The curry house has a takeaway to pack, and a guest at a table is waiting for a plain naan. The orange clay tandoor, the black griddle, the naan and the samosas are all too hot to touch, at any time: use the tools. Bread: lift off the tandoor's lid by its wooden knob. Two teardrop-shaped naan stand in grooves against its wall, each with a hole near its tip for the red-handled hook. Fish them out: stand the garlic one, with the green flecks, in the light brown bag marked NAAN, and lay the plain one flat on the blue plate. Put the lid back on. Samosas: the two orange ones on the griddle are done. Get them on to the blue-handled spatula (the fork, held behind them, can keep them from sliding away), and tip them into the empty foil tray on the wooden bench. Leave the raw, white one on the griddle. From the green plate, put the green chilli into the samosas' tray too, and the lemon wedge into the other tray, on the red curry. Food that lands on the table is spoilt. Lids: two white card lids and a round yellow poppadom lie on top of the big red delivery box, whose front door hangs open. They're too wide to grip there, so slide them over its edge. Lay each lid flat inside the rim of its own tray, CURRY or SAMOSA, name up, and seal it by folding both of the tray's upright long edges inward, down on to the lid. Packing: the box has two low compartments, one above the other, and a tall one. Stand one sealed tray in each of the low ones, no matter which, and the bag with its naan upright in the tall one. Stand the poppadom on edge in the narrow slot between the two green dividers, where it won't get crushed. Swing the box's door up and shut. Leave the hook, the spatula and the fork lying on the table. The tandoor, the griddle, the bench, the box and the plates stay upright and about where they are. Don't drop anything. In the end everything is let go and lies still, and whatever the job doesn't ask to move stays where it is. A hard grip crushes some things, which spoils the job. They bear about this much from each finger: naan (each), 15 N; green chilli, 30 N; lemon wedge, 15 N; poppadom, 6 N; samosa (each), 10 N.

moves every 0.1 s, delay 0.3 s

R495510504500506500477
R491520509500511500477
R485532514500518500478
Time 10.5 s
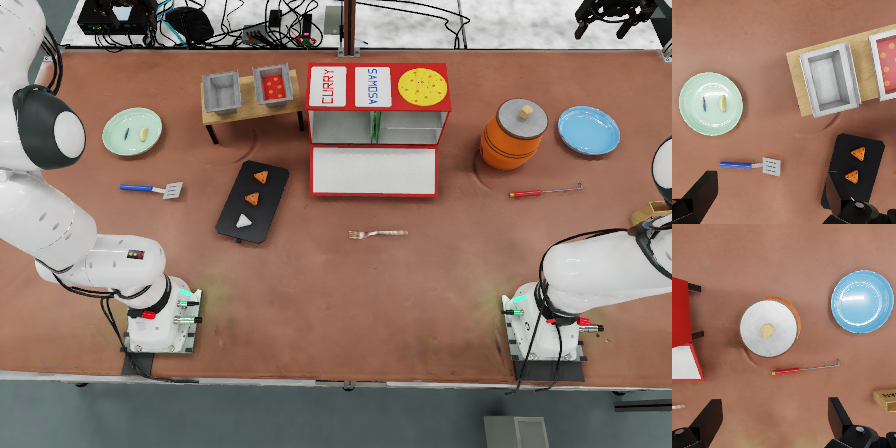C565 R648671443500600502600500500090e640620327 L378677462501600501600499494089e376624344

R481540518500521500495
R483533514500517500500
R485535512500515500500
R488536510500514500500
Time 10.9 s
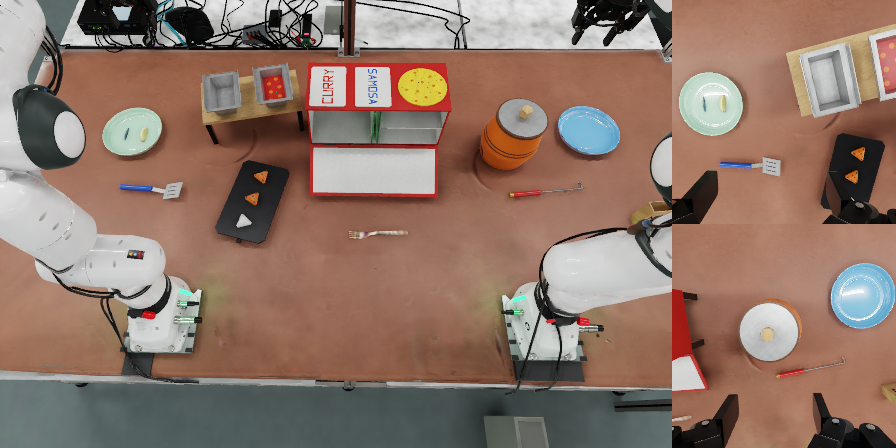C565 R645678446501600501599499486067e640621328 L378677462501600501600499494089e376624344

R489539509501514501500
R490544507501511501500
R491546505501508501500
R492548503501506501500
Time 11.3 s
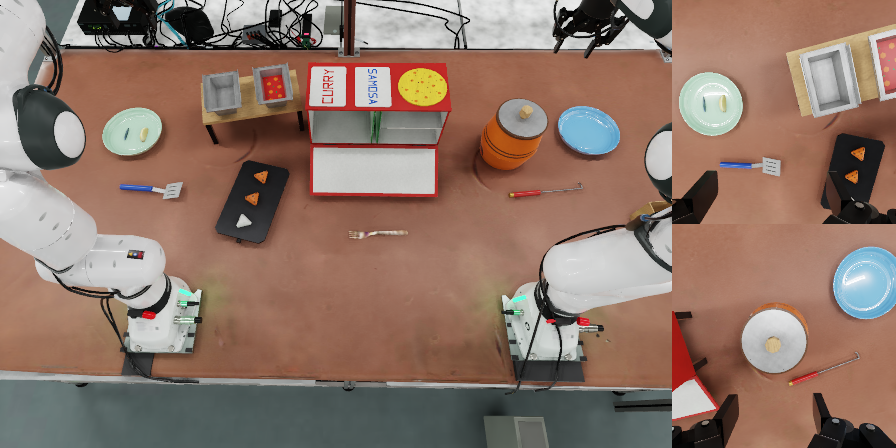C565 R642689450501600499596499472067e639621332 L378677462501600501600499494089e376624344

R493533501501505501500
R493533501501505501500
R493535501501505501500
R492542502502505501500
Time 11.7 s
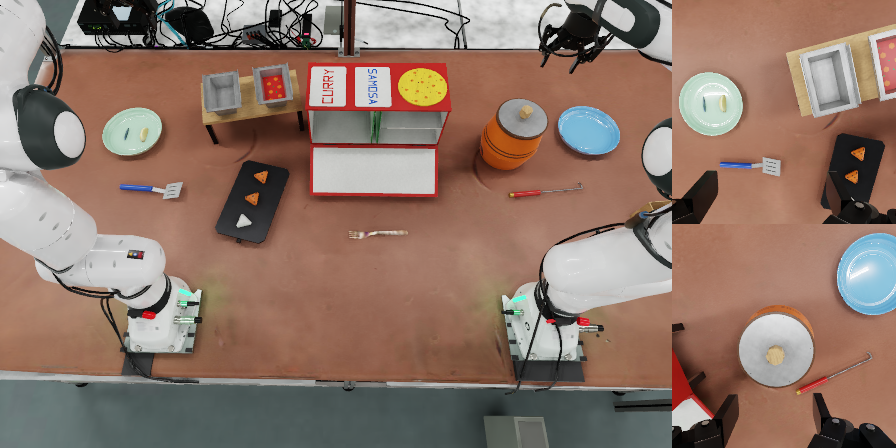C565 R641703451501600499594499466067e639621334 L378677462501600501600499494089e376624344

R493533502501504501500
R493533501501504501500
R493529502501504501500
R493529502502504501500
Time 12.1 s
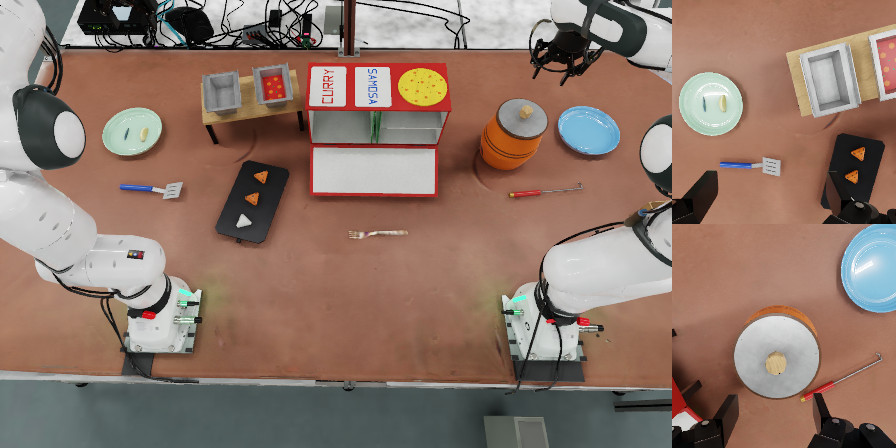C565 R640714451501600499593499463067e639622336 L378677462501600501600499494089e376624344

R493526502501503501500
R494519501501503501500
R495515501
R495513502
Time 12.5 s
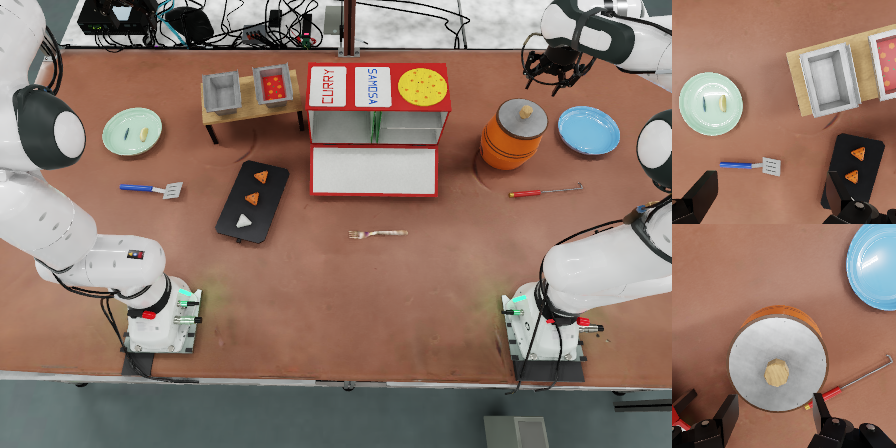C565 R640723452501600499592499461067e639622338 L378677462501600501600499494089e376624344

R495512501
R495511501
R495511501
R495510501
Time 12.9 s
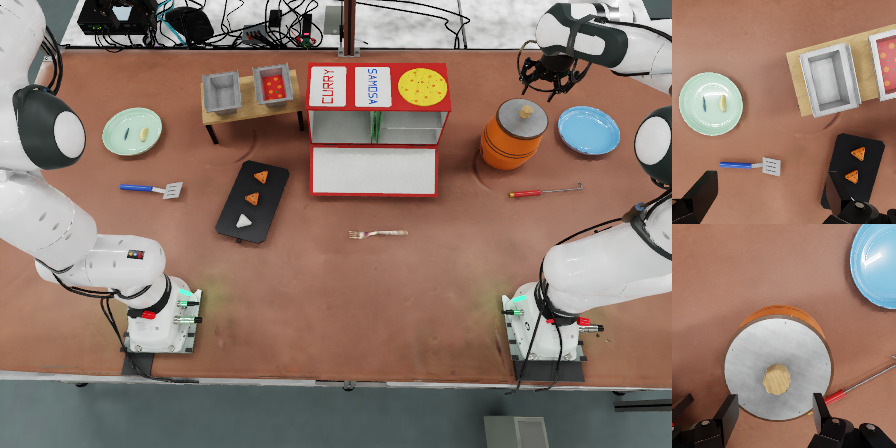C565 R639727452501600499592499460067e639623340 L378677462501600501600499494089e376624344

R495510501
R495508501
R495505501
R495503501
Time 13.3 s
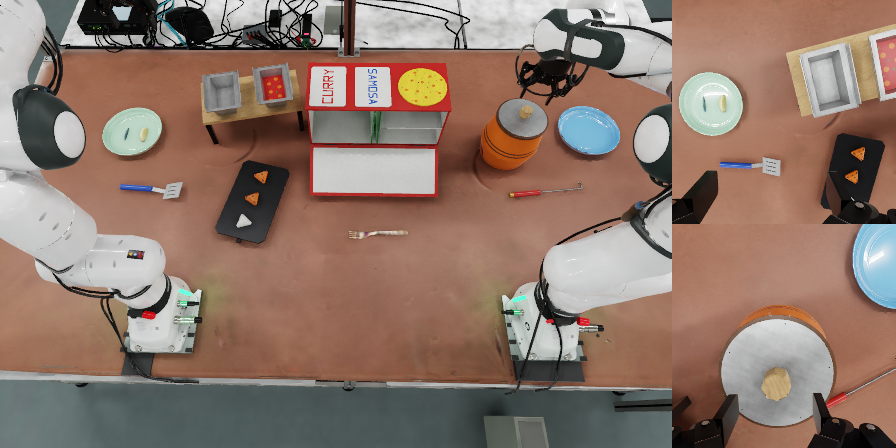C565 R639730452501600499592499460067e639623340 L378677462501600501600499494089e376624344

R495501501
R495500501
R495500500
R496500500
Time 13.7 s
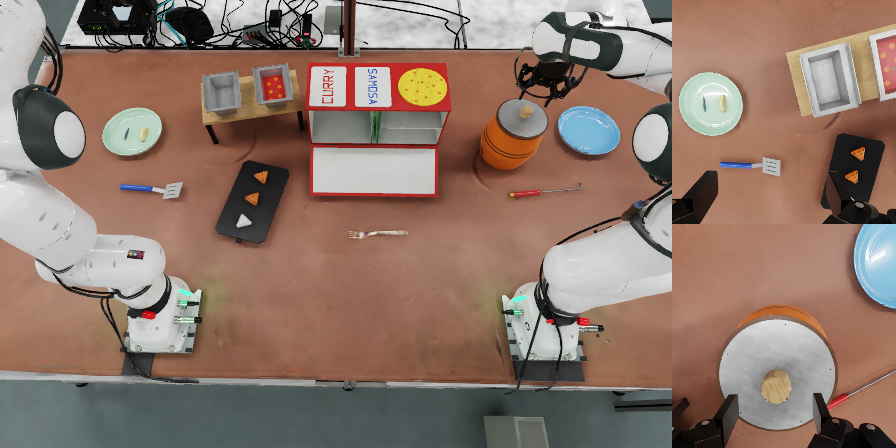C565 R639731452501600499592499460067e639623341 L378677462501600501600499494089e376624344

R498500499
hold
hold
hold
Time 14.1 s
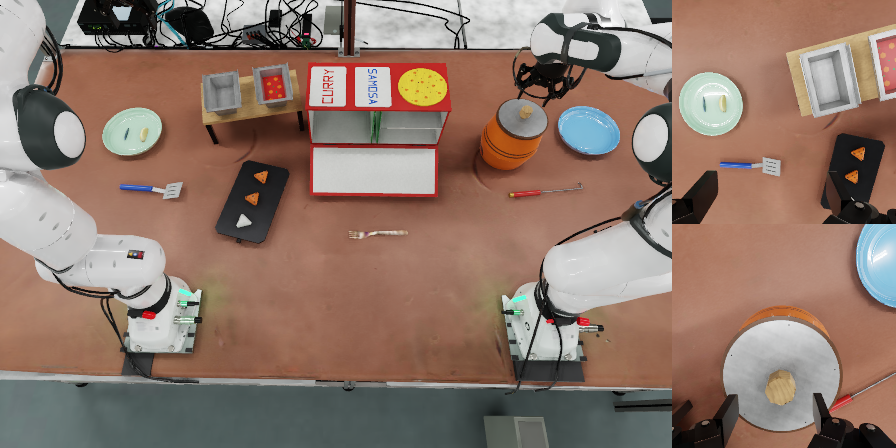C565 R638732452501600500591499459067e639623341 L378677462501600501600499494089e376624344

hold
hold
R501498499
hold
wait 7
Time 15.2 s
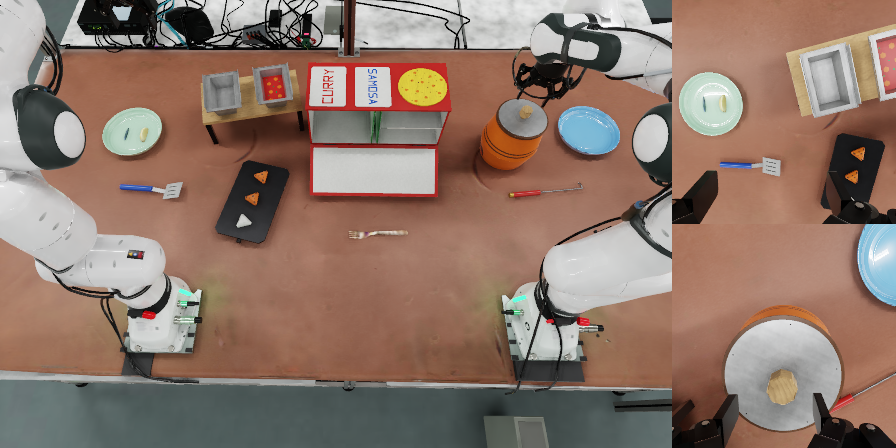C565 R638732452500600500591500459067e639623341 L378677462501600501600499494089e376624344

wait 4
R502509499
R503517498
R503517498
R503519500
R502518502
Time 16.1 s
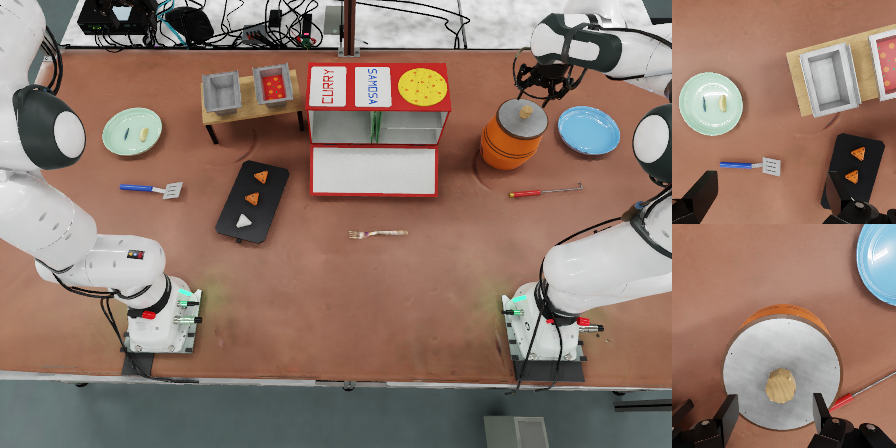C565 R638733451500600500591500459067e639623340 L378677462501600501600499494089e376624344

R501518504
R501514505
R501514506
R501514508
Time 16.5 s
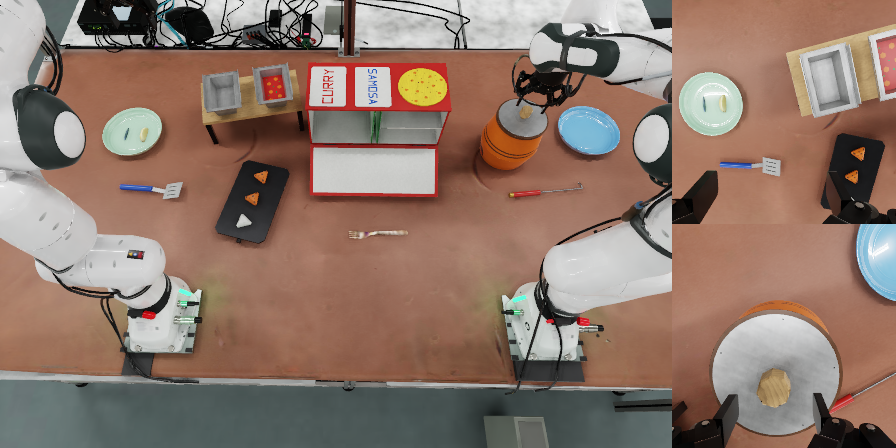C565 R639737450500600500591500458067e639623340 L378677462501600501600499494089e376624344

R500516508
R500517508
R500517508
R500514509
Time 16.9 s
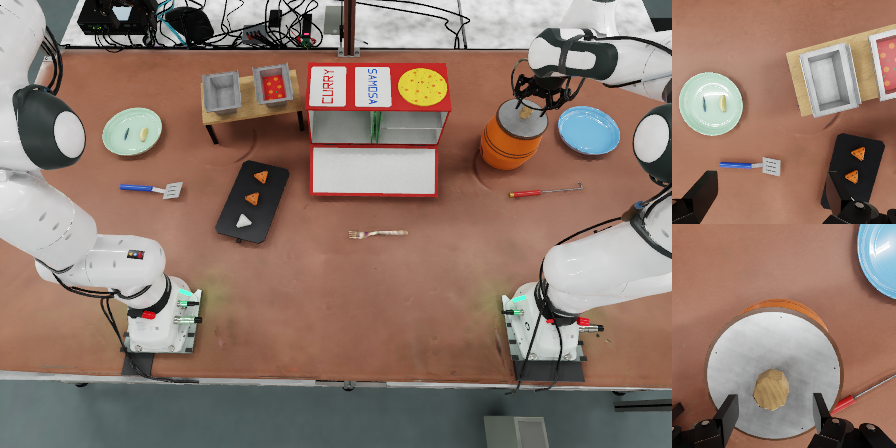C565 R639739449500600500591500458067e639623341 L378677462501600501600499494089e376624344

R500511509
R500509509
R500508509
R500507509
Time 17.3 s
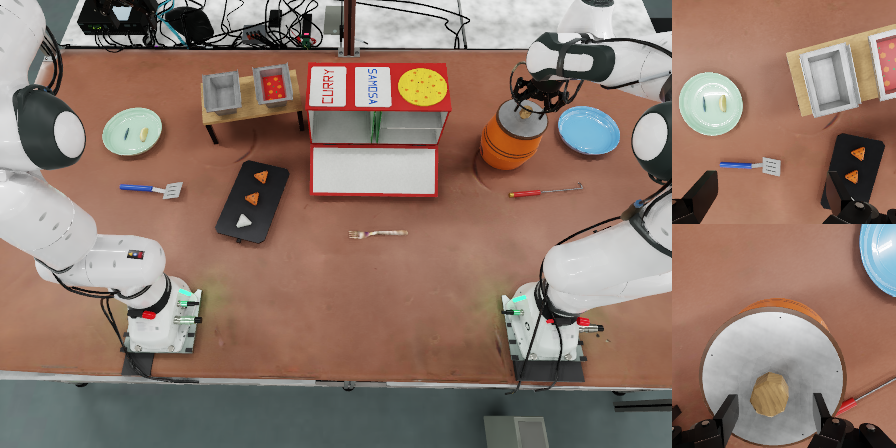C565 R639741449500600500591500458067e639623342 L378677462501600501600499494089e376624344

R500507508
R500504507
R500501506
R500499504
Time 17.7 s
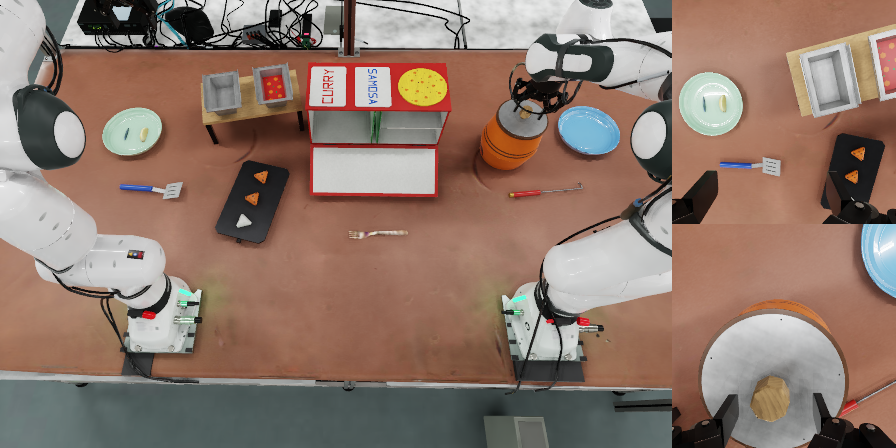C565 R639743450500600500591500458067e639624343 L378677462501600501600499494089e376624344

R500498502
hold
R500498498
R500499498
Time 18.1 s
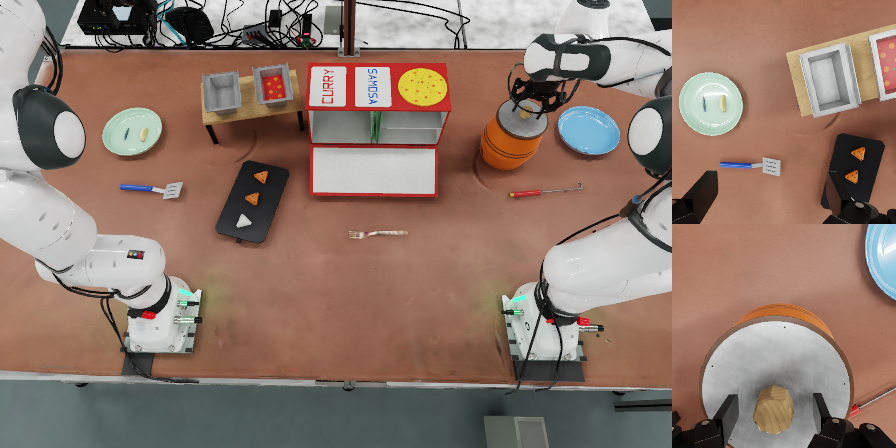C565 R639744452500600500591500459067e639624345 L378677462501600501600499494089e376624344

R500499497
R500499497
R500499497
R500499497
R500499497
R500499498
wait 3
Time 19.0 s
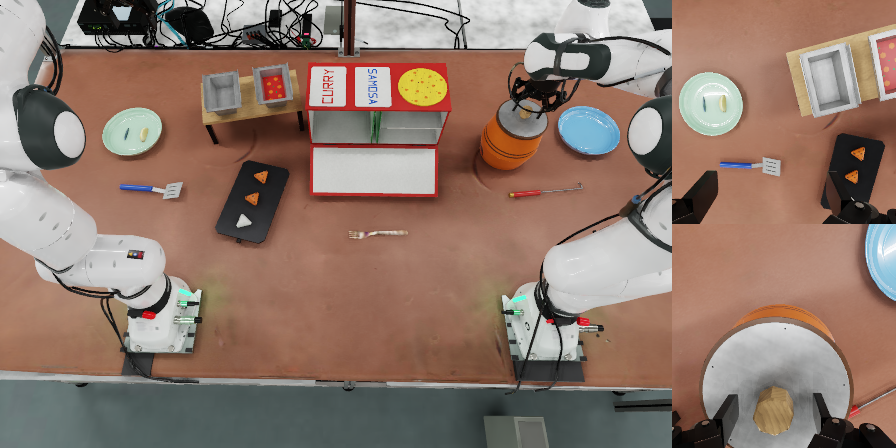C565 R639744451500600500591500459067e639624345 L378677462501600501600499494089e376624344

R500499499500500500460
R500499499500500500460
R500499499500500500460
R500499500500500500460
R500499500500500500468
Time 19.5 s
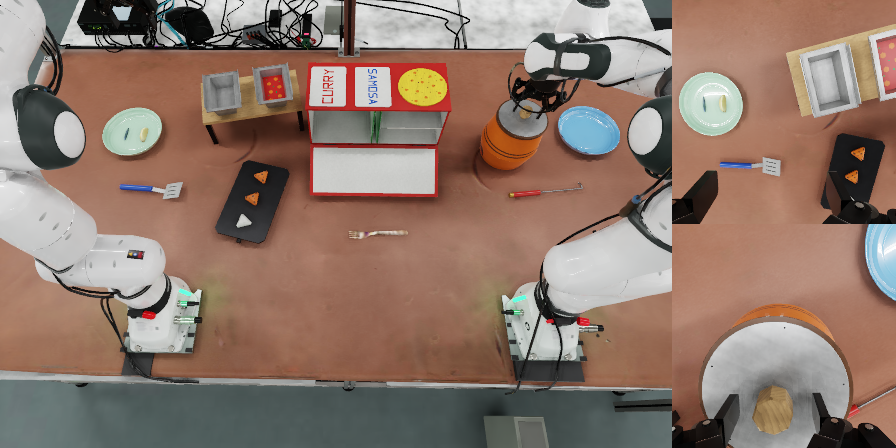C565 R639744451500600500591500459049e639624345 L378677462501600501600499494089e376624344

R500499499500500500468
R500499499500500500468
hold
hold
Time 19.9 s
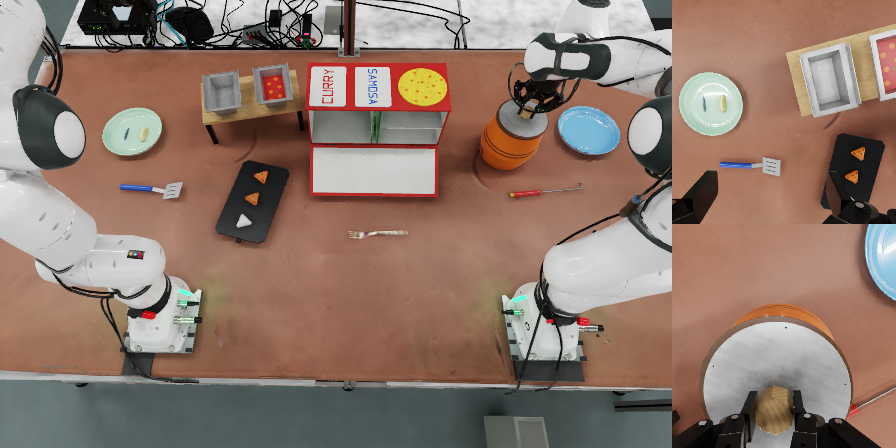C565 R639743451500600500591500459033e639624345 L378677462501600501600499494089e376624344

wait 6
R499486500
R499473500
R492467489501502500490
R485467479501504500490
R485477479501505500490
R481489471501507499490
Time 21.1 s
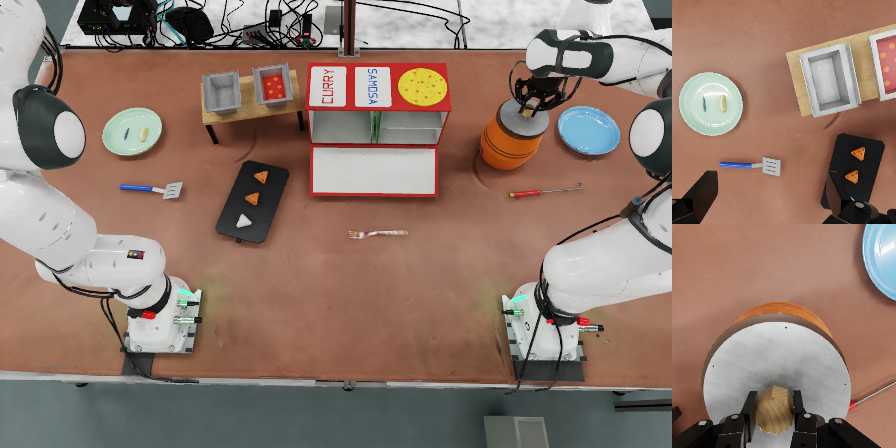C565 R639739451500600499591499459033e639623342 L378677462501600501600499494089e376624344

R478499464501509500490
R474504458500510500490
R478504466501509500490
R477502466502509500490
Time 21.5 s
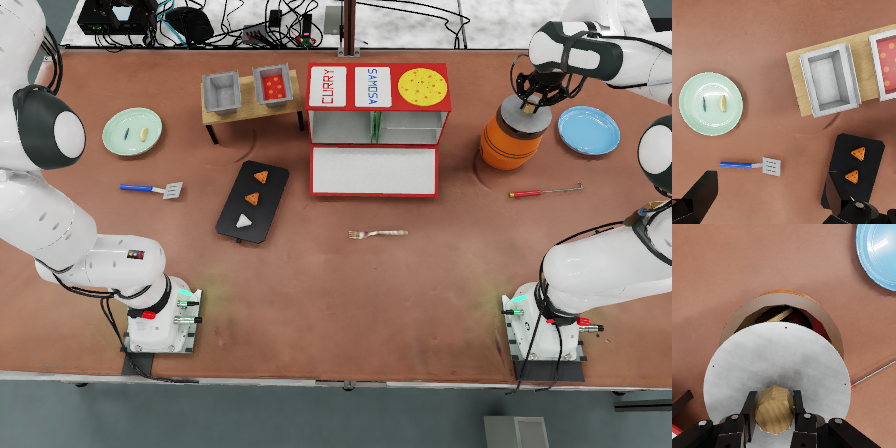C565 R634732444500600499590499456033e638621333 L378677462501600501600499494089e376624344

R476501465502509500490
R473501462502510500490
R478501470503509500490
R478504469503509500490
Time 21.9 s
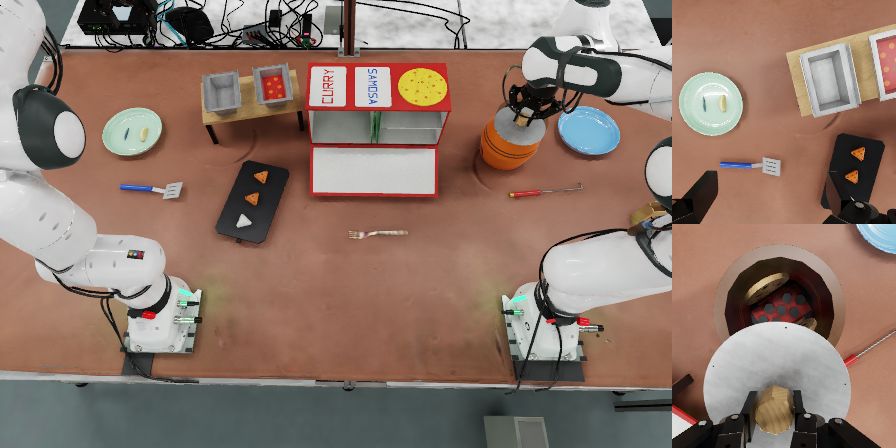C565 R628733433501600498587498451033e637620325 L378677462501600501600499494089e376624344

R477507467503510501490
R474511464503511501490
R479509474504509501490
R483519480504508500490
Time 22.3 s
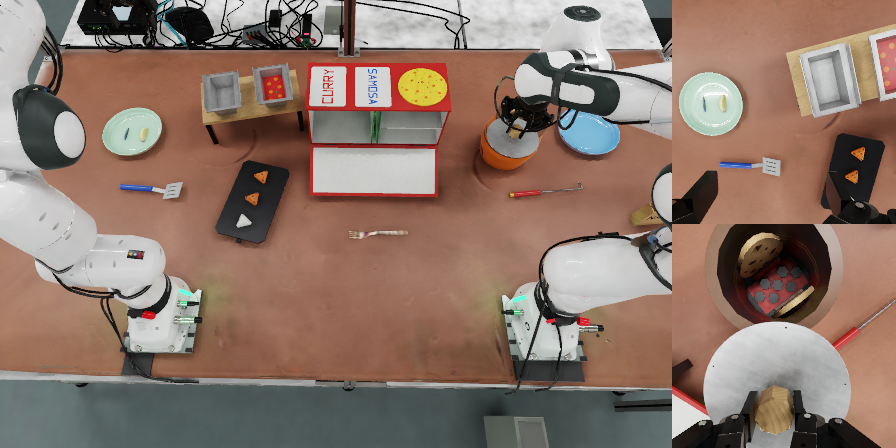C565 R621733423501600497583497445033e636620317 L378677462501600501600499494089e376624344

R486528485504509501490
R486538485504510501490
R488531490503508501490
R488535493503507501490
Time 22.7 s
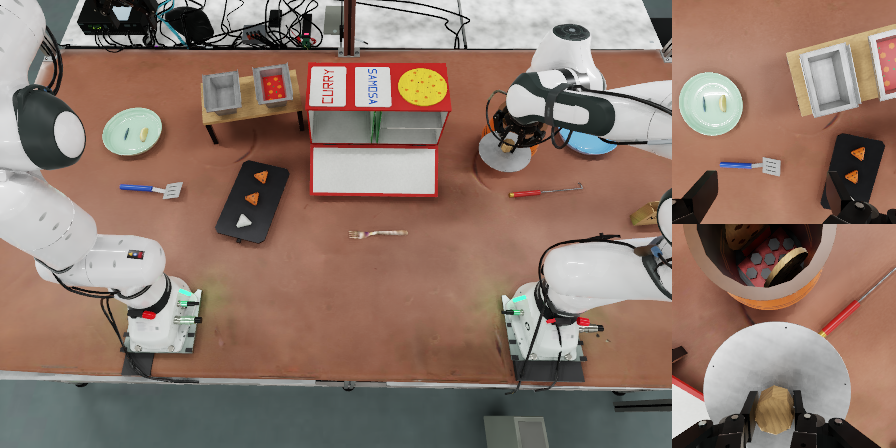C565 R616738415502600497580497440033e636620312 L378677462501600501600499494089e376624344

R488538496503507501490
R487546497502508501490
R487540499501507501490
R487543499501507501490
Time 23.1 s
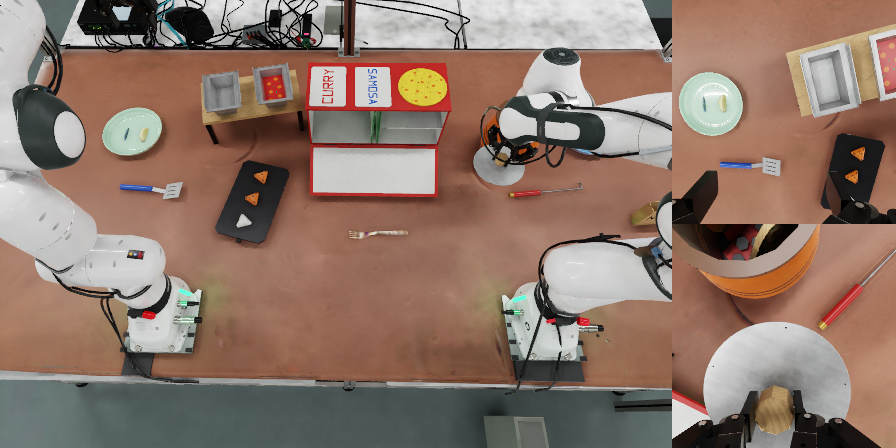C565 R614747411502600499576498435033e635620312 L378677462501600501600499494089e376624344

R486545500501507502490
R486549498501508502490
R488540499501506501490
R489541499501506501490
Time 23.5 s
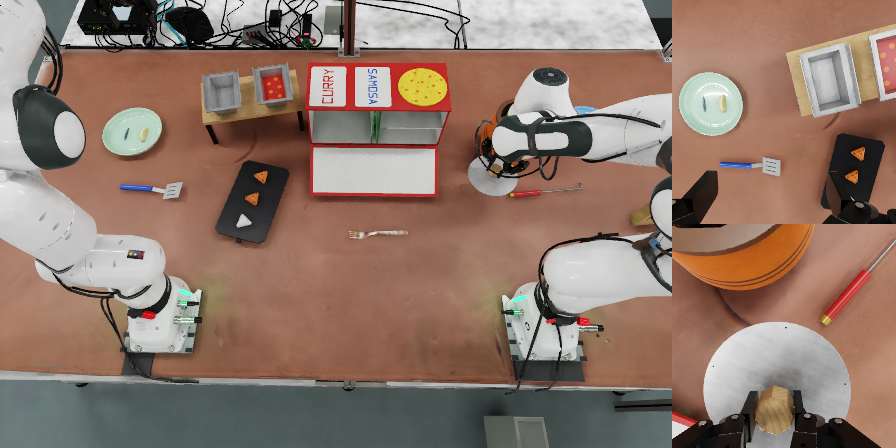C565 R613758409502600499573498432033e634620319 L378677462501600501600499494089e376624344

R490538501501505501490
R491537501502504500490
R493531502502503500490
R494528503
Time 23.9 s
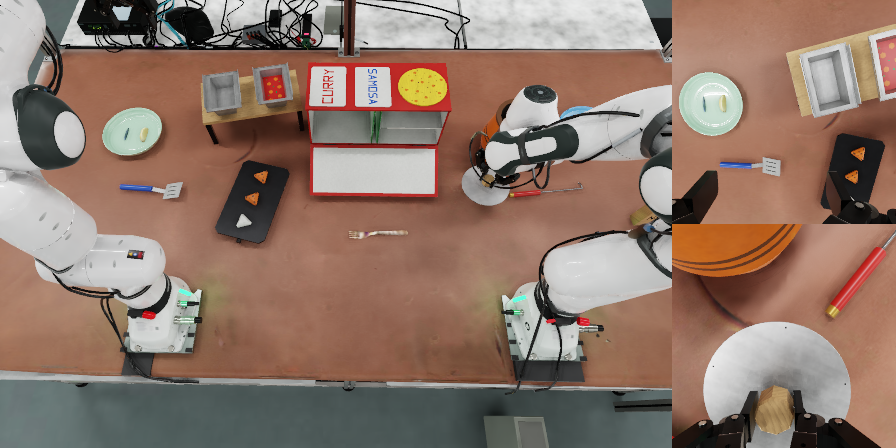C565 R611769407501600499570499428033e633621328 L378677462501600501600499494089e376624344

R496525504
R497522504
R497520504
R498518504
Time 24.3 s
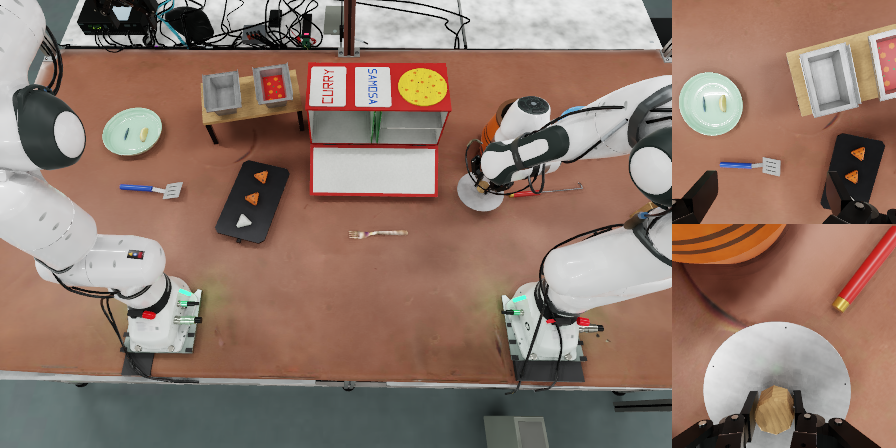C565 R610777407500600499569499427033e633622335 L378677462501600501600499494089e376624344

R498517505
R499517505
R499517505
R500515505
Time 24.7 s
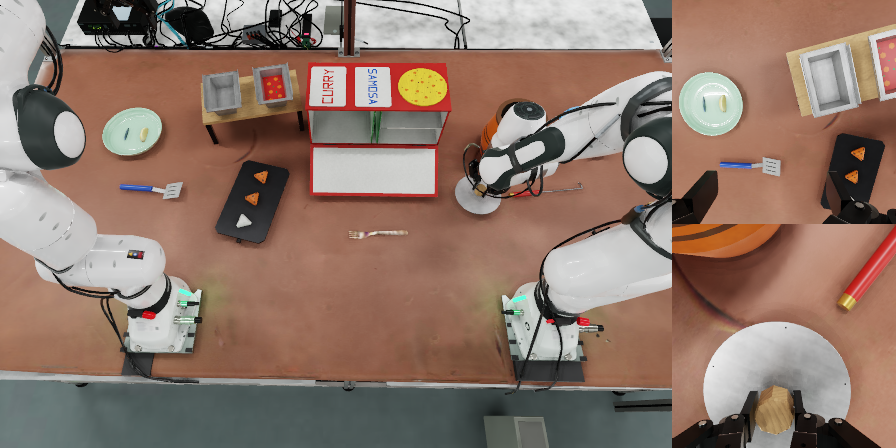C565 R609780406500600499569499427033e632623340 L378677462501600501600499494089e376624344

R500513506
R499510506
R499508506
R498507506
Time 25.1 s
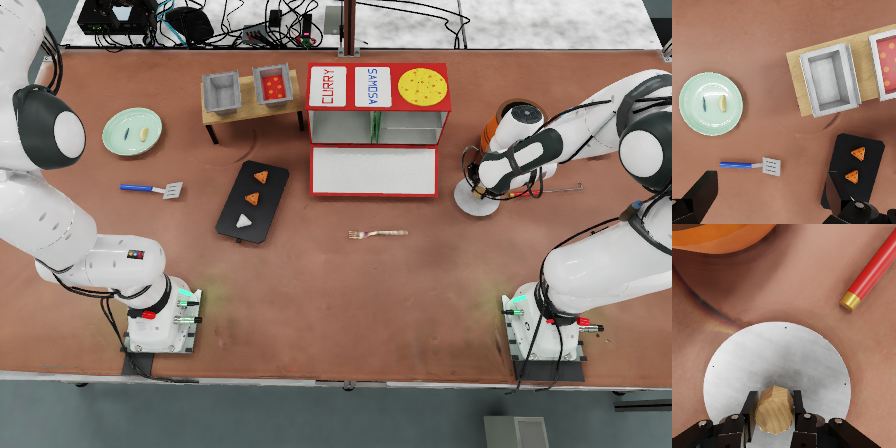C565 R610783406500600499569499427033e632624342 L378677462501600501600499494089e376624344

R498507507
R498506505
R498505503
R498503502
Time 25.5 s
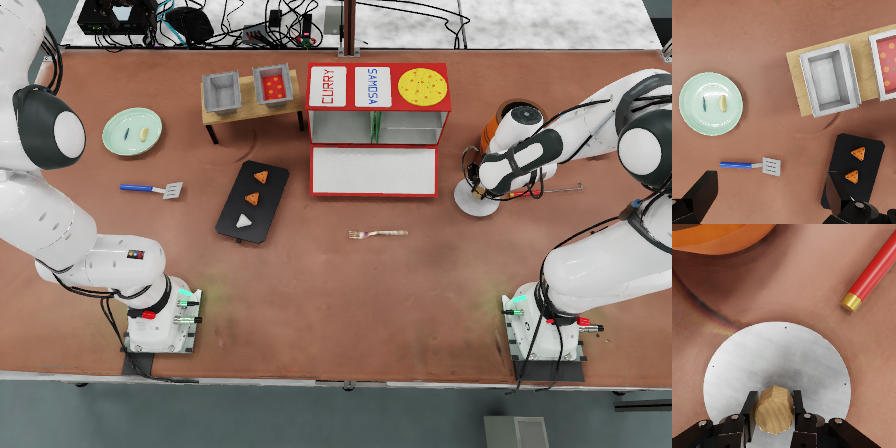C565 R610783407501600500568500427033e632624343 L378677462501600501600499494089e376624344

R497501501
R498499501
R498498500
hold
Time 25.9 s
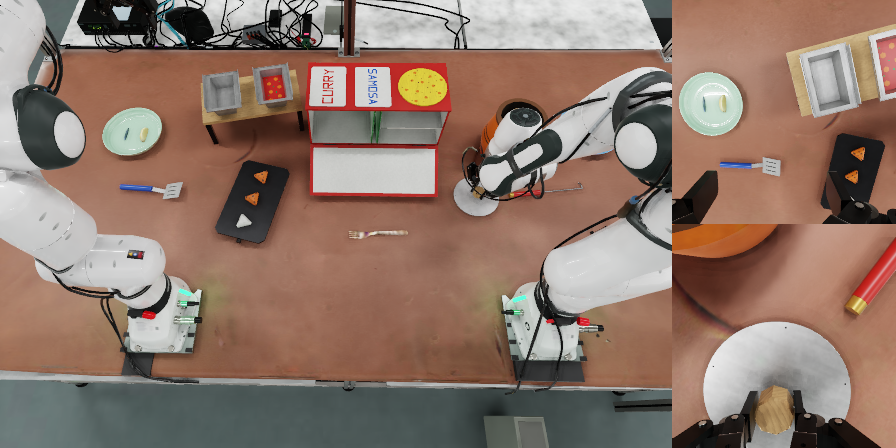C565 R610785408501600500568500426033e632625346 L378677462501600501600499494089e376624344

hold
R501499499
R502499499
R502499499
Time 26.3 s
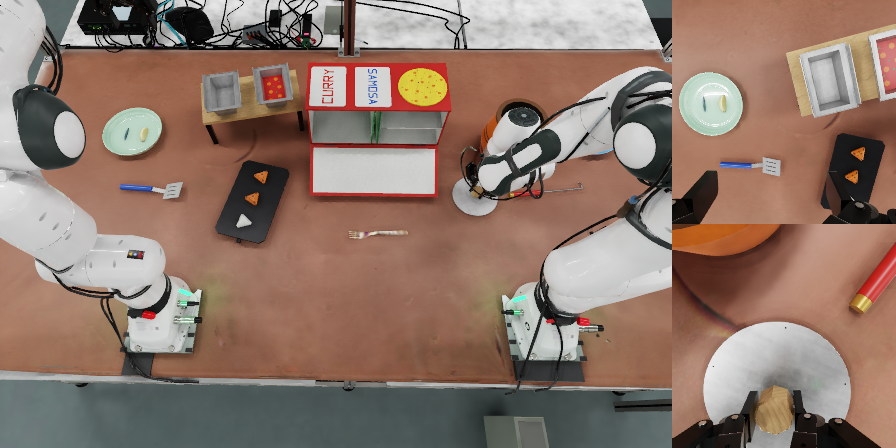C565 R609785408500600500568500427033e632625346 L378677462501600501600499494089e376624344

R501499499
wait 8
R501499499499500500530
R501499499499500500530
R501499499499500500530
R501499499499500500521
R501499499500500500508
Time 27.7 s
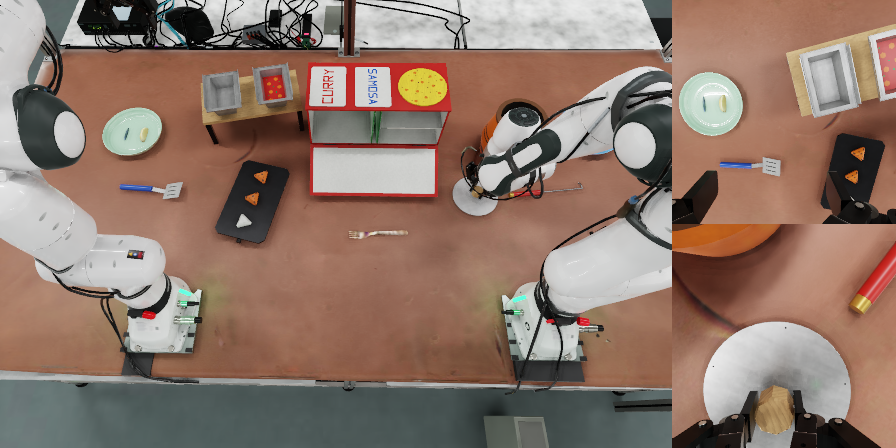C565 R609785408501600500568500426042e632625346 L378677462501600501600499494089e376624344

hold
hold
hold
hold
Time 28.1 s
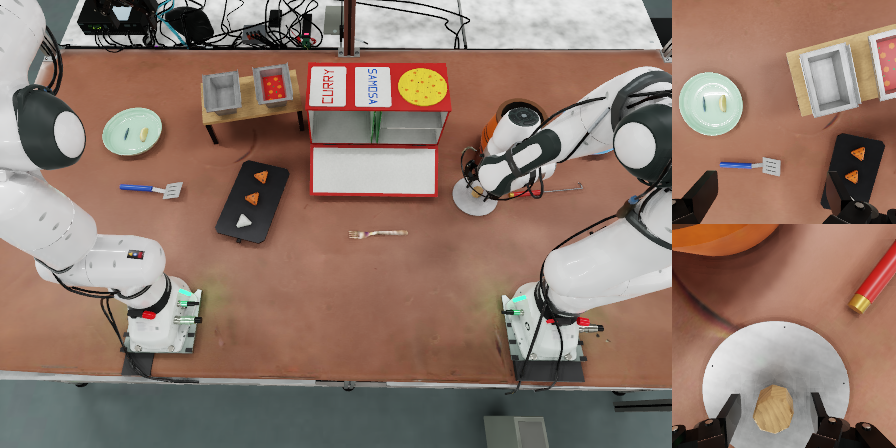C565 R609785408501600500568500426063e632625346 L378677462501600501600499494089e376624344

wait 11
R500484500
R499468500
R501448500501501500500
R502433501503501499500
R506423501505503499484
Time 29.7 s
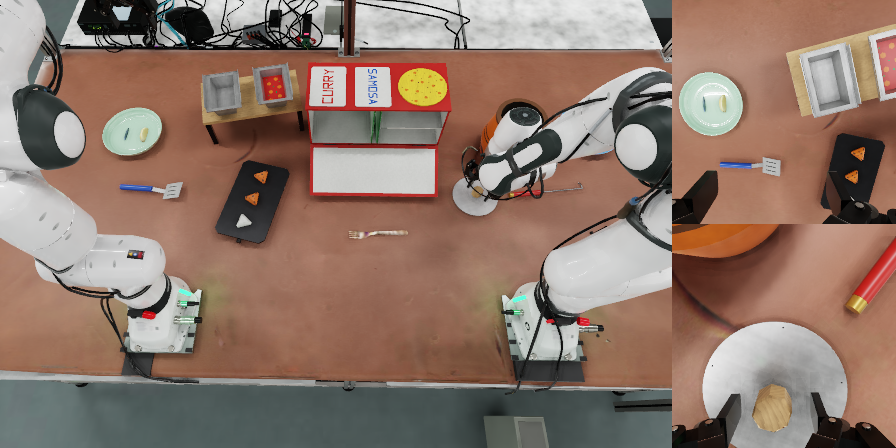C565 R610783407500600500568499426063e632624341 L378677462501600501600499494089e376624344

R510419500507504498484
R512418498509505499485
R513419497510506499500
R518427498512508497500
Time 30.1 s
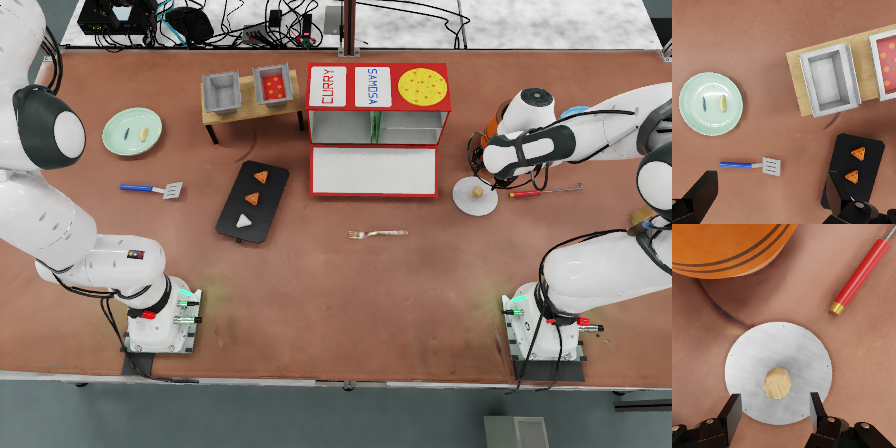C565 R611763409502600502566500425047e634621321 L378677462501600501600499494089e376624344

R522434500513511496500
R528457501515514492500
R533476502516517488500
R536491503515518483500
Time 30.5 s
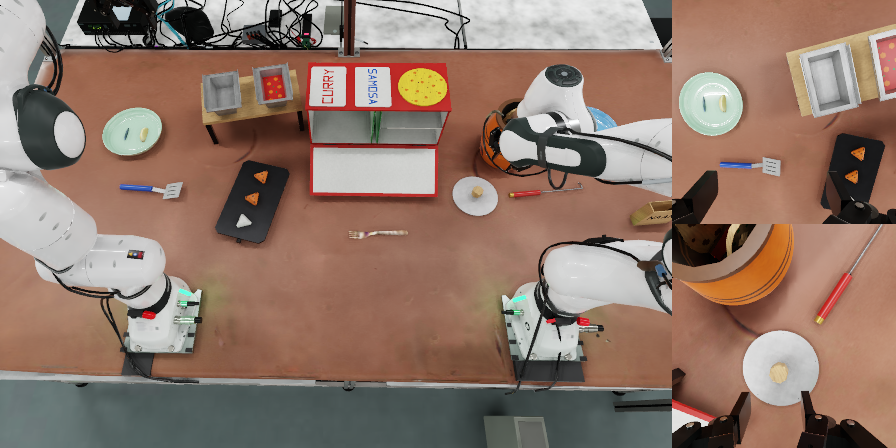C565 R615740408504599512562507422047e634623296 L378677462501600501600499494089e376624344

R536497505514518480500
R534497509513517479500
R531495511512517479500
R528499512510517478500
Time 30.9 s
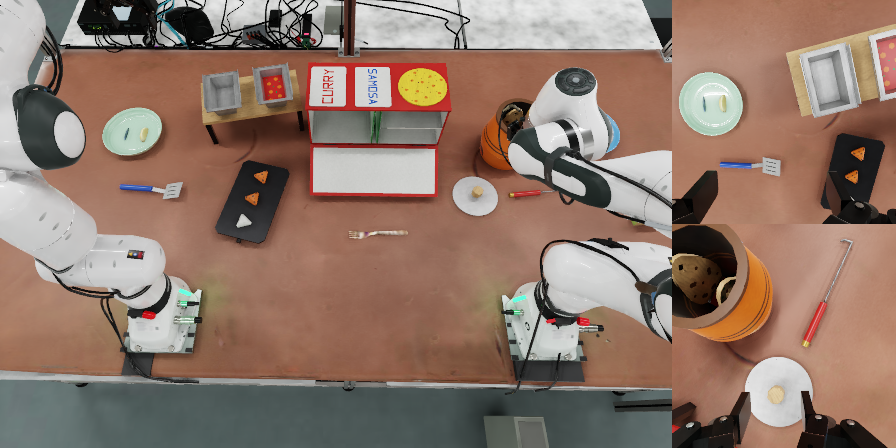C565 R625735406520596521549509413047e629629283 L378677462501600501600499494089e376624344

R526504512508516478500
R520517511505514482500
R512529512502511486500
R505541513500508490500
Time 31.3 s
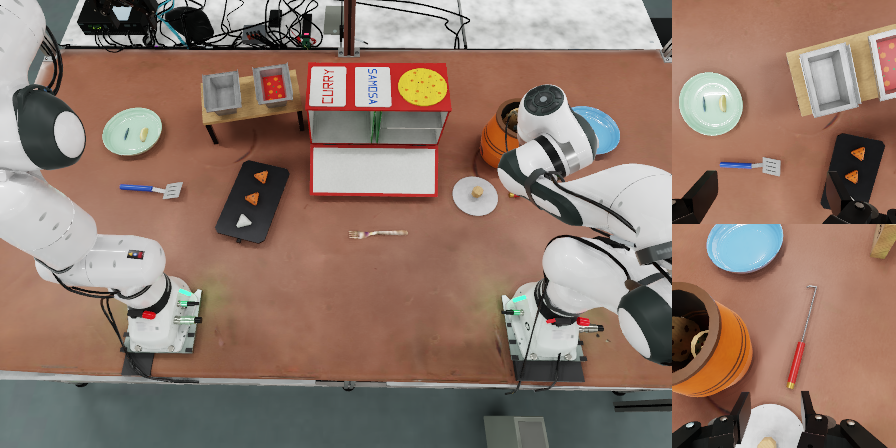C565 R635737406545586523534507406047e618631283 L378677462501600501600499494089e376624344

R495536514500505495500
R489540517500504498500
R486542519500504499500
R486548520500504498500
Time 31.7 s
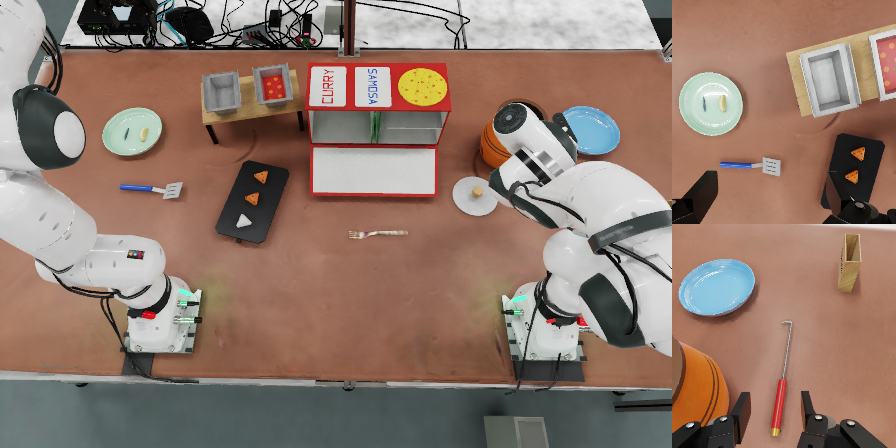C565 R644745404563576517523502403047e608631291 L378677462501600501600499494089e376624344

R482541521e517481579
R478543521501502504500e529482582
R476540522501502506500
R476539520502502506500
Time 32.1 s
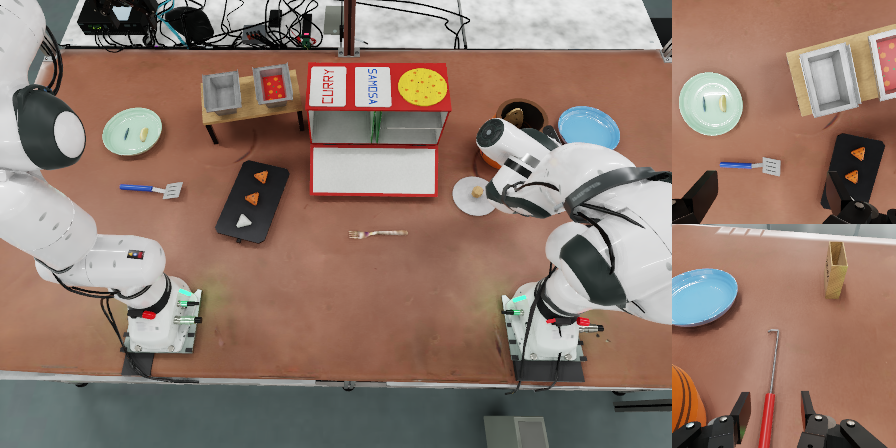C565 R648756403572568511517498401047e605629307 L378677462501600501600499494089e376624344

R475533521502502507500
R473521523503501507500
R474513526505500507500
R474509527506498506500
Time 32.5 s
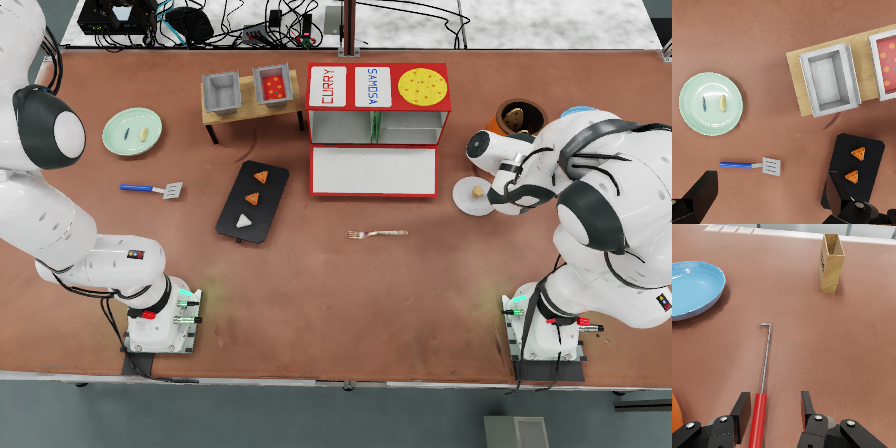C565 R650768402574567506513495401047e607627325 L378677462501600501600499494089e376624344

R474509526507498506500
R475508527508497506500
R477507528508498506500
R477507528508498505500
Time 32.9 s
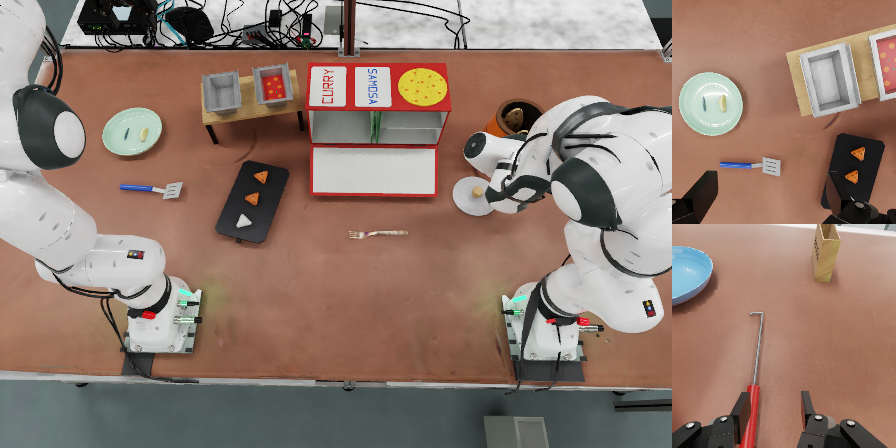C565 R650772402574567503511492401047e606628332 L378677462501600501600499494089e376624344

R477508528508498505500
R476506528508498505500
R476503529508498505500
R475500530508497506500
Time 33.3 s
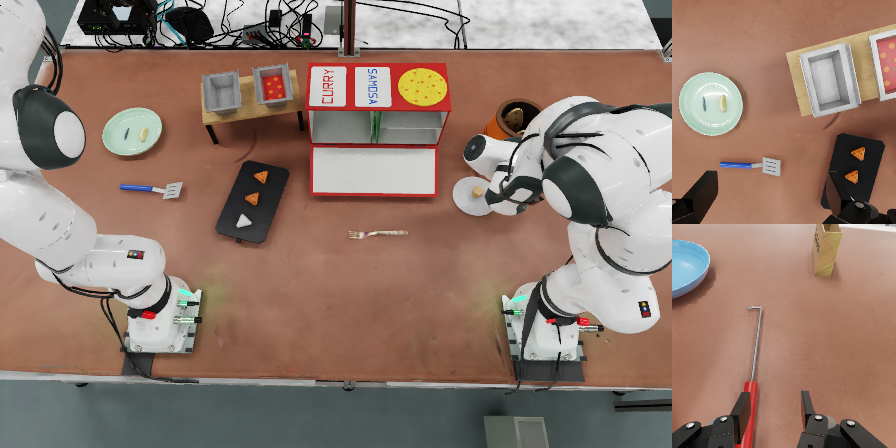C565 R651775401574567503511492401047e604630334 L378677462501600501600499494089e376624344

R473499530508497506500
R472499530508497507500
R472499529508498507500
R477498524507498505500
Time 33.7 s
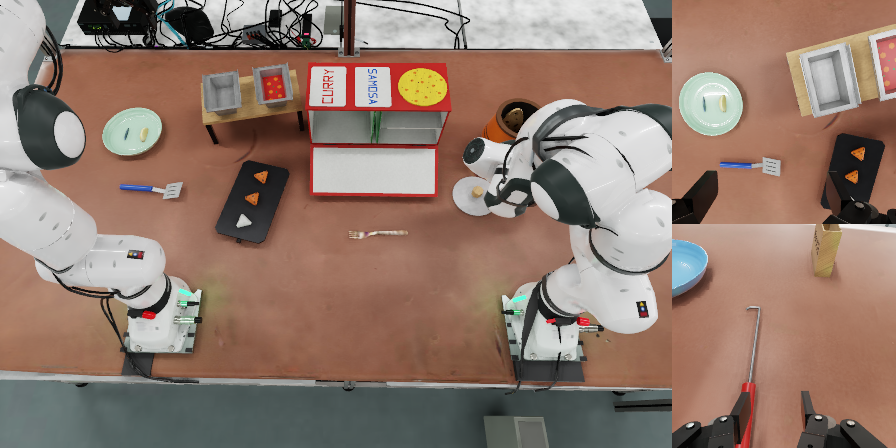C565 R652776401575566503511492401047e601631335 L378677462501600501600499494089e376624344

R485498515504499503500
R492499507
R497500501
hold
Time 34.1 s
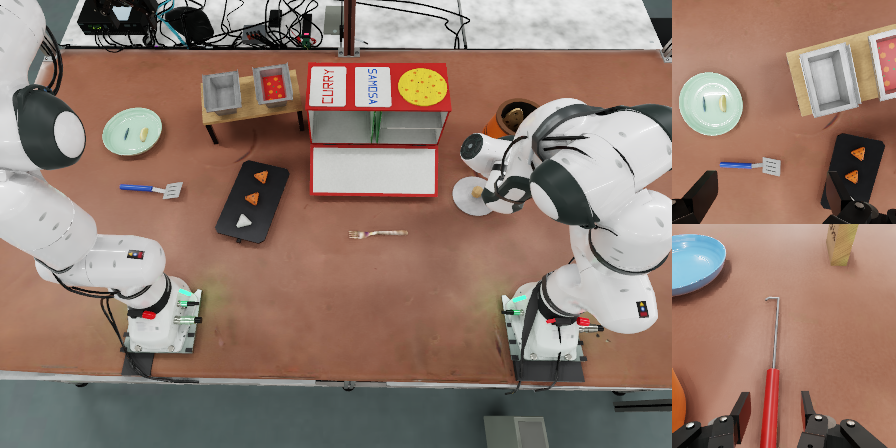C565 R646776408571570509514499401047e601631335 L378677462501600501600499494089e376624344

hold
hold
hold
hold
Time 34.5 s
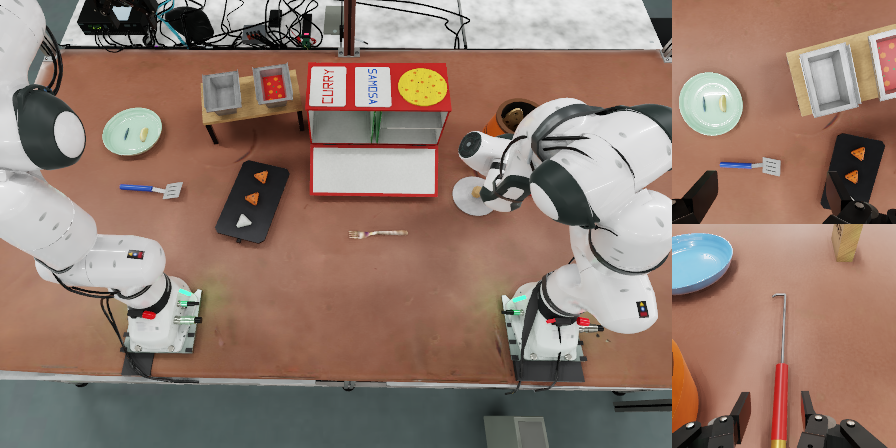C565 R645776409571570509513500401047e601631335 L378677462501600501600499494089e376624344

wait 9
R504507501500501500500
R508515501500502500500
R512520502500503500500
R515522504
R515519505
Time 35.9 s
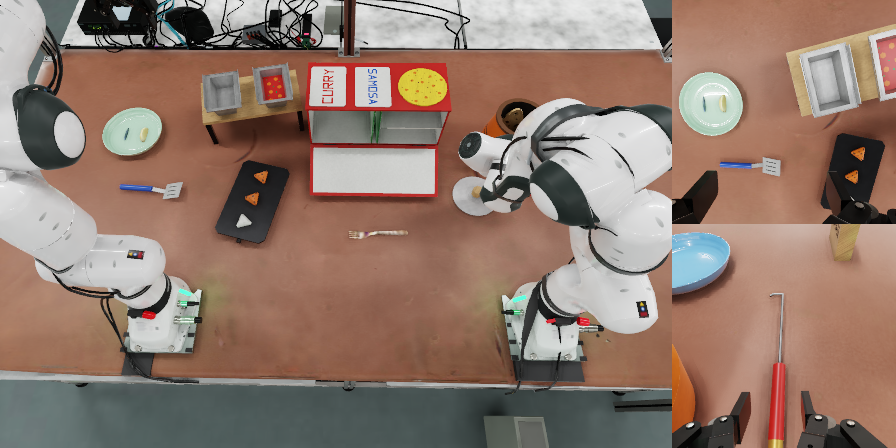C565 R645777408570571508512500401047e599632335 L378677462501600501600499494089e376624344

R511516506
R507513507
R503512507
R502511507
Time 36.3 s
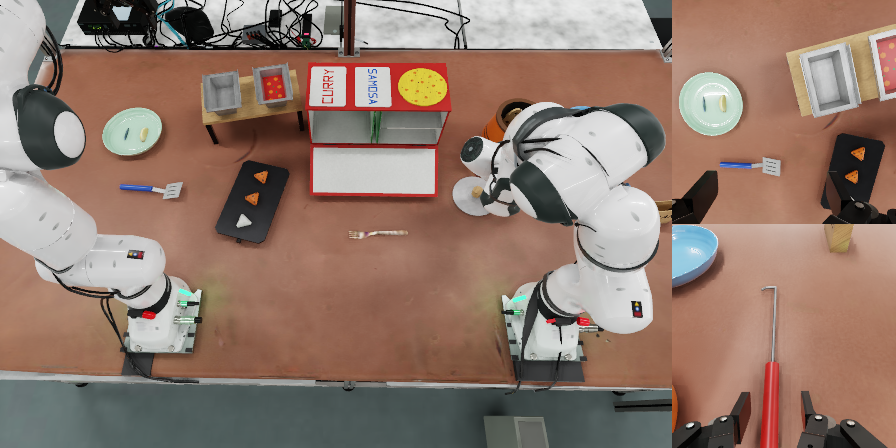C565 R649783407571570507510500401047e594637339 L378677462501600501600499494089e376624344

R501510508
R501510509
R500508509
R499506510
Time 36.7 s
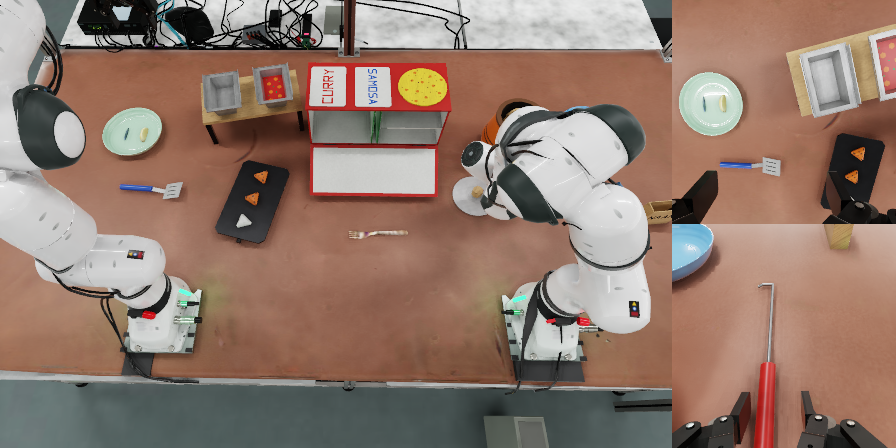C565 R650786407571570507510499401047e591640341 L378677462501600501600499494089e376624344

R499503509
R498502509
R497501509
R497501509
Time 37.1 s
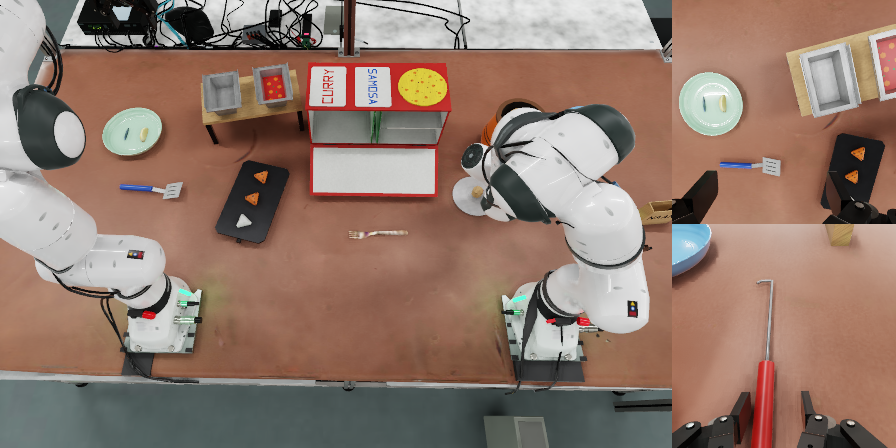C565 R651788407572569507510499401047e589641342 L378677462501600501600499494089e376624344

R498501507
R499501505
R500501502
hold
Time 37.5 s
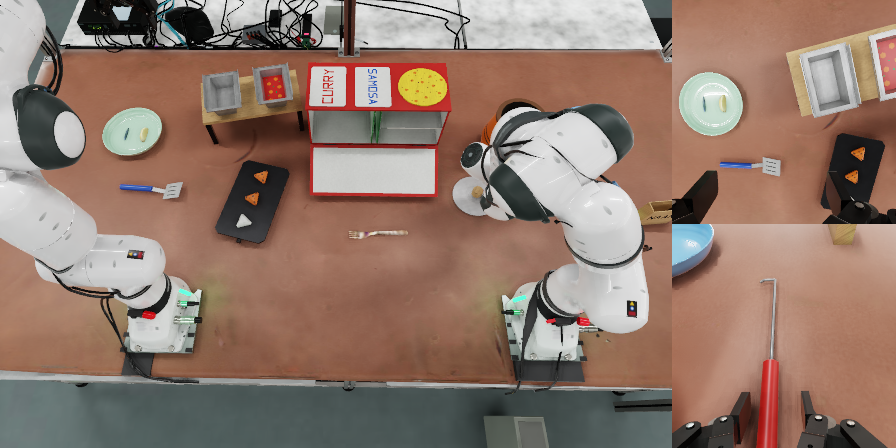C565 R650788409571570507510500401047e589642343 L378677462501600501600499494089e376624344

hold
hold
R500499500500500500460
R500499500500500500460
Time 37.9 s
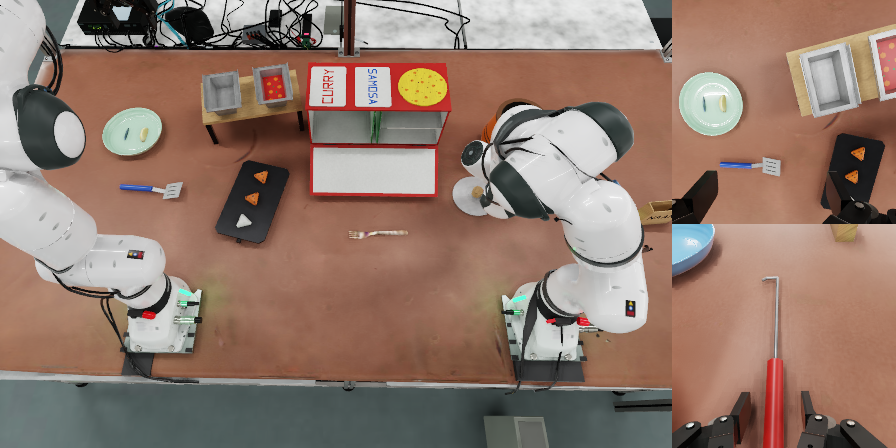C565 R650788409571570507510500400047e590642344 L378677462501600501600499494089e376624344

R500499500500500500460
R500499500500500500472
R500499500500500500485
R500499500500500500485
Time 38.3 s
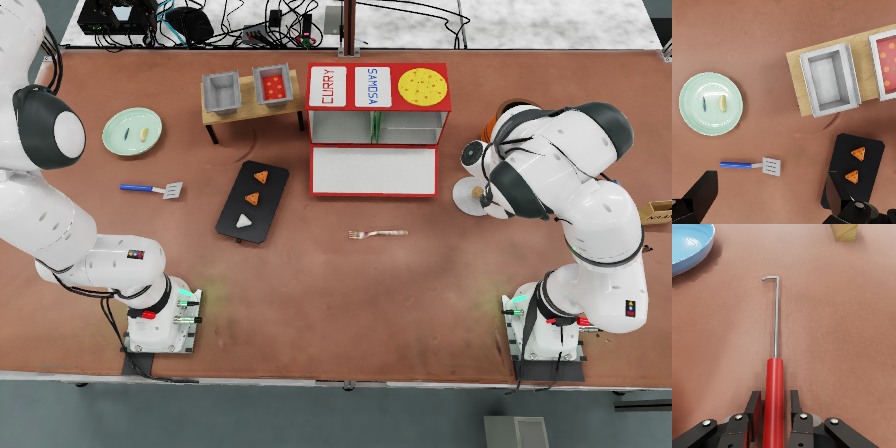C565 R650788409571570507510500400016e590642344 L378677462501600501600499494089e376624344

R500499500500500500485
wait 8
R500485500
R500471500
R498457497
R495450491
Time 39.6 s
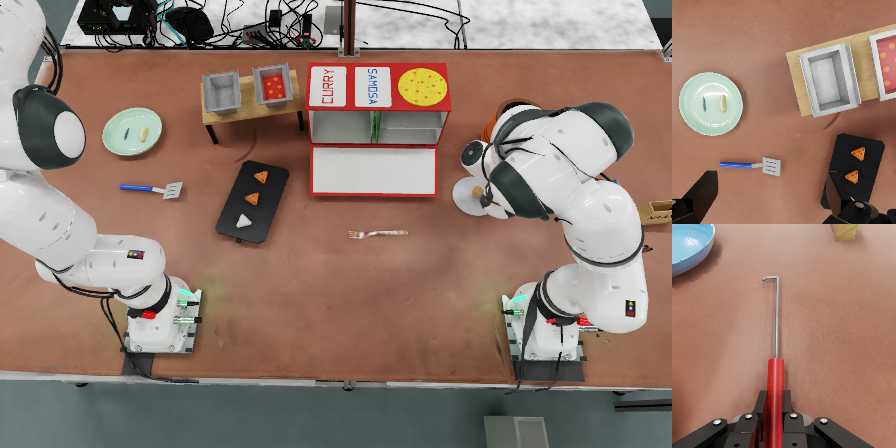C565 R650788410571570507510500400016e590641342 L378677462501600501600499494089e376624344

R491442482497501506490
R489439474496501509490
R488437467494502512490e562464423
R488435463493501513490e540482407
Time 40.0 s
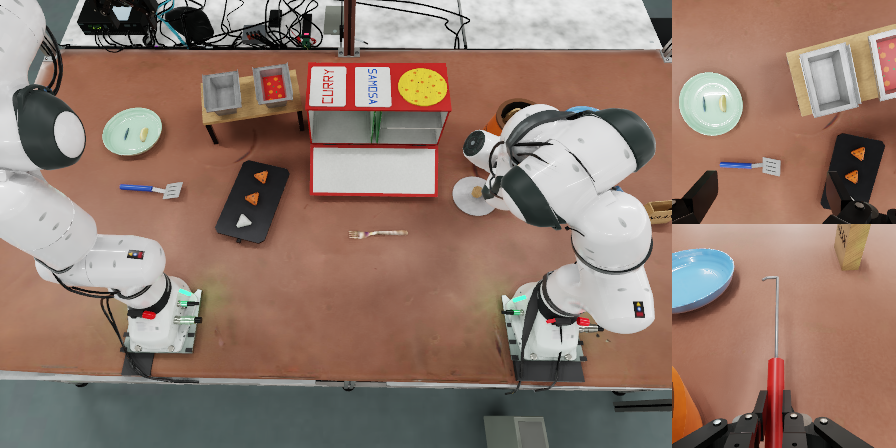C565 R651772415574566511511504401016e596635334 L378677462501600501600499494089e376624344

R488426464494501512490e522498393
R488436471496500509490e509505406
R489424476499499507490e503514399
R494418477502499505490
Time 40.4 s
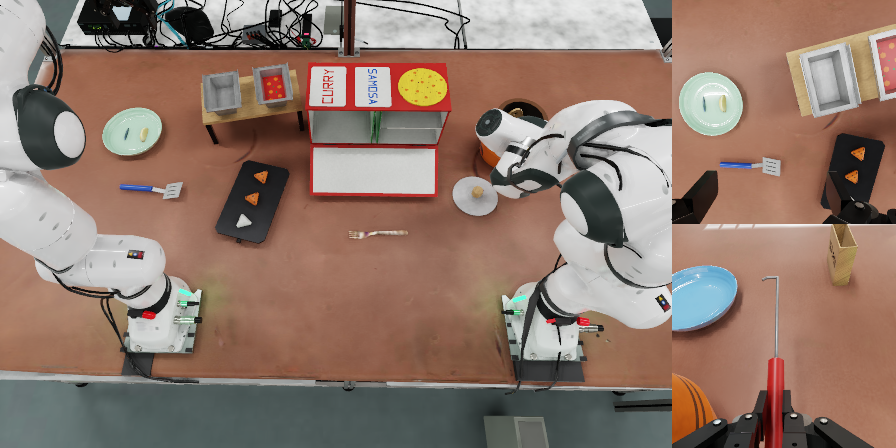C565 R649757410567574506508501400016e610626318 L378677462501600501600499494089e376624344

R500418475502500503490
R501422474500501505490
R499427474498502507490
R494443476496503514490
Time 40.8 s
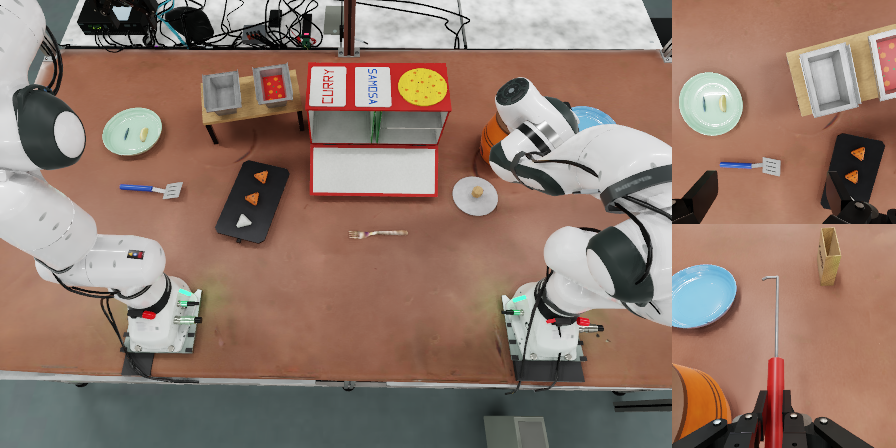C565 R644734408559580508509503400016e613628296 L378677462501600501600499494089e376624344

R489459479495504520490
R485472489493504524490
R484479497492504525490
R482483510491503525490
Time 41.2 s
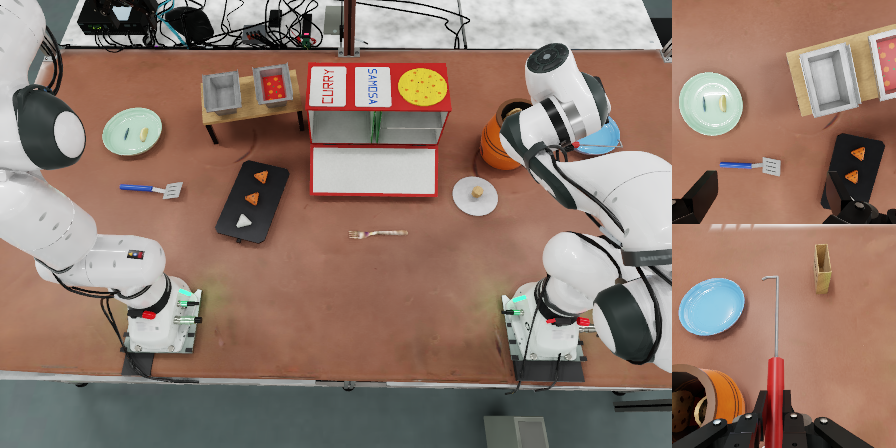C565 R641712404548587510507507401016e615633280 L378677462501600501600499494089e376624344

R480486520489503526490
R480491530488502525490
R481495537487501523490
R484499538488500520490
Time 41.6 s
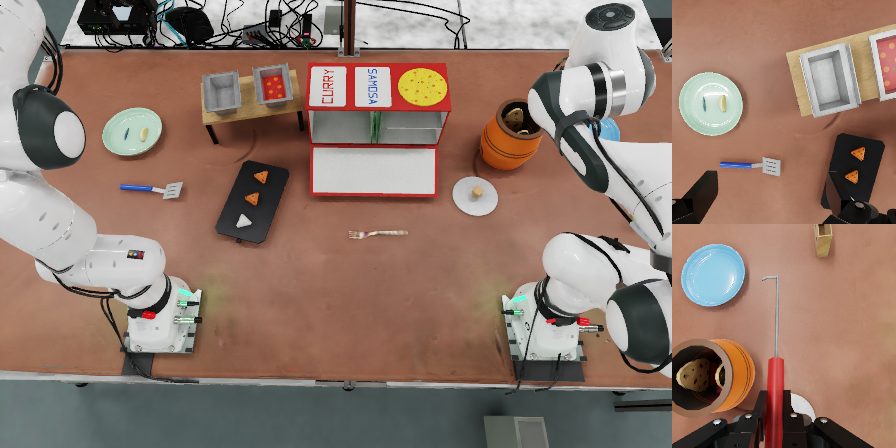C565 R635701406525596510504509401016e620632281 L378677462501600501600499494089e376624344

R485500539488500519490
R485500540488500519490
R485498540489499519490
R490502529490499514490
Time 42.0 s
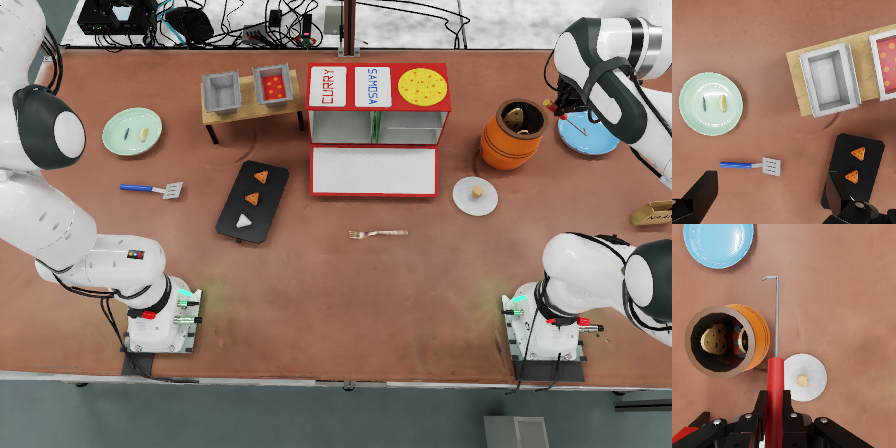C565 R630696418503600507503507400016e625625293 L378677462501600501600499494089e376624344

R491503530490499514490
R489503531491498514490
R487500536491498516490
R491503529491498513490
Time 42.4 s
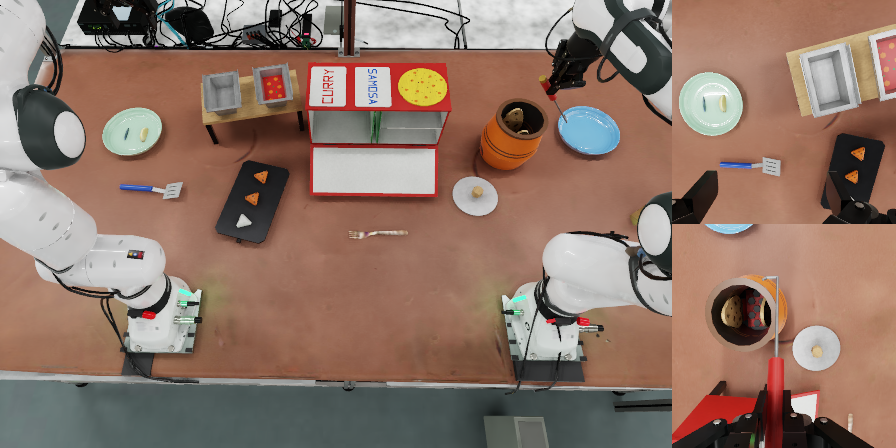C565 R627692430488599505504505400016e630621307 L378677462501600501600499494089e376624344

R491507532491498514490
R490510535491498515490
R490510536491498515490
R493521527491498512490
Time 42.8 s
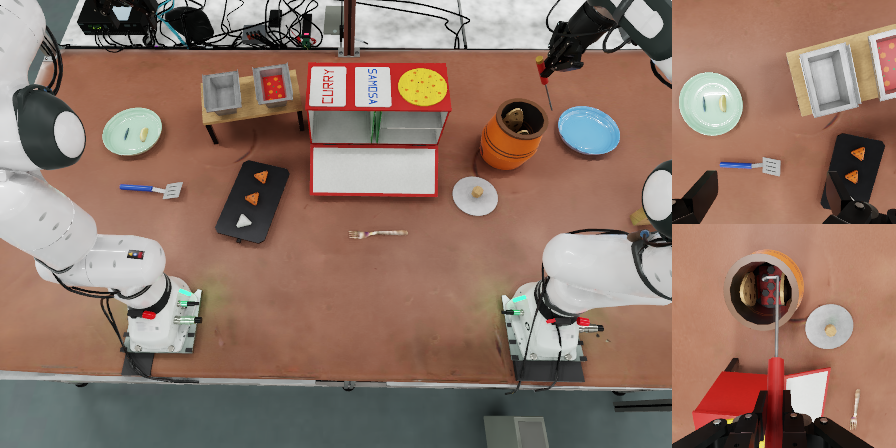C565 R623688440475597504505506400016e634620318 L378677462501600501600499494089e376624344

R496530517491498508490
R498536508492498506490
R498531502493499504490
R499528500494500503490
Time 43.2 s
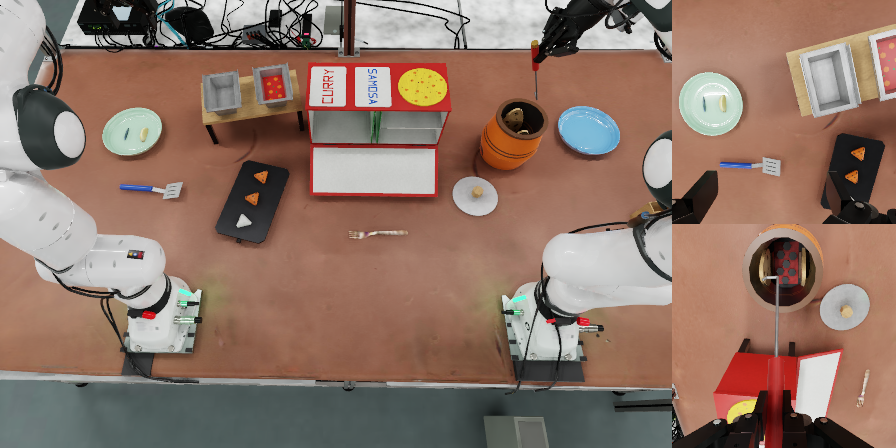C565 R621689450465594502506505400016e637621328 L378677462501600501600499494089e376624344

R500527499495500503490
R499528498495500503490
R499530497495501502490
R500531497495501502490
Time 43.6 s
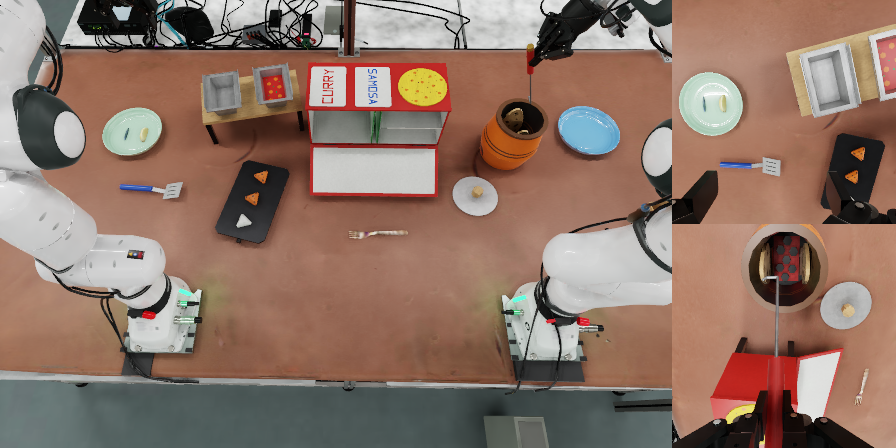C565 R621693451464593500508503400016e639621332 L378677462501600501600499494089e376624344

R499531496495501502490
R499530496495500502490
R498528495495500502490
R498525495495500502490
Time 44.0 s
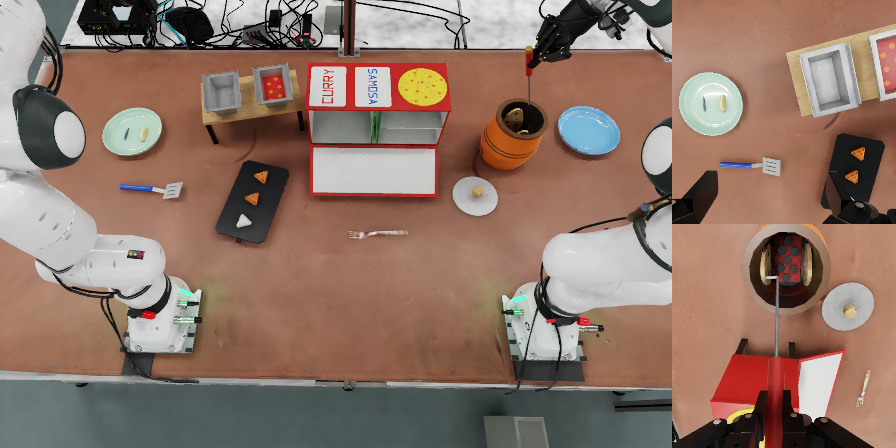C565 R621695451463593500507503400016e639621332 L378677462501600501600499494089e376624344

R498523495495501502490
R497521496495501502490
R497521496495501502490
R497521495495501502490
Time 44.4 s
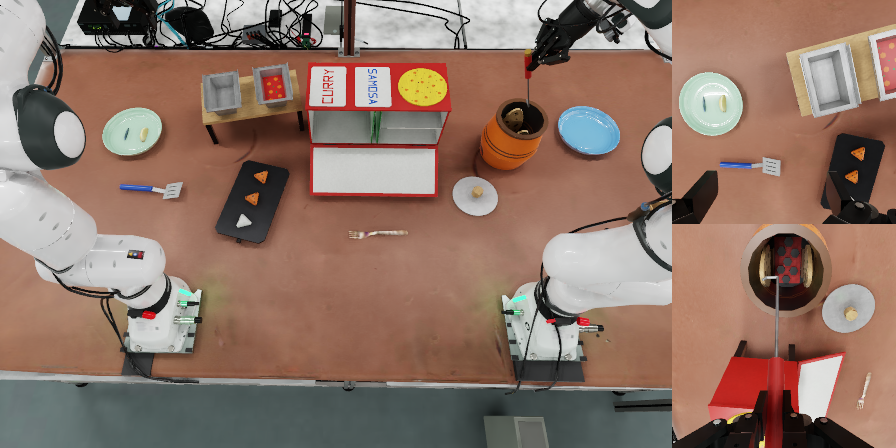C565 R621697451463593500508503400016e639621333 L378677462501600501600499494089e376624344

R498519496495501502490
R500513498497501501490
R501505500
hold
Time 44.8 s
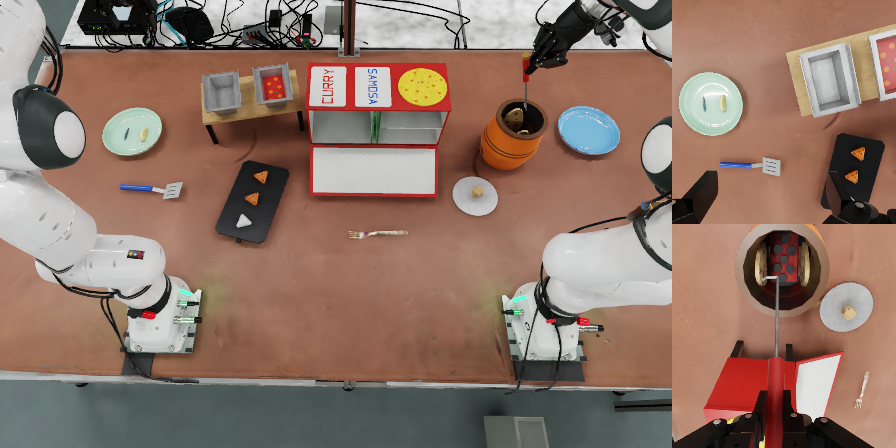C565 R621701450462593497507500400016e639621334 L378677462501600501600499494089e376624344

R500497500
R500496500
R500496500
R500496500
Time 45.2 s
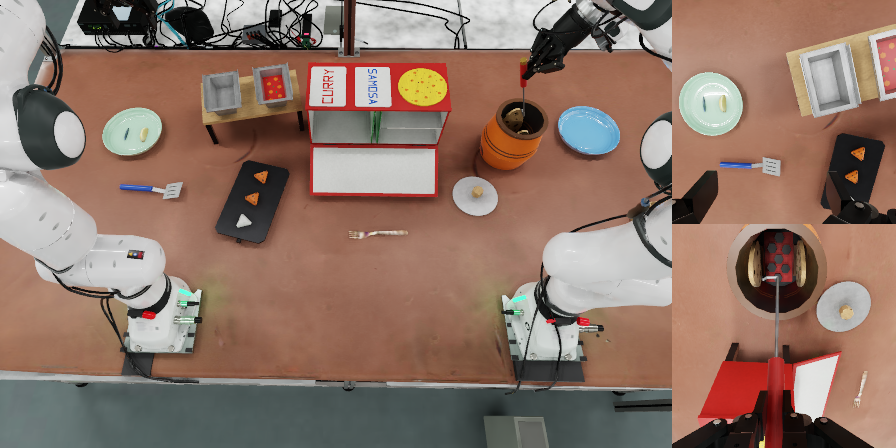C565 R621703450462592496507499400016e639622335 L378677462501600501600499494089e376624344

R500496499
R500497499
R500498498
R500499498
R500499498
R500500498
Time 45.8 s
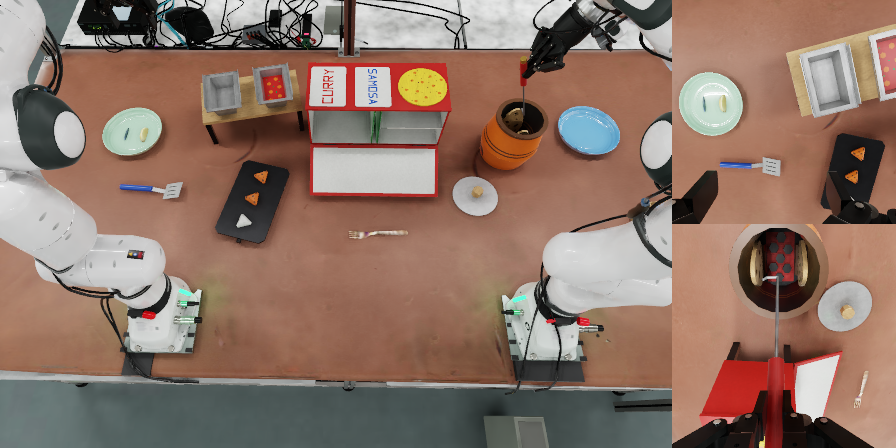C565 R621702451462592497507499400016e639622335 L378677462501600501600499494089e376624344

R500500498
R500501498
R500501498
R500501498
R500501498
R501510500
R501517501
R501519502499500500490
R502521506
R502520509500501499490
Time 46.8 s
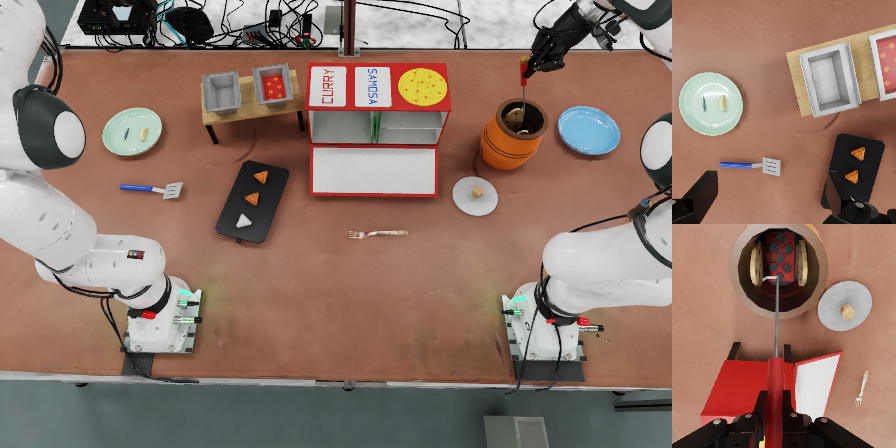C565 R621703450462592496507499400016e639622335 L378677462501600501600499494089e376624344

R502519511
R501519512
R501516511
R501515511
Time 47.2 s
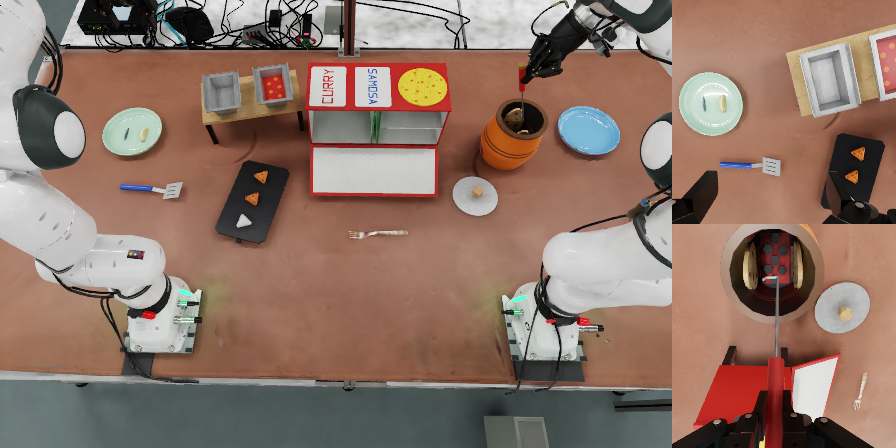C565 R621707450462592496506498400016e639622335 L378677462501600501600499494089e376624344

R502515512
R502516513
R502515512
R501513511
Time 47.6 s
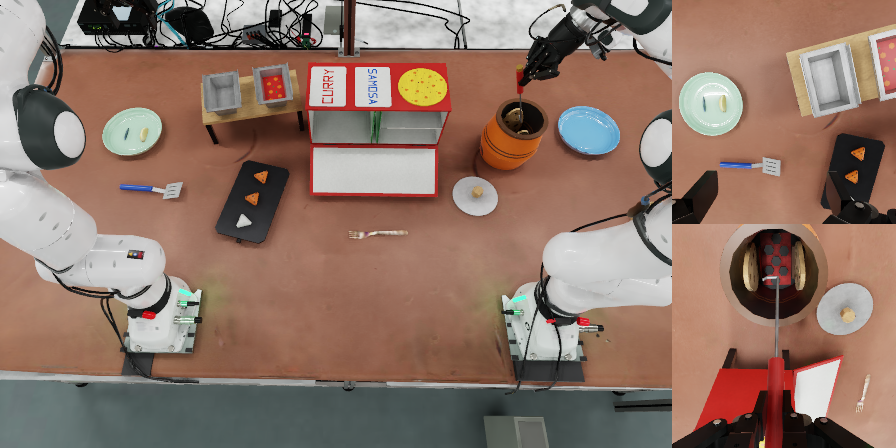C565 R621709450462592496505498400016e640622337 L378677462501600501600499494089e376624344

R501510510
R502508509
R502507509
R502507509
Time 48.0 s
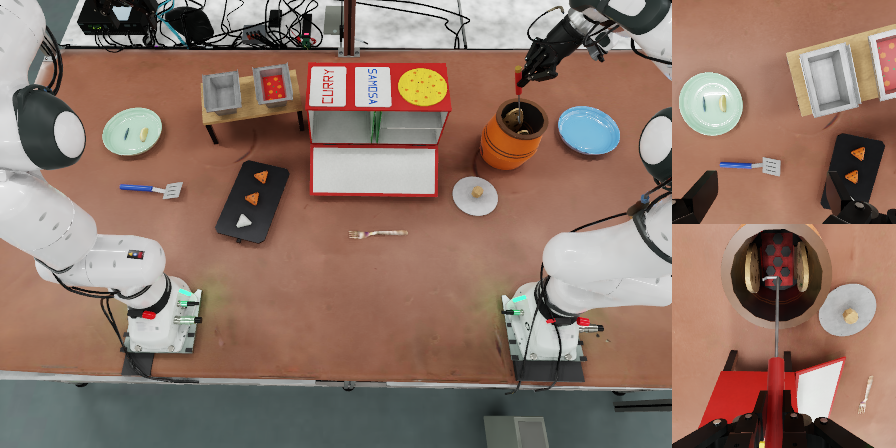C565 R621711451462592496505497400016e640622338 L378677462501600501600499494089e376624344

R502507507
R502505506
R502503504
R502500503
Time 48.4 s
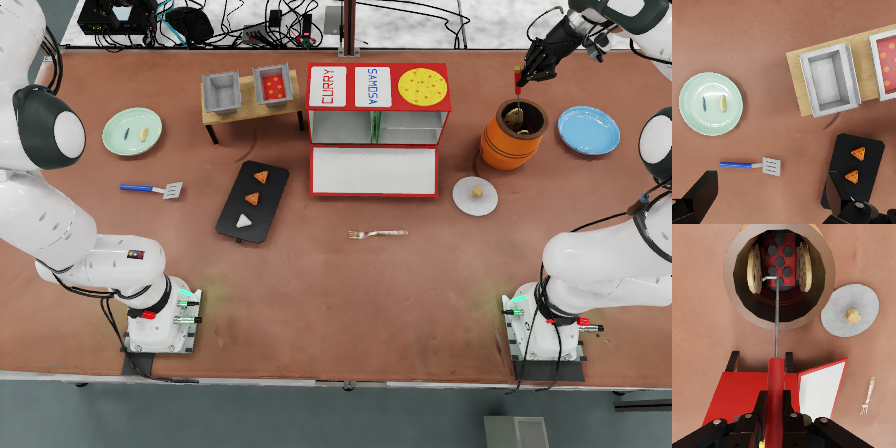C565 R621712452462592496504498400016e640622338 L378677462501600501600499494089e376624344

R502498502
R501498501
hold
hold
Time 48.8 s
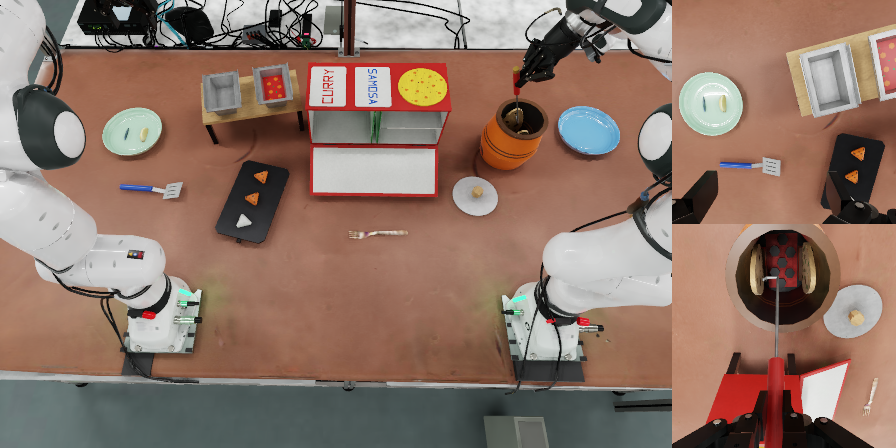C565 R621713454462592496505498400016e641623340 L378677462501600501600499494089e376624344

R500500498
R500500498
R500500498
R500500498
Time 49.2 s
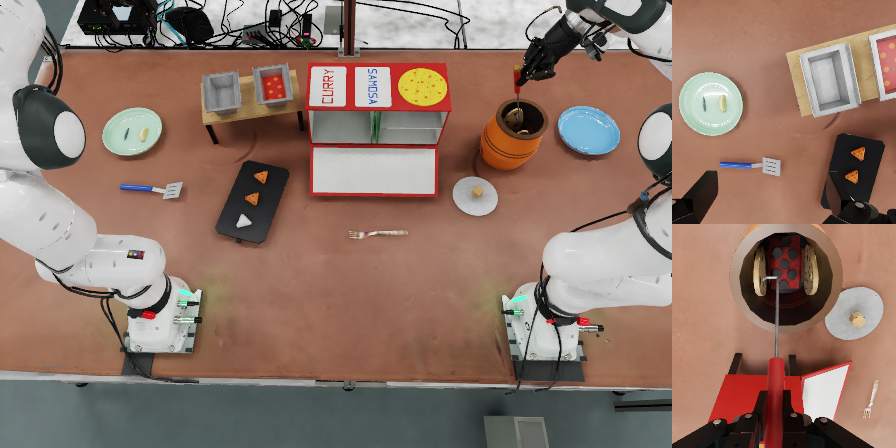C565 R621713454463593497505498400016e641623340 L378677462501600501600499494089e376624344

R500500498
R500500498
R500500498
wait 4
R500500502
R499500504
R498500506
R498500509501501500490
R498500508
R498500506
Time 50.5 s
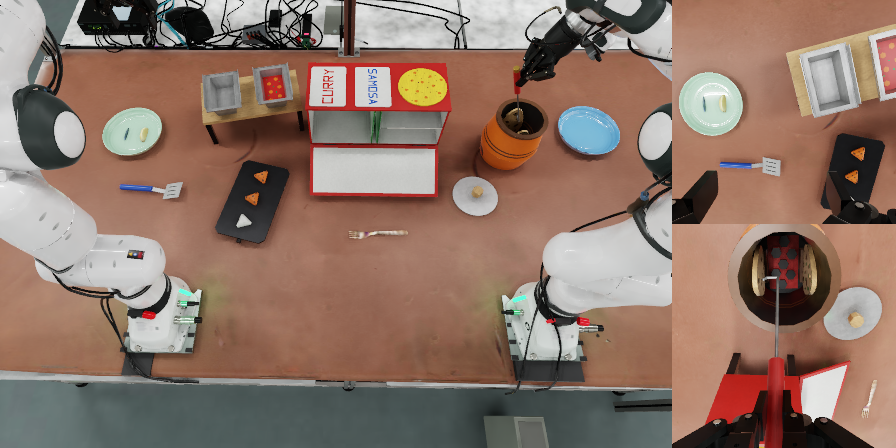C565 R621713454462593496506498400016e641623340 L378677462501600501600499494089e376624344

R498500505
R498500504
R498500504
R498500504
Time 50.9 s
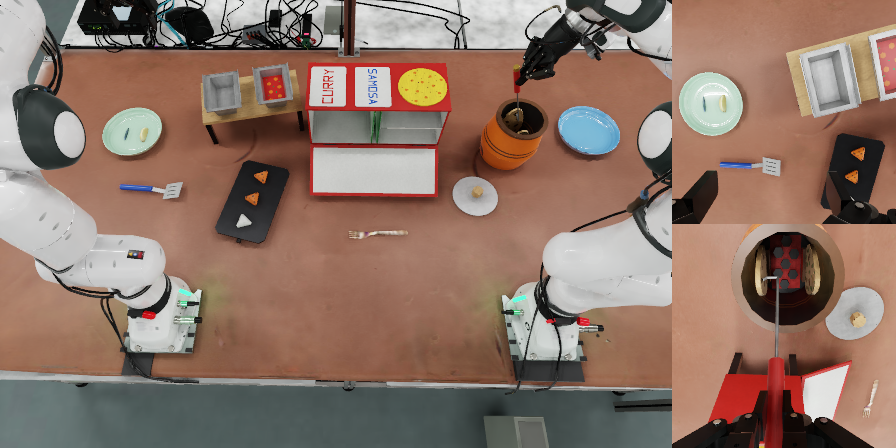C565 R621713455462593496506498400016e641623341 L378677462501600501600499494089e376624344

R498500504
R498500504
R499501504
R499501503
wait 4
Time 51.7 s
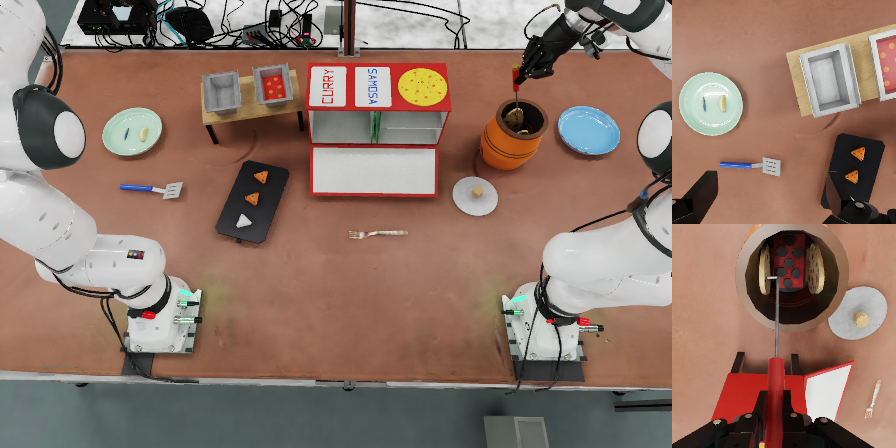C565 R621713456462593497506499400016e641623341 L378677462501600501600499494089e376624344

hold
hold
hold
R500499501
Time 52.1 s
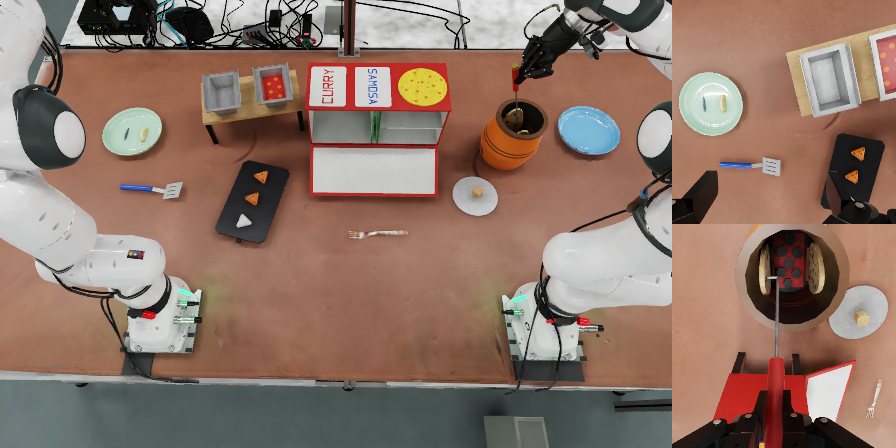C565 R621713456462593497505499400016e641623341 L378677462501600501600499494089e376624344

R500498503
R500498506
R499499508
R499500507
R499501505
R500501503
hold
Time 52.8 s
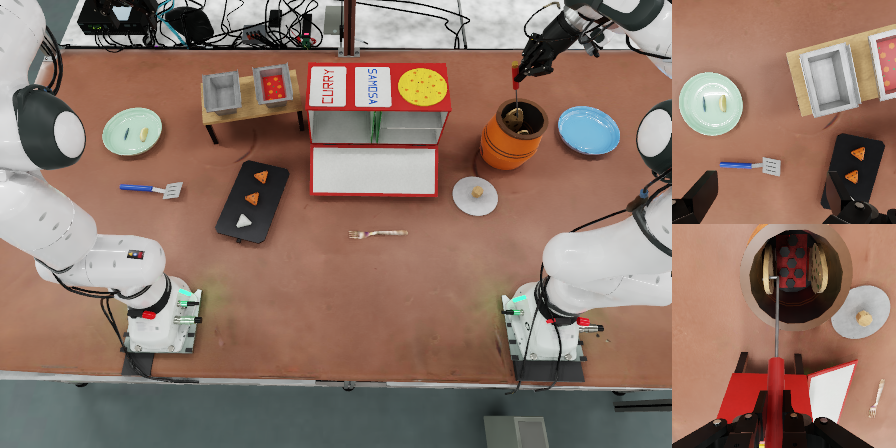C565 R620712458463593498504499400016e641624342 L378677462501600501600499494089e376624344

hold
hold
hold
hold
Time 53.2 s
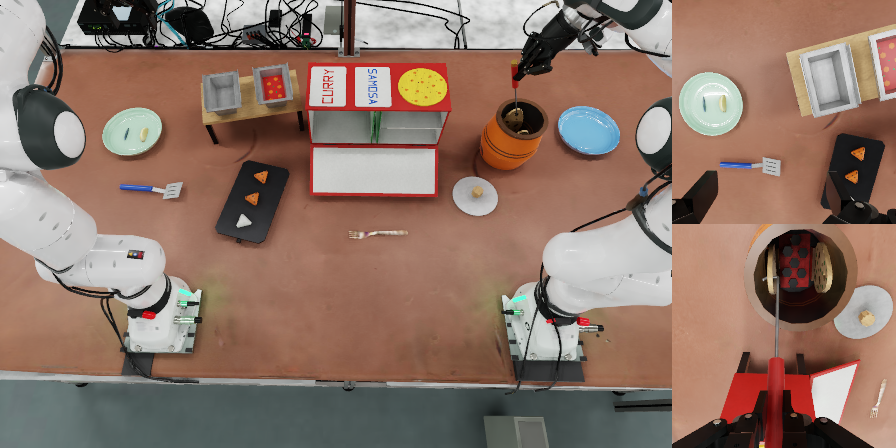C565 R620713459463593498504499400016e641624343 L378677462501600501600499494089e376624344

R500500498
R500500498
R500500498
R500500498
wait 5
R500494500
R500490500
R500483499
R501479498502500500490
R501474494504500500490
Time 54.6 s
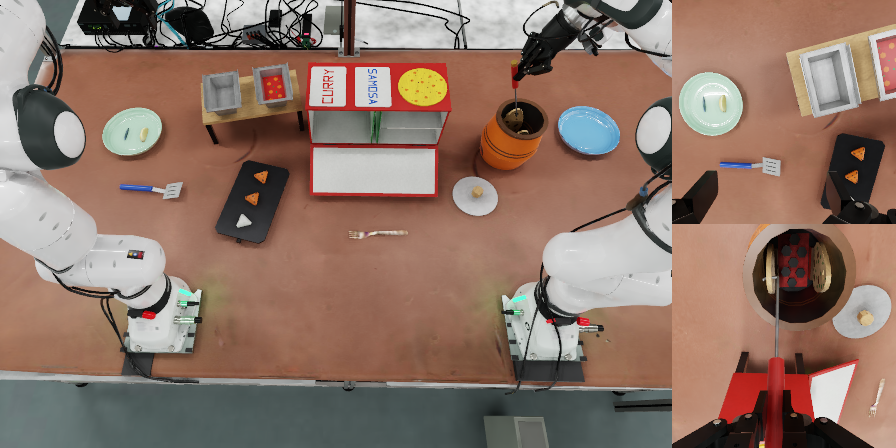C565 R620712458462593497505499400016e641624343 L378677462501600501600499494089e376624344

R502469489505500500490
R503462478507501500490
R504455469508501501490
R504449464509501501490
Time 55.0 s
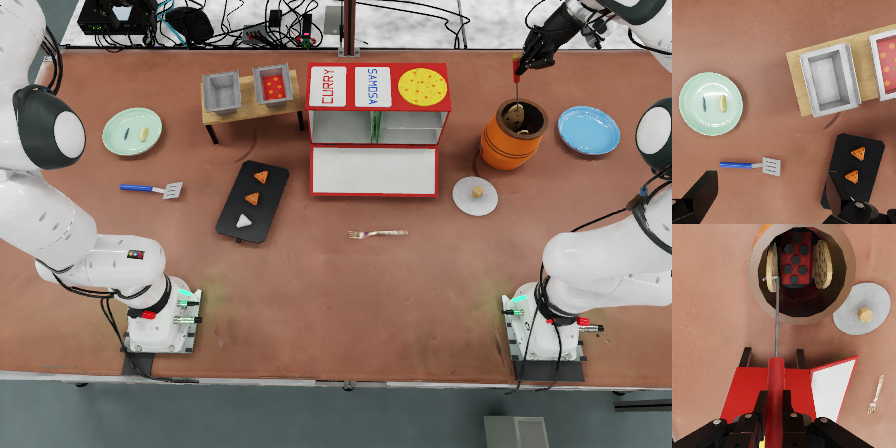C565 R620707459463593498505500400016e641623341 L378677462501600501600499494089e376624344

R503446461509501502490
R500442464509501503490
R499440469509500504490
R502445482508505504490
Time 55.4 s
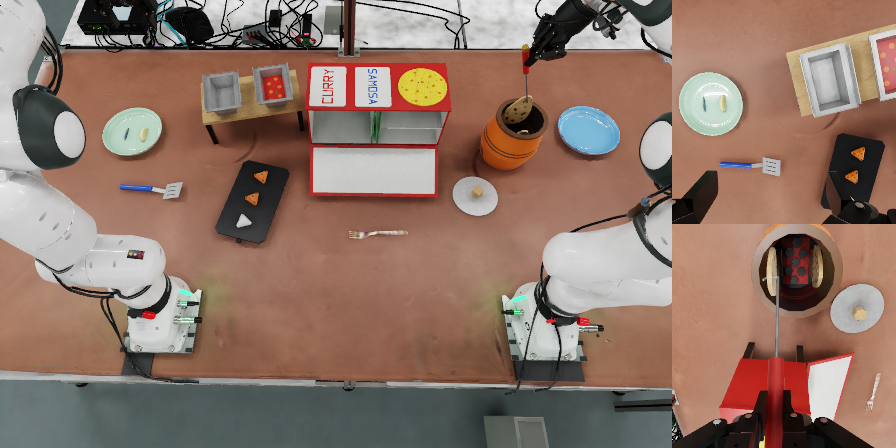C565 R621693453465594504505506400016e638621332 L378677462501600501600499494089e376624344

R505449493507511503490
R509466509504518502490
R511481520502522501490
R514494528501524500490
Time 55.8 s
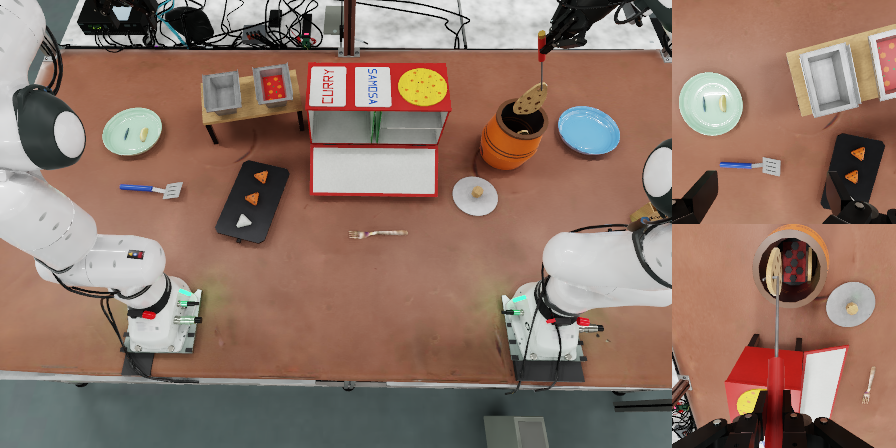C565 R623676447467594511501513401016e635620322 L378677462501600501600499494089e376624344

R517502534500525498490
R519506538500526497490
R520506540500526497490
R522505541501526498490
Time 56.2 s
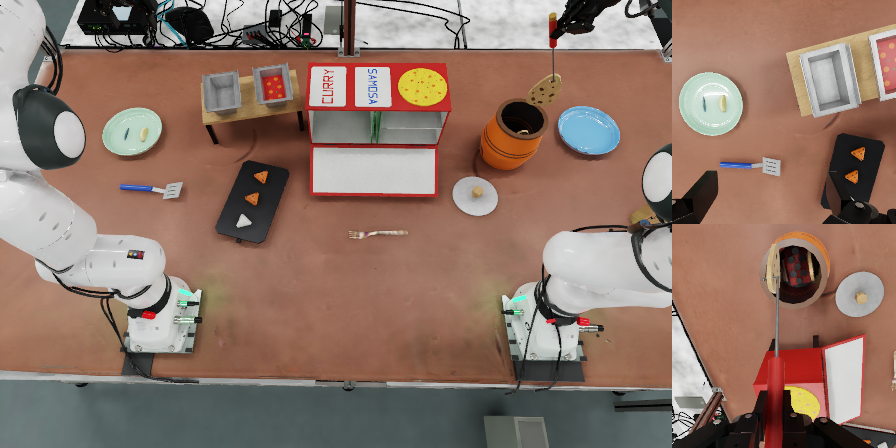C565 R626671452471594519478512403016e635620322 L378677462501600501600499494089e376624344

R524504539501526498490
R527502538502526499490
R528501536502526499490
R531500535503526500490
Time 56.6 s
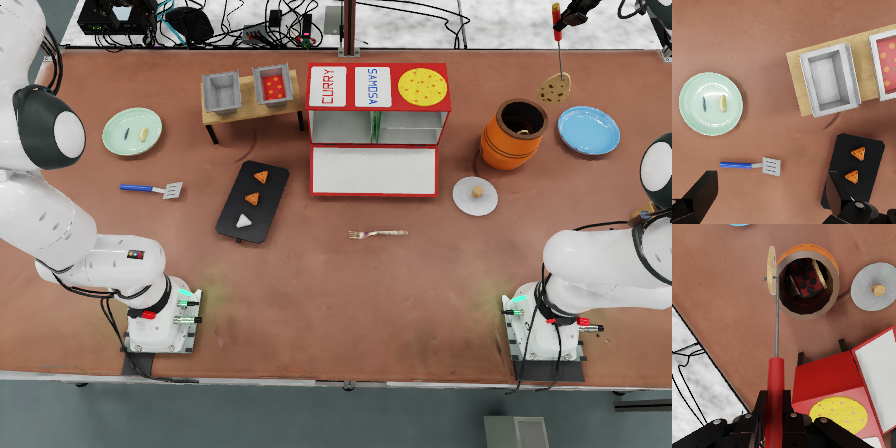C565 R632674462480595524453512413016e636620327 L378677462501600501600499494089e376624344

R532500533503526500490
R535500532504526501490
R536500531505526502490
R538499531505525502490
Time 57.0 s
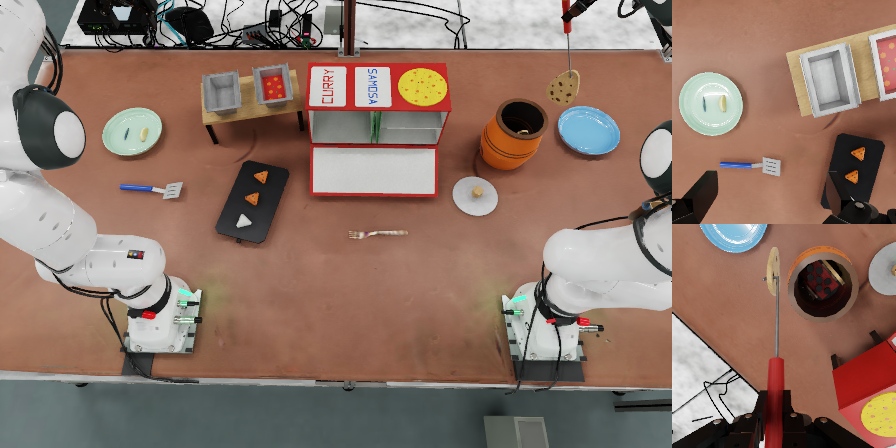C565 R641675471488595528430512429016e638621332 L378677462501600501600499494089e376624344

R539499530505525502490
R538499534506524502490
R537499538507524501490
R528500532506518501490
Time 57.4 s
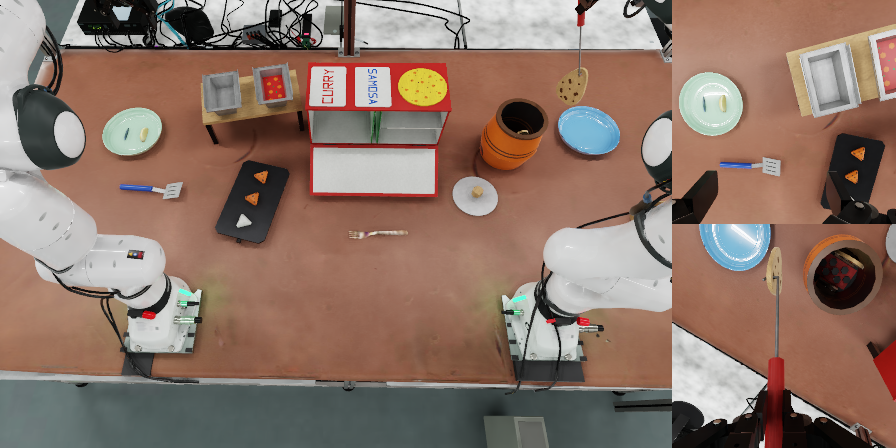C565 R653675478496594533414513451016e641622336 L378677462501600501600499494089e376624344

R523500536506514501490
R522500541506513500490
R522499543506512499490
R520501548507511499490
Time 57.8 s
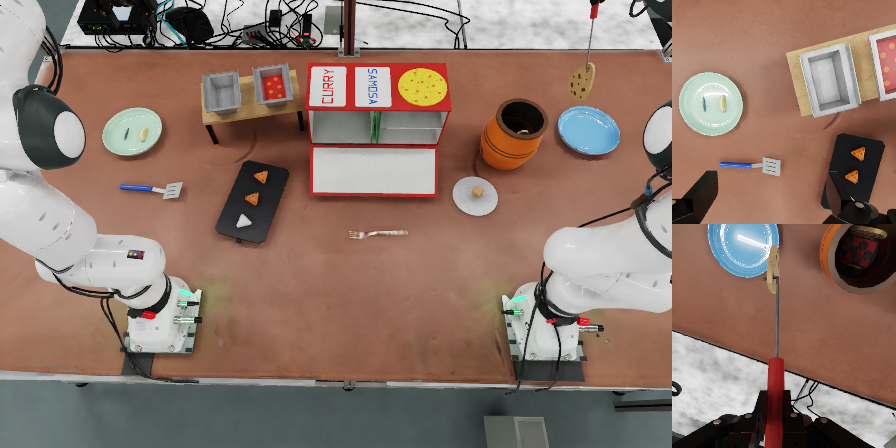C565 R662676487503593536405514472016e644624342 L378677462501600501600499494089e376624344

R517503552507511498490
R513503550507509498490
R515504544509513497490
R518504538511517495490
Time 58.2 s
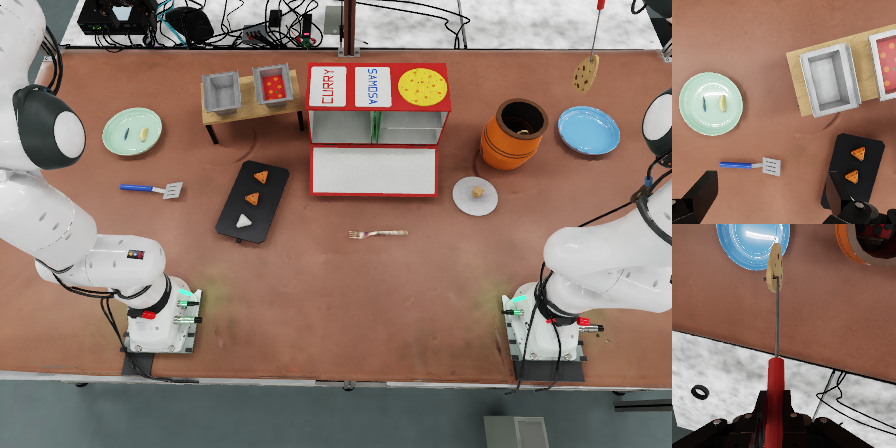C565 R670677497510591540402517485016e646627350 L378677462501600501600499494089e376624344

R519505526514522495490e422516522
R521503519517526494490e402522519
R523505503520529493490e384526509
R524506489523532491490e371531499
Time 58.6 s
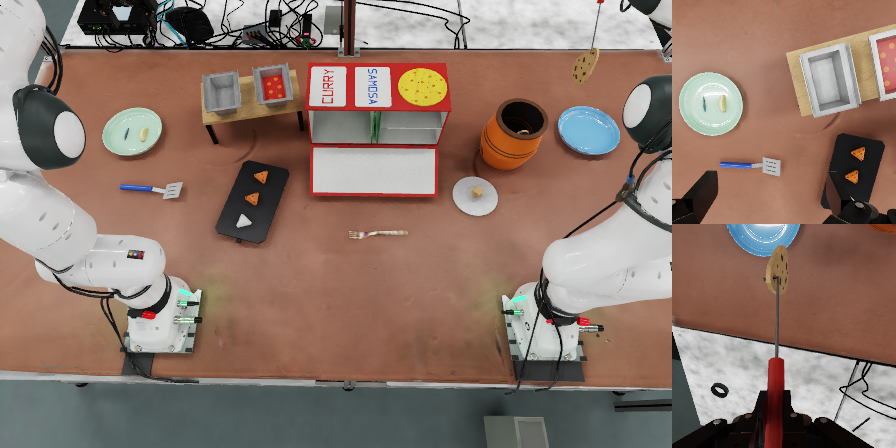C565 R674682506517590540402521494016e642631359 L378677462501600501600499494089e376624344

R522494485523529490490e378530493
R520485472525527488490e380526479
R518476461525524488490e386524467
R516471454524521489490e398522461
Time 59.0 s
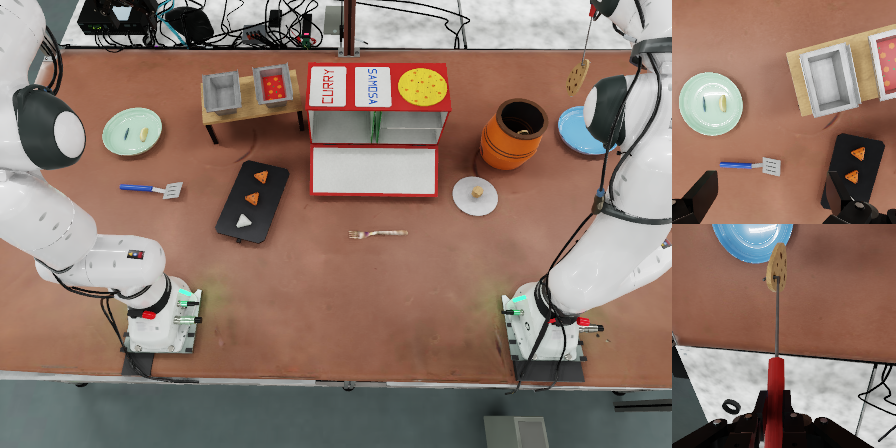C565 R677696508523590537403521508016e628636364 L378677462501600501600499494089e376624344

R515482451522517490490e413522460
R516499452517513492490e430522466
R519514462511509494490
R525525472506507495490
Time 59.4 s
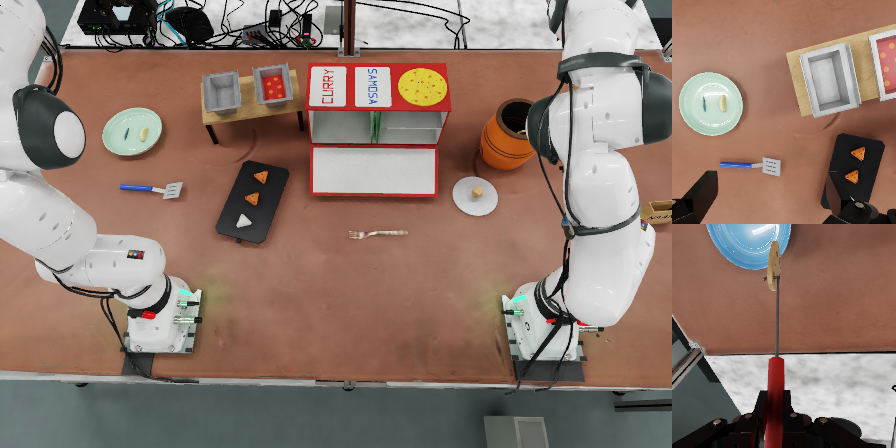C565 R676695500536582544408525529016e606642361 L378677462501600501600499494089e376624344

R526525480504505496490e476523502
R523522484504503498490e479523505
R520516488504502498490
R519512490504501497490
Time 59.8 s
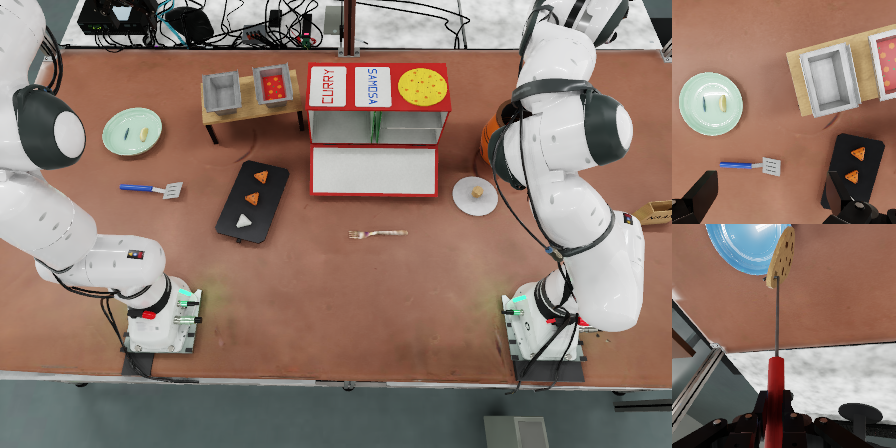C565 R676701492543577546411527537016e592647356 L378677462501600501600499494089e376624344

R518510492503501497490
R517509493503500498490e487520506
R516509493503500499490e487521507
R518508493503501498490
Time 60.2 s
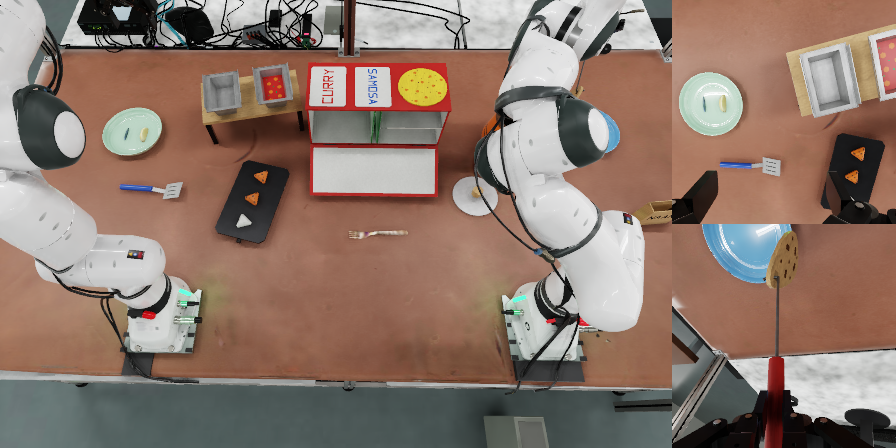C565 R677707491545577546412528539016e587652357 L378677462501600501600499494089e376624344

R520508491502501498490
R520508491
R519505492e494513506
R519502492e496511505
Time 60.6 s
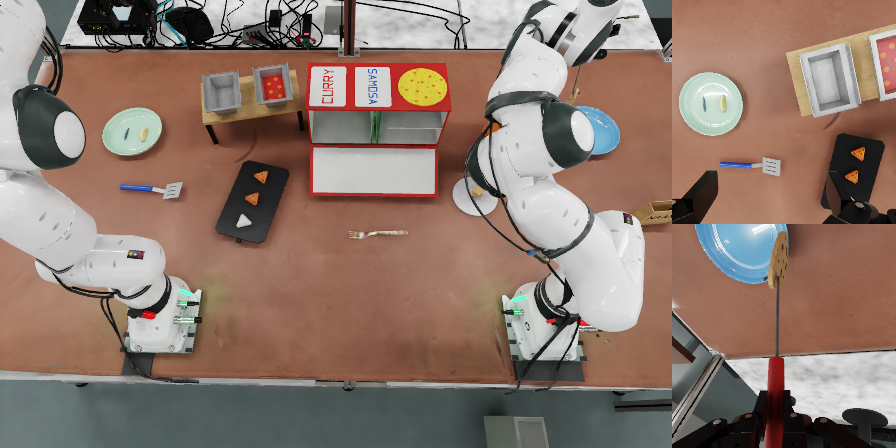C565 R676710491544576548412527539016e585656358 L378677462501600501600499494089e376624344

R520500492
R520498492
R519496492
R518496492
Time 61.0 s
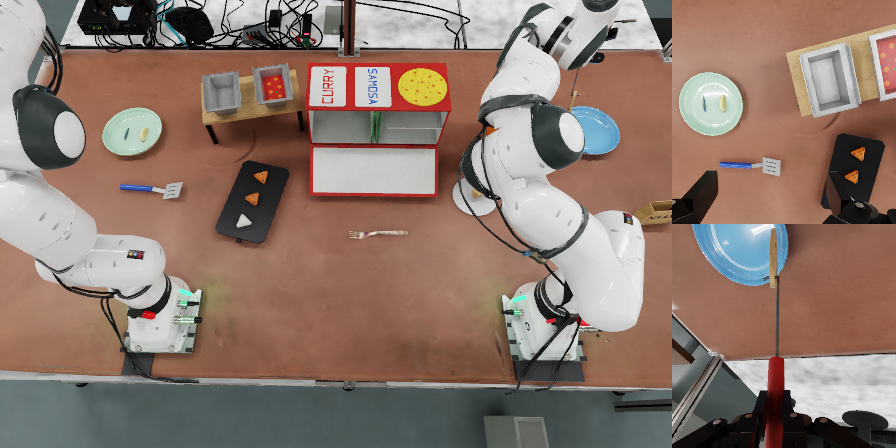C565 R676712491544576548412527538016e583659359 L378677462501600501600499494089e376624344

R516496492
R511498494
R504500497
hold
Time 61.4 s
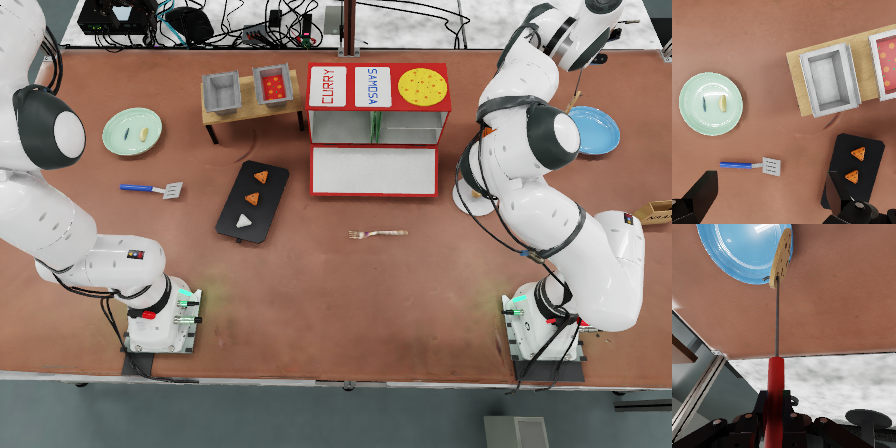C565 R680711490545575548412527539016e583660360 L378677462501600501600499494089e376624344

R498501500
R498501500
R498501500
R498501500
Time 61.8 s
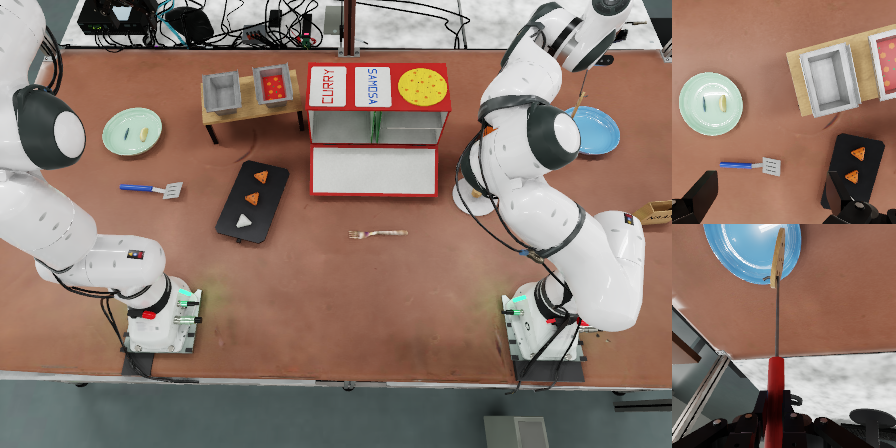C565 R682711489545575549412527539016e583660360 L378677462501600501600499494089e376624344

R498501500
R498501500
R498501500
hold
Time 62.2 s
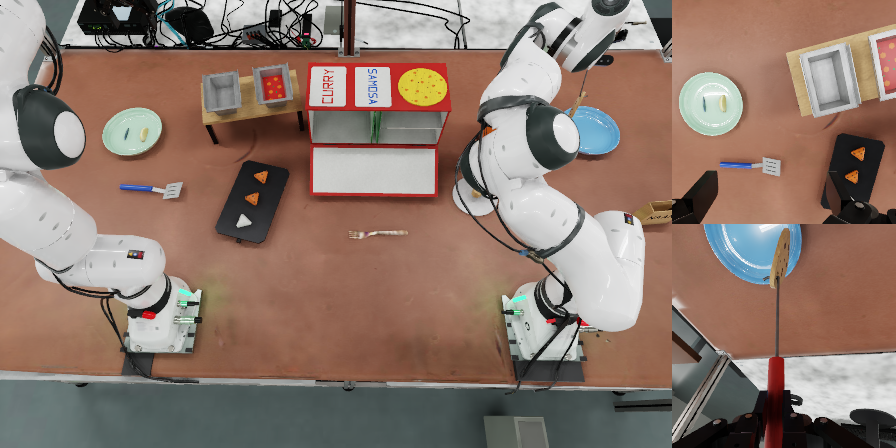C565 R682711489545575548412527539016e583660360 L378677462501600501600499494089e376624344

hold
hold
hold
hold
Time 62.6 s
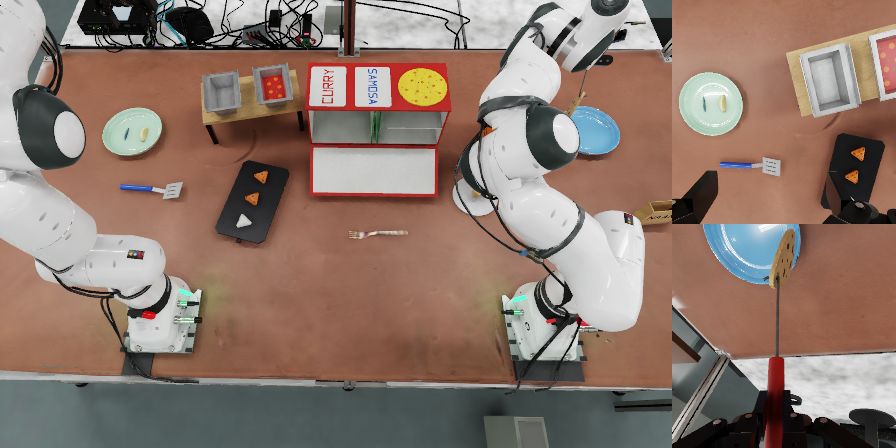C565 R681711489545575549412527539016e583660360 L378677462501600501600499494089e376624344

R499505498499501499490
R499509497499501497490
R499511496498501496490
R500508497499501496490
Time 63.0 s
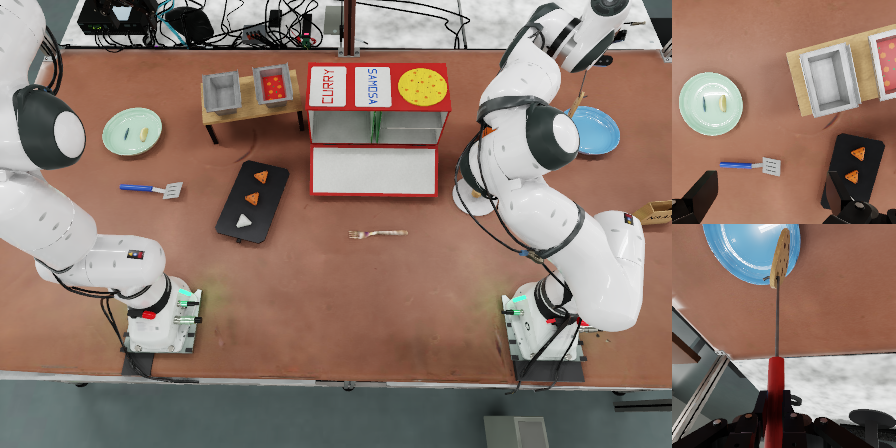C565 R681711489545575548412527539016e582660360 L378677462501600501600499494089e376624344

R502506497500501496490e488521502
R502505498500501496490e488523503
R503506497499501495490
R503507496499501495490
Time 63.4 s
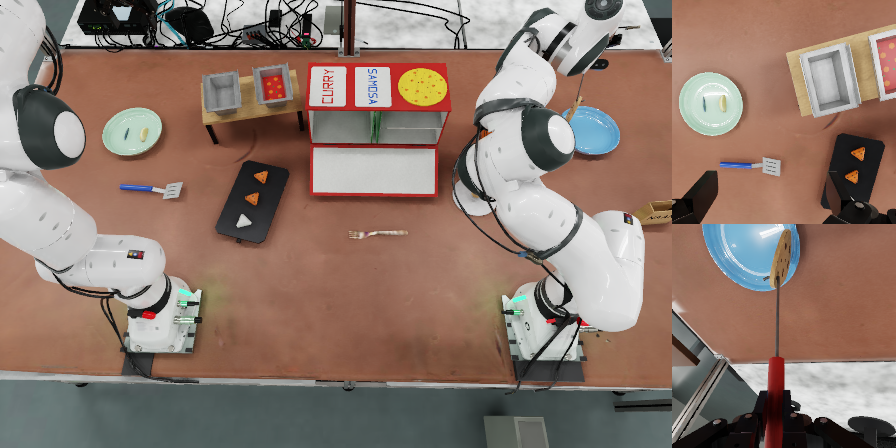C565 R680715488546575547412529538016e581663360 L378677462501600501600499494089e376624344

R502506496499501496490
R502504496499501497490
R502502497e495511501
R501500498e496508501
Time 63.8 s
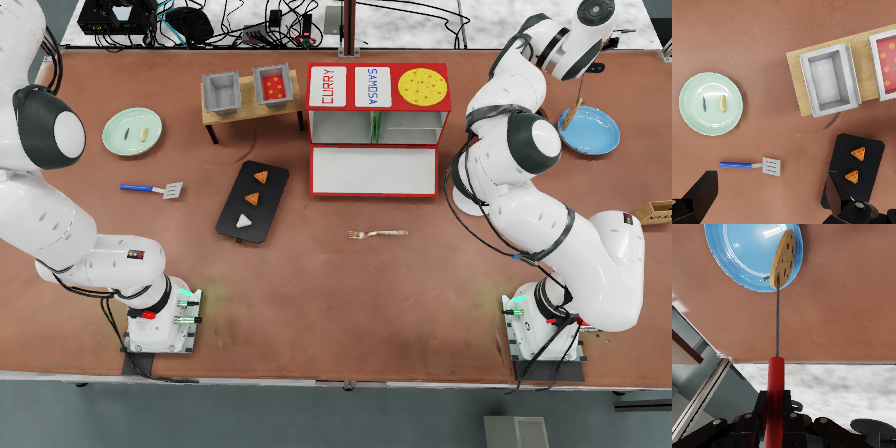C565 R680717488549574547414532539016e578667360 L378677462501600501600499494089e376624344

R502499499
R502498499
R502498499
R502498499
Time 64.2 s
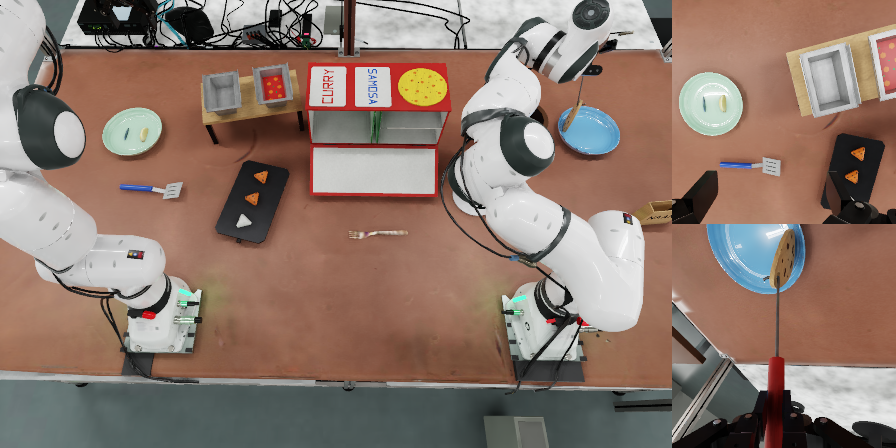C565 R680718487550574546414534539016e577669360 L378677462501600501600499494089e376624344

R501498499
hold
hold
hold
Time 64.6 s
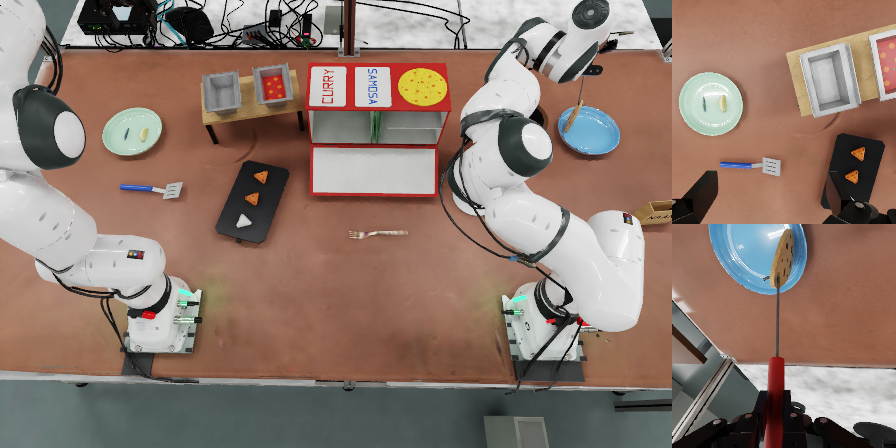C565 R680718487550574546414534539016e577670360 L378677462501600501600499494089e376624344

hold
R508504497499500498490
R517508493498500496490
R526510489498500495490
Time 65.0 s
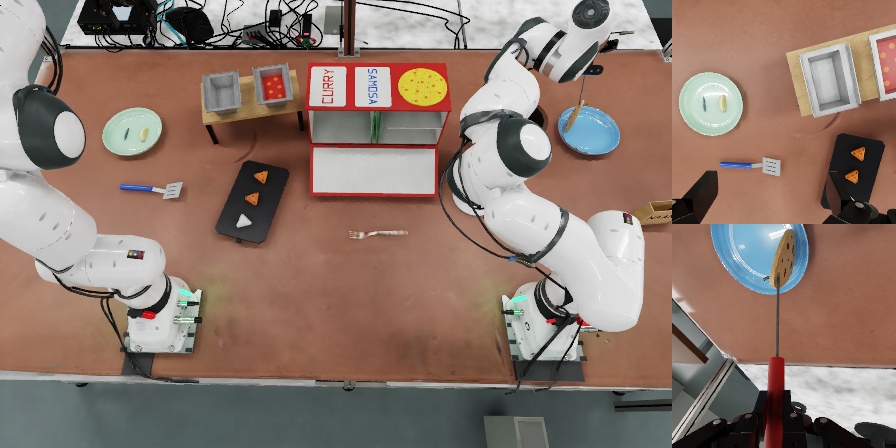C565 R680718487550573546415534539016e577670361 L378677462501600501600499494089e376624344

R533512487499500496490
R536510488500500498490
R538509489502500500490e515488512
R536508490503500504490
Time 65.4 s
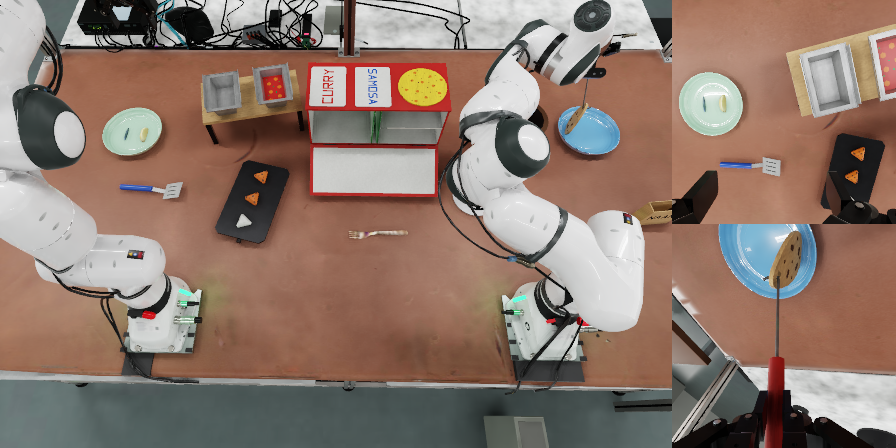C565 R685720484552573544415537538016e577671361 L378677462501600501600499494089e376624344

R535508490503499506490
R532507490504499509490
R530507491505498512490
R528506492506498514490
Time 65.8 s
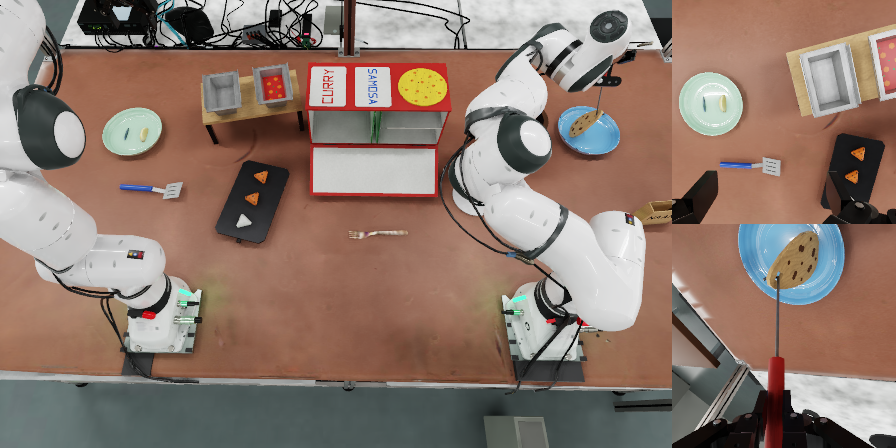C565 R696722479552573544416537539016e579670364 L378677462501600501600499494089e376624344

R527506492507498516490
R526506492508498517490
R524507492508498517490
R523508493508497518490
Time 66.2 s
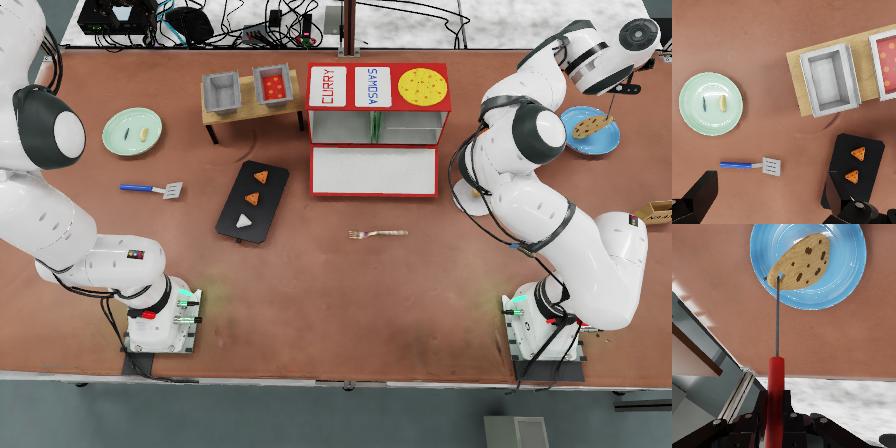C565 R706723474547575547414529541016e585665367 L378677462501600501600499494089e376624344

R522509493508497519490
R522510494509497520490
R522509494509497520490
R521508495510497520490
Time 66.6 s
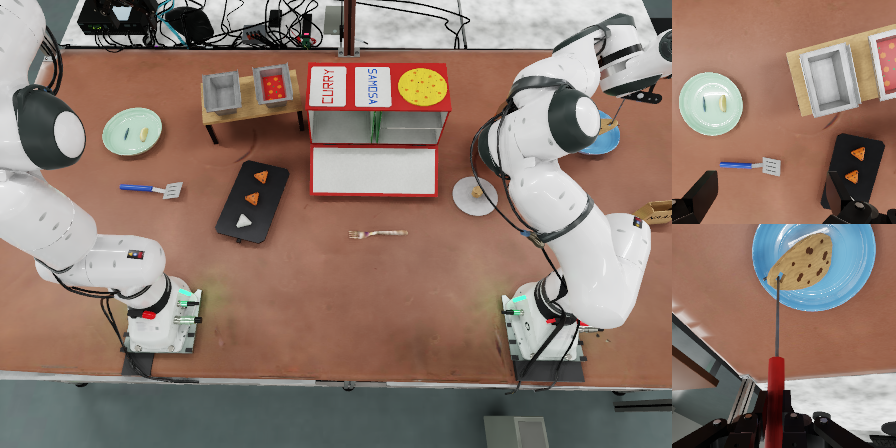C565 R716725470538577551411515543016e595656369 L378677462501600501600499494089e376624344

R521506496510497520490e564457493
R521505498511498520490e565460492
R521503500511498520490
R521501503512497519490
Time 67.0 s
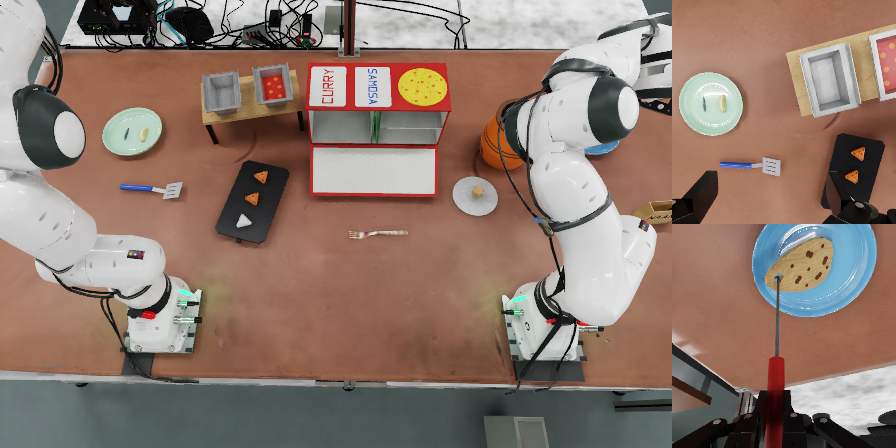C565 R725729464526579556410499543016e607649371 L378677462501600501600499494089e376624344

R521499504513497519490
R513495508511498514490
R511494508510498513490
R508494509510498511490
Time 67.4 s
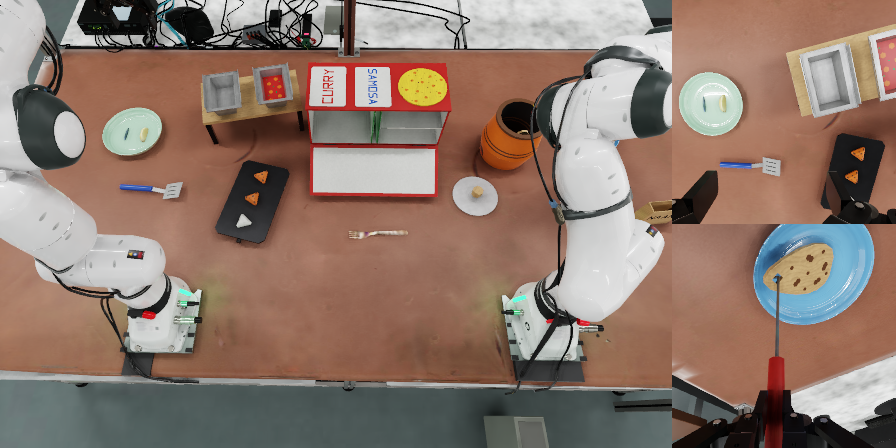C565 R733734459513579561412481543016e620644373 L378677462501600501600499494089e376624344

R507495509509498511490
R506493509508498509490
R506491509508499508490
R505489509508499507490
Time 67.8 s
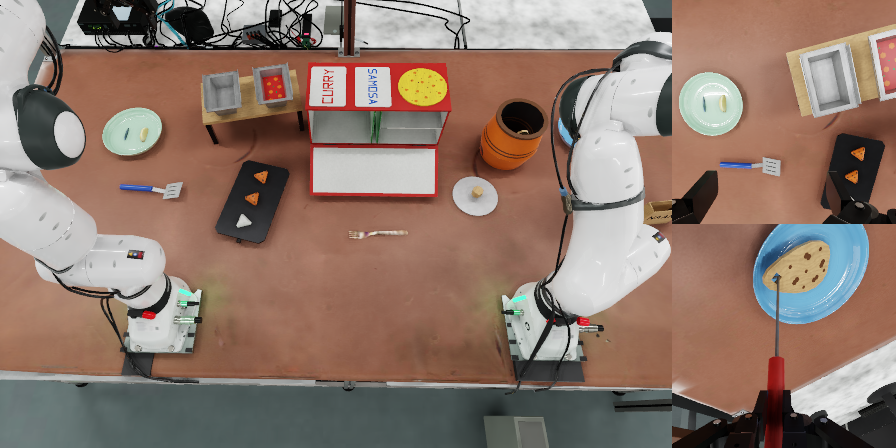C565 R737737458505576565414470541016e629643374 L378677462501600501600499494089e376624344

R504490509508499507490
R504490508507499507490
R505490508507499507490
R505489508507499507490
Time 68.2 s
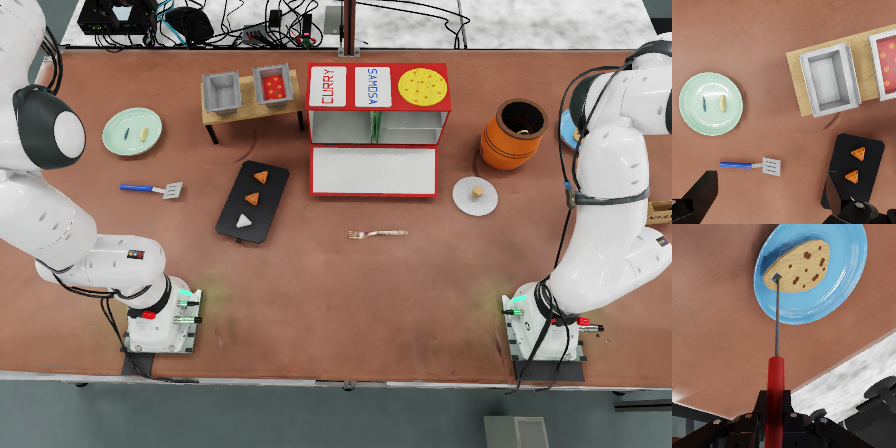C565 R740738457501574567416464541016e634644375 L378677462501600501600499494089e376624344

R503488509507499505490
R501487510506499504490
R499486510505499503490
R498486511505498503490
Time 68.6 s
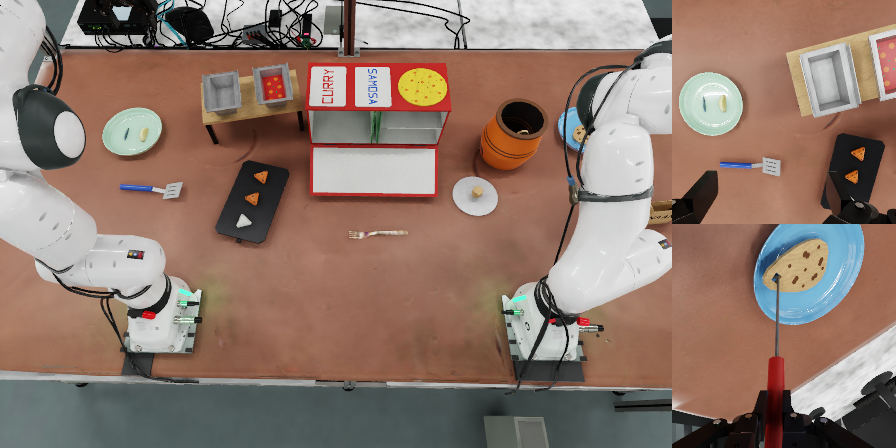C565 R742740456498573568418460540016e637644376 L378677462501600501600499494089e376624344

R497486511505499503490
R498487510504499503490
R498487508504499502490
R498488505504499502490
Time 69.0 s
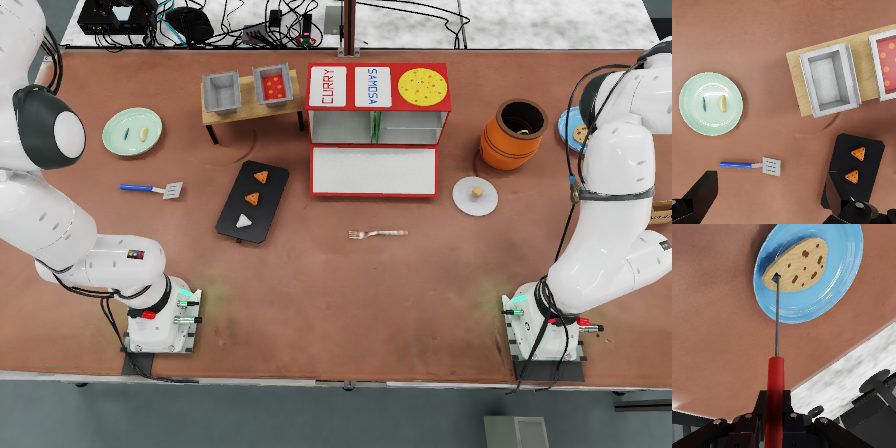C565 R742739457497572569418459539016e639644376 L378677462501600501600499494089e376624344

R498491502
R498496499
R498500498
R498504497
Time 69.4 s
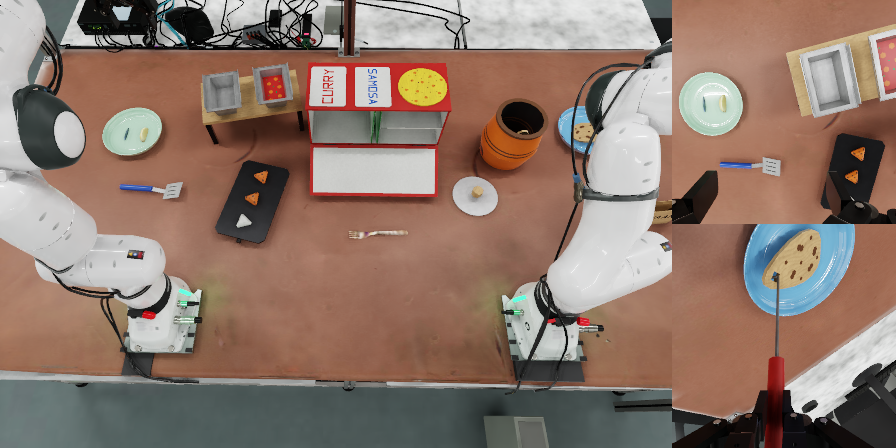C565 R742736459495569572418456537016e641643375 L378677462501600501600499494089e376624344

R499507496497500499490
R499507496497500499490
R504510494499501503490
R508512493501501507490
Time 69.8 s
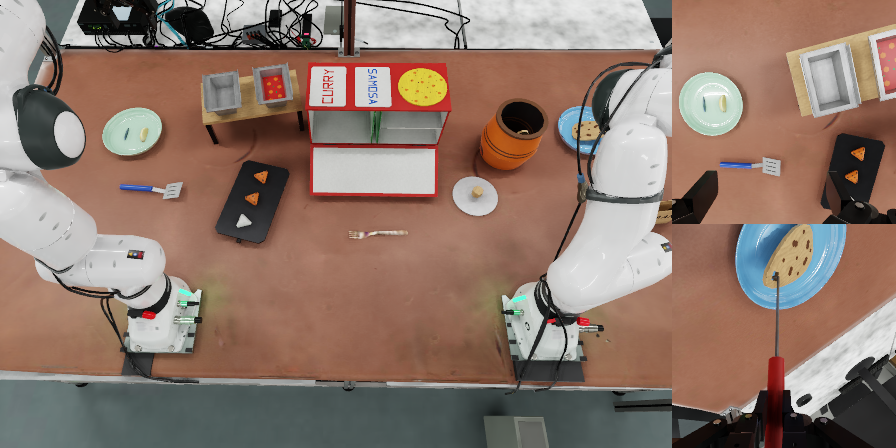C565 R741735460494568573418455536016e642641373 L378677462501600501600499494089e376624344

R513515492504501512490
R516515493506500515490
R520513495507501516490
R522512499507501516490
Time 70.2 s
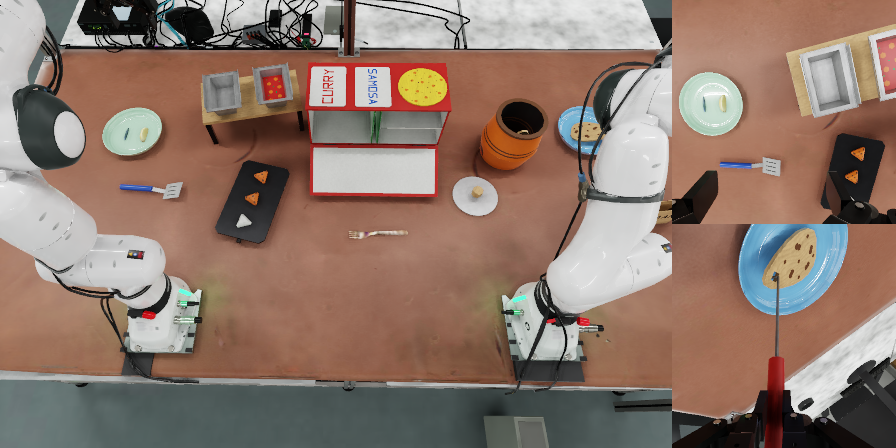C565 R742738457491568573420451536016e645642373 L378677462501600501600499494089e376624344

R522514501507502515490
R521517504506502514490
R518519505503502512490
R516520506502502511490
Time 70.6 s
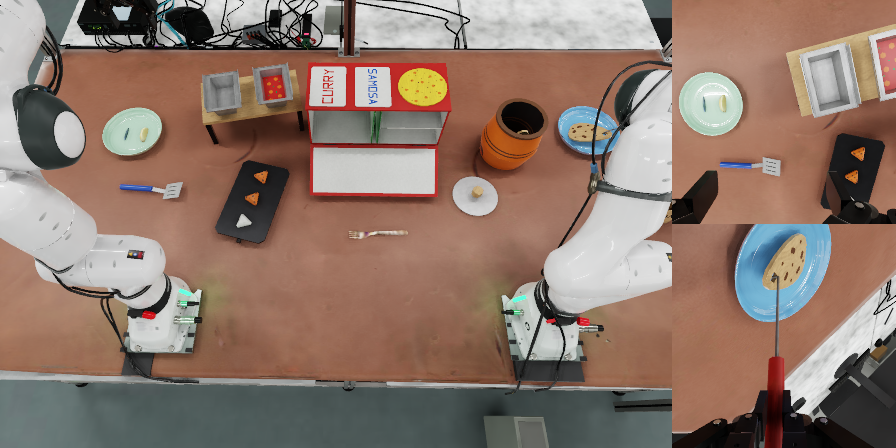C565 R745739453480559578428437530016e655644373 L378677462501600501600499494089e376624344

R515519507502502511490
R514518506502502511490
R514517504502503511490
R513516504501503509490
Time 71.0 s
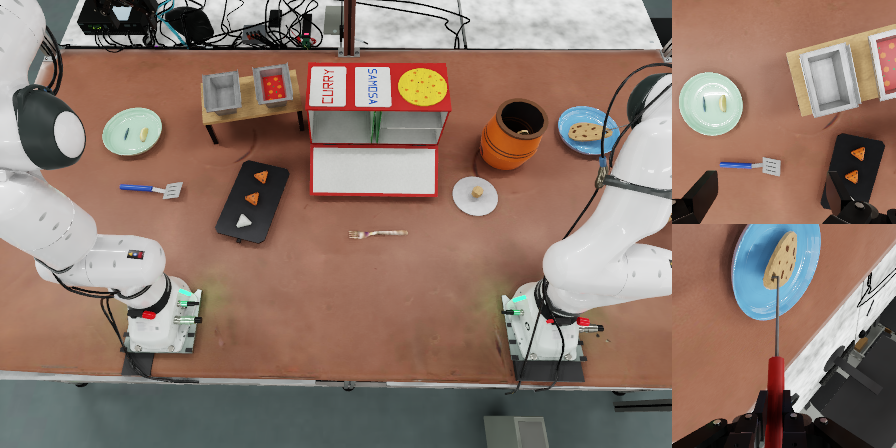C565 R749742452475553581434430526016e662647374 L378677462501600501600499494089e376624344

R509512505502503510490
R506509507503502512490
R505508507502502511490
R506510506501502509490
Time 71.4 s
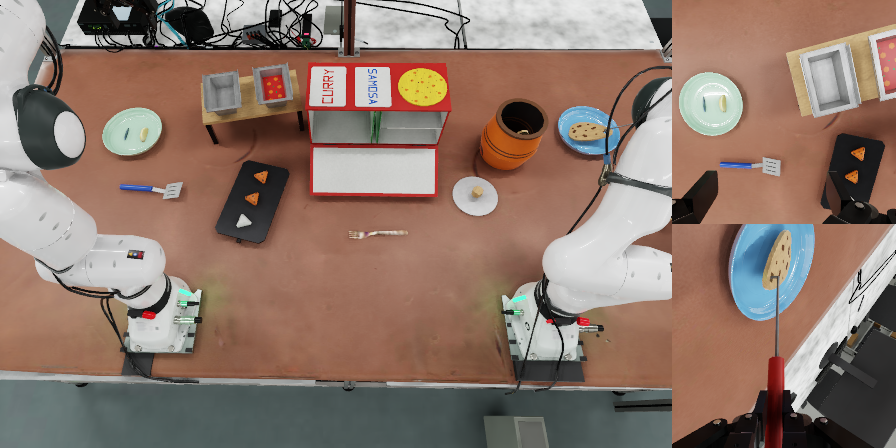C565 R750743452472550582439425525016e666650375 L378677462501600501600499494089e376624344

R507512505500502506490
R507512505499502505490
R507513505499503505490
R507513504499503505490
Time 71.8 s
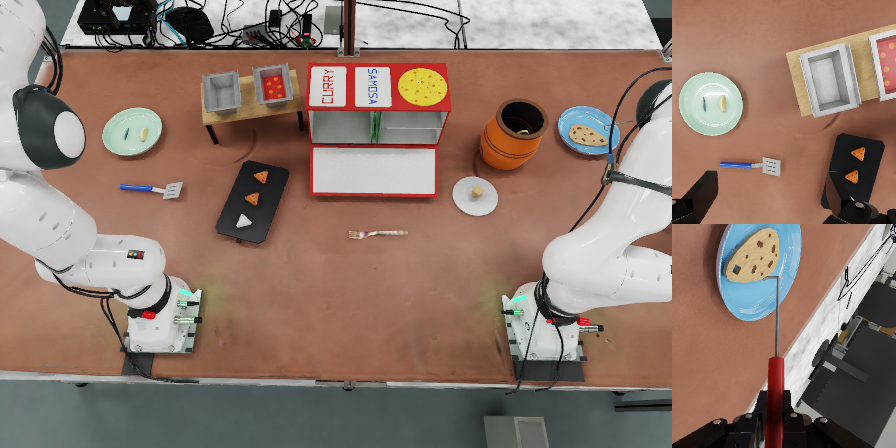C565 R750742453469546583443421522016e668651375 L378677462501600501600499494089e376624344

R506514502499502504490
R504514499
R503511498
R502506498
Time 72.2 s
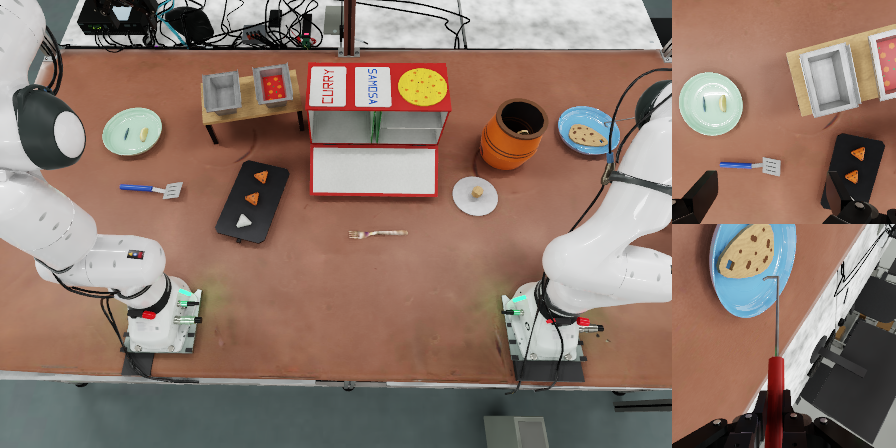C565 R751743454469544584446419523016e669653376 L378677462501600501600499494089e376624344

hold
R500497499
R499496500
R498497500
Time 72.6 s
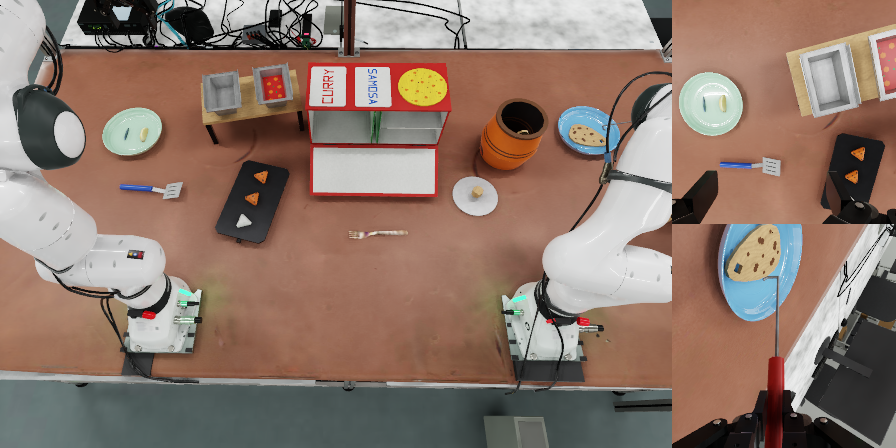C565 R752746454469545584447419524016e670656378 L378677462501600501600499494089e376624344

R497498500
R497498500
R497498500
R497498500
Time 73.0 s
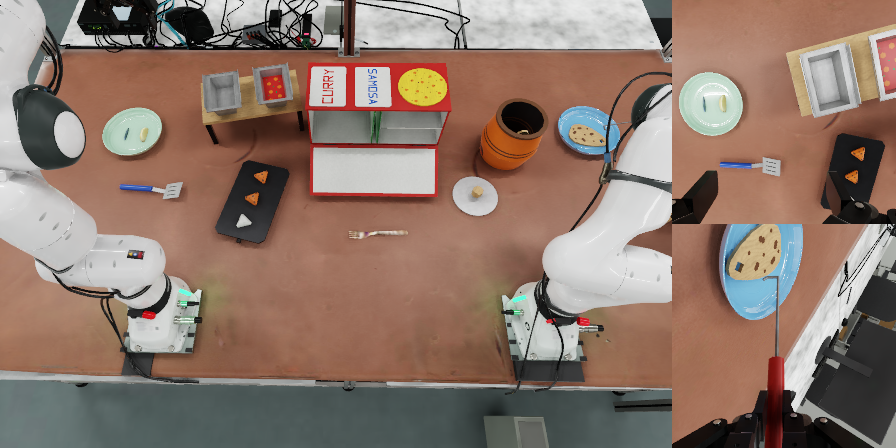C565 R752746454469545584447419524016e670656378 L378677462501600501600499494089e376624344

R497498500
R498498500
R498498499
R499498498
R499498498
R499499498
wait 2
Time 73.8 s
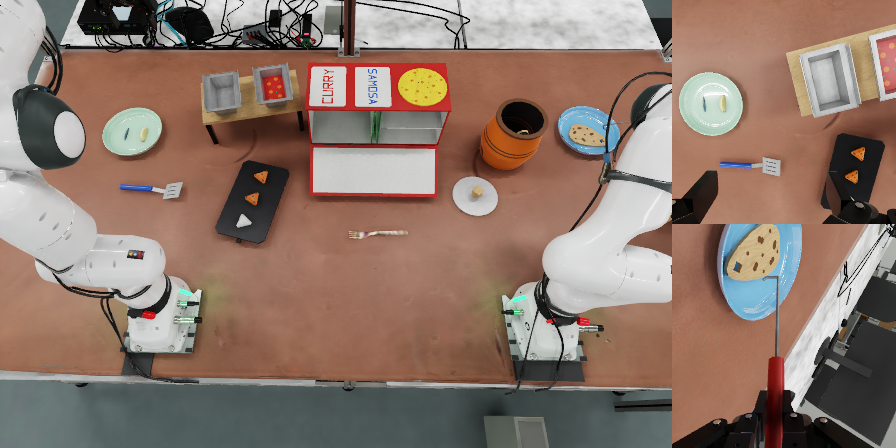C565 R752746454469545584447419524016e670655378 L378677462501600501600499494089e376624344

hold
hold
hold
hold
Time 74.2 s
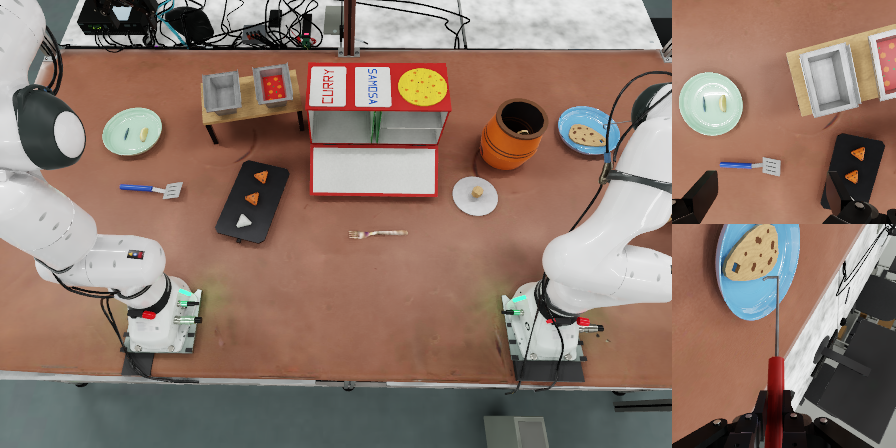C565 R752745454469544584447418524016e670655378 L378677462501600501600499494089e376624344

hold
R494487503498500495490
R488474506496500491490
R478458509494499487490
R470447510492499484490
R463445508493495483490
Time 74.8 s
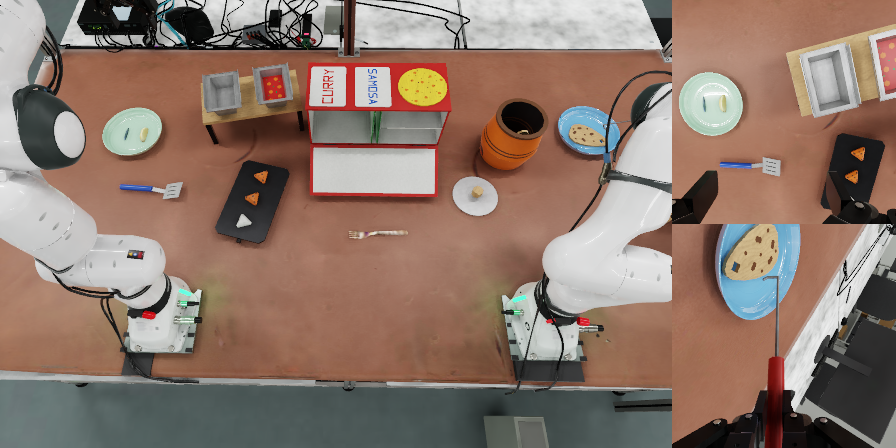C565 R752743455471546584445420525016e666652377 L378677462501600501600499494089e376624344

R459447506495491483490e460454460
R459460501498485485490e477464463
R462470498500480486490
R466477496502477486490
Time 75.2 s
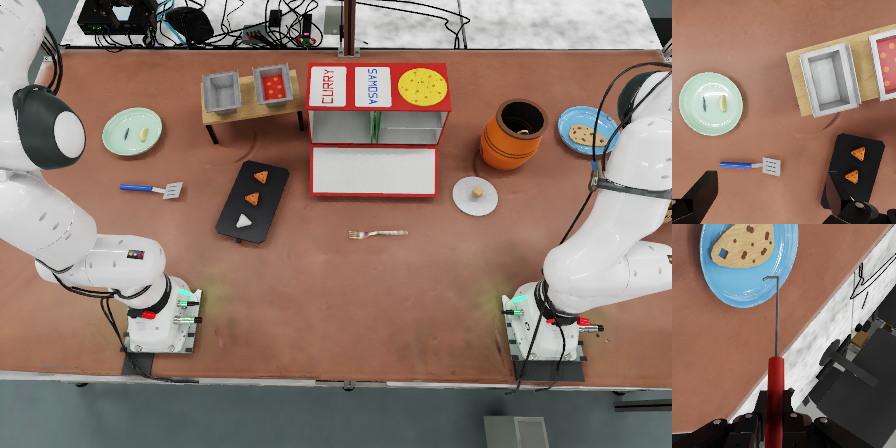C565 R743728459478557579431434529016e654642372 L378677462501600501600499494089e376624344

R469480496502475485490
R467480498503474485490
R465479499503472486490
R466477500503472486490
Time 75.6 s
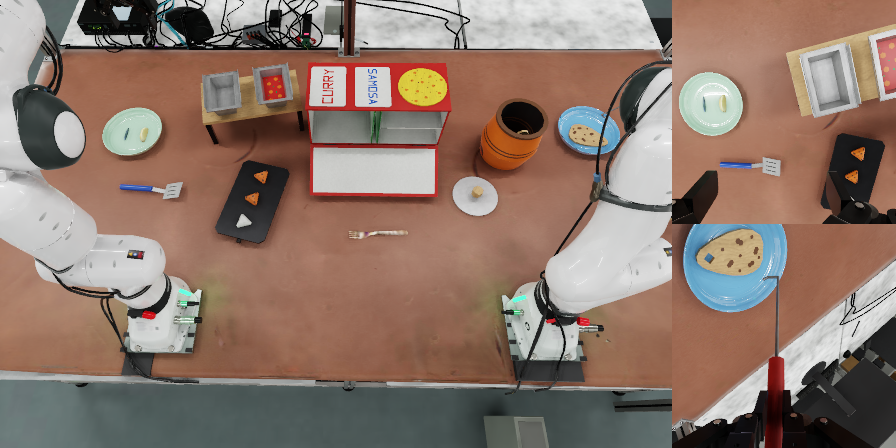C565 R731721460471560574419443515016e648635364 L378677462501600501600499494089e376624344

R467476500503472486490
R469475501503472485490
R470476500504472485490
R471477500504472485490
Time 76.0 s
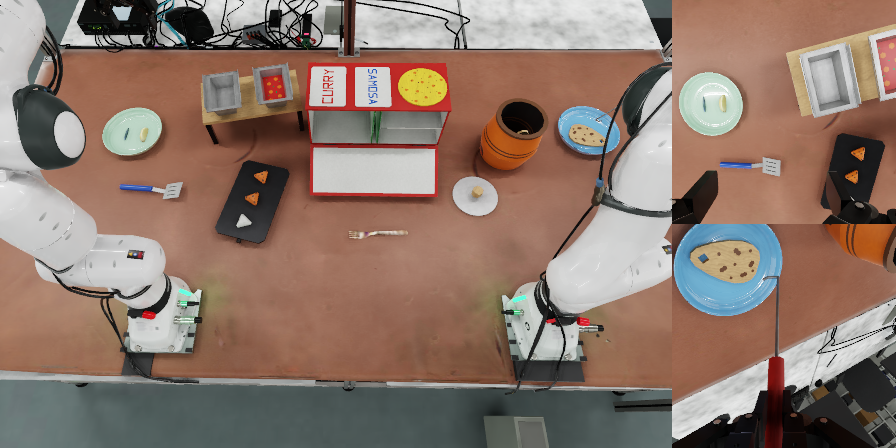C565 R720717460461563567412454492016e647633361 L378677462501600501600499494089e376624344

R472479499504472486490
R473480498504472486490e502495490
R473482497505472486490e502495491
R473483497506472487490
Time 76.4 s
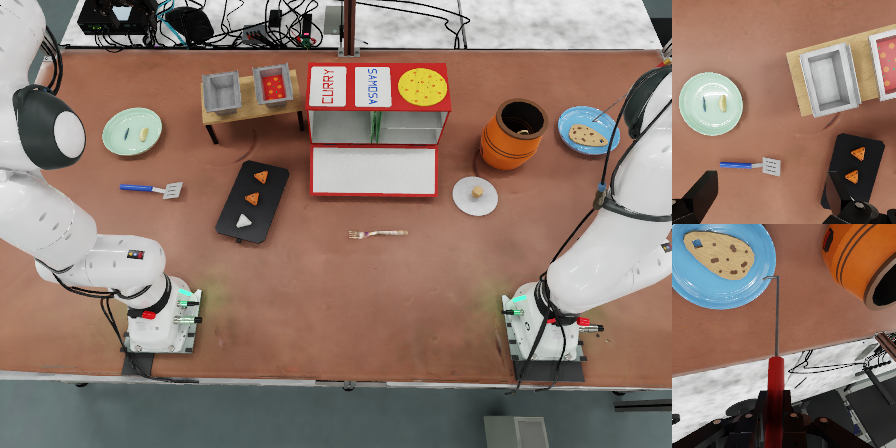C565 R710713460453566559412466468016e646631359 L378677462501600501600499494089e376624344

R473483497506472487490
R474485496506472488490
R475486496506472488490
R477488496506472488490
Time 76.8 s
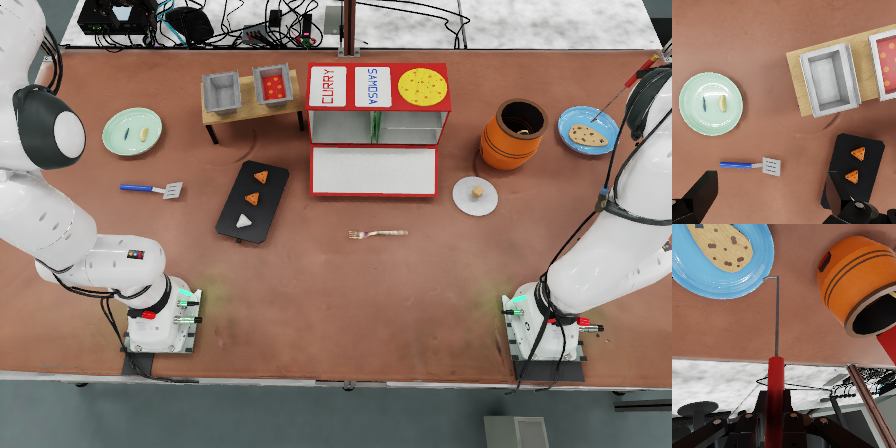C565 R702711460448569550419479445016e646630357 L378677462501600501600499494089e376624344

R478490496507472488490
R478491495507472488490
R479491494507472489490
R479491494507472489490
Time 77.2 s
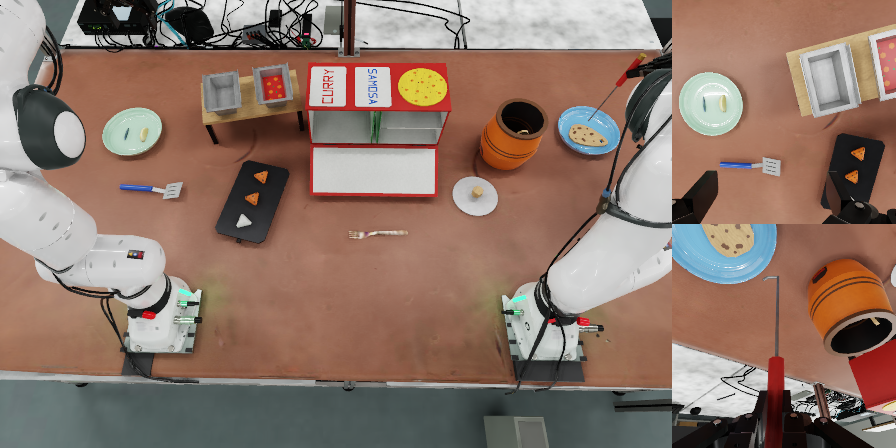C565 R694709459443571541434491425016e645630356 L378677462501600501600499494089e376624344

R480491494507472489490
R481491494507472489490
R482491493507472489490
R483491493507472490490
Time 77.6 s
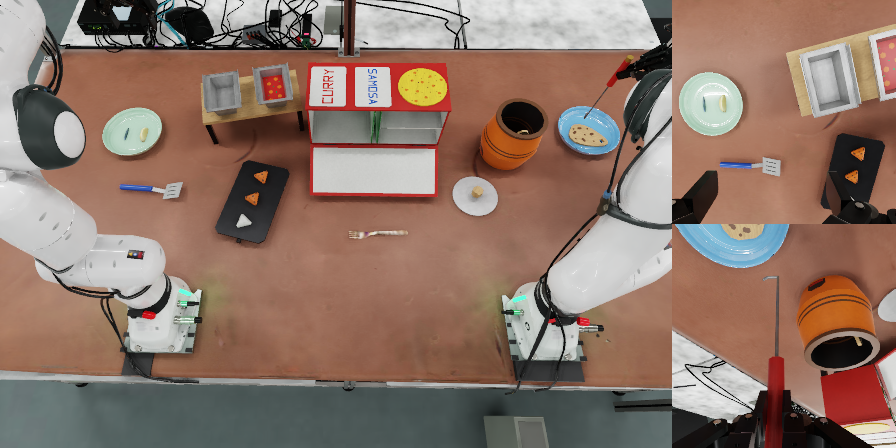C565 R686709457441574532455503411016e644629356 L378677462501600501600499494089e376624344

R484491493507472490490
R485491493507472490490
R486491493507472490490
R487491493507472491490
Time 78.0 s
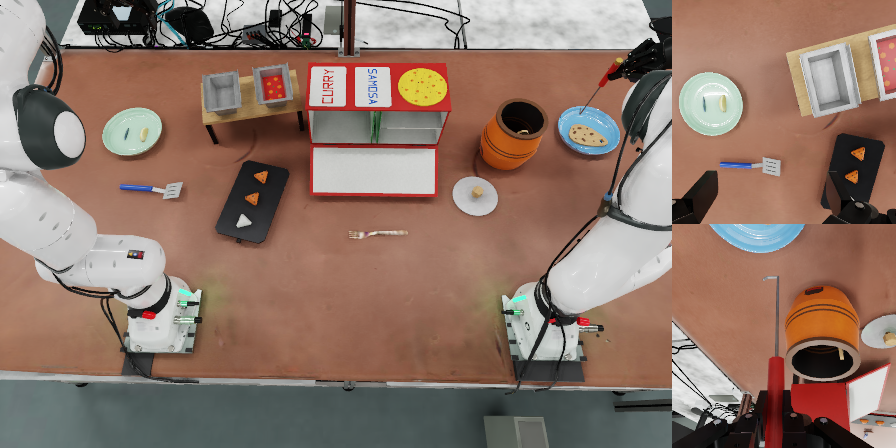C565 R680709456440577523481514403016e643629356 L378677462501600501600499494089e376624344

R488491493507472491490
R494491494505479493490e504499497
R495491494504481493490e504499497
R496491494504482494490
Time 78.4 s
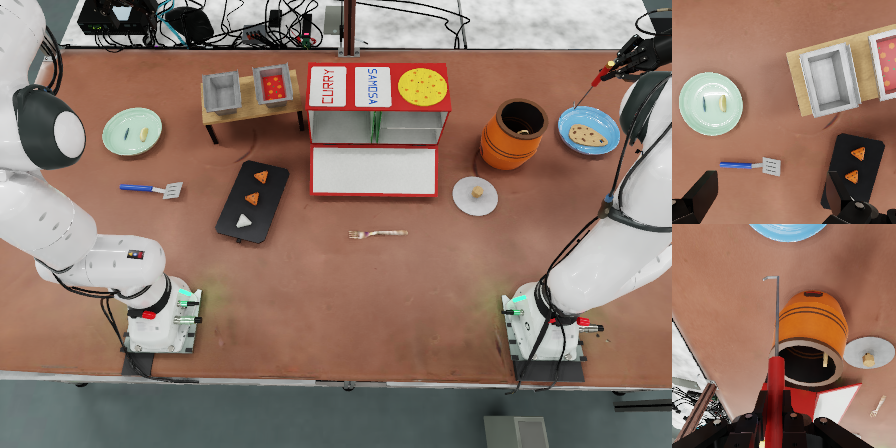C565 R675709454442580515507523403016e643629355 L378677462501600501600499494089e376624344

R498491494505482494490
R499491494505481493490
R499492494505480493490
R498492495504481493490
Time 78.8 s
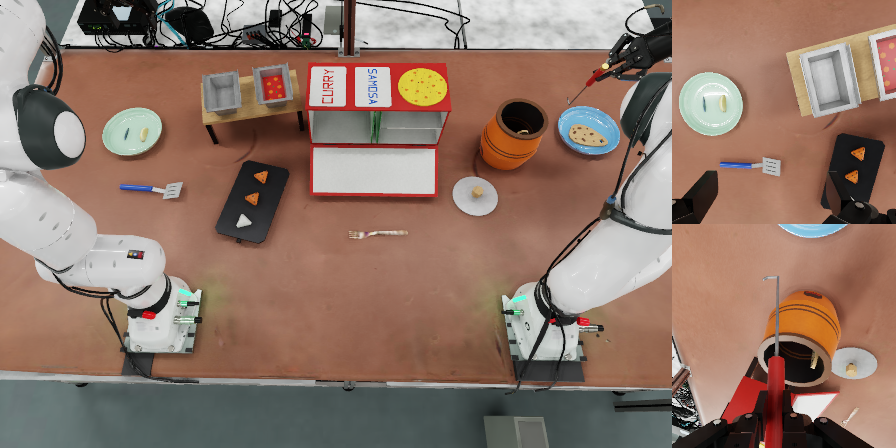C565 R671708453443582509525527407016e642628354 L378677462501600501600499494089e376624344

R500492496502486495490
R502493497501491496490
R504494497500494496490
R506494496499495497490
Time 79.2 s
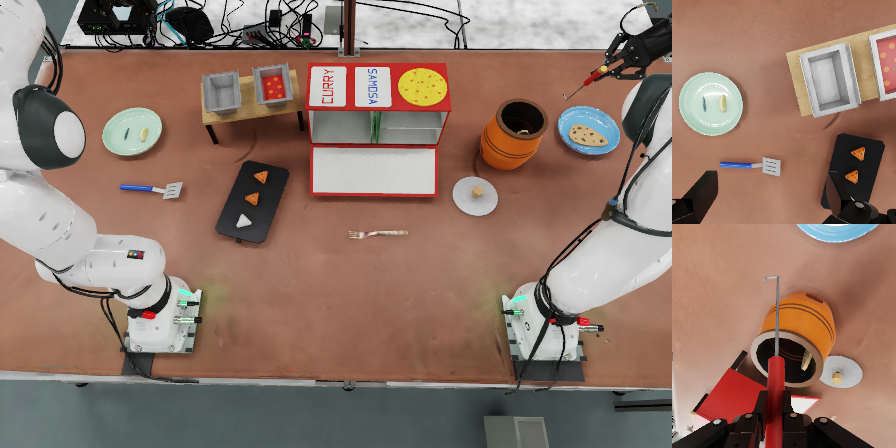C565 R670708453446584505540531414016e642628354 L378677462501600501600499494089e376624344

R505494497499496497490
R505494497499496497490
R505495498499497497490
R503496499
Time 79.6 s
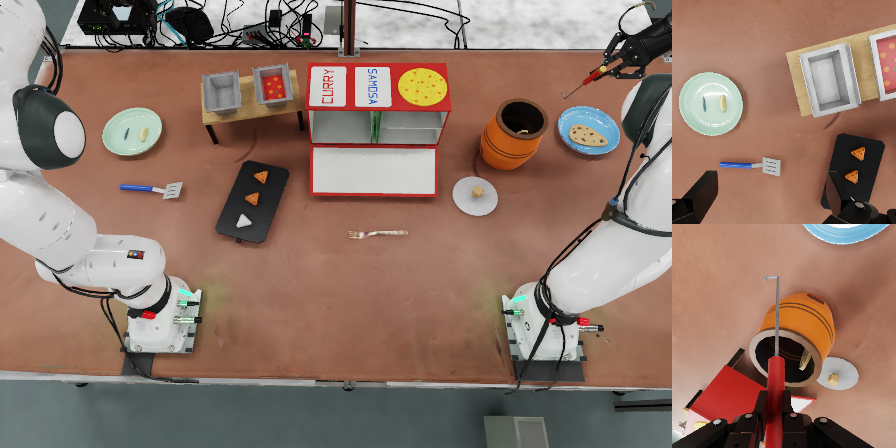C565 R670708452446584504542531415016e642628353 L378677462501600501600499494089e376624344

R502498499
hold
R502501500
hold
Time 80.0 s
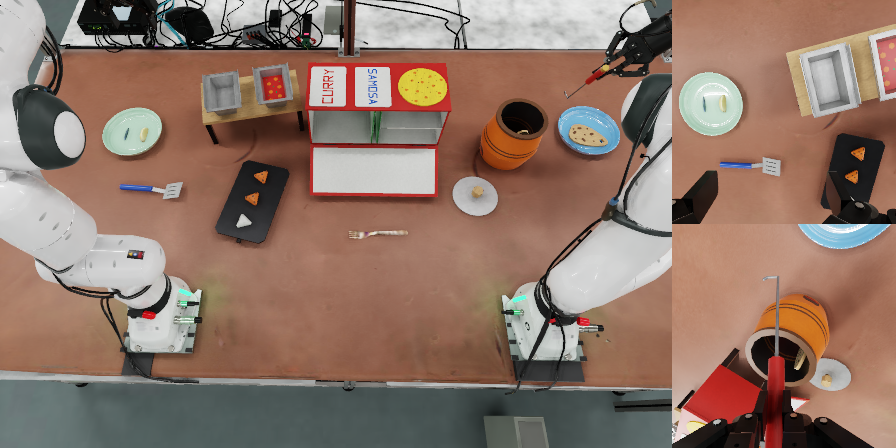C565 R670706452448586502546530416016e642628354 L378677462501600501600499494089e376624344

hold
hold
hold
R496500500502493499490
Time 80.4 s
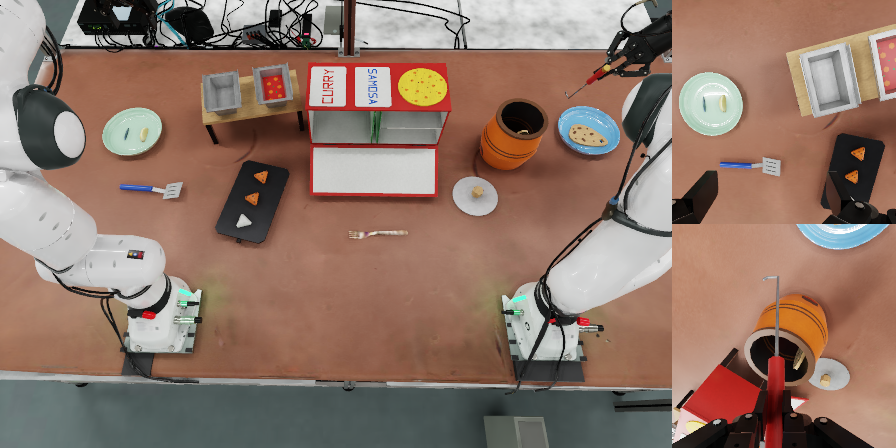C565 R671706451448586502545530416016e643628354 L378677462501600501600499494089e376624344

R493500498504485497490
R491499497506479495490
R489498497507476494490
R489497497507475495490
R488496496507475495490
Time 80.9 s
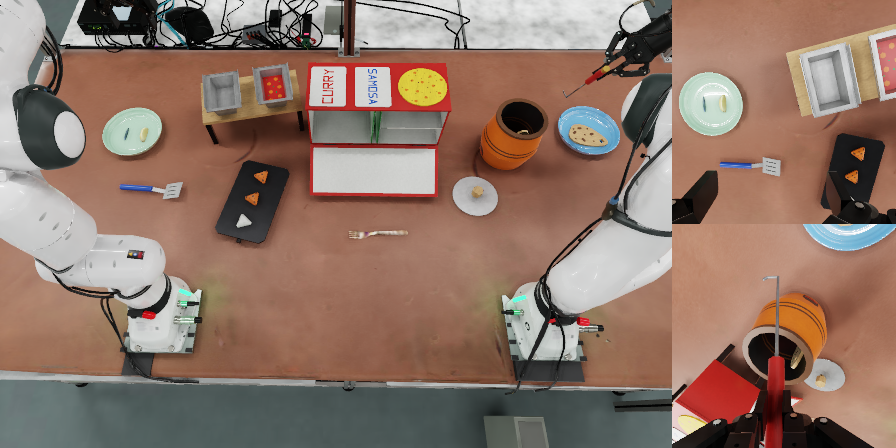C565 R670706451450587499556531423016e642628354 L378677462501600501600499494089e376624344

R488495496507475495490
R488495495507475495490
R488495495507474495490
R489495495507474495490
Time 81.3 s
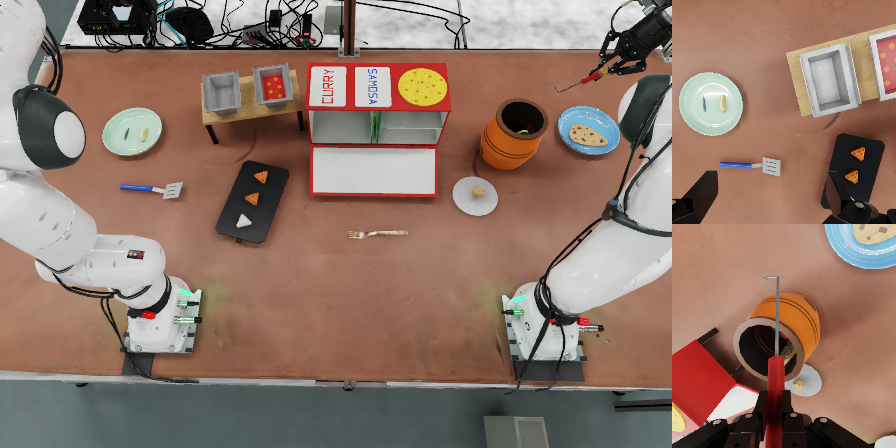C565 R667706450456590493575532442016e641628354 L378677462501600501600499494089e376624344

R490495496507474495490
R490495497507474495490
R491495498507474495490
R491496499507474495490
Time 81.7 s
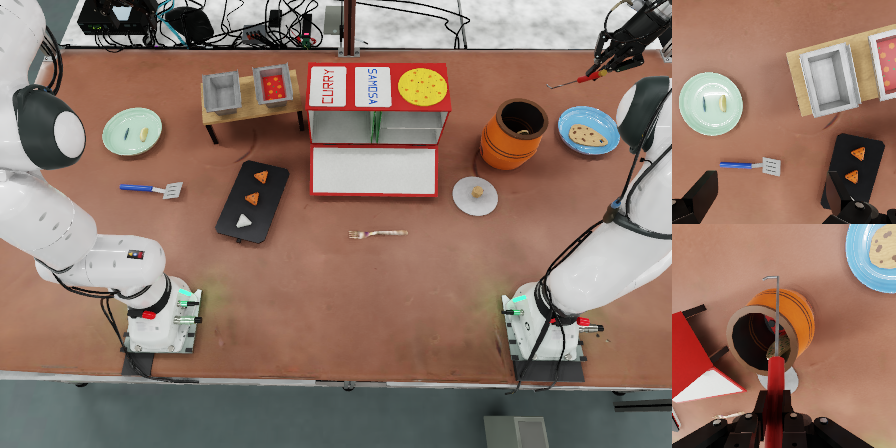C565 R665704449464592487589530467016e640628353 L378677462501600501600499494089e376624344

R492496500507474495490
R492496501507474495490
R493497502507474495490
R493497502507474495490
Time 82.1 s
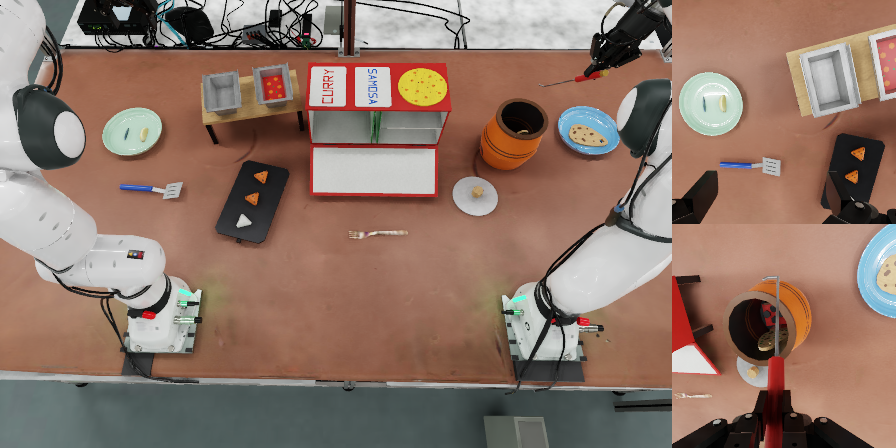C565 R663702448473595483596527494016e639627351 L378677462501600501600499494089e376624344

R493497503507474495490
R493497502506474496490
R492497502505474496490
R492498502505474495490
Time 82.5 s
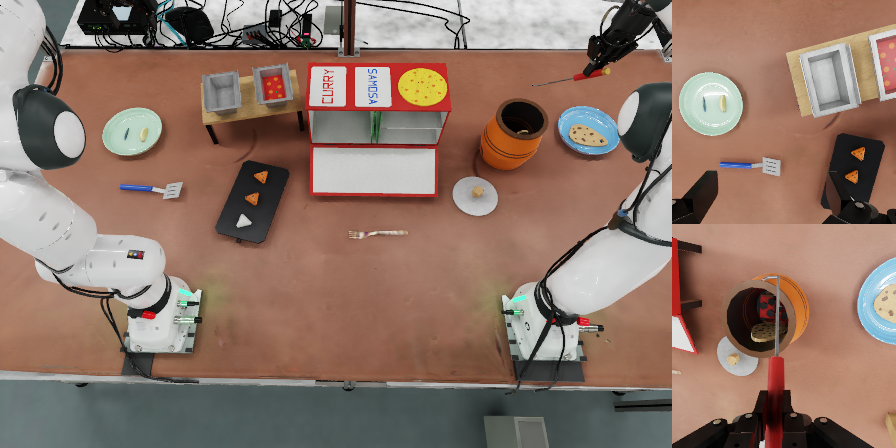C565 R663701448483597482595521522016e638626349 L378677462501600501600499494089e376624344

R493498503505473495490
R492498503505473495490
R492498502504473495490
R491499502504473495490
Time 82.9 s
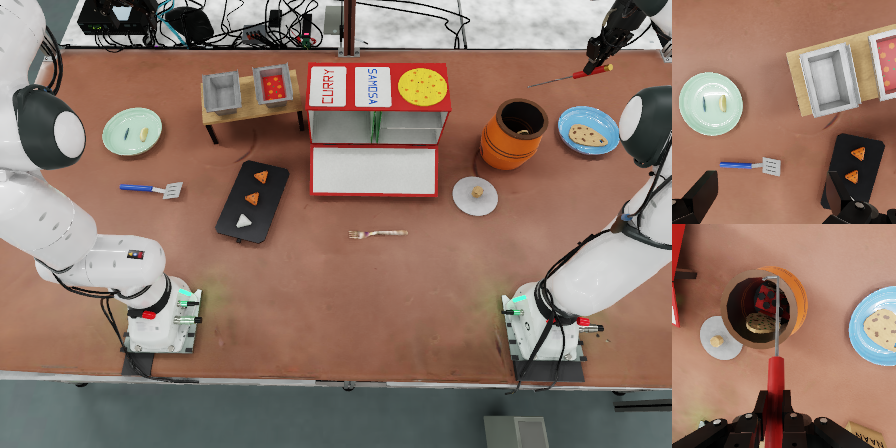C565 R662698449493598482587515547016e638625347 L378677462501600501600499494089e376624344

R491499501503473495490
R491500501503473494490
R491500501502473494490
R491500501502472494490
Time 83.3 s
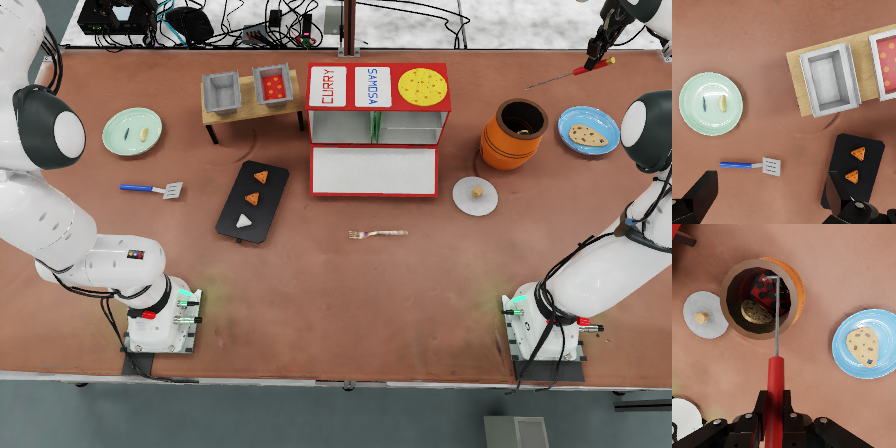C565 R661695451505598483572508569016e637625345 L378677462501600501600499494089e376624344

R491500502501472494490
R491501502501472494490
R491501502501473494490
R491501502501473494490
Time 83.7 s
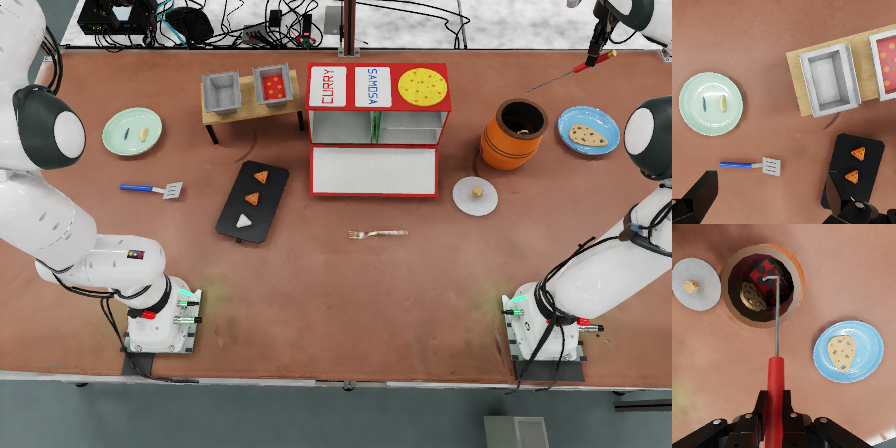C565 R660692452518597486551503586016e637624342 L378677462501600501600499494089e376624344

R491501501500472494490
R490501501500472494490
R490504501500472495490
R490508501500472495490
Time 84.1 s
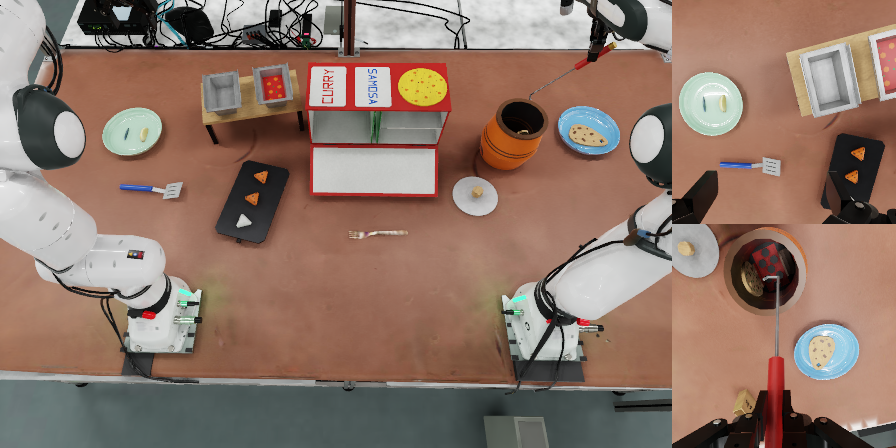C565 R660690453529595492527500596016e638623339 L378677462501600501600499494089e376624344

R491520500500479497490
R491528498501485499490
R492533497501490500490
R493528497500493500490
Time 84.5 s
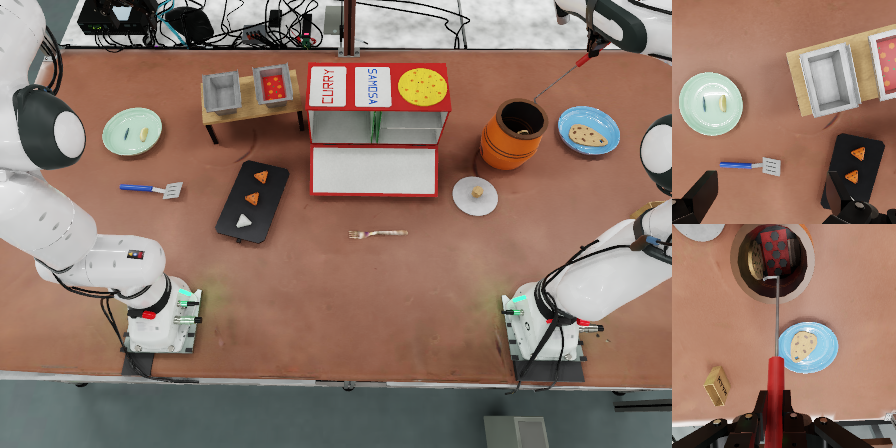C565 R659688455537593499502500600016e640622336 L378677462501600501600499494089e376624344

R493525497500494501490
R493521498501496501490
R494520498501496501490
R494519498501497502490
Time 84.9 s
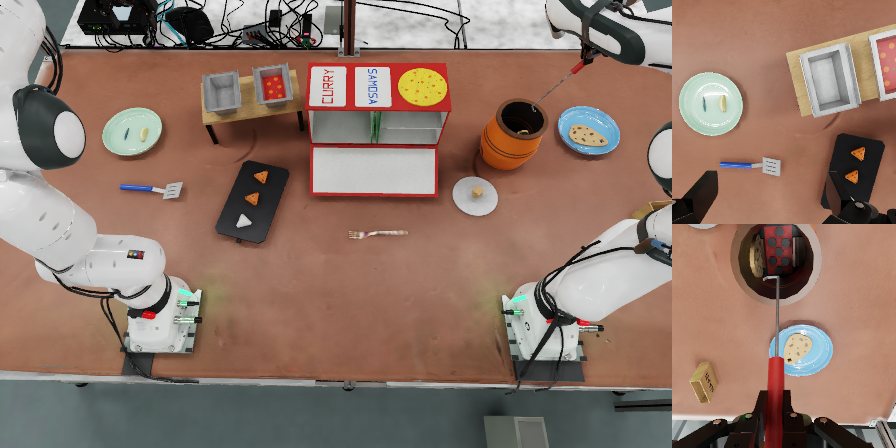C565 R658695455539592501497501600016e641622334 L378677462501600501600499494089e376624344

R494519498501497502490
R494519498501498502490
R495518498
R496516498
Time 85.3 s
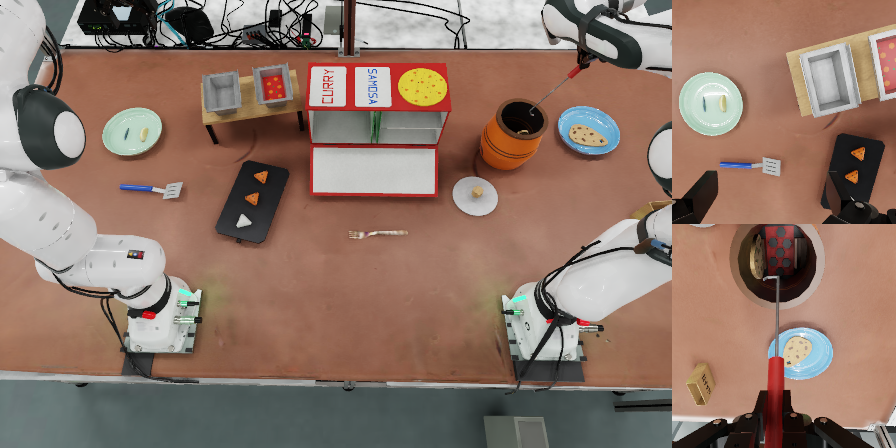C565 R658698455539592501495501600016e641622334 L378677462501600501600499494089e376624344

R496513498
R496511499
R496510499
R496510499
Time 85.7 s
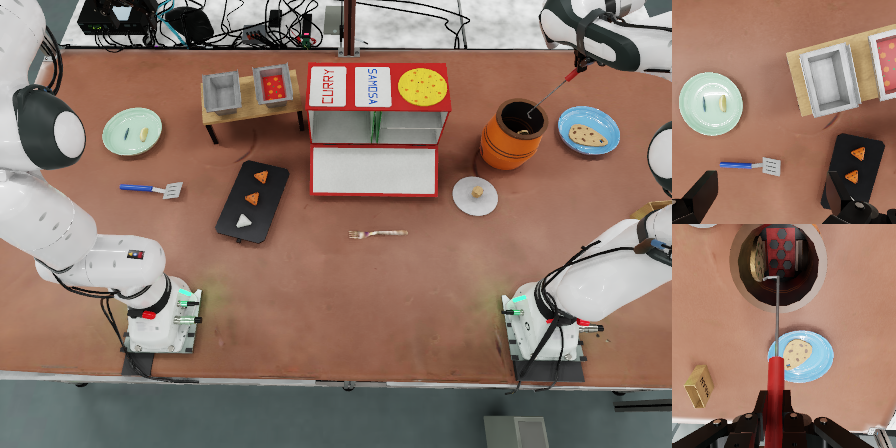C565 R658700455539592501494501600016e641622334 L378677462501600501600499494089e376624344

R497510499
R497509498
R497506498
R497502498
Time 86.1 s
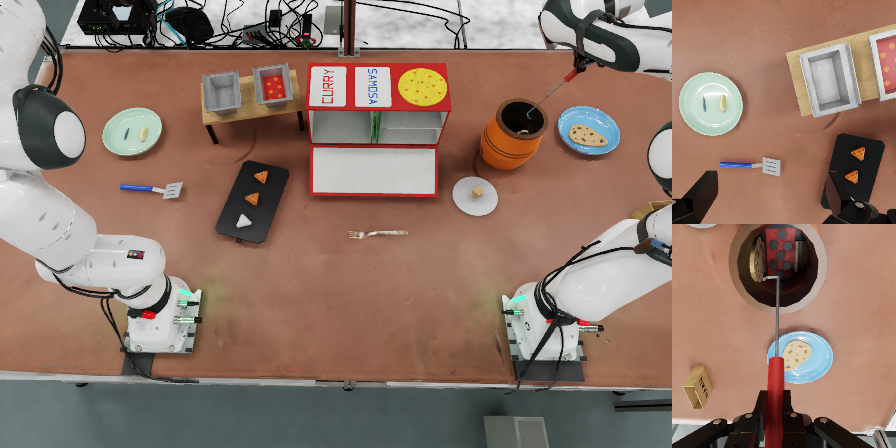C565 R658701455538592502494501600016e641621334 L378677462501600501600499494089e376624344

R498499499
R499498499
hold
hold
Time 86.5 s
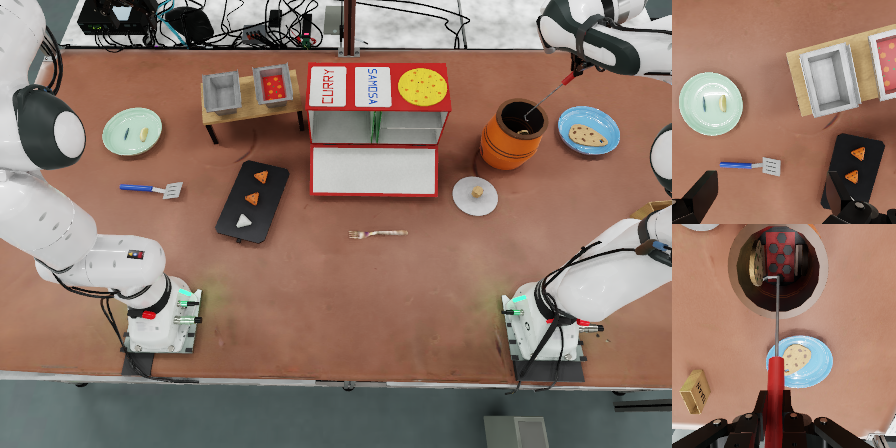C565 R657703454537593502493500600016e641621334 L378677462501600501600499494089e376624344

hold
hold
R499509498
R498515497500501499490
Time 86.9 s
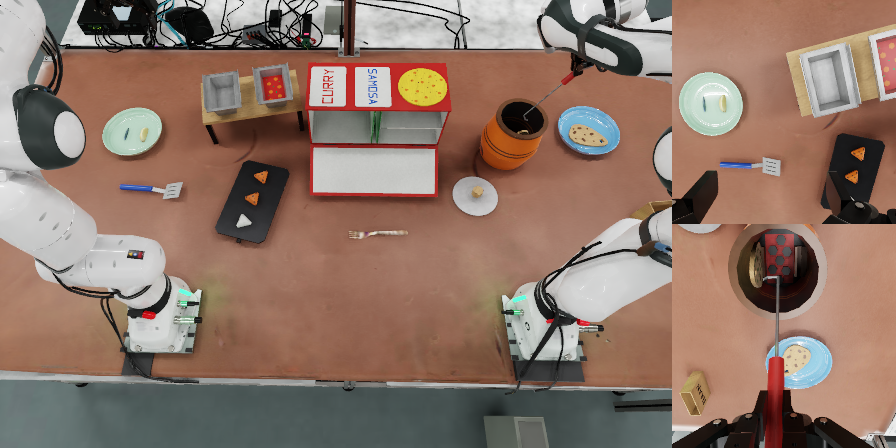C565 R657703454537593503494499600016e642621333 L378677462501600501600499494089e376624344

R498517497
R497517496500502499490
R498514497
R498512497
R499511498
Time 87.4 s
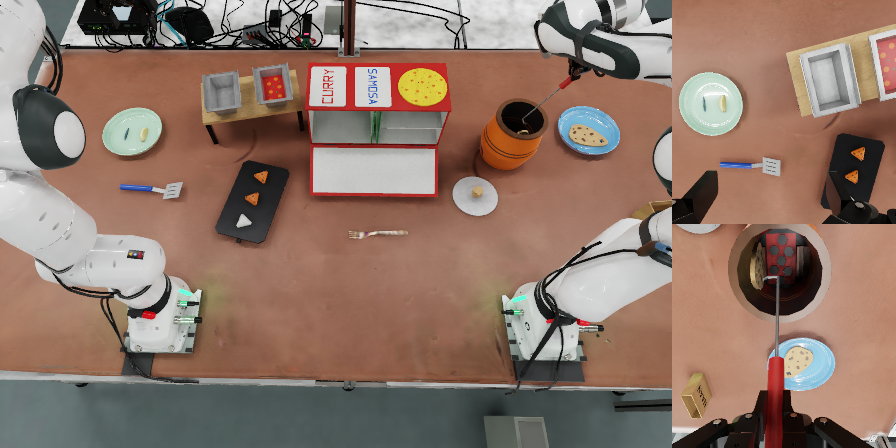C565 R656707453538593502495500600016e642621333 L378677462501600501600499494089e376624344

R499508499
R500507499
R500506498
R500507497
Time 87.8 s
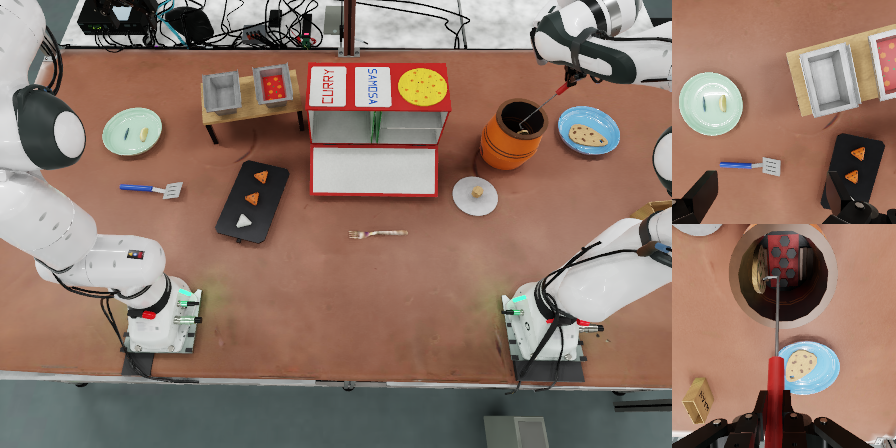C565 R656711452538593502496500600016e642621333 L378677462501600501600499494089e376624344

R500505498
R500503499
hold
hold
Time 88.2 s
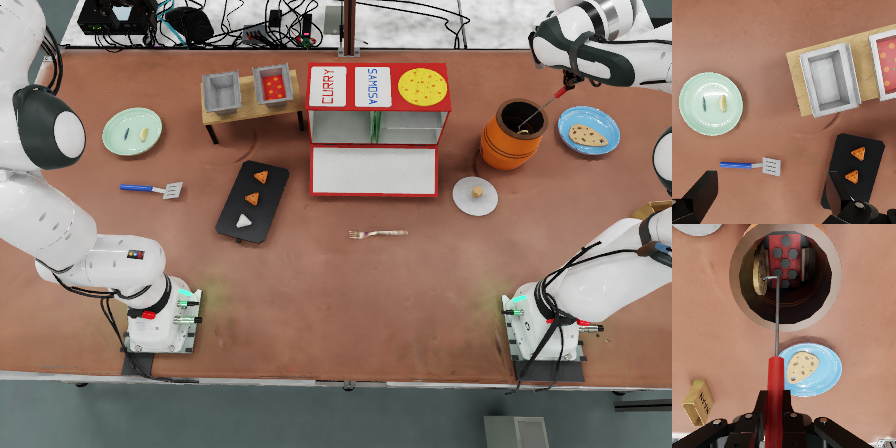C565 R656713451538592501496500600016e642621333 L378677462501600501600499494089e376624344

hold
hold
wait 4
R501500497500501500490
R501499495
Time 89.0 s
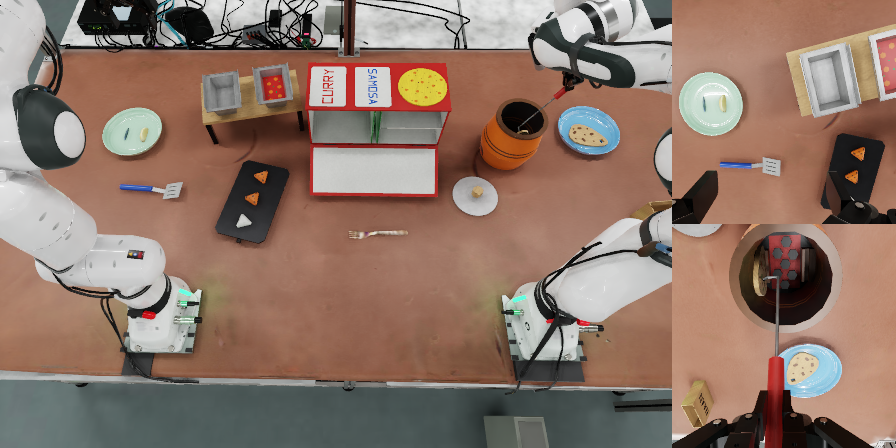C565 R655713451538593502496500600016e642621333 L378677462501600501600499494089e376624344

R502498493499502500490
R502497492
R502497493
R503498493
R502498494
R502499494
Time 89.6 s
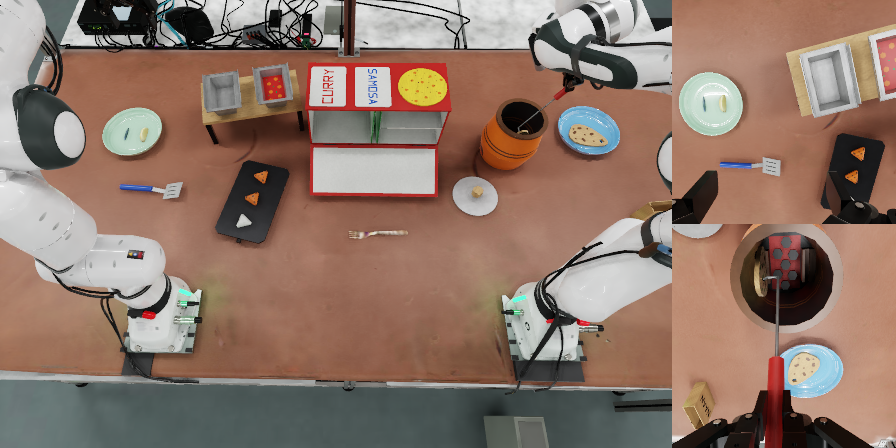C565 R655713450537593502497499600016e643621332 L378677462501600501600499494089e376624344

R502499495
R502499495
R502498496
R502498498
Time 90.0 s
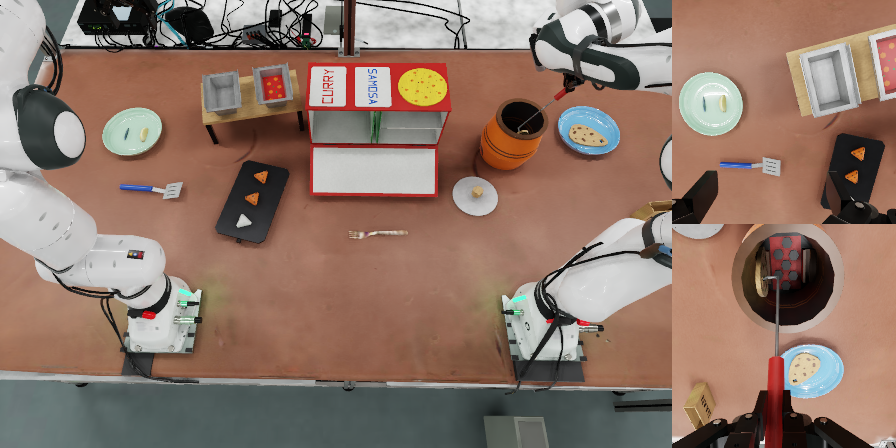C565 R655713449537593502497499600016e643621331 L378677462501600501600499494089e376624344

R501498499
hold
hold
hold
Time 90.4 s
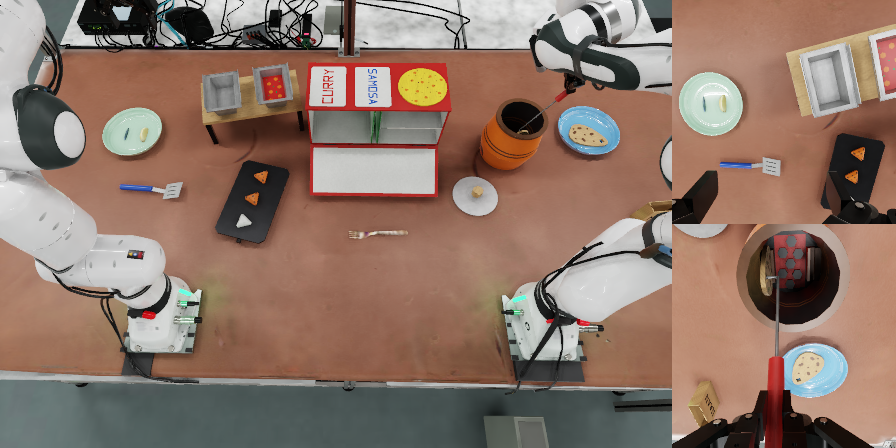C565 R656713448538593501498500600016e643621331 L378677462501600501600499494089e376624344

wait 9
R501500499
R501500497
R501499494
R501499491
R501499492
R500500493
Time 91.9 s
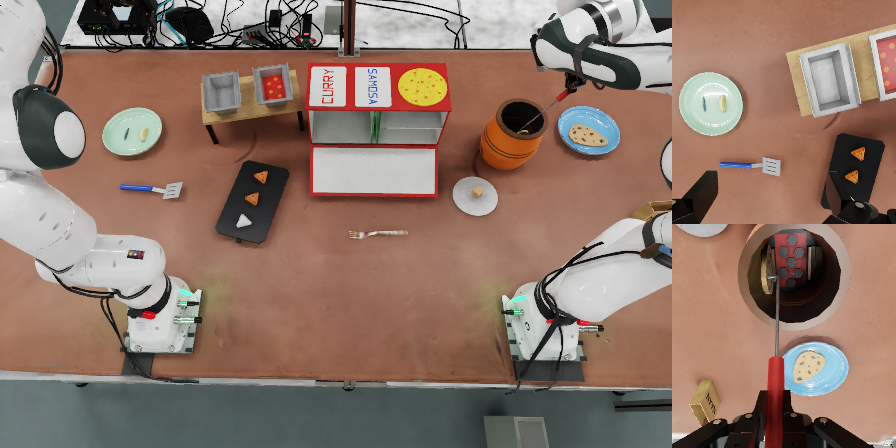C565 R656712448538592500498501600016e644621331 L378677462501600501600499494089e376624344

R499501494
R499502494
R499503494
R499503495
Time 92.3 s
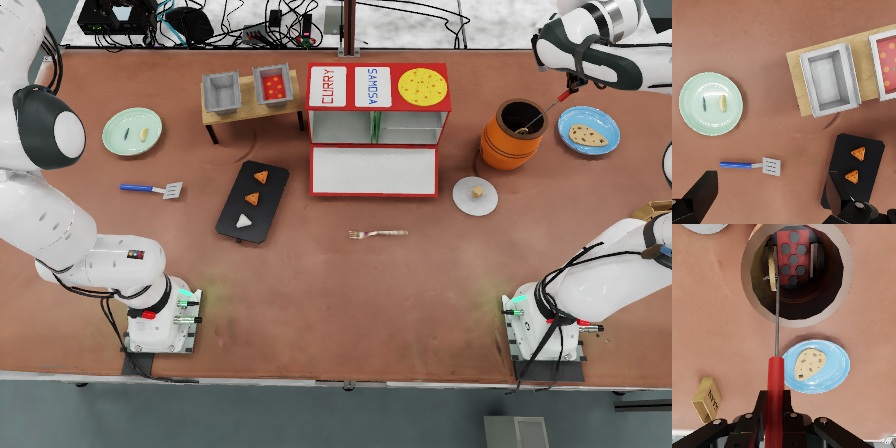C565 R657711447539592500498501600016e644621330 L378677462501600501600499494089e376624344

R499502496
R499501498
hold
hold
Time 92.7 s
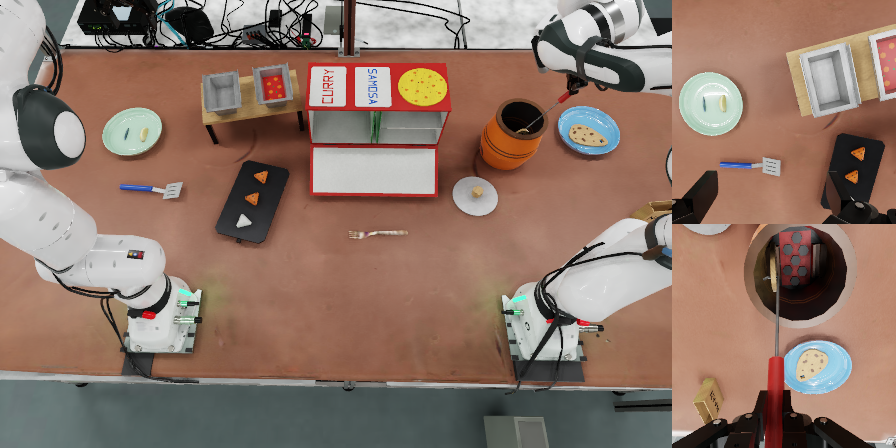C565 R656712446538592500498501600016e645621329 L378677462501600501600499494089e376624344

R500501503
R500501503
R500501503
R500501503
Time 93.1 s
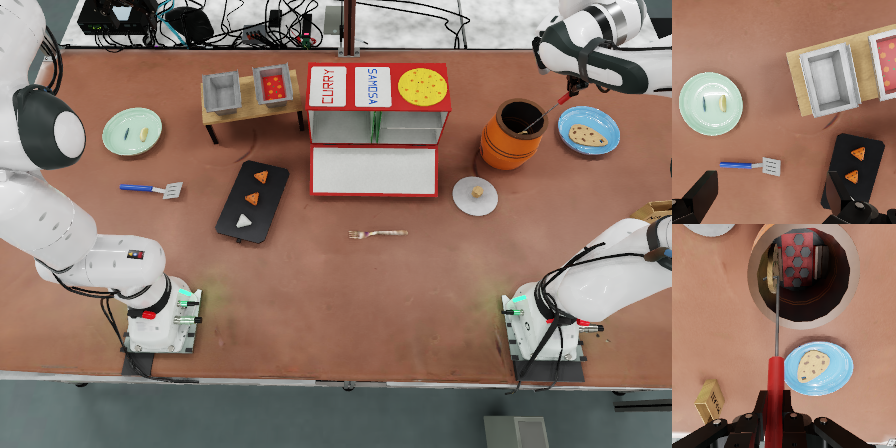C565 R656711445538593500498501600016e646621328 L378677462501600501600499494089e376624344

R500501503
R501501502
R501501502
R501501501
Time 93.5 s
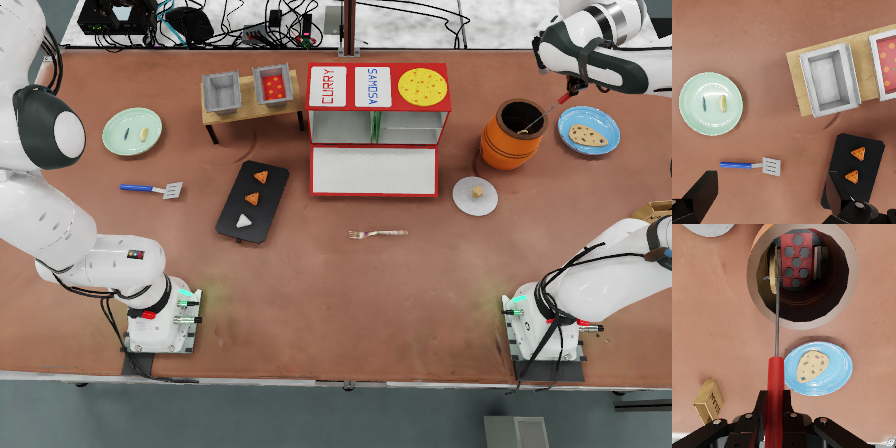C565 R656711445538593500498500600016e646621328 L378677462501600501600499494089e376624344

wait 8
R500496501
R500491500
R500484501
R500477502498501500490
R500469505496501500490
R499464506494501500490
R496459515492500500490
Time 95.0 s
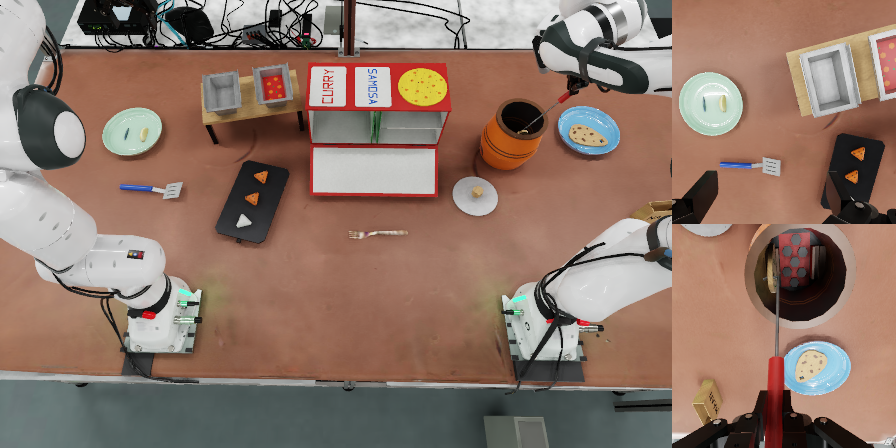C565 R657710446538593501498499600016e645621329 L378677462501600501600499494089e376624344

R492457523490499501490
R489452528489499501490
R490449530488499501490
R491443527488500501490
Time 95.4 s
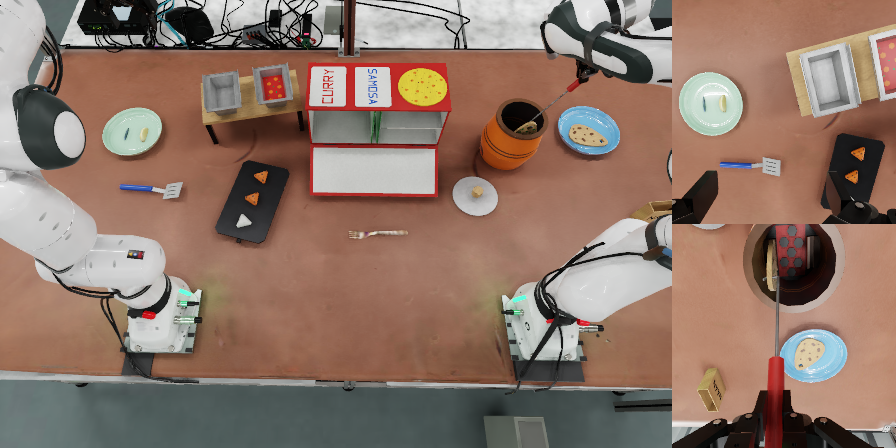C565 R658699449539592498499502600016e643621332 L378677462501600501600499494089e376624344

R491439524489500501490
R501441514491499502490
R510445505492498502490
R521464492495498503490
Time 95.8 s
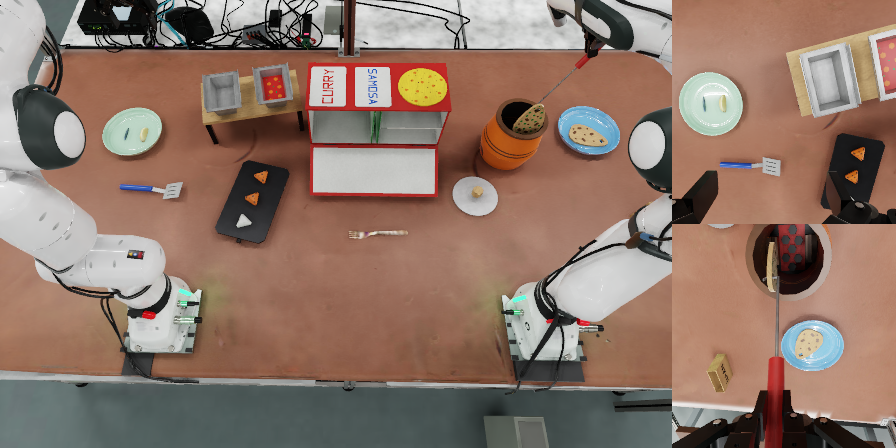C565 R658684456540591490500511599016e635624342 L378677462501600501600499494089e376624344

R527481483496498504490
R526493477497497505490
R528498471498497505490
R530501467499496504490
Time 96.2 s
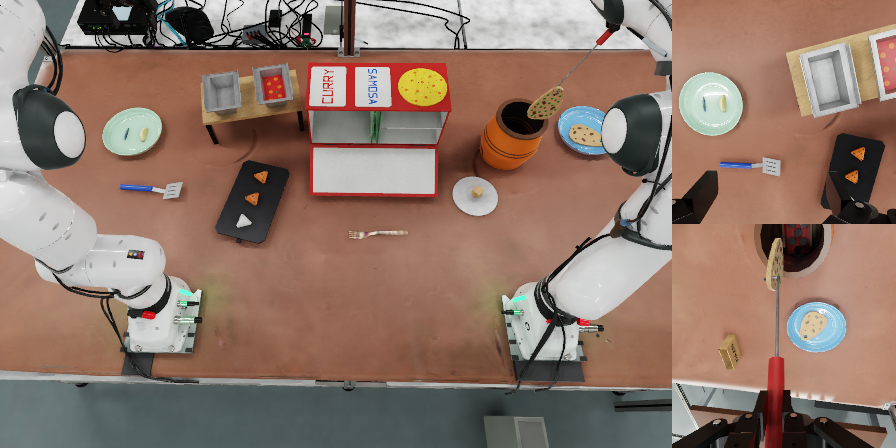C565 R666671457542590487501514599016e632626348 L378677462501600501600499494089e376624344

R529502468500495505490
R530504468501494505490
R531505468501494505490
R528505470501494505490
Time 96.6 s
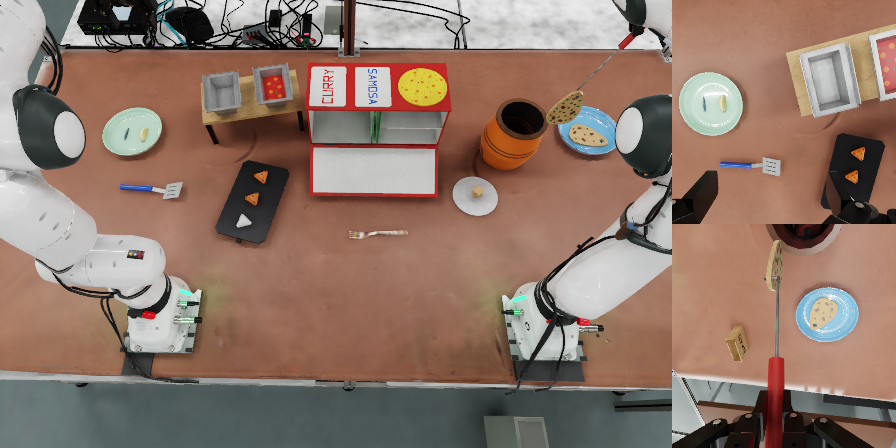C565 R677671450542590485503515599016e637624343 L378677462501600501600499494089e376624344

R529506470501494505490
R530506471502494505490
R529506472502494504490
R530506472502494504490
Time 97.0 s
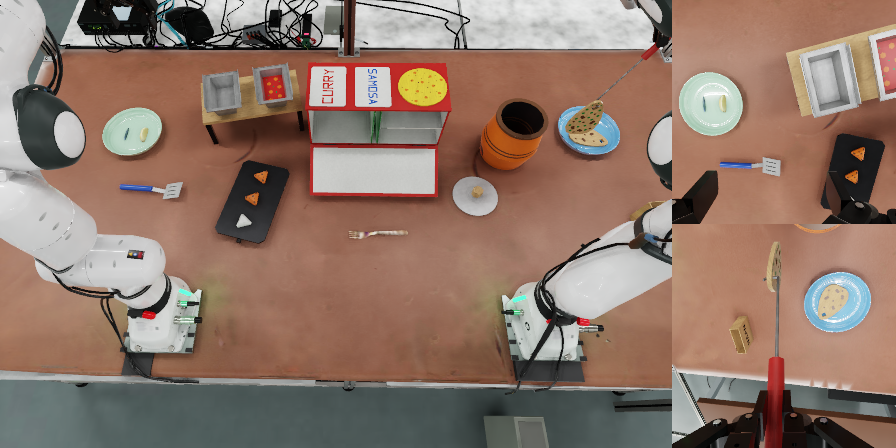C565 R688672442541590486502515599016e644622334 L378677462501600501600499494089e376624344

R531506471502493505490e524500462
R528506473501494505490e521501464
R530505472501494504490
R530504472502494503490
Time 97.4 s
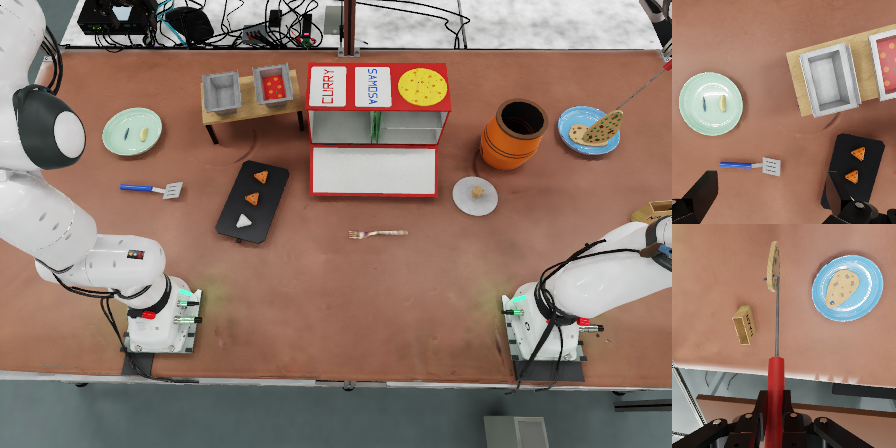C565 R700673435541590488501513599016e650621326 L378677462501600501600499494089e376624344

R527504474502494503490
R529505473502494504490
R531506473502494504490
R530506474502494504490
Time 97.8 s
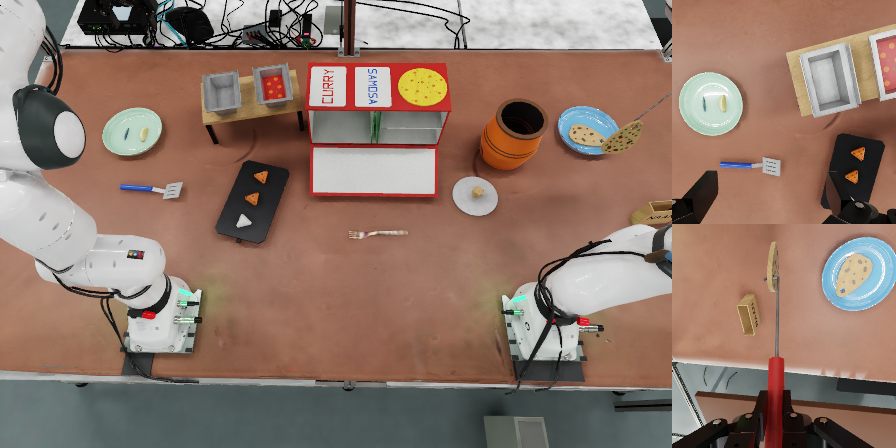C565 R712674428541591489500512599016e654621319 L378677462501600501600499494089e376624344

R530506474502494504490
R531506474503494503490
R529505476503494503490
R530506475503494503490e511507472
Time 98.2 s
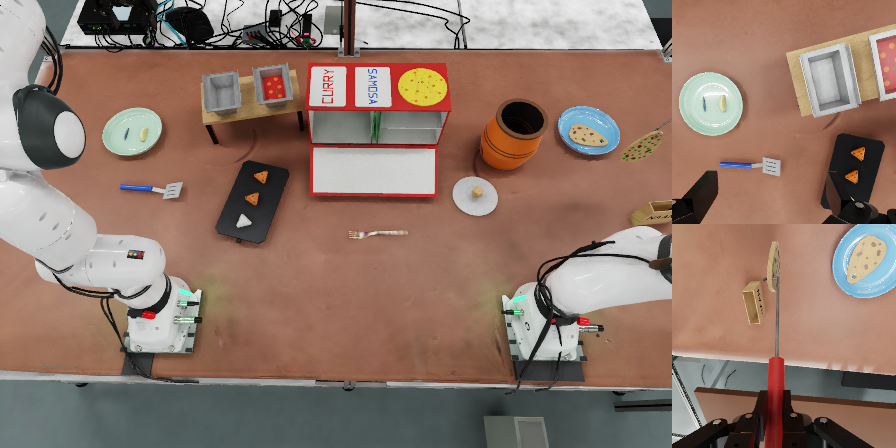C565 R723676420540591490499511599016e658622312 L378677462501600501600499494089e376624344

R530506475502494504490e510507473
R529506476502495503490
R531506476502495503490
R531506476502495503490
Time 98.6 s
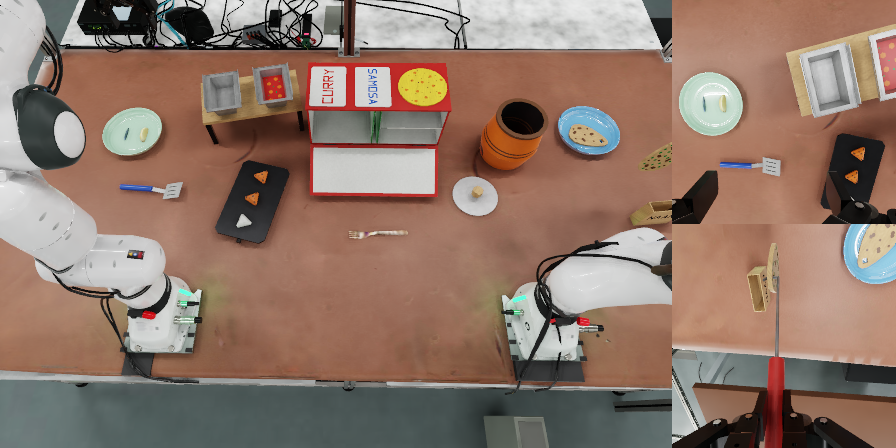C565 R734677413540591492498509600016e660623307 L378677462501600501600499494089e376624344

R529505477502494503490
R530508477503494503490
R529510478503494503490
R525512480503495503490
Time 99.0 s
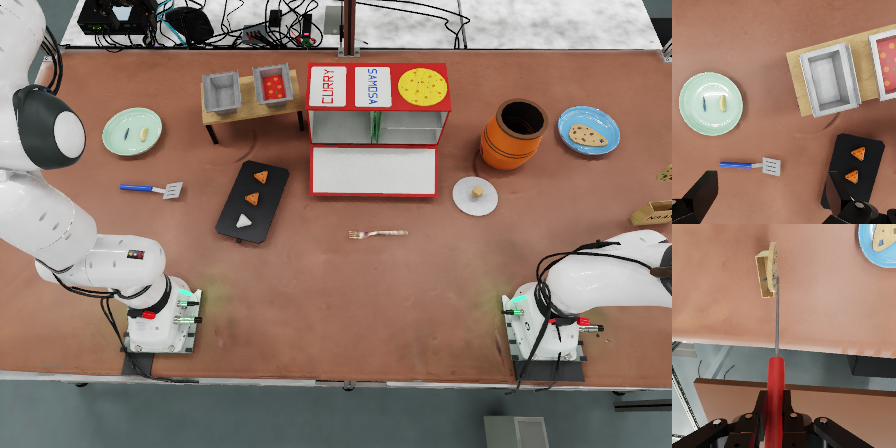C565 R746678405540591493498509600016e661624303 L378677462501600501600499494089e376624344

R517517485502495503490
R509519491502495503490
R504519495502495502490
R500515498502495502490
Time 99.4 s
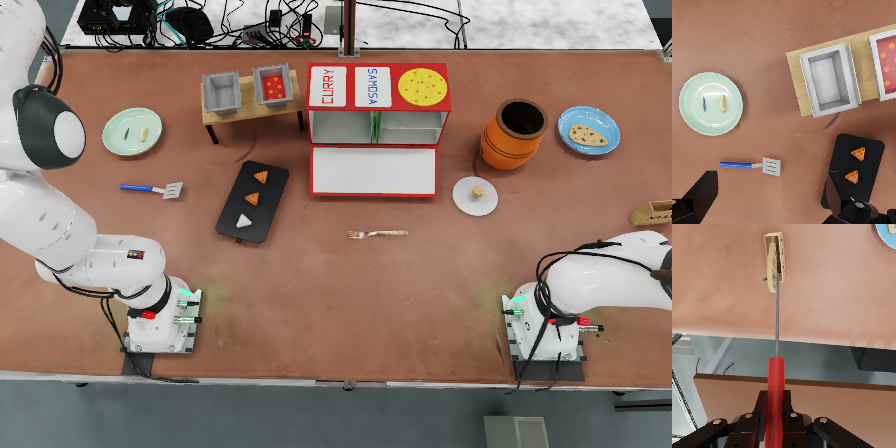C565 R756681398540592494497507600016e663626300 L378677462501600501600499494089e376624344

R497513499502495502490
R496511499502496503490
R495511499502496503490
R496511499502496503490
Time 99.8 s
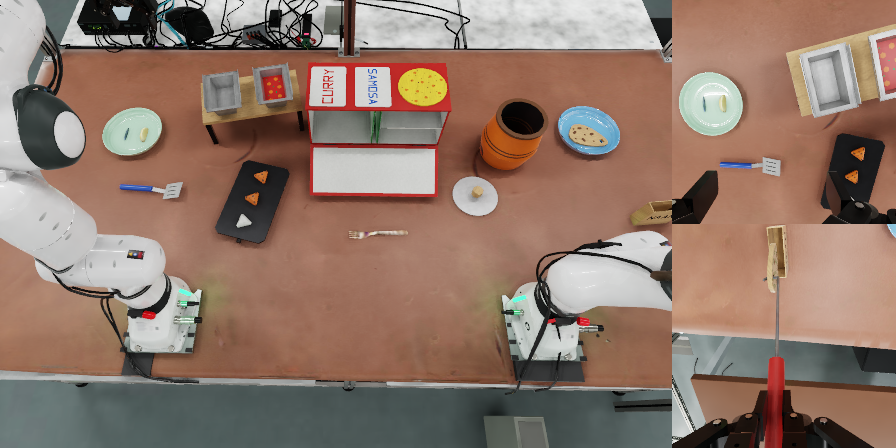C565 R758686397540591495496507600016e664626299 L378677462501600501600499494089e376624344

R496511499502496502490
R496511499502497502490
R495509500502497502490
R495506500502497502490
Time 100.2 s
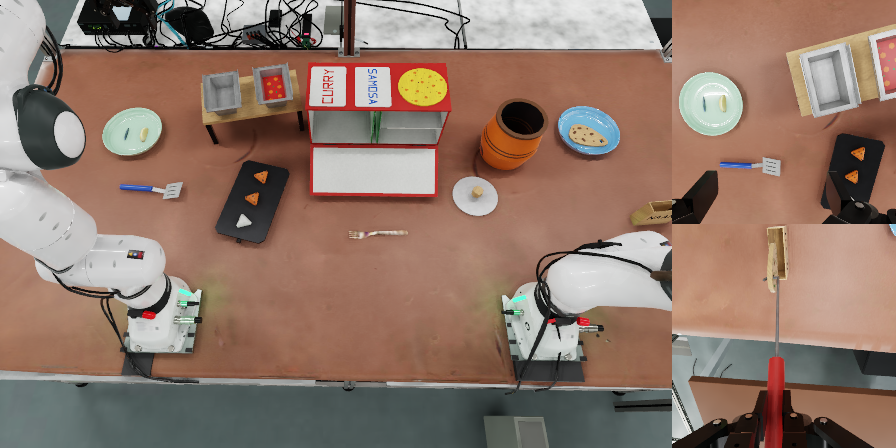C565 R758689397540592495496508600016e664626299 L378677462501600501600499494089e376624344

R495503500503498502490
R496501500503498502490
R496501499503498502490
R496501499503498502490
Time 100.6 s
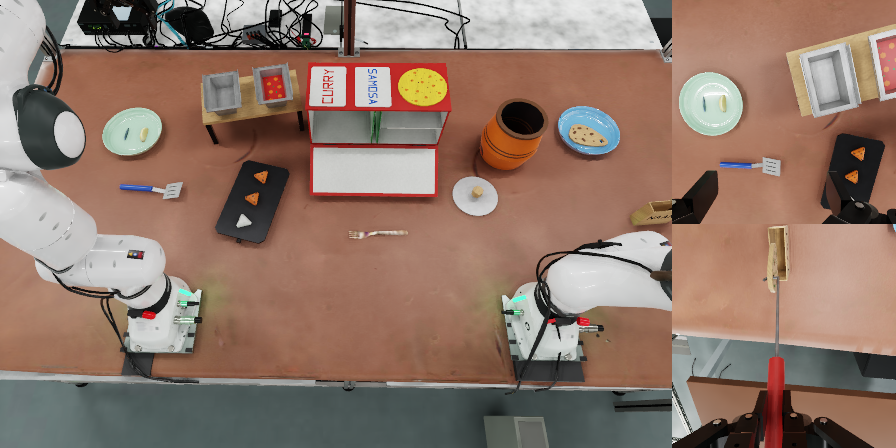C565 R758691397540592495495508600016e664626298 L378677462501600501600499494089e376624344

R496501499502498502490
R496501500502498502490
R497500501
R498500502
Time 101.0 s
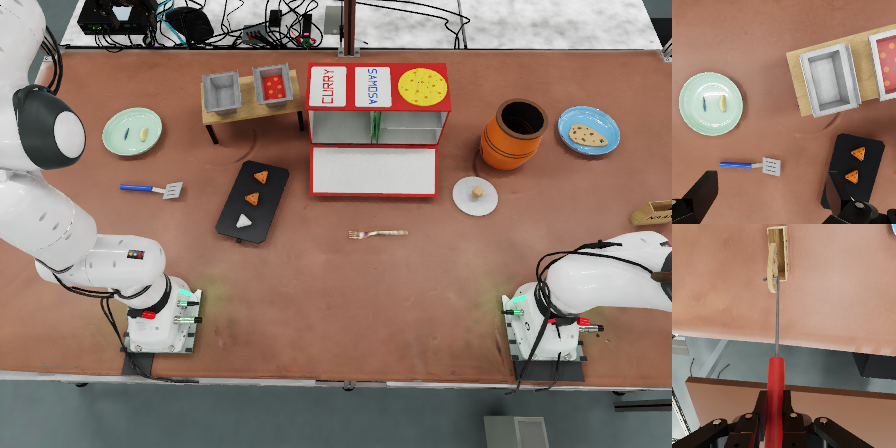C565 R758691397539592496494507600016e665627297 L378677462501600501600499494089e376624344

R498500502
R499500502
hold
hold
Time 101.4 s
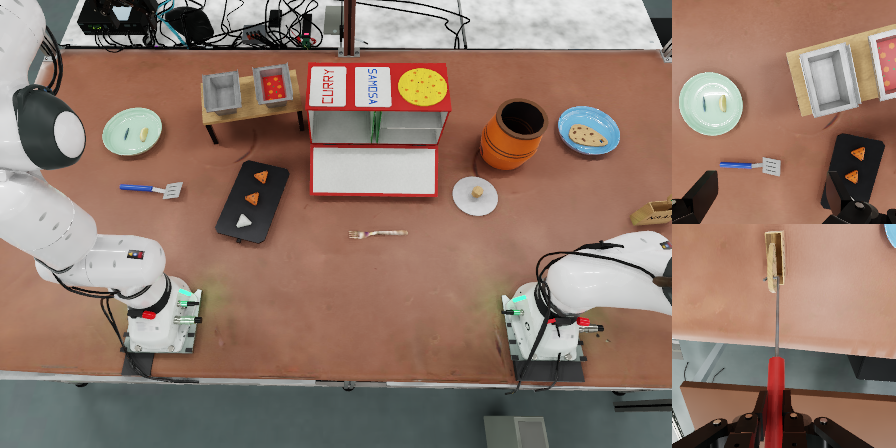C565 R757691396538593499493504600016e665628295 L378677462501600501600499494089e376624344

R502499499
R502499499
R502499499
R502499499
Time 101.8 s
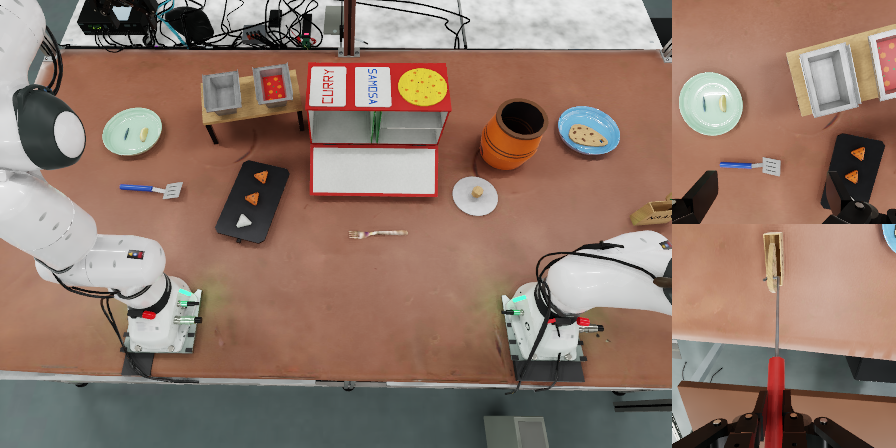C565 R757692397538593499492505600016e666628295 L378677462501600501600499494089e376624344

R502499499
hold
hold
hold
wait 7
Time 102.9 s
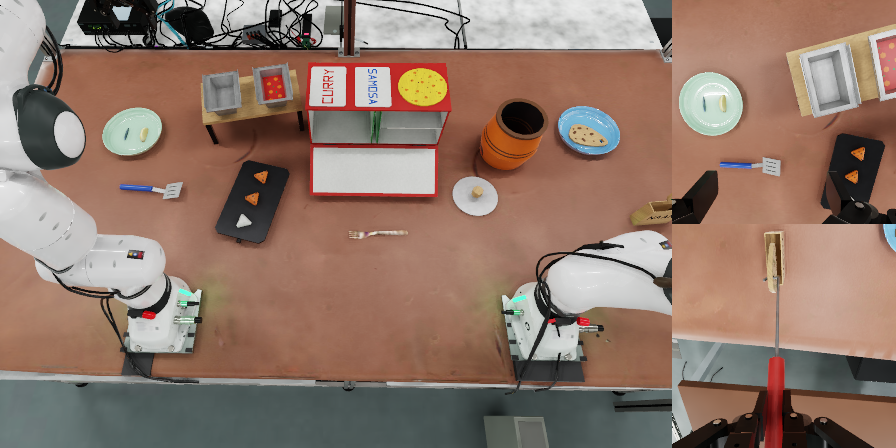C565 R757691397538593499492505600016e666628295 L378677462501600501600499494089e376624344

hold
hold
hold
R498506500
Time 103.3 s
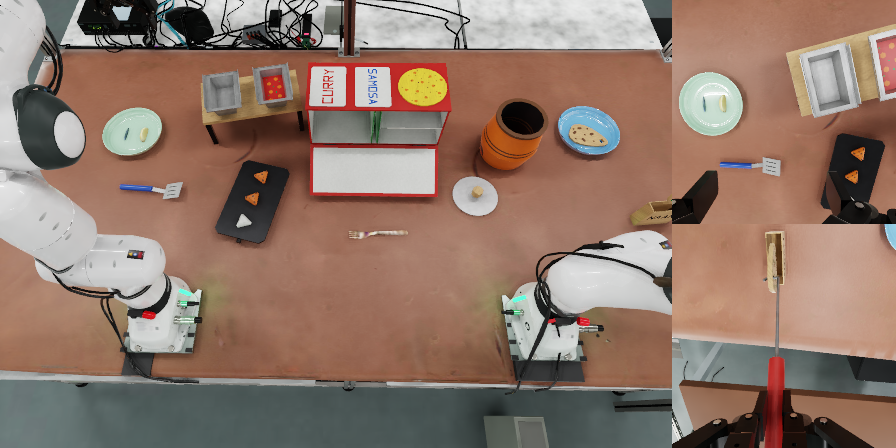C565 R757691397538592498492505600016e666628295 L378677462501600501600499494089e376624344

R497512499
R496518499
R495523500
R495528501
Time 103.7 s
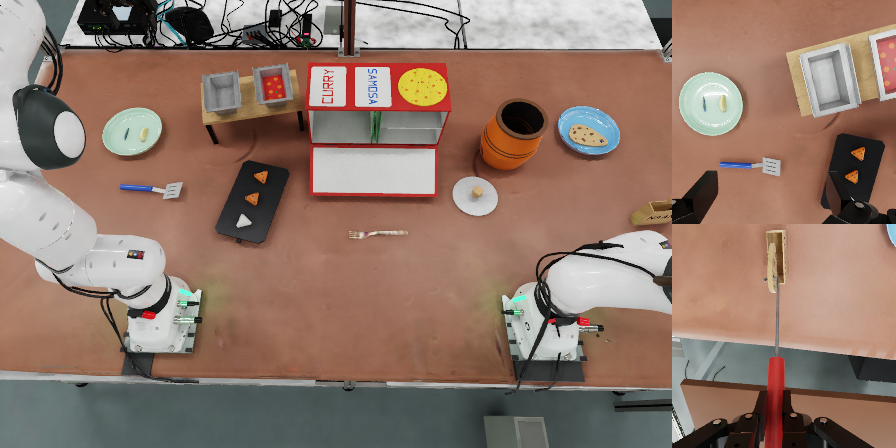C565 R757691397538592497493506600016e666628296 L378677462501600501600499494089e376624344

R496532502503499499490
R497537502503499499490
R498540502504500499490
R497542501505501499490
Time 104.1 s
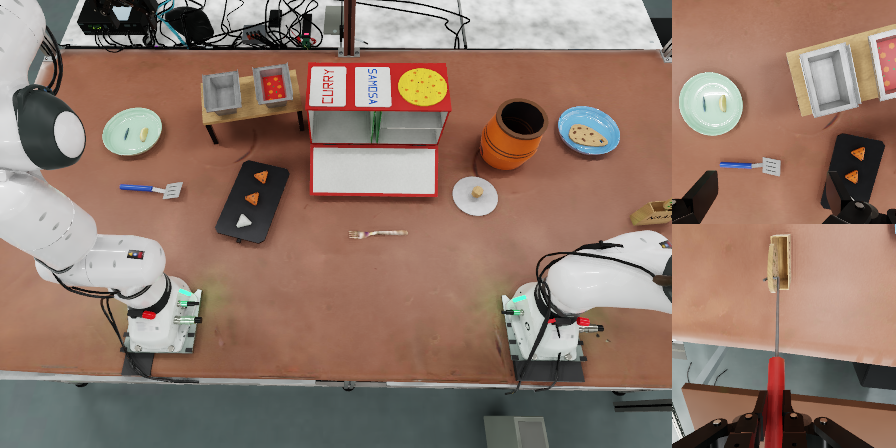C565 R757697396537593496491508599016e666628296 L378677462501600501600499494089e376624344

R497540502505501499490
R496531503504501499490
R496526502505502500490
R496522502506502499490
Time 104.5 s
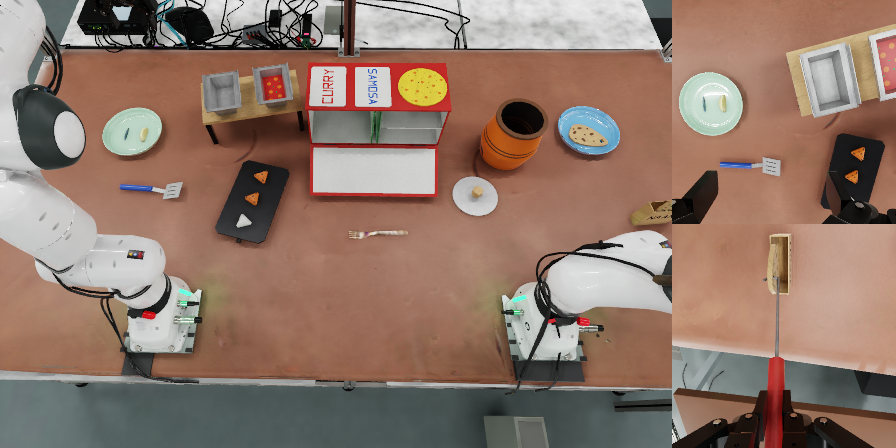C565 R757708395537593497490507599016e666628295 L378677462501600501600499494089e376624344

R497517502506502499490
R496516501506501500490
R496515499507501500490
R496514499507501500490
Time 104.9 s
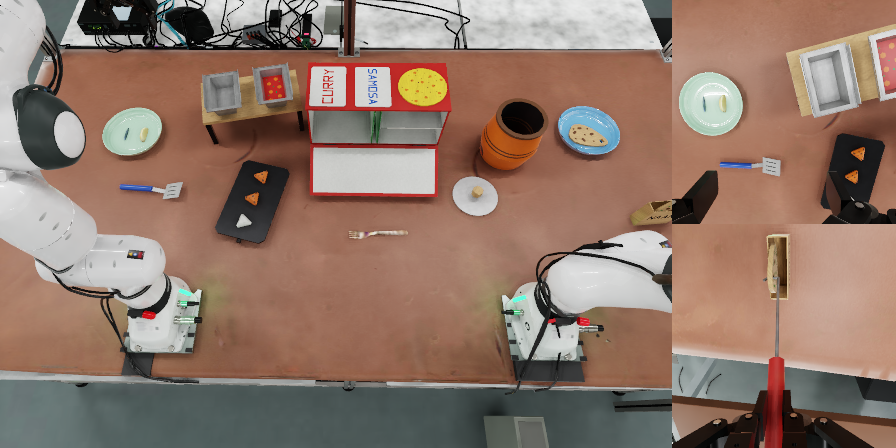C565 R757714394537593498490506599016e667628295 L378677462501600501600499494089e376624344

R495515498508501500490
R494514498508501500490
R493514498508501501490
R492512498508501501490
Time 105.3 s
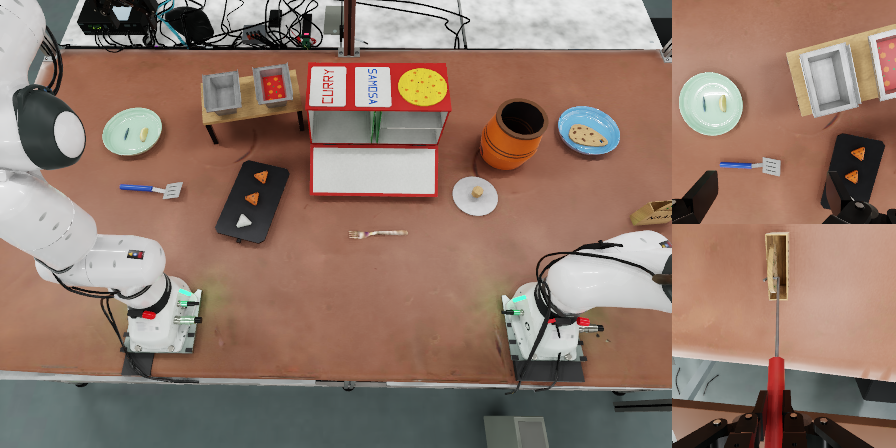C565 R758717393538593499490505599016e667628295 L378677462501600501600499494089e376624344

R492508500508501501490
R491506502508501501490
R491504503507501501490
R490504503507501501490
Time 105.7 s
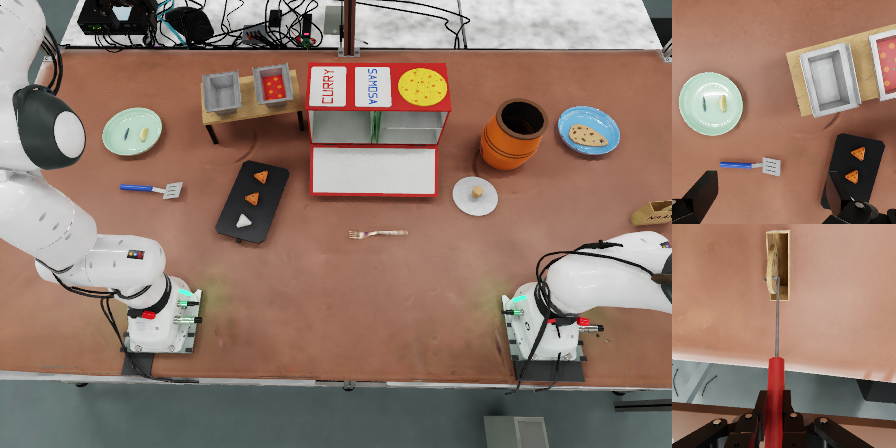C565 R759720392538593500491503599016e667629294 L378677462501600501600499494089e376624344

R491504503507501501490
R491503502506501501490
R492501501505500501490
R494499501504500501490
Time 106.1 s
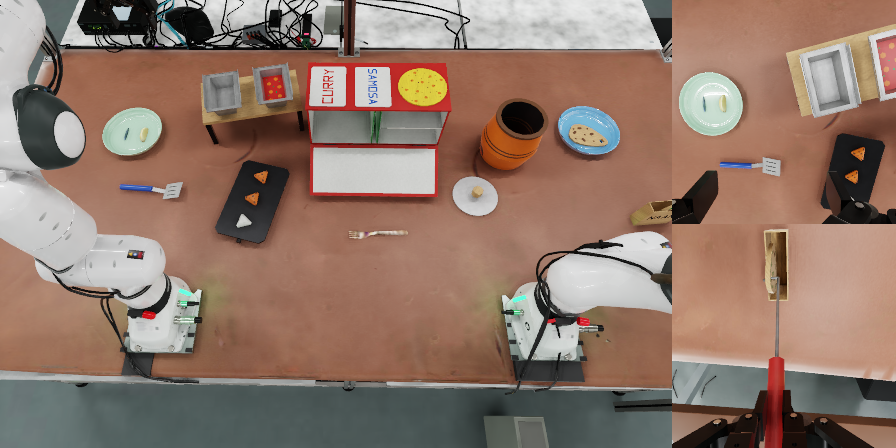C565 R758720392538592502492502600016e667629293 L378677462501600501600499494089e376624344

R496498501
R499498500
hold
hold
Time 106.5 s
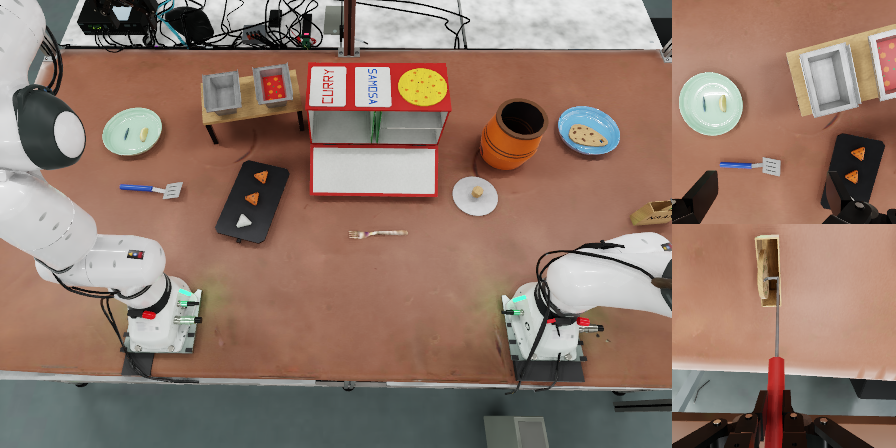C565 R756721393537593507492496600016e667630290 L378677462501600501600499494089e376624344

hold
R502501499
R502501499
R502501499
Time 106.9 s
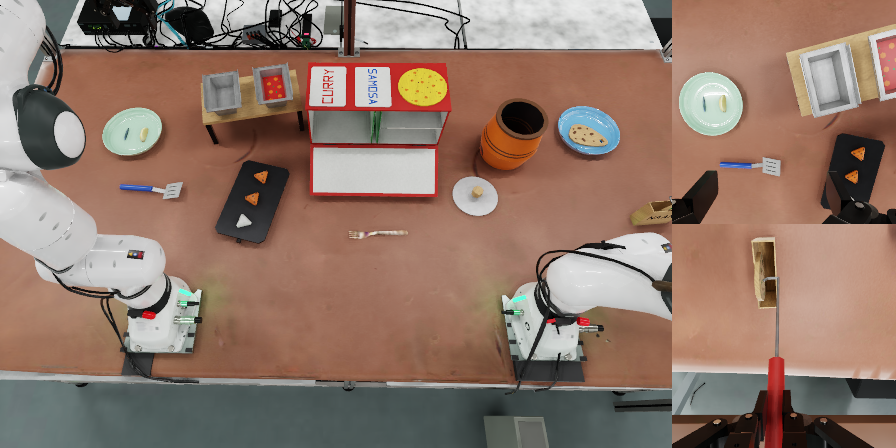C565 R756720393537593508491495600016e667631289 L378677462501600501600499494089e376624344

R502501499
R502501499
R502501499
R502501499
R502501499
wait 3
R501498500
R501498500
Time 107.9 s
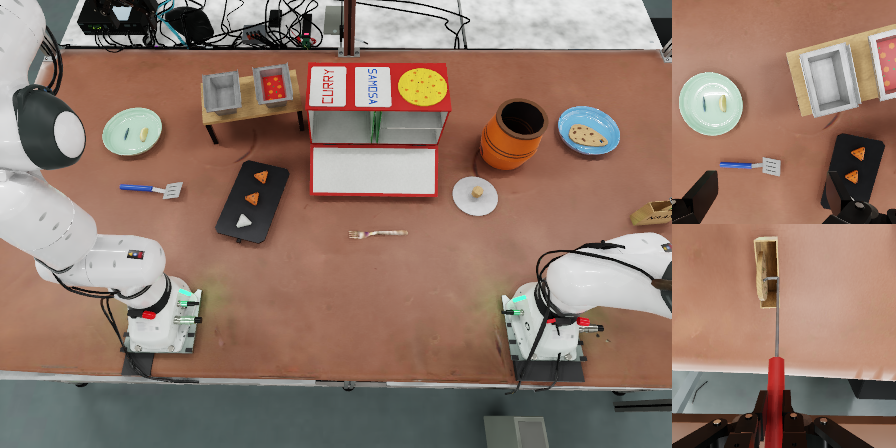C565 R756721393537593506491497600016e667630290 L378677462501600501600499494089e376624344

R501499502504500501490
R500500503508500501490
R499501506509500502490
R498503509510499502490
R495504509509498502490
R493505511509498502490
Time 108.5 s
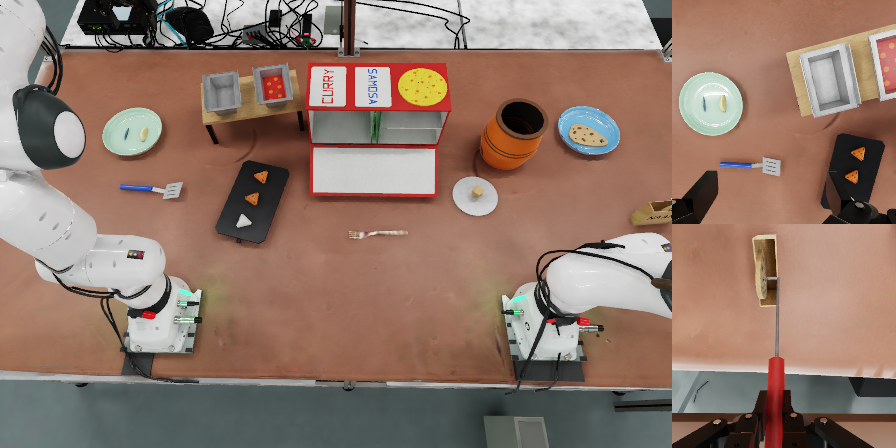C565 R757720393538592508493495600016e667630290 L378677462501600501600499494089e376624344

R491505513509498503490
R491505512509498503490
R491504510508498503490
R491504509507498503490
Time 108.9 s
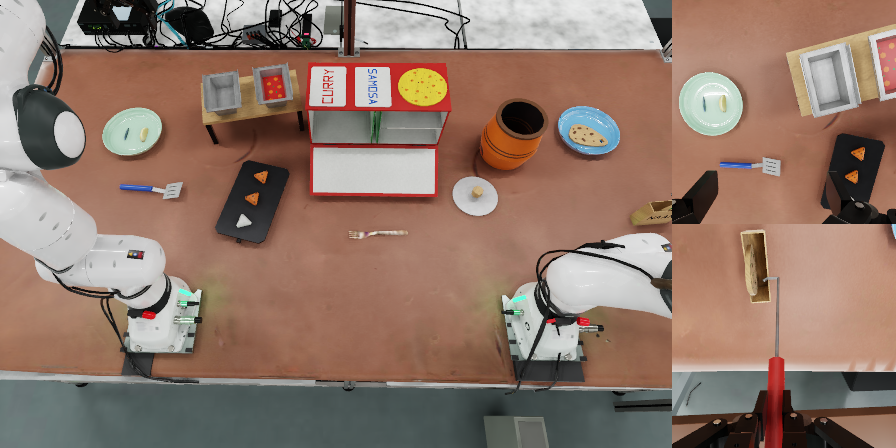C565 R758721394538592512493490599016e667630289 L378677462501600501600499494089e376624344

R491504508506498503490
R491503507505498503490
R491503507505497502490
R491503506505498502490
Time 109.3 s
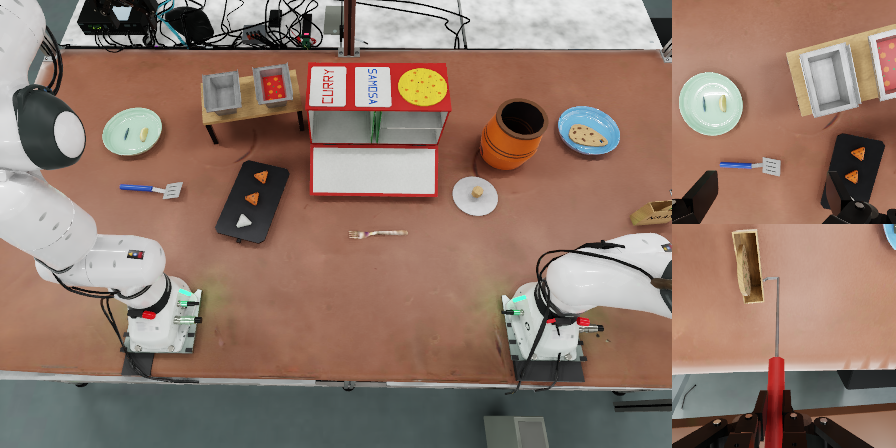C565 R758721395538591514494488599016e667631289 L378677462501600501600499494089e376624344

R493502505504498502490
R496500502503499501490
R498499501
hold
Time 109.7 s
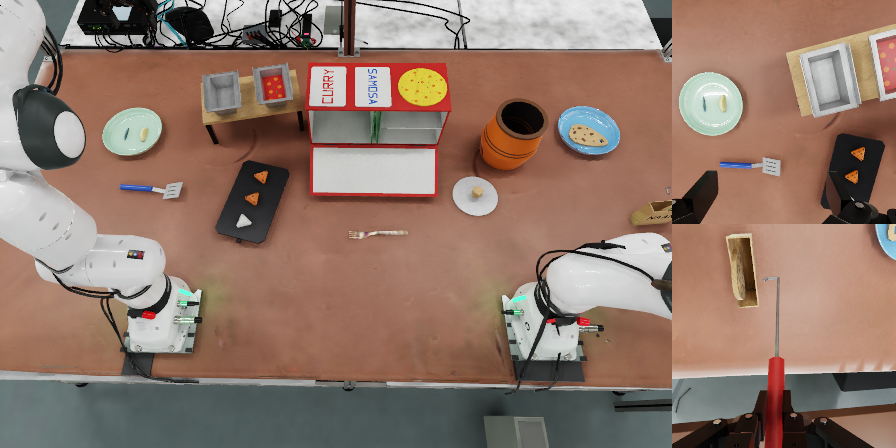C565 R756722397537591517492484598016e668631288 L378677462501600501600499494089e376624344

hold
hold
R502500499
R502500499
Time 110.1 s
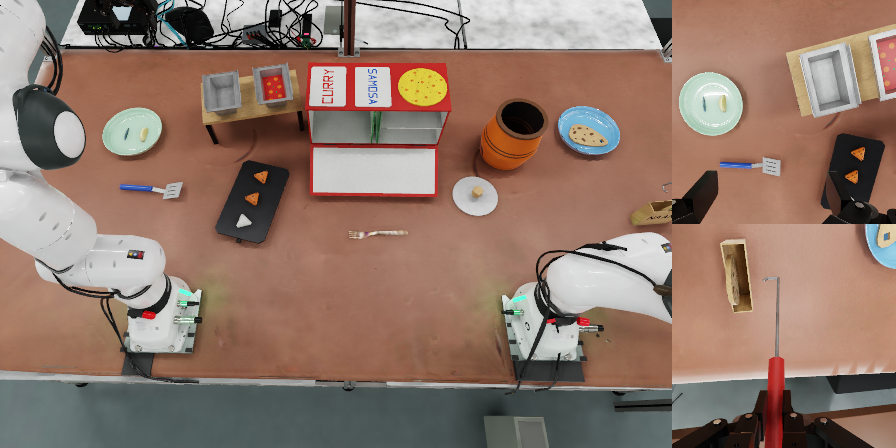C565 R755722397536591520491482598016e669633285 L378677462501600501600499494089e376624344

R502500499
R502500499
R502500499
R502500499
R502500499
R502500499
R502500499
R502500499
R502500499
R502499499
R502499500
R502498500
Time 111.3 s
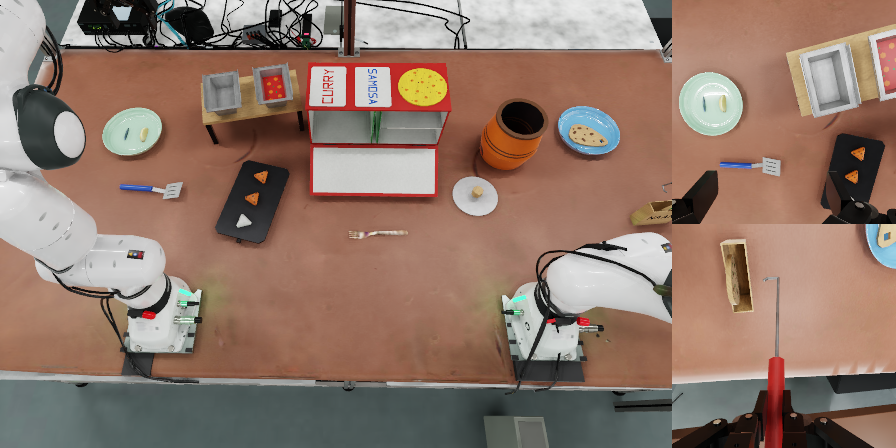C565 R755722397536591519492482598016e669633285 L378677462501600501600499494089e376624344

R502498500
R501498500
hold
hold
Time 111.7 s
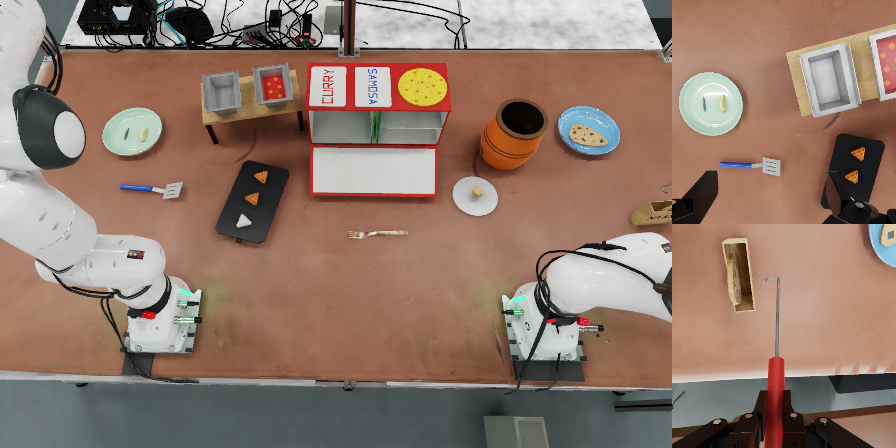C565 R756722397536591519492483598016e669632286 L378677462501600501600499494089e376624344

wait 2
R499495507
R498489514
R496474522497500501490
R495463527493500501490
R482472528490500508490
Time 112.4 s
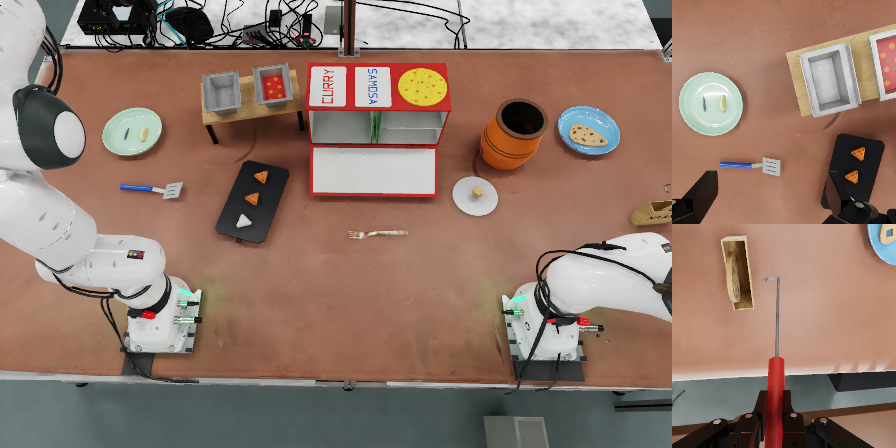C565 R756720398537591519491483598016e669632287 L378677462501600501600499494089e376624344

R470486528489499513490
R465508520490497517490
R465524511492497519490
R468534504494497520490
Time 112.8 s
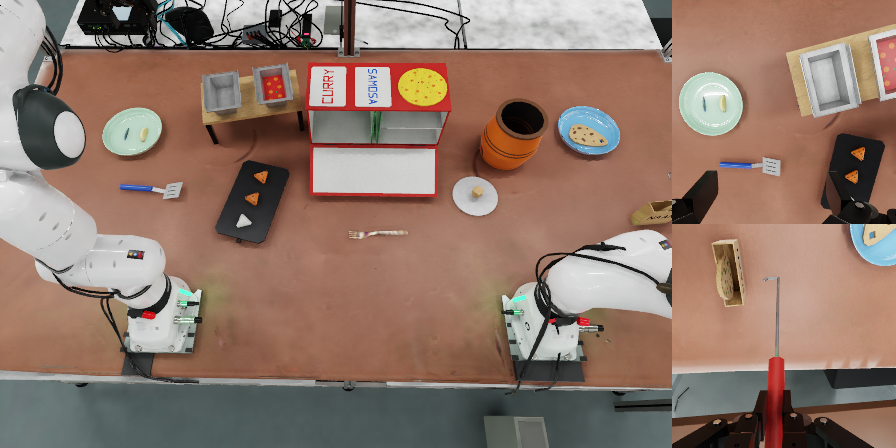C565 R752712406533593513494488599016e670631292 L378677462501600501600499494089e376624344

R468538501496497521490
R466538501497496521490
R464536502497496521490
R461535504497496522490
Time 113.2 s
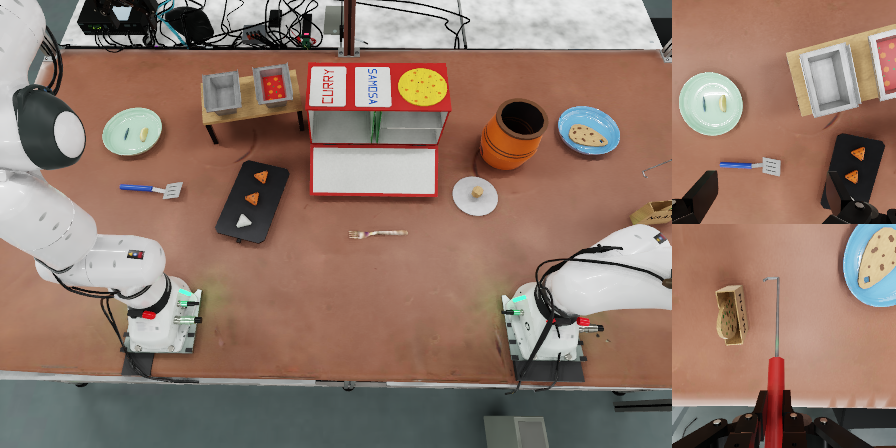C565 R742720409517598507495494600016e673630300 L378677462501600501600499494089e376624344

R460535505497496522490
R460535505498496522490
R459535505499497523490
R458535506499497524490
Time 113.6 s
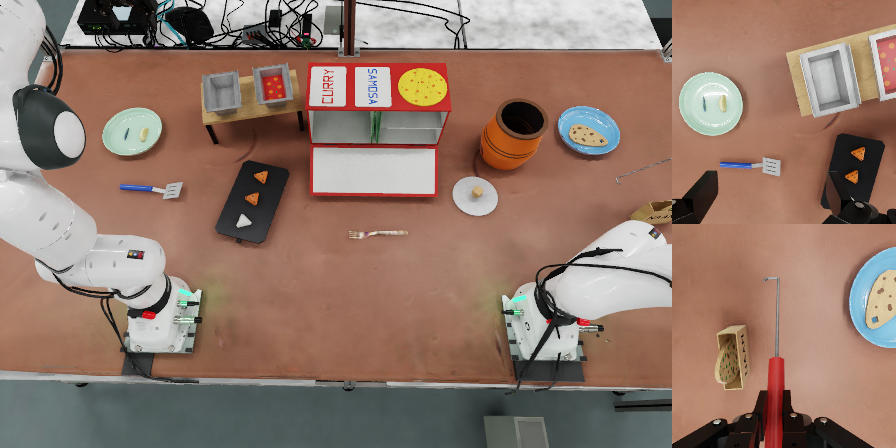C565 R732731409500600503495497600016e678631304 L378677462501600501600499494089e376624344

R457534506500497525490
R455534508500496526490
R453535509501496527490
R453536510502497528490
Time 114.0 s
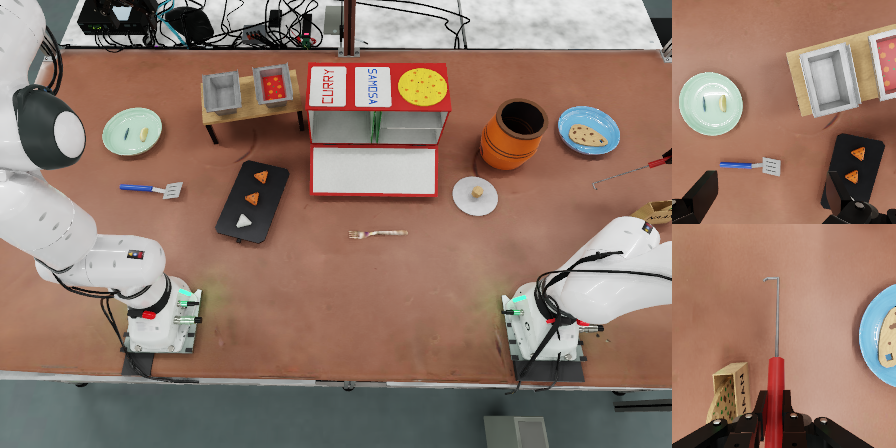C565 R723741409484599498496502600016e683634308 L378677462501600501600499494089e376624344

R452536511502497528490
R452536511502497529490
R452535512501498529490
R452535512501498529490
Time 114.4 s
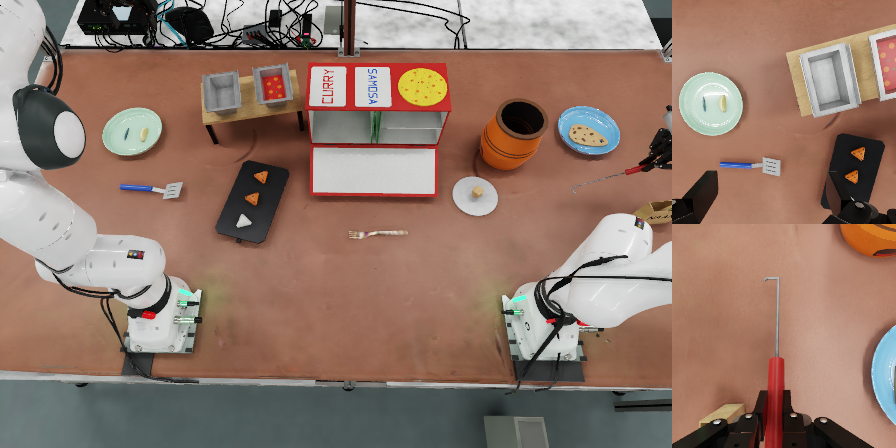C565 R713752410467594495495504600016e691639311 L378677462501600501600499494089e376624344

R452535512501498528490
R452535512501498528490
R455537512501498526490
R459538511501499524490
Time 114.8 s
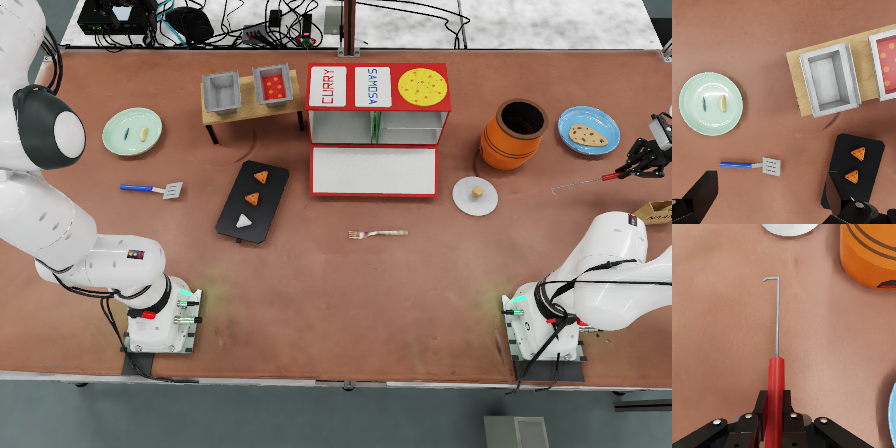C565 R703763411450586492494505600016e701649313 L378677462501600501600499494089e376624344

R466530510502499521490
R474528509502499517490
R481525508503499513490
R485524506503499510490
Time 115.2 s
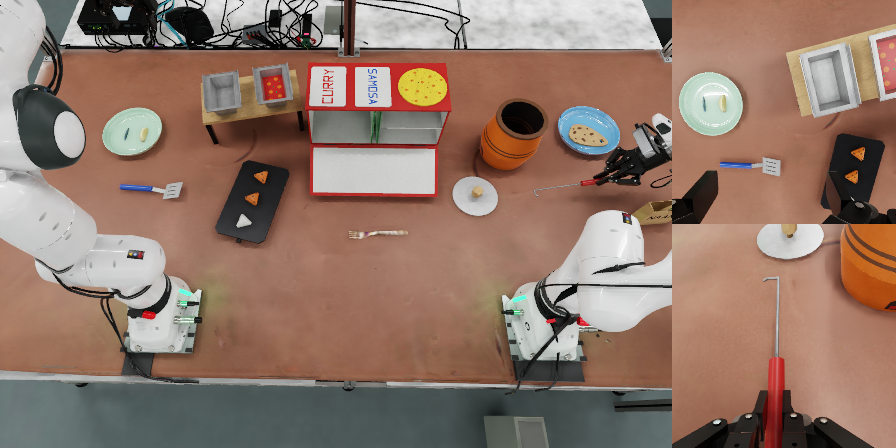C565 R694774412437577491492506600016e709659316 L378677462501600501600499494089e376624344

R487519505503498508490
R489519506503498507490
R490518506503498506490
R490519506503498505490
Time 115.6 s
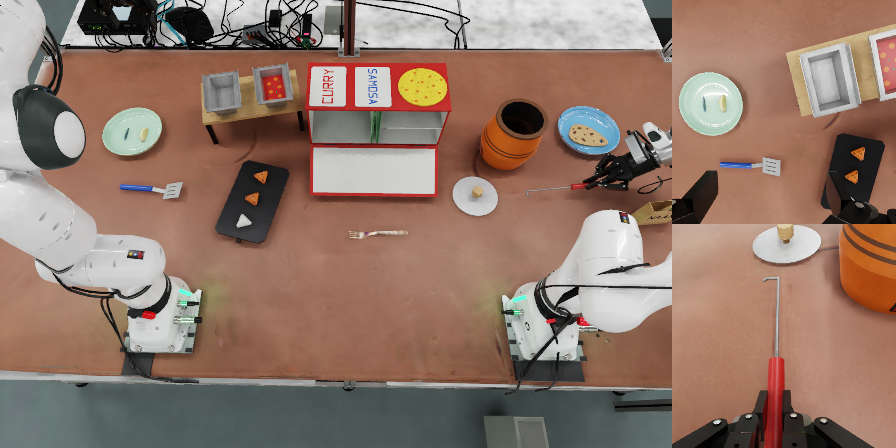C565 R692780412432573491493506600016e713666318 L378677462501600501600499494089e376624344

R490518506504498505490
R490519506504498504490
R491519506504498504490
R491520506504499504490
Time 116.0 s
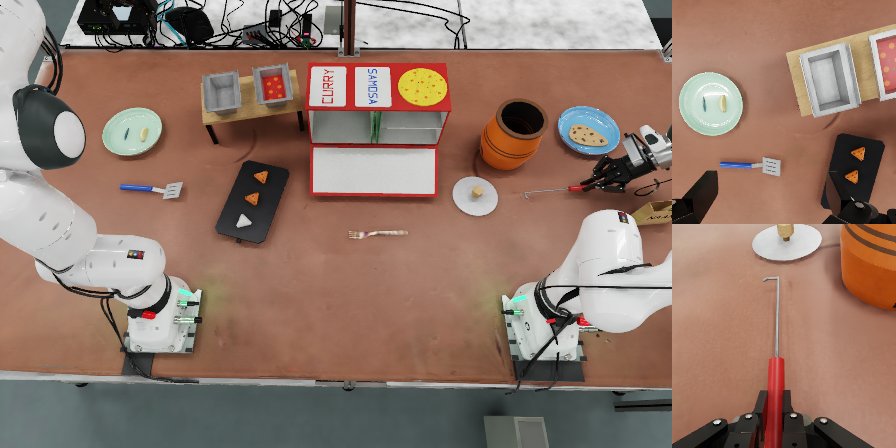C565 R691783413431572490493506600016e713668319 L378677462501600501600499494089e376624344

R491518506504499504490
R490515506504498504490
R490513506504498504490
R491511506504498504490
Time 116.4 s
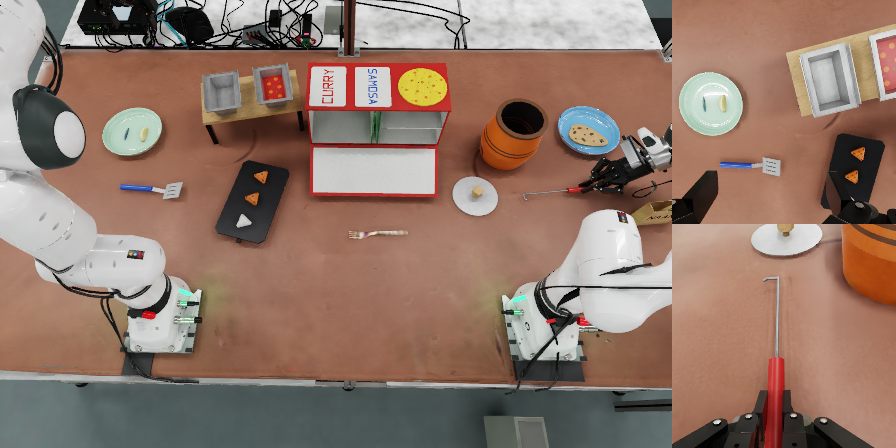C565 R691785413431572491493506600016e714669319 L378677462501600501600499494089e376624344

R491511506504498504490
R491511506504498504490
R492510505503499504490
R494507504502500503490
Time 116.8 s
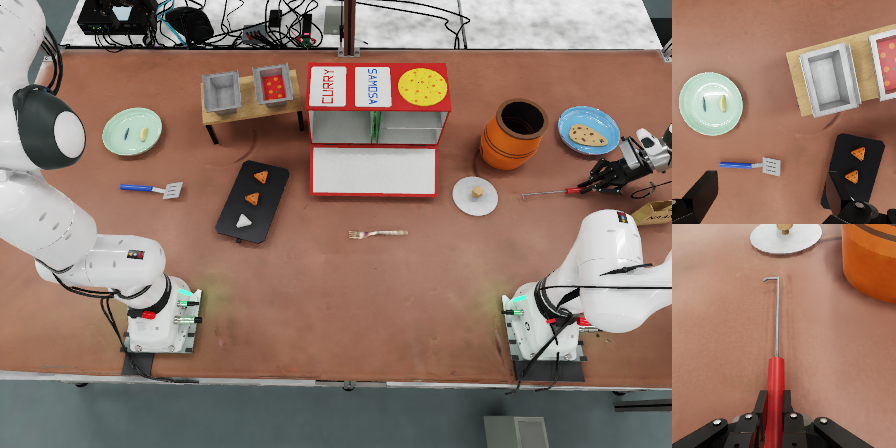C565 R691786413431572491492505600016e715671320 L378677462501600501600499494089e376624344

R497504503
hold
hold
hold
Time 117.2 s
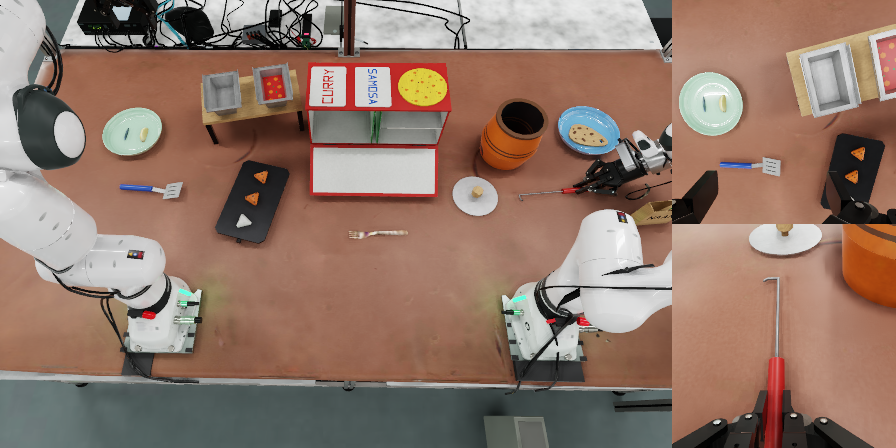C565 R689788414429570492491502600016e716673320 L378677462501600501600499494089e376624344

R499501500500500500529
R499501500500500500529
R499501500500500500529
R500501500500500500518
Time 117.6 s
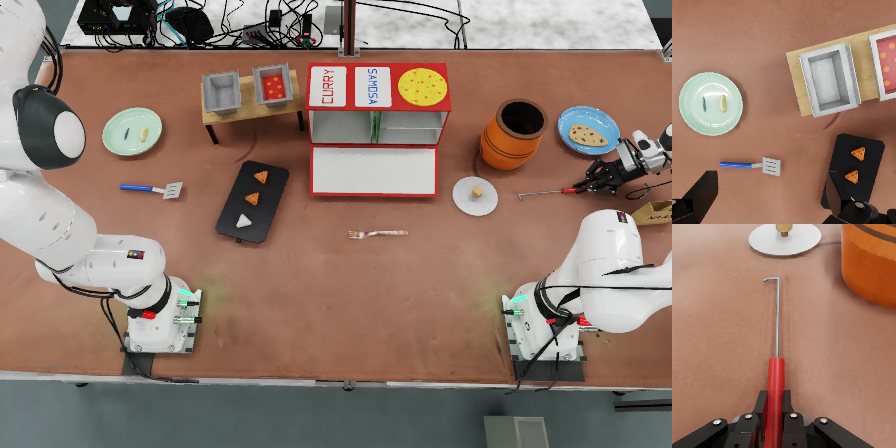C565 R689788414429570492491502600016e716674320 L378677462501600501600499494089e376624344

hold
R502499499
R501498499
R501498498
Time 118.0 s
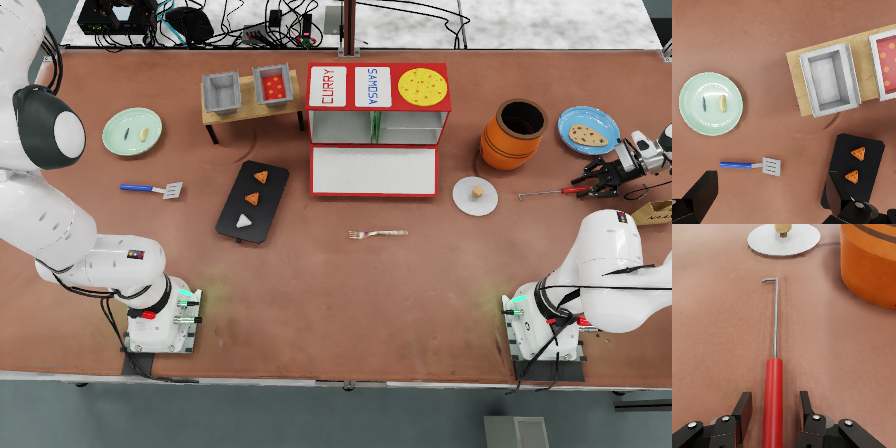C565 R689789414428569493491502600045e716675320 L378677462501600501600499494089e376624344

R501498498
R501498498
R501498498
R501498498
R501498498
R501498498
R501498498
R501498498
R500498498
R500498498
R499499498
R498499498
R498500498
R497500498
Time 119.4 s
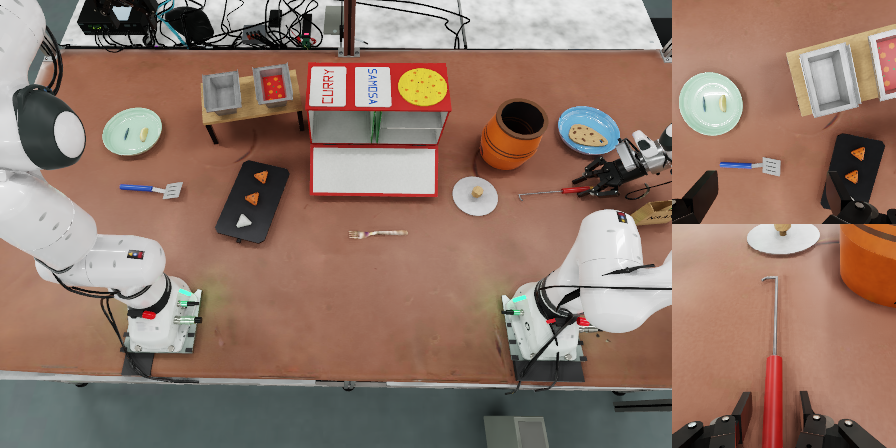C565 R690788415429570493491502600045e716674320 L378677462501600501600499494089e376624344

R498500498
R498500498
hold
hold
hold
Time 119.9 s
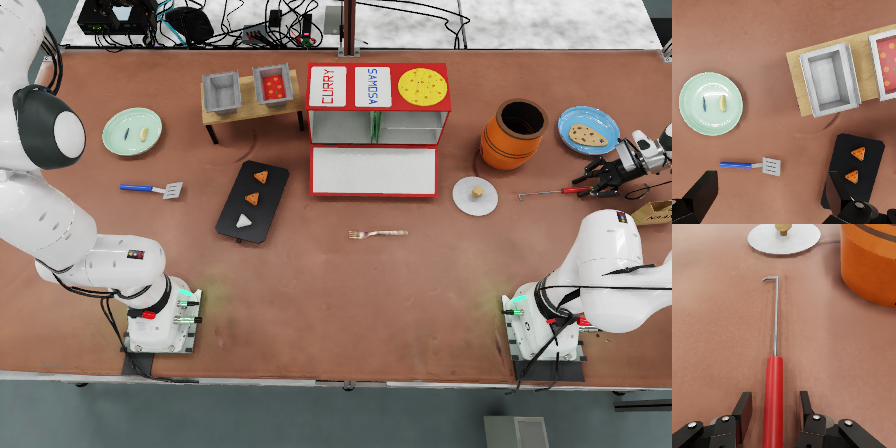C565 R689788414429570492491502600045e716674320 L378677462501600501600499494089e376624344

R503486500
R505471500
R506456501
R506445501
R494437500500503498522
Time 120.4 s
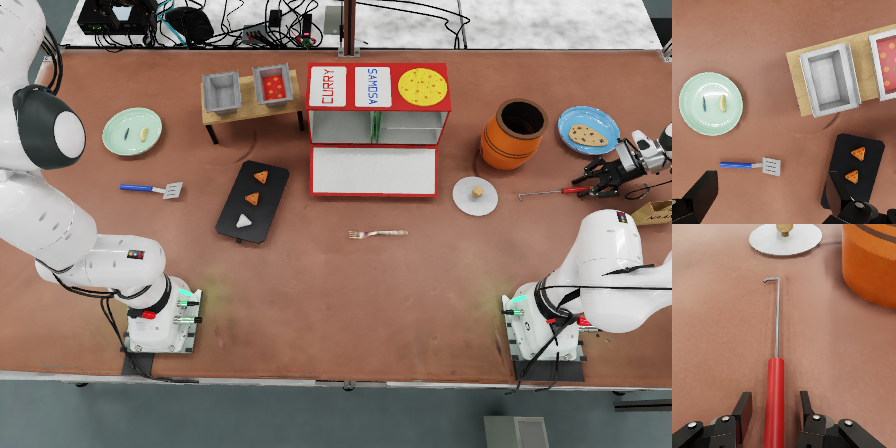C565 R689787414429570491490502599045e715672319 L378677462501600501600499494089e376624344

R482433499500504496522
R469430497500505493520
R462430493499505492507
R457434491499505490500
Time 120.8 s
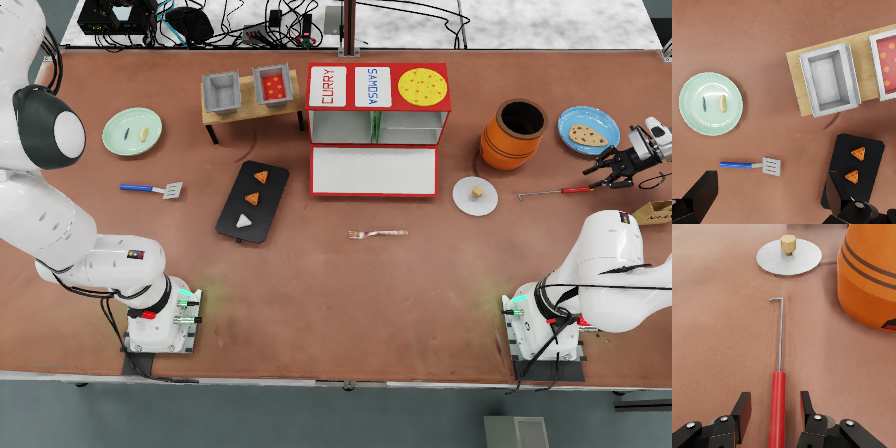C565 R690770415431572492489501599059e711664315 L378677462501600501600499494089e376624344

R455439492500506488500
R448450493501507486500e455455469
R443458494501507484500e455461470
R443472496502507485500
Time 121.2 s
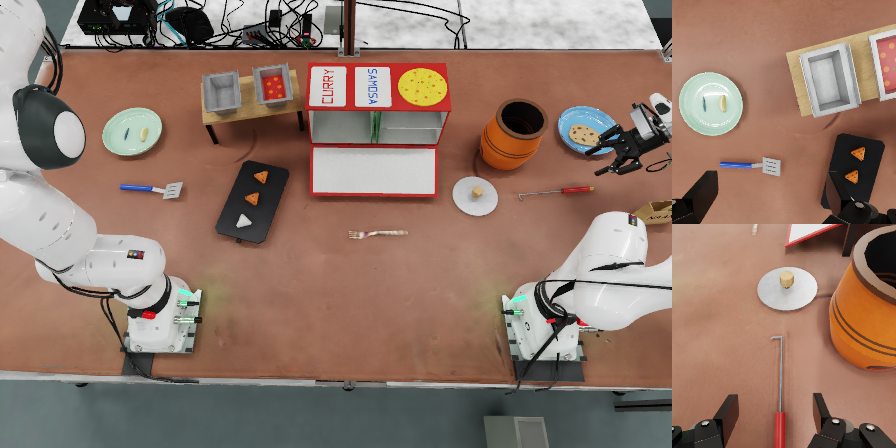C565 R678748414439579491490503599067e702651308 L378677462501600501600499494089e376624344

R447481498502507487500
R453488500503507489500
R469492503503507493500
R470494504504506493500
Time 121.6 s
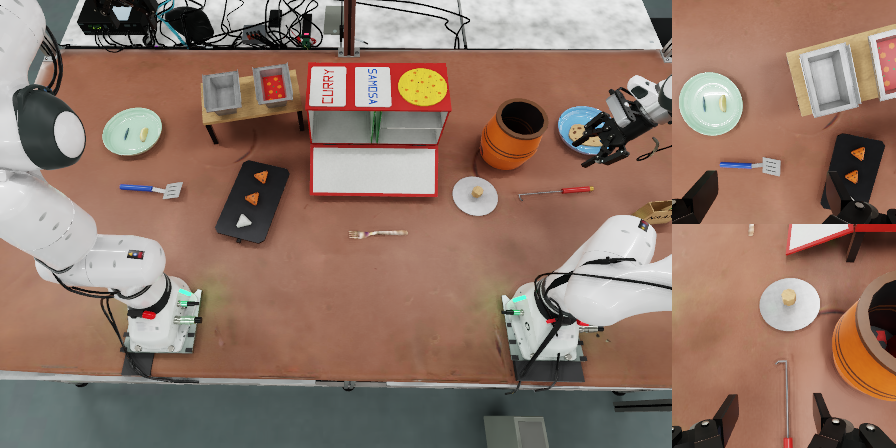C565 R660738411454588492492505600067e690640302 L378677462501600501600499494089e376624344

R468495505505506492500
R461495506505506489500
R470496507505505491500
R472501507505505490500
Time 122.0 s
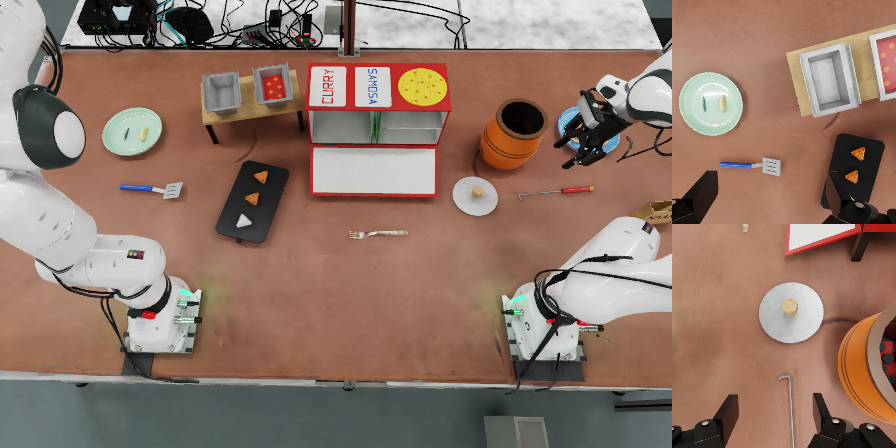C565 R648738410462592493495506600067e684636301 L378677462501600501600499494089e376624344

R472506508505505490500
R467509508505505489500
R475506509505504491500
R474511510505504491500
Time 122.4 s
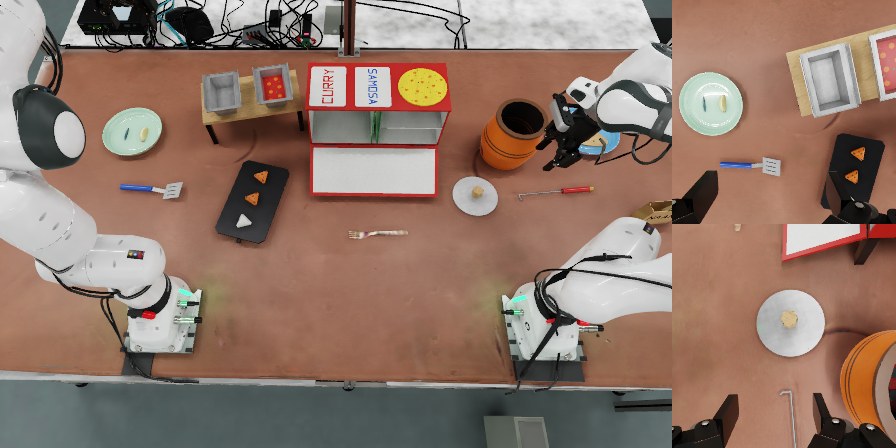C565 R637739409472596494498506600067e679632302 L378677462501600501600499494089e376624344

R473515512505504492500
R468520512505504491500
R474515512504503493500
R475518513504503494500
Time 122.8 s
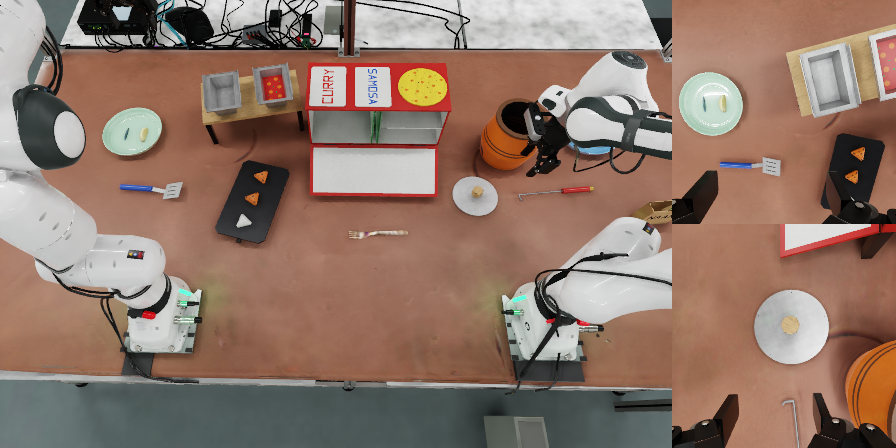C565 R628745407482598495501505600067e673628306 L378677462501600501600499494089e376624344

R475522514505503494500
R472526514505503494500
R477519513505503495500
R477521514504503496500
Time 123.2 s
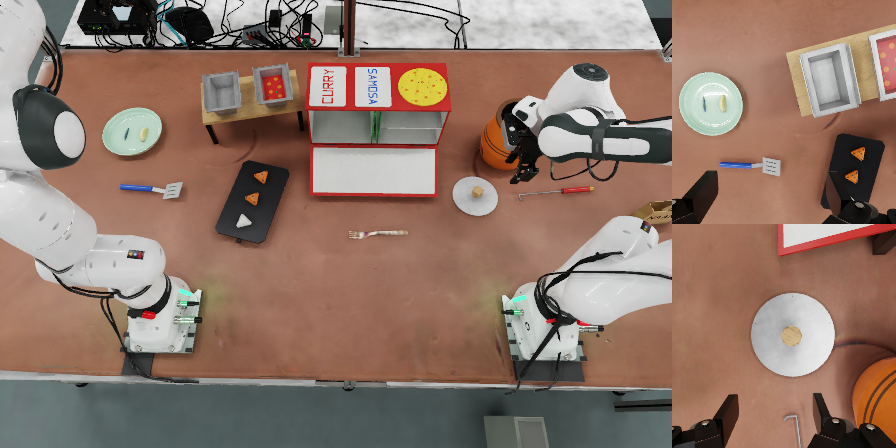C565 R621753407490599495502505600067e665625314 L378677462501600501600499494089e376624344

R478520515504503497500
R478519515504503498500
R478517514504504499500
R481510514504504500500
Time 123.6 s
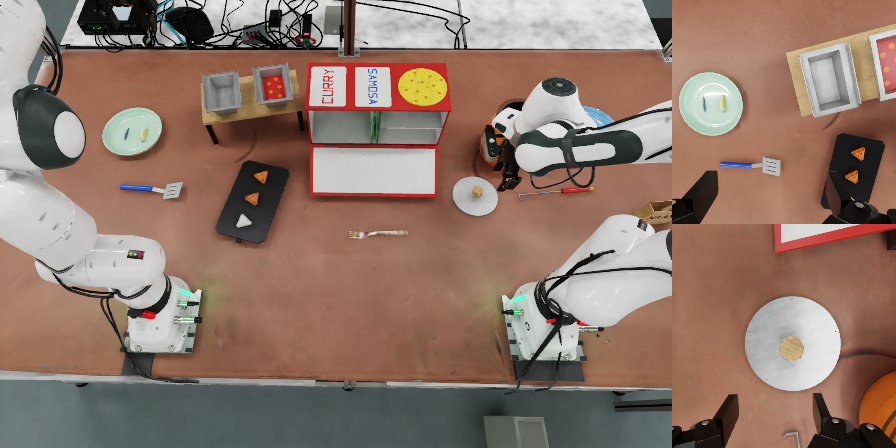C565 R616762406498600496502504600067e656622323 L378677462501600501600499494089e376624344

R483507515504504502500
R485504515504504503500
R485502515504503504500
R486501515503503504500
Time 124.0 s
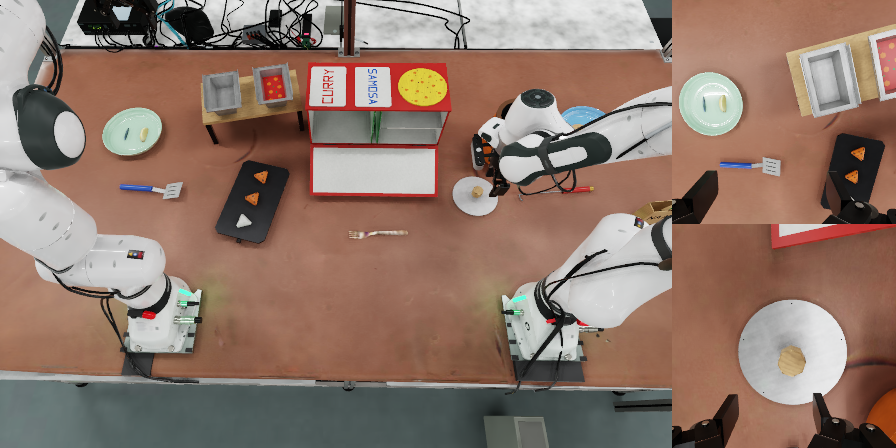C565 R614769406503600497503503600067e647621330 L378677462501600501600499494089e376624344

R486501515503502504500
R487501515503502504500
R488501516504501504500
R489499517504501505500
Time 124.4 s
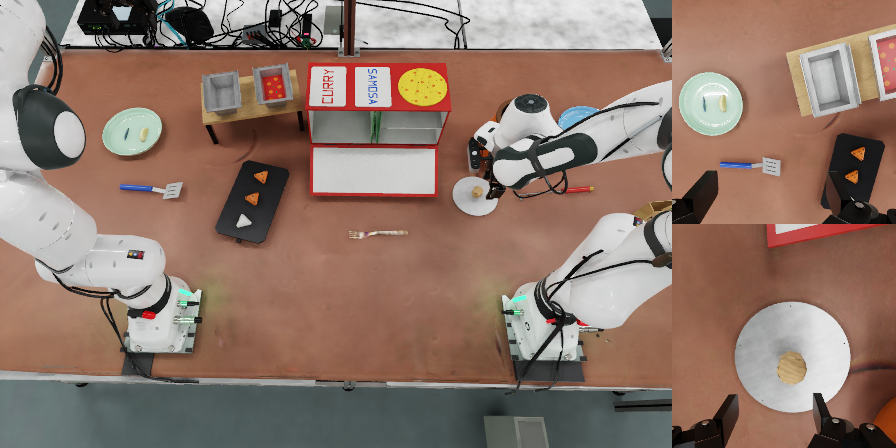C565 R613773406503600496505503600067e642621332 L378677462501600501600499494089e376624344

R490496517504501505500
R490494516504501505500
R489492516504501505500
R488491516504500505500
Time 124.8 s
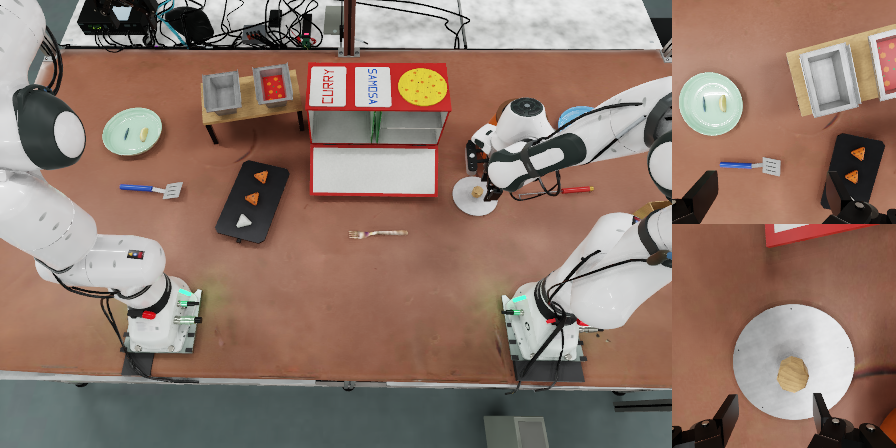C565 R613775406504600497505503600067e639622334 L378677462501600501600499494089e376624344

R488491515504500505500
R490491513503500504500
R493492509502500503500
R496494506
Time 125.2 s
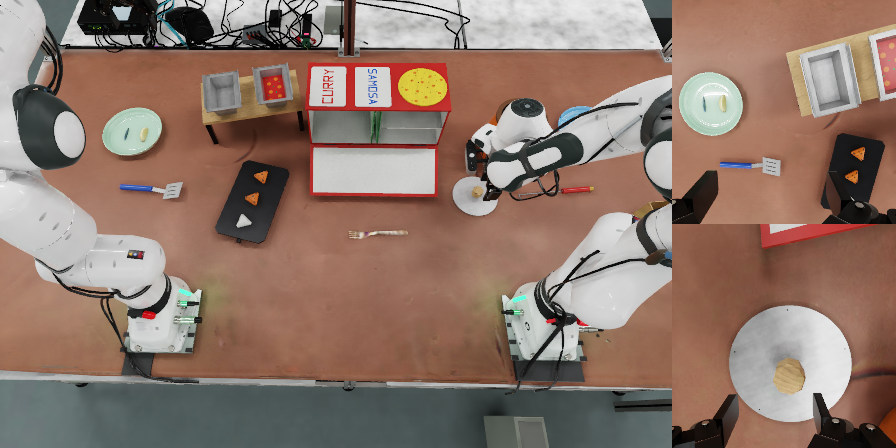C565 R612775407502600498505501600067e638622335 L378677462501600501600499494089e376624344

R497496502
R498497499
R498498498
R499498498
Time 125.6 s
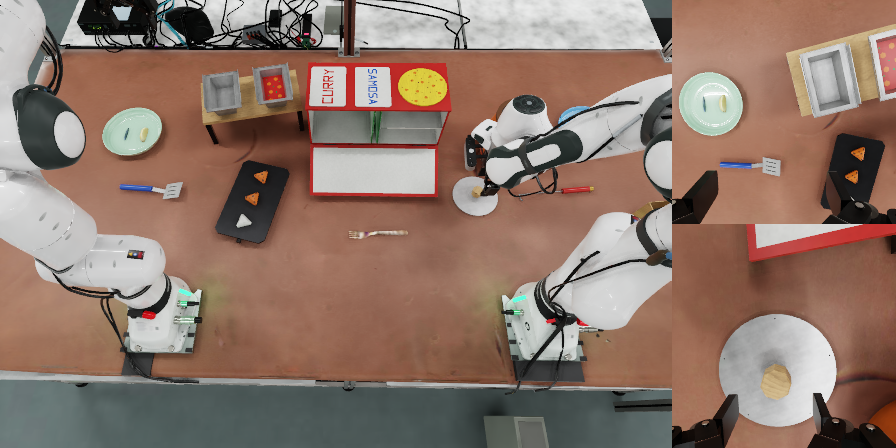C565 R610774410500600500505500600067e638622335 L378677462501600501600499494089e376624344

R499498498
R499498498
R499499498
R500500497
R501500497
R501501497
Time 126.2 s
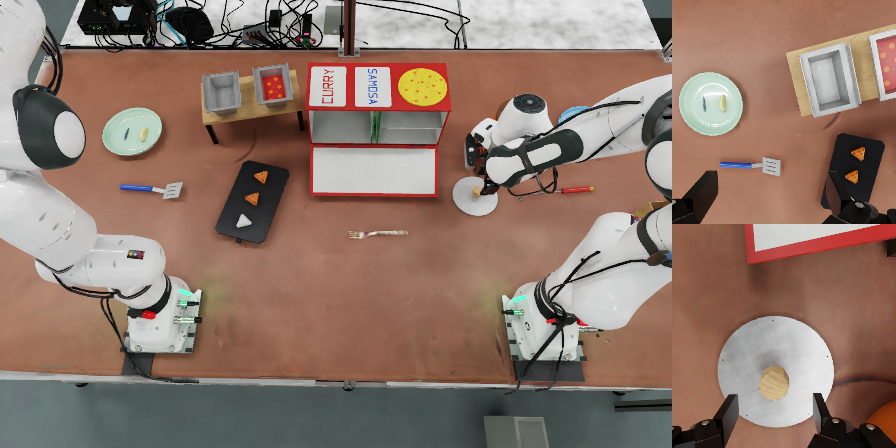C565 R610773410500600501505499600067e638622335 L378677462501600501600499494089e376624344

R501501497
R501501497
R501500498
hold
hold
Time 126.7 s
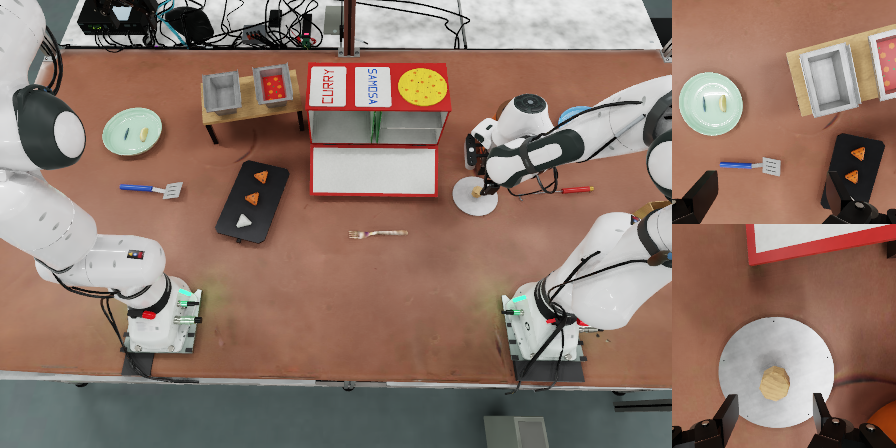C565 R610773410500600501505499600067e639622334 L378677462501600501600499494089e376624344

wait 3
R500509500
R499517500
R499518501
R501522504501500497500
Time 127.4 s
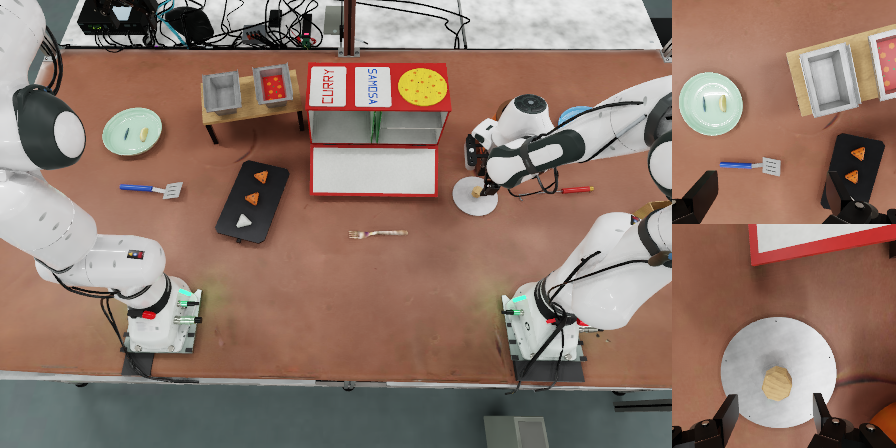C565 R610773409499600500505500600067e639622334 L378677462501600501600499494089e376624344

R503524507502500496500
R504525509503500495500
R505521510503500494500
R505520510503500494500
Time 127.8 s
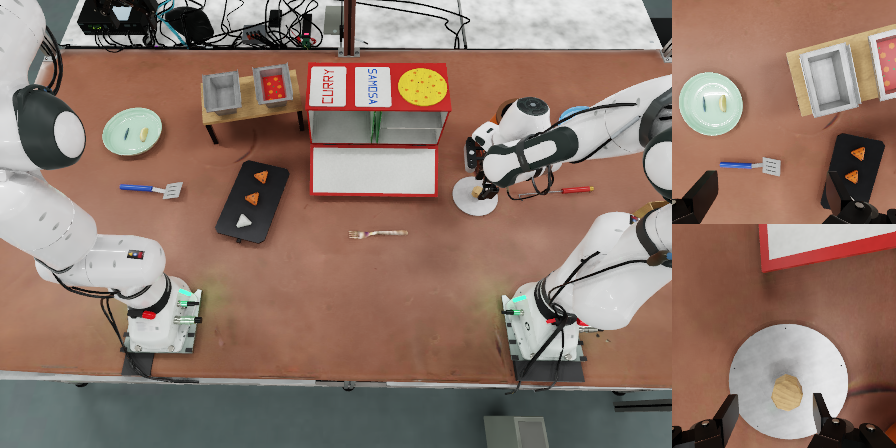C565 R608776407495600497506503600067e636622335 L378677462501600501600499494089e376624344

R504519510503500495500
R503518511503500495500
R504519512503499495500
R505518512503499495500
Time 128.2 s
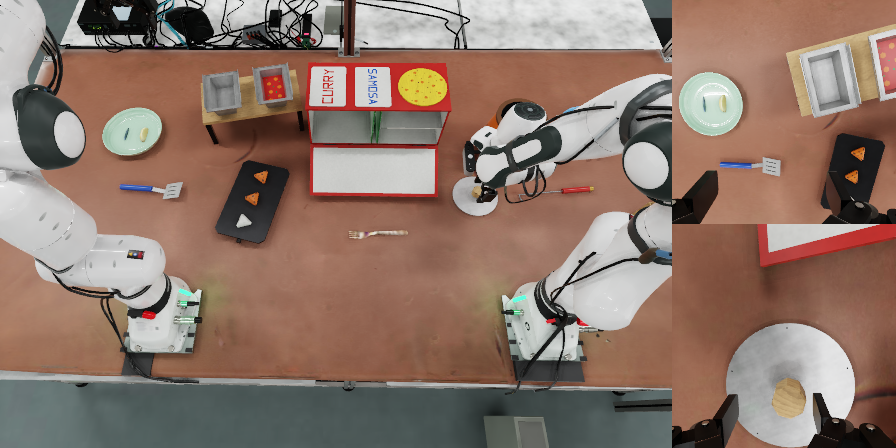C565 R608780407495600497506503600067e630623338 L378677462501600501600499494089e376624344

R506515513503500495500
R507513514503500495500
R507510514503500495500
R507509514503500495500
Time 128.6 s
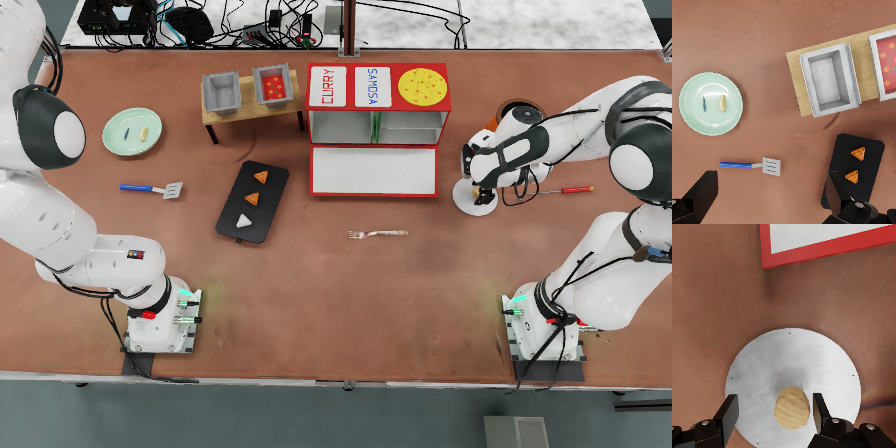C565 R608782406495600497505503600067e627623339 L378677462501600501600499494089e376624344

R506509513503500495500
R506509513503500495500
R506509510502500496500
R506509506501500496500
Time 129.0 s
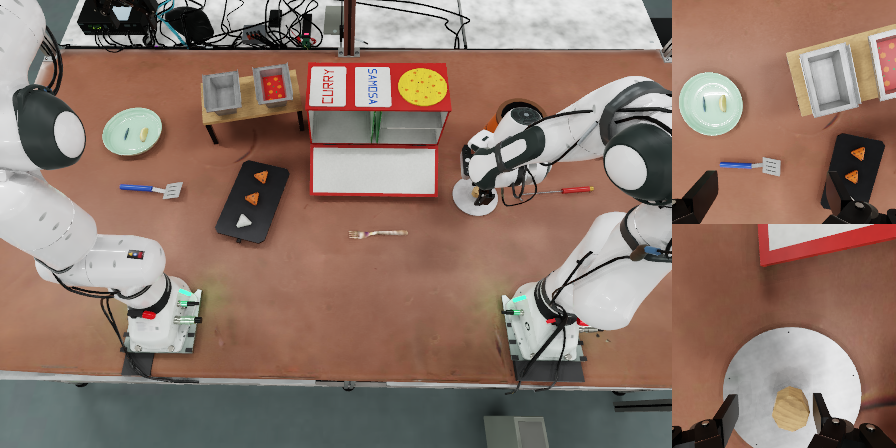C565 R608782407496600498505502600067e625624340 L378677462501600501600499494089e376624344

R506507503500500497500
R504504501
hold
R499498499
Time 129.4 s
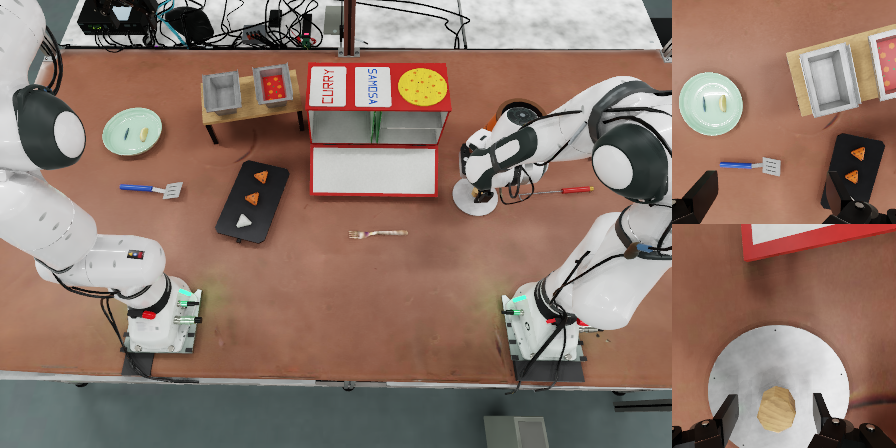C565 R609784410500600500505500600067e622625341 L378677462501600501600499494089e376624344

R498497498
R498497498
R498497498
R498497498
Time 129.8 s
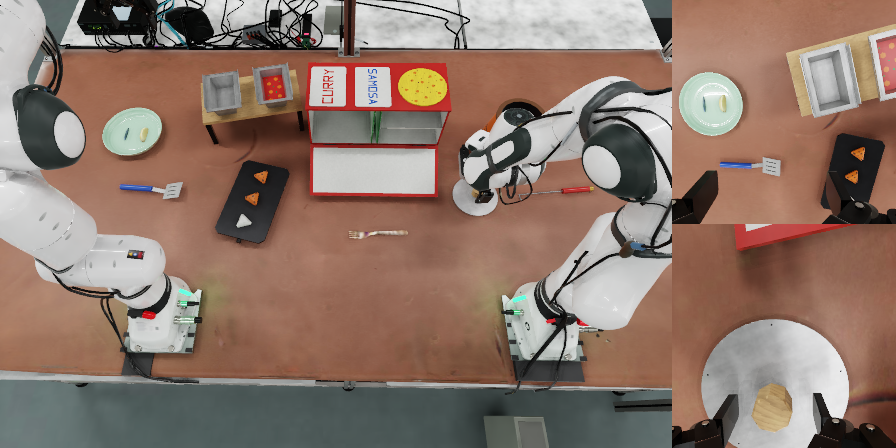C565 R610785410501600500505500600067e620626342 L378677462501600501600499494089e376624344

R498497498
R498497498
R498497498
R498497498
R498498498
R499499497
R501500497
R501501496
R502501497
R501500498
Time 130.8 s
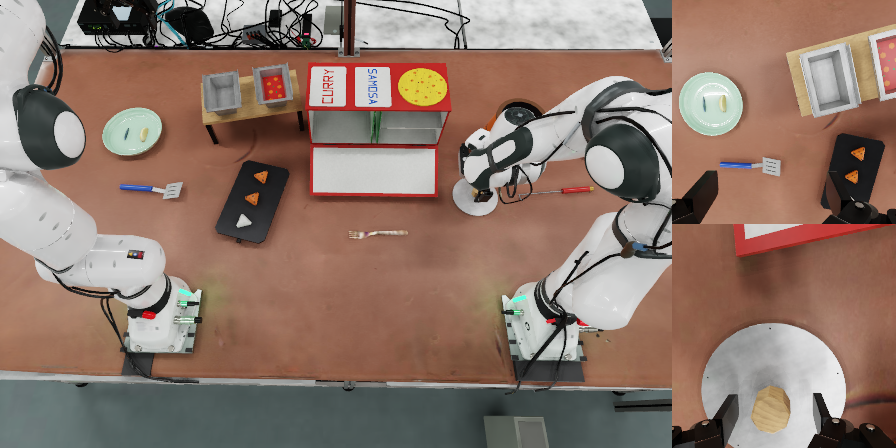C565 R609784410500600500505500600067e621626342 L378677462501600501600499494089e376624344

R501500499500500500460
R500500500500500500460
R500500500500500500460
R500500500500500500460
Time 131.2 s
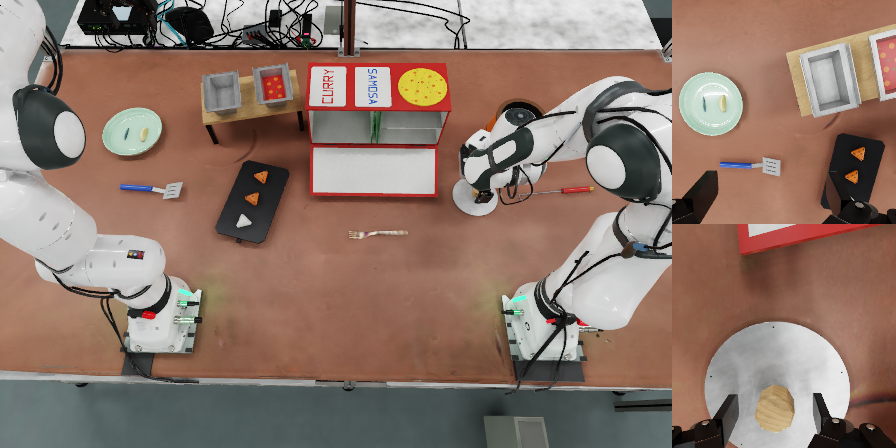C565 R609785409500600500505500600065e621626342 L378677462501600501600499494089e376624344

R500500500500500500468
R500500500500500500468
R500500501500500500468
hold
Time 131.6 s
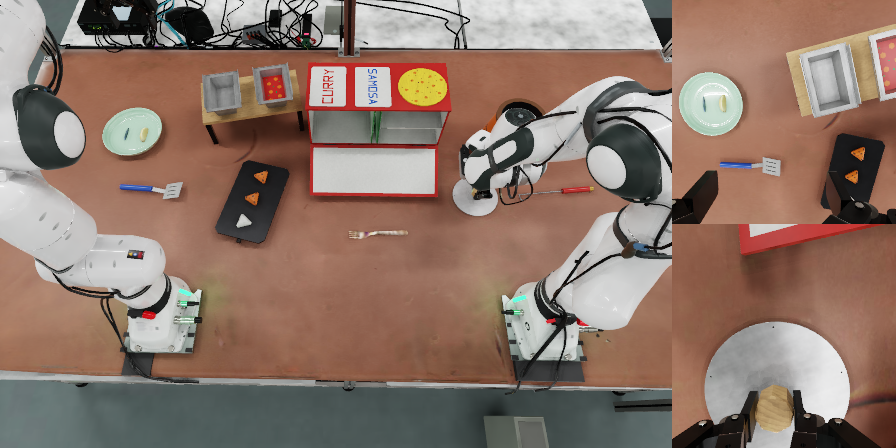C565 R609785409500600500506500600033e621625341 L378677462501600501600499494089e376624344

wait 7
R500486501
R500472501
R499457500
R494446497
R492435497500502503490
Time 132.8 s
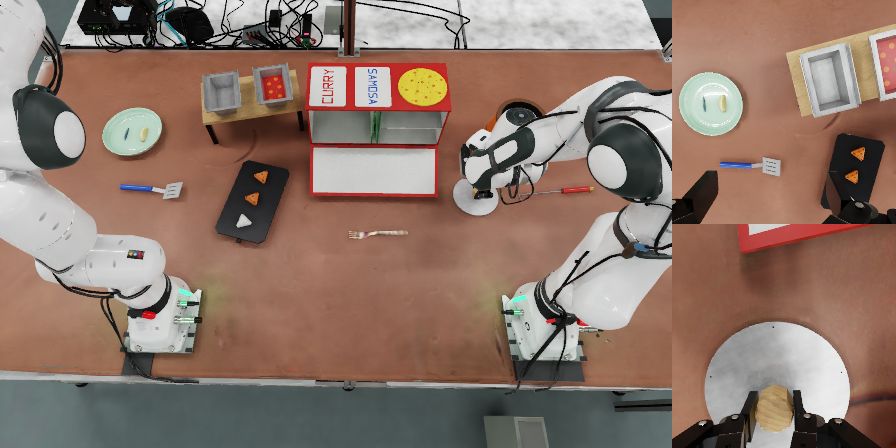C565 R611783410502600500504500600033e626624340 L378677462501600501600499494089e376624344

R494428500500502503490
R500422505501502502490
R504420510
R507421513503502499490
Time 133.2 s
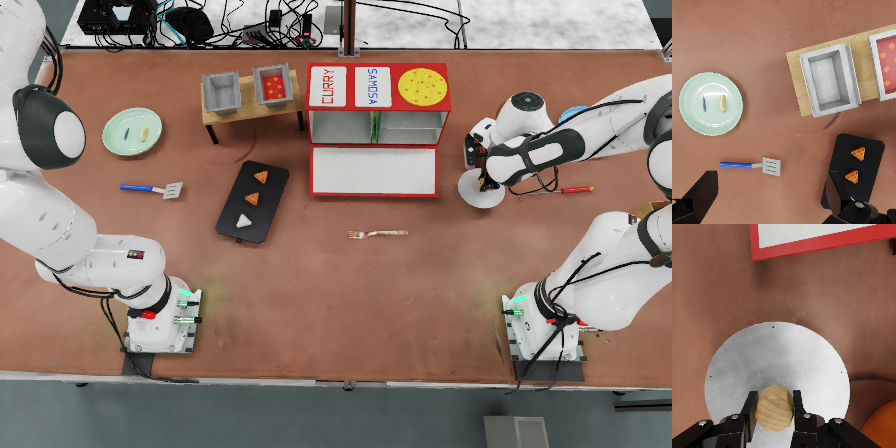C565 R610768409500600498504502600033e644622331 L378677462501600501600499494089e376624344

R510423515503503497490
R518433527503503496490e515504480
R527443539503503495490e500500493
R532464547503502494490
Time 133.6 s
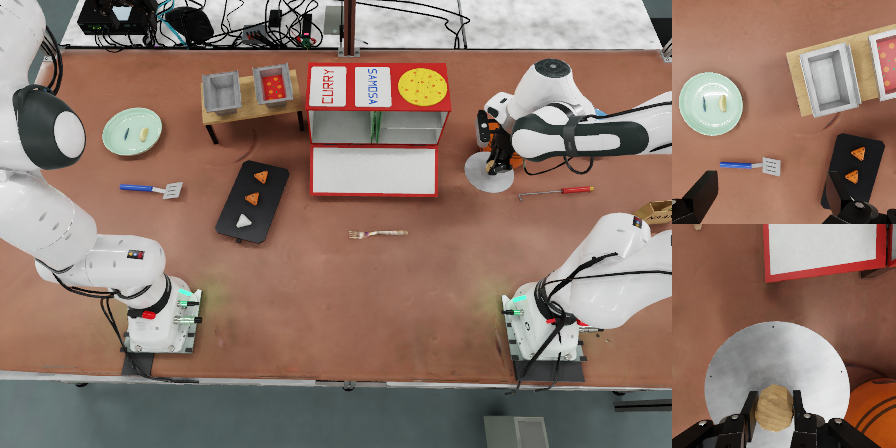C565 R610745411495600497503503600033e663623320 L378677462501600501600499494089e376624344

R532481548502501494490
R530493547500501494490
R529501549499502493490
R527503551499502493490
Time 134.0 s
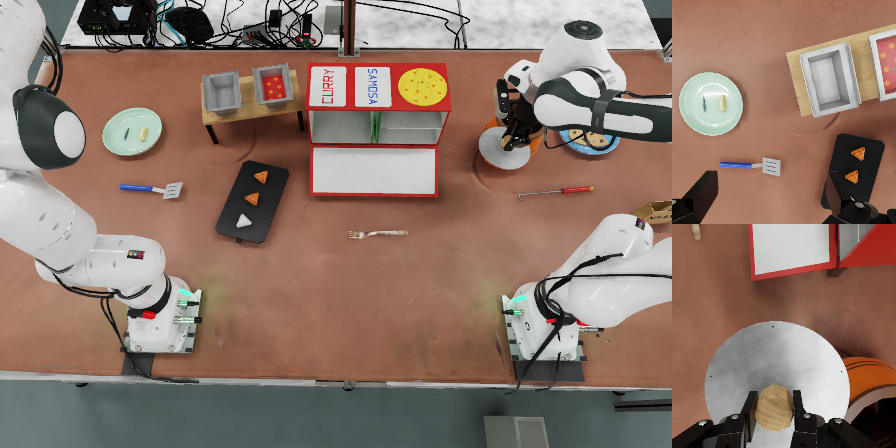C565 R618730421494600501504500600033e667625316 L378677462501600501600499494089e376624344

R525503553499501492490
R523502555500501492490
R523502556501501492490
R522501555501501492490
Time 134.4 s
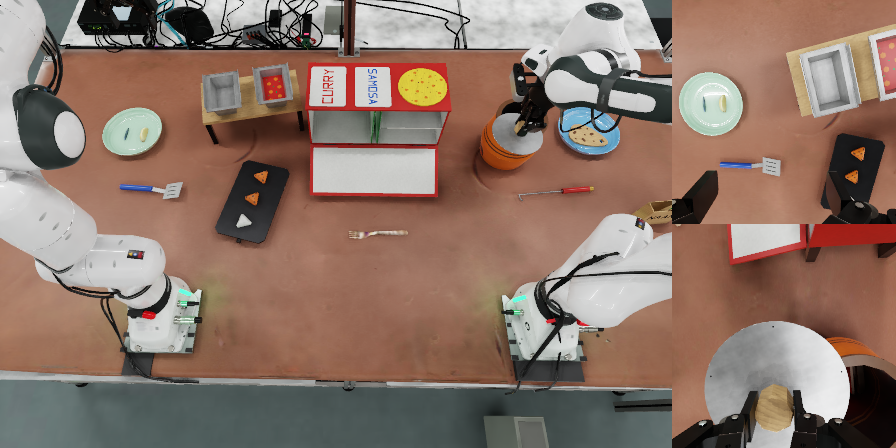C565 R628730431493600500505501600033e662623321 L378677462501600501600499494089e376624344

R516501546501501492490
R513505541501501492490
R509509535502501492490
R508511532502500492490
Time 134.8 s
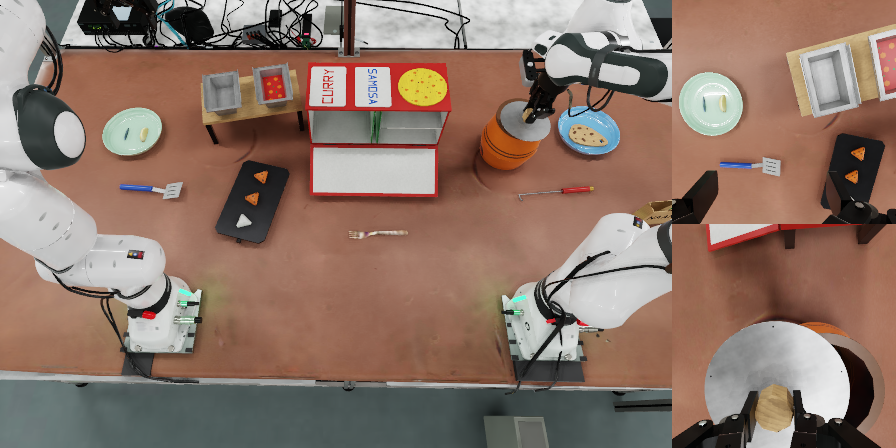C565 R635730442492600499505502600033e653622329 L378677462501600501600499494089e376624344

R508510529502500492490
R506510525502500492490
R503509522502501492490
R502510519502501493490
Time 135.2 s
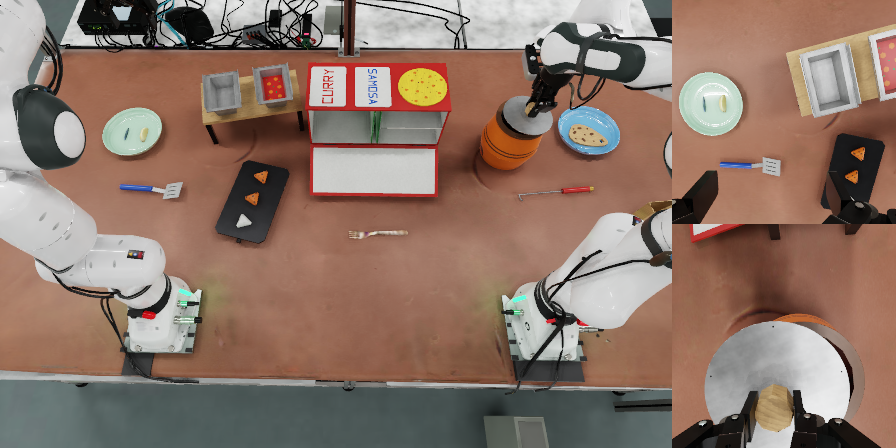C565 R638733447493600499505502600033e645622335 L378677462501600501600499494089e376624344

R501510517501501493490
R502510516501500494490
R502510516502500494490
R503507516502500493490
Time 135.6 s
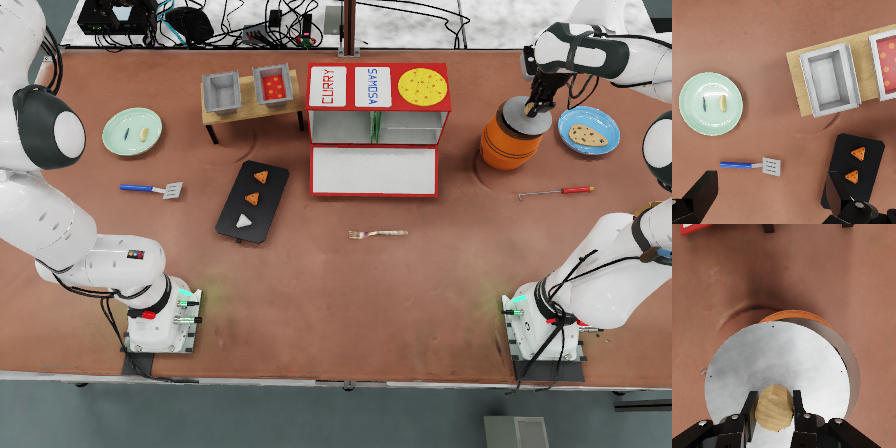C565 R638736449494600499505502600033e640622338 L378677462501600501600499494089e376624344

R503505515502501493490
R503503514502501494490
R502502514502501494490
R502502514502501494490
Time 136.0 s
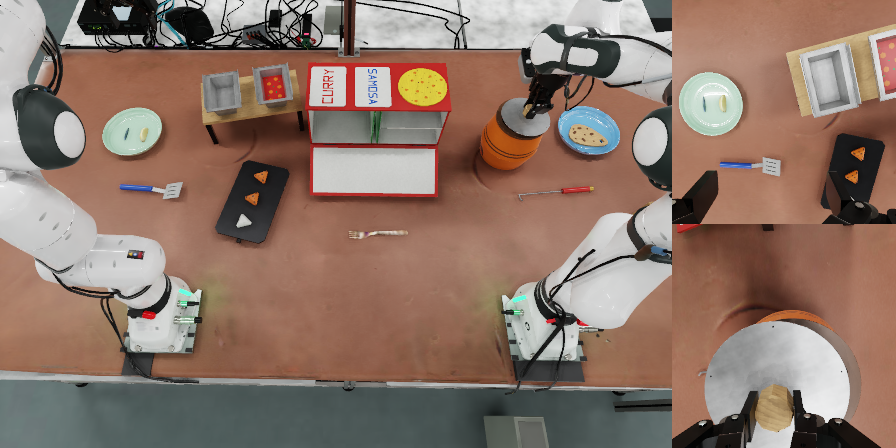C565 R638738449495600498505502600033e638623339 L378677462501600501600499494089e376624344

R502502514502501494490
R501502512501501495490
R500502509500501495490
R499502505500501497490
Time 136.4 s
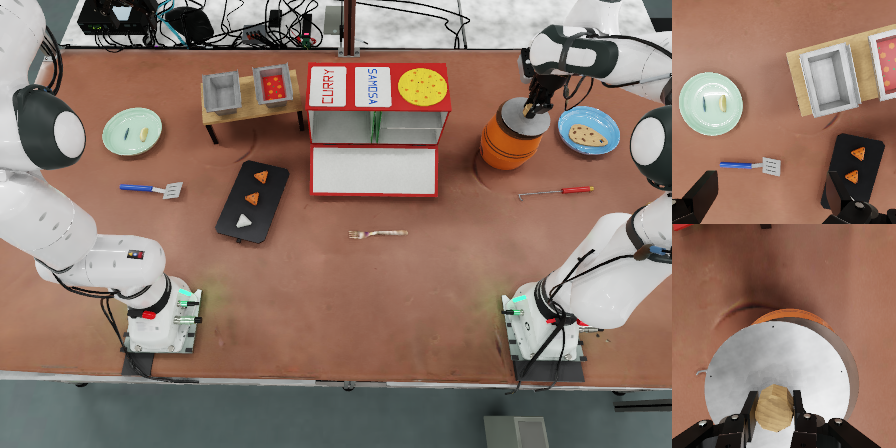C565 R639738451496600500505501600033e636623340 L378677462501600501600499494089e376624344

R498502502
R498500499
R498499498
R499498498
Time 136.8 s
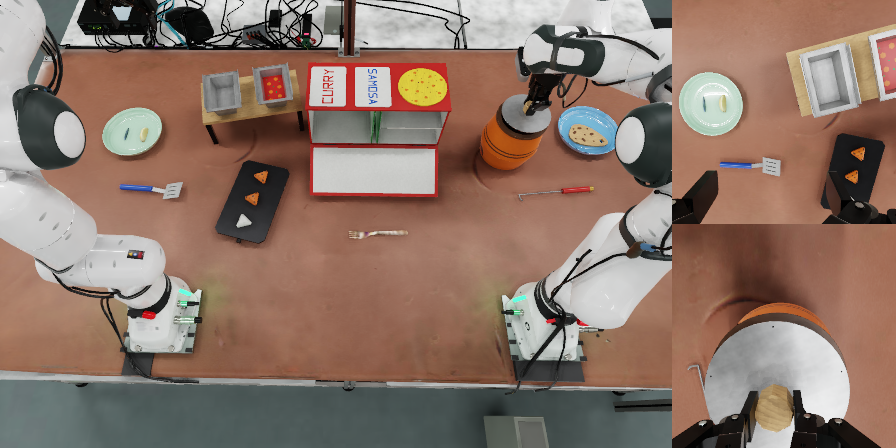C565 R639738453500600500505500600033e633624342 L378677462501600501600499494089e376624344

R499498498
R499498498
R499498498
R499498498
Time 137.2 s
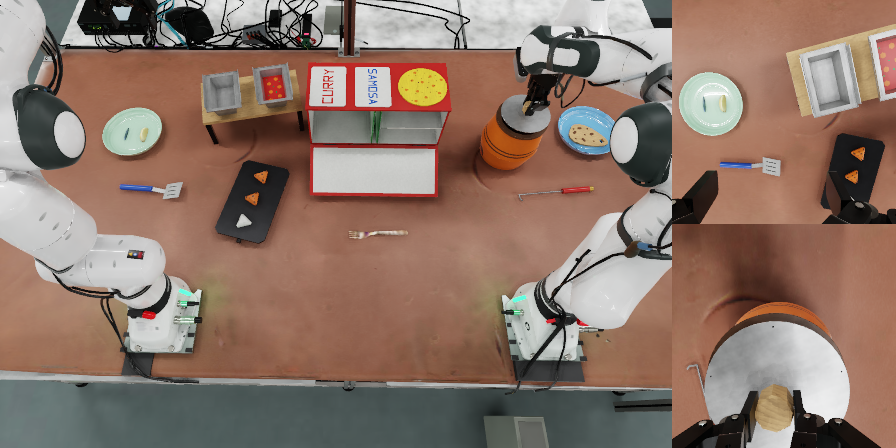C565 R639739453501600500506500600033e632624342 L378677462501600501600499494089e376624344

R499498498
R499498498
R499498498
R499499497
R500501497
R501502497
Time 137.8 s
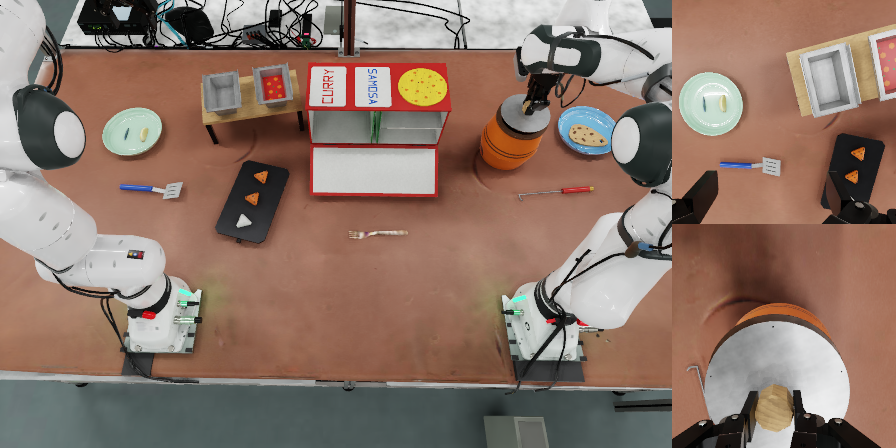C565 R639738454500600500506500600033e632624342 L378677462501600501600499494089e376624344

R501503497
R501502498
hold
hold
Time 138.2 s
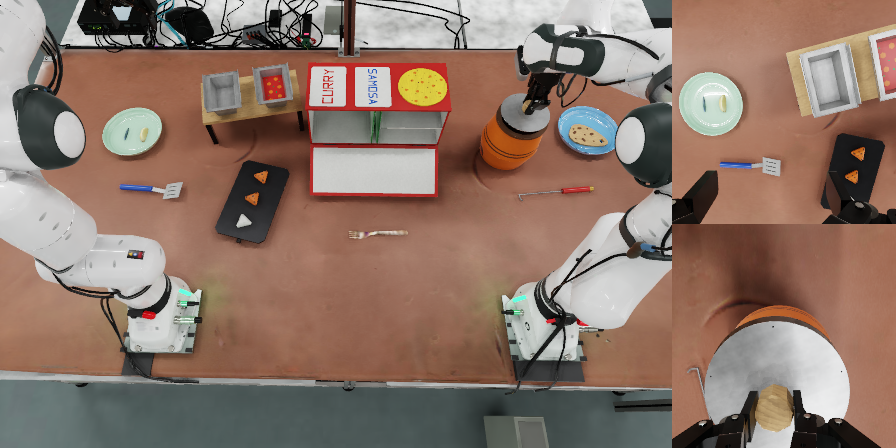C565 R639738453499600500506500600033e633624342 L378677462501600501600499494089e376624344

hold
R501504500
R501508500
R501509500
R500510502
R500511503
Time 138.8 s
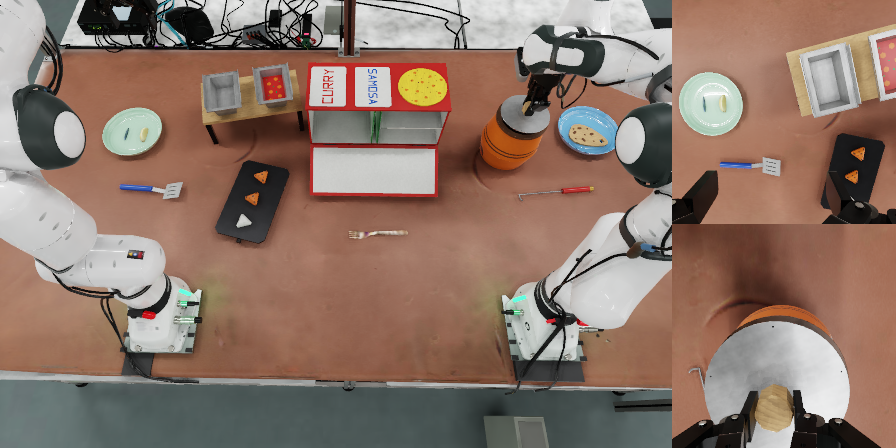C565 R639739452499600500506501600033e633624341 L378677462501600501600499494089e376624344

R500510504
R501512504
R501513505
R502512506
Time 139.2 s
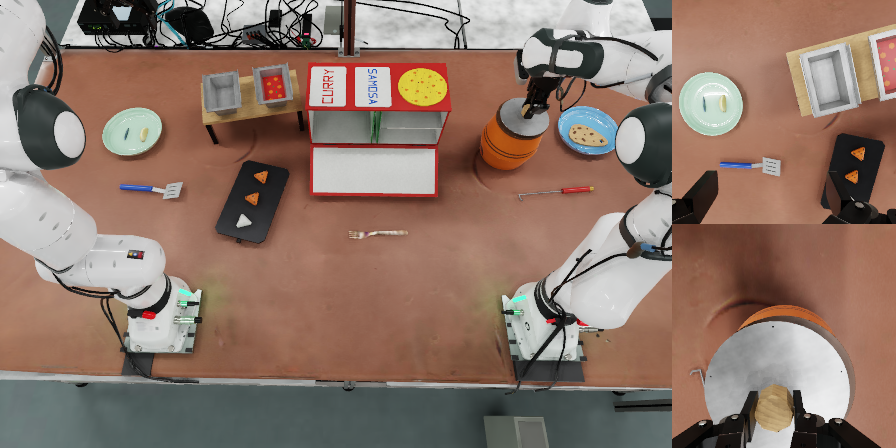C565 R639740451498600500507501600033e633624342 L378677462501600501600499494089e376624344

R502510506500498498490
R503508507500497497490
R504508507500497497490
R504508507500498497490
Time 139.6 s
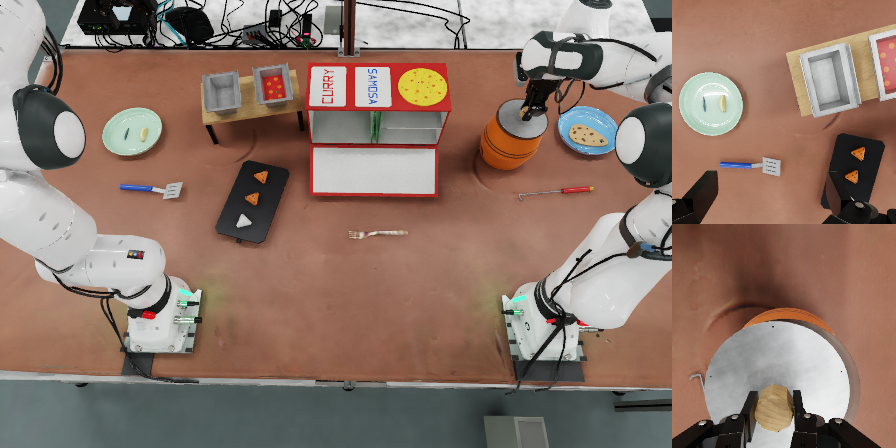C565 R638742451497600500508500600033e633624342 L378677462501600501600499494089e376624344

R504508507500498497490
R504508507500498497490
R504508507500498497490
R504508507500498497490
R504508507500498497530
R504508507500499497530
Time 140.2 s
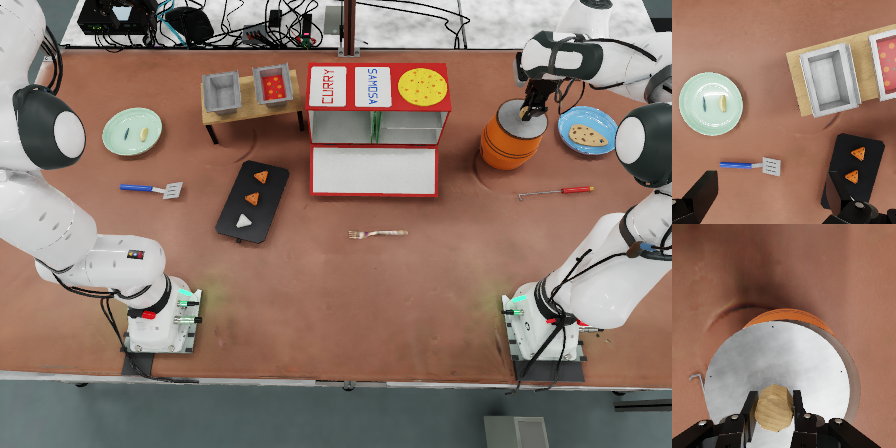C565 R638742451497600500507500600033e633624342 L378677462501600501600499494089e376624344

R504508507500499496530
R504508506500499496520
R504506505500499497508
R503503504
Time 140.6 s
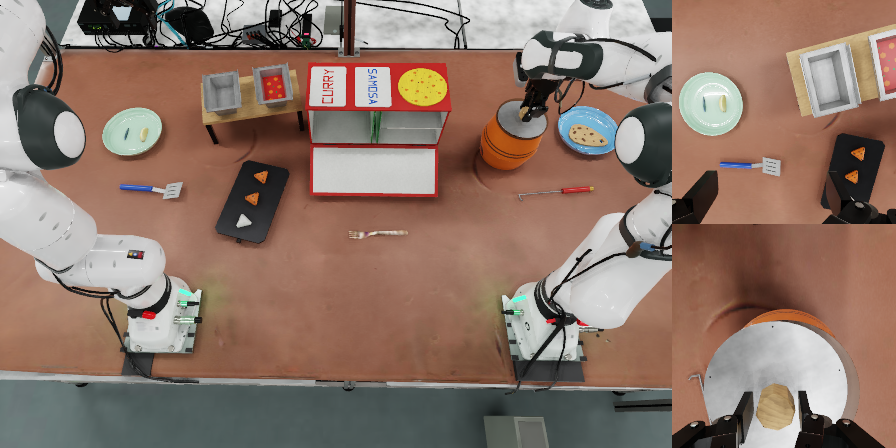C565 R638742451497600500507500600054e632624342 L378677462501600501600499494089e376624344

R503500503
R501498502
R500497500
R499498499
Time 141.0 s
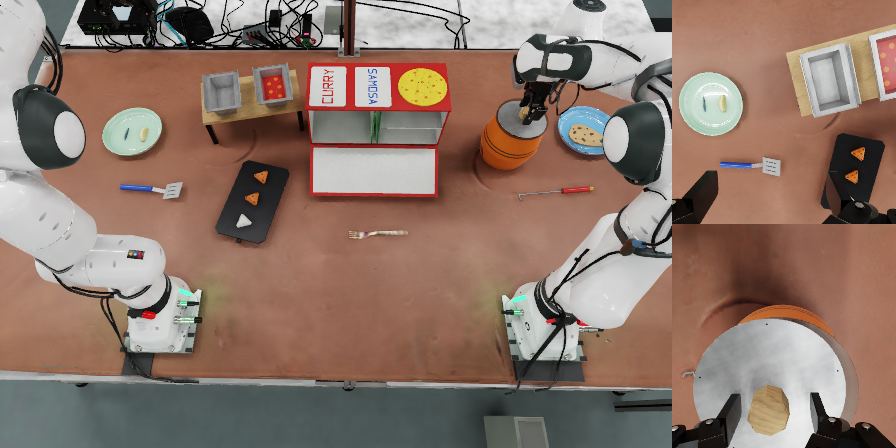C565 R639744453500600500506500600063e629625344 L378677462501600501600499494089e376624344

R498498498
R498499497
R498499497
R498499497
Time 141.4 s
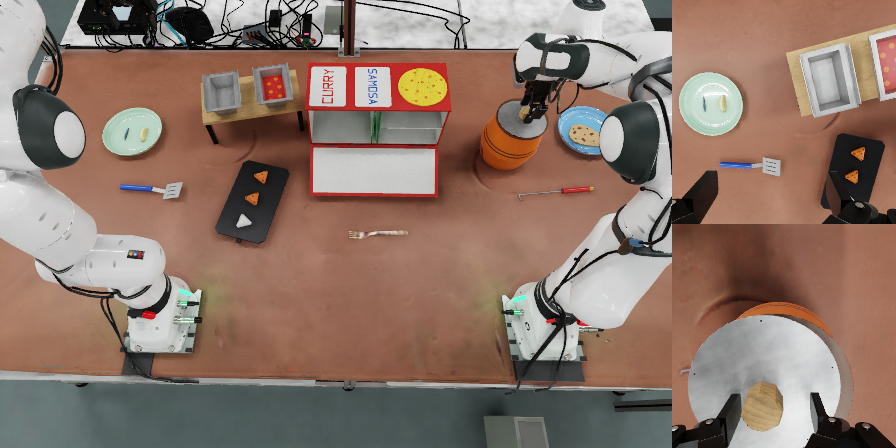C565 R639744453500600500506500600063e629625344 L378677462501600501600499494089e376624344

R498499497
R498499497
R498499497
R498499497
R498499497
R498499497
R498499497
R498499498
R499500498
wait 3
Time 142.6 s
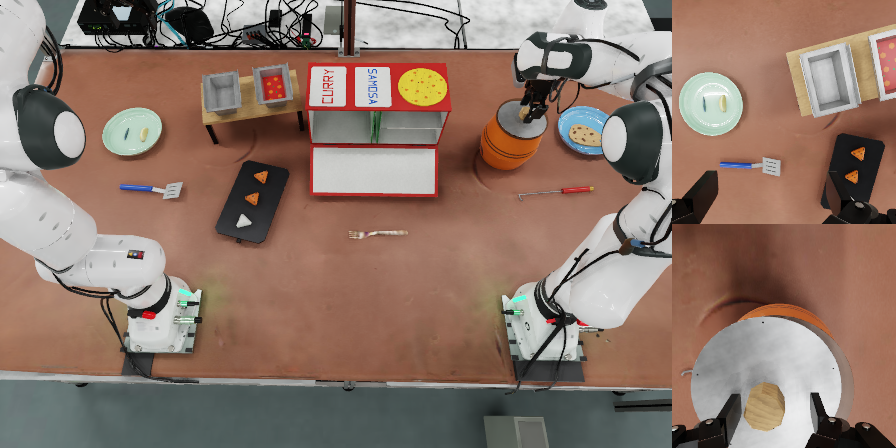C565 R639743453499600500506500600063e629625344 L378677462501600501600499494089e376624344

hold
hold
hold
hold
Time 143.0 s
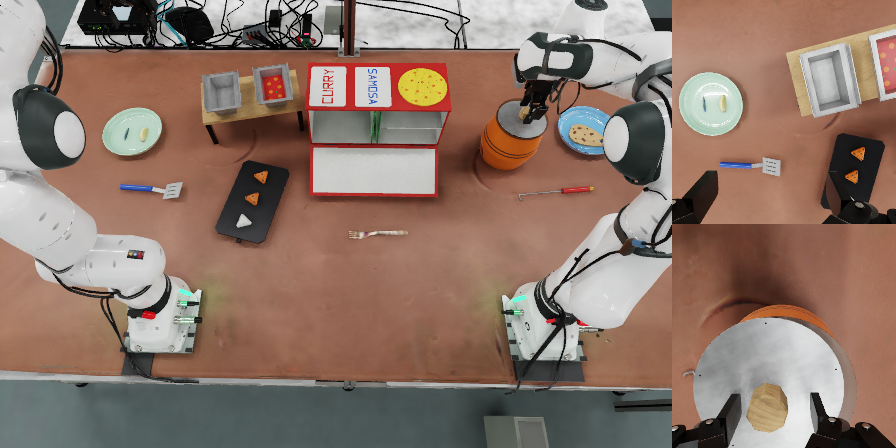C565 R639744452499600500506500600063e630625344 L378677462501600501600499494089e376624344

R501500501500500499460
R501500501500500499460
R501500501500500499460
R501500501500500499460
R501500501500500499468
R501500501500500499468
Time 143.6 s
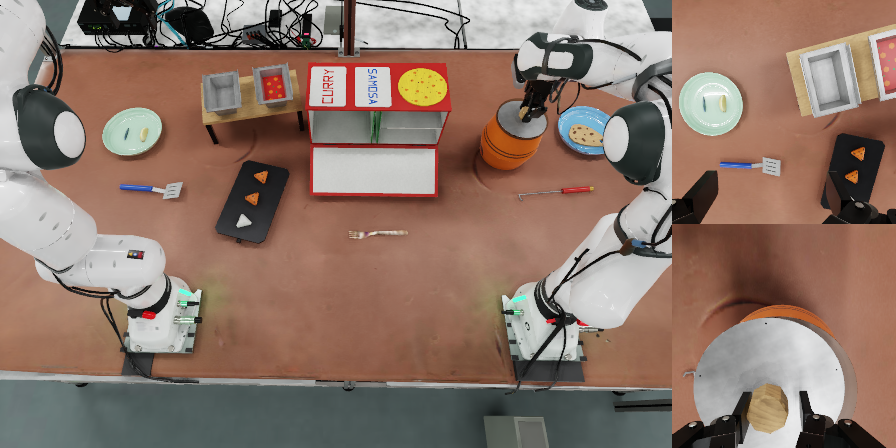C565 R639744452499600500506500600033e630625344 L378677462501600501600499494089e376624344

R501500501500500499468
hold
hold
hold
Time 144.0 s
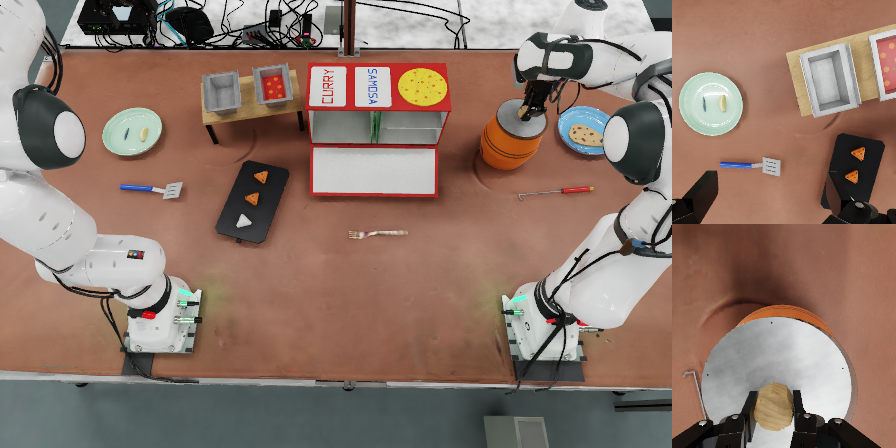C565 R639744452499600500505500600033e630625344 L378677462501600501600499494089e376624344

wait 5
R502498502
R503496502
R504497502
R505497502
R505499502
R505501502
R505502502
R505504502
R505504502
R505504502
R505504502
R505503502
R505503502
R505503502
R504503502
R504503502
R504502502
R504501502
R504499502
R504498502
R504498502
R502498502
R499498502
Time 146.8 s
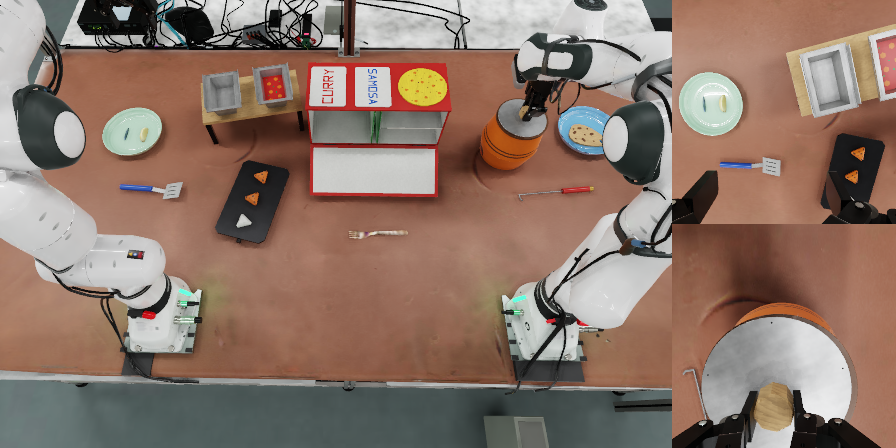C565 R640744452500600500506500600033e630625344 L378677462501600501600499494089e376624344

R498498502
R498498502
R498498502
R498497502
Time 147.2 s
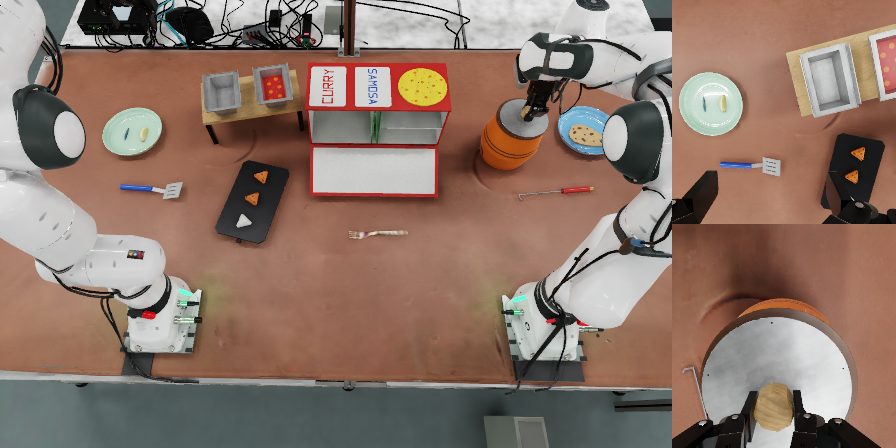C565 R641744453500600500506500600033e630625344 L378677462501600501600499494089e376624344

R498498501
R498498500
R498499499
R498499499
R498499499
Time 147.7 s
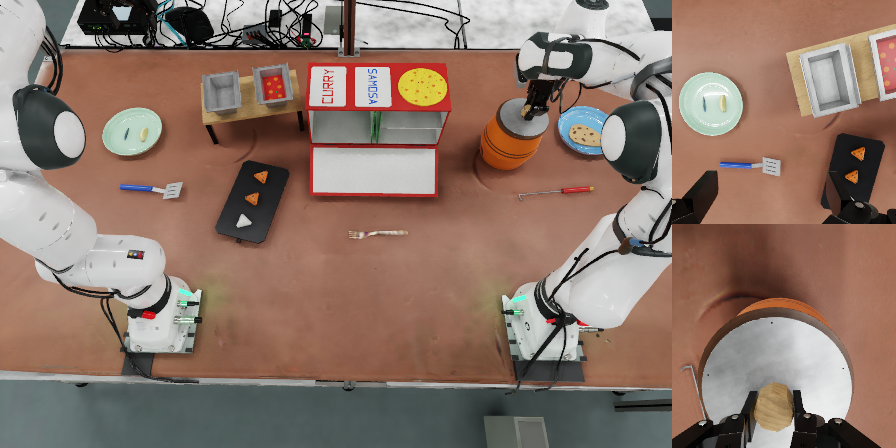C565 R641744453500600500506500600033e629625344 L378677462501600501600499494089e376624344

R498499499
R498499498
R498500498
R498500498
R498500498
R498500498
R498499499
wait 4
R500499500500500500530
R500499500500500500530
R500500500500500500530
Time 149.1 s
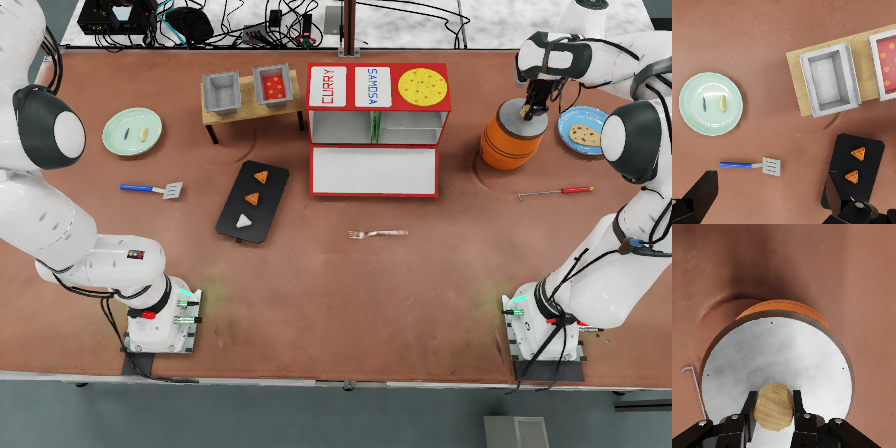C565 R640744453500600500506500600033e629625344 L378677462501600501600499494089e376624344

R500500499500500500521
R500501498500500500508
R500501498
R500501498
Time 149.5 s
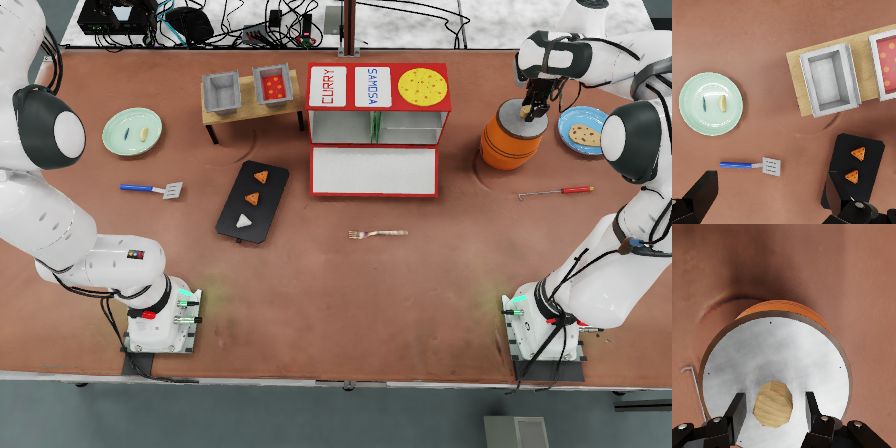C565 R640743453500600500506500600063e629625344 L378677462501600501600499494089e376624344

R500501498
R500501498
R500501498
R501501498
R501501498
R501501498
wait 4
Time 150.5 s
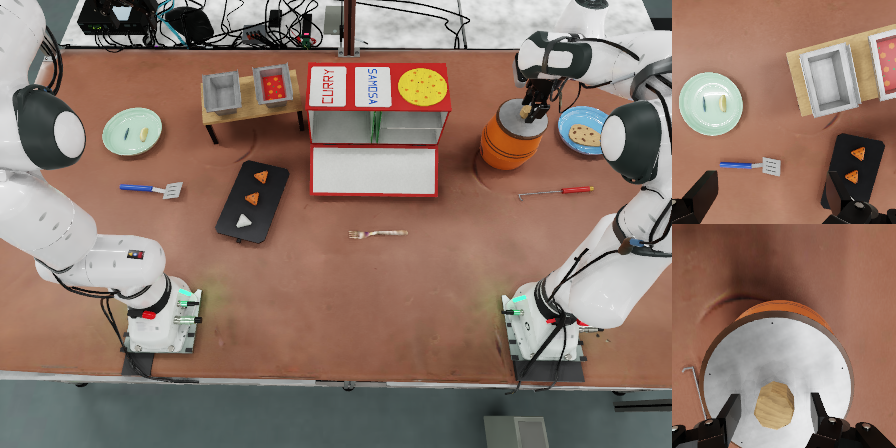C565 R640744453500600499506501600063e630625344 L378677462501600501600499494089e376624344

hold
R500483500
R500468500
R506452490500500502500
R511442479500500505500
R516447469500500508510
R518457462500500510510
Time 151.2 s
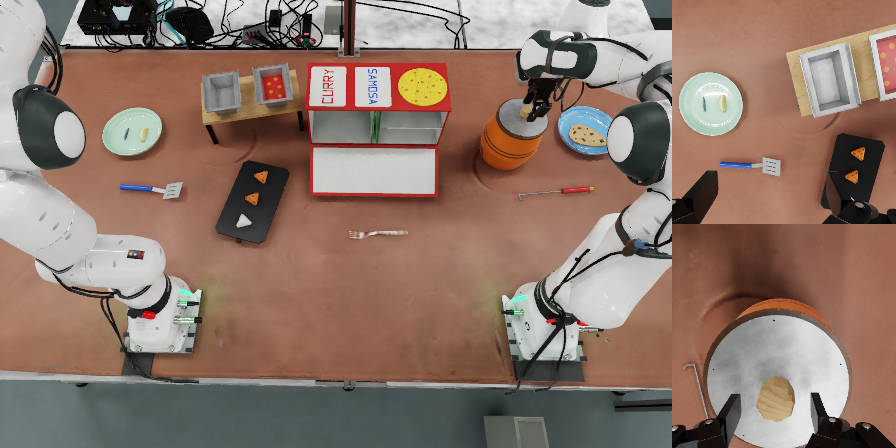C565 R641739452501600500504500600063e636624340 L378677462501600501600499494089e376624344

R519467458500500511509
R513478466501500508500
R513480467501500506500
R516480467501501505500e534510458
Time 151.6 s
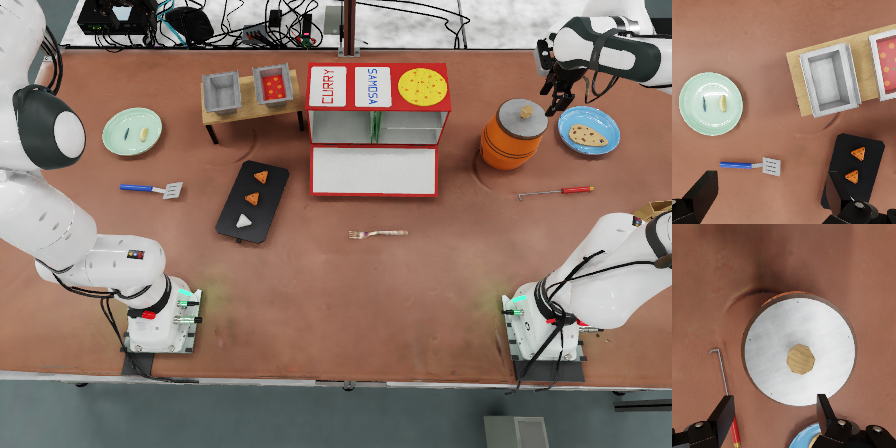C565 R647726443494600498503502600073e654623329 L378677462501600501600499494089e376624344

R521478464500501504500
R519481471500501503500
R523481471501500504500
R526482469501499504500
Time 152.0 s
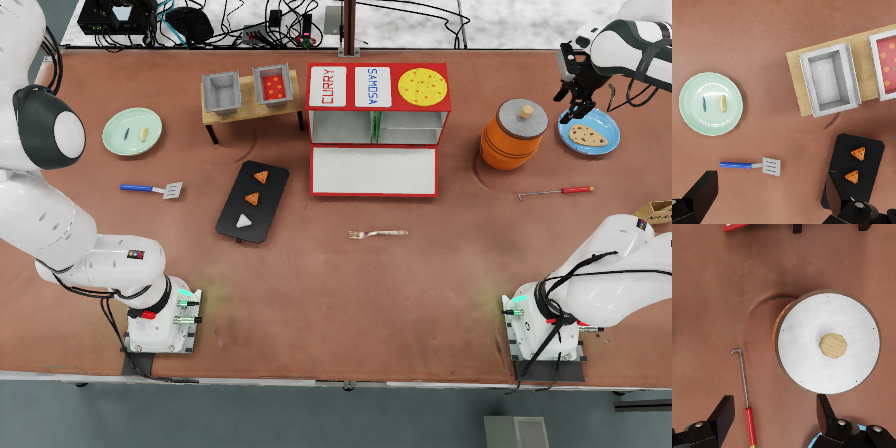C565 R651721434486599498502502600073e668625317 L378677462501600501600499494089e376624344

R531482466501498505500
R526484472501498504500
R529485472501498505500
R532487472501498505500
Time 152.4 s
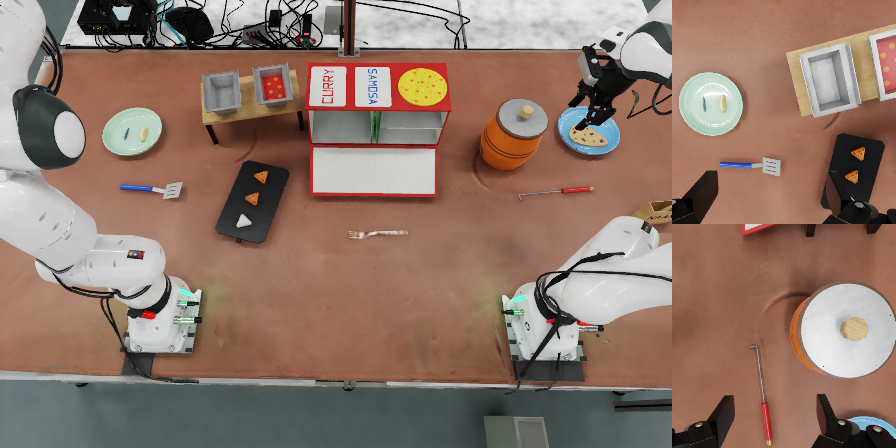C565 R658717425480598498503503600073e675629307 L378677462501600501600499494089e376624344

R538488471501498505500
R532490477501499504500
R535491478501499504500
R538492479500499505500
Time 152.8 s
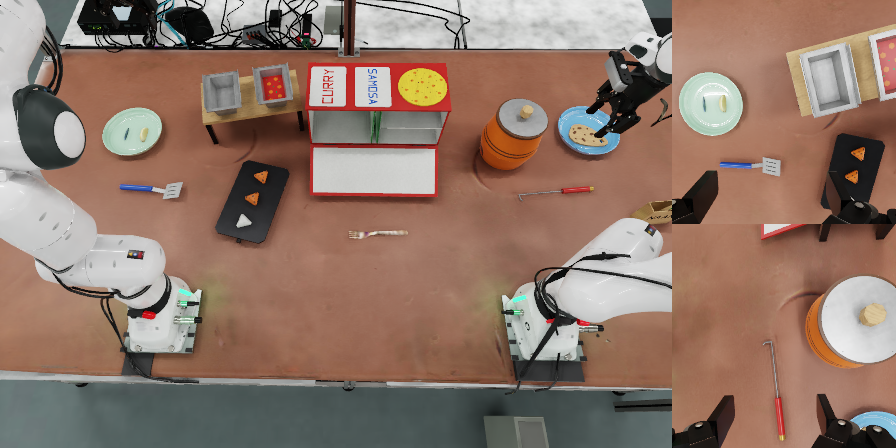C565 R666714417473596498501502600073e680634298 L378677462501600501600499494089e376624344

R545493478500498505500
R539491483500499504500
R542490483500499504500
R543489483500499504500
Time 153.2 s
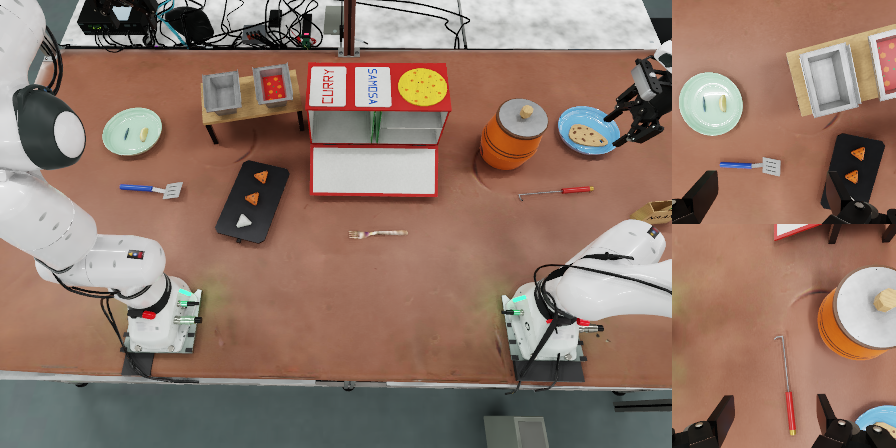C565 R674714410466594498499502600073e683637292 L378677462501600501600499494089e376624344

R549489481500498505500
R542489485501499503500
R543489485501499504500
R544490484501499504500
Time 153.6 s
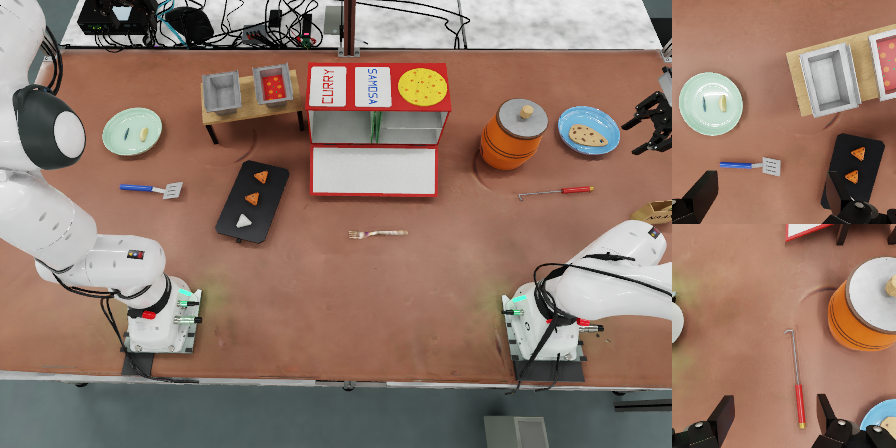C565 R685715405459591497498503600073e685640290 L378677462501600501600499494089e376624344

R549490482500499505500
R541489487500499503500
R542491489500499504500
R543493491501499504500
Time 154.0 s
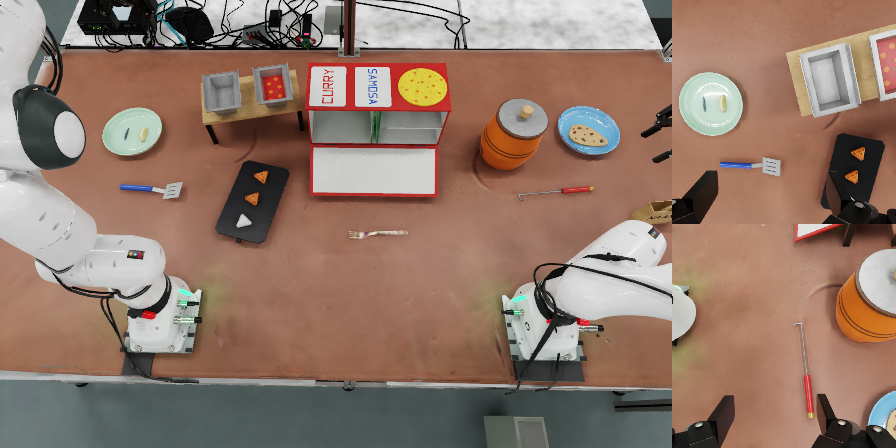C565 R696716399453588496496502600073e687642289 L378677462501600501600499494089e376624344

R548496490501498505500
R541494493501499503500
R543496494501499503500
R544498495501499504500
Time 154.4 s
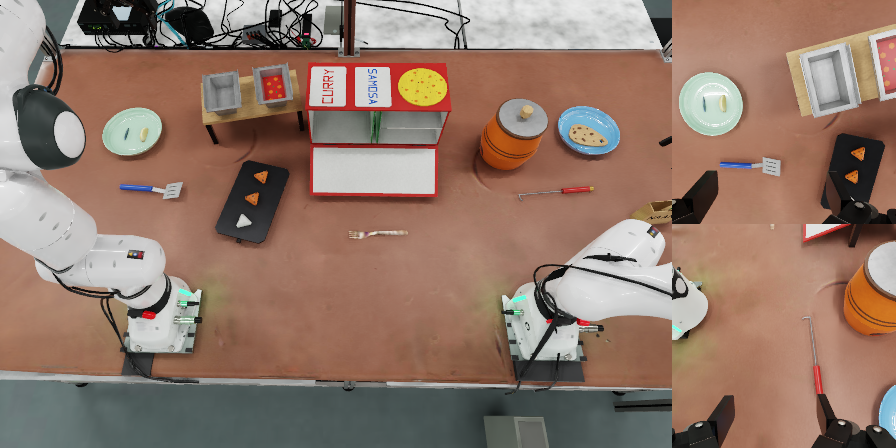C565 R706718394447585495495502600073e691645290 L378677462501600501600499494089e376624344

R549501494501499504500
R543497496501499503500
R543499498502499503500
R545502499502499503500
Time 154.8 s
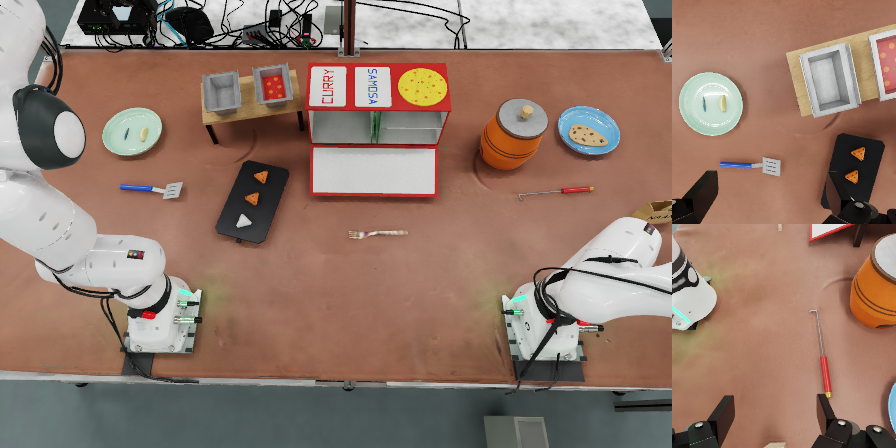C565 R716723391442581494494503600073e696648293 L378677462501600501600499494089e376624344

R549505499502500503500
R543500501
R543502502502501502500
R545504503502500502500
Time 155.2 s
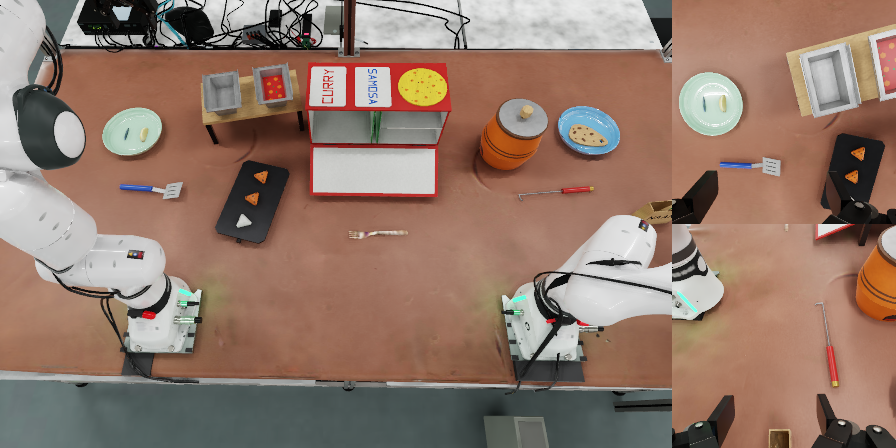C565 R725730389437577492492503600073e702654298 L378677462501600501600499494089e376624344

R549508503502500502500
R543502503
R543503505503501501500
R545504505503501500500
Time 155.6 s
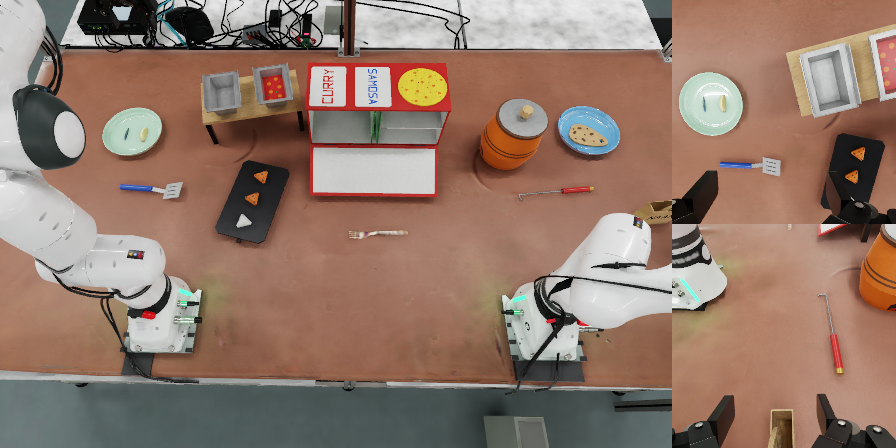C565 R733738389433574491491504599073e708661303 L378677462501600501600499494089e376624344

R550507504503501500500
R545500503503502500500
R546501504504502500500
R548502504504502500500
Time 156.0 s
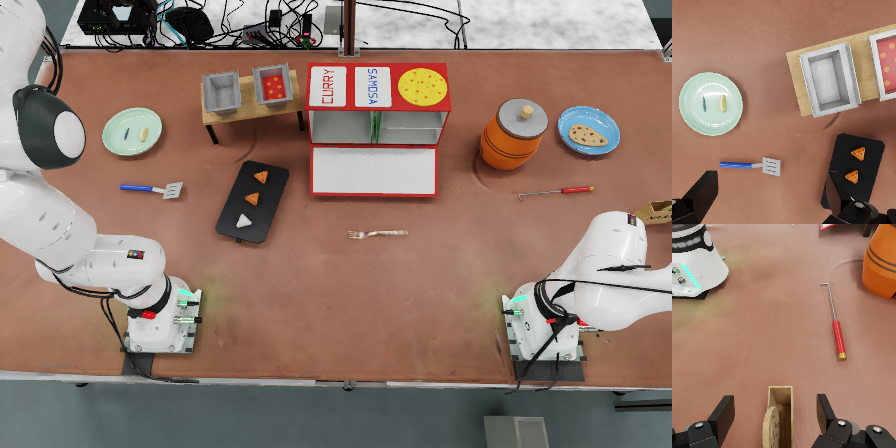C565 R740748389430571490489504599073e714670309 L378677462501600501600499494089e376624344

R552504504504502500500
R547497503504502499500
R548499504504502499500
R549500504504503499500
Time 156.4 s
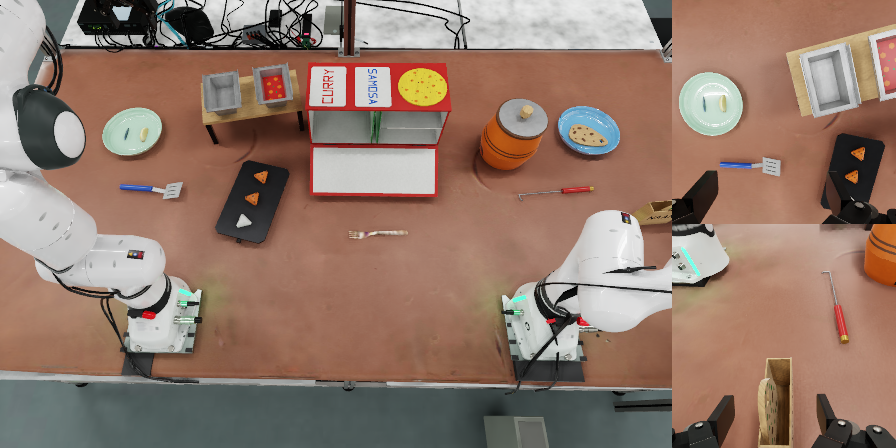C565 R747758390427568489488504599073e717679317 L378677462501600501600499494089e376624344

R551500503504503499500
R546493503504503498500
R538491503505504498500
R532488502505504497500
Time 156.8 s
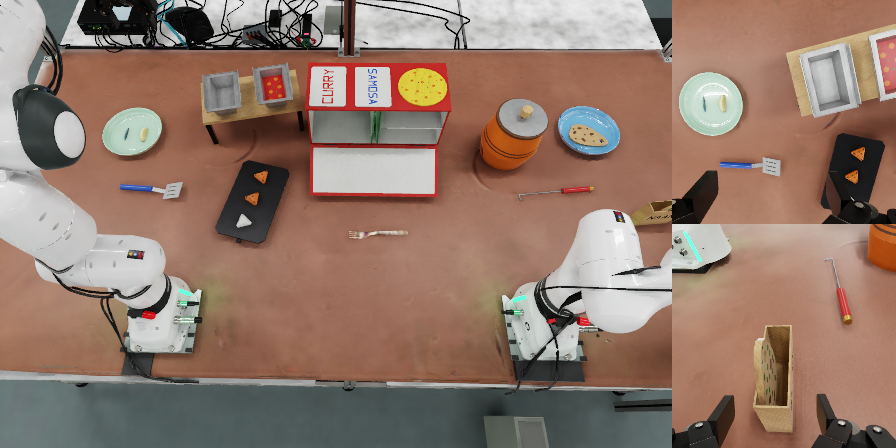C565 R753768391425565487486504599073e719690327 L378677462501600501600499494089e376624344

R529485499506504496500
R529479497506504496500
R527476496506504495500
R527474497505503494500
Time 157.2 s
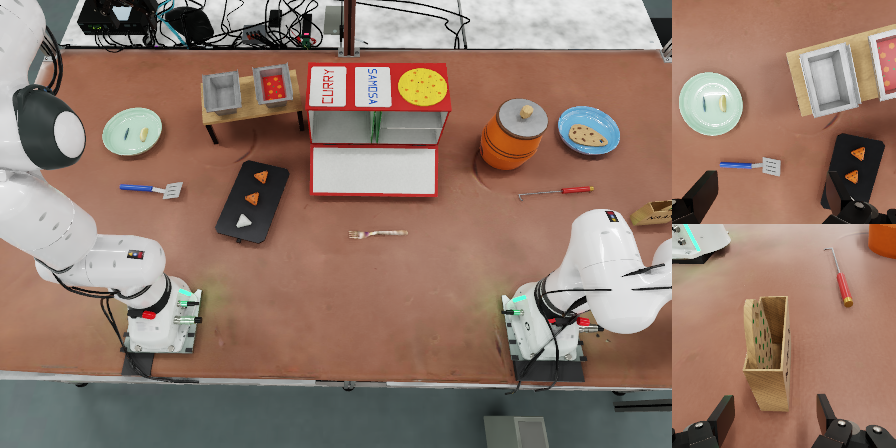C565 R755776392423563486486505599073e719699336 L378677462501600501600499494089e376624344

R525473497505503494500
R525474497505503493500
R525476497506503493500
R524477497506503493500
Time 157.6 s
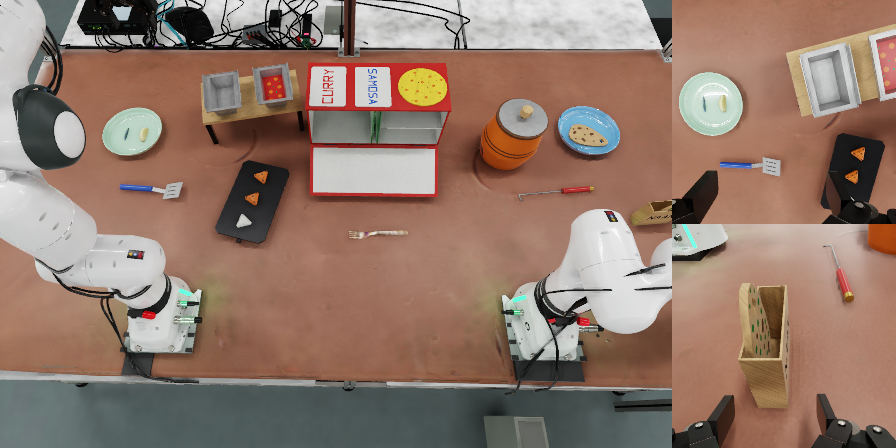C565 R755779392422561487487504599073e719701337 L378677462501600501600499494089e376624344

R525476497505503493500
R526473496505503493500
R527471497505504493500
R528469497505504493500
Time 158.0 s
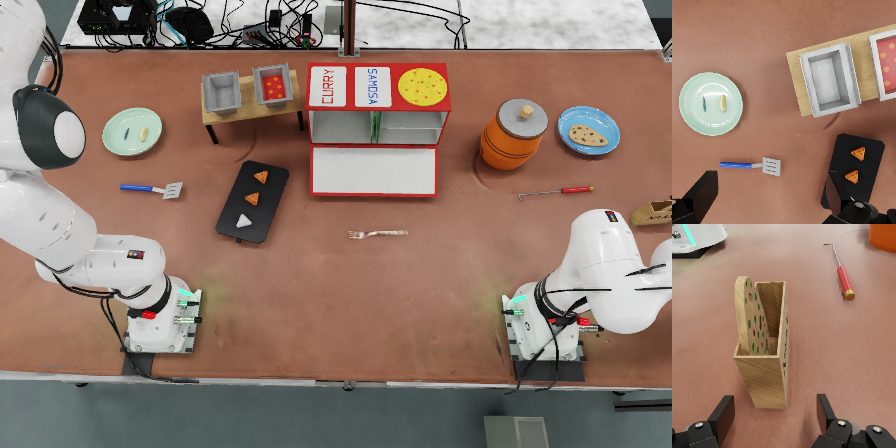C565 R754781392422561487486504599073e719702336 L378677462501600501600499494089e376624344

R528469497505504493500
R528469497505504493500
R526470497505503493500
R519475497503502495500
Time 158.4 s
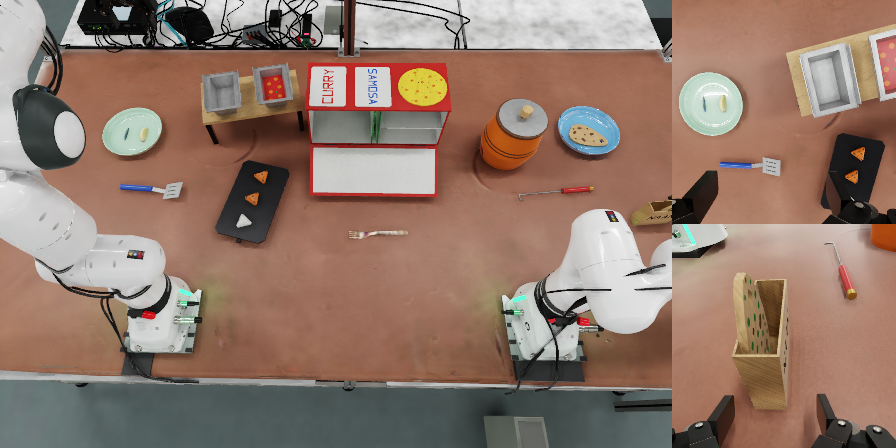C565 R754782392422562487487503599073e719701335 L378677462501600501600499494089e376624344

R510485499502500497500
R501496501
R495504502
R494507502
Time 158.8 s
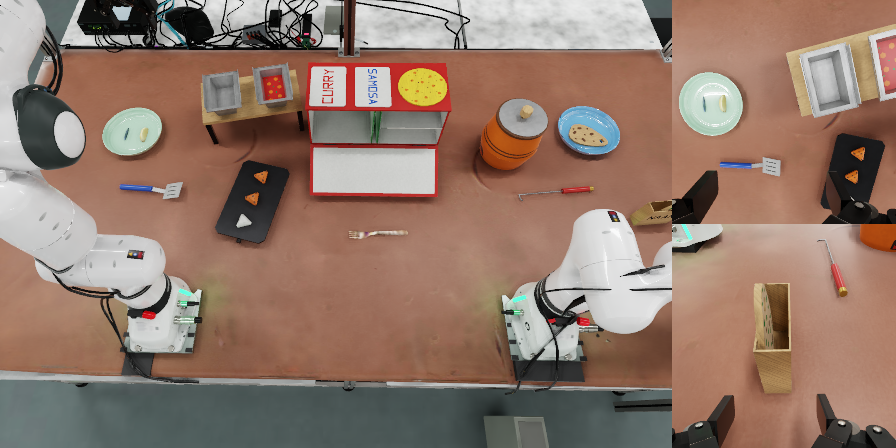C565 R762773391426567493491500600073e719698333 L378677462501600501600499494089e376624344

R497506501
R500505500
R501503500
R502503500
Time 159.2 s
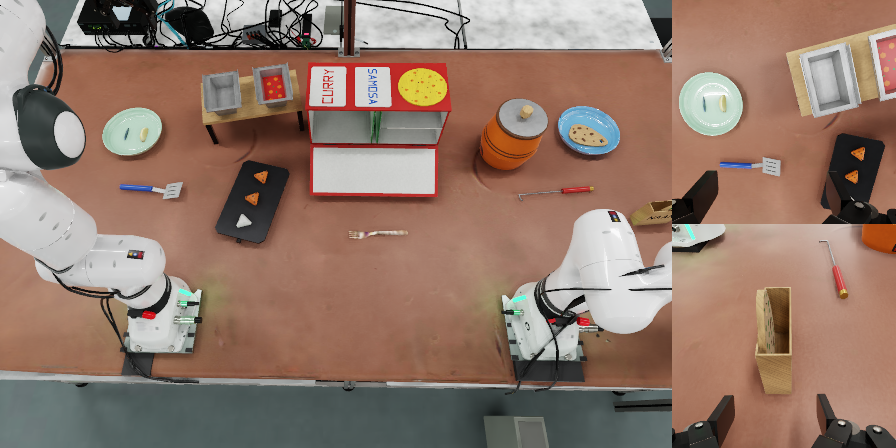C565 R760773391426567492489500599073e719697332 L378677462501600501600499494089e376624344

R501501501
R502501501
R502500501
hold
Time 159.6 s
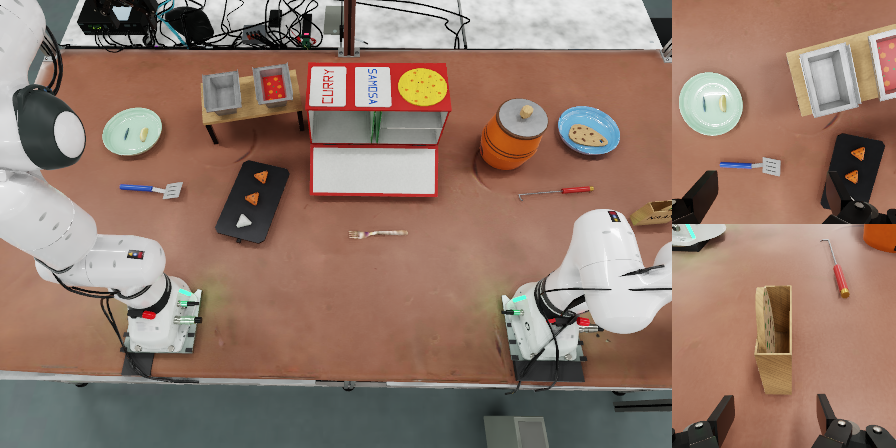C565 R760774391426566491489500599073e719697332 L378677462501600501600499494089e376624344

hold
hold
hold
R499499502
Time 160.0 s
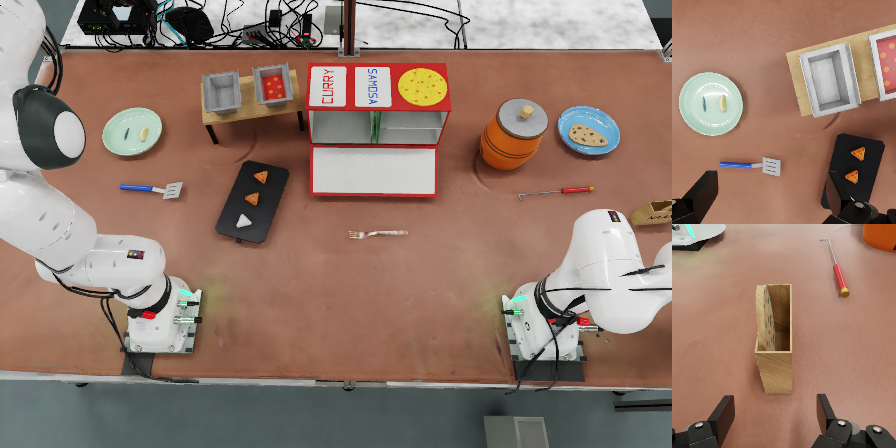C565 R761774391426567492489500599073e719697332 L378677462501600501600499494089e376624344

R499499501
R499499501
R499499500
R499499499
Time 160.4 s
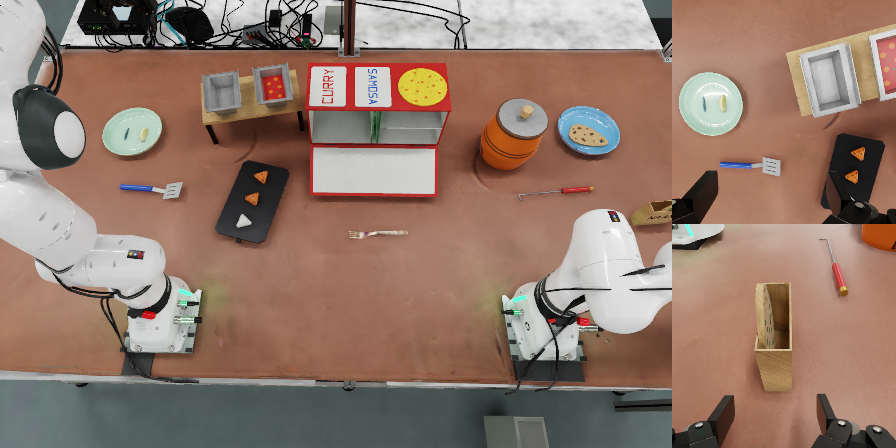C565 R761774391426567492490500599073e719697333 L378677462501600501600499494089e376624344

R499499498
R499499498
R491502496499501500500
R484506494499502500500
R477508493
R474508492499503500500
R478502493
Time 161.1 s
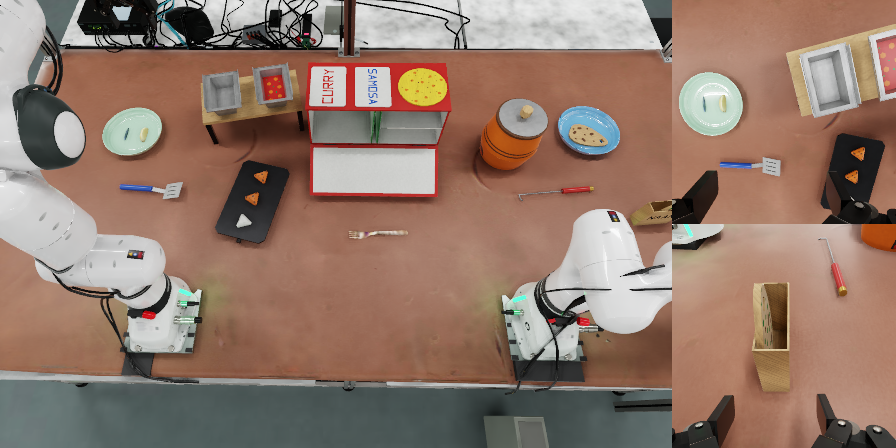C565 R760775391426566492489500599073e719697331 L378677462501600501600499494089e376624344

R478498493
R479495495498502498500
R479495496498502498500
R483495497498502498500
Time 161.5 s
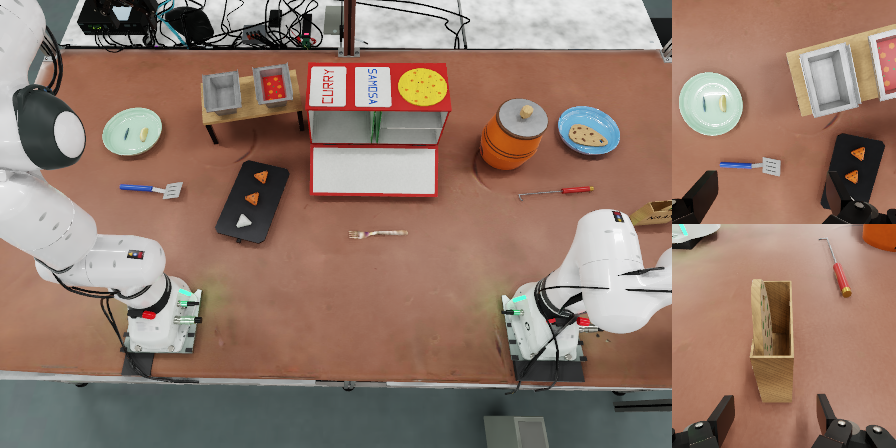C565 R755779390424565494491498600073e720697325 L378677462501600501600499494089e376624344

R483495496
R484496496
R483496497
R482497497
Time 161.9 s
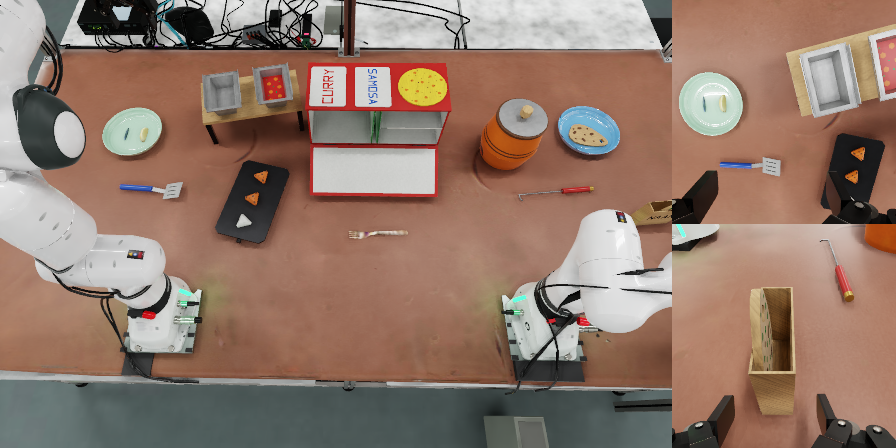C565 R752779390425566494490499600073e720695320 L378677462501600501600499494089e376624344

R483496497
R485496496
R488495496498502499500
R490495497498502499500
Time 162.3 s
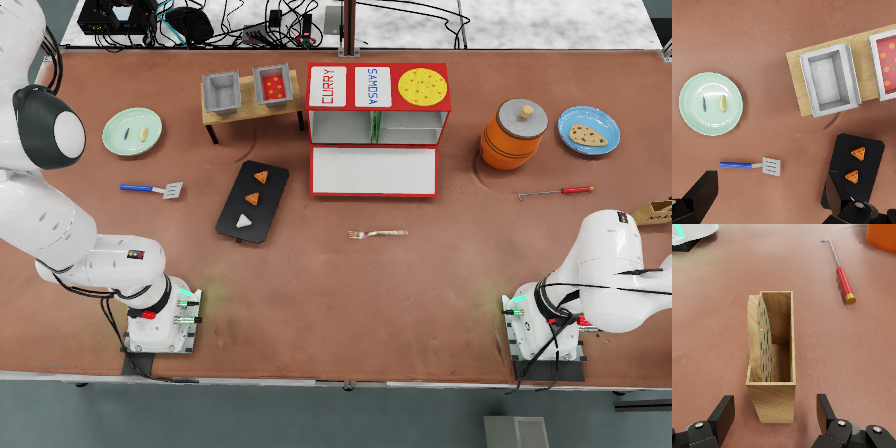C565 R750779390425566493490499600073e720694318 L378677462501600501600499494089e376624344

R491495497498503499500
R491495498498503499500
R491495498499503499500
R490495497
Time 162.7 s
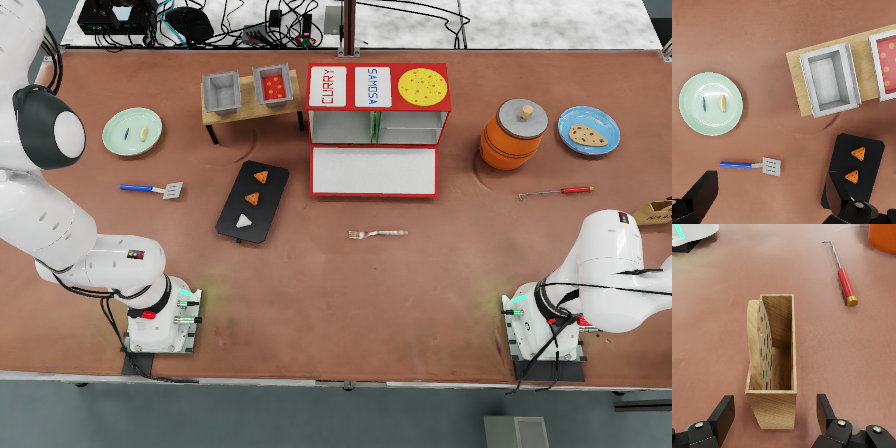C565 R749779389425566493490499599073e720693317 L378677462501600501600499494089e376624344

R488497498
R487499501
R489501503
R493502504
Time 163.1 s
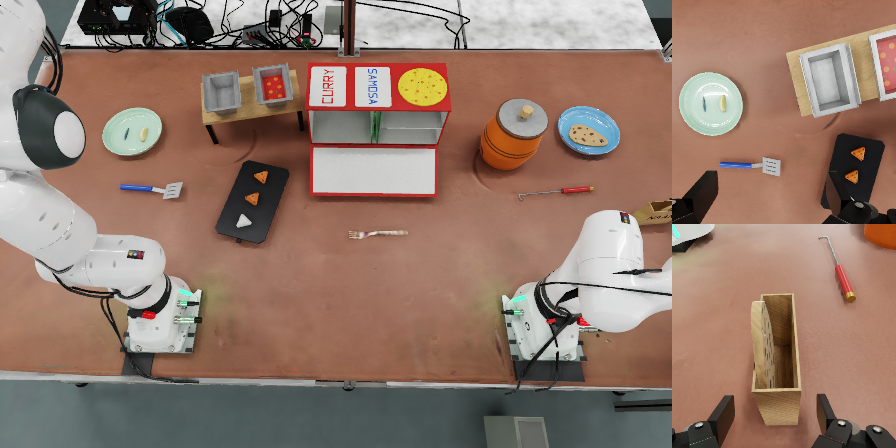C565 R750778388426567495493500600073e720691314 L378677462501600501600499494089e376624344

R498501503
R501501502
R503500501
R503501501
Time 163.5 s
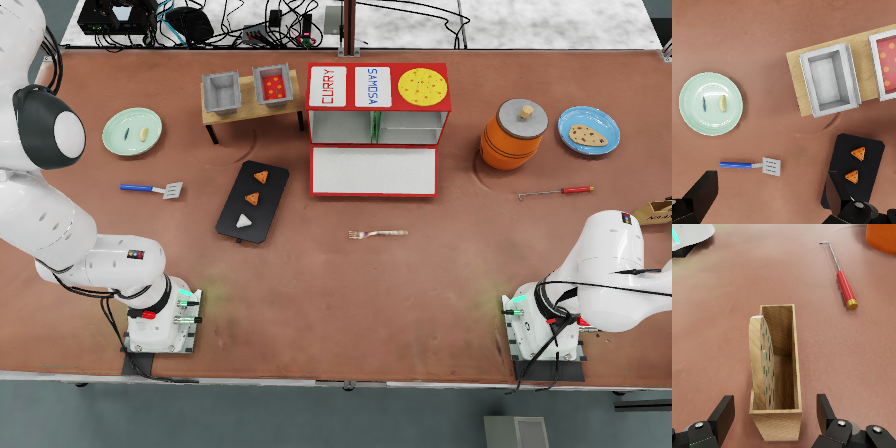C565 R746778389425566494492500600073e720690313 L378677462501600501600499494089e376624344

R503501501
R503501501
R503501501
R503501501
R502501501
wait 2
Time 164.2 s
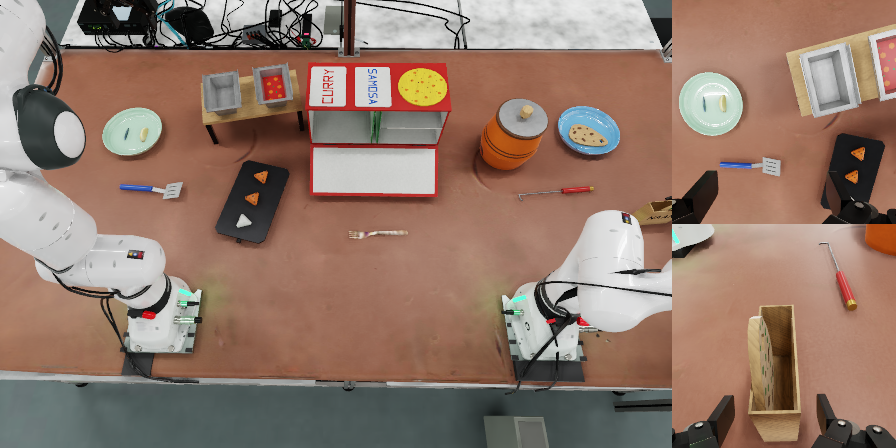C565 R747778389426567495493500600073e720690313 L378677462501600501600499494089e376624344

hold
hold
hold
hold
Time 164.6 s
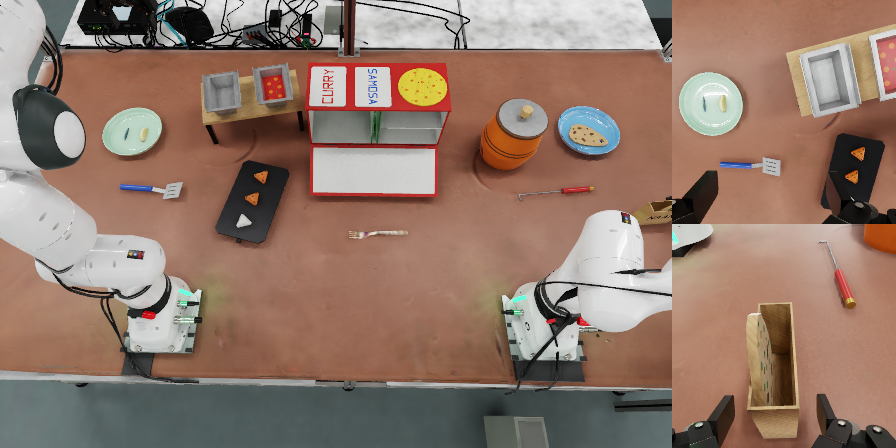C565 R747778389426567495493500600073e720690313 L378677462501600501600499494089e376624344

R499500499500499501460
R499500499500499501460
R499500499500499501460
R499500500500499500460
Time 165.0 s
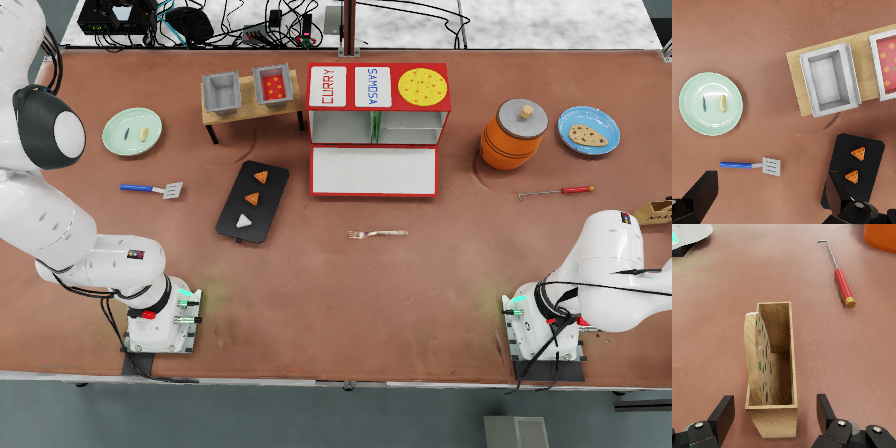C565 R747778389426567494493500600071e720690314 L378677462501600501600499494089e376624344

R499500500500500500462
R499500500500500500466
R499500500500500500466
R499500500500500500466
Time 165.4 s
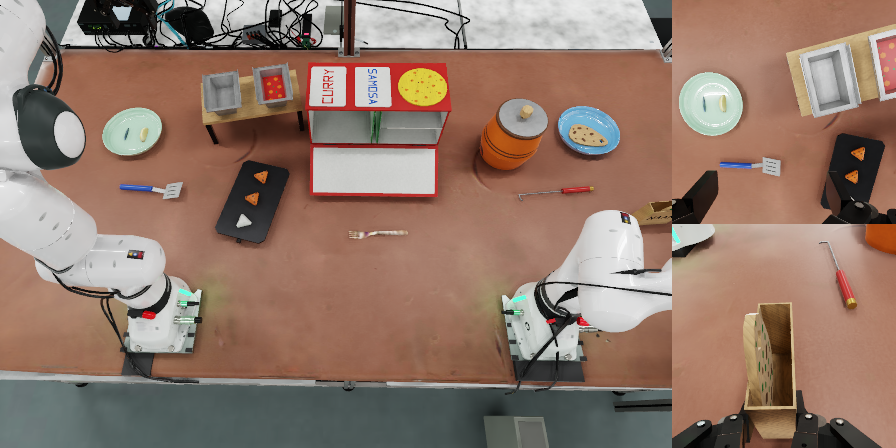C565 R747778389426566494492500600035e720691314 L378677462501600501600499494089e376624344

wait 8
R499488500 L510505494503504497482
R498475500 L520510487506509494482
R496465500 L532515480509514491484
R494459499 L538518471511516489500
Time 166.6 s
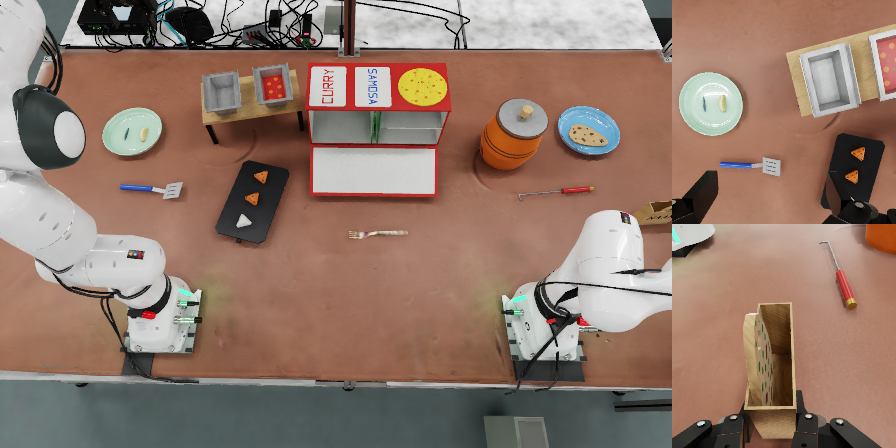C565 R747778389425566494492500600035e720690314 L378678462501600501600499494088e376623343

R494464496 L532514470510513491500
R486462494498502499490 L530513468510513491500
R477461493497501498490 L529513470510513491500
R470458493497501498490 L530514472510513491500
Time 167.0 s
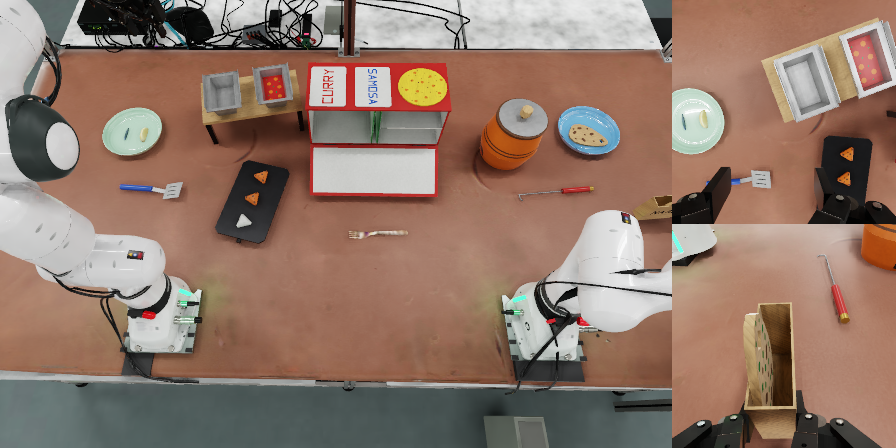C565 R746770391425566495491498600035e719688313 L387682459511599507598491480071e376622335

R465458492496501498490 L530515473510513491500
R462460492496502498490 L530514474510513491500
R460463493496502497490 L530513474510513491500
R468474493496502497490 L523509479508510492500
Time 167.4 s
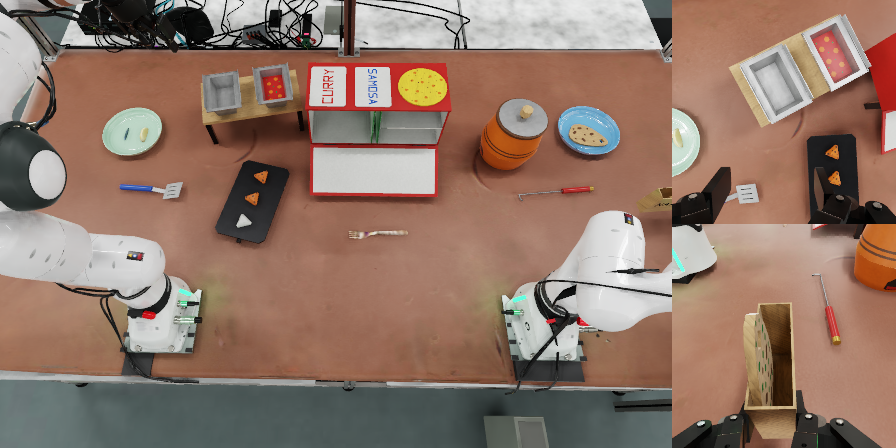C565 R740759392424565495491496600035e718683308 L395686453520597513593485467071e376621324

R468476495497503497490e486473476 L522509479508510492500
R466475496497503497490e485474476 L523509480509510491500
R462471498497504498490 L526510479510512491500
R468477498497504498490 L521507481508509492500
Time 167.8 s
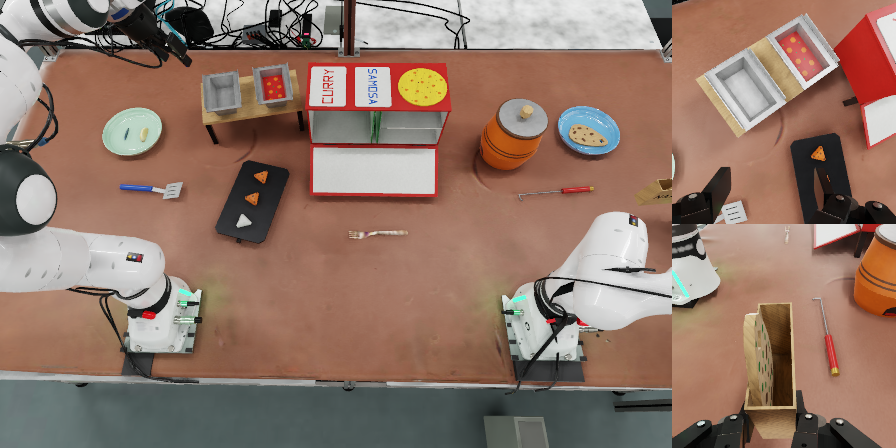C565 R731748391424565494490498599035e715676302 L403690447529594517587481455071e375621316

R468478497497503497490 L522507479508509492500
R466477497497503497490 L524506479509510491500
R462474498497504497490 L527508478510512491500
R468480498497504497490 L521506481508509492500
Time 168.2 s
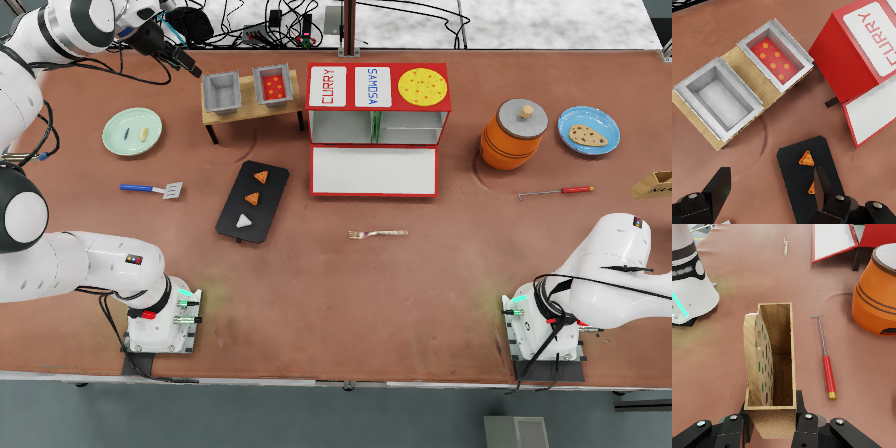C565 R723739391424565494490497599035e712672297 L410694443537591519581478445071e373622310

R466481497496504497490 L521507480508509492500
R463481498496504498490 L523506480509510491500
R458479499496504498490 L526507479510512490500
R465485499497504498490 L521505481509509492500
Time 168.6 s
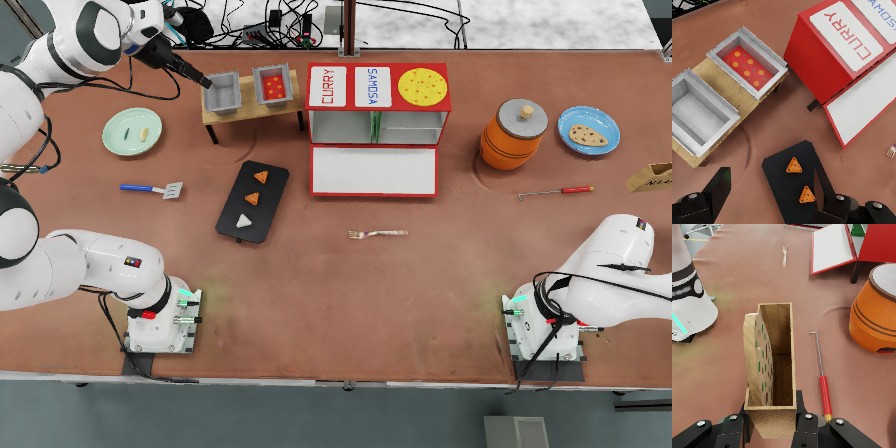C565 R714730392425566495490497599035e709667293 L417697438546587520573476436071e371623306

R464487499497504498490 L521505480509509492500
R461487500497504499490 L523505480509510491500
R456485501496504499490 L526506478510511490500
R463490501496504499490 L520504482508509492500
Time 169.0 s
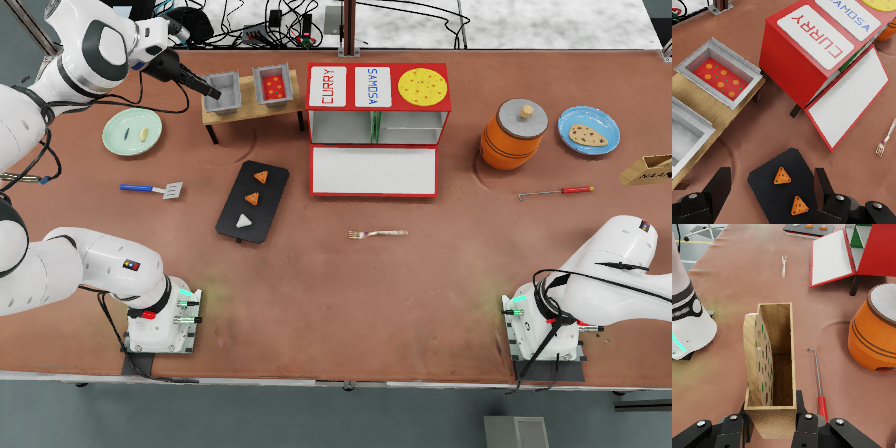C565 R705722392425566495490497599035e705663289 L423700434554582520564476427071e368624303

R461492501496504498490e484484488 L520505481508509492500
R459493501496505499490 L522504481509510491500
R453491501497505499490 L525505479510511490500
R461495501497505500490 L520503482509508492500
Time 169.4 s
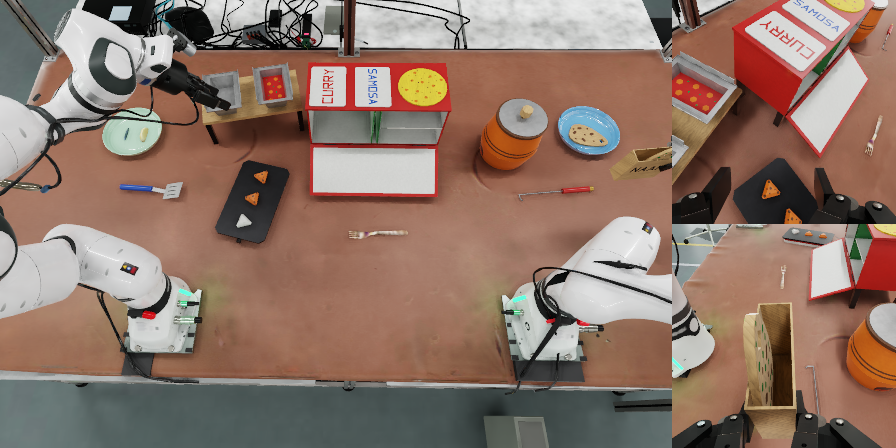C565 R695716392425566494490497599035e702660286 L430704429561577519554477419071e364625301

R459496501497505500490 L520504481509508492500
R456497502497505500490 L522503481509509491500
R450496503497505500490 L525504479510511490500
R458499503497505500490 L520503483508508492500
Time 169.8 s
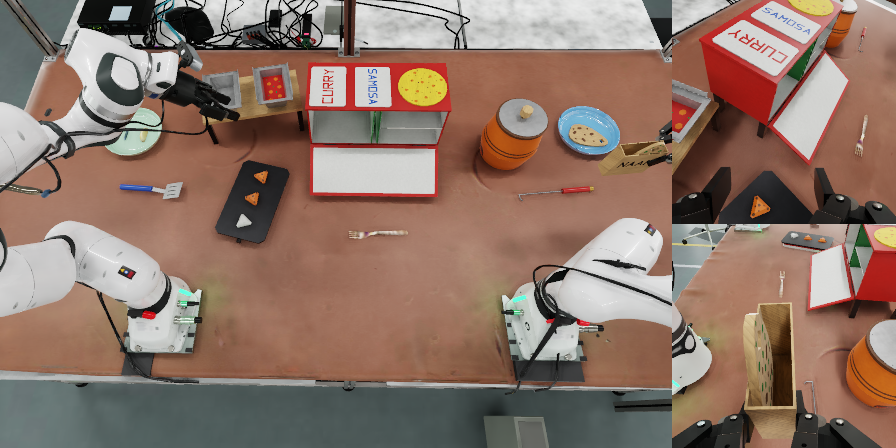C565 R684711393426567495490497600035e699658283 L437707424568571517544479413071e361625302

R457501503496505501490 L520503482508508492500
R455502503497505501490 L522503482508509491500
R449502504497505501490 L524504480509511490500
R457503503497505501490 L519504484508508492500
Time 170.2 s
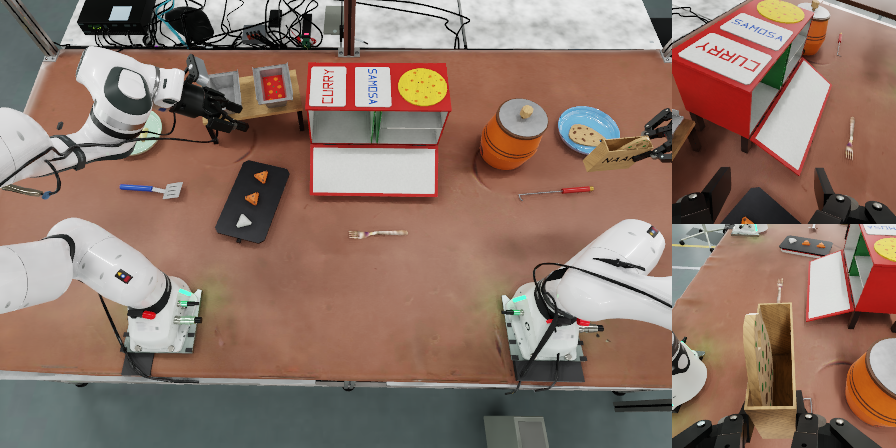C565 R673707393426568495491497600035e696657280 L444710419575565514533482407071e358625303

R456505503497505501490 L519505485508508492500
R454505503497505502490 L521506485508509492500
R449505503497505503490 L525508484509510491500
R457506502497505503490 L520508488507508493500
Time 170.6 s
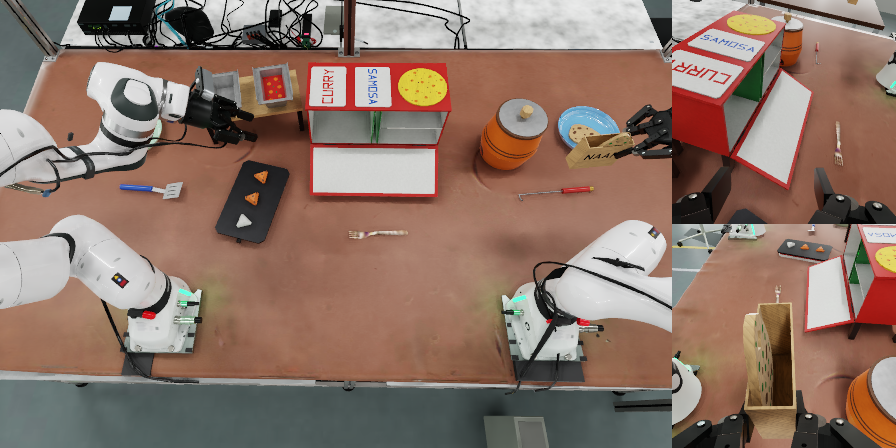C565 R661705394427568495491498600035e694655279 L450712414581558510522486403071e355626306

R456507502498505502490 L520511489506508494500
R453507502498505503490 L522513490506508494500
R448507503498505503490 L526516488507510493500
R456507501498505503490 L521514491505508494500
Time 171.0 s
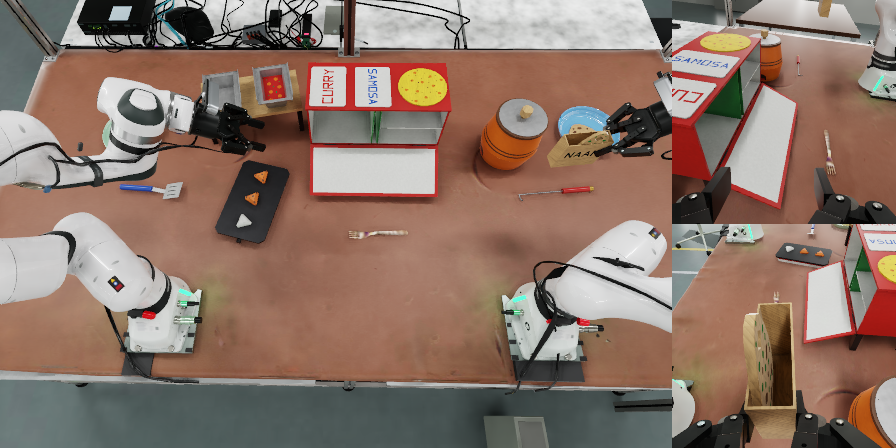C565 R649704395427568495492499600035e693654278 L457714408586550506511492401071e353625309

R455507501498505503490 L518516495503506496500
R453505502498505504490 L516515499502504497500
R447505502498505504490 L517514500502503497500
R455505502497504504490 L514511502502502497500
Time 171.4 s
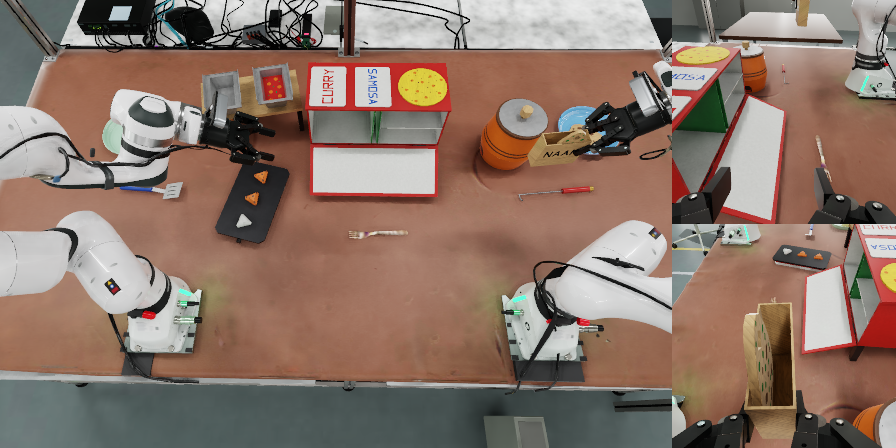C565 R637705396428569496492498600035e692653278 L463718404589546501503497400071e355624314

R453505502497504504490 L514512504502502498500
R451504502497504504490 L514513506
R446503503497504504490 L515514508
R455504502497503504490 L513511509
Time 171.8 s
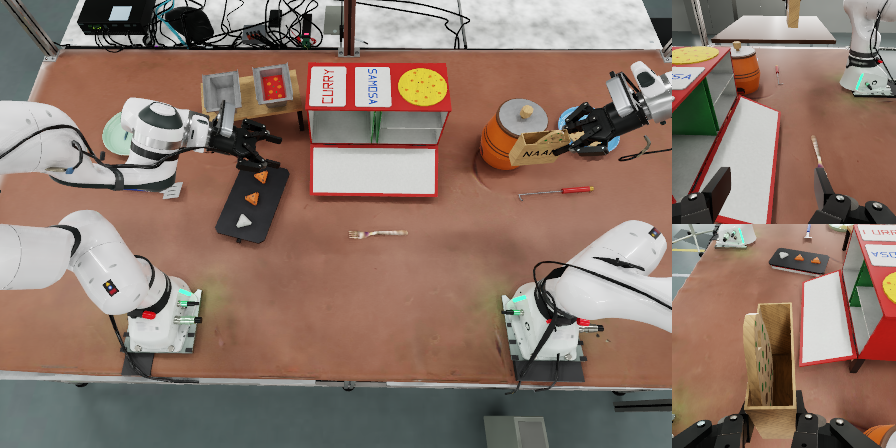C565 R626705397428569497493498600035e691652279 L466723402590544500500499400071e358623318

R454505501497503503490 L510507509
R452505502497504503490 L507503509
R447505503497504503490 L506500508
R456507502497504503490 L505498508
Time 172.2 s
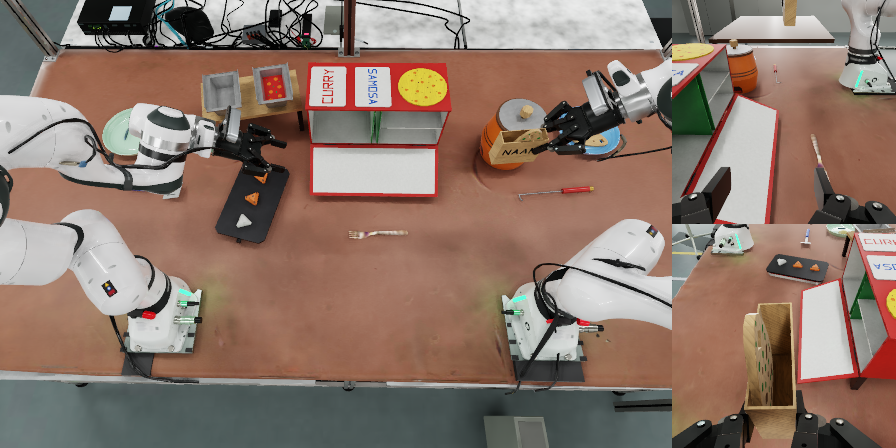C565 R613705397427569497494498600035e692651282 L468726402590544499499499400071e361622321

R456509503496504502490 L505498507
R455510504496504502490 L504499506
R451511505496504502490 L503501504
R459513505495504501490 L502501502
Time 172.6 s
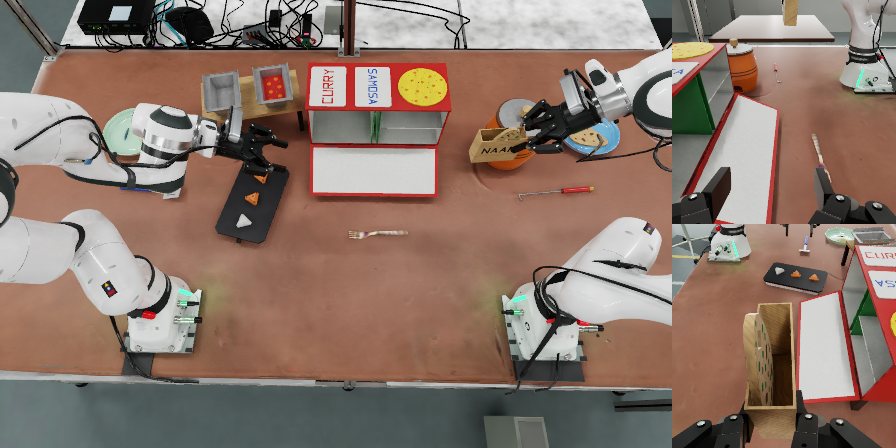C565 R601703398426568498494496600035e694650287 L469726403590543499500500400071e363622322

R459516506495504500490e488474531
R457517507495504499490e484472534
R453518508496504499490
R461518507496504499490
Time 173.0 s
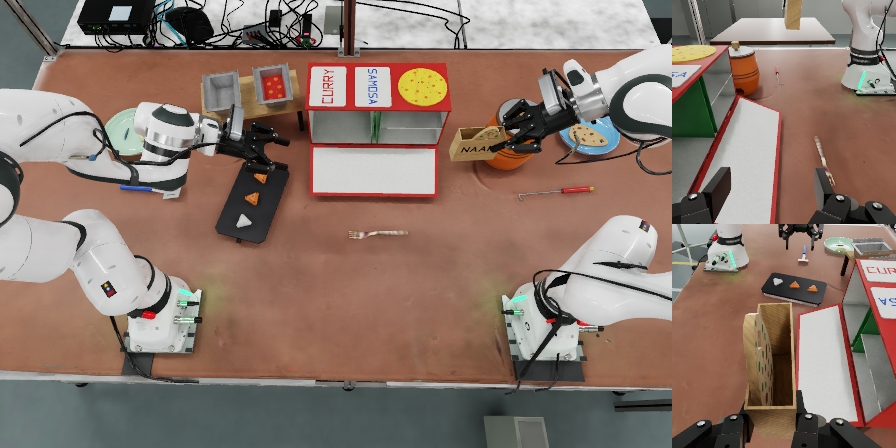C565 R588703398425566498494496600035e695647293 L470726404590543499499500400071e364622324

R460519507495504499490
R458519508495504499490
R454519508496504499490
R463518509496504498490
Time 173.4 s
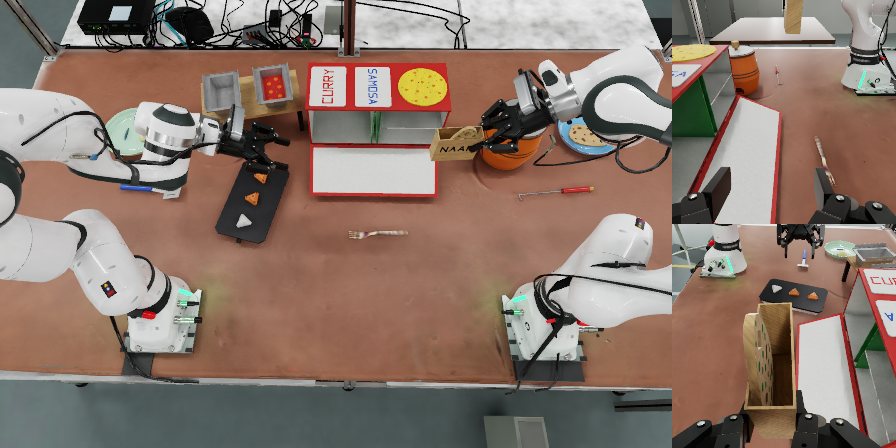C565 R576704398425566498494496600035e692642301 L470727404590543499499500400071e364622324

R462519510496505498490
R460519512496505498490
R455520513497505498490
R463520512497505498490
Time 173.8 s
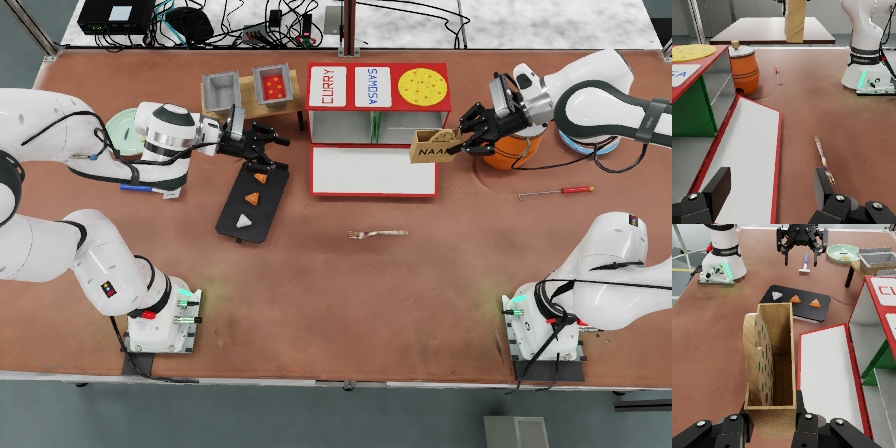C565 R564706398424565498494497600035e689638310 L470727404590543499499500400071e364622324

R462523514497505497490
R462524515497505497490
R458525516497505498490
R466523516498504497490
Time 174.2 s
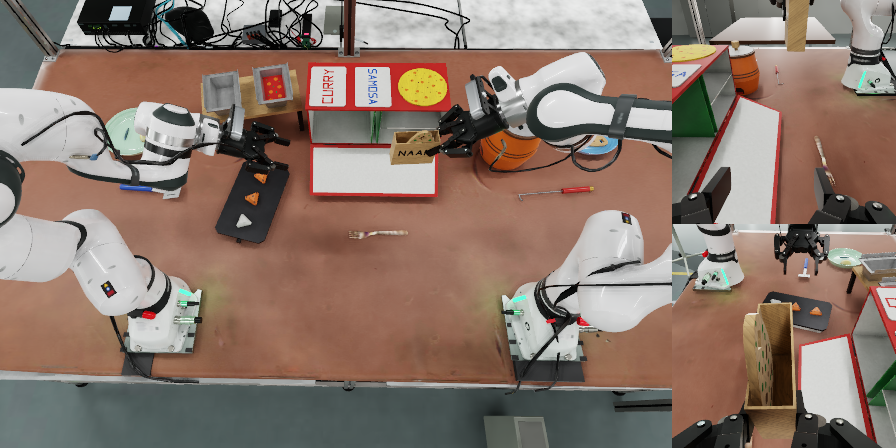C565 R551707398424565498495498600035e683633320 L470727404590543499499500400071e364622324

R465526517499504497490e451482530
R464527518500504497490
R460528519500504497490
R468527519501504497490
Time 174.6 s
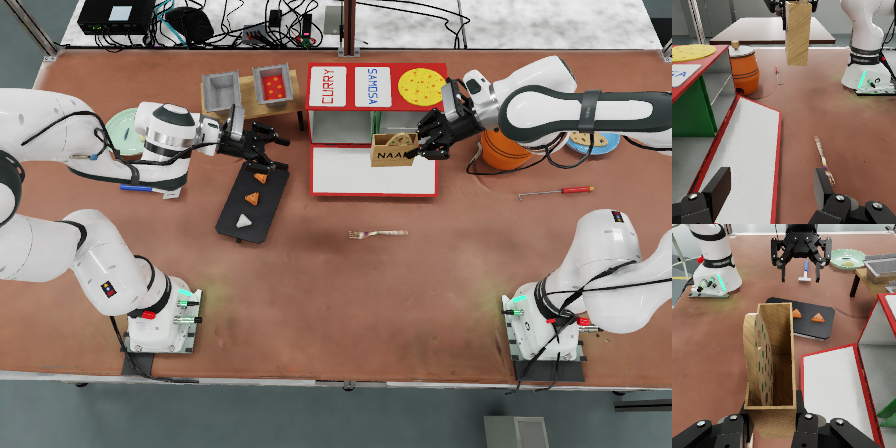C565 R539710398424565497496500600035e675629329 L470727404590543499499500400071e364622324

R467528520502504496490
R465527521502504496490
R461528521502504497490
R470525522503504497490
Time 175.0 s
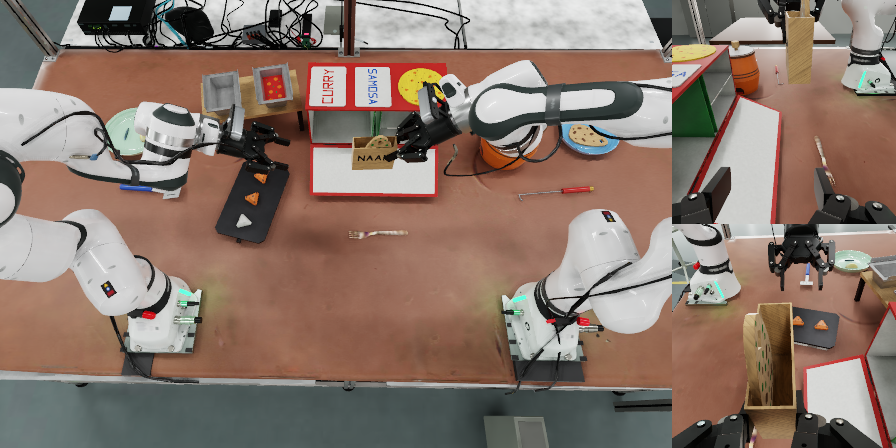C565 R528713398424564496496502600035e663626337 L470726404590543499499500400071e364622324

R469526523504505496490
R468525523505505496490
R468525523505505496490
R477521524506504496490
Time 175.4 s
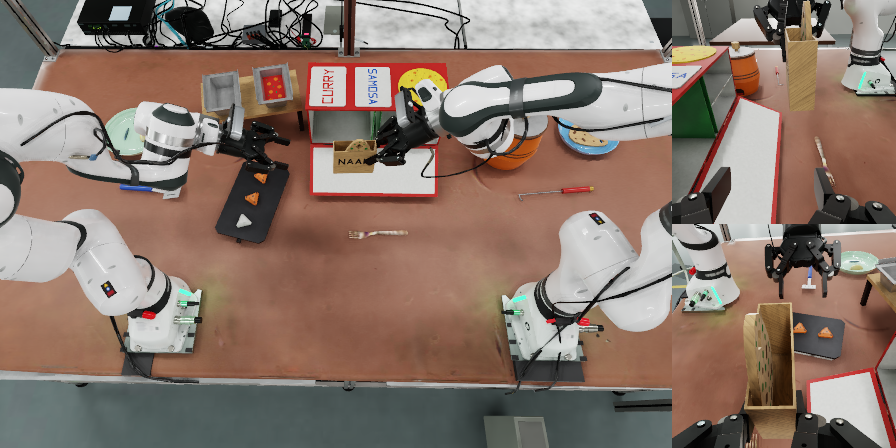C565 R516718398423564494496504600035e650625342 L470726404590543499499500400071e364622324

R481519524507504496490
R485516523506504496490e450498478
R488515523506503497490e469502498
R493508522506503498490
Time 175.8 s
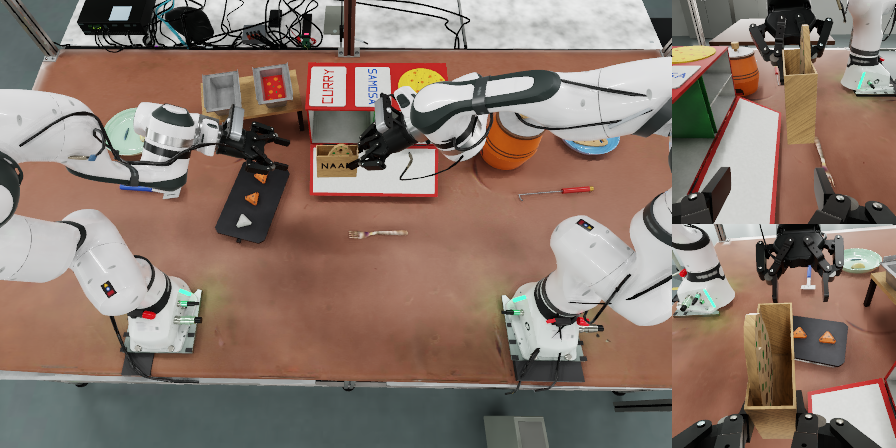C565 R506723398424564495497505600035e637624343 L470726404590543499499500400071e364622324

R495505521506503499490
R498505523505504499490e504508525
R498506523504504500490e508511532
R496506520503503501490
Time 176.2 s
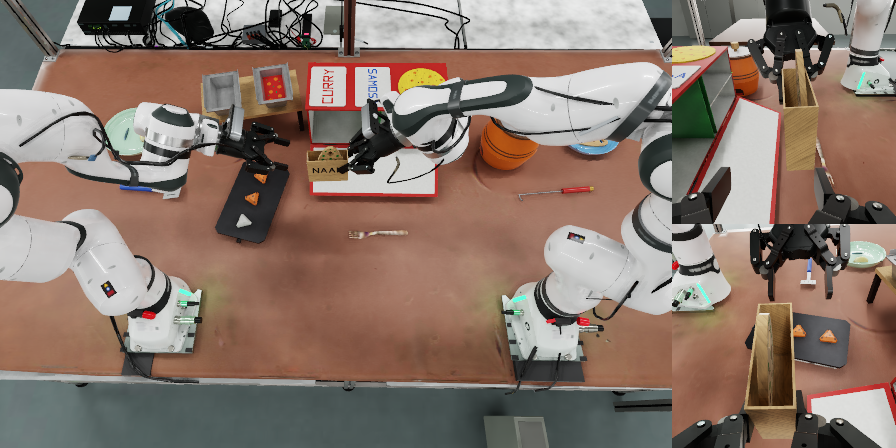C565 R501727398425566495497504600035e629624343 L470726404590543499499500400071e364622323

R495508519502503501490
R495509519501503501490
R496507520502503501490e508514535
R497504520502504501490e508512529
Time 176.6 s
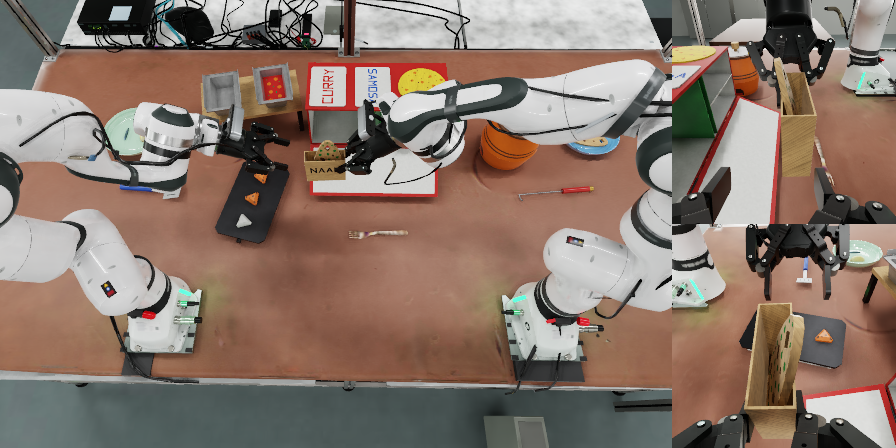C565 R500729399426567497497502600035e629626346 L470726404590543499499500400071e364622323

R499502519502504501490
R500501518502503501490
R501500517503503501490
R501499518503504500490
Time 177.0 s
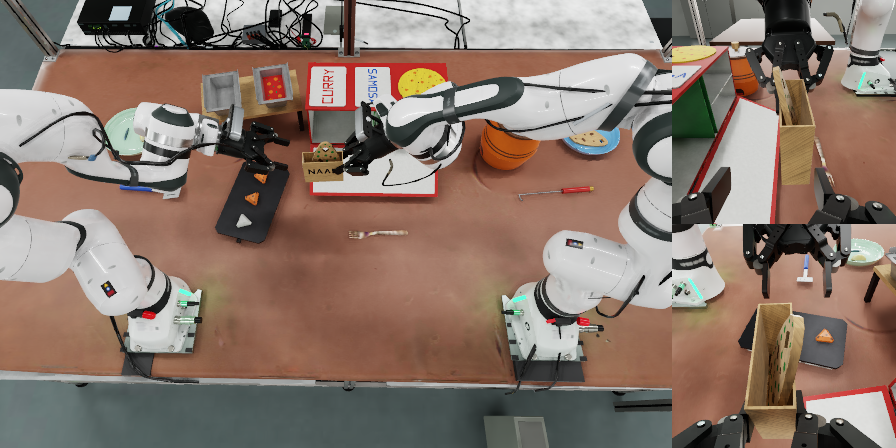C565 R499730400426567497498502600035e630628352 L470726404590543499499500400071e364622323

R501499515502503500490
R500500510
R500501506
R500501503
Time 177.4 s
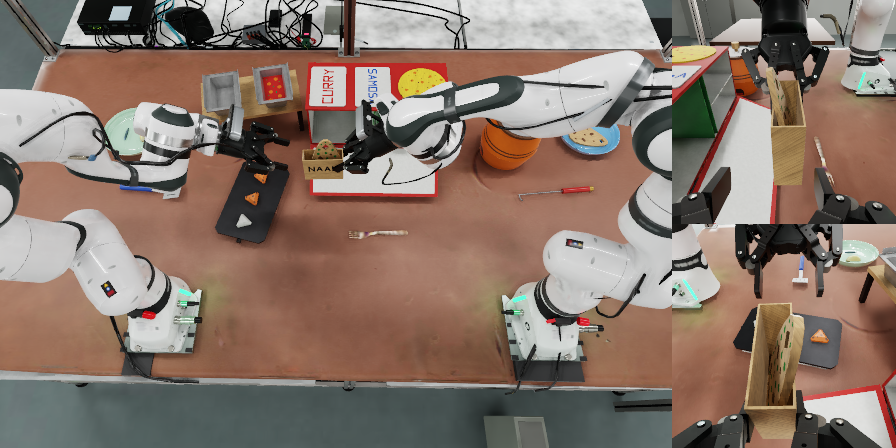C565 R499730403425567499500501600035e631629354 L470726404590543499499500400071e364622323

hold
hold
hold
hold
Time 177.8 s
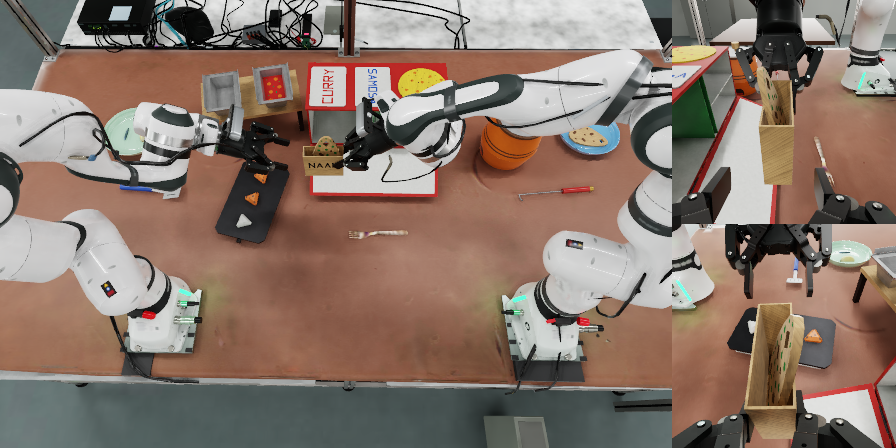C565 R499730404425567500500501600035e631629355 L470726404590543499499500400071e364622323

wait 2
L508504500
L516508500
L523510499
L527514500500500501500
L523516502
L522517505
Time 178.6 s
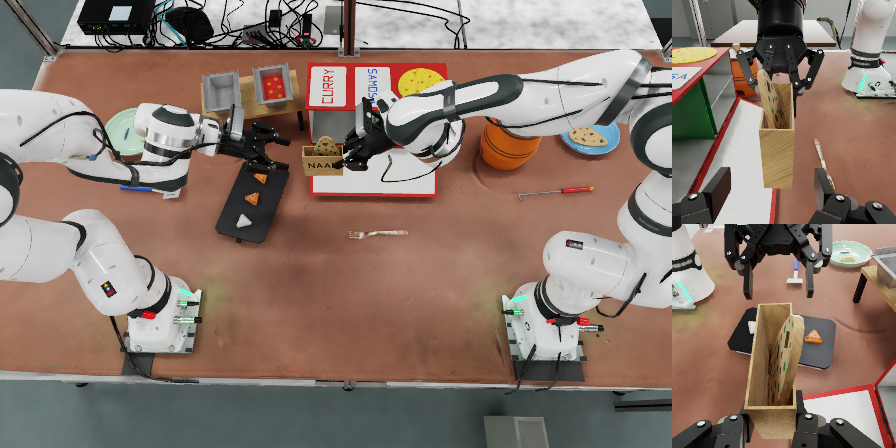C565 R499730404425566500500501600035e631629355 L472725403591541500500499400071e364622324

L521515508
L522514509
L519513509
L518513509
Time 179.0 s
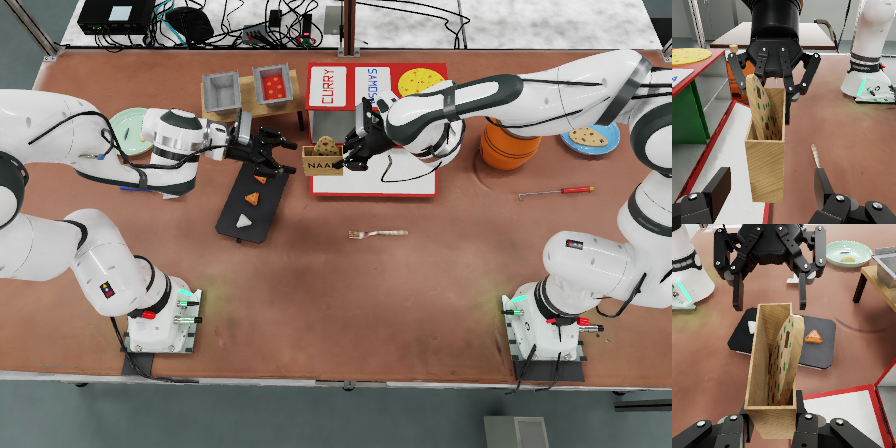C565 R499730404425566500500501600035e631629355 L476727401591541500501498400071e366621325

L518513509
L519513509
L520513508
L518513508
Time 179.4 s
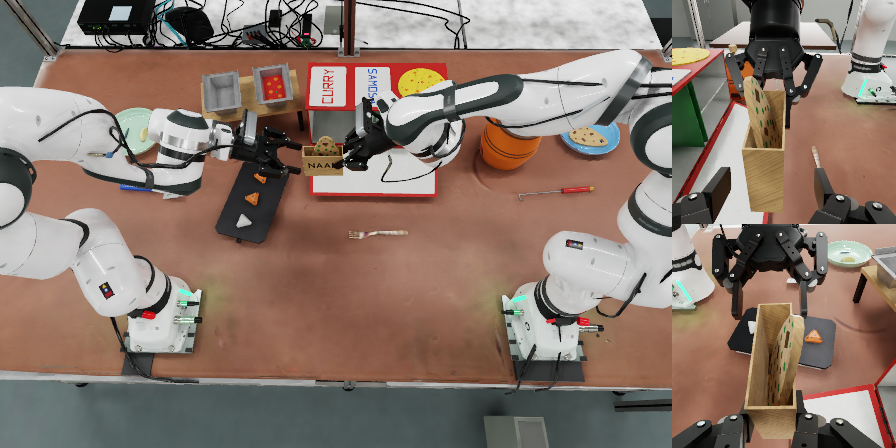C565 R499730404425566500500501600035e631629355 L478727401591541500501498400071e369621326

L515513508
L513513508
L511512508
L511511508
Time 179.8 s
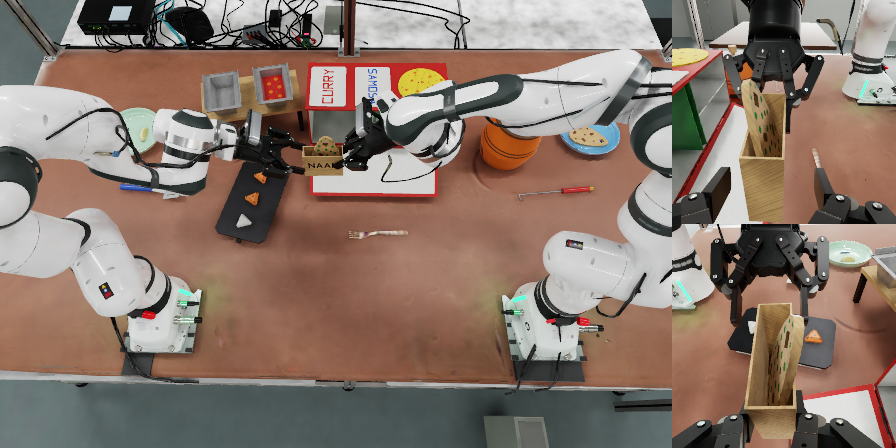C565 R499730404425566500500501600035e631629355 L481727401591541500501498400071e370621327

L509511507
L506511505
L503509503
L500505501
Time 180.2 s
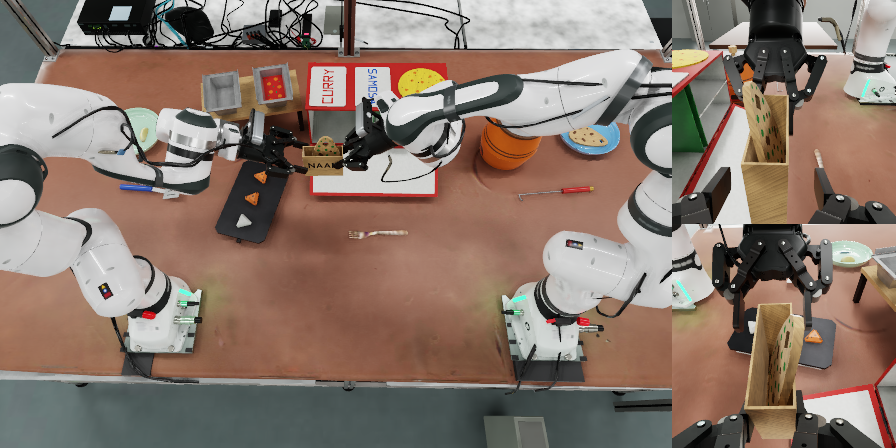C565 R499730404425566500500501600035e631629355 L483728403591542500500499400071e373621329

hold
L498497498
L498495498
L498495498
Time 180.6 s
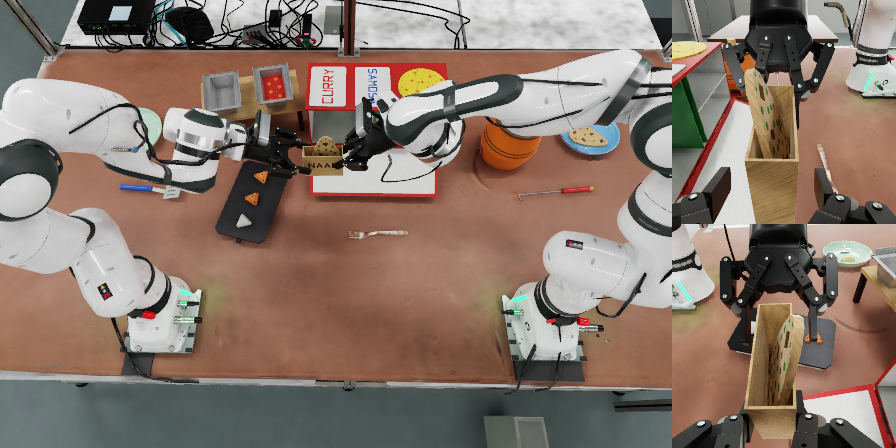C565 R499730404425566500500501600035e631629355 L484732404590544500500499400071e376621331

L498495498
L498495498
L498495498
L498495498
L498496498
L498497498
L498499498
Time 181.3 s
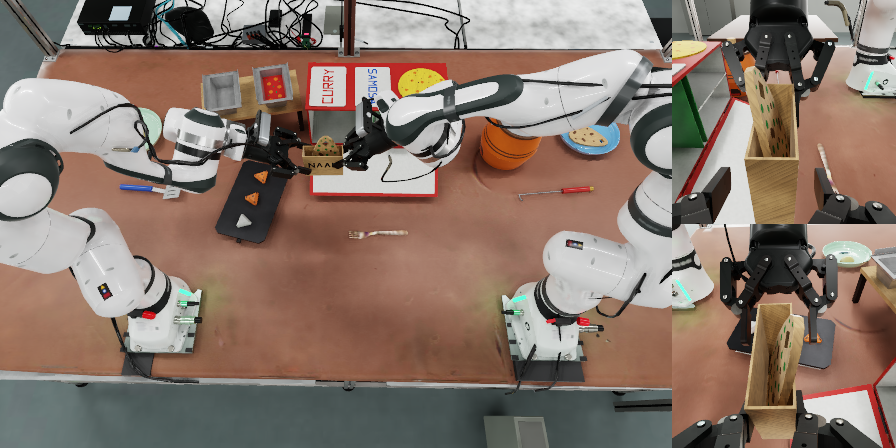C565 R499730404425567500500500600035e631629355 L484731404590544500500499400071e376621331

L498500497
L497501497
L498501498
L498501499
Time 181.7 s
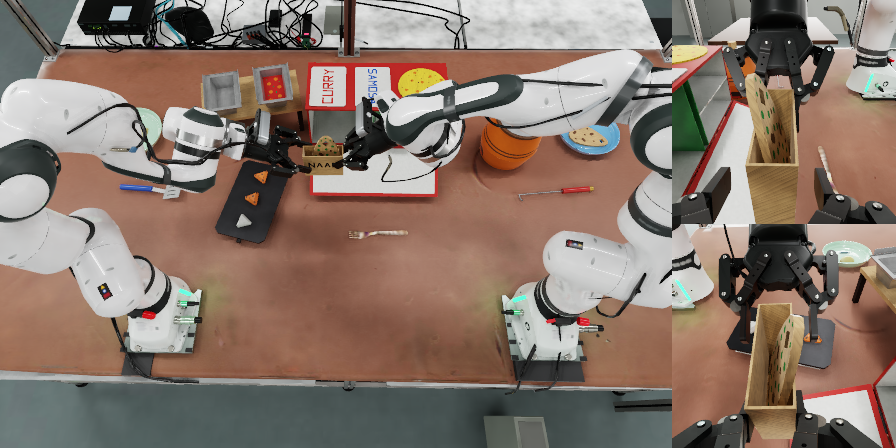C565 R499730404425567500500500600035e631629355 L484730404590543500500500400071e375621331

hold
hold
hold
hold
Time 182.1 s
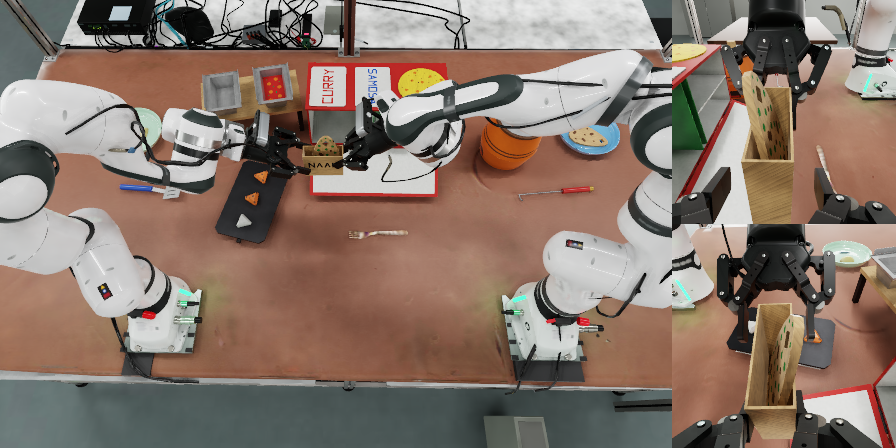C565 R499730404425567500500500600035e631629355 L484731403590543500500499400071e375621330

L501500500500500500460
L501500500500500500460
L501500500500500500460
L501500500500500500460
L501500500500500500461
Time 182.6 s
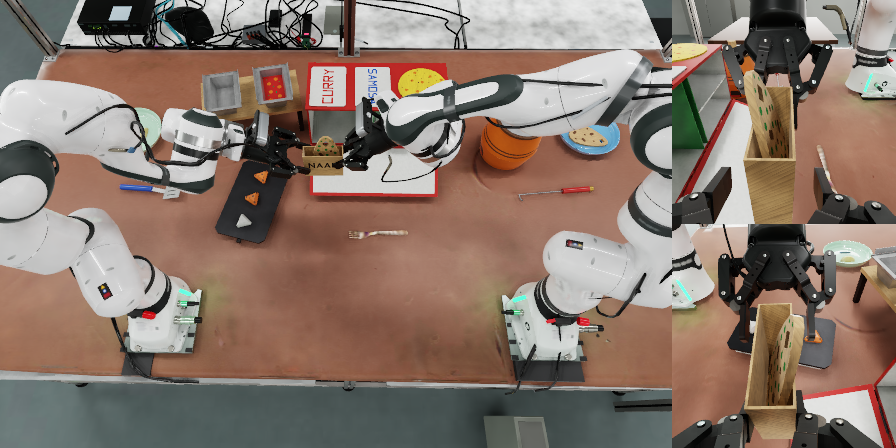C565 R499730404425567500500500600035e631629355 L484731403590543500500499400054e375621330

L501500500500500500465
L501500500500500500465
L501500500500500500465
hold
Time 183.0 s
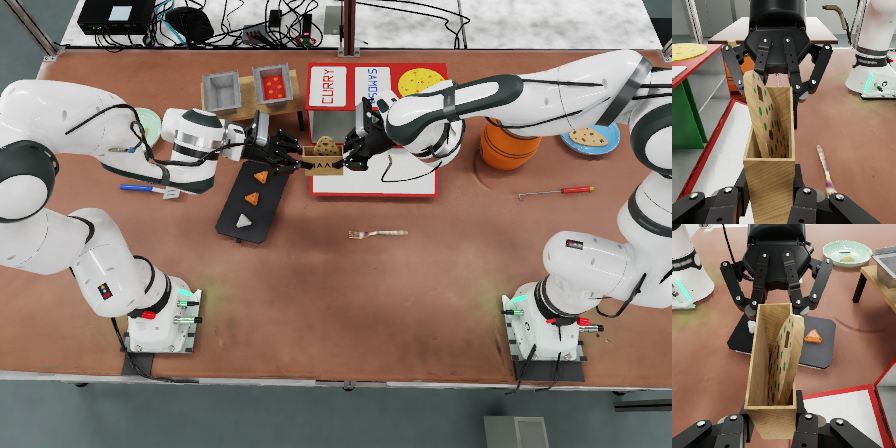C565 R499730404425567500500500600035e631629355 L484731403590543500500499400035e375621330

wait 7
R500500500500500500538
R500500500500500500538
R500500500500500500538
R500500499500500500528
R500500499500500500515
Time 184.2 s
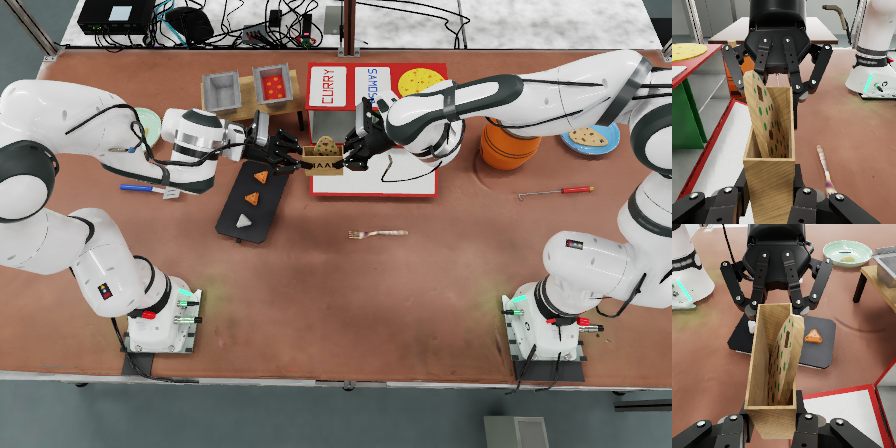C565 R499730404425567500500500600045e631629355 L484731403590543500500499400035e375621330

hold
hold
hold
hold
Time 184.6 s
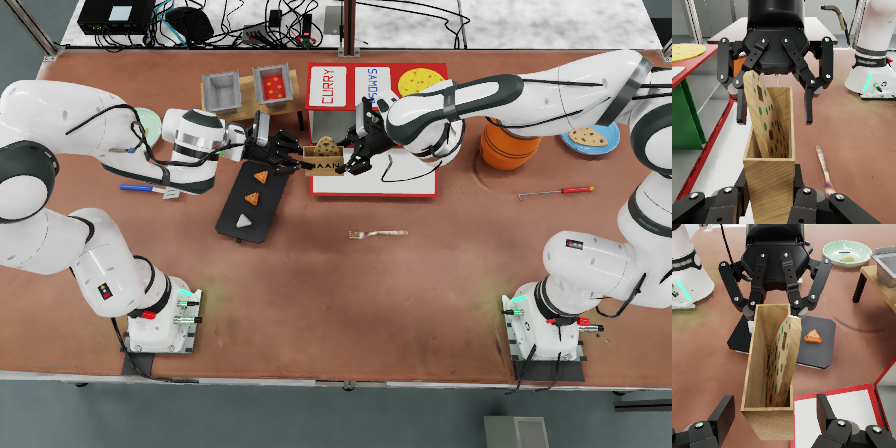C565 R499730404425567500500500600073e631629355 L484730403590543500500499400035e375621330

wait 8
R511500501
R521501501
R531500501
R536499501e529495492
R540494501e534493486
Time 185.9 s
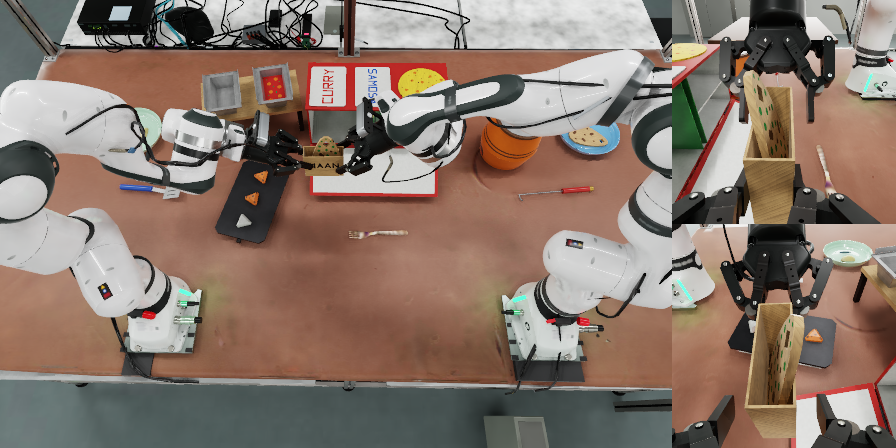C565 R501730404426567500501501600073e633628354 L484731403590543500500499400035e375621330

R542489501
R533489501502498501500
R532487501502497501500
R528486500502497501500
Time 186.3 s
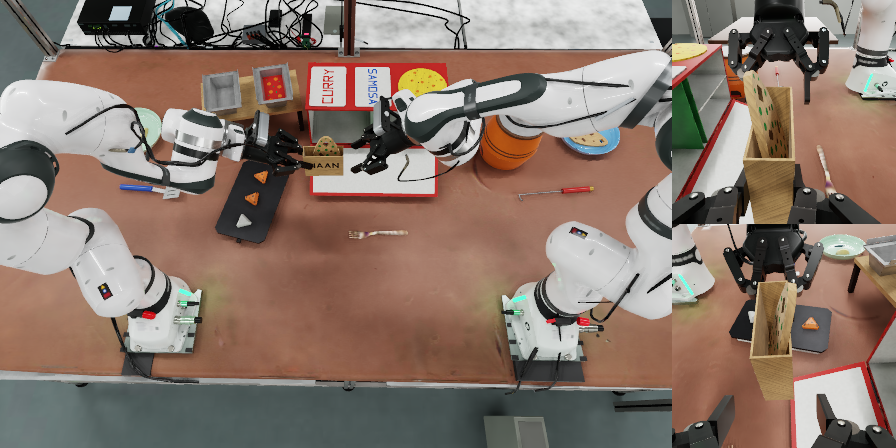C565 R512729404426567501503502600073e641626349 L484731403590543500500499400035e375621330

R526484499502497501500
R522482498
R513483497500498503500
R509481496499498505500
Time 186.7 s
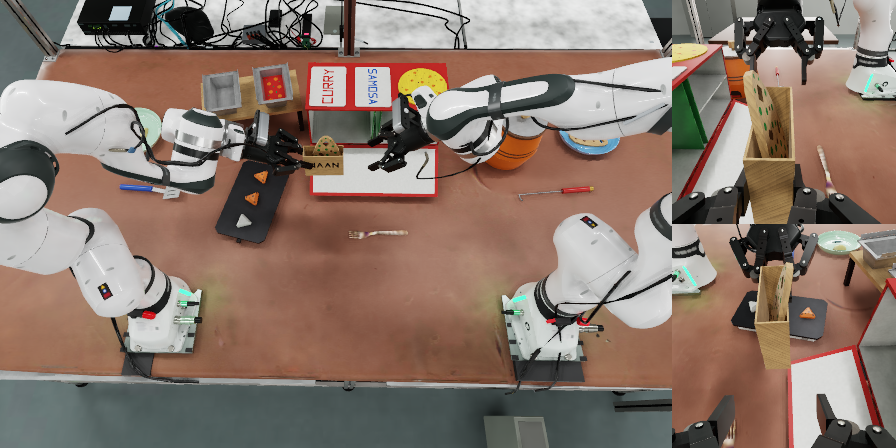C565 R523727405427569501502500600073e647625344 L484730403590543500500499400035e375621330

R507480496499498505500
R507478495499498506500
R507477495499498506500
R507477494499498507500
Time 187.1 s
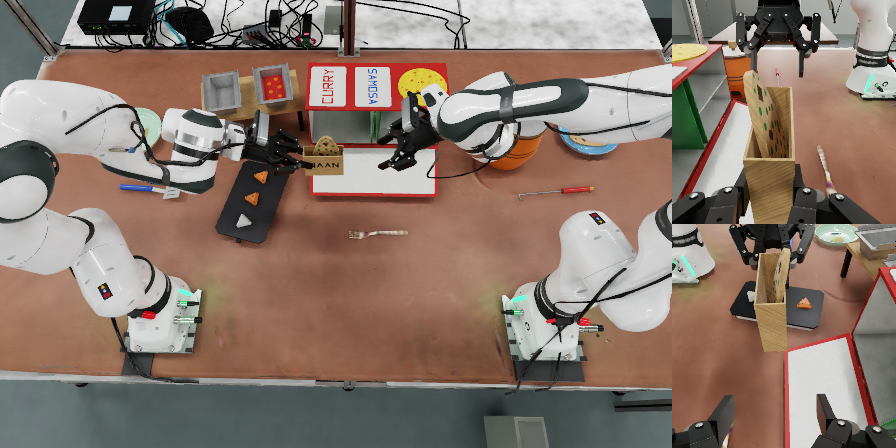C565 R527727406429571502502499600073e651624340 L484730403590543500500499400035e375621330

R507477494499498507500
R507476494499498507500
R505477494499498506500
R502478494499498506500
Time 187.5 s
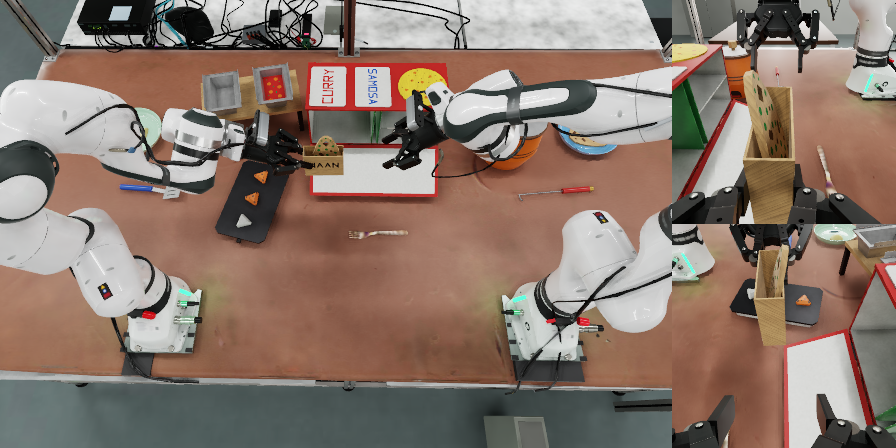C565 R530726406429571502502499600073e653624339 L484730403590543500500499400035e375621330

R499479494499498506500
R498481494499498506500
R498481495499498506500
R498481495499498506500
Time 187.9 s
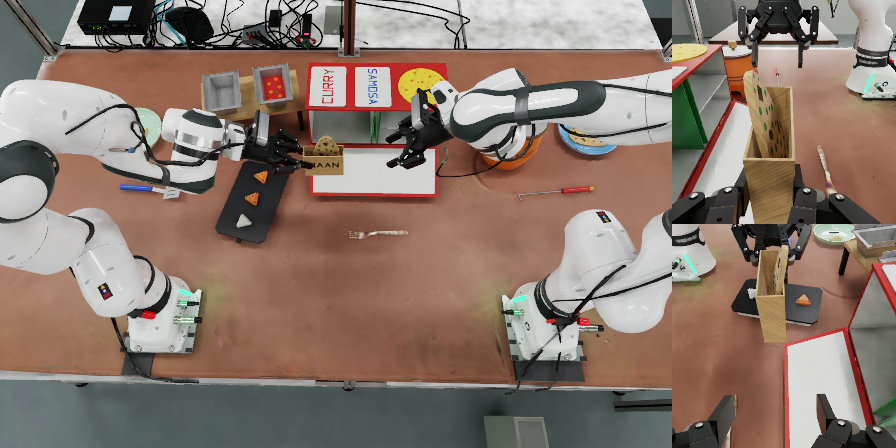C565 R532725405429570502502500600073e655624338 L484730403590543500500499400035e375621330

R498482495499498506500
R498485496499498506500
R499489498499499504500
R500494500
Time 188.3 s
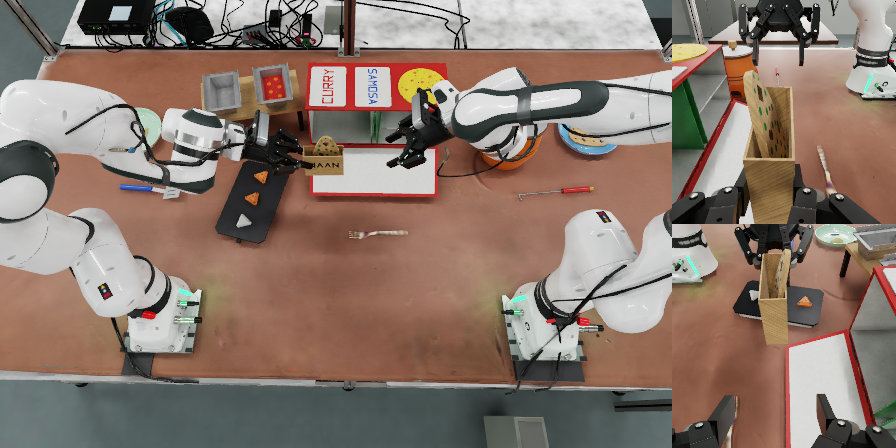C565 R532723405428569501501499600073e658625338 L484730403590543500500499400035e375621330

hold
hold
R499503501
R499503501
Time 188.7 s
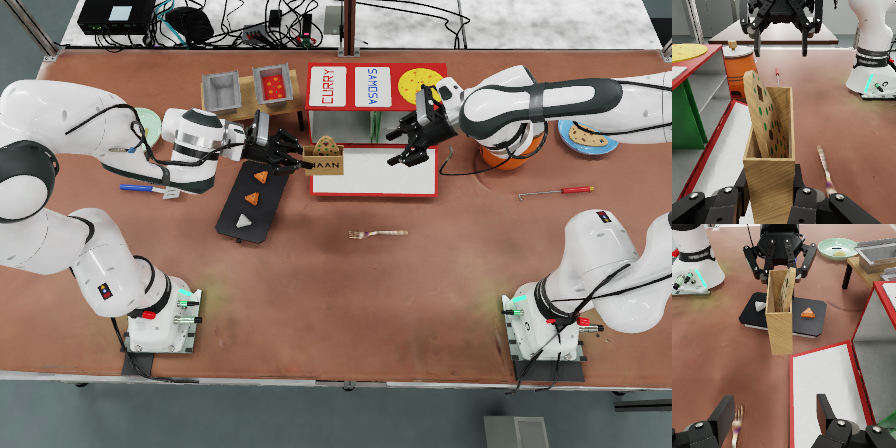C565 R532720404425566500500501600073e662626339 L484730403590543500500499400035e375621330

R498503501
R498502502
R498502502
R498502502
R499502502
R499502502
R499502503
R499502503
R499502503
R499500503
R499499503
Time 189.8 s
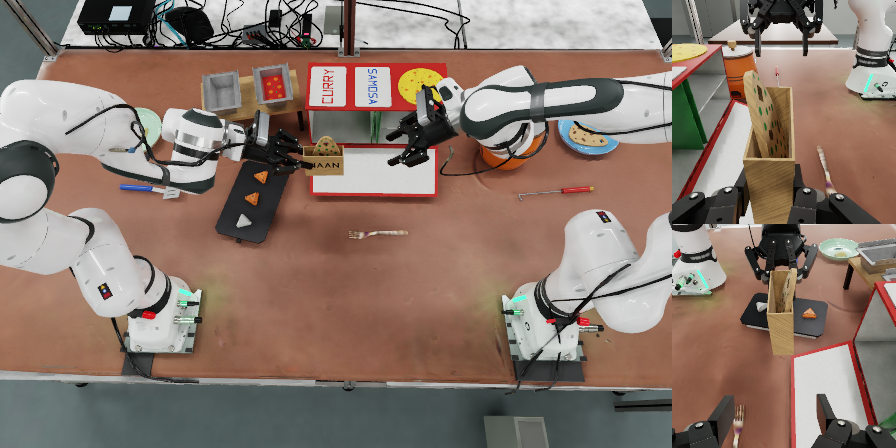C565 R532720403425566500500501600073e662626339 L484730403590543500500499400035e375621330

R499498502
hold
hold
hold
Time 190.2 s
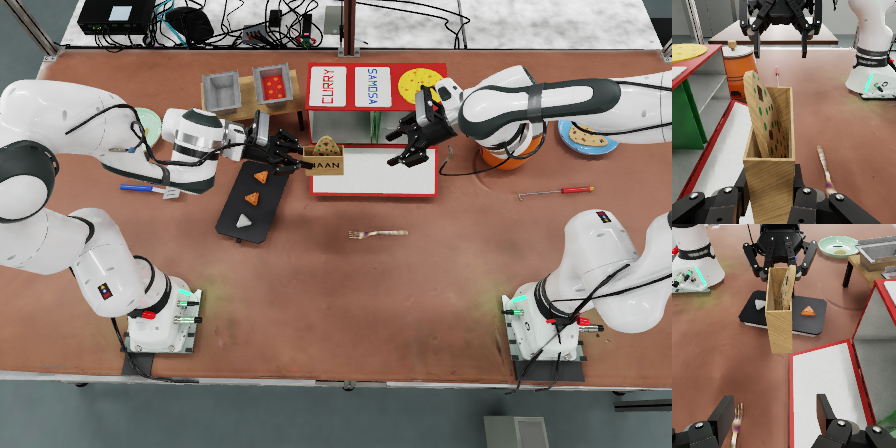C565 R531721404426567500500500600073e661626339 L484730403590543500500499400035e375621330

hold
R512489503499505500500 L502490500495498503490
R525478506498510499500 L505481499491496506490
R536470509497514498500 L507474499488494508490
R544468507496515497500 L508468498488492509490
R547468504496515498500 L506465495489491509490
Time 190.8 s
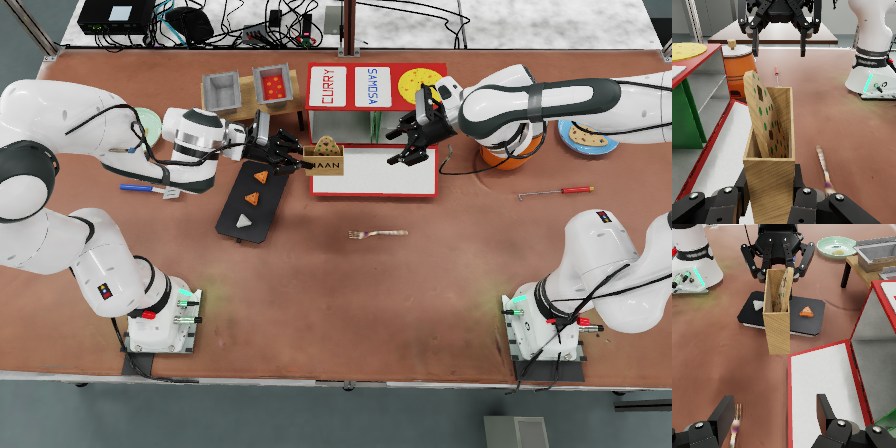C565 R532718406426567503504500600073e661625336 L484730404589545499501496400035e375621330

R538474498496511500500 L502470494492493506490
R539474496496511501500 L500473494493491506490
R541474496496513501500 L500477495494490507490
R546473498496515500500 L501477495493488508490
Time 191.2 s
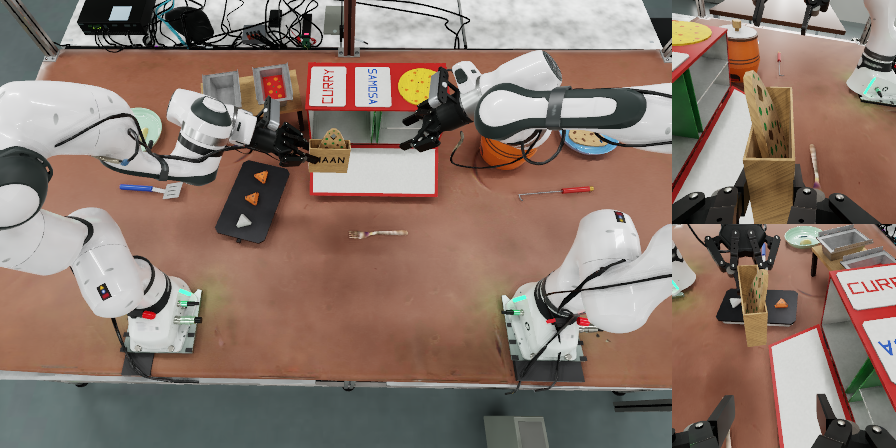C565 R543710411431571512519502598073e664624324 L488724404584554498507484402035e374621328

R539478495497512500500 L501479495495490506490
R541479496497512500500 L501482496497488506490
R543481497497514499500 L500485497498487507490
R548480499497516498500 L500487497498485508490
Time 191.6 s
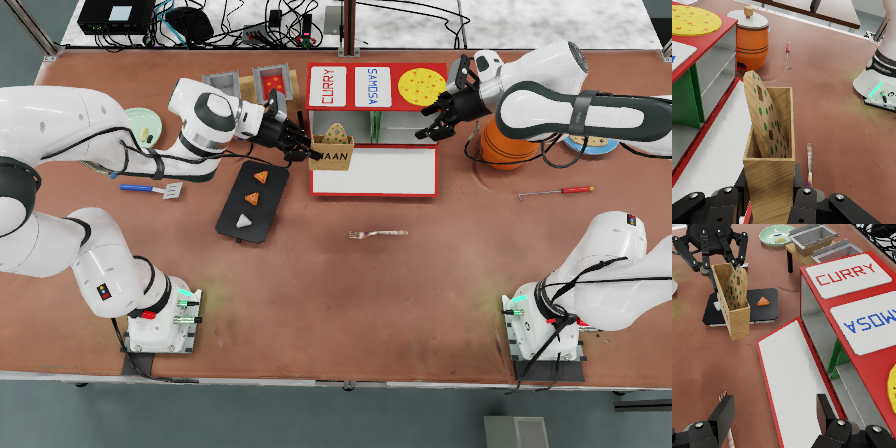C565 R553704413434573519532505595073e668625314 L489720403580560500517477404035e372621325

R552481500497518497500 L501487496499483508490
R554482500496518497500 L501488497500482507490
R553484500497518498500 L499489498501482507490
R553487500497518498500 L497491499502482506490
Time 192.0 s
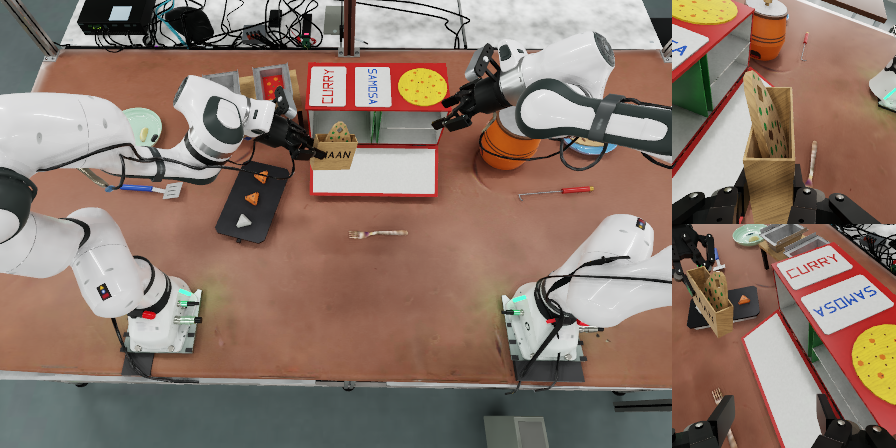C565 R564698416439575526546507589073e670627304 L491719403573567507531477408035e372621323

R553489501497519497500 L494494500503481506490
R550491500497518497500 L493496501504481505490
R551492500497519497500 L493497501505481505490
R551493501497519497500 L493497502506481504490
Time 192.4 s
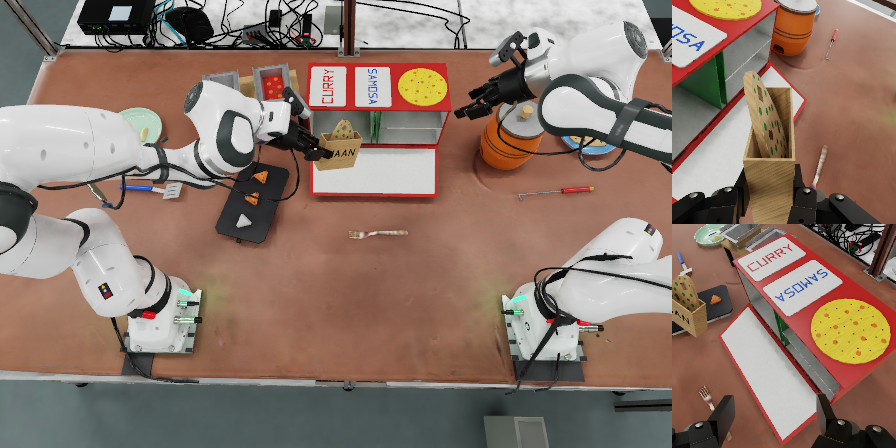C565 R579694419447578533561508579073e668629294 L494717402566573519547479414035e375621319

R549493501497519496500e484510466 L493497503506481504490
R550492502497519496500e481508468 L493496503507481503490
R551491503497519496500 L492495503508480503490
R549491504497519496500 L490494503509481503490
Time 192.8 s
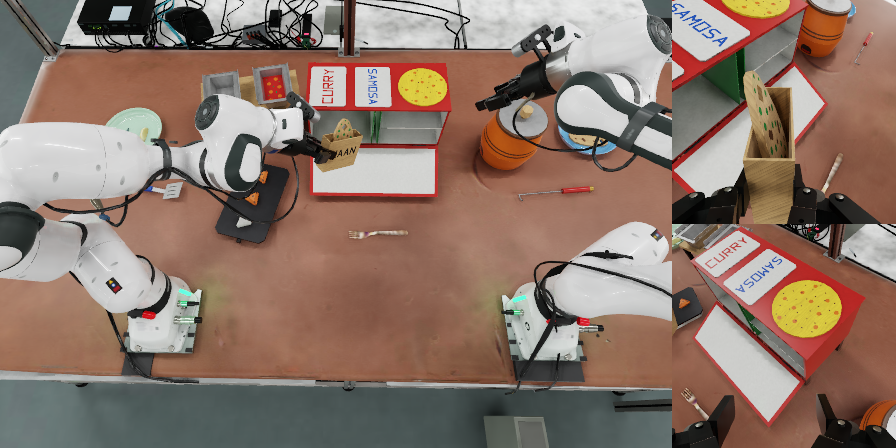C565 R592693422456581539575509566073e665631286 L496718401558575531562484423035e379621314

R550490504497519496500 L489492504511481503490
R550490504497520496500 L488491505512480503490
R548490504497519496500 L488491506513480503490
R549491505497519495500 L488492507514480503490
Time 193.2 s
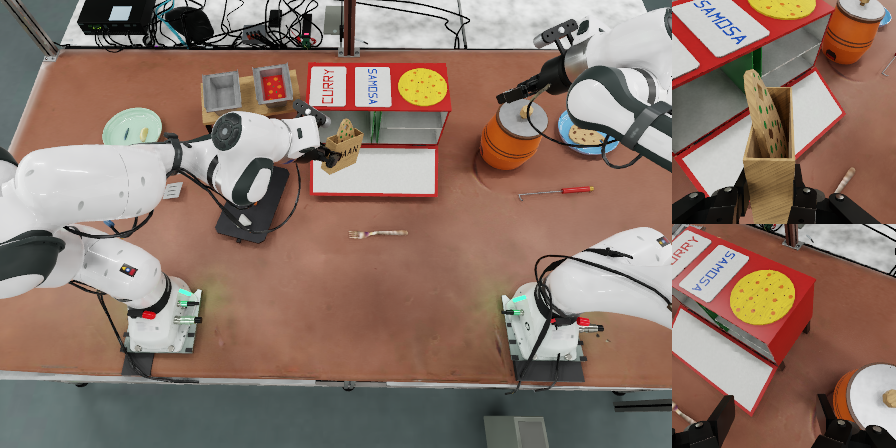C565 R606691425467584543586508551073e659631281 L498719401550576542574488434035e387624305

R549491506497519495500 L488492508514480504490
R547492506496519495500 L488493509514480504490
R548493508496519495500 L489495510515480504490
R549494510496520495500 L489497511516479503490
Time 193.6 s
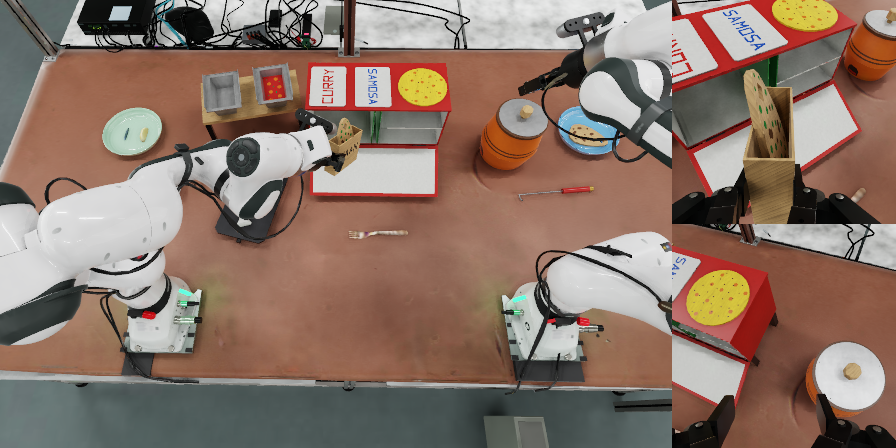C565 R620689427478586545594506534073e654631279 L500718400543572555584492446035e395630291

R547495512495519495500 L489499513516479503490
R547495512495519495500 L490511514518477502490
R546495513495519495500 L492521515520475502490
R533496510496514496500 L492533516519477501490
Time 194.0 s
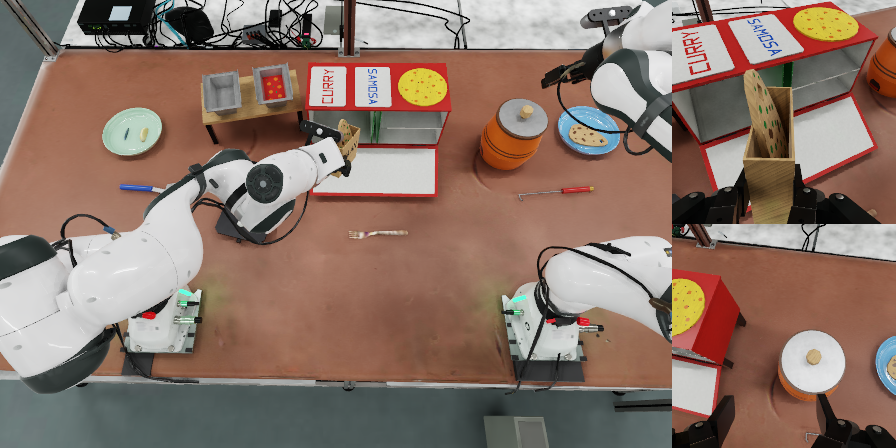C565 R634687428489588546599504516073e649630279 L501719398533568566591496459035e403641277

R520498506497509497500 L491539518519479501490
R510499502498505498500 L489541521518482501490
R506499499499503498500 L488528522515486501490
R505499498499503498500 L489527522514487500490
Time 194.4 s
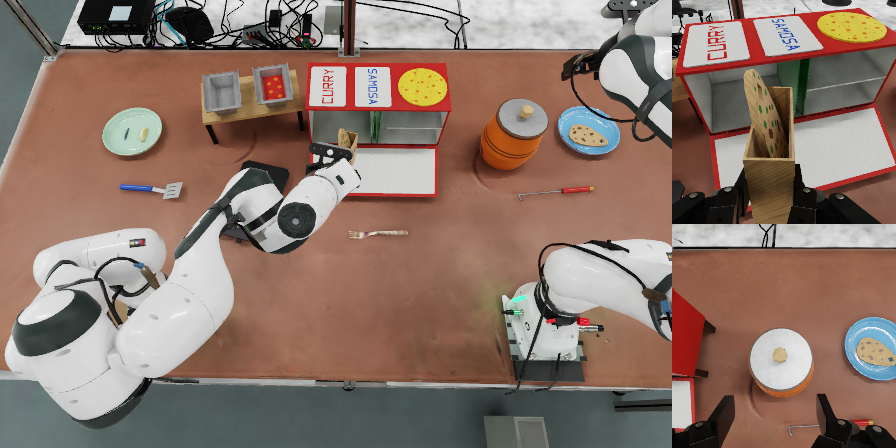C565 R644686431497590544600502502073e645628283 L503728396520561576597498476035e412658265

R505498498499503498500 L491530520514487499490
R504498498 L493535518513487499490
R503499499 L492529519512489500490
R502500499 L491523527512491500490
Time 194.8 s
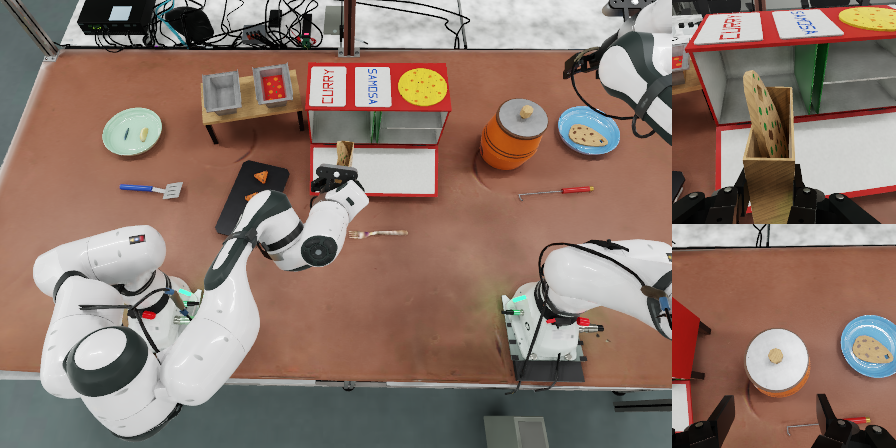C565 R644686432499590543600501501073e644628284 L503739397512555583599500486035e419675259

L490517533511492500490
L489514535510492500490
L488512533509493500490
L488507532508494500490
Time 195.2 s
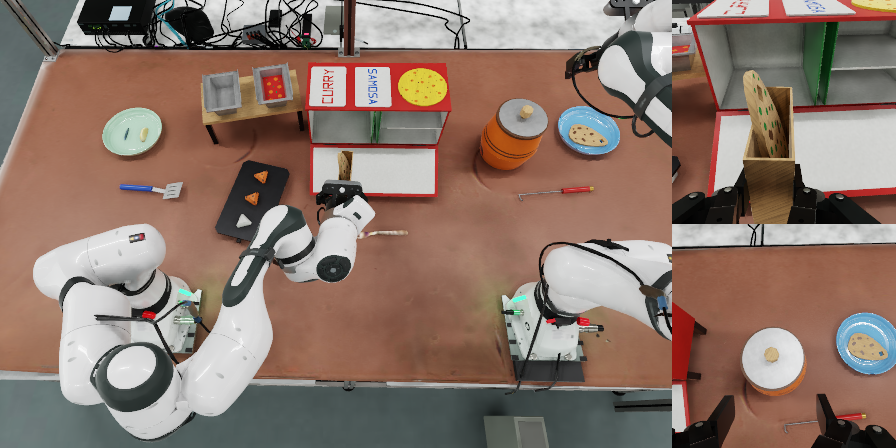C565 R645685431500590543600500499073e643628284 L504748397507550586600500492035e423686258

L487504531507495500490e515523508
L487502530506496500490e514518508
L487501529506496500490
L487501529506497500490
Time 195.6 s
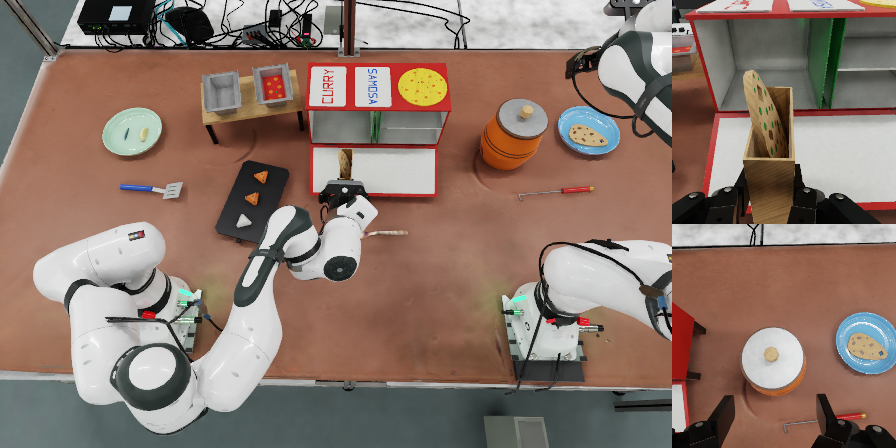C565 R645685431501590543600500499073e643628284 L505751402504548588600500495035e426690259

L488501529506497500490
L488501527506498500490
L488501524506498501490
L488501521506498501490
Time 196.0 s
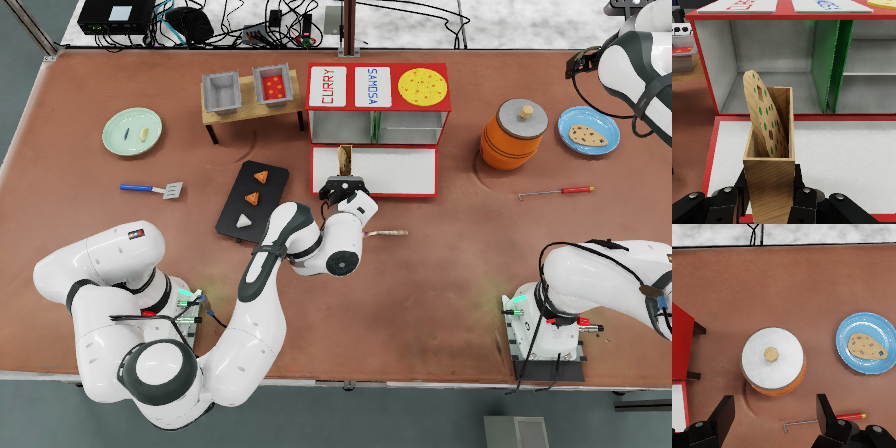C565 R645685431501590543600500499073e643628284 L505751405503548588600499497035e428691261

L488501519506498501490
L487501518506498501490
L487501518506498501490
L488500517506498501490
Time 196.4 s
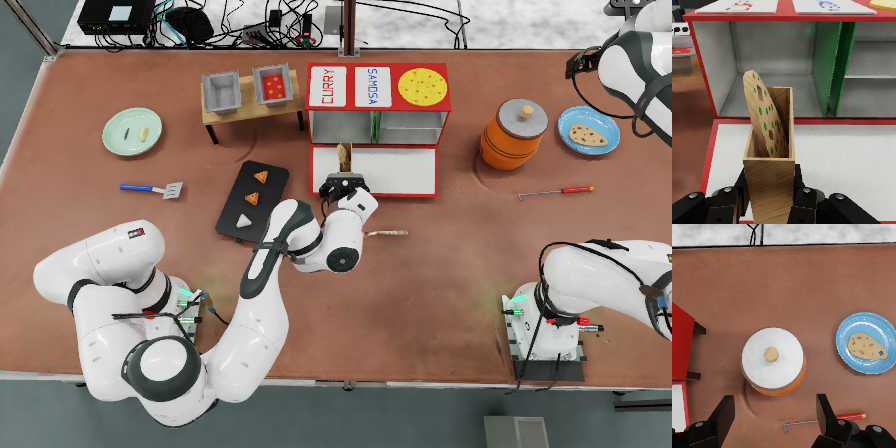C565 R645685431501590543600500499073e643628284 L505752406503548588600499497035e430691262

L490498514505499501490
L493497508504500501490e501506500
L496497502
L498498497
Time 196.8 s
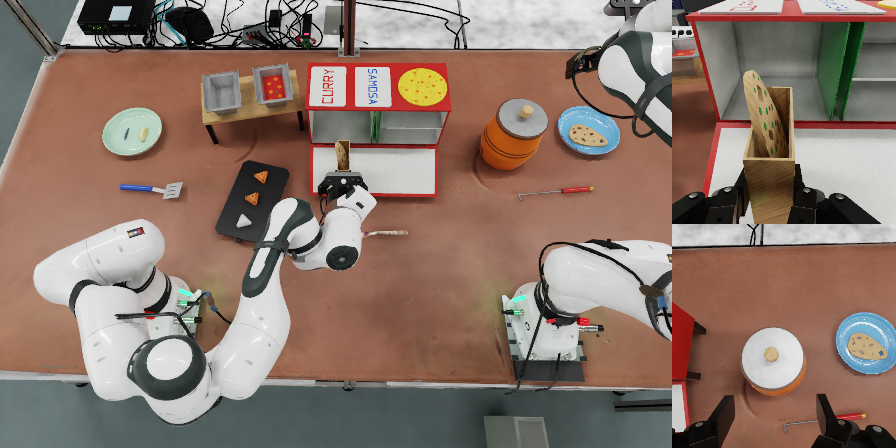C565 R645685431501590543600500499073e643628284 L503752410501545589600499499035e431694263

L498499496
L498499496
L498499496
L498500496
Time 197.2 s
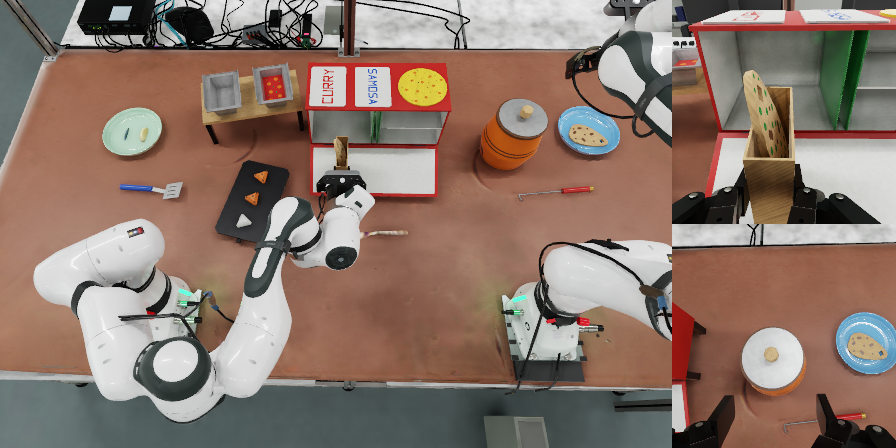C565 R645685431501590543600500499073e643628284 L502752412501542591600500499035e431696263

L499500496
L499500497
hold
hold
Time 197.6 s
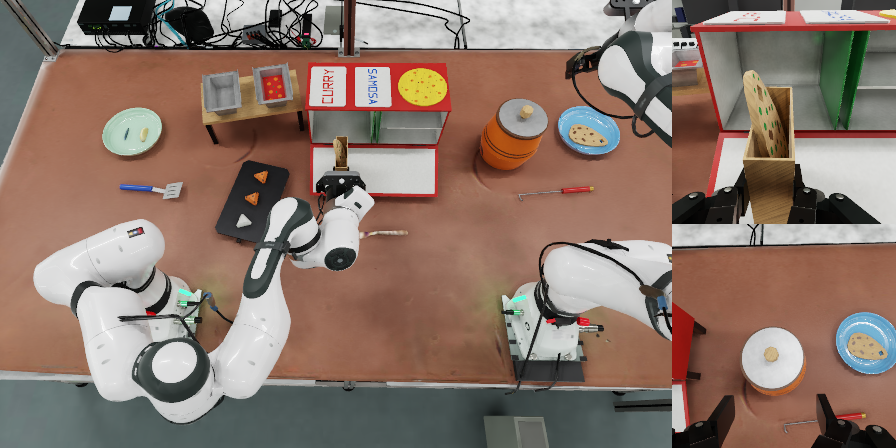C565 R645686431501591543600500499073e643628284 L502752411502541591600500498035e431696262

hold
hold
hold
hold
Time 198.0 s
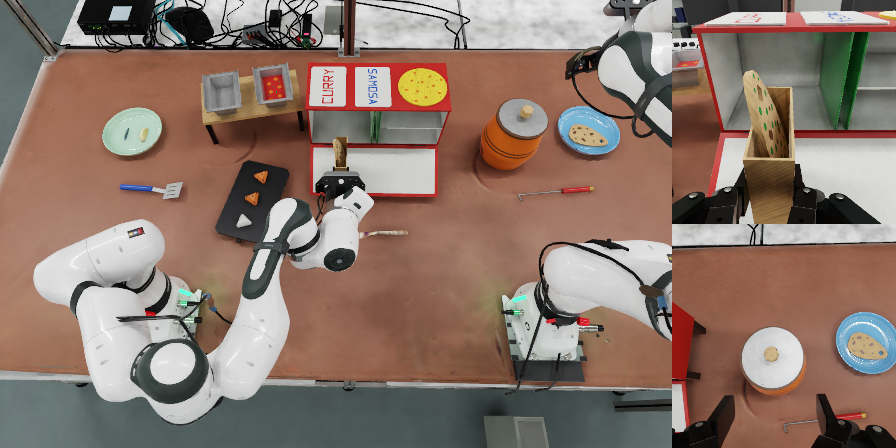C565 R645686431501591542600500499073e643628284 L502751411502542591600500498035e430695262

hold
L499501507499500499490
L499501512
L499501518
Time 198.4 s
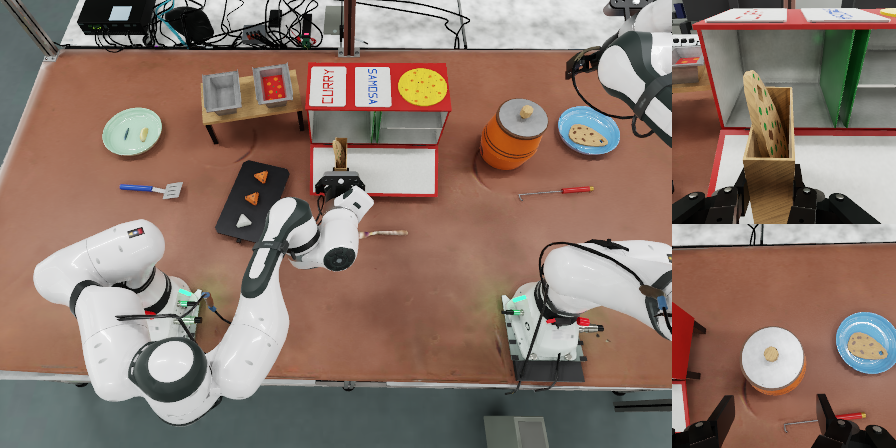C565 R645686431501591542600500499073e643628284 L501752410502543590600499498035e431694262

L500501520
L501502516
L503504513
L505505511
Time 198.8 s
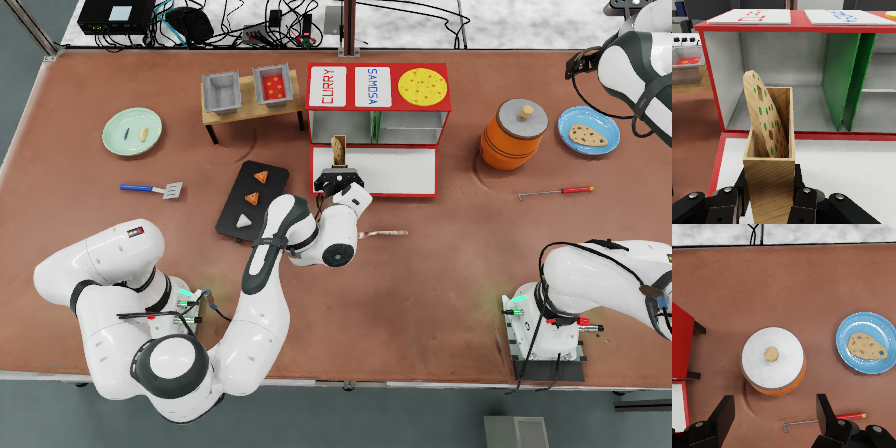C565 R645686431500591542600500499073e643628284 L500751414501543590600498499035e432693264

L506506511
L507506508
L507506509
L508506509
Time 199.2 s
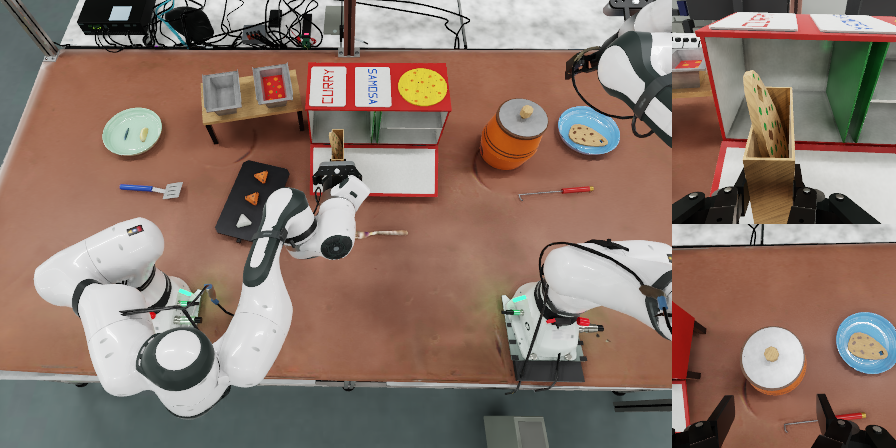C565 R645686431500591542600500499073e643628284 L499750417501543590600497500035e434693266

L509506511
L509507511
L510507508
L510507506
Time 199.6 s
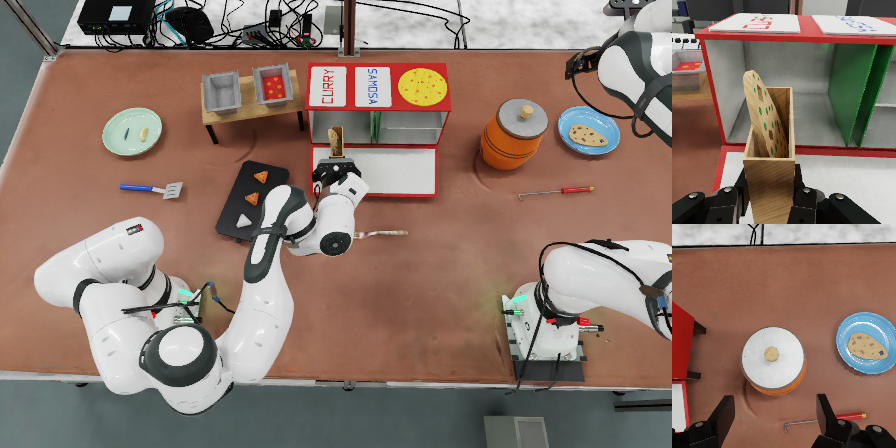C565 R645686431500591542600500499073e643628284 L499750419501543590600497500035e435692267

L510506503
L510506502
L510506502
L510506502
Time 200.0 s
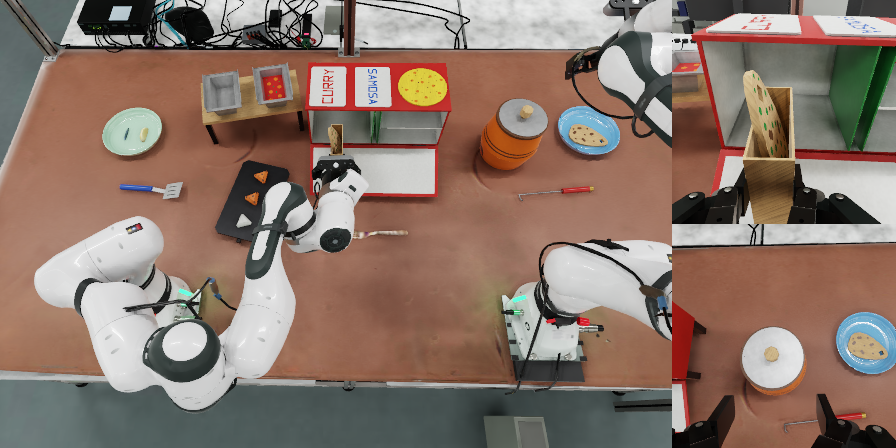C565 R645686431500591542600500499073e643628284 L499750421501543590600497500035e437692269

L508506502
L505504503
L503502502
hold
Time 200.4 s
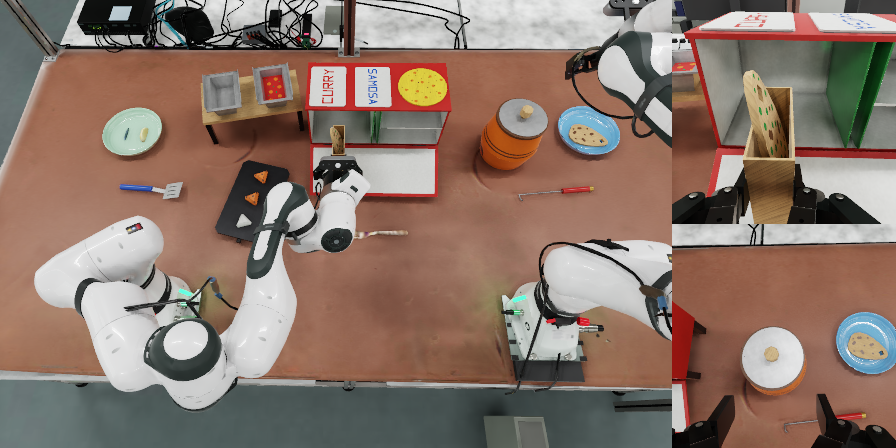C565 R645686431500591542600500499073e643628284 L501751421502543590600499499035e437692269

hold
hold
L499500499
L499500499
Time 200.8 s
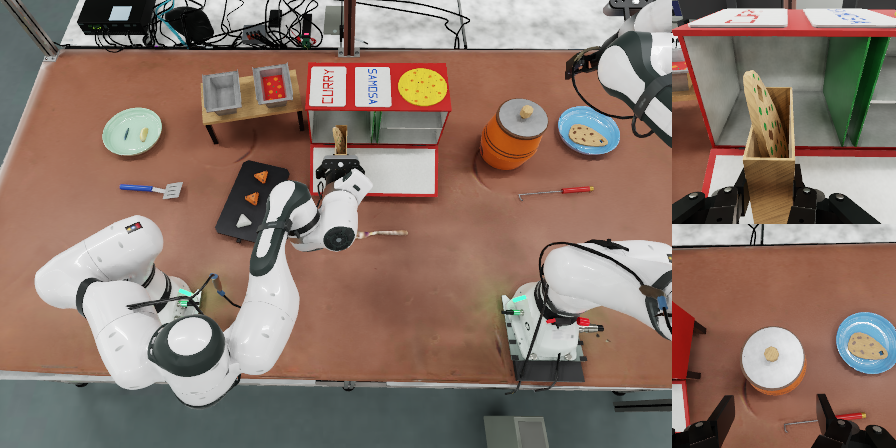C565 R645686431500591542600500499073e643628284 L502752422502544590600499498035e438692270

L499500499
L499500499
L499500499
L499499499
L499499499
L499499499
L499499499
hold
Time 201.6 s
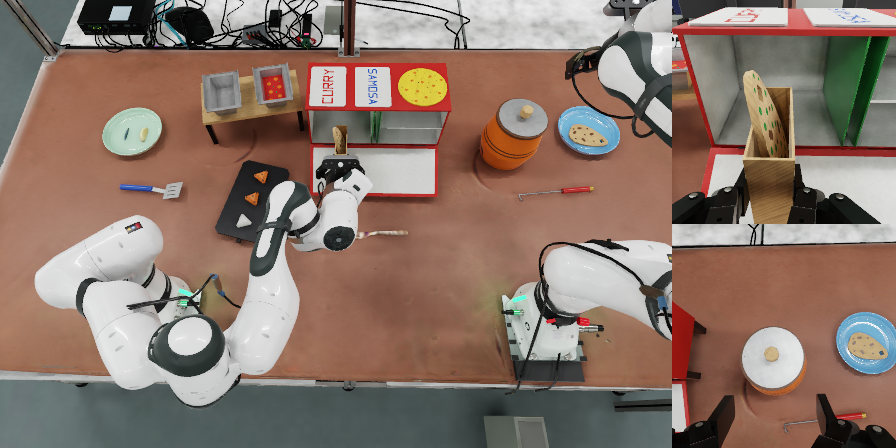C565 R645686431500591542600500499073e643628284 L502752422502544590600499498035e438692270

L498499499
L498499499
L498499500
L497499500
L497499511
L497499521
L498499531
L500500538
L503502541
L507504540
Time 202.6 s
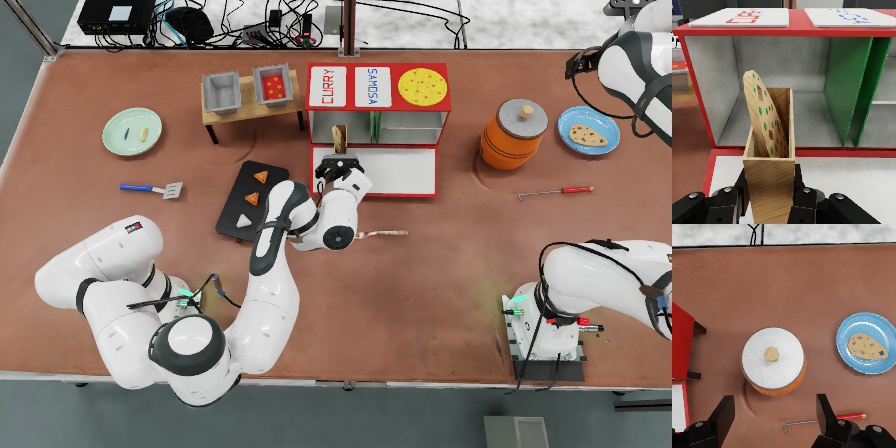C565 R645686431500590543600500499073e643628284 L500752424502543590600499499035e440692272

L510505539
L511504538
L511504538
L510504536
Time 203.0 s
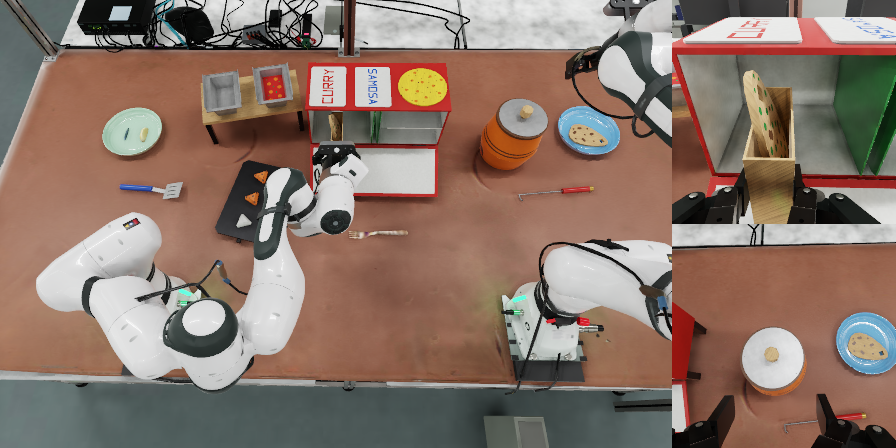C565 R645686431500590543600500499073e643628284 L499751436501542591600500499035e445692280

L510504527
L510504524
L511503520
L510503519
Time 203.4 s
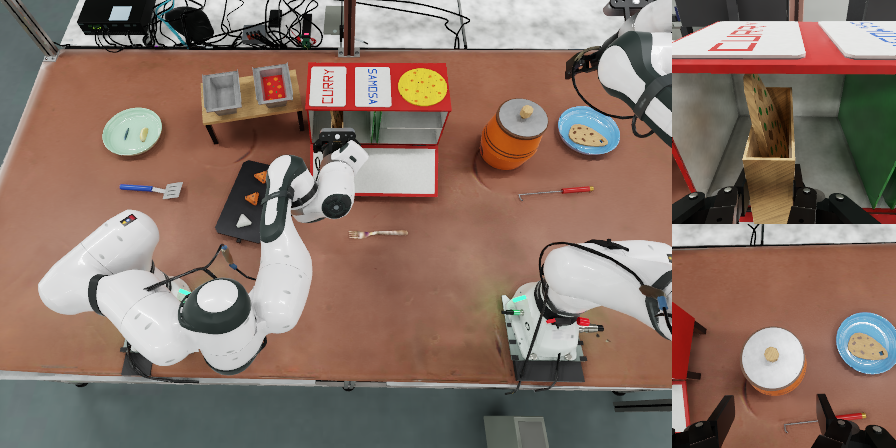C565 R645686431500590543600500499073e643628284 L499751446501542591600499500035e449692287

L510503518
L509503515
L509505513
L509507511
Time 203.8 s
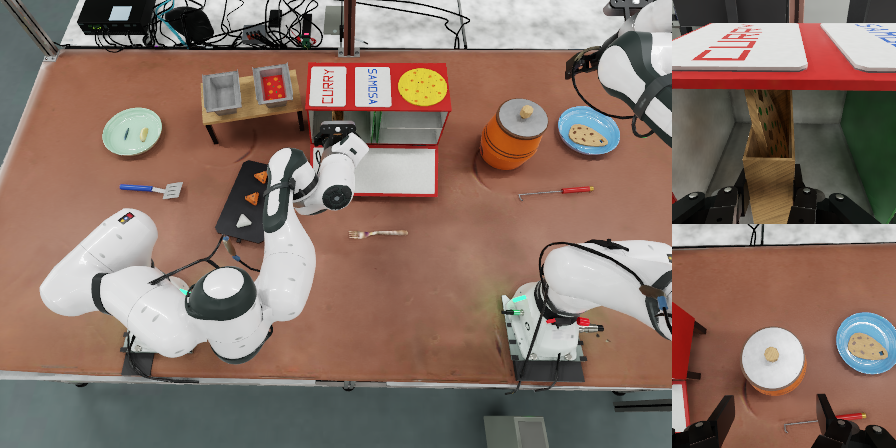C565 R645686431500590543600500499073e643628284 L499751450501542591600499500035e451692292

L509507510
L509508510
L509509510
L509507509
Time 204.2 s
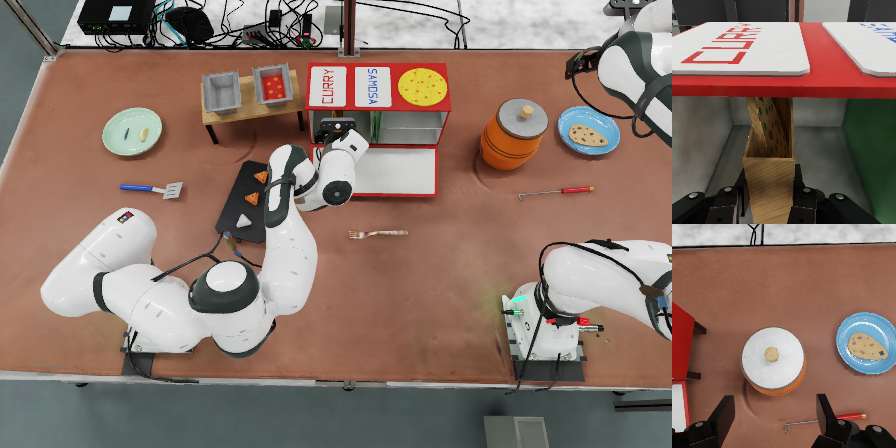C565 R645686431500590543600500499073e643628284 L499752452501543590600499500035e452692295

L509505508
L509503507
L508502506
L507502506
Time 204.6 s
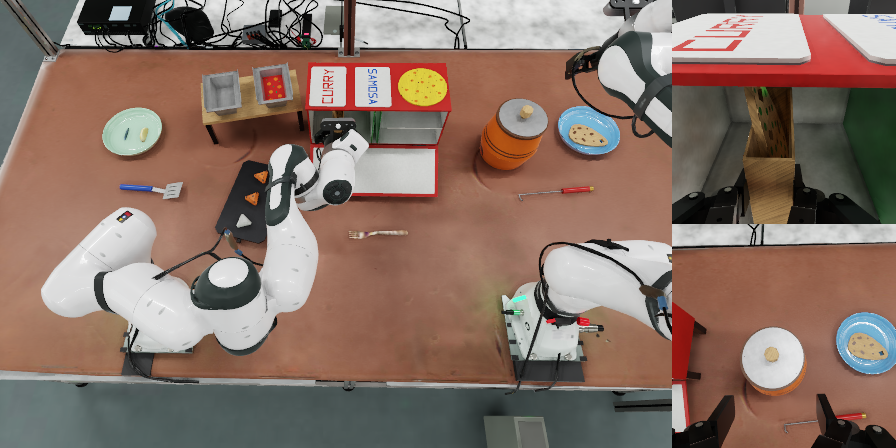C565 R645686431500590543600500499073e643628284 L499754453501543590600499499035e453693296

L504502504
L502502502
hold
L500501498
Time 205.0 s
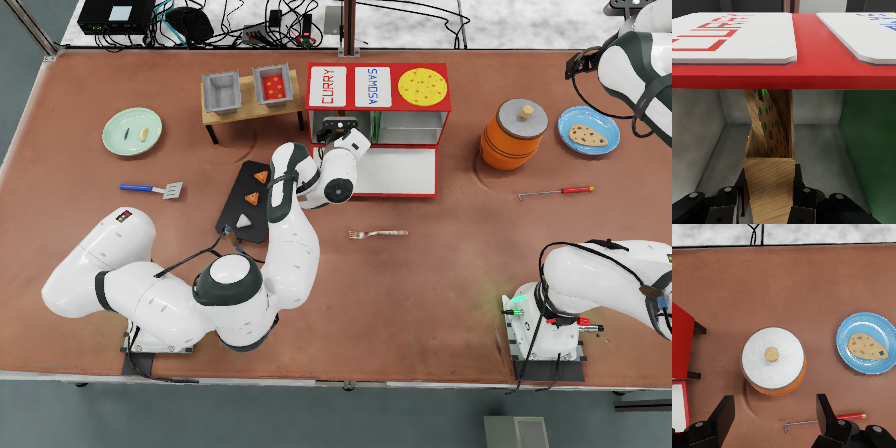C565 R645686431500590543600500499073e643628284 L501754455502543590600499498035e453693298

L500501497
L499502497
L499502498
L499502498
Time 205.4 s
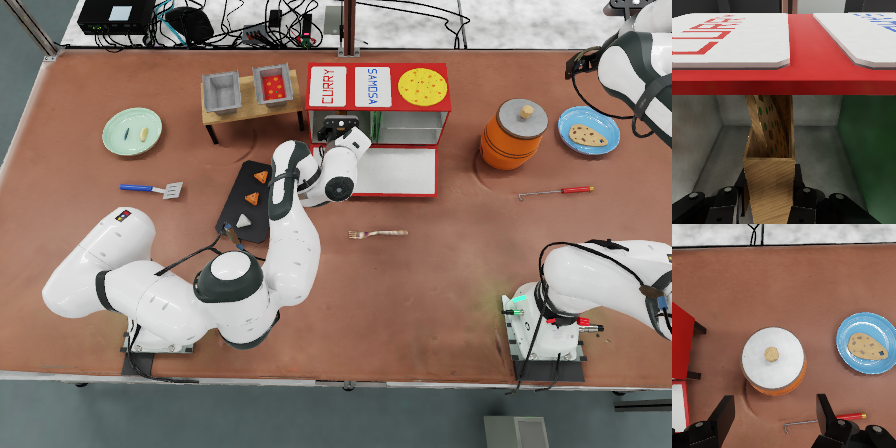C565 R645686431500590543600500499073e643628284 L502754455502543590600499498035e454692299

L498502498
L498502498
L498501498
L498501498
L498501498
L498501498
L498501498
L498501498
L498501498
L498501498
L498501498
L498501498
L498501499500500500537
L499501499500500500537
L499501500500500500537
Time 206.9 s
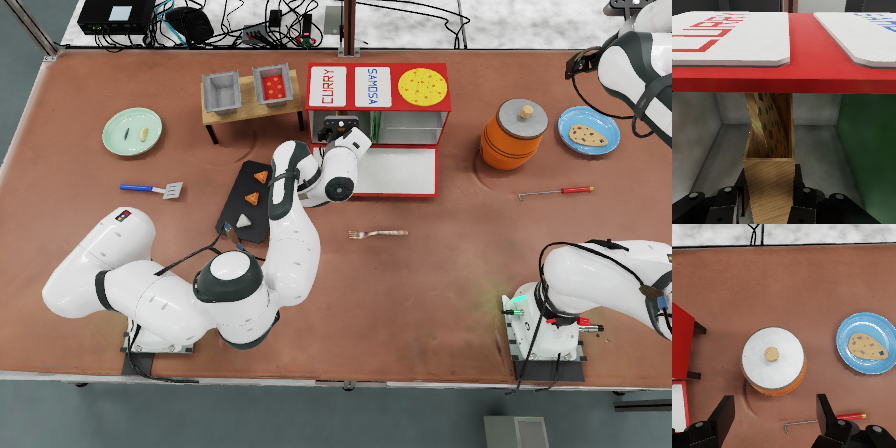C565 R645686431500590543600500499073e643628284 L502754455502544590600499498035e454692298

L500498501500500500528
L501494503501500500516
L501492504
L501493504
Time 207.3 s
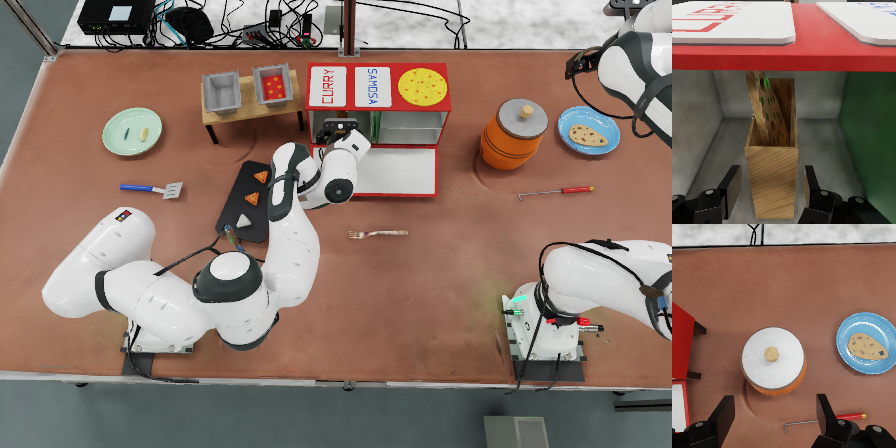C565 R645686431500590543600500499073e643628284 L501757454502545589600499498068e454692298

L501494504
L501496503
L501498502
hold
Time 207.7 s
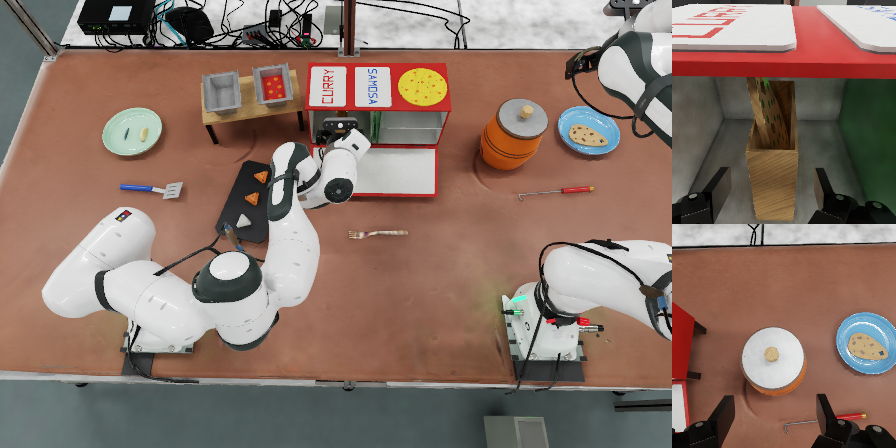C565 R645686431500590543600500499073e643628284 L501755454502544590600498499071e454692298

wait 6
L501499491
L501498482
L501497472
L497497465
L494495459
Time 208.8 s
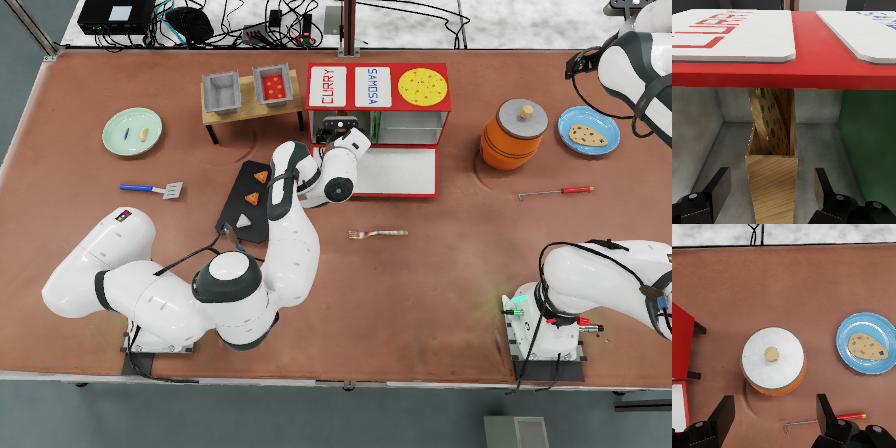C565 R645686431500590543600500499073e643628284 L502755453503544590600498498071e453691296

L491493457
L490490454500497498500
L488487452500497498500
L488487455500497498500
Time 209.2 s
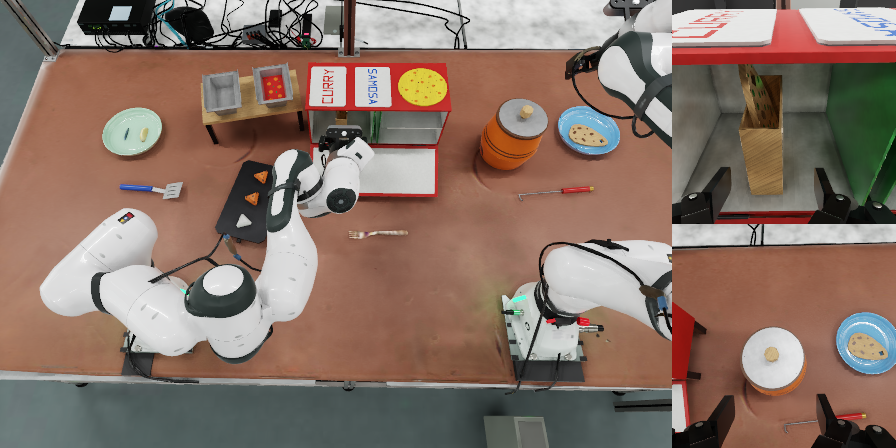C565 R645686431500590543600500499073e643628284 L504754443503544590600500496071e450691289

L475487463498498497500
L462488472495498497500
L455490480493497497500
L451493489490498497460
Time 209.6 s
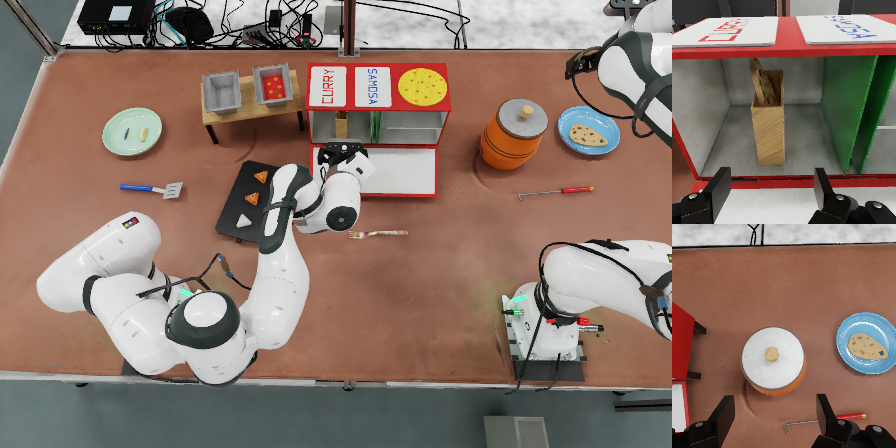C565 R645686431500590543600500499073e643628284 L503749431503543590600501496071e443689278

L451495496489500497460
L449497501487501497460
L460501500489501497476
L461502500488501497491
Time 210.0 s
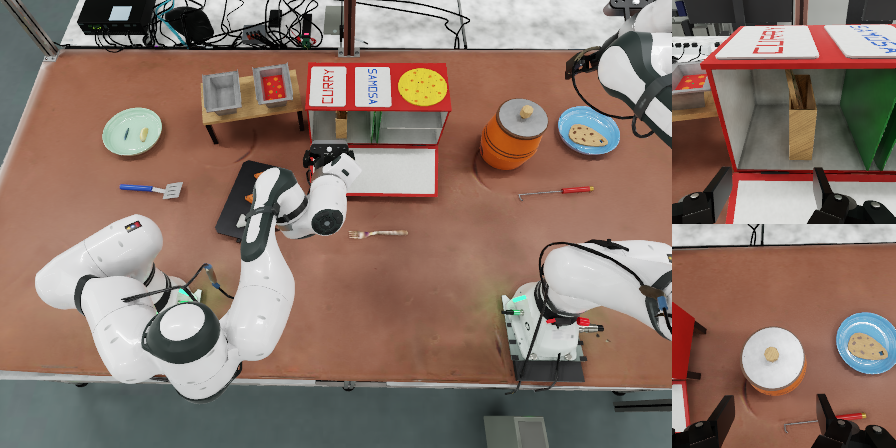C565 R645686431500590543600500499073e643628284 L490745429500546589600501499054e438681274

L461502501489501498500
L457499504489501498500
L466500503490502498500
L465501503490502498500
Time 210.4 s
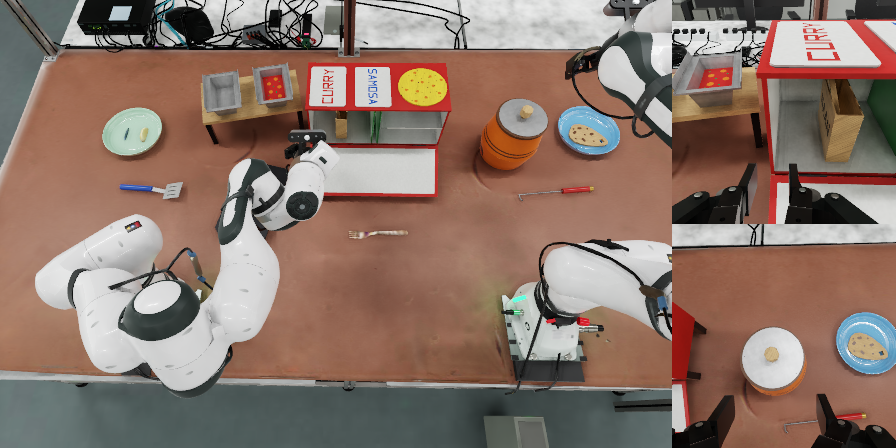C565 R645686431500590543600500499073e643628284 L477744431500554584600500500029e435668279

L464502503489502498500
L459501504489502498500
L468502503491502497500
L467503503491502497500
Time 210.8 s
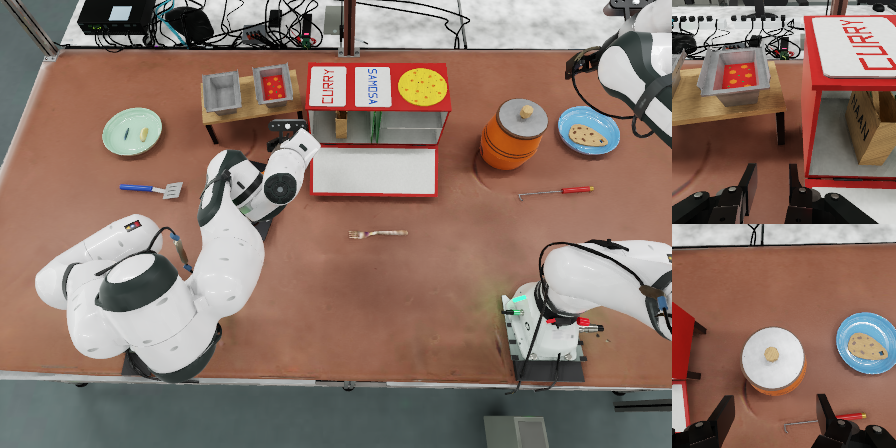C565 R645686431500590543600500499073e643628284 L465742434499559580600501501029e432656285

L466504503490503497500
L461502505490503497500
L470503504491503497500
L470505503491503496500
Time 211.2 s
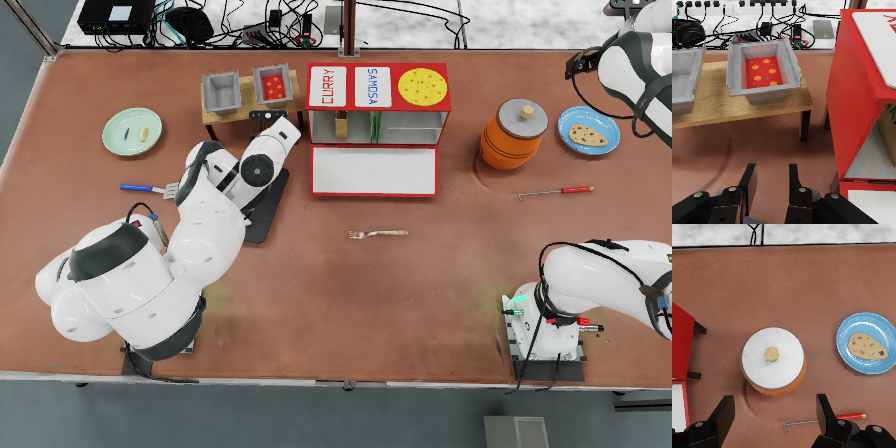C565 R645686431500590543600500499073e643628284 L453741436498565576600501501029e426645293

L469505502491503496500
L464504504491502497500
L473504502492502497500
L474505502492502497500
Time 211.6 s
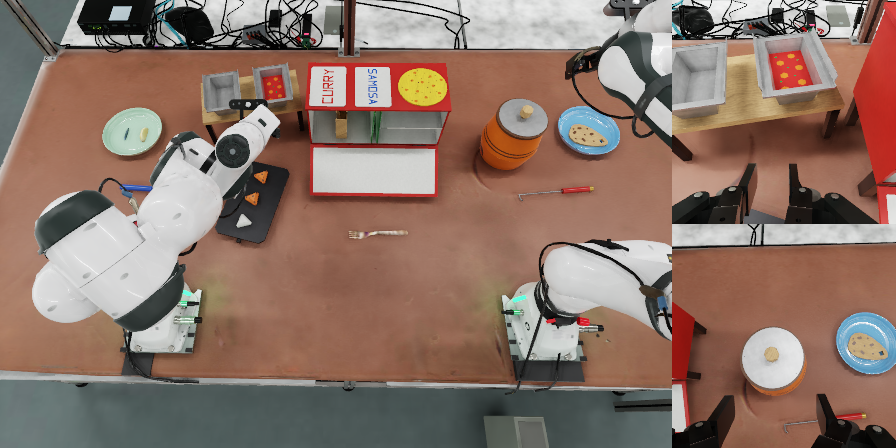C565 R645686431500590543600500499073e643628284 L441741439498571570600501501029e419636301

L472505502492503497500
L466505504491502498500
L473506503492502498500
L473506504492502497500
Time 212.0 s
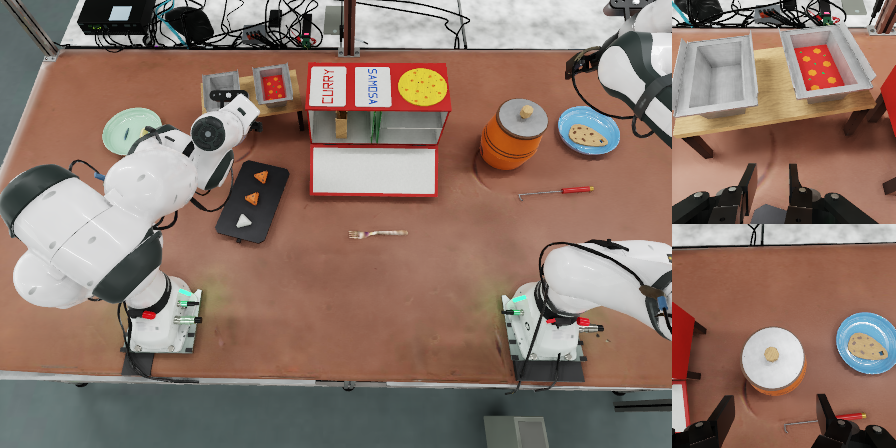C565 R645686431500590543600500499073e643628284 L429740442499576565600501501029e411630308

L472505505492502498500
L466504507491502498500
L474504506493502498500
L474503508493502498500
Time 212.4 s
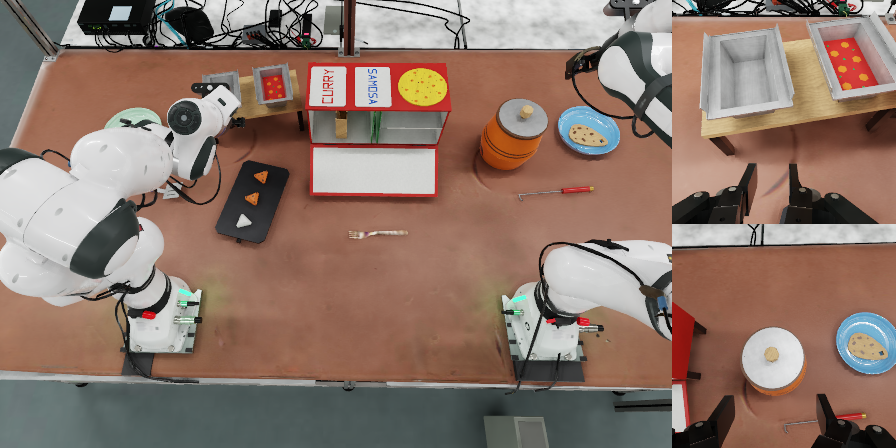C565 R645686431500590543600500499073e643628284 L417741444499580559600500501029e402626313

L473503510492502498500
L468501512491502498500
L477498513493501498500
L476498515494501498500
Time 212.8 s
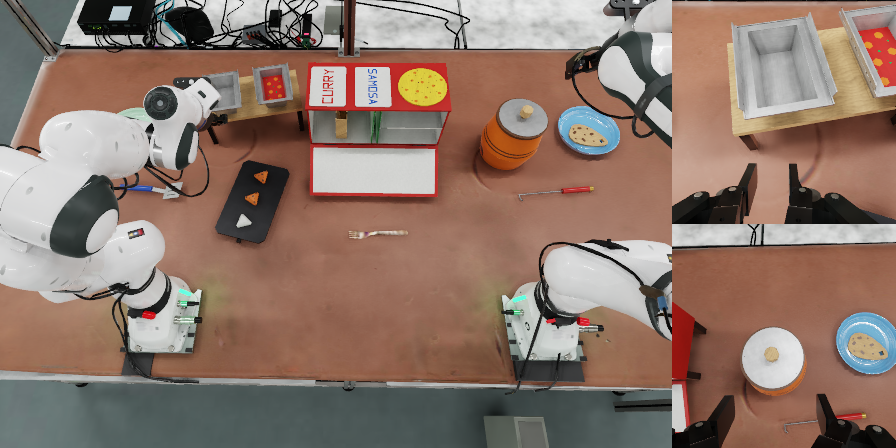C565 R645686431500590543600500499073e643628284 L405743445499585553600500501029e395623317

L475498516494502498500
L468498517493502498500
L475497516494501498500
L473499518494501498500
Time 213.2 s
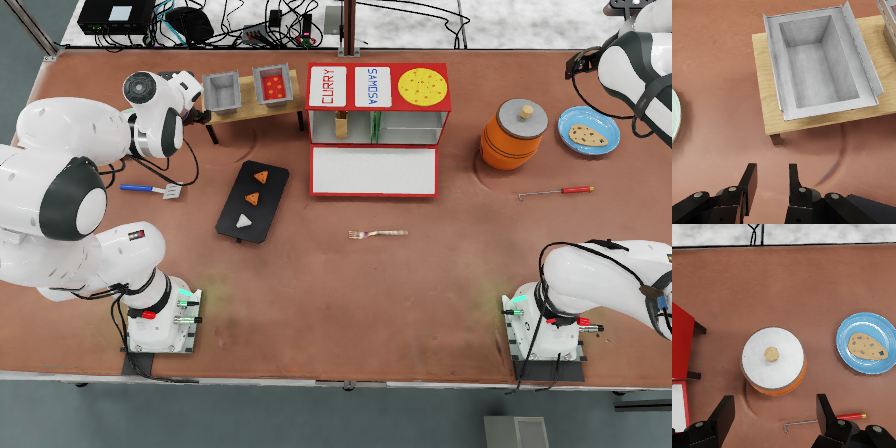C565 R645686431500590543600500499073e643628284 L394743447499588547600501501029e391622321

L470500519493501498500
L463500520492501498500
L469500519494501498500
L468502520494501498500
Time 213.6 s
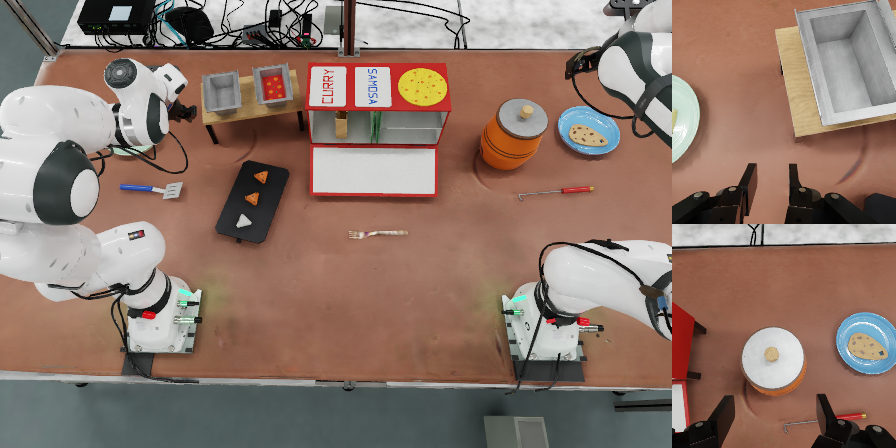C565 R645686431500590543600500499073e643628284 L384743449499592540600500501029e387621324

L467504520493502498500
L462505521492502499500
L470503520494501499500
L469506521495501498500
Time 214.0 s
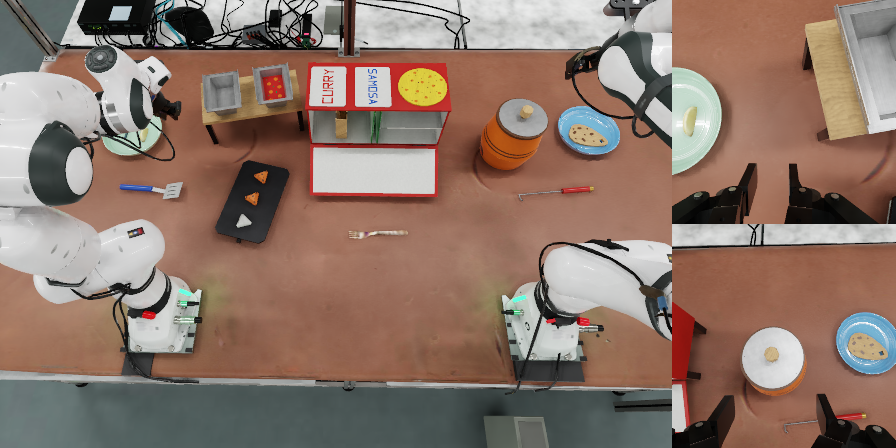C565 R645686431500590543600500499073e643628284 L372745451500594533600500501029e383621330

L468508521494501498500
L462510521493501498500
L470508520495501498500
L469510521495501498500
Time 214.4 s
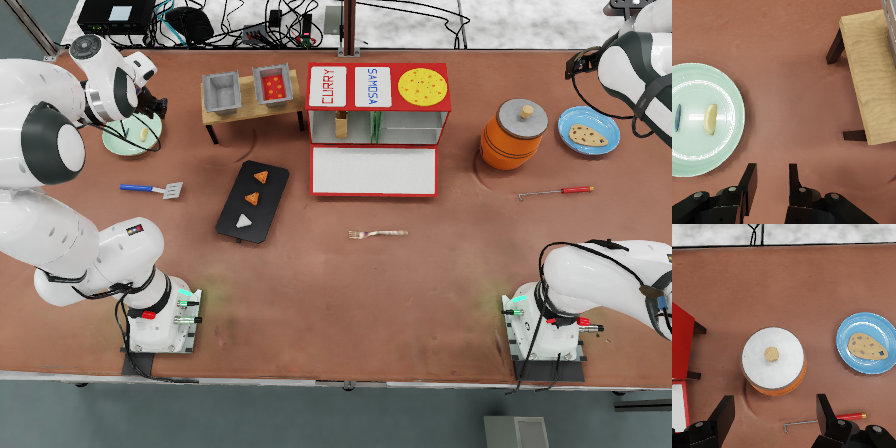C565 R645686431500590543600500499073e643628284 L361747454499596527600501501029e377622337

L468513521494501498500
L464514521493501498500
L471511520495501498500
L470513522495501498500
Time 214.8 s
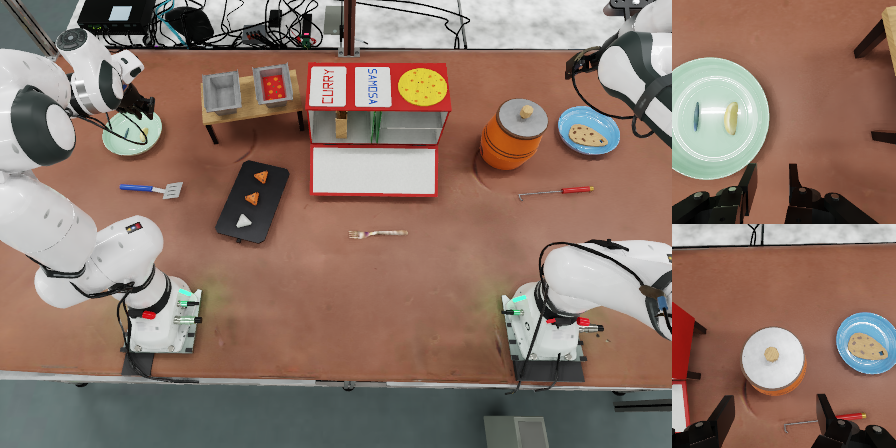C565 R645686431500590543600500499073e643628284 L350751456499598520600501501029e371624344

L469516521495501498500
L465518522494501498500
L472514521495501498500
L471516522495501498500
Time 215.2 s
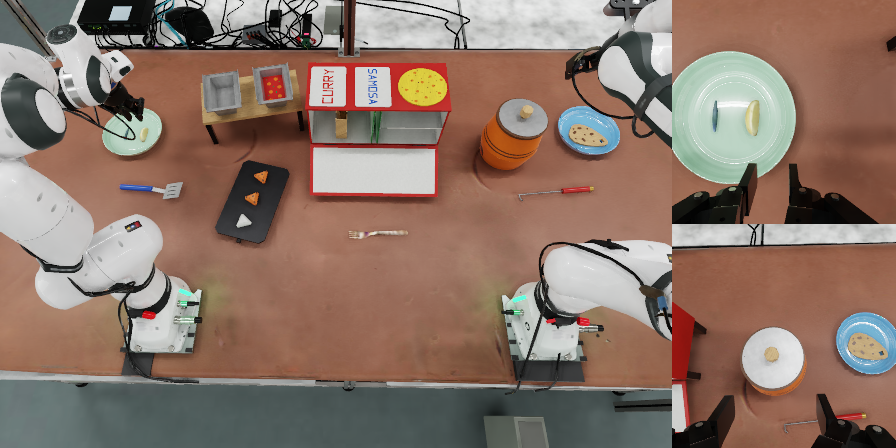C565 R645686431500590543600500499073e643628284 L340756459499599514600501501029e364627351

L469517522495501498500
L465518522495501498500
L471514521496501498500
L473517521496501498500e481523527
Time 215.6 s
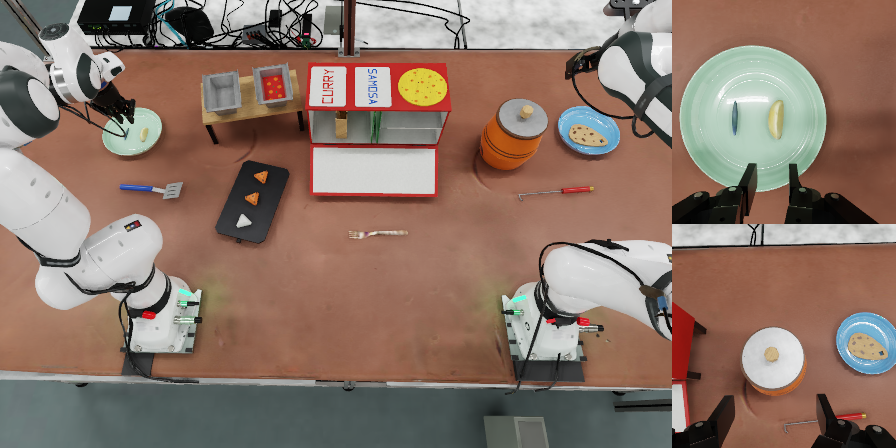C565 R645686431500590543600500499073e643628284 L330762461499600507600501501029e356632359

L477518520497501498500e484524526
L479518520497501499500
L484516519497501499500
L490510518
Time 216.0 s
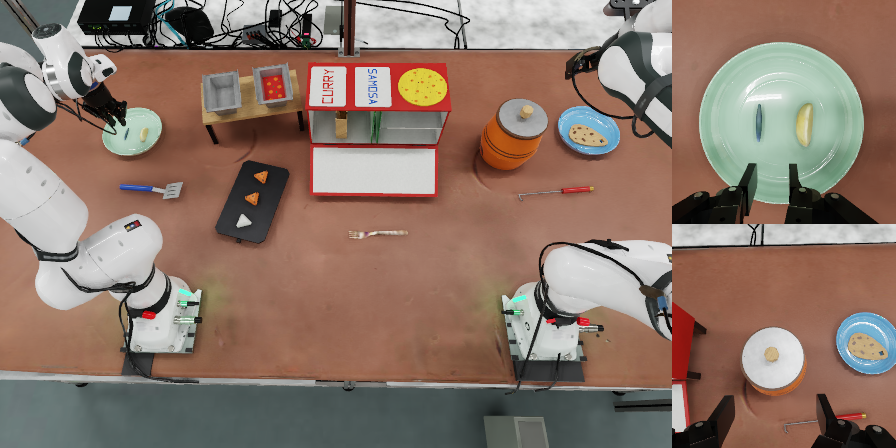C565 R645686431500590543600500499073e643628284 L320768463500600502600500501029e351637365

L495509517
L499508515
L501507513
L502507513
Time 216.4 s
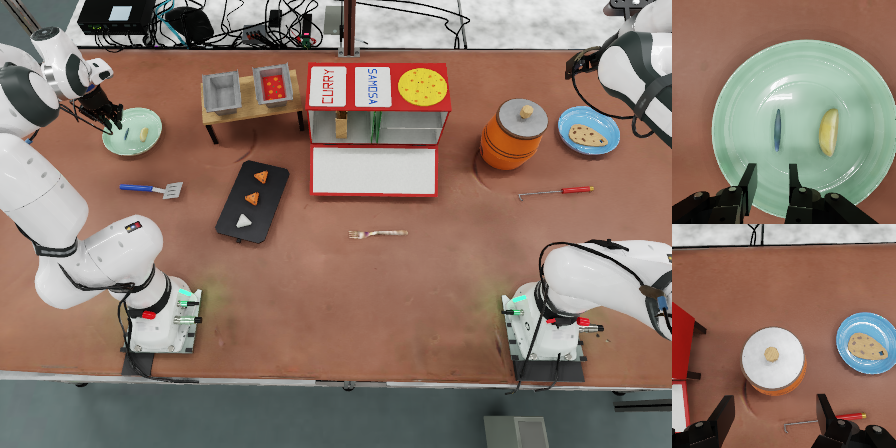C565 R645686431500590543600500499073e643628284 L315774465500600499600500501029e348642370

L501506513
L501506514
L500506515
L501505516
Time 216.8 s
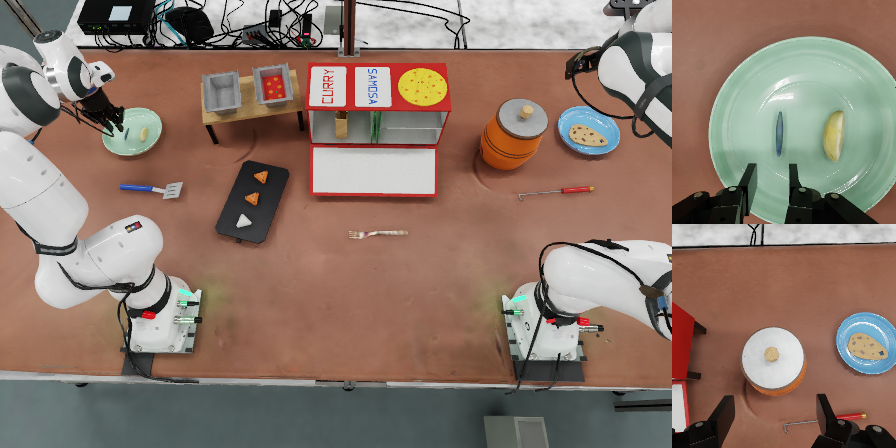C565 R645686431500590543600500499073e643628284 L315777464500600497600500501029e346644371

L501503516
L501500516
L501498516
L501497516
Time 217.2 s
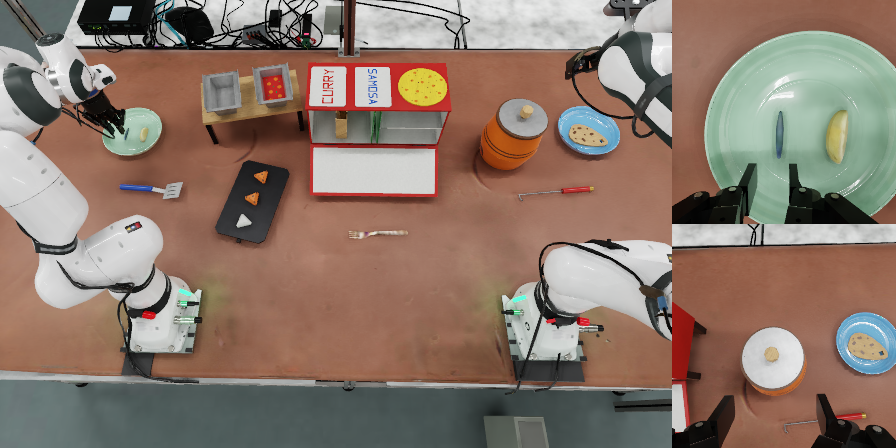C565 R645686431500590543600500499073e643628284 L314780464501600496600499501029e346645372

L501497516
L502498513
L501500509
L501501504
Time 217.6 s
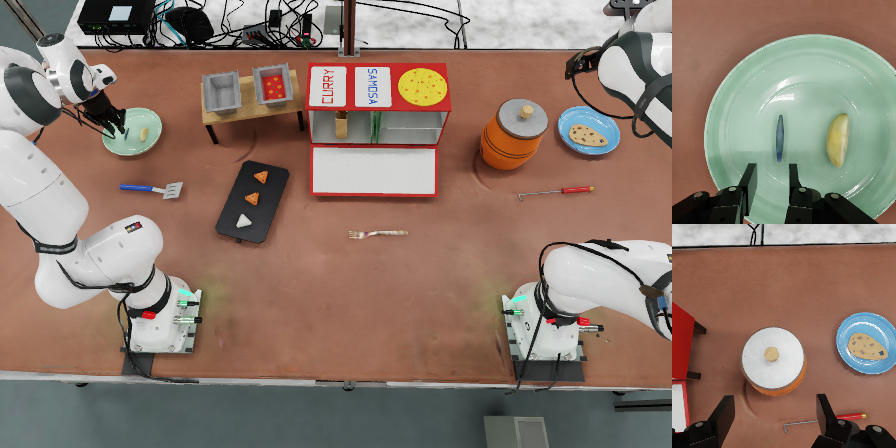C565 R645686431500590543600500499073e643628284 L314779466500600498600500500029e346646373

hold
hold
hold
hold
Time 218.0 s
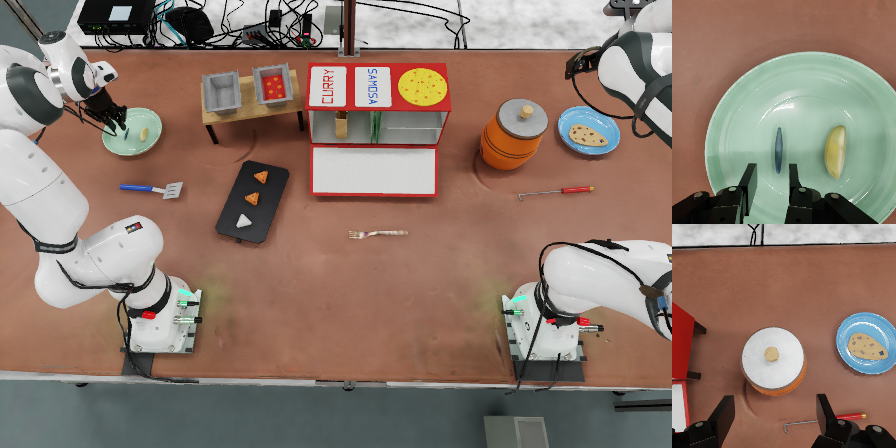C565 R645686431500590543600500499073e643628284 L315779468500600499600500500029e346646374

hold
hold
hold
hold
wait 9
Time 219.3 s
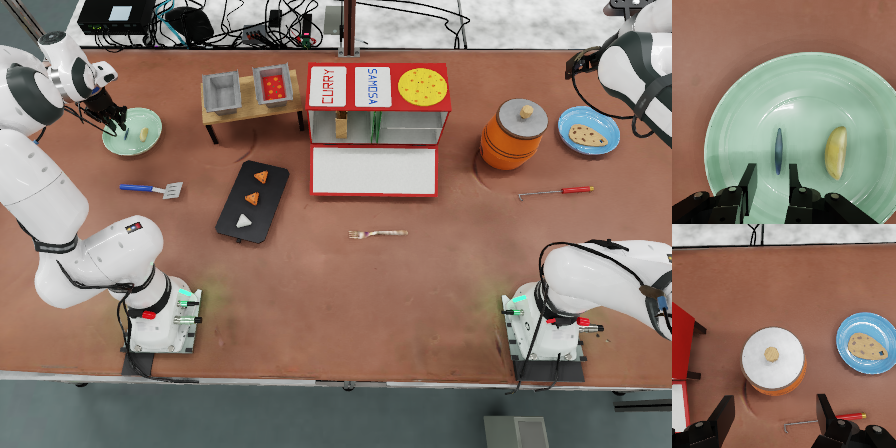C565 R645686431500590543600500499073e643628284 L315779468501600499600499500029e346647374

L502506501500502500500
L502514502500504500500
L502515502500504500500
L502519502500504500500
L502522502500503500500
L502519502
L501518501
L500517501
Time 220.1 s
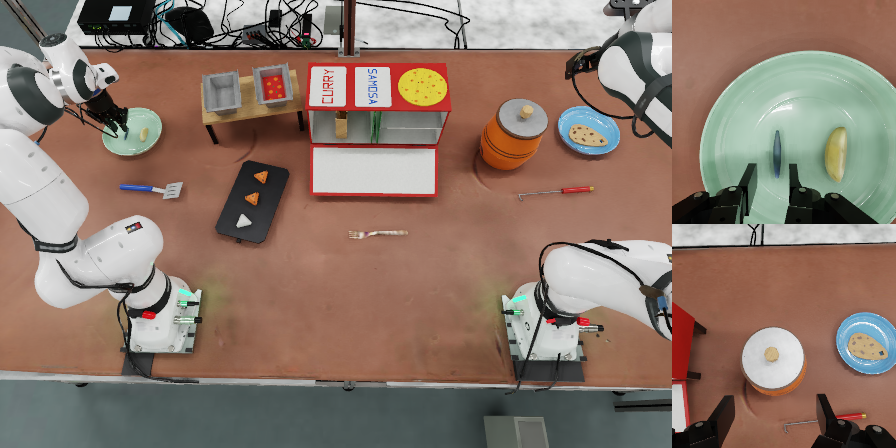C565 R645686431500590543600500499073e643628284 L315782468501600499600499497029e345648375

L499516501
L498516501
L498516501
L497517501
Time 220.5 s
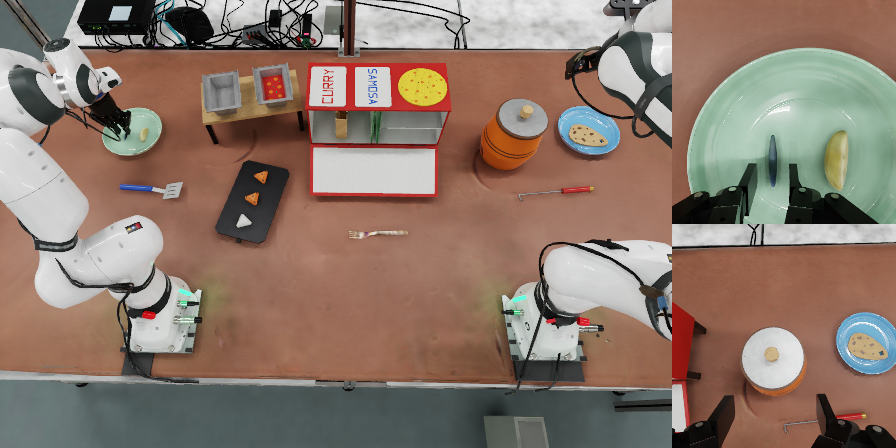C565 R645686431500590543600500499073e643628284 L316785468502600500600498497029e344649376

L497515501
L497512501499502502500
L497509502499502502500
L497507502499502502500
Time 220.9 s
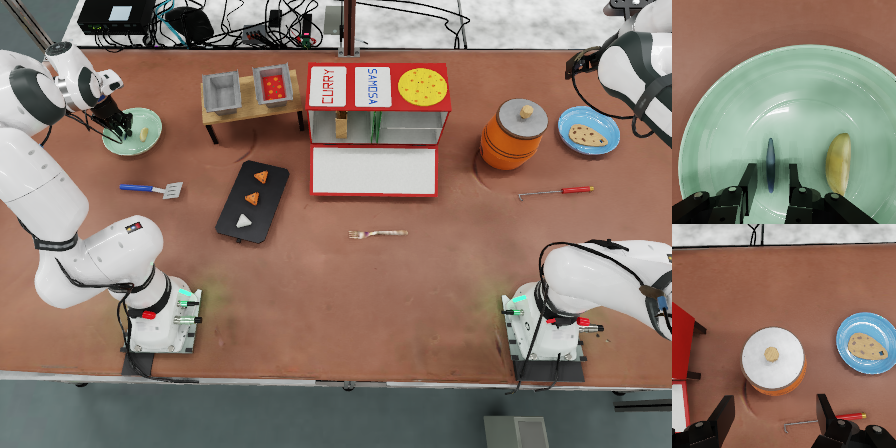C565 R645686431500590543600500499073e643628284 L316788468502600500600498497029e344650376

L497507503499502502500
L497507503499502502500
L497506503
L497505503
L498504503
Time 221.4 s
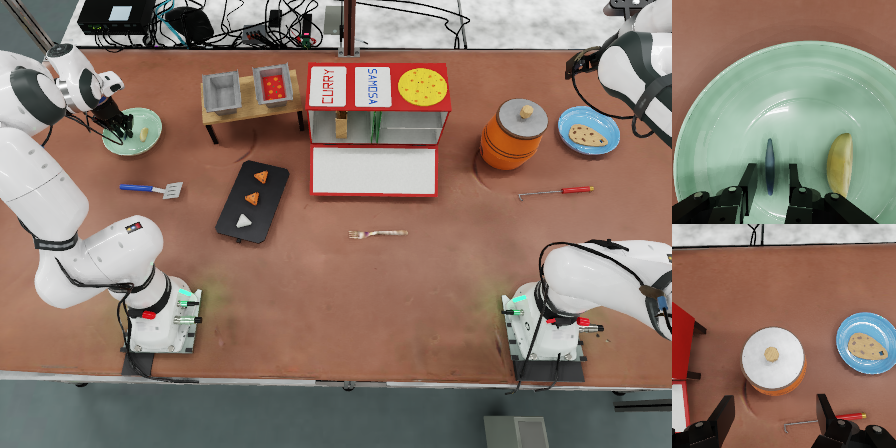C565 R645686431500590543600500499073e643628284 L316789468502600499600498496029e343651377

L499504502
L500504500
L500504499
L501504499
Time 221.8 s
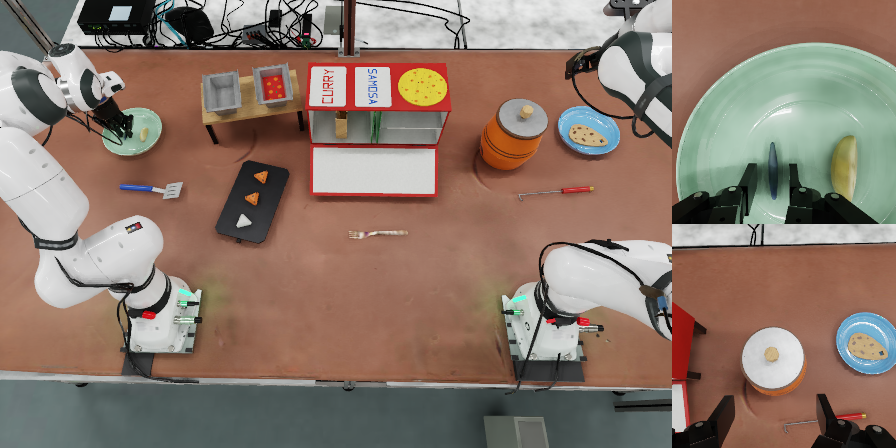C565 R645686431500590543600500499073e643628284 L315789469501600499600499494030e343651377

L501504499
L501504499499499500477
L501504498499499500477
L501504498499499500479
L501501496499499500494
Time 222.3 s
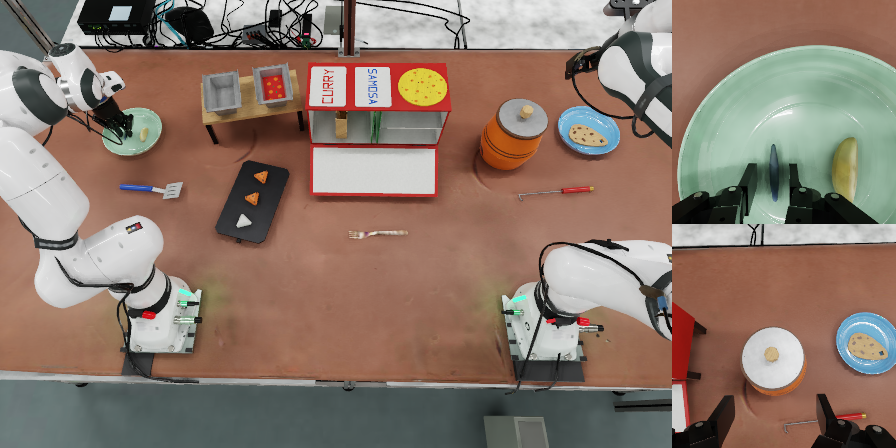C565 R645686431500590543600500499073e643628284 L315789469501600499600499494028e343652378

L500501496
L500501496
L500501496
L500501496
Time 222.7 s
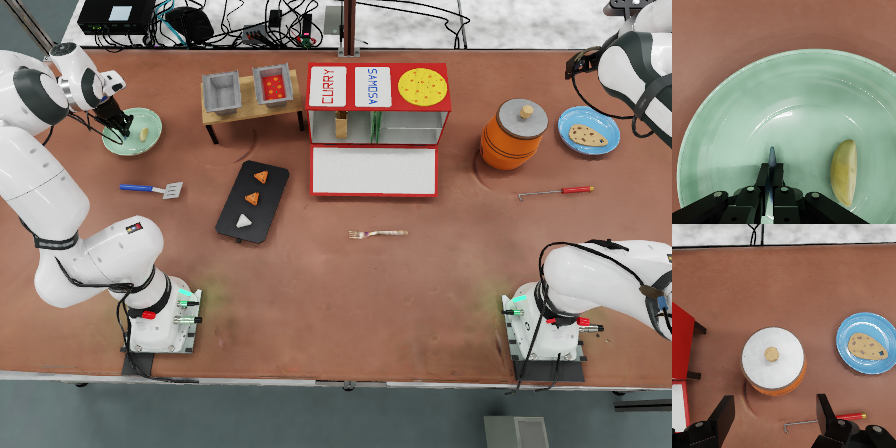C565 R645686431500590543600500499073e643628284 L315789470500600499600500494007e344651378

L500501496
L500501496
L500501496
L500501496
L500501496
L500501496
L500501496
L500501496
L500501496
L500501496
L500501496
L500492496
L500482497
L500469497
L501456498
L507439498
L515426496500498499500
L532420496500497499500
L531437494500497498500
L541440493500496498500
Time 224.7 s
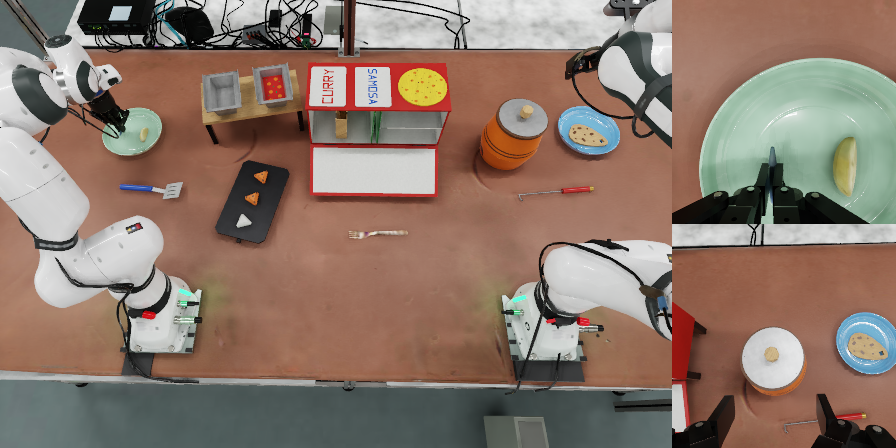C565 R645686431500590543600500499073e643628284 L314780471499600499600501494007e346648376

L549443491500495497500
L558440491500495497500
L566439490500495498500
L551453487500496498500
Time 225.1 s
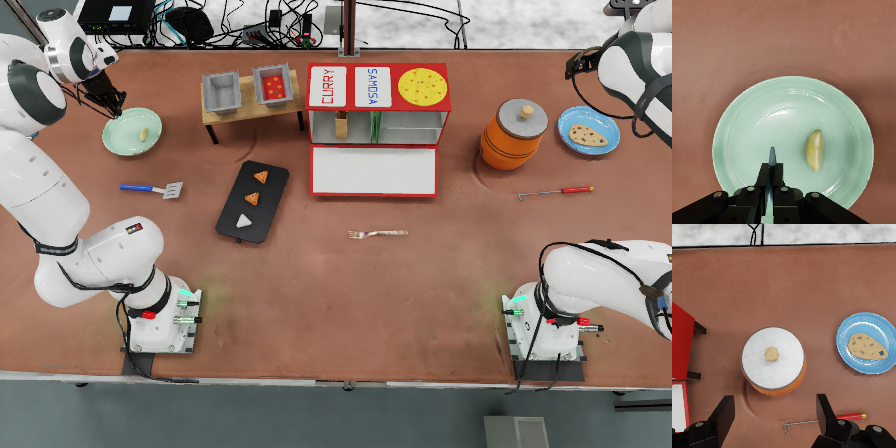C565 R645686431500590543600500499073e643628284 L322764474498600499600501497007e351641371

L554456486500496498500
L551465486500495498500
L554469487500495498500
L556471487500495498500
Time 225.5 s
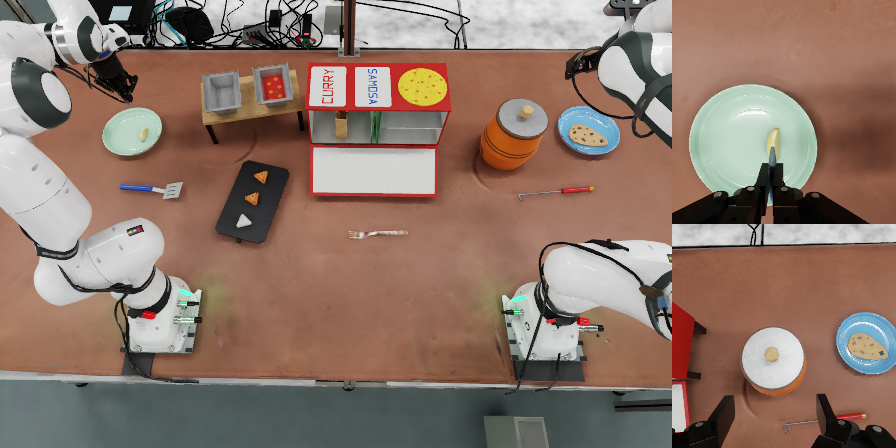C565 R645686431500590543600500499073e643628284 L337751475499600499600501500007e358636367

L543477486499496498500
L543479485499496498500
L544481486500496498500
L551481487500496498500
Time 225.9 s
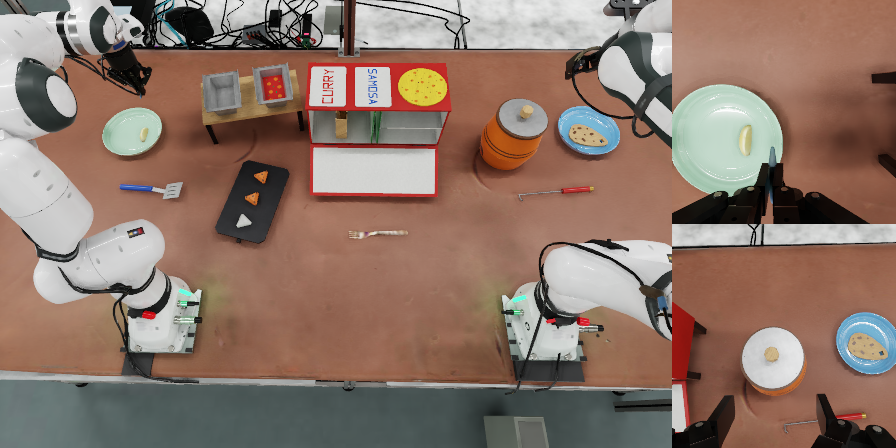C565 R645686431500590543600500499073e643628284 L350745476499600499600501504007e362634365

L542482486500497498500
L543481486499497498500
L544481486499496498500
L550480487499495498500
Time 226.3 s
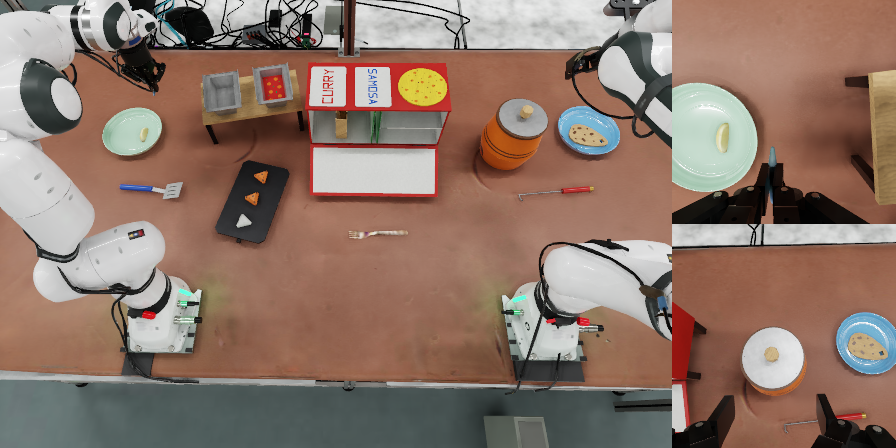C565 R645686431500590543600500499073e643628284 L362743477499600499600501507007e365633365

L541481487500496498500
L542480488500496498500
L543479489500496498500
L548478490499496498500
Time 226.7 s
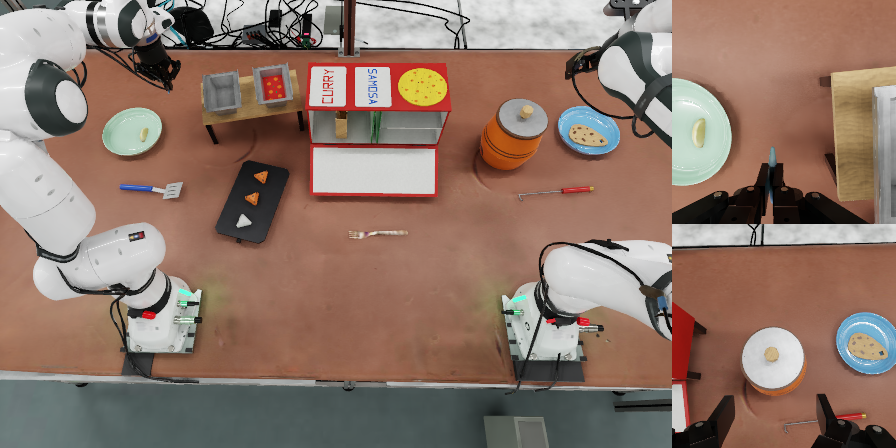C565 R645686431500590543600500499073e643628284 L373742477499600499599501510007e368633365

L539480489499497498500
L541479491499497498500
L542479492499496499500
L548478493499496499500
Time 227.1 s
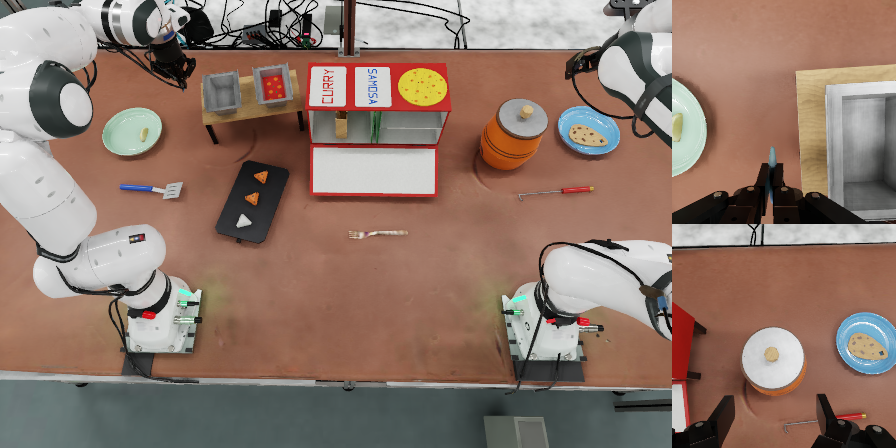C565 R645686431500590543600500499073e643628284 L385740477499600500599501513007e371632365

L539481493499497499500
L537486495499497499500
L532491496499497499500
L531494497499497499500
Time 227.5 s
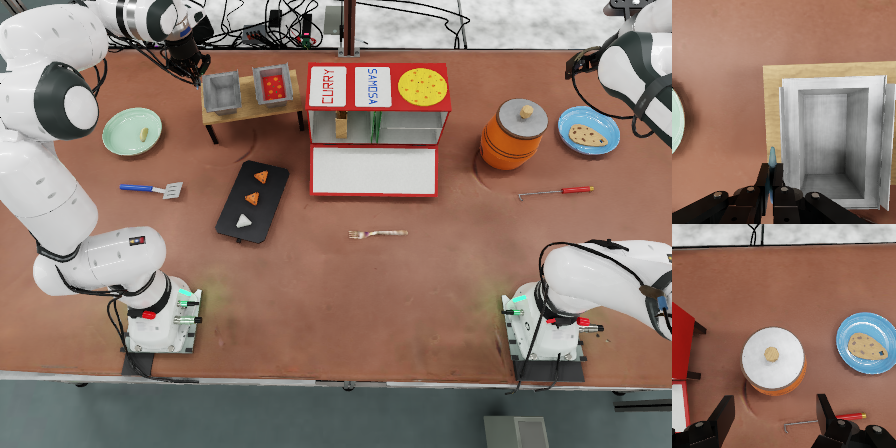C565 R645686431500590543600500499073e643628284 L397737477499600500599501516007e373632365

L529496498
L522496498
L514499498
L507501497
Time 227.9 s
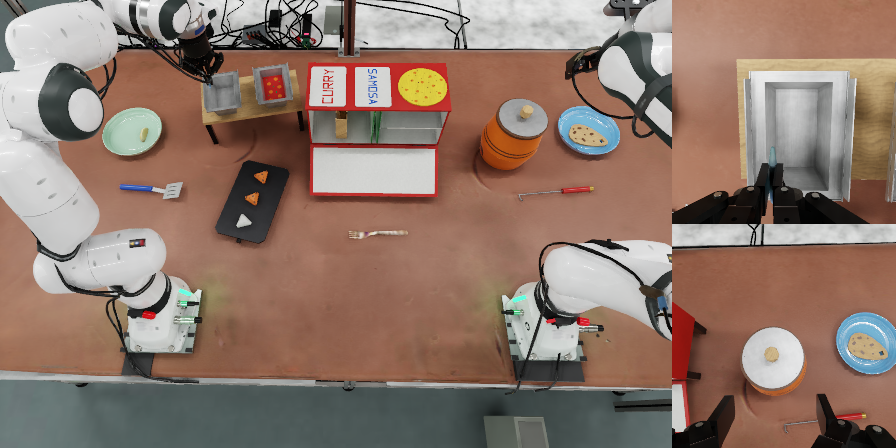C565 R645686431500590543600500499073e643628284 L405736477500600500598500519007e376633366

L505503497
L505503498
L505503498
L506503499
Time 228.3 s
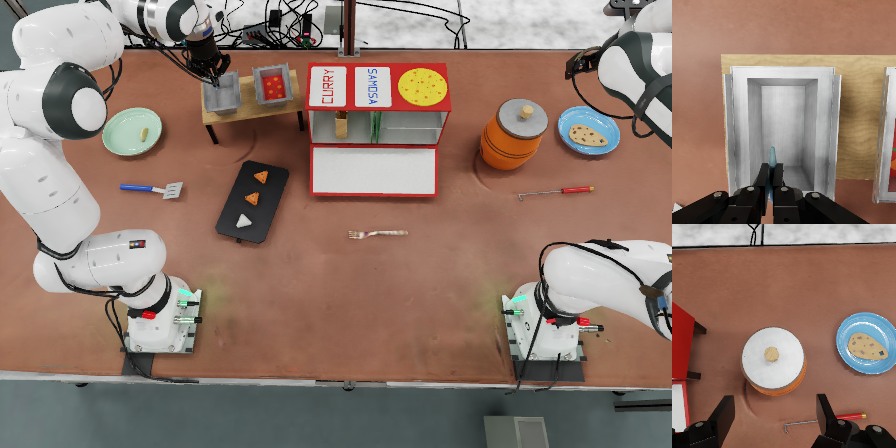C565 R645686431500590543600500499073e643628284 L407739476500600499598500520007e376634367

L507503499
L507500499
L506498498
L505495498
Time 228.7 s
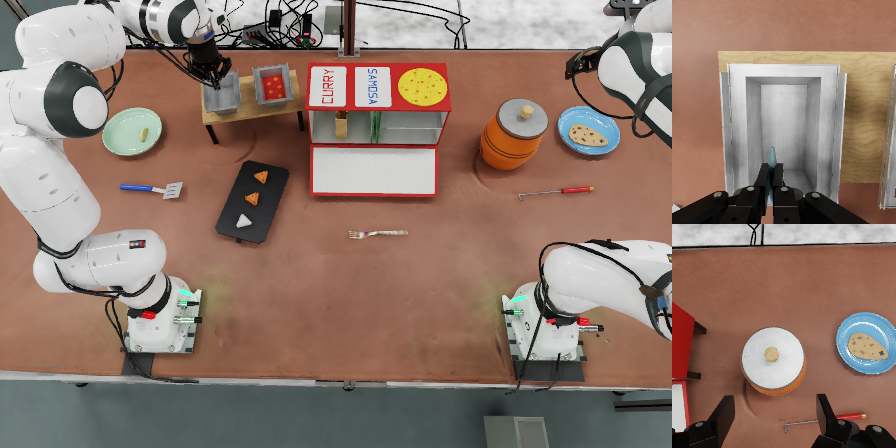C565 R645686431500590543600500499073e643628284 L407741476500600498598500520007e376635369

L505494498
L504493498
L504493498
L504493497e505495493
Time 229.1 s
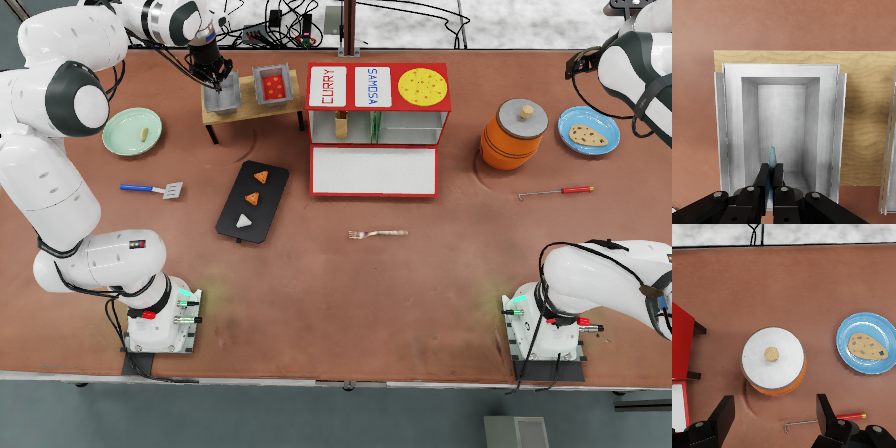C565 R645686431500590543600500499073e643628284 L408742477500600498598500520007e376635369

L502494497e505495493
L500494496
L498495496
L498496496
L498498495
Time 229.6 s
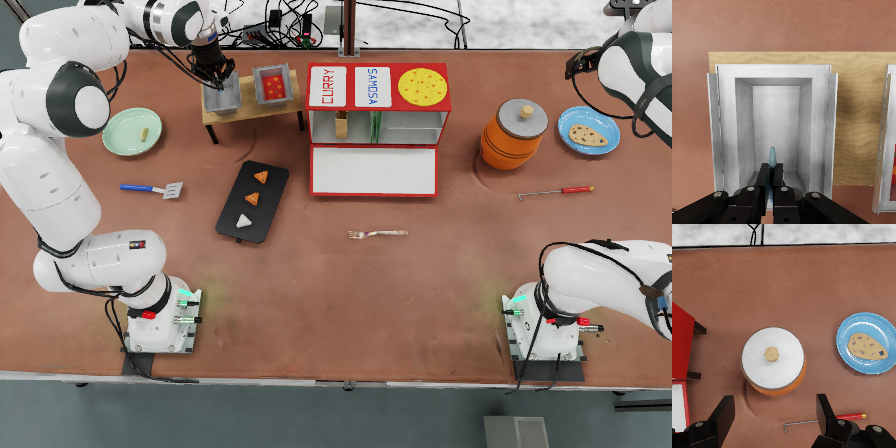C565 R645686431500590543600500499073e643628284 L410742477500600499598500519007e376635369

L500500494
L501502495
L501502496
L501501498
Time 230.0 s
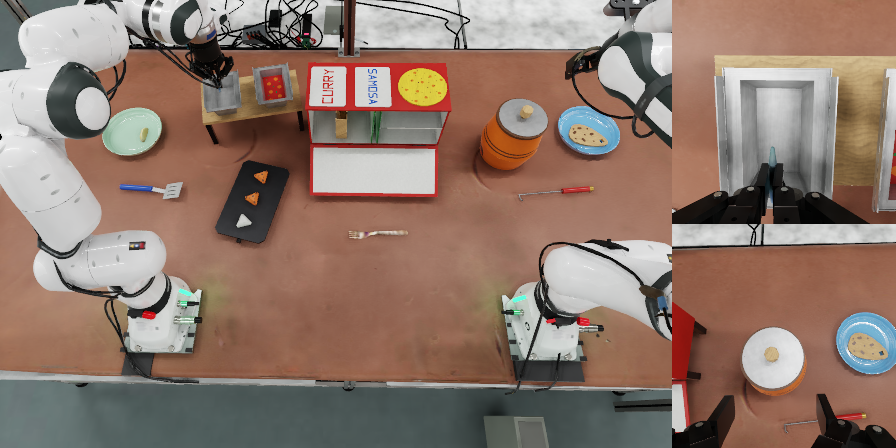C565 R645686431500590543600500499073e643628284 L409740477500600500598500520007e377634368

hold
hold
hold
hold
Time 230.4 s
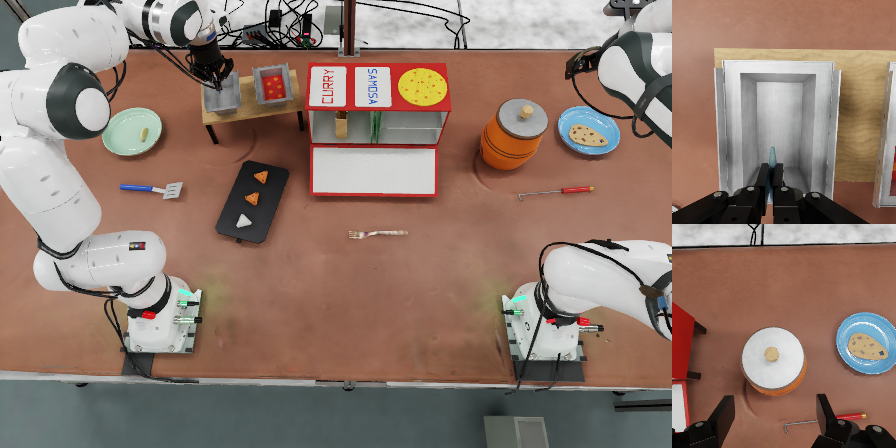C565 R645686431500590543600500499073e643628284 L409741476500600499598500521007e377634367

L500509501
L500519501
L501527502
L501532502
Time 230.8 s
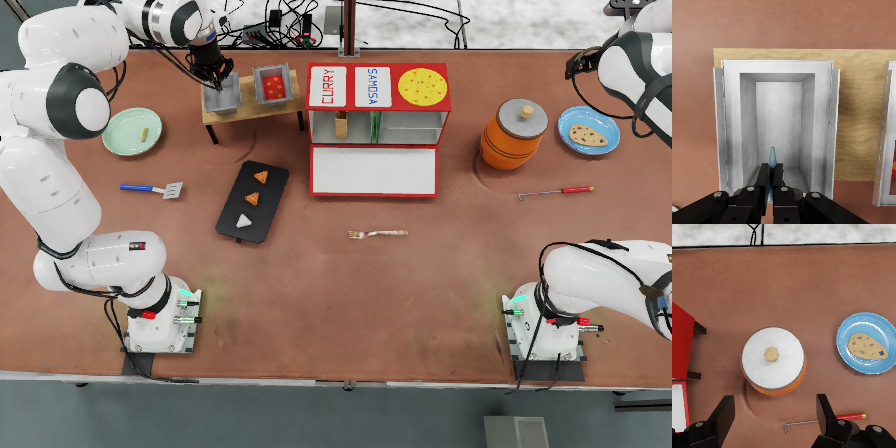C565 R645686431500590543600500499073e643628284 L409741476500600499598500520007e377634367

L502532504
L502530506
L502523508
L501521508
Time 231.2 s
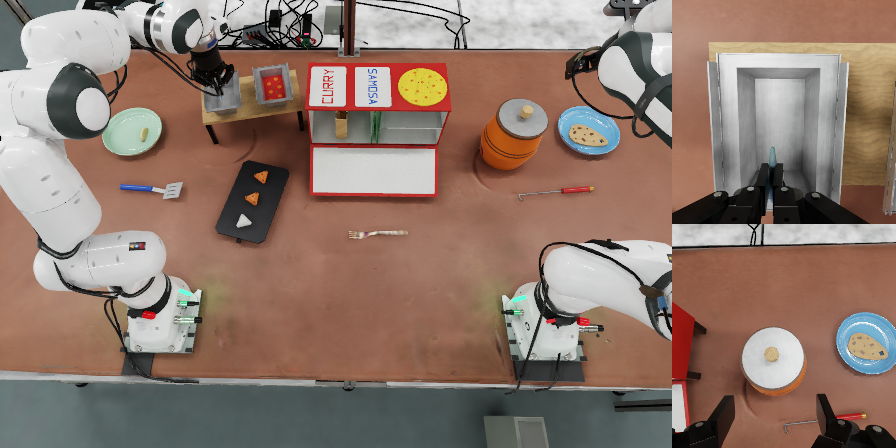C565 R645686431500590543600500499073e643628284 L409747474501600499598500520007e377634368

L501519508
L501519508
L501516508
L500516508
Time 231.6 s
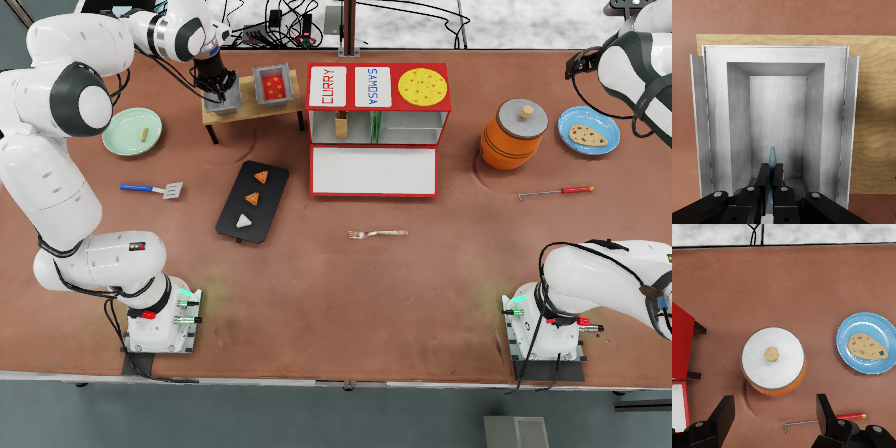C565 R645686431500590543600500499073e643628284 L409752474502600498598499520007e377635370

L500517508
L499518508
L499519508
L500516508
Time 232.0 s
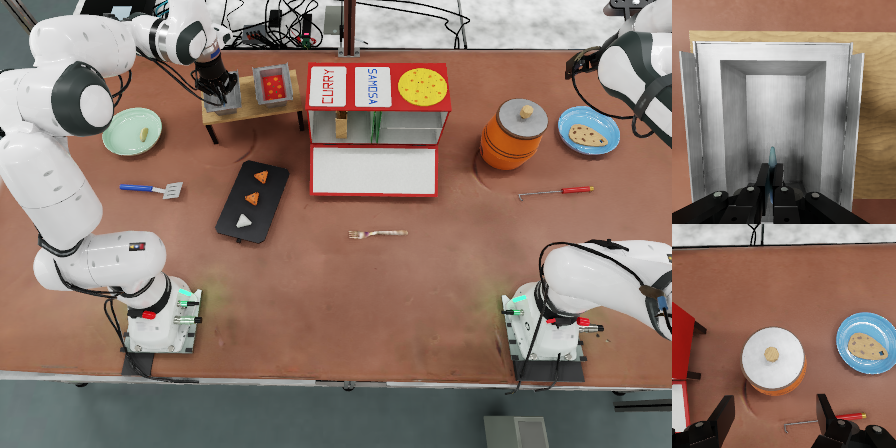C565 R645686431500590543600500499073e643628284 L409754474502600498598498520007e377636371

L500513508
L500511508
L500509508
L499509508
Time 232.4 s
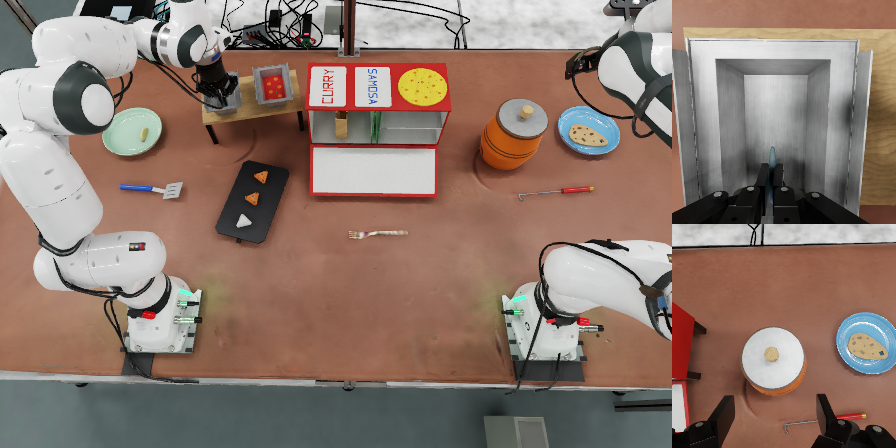C565 R645686431500590543600500499073e643628284 L409756474502600498598498520007e377637372

L501508507
L502506507
L502502506
L502499505
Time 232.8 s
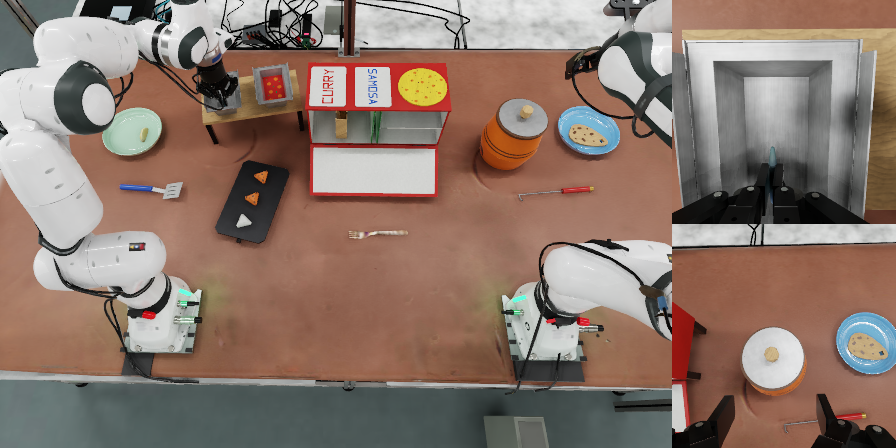C565 R645686431500590543600500499073e643628284 L409758474500600499598500519007e377637372

L501498504
L500498501
L500498499
L500499497
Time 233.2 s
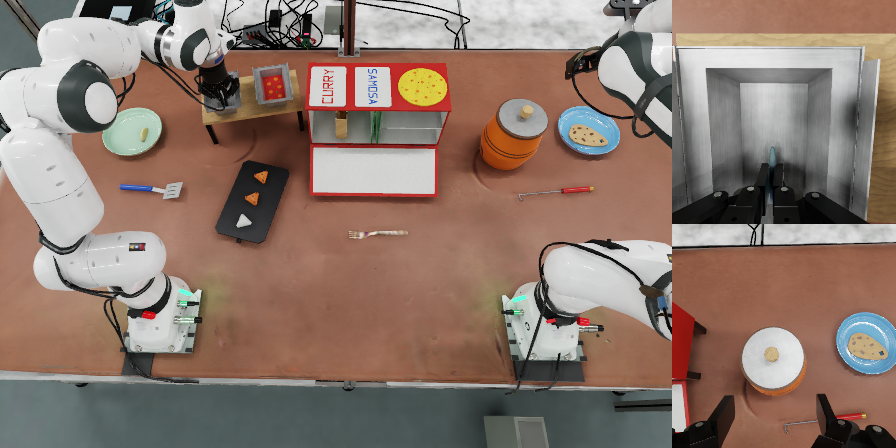C565 R645686431500590543600500499073e643628284 L409759476500600499598500520007e377639374

L500499497
L500499497
L500499497
L499499498
hold
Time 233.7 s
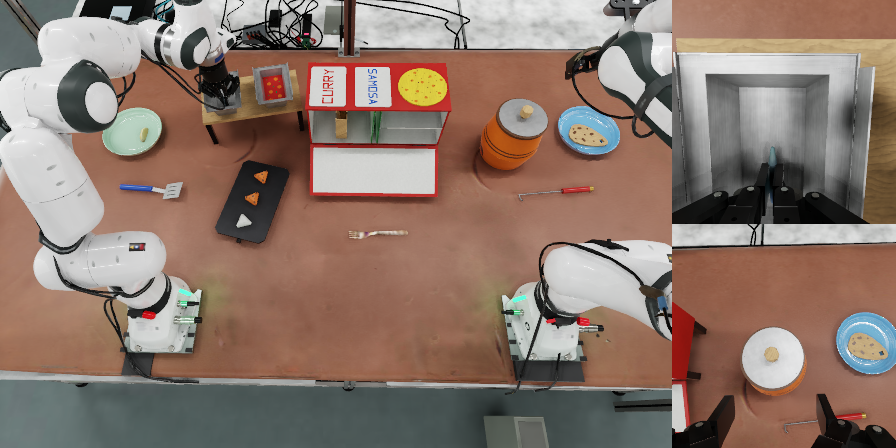C565 R645686431500590543600500499073e643628284 L409759476500600499598500520007e377639374

hold
hold
L499499500500500500510
L499499500500500500510
L499499499500500500510
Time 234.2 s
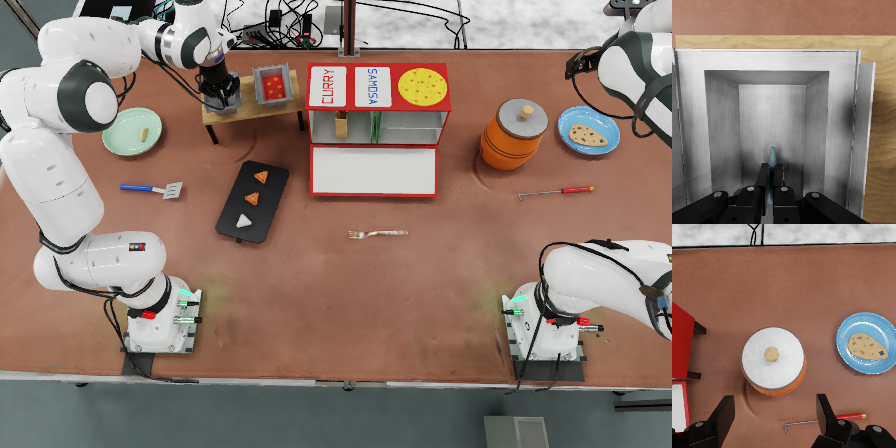C565 R645686431500590543600500499073e643628284 L409759476500600499598500520007e377639374

hold
hold
hold
hold
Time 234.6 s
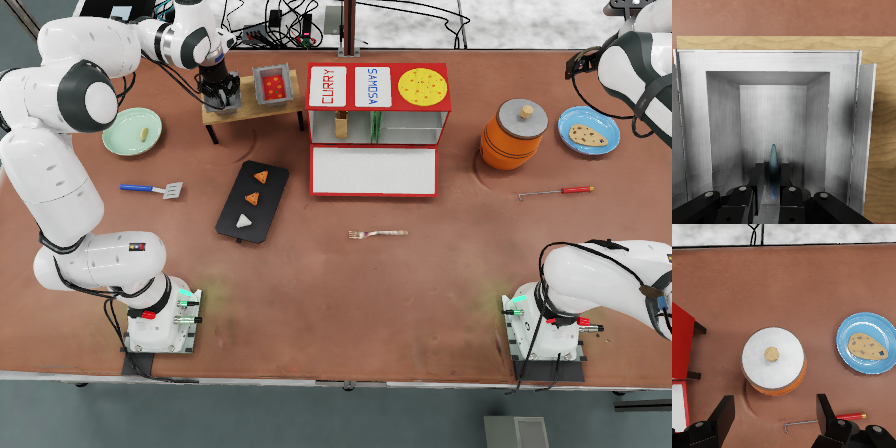C565 R645686431500590543600500499073e643628284 L409759476500600499598500520017e377639374

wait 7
L500489499
L500477499
L499459500
L499445501
L488448499
L477457497500502498500
L475471495500503496500
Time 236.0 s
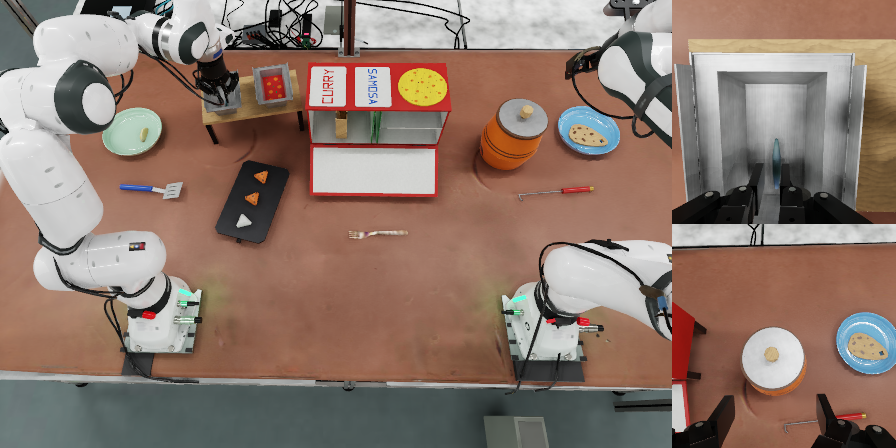C565 R645686431500590543600500499073e643628284 L408751476498600499598502520017e376637371

L468488494499504496526
L465500493499505496526
L462508491499506496525
L472508491499505496512
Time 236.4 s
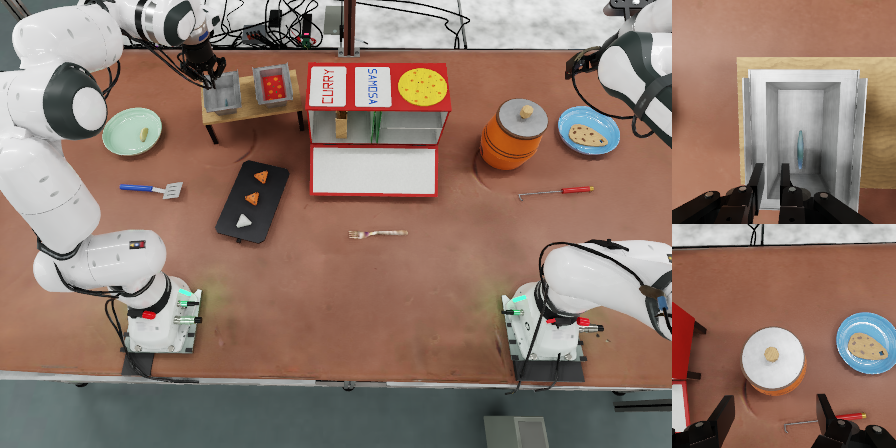C565 R645686431500590543600500499073e643628284 L400739477497600500598503519018e375633366

L470507491500504496500
L468505492502505497500
L462505493502505497500
L470504494502504497500
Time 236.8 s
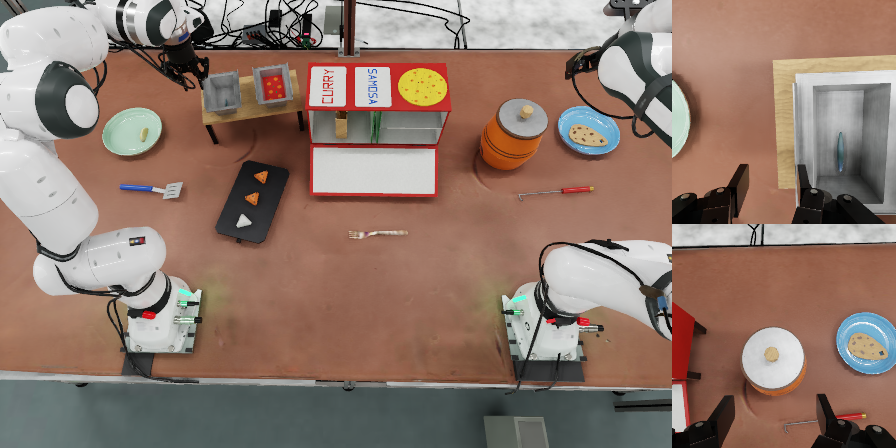C565 R645686431500590543600500499073e643628284 L388742475498600497599503515043e372633365

L469504494502504496500
L468505494503505496500
L463506494503505497500
L470505495503504497500
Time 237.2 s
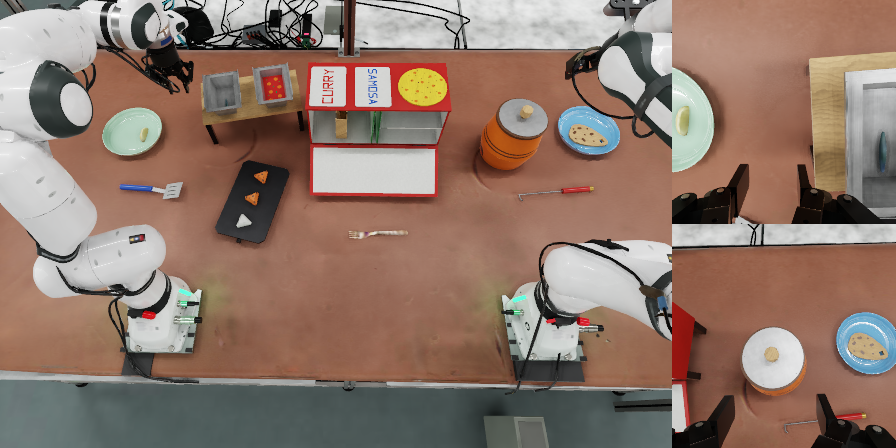C565 R645686431500590543600500499073e643628284 L376743474498600496599503511043e369632364

L469506495503504497500
L468508495503505497500
L464510495503505497500
L471509496502504497500
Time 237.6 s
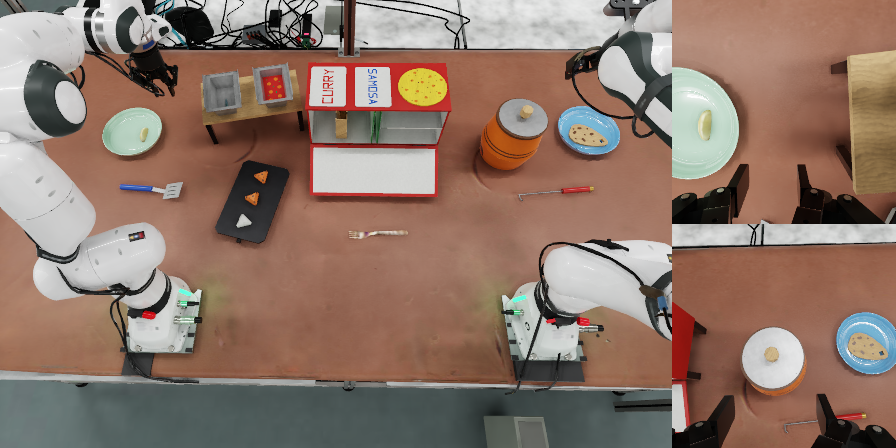C565 R645686431500590543600500499073e643628284 L364745473498600497600503507043e366632363

L472514497502504497500
L472519498503505497500
L468525500503505497500
L475524501503504496500
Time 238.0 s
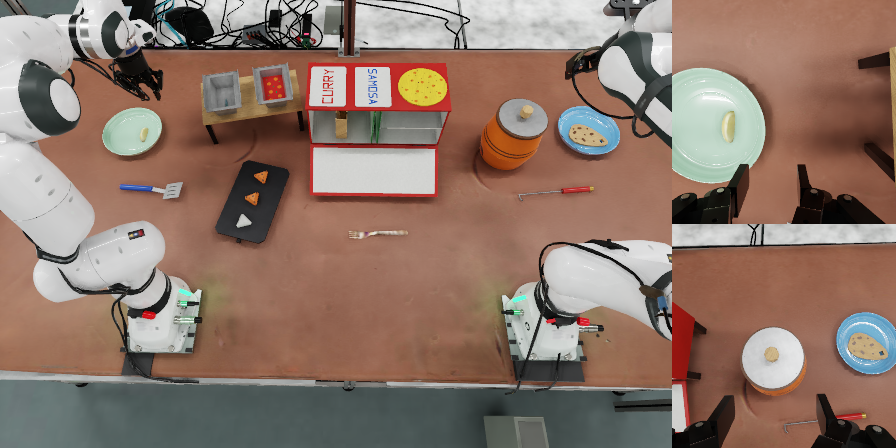C565 R645686431500590543600500499073e643628284 L353747471498600496600503504043e364632363

L475530503502504497500
L475534504502504497500
L473539504502504497500
L477534505502504498500
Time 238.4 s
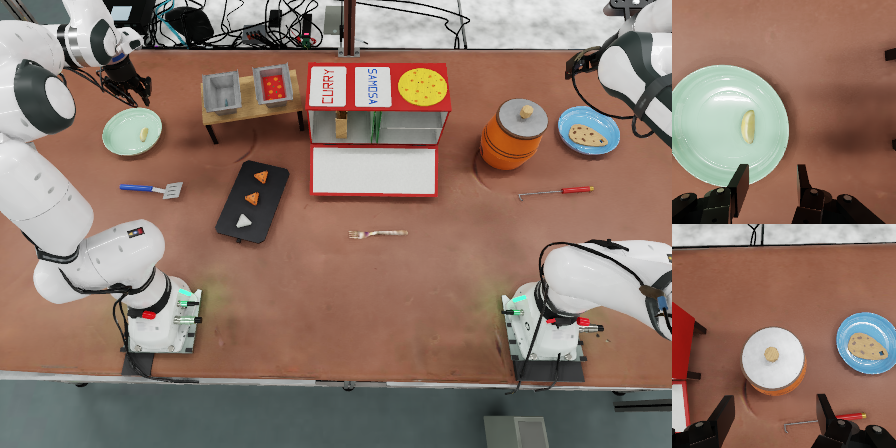C565 R645686431500590543600500499073e643628284 L343752469498600497600502501043e361633364

L478535505502504498500
L481534505502504499500
L482533506503504499500
L483531506503503500500
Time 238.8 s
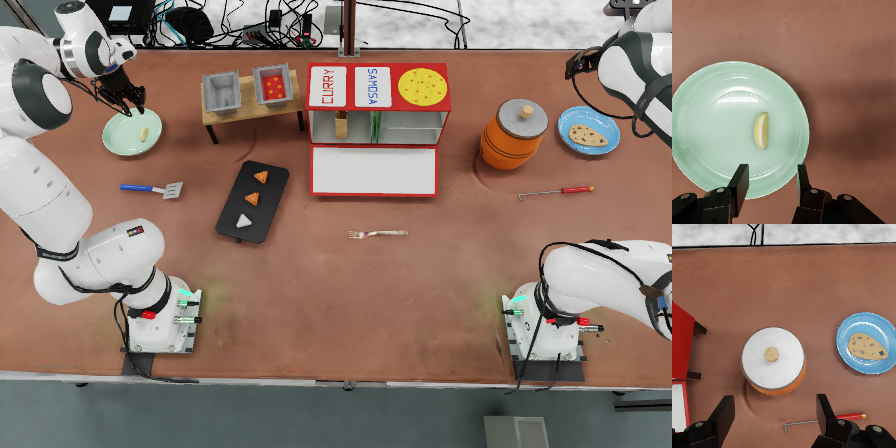C565 R645686431500590543600500499073e643628284 L336761468500600497600500498043e357636367

L486524506502503500500e496511513
L490522506502503500500
L494519507502503500500
L498518508502502500500
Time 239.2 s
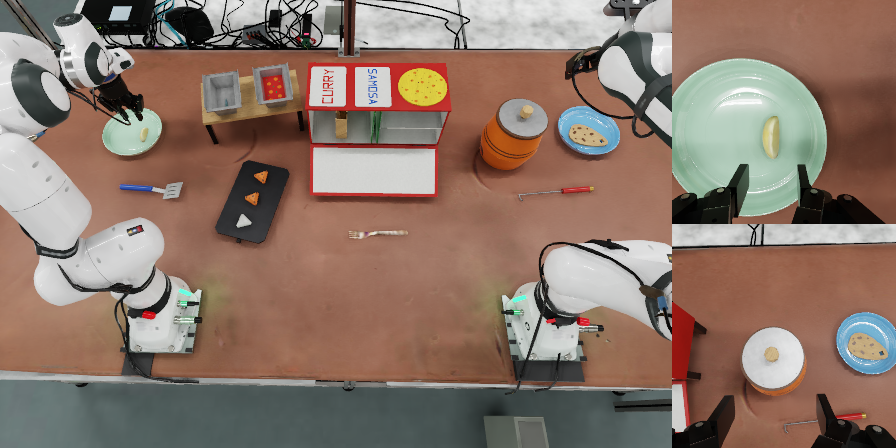C565 R645686431500590543600500499073e643628284 L332769468501600497600499497043e354639369

L499517508
L499517508
L498517508
L497517508
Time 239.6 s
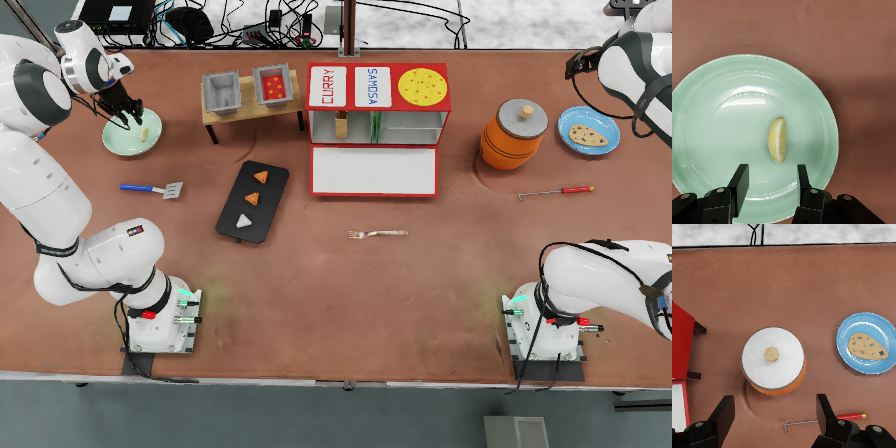C565 R645686431500590543600500499073e643628284 L331772467501600497600499496043e353641371

L497516507
L497513507
L497510507
L497508508
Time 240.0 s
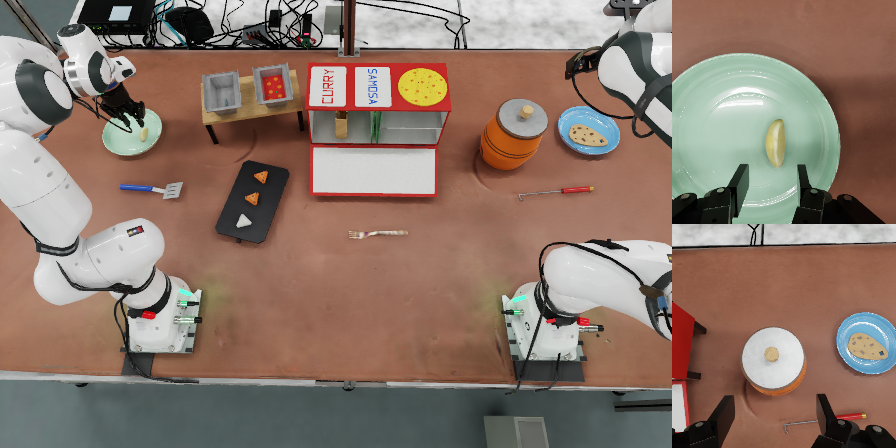C565 R645686431500590543600500499073e643628284 L331775468501600497600499496043e353642372

L497507508
L498506507
L499505505
L499503504
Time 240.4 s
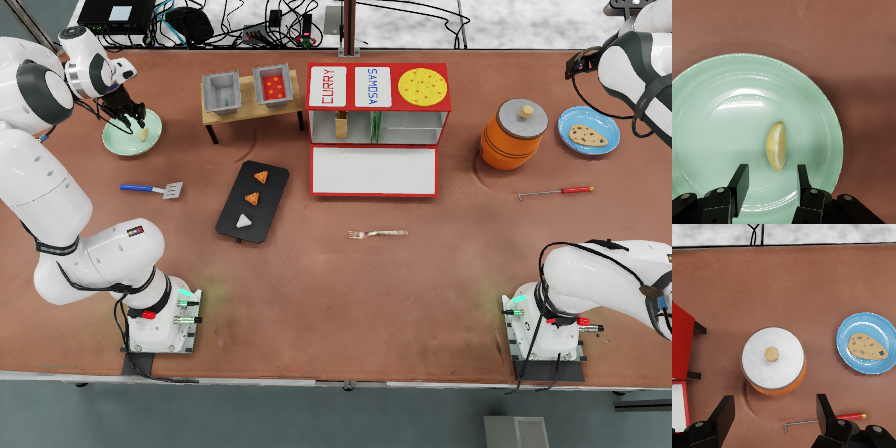C565 R645686431500590543600500499073e643628284 L330777468501600498600499496043e353642373

L499500503
L500499502
L501499501
hold
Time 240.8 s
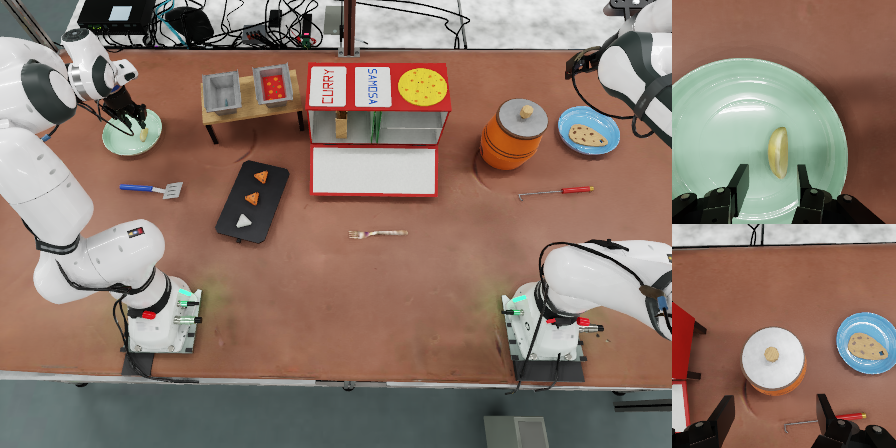C565 R645686431500590543600500499073e643628284 L330778469500600499600500495043e353643374

hold
hold
hold
hold
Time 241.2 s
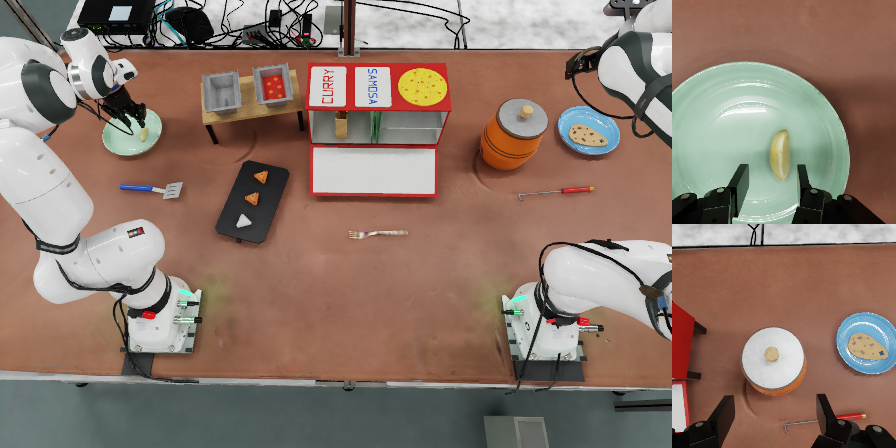C565 R645686431500590543600500499073e643628284 L330778470500600499600500495043e353643374

hold
L502508499
L503516499500502500500
L503516500
L502518501
L500517501
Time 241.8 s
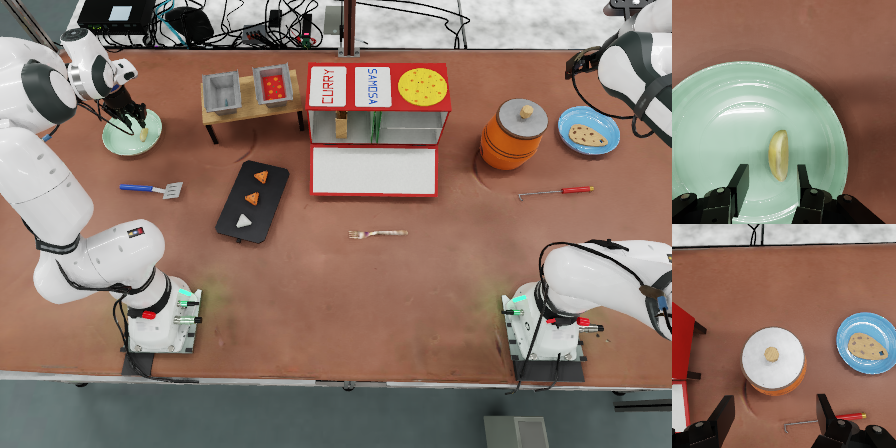C565 R645686431500590543600500499073e643628284 L330779469501600499600499495043e353644375

L499512502
L498510502
L497509502
L496509502
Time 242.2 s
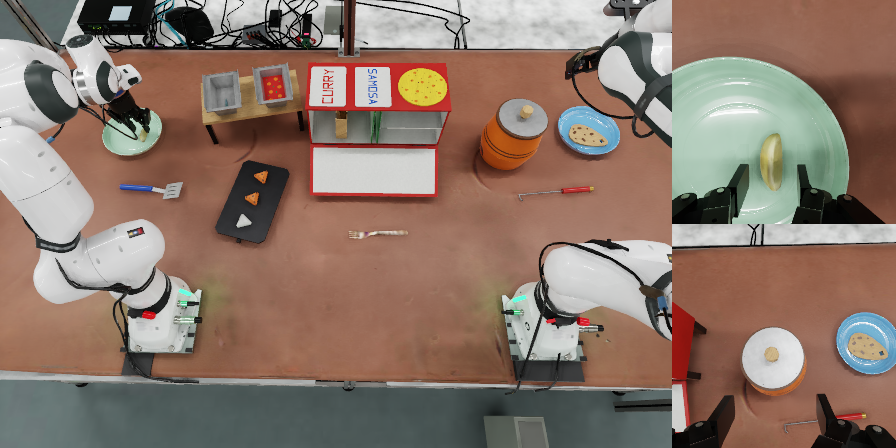C565 R645686431500590543600500499073e643628284 L332784469502600498600498494043e352646377

L496509502
L496510502
L496510502
L496508503
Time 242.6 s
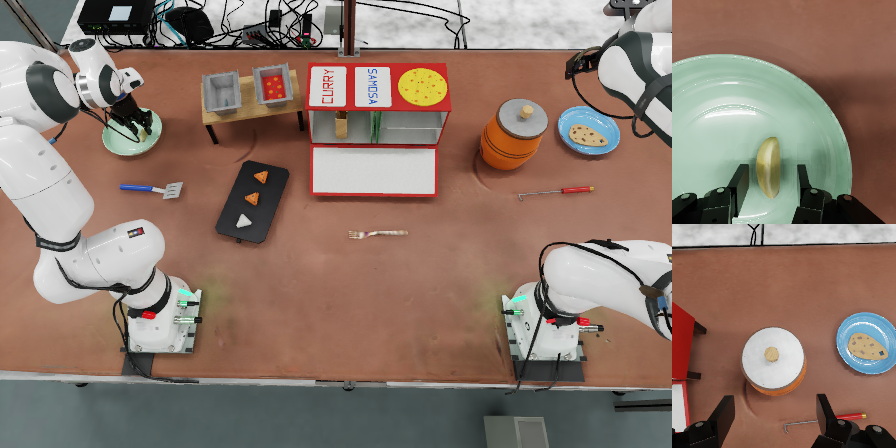C565 R645686431500590543600500499073e643628284 L332787469502600498600498494043e352647378

L496505503
L496502503
L495501503
L496501502
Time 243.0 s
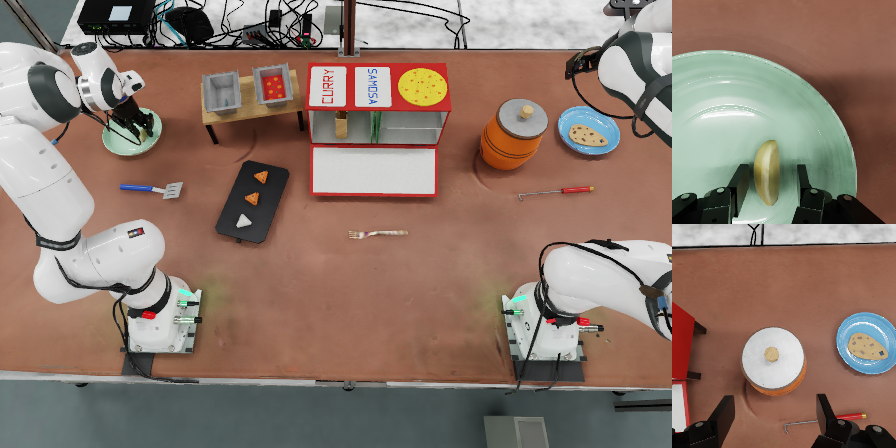C565 R645686431500590543600500499073e643628284 L332790469503600498600497494043e351648379

L496501501
L497501501
hold
hold
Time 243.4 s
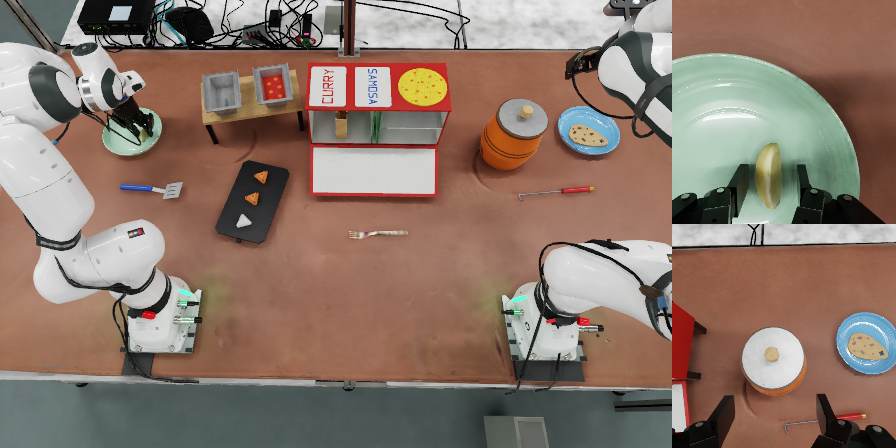C565 R645686431500590543600500499073e643628284 L331790469502600499600498493043e351649379

hold
L500500500500499500473
L500500500500499500473
L501500499500499500475
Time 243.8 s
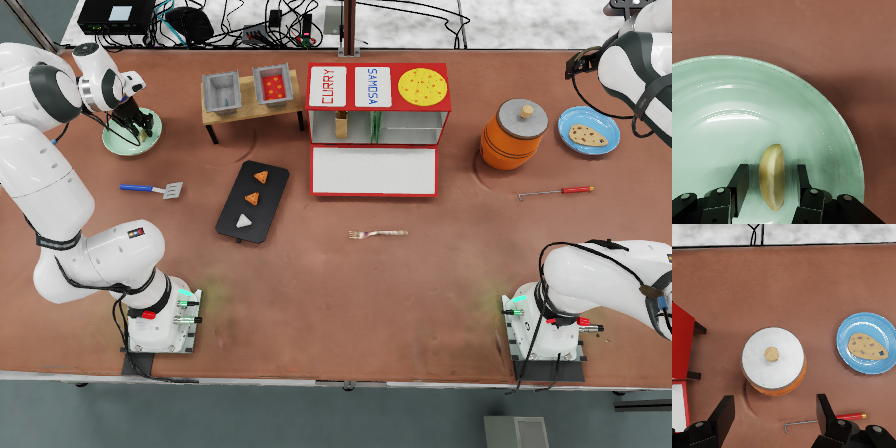C565 R645686431500590543600500499073e643628284 L331790470501600499600499492043e351649379

L502502498499500500490
L503502498
L503502498
L502502497
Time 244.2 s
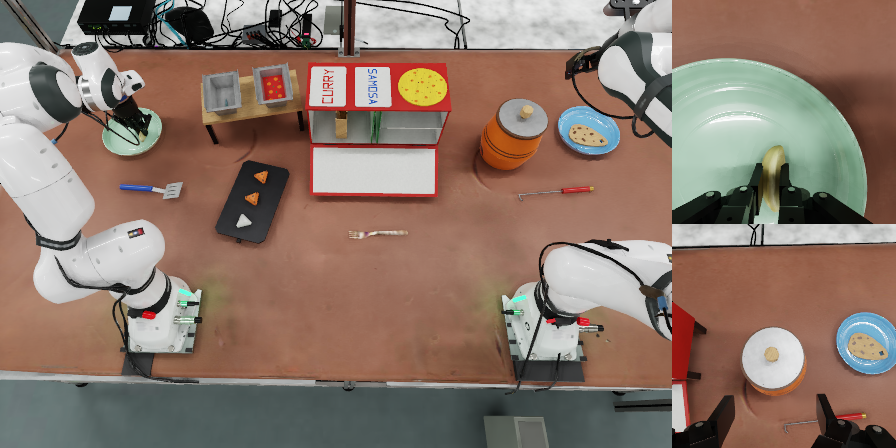C565 R645686431500590543600500499073e643628284 L330789470500600500600500493016e351649379

L502502497
L502502497
L502502497
L502502497
L502502497
L502502497
L501502497
L501502497
L501502497
L501502497
L501502497
L501502497
L501492498
L501482498
L501469498
L500456499
L504437501
L508424502501499499500
L521416502502498499500
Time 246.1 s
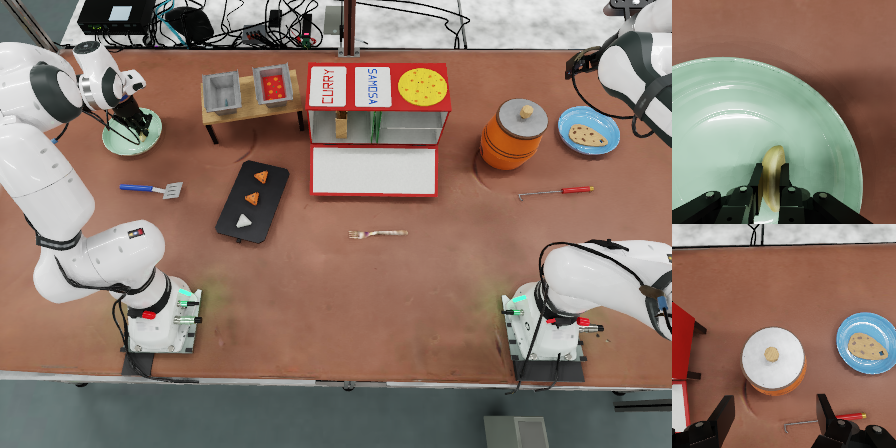C565 R645686431500590543600500499073e643628284 L331787470500600498600500493016e352647378

L532415502502497498500
L540417502501497498500
L544419502501497498500
L545422503501496498500
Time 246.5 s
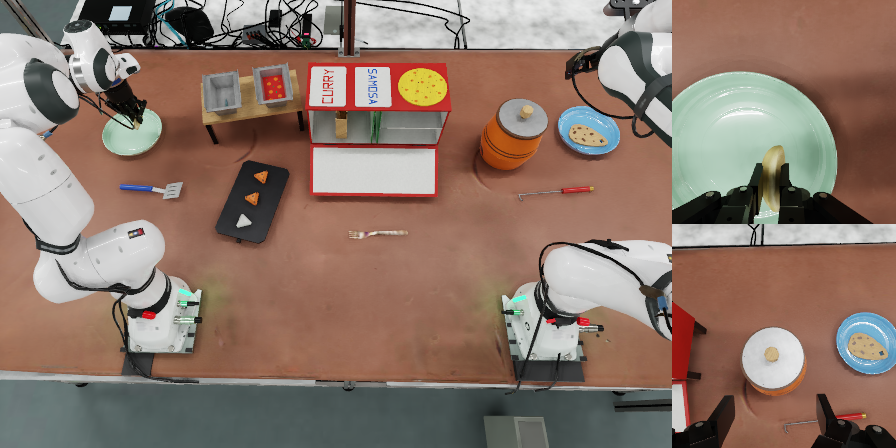C565 R645686431500590543600500499073e643628284 L334769472499600498600501493016e356641372

L546425504501496498500
L550430505501496498500
L554434506502496497500
L554446506502496497500
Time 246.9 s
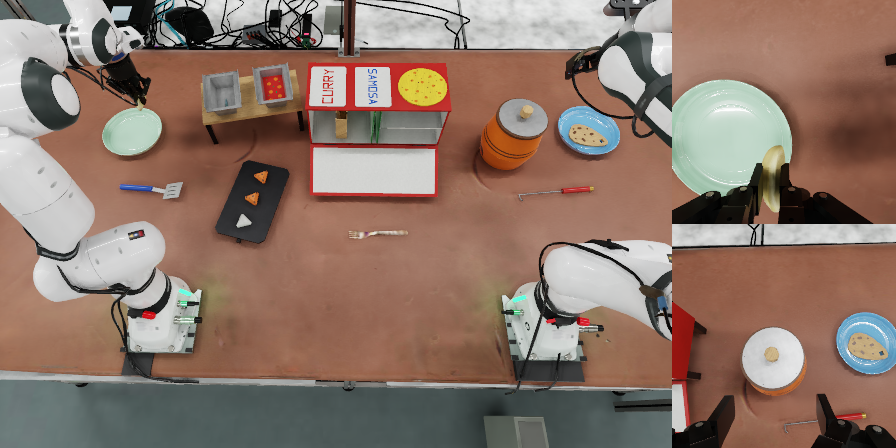C565 R645686431500590543600500499073e643628284 L347748474498600498600502497016e363634366

L551456505501497497500
L548463504501497497500
L534472502501498497500
L534476503501498497500
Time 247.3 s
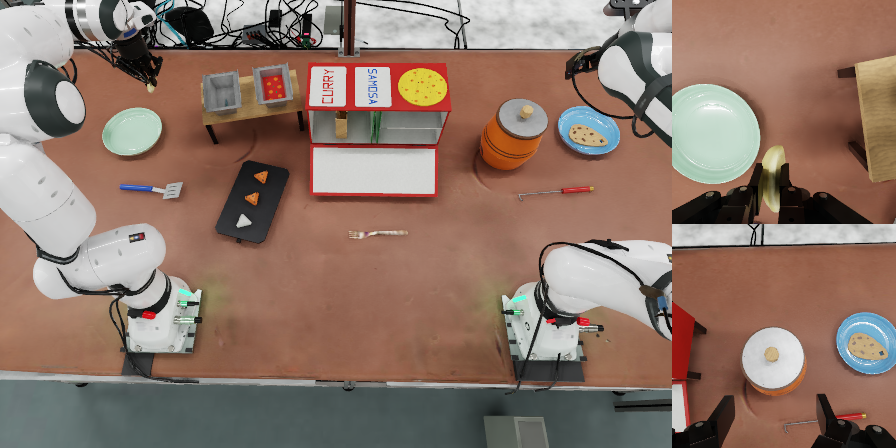C565 R645686431500590543600500499073e643628284 L362734476498600498600502500016e368631362

L537478503501497497500
L544477505501497497500
L537480504501498497500
L539482505500498497500
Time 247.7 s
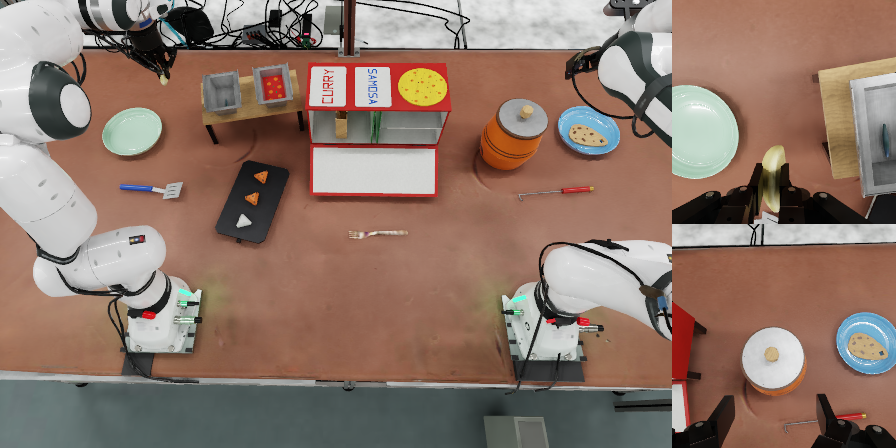C565 R645686431500590543600500499073e643628284 L373730477498600499600502503016e371631362

L540486507500497498500
L545488509500497498500
L536490509500498498500
L536491510
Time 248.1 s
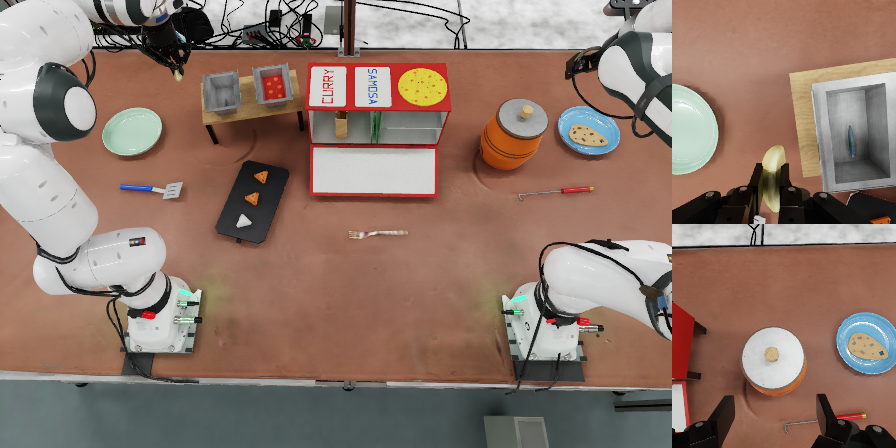C565 R645686431500590543600500499073e643628284 L385727478498600499600502506016e373631363

L536491511500498498500
L541491513500497499500
L532491511
L535491511
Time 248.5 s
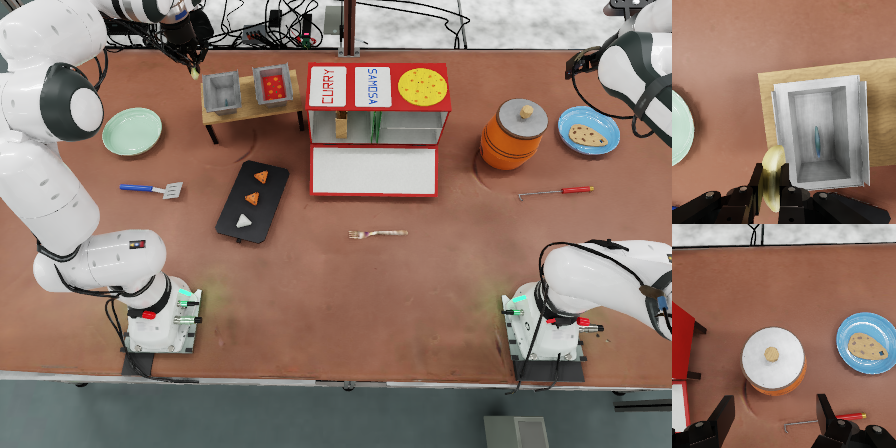C565 R645686431500590543600500499073e643628284 L397727479500600498600500509016e376633365

L537492512501499499500
L542492513501498499500
L532492511
L534494511500498499500
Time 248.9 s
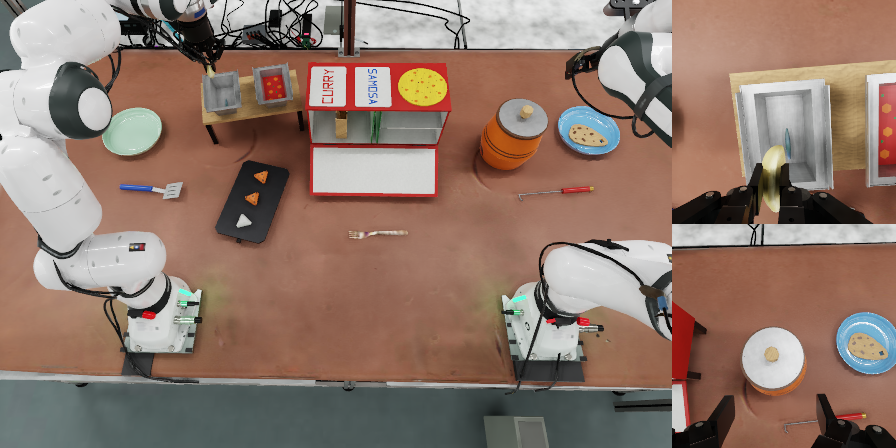C565 R645686431500590543600500499073e643628284 L408727481500600498599500512016e378635369

L536495512
L541496514500498499500
L533495512
L535497512501498500500
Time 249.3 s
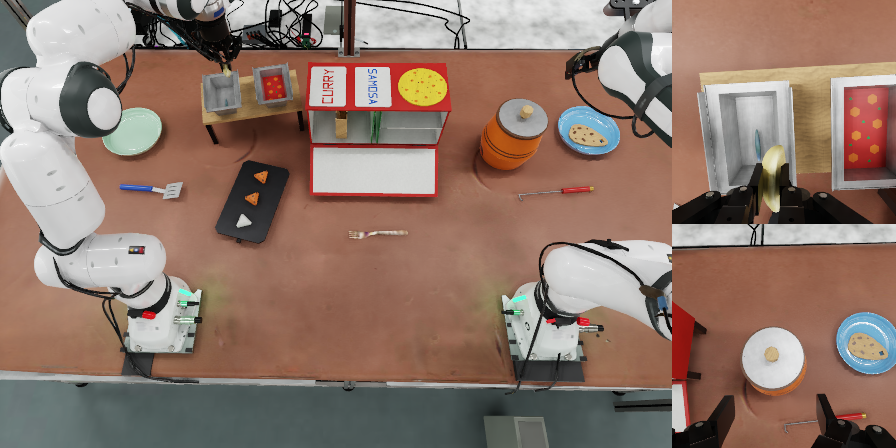C565 R645686431500590543600500499073e643628284 L420729483500600499599500514016e381638372

L536498513
L541499513501498499500
L532496511
L530500512500499499500
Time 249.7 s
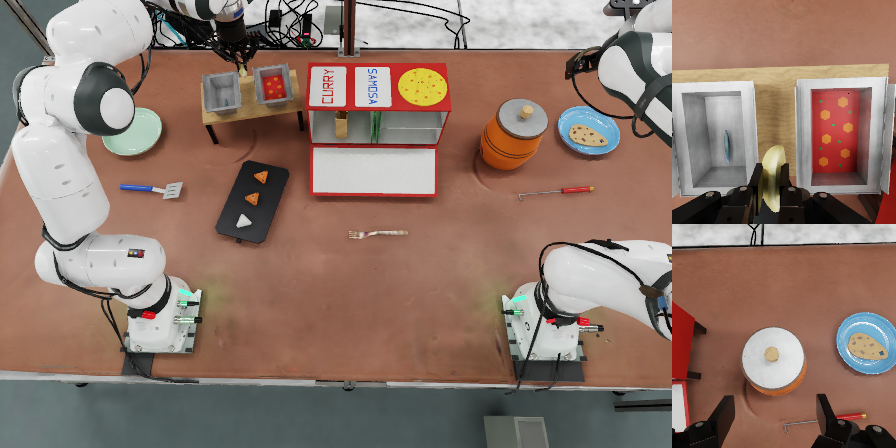C565 R645686431500590543600500499073e643628284 L431731484499600499599501517016e385642377

L525502512
L523503511500499499500
L522502511
L515498509
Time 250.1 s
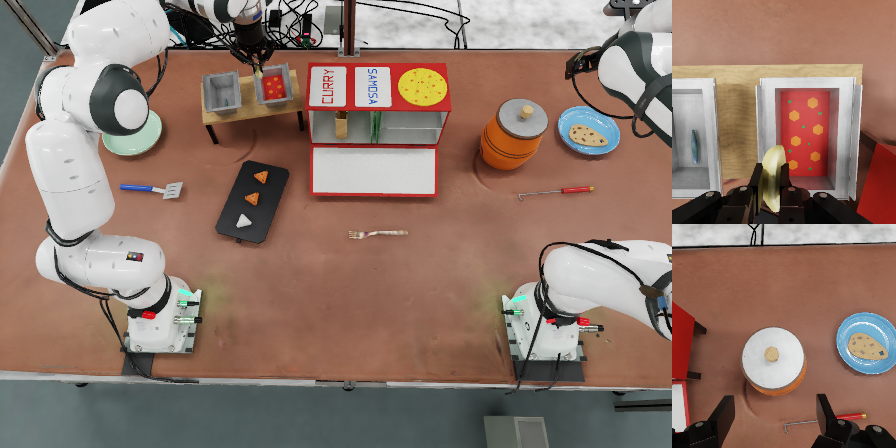C565 R645686431500590543600500499073e643628284 L441734486499600499598501519016e389646381

L508497508
L503497507
L500497506
L500498506e503500499
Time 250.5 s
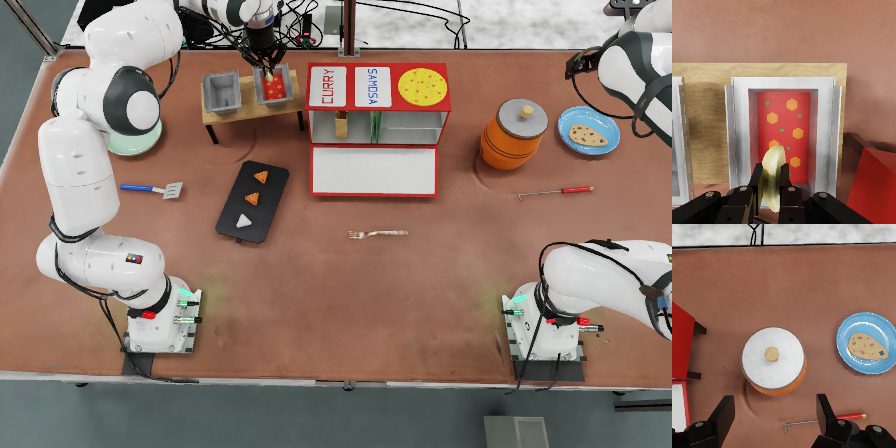C565 R645686431500590543600500499073e643628284 L447739487499600498598501519016e392650383

L501498506502500499500
L502498506
L505498506502500497500
L505496505501500497500
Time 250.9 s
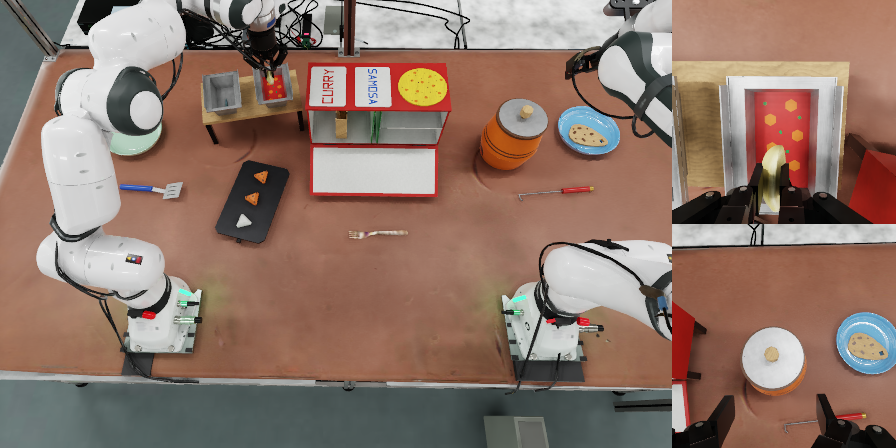C565 R645686431500590543600500499073e643628284 L446741487498600497598503520016e393651384

L503494505501500496500
L503492505501500496500
L503490505502500496500
L504490505502500496500
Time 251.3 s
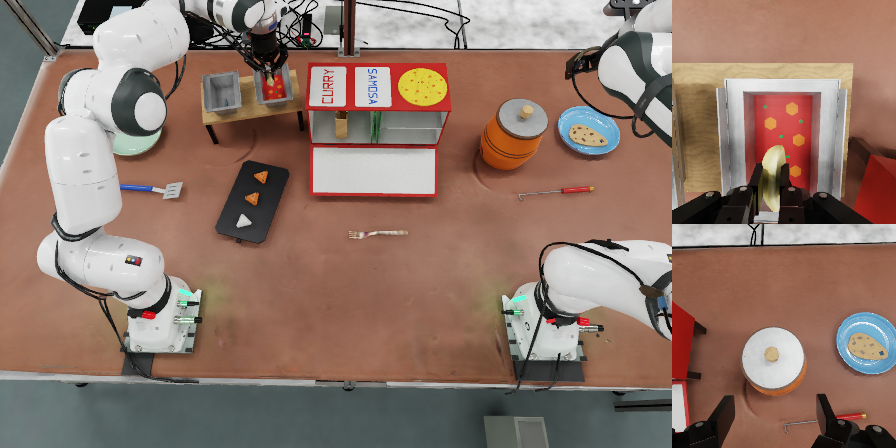C565 R645686431500590543600500499073e643628284 L446743487497600498598503520016e394652385

L504490504502500496500
L503491502501500497500
L500491500
L499492499
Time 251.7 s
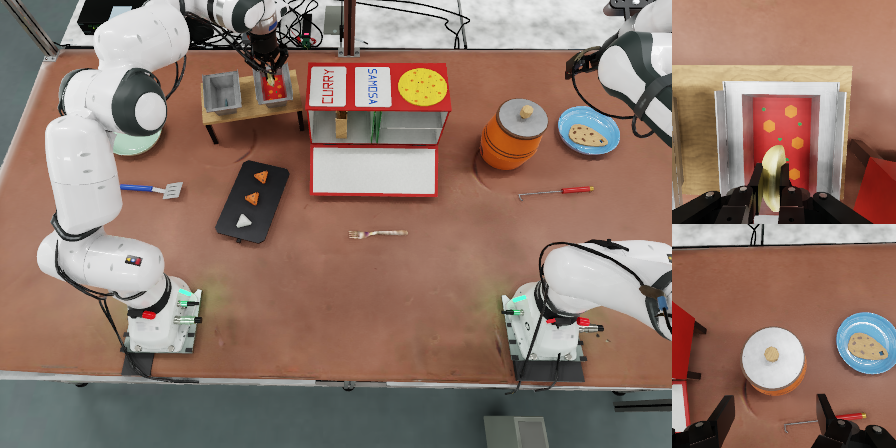C565 R645686431500590543600500499073e643628284 L447743488499600499598502520016e393652385

L498494499
L498496498
L498499498
L498501497
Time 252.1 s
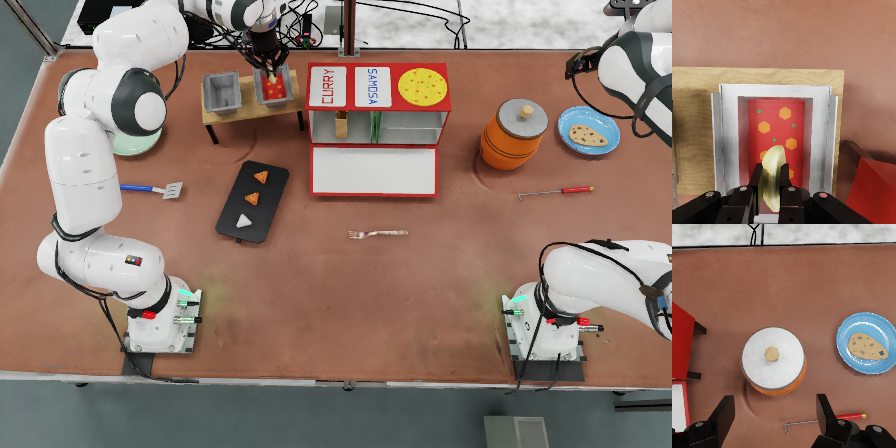C565 R645686431500590543600500499073e643628284 L448741489501600500598500521016e393652385

L499502497
L499502497
L499502497
L499502497
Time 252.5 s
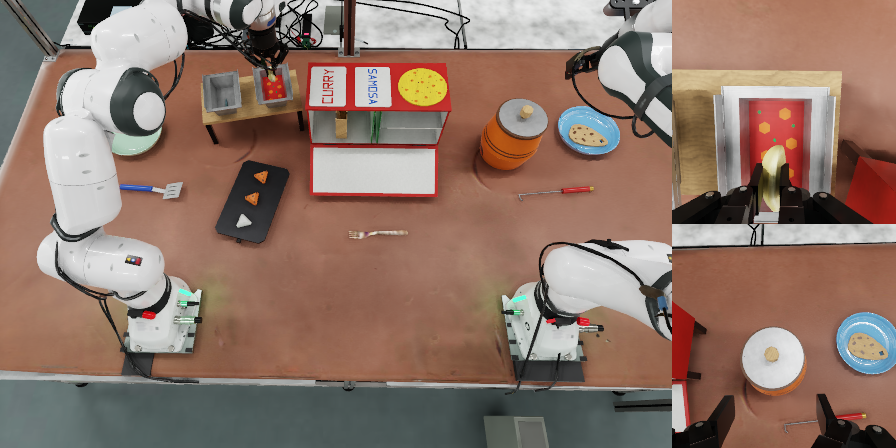C565 R645686431500590543600500499073e643628284 L448740489501600500598499520016e393651384

L499501497
L499501498
hold
hold
hold
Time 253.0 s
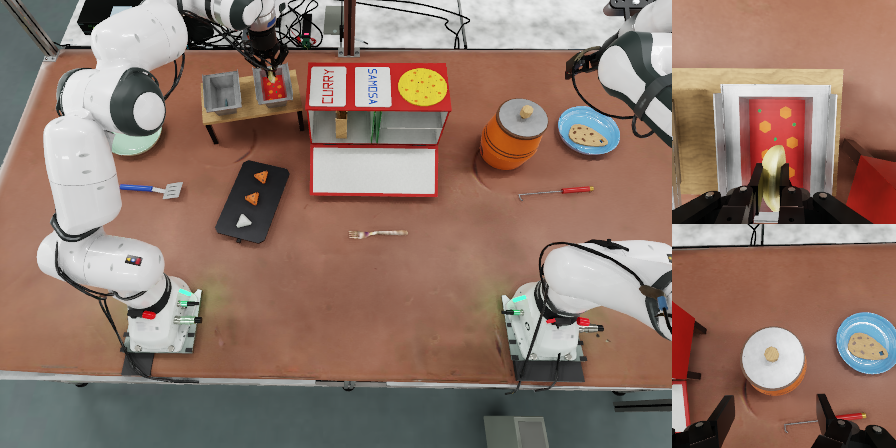C565 R645686431500590543600500499073e643628284 L447741489500600499598500520016e393651384

hold
L500508500
L500516500
L500524500
L501526503
L502524505
L504521507
L505519508
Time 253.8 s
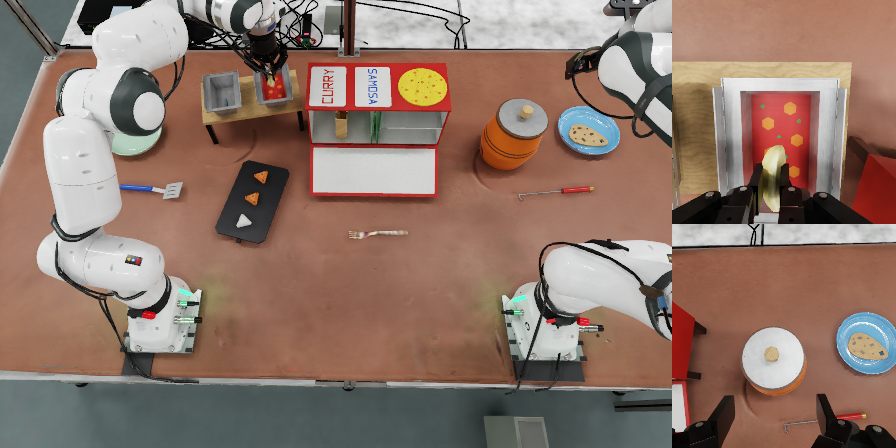C565 R645686431500590543600500499073e643628284 L446745487500600497598501519016e393651384

L505518509
L505515510
L505515510
L505516511
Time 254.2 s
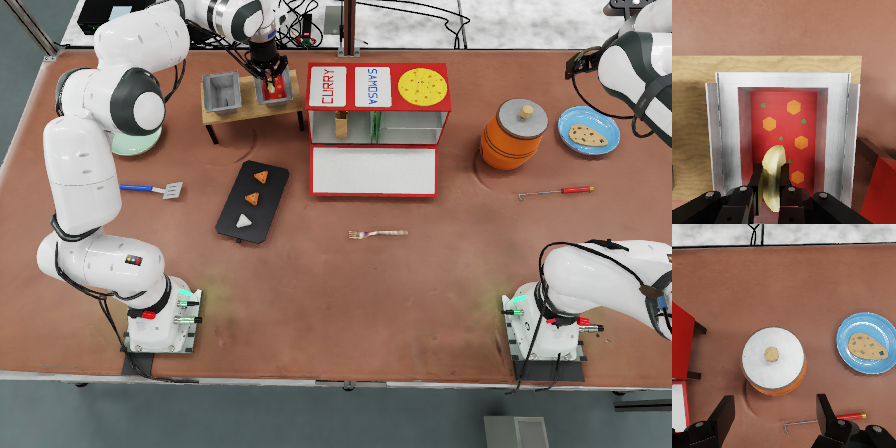C565 R645686431500590543600500499073e643628284 L446749486500600497598501519016e393651385

L505517511
L505517511
L505514511
L505511510
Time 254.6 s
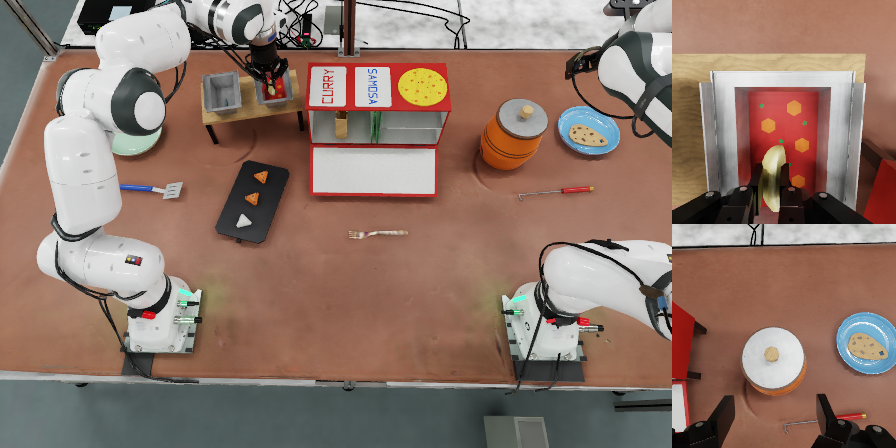C565 R645686431500590543600500499073e643628284 L446752486500600497598501519016e393652385

L505509510
L505508510
L505508510
L505508510
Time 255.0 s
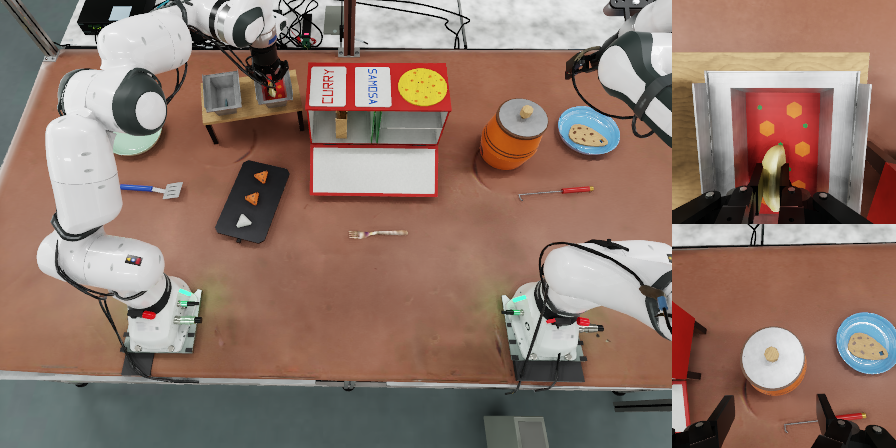C565 R645686431500590543600500499073e643628284 L446753486500600497598501519016e393653385

L504507509
L503505507
L501502506
L501499505
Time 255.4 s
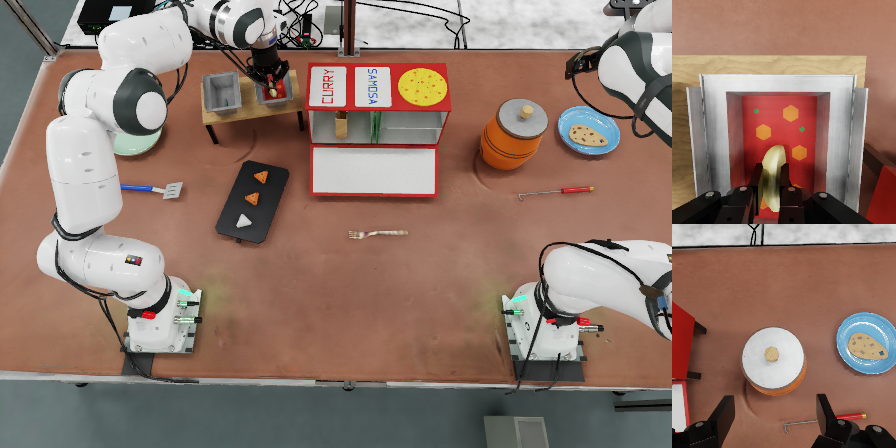C565 R645686431500590543600500499073e643628284 L447755487501600498598499519016e393653386

L501498504
L502498503
L502499501
L502500500
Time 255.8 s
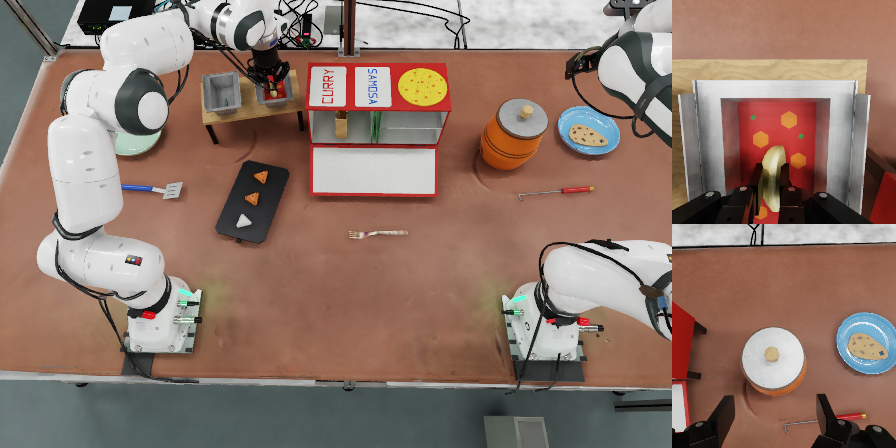C565 R645686431500590543600500499073e643628284 L447756488501600499598500519016e393654386

hold
hold
L499500498
L499499498
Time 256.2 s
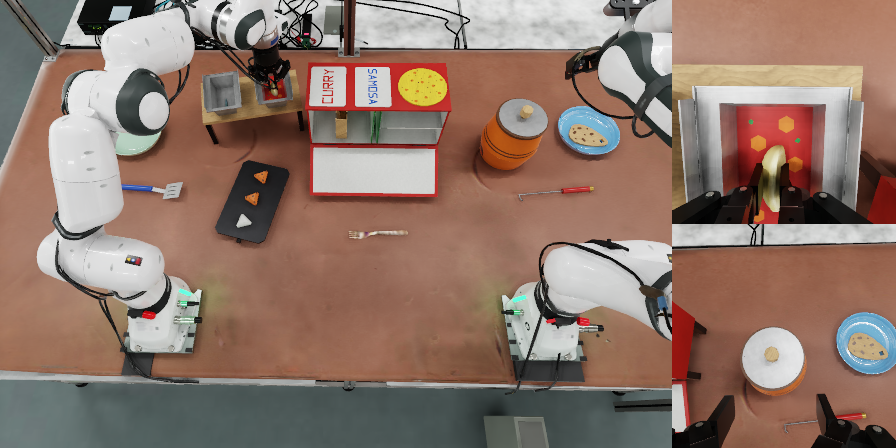C565 R645686431500590543600500499073e643628284 L447755489501600500598499520016e393654387

L499499498
L499499498
hold
L499499499500500500513
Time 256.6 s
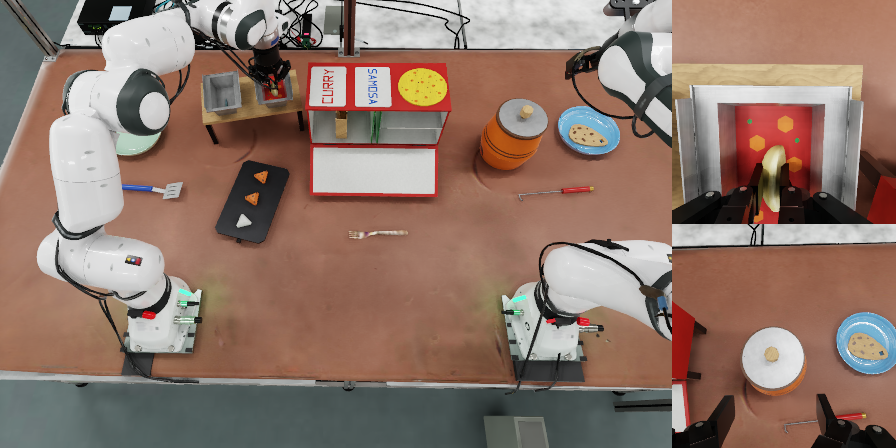C565 R645686431500590543600500499073e643628284 L447756489500600499598500520016e393655387

L499499499500500500513
L500499499500500500512
hold
hold
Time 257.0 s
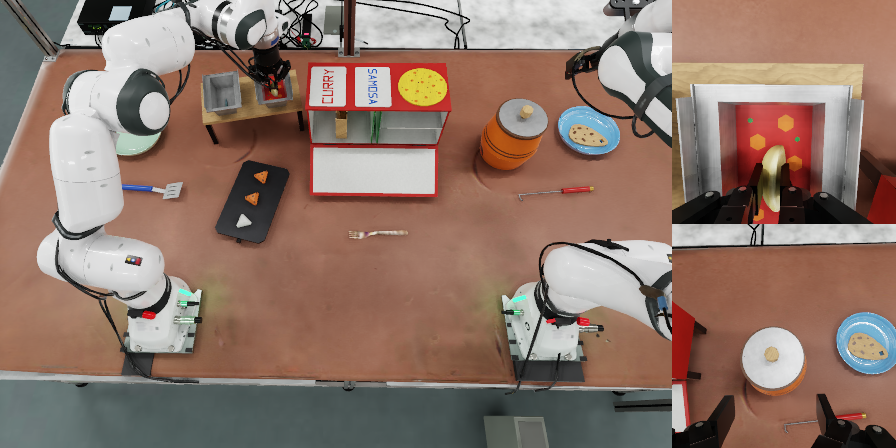C565 R645686431500590543600500499073e643628284 L447756489500600499598500520029e393655387

hold
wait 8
R493486496501496501470 L499488500
R485471492501493501470 L499477500
R474453486502488502472 L498461499
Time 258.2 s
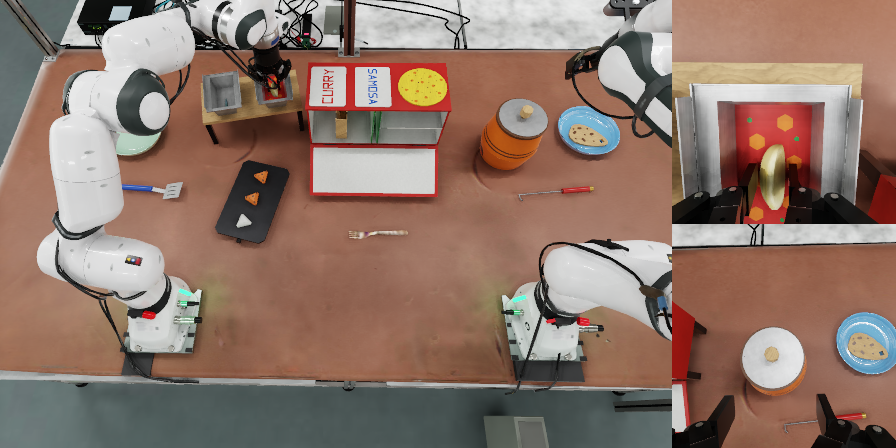C565 R645686431500590543600500499073e643628284 L448756488500600499598500520029e393654387

R463439481503485504489 L498449499
R461439478503485505500 L489454492502505498518
R464445477503486505500 L482464486503509496518
R468452477503487505500 L474476480504512494517
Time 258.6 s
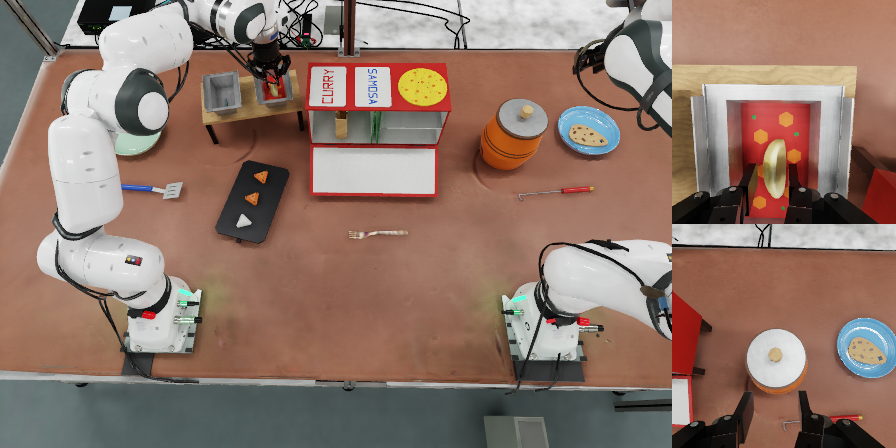C565 R641676430497590543600499508042e644628283 L447747489499600499598501520029e393652385

R477468482502490504500 L477488479502511495500
R476471482502489504500 L475494475503512494500
R473470481502488505500 L475495472504514493500
R468466479503486505500 L473495470506515492500
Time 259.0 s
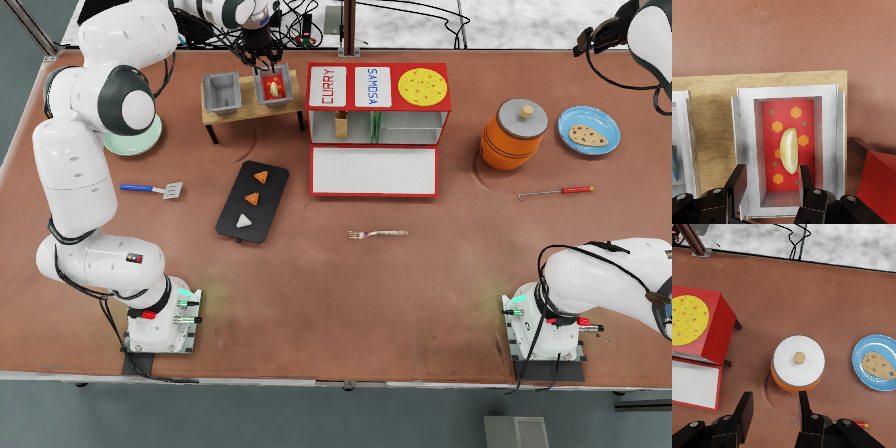C565 R633660426490589544598501520042e647629281 L441736487501600503599498512047e389645380

R474472481503489505500 L477496473505512493500
R472474479503487505500 L474495471505512494500
R469476476503485506500 L473494471506513493500
R464474474503483506500 L470494470507515493500
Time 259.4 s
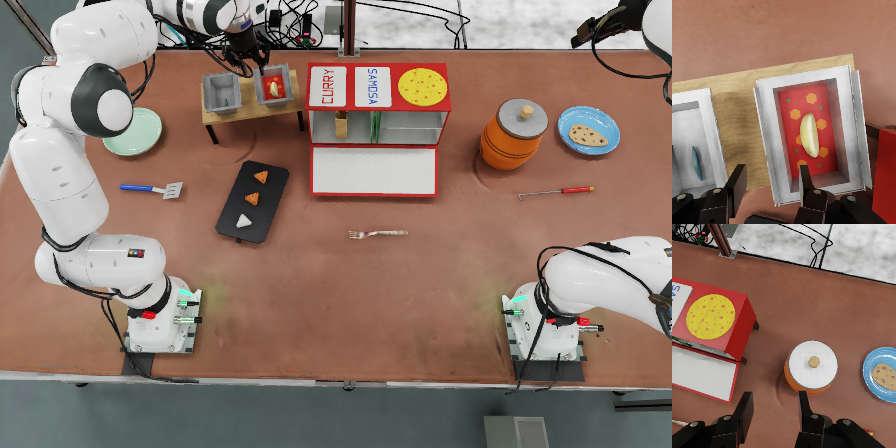C565 R625651423484588544595502530042e649629281 L434735483507600506600493500047e383638372

R472480477502487505500 L475495476506511494500
R471482476502486506500 L472495474507512494500
R467484474502484506500 L471495473508514493500
R465485473503483506500 L469495473508515493500
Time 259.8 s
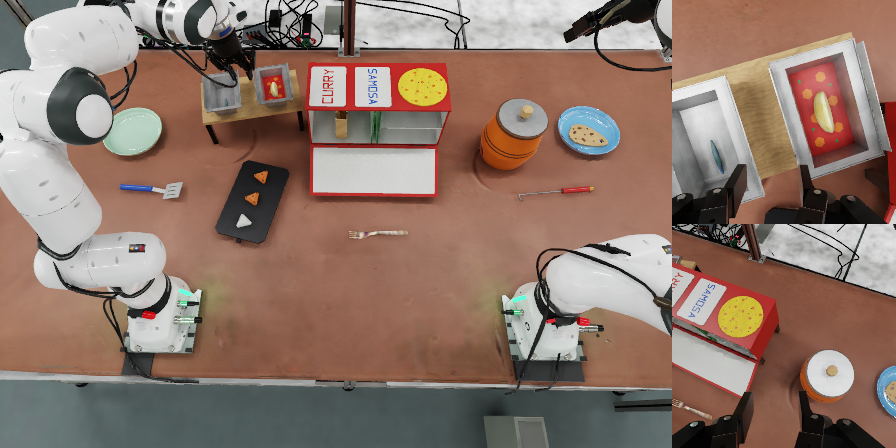C565 R616644419476587543590503543042e651630281 L426733477513599508598488487047e380631363

R461487471503481507500 L463495470509515493500
R459489469503480507500 L460494469510515493500
R463492470503481507500 L463495471510514494500
R463495469503481507500 L461496471510514494500
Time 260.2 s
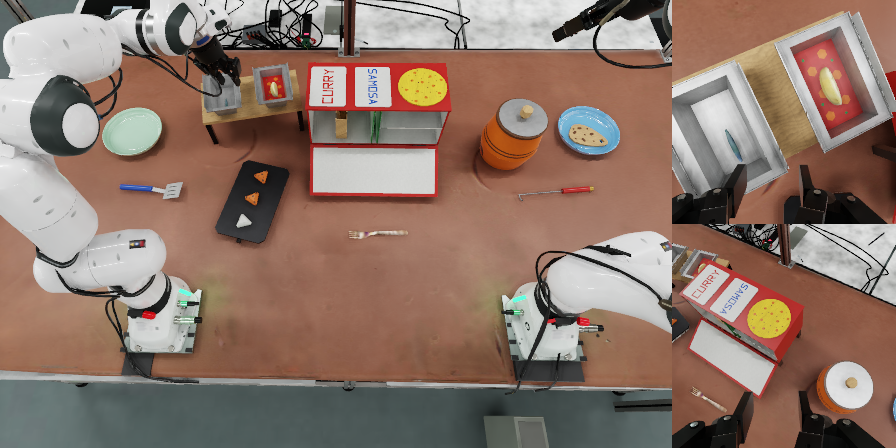C565 R606640414467585541583505556042e655630281 L418732470521597510594483471047e378627353

R462498469503481507500 L460496471511515494500
R465501470502482506500 L462496475511514494500
R464507470503482507500 L460496474511514494500
R463511469503481507500 L460496473510514494500
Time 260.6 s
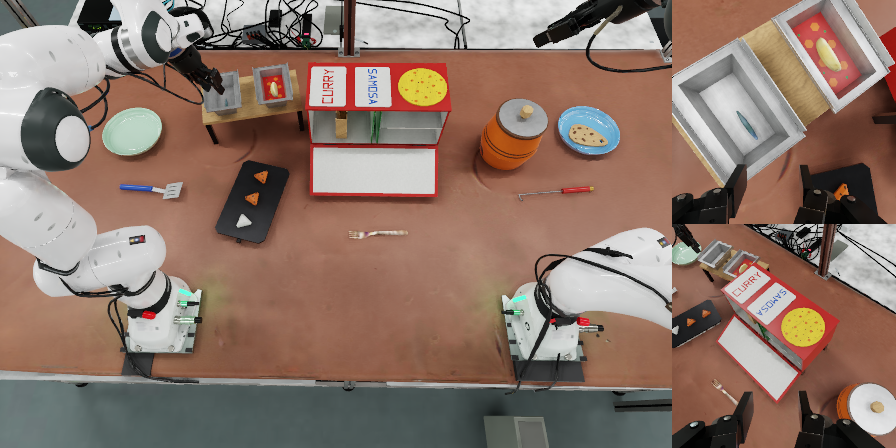C565 R594637408457583536570505571042e658631282 L408732463530595512587478455047e378624344

R465513471503482507500 L463495473509514494500
R465519472503483508500 L464494473509514494500
R466523473504483508500 L466494474510514493500
R466528473504483508500 L466494474510514493500
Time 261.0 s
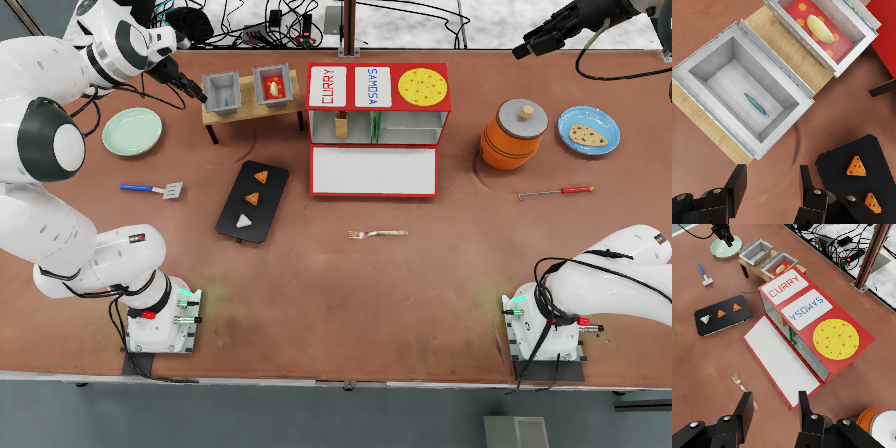C565 R582639401449582528555506583042e662631283 L397732456537592513577478440047e378622337

R476522479503488507500 L475494480508509494500
R480526480502490507500 L476495481508509494500
R482530481502490507500 L476495480508510494500
R480537480502490507500e521513492 L472496478509512493500
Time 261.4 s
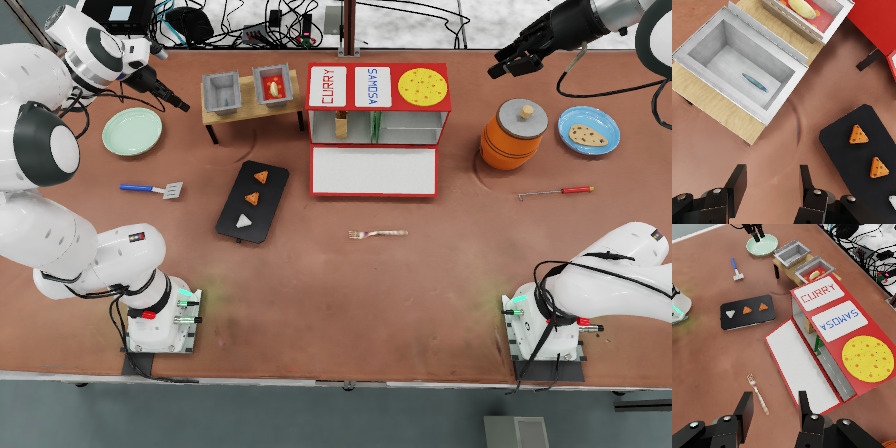C565 R571645396443580521540505591042e665632284 L386732450544589512566477428047e377621334

R485531482502492507500e519513492 L476496482508509494500
R488535483502494507500 L475498482509509494500
R490537484502495506500 L475500482510510493500
R489543483502495506500 L472503479510512492500
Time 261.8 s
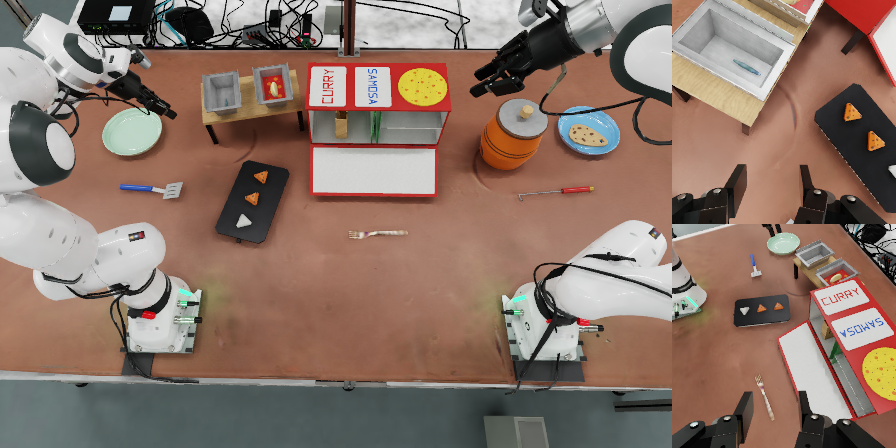C565 R565654393440578515531505595042e668633285 L379733444549587510556477420047e376621332

R492535485502496506500 L477502484509509493500
R492537485502496506500 L476506485509509493500
R493538485502496506500 L476511486509510493500
R493543485502496506500 L472516485509512492500
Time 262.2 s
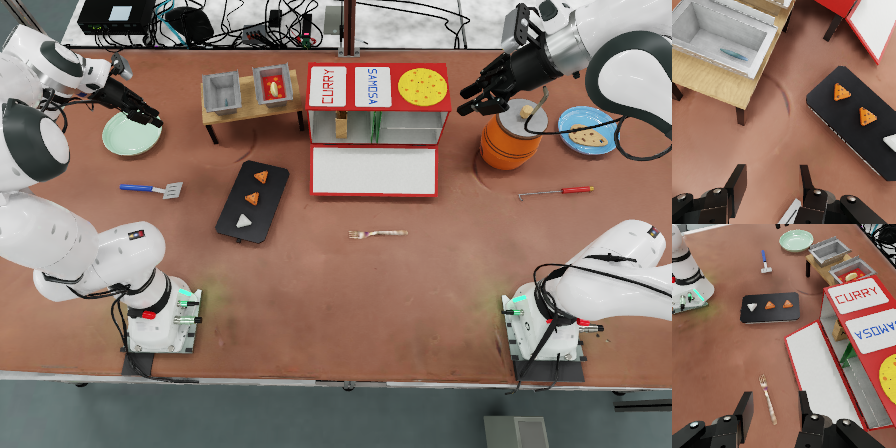C565 R562666391438577513526505597042e669633285 L371734438554584508545479413047e374621332

R495534486501497506500 L476515490508509493500
R495536486501497506500 L474520490508509493500
R494537486501497506500 L472524490508511494500
R493542486502497506500 L469527488508513493500
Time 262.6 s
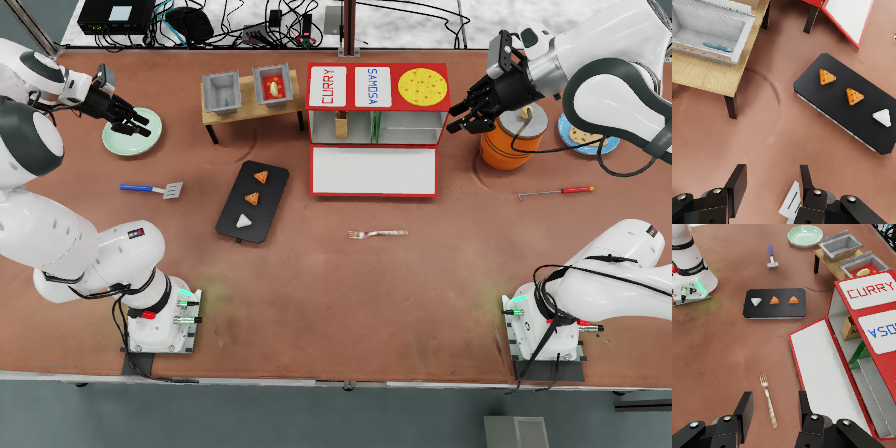C565 R559677390437577511522504598042e671634285 L364736432559580506533482407047e371622333

R495534487501497506500 L473522492507510494500
R494536487501497505500 L471526493506510495500
R493537488501497505500 L470530493506510496500
R492543489501496505500 L468534490507512495500
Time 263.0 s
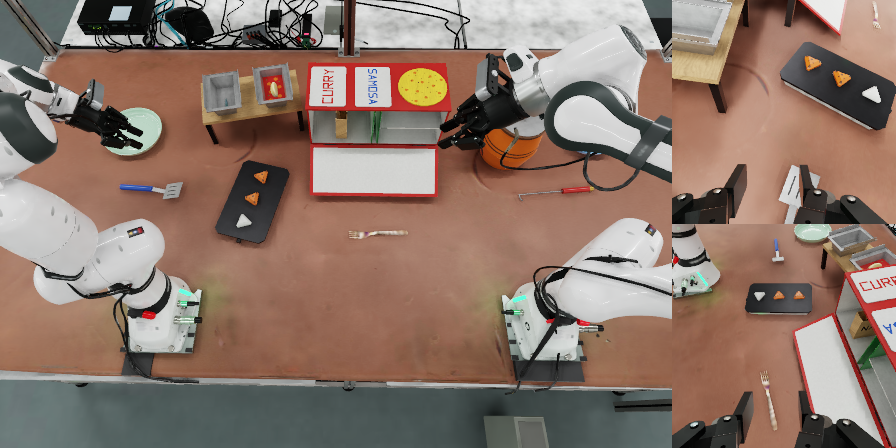C565 R557689388436576509518503598042e672634287 L358743426564576504522486403047e367623338

R493536491500497505500 L472528493506509496500
R492539492500497504500 L471530492505509496500
R490541493500497504500 L470532491506510496500
R489547493500497504500 L468535489506512495500
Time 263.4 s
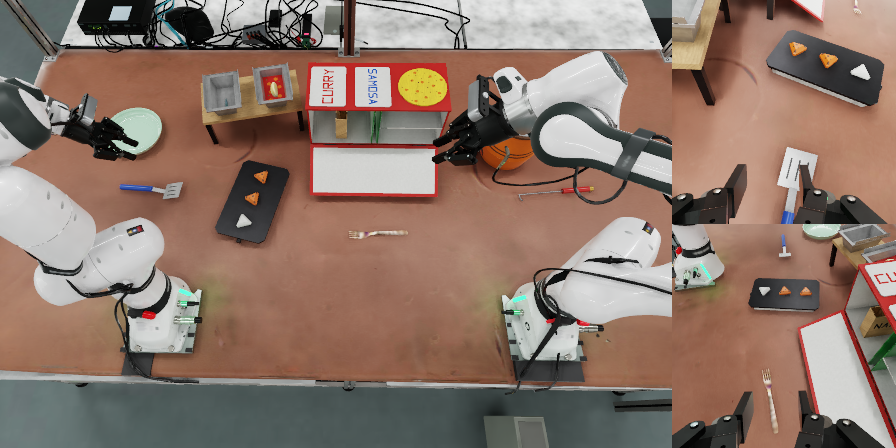C565 R555699386434575508514502599042e674633290 L351751422568574500511490401047e361625344

R491540494500498503500e497491524 L472530492505509496500
R492542493500498502500e494490527 L474532494505508496500
R492543494501497502500 L476533494505508497500
R491548494501497502500 L476536492506509497500
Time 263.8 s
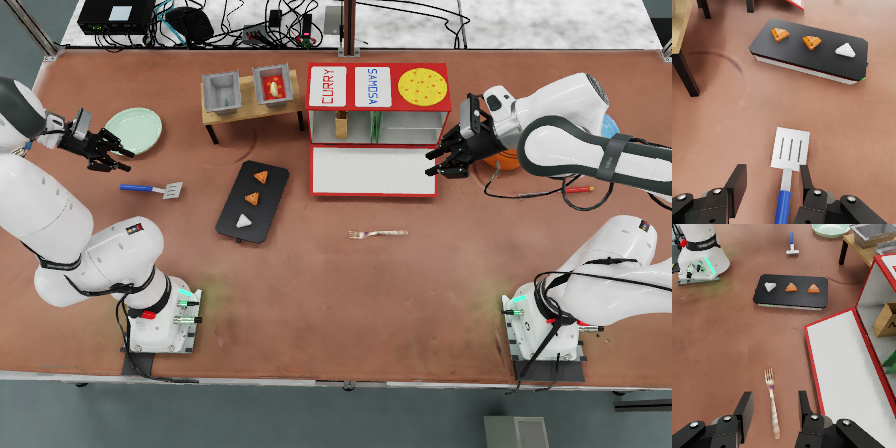C565 R553710384432573505510503599042e674631296 L345759418570571496501493400047e355629351

R493540494 L479529494505507497500
R493543493500498501500 L484528497504504498500
R493544493500498501500 L489526499503503499500
R493549493501497501500e478490549 L492527500503502499500
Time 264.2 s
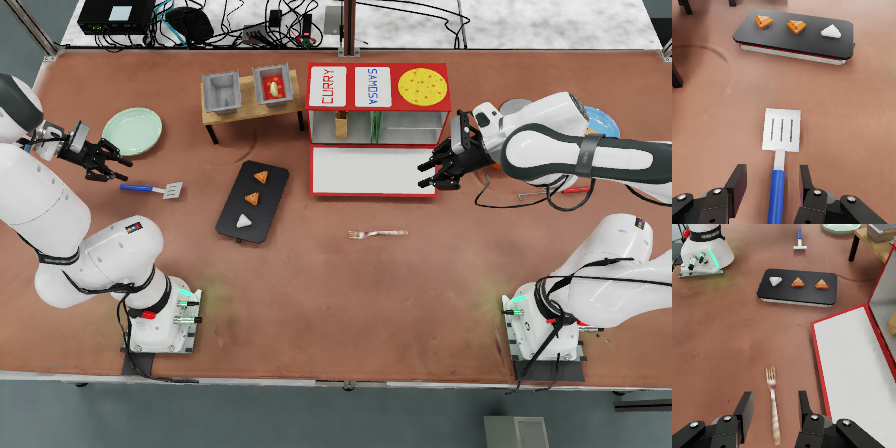C565 R550722383431572503507502600042e671628305 L341768416572569493494496400047e349633357

R496542494e479492538 L492523501503501500500e485511507
R496544495501498498500 L491518503503501501500e486509503
R494544496501498499500 L491512504503500501500
R492548497501498499500 L490508504503500501500
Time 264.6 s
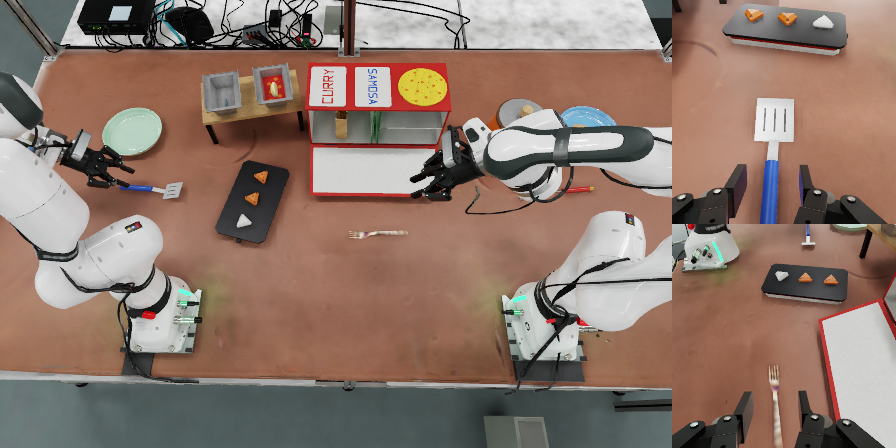C565 R548733381429570500503502600042e666625317 L341774414573567491491497400047e346637360

R495540499502498498500 L490507504503500502500
R496543500502498497500 L491508503502500502500
R494545498501498497500 L493507503
R493550495501497498500 L496506502e490503496
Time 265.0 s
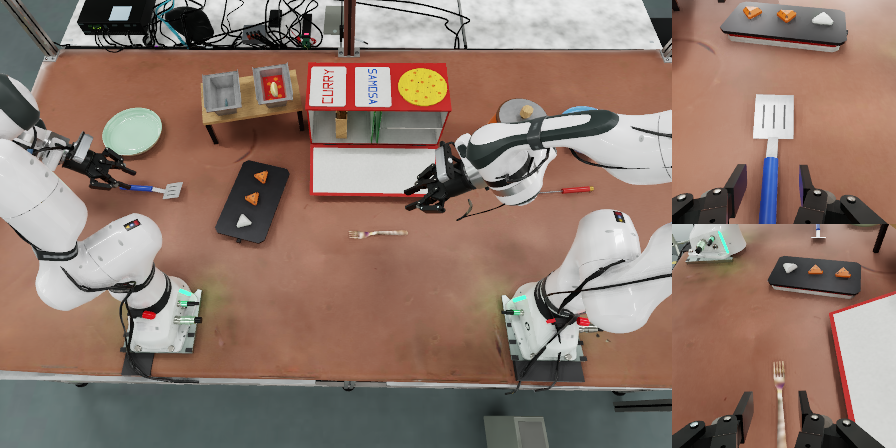C565 R545745380428569498499502600042e656622327 L340775414574567492491497400047e343638360

R496543497501498497500 L498504501e490502494
R497544498501498497500 L499502500
R497542497500498497500
R497539496
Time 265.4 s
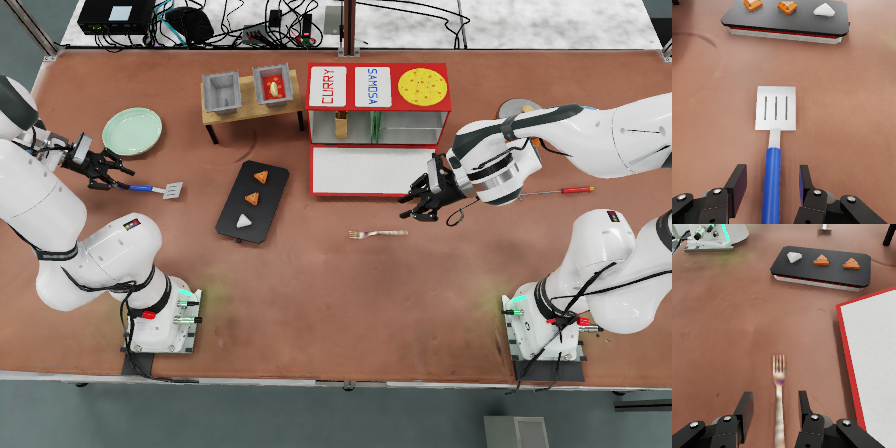C565 R543755379427569497496500600042e641621330 L339777415572568492490499401047e342638360

R500536497500499497500 L501498501
R501528498 L502498501
R502523498 Le496499493
R502519497 Le495499492
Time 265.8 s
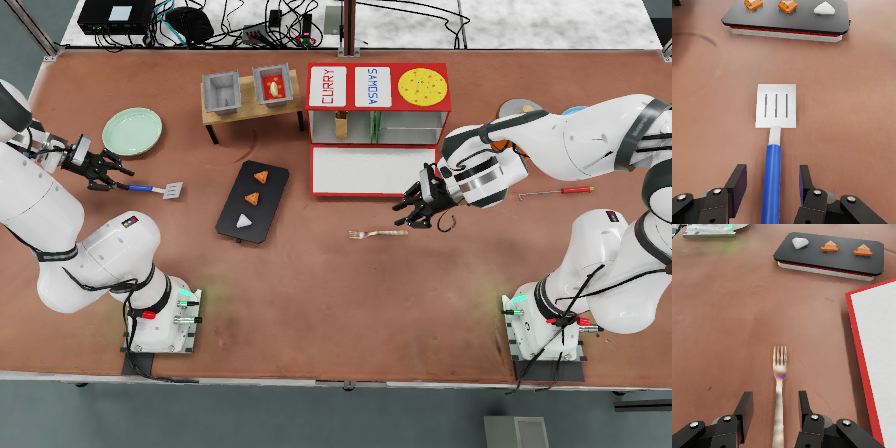C565 R540765379428569495494500600042e626622331 L338777415573568493491500400047e340639359

R503517496
R503516495 L499499498
R504515495 L499500498
R504515495 L501501498
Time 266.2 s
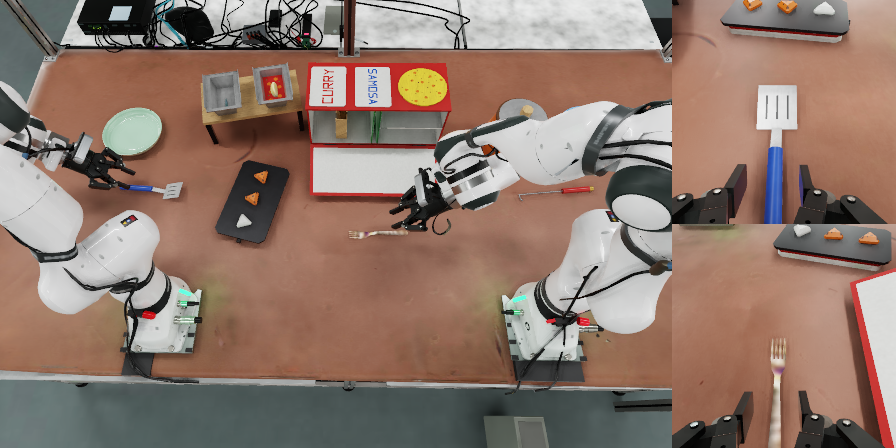C565 R539771379428570495493500600042e617624331 L338777416573568492490499400047e339639358

R504515495 L502501499
R504513495 L502501499e495500494
R504511495 L502501499e495500493
R505508494
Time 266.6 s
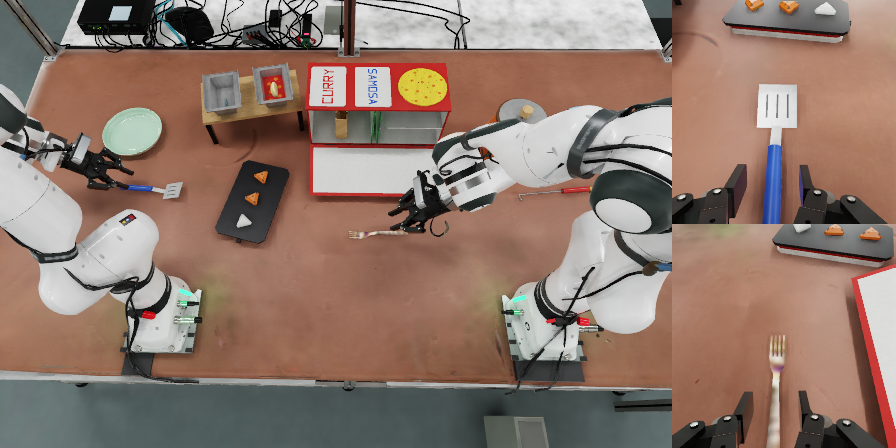C565 R539773379428570495493500600042e613625331 L338776415573568493491499400047e339639357

R505506494 L501501498
R505505493 L501502498
R505504493
R506504493
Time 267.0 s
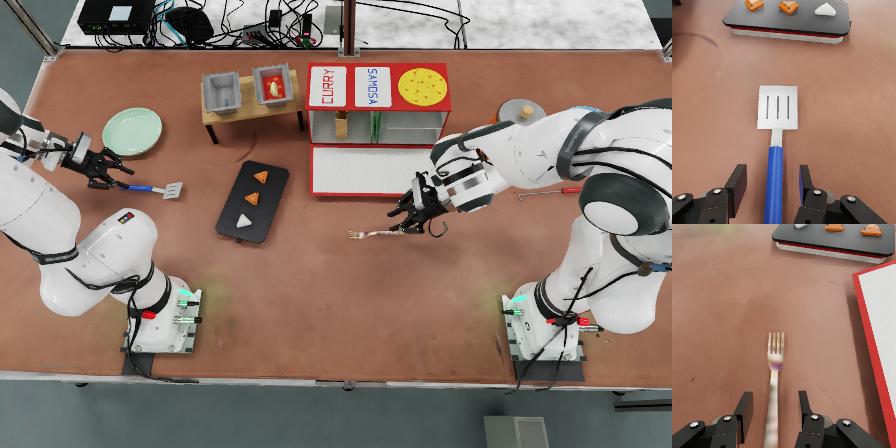C565 R538775380429570495493500600042e610626331 L338776415573568493491499400047e338639356

R507504494
R507502497
R506501499
R504499501
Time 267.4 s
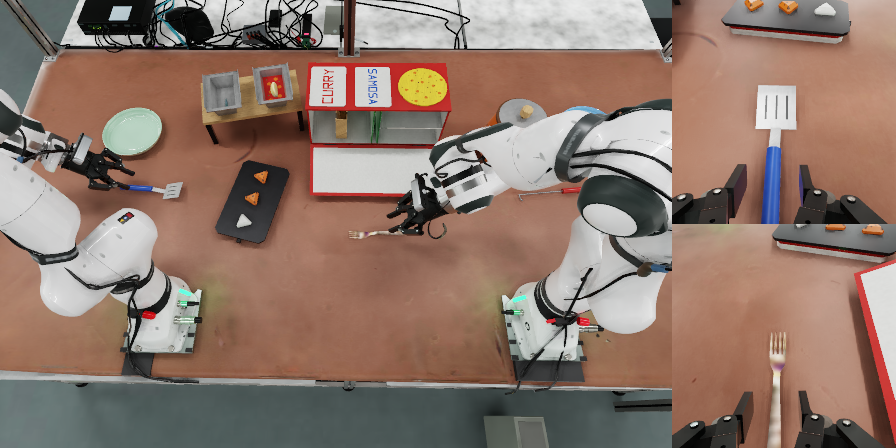C565 R538776378429570495493500600042e610626330 L339777415573568493491499400047e337639356

R502498502
R500497501
R499497500
R499497500
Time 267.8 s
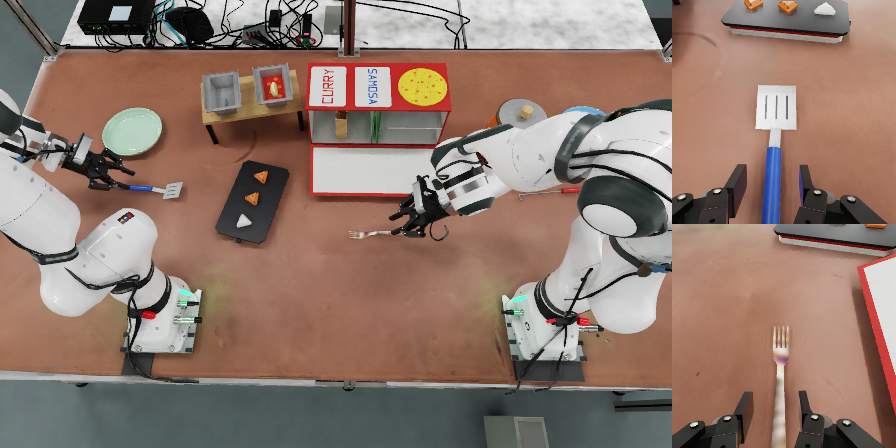C565 R540777378430571495494500600042e610626330 L339777415573568492491499400047e337639356

R499497500
R499497500
R499497500
R499497500
R499497500
R499497500
R499497500
R499498500
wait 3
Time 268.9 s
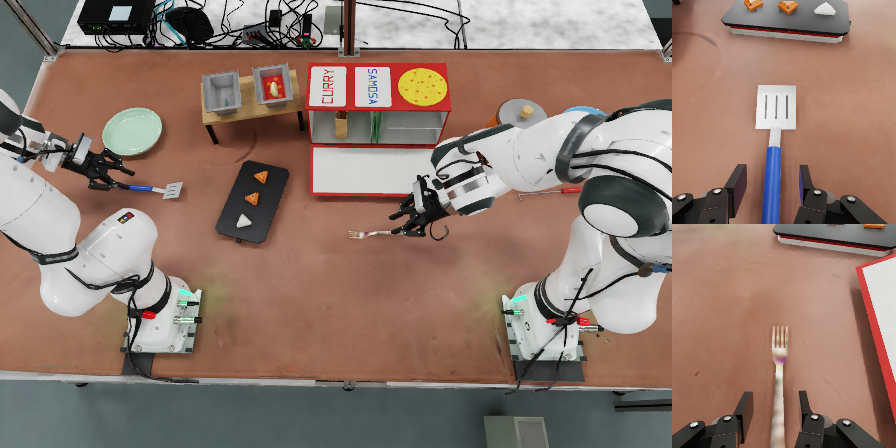C565 R540776378429571496494500600042e610626330 L338777415573568493491499400047e337639356

hold
R498508499 L503507501
R494516498 L506515501
R492523498 L508521501
R491528497500500500500 L509523501
R492531497 L508520500
R492532499 L507516500e488508500
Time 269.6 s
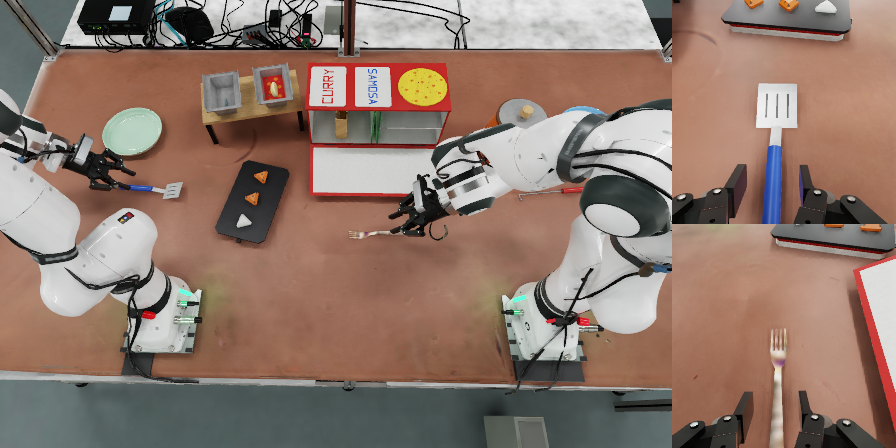C565 R539776378428570497495500600042e609627330 L339779415572569493491499400047e336640357

R492530502 L505512500e489507497
R492527503 L504510500
R493525503e462521491 L503509498
R493525503e463521490 L503510498
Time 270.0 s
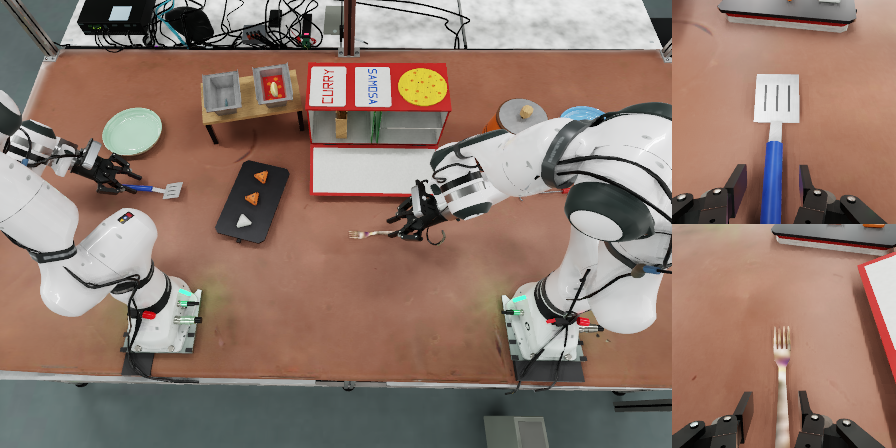C565 R538781376428569497496500600042e604629330 L341785416573568492490499400047e334642358

R494525503 L504510498
R495522503 L503508498e491505495
R496519504 L503506498e492503494
R497515505 L502503498
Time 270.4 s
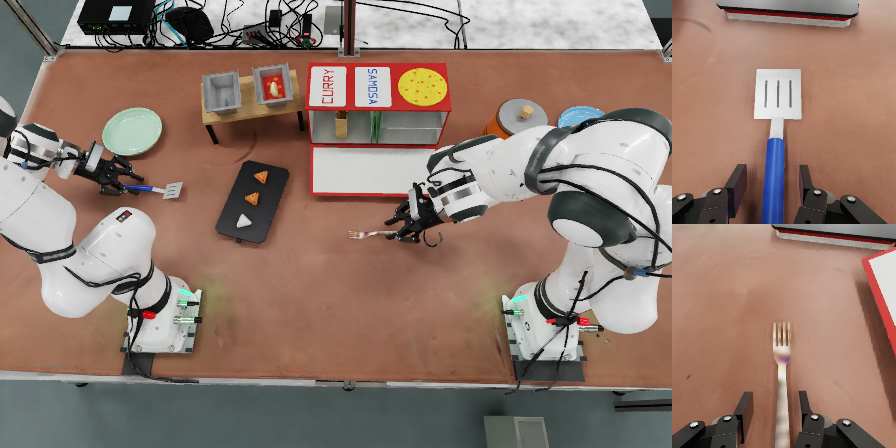C565 R537784376428569497496500600042e599631329 L342787416573568493491499400047e331644358

R497513505 L501502498
R497512504 L501501497
R497512504 L502501498
R499513503 L502501498
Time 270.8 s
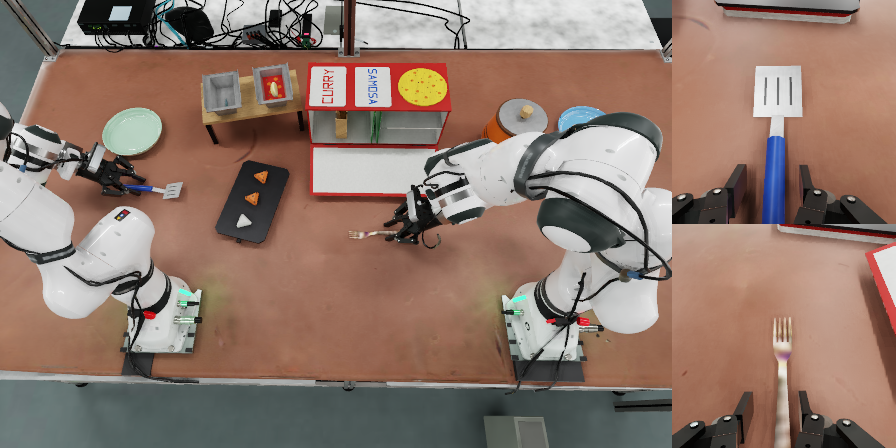C565 R536785376429570497495500600042e596633328 L342788416573568493490500400047e329645357

R501512503 L502501498
R502510501
R501505500
R501501499
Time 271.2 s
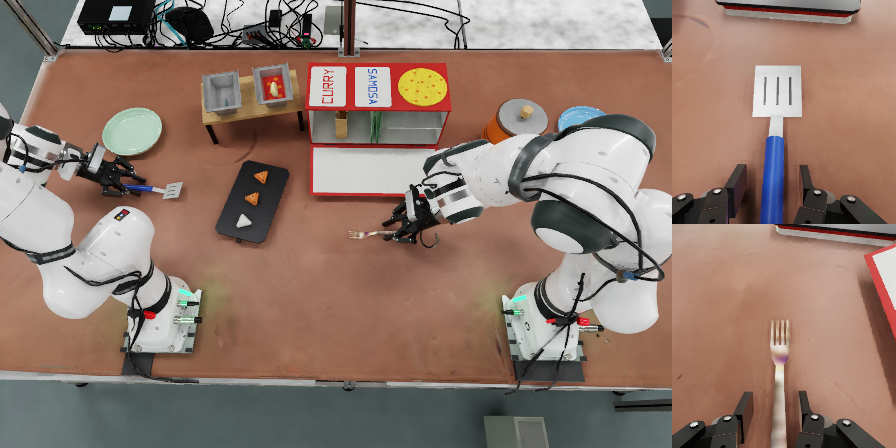C565 R535787377428569496495500600042e594634328 L342789416573568493491499400047e329645357

R500498499
R500496499
R500496499
R500496499
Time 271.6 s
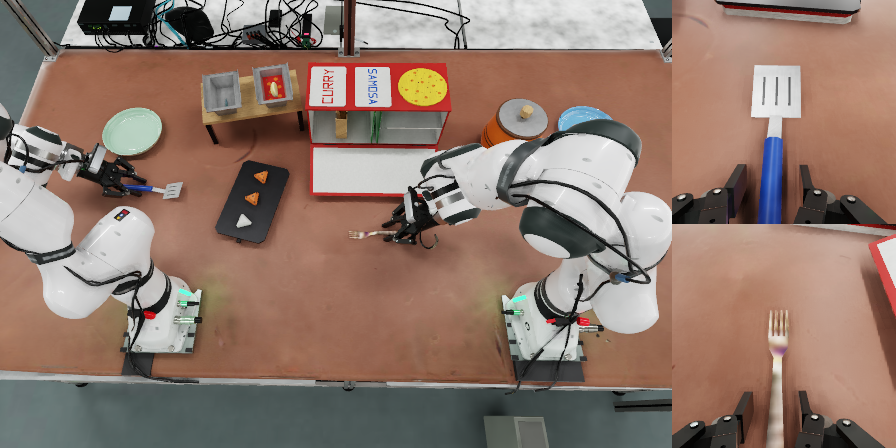C565 R536789377429571496494499600042e591636327 L342789415573568493491499400047e329645357

R500496498
R500496498
R500496498
R500496498
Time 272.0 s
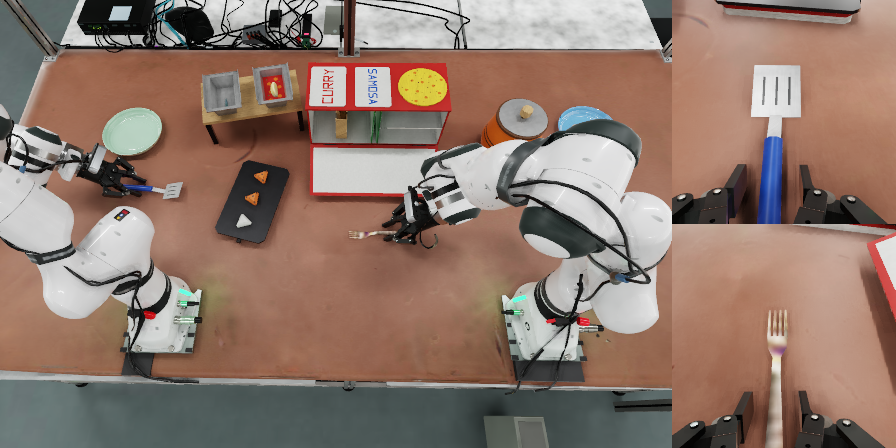C565 R536789378429571496495500600042e591636327 L342789415573568493491499400047e329645357

R500496498
R500497498
R501497498
R502499499
R503500499
R503500499
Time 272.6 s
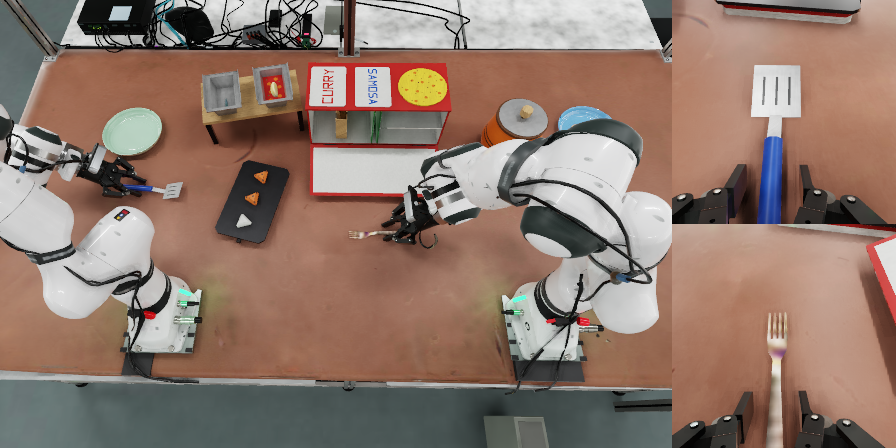C565 R535789378429570496495500600042e592636327 L342789415573568493491499400047e329645357

R503500499
hold
R501500500501500500460 L500499500501501500460
R501500501501500500460 L500499500501501500460
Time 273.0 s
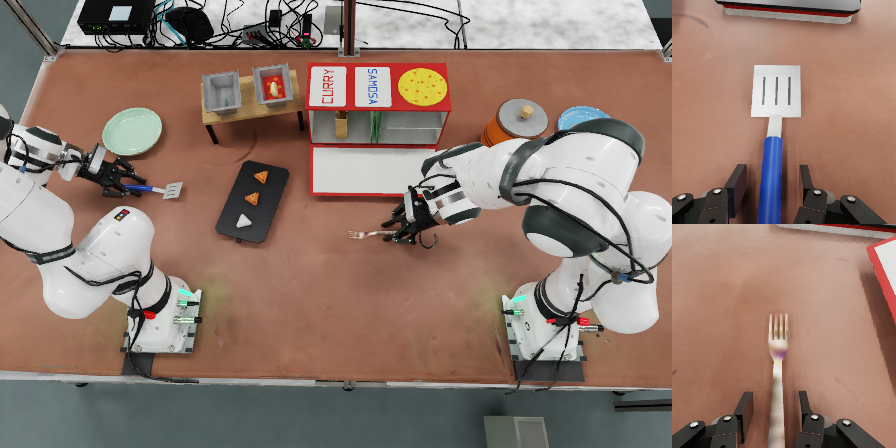C565 R535789377429570496495500600042e592635327 L342789415573568493491499400047e329645357

R500500501501500499460 L500499500501501500460
R500500501501500499477 L500499500501501500470
R500500501501499500489 L500499500501501500482
R499501500501499500490 L500499500501501500483
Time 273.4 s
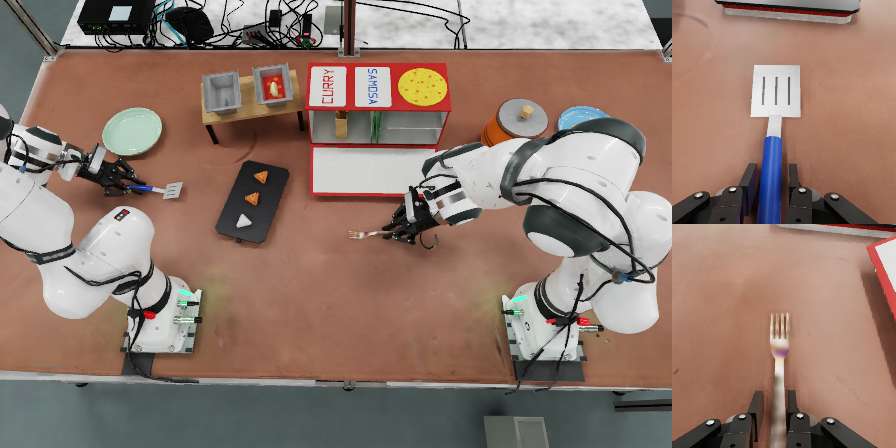C565 R536788377429570496495500600011e592635327 L342789415573568492491499400017e329645357

R499501500500499500490 L500499500501500500483
hold
hold
hold
hold
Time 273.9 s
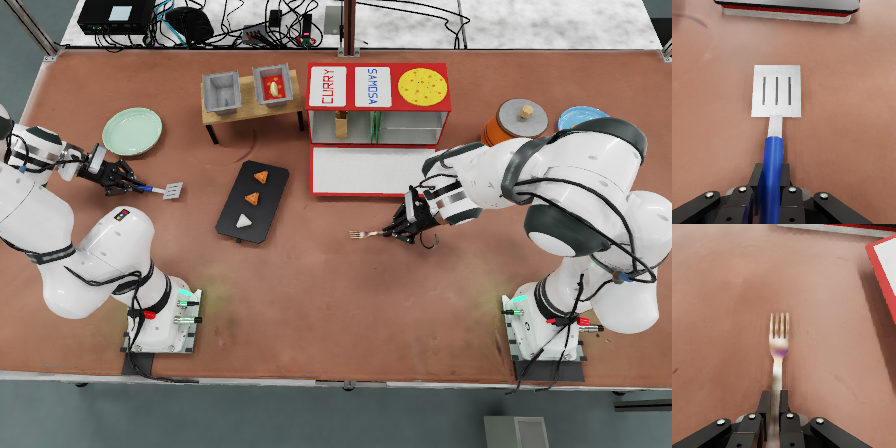C565 R536788377429570497496500600011e593635327 L342789415573568492490499400017e329645357

hold
hold
hold
hold
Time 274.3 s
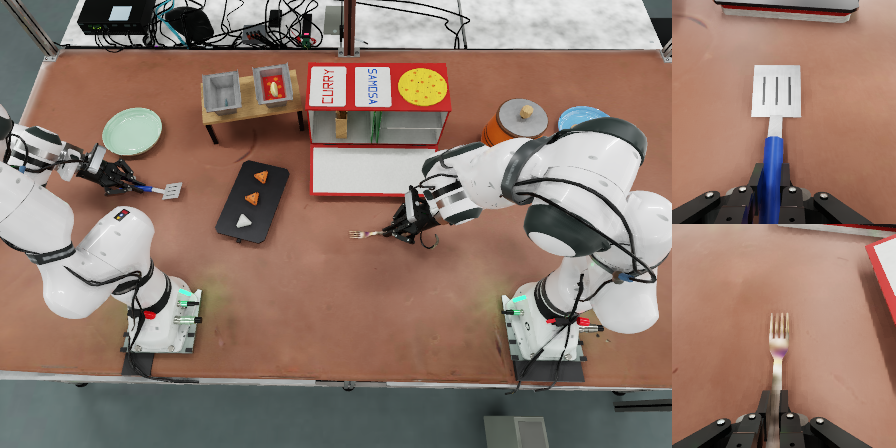C565 R536788377429570497495500600011e593635327 L342789415572569492490499400017e329645357

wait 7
R500487501 L501487502
R500473501 L502474502
R498457503 L509462503500501502490
R495442504500503499490 L517454503500502504490
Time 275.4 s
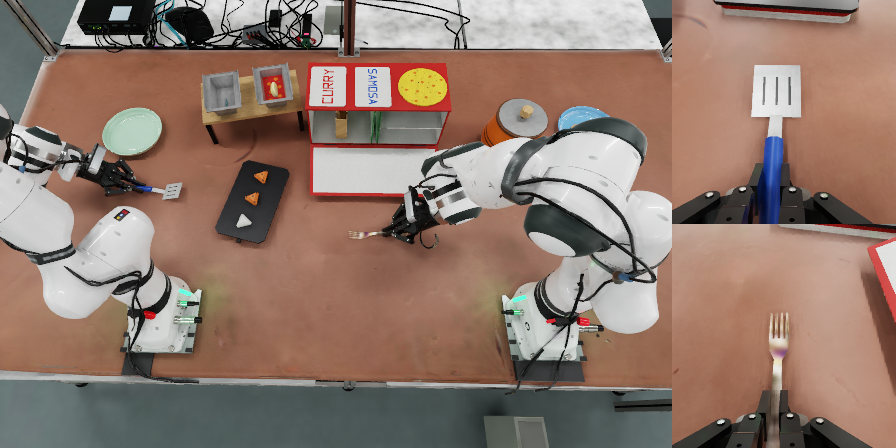C565 R535788377429570496494500600011e594634328 L342788415573568493491500400017e330644356

R491435503499504499490 L528458504499502506490
R489434501498505499490 L537465504498502508490
R489437500498505499490 L541473505498502510490
R493453499498504500490 L531484504498502508490
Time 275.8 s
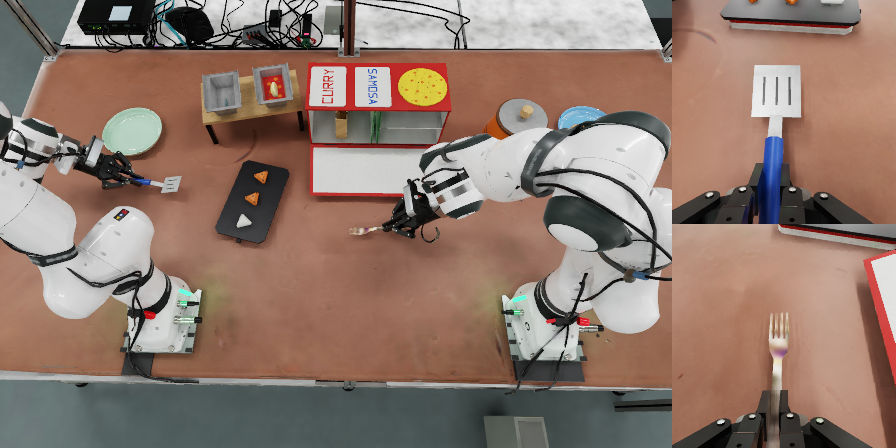C565 R534778379431573496492499600011e603629328 L345778418571571494489503401017e337638354

R492457500498504499490 L531487506498501509490
R492458501498504498490 L531488508499501509490
R490455502498504496490 L536487511500501510490
R490461500499504498490 L529489510499501509490
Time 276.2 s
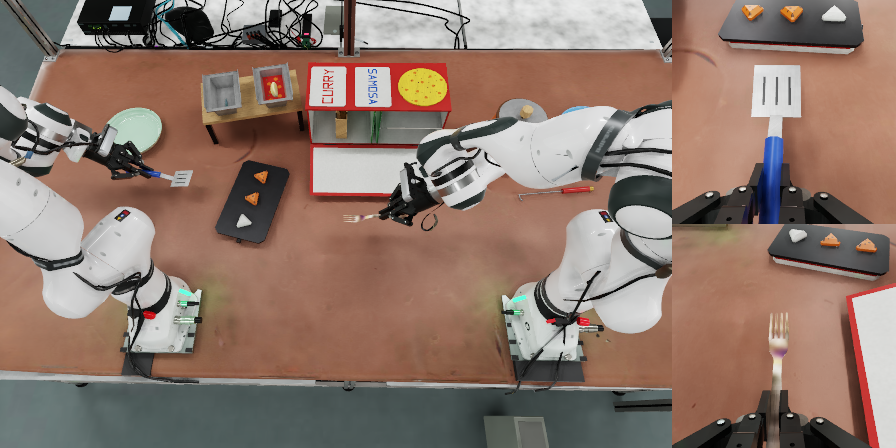C565 R531763381432573497494499600011e619623329 L356771419565576492485502401017e349631350

R487457500499505499490 L530487510499501510490
R488455500499505499490 L531485512500501510490
R487451502499505498490 L536483514501501510490
R490458500499505500490 L530485512500500509490
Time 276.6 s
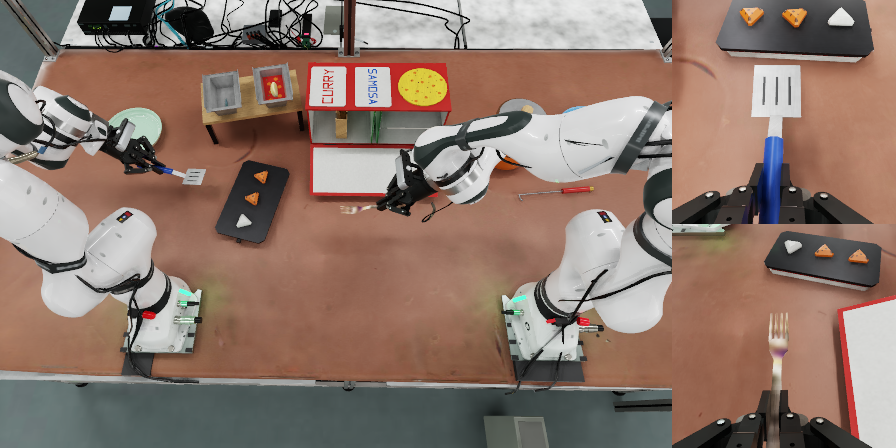C565 R528752383435576497495500600011e629621330 L366769421558581491483501402017e358627348

R489458502499505500490 L531484512500500509490
R489458505499505499490 L532483513501501510490
R487455507498505497490 L537482515501501510490
R488463504498505499490 L531484513501501508490
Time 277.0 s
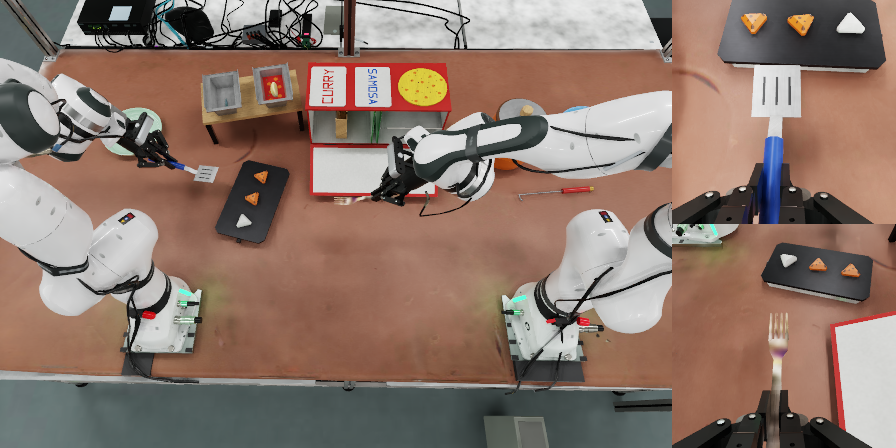C565 R524741384438578498497500600011e636621330 L376766424551586490480501402017e366625346

R481466507497505497490 L533483514501500509490
R475469510497505495490 L534482515501501509490
R468469513497506493490 L539481517502501510490
R472478512497505494490 L531484514501501508490
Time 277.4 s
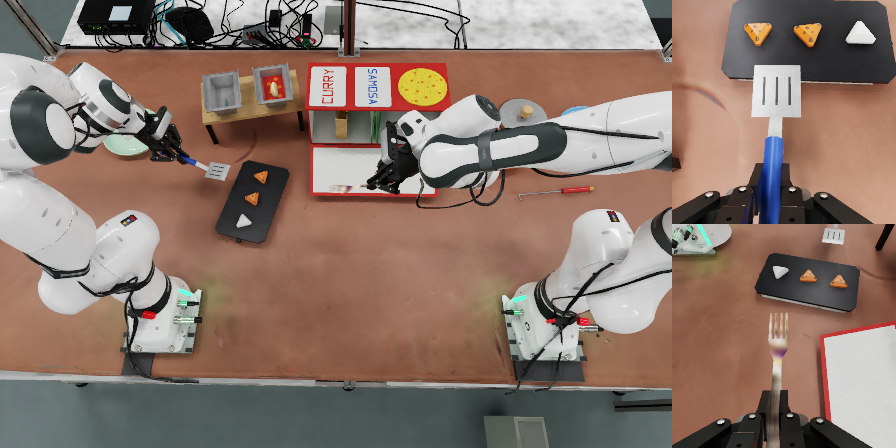C565 R520730387441581501500499600011e640620328 L385763426543590490478500403017e374623343

R466489517498506492490 L526490513501501508490
R461498520498507490490 L520496512501501507490
R454501524498508488490 L520501512501501507490
R459503520498506490490 L516502511500501506490
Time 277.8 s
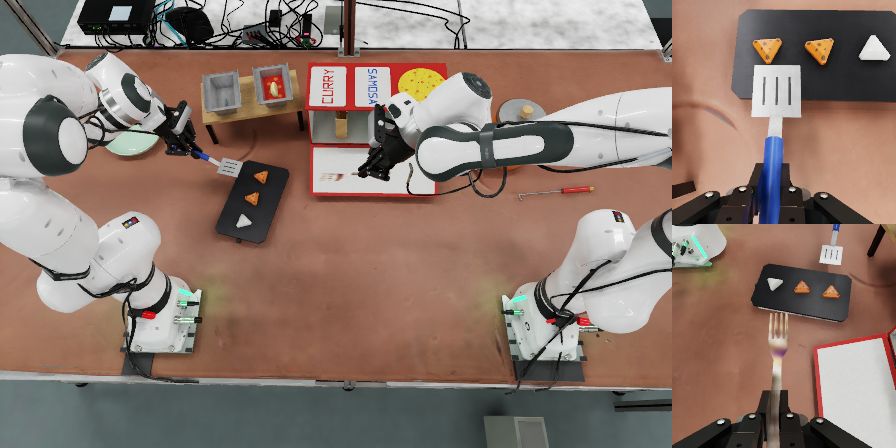C565 R514721390445583501503501600011e637621327 L396760429536593491476500403017e379623340

R456508521498506489490 L512507510500501504490
R455511522498506489490 L509512510
R451512524498507488490 L507518510
R458510519499506490490 L508516510
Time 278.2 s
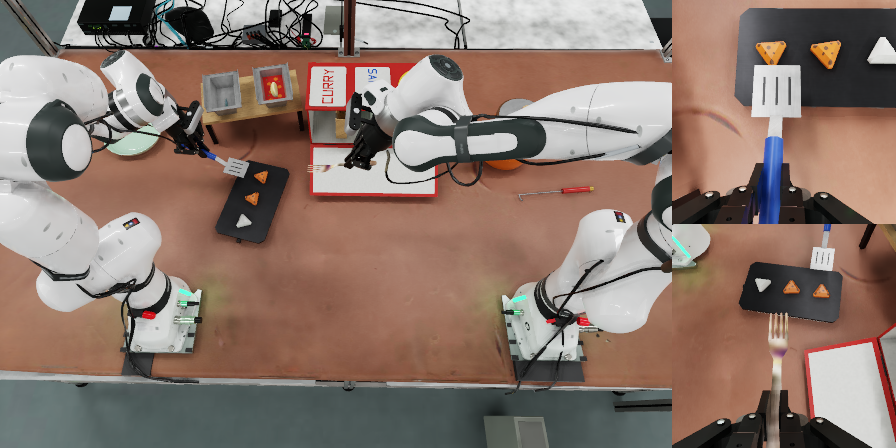C565 R505719396453588502507502600011e625622328 L399761430530595492475500403017e380623340

R457517519499506490490 L510512511
R457522519499506490490 L510506512
R455526521499507490490 L510502512
R462522518499506492490 L509500513
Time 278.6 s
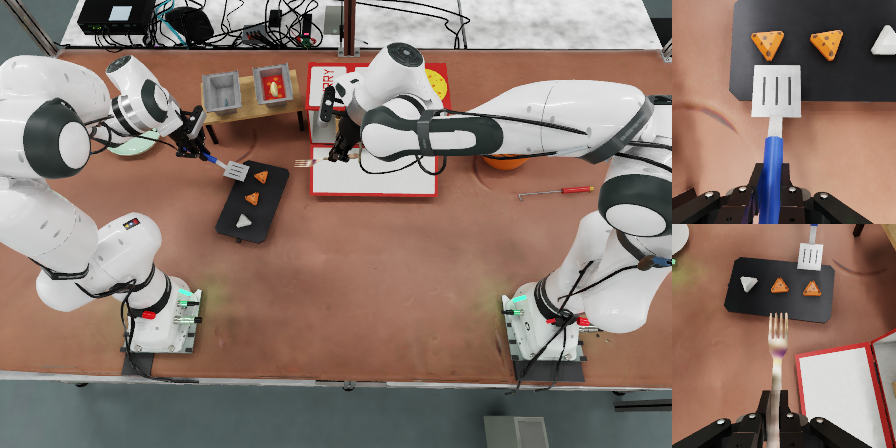C565 R495722401462593502512502599011e611626331 L399765429529596493475500403017e379623341

R464529517500505492490e453532516 L509499513
R465534515499505492490e455535517 L509499513
R464538513499505492490 L507499511
R469531509499504494490 L504500507
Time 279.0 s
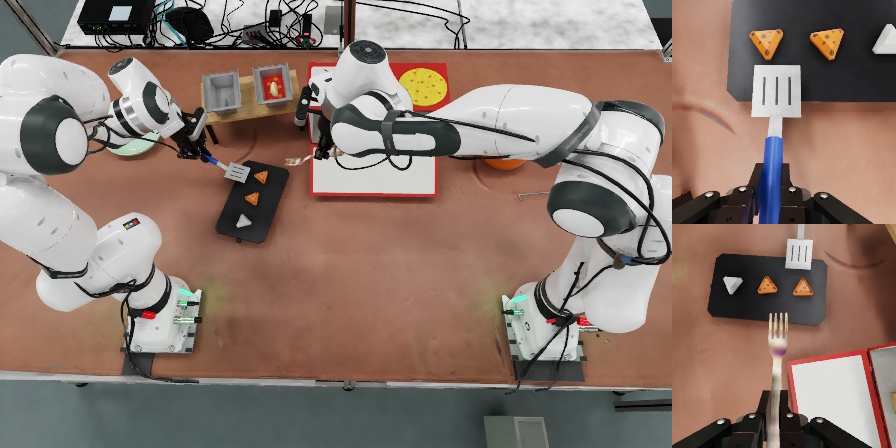C565 R486728407471596503516501599011e597633334 L399766429528596492475500403017e378623343

R468534509499504495490 L500501504
R468538507499504495490
R467541507498505494490 L498499499
R471535505498504495490 L499498498
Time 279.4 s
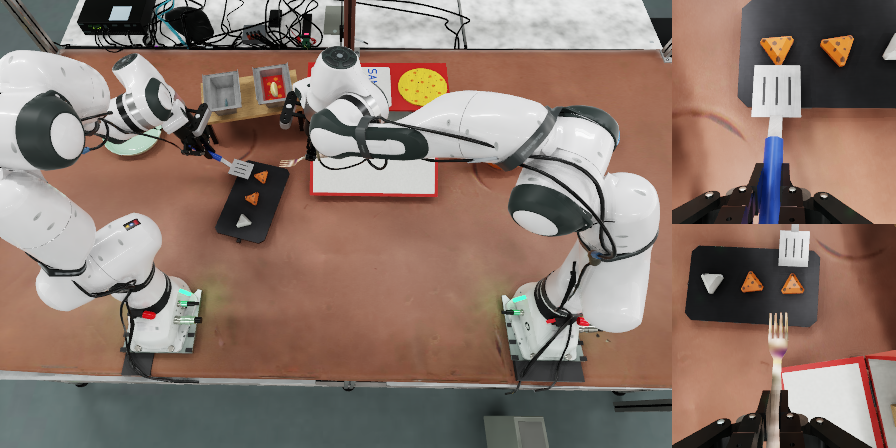C565 R480737411477597504519500598011e587642338 L401766432530595492475500403017e376624346

R474534504499503497490 L500498498
R477532502499503498490 L500498498
R481529499498503498490 L499498498
R483524497498503499490 L498498498
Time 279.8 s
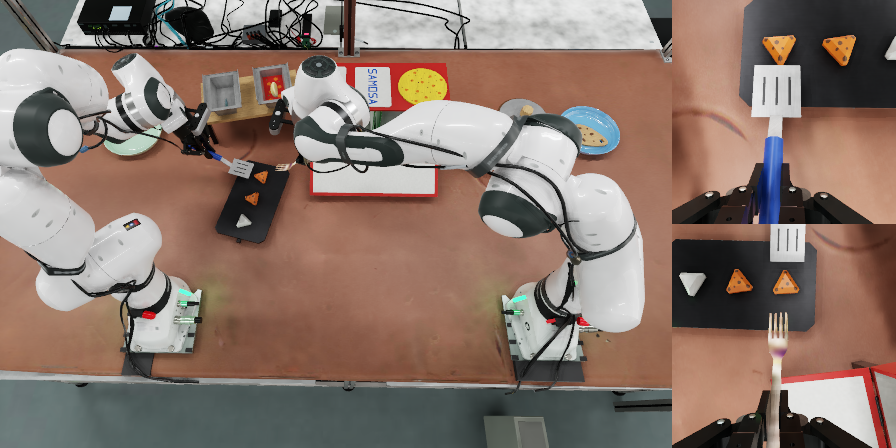C565 R475747414482598504521500598011e580651342 L401766432531595492475499403017e375624347

R485521495498502500490 L498498498
R487519494 L498498498
R488517493 L498498498
R488516493 L498498498
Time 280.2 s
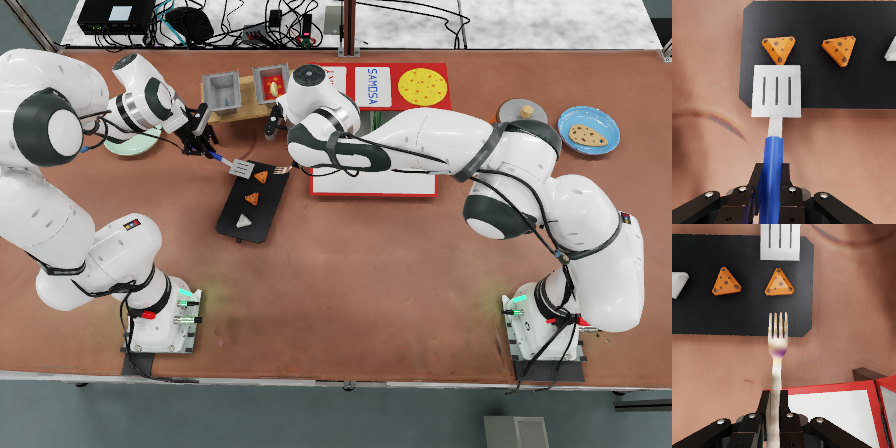C565 R473753416485599505522499598011e576656344 L402766432530595492475499403017e375624347

R487516493 L498498498
R486516493 L498498498
R486516493499502502490 L498499497
R485514494499502502490 L499500497
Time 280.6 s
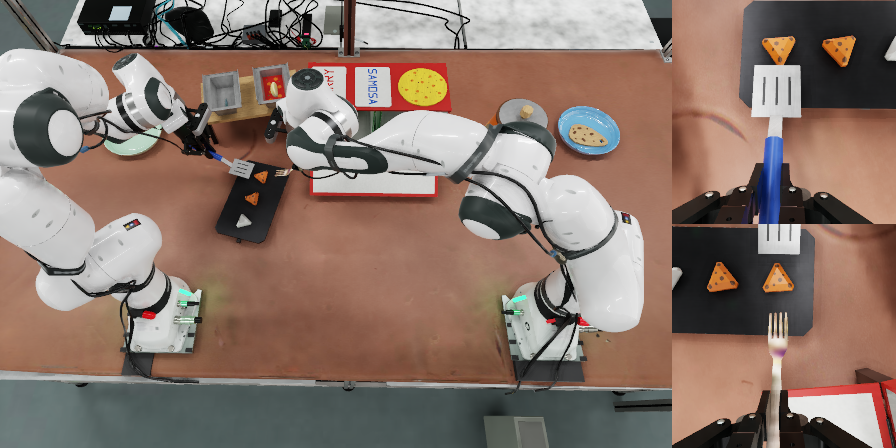C565 R474756416486599504522499598011e575658344 L402766433530595492475500403017e375624346

R485511494499502502490 L499501496
R485509494499502502490 L500501496
R486508494499502503490 L500501497
R487507494499502503490
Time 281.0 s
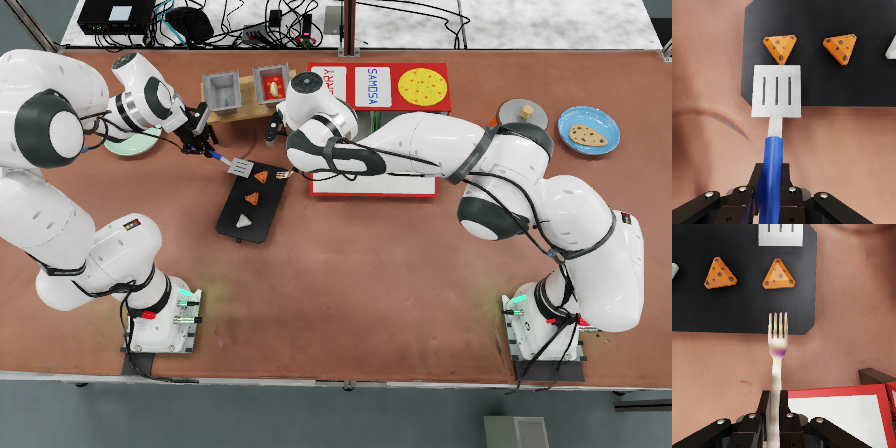C565 R474759416486599504522499598011e575659344 L401765433530595492475500403017e376624346

R487507494499502502490
R489507494498502502490
R491505496
R494503499
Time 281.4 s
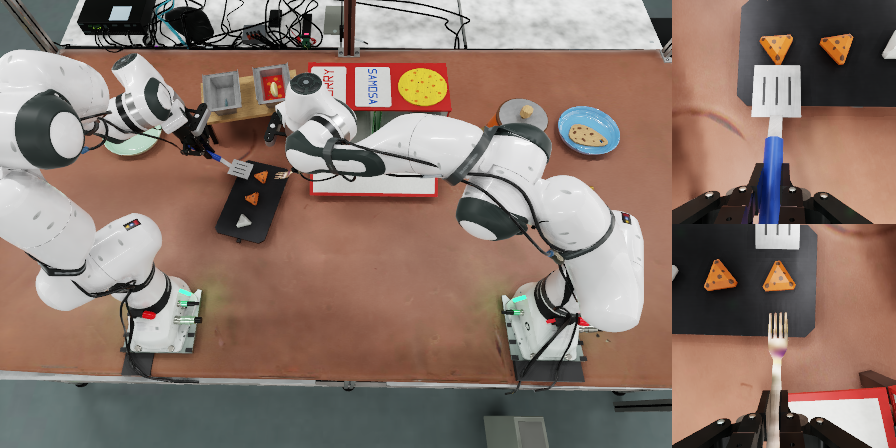C565 R472759415486599504522499598011e574660345 L401766432529595492475499403017e376624346

R497500500
hold
R500498498
R500499498
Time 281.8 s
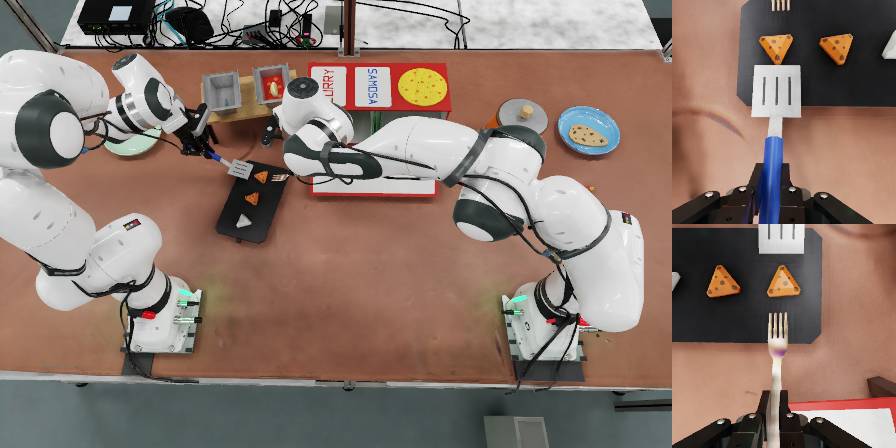C565 R470761415485599504523500597011e573662345 L401766432529595492475499403017e376624346

R501499498
R502500498
R502500498
R502500498
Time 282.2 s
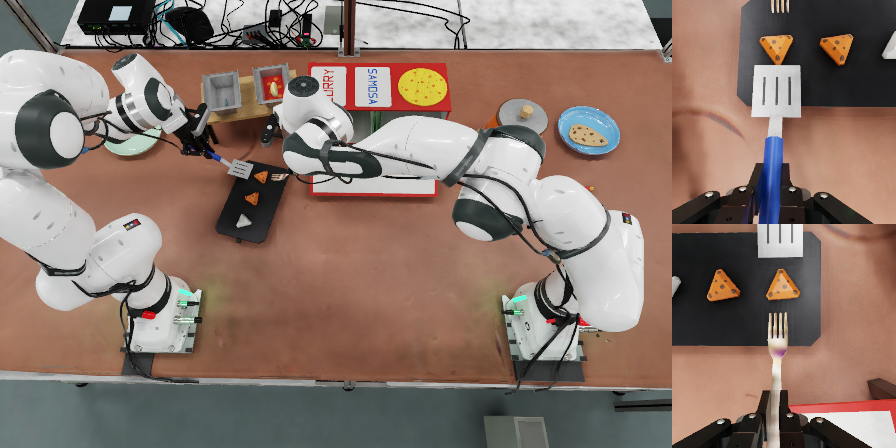C565 R470761415484599503524501597011e573662345 L401766432530595492475499403017e376624346

R502500498
R502499499
R502499499
R502499499
R502499499
R502499499
R502499499
R502500499
R502504500 L501505500
R501508501500499500490 L502509500
R501509501 L502511500
R500510503501498500490 L502513501
R499512504 L503515503
R498513505 L503517504
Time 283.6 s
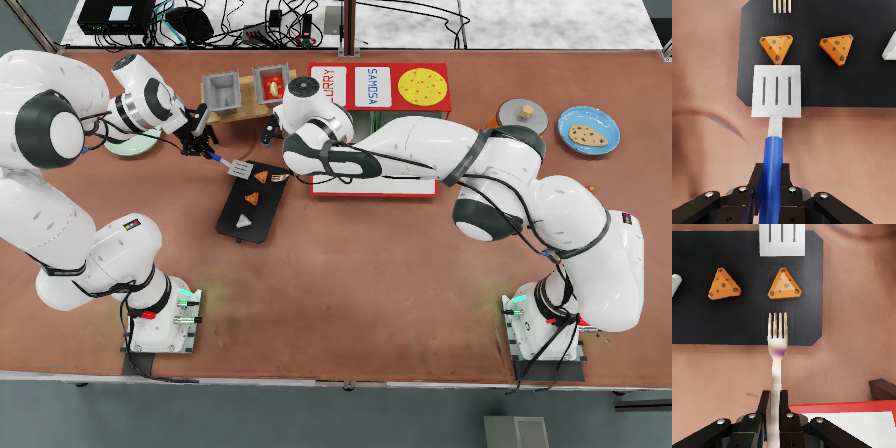C565 R470761414484599502523501597011e573662345 L401766431530595491475499403017e376624346

R497512505501499501490 L503517505
R496510505 L504519505
R495508505 L505520506
R495506505 L505518506
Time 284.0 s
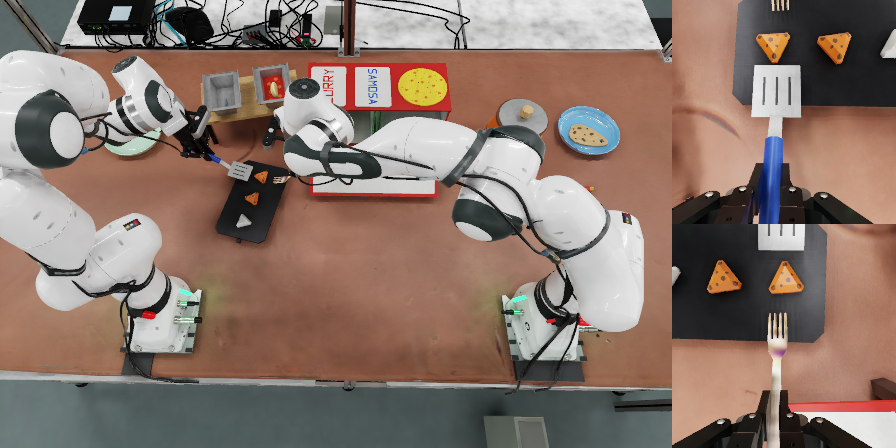C565 R471763414485599502521501598011e573662345 L401767431529595492476499403017e375624346

R495505505 L505516506
R496505505 L504514506
R497503503 L504512506
R497502502 L503512506
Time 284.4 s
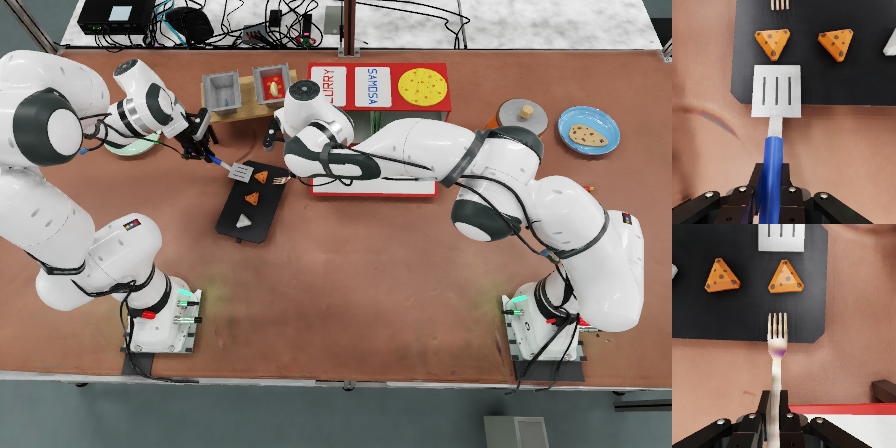C565 R471764415485599503521501598011e573663346 L401769431530595492476499403017e374624347

R497500501 L505511505
R497498501 L505508504
R498498501 L504505503
L502501503
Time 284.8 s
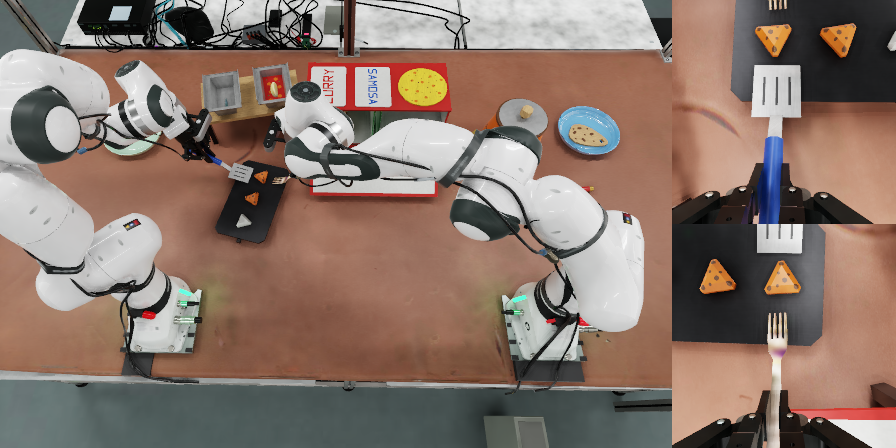C565 R470766416484599503521501598011e573663346 L401771431529596492475500403017e373625349

L501499502
L500498501
L499498501
L499498500
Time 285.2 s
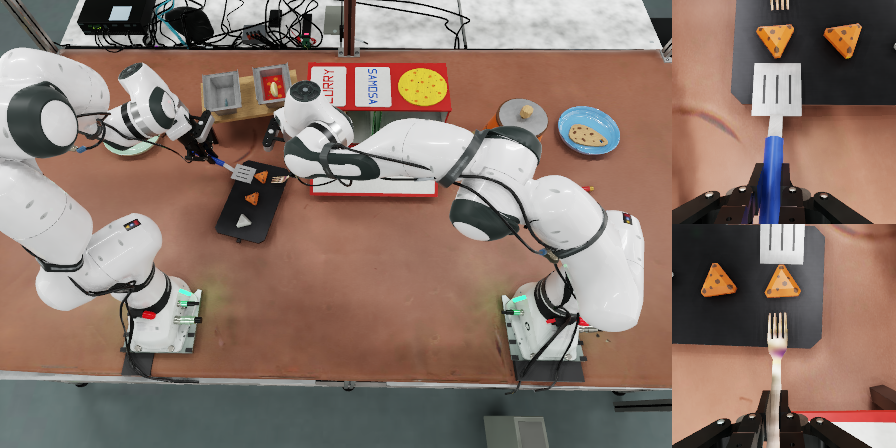C565 R470765416484599503521500598011e572664346 L402773432530595492475499403017e371626351

L498498500
L498498500
L499499499
L499499499
L499499499
L499499499
L499499499
L499499499
L499499499
L499499499
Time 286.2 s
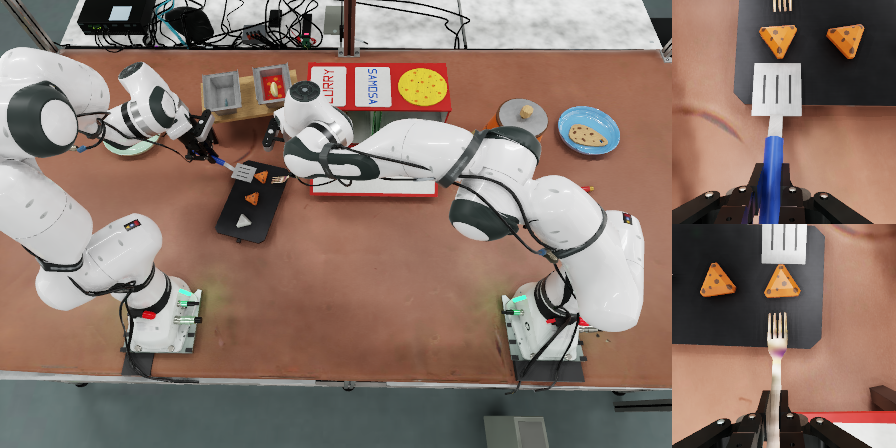C565 R470765416484599503521500598011e572664346 L402773432530595492475500403017e371626352

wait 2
R499503500502499503490
R497507500503498507490
R493507501504498508490
R492507501503499506490
R491504500502500504490
R488501502502500503490
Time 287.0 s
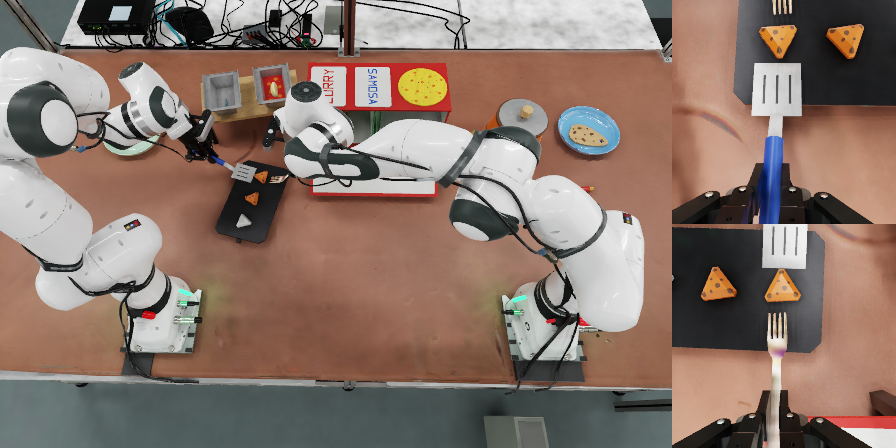C565 R468766417480598504520500598011e572664346 L402773432530595492475500403017e371626352

R485501504502500502490
R481501506
R480503506
R480504506
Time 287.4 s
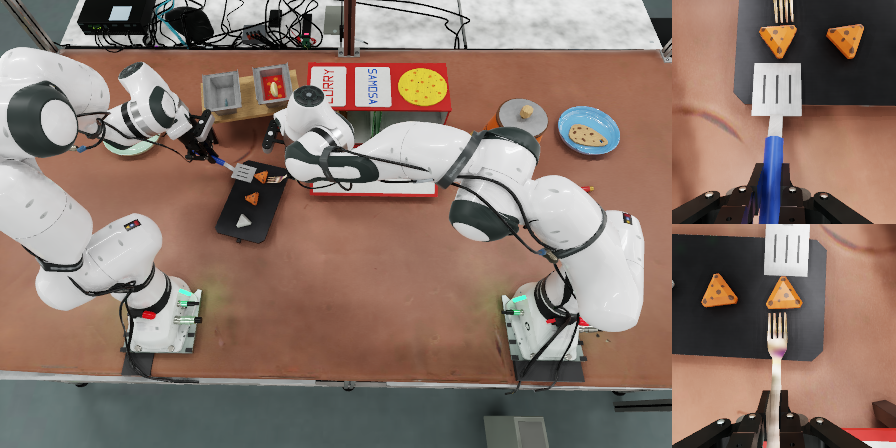C565 R466767416478597505519499598011e572665346 L402773432530595492475500403017e371626352

R480504506
R480503507
R485503505
R485503505
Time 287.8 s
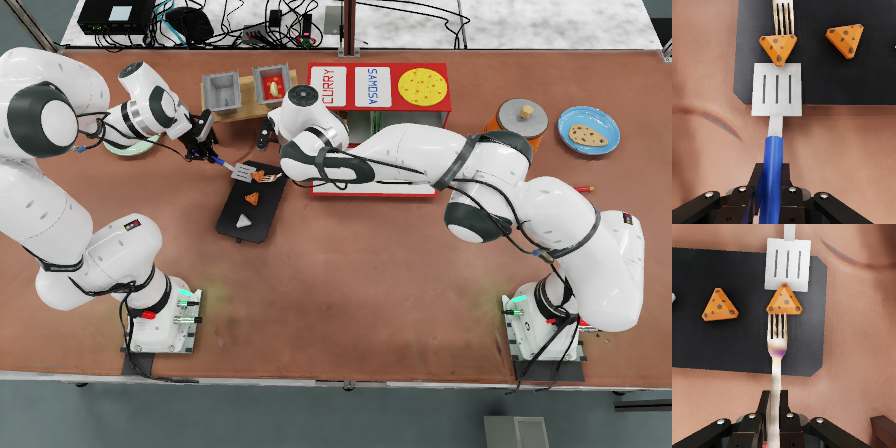C565 R462766418477597506518498598011e570669347 L402772432530595492475500403017e371626351

R487503504
R487502504
R487502504
R486502505
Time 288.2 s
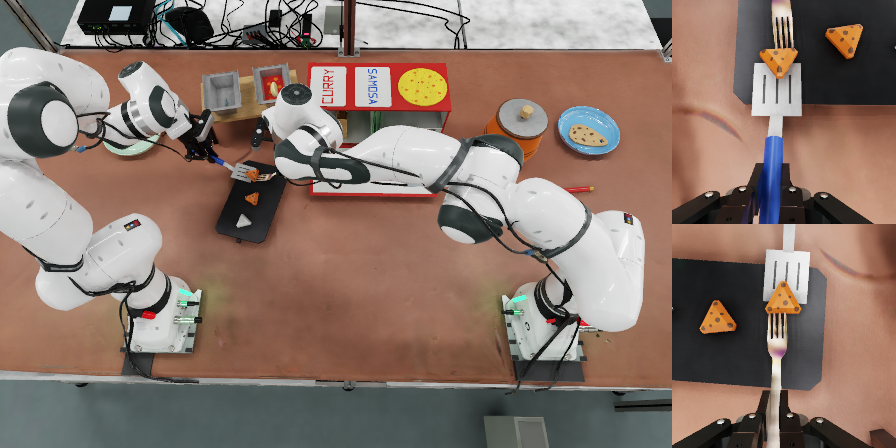C565 R458767419477597505517499598011e569674349 L402772432530595492475499403017e371626351

R486502505
R489502505
R492502504
R494502503
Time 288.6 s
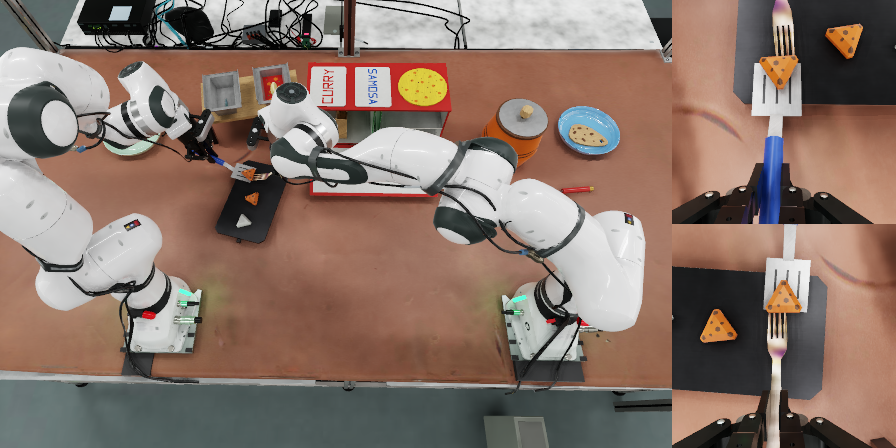C565 R455767419477597505517499598011e568678350 L402772432530595492475499403017e371626351

R496501502
R497501502
R498501502
R499501502
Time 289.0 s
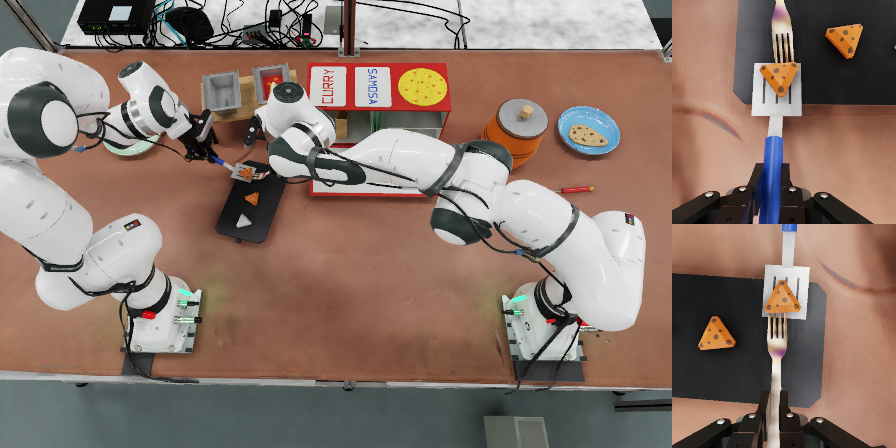C565 R454767420477597505517499598011e567682352 L402772432530595492475499403017e371626351

R500502502
R501501502
R501501502
hold
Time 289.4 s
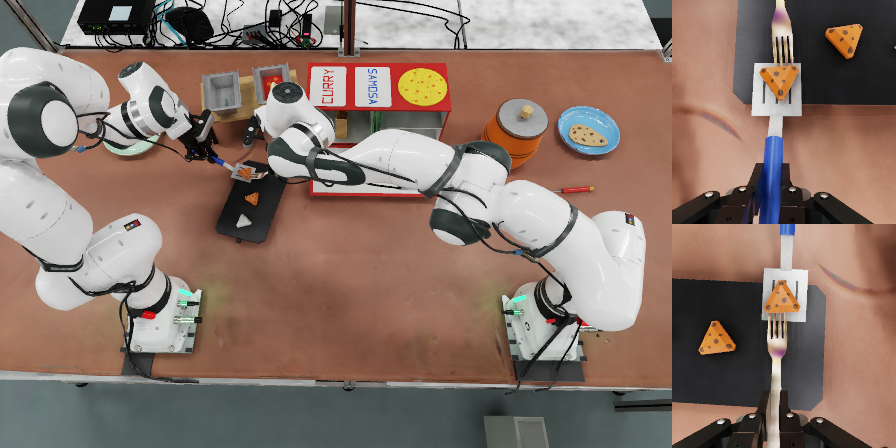C565 R453767420476597505520499598011e567683352 L402772432530595492475499403017e371626351

hold
hold
hold
hold
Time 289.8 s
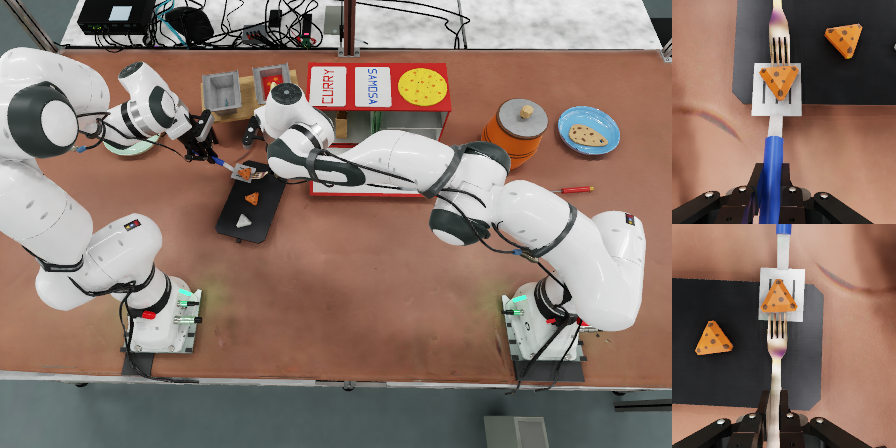C565 R453767420477597506520498598011e567683352 L402772432530595492475499403017e371626351

R509498497
R517496496
R525485494
R532473491
R534464478
R535460468
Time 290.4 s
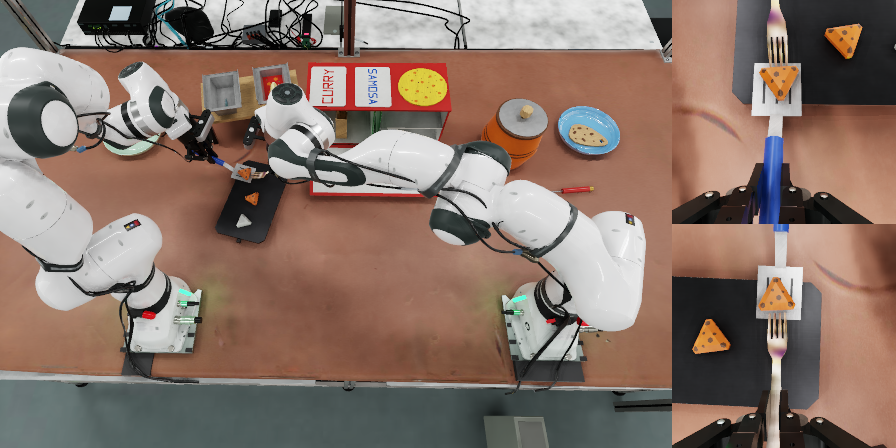C565 R454768421477597507521498598011e568680351 L402772432530595492475499403017e371626351

R532468467
R530478460 L499497500499500497490
R528487457 L498495500499500495490
R526493453 L498492500498500492490
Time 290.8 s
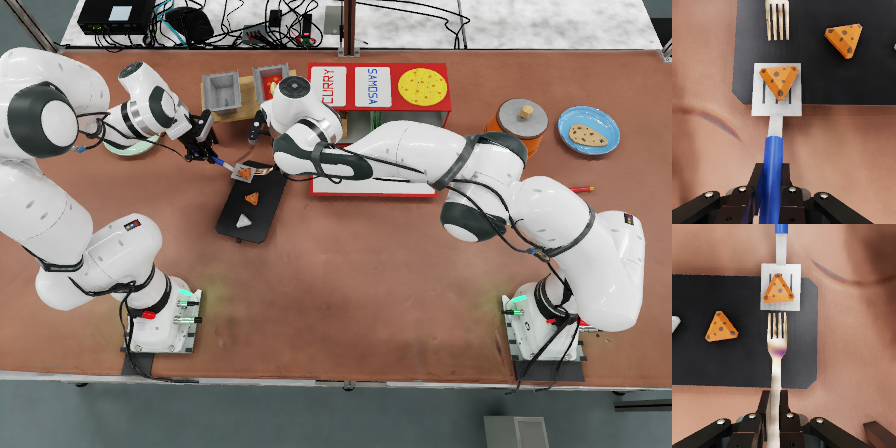C565 R459758416476597506521499598011e571668347 L402772432530595492475499403017e371626351

R524495463 L500491501499500492490
R524502463502501500490 L502479504499500490490
R524508464 L503467505498499488490
R522517474 L505454507499496489490
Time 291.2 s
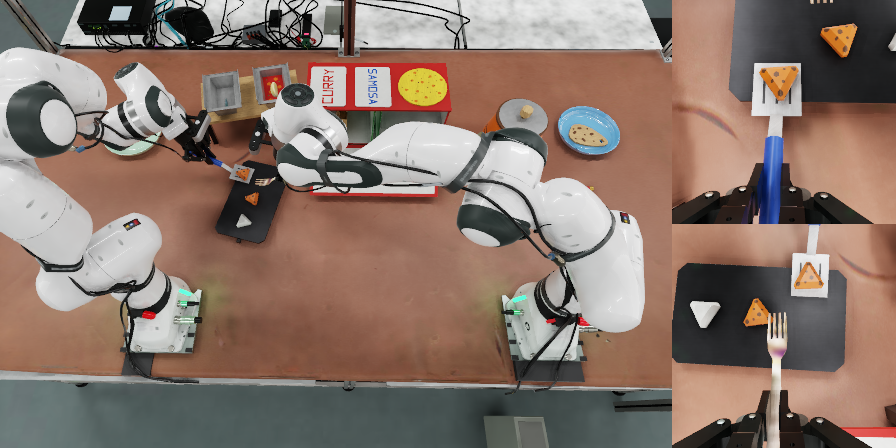C565 R461755404477597505518499598011e574658340 L400772431533594490476498403017e371626351

R521523484 L505446509500492492490
R518519495 L506452508501492495490
R516510501 L507451507502490498490
R512503502 L508450506502487499490
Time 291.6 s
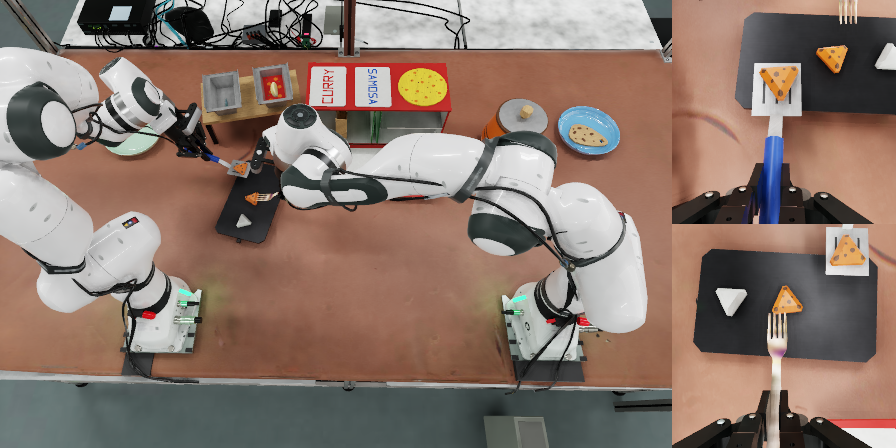C565 R463760394477597506518498598011e575654336 L399763432543590489480497402017e373624346

R509499502 L507455506501487499490
R509498501 L506455506501484499490
R509498501 L506455507500480499490
R510498500 L506460509500477499490
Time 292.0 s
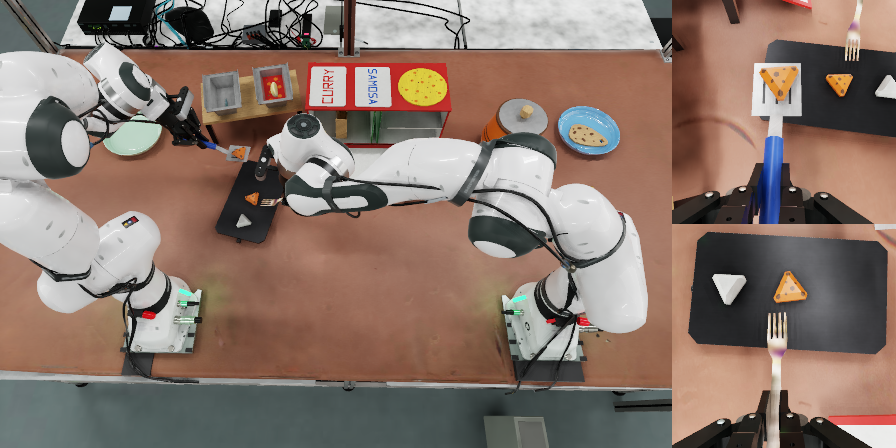C565 R465763394478597506519498598011e575654335 L401750433544589495490499400017e382622337

R510498498 L507464509500476499490
R507498497 L508471509501476498490
R504498496 L509477509501476498490
R501499497 L510483509501477498490e516503477
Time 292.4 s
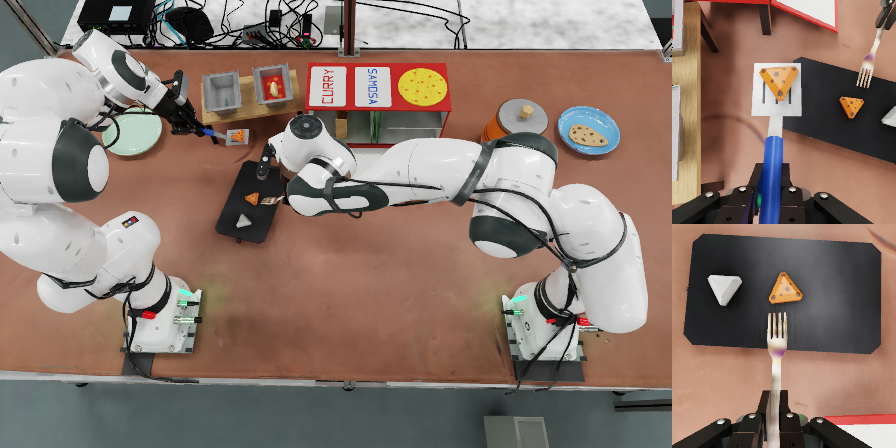C565 R466763395477597508520497598011e575653335 L402739436544590504511499401017e391622328

L510486511501476499490e514504479
R498502500 L511487513502476499490
R498502501 L510487514502475499490
R498501501 L510487514502475499490
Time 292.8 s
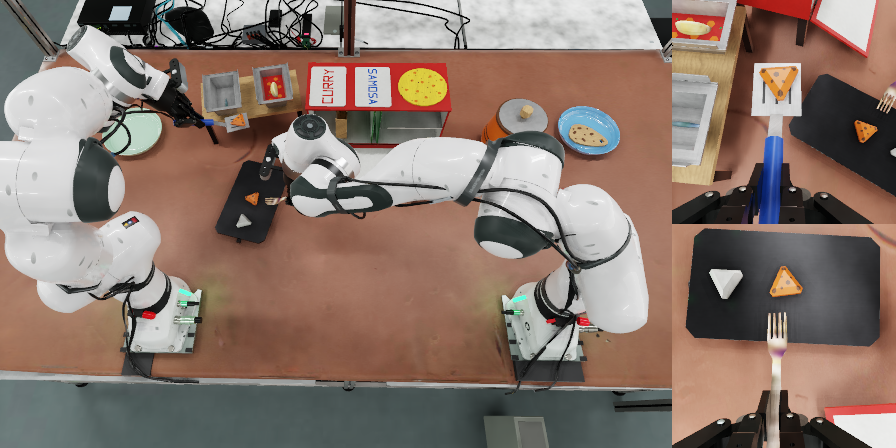C565 R467762394477597508520497598011e576652334 L404734439542590513533498406017e397623322

R498501501 L510487513502475499490
R498501501 L510487513502476499490
R498501501 L509487513502476499490
R498501501 L509484513502476499490
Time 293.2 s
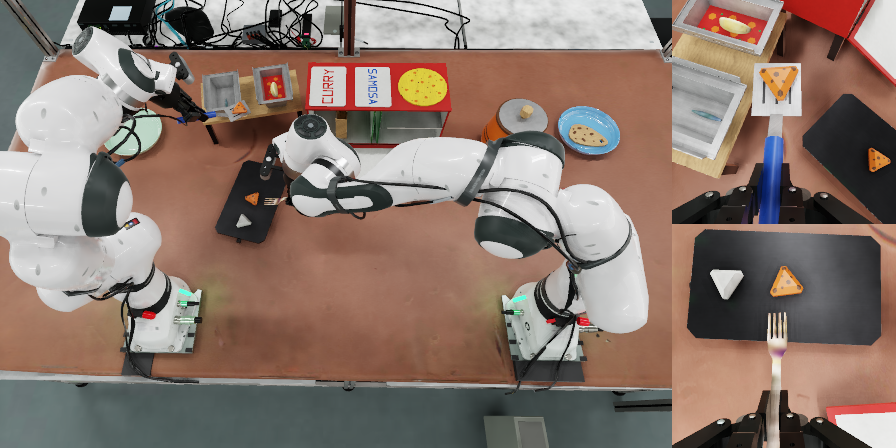C565 R467762394477597507521498598011e576652334 L406732443538590522554498416017e400624318

R498501501 L508482512502475499490
R498501501 L507478512502475500490
R498501501 L506474512502475500490
R498501501 L505474512502475500490e523513483
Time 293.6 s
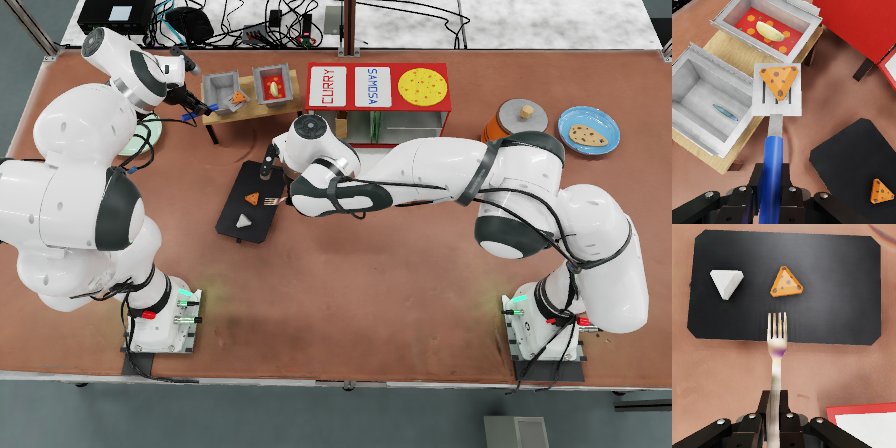C565 R467762394477597507521498598011e576652334 L408729446531590530572498431017e405627314

R498501501 L504475513502476500490e523513486
R498501501 L504480514502476500490
R498501501 L504485515501476501490
R498501501 L503488515501476501490
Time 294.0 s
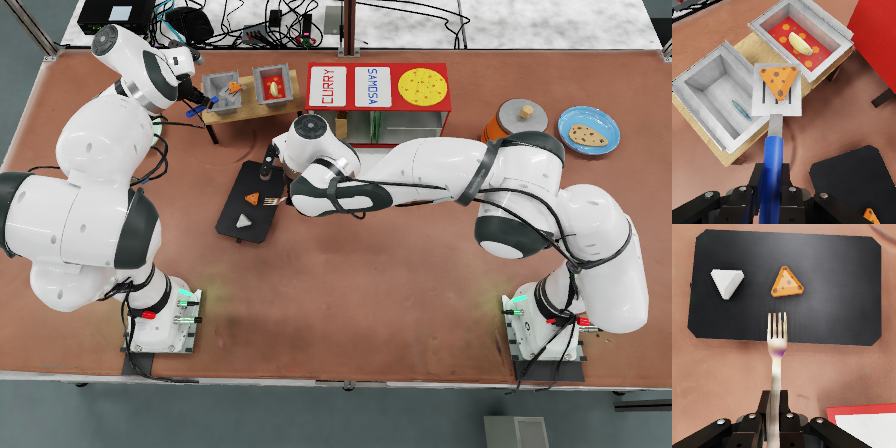C565 R467762394477597507520498598011e576652334 L410724447523590537587498451017e411630310

R498501501 L504489516501477501490
R498501501 L504490516501477501490
R498501501 L504490516501477501490
L504495517501477502490
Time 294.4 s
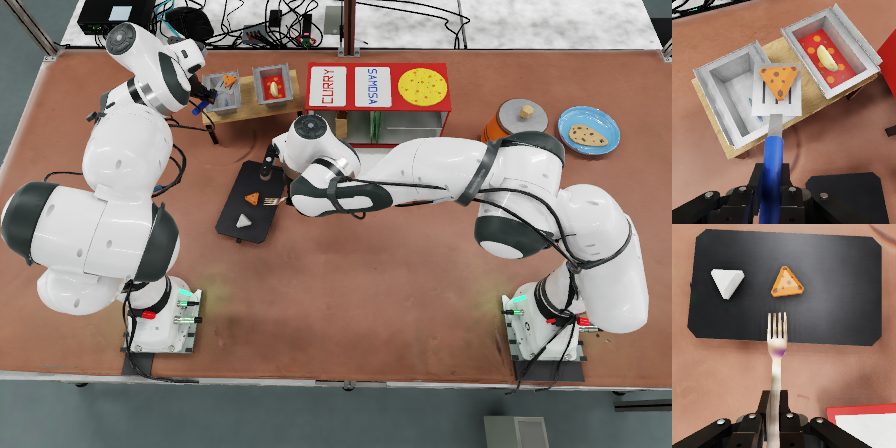C565 R467762394477597507520498598011e576652334 L411723449514591540596498473017e418634308

L505499516501477502490
L505504516500478502490e523516512
L505505515500481501490e520514513
L505503515500485501490
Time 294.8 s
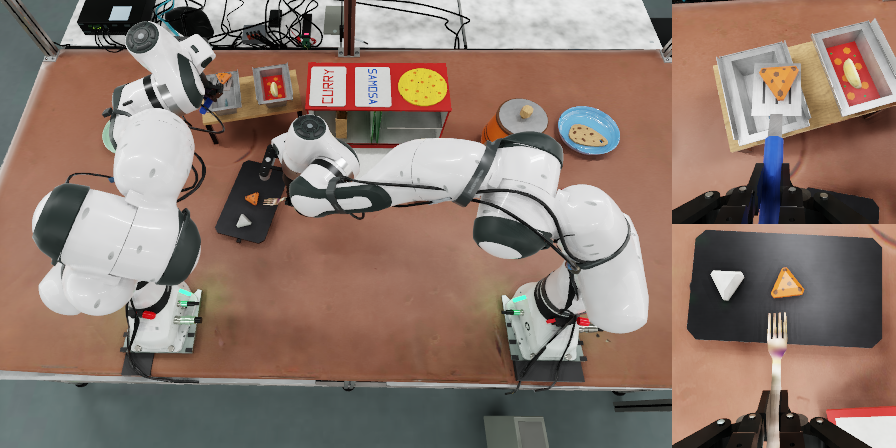C565 R467763394477597507520497598011e576652334 L412725452503591541600498496017e425638309

L505498514501490500490
L504495514499493500490
L505494513497494499490
L506494513496495499490
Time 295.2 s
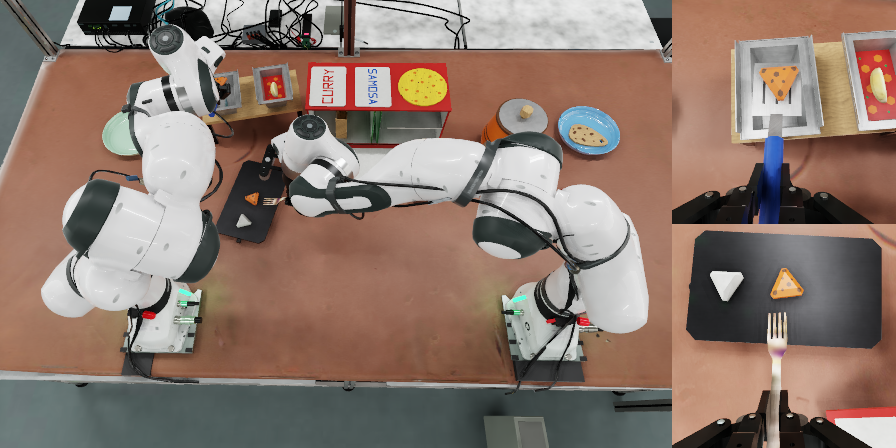C565 R467763394477597507520497598011e576652334 L412730453495592539599500513017e430641312

L507493514493497498490
L508493514491498497490
L509492515490499496490
L510491516489500495490
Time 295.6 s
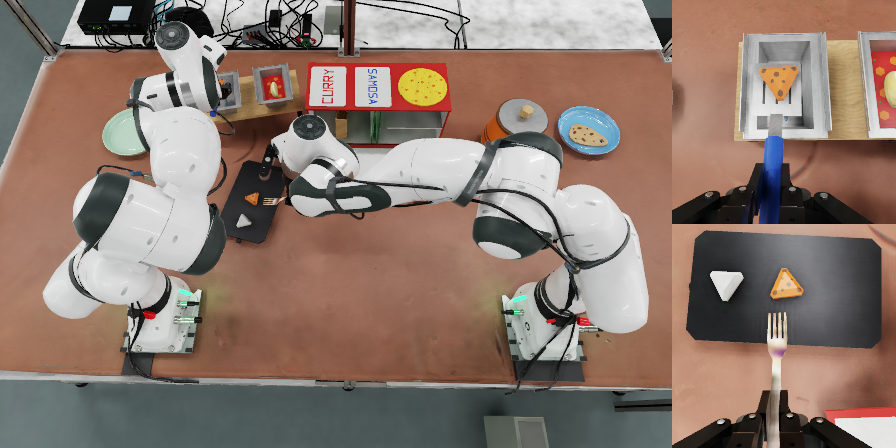C565 R467763394477597507520497598011e576652334 L411732454493594534598501518017e431642316

L512489515493500495490
L514487513496501495490
L515486511499501494490
L516486509500501494490
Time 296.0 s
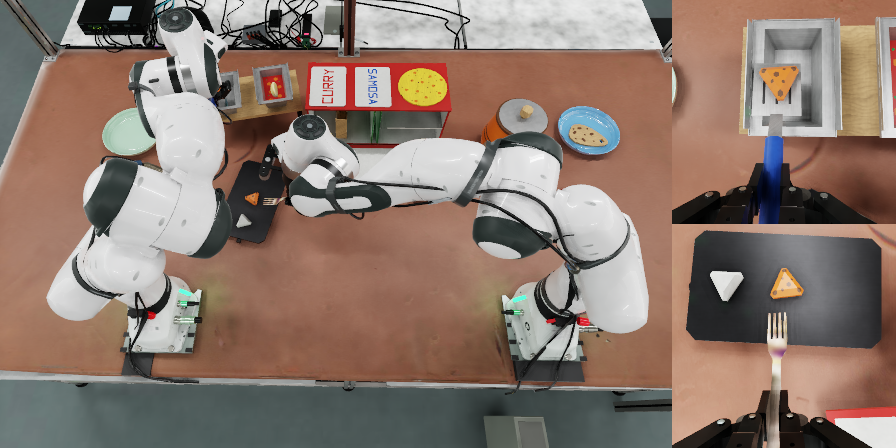C565 R467763394477597507520497598011e576652334 L409734455491597523598504520017e433643323

L516487508500501494490
L516487508500501494490
L514489507500501495490
L509492505500501495490
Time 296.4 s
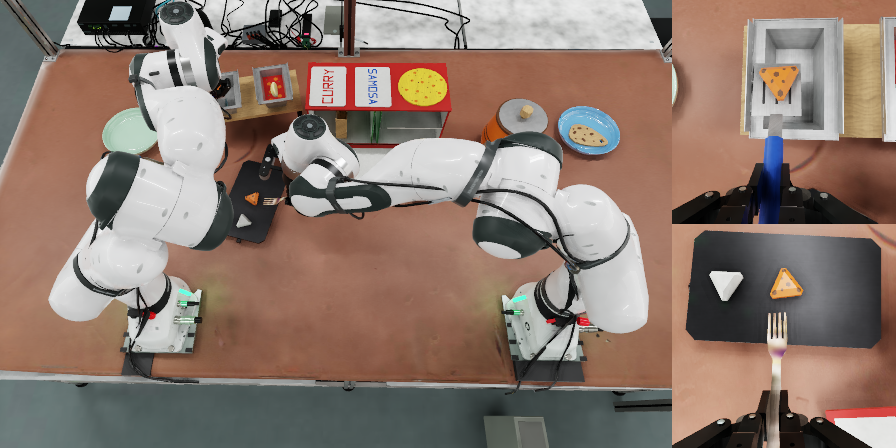C565 R467763394477597507520497598011e576652334 L409733456491597522598504520017e432643325

L504496502500501497490
hold
hold
hold
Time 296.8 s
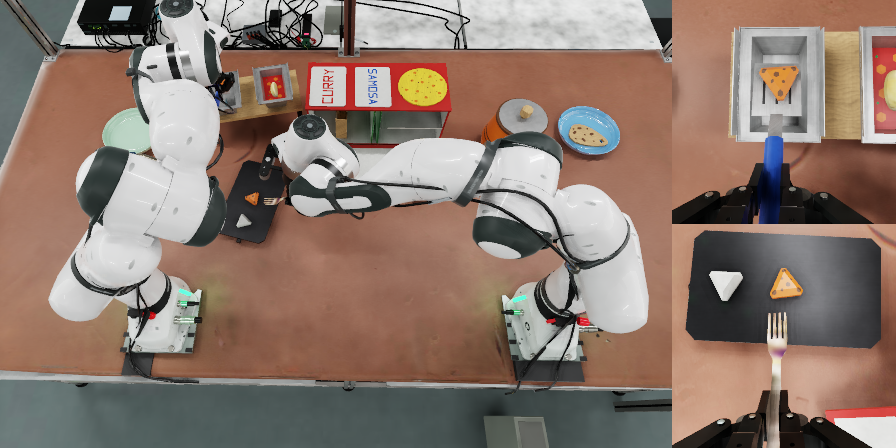C565 R467763394477597507520497598011e576652334 L413731458496597522598500519017e430640326

hold
hold
hold
hold
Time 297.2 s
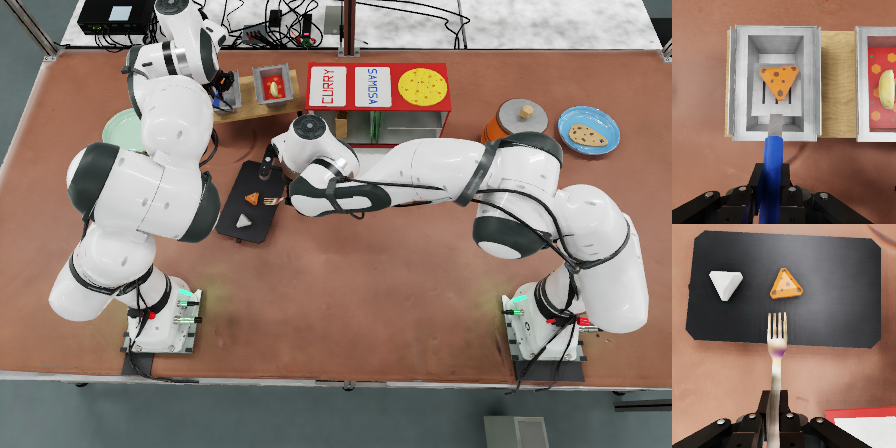C565 R467763394477597507520497598011e576652334 L413731458497598521598498519017e428639327

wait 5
L498500500
L498500500
hold
hold
hold
hold
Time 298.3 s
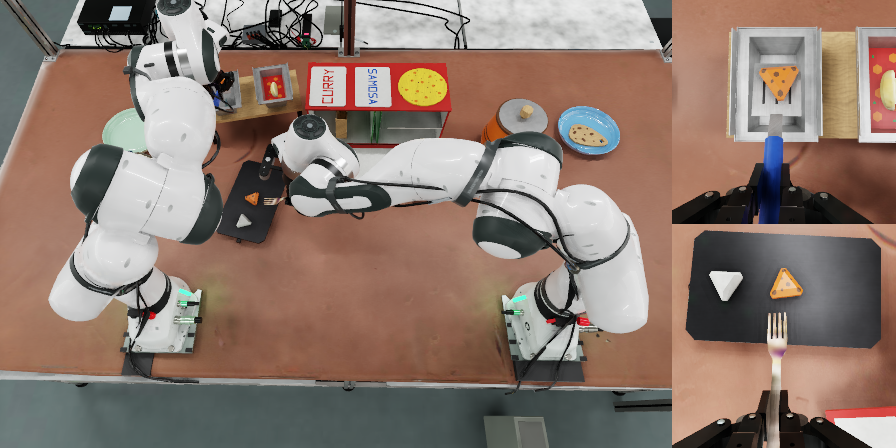C565 R467763394477597507520497598011e576652334 L413730458496597522598500519017e429640326

hold
hold
L500502501497500498490
L500503503494500498490
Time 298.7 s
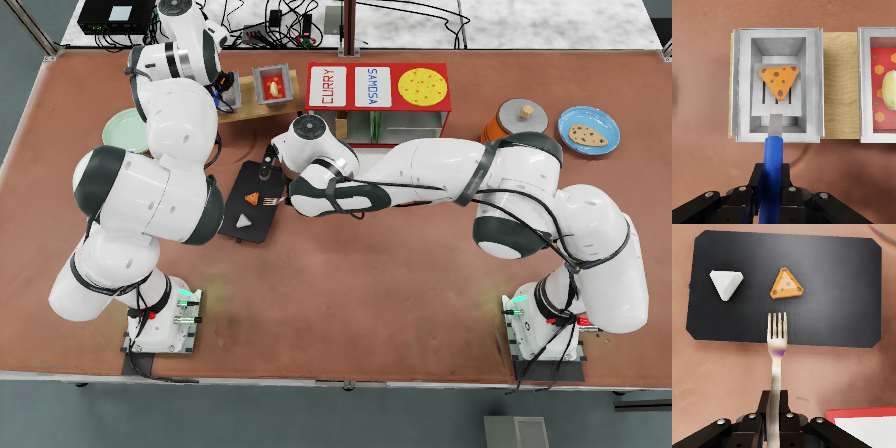C565 R467763394477597507520497598011e576652334 L413731458495597522598501519017e429640326

L500505504492500497490
L500505506490500497490
L502504509489500497490
L504501510488500496490
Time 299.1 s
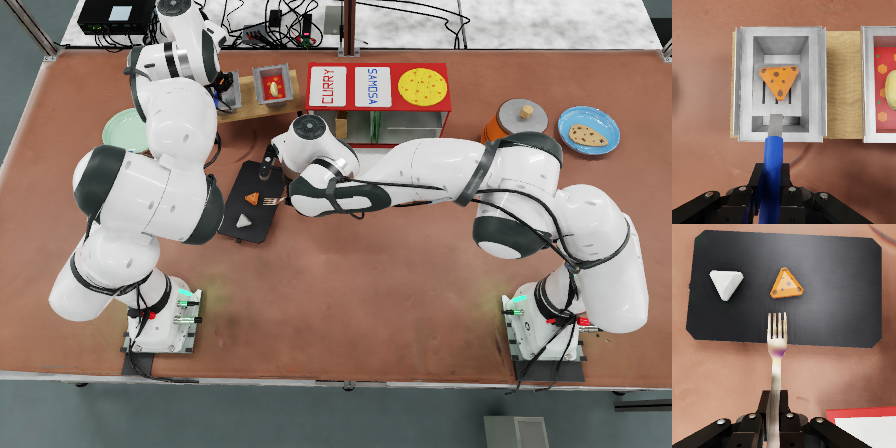C565 R467763394477597507520497598011e576652334 L411732457495598520598501520017e429641328

L506499510489500495490
L507497510489500494490
L508497508489500494490
L508497508489500494490
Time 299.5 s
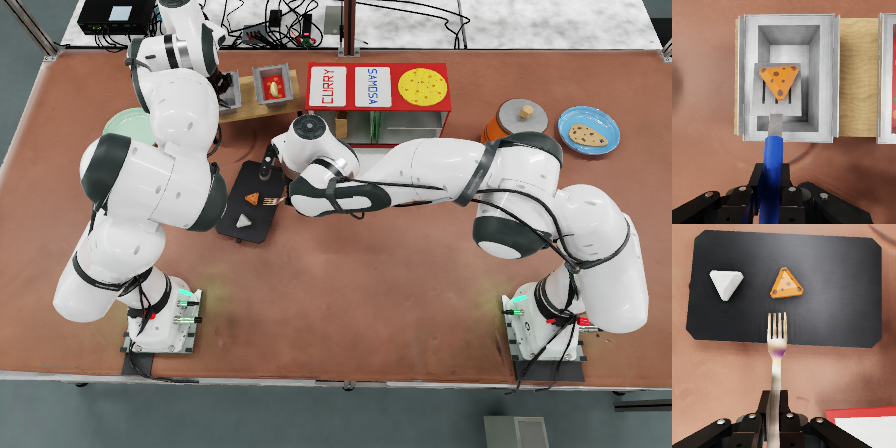C565 R467763394477597507520497598011e576652334 L410734459494599512598503520017e430642334

L508496507489500493490
L508495507489500493490
L508492507489500493490
L508489508490500493490
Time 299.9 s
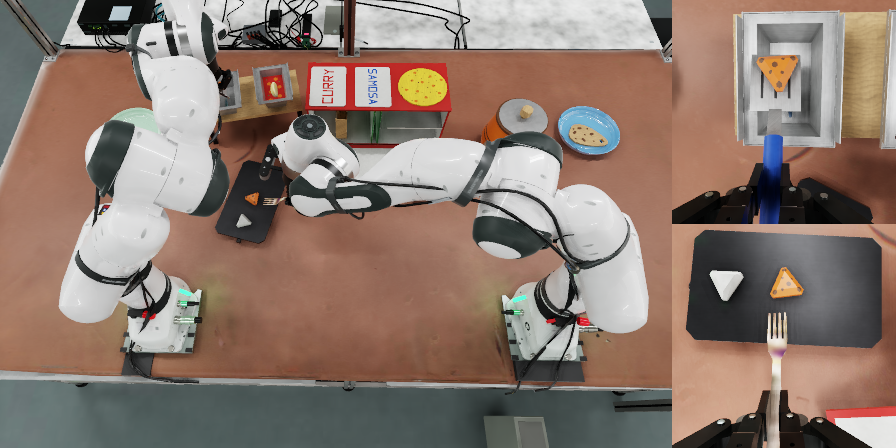C565 R467763394477597507520497598011e576652334 L409735461495600504598504520017e429643342

L508486509490500493490
L508484509490500494490
L508483509491500494490
L507482510491500494490
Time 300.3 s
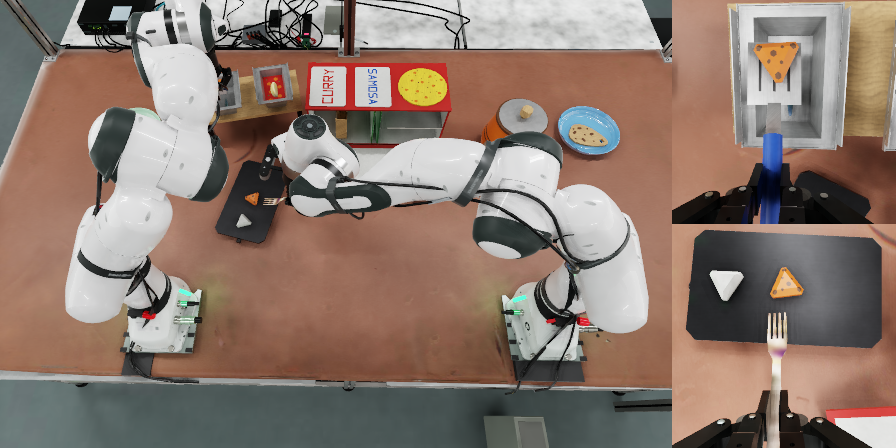C565 R467763394477597507520497598011e576652334 L409736462497600494598504519017e427644349

L507482510491499495490
L506482510491499495490
L506485508493499497490
L506487507496499498490
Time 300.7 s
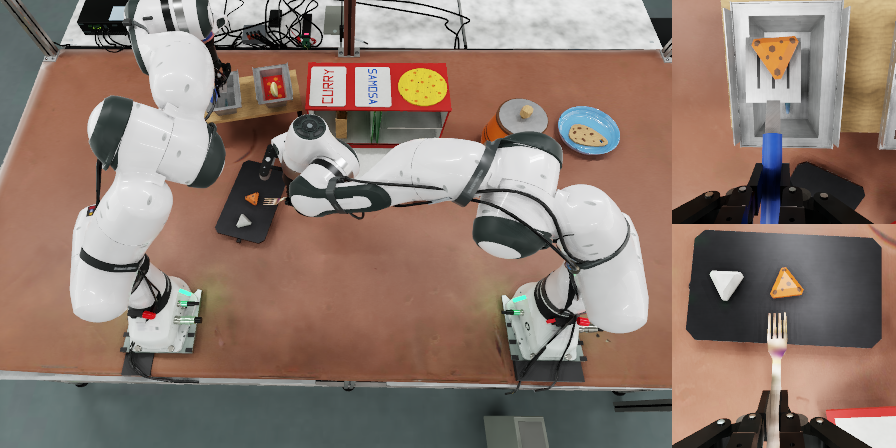C565 R467763394477597507520497598011e576652334 L409734463500599486598502519017e424645356

L506489505
L506490504
L506490504
L506490504
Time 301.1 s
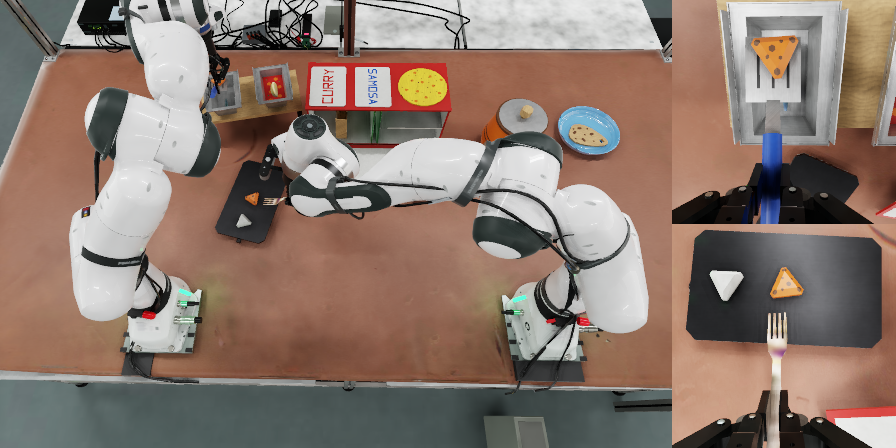C565 R467763394477597507520497598011e576652334 L409733464503598481598501519017e422646361

L504490504
L500490504
L498492503
L499495501
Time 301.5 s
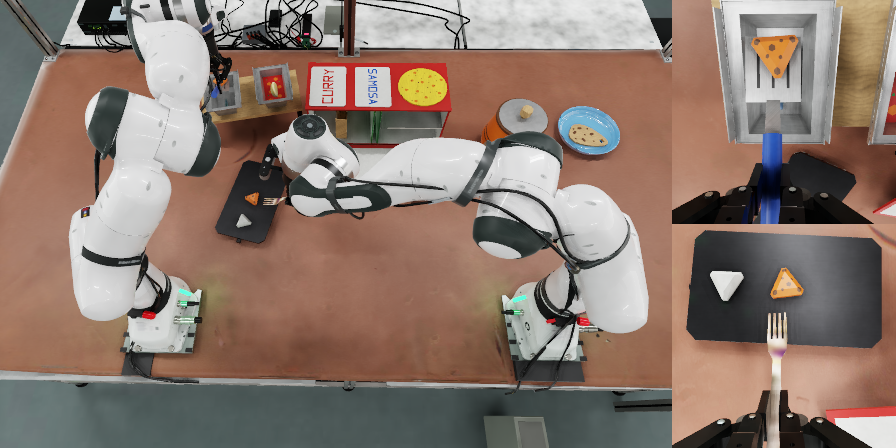C565 R467763394477597507520498598011e576652334 L411733464503598480598501519017e421646361

L500497500
L502499499
L502499498
L502500498
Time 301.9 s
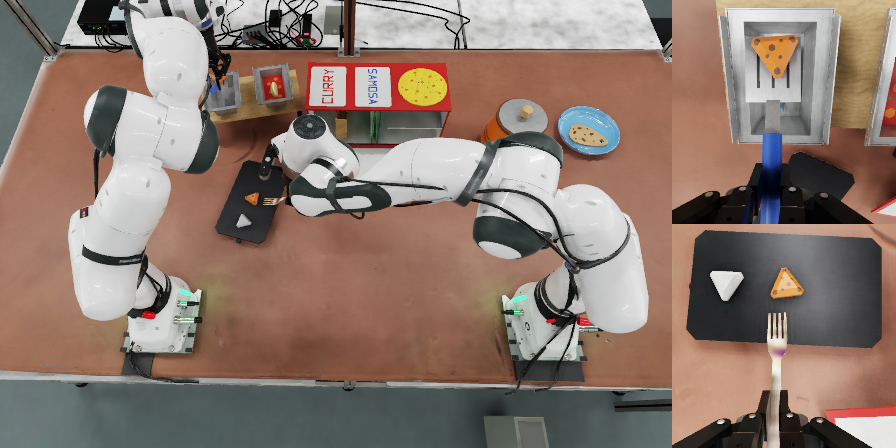C565 R467763394477597507520498598011e576652334 L410731466503598480598501520017e421646362

L501499498
L501499498
L501499498
L501499498
L501499498
L501499498
hold
L501501498
L501501498
L501502498
L500502498
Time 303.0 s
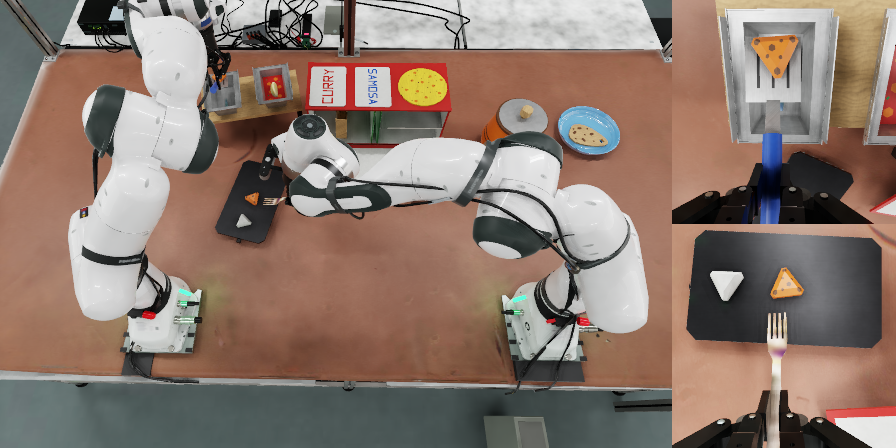C565 R467763394477597507520498598011e576652334 L411730466503598481598501520017e420646362

L500502499
hold
L499499501497500499490
L499497502494500498490
L499495503491500497490
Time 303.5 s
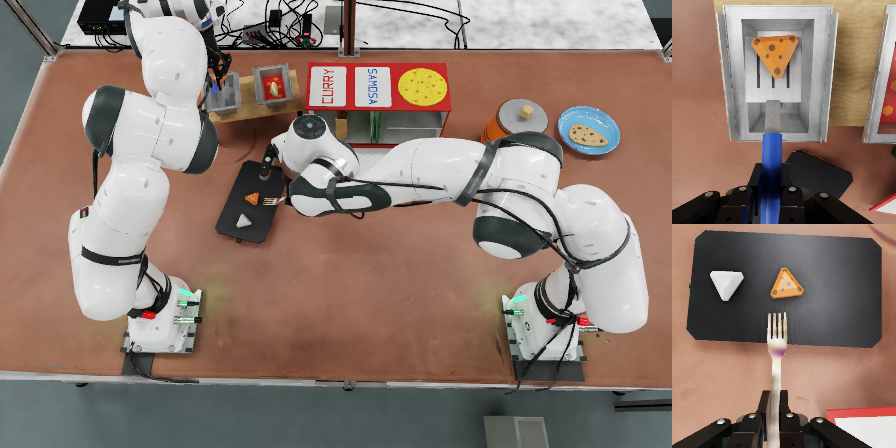C565 R467763394477597507520498598011e576652334 L411731465503598480598501520017e420646362

L499493507490500497490
L498492511490500498490
L498493512490500499490
L498496513490501500490
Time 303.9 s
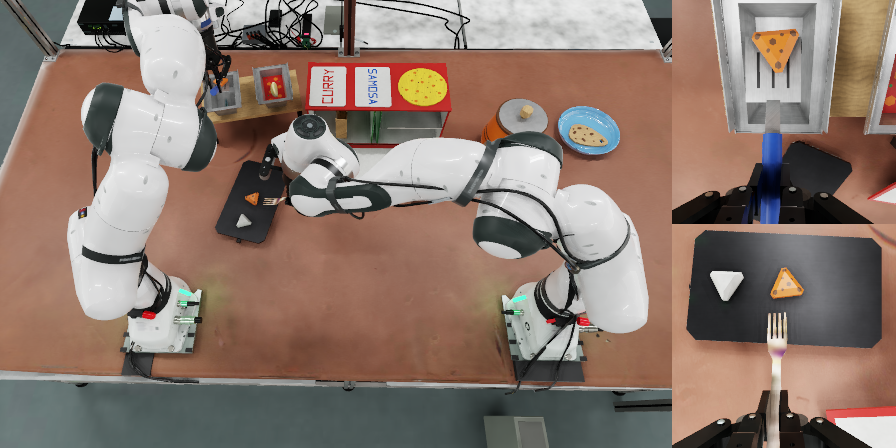C565 R467763394477597507520498598011e576652334 L411730462506596473598499520017e418646365

L497500514489501500490
L497504514489501501490
L498506515489501500490
L500508515489501500490
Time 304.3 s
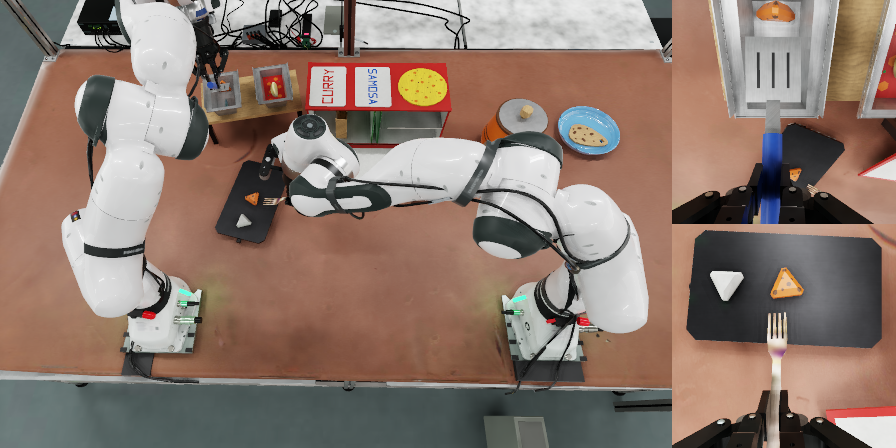C565 R467763394477597507520498598011e576652334 L411725462510592463598497521017e413649372

L501508515489501499490
L501510515492501500490
L500512514495502500490
L501513512497502500490
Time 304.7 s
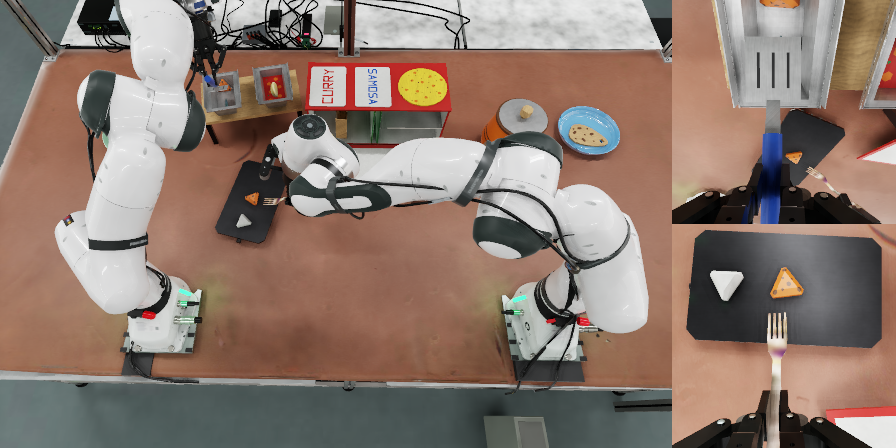C565 R467763394477597507520498598011e576652334 L411723462512588454598498522017e409654380

L503512509
L503511508
L503510508
L501510508
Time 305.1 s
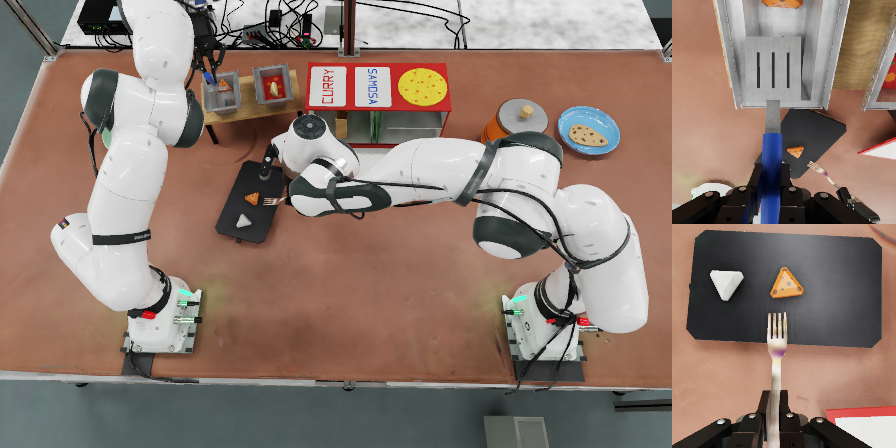C565 R467763394477597507520498598011e576652334 L410723464511586451598500521017e407659385

L500508507
L500504505
L501500502
L502497501
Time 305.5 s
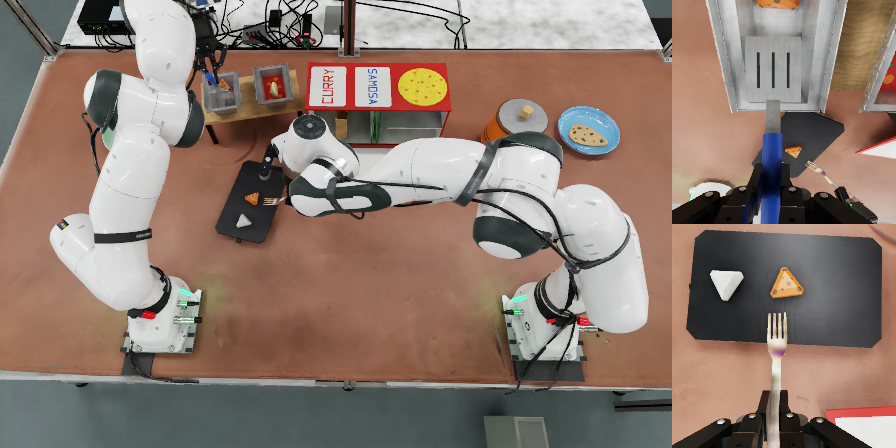C565 R467763394477597507520498598011e576652334 L411726465512585449598499521017e406661387

L501495499
L500496499
L499498498
L499498498
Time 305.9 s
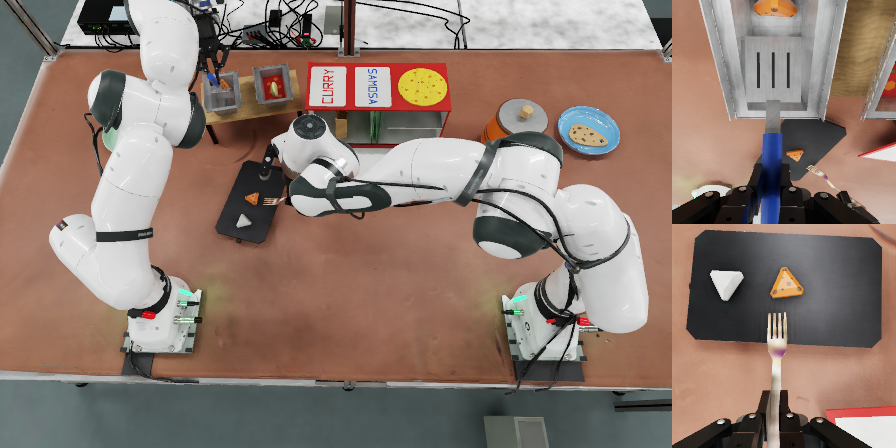C565 R467763394477597507520498598011e576652334 L411726466510585449598500520017e406663388

L500499498
L501499497
L501499497
L501499497
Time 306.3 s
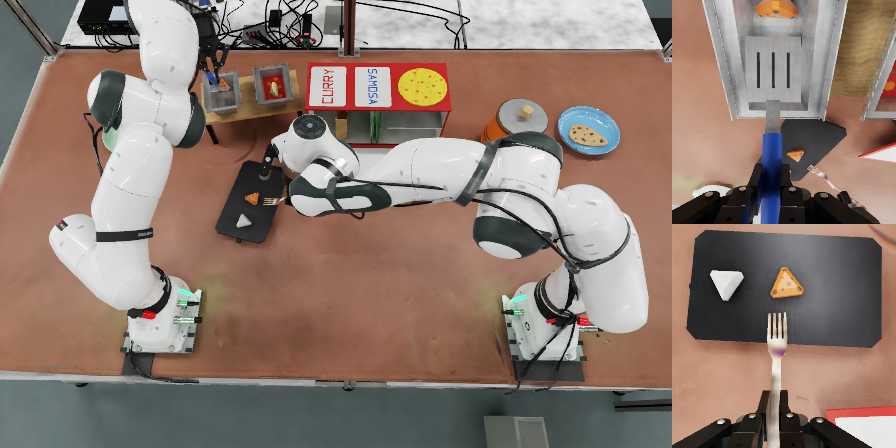C565 R467763394477597507520498598011e576652334 L411726466510586449598500520017e406663388

L501499497
L501500497
L501500498
hold
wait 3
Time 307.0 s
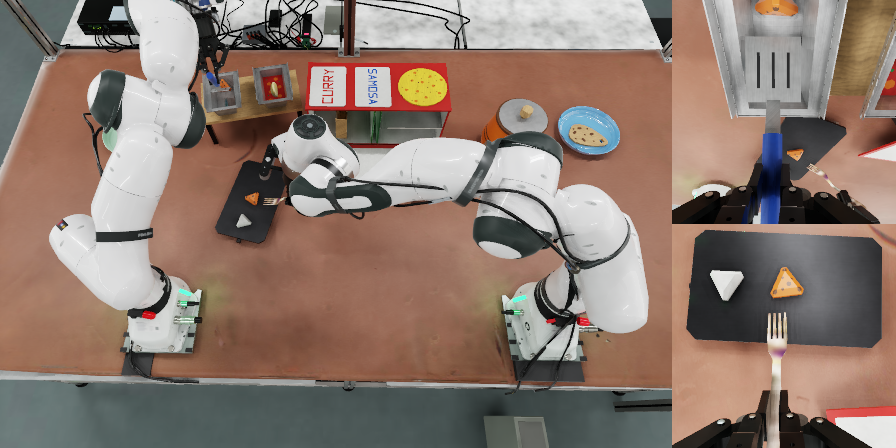C565 R467763394477597507520498598011e576652334 L411726466511585449598500520017e406663388

hold
hold
hold
L502498494502500500490
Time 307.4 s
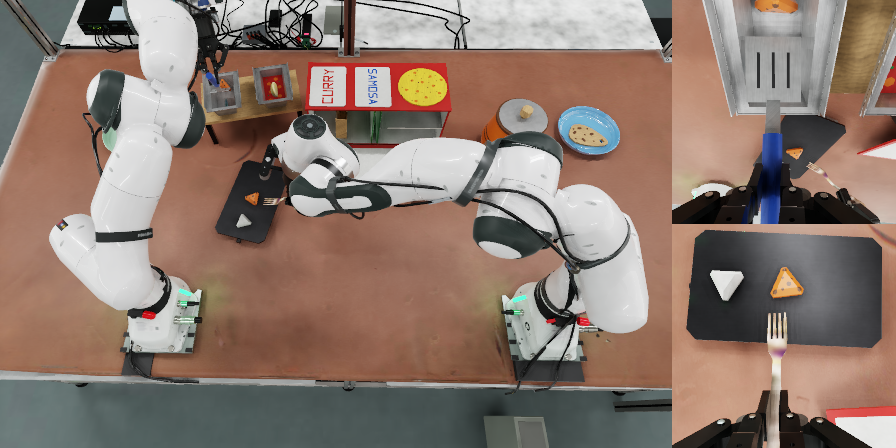C565 R467763394477597507520498598011e576652334 L411726465511585449598499520017e407662387

L503495486504500500490
L504487477509500501490
L505478470512500502490
L505470460516501503490
L506466453519501503490
L503471452517508501490
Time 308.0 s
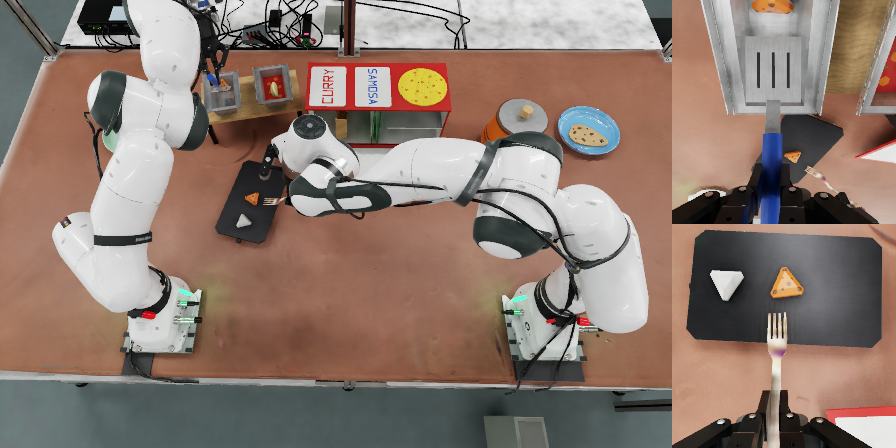C565 R467763394477597507520498598011e576652334 L412723464510589456598499520017e411655378

L500478453512515498490
L496487462507521497490
L492490474505524497490
L490489482504525498490
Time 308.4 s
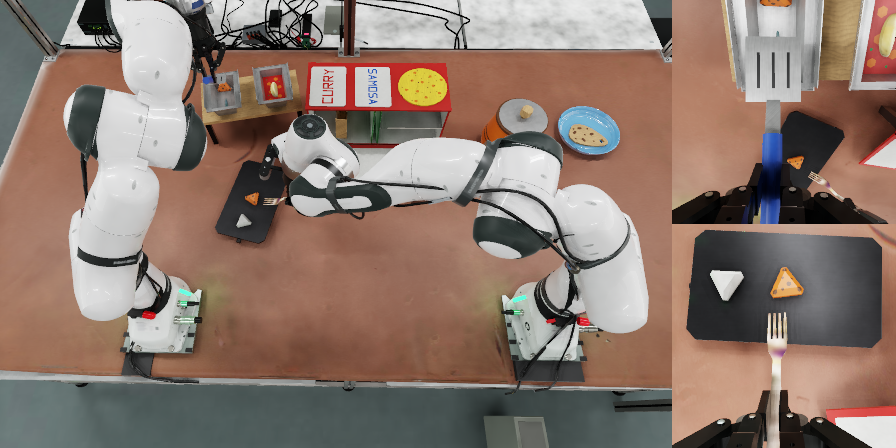C565 R467763394477597507520498598011e576652334 L413712452506596473599498514017e415639356

L490486487504526499490
L490485488505527499490
L491484489505527499490
L491486489505527499490
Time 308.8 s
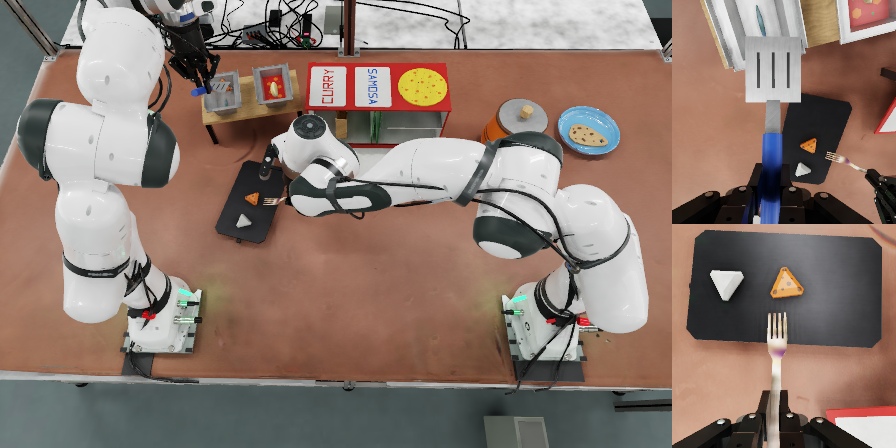C565 R467763394477597507520498598011e576652334 L411711443505597475599492489017e409630343

L491487490505526499490
L491489491506526499490
L490490492506527500490
L489490492507527501490
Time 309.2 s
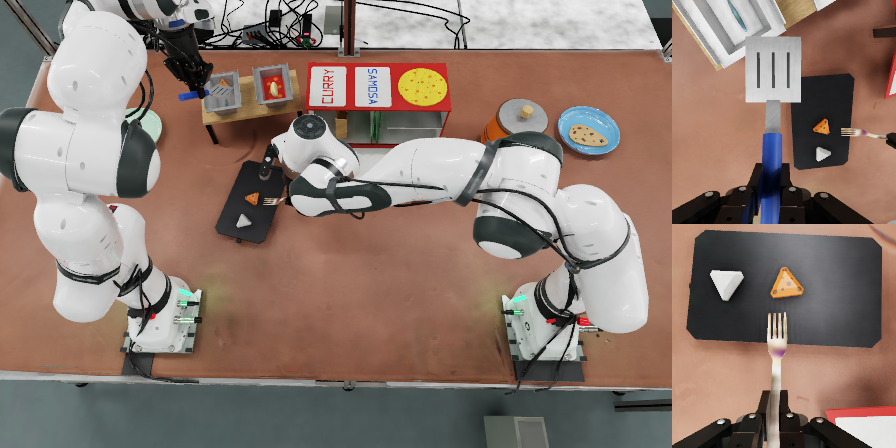C565 R467763394477597507520498598011e576652334 L408708437503597476592488463017e404627336

L487490492507527502490
L486489492508526503490
L484487491509526505490
L483488490510526505490
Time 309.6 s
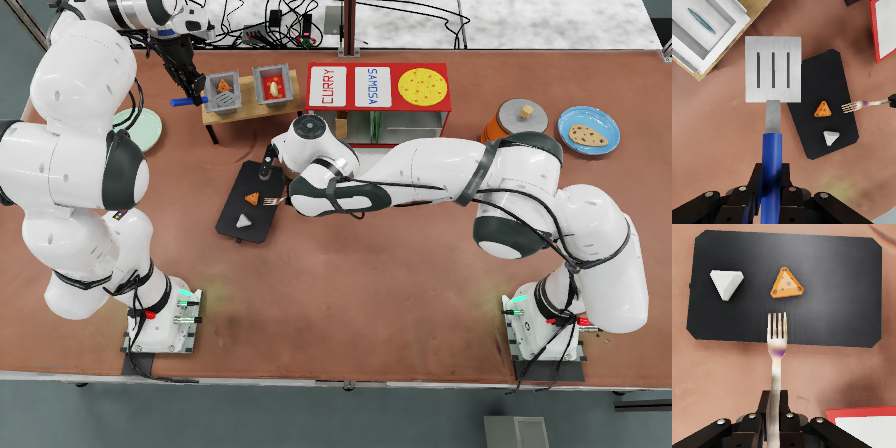C565 R467763394477597507520498598011e576652334 L407709432504597477577482439017e402625330

L483488489510526506490
L484492488511525506490
L485495488511525505490
L486501488511525504490e518510459
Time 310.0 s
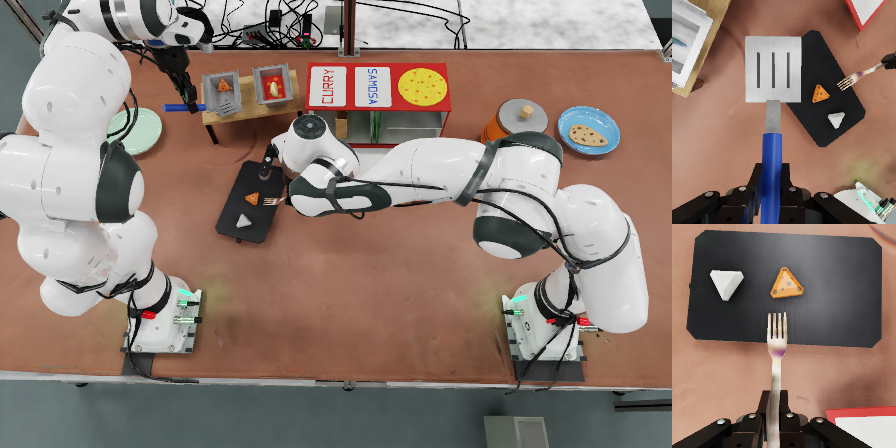C565 R467763394477597507520498598011e576652334 L404711428503598479557481420017e403625323

L487506488510525503490e515510460
L488514488510525502490
L488520489510525502490
L491510494509517503490
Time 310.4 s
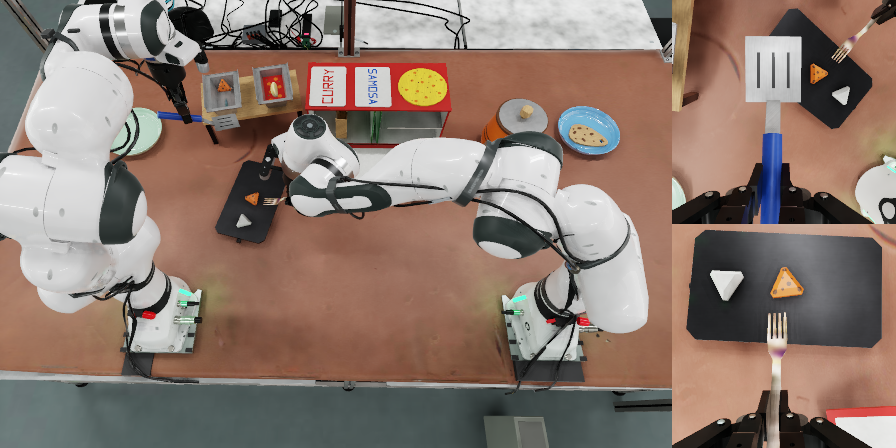C565 R467763394477597507520498598011e576652334 L401716423500599483533484407017e404626316

L492512496509514503490
L493514498509514502490
L493519499509515502490
L493524498509515502490
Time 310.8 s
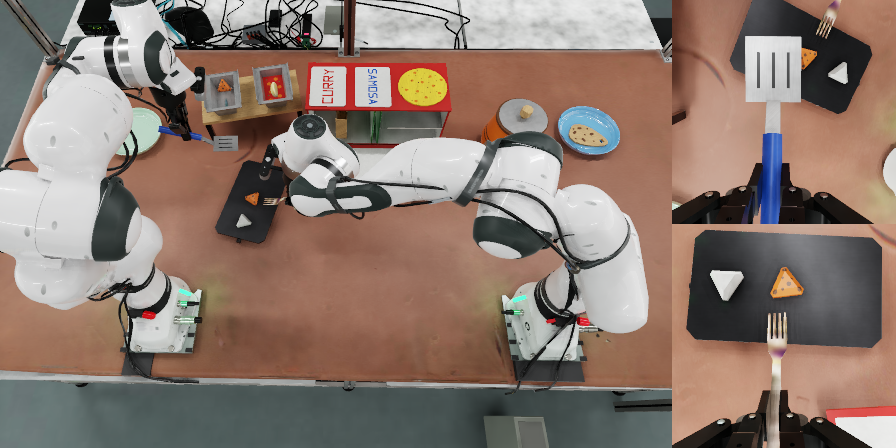C565 R467763394477597507520498598011e576652334 L398727418499599486512486402017e403626311

L493525499509514502490
L494527501509514501490e497501490
L496514505508510501490e498501491
L498515506507510500490
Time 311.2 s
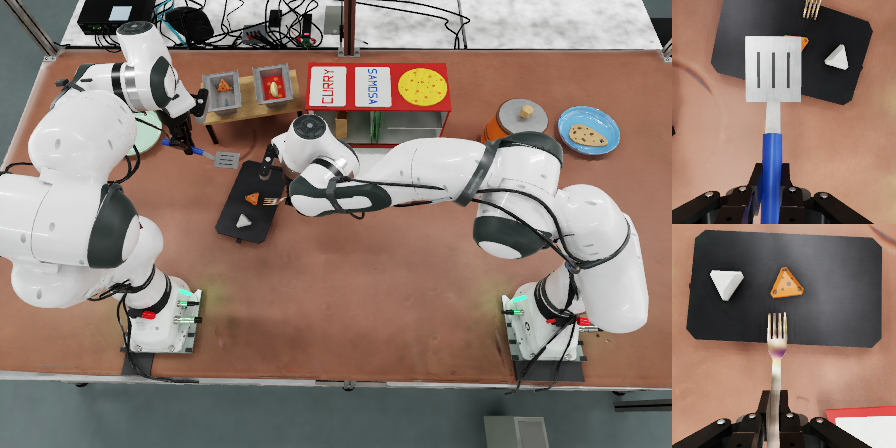C565 R467763394477597507520498598011e576652334 L397739414499599488496488401017e403626309

L500519509507511499490
L501524510506512499490
L502518511505509499490
L504516513505507499490
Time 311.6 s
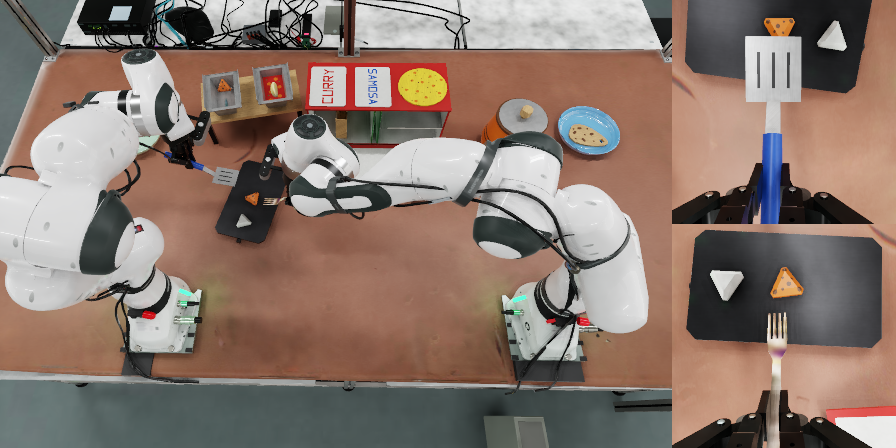C565 R467763394477597507520498598011e576652334 L394749411498600492485492401017e401626309

L506512517505505499490
L506510518505505500490
L506506518505504500490
L505504519505503500490
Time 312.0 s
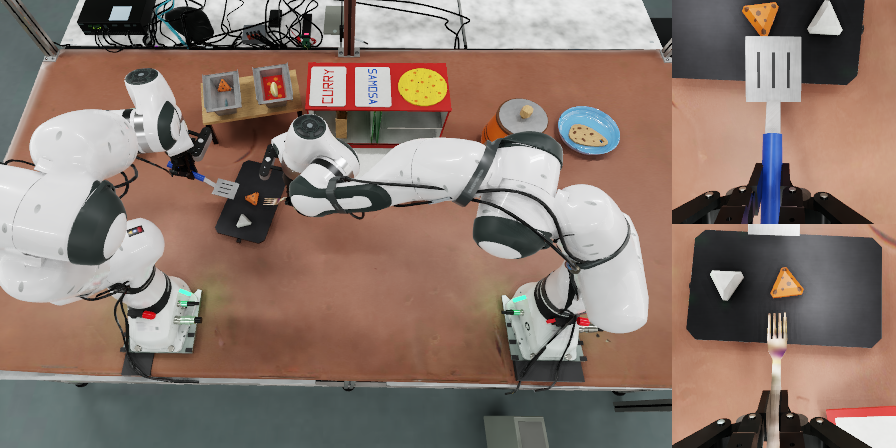C565 R467763394477597507520498598011e576652334 L393759408498600493477493403017e398624313

L503501520505502501490
L503499521505501501490
L502498522505501501490
L501498522505501501490
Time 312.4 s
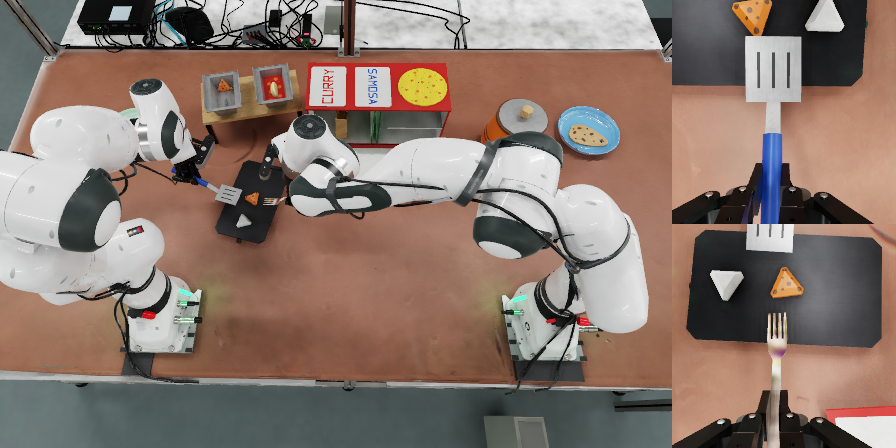C565 R467763394477597507520498598011e576652334 L394765407499600493475493403017e396623317

L500498522505500501490
L500497522504500502490
L500494522504500502490
L500491523505501502490
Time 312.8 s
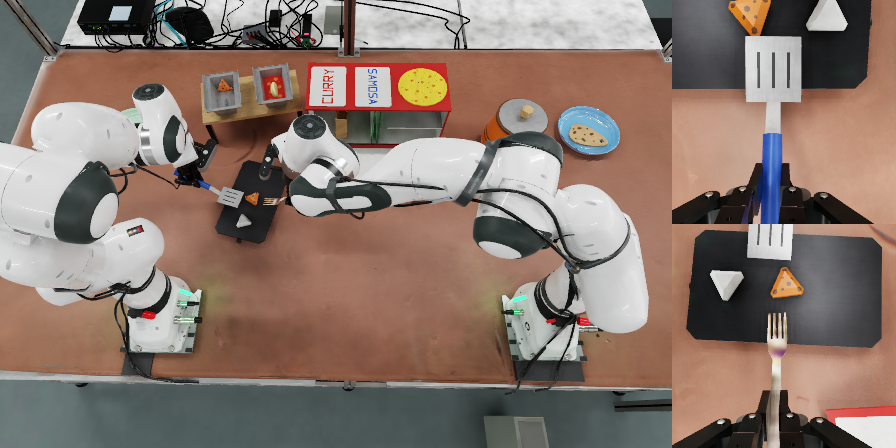C565 R467763394477597507520498598011e576652334 L394768407500600493474493404017e395623320

L499489524505501502490
L499488523505501502490
L499488523505501503490
L499488523505501503490
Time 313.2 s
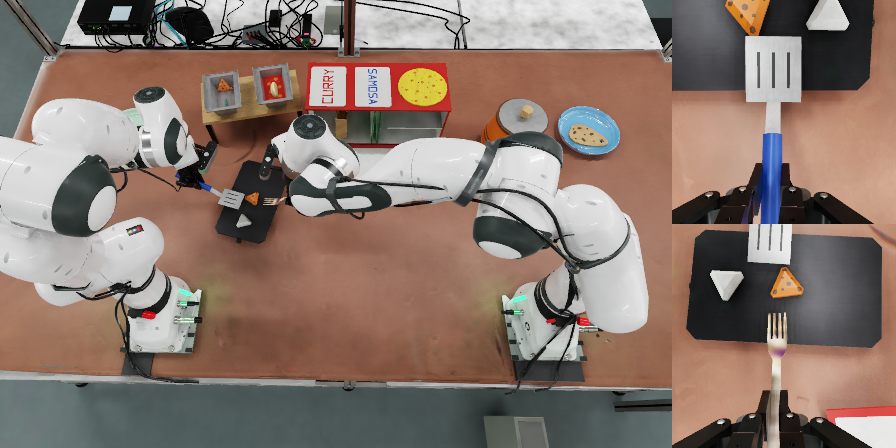C565 R467763394477597507520498598011e576652334 L395769407501600493474493404017e394623322

L500488520504500502490
L501490515
L500493509
L500496503
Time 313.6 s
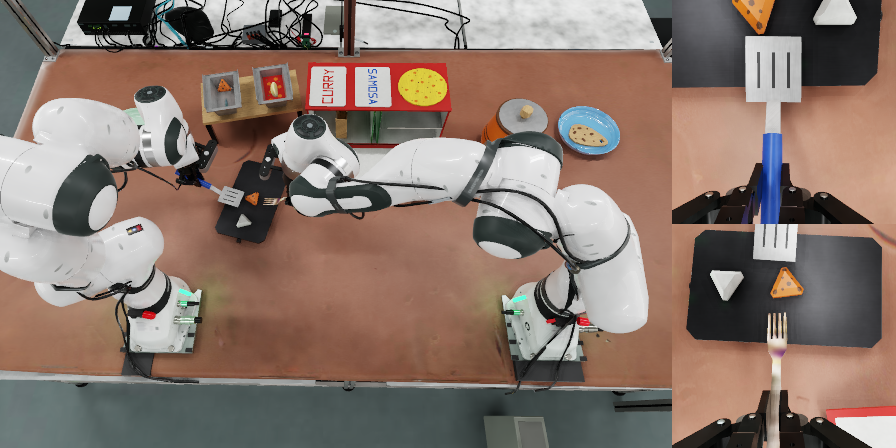C565 R467763394477597507520498598011e576652334 L394768411499600496473496404017e395623322

L500498499
L500499497
L499499497
L499499497
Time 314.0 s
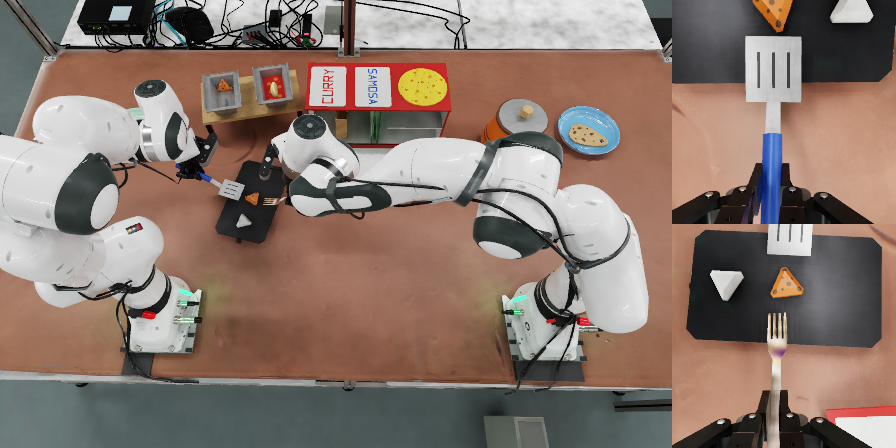C565 R467763394477597507520498598011e576652334 L395766414499600498474498403017e395623323

L499499498
L499499498
hold
hold
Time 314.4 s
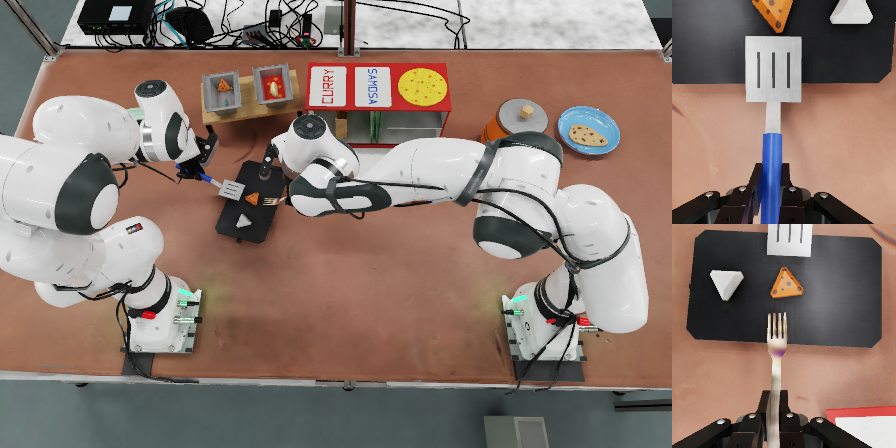C565 R467763394477597507520498598011e576652334 L395766413499600497474497403017e395623323

hold
hold
hold
hold
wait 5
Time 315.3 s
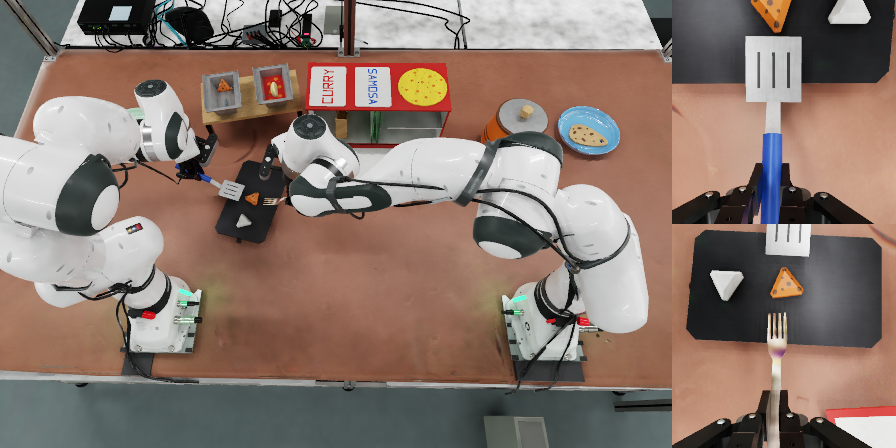C565 R467763394477597507520497598011e576652334 L395766413499600497474497403017e395623322

hold
R499504501 L500506499
R498507502 L501510500
R498509503 L501512500499500501490
R497511504 L501514500
R496513505 L502516501
R494515506501500501490 L504519502
R494514506 L505518503
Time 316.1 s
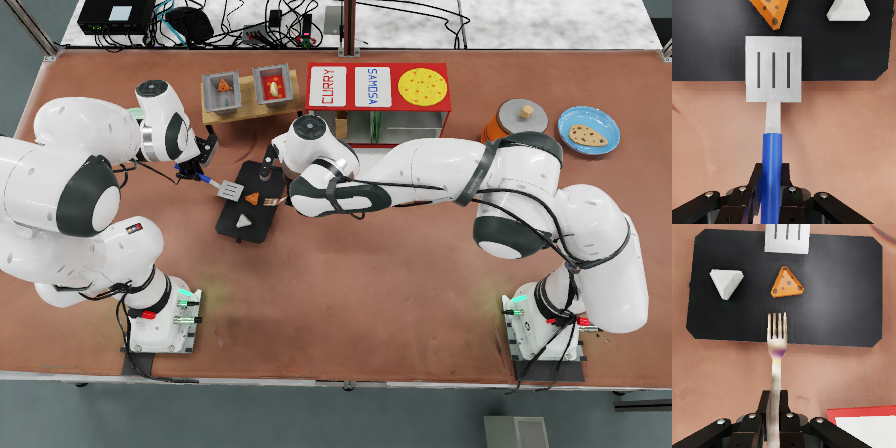C565 R467763394477597507520498598011e576652334 L394766412496600497474496403017e396623322

R494512505 L506519503500500497490
R495510504 L506519503500500497490
R495508504 L506517504500500497490
R495507504 L507515503500500496490
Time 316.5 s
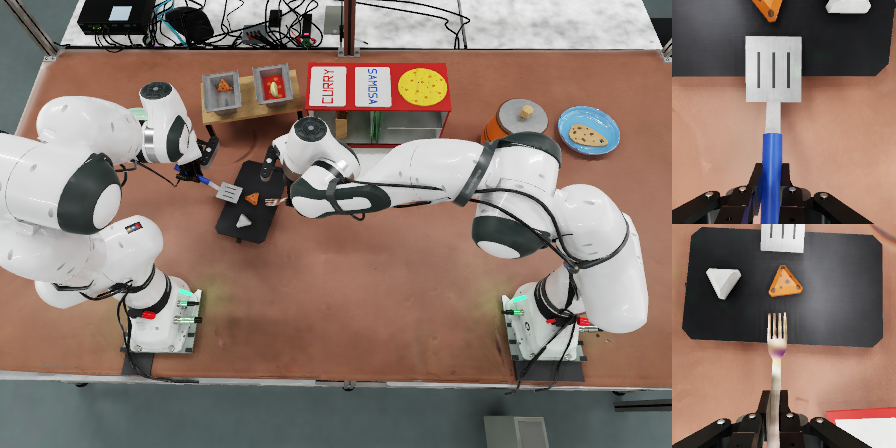C565 R467765395476597508520497598011e576653334 L393768412494600497475495403017e395623324

R495507504 L507513504500500496490
R495507503 L507511504500500496490
R495505503 L507510504500500497490
R495503502 L507510504500500497490
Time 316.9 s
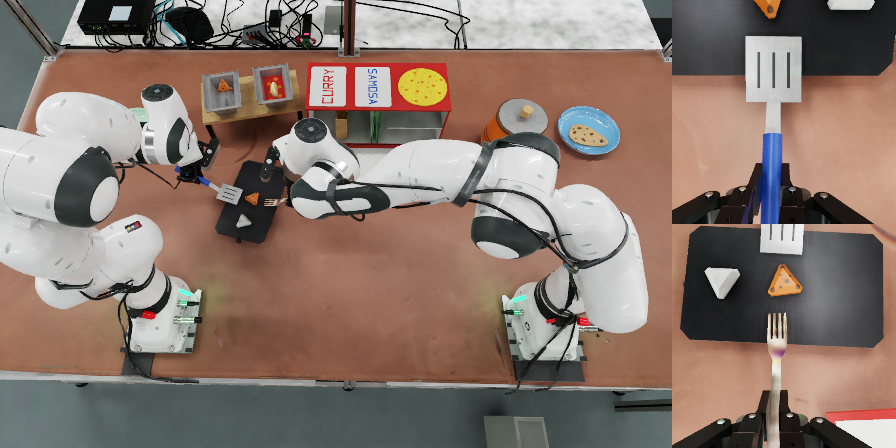C565 R467766395476597508520497598011e575653334 L393770412494600496475495403017e394623326

R495500501 L507510503500500497490
R496499500 L507508501500500497490
R498498499 L505505501
L503502500
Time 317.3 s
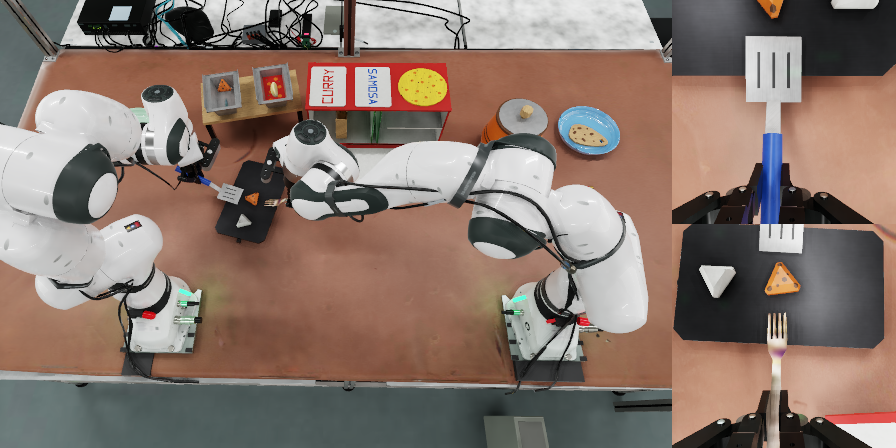C565 R466767396476597509520496598011e574655335 L393771413495600497475496403017e393623328

hold
R501500498
R501500498 L500498500
R501500498 L500498500
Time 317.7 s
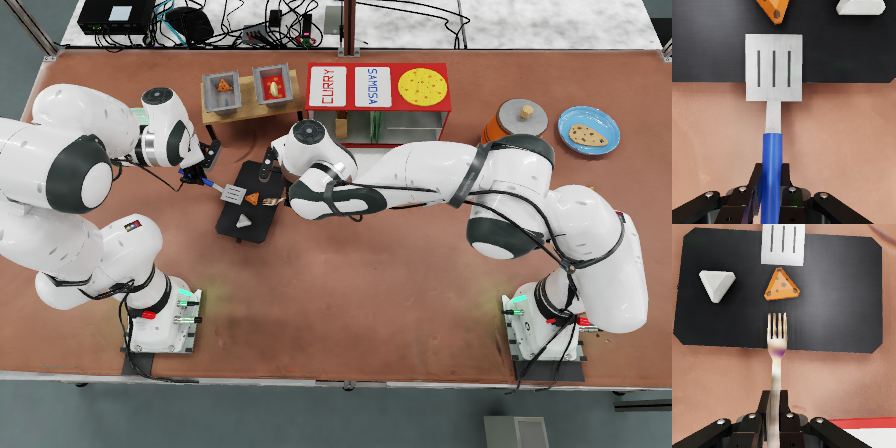C565 R465767396476597509520496598011e574655335 L395773413498600497475496403017e391622330

R501500498 L500498500
R502500499 L500498500
L500498500
L499498500
hold
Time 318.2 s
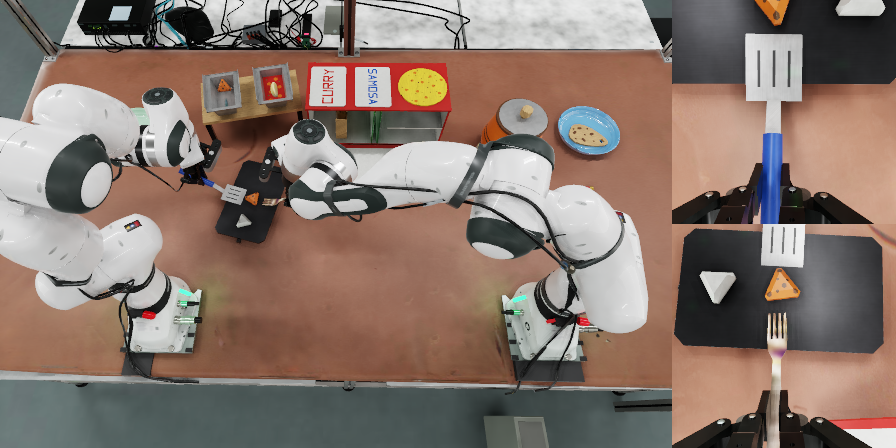C565 R465767396476597508520497598011e574655335 L395773413498600497475496403017e391622331

hold
hold
hold
hold
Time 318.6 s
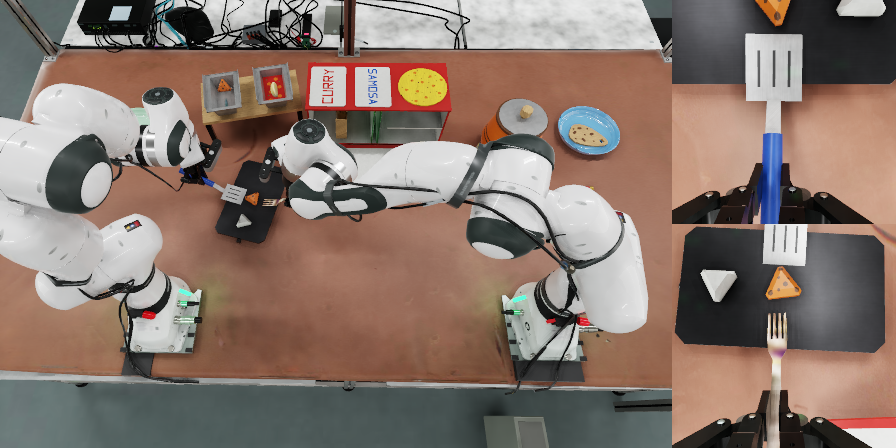C565 R466767396476597508520497598011e574655335 L395773413498600497475496403017e391622330

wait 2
R497499501
R494499503
R491499505 L499498500
R488500507 L499498500
R486503508 L498499500
R484505508
R482506507
R480505507
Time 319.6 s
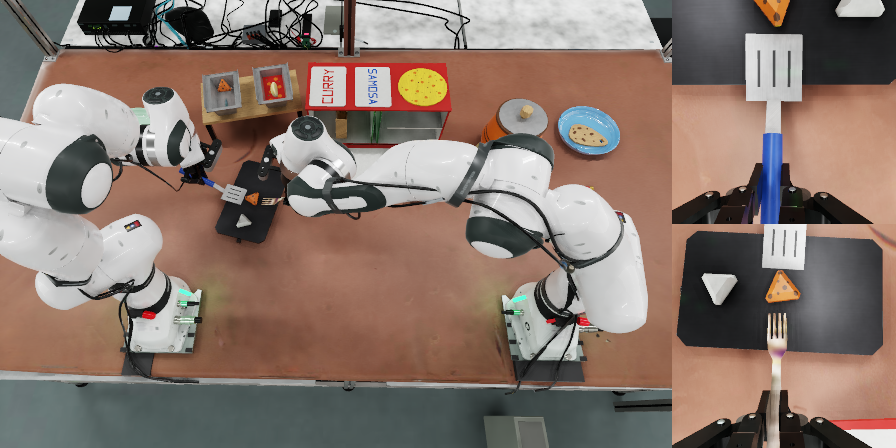C565 R464766396476597507520497598011e574656335 L395773413497600497475496403017e391622330

R479505506
R479504505
R478504505
R478504505
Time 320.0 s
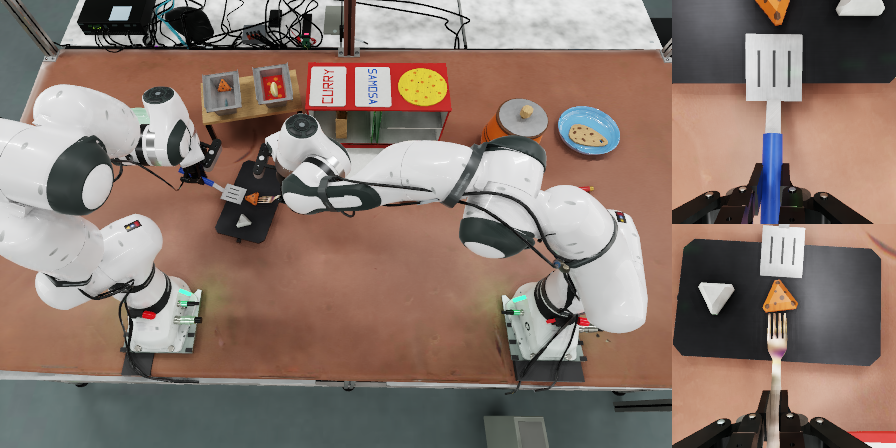C565 R461766398476597507519497598011e572659337 L395772413497600497475496403017e392622330

R478504505
R478505505
R483505504500503501490
R483505504500503501490
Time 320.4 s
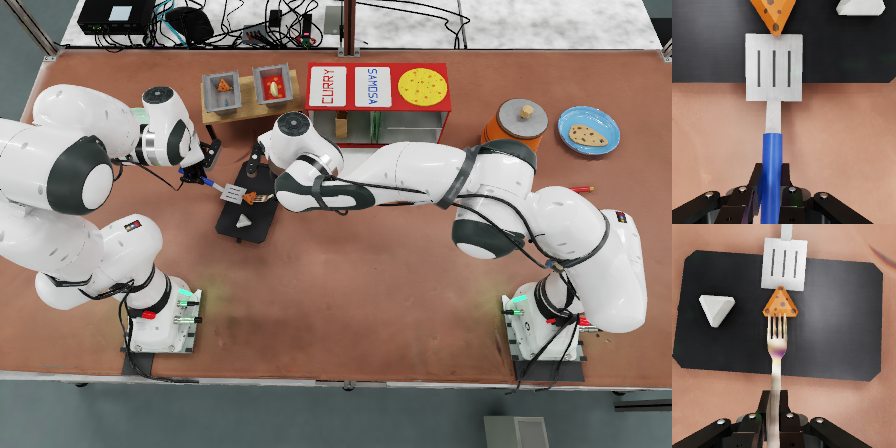C565 R456766399476597507517497598011e570663338 L395772413497600497475496403017e392622330

R485505503500503501490
R485504503500503500490
R485504503500504500490
R484504503500504500490
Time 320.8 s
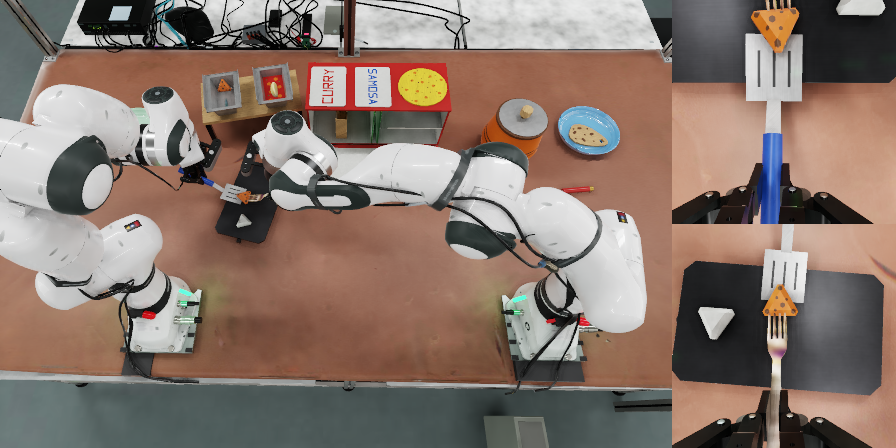C565 R453766400476597507517497599011e568667339 L395772413497600497475496403017e392622330

R483504504501504501490
R486505503501503501490
R490505503501503500490
R493505502500503500490
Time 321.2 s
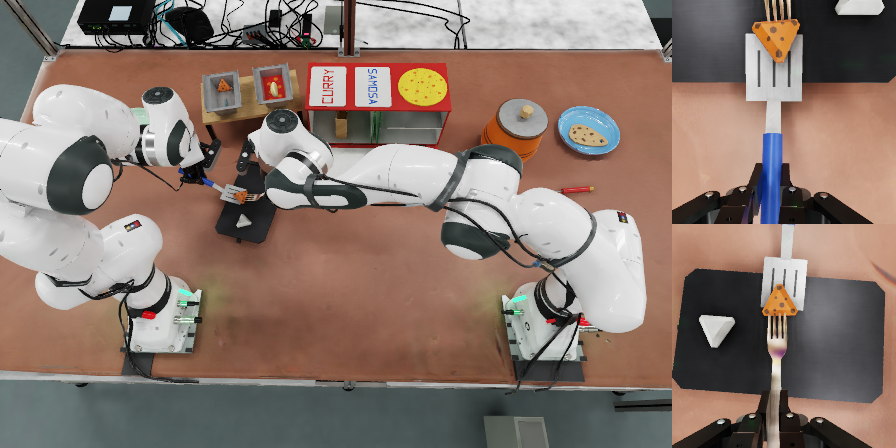C565 R450766400476597506517498598011e567670340 L394773413497600497475496403017e392622330

R494504502500503500490
R495503502501504500490
R495503501501504500490
R496503501
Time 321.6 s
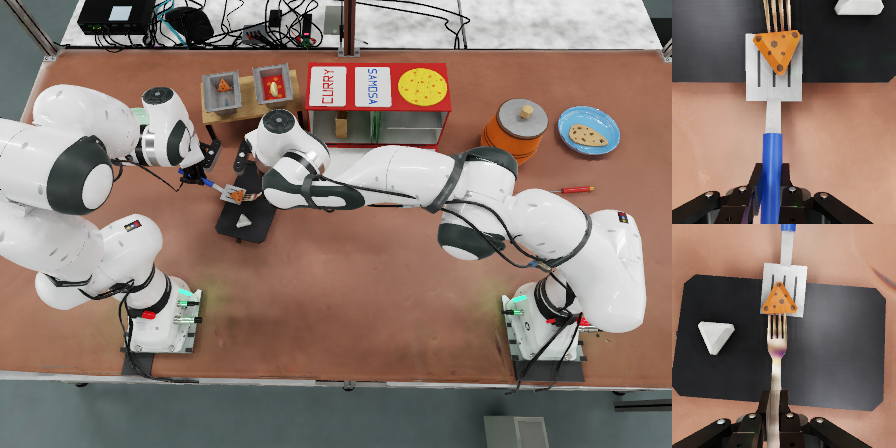C565 R449766401476597507517498599011e566673341 L394773413497600497475496403017e392622330

R498503501
R499502501
hold
R501499502
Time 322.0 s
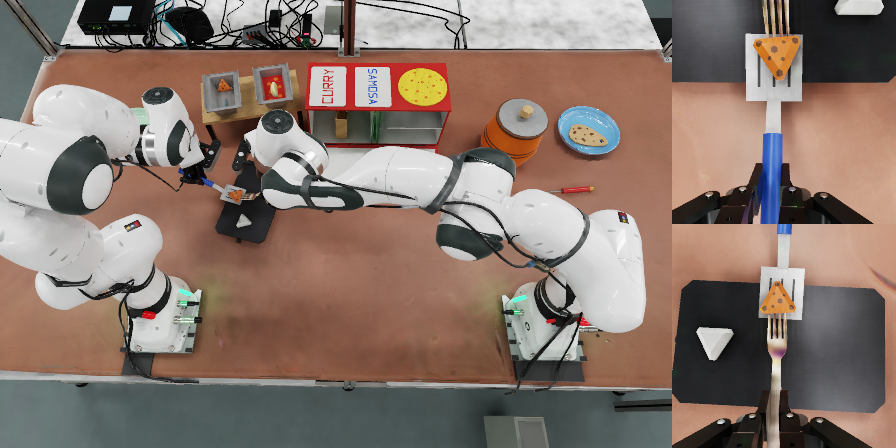C565 R447767401475597507520498598011e566674341 L394773413497600497475496403017e392622330

R502499502
R502499501
R502499501
R502499500
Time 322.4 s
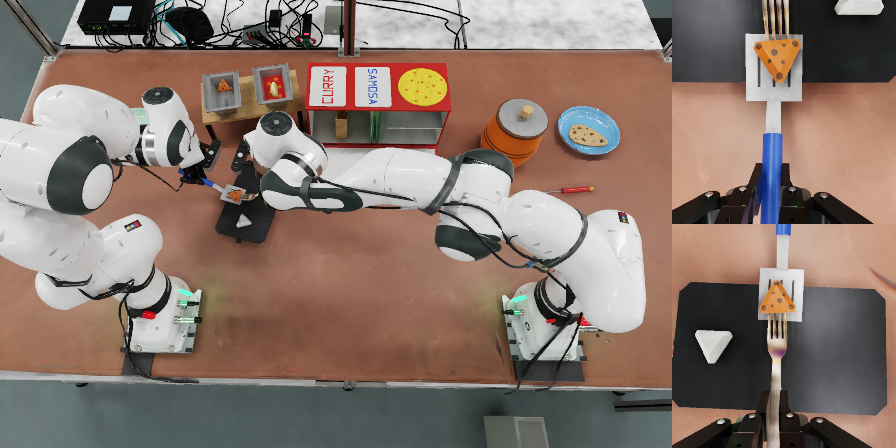C565 R447767401476597508521497598011e565675341 L394773413497600497475496403017e392622330

hold
hold
hold
hold
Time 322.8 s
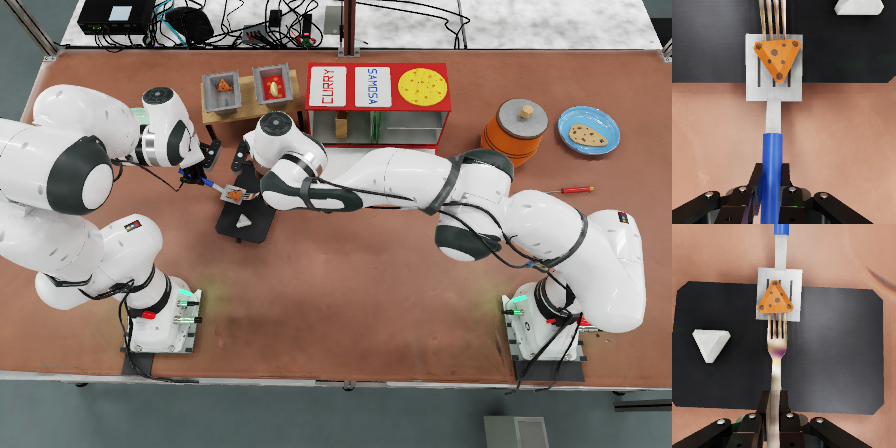C565 R447767401476597508520497598011e566674341 L395772413497600497475496403017e392622330

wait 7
R510497497
R518496495
R526485494
R529475493
R533465492502499501490
R535461491504499501490
R531468491505499501490
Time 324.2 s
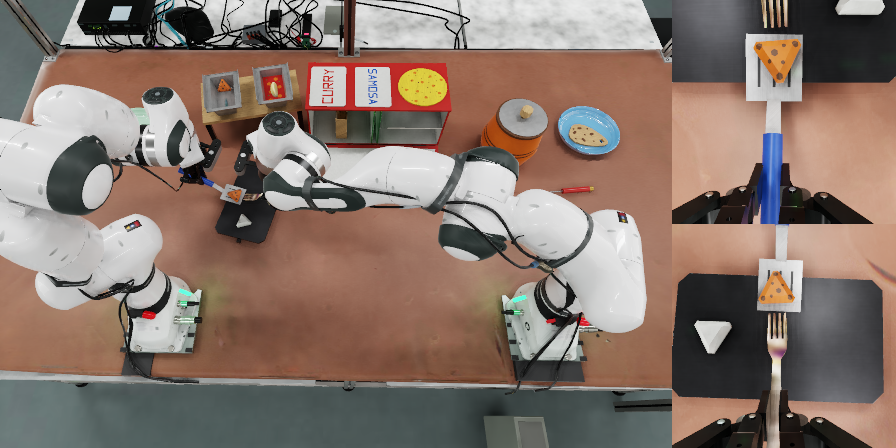C565 R452765400477597508522497598011e568668339 L395772413497600497475496403017e392622330

R534472489508501501490 L499499500499500496490
R536475487512503501490 L498497500498500493490
R539475486515504502490 L497496500497499490490
R531481486511503502490 L499497498496499492490
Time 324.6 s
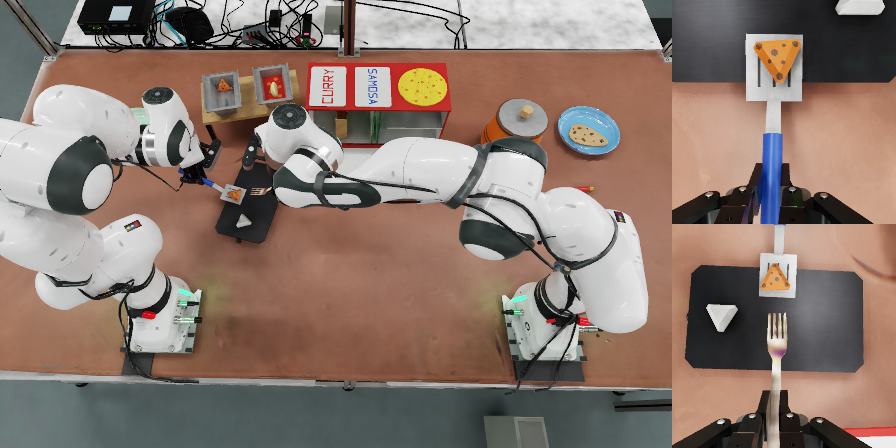C565 R460753398478597512522493597011e574655333 L394772413497600497474496403017e391622330

R539475483513504502490 L502486499496498490490
R547467484518505502490 L506474500495497488490
R550466483519506503490 L508467504496494490490
R550469477516506504490 L508464507498491493490
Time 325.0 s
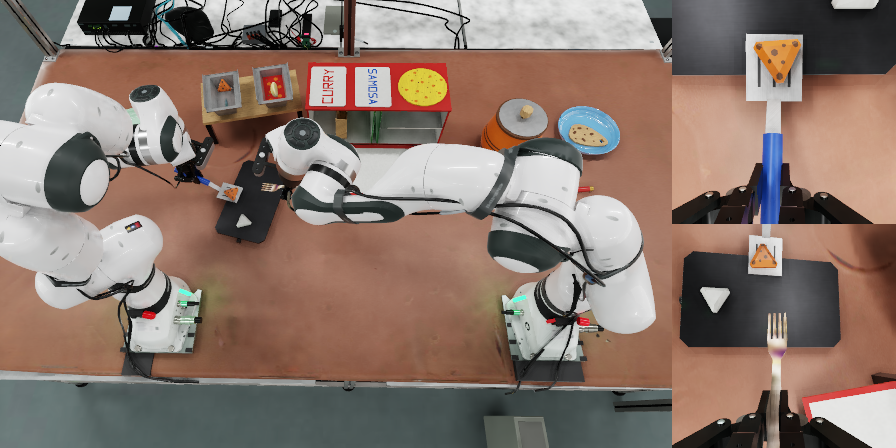C565 R469747394480594527526479594011e582644323 L392772413504600495475497403017e390622329

R547474475513505504490e552464485 L509464508499489496490
R533483481508502504490e540474496 L509473505499491497490
R531487483507503505490 L509475504499489498490
R533488485508504505490 L510477505499486498490
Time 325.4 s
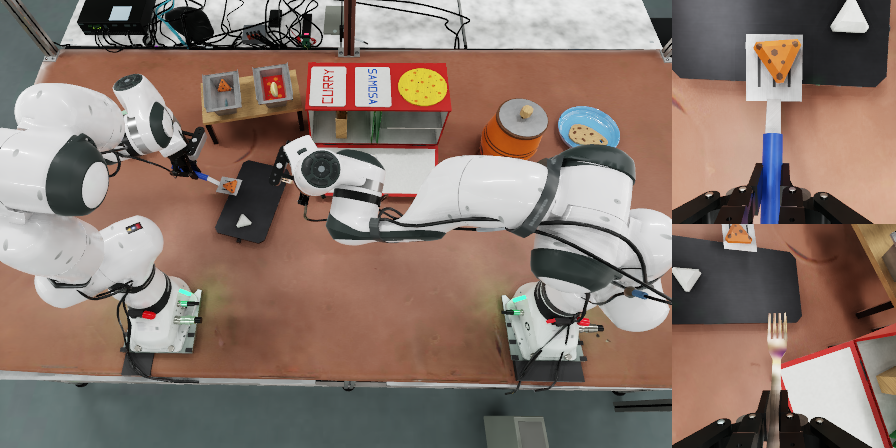C565 R484737391485586549533457584011e592635315 L393764415513599493480496402017e391622326

R538488483510505505490 L511475506499484498490
R530490482506504504490 L510479504498487498490
R532492479504504504490 L510478504498487498490
R534492481505505505490 L510477505498485498490
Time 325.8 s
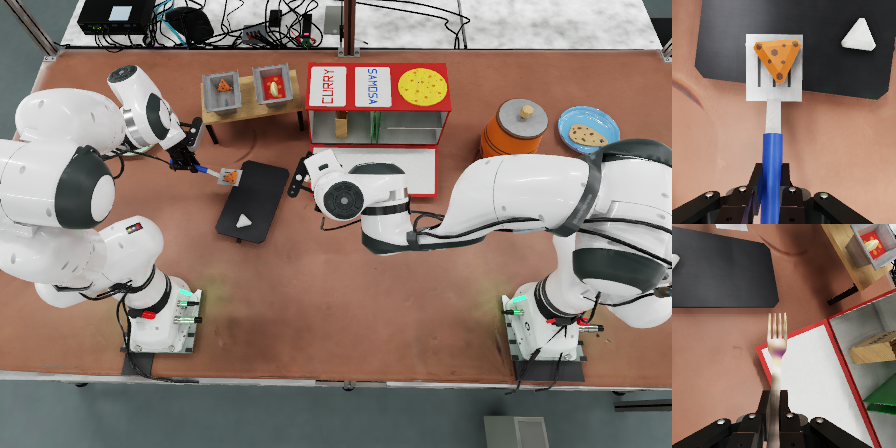C565 R495734388486578561539448576011e603629313 L394759417514599495490497401017e394623322

R539492481506506505490 L511475506499483498490
R530493482503504505490 L509478505499486498490
R531494481500502506490 L509478505499487498490
R533493483499502507490 L509477505499486498490
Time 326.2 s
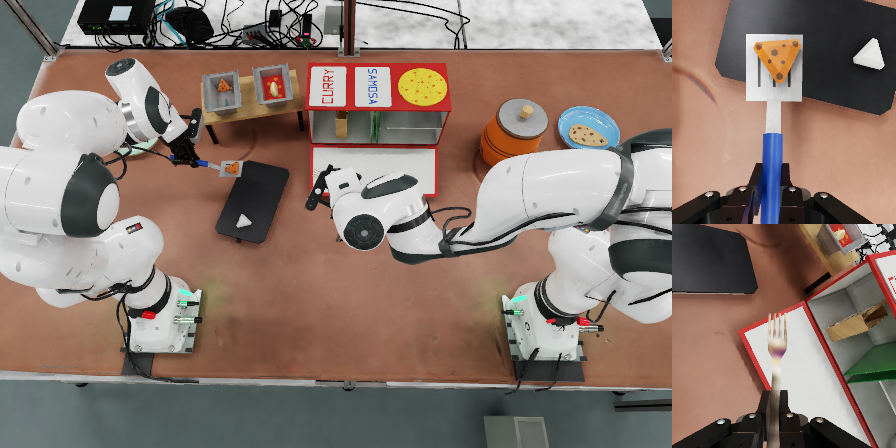C565 R507733383489571570546441567011e612625316 L395754418514599497502496400017e396623319

R539493483498502507490 L510476506498484498490
R530493483496501506490 L509479505498487498490
R531492482492496510490e565503559 L510477507498484498490
R533490485489491513490e585511566 L511474509499480498490
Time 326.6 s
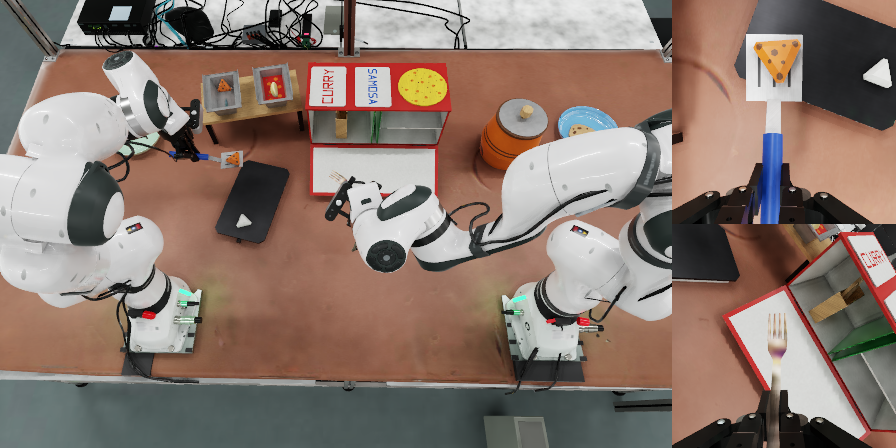C565 R518734380490566574551440561011e622622325 L397750420515599499513497401017e398624316

R528490490489492512490 L510478507499483498490
R524493493486489513490 L510476508499482498490
R516496494484485514490 L511476509498480498490
R509512495484483515490 L511476510498479499490e510504495
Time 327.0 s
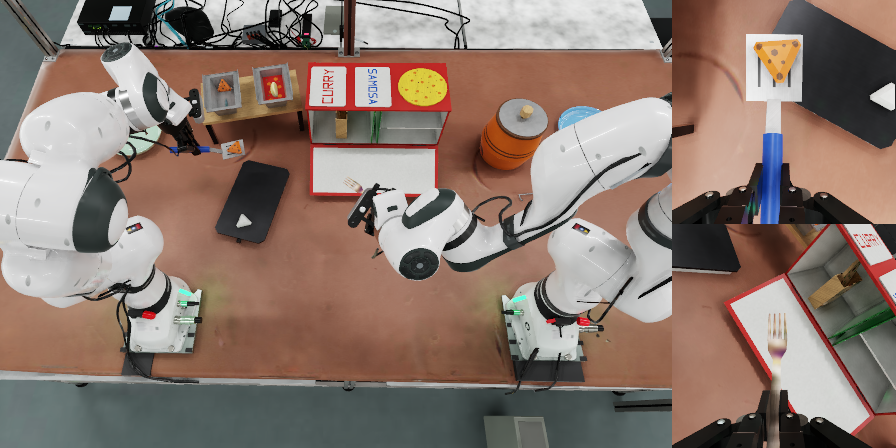C565 R528735376482569571552446566011e637623338 L399745423515599501527497404017e399624314

R506526496484483514490 L511476511498479499490
R504529497486486512490 L510480510498481499490
R501533498488488511490e500504508 L509482509498483499490
R497534500490489510490e485500507 L508484508498483499490
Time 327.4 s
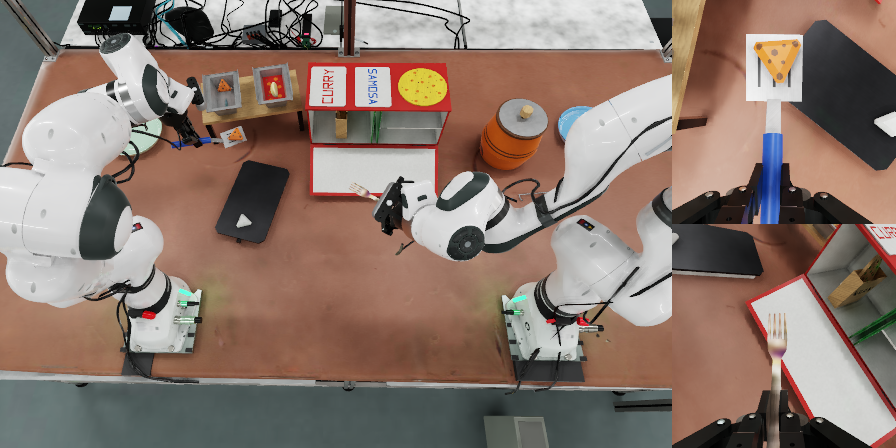C565 R531740375463573557547462580011e652627349 L401739426515599505544497410017e401625312

R495538503490489510490 L507484508498483499490
R494528505494492506490 L506487506498486499490
R491528508495492505490 L507487506498486499490
R487527510495491507490 L507486507498485499490
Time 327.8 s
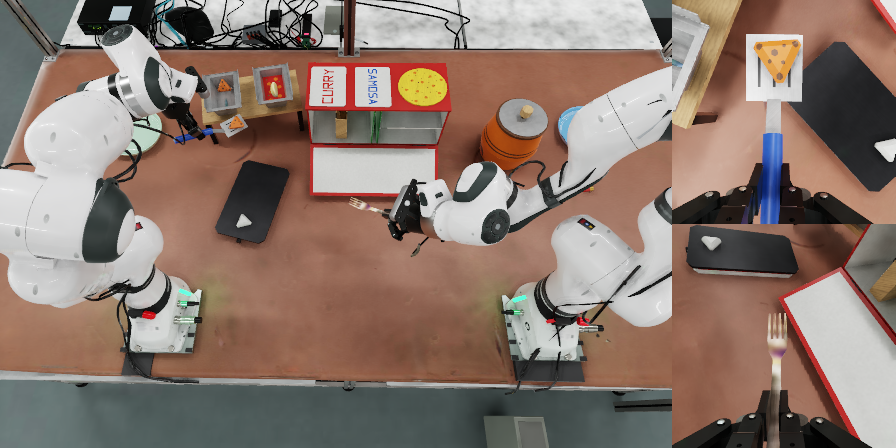C565 R534752373447574542540478589011e655631356 L403735429515599507557497418017e402626311

R486533511493490509490 L508484508498484498490
R487522510493492508490 L507486506498487498490
R486524508492493508490e526562561 L508485508498484498490
R485526507492493509490e535577564 L509484509498481499490
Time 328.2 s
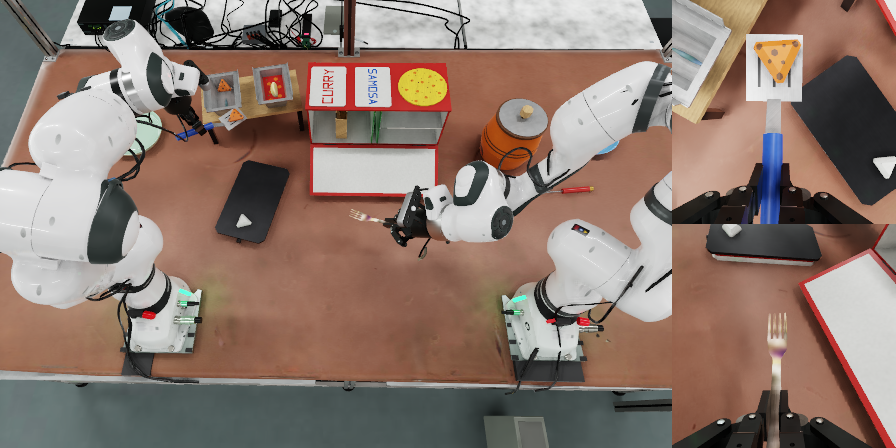C565 R535765374441573533532484593011e651636365 L404733431514599509566498425017e403626311

R486520509495495508490 L508486508498484499490
R485524510497497507490 L509485508498482499490
R485526511499498505490e531578543 L508485509498479499490
R485525513501498504490e528574535 L509485510499476498490
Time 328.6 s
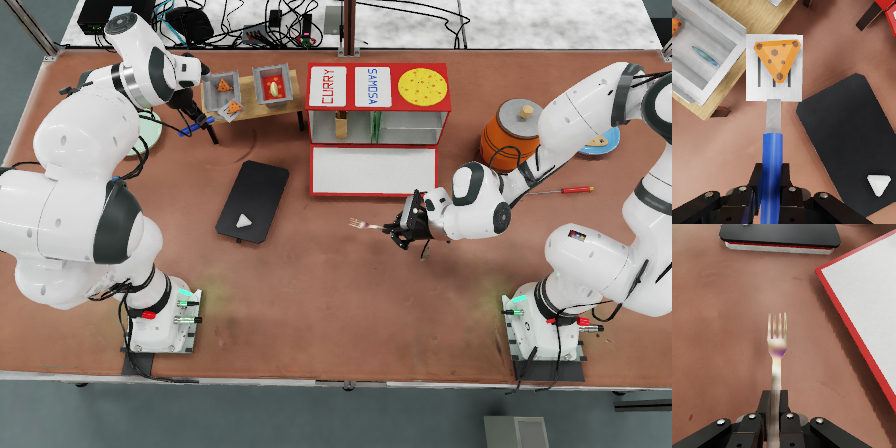C565 R535775373436573524527492596011e654648377 L406730434513599511576497435017e405627311

R486522514501499503490 L509486511499475498490e513505503
R487517515501500503490 L509488511498475499490e513505504
R488514517502500503490e526558516 L509490512498475499490
R489507519503500502490e526550510 L509492513498475499490
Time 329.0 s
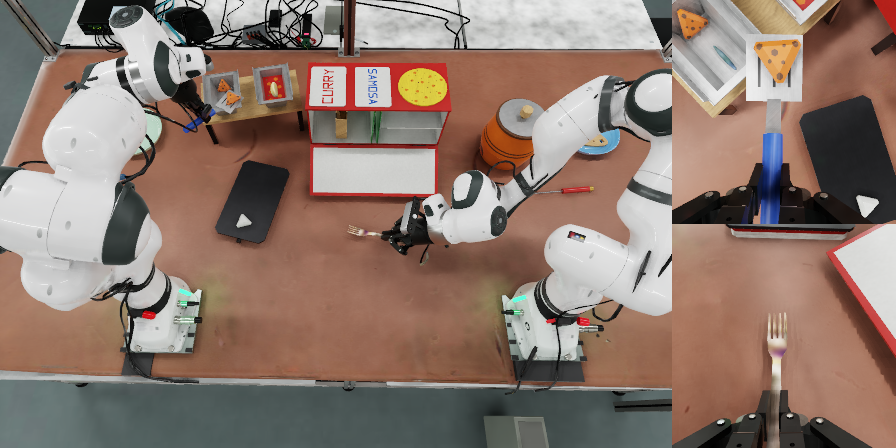C565 R534784371433572521525495597011e659664387 L408727436511599513587497451017e407627312

R490502520503500502490 L507494513498475500490
R493498521503501502490 L507497512498475500490
R497497523503501501490e529534500 L506499512497475500490
R499497524503501501490e529532498 L505502513497475500490
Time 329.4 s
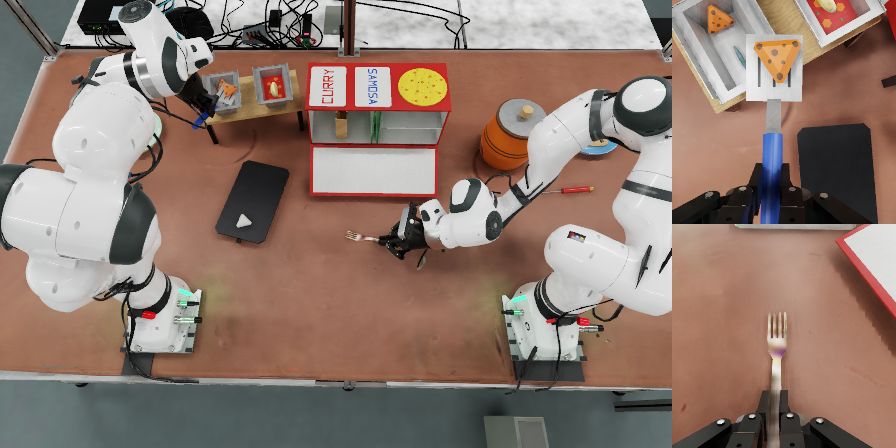C565 R532788370432571519524496597011e663676392 L411726439509599515596496473017e409628313

R500497524503502500490 L505504513497474500490
R500497519 L504506513496476500490
R499498511e521527497 L504507513496478500490
R498498503e515523498 L503505512496482500490
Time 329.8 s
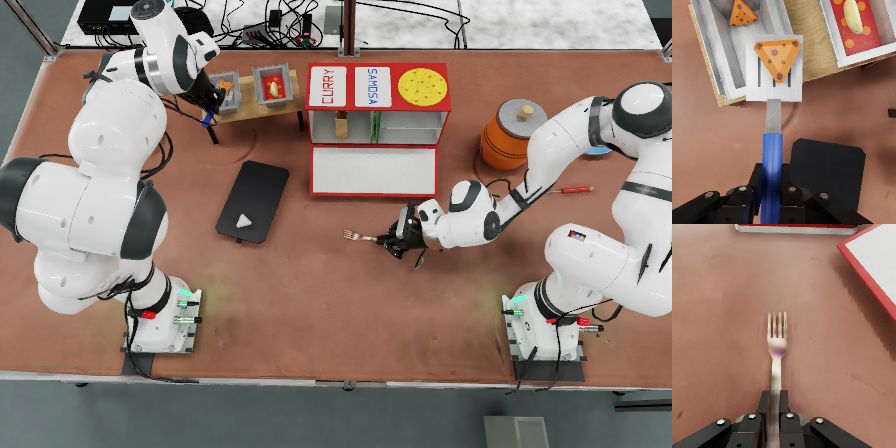C565 R531788373432570521525495597011e667682392 L413727442505599514600495496017e412629316

R497498499 L502504511493486499490e496498526
R497498497 L502502510491490498490e489495532
R499499498 L502499508491493497490
Re505505498 L504498509489495495490
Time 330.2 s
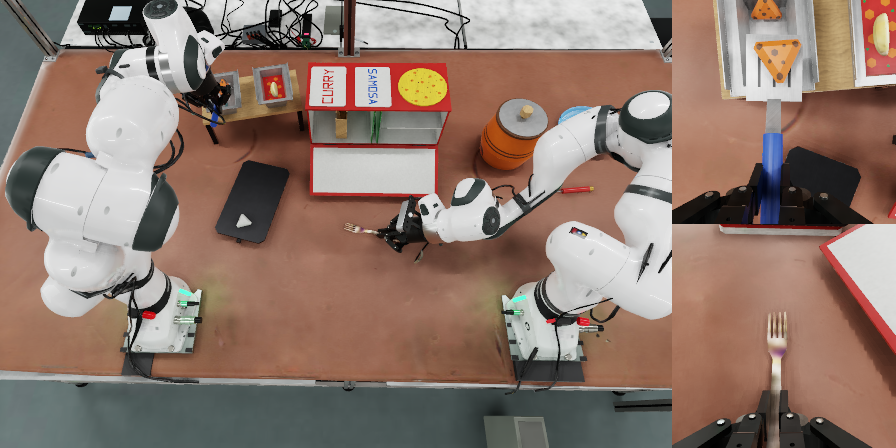C565 R531788376432570522526495596011e673689391 L414731444502599513599496513017e415630321

R503500501e506506498 L505497509487497494490
R502500500 L506497510486497493490
R502499499 L506495511486498492490
R502499499 L507492510490498492490
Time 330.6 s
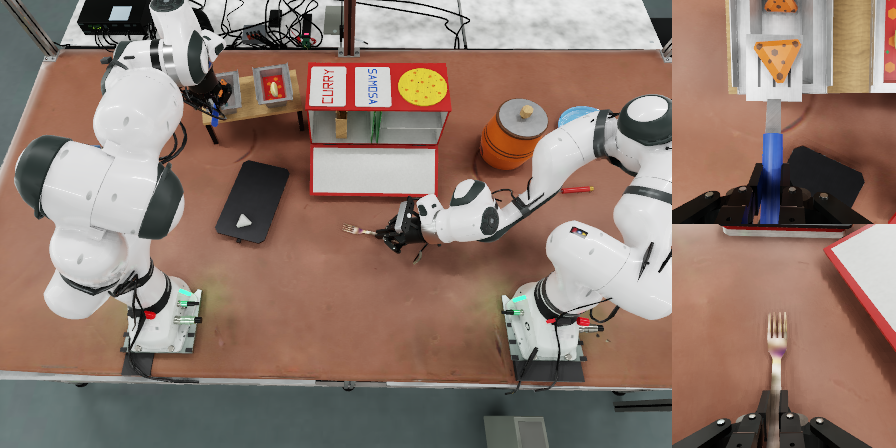C565 R530788376432570522525494597011e674692391 L413733445499600505598500518017e415631327

R502499498e508508497 L507488508493498493490
R502499498e507508498 L508487505496498495490
R501500498 L508487503497498496490
L507488503498498497490
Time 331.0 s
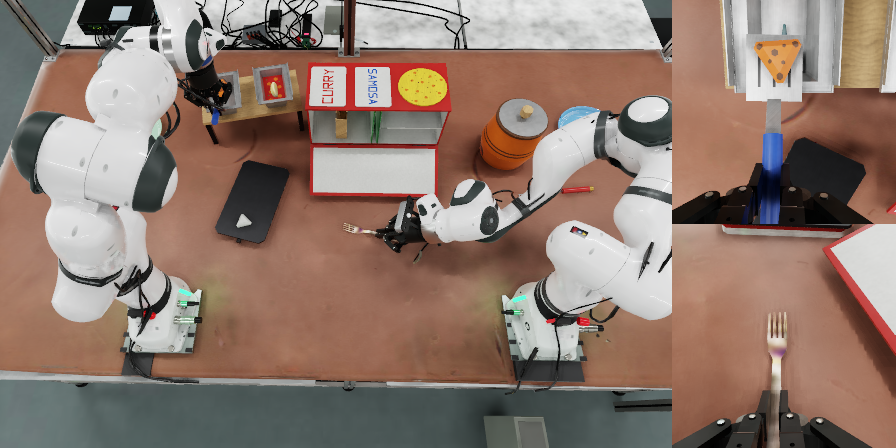C565 R531788376432570522525494597011e675693391 L413735447502600494598499519017e411630335

L506489503498498497490
L504490503499498497490
L503493502499499497490
R501502500 L502496501
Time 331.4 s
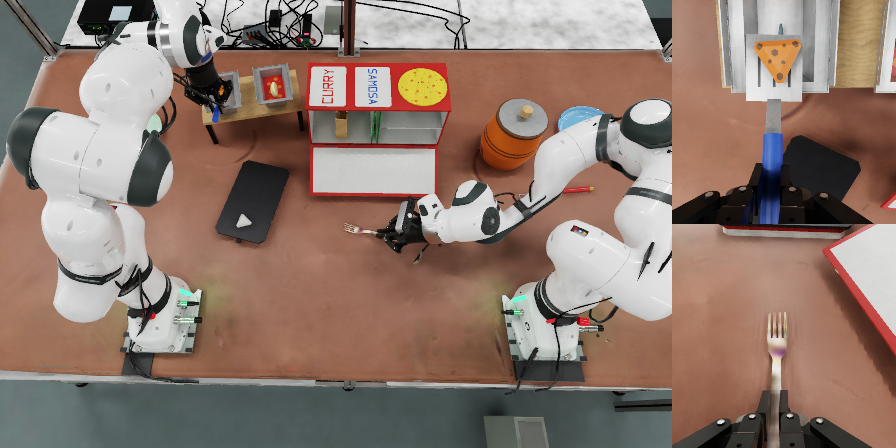C565 R531787376432570522526494596011e676695390 L414733447503600493598498519017e409629337

hold
hold
L500502499
L499502499
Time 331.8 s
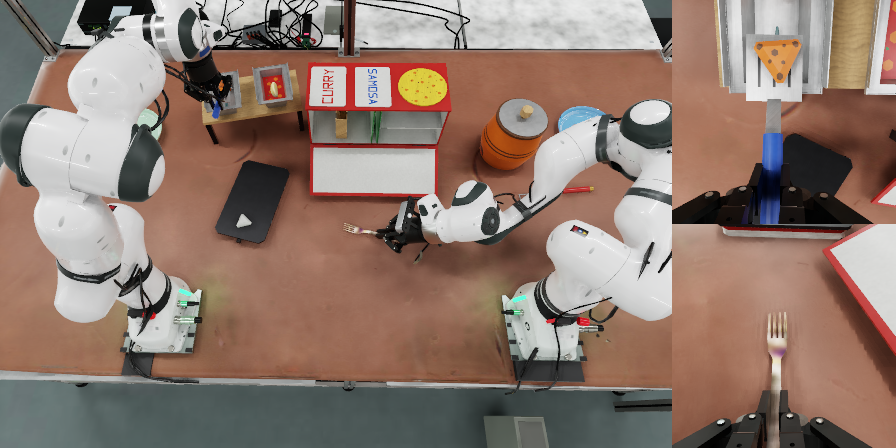C565 R531787375432570522526494596011e677695390 L415731448507599492598495520017e406628338

L499502499
L498502500
L498502500
L498502500
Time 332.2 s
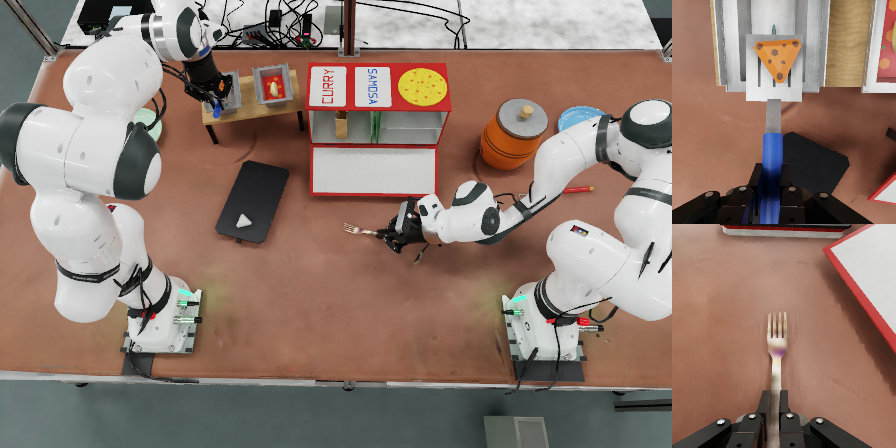C565 R531787375432570522526494596011e677695390 L415731447507599492598495520017e406628338

L498502500
L498502500
L498502500
L498502500
L498502500
L498502500
L498501500
L498501500
hold
R500500501500499500534
R500500501500499500534
R500500501500499500534
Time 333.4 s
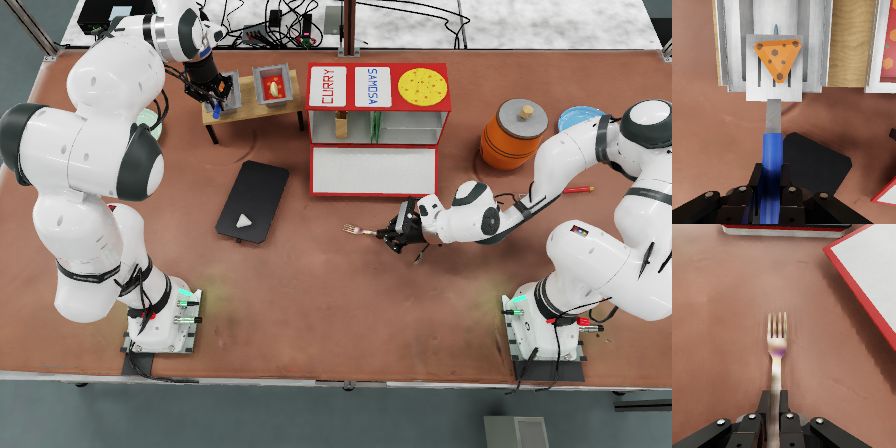C565 R531787375432570522526494596011e677695390 L415732447505600492598496520017e406628338

R500500501500500500521
R500500501500500500508
hold
hold
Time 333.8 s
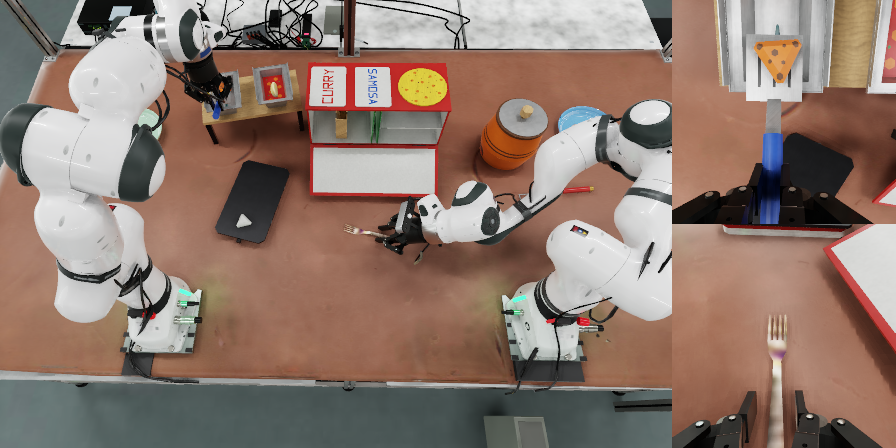C565 R531787375432570522525494597045e677695390 L414732447505600492598497520017e407628338

hold
hold
hold
hold
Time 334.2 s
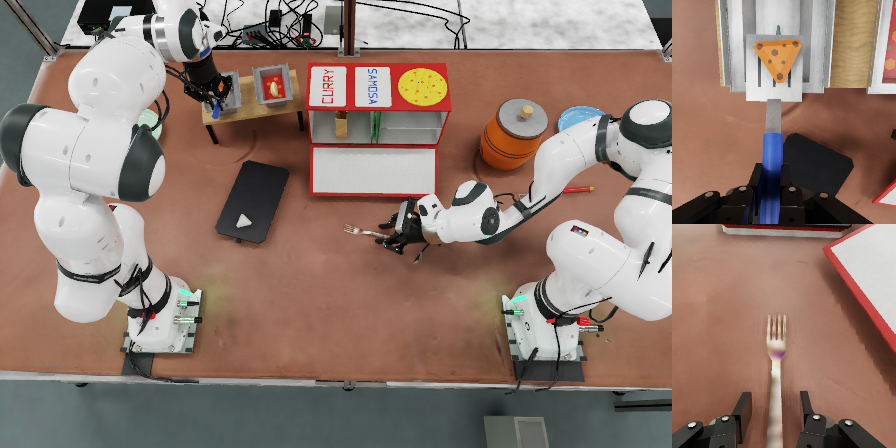C565 R531787376432570522525494597045e676695390 L414732447505600492598497520017e407628338

hold
hold
hold
hold
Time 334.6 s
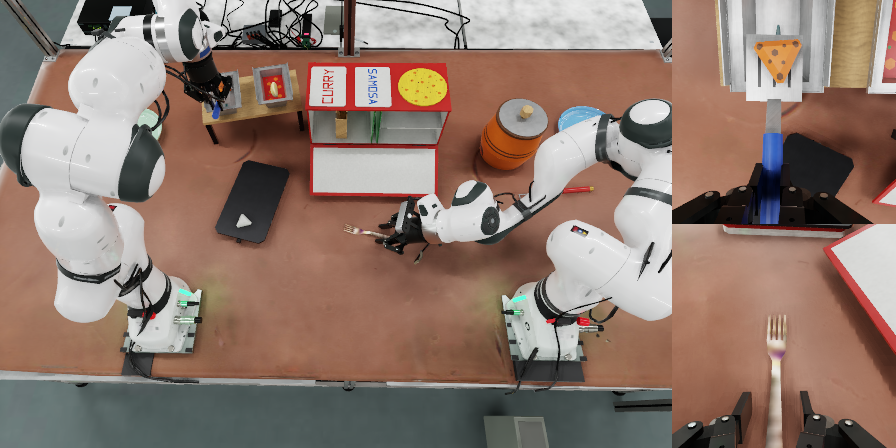C565 R531787376432570522525494597045e676695390 L414732447505600492598497520017e407628339

hold
L501500502497500499490
L501499503495500498490
L500499505492500498490
L501495506490500497490
L501492508490500497490
L500492509490501498490
L499494509490501499490
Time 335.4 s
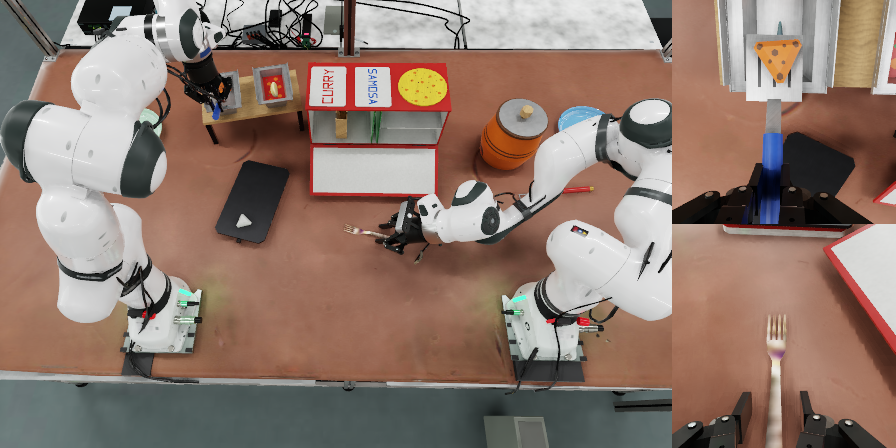C565 R531787376432570522525494597045e676695390 L414733447506599487598496522017e407629342

L499496510490502500490
L499498511491502501490
L499499512491502501490
L499498512491502500490
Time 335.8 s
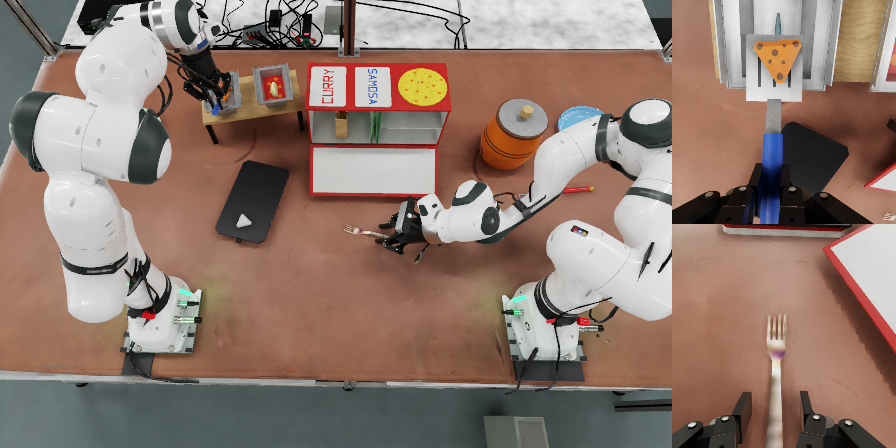C565 R531787376432570522525494597045e676695390 L414732448511597479597494523017e408631348

L498497512491502500490
L498494512491502499490
L498491512491502499490
L498490512491502499490
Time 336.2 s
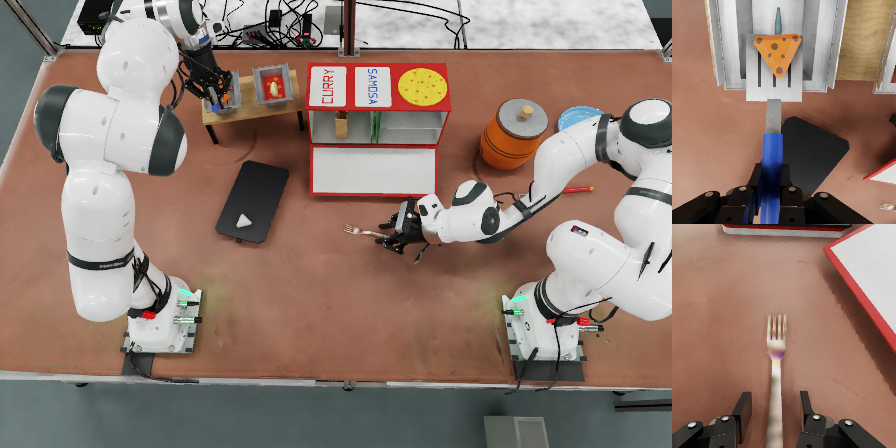C565 R531787376432570522525494597045e676695390 L414733450511595471597496523017e411636355

L498489513491502499490
L499489513491502499490
L498489513490502498490
L498489513490502498490
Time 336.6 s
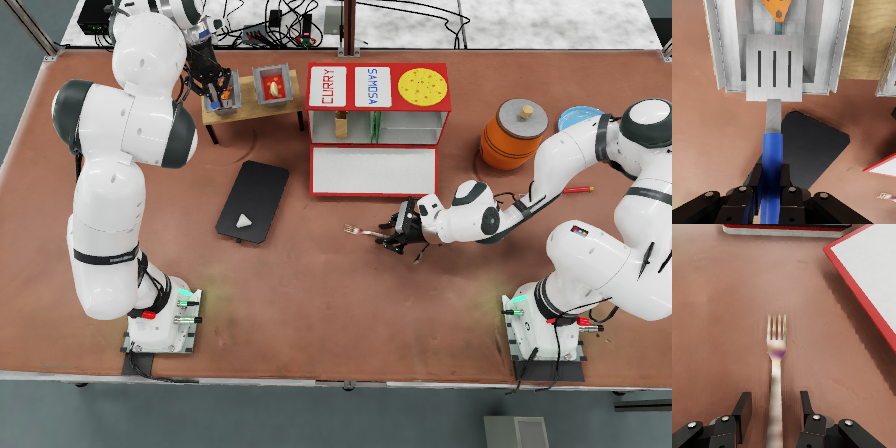C565 R531787376432570522525494597045e676695390 L413732451512592463597497523017e413641362

L497488513491502498490
L497489511493502499490
L498490509496502499490
L499490507498502499490
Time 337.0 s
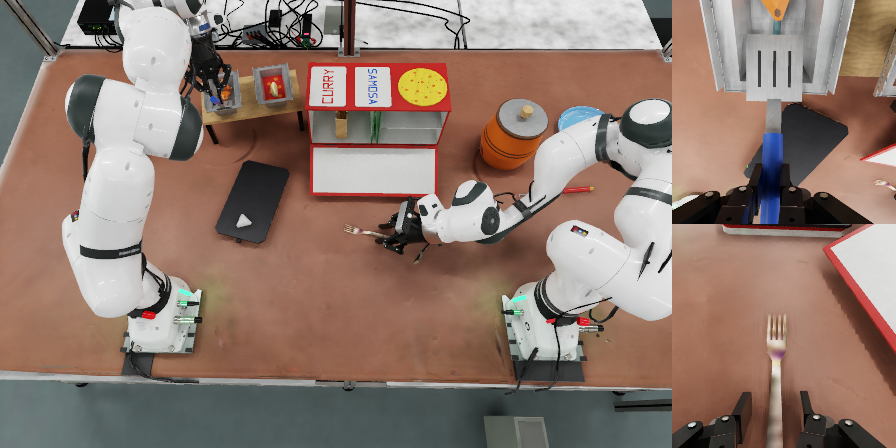C565 R531787376432570522525494597045e676695390 L413731453513589455597498524017e413645369

L500489505
L500489503
L499489503
L499491503
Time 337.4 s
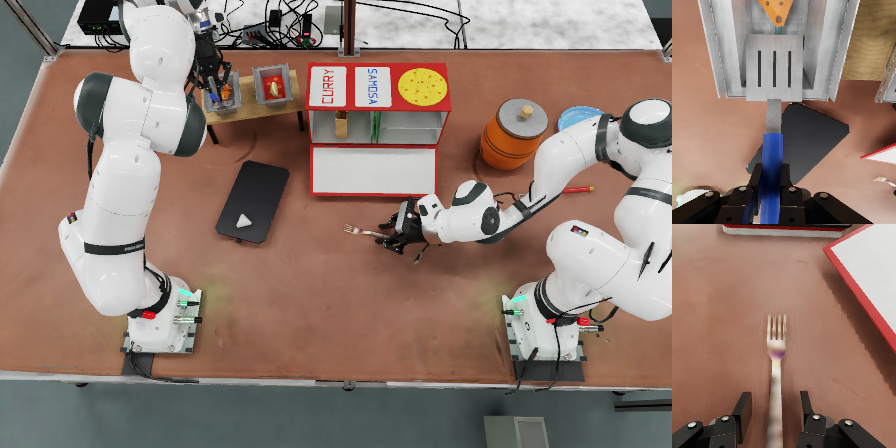C565 R531787376432570522525494597045e676695390 L413731455512588454597499523017e412649373

L499494503
L500497502
hold
hold
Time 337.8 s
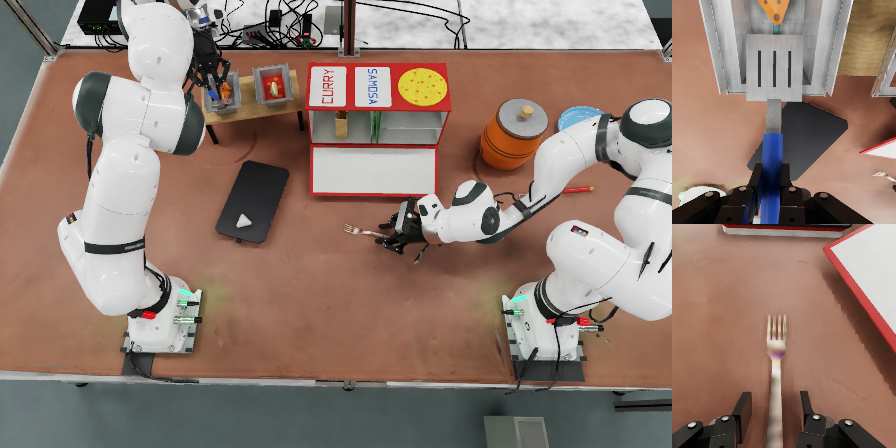C565 R531787376432570522525494597045e676695390 L413729455513587452597498522017e411649374

hold
hold
hold
hold
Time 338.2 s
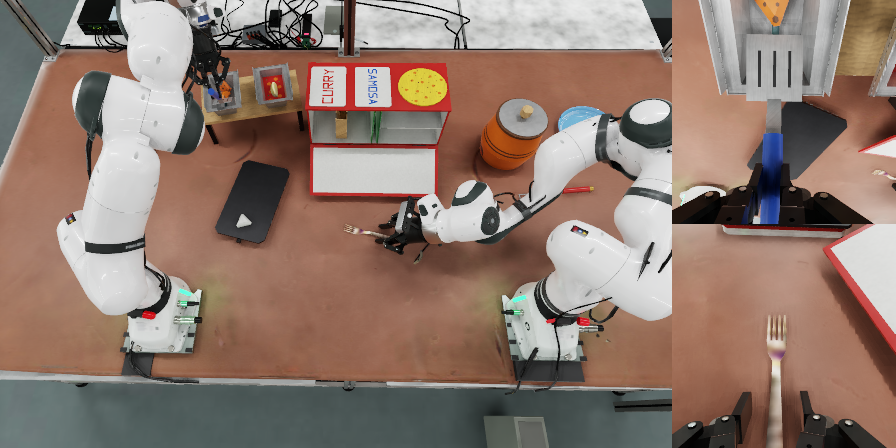C565 R531787376432570522525494597045e676694390 L413729455513587452598498522017e411649374

hold
R502486499 L501492495
R505471498 L502484491
R508458498 L503478485503500501490
R513451498501501500500e523468482 L504473481505500501490
R516461500e524473482 L503475479505500501490
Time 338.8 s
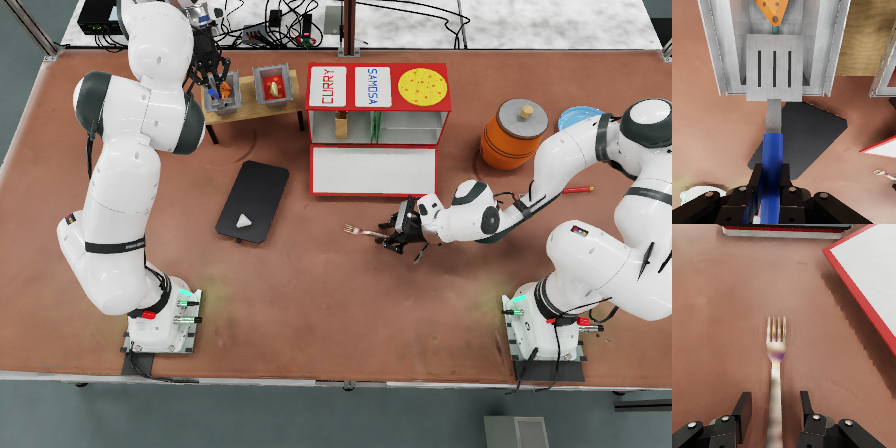C565 R530785376432570522526495596045e677692390 L413728455513587452598498522017e411649374

R516463503503503498512 L502477472509499502490
R512462507504505497512 L501481468513498502490
R508457510505507496511 L503482463515497502490
R507467509505506497500 L505489464511497500490
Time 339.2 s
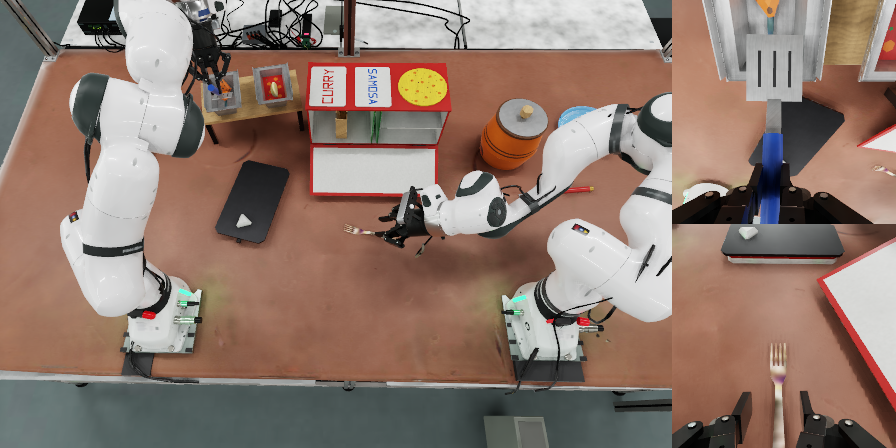C565 R531772375432569523528495596045e678684387 L415721453510589456598498520017e412644367

R506458512507508496500 L514483457507500494490
R505448517507512496500 L519478457505502491490
R505457516506510497500 L517483464503502491490e440467460
R505450518507511497500 L527476464500504486490e437474469
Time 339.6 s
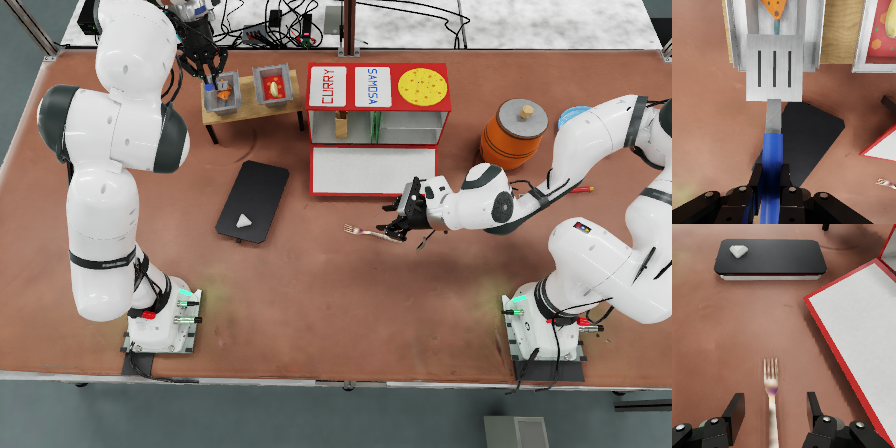C565 R530760377435570529533491594057e680676384 L416712447507595470598499520017e408633351

R506446521507514496500 L533473464497507483490
R505442523507515497500 L527482466499506483490
R503443522507514498500e497468483 L522491467501505484490
R502448523506513498500e494469484 L514502470503504485490
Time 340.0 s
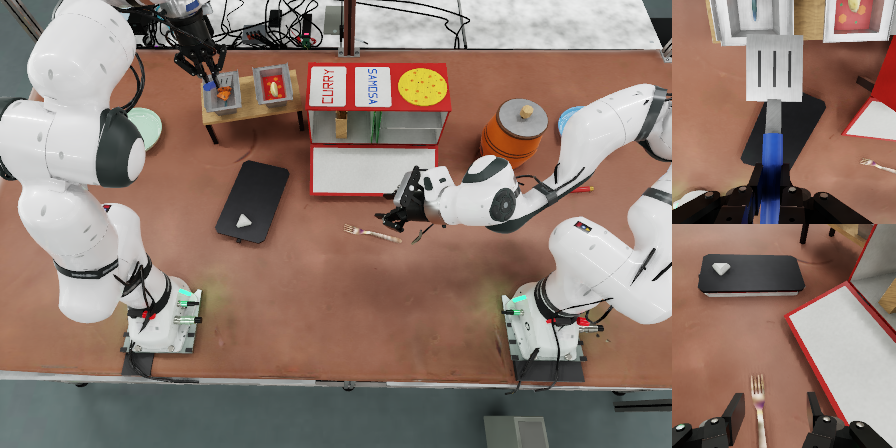C565 R530744380442571540543485589057e679668381 L422700439517595475598487515017e398625340

R502462523504511498500 L504510476504503492490
R500461525505511498500 L490516479507500496490
R499458526504511499500 L480519480510498498490
R498452526504512499500 L471521480512496498490
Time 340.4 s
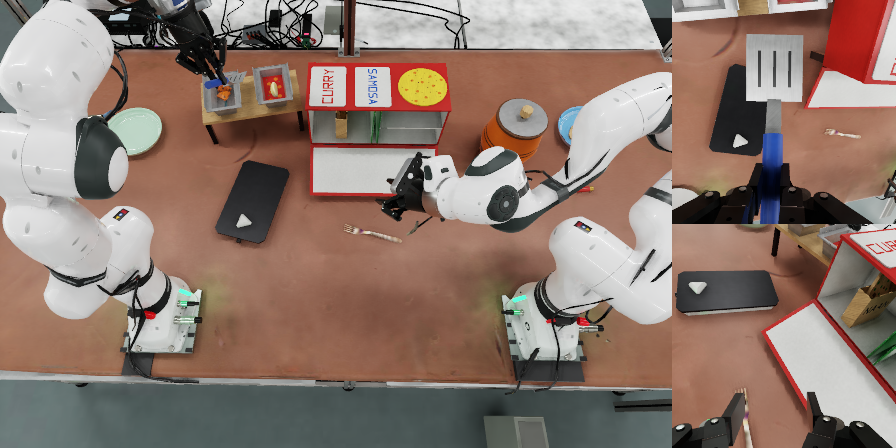C565 R530728382449570550551478583057e677660378 L429692432534591475594467509017e397624332

R497459522503510499500e490483492 L473522482510496500490
R495458521504510499500e487480490 L467523485512495502490
R495456522504511498500 L462524487513494504490
R495450524505512498500 L455525488514493504490
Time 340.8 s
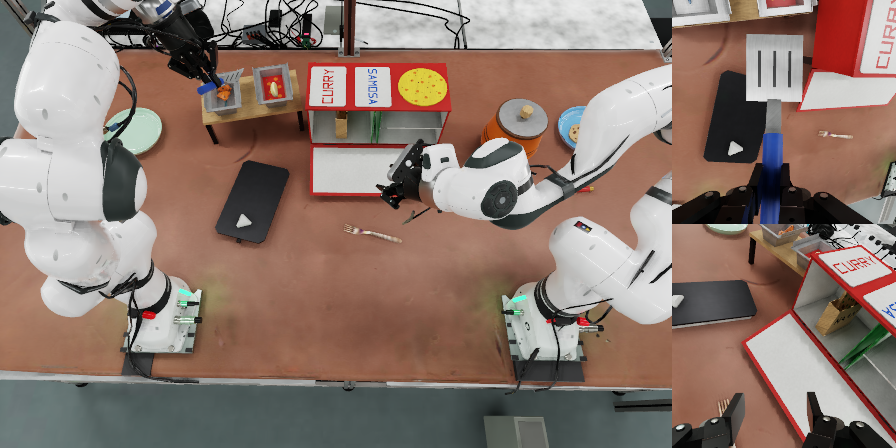C565 R530717386455568558558474577057e674654374 L424690429539591484592461505017e405626322

R496457521504510499500 L461525488511494504490e520514465
R496456521504510499500 L459526487511494505490e518514466
R497455523503511498500 L457527488511494506490
R498450525503513498500e482476482 L452528488512493507490
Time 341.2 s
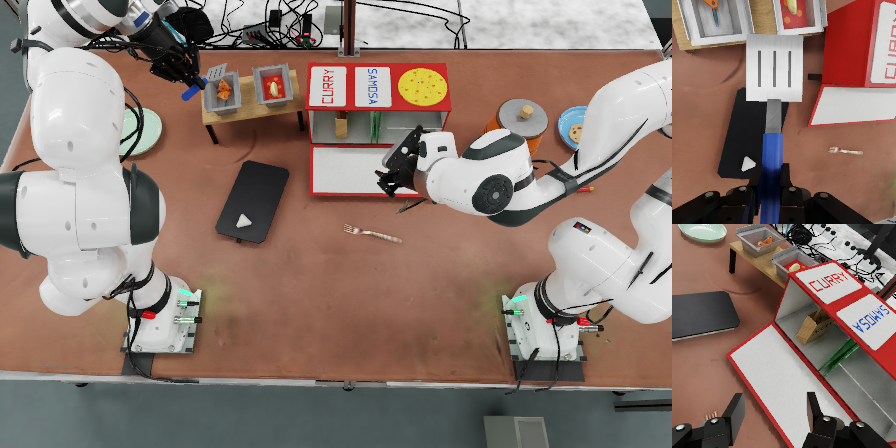C565 R529706388461566564564469571057e670648371 L414690428537593498593463503017e411629313

R498457523503511499500e485479484 L459528487509494506490
R496458526504512499500 L460536486508494506490
R496460530506514498500 L460543486508494507490
R496458534506517498500 L457550486508494507490
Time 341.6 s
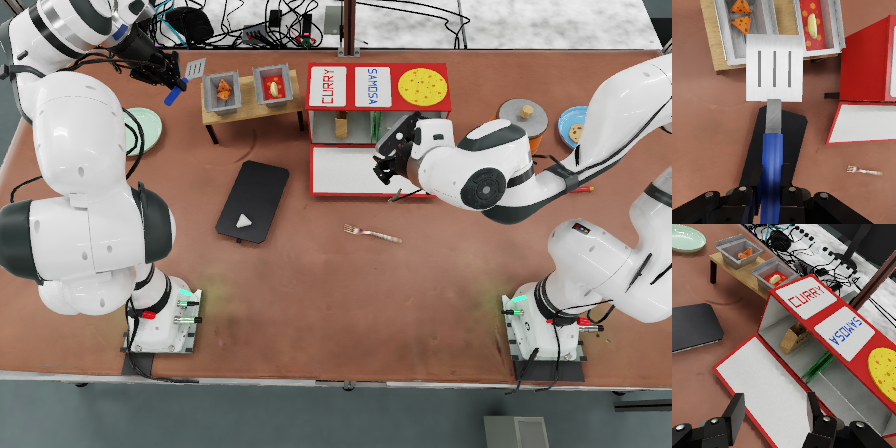C565 R527695391468564569569466564057e665642368 L403691427533594512594467502017e415633306

R497465529505514499500 L466546486506495505490
R496471530506515500500 L471551485504496505490
R496477533506516501500 L475556485503496505490
R497481538507518501500 L475563485503496505490e503508484
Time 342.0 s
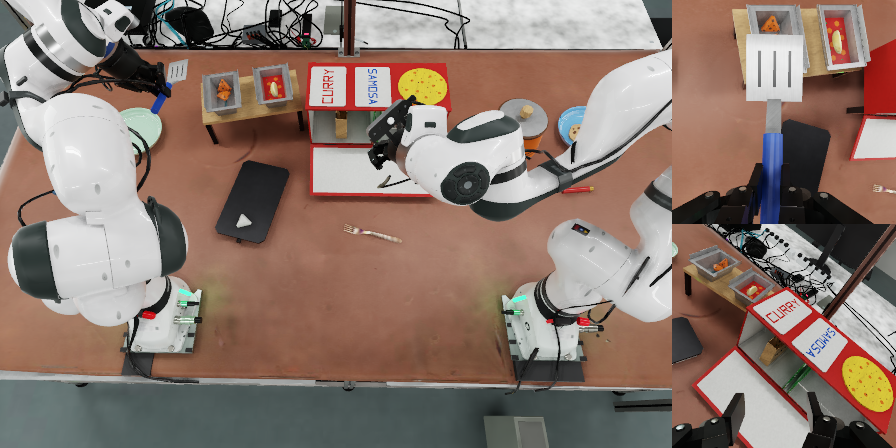C565 R526685395477560577575460553057e658636362 L392697427527594522596472502017e419636302

R498484535505515501500e474483477 L479557485501496504490e501506486
R497486536505515501500e471483474 L480560484501496505490
R497487537506516501500 L479561484501497505490
R495488541507518502500 L477566484502497506490
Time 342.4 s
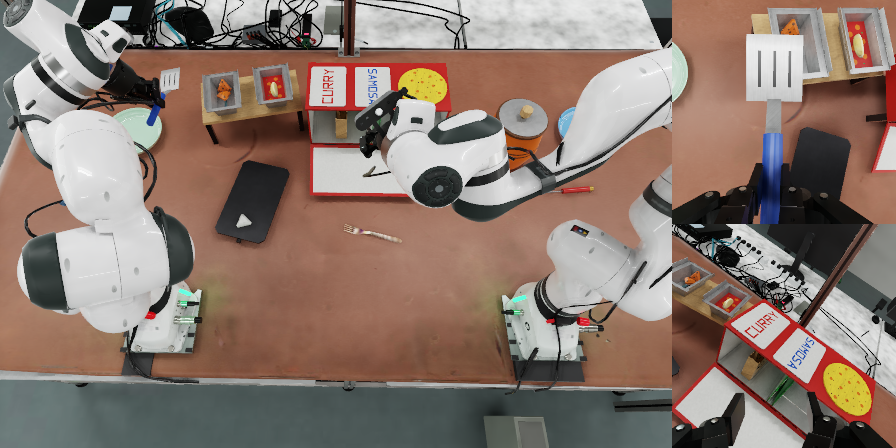C565 R523682400486554583580457541057e650630356 L386706426523593527597475502017e421638299

R496489536506515502500 L480558483501497505490
R494487538507515503500 L479559481500496506490
R493487540508515503500 L478560481500496506490
R491488545508516504500 L476564481501497506490
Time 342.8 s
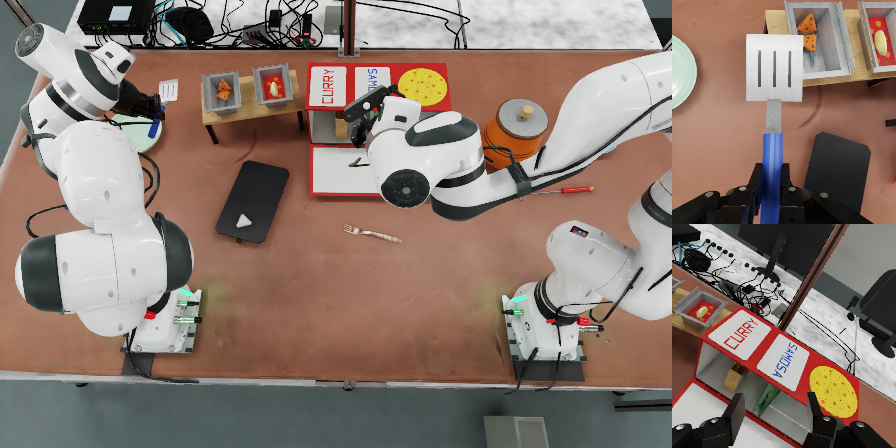C565 R522681406497548588585455527057e641626348 L382718426520593531598478502017e421639298

R494486540507513504500e458492447 L480557481500497505490
R492482544509513504500e447497428 L480559480499498505490
R490480549511514505500 L480562481499498505490
R488483557512516505500 L479568481499498505490
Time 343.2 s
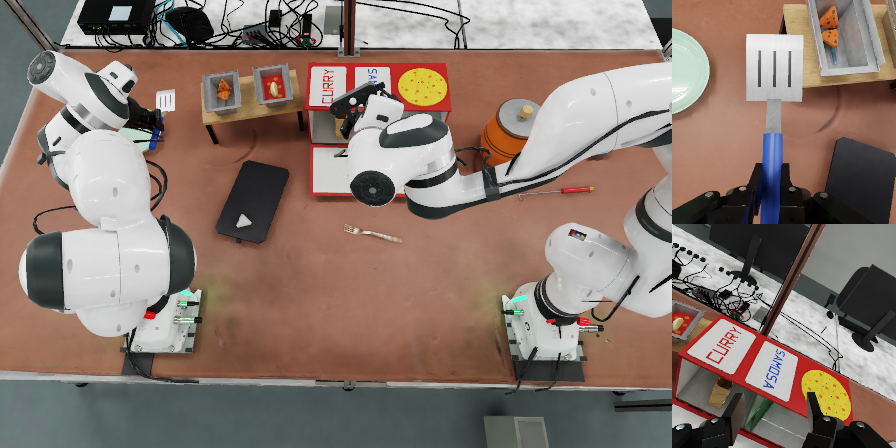C565 R519683413507543590588455515057e629623336 L377728426515592536598482504017e422639298

R491483551512513503500e429522434 L483561480498498504490
R488481552511511504500e433528452 L484563479497499503490
R486477554510509505500 L483564479498499503490
R484474560509508507500 L481569479498499504490
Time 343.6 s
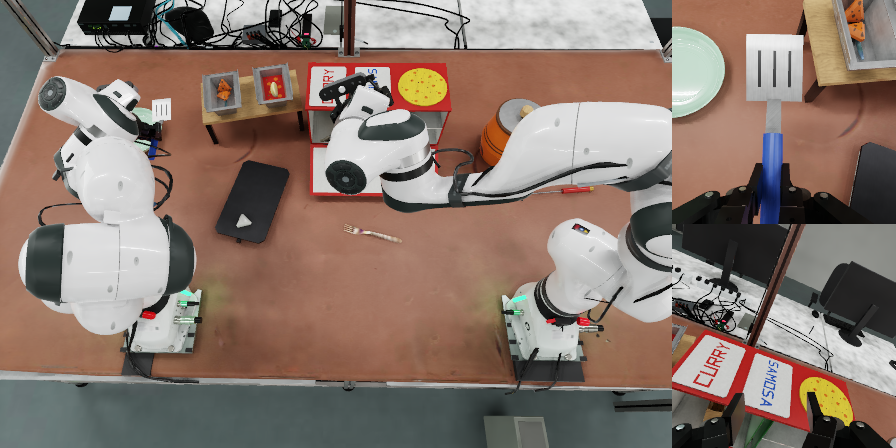C565 R516684422516539591591459502057e613625319 L371738425510591541599487505017e420637301

R489474554507506506500 L485562477496499503490
R489475555503505506500 L486564475495499503490
R487475555500503508500 L486565476496499504490
R484474558498502509500 L484568475496499505490
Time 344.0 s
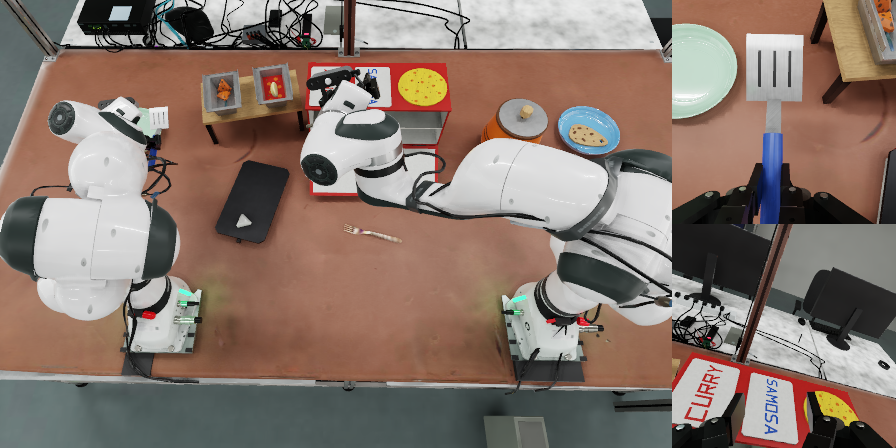C565 R512684433522532592592462491057e596633310 L366749425507589545599490506017e413631309

R488472551498501506500 L489561476494500504490
R489474552496500506500 L493558478492500502490
R487477552494498507500 L494554481493500501490
R484479556492497508500 L494549480493500501490
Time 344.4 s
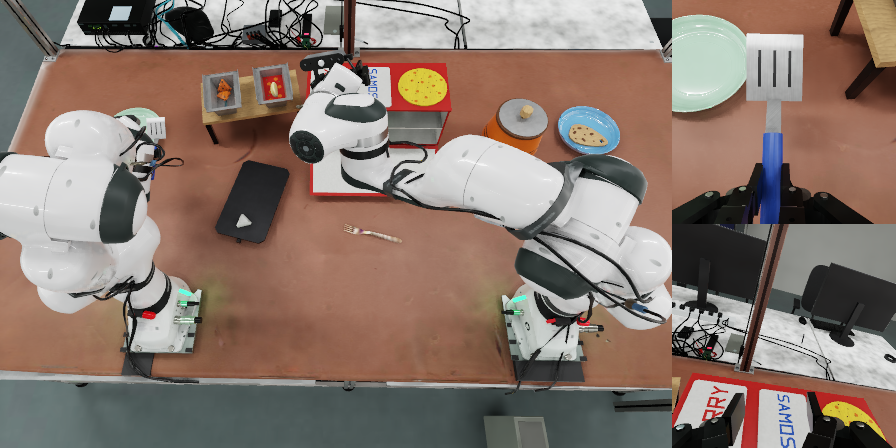C565 R507685445522535591594469488057e587639314 L361761423502587550600494507017e401625322

R490475547495498506500 L498544481493500500490e416502551
R495471538498498504500 L503537481492501499490e421504538
R494479535496498504500 L508538480492501497490e421508533
R491489536492498506500 L513542479491502496490e436510533
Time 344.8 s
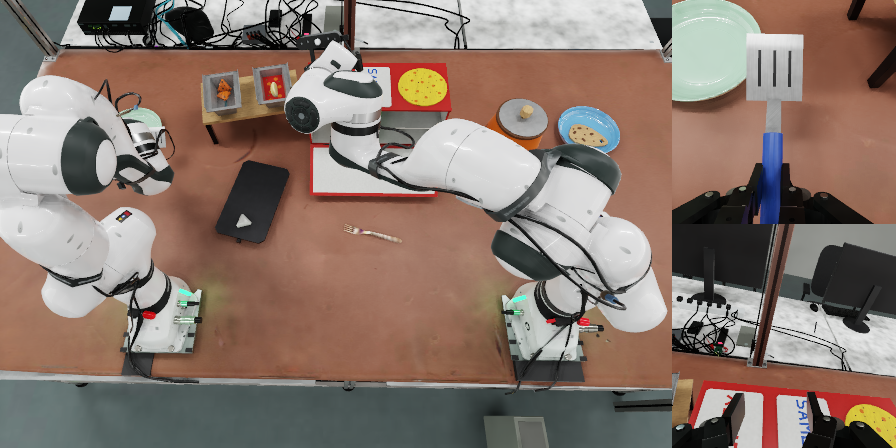C565 R503689456519545587597475491057e582643322 L356770424498586551600497508017e387623336

R489496543489498508500 L516549475489503496490e454513536
R493487542493498506500 L521548470488503496490e472512534
R494489543493498506500 L524547469488504497490e486512533
R493493540492498507500 L524545469489504497490
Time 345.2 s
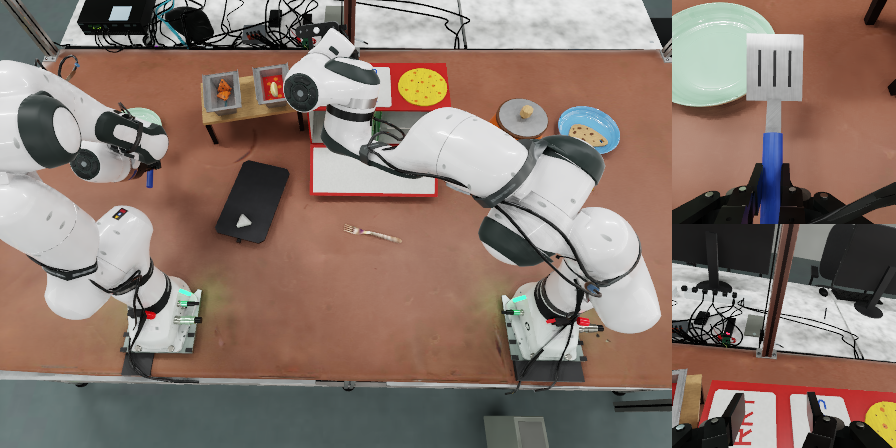C565 R500695461517555582598480493057e580647329 L352773427496584554599498511017e373624344

R491499539490498508500 L522542469490505498490
R494490535494498506500 L520537468490505498490
R495490537494498506500 L517536467490504499490
R494493537492498507500 L516535467490504499490
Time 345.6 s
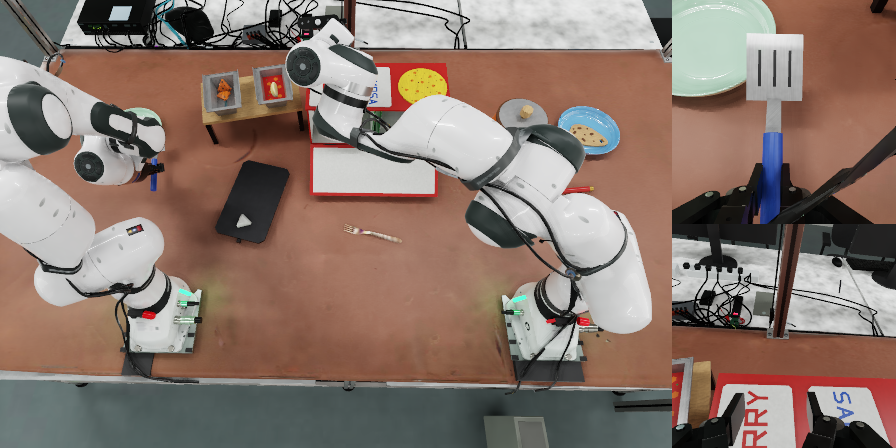C565 R498705468513566574599486495057e578652339 L354779427498585552599496511017e369625349

R492497539490498508500 L516535467490504499490
R496488536493498506500 L517533467490504499490
R497487537496498505500 L516531466490504499490
R497487533497497504500 L516529466489504499490
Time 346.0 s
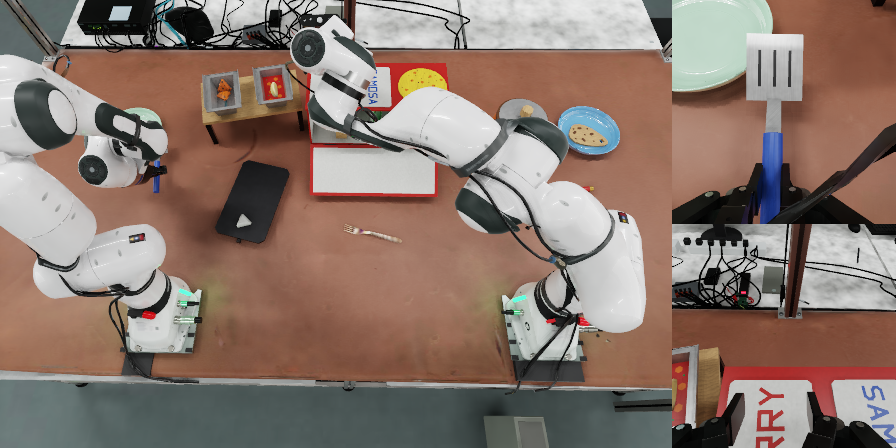C565 R495715474508575565600493496057e577659348 L354782427498585553599496511017e369626352

R496485528498497504500 L516527466489504499490e510506516
R498482527499497503500 L515526466490504499490e512505515
R500479526501497502500 L517526466490504499490
R501477523502497501500 L516523468491503498490
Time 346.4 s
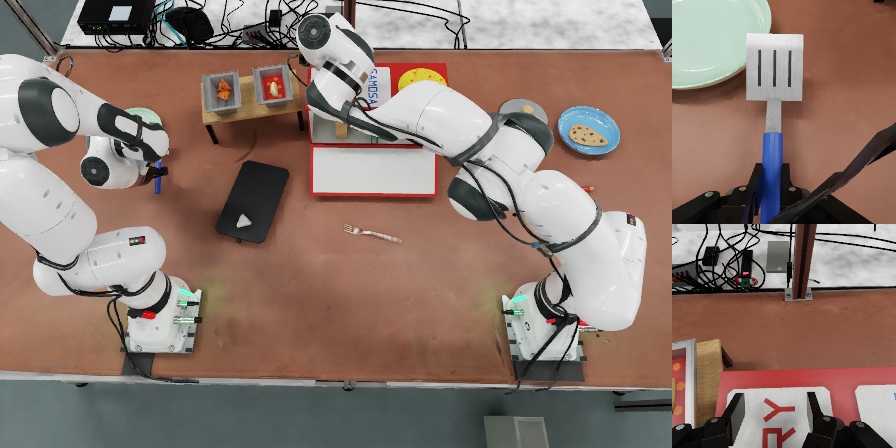C565 R493724480504581558600498496057e576667357 L354783427498585553599496511017e370627354

R503477520503497500500 L510516474493502498490
R504480519503497500500 L501507484496500499490
R504483519502497500500 L498499493e509499498
R505485520502497500500 L498498494e511498498
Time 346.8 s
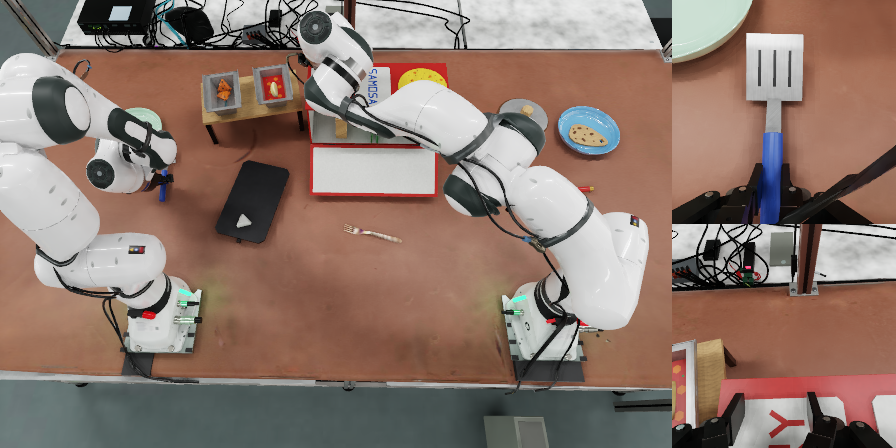C565 R492726482503582557600500496057e576672361 L359790420500589546600496507017e372628357

R505488520502497500500 L499499495
R506491521502497500500 L503498497
R506493521502497500500 L502498498
R506493520502498500500 L501498499
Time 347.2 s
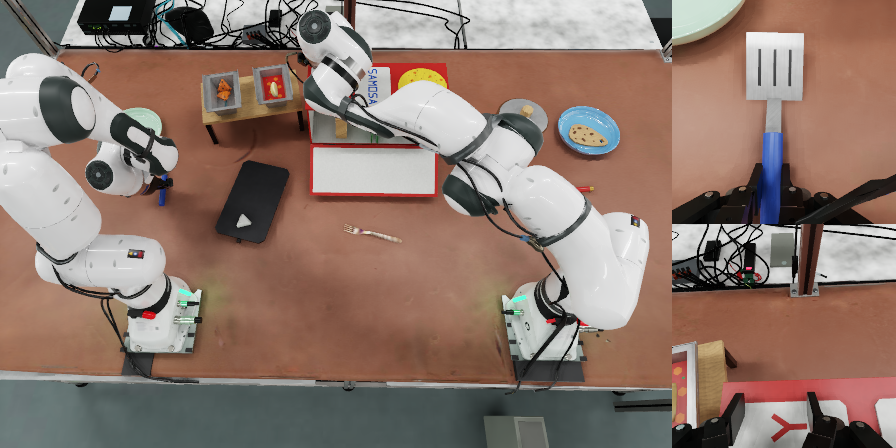C565 R492726483503582557600500496057e576674362 L358790419500590545600496508017e374629358

R507493519502498500500 L501498499e506499498
R507493518 L501498499e506499498
R507493518 L501498499
R507493518 L501498501
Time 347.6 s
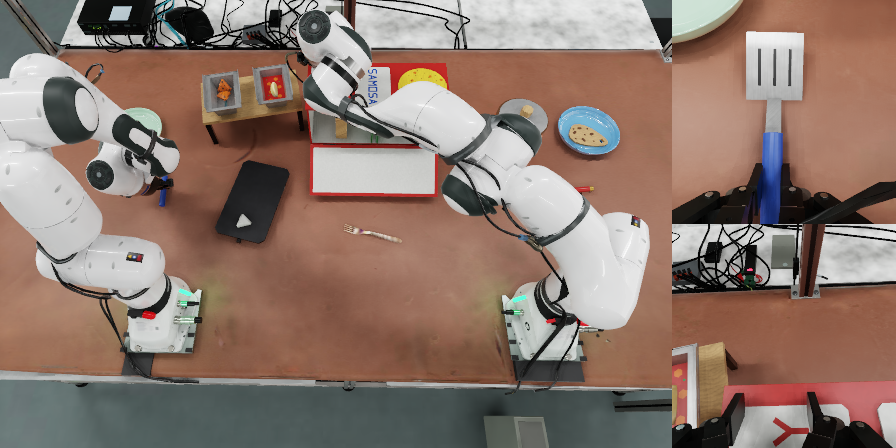C565 R492726484502582558600500496057e576675363 L358790419500590544600496508017e375629358

R507493518 L500498502
R507493518 L500498502
R507493517 L500498502
R508493517 L500498502
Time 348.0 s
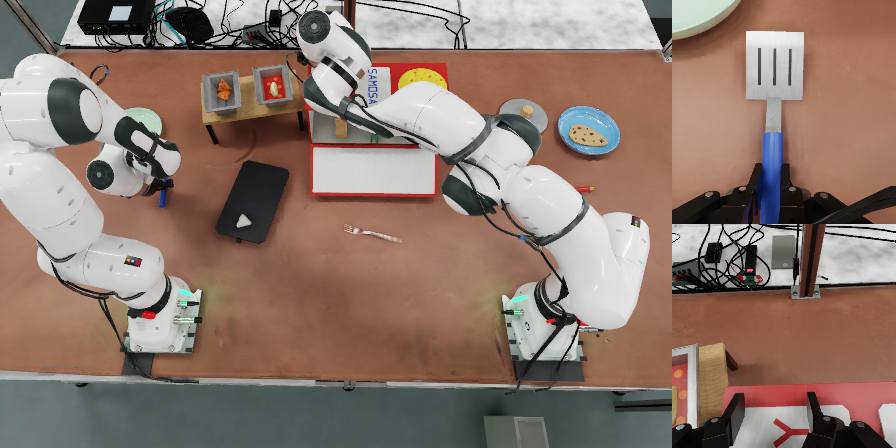C565 R492726484502582558600500496057e576675363 L358790418500590544600496508017e376628358

R508493517 L500498502
R508493517 L500498502
R508493517 L500499502
R508493517 L500499502
R508493517 L500499502
R508493517 L500499502
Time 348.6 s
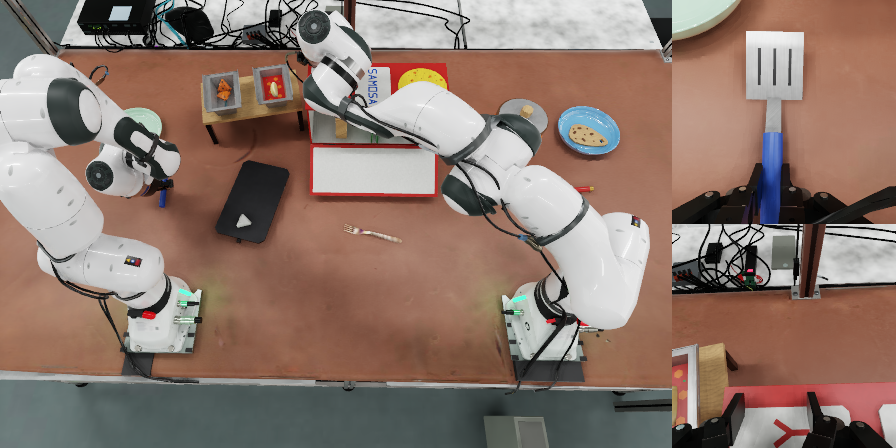C565 R491726484502582558600500496057e576675363 L358790418500590544600496508017e376628357

R508493517 L500499502
R508493517 L500499502
R508493517 L500499502
R508493517 L500499502
R508493517
R508493517
R508493517
R508493517 L499499501500500500527
R508493517 L499499501500500500527
R508493517 L499499500500500500527
R508493517 L499500500500500501517
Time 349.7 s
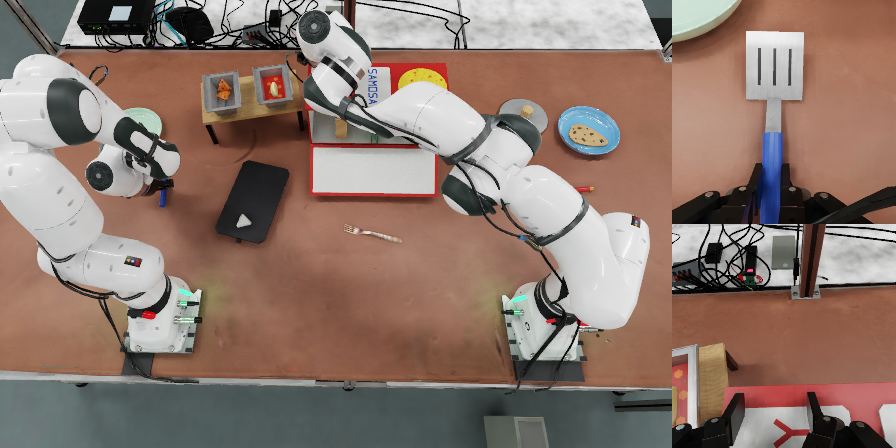C565 R491726484502582558600500496057e576675363 L358790418500589545600496508017e376628357

R508493517 L499501499499500501505
R508493517
R508493517
R508493517
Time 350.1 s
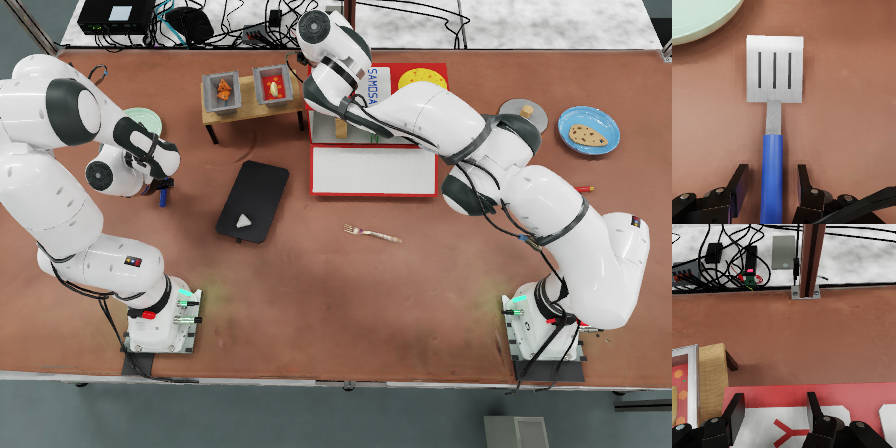C565 R491726484502582558600500496057e576675363 L358789419500589545600495508044e376628357

R508493517
R508493517
R508493517
R508493517
R508493517
R508493517
R508493517
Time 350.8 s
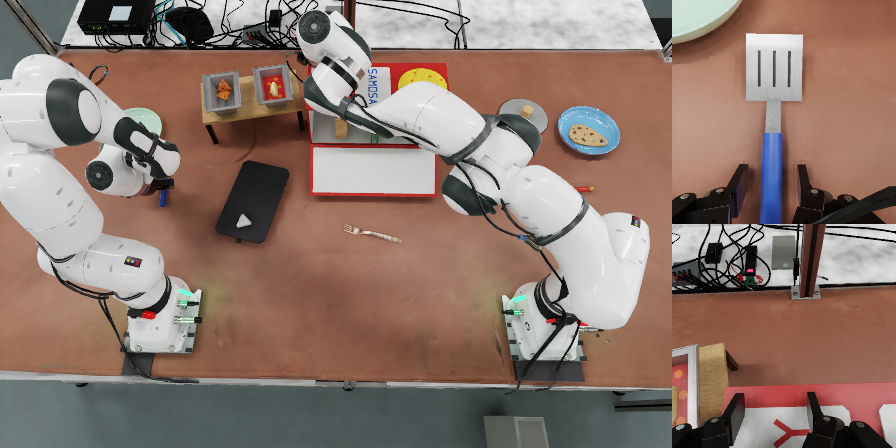C565 R491726484502582558600500496057e576675363 L358789418500590545600496508044e376628357

R508493517
R508493517
R508493517
R508493517
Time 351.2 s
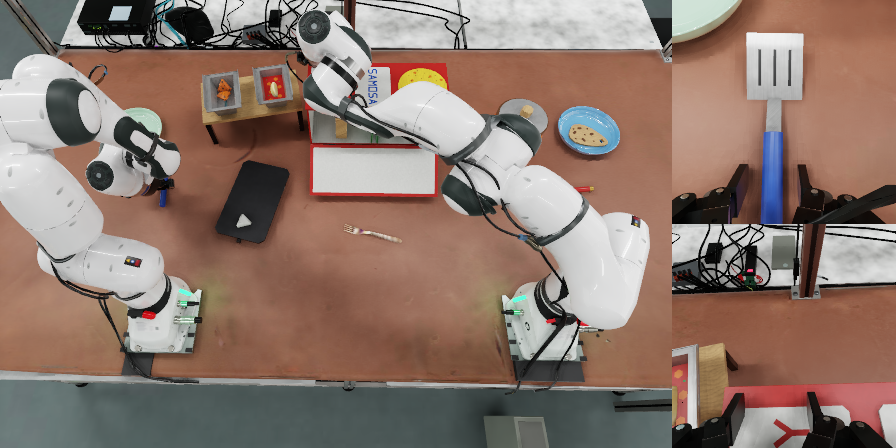C565 R491726484502582558600500496057e576675363 L358789418500590545600496508044e376628357

R508493517
R508493517
R508493517
R508493517
R510493517
R513493517
R513493517
R513493517
R513493517
R513493517
R513493517
R513493517
R513493517
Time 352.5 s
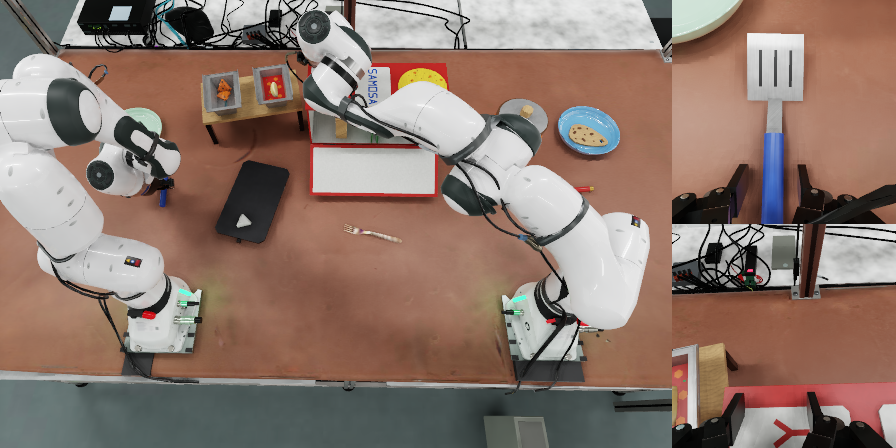C565 R491726484502582558600500496057e576675363 L358790418500590544600496508044e376628357

R513493517
R513495517
R513497517
R513498517
R513500517
R500500500500500500500
hold
R500499500
R501498500
R501497500
R501496500
R501495500
R502494500
R502493500
R502492500
R502491501
R503491501
R503490501
R503489501
R505485504
R508482507
R510482509501499500500
R511482512
R513483514
R515483516
R517483519501498500500
R517483519
R517483519
R517483519
R517483519
R517483518
R517483518
R517483519
R517483518
R517483518
R517484519
R517486520
R517488521
R517490521
R517492522
R500500500500500500500
hold
R500499500
R501498500
R501497500
R501496500
R501495501
R502494501
R502493501
R502492501
R502491501
R502490501
R503489501
R503488501
R505485504
R508482507
R509482510501499500500
R511482512
R513482514
R515482517502498500500
R516482519
R516482519
R516482519
R516482519
R516482519
R516482519
R516482519
R516482519
R516482519
R516482519
R516484520
R516485521
R516487523
R516488524
R500500500500500500500
hold
R500499500
R501498500
R501497500
R501496500
R501495501
R501494501
R502493501
R502492501
R502491501
R502490501
R503489501
R503488501
R505485504
R507482507
R509482510501499500500
R511482512
R513482514
R515482517502498500500
R516482519
R516482519
R516482519
R516482519
R516482519
R516482519
R516482519
R516482519
R516482519
R516484520
R516485522
R516486523
R516487525
R516489526
R516490527
R500500500500500500500
R500500500
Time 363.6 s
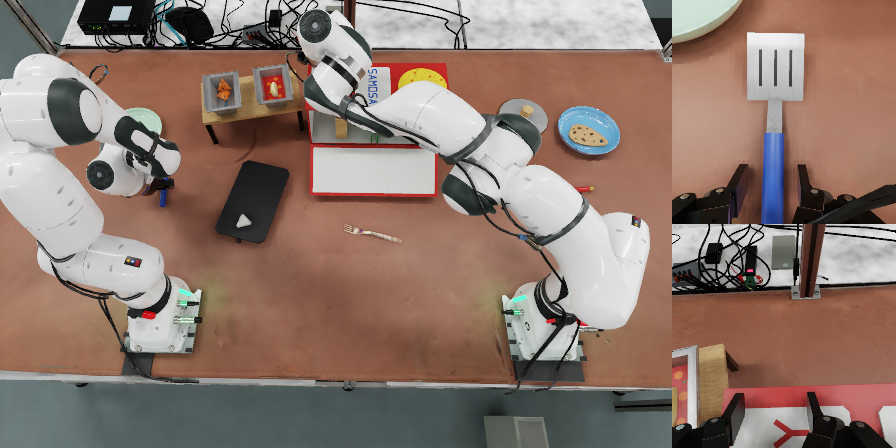C565 R492726485502582558600500496057e577675363 L358790418500590544600496508044e376628357

R500499500
R500498500
R501497500
R501496501
R501495501
R501494501
R501493501
R502492501
R502491501
R502490502
R502489502
R502488502
R502489497
R502490492
R503490485
R503490479
R503490479
R504491476
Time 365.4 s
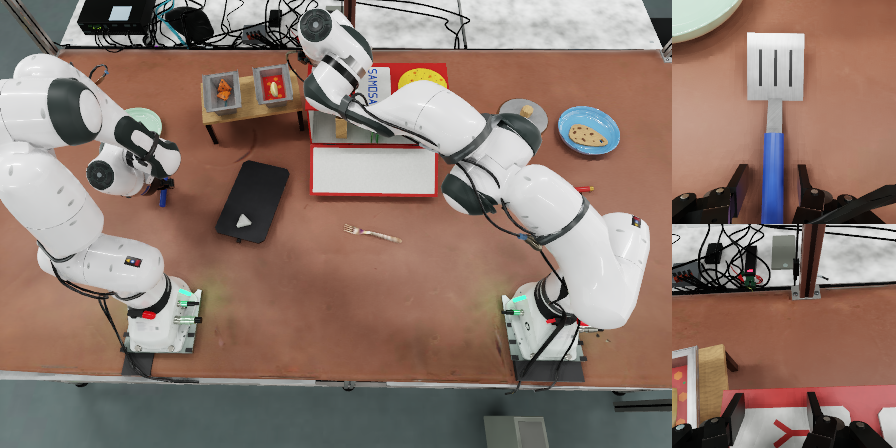C565 R492726485502581558600500496057e576674363 L358790418500590544600496508044e376628357

R506491476
R508491478
R509491482
R510491483
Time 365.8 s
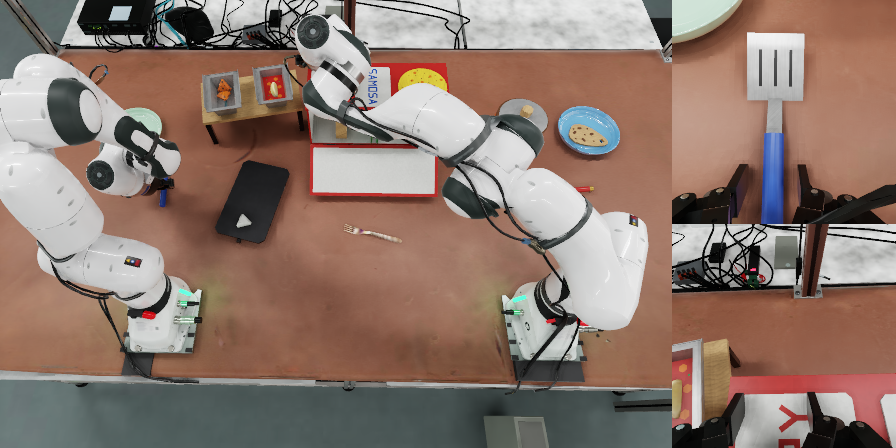C565 R490726481502581559600500498057e576671359 L358790418500590544600496508044e376628357

R511491484
R511491483
R511491482
R511491483
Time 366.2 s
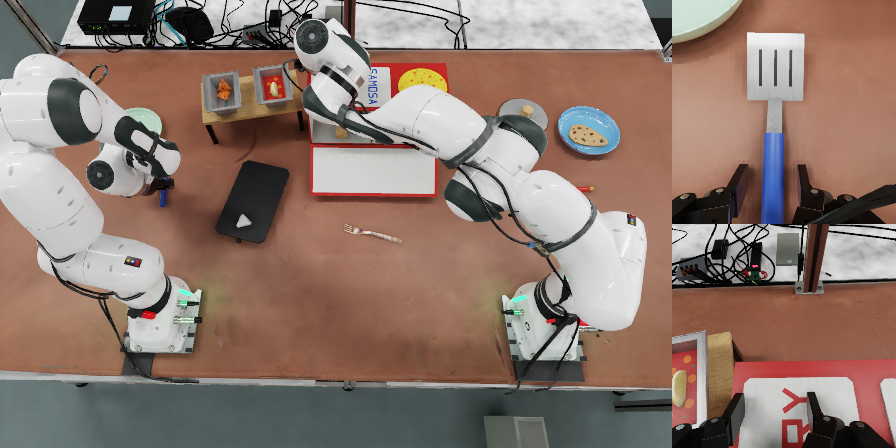C565 R490726477501581559600500498057e575668356 L358790418500590544600496508044e376628357

R512491486
R512490490
R512490492
R512490493
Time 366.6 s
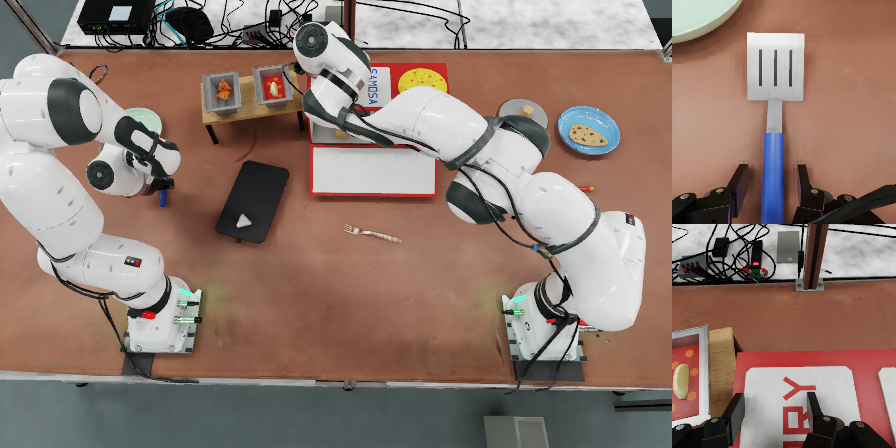C565 R489726475501581559600500498057e575666354 L358790418500590544600496508044e376628357

R512490494
R512490494
R512490494
R512490494
R509482497 L500489499
R506473499 L500479498
R508465507 L500467496
R509458516 L500458495
R513456531501500501500 L499458495
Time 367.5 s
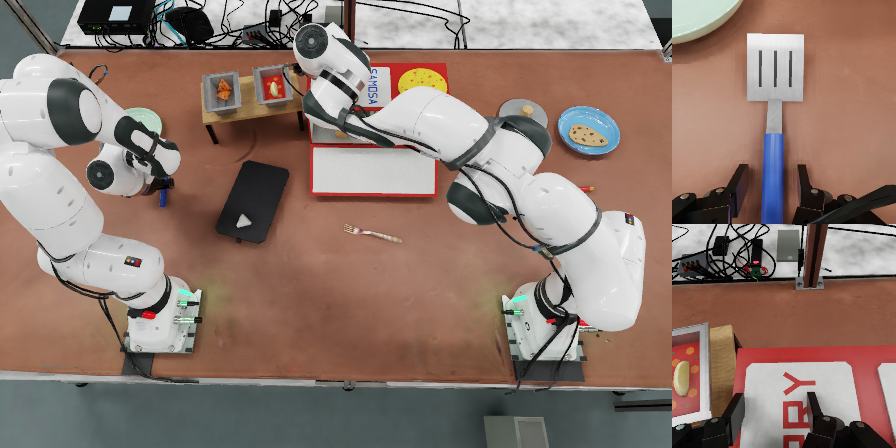C565 R489726474501581558600500498057e575666354 L358789418500590544600496508044e376627355

R516454543504498501500 L499463495
R517456547505497501500 L498471494
R514464541505497500500 L498483494
R510470533504497500500 L498491495
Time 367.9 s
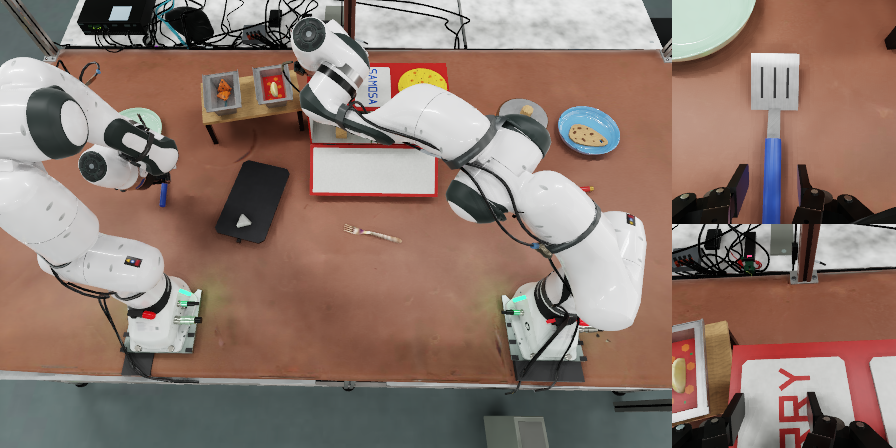C565 R491724475503583555600499495057e576667357 L359778418500590544600496508044e375624346

R506473527504497500500 L498497497
R504470522504496500500 L498499498
R504469520504496501500 L498499499
R505472518504497500500 L498499499
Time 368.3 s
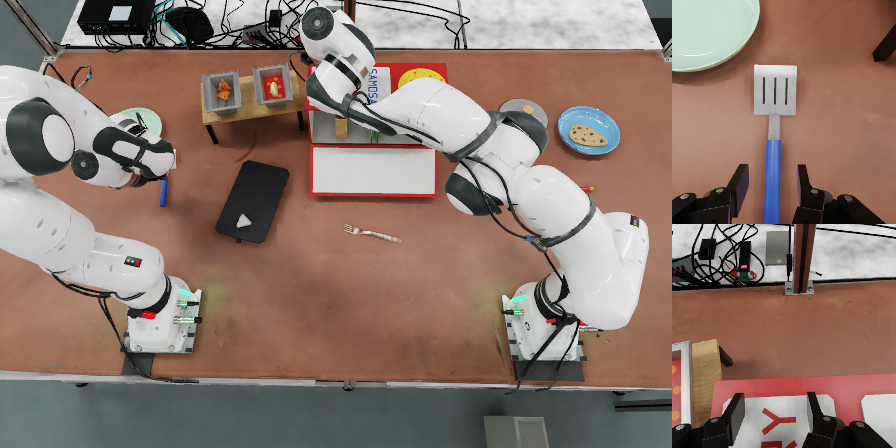C565 R494726483504583556600499495057e577671361 L359774417501589546600495508044e374622339

R505474518503497500500 L498499499
R505477519503497500500
R505480520503497500500
R506481520503497500500
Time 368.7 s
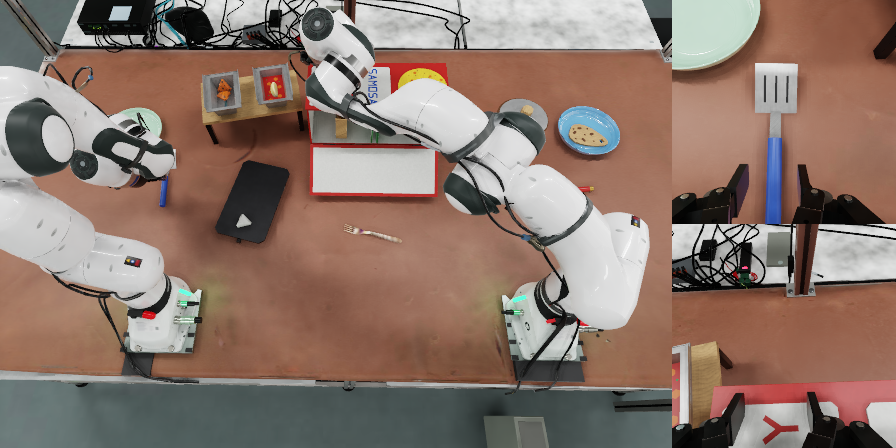C565 R494726484503582557600499496057e577673362 L358774416500589545600496508044e374622339

R507481519503497500500 L500500502
R507481517503497500500 L500500502
R507481517503497500500 L500500502
R507481517503497500500 L500500502
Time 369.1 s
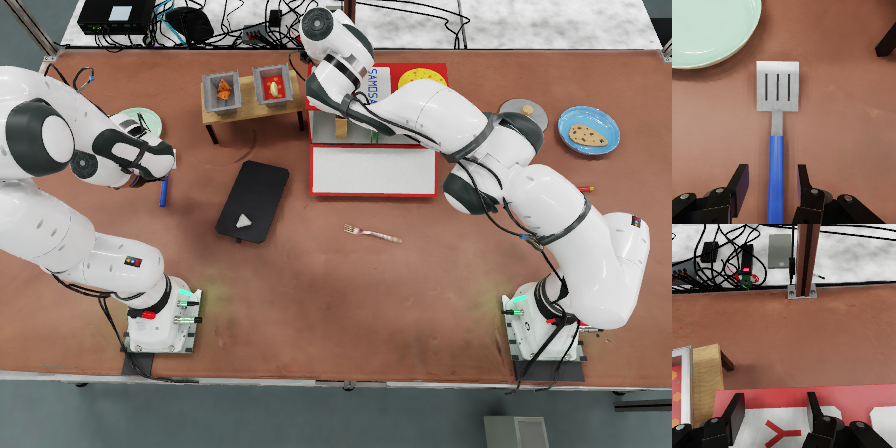C565 R493726485503582557600500496057e577674363 L358774416500590544600496508044e374622339

R507481517503497500500 L500500502
R507481517503497500500 L500500502
R507481517503497500500
R507481517503497500500
R507481517503497500500
R507481517503497500500
R507481517503497500500
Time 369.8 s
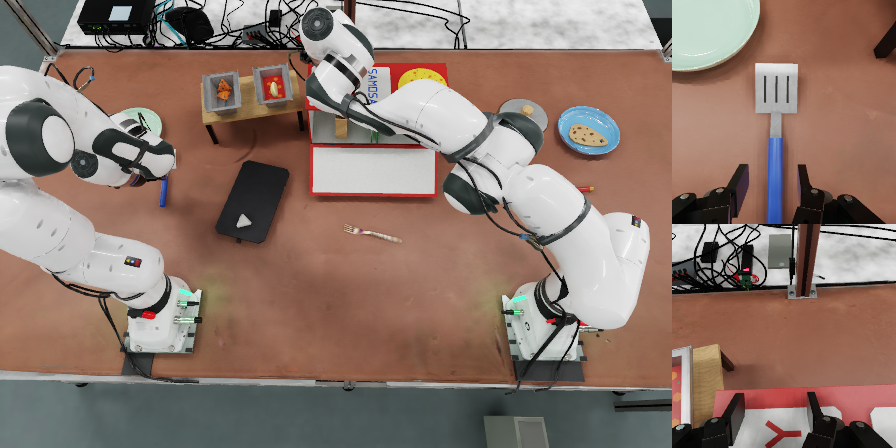C565 R493726485503582557600500496057e577674363 L358773417500590545600496508044e374622339

R507482517503497500500
R507483517503497500500
R507483517503497500500
R507483517503497500500
R507483517503497500500
R507483517503497500500
R507483517503497500500
R507483517503497500500
R507483517503497500500
R507483517503497500500
R507484517503497500500
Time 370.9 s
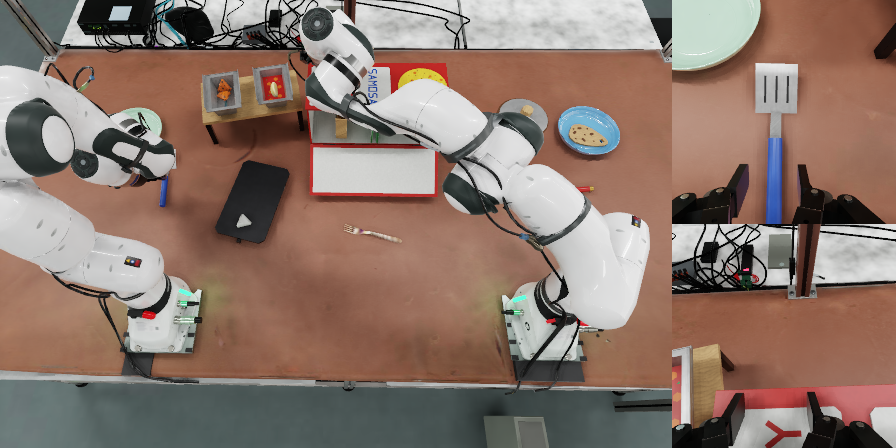C565 R493726485503582557600500496057e577674363 L358773417500590545600496508044e374622339

R507486517503497500500
R507488517503497500500
R507490517503497500500
R507491517503497500500
R500500500500500500500
hold
R500499500
R501498500
R501497500
R501496501
R501495501
R502494501
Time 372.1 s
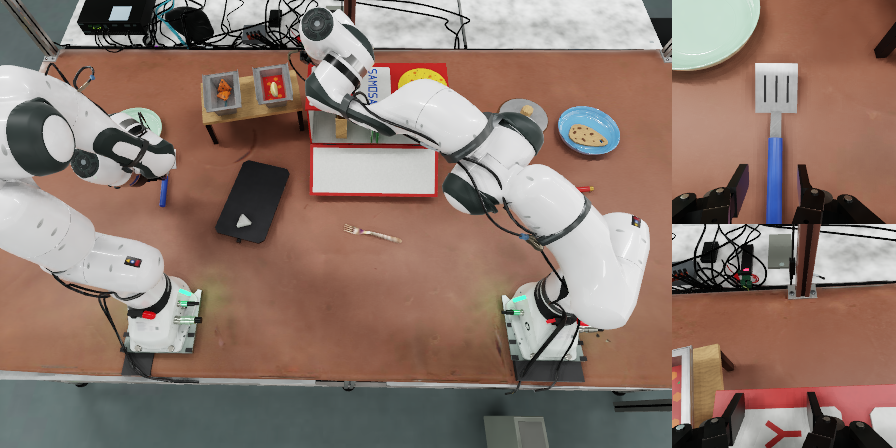C565 R493726485503582557600500496057e577674363 L358774417500590544600496508044e374622340

R502493501
R502492501
R502491501
R503490501
R503489501
R503488502
R504485504
R504482506501499500500
R505482508
R506482511502498500500
R507482514502498500500
R508483517503497500500
R508483517503497500500
R508483517503497500500
R508483517503497500500
R508483517503497500500
R508483517503497500500
R508483517503497500500
R508483517503497500500
R508483517503497500500
R508484517503497500500
R508486518503497500500
R508488519503497500500
R508490519503497500500
R508492520503497500500
R500500500500500500500
hold
R500499500
R501498500
R501497500
R501496500
R501495501
R502494501
R502493501
R502492501
R502491501
R503490501
R503489501
R503488501
R504485503
R504482505
R505482508501499500500
R506482511502498500500
R507482514502498500500
R508483517503497500500
R508483517503497500500
R508483516503497500500
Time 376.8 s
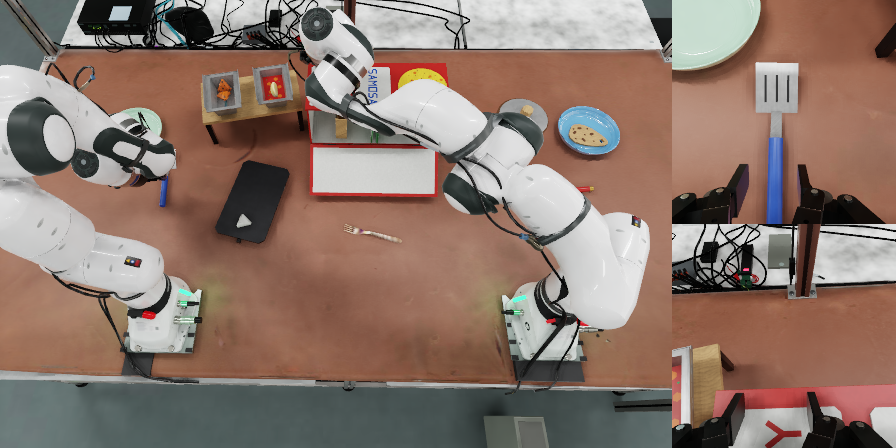C565 R493726485503582557600499496057e577674363 L358774417500590544600496508044e374623340

R508483516503497500500
R508483516503497500500
R508483516503497500500
R508483516503497500500
R508483516503497500500
R508483516503497500500
R508484518503497500500
R508486519503497500500
R508487520503497500500
R508489521503497500500
R508490522503497500500
R500500500500500500500
hold
R500499500
R501498500
R501497500
R501496500
R501495500
R502494501
R502493501
R502492501
R502491501
R503490501
R503489501
R503488501
R504485503
R505482505501499500500
R506482508
R507482511502498500500
R508483514502498500500
R508483516503497500500
R508483516503497500500
R508483516503497500500
R508483516503497500500
R508483516503497500500
R508483516503497500500
R508483516503497500500
R508483516503497500500
R508483516503497500500
R508484518503497500500
R508485519503497500500
R508487521503497500500
R508488522503497500500
R508489524503497500500
R500500500500500500500
hold
R501499500
R501498500
R501497500
R501496500
R501495501
R501494501
R502493501
R502492501
R502491501
R502490502
R503489502
R503488502
R503489497
R503490492
R503490485
R503490478
R503491473
R505491471
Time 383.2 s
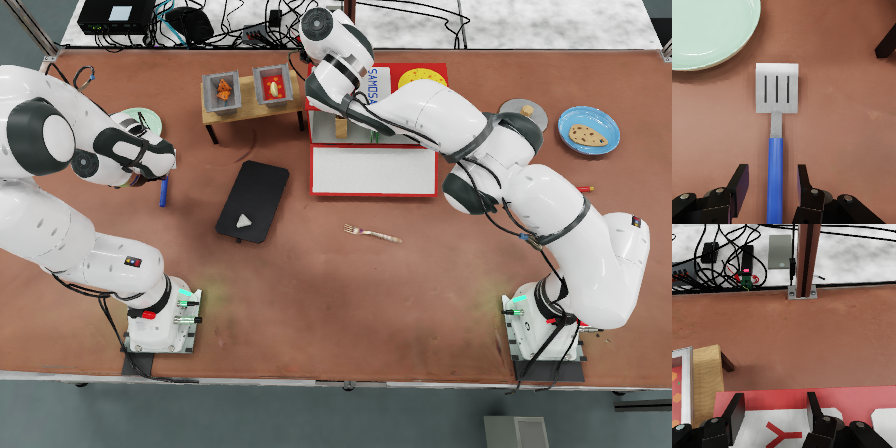C565 R493726485503582558600499496057e577673362 L358774417500590544600496508044e374622340

R507491473
R510491479
R511491483
R512491484
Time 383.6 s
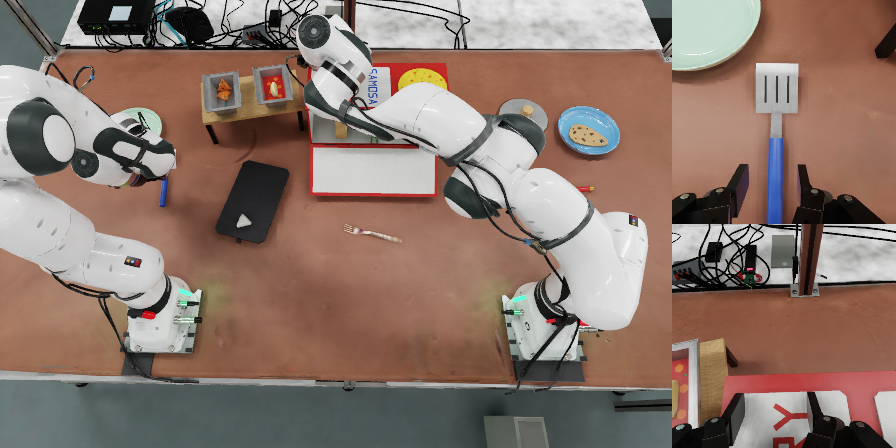C565 R491726480502581558600500496057e576670359 L358774417500590544600496508044e374622340

R512491484
R512491483
R512491484
R513490486
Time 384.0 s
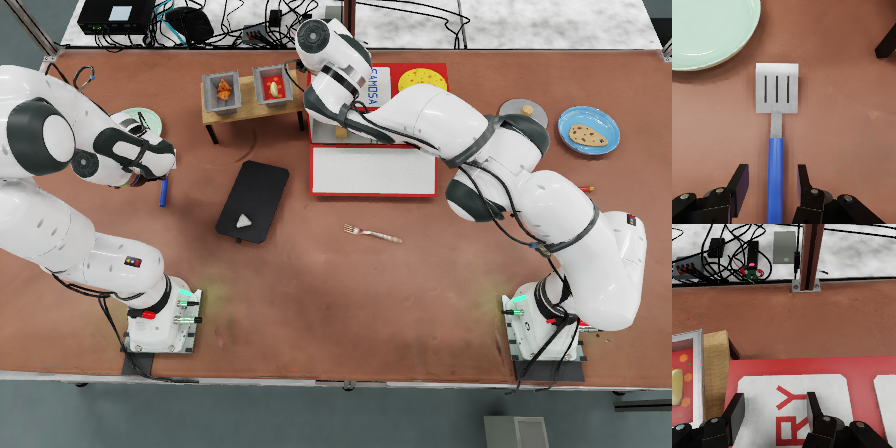C565 R491726477502581558600500497057e576667356 L358774417500590544600496508044e374622340

R513491489
R513490492
R513490493
R513490494
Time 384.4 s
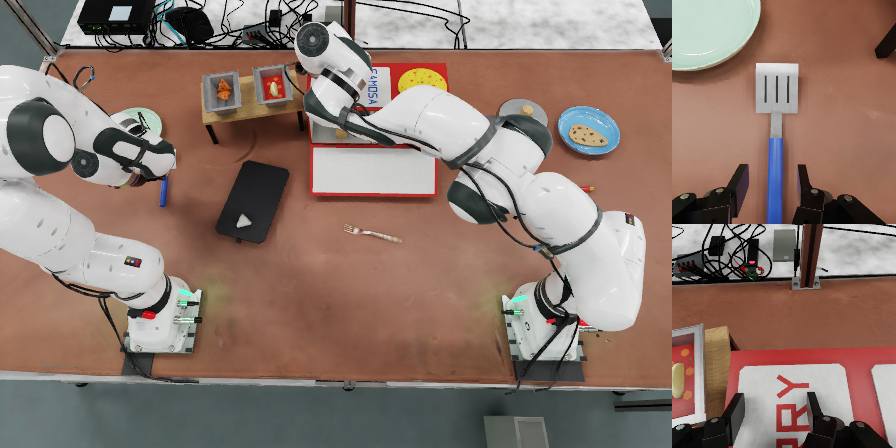C565 R491726474502581558600500497057e576665354 L358774417500590544600496508044e374622340

R513490494
R513490494
R513490494
R510486500
R507481506
R505475510
R503469515
R508457516
R513444517
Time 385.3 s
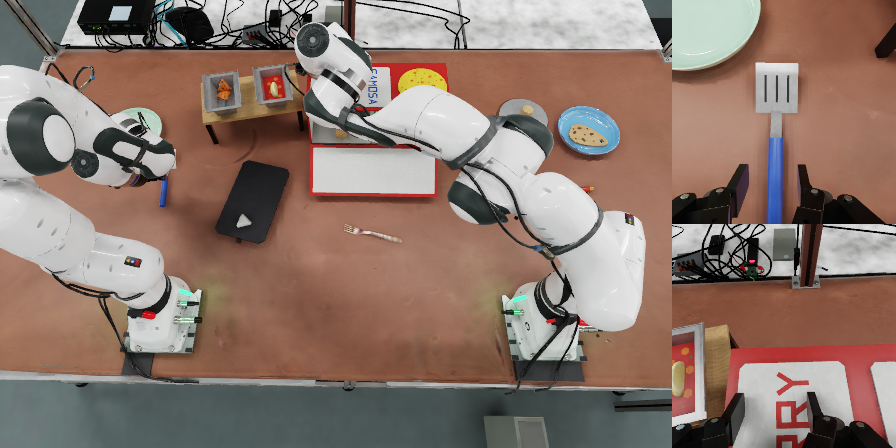C565 R491726474503582557600499496057e576665354 L358774417500590544600496508044e374622340

R527445521
R540448523502497501500
R553454523501497501500
R548457520502497501500
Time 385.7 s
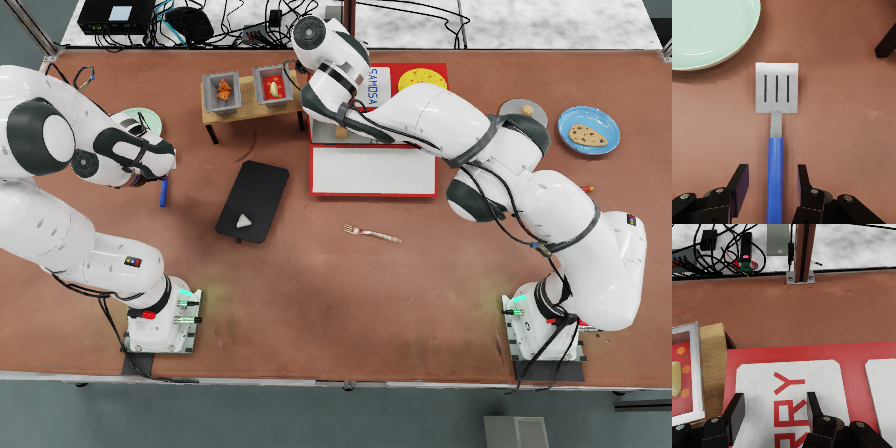C565 R492724475505583555600499494057e577665356 L358774417500590544600496508044e374622340

R552459517501496501500
R554460515502496501500
R559461517502496501500
R551461514502496501500
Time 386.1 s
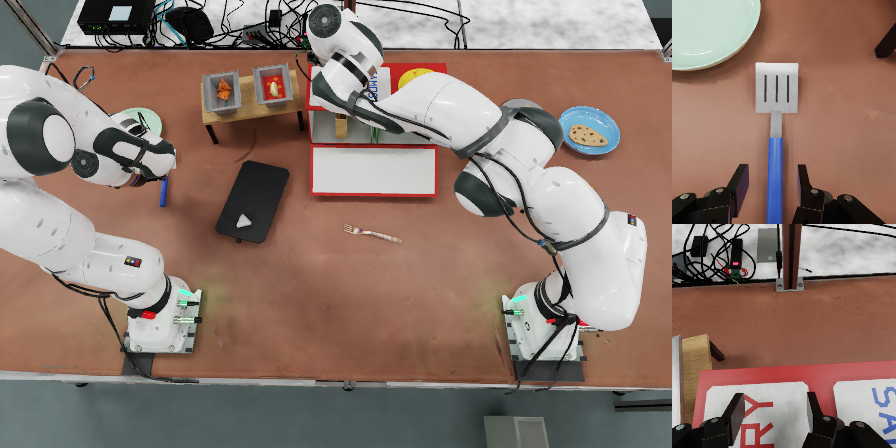C565 R502722479505584554600498494057e580660355 L358774417500590544600496508044e374622340

R551464514502496501500
R548466515503496501500
R547468517503496501500
R540473518503496501500
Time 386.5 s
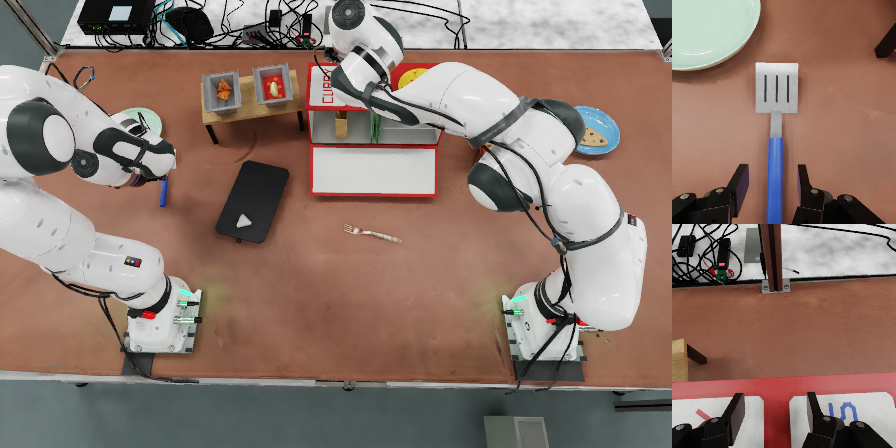C565 R513722481504585553600498495057e584653354 L358774417500590544600496508044e374622340

R532475518504496501500
R525475517504496501500
R519472515504497501500
R516470515504497501500
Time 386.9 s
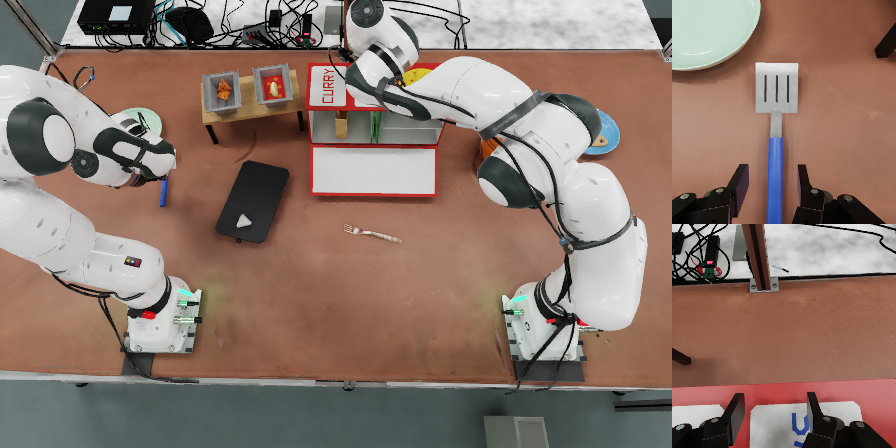C565 R521724483504585552600498495057e587649353 L358774417500590544600496508044e374622340

R515472515504497501500
R515475516504497501500
R515477517504497501500
R516480517503497501500
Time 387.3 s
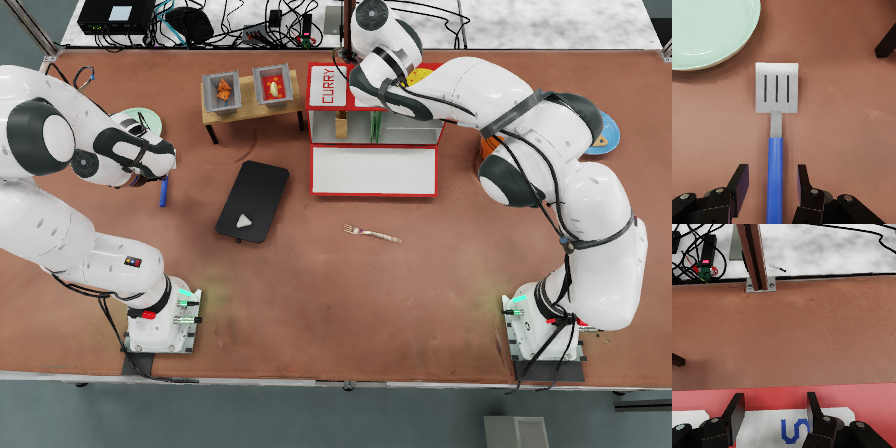C565 R522726484503585552600499495057e588649354 L358774417500590544600496508044e374622340

R516482517503497500500
R516481517503497500500
R516481516503497500500
R516481516503497500500
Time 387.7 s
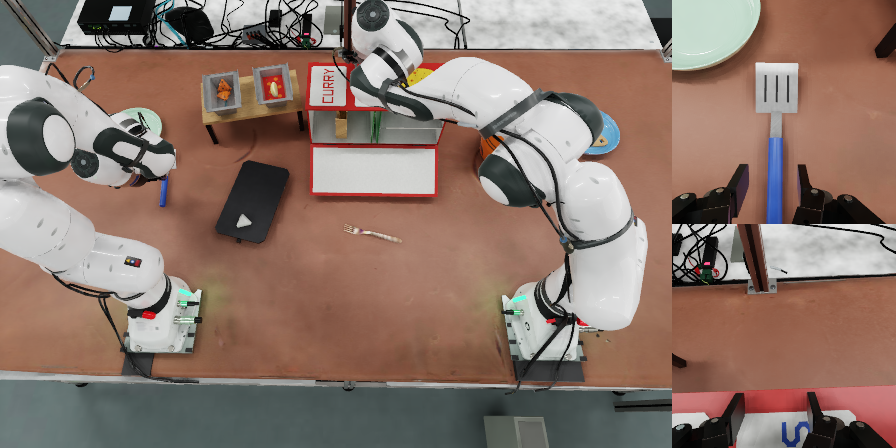C565 R522726484503585553600499496057e588649354 L358774417500590544600496508044e374622340

R516481516503497500500
R516481516503497500500
R516481516503498500500
R516481516503498500500
R516481516503498500500
R518480519503497500500
R520479521504497500500
R522478523504496500500
R522477523504496501500
R521473523504496501500
R521472522504496501500
R519472520504496500500
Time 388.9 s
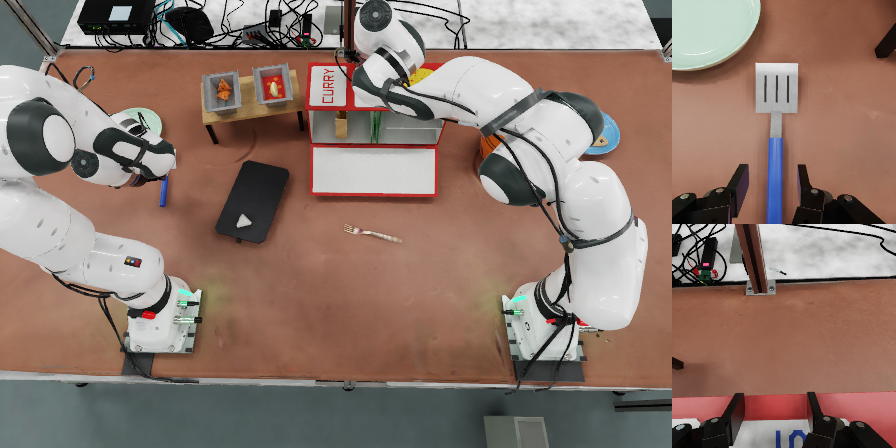C565 R524726486502584554600499497057e588649354 L358774417500590544600496508044e374622340

R517472517504496500500
R515472515504497501500
R514472514504497501500
R514472514503497501500
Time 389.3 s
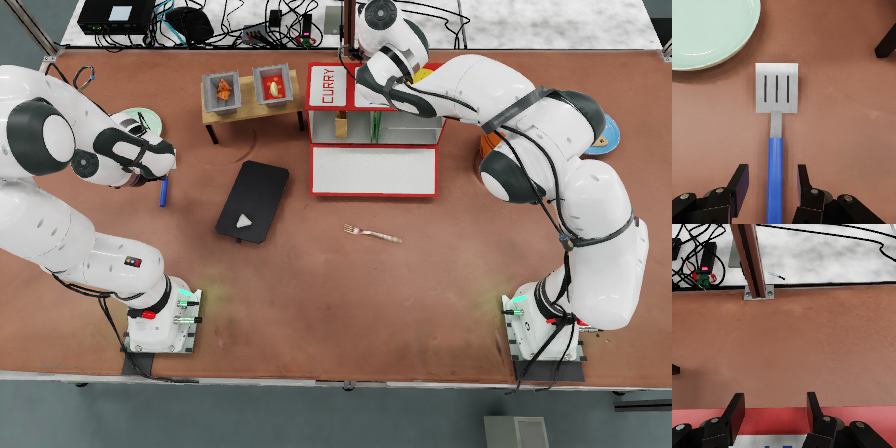C565 R526726488502584554600499498057e589649355 L358774417500590544600496508044e374622340

R514472513503497500500
R514472513503497500500
R514472513503497500500
R512473512503498501500
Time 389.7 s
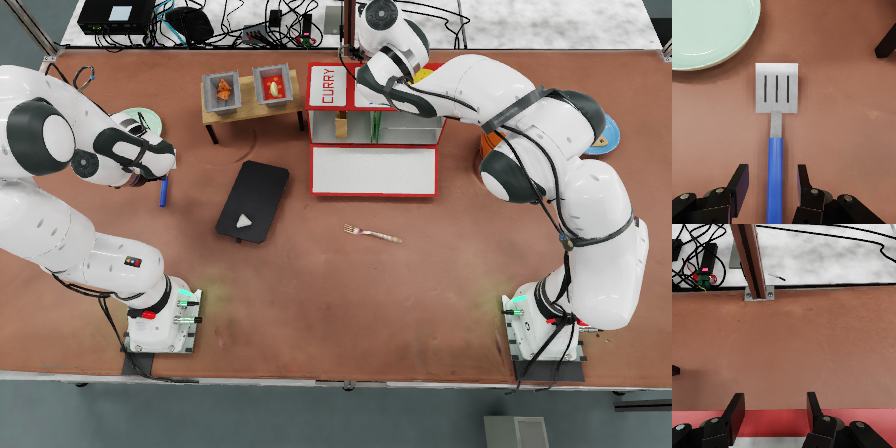C565 R526726489502584555600499498057e589649355 L358774417500590544600496508044e374622340

R509475508502498501500
R504482502
R500491498
R499500496
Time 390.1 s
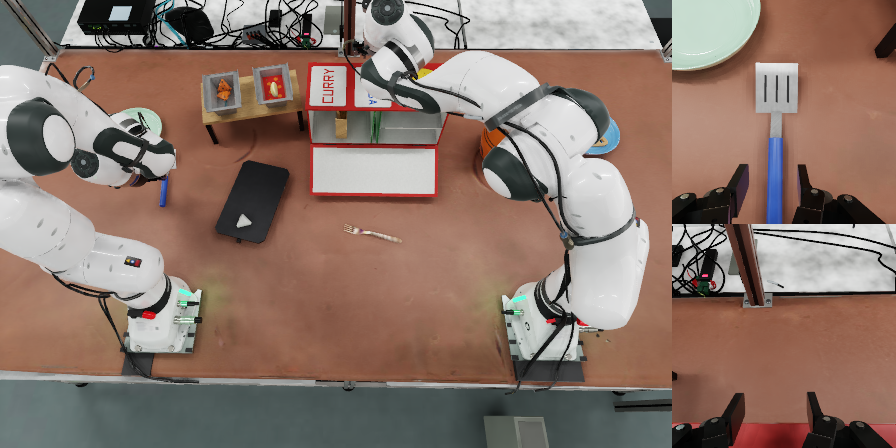C565 R529722492501583556600499500057e590648356 L358774417500590544600496508044e374622340

R499505496
R499505497
R498503498
hold
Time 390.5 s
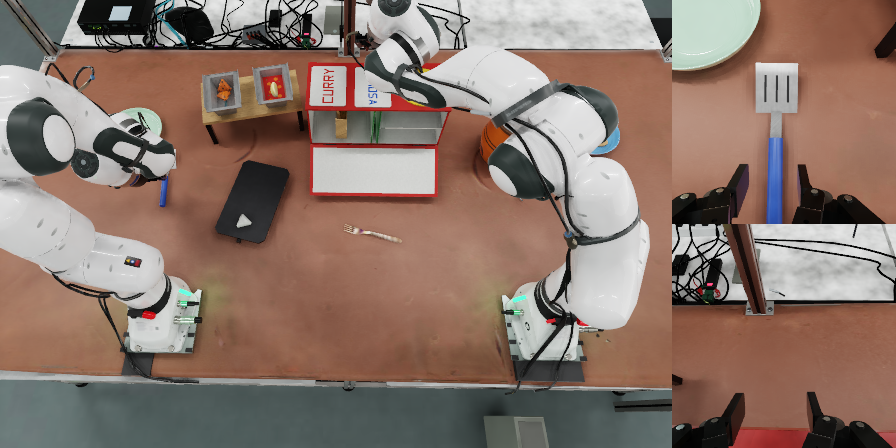C565 R530719492499582557600500501057e592647356 L358774417500590544600496508044e374622340

hold
hold
R501499502
R501499502
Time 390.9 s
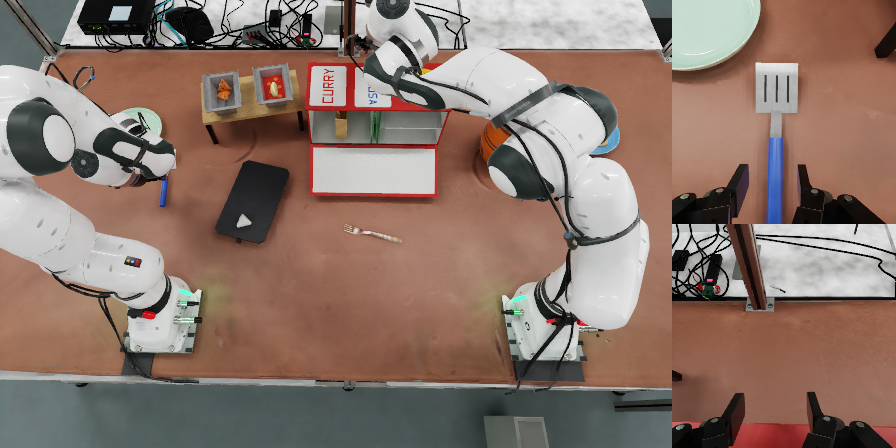C565 R529720491499583556600500501057e592647355 L358774417500590544600496508044e374622340

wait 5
R499501500
R498503499
R497505499
R497507498
R496508498500502500500
R496510497
R496510497
R496511497
R497510498
R497510498
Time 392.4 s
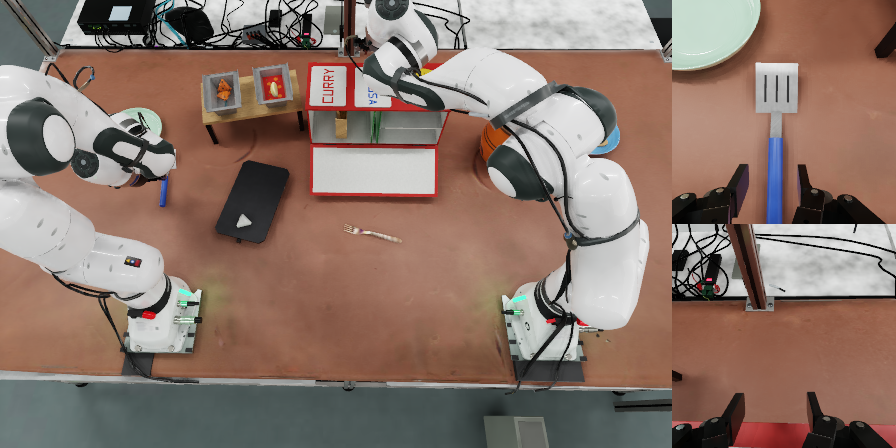C565 R529721491500583556600500500057e591647355 L358774417500590544600496508044e374622340

R497510499
R497510499
R496510499
R496510499501502500500
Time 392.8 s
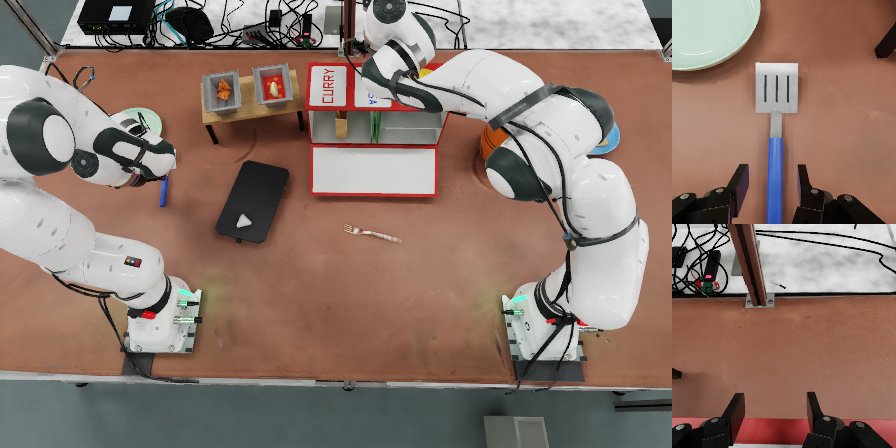C565 R528722490500583556600500500057e590647355 L358774417500590544600496508044e374622340

R496510499
R496509499
R496509499
R497509499
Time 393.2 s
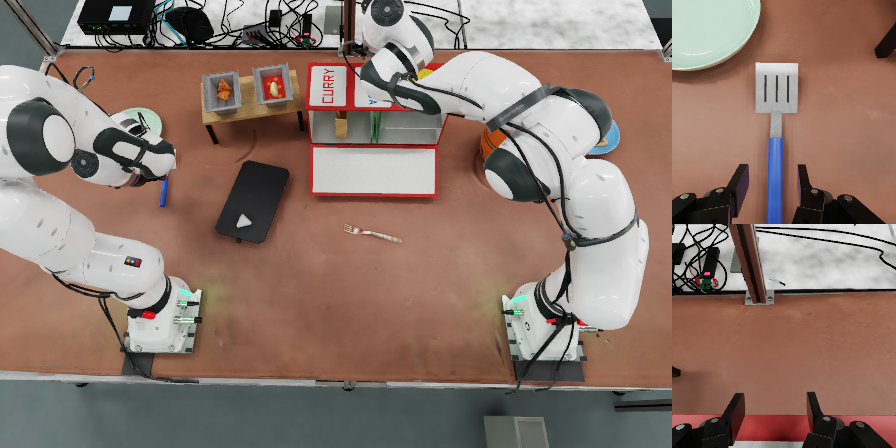C565 R527724489501583555600500499057e590648355 L358774417500590544600496508044e374622340

R497509500
R497509500
R497509500501501500500
R497509500
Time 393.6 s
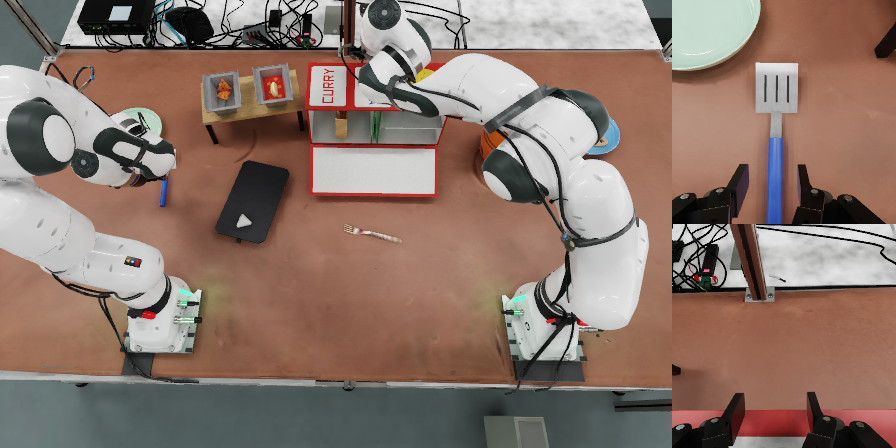C565 R527726488501584555600500498057e589648355 L358774417500590544600496508044e374622340

R497509501
R497509501
R497509501
R497509501
R497509501
R500500500500500500500
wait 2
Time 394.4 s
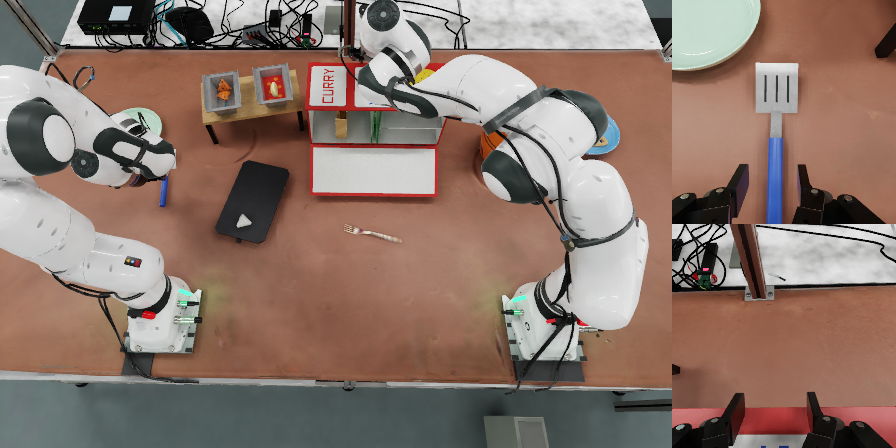C565 R526726488501583555600500498057e589649355 L358774417500590544600496508044e374622340

hold
R500501496
R500502492
R500502486
R500502480
R501502475
R503502472
R505502469
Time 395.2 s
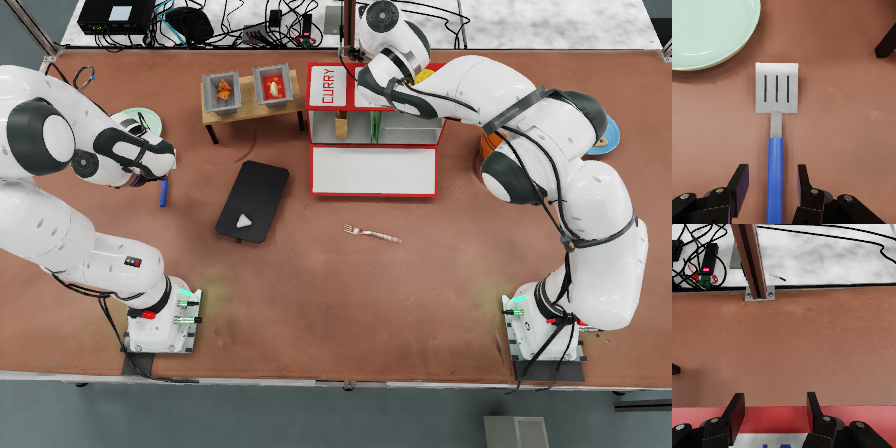C565 R526726487501583556600500498057e589648354 L358774417500590544600496508044e374622340

R506502469
R507502474
R507502476
R507502477
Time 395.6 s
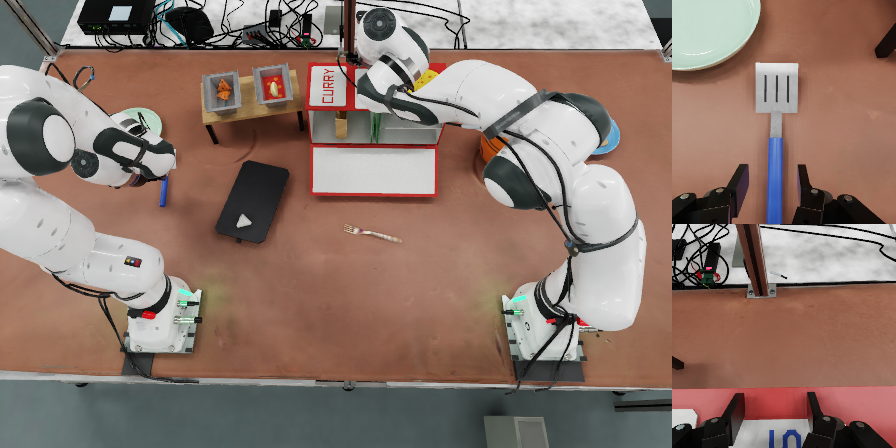C565 R525726482502583556600500498057e589646350 L358774417500590544600496508044e374622340

R507502478
R506502481
R506502481
R506502481
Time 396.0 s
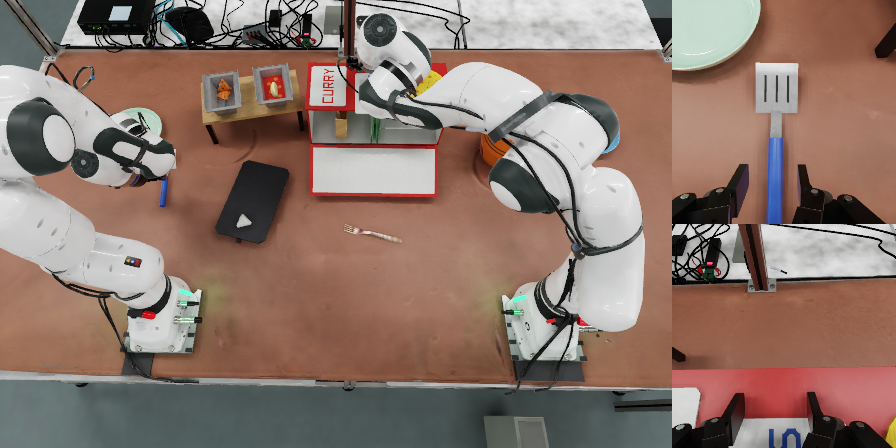C565 R525726478502583556600500498057e590644348 L358774417500590544600496508044e374622340

R506502480
R506502480
R506502482
R506502485
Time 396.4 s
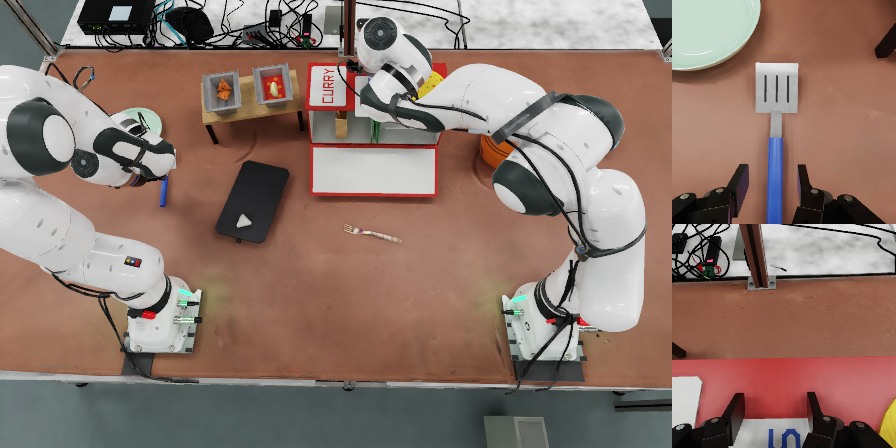C565 R525726476502583556600500498057e590643346 L358774417500590544600496508044e374622340

R506502487
R506502489
R506502489
R505502490
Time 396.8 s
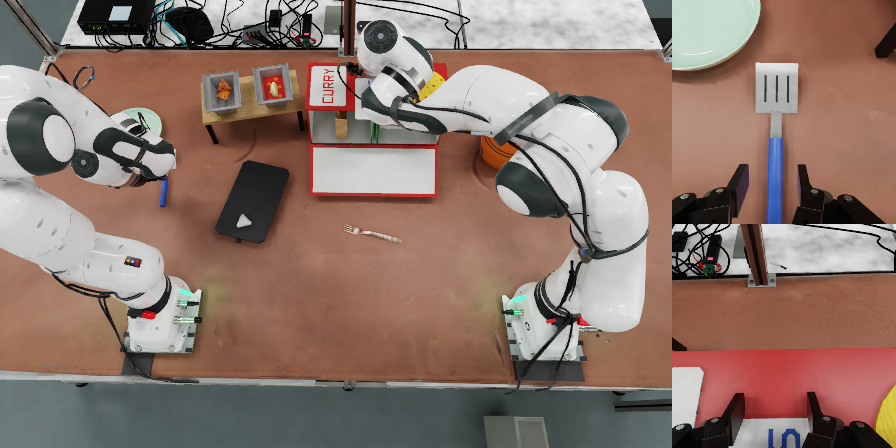C565 R525726474502583556600500498057e591641345 L358774417500590544600496508044e374622340

R505502491
R504502493
R503502495
R501502498
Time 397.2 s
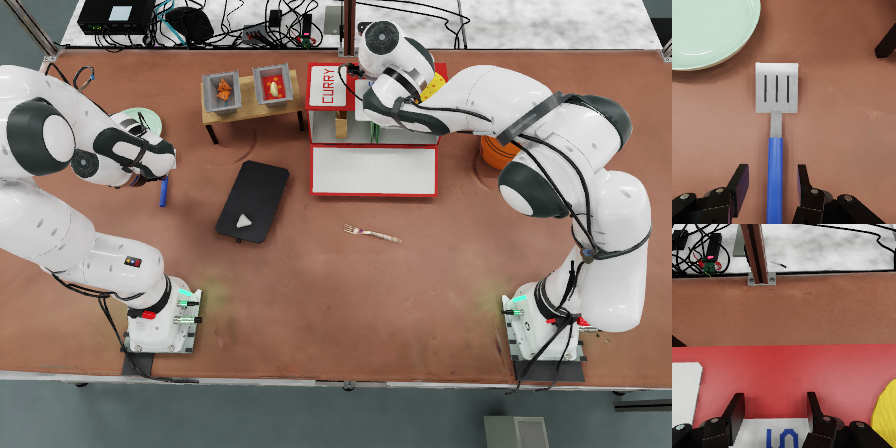C565 R525726473501583556600500498057e592640344 L358774417500590544600496508044e374622340

hold
hold
hold
R500496505 L504491511503500497512
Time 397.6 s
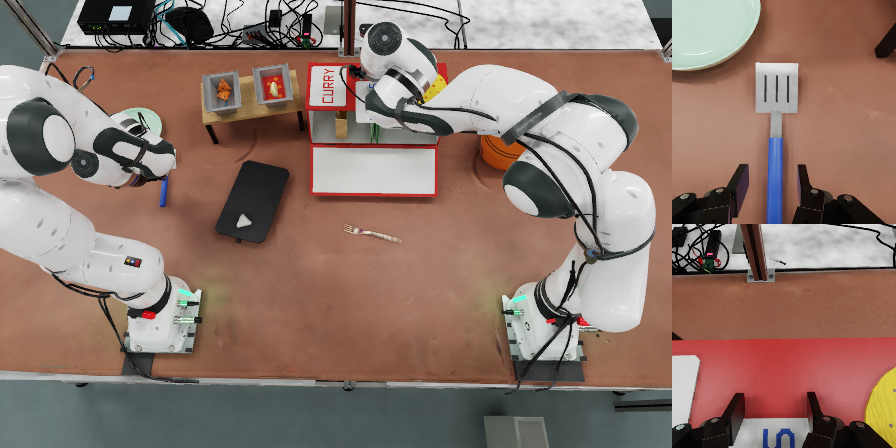C565 R526726472501583555600500499057e593639344 L358774417500590544600496508044e374622340

R500490510 L509482523505500494512
R500489510 L511482522504500494511
R500482511 L518478524505500492500
R499475511 L521476526505500491500
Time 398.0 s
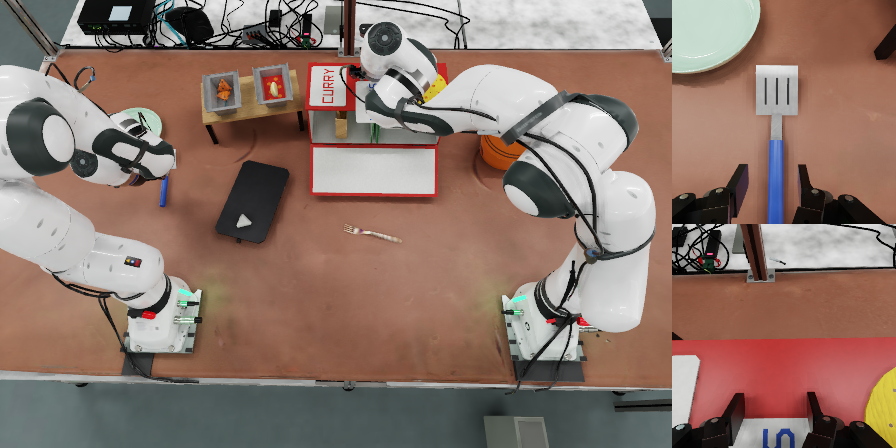C565 R526726472501583555600500498057e593639344 L358772420501589546600495507055e374622338

R498468511 L521474531506500490500
R497470511 L517480523505499492500
R507460508499499500500 L519475530506499491500
R517452505498499500500 L521469539507500489500
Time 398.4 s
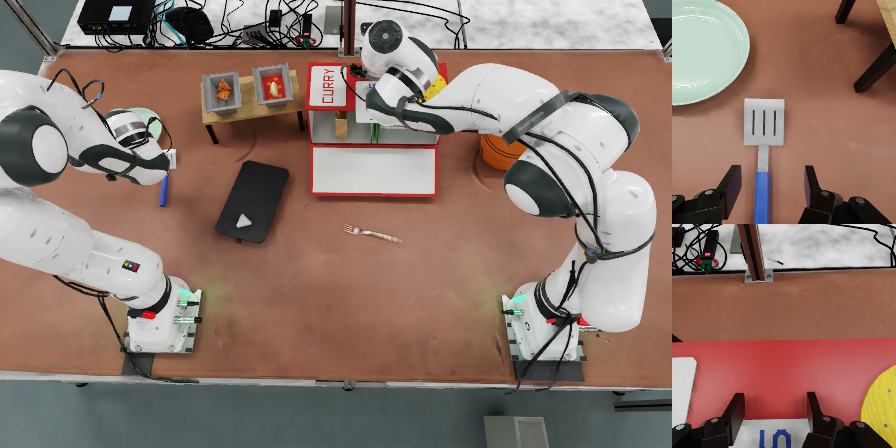C565 R527725472502584555600500497057e594639344 L362765428508586551599487506056e373622334

R533442501496498499500 L525460551509500486500
R545435497494498499500 L526455558510499486500
R555435493493497499500 L525452562511499486500
R559438490492496500500 L524453564510499486500
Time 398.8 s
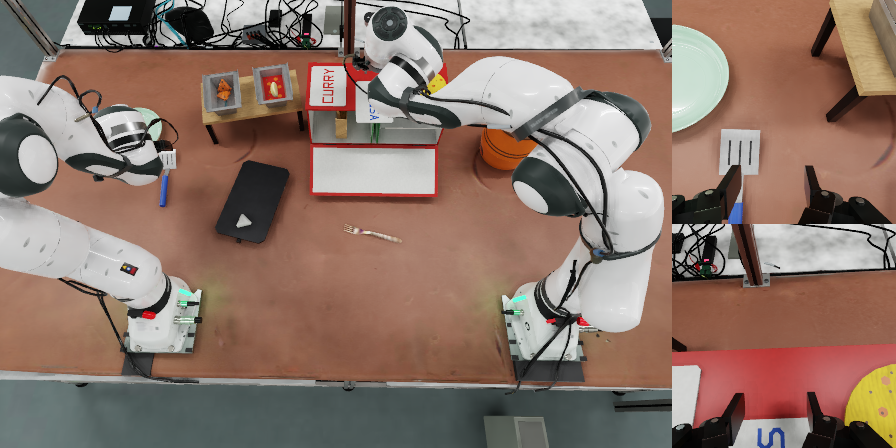C565 R531716472502585553600500496057e599635343 L368757437518581556597476504056e371621330

R556448490492496500500 L522461559508499487500
R550458490493496500500 L520469553506500489500
R545464492494496500500 L519477549504500490500
R530473496497496500500 L514488538501500494500
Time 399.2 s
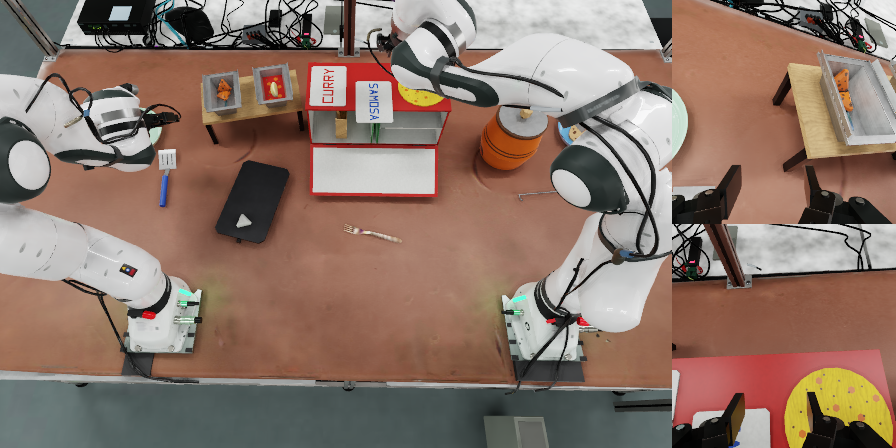C565 R548700469502589546600500495057e611628340 L376742454530569566592461499056e369621328

R531475497497497500500 L515496539498501494500
R535476497496497499500 L519501543497502494500
R541474496495497499500 L523502549496502492500
R534474498497496500500 L517507543496501495500
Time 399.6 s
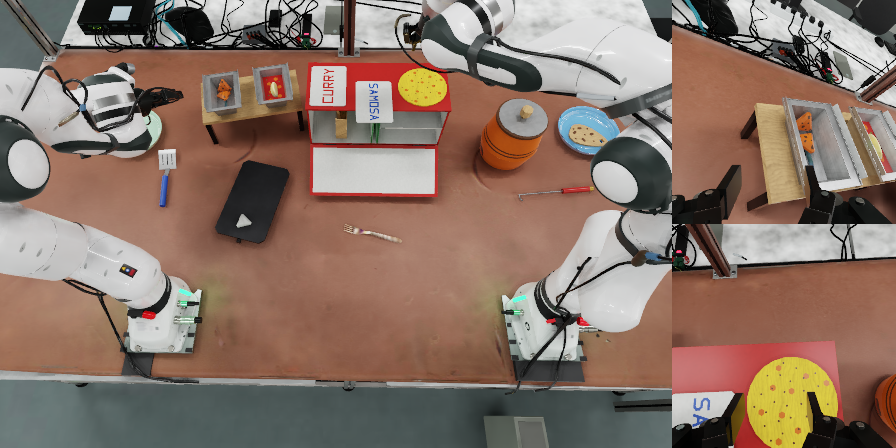C565 R559694465501592540600500496057e621624337 L382732463538562569588452495056e370621329

R536475498497496501500 L519511545494502495500
R539476496497496501500 L523513547493504495500
R545477495496497500500 L527512551493505494500
R536478497497497500500 L520514545493503496500
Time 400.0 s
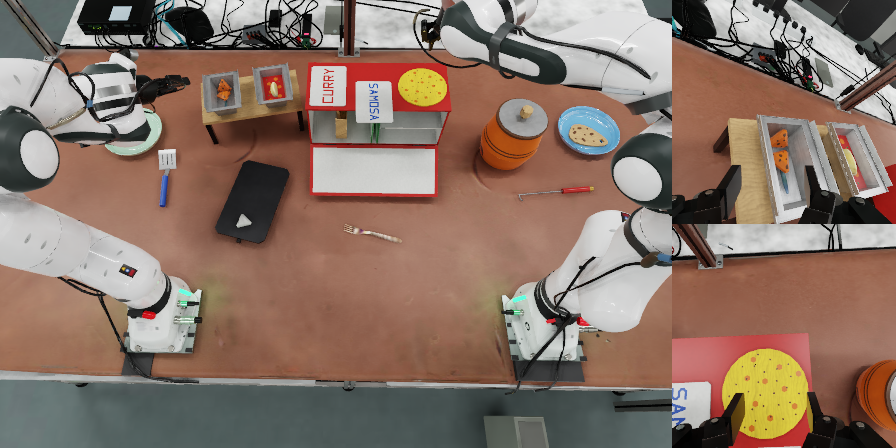C565 R570692462502594535600499496057e628623336 L388728471545558568583445492056e372622334

R536478496497496501500 L520515546492502499500
R539478496496496501500 L522515548490502502500
R545477495496497501500e520498491 L527512552489502503500
R536477498497497501500e515498492 L523513545491501503500
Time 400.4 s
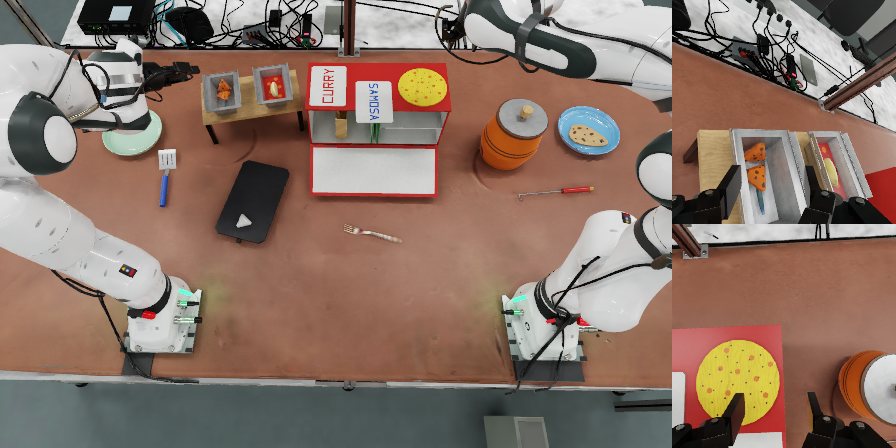C565 R581690459502596529600499496057e635622334 L395727480552558563579439490056e375623342

R537476498497497501500 L525513546491500507500
R536477495497497501500 L527514546489499510500
R540477494496496502500 L530511550488498513500
R532478496497497502500 L525511545491497511500
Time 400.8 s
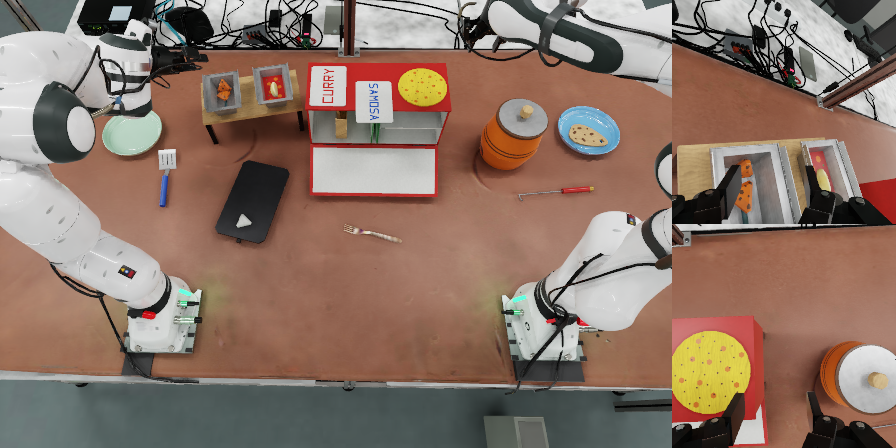C565 R594689457503597524600498496057e640621332 L400725488553563557580440492056e380625350

R535478496497497502500 L530511542494497511500
R538478495496497502500 L534512538496497512500
R543478495496497502500 L540509537496497514500
R535478498497497502500 L534509532498497511500
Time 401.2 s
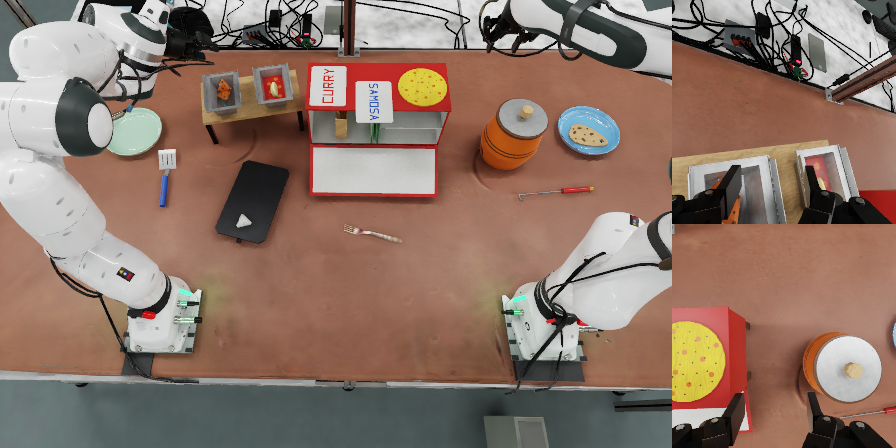C565 R604687454503598519600498496057e645621331 L408723496547572551585447497056e384628355

R536476498497497502500 L537507531499497511500
R538475497497497502500 L538507529500498512500
R543474496496497502500 L543505529500497513500
R535474499498497502500 L538506527500498510500e527517520
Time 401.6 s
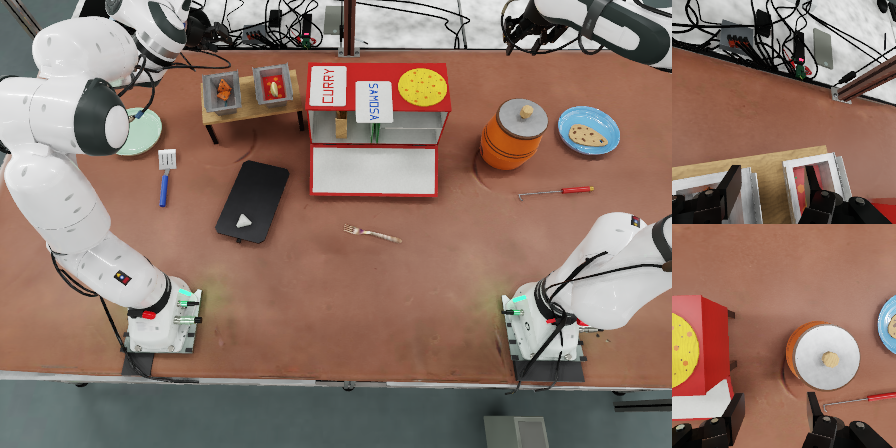C565 R616687451503599513600498497057e649621329 L417721501540578549589455499056e389630358

R537472499498497502500 L541506524501498510500e528518519
R538472499497497502500 L543507522501498511500
R544471498496498502500e496499500 L550506520501498511500
R535472501498498502500 L544507519502498509500
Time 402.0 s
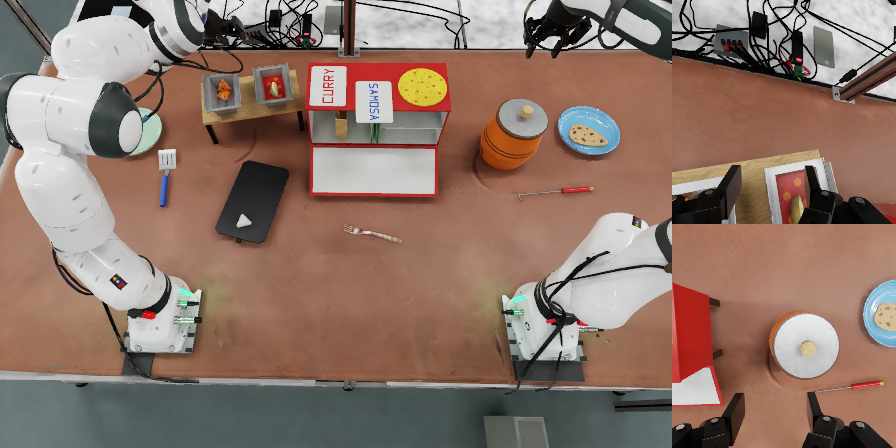C565 R627686448502600507600498497057e652621328 L427719503532581549593463499056e394631359

R529472502499498502500 L546507516502498509500
R523474502499498503500 L547508512502498510500
R523474502498498503500 L552506509502498511500
R517475504499498503500 L545507509502499509500
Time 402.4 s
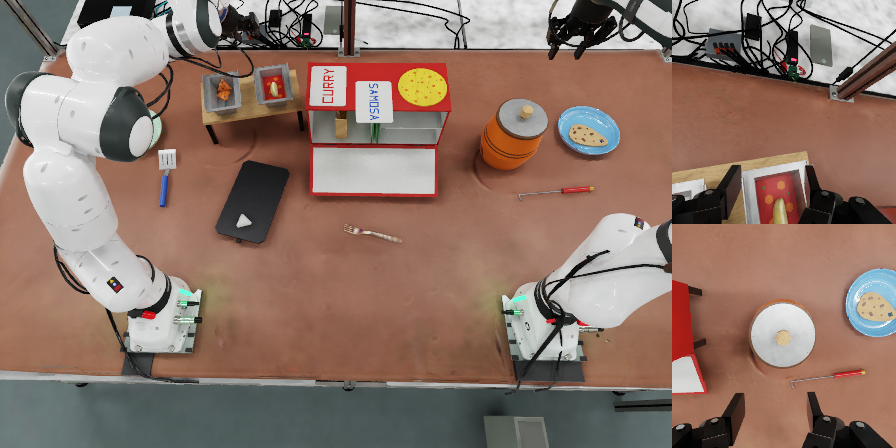C565 R639684445503600502600497498057e653622327 L437717504526583549595470499056e398632359

R509476506500498503500 L546508505501499508500
R501477508501498503500 L547508501501499509500
R498478509502498503500 L551507497501499510500
R497479509502498503500 L544507500501499508500
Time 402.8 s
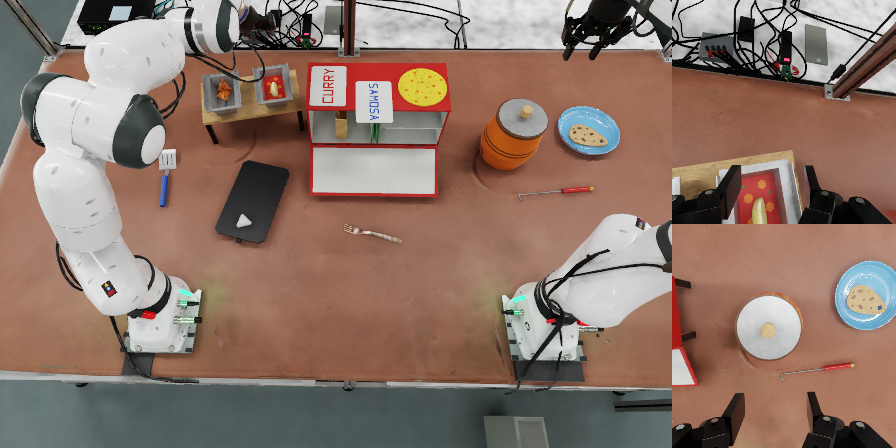C565 R646683443503600499600497498057e654622327 L448715502521584550597476499056e403634358

R497479509502498503500 L547507498502500508500
R499480510502498502500 L548507497502499509500
R501483510 L553506495502499510500
R502488509 L546506498502499508500
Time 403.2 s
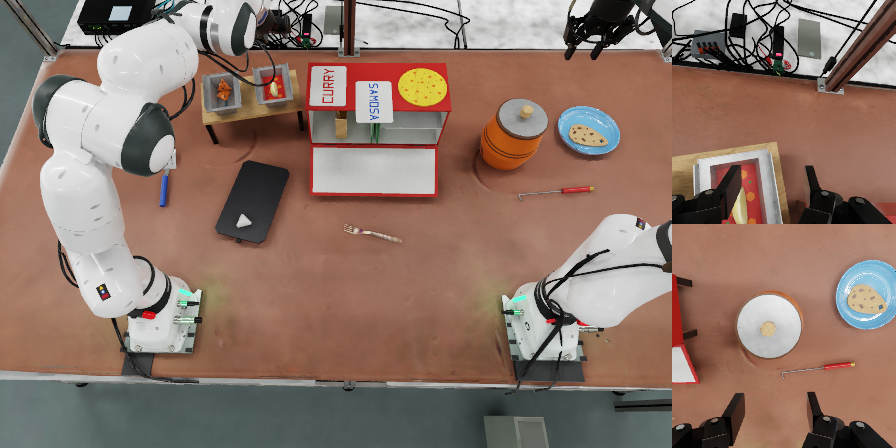C565 R645682443501600498600499499057e653622327 L457714498517585550598481499056e408634356

R501493506 L548505498503500508500
R500497503 L549505497503500509500
L554504494503499510500
L547504497503499509500
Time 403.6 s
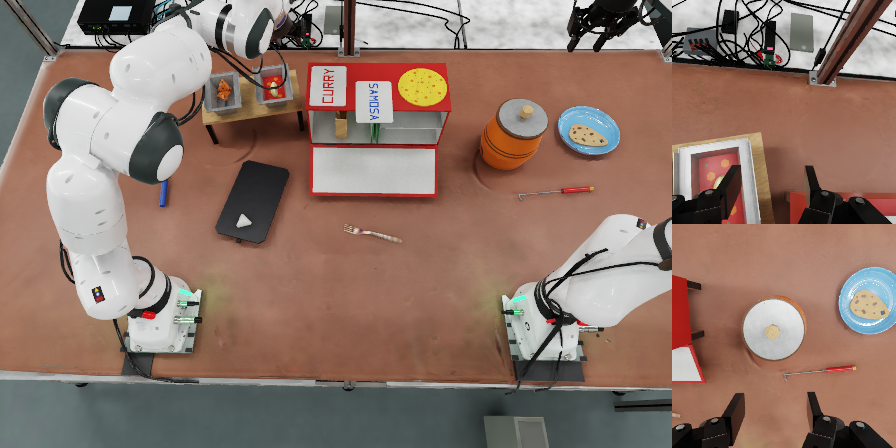C565 R645678445500600500600500500057e652622328 L467713494513586550599485499056e412635353

R500500498 L550505496504499509500e532522502
R500500498 L549506497504499509500e532523503
R500500498 L550507496504500509500
R499500498 L546507497503500507500
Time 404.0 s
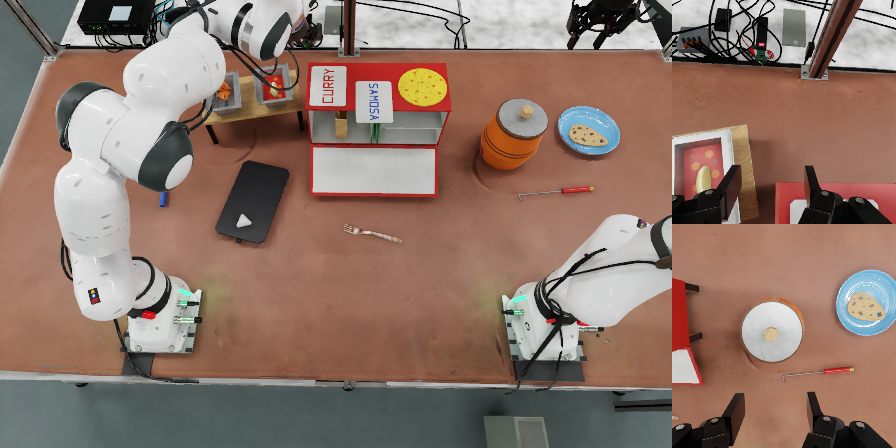C565 R645678446501600500600499500057e650621329 L477712490509586550600491499056e416637352

R499500498 L542514500503500506500
R499500498 L536520504503500506500
R499500498 L532523506503500506500
R499500498 L529522506503500505500
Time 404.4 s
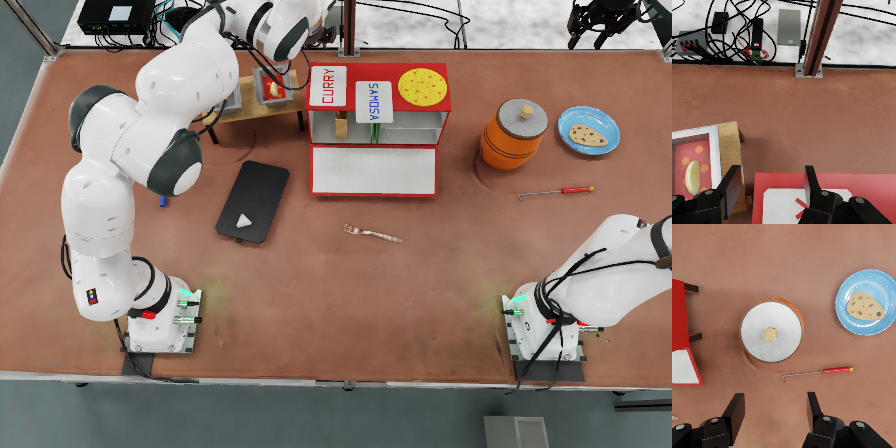C565 R646678446501600500600499500057e650621329 L485711487505586551600495498056e419639352

R499500498 L527521506503500504500
R499500498 L525520507503500504500
R499500498 L524520507503500503500
R499500498 L523520508503500503500
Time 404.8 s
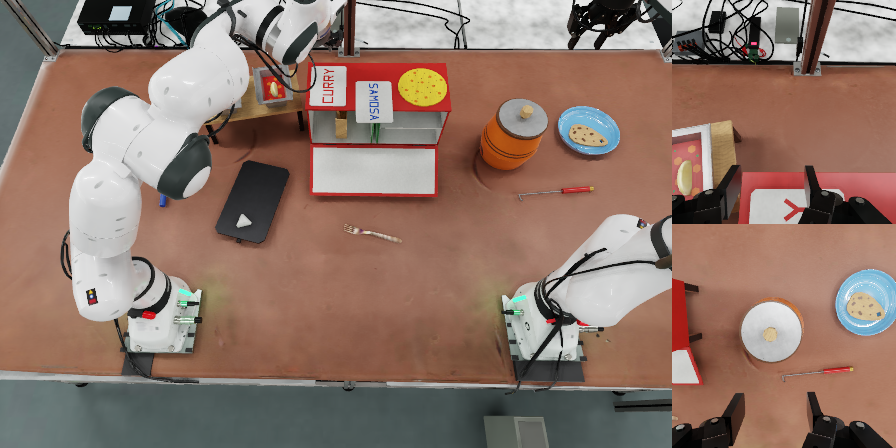C565 R645678446501600500600499500057e651621329 L487714487503586551600497498056e422641352

L523521509503500502500
L523520509503500502500
R499502499 L524517508503500501500
L525515507503500501500
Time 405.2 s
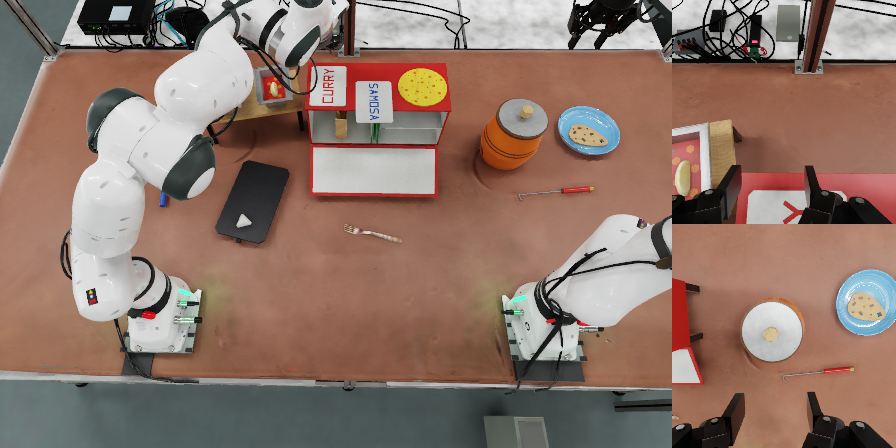C565 R645677445500600500600500500057e651621329 L487717488502586551600499499056e423643353

L526513506503501501500
L526513506503501501500
L526513506503501501500
L522514506503500501500
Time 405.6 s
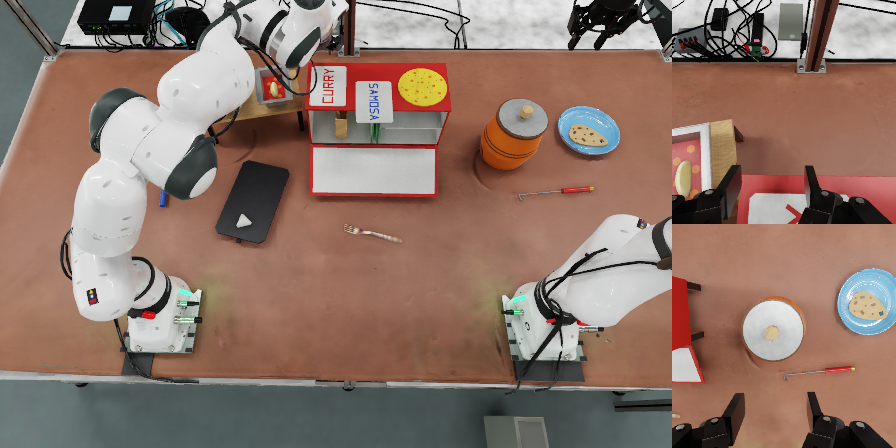C565 R645678445500600500600500500057e651621328 L487718488501586551600499499056e424644353

L516513506
L509511505
L503507503
L500502501
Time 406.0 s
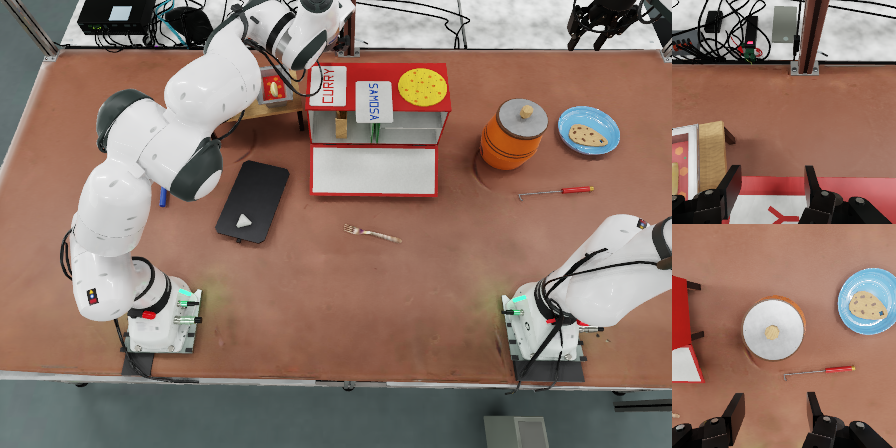C565 R645678445500600500600500500057e651621328 L492719489502585553600499499056e426646354

L497498500
L497497498
L497498497
L498499496
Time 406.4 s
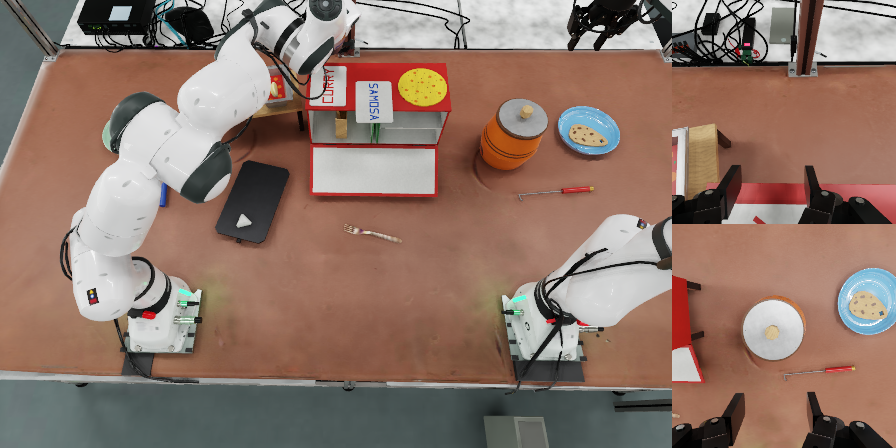C565 R645678445500600500600500500057e651621328 L494722490501584554600500499056e429648355

L499499495
L499499495
L499499496
L499499496
L498499496
L498500496
L498501496
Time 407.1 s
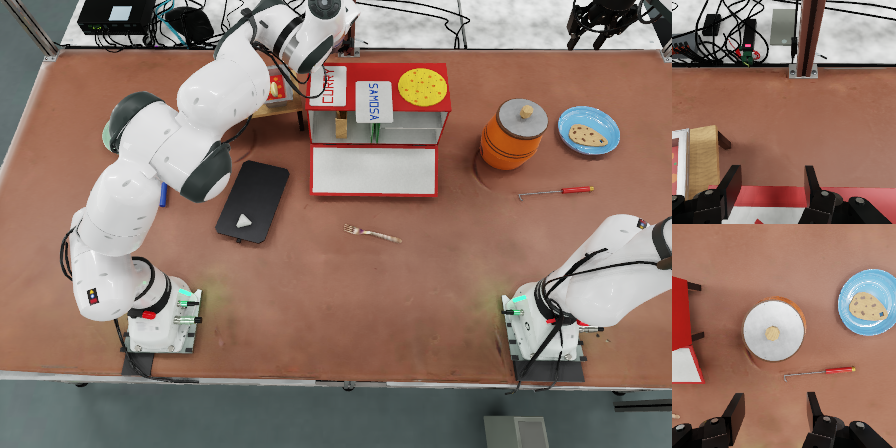C565 R645678445500600500600500500057e651621328 L493721491501584554600499499056e428648355

L498502496
L498502496
L498501497
L499500498
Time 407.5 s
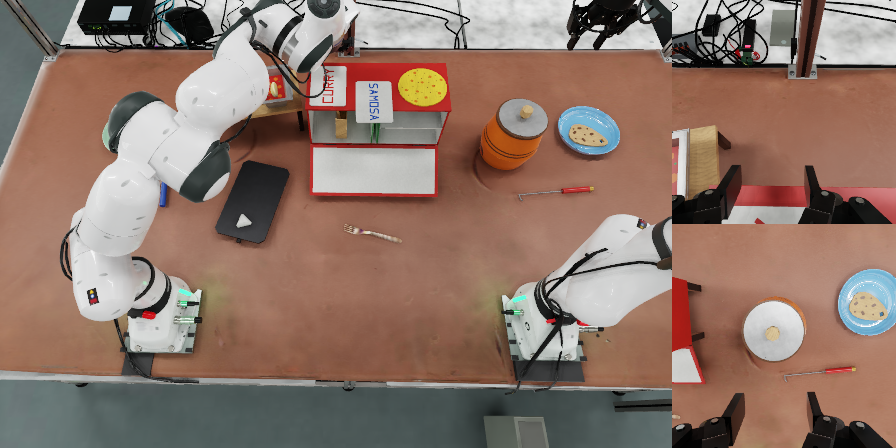C565 R645678445500600500600500500057e651621328 L493721490501584554600499499056e428648355

hold
hold
hold
L500503501
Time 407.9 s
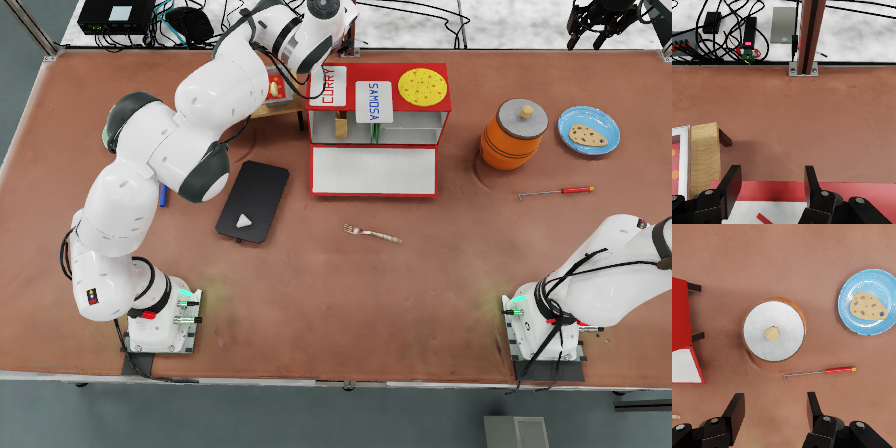C565 R645678445500600500600500500057e651621328 L493721489501585553600499499056e428648355

L500507501
L500508501
L501509501
L502510502
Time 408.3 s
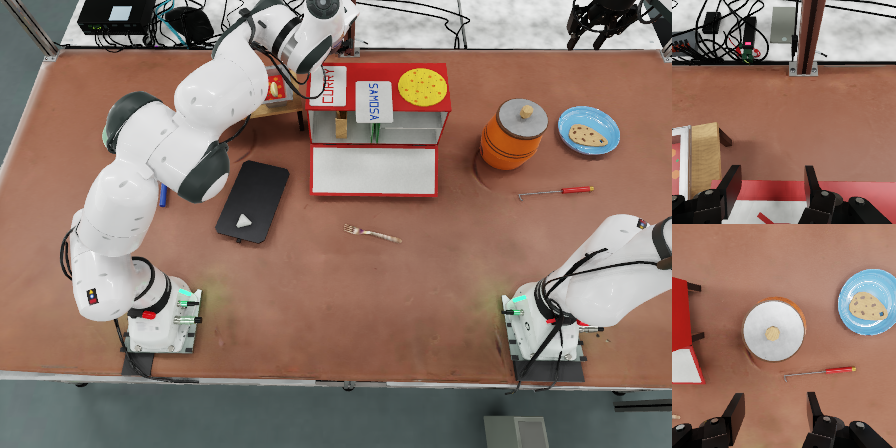C565 R645678445500600500600500500057e651621328 L493721489501585553600500499056e428647355

L503509502
L504509503
L505508504
L500500500500500500500
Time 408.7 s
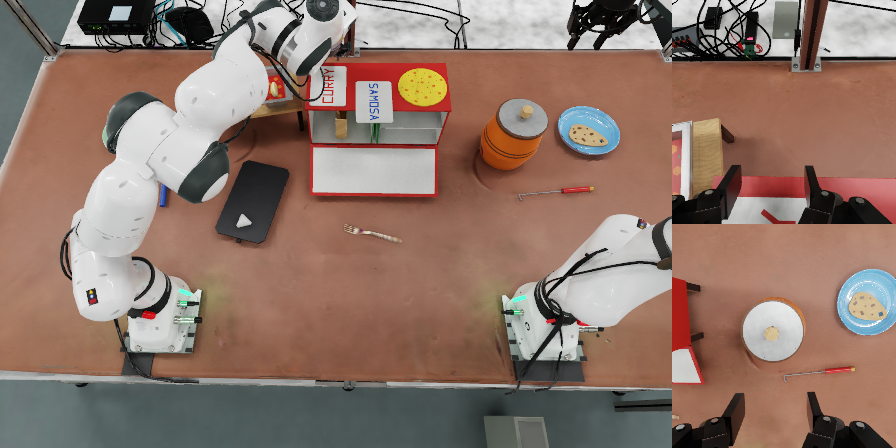C565 R645678445500600500600500500057e651621328 L492724488500585552600500499056e428647354

L500500500
hold
hold
hold
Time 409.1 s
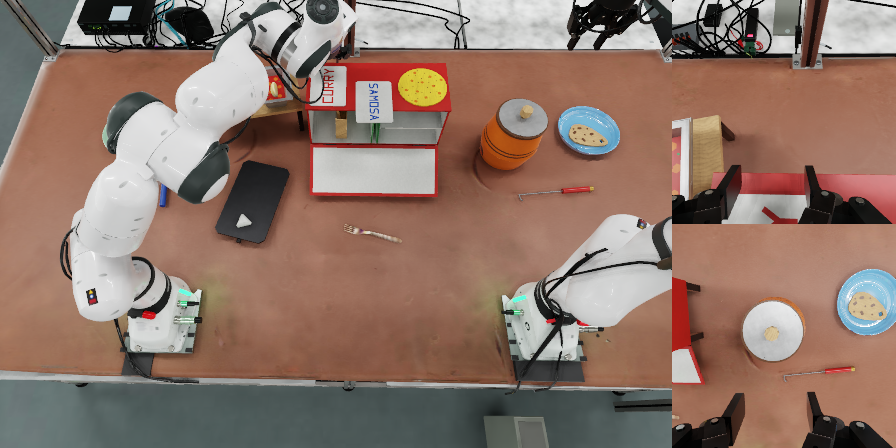C565 R645678445500600500600500500057e651621328 L491725488500586552600501499056e428647354

L501501501
L501503501
L502505502
L502506502
L503507503
L505507504501501499500
L506508505
L507509506
L507509506
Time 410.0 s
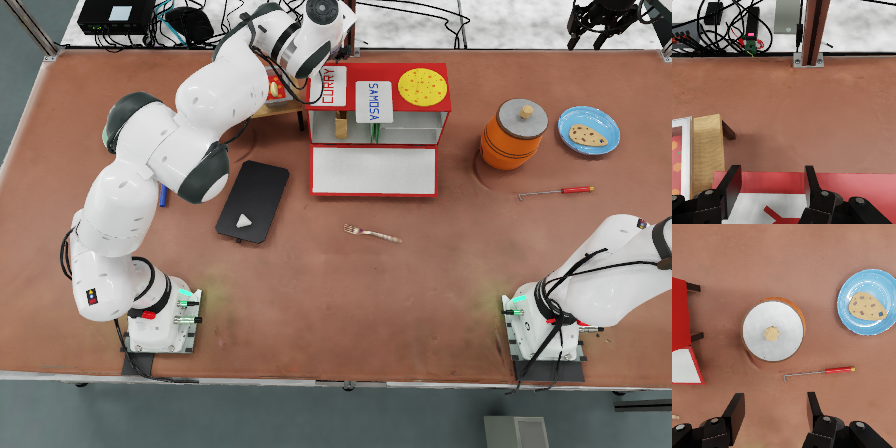C565 R645678445500600500600500500057e651621328 L491726488499586551600501500056e428647354

L508510507503501499500
L508511508503501499500
L508511509503501499500
L508510509
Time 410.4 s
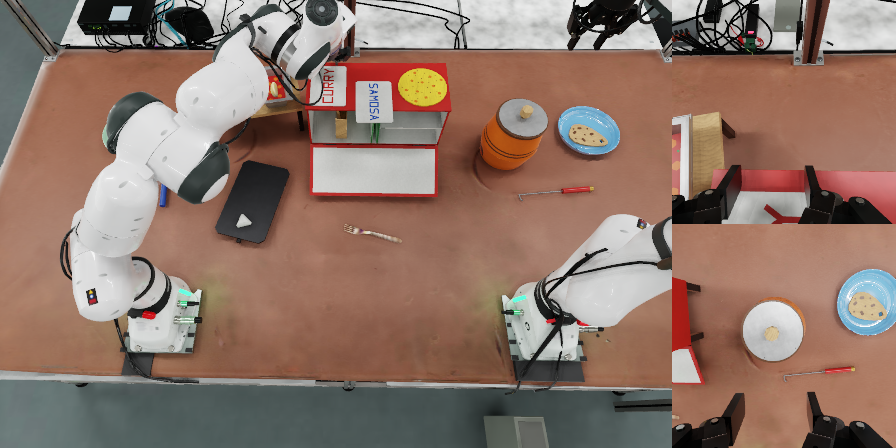C565 R645678445500600500600500500057e651621328 L491727487500586551600501499056e428647354

L508508509
L507508508
L507508508
L507508508
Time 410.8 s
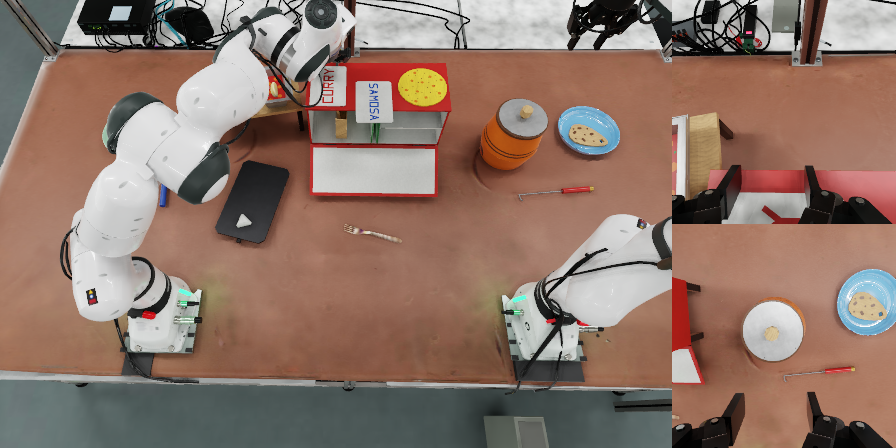C565 R645678445500600500600500500057e651621328 L491727487501586552600500499056e428647354

L507508508
L506508507
L505508506
L500500500
L500500500
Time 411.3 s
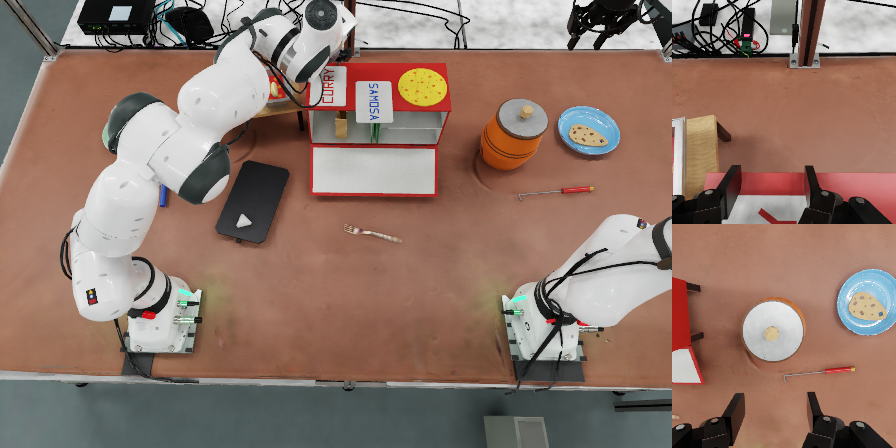C565 R645678445500600500600500500057e651621328 L492727488502585553600500498056e428648354

L500499500
hold
L500500495
L500501490
L500501483
L499501477
L497501472
L495501468
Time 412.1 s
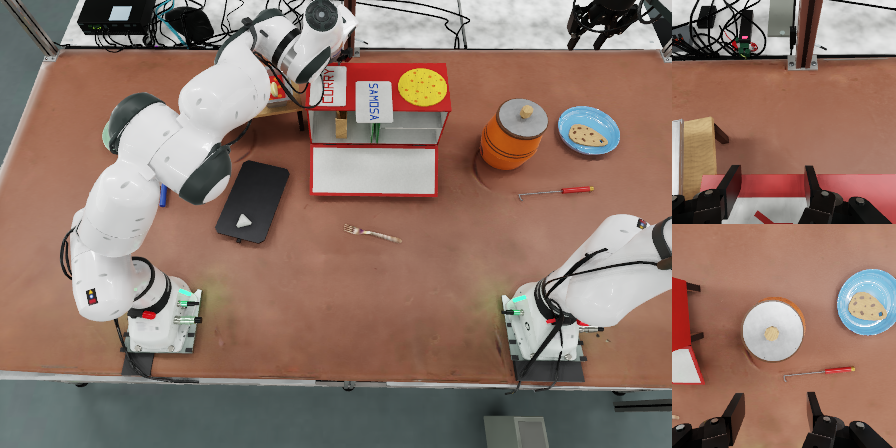C565 R645678445500600500600500500057e651621328 L493727488502584554600499497056e429648354

L493501466
L491501466
L489501469
L488501474
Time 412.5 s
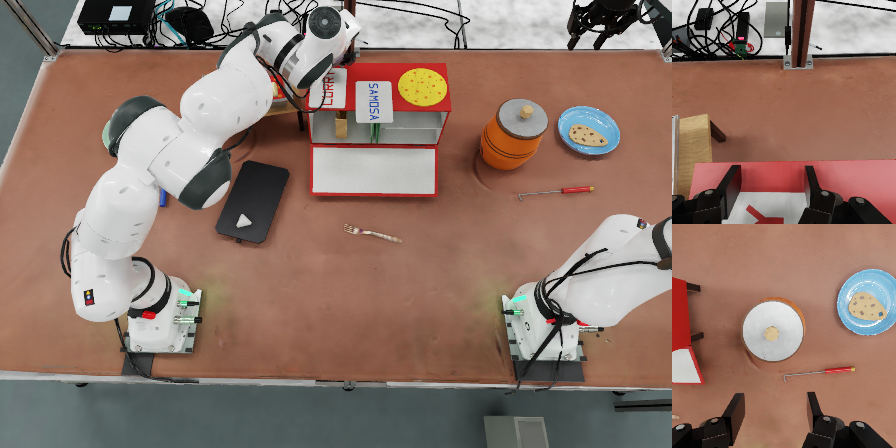C565 R645678445500600500600500500057e651621328 L495727484502583555600500496056e429647351

L488501476
L488501477
L489501476
L489501475
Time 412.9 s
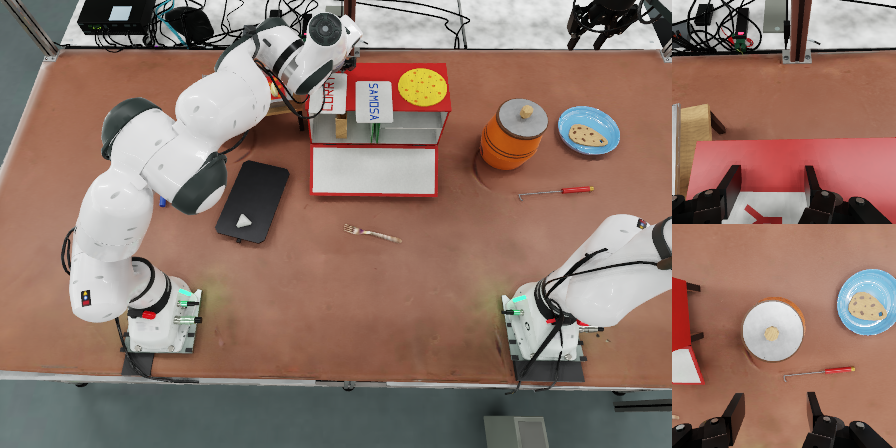C565 R645678445500600500600500500057e651621328 L495727480502584555600500496056e428644348

L489501477
L489501479
L489501482
L489501484
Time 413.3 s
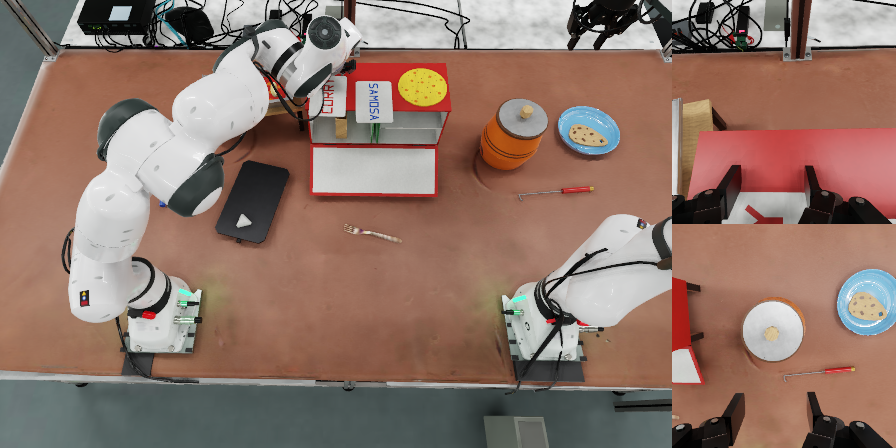C565 R645678445500600500600500500057e651621328 L495727477502584555600500496056e428643346

L489501485
L489501485
L489501485
L489501485
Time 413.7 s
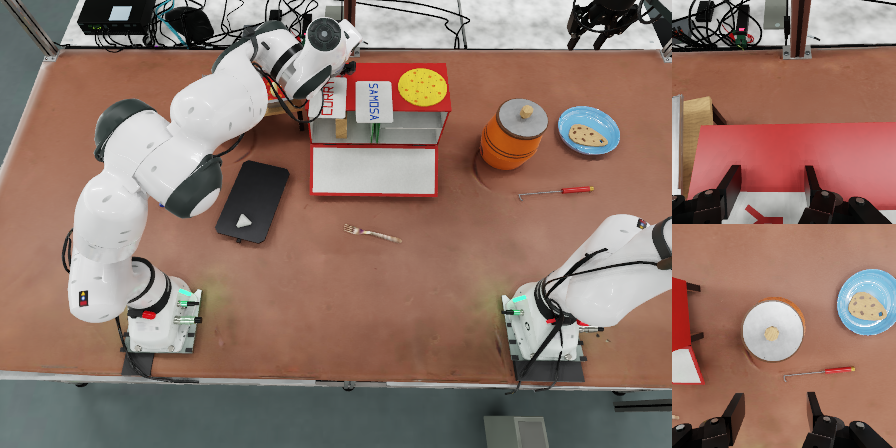C565 R645678445500600500600500500057e651621328 L495727477502584555600500496056e427643346

L489501485
L492497492
L494493498
L496489505
L499484511
L500471509498499501500
L502459506
L507458492503504508490
L510460479506507514490
L510465468509509519490
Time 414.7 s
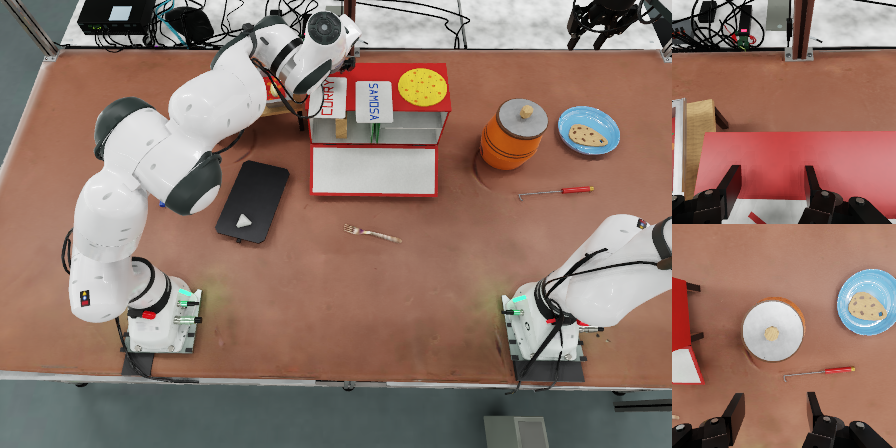C565 R645678445500600500600500500057e651621328 L495723479502584554600500497056e427643346

L509467462511510521500
L506470461512509521500
L502475462512508521500
L499480463511508521500
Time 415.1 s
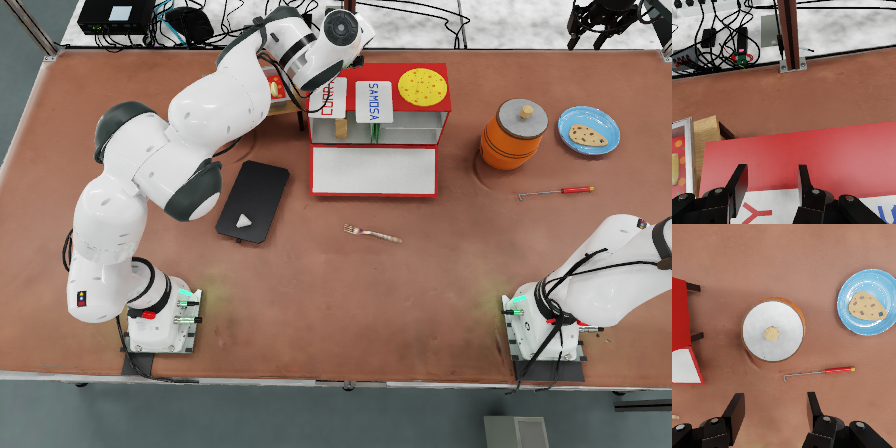C565 R645678445500600500600500500057e651621328 L501715473495579561598516487045e428642342

L498482465511508521500
L498485466512508521500
L499486467513508521500
L500488468514508521500
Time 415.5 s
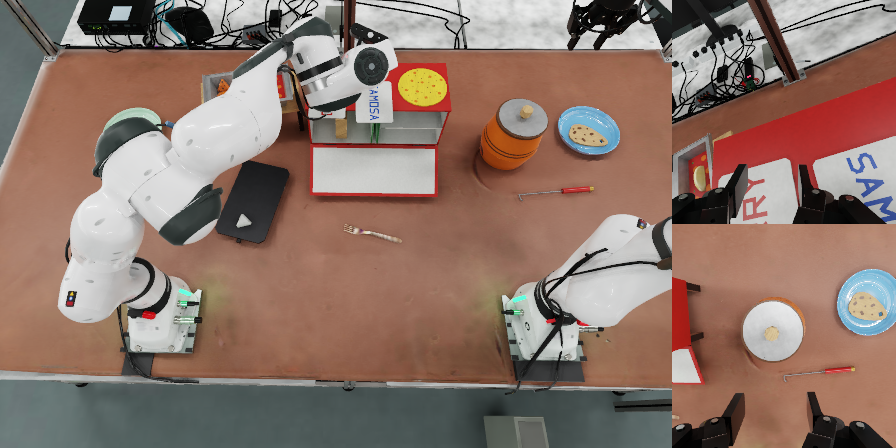C565 R645678445500600500600500500057e651621328 L506711461487569572590539479045e430641332

L501488469514509521500e497497474
L502488470515509521500e499499475
L503488471515509521500
L503488472515508521500
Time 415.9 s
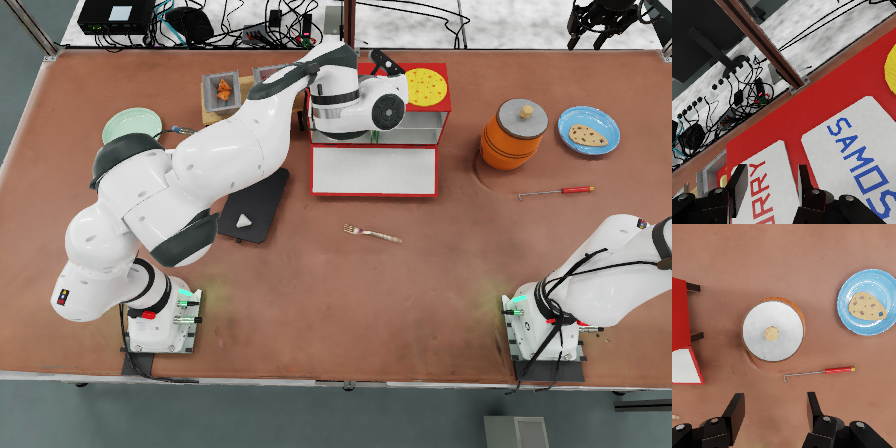C565 R645678445500600500600500500057e651621328 L510710450483556581576560474045e430641324

L504487472516509521500
L505489472517509521500
L506491472517510521500
L507495472517510522500
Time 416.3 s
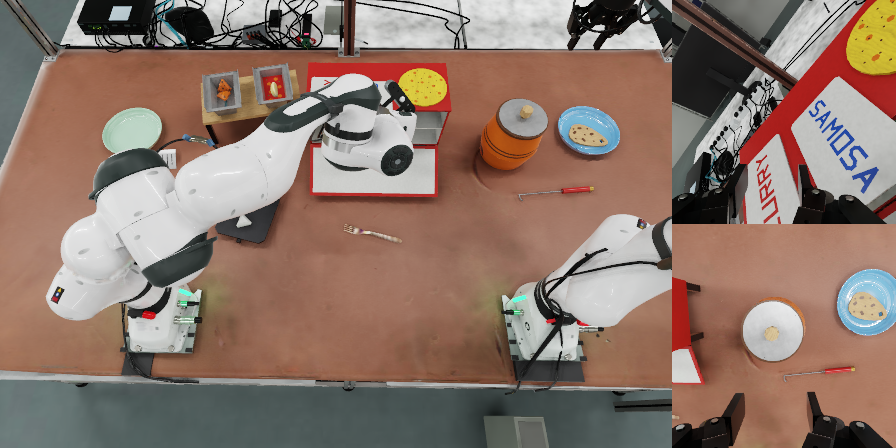C565 R645678445500600500600500500057e651621328 L513710439483543589558577474045e431642316

L507498472517510522500
L508504472517510522500e507514474
L508508472517510522500e508516474
L505503482513507516500
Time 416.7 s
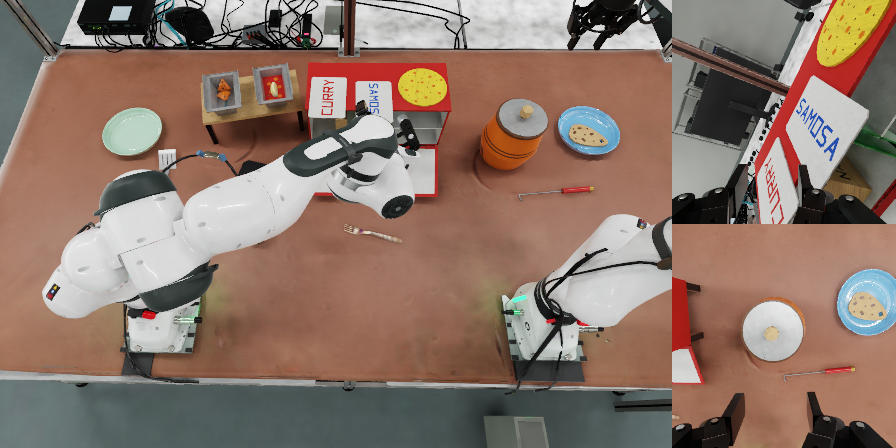C565 R645678445500600500600500500057e651621328 L518713429487527595537591479045e433646308

L506506482512507515500
L506505484512507514500
L506504485511507513500
L505505492511506512500
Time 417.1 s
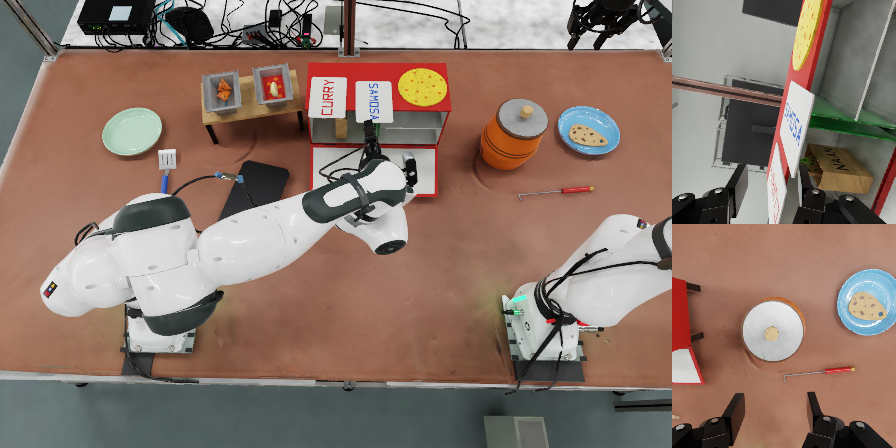C565 R645678445500600500600500500057e651621328 L521719421493514599518598487045e436651301

L504503500510505510500
L504501506509504508500
L503497510507503505500
L503494512505503503500
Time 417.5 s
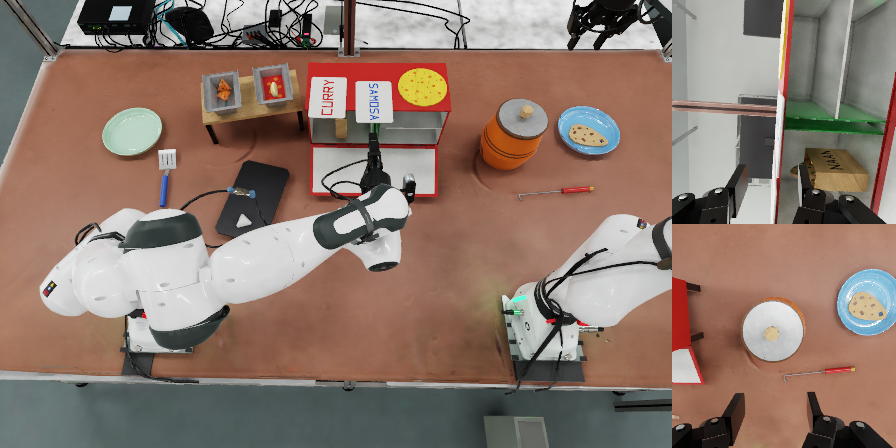C565 R645678445500600500600500500057e651621328 L523725417498507600505600493045e438655297

L504492514504502501500
L504491514503502500500
L505490514502502499500
L507491514503502499500
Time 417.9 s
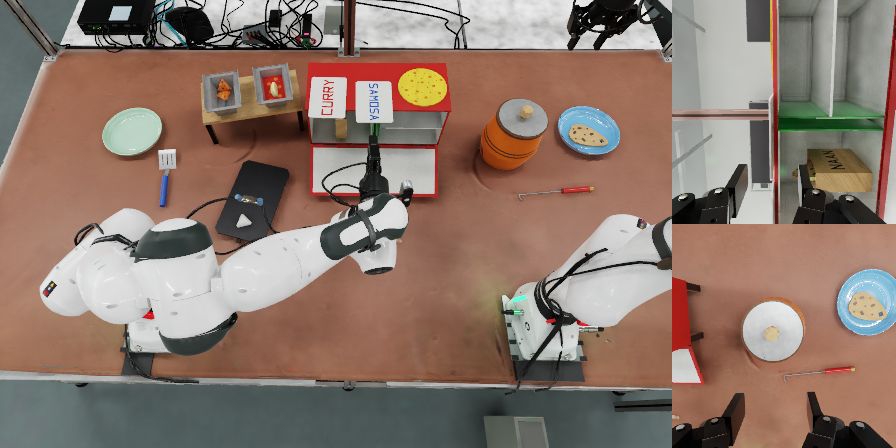C565 R645678445500600500600500500057e651621328 L522728419499502600499600498045e440659296

L508490512503503499500
L509489509503503499500
L510488507503503498500
L510488505503502498500
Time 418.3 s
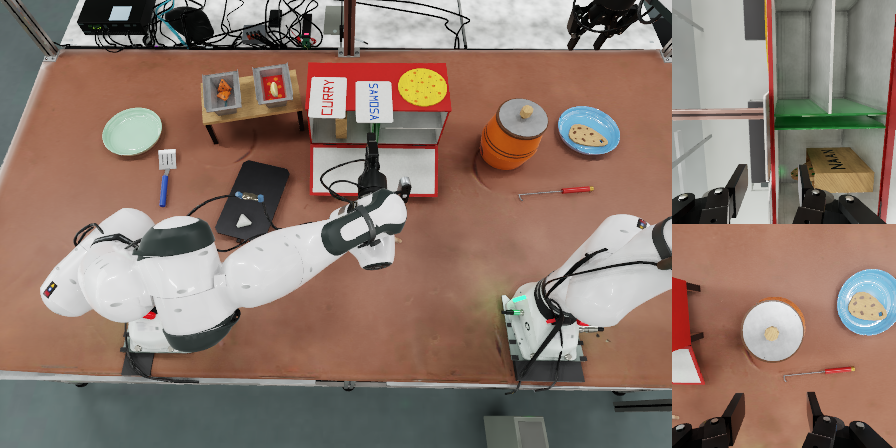C565 R645678445500600500600500500057e651621328 L521729422499503600499600497045e441659297

L509487504503502498500
L509488504503502498500
L508488505503502498500
L507489504503502498500
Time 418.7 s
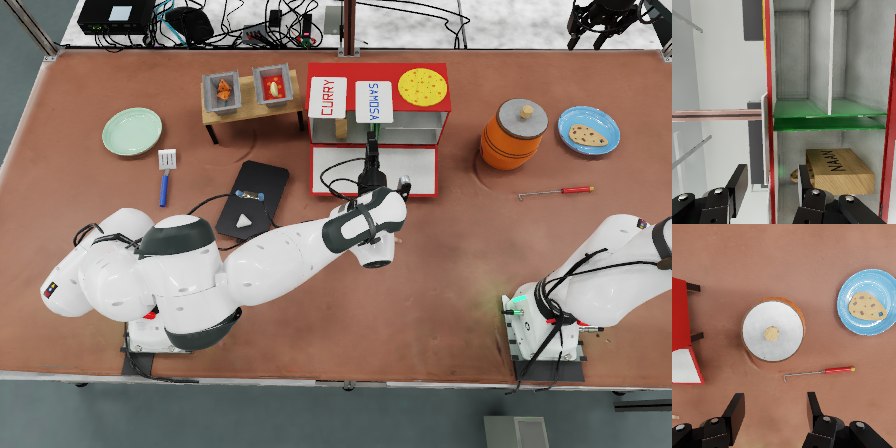C565 R645678445500600500600500500057e651621328 L521729422499503600499600497045e441659298

L504492503503501498500
L501495502
L500497500
L499498499
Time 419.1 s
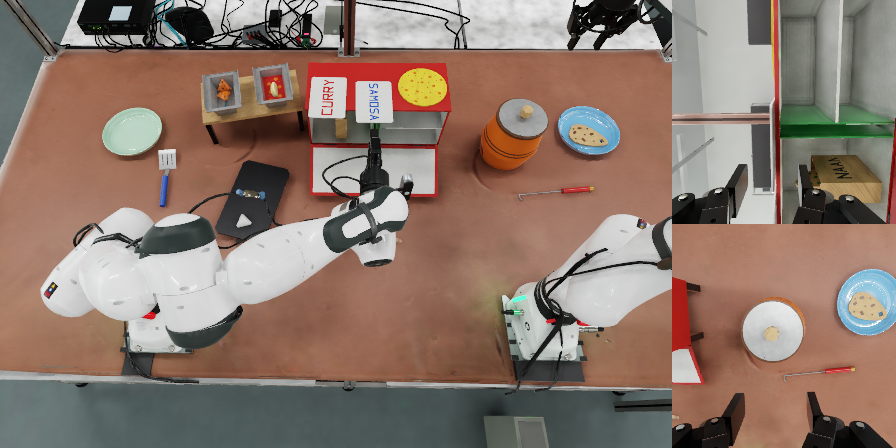C565 R645678445500600500600500500057e651621328 L524727423501501600500600499045e442659299

L499499499
hold
hold
hold
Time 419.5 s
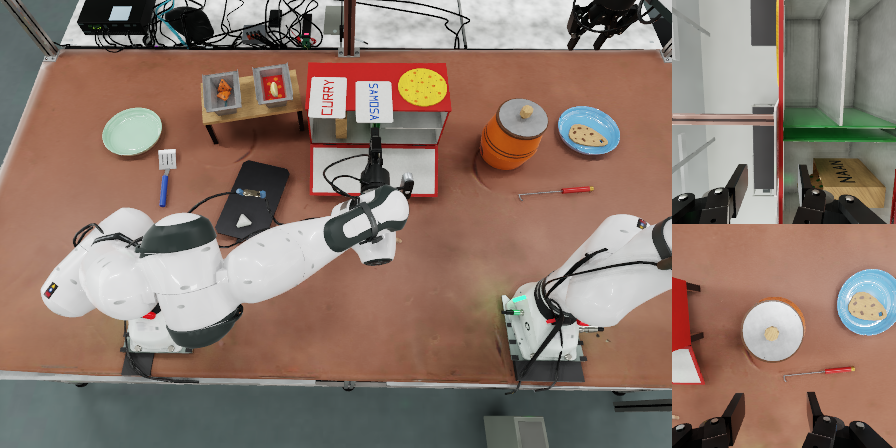C565 R645678445500600500600500500057e651621328 L524726423501501600501600499045e442660299

hold
hold
hold
hold
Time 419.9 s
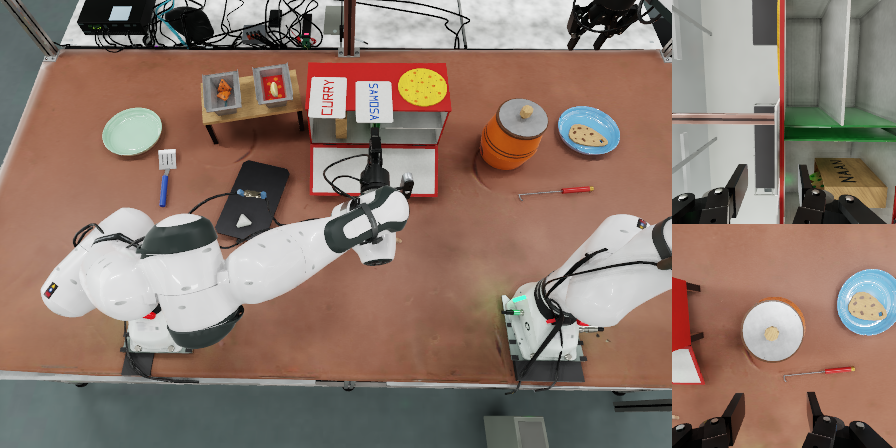C565 R645678445500600500600500500057e651621328 L524726423501500600501600500045e442660299

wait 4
L499500509
L500500517499500501500
L500500524
L502501528
L504502523
L506502521
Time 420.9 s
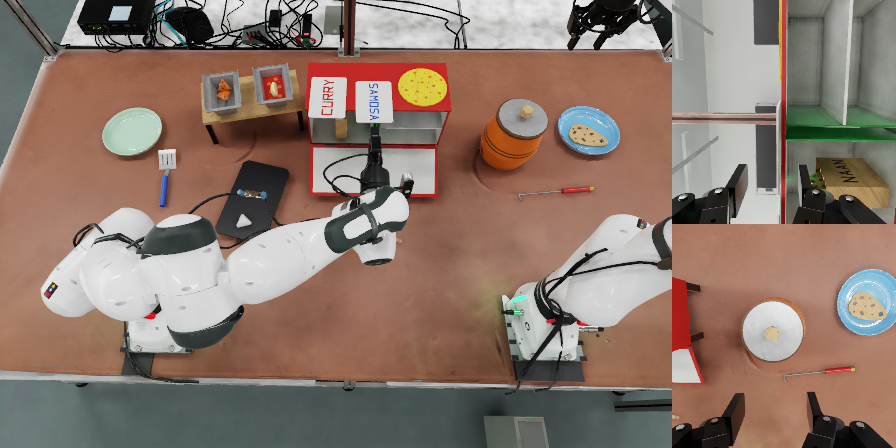C565 R645678445500600500600500500057e651621328 L523725425500499600500600501045e442660299

L507502517
L507503516
L507503513
L506503513
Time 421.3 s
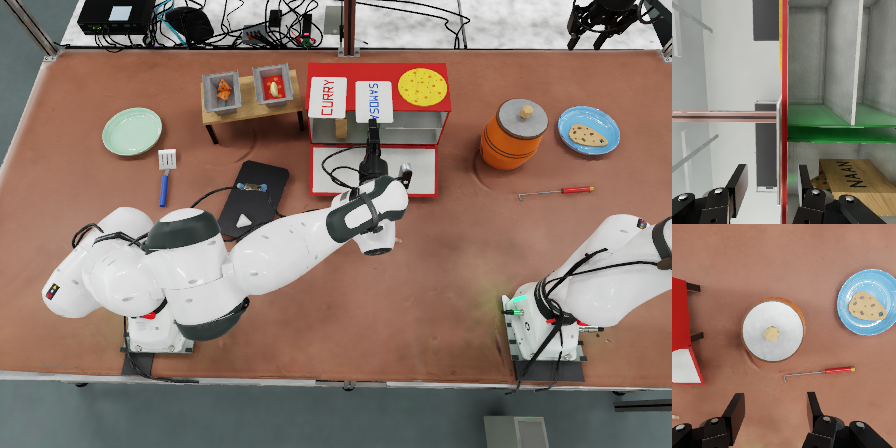C565 R645678445500600500600500500057e651621328 L522725431499499600500600501045e444661302

L506503513
L506502514
L506502515
L506502513
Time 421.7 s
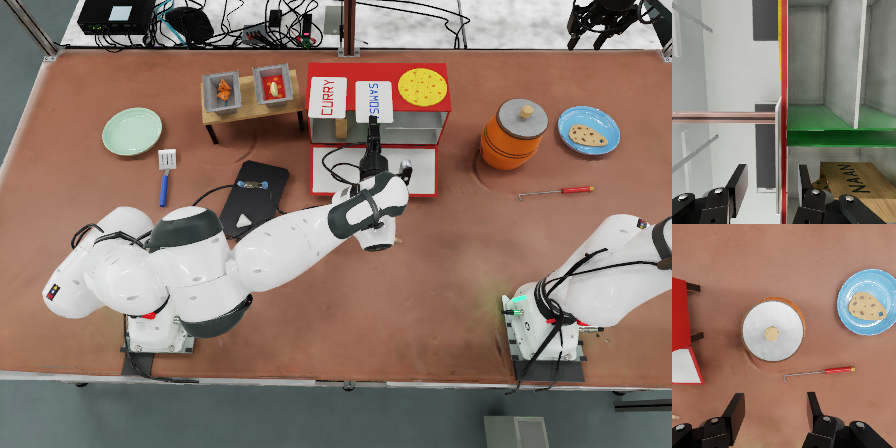C565 R645678445500600500600500500057e651621328 L523725433499499600500600501045e444662303

L506503510
L506503508
L506503506
L504502505
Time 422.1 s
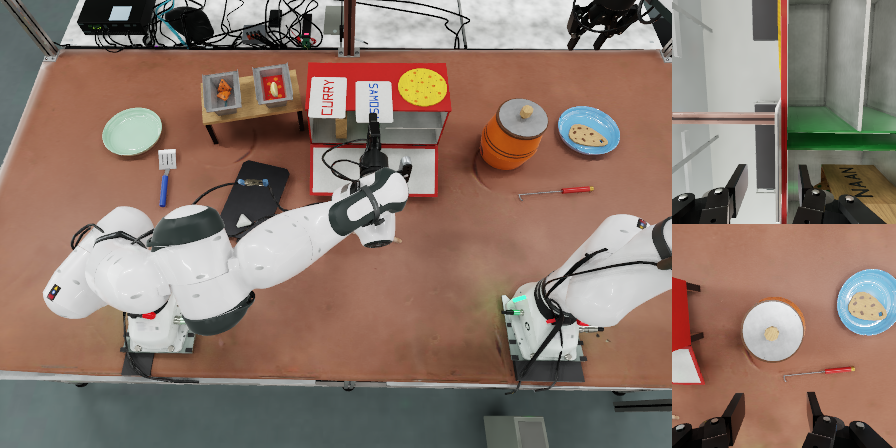C565 R645678445500600500600500500057e651621328 L523725435499499600500600501045e445662304

L502501504
L501500502
hold
hold
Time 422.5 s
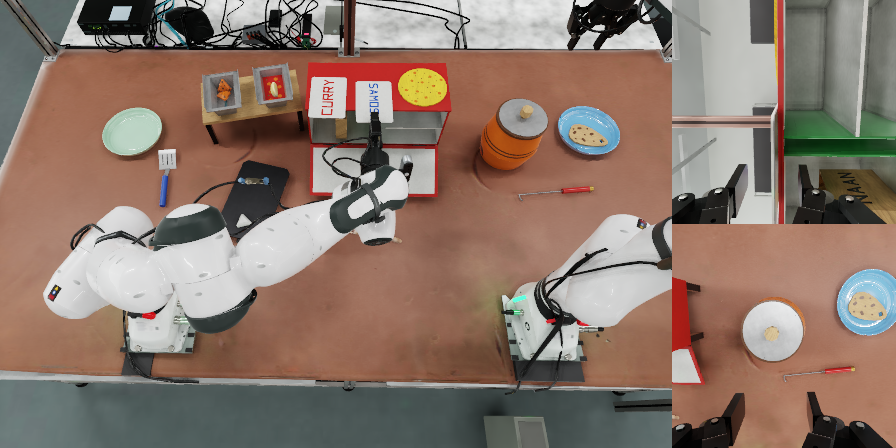C565 R645678445500600500600500500057e651621328 L524726437501500600500600500045e446663305

hold
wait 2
L499500499500499500460
L499500499500499500460
L499500499500499500460
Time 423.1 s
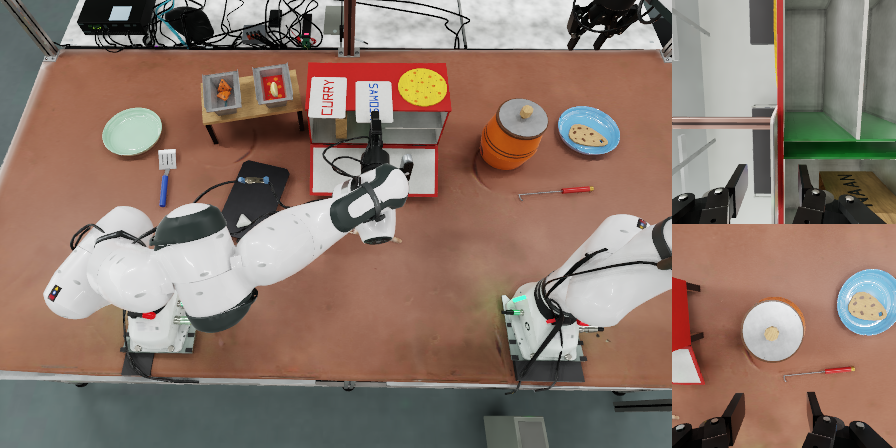C565 R645678445500600500600500500057e651621328 L524726437501500600500600500045e446663305

L499500499500499500472
L499500499500499500487
hold
hold
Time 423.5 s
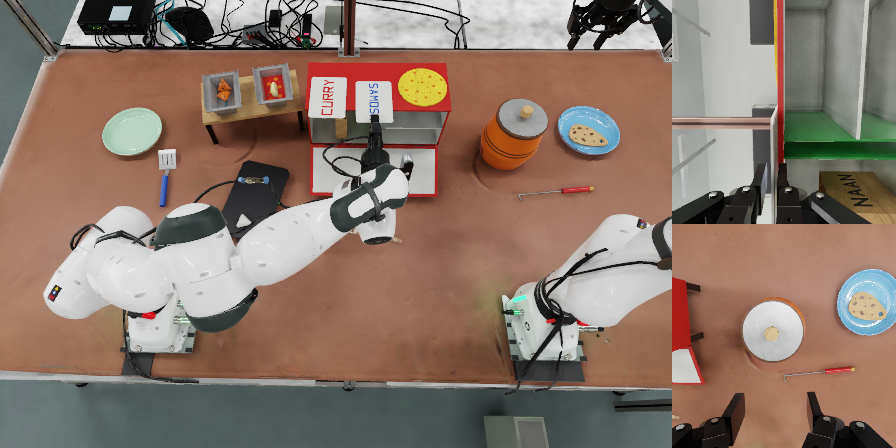C565 R645678445500600500600500500057e651621328 L524726437501500600500600500004e446663305

hold
hold
hold
hold
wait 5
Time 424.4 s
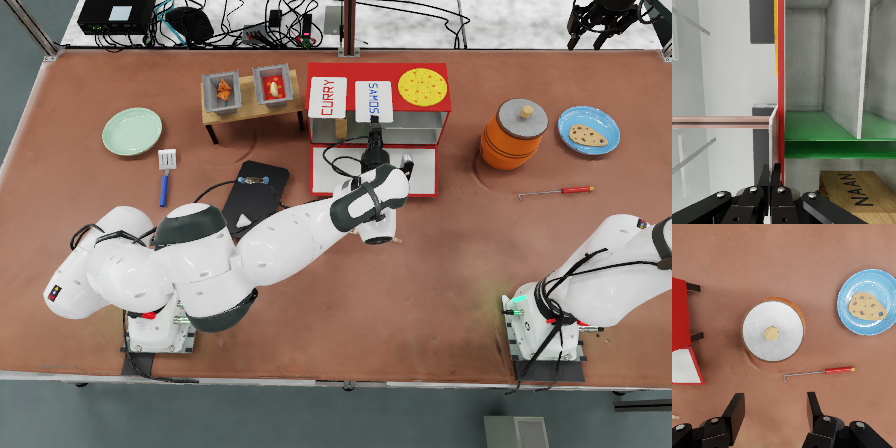C565 R645678445500600500600500500057e651621328 L524726437501500600500600500003e446663305

hold
L499489499
L497478497
L488469497
L479462497
L464467499497499500496
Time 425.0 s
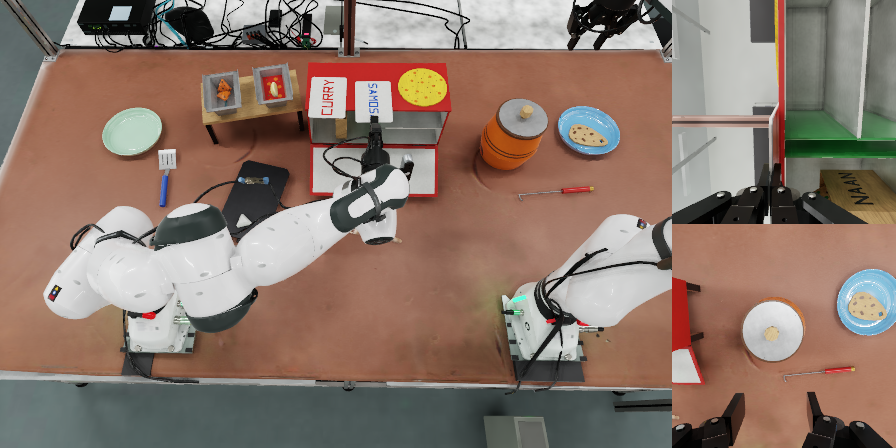C565 R645678445500600500600500500057e651621328 L524725437500499600500600501003e445662305

L451475500496498500496
L443482502495499501496
L453491500495500501496
L453496499495500500496
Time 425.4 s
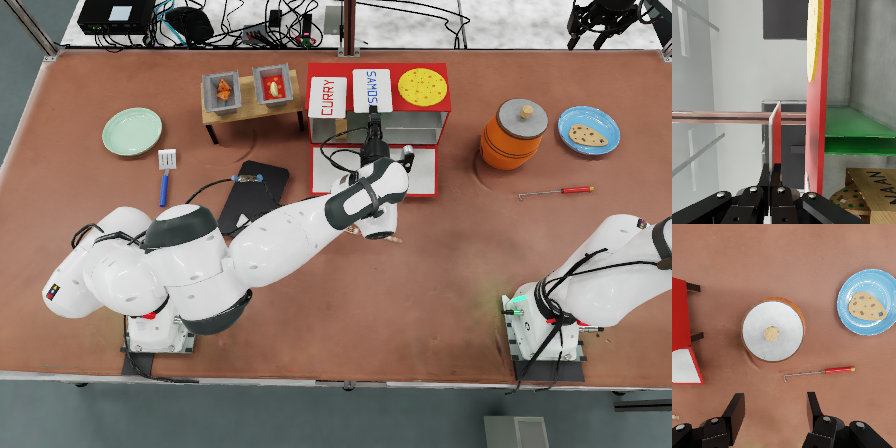C565 R645678445500600500600500500057e651621328 L520714438498496600501600504003e442658303

L452498499495501499496
L448497501496501498496e464460508
L457500499496501498496e467464509
L455503499495501497496
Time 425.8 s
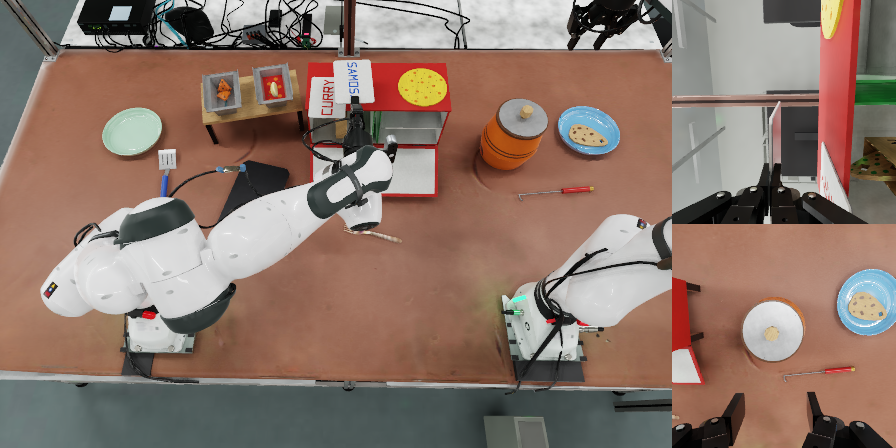C565 R645678445500600500600500500057e651621328 L508709440495497600498600503003e437651303

L453503500495501497496
L447502501495501497496
L457504499495501498496
L456508498495501498496
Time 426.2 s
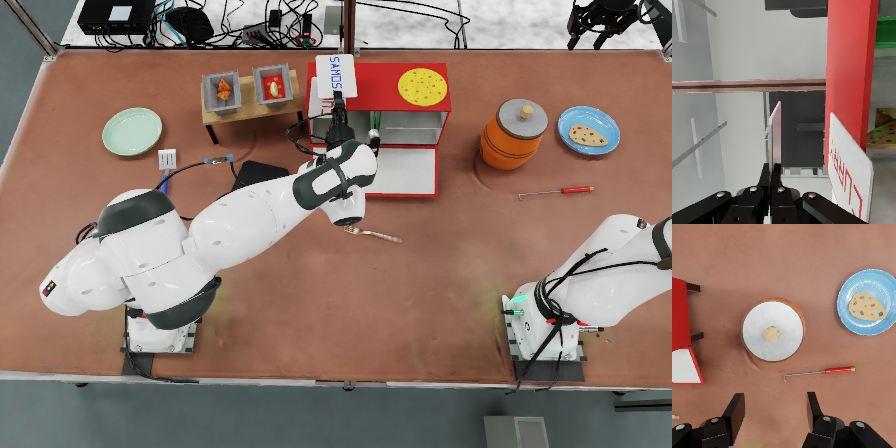C565 R645678445500600500600500500057e651621328 L496707443493496600498600504003e432646303

L455509499495501497496
L450510500496501497496e461467518
L459511499495502497496e464471518
L458514499494502497496
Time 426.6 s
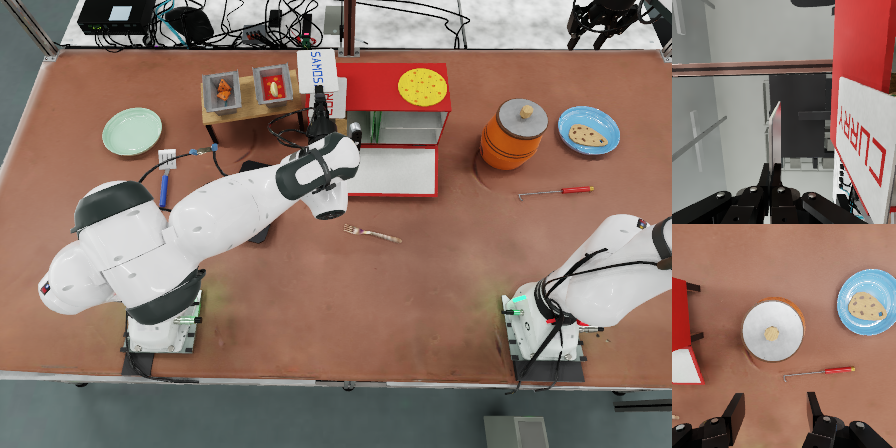C565 R645678445500600500600500500057e651621328 L484705446490496599497600504003e426641304

L457514499494502497496
L452513500495501497496
L462516498494501497496
L461518499494502497496e462475523
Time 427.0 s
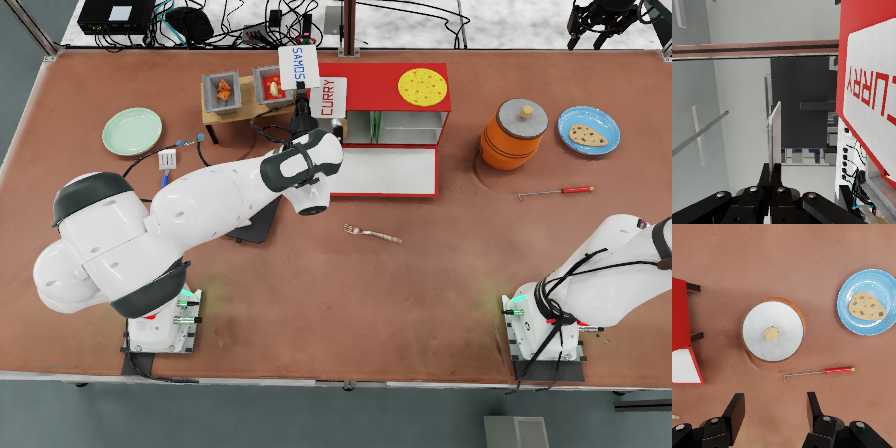C565 R645678445500600500600500500057e651621328 L472704448488495599497600504003e421637305

L460519500495502497496e463476523
L454520501495502496496
L464522499494502496496
L464527500494502497496
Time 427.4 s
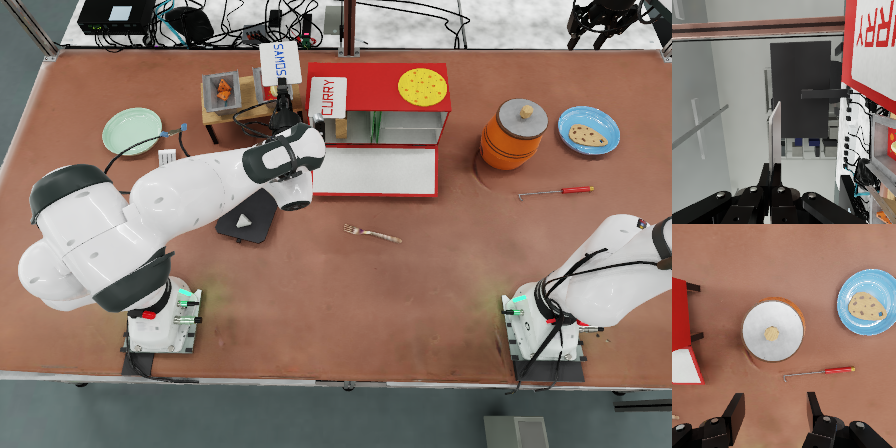C565 R645678445500600500600500500057e651621328 L460703450486495599497600505003e416633307

L464530500494502497496
L459531502495502497496
L468529500495502497496
L468534500495502497496e491493514
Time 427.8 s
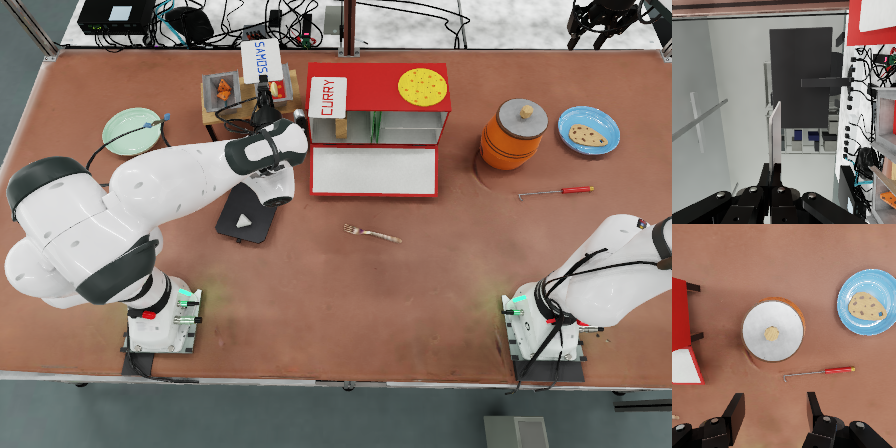C565 R645678445500600500600500500057e651621328 L448704452484496599497600504003e412630308

L468537501495503497496e492494518
L463541503495502497496
L469537502495502497496
L470540502495502497496
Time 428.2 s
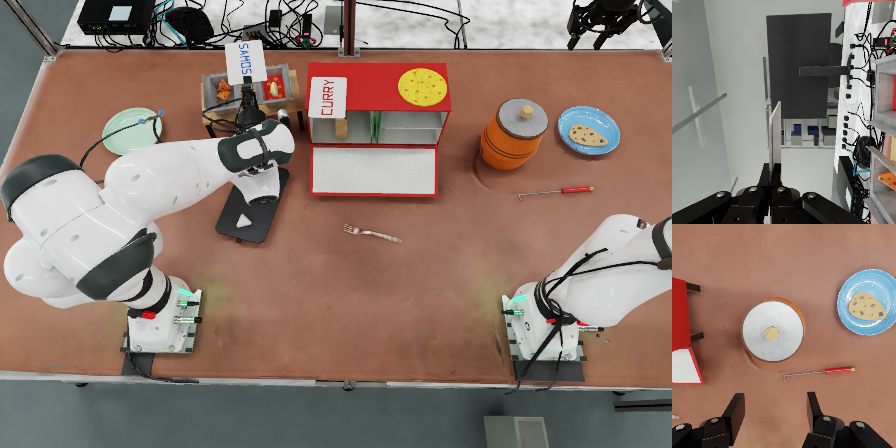C565 R645678445500600500600500500057e651621328 L437707454482496598498600504003e411630309

L472542502496502497496
L468547502496502497496
L475542501495502496496
L475542501495502495496
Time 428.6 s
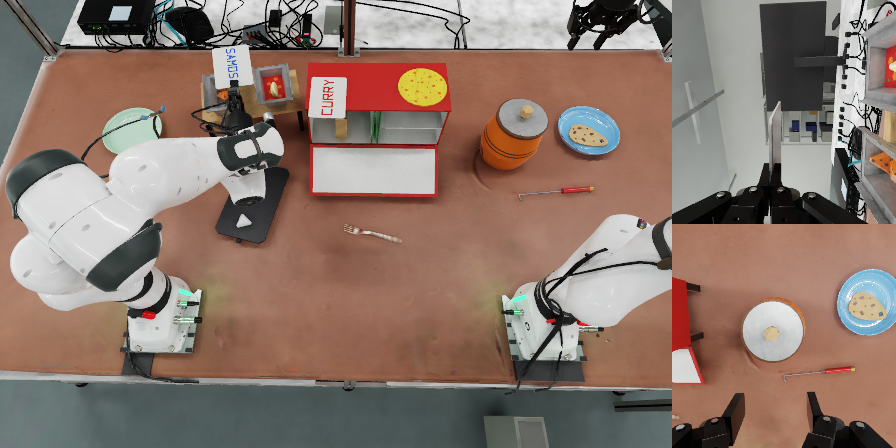C565 R645678445500600500600500500057e651621328 L427713456481496598497600504003e413630313

L476542502495502495496
L476543501496502495496
L481535499496502496496
L486532500497503496496
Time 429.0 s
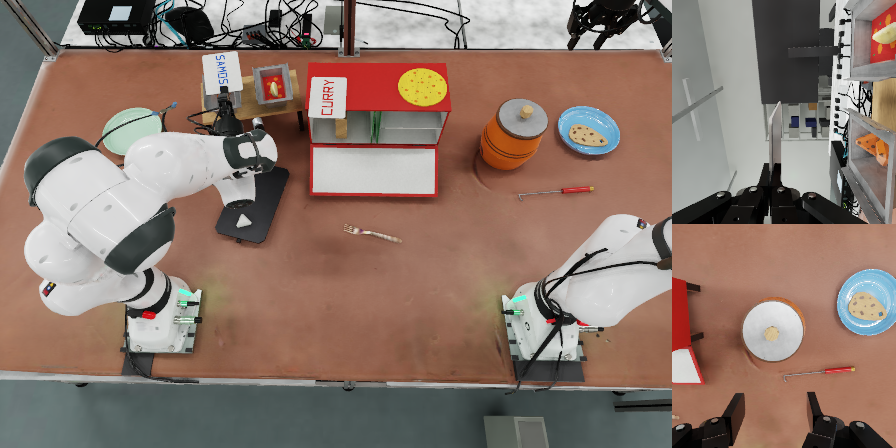C565 R645678445500600500600500500057e651621328 L418722459479496598496600503003e417631319

L492529500498504497496
L495528501498504497496
L498523501499504498496
L500521502499504499496
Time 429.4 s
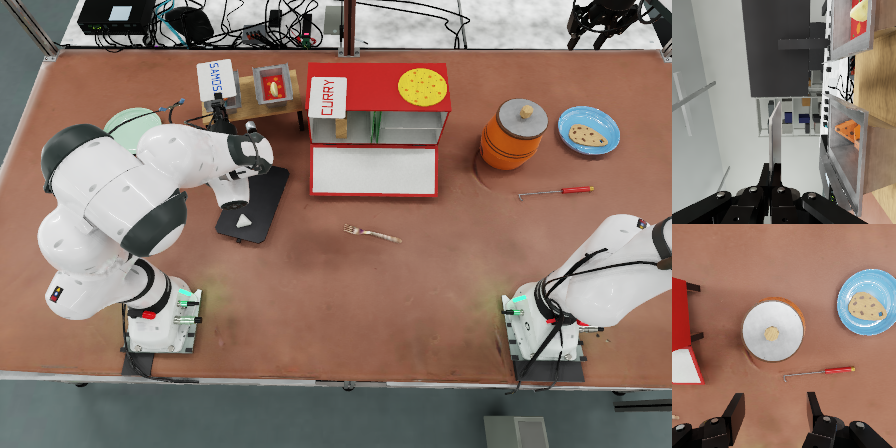C565 R645678445500600500600500500057e651621328 L412730460477499597499600501003e420633325

L502519503499504499496
L502519503499504498496
L501520503498503498496
L501520503498503497496
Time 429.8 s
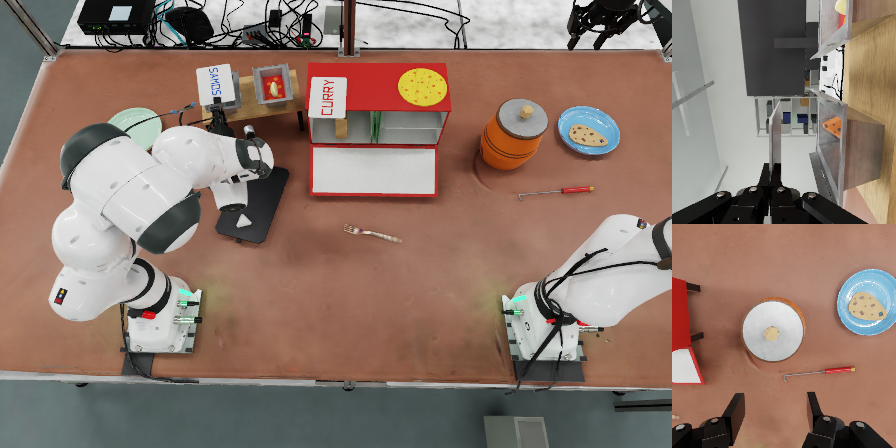C565 R645678445500600500600500500057e651621328 L411733461478498597498600501003e424636327

L500521503497503497496
L500519502497503497496
L500517501497502497496
L500515500497502497496
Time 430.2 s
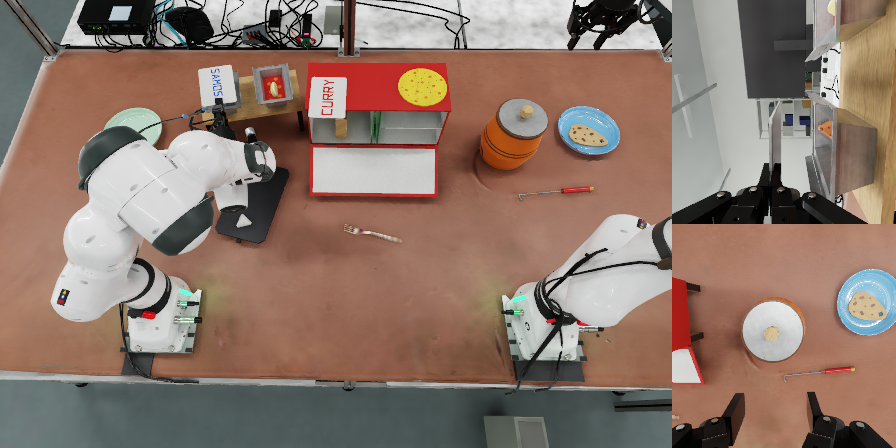C565 R645678445500600500600500500057e651621328 L411736462479497598498600502003e428639328

L501514499497502497496
L500514498496502497496
L499513498496502497496e499499504
L499511499497502497496
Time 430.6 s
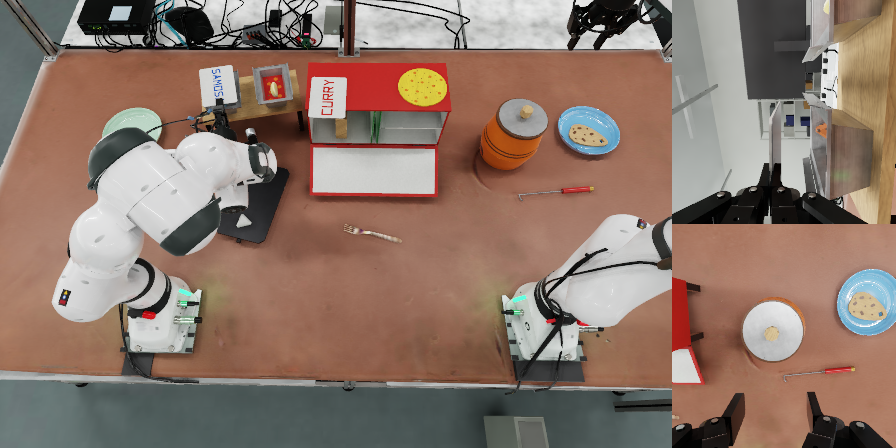C565 R645678445500600500600500500057e651621328 L411737463479497598497600503003e430641329

L499507499498502498496
L500504499
L500502498
L500501498
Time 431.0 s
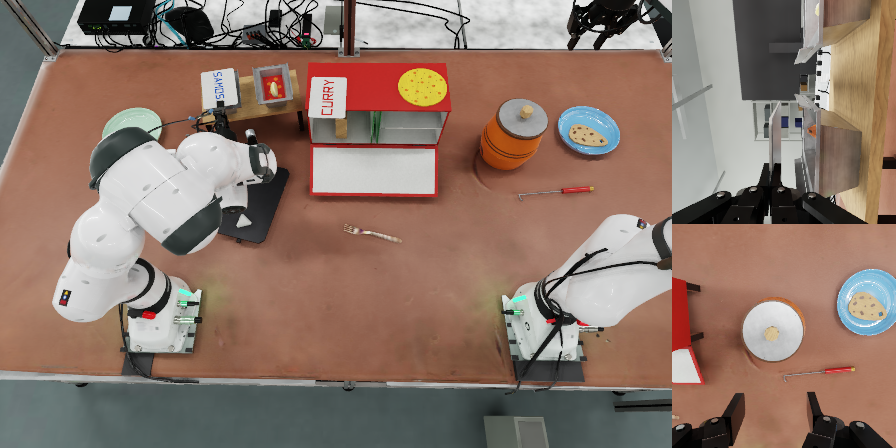C565 R645678445500600500600500500057e651621328 L411740462480500598500600500003e430641329

L500500498
L499500498
L499500498
L499500498
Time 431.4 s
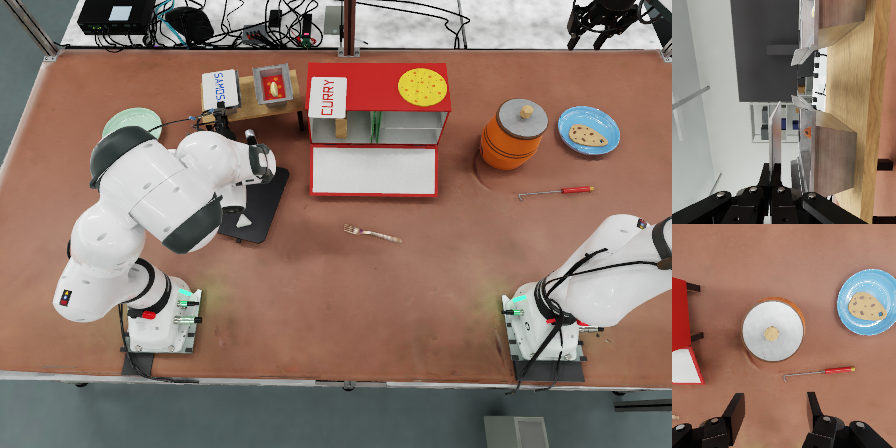C565 R645678445500600500600500500057e651621328 L411740463481501598500600499003e430641330

L500499498
hold
hold
hold
hold
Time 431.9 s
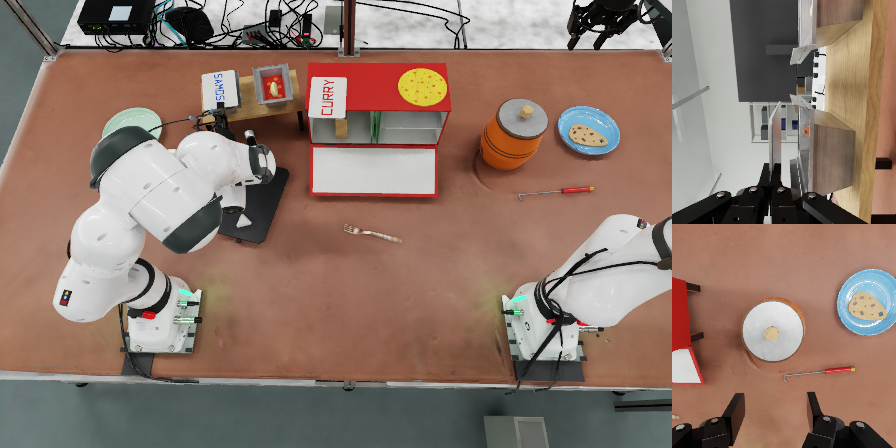C565 R645678445500600500600500500057e651621328 L411740462481501598500600499003e430641330

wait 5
L499498500
L498498500
L498501500
L498505500
L499507501
L499507501
L499506501
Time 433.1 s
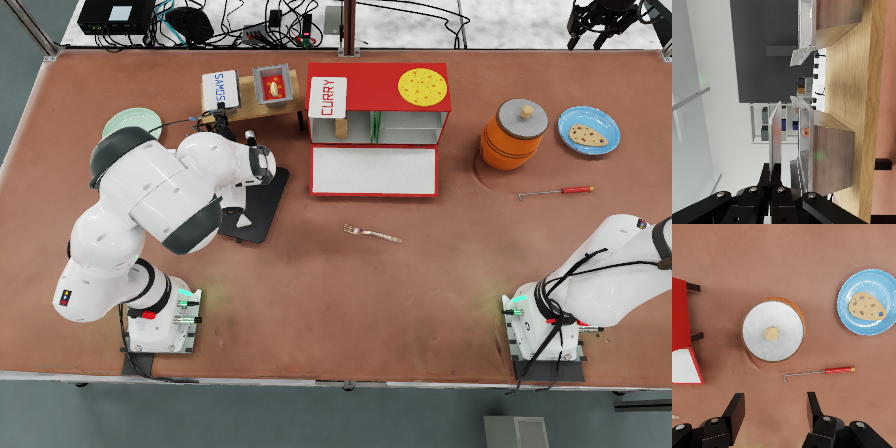C565 R645678445500600500600500500057e651621328 L411740462481501598500600499003e430641329

L498505502
L497504503
L498504503
L498504503
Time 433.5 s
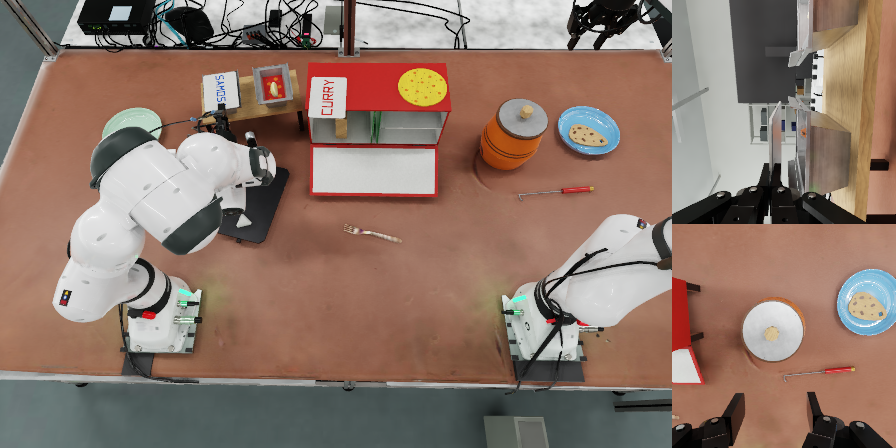C565 R645678445500600500600500500057e651621328 L411741462482501598501600499003e430641330

L498504503
L499502503
L500501503
L501500503
L502499503
L502499503
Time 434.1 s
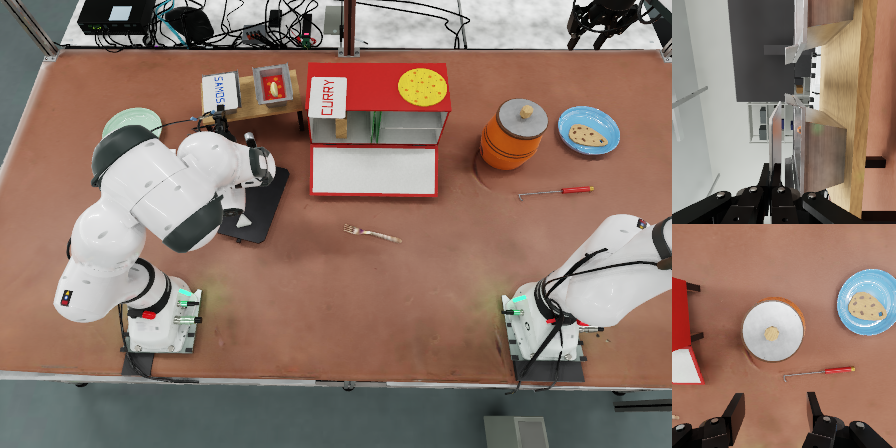C565 R645678445500600500600500500057e651621328 L410742461481501598501600499003e431642331

L501500502
hold
hold
hold
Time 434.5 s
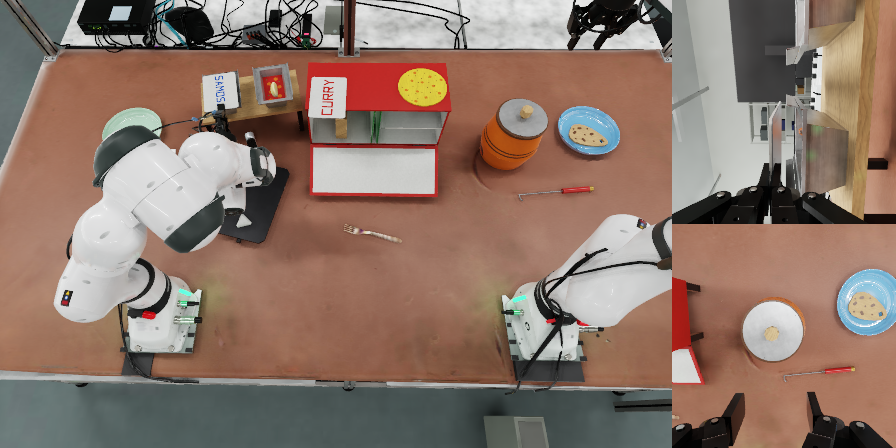C565 R645678445500600500600500500057e651621328 L411742462481501598500600499003e431642331

hold
hold
hold
hold
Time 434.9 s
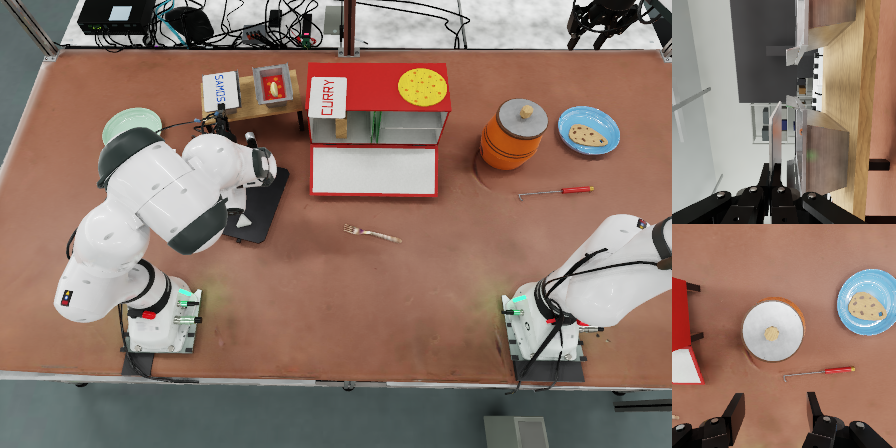C565 R645678445500600500600500500057e651621328 L411742462481500598500600500003e432643330

hold
hold
L500500500500500500540
L500499500500500500540
L500499500500500500540
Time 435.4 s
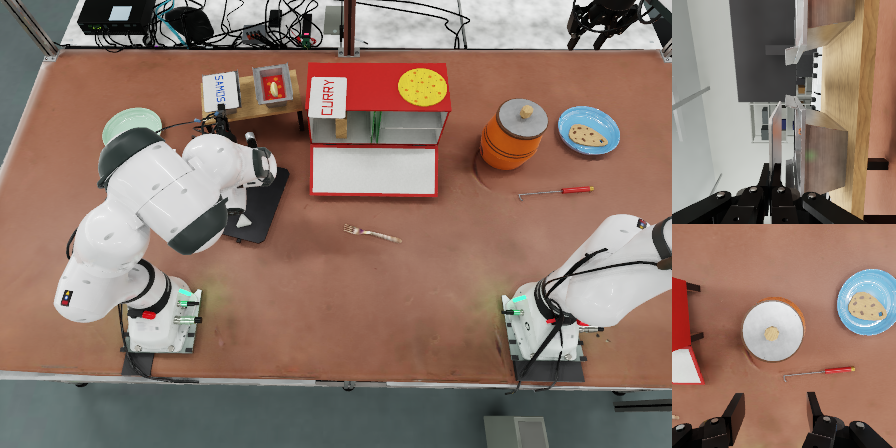C565 R645678445500600500600500500057e651621328 L411742462481500598500600500003e432643330

L500499500500500500540
L500500499500500500534
L500500499500500500522
L500500499500500500510
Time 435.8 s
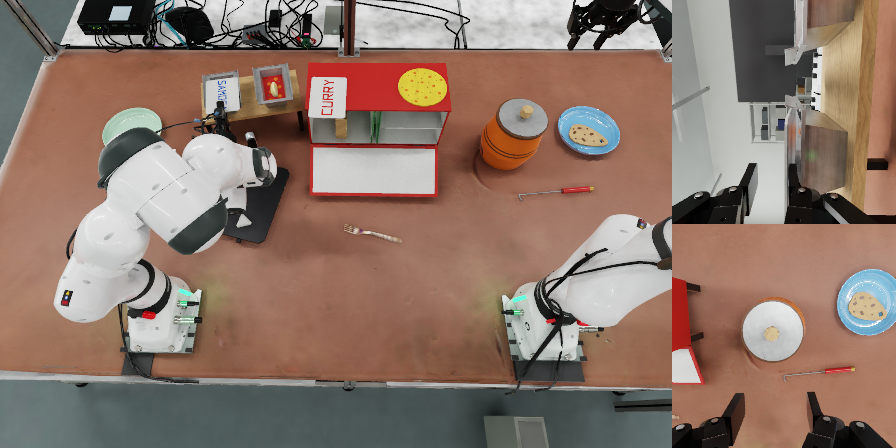C565 R645678445500600500600500500057e651621328 L411742462481500598500600500041e432643330

hold
hold
hold
hold
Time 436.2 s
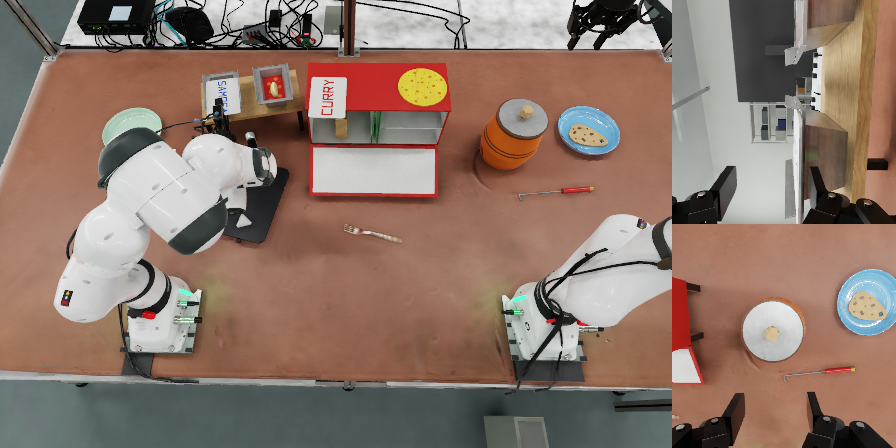C565 R645678445500600500600500500057e651621328 L411742462481500598500600500063e432643330

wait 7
L502500489
L504500479
L506499470
L507497464
L507488460
L506480457
L515478461499501500482
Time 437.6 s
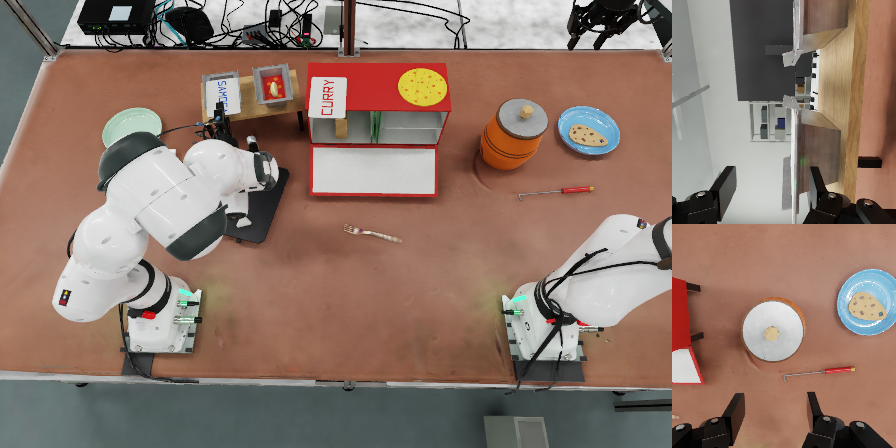C565 R645678445500600500600500500057e651621328 L413743457481500598501600500063e431642326

L524482465497501500482e436456503
L526488471496501499483e441462511
L530491477496501499500
L532491480497501499500
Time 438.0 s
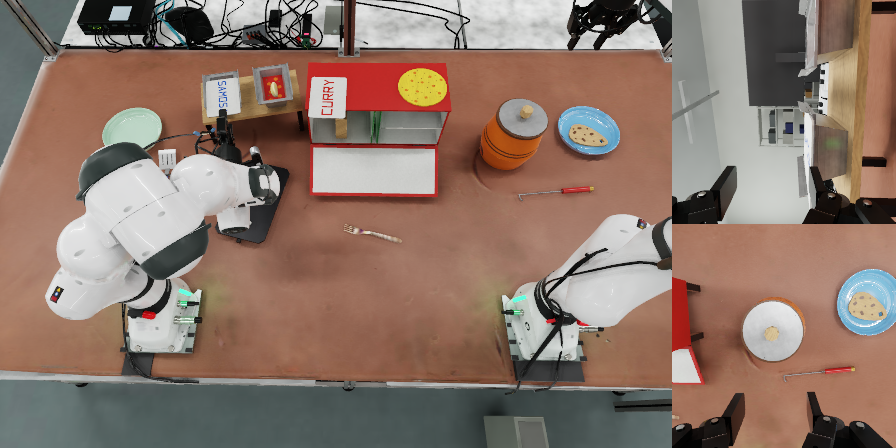C565 R645678445500600500600500500057e651621328 L419737447484497599500600503047e425637320

L536490482498502500500
L528491487e476487509
L533490488499502500500e480490508
L537489488499502500500
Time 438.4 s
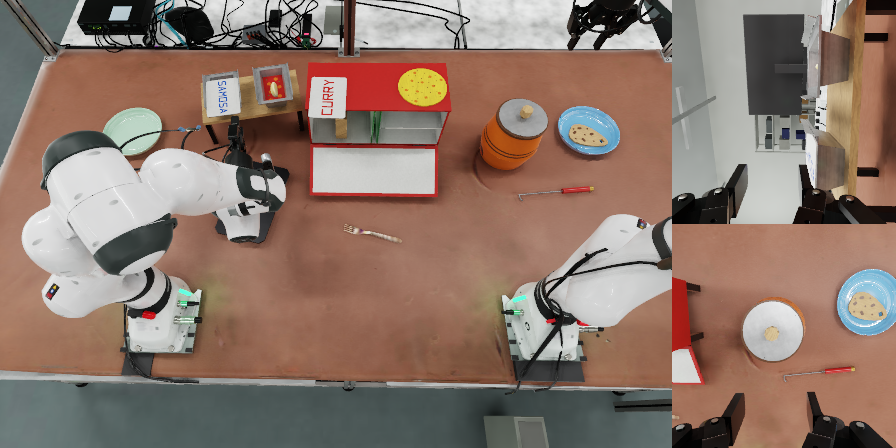C565 R645678445500600500600500500057e651621328 L429735440486499599501600501046e417631319

L544487486499502500500
L535488489
L536488489500502500500
L537487489500503501500
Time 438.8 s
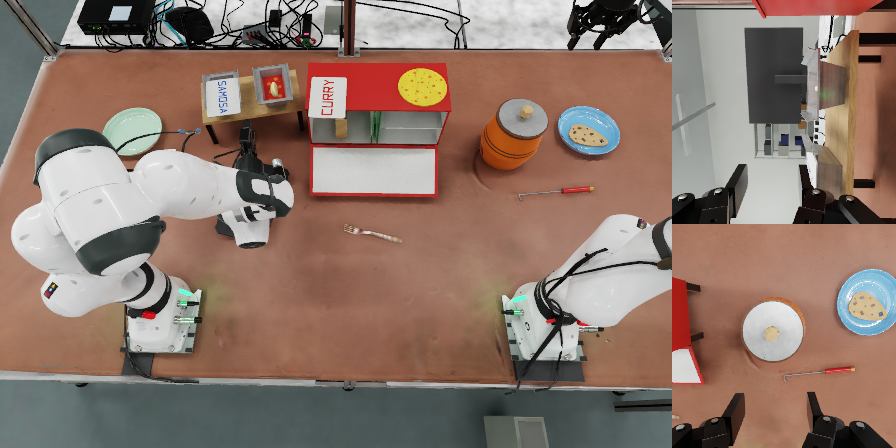C565 R645678445500600500600500500057e651621328 L439734436489500599501600500046e414630319

L543486487500503501500e490495504
L534487490
L535487489499502500500
L536487490499502500500
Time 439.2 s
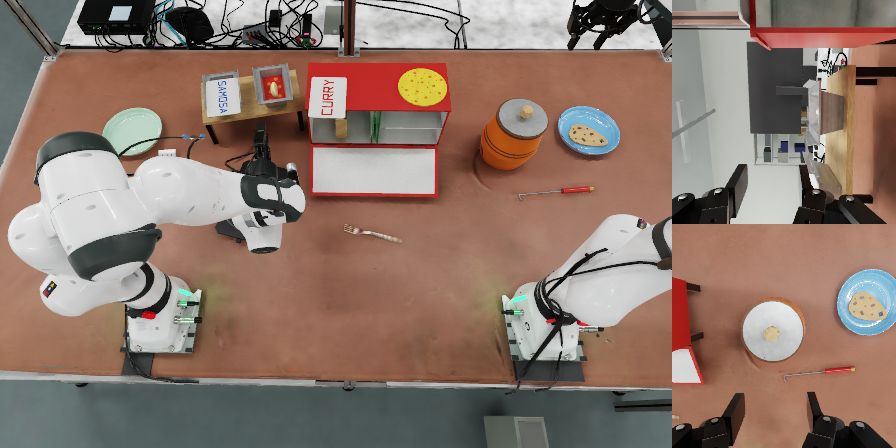C565 R645678445500600500600500500057e651621328 L450732432492500600500600500046e414630317

L541485489
L532487491
L535486490499502500500
L537487489500503501500
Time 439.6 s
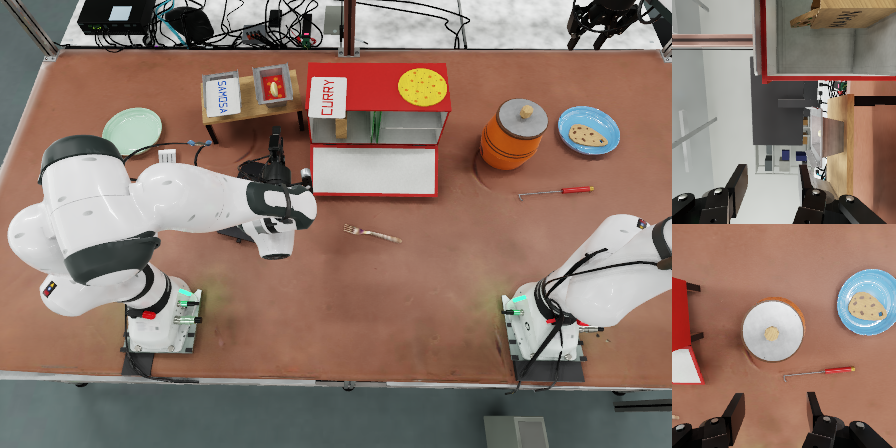C565 R645678445500600500600500500057e651621328 L461730428496500600501600500046e415630316

L543486487500503501500
L534489490
L537489490500503501500
L538489491501503501500
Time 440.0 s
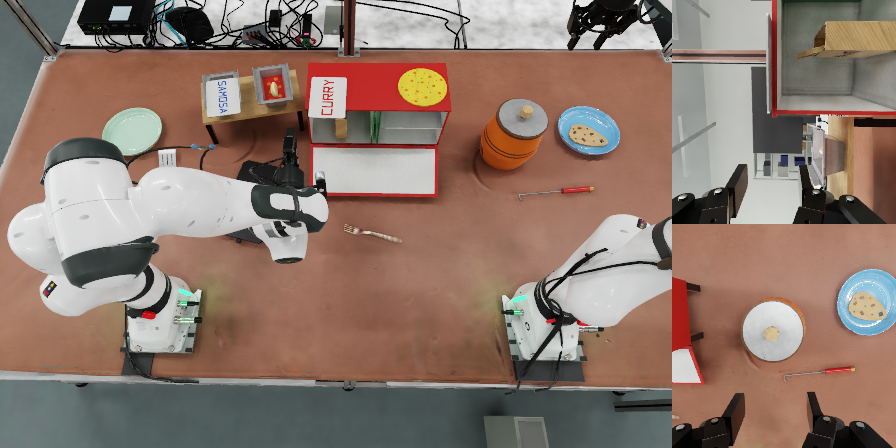C565 R645678445500600500600500500057e651621328 L471728424498500600501600500046e415631315

L541490491501503502500
L536492493501502502500
L531496502501502502500e516509496
L526500510502502502500e519511498
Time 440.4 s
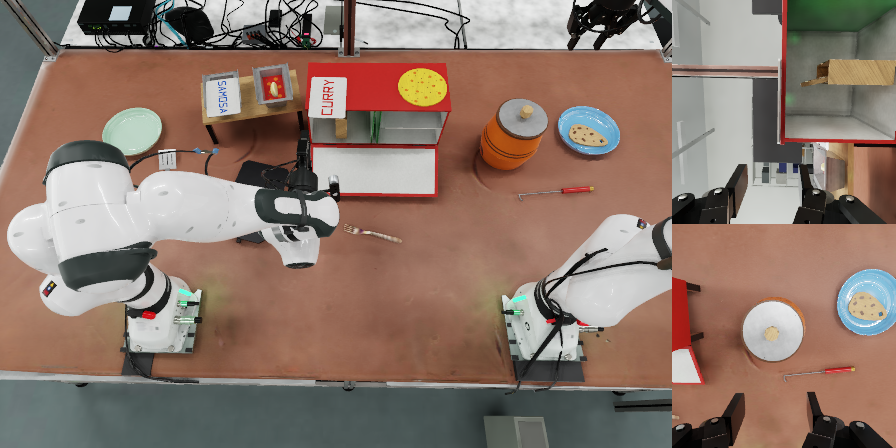C565 R645678445500600500600500500057e651621328 L480725420501501600502600499046e415631313

L522503516
L517503516
L514503517
L512502516501501502500
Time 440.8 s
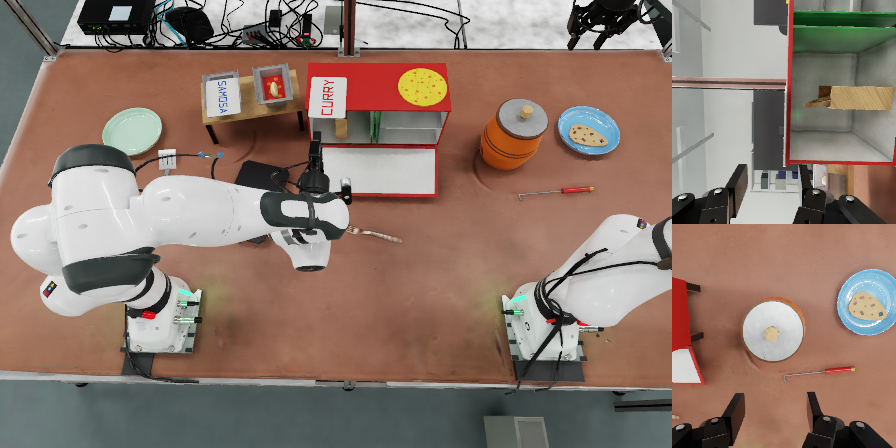C565 R645678445500600500600500500057e651621328 L487724419502501600502600499046e417632313

L511502515
L510502515
L509502516501502502500
L510502516502502502500
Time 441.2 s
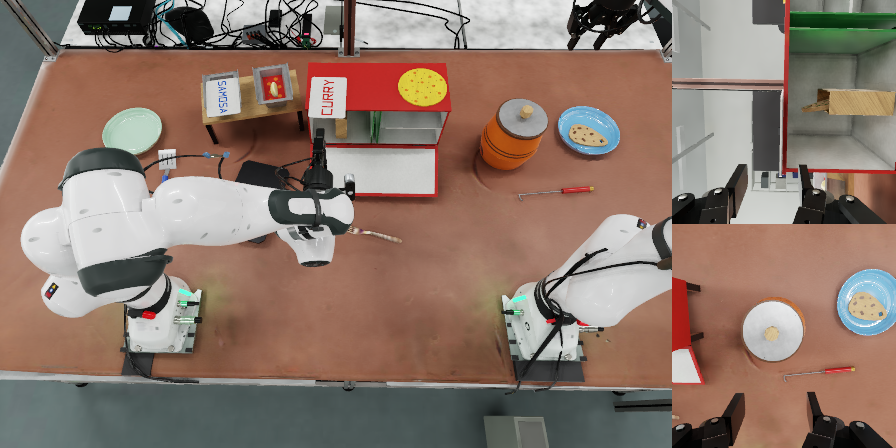C565 R645678445500600500600500500057e651621328 L488725422502501600502600499046e420634313

L510501514502503502500
L511500511502503502500
L511500509502503502500
L511499507502503501500
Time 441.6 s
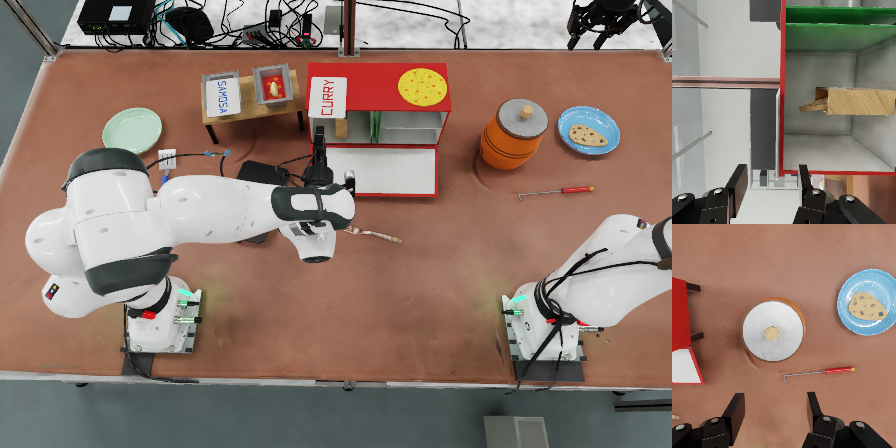C565 R645678445500600500600500500057e651621328 L488726425501502600502600498046e421635313

L511499507502503501500
L511499507502503501500
L509499507502502501500
L506500505
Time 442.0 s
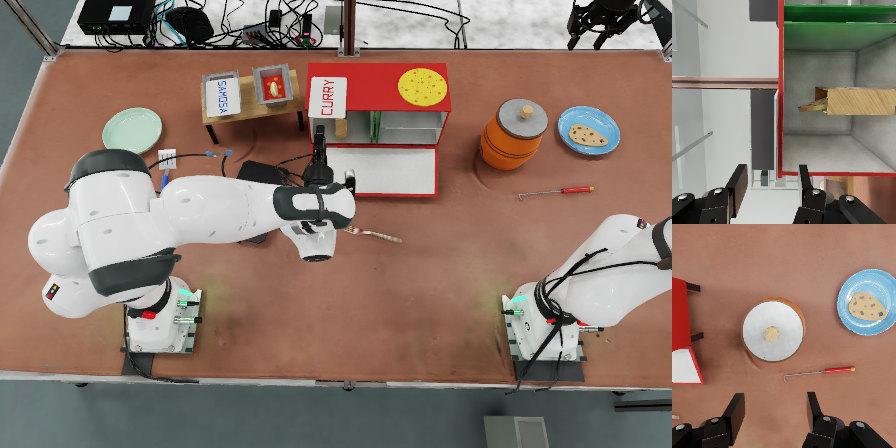C565 R645678445500600500600500500057e651621328 L488726425501502600501600498046e422636313

L504500502
L502500500
hold
hold
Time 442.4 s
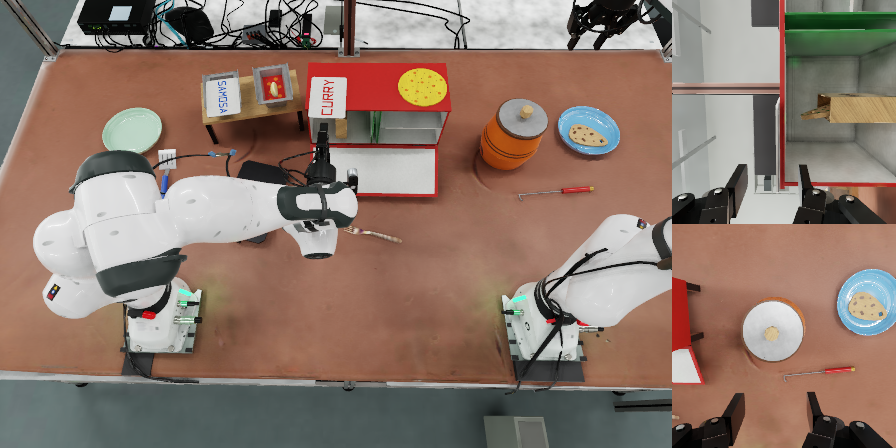C565 R645678445500600500600500500057e651621328 L491726427503500600500600500046e424636313

hold
hold
hold
hold
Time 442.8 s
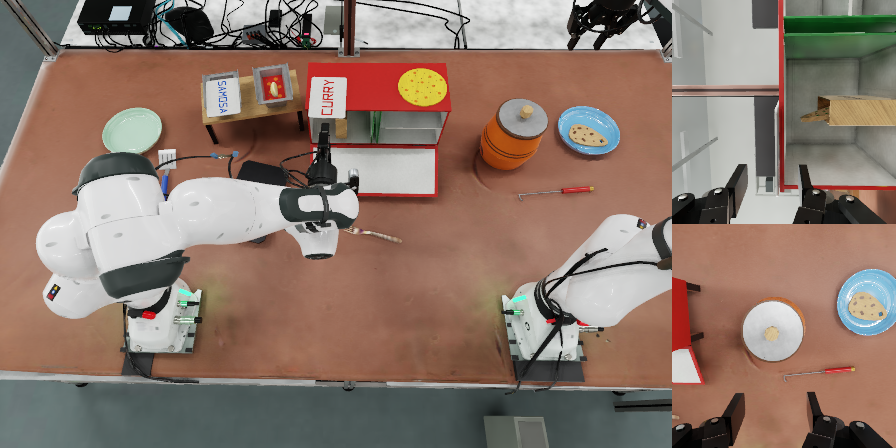C565 R645678445500600500600500500057e651621328 L491726427503500600500600500046e424637313

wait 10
L499499508
L499499516
L500500524
L501501527
L503502522
L505503519
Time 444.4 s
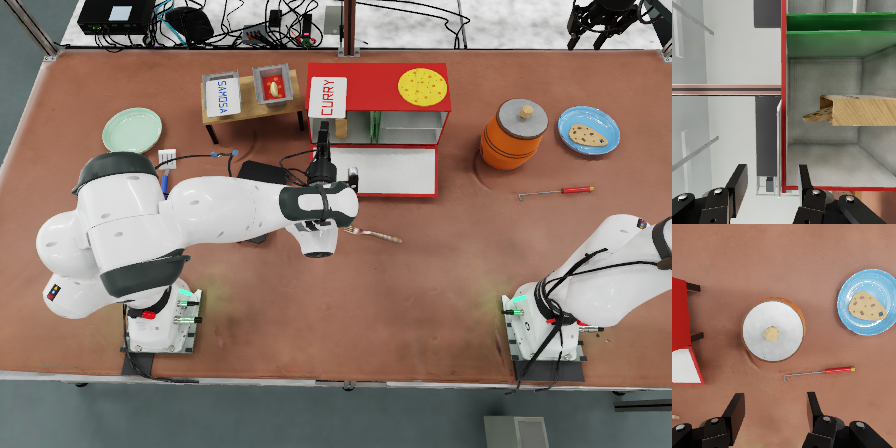C565 R645678445500600500600500500057e651621328 L490725430503499600500600501046e425637314

L507503516
L507504514
L507504512
L507505512
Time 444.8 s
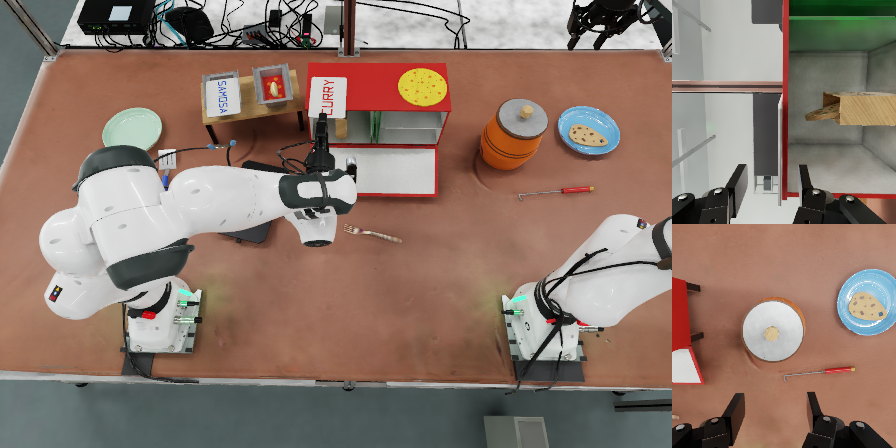C565 R645678445500600500600500500057e651621328 L490725435502500600501600499046e425637316

L507505512
L508505514
L508505515
L508506513
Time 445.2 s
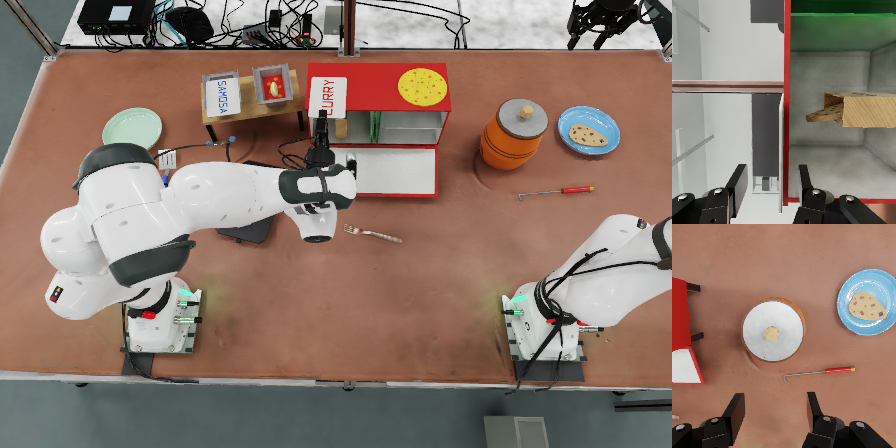C565 R645678445500600500600500500057e651621328 L489724437502501600501600499046e425637317

L508506510
L508506507
L508506506
L508506505
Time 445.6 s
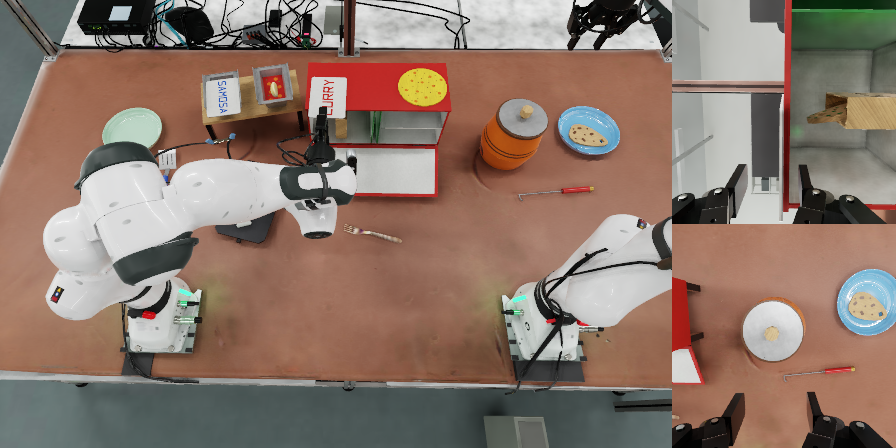C565 R645678445500600500600500500057e651621328 L489724440502501600501600499046e426638318

L506505505
L504504504e507506500
L502502503
hold
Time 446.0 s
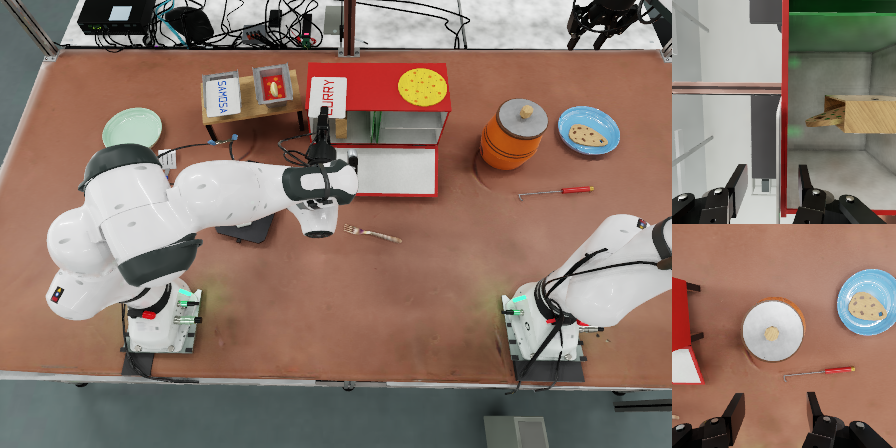C565 R645678445500600500600500500057e651621328 L491725440503501600501600499046e427639317

hold
L500500498
L500499497
L499499497
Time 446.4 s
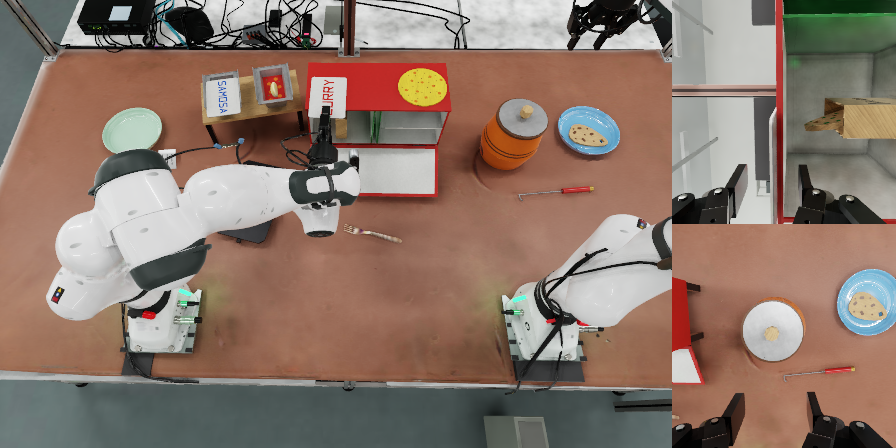C565 R645678445500600500600500500057e651621328 L492726442503499600500600501046e430641317

L498498498
L498498498
L497497499
L498497499
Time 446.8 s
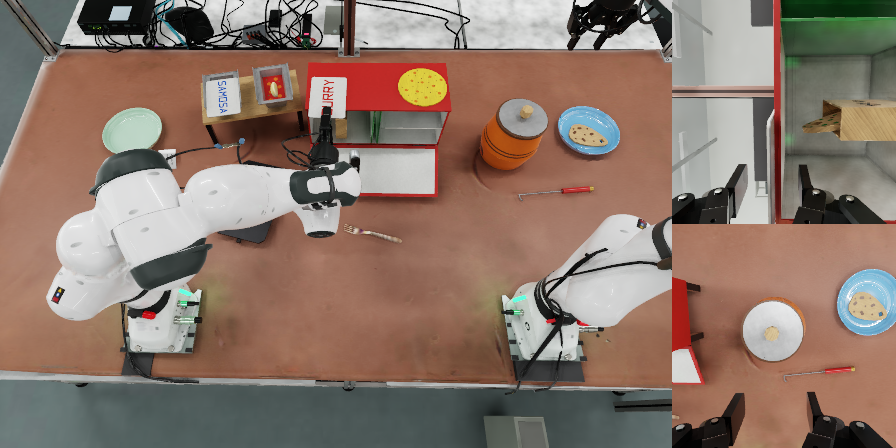C565 R645678445500600500600500500057e651621328 L492726441503499600500600501046e430641317

L498497498
L498498498
L497499498
L497500499
L496500499
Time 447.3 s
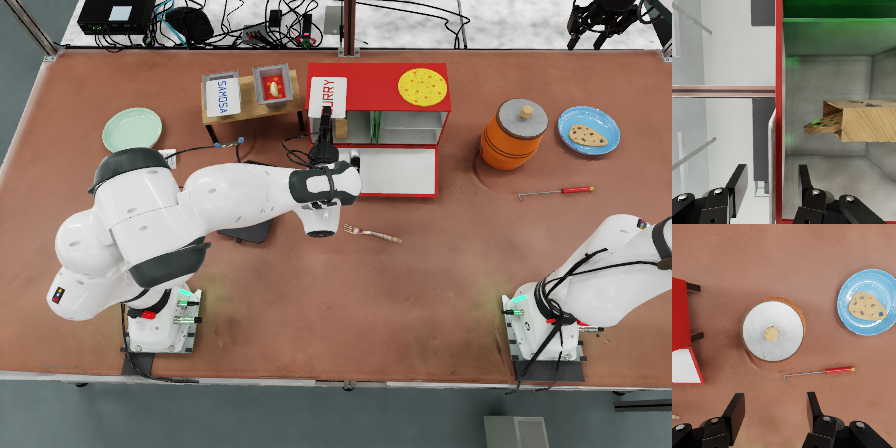C565 R645678445500600500600500500057e651621328 L492726441503500600501600500046e429640318

L497501499
L497501498
L499500499
L499500499
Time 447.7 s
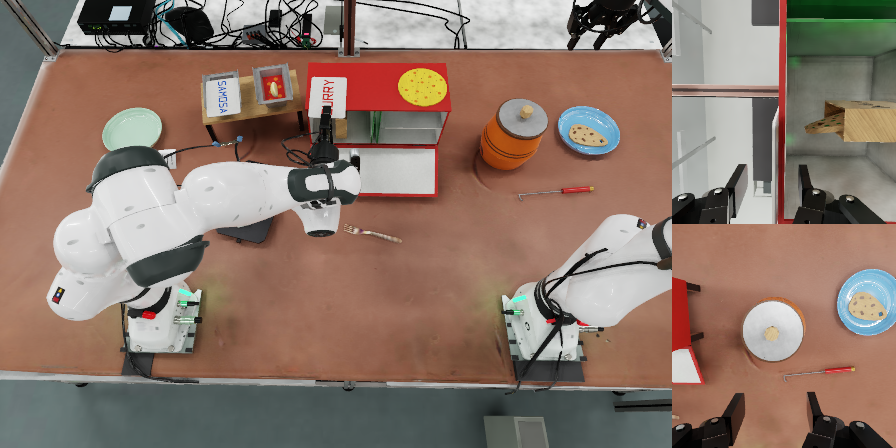C565 R645678445500600500600500500057e651621328 L492726441503500600501600500046e429640318

hold
L500499499499500500460
L500499500499500500460
L501499500500500500460
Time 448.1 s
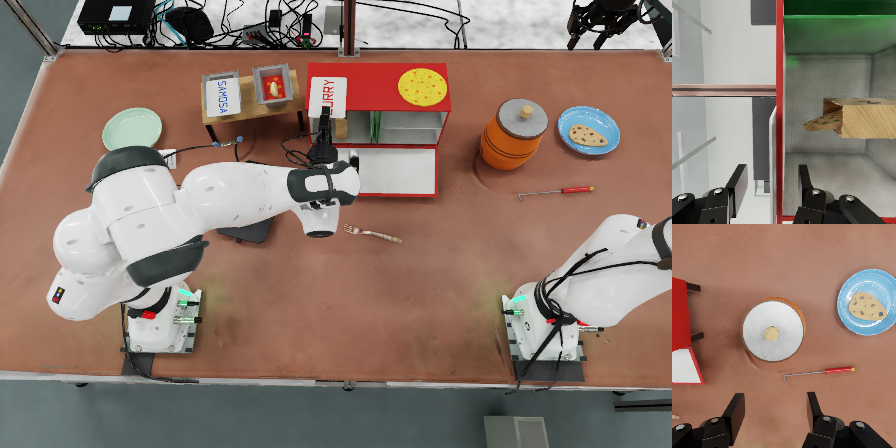C565 R645678445500600500600500500057e651621328 L491726441503500600500600500046e429640318

L500500500500500500471
L500501500500500500487
hold
hold
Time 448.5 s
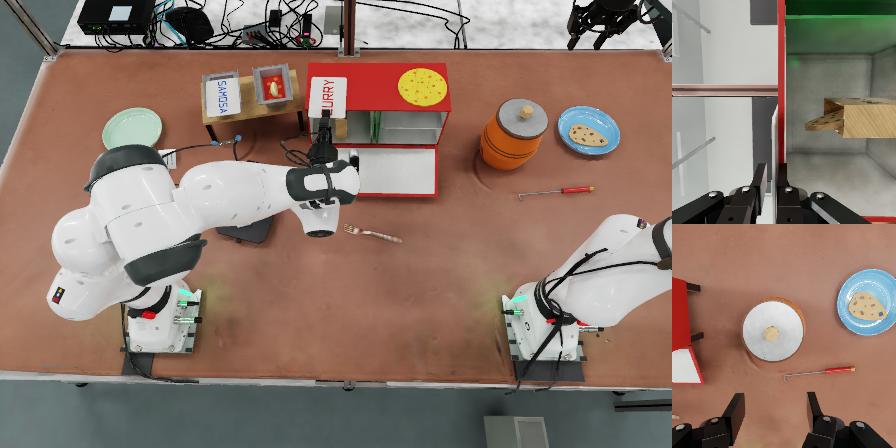C565 R645678445500600500600500500057e651621328 L491725441503500600500600500004e428639318

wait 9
L500490498
L500478496
L495467498
L488458500500498500496
L476459508499496500496
L466464514498495499496
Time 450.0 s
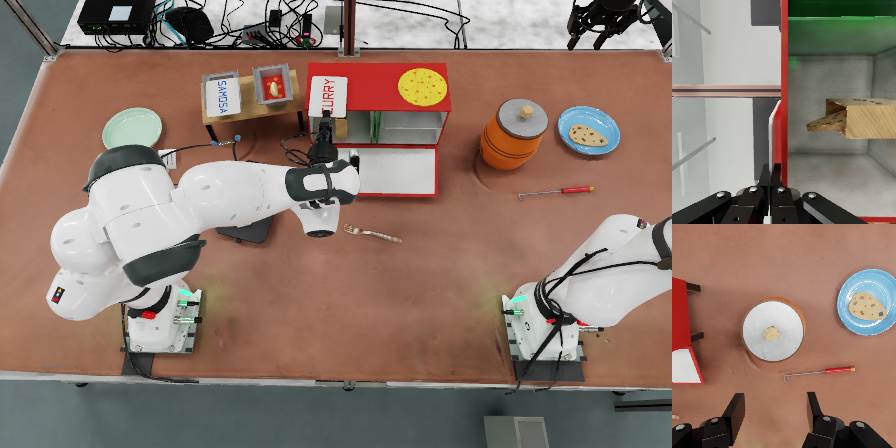C565 R645678445500600500600500500057e651621328 L492723441503499600500600501003e426638318

L461468519498495499496
L470478514499496499496
L469484515499496500496
L468488517500495500496e478490516
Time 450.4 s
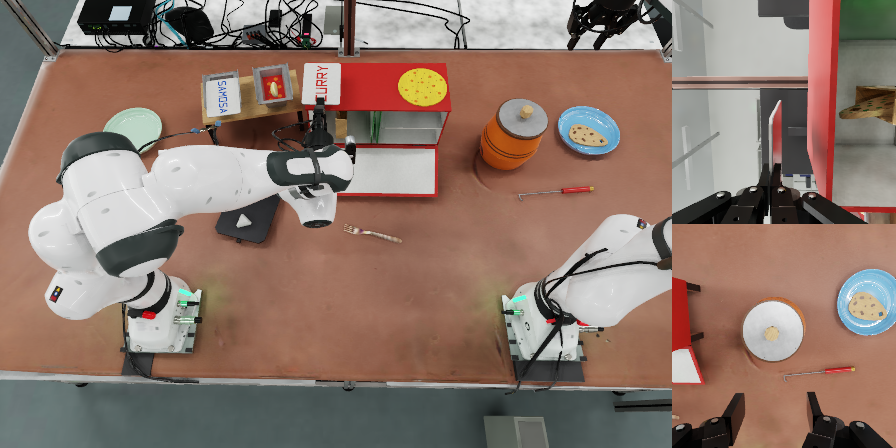C565 R645678445500600500600500500057e651621328 L485713445499500600500600500003e419633321

L463490522501494500496
L470491519501495500496
L469495521501495500496
L468499522501495499496
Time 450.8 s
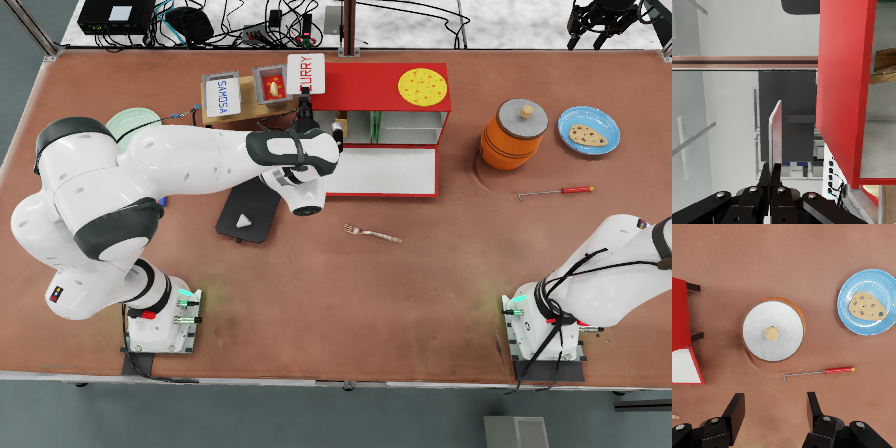C565 R645678445500600500600500500057e651621328 L475711450494501600500600499003e413629325

L464503524501495499496
L473502520501496498496
L477512519501497498496
L481522518501498498496
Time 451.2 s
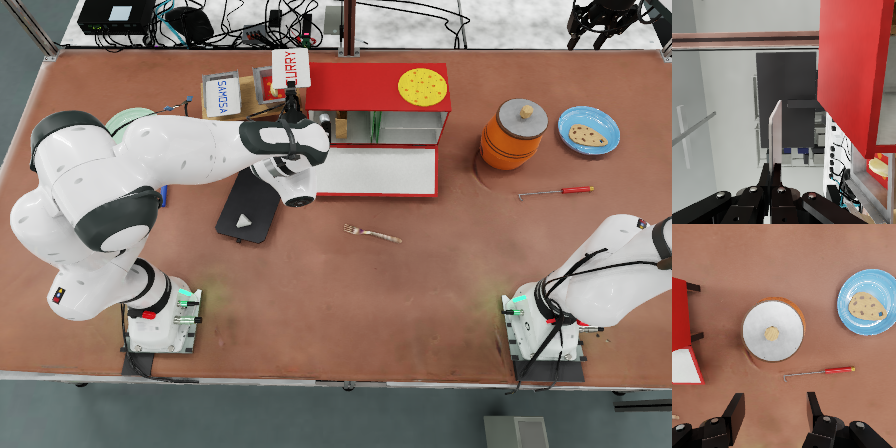C565 R645678445500600500600500500057e651621328 L465712456488501599498600499003e412629327

L481530520502498498496
L487525518503498499496
L490529519504498500496
L493532518504499500496e544528506
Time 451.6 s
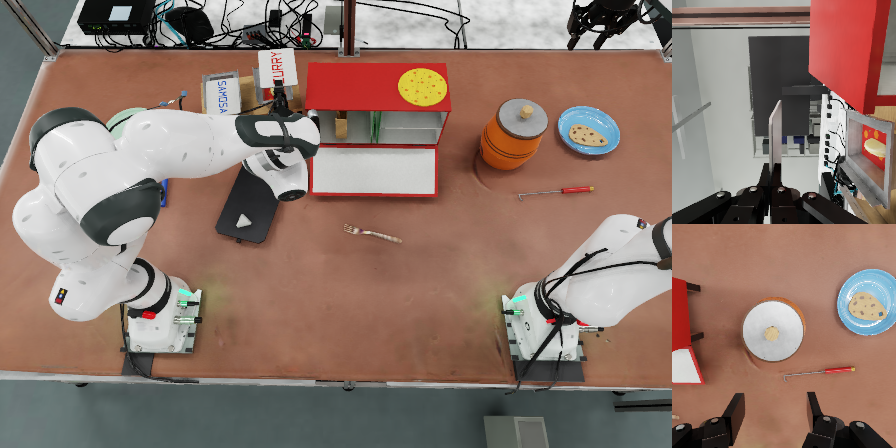C565 R645678445500600500600500500057e651621328 L456717460484504599500600496003e413630329

L494534519504499499496e544531509
L498526519504499499496
L502523520503499499496
L505520520503500499496
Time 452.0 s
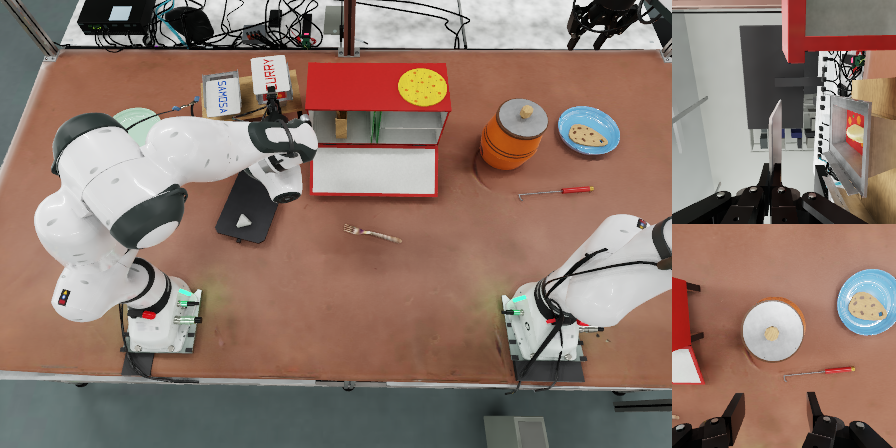C565 R645678445500600500600500500057e651621328 L450726462482503598499600497003e420634330

L506519519503500498496
L505515517503500498496
L506514516
L506513515
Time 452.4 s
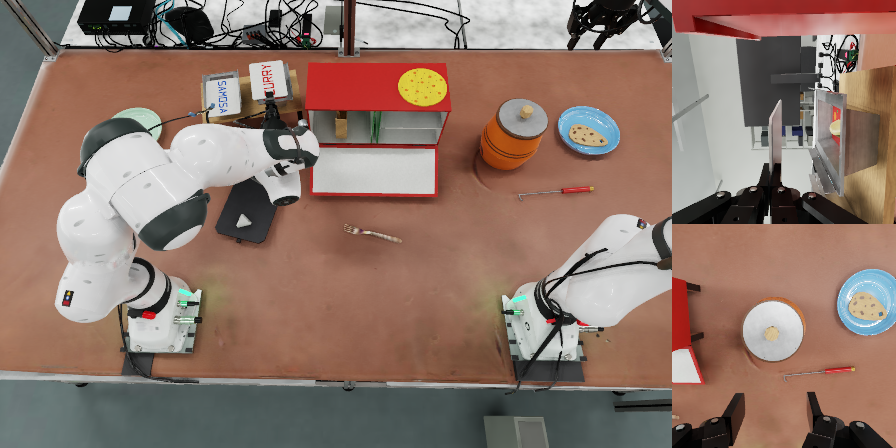C565 R645678445500600500600500500057e651621328 L449733464481502598499600498003e427639331

L506513515
L505513515
L505514515
L505514514
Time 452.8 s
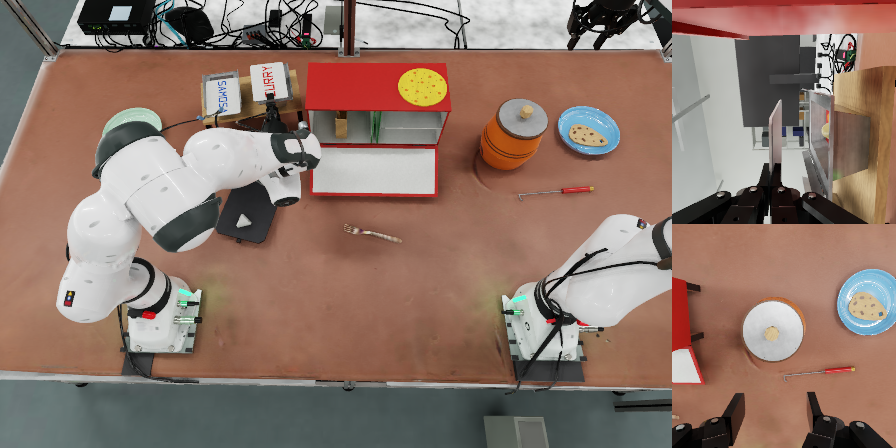C565 R645678445500600500600500500057e651621328 L449736466481501598499600498003e430642332

L505512514
L505510512
L505508511
L505506511
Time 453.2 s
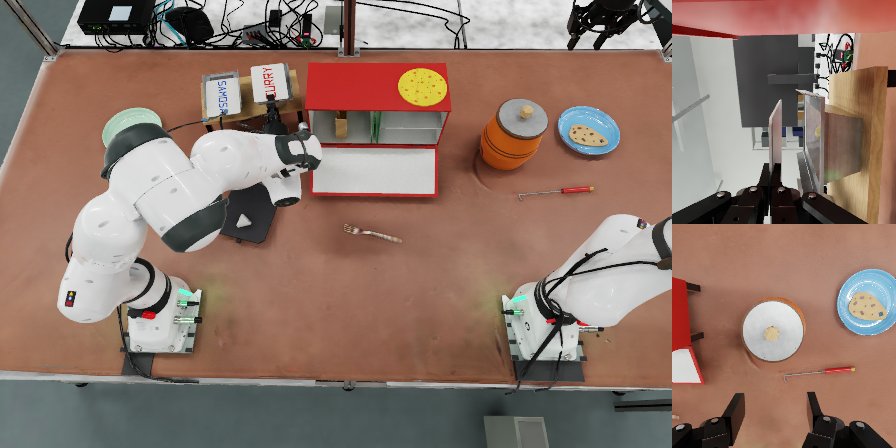C565 R645678445500600500600500500057e651621328 L449738467481501598498600498003e432644332

L505505510
L505505510
L504505509
L502505506
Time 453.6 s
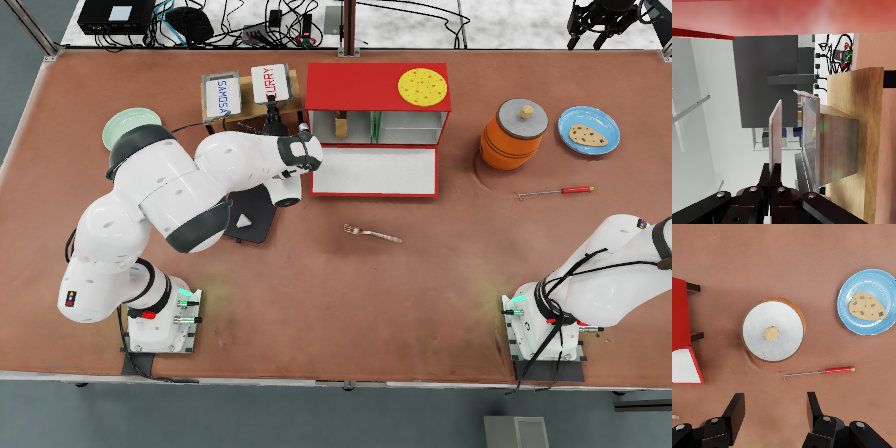C565 R645678445500600500600500500057e651621328 L449739467482501598499600499003e434645333

L501503503
hold
hold
L499498498
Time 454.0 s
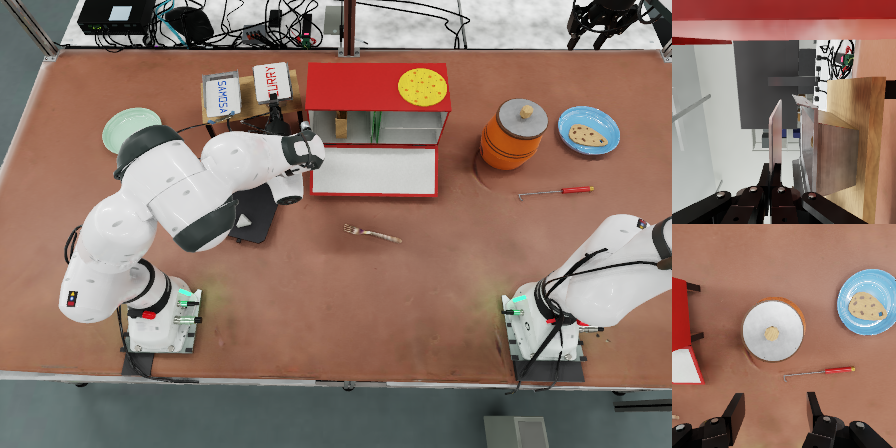C565 R645678445500600500600500500057e651621328 L450740470482500598500600500003e436647334

L499498498
L499498498
L499498498
L499498498
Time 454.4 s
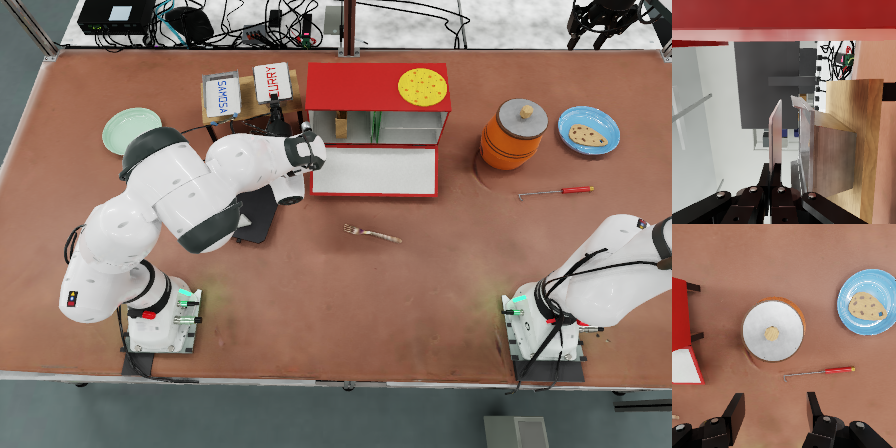C565 R645678445500600500600500500057e651621328 L450741470481500598500600500003e437648334

L499498498
L499498498
L499498498
L499498498
L499498498
L499498498
L499498498
L499498498
L498498499
L497499499
L497500499
L498500499
hold
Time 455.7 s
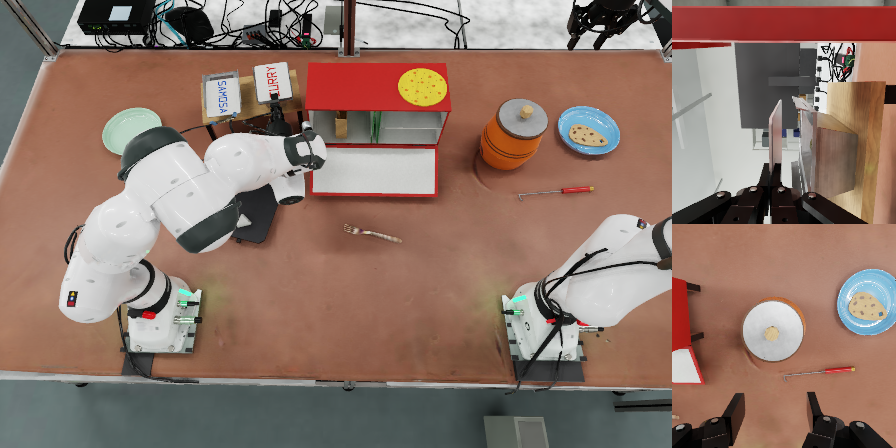C565 R645678445500600500600500500057e651621328 L451740470481500598501600500003e436648334

hold
hold
hold
L501502500
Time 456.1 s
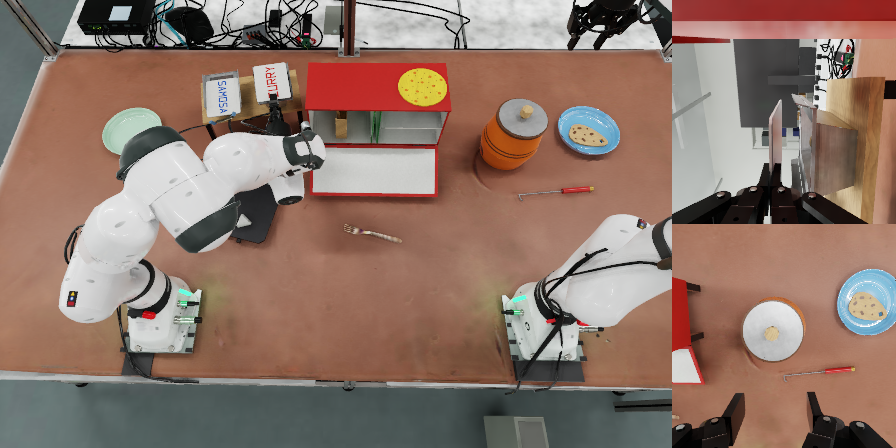C565 R645678445500600500600500500057e651621328 L450740470481500598500600500003e436647334

L501505500
L502507500500499500496
L502510500
L503509501
L504509501
L503508502
L503507502
L503507503
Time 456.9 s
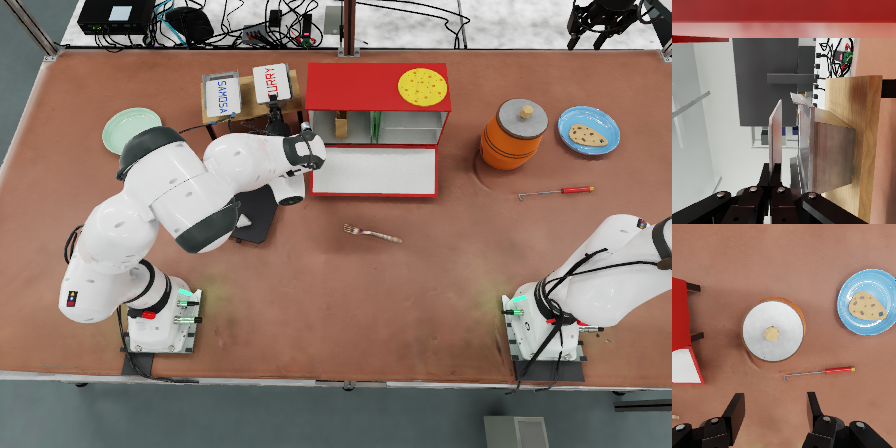C565 R645678445500600500600500500057e651621328 L450741469480501598501600499003e436647333

L503507503
L503507503
L502506504
L501504505
L501502506
L502501505
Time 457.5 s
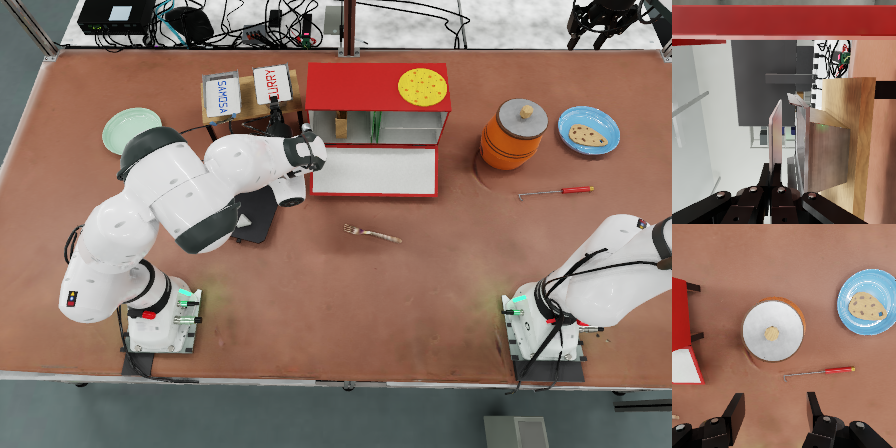C565 R645678445500600500600500500057e651621328 L450742468480501598501600499003e436648334

L502500503
L502499501
hold
hold
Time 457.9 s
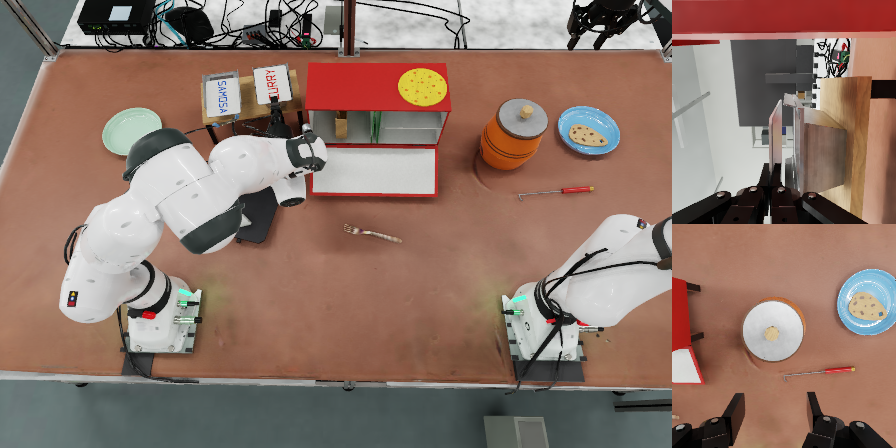C565 R645678445500600500600500500057e651621328 L450743470480500598499600500003e438649334

hold
hold
hold
hold
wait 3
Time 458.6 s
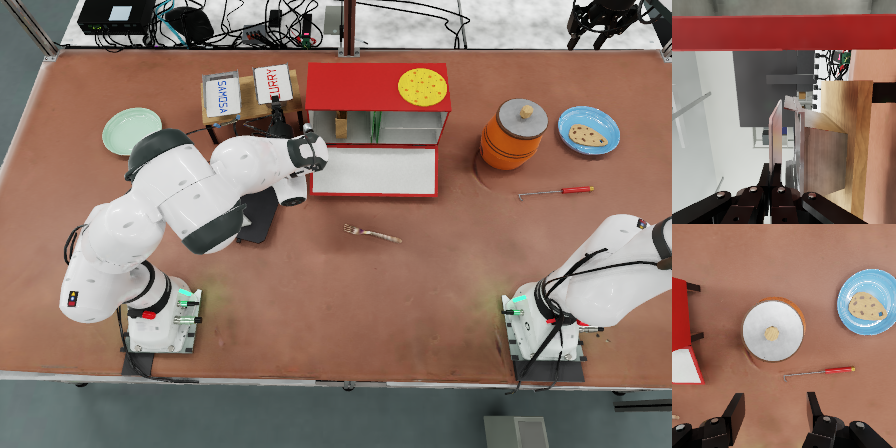C565 R645678445500600500600500500057e651621328 L451743470480500598500600500003e438650334

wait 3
L499500499499500500540
L499500499499500500540
L499500499499500500540
L499500499499500500540
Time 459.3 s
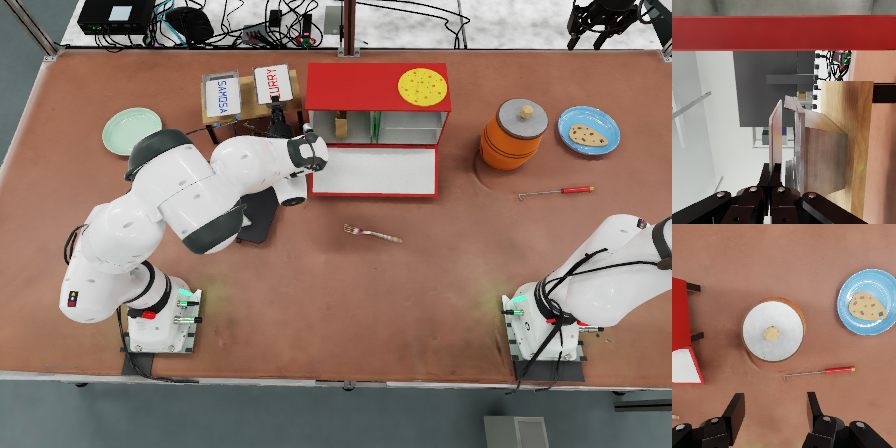C565 R645678445500600500600500500057e651621328 L451743470480500598500600500004e438650334

L499500499499500500535
L499500499499500500522
L499500499499500500510
hold
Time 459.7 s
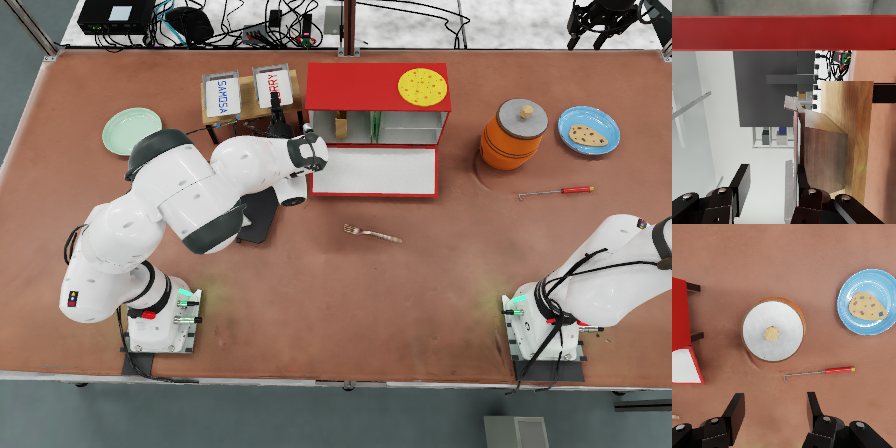C565 R645678445500600500600500500057e651621328 L451743470480500598500600500053e438650334

hold
hold
hold
hold
hold
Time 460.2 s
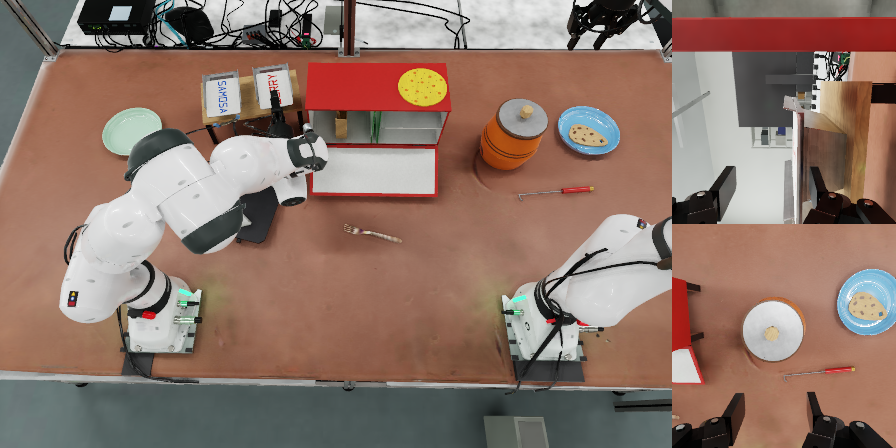C565 R645678445500600500600500500057e651621328 L451743470480501598501600499064e438650334

hold
hold
hold
hold
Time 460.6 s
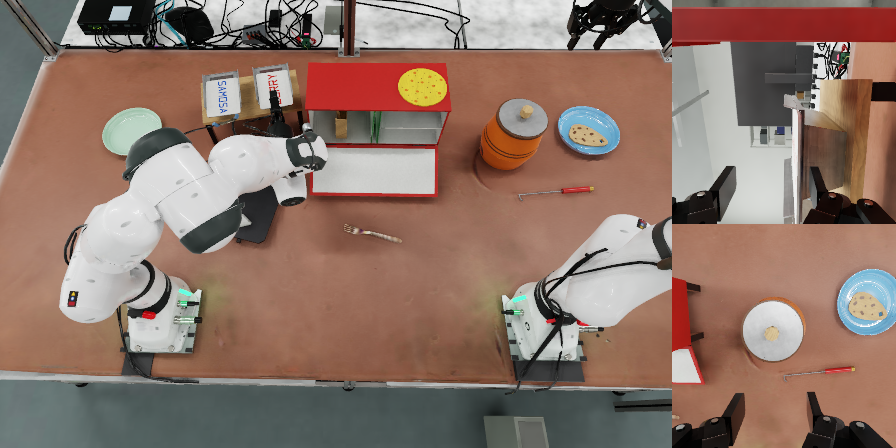C565 R645678445500600500600500500057e651621328 L450743470480501598501600499064e437649334

hold
L503499490
L506499479
L508498469
L508496463
L505486459501498499500
L503478457501497498500
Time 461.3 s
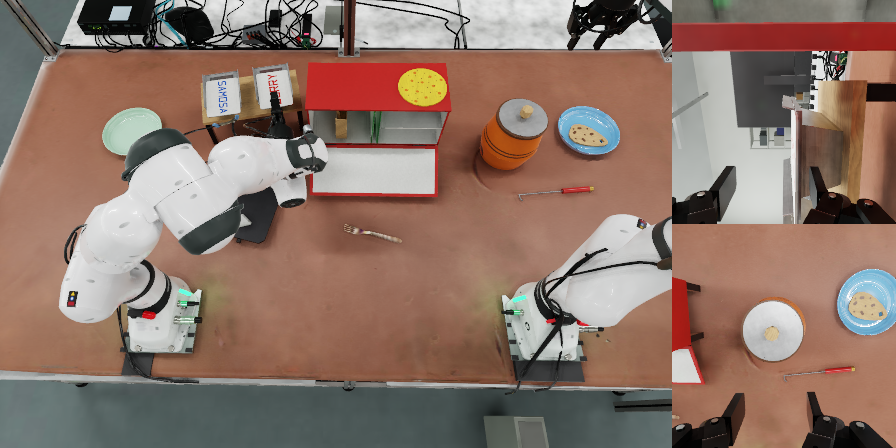C565 R645678445500600500600500500057e651621328 L452743467481502598500600498064e437648332

L493479466499493491460
L484484475496489484460
L476489485494486480460
L472492492493485478460e459471515
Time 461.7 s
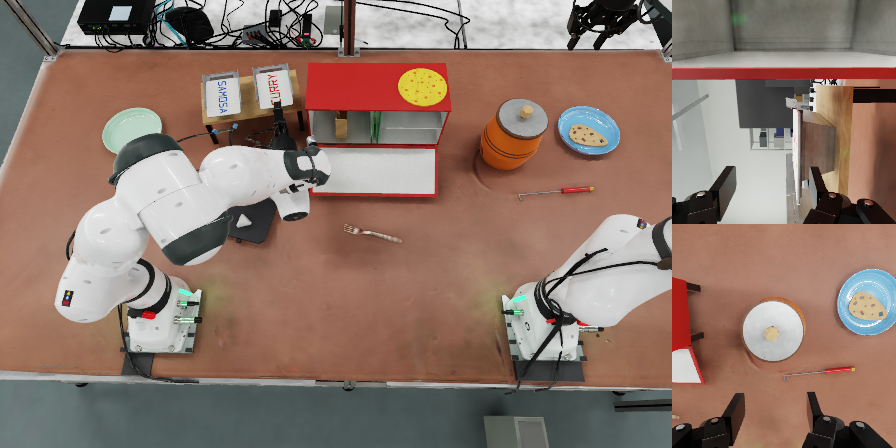C565 R645678445500600500600500500057e651621328 L455740455481502598502600498062e432643328

L473495494492485476469e459473516
L474499495492486475479
L475500495492486473494
L476501494493486473500
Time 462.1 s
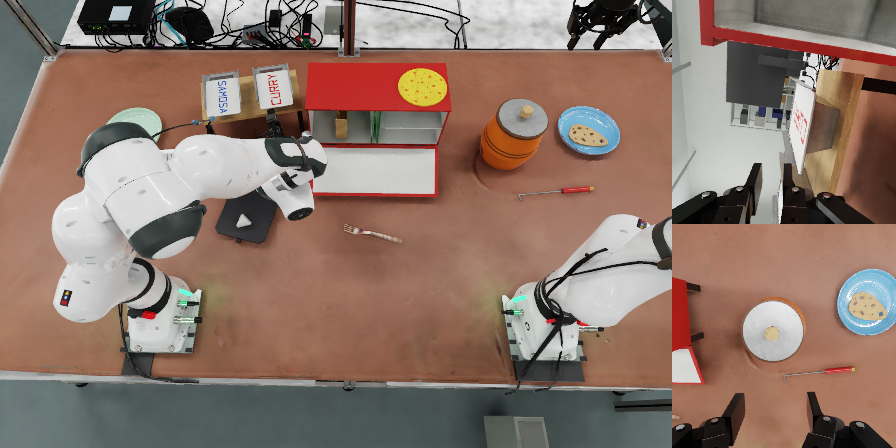C565 R645678445500600500600500500057e651621328 L448738452470514594521597492006e423636329

L476501494493485473500
L476501494493485473500
L477500494493485473500
L477500494493485474500
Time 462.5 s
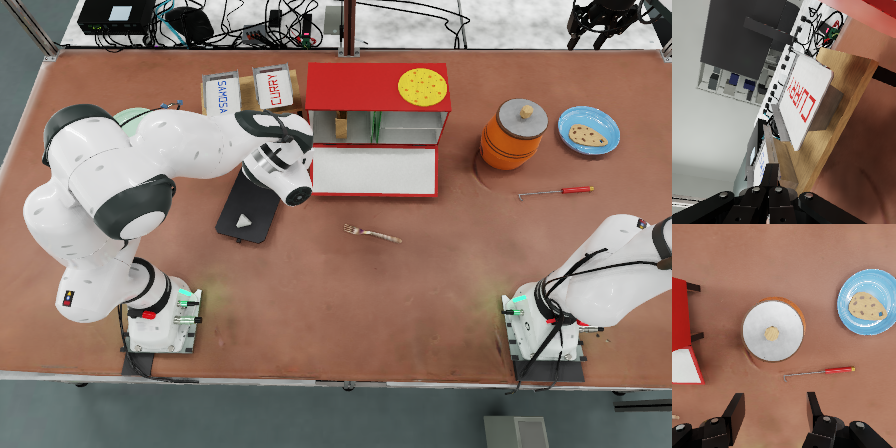C565 R645678445500600500600500500057e651621328 L442739450463530588544589488000e412630333

L477499493493484474500
L478499493493484474500
L478498494493484473500
L478498494494484473500
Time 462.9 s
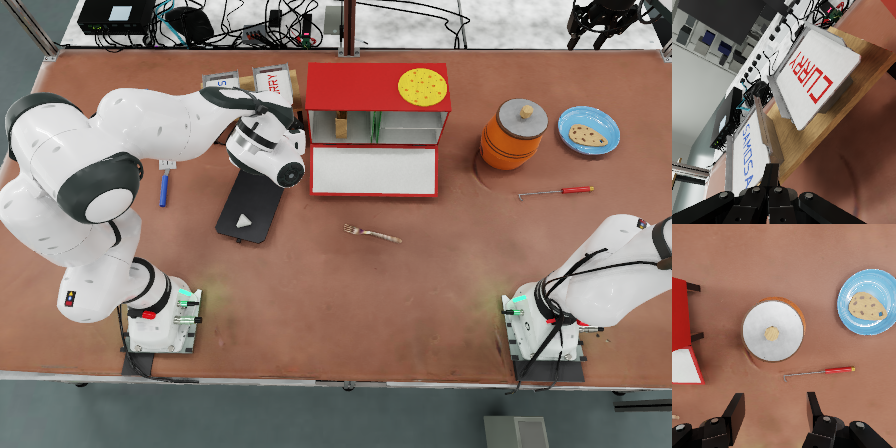C565 R645678445500600500600500500057e651621328 L435740449461547579565575488000e400625336

L478498494494484473500
L478498494493484474500
L479498494493484474500
L479497494493483474500
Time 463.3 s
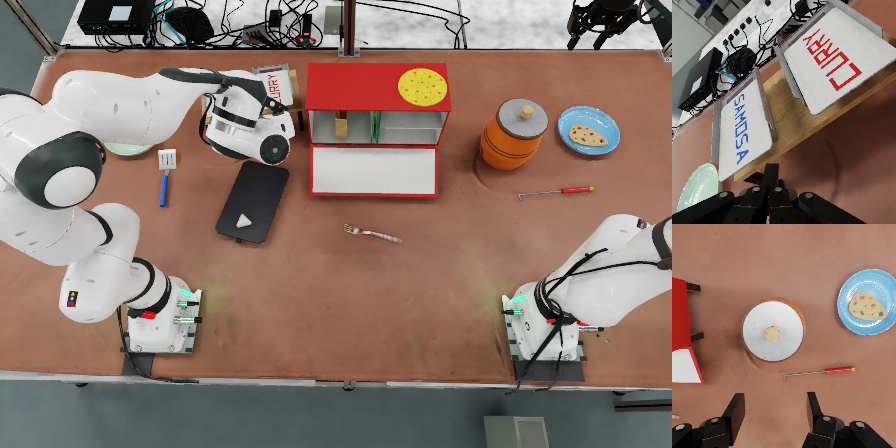C565 R645678445500600500600500500057e651621328 L429741447465562570583556492000e386623338

L479496494493483474500
L479496495493483474500e451504492
L479496495493483474500e452505490
L478496496493483475500
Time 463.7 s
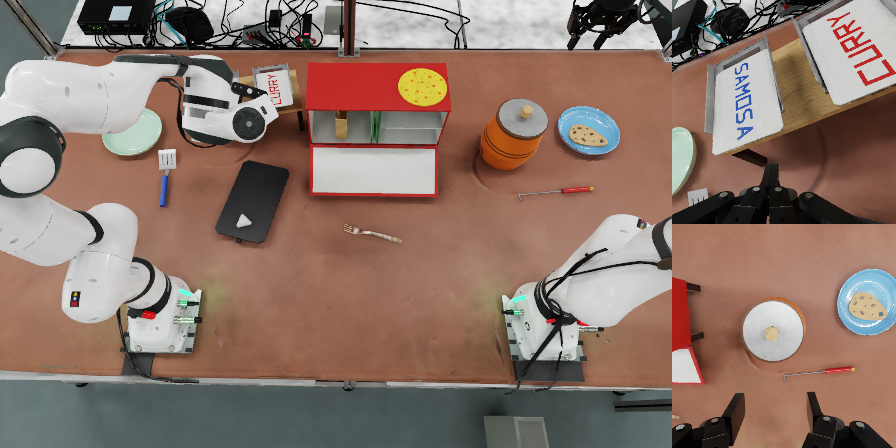C565 R645678445500600500600500500057e651621328 L423742445473576559594534499000e371623339

L479503501494485478500
L481510505495487481500
L485517510497491487500
L489519513498493494500
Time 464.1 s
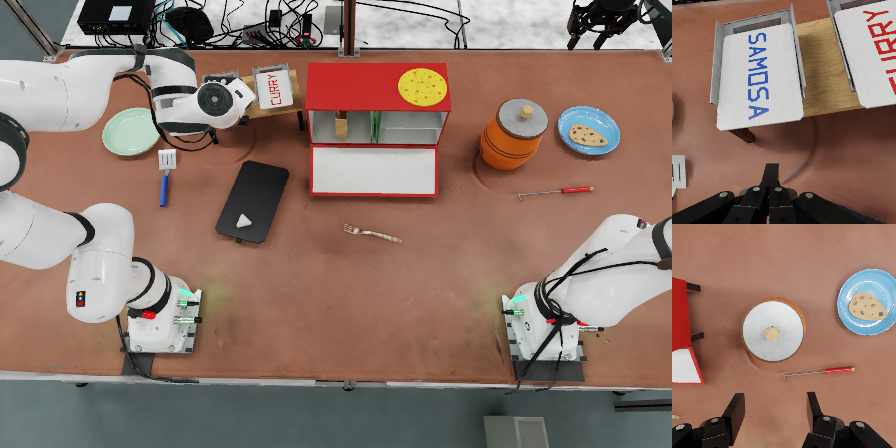C565 R645678445500600500600500500057e651621328 L418743444485586549599511511000e360624339

L492517515499495499500
L494513516501496502500
L495511519502496504500
L494509520502496505500
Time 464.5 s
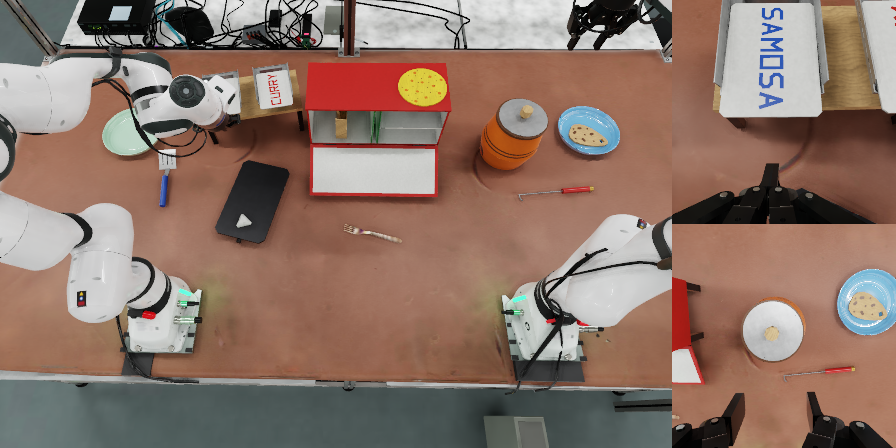C565 R645678445500600500600500500057e651621328 L415749444496590544599497516000e356625339

L492508521502495505500
L491506522503496506500
L491504524503496506500
L491503525504496506500
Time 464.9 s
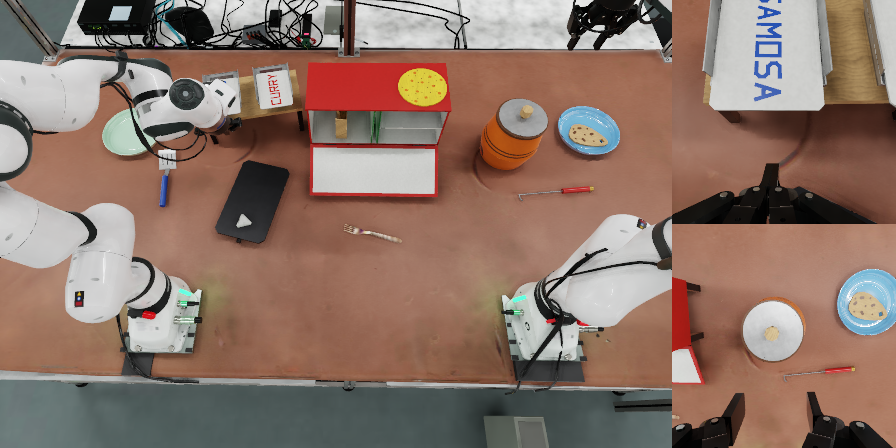C565 R645678445500600500600500500057e651621328 L416753444497590543599496516000e362624341

L491501526504497506500
L491498525504497506500
L491495524504497506500
L492493522504497505500
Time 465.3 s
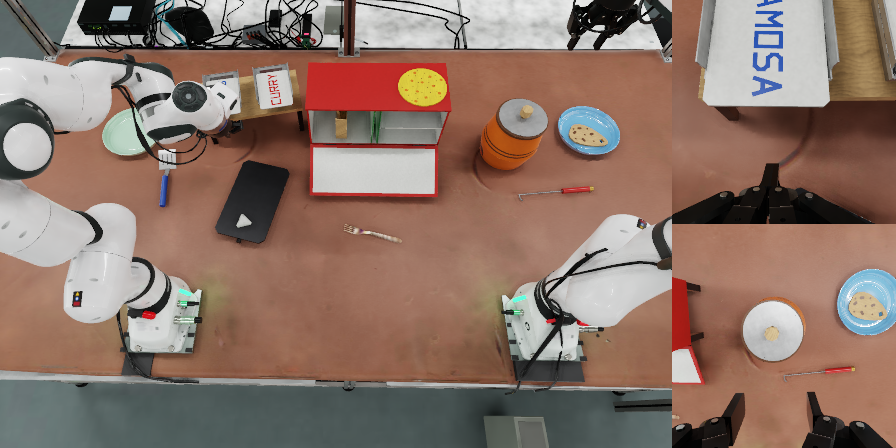C565 R645678445500600500600500500057e651621328 L416757444497591542599496517000e369623342

L492492521504497505500
L493492521504497504500
L493492520504497504500
L493494518503497504500
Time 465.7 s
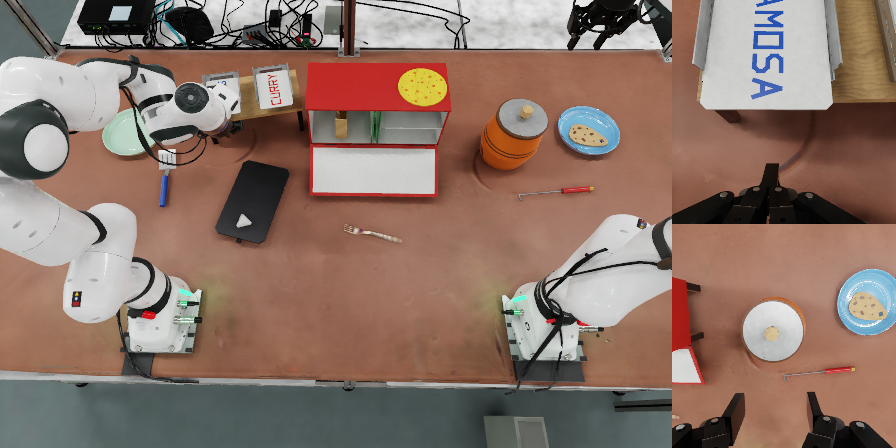C565 R645678445500600500600500500057e651621328 L415757445496590543599497516000e373623342

L494498512502498504500
L496501506501498504500
L497502502
L499502499
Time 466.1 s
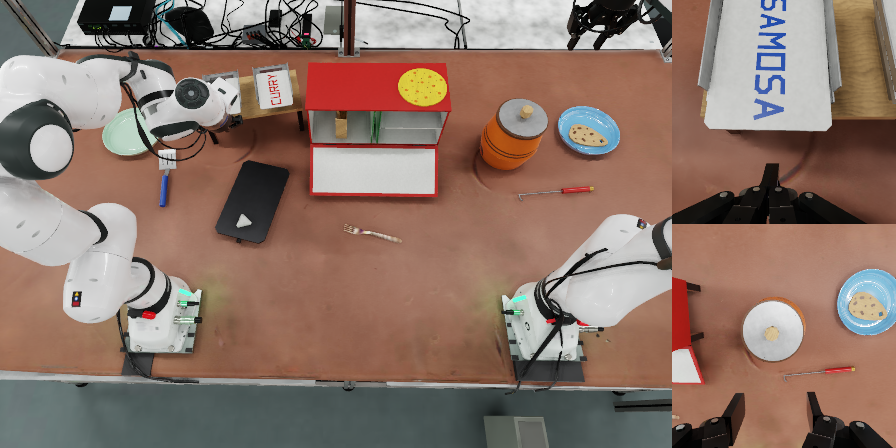C565 R645678445500600500600500500057e651621328 L414755450493589545598498519000e376623342

L500501498
L500500498
L501500498
L501500498
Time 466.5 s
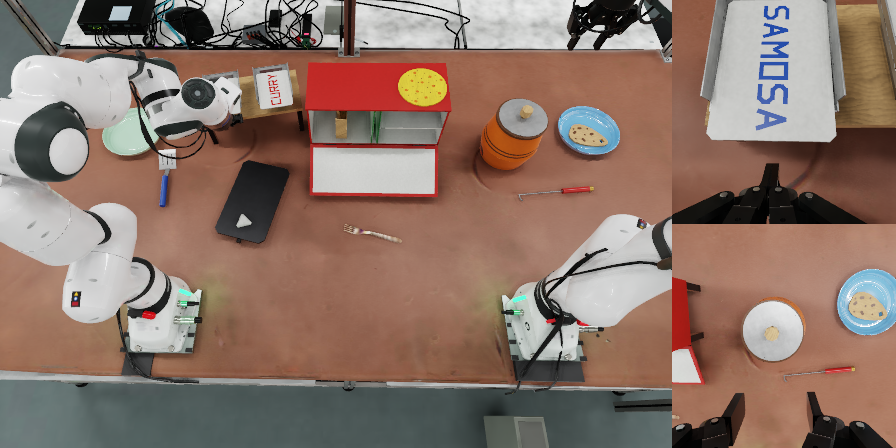C565 R645678445500600500600500500057e651621328 L413755451490588546598502519000e380623342

L501500498
L501500498
L501500498
L501500498
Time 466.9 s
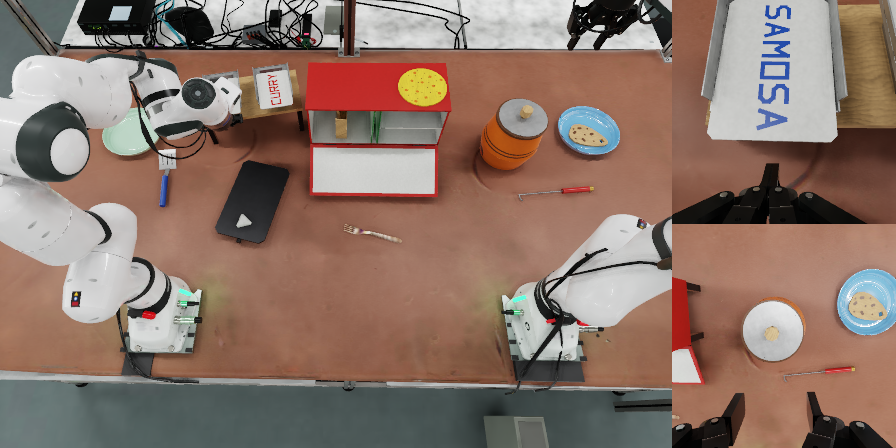C565 R645678445500600500600500500057e651621328 L413755451490588546598501519000e380623342

L501500498
L501500498
L501500498
L501500498
L501500498
L501500498
L500500502
L498500507
L497500512
L493501516
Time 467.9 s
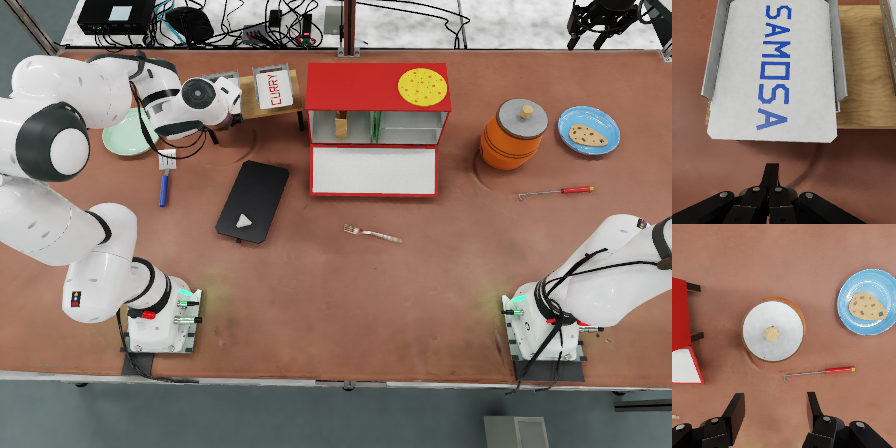C565 R645678445500600500600500500057e651621328 L414755451490588546598500520000e380623342

L490502520501502503500
L489503522502502505500
L490504519502502507500
L491504519502502507500
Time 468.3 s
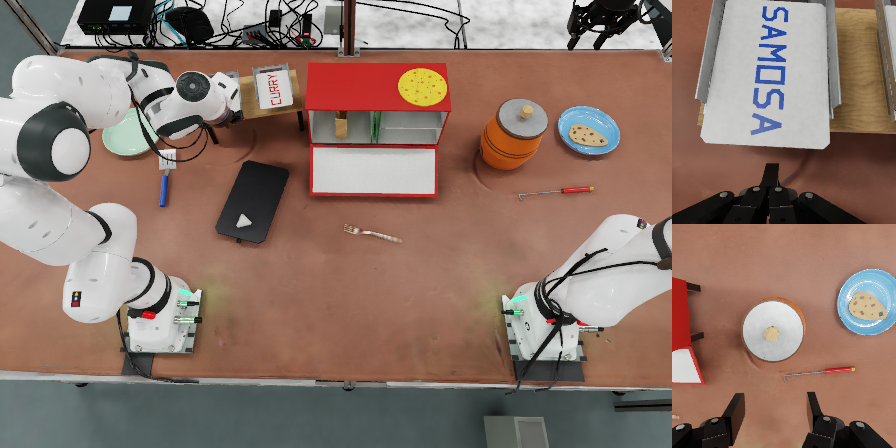C565 R645678445500600500600500500057e651621328 L415754453496590543598495521000e381623343

L493503519502502507500
L493503520502502507500
L492503520502502507500
L492504520502502507500
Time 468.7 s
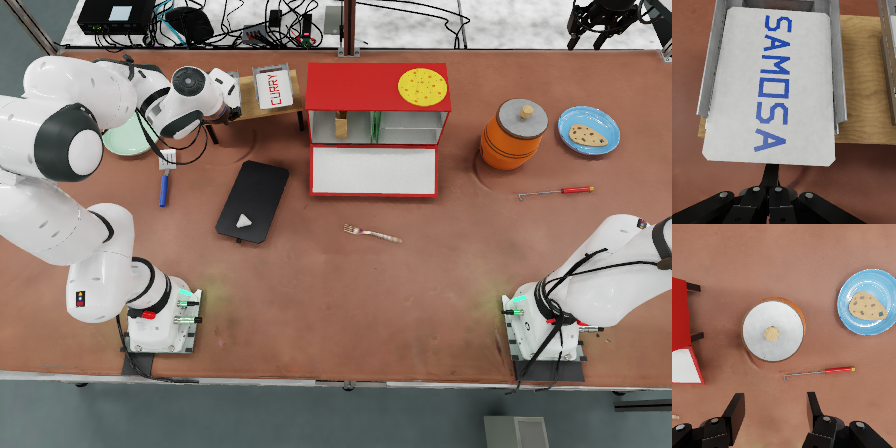C565 R645678445500600500600500500057e651621328 L414754456496590543598494521000e385624343

L492504520502502507500
L493505518502502506500
L493505515502502506500
L494506512502502506500
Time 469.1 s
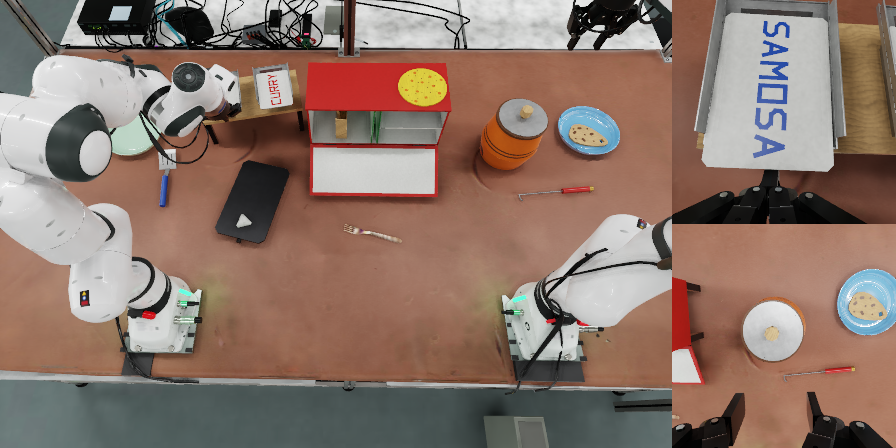C565 R645678445500600500600500500057e651621328 L413754459495590543598495521000e388624344

L495506510501502506500
L495506510501502506500
L495506510501502506500
L495506508501501506500
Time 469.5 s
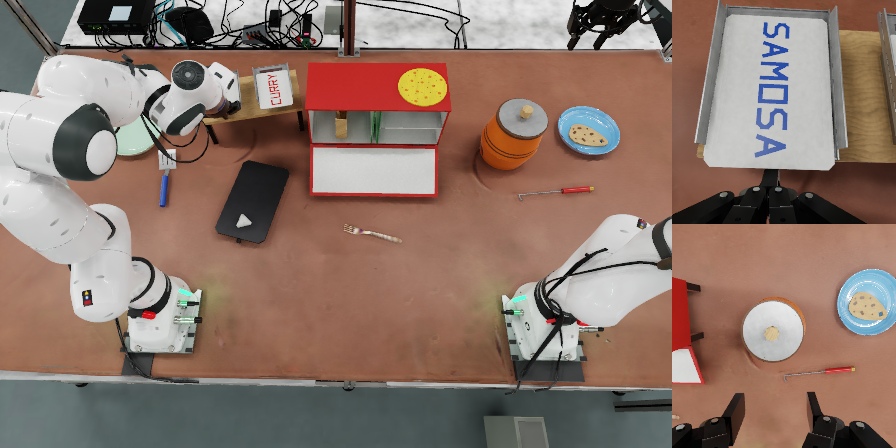C565 R645678445500600500600500500057e651621328 L413754460495590544598495520000e389625345

L496506506501501505500
L497505503501500503500
L499503502
hold
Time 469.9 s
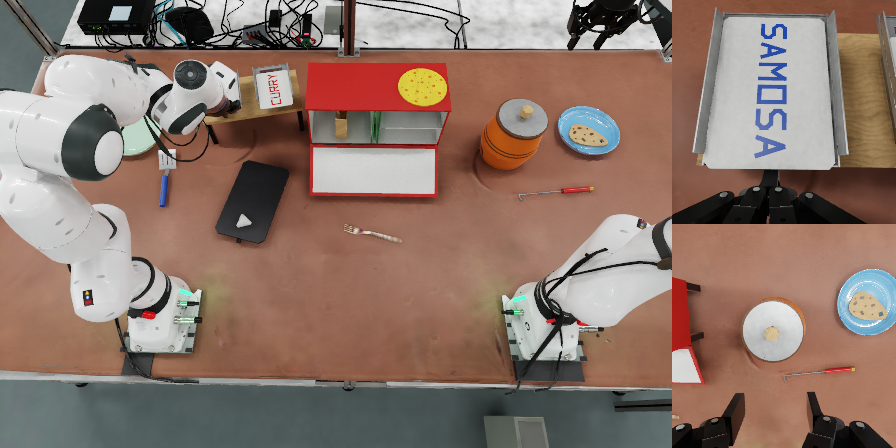C565 R645678445500600500600500500057e651621328 L412754462493589545598498519000e392625345

hold
L501498498
L501498498
L501498498
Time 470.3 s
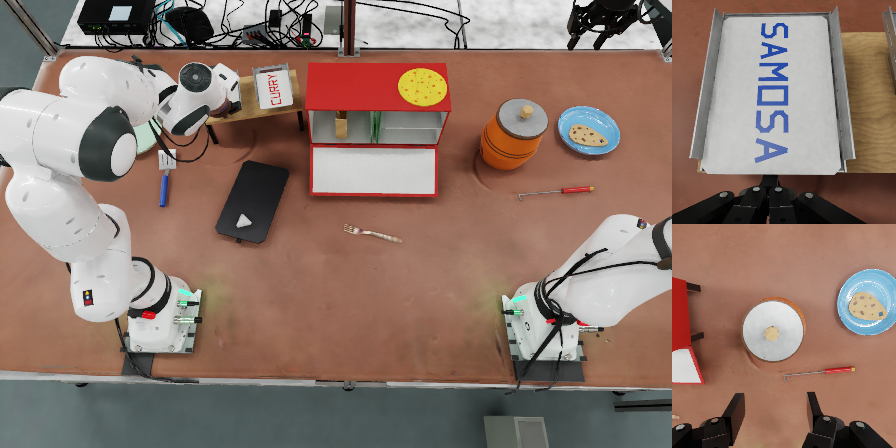C565 R645678445500600500600500500057e651621328 L411756463491589546598501518000e395626346

L501498498
L501498498
L501498498
L501498498
L501498498
L501498498
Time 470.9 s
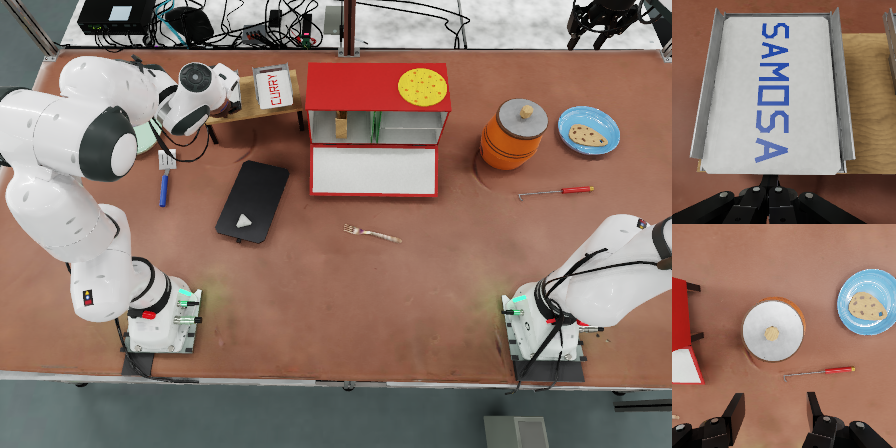C565 R645678445500600500600500500057e651621328 L411756463491588546598500519000e395626346

L501498498
L501499497
L500499497
L500500497
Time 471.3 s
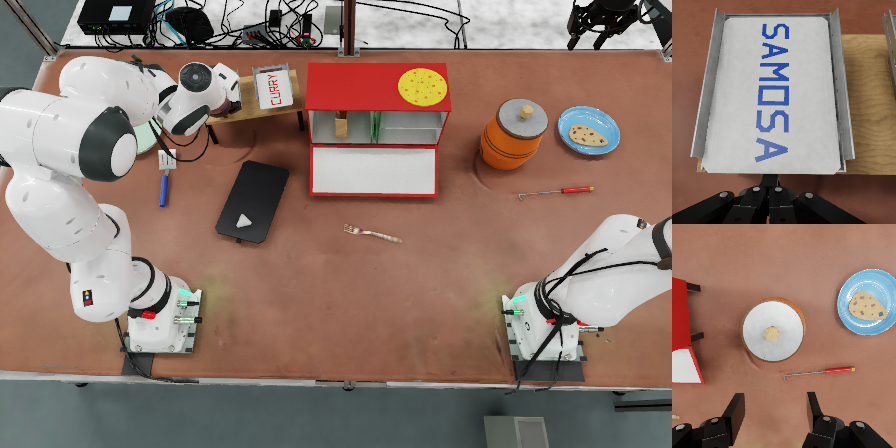C565 R645678445500600500600500500057e651621328 L411755463491588546598500519000e395626346

L499501497
L499502497
L499499494
L500495492
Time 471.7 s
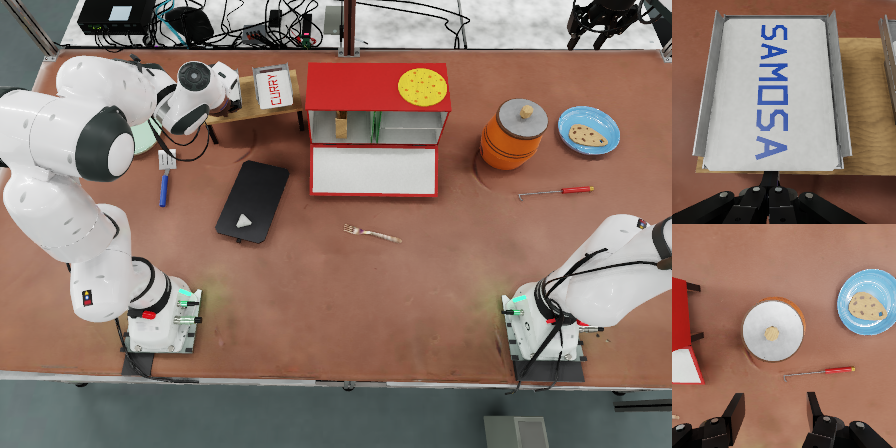C565 R645678445500600500600500500057e651621328 L412755463492588546598499519000e394626346

L501490490
L502488489
L502487492
L501488495
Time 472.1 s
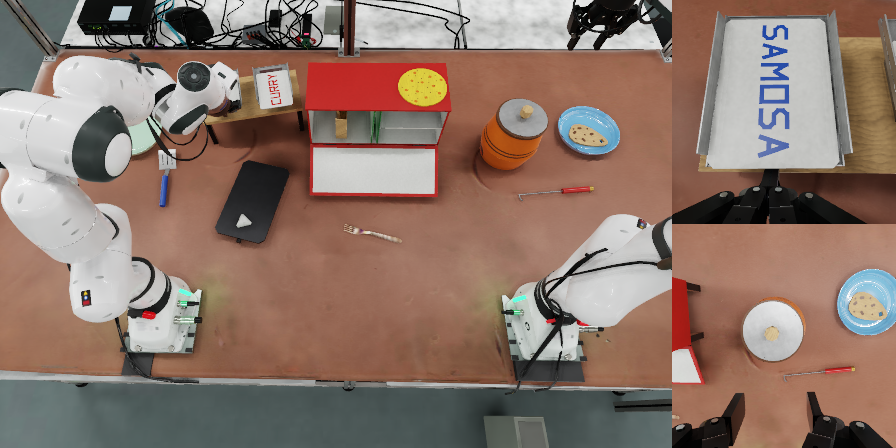C565 R645678445500600500600500500057e651621328 L411753462491588546598500519000e392625345

L500491500
L499493504
L499495508
L498497510
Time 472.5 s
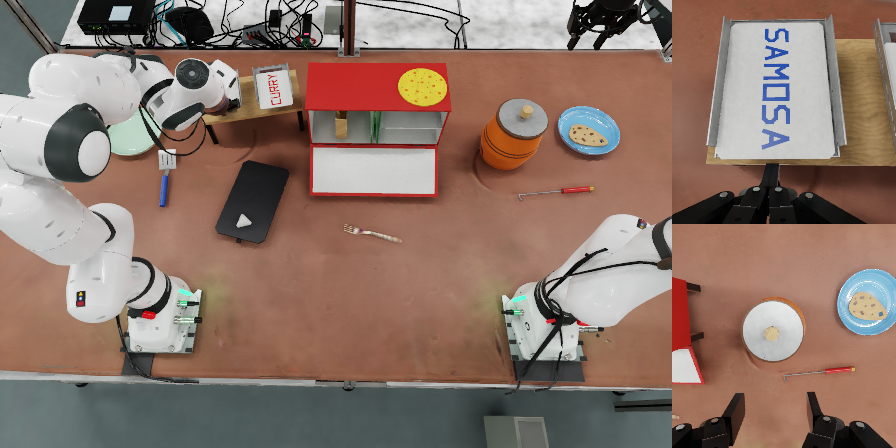C565 R645678445500600500600500500057e651621328 L412750461492589546598499519000e386624343

L498497512
L498497515
L497496517501501503500
L497497519501501504500
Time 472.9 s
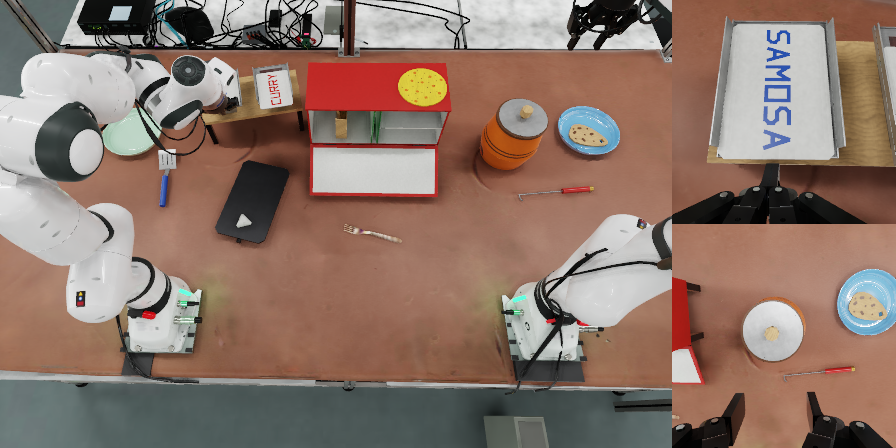C565 R645678445500600500600500500057e651621328 L411750461493589545598497520000e385624343

L496498518501501504500
L496499516502501505500
L496501515502500505500
L496501514502500505500
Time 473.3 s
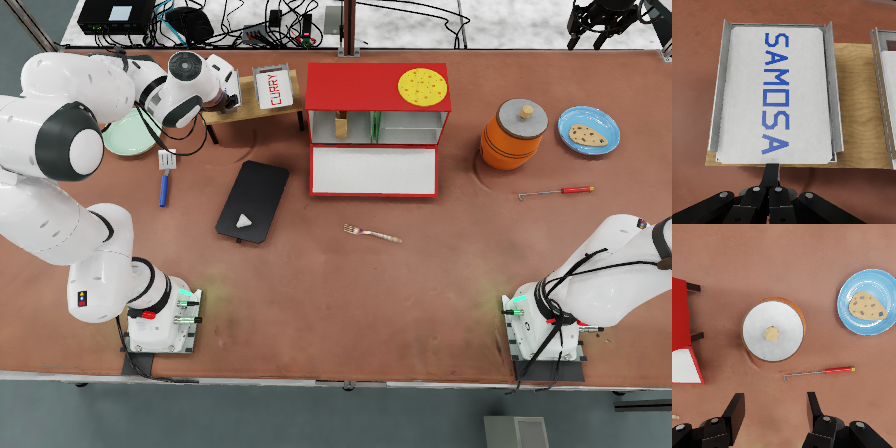C565 R645678445500600500600500500057e651621328 L412748462495590544598496519000e385624343

L496501514502500505500
L496501514502500505500
L496502512502500505500
L496504508501500505500
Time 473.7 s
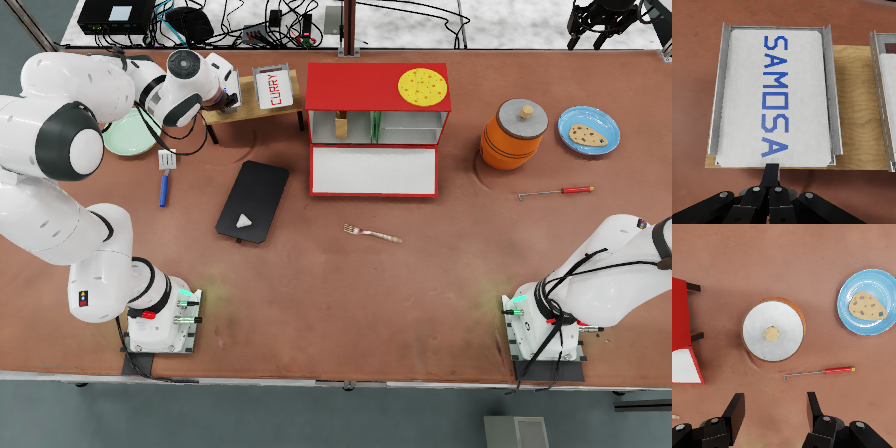C565 R645678445500600500600500500057e651621328 L412748463496590544598495519000e385624343

L497505505501500504500
L497504502
L498503500
L498503497
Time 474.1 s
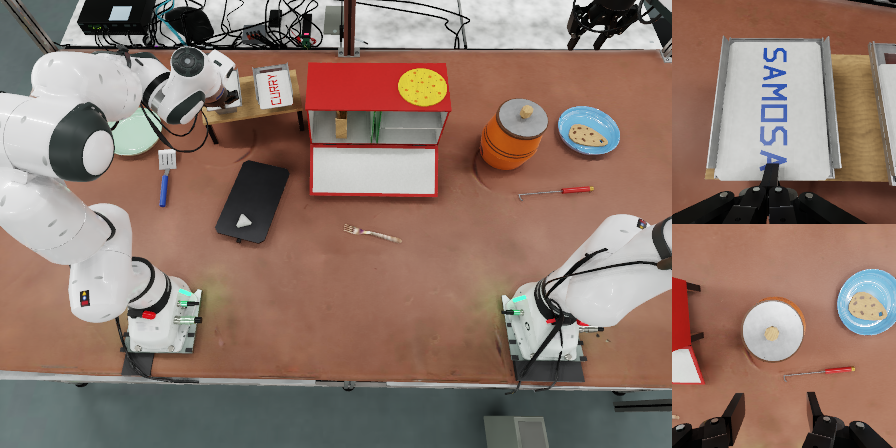C565 R645678445500600500600500500057e651621328 L411748466492589545598499519000e389624344

L498503496
L498503496
L498503496
L500502491
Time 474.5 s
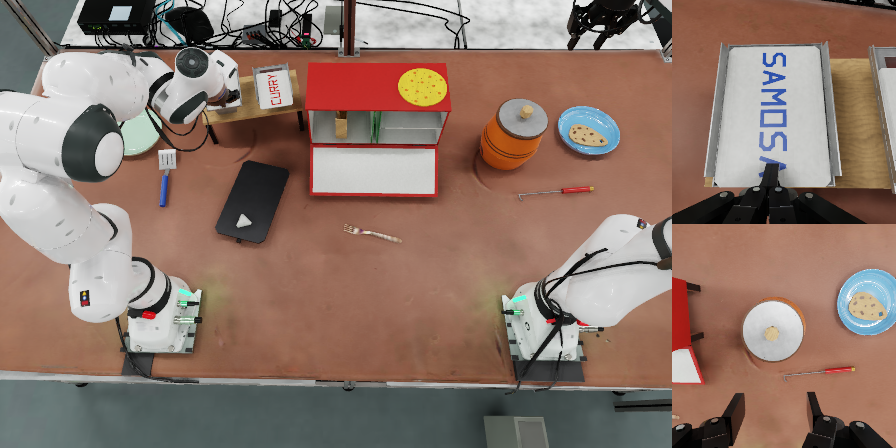C565 R645678445500600500600500500057e651621328 L411748467491588546598500519000e391625344

L501500486
L503499481
L505498477
L507498477497499497500
L508500477496499496500
L508502478497500496500
L508501482498500496500
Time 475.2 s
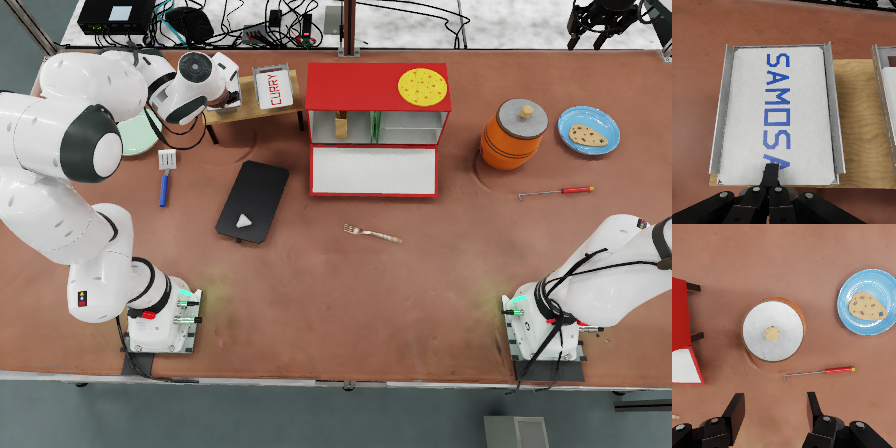C565 R645678445500600500600500500057e651621328 L411748465488587548598503520000e390625344

L507502485498500496500
L507503488498500496500
L507504488498500496500
L507501491499500496500
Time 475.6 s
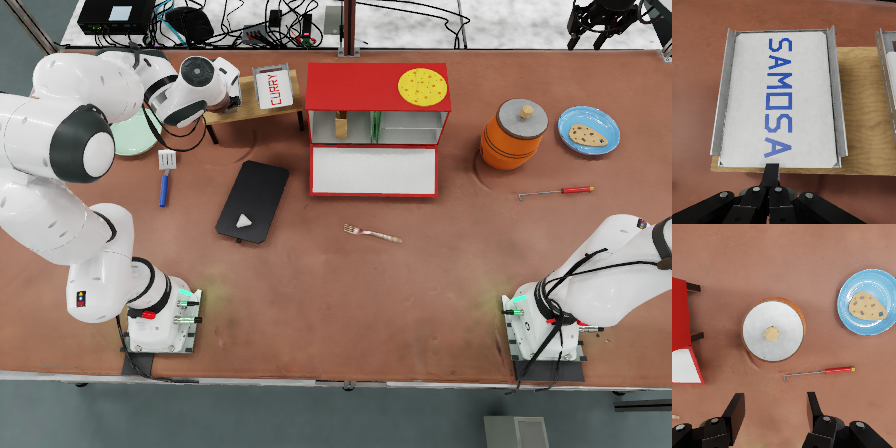C565 R645678445500600500600500500057e651621328 L411750462488588546598503520000e388624343

L508499493499501495500
L508497495500501496500
L508497495500501496500
L508496496500501496500
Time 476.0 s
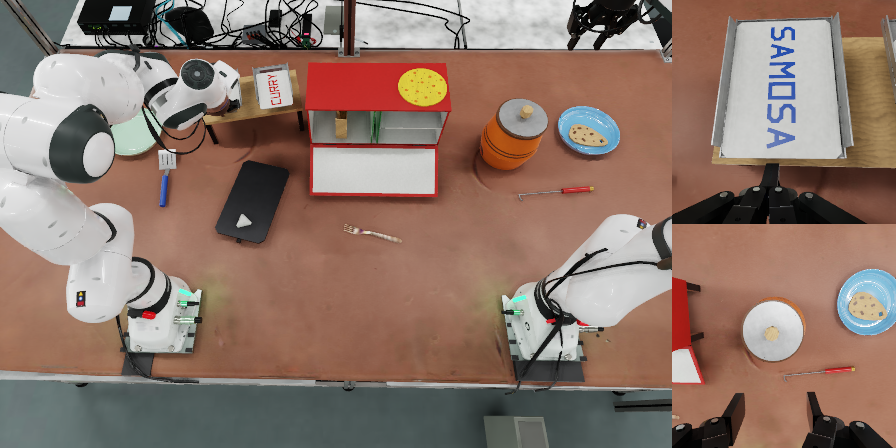C565 R645678445500600500600500500057e651621328 L411751461487588545598503520000e388624343

L507496496500501496500
L507496496500500496500
L506497495499500497500
L505497495
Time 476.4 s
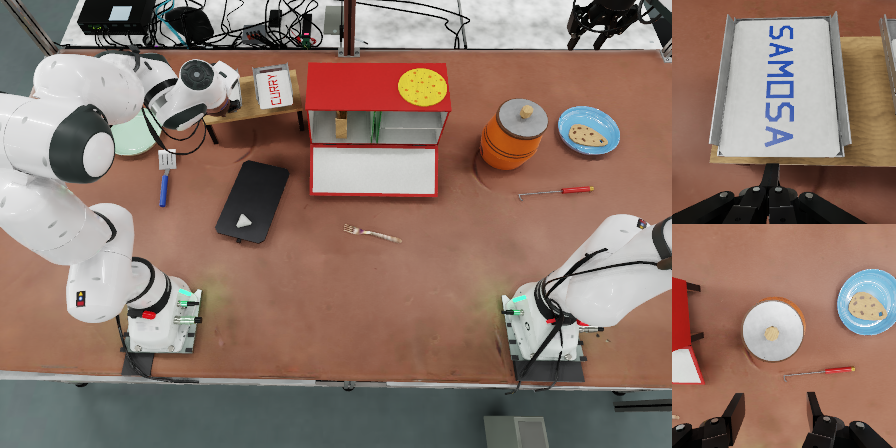C565 R645678445500600500600500500057e651621328 L411751461488588546598502520000e388624343

L502498496
L500499498
L498500499
L498500500
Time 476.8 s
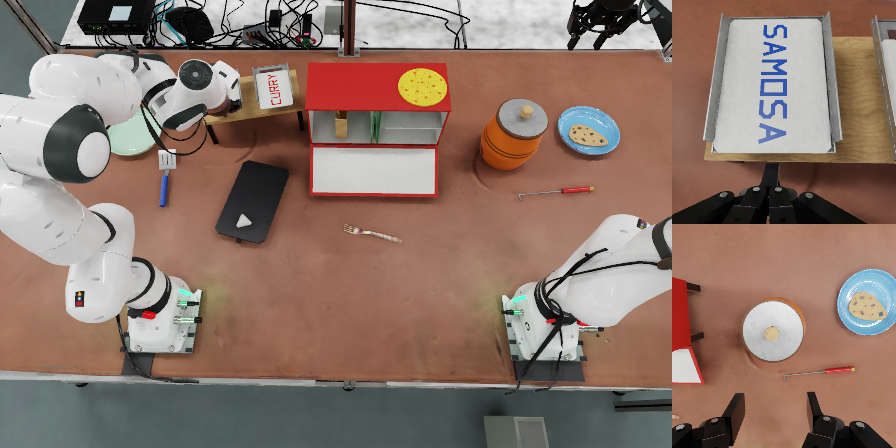C565 R645678445500600500600500500057e651621328 L413751460491589546598500520000e386624343

L498500501
hold
hold
L500499502
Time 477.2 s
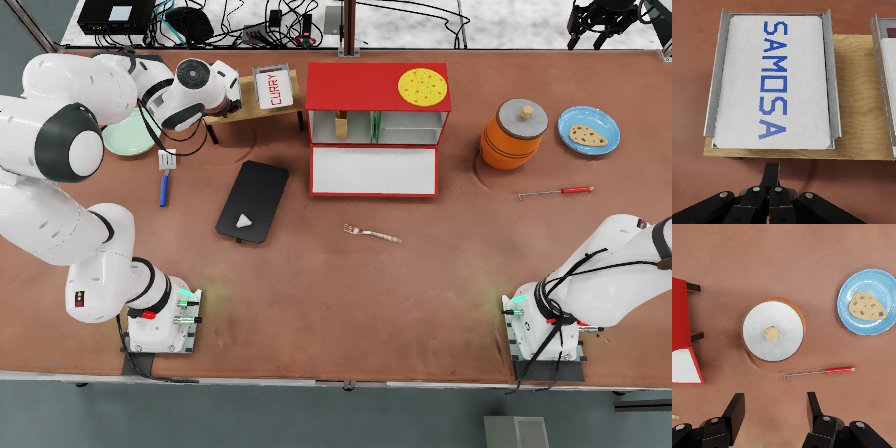C565 R645678445500600500600500500057e651621328 L413751459492589545598499520000e385624343

L500499502
L500499502
L500499502
L500499502
L500499502
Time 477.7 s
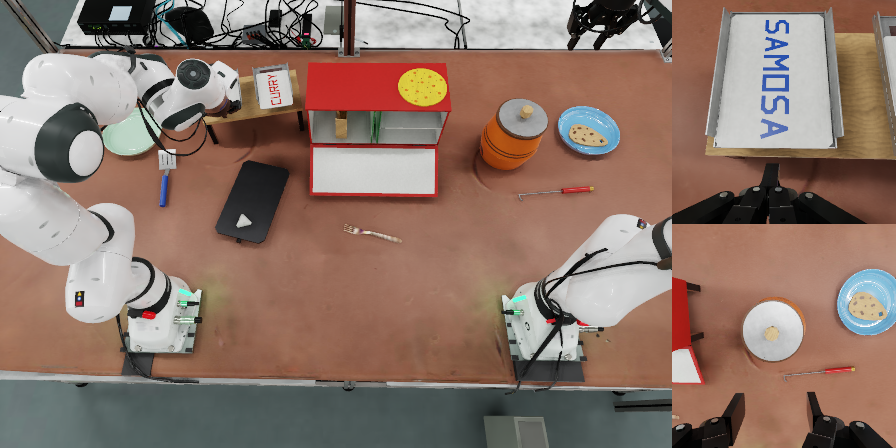C565 R645678445500600500600500500057e651621328 L413751459491589545598500520000e385624343

L500499502
L500499502
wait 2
L498499505
L497498508
L497497510
L496497510
L495499510
L494501510
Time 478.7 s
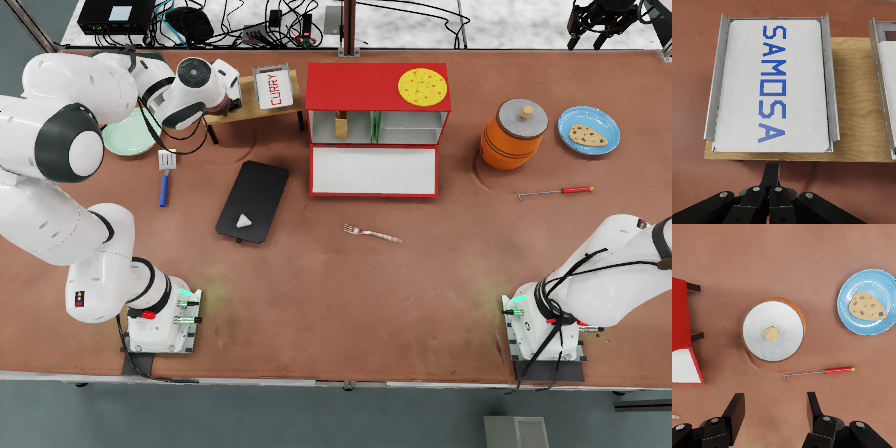C565 R645678445500600500600500500057e651621328 L413749460492589545598499520000e385624343

L494503511
L493504512
L493504513
L493504513
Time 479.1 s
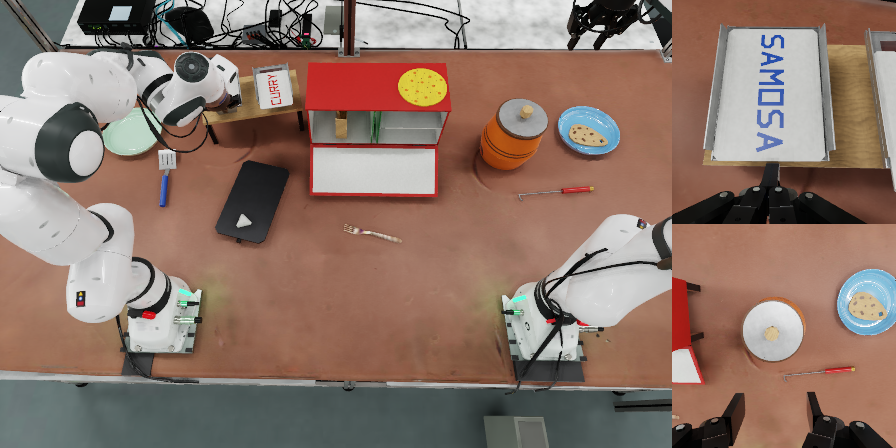C565 R645678445500600500600500500057e651621328 L413748462493589545598498520000e385624343

L494504514
L494504514
L494504512
L494505510
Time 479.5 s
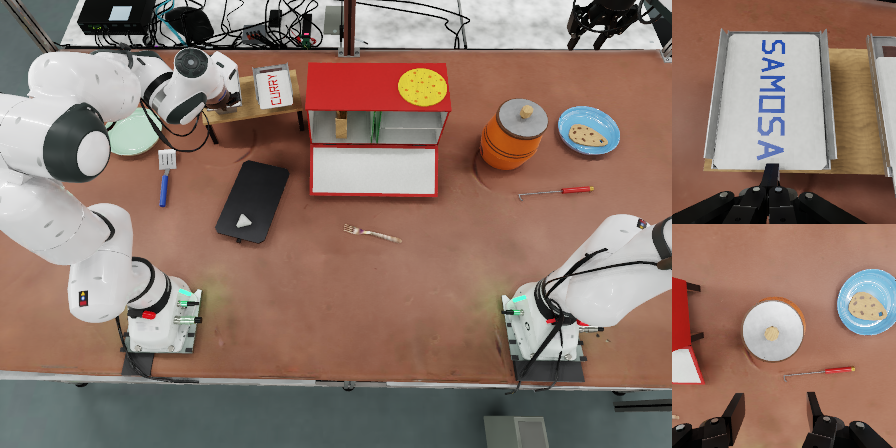C565 R645678445500600500600500500057e651621328 L413748464492589544598499520000e387624344

L495505508
L495505507
L496504507
L496504507
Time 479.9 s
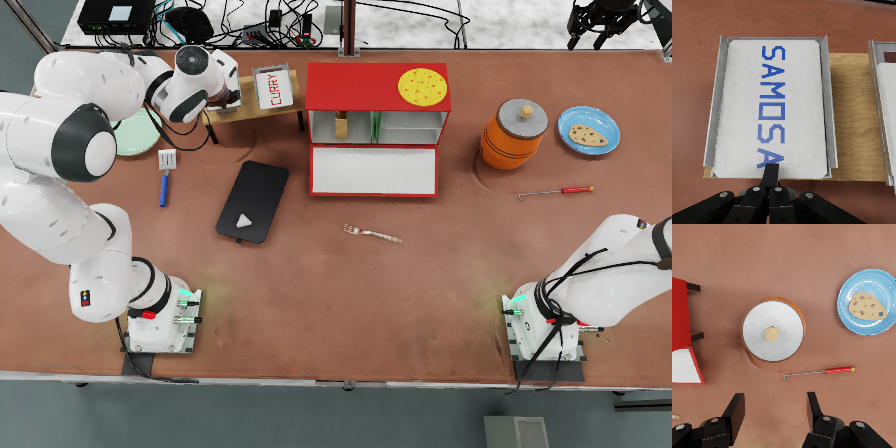C565 R645678445500600500600500500057e651621328 L412748465492589544598499520000e389625344

L496504506
L497503505
L498503502
L498503500
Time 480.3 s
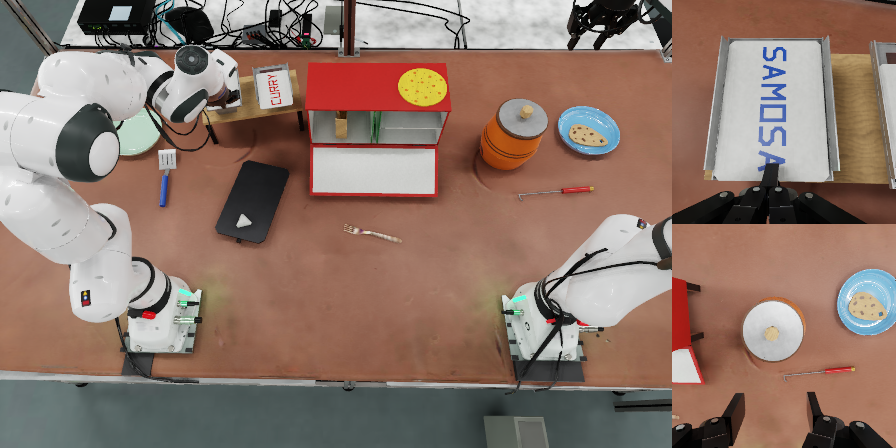C565 R645678445500600500600500500057e651621328 L412748466491589544598499520000e390625344

L499503498
L499503497
L499503497
L499503496
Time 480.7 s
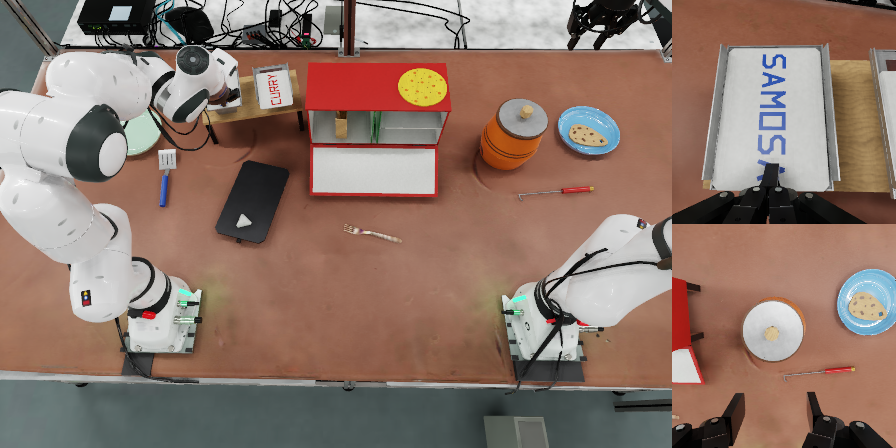C565 R645678445500600500600500500057e651621328 L411748468491589545598500520000e392625345

L500502491
L501501485
L502499480
L504498476
L505498475498499497500
L506500474497499495500
L506502474497500494500
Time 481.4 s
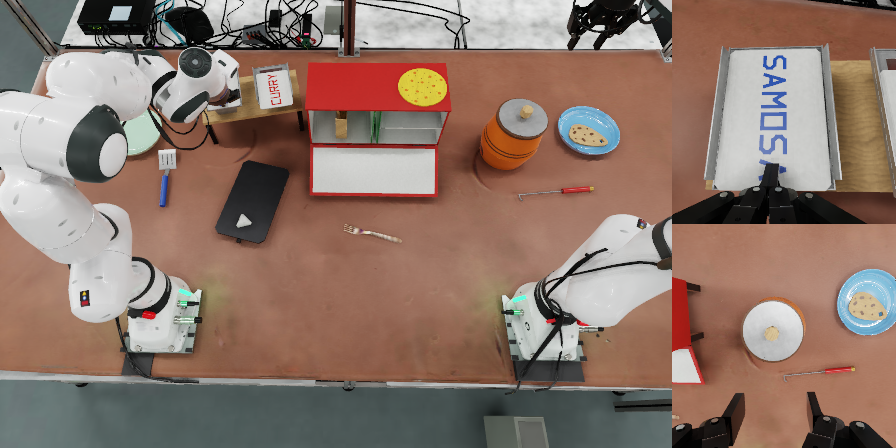C565 R645678445500600500600500500057e651621328 L411748467488587547598503519000e392625344

L505503475497500494500
L505505477497500495500
L506506480497500495500
L506507482497499495500
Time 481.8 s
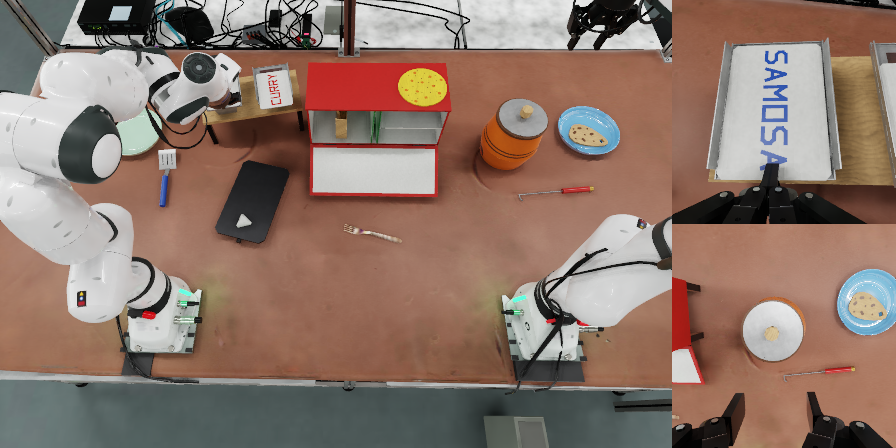C565 R645678445500600500600500500057e651621328 L411748465487587548598504520000e390625344

L505507482497499495500
L505506483497499495500
L505506483497499495500
L505506483498499495500
L505506483498499495500
L505506483498499495500
L505506484497500495500
L504505484497500496500
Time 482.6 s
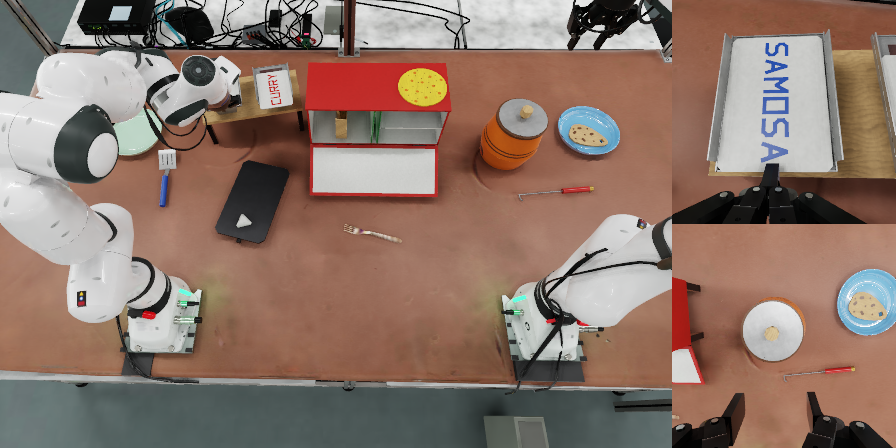C565 R645678445500600500600500500057e651621328 L412749464488587547598503520000e390624344

L504505484497500496500
L503504488497500496500
L502503491497500496500
L502502494497500496500
L501500496498501497500
L501500498498501498500
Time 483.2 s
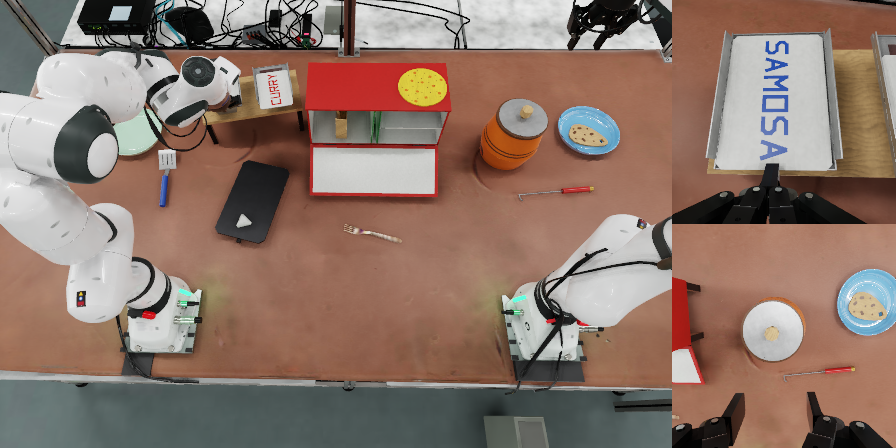C565 R645678445500600500600500500057e651621328 L412749463488587547598502521000e390624343

L500500500
L500499503
L499499505
L498499507
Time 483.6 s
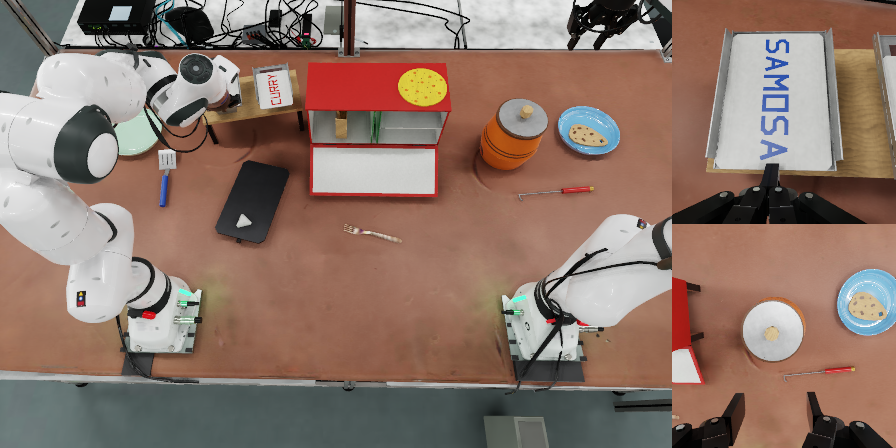C565 R645678445500600500600500500057e651621328 L412749463489588546598501521000e390624344

L498499508
L498498510
L499497512
L499497511
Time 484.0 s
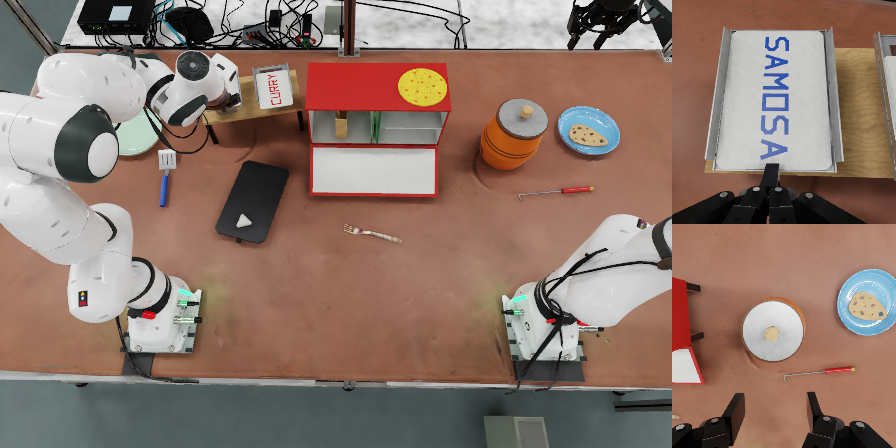C565 R645678445500600500600500500057e651621328 L411750464491589544598500521000e390625344

L499497509
L499498507
L499498506
L499498506
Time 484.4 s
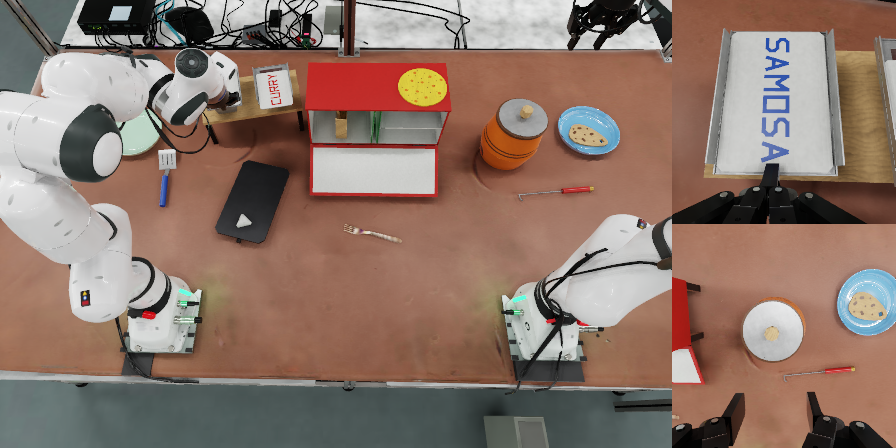C565 R645678445500600500600500500057e651621328 L411749465491589544598499521000e391625345

L499498506
L499498505
L499498504
L500499503
hold
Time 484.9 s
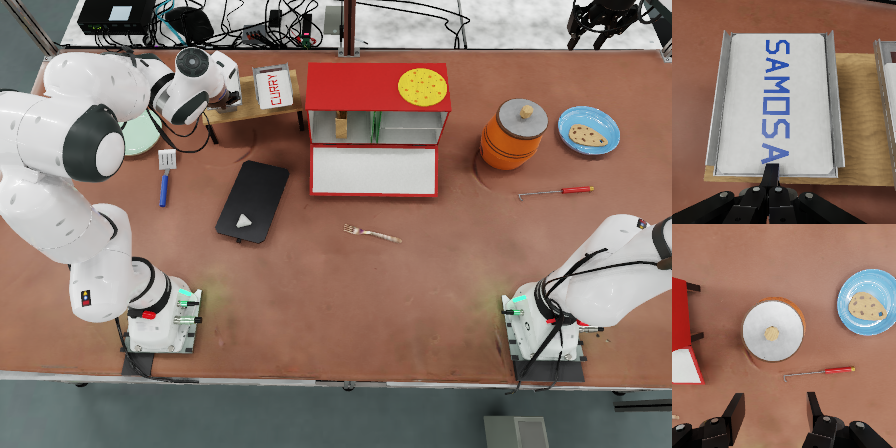C565 R645678445500600500600500500057e651621328 L411749466491589545598500520000e392625345

hold
hold
hold
hold
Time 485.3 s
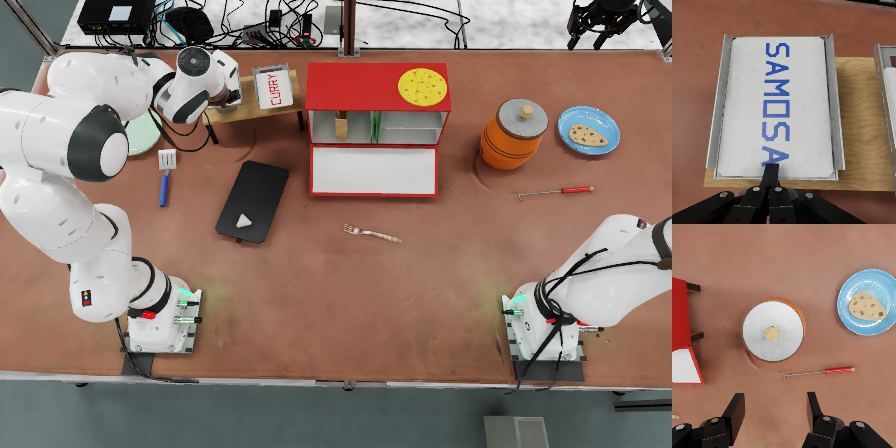C565 R645678445500600500600500500057e651621328 L411749467490589545598501520000e393625345

L498492501498500499540
L496485504497500498540
L490484513491500497540
L485485520486500496540
L482487526483501496533
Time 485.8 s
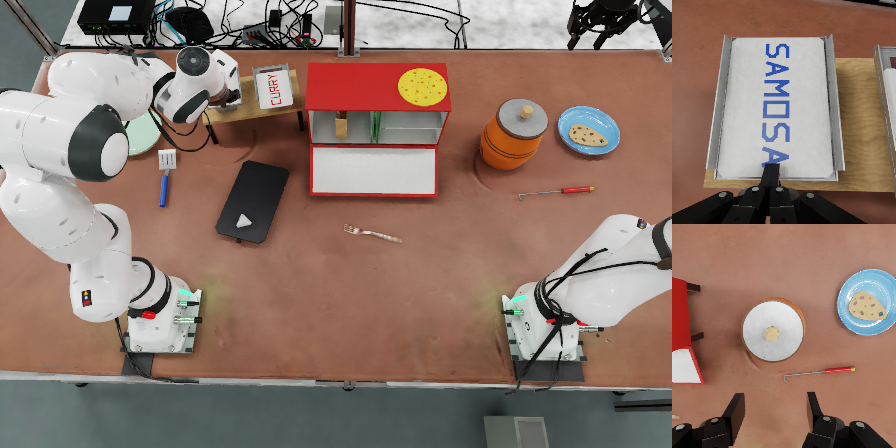C565 R645678445500600500600500500057e651621328 L410748468490589545598500520014e393626346

L480489530483501497521
L486493524488500499508
L490495523489500500500
L493496520489500500500
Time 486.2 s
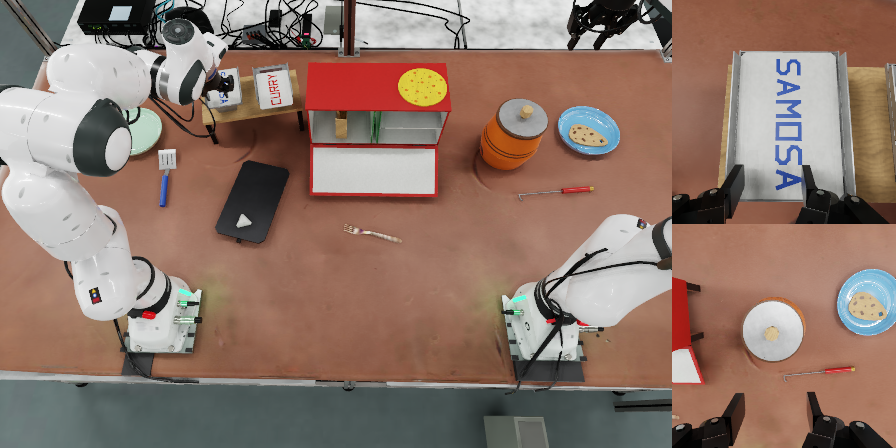C565 R645678445500600500600500500057e651621328 L405745474496595531598498520060e394627350

L493494518489500499500
L493492517491500499500
L493494514493500500500
L496496510495500500500
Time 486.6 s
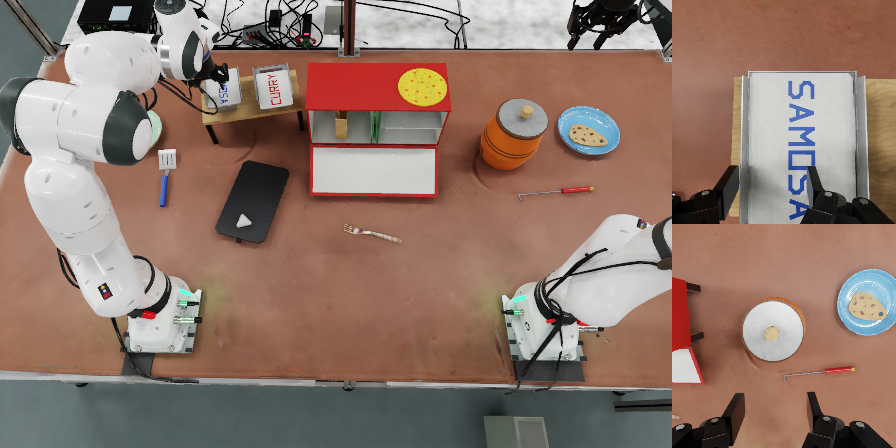C565 R645678445500600500600500500057e651621328 L402745480497598520598499520059e398631357

L497497508495500499500
L499498505497500499500
L499499503
L500499501
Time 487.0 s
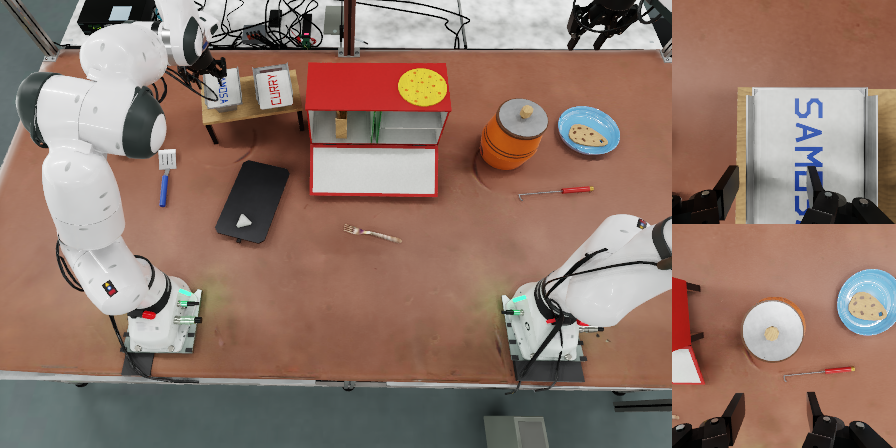C565 R645678445500600500600500500057e651621328 L400747483497599515598500520059e401635362

L501496500
L501492500
L500490501
L500489501
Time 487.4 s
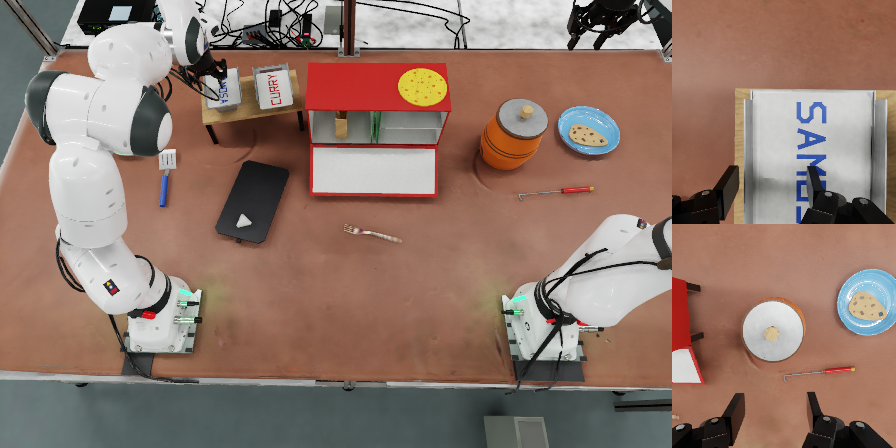C565 R645678445500600500600500500057e651621328 L400749484497599513598501520059e402637364

L500489501
L500489501
L500490500
L500492498
L500494497
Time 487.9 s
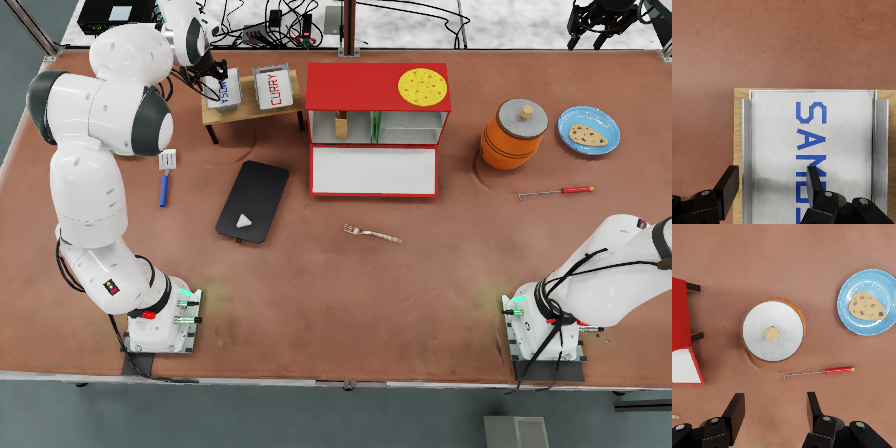C565 R645678445500600500600500500057e651621328 L400749484497599513598500520059e402637364

L499496496
L499497496
L500497496
L501498497
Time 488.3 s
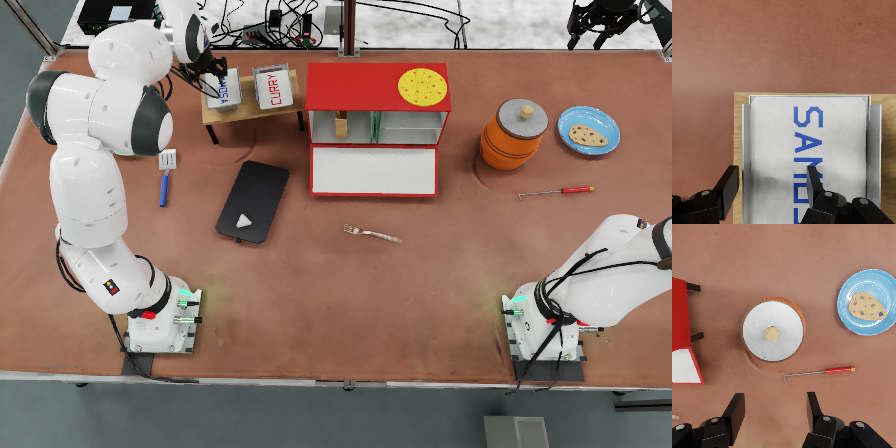C565 R645678445500600500600500500057e651621328 L400748485497599513598500520059e402637364

L501499497
L500500497
L500501497
L500501497
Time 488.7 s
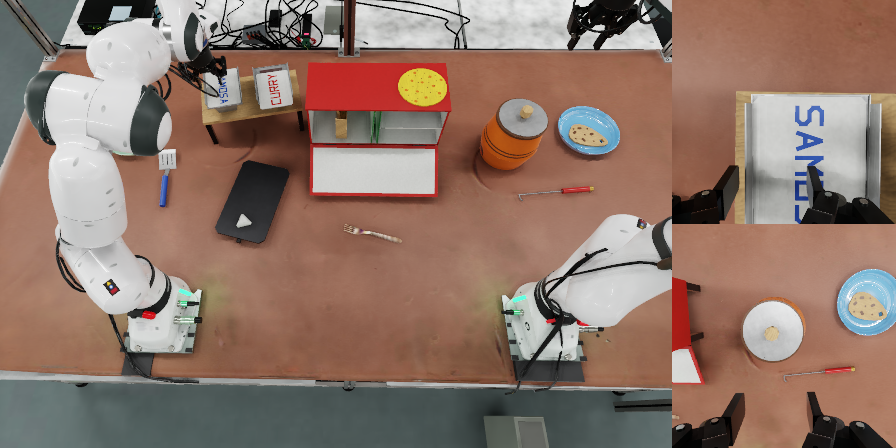C565 R645678445500600500600500500057e651621328 L400747485498599513598500520059e401637364

L500501497
L500501498
L500501498
hold
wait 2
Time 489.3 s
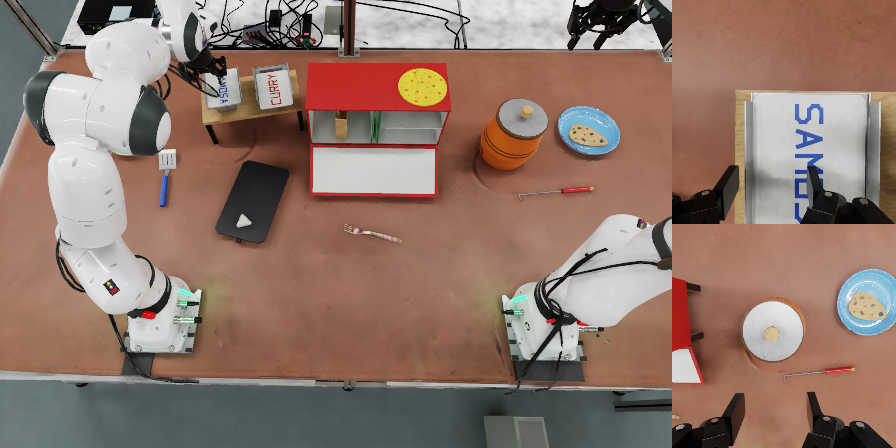C565 R645678445500600500600500500057e651621328 L400747484498599513598500520059e401636364

hold
hold
L499500501500500501460
L499500501500500501460
L499500501500500501460
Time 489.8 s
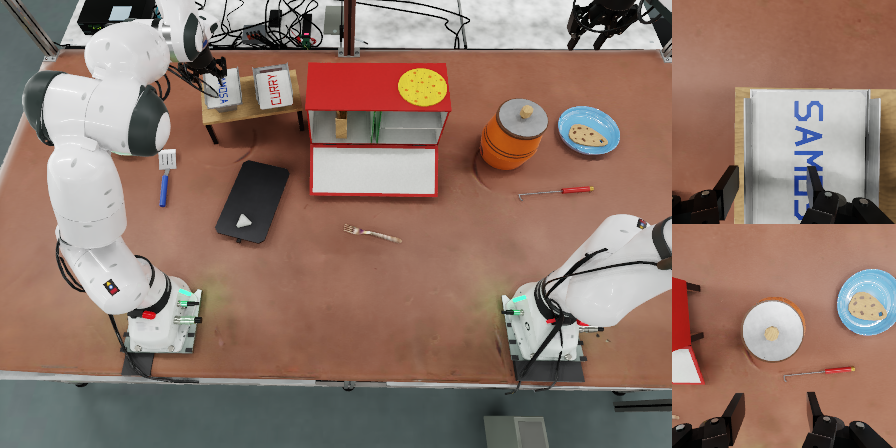C565 R645678445500600500600500500057e651621328 L400747484498599512598499520059e401636364

L499500501500500501473
L500500501500500500488
hold
hold
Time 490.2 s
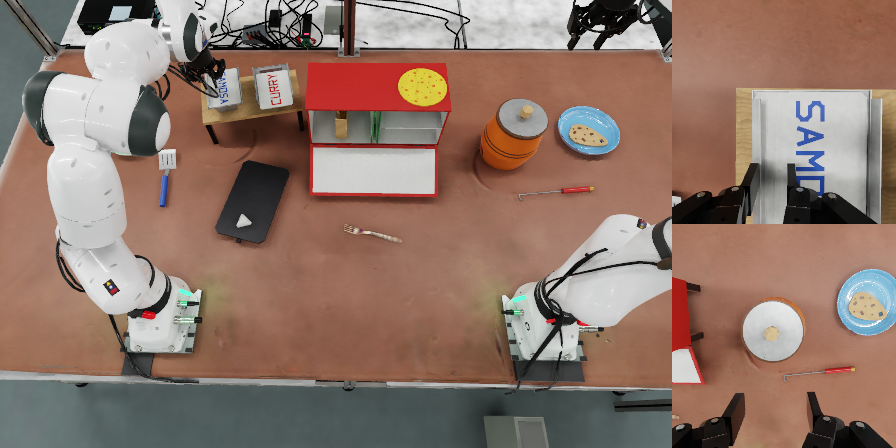C565 R645678445500600500600500500057e651621328 L400747484497599512598500520017e401636364

hold
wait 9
L504493502500500500540
L508486503500500500540
L520486506500500500540
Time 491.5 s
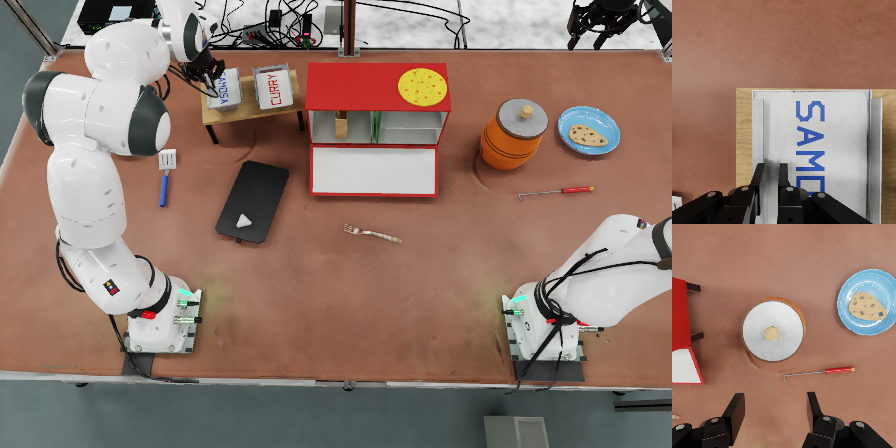C565 R645678445500600500600500500057e651621328 L400747484497599512598500520014e401636364

L530489507499500500531
L527493504499499501518
L527497505499499501506
L523501506
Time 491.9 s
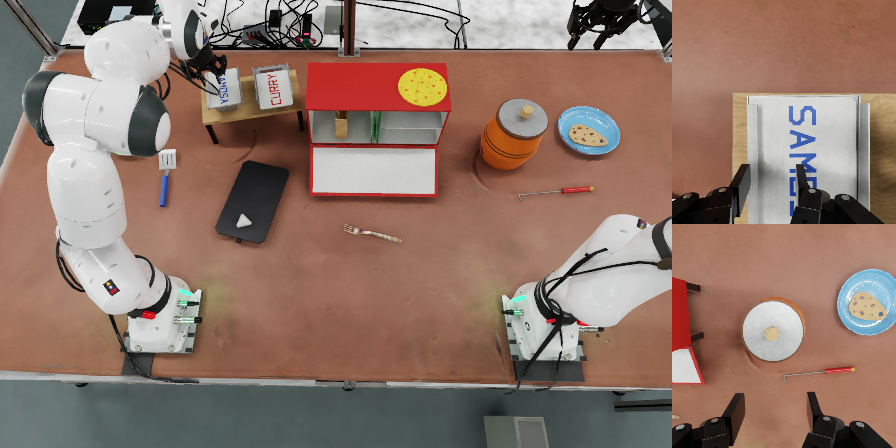C565 R645678445500600500600500500057e651621328 L403744485498599514598499519053e402636363

L521502506498498502500
L517504507498498502500
L514507508498498503500
L511511508499498503500
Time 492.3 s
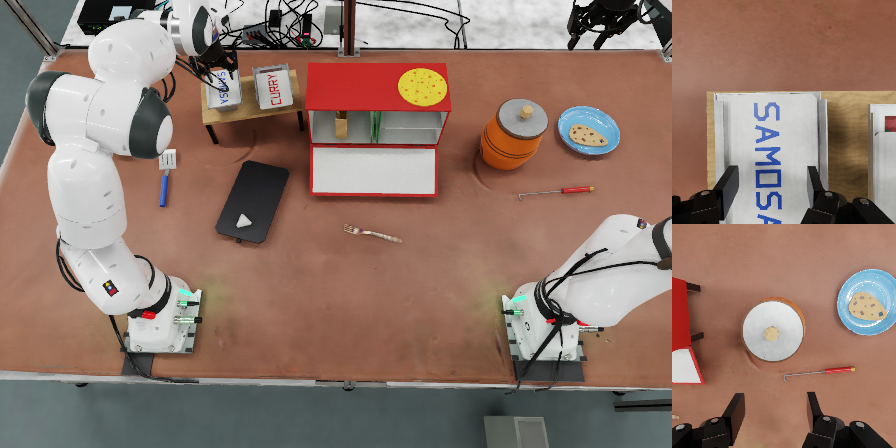C565 R645678445500600500600500500057e651621328 L411742486500599514598497518060e403636363

L509513507499498503500
L507512506499498503500
L505512506499498502500
L504513507
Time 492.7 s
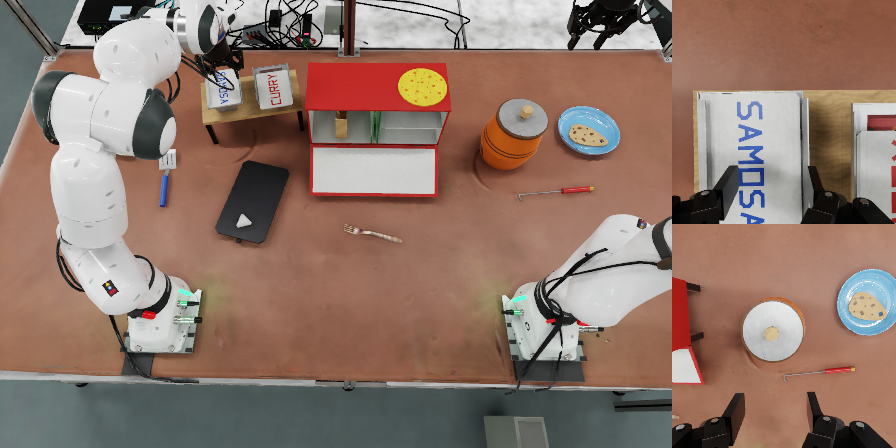C565 R645678445500600500600500500057e651621328 L414743486500599514598498518060e404637364

L504514507
L504512507
L504511507
L504509508
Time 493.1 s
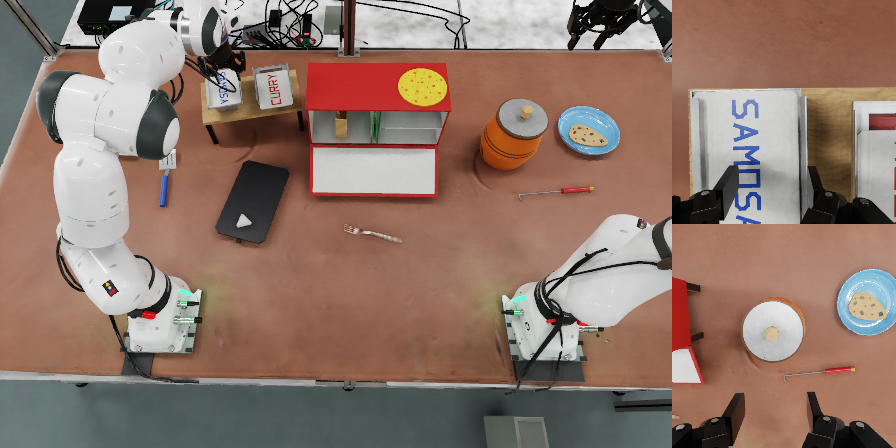C565 R645678445500600500600500500057e651621328 L415744486499599513598499518060e405638364

L504507508
L504507508
L504507508
L503507508
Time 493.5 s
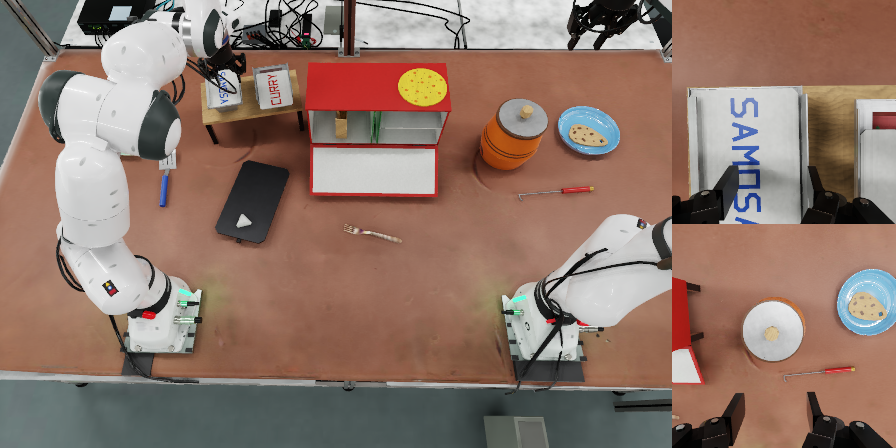C565 R645678445500600500600500500057e651621328 L415745486498599512598500518060e405639365

L503505507
L501503505
L500501502
hold
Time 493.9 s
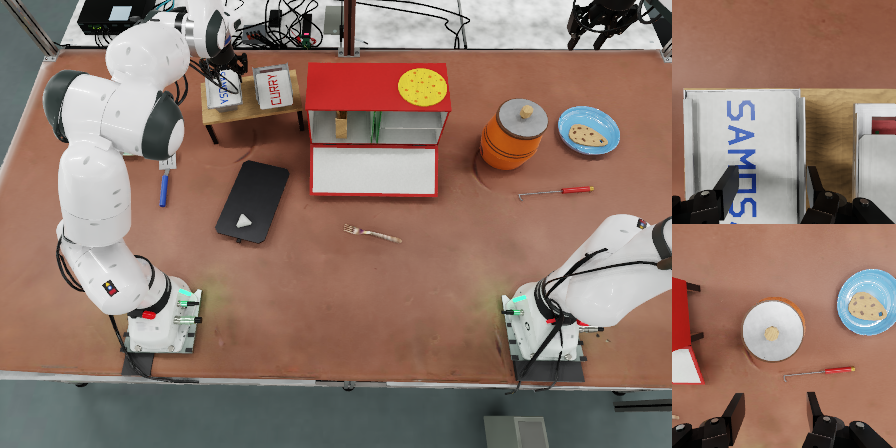C565 R645678445500600500600500500057e651621328 L416747487497599513598500520060e406640366

L500498499
L500498498
L501498498
L501498497
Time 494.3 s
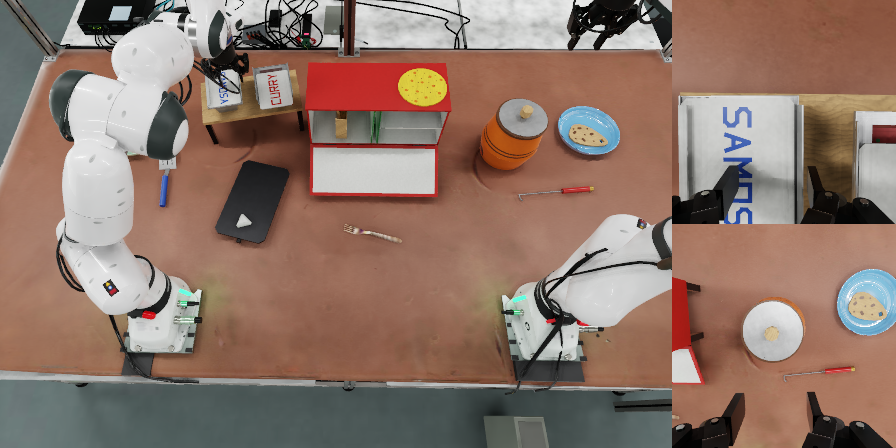C565 R645678445500600500600500500057e651621328 L416747488497599513598500520060e407641367

L501498497
L501498497
L501498497
L501498497
L500498497
L500498497
L500498497
L500499497
L500500497
L500501497
L499502497
L499502497499500500460
L499501497499500500460
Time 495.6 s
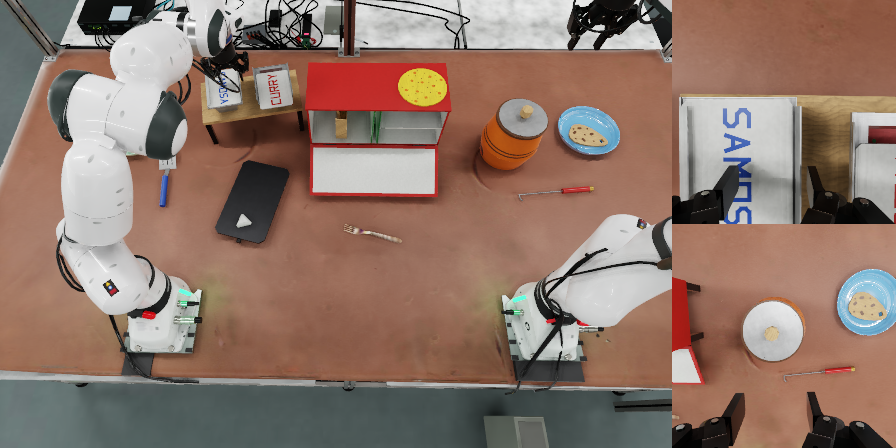C565 R645678445500600500600500500057e651621328 L416747489498599513598500520060e407641367

L499500498500500500460
L499500498500500500473
L499500499500500500489
hold
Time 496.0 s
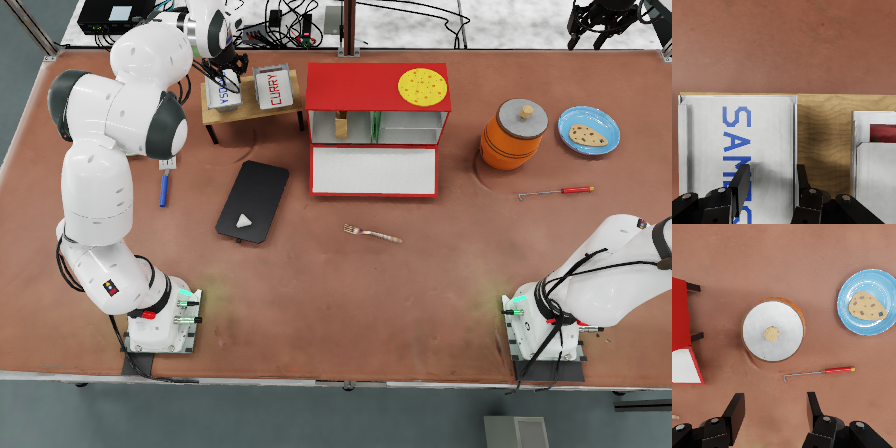C565 R645678445500600500600500500057e651621328 L416747488498599513598500520026e407640367

hold
hold
hold
hold
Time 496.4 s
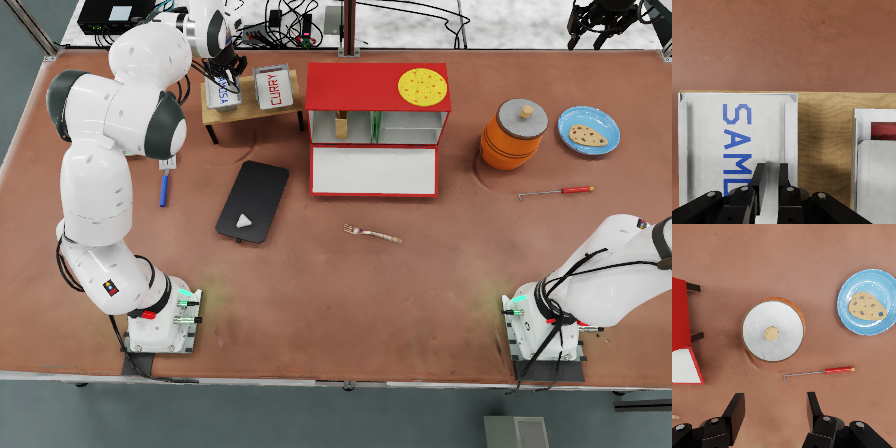C565 R645678445500600500600500500057e651621328 L416747488498599513598500520015e407640366

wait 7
L495497500500501501540
L490493499500501501540
L485495497500501501540
L480497496500501501540
L479501494499500501538
L481502494500500501526
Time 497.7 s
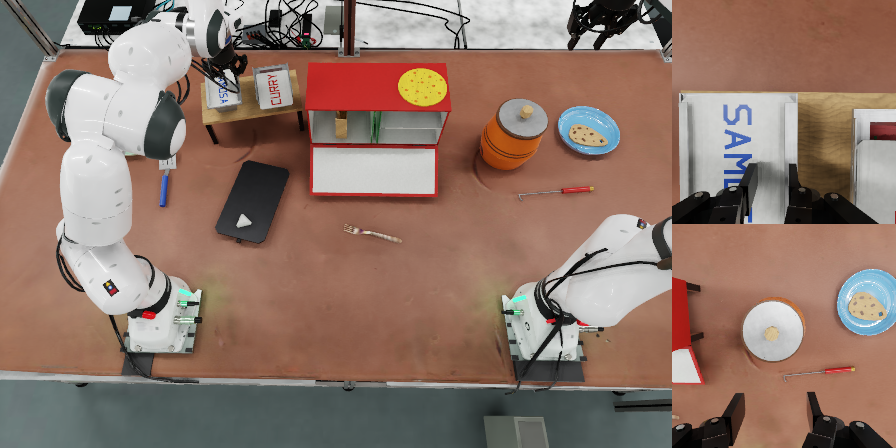C565 R645678445500600500600500500057e651621328 L415746488498599513598499520041e406640366

L484503496500501501513
L486504497
L488505498
L488506498
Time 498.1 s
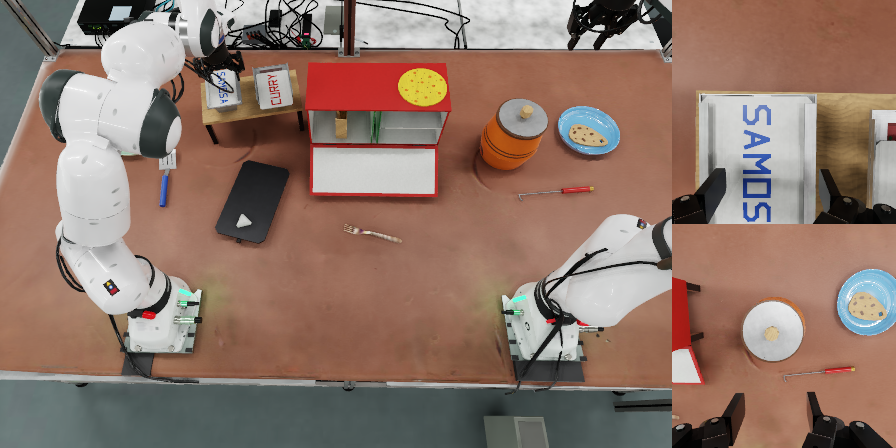C565 R645678445500600500600500500057e651621328 L411747487498599512598499521080e405639366

L490506498
L492504499
L494502500
L495500500
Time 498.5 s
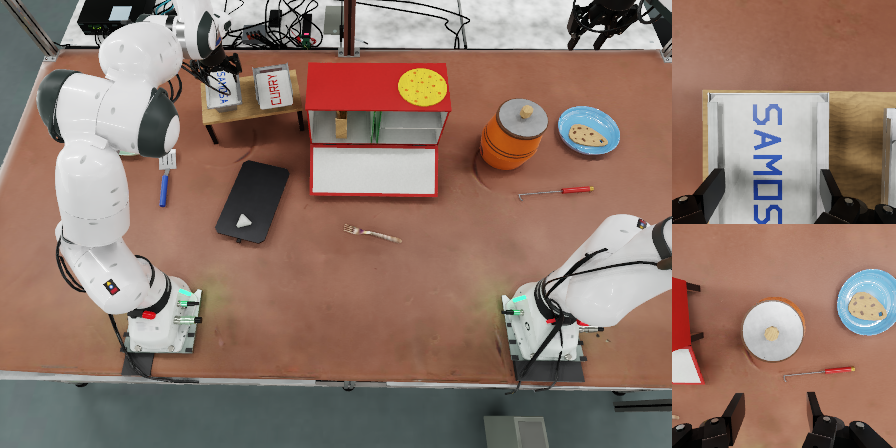C565 R645678445500600500600500500057e651621328 L408748486498599512598499520080e404639366

L496500501
L496500501
L496500500
L497500500
L498500499
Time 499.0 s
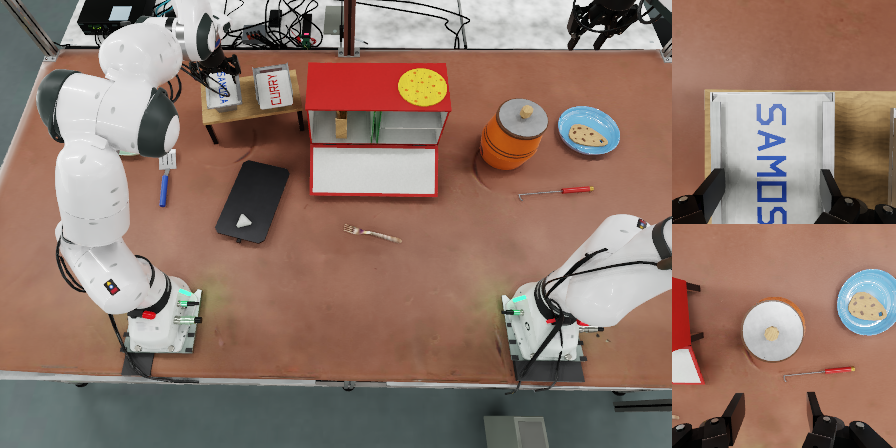C565 R645678445500600500600500500057e651621328 L408749486498599512598500520080e404639366

hold
hold
hold
L500502500
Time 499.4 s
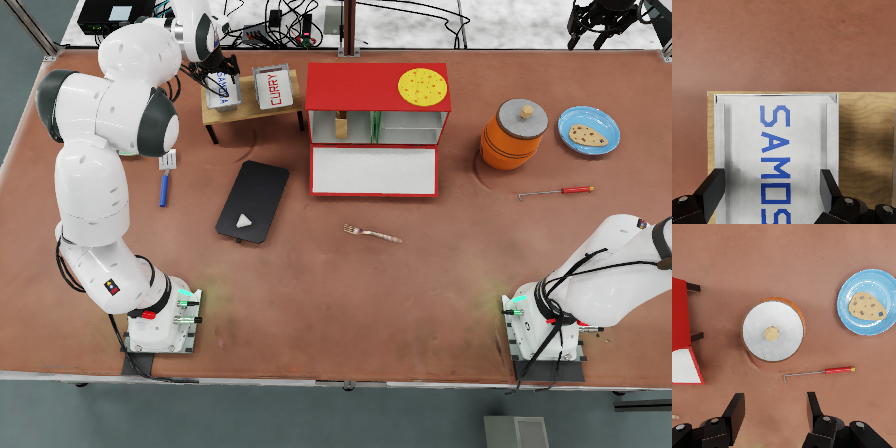C565 R645678445500600500600500500057e651621328 L407749486498599513598500519080e404639366

L501505500
L501508500
L501509501
L502511501
L502511502
L502512503
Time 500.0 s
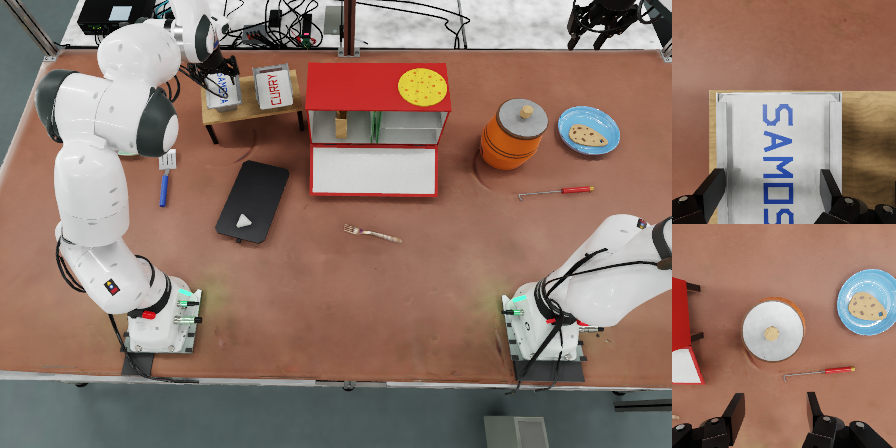C565 R645678445500600500600500500057e651621328 L406750486497599513598500519080e404638366

L502513503
L502515504
L502516504
L502516504
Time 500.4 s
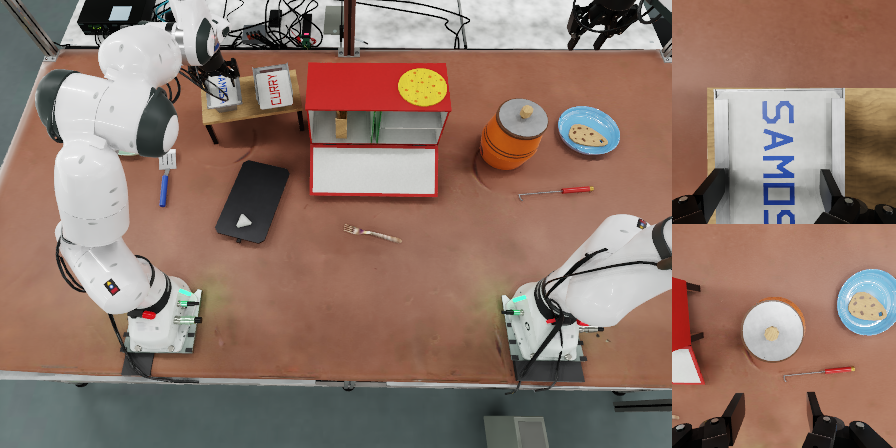C565 R645678445500600500600500500057e651621328 L406751485497599513598500519080e404638366

L502516503
L502516503
L503516503
L502516503
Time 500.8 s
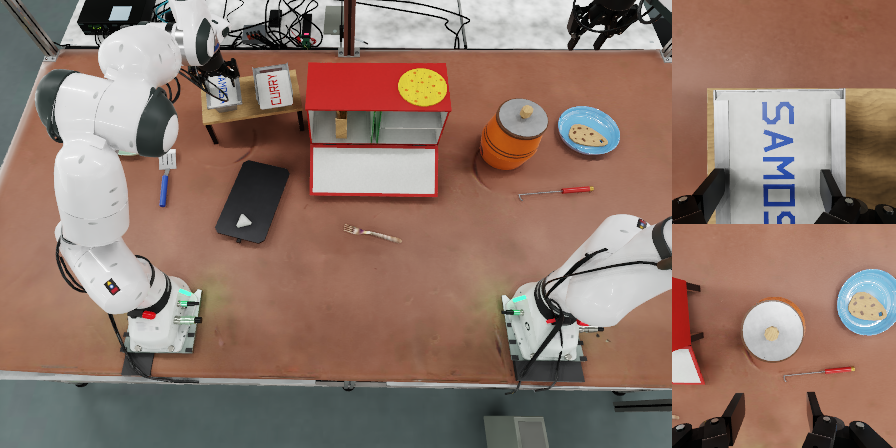C565 R645678445500600500600500500057e651621328 L406751485497599513598500519080e404638366

L502516503
L502516503
L502516503
L503512503
L503508503
L504505503
L504501504
L505498504499498500500
L506495504
L506495504
L506495504
L505496503
L505497502
L505498502
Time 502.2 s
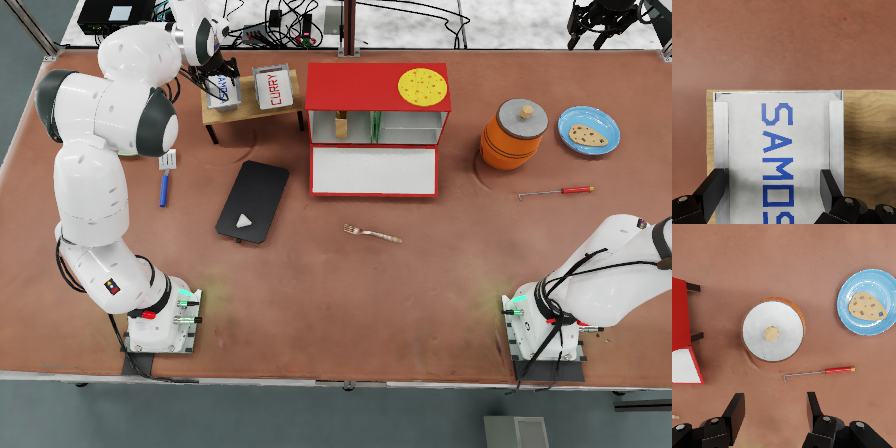C565 R645678445500600500600500500057e651621328 L407750486498599514598500519080e404638366

L505498502
L504498502
L503500502
L501502502
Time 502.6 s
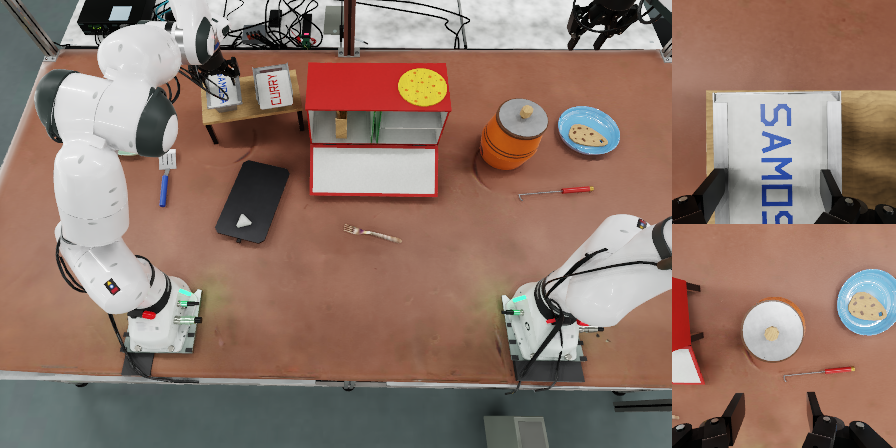C565 R645678445500600500600500500057e651621328 L407750486498599513598500519080e404638366

L500503502
L499504502
L498504503
L498503503
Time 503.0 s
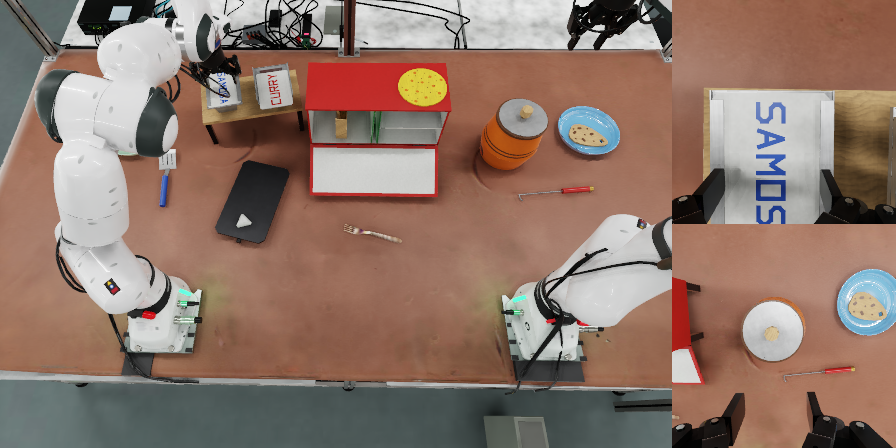C565 R645678445500600500600500500057e651621328 L408749486498599512598499521080e404638366

L499502503
L499501503
L499500502
hold
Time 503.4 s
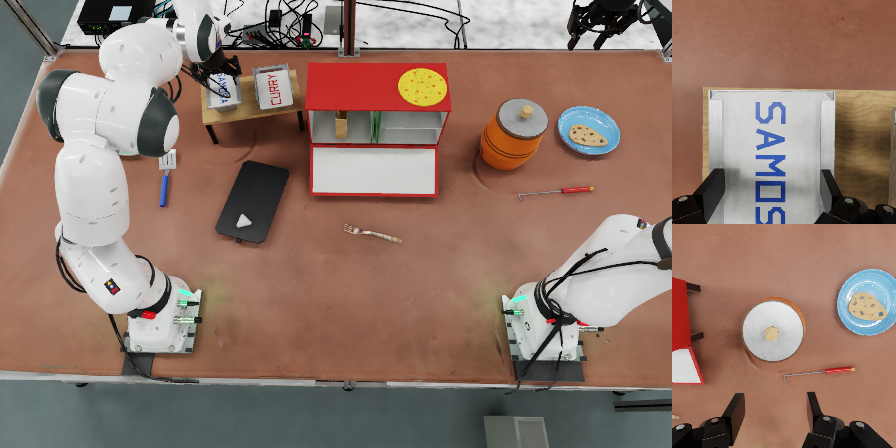C565 R645678445500600500600500500057e651621328 L408750486498599512598500521080e404639366

L498499500
L498499500
L498499500
hold
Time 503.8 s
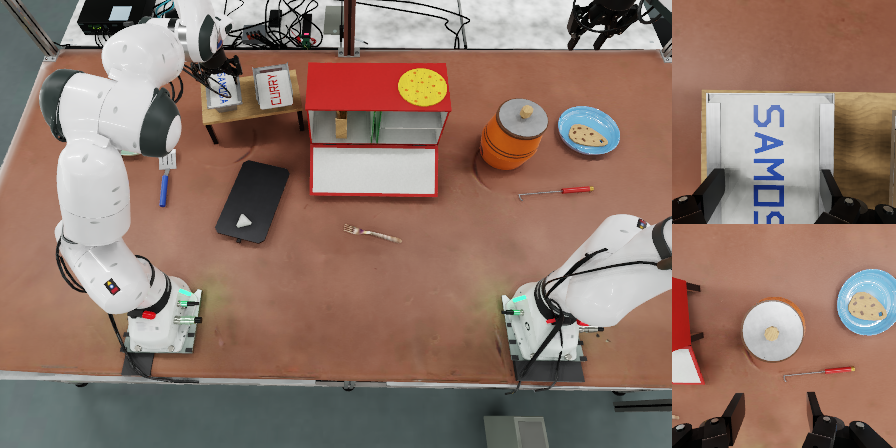C565 R645678445500600500600500500057e651621328 L408750486497599512598500521080e405639367

hold
L500502499
L500504499
L500506499
L500509499
L500510499
L501511500
L501511500
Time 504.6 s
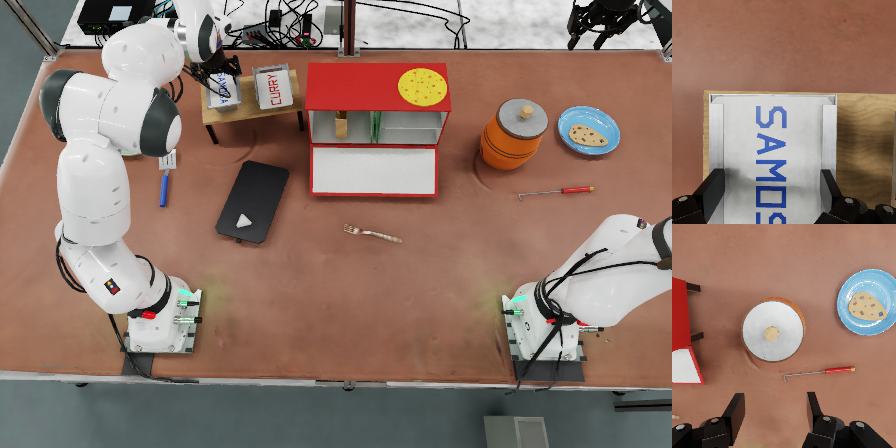C565 R645678445500600500600500500057e651621328 L408750486497599512598501521080e405640367

L501513500
L502515500
L501517500
L501517500
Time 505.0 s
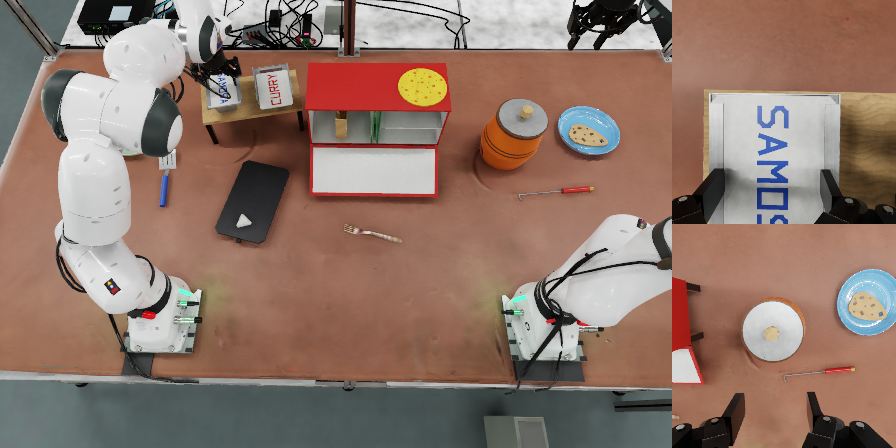C565 R645678445500600500600500500057e651621328 L408751486496599512598501521080e405639366

L501517500
L501517500
L501517500
L501517500
L501517500
L501517500
L501517500
L501504500
L501491500
L510481493503501500500
L518471486504501500500
L531473476506501500460
L540479466508501499460
L543488459508501498460
L533496462506501497460
L531499461506501497460
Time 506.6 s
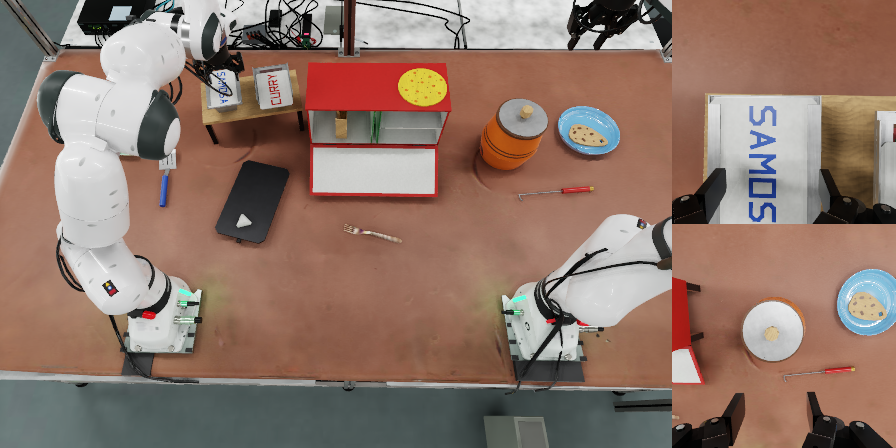C565 R645678445500600500600500500057e651621328 L413744486492598517598504521062e405637362

L530499461507501497463
L535499459508502497478
L531499463506502496493
L533499461506502496500
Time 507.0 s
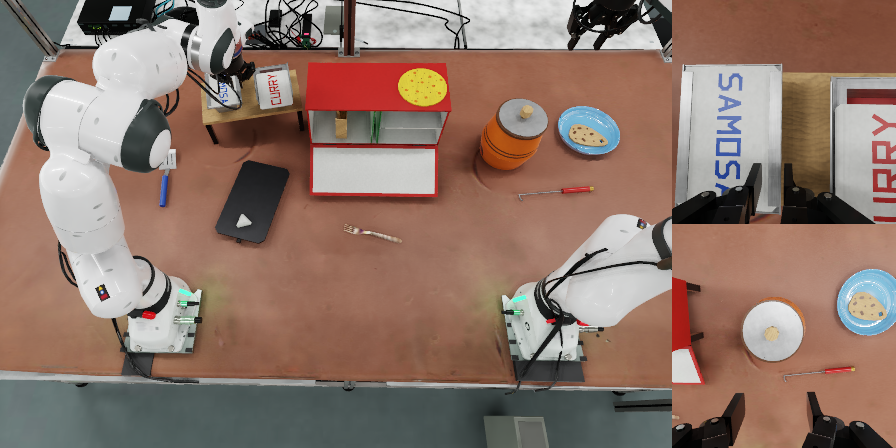C565 R645678445500600500600500500057e651621328 L423743478491597524598504521006e404633355

L533498461506502497500
L537498458507502497500
L532499463505503496500
L534500462505503495500
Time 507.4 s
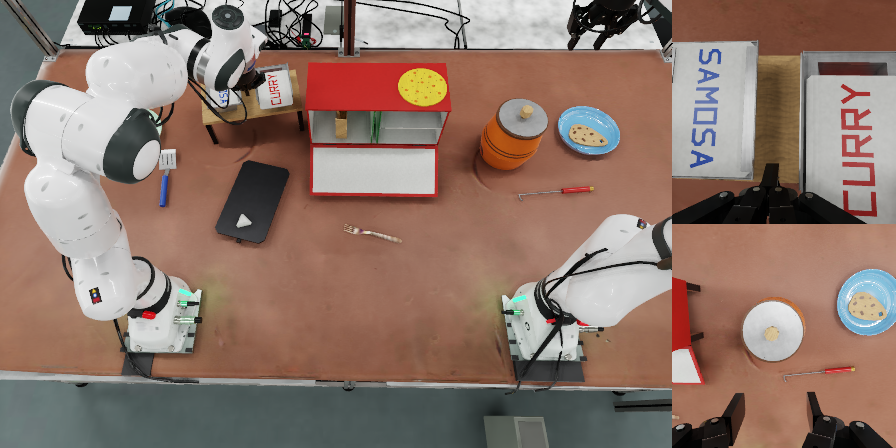C565 R645678445500600500600500500057e651621328 L432742471489594531598505521000e403630349

L534500462506503496500
L538500459506503496500
L533501462504503495500
L531509466503503495500
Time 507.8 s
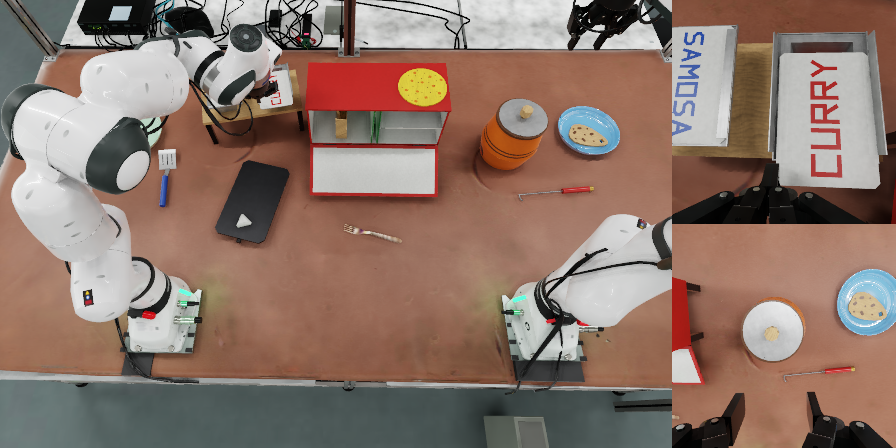C565 R645678445500600500600500500057e651621328 L441742464487591539598505521000e401628344

L527516472503503496500
L520515478502503496500
L513520487501503496500
L506523495500502497500
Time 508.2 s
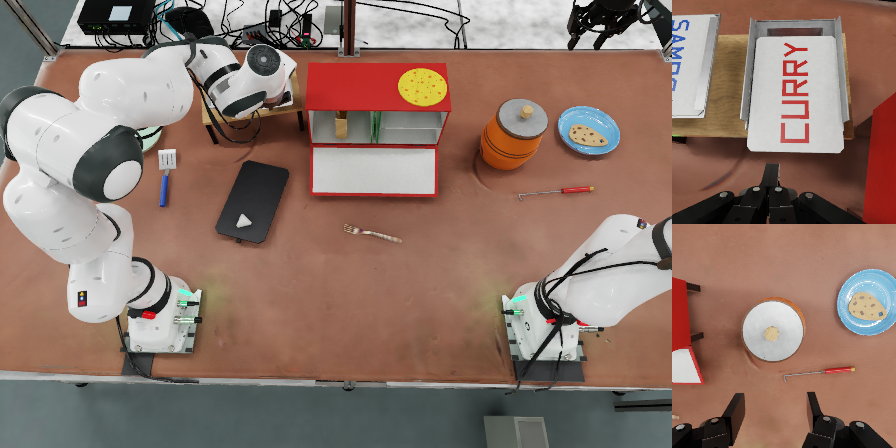C565 R645678445500600500600500500057e651621328 L450743457488589545598503521000e401627342

L503526500500502497500
L502523501
L503522500
L505520499499501497500
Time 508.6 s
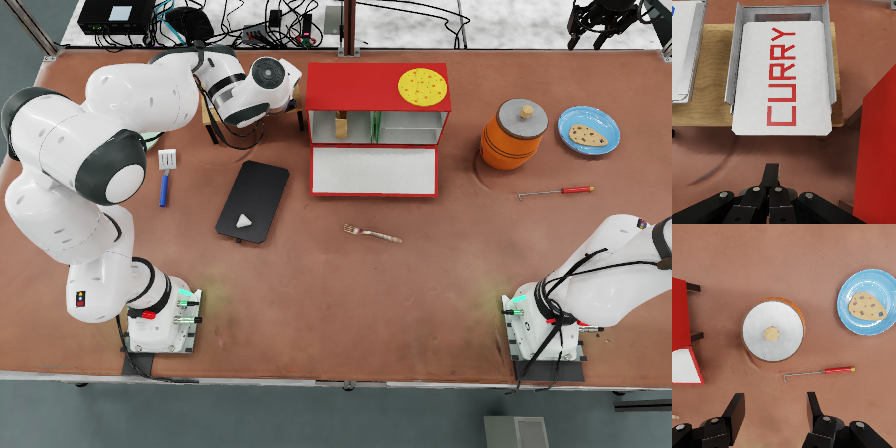C565 R645678445500600500600500500057e651621328 L452746456489588546598502519000e403628341

L506518498499502497500
L506517498498502497500
L506517498498502497500
L506516499498502497500
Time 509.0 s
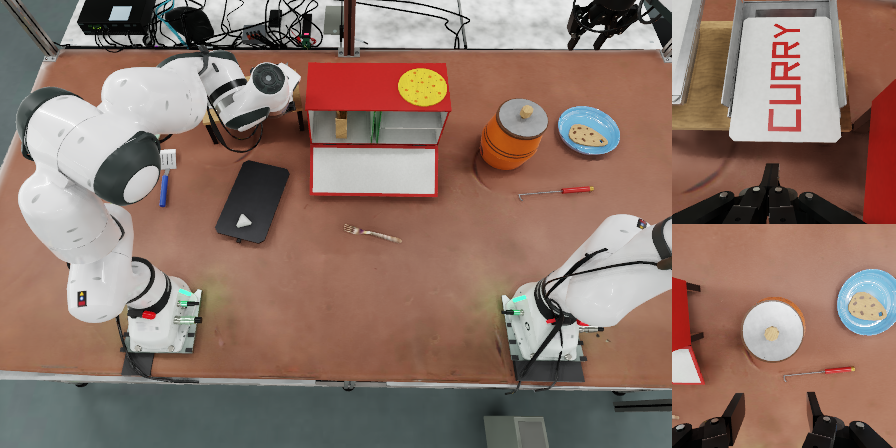C565 R645678445500600500600500500057e651621328 L451750458489588547598502520000e407629343

L506514500499503498500
L507511499499503498500
L508508498499503498500
L508506498499503498500
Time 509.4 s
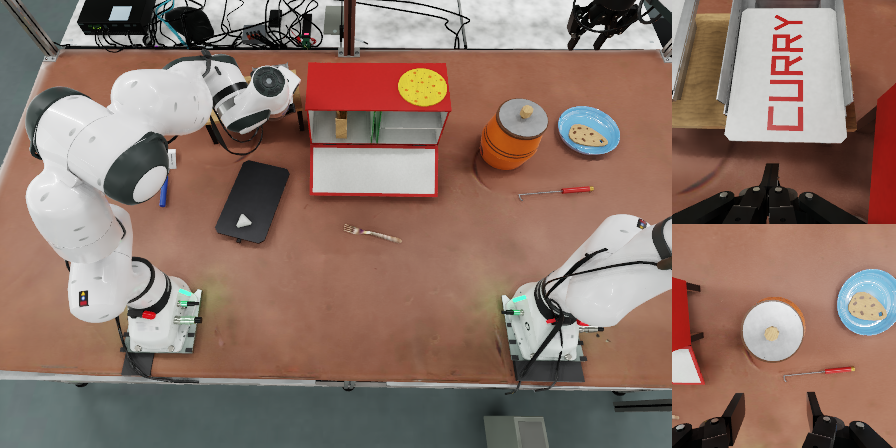C565 R645678445500600500600500500057e651621328 L451754458489588546598502521000e409630344

L508505498499503497500
L508504498499503497500
L506504498499502498500
L503504497
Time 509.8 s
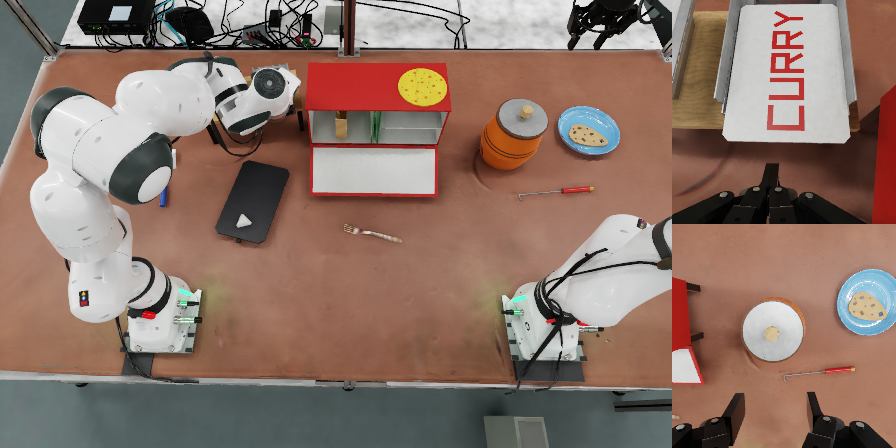C565 R645678445500600500600500500057e651621328 L451755458489588546598501520000e410631344

L501503497
L500502498
L499501498
L499500498
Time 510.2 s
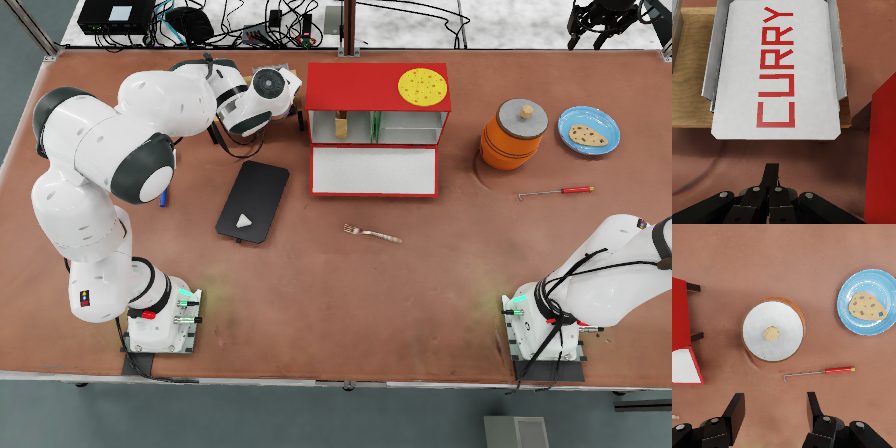C565 R645678445500600500600500500057e651621328 L453756458491588546598500519000e411631344

L499500498
L499500498
L499500498
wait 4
L499499504
L498499509
L497498513
L498498517
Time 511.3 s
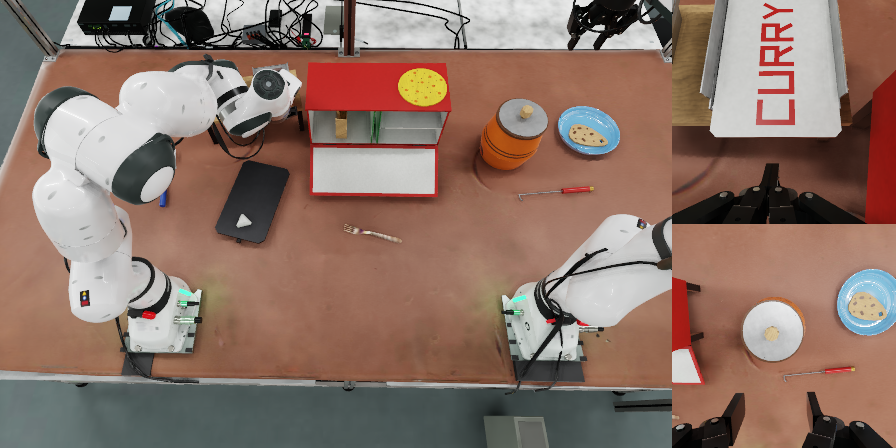C565 R645678445500600500600500500057e651621328 L453756458491588546598500519000e411632345

L499498519
L501498521
L503499518
L503500518
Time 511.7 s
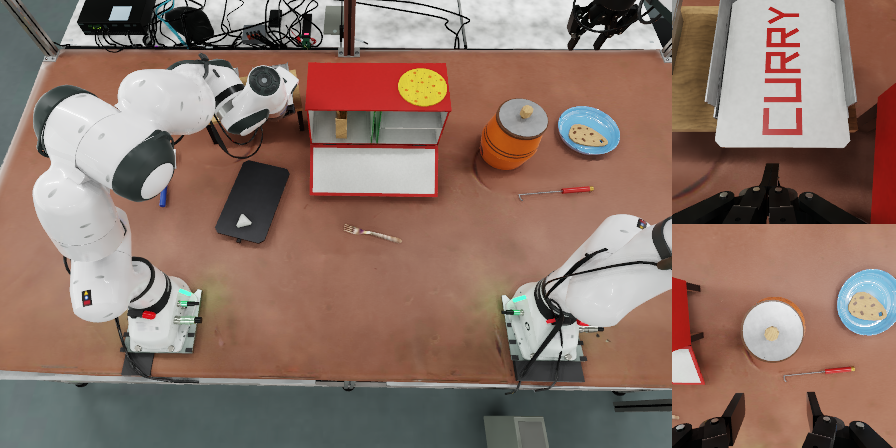C565 R645678445500600500600500500057e651621328 L451756461492589545598499519000e410632346

L503501518
L503501518
L502501519
L502501519
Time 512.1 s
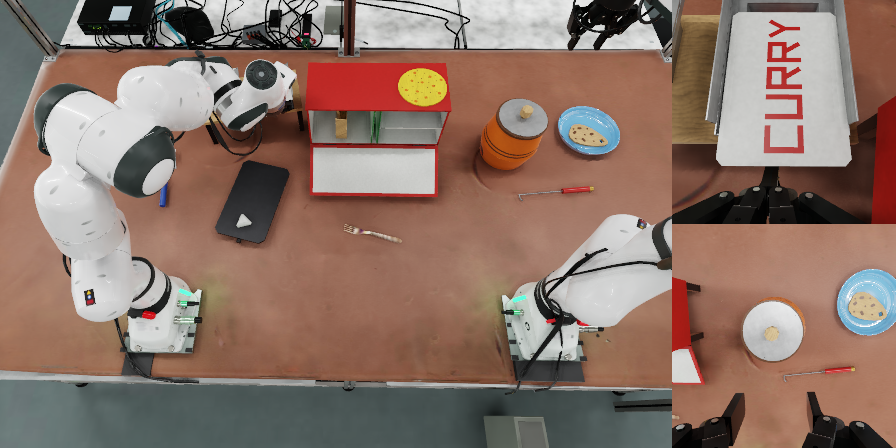C565 R645678445500600500600500500057e651621328 L450755463493589545598498519000e410632348

L502501519
L502501516
L503501513
L504501510
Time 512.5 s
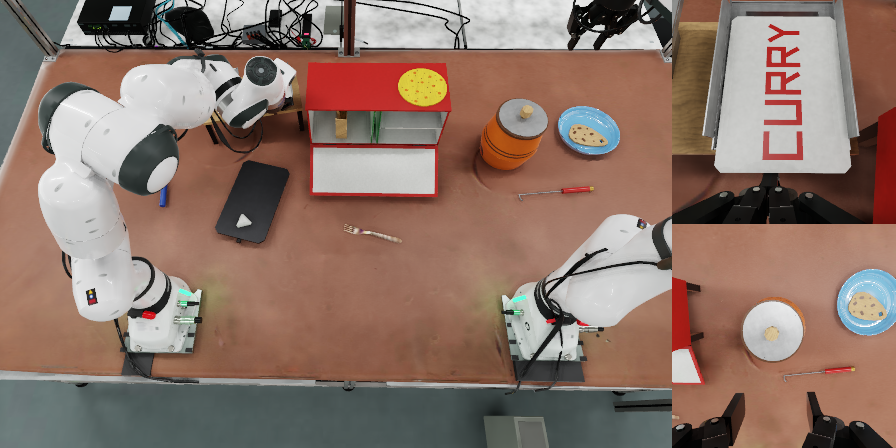C565 R645678445500600500600500500057e651621328 L450755467493589545598498518000e411633349

L504501509
L503502507
L501502505
L500501503
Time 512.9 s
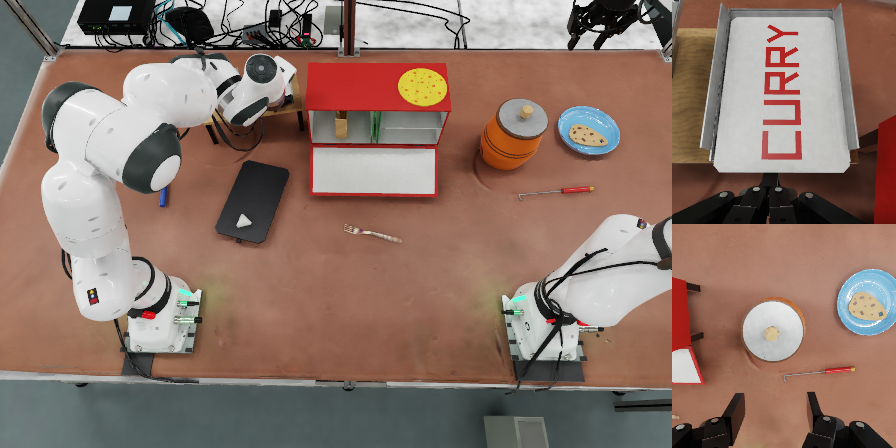C565 R645678445500600500600500500057e651621328 L450755469493589546598498518000e412634350

hold
L499499499
L499498498
L499498498
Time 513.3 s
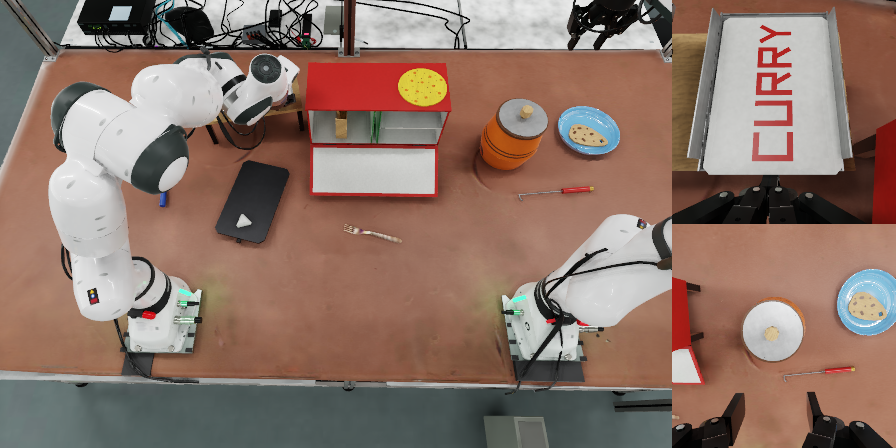C565 R645678445500600500600500500057e651621328 L451756470491588546598500518000e414635351

L499498498
L499498498
L499498498
L499498498
L499498498
L499498498
L499498498
L499498498
L499498498
L500499498
L500499498
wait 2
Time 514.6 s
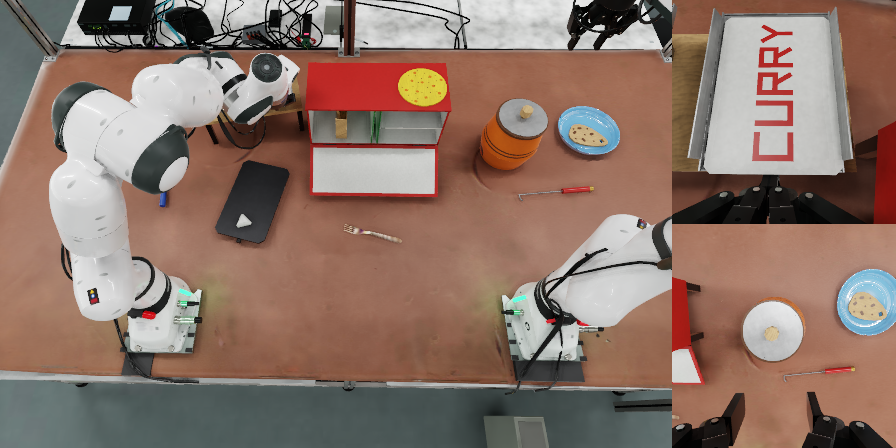C565 R645678445500600500600500500057e651621328 L451756470491588546598500519000e414635351

L499501498
L499501498
L500497496
L500493493
L501489491
L501487490
L500486492
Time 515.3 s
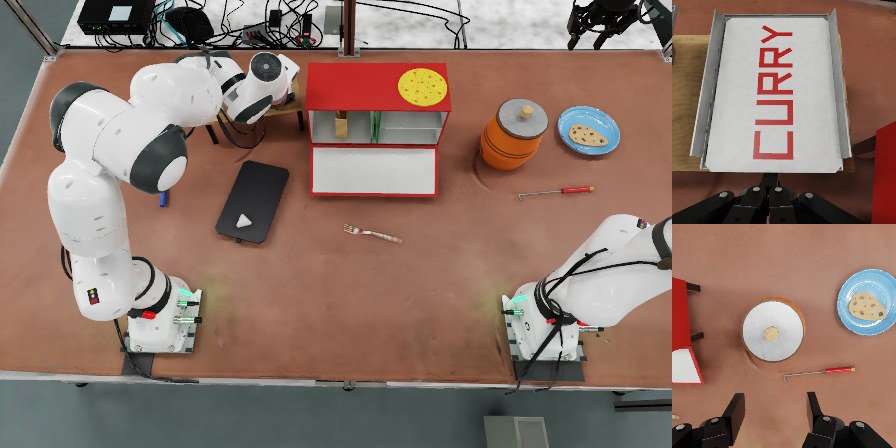C565 R645678445500600500600500500057e651621328 L451755470492589546598500519000e413634350

L499487495
L498490500
L497494504
L497497507
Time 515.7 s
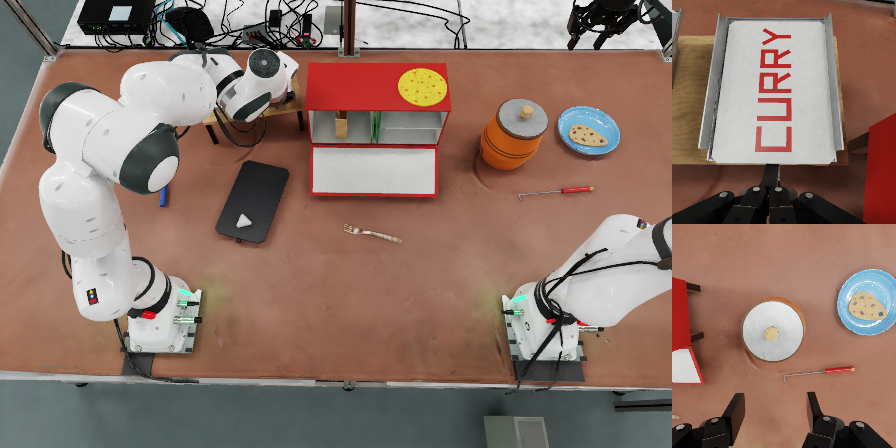C565 R645678445500600500600500500057e651621328 L451751468493589545598499519000e410633349

L497499509
L497499511
L498498513
L499498515
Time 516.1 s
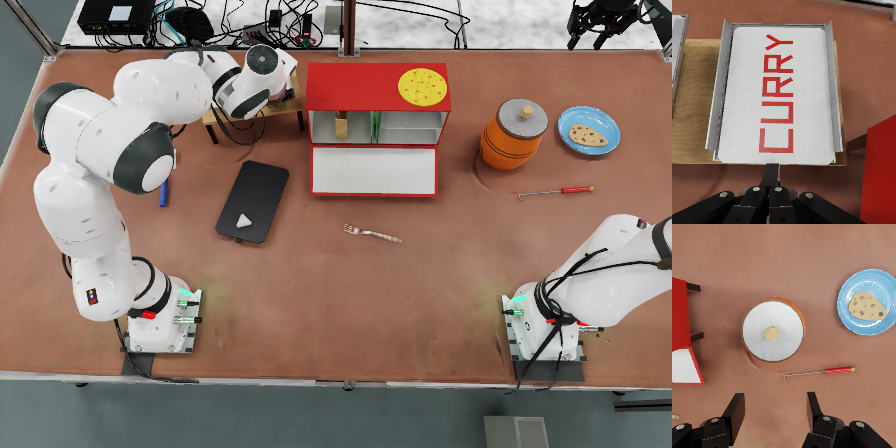C565 R645678445500600500600500500057e651621328 L451750468493589545598498520000e409632348

L500498516
L502500514
L504501512
L505502509
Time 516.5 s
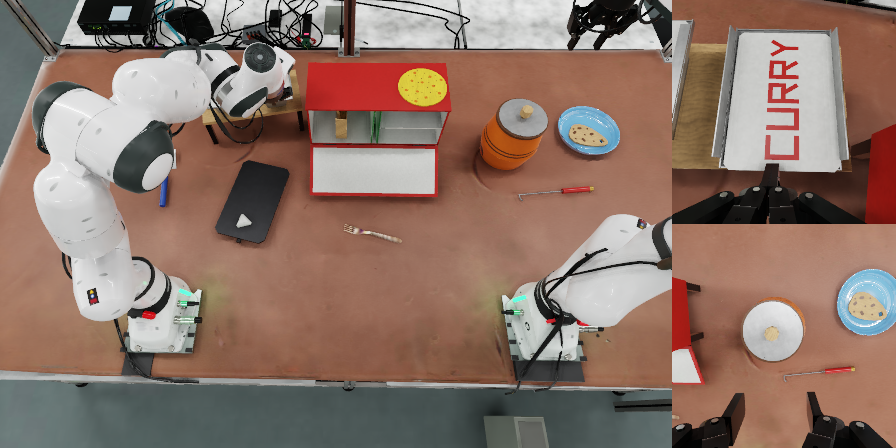C565 R645678445500600500600500500057e651621328 L449749470492589545598498520000e409632349

L506503508
L505503508
L505503508
L504503509
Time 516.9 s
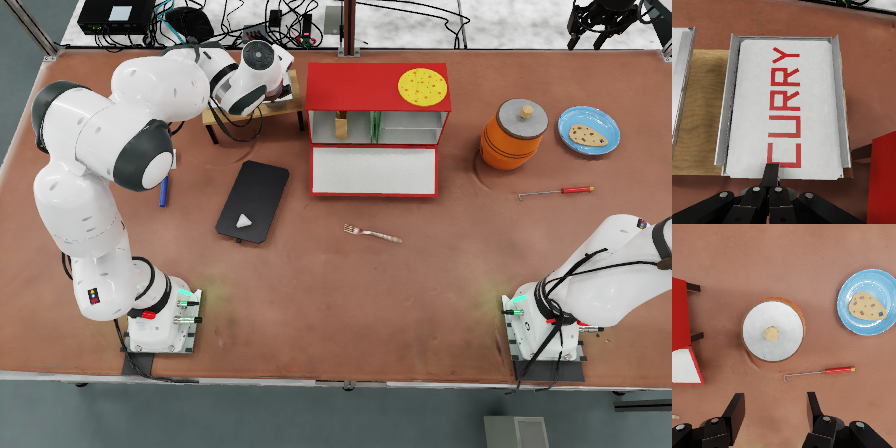C565 R645678445500600500600500500057e651621328 L449748471492589545598498520000e409632349

L503504508
L501505507
L501504504
L499504502
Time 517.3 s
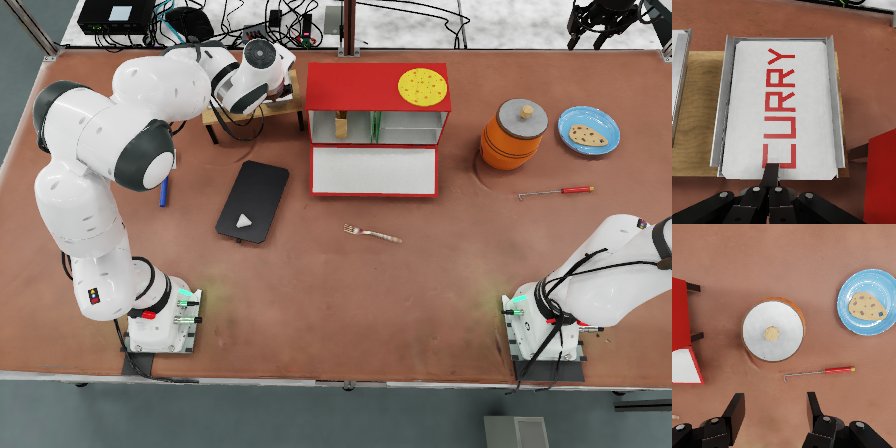C565 R645678445500600500600500500057e651621328 L450748472492589545598499519000e409633350

L499504500
L498504499
L498504499
L500503493
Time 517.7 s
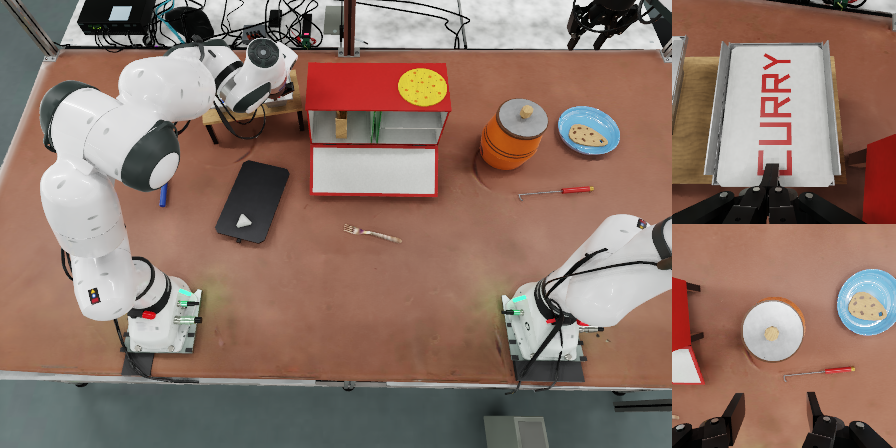C565 R645678445500600500600500500057e651621328 L451748473492588546598500518000e411633350

L501501488
L502500483
L503499479
L503499478
L501501478
L499503478
L497504478
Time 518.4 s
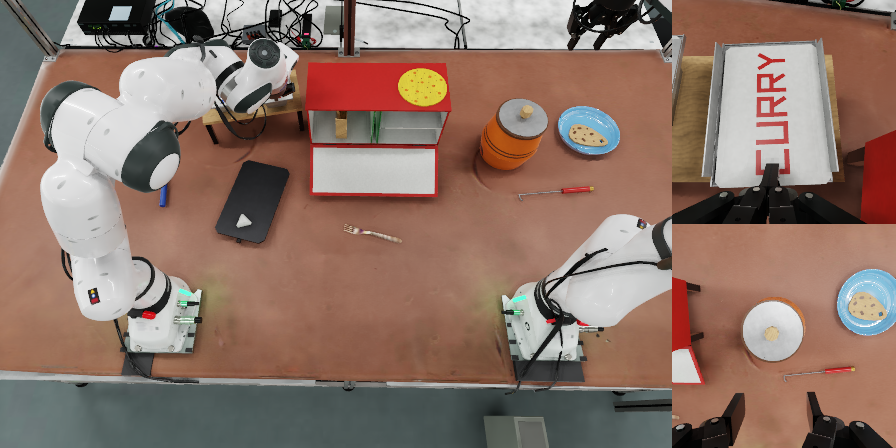C565 R645678445500600500600500500057e651621328 L452748472491588546598500518000e411633350

L496507479
L496509480
L495510481
L495510482
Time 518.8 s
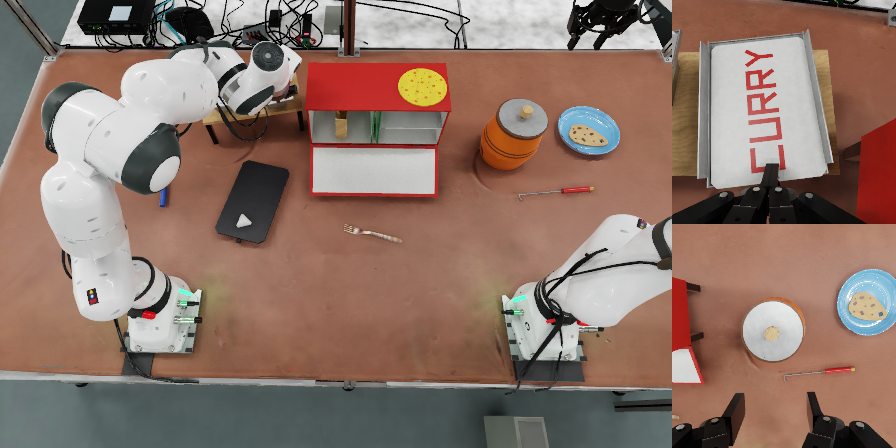C565 R645678445500600500600500500057e651621328 L453748471491588546598501518000e411633349

L495509483
L494509484
L494508484
L494508484
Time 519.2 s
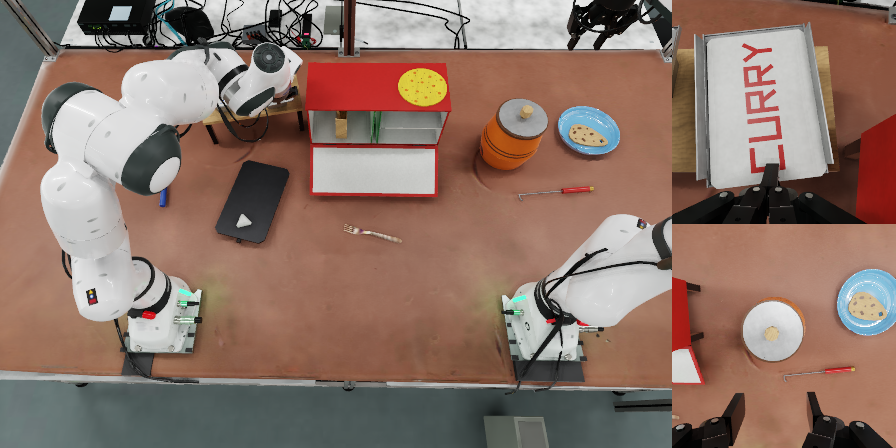C565 R645678445500600500600500500057e651621328 L453749470491588546598501518000e412633349

L494508485
L494508485
L494508485
L493507489
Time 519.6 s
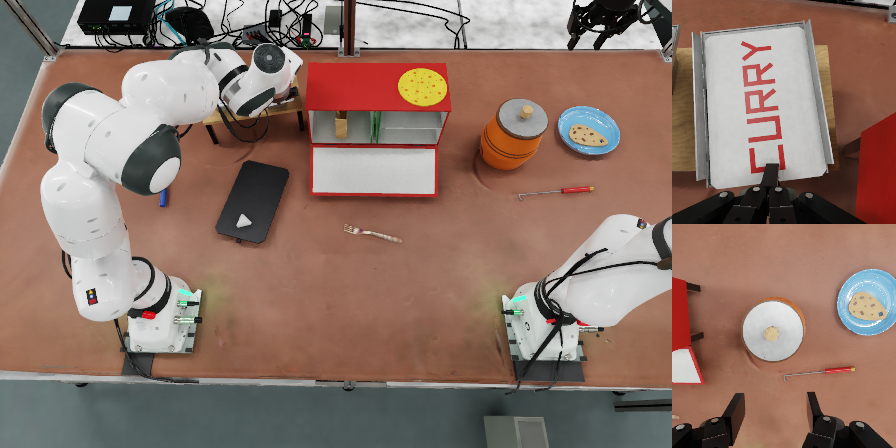C565 R645678445500600500600500500057e651621328 L453749470491588546598501518000e412633349

L492505492
L492504494
L491502496
L491502499
L490502501
L490503501
L491505501
L492506501
L493505502
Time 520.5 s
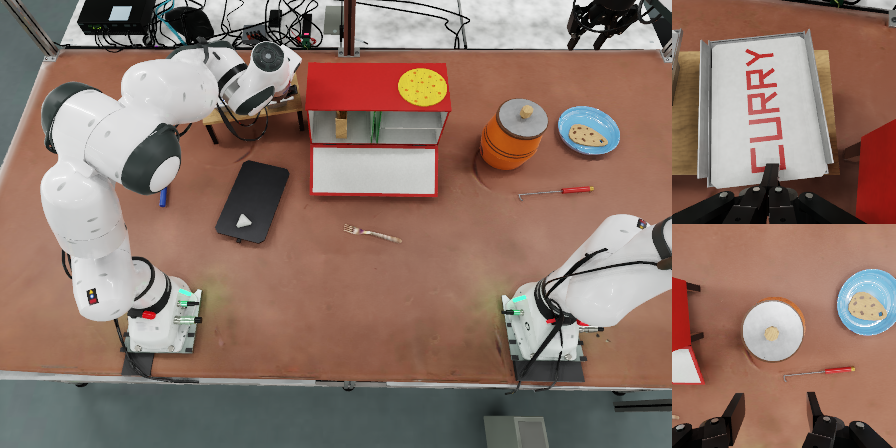C565 R645678445500600500600500500057e651621328 L452748472491588546598500519000e411633349

L492505504
L492505506
L493505505
L494505503
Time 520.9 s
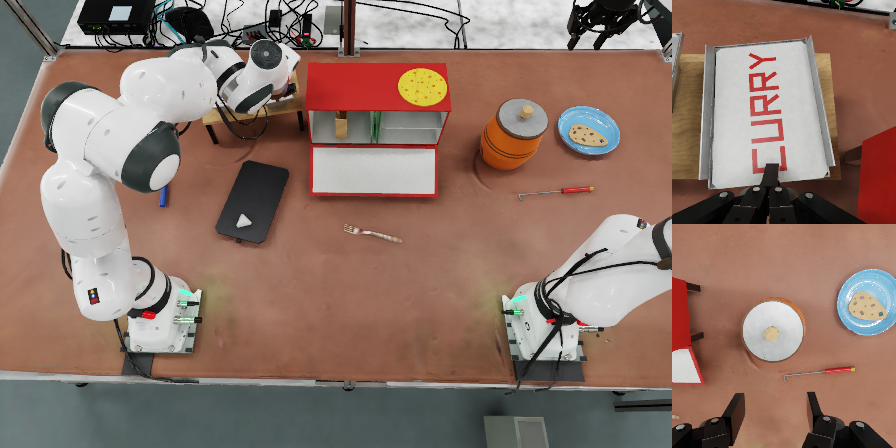C565 R645678445500600500600500500057e651621328 L452748473492588546598500518000e411634350

L495505501
L496505500
L496505500
L496505500
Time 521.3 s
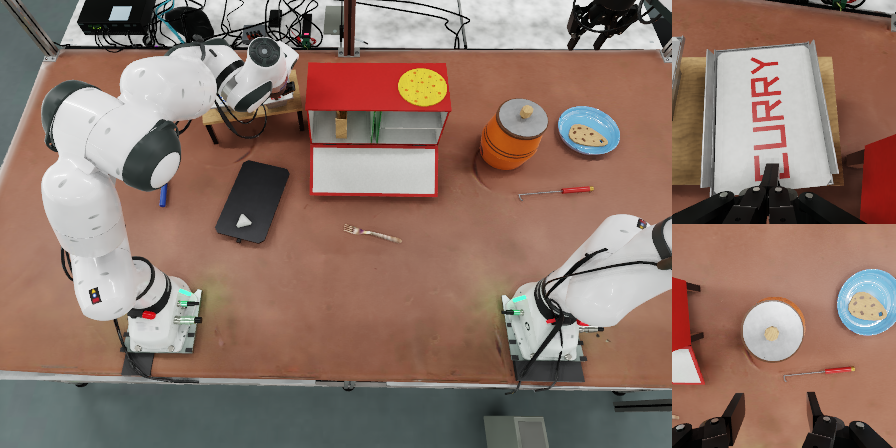C565 R645678445500600500600500500057e651621328 L451748474492589546598500518000e411634351

L496505500
L496505500
L498504494500497500500
L500503488500495500500
L501501483500493500500
L503500479500493500500
L503500479500494501500
L501501480500495501500
L499502481500495501500
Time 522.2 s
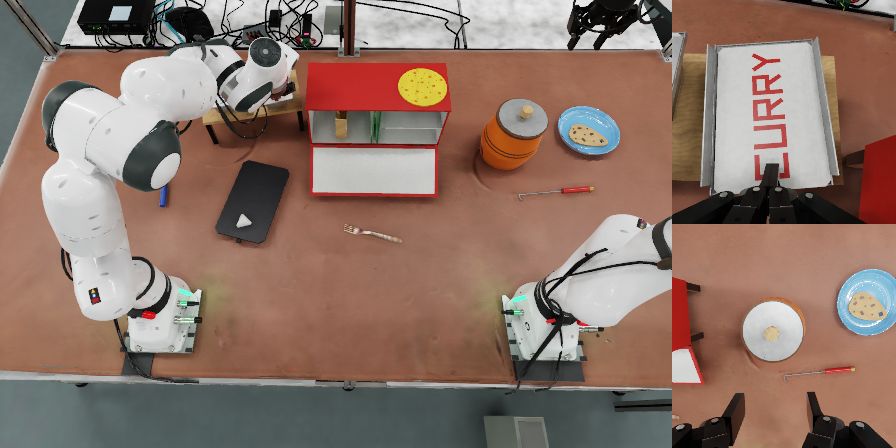C565 R645678445500600500600500500057e651621328 L452748472491589545598499522000e411634350

L498502483501495500500
L496503487501496500500
L494505490502497500500
L493506492
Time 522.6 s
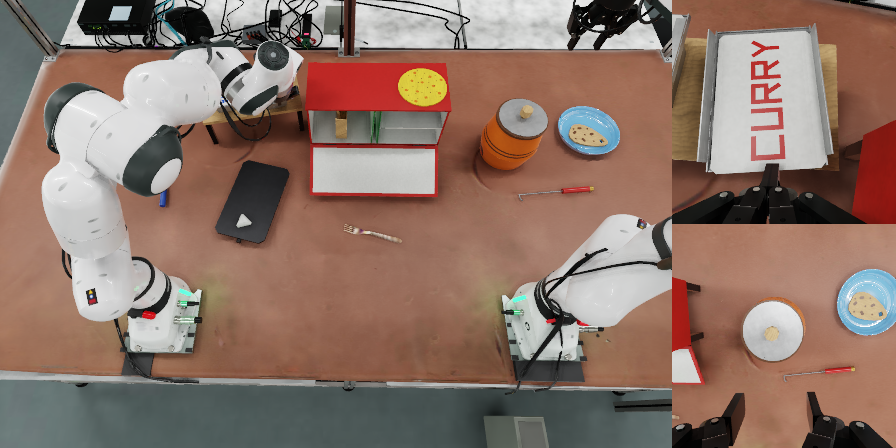C565 R645678445500600500600500500057e651621328 L454749469488589543597500526000e412634349

L494503493
L495500494
L497497495
L497496495
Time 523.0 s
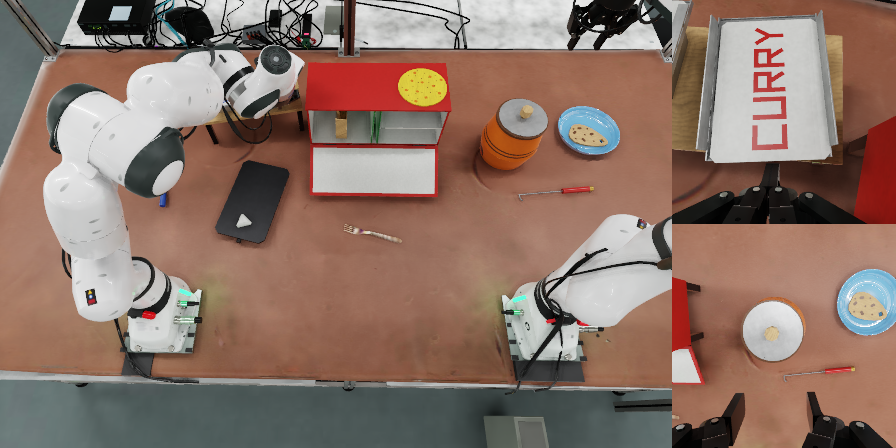C565 R645678445500600500600500500057e651621328 L453752467487590542596501527000e413634349

L497496496
L497496496
L498497495
L498497495
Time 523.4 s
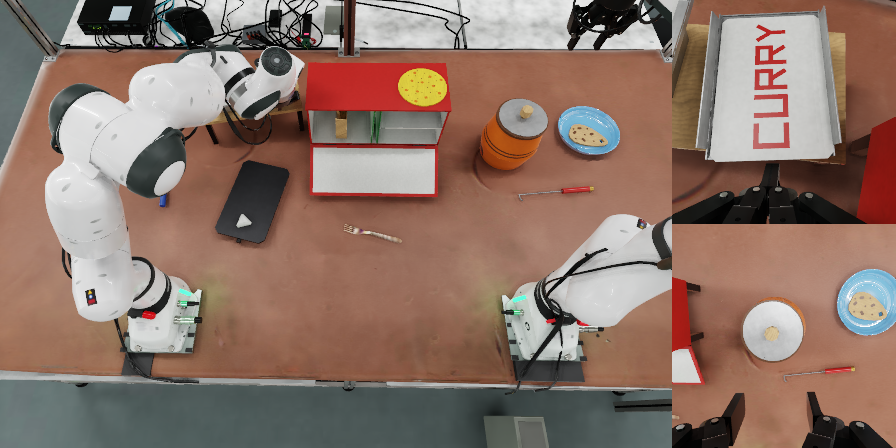C565 R645678445500600500600500500057e651621328 L453752467486589543596501528000e414634348

L499497495
L499496496
L499496496
L500496497
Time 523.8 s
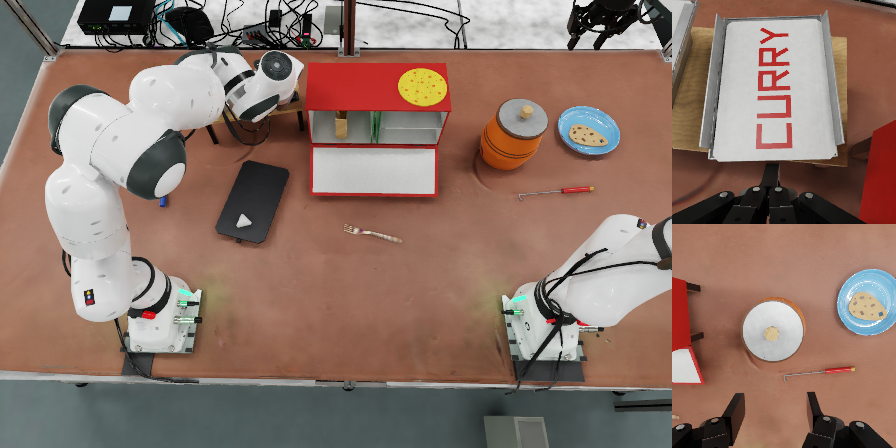C565 R645678445500600500600500500057e651621328 L453752467486588545596500528000e413634348

L500497498
hold
hold
hold
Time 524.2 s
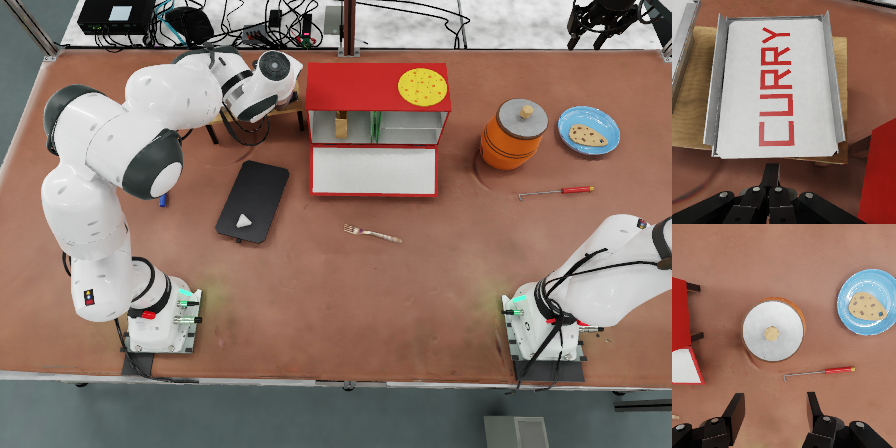C565 R645678445500600500600500500057e651621328 L453751466487588545596499528000e412633347

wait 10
L499500505
L498499509
L497497511
L497495512
L499495513
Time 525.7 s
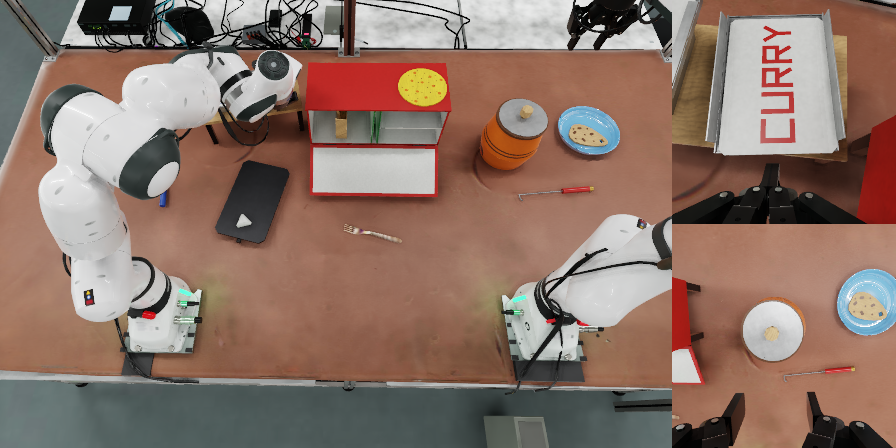C565 R645678445500600500600500500057e651621328 L452751466487589544596499528000e412633347

L500496513
L501497513
L500499513
L500500513
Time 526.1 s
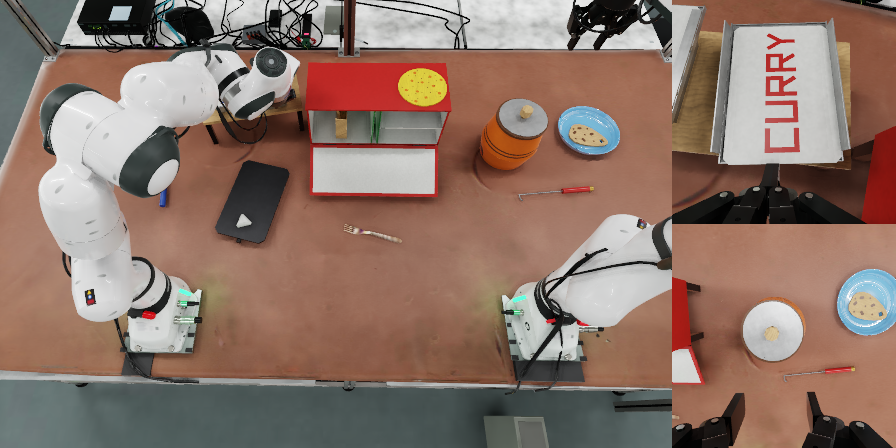C565 R645678445500600500600500500057e651621328 L451750468487589545596500528000e411633348

L501500513
L501501514
L502501514
L503502513
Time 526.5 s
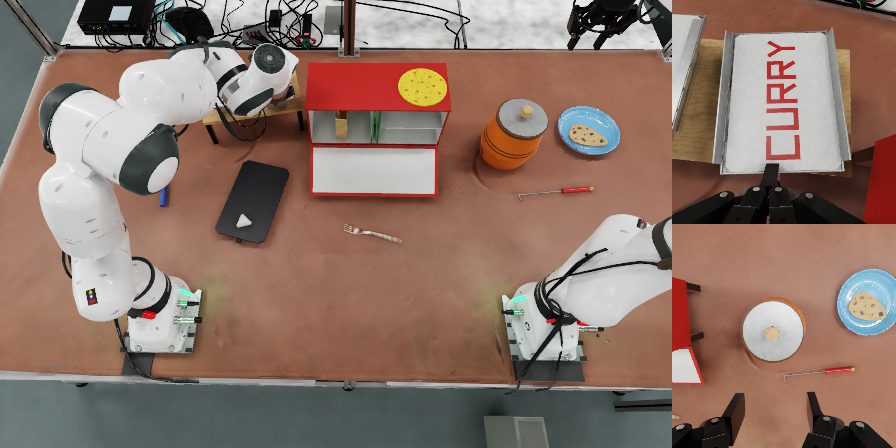C565 R645678445500600500600500500057e651621328 L450749470487588545596500528000e411633349

L503503511
L504504509
L504504508
L504504507
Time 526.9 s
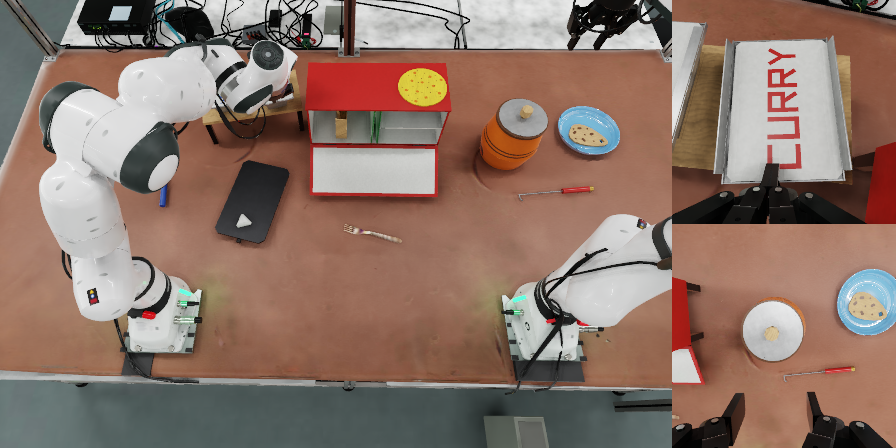C565 R645678445500600500600500500057e651621328 L449748472487588545596500528000e411633350

L504504507
L503504507
L502504505
L501504503
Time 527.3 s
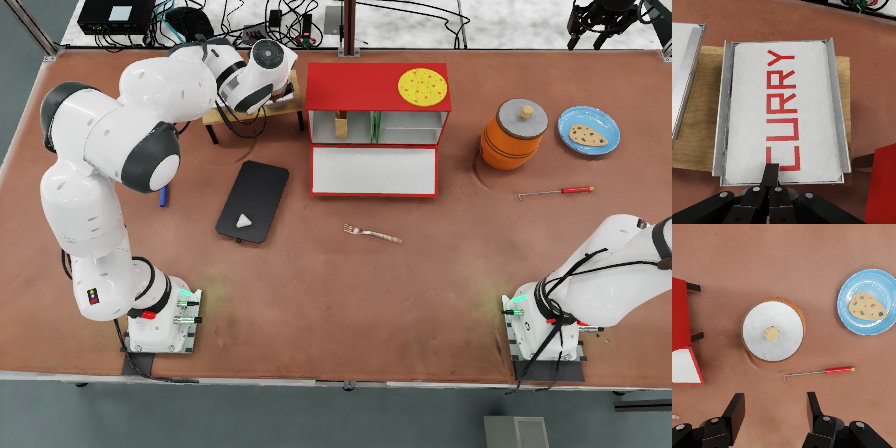C565 R645678445500600500600500500057e651621328 L450748472488589545596499528000e411634350

L500504501
L500504500
L500504500
L500504500
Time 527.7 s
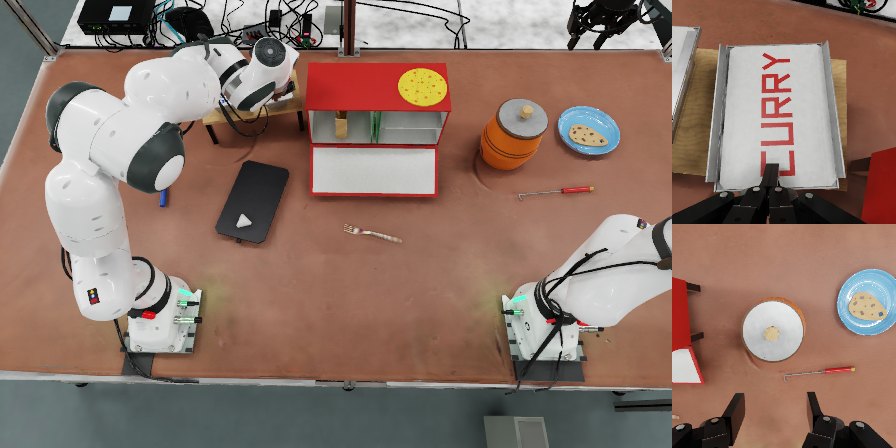C565 R645678445500600500600500500057e651621328 L450748473487589545596499528000e412634350

L500497503498500500540
L500489506497500499540
L502488517492499498540
L503488527488499496540
L504489536485499495533
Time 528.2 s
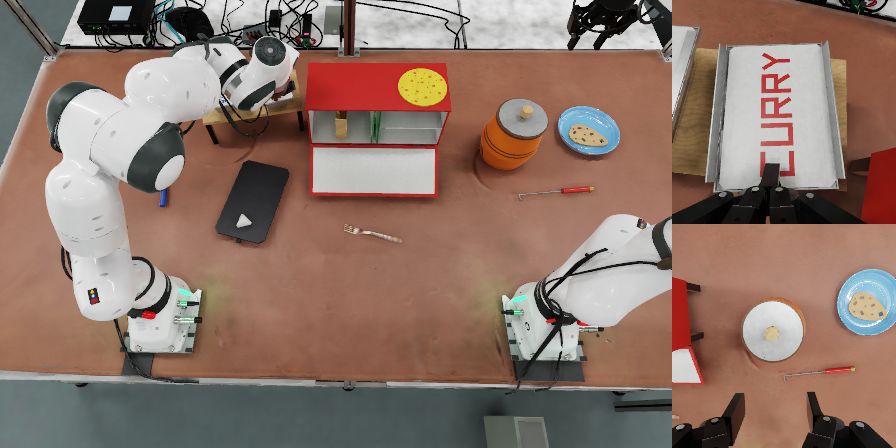C565 R645678445500600500600500500057e651621328 L451748474488589543596500528014e412635352

L504491541485498495521
L504494534490499497508
L505495531491499498500
L507495526492499498500
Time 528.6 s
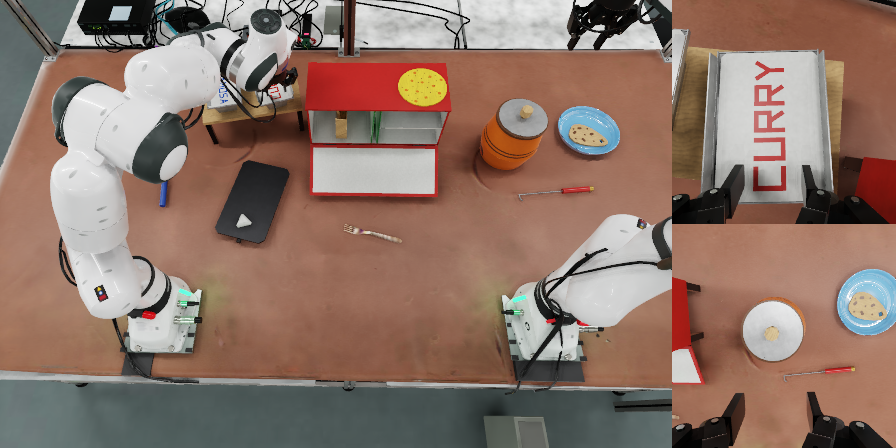C565 R645678445500600500600500500057e651621328 L451745480492596528596499530059e412638358

L507493524492499498500
L504491523494499498500
L502494520496499499500
L501497516497499499500
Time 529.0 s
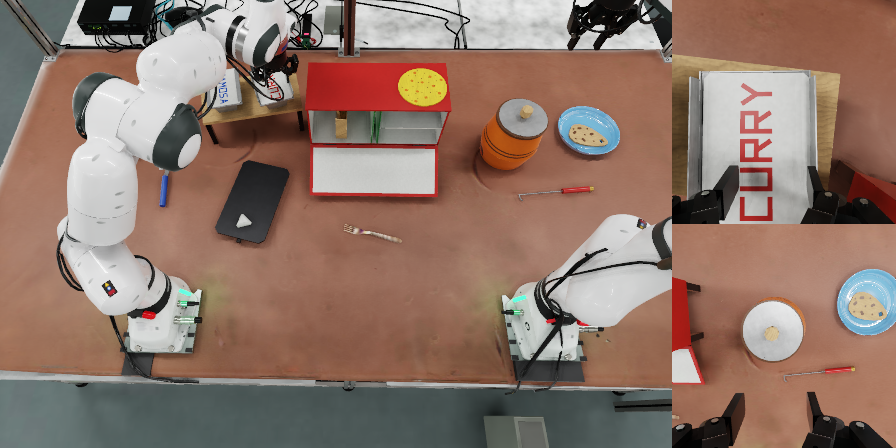C565 R645678445500600500600500500057e651621328 L453746486494598517595500531059e414645367

L501499513
L501500509
L500500507
L499500505
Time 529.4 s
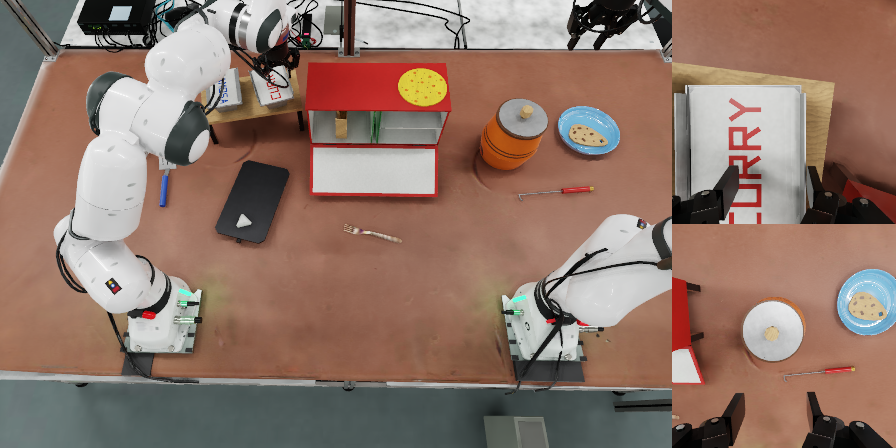C565 R645678445500600500600500500057e651621328 L453747490496599512595500531059e415650373

L498497504
L498494504
L498492505
L498491505
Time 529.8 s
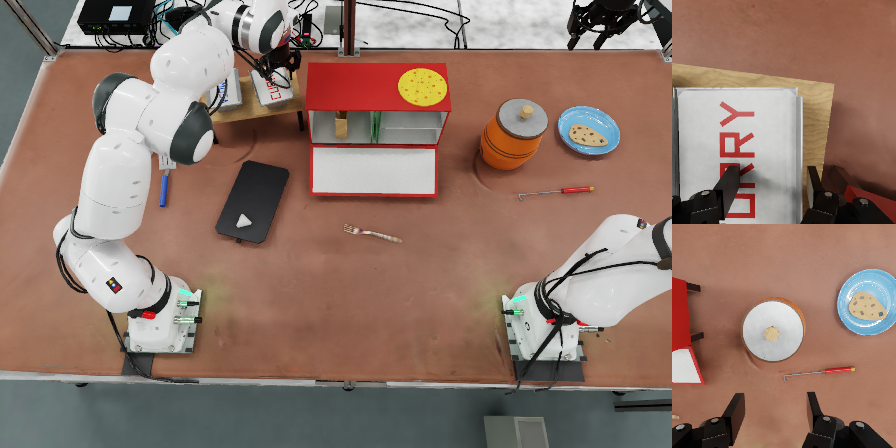C565 R645678445500600500600500500057e651621328 L454750491495599511595501531059e415652374

L498491505
L498492504
L498494502
L499496501
L499497499
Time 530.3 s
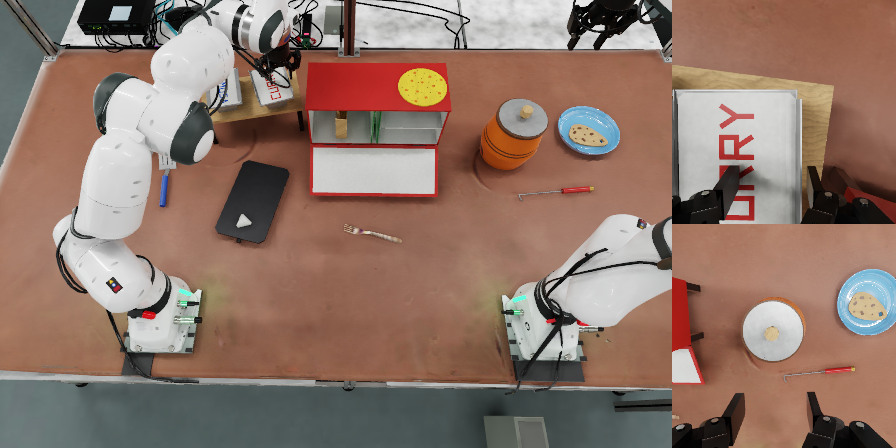C565 R645678445500600500600500500057e651621328 L454749492496599512595500531059e415653375

L499498499
L498498499
L498498499
L498498499
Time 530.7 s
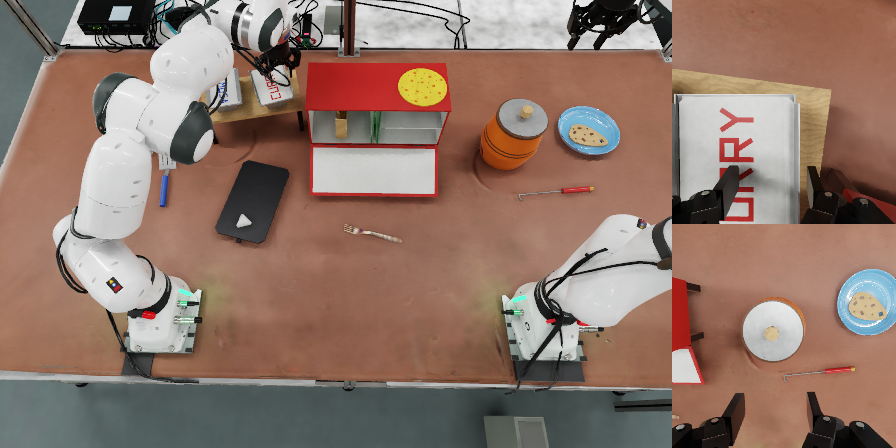C565 R645678445500600500600500500057e651621328 L454748492496599512595500532059e415653375

L499498498
L499499498
L500499498
L499500498
L499500498
L499501498
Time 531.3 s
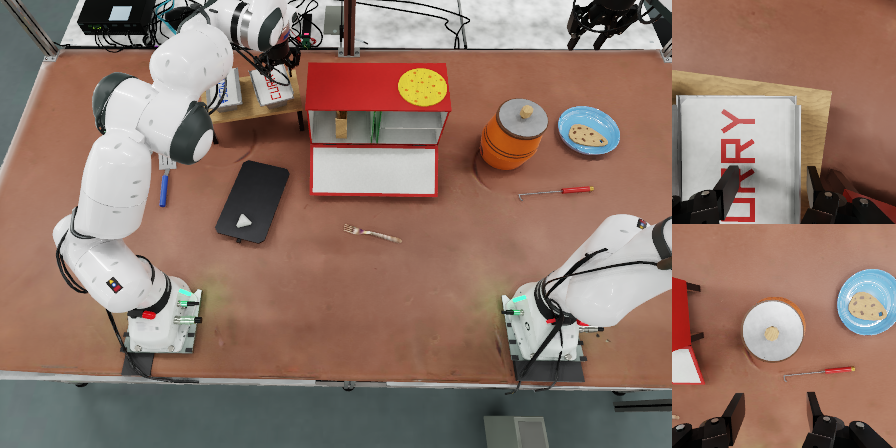C565 R645678445500600500600500500057e651621328 L454748493496599513595500532059e415653375

L499501498
L499501498
L499501498
L499501498
L499500498
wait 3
L499500500500500500460
L500500501500500500460
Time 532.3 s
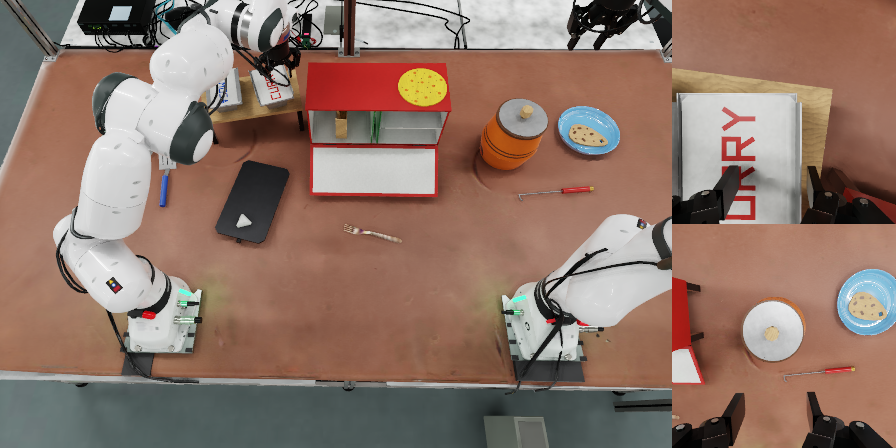C565 R645678445500600500600500500057e651621328 L454748492496599512595500532059e415652374

L500500501500500500460
L500500501500500500473
L500501501500500500488
hold
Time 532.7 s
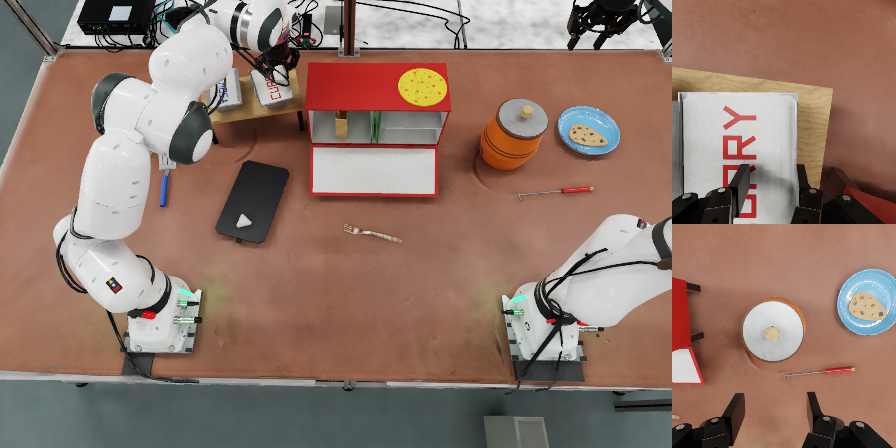C565 R645678445500600500600500500057e651621328 L454747492496599512595500532026e415652374

hold
hold
hold
hold
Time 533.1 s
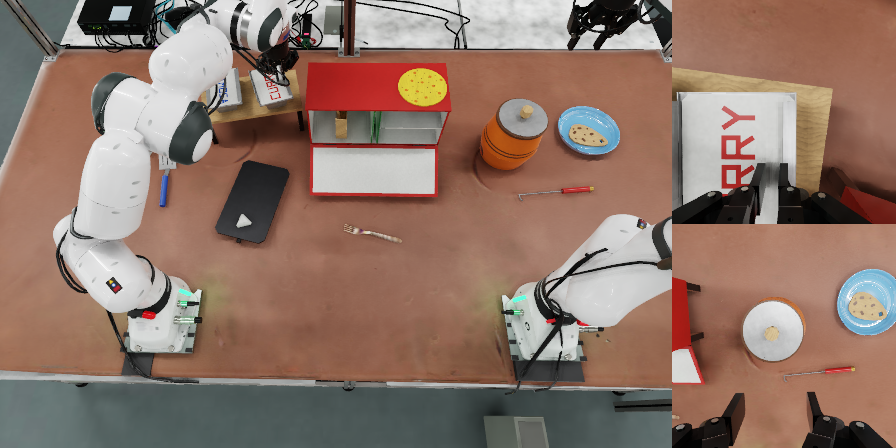C565 R645678445500600500600500500057e651621328 L453747492496599512595500532014e415652374

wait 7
L496494499500500500540
L492486498500500500540
L481486493500500500540
L472487489500500500531
L475490487499500499518
L475492485499501499506
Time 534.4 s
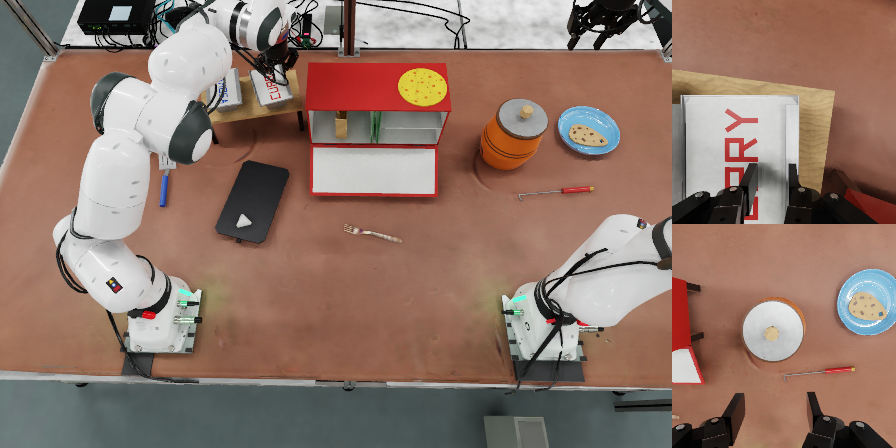C565 R645678445500600500600500500057e651621328 L452746493495599513595500532041e414651374

L477494485
L479495486
L482495488
L486498490
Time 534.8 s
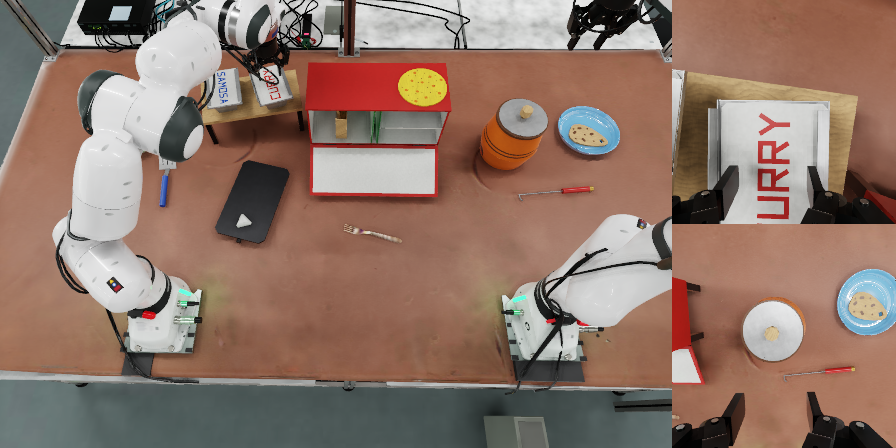C565 R645678445500600500600500500057e651621328 L444745490495599512595501533060e411647372

L489499491
L491501493
L493500494
L495501496
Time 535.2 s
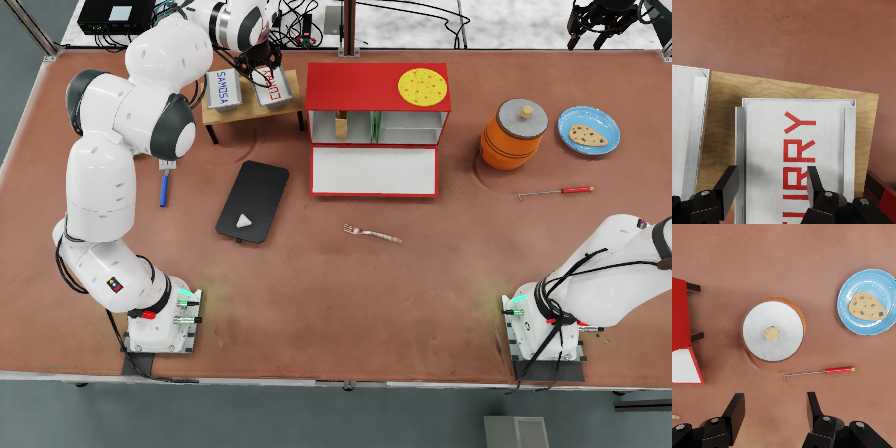C565 R645678445500600500600500500057e651621328 L439745488495599512595501533060e409645370

L497502497
L498503497
L499501498
L499499498
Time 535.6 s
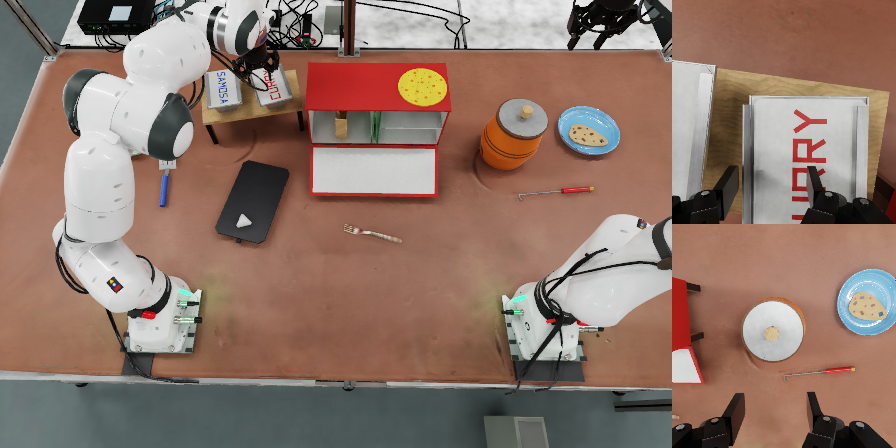C565 R645678445500600500600500500057e651621328 L438747487495599511595501532060e409644370

L500498499
L501497499
L501497499
L501496499
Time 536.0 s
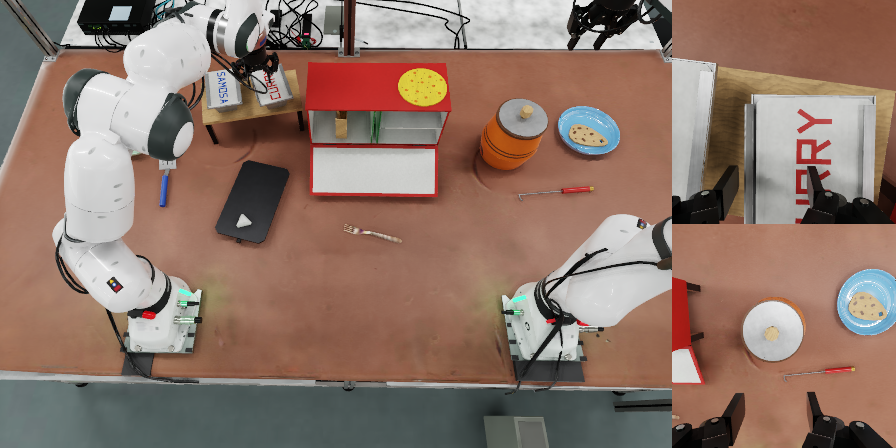C565 R645678445500600500600500500057e651621328 L437748487495599511595501532060e409644370

L501497498
L500497498
L500497498
L501498498
L501499498
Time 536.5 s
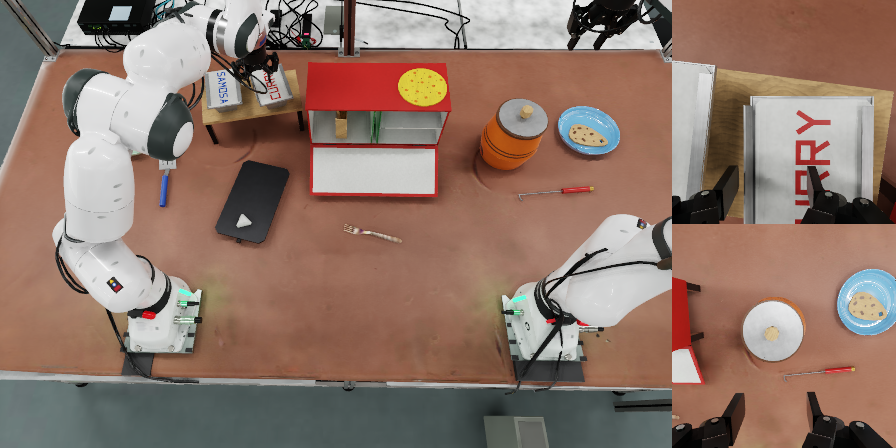C565 R645678445500600500600500500057e651621328 L437748487495599512595501532060e409644370

hold
hold
hold
hold
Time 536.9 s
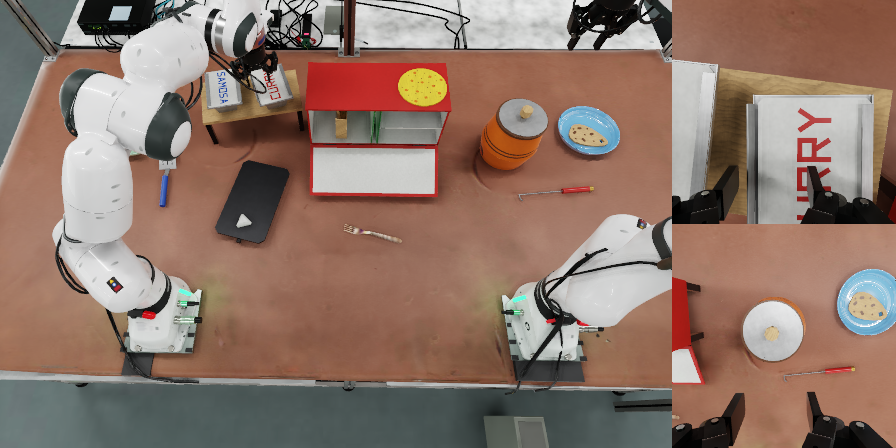C565 R645678445500600500600500500057e651621328 L437747487496599512595500531060e408643369

hold
hold
L500500501500500500460
L500500501500500500460
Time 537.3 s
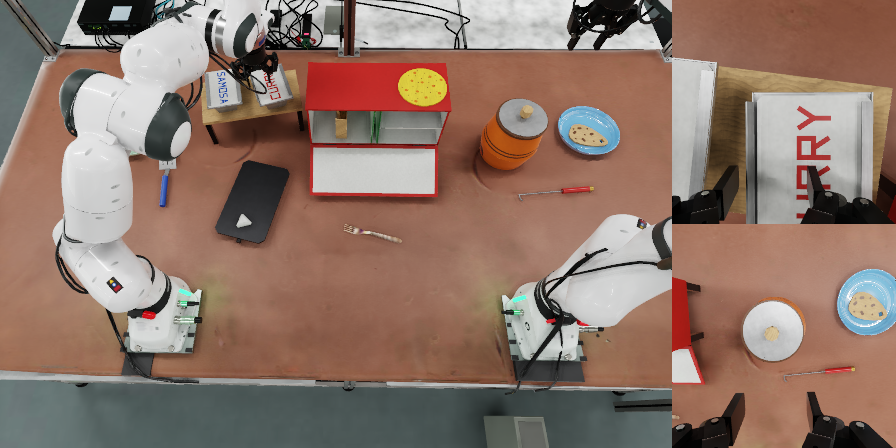C565 R645678445500600500600500500057e651621328 L437747487496599512595500531060e408643369

L500500501500500500460
L500500501500500500473
L501501501500500500488
hold
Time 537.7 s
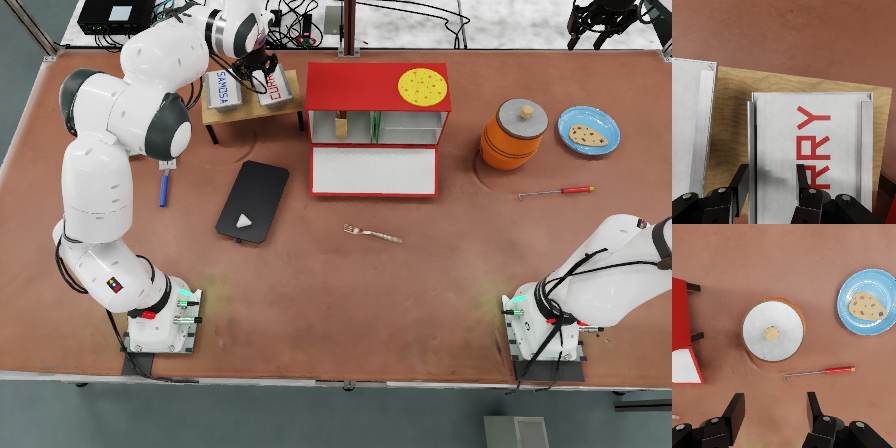C565 R645678445500600500600500500057e651621328 L437747487496599512595500531026e408643369

hold
hold
hold
hold
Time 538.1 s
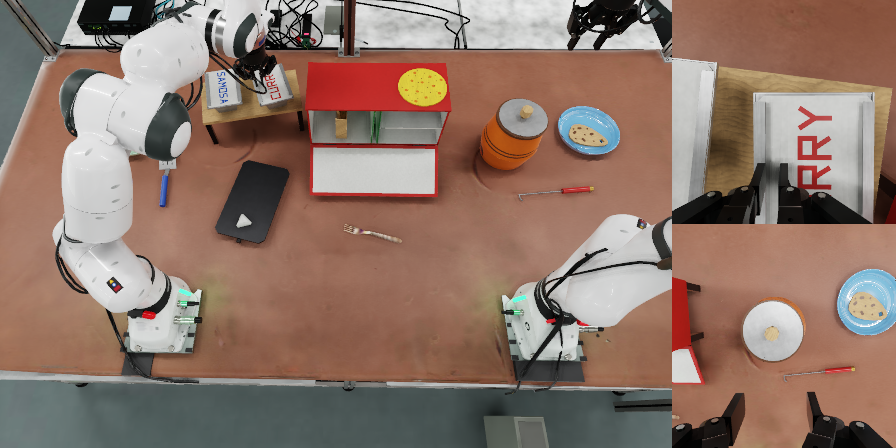C565 R645678445500600500600500500057e651621328 L437747487496599512595500531015e408643369

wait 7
L504497503500500500540
L509494505500500500540
L514496507500500500540
L517498508500500500540
L517501508500499501540
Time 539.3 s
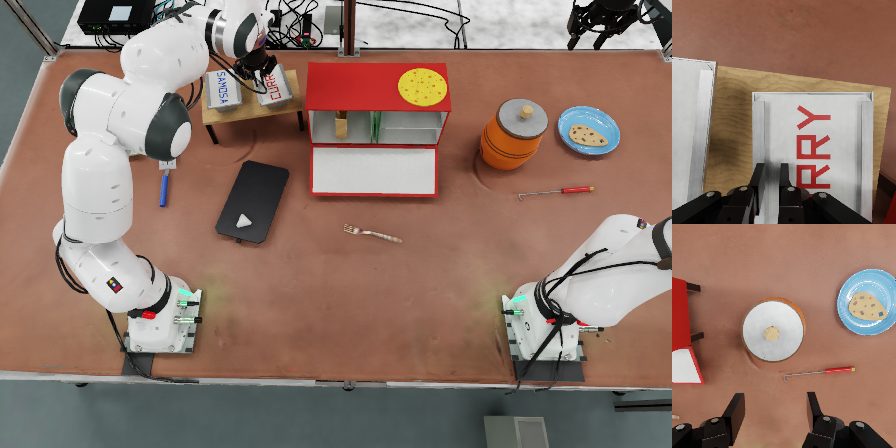C565 R645678445500600500600500500057e651621328 L438747487496599512595500531029e409643369

L515504508499499501528
L512504507499498501516
L510505506
L508505505498497501500
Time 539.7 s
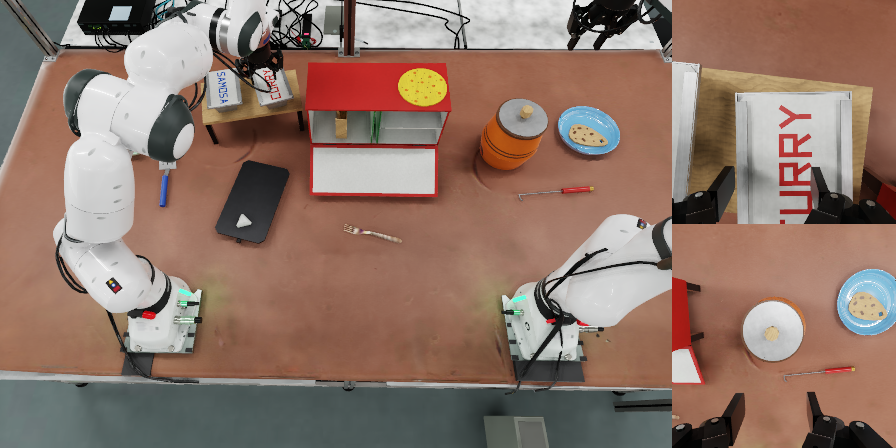C565 R645678445500600500600500500057e651621328 L442746488497599514596499529078e410644369

L509506504498497500500
L509505504498497500500
L507504503498497500500
L505502502498497500500
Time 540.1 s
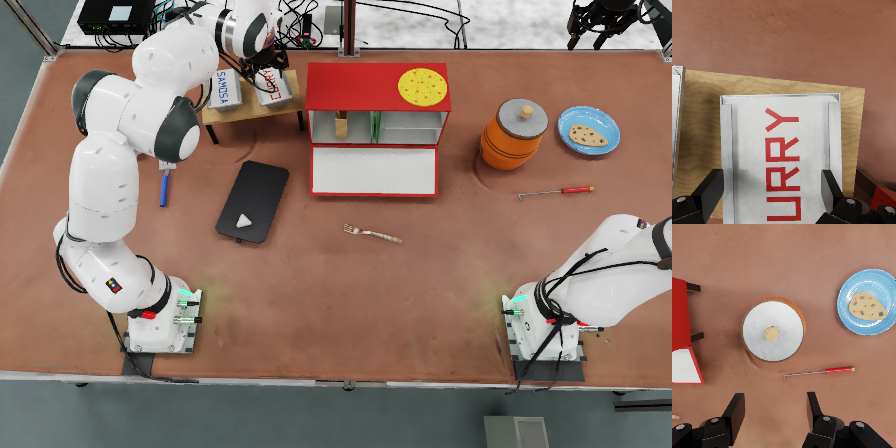C565 R645678445500600500600500500057e651621328 L444748489496599514596499529081e412646371

L504501501498497500500
L503500501499497500500
L503500501
hold
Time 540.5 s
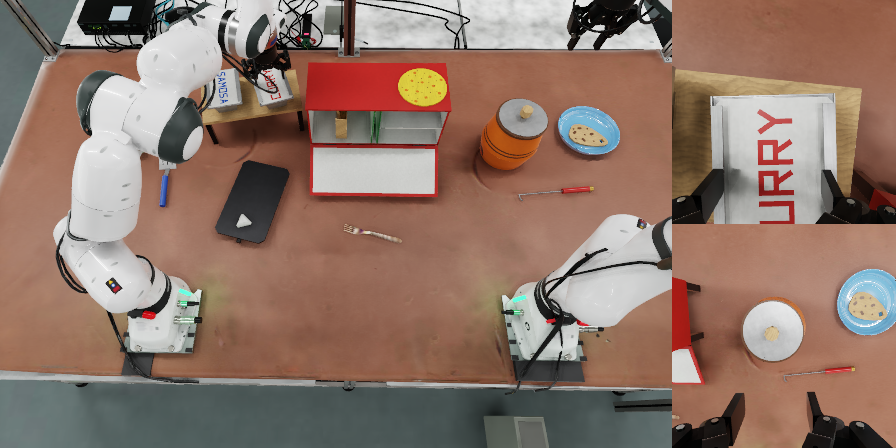C565 R645678445500600500600500500057e651621328 L445749490496599513596500529081e412647371

L499501501
L497500501
L498500501
hold
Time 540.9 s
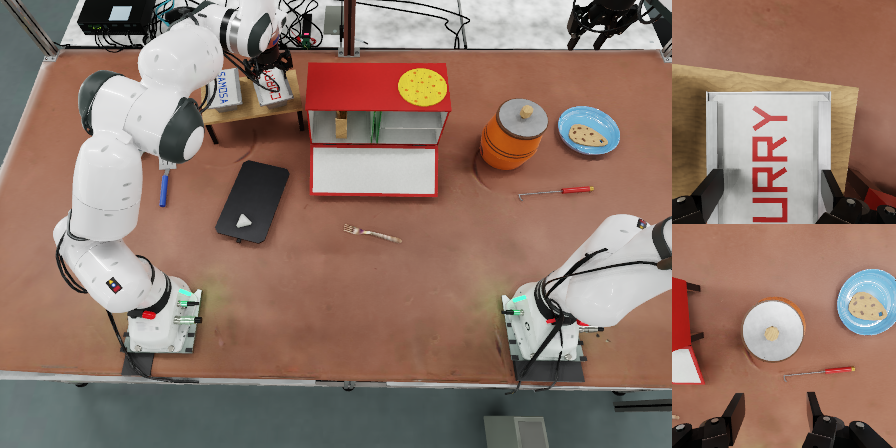C565 R645678445500600500600500500057e651621328 L447749490497599513595499532081e412648372

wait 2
L498502500
L498504500
L499507500
L499509500
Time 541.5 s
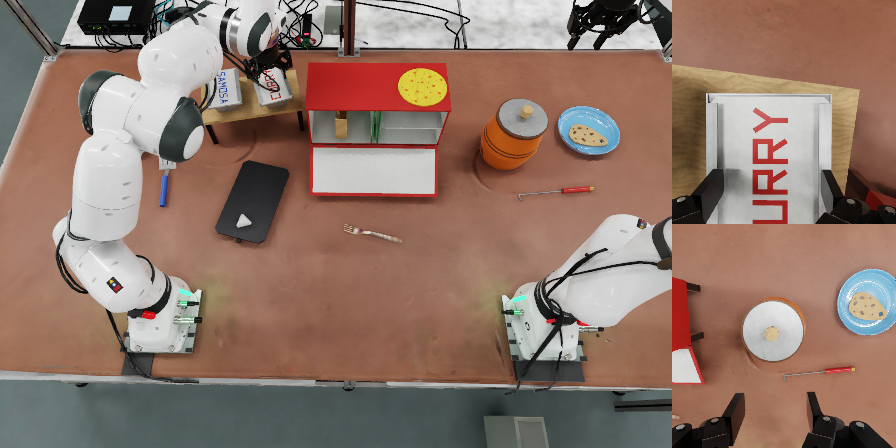C565 R645678445500600500600500500057e651621328 L446749490497599513595499532081e412648372

L499510500
L499510501
L499510501
L499512501
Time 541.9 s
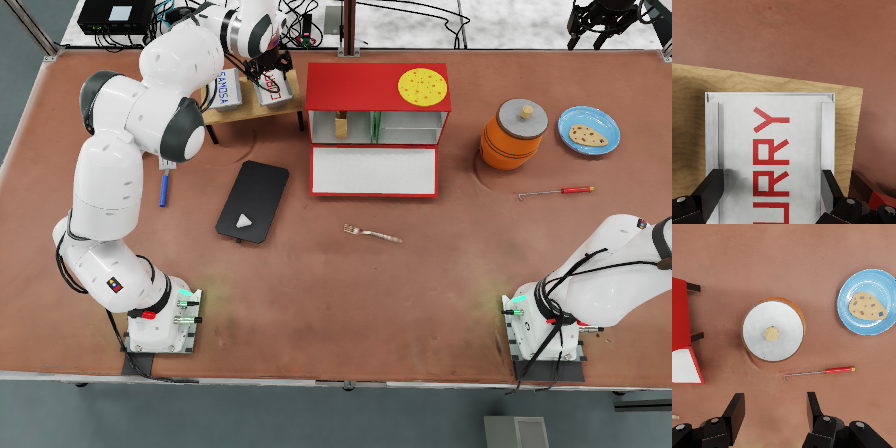C565 R645678445500600500600500500057e651621328 L446751490496599512595500531081e413649373

L499515501
L499517501
L499517501
L500500500500500500500
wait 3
L499487500
L499475500
L498461495501500500500
L497452489503500501500
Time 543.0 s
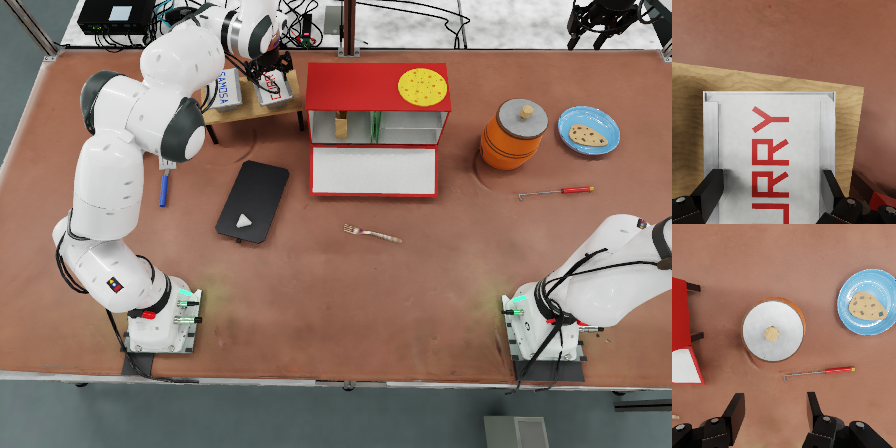C565 R645678445500600500600500500057e651621328 L446751490496599512595500532082e412648373

L492442473507500502507
L488436458510501502507
L485435442512501502507
L488456447509501500500
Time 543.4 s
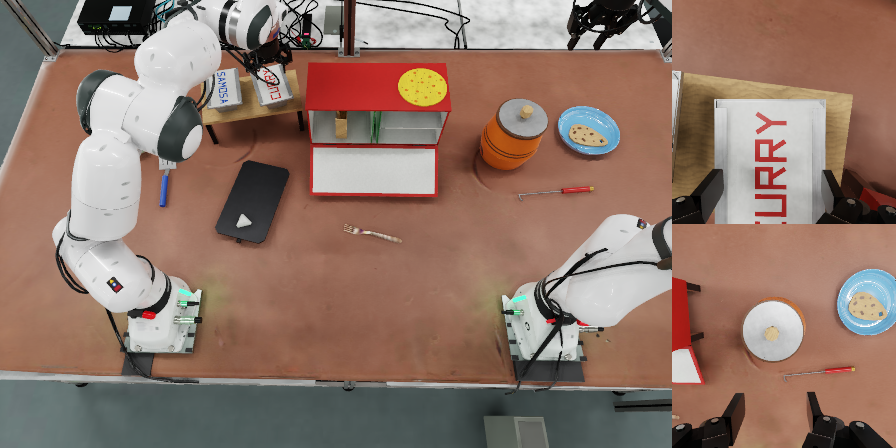C565 R645678445500600500600500500057e651621328 L446740491494599515595501532082e410645369

L487461441509502499500
L485462440511503500500
L484457437515503501500
L489458432518504500500
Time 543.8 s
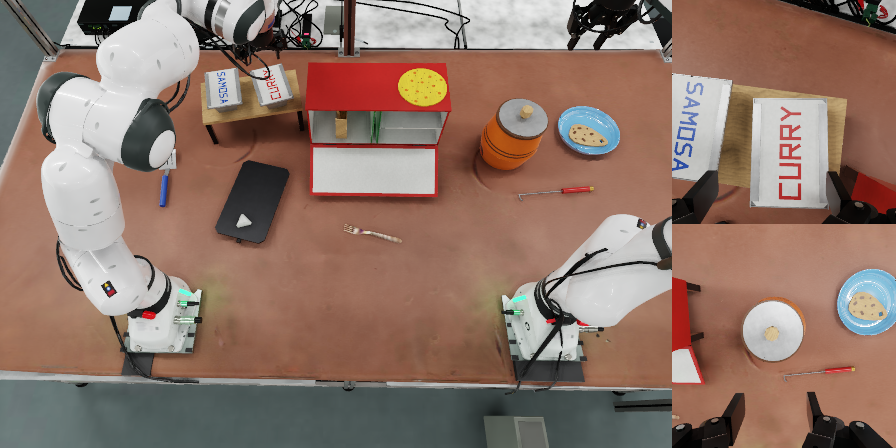C565 R645678445500600500600500500057e651621328 L443721482488596527595503532088e403633356

L492464429520505500500
L496478432521506500500
L501489436521507500500
L505500442521508501500
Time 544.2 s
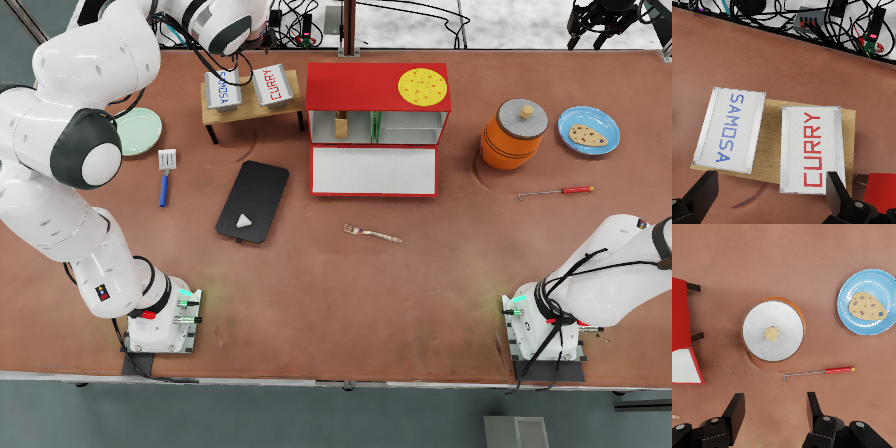C565 R645678445500600500600500500057e651621328 L437705471480586547594504534088e388624342

L506507447521508502500
L505513453521508503500
L504516457521507504500e479501469
L503523460521506505500e489500475
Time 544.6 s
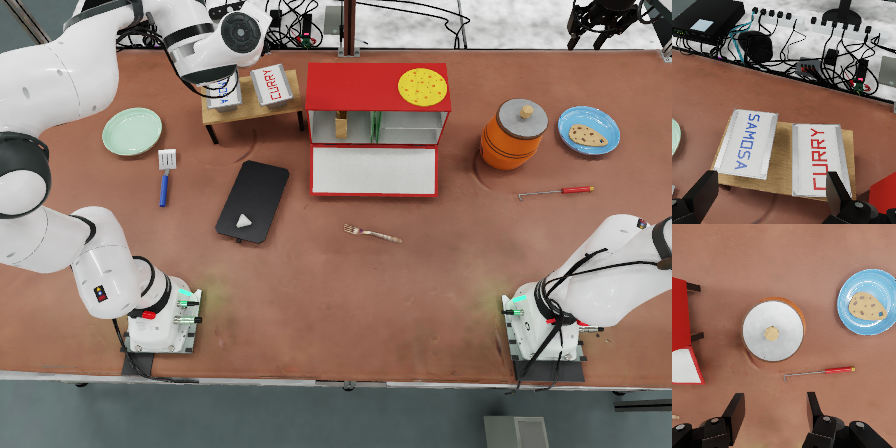C565 R645678445500600500600500500057e651621328 L436698459477569568595500532088e373621330

L501527463521505506500
L502538470520504507500
L503548477518504507500
L503549484513503506500
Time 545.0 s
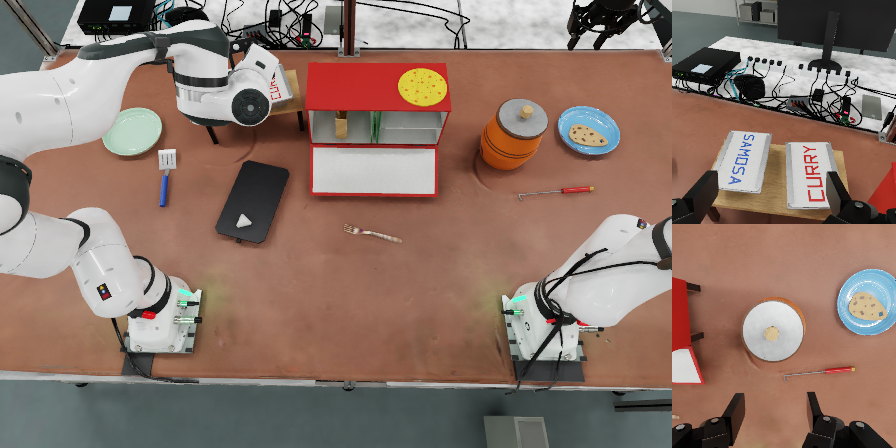C565 R645678445500600500600500500057e651621328 L439700452477547585596497527088e371621325

L505556493509503505500
L506558499506502505500
L507560502506501505500
L505550500503501504500
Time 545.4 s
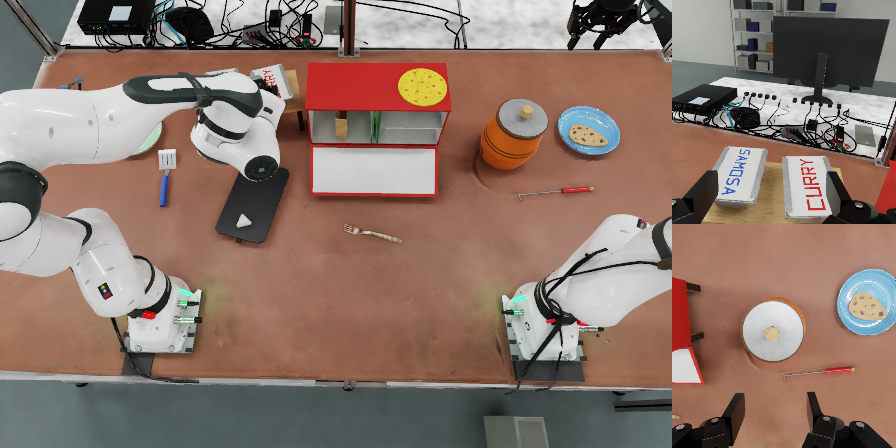C565 R645678445500600500600500500057e651621328 L441709448478528593597496524088e378621327

L507550501503501504500
L509550503504501504500
L509553504506501505500
L508546502504501504500
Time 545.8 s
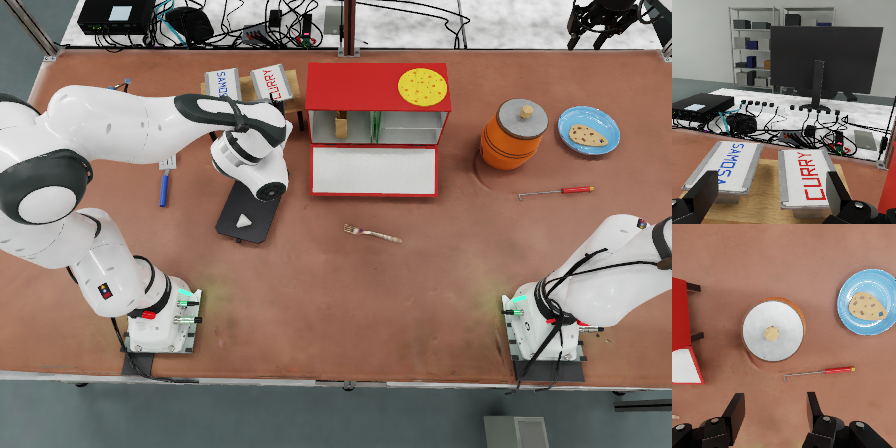C565 R645678445500600500600500500057e651621328 L442722450477520595597497524088e391623335

L508550502504501505500
L509551504504501505500
L508553505505501505500
L506543502504501504500
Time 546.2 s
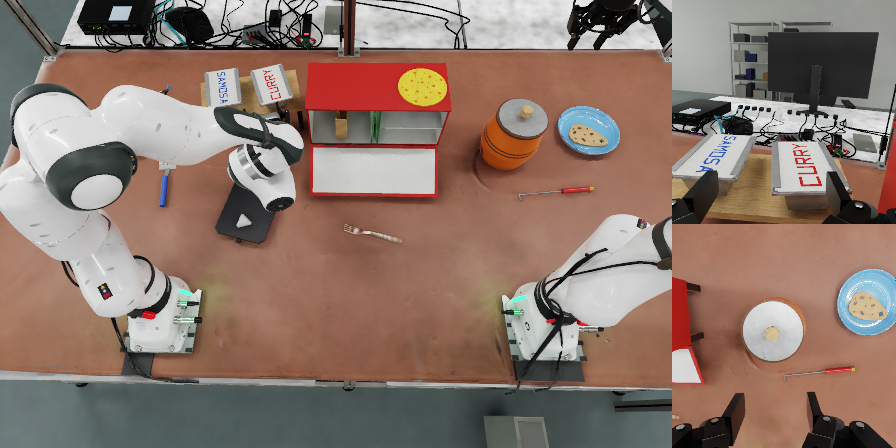C565 R645678445500600500600500500057e651621328 L445733453477512597597497523088e404628343

L505540506503501504500e531527526
L505536510502501504500e524527526
L503530515500500504500
L499527520499499503500
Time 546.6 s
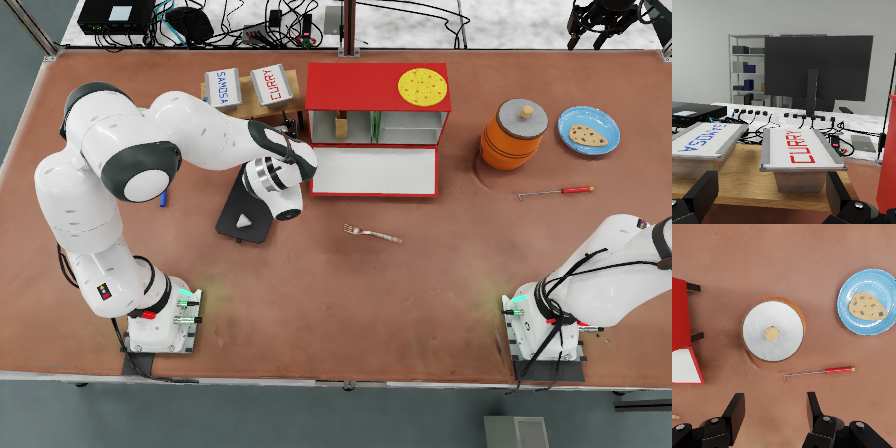C565 R645678445500600500600500500057e651621328 L448744456478505597597497522088e415636350

L496520514498499503500
L496517512498500502500
L496516510497500502500
L496515509497500502500e498507514
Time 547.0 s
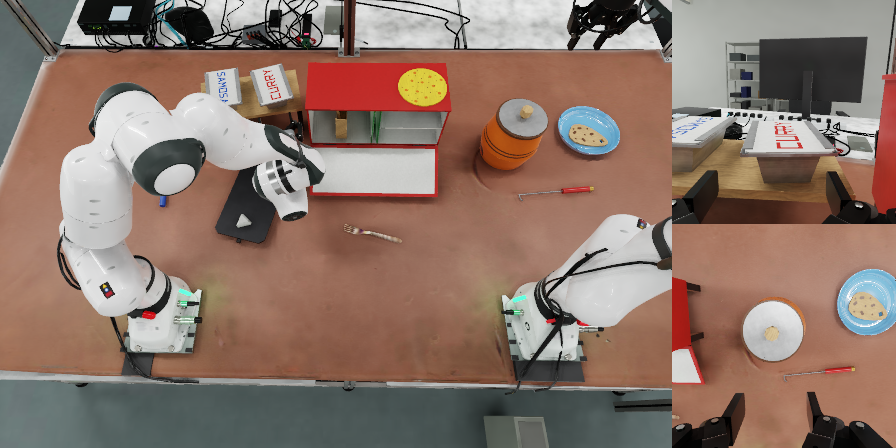C565 R645678445500600500600500500057e651621328 L450750462478502598598497522088e420642356

L495515505496500503500e496505513
L494516504496500503500
L494515503496500503500
L496514502497500504500
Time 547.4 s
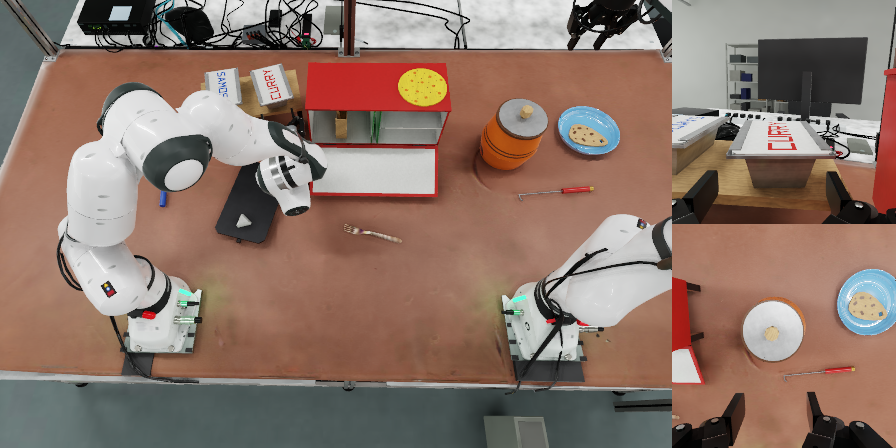C565 R645678445500600500600500500057e651621328 L452751466479502598598496521088e421645360

L497514502497500504500
L498515502496500504500e496506512
L497514502496500504500e495505513
L494513500496500505500
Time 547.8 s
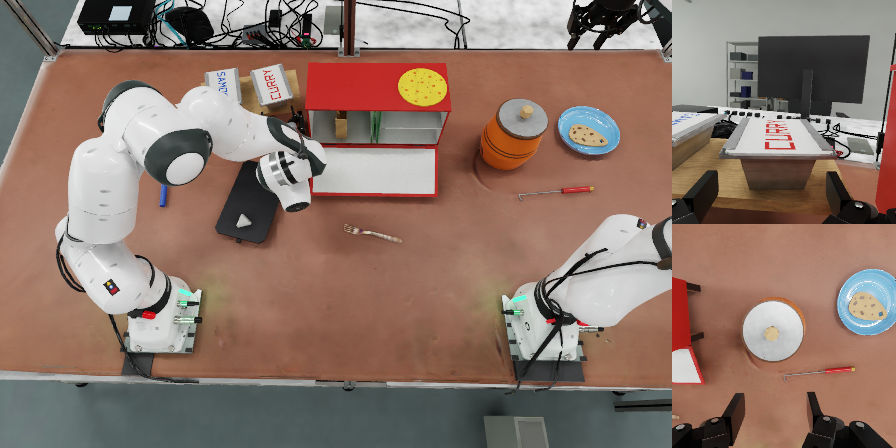C565 R645678445500600500600500500057e651621328 L451752469478502598597495522088e420646363

L493511498496500505500
L494510495497500506500
L496510493497500506500
L496510492496500506500
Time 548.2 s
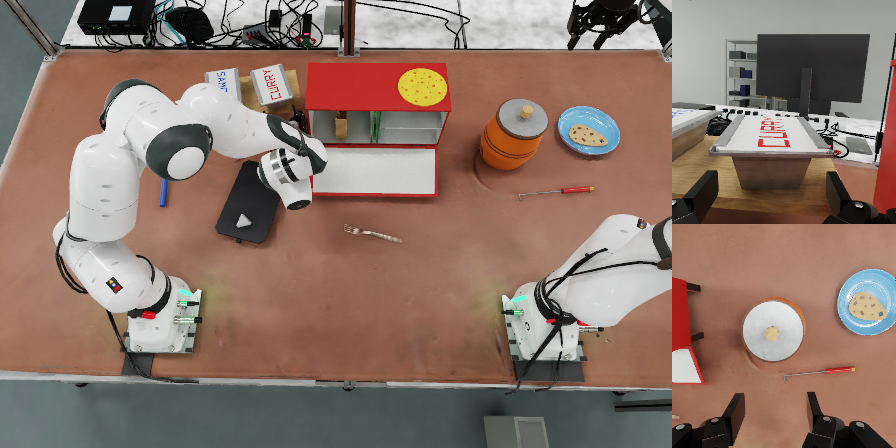C565 R645678445500600500600500500057e651621328 L452753471478502598597494522088e420647365

L496510492496500506500
L495508493497500504500
L495506494498500503500
L495503495
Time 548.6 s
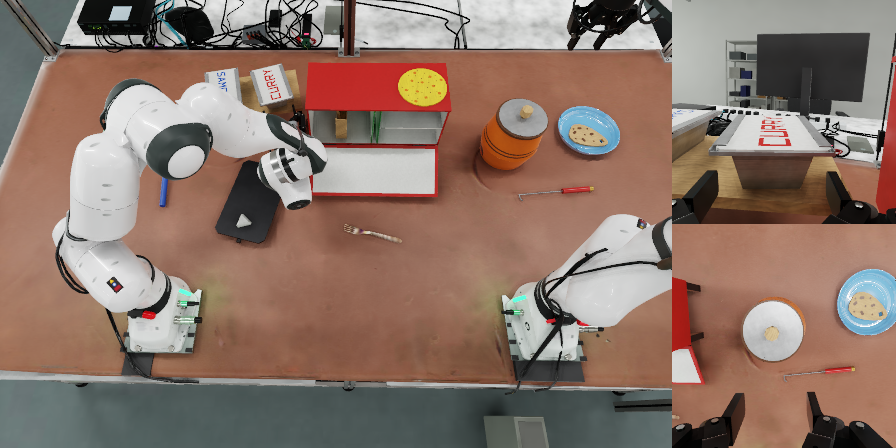C565 R645678445500600500600500500057e651621328 L452754471478503598598497522088e420648366

L496501496
L497499497
L498498498
L499497499
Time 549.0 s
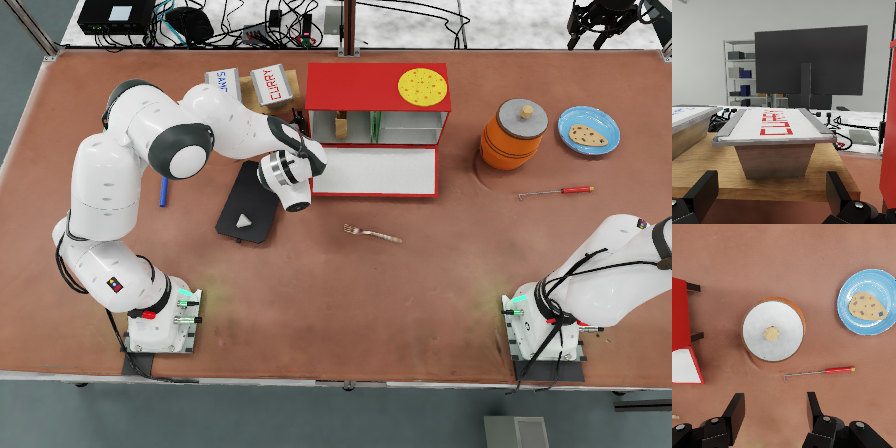C565 R645678445500600500600500500057e651621328 L451756470479503598598500521088e420648366

L499497499
L499497499
L499497499
L499497499
L499497499
L499497499
L499497499
L499498499
hold
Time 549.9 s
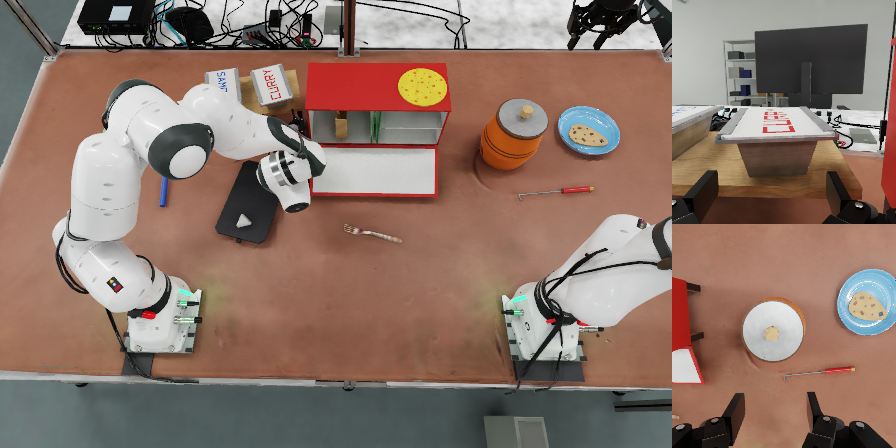C565 R645678445500600500600500500057e651621328 L451756470479504598598500521088e420648366

hold
hold
hold
L502502503499499499500
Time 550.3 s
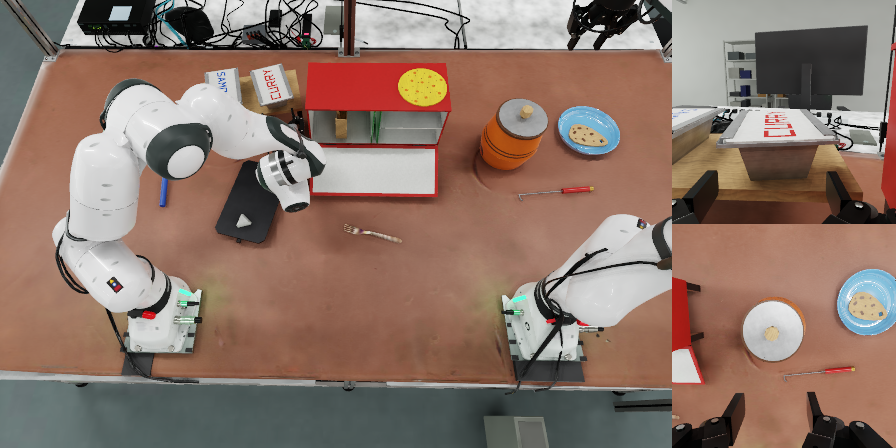C565 R645678445500600500600500500057e651621328 L451755470479503598598500521088e420648366

L504502507
L505503511
L507503514
L505504518e495508514
L503505521e493509517
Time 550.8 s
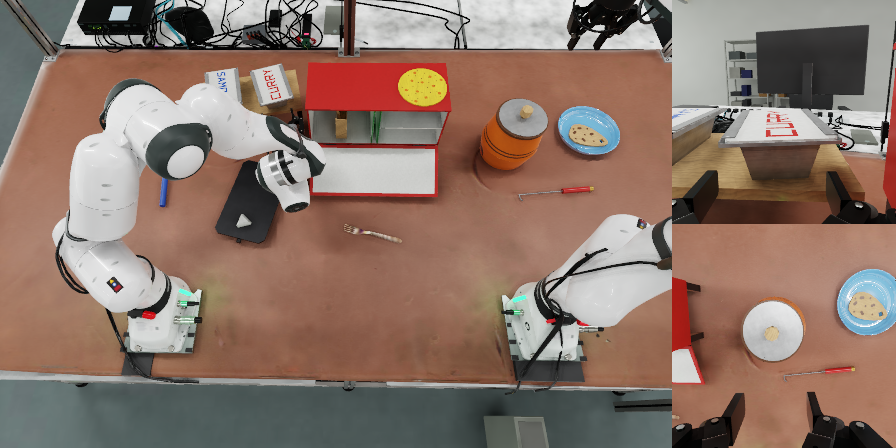C565 R645678445500600500600500500057e651621328 L450755469478504598598500522088e419648366

L502507523
L503507525
L505508525
L507510524
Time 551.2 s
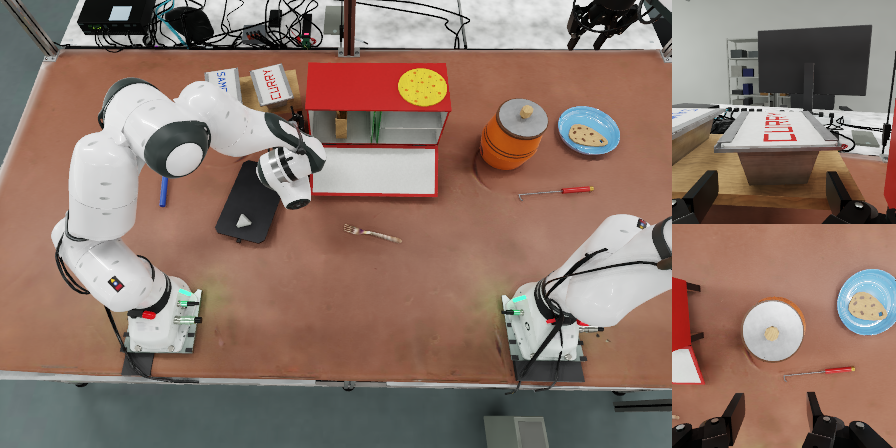C565 R645678445500600500600500500057e651621328 L450755472476504597597499524088e418648367

L507512524e495516521
L507513524e494517523
L507514522
L505511521
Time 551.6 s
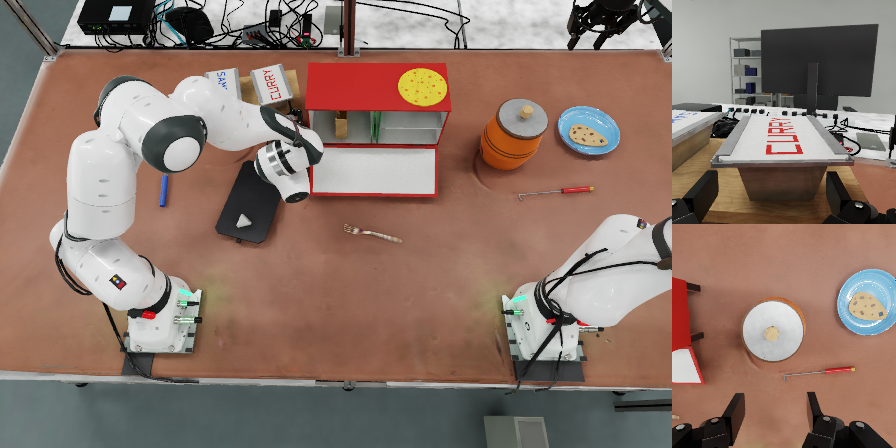C565 R645678445500600500600500500057e651621328 L448754476476505597597499524088e416648369

L505509519
L506508517
L505506516e492511516
L504503515e489509516
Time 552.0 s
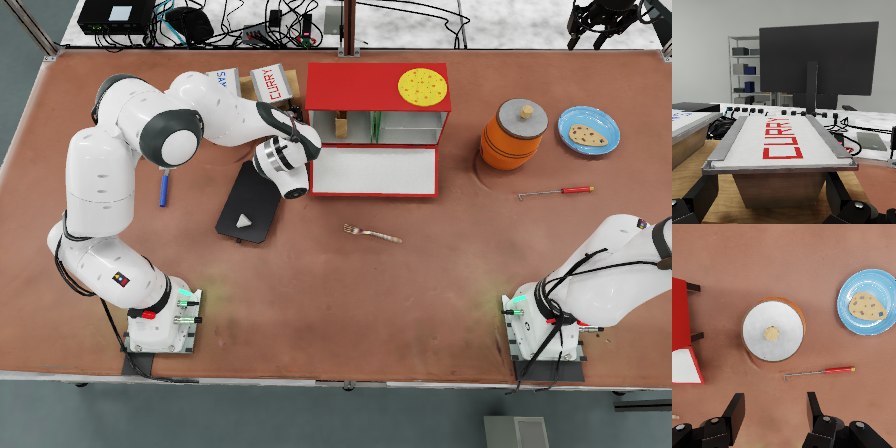C565 R645678445500600500600500500057e651621328 L448754479476505597597499524088e414648371

L503504514
L503503513
L505503511
L506503510
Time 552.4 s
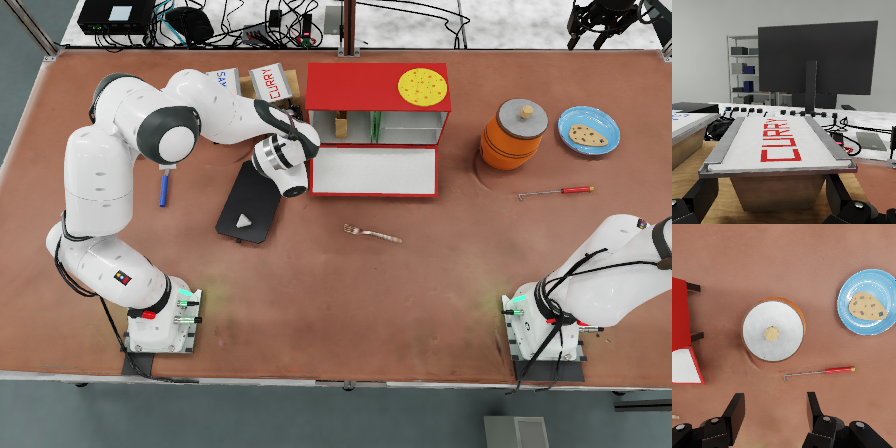C565 R645678445500600500600500500057e651621328 L447754480477506597597499523088e412648372

L507503510
L507503510
L506505509
L504507507
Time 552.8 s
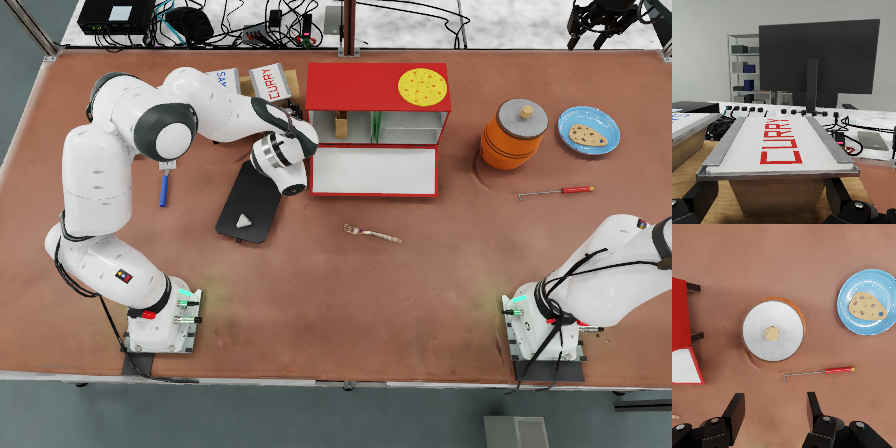C565 R645678445500600500600500500057e651621328 L447754481477506597597499523088e411649374

L502507505
L501505502
hold
L501498499
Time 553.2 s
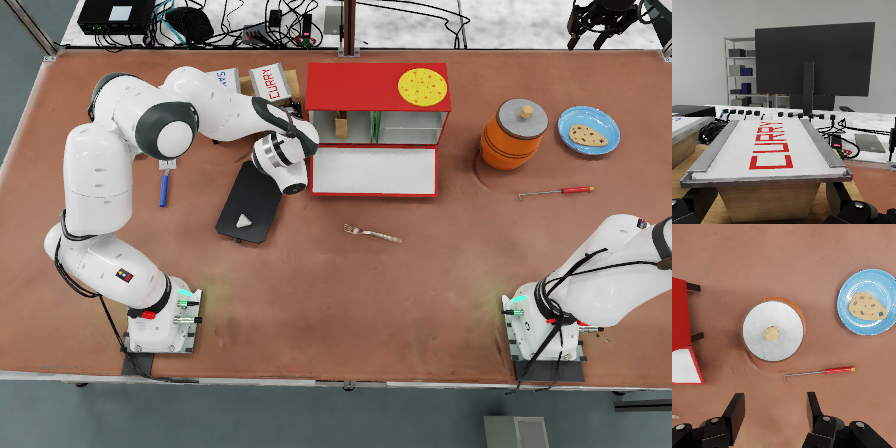C565 R645678445500600500600500500057e651621328 L448755483478505597597500522088e411650375

L501497499
L500497499
L499497499
L499497499
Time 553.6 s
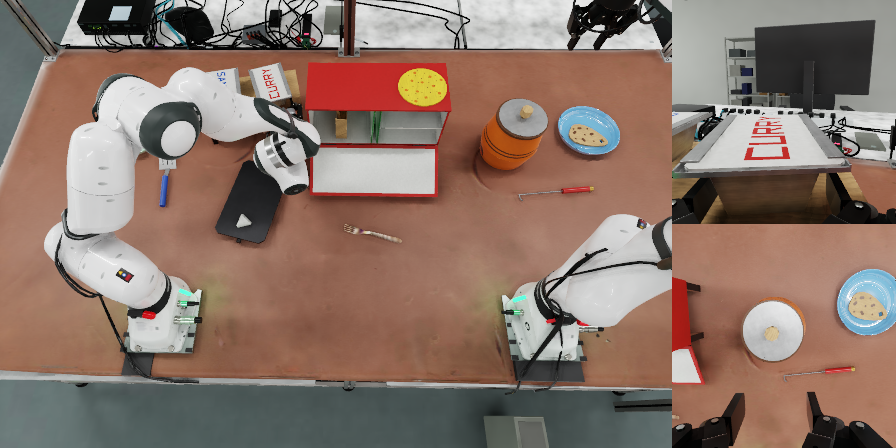C565 R645678445500600500600500500057e651621328 L449756483478504597597500522088e412651376

L499497499
L499497499
L499497499
L499497499
L499497499
L499497499
L499498498
L499499498
L498500498
L498501498
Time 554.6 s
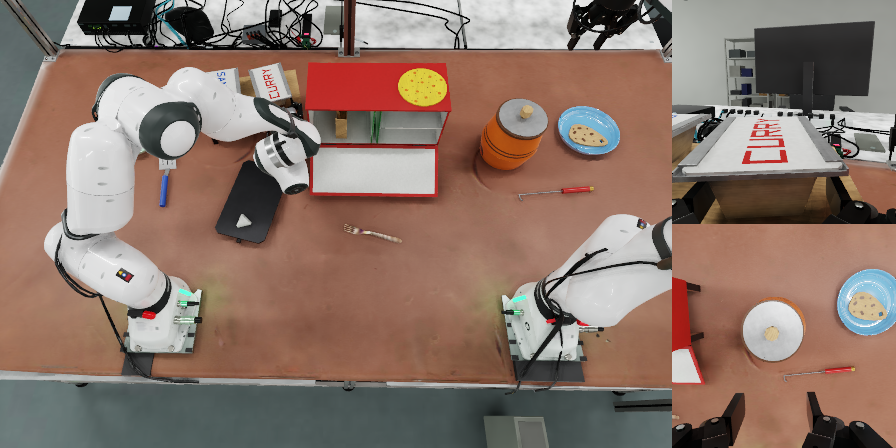C565 R645678445500600500600500500057e651621328 L449755483478504597597499522088e412651376

L498501498
L498501498499500499460
L499501498499499499460
L499500499499499499460
L499501499499499499460
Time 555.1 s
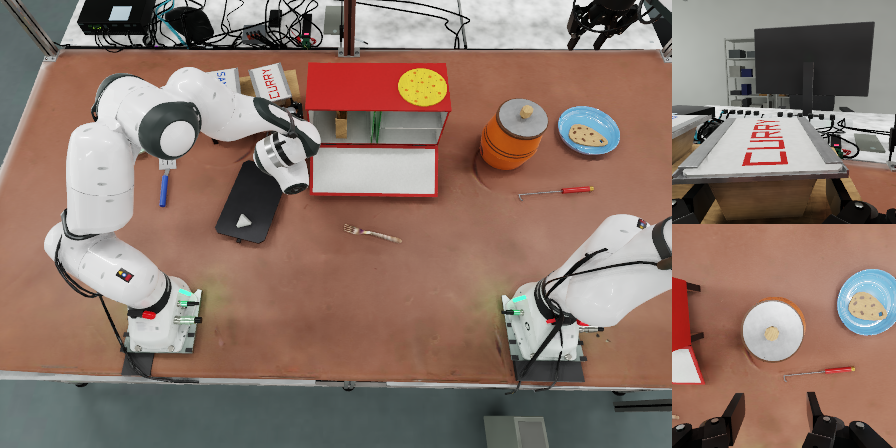C565 R645678445500600500600500500057e651621328 L449755483478504597597500522088e412651376

L499501500499499499460
L499501500499499499460
hold
hold
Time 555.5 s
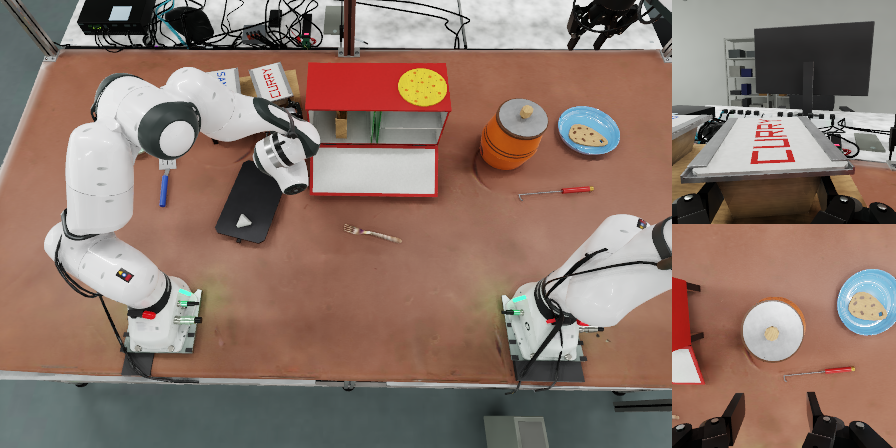C565 R645678445500600500600500500057e651621328 L449755483478504597598500522075e411651376

hold
hold
hold
hold
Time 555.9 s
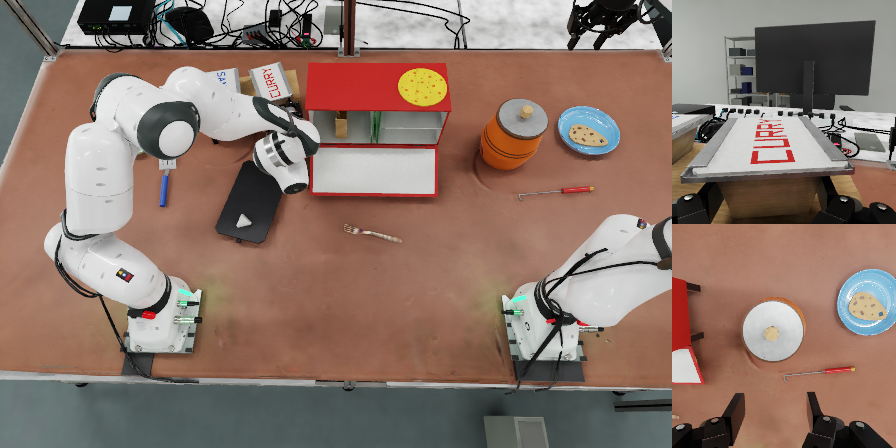C565 R645678445500600500600500500057e651621328 L449755483478505597597499523075e411650375

hold
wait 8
L501501500500500500514
L501501500500500500514
L501501500500500500514
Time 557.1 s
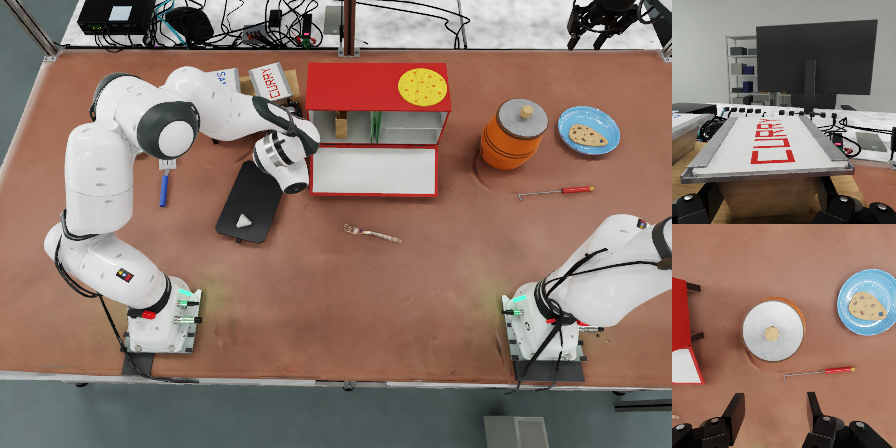C565 R645678445500600500600500500057e651621328 L448755483477505597597499523075e411650375

L502500500501501500509
L503500501
L503500501
L503500501
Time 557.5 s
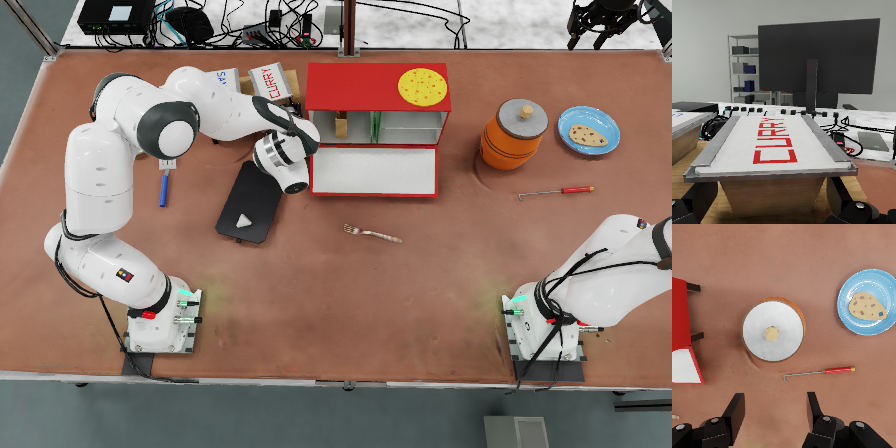C565 R645678445500600500600500500057e651621328 L448755483476506597597499524089e411650375

L503500501
L503500501
L503500501
L503499501
L500499501501499500500
L498499501501497500500
L497499502501495500500
L496499502500494500500
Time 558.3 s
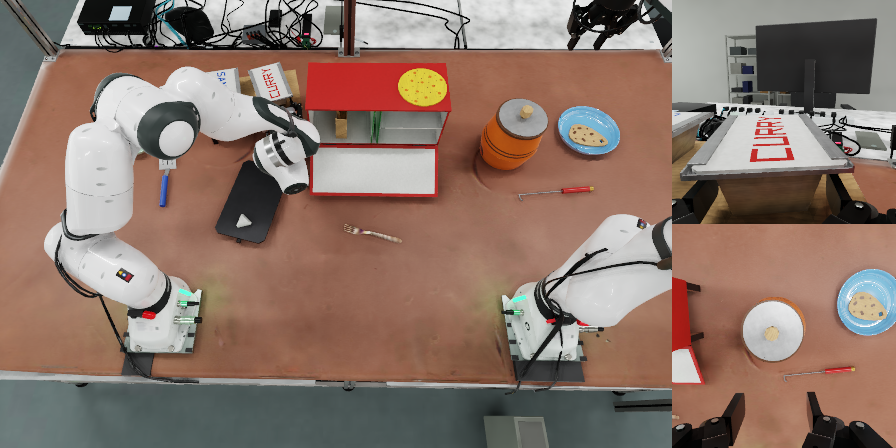C565 R645678445500600500600500500057e651621328 L448755483477506597597499523089e411651376

L495500502500492500500e498508508
L494500502500491500500e498509510
L495502503499492500500
L494503504498493501500
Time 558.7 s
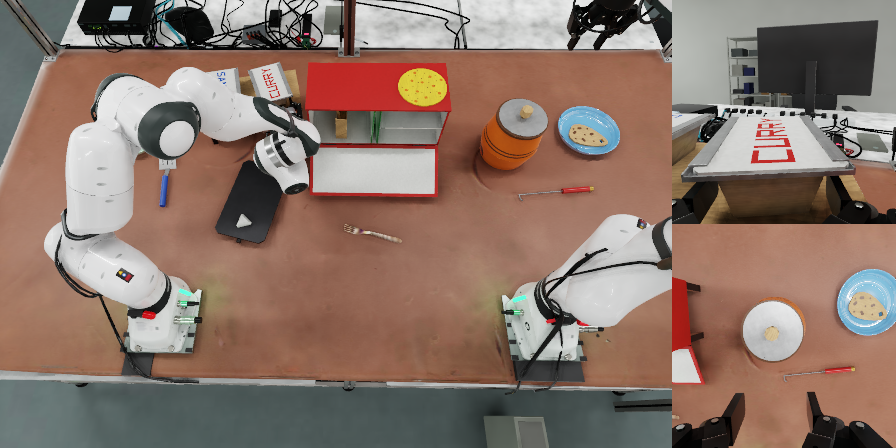C565 R645678445500600500600500500057e651621328 L448755483476504597597499524089e411651376

L494503504498495501500
L494501503498495501500
L495501502498495501500
L497500502499496501500
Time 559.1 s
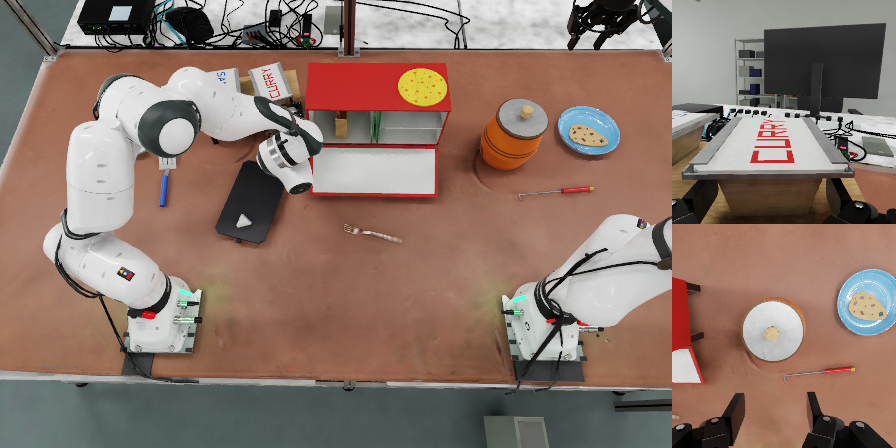C565 R645678445500600500600500500057e651621328 L448755483473504596596498527089e411652377

L498501502
L499501501
hold
hold
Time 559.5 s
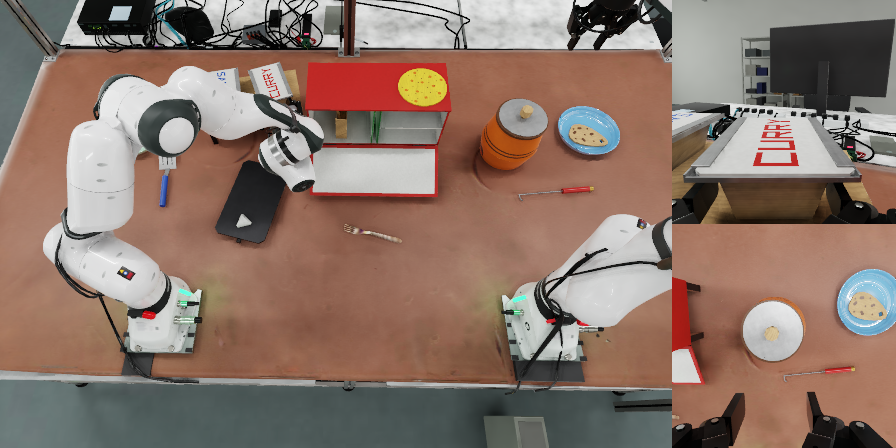C565 R645678445500600500600500500057e651621328 L447755483469505595595499531089e411653378

hold
hold
hold
L500499500500500500460
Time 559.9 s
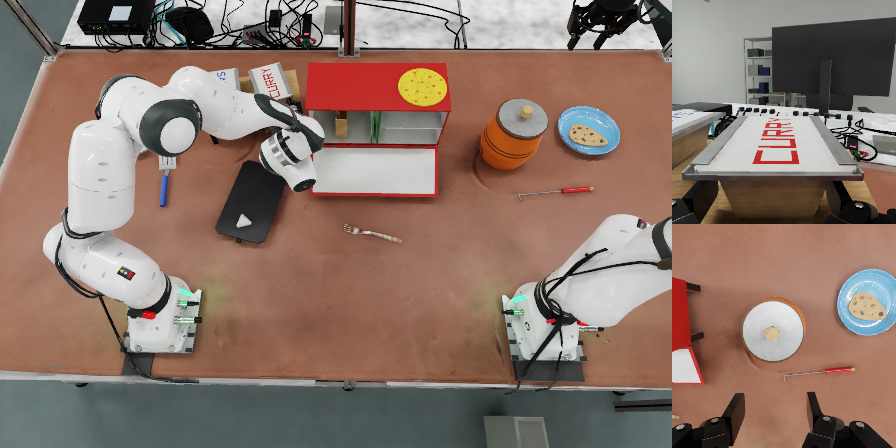C565 R645678445500600500600500500057e651621328 L447755483469505595595499531089e411653378

L500499500500500500460
L500499500500500500460
L500499500500500500460
L500499500500501500460
L500499500500500500460
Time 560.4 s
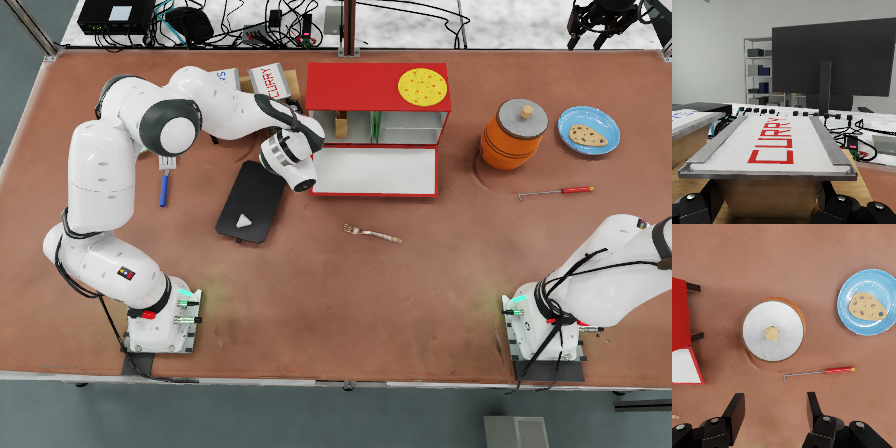C565 R645678445500600500600500500057e651621328 L447755483469505595595499531073e411653378

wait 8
L499490499500503500490
L499481498500505500490
L499472494500507500490
L498464489500509500490
L500464474500510501490
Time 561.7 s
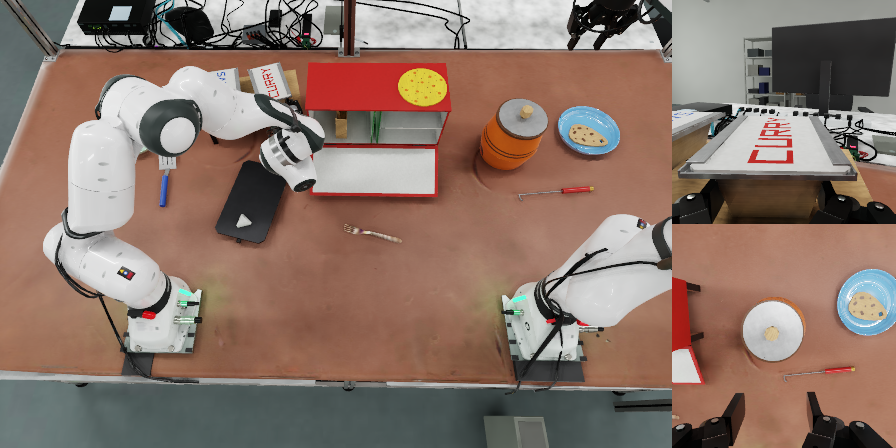C565 R645678445500600500600500500057e651621328 L447755483469505595595499531073e411652378

L501468460501510501490e479462470
L502476463501509501490e482470476
L502480459501508501490
L500481457503507501490
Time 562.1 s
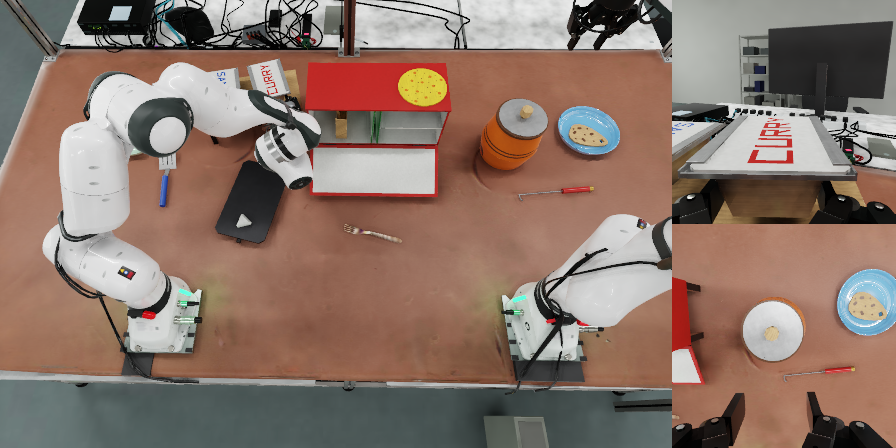C565 R645678445500600500600500500057e651621328 L447749480473506596596499528073e408647374

L499483465503506500490
L499483460504505499490
L499482455504504499490
L499482456504503498490
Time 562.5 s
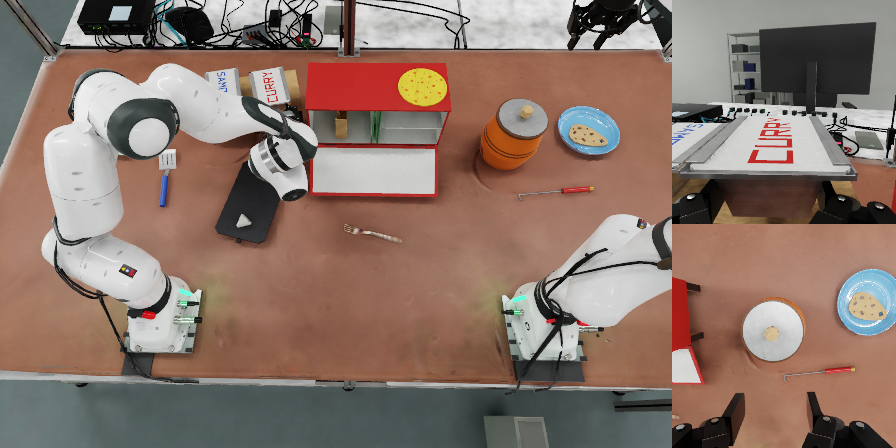C565 R645678445500600500600500500057e651621328 L449747469478508597597501522073e406642369

L502481452504502498490e496482475
L503480450504502498490e497483474
L502481454503501498490
L503483455502501499490
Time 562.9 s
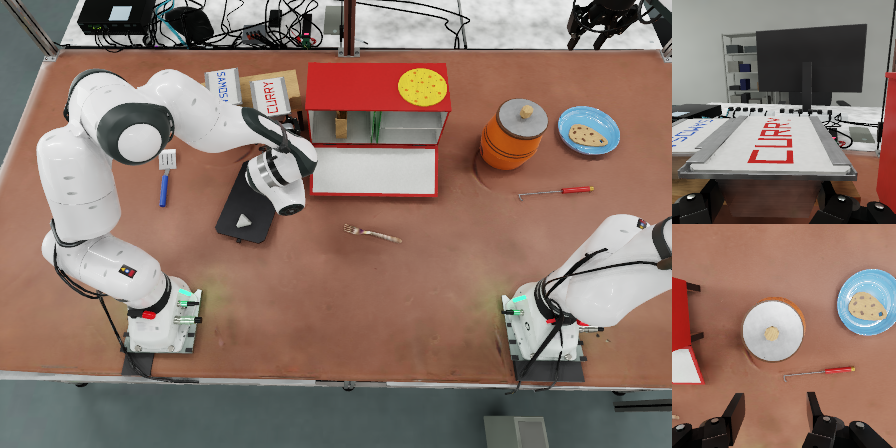C565 R645678445500600500600500500057e651621328 L450747458479508597598502521073e406639365

L503483455501499499490
L505483455501499499490
L510484454500498501490
L513484453499498502490
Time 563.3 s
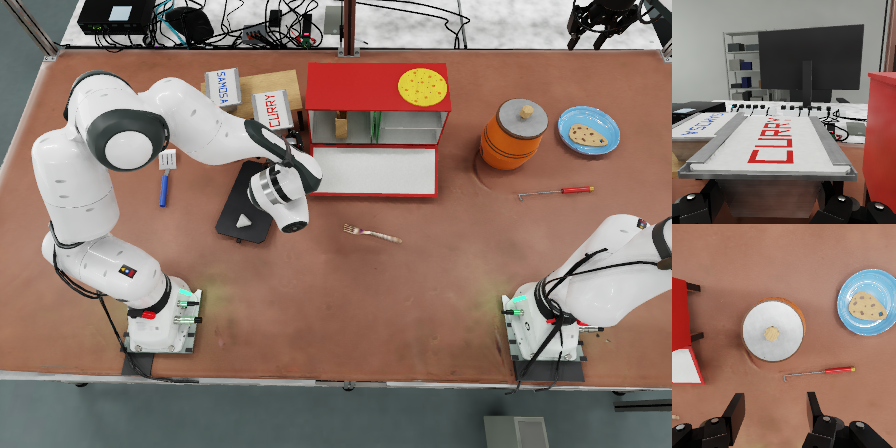C565 R645678445500600500600500500057e651621328 L452746445478510597597502522073e407637361

L515485454497497503490
L511485468
L516484472500498502490
L519485472500498503490
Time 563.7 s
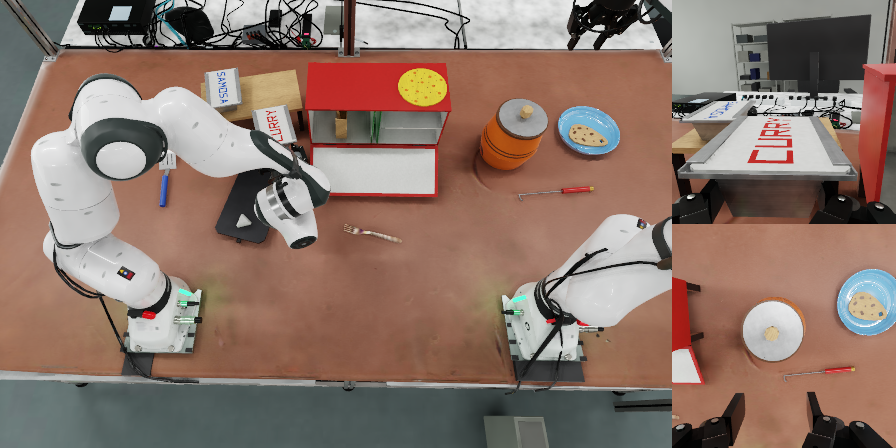C565 R645678445500600500600500500057e651621328 L455747430473515595596505526073e409636357

L524488467499497503490
L521490475500498503490
L526493475500498503490
L529498475500497503490
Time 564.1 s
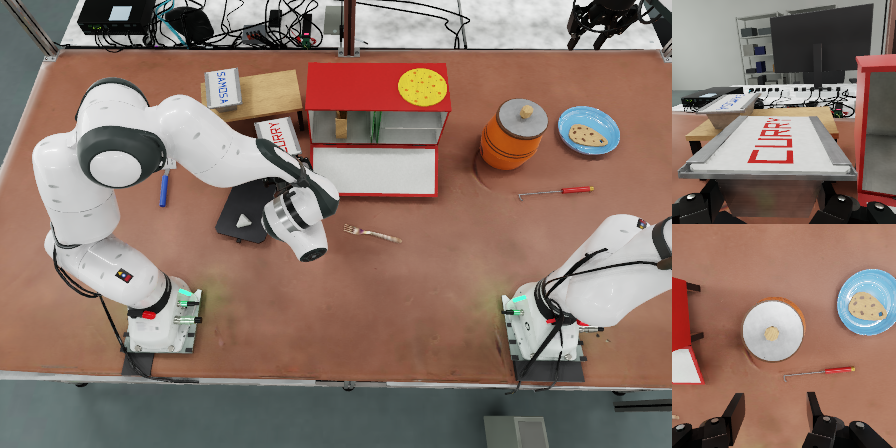C565 R645678445500600500600500500057e651621328 L459746420470518594595508529073e411635354

L534501472499497503490
L528502479500498502490
L532502481
L534502483502498502490
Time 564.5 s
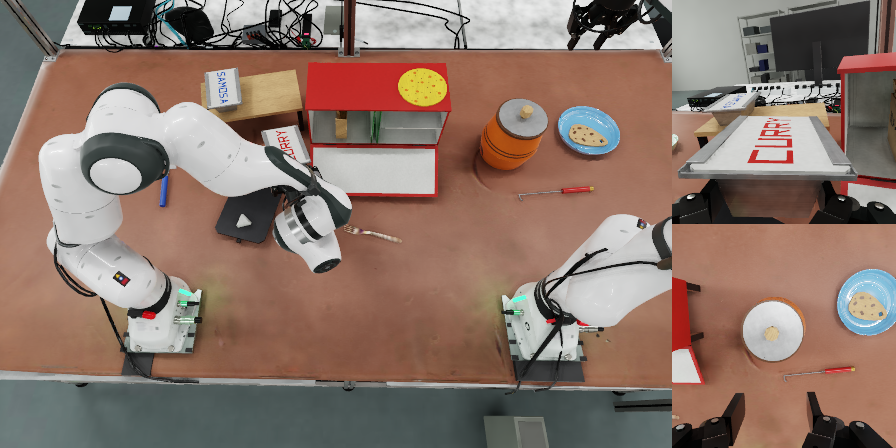C565 R645678445500600500600500500057e651621328 L467744411468519593595511530073e415637353

L540501481502498502490
L532500486502498502490
L535501487502499502490
L538501489503500501490
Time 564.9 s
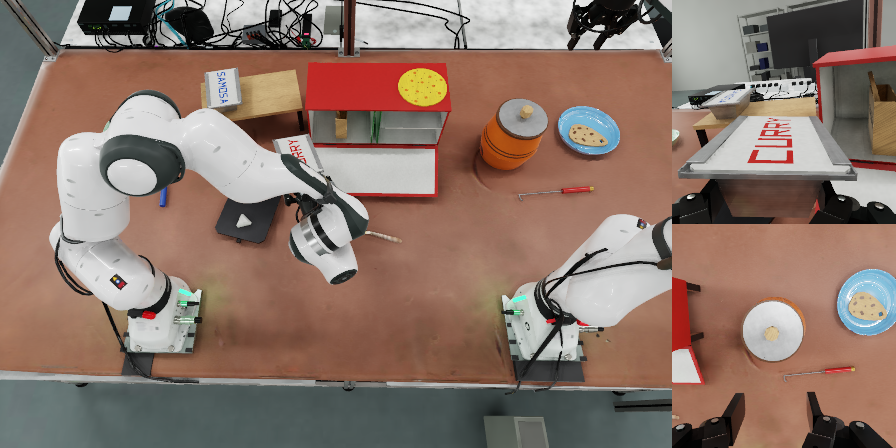C565 R645678445500600500600500500057e651621328 L476745405468520593594513530073e422642354

L544500489504501501490
L535499493505501501490
L539499496506502500490
L544499499507504499490
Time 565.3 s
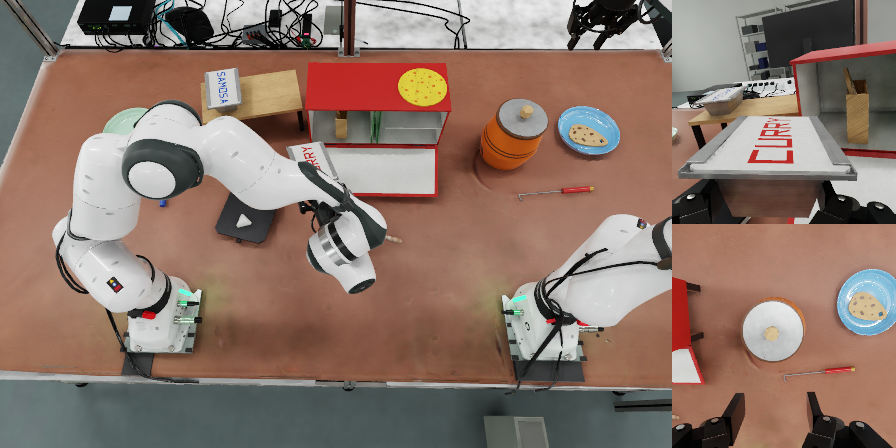C565 R645678445500600500600500500057e651621328 L486746400468520592594514530073e428647354

L551498500507505499490
L541497501507504499490
L543498501507504499490
L546498502508505499490
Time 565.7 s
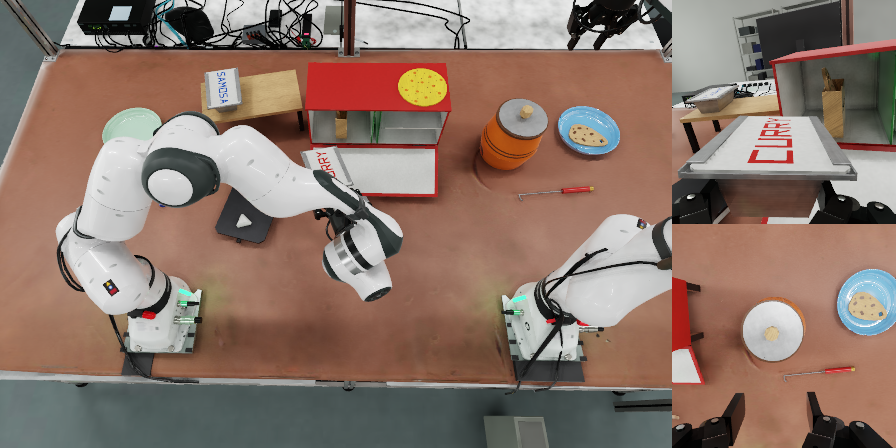C565 R645678445500600500600500500057e651621328 L496747397470519593595513528073e434653353

L552498502508506498490
L541498502508505499490
L542500502508505498490
L545502503508506498490
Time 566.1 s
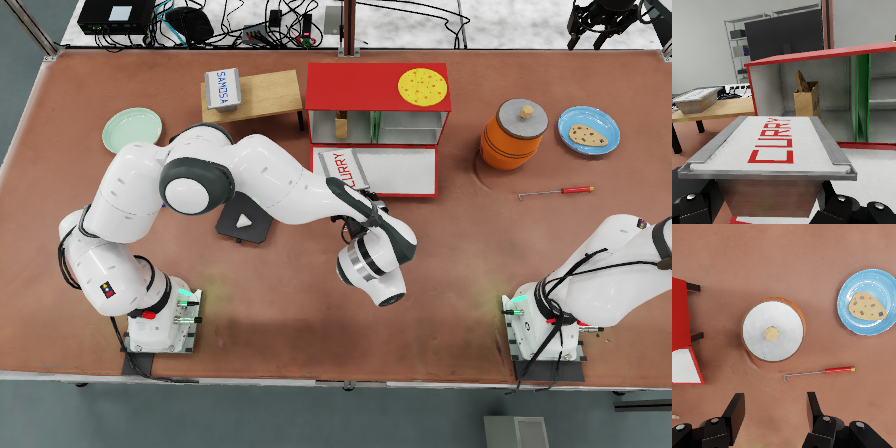C565 R645678445500600500600500500057e651621328 L508748396474518595596511524073e439659351

L551503503508508497490
L541502503507506498490
L543505503507507497490
L547507504507508496490
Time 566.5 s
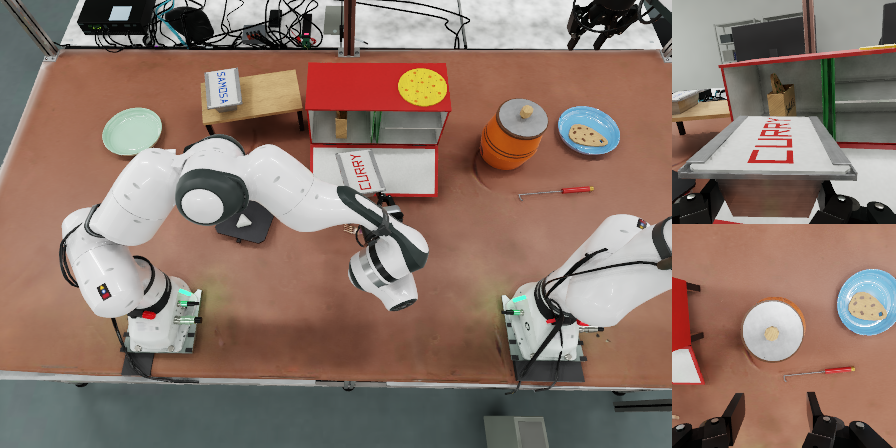C565 R645678445500600500600500500057e651621328 L519749396479515597598509520073e444665349

L554509504507510496490
L544506503507508497490e515524484
L545507503507508497490e516527483
L548507503507509496490
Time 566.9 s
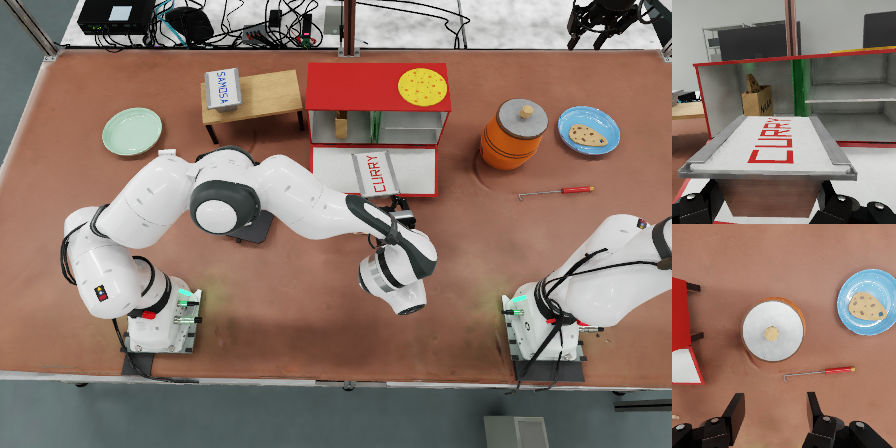C565 R645678445500600500600500500057e651621328 L530752396485513598599506514073e448671347

L552507504507510495490
L543505503507508496490
L536504509507507497490
L531502513506506498490
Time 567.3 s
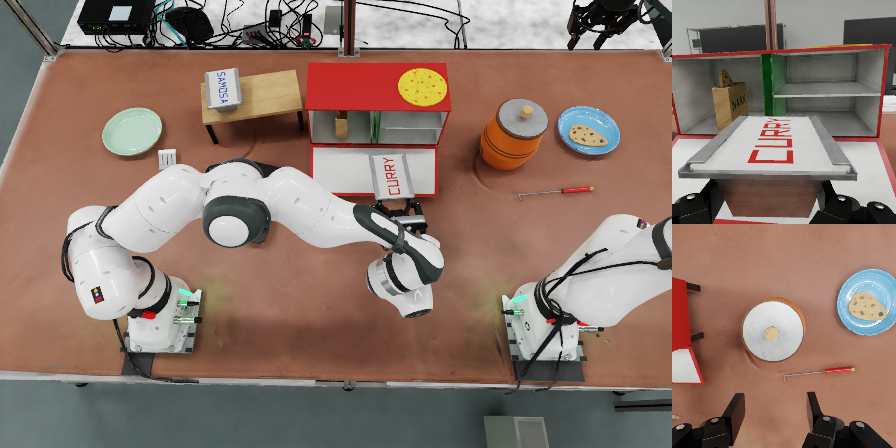C565 R645678445500600500600500500057e651621328 L541756396492511599600502507073e451678344

L529501515506506498490
L525499513505505498490
L521497512505505498490
L517495510505504498490
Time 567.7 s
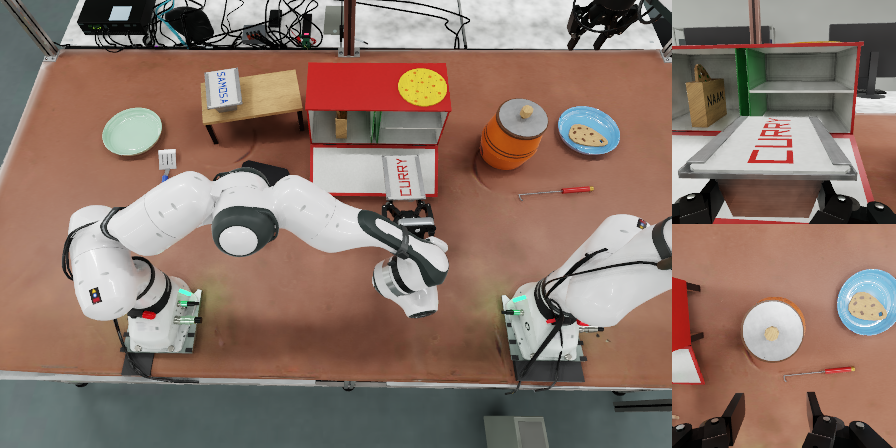C565 R645678445500600500600500500057e651621328 L547759399496510599600501504073e453683343

L515494510505504499490
L514494511505504499490
L513495511505504499490
L512496512505504499490
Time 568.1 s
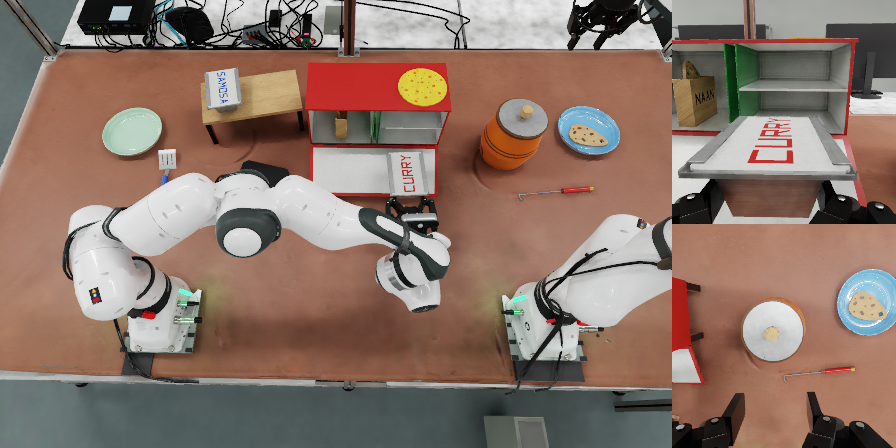C565 R645678445500600500600500500057e651621328 L549760402497510599600500503073e454686343

L512496510505504499490
L512496507505504499490
L512496505504504499490
L512495503504504499490
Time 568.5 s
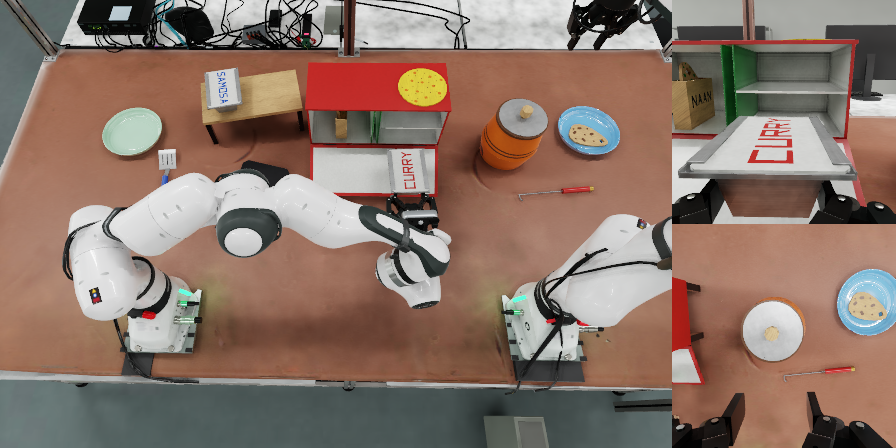C565 R645678445500600500600500500057e651621328 L550759404497509600600499503073e454686344

L512495503504504499490
L511495503504504499490
L509497502504503500490
L506499501503502500490
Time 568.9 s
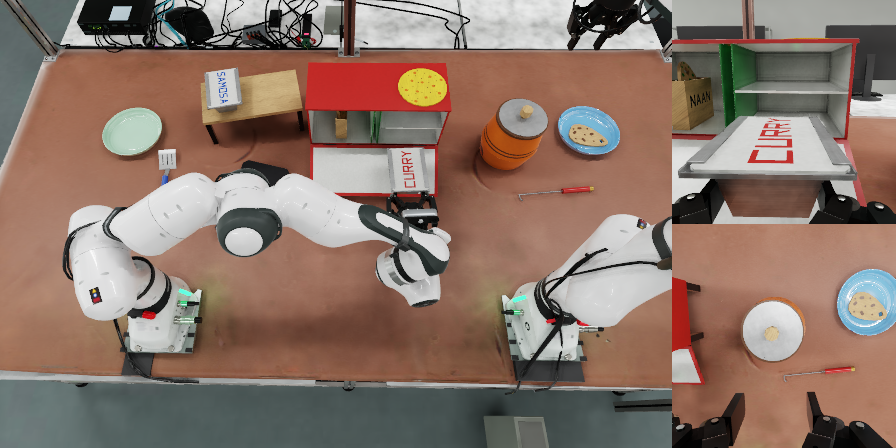C565 R645678445500600500600500500057e651621328 L551759405498509600600499502073e454686344

L503499500
L502499499
L502498498
L501498498
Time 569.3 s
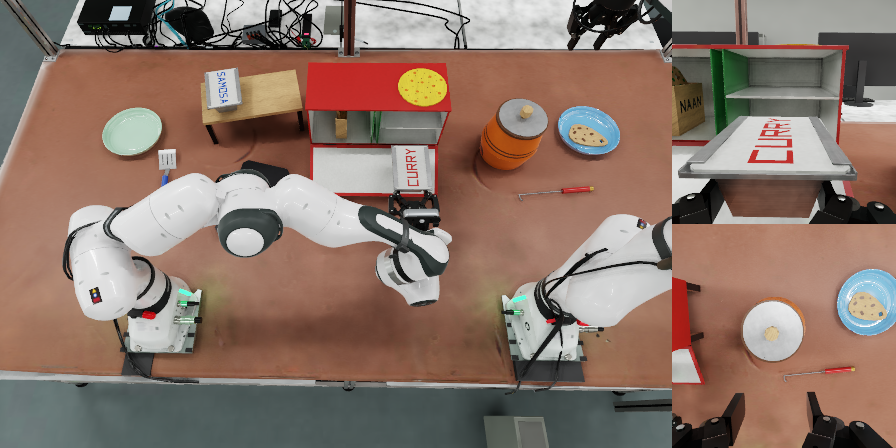C565 R645678445500600500600500500057e651621328 L552759406501506600600499499073e454687344

hold
hold
hold
hold
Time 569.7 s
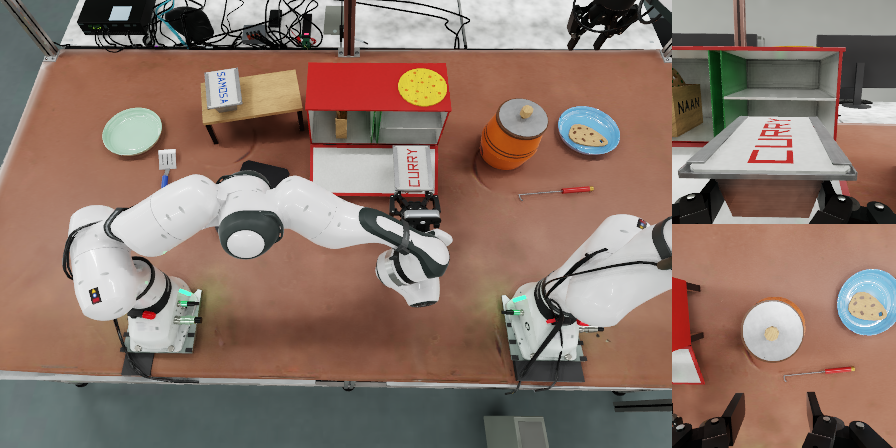C565 R645678445500600500600500500057e651621328 L553758405501505600600499499073e454688344

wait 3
L499500505
L499500511
L499500516
L500501519
L501501515
L501501514
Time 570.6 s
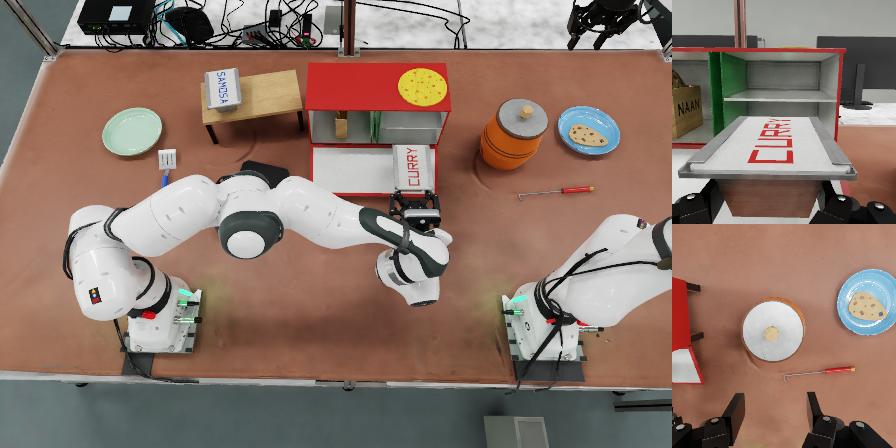C565 R645678445500600500600500500057e651621328 L553758407501504600600499499073e454688344

L502501512
L502501511
L502501512
L502501512
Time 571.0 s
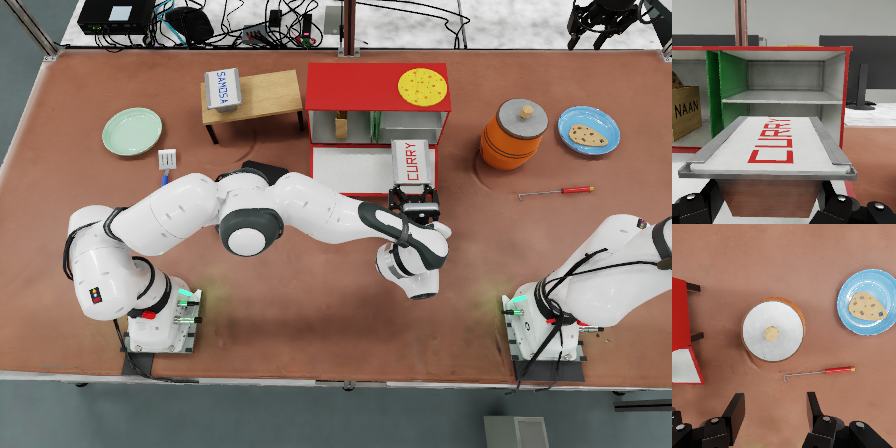C565 R645678445500600500600500500057e651621328 L552758411500505600600499500073e454688345

L502501513
L502502511
L502502508
L502502505
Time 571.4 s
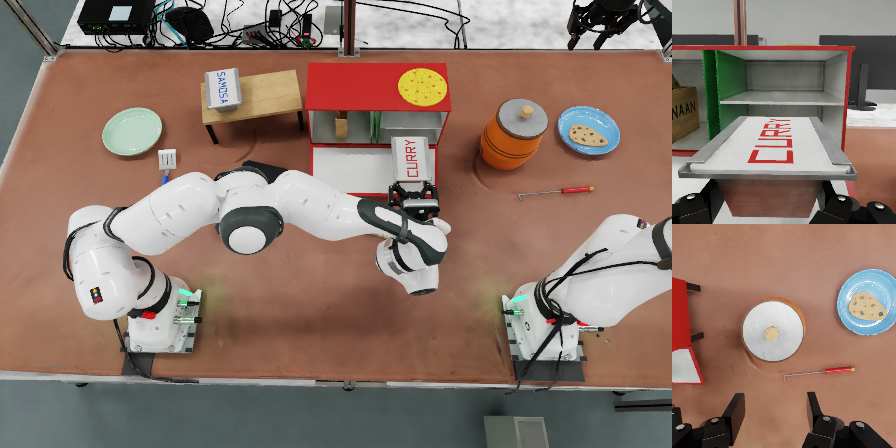C565 R645678445500600500600500500057e651621328 L552758414500504600600499500073e453688346

L503502503
L503502502
L502502503
L501502502
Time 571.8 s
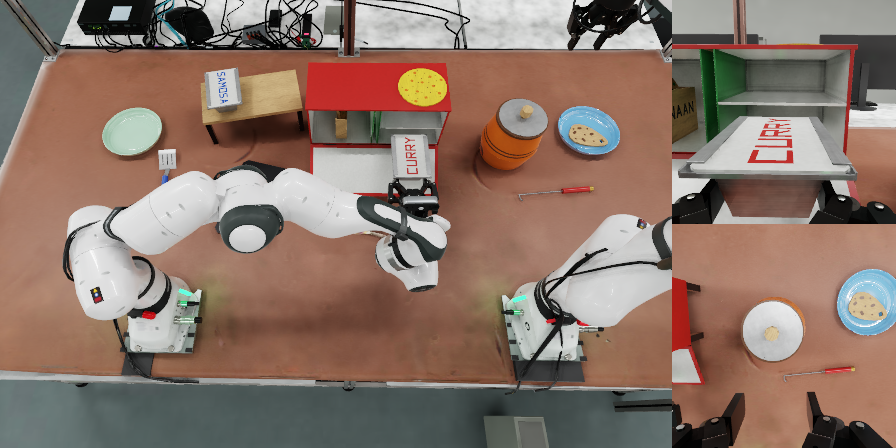C565 R645678445500600500600500500057e651621328 L553758415500504600600499500073e453688347

hold
hold
hold
hold
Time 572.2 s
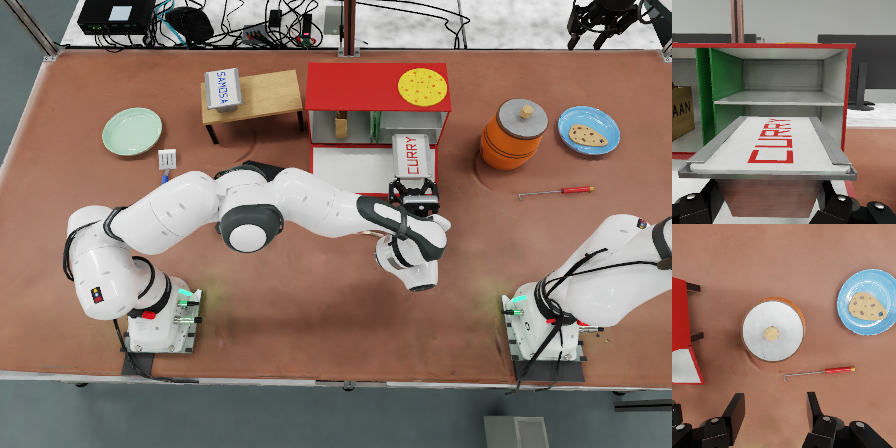C565 R645678445500600500600500500057e651621328 L553758416501505600600499499073e453688347

L500500509
L499500519
L499500529
L498501535
L498501536
L499501535
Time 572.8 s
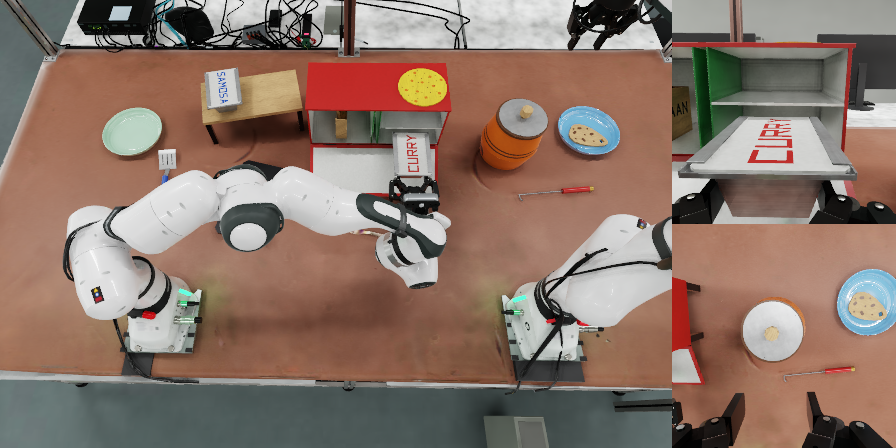C565 R645678445500600500600500500057e651621328 L553758420501505600600499499073e453689349

L500500533
L501500532
L501500532
L501500532
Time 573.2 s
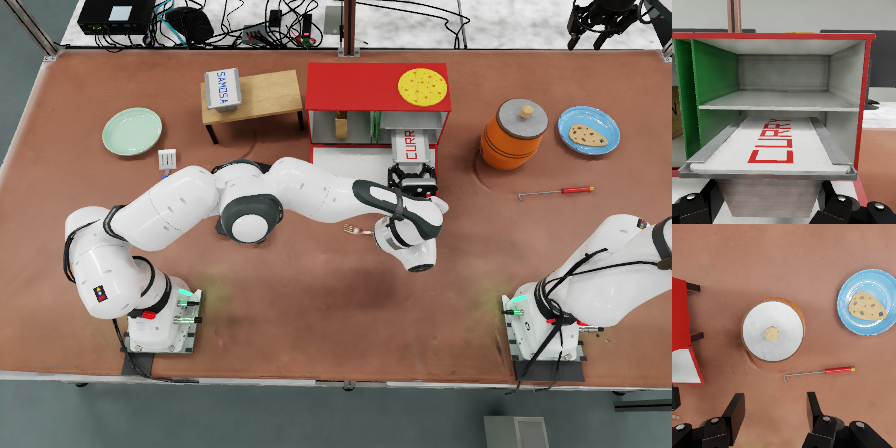C565 R645678445500600500600500500057e651621328 L553759431501506600600499499073e451690353

L501500533
L501500533
L501499533
L502499531
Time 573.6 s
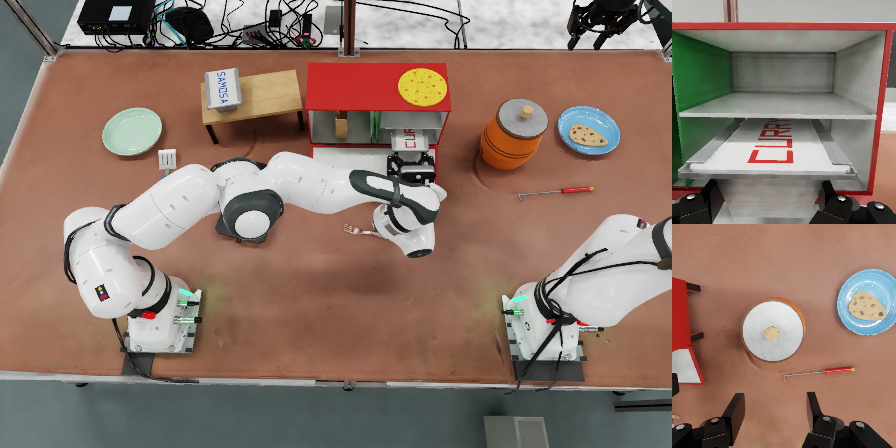C565 R645678445500600500600500500057e651621328 L553759441501506600600499499073e450693356

L502499523
L503500519
L503500515
L504499513
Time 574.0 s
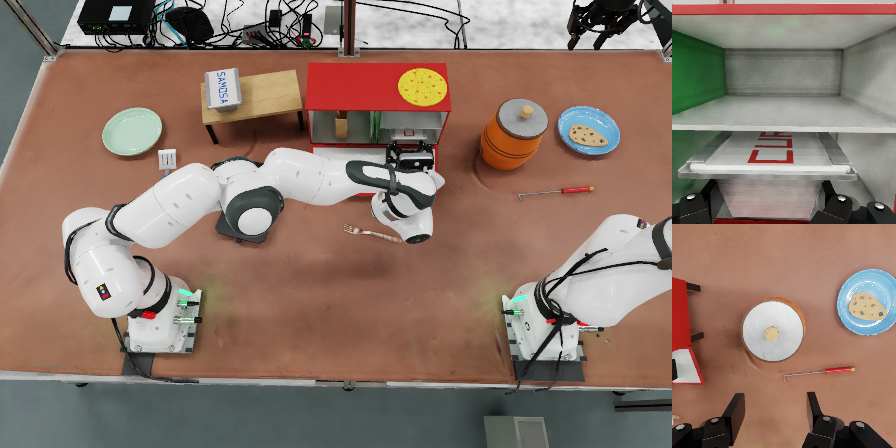C565 R645678445500600500600500500057e651621328 L552759451500506600600499500073e450696359

L503499512
L503498509
L503500507
L503502506
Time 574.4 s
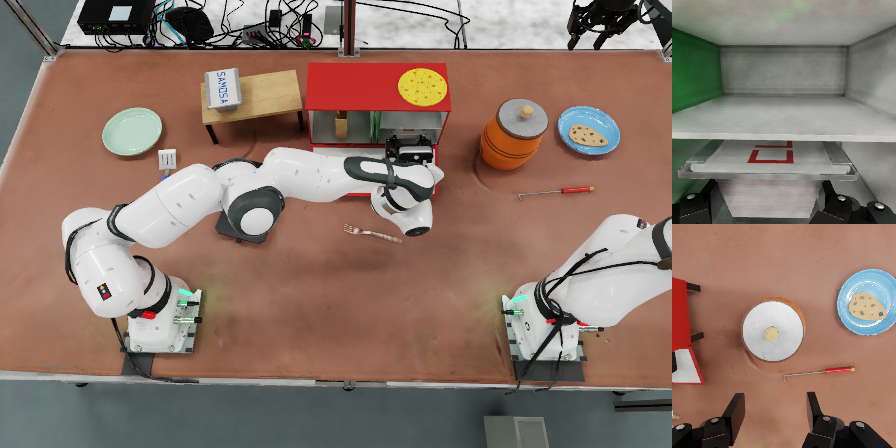C565 R645678445500600500600500500057e651621328 L552759455500506600600499500073e449699360

L503505505
L503506505
L503504503
L504503502
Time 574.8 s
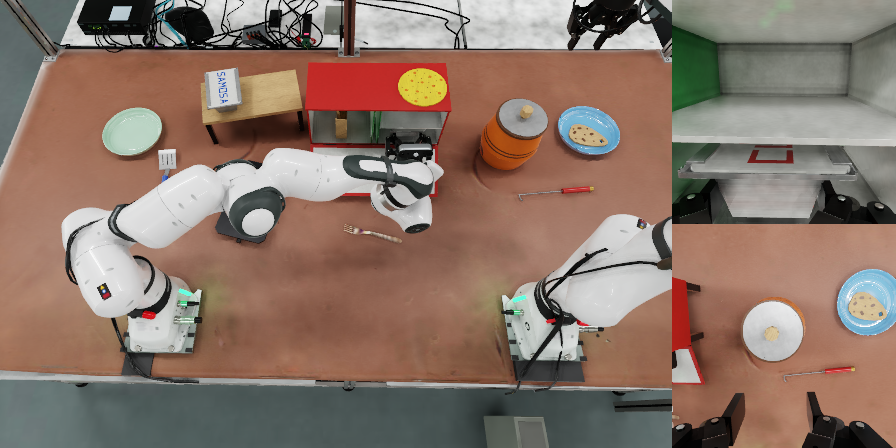C565 R645678445500600500600500500057e651621328 L552760457500506600600499500073e449701360

L504503500
L504502499
L504502498
L504502498
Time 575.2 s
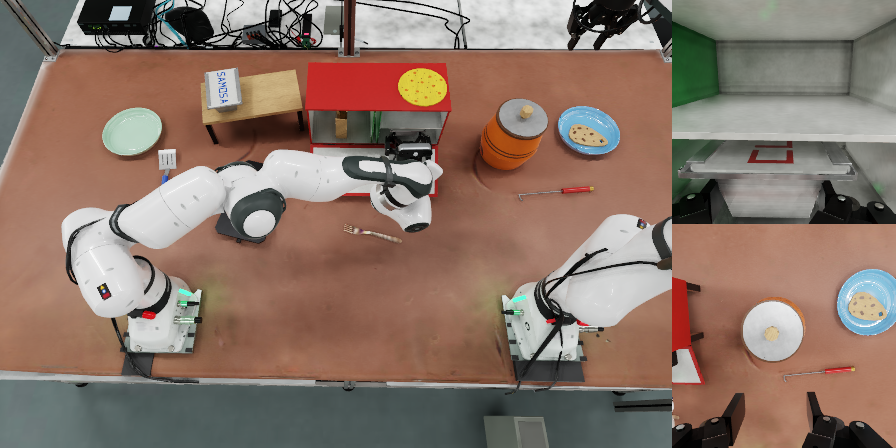C565 R645678445500600500600500500057e651621328 L552761458500505600600499500073e449703360

L504502497
L502502497
L501502498
L500502499
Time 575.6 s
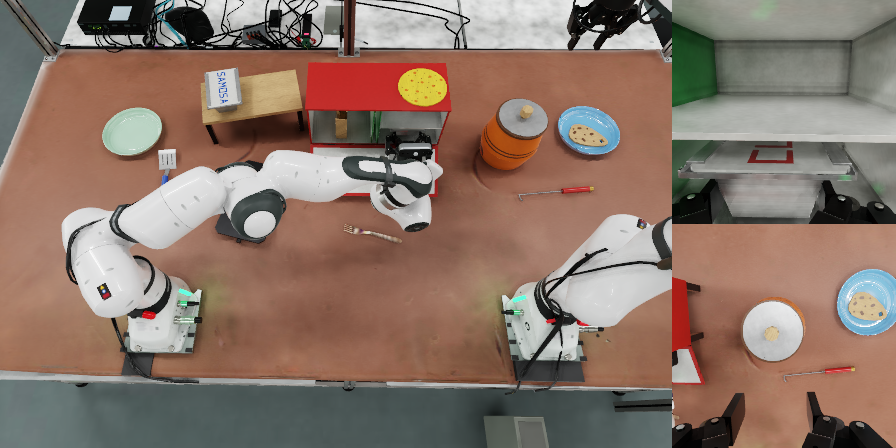C565 R645678445500600500600500500057e651621328 L553761458501505600600499499073e449703360

hold
L498501500
L498501500
L498501500
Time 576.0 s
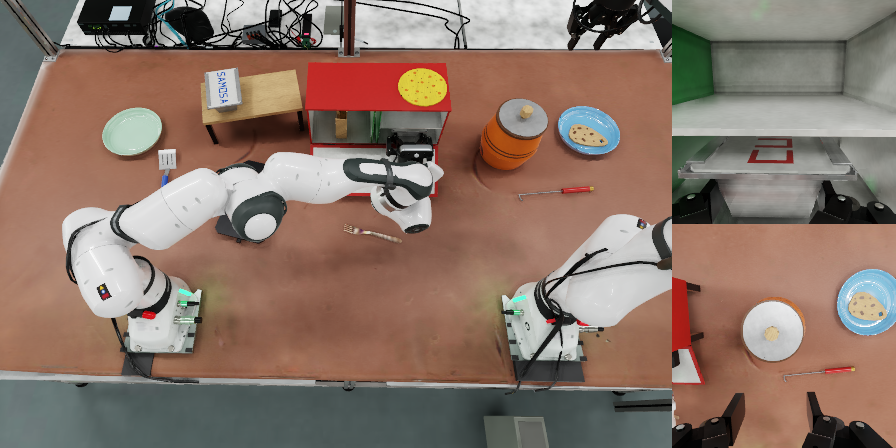C565 R645678445500600500600500500057e651621328 L554761458501504600600500499073e450704359

L498501500
L498501500
L498501500
L498502500
L498502500
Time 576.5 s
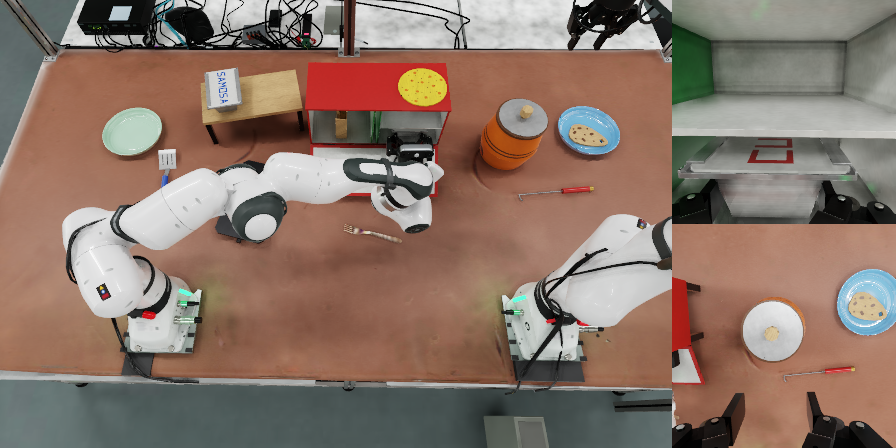C565 R645678445500600500600500500057e651621328 L554761458501505600600499499073e450704359

L498502500
L498502500500499500516
L498501500500500500516
L498501500500500500516
L499500500500500501511
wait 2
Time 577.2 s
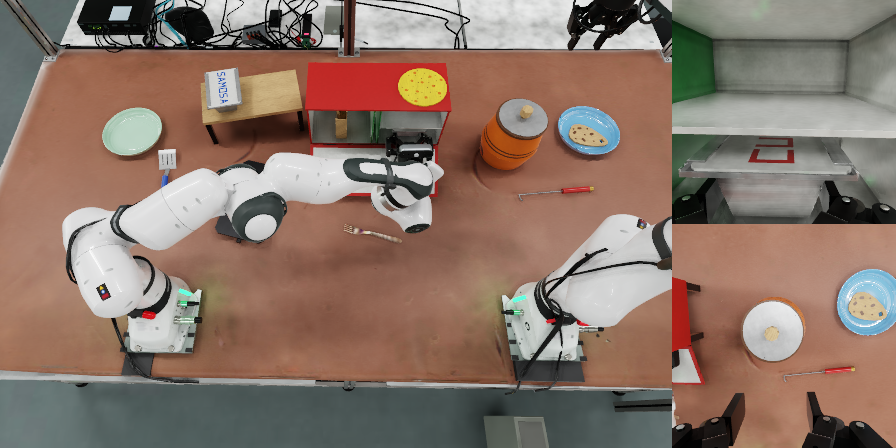C565 R645678445500600500600500500057e651621328 L553761458500505600600498500089e450704359

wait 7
L501498500
L501498500
L501498500
hold
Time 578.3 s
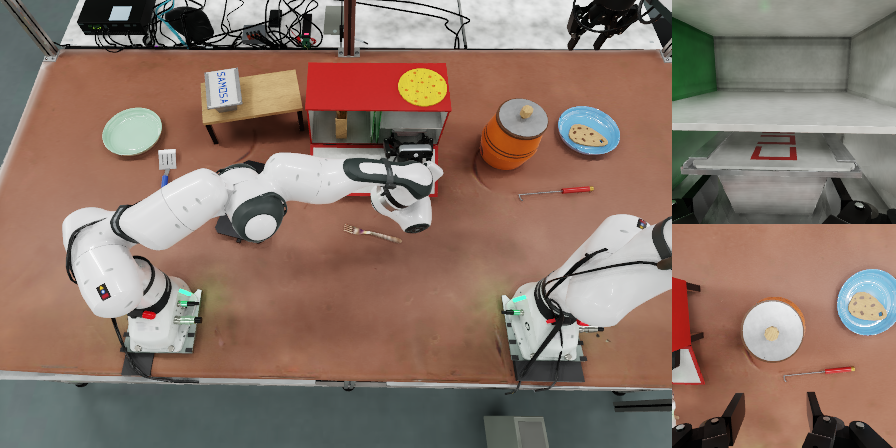C565 R645678445500600500600500500057e651621328 L553762458500505600600499500089e450704359

hold
hold
hold
hold
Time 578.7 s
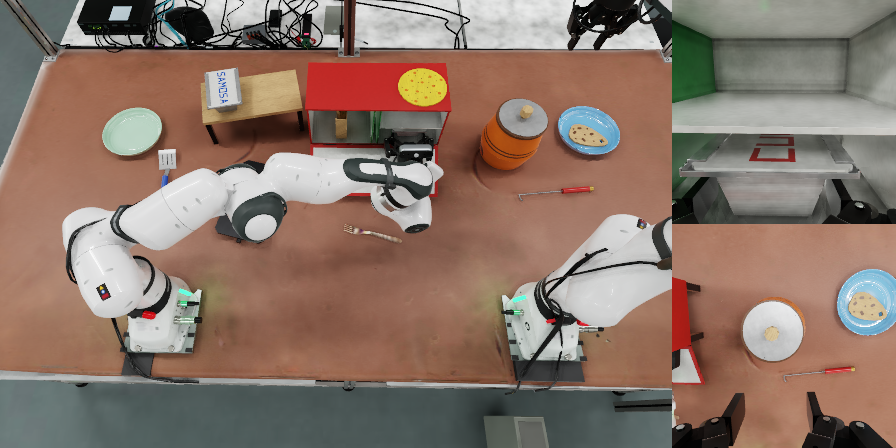C565 R645678445500600500600500500057e651621328 L553761458501505600600499499089e450704359

L500500491
L500501482
L500500473
L500498469
L499496464
L498496462
L496495457500499497500
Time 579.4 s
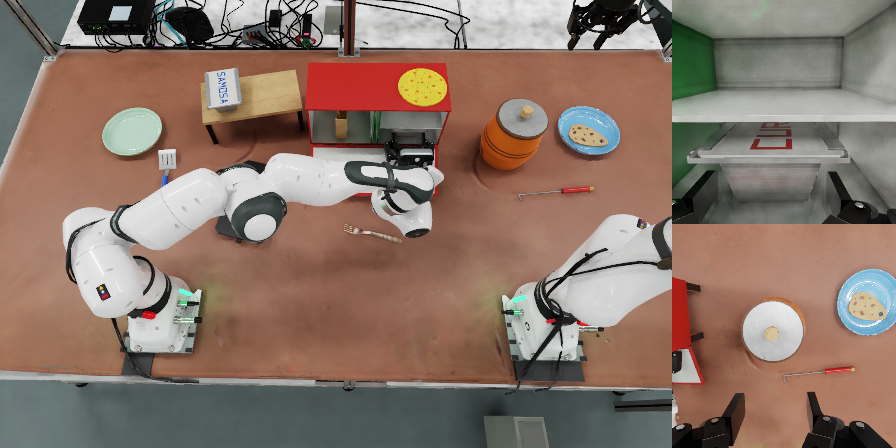C565 R645678445500600500600500500057e651621328 L554762452501505600600501499089e450702358

L495494454499499497500
L493495457498498497500
L492484455493498496500
L491474454488498494500
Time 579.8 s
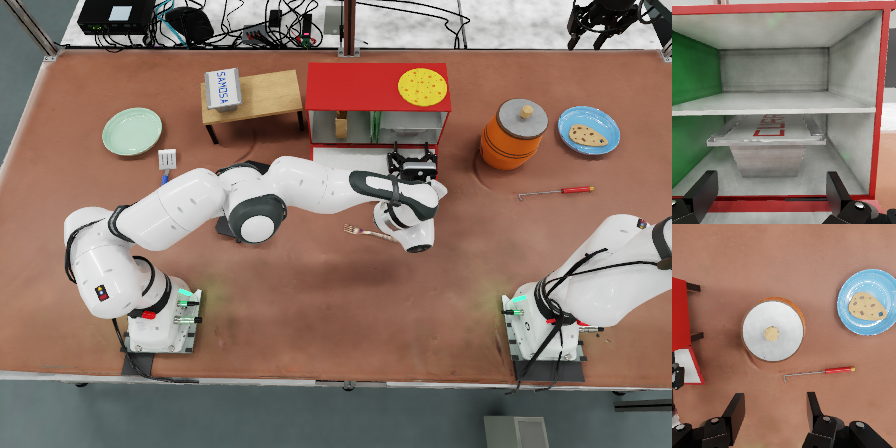C565 R645678445500600500600500500057e651621328 L555760440502503600600501498089e451697355

L490460463482499492500
L489449473477500490500
L486445485474501489500
L486446492472502489500
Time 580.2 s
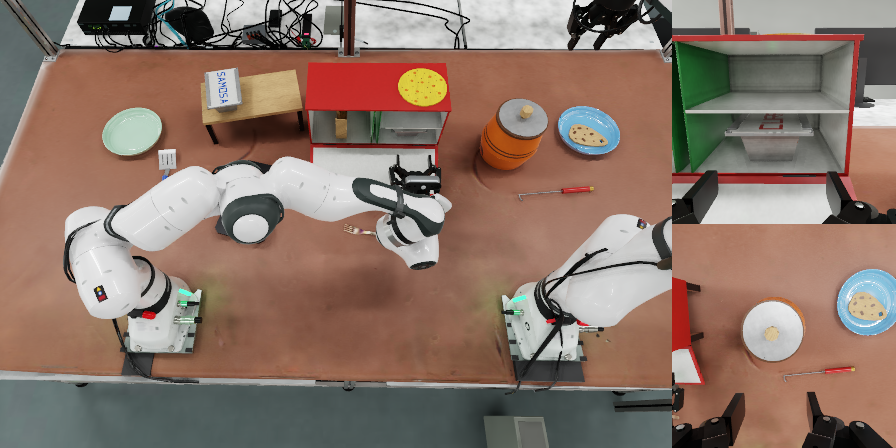C565 R645678445500600500600500500057e651621328 L556755426502511599600498498089e450686354

L485448492471503491500e452428513
L486450488471503491500e453436508
L488447481472504491500
L489443475473504490500
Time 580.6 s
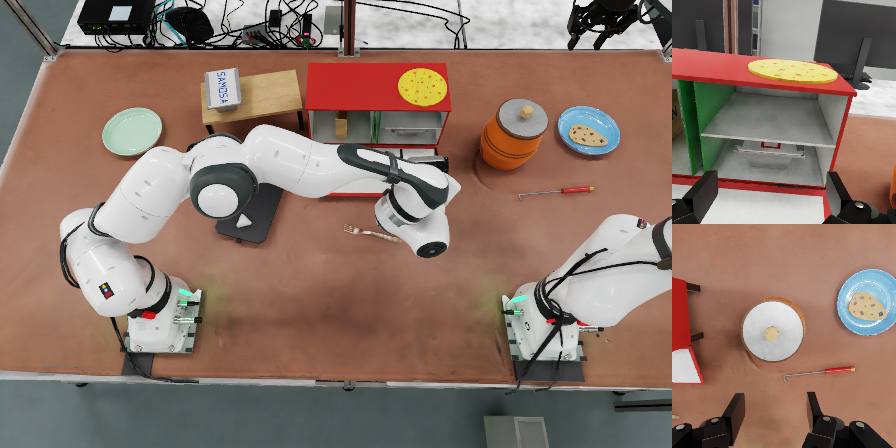C565 R645678445500600500600500500057e651621328 L555736421506535593599488499089e440665356

L489440467475505490500
L488439463477506490500
L487440457481507490500
L486442454484507491500
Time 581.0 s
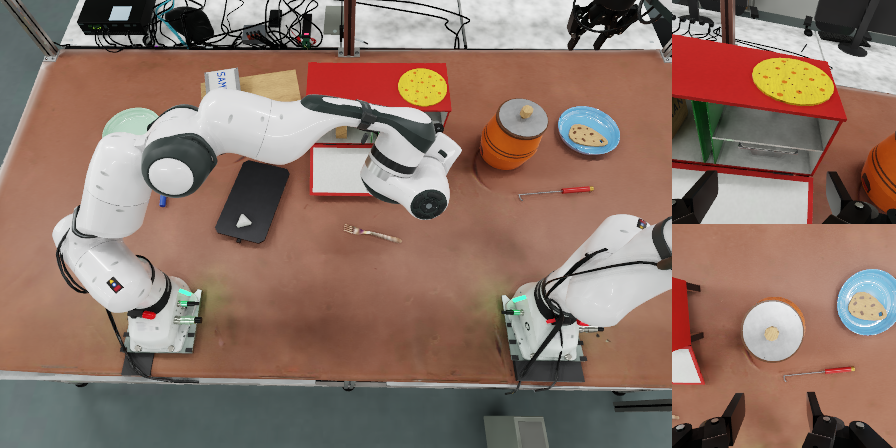C565 R645678445500600500600500500057e651621328 L552718415513559580598479499089e427649357

L484444451487507491500
L483445449489506492500
L480457453491505494500
L478467457493503496500e467471453
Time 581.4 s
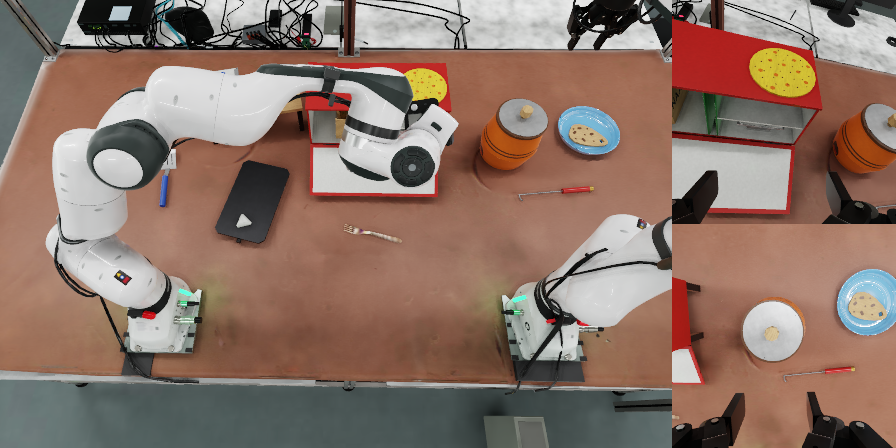C565 R645678445500600500600500500057e651621328 L549701400524570567596471495089e414637353

L477475461493502497500e470475449
L483481475495500497500
L481490481497498499500
L479501481497497501500
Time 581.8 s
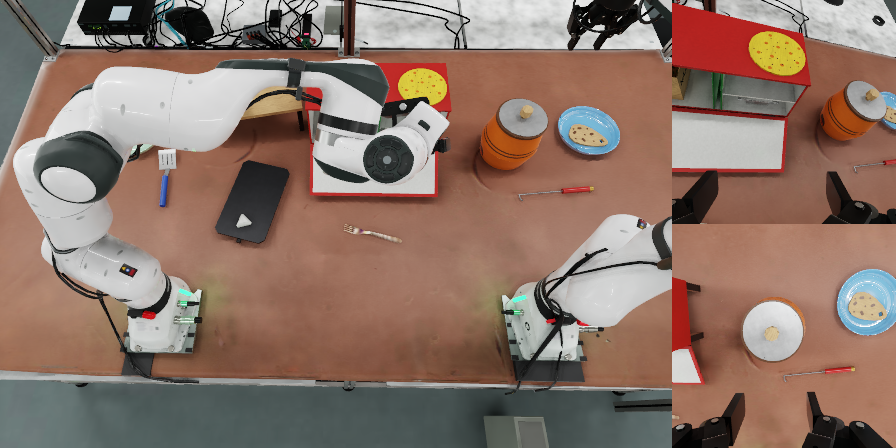C565 R645678445500600500600500500057e651621328 L543692384529576559595469492089e404629343

L477510477495497503500
L483505483496498501500
L482507487497497502500
L481510490498496502500
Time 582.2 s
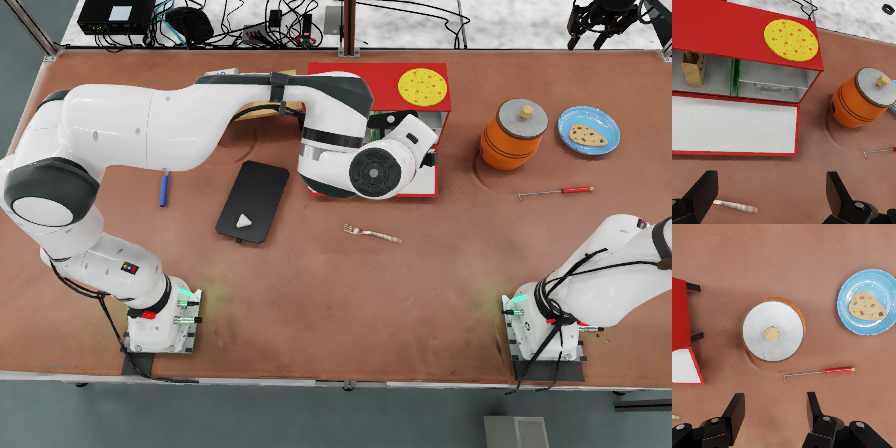C565 R645678445500600500600500500057e651621328 L536695377525578557596474494089e400625334

L480516489498495504500
L485510491498495502500
L483511493498493502500
L481512495497492502500
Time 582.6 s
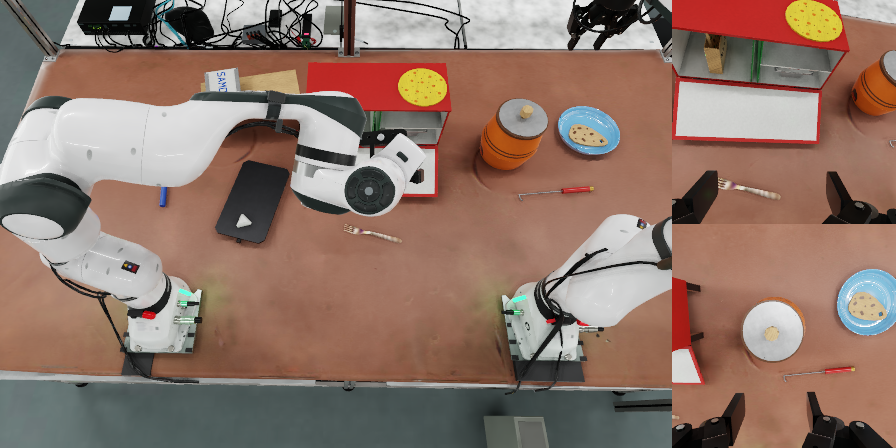C565 R645678445500600500600500500057e651621328 L528703373518580557598481495089e398624330

L477516495498491503500
L483510495498492501500
L482509499498491500500
L479509503498491500500
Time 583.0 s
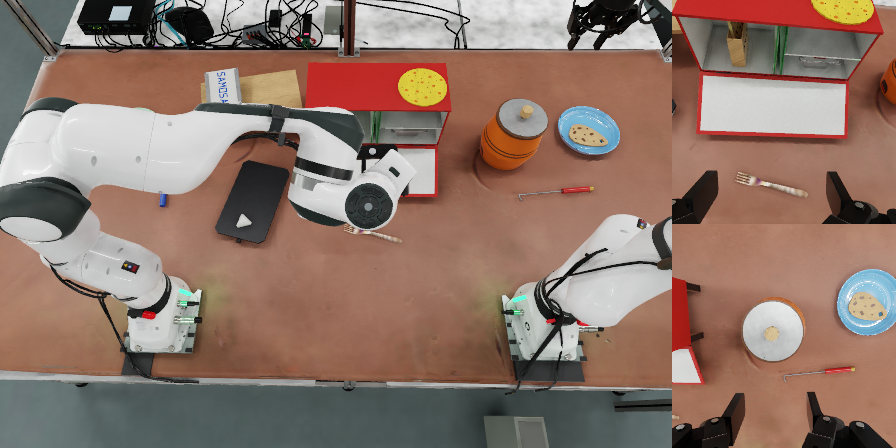C565 R645678445500600500600500500057e651621328 L520712372509581558600490499089e398624330

L474511507499490501500
L480505507499491500500
L479502511500490499500
L478501515500490499500
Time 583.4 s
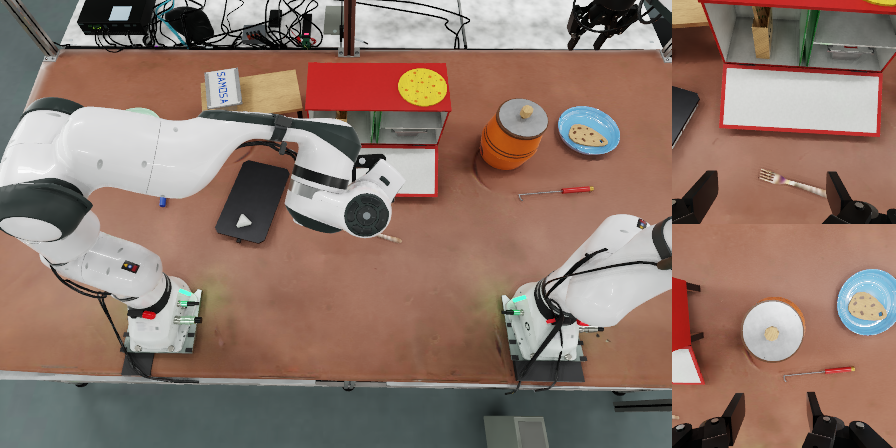C565 R645678445500600500600500500057e651621328 L511721373500582558600497504089e398624329

L474502520501489499500
L482498516501490498500
L481498517501490498500
L481499518501490498500
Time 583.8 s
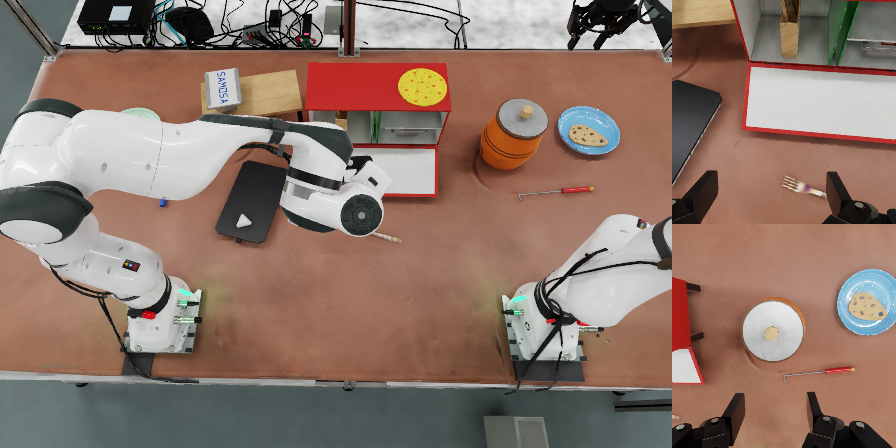C565 R645678445500600500600500500057e651621328 L501727378492581558599503510089e397624329

L477500522501490498500
L483497518501491497500
L483497519502492497500
L483498520504493496500
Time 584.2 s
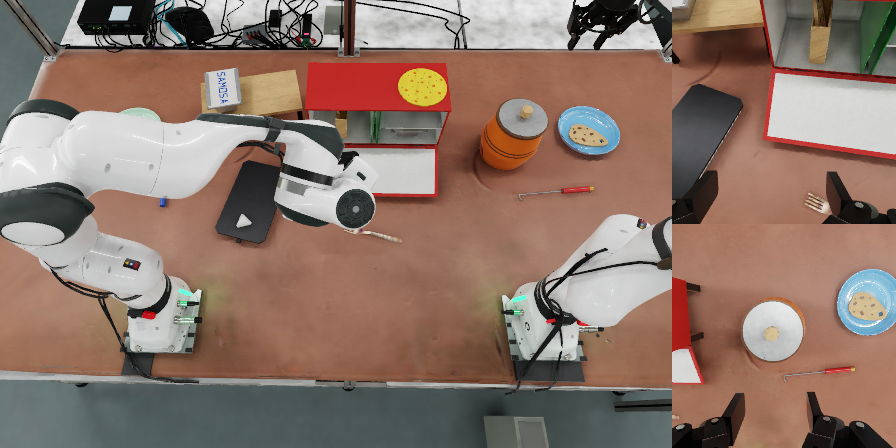C565 R645678445500600500600500500057e651621328 L492731384484580558598507517089e396623328

L480500524505493497500
L487497520505494496500
L488497523506495495500
L487498526507496495500
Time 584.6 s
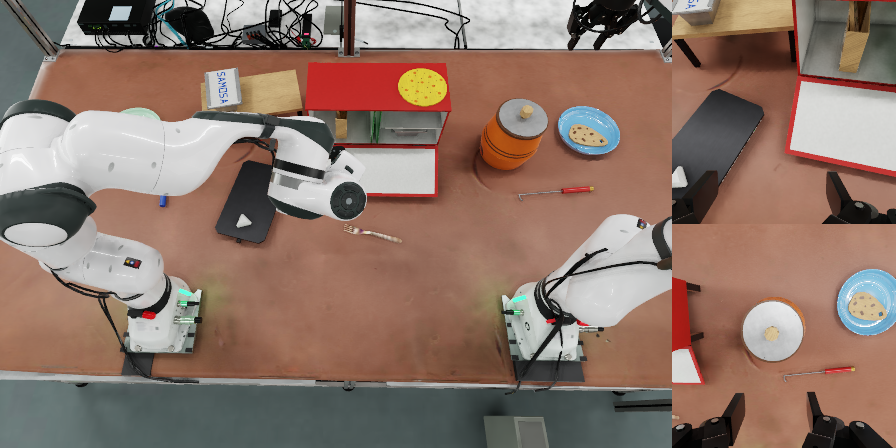C565 R645678445500600500600500500057e651621328 L482735391476578558596512524089e396623327

L483499530509497495500
L489497524507498495500
L488497524508498495500
L487496527510499495500
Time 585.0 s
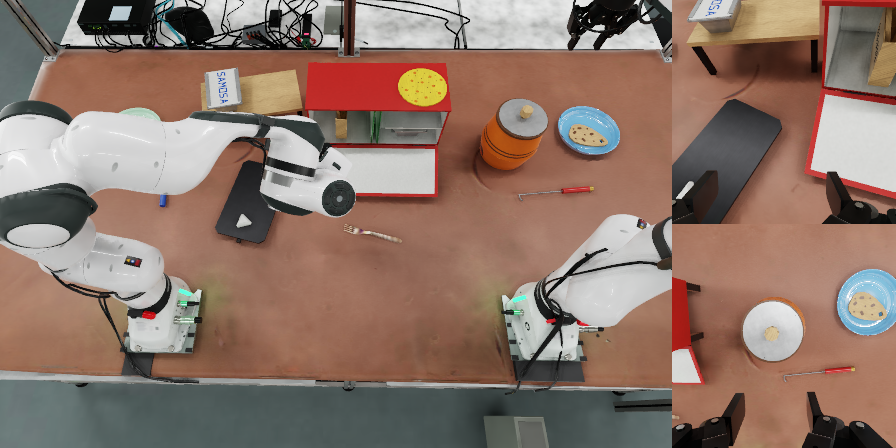C565 R645678445500600500600500500057e651621328 L472739398472574561595513528089e395623327

L483497530512499495500
L490496524509499495500
L488497524510500495500
L488496527511501495500
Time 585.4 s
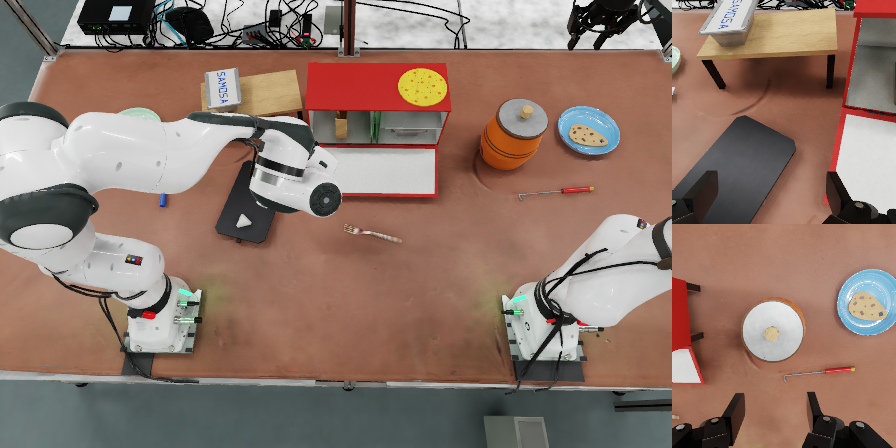C565 R645678445500600500600500500057e651621328 L463742405469568566594513530089e395623326

L484498531513502495500
L489497525510501494500
L488497525511502494500
L487497527512503494500
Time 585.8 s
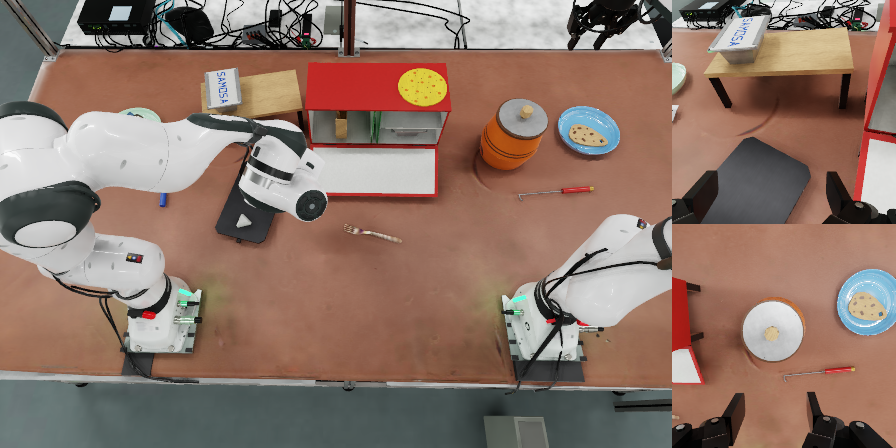C565 R645678445500600500600500500057e651621328 L454744413468561573594513531089e394623327

L484498530514503495500
L490498523511502494500
L488500524511502495500
L487501527512502495500
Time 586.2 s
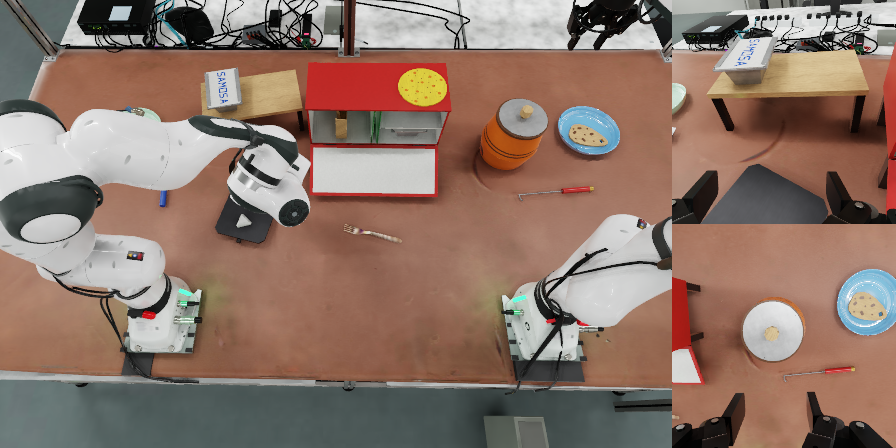C565 R645678445500600500600500500057e651621328 L445746421470551581595510529089e394623328

L482504531513502495500
L489507525509501495500
L488512526508500495500
L487512529509501495500
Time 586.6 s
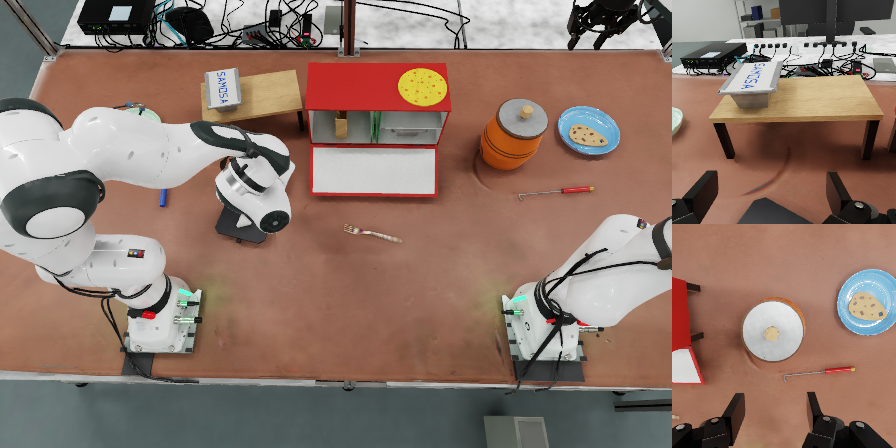C565 R645678445500600500600500500057e651621328 L437745428473539588596508525089e393623331

L482514533511501495500
L487515526508500494500
L485517527508500494500
L484516530509501495500
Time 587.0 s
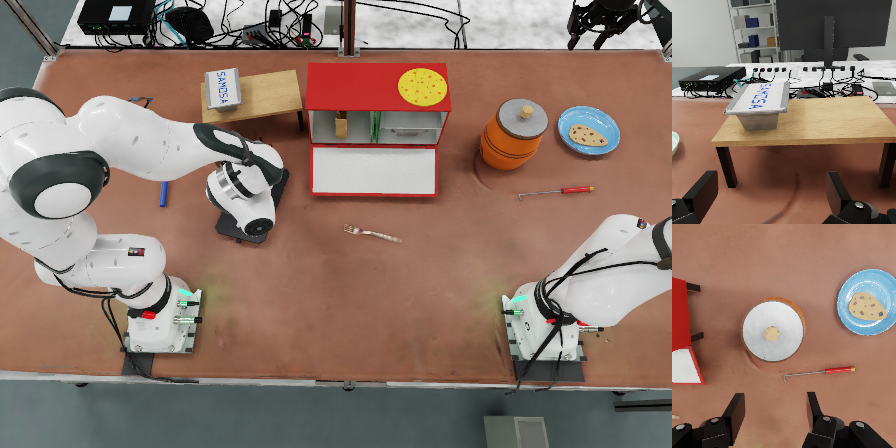C565 R645678445500600500600500500057e651621328 L428746435476527593597507523089e392624339

L478515533512501496500
L482516527509500495500
L483518529507499495500
L485517533507500495500
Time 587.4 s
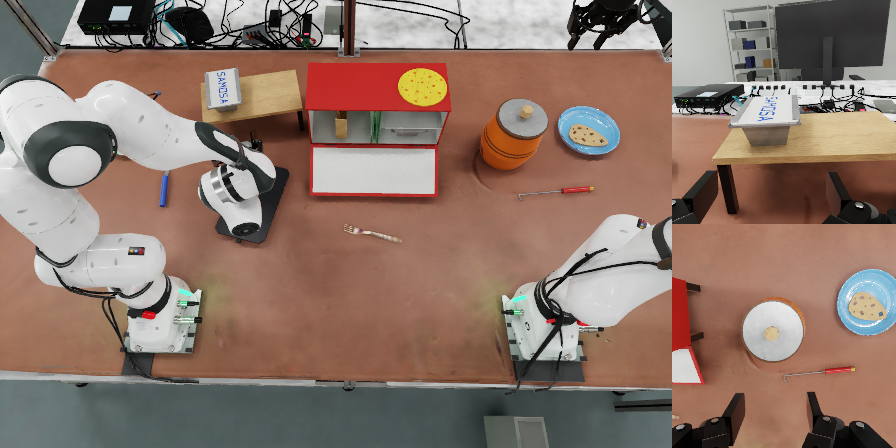C565 R645678445500600500600500500057e651621328 L421748443479517596598505520089e390627351

L491512529506499495500
L493512531504498495500
L497512533502498495500
L501508530502498495500e480519530
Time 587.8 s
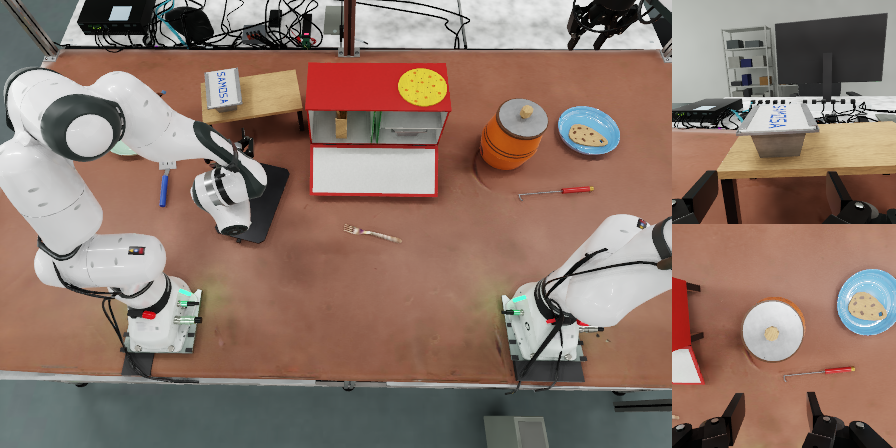C565 R645678445500600500600500500057e651621328 L414751448482509598598504518089e387632362

L500508531501497495500e477519530
L499509530501497496500
L500509530500497496500
L503508526500497497500
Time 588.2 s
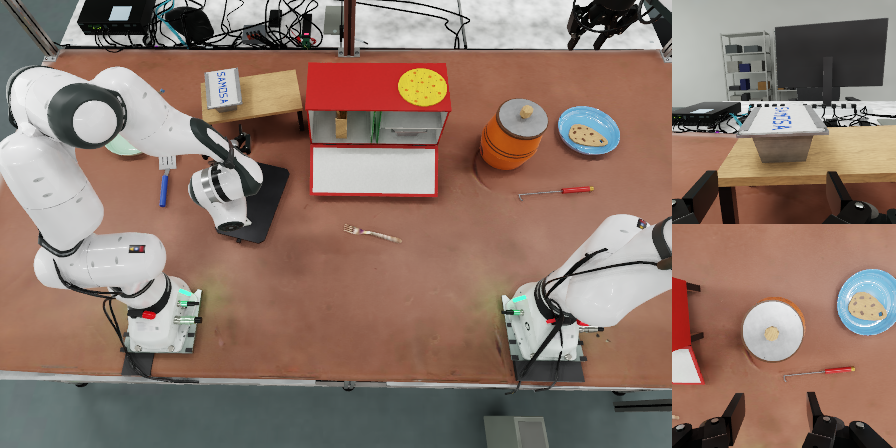C565 R645678445500600500600500500057e651621328 L412753453483508598598503517089e384635368

L504507524500497497500e477520525
L505506523500498498500e474520525
L502507523500497497500
L499508524500497497500
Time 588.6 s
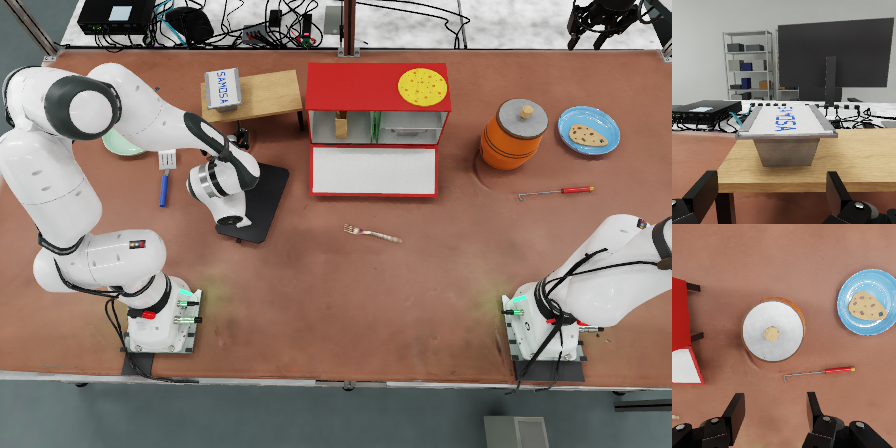C565 R645678445500600500600500500057e651621328 L411754458482508598598502518089e379637372

L500507524500497497500
L503505523500497497500e478520521
L504504520500497498500e480518519
L503504517500497498500
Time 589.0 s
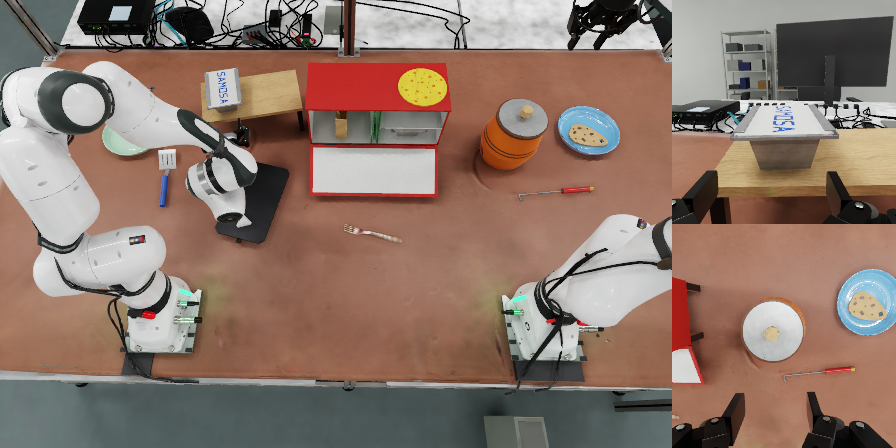C565 R645678445500600500600500500057e651621328 L410755460482508598598502518089e375639375

L501505515500497497500
L502504515501497497500
L503503514501497497500
L504502514501497497500
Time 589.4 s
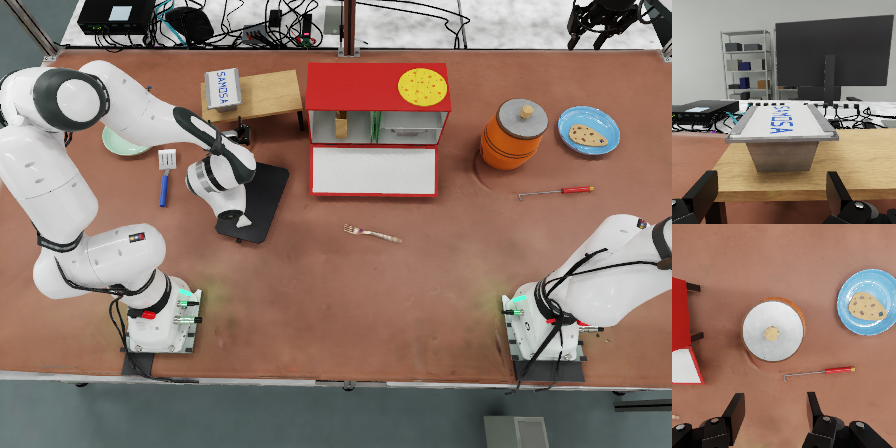C565 R645678445500600500600500500057e651621328 L410755462482508598598502518089e372641377

L503503512500498498500
L501504509
L500503505
hold
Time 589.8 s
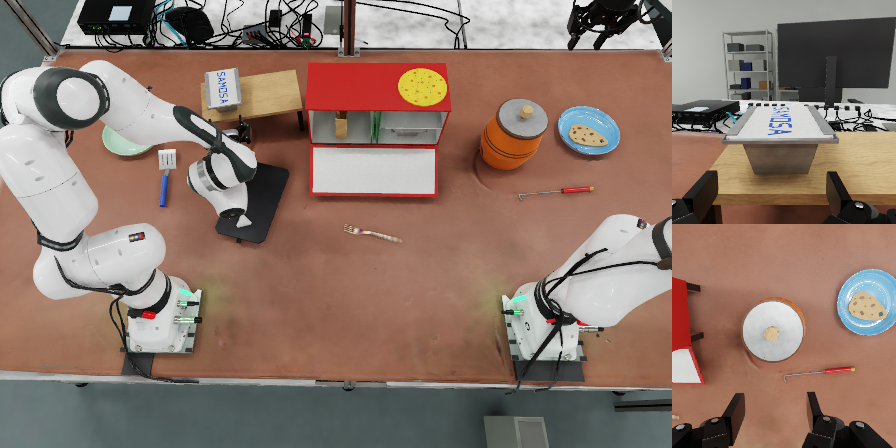C565 R645678445500600500600500500057e651621328 L411755464481508598598500519089e371643378

hold
L501498498
L500497498
L500497498
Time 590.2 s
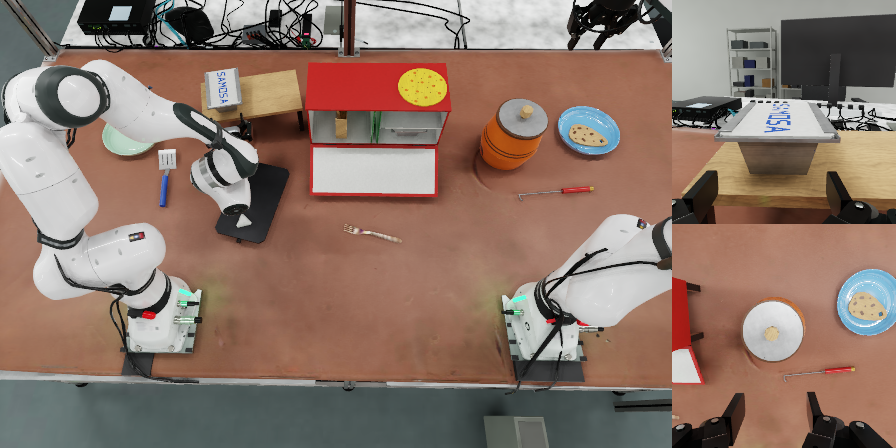C565 R645678445500600500600500500057e651621328 L411757466480509598598499520089e370645380

L499497498
L499498498
L499498498
L499498498
L499498498
L499498498
L499498498
L499497498
L499497499
L499497500
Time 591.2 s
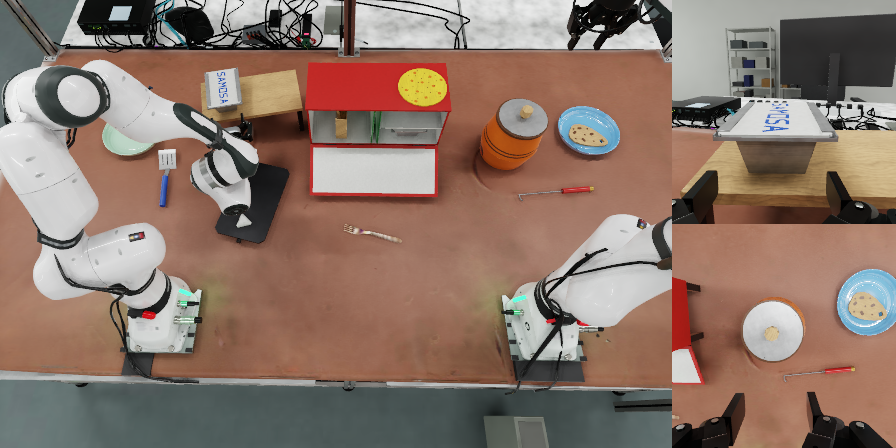C565 R645678445500600500600500500057e651621328 L412757465480509598598500520089e370645380

L499497500
L499497500
hold
hold
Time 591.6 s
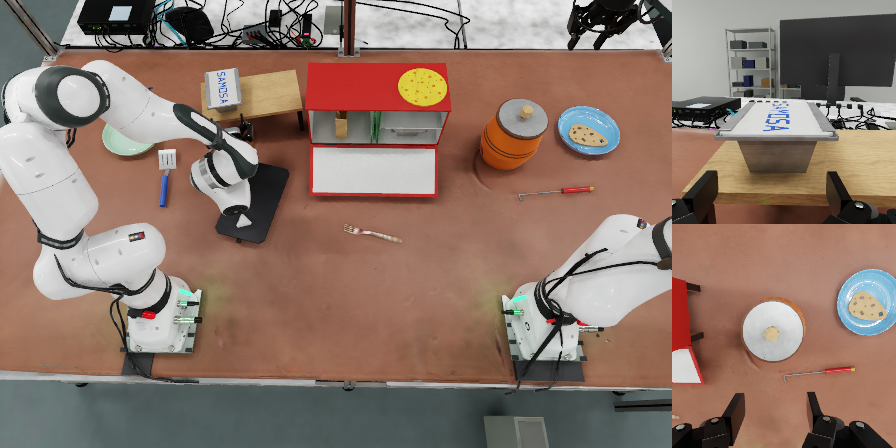C565 R645678445500600500600500500057e651621328 L411756465480508598598500520089e370645380

hold
L502500499502500499500
L503499497503500500500
L503499497503499500500
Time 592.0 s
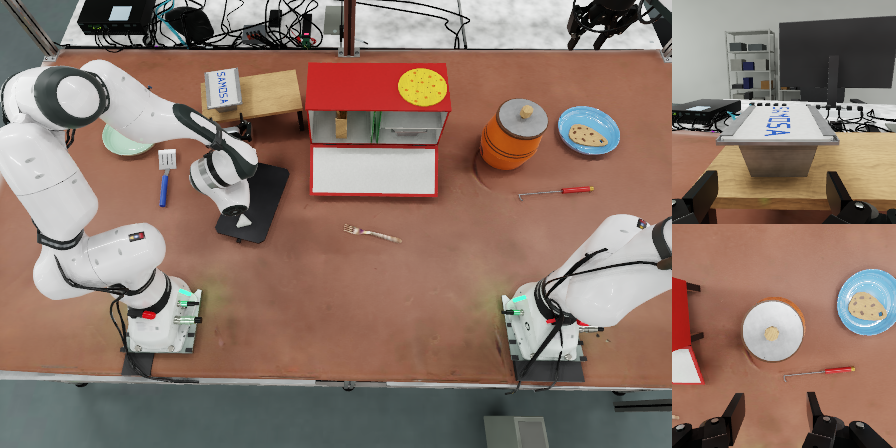C565 R645678445500600500600500500057e651621328 L411755465481508598598500520089e370644380

L504501498e498509509
L504503499e497509509
L504505499
L504506499
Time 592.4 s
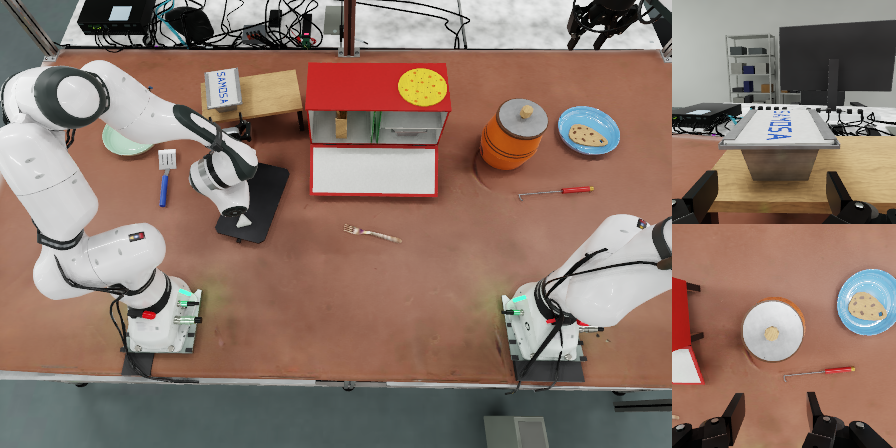C565 R645678445500600500600500500057e651621328 L411754465480505598598501520089e370644380

L504507499
L504507500
L503508500
L502507501
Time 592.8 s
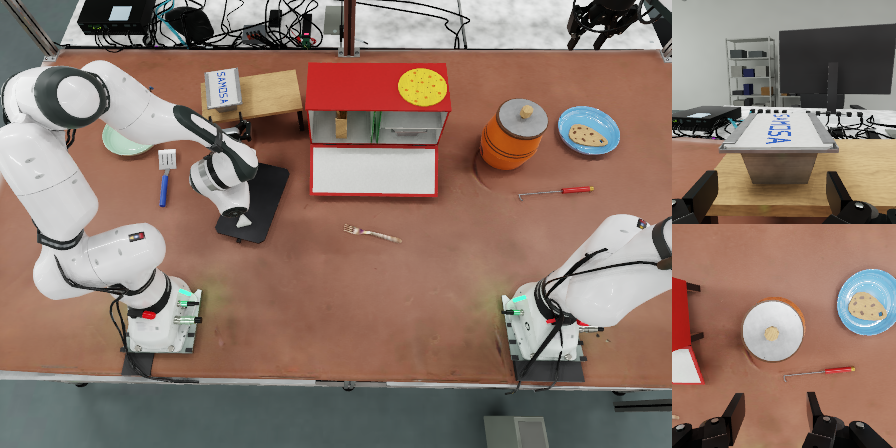C565 R645678445500600500600500500057e651621328 L411753465480504598598501519089e370644380

L501504502
L501501504
L500499505
L500498504
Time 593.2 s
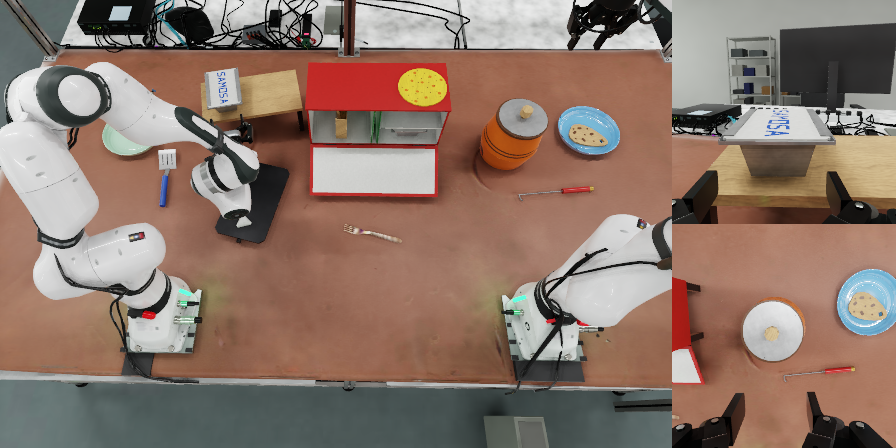C565 R645678445500600500600500500057e651621328 L412755463480505598598500520089e370646381

L500499502
hold
hold
hold
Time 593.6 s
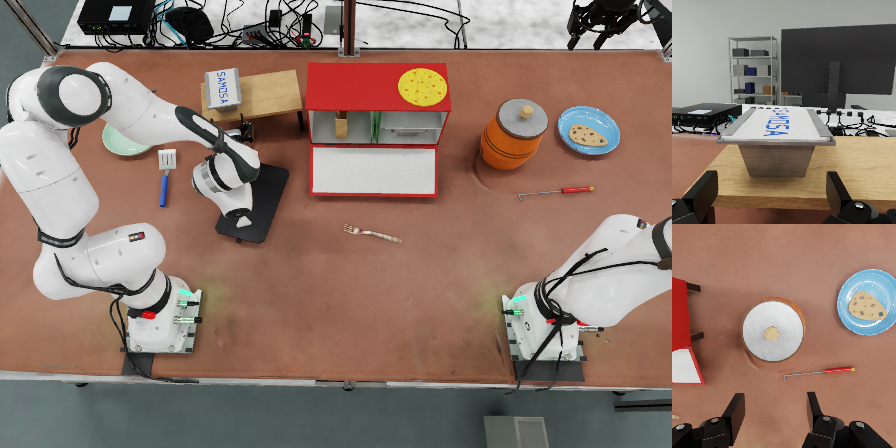C565 R645678445500600500600500500057e651621328 L412755465480505598598499521089e369646382

L500501504
L500502508
L500503511
L499504513e491507505
L497505515e489509506
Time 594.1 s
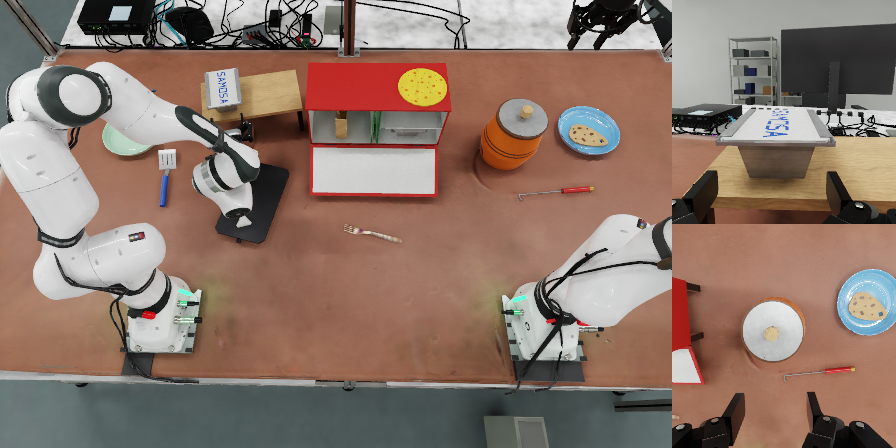C565 R645678445500600500600500500057e651621328 L412755465479505598598500521089e369647382

L495507515
L494508516
L494507516
L495506516
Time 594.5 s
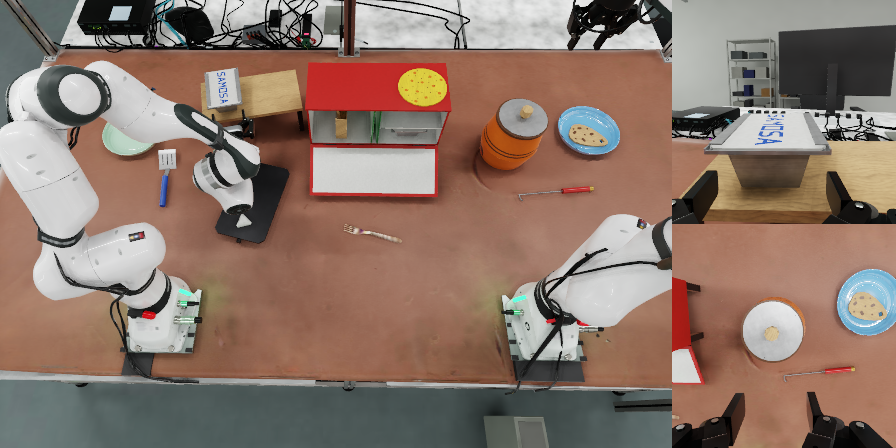C565 R645678445500600500600500500057e651621328 L412754469480504598598500520089e368648383

L495505515
L495505515
L495506515
L495506511
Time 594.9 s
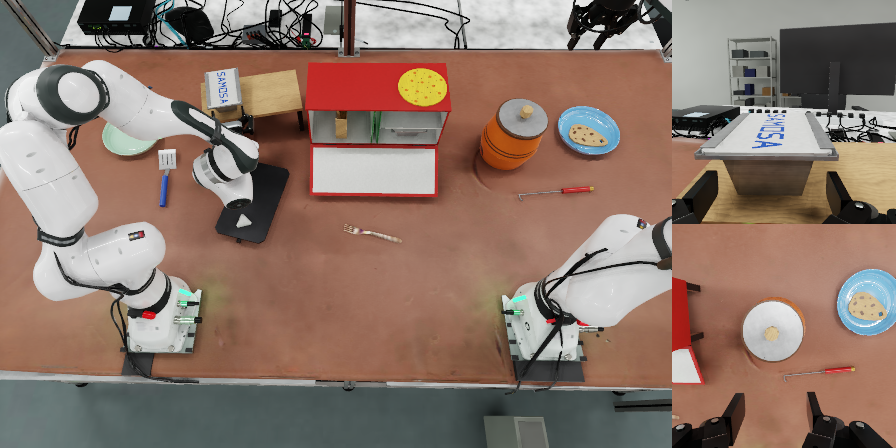C565 R645678445500600500600500500057e651621328 L411755473480504598598500520089e367649384

L495504510
L495503509
L496502509
L495499507
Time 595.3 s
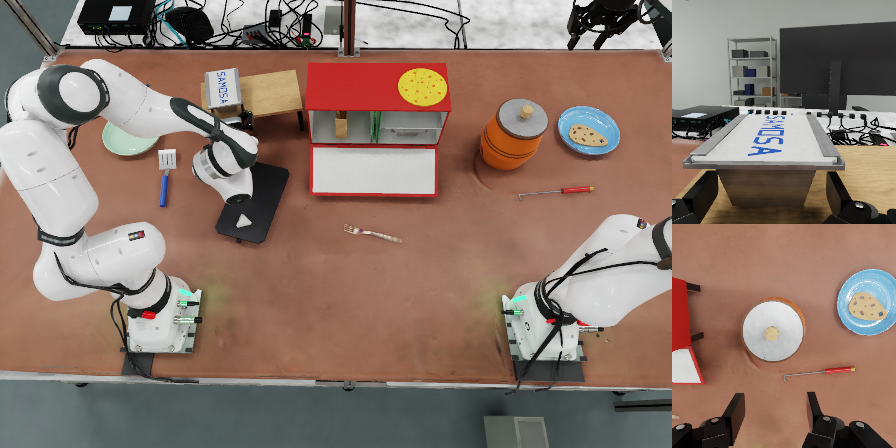C565 R645678445500600500600500500057e651621328 L411755476479504598598500521089e366650384

L495497506
L495497504
L496497503
L498497502
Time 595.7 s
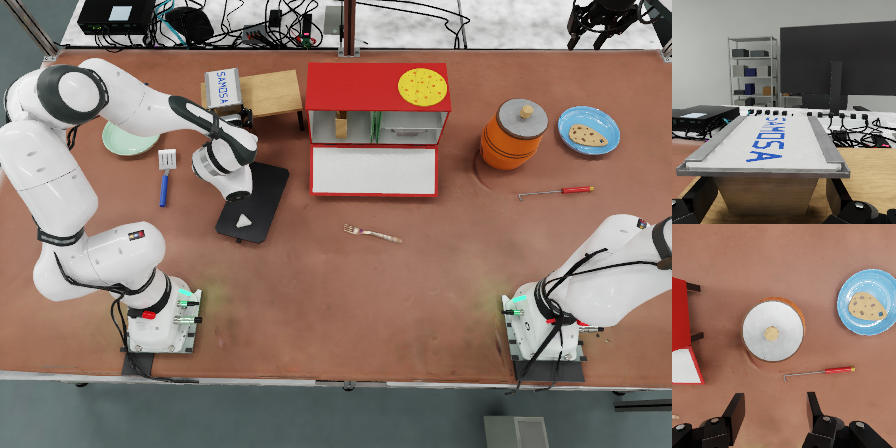C565 R645678445500600500600500500057e651621328 L410755478479505598598500521089e365650384

L499497501
L499497501
L499496500
L498496500
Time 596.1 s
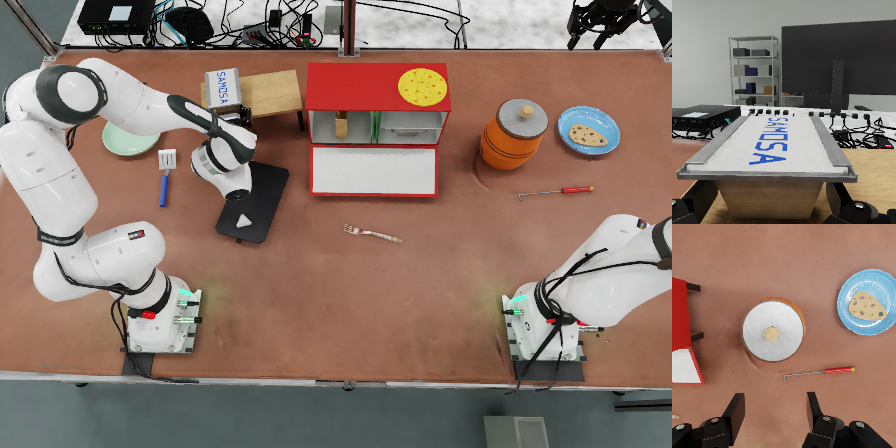C565 R645678445500600500600500500057e651621328 L409755478479505598598500521089e365650384

L499495500
L500495499
L500496499
L500497498
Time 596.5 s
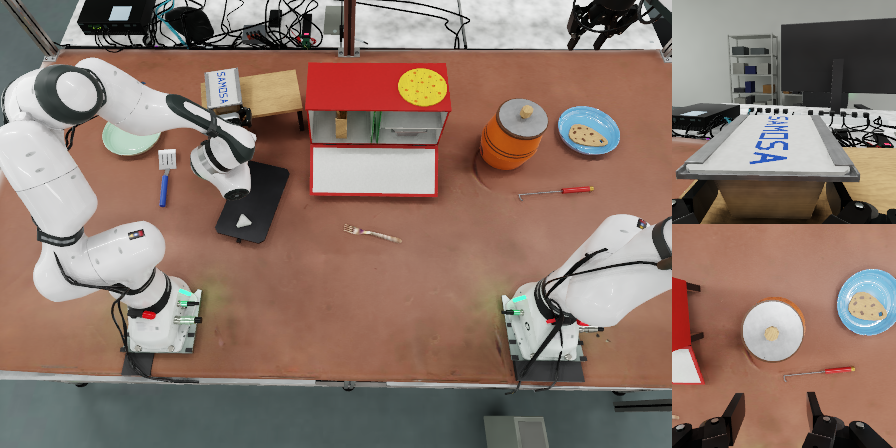C565 R645678445500600500600500500057e651621328 L409755479479506598598500521089e364650384

L500499498
L500500497
L500501497
L500501497
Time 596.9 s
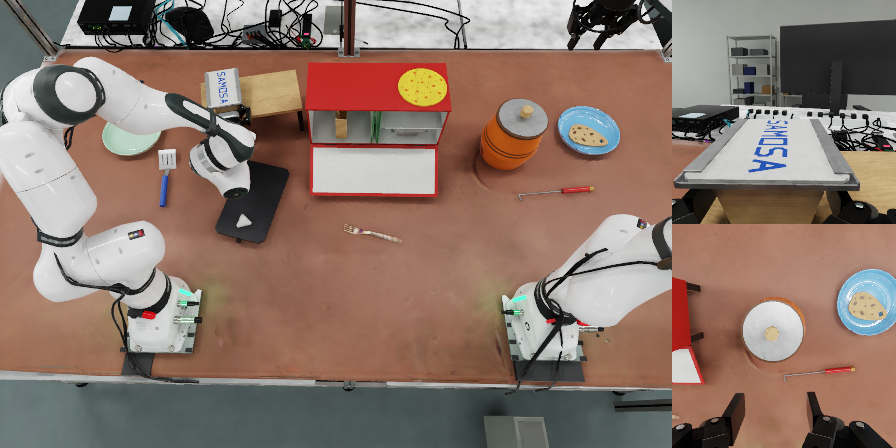C565 R645678445500600500600500500057e651621328 L409754479480505598598500520089e365649384

L500500497
L500500498
hold
hold
hold
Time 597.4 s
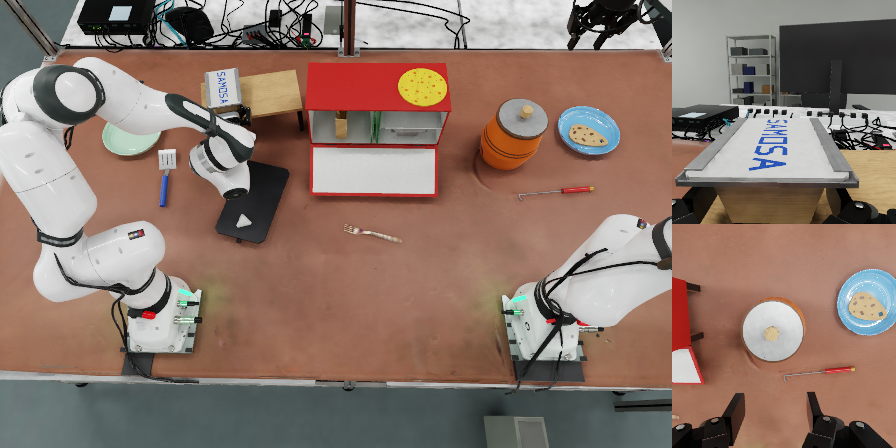C565 R645678445500600500600500500057e651621328 L409755479480505598598500520089e365649383

hold
L499499500501500500460
L499499499501500500460
L499500499501500499460
L499500500501500499460
L499500500501500499460
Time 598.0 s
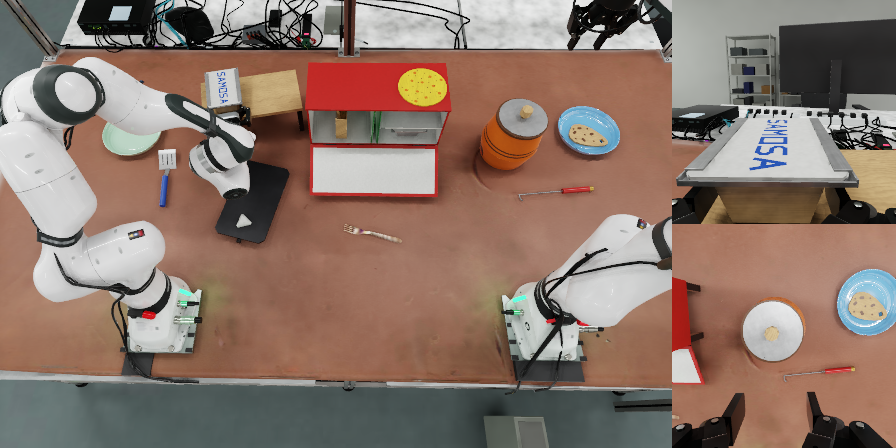C565 R645678445500600500600500500057e651621328 L409754479480505598598500520074e365649383

L499499500501500499460
L499499500
L500499500
hold
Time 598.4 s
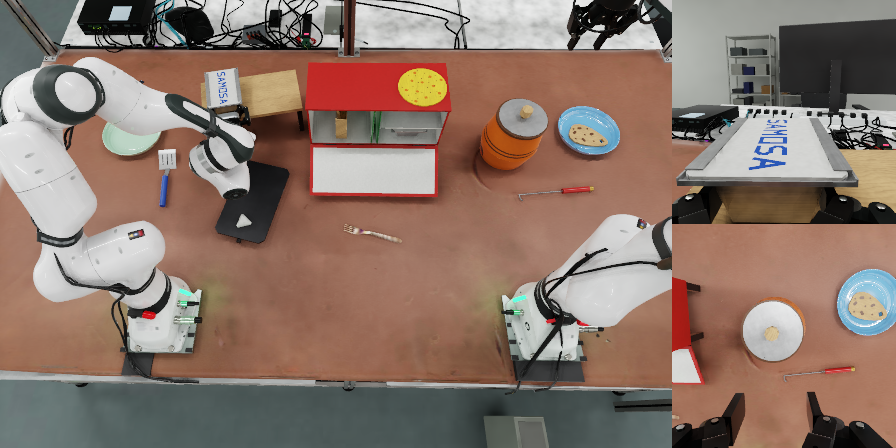C565 R645678445500600500600500500057e651621328 L409754479480505598598500520074e365649383

hold
hold
hold
hold
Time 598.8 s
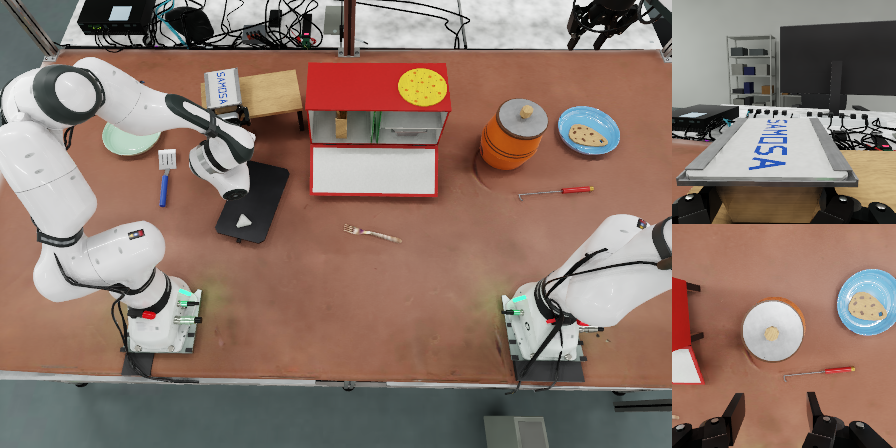C565 R645678445500600500600500500057e651621328 L409754478480505598598499520074e365648383

hold
L500490501
L500481501
L501473495
L503467489
L504473474
L505480461
L505487460
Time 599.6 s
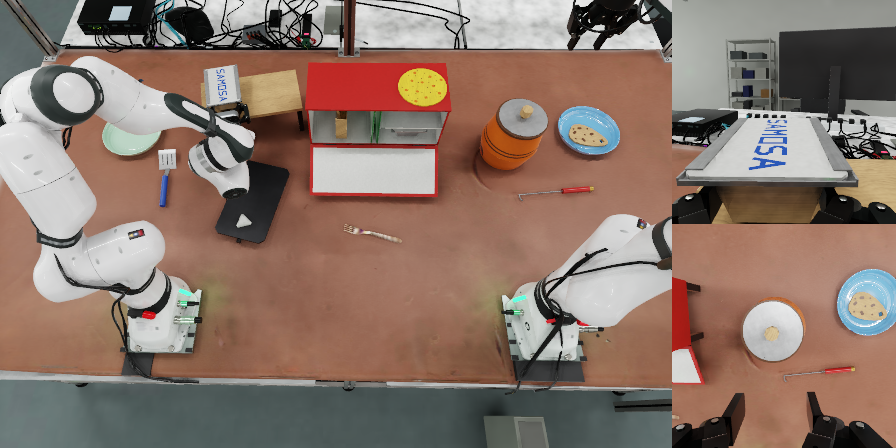C565 R645678445500600500600500500057e651621328 L410750478481503598598499519074e366646380

L505490456e502483480
L504489456e499487484
L502491460
L504490460
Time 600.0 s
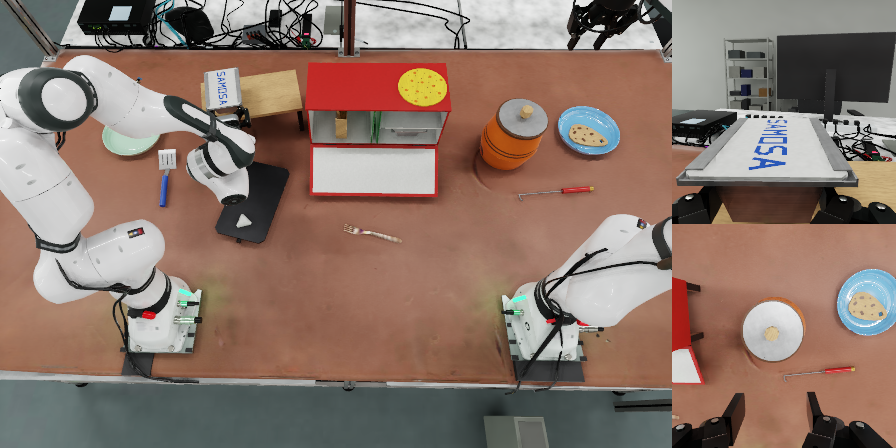C565 R645678445500600500600500500057e651621328 L413746467482504598598499518074e367640375

L506488459
L508485464e494494491
L514478466e492493489
L517474469500499500490
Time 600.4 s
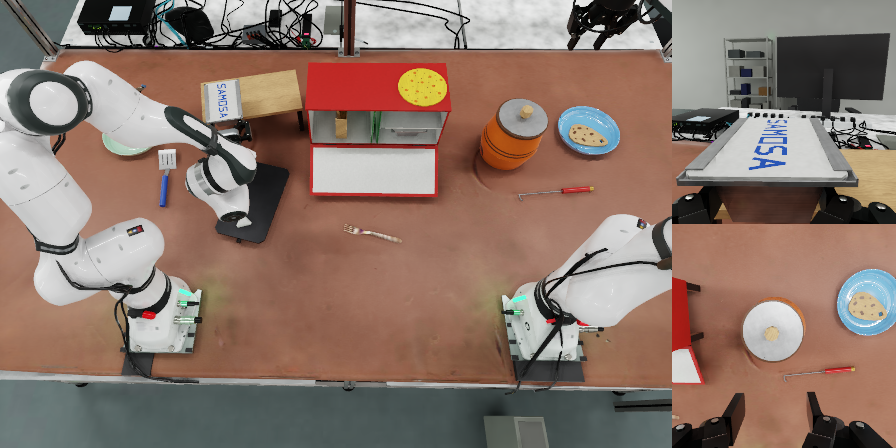C565 R645678445500600500600500500057e651621328 L415745454481506598598499519074e368638372

L519475472
L529465476499499501490e487495490
L538454479e486497491
L546447483500500502490
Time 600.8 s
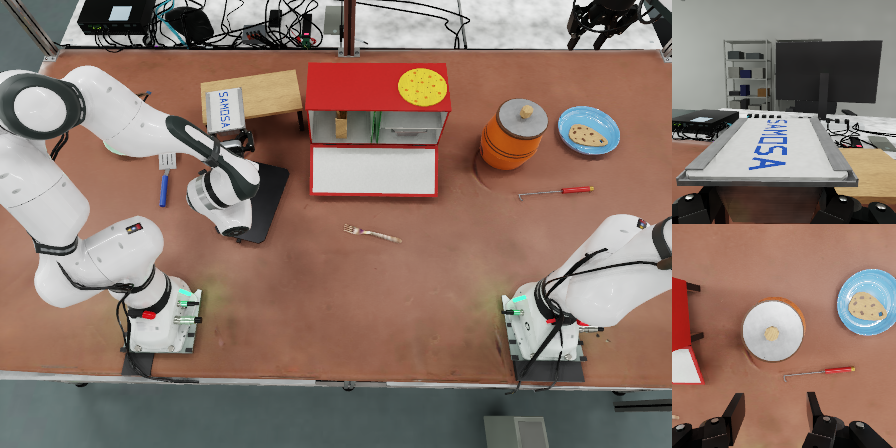C565 R645678445500600500600500500057e651621328 L420740443483505598598498518074e368635369

L550444486
L554447488497499499490
L557449490496498498490
L554457493495497497490
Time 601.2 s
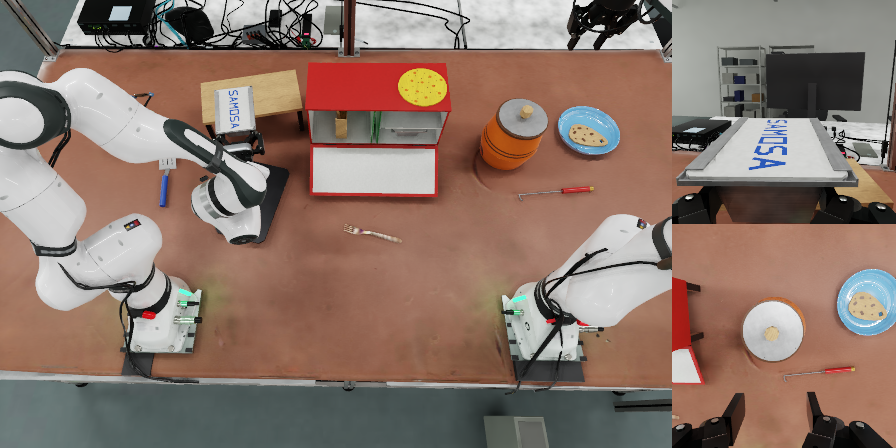C565 R645678445500600500600500500057e651621328 L432727434486501599599500514074e368633365

L551465494495497497490
L548472494494497498490
L535479497495497498490
L535482497495497499490
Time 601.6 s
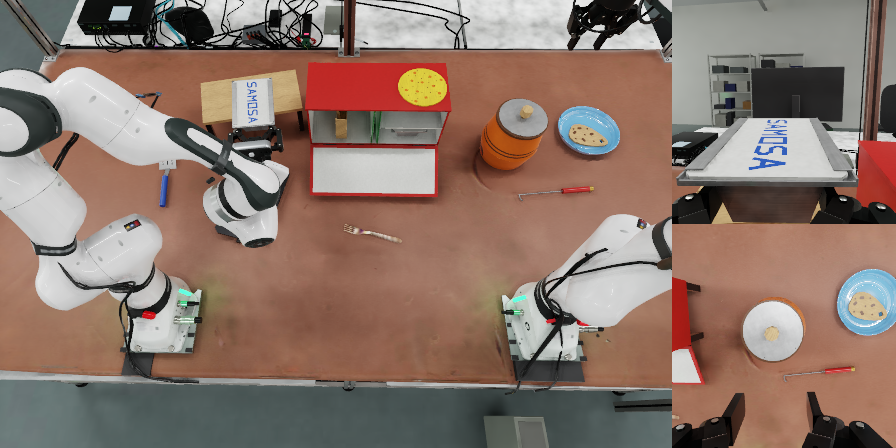C565 R645678445500600500600500500057e651621328 L448715429489500599599500511074e370632363

L537485497495497499490
L544485495495497499490
L536485497496496500490
L539485496497496500490
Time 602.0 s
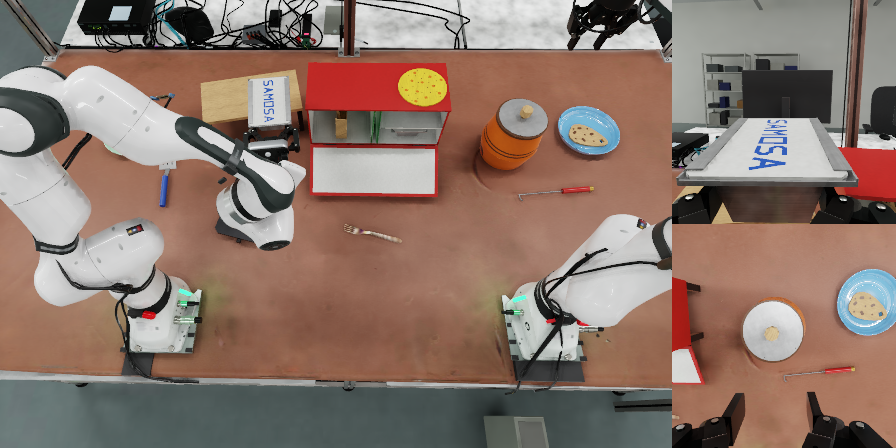C565 R645678445500600500600500500057e651621328 L458711426491501600600499509074e376632364

L541486496497497500490
L547487494497497501490
L537486497498497501490e530498490
L539486495498497501490e532500490
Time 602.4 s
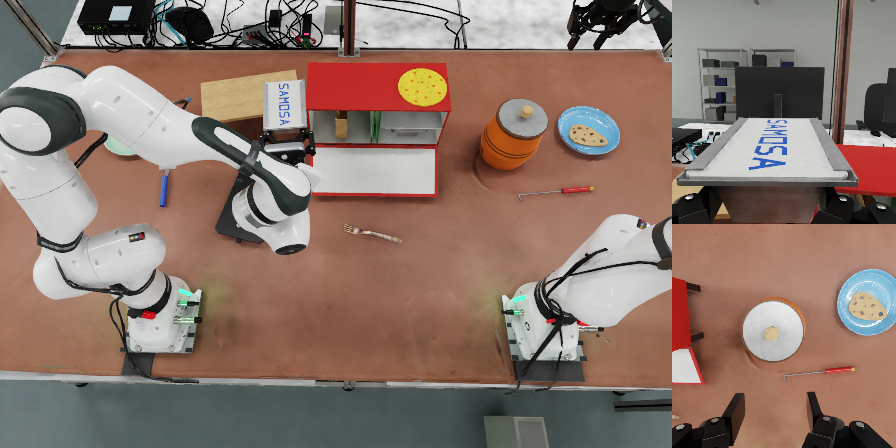C565 R645678445500600500600500500057e651621328 L469710422492504600600498508074e384633365

L540486495498497501490
L546486493498497501490
L536488495498497502490
L537491494497497502490
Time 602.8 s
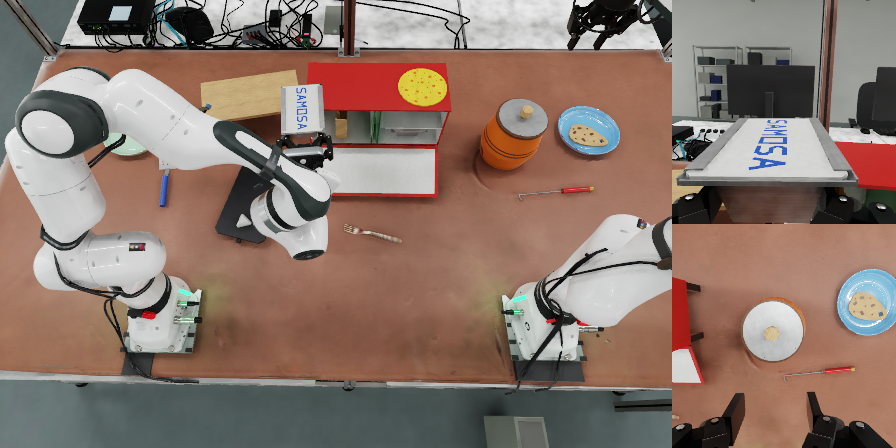C565 R645678445500600500600500500057e651621328 L481710419494504600600497506074e393634364

L539495494496497502490
L544499494495497502490
L536503497494497503490
L539509496493497503490
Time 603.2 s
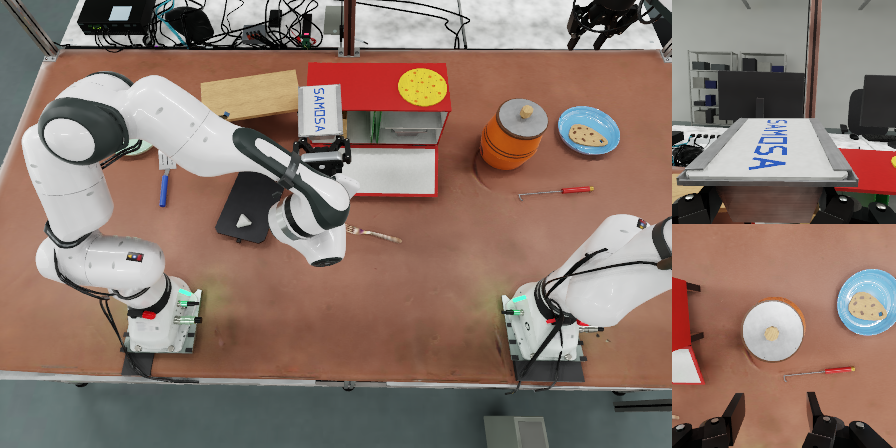C565 R645678445500600500600500500057e651621328 L492706415496500600600496504074e402636362

L541515497492497503490
L548517497493498503490
L540517500493498503490e532528514
L540521499493497504490e535531512
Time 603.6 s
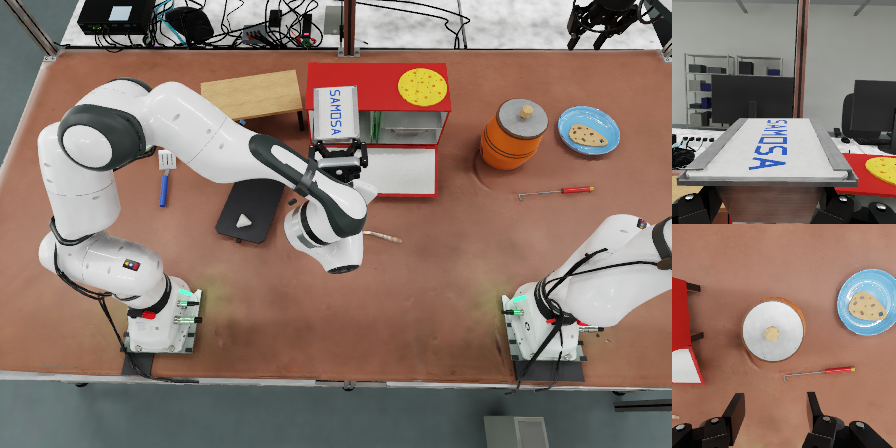C565 R645678445500600500600500500057e651621328 L502705410497500600600496503074e409638361

L542524499494497504490
L547524497495498504490
L538523499494498504490
L538529498494497505490
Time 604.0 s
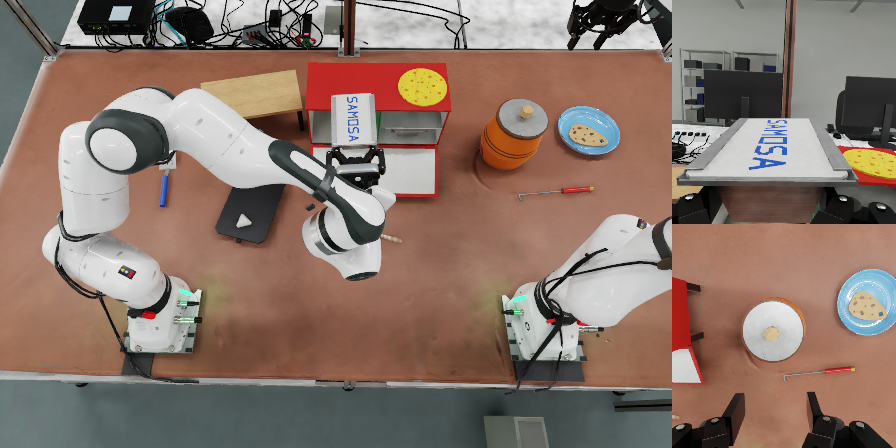C565 R645678445500600500600500500057e651621328 L512707407498501600600495502074e417644362

L538533499494497505490
L543536499495497505490
L534533501495497505490
L534537500495497505490
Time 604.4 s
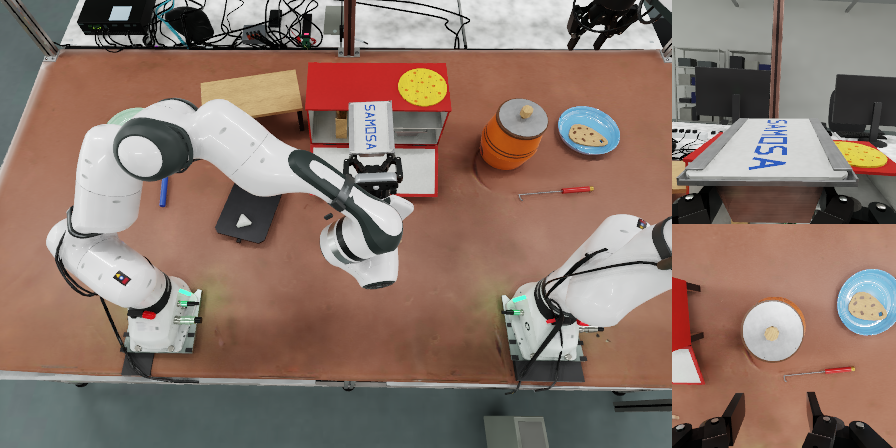C565 R645678445500600500600500500057e651621328 L523710403500501600600494500074e426650361

L534540500495497505490
L537543499495497506490
L530538501495497506490
L531541501495497506490
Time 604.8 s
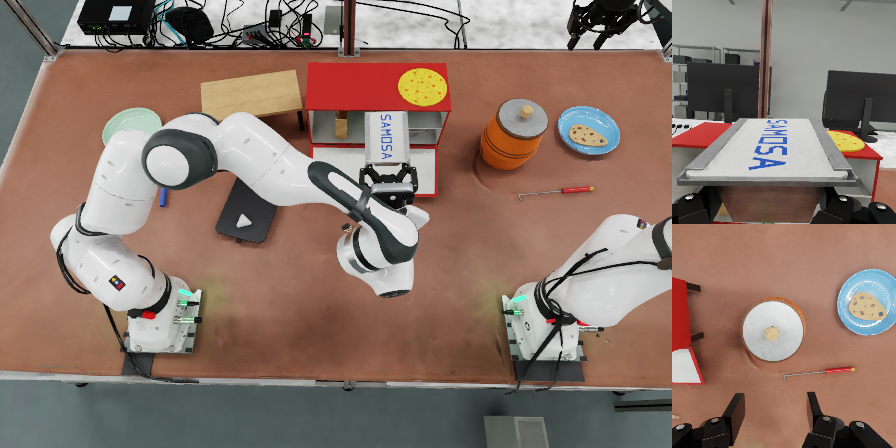C565 R645678445500600500600500500057e651621328 L533716400502502600600494498074e434658360

L532542501495497506490
L534544501496497506490e531546486
L529541502496497506490e527541487
L527539508496497506490
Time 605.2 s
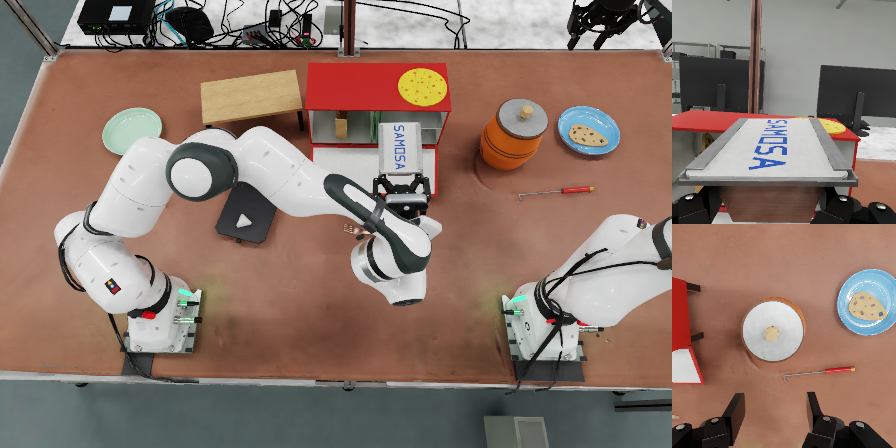C565 R645678445500600500600500500057e651621328 L541723397503502600600493497074e440665357

L524536513496497506490
L521534518495498506490
L517532519495498506490
L512529520495498507490
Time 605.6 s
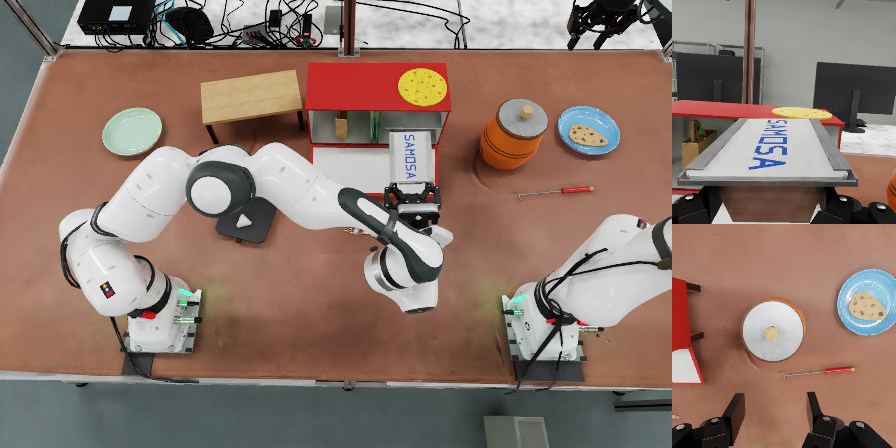C565 R645678445500600500600500500057e651621328 L548729395503502600600493497074e446672354

L508525520496498507490
L506523519496498507490
L505522519497498506490
L505522519496498506490
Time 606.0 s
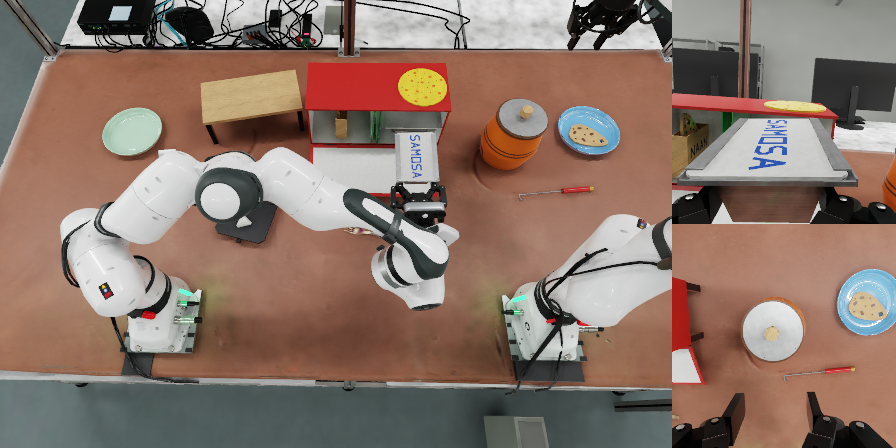C565 R645678445500600500600500500057e651621328 L551732398502503600600493498074e447676353

L504523519496498506490
L504523518496499507490
L503523515496499507490
L503523514496499507490
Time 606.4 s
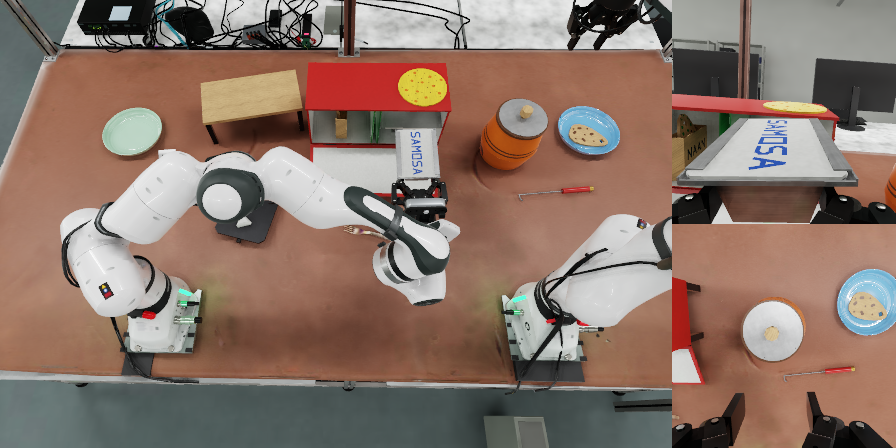C565 R645678445500600500600500500057e651621328 L552732401502503600600493498074e448677354

L503523512496499506490
L503523512496499506490
L503523512496499506490
L502521511496498506490
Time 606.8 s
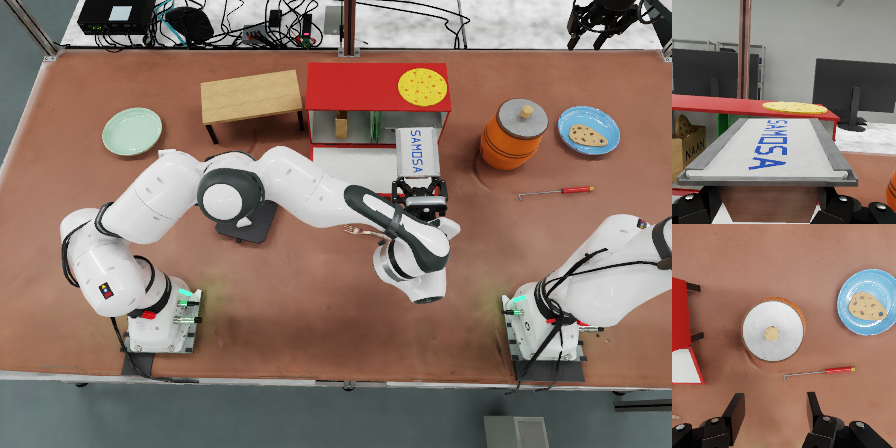C565 R645678445500600500600500500057e651621328 L552732402502502600600493498074e448677354

L501516508497498504490
L501508503498499502490
L501502499
L501497496
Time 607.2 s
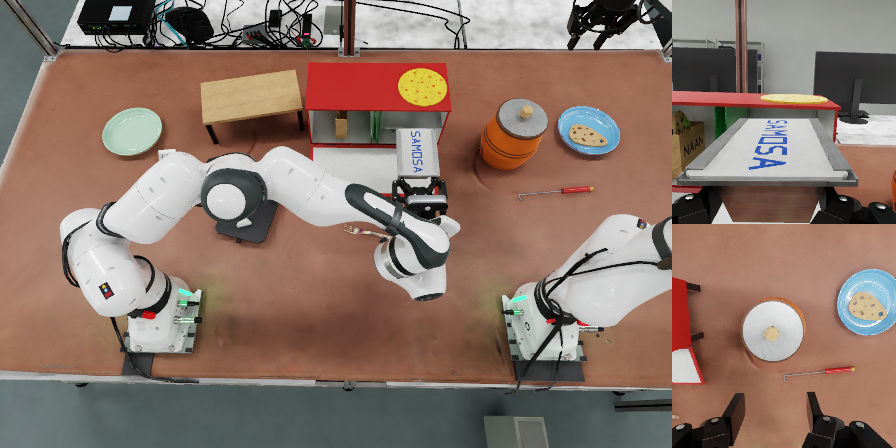C565 R645678445500600500600500500057e651621328 L553737405501505600600498499074e448680355

L500495496
L500496497
L498497499
L498497501
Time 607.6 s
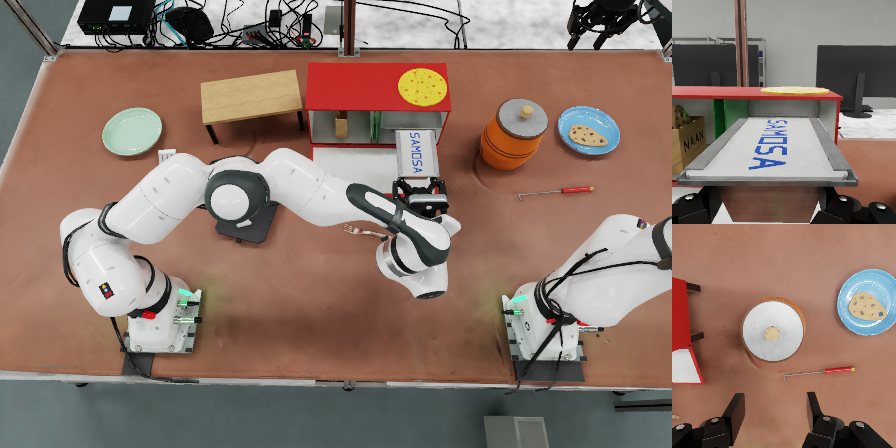C565 R645678445500600500600500500057e651621328 L553739405501506600600499500074e449682355

L497497501
L497497501
L498497501
L498497500
L498497500
L498497499
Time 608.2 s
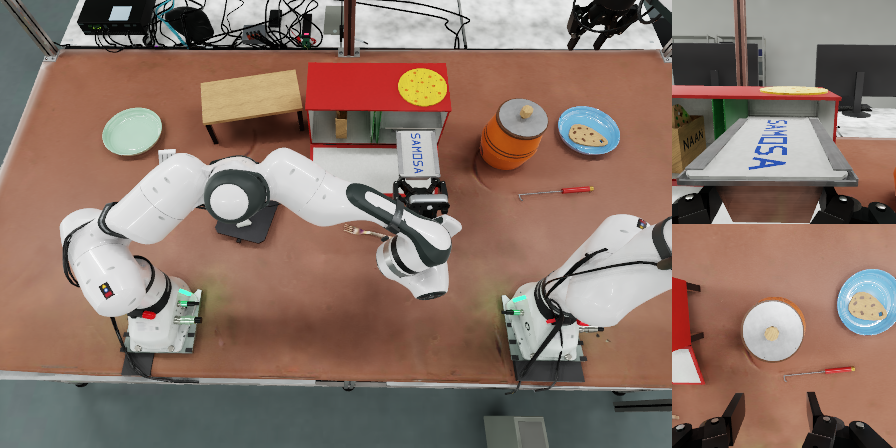C565 R645678445500600500600500500057e651621328 L553739405501507600600499500074e449681355

L498498499
L498498499
L498499499
hold
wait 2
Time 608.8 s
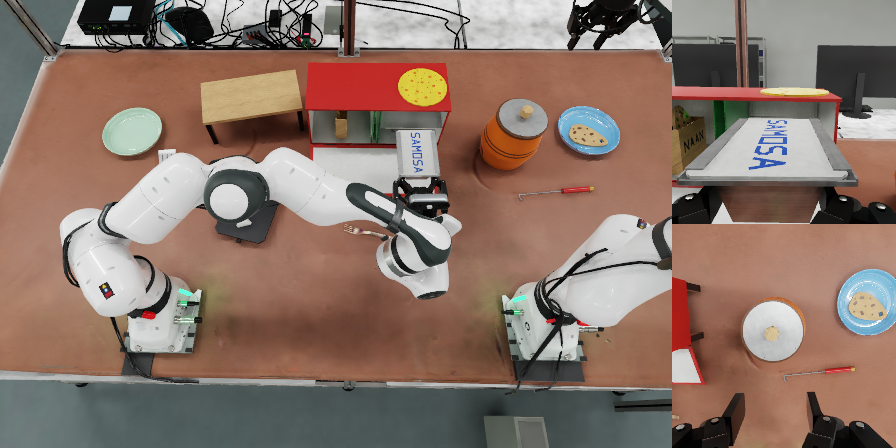C565 R645678445500600500600500500057e651621328 L553738405500506600600498500074e448681355

hold
hold
hold
hold
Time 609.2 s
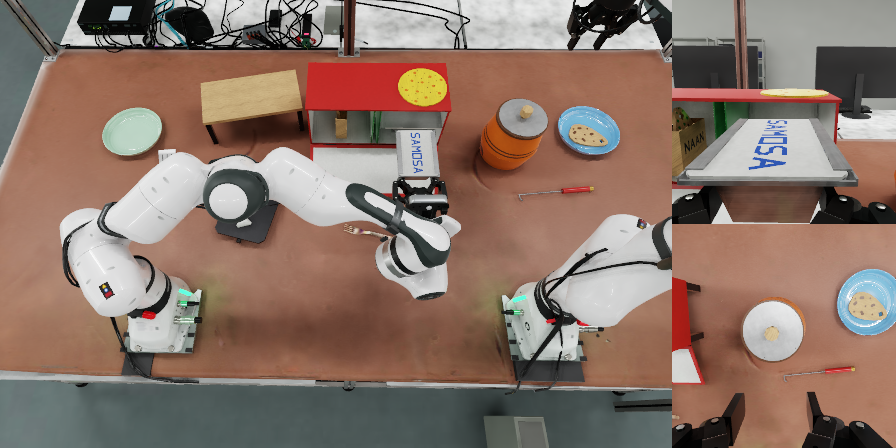C565 R645678445500600500600500500057e651621328 L553738405501506600600499499074e448681355

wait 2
L500501505
L500500510501501500490
L500500515
L501501518
L503501518
L505501515
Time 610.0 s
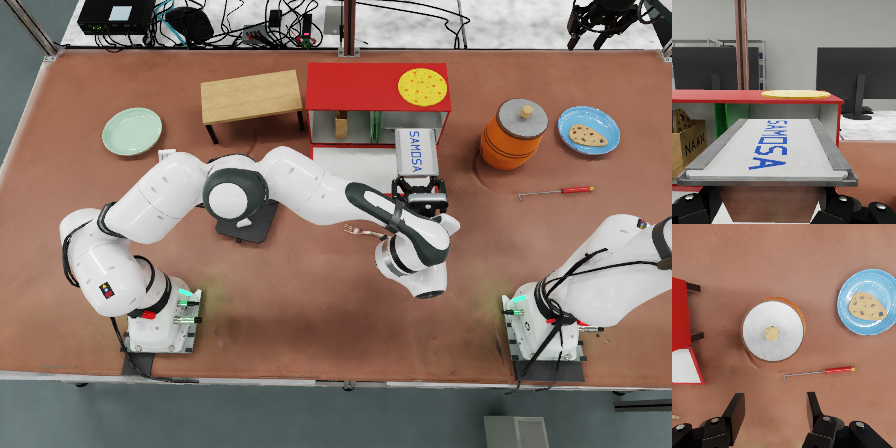C565 R645678445500600500600500500057e651621328 L552737407500505600600499500074e448681356

L506500513
L506500507
L507500507
L507499507
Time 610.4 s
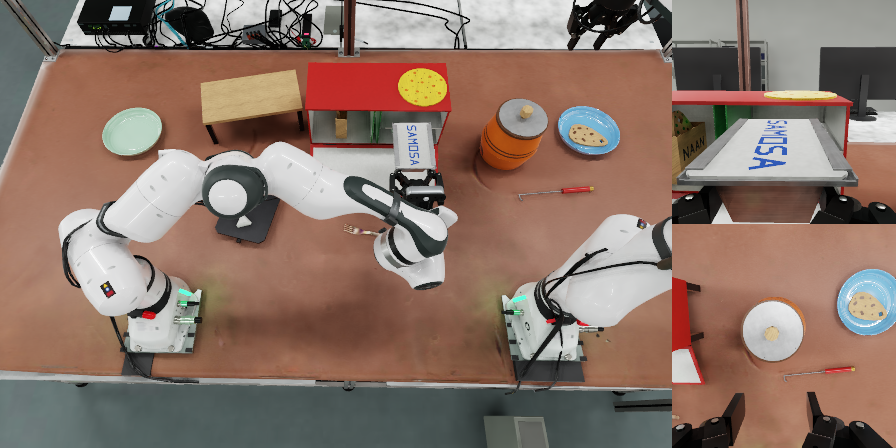C565 R645678445500600500600500500057e651621328 L551738412499505600600499501074e447680358

L507499509
L507500509
L507500507
L507500505
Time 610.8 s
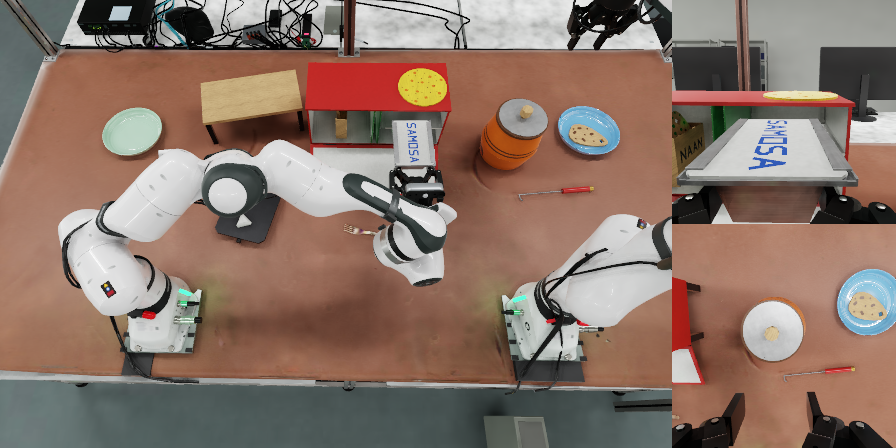C565 R645678445500600500600500500057e651621328 L551738414500505600600499500074e447680358

L507500502
L508499501
L508499501
L508499501
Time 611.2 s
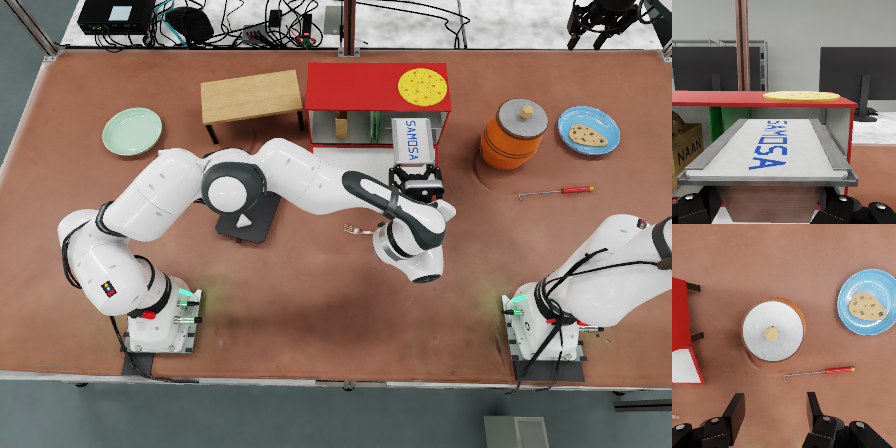C565 R645678445500600500600500500057e651621328 L551738415500505600600499500074e446680359

L506500501
L504500502
L502500502
L501501502
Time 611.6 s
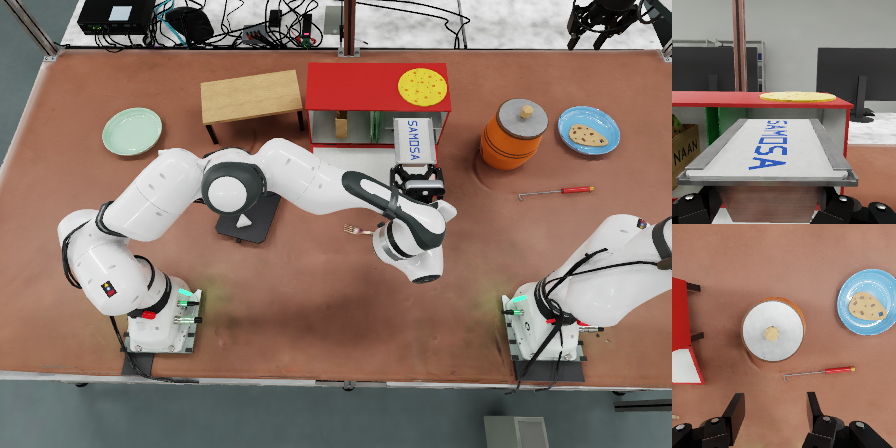C565 R645678445500600500600500500057e651621328 L552738415501505600600499499074e446680359

hold
hold
L501500510
L501500520
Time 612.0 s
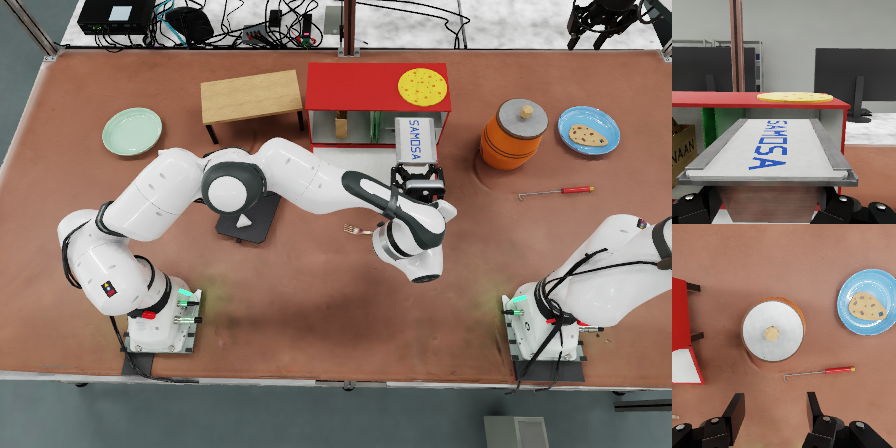C565 R645678445500600500600500500057e651621328 L552738415502504600600499498074e446680359

L500501529
L499501534
L499502535
L500502533
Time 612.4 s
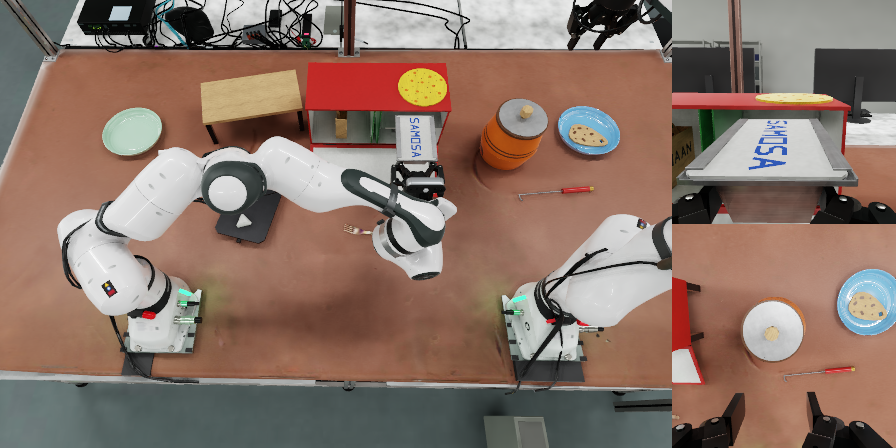C565 R645678445500600500600500500057e651621328 L553737419502504600600499498074e446680360

L501503532
L501503531
L502504531
L502506531
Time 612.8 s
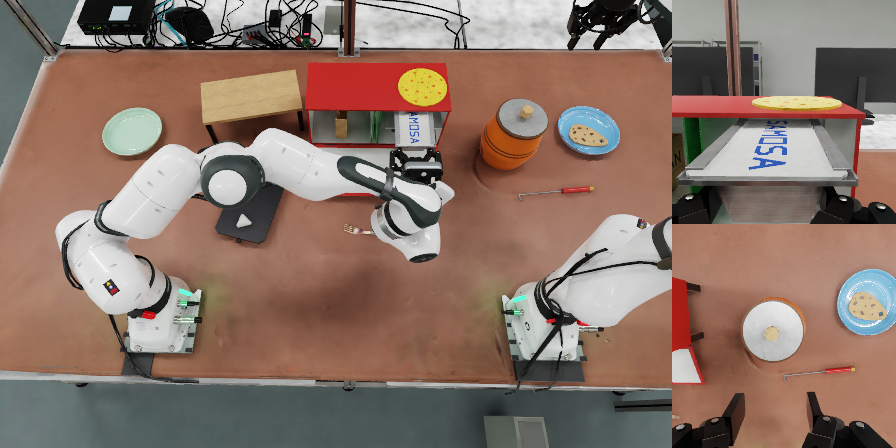C565 R645678445500600500600500500057e651621328 L552737430503504600600499498074e444681364

L502507532
L501509532
L501510533
L501511532
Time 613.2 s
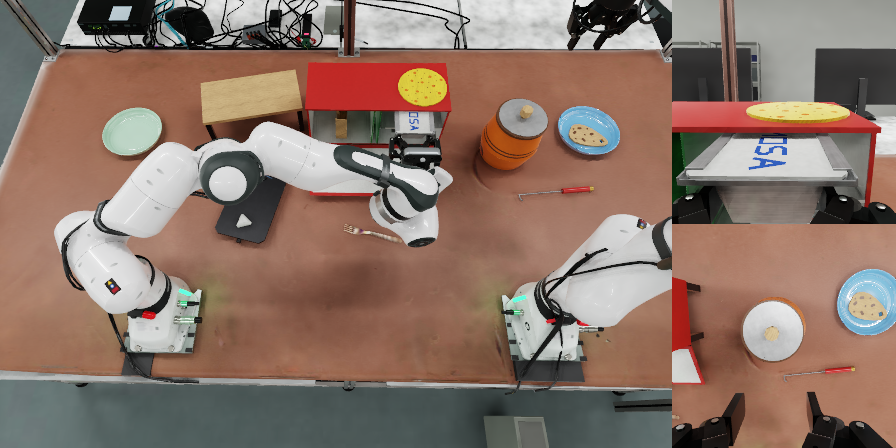C565 R645678445500600500600500500057e651621328 L553735440503504600600500497074e442681366

L502511524e505517499
L502510520e506516498
L502510516
L502509513498497499490
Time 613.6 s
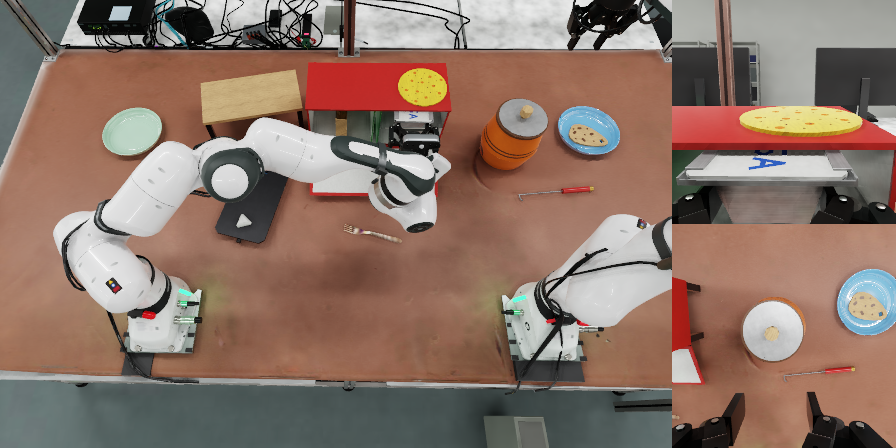C565 R645678445500600500600500500057e651621328 L553736450503504600600500497074e442683368

L502509511498497499490
L502510508498497499490
L502513507498497499490
L501515506
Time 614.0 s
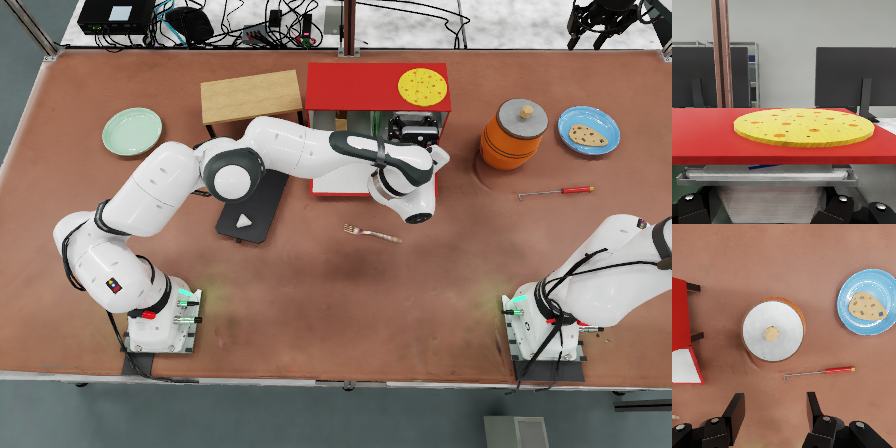C565 R645678445500600500600500500057e651621328 L553735455504504600600500496074e442685369

L501515505
L502516504
L502517503
L502515502
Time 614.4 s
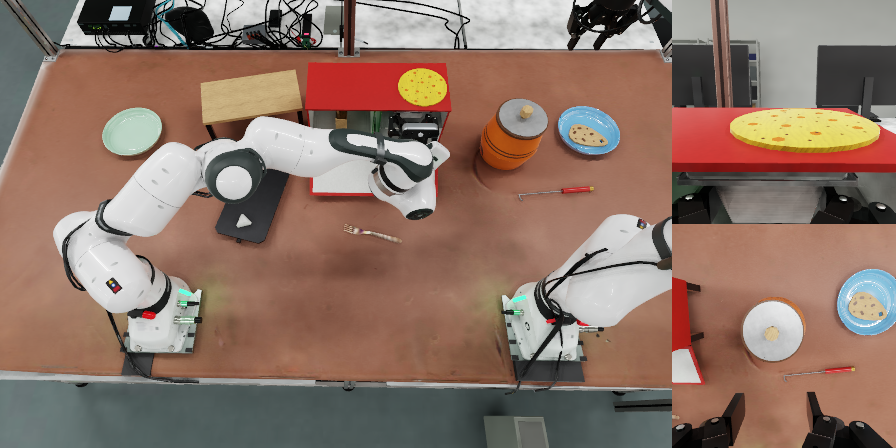C565 R645678445500600500600500500057e651621328 L553736457503505600600499497074e442686369

L502512501
L502510500
L503508500
L502507500
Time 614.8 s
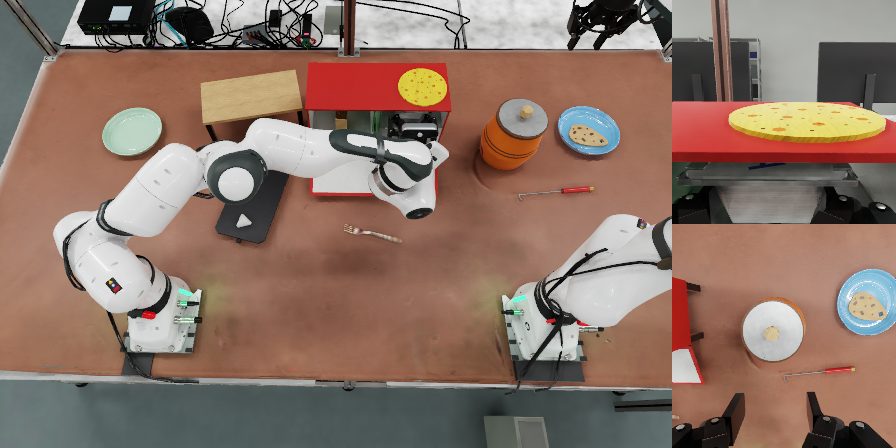C565 R645678445500600500600500500057e651621328 L553739458503505600600500497074e442688369

L501505500
L500502501
L499502500
L498502500
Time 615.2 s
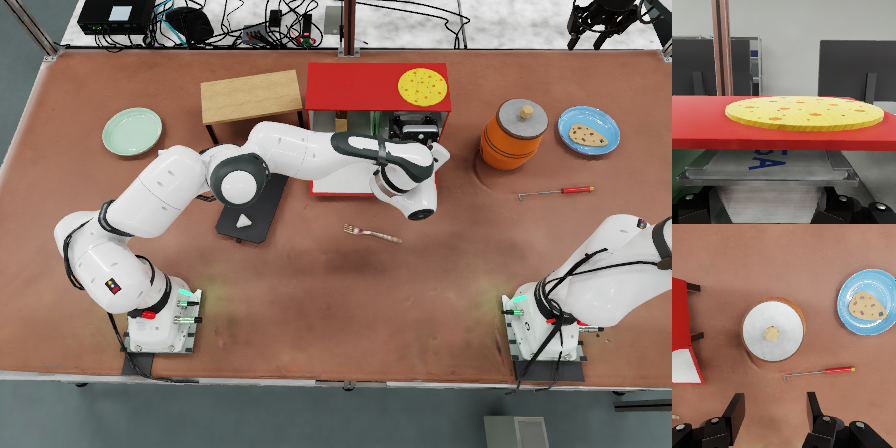C565 R645678445500600500600500500057e651621328 L554740457502505600600499498074e443690368

L498502499
L498502499
L498502499
L498502499
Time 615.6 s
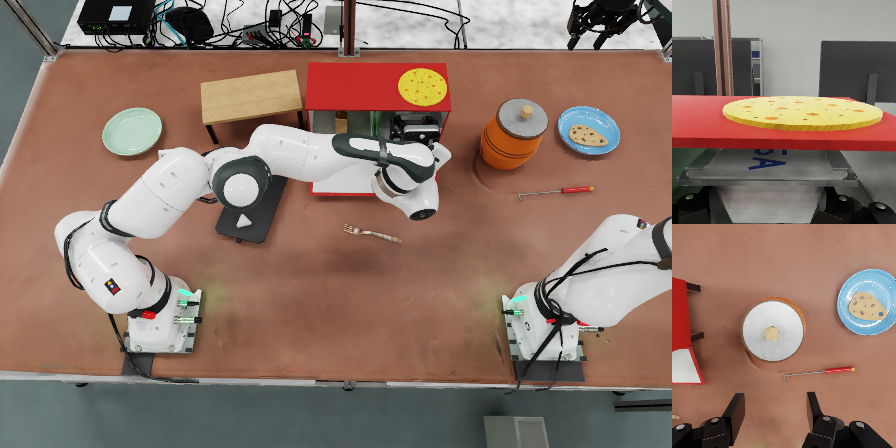C565 R645678445500600500600500500057e651621328 L554740458501505600600499499074e444691367

L498502499
L498502499
L498502499
L498502499
L498502499
L499502499
L499502499500500500515
L499502499500501500515
L499501499500501500515
L499501499500501500510
hold
L500497501
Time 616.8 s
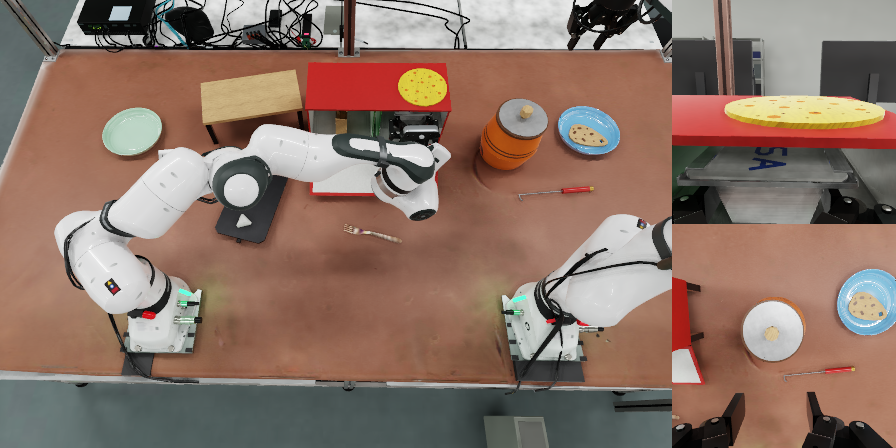C565 R645678445500600500600500500057e651621328 L553741457501505600600499499089e444691368

L500496501
L501496501
L501496500
L502496499
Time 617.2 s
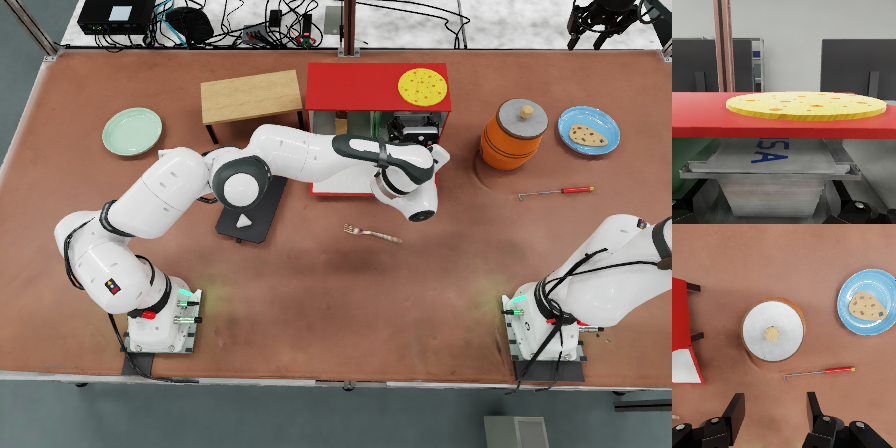C565 R645678445500600500600500500057e651621328 L553741458501505600600500499089e444691368

L502497499
L501498499
hold
hold
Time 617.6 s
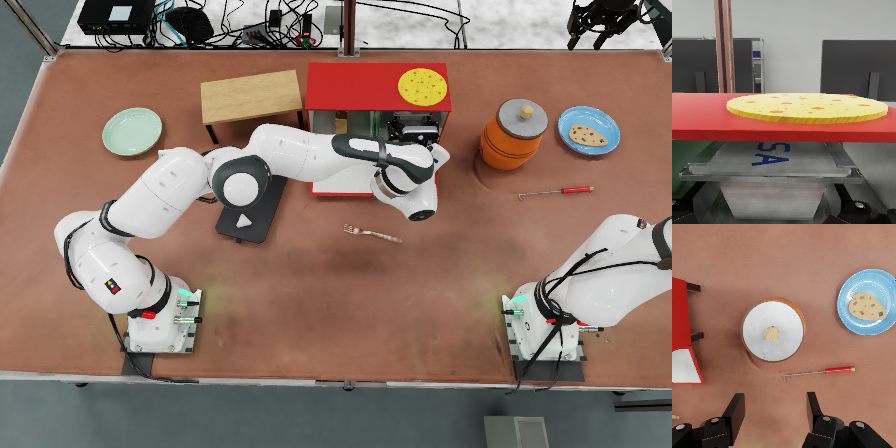C565 R645678445500600500600500500057e651621328 L553741458501505600600499499089e444691368

hold
hold
hold
hold
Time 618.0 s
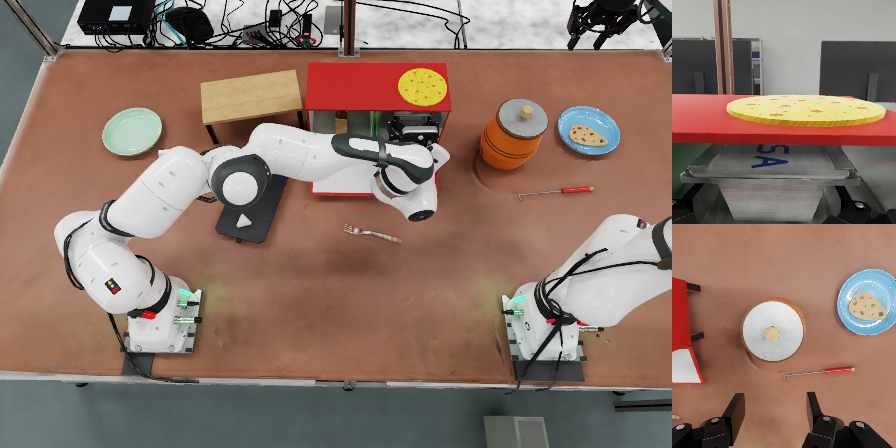C565 R645678445500600500600500500057e651621328 L553740457501505600600499499089e443690368

L501500492
L501501483
L501500476
L500499471
R487502506502501500500 L498497467
R473504512504501500500 L497497465
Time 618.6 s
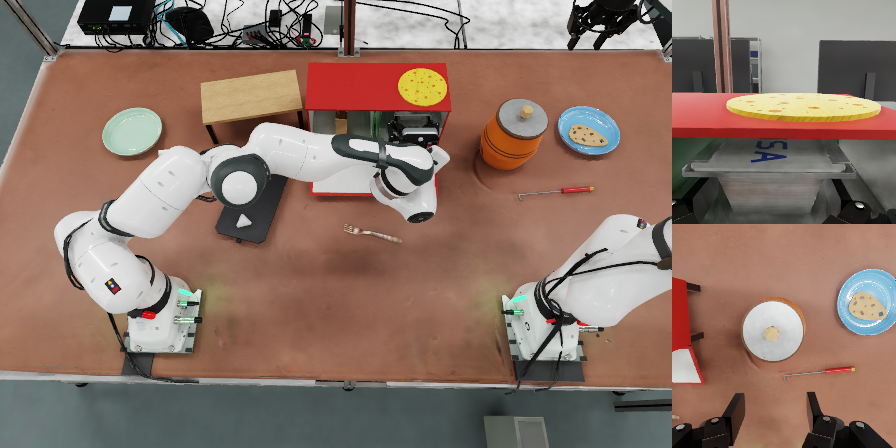C565 R645678445500600500600500500057e651621328 L554741455503505600600499497089e443689368

R471505513505501500500 L496497472
R463508516506501500500 L495497470500497500500
R459511518506502500500 L494496468499496500500
R454512520507502500500 L493496463499496501500
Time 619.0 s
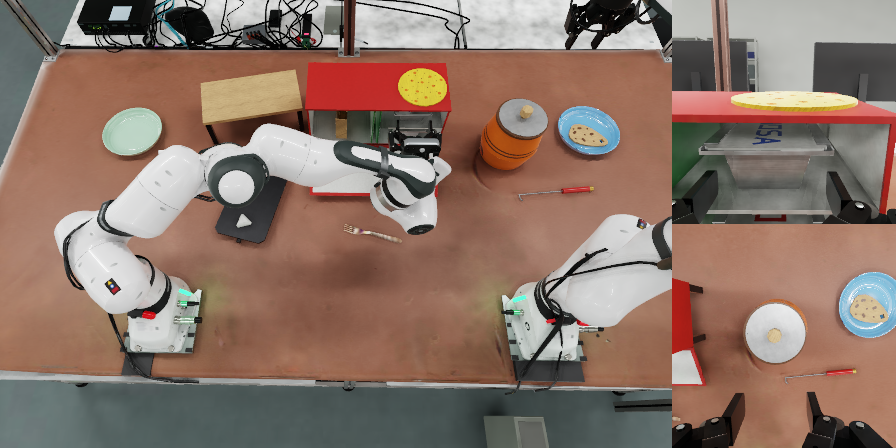C565 R641678447500600503600500501057e651621329 L555741446504504600600499496089e444687367

R463510516506502500500 L494496469498496501500
R462510517506502501500 L492492469497497502500
R461510518507502501500 L489487470496497503500
R456510520507502502500 L486483468495498504500
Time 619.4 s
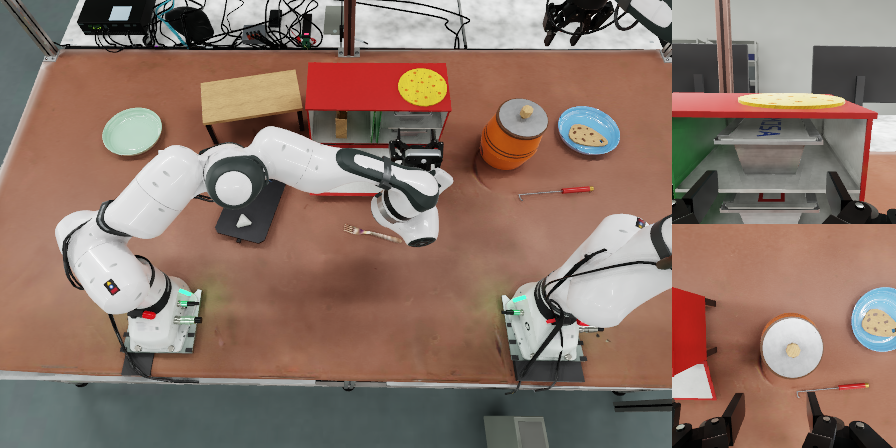C565 R630680452501600508600499501057e648621330 L555739437504504600600499496089e444684365

R463509515506502502500 L487485475496498504500e495472492
R462509516506502501500 L482478483494499508460e487463496
R459510518506502502500 L477471490492500511460
R454510520507502502500 L474463494490501514460
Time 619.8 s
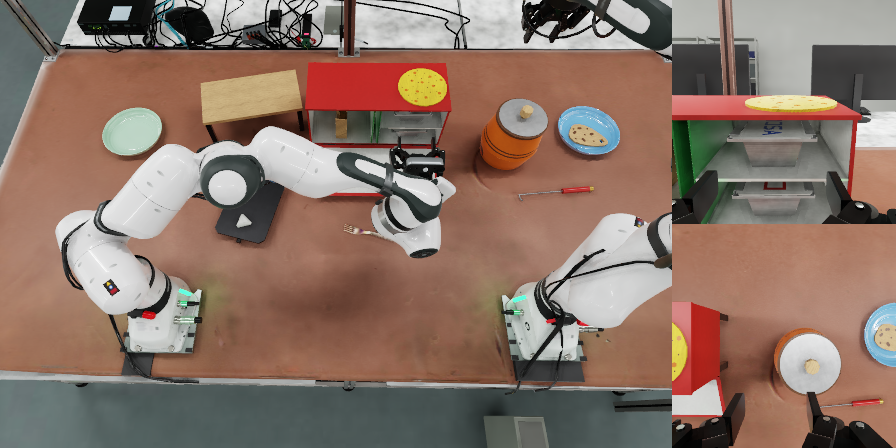C565 R620682457502599515600498501057e645621331 L554735428504507600600500496089e443678363

R462509516505502502500 L479470496491501512460
R461510516505502501500 L479469497490502512460
R459509518506503502500 L479470497489503513460
R454509520507503502500 L478467496488503515469
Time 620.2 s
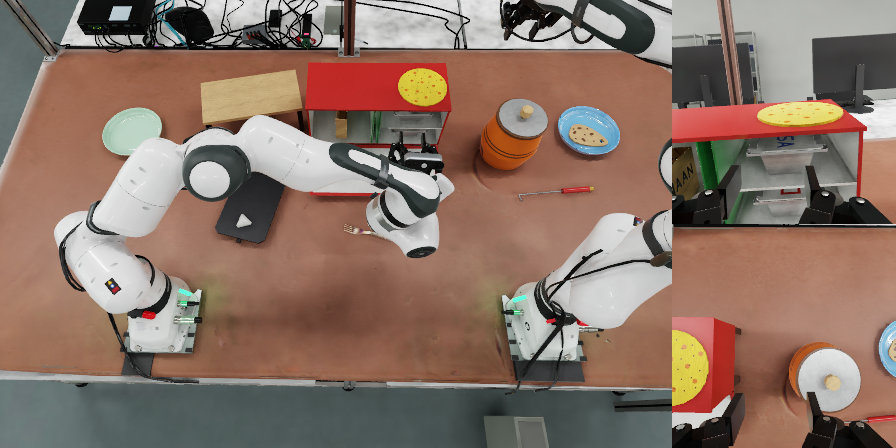C565 R609684461502598521600498501057e641621333 L548726426504513599600508495046e438667363

R463507517506502502500 L483473497490502512484
R462510517506502502500 L482472497490503511494
R461511519506502502500 L482474496489504512500
R456513521507502502500 L480472496487504513500
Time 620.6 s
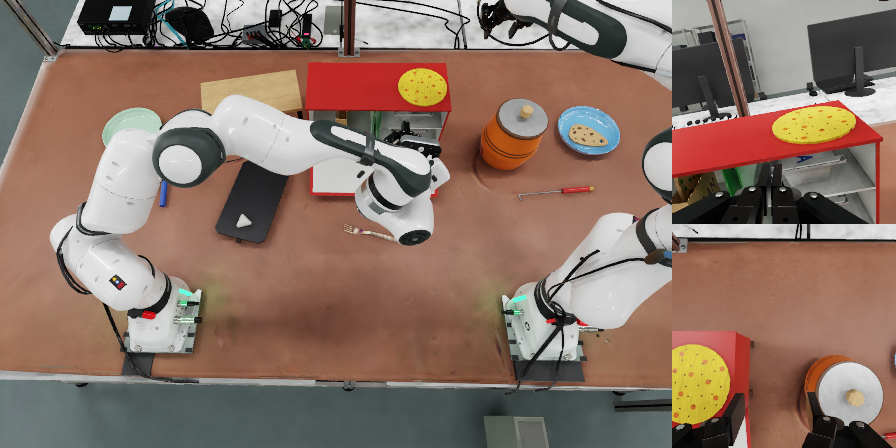C565 R598686466502596526600498501057e636622335 L543717426504522598598519491000e430656364

R464511517505502502500 L484476497490503510500
R464515518505503501500 L483479497489504509500
R463519519506503501500 L482484496488505509500
R460522521507503502500 L480486495486505510500e471473488
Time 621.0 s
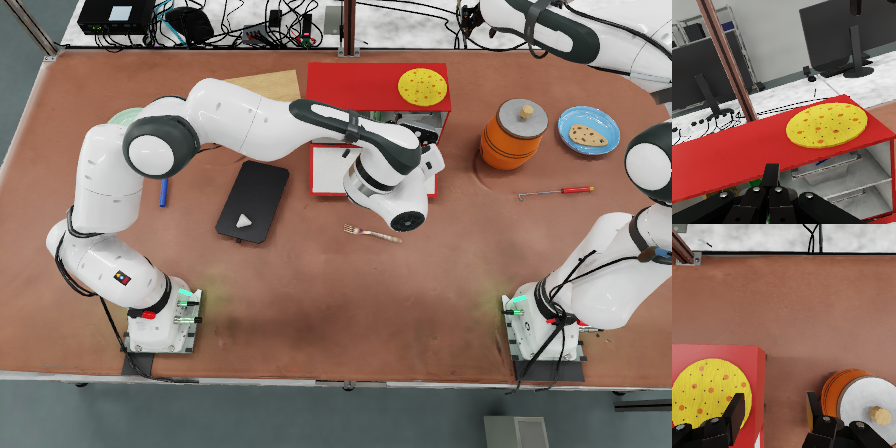C565 R588690470501595532600498501057e630623338 L537709426505531595595529486000e421648364

R467518517505502502500 L484487497489504508500e477478488
R468523516505502502500 L483486497489505507500
R468526516505502502500 L483489495488506507500
R465530517506502502500 L481490495487507508500
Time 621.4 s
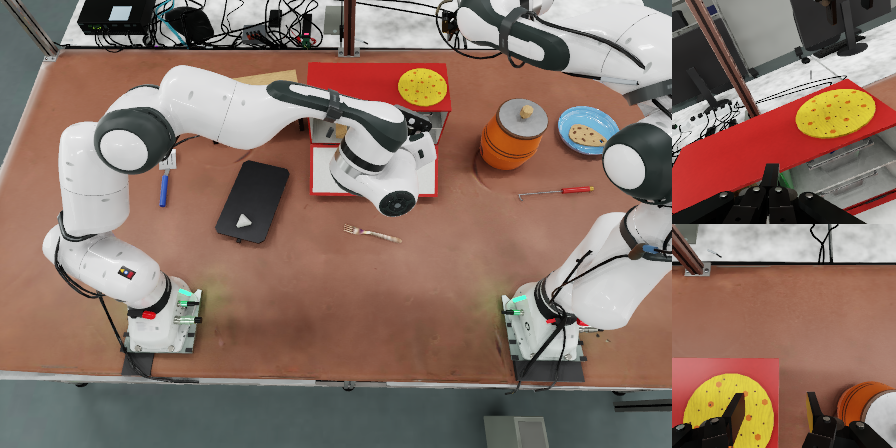C565 R579696474502593537600498500057e624625340 L531707425506541591591535478000e414642363

R472525513504502502500 L485489497490505506500
R472529513504502502500e481510513 L482488497488506505500
R473531514504502502500e480512514 L480489495486508505500
R475528515504502502500 L480488495486508505500
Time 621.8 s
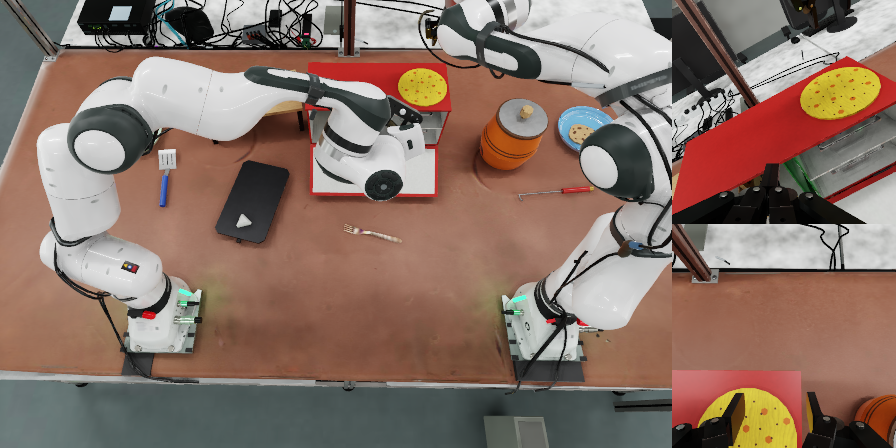C565 R571703478502591541600498500057e618627343 L525707425507551586587540469000e406636360

R483528516504502501500 L473485497485510505500
R487527517503502501500 L467484496483512504500
R492526517503502502500 L469482496485513502500
R494517514502502502500 L473481499489511500500e468480462
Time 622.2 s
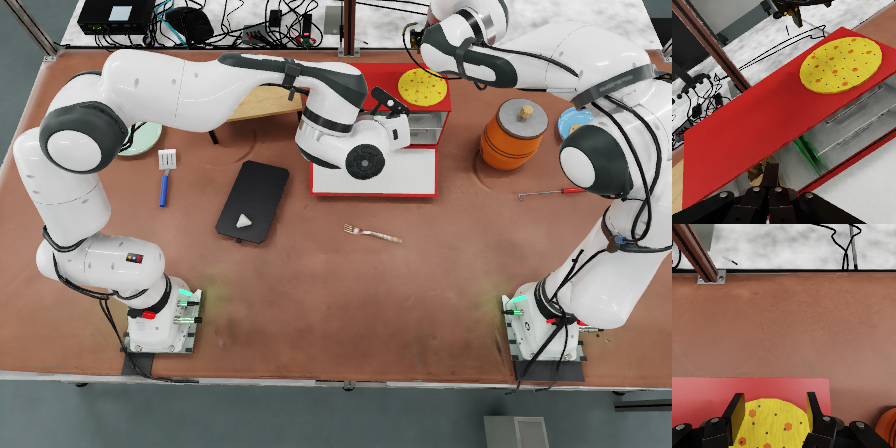C565 R564712481502590543600498500057e612630347 L517709424509564577581540457000e397631357

R496517514501502502500 L471482499489512499500e457490485
R495511510501502503500 L484482499492509499500
R495506509501501503500 L483479498490512495500
R495502508 L482476497488515491500
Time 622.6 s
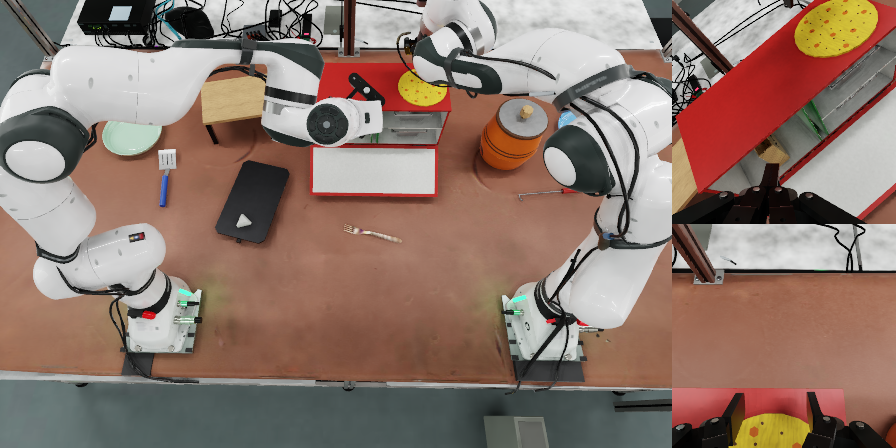C565 R563719483503589545600497500057e609632349 L504710423514575564573535442000e385626351

R495500506 L489473495487514488500
R495500506 L484470497486517483500
R495500506 L479468499486520480500
R496501505 L486467500489517481500
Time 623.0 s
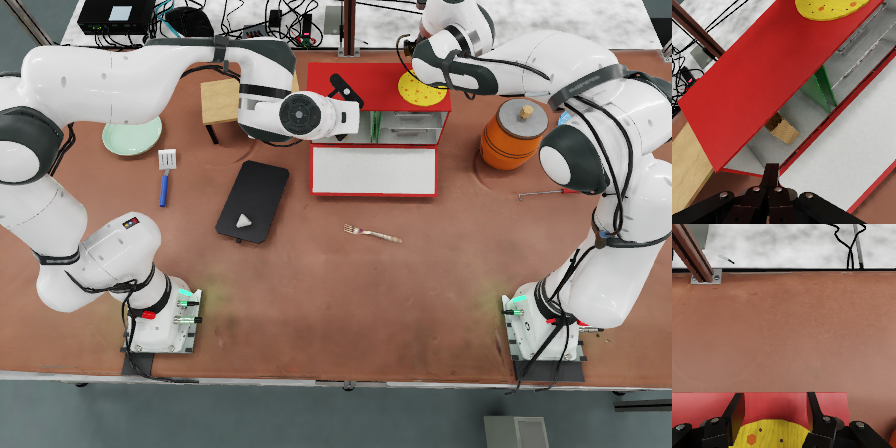C565 R563721484503589545600497499057e608633350 L494714422516580557567534434000e372627352

R497501504 L486477500491516480500
R498501503 L486486500494515479500
L488491501496513481500
L491501503497511483500
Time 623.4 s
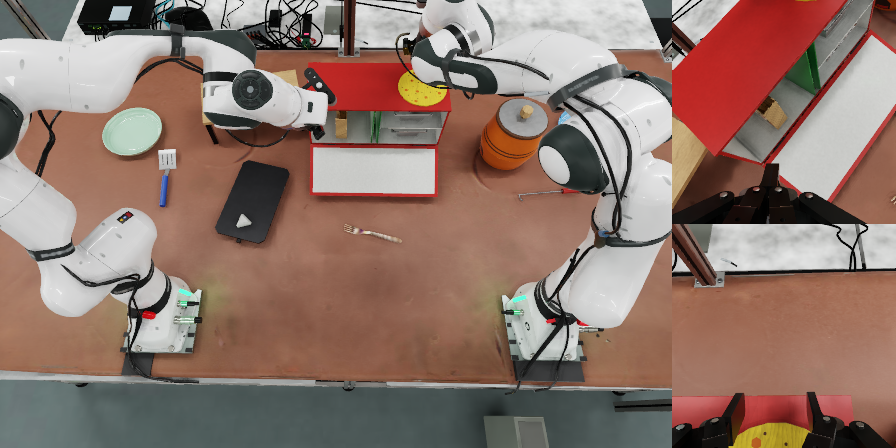C565 R562721485501589545600499498057e608633350 L485715421531584544559519422000e353634360

L495506507499509484500
L499512510501508485500
L503502512501505487500
L503503514501503487500
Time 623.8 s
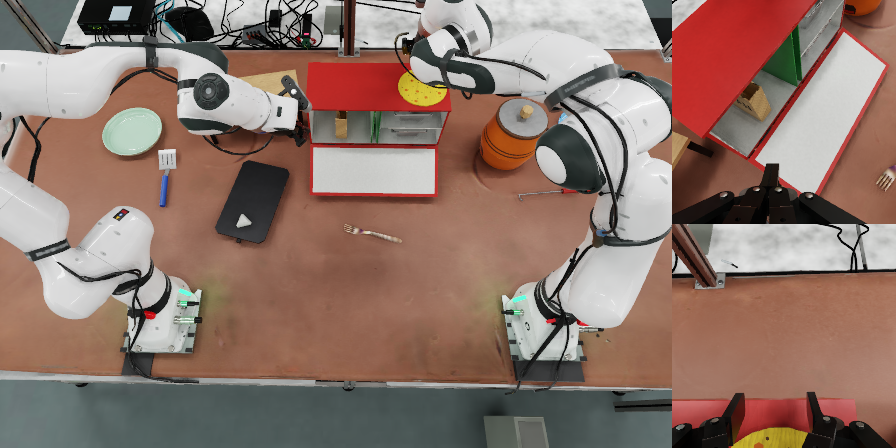C565 R562721486501589545600499498057e607634351 L479723418545582536552510415000e340642363

L503504516502502487500
L501511518502503486500
L503504518501502489500
L503508519501502489500
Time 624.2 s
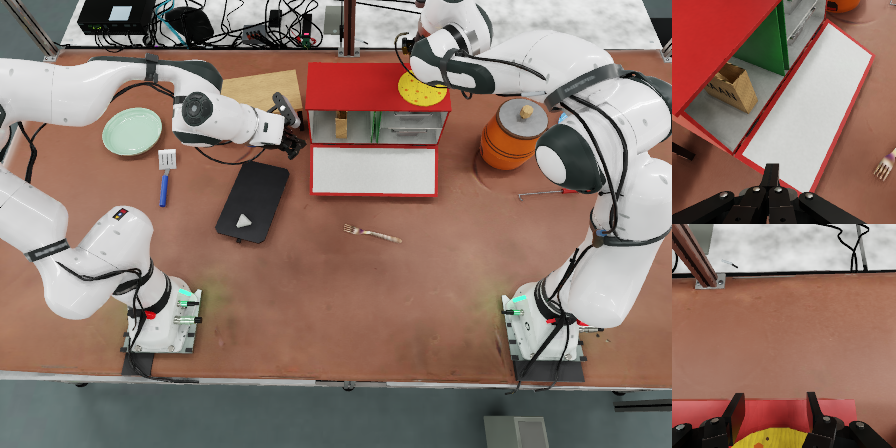C565 R562721486501589545600499499057e607634351 L476734417552578534546507412000e336645365

L505510520502502488500
L506517519502502487500
L509509520501501488500
L509510522501502488500
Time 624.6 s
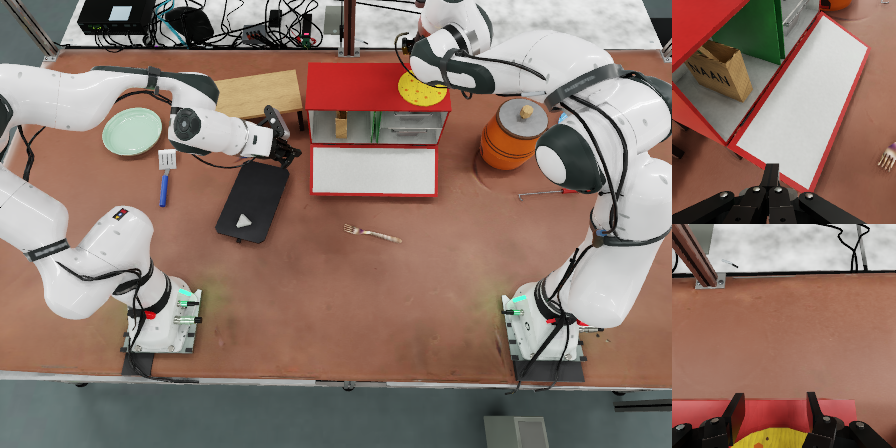C565 R562721486501589545600499499057e607634351 L472744416558575532543506410000e334649368

L509513524501502487500
L506521526502502486500
L509513528501501487500
L509517528501501487500
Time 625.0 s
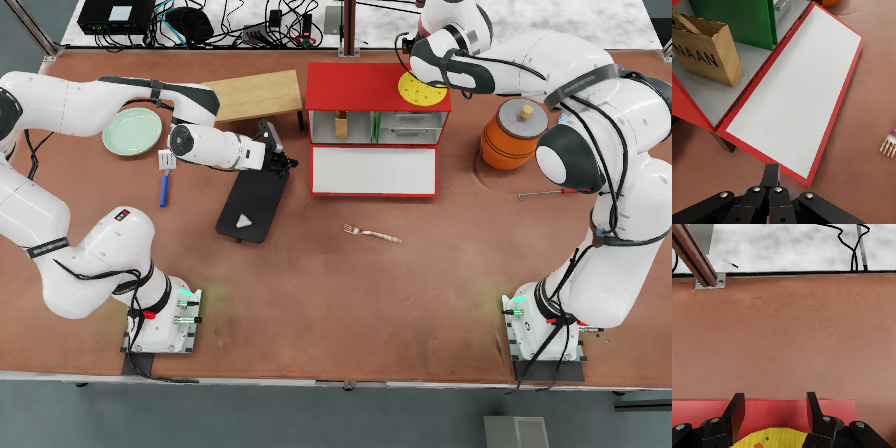C565 R562721486501589545600499499057e607634351 L469753414563572530539504408000e330658372

L509521528501501487500
L506527528502502488500
L507522528502501490500
L511521529502501491500
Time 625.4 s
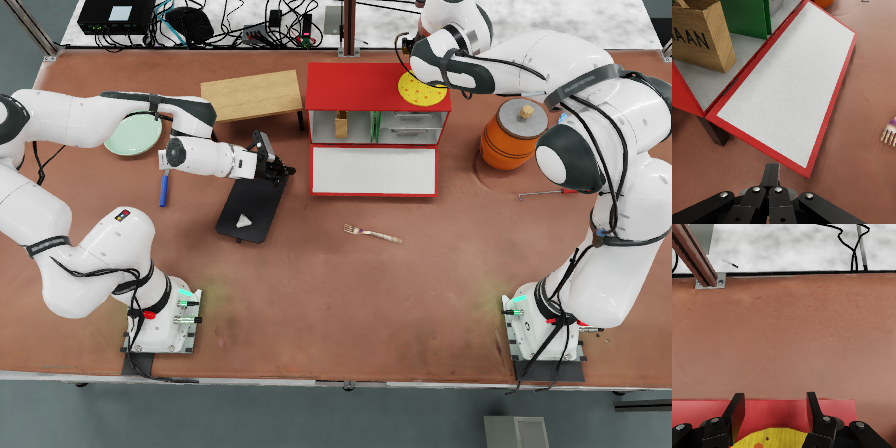C565 R562721486501589545600499499057e607634351 L467762414569567528536501407000e323671376

L513518530503501493500
L514518530503500494500
L513517529503500495500e501549511
L514515528503500496500e502545511
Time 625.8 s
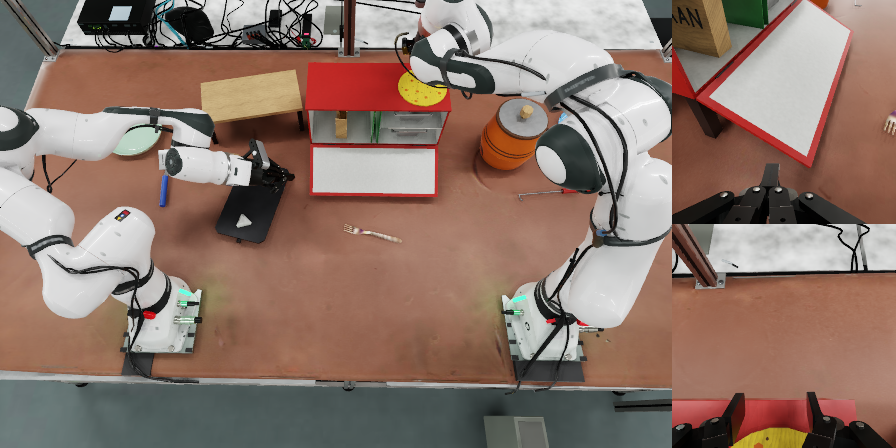C565 R562721486501589545600499499057e607634351 L466770414574562526534498406000e319684378

L514513527503500496500
L514512527502499497500
L514513527502499497500
L514513527502499498500
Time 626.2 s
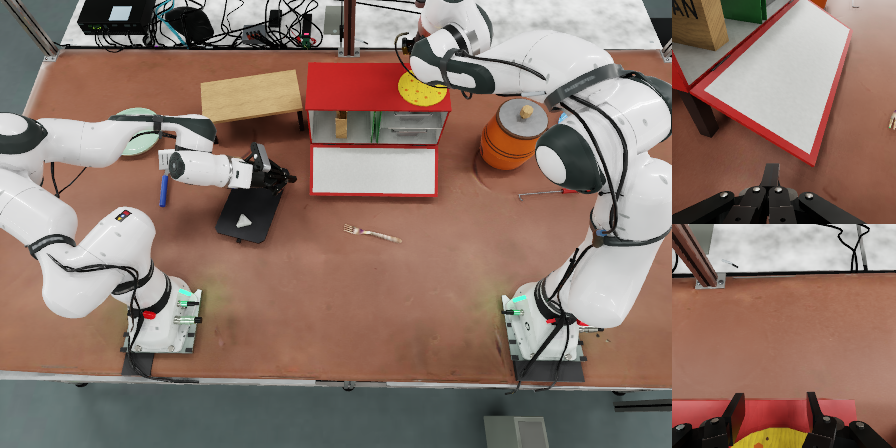C565 R562721486501589545600499499057e607634351 L467774415576560525532498405000e318692379

L513514527503499499500
L512512526503499499500
L510510525503498499500
L508508524502498499500
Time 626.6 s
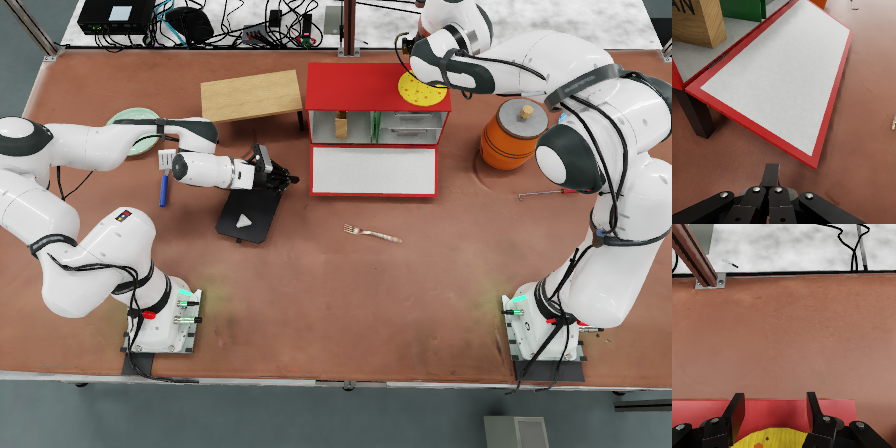C565 R562721486501589545600499499057e607634351 L469776416577559524532497405000e319696380

L507507524502498499500
L507507524502498499500
L507507524502498499500
L507507522
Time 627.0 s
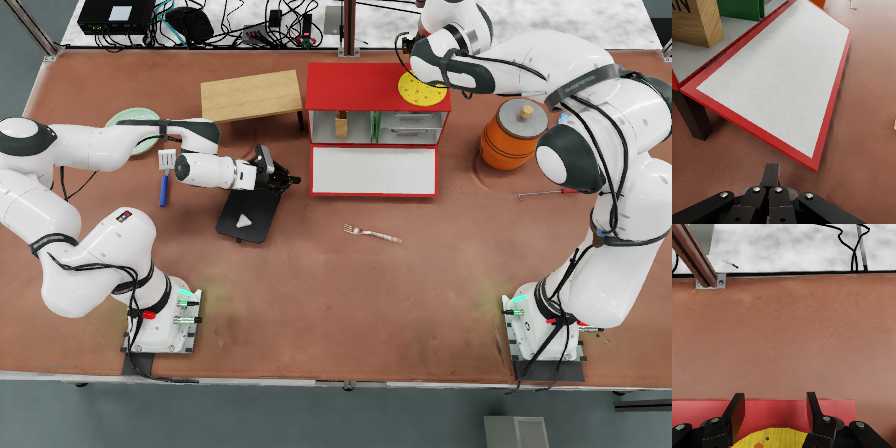C565 R562721486501589546600499499057e607634351 L470777416577559524532497405000e319698381

L506506516
L503504510
L501501505
L498499501
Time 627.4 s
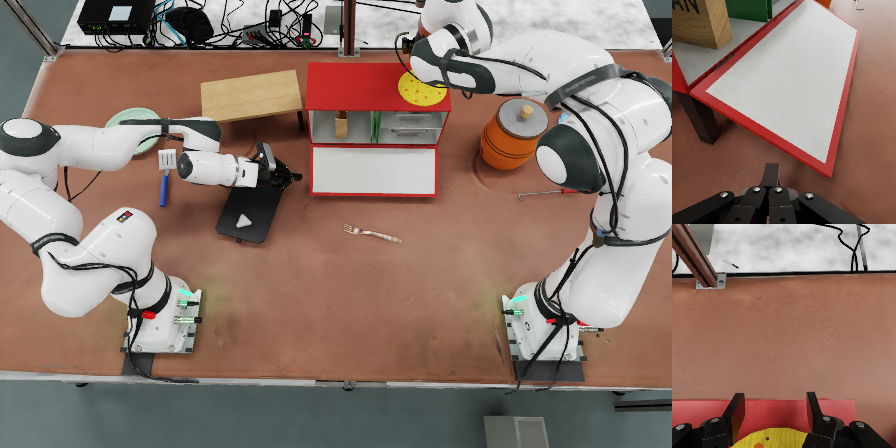C565 R562721486501589546600499499057e607634351 L472778421577558526533499405000e320700382

L496498500
L496498499
L496498499
L496498499
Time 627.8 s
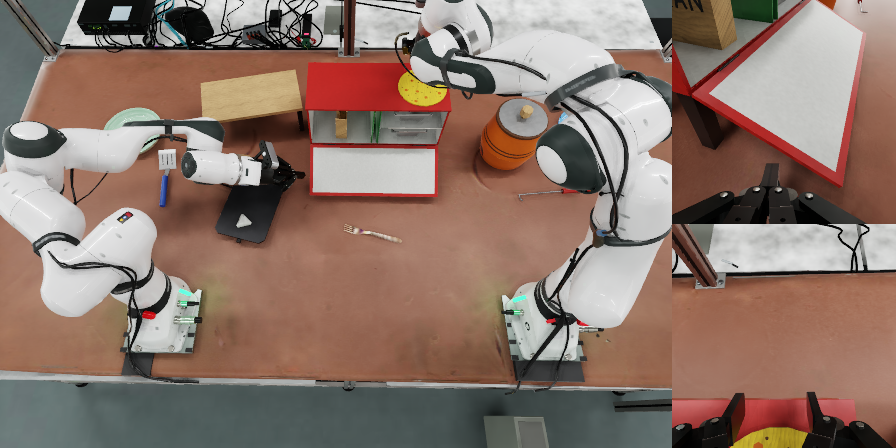C565 R562721486501589545600499499057e607634351 L473779422578557526533498406000e321704383

L496498499
L496498499
L496498499
L497498498
L497498498
L498499497
L498499498
L498500499
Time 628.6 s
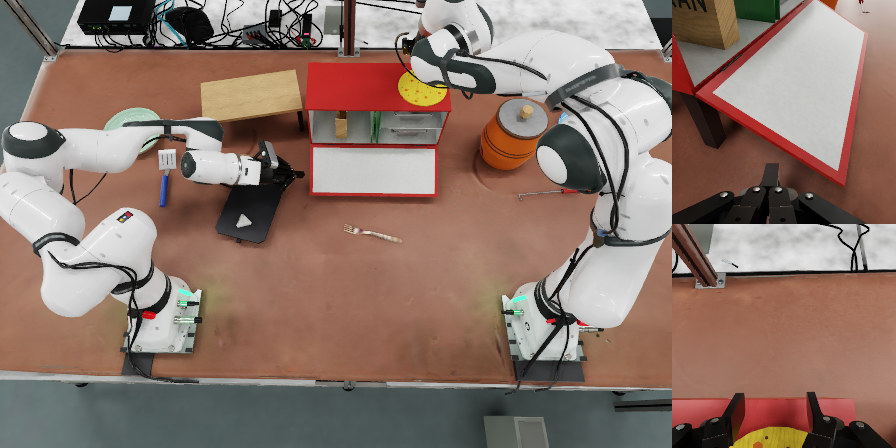C565 R562721486501589545600499499057e607634351 L472779422578557527534498406000e321703382

hold
hold
hold
hold
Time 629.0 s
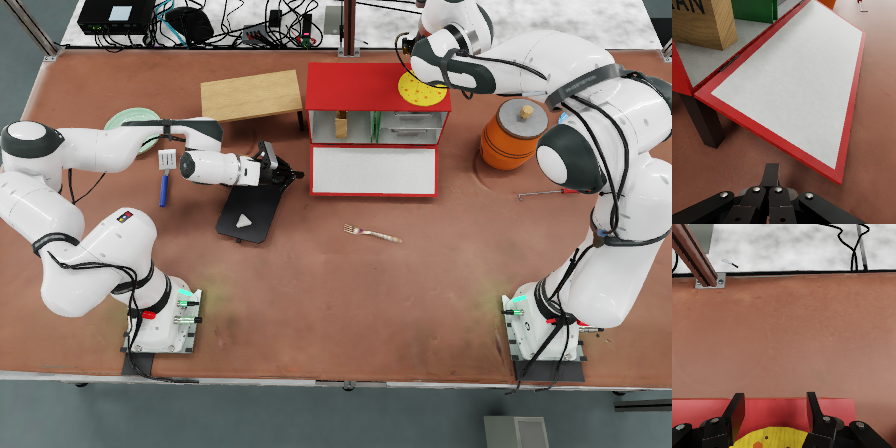C565 R562721486501589545600499499057e607634351 L472779422577558526533499406000e320702382

hold
hold
R500503500
R501506500
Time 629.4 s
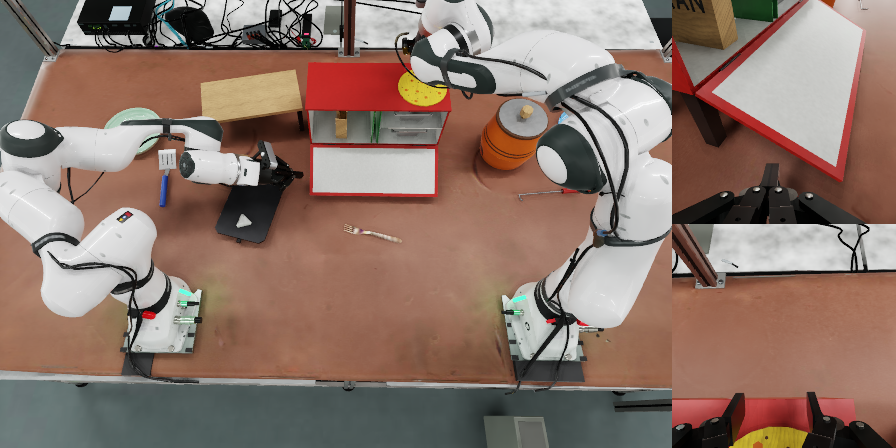C565 R562721486501589545600499499057e607634351 L471779422577558527533500406000e320702382

R501507500
R500509501
R499509502
R498508503
R498508505
R497508506
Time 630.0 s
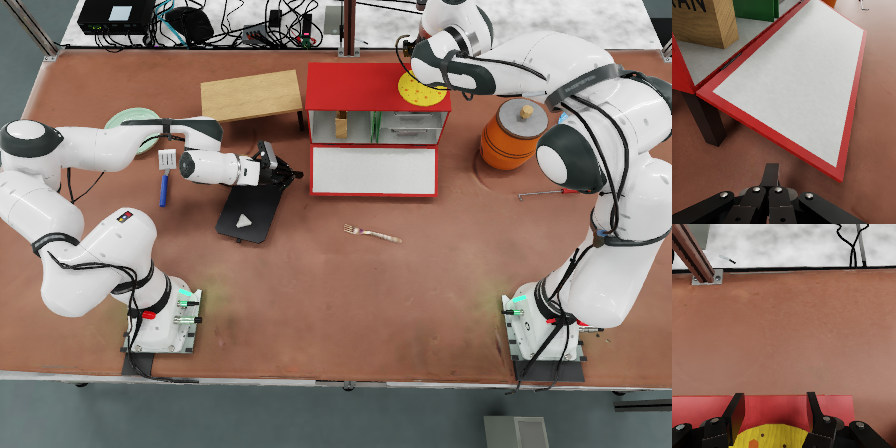C565 R563723485502590544600499498057e607634351 L471779422577558527533499406000e320702382

R497508507
R496509507
R496509508
R496509508
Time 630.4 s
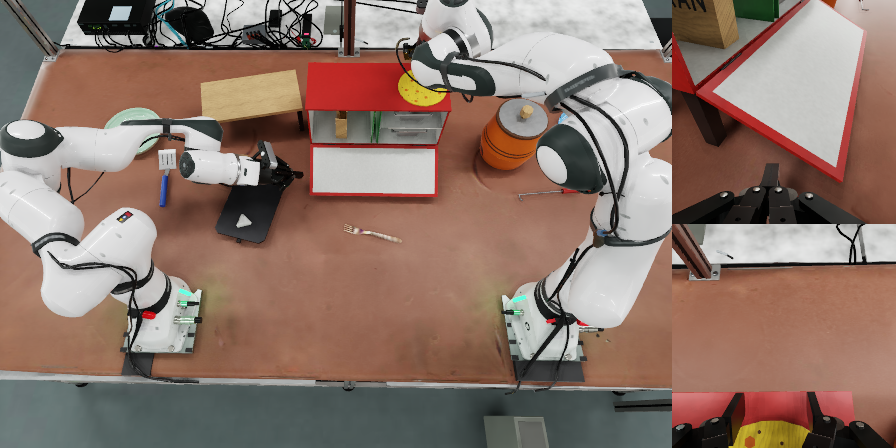C565 R563725484502590543600498498057e607634351 L471779422577558527533499406000e320702382

R496510509
R496510510
R496510510
R496511511
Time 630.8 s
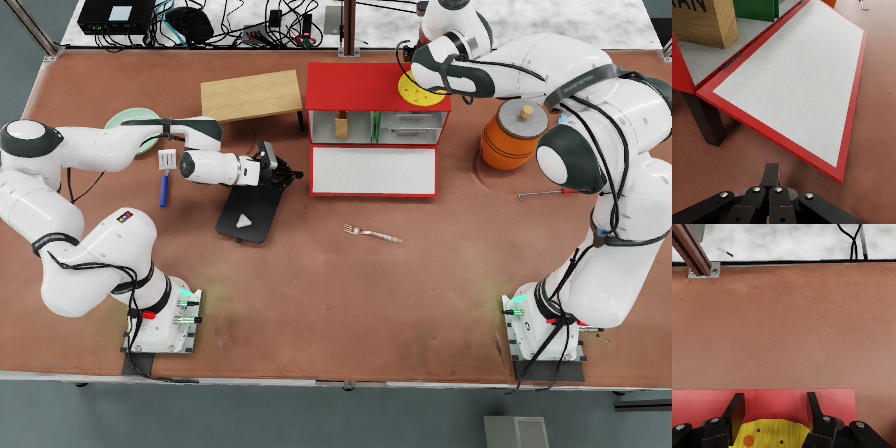C565 R563726483502590543600499499057e607634351 L471779422577558527533499406000e321702382

R496510511
R497510511
R497510511
R497510510
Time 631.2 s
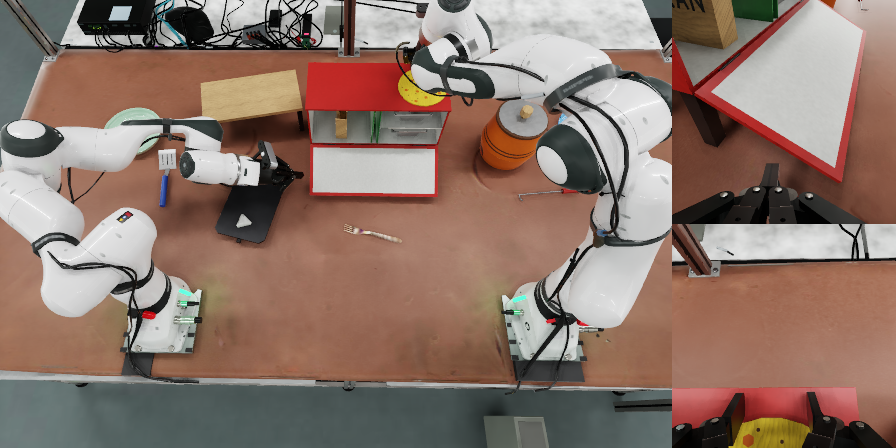C565 R563727483501590543600499499057e607634351 L472779422577558526533499406000e321702382

R497510510
R497510510
R498509509
R500500500500500500500
hold
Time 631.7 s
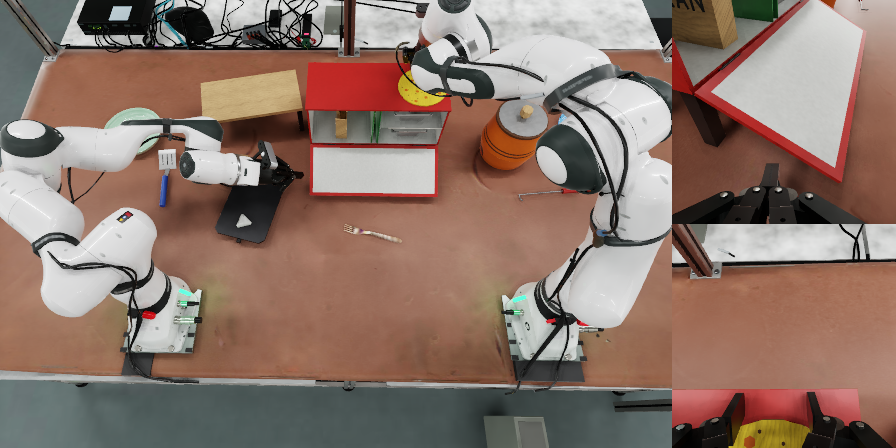C565 R562727484501590544600500499057e607634351 L472779422577558526533499406000e321702382

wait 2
R500501495
R500502490
R500502484
R501502478
R501502472
R503502468
R504502467
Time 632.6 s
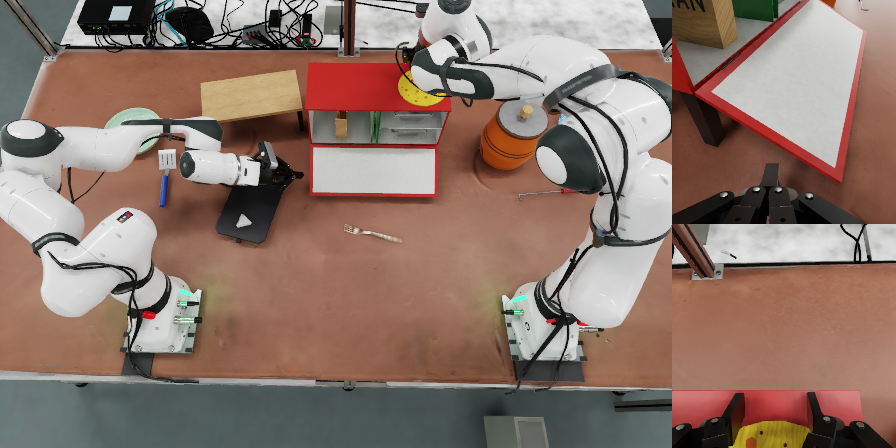C565 R562727483500589545600500499057e608633350 L472779422577558526533499406000e321702382

R505502466
R506502468
R507502471
R507502474
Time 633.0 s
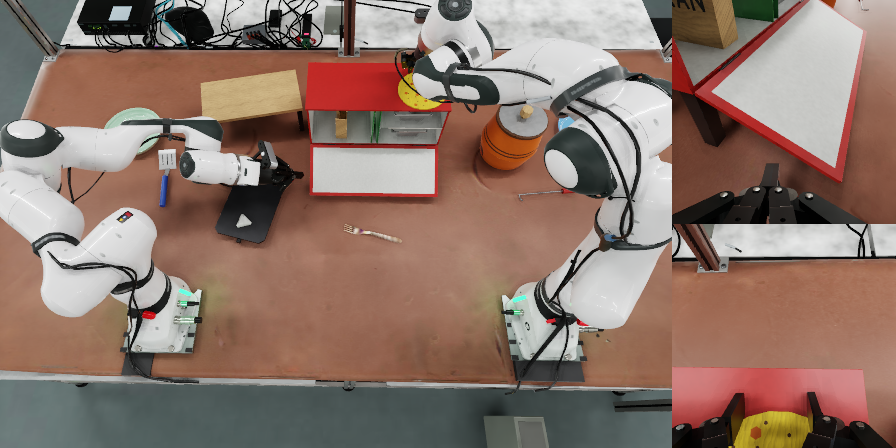C565 R561727477499590545600500501057e610631347 L472779422577558526533499406000e321702382

R507502480
R507502481
R507502482
R507502481
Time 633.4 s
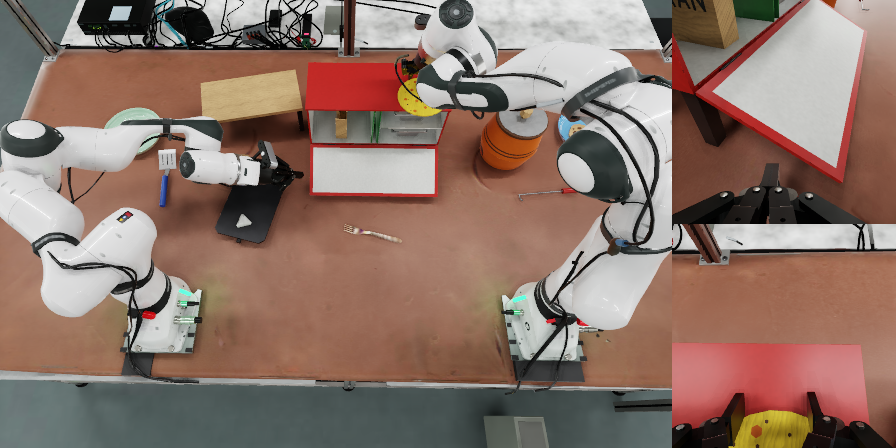C565 R561727472499590544600500501057e612629344 L472779422577558527533499406000e321702382

R507502480
R506502482
R506502485
R506502488
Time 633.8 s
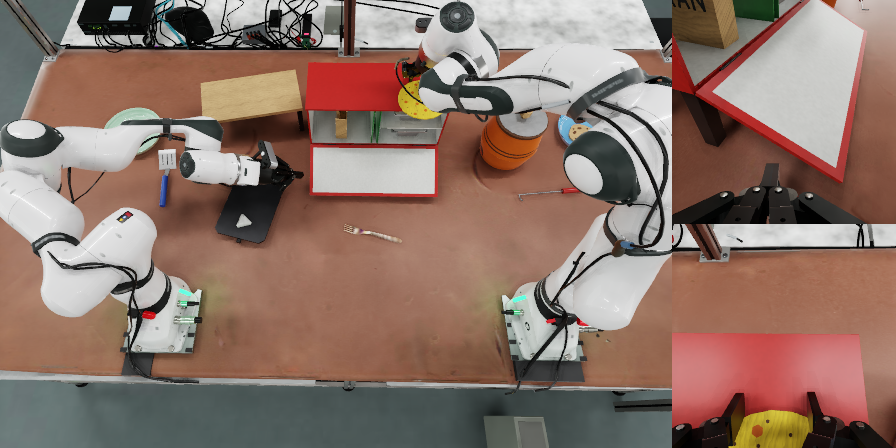C565 R561727469499590544600500501057e614628343 L472779422577558527533499406000e321702382

R507502490
R507502490
R506502491
R506502492
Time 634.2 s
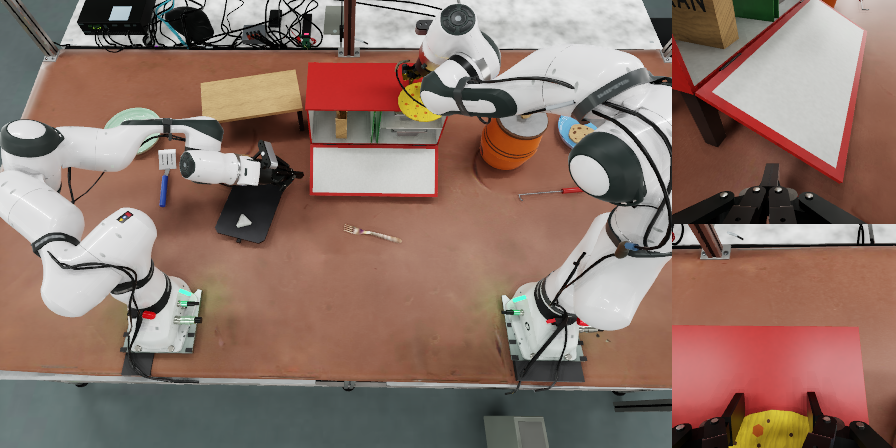C565 R561727468499590545600500501057e615627342 L472779422577558527533499406000e321702383

R506502493
R506502494
R505502494
R505502495
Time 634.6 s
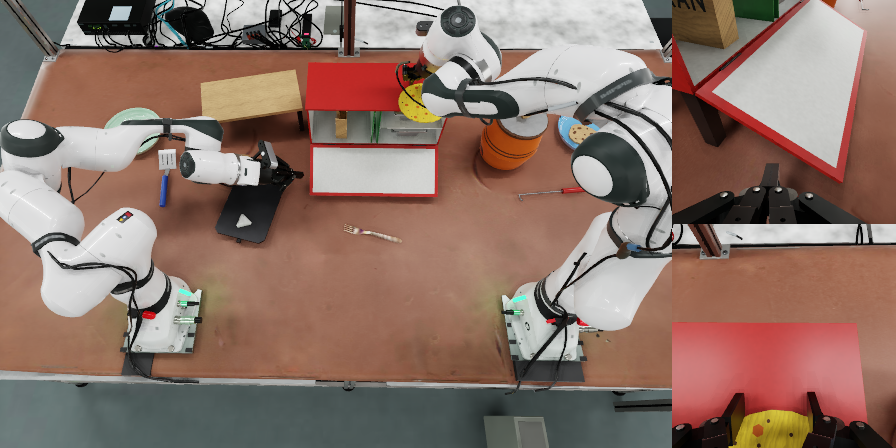C565 R561727467499590545600500501057e615627342 L472779422577558527533499406000e321702383

R504502496
R504502497
R504502497
R503502498 L505504503
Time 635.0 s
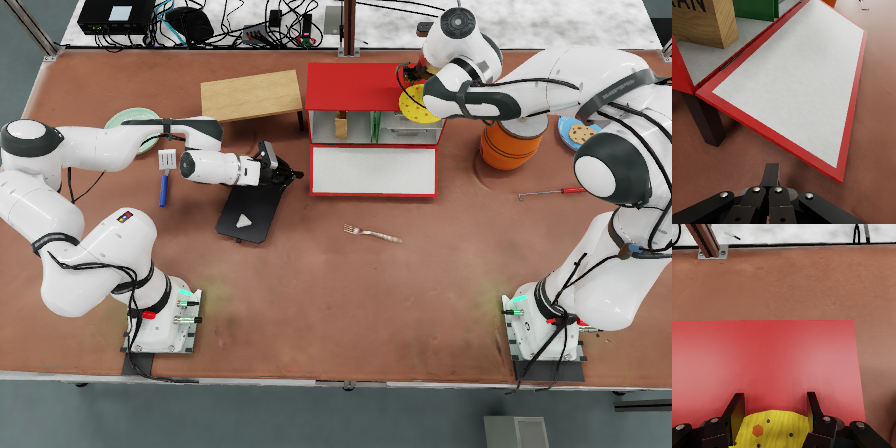C565 R561727466500589545600500500057e616627341 L472779422577558527533499406000e321702383

R503502498 L509508506
R503502498 L513512509
R503502498 L516515510
R503502498 L517517508
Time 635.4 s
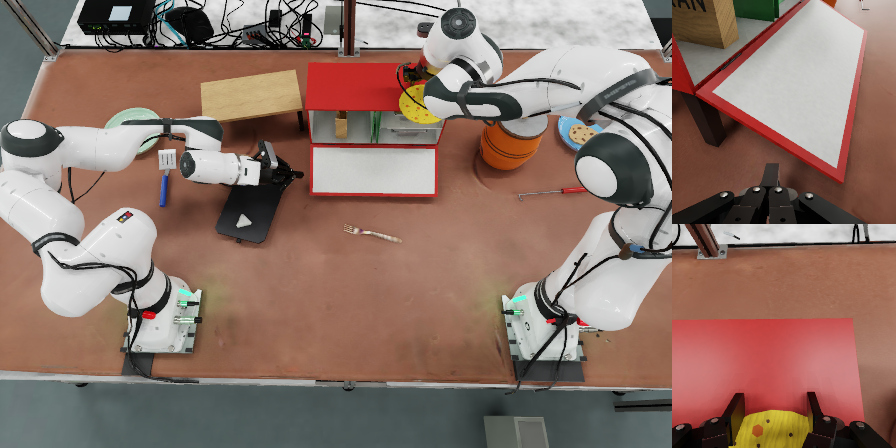C565 R561727466500589545600500500057e616627341 L472779423577558527533499406000e322702383

R503502498 L517518507
R503502498 L516519505
R503502499 L515518505e516514511
R503502499 L513512502e513508509
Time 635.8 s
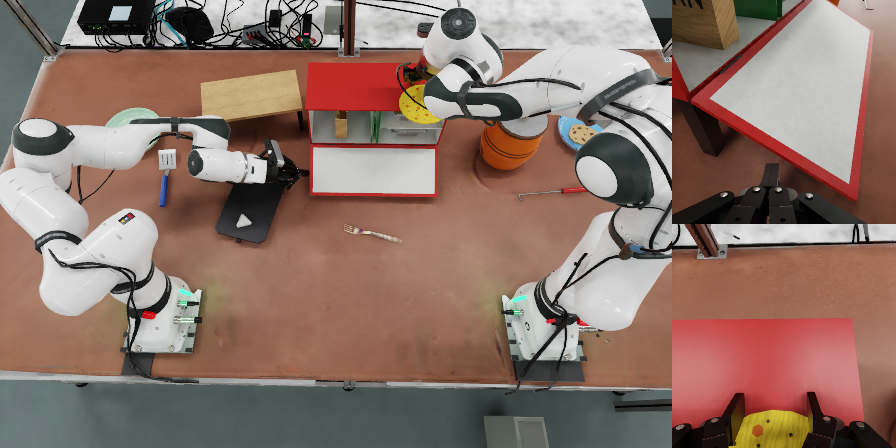C565 R562727466500589545600500500057e616627341 L477782426577558526533499406000e325706386

R503502499 L511506499
R503502499 L506497495
R503502499 L501490492
R503502499 L499482490
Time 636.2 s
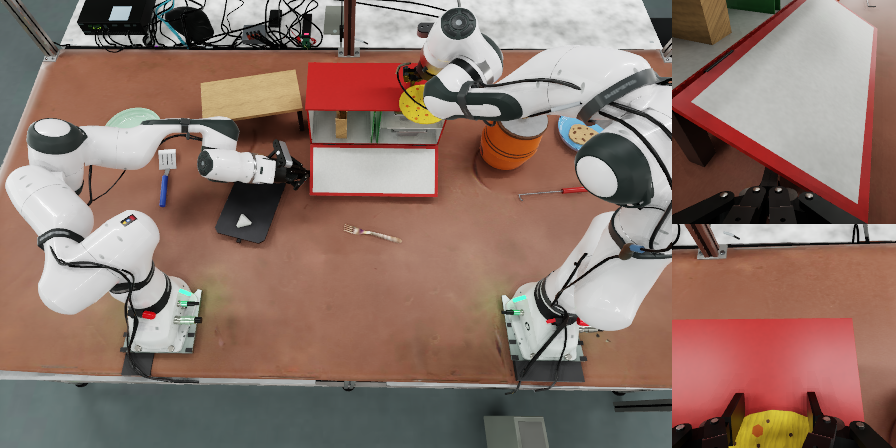C565 R562727466500589545600500500057e616627341 L482785426577558525533498405000e329709389

R503502499 L499476486
R503502499 L499470484
R503502499 L498467482
R502502499 L498473485
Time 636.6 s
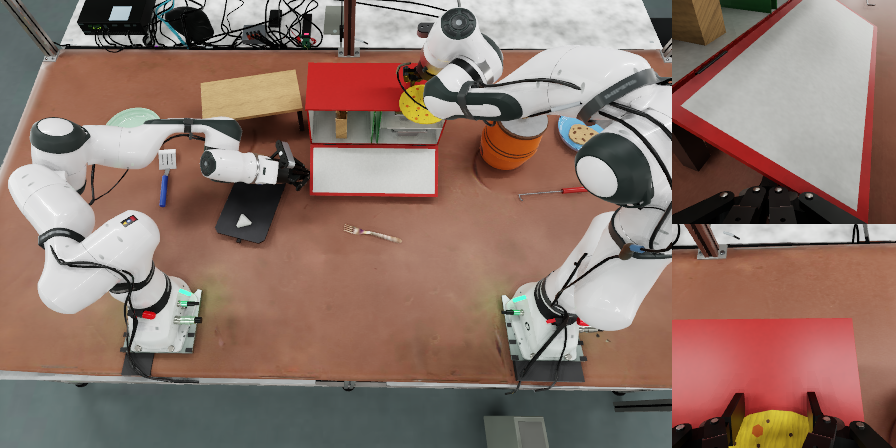C565 R562727466500589545600500499057e616627341 L483784426577558526533498406000e330709390

R502502499 L497480487
R502502499 L496486488
R502502499 L496489489
R502502499 L496490489
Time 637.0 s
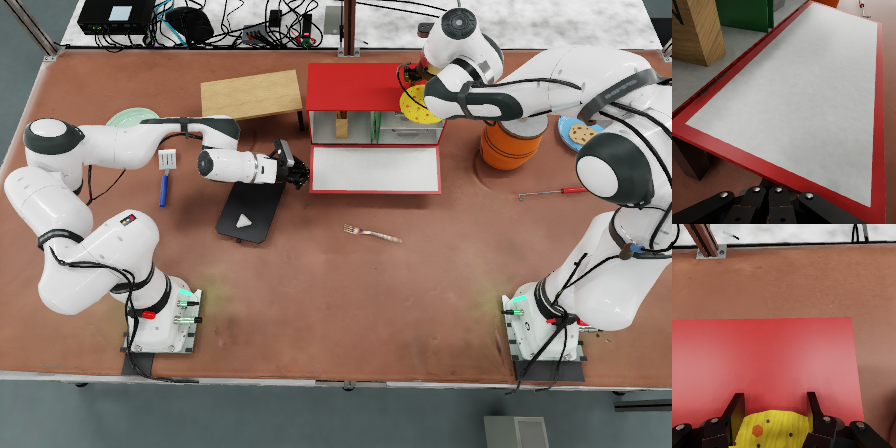C565 R562727466500589545600500499057e616627341 L483779424578557527534498406000e328708389

R502502499 L496490489
R501502499 L495492490
R501502499 L495495493501502502500
R501502499 L494498495
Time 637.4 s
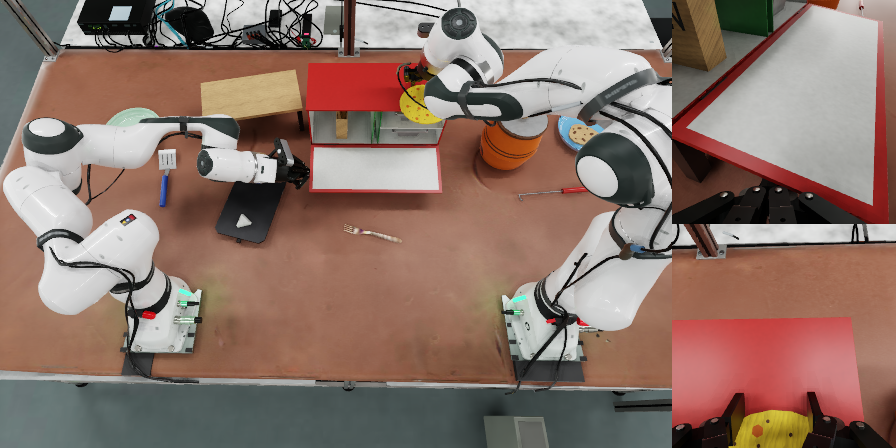C565 R562727466500589545600500499057e616627341 L484777423578557526534497406000e328706388

R501502499 L495500498
R501502499 L495501500
R501502499 L496501502
R501502499 L498502503
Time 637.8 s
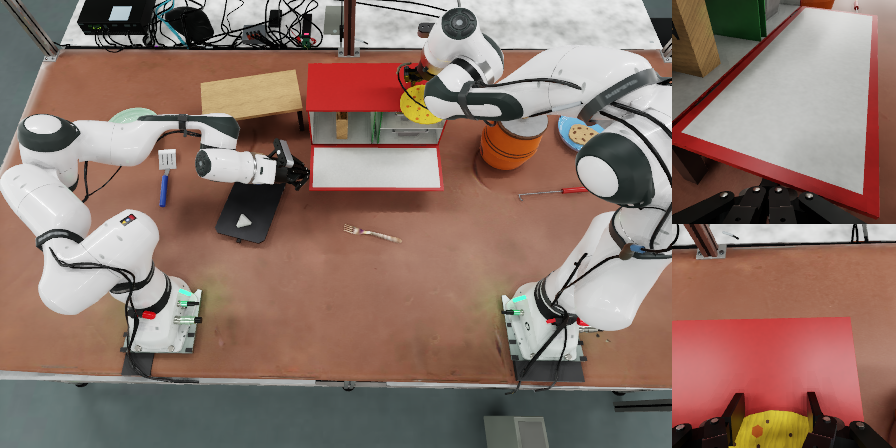C565 R562727466500589545600500499057e616627341 L483776421578558526532499405000e328703389

R501502499 L499502503
R501502499 L499502503
R501502499 L499502503
R501502499 L499502503
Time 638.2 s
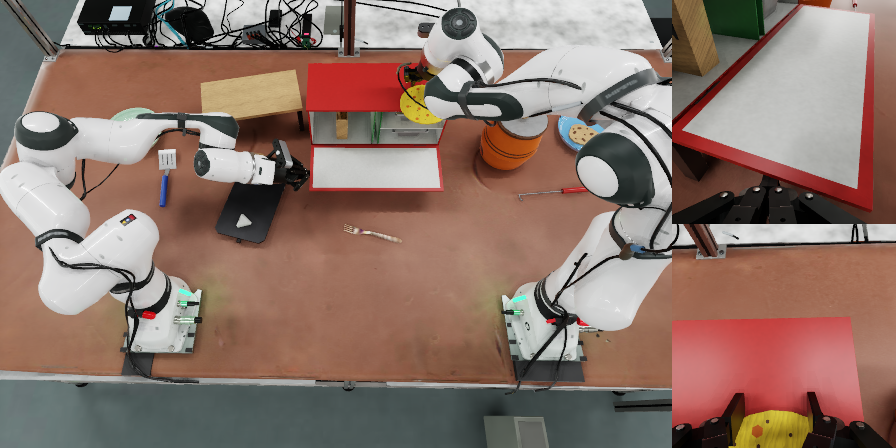C565 R562727466500589545600500499057e616627341 L483776421577558526532499405000e328701388

R501502499 L500502503
R501502499 L500502503
R501502499 L500502503
R501502499 L500502502
R501502499 L501501501
R501502499
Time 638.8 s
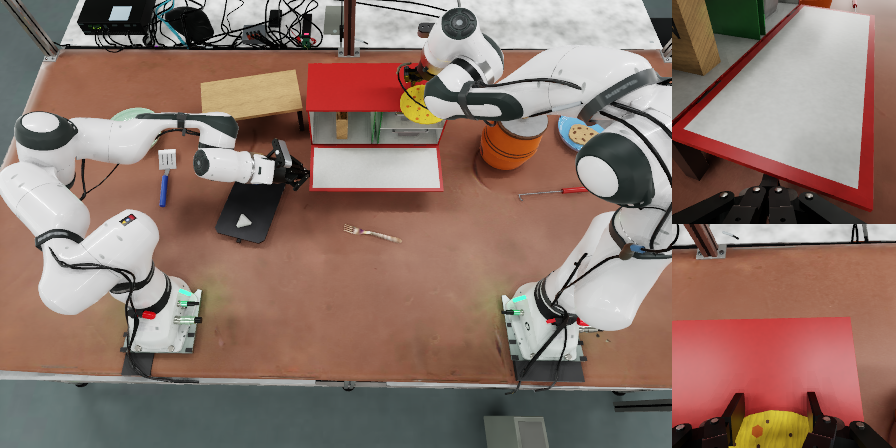C565 R562727466500589545600500499057e616627341 L482776421577558526532499405000e328701388

R501502499
R501502499
R499496505
R498491510
R497483514
R495475517
R494460512502498497500
R493447506504496495500
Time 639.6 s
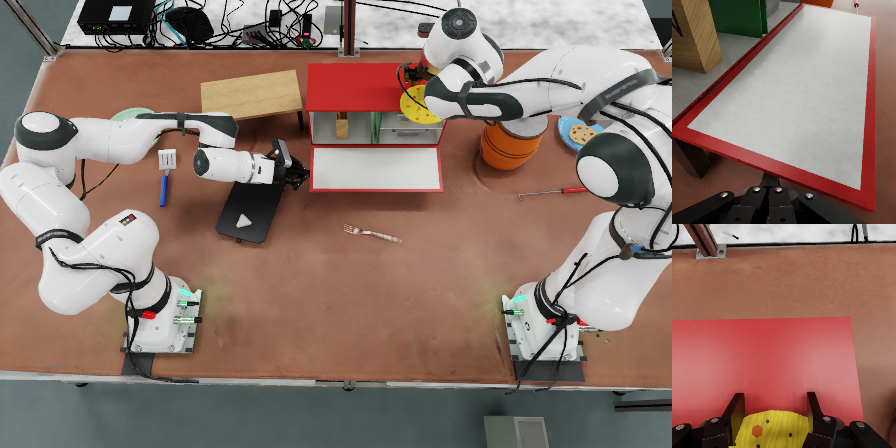C565 R562727466501590544600500499057e617626341 L482776421577558526532499405000e328701388

R494442495508492489533
R496441485511489485533
R496445478513488483532
R497450475513487483518
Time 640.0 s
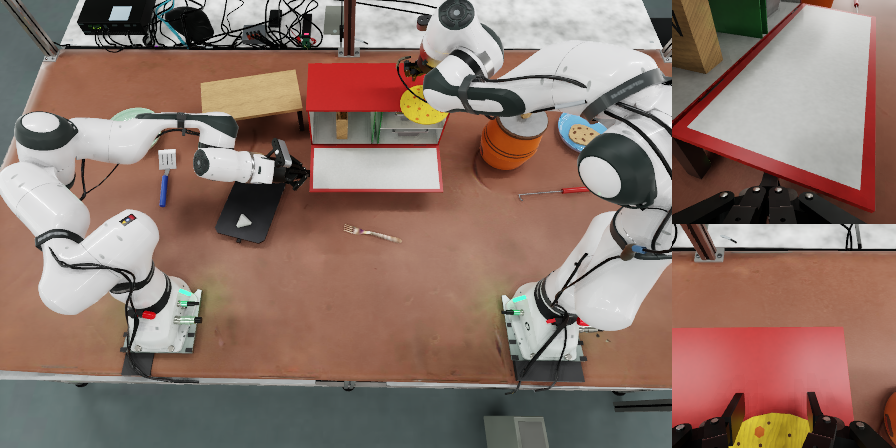C565 R562719466505589546600493502058e619625339 L482776421577558526532499405000e328701388

R499457473513487483506
R500462473513487483500
R500467472513487483500
R499471472513487482500
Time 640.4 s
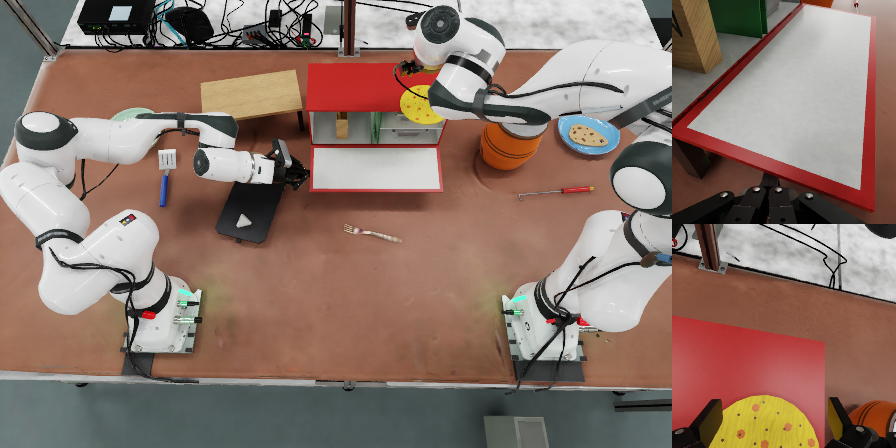C565 R562706459516580558595472512090e626623334 L482776421577558526532499405000e328701388

R499476472513488482500
R499480472513488482500
R500482473513488482500
R500483473513487482500
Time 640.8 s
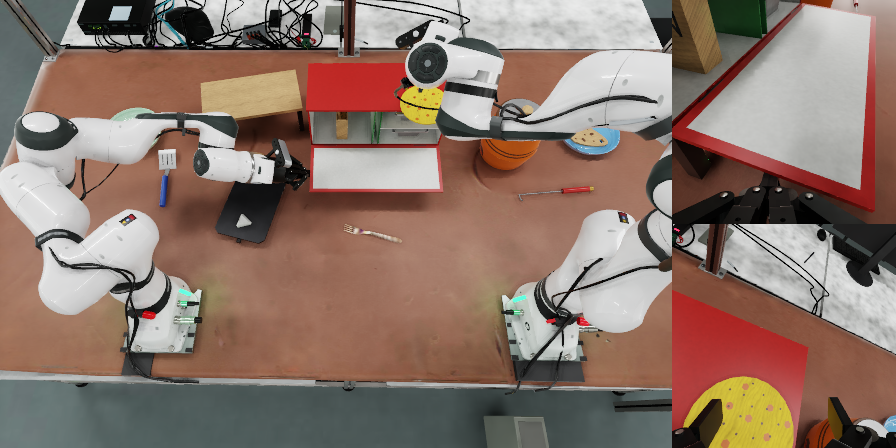C565 R562701450523567570585451520090e633621330 L482776421577558526532499405000e328701388

R501483473514487482500
R501483473514488482500
R501484473514488482500
R500484473514488481500
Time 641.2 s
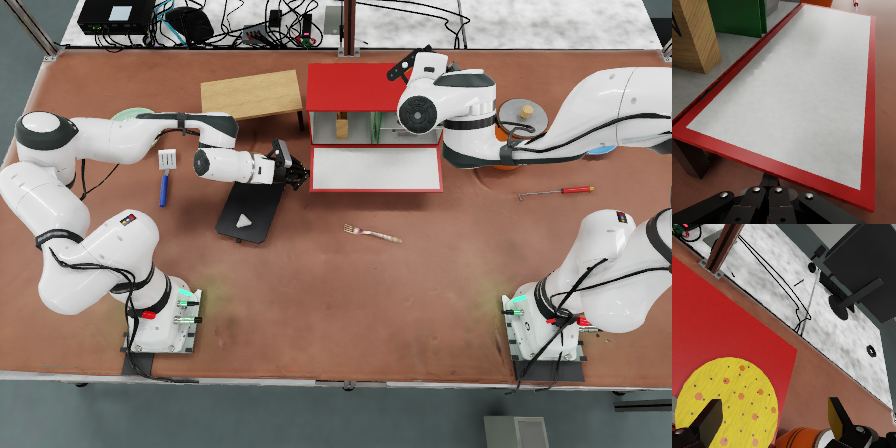C565 R561700441525553581569431523090e637620327 L482776421577558526532499405000e328701389

R500488473514488481500
R500492473514488481500
R500499473514488481500
R499504473514488481500
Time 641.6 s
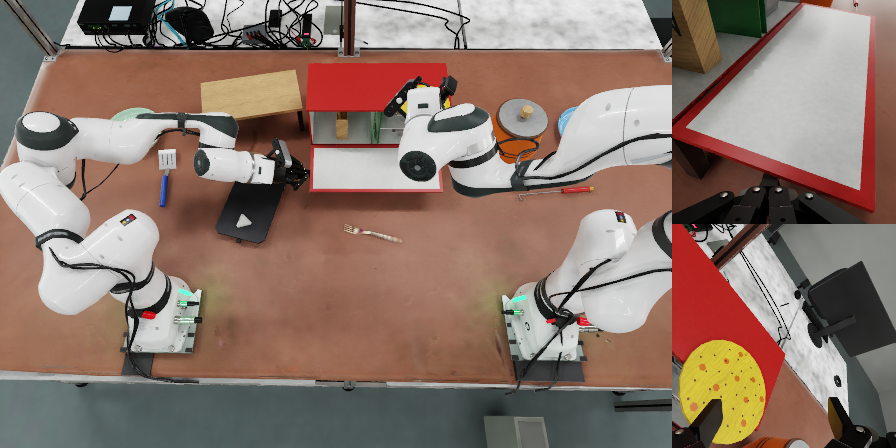C565 R561700432523537590550416521090e640620325 L482776421577558526532499405000e328702389

R499512474514488482500
R498518475514488482500
R497512483511492487500
R494517486511492487500
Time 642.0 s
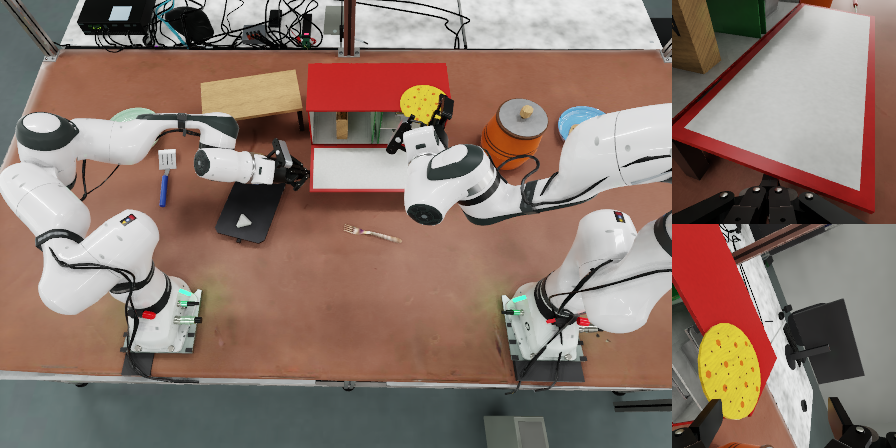C565 R562705423516521596528405516090e640620323 L482776421578558525532499405000e328702389

R491518488511493487500
R490519490510494487500
R489519498509495489500
R488515507508496491500
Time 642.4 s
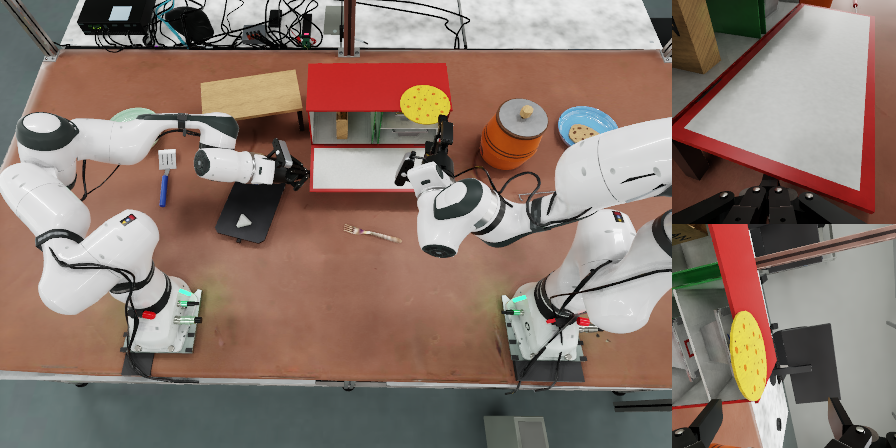C565 R563712416508510599513401509090e636620323 L482776421578558525532499405000e328702389

R488512513508497493500
R490506513506498495500
R491502516504500497500
R493499519503501499500
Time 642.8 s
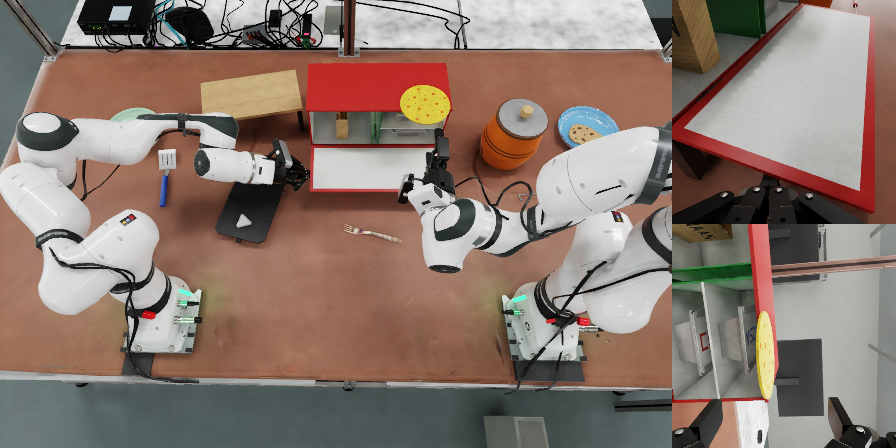C565 R562719414502504600502400504090e629621323 L482776421578558525532499405000e328702389

R493496521503502500500
R493495523502502500500
R492496523
R491497523
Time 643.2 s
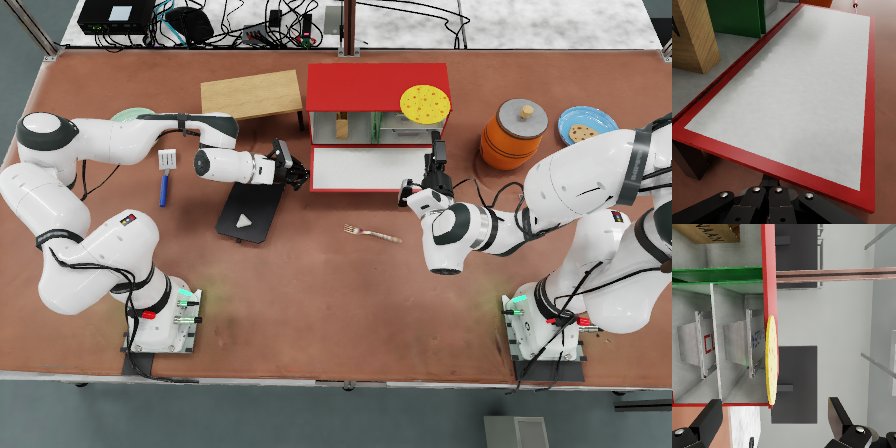C565 R562721415500502600500400502090e625621324 L482776421578558525532499405000e328702389

R490499521
R490500519
R489500517
R489500515
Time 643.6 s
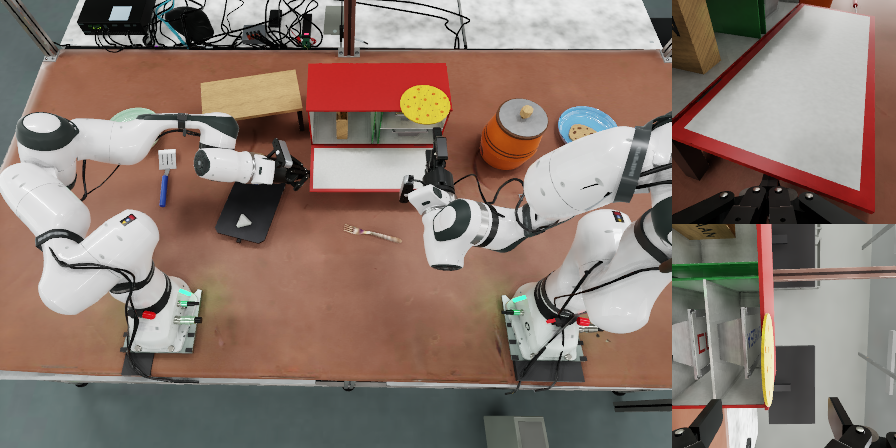C565 R563720417500500600500400500090e624621324 L482776421578558525532499405000e328702389

R489499515
R489499515
R489499515
R490499513
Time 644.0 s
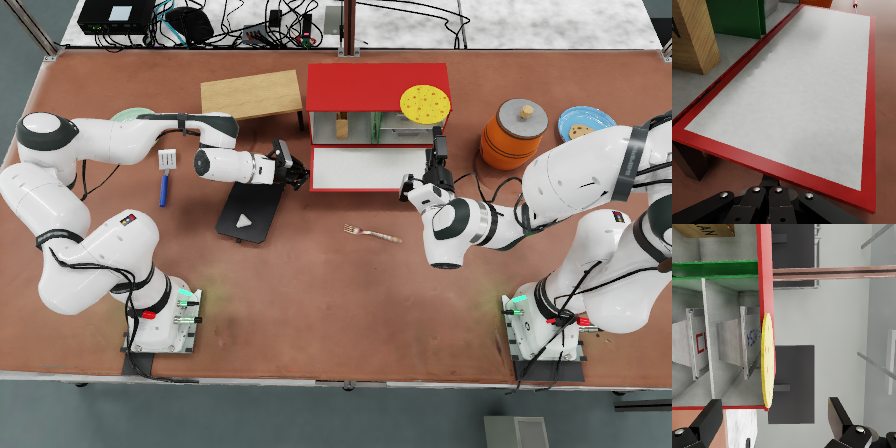C565 R563721418500500600500400500090e623622325 L483776421578558526532499405000e328702389

R492500509
R495500504
R497499500
R500499498
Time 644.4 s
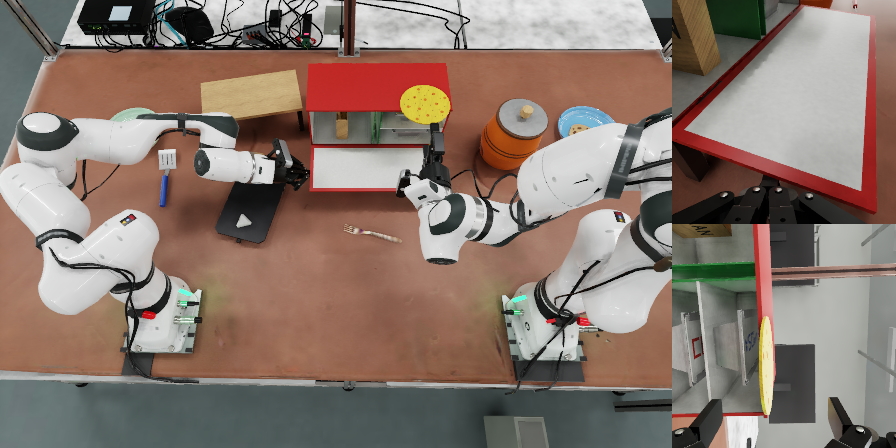C565 R561721422502500600501400500090e621622325 L483776421578558526532499405000e328702389

R501498497
R501498497
R501498497
R502498498
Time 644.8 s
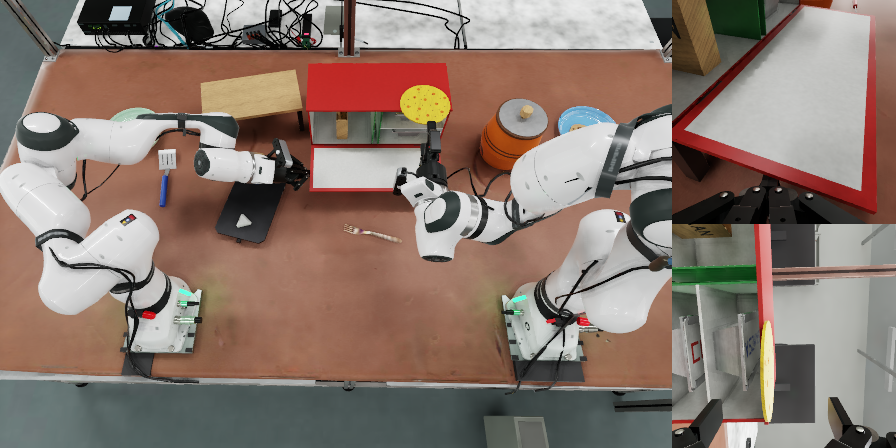C565 R560721422502500600500400500090e619623326 L483776421578558526532499405000e328702389

R502498498
R503498498
R503498498
R506498504500499499500
R509498510
R510497516500498500500
R509498520
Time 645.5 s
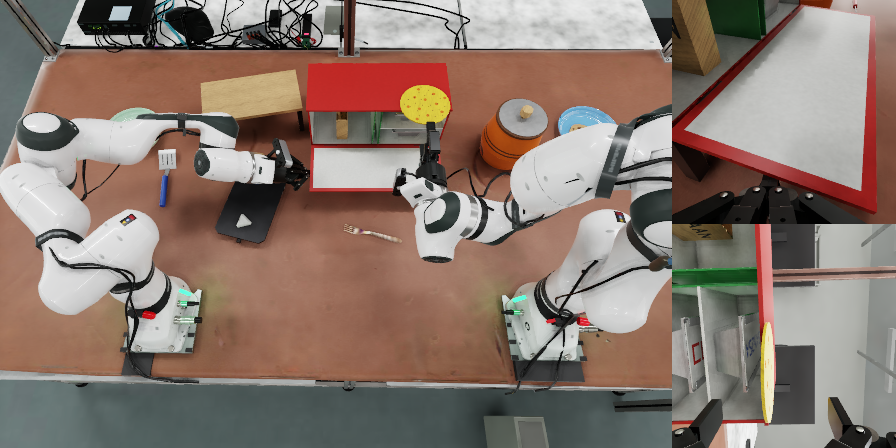C565 R560721422501500600500400500090e619623326 L483776421578558526532499405000e328702389

R507497522
R505497521
R502497522
R499496523
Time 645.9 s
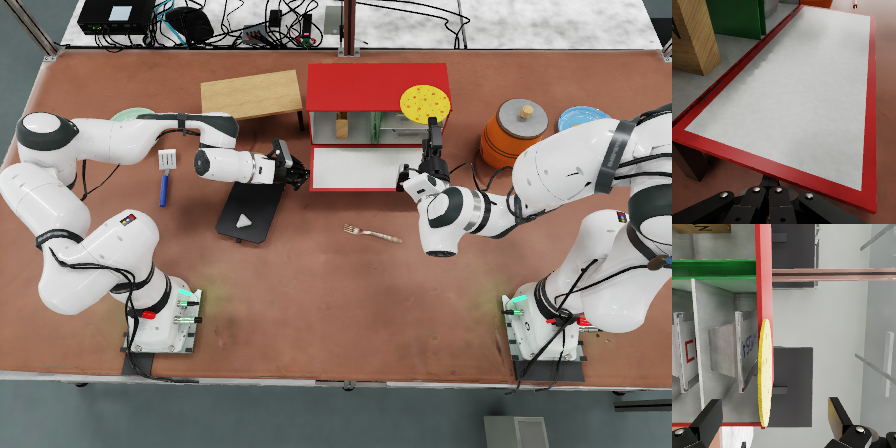C565 R562721427500499600498400499090e620623327 L483776421578558526532499405000e328702389

R497496523
R497497522
R497499519
R497500514
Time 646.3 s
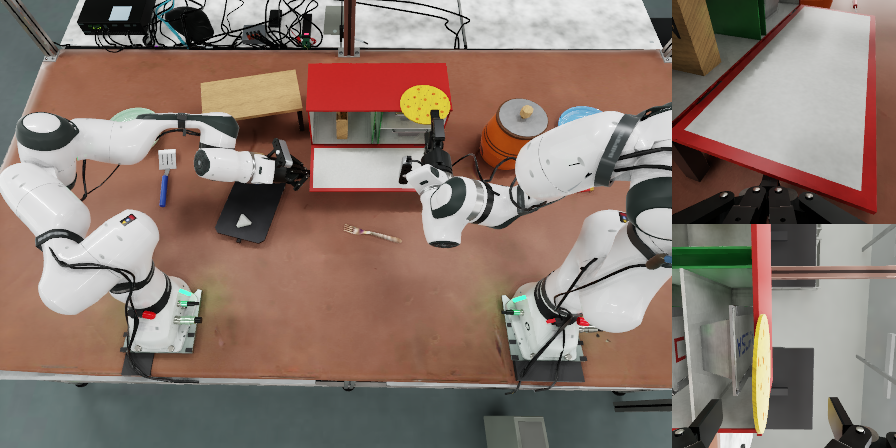C565 R563720433500500600498400500090e621623328 L483776421578558526532499405000e328702389

R496501513
R495502514
R495502515
R496502517
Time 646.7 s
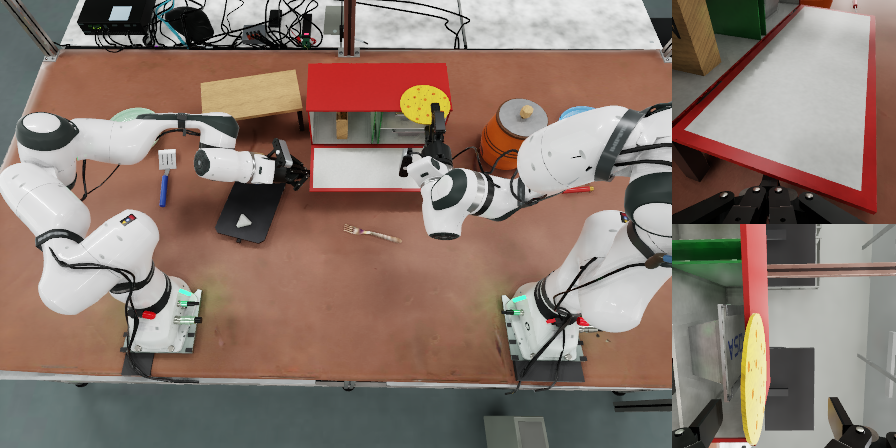C565 R564719436500500600499400500090e621623329 L483776421578558526532499405000e328702389

R496503516
R496504513
R495505510
R495505508
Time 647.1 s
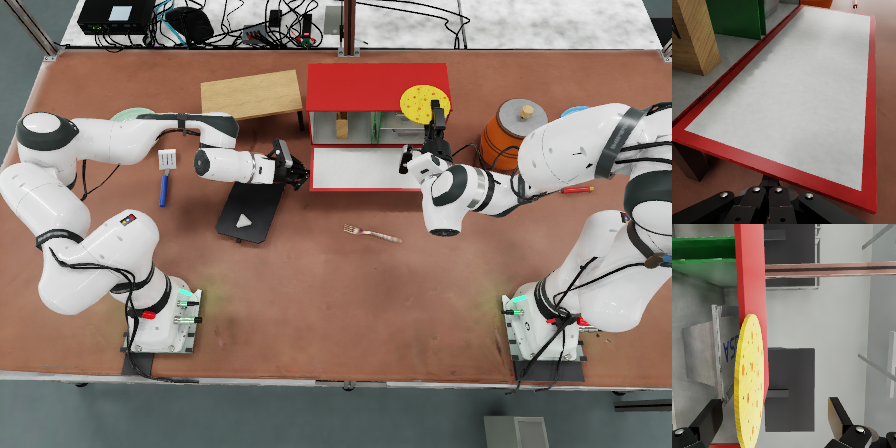C565 R564718438500500600500400500090e621623329 L483776421578558526532499405000e328702389

R494505508
R495505507
R496504505
R497503502
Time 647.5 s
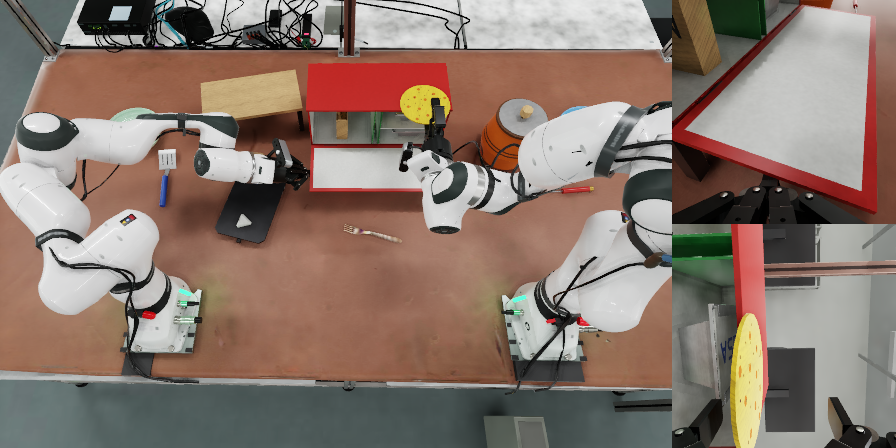C565 R564719439500500600499400500090e621623330 L483776421578558526532499405000e328702389

R498501500
R499500498
R500499497
R500498497
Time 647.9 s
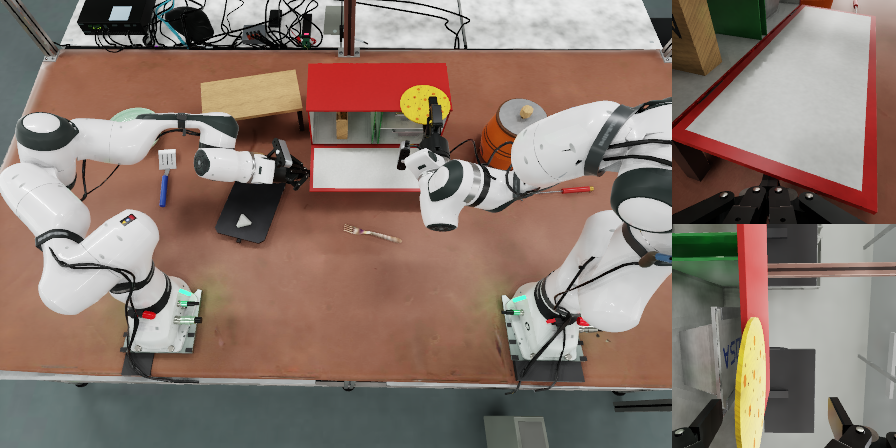C565 R563720441500500600498400500090e618624331 L483776421578558526532499405000e328702388

R501498498
R502498498
R502498499
R502498499
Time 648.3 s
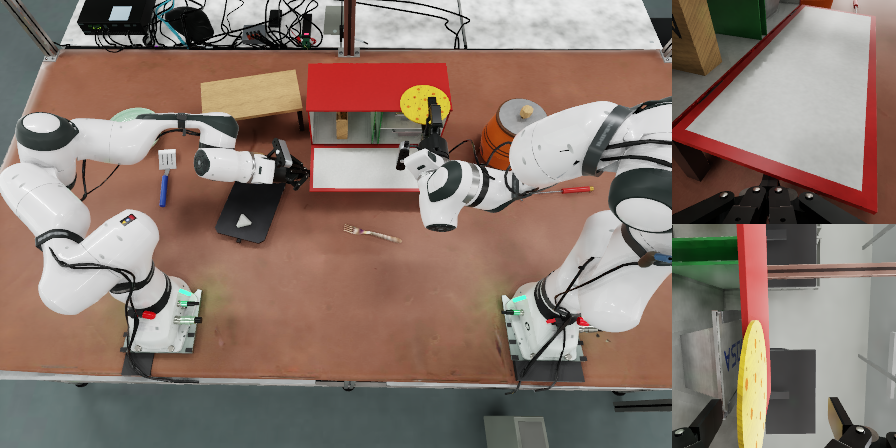C565 R562720441500500600500400500090e618624331 L483776421578558526532499405000e328702388

R502498498
R502498498
R502498498
R502498498
R502498498
R502498498
R502498498
R502498498
R501499499
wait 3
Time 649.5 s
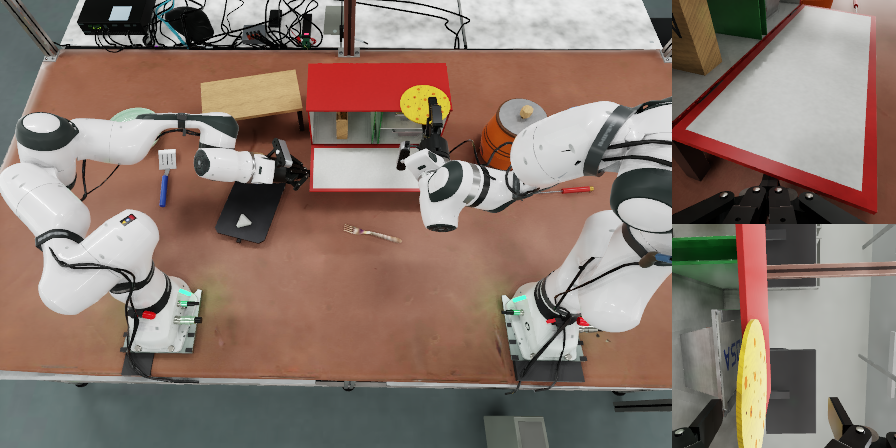C565 R563720441500500600500400500090e618624331 L482776421578558526532499405000e328702388

hold
R500500500501500499460
R500500500501500499460
R500500500501500499460
R499499500501500499460
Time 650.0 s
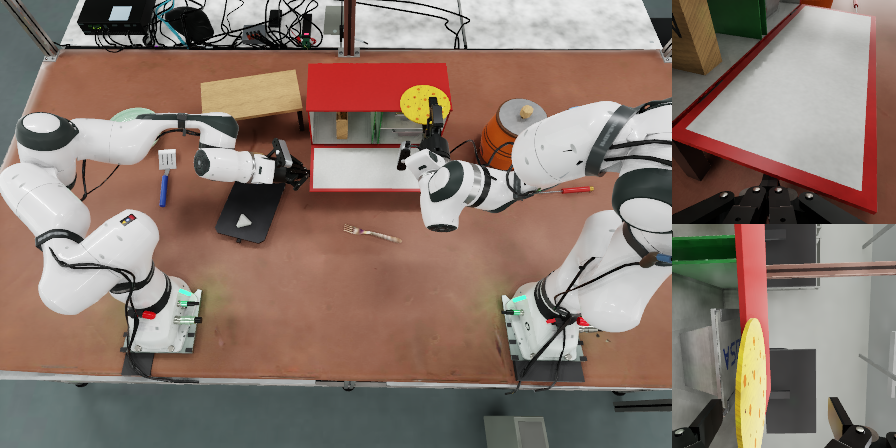C565 R563720441500500600500400500088e619623331 L482776421578558526532499405000e328702388

R499500501500500499460
R499500501500500499462
R499500501500500499479
R499500501500500499494
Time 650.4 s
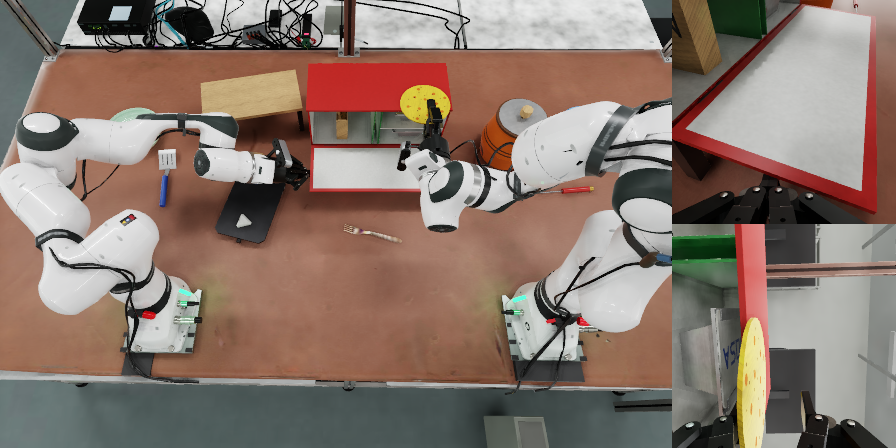C565 R563720441500500600500400500031e619623331 L482776421578558526532499405000e328702388

hold
hold
hold
hold
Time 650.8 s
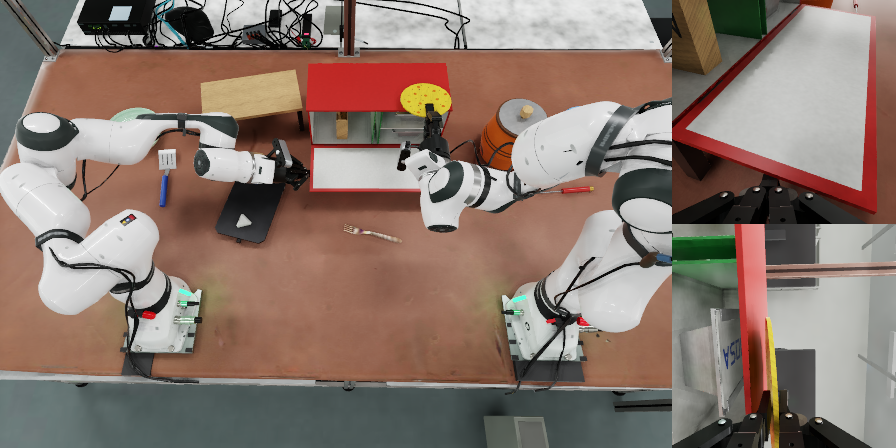C565 R563720441500500600500400500009e619623331 L482776421578558526532499405000e328702388

hold
hold
hold
hold
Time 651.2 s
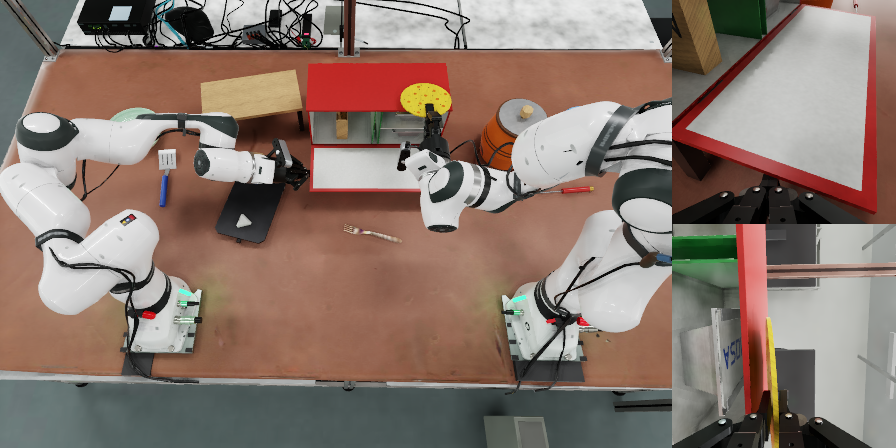C565 R563720441499500600499400500009e619623330 L482776421578558526532499405000e328702388

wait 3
R499496491
R499491482
R491490472
R485489464
R479493460
R475496461
R482498471
R479499475499503501500
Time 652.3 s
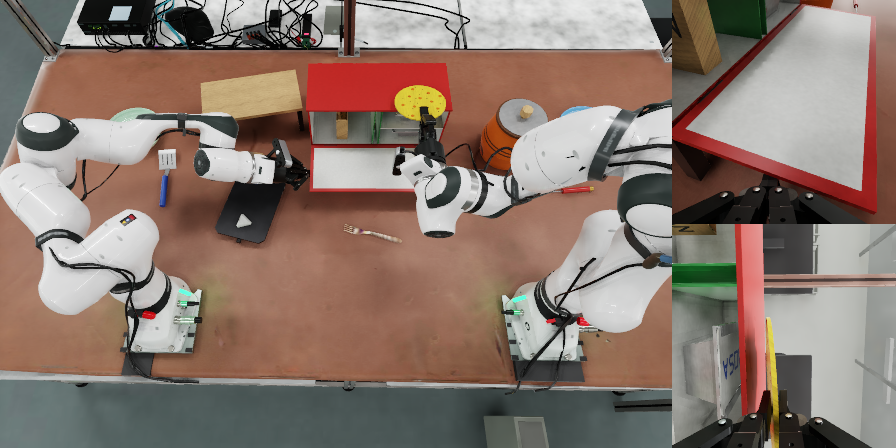C565 R556717434497499600498400499009e619623329 L482776421578558526532499405000e328702388

R476501476499504501500
R480503480499504501500
R475506478499504500500
R471508476499504500500
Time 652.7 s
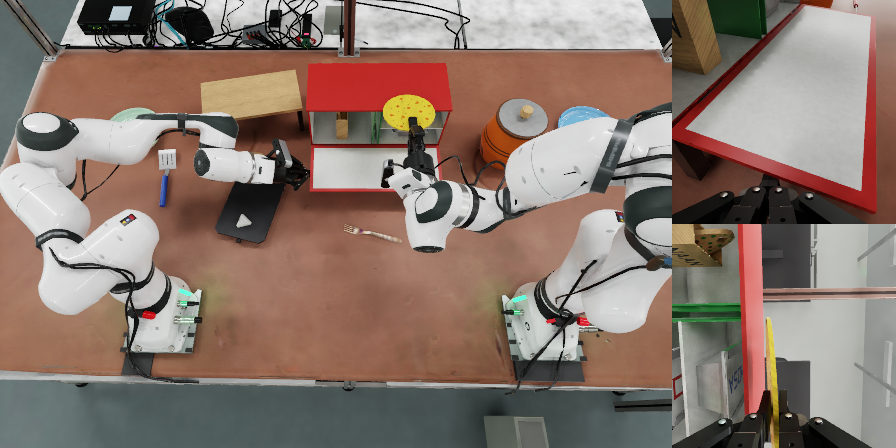C565 R548715425496499600499400499009e617623326 L482776421577558526532499405000e328702388

R476509481500504500500
R472511479500504500500
R470514477499504500500
R476513481499504500500
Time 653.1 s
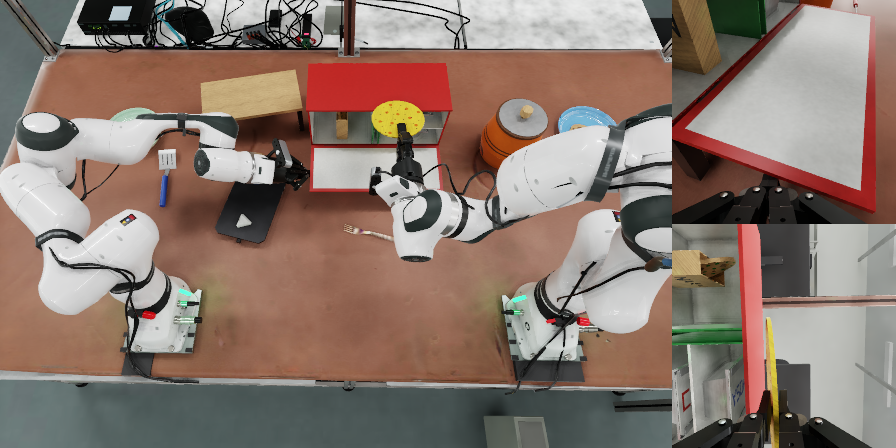C565 R539715419496499600500400499009e614624325 L482776421577558526532499405000e328702388

R474520482499504501500
R474528483499504502500
R480527487499504502500
R480535490500504504500
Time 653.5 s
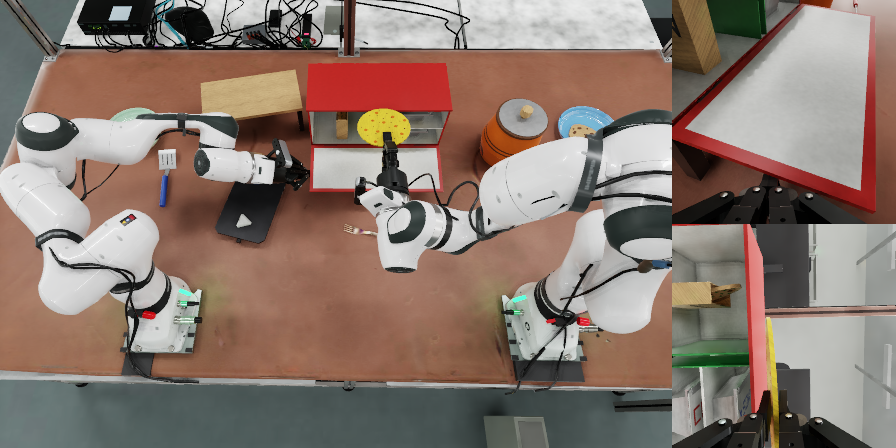C565 R530716413495499600500400499009e607627323 L482776421577558526532499405000e328702388

R481542492500505506500
R487538494499505506500
R486543495499505507500e459528504
R485546495499504508500
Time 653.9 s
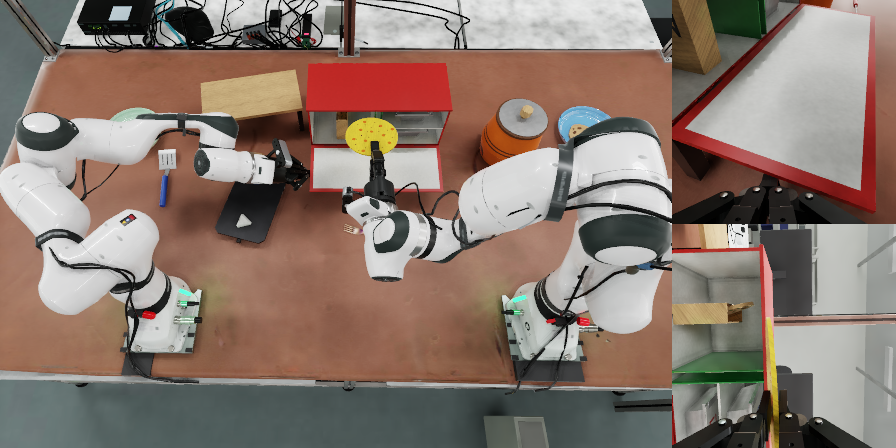C565 R523722410495499600501400499009e599631323 L482776421577558526532499405000e328702388

R490540497499504507500
R490544499499505508500
R491544499499505508500
R492541499499505508500
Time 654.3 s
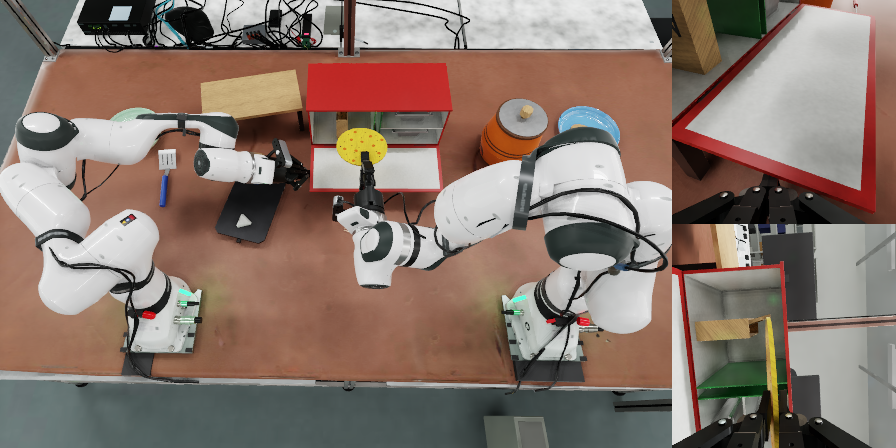C565 R517732409495499600505400499009e589637323 L482776421577558526532499405000e328702388

R495539499498505509500
R498536499498505511500
R502529499498505510500
R505526500498505512500
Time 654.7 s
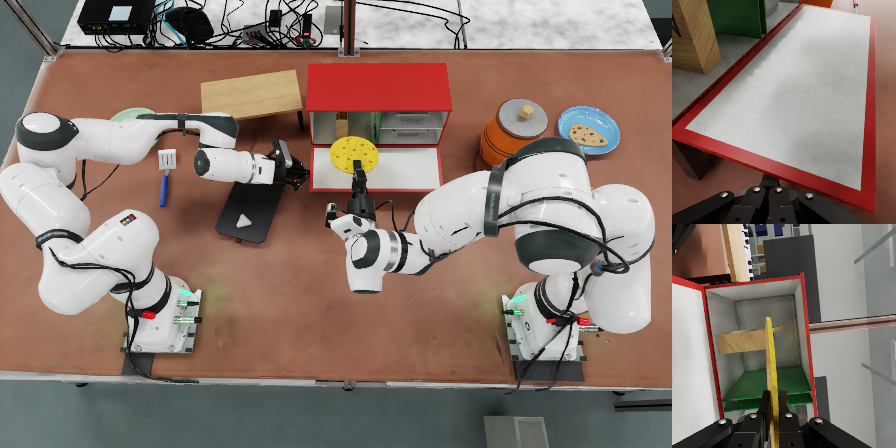C565 R513741409494498600510400499009e582644324 L482776421577558526532499405000e328702388

R507525500498505513500
R509524499498505513500
R509522499498505511500
R509521499498505510500
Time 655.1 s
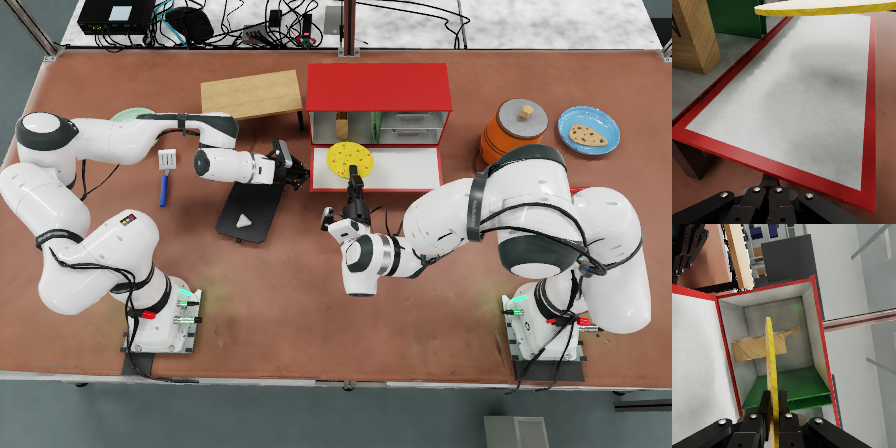C565 R511746409494498600519402499009e578648324 L482776421577558526532499405000e328702388

R509521499498505510500
R509521499498505511500
R510521499498505510500
R510518499498505508500
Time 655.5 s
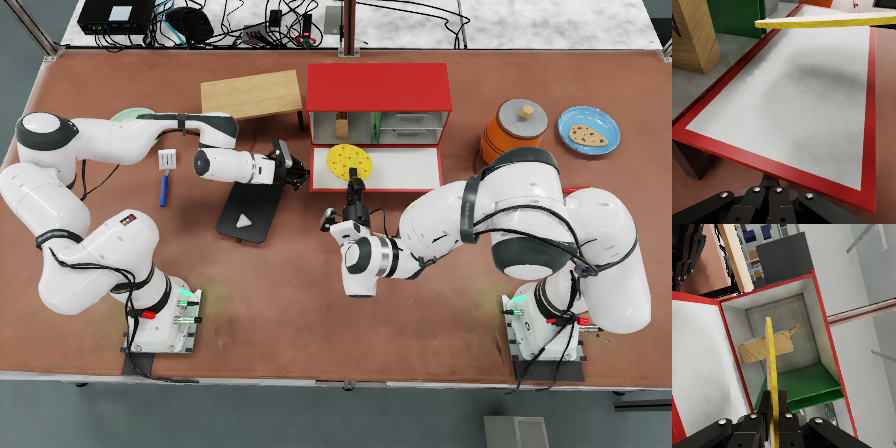C565 R511749409494498600527404499009e576650325 L482776421577558526532499405000e328702388

R510516499498505506500
R510513499498505504500
R510512499498505504500
R510512499498505504500
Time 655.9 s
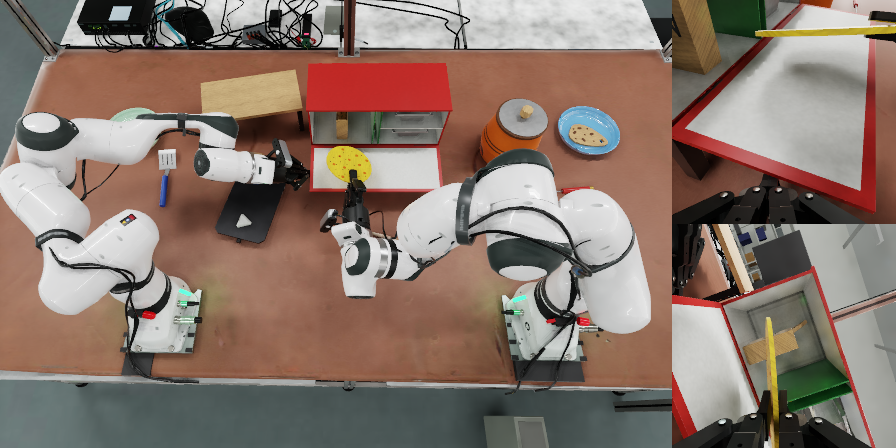C565 R511752409494498600532405500009e575651325 L482776421577558526532499405000e328702388

R510512499498505503500
R507511499499504502500
R504508499499503502500
R502504500
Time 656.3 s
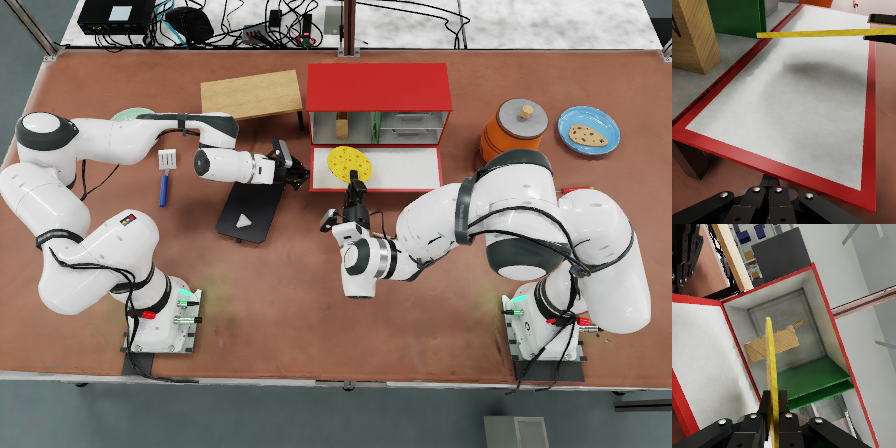C565 R512753409497499600534406500009e575652325 L482776421577558526532499405000e328702388

hold
hold
R500498500
hold
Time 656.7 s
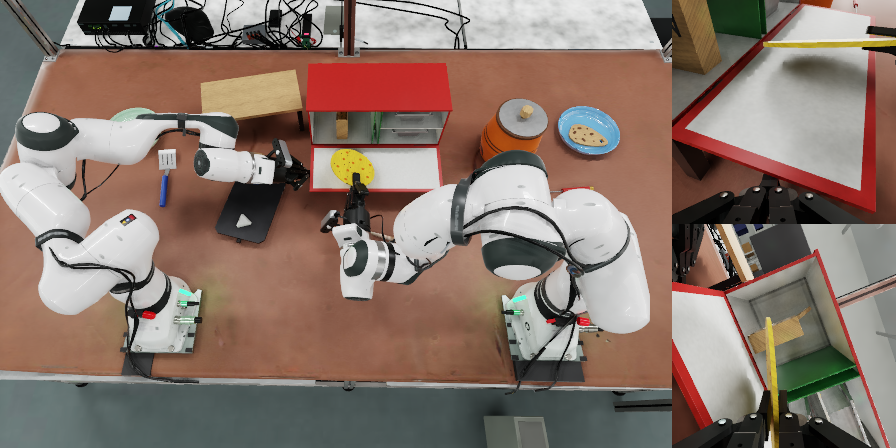C565 R514755409499499600535406500009e574653326 L482776421577558526532499405000e328702388

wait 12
R502496499500500505500
R503494499500500510500
R504491499500499516500
R506490499499499519500
R508488499499499521500
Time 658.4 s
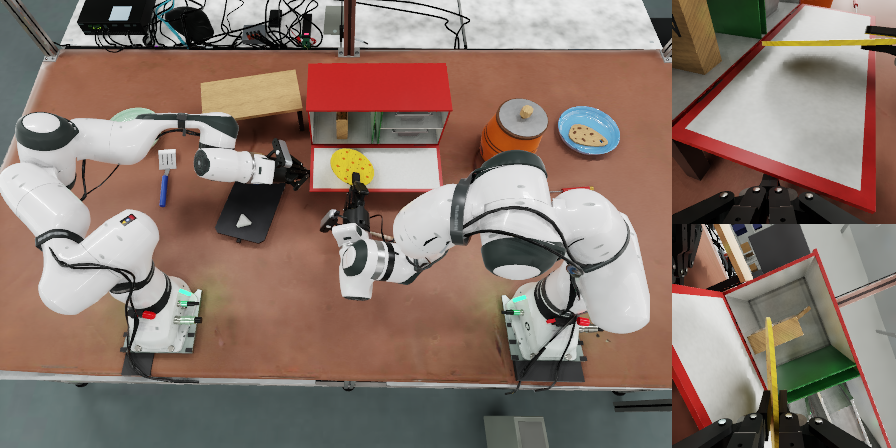C565 R513755409500499600539408500009e574653326 L482776421577558526532499405000e328702388

R510487500499499521500
R511487500499499522500
R512487500499499522500
R513488501499499522500
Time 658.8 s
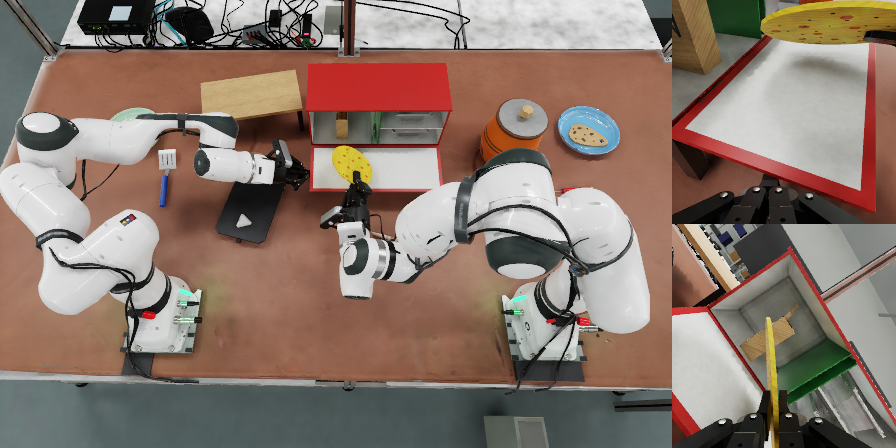C565 R514752409500499600557418499009e575651325 L482776421577558526532499405000e328702388

R514488501499499522500
R515489501499499522500
R515489501499499521500
R515490501499499521500
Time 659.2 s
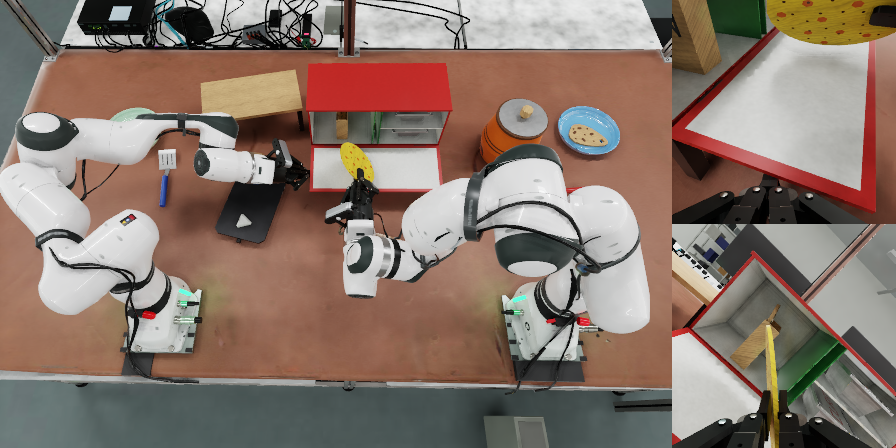C565 R517749408500499600574433499009e578648325 L482776421577558526532499405000e328702388

R515490501499498522500
R515492501499498522505
R515492501499498522505
R515493501499498522505
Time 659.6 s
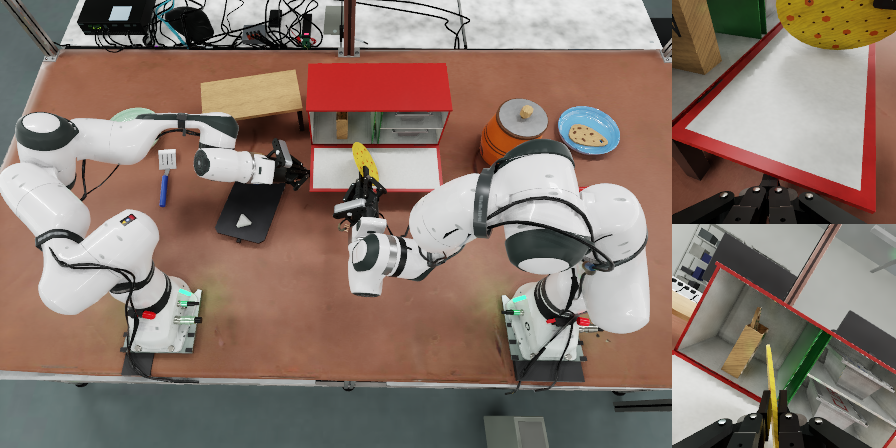C565 R520746409501499600587451499009e581644325 L482776421577558526532499405000e328702388

R515494501499498521500
R511496501500497515500
R509497501500497513500
R508497501500497513500
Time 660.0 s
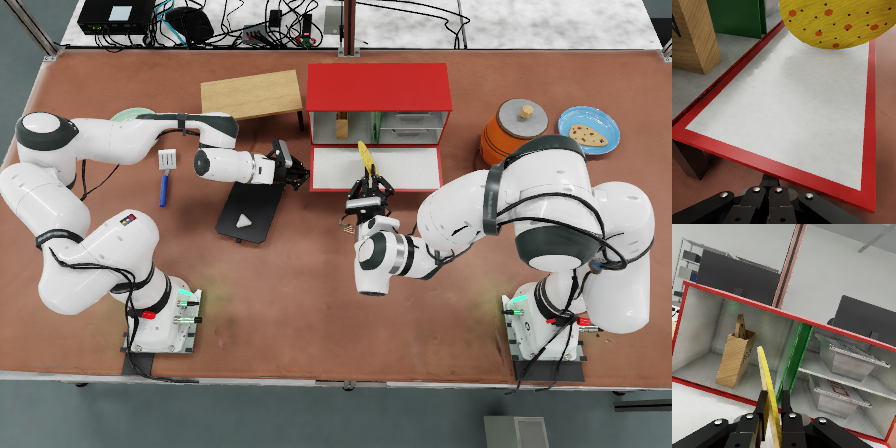C565 R525745408502499600596472498014e584642325 L482776421577558526532499405000e328702388

R508497501500497514500
R505497501500497510500
R506497502500497510500
R506496502500497511500
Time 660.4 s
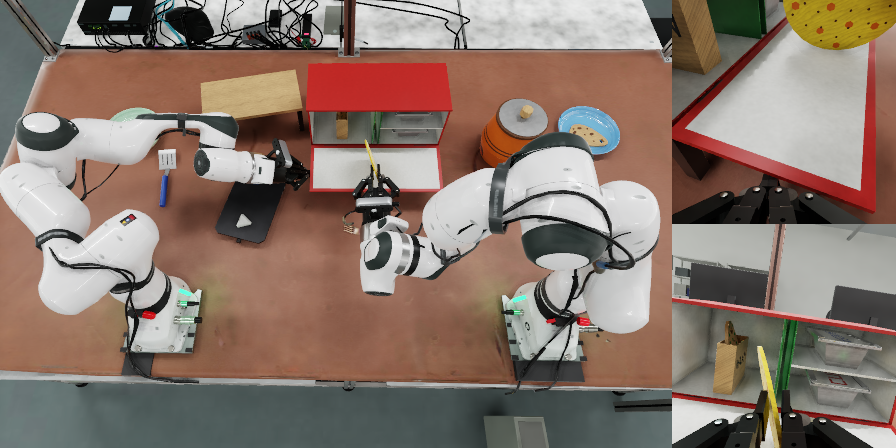C565 R528745408502500600599486498014e585640325 L482776421577558526532499405000e328702388

R505497502500497510500
R503497501500497506500
R500497501500496503500e506496507
R499497501500496502500e505496507
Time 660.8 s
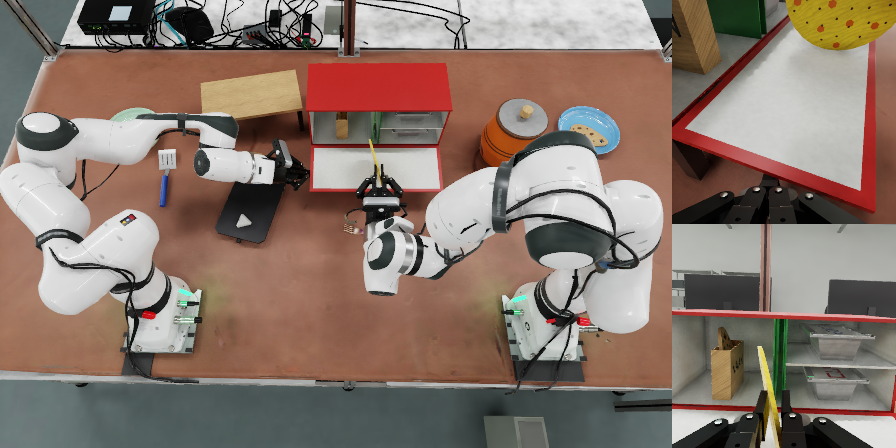C565 R530745408503500600600496497014e586640325 L482776421577558526532499405000e328702388

R498497502501496501500
R497497503501496501500
R498497502501497501500
R498498500
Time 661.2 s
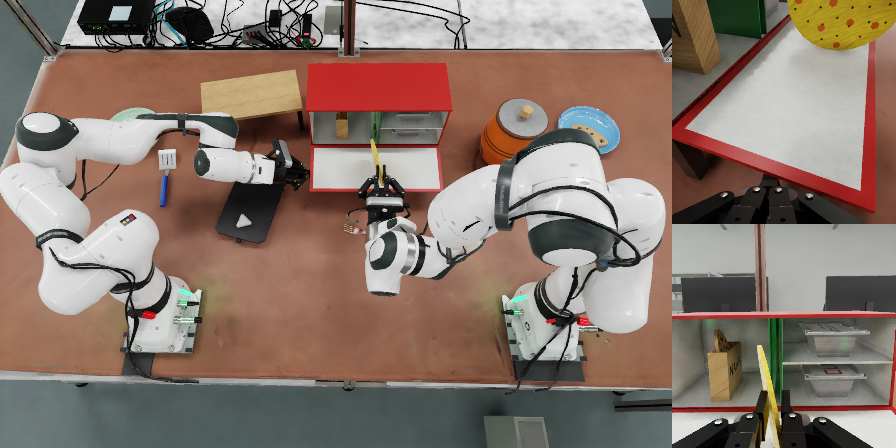C565 R531745408502500600600499498014e587639326 L482776421577558526532499405000e328702388

hold
hold
hold
R500501501500500500493
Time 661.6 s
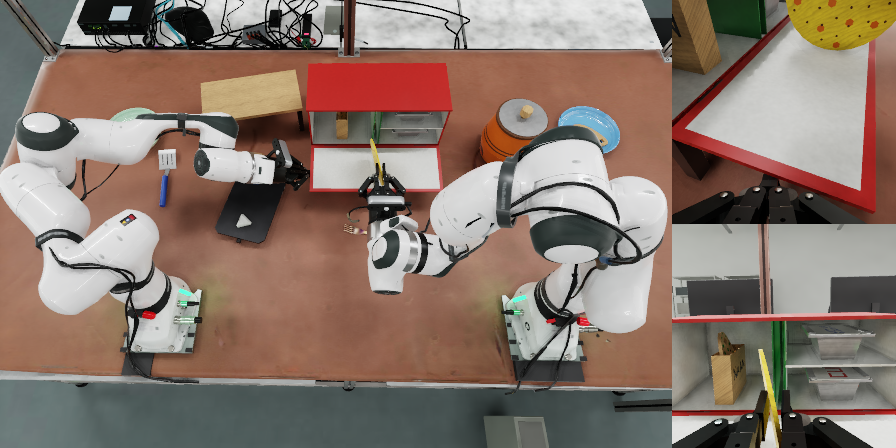C565 R530744409500499600600499500014e588638327 L482776421577558526532499405000e328702388

R500501501500500500493
R500501501500500500493
hold
hold
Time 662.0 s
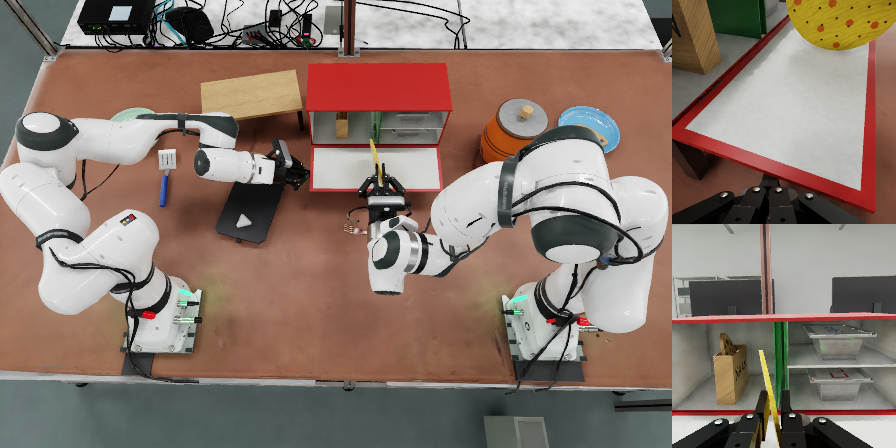C565 R530744409499499600600500501007e588638327 L482776421577558526532499405000e328702388

hold
hold
hold
hold
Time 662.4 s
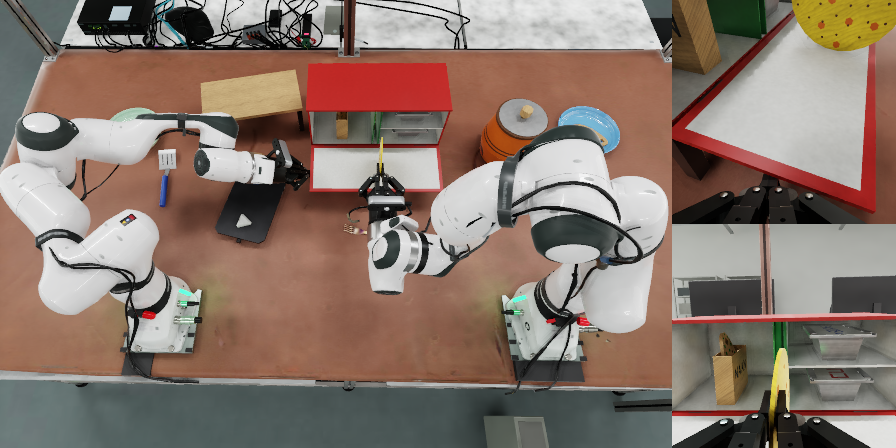C565 R530744409499499600600500501007e588638327 L482776421577558526532499405000e328702388

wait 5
R499503504
R499504509
R499506513
R499508516
R498511516
R497512515
R496513513
R494512513
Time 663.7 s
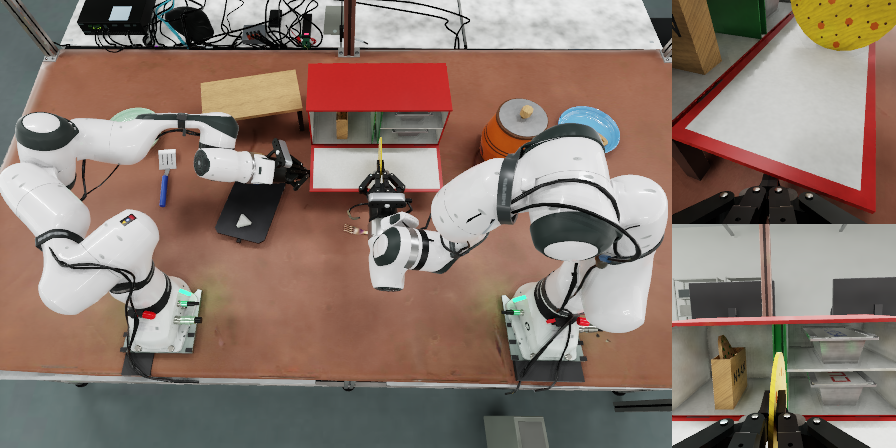C565 R531743412499498600600500501007e588638328 L482776421577558526532499405000e328702388

R493512513
R493512514
R493511512e492509511
R493510509e493508510
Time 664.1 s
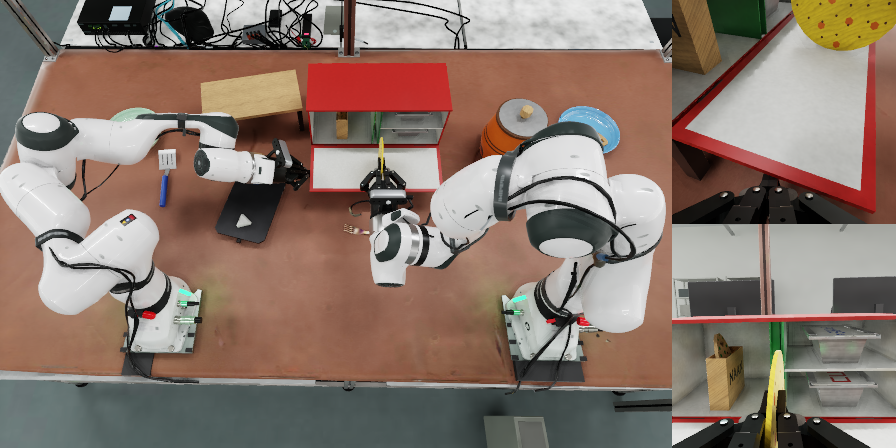C565 R531745414499498600600499501007e588639329 L482776421577558526532499405000e328702388

R493510507
R493508504
R493507503
R493507502
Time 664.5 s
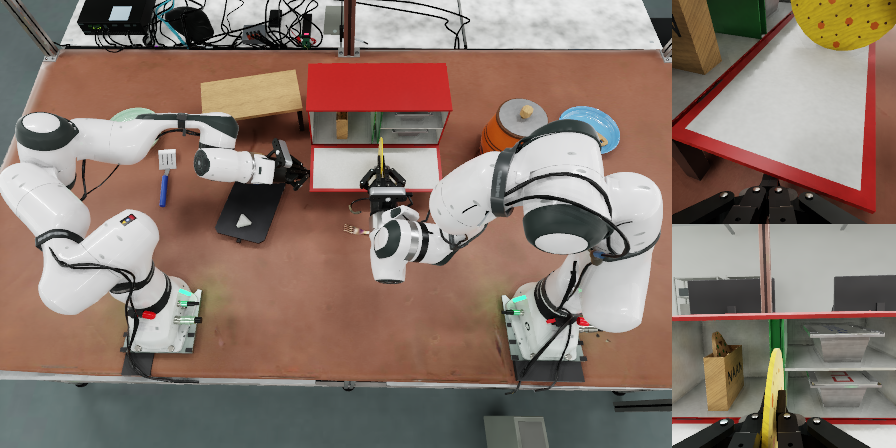C565 R531746417499499600600500501007e588640331 L482776421577558526532499405000e328702388

R494507502
R496505502
R499503502
hold
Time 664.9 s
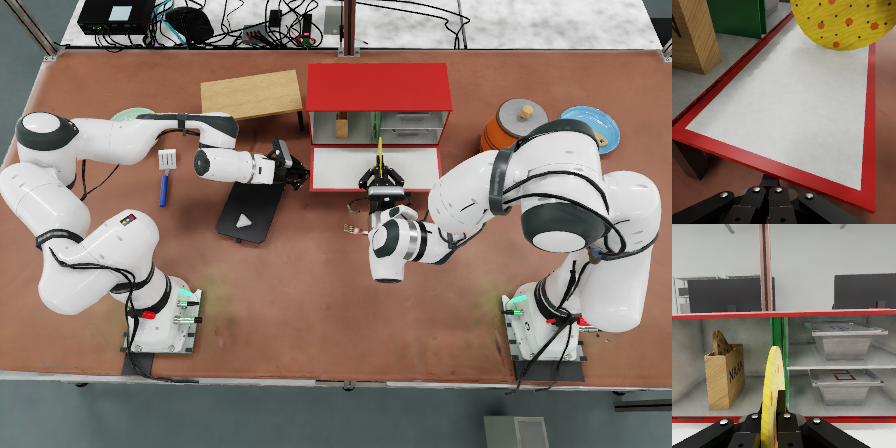C565 R530747417499499600600500501007e587640332 L482776421577558526532499405000e328702388

R502498500
R502498499
R502498499
R502498499
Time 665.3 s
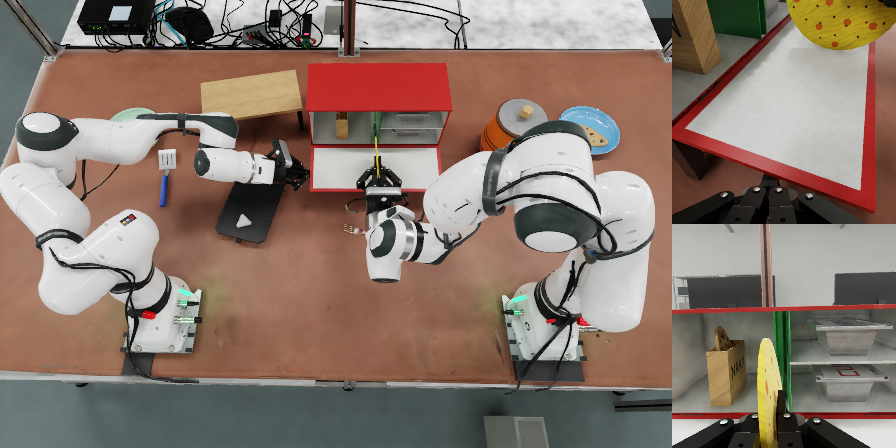C565 R529748418499499600600500501007e585642332 L482776421577558526532499405000e328702388

R502497499
R502498499
R502498499
R502498499
R502498499
R502498499
R502498499
R502498499
R502498499
R502498499
R502498499
R502498499
R502498504
R502499508
R501500513
R501500516
R499501518
R496501519500500499500
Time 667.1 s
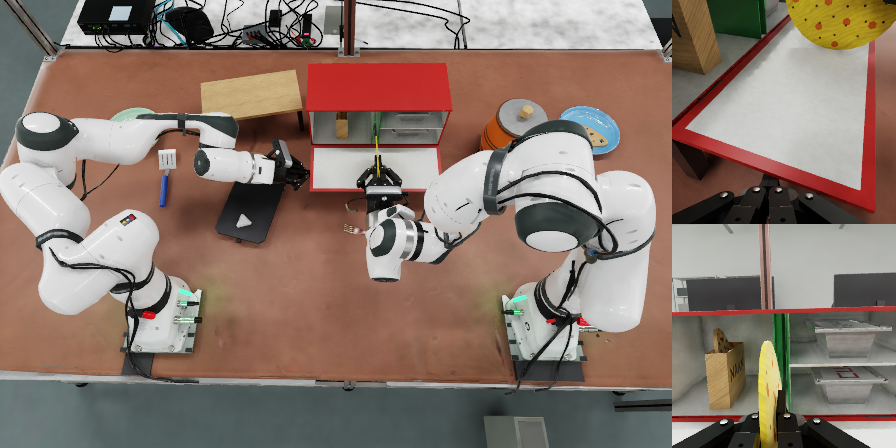C565 R530747418500499600600500500007e586641333 L482776421577558526532499405000e328702388

R493501519
R490502519e499504512
R489503518e499504513
R488505517
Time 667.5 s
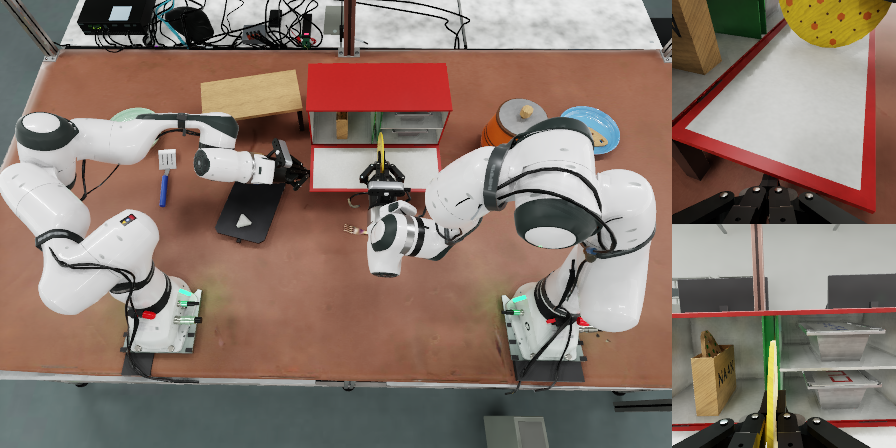C565 R532746422503498600600500497007e586641334 L482776421577558526532499405000e328702388

R488506516
R487506515
R487507512499497499500
R486508509498497499500
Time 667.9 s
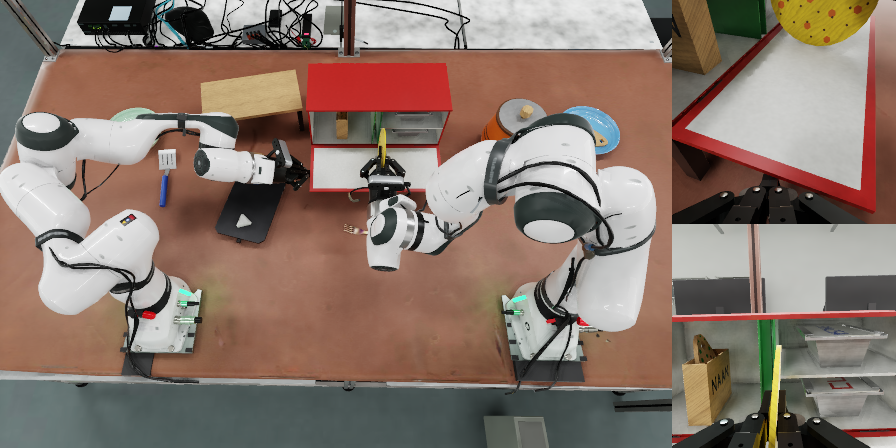C565 R533746425504498600600500496007e587641336 L482776421577558526532499405000e328702388

R486509508498497499500
R487509507498497499500
R488509507499497499500
R488509507499497500500
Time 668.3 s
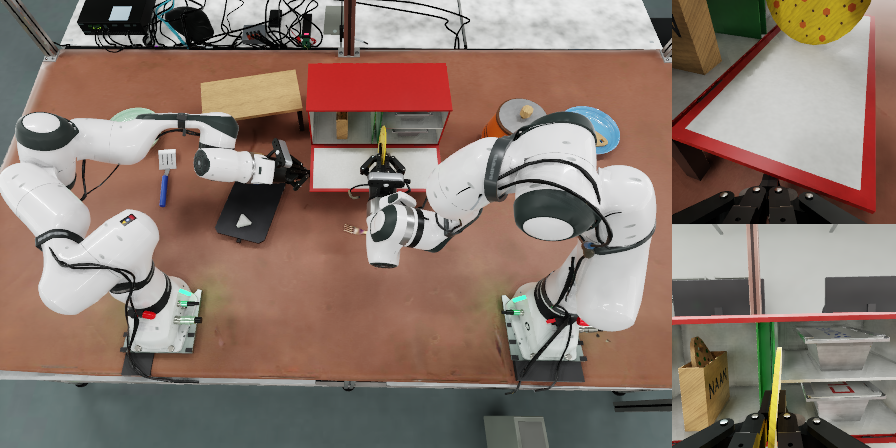C565 R533745427504498600600500496007e587641337 L482776421577558526532499405000e328702388

R489508507
R492508507
R495508507
R495508507
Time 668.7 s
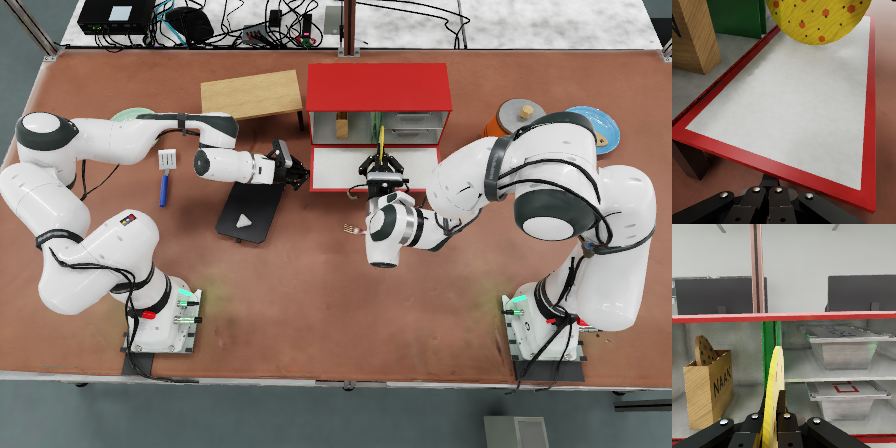C565 R531745427502499600600500498007e587641337 L482776421577558526532499405000e328702388

R493509510
R492511512
R491512514
R489514516
R488515518499499500500
R487517519
R488517518e492514517
R488516516e492513516 L501500498
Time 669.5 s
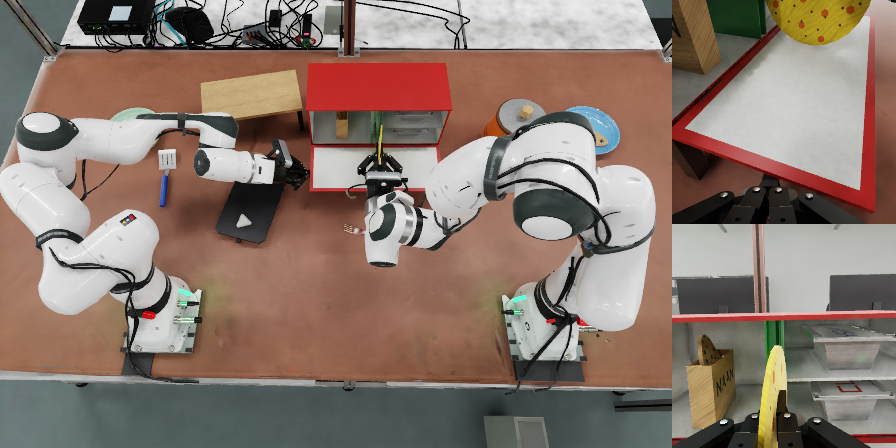C565 R531746428502499600600499498007e587642338 L482776422577558526532499405000e328702388

R489516514 L501499497
R489516511 L501499497
R490516509 L501499497
R490516509 L501499497
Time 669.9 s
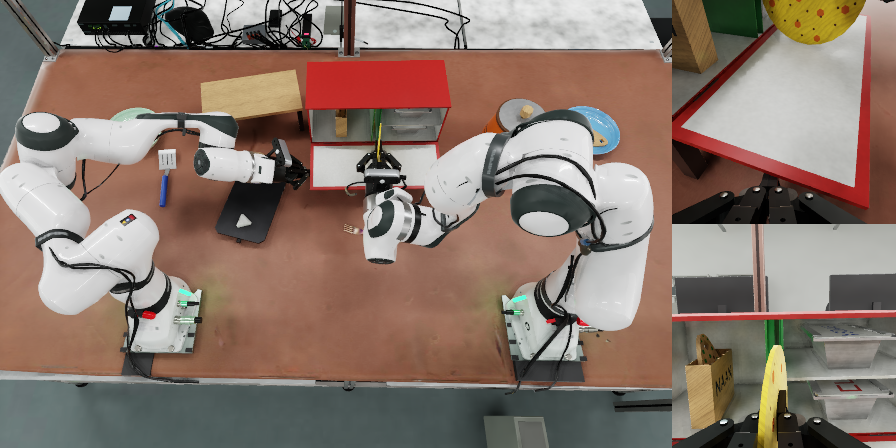C565 R530746430503499600600499497008e587642339 L482776422577558526533499405000e328702388

R490516508 L501499497
R490516508 L501499497
R490516508 L501499497
R489516511499497500500 L501500497
R488516514499496500500 L501500497
R488516515499496500500 L501499497
R487516517499496500500 L501499498
R486516518499496500500
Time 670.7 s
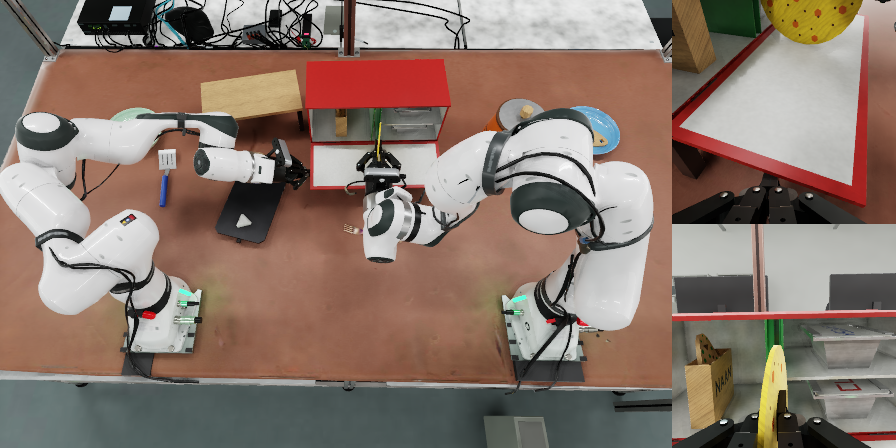C565 R530746430503499600600499497008e587642340 L482776422577558526532499405000e328702388

R486516517499496501500
R486516514499496501500e494512515
R486516512499497501500e494511514
R486516510498497501500
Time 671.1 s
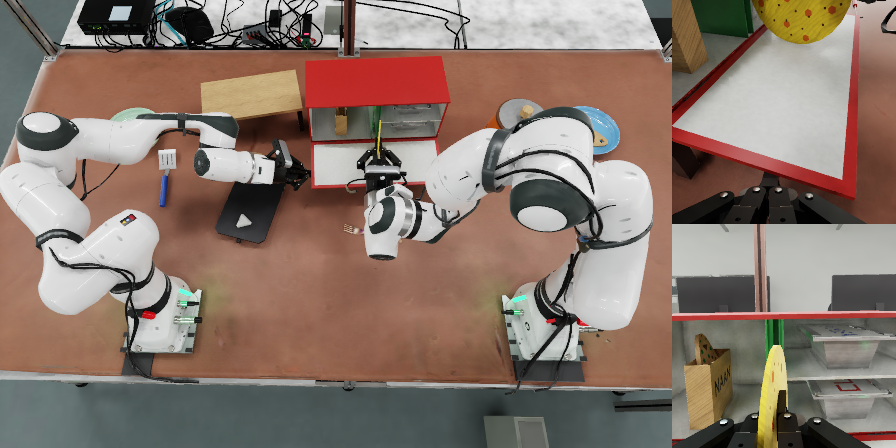C565 R530746433501499600600499499008e588643341 L482776421578558525532499405000e328702389

R486515509499497501500
R486516508499497501500
R486516507499497501500
R487516507499497501500
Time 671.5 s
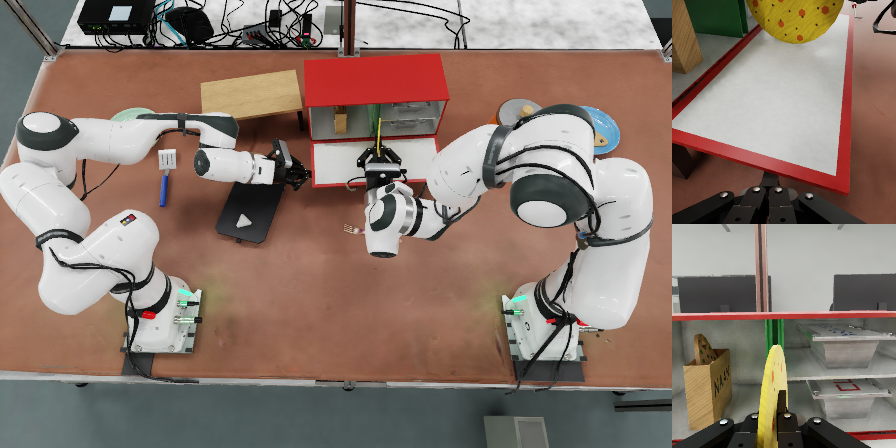C565 R530746434501499600600499499008e588643343 L483776421578558525532499405000e328702389

R487516507499497501500 L499500502
R487515510499496501500
R488515513499496501500
R488515513499496501500
R489515514499495501500
R489515515498494501500
R490515513498495501500e499508516
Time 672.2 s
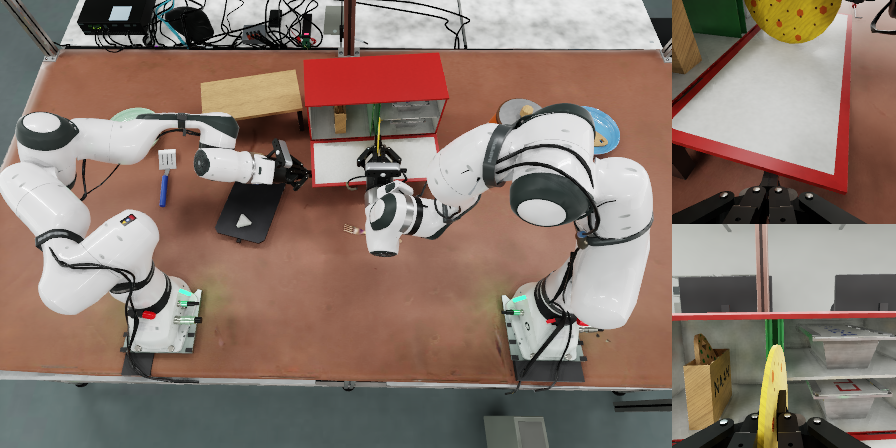C565 R530746435500499600600498500008e588643343 L483776421578558525532499405000e328702389

R490515511498495501500e498508515
R490515508498496502500
R491514505498497501500
R491514503498497501500
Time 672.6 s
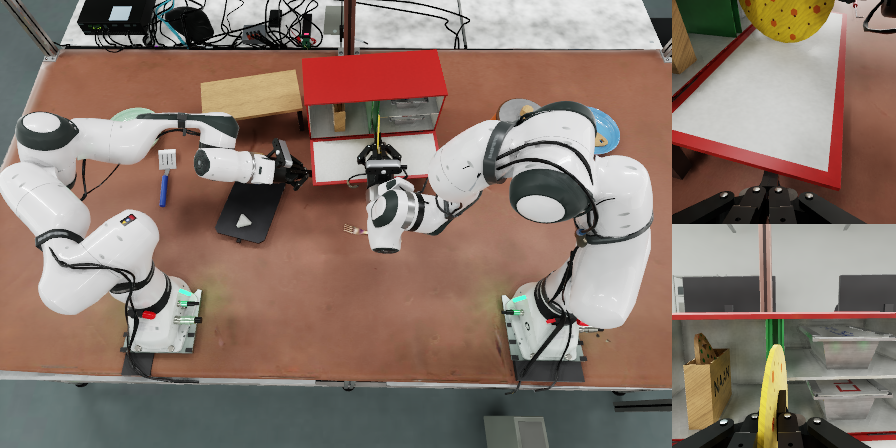C565 R530746437498499600600498502008e589643345 L482776421577558526532499405000e328702389

R491514503498497501500
R491514503499497501500
R491514503499497501500
R491514503498497501500
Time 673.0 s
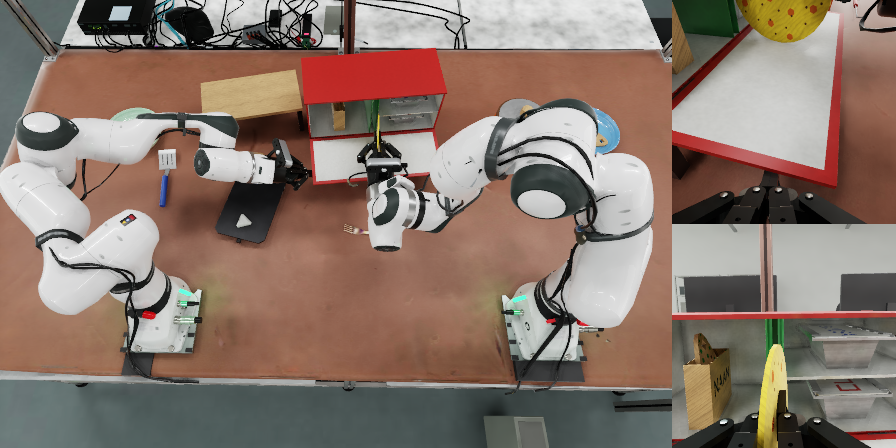C565 R530746438498499600600498502008e590643346 L483776421577558526532499405000e328702389

R491514499498497501500
R491514496499497501500
R492514493499497501500
R492514490499497501500
R492514488499497501500
R492514485499497501500e497506507
R493514482499497501500e498506507
R493514482499497501500
R496510486
R501505492
R502504494
R502504495
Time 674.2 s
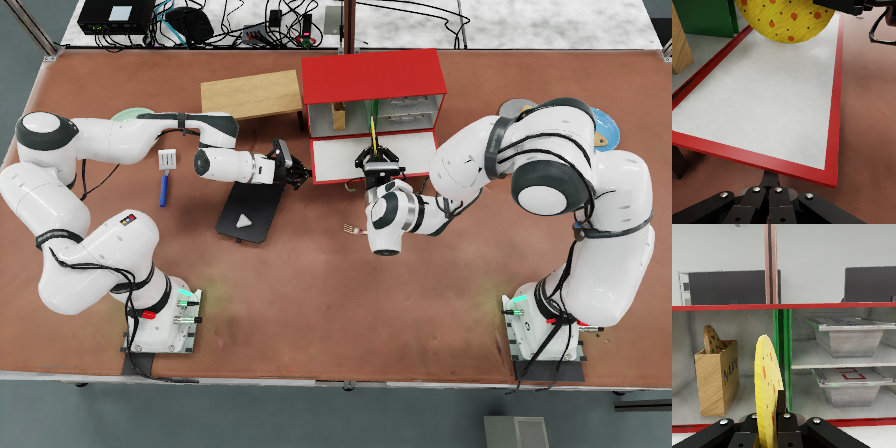C565 R527749435496501600600499504007e590643348 L483776421578558526532499405000e328702389

R502504495
R502504495
R502503496
R502502498
hold
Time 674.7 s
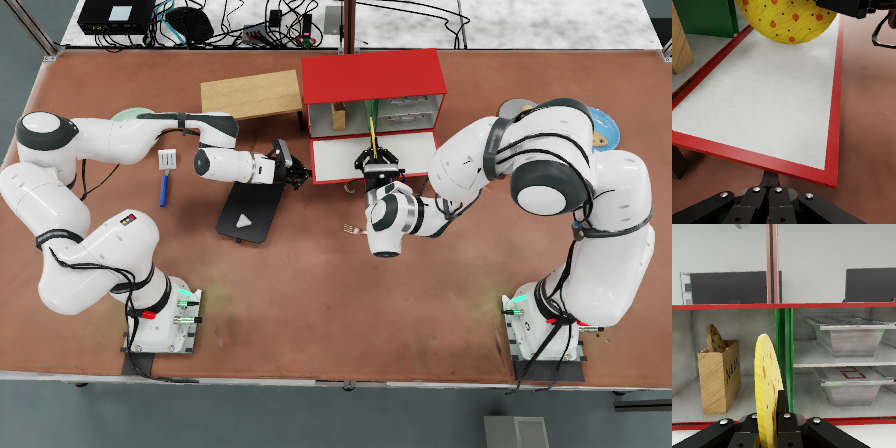C565 R527749434495500600600498505007e589644348 L483776421578558526532499405000e328702389

hold
R501498501
R500498501
R500498501
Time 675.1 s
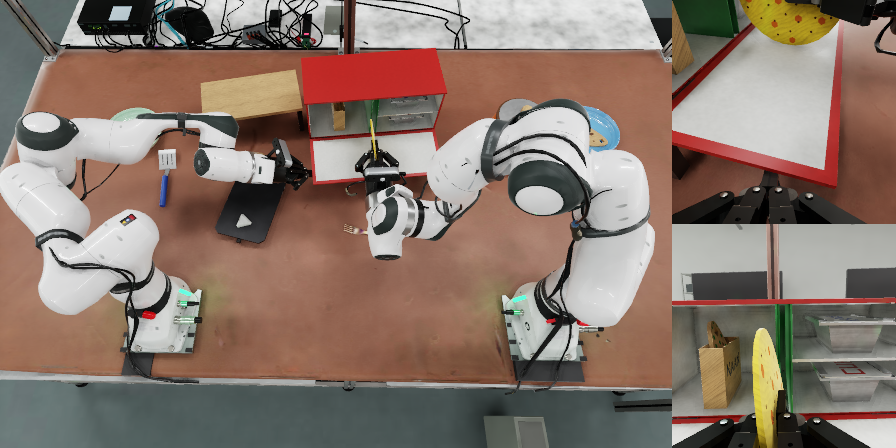C565 R528750433495500600600499505007e589645348 L483776421578558526532499405000e328702389

R500498501
R500498501
R500498500
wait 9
R501498500500499500500
R503497501500498500500
R505496501500497500500
R507496501499496500500
R508497500499496500500
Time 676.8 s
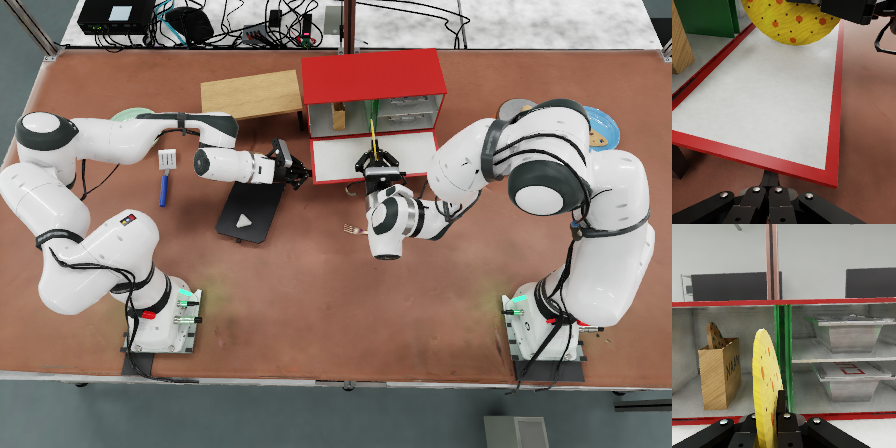C565 R528750433495500600600499505007e589644348 L482776421578558526532499405000e328702388

R508497500498496500500e515490505
R507499499498497500500e513492506
R505500499497498500500
R504501498
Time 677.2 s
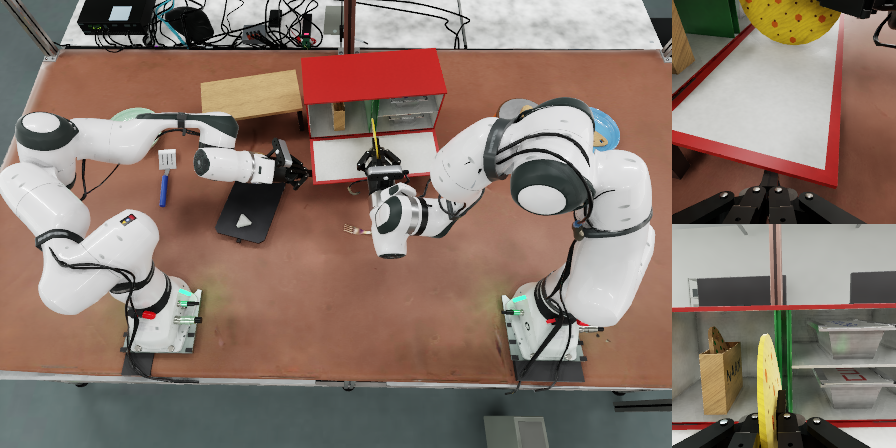C565 R529748434491498600600499509007e590643348 L482776421578558526532499405000e328702388

R501501497
R500501496
R500502497
R501501498
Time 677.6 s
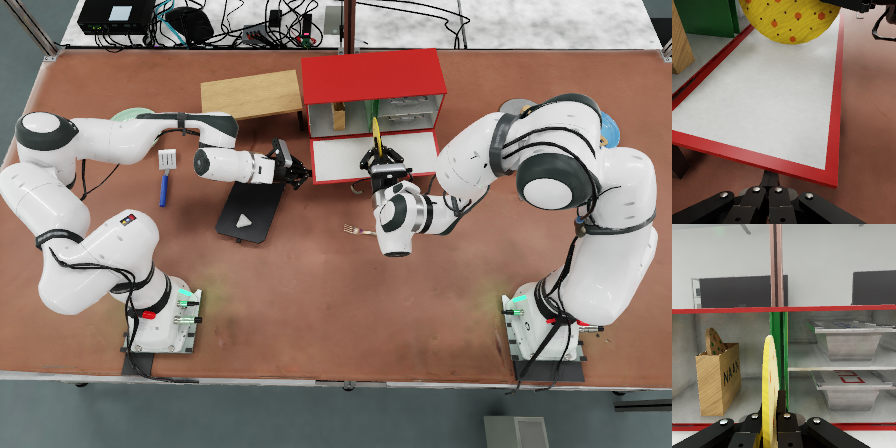C565 R530748434490499600600499509007e592642349 L482776421578558526532499405000e328702388

hold
hold
hold
hold
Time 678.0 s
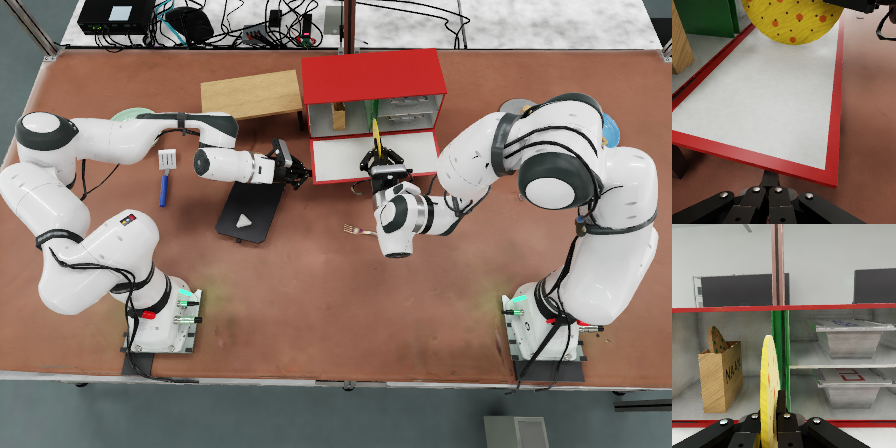C565 R530748434490500599599500510007e593642349 L482776421578558526532499405000e328702388

hold
hold
hold
R499501502
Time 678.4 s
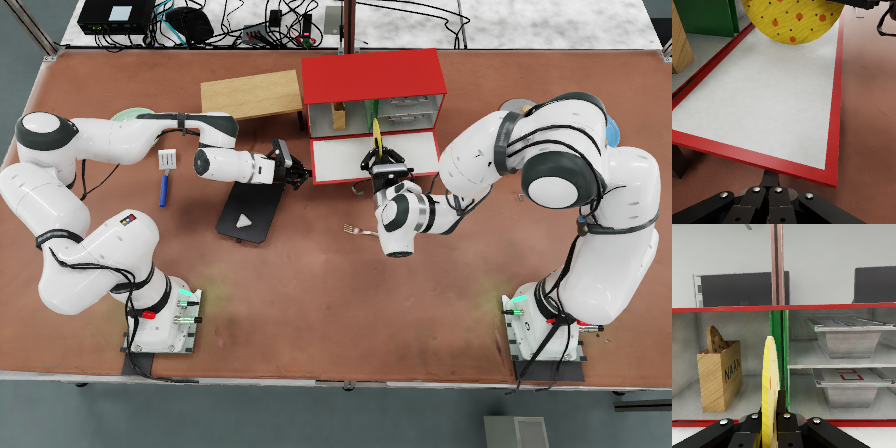C565 R530748434489500599599500511007e594641349 L482776421578558526532499405000e328702388

R499501504
R499501506
R499501508
R498502510e502505512
R498502510e502506514
R498502511
R498503511
R497504510
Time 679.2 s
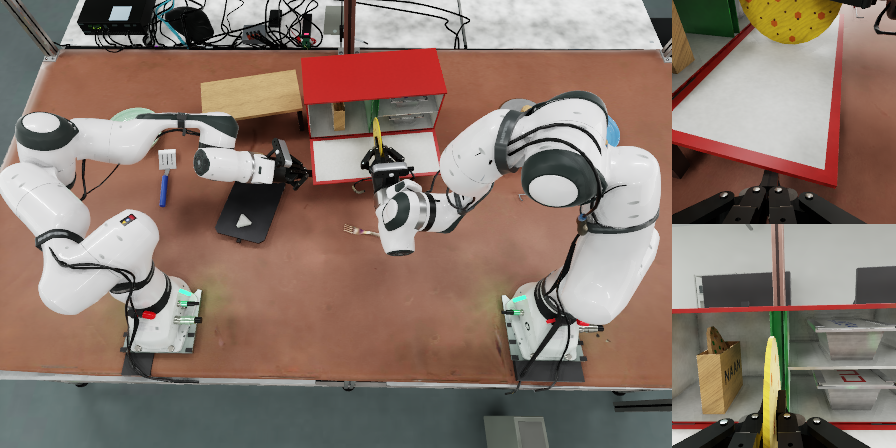C565 R530748435489501599599500511007e595641350 L482776421578558526532499405000e328702388

R495504509
R494505509e498510515
R494505510e499511517
R495506512501502499500
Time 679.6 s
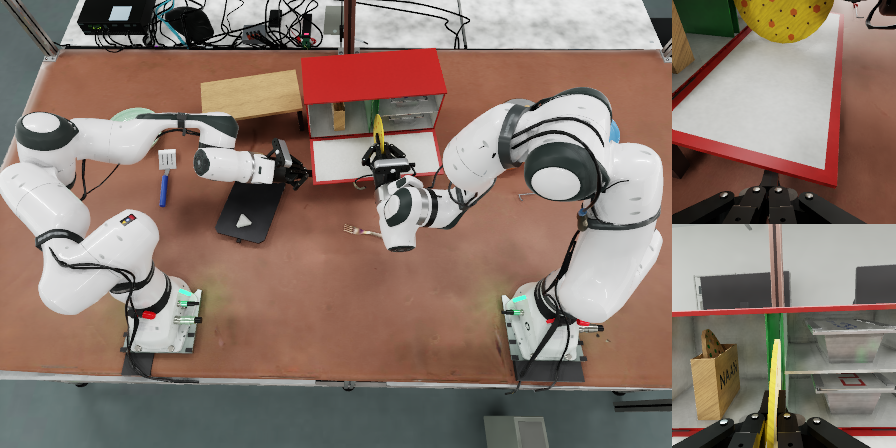C565 R531747437489500599599501511007e596641352 L482776421578558526532499405000e328702388

R496507513
R495508513
R493509512
R493509510e495515518
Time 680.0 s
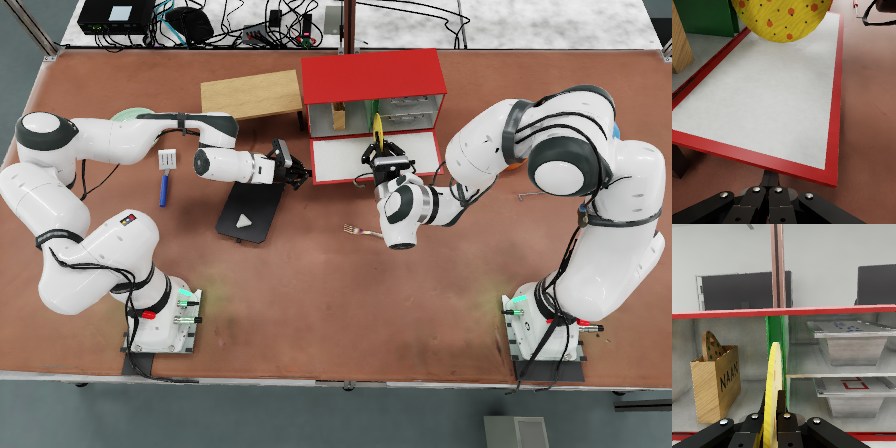C565 R531746439488501599599501512007e598641354 L482776421578558526532499405000e328702388

R494509509e495514517
R495509508
R496508507502503499500
R495508506502502499500
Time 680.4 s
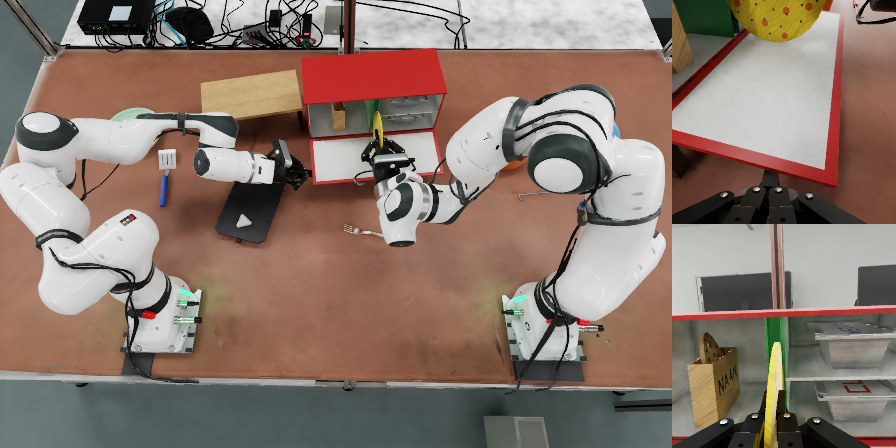C565 R530746440488501599599501512007e598641355 L482776421578558526532499405000e328702388

R495508505502502499500
R496509505
R497508504
R498505502
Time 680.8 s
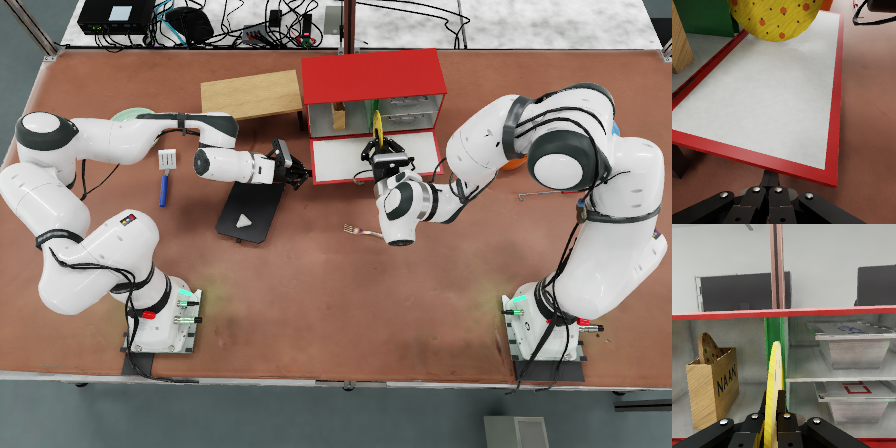C565 R530747441489500599599501511007e598643357 L482776421578558526532499405000e328702388

hold
R500498499
R501496499
R502496499
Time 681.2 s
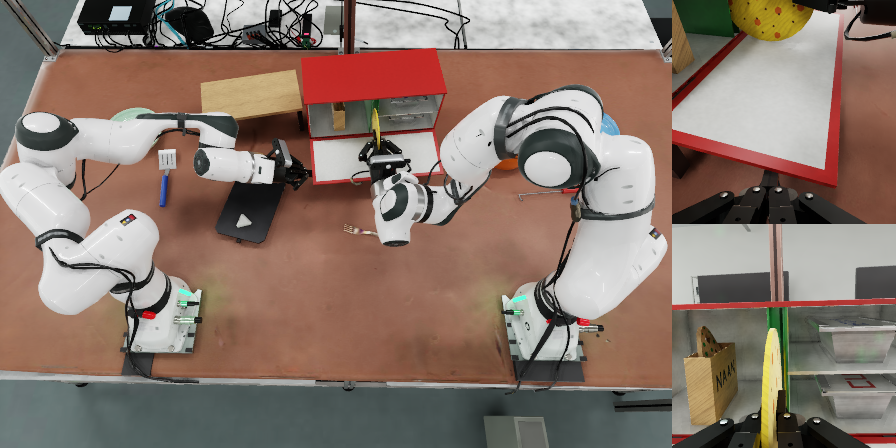C565 R529750442490500600600500510007e597645359 L482776421578558526532499405000e328702388

R502496499
R502496499
R502496499
R502496499
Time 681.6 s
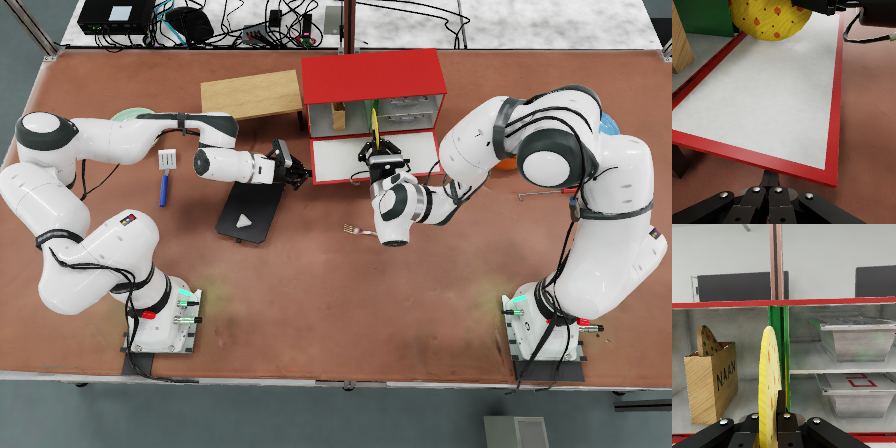C565 R529750442490499600600500510007e596646359 L482776421578558526532499405000e328702388

R502496499
R502497499
R502498498
R502499498
R502500498
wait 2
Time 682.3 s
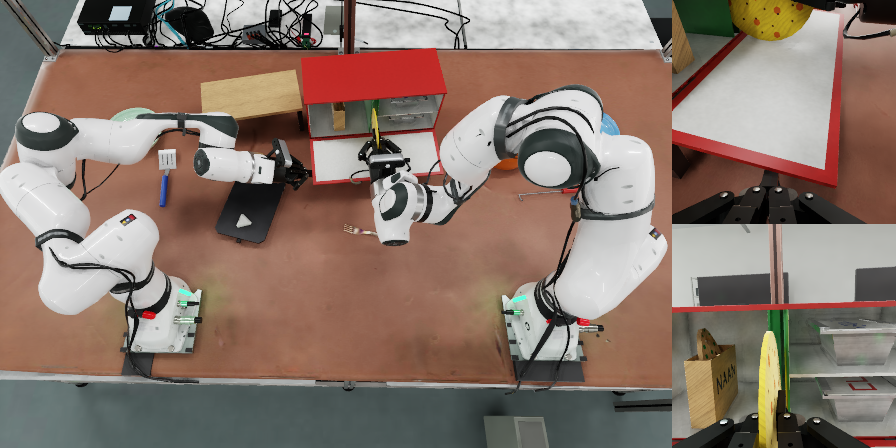C565 R529749442490499600600500510007e597645359 L482776421577558526532499405000e328702388

hold
hold
hold
hold
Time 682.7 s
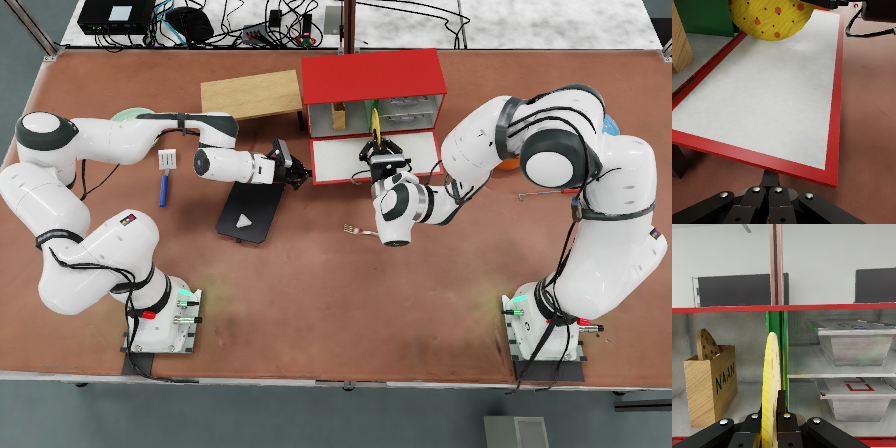C565 R530748442490499599599500510007e597645359 L482776421577558526532499405000e328702388

hold
R499501503499500500509
R498501505499500500509
R498500508500500500509
R497499510
R497500511e505506512
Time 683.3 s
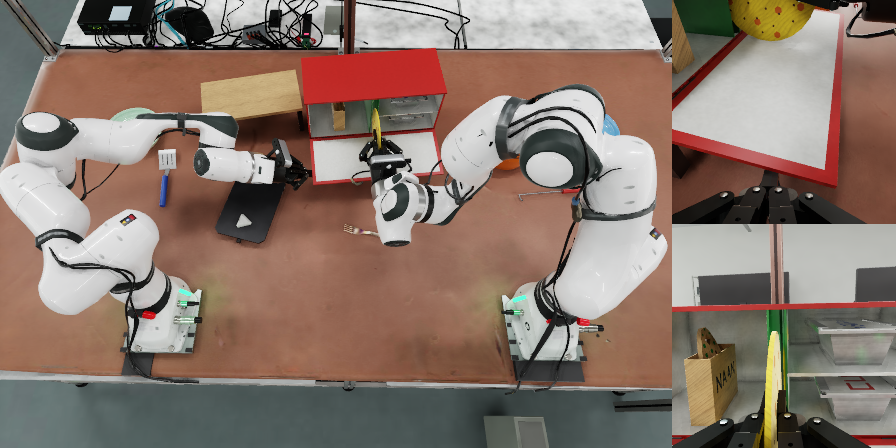C565 R530749442490500599599500510016e597645359 L482776421577558526532499405000e328702388

R496500512e505507514
R496502513
R496504513
R495505512
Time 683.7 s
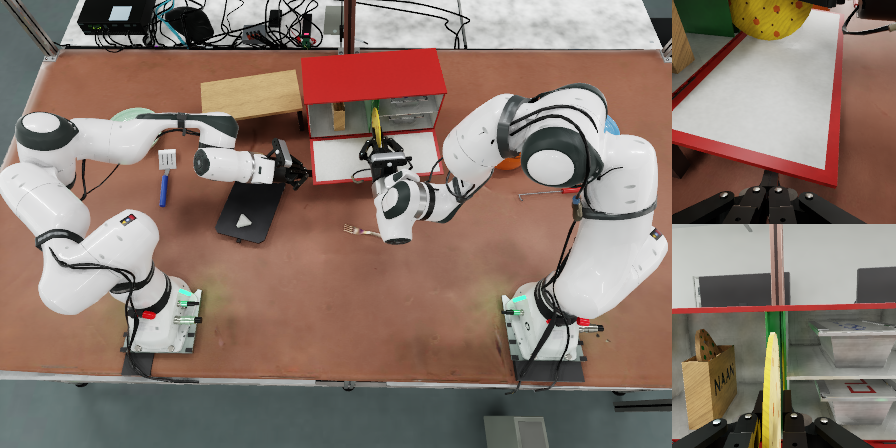C565 R529748444489499599599500511016e598644360 L482776421577558526532499405000e328702388

R493506511
R492507512e502513517
R492508513e503514520
R493509514
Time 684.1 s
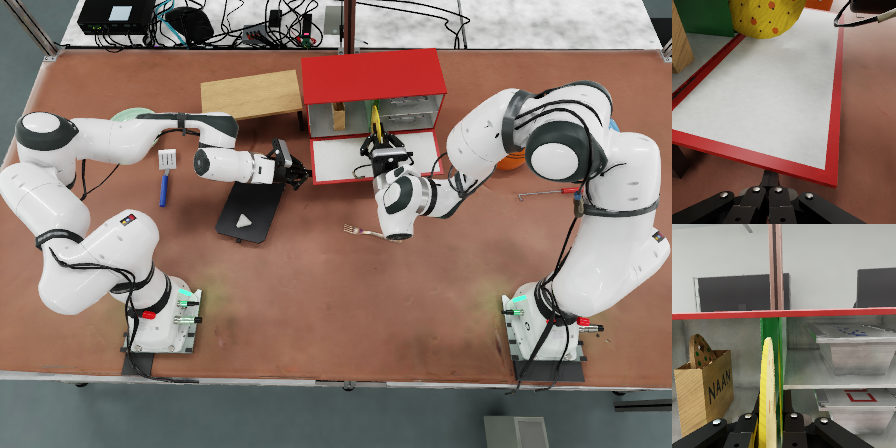C565 R530747446489499599599500511016e601644362 L482776421577558526532499405000e328702388

R494511515
R493511514
R492512513
R492512511e499516518
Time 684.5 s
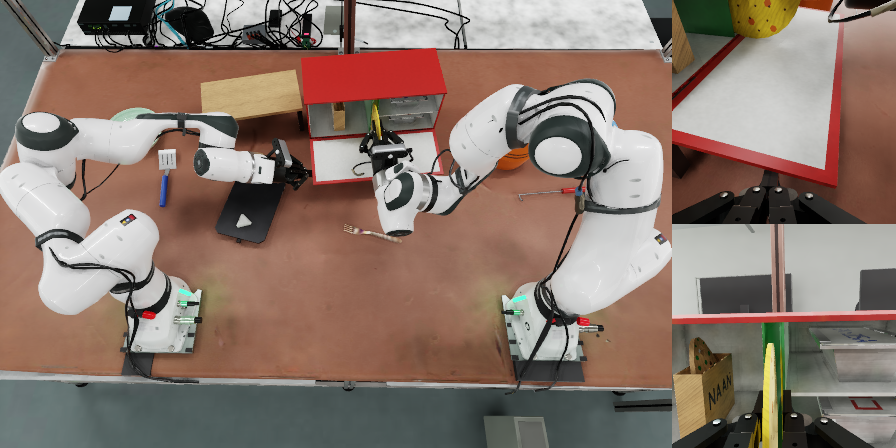C565 R530745449488499599599500512016e602645363 L482776421577558526532499405000e328702388

R493512509e499515517
R495512508
R496511508
R495510506
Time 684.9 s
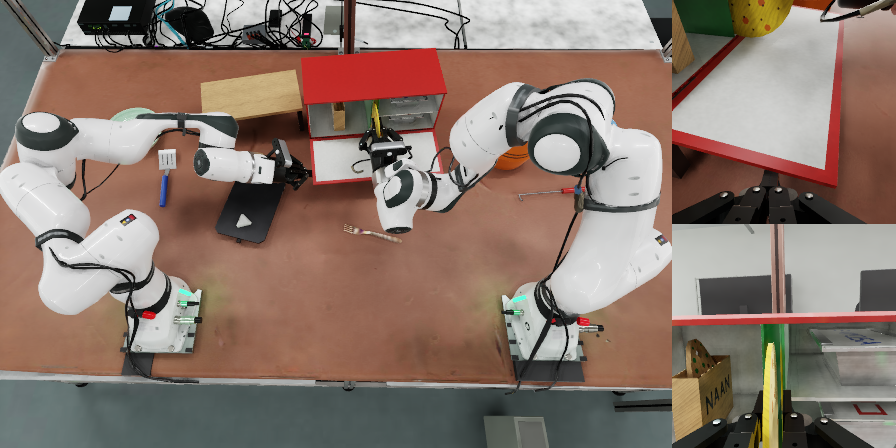C565 R529746450488499599599500512016e603645365 L482776421577558526532499405000e328702388

R494510506
R495510505
R497508504
R500505502
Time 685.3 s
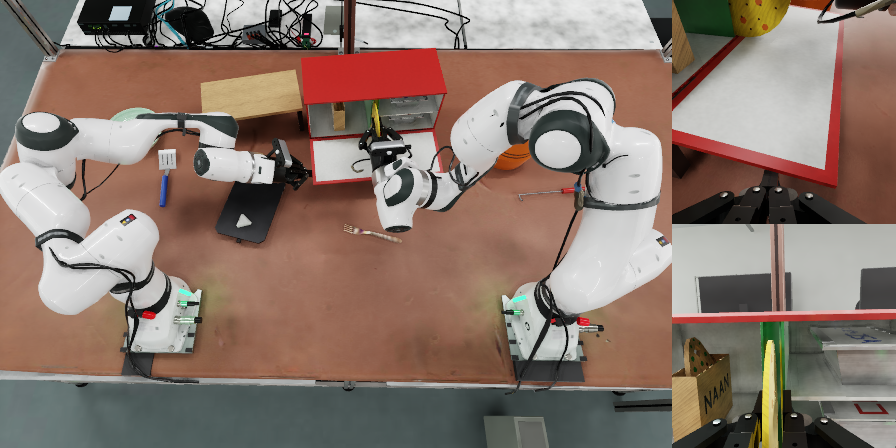C565 R529746451488500599599500512016e603647367 L482776421577558526532499405000e328702388

hold
R501498499
R501496499
R501496499
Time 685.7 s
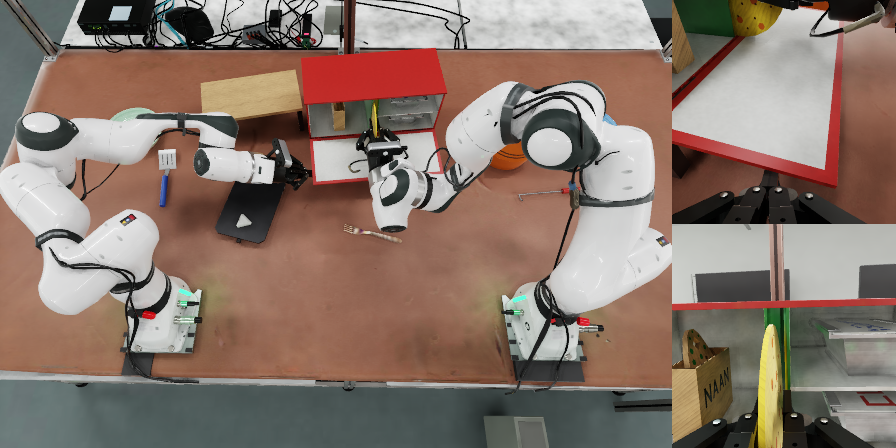C565 R528749452490500600600500510016e602649369 L482776421577558526532499405000e328702388

R501496499
R501496499
R501496499
R501496499
R501496499
R501496499
R501497499
R501499498
R502500498
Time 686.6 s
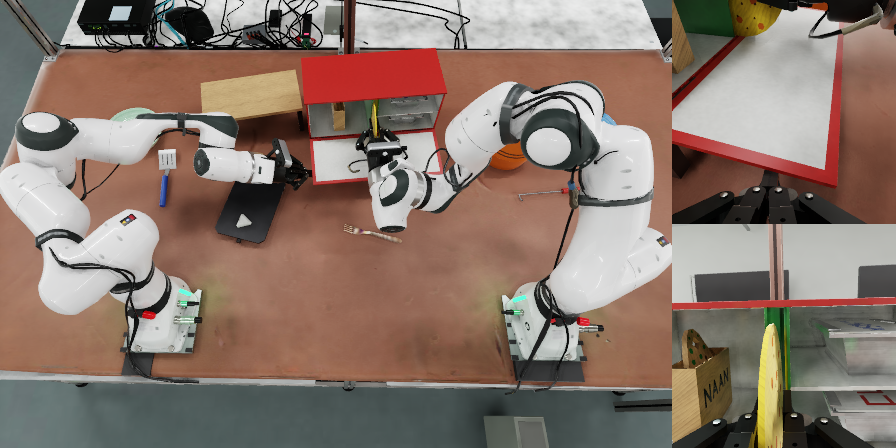C565 R528749452490499600600500510016e602650369 L482776421577558526532499405000e328702388

R502501498
R502501498
hold
hold
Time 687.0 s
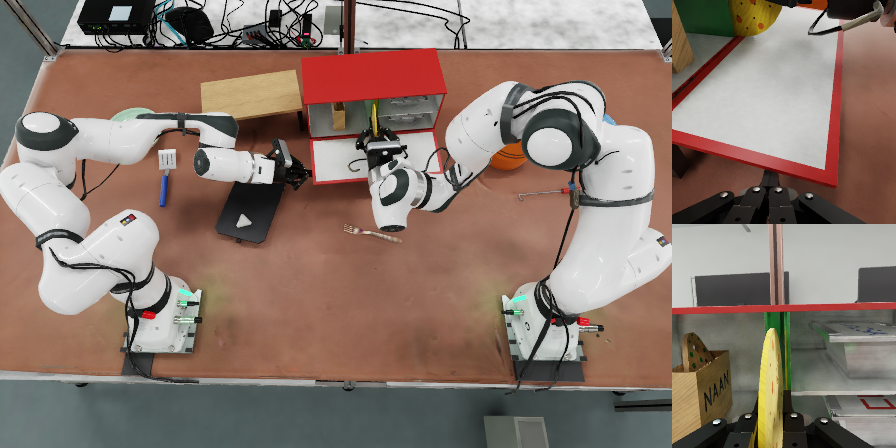C565 R528748452490499599599500510016e602649369 L482776421577558526532499405000e328702388

hold
hold
hold
L502500504500497500500
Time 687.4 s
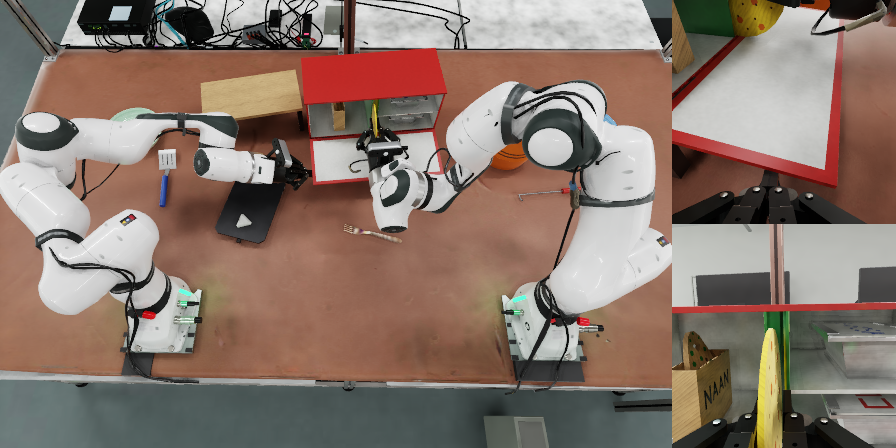C565 R528748452490499599599499510016e602649368 L482776421577558526532499405000e328702388

L503499508500494500500
L505497511500491500500
L508494512499490499500
Re506504508 L508493508499492497500e502508501
R500501501499500501518e507504509 L508489506500494496500e502505501
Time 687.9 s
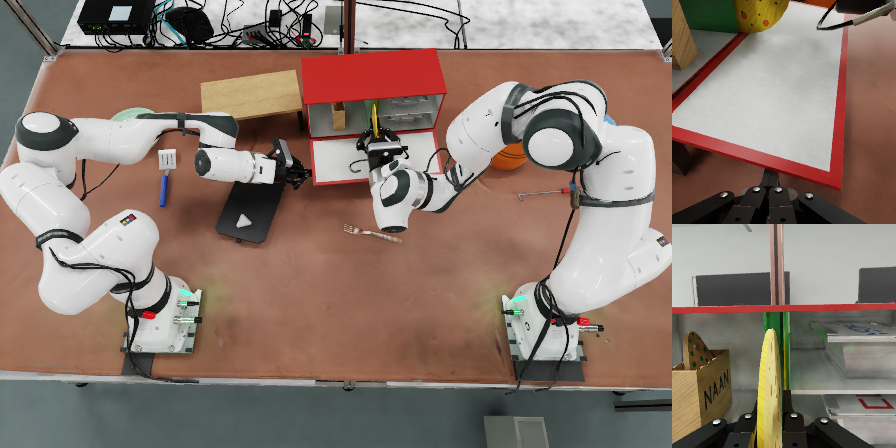C565 R528748452490499599599499510016e603649369 L482777423575560529535501406000e328702389

R499501500500500501518 L508486504500495496500
R499502500500500500517 L508485504501495496500
R498503499 L508483502501496496500
R497503499 L508482500501497496500e502494501
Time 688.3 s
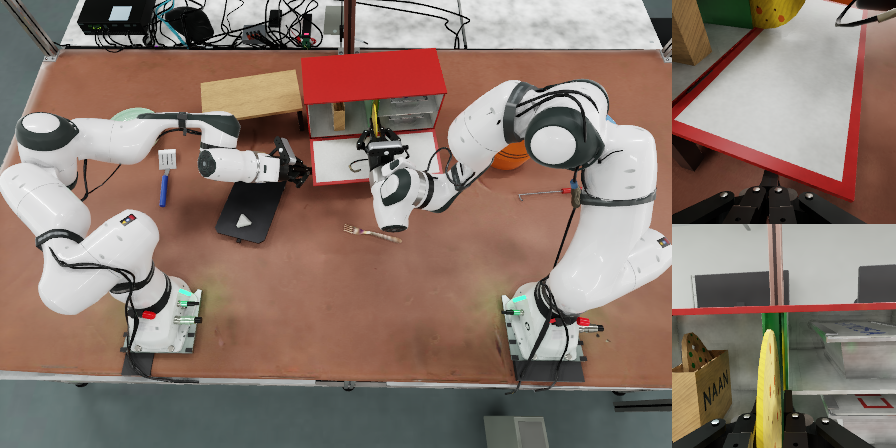C565 R529748452490500599599501510031e604649369 L482777425573561532541500409000e328702389

R497503500e505509512 L507480499502498496500e501492501
R499503501e505509512 L506483499502498496500
R501503502 L505485500502499497500
R502503502 L504488500502499497500
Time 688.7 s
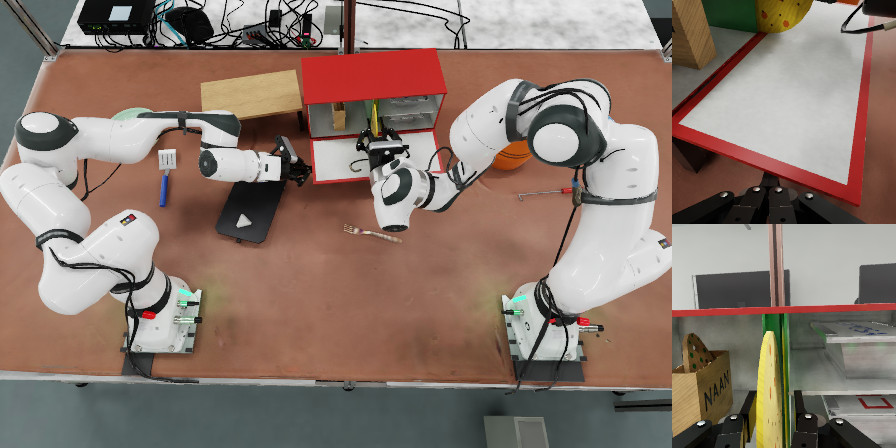C565 R528748451489500599599500511034e605649370 L483775425572561533543499410000e328702389

L503489500502499498500
R498498500 L503489500502499498500
R497497500 L503489500502499498500
R498498501 L502491500
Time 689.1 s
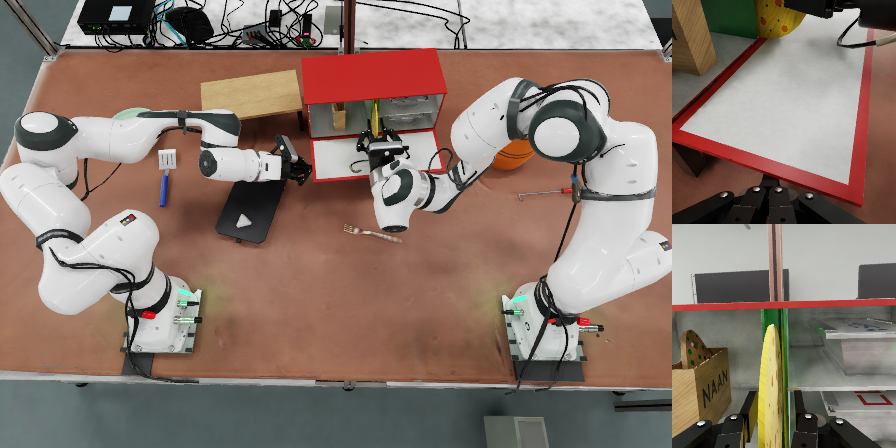C565 R529749452490500599599500510034e606650372 L483774425573560533543499410000e328702389

R499499501 L501493500
L501495500
L500497500
hold
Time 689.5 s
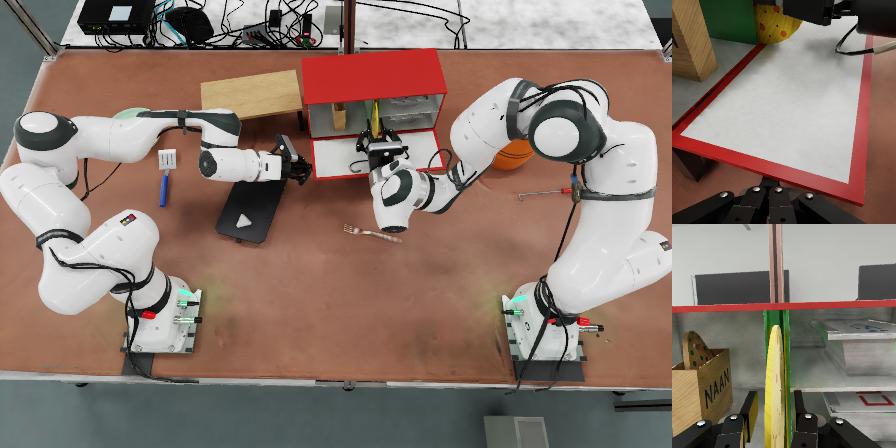C565 R528748452490500599599500510034e606651373 L484772425574558534543499410000e328701389

hold
hold
L499502500
L499502500
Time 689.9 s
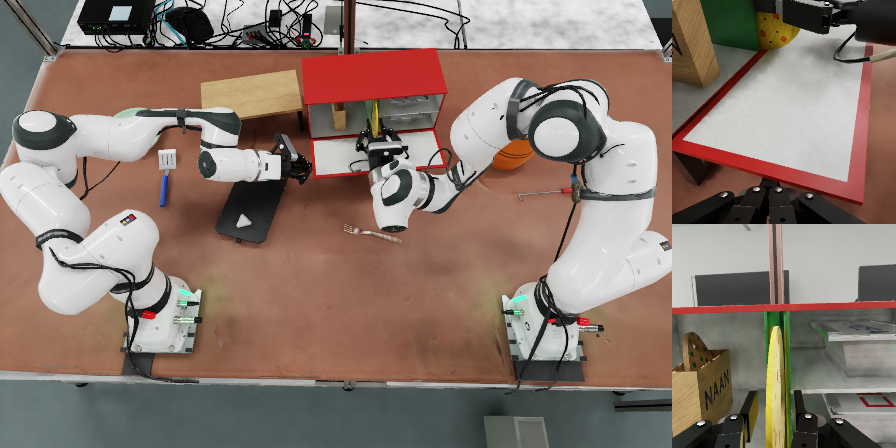C565 R528748452490500599599500510034e606651373 L484771425574558535543499410000e329700389

L499502500
L499502500
L499502500
L499502500
L499502500
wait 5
R501498489
R503496478
R505494467
R508492459
R512489456e503486488
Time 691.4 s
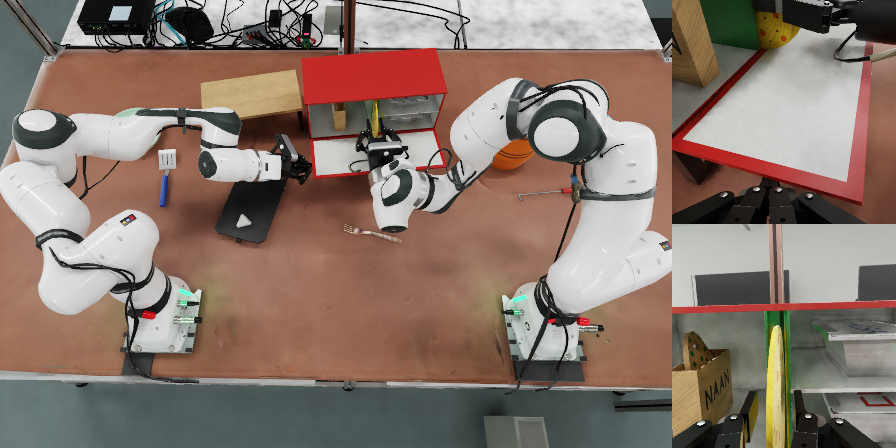C565 R527749451489500599599500511034e606650372 L484771425573558535543500410000e329700389

R515485455e505484487
R519483453
R522482452
R523482460
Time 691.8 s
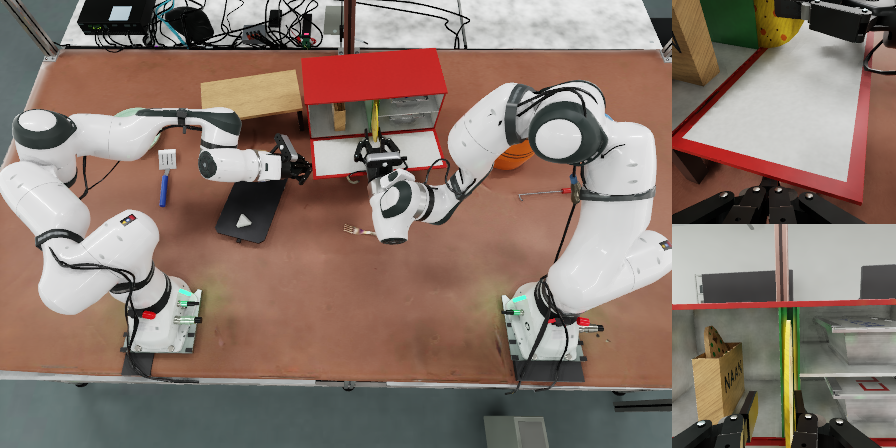C565 R526749440488500599599500512034e605650371 L484772425573558535543500410000e329700389

R524480459
R525479457e509479482
R524479458e509481484
R527482456501501495500
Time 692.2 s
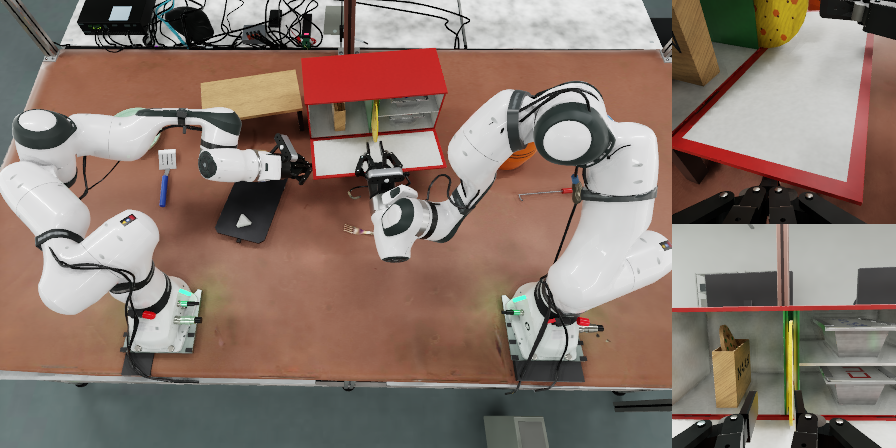C565 R528747428489501599599498511034e604648369 L484772425573558535543500410000e329700389

R530486456500502489500
R529489467500502482516
R526490477501502477516
R524491488501501475514
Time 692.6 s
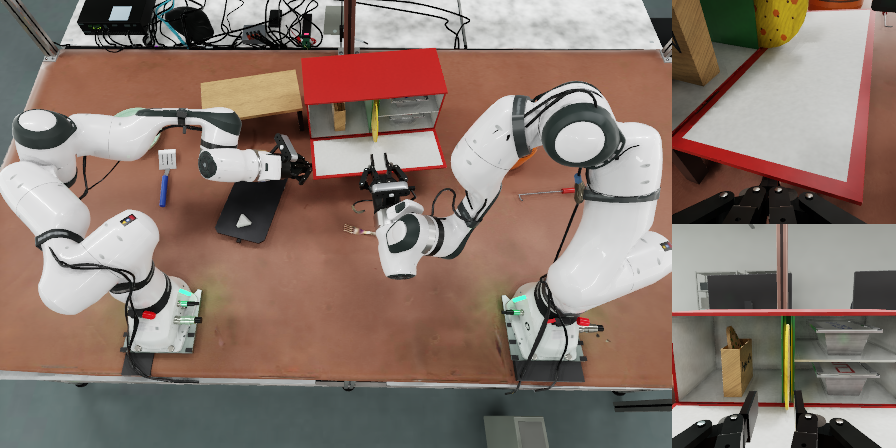C565 R531746415490503599599495510034e605646366 L484772425573558535543500410000e329700389

R522494493501502474500
R520496493499501473500
R519498493499501473500
R518497492499501473500
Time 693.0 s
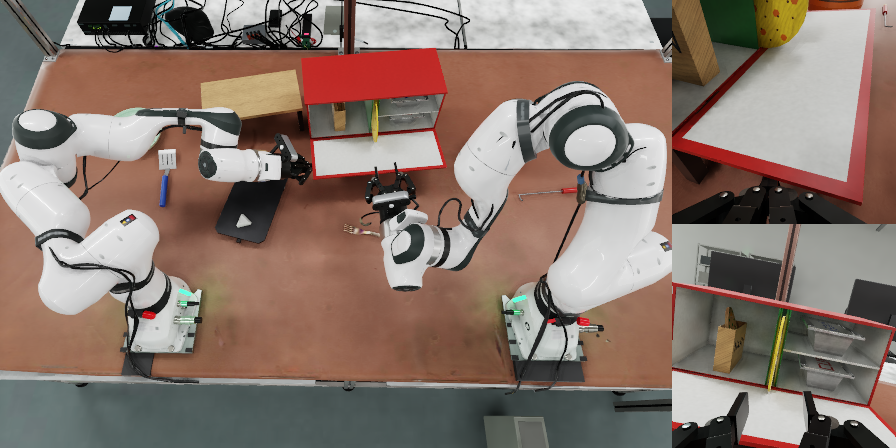C565 R535746409493506600595471509051e605644364 L484772425573558535543500410000e329700389

R518497492499501474500
R517497491499501474500
R516497491499501474500
R516497492499501473500
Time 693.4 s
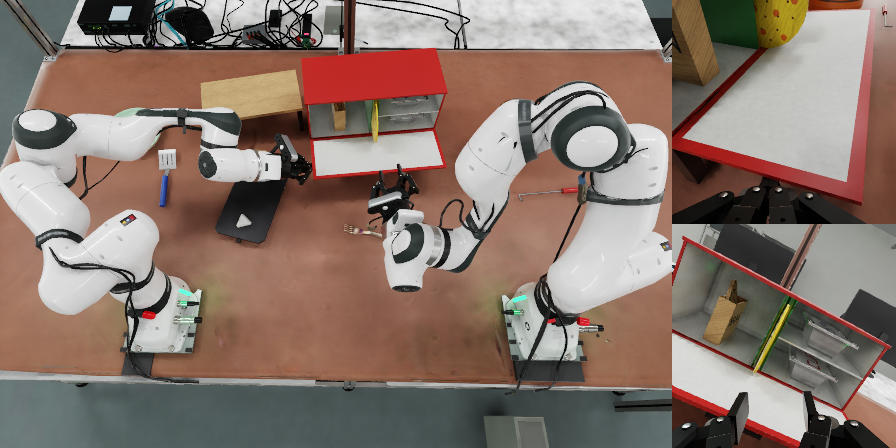C565 R539749409496510599584446509050e605643363 L484772425573558535543500410000e329700389

R516498493499502473500
R515498494499502474500
R515498495499502474500
R514499495499503474500
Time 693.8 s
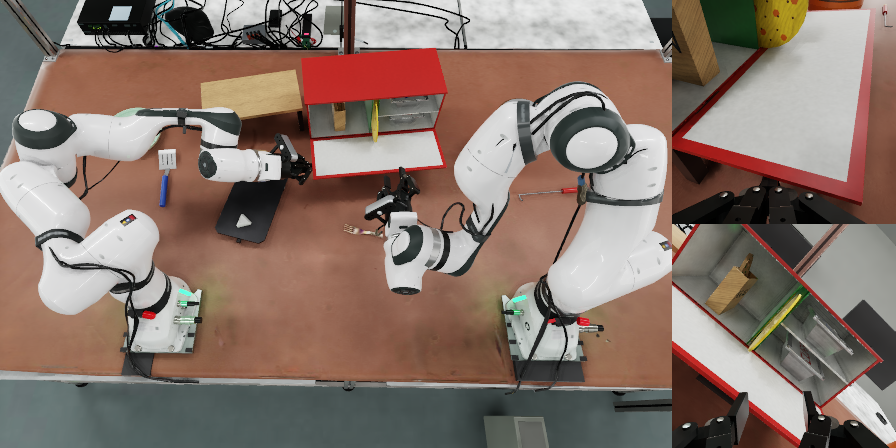C565 R542751407500514599565425510051e604643363 L484772425573558535543500410000e329700389

R514499495499503474500
R513500495499503474500
R514501495499503474500
R515502495499504473500
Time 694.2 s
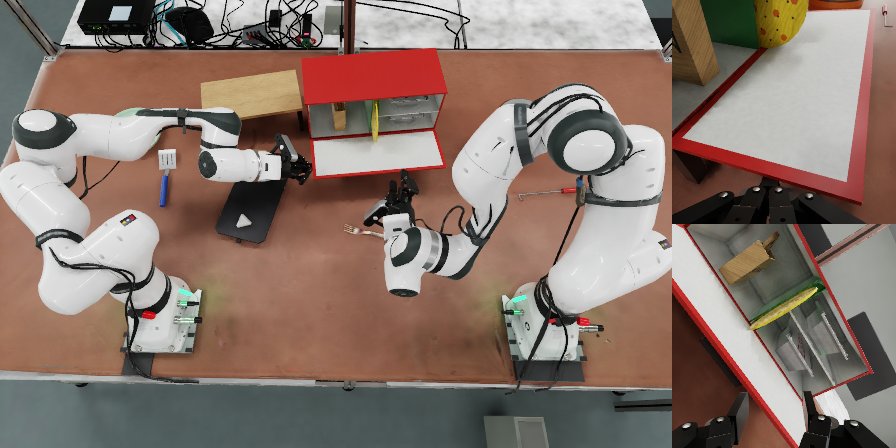C565 R545752405505515599542410512050e602643362 L484772425573558535543500410000e329700389

R515504495499504473500
R514507499499504477500e487507497
R513510502499504482500e487509499
R512510504500504486500
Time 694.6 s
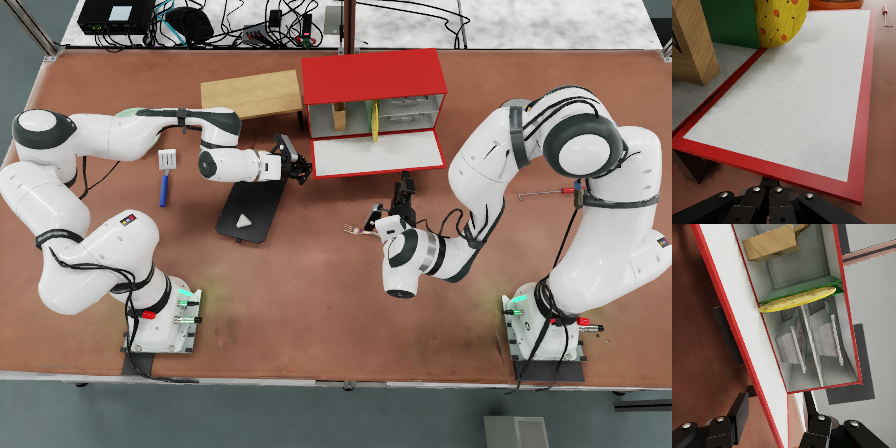C565 R547753405510515598516402514050e600644361 L484772425573558535543500410000e329700389

R510508505500504491500
R508506505500504495500
R506505505501503497500
R505504505501502498500
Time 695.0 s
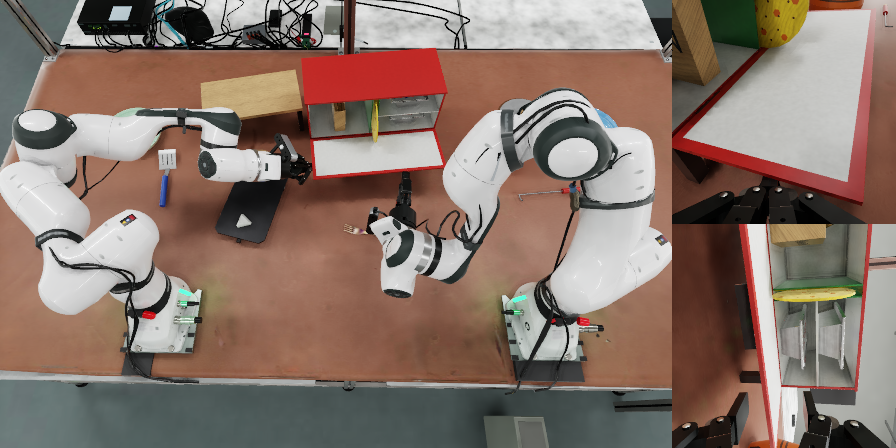C565 R549756406513515598501401515050e598646362 L484772425573558535544500410000e329700389

R504503505
R503502504
R501500503
hold
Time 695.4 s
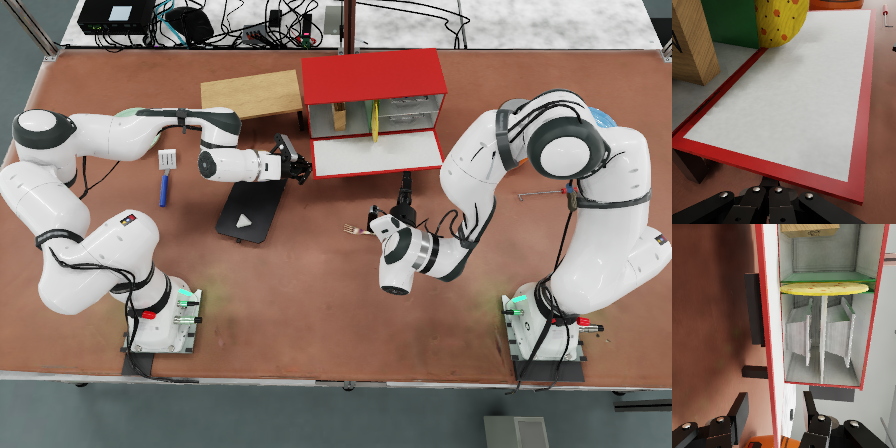C565 R551759408516515598499401516050e597648363 L484772425573558535544499410000e329700389

R499498500
R498498500
R498498500
hold
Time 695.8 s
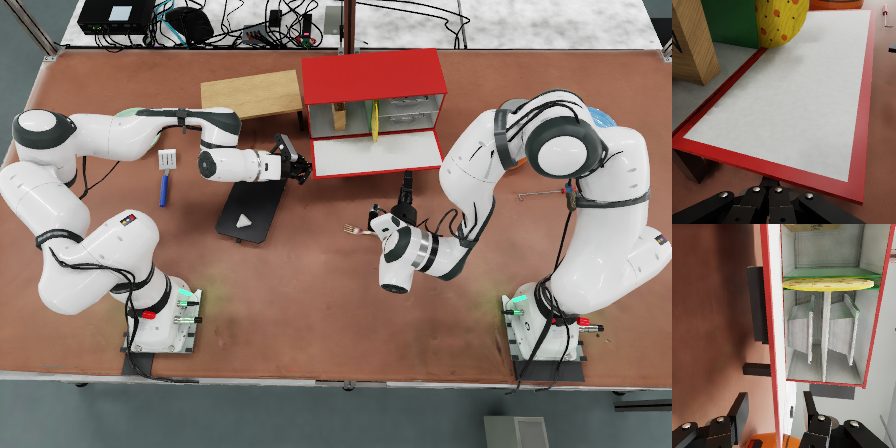C565 R551759409516515597499401516050e597648363 L484772425573558535543499410000e329700389

hold
hold
hold
hold
R501500506
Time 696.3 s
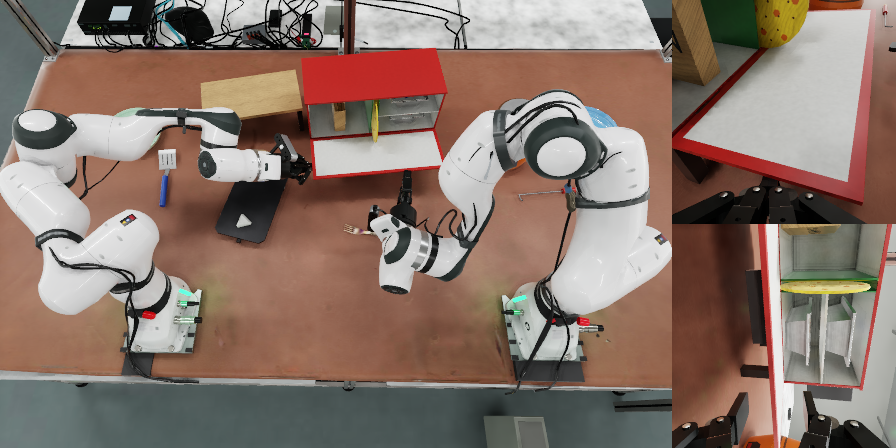C565 R551759409516514598498401514050e597648363 L484772425573558535543500410000e329700389

R502501512
R503502517
R505503519
R505504519
R504505517
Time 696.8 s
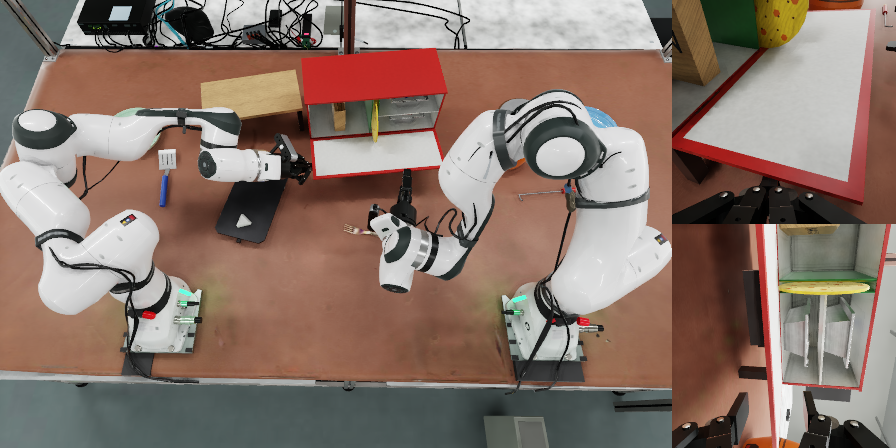C565 R551758411515513598498401513050e597649364 L484772425573558535543500410000e329700389

R503505515497501500500
R503505511497501500500
R502505510496500501500
R502506509496500501500
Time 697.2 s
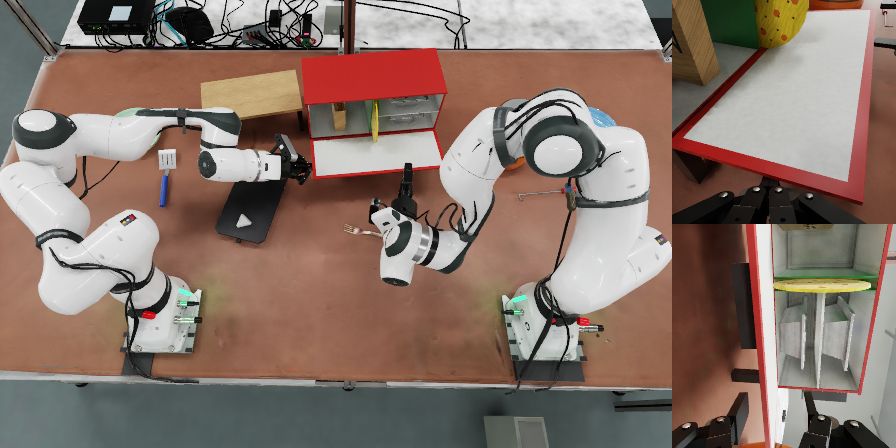C565 R552758416516511598498401511050e598649365 L484772425573558535543500410000e329700389

R503506511496500501500
R503505512497500501500
R503504509497500500500
R502504506497500500500
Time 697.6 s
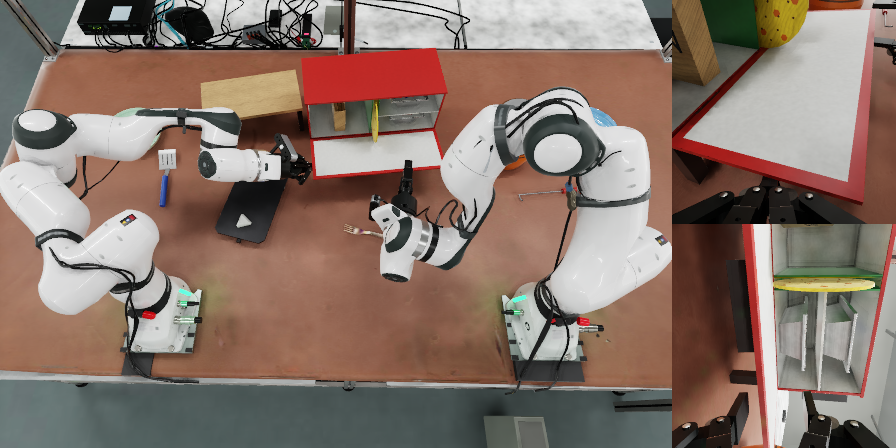C565 R553759418516511598498401512050e598649365 L484772425573558535543500410000e329700389

R501504504497500501500
R501504503497500501500
R501504503497500501500
R501504502496500501500
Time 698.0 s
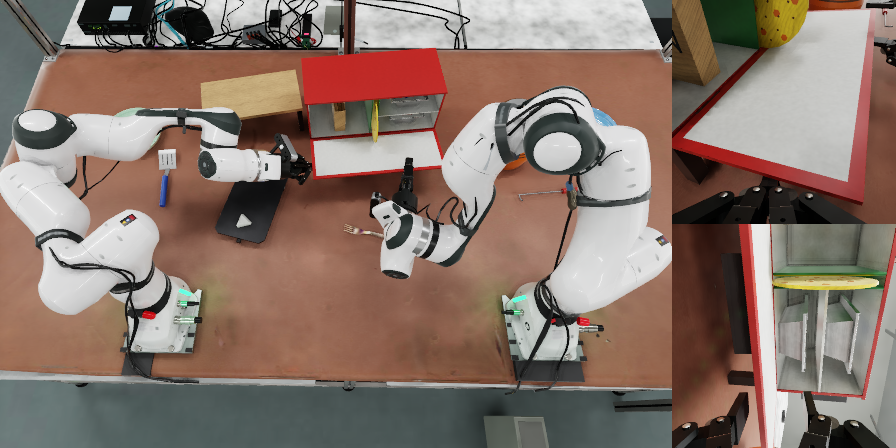C565 R553759420516511598497401512050e599649366 L484772425573558535543500410000e329700389

R501503502497500501500
R501500502
R500498500
R499497499
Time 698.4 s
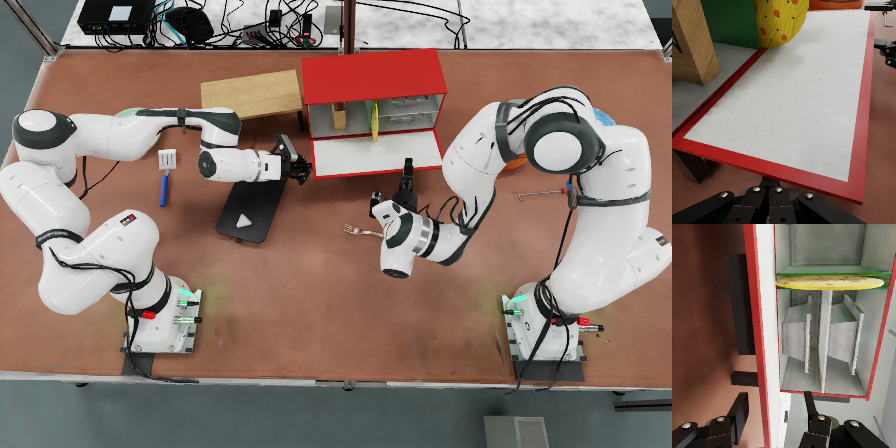C565 R553760421516513598498401514050e599649366 L484772425573558535543500410000e329700389

R499496498
R500496498
R501497499
R502497500
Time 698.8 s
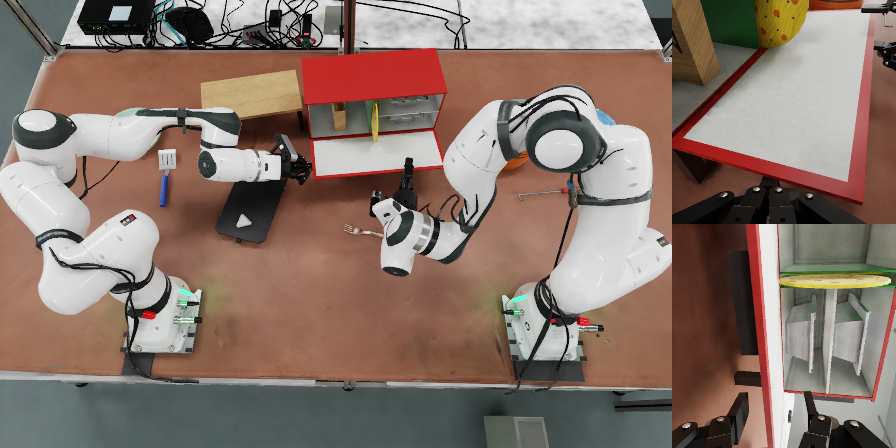C565 R553761421516514598499401515050e600649367 L484772425573558535543500410000e329700389

R502497500
R502497500
R502498500
R502499499
R502500499
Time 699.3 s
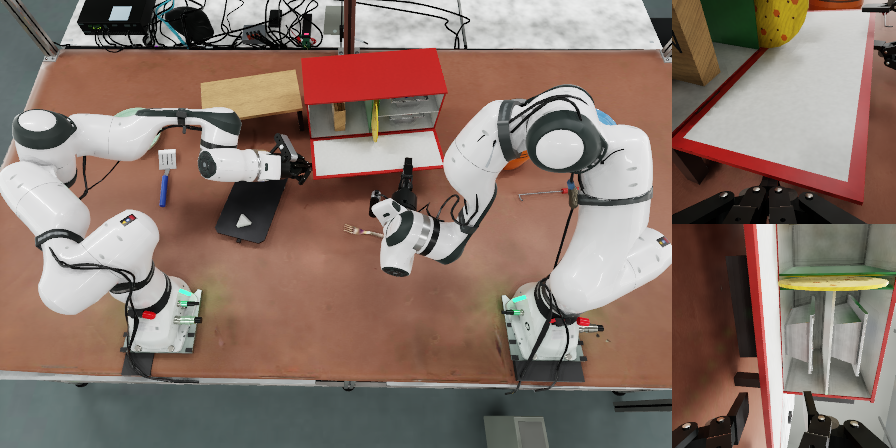C565 R553760421516514598499401515050e600649367 L484772425573558535543500410000e329700389

R502500499
R502500499
hold
hold
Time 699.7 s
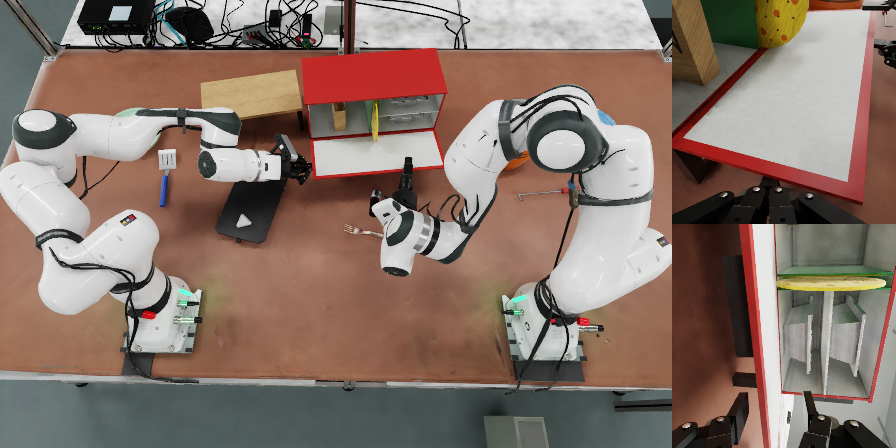C565 R553760421516514598498401515050e600648366 L484772425573558535543500410000e329700389

R501500500500500500460
R501500500500500500460
R501501500500500500460
R500500500500501500469
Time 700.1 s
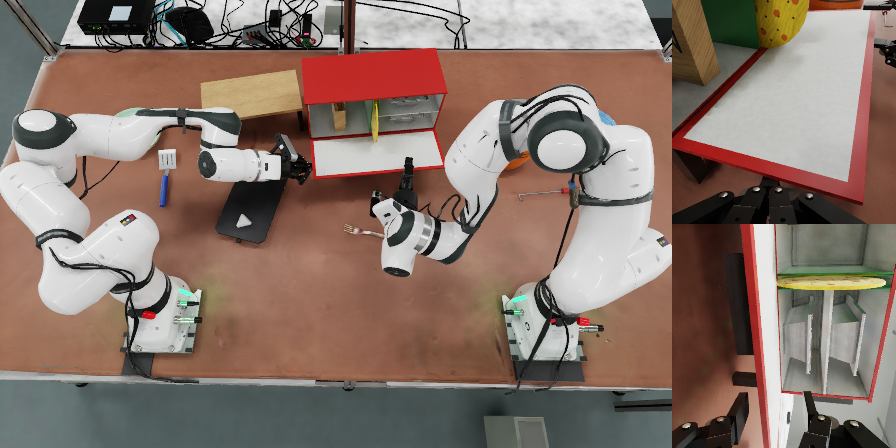C565 R553760421516514598498401515049e600648366 L484772425573558535543499410000e329700389

R500500501500501500485
R500499501501501500492 L500502498
R500499501501501500494 L500503497
R500499501501501500494 L500503497
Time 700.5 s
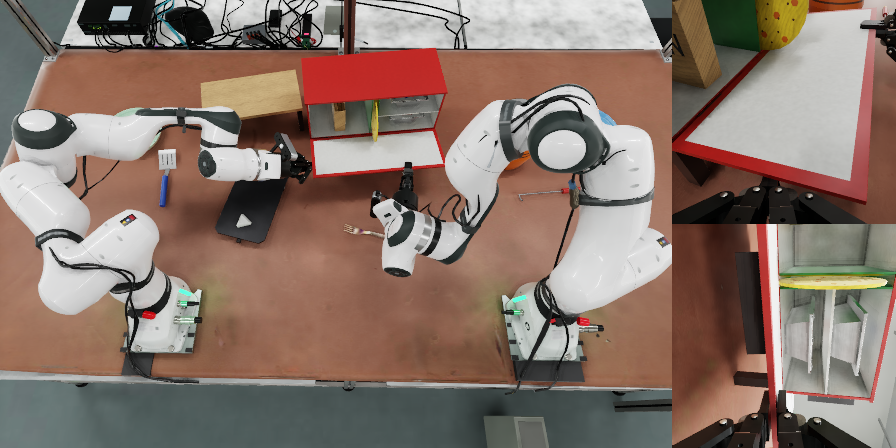C565 R553760420516515598498401515006e600648366 L484771426574558535543500410000e329700389

R500499501501501500494 L500503497
L500503497
L500503497
L500503497
L500503498
L499502498
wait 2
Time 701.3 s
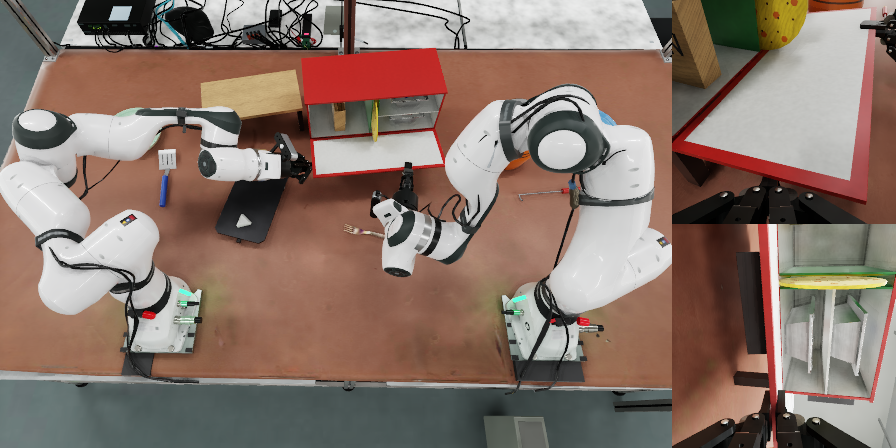C565 R553760420516515598498401515006e600648366 L484771425574558535543500410000e329700389

hold
hold
R499499498 L499500499
R499500495500502500494 L499501497500501500500
R498501492 L498502496
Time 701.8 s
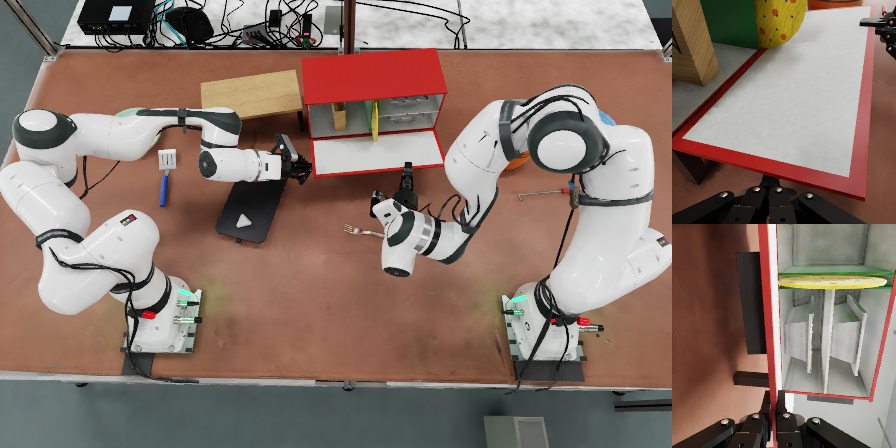C565 R553760421516514598498401515006e600648366 L484772425574558535543499410000e329700389

R498502489500502500494 L498503496500502500500
R497502486500502500494 L498503496500503500500
R497502483 L498502496500503499500
R497502481500502500494 L498501497500503499500
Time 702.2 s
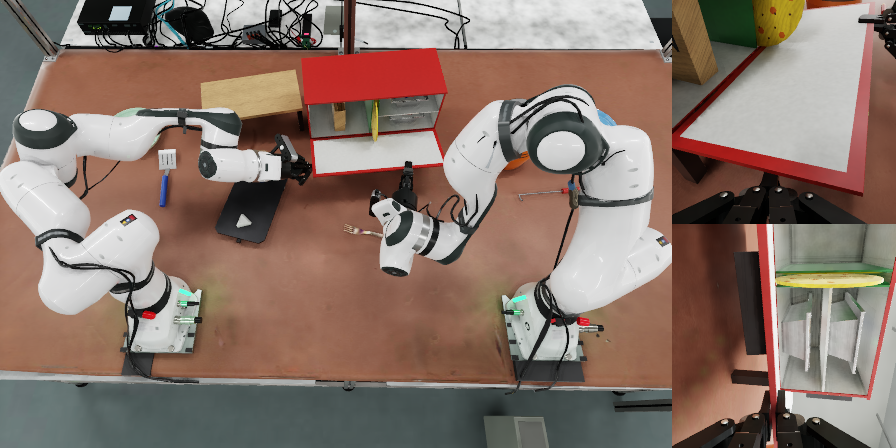C565 R553759421518514597499401514006e600648366 L484772425573559534543499410000e329700389

R497502479499502500494 L497499498500503499500
R497502478499502500494 L497498499500503499500
R498502477499502500494 L496498499500503499500
R498502476499502500494 L495499500500503500500
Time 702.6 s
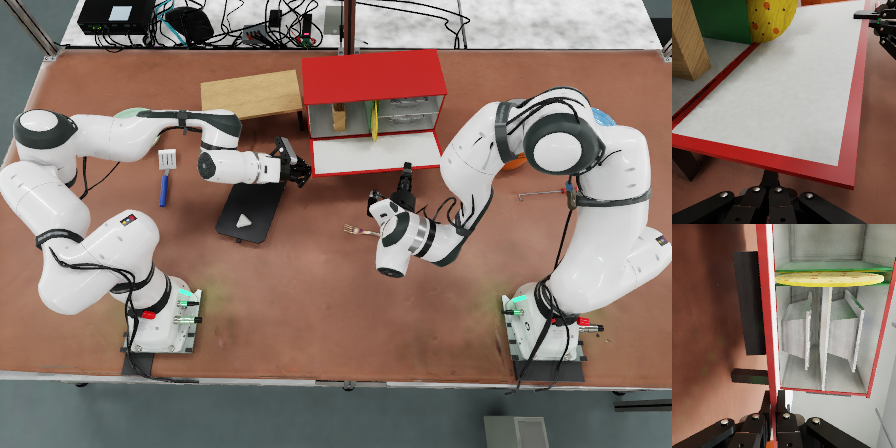C565 R553759419520513597499401514006e598649366 L484773423574558532540499409000e329700389

R498502476 L494499501501503500500
R498503475500502500494 L494499501501503500500
R499503475 L494499502501503500500
R499503475500502500494 L493499502501503500500
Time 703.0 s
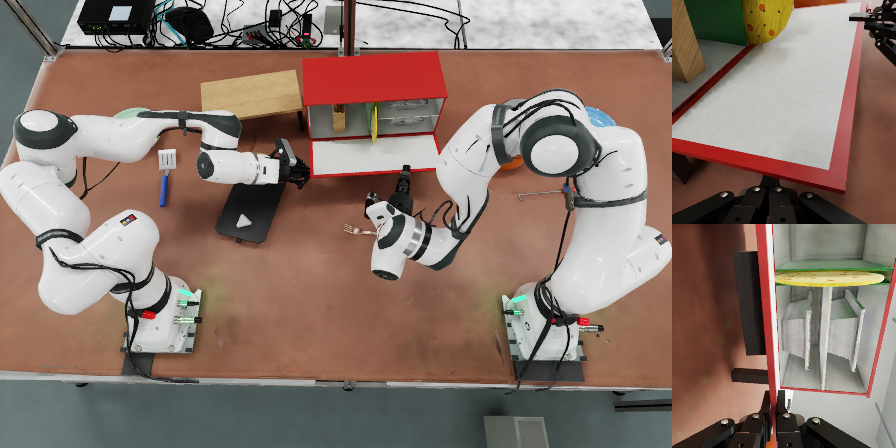C565 R552759417523514596499401514006e596650365 L484773421576558530538498407000e329700389

R499502475499502501494 L493500502501503501500
R499502475499503501494 L492500503501503501500
R499502475 L492500503501503501500
R500502478 L492499504
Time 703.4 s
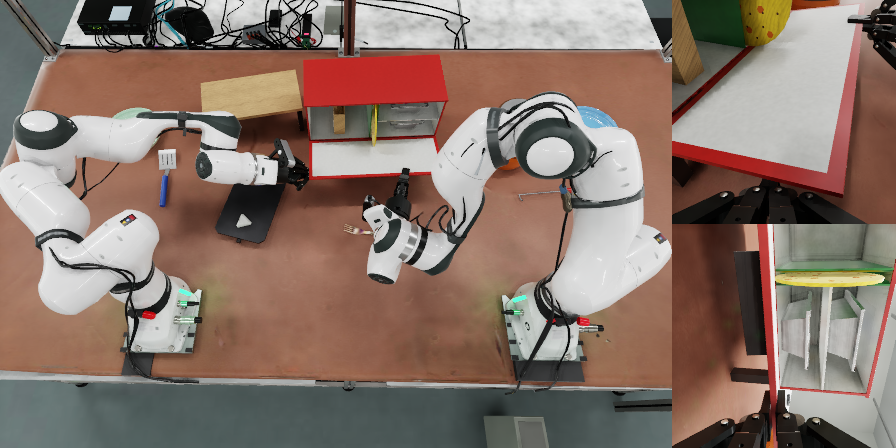C565 R551759414525513596499401514006e595651365 L484773420577557528536498407000e328700389

R501503480 L492500505
R501503483 L492500506e500488499
R502503484 L493500506
R502502484 L493500506
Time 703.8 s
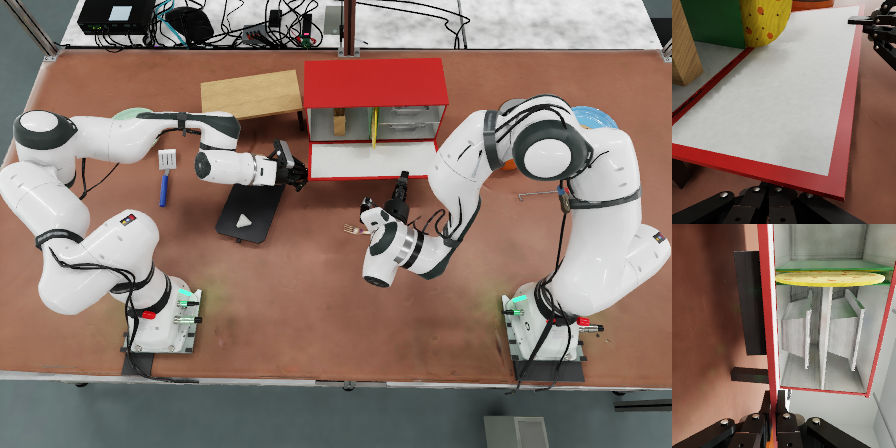C565 R550759412527513595499401514006e593652364 L484773419578557527534498406000e328700389

R502502484 L493500505
R502502484 L494500504
R502502484 L497500502
R502502484
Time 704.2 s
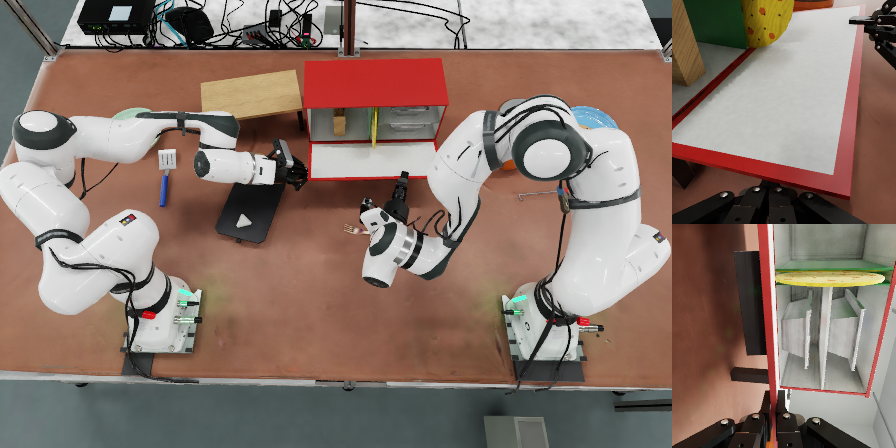C565 R550759412527513595499401514006e593652364 L483773420578557527533499406000e328699388

R502502484
R502502484 L503500498
R502502484 L503500497
R502502484 L503500497
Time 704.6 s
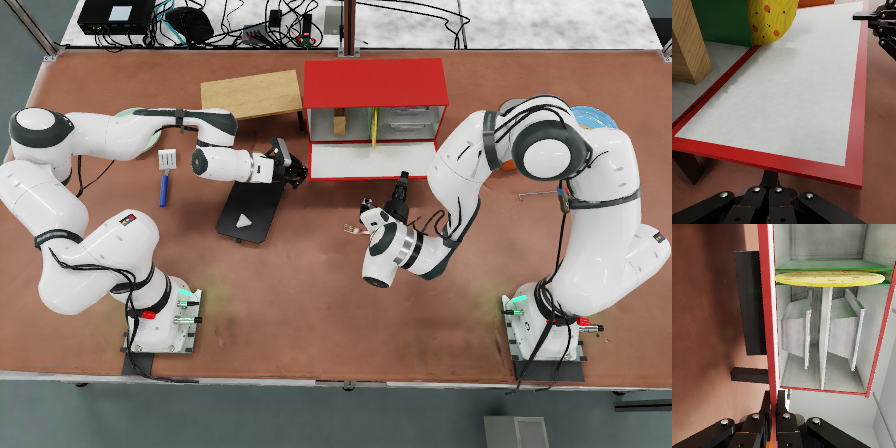C565 R550759412527513595499401514006e593652364 L482773421577558527533500406000e328697388

R502502484 L503500498
R502502484 L503500498
R502502484 L502500499
R502502484
R502502484
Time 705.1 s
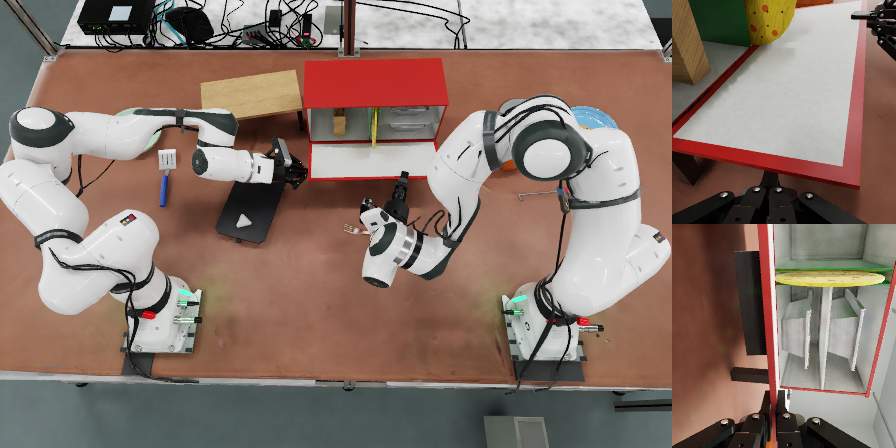C565 R550759412527513595499401514006e593652364 L482773420577558527533500405000e328697389

R502502484
R502502484
R502503482
R502503480
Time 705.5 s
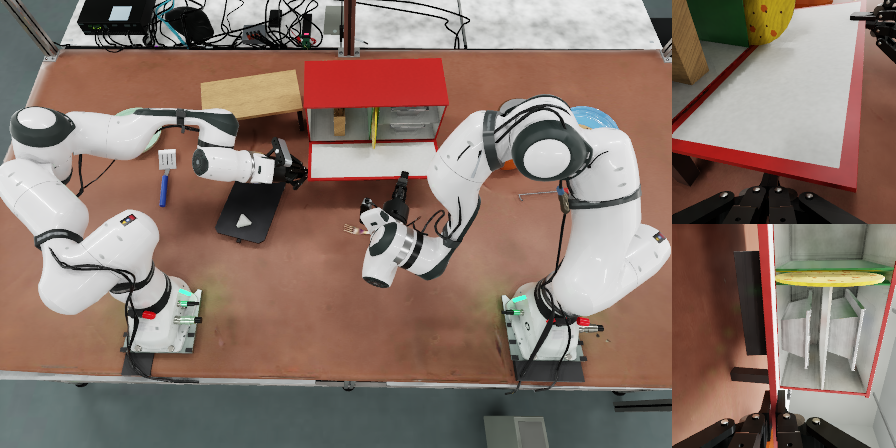C565 R550759412527513595499401514006e593652364 L482773420577558526533499406000e328697389

R502502478
R502502476
R502502476
R502503476
R502503476
R502503476
R502503478
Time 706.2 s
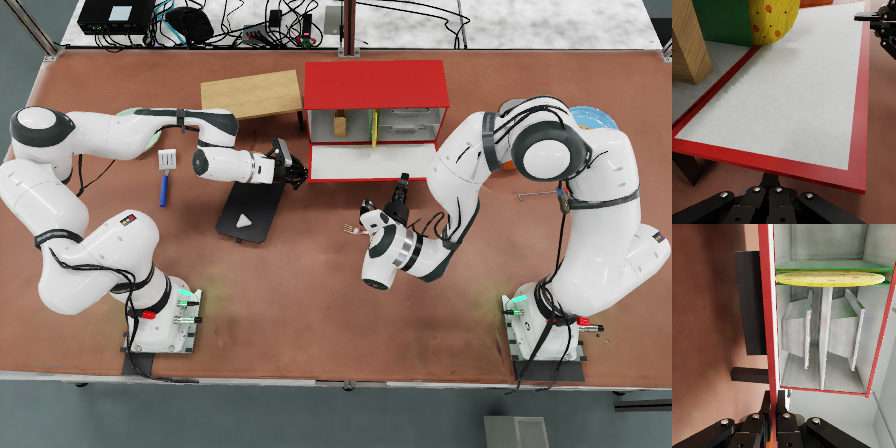C565 R550759410528513595499401514006e593653364 L482773420577558526533499406000e328697389

R502502479
R502502481
R502502482
R502502482
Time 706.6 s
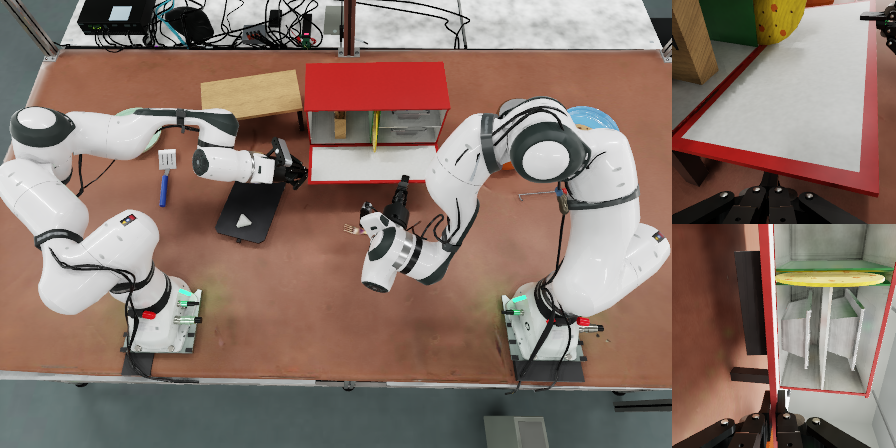C565 R551759408528513595499401514006e592653364 L482773420577558527533499406000e328697389

R502502482
R502502482
R502502482
R501502485 L501497499
R501502488 L501496497
R501502489 L500496497
R501501491 L500495496
R500501494 L500494495
R500501495 L500494495
R500501495499499501540 L499493495
R500501495499499501540 L499493494
R500501495499499501540 L498494495
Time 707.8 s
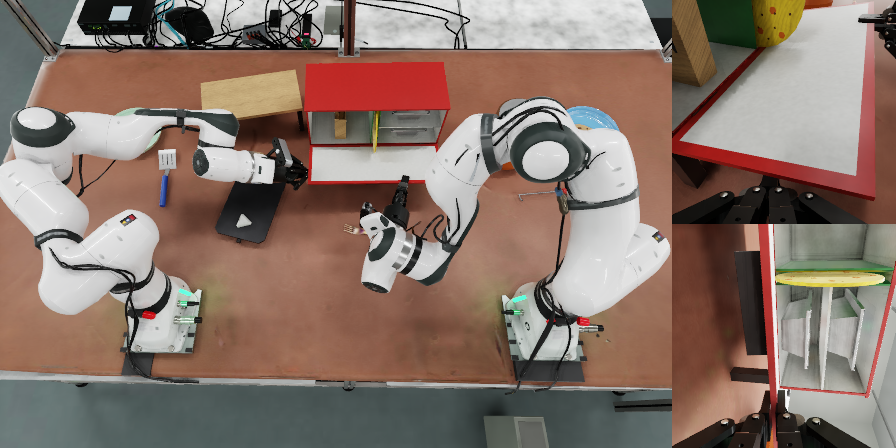C565 R551759408528513595499401514006e592653364 L483772419577558526533499406000e328697389

R499504494498499502526 L498495496
R499506494497498502513 L498495497
R499506494498498502500 L498495497
R501506496 L499495497
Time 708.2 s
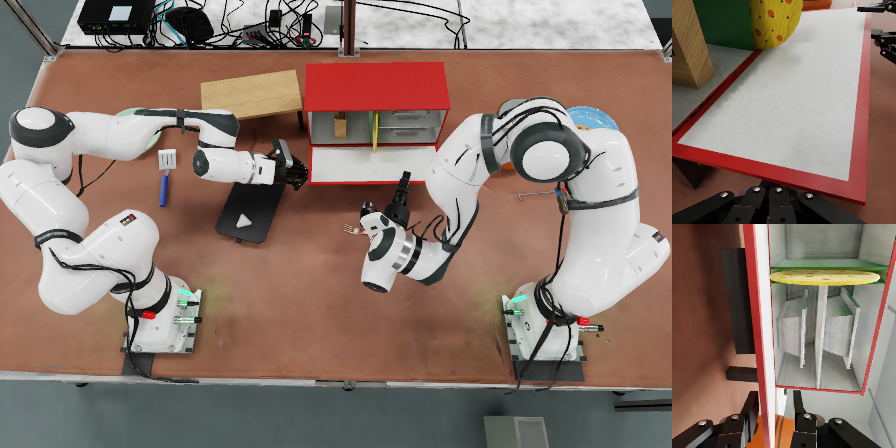C565 R551758408529512595499401513046e592653364 L483772419577558527533499406000e328697389

R503507498 L499495497
R503506499 L499495497
R502505500 L499495498
R500504501 L500497499
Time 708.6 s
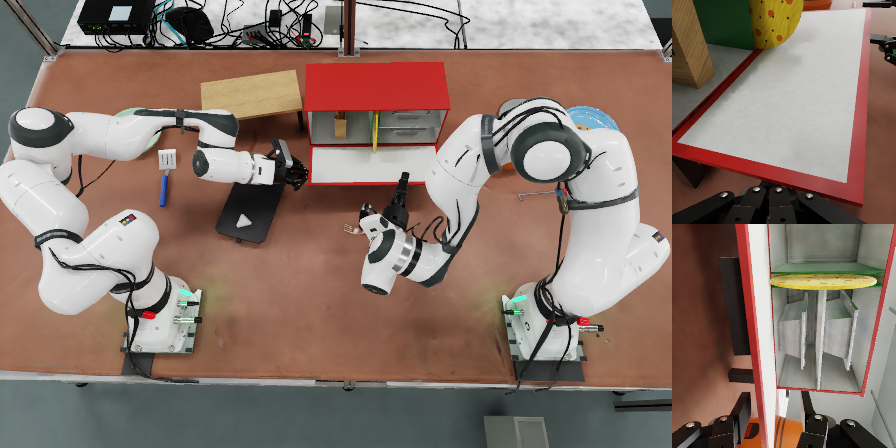C565 R550758407527512595500401513047e592653364 L483772419577558527533499406000e328697388

R499502501 L500498499
R498501501
R497500501
R497500501
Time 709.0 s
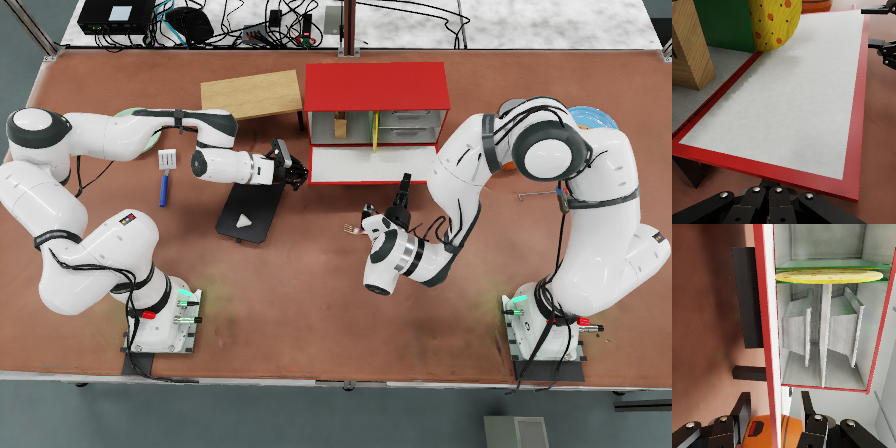C565 R551759407527514595500401514047e593653364 L483771418577558527533499406000e327697388

R498500501
R498500501
R498500501
R498500501
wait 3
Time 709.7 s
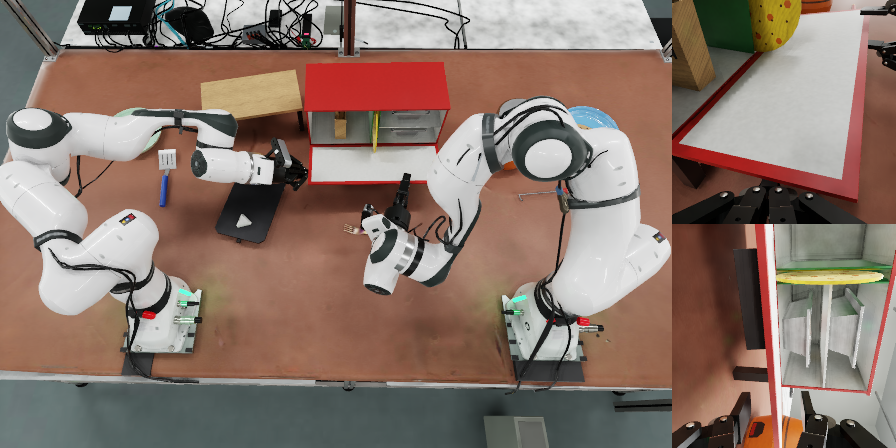C565 R551759407527514595500401514047e593653364 L483770418577557527533499406000e327697388

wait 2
R498499491
R495498483
R493496474
R492494468
R495488465
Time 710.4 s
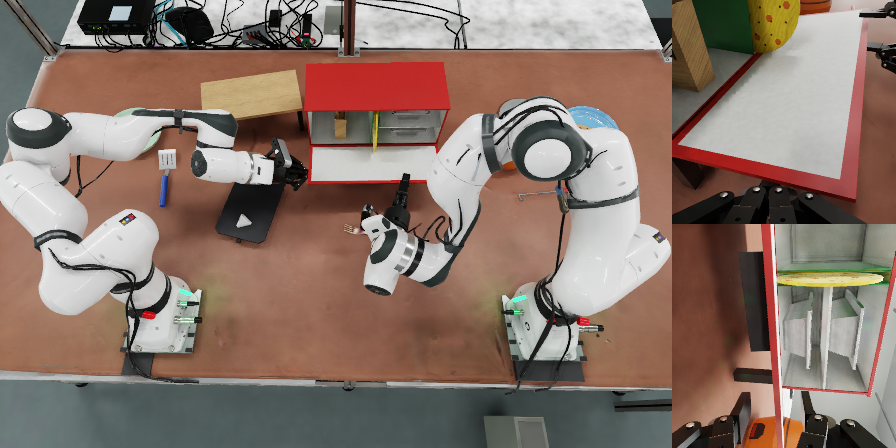C565 R550760406526515595500401515047e592653364 L483770418577557527533499406000e327697388

R497484463501504499500
R498471464501504499540
R499460466501505499540
R500454471501505499540
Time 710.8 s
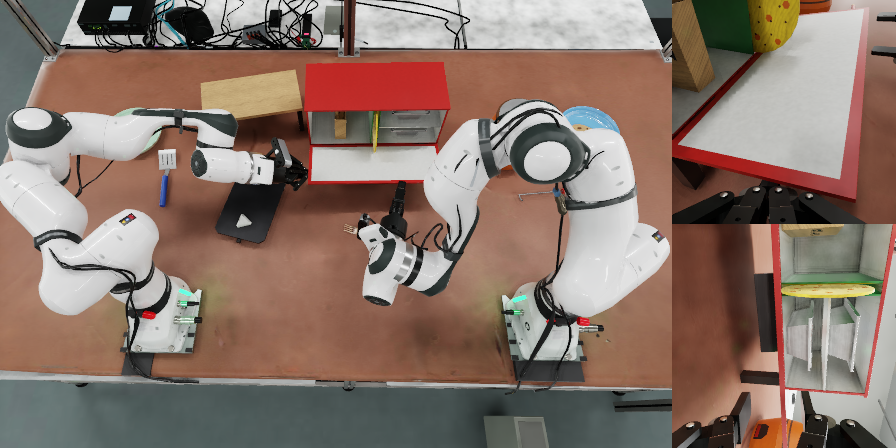C565 R546759398523515596500401516047e591653362 L483770418577558527533499406000e327696388

R500451476502504498528
R502460485502503498516
R505471492501503497500e508478477
R507480496501503497500e505483482
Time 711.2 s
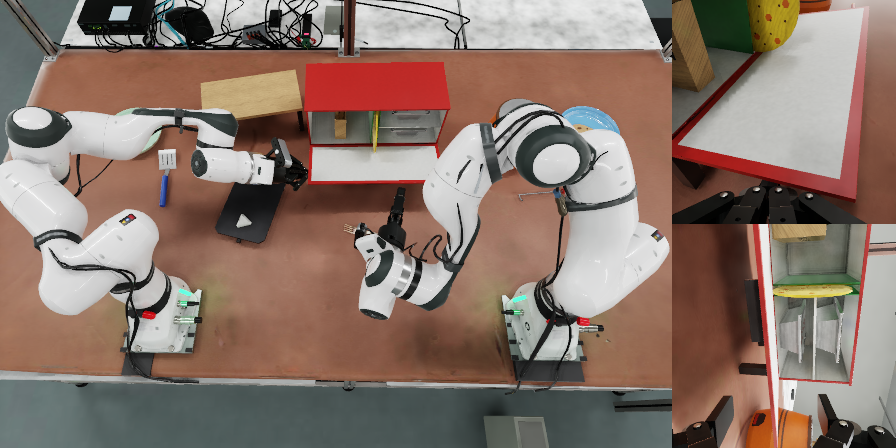C565 R544751389524516596502401516087e590651359 L483770418577558527533500406000e328696388

R508486497500503496500
R507489496500502496500
R507489496500502496500
R505489497501502497500
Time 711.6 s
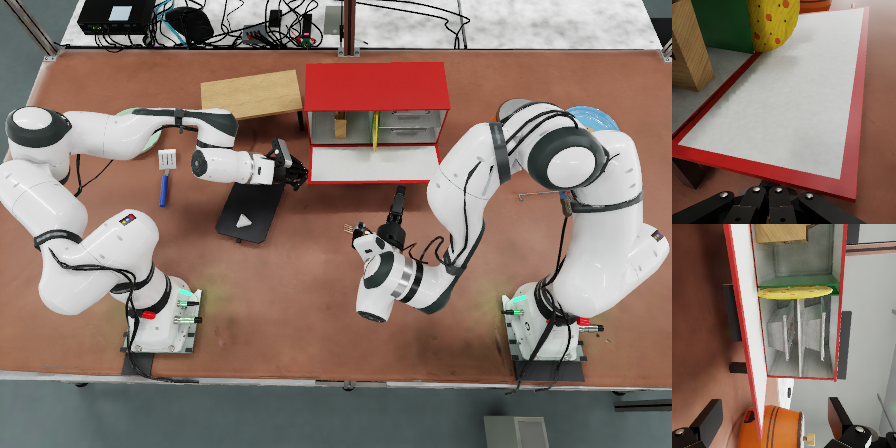C565 R543746388525515596503401515089e592647356 L483770418577558527533500406000e328696388

R502491498
R500495499
hold
hold
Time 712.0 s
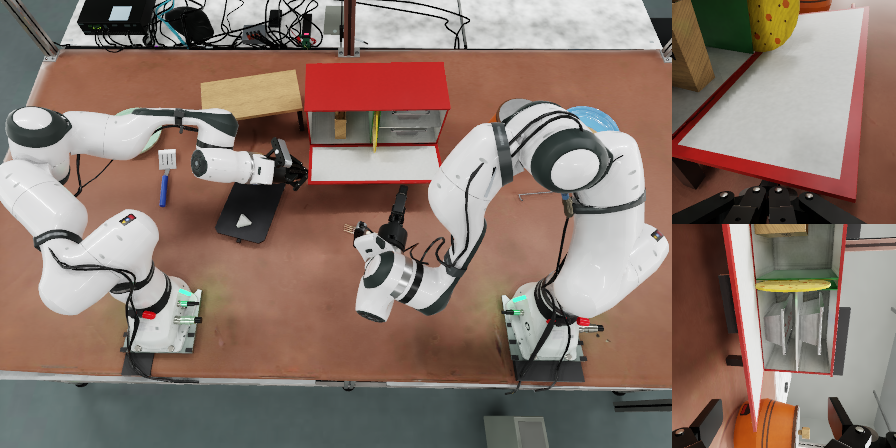C565 R545744387527514595500401514089e592646355 L483770418577558527533500406000e328696388

R501503501
R501503501
R500503500
R500503499
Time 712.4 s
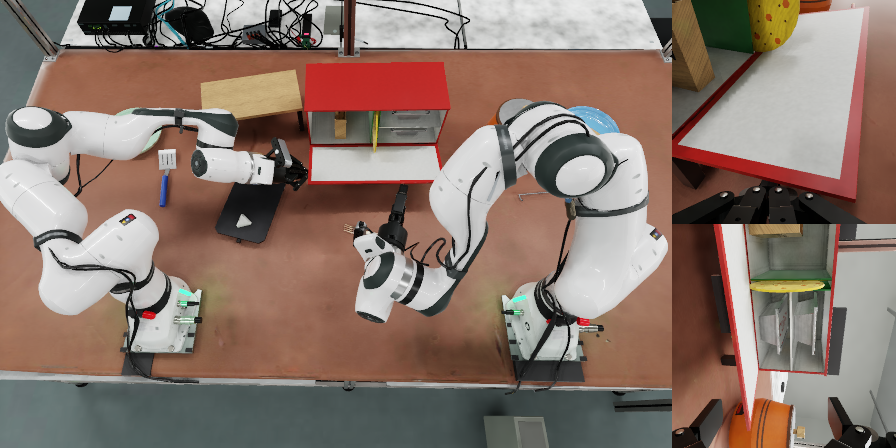C565 R545743387527513595500401514089e592644353 L483770418577558527533500406000e328696388

R500503499
R500503499
R500503499
R500503499
R500503499
R500503499
R500503499
R500502500
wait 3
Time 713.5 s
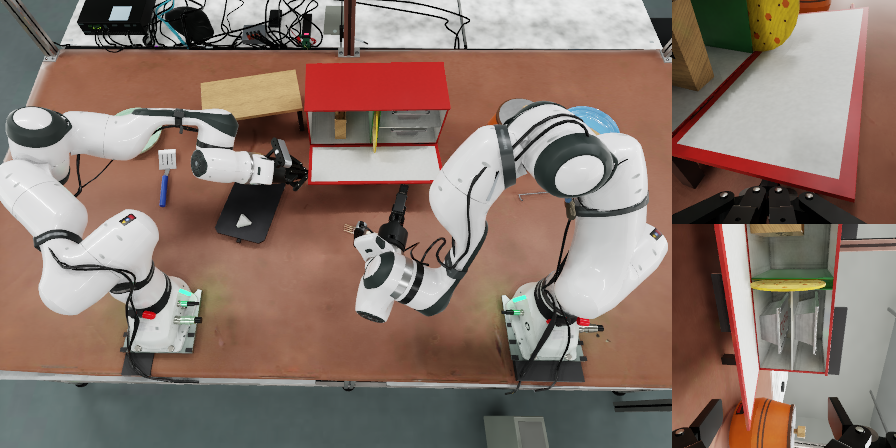C565 R545743387527513595499401514089e592645353 L483770418577558527533499406000e328696388

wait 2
L500488500
L500477499
L500464501
L500455502
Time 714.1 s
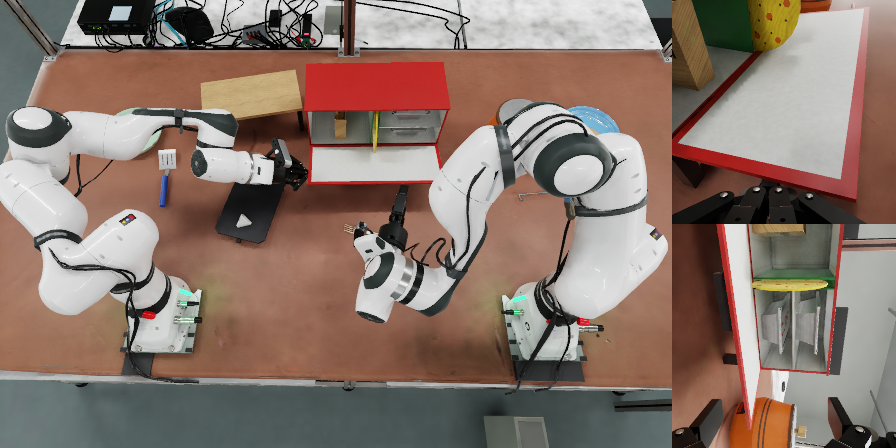C565 R545744387527514595499401514089e592645353 L483771418577558527533499406000e328695388

L499452504
L498454505503502502500
L496458508503502503500
L495462512502501503500
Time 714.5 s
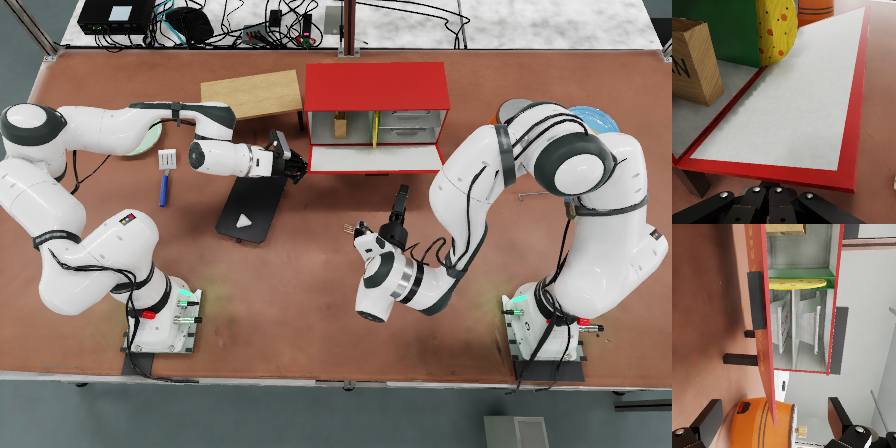C565 R545744387528514595499401515089e592645353 L483761421578557526535496406000e328689387

L493466520503501503500e510455489
L493468527503500503500e512457489
L493472533503500503500
L493475535504500502500
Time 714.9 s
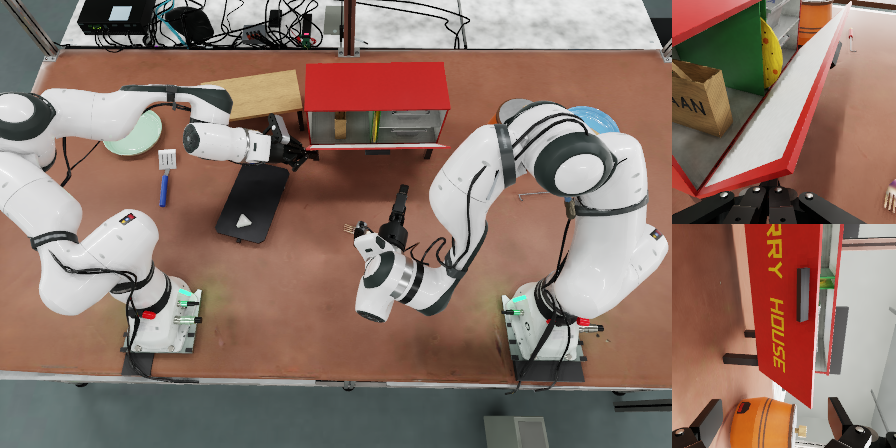C565 R545744387528514595499401515089e592645353 L484749423578557525533495406000e331677385

L494482531504500502500
L496489526504500503500
L498495521503500503500
L498498518502501503500
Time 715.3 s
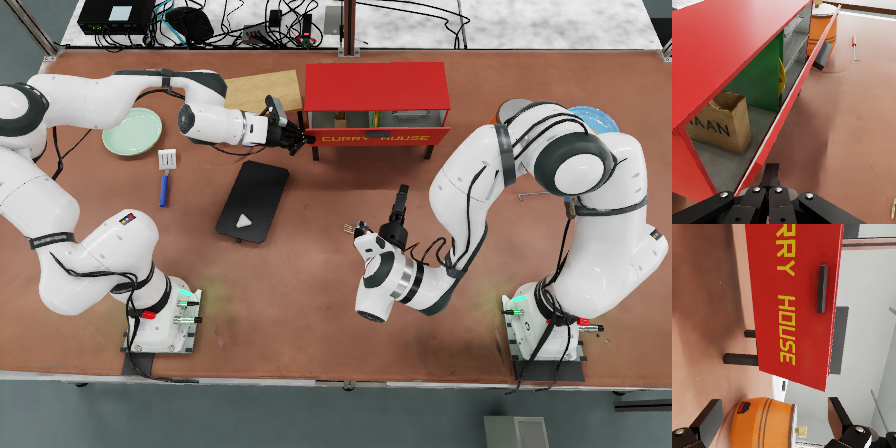C565 R545743387528514595499401514089e592645353 L483740431578557525533496406000e334667383

L498500516502501502500
L496501516502501502500e512488500
L496501517502500502500
L496501517502500502500
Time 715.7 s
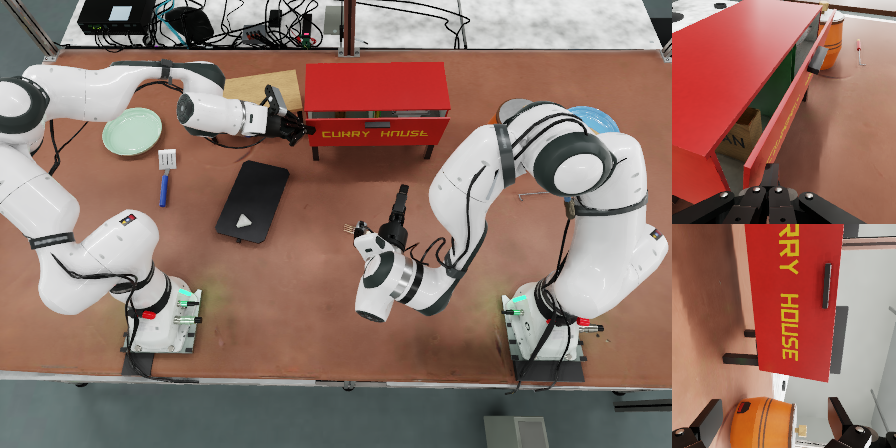C565 R545744387528514595500401514089e592645353 L483738434578557525533497406000e338662382

L496502514502500502500
L496503511502500502500
L496504509502500503500
L496504508502500503500
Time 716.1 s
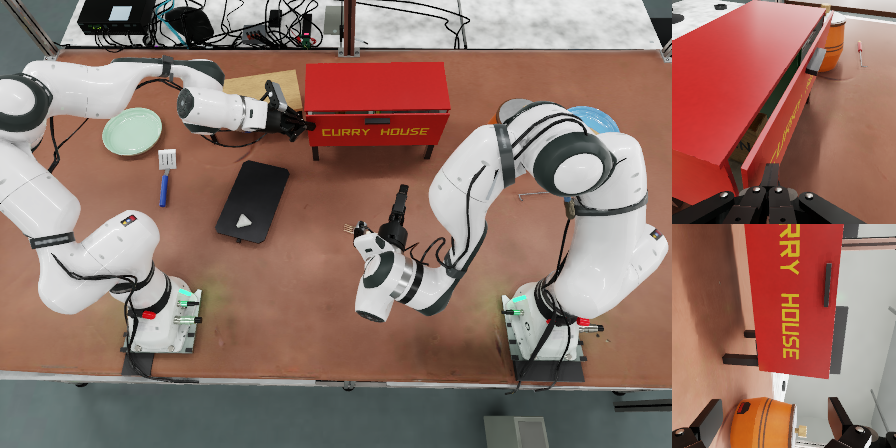C565 R545743387528514595500401514089e592645353 L483737437578557525533497406000e340660382

L496505508502500502500
L496505507
L496505506
L497504504
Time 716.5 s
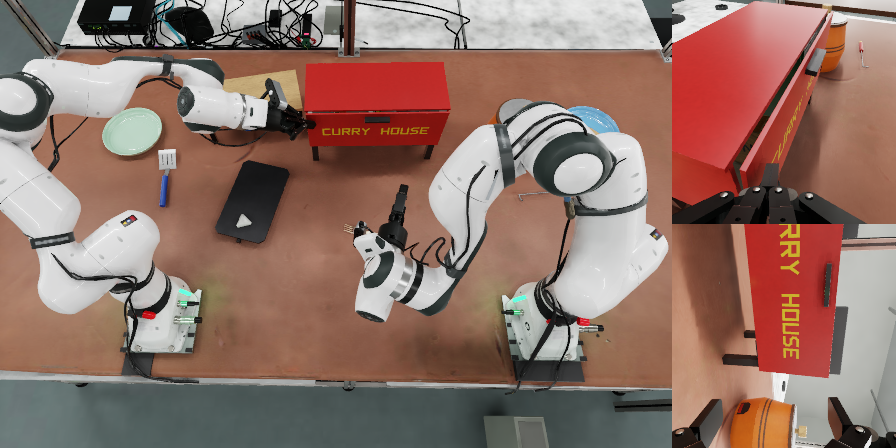C565 R545743387527514595500401514089e592645353 L483737437578557526533497406000e340659382

L498502502
hold
hold
hold
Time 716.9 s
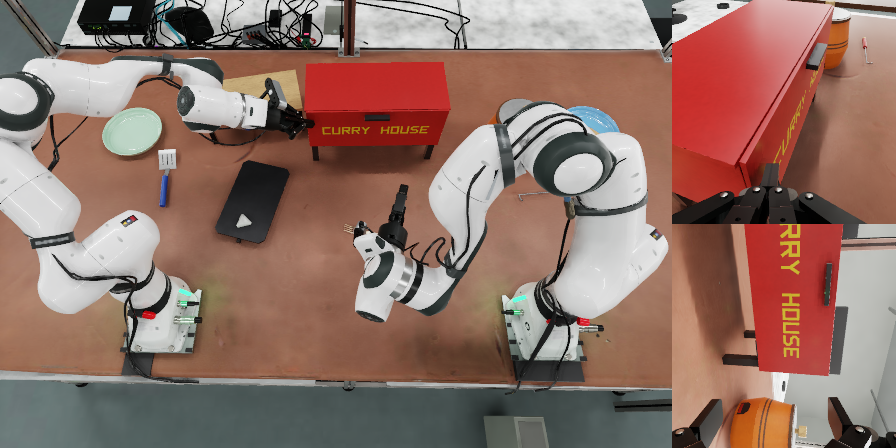C565 R545743387527514595500401514089e592645353 L482738439577558527533499406000e341659382

L497499491
L495497482
L490492473
L485487466
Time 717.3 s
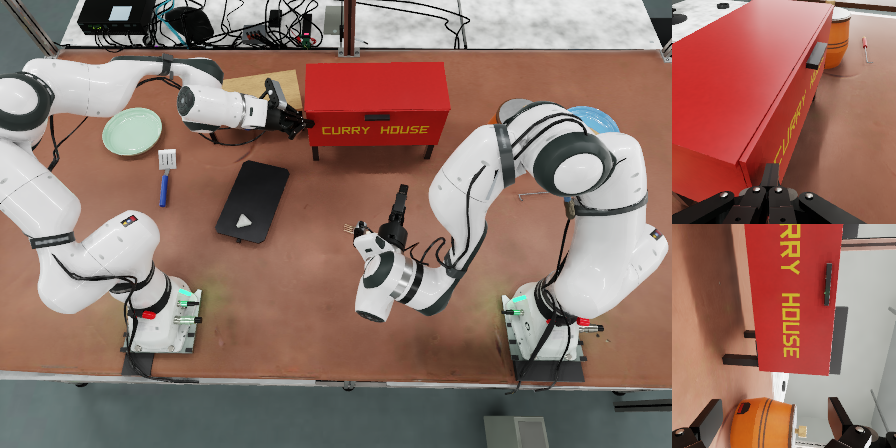C565 R545743387527514595500401514089e592645353 L482738439577558527533499406000e340659382

L476476461499498501540
L467468459499498501540
L464465459499498502540
L463470461498498504540e558406414
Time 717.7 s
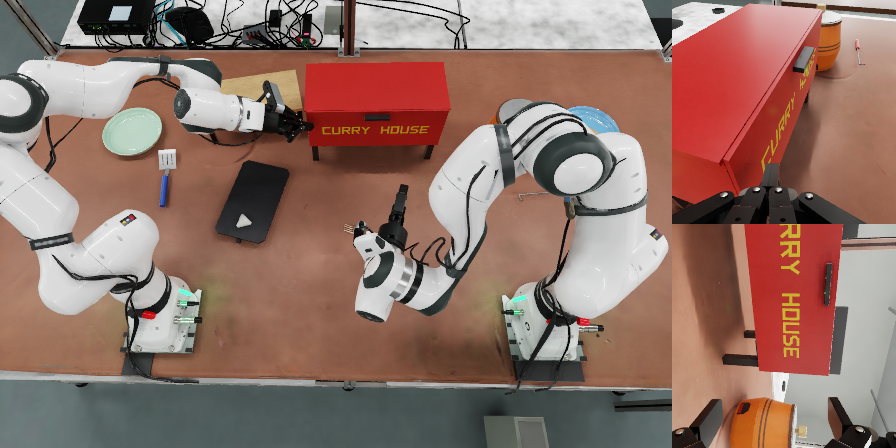C565 R545743387527514595500401514089e592645353 L481734433579556526531500405001e338655377

L472489471499497508540e559423432
L482507481498497510540
L493513488498497508538
L498508492497498503526
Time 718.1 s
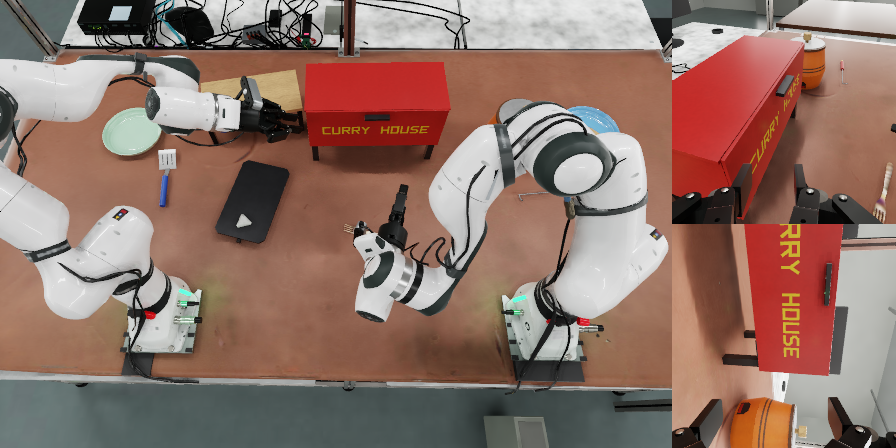C565 R545743387527514595500401514089e592645353 L472719424582552525531499405051e340642363

L499501495497498499513e502497495
L498497496497498497500
L498497496498499498500
L498497497
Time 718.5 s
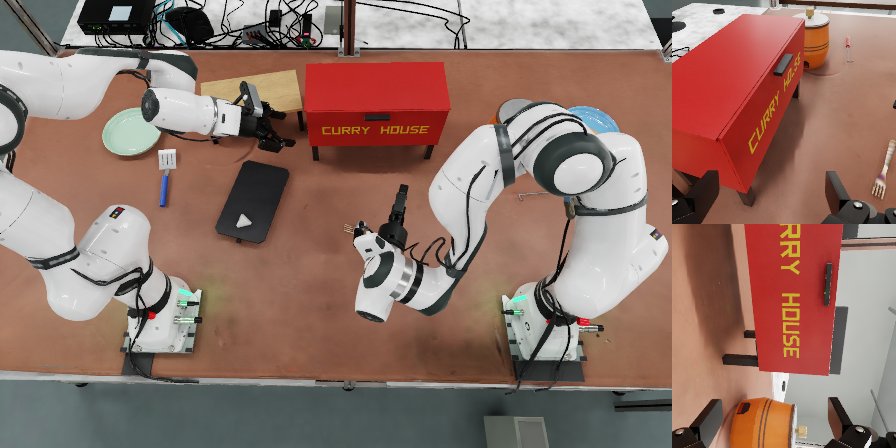C565 R545743387527514595500401514089e592645353 L471723422576559527532502405089e351631354

L500497498e495502499
L501498499e496502500
L502499499
hold
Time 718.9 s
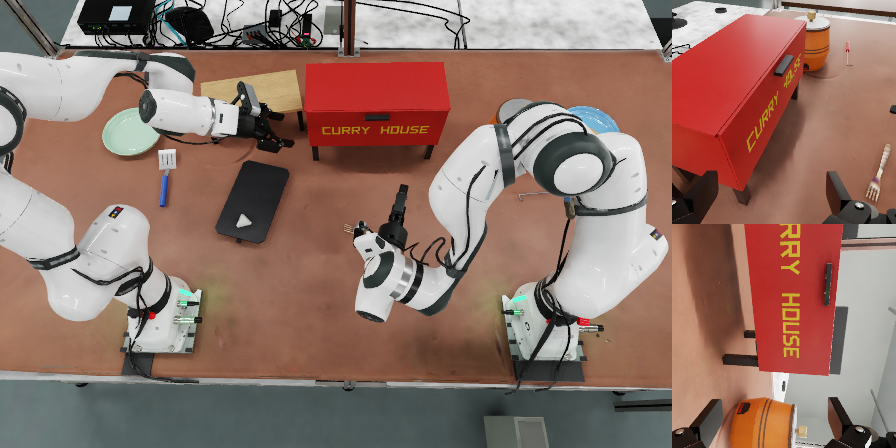C565 R545743387527514595500401514089e592645353 L470723422577558527533499406089e351631353

hold
hold
L500500502
L500498503
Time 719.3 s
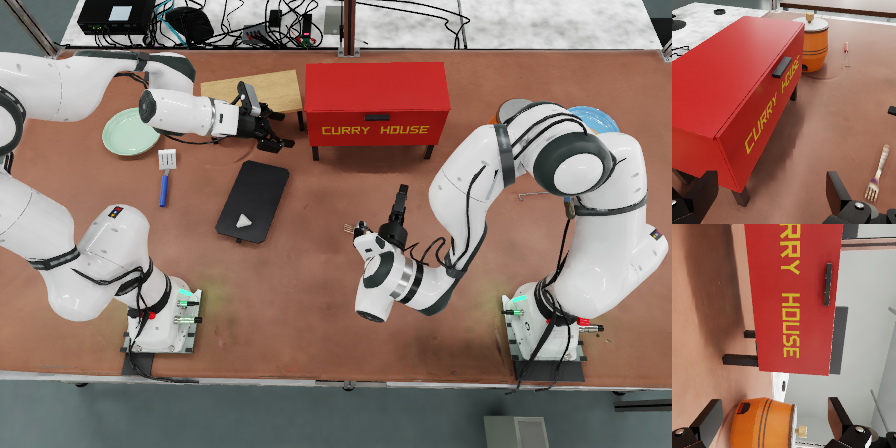C565 R545743387527514595500401514089e592645353 L470723421577558526533499406089e351631353

L501497503
L501496503
L501496503
L501497502
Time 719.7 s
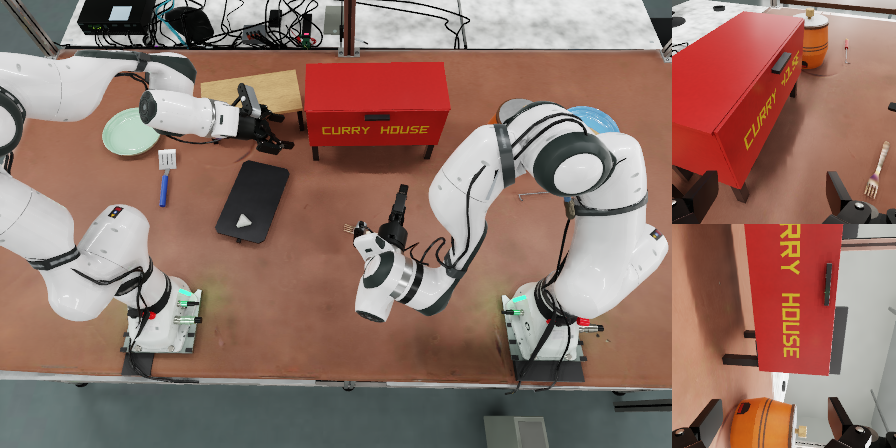C565 R545743387527514595500401514089e592645353 L470723421576559526533499406089e350631353

L501498501
hold
hold
hold
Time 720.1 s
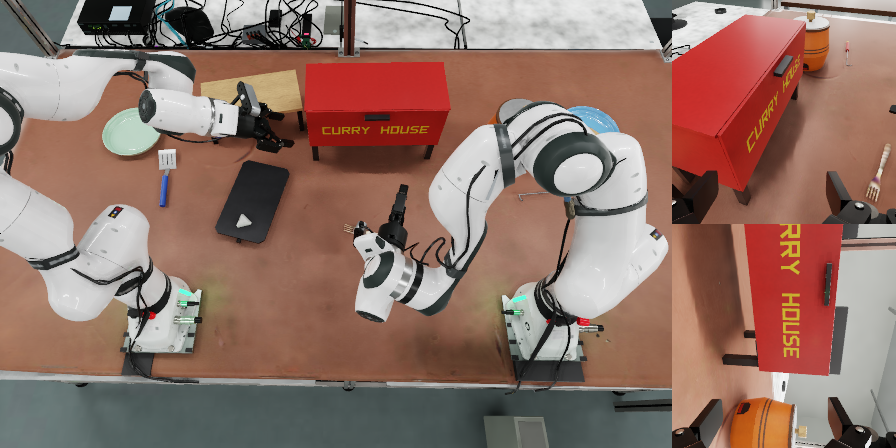C565 R545743387527514595500401514089e592645353 L470722422577558527533499406089e349632354

hold
hold
hold
hold
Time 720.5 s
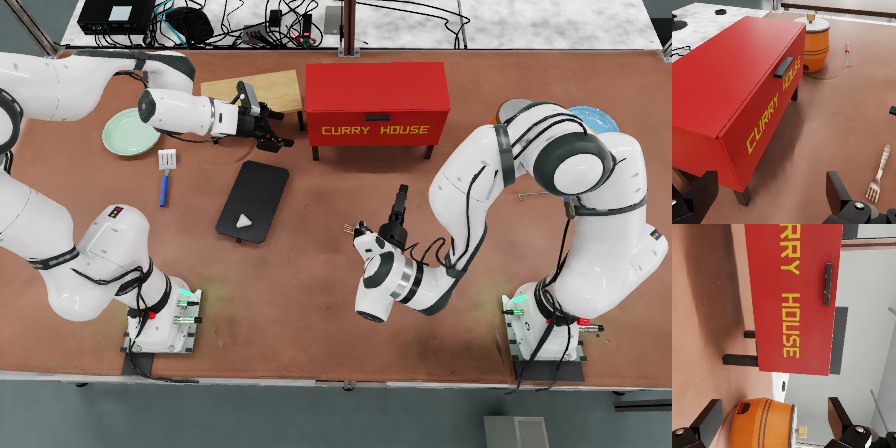C565 R545743387527514595500401514089e592645353 L470722422577558527533499406089e349632354

hold
hold
hold
hold
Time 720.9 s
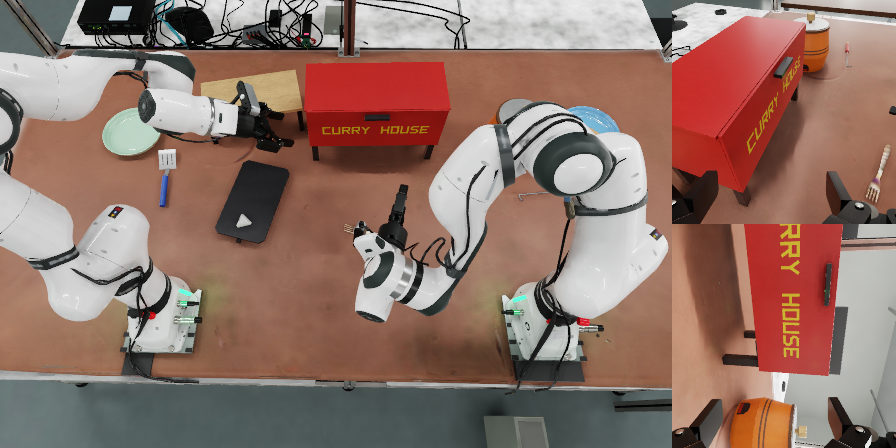C565 R545743387527514595500401514090e592645353 L470722421577558527533499406089e349632354

hold
hold
hold
hold
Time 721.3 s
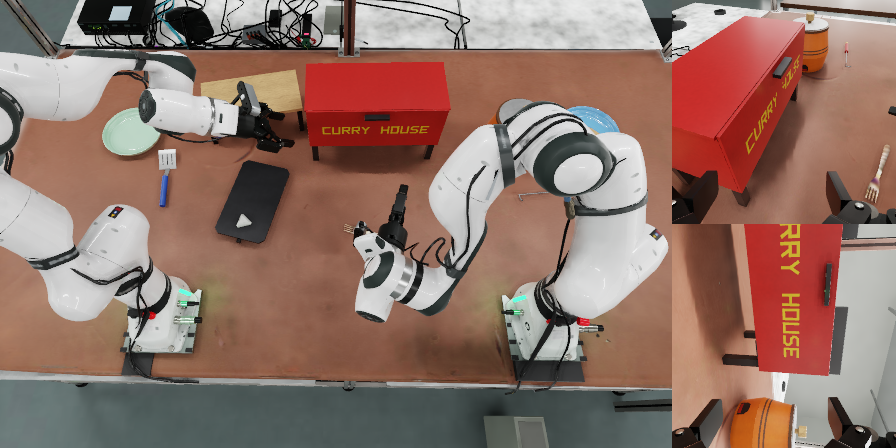C565 R545743387527514595500401514090e592645353 L470722421577558526533499406089e349632354

done
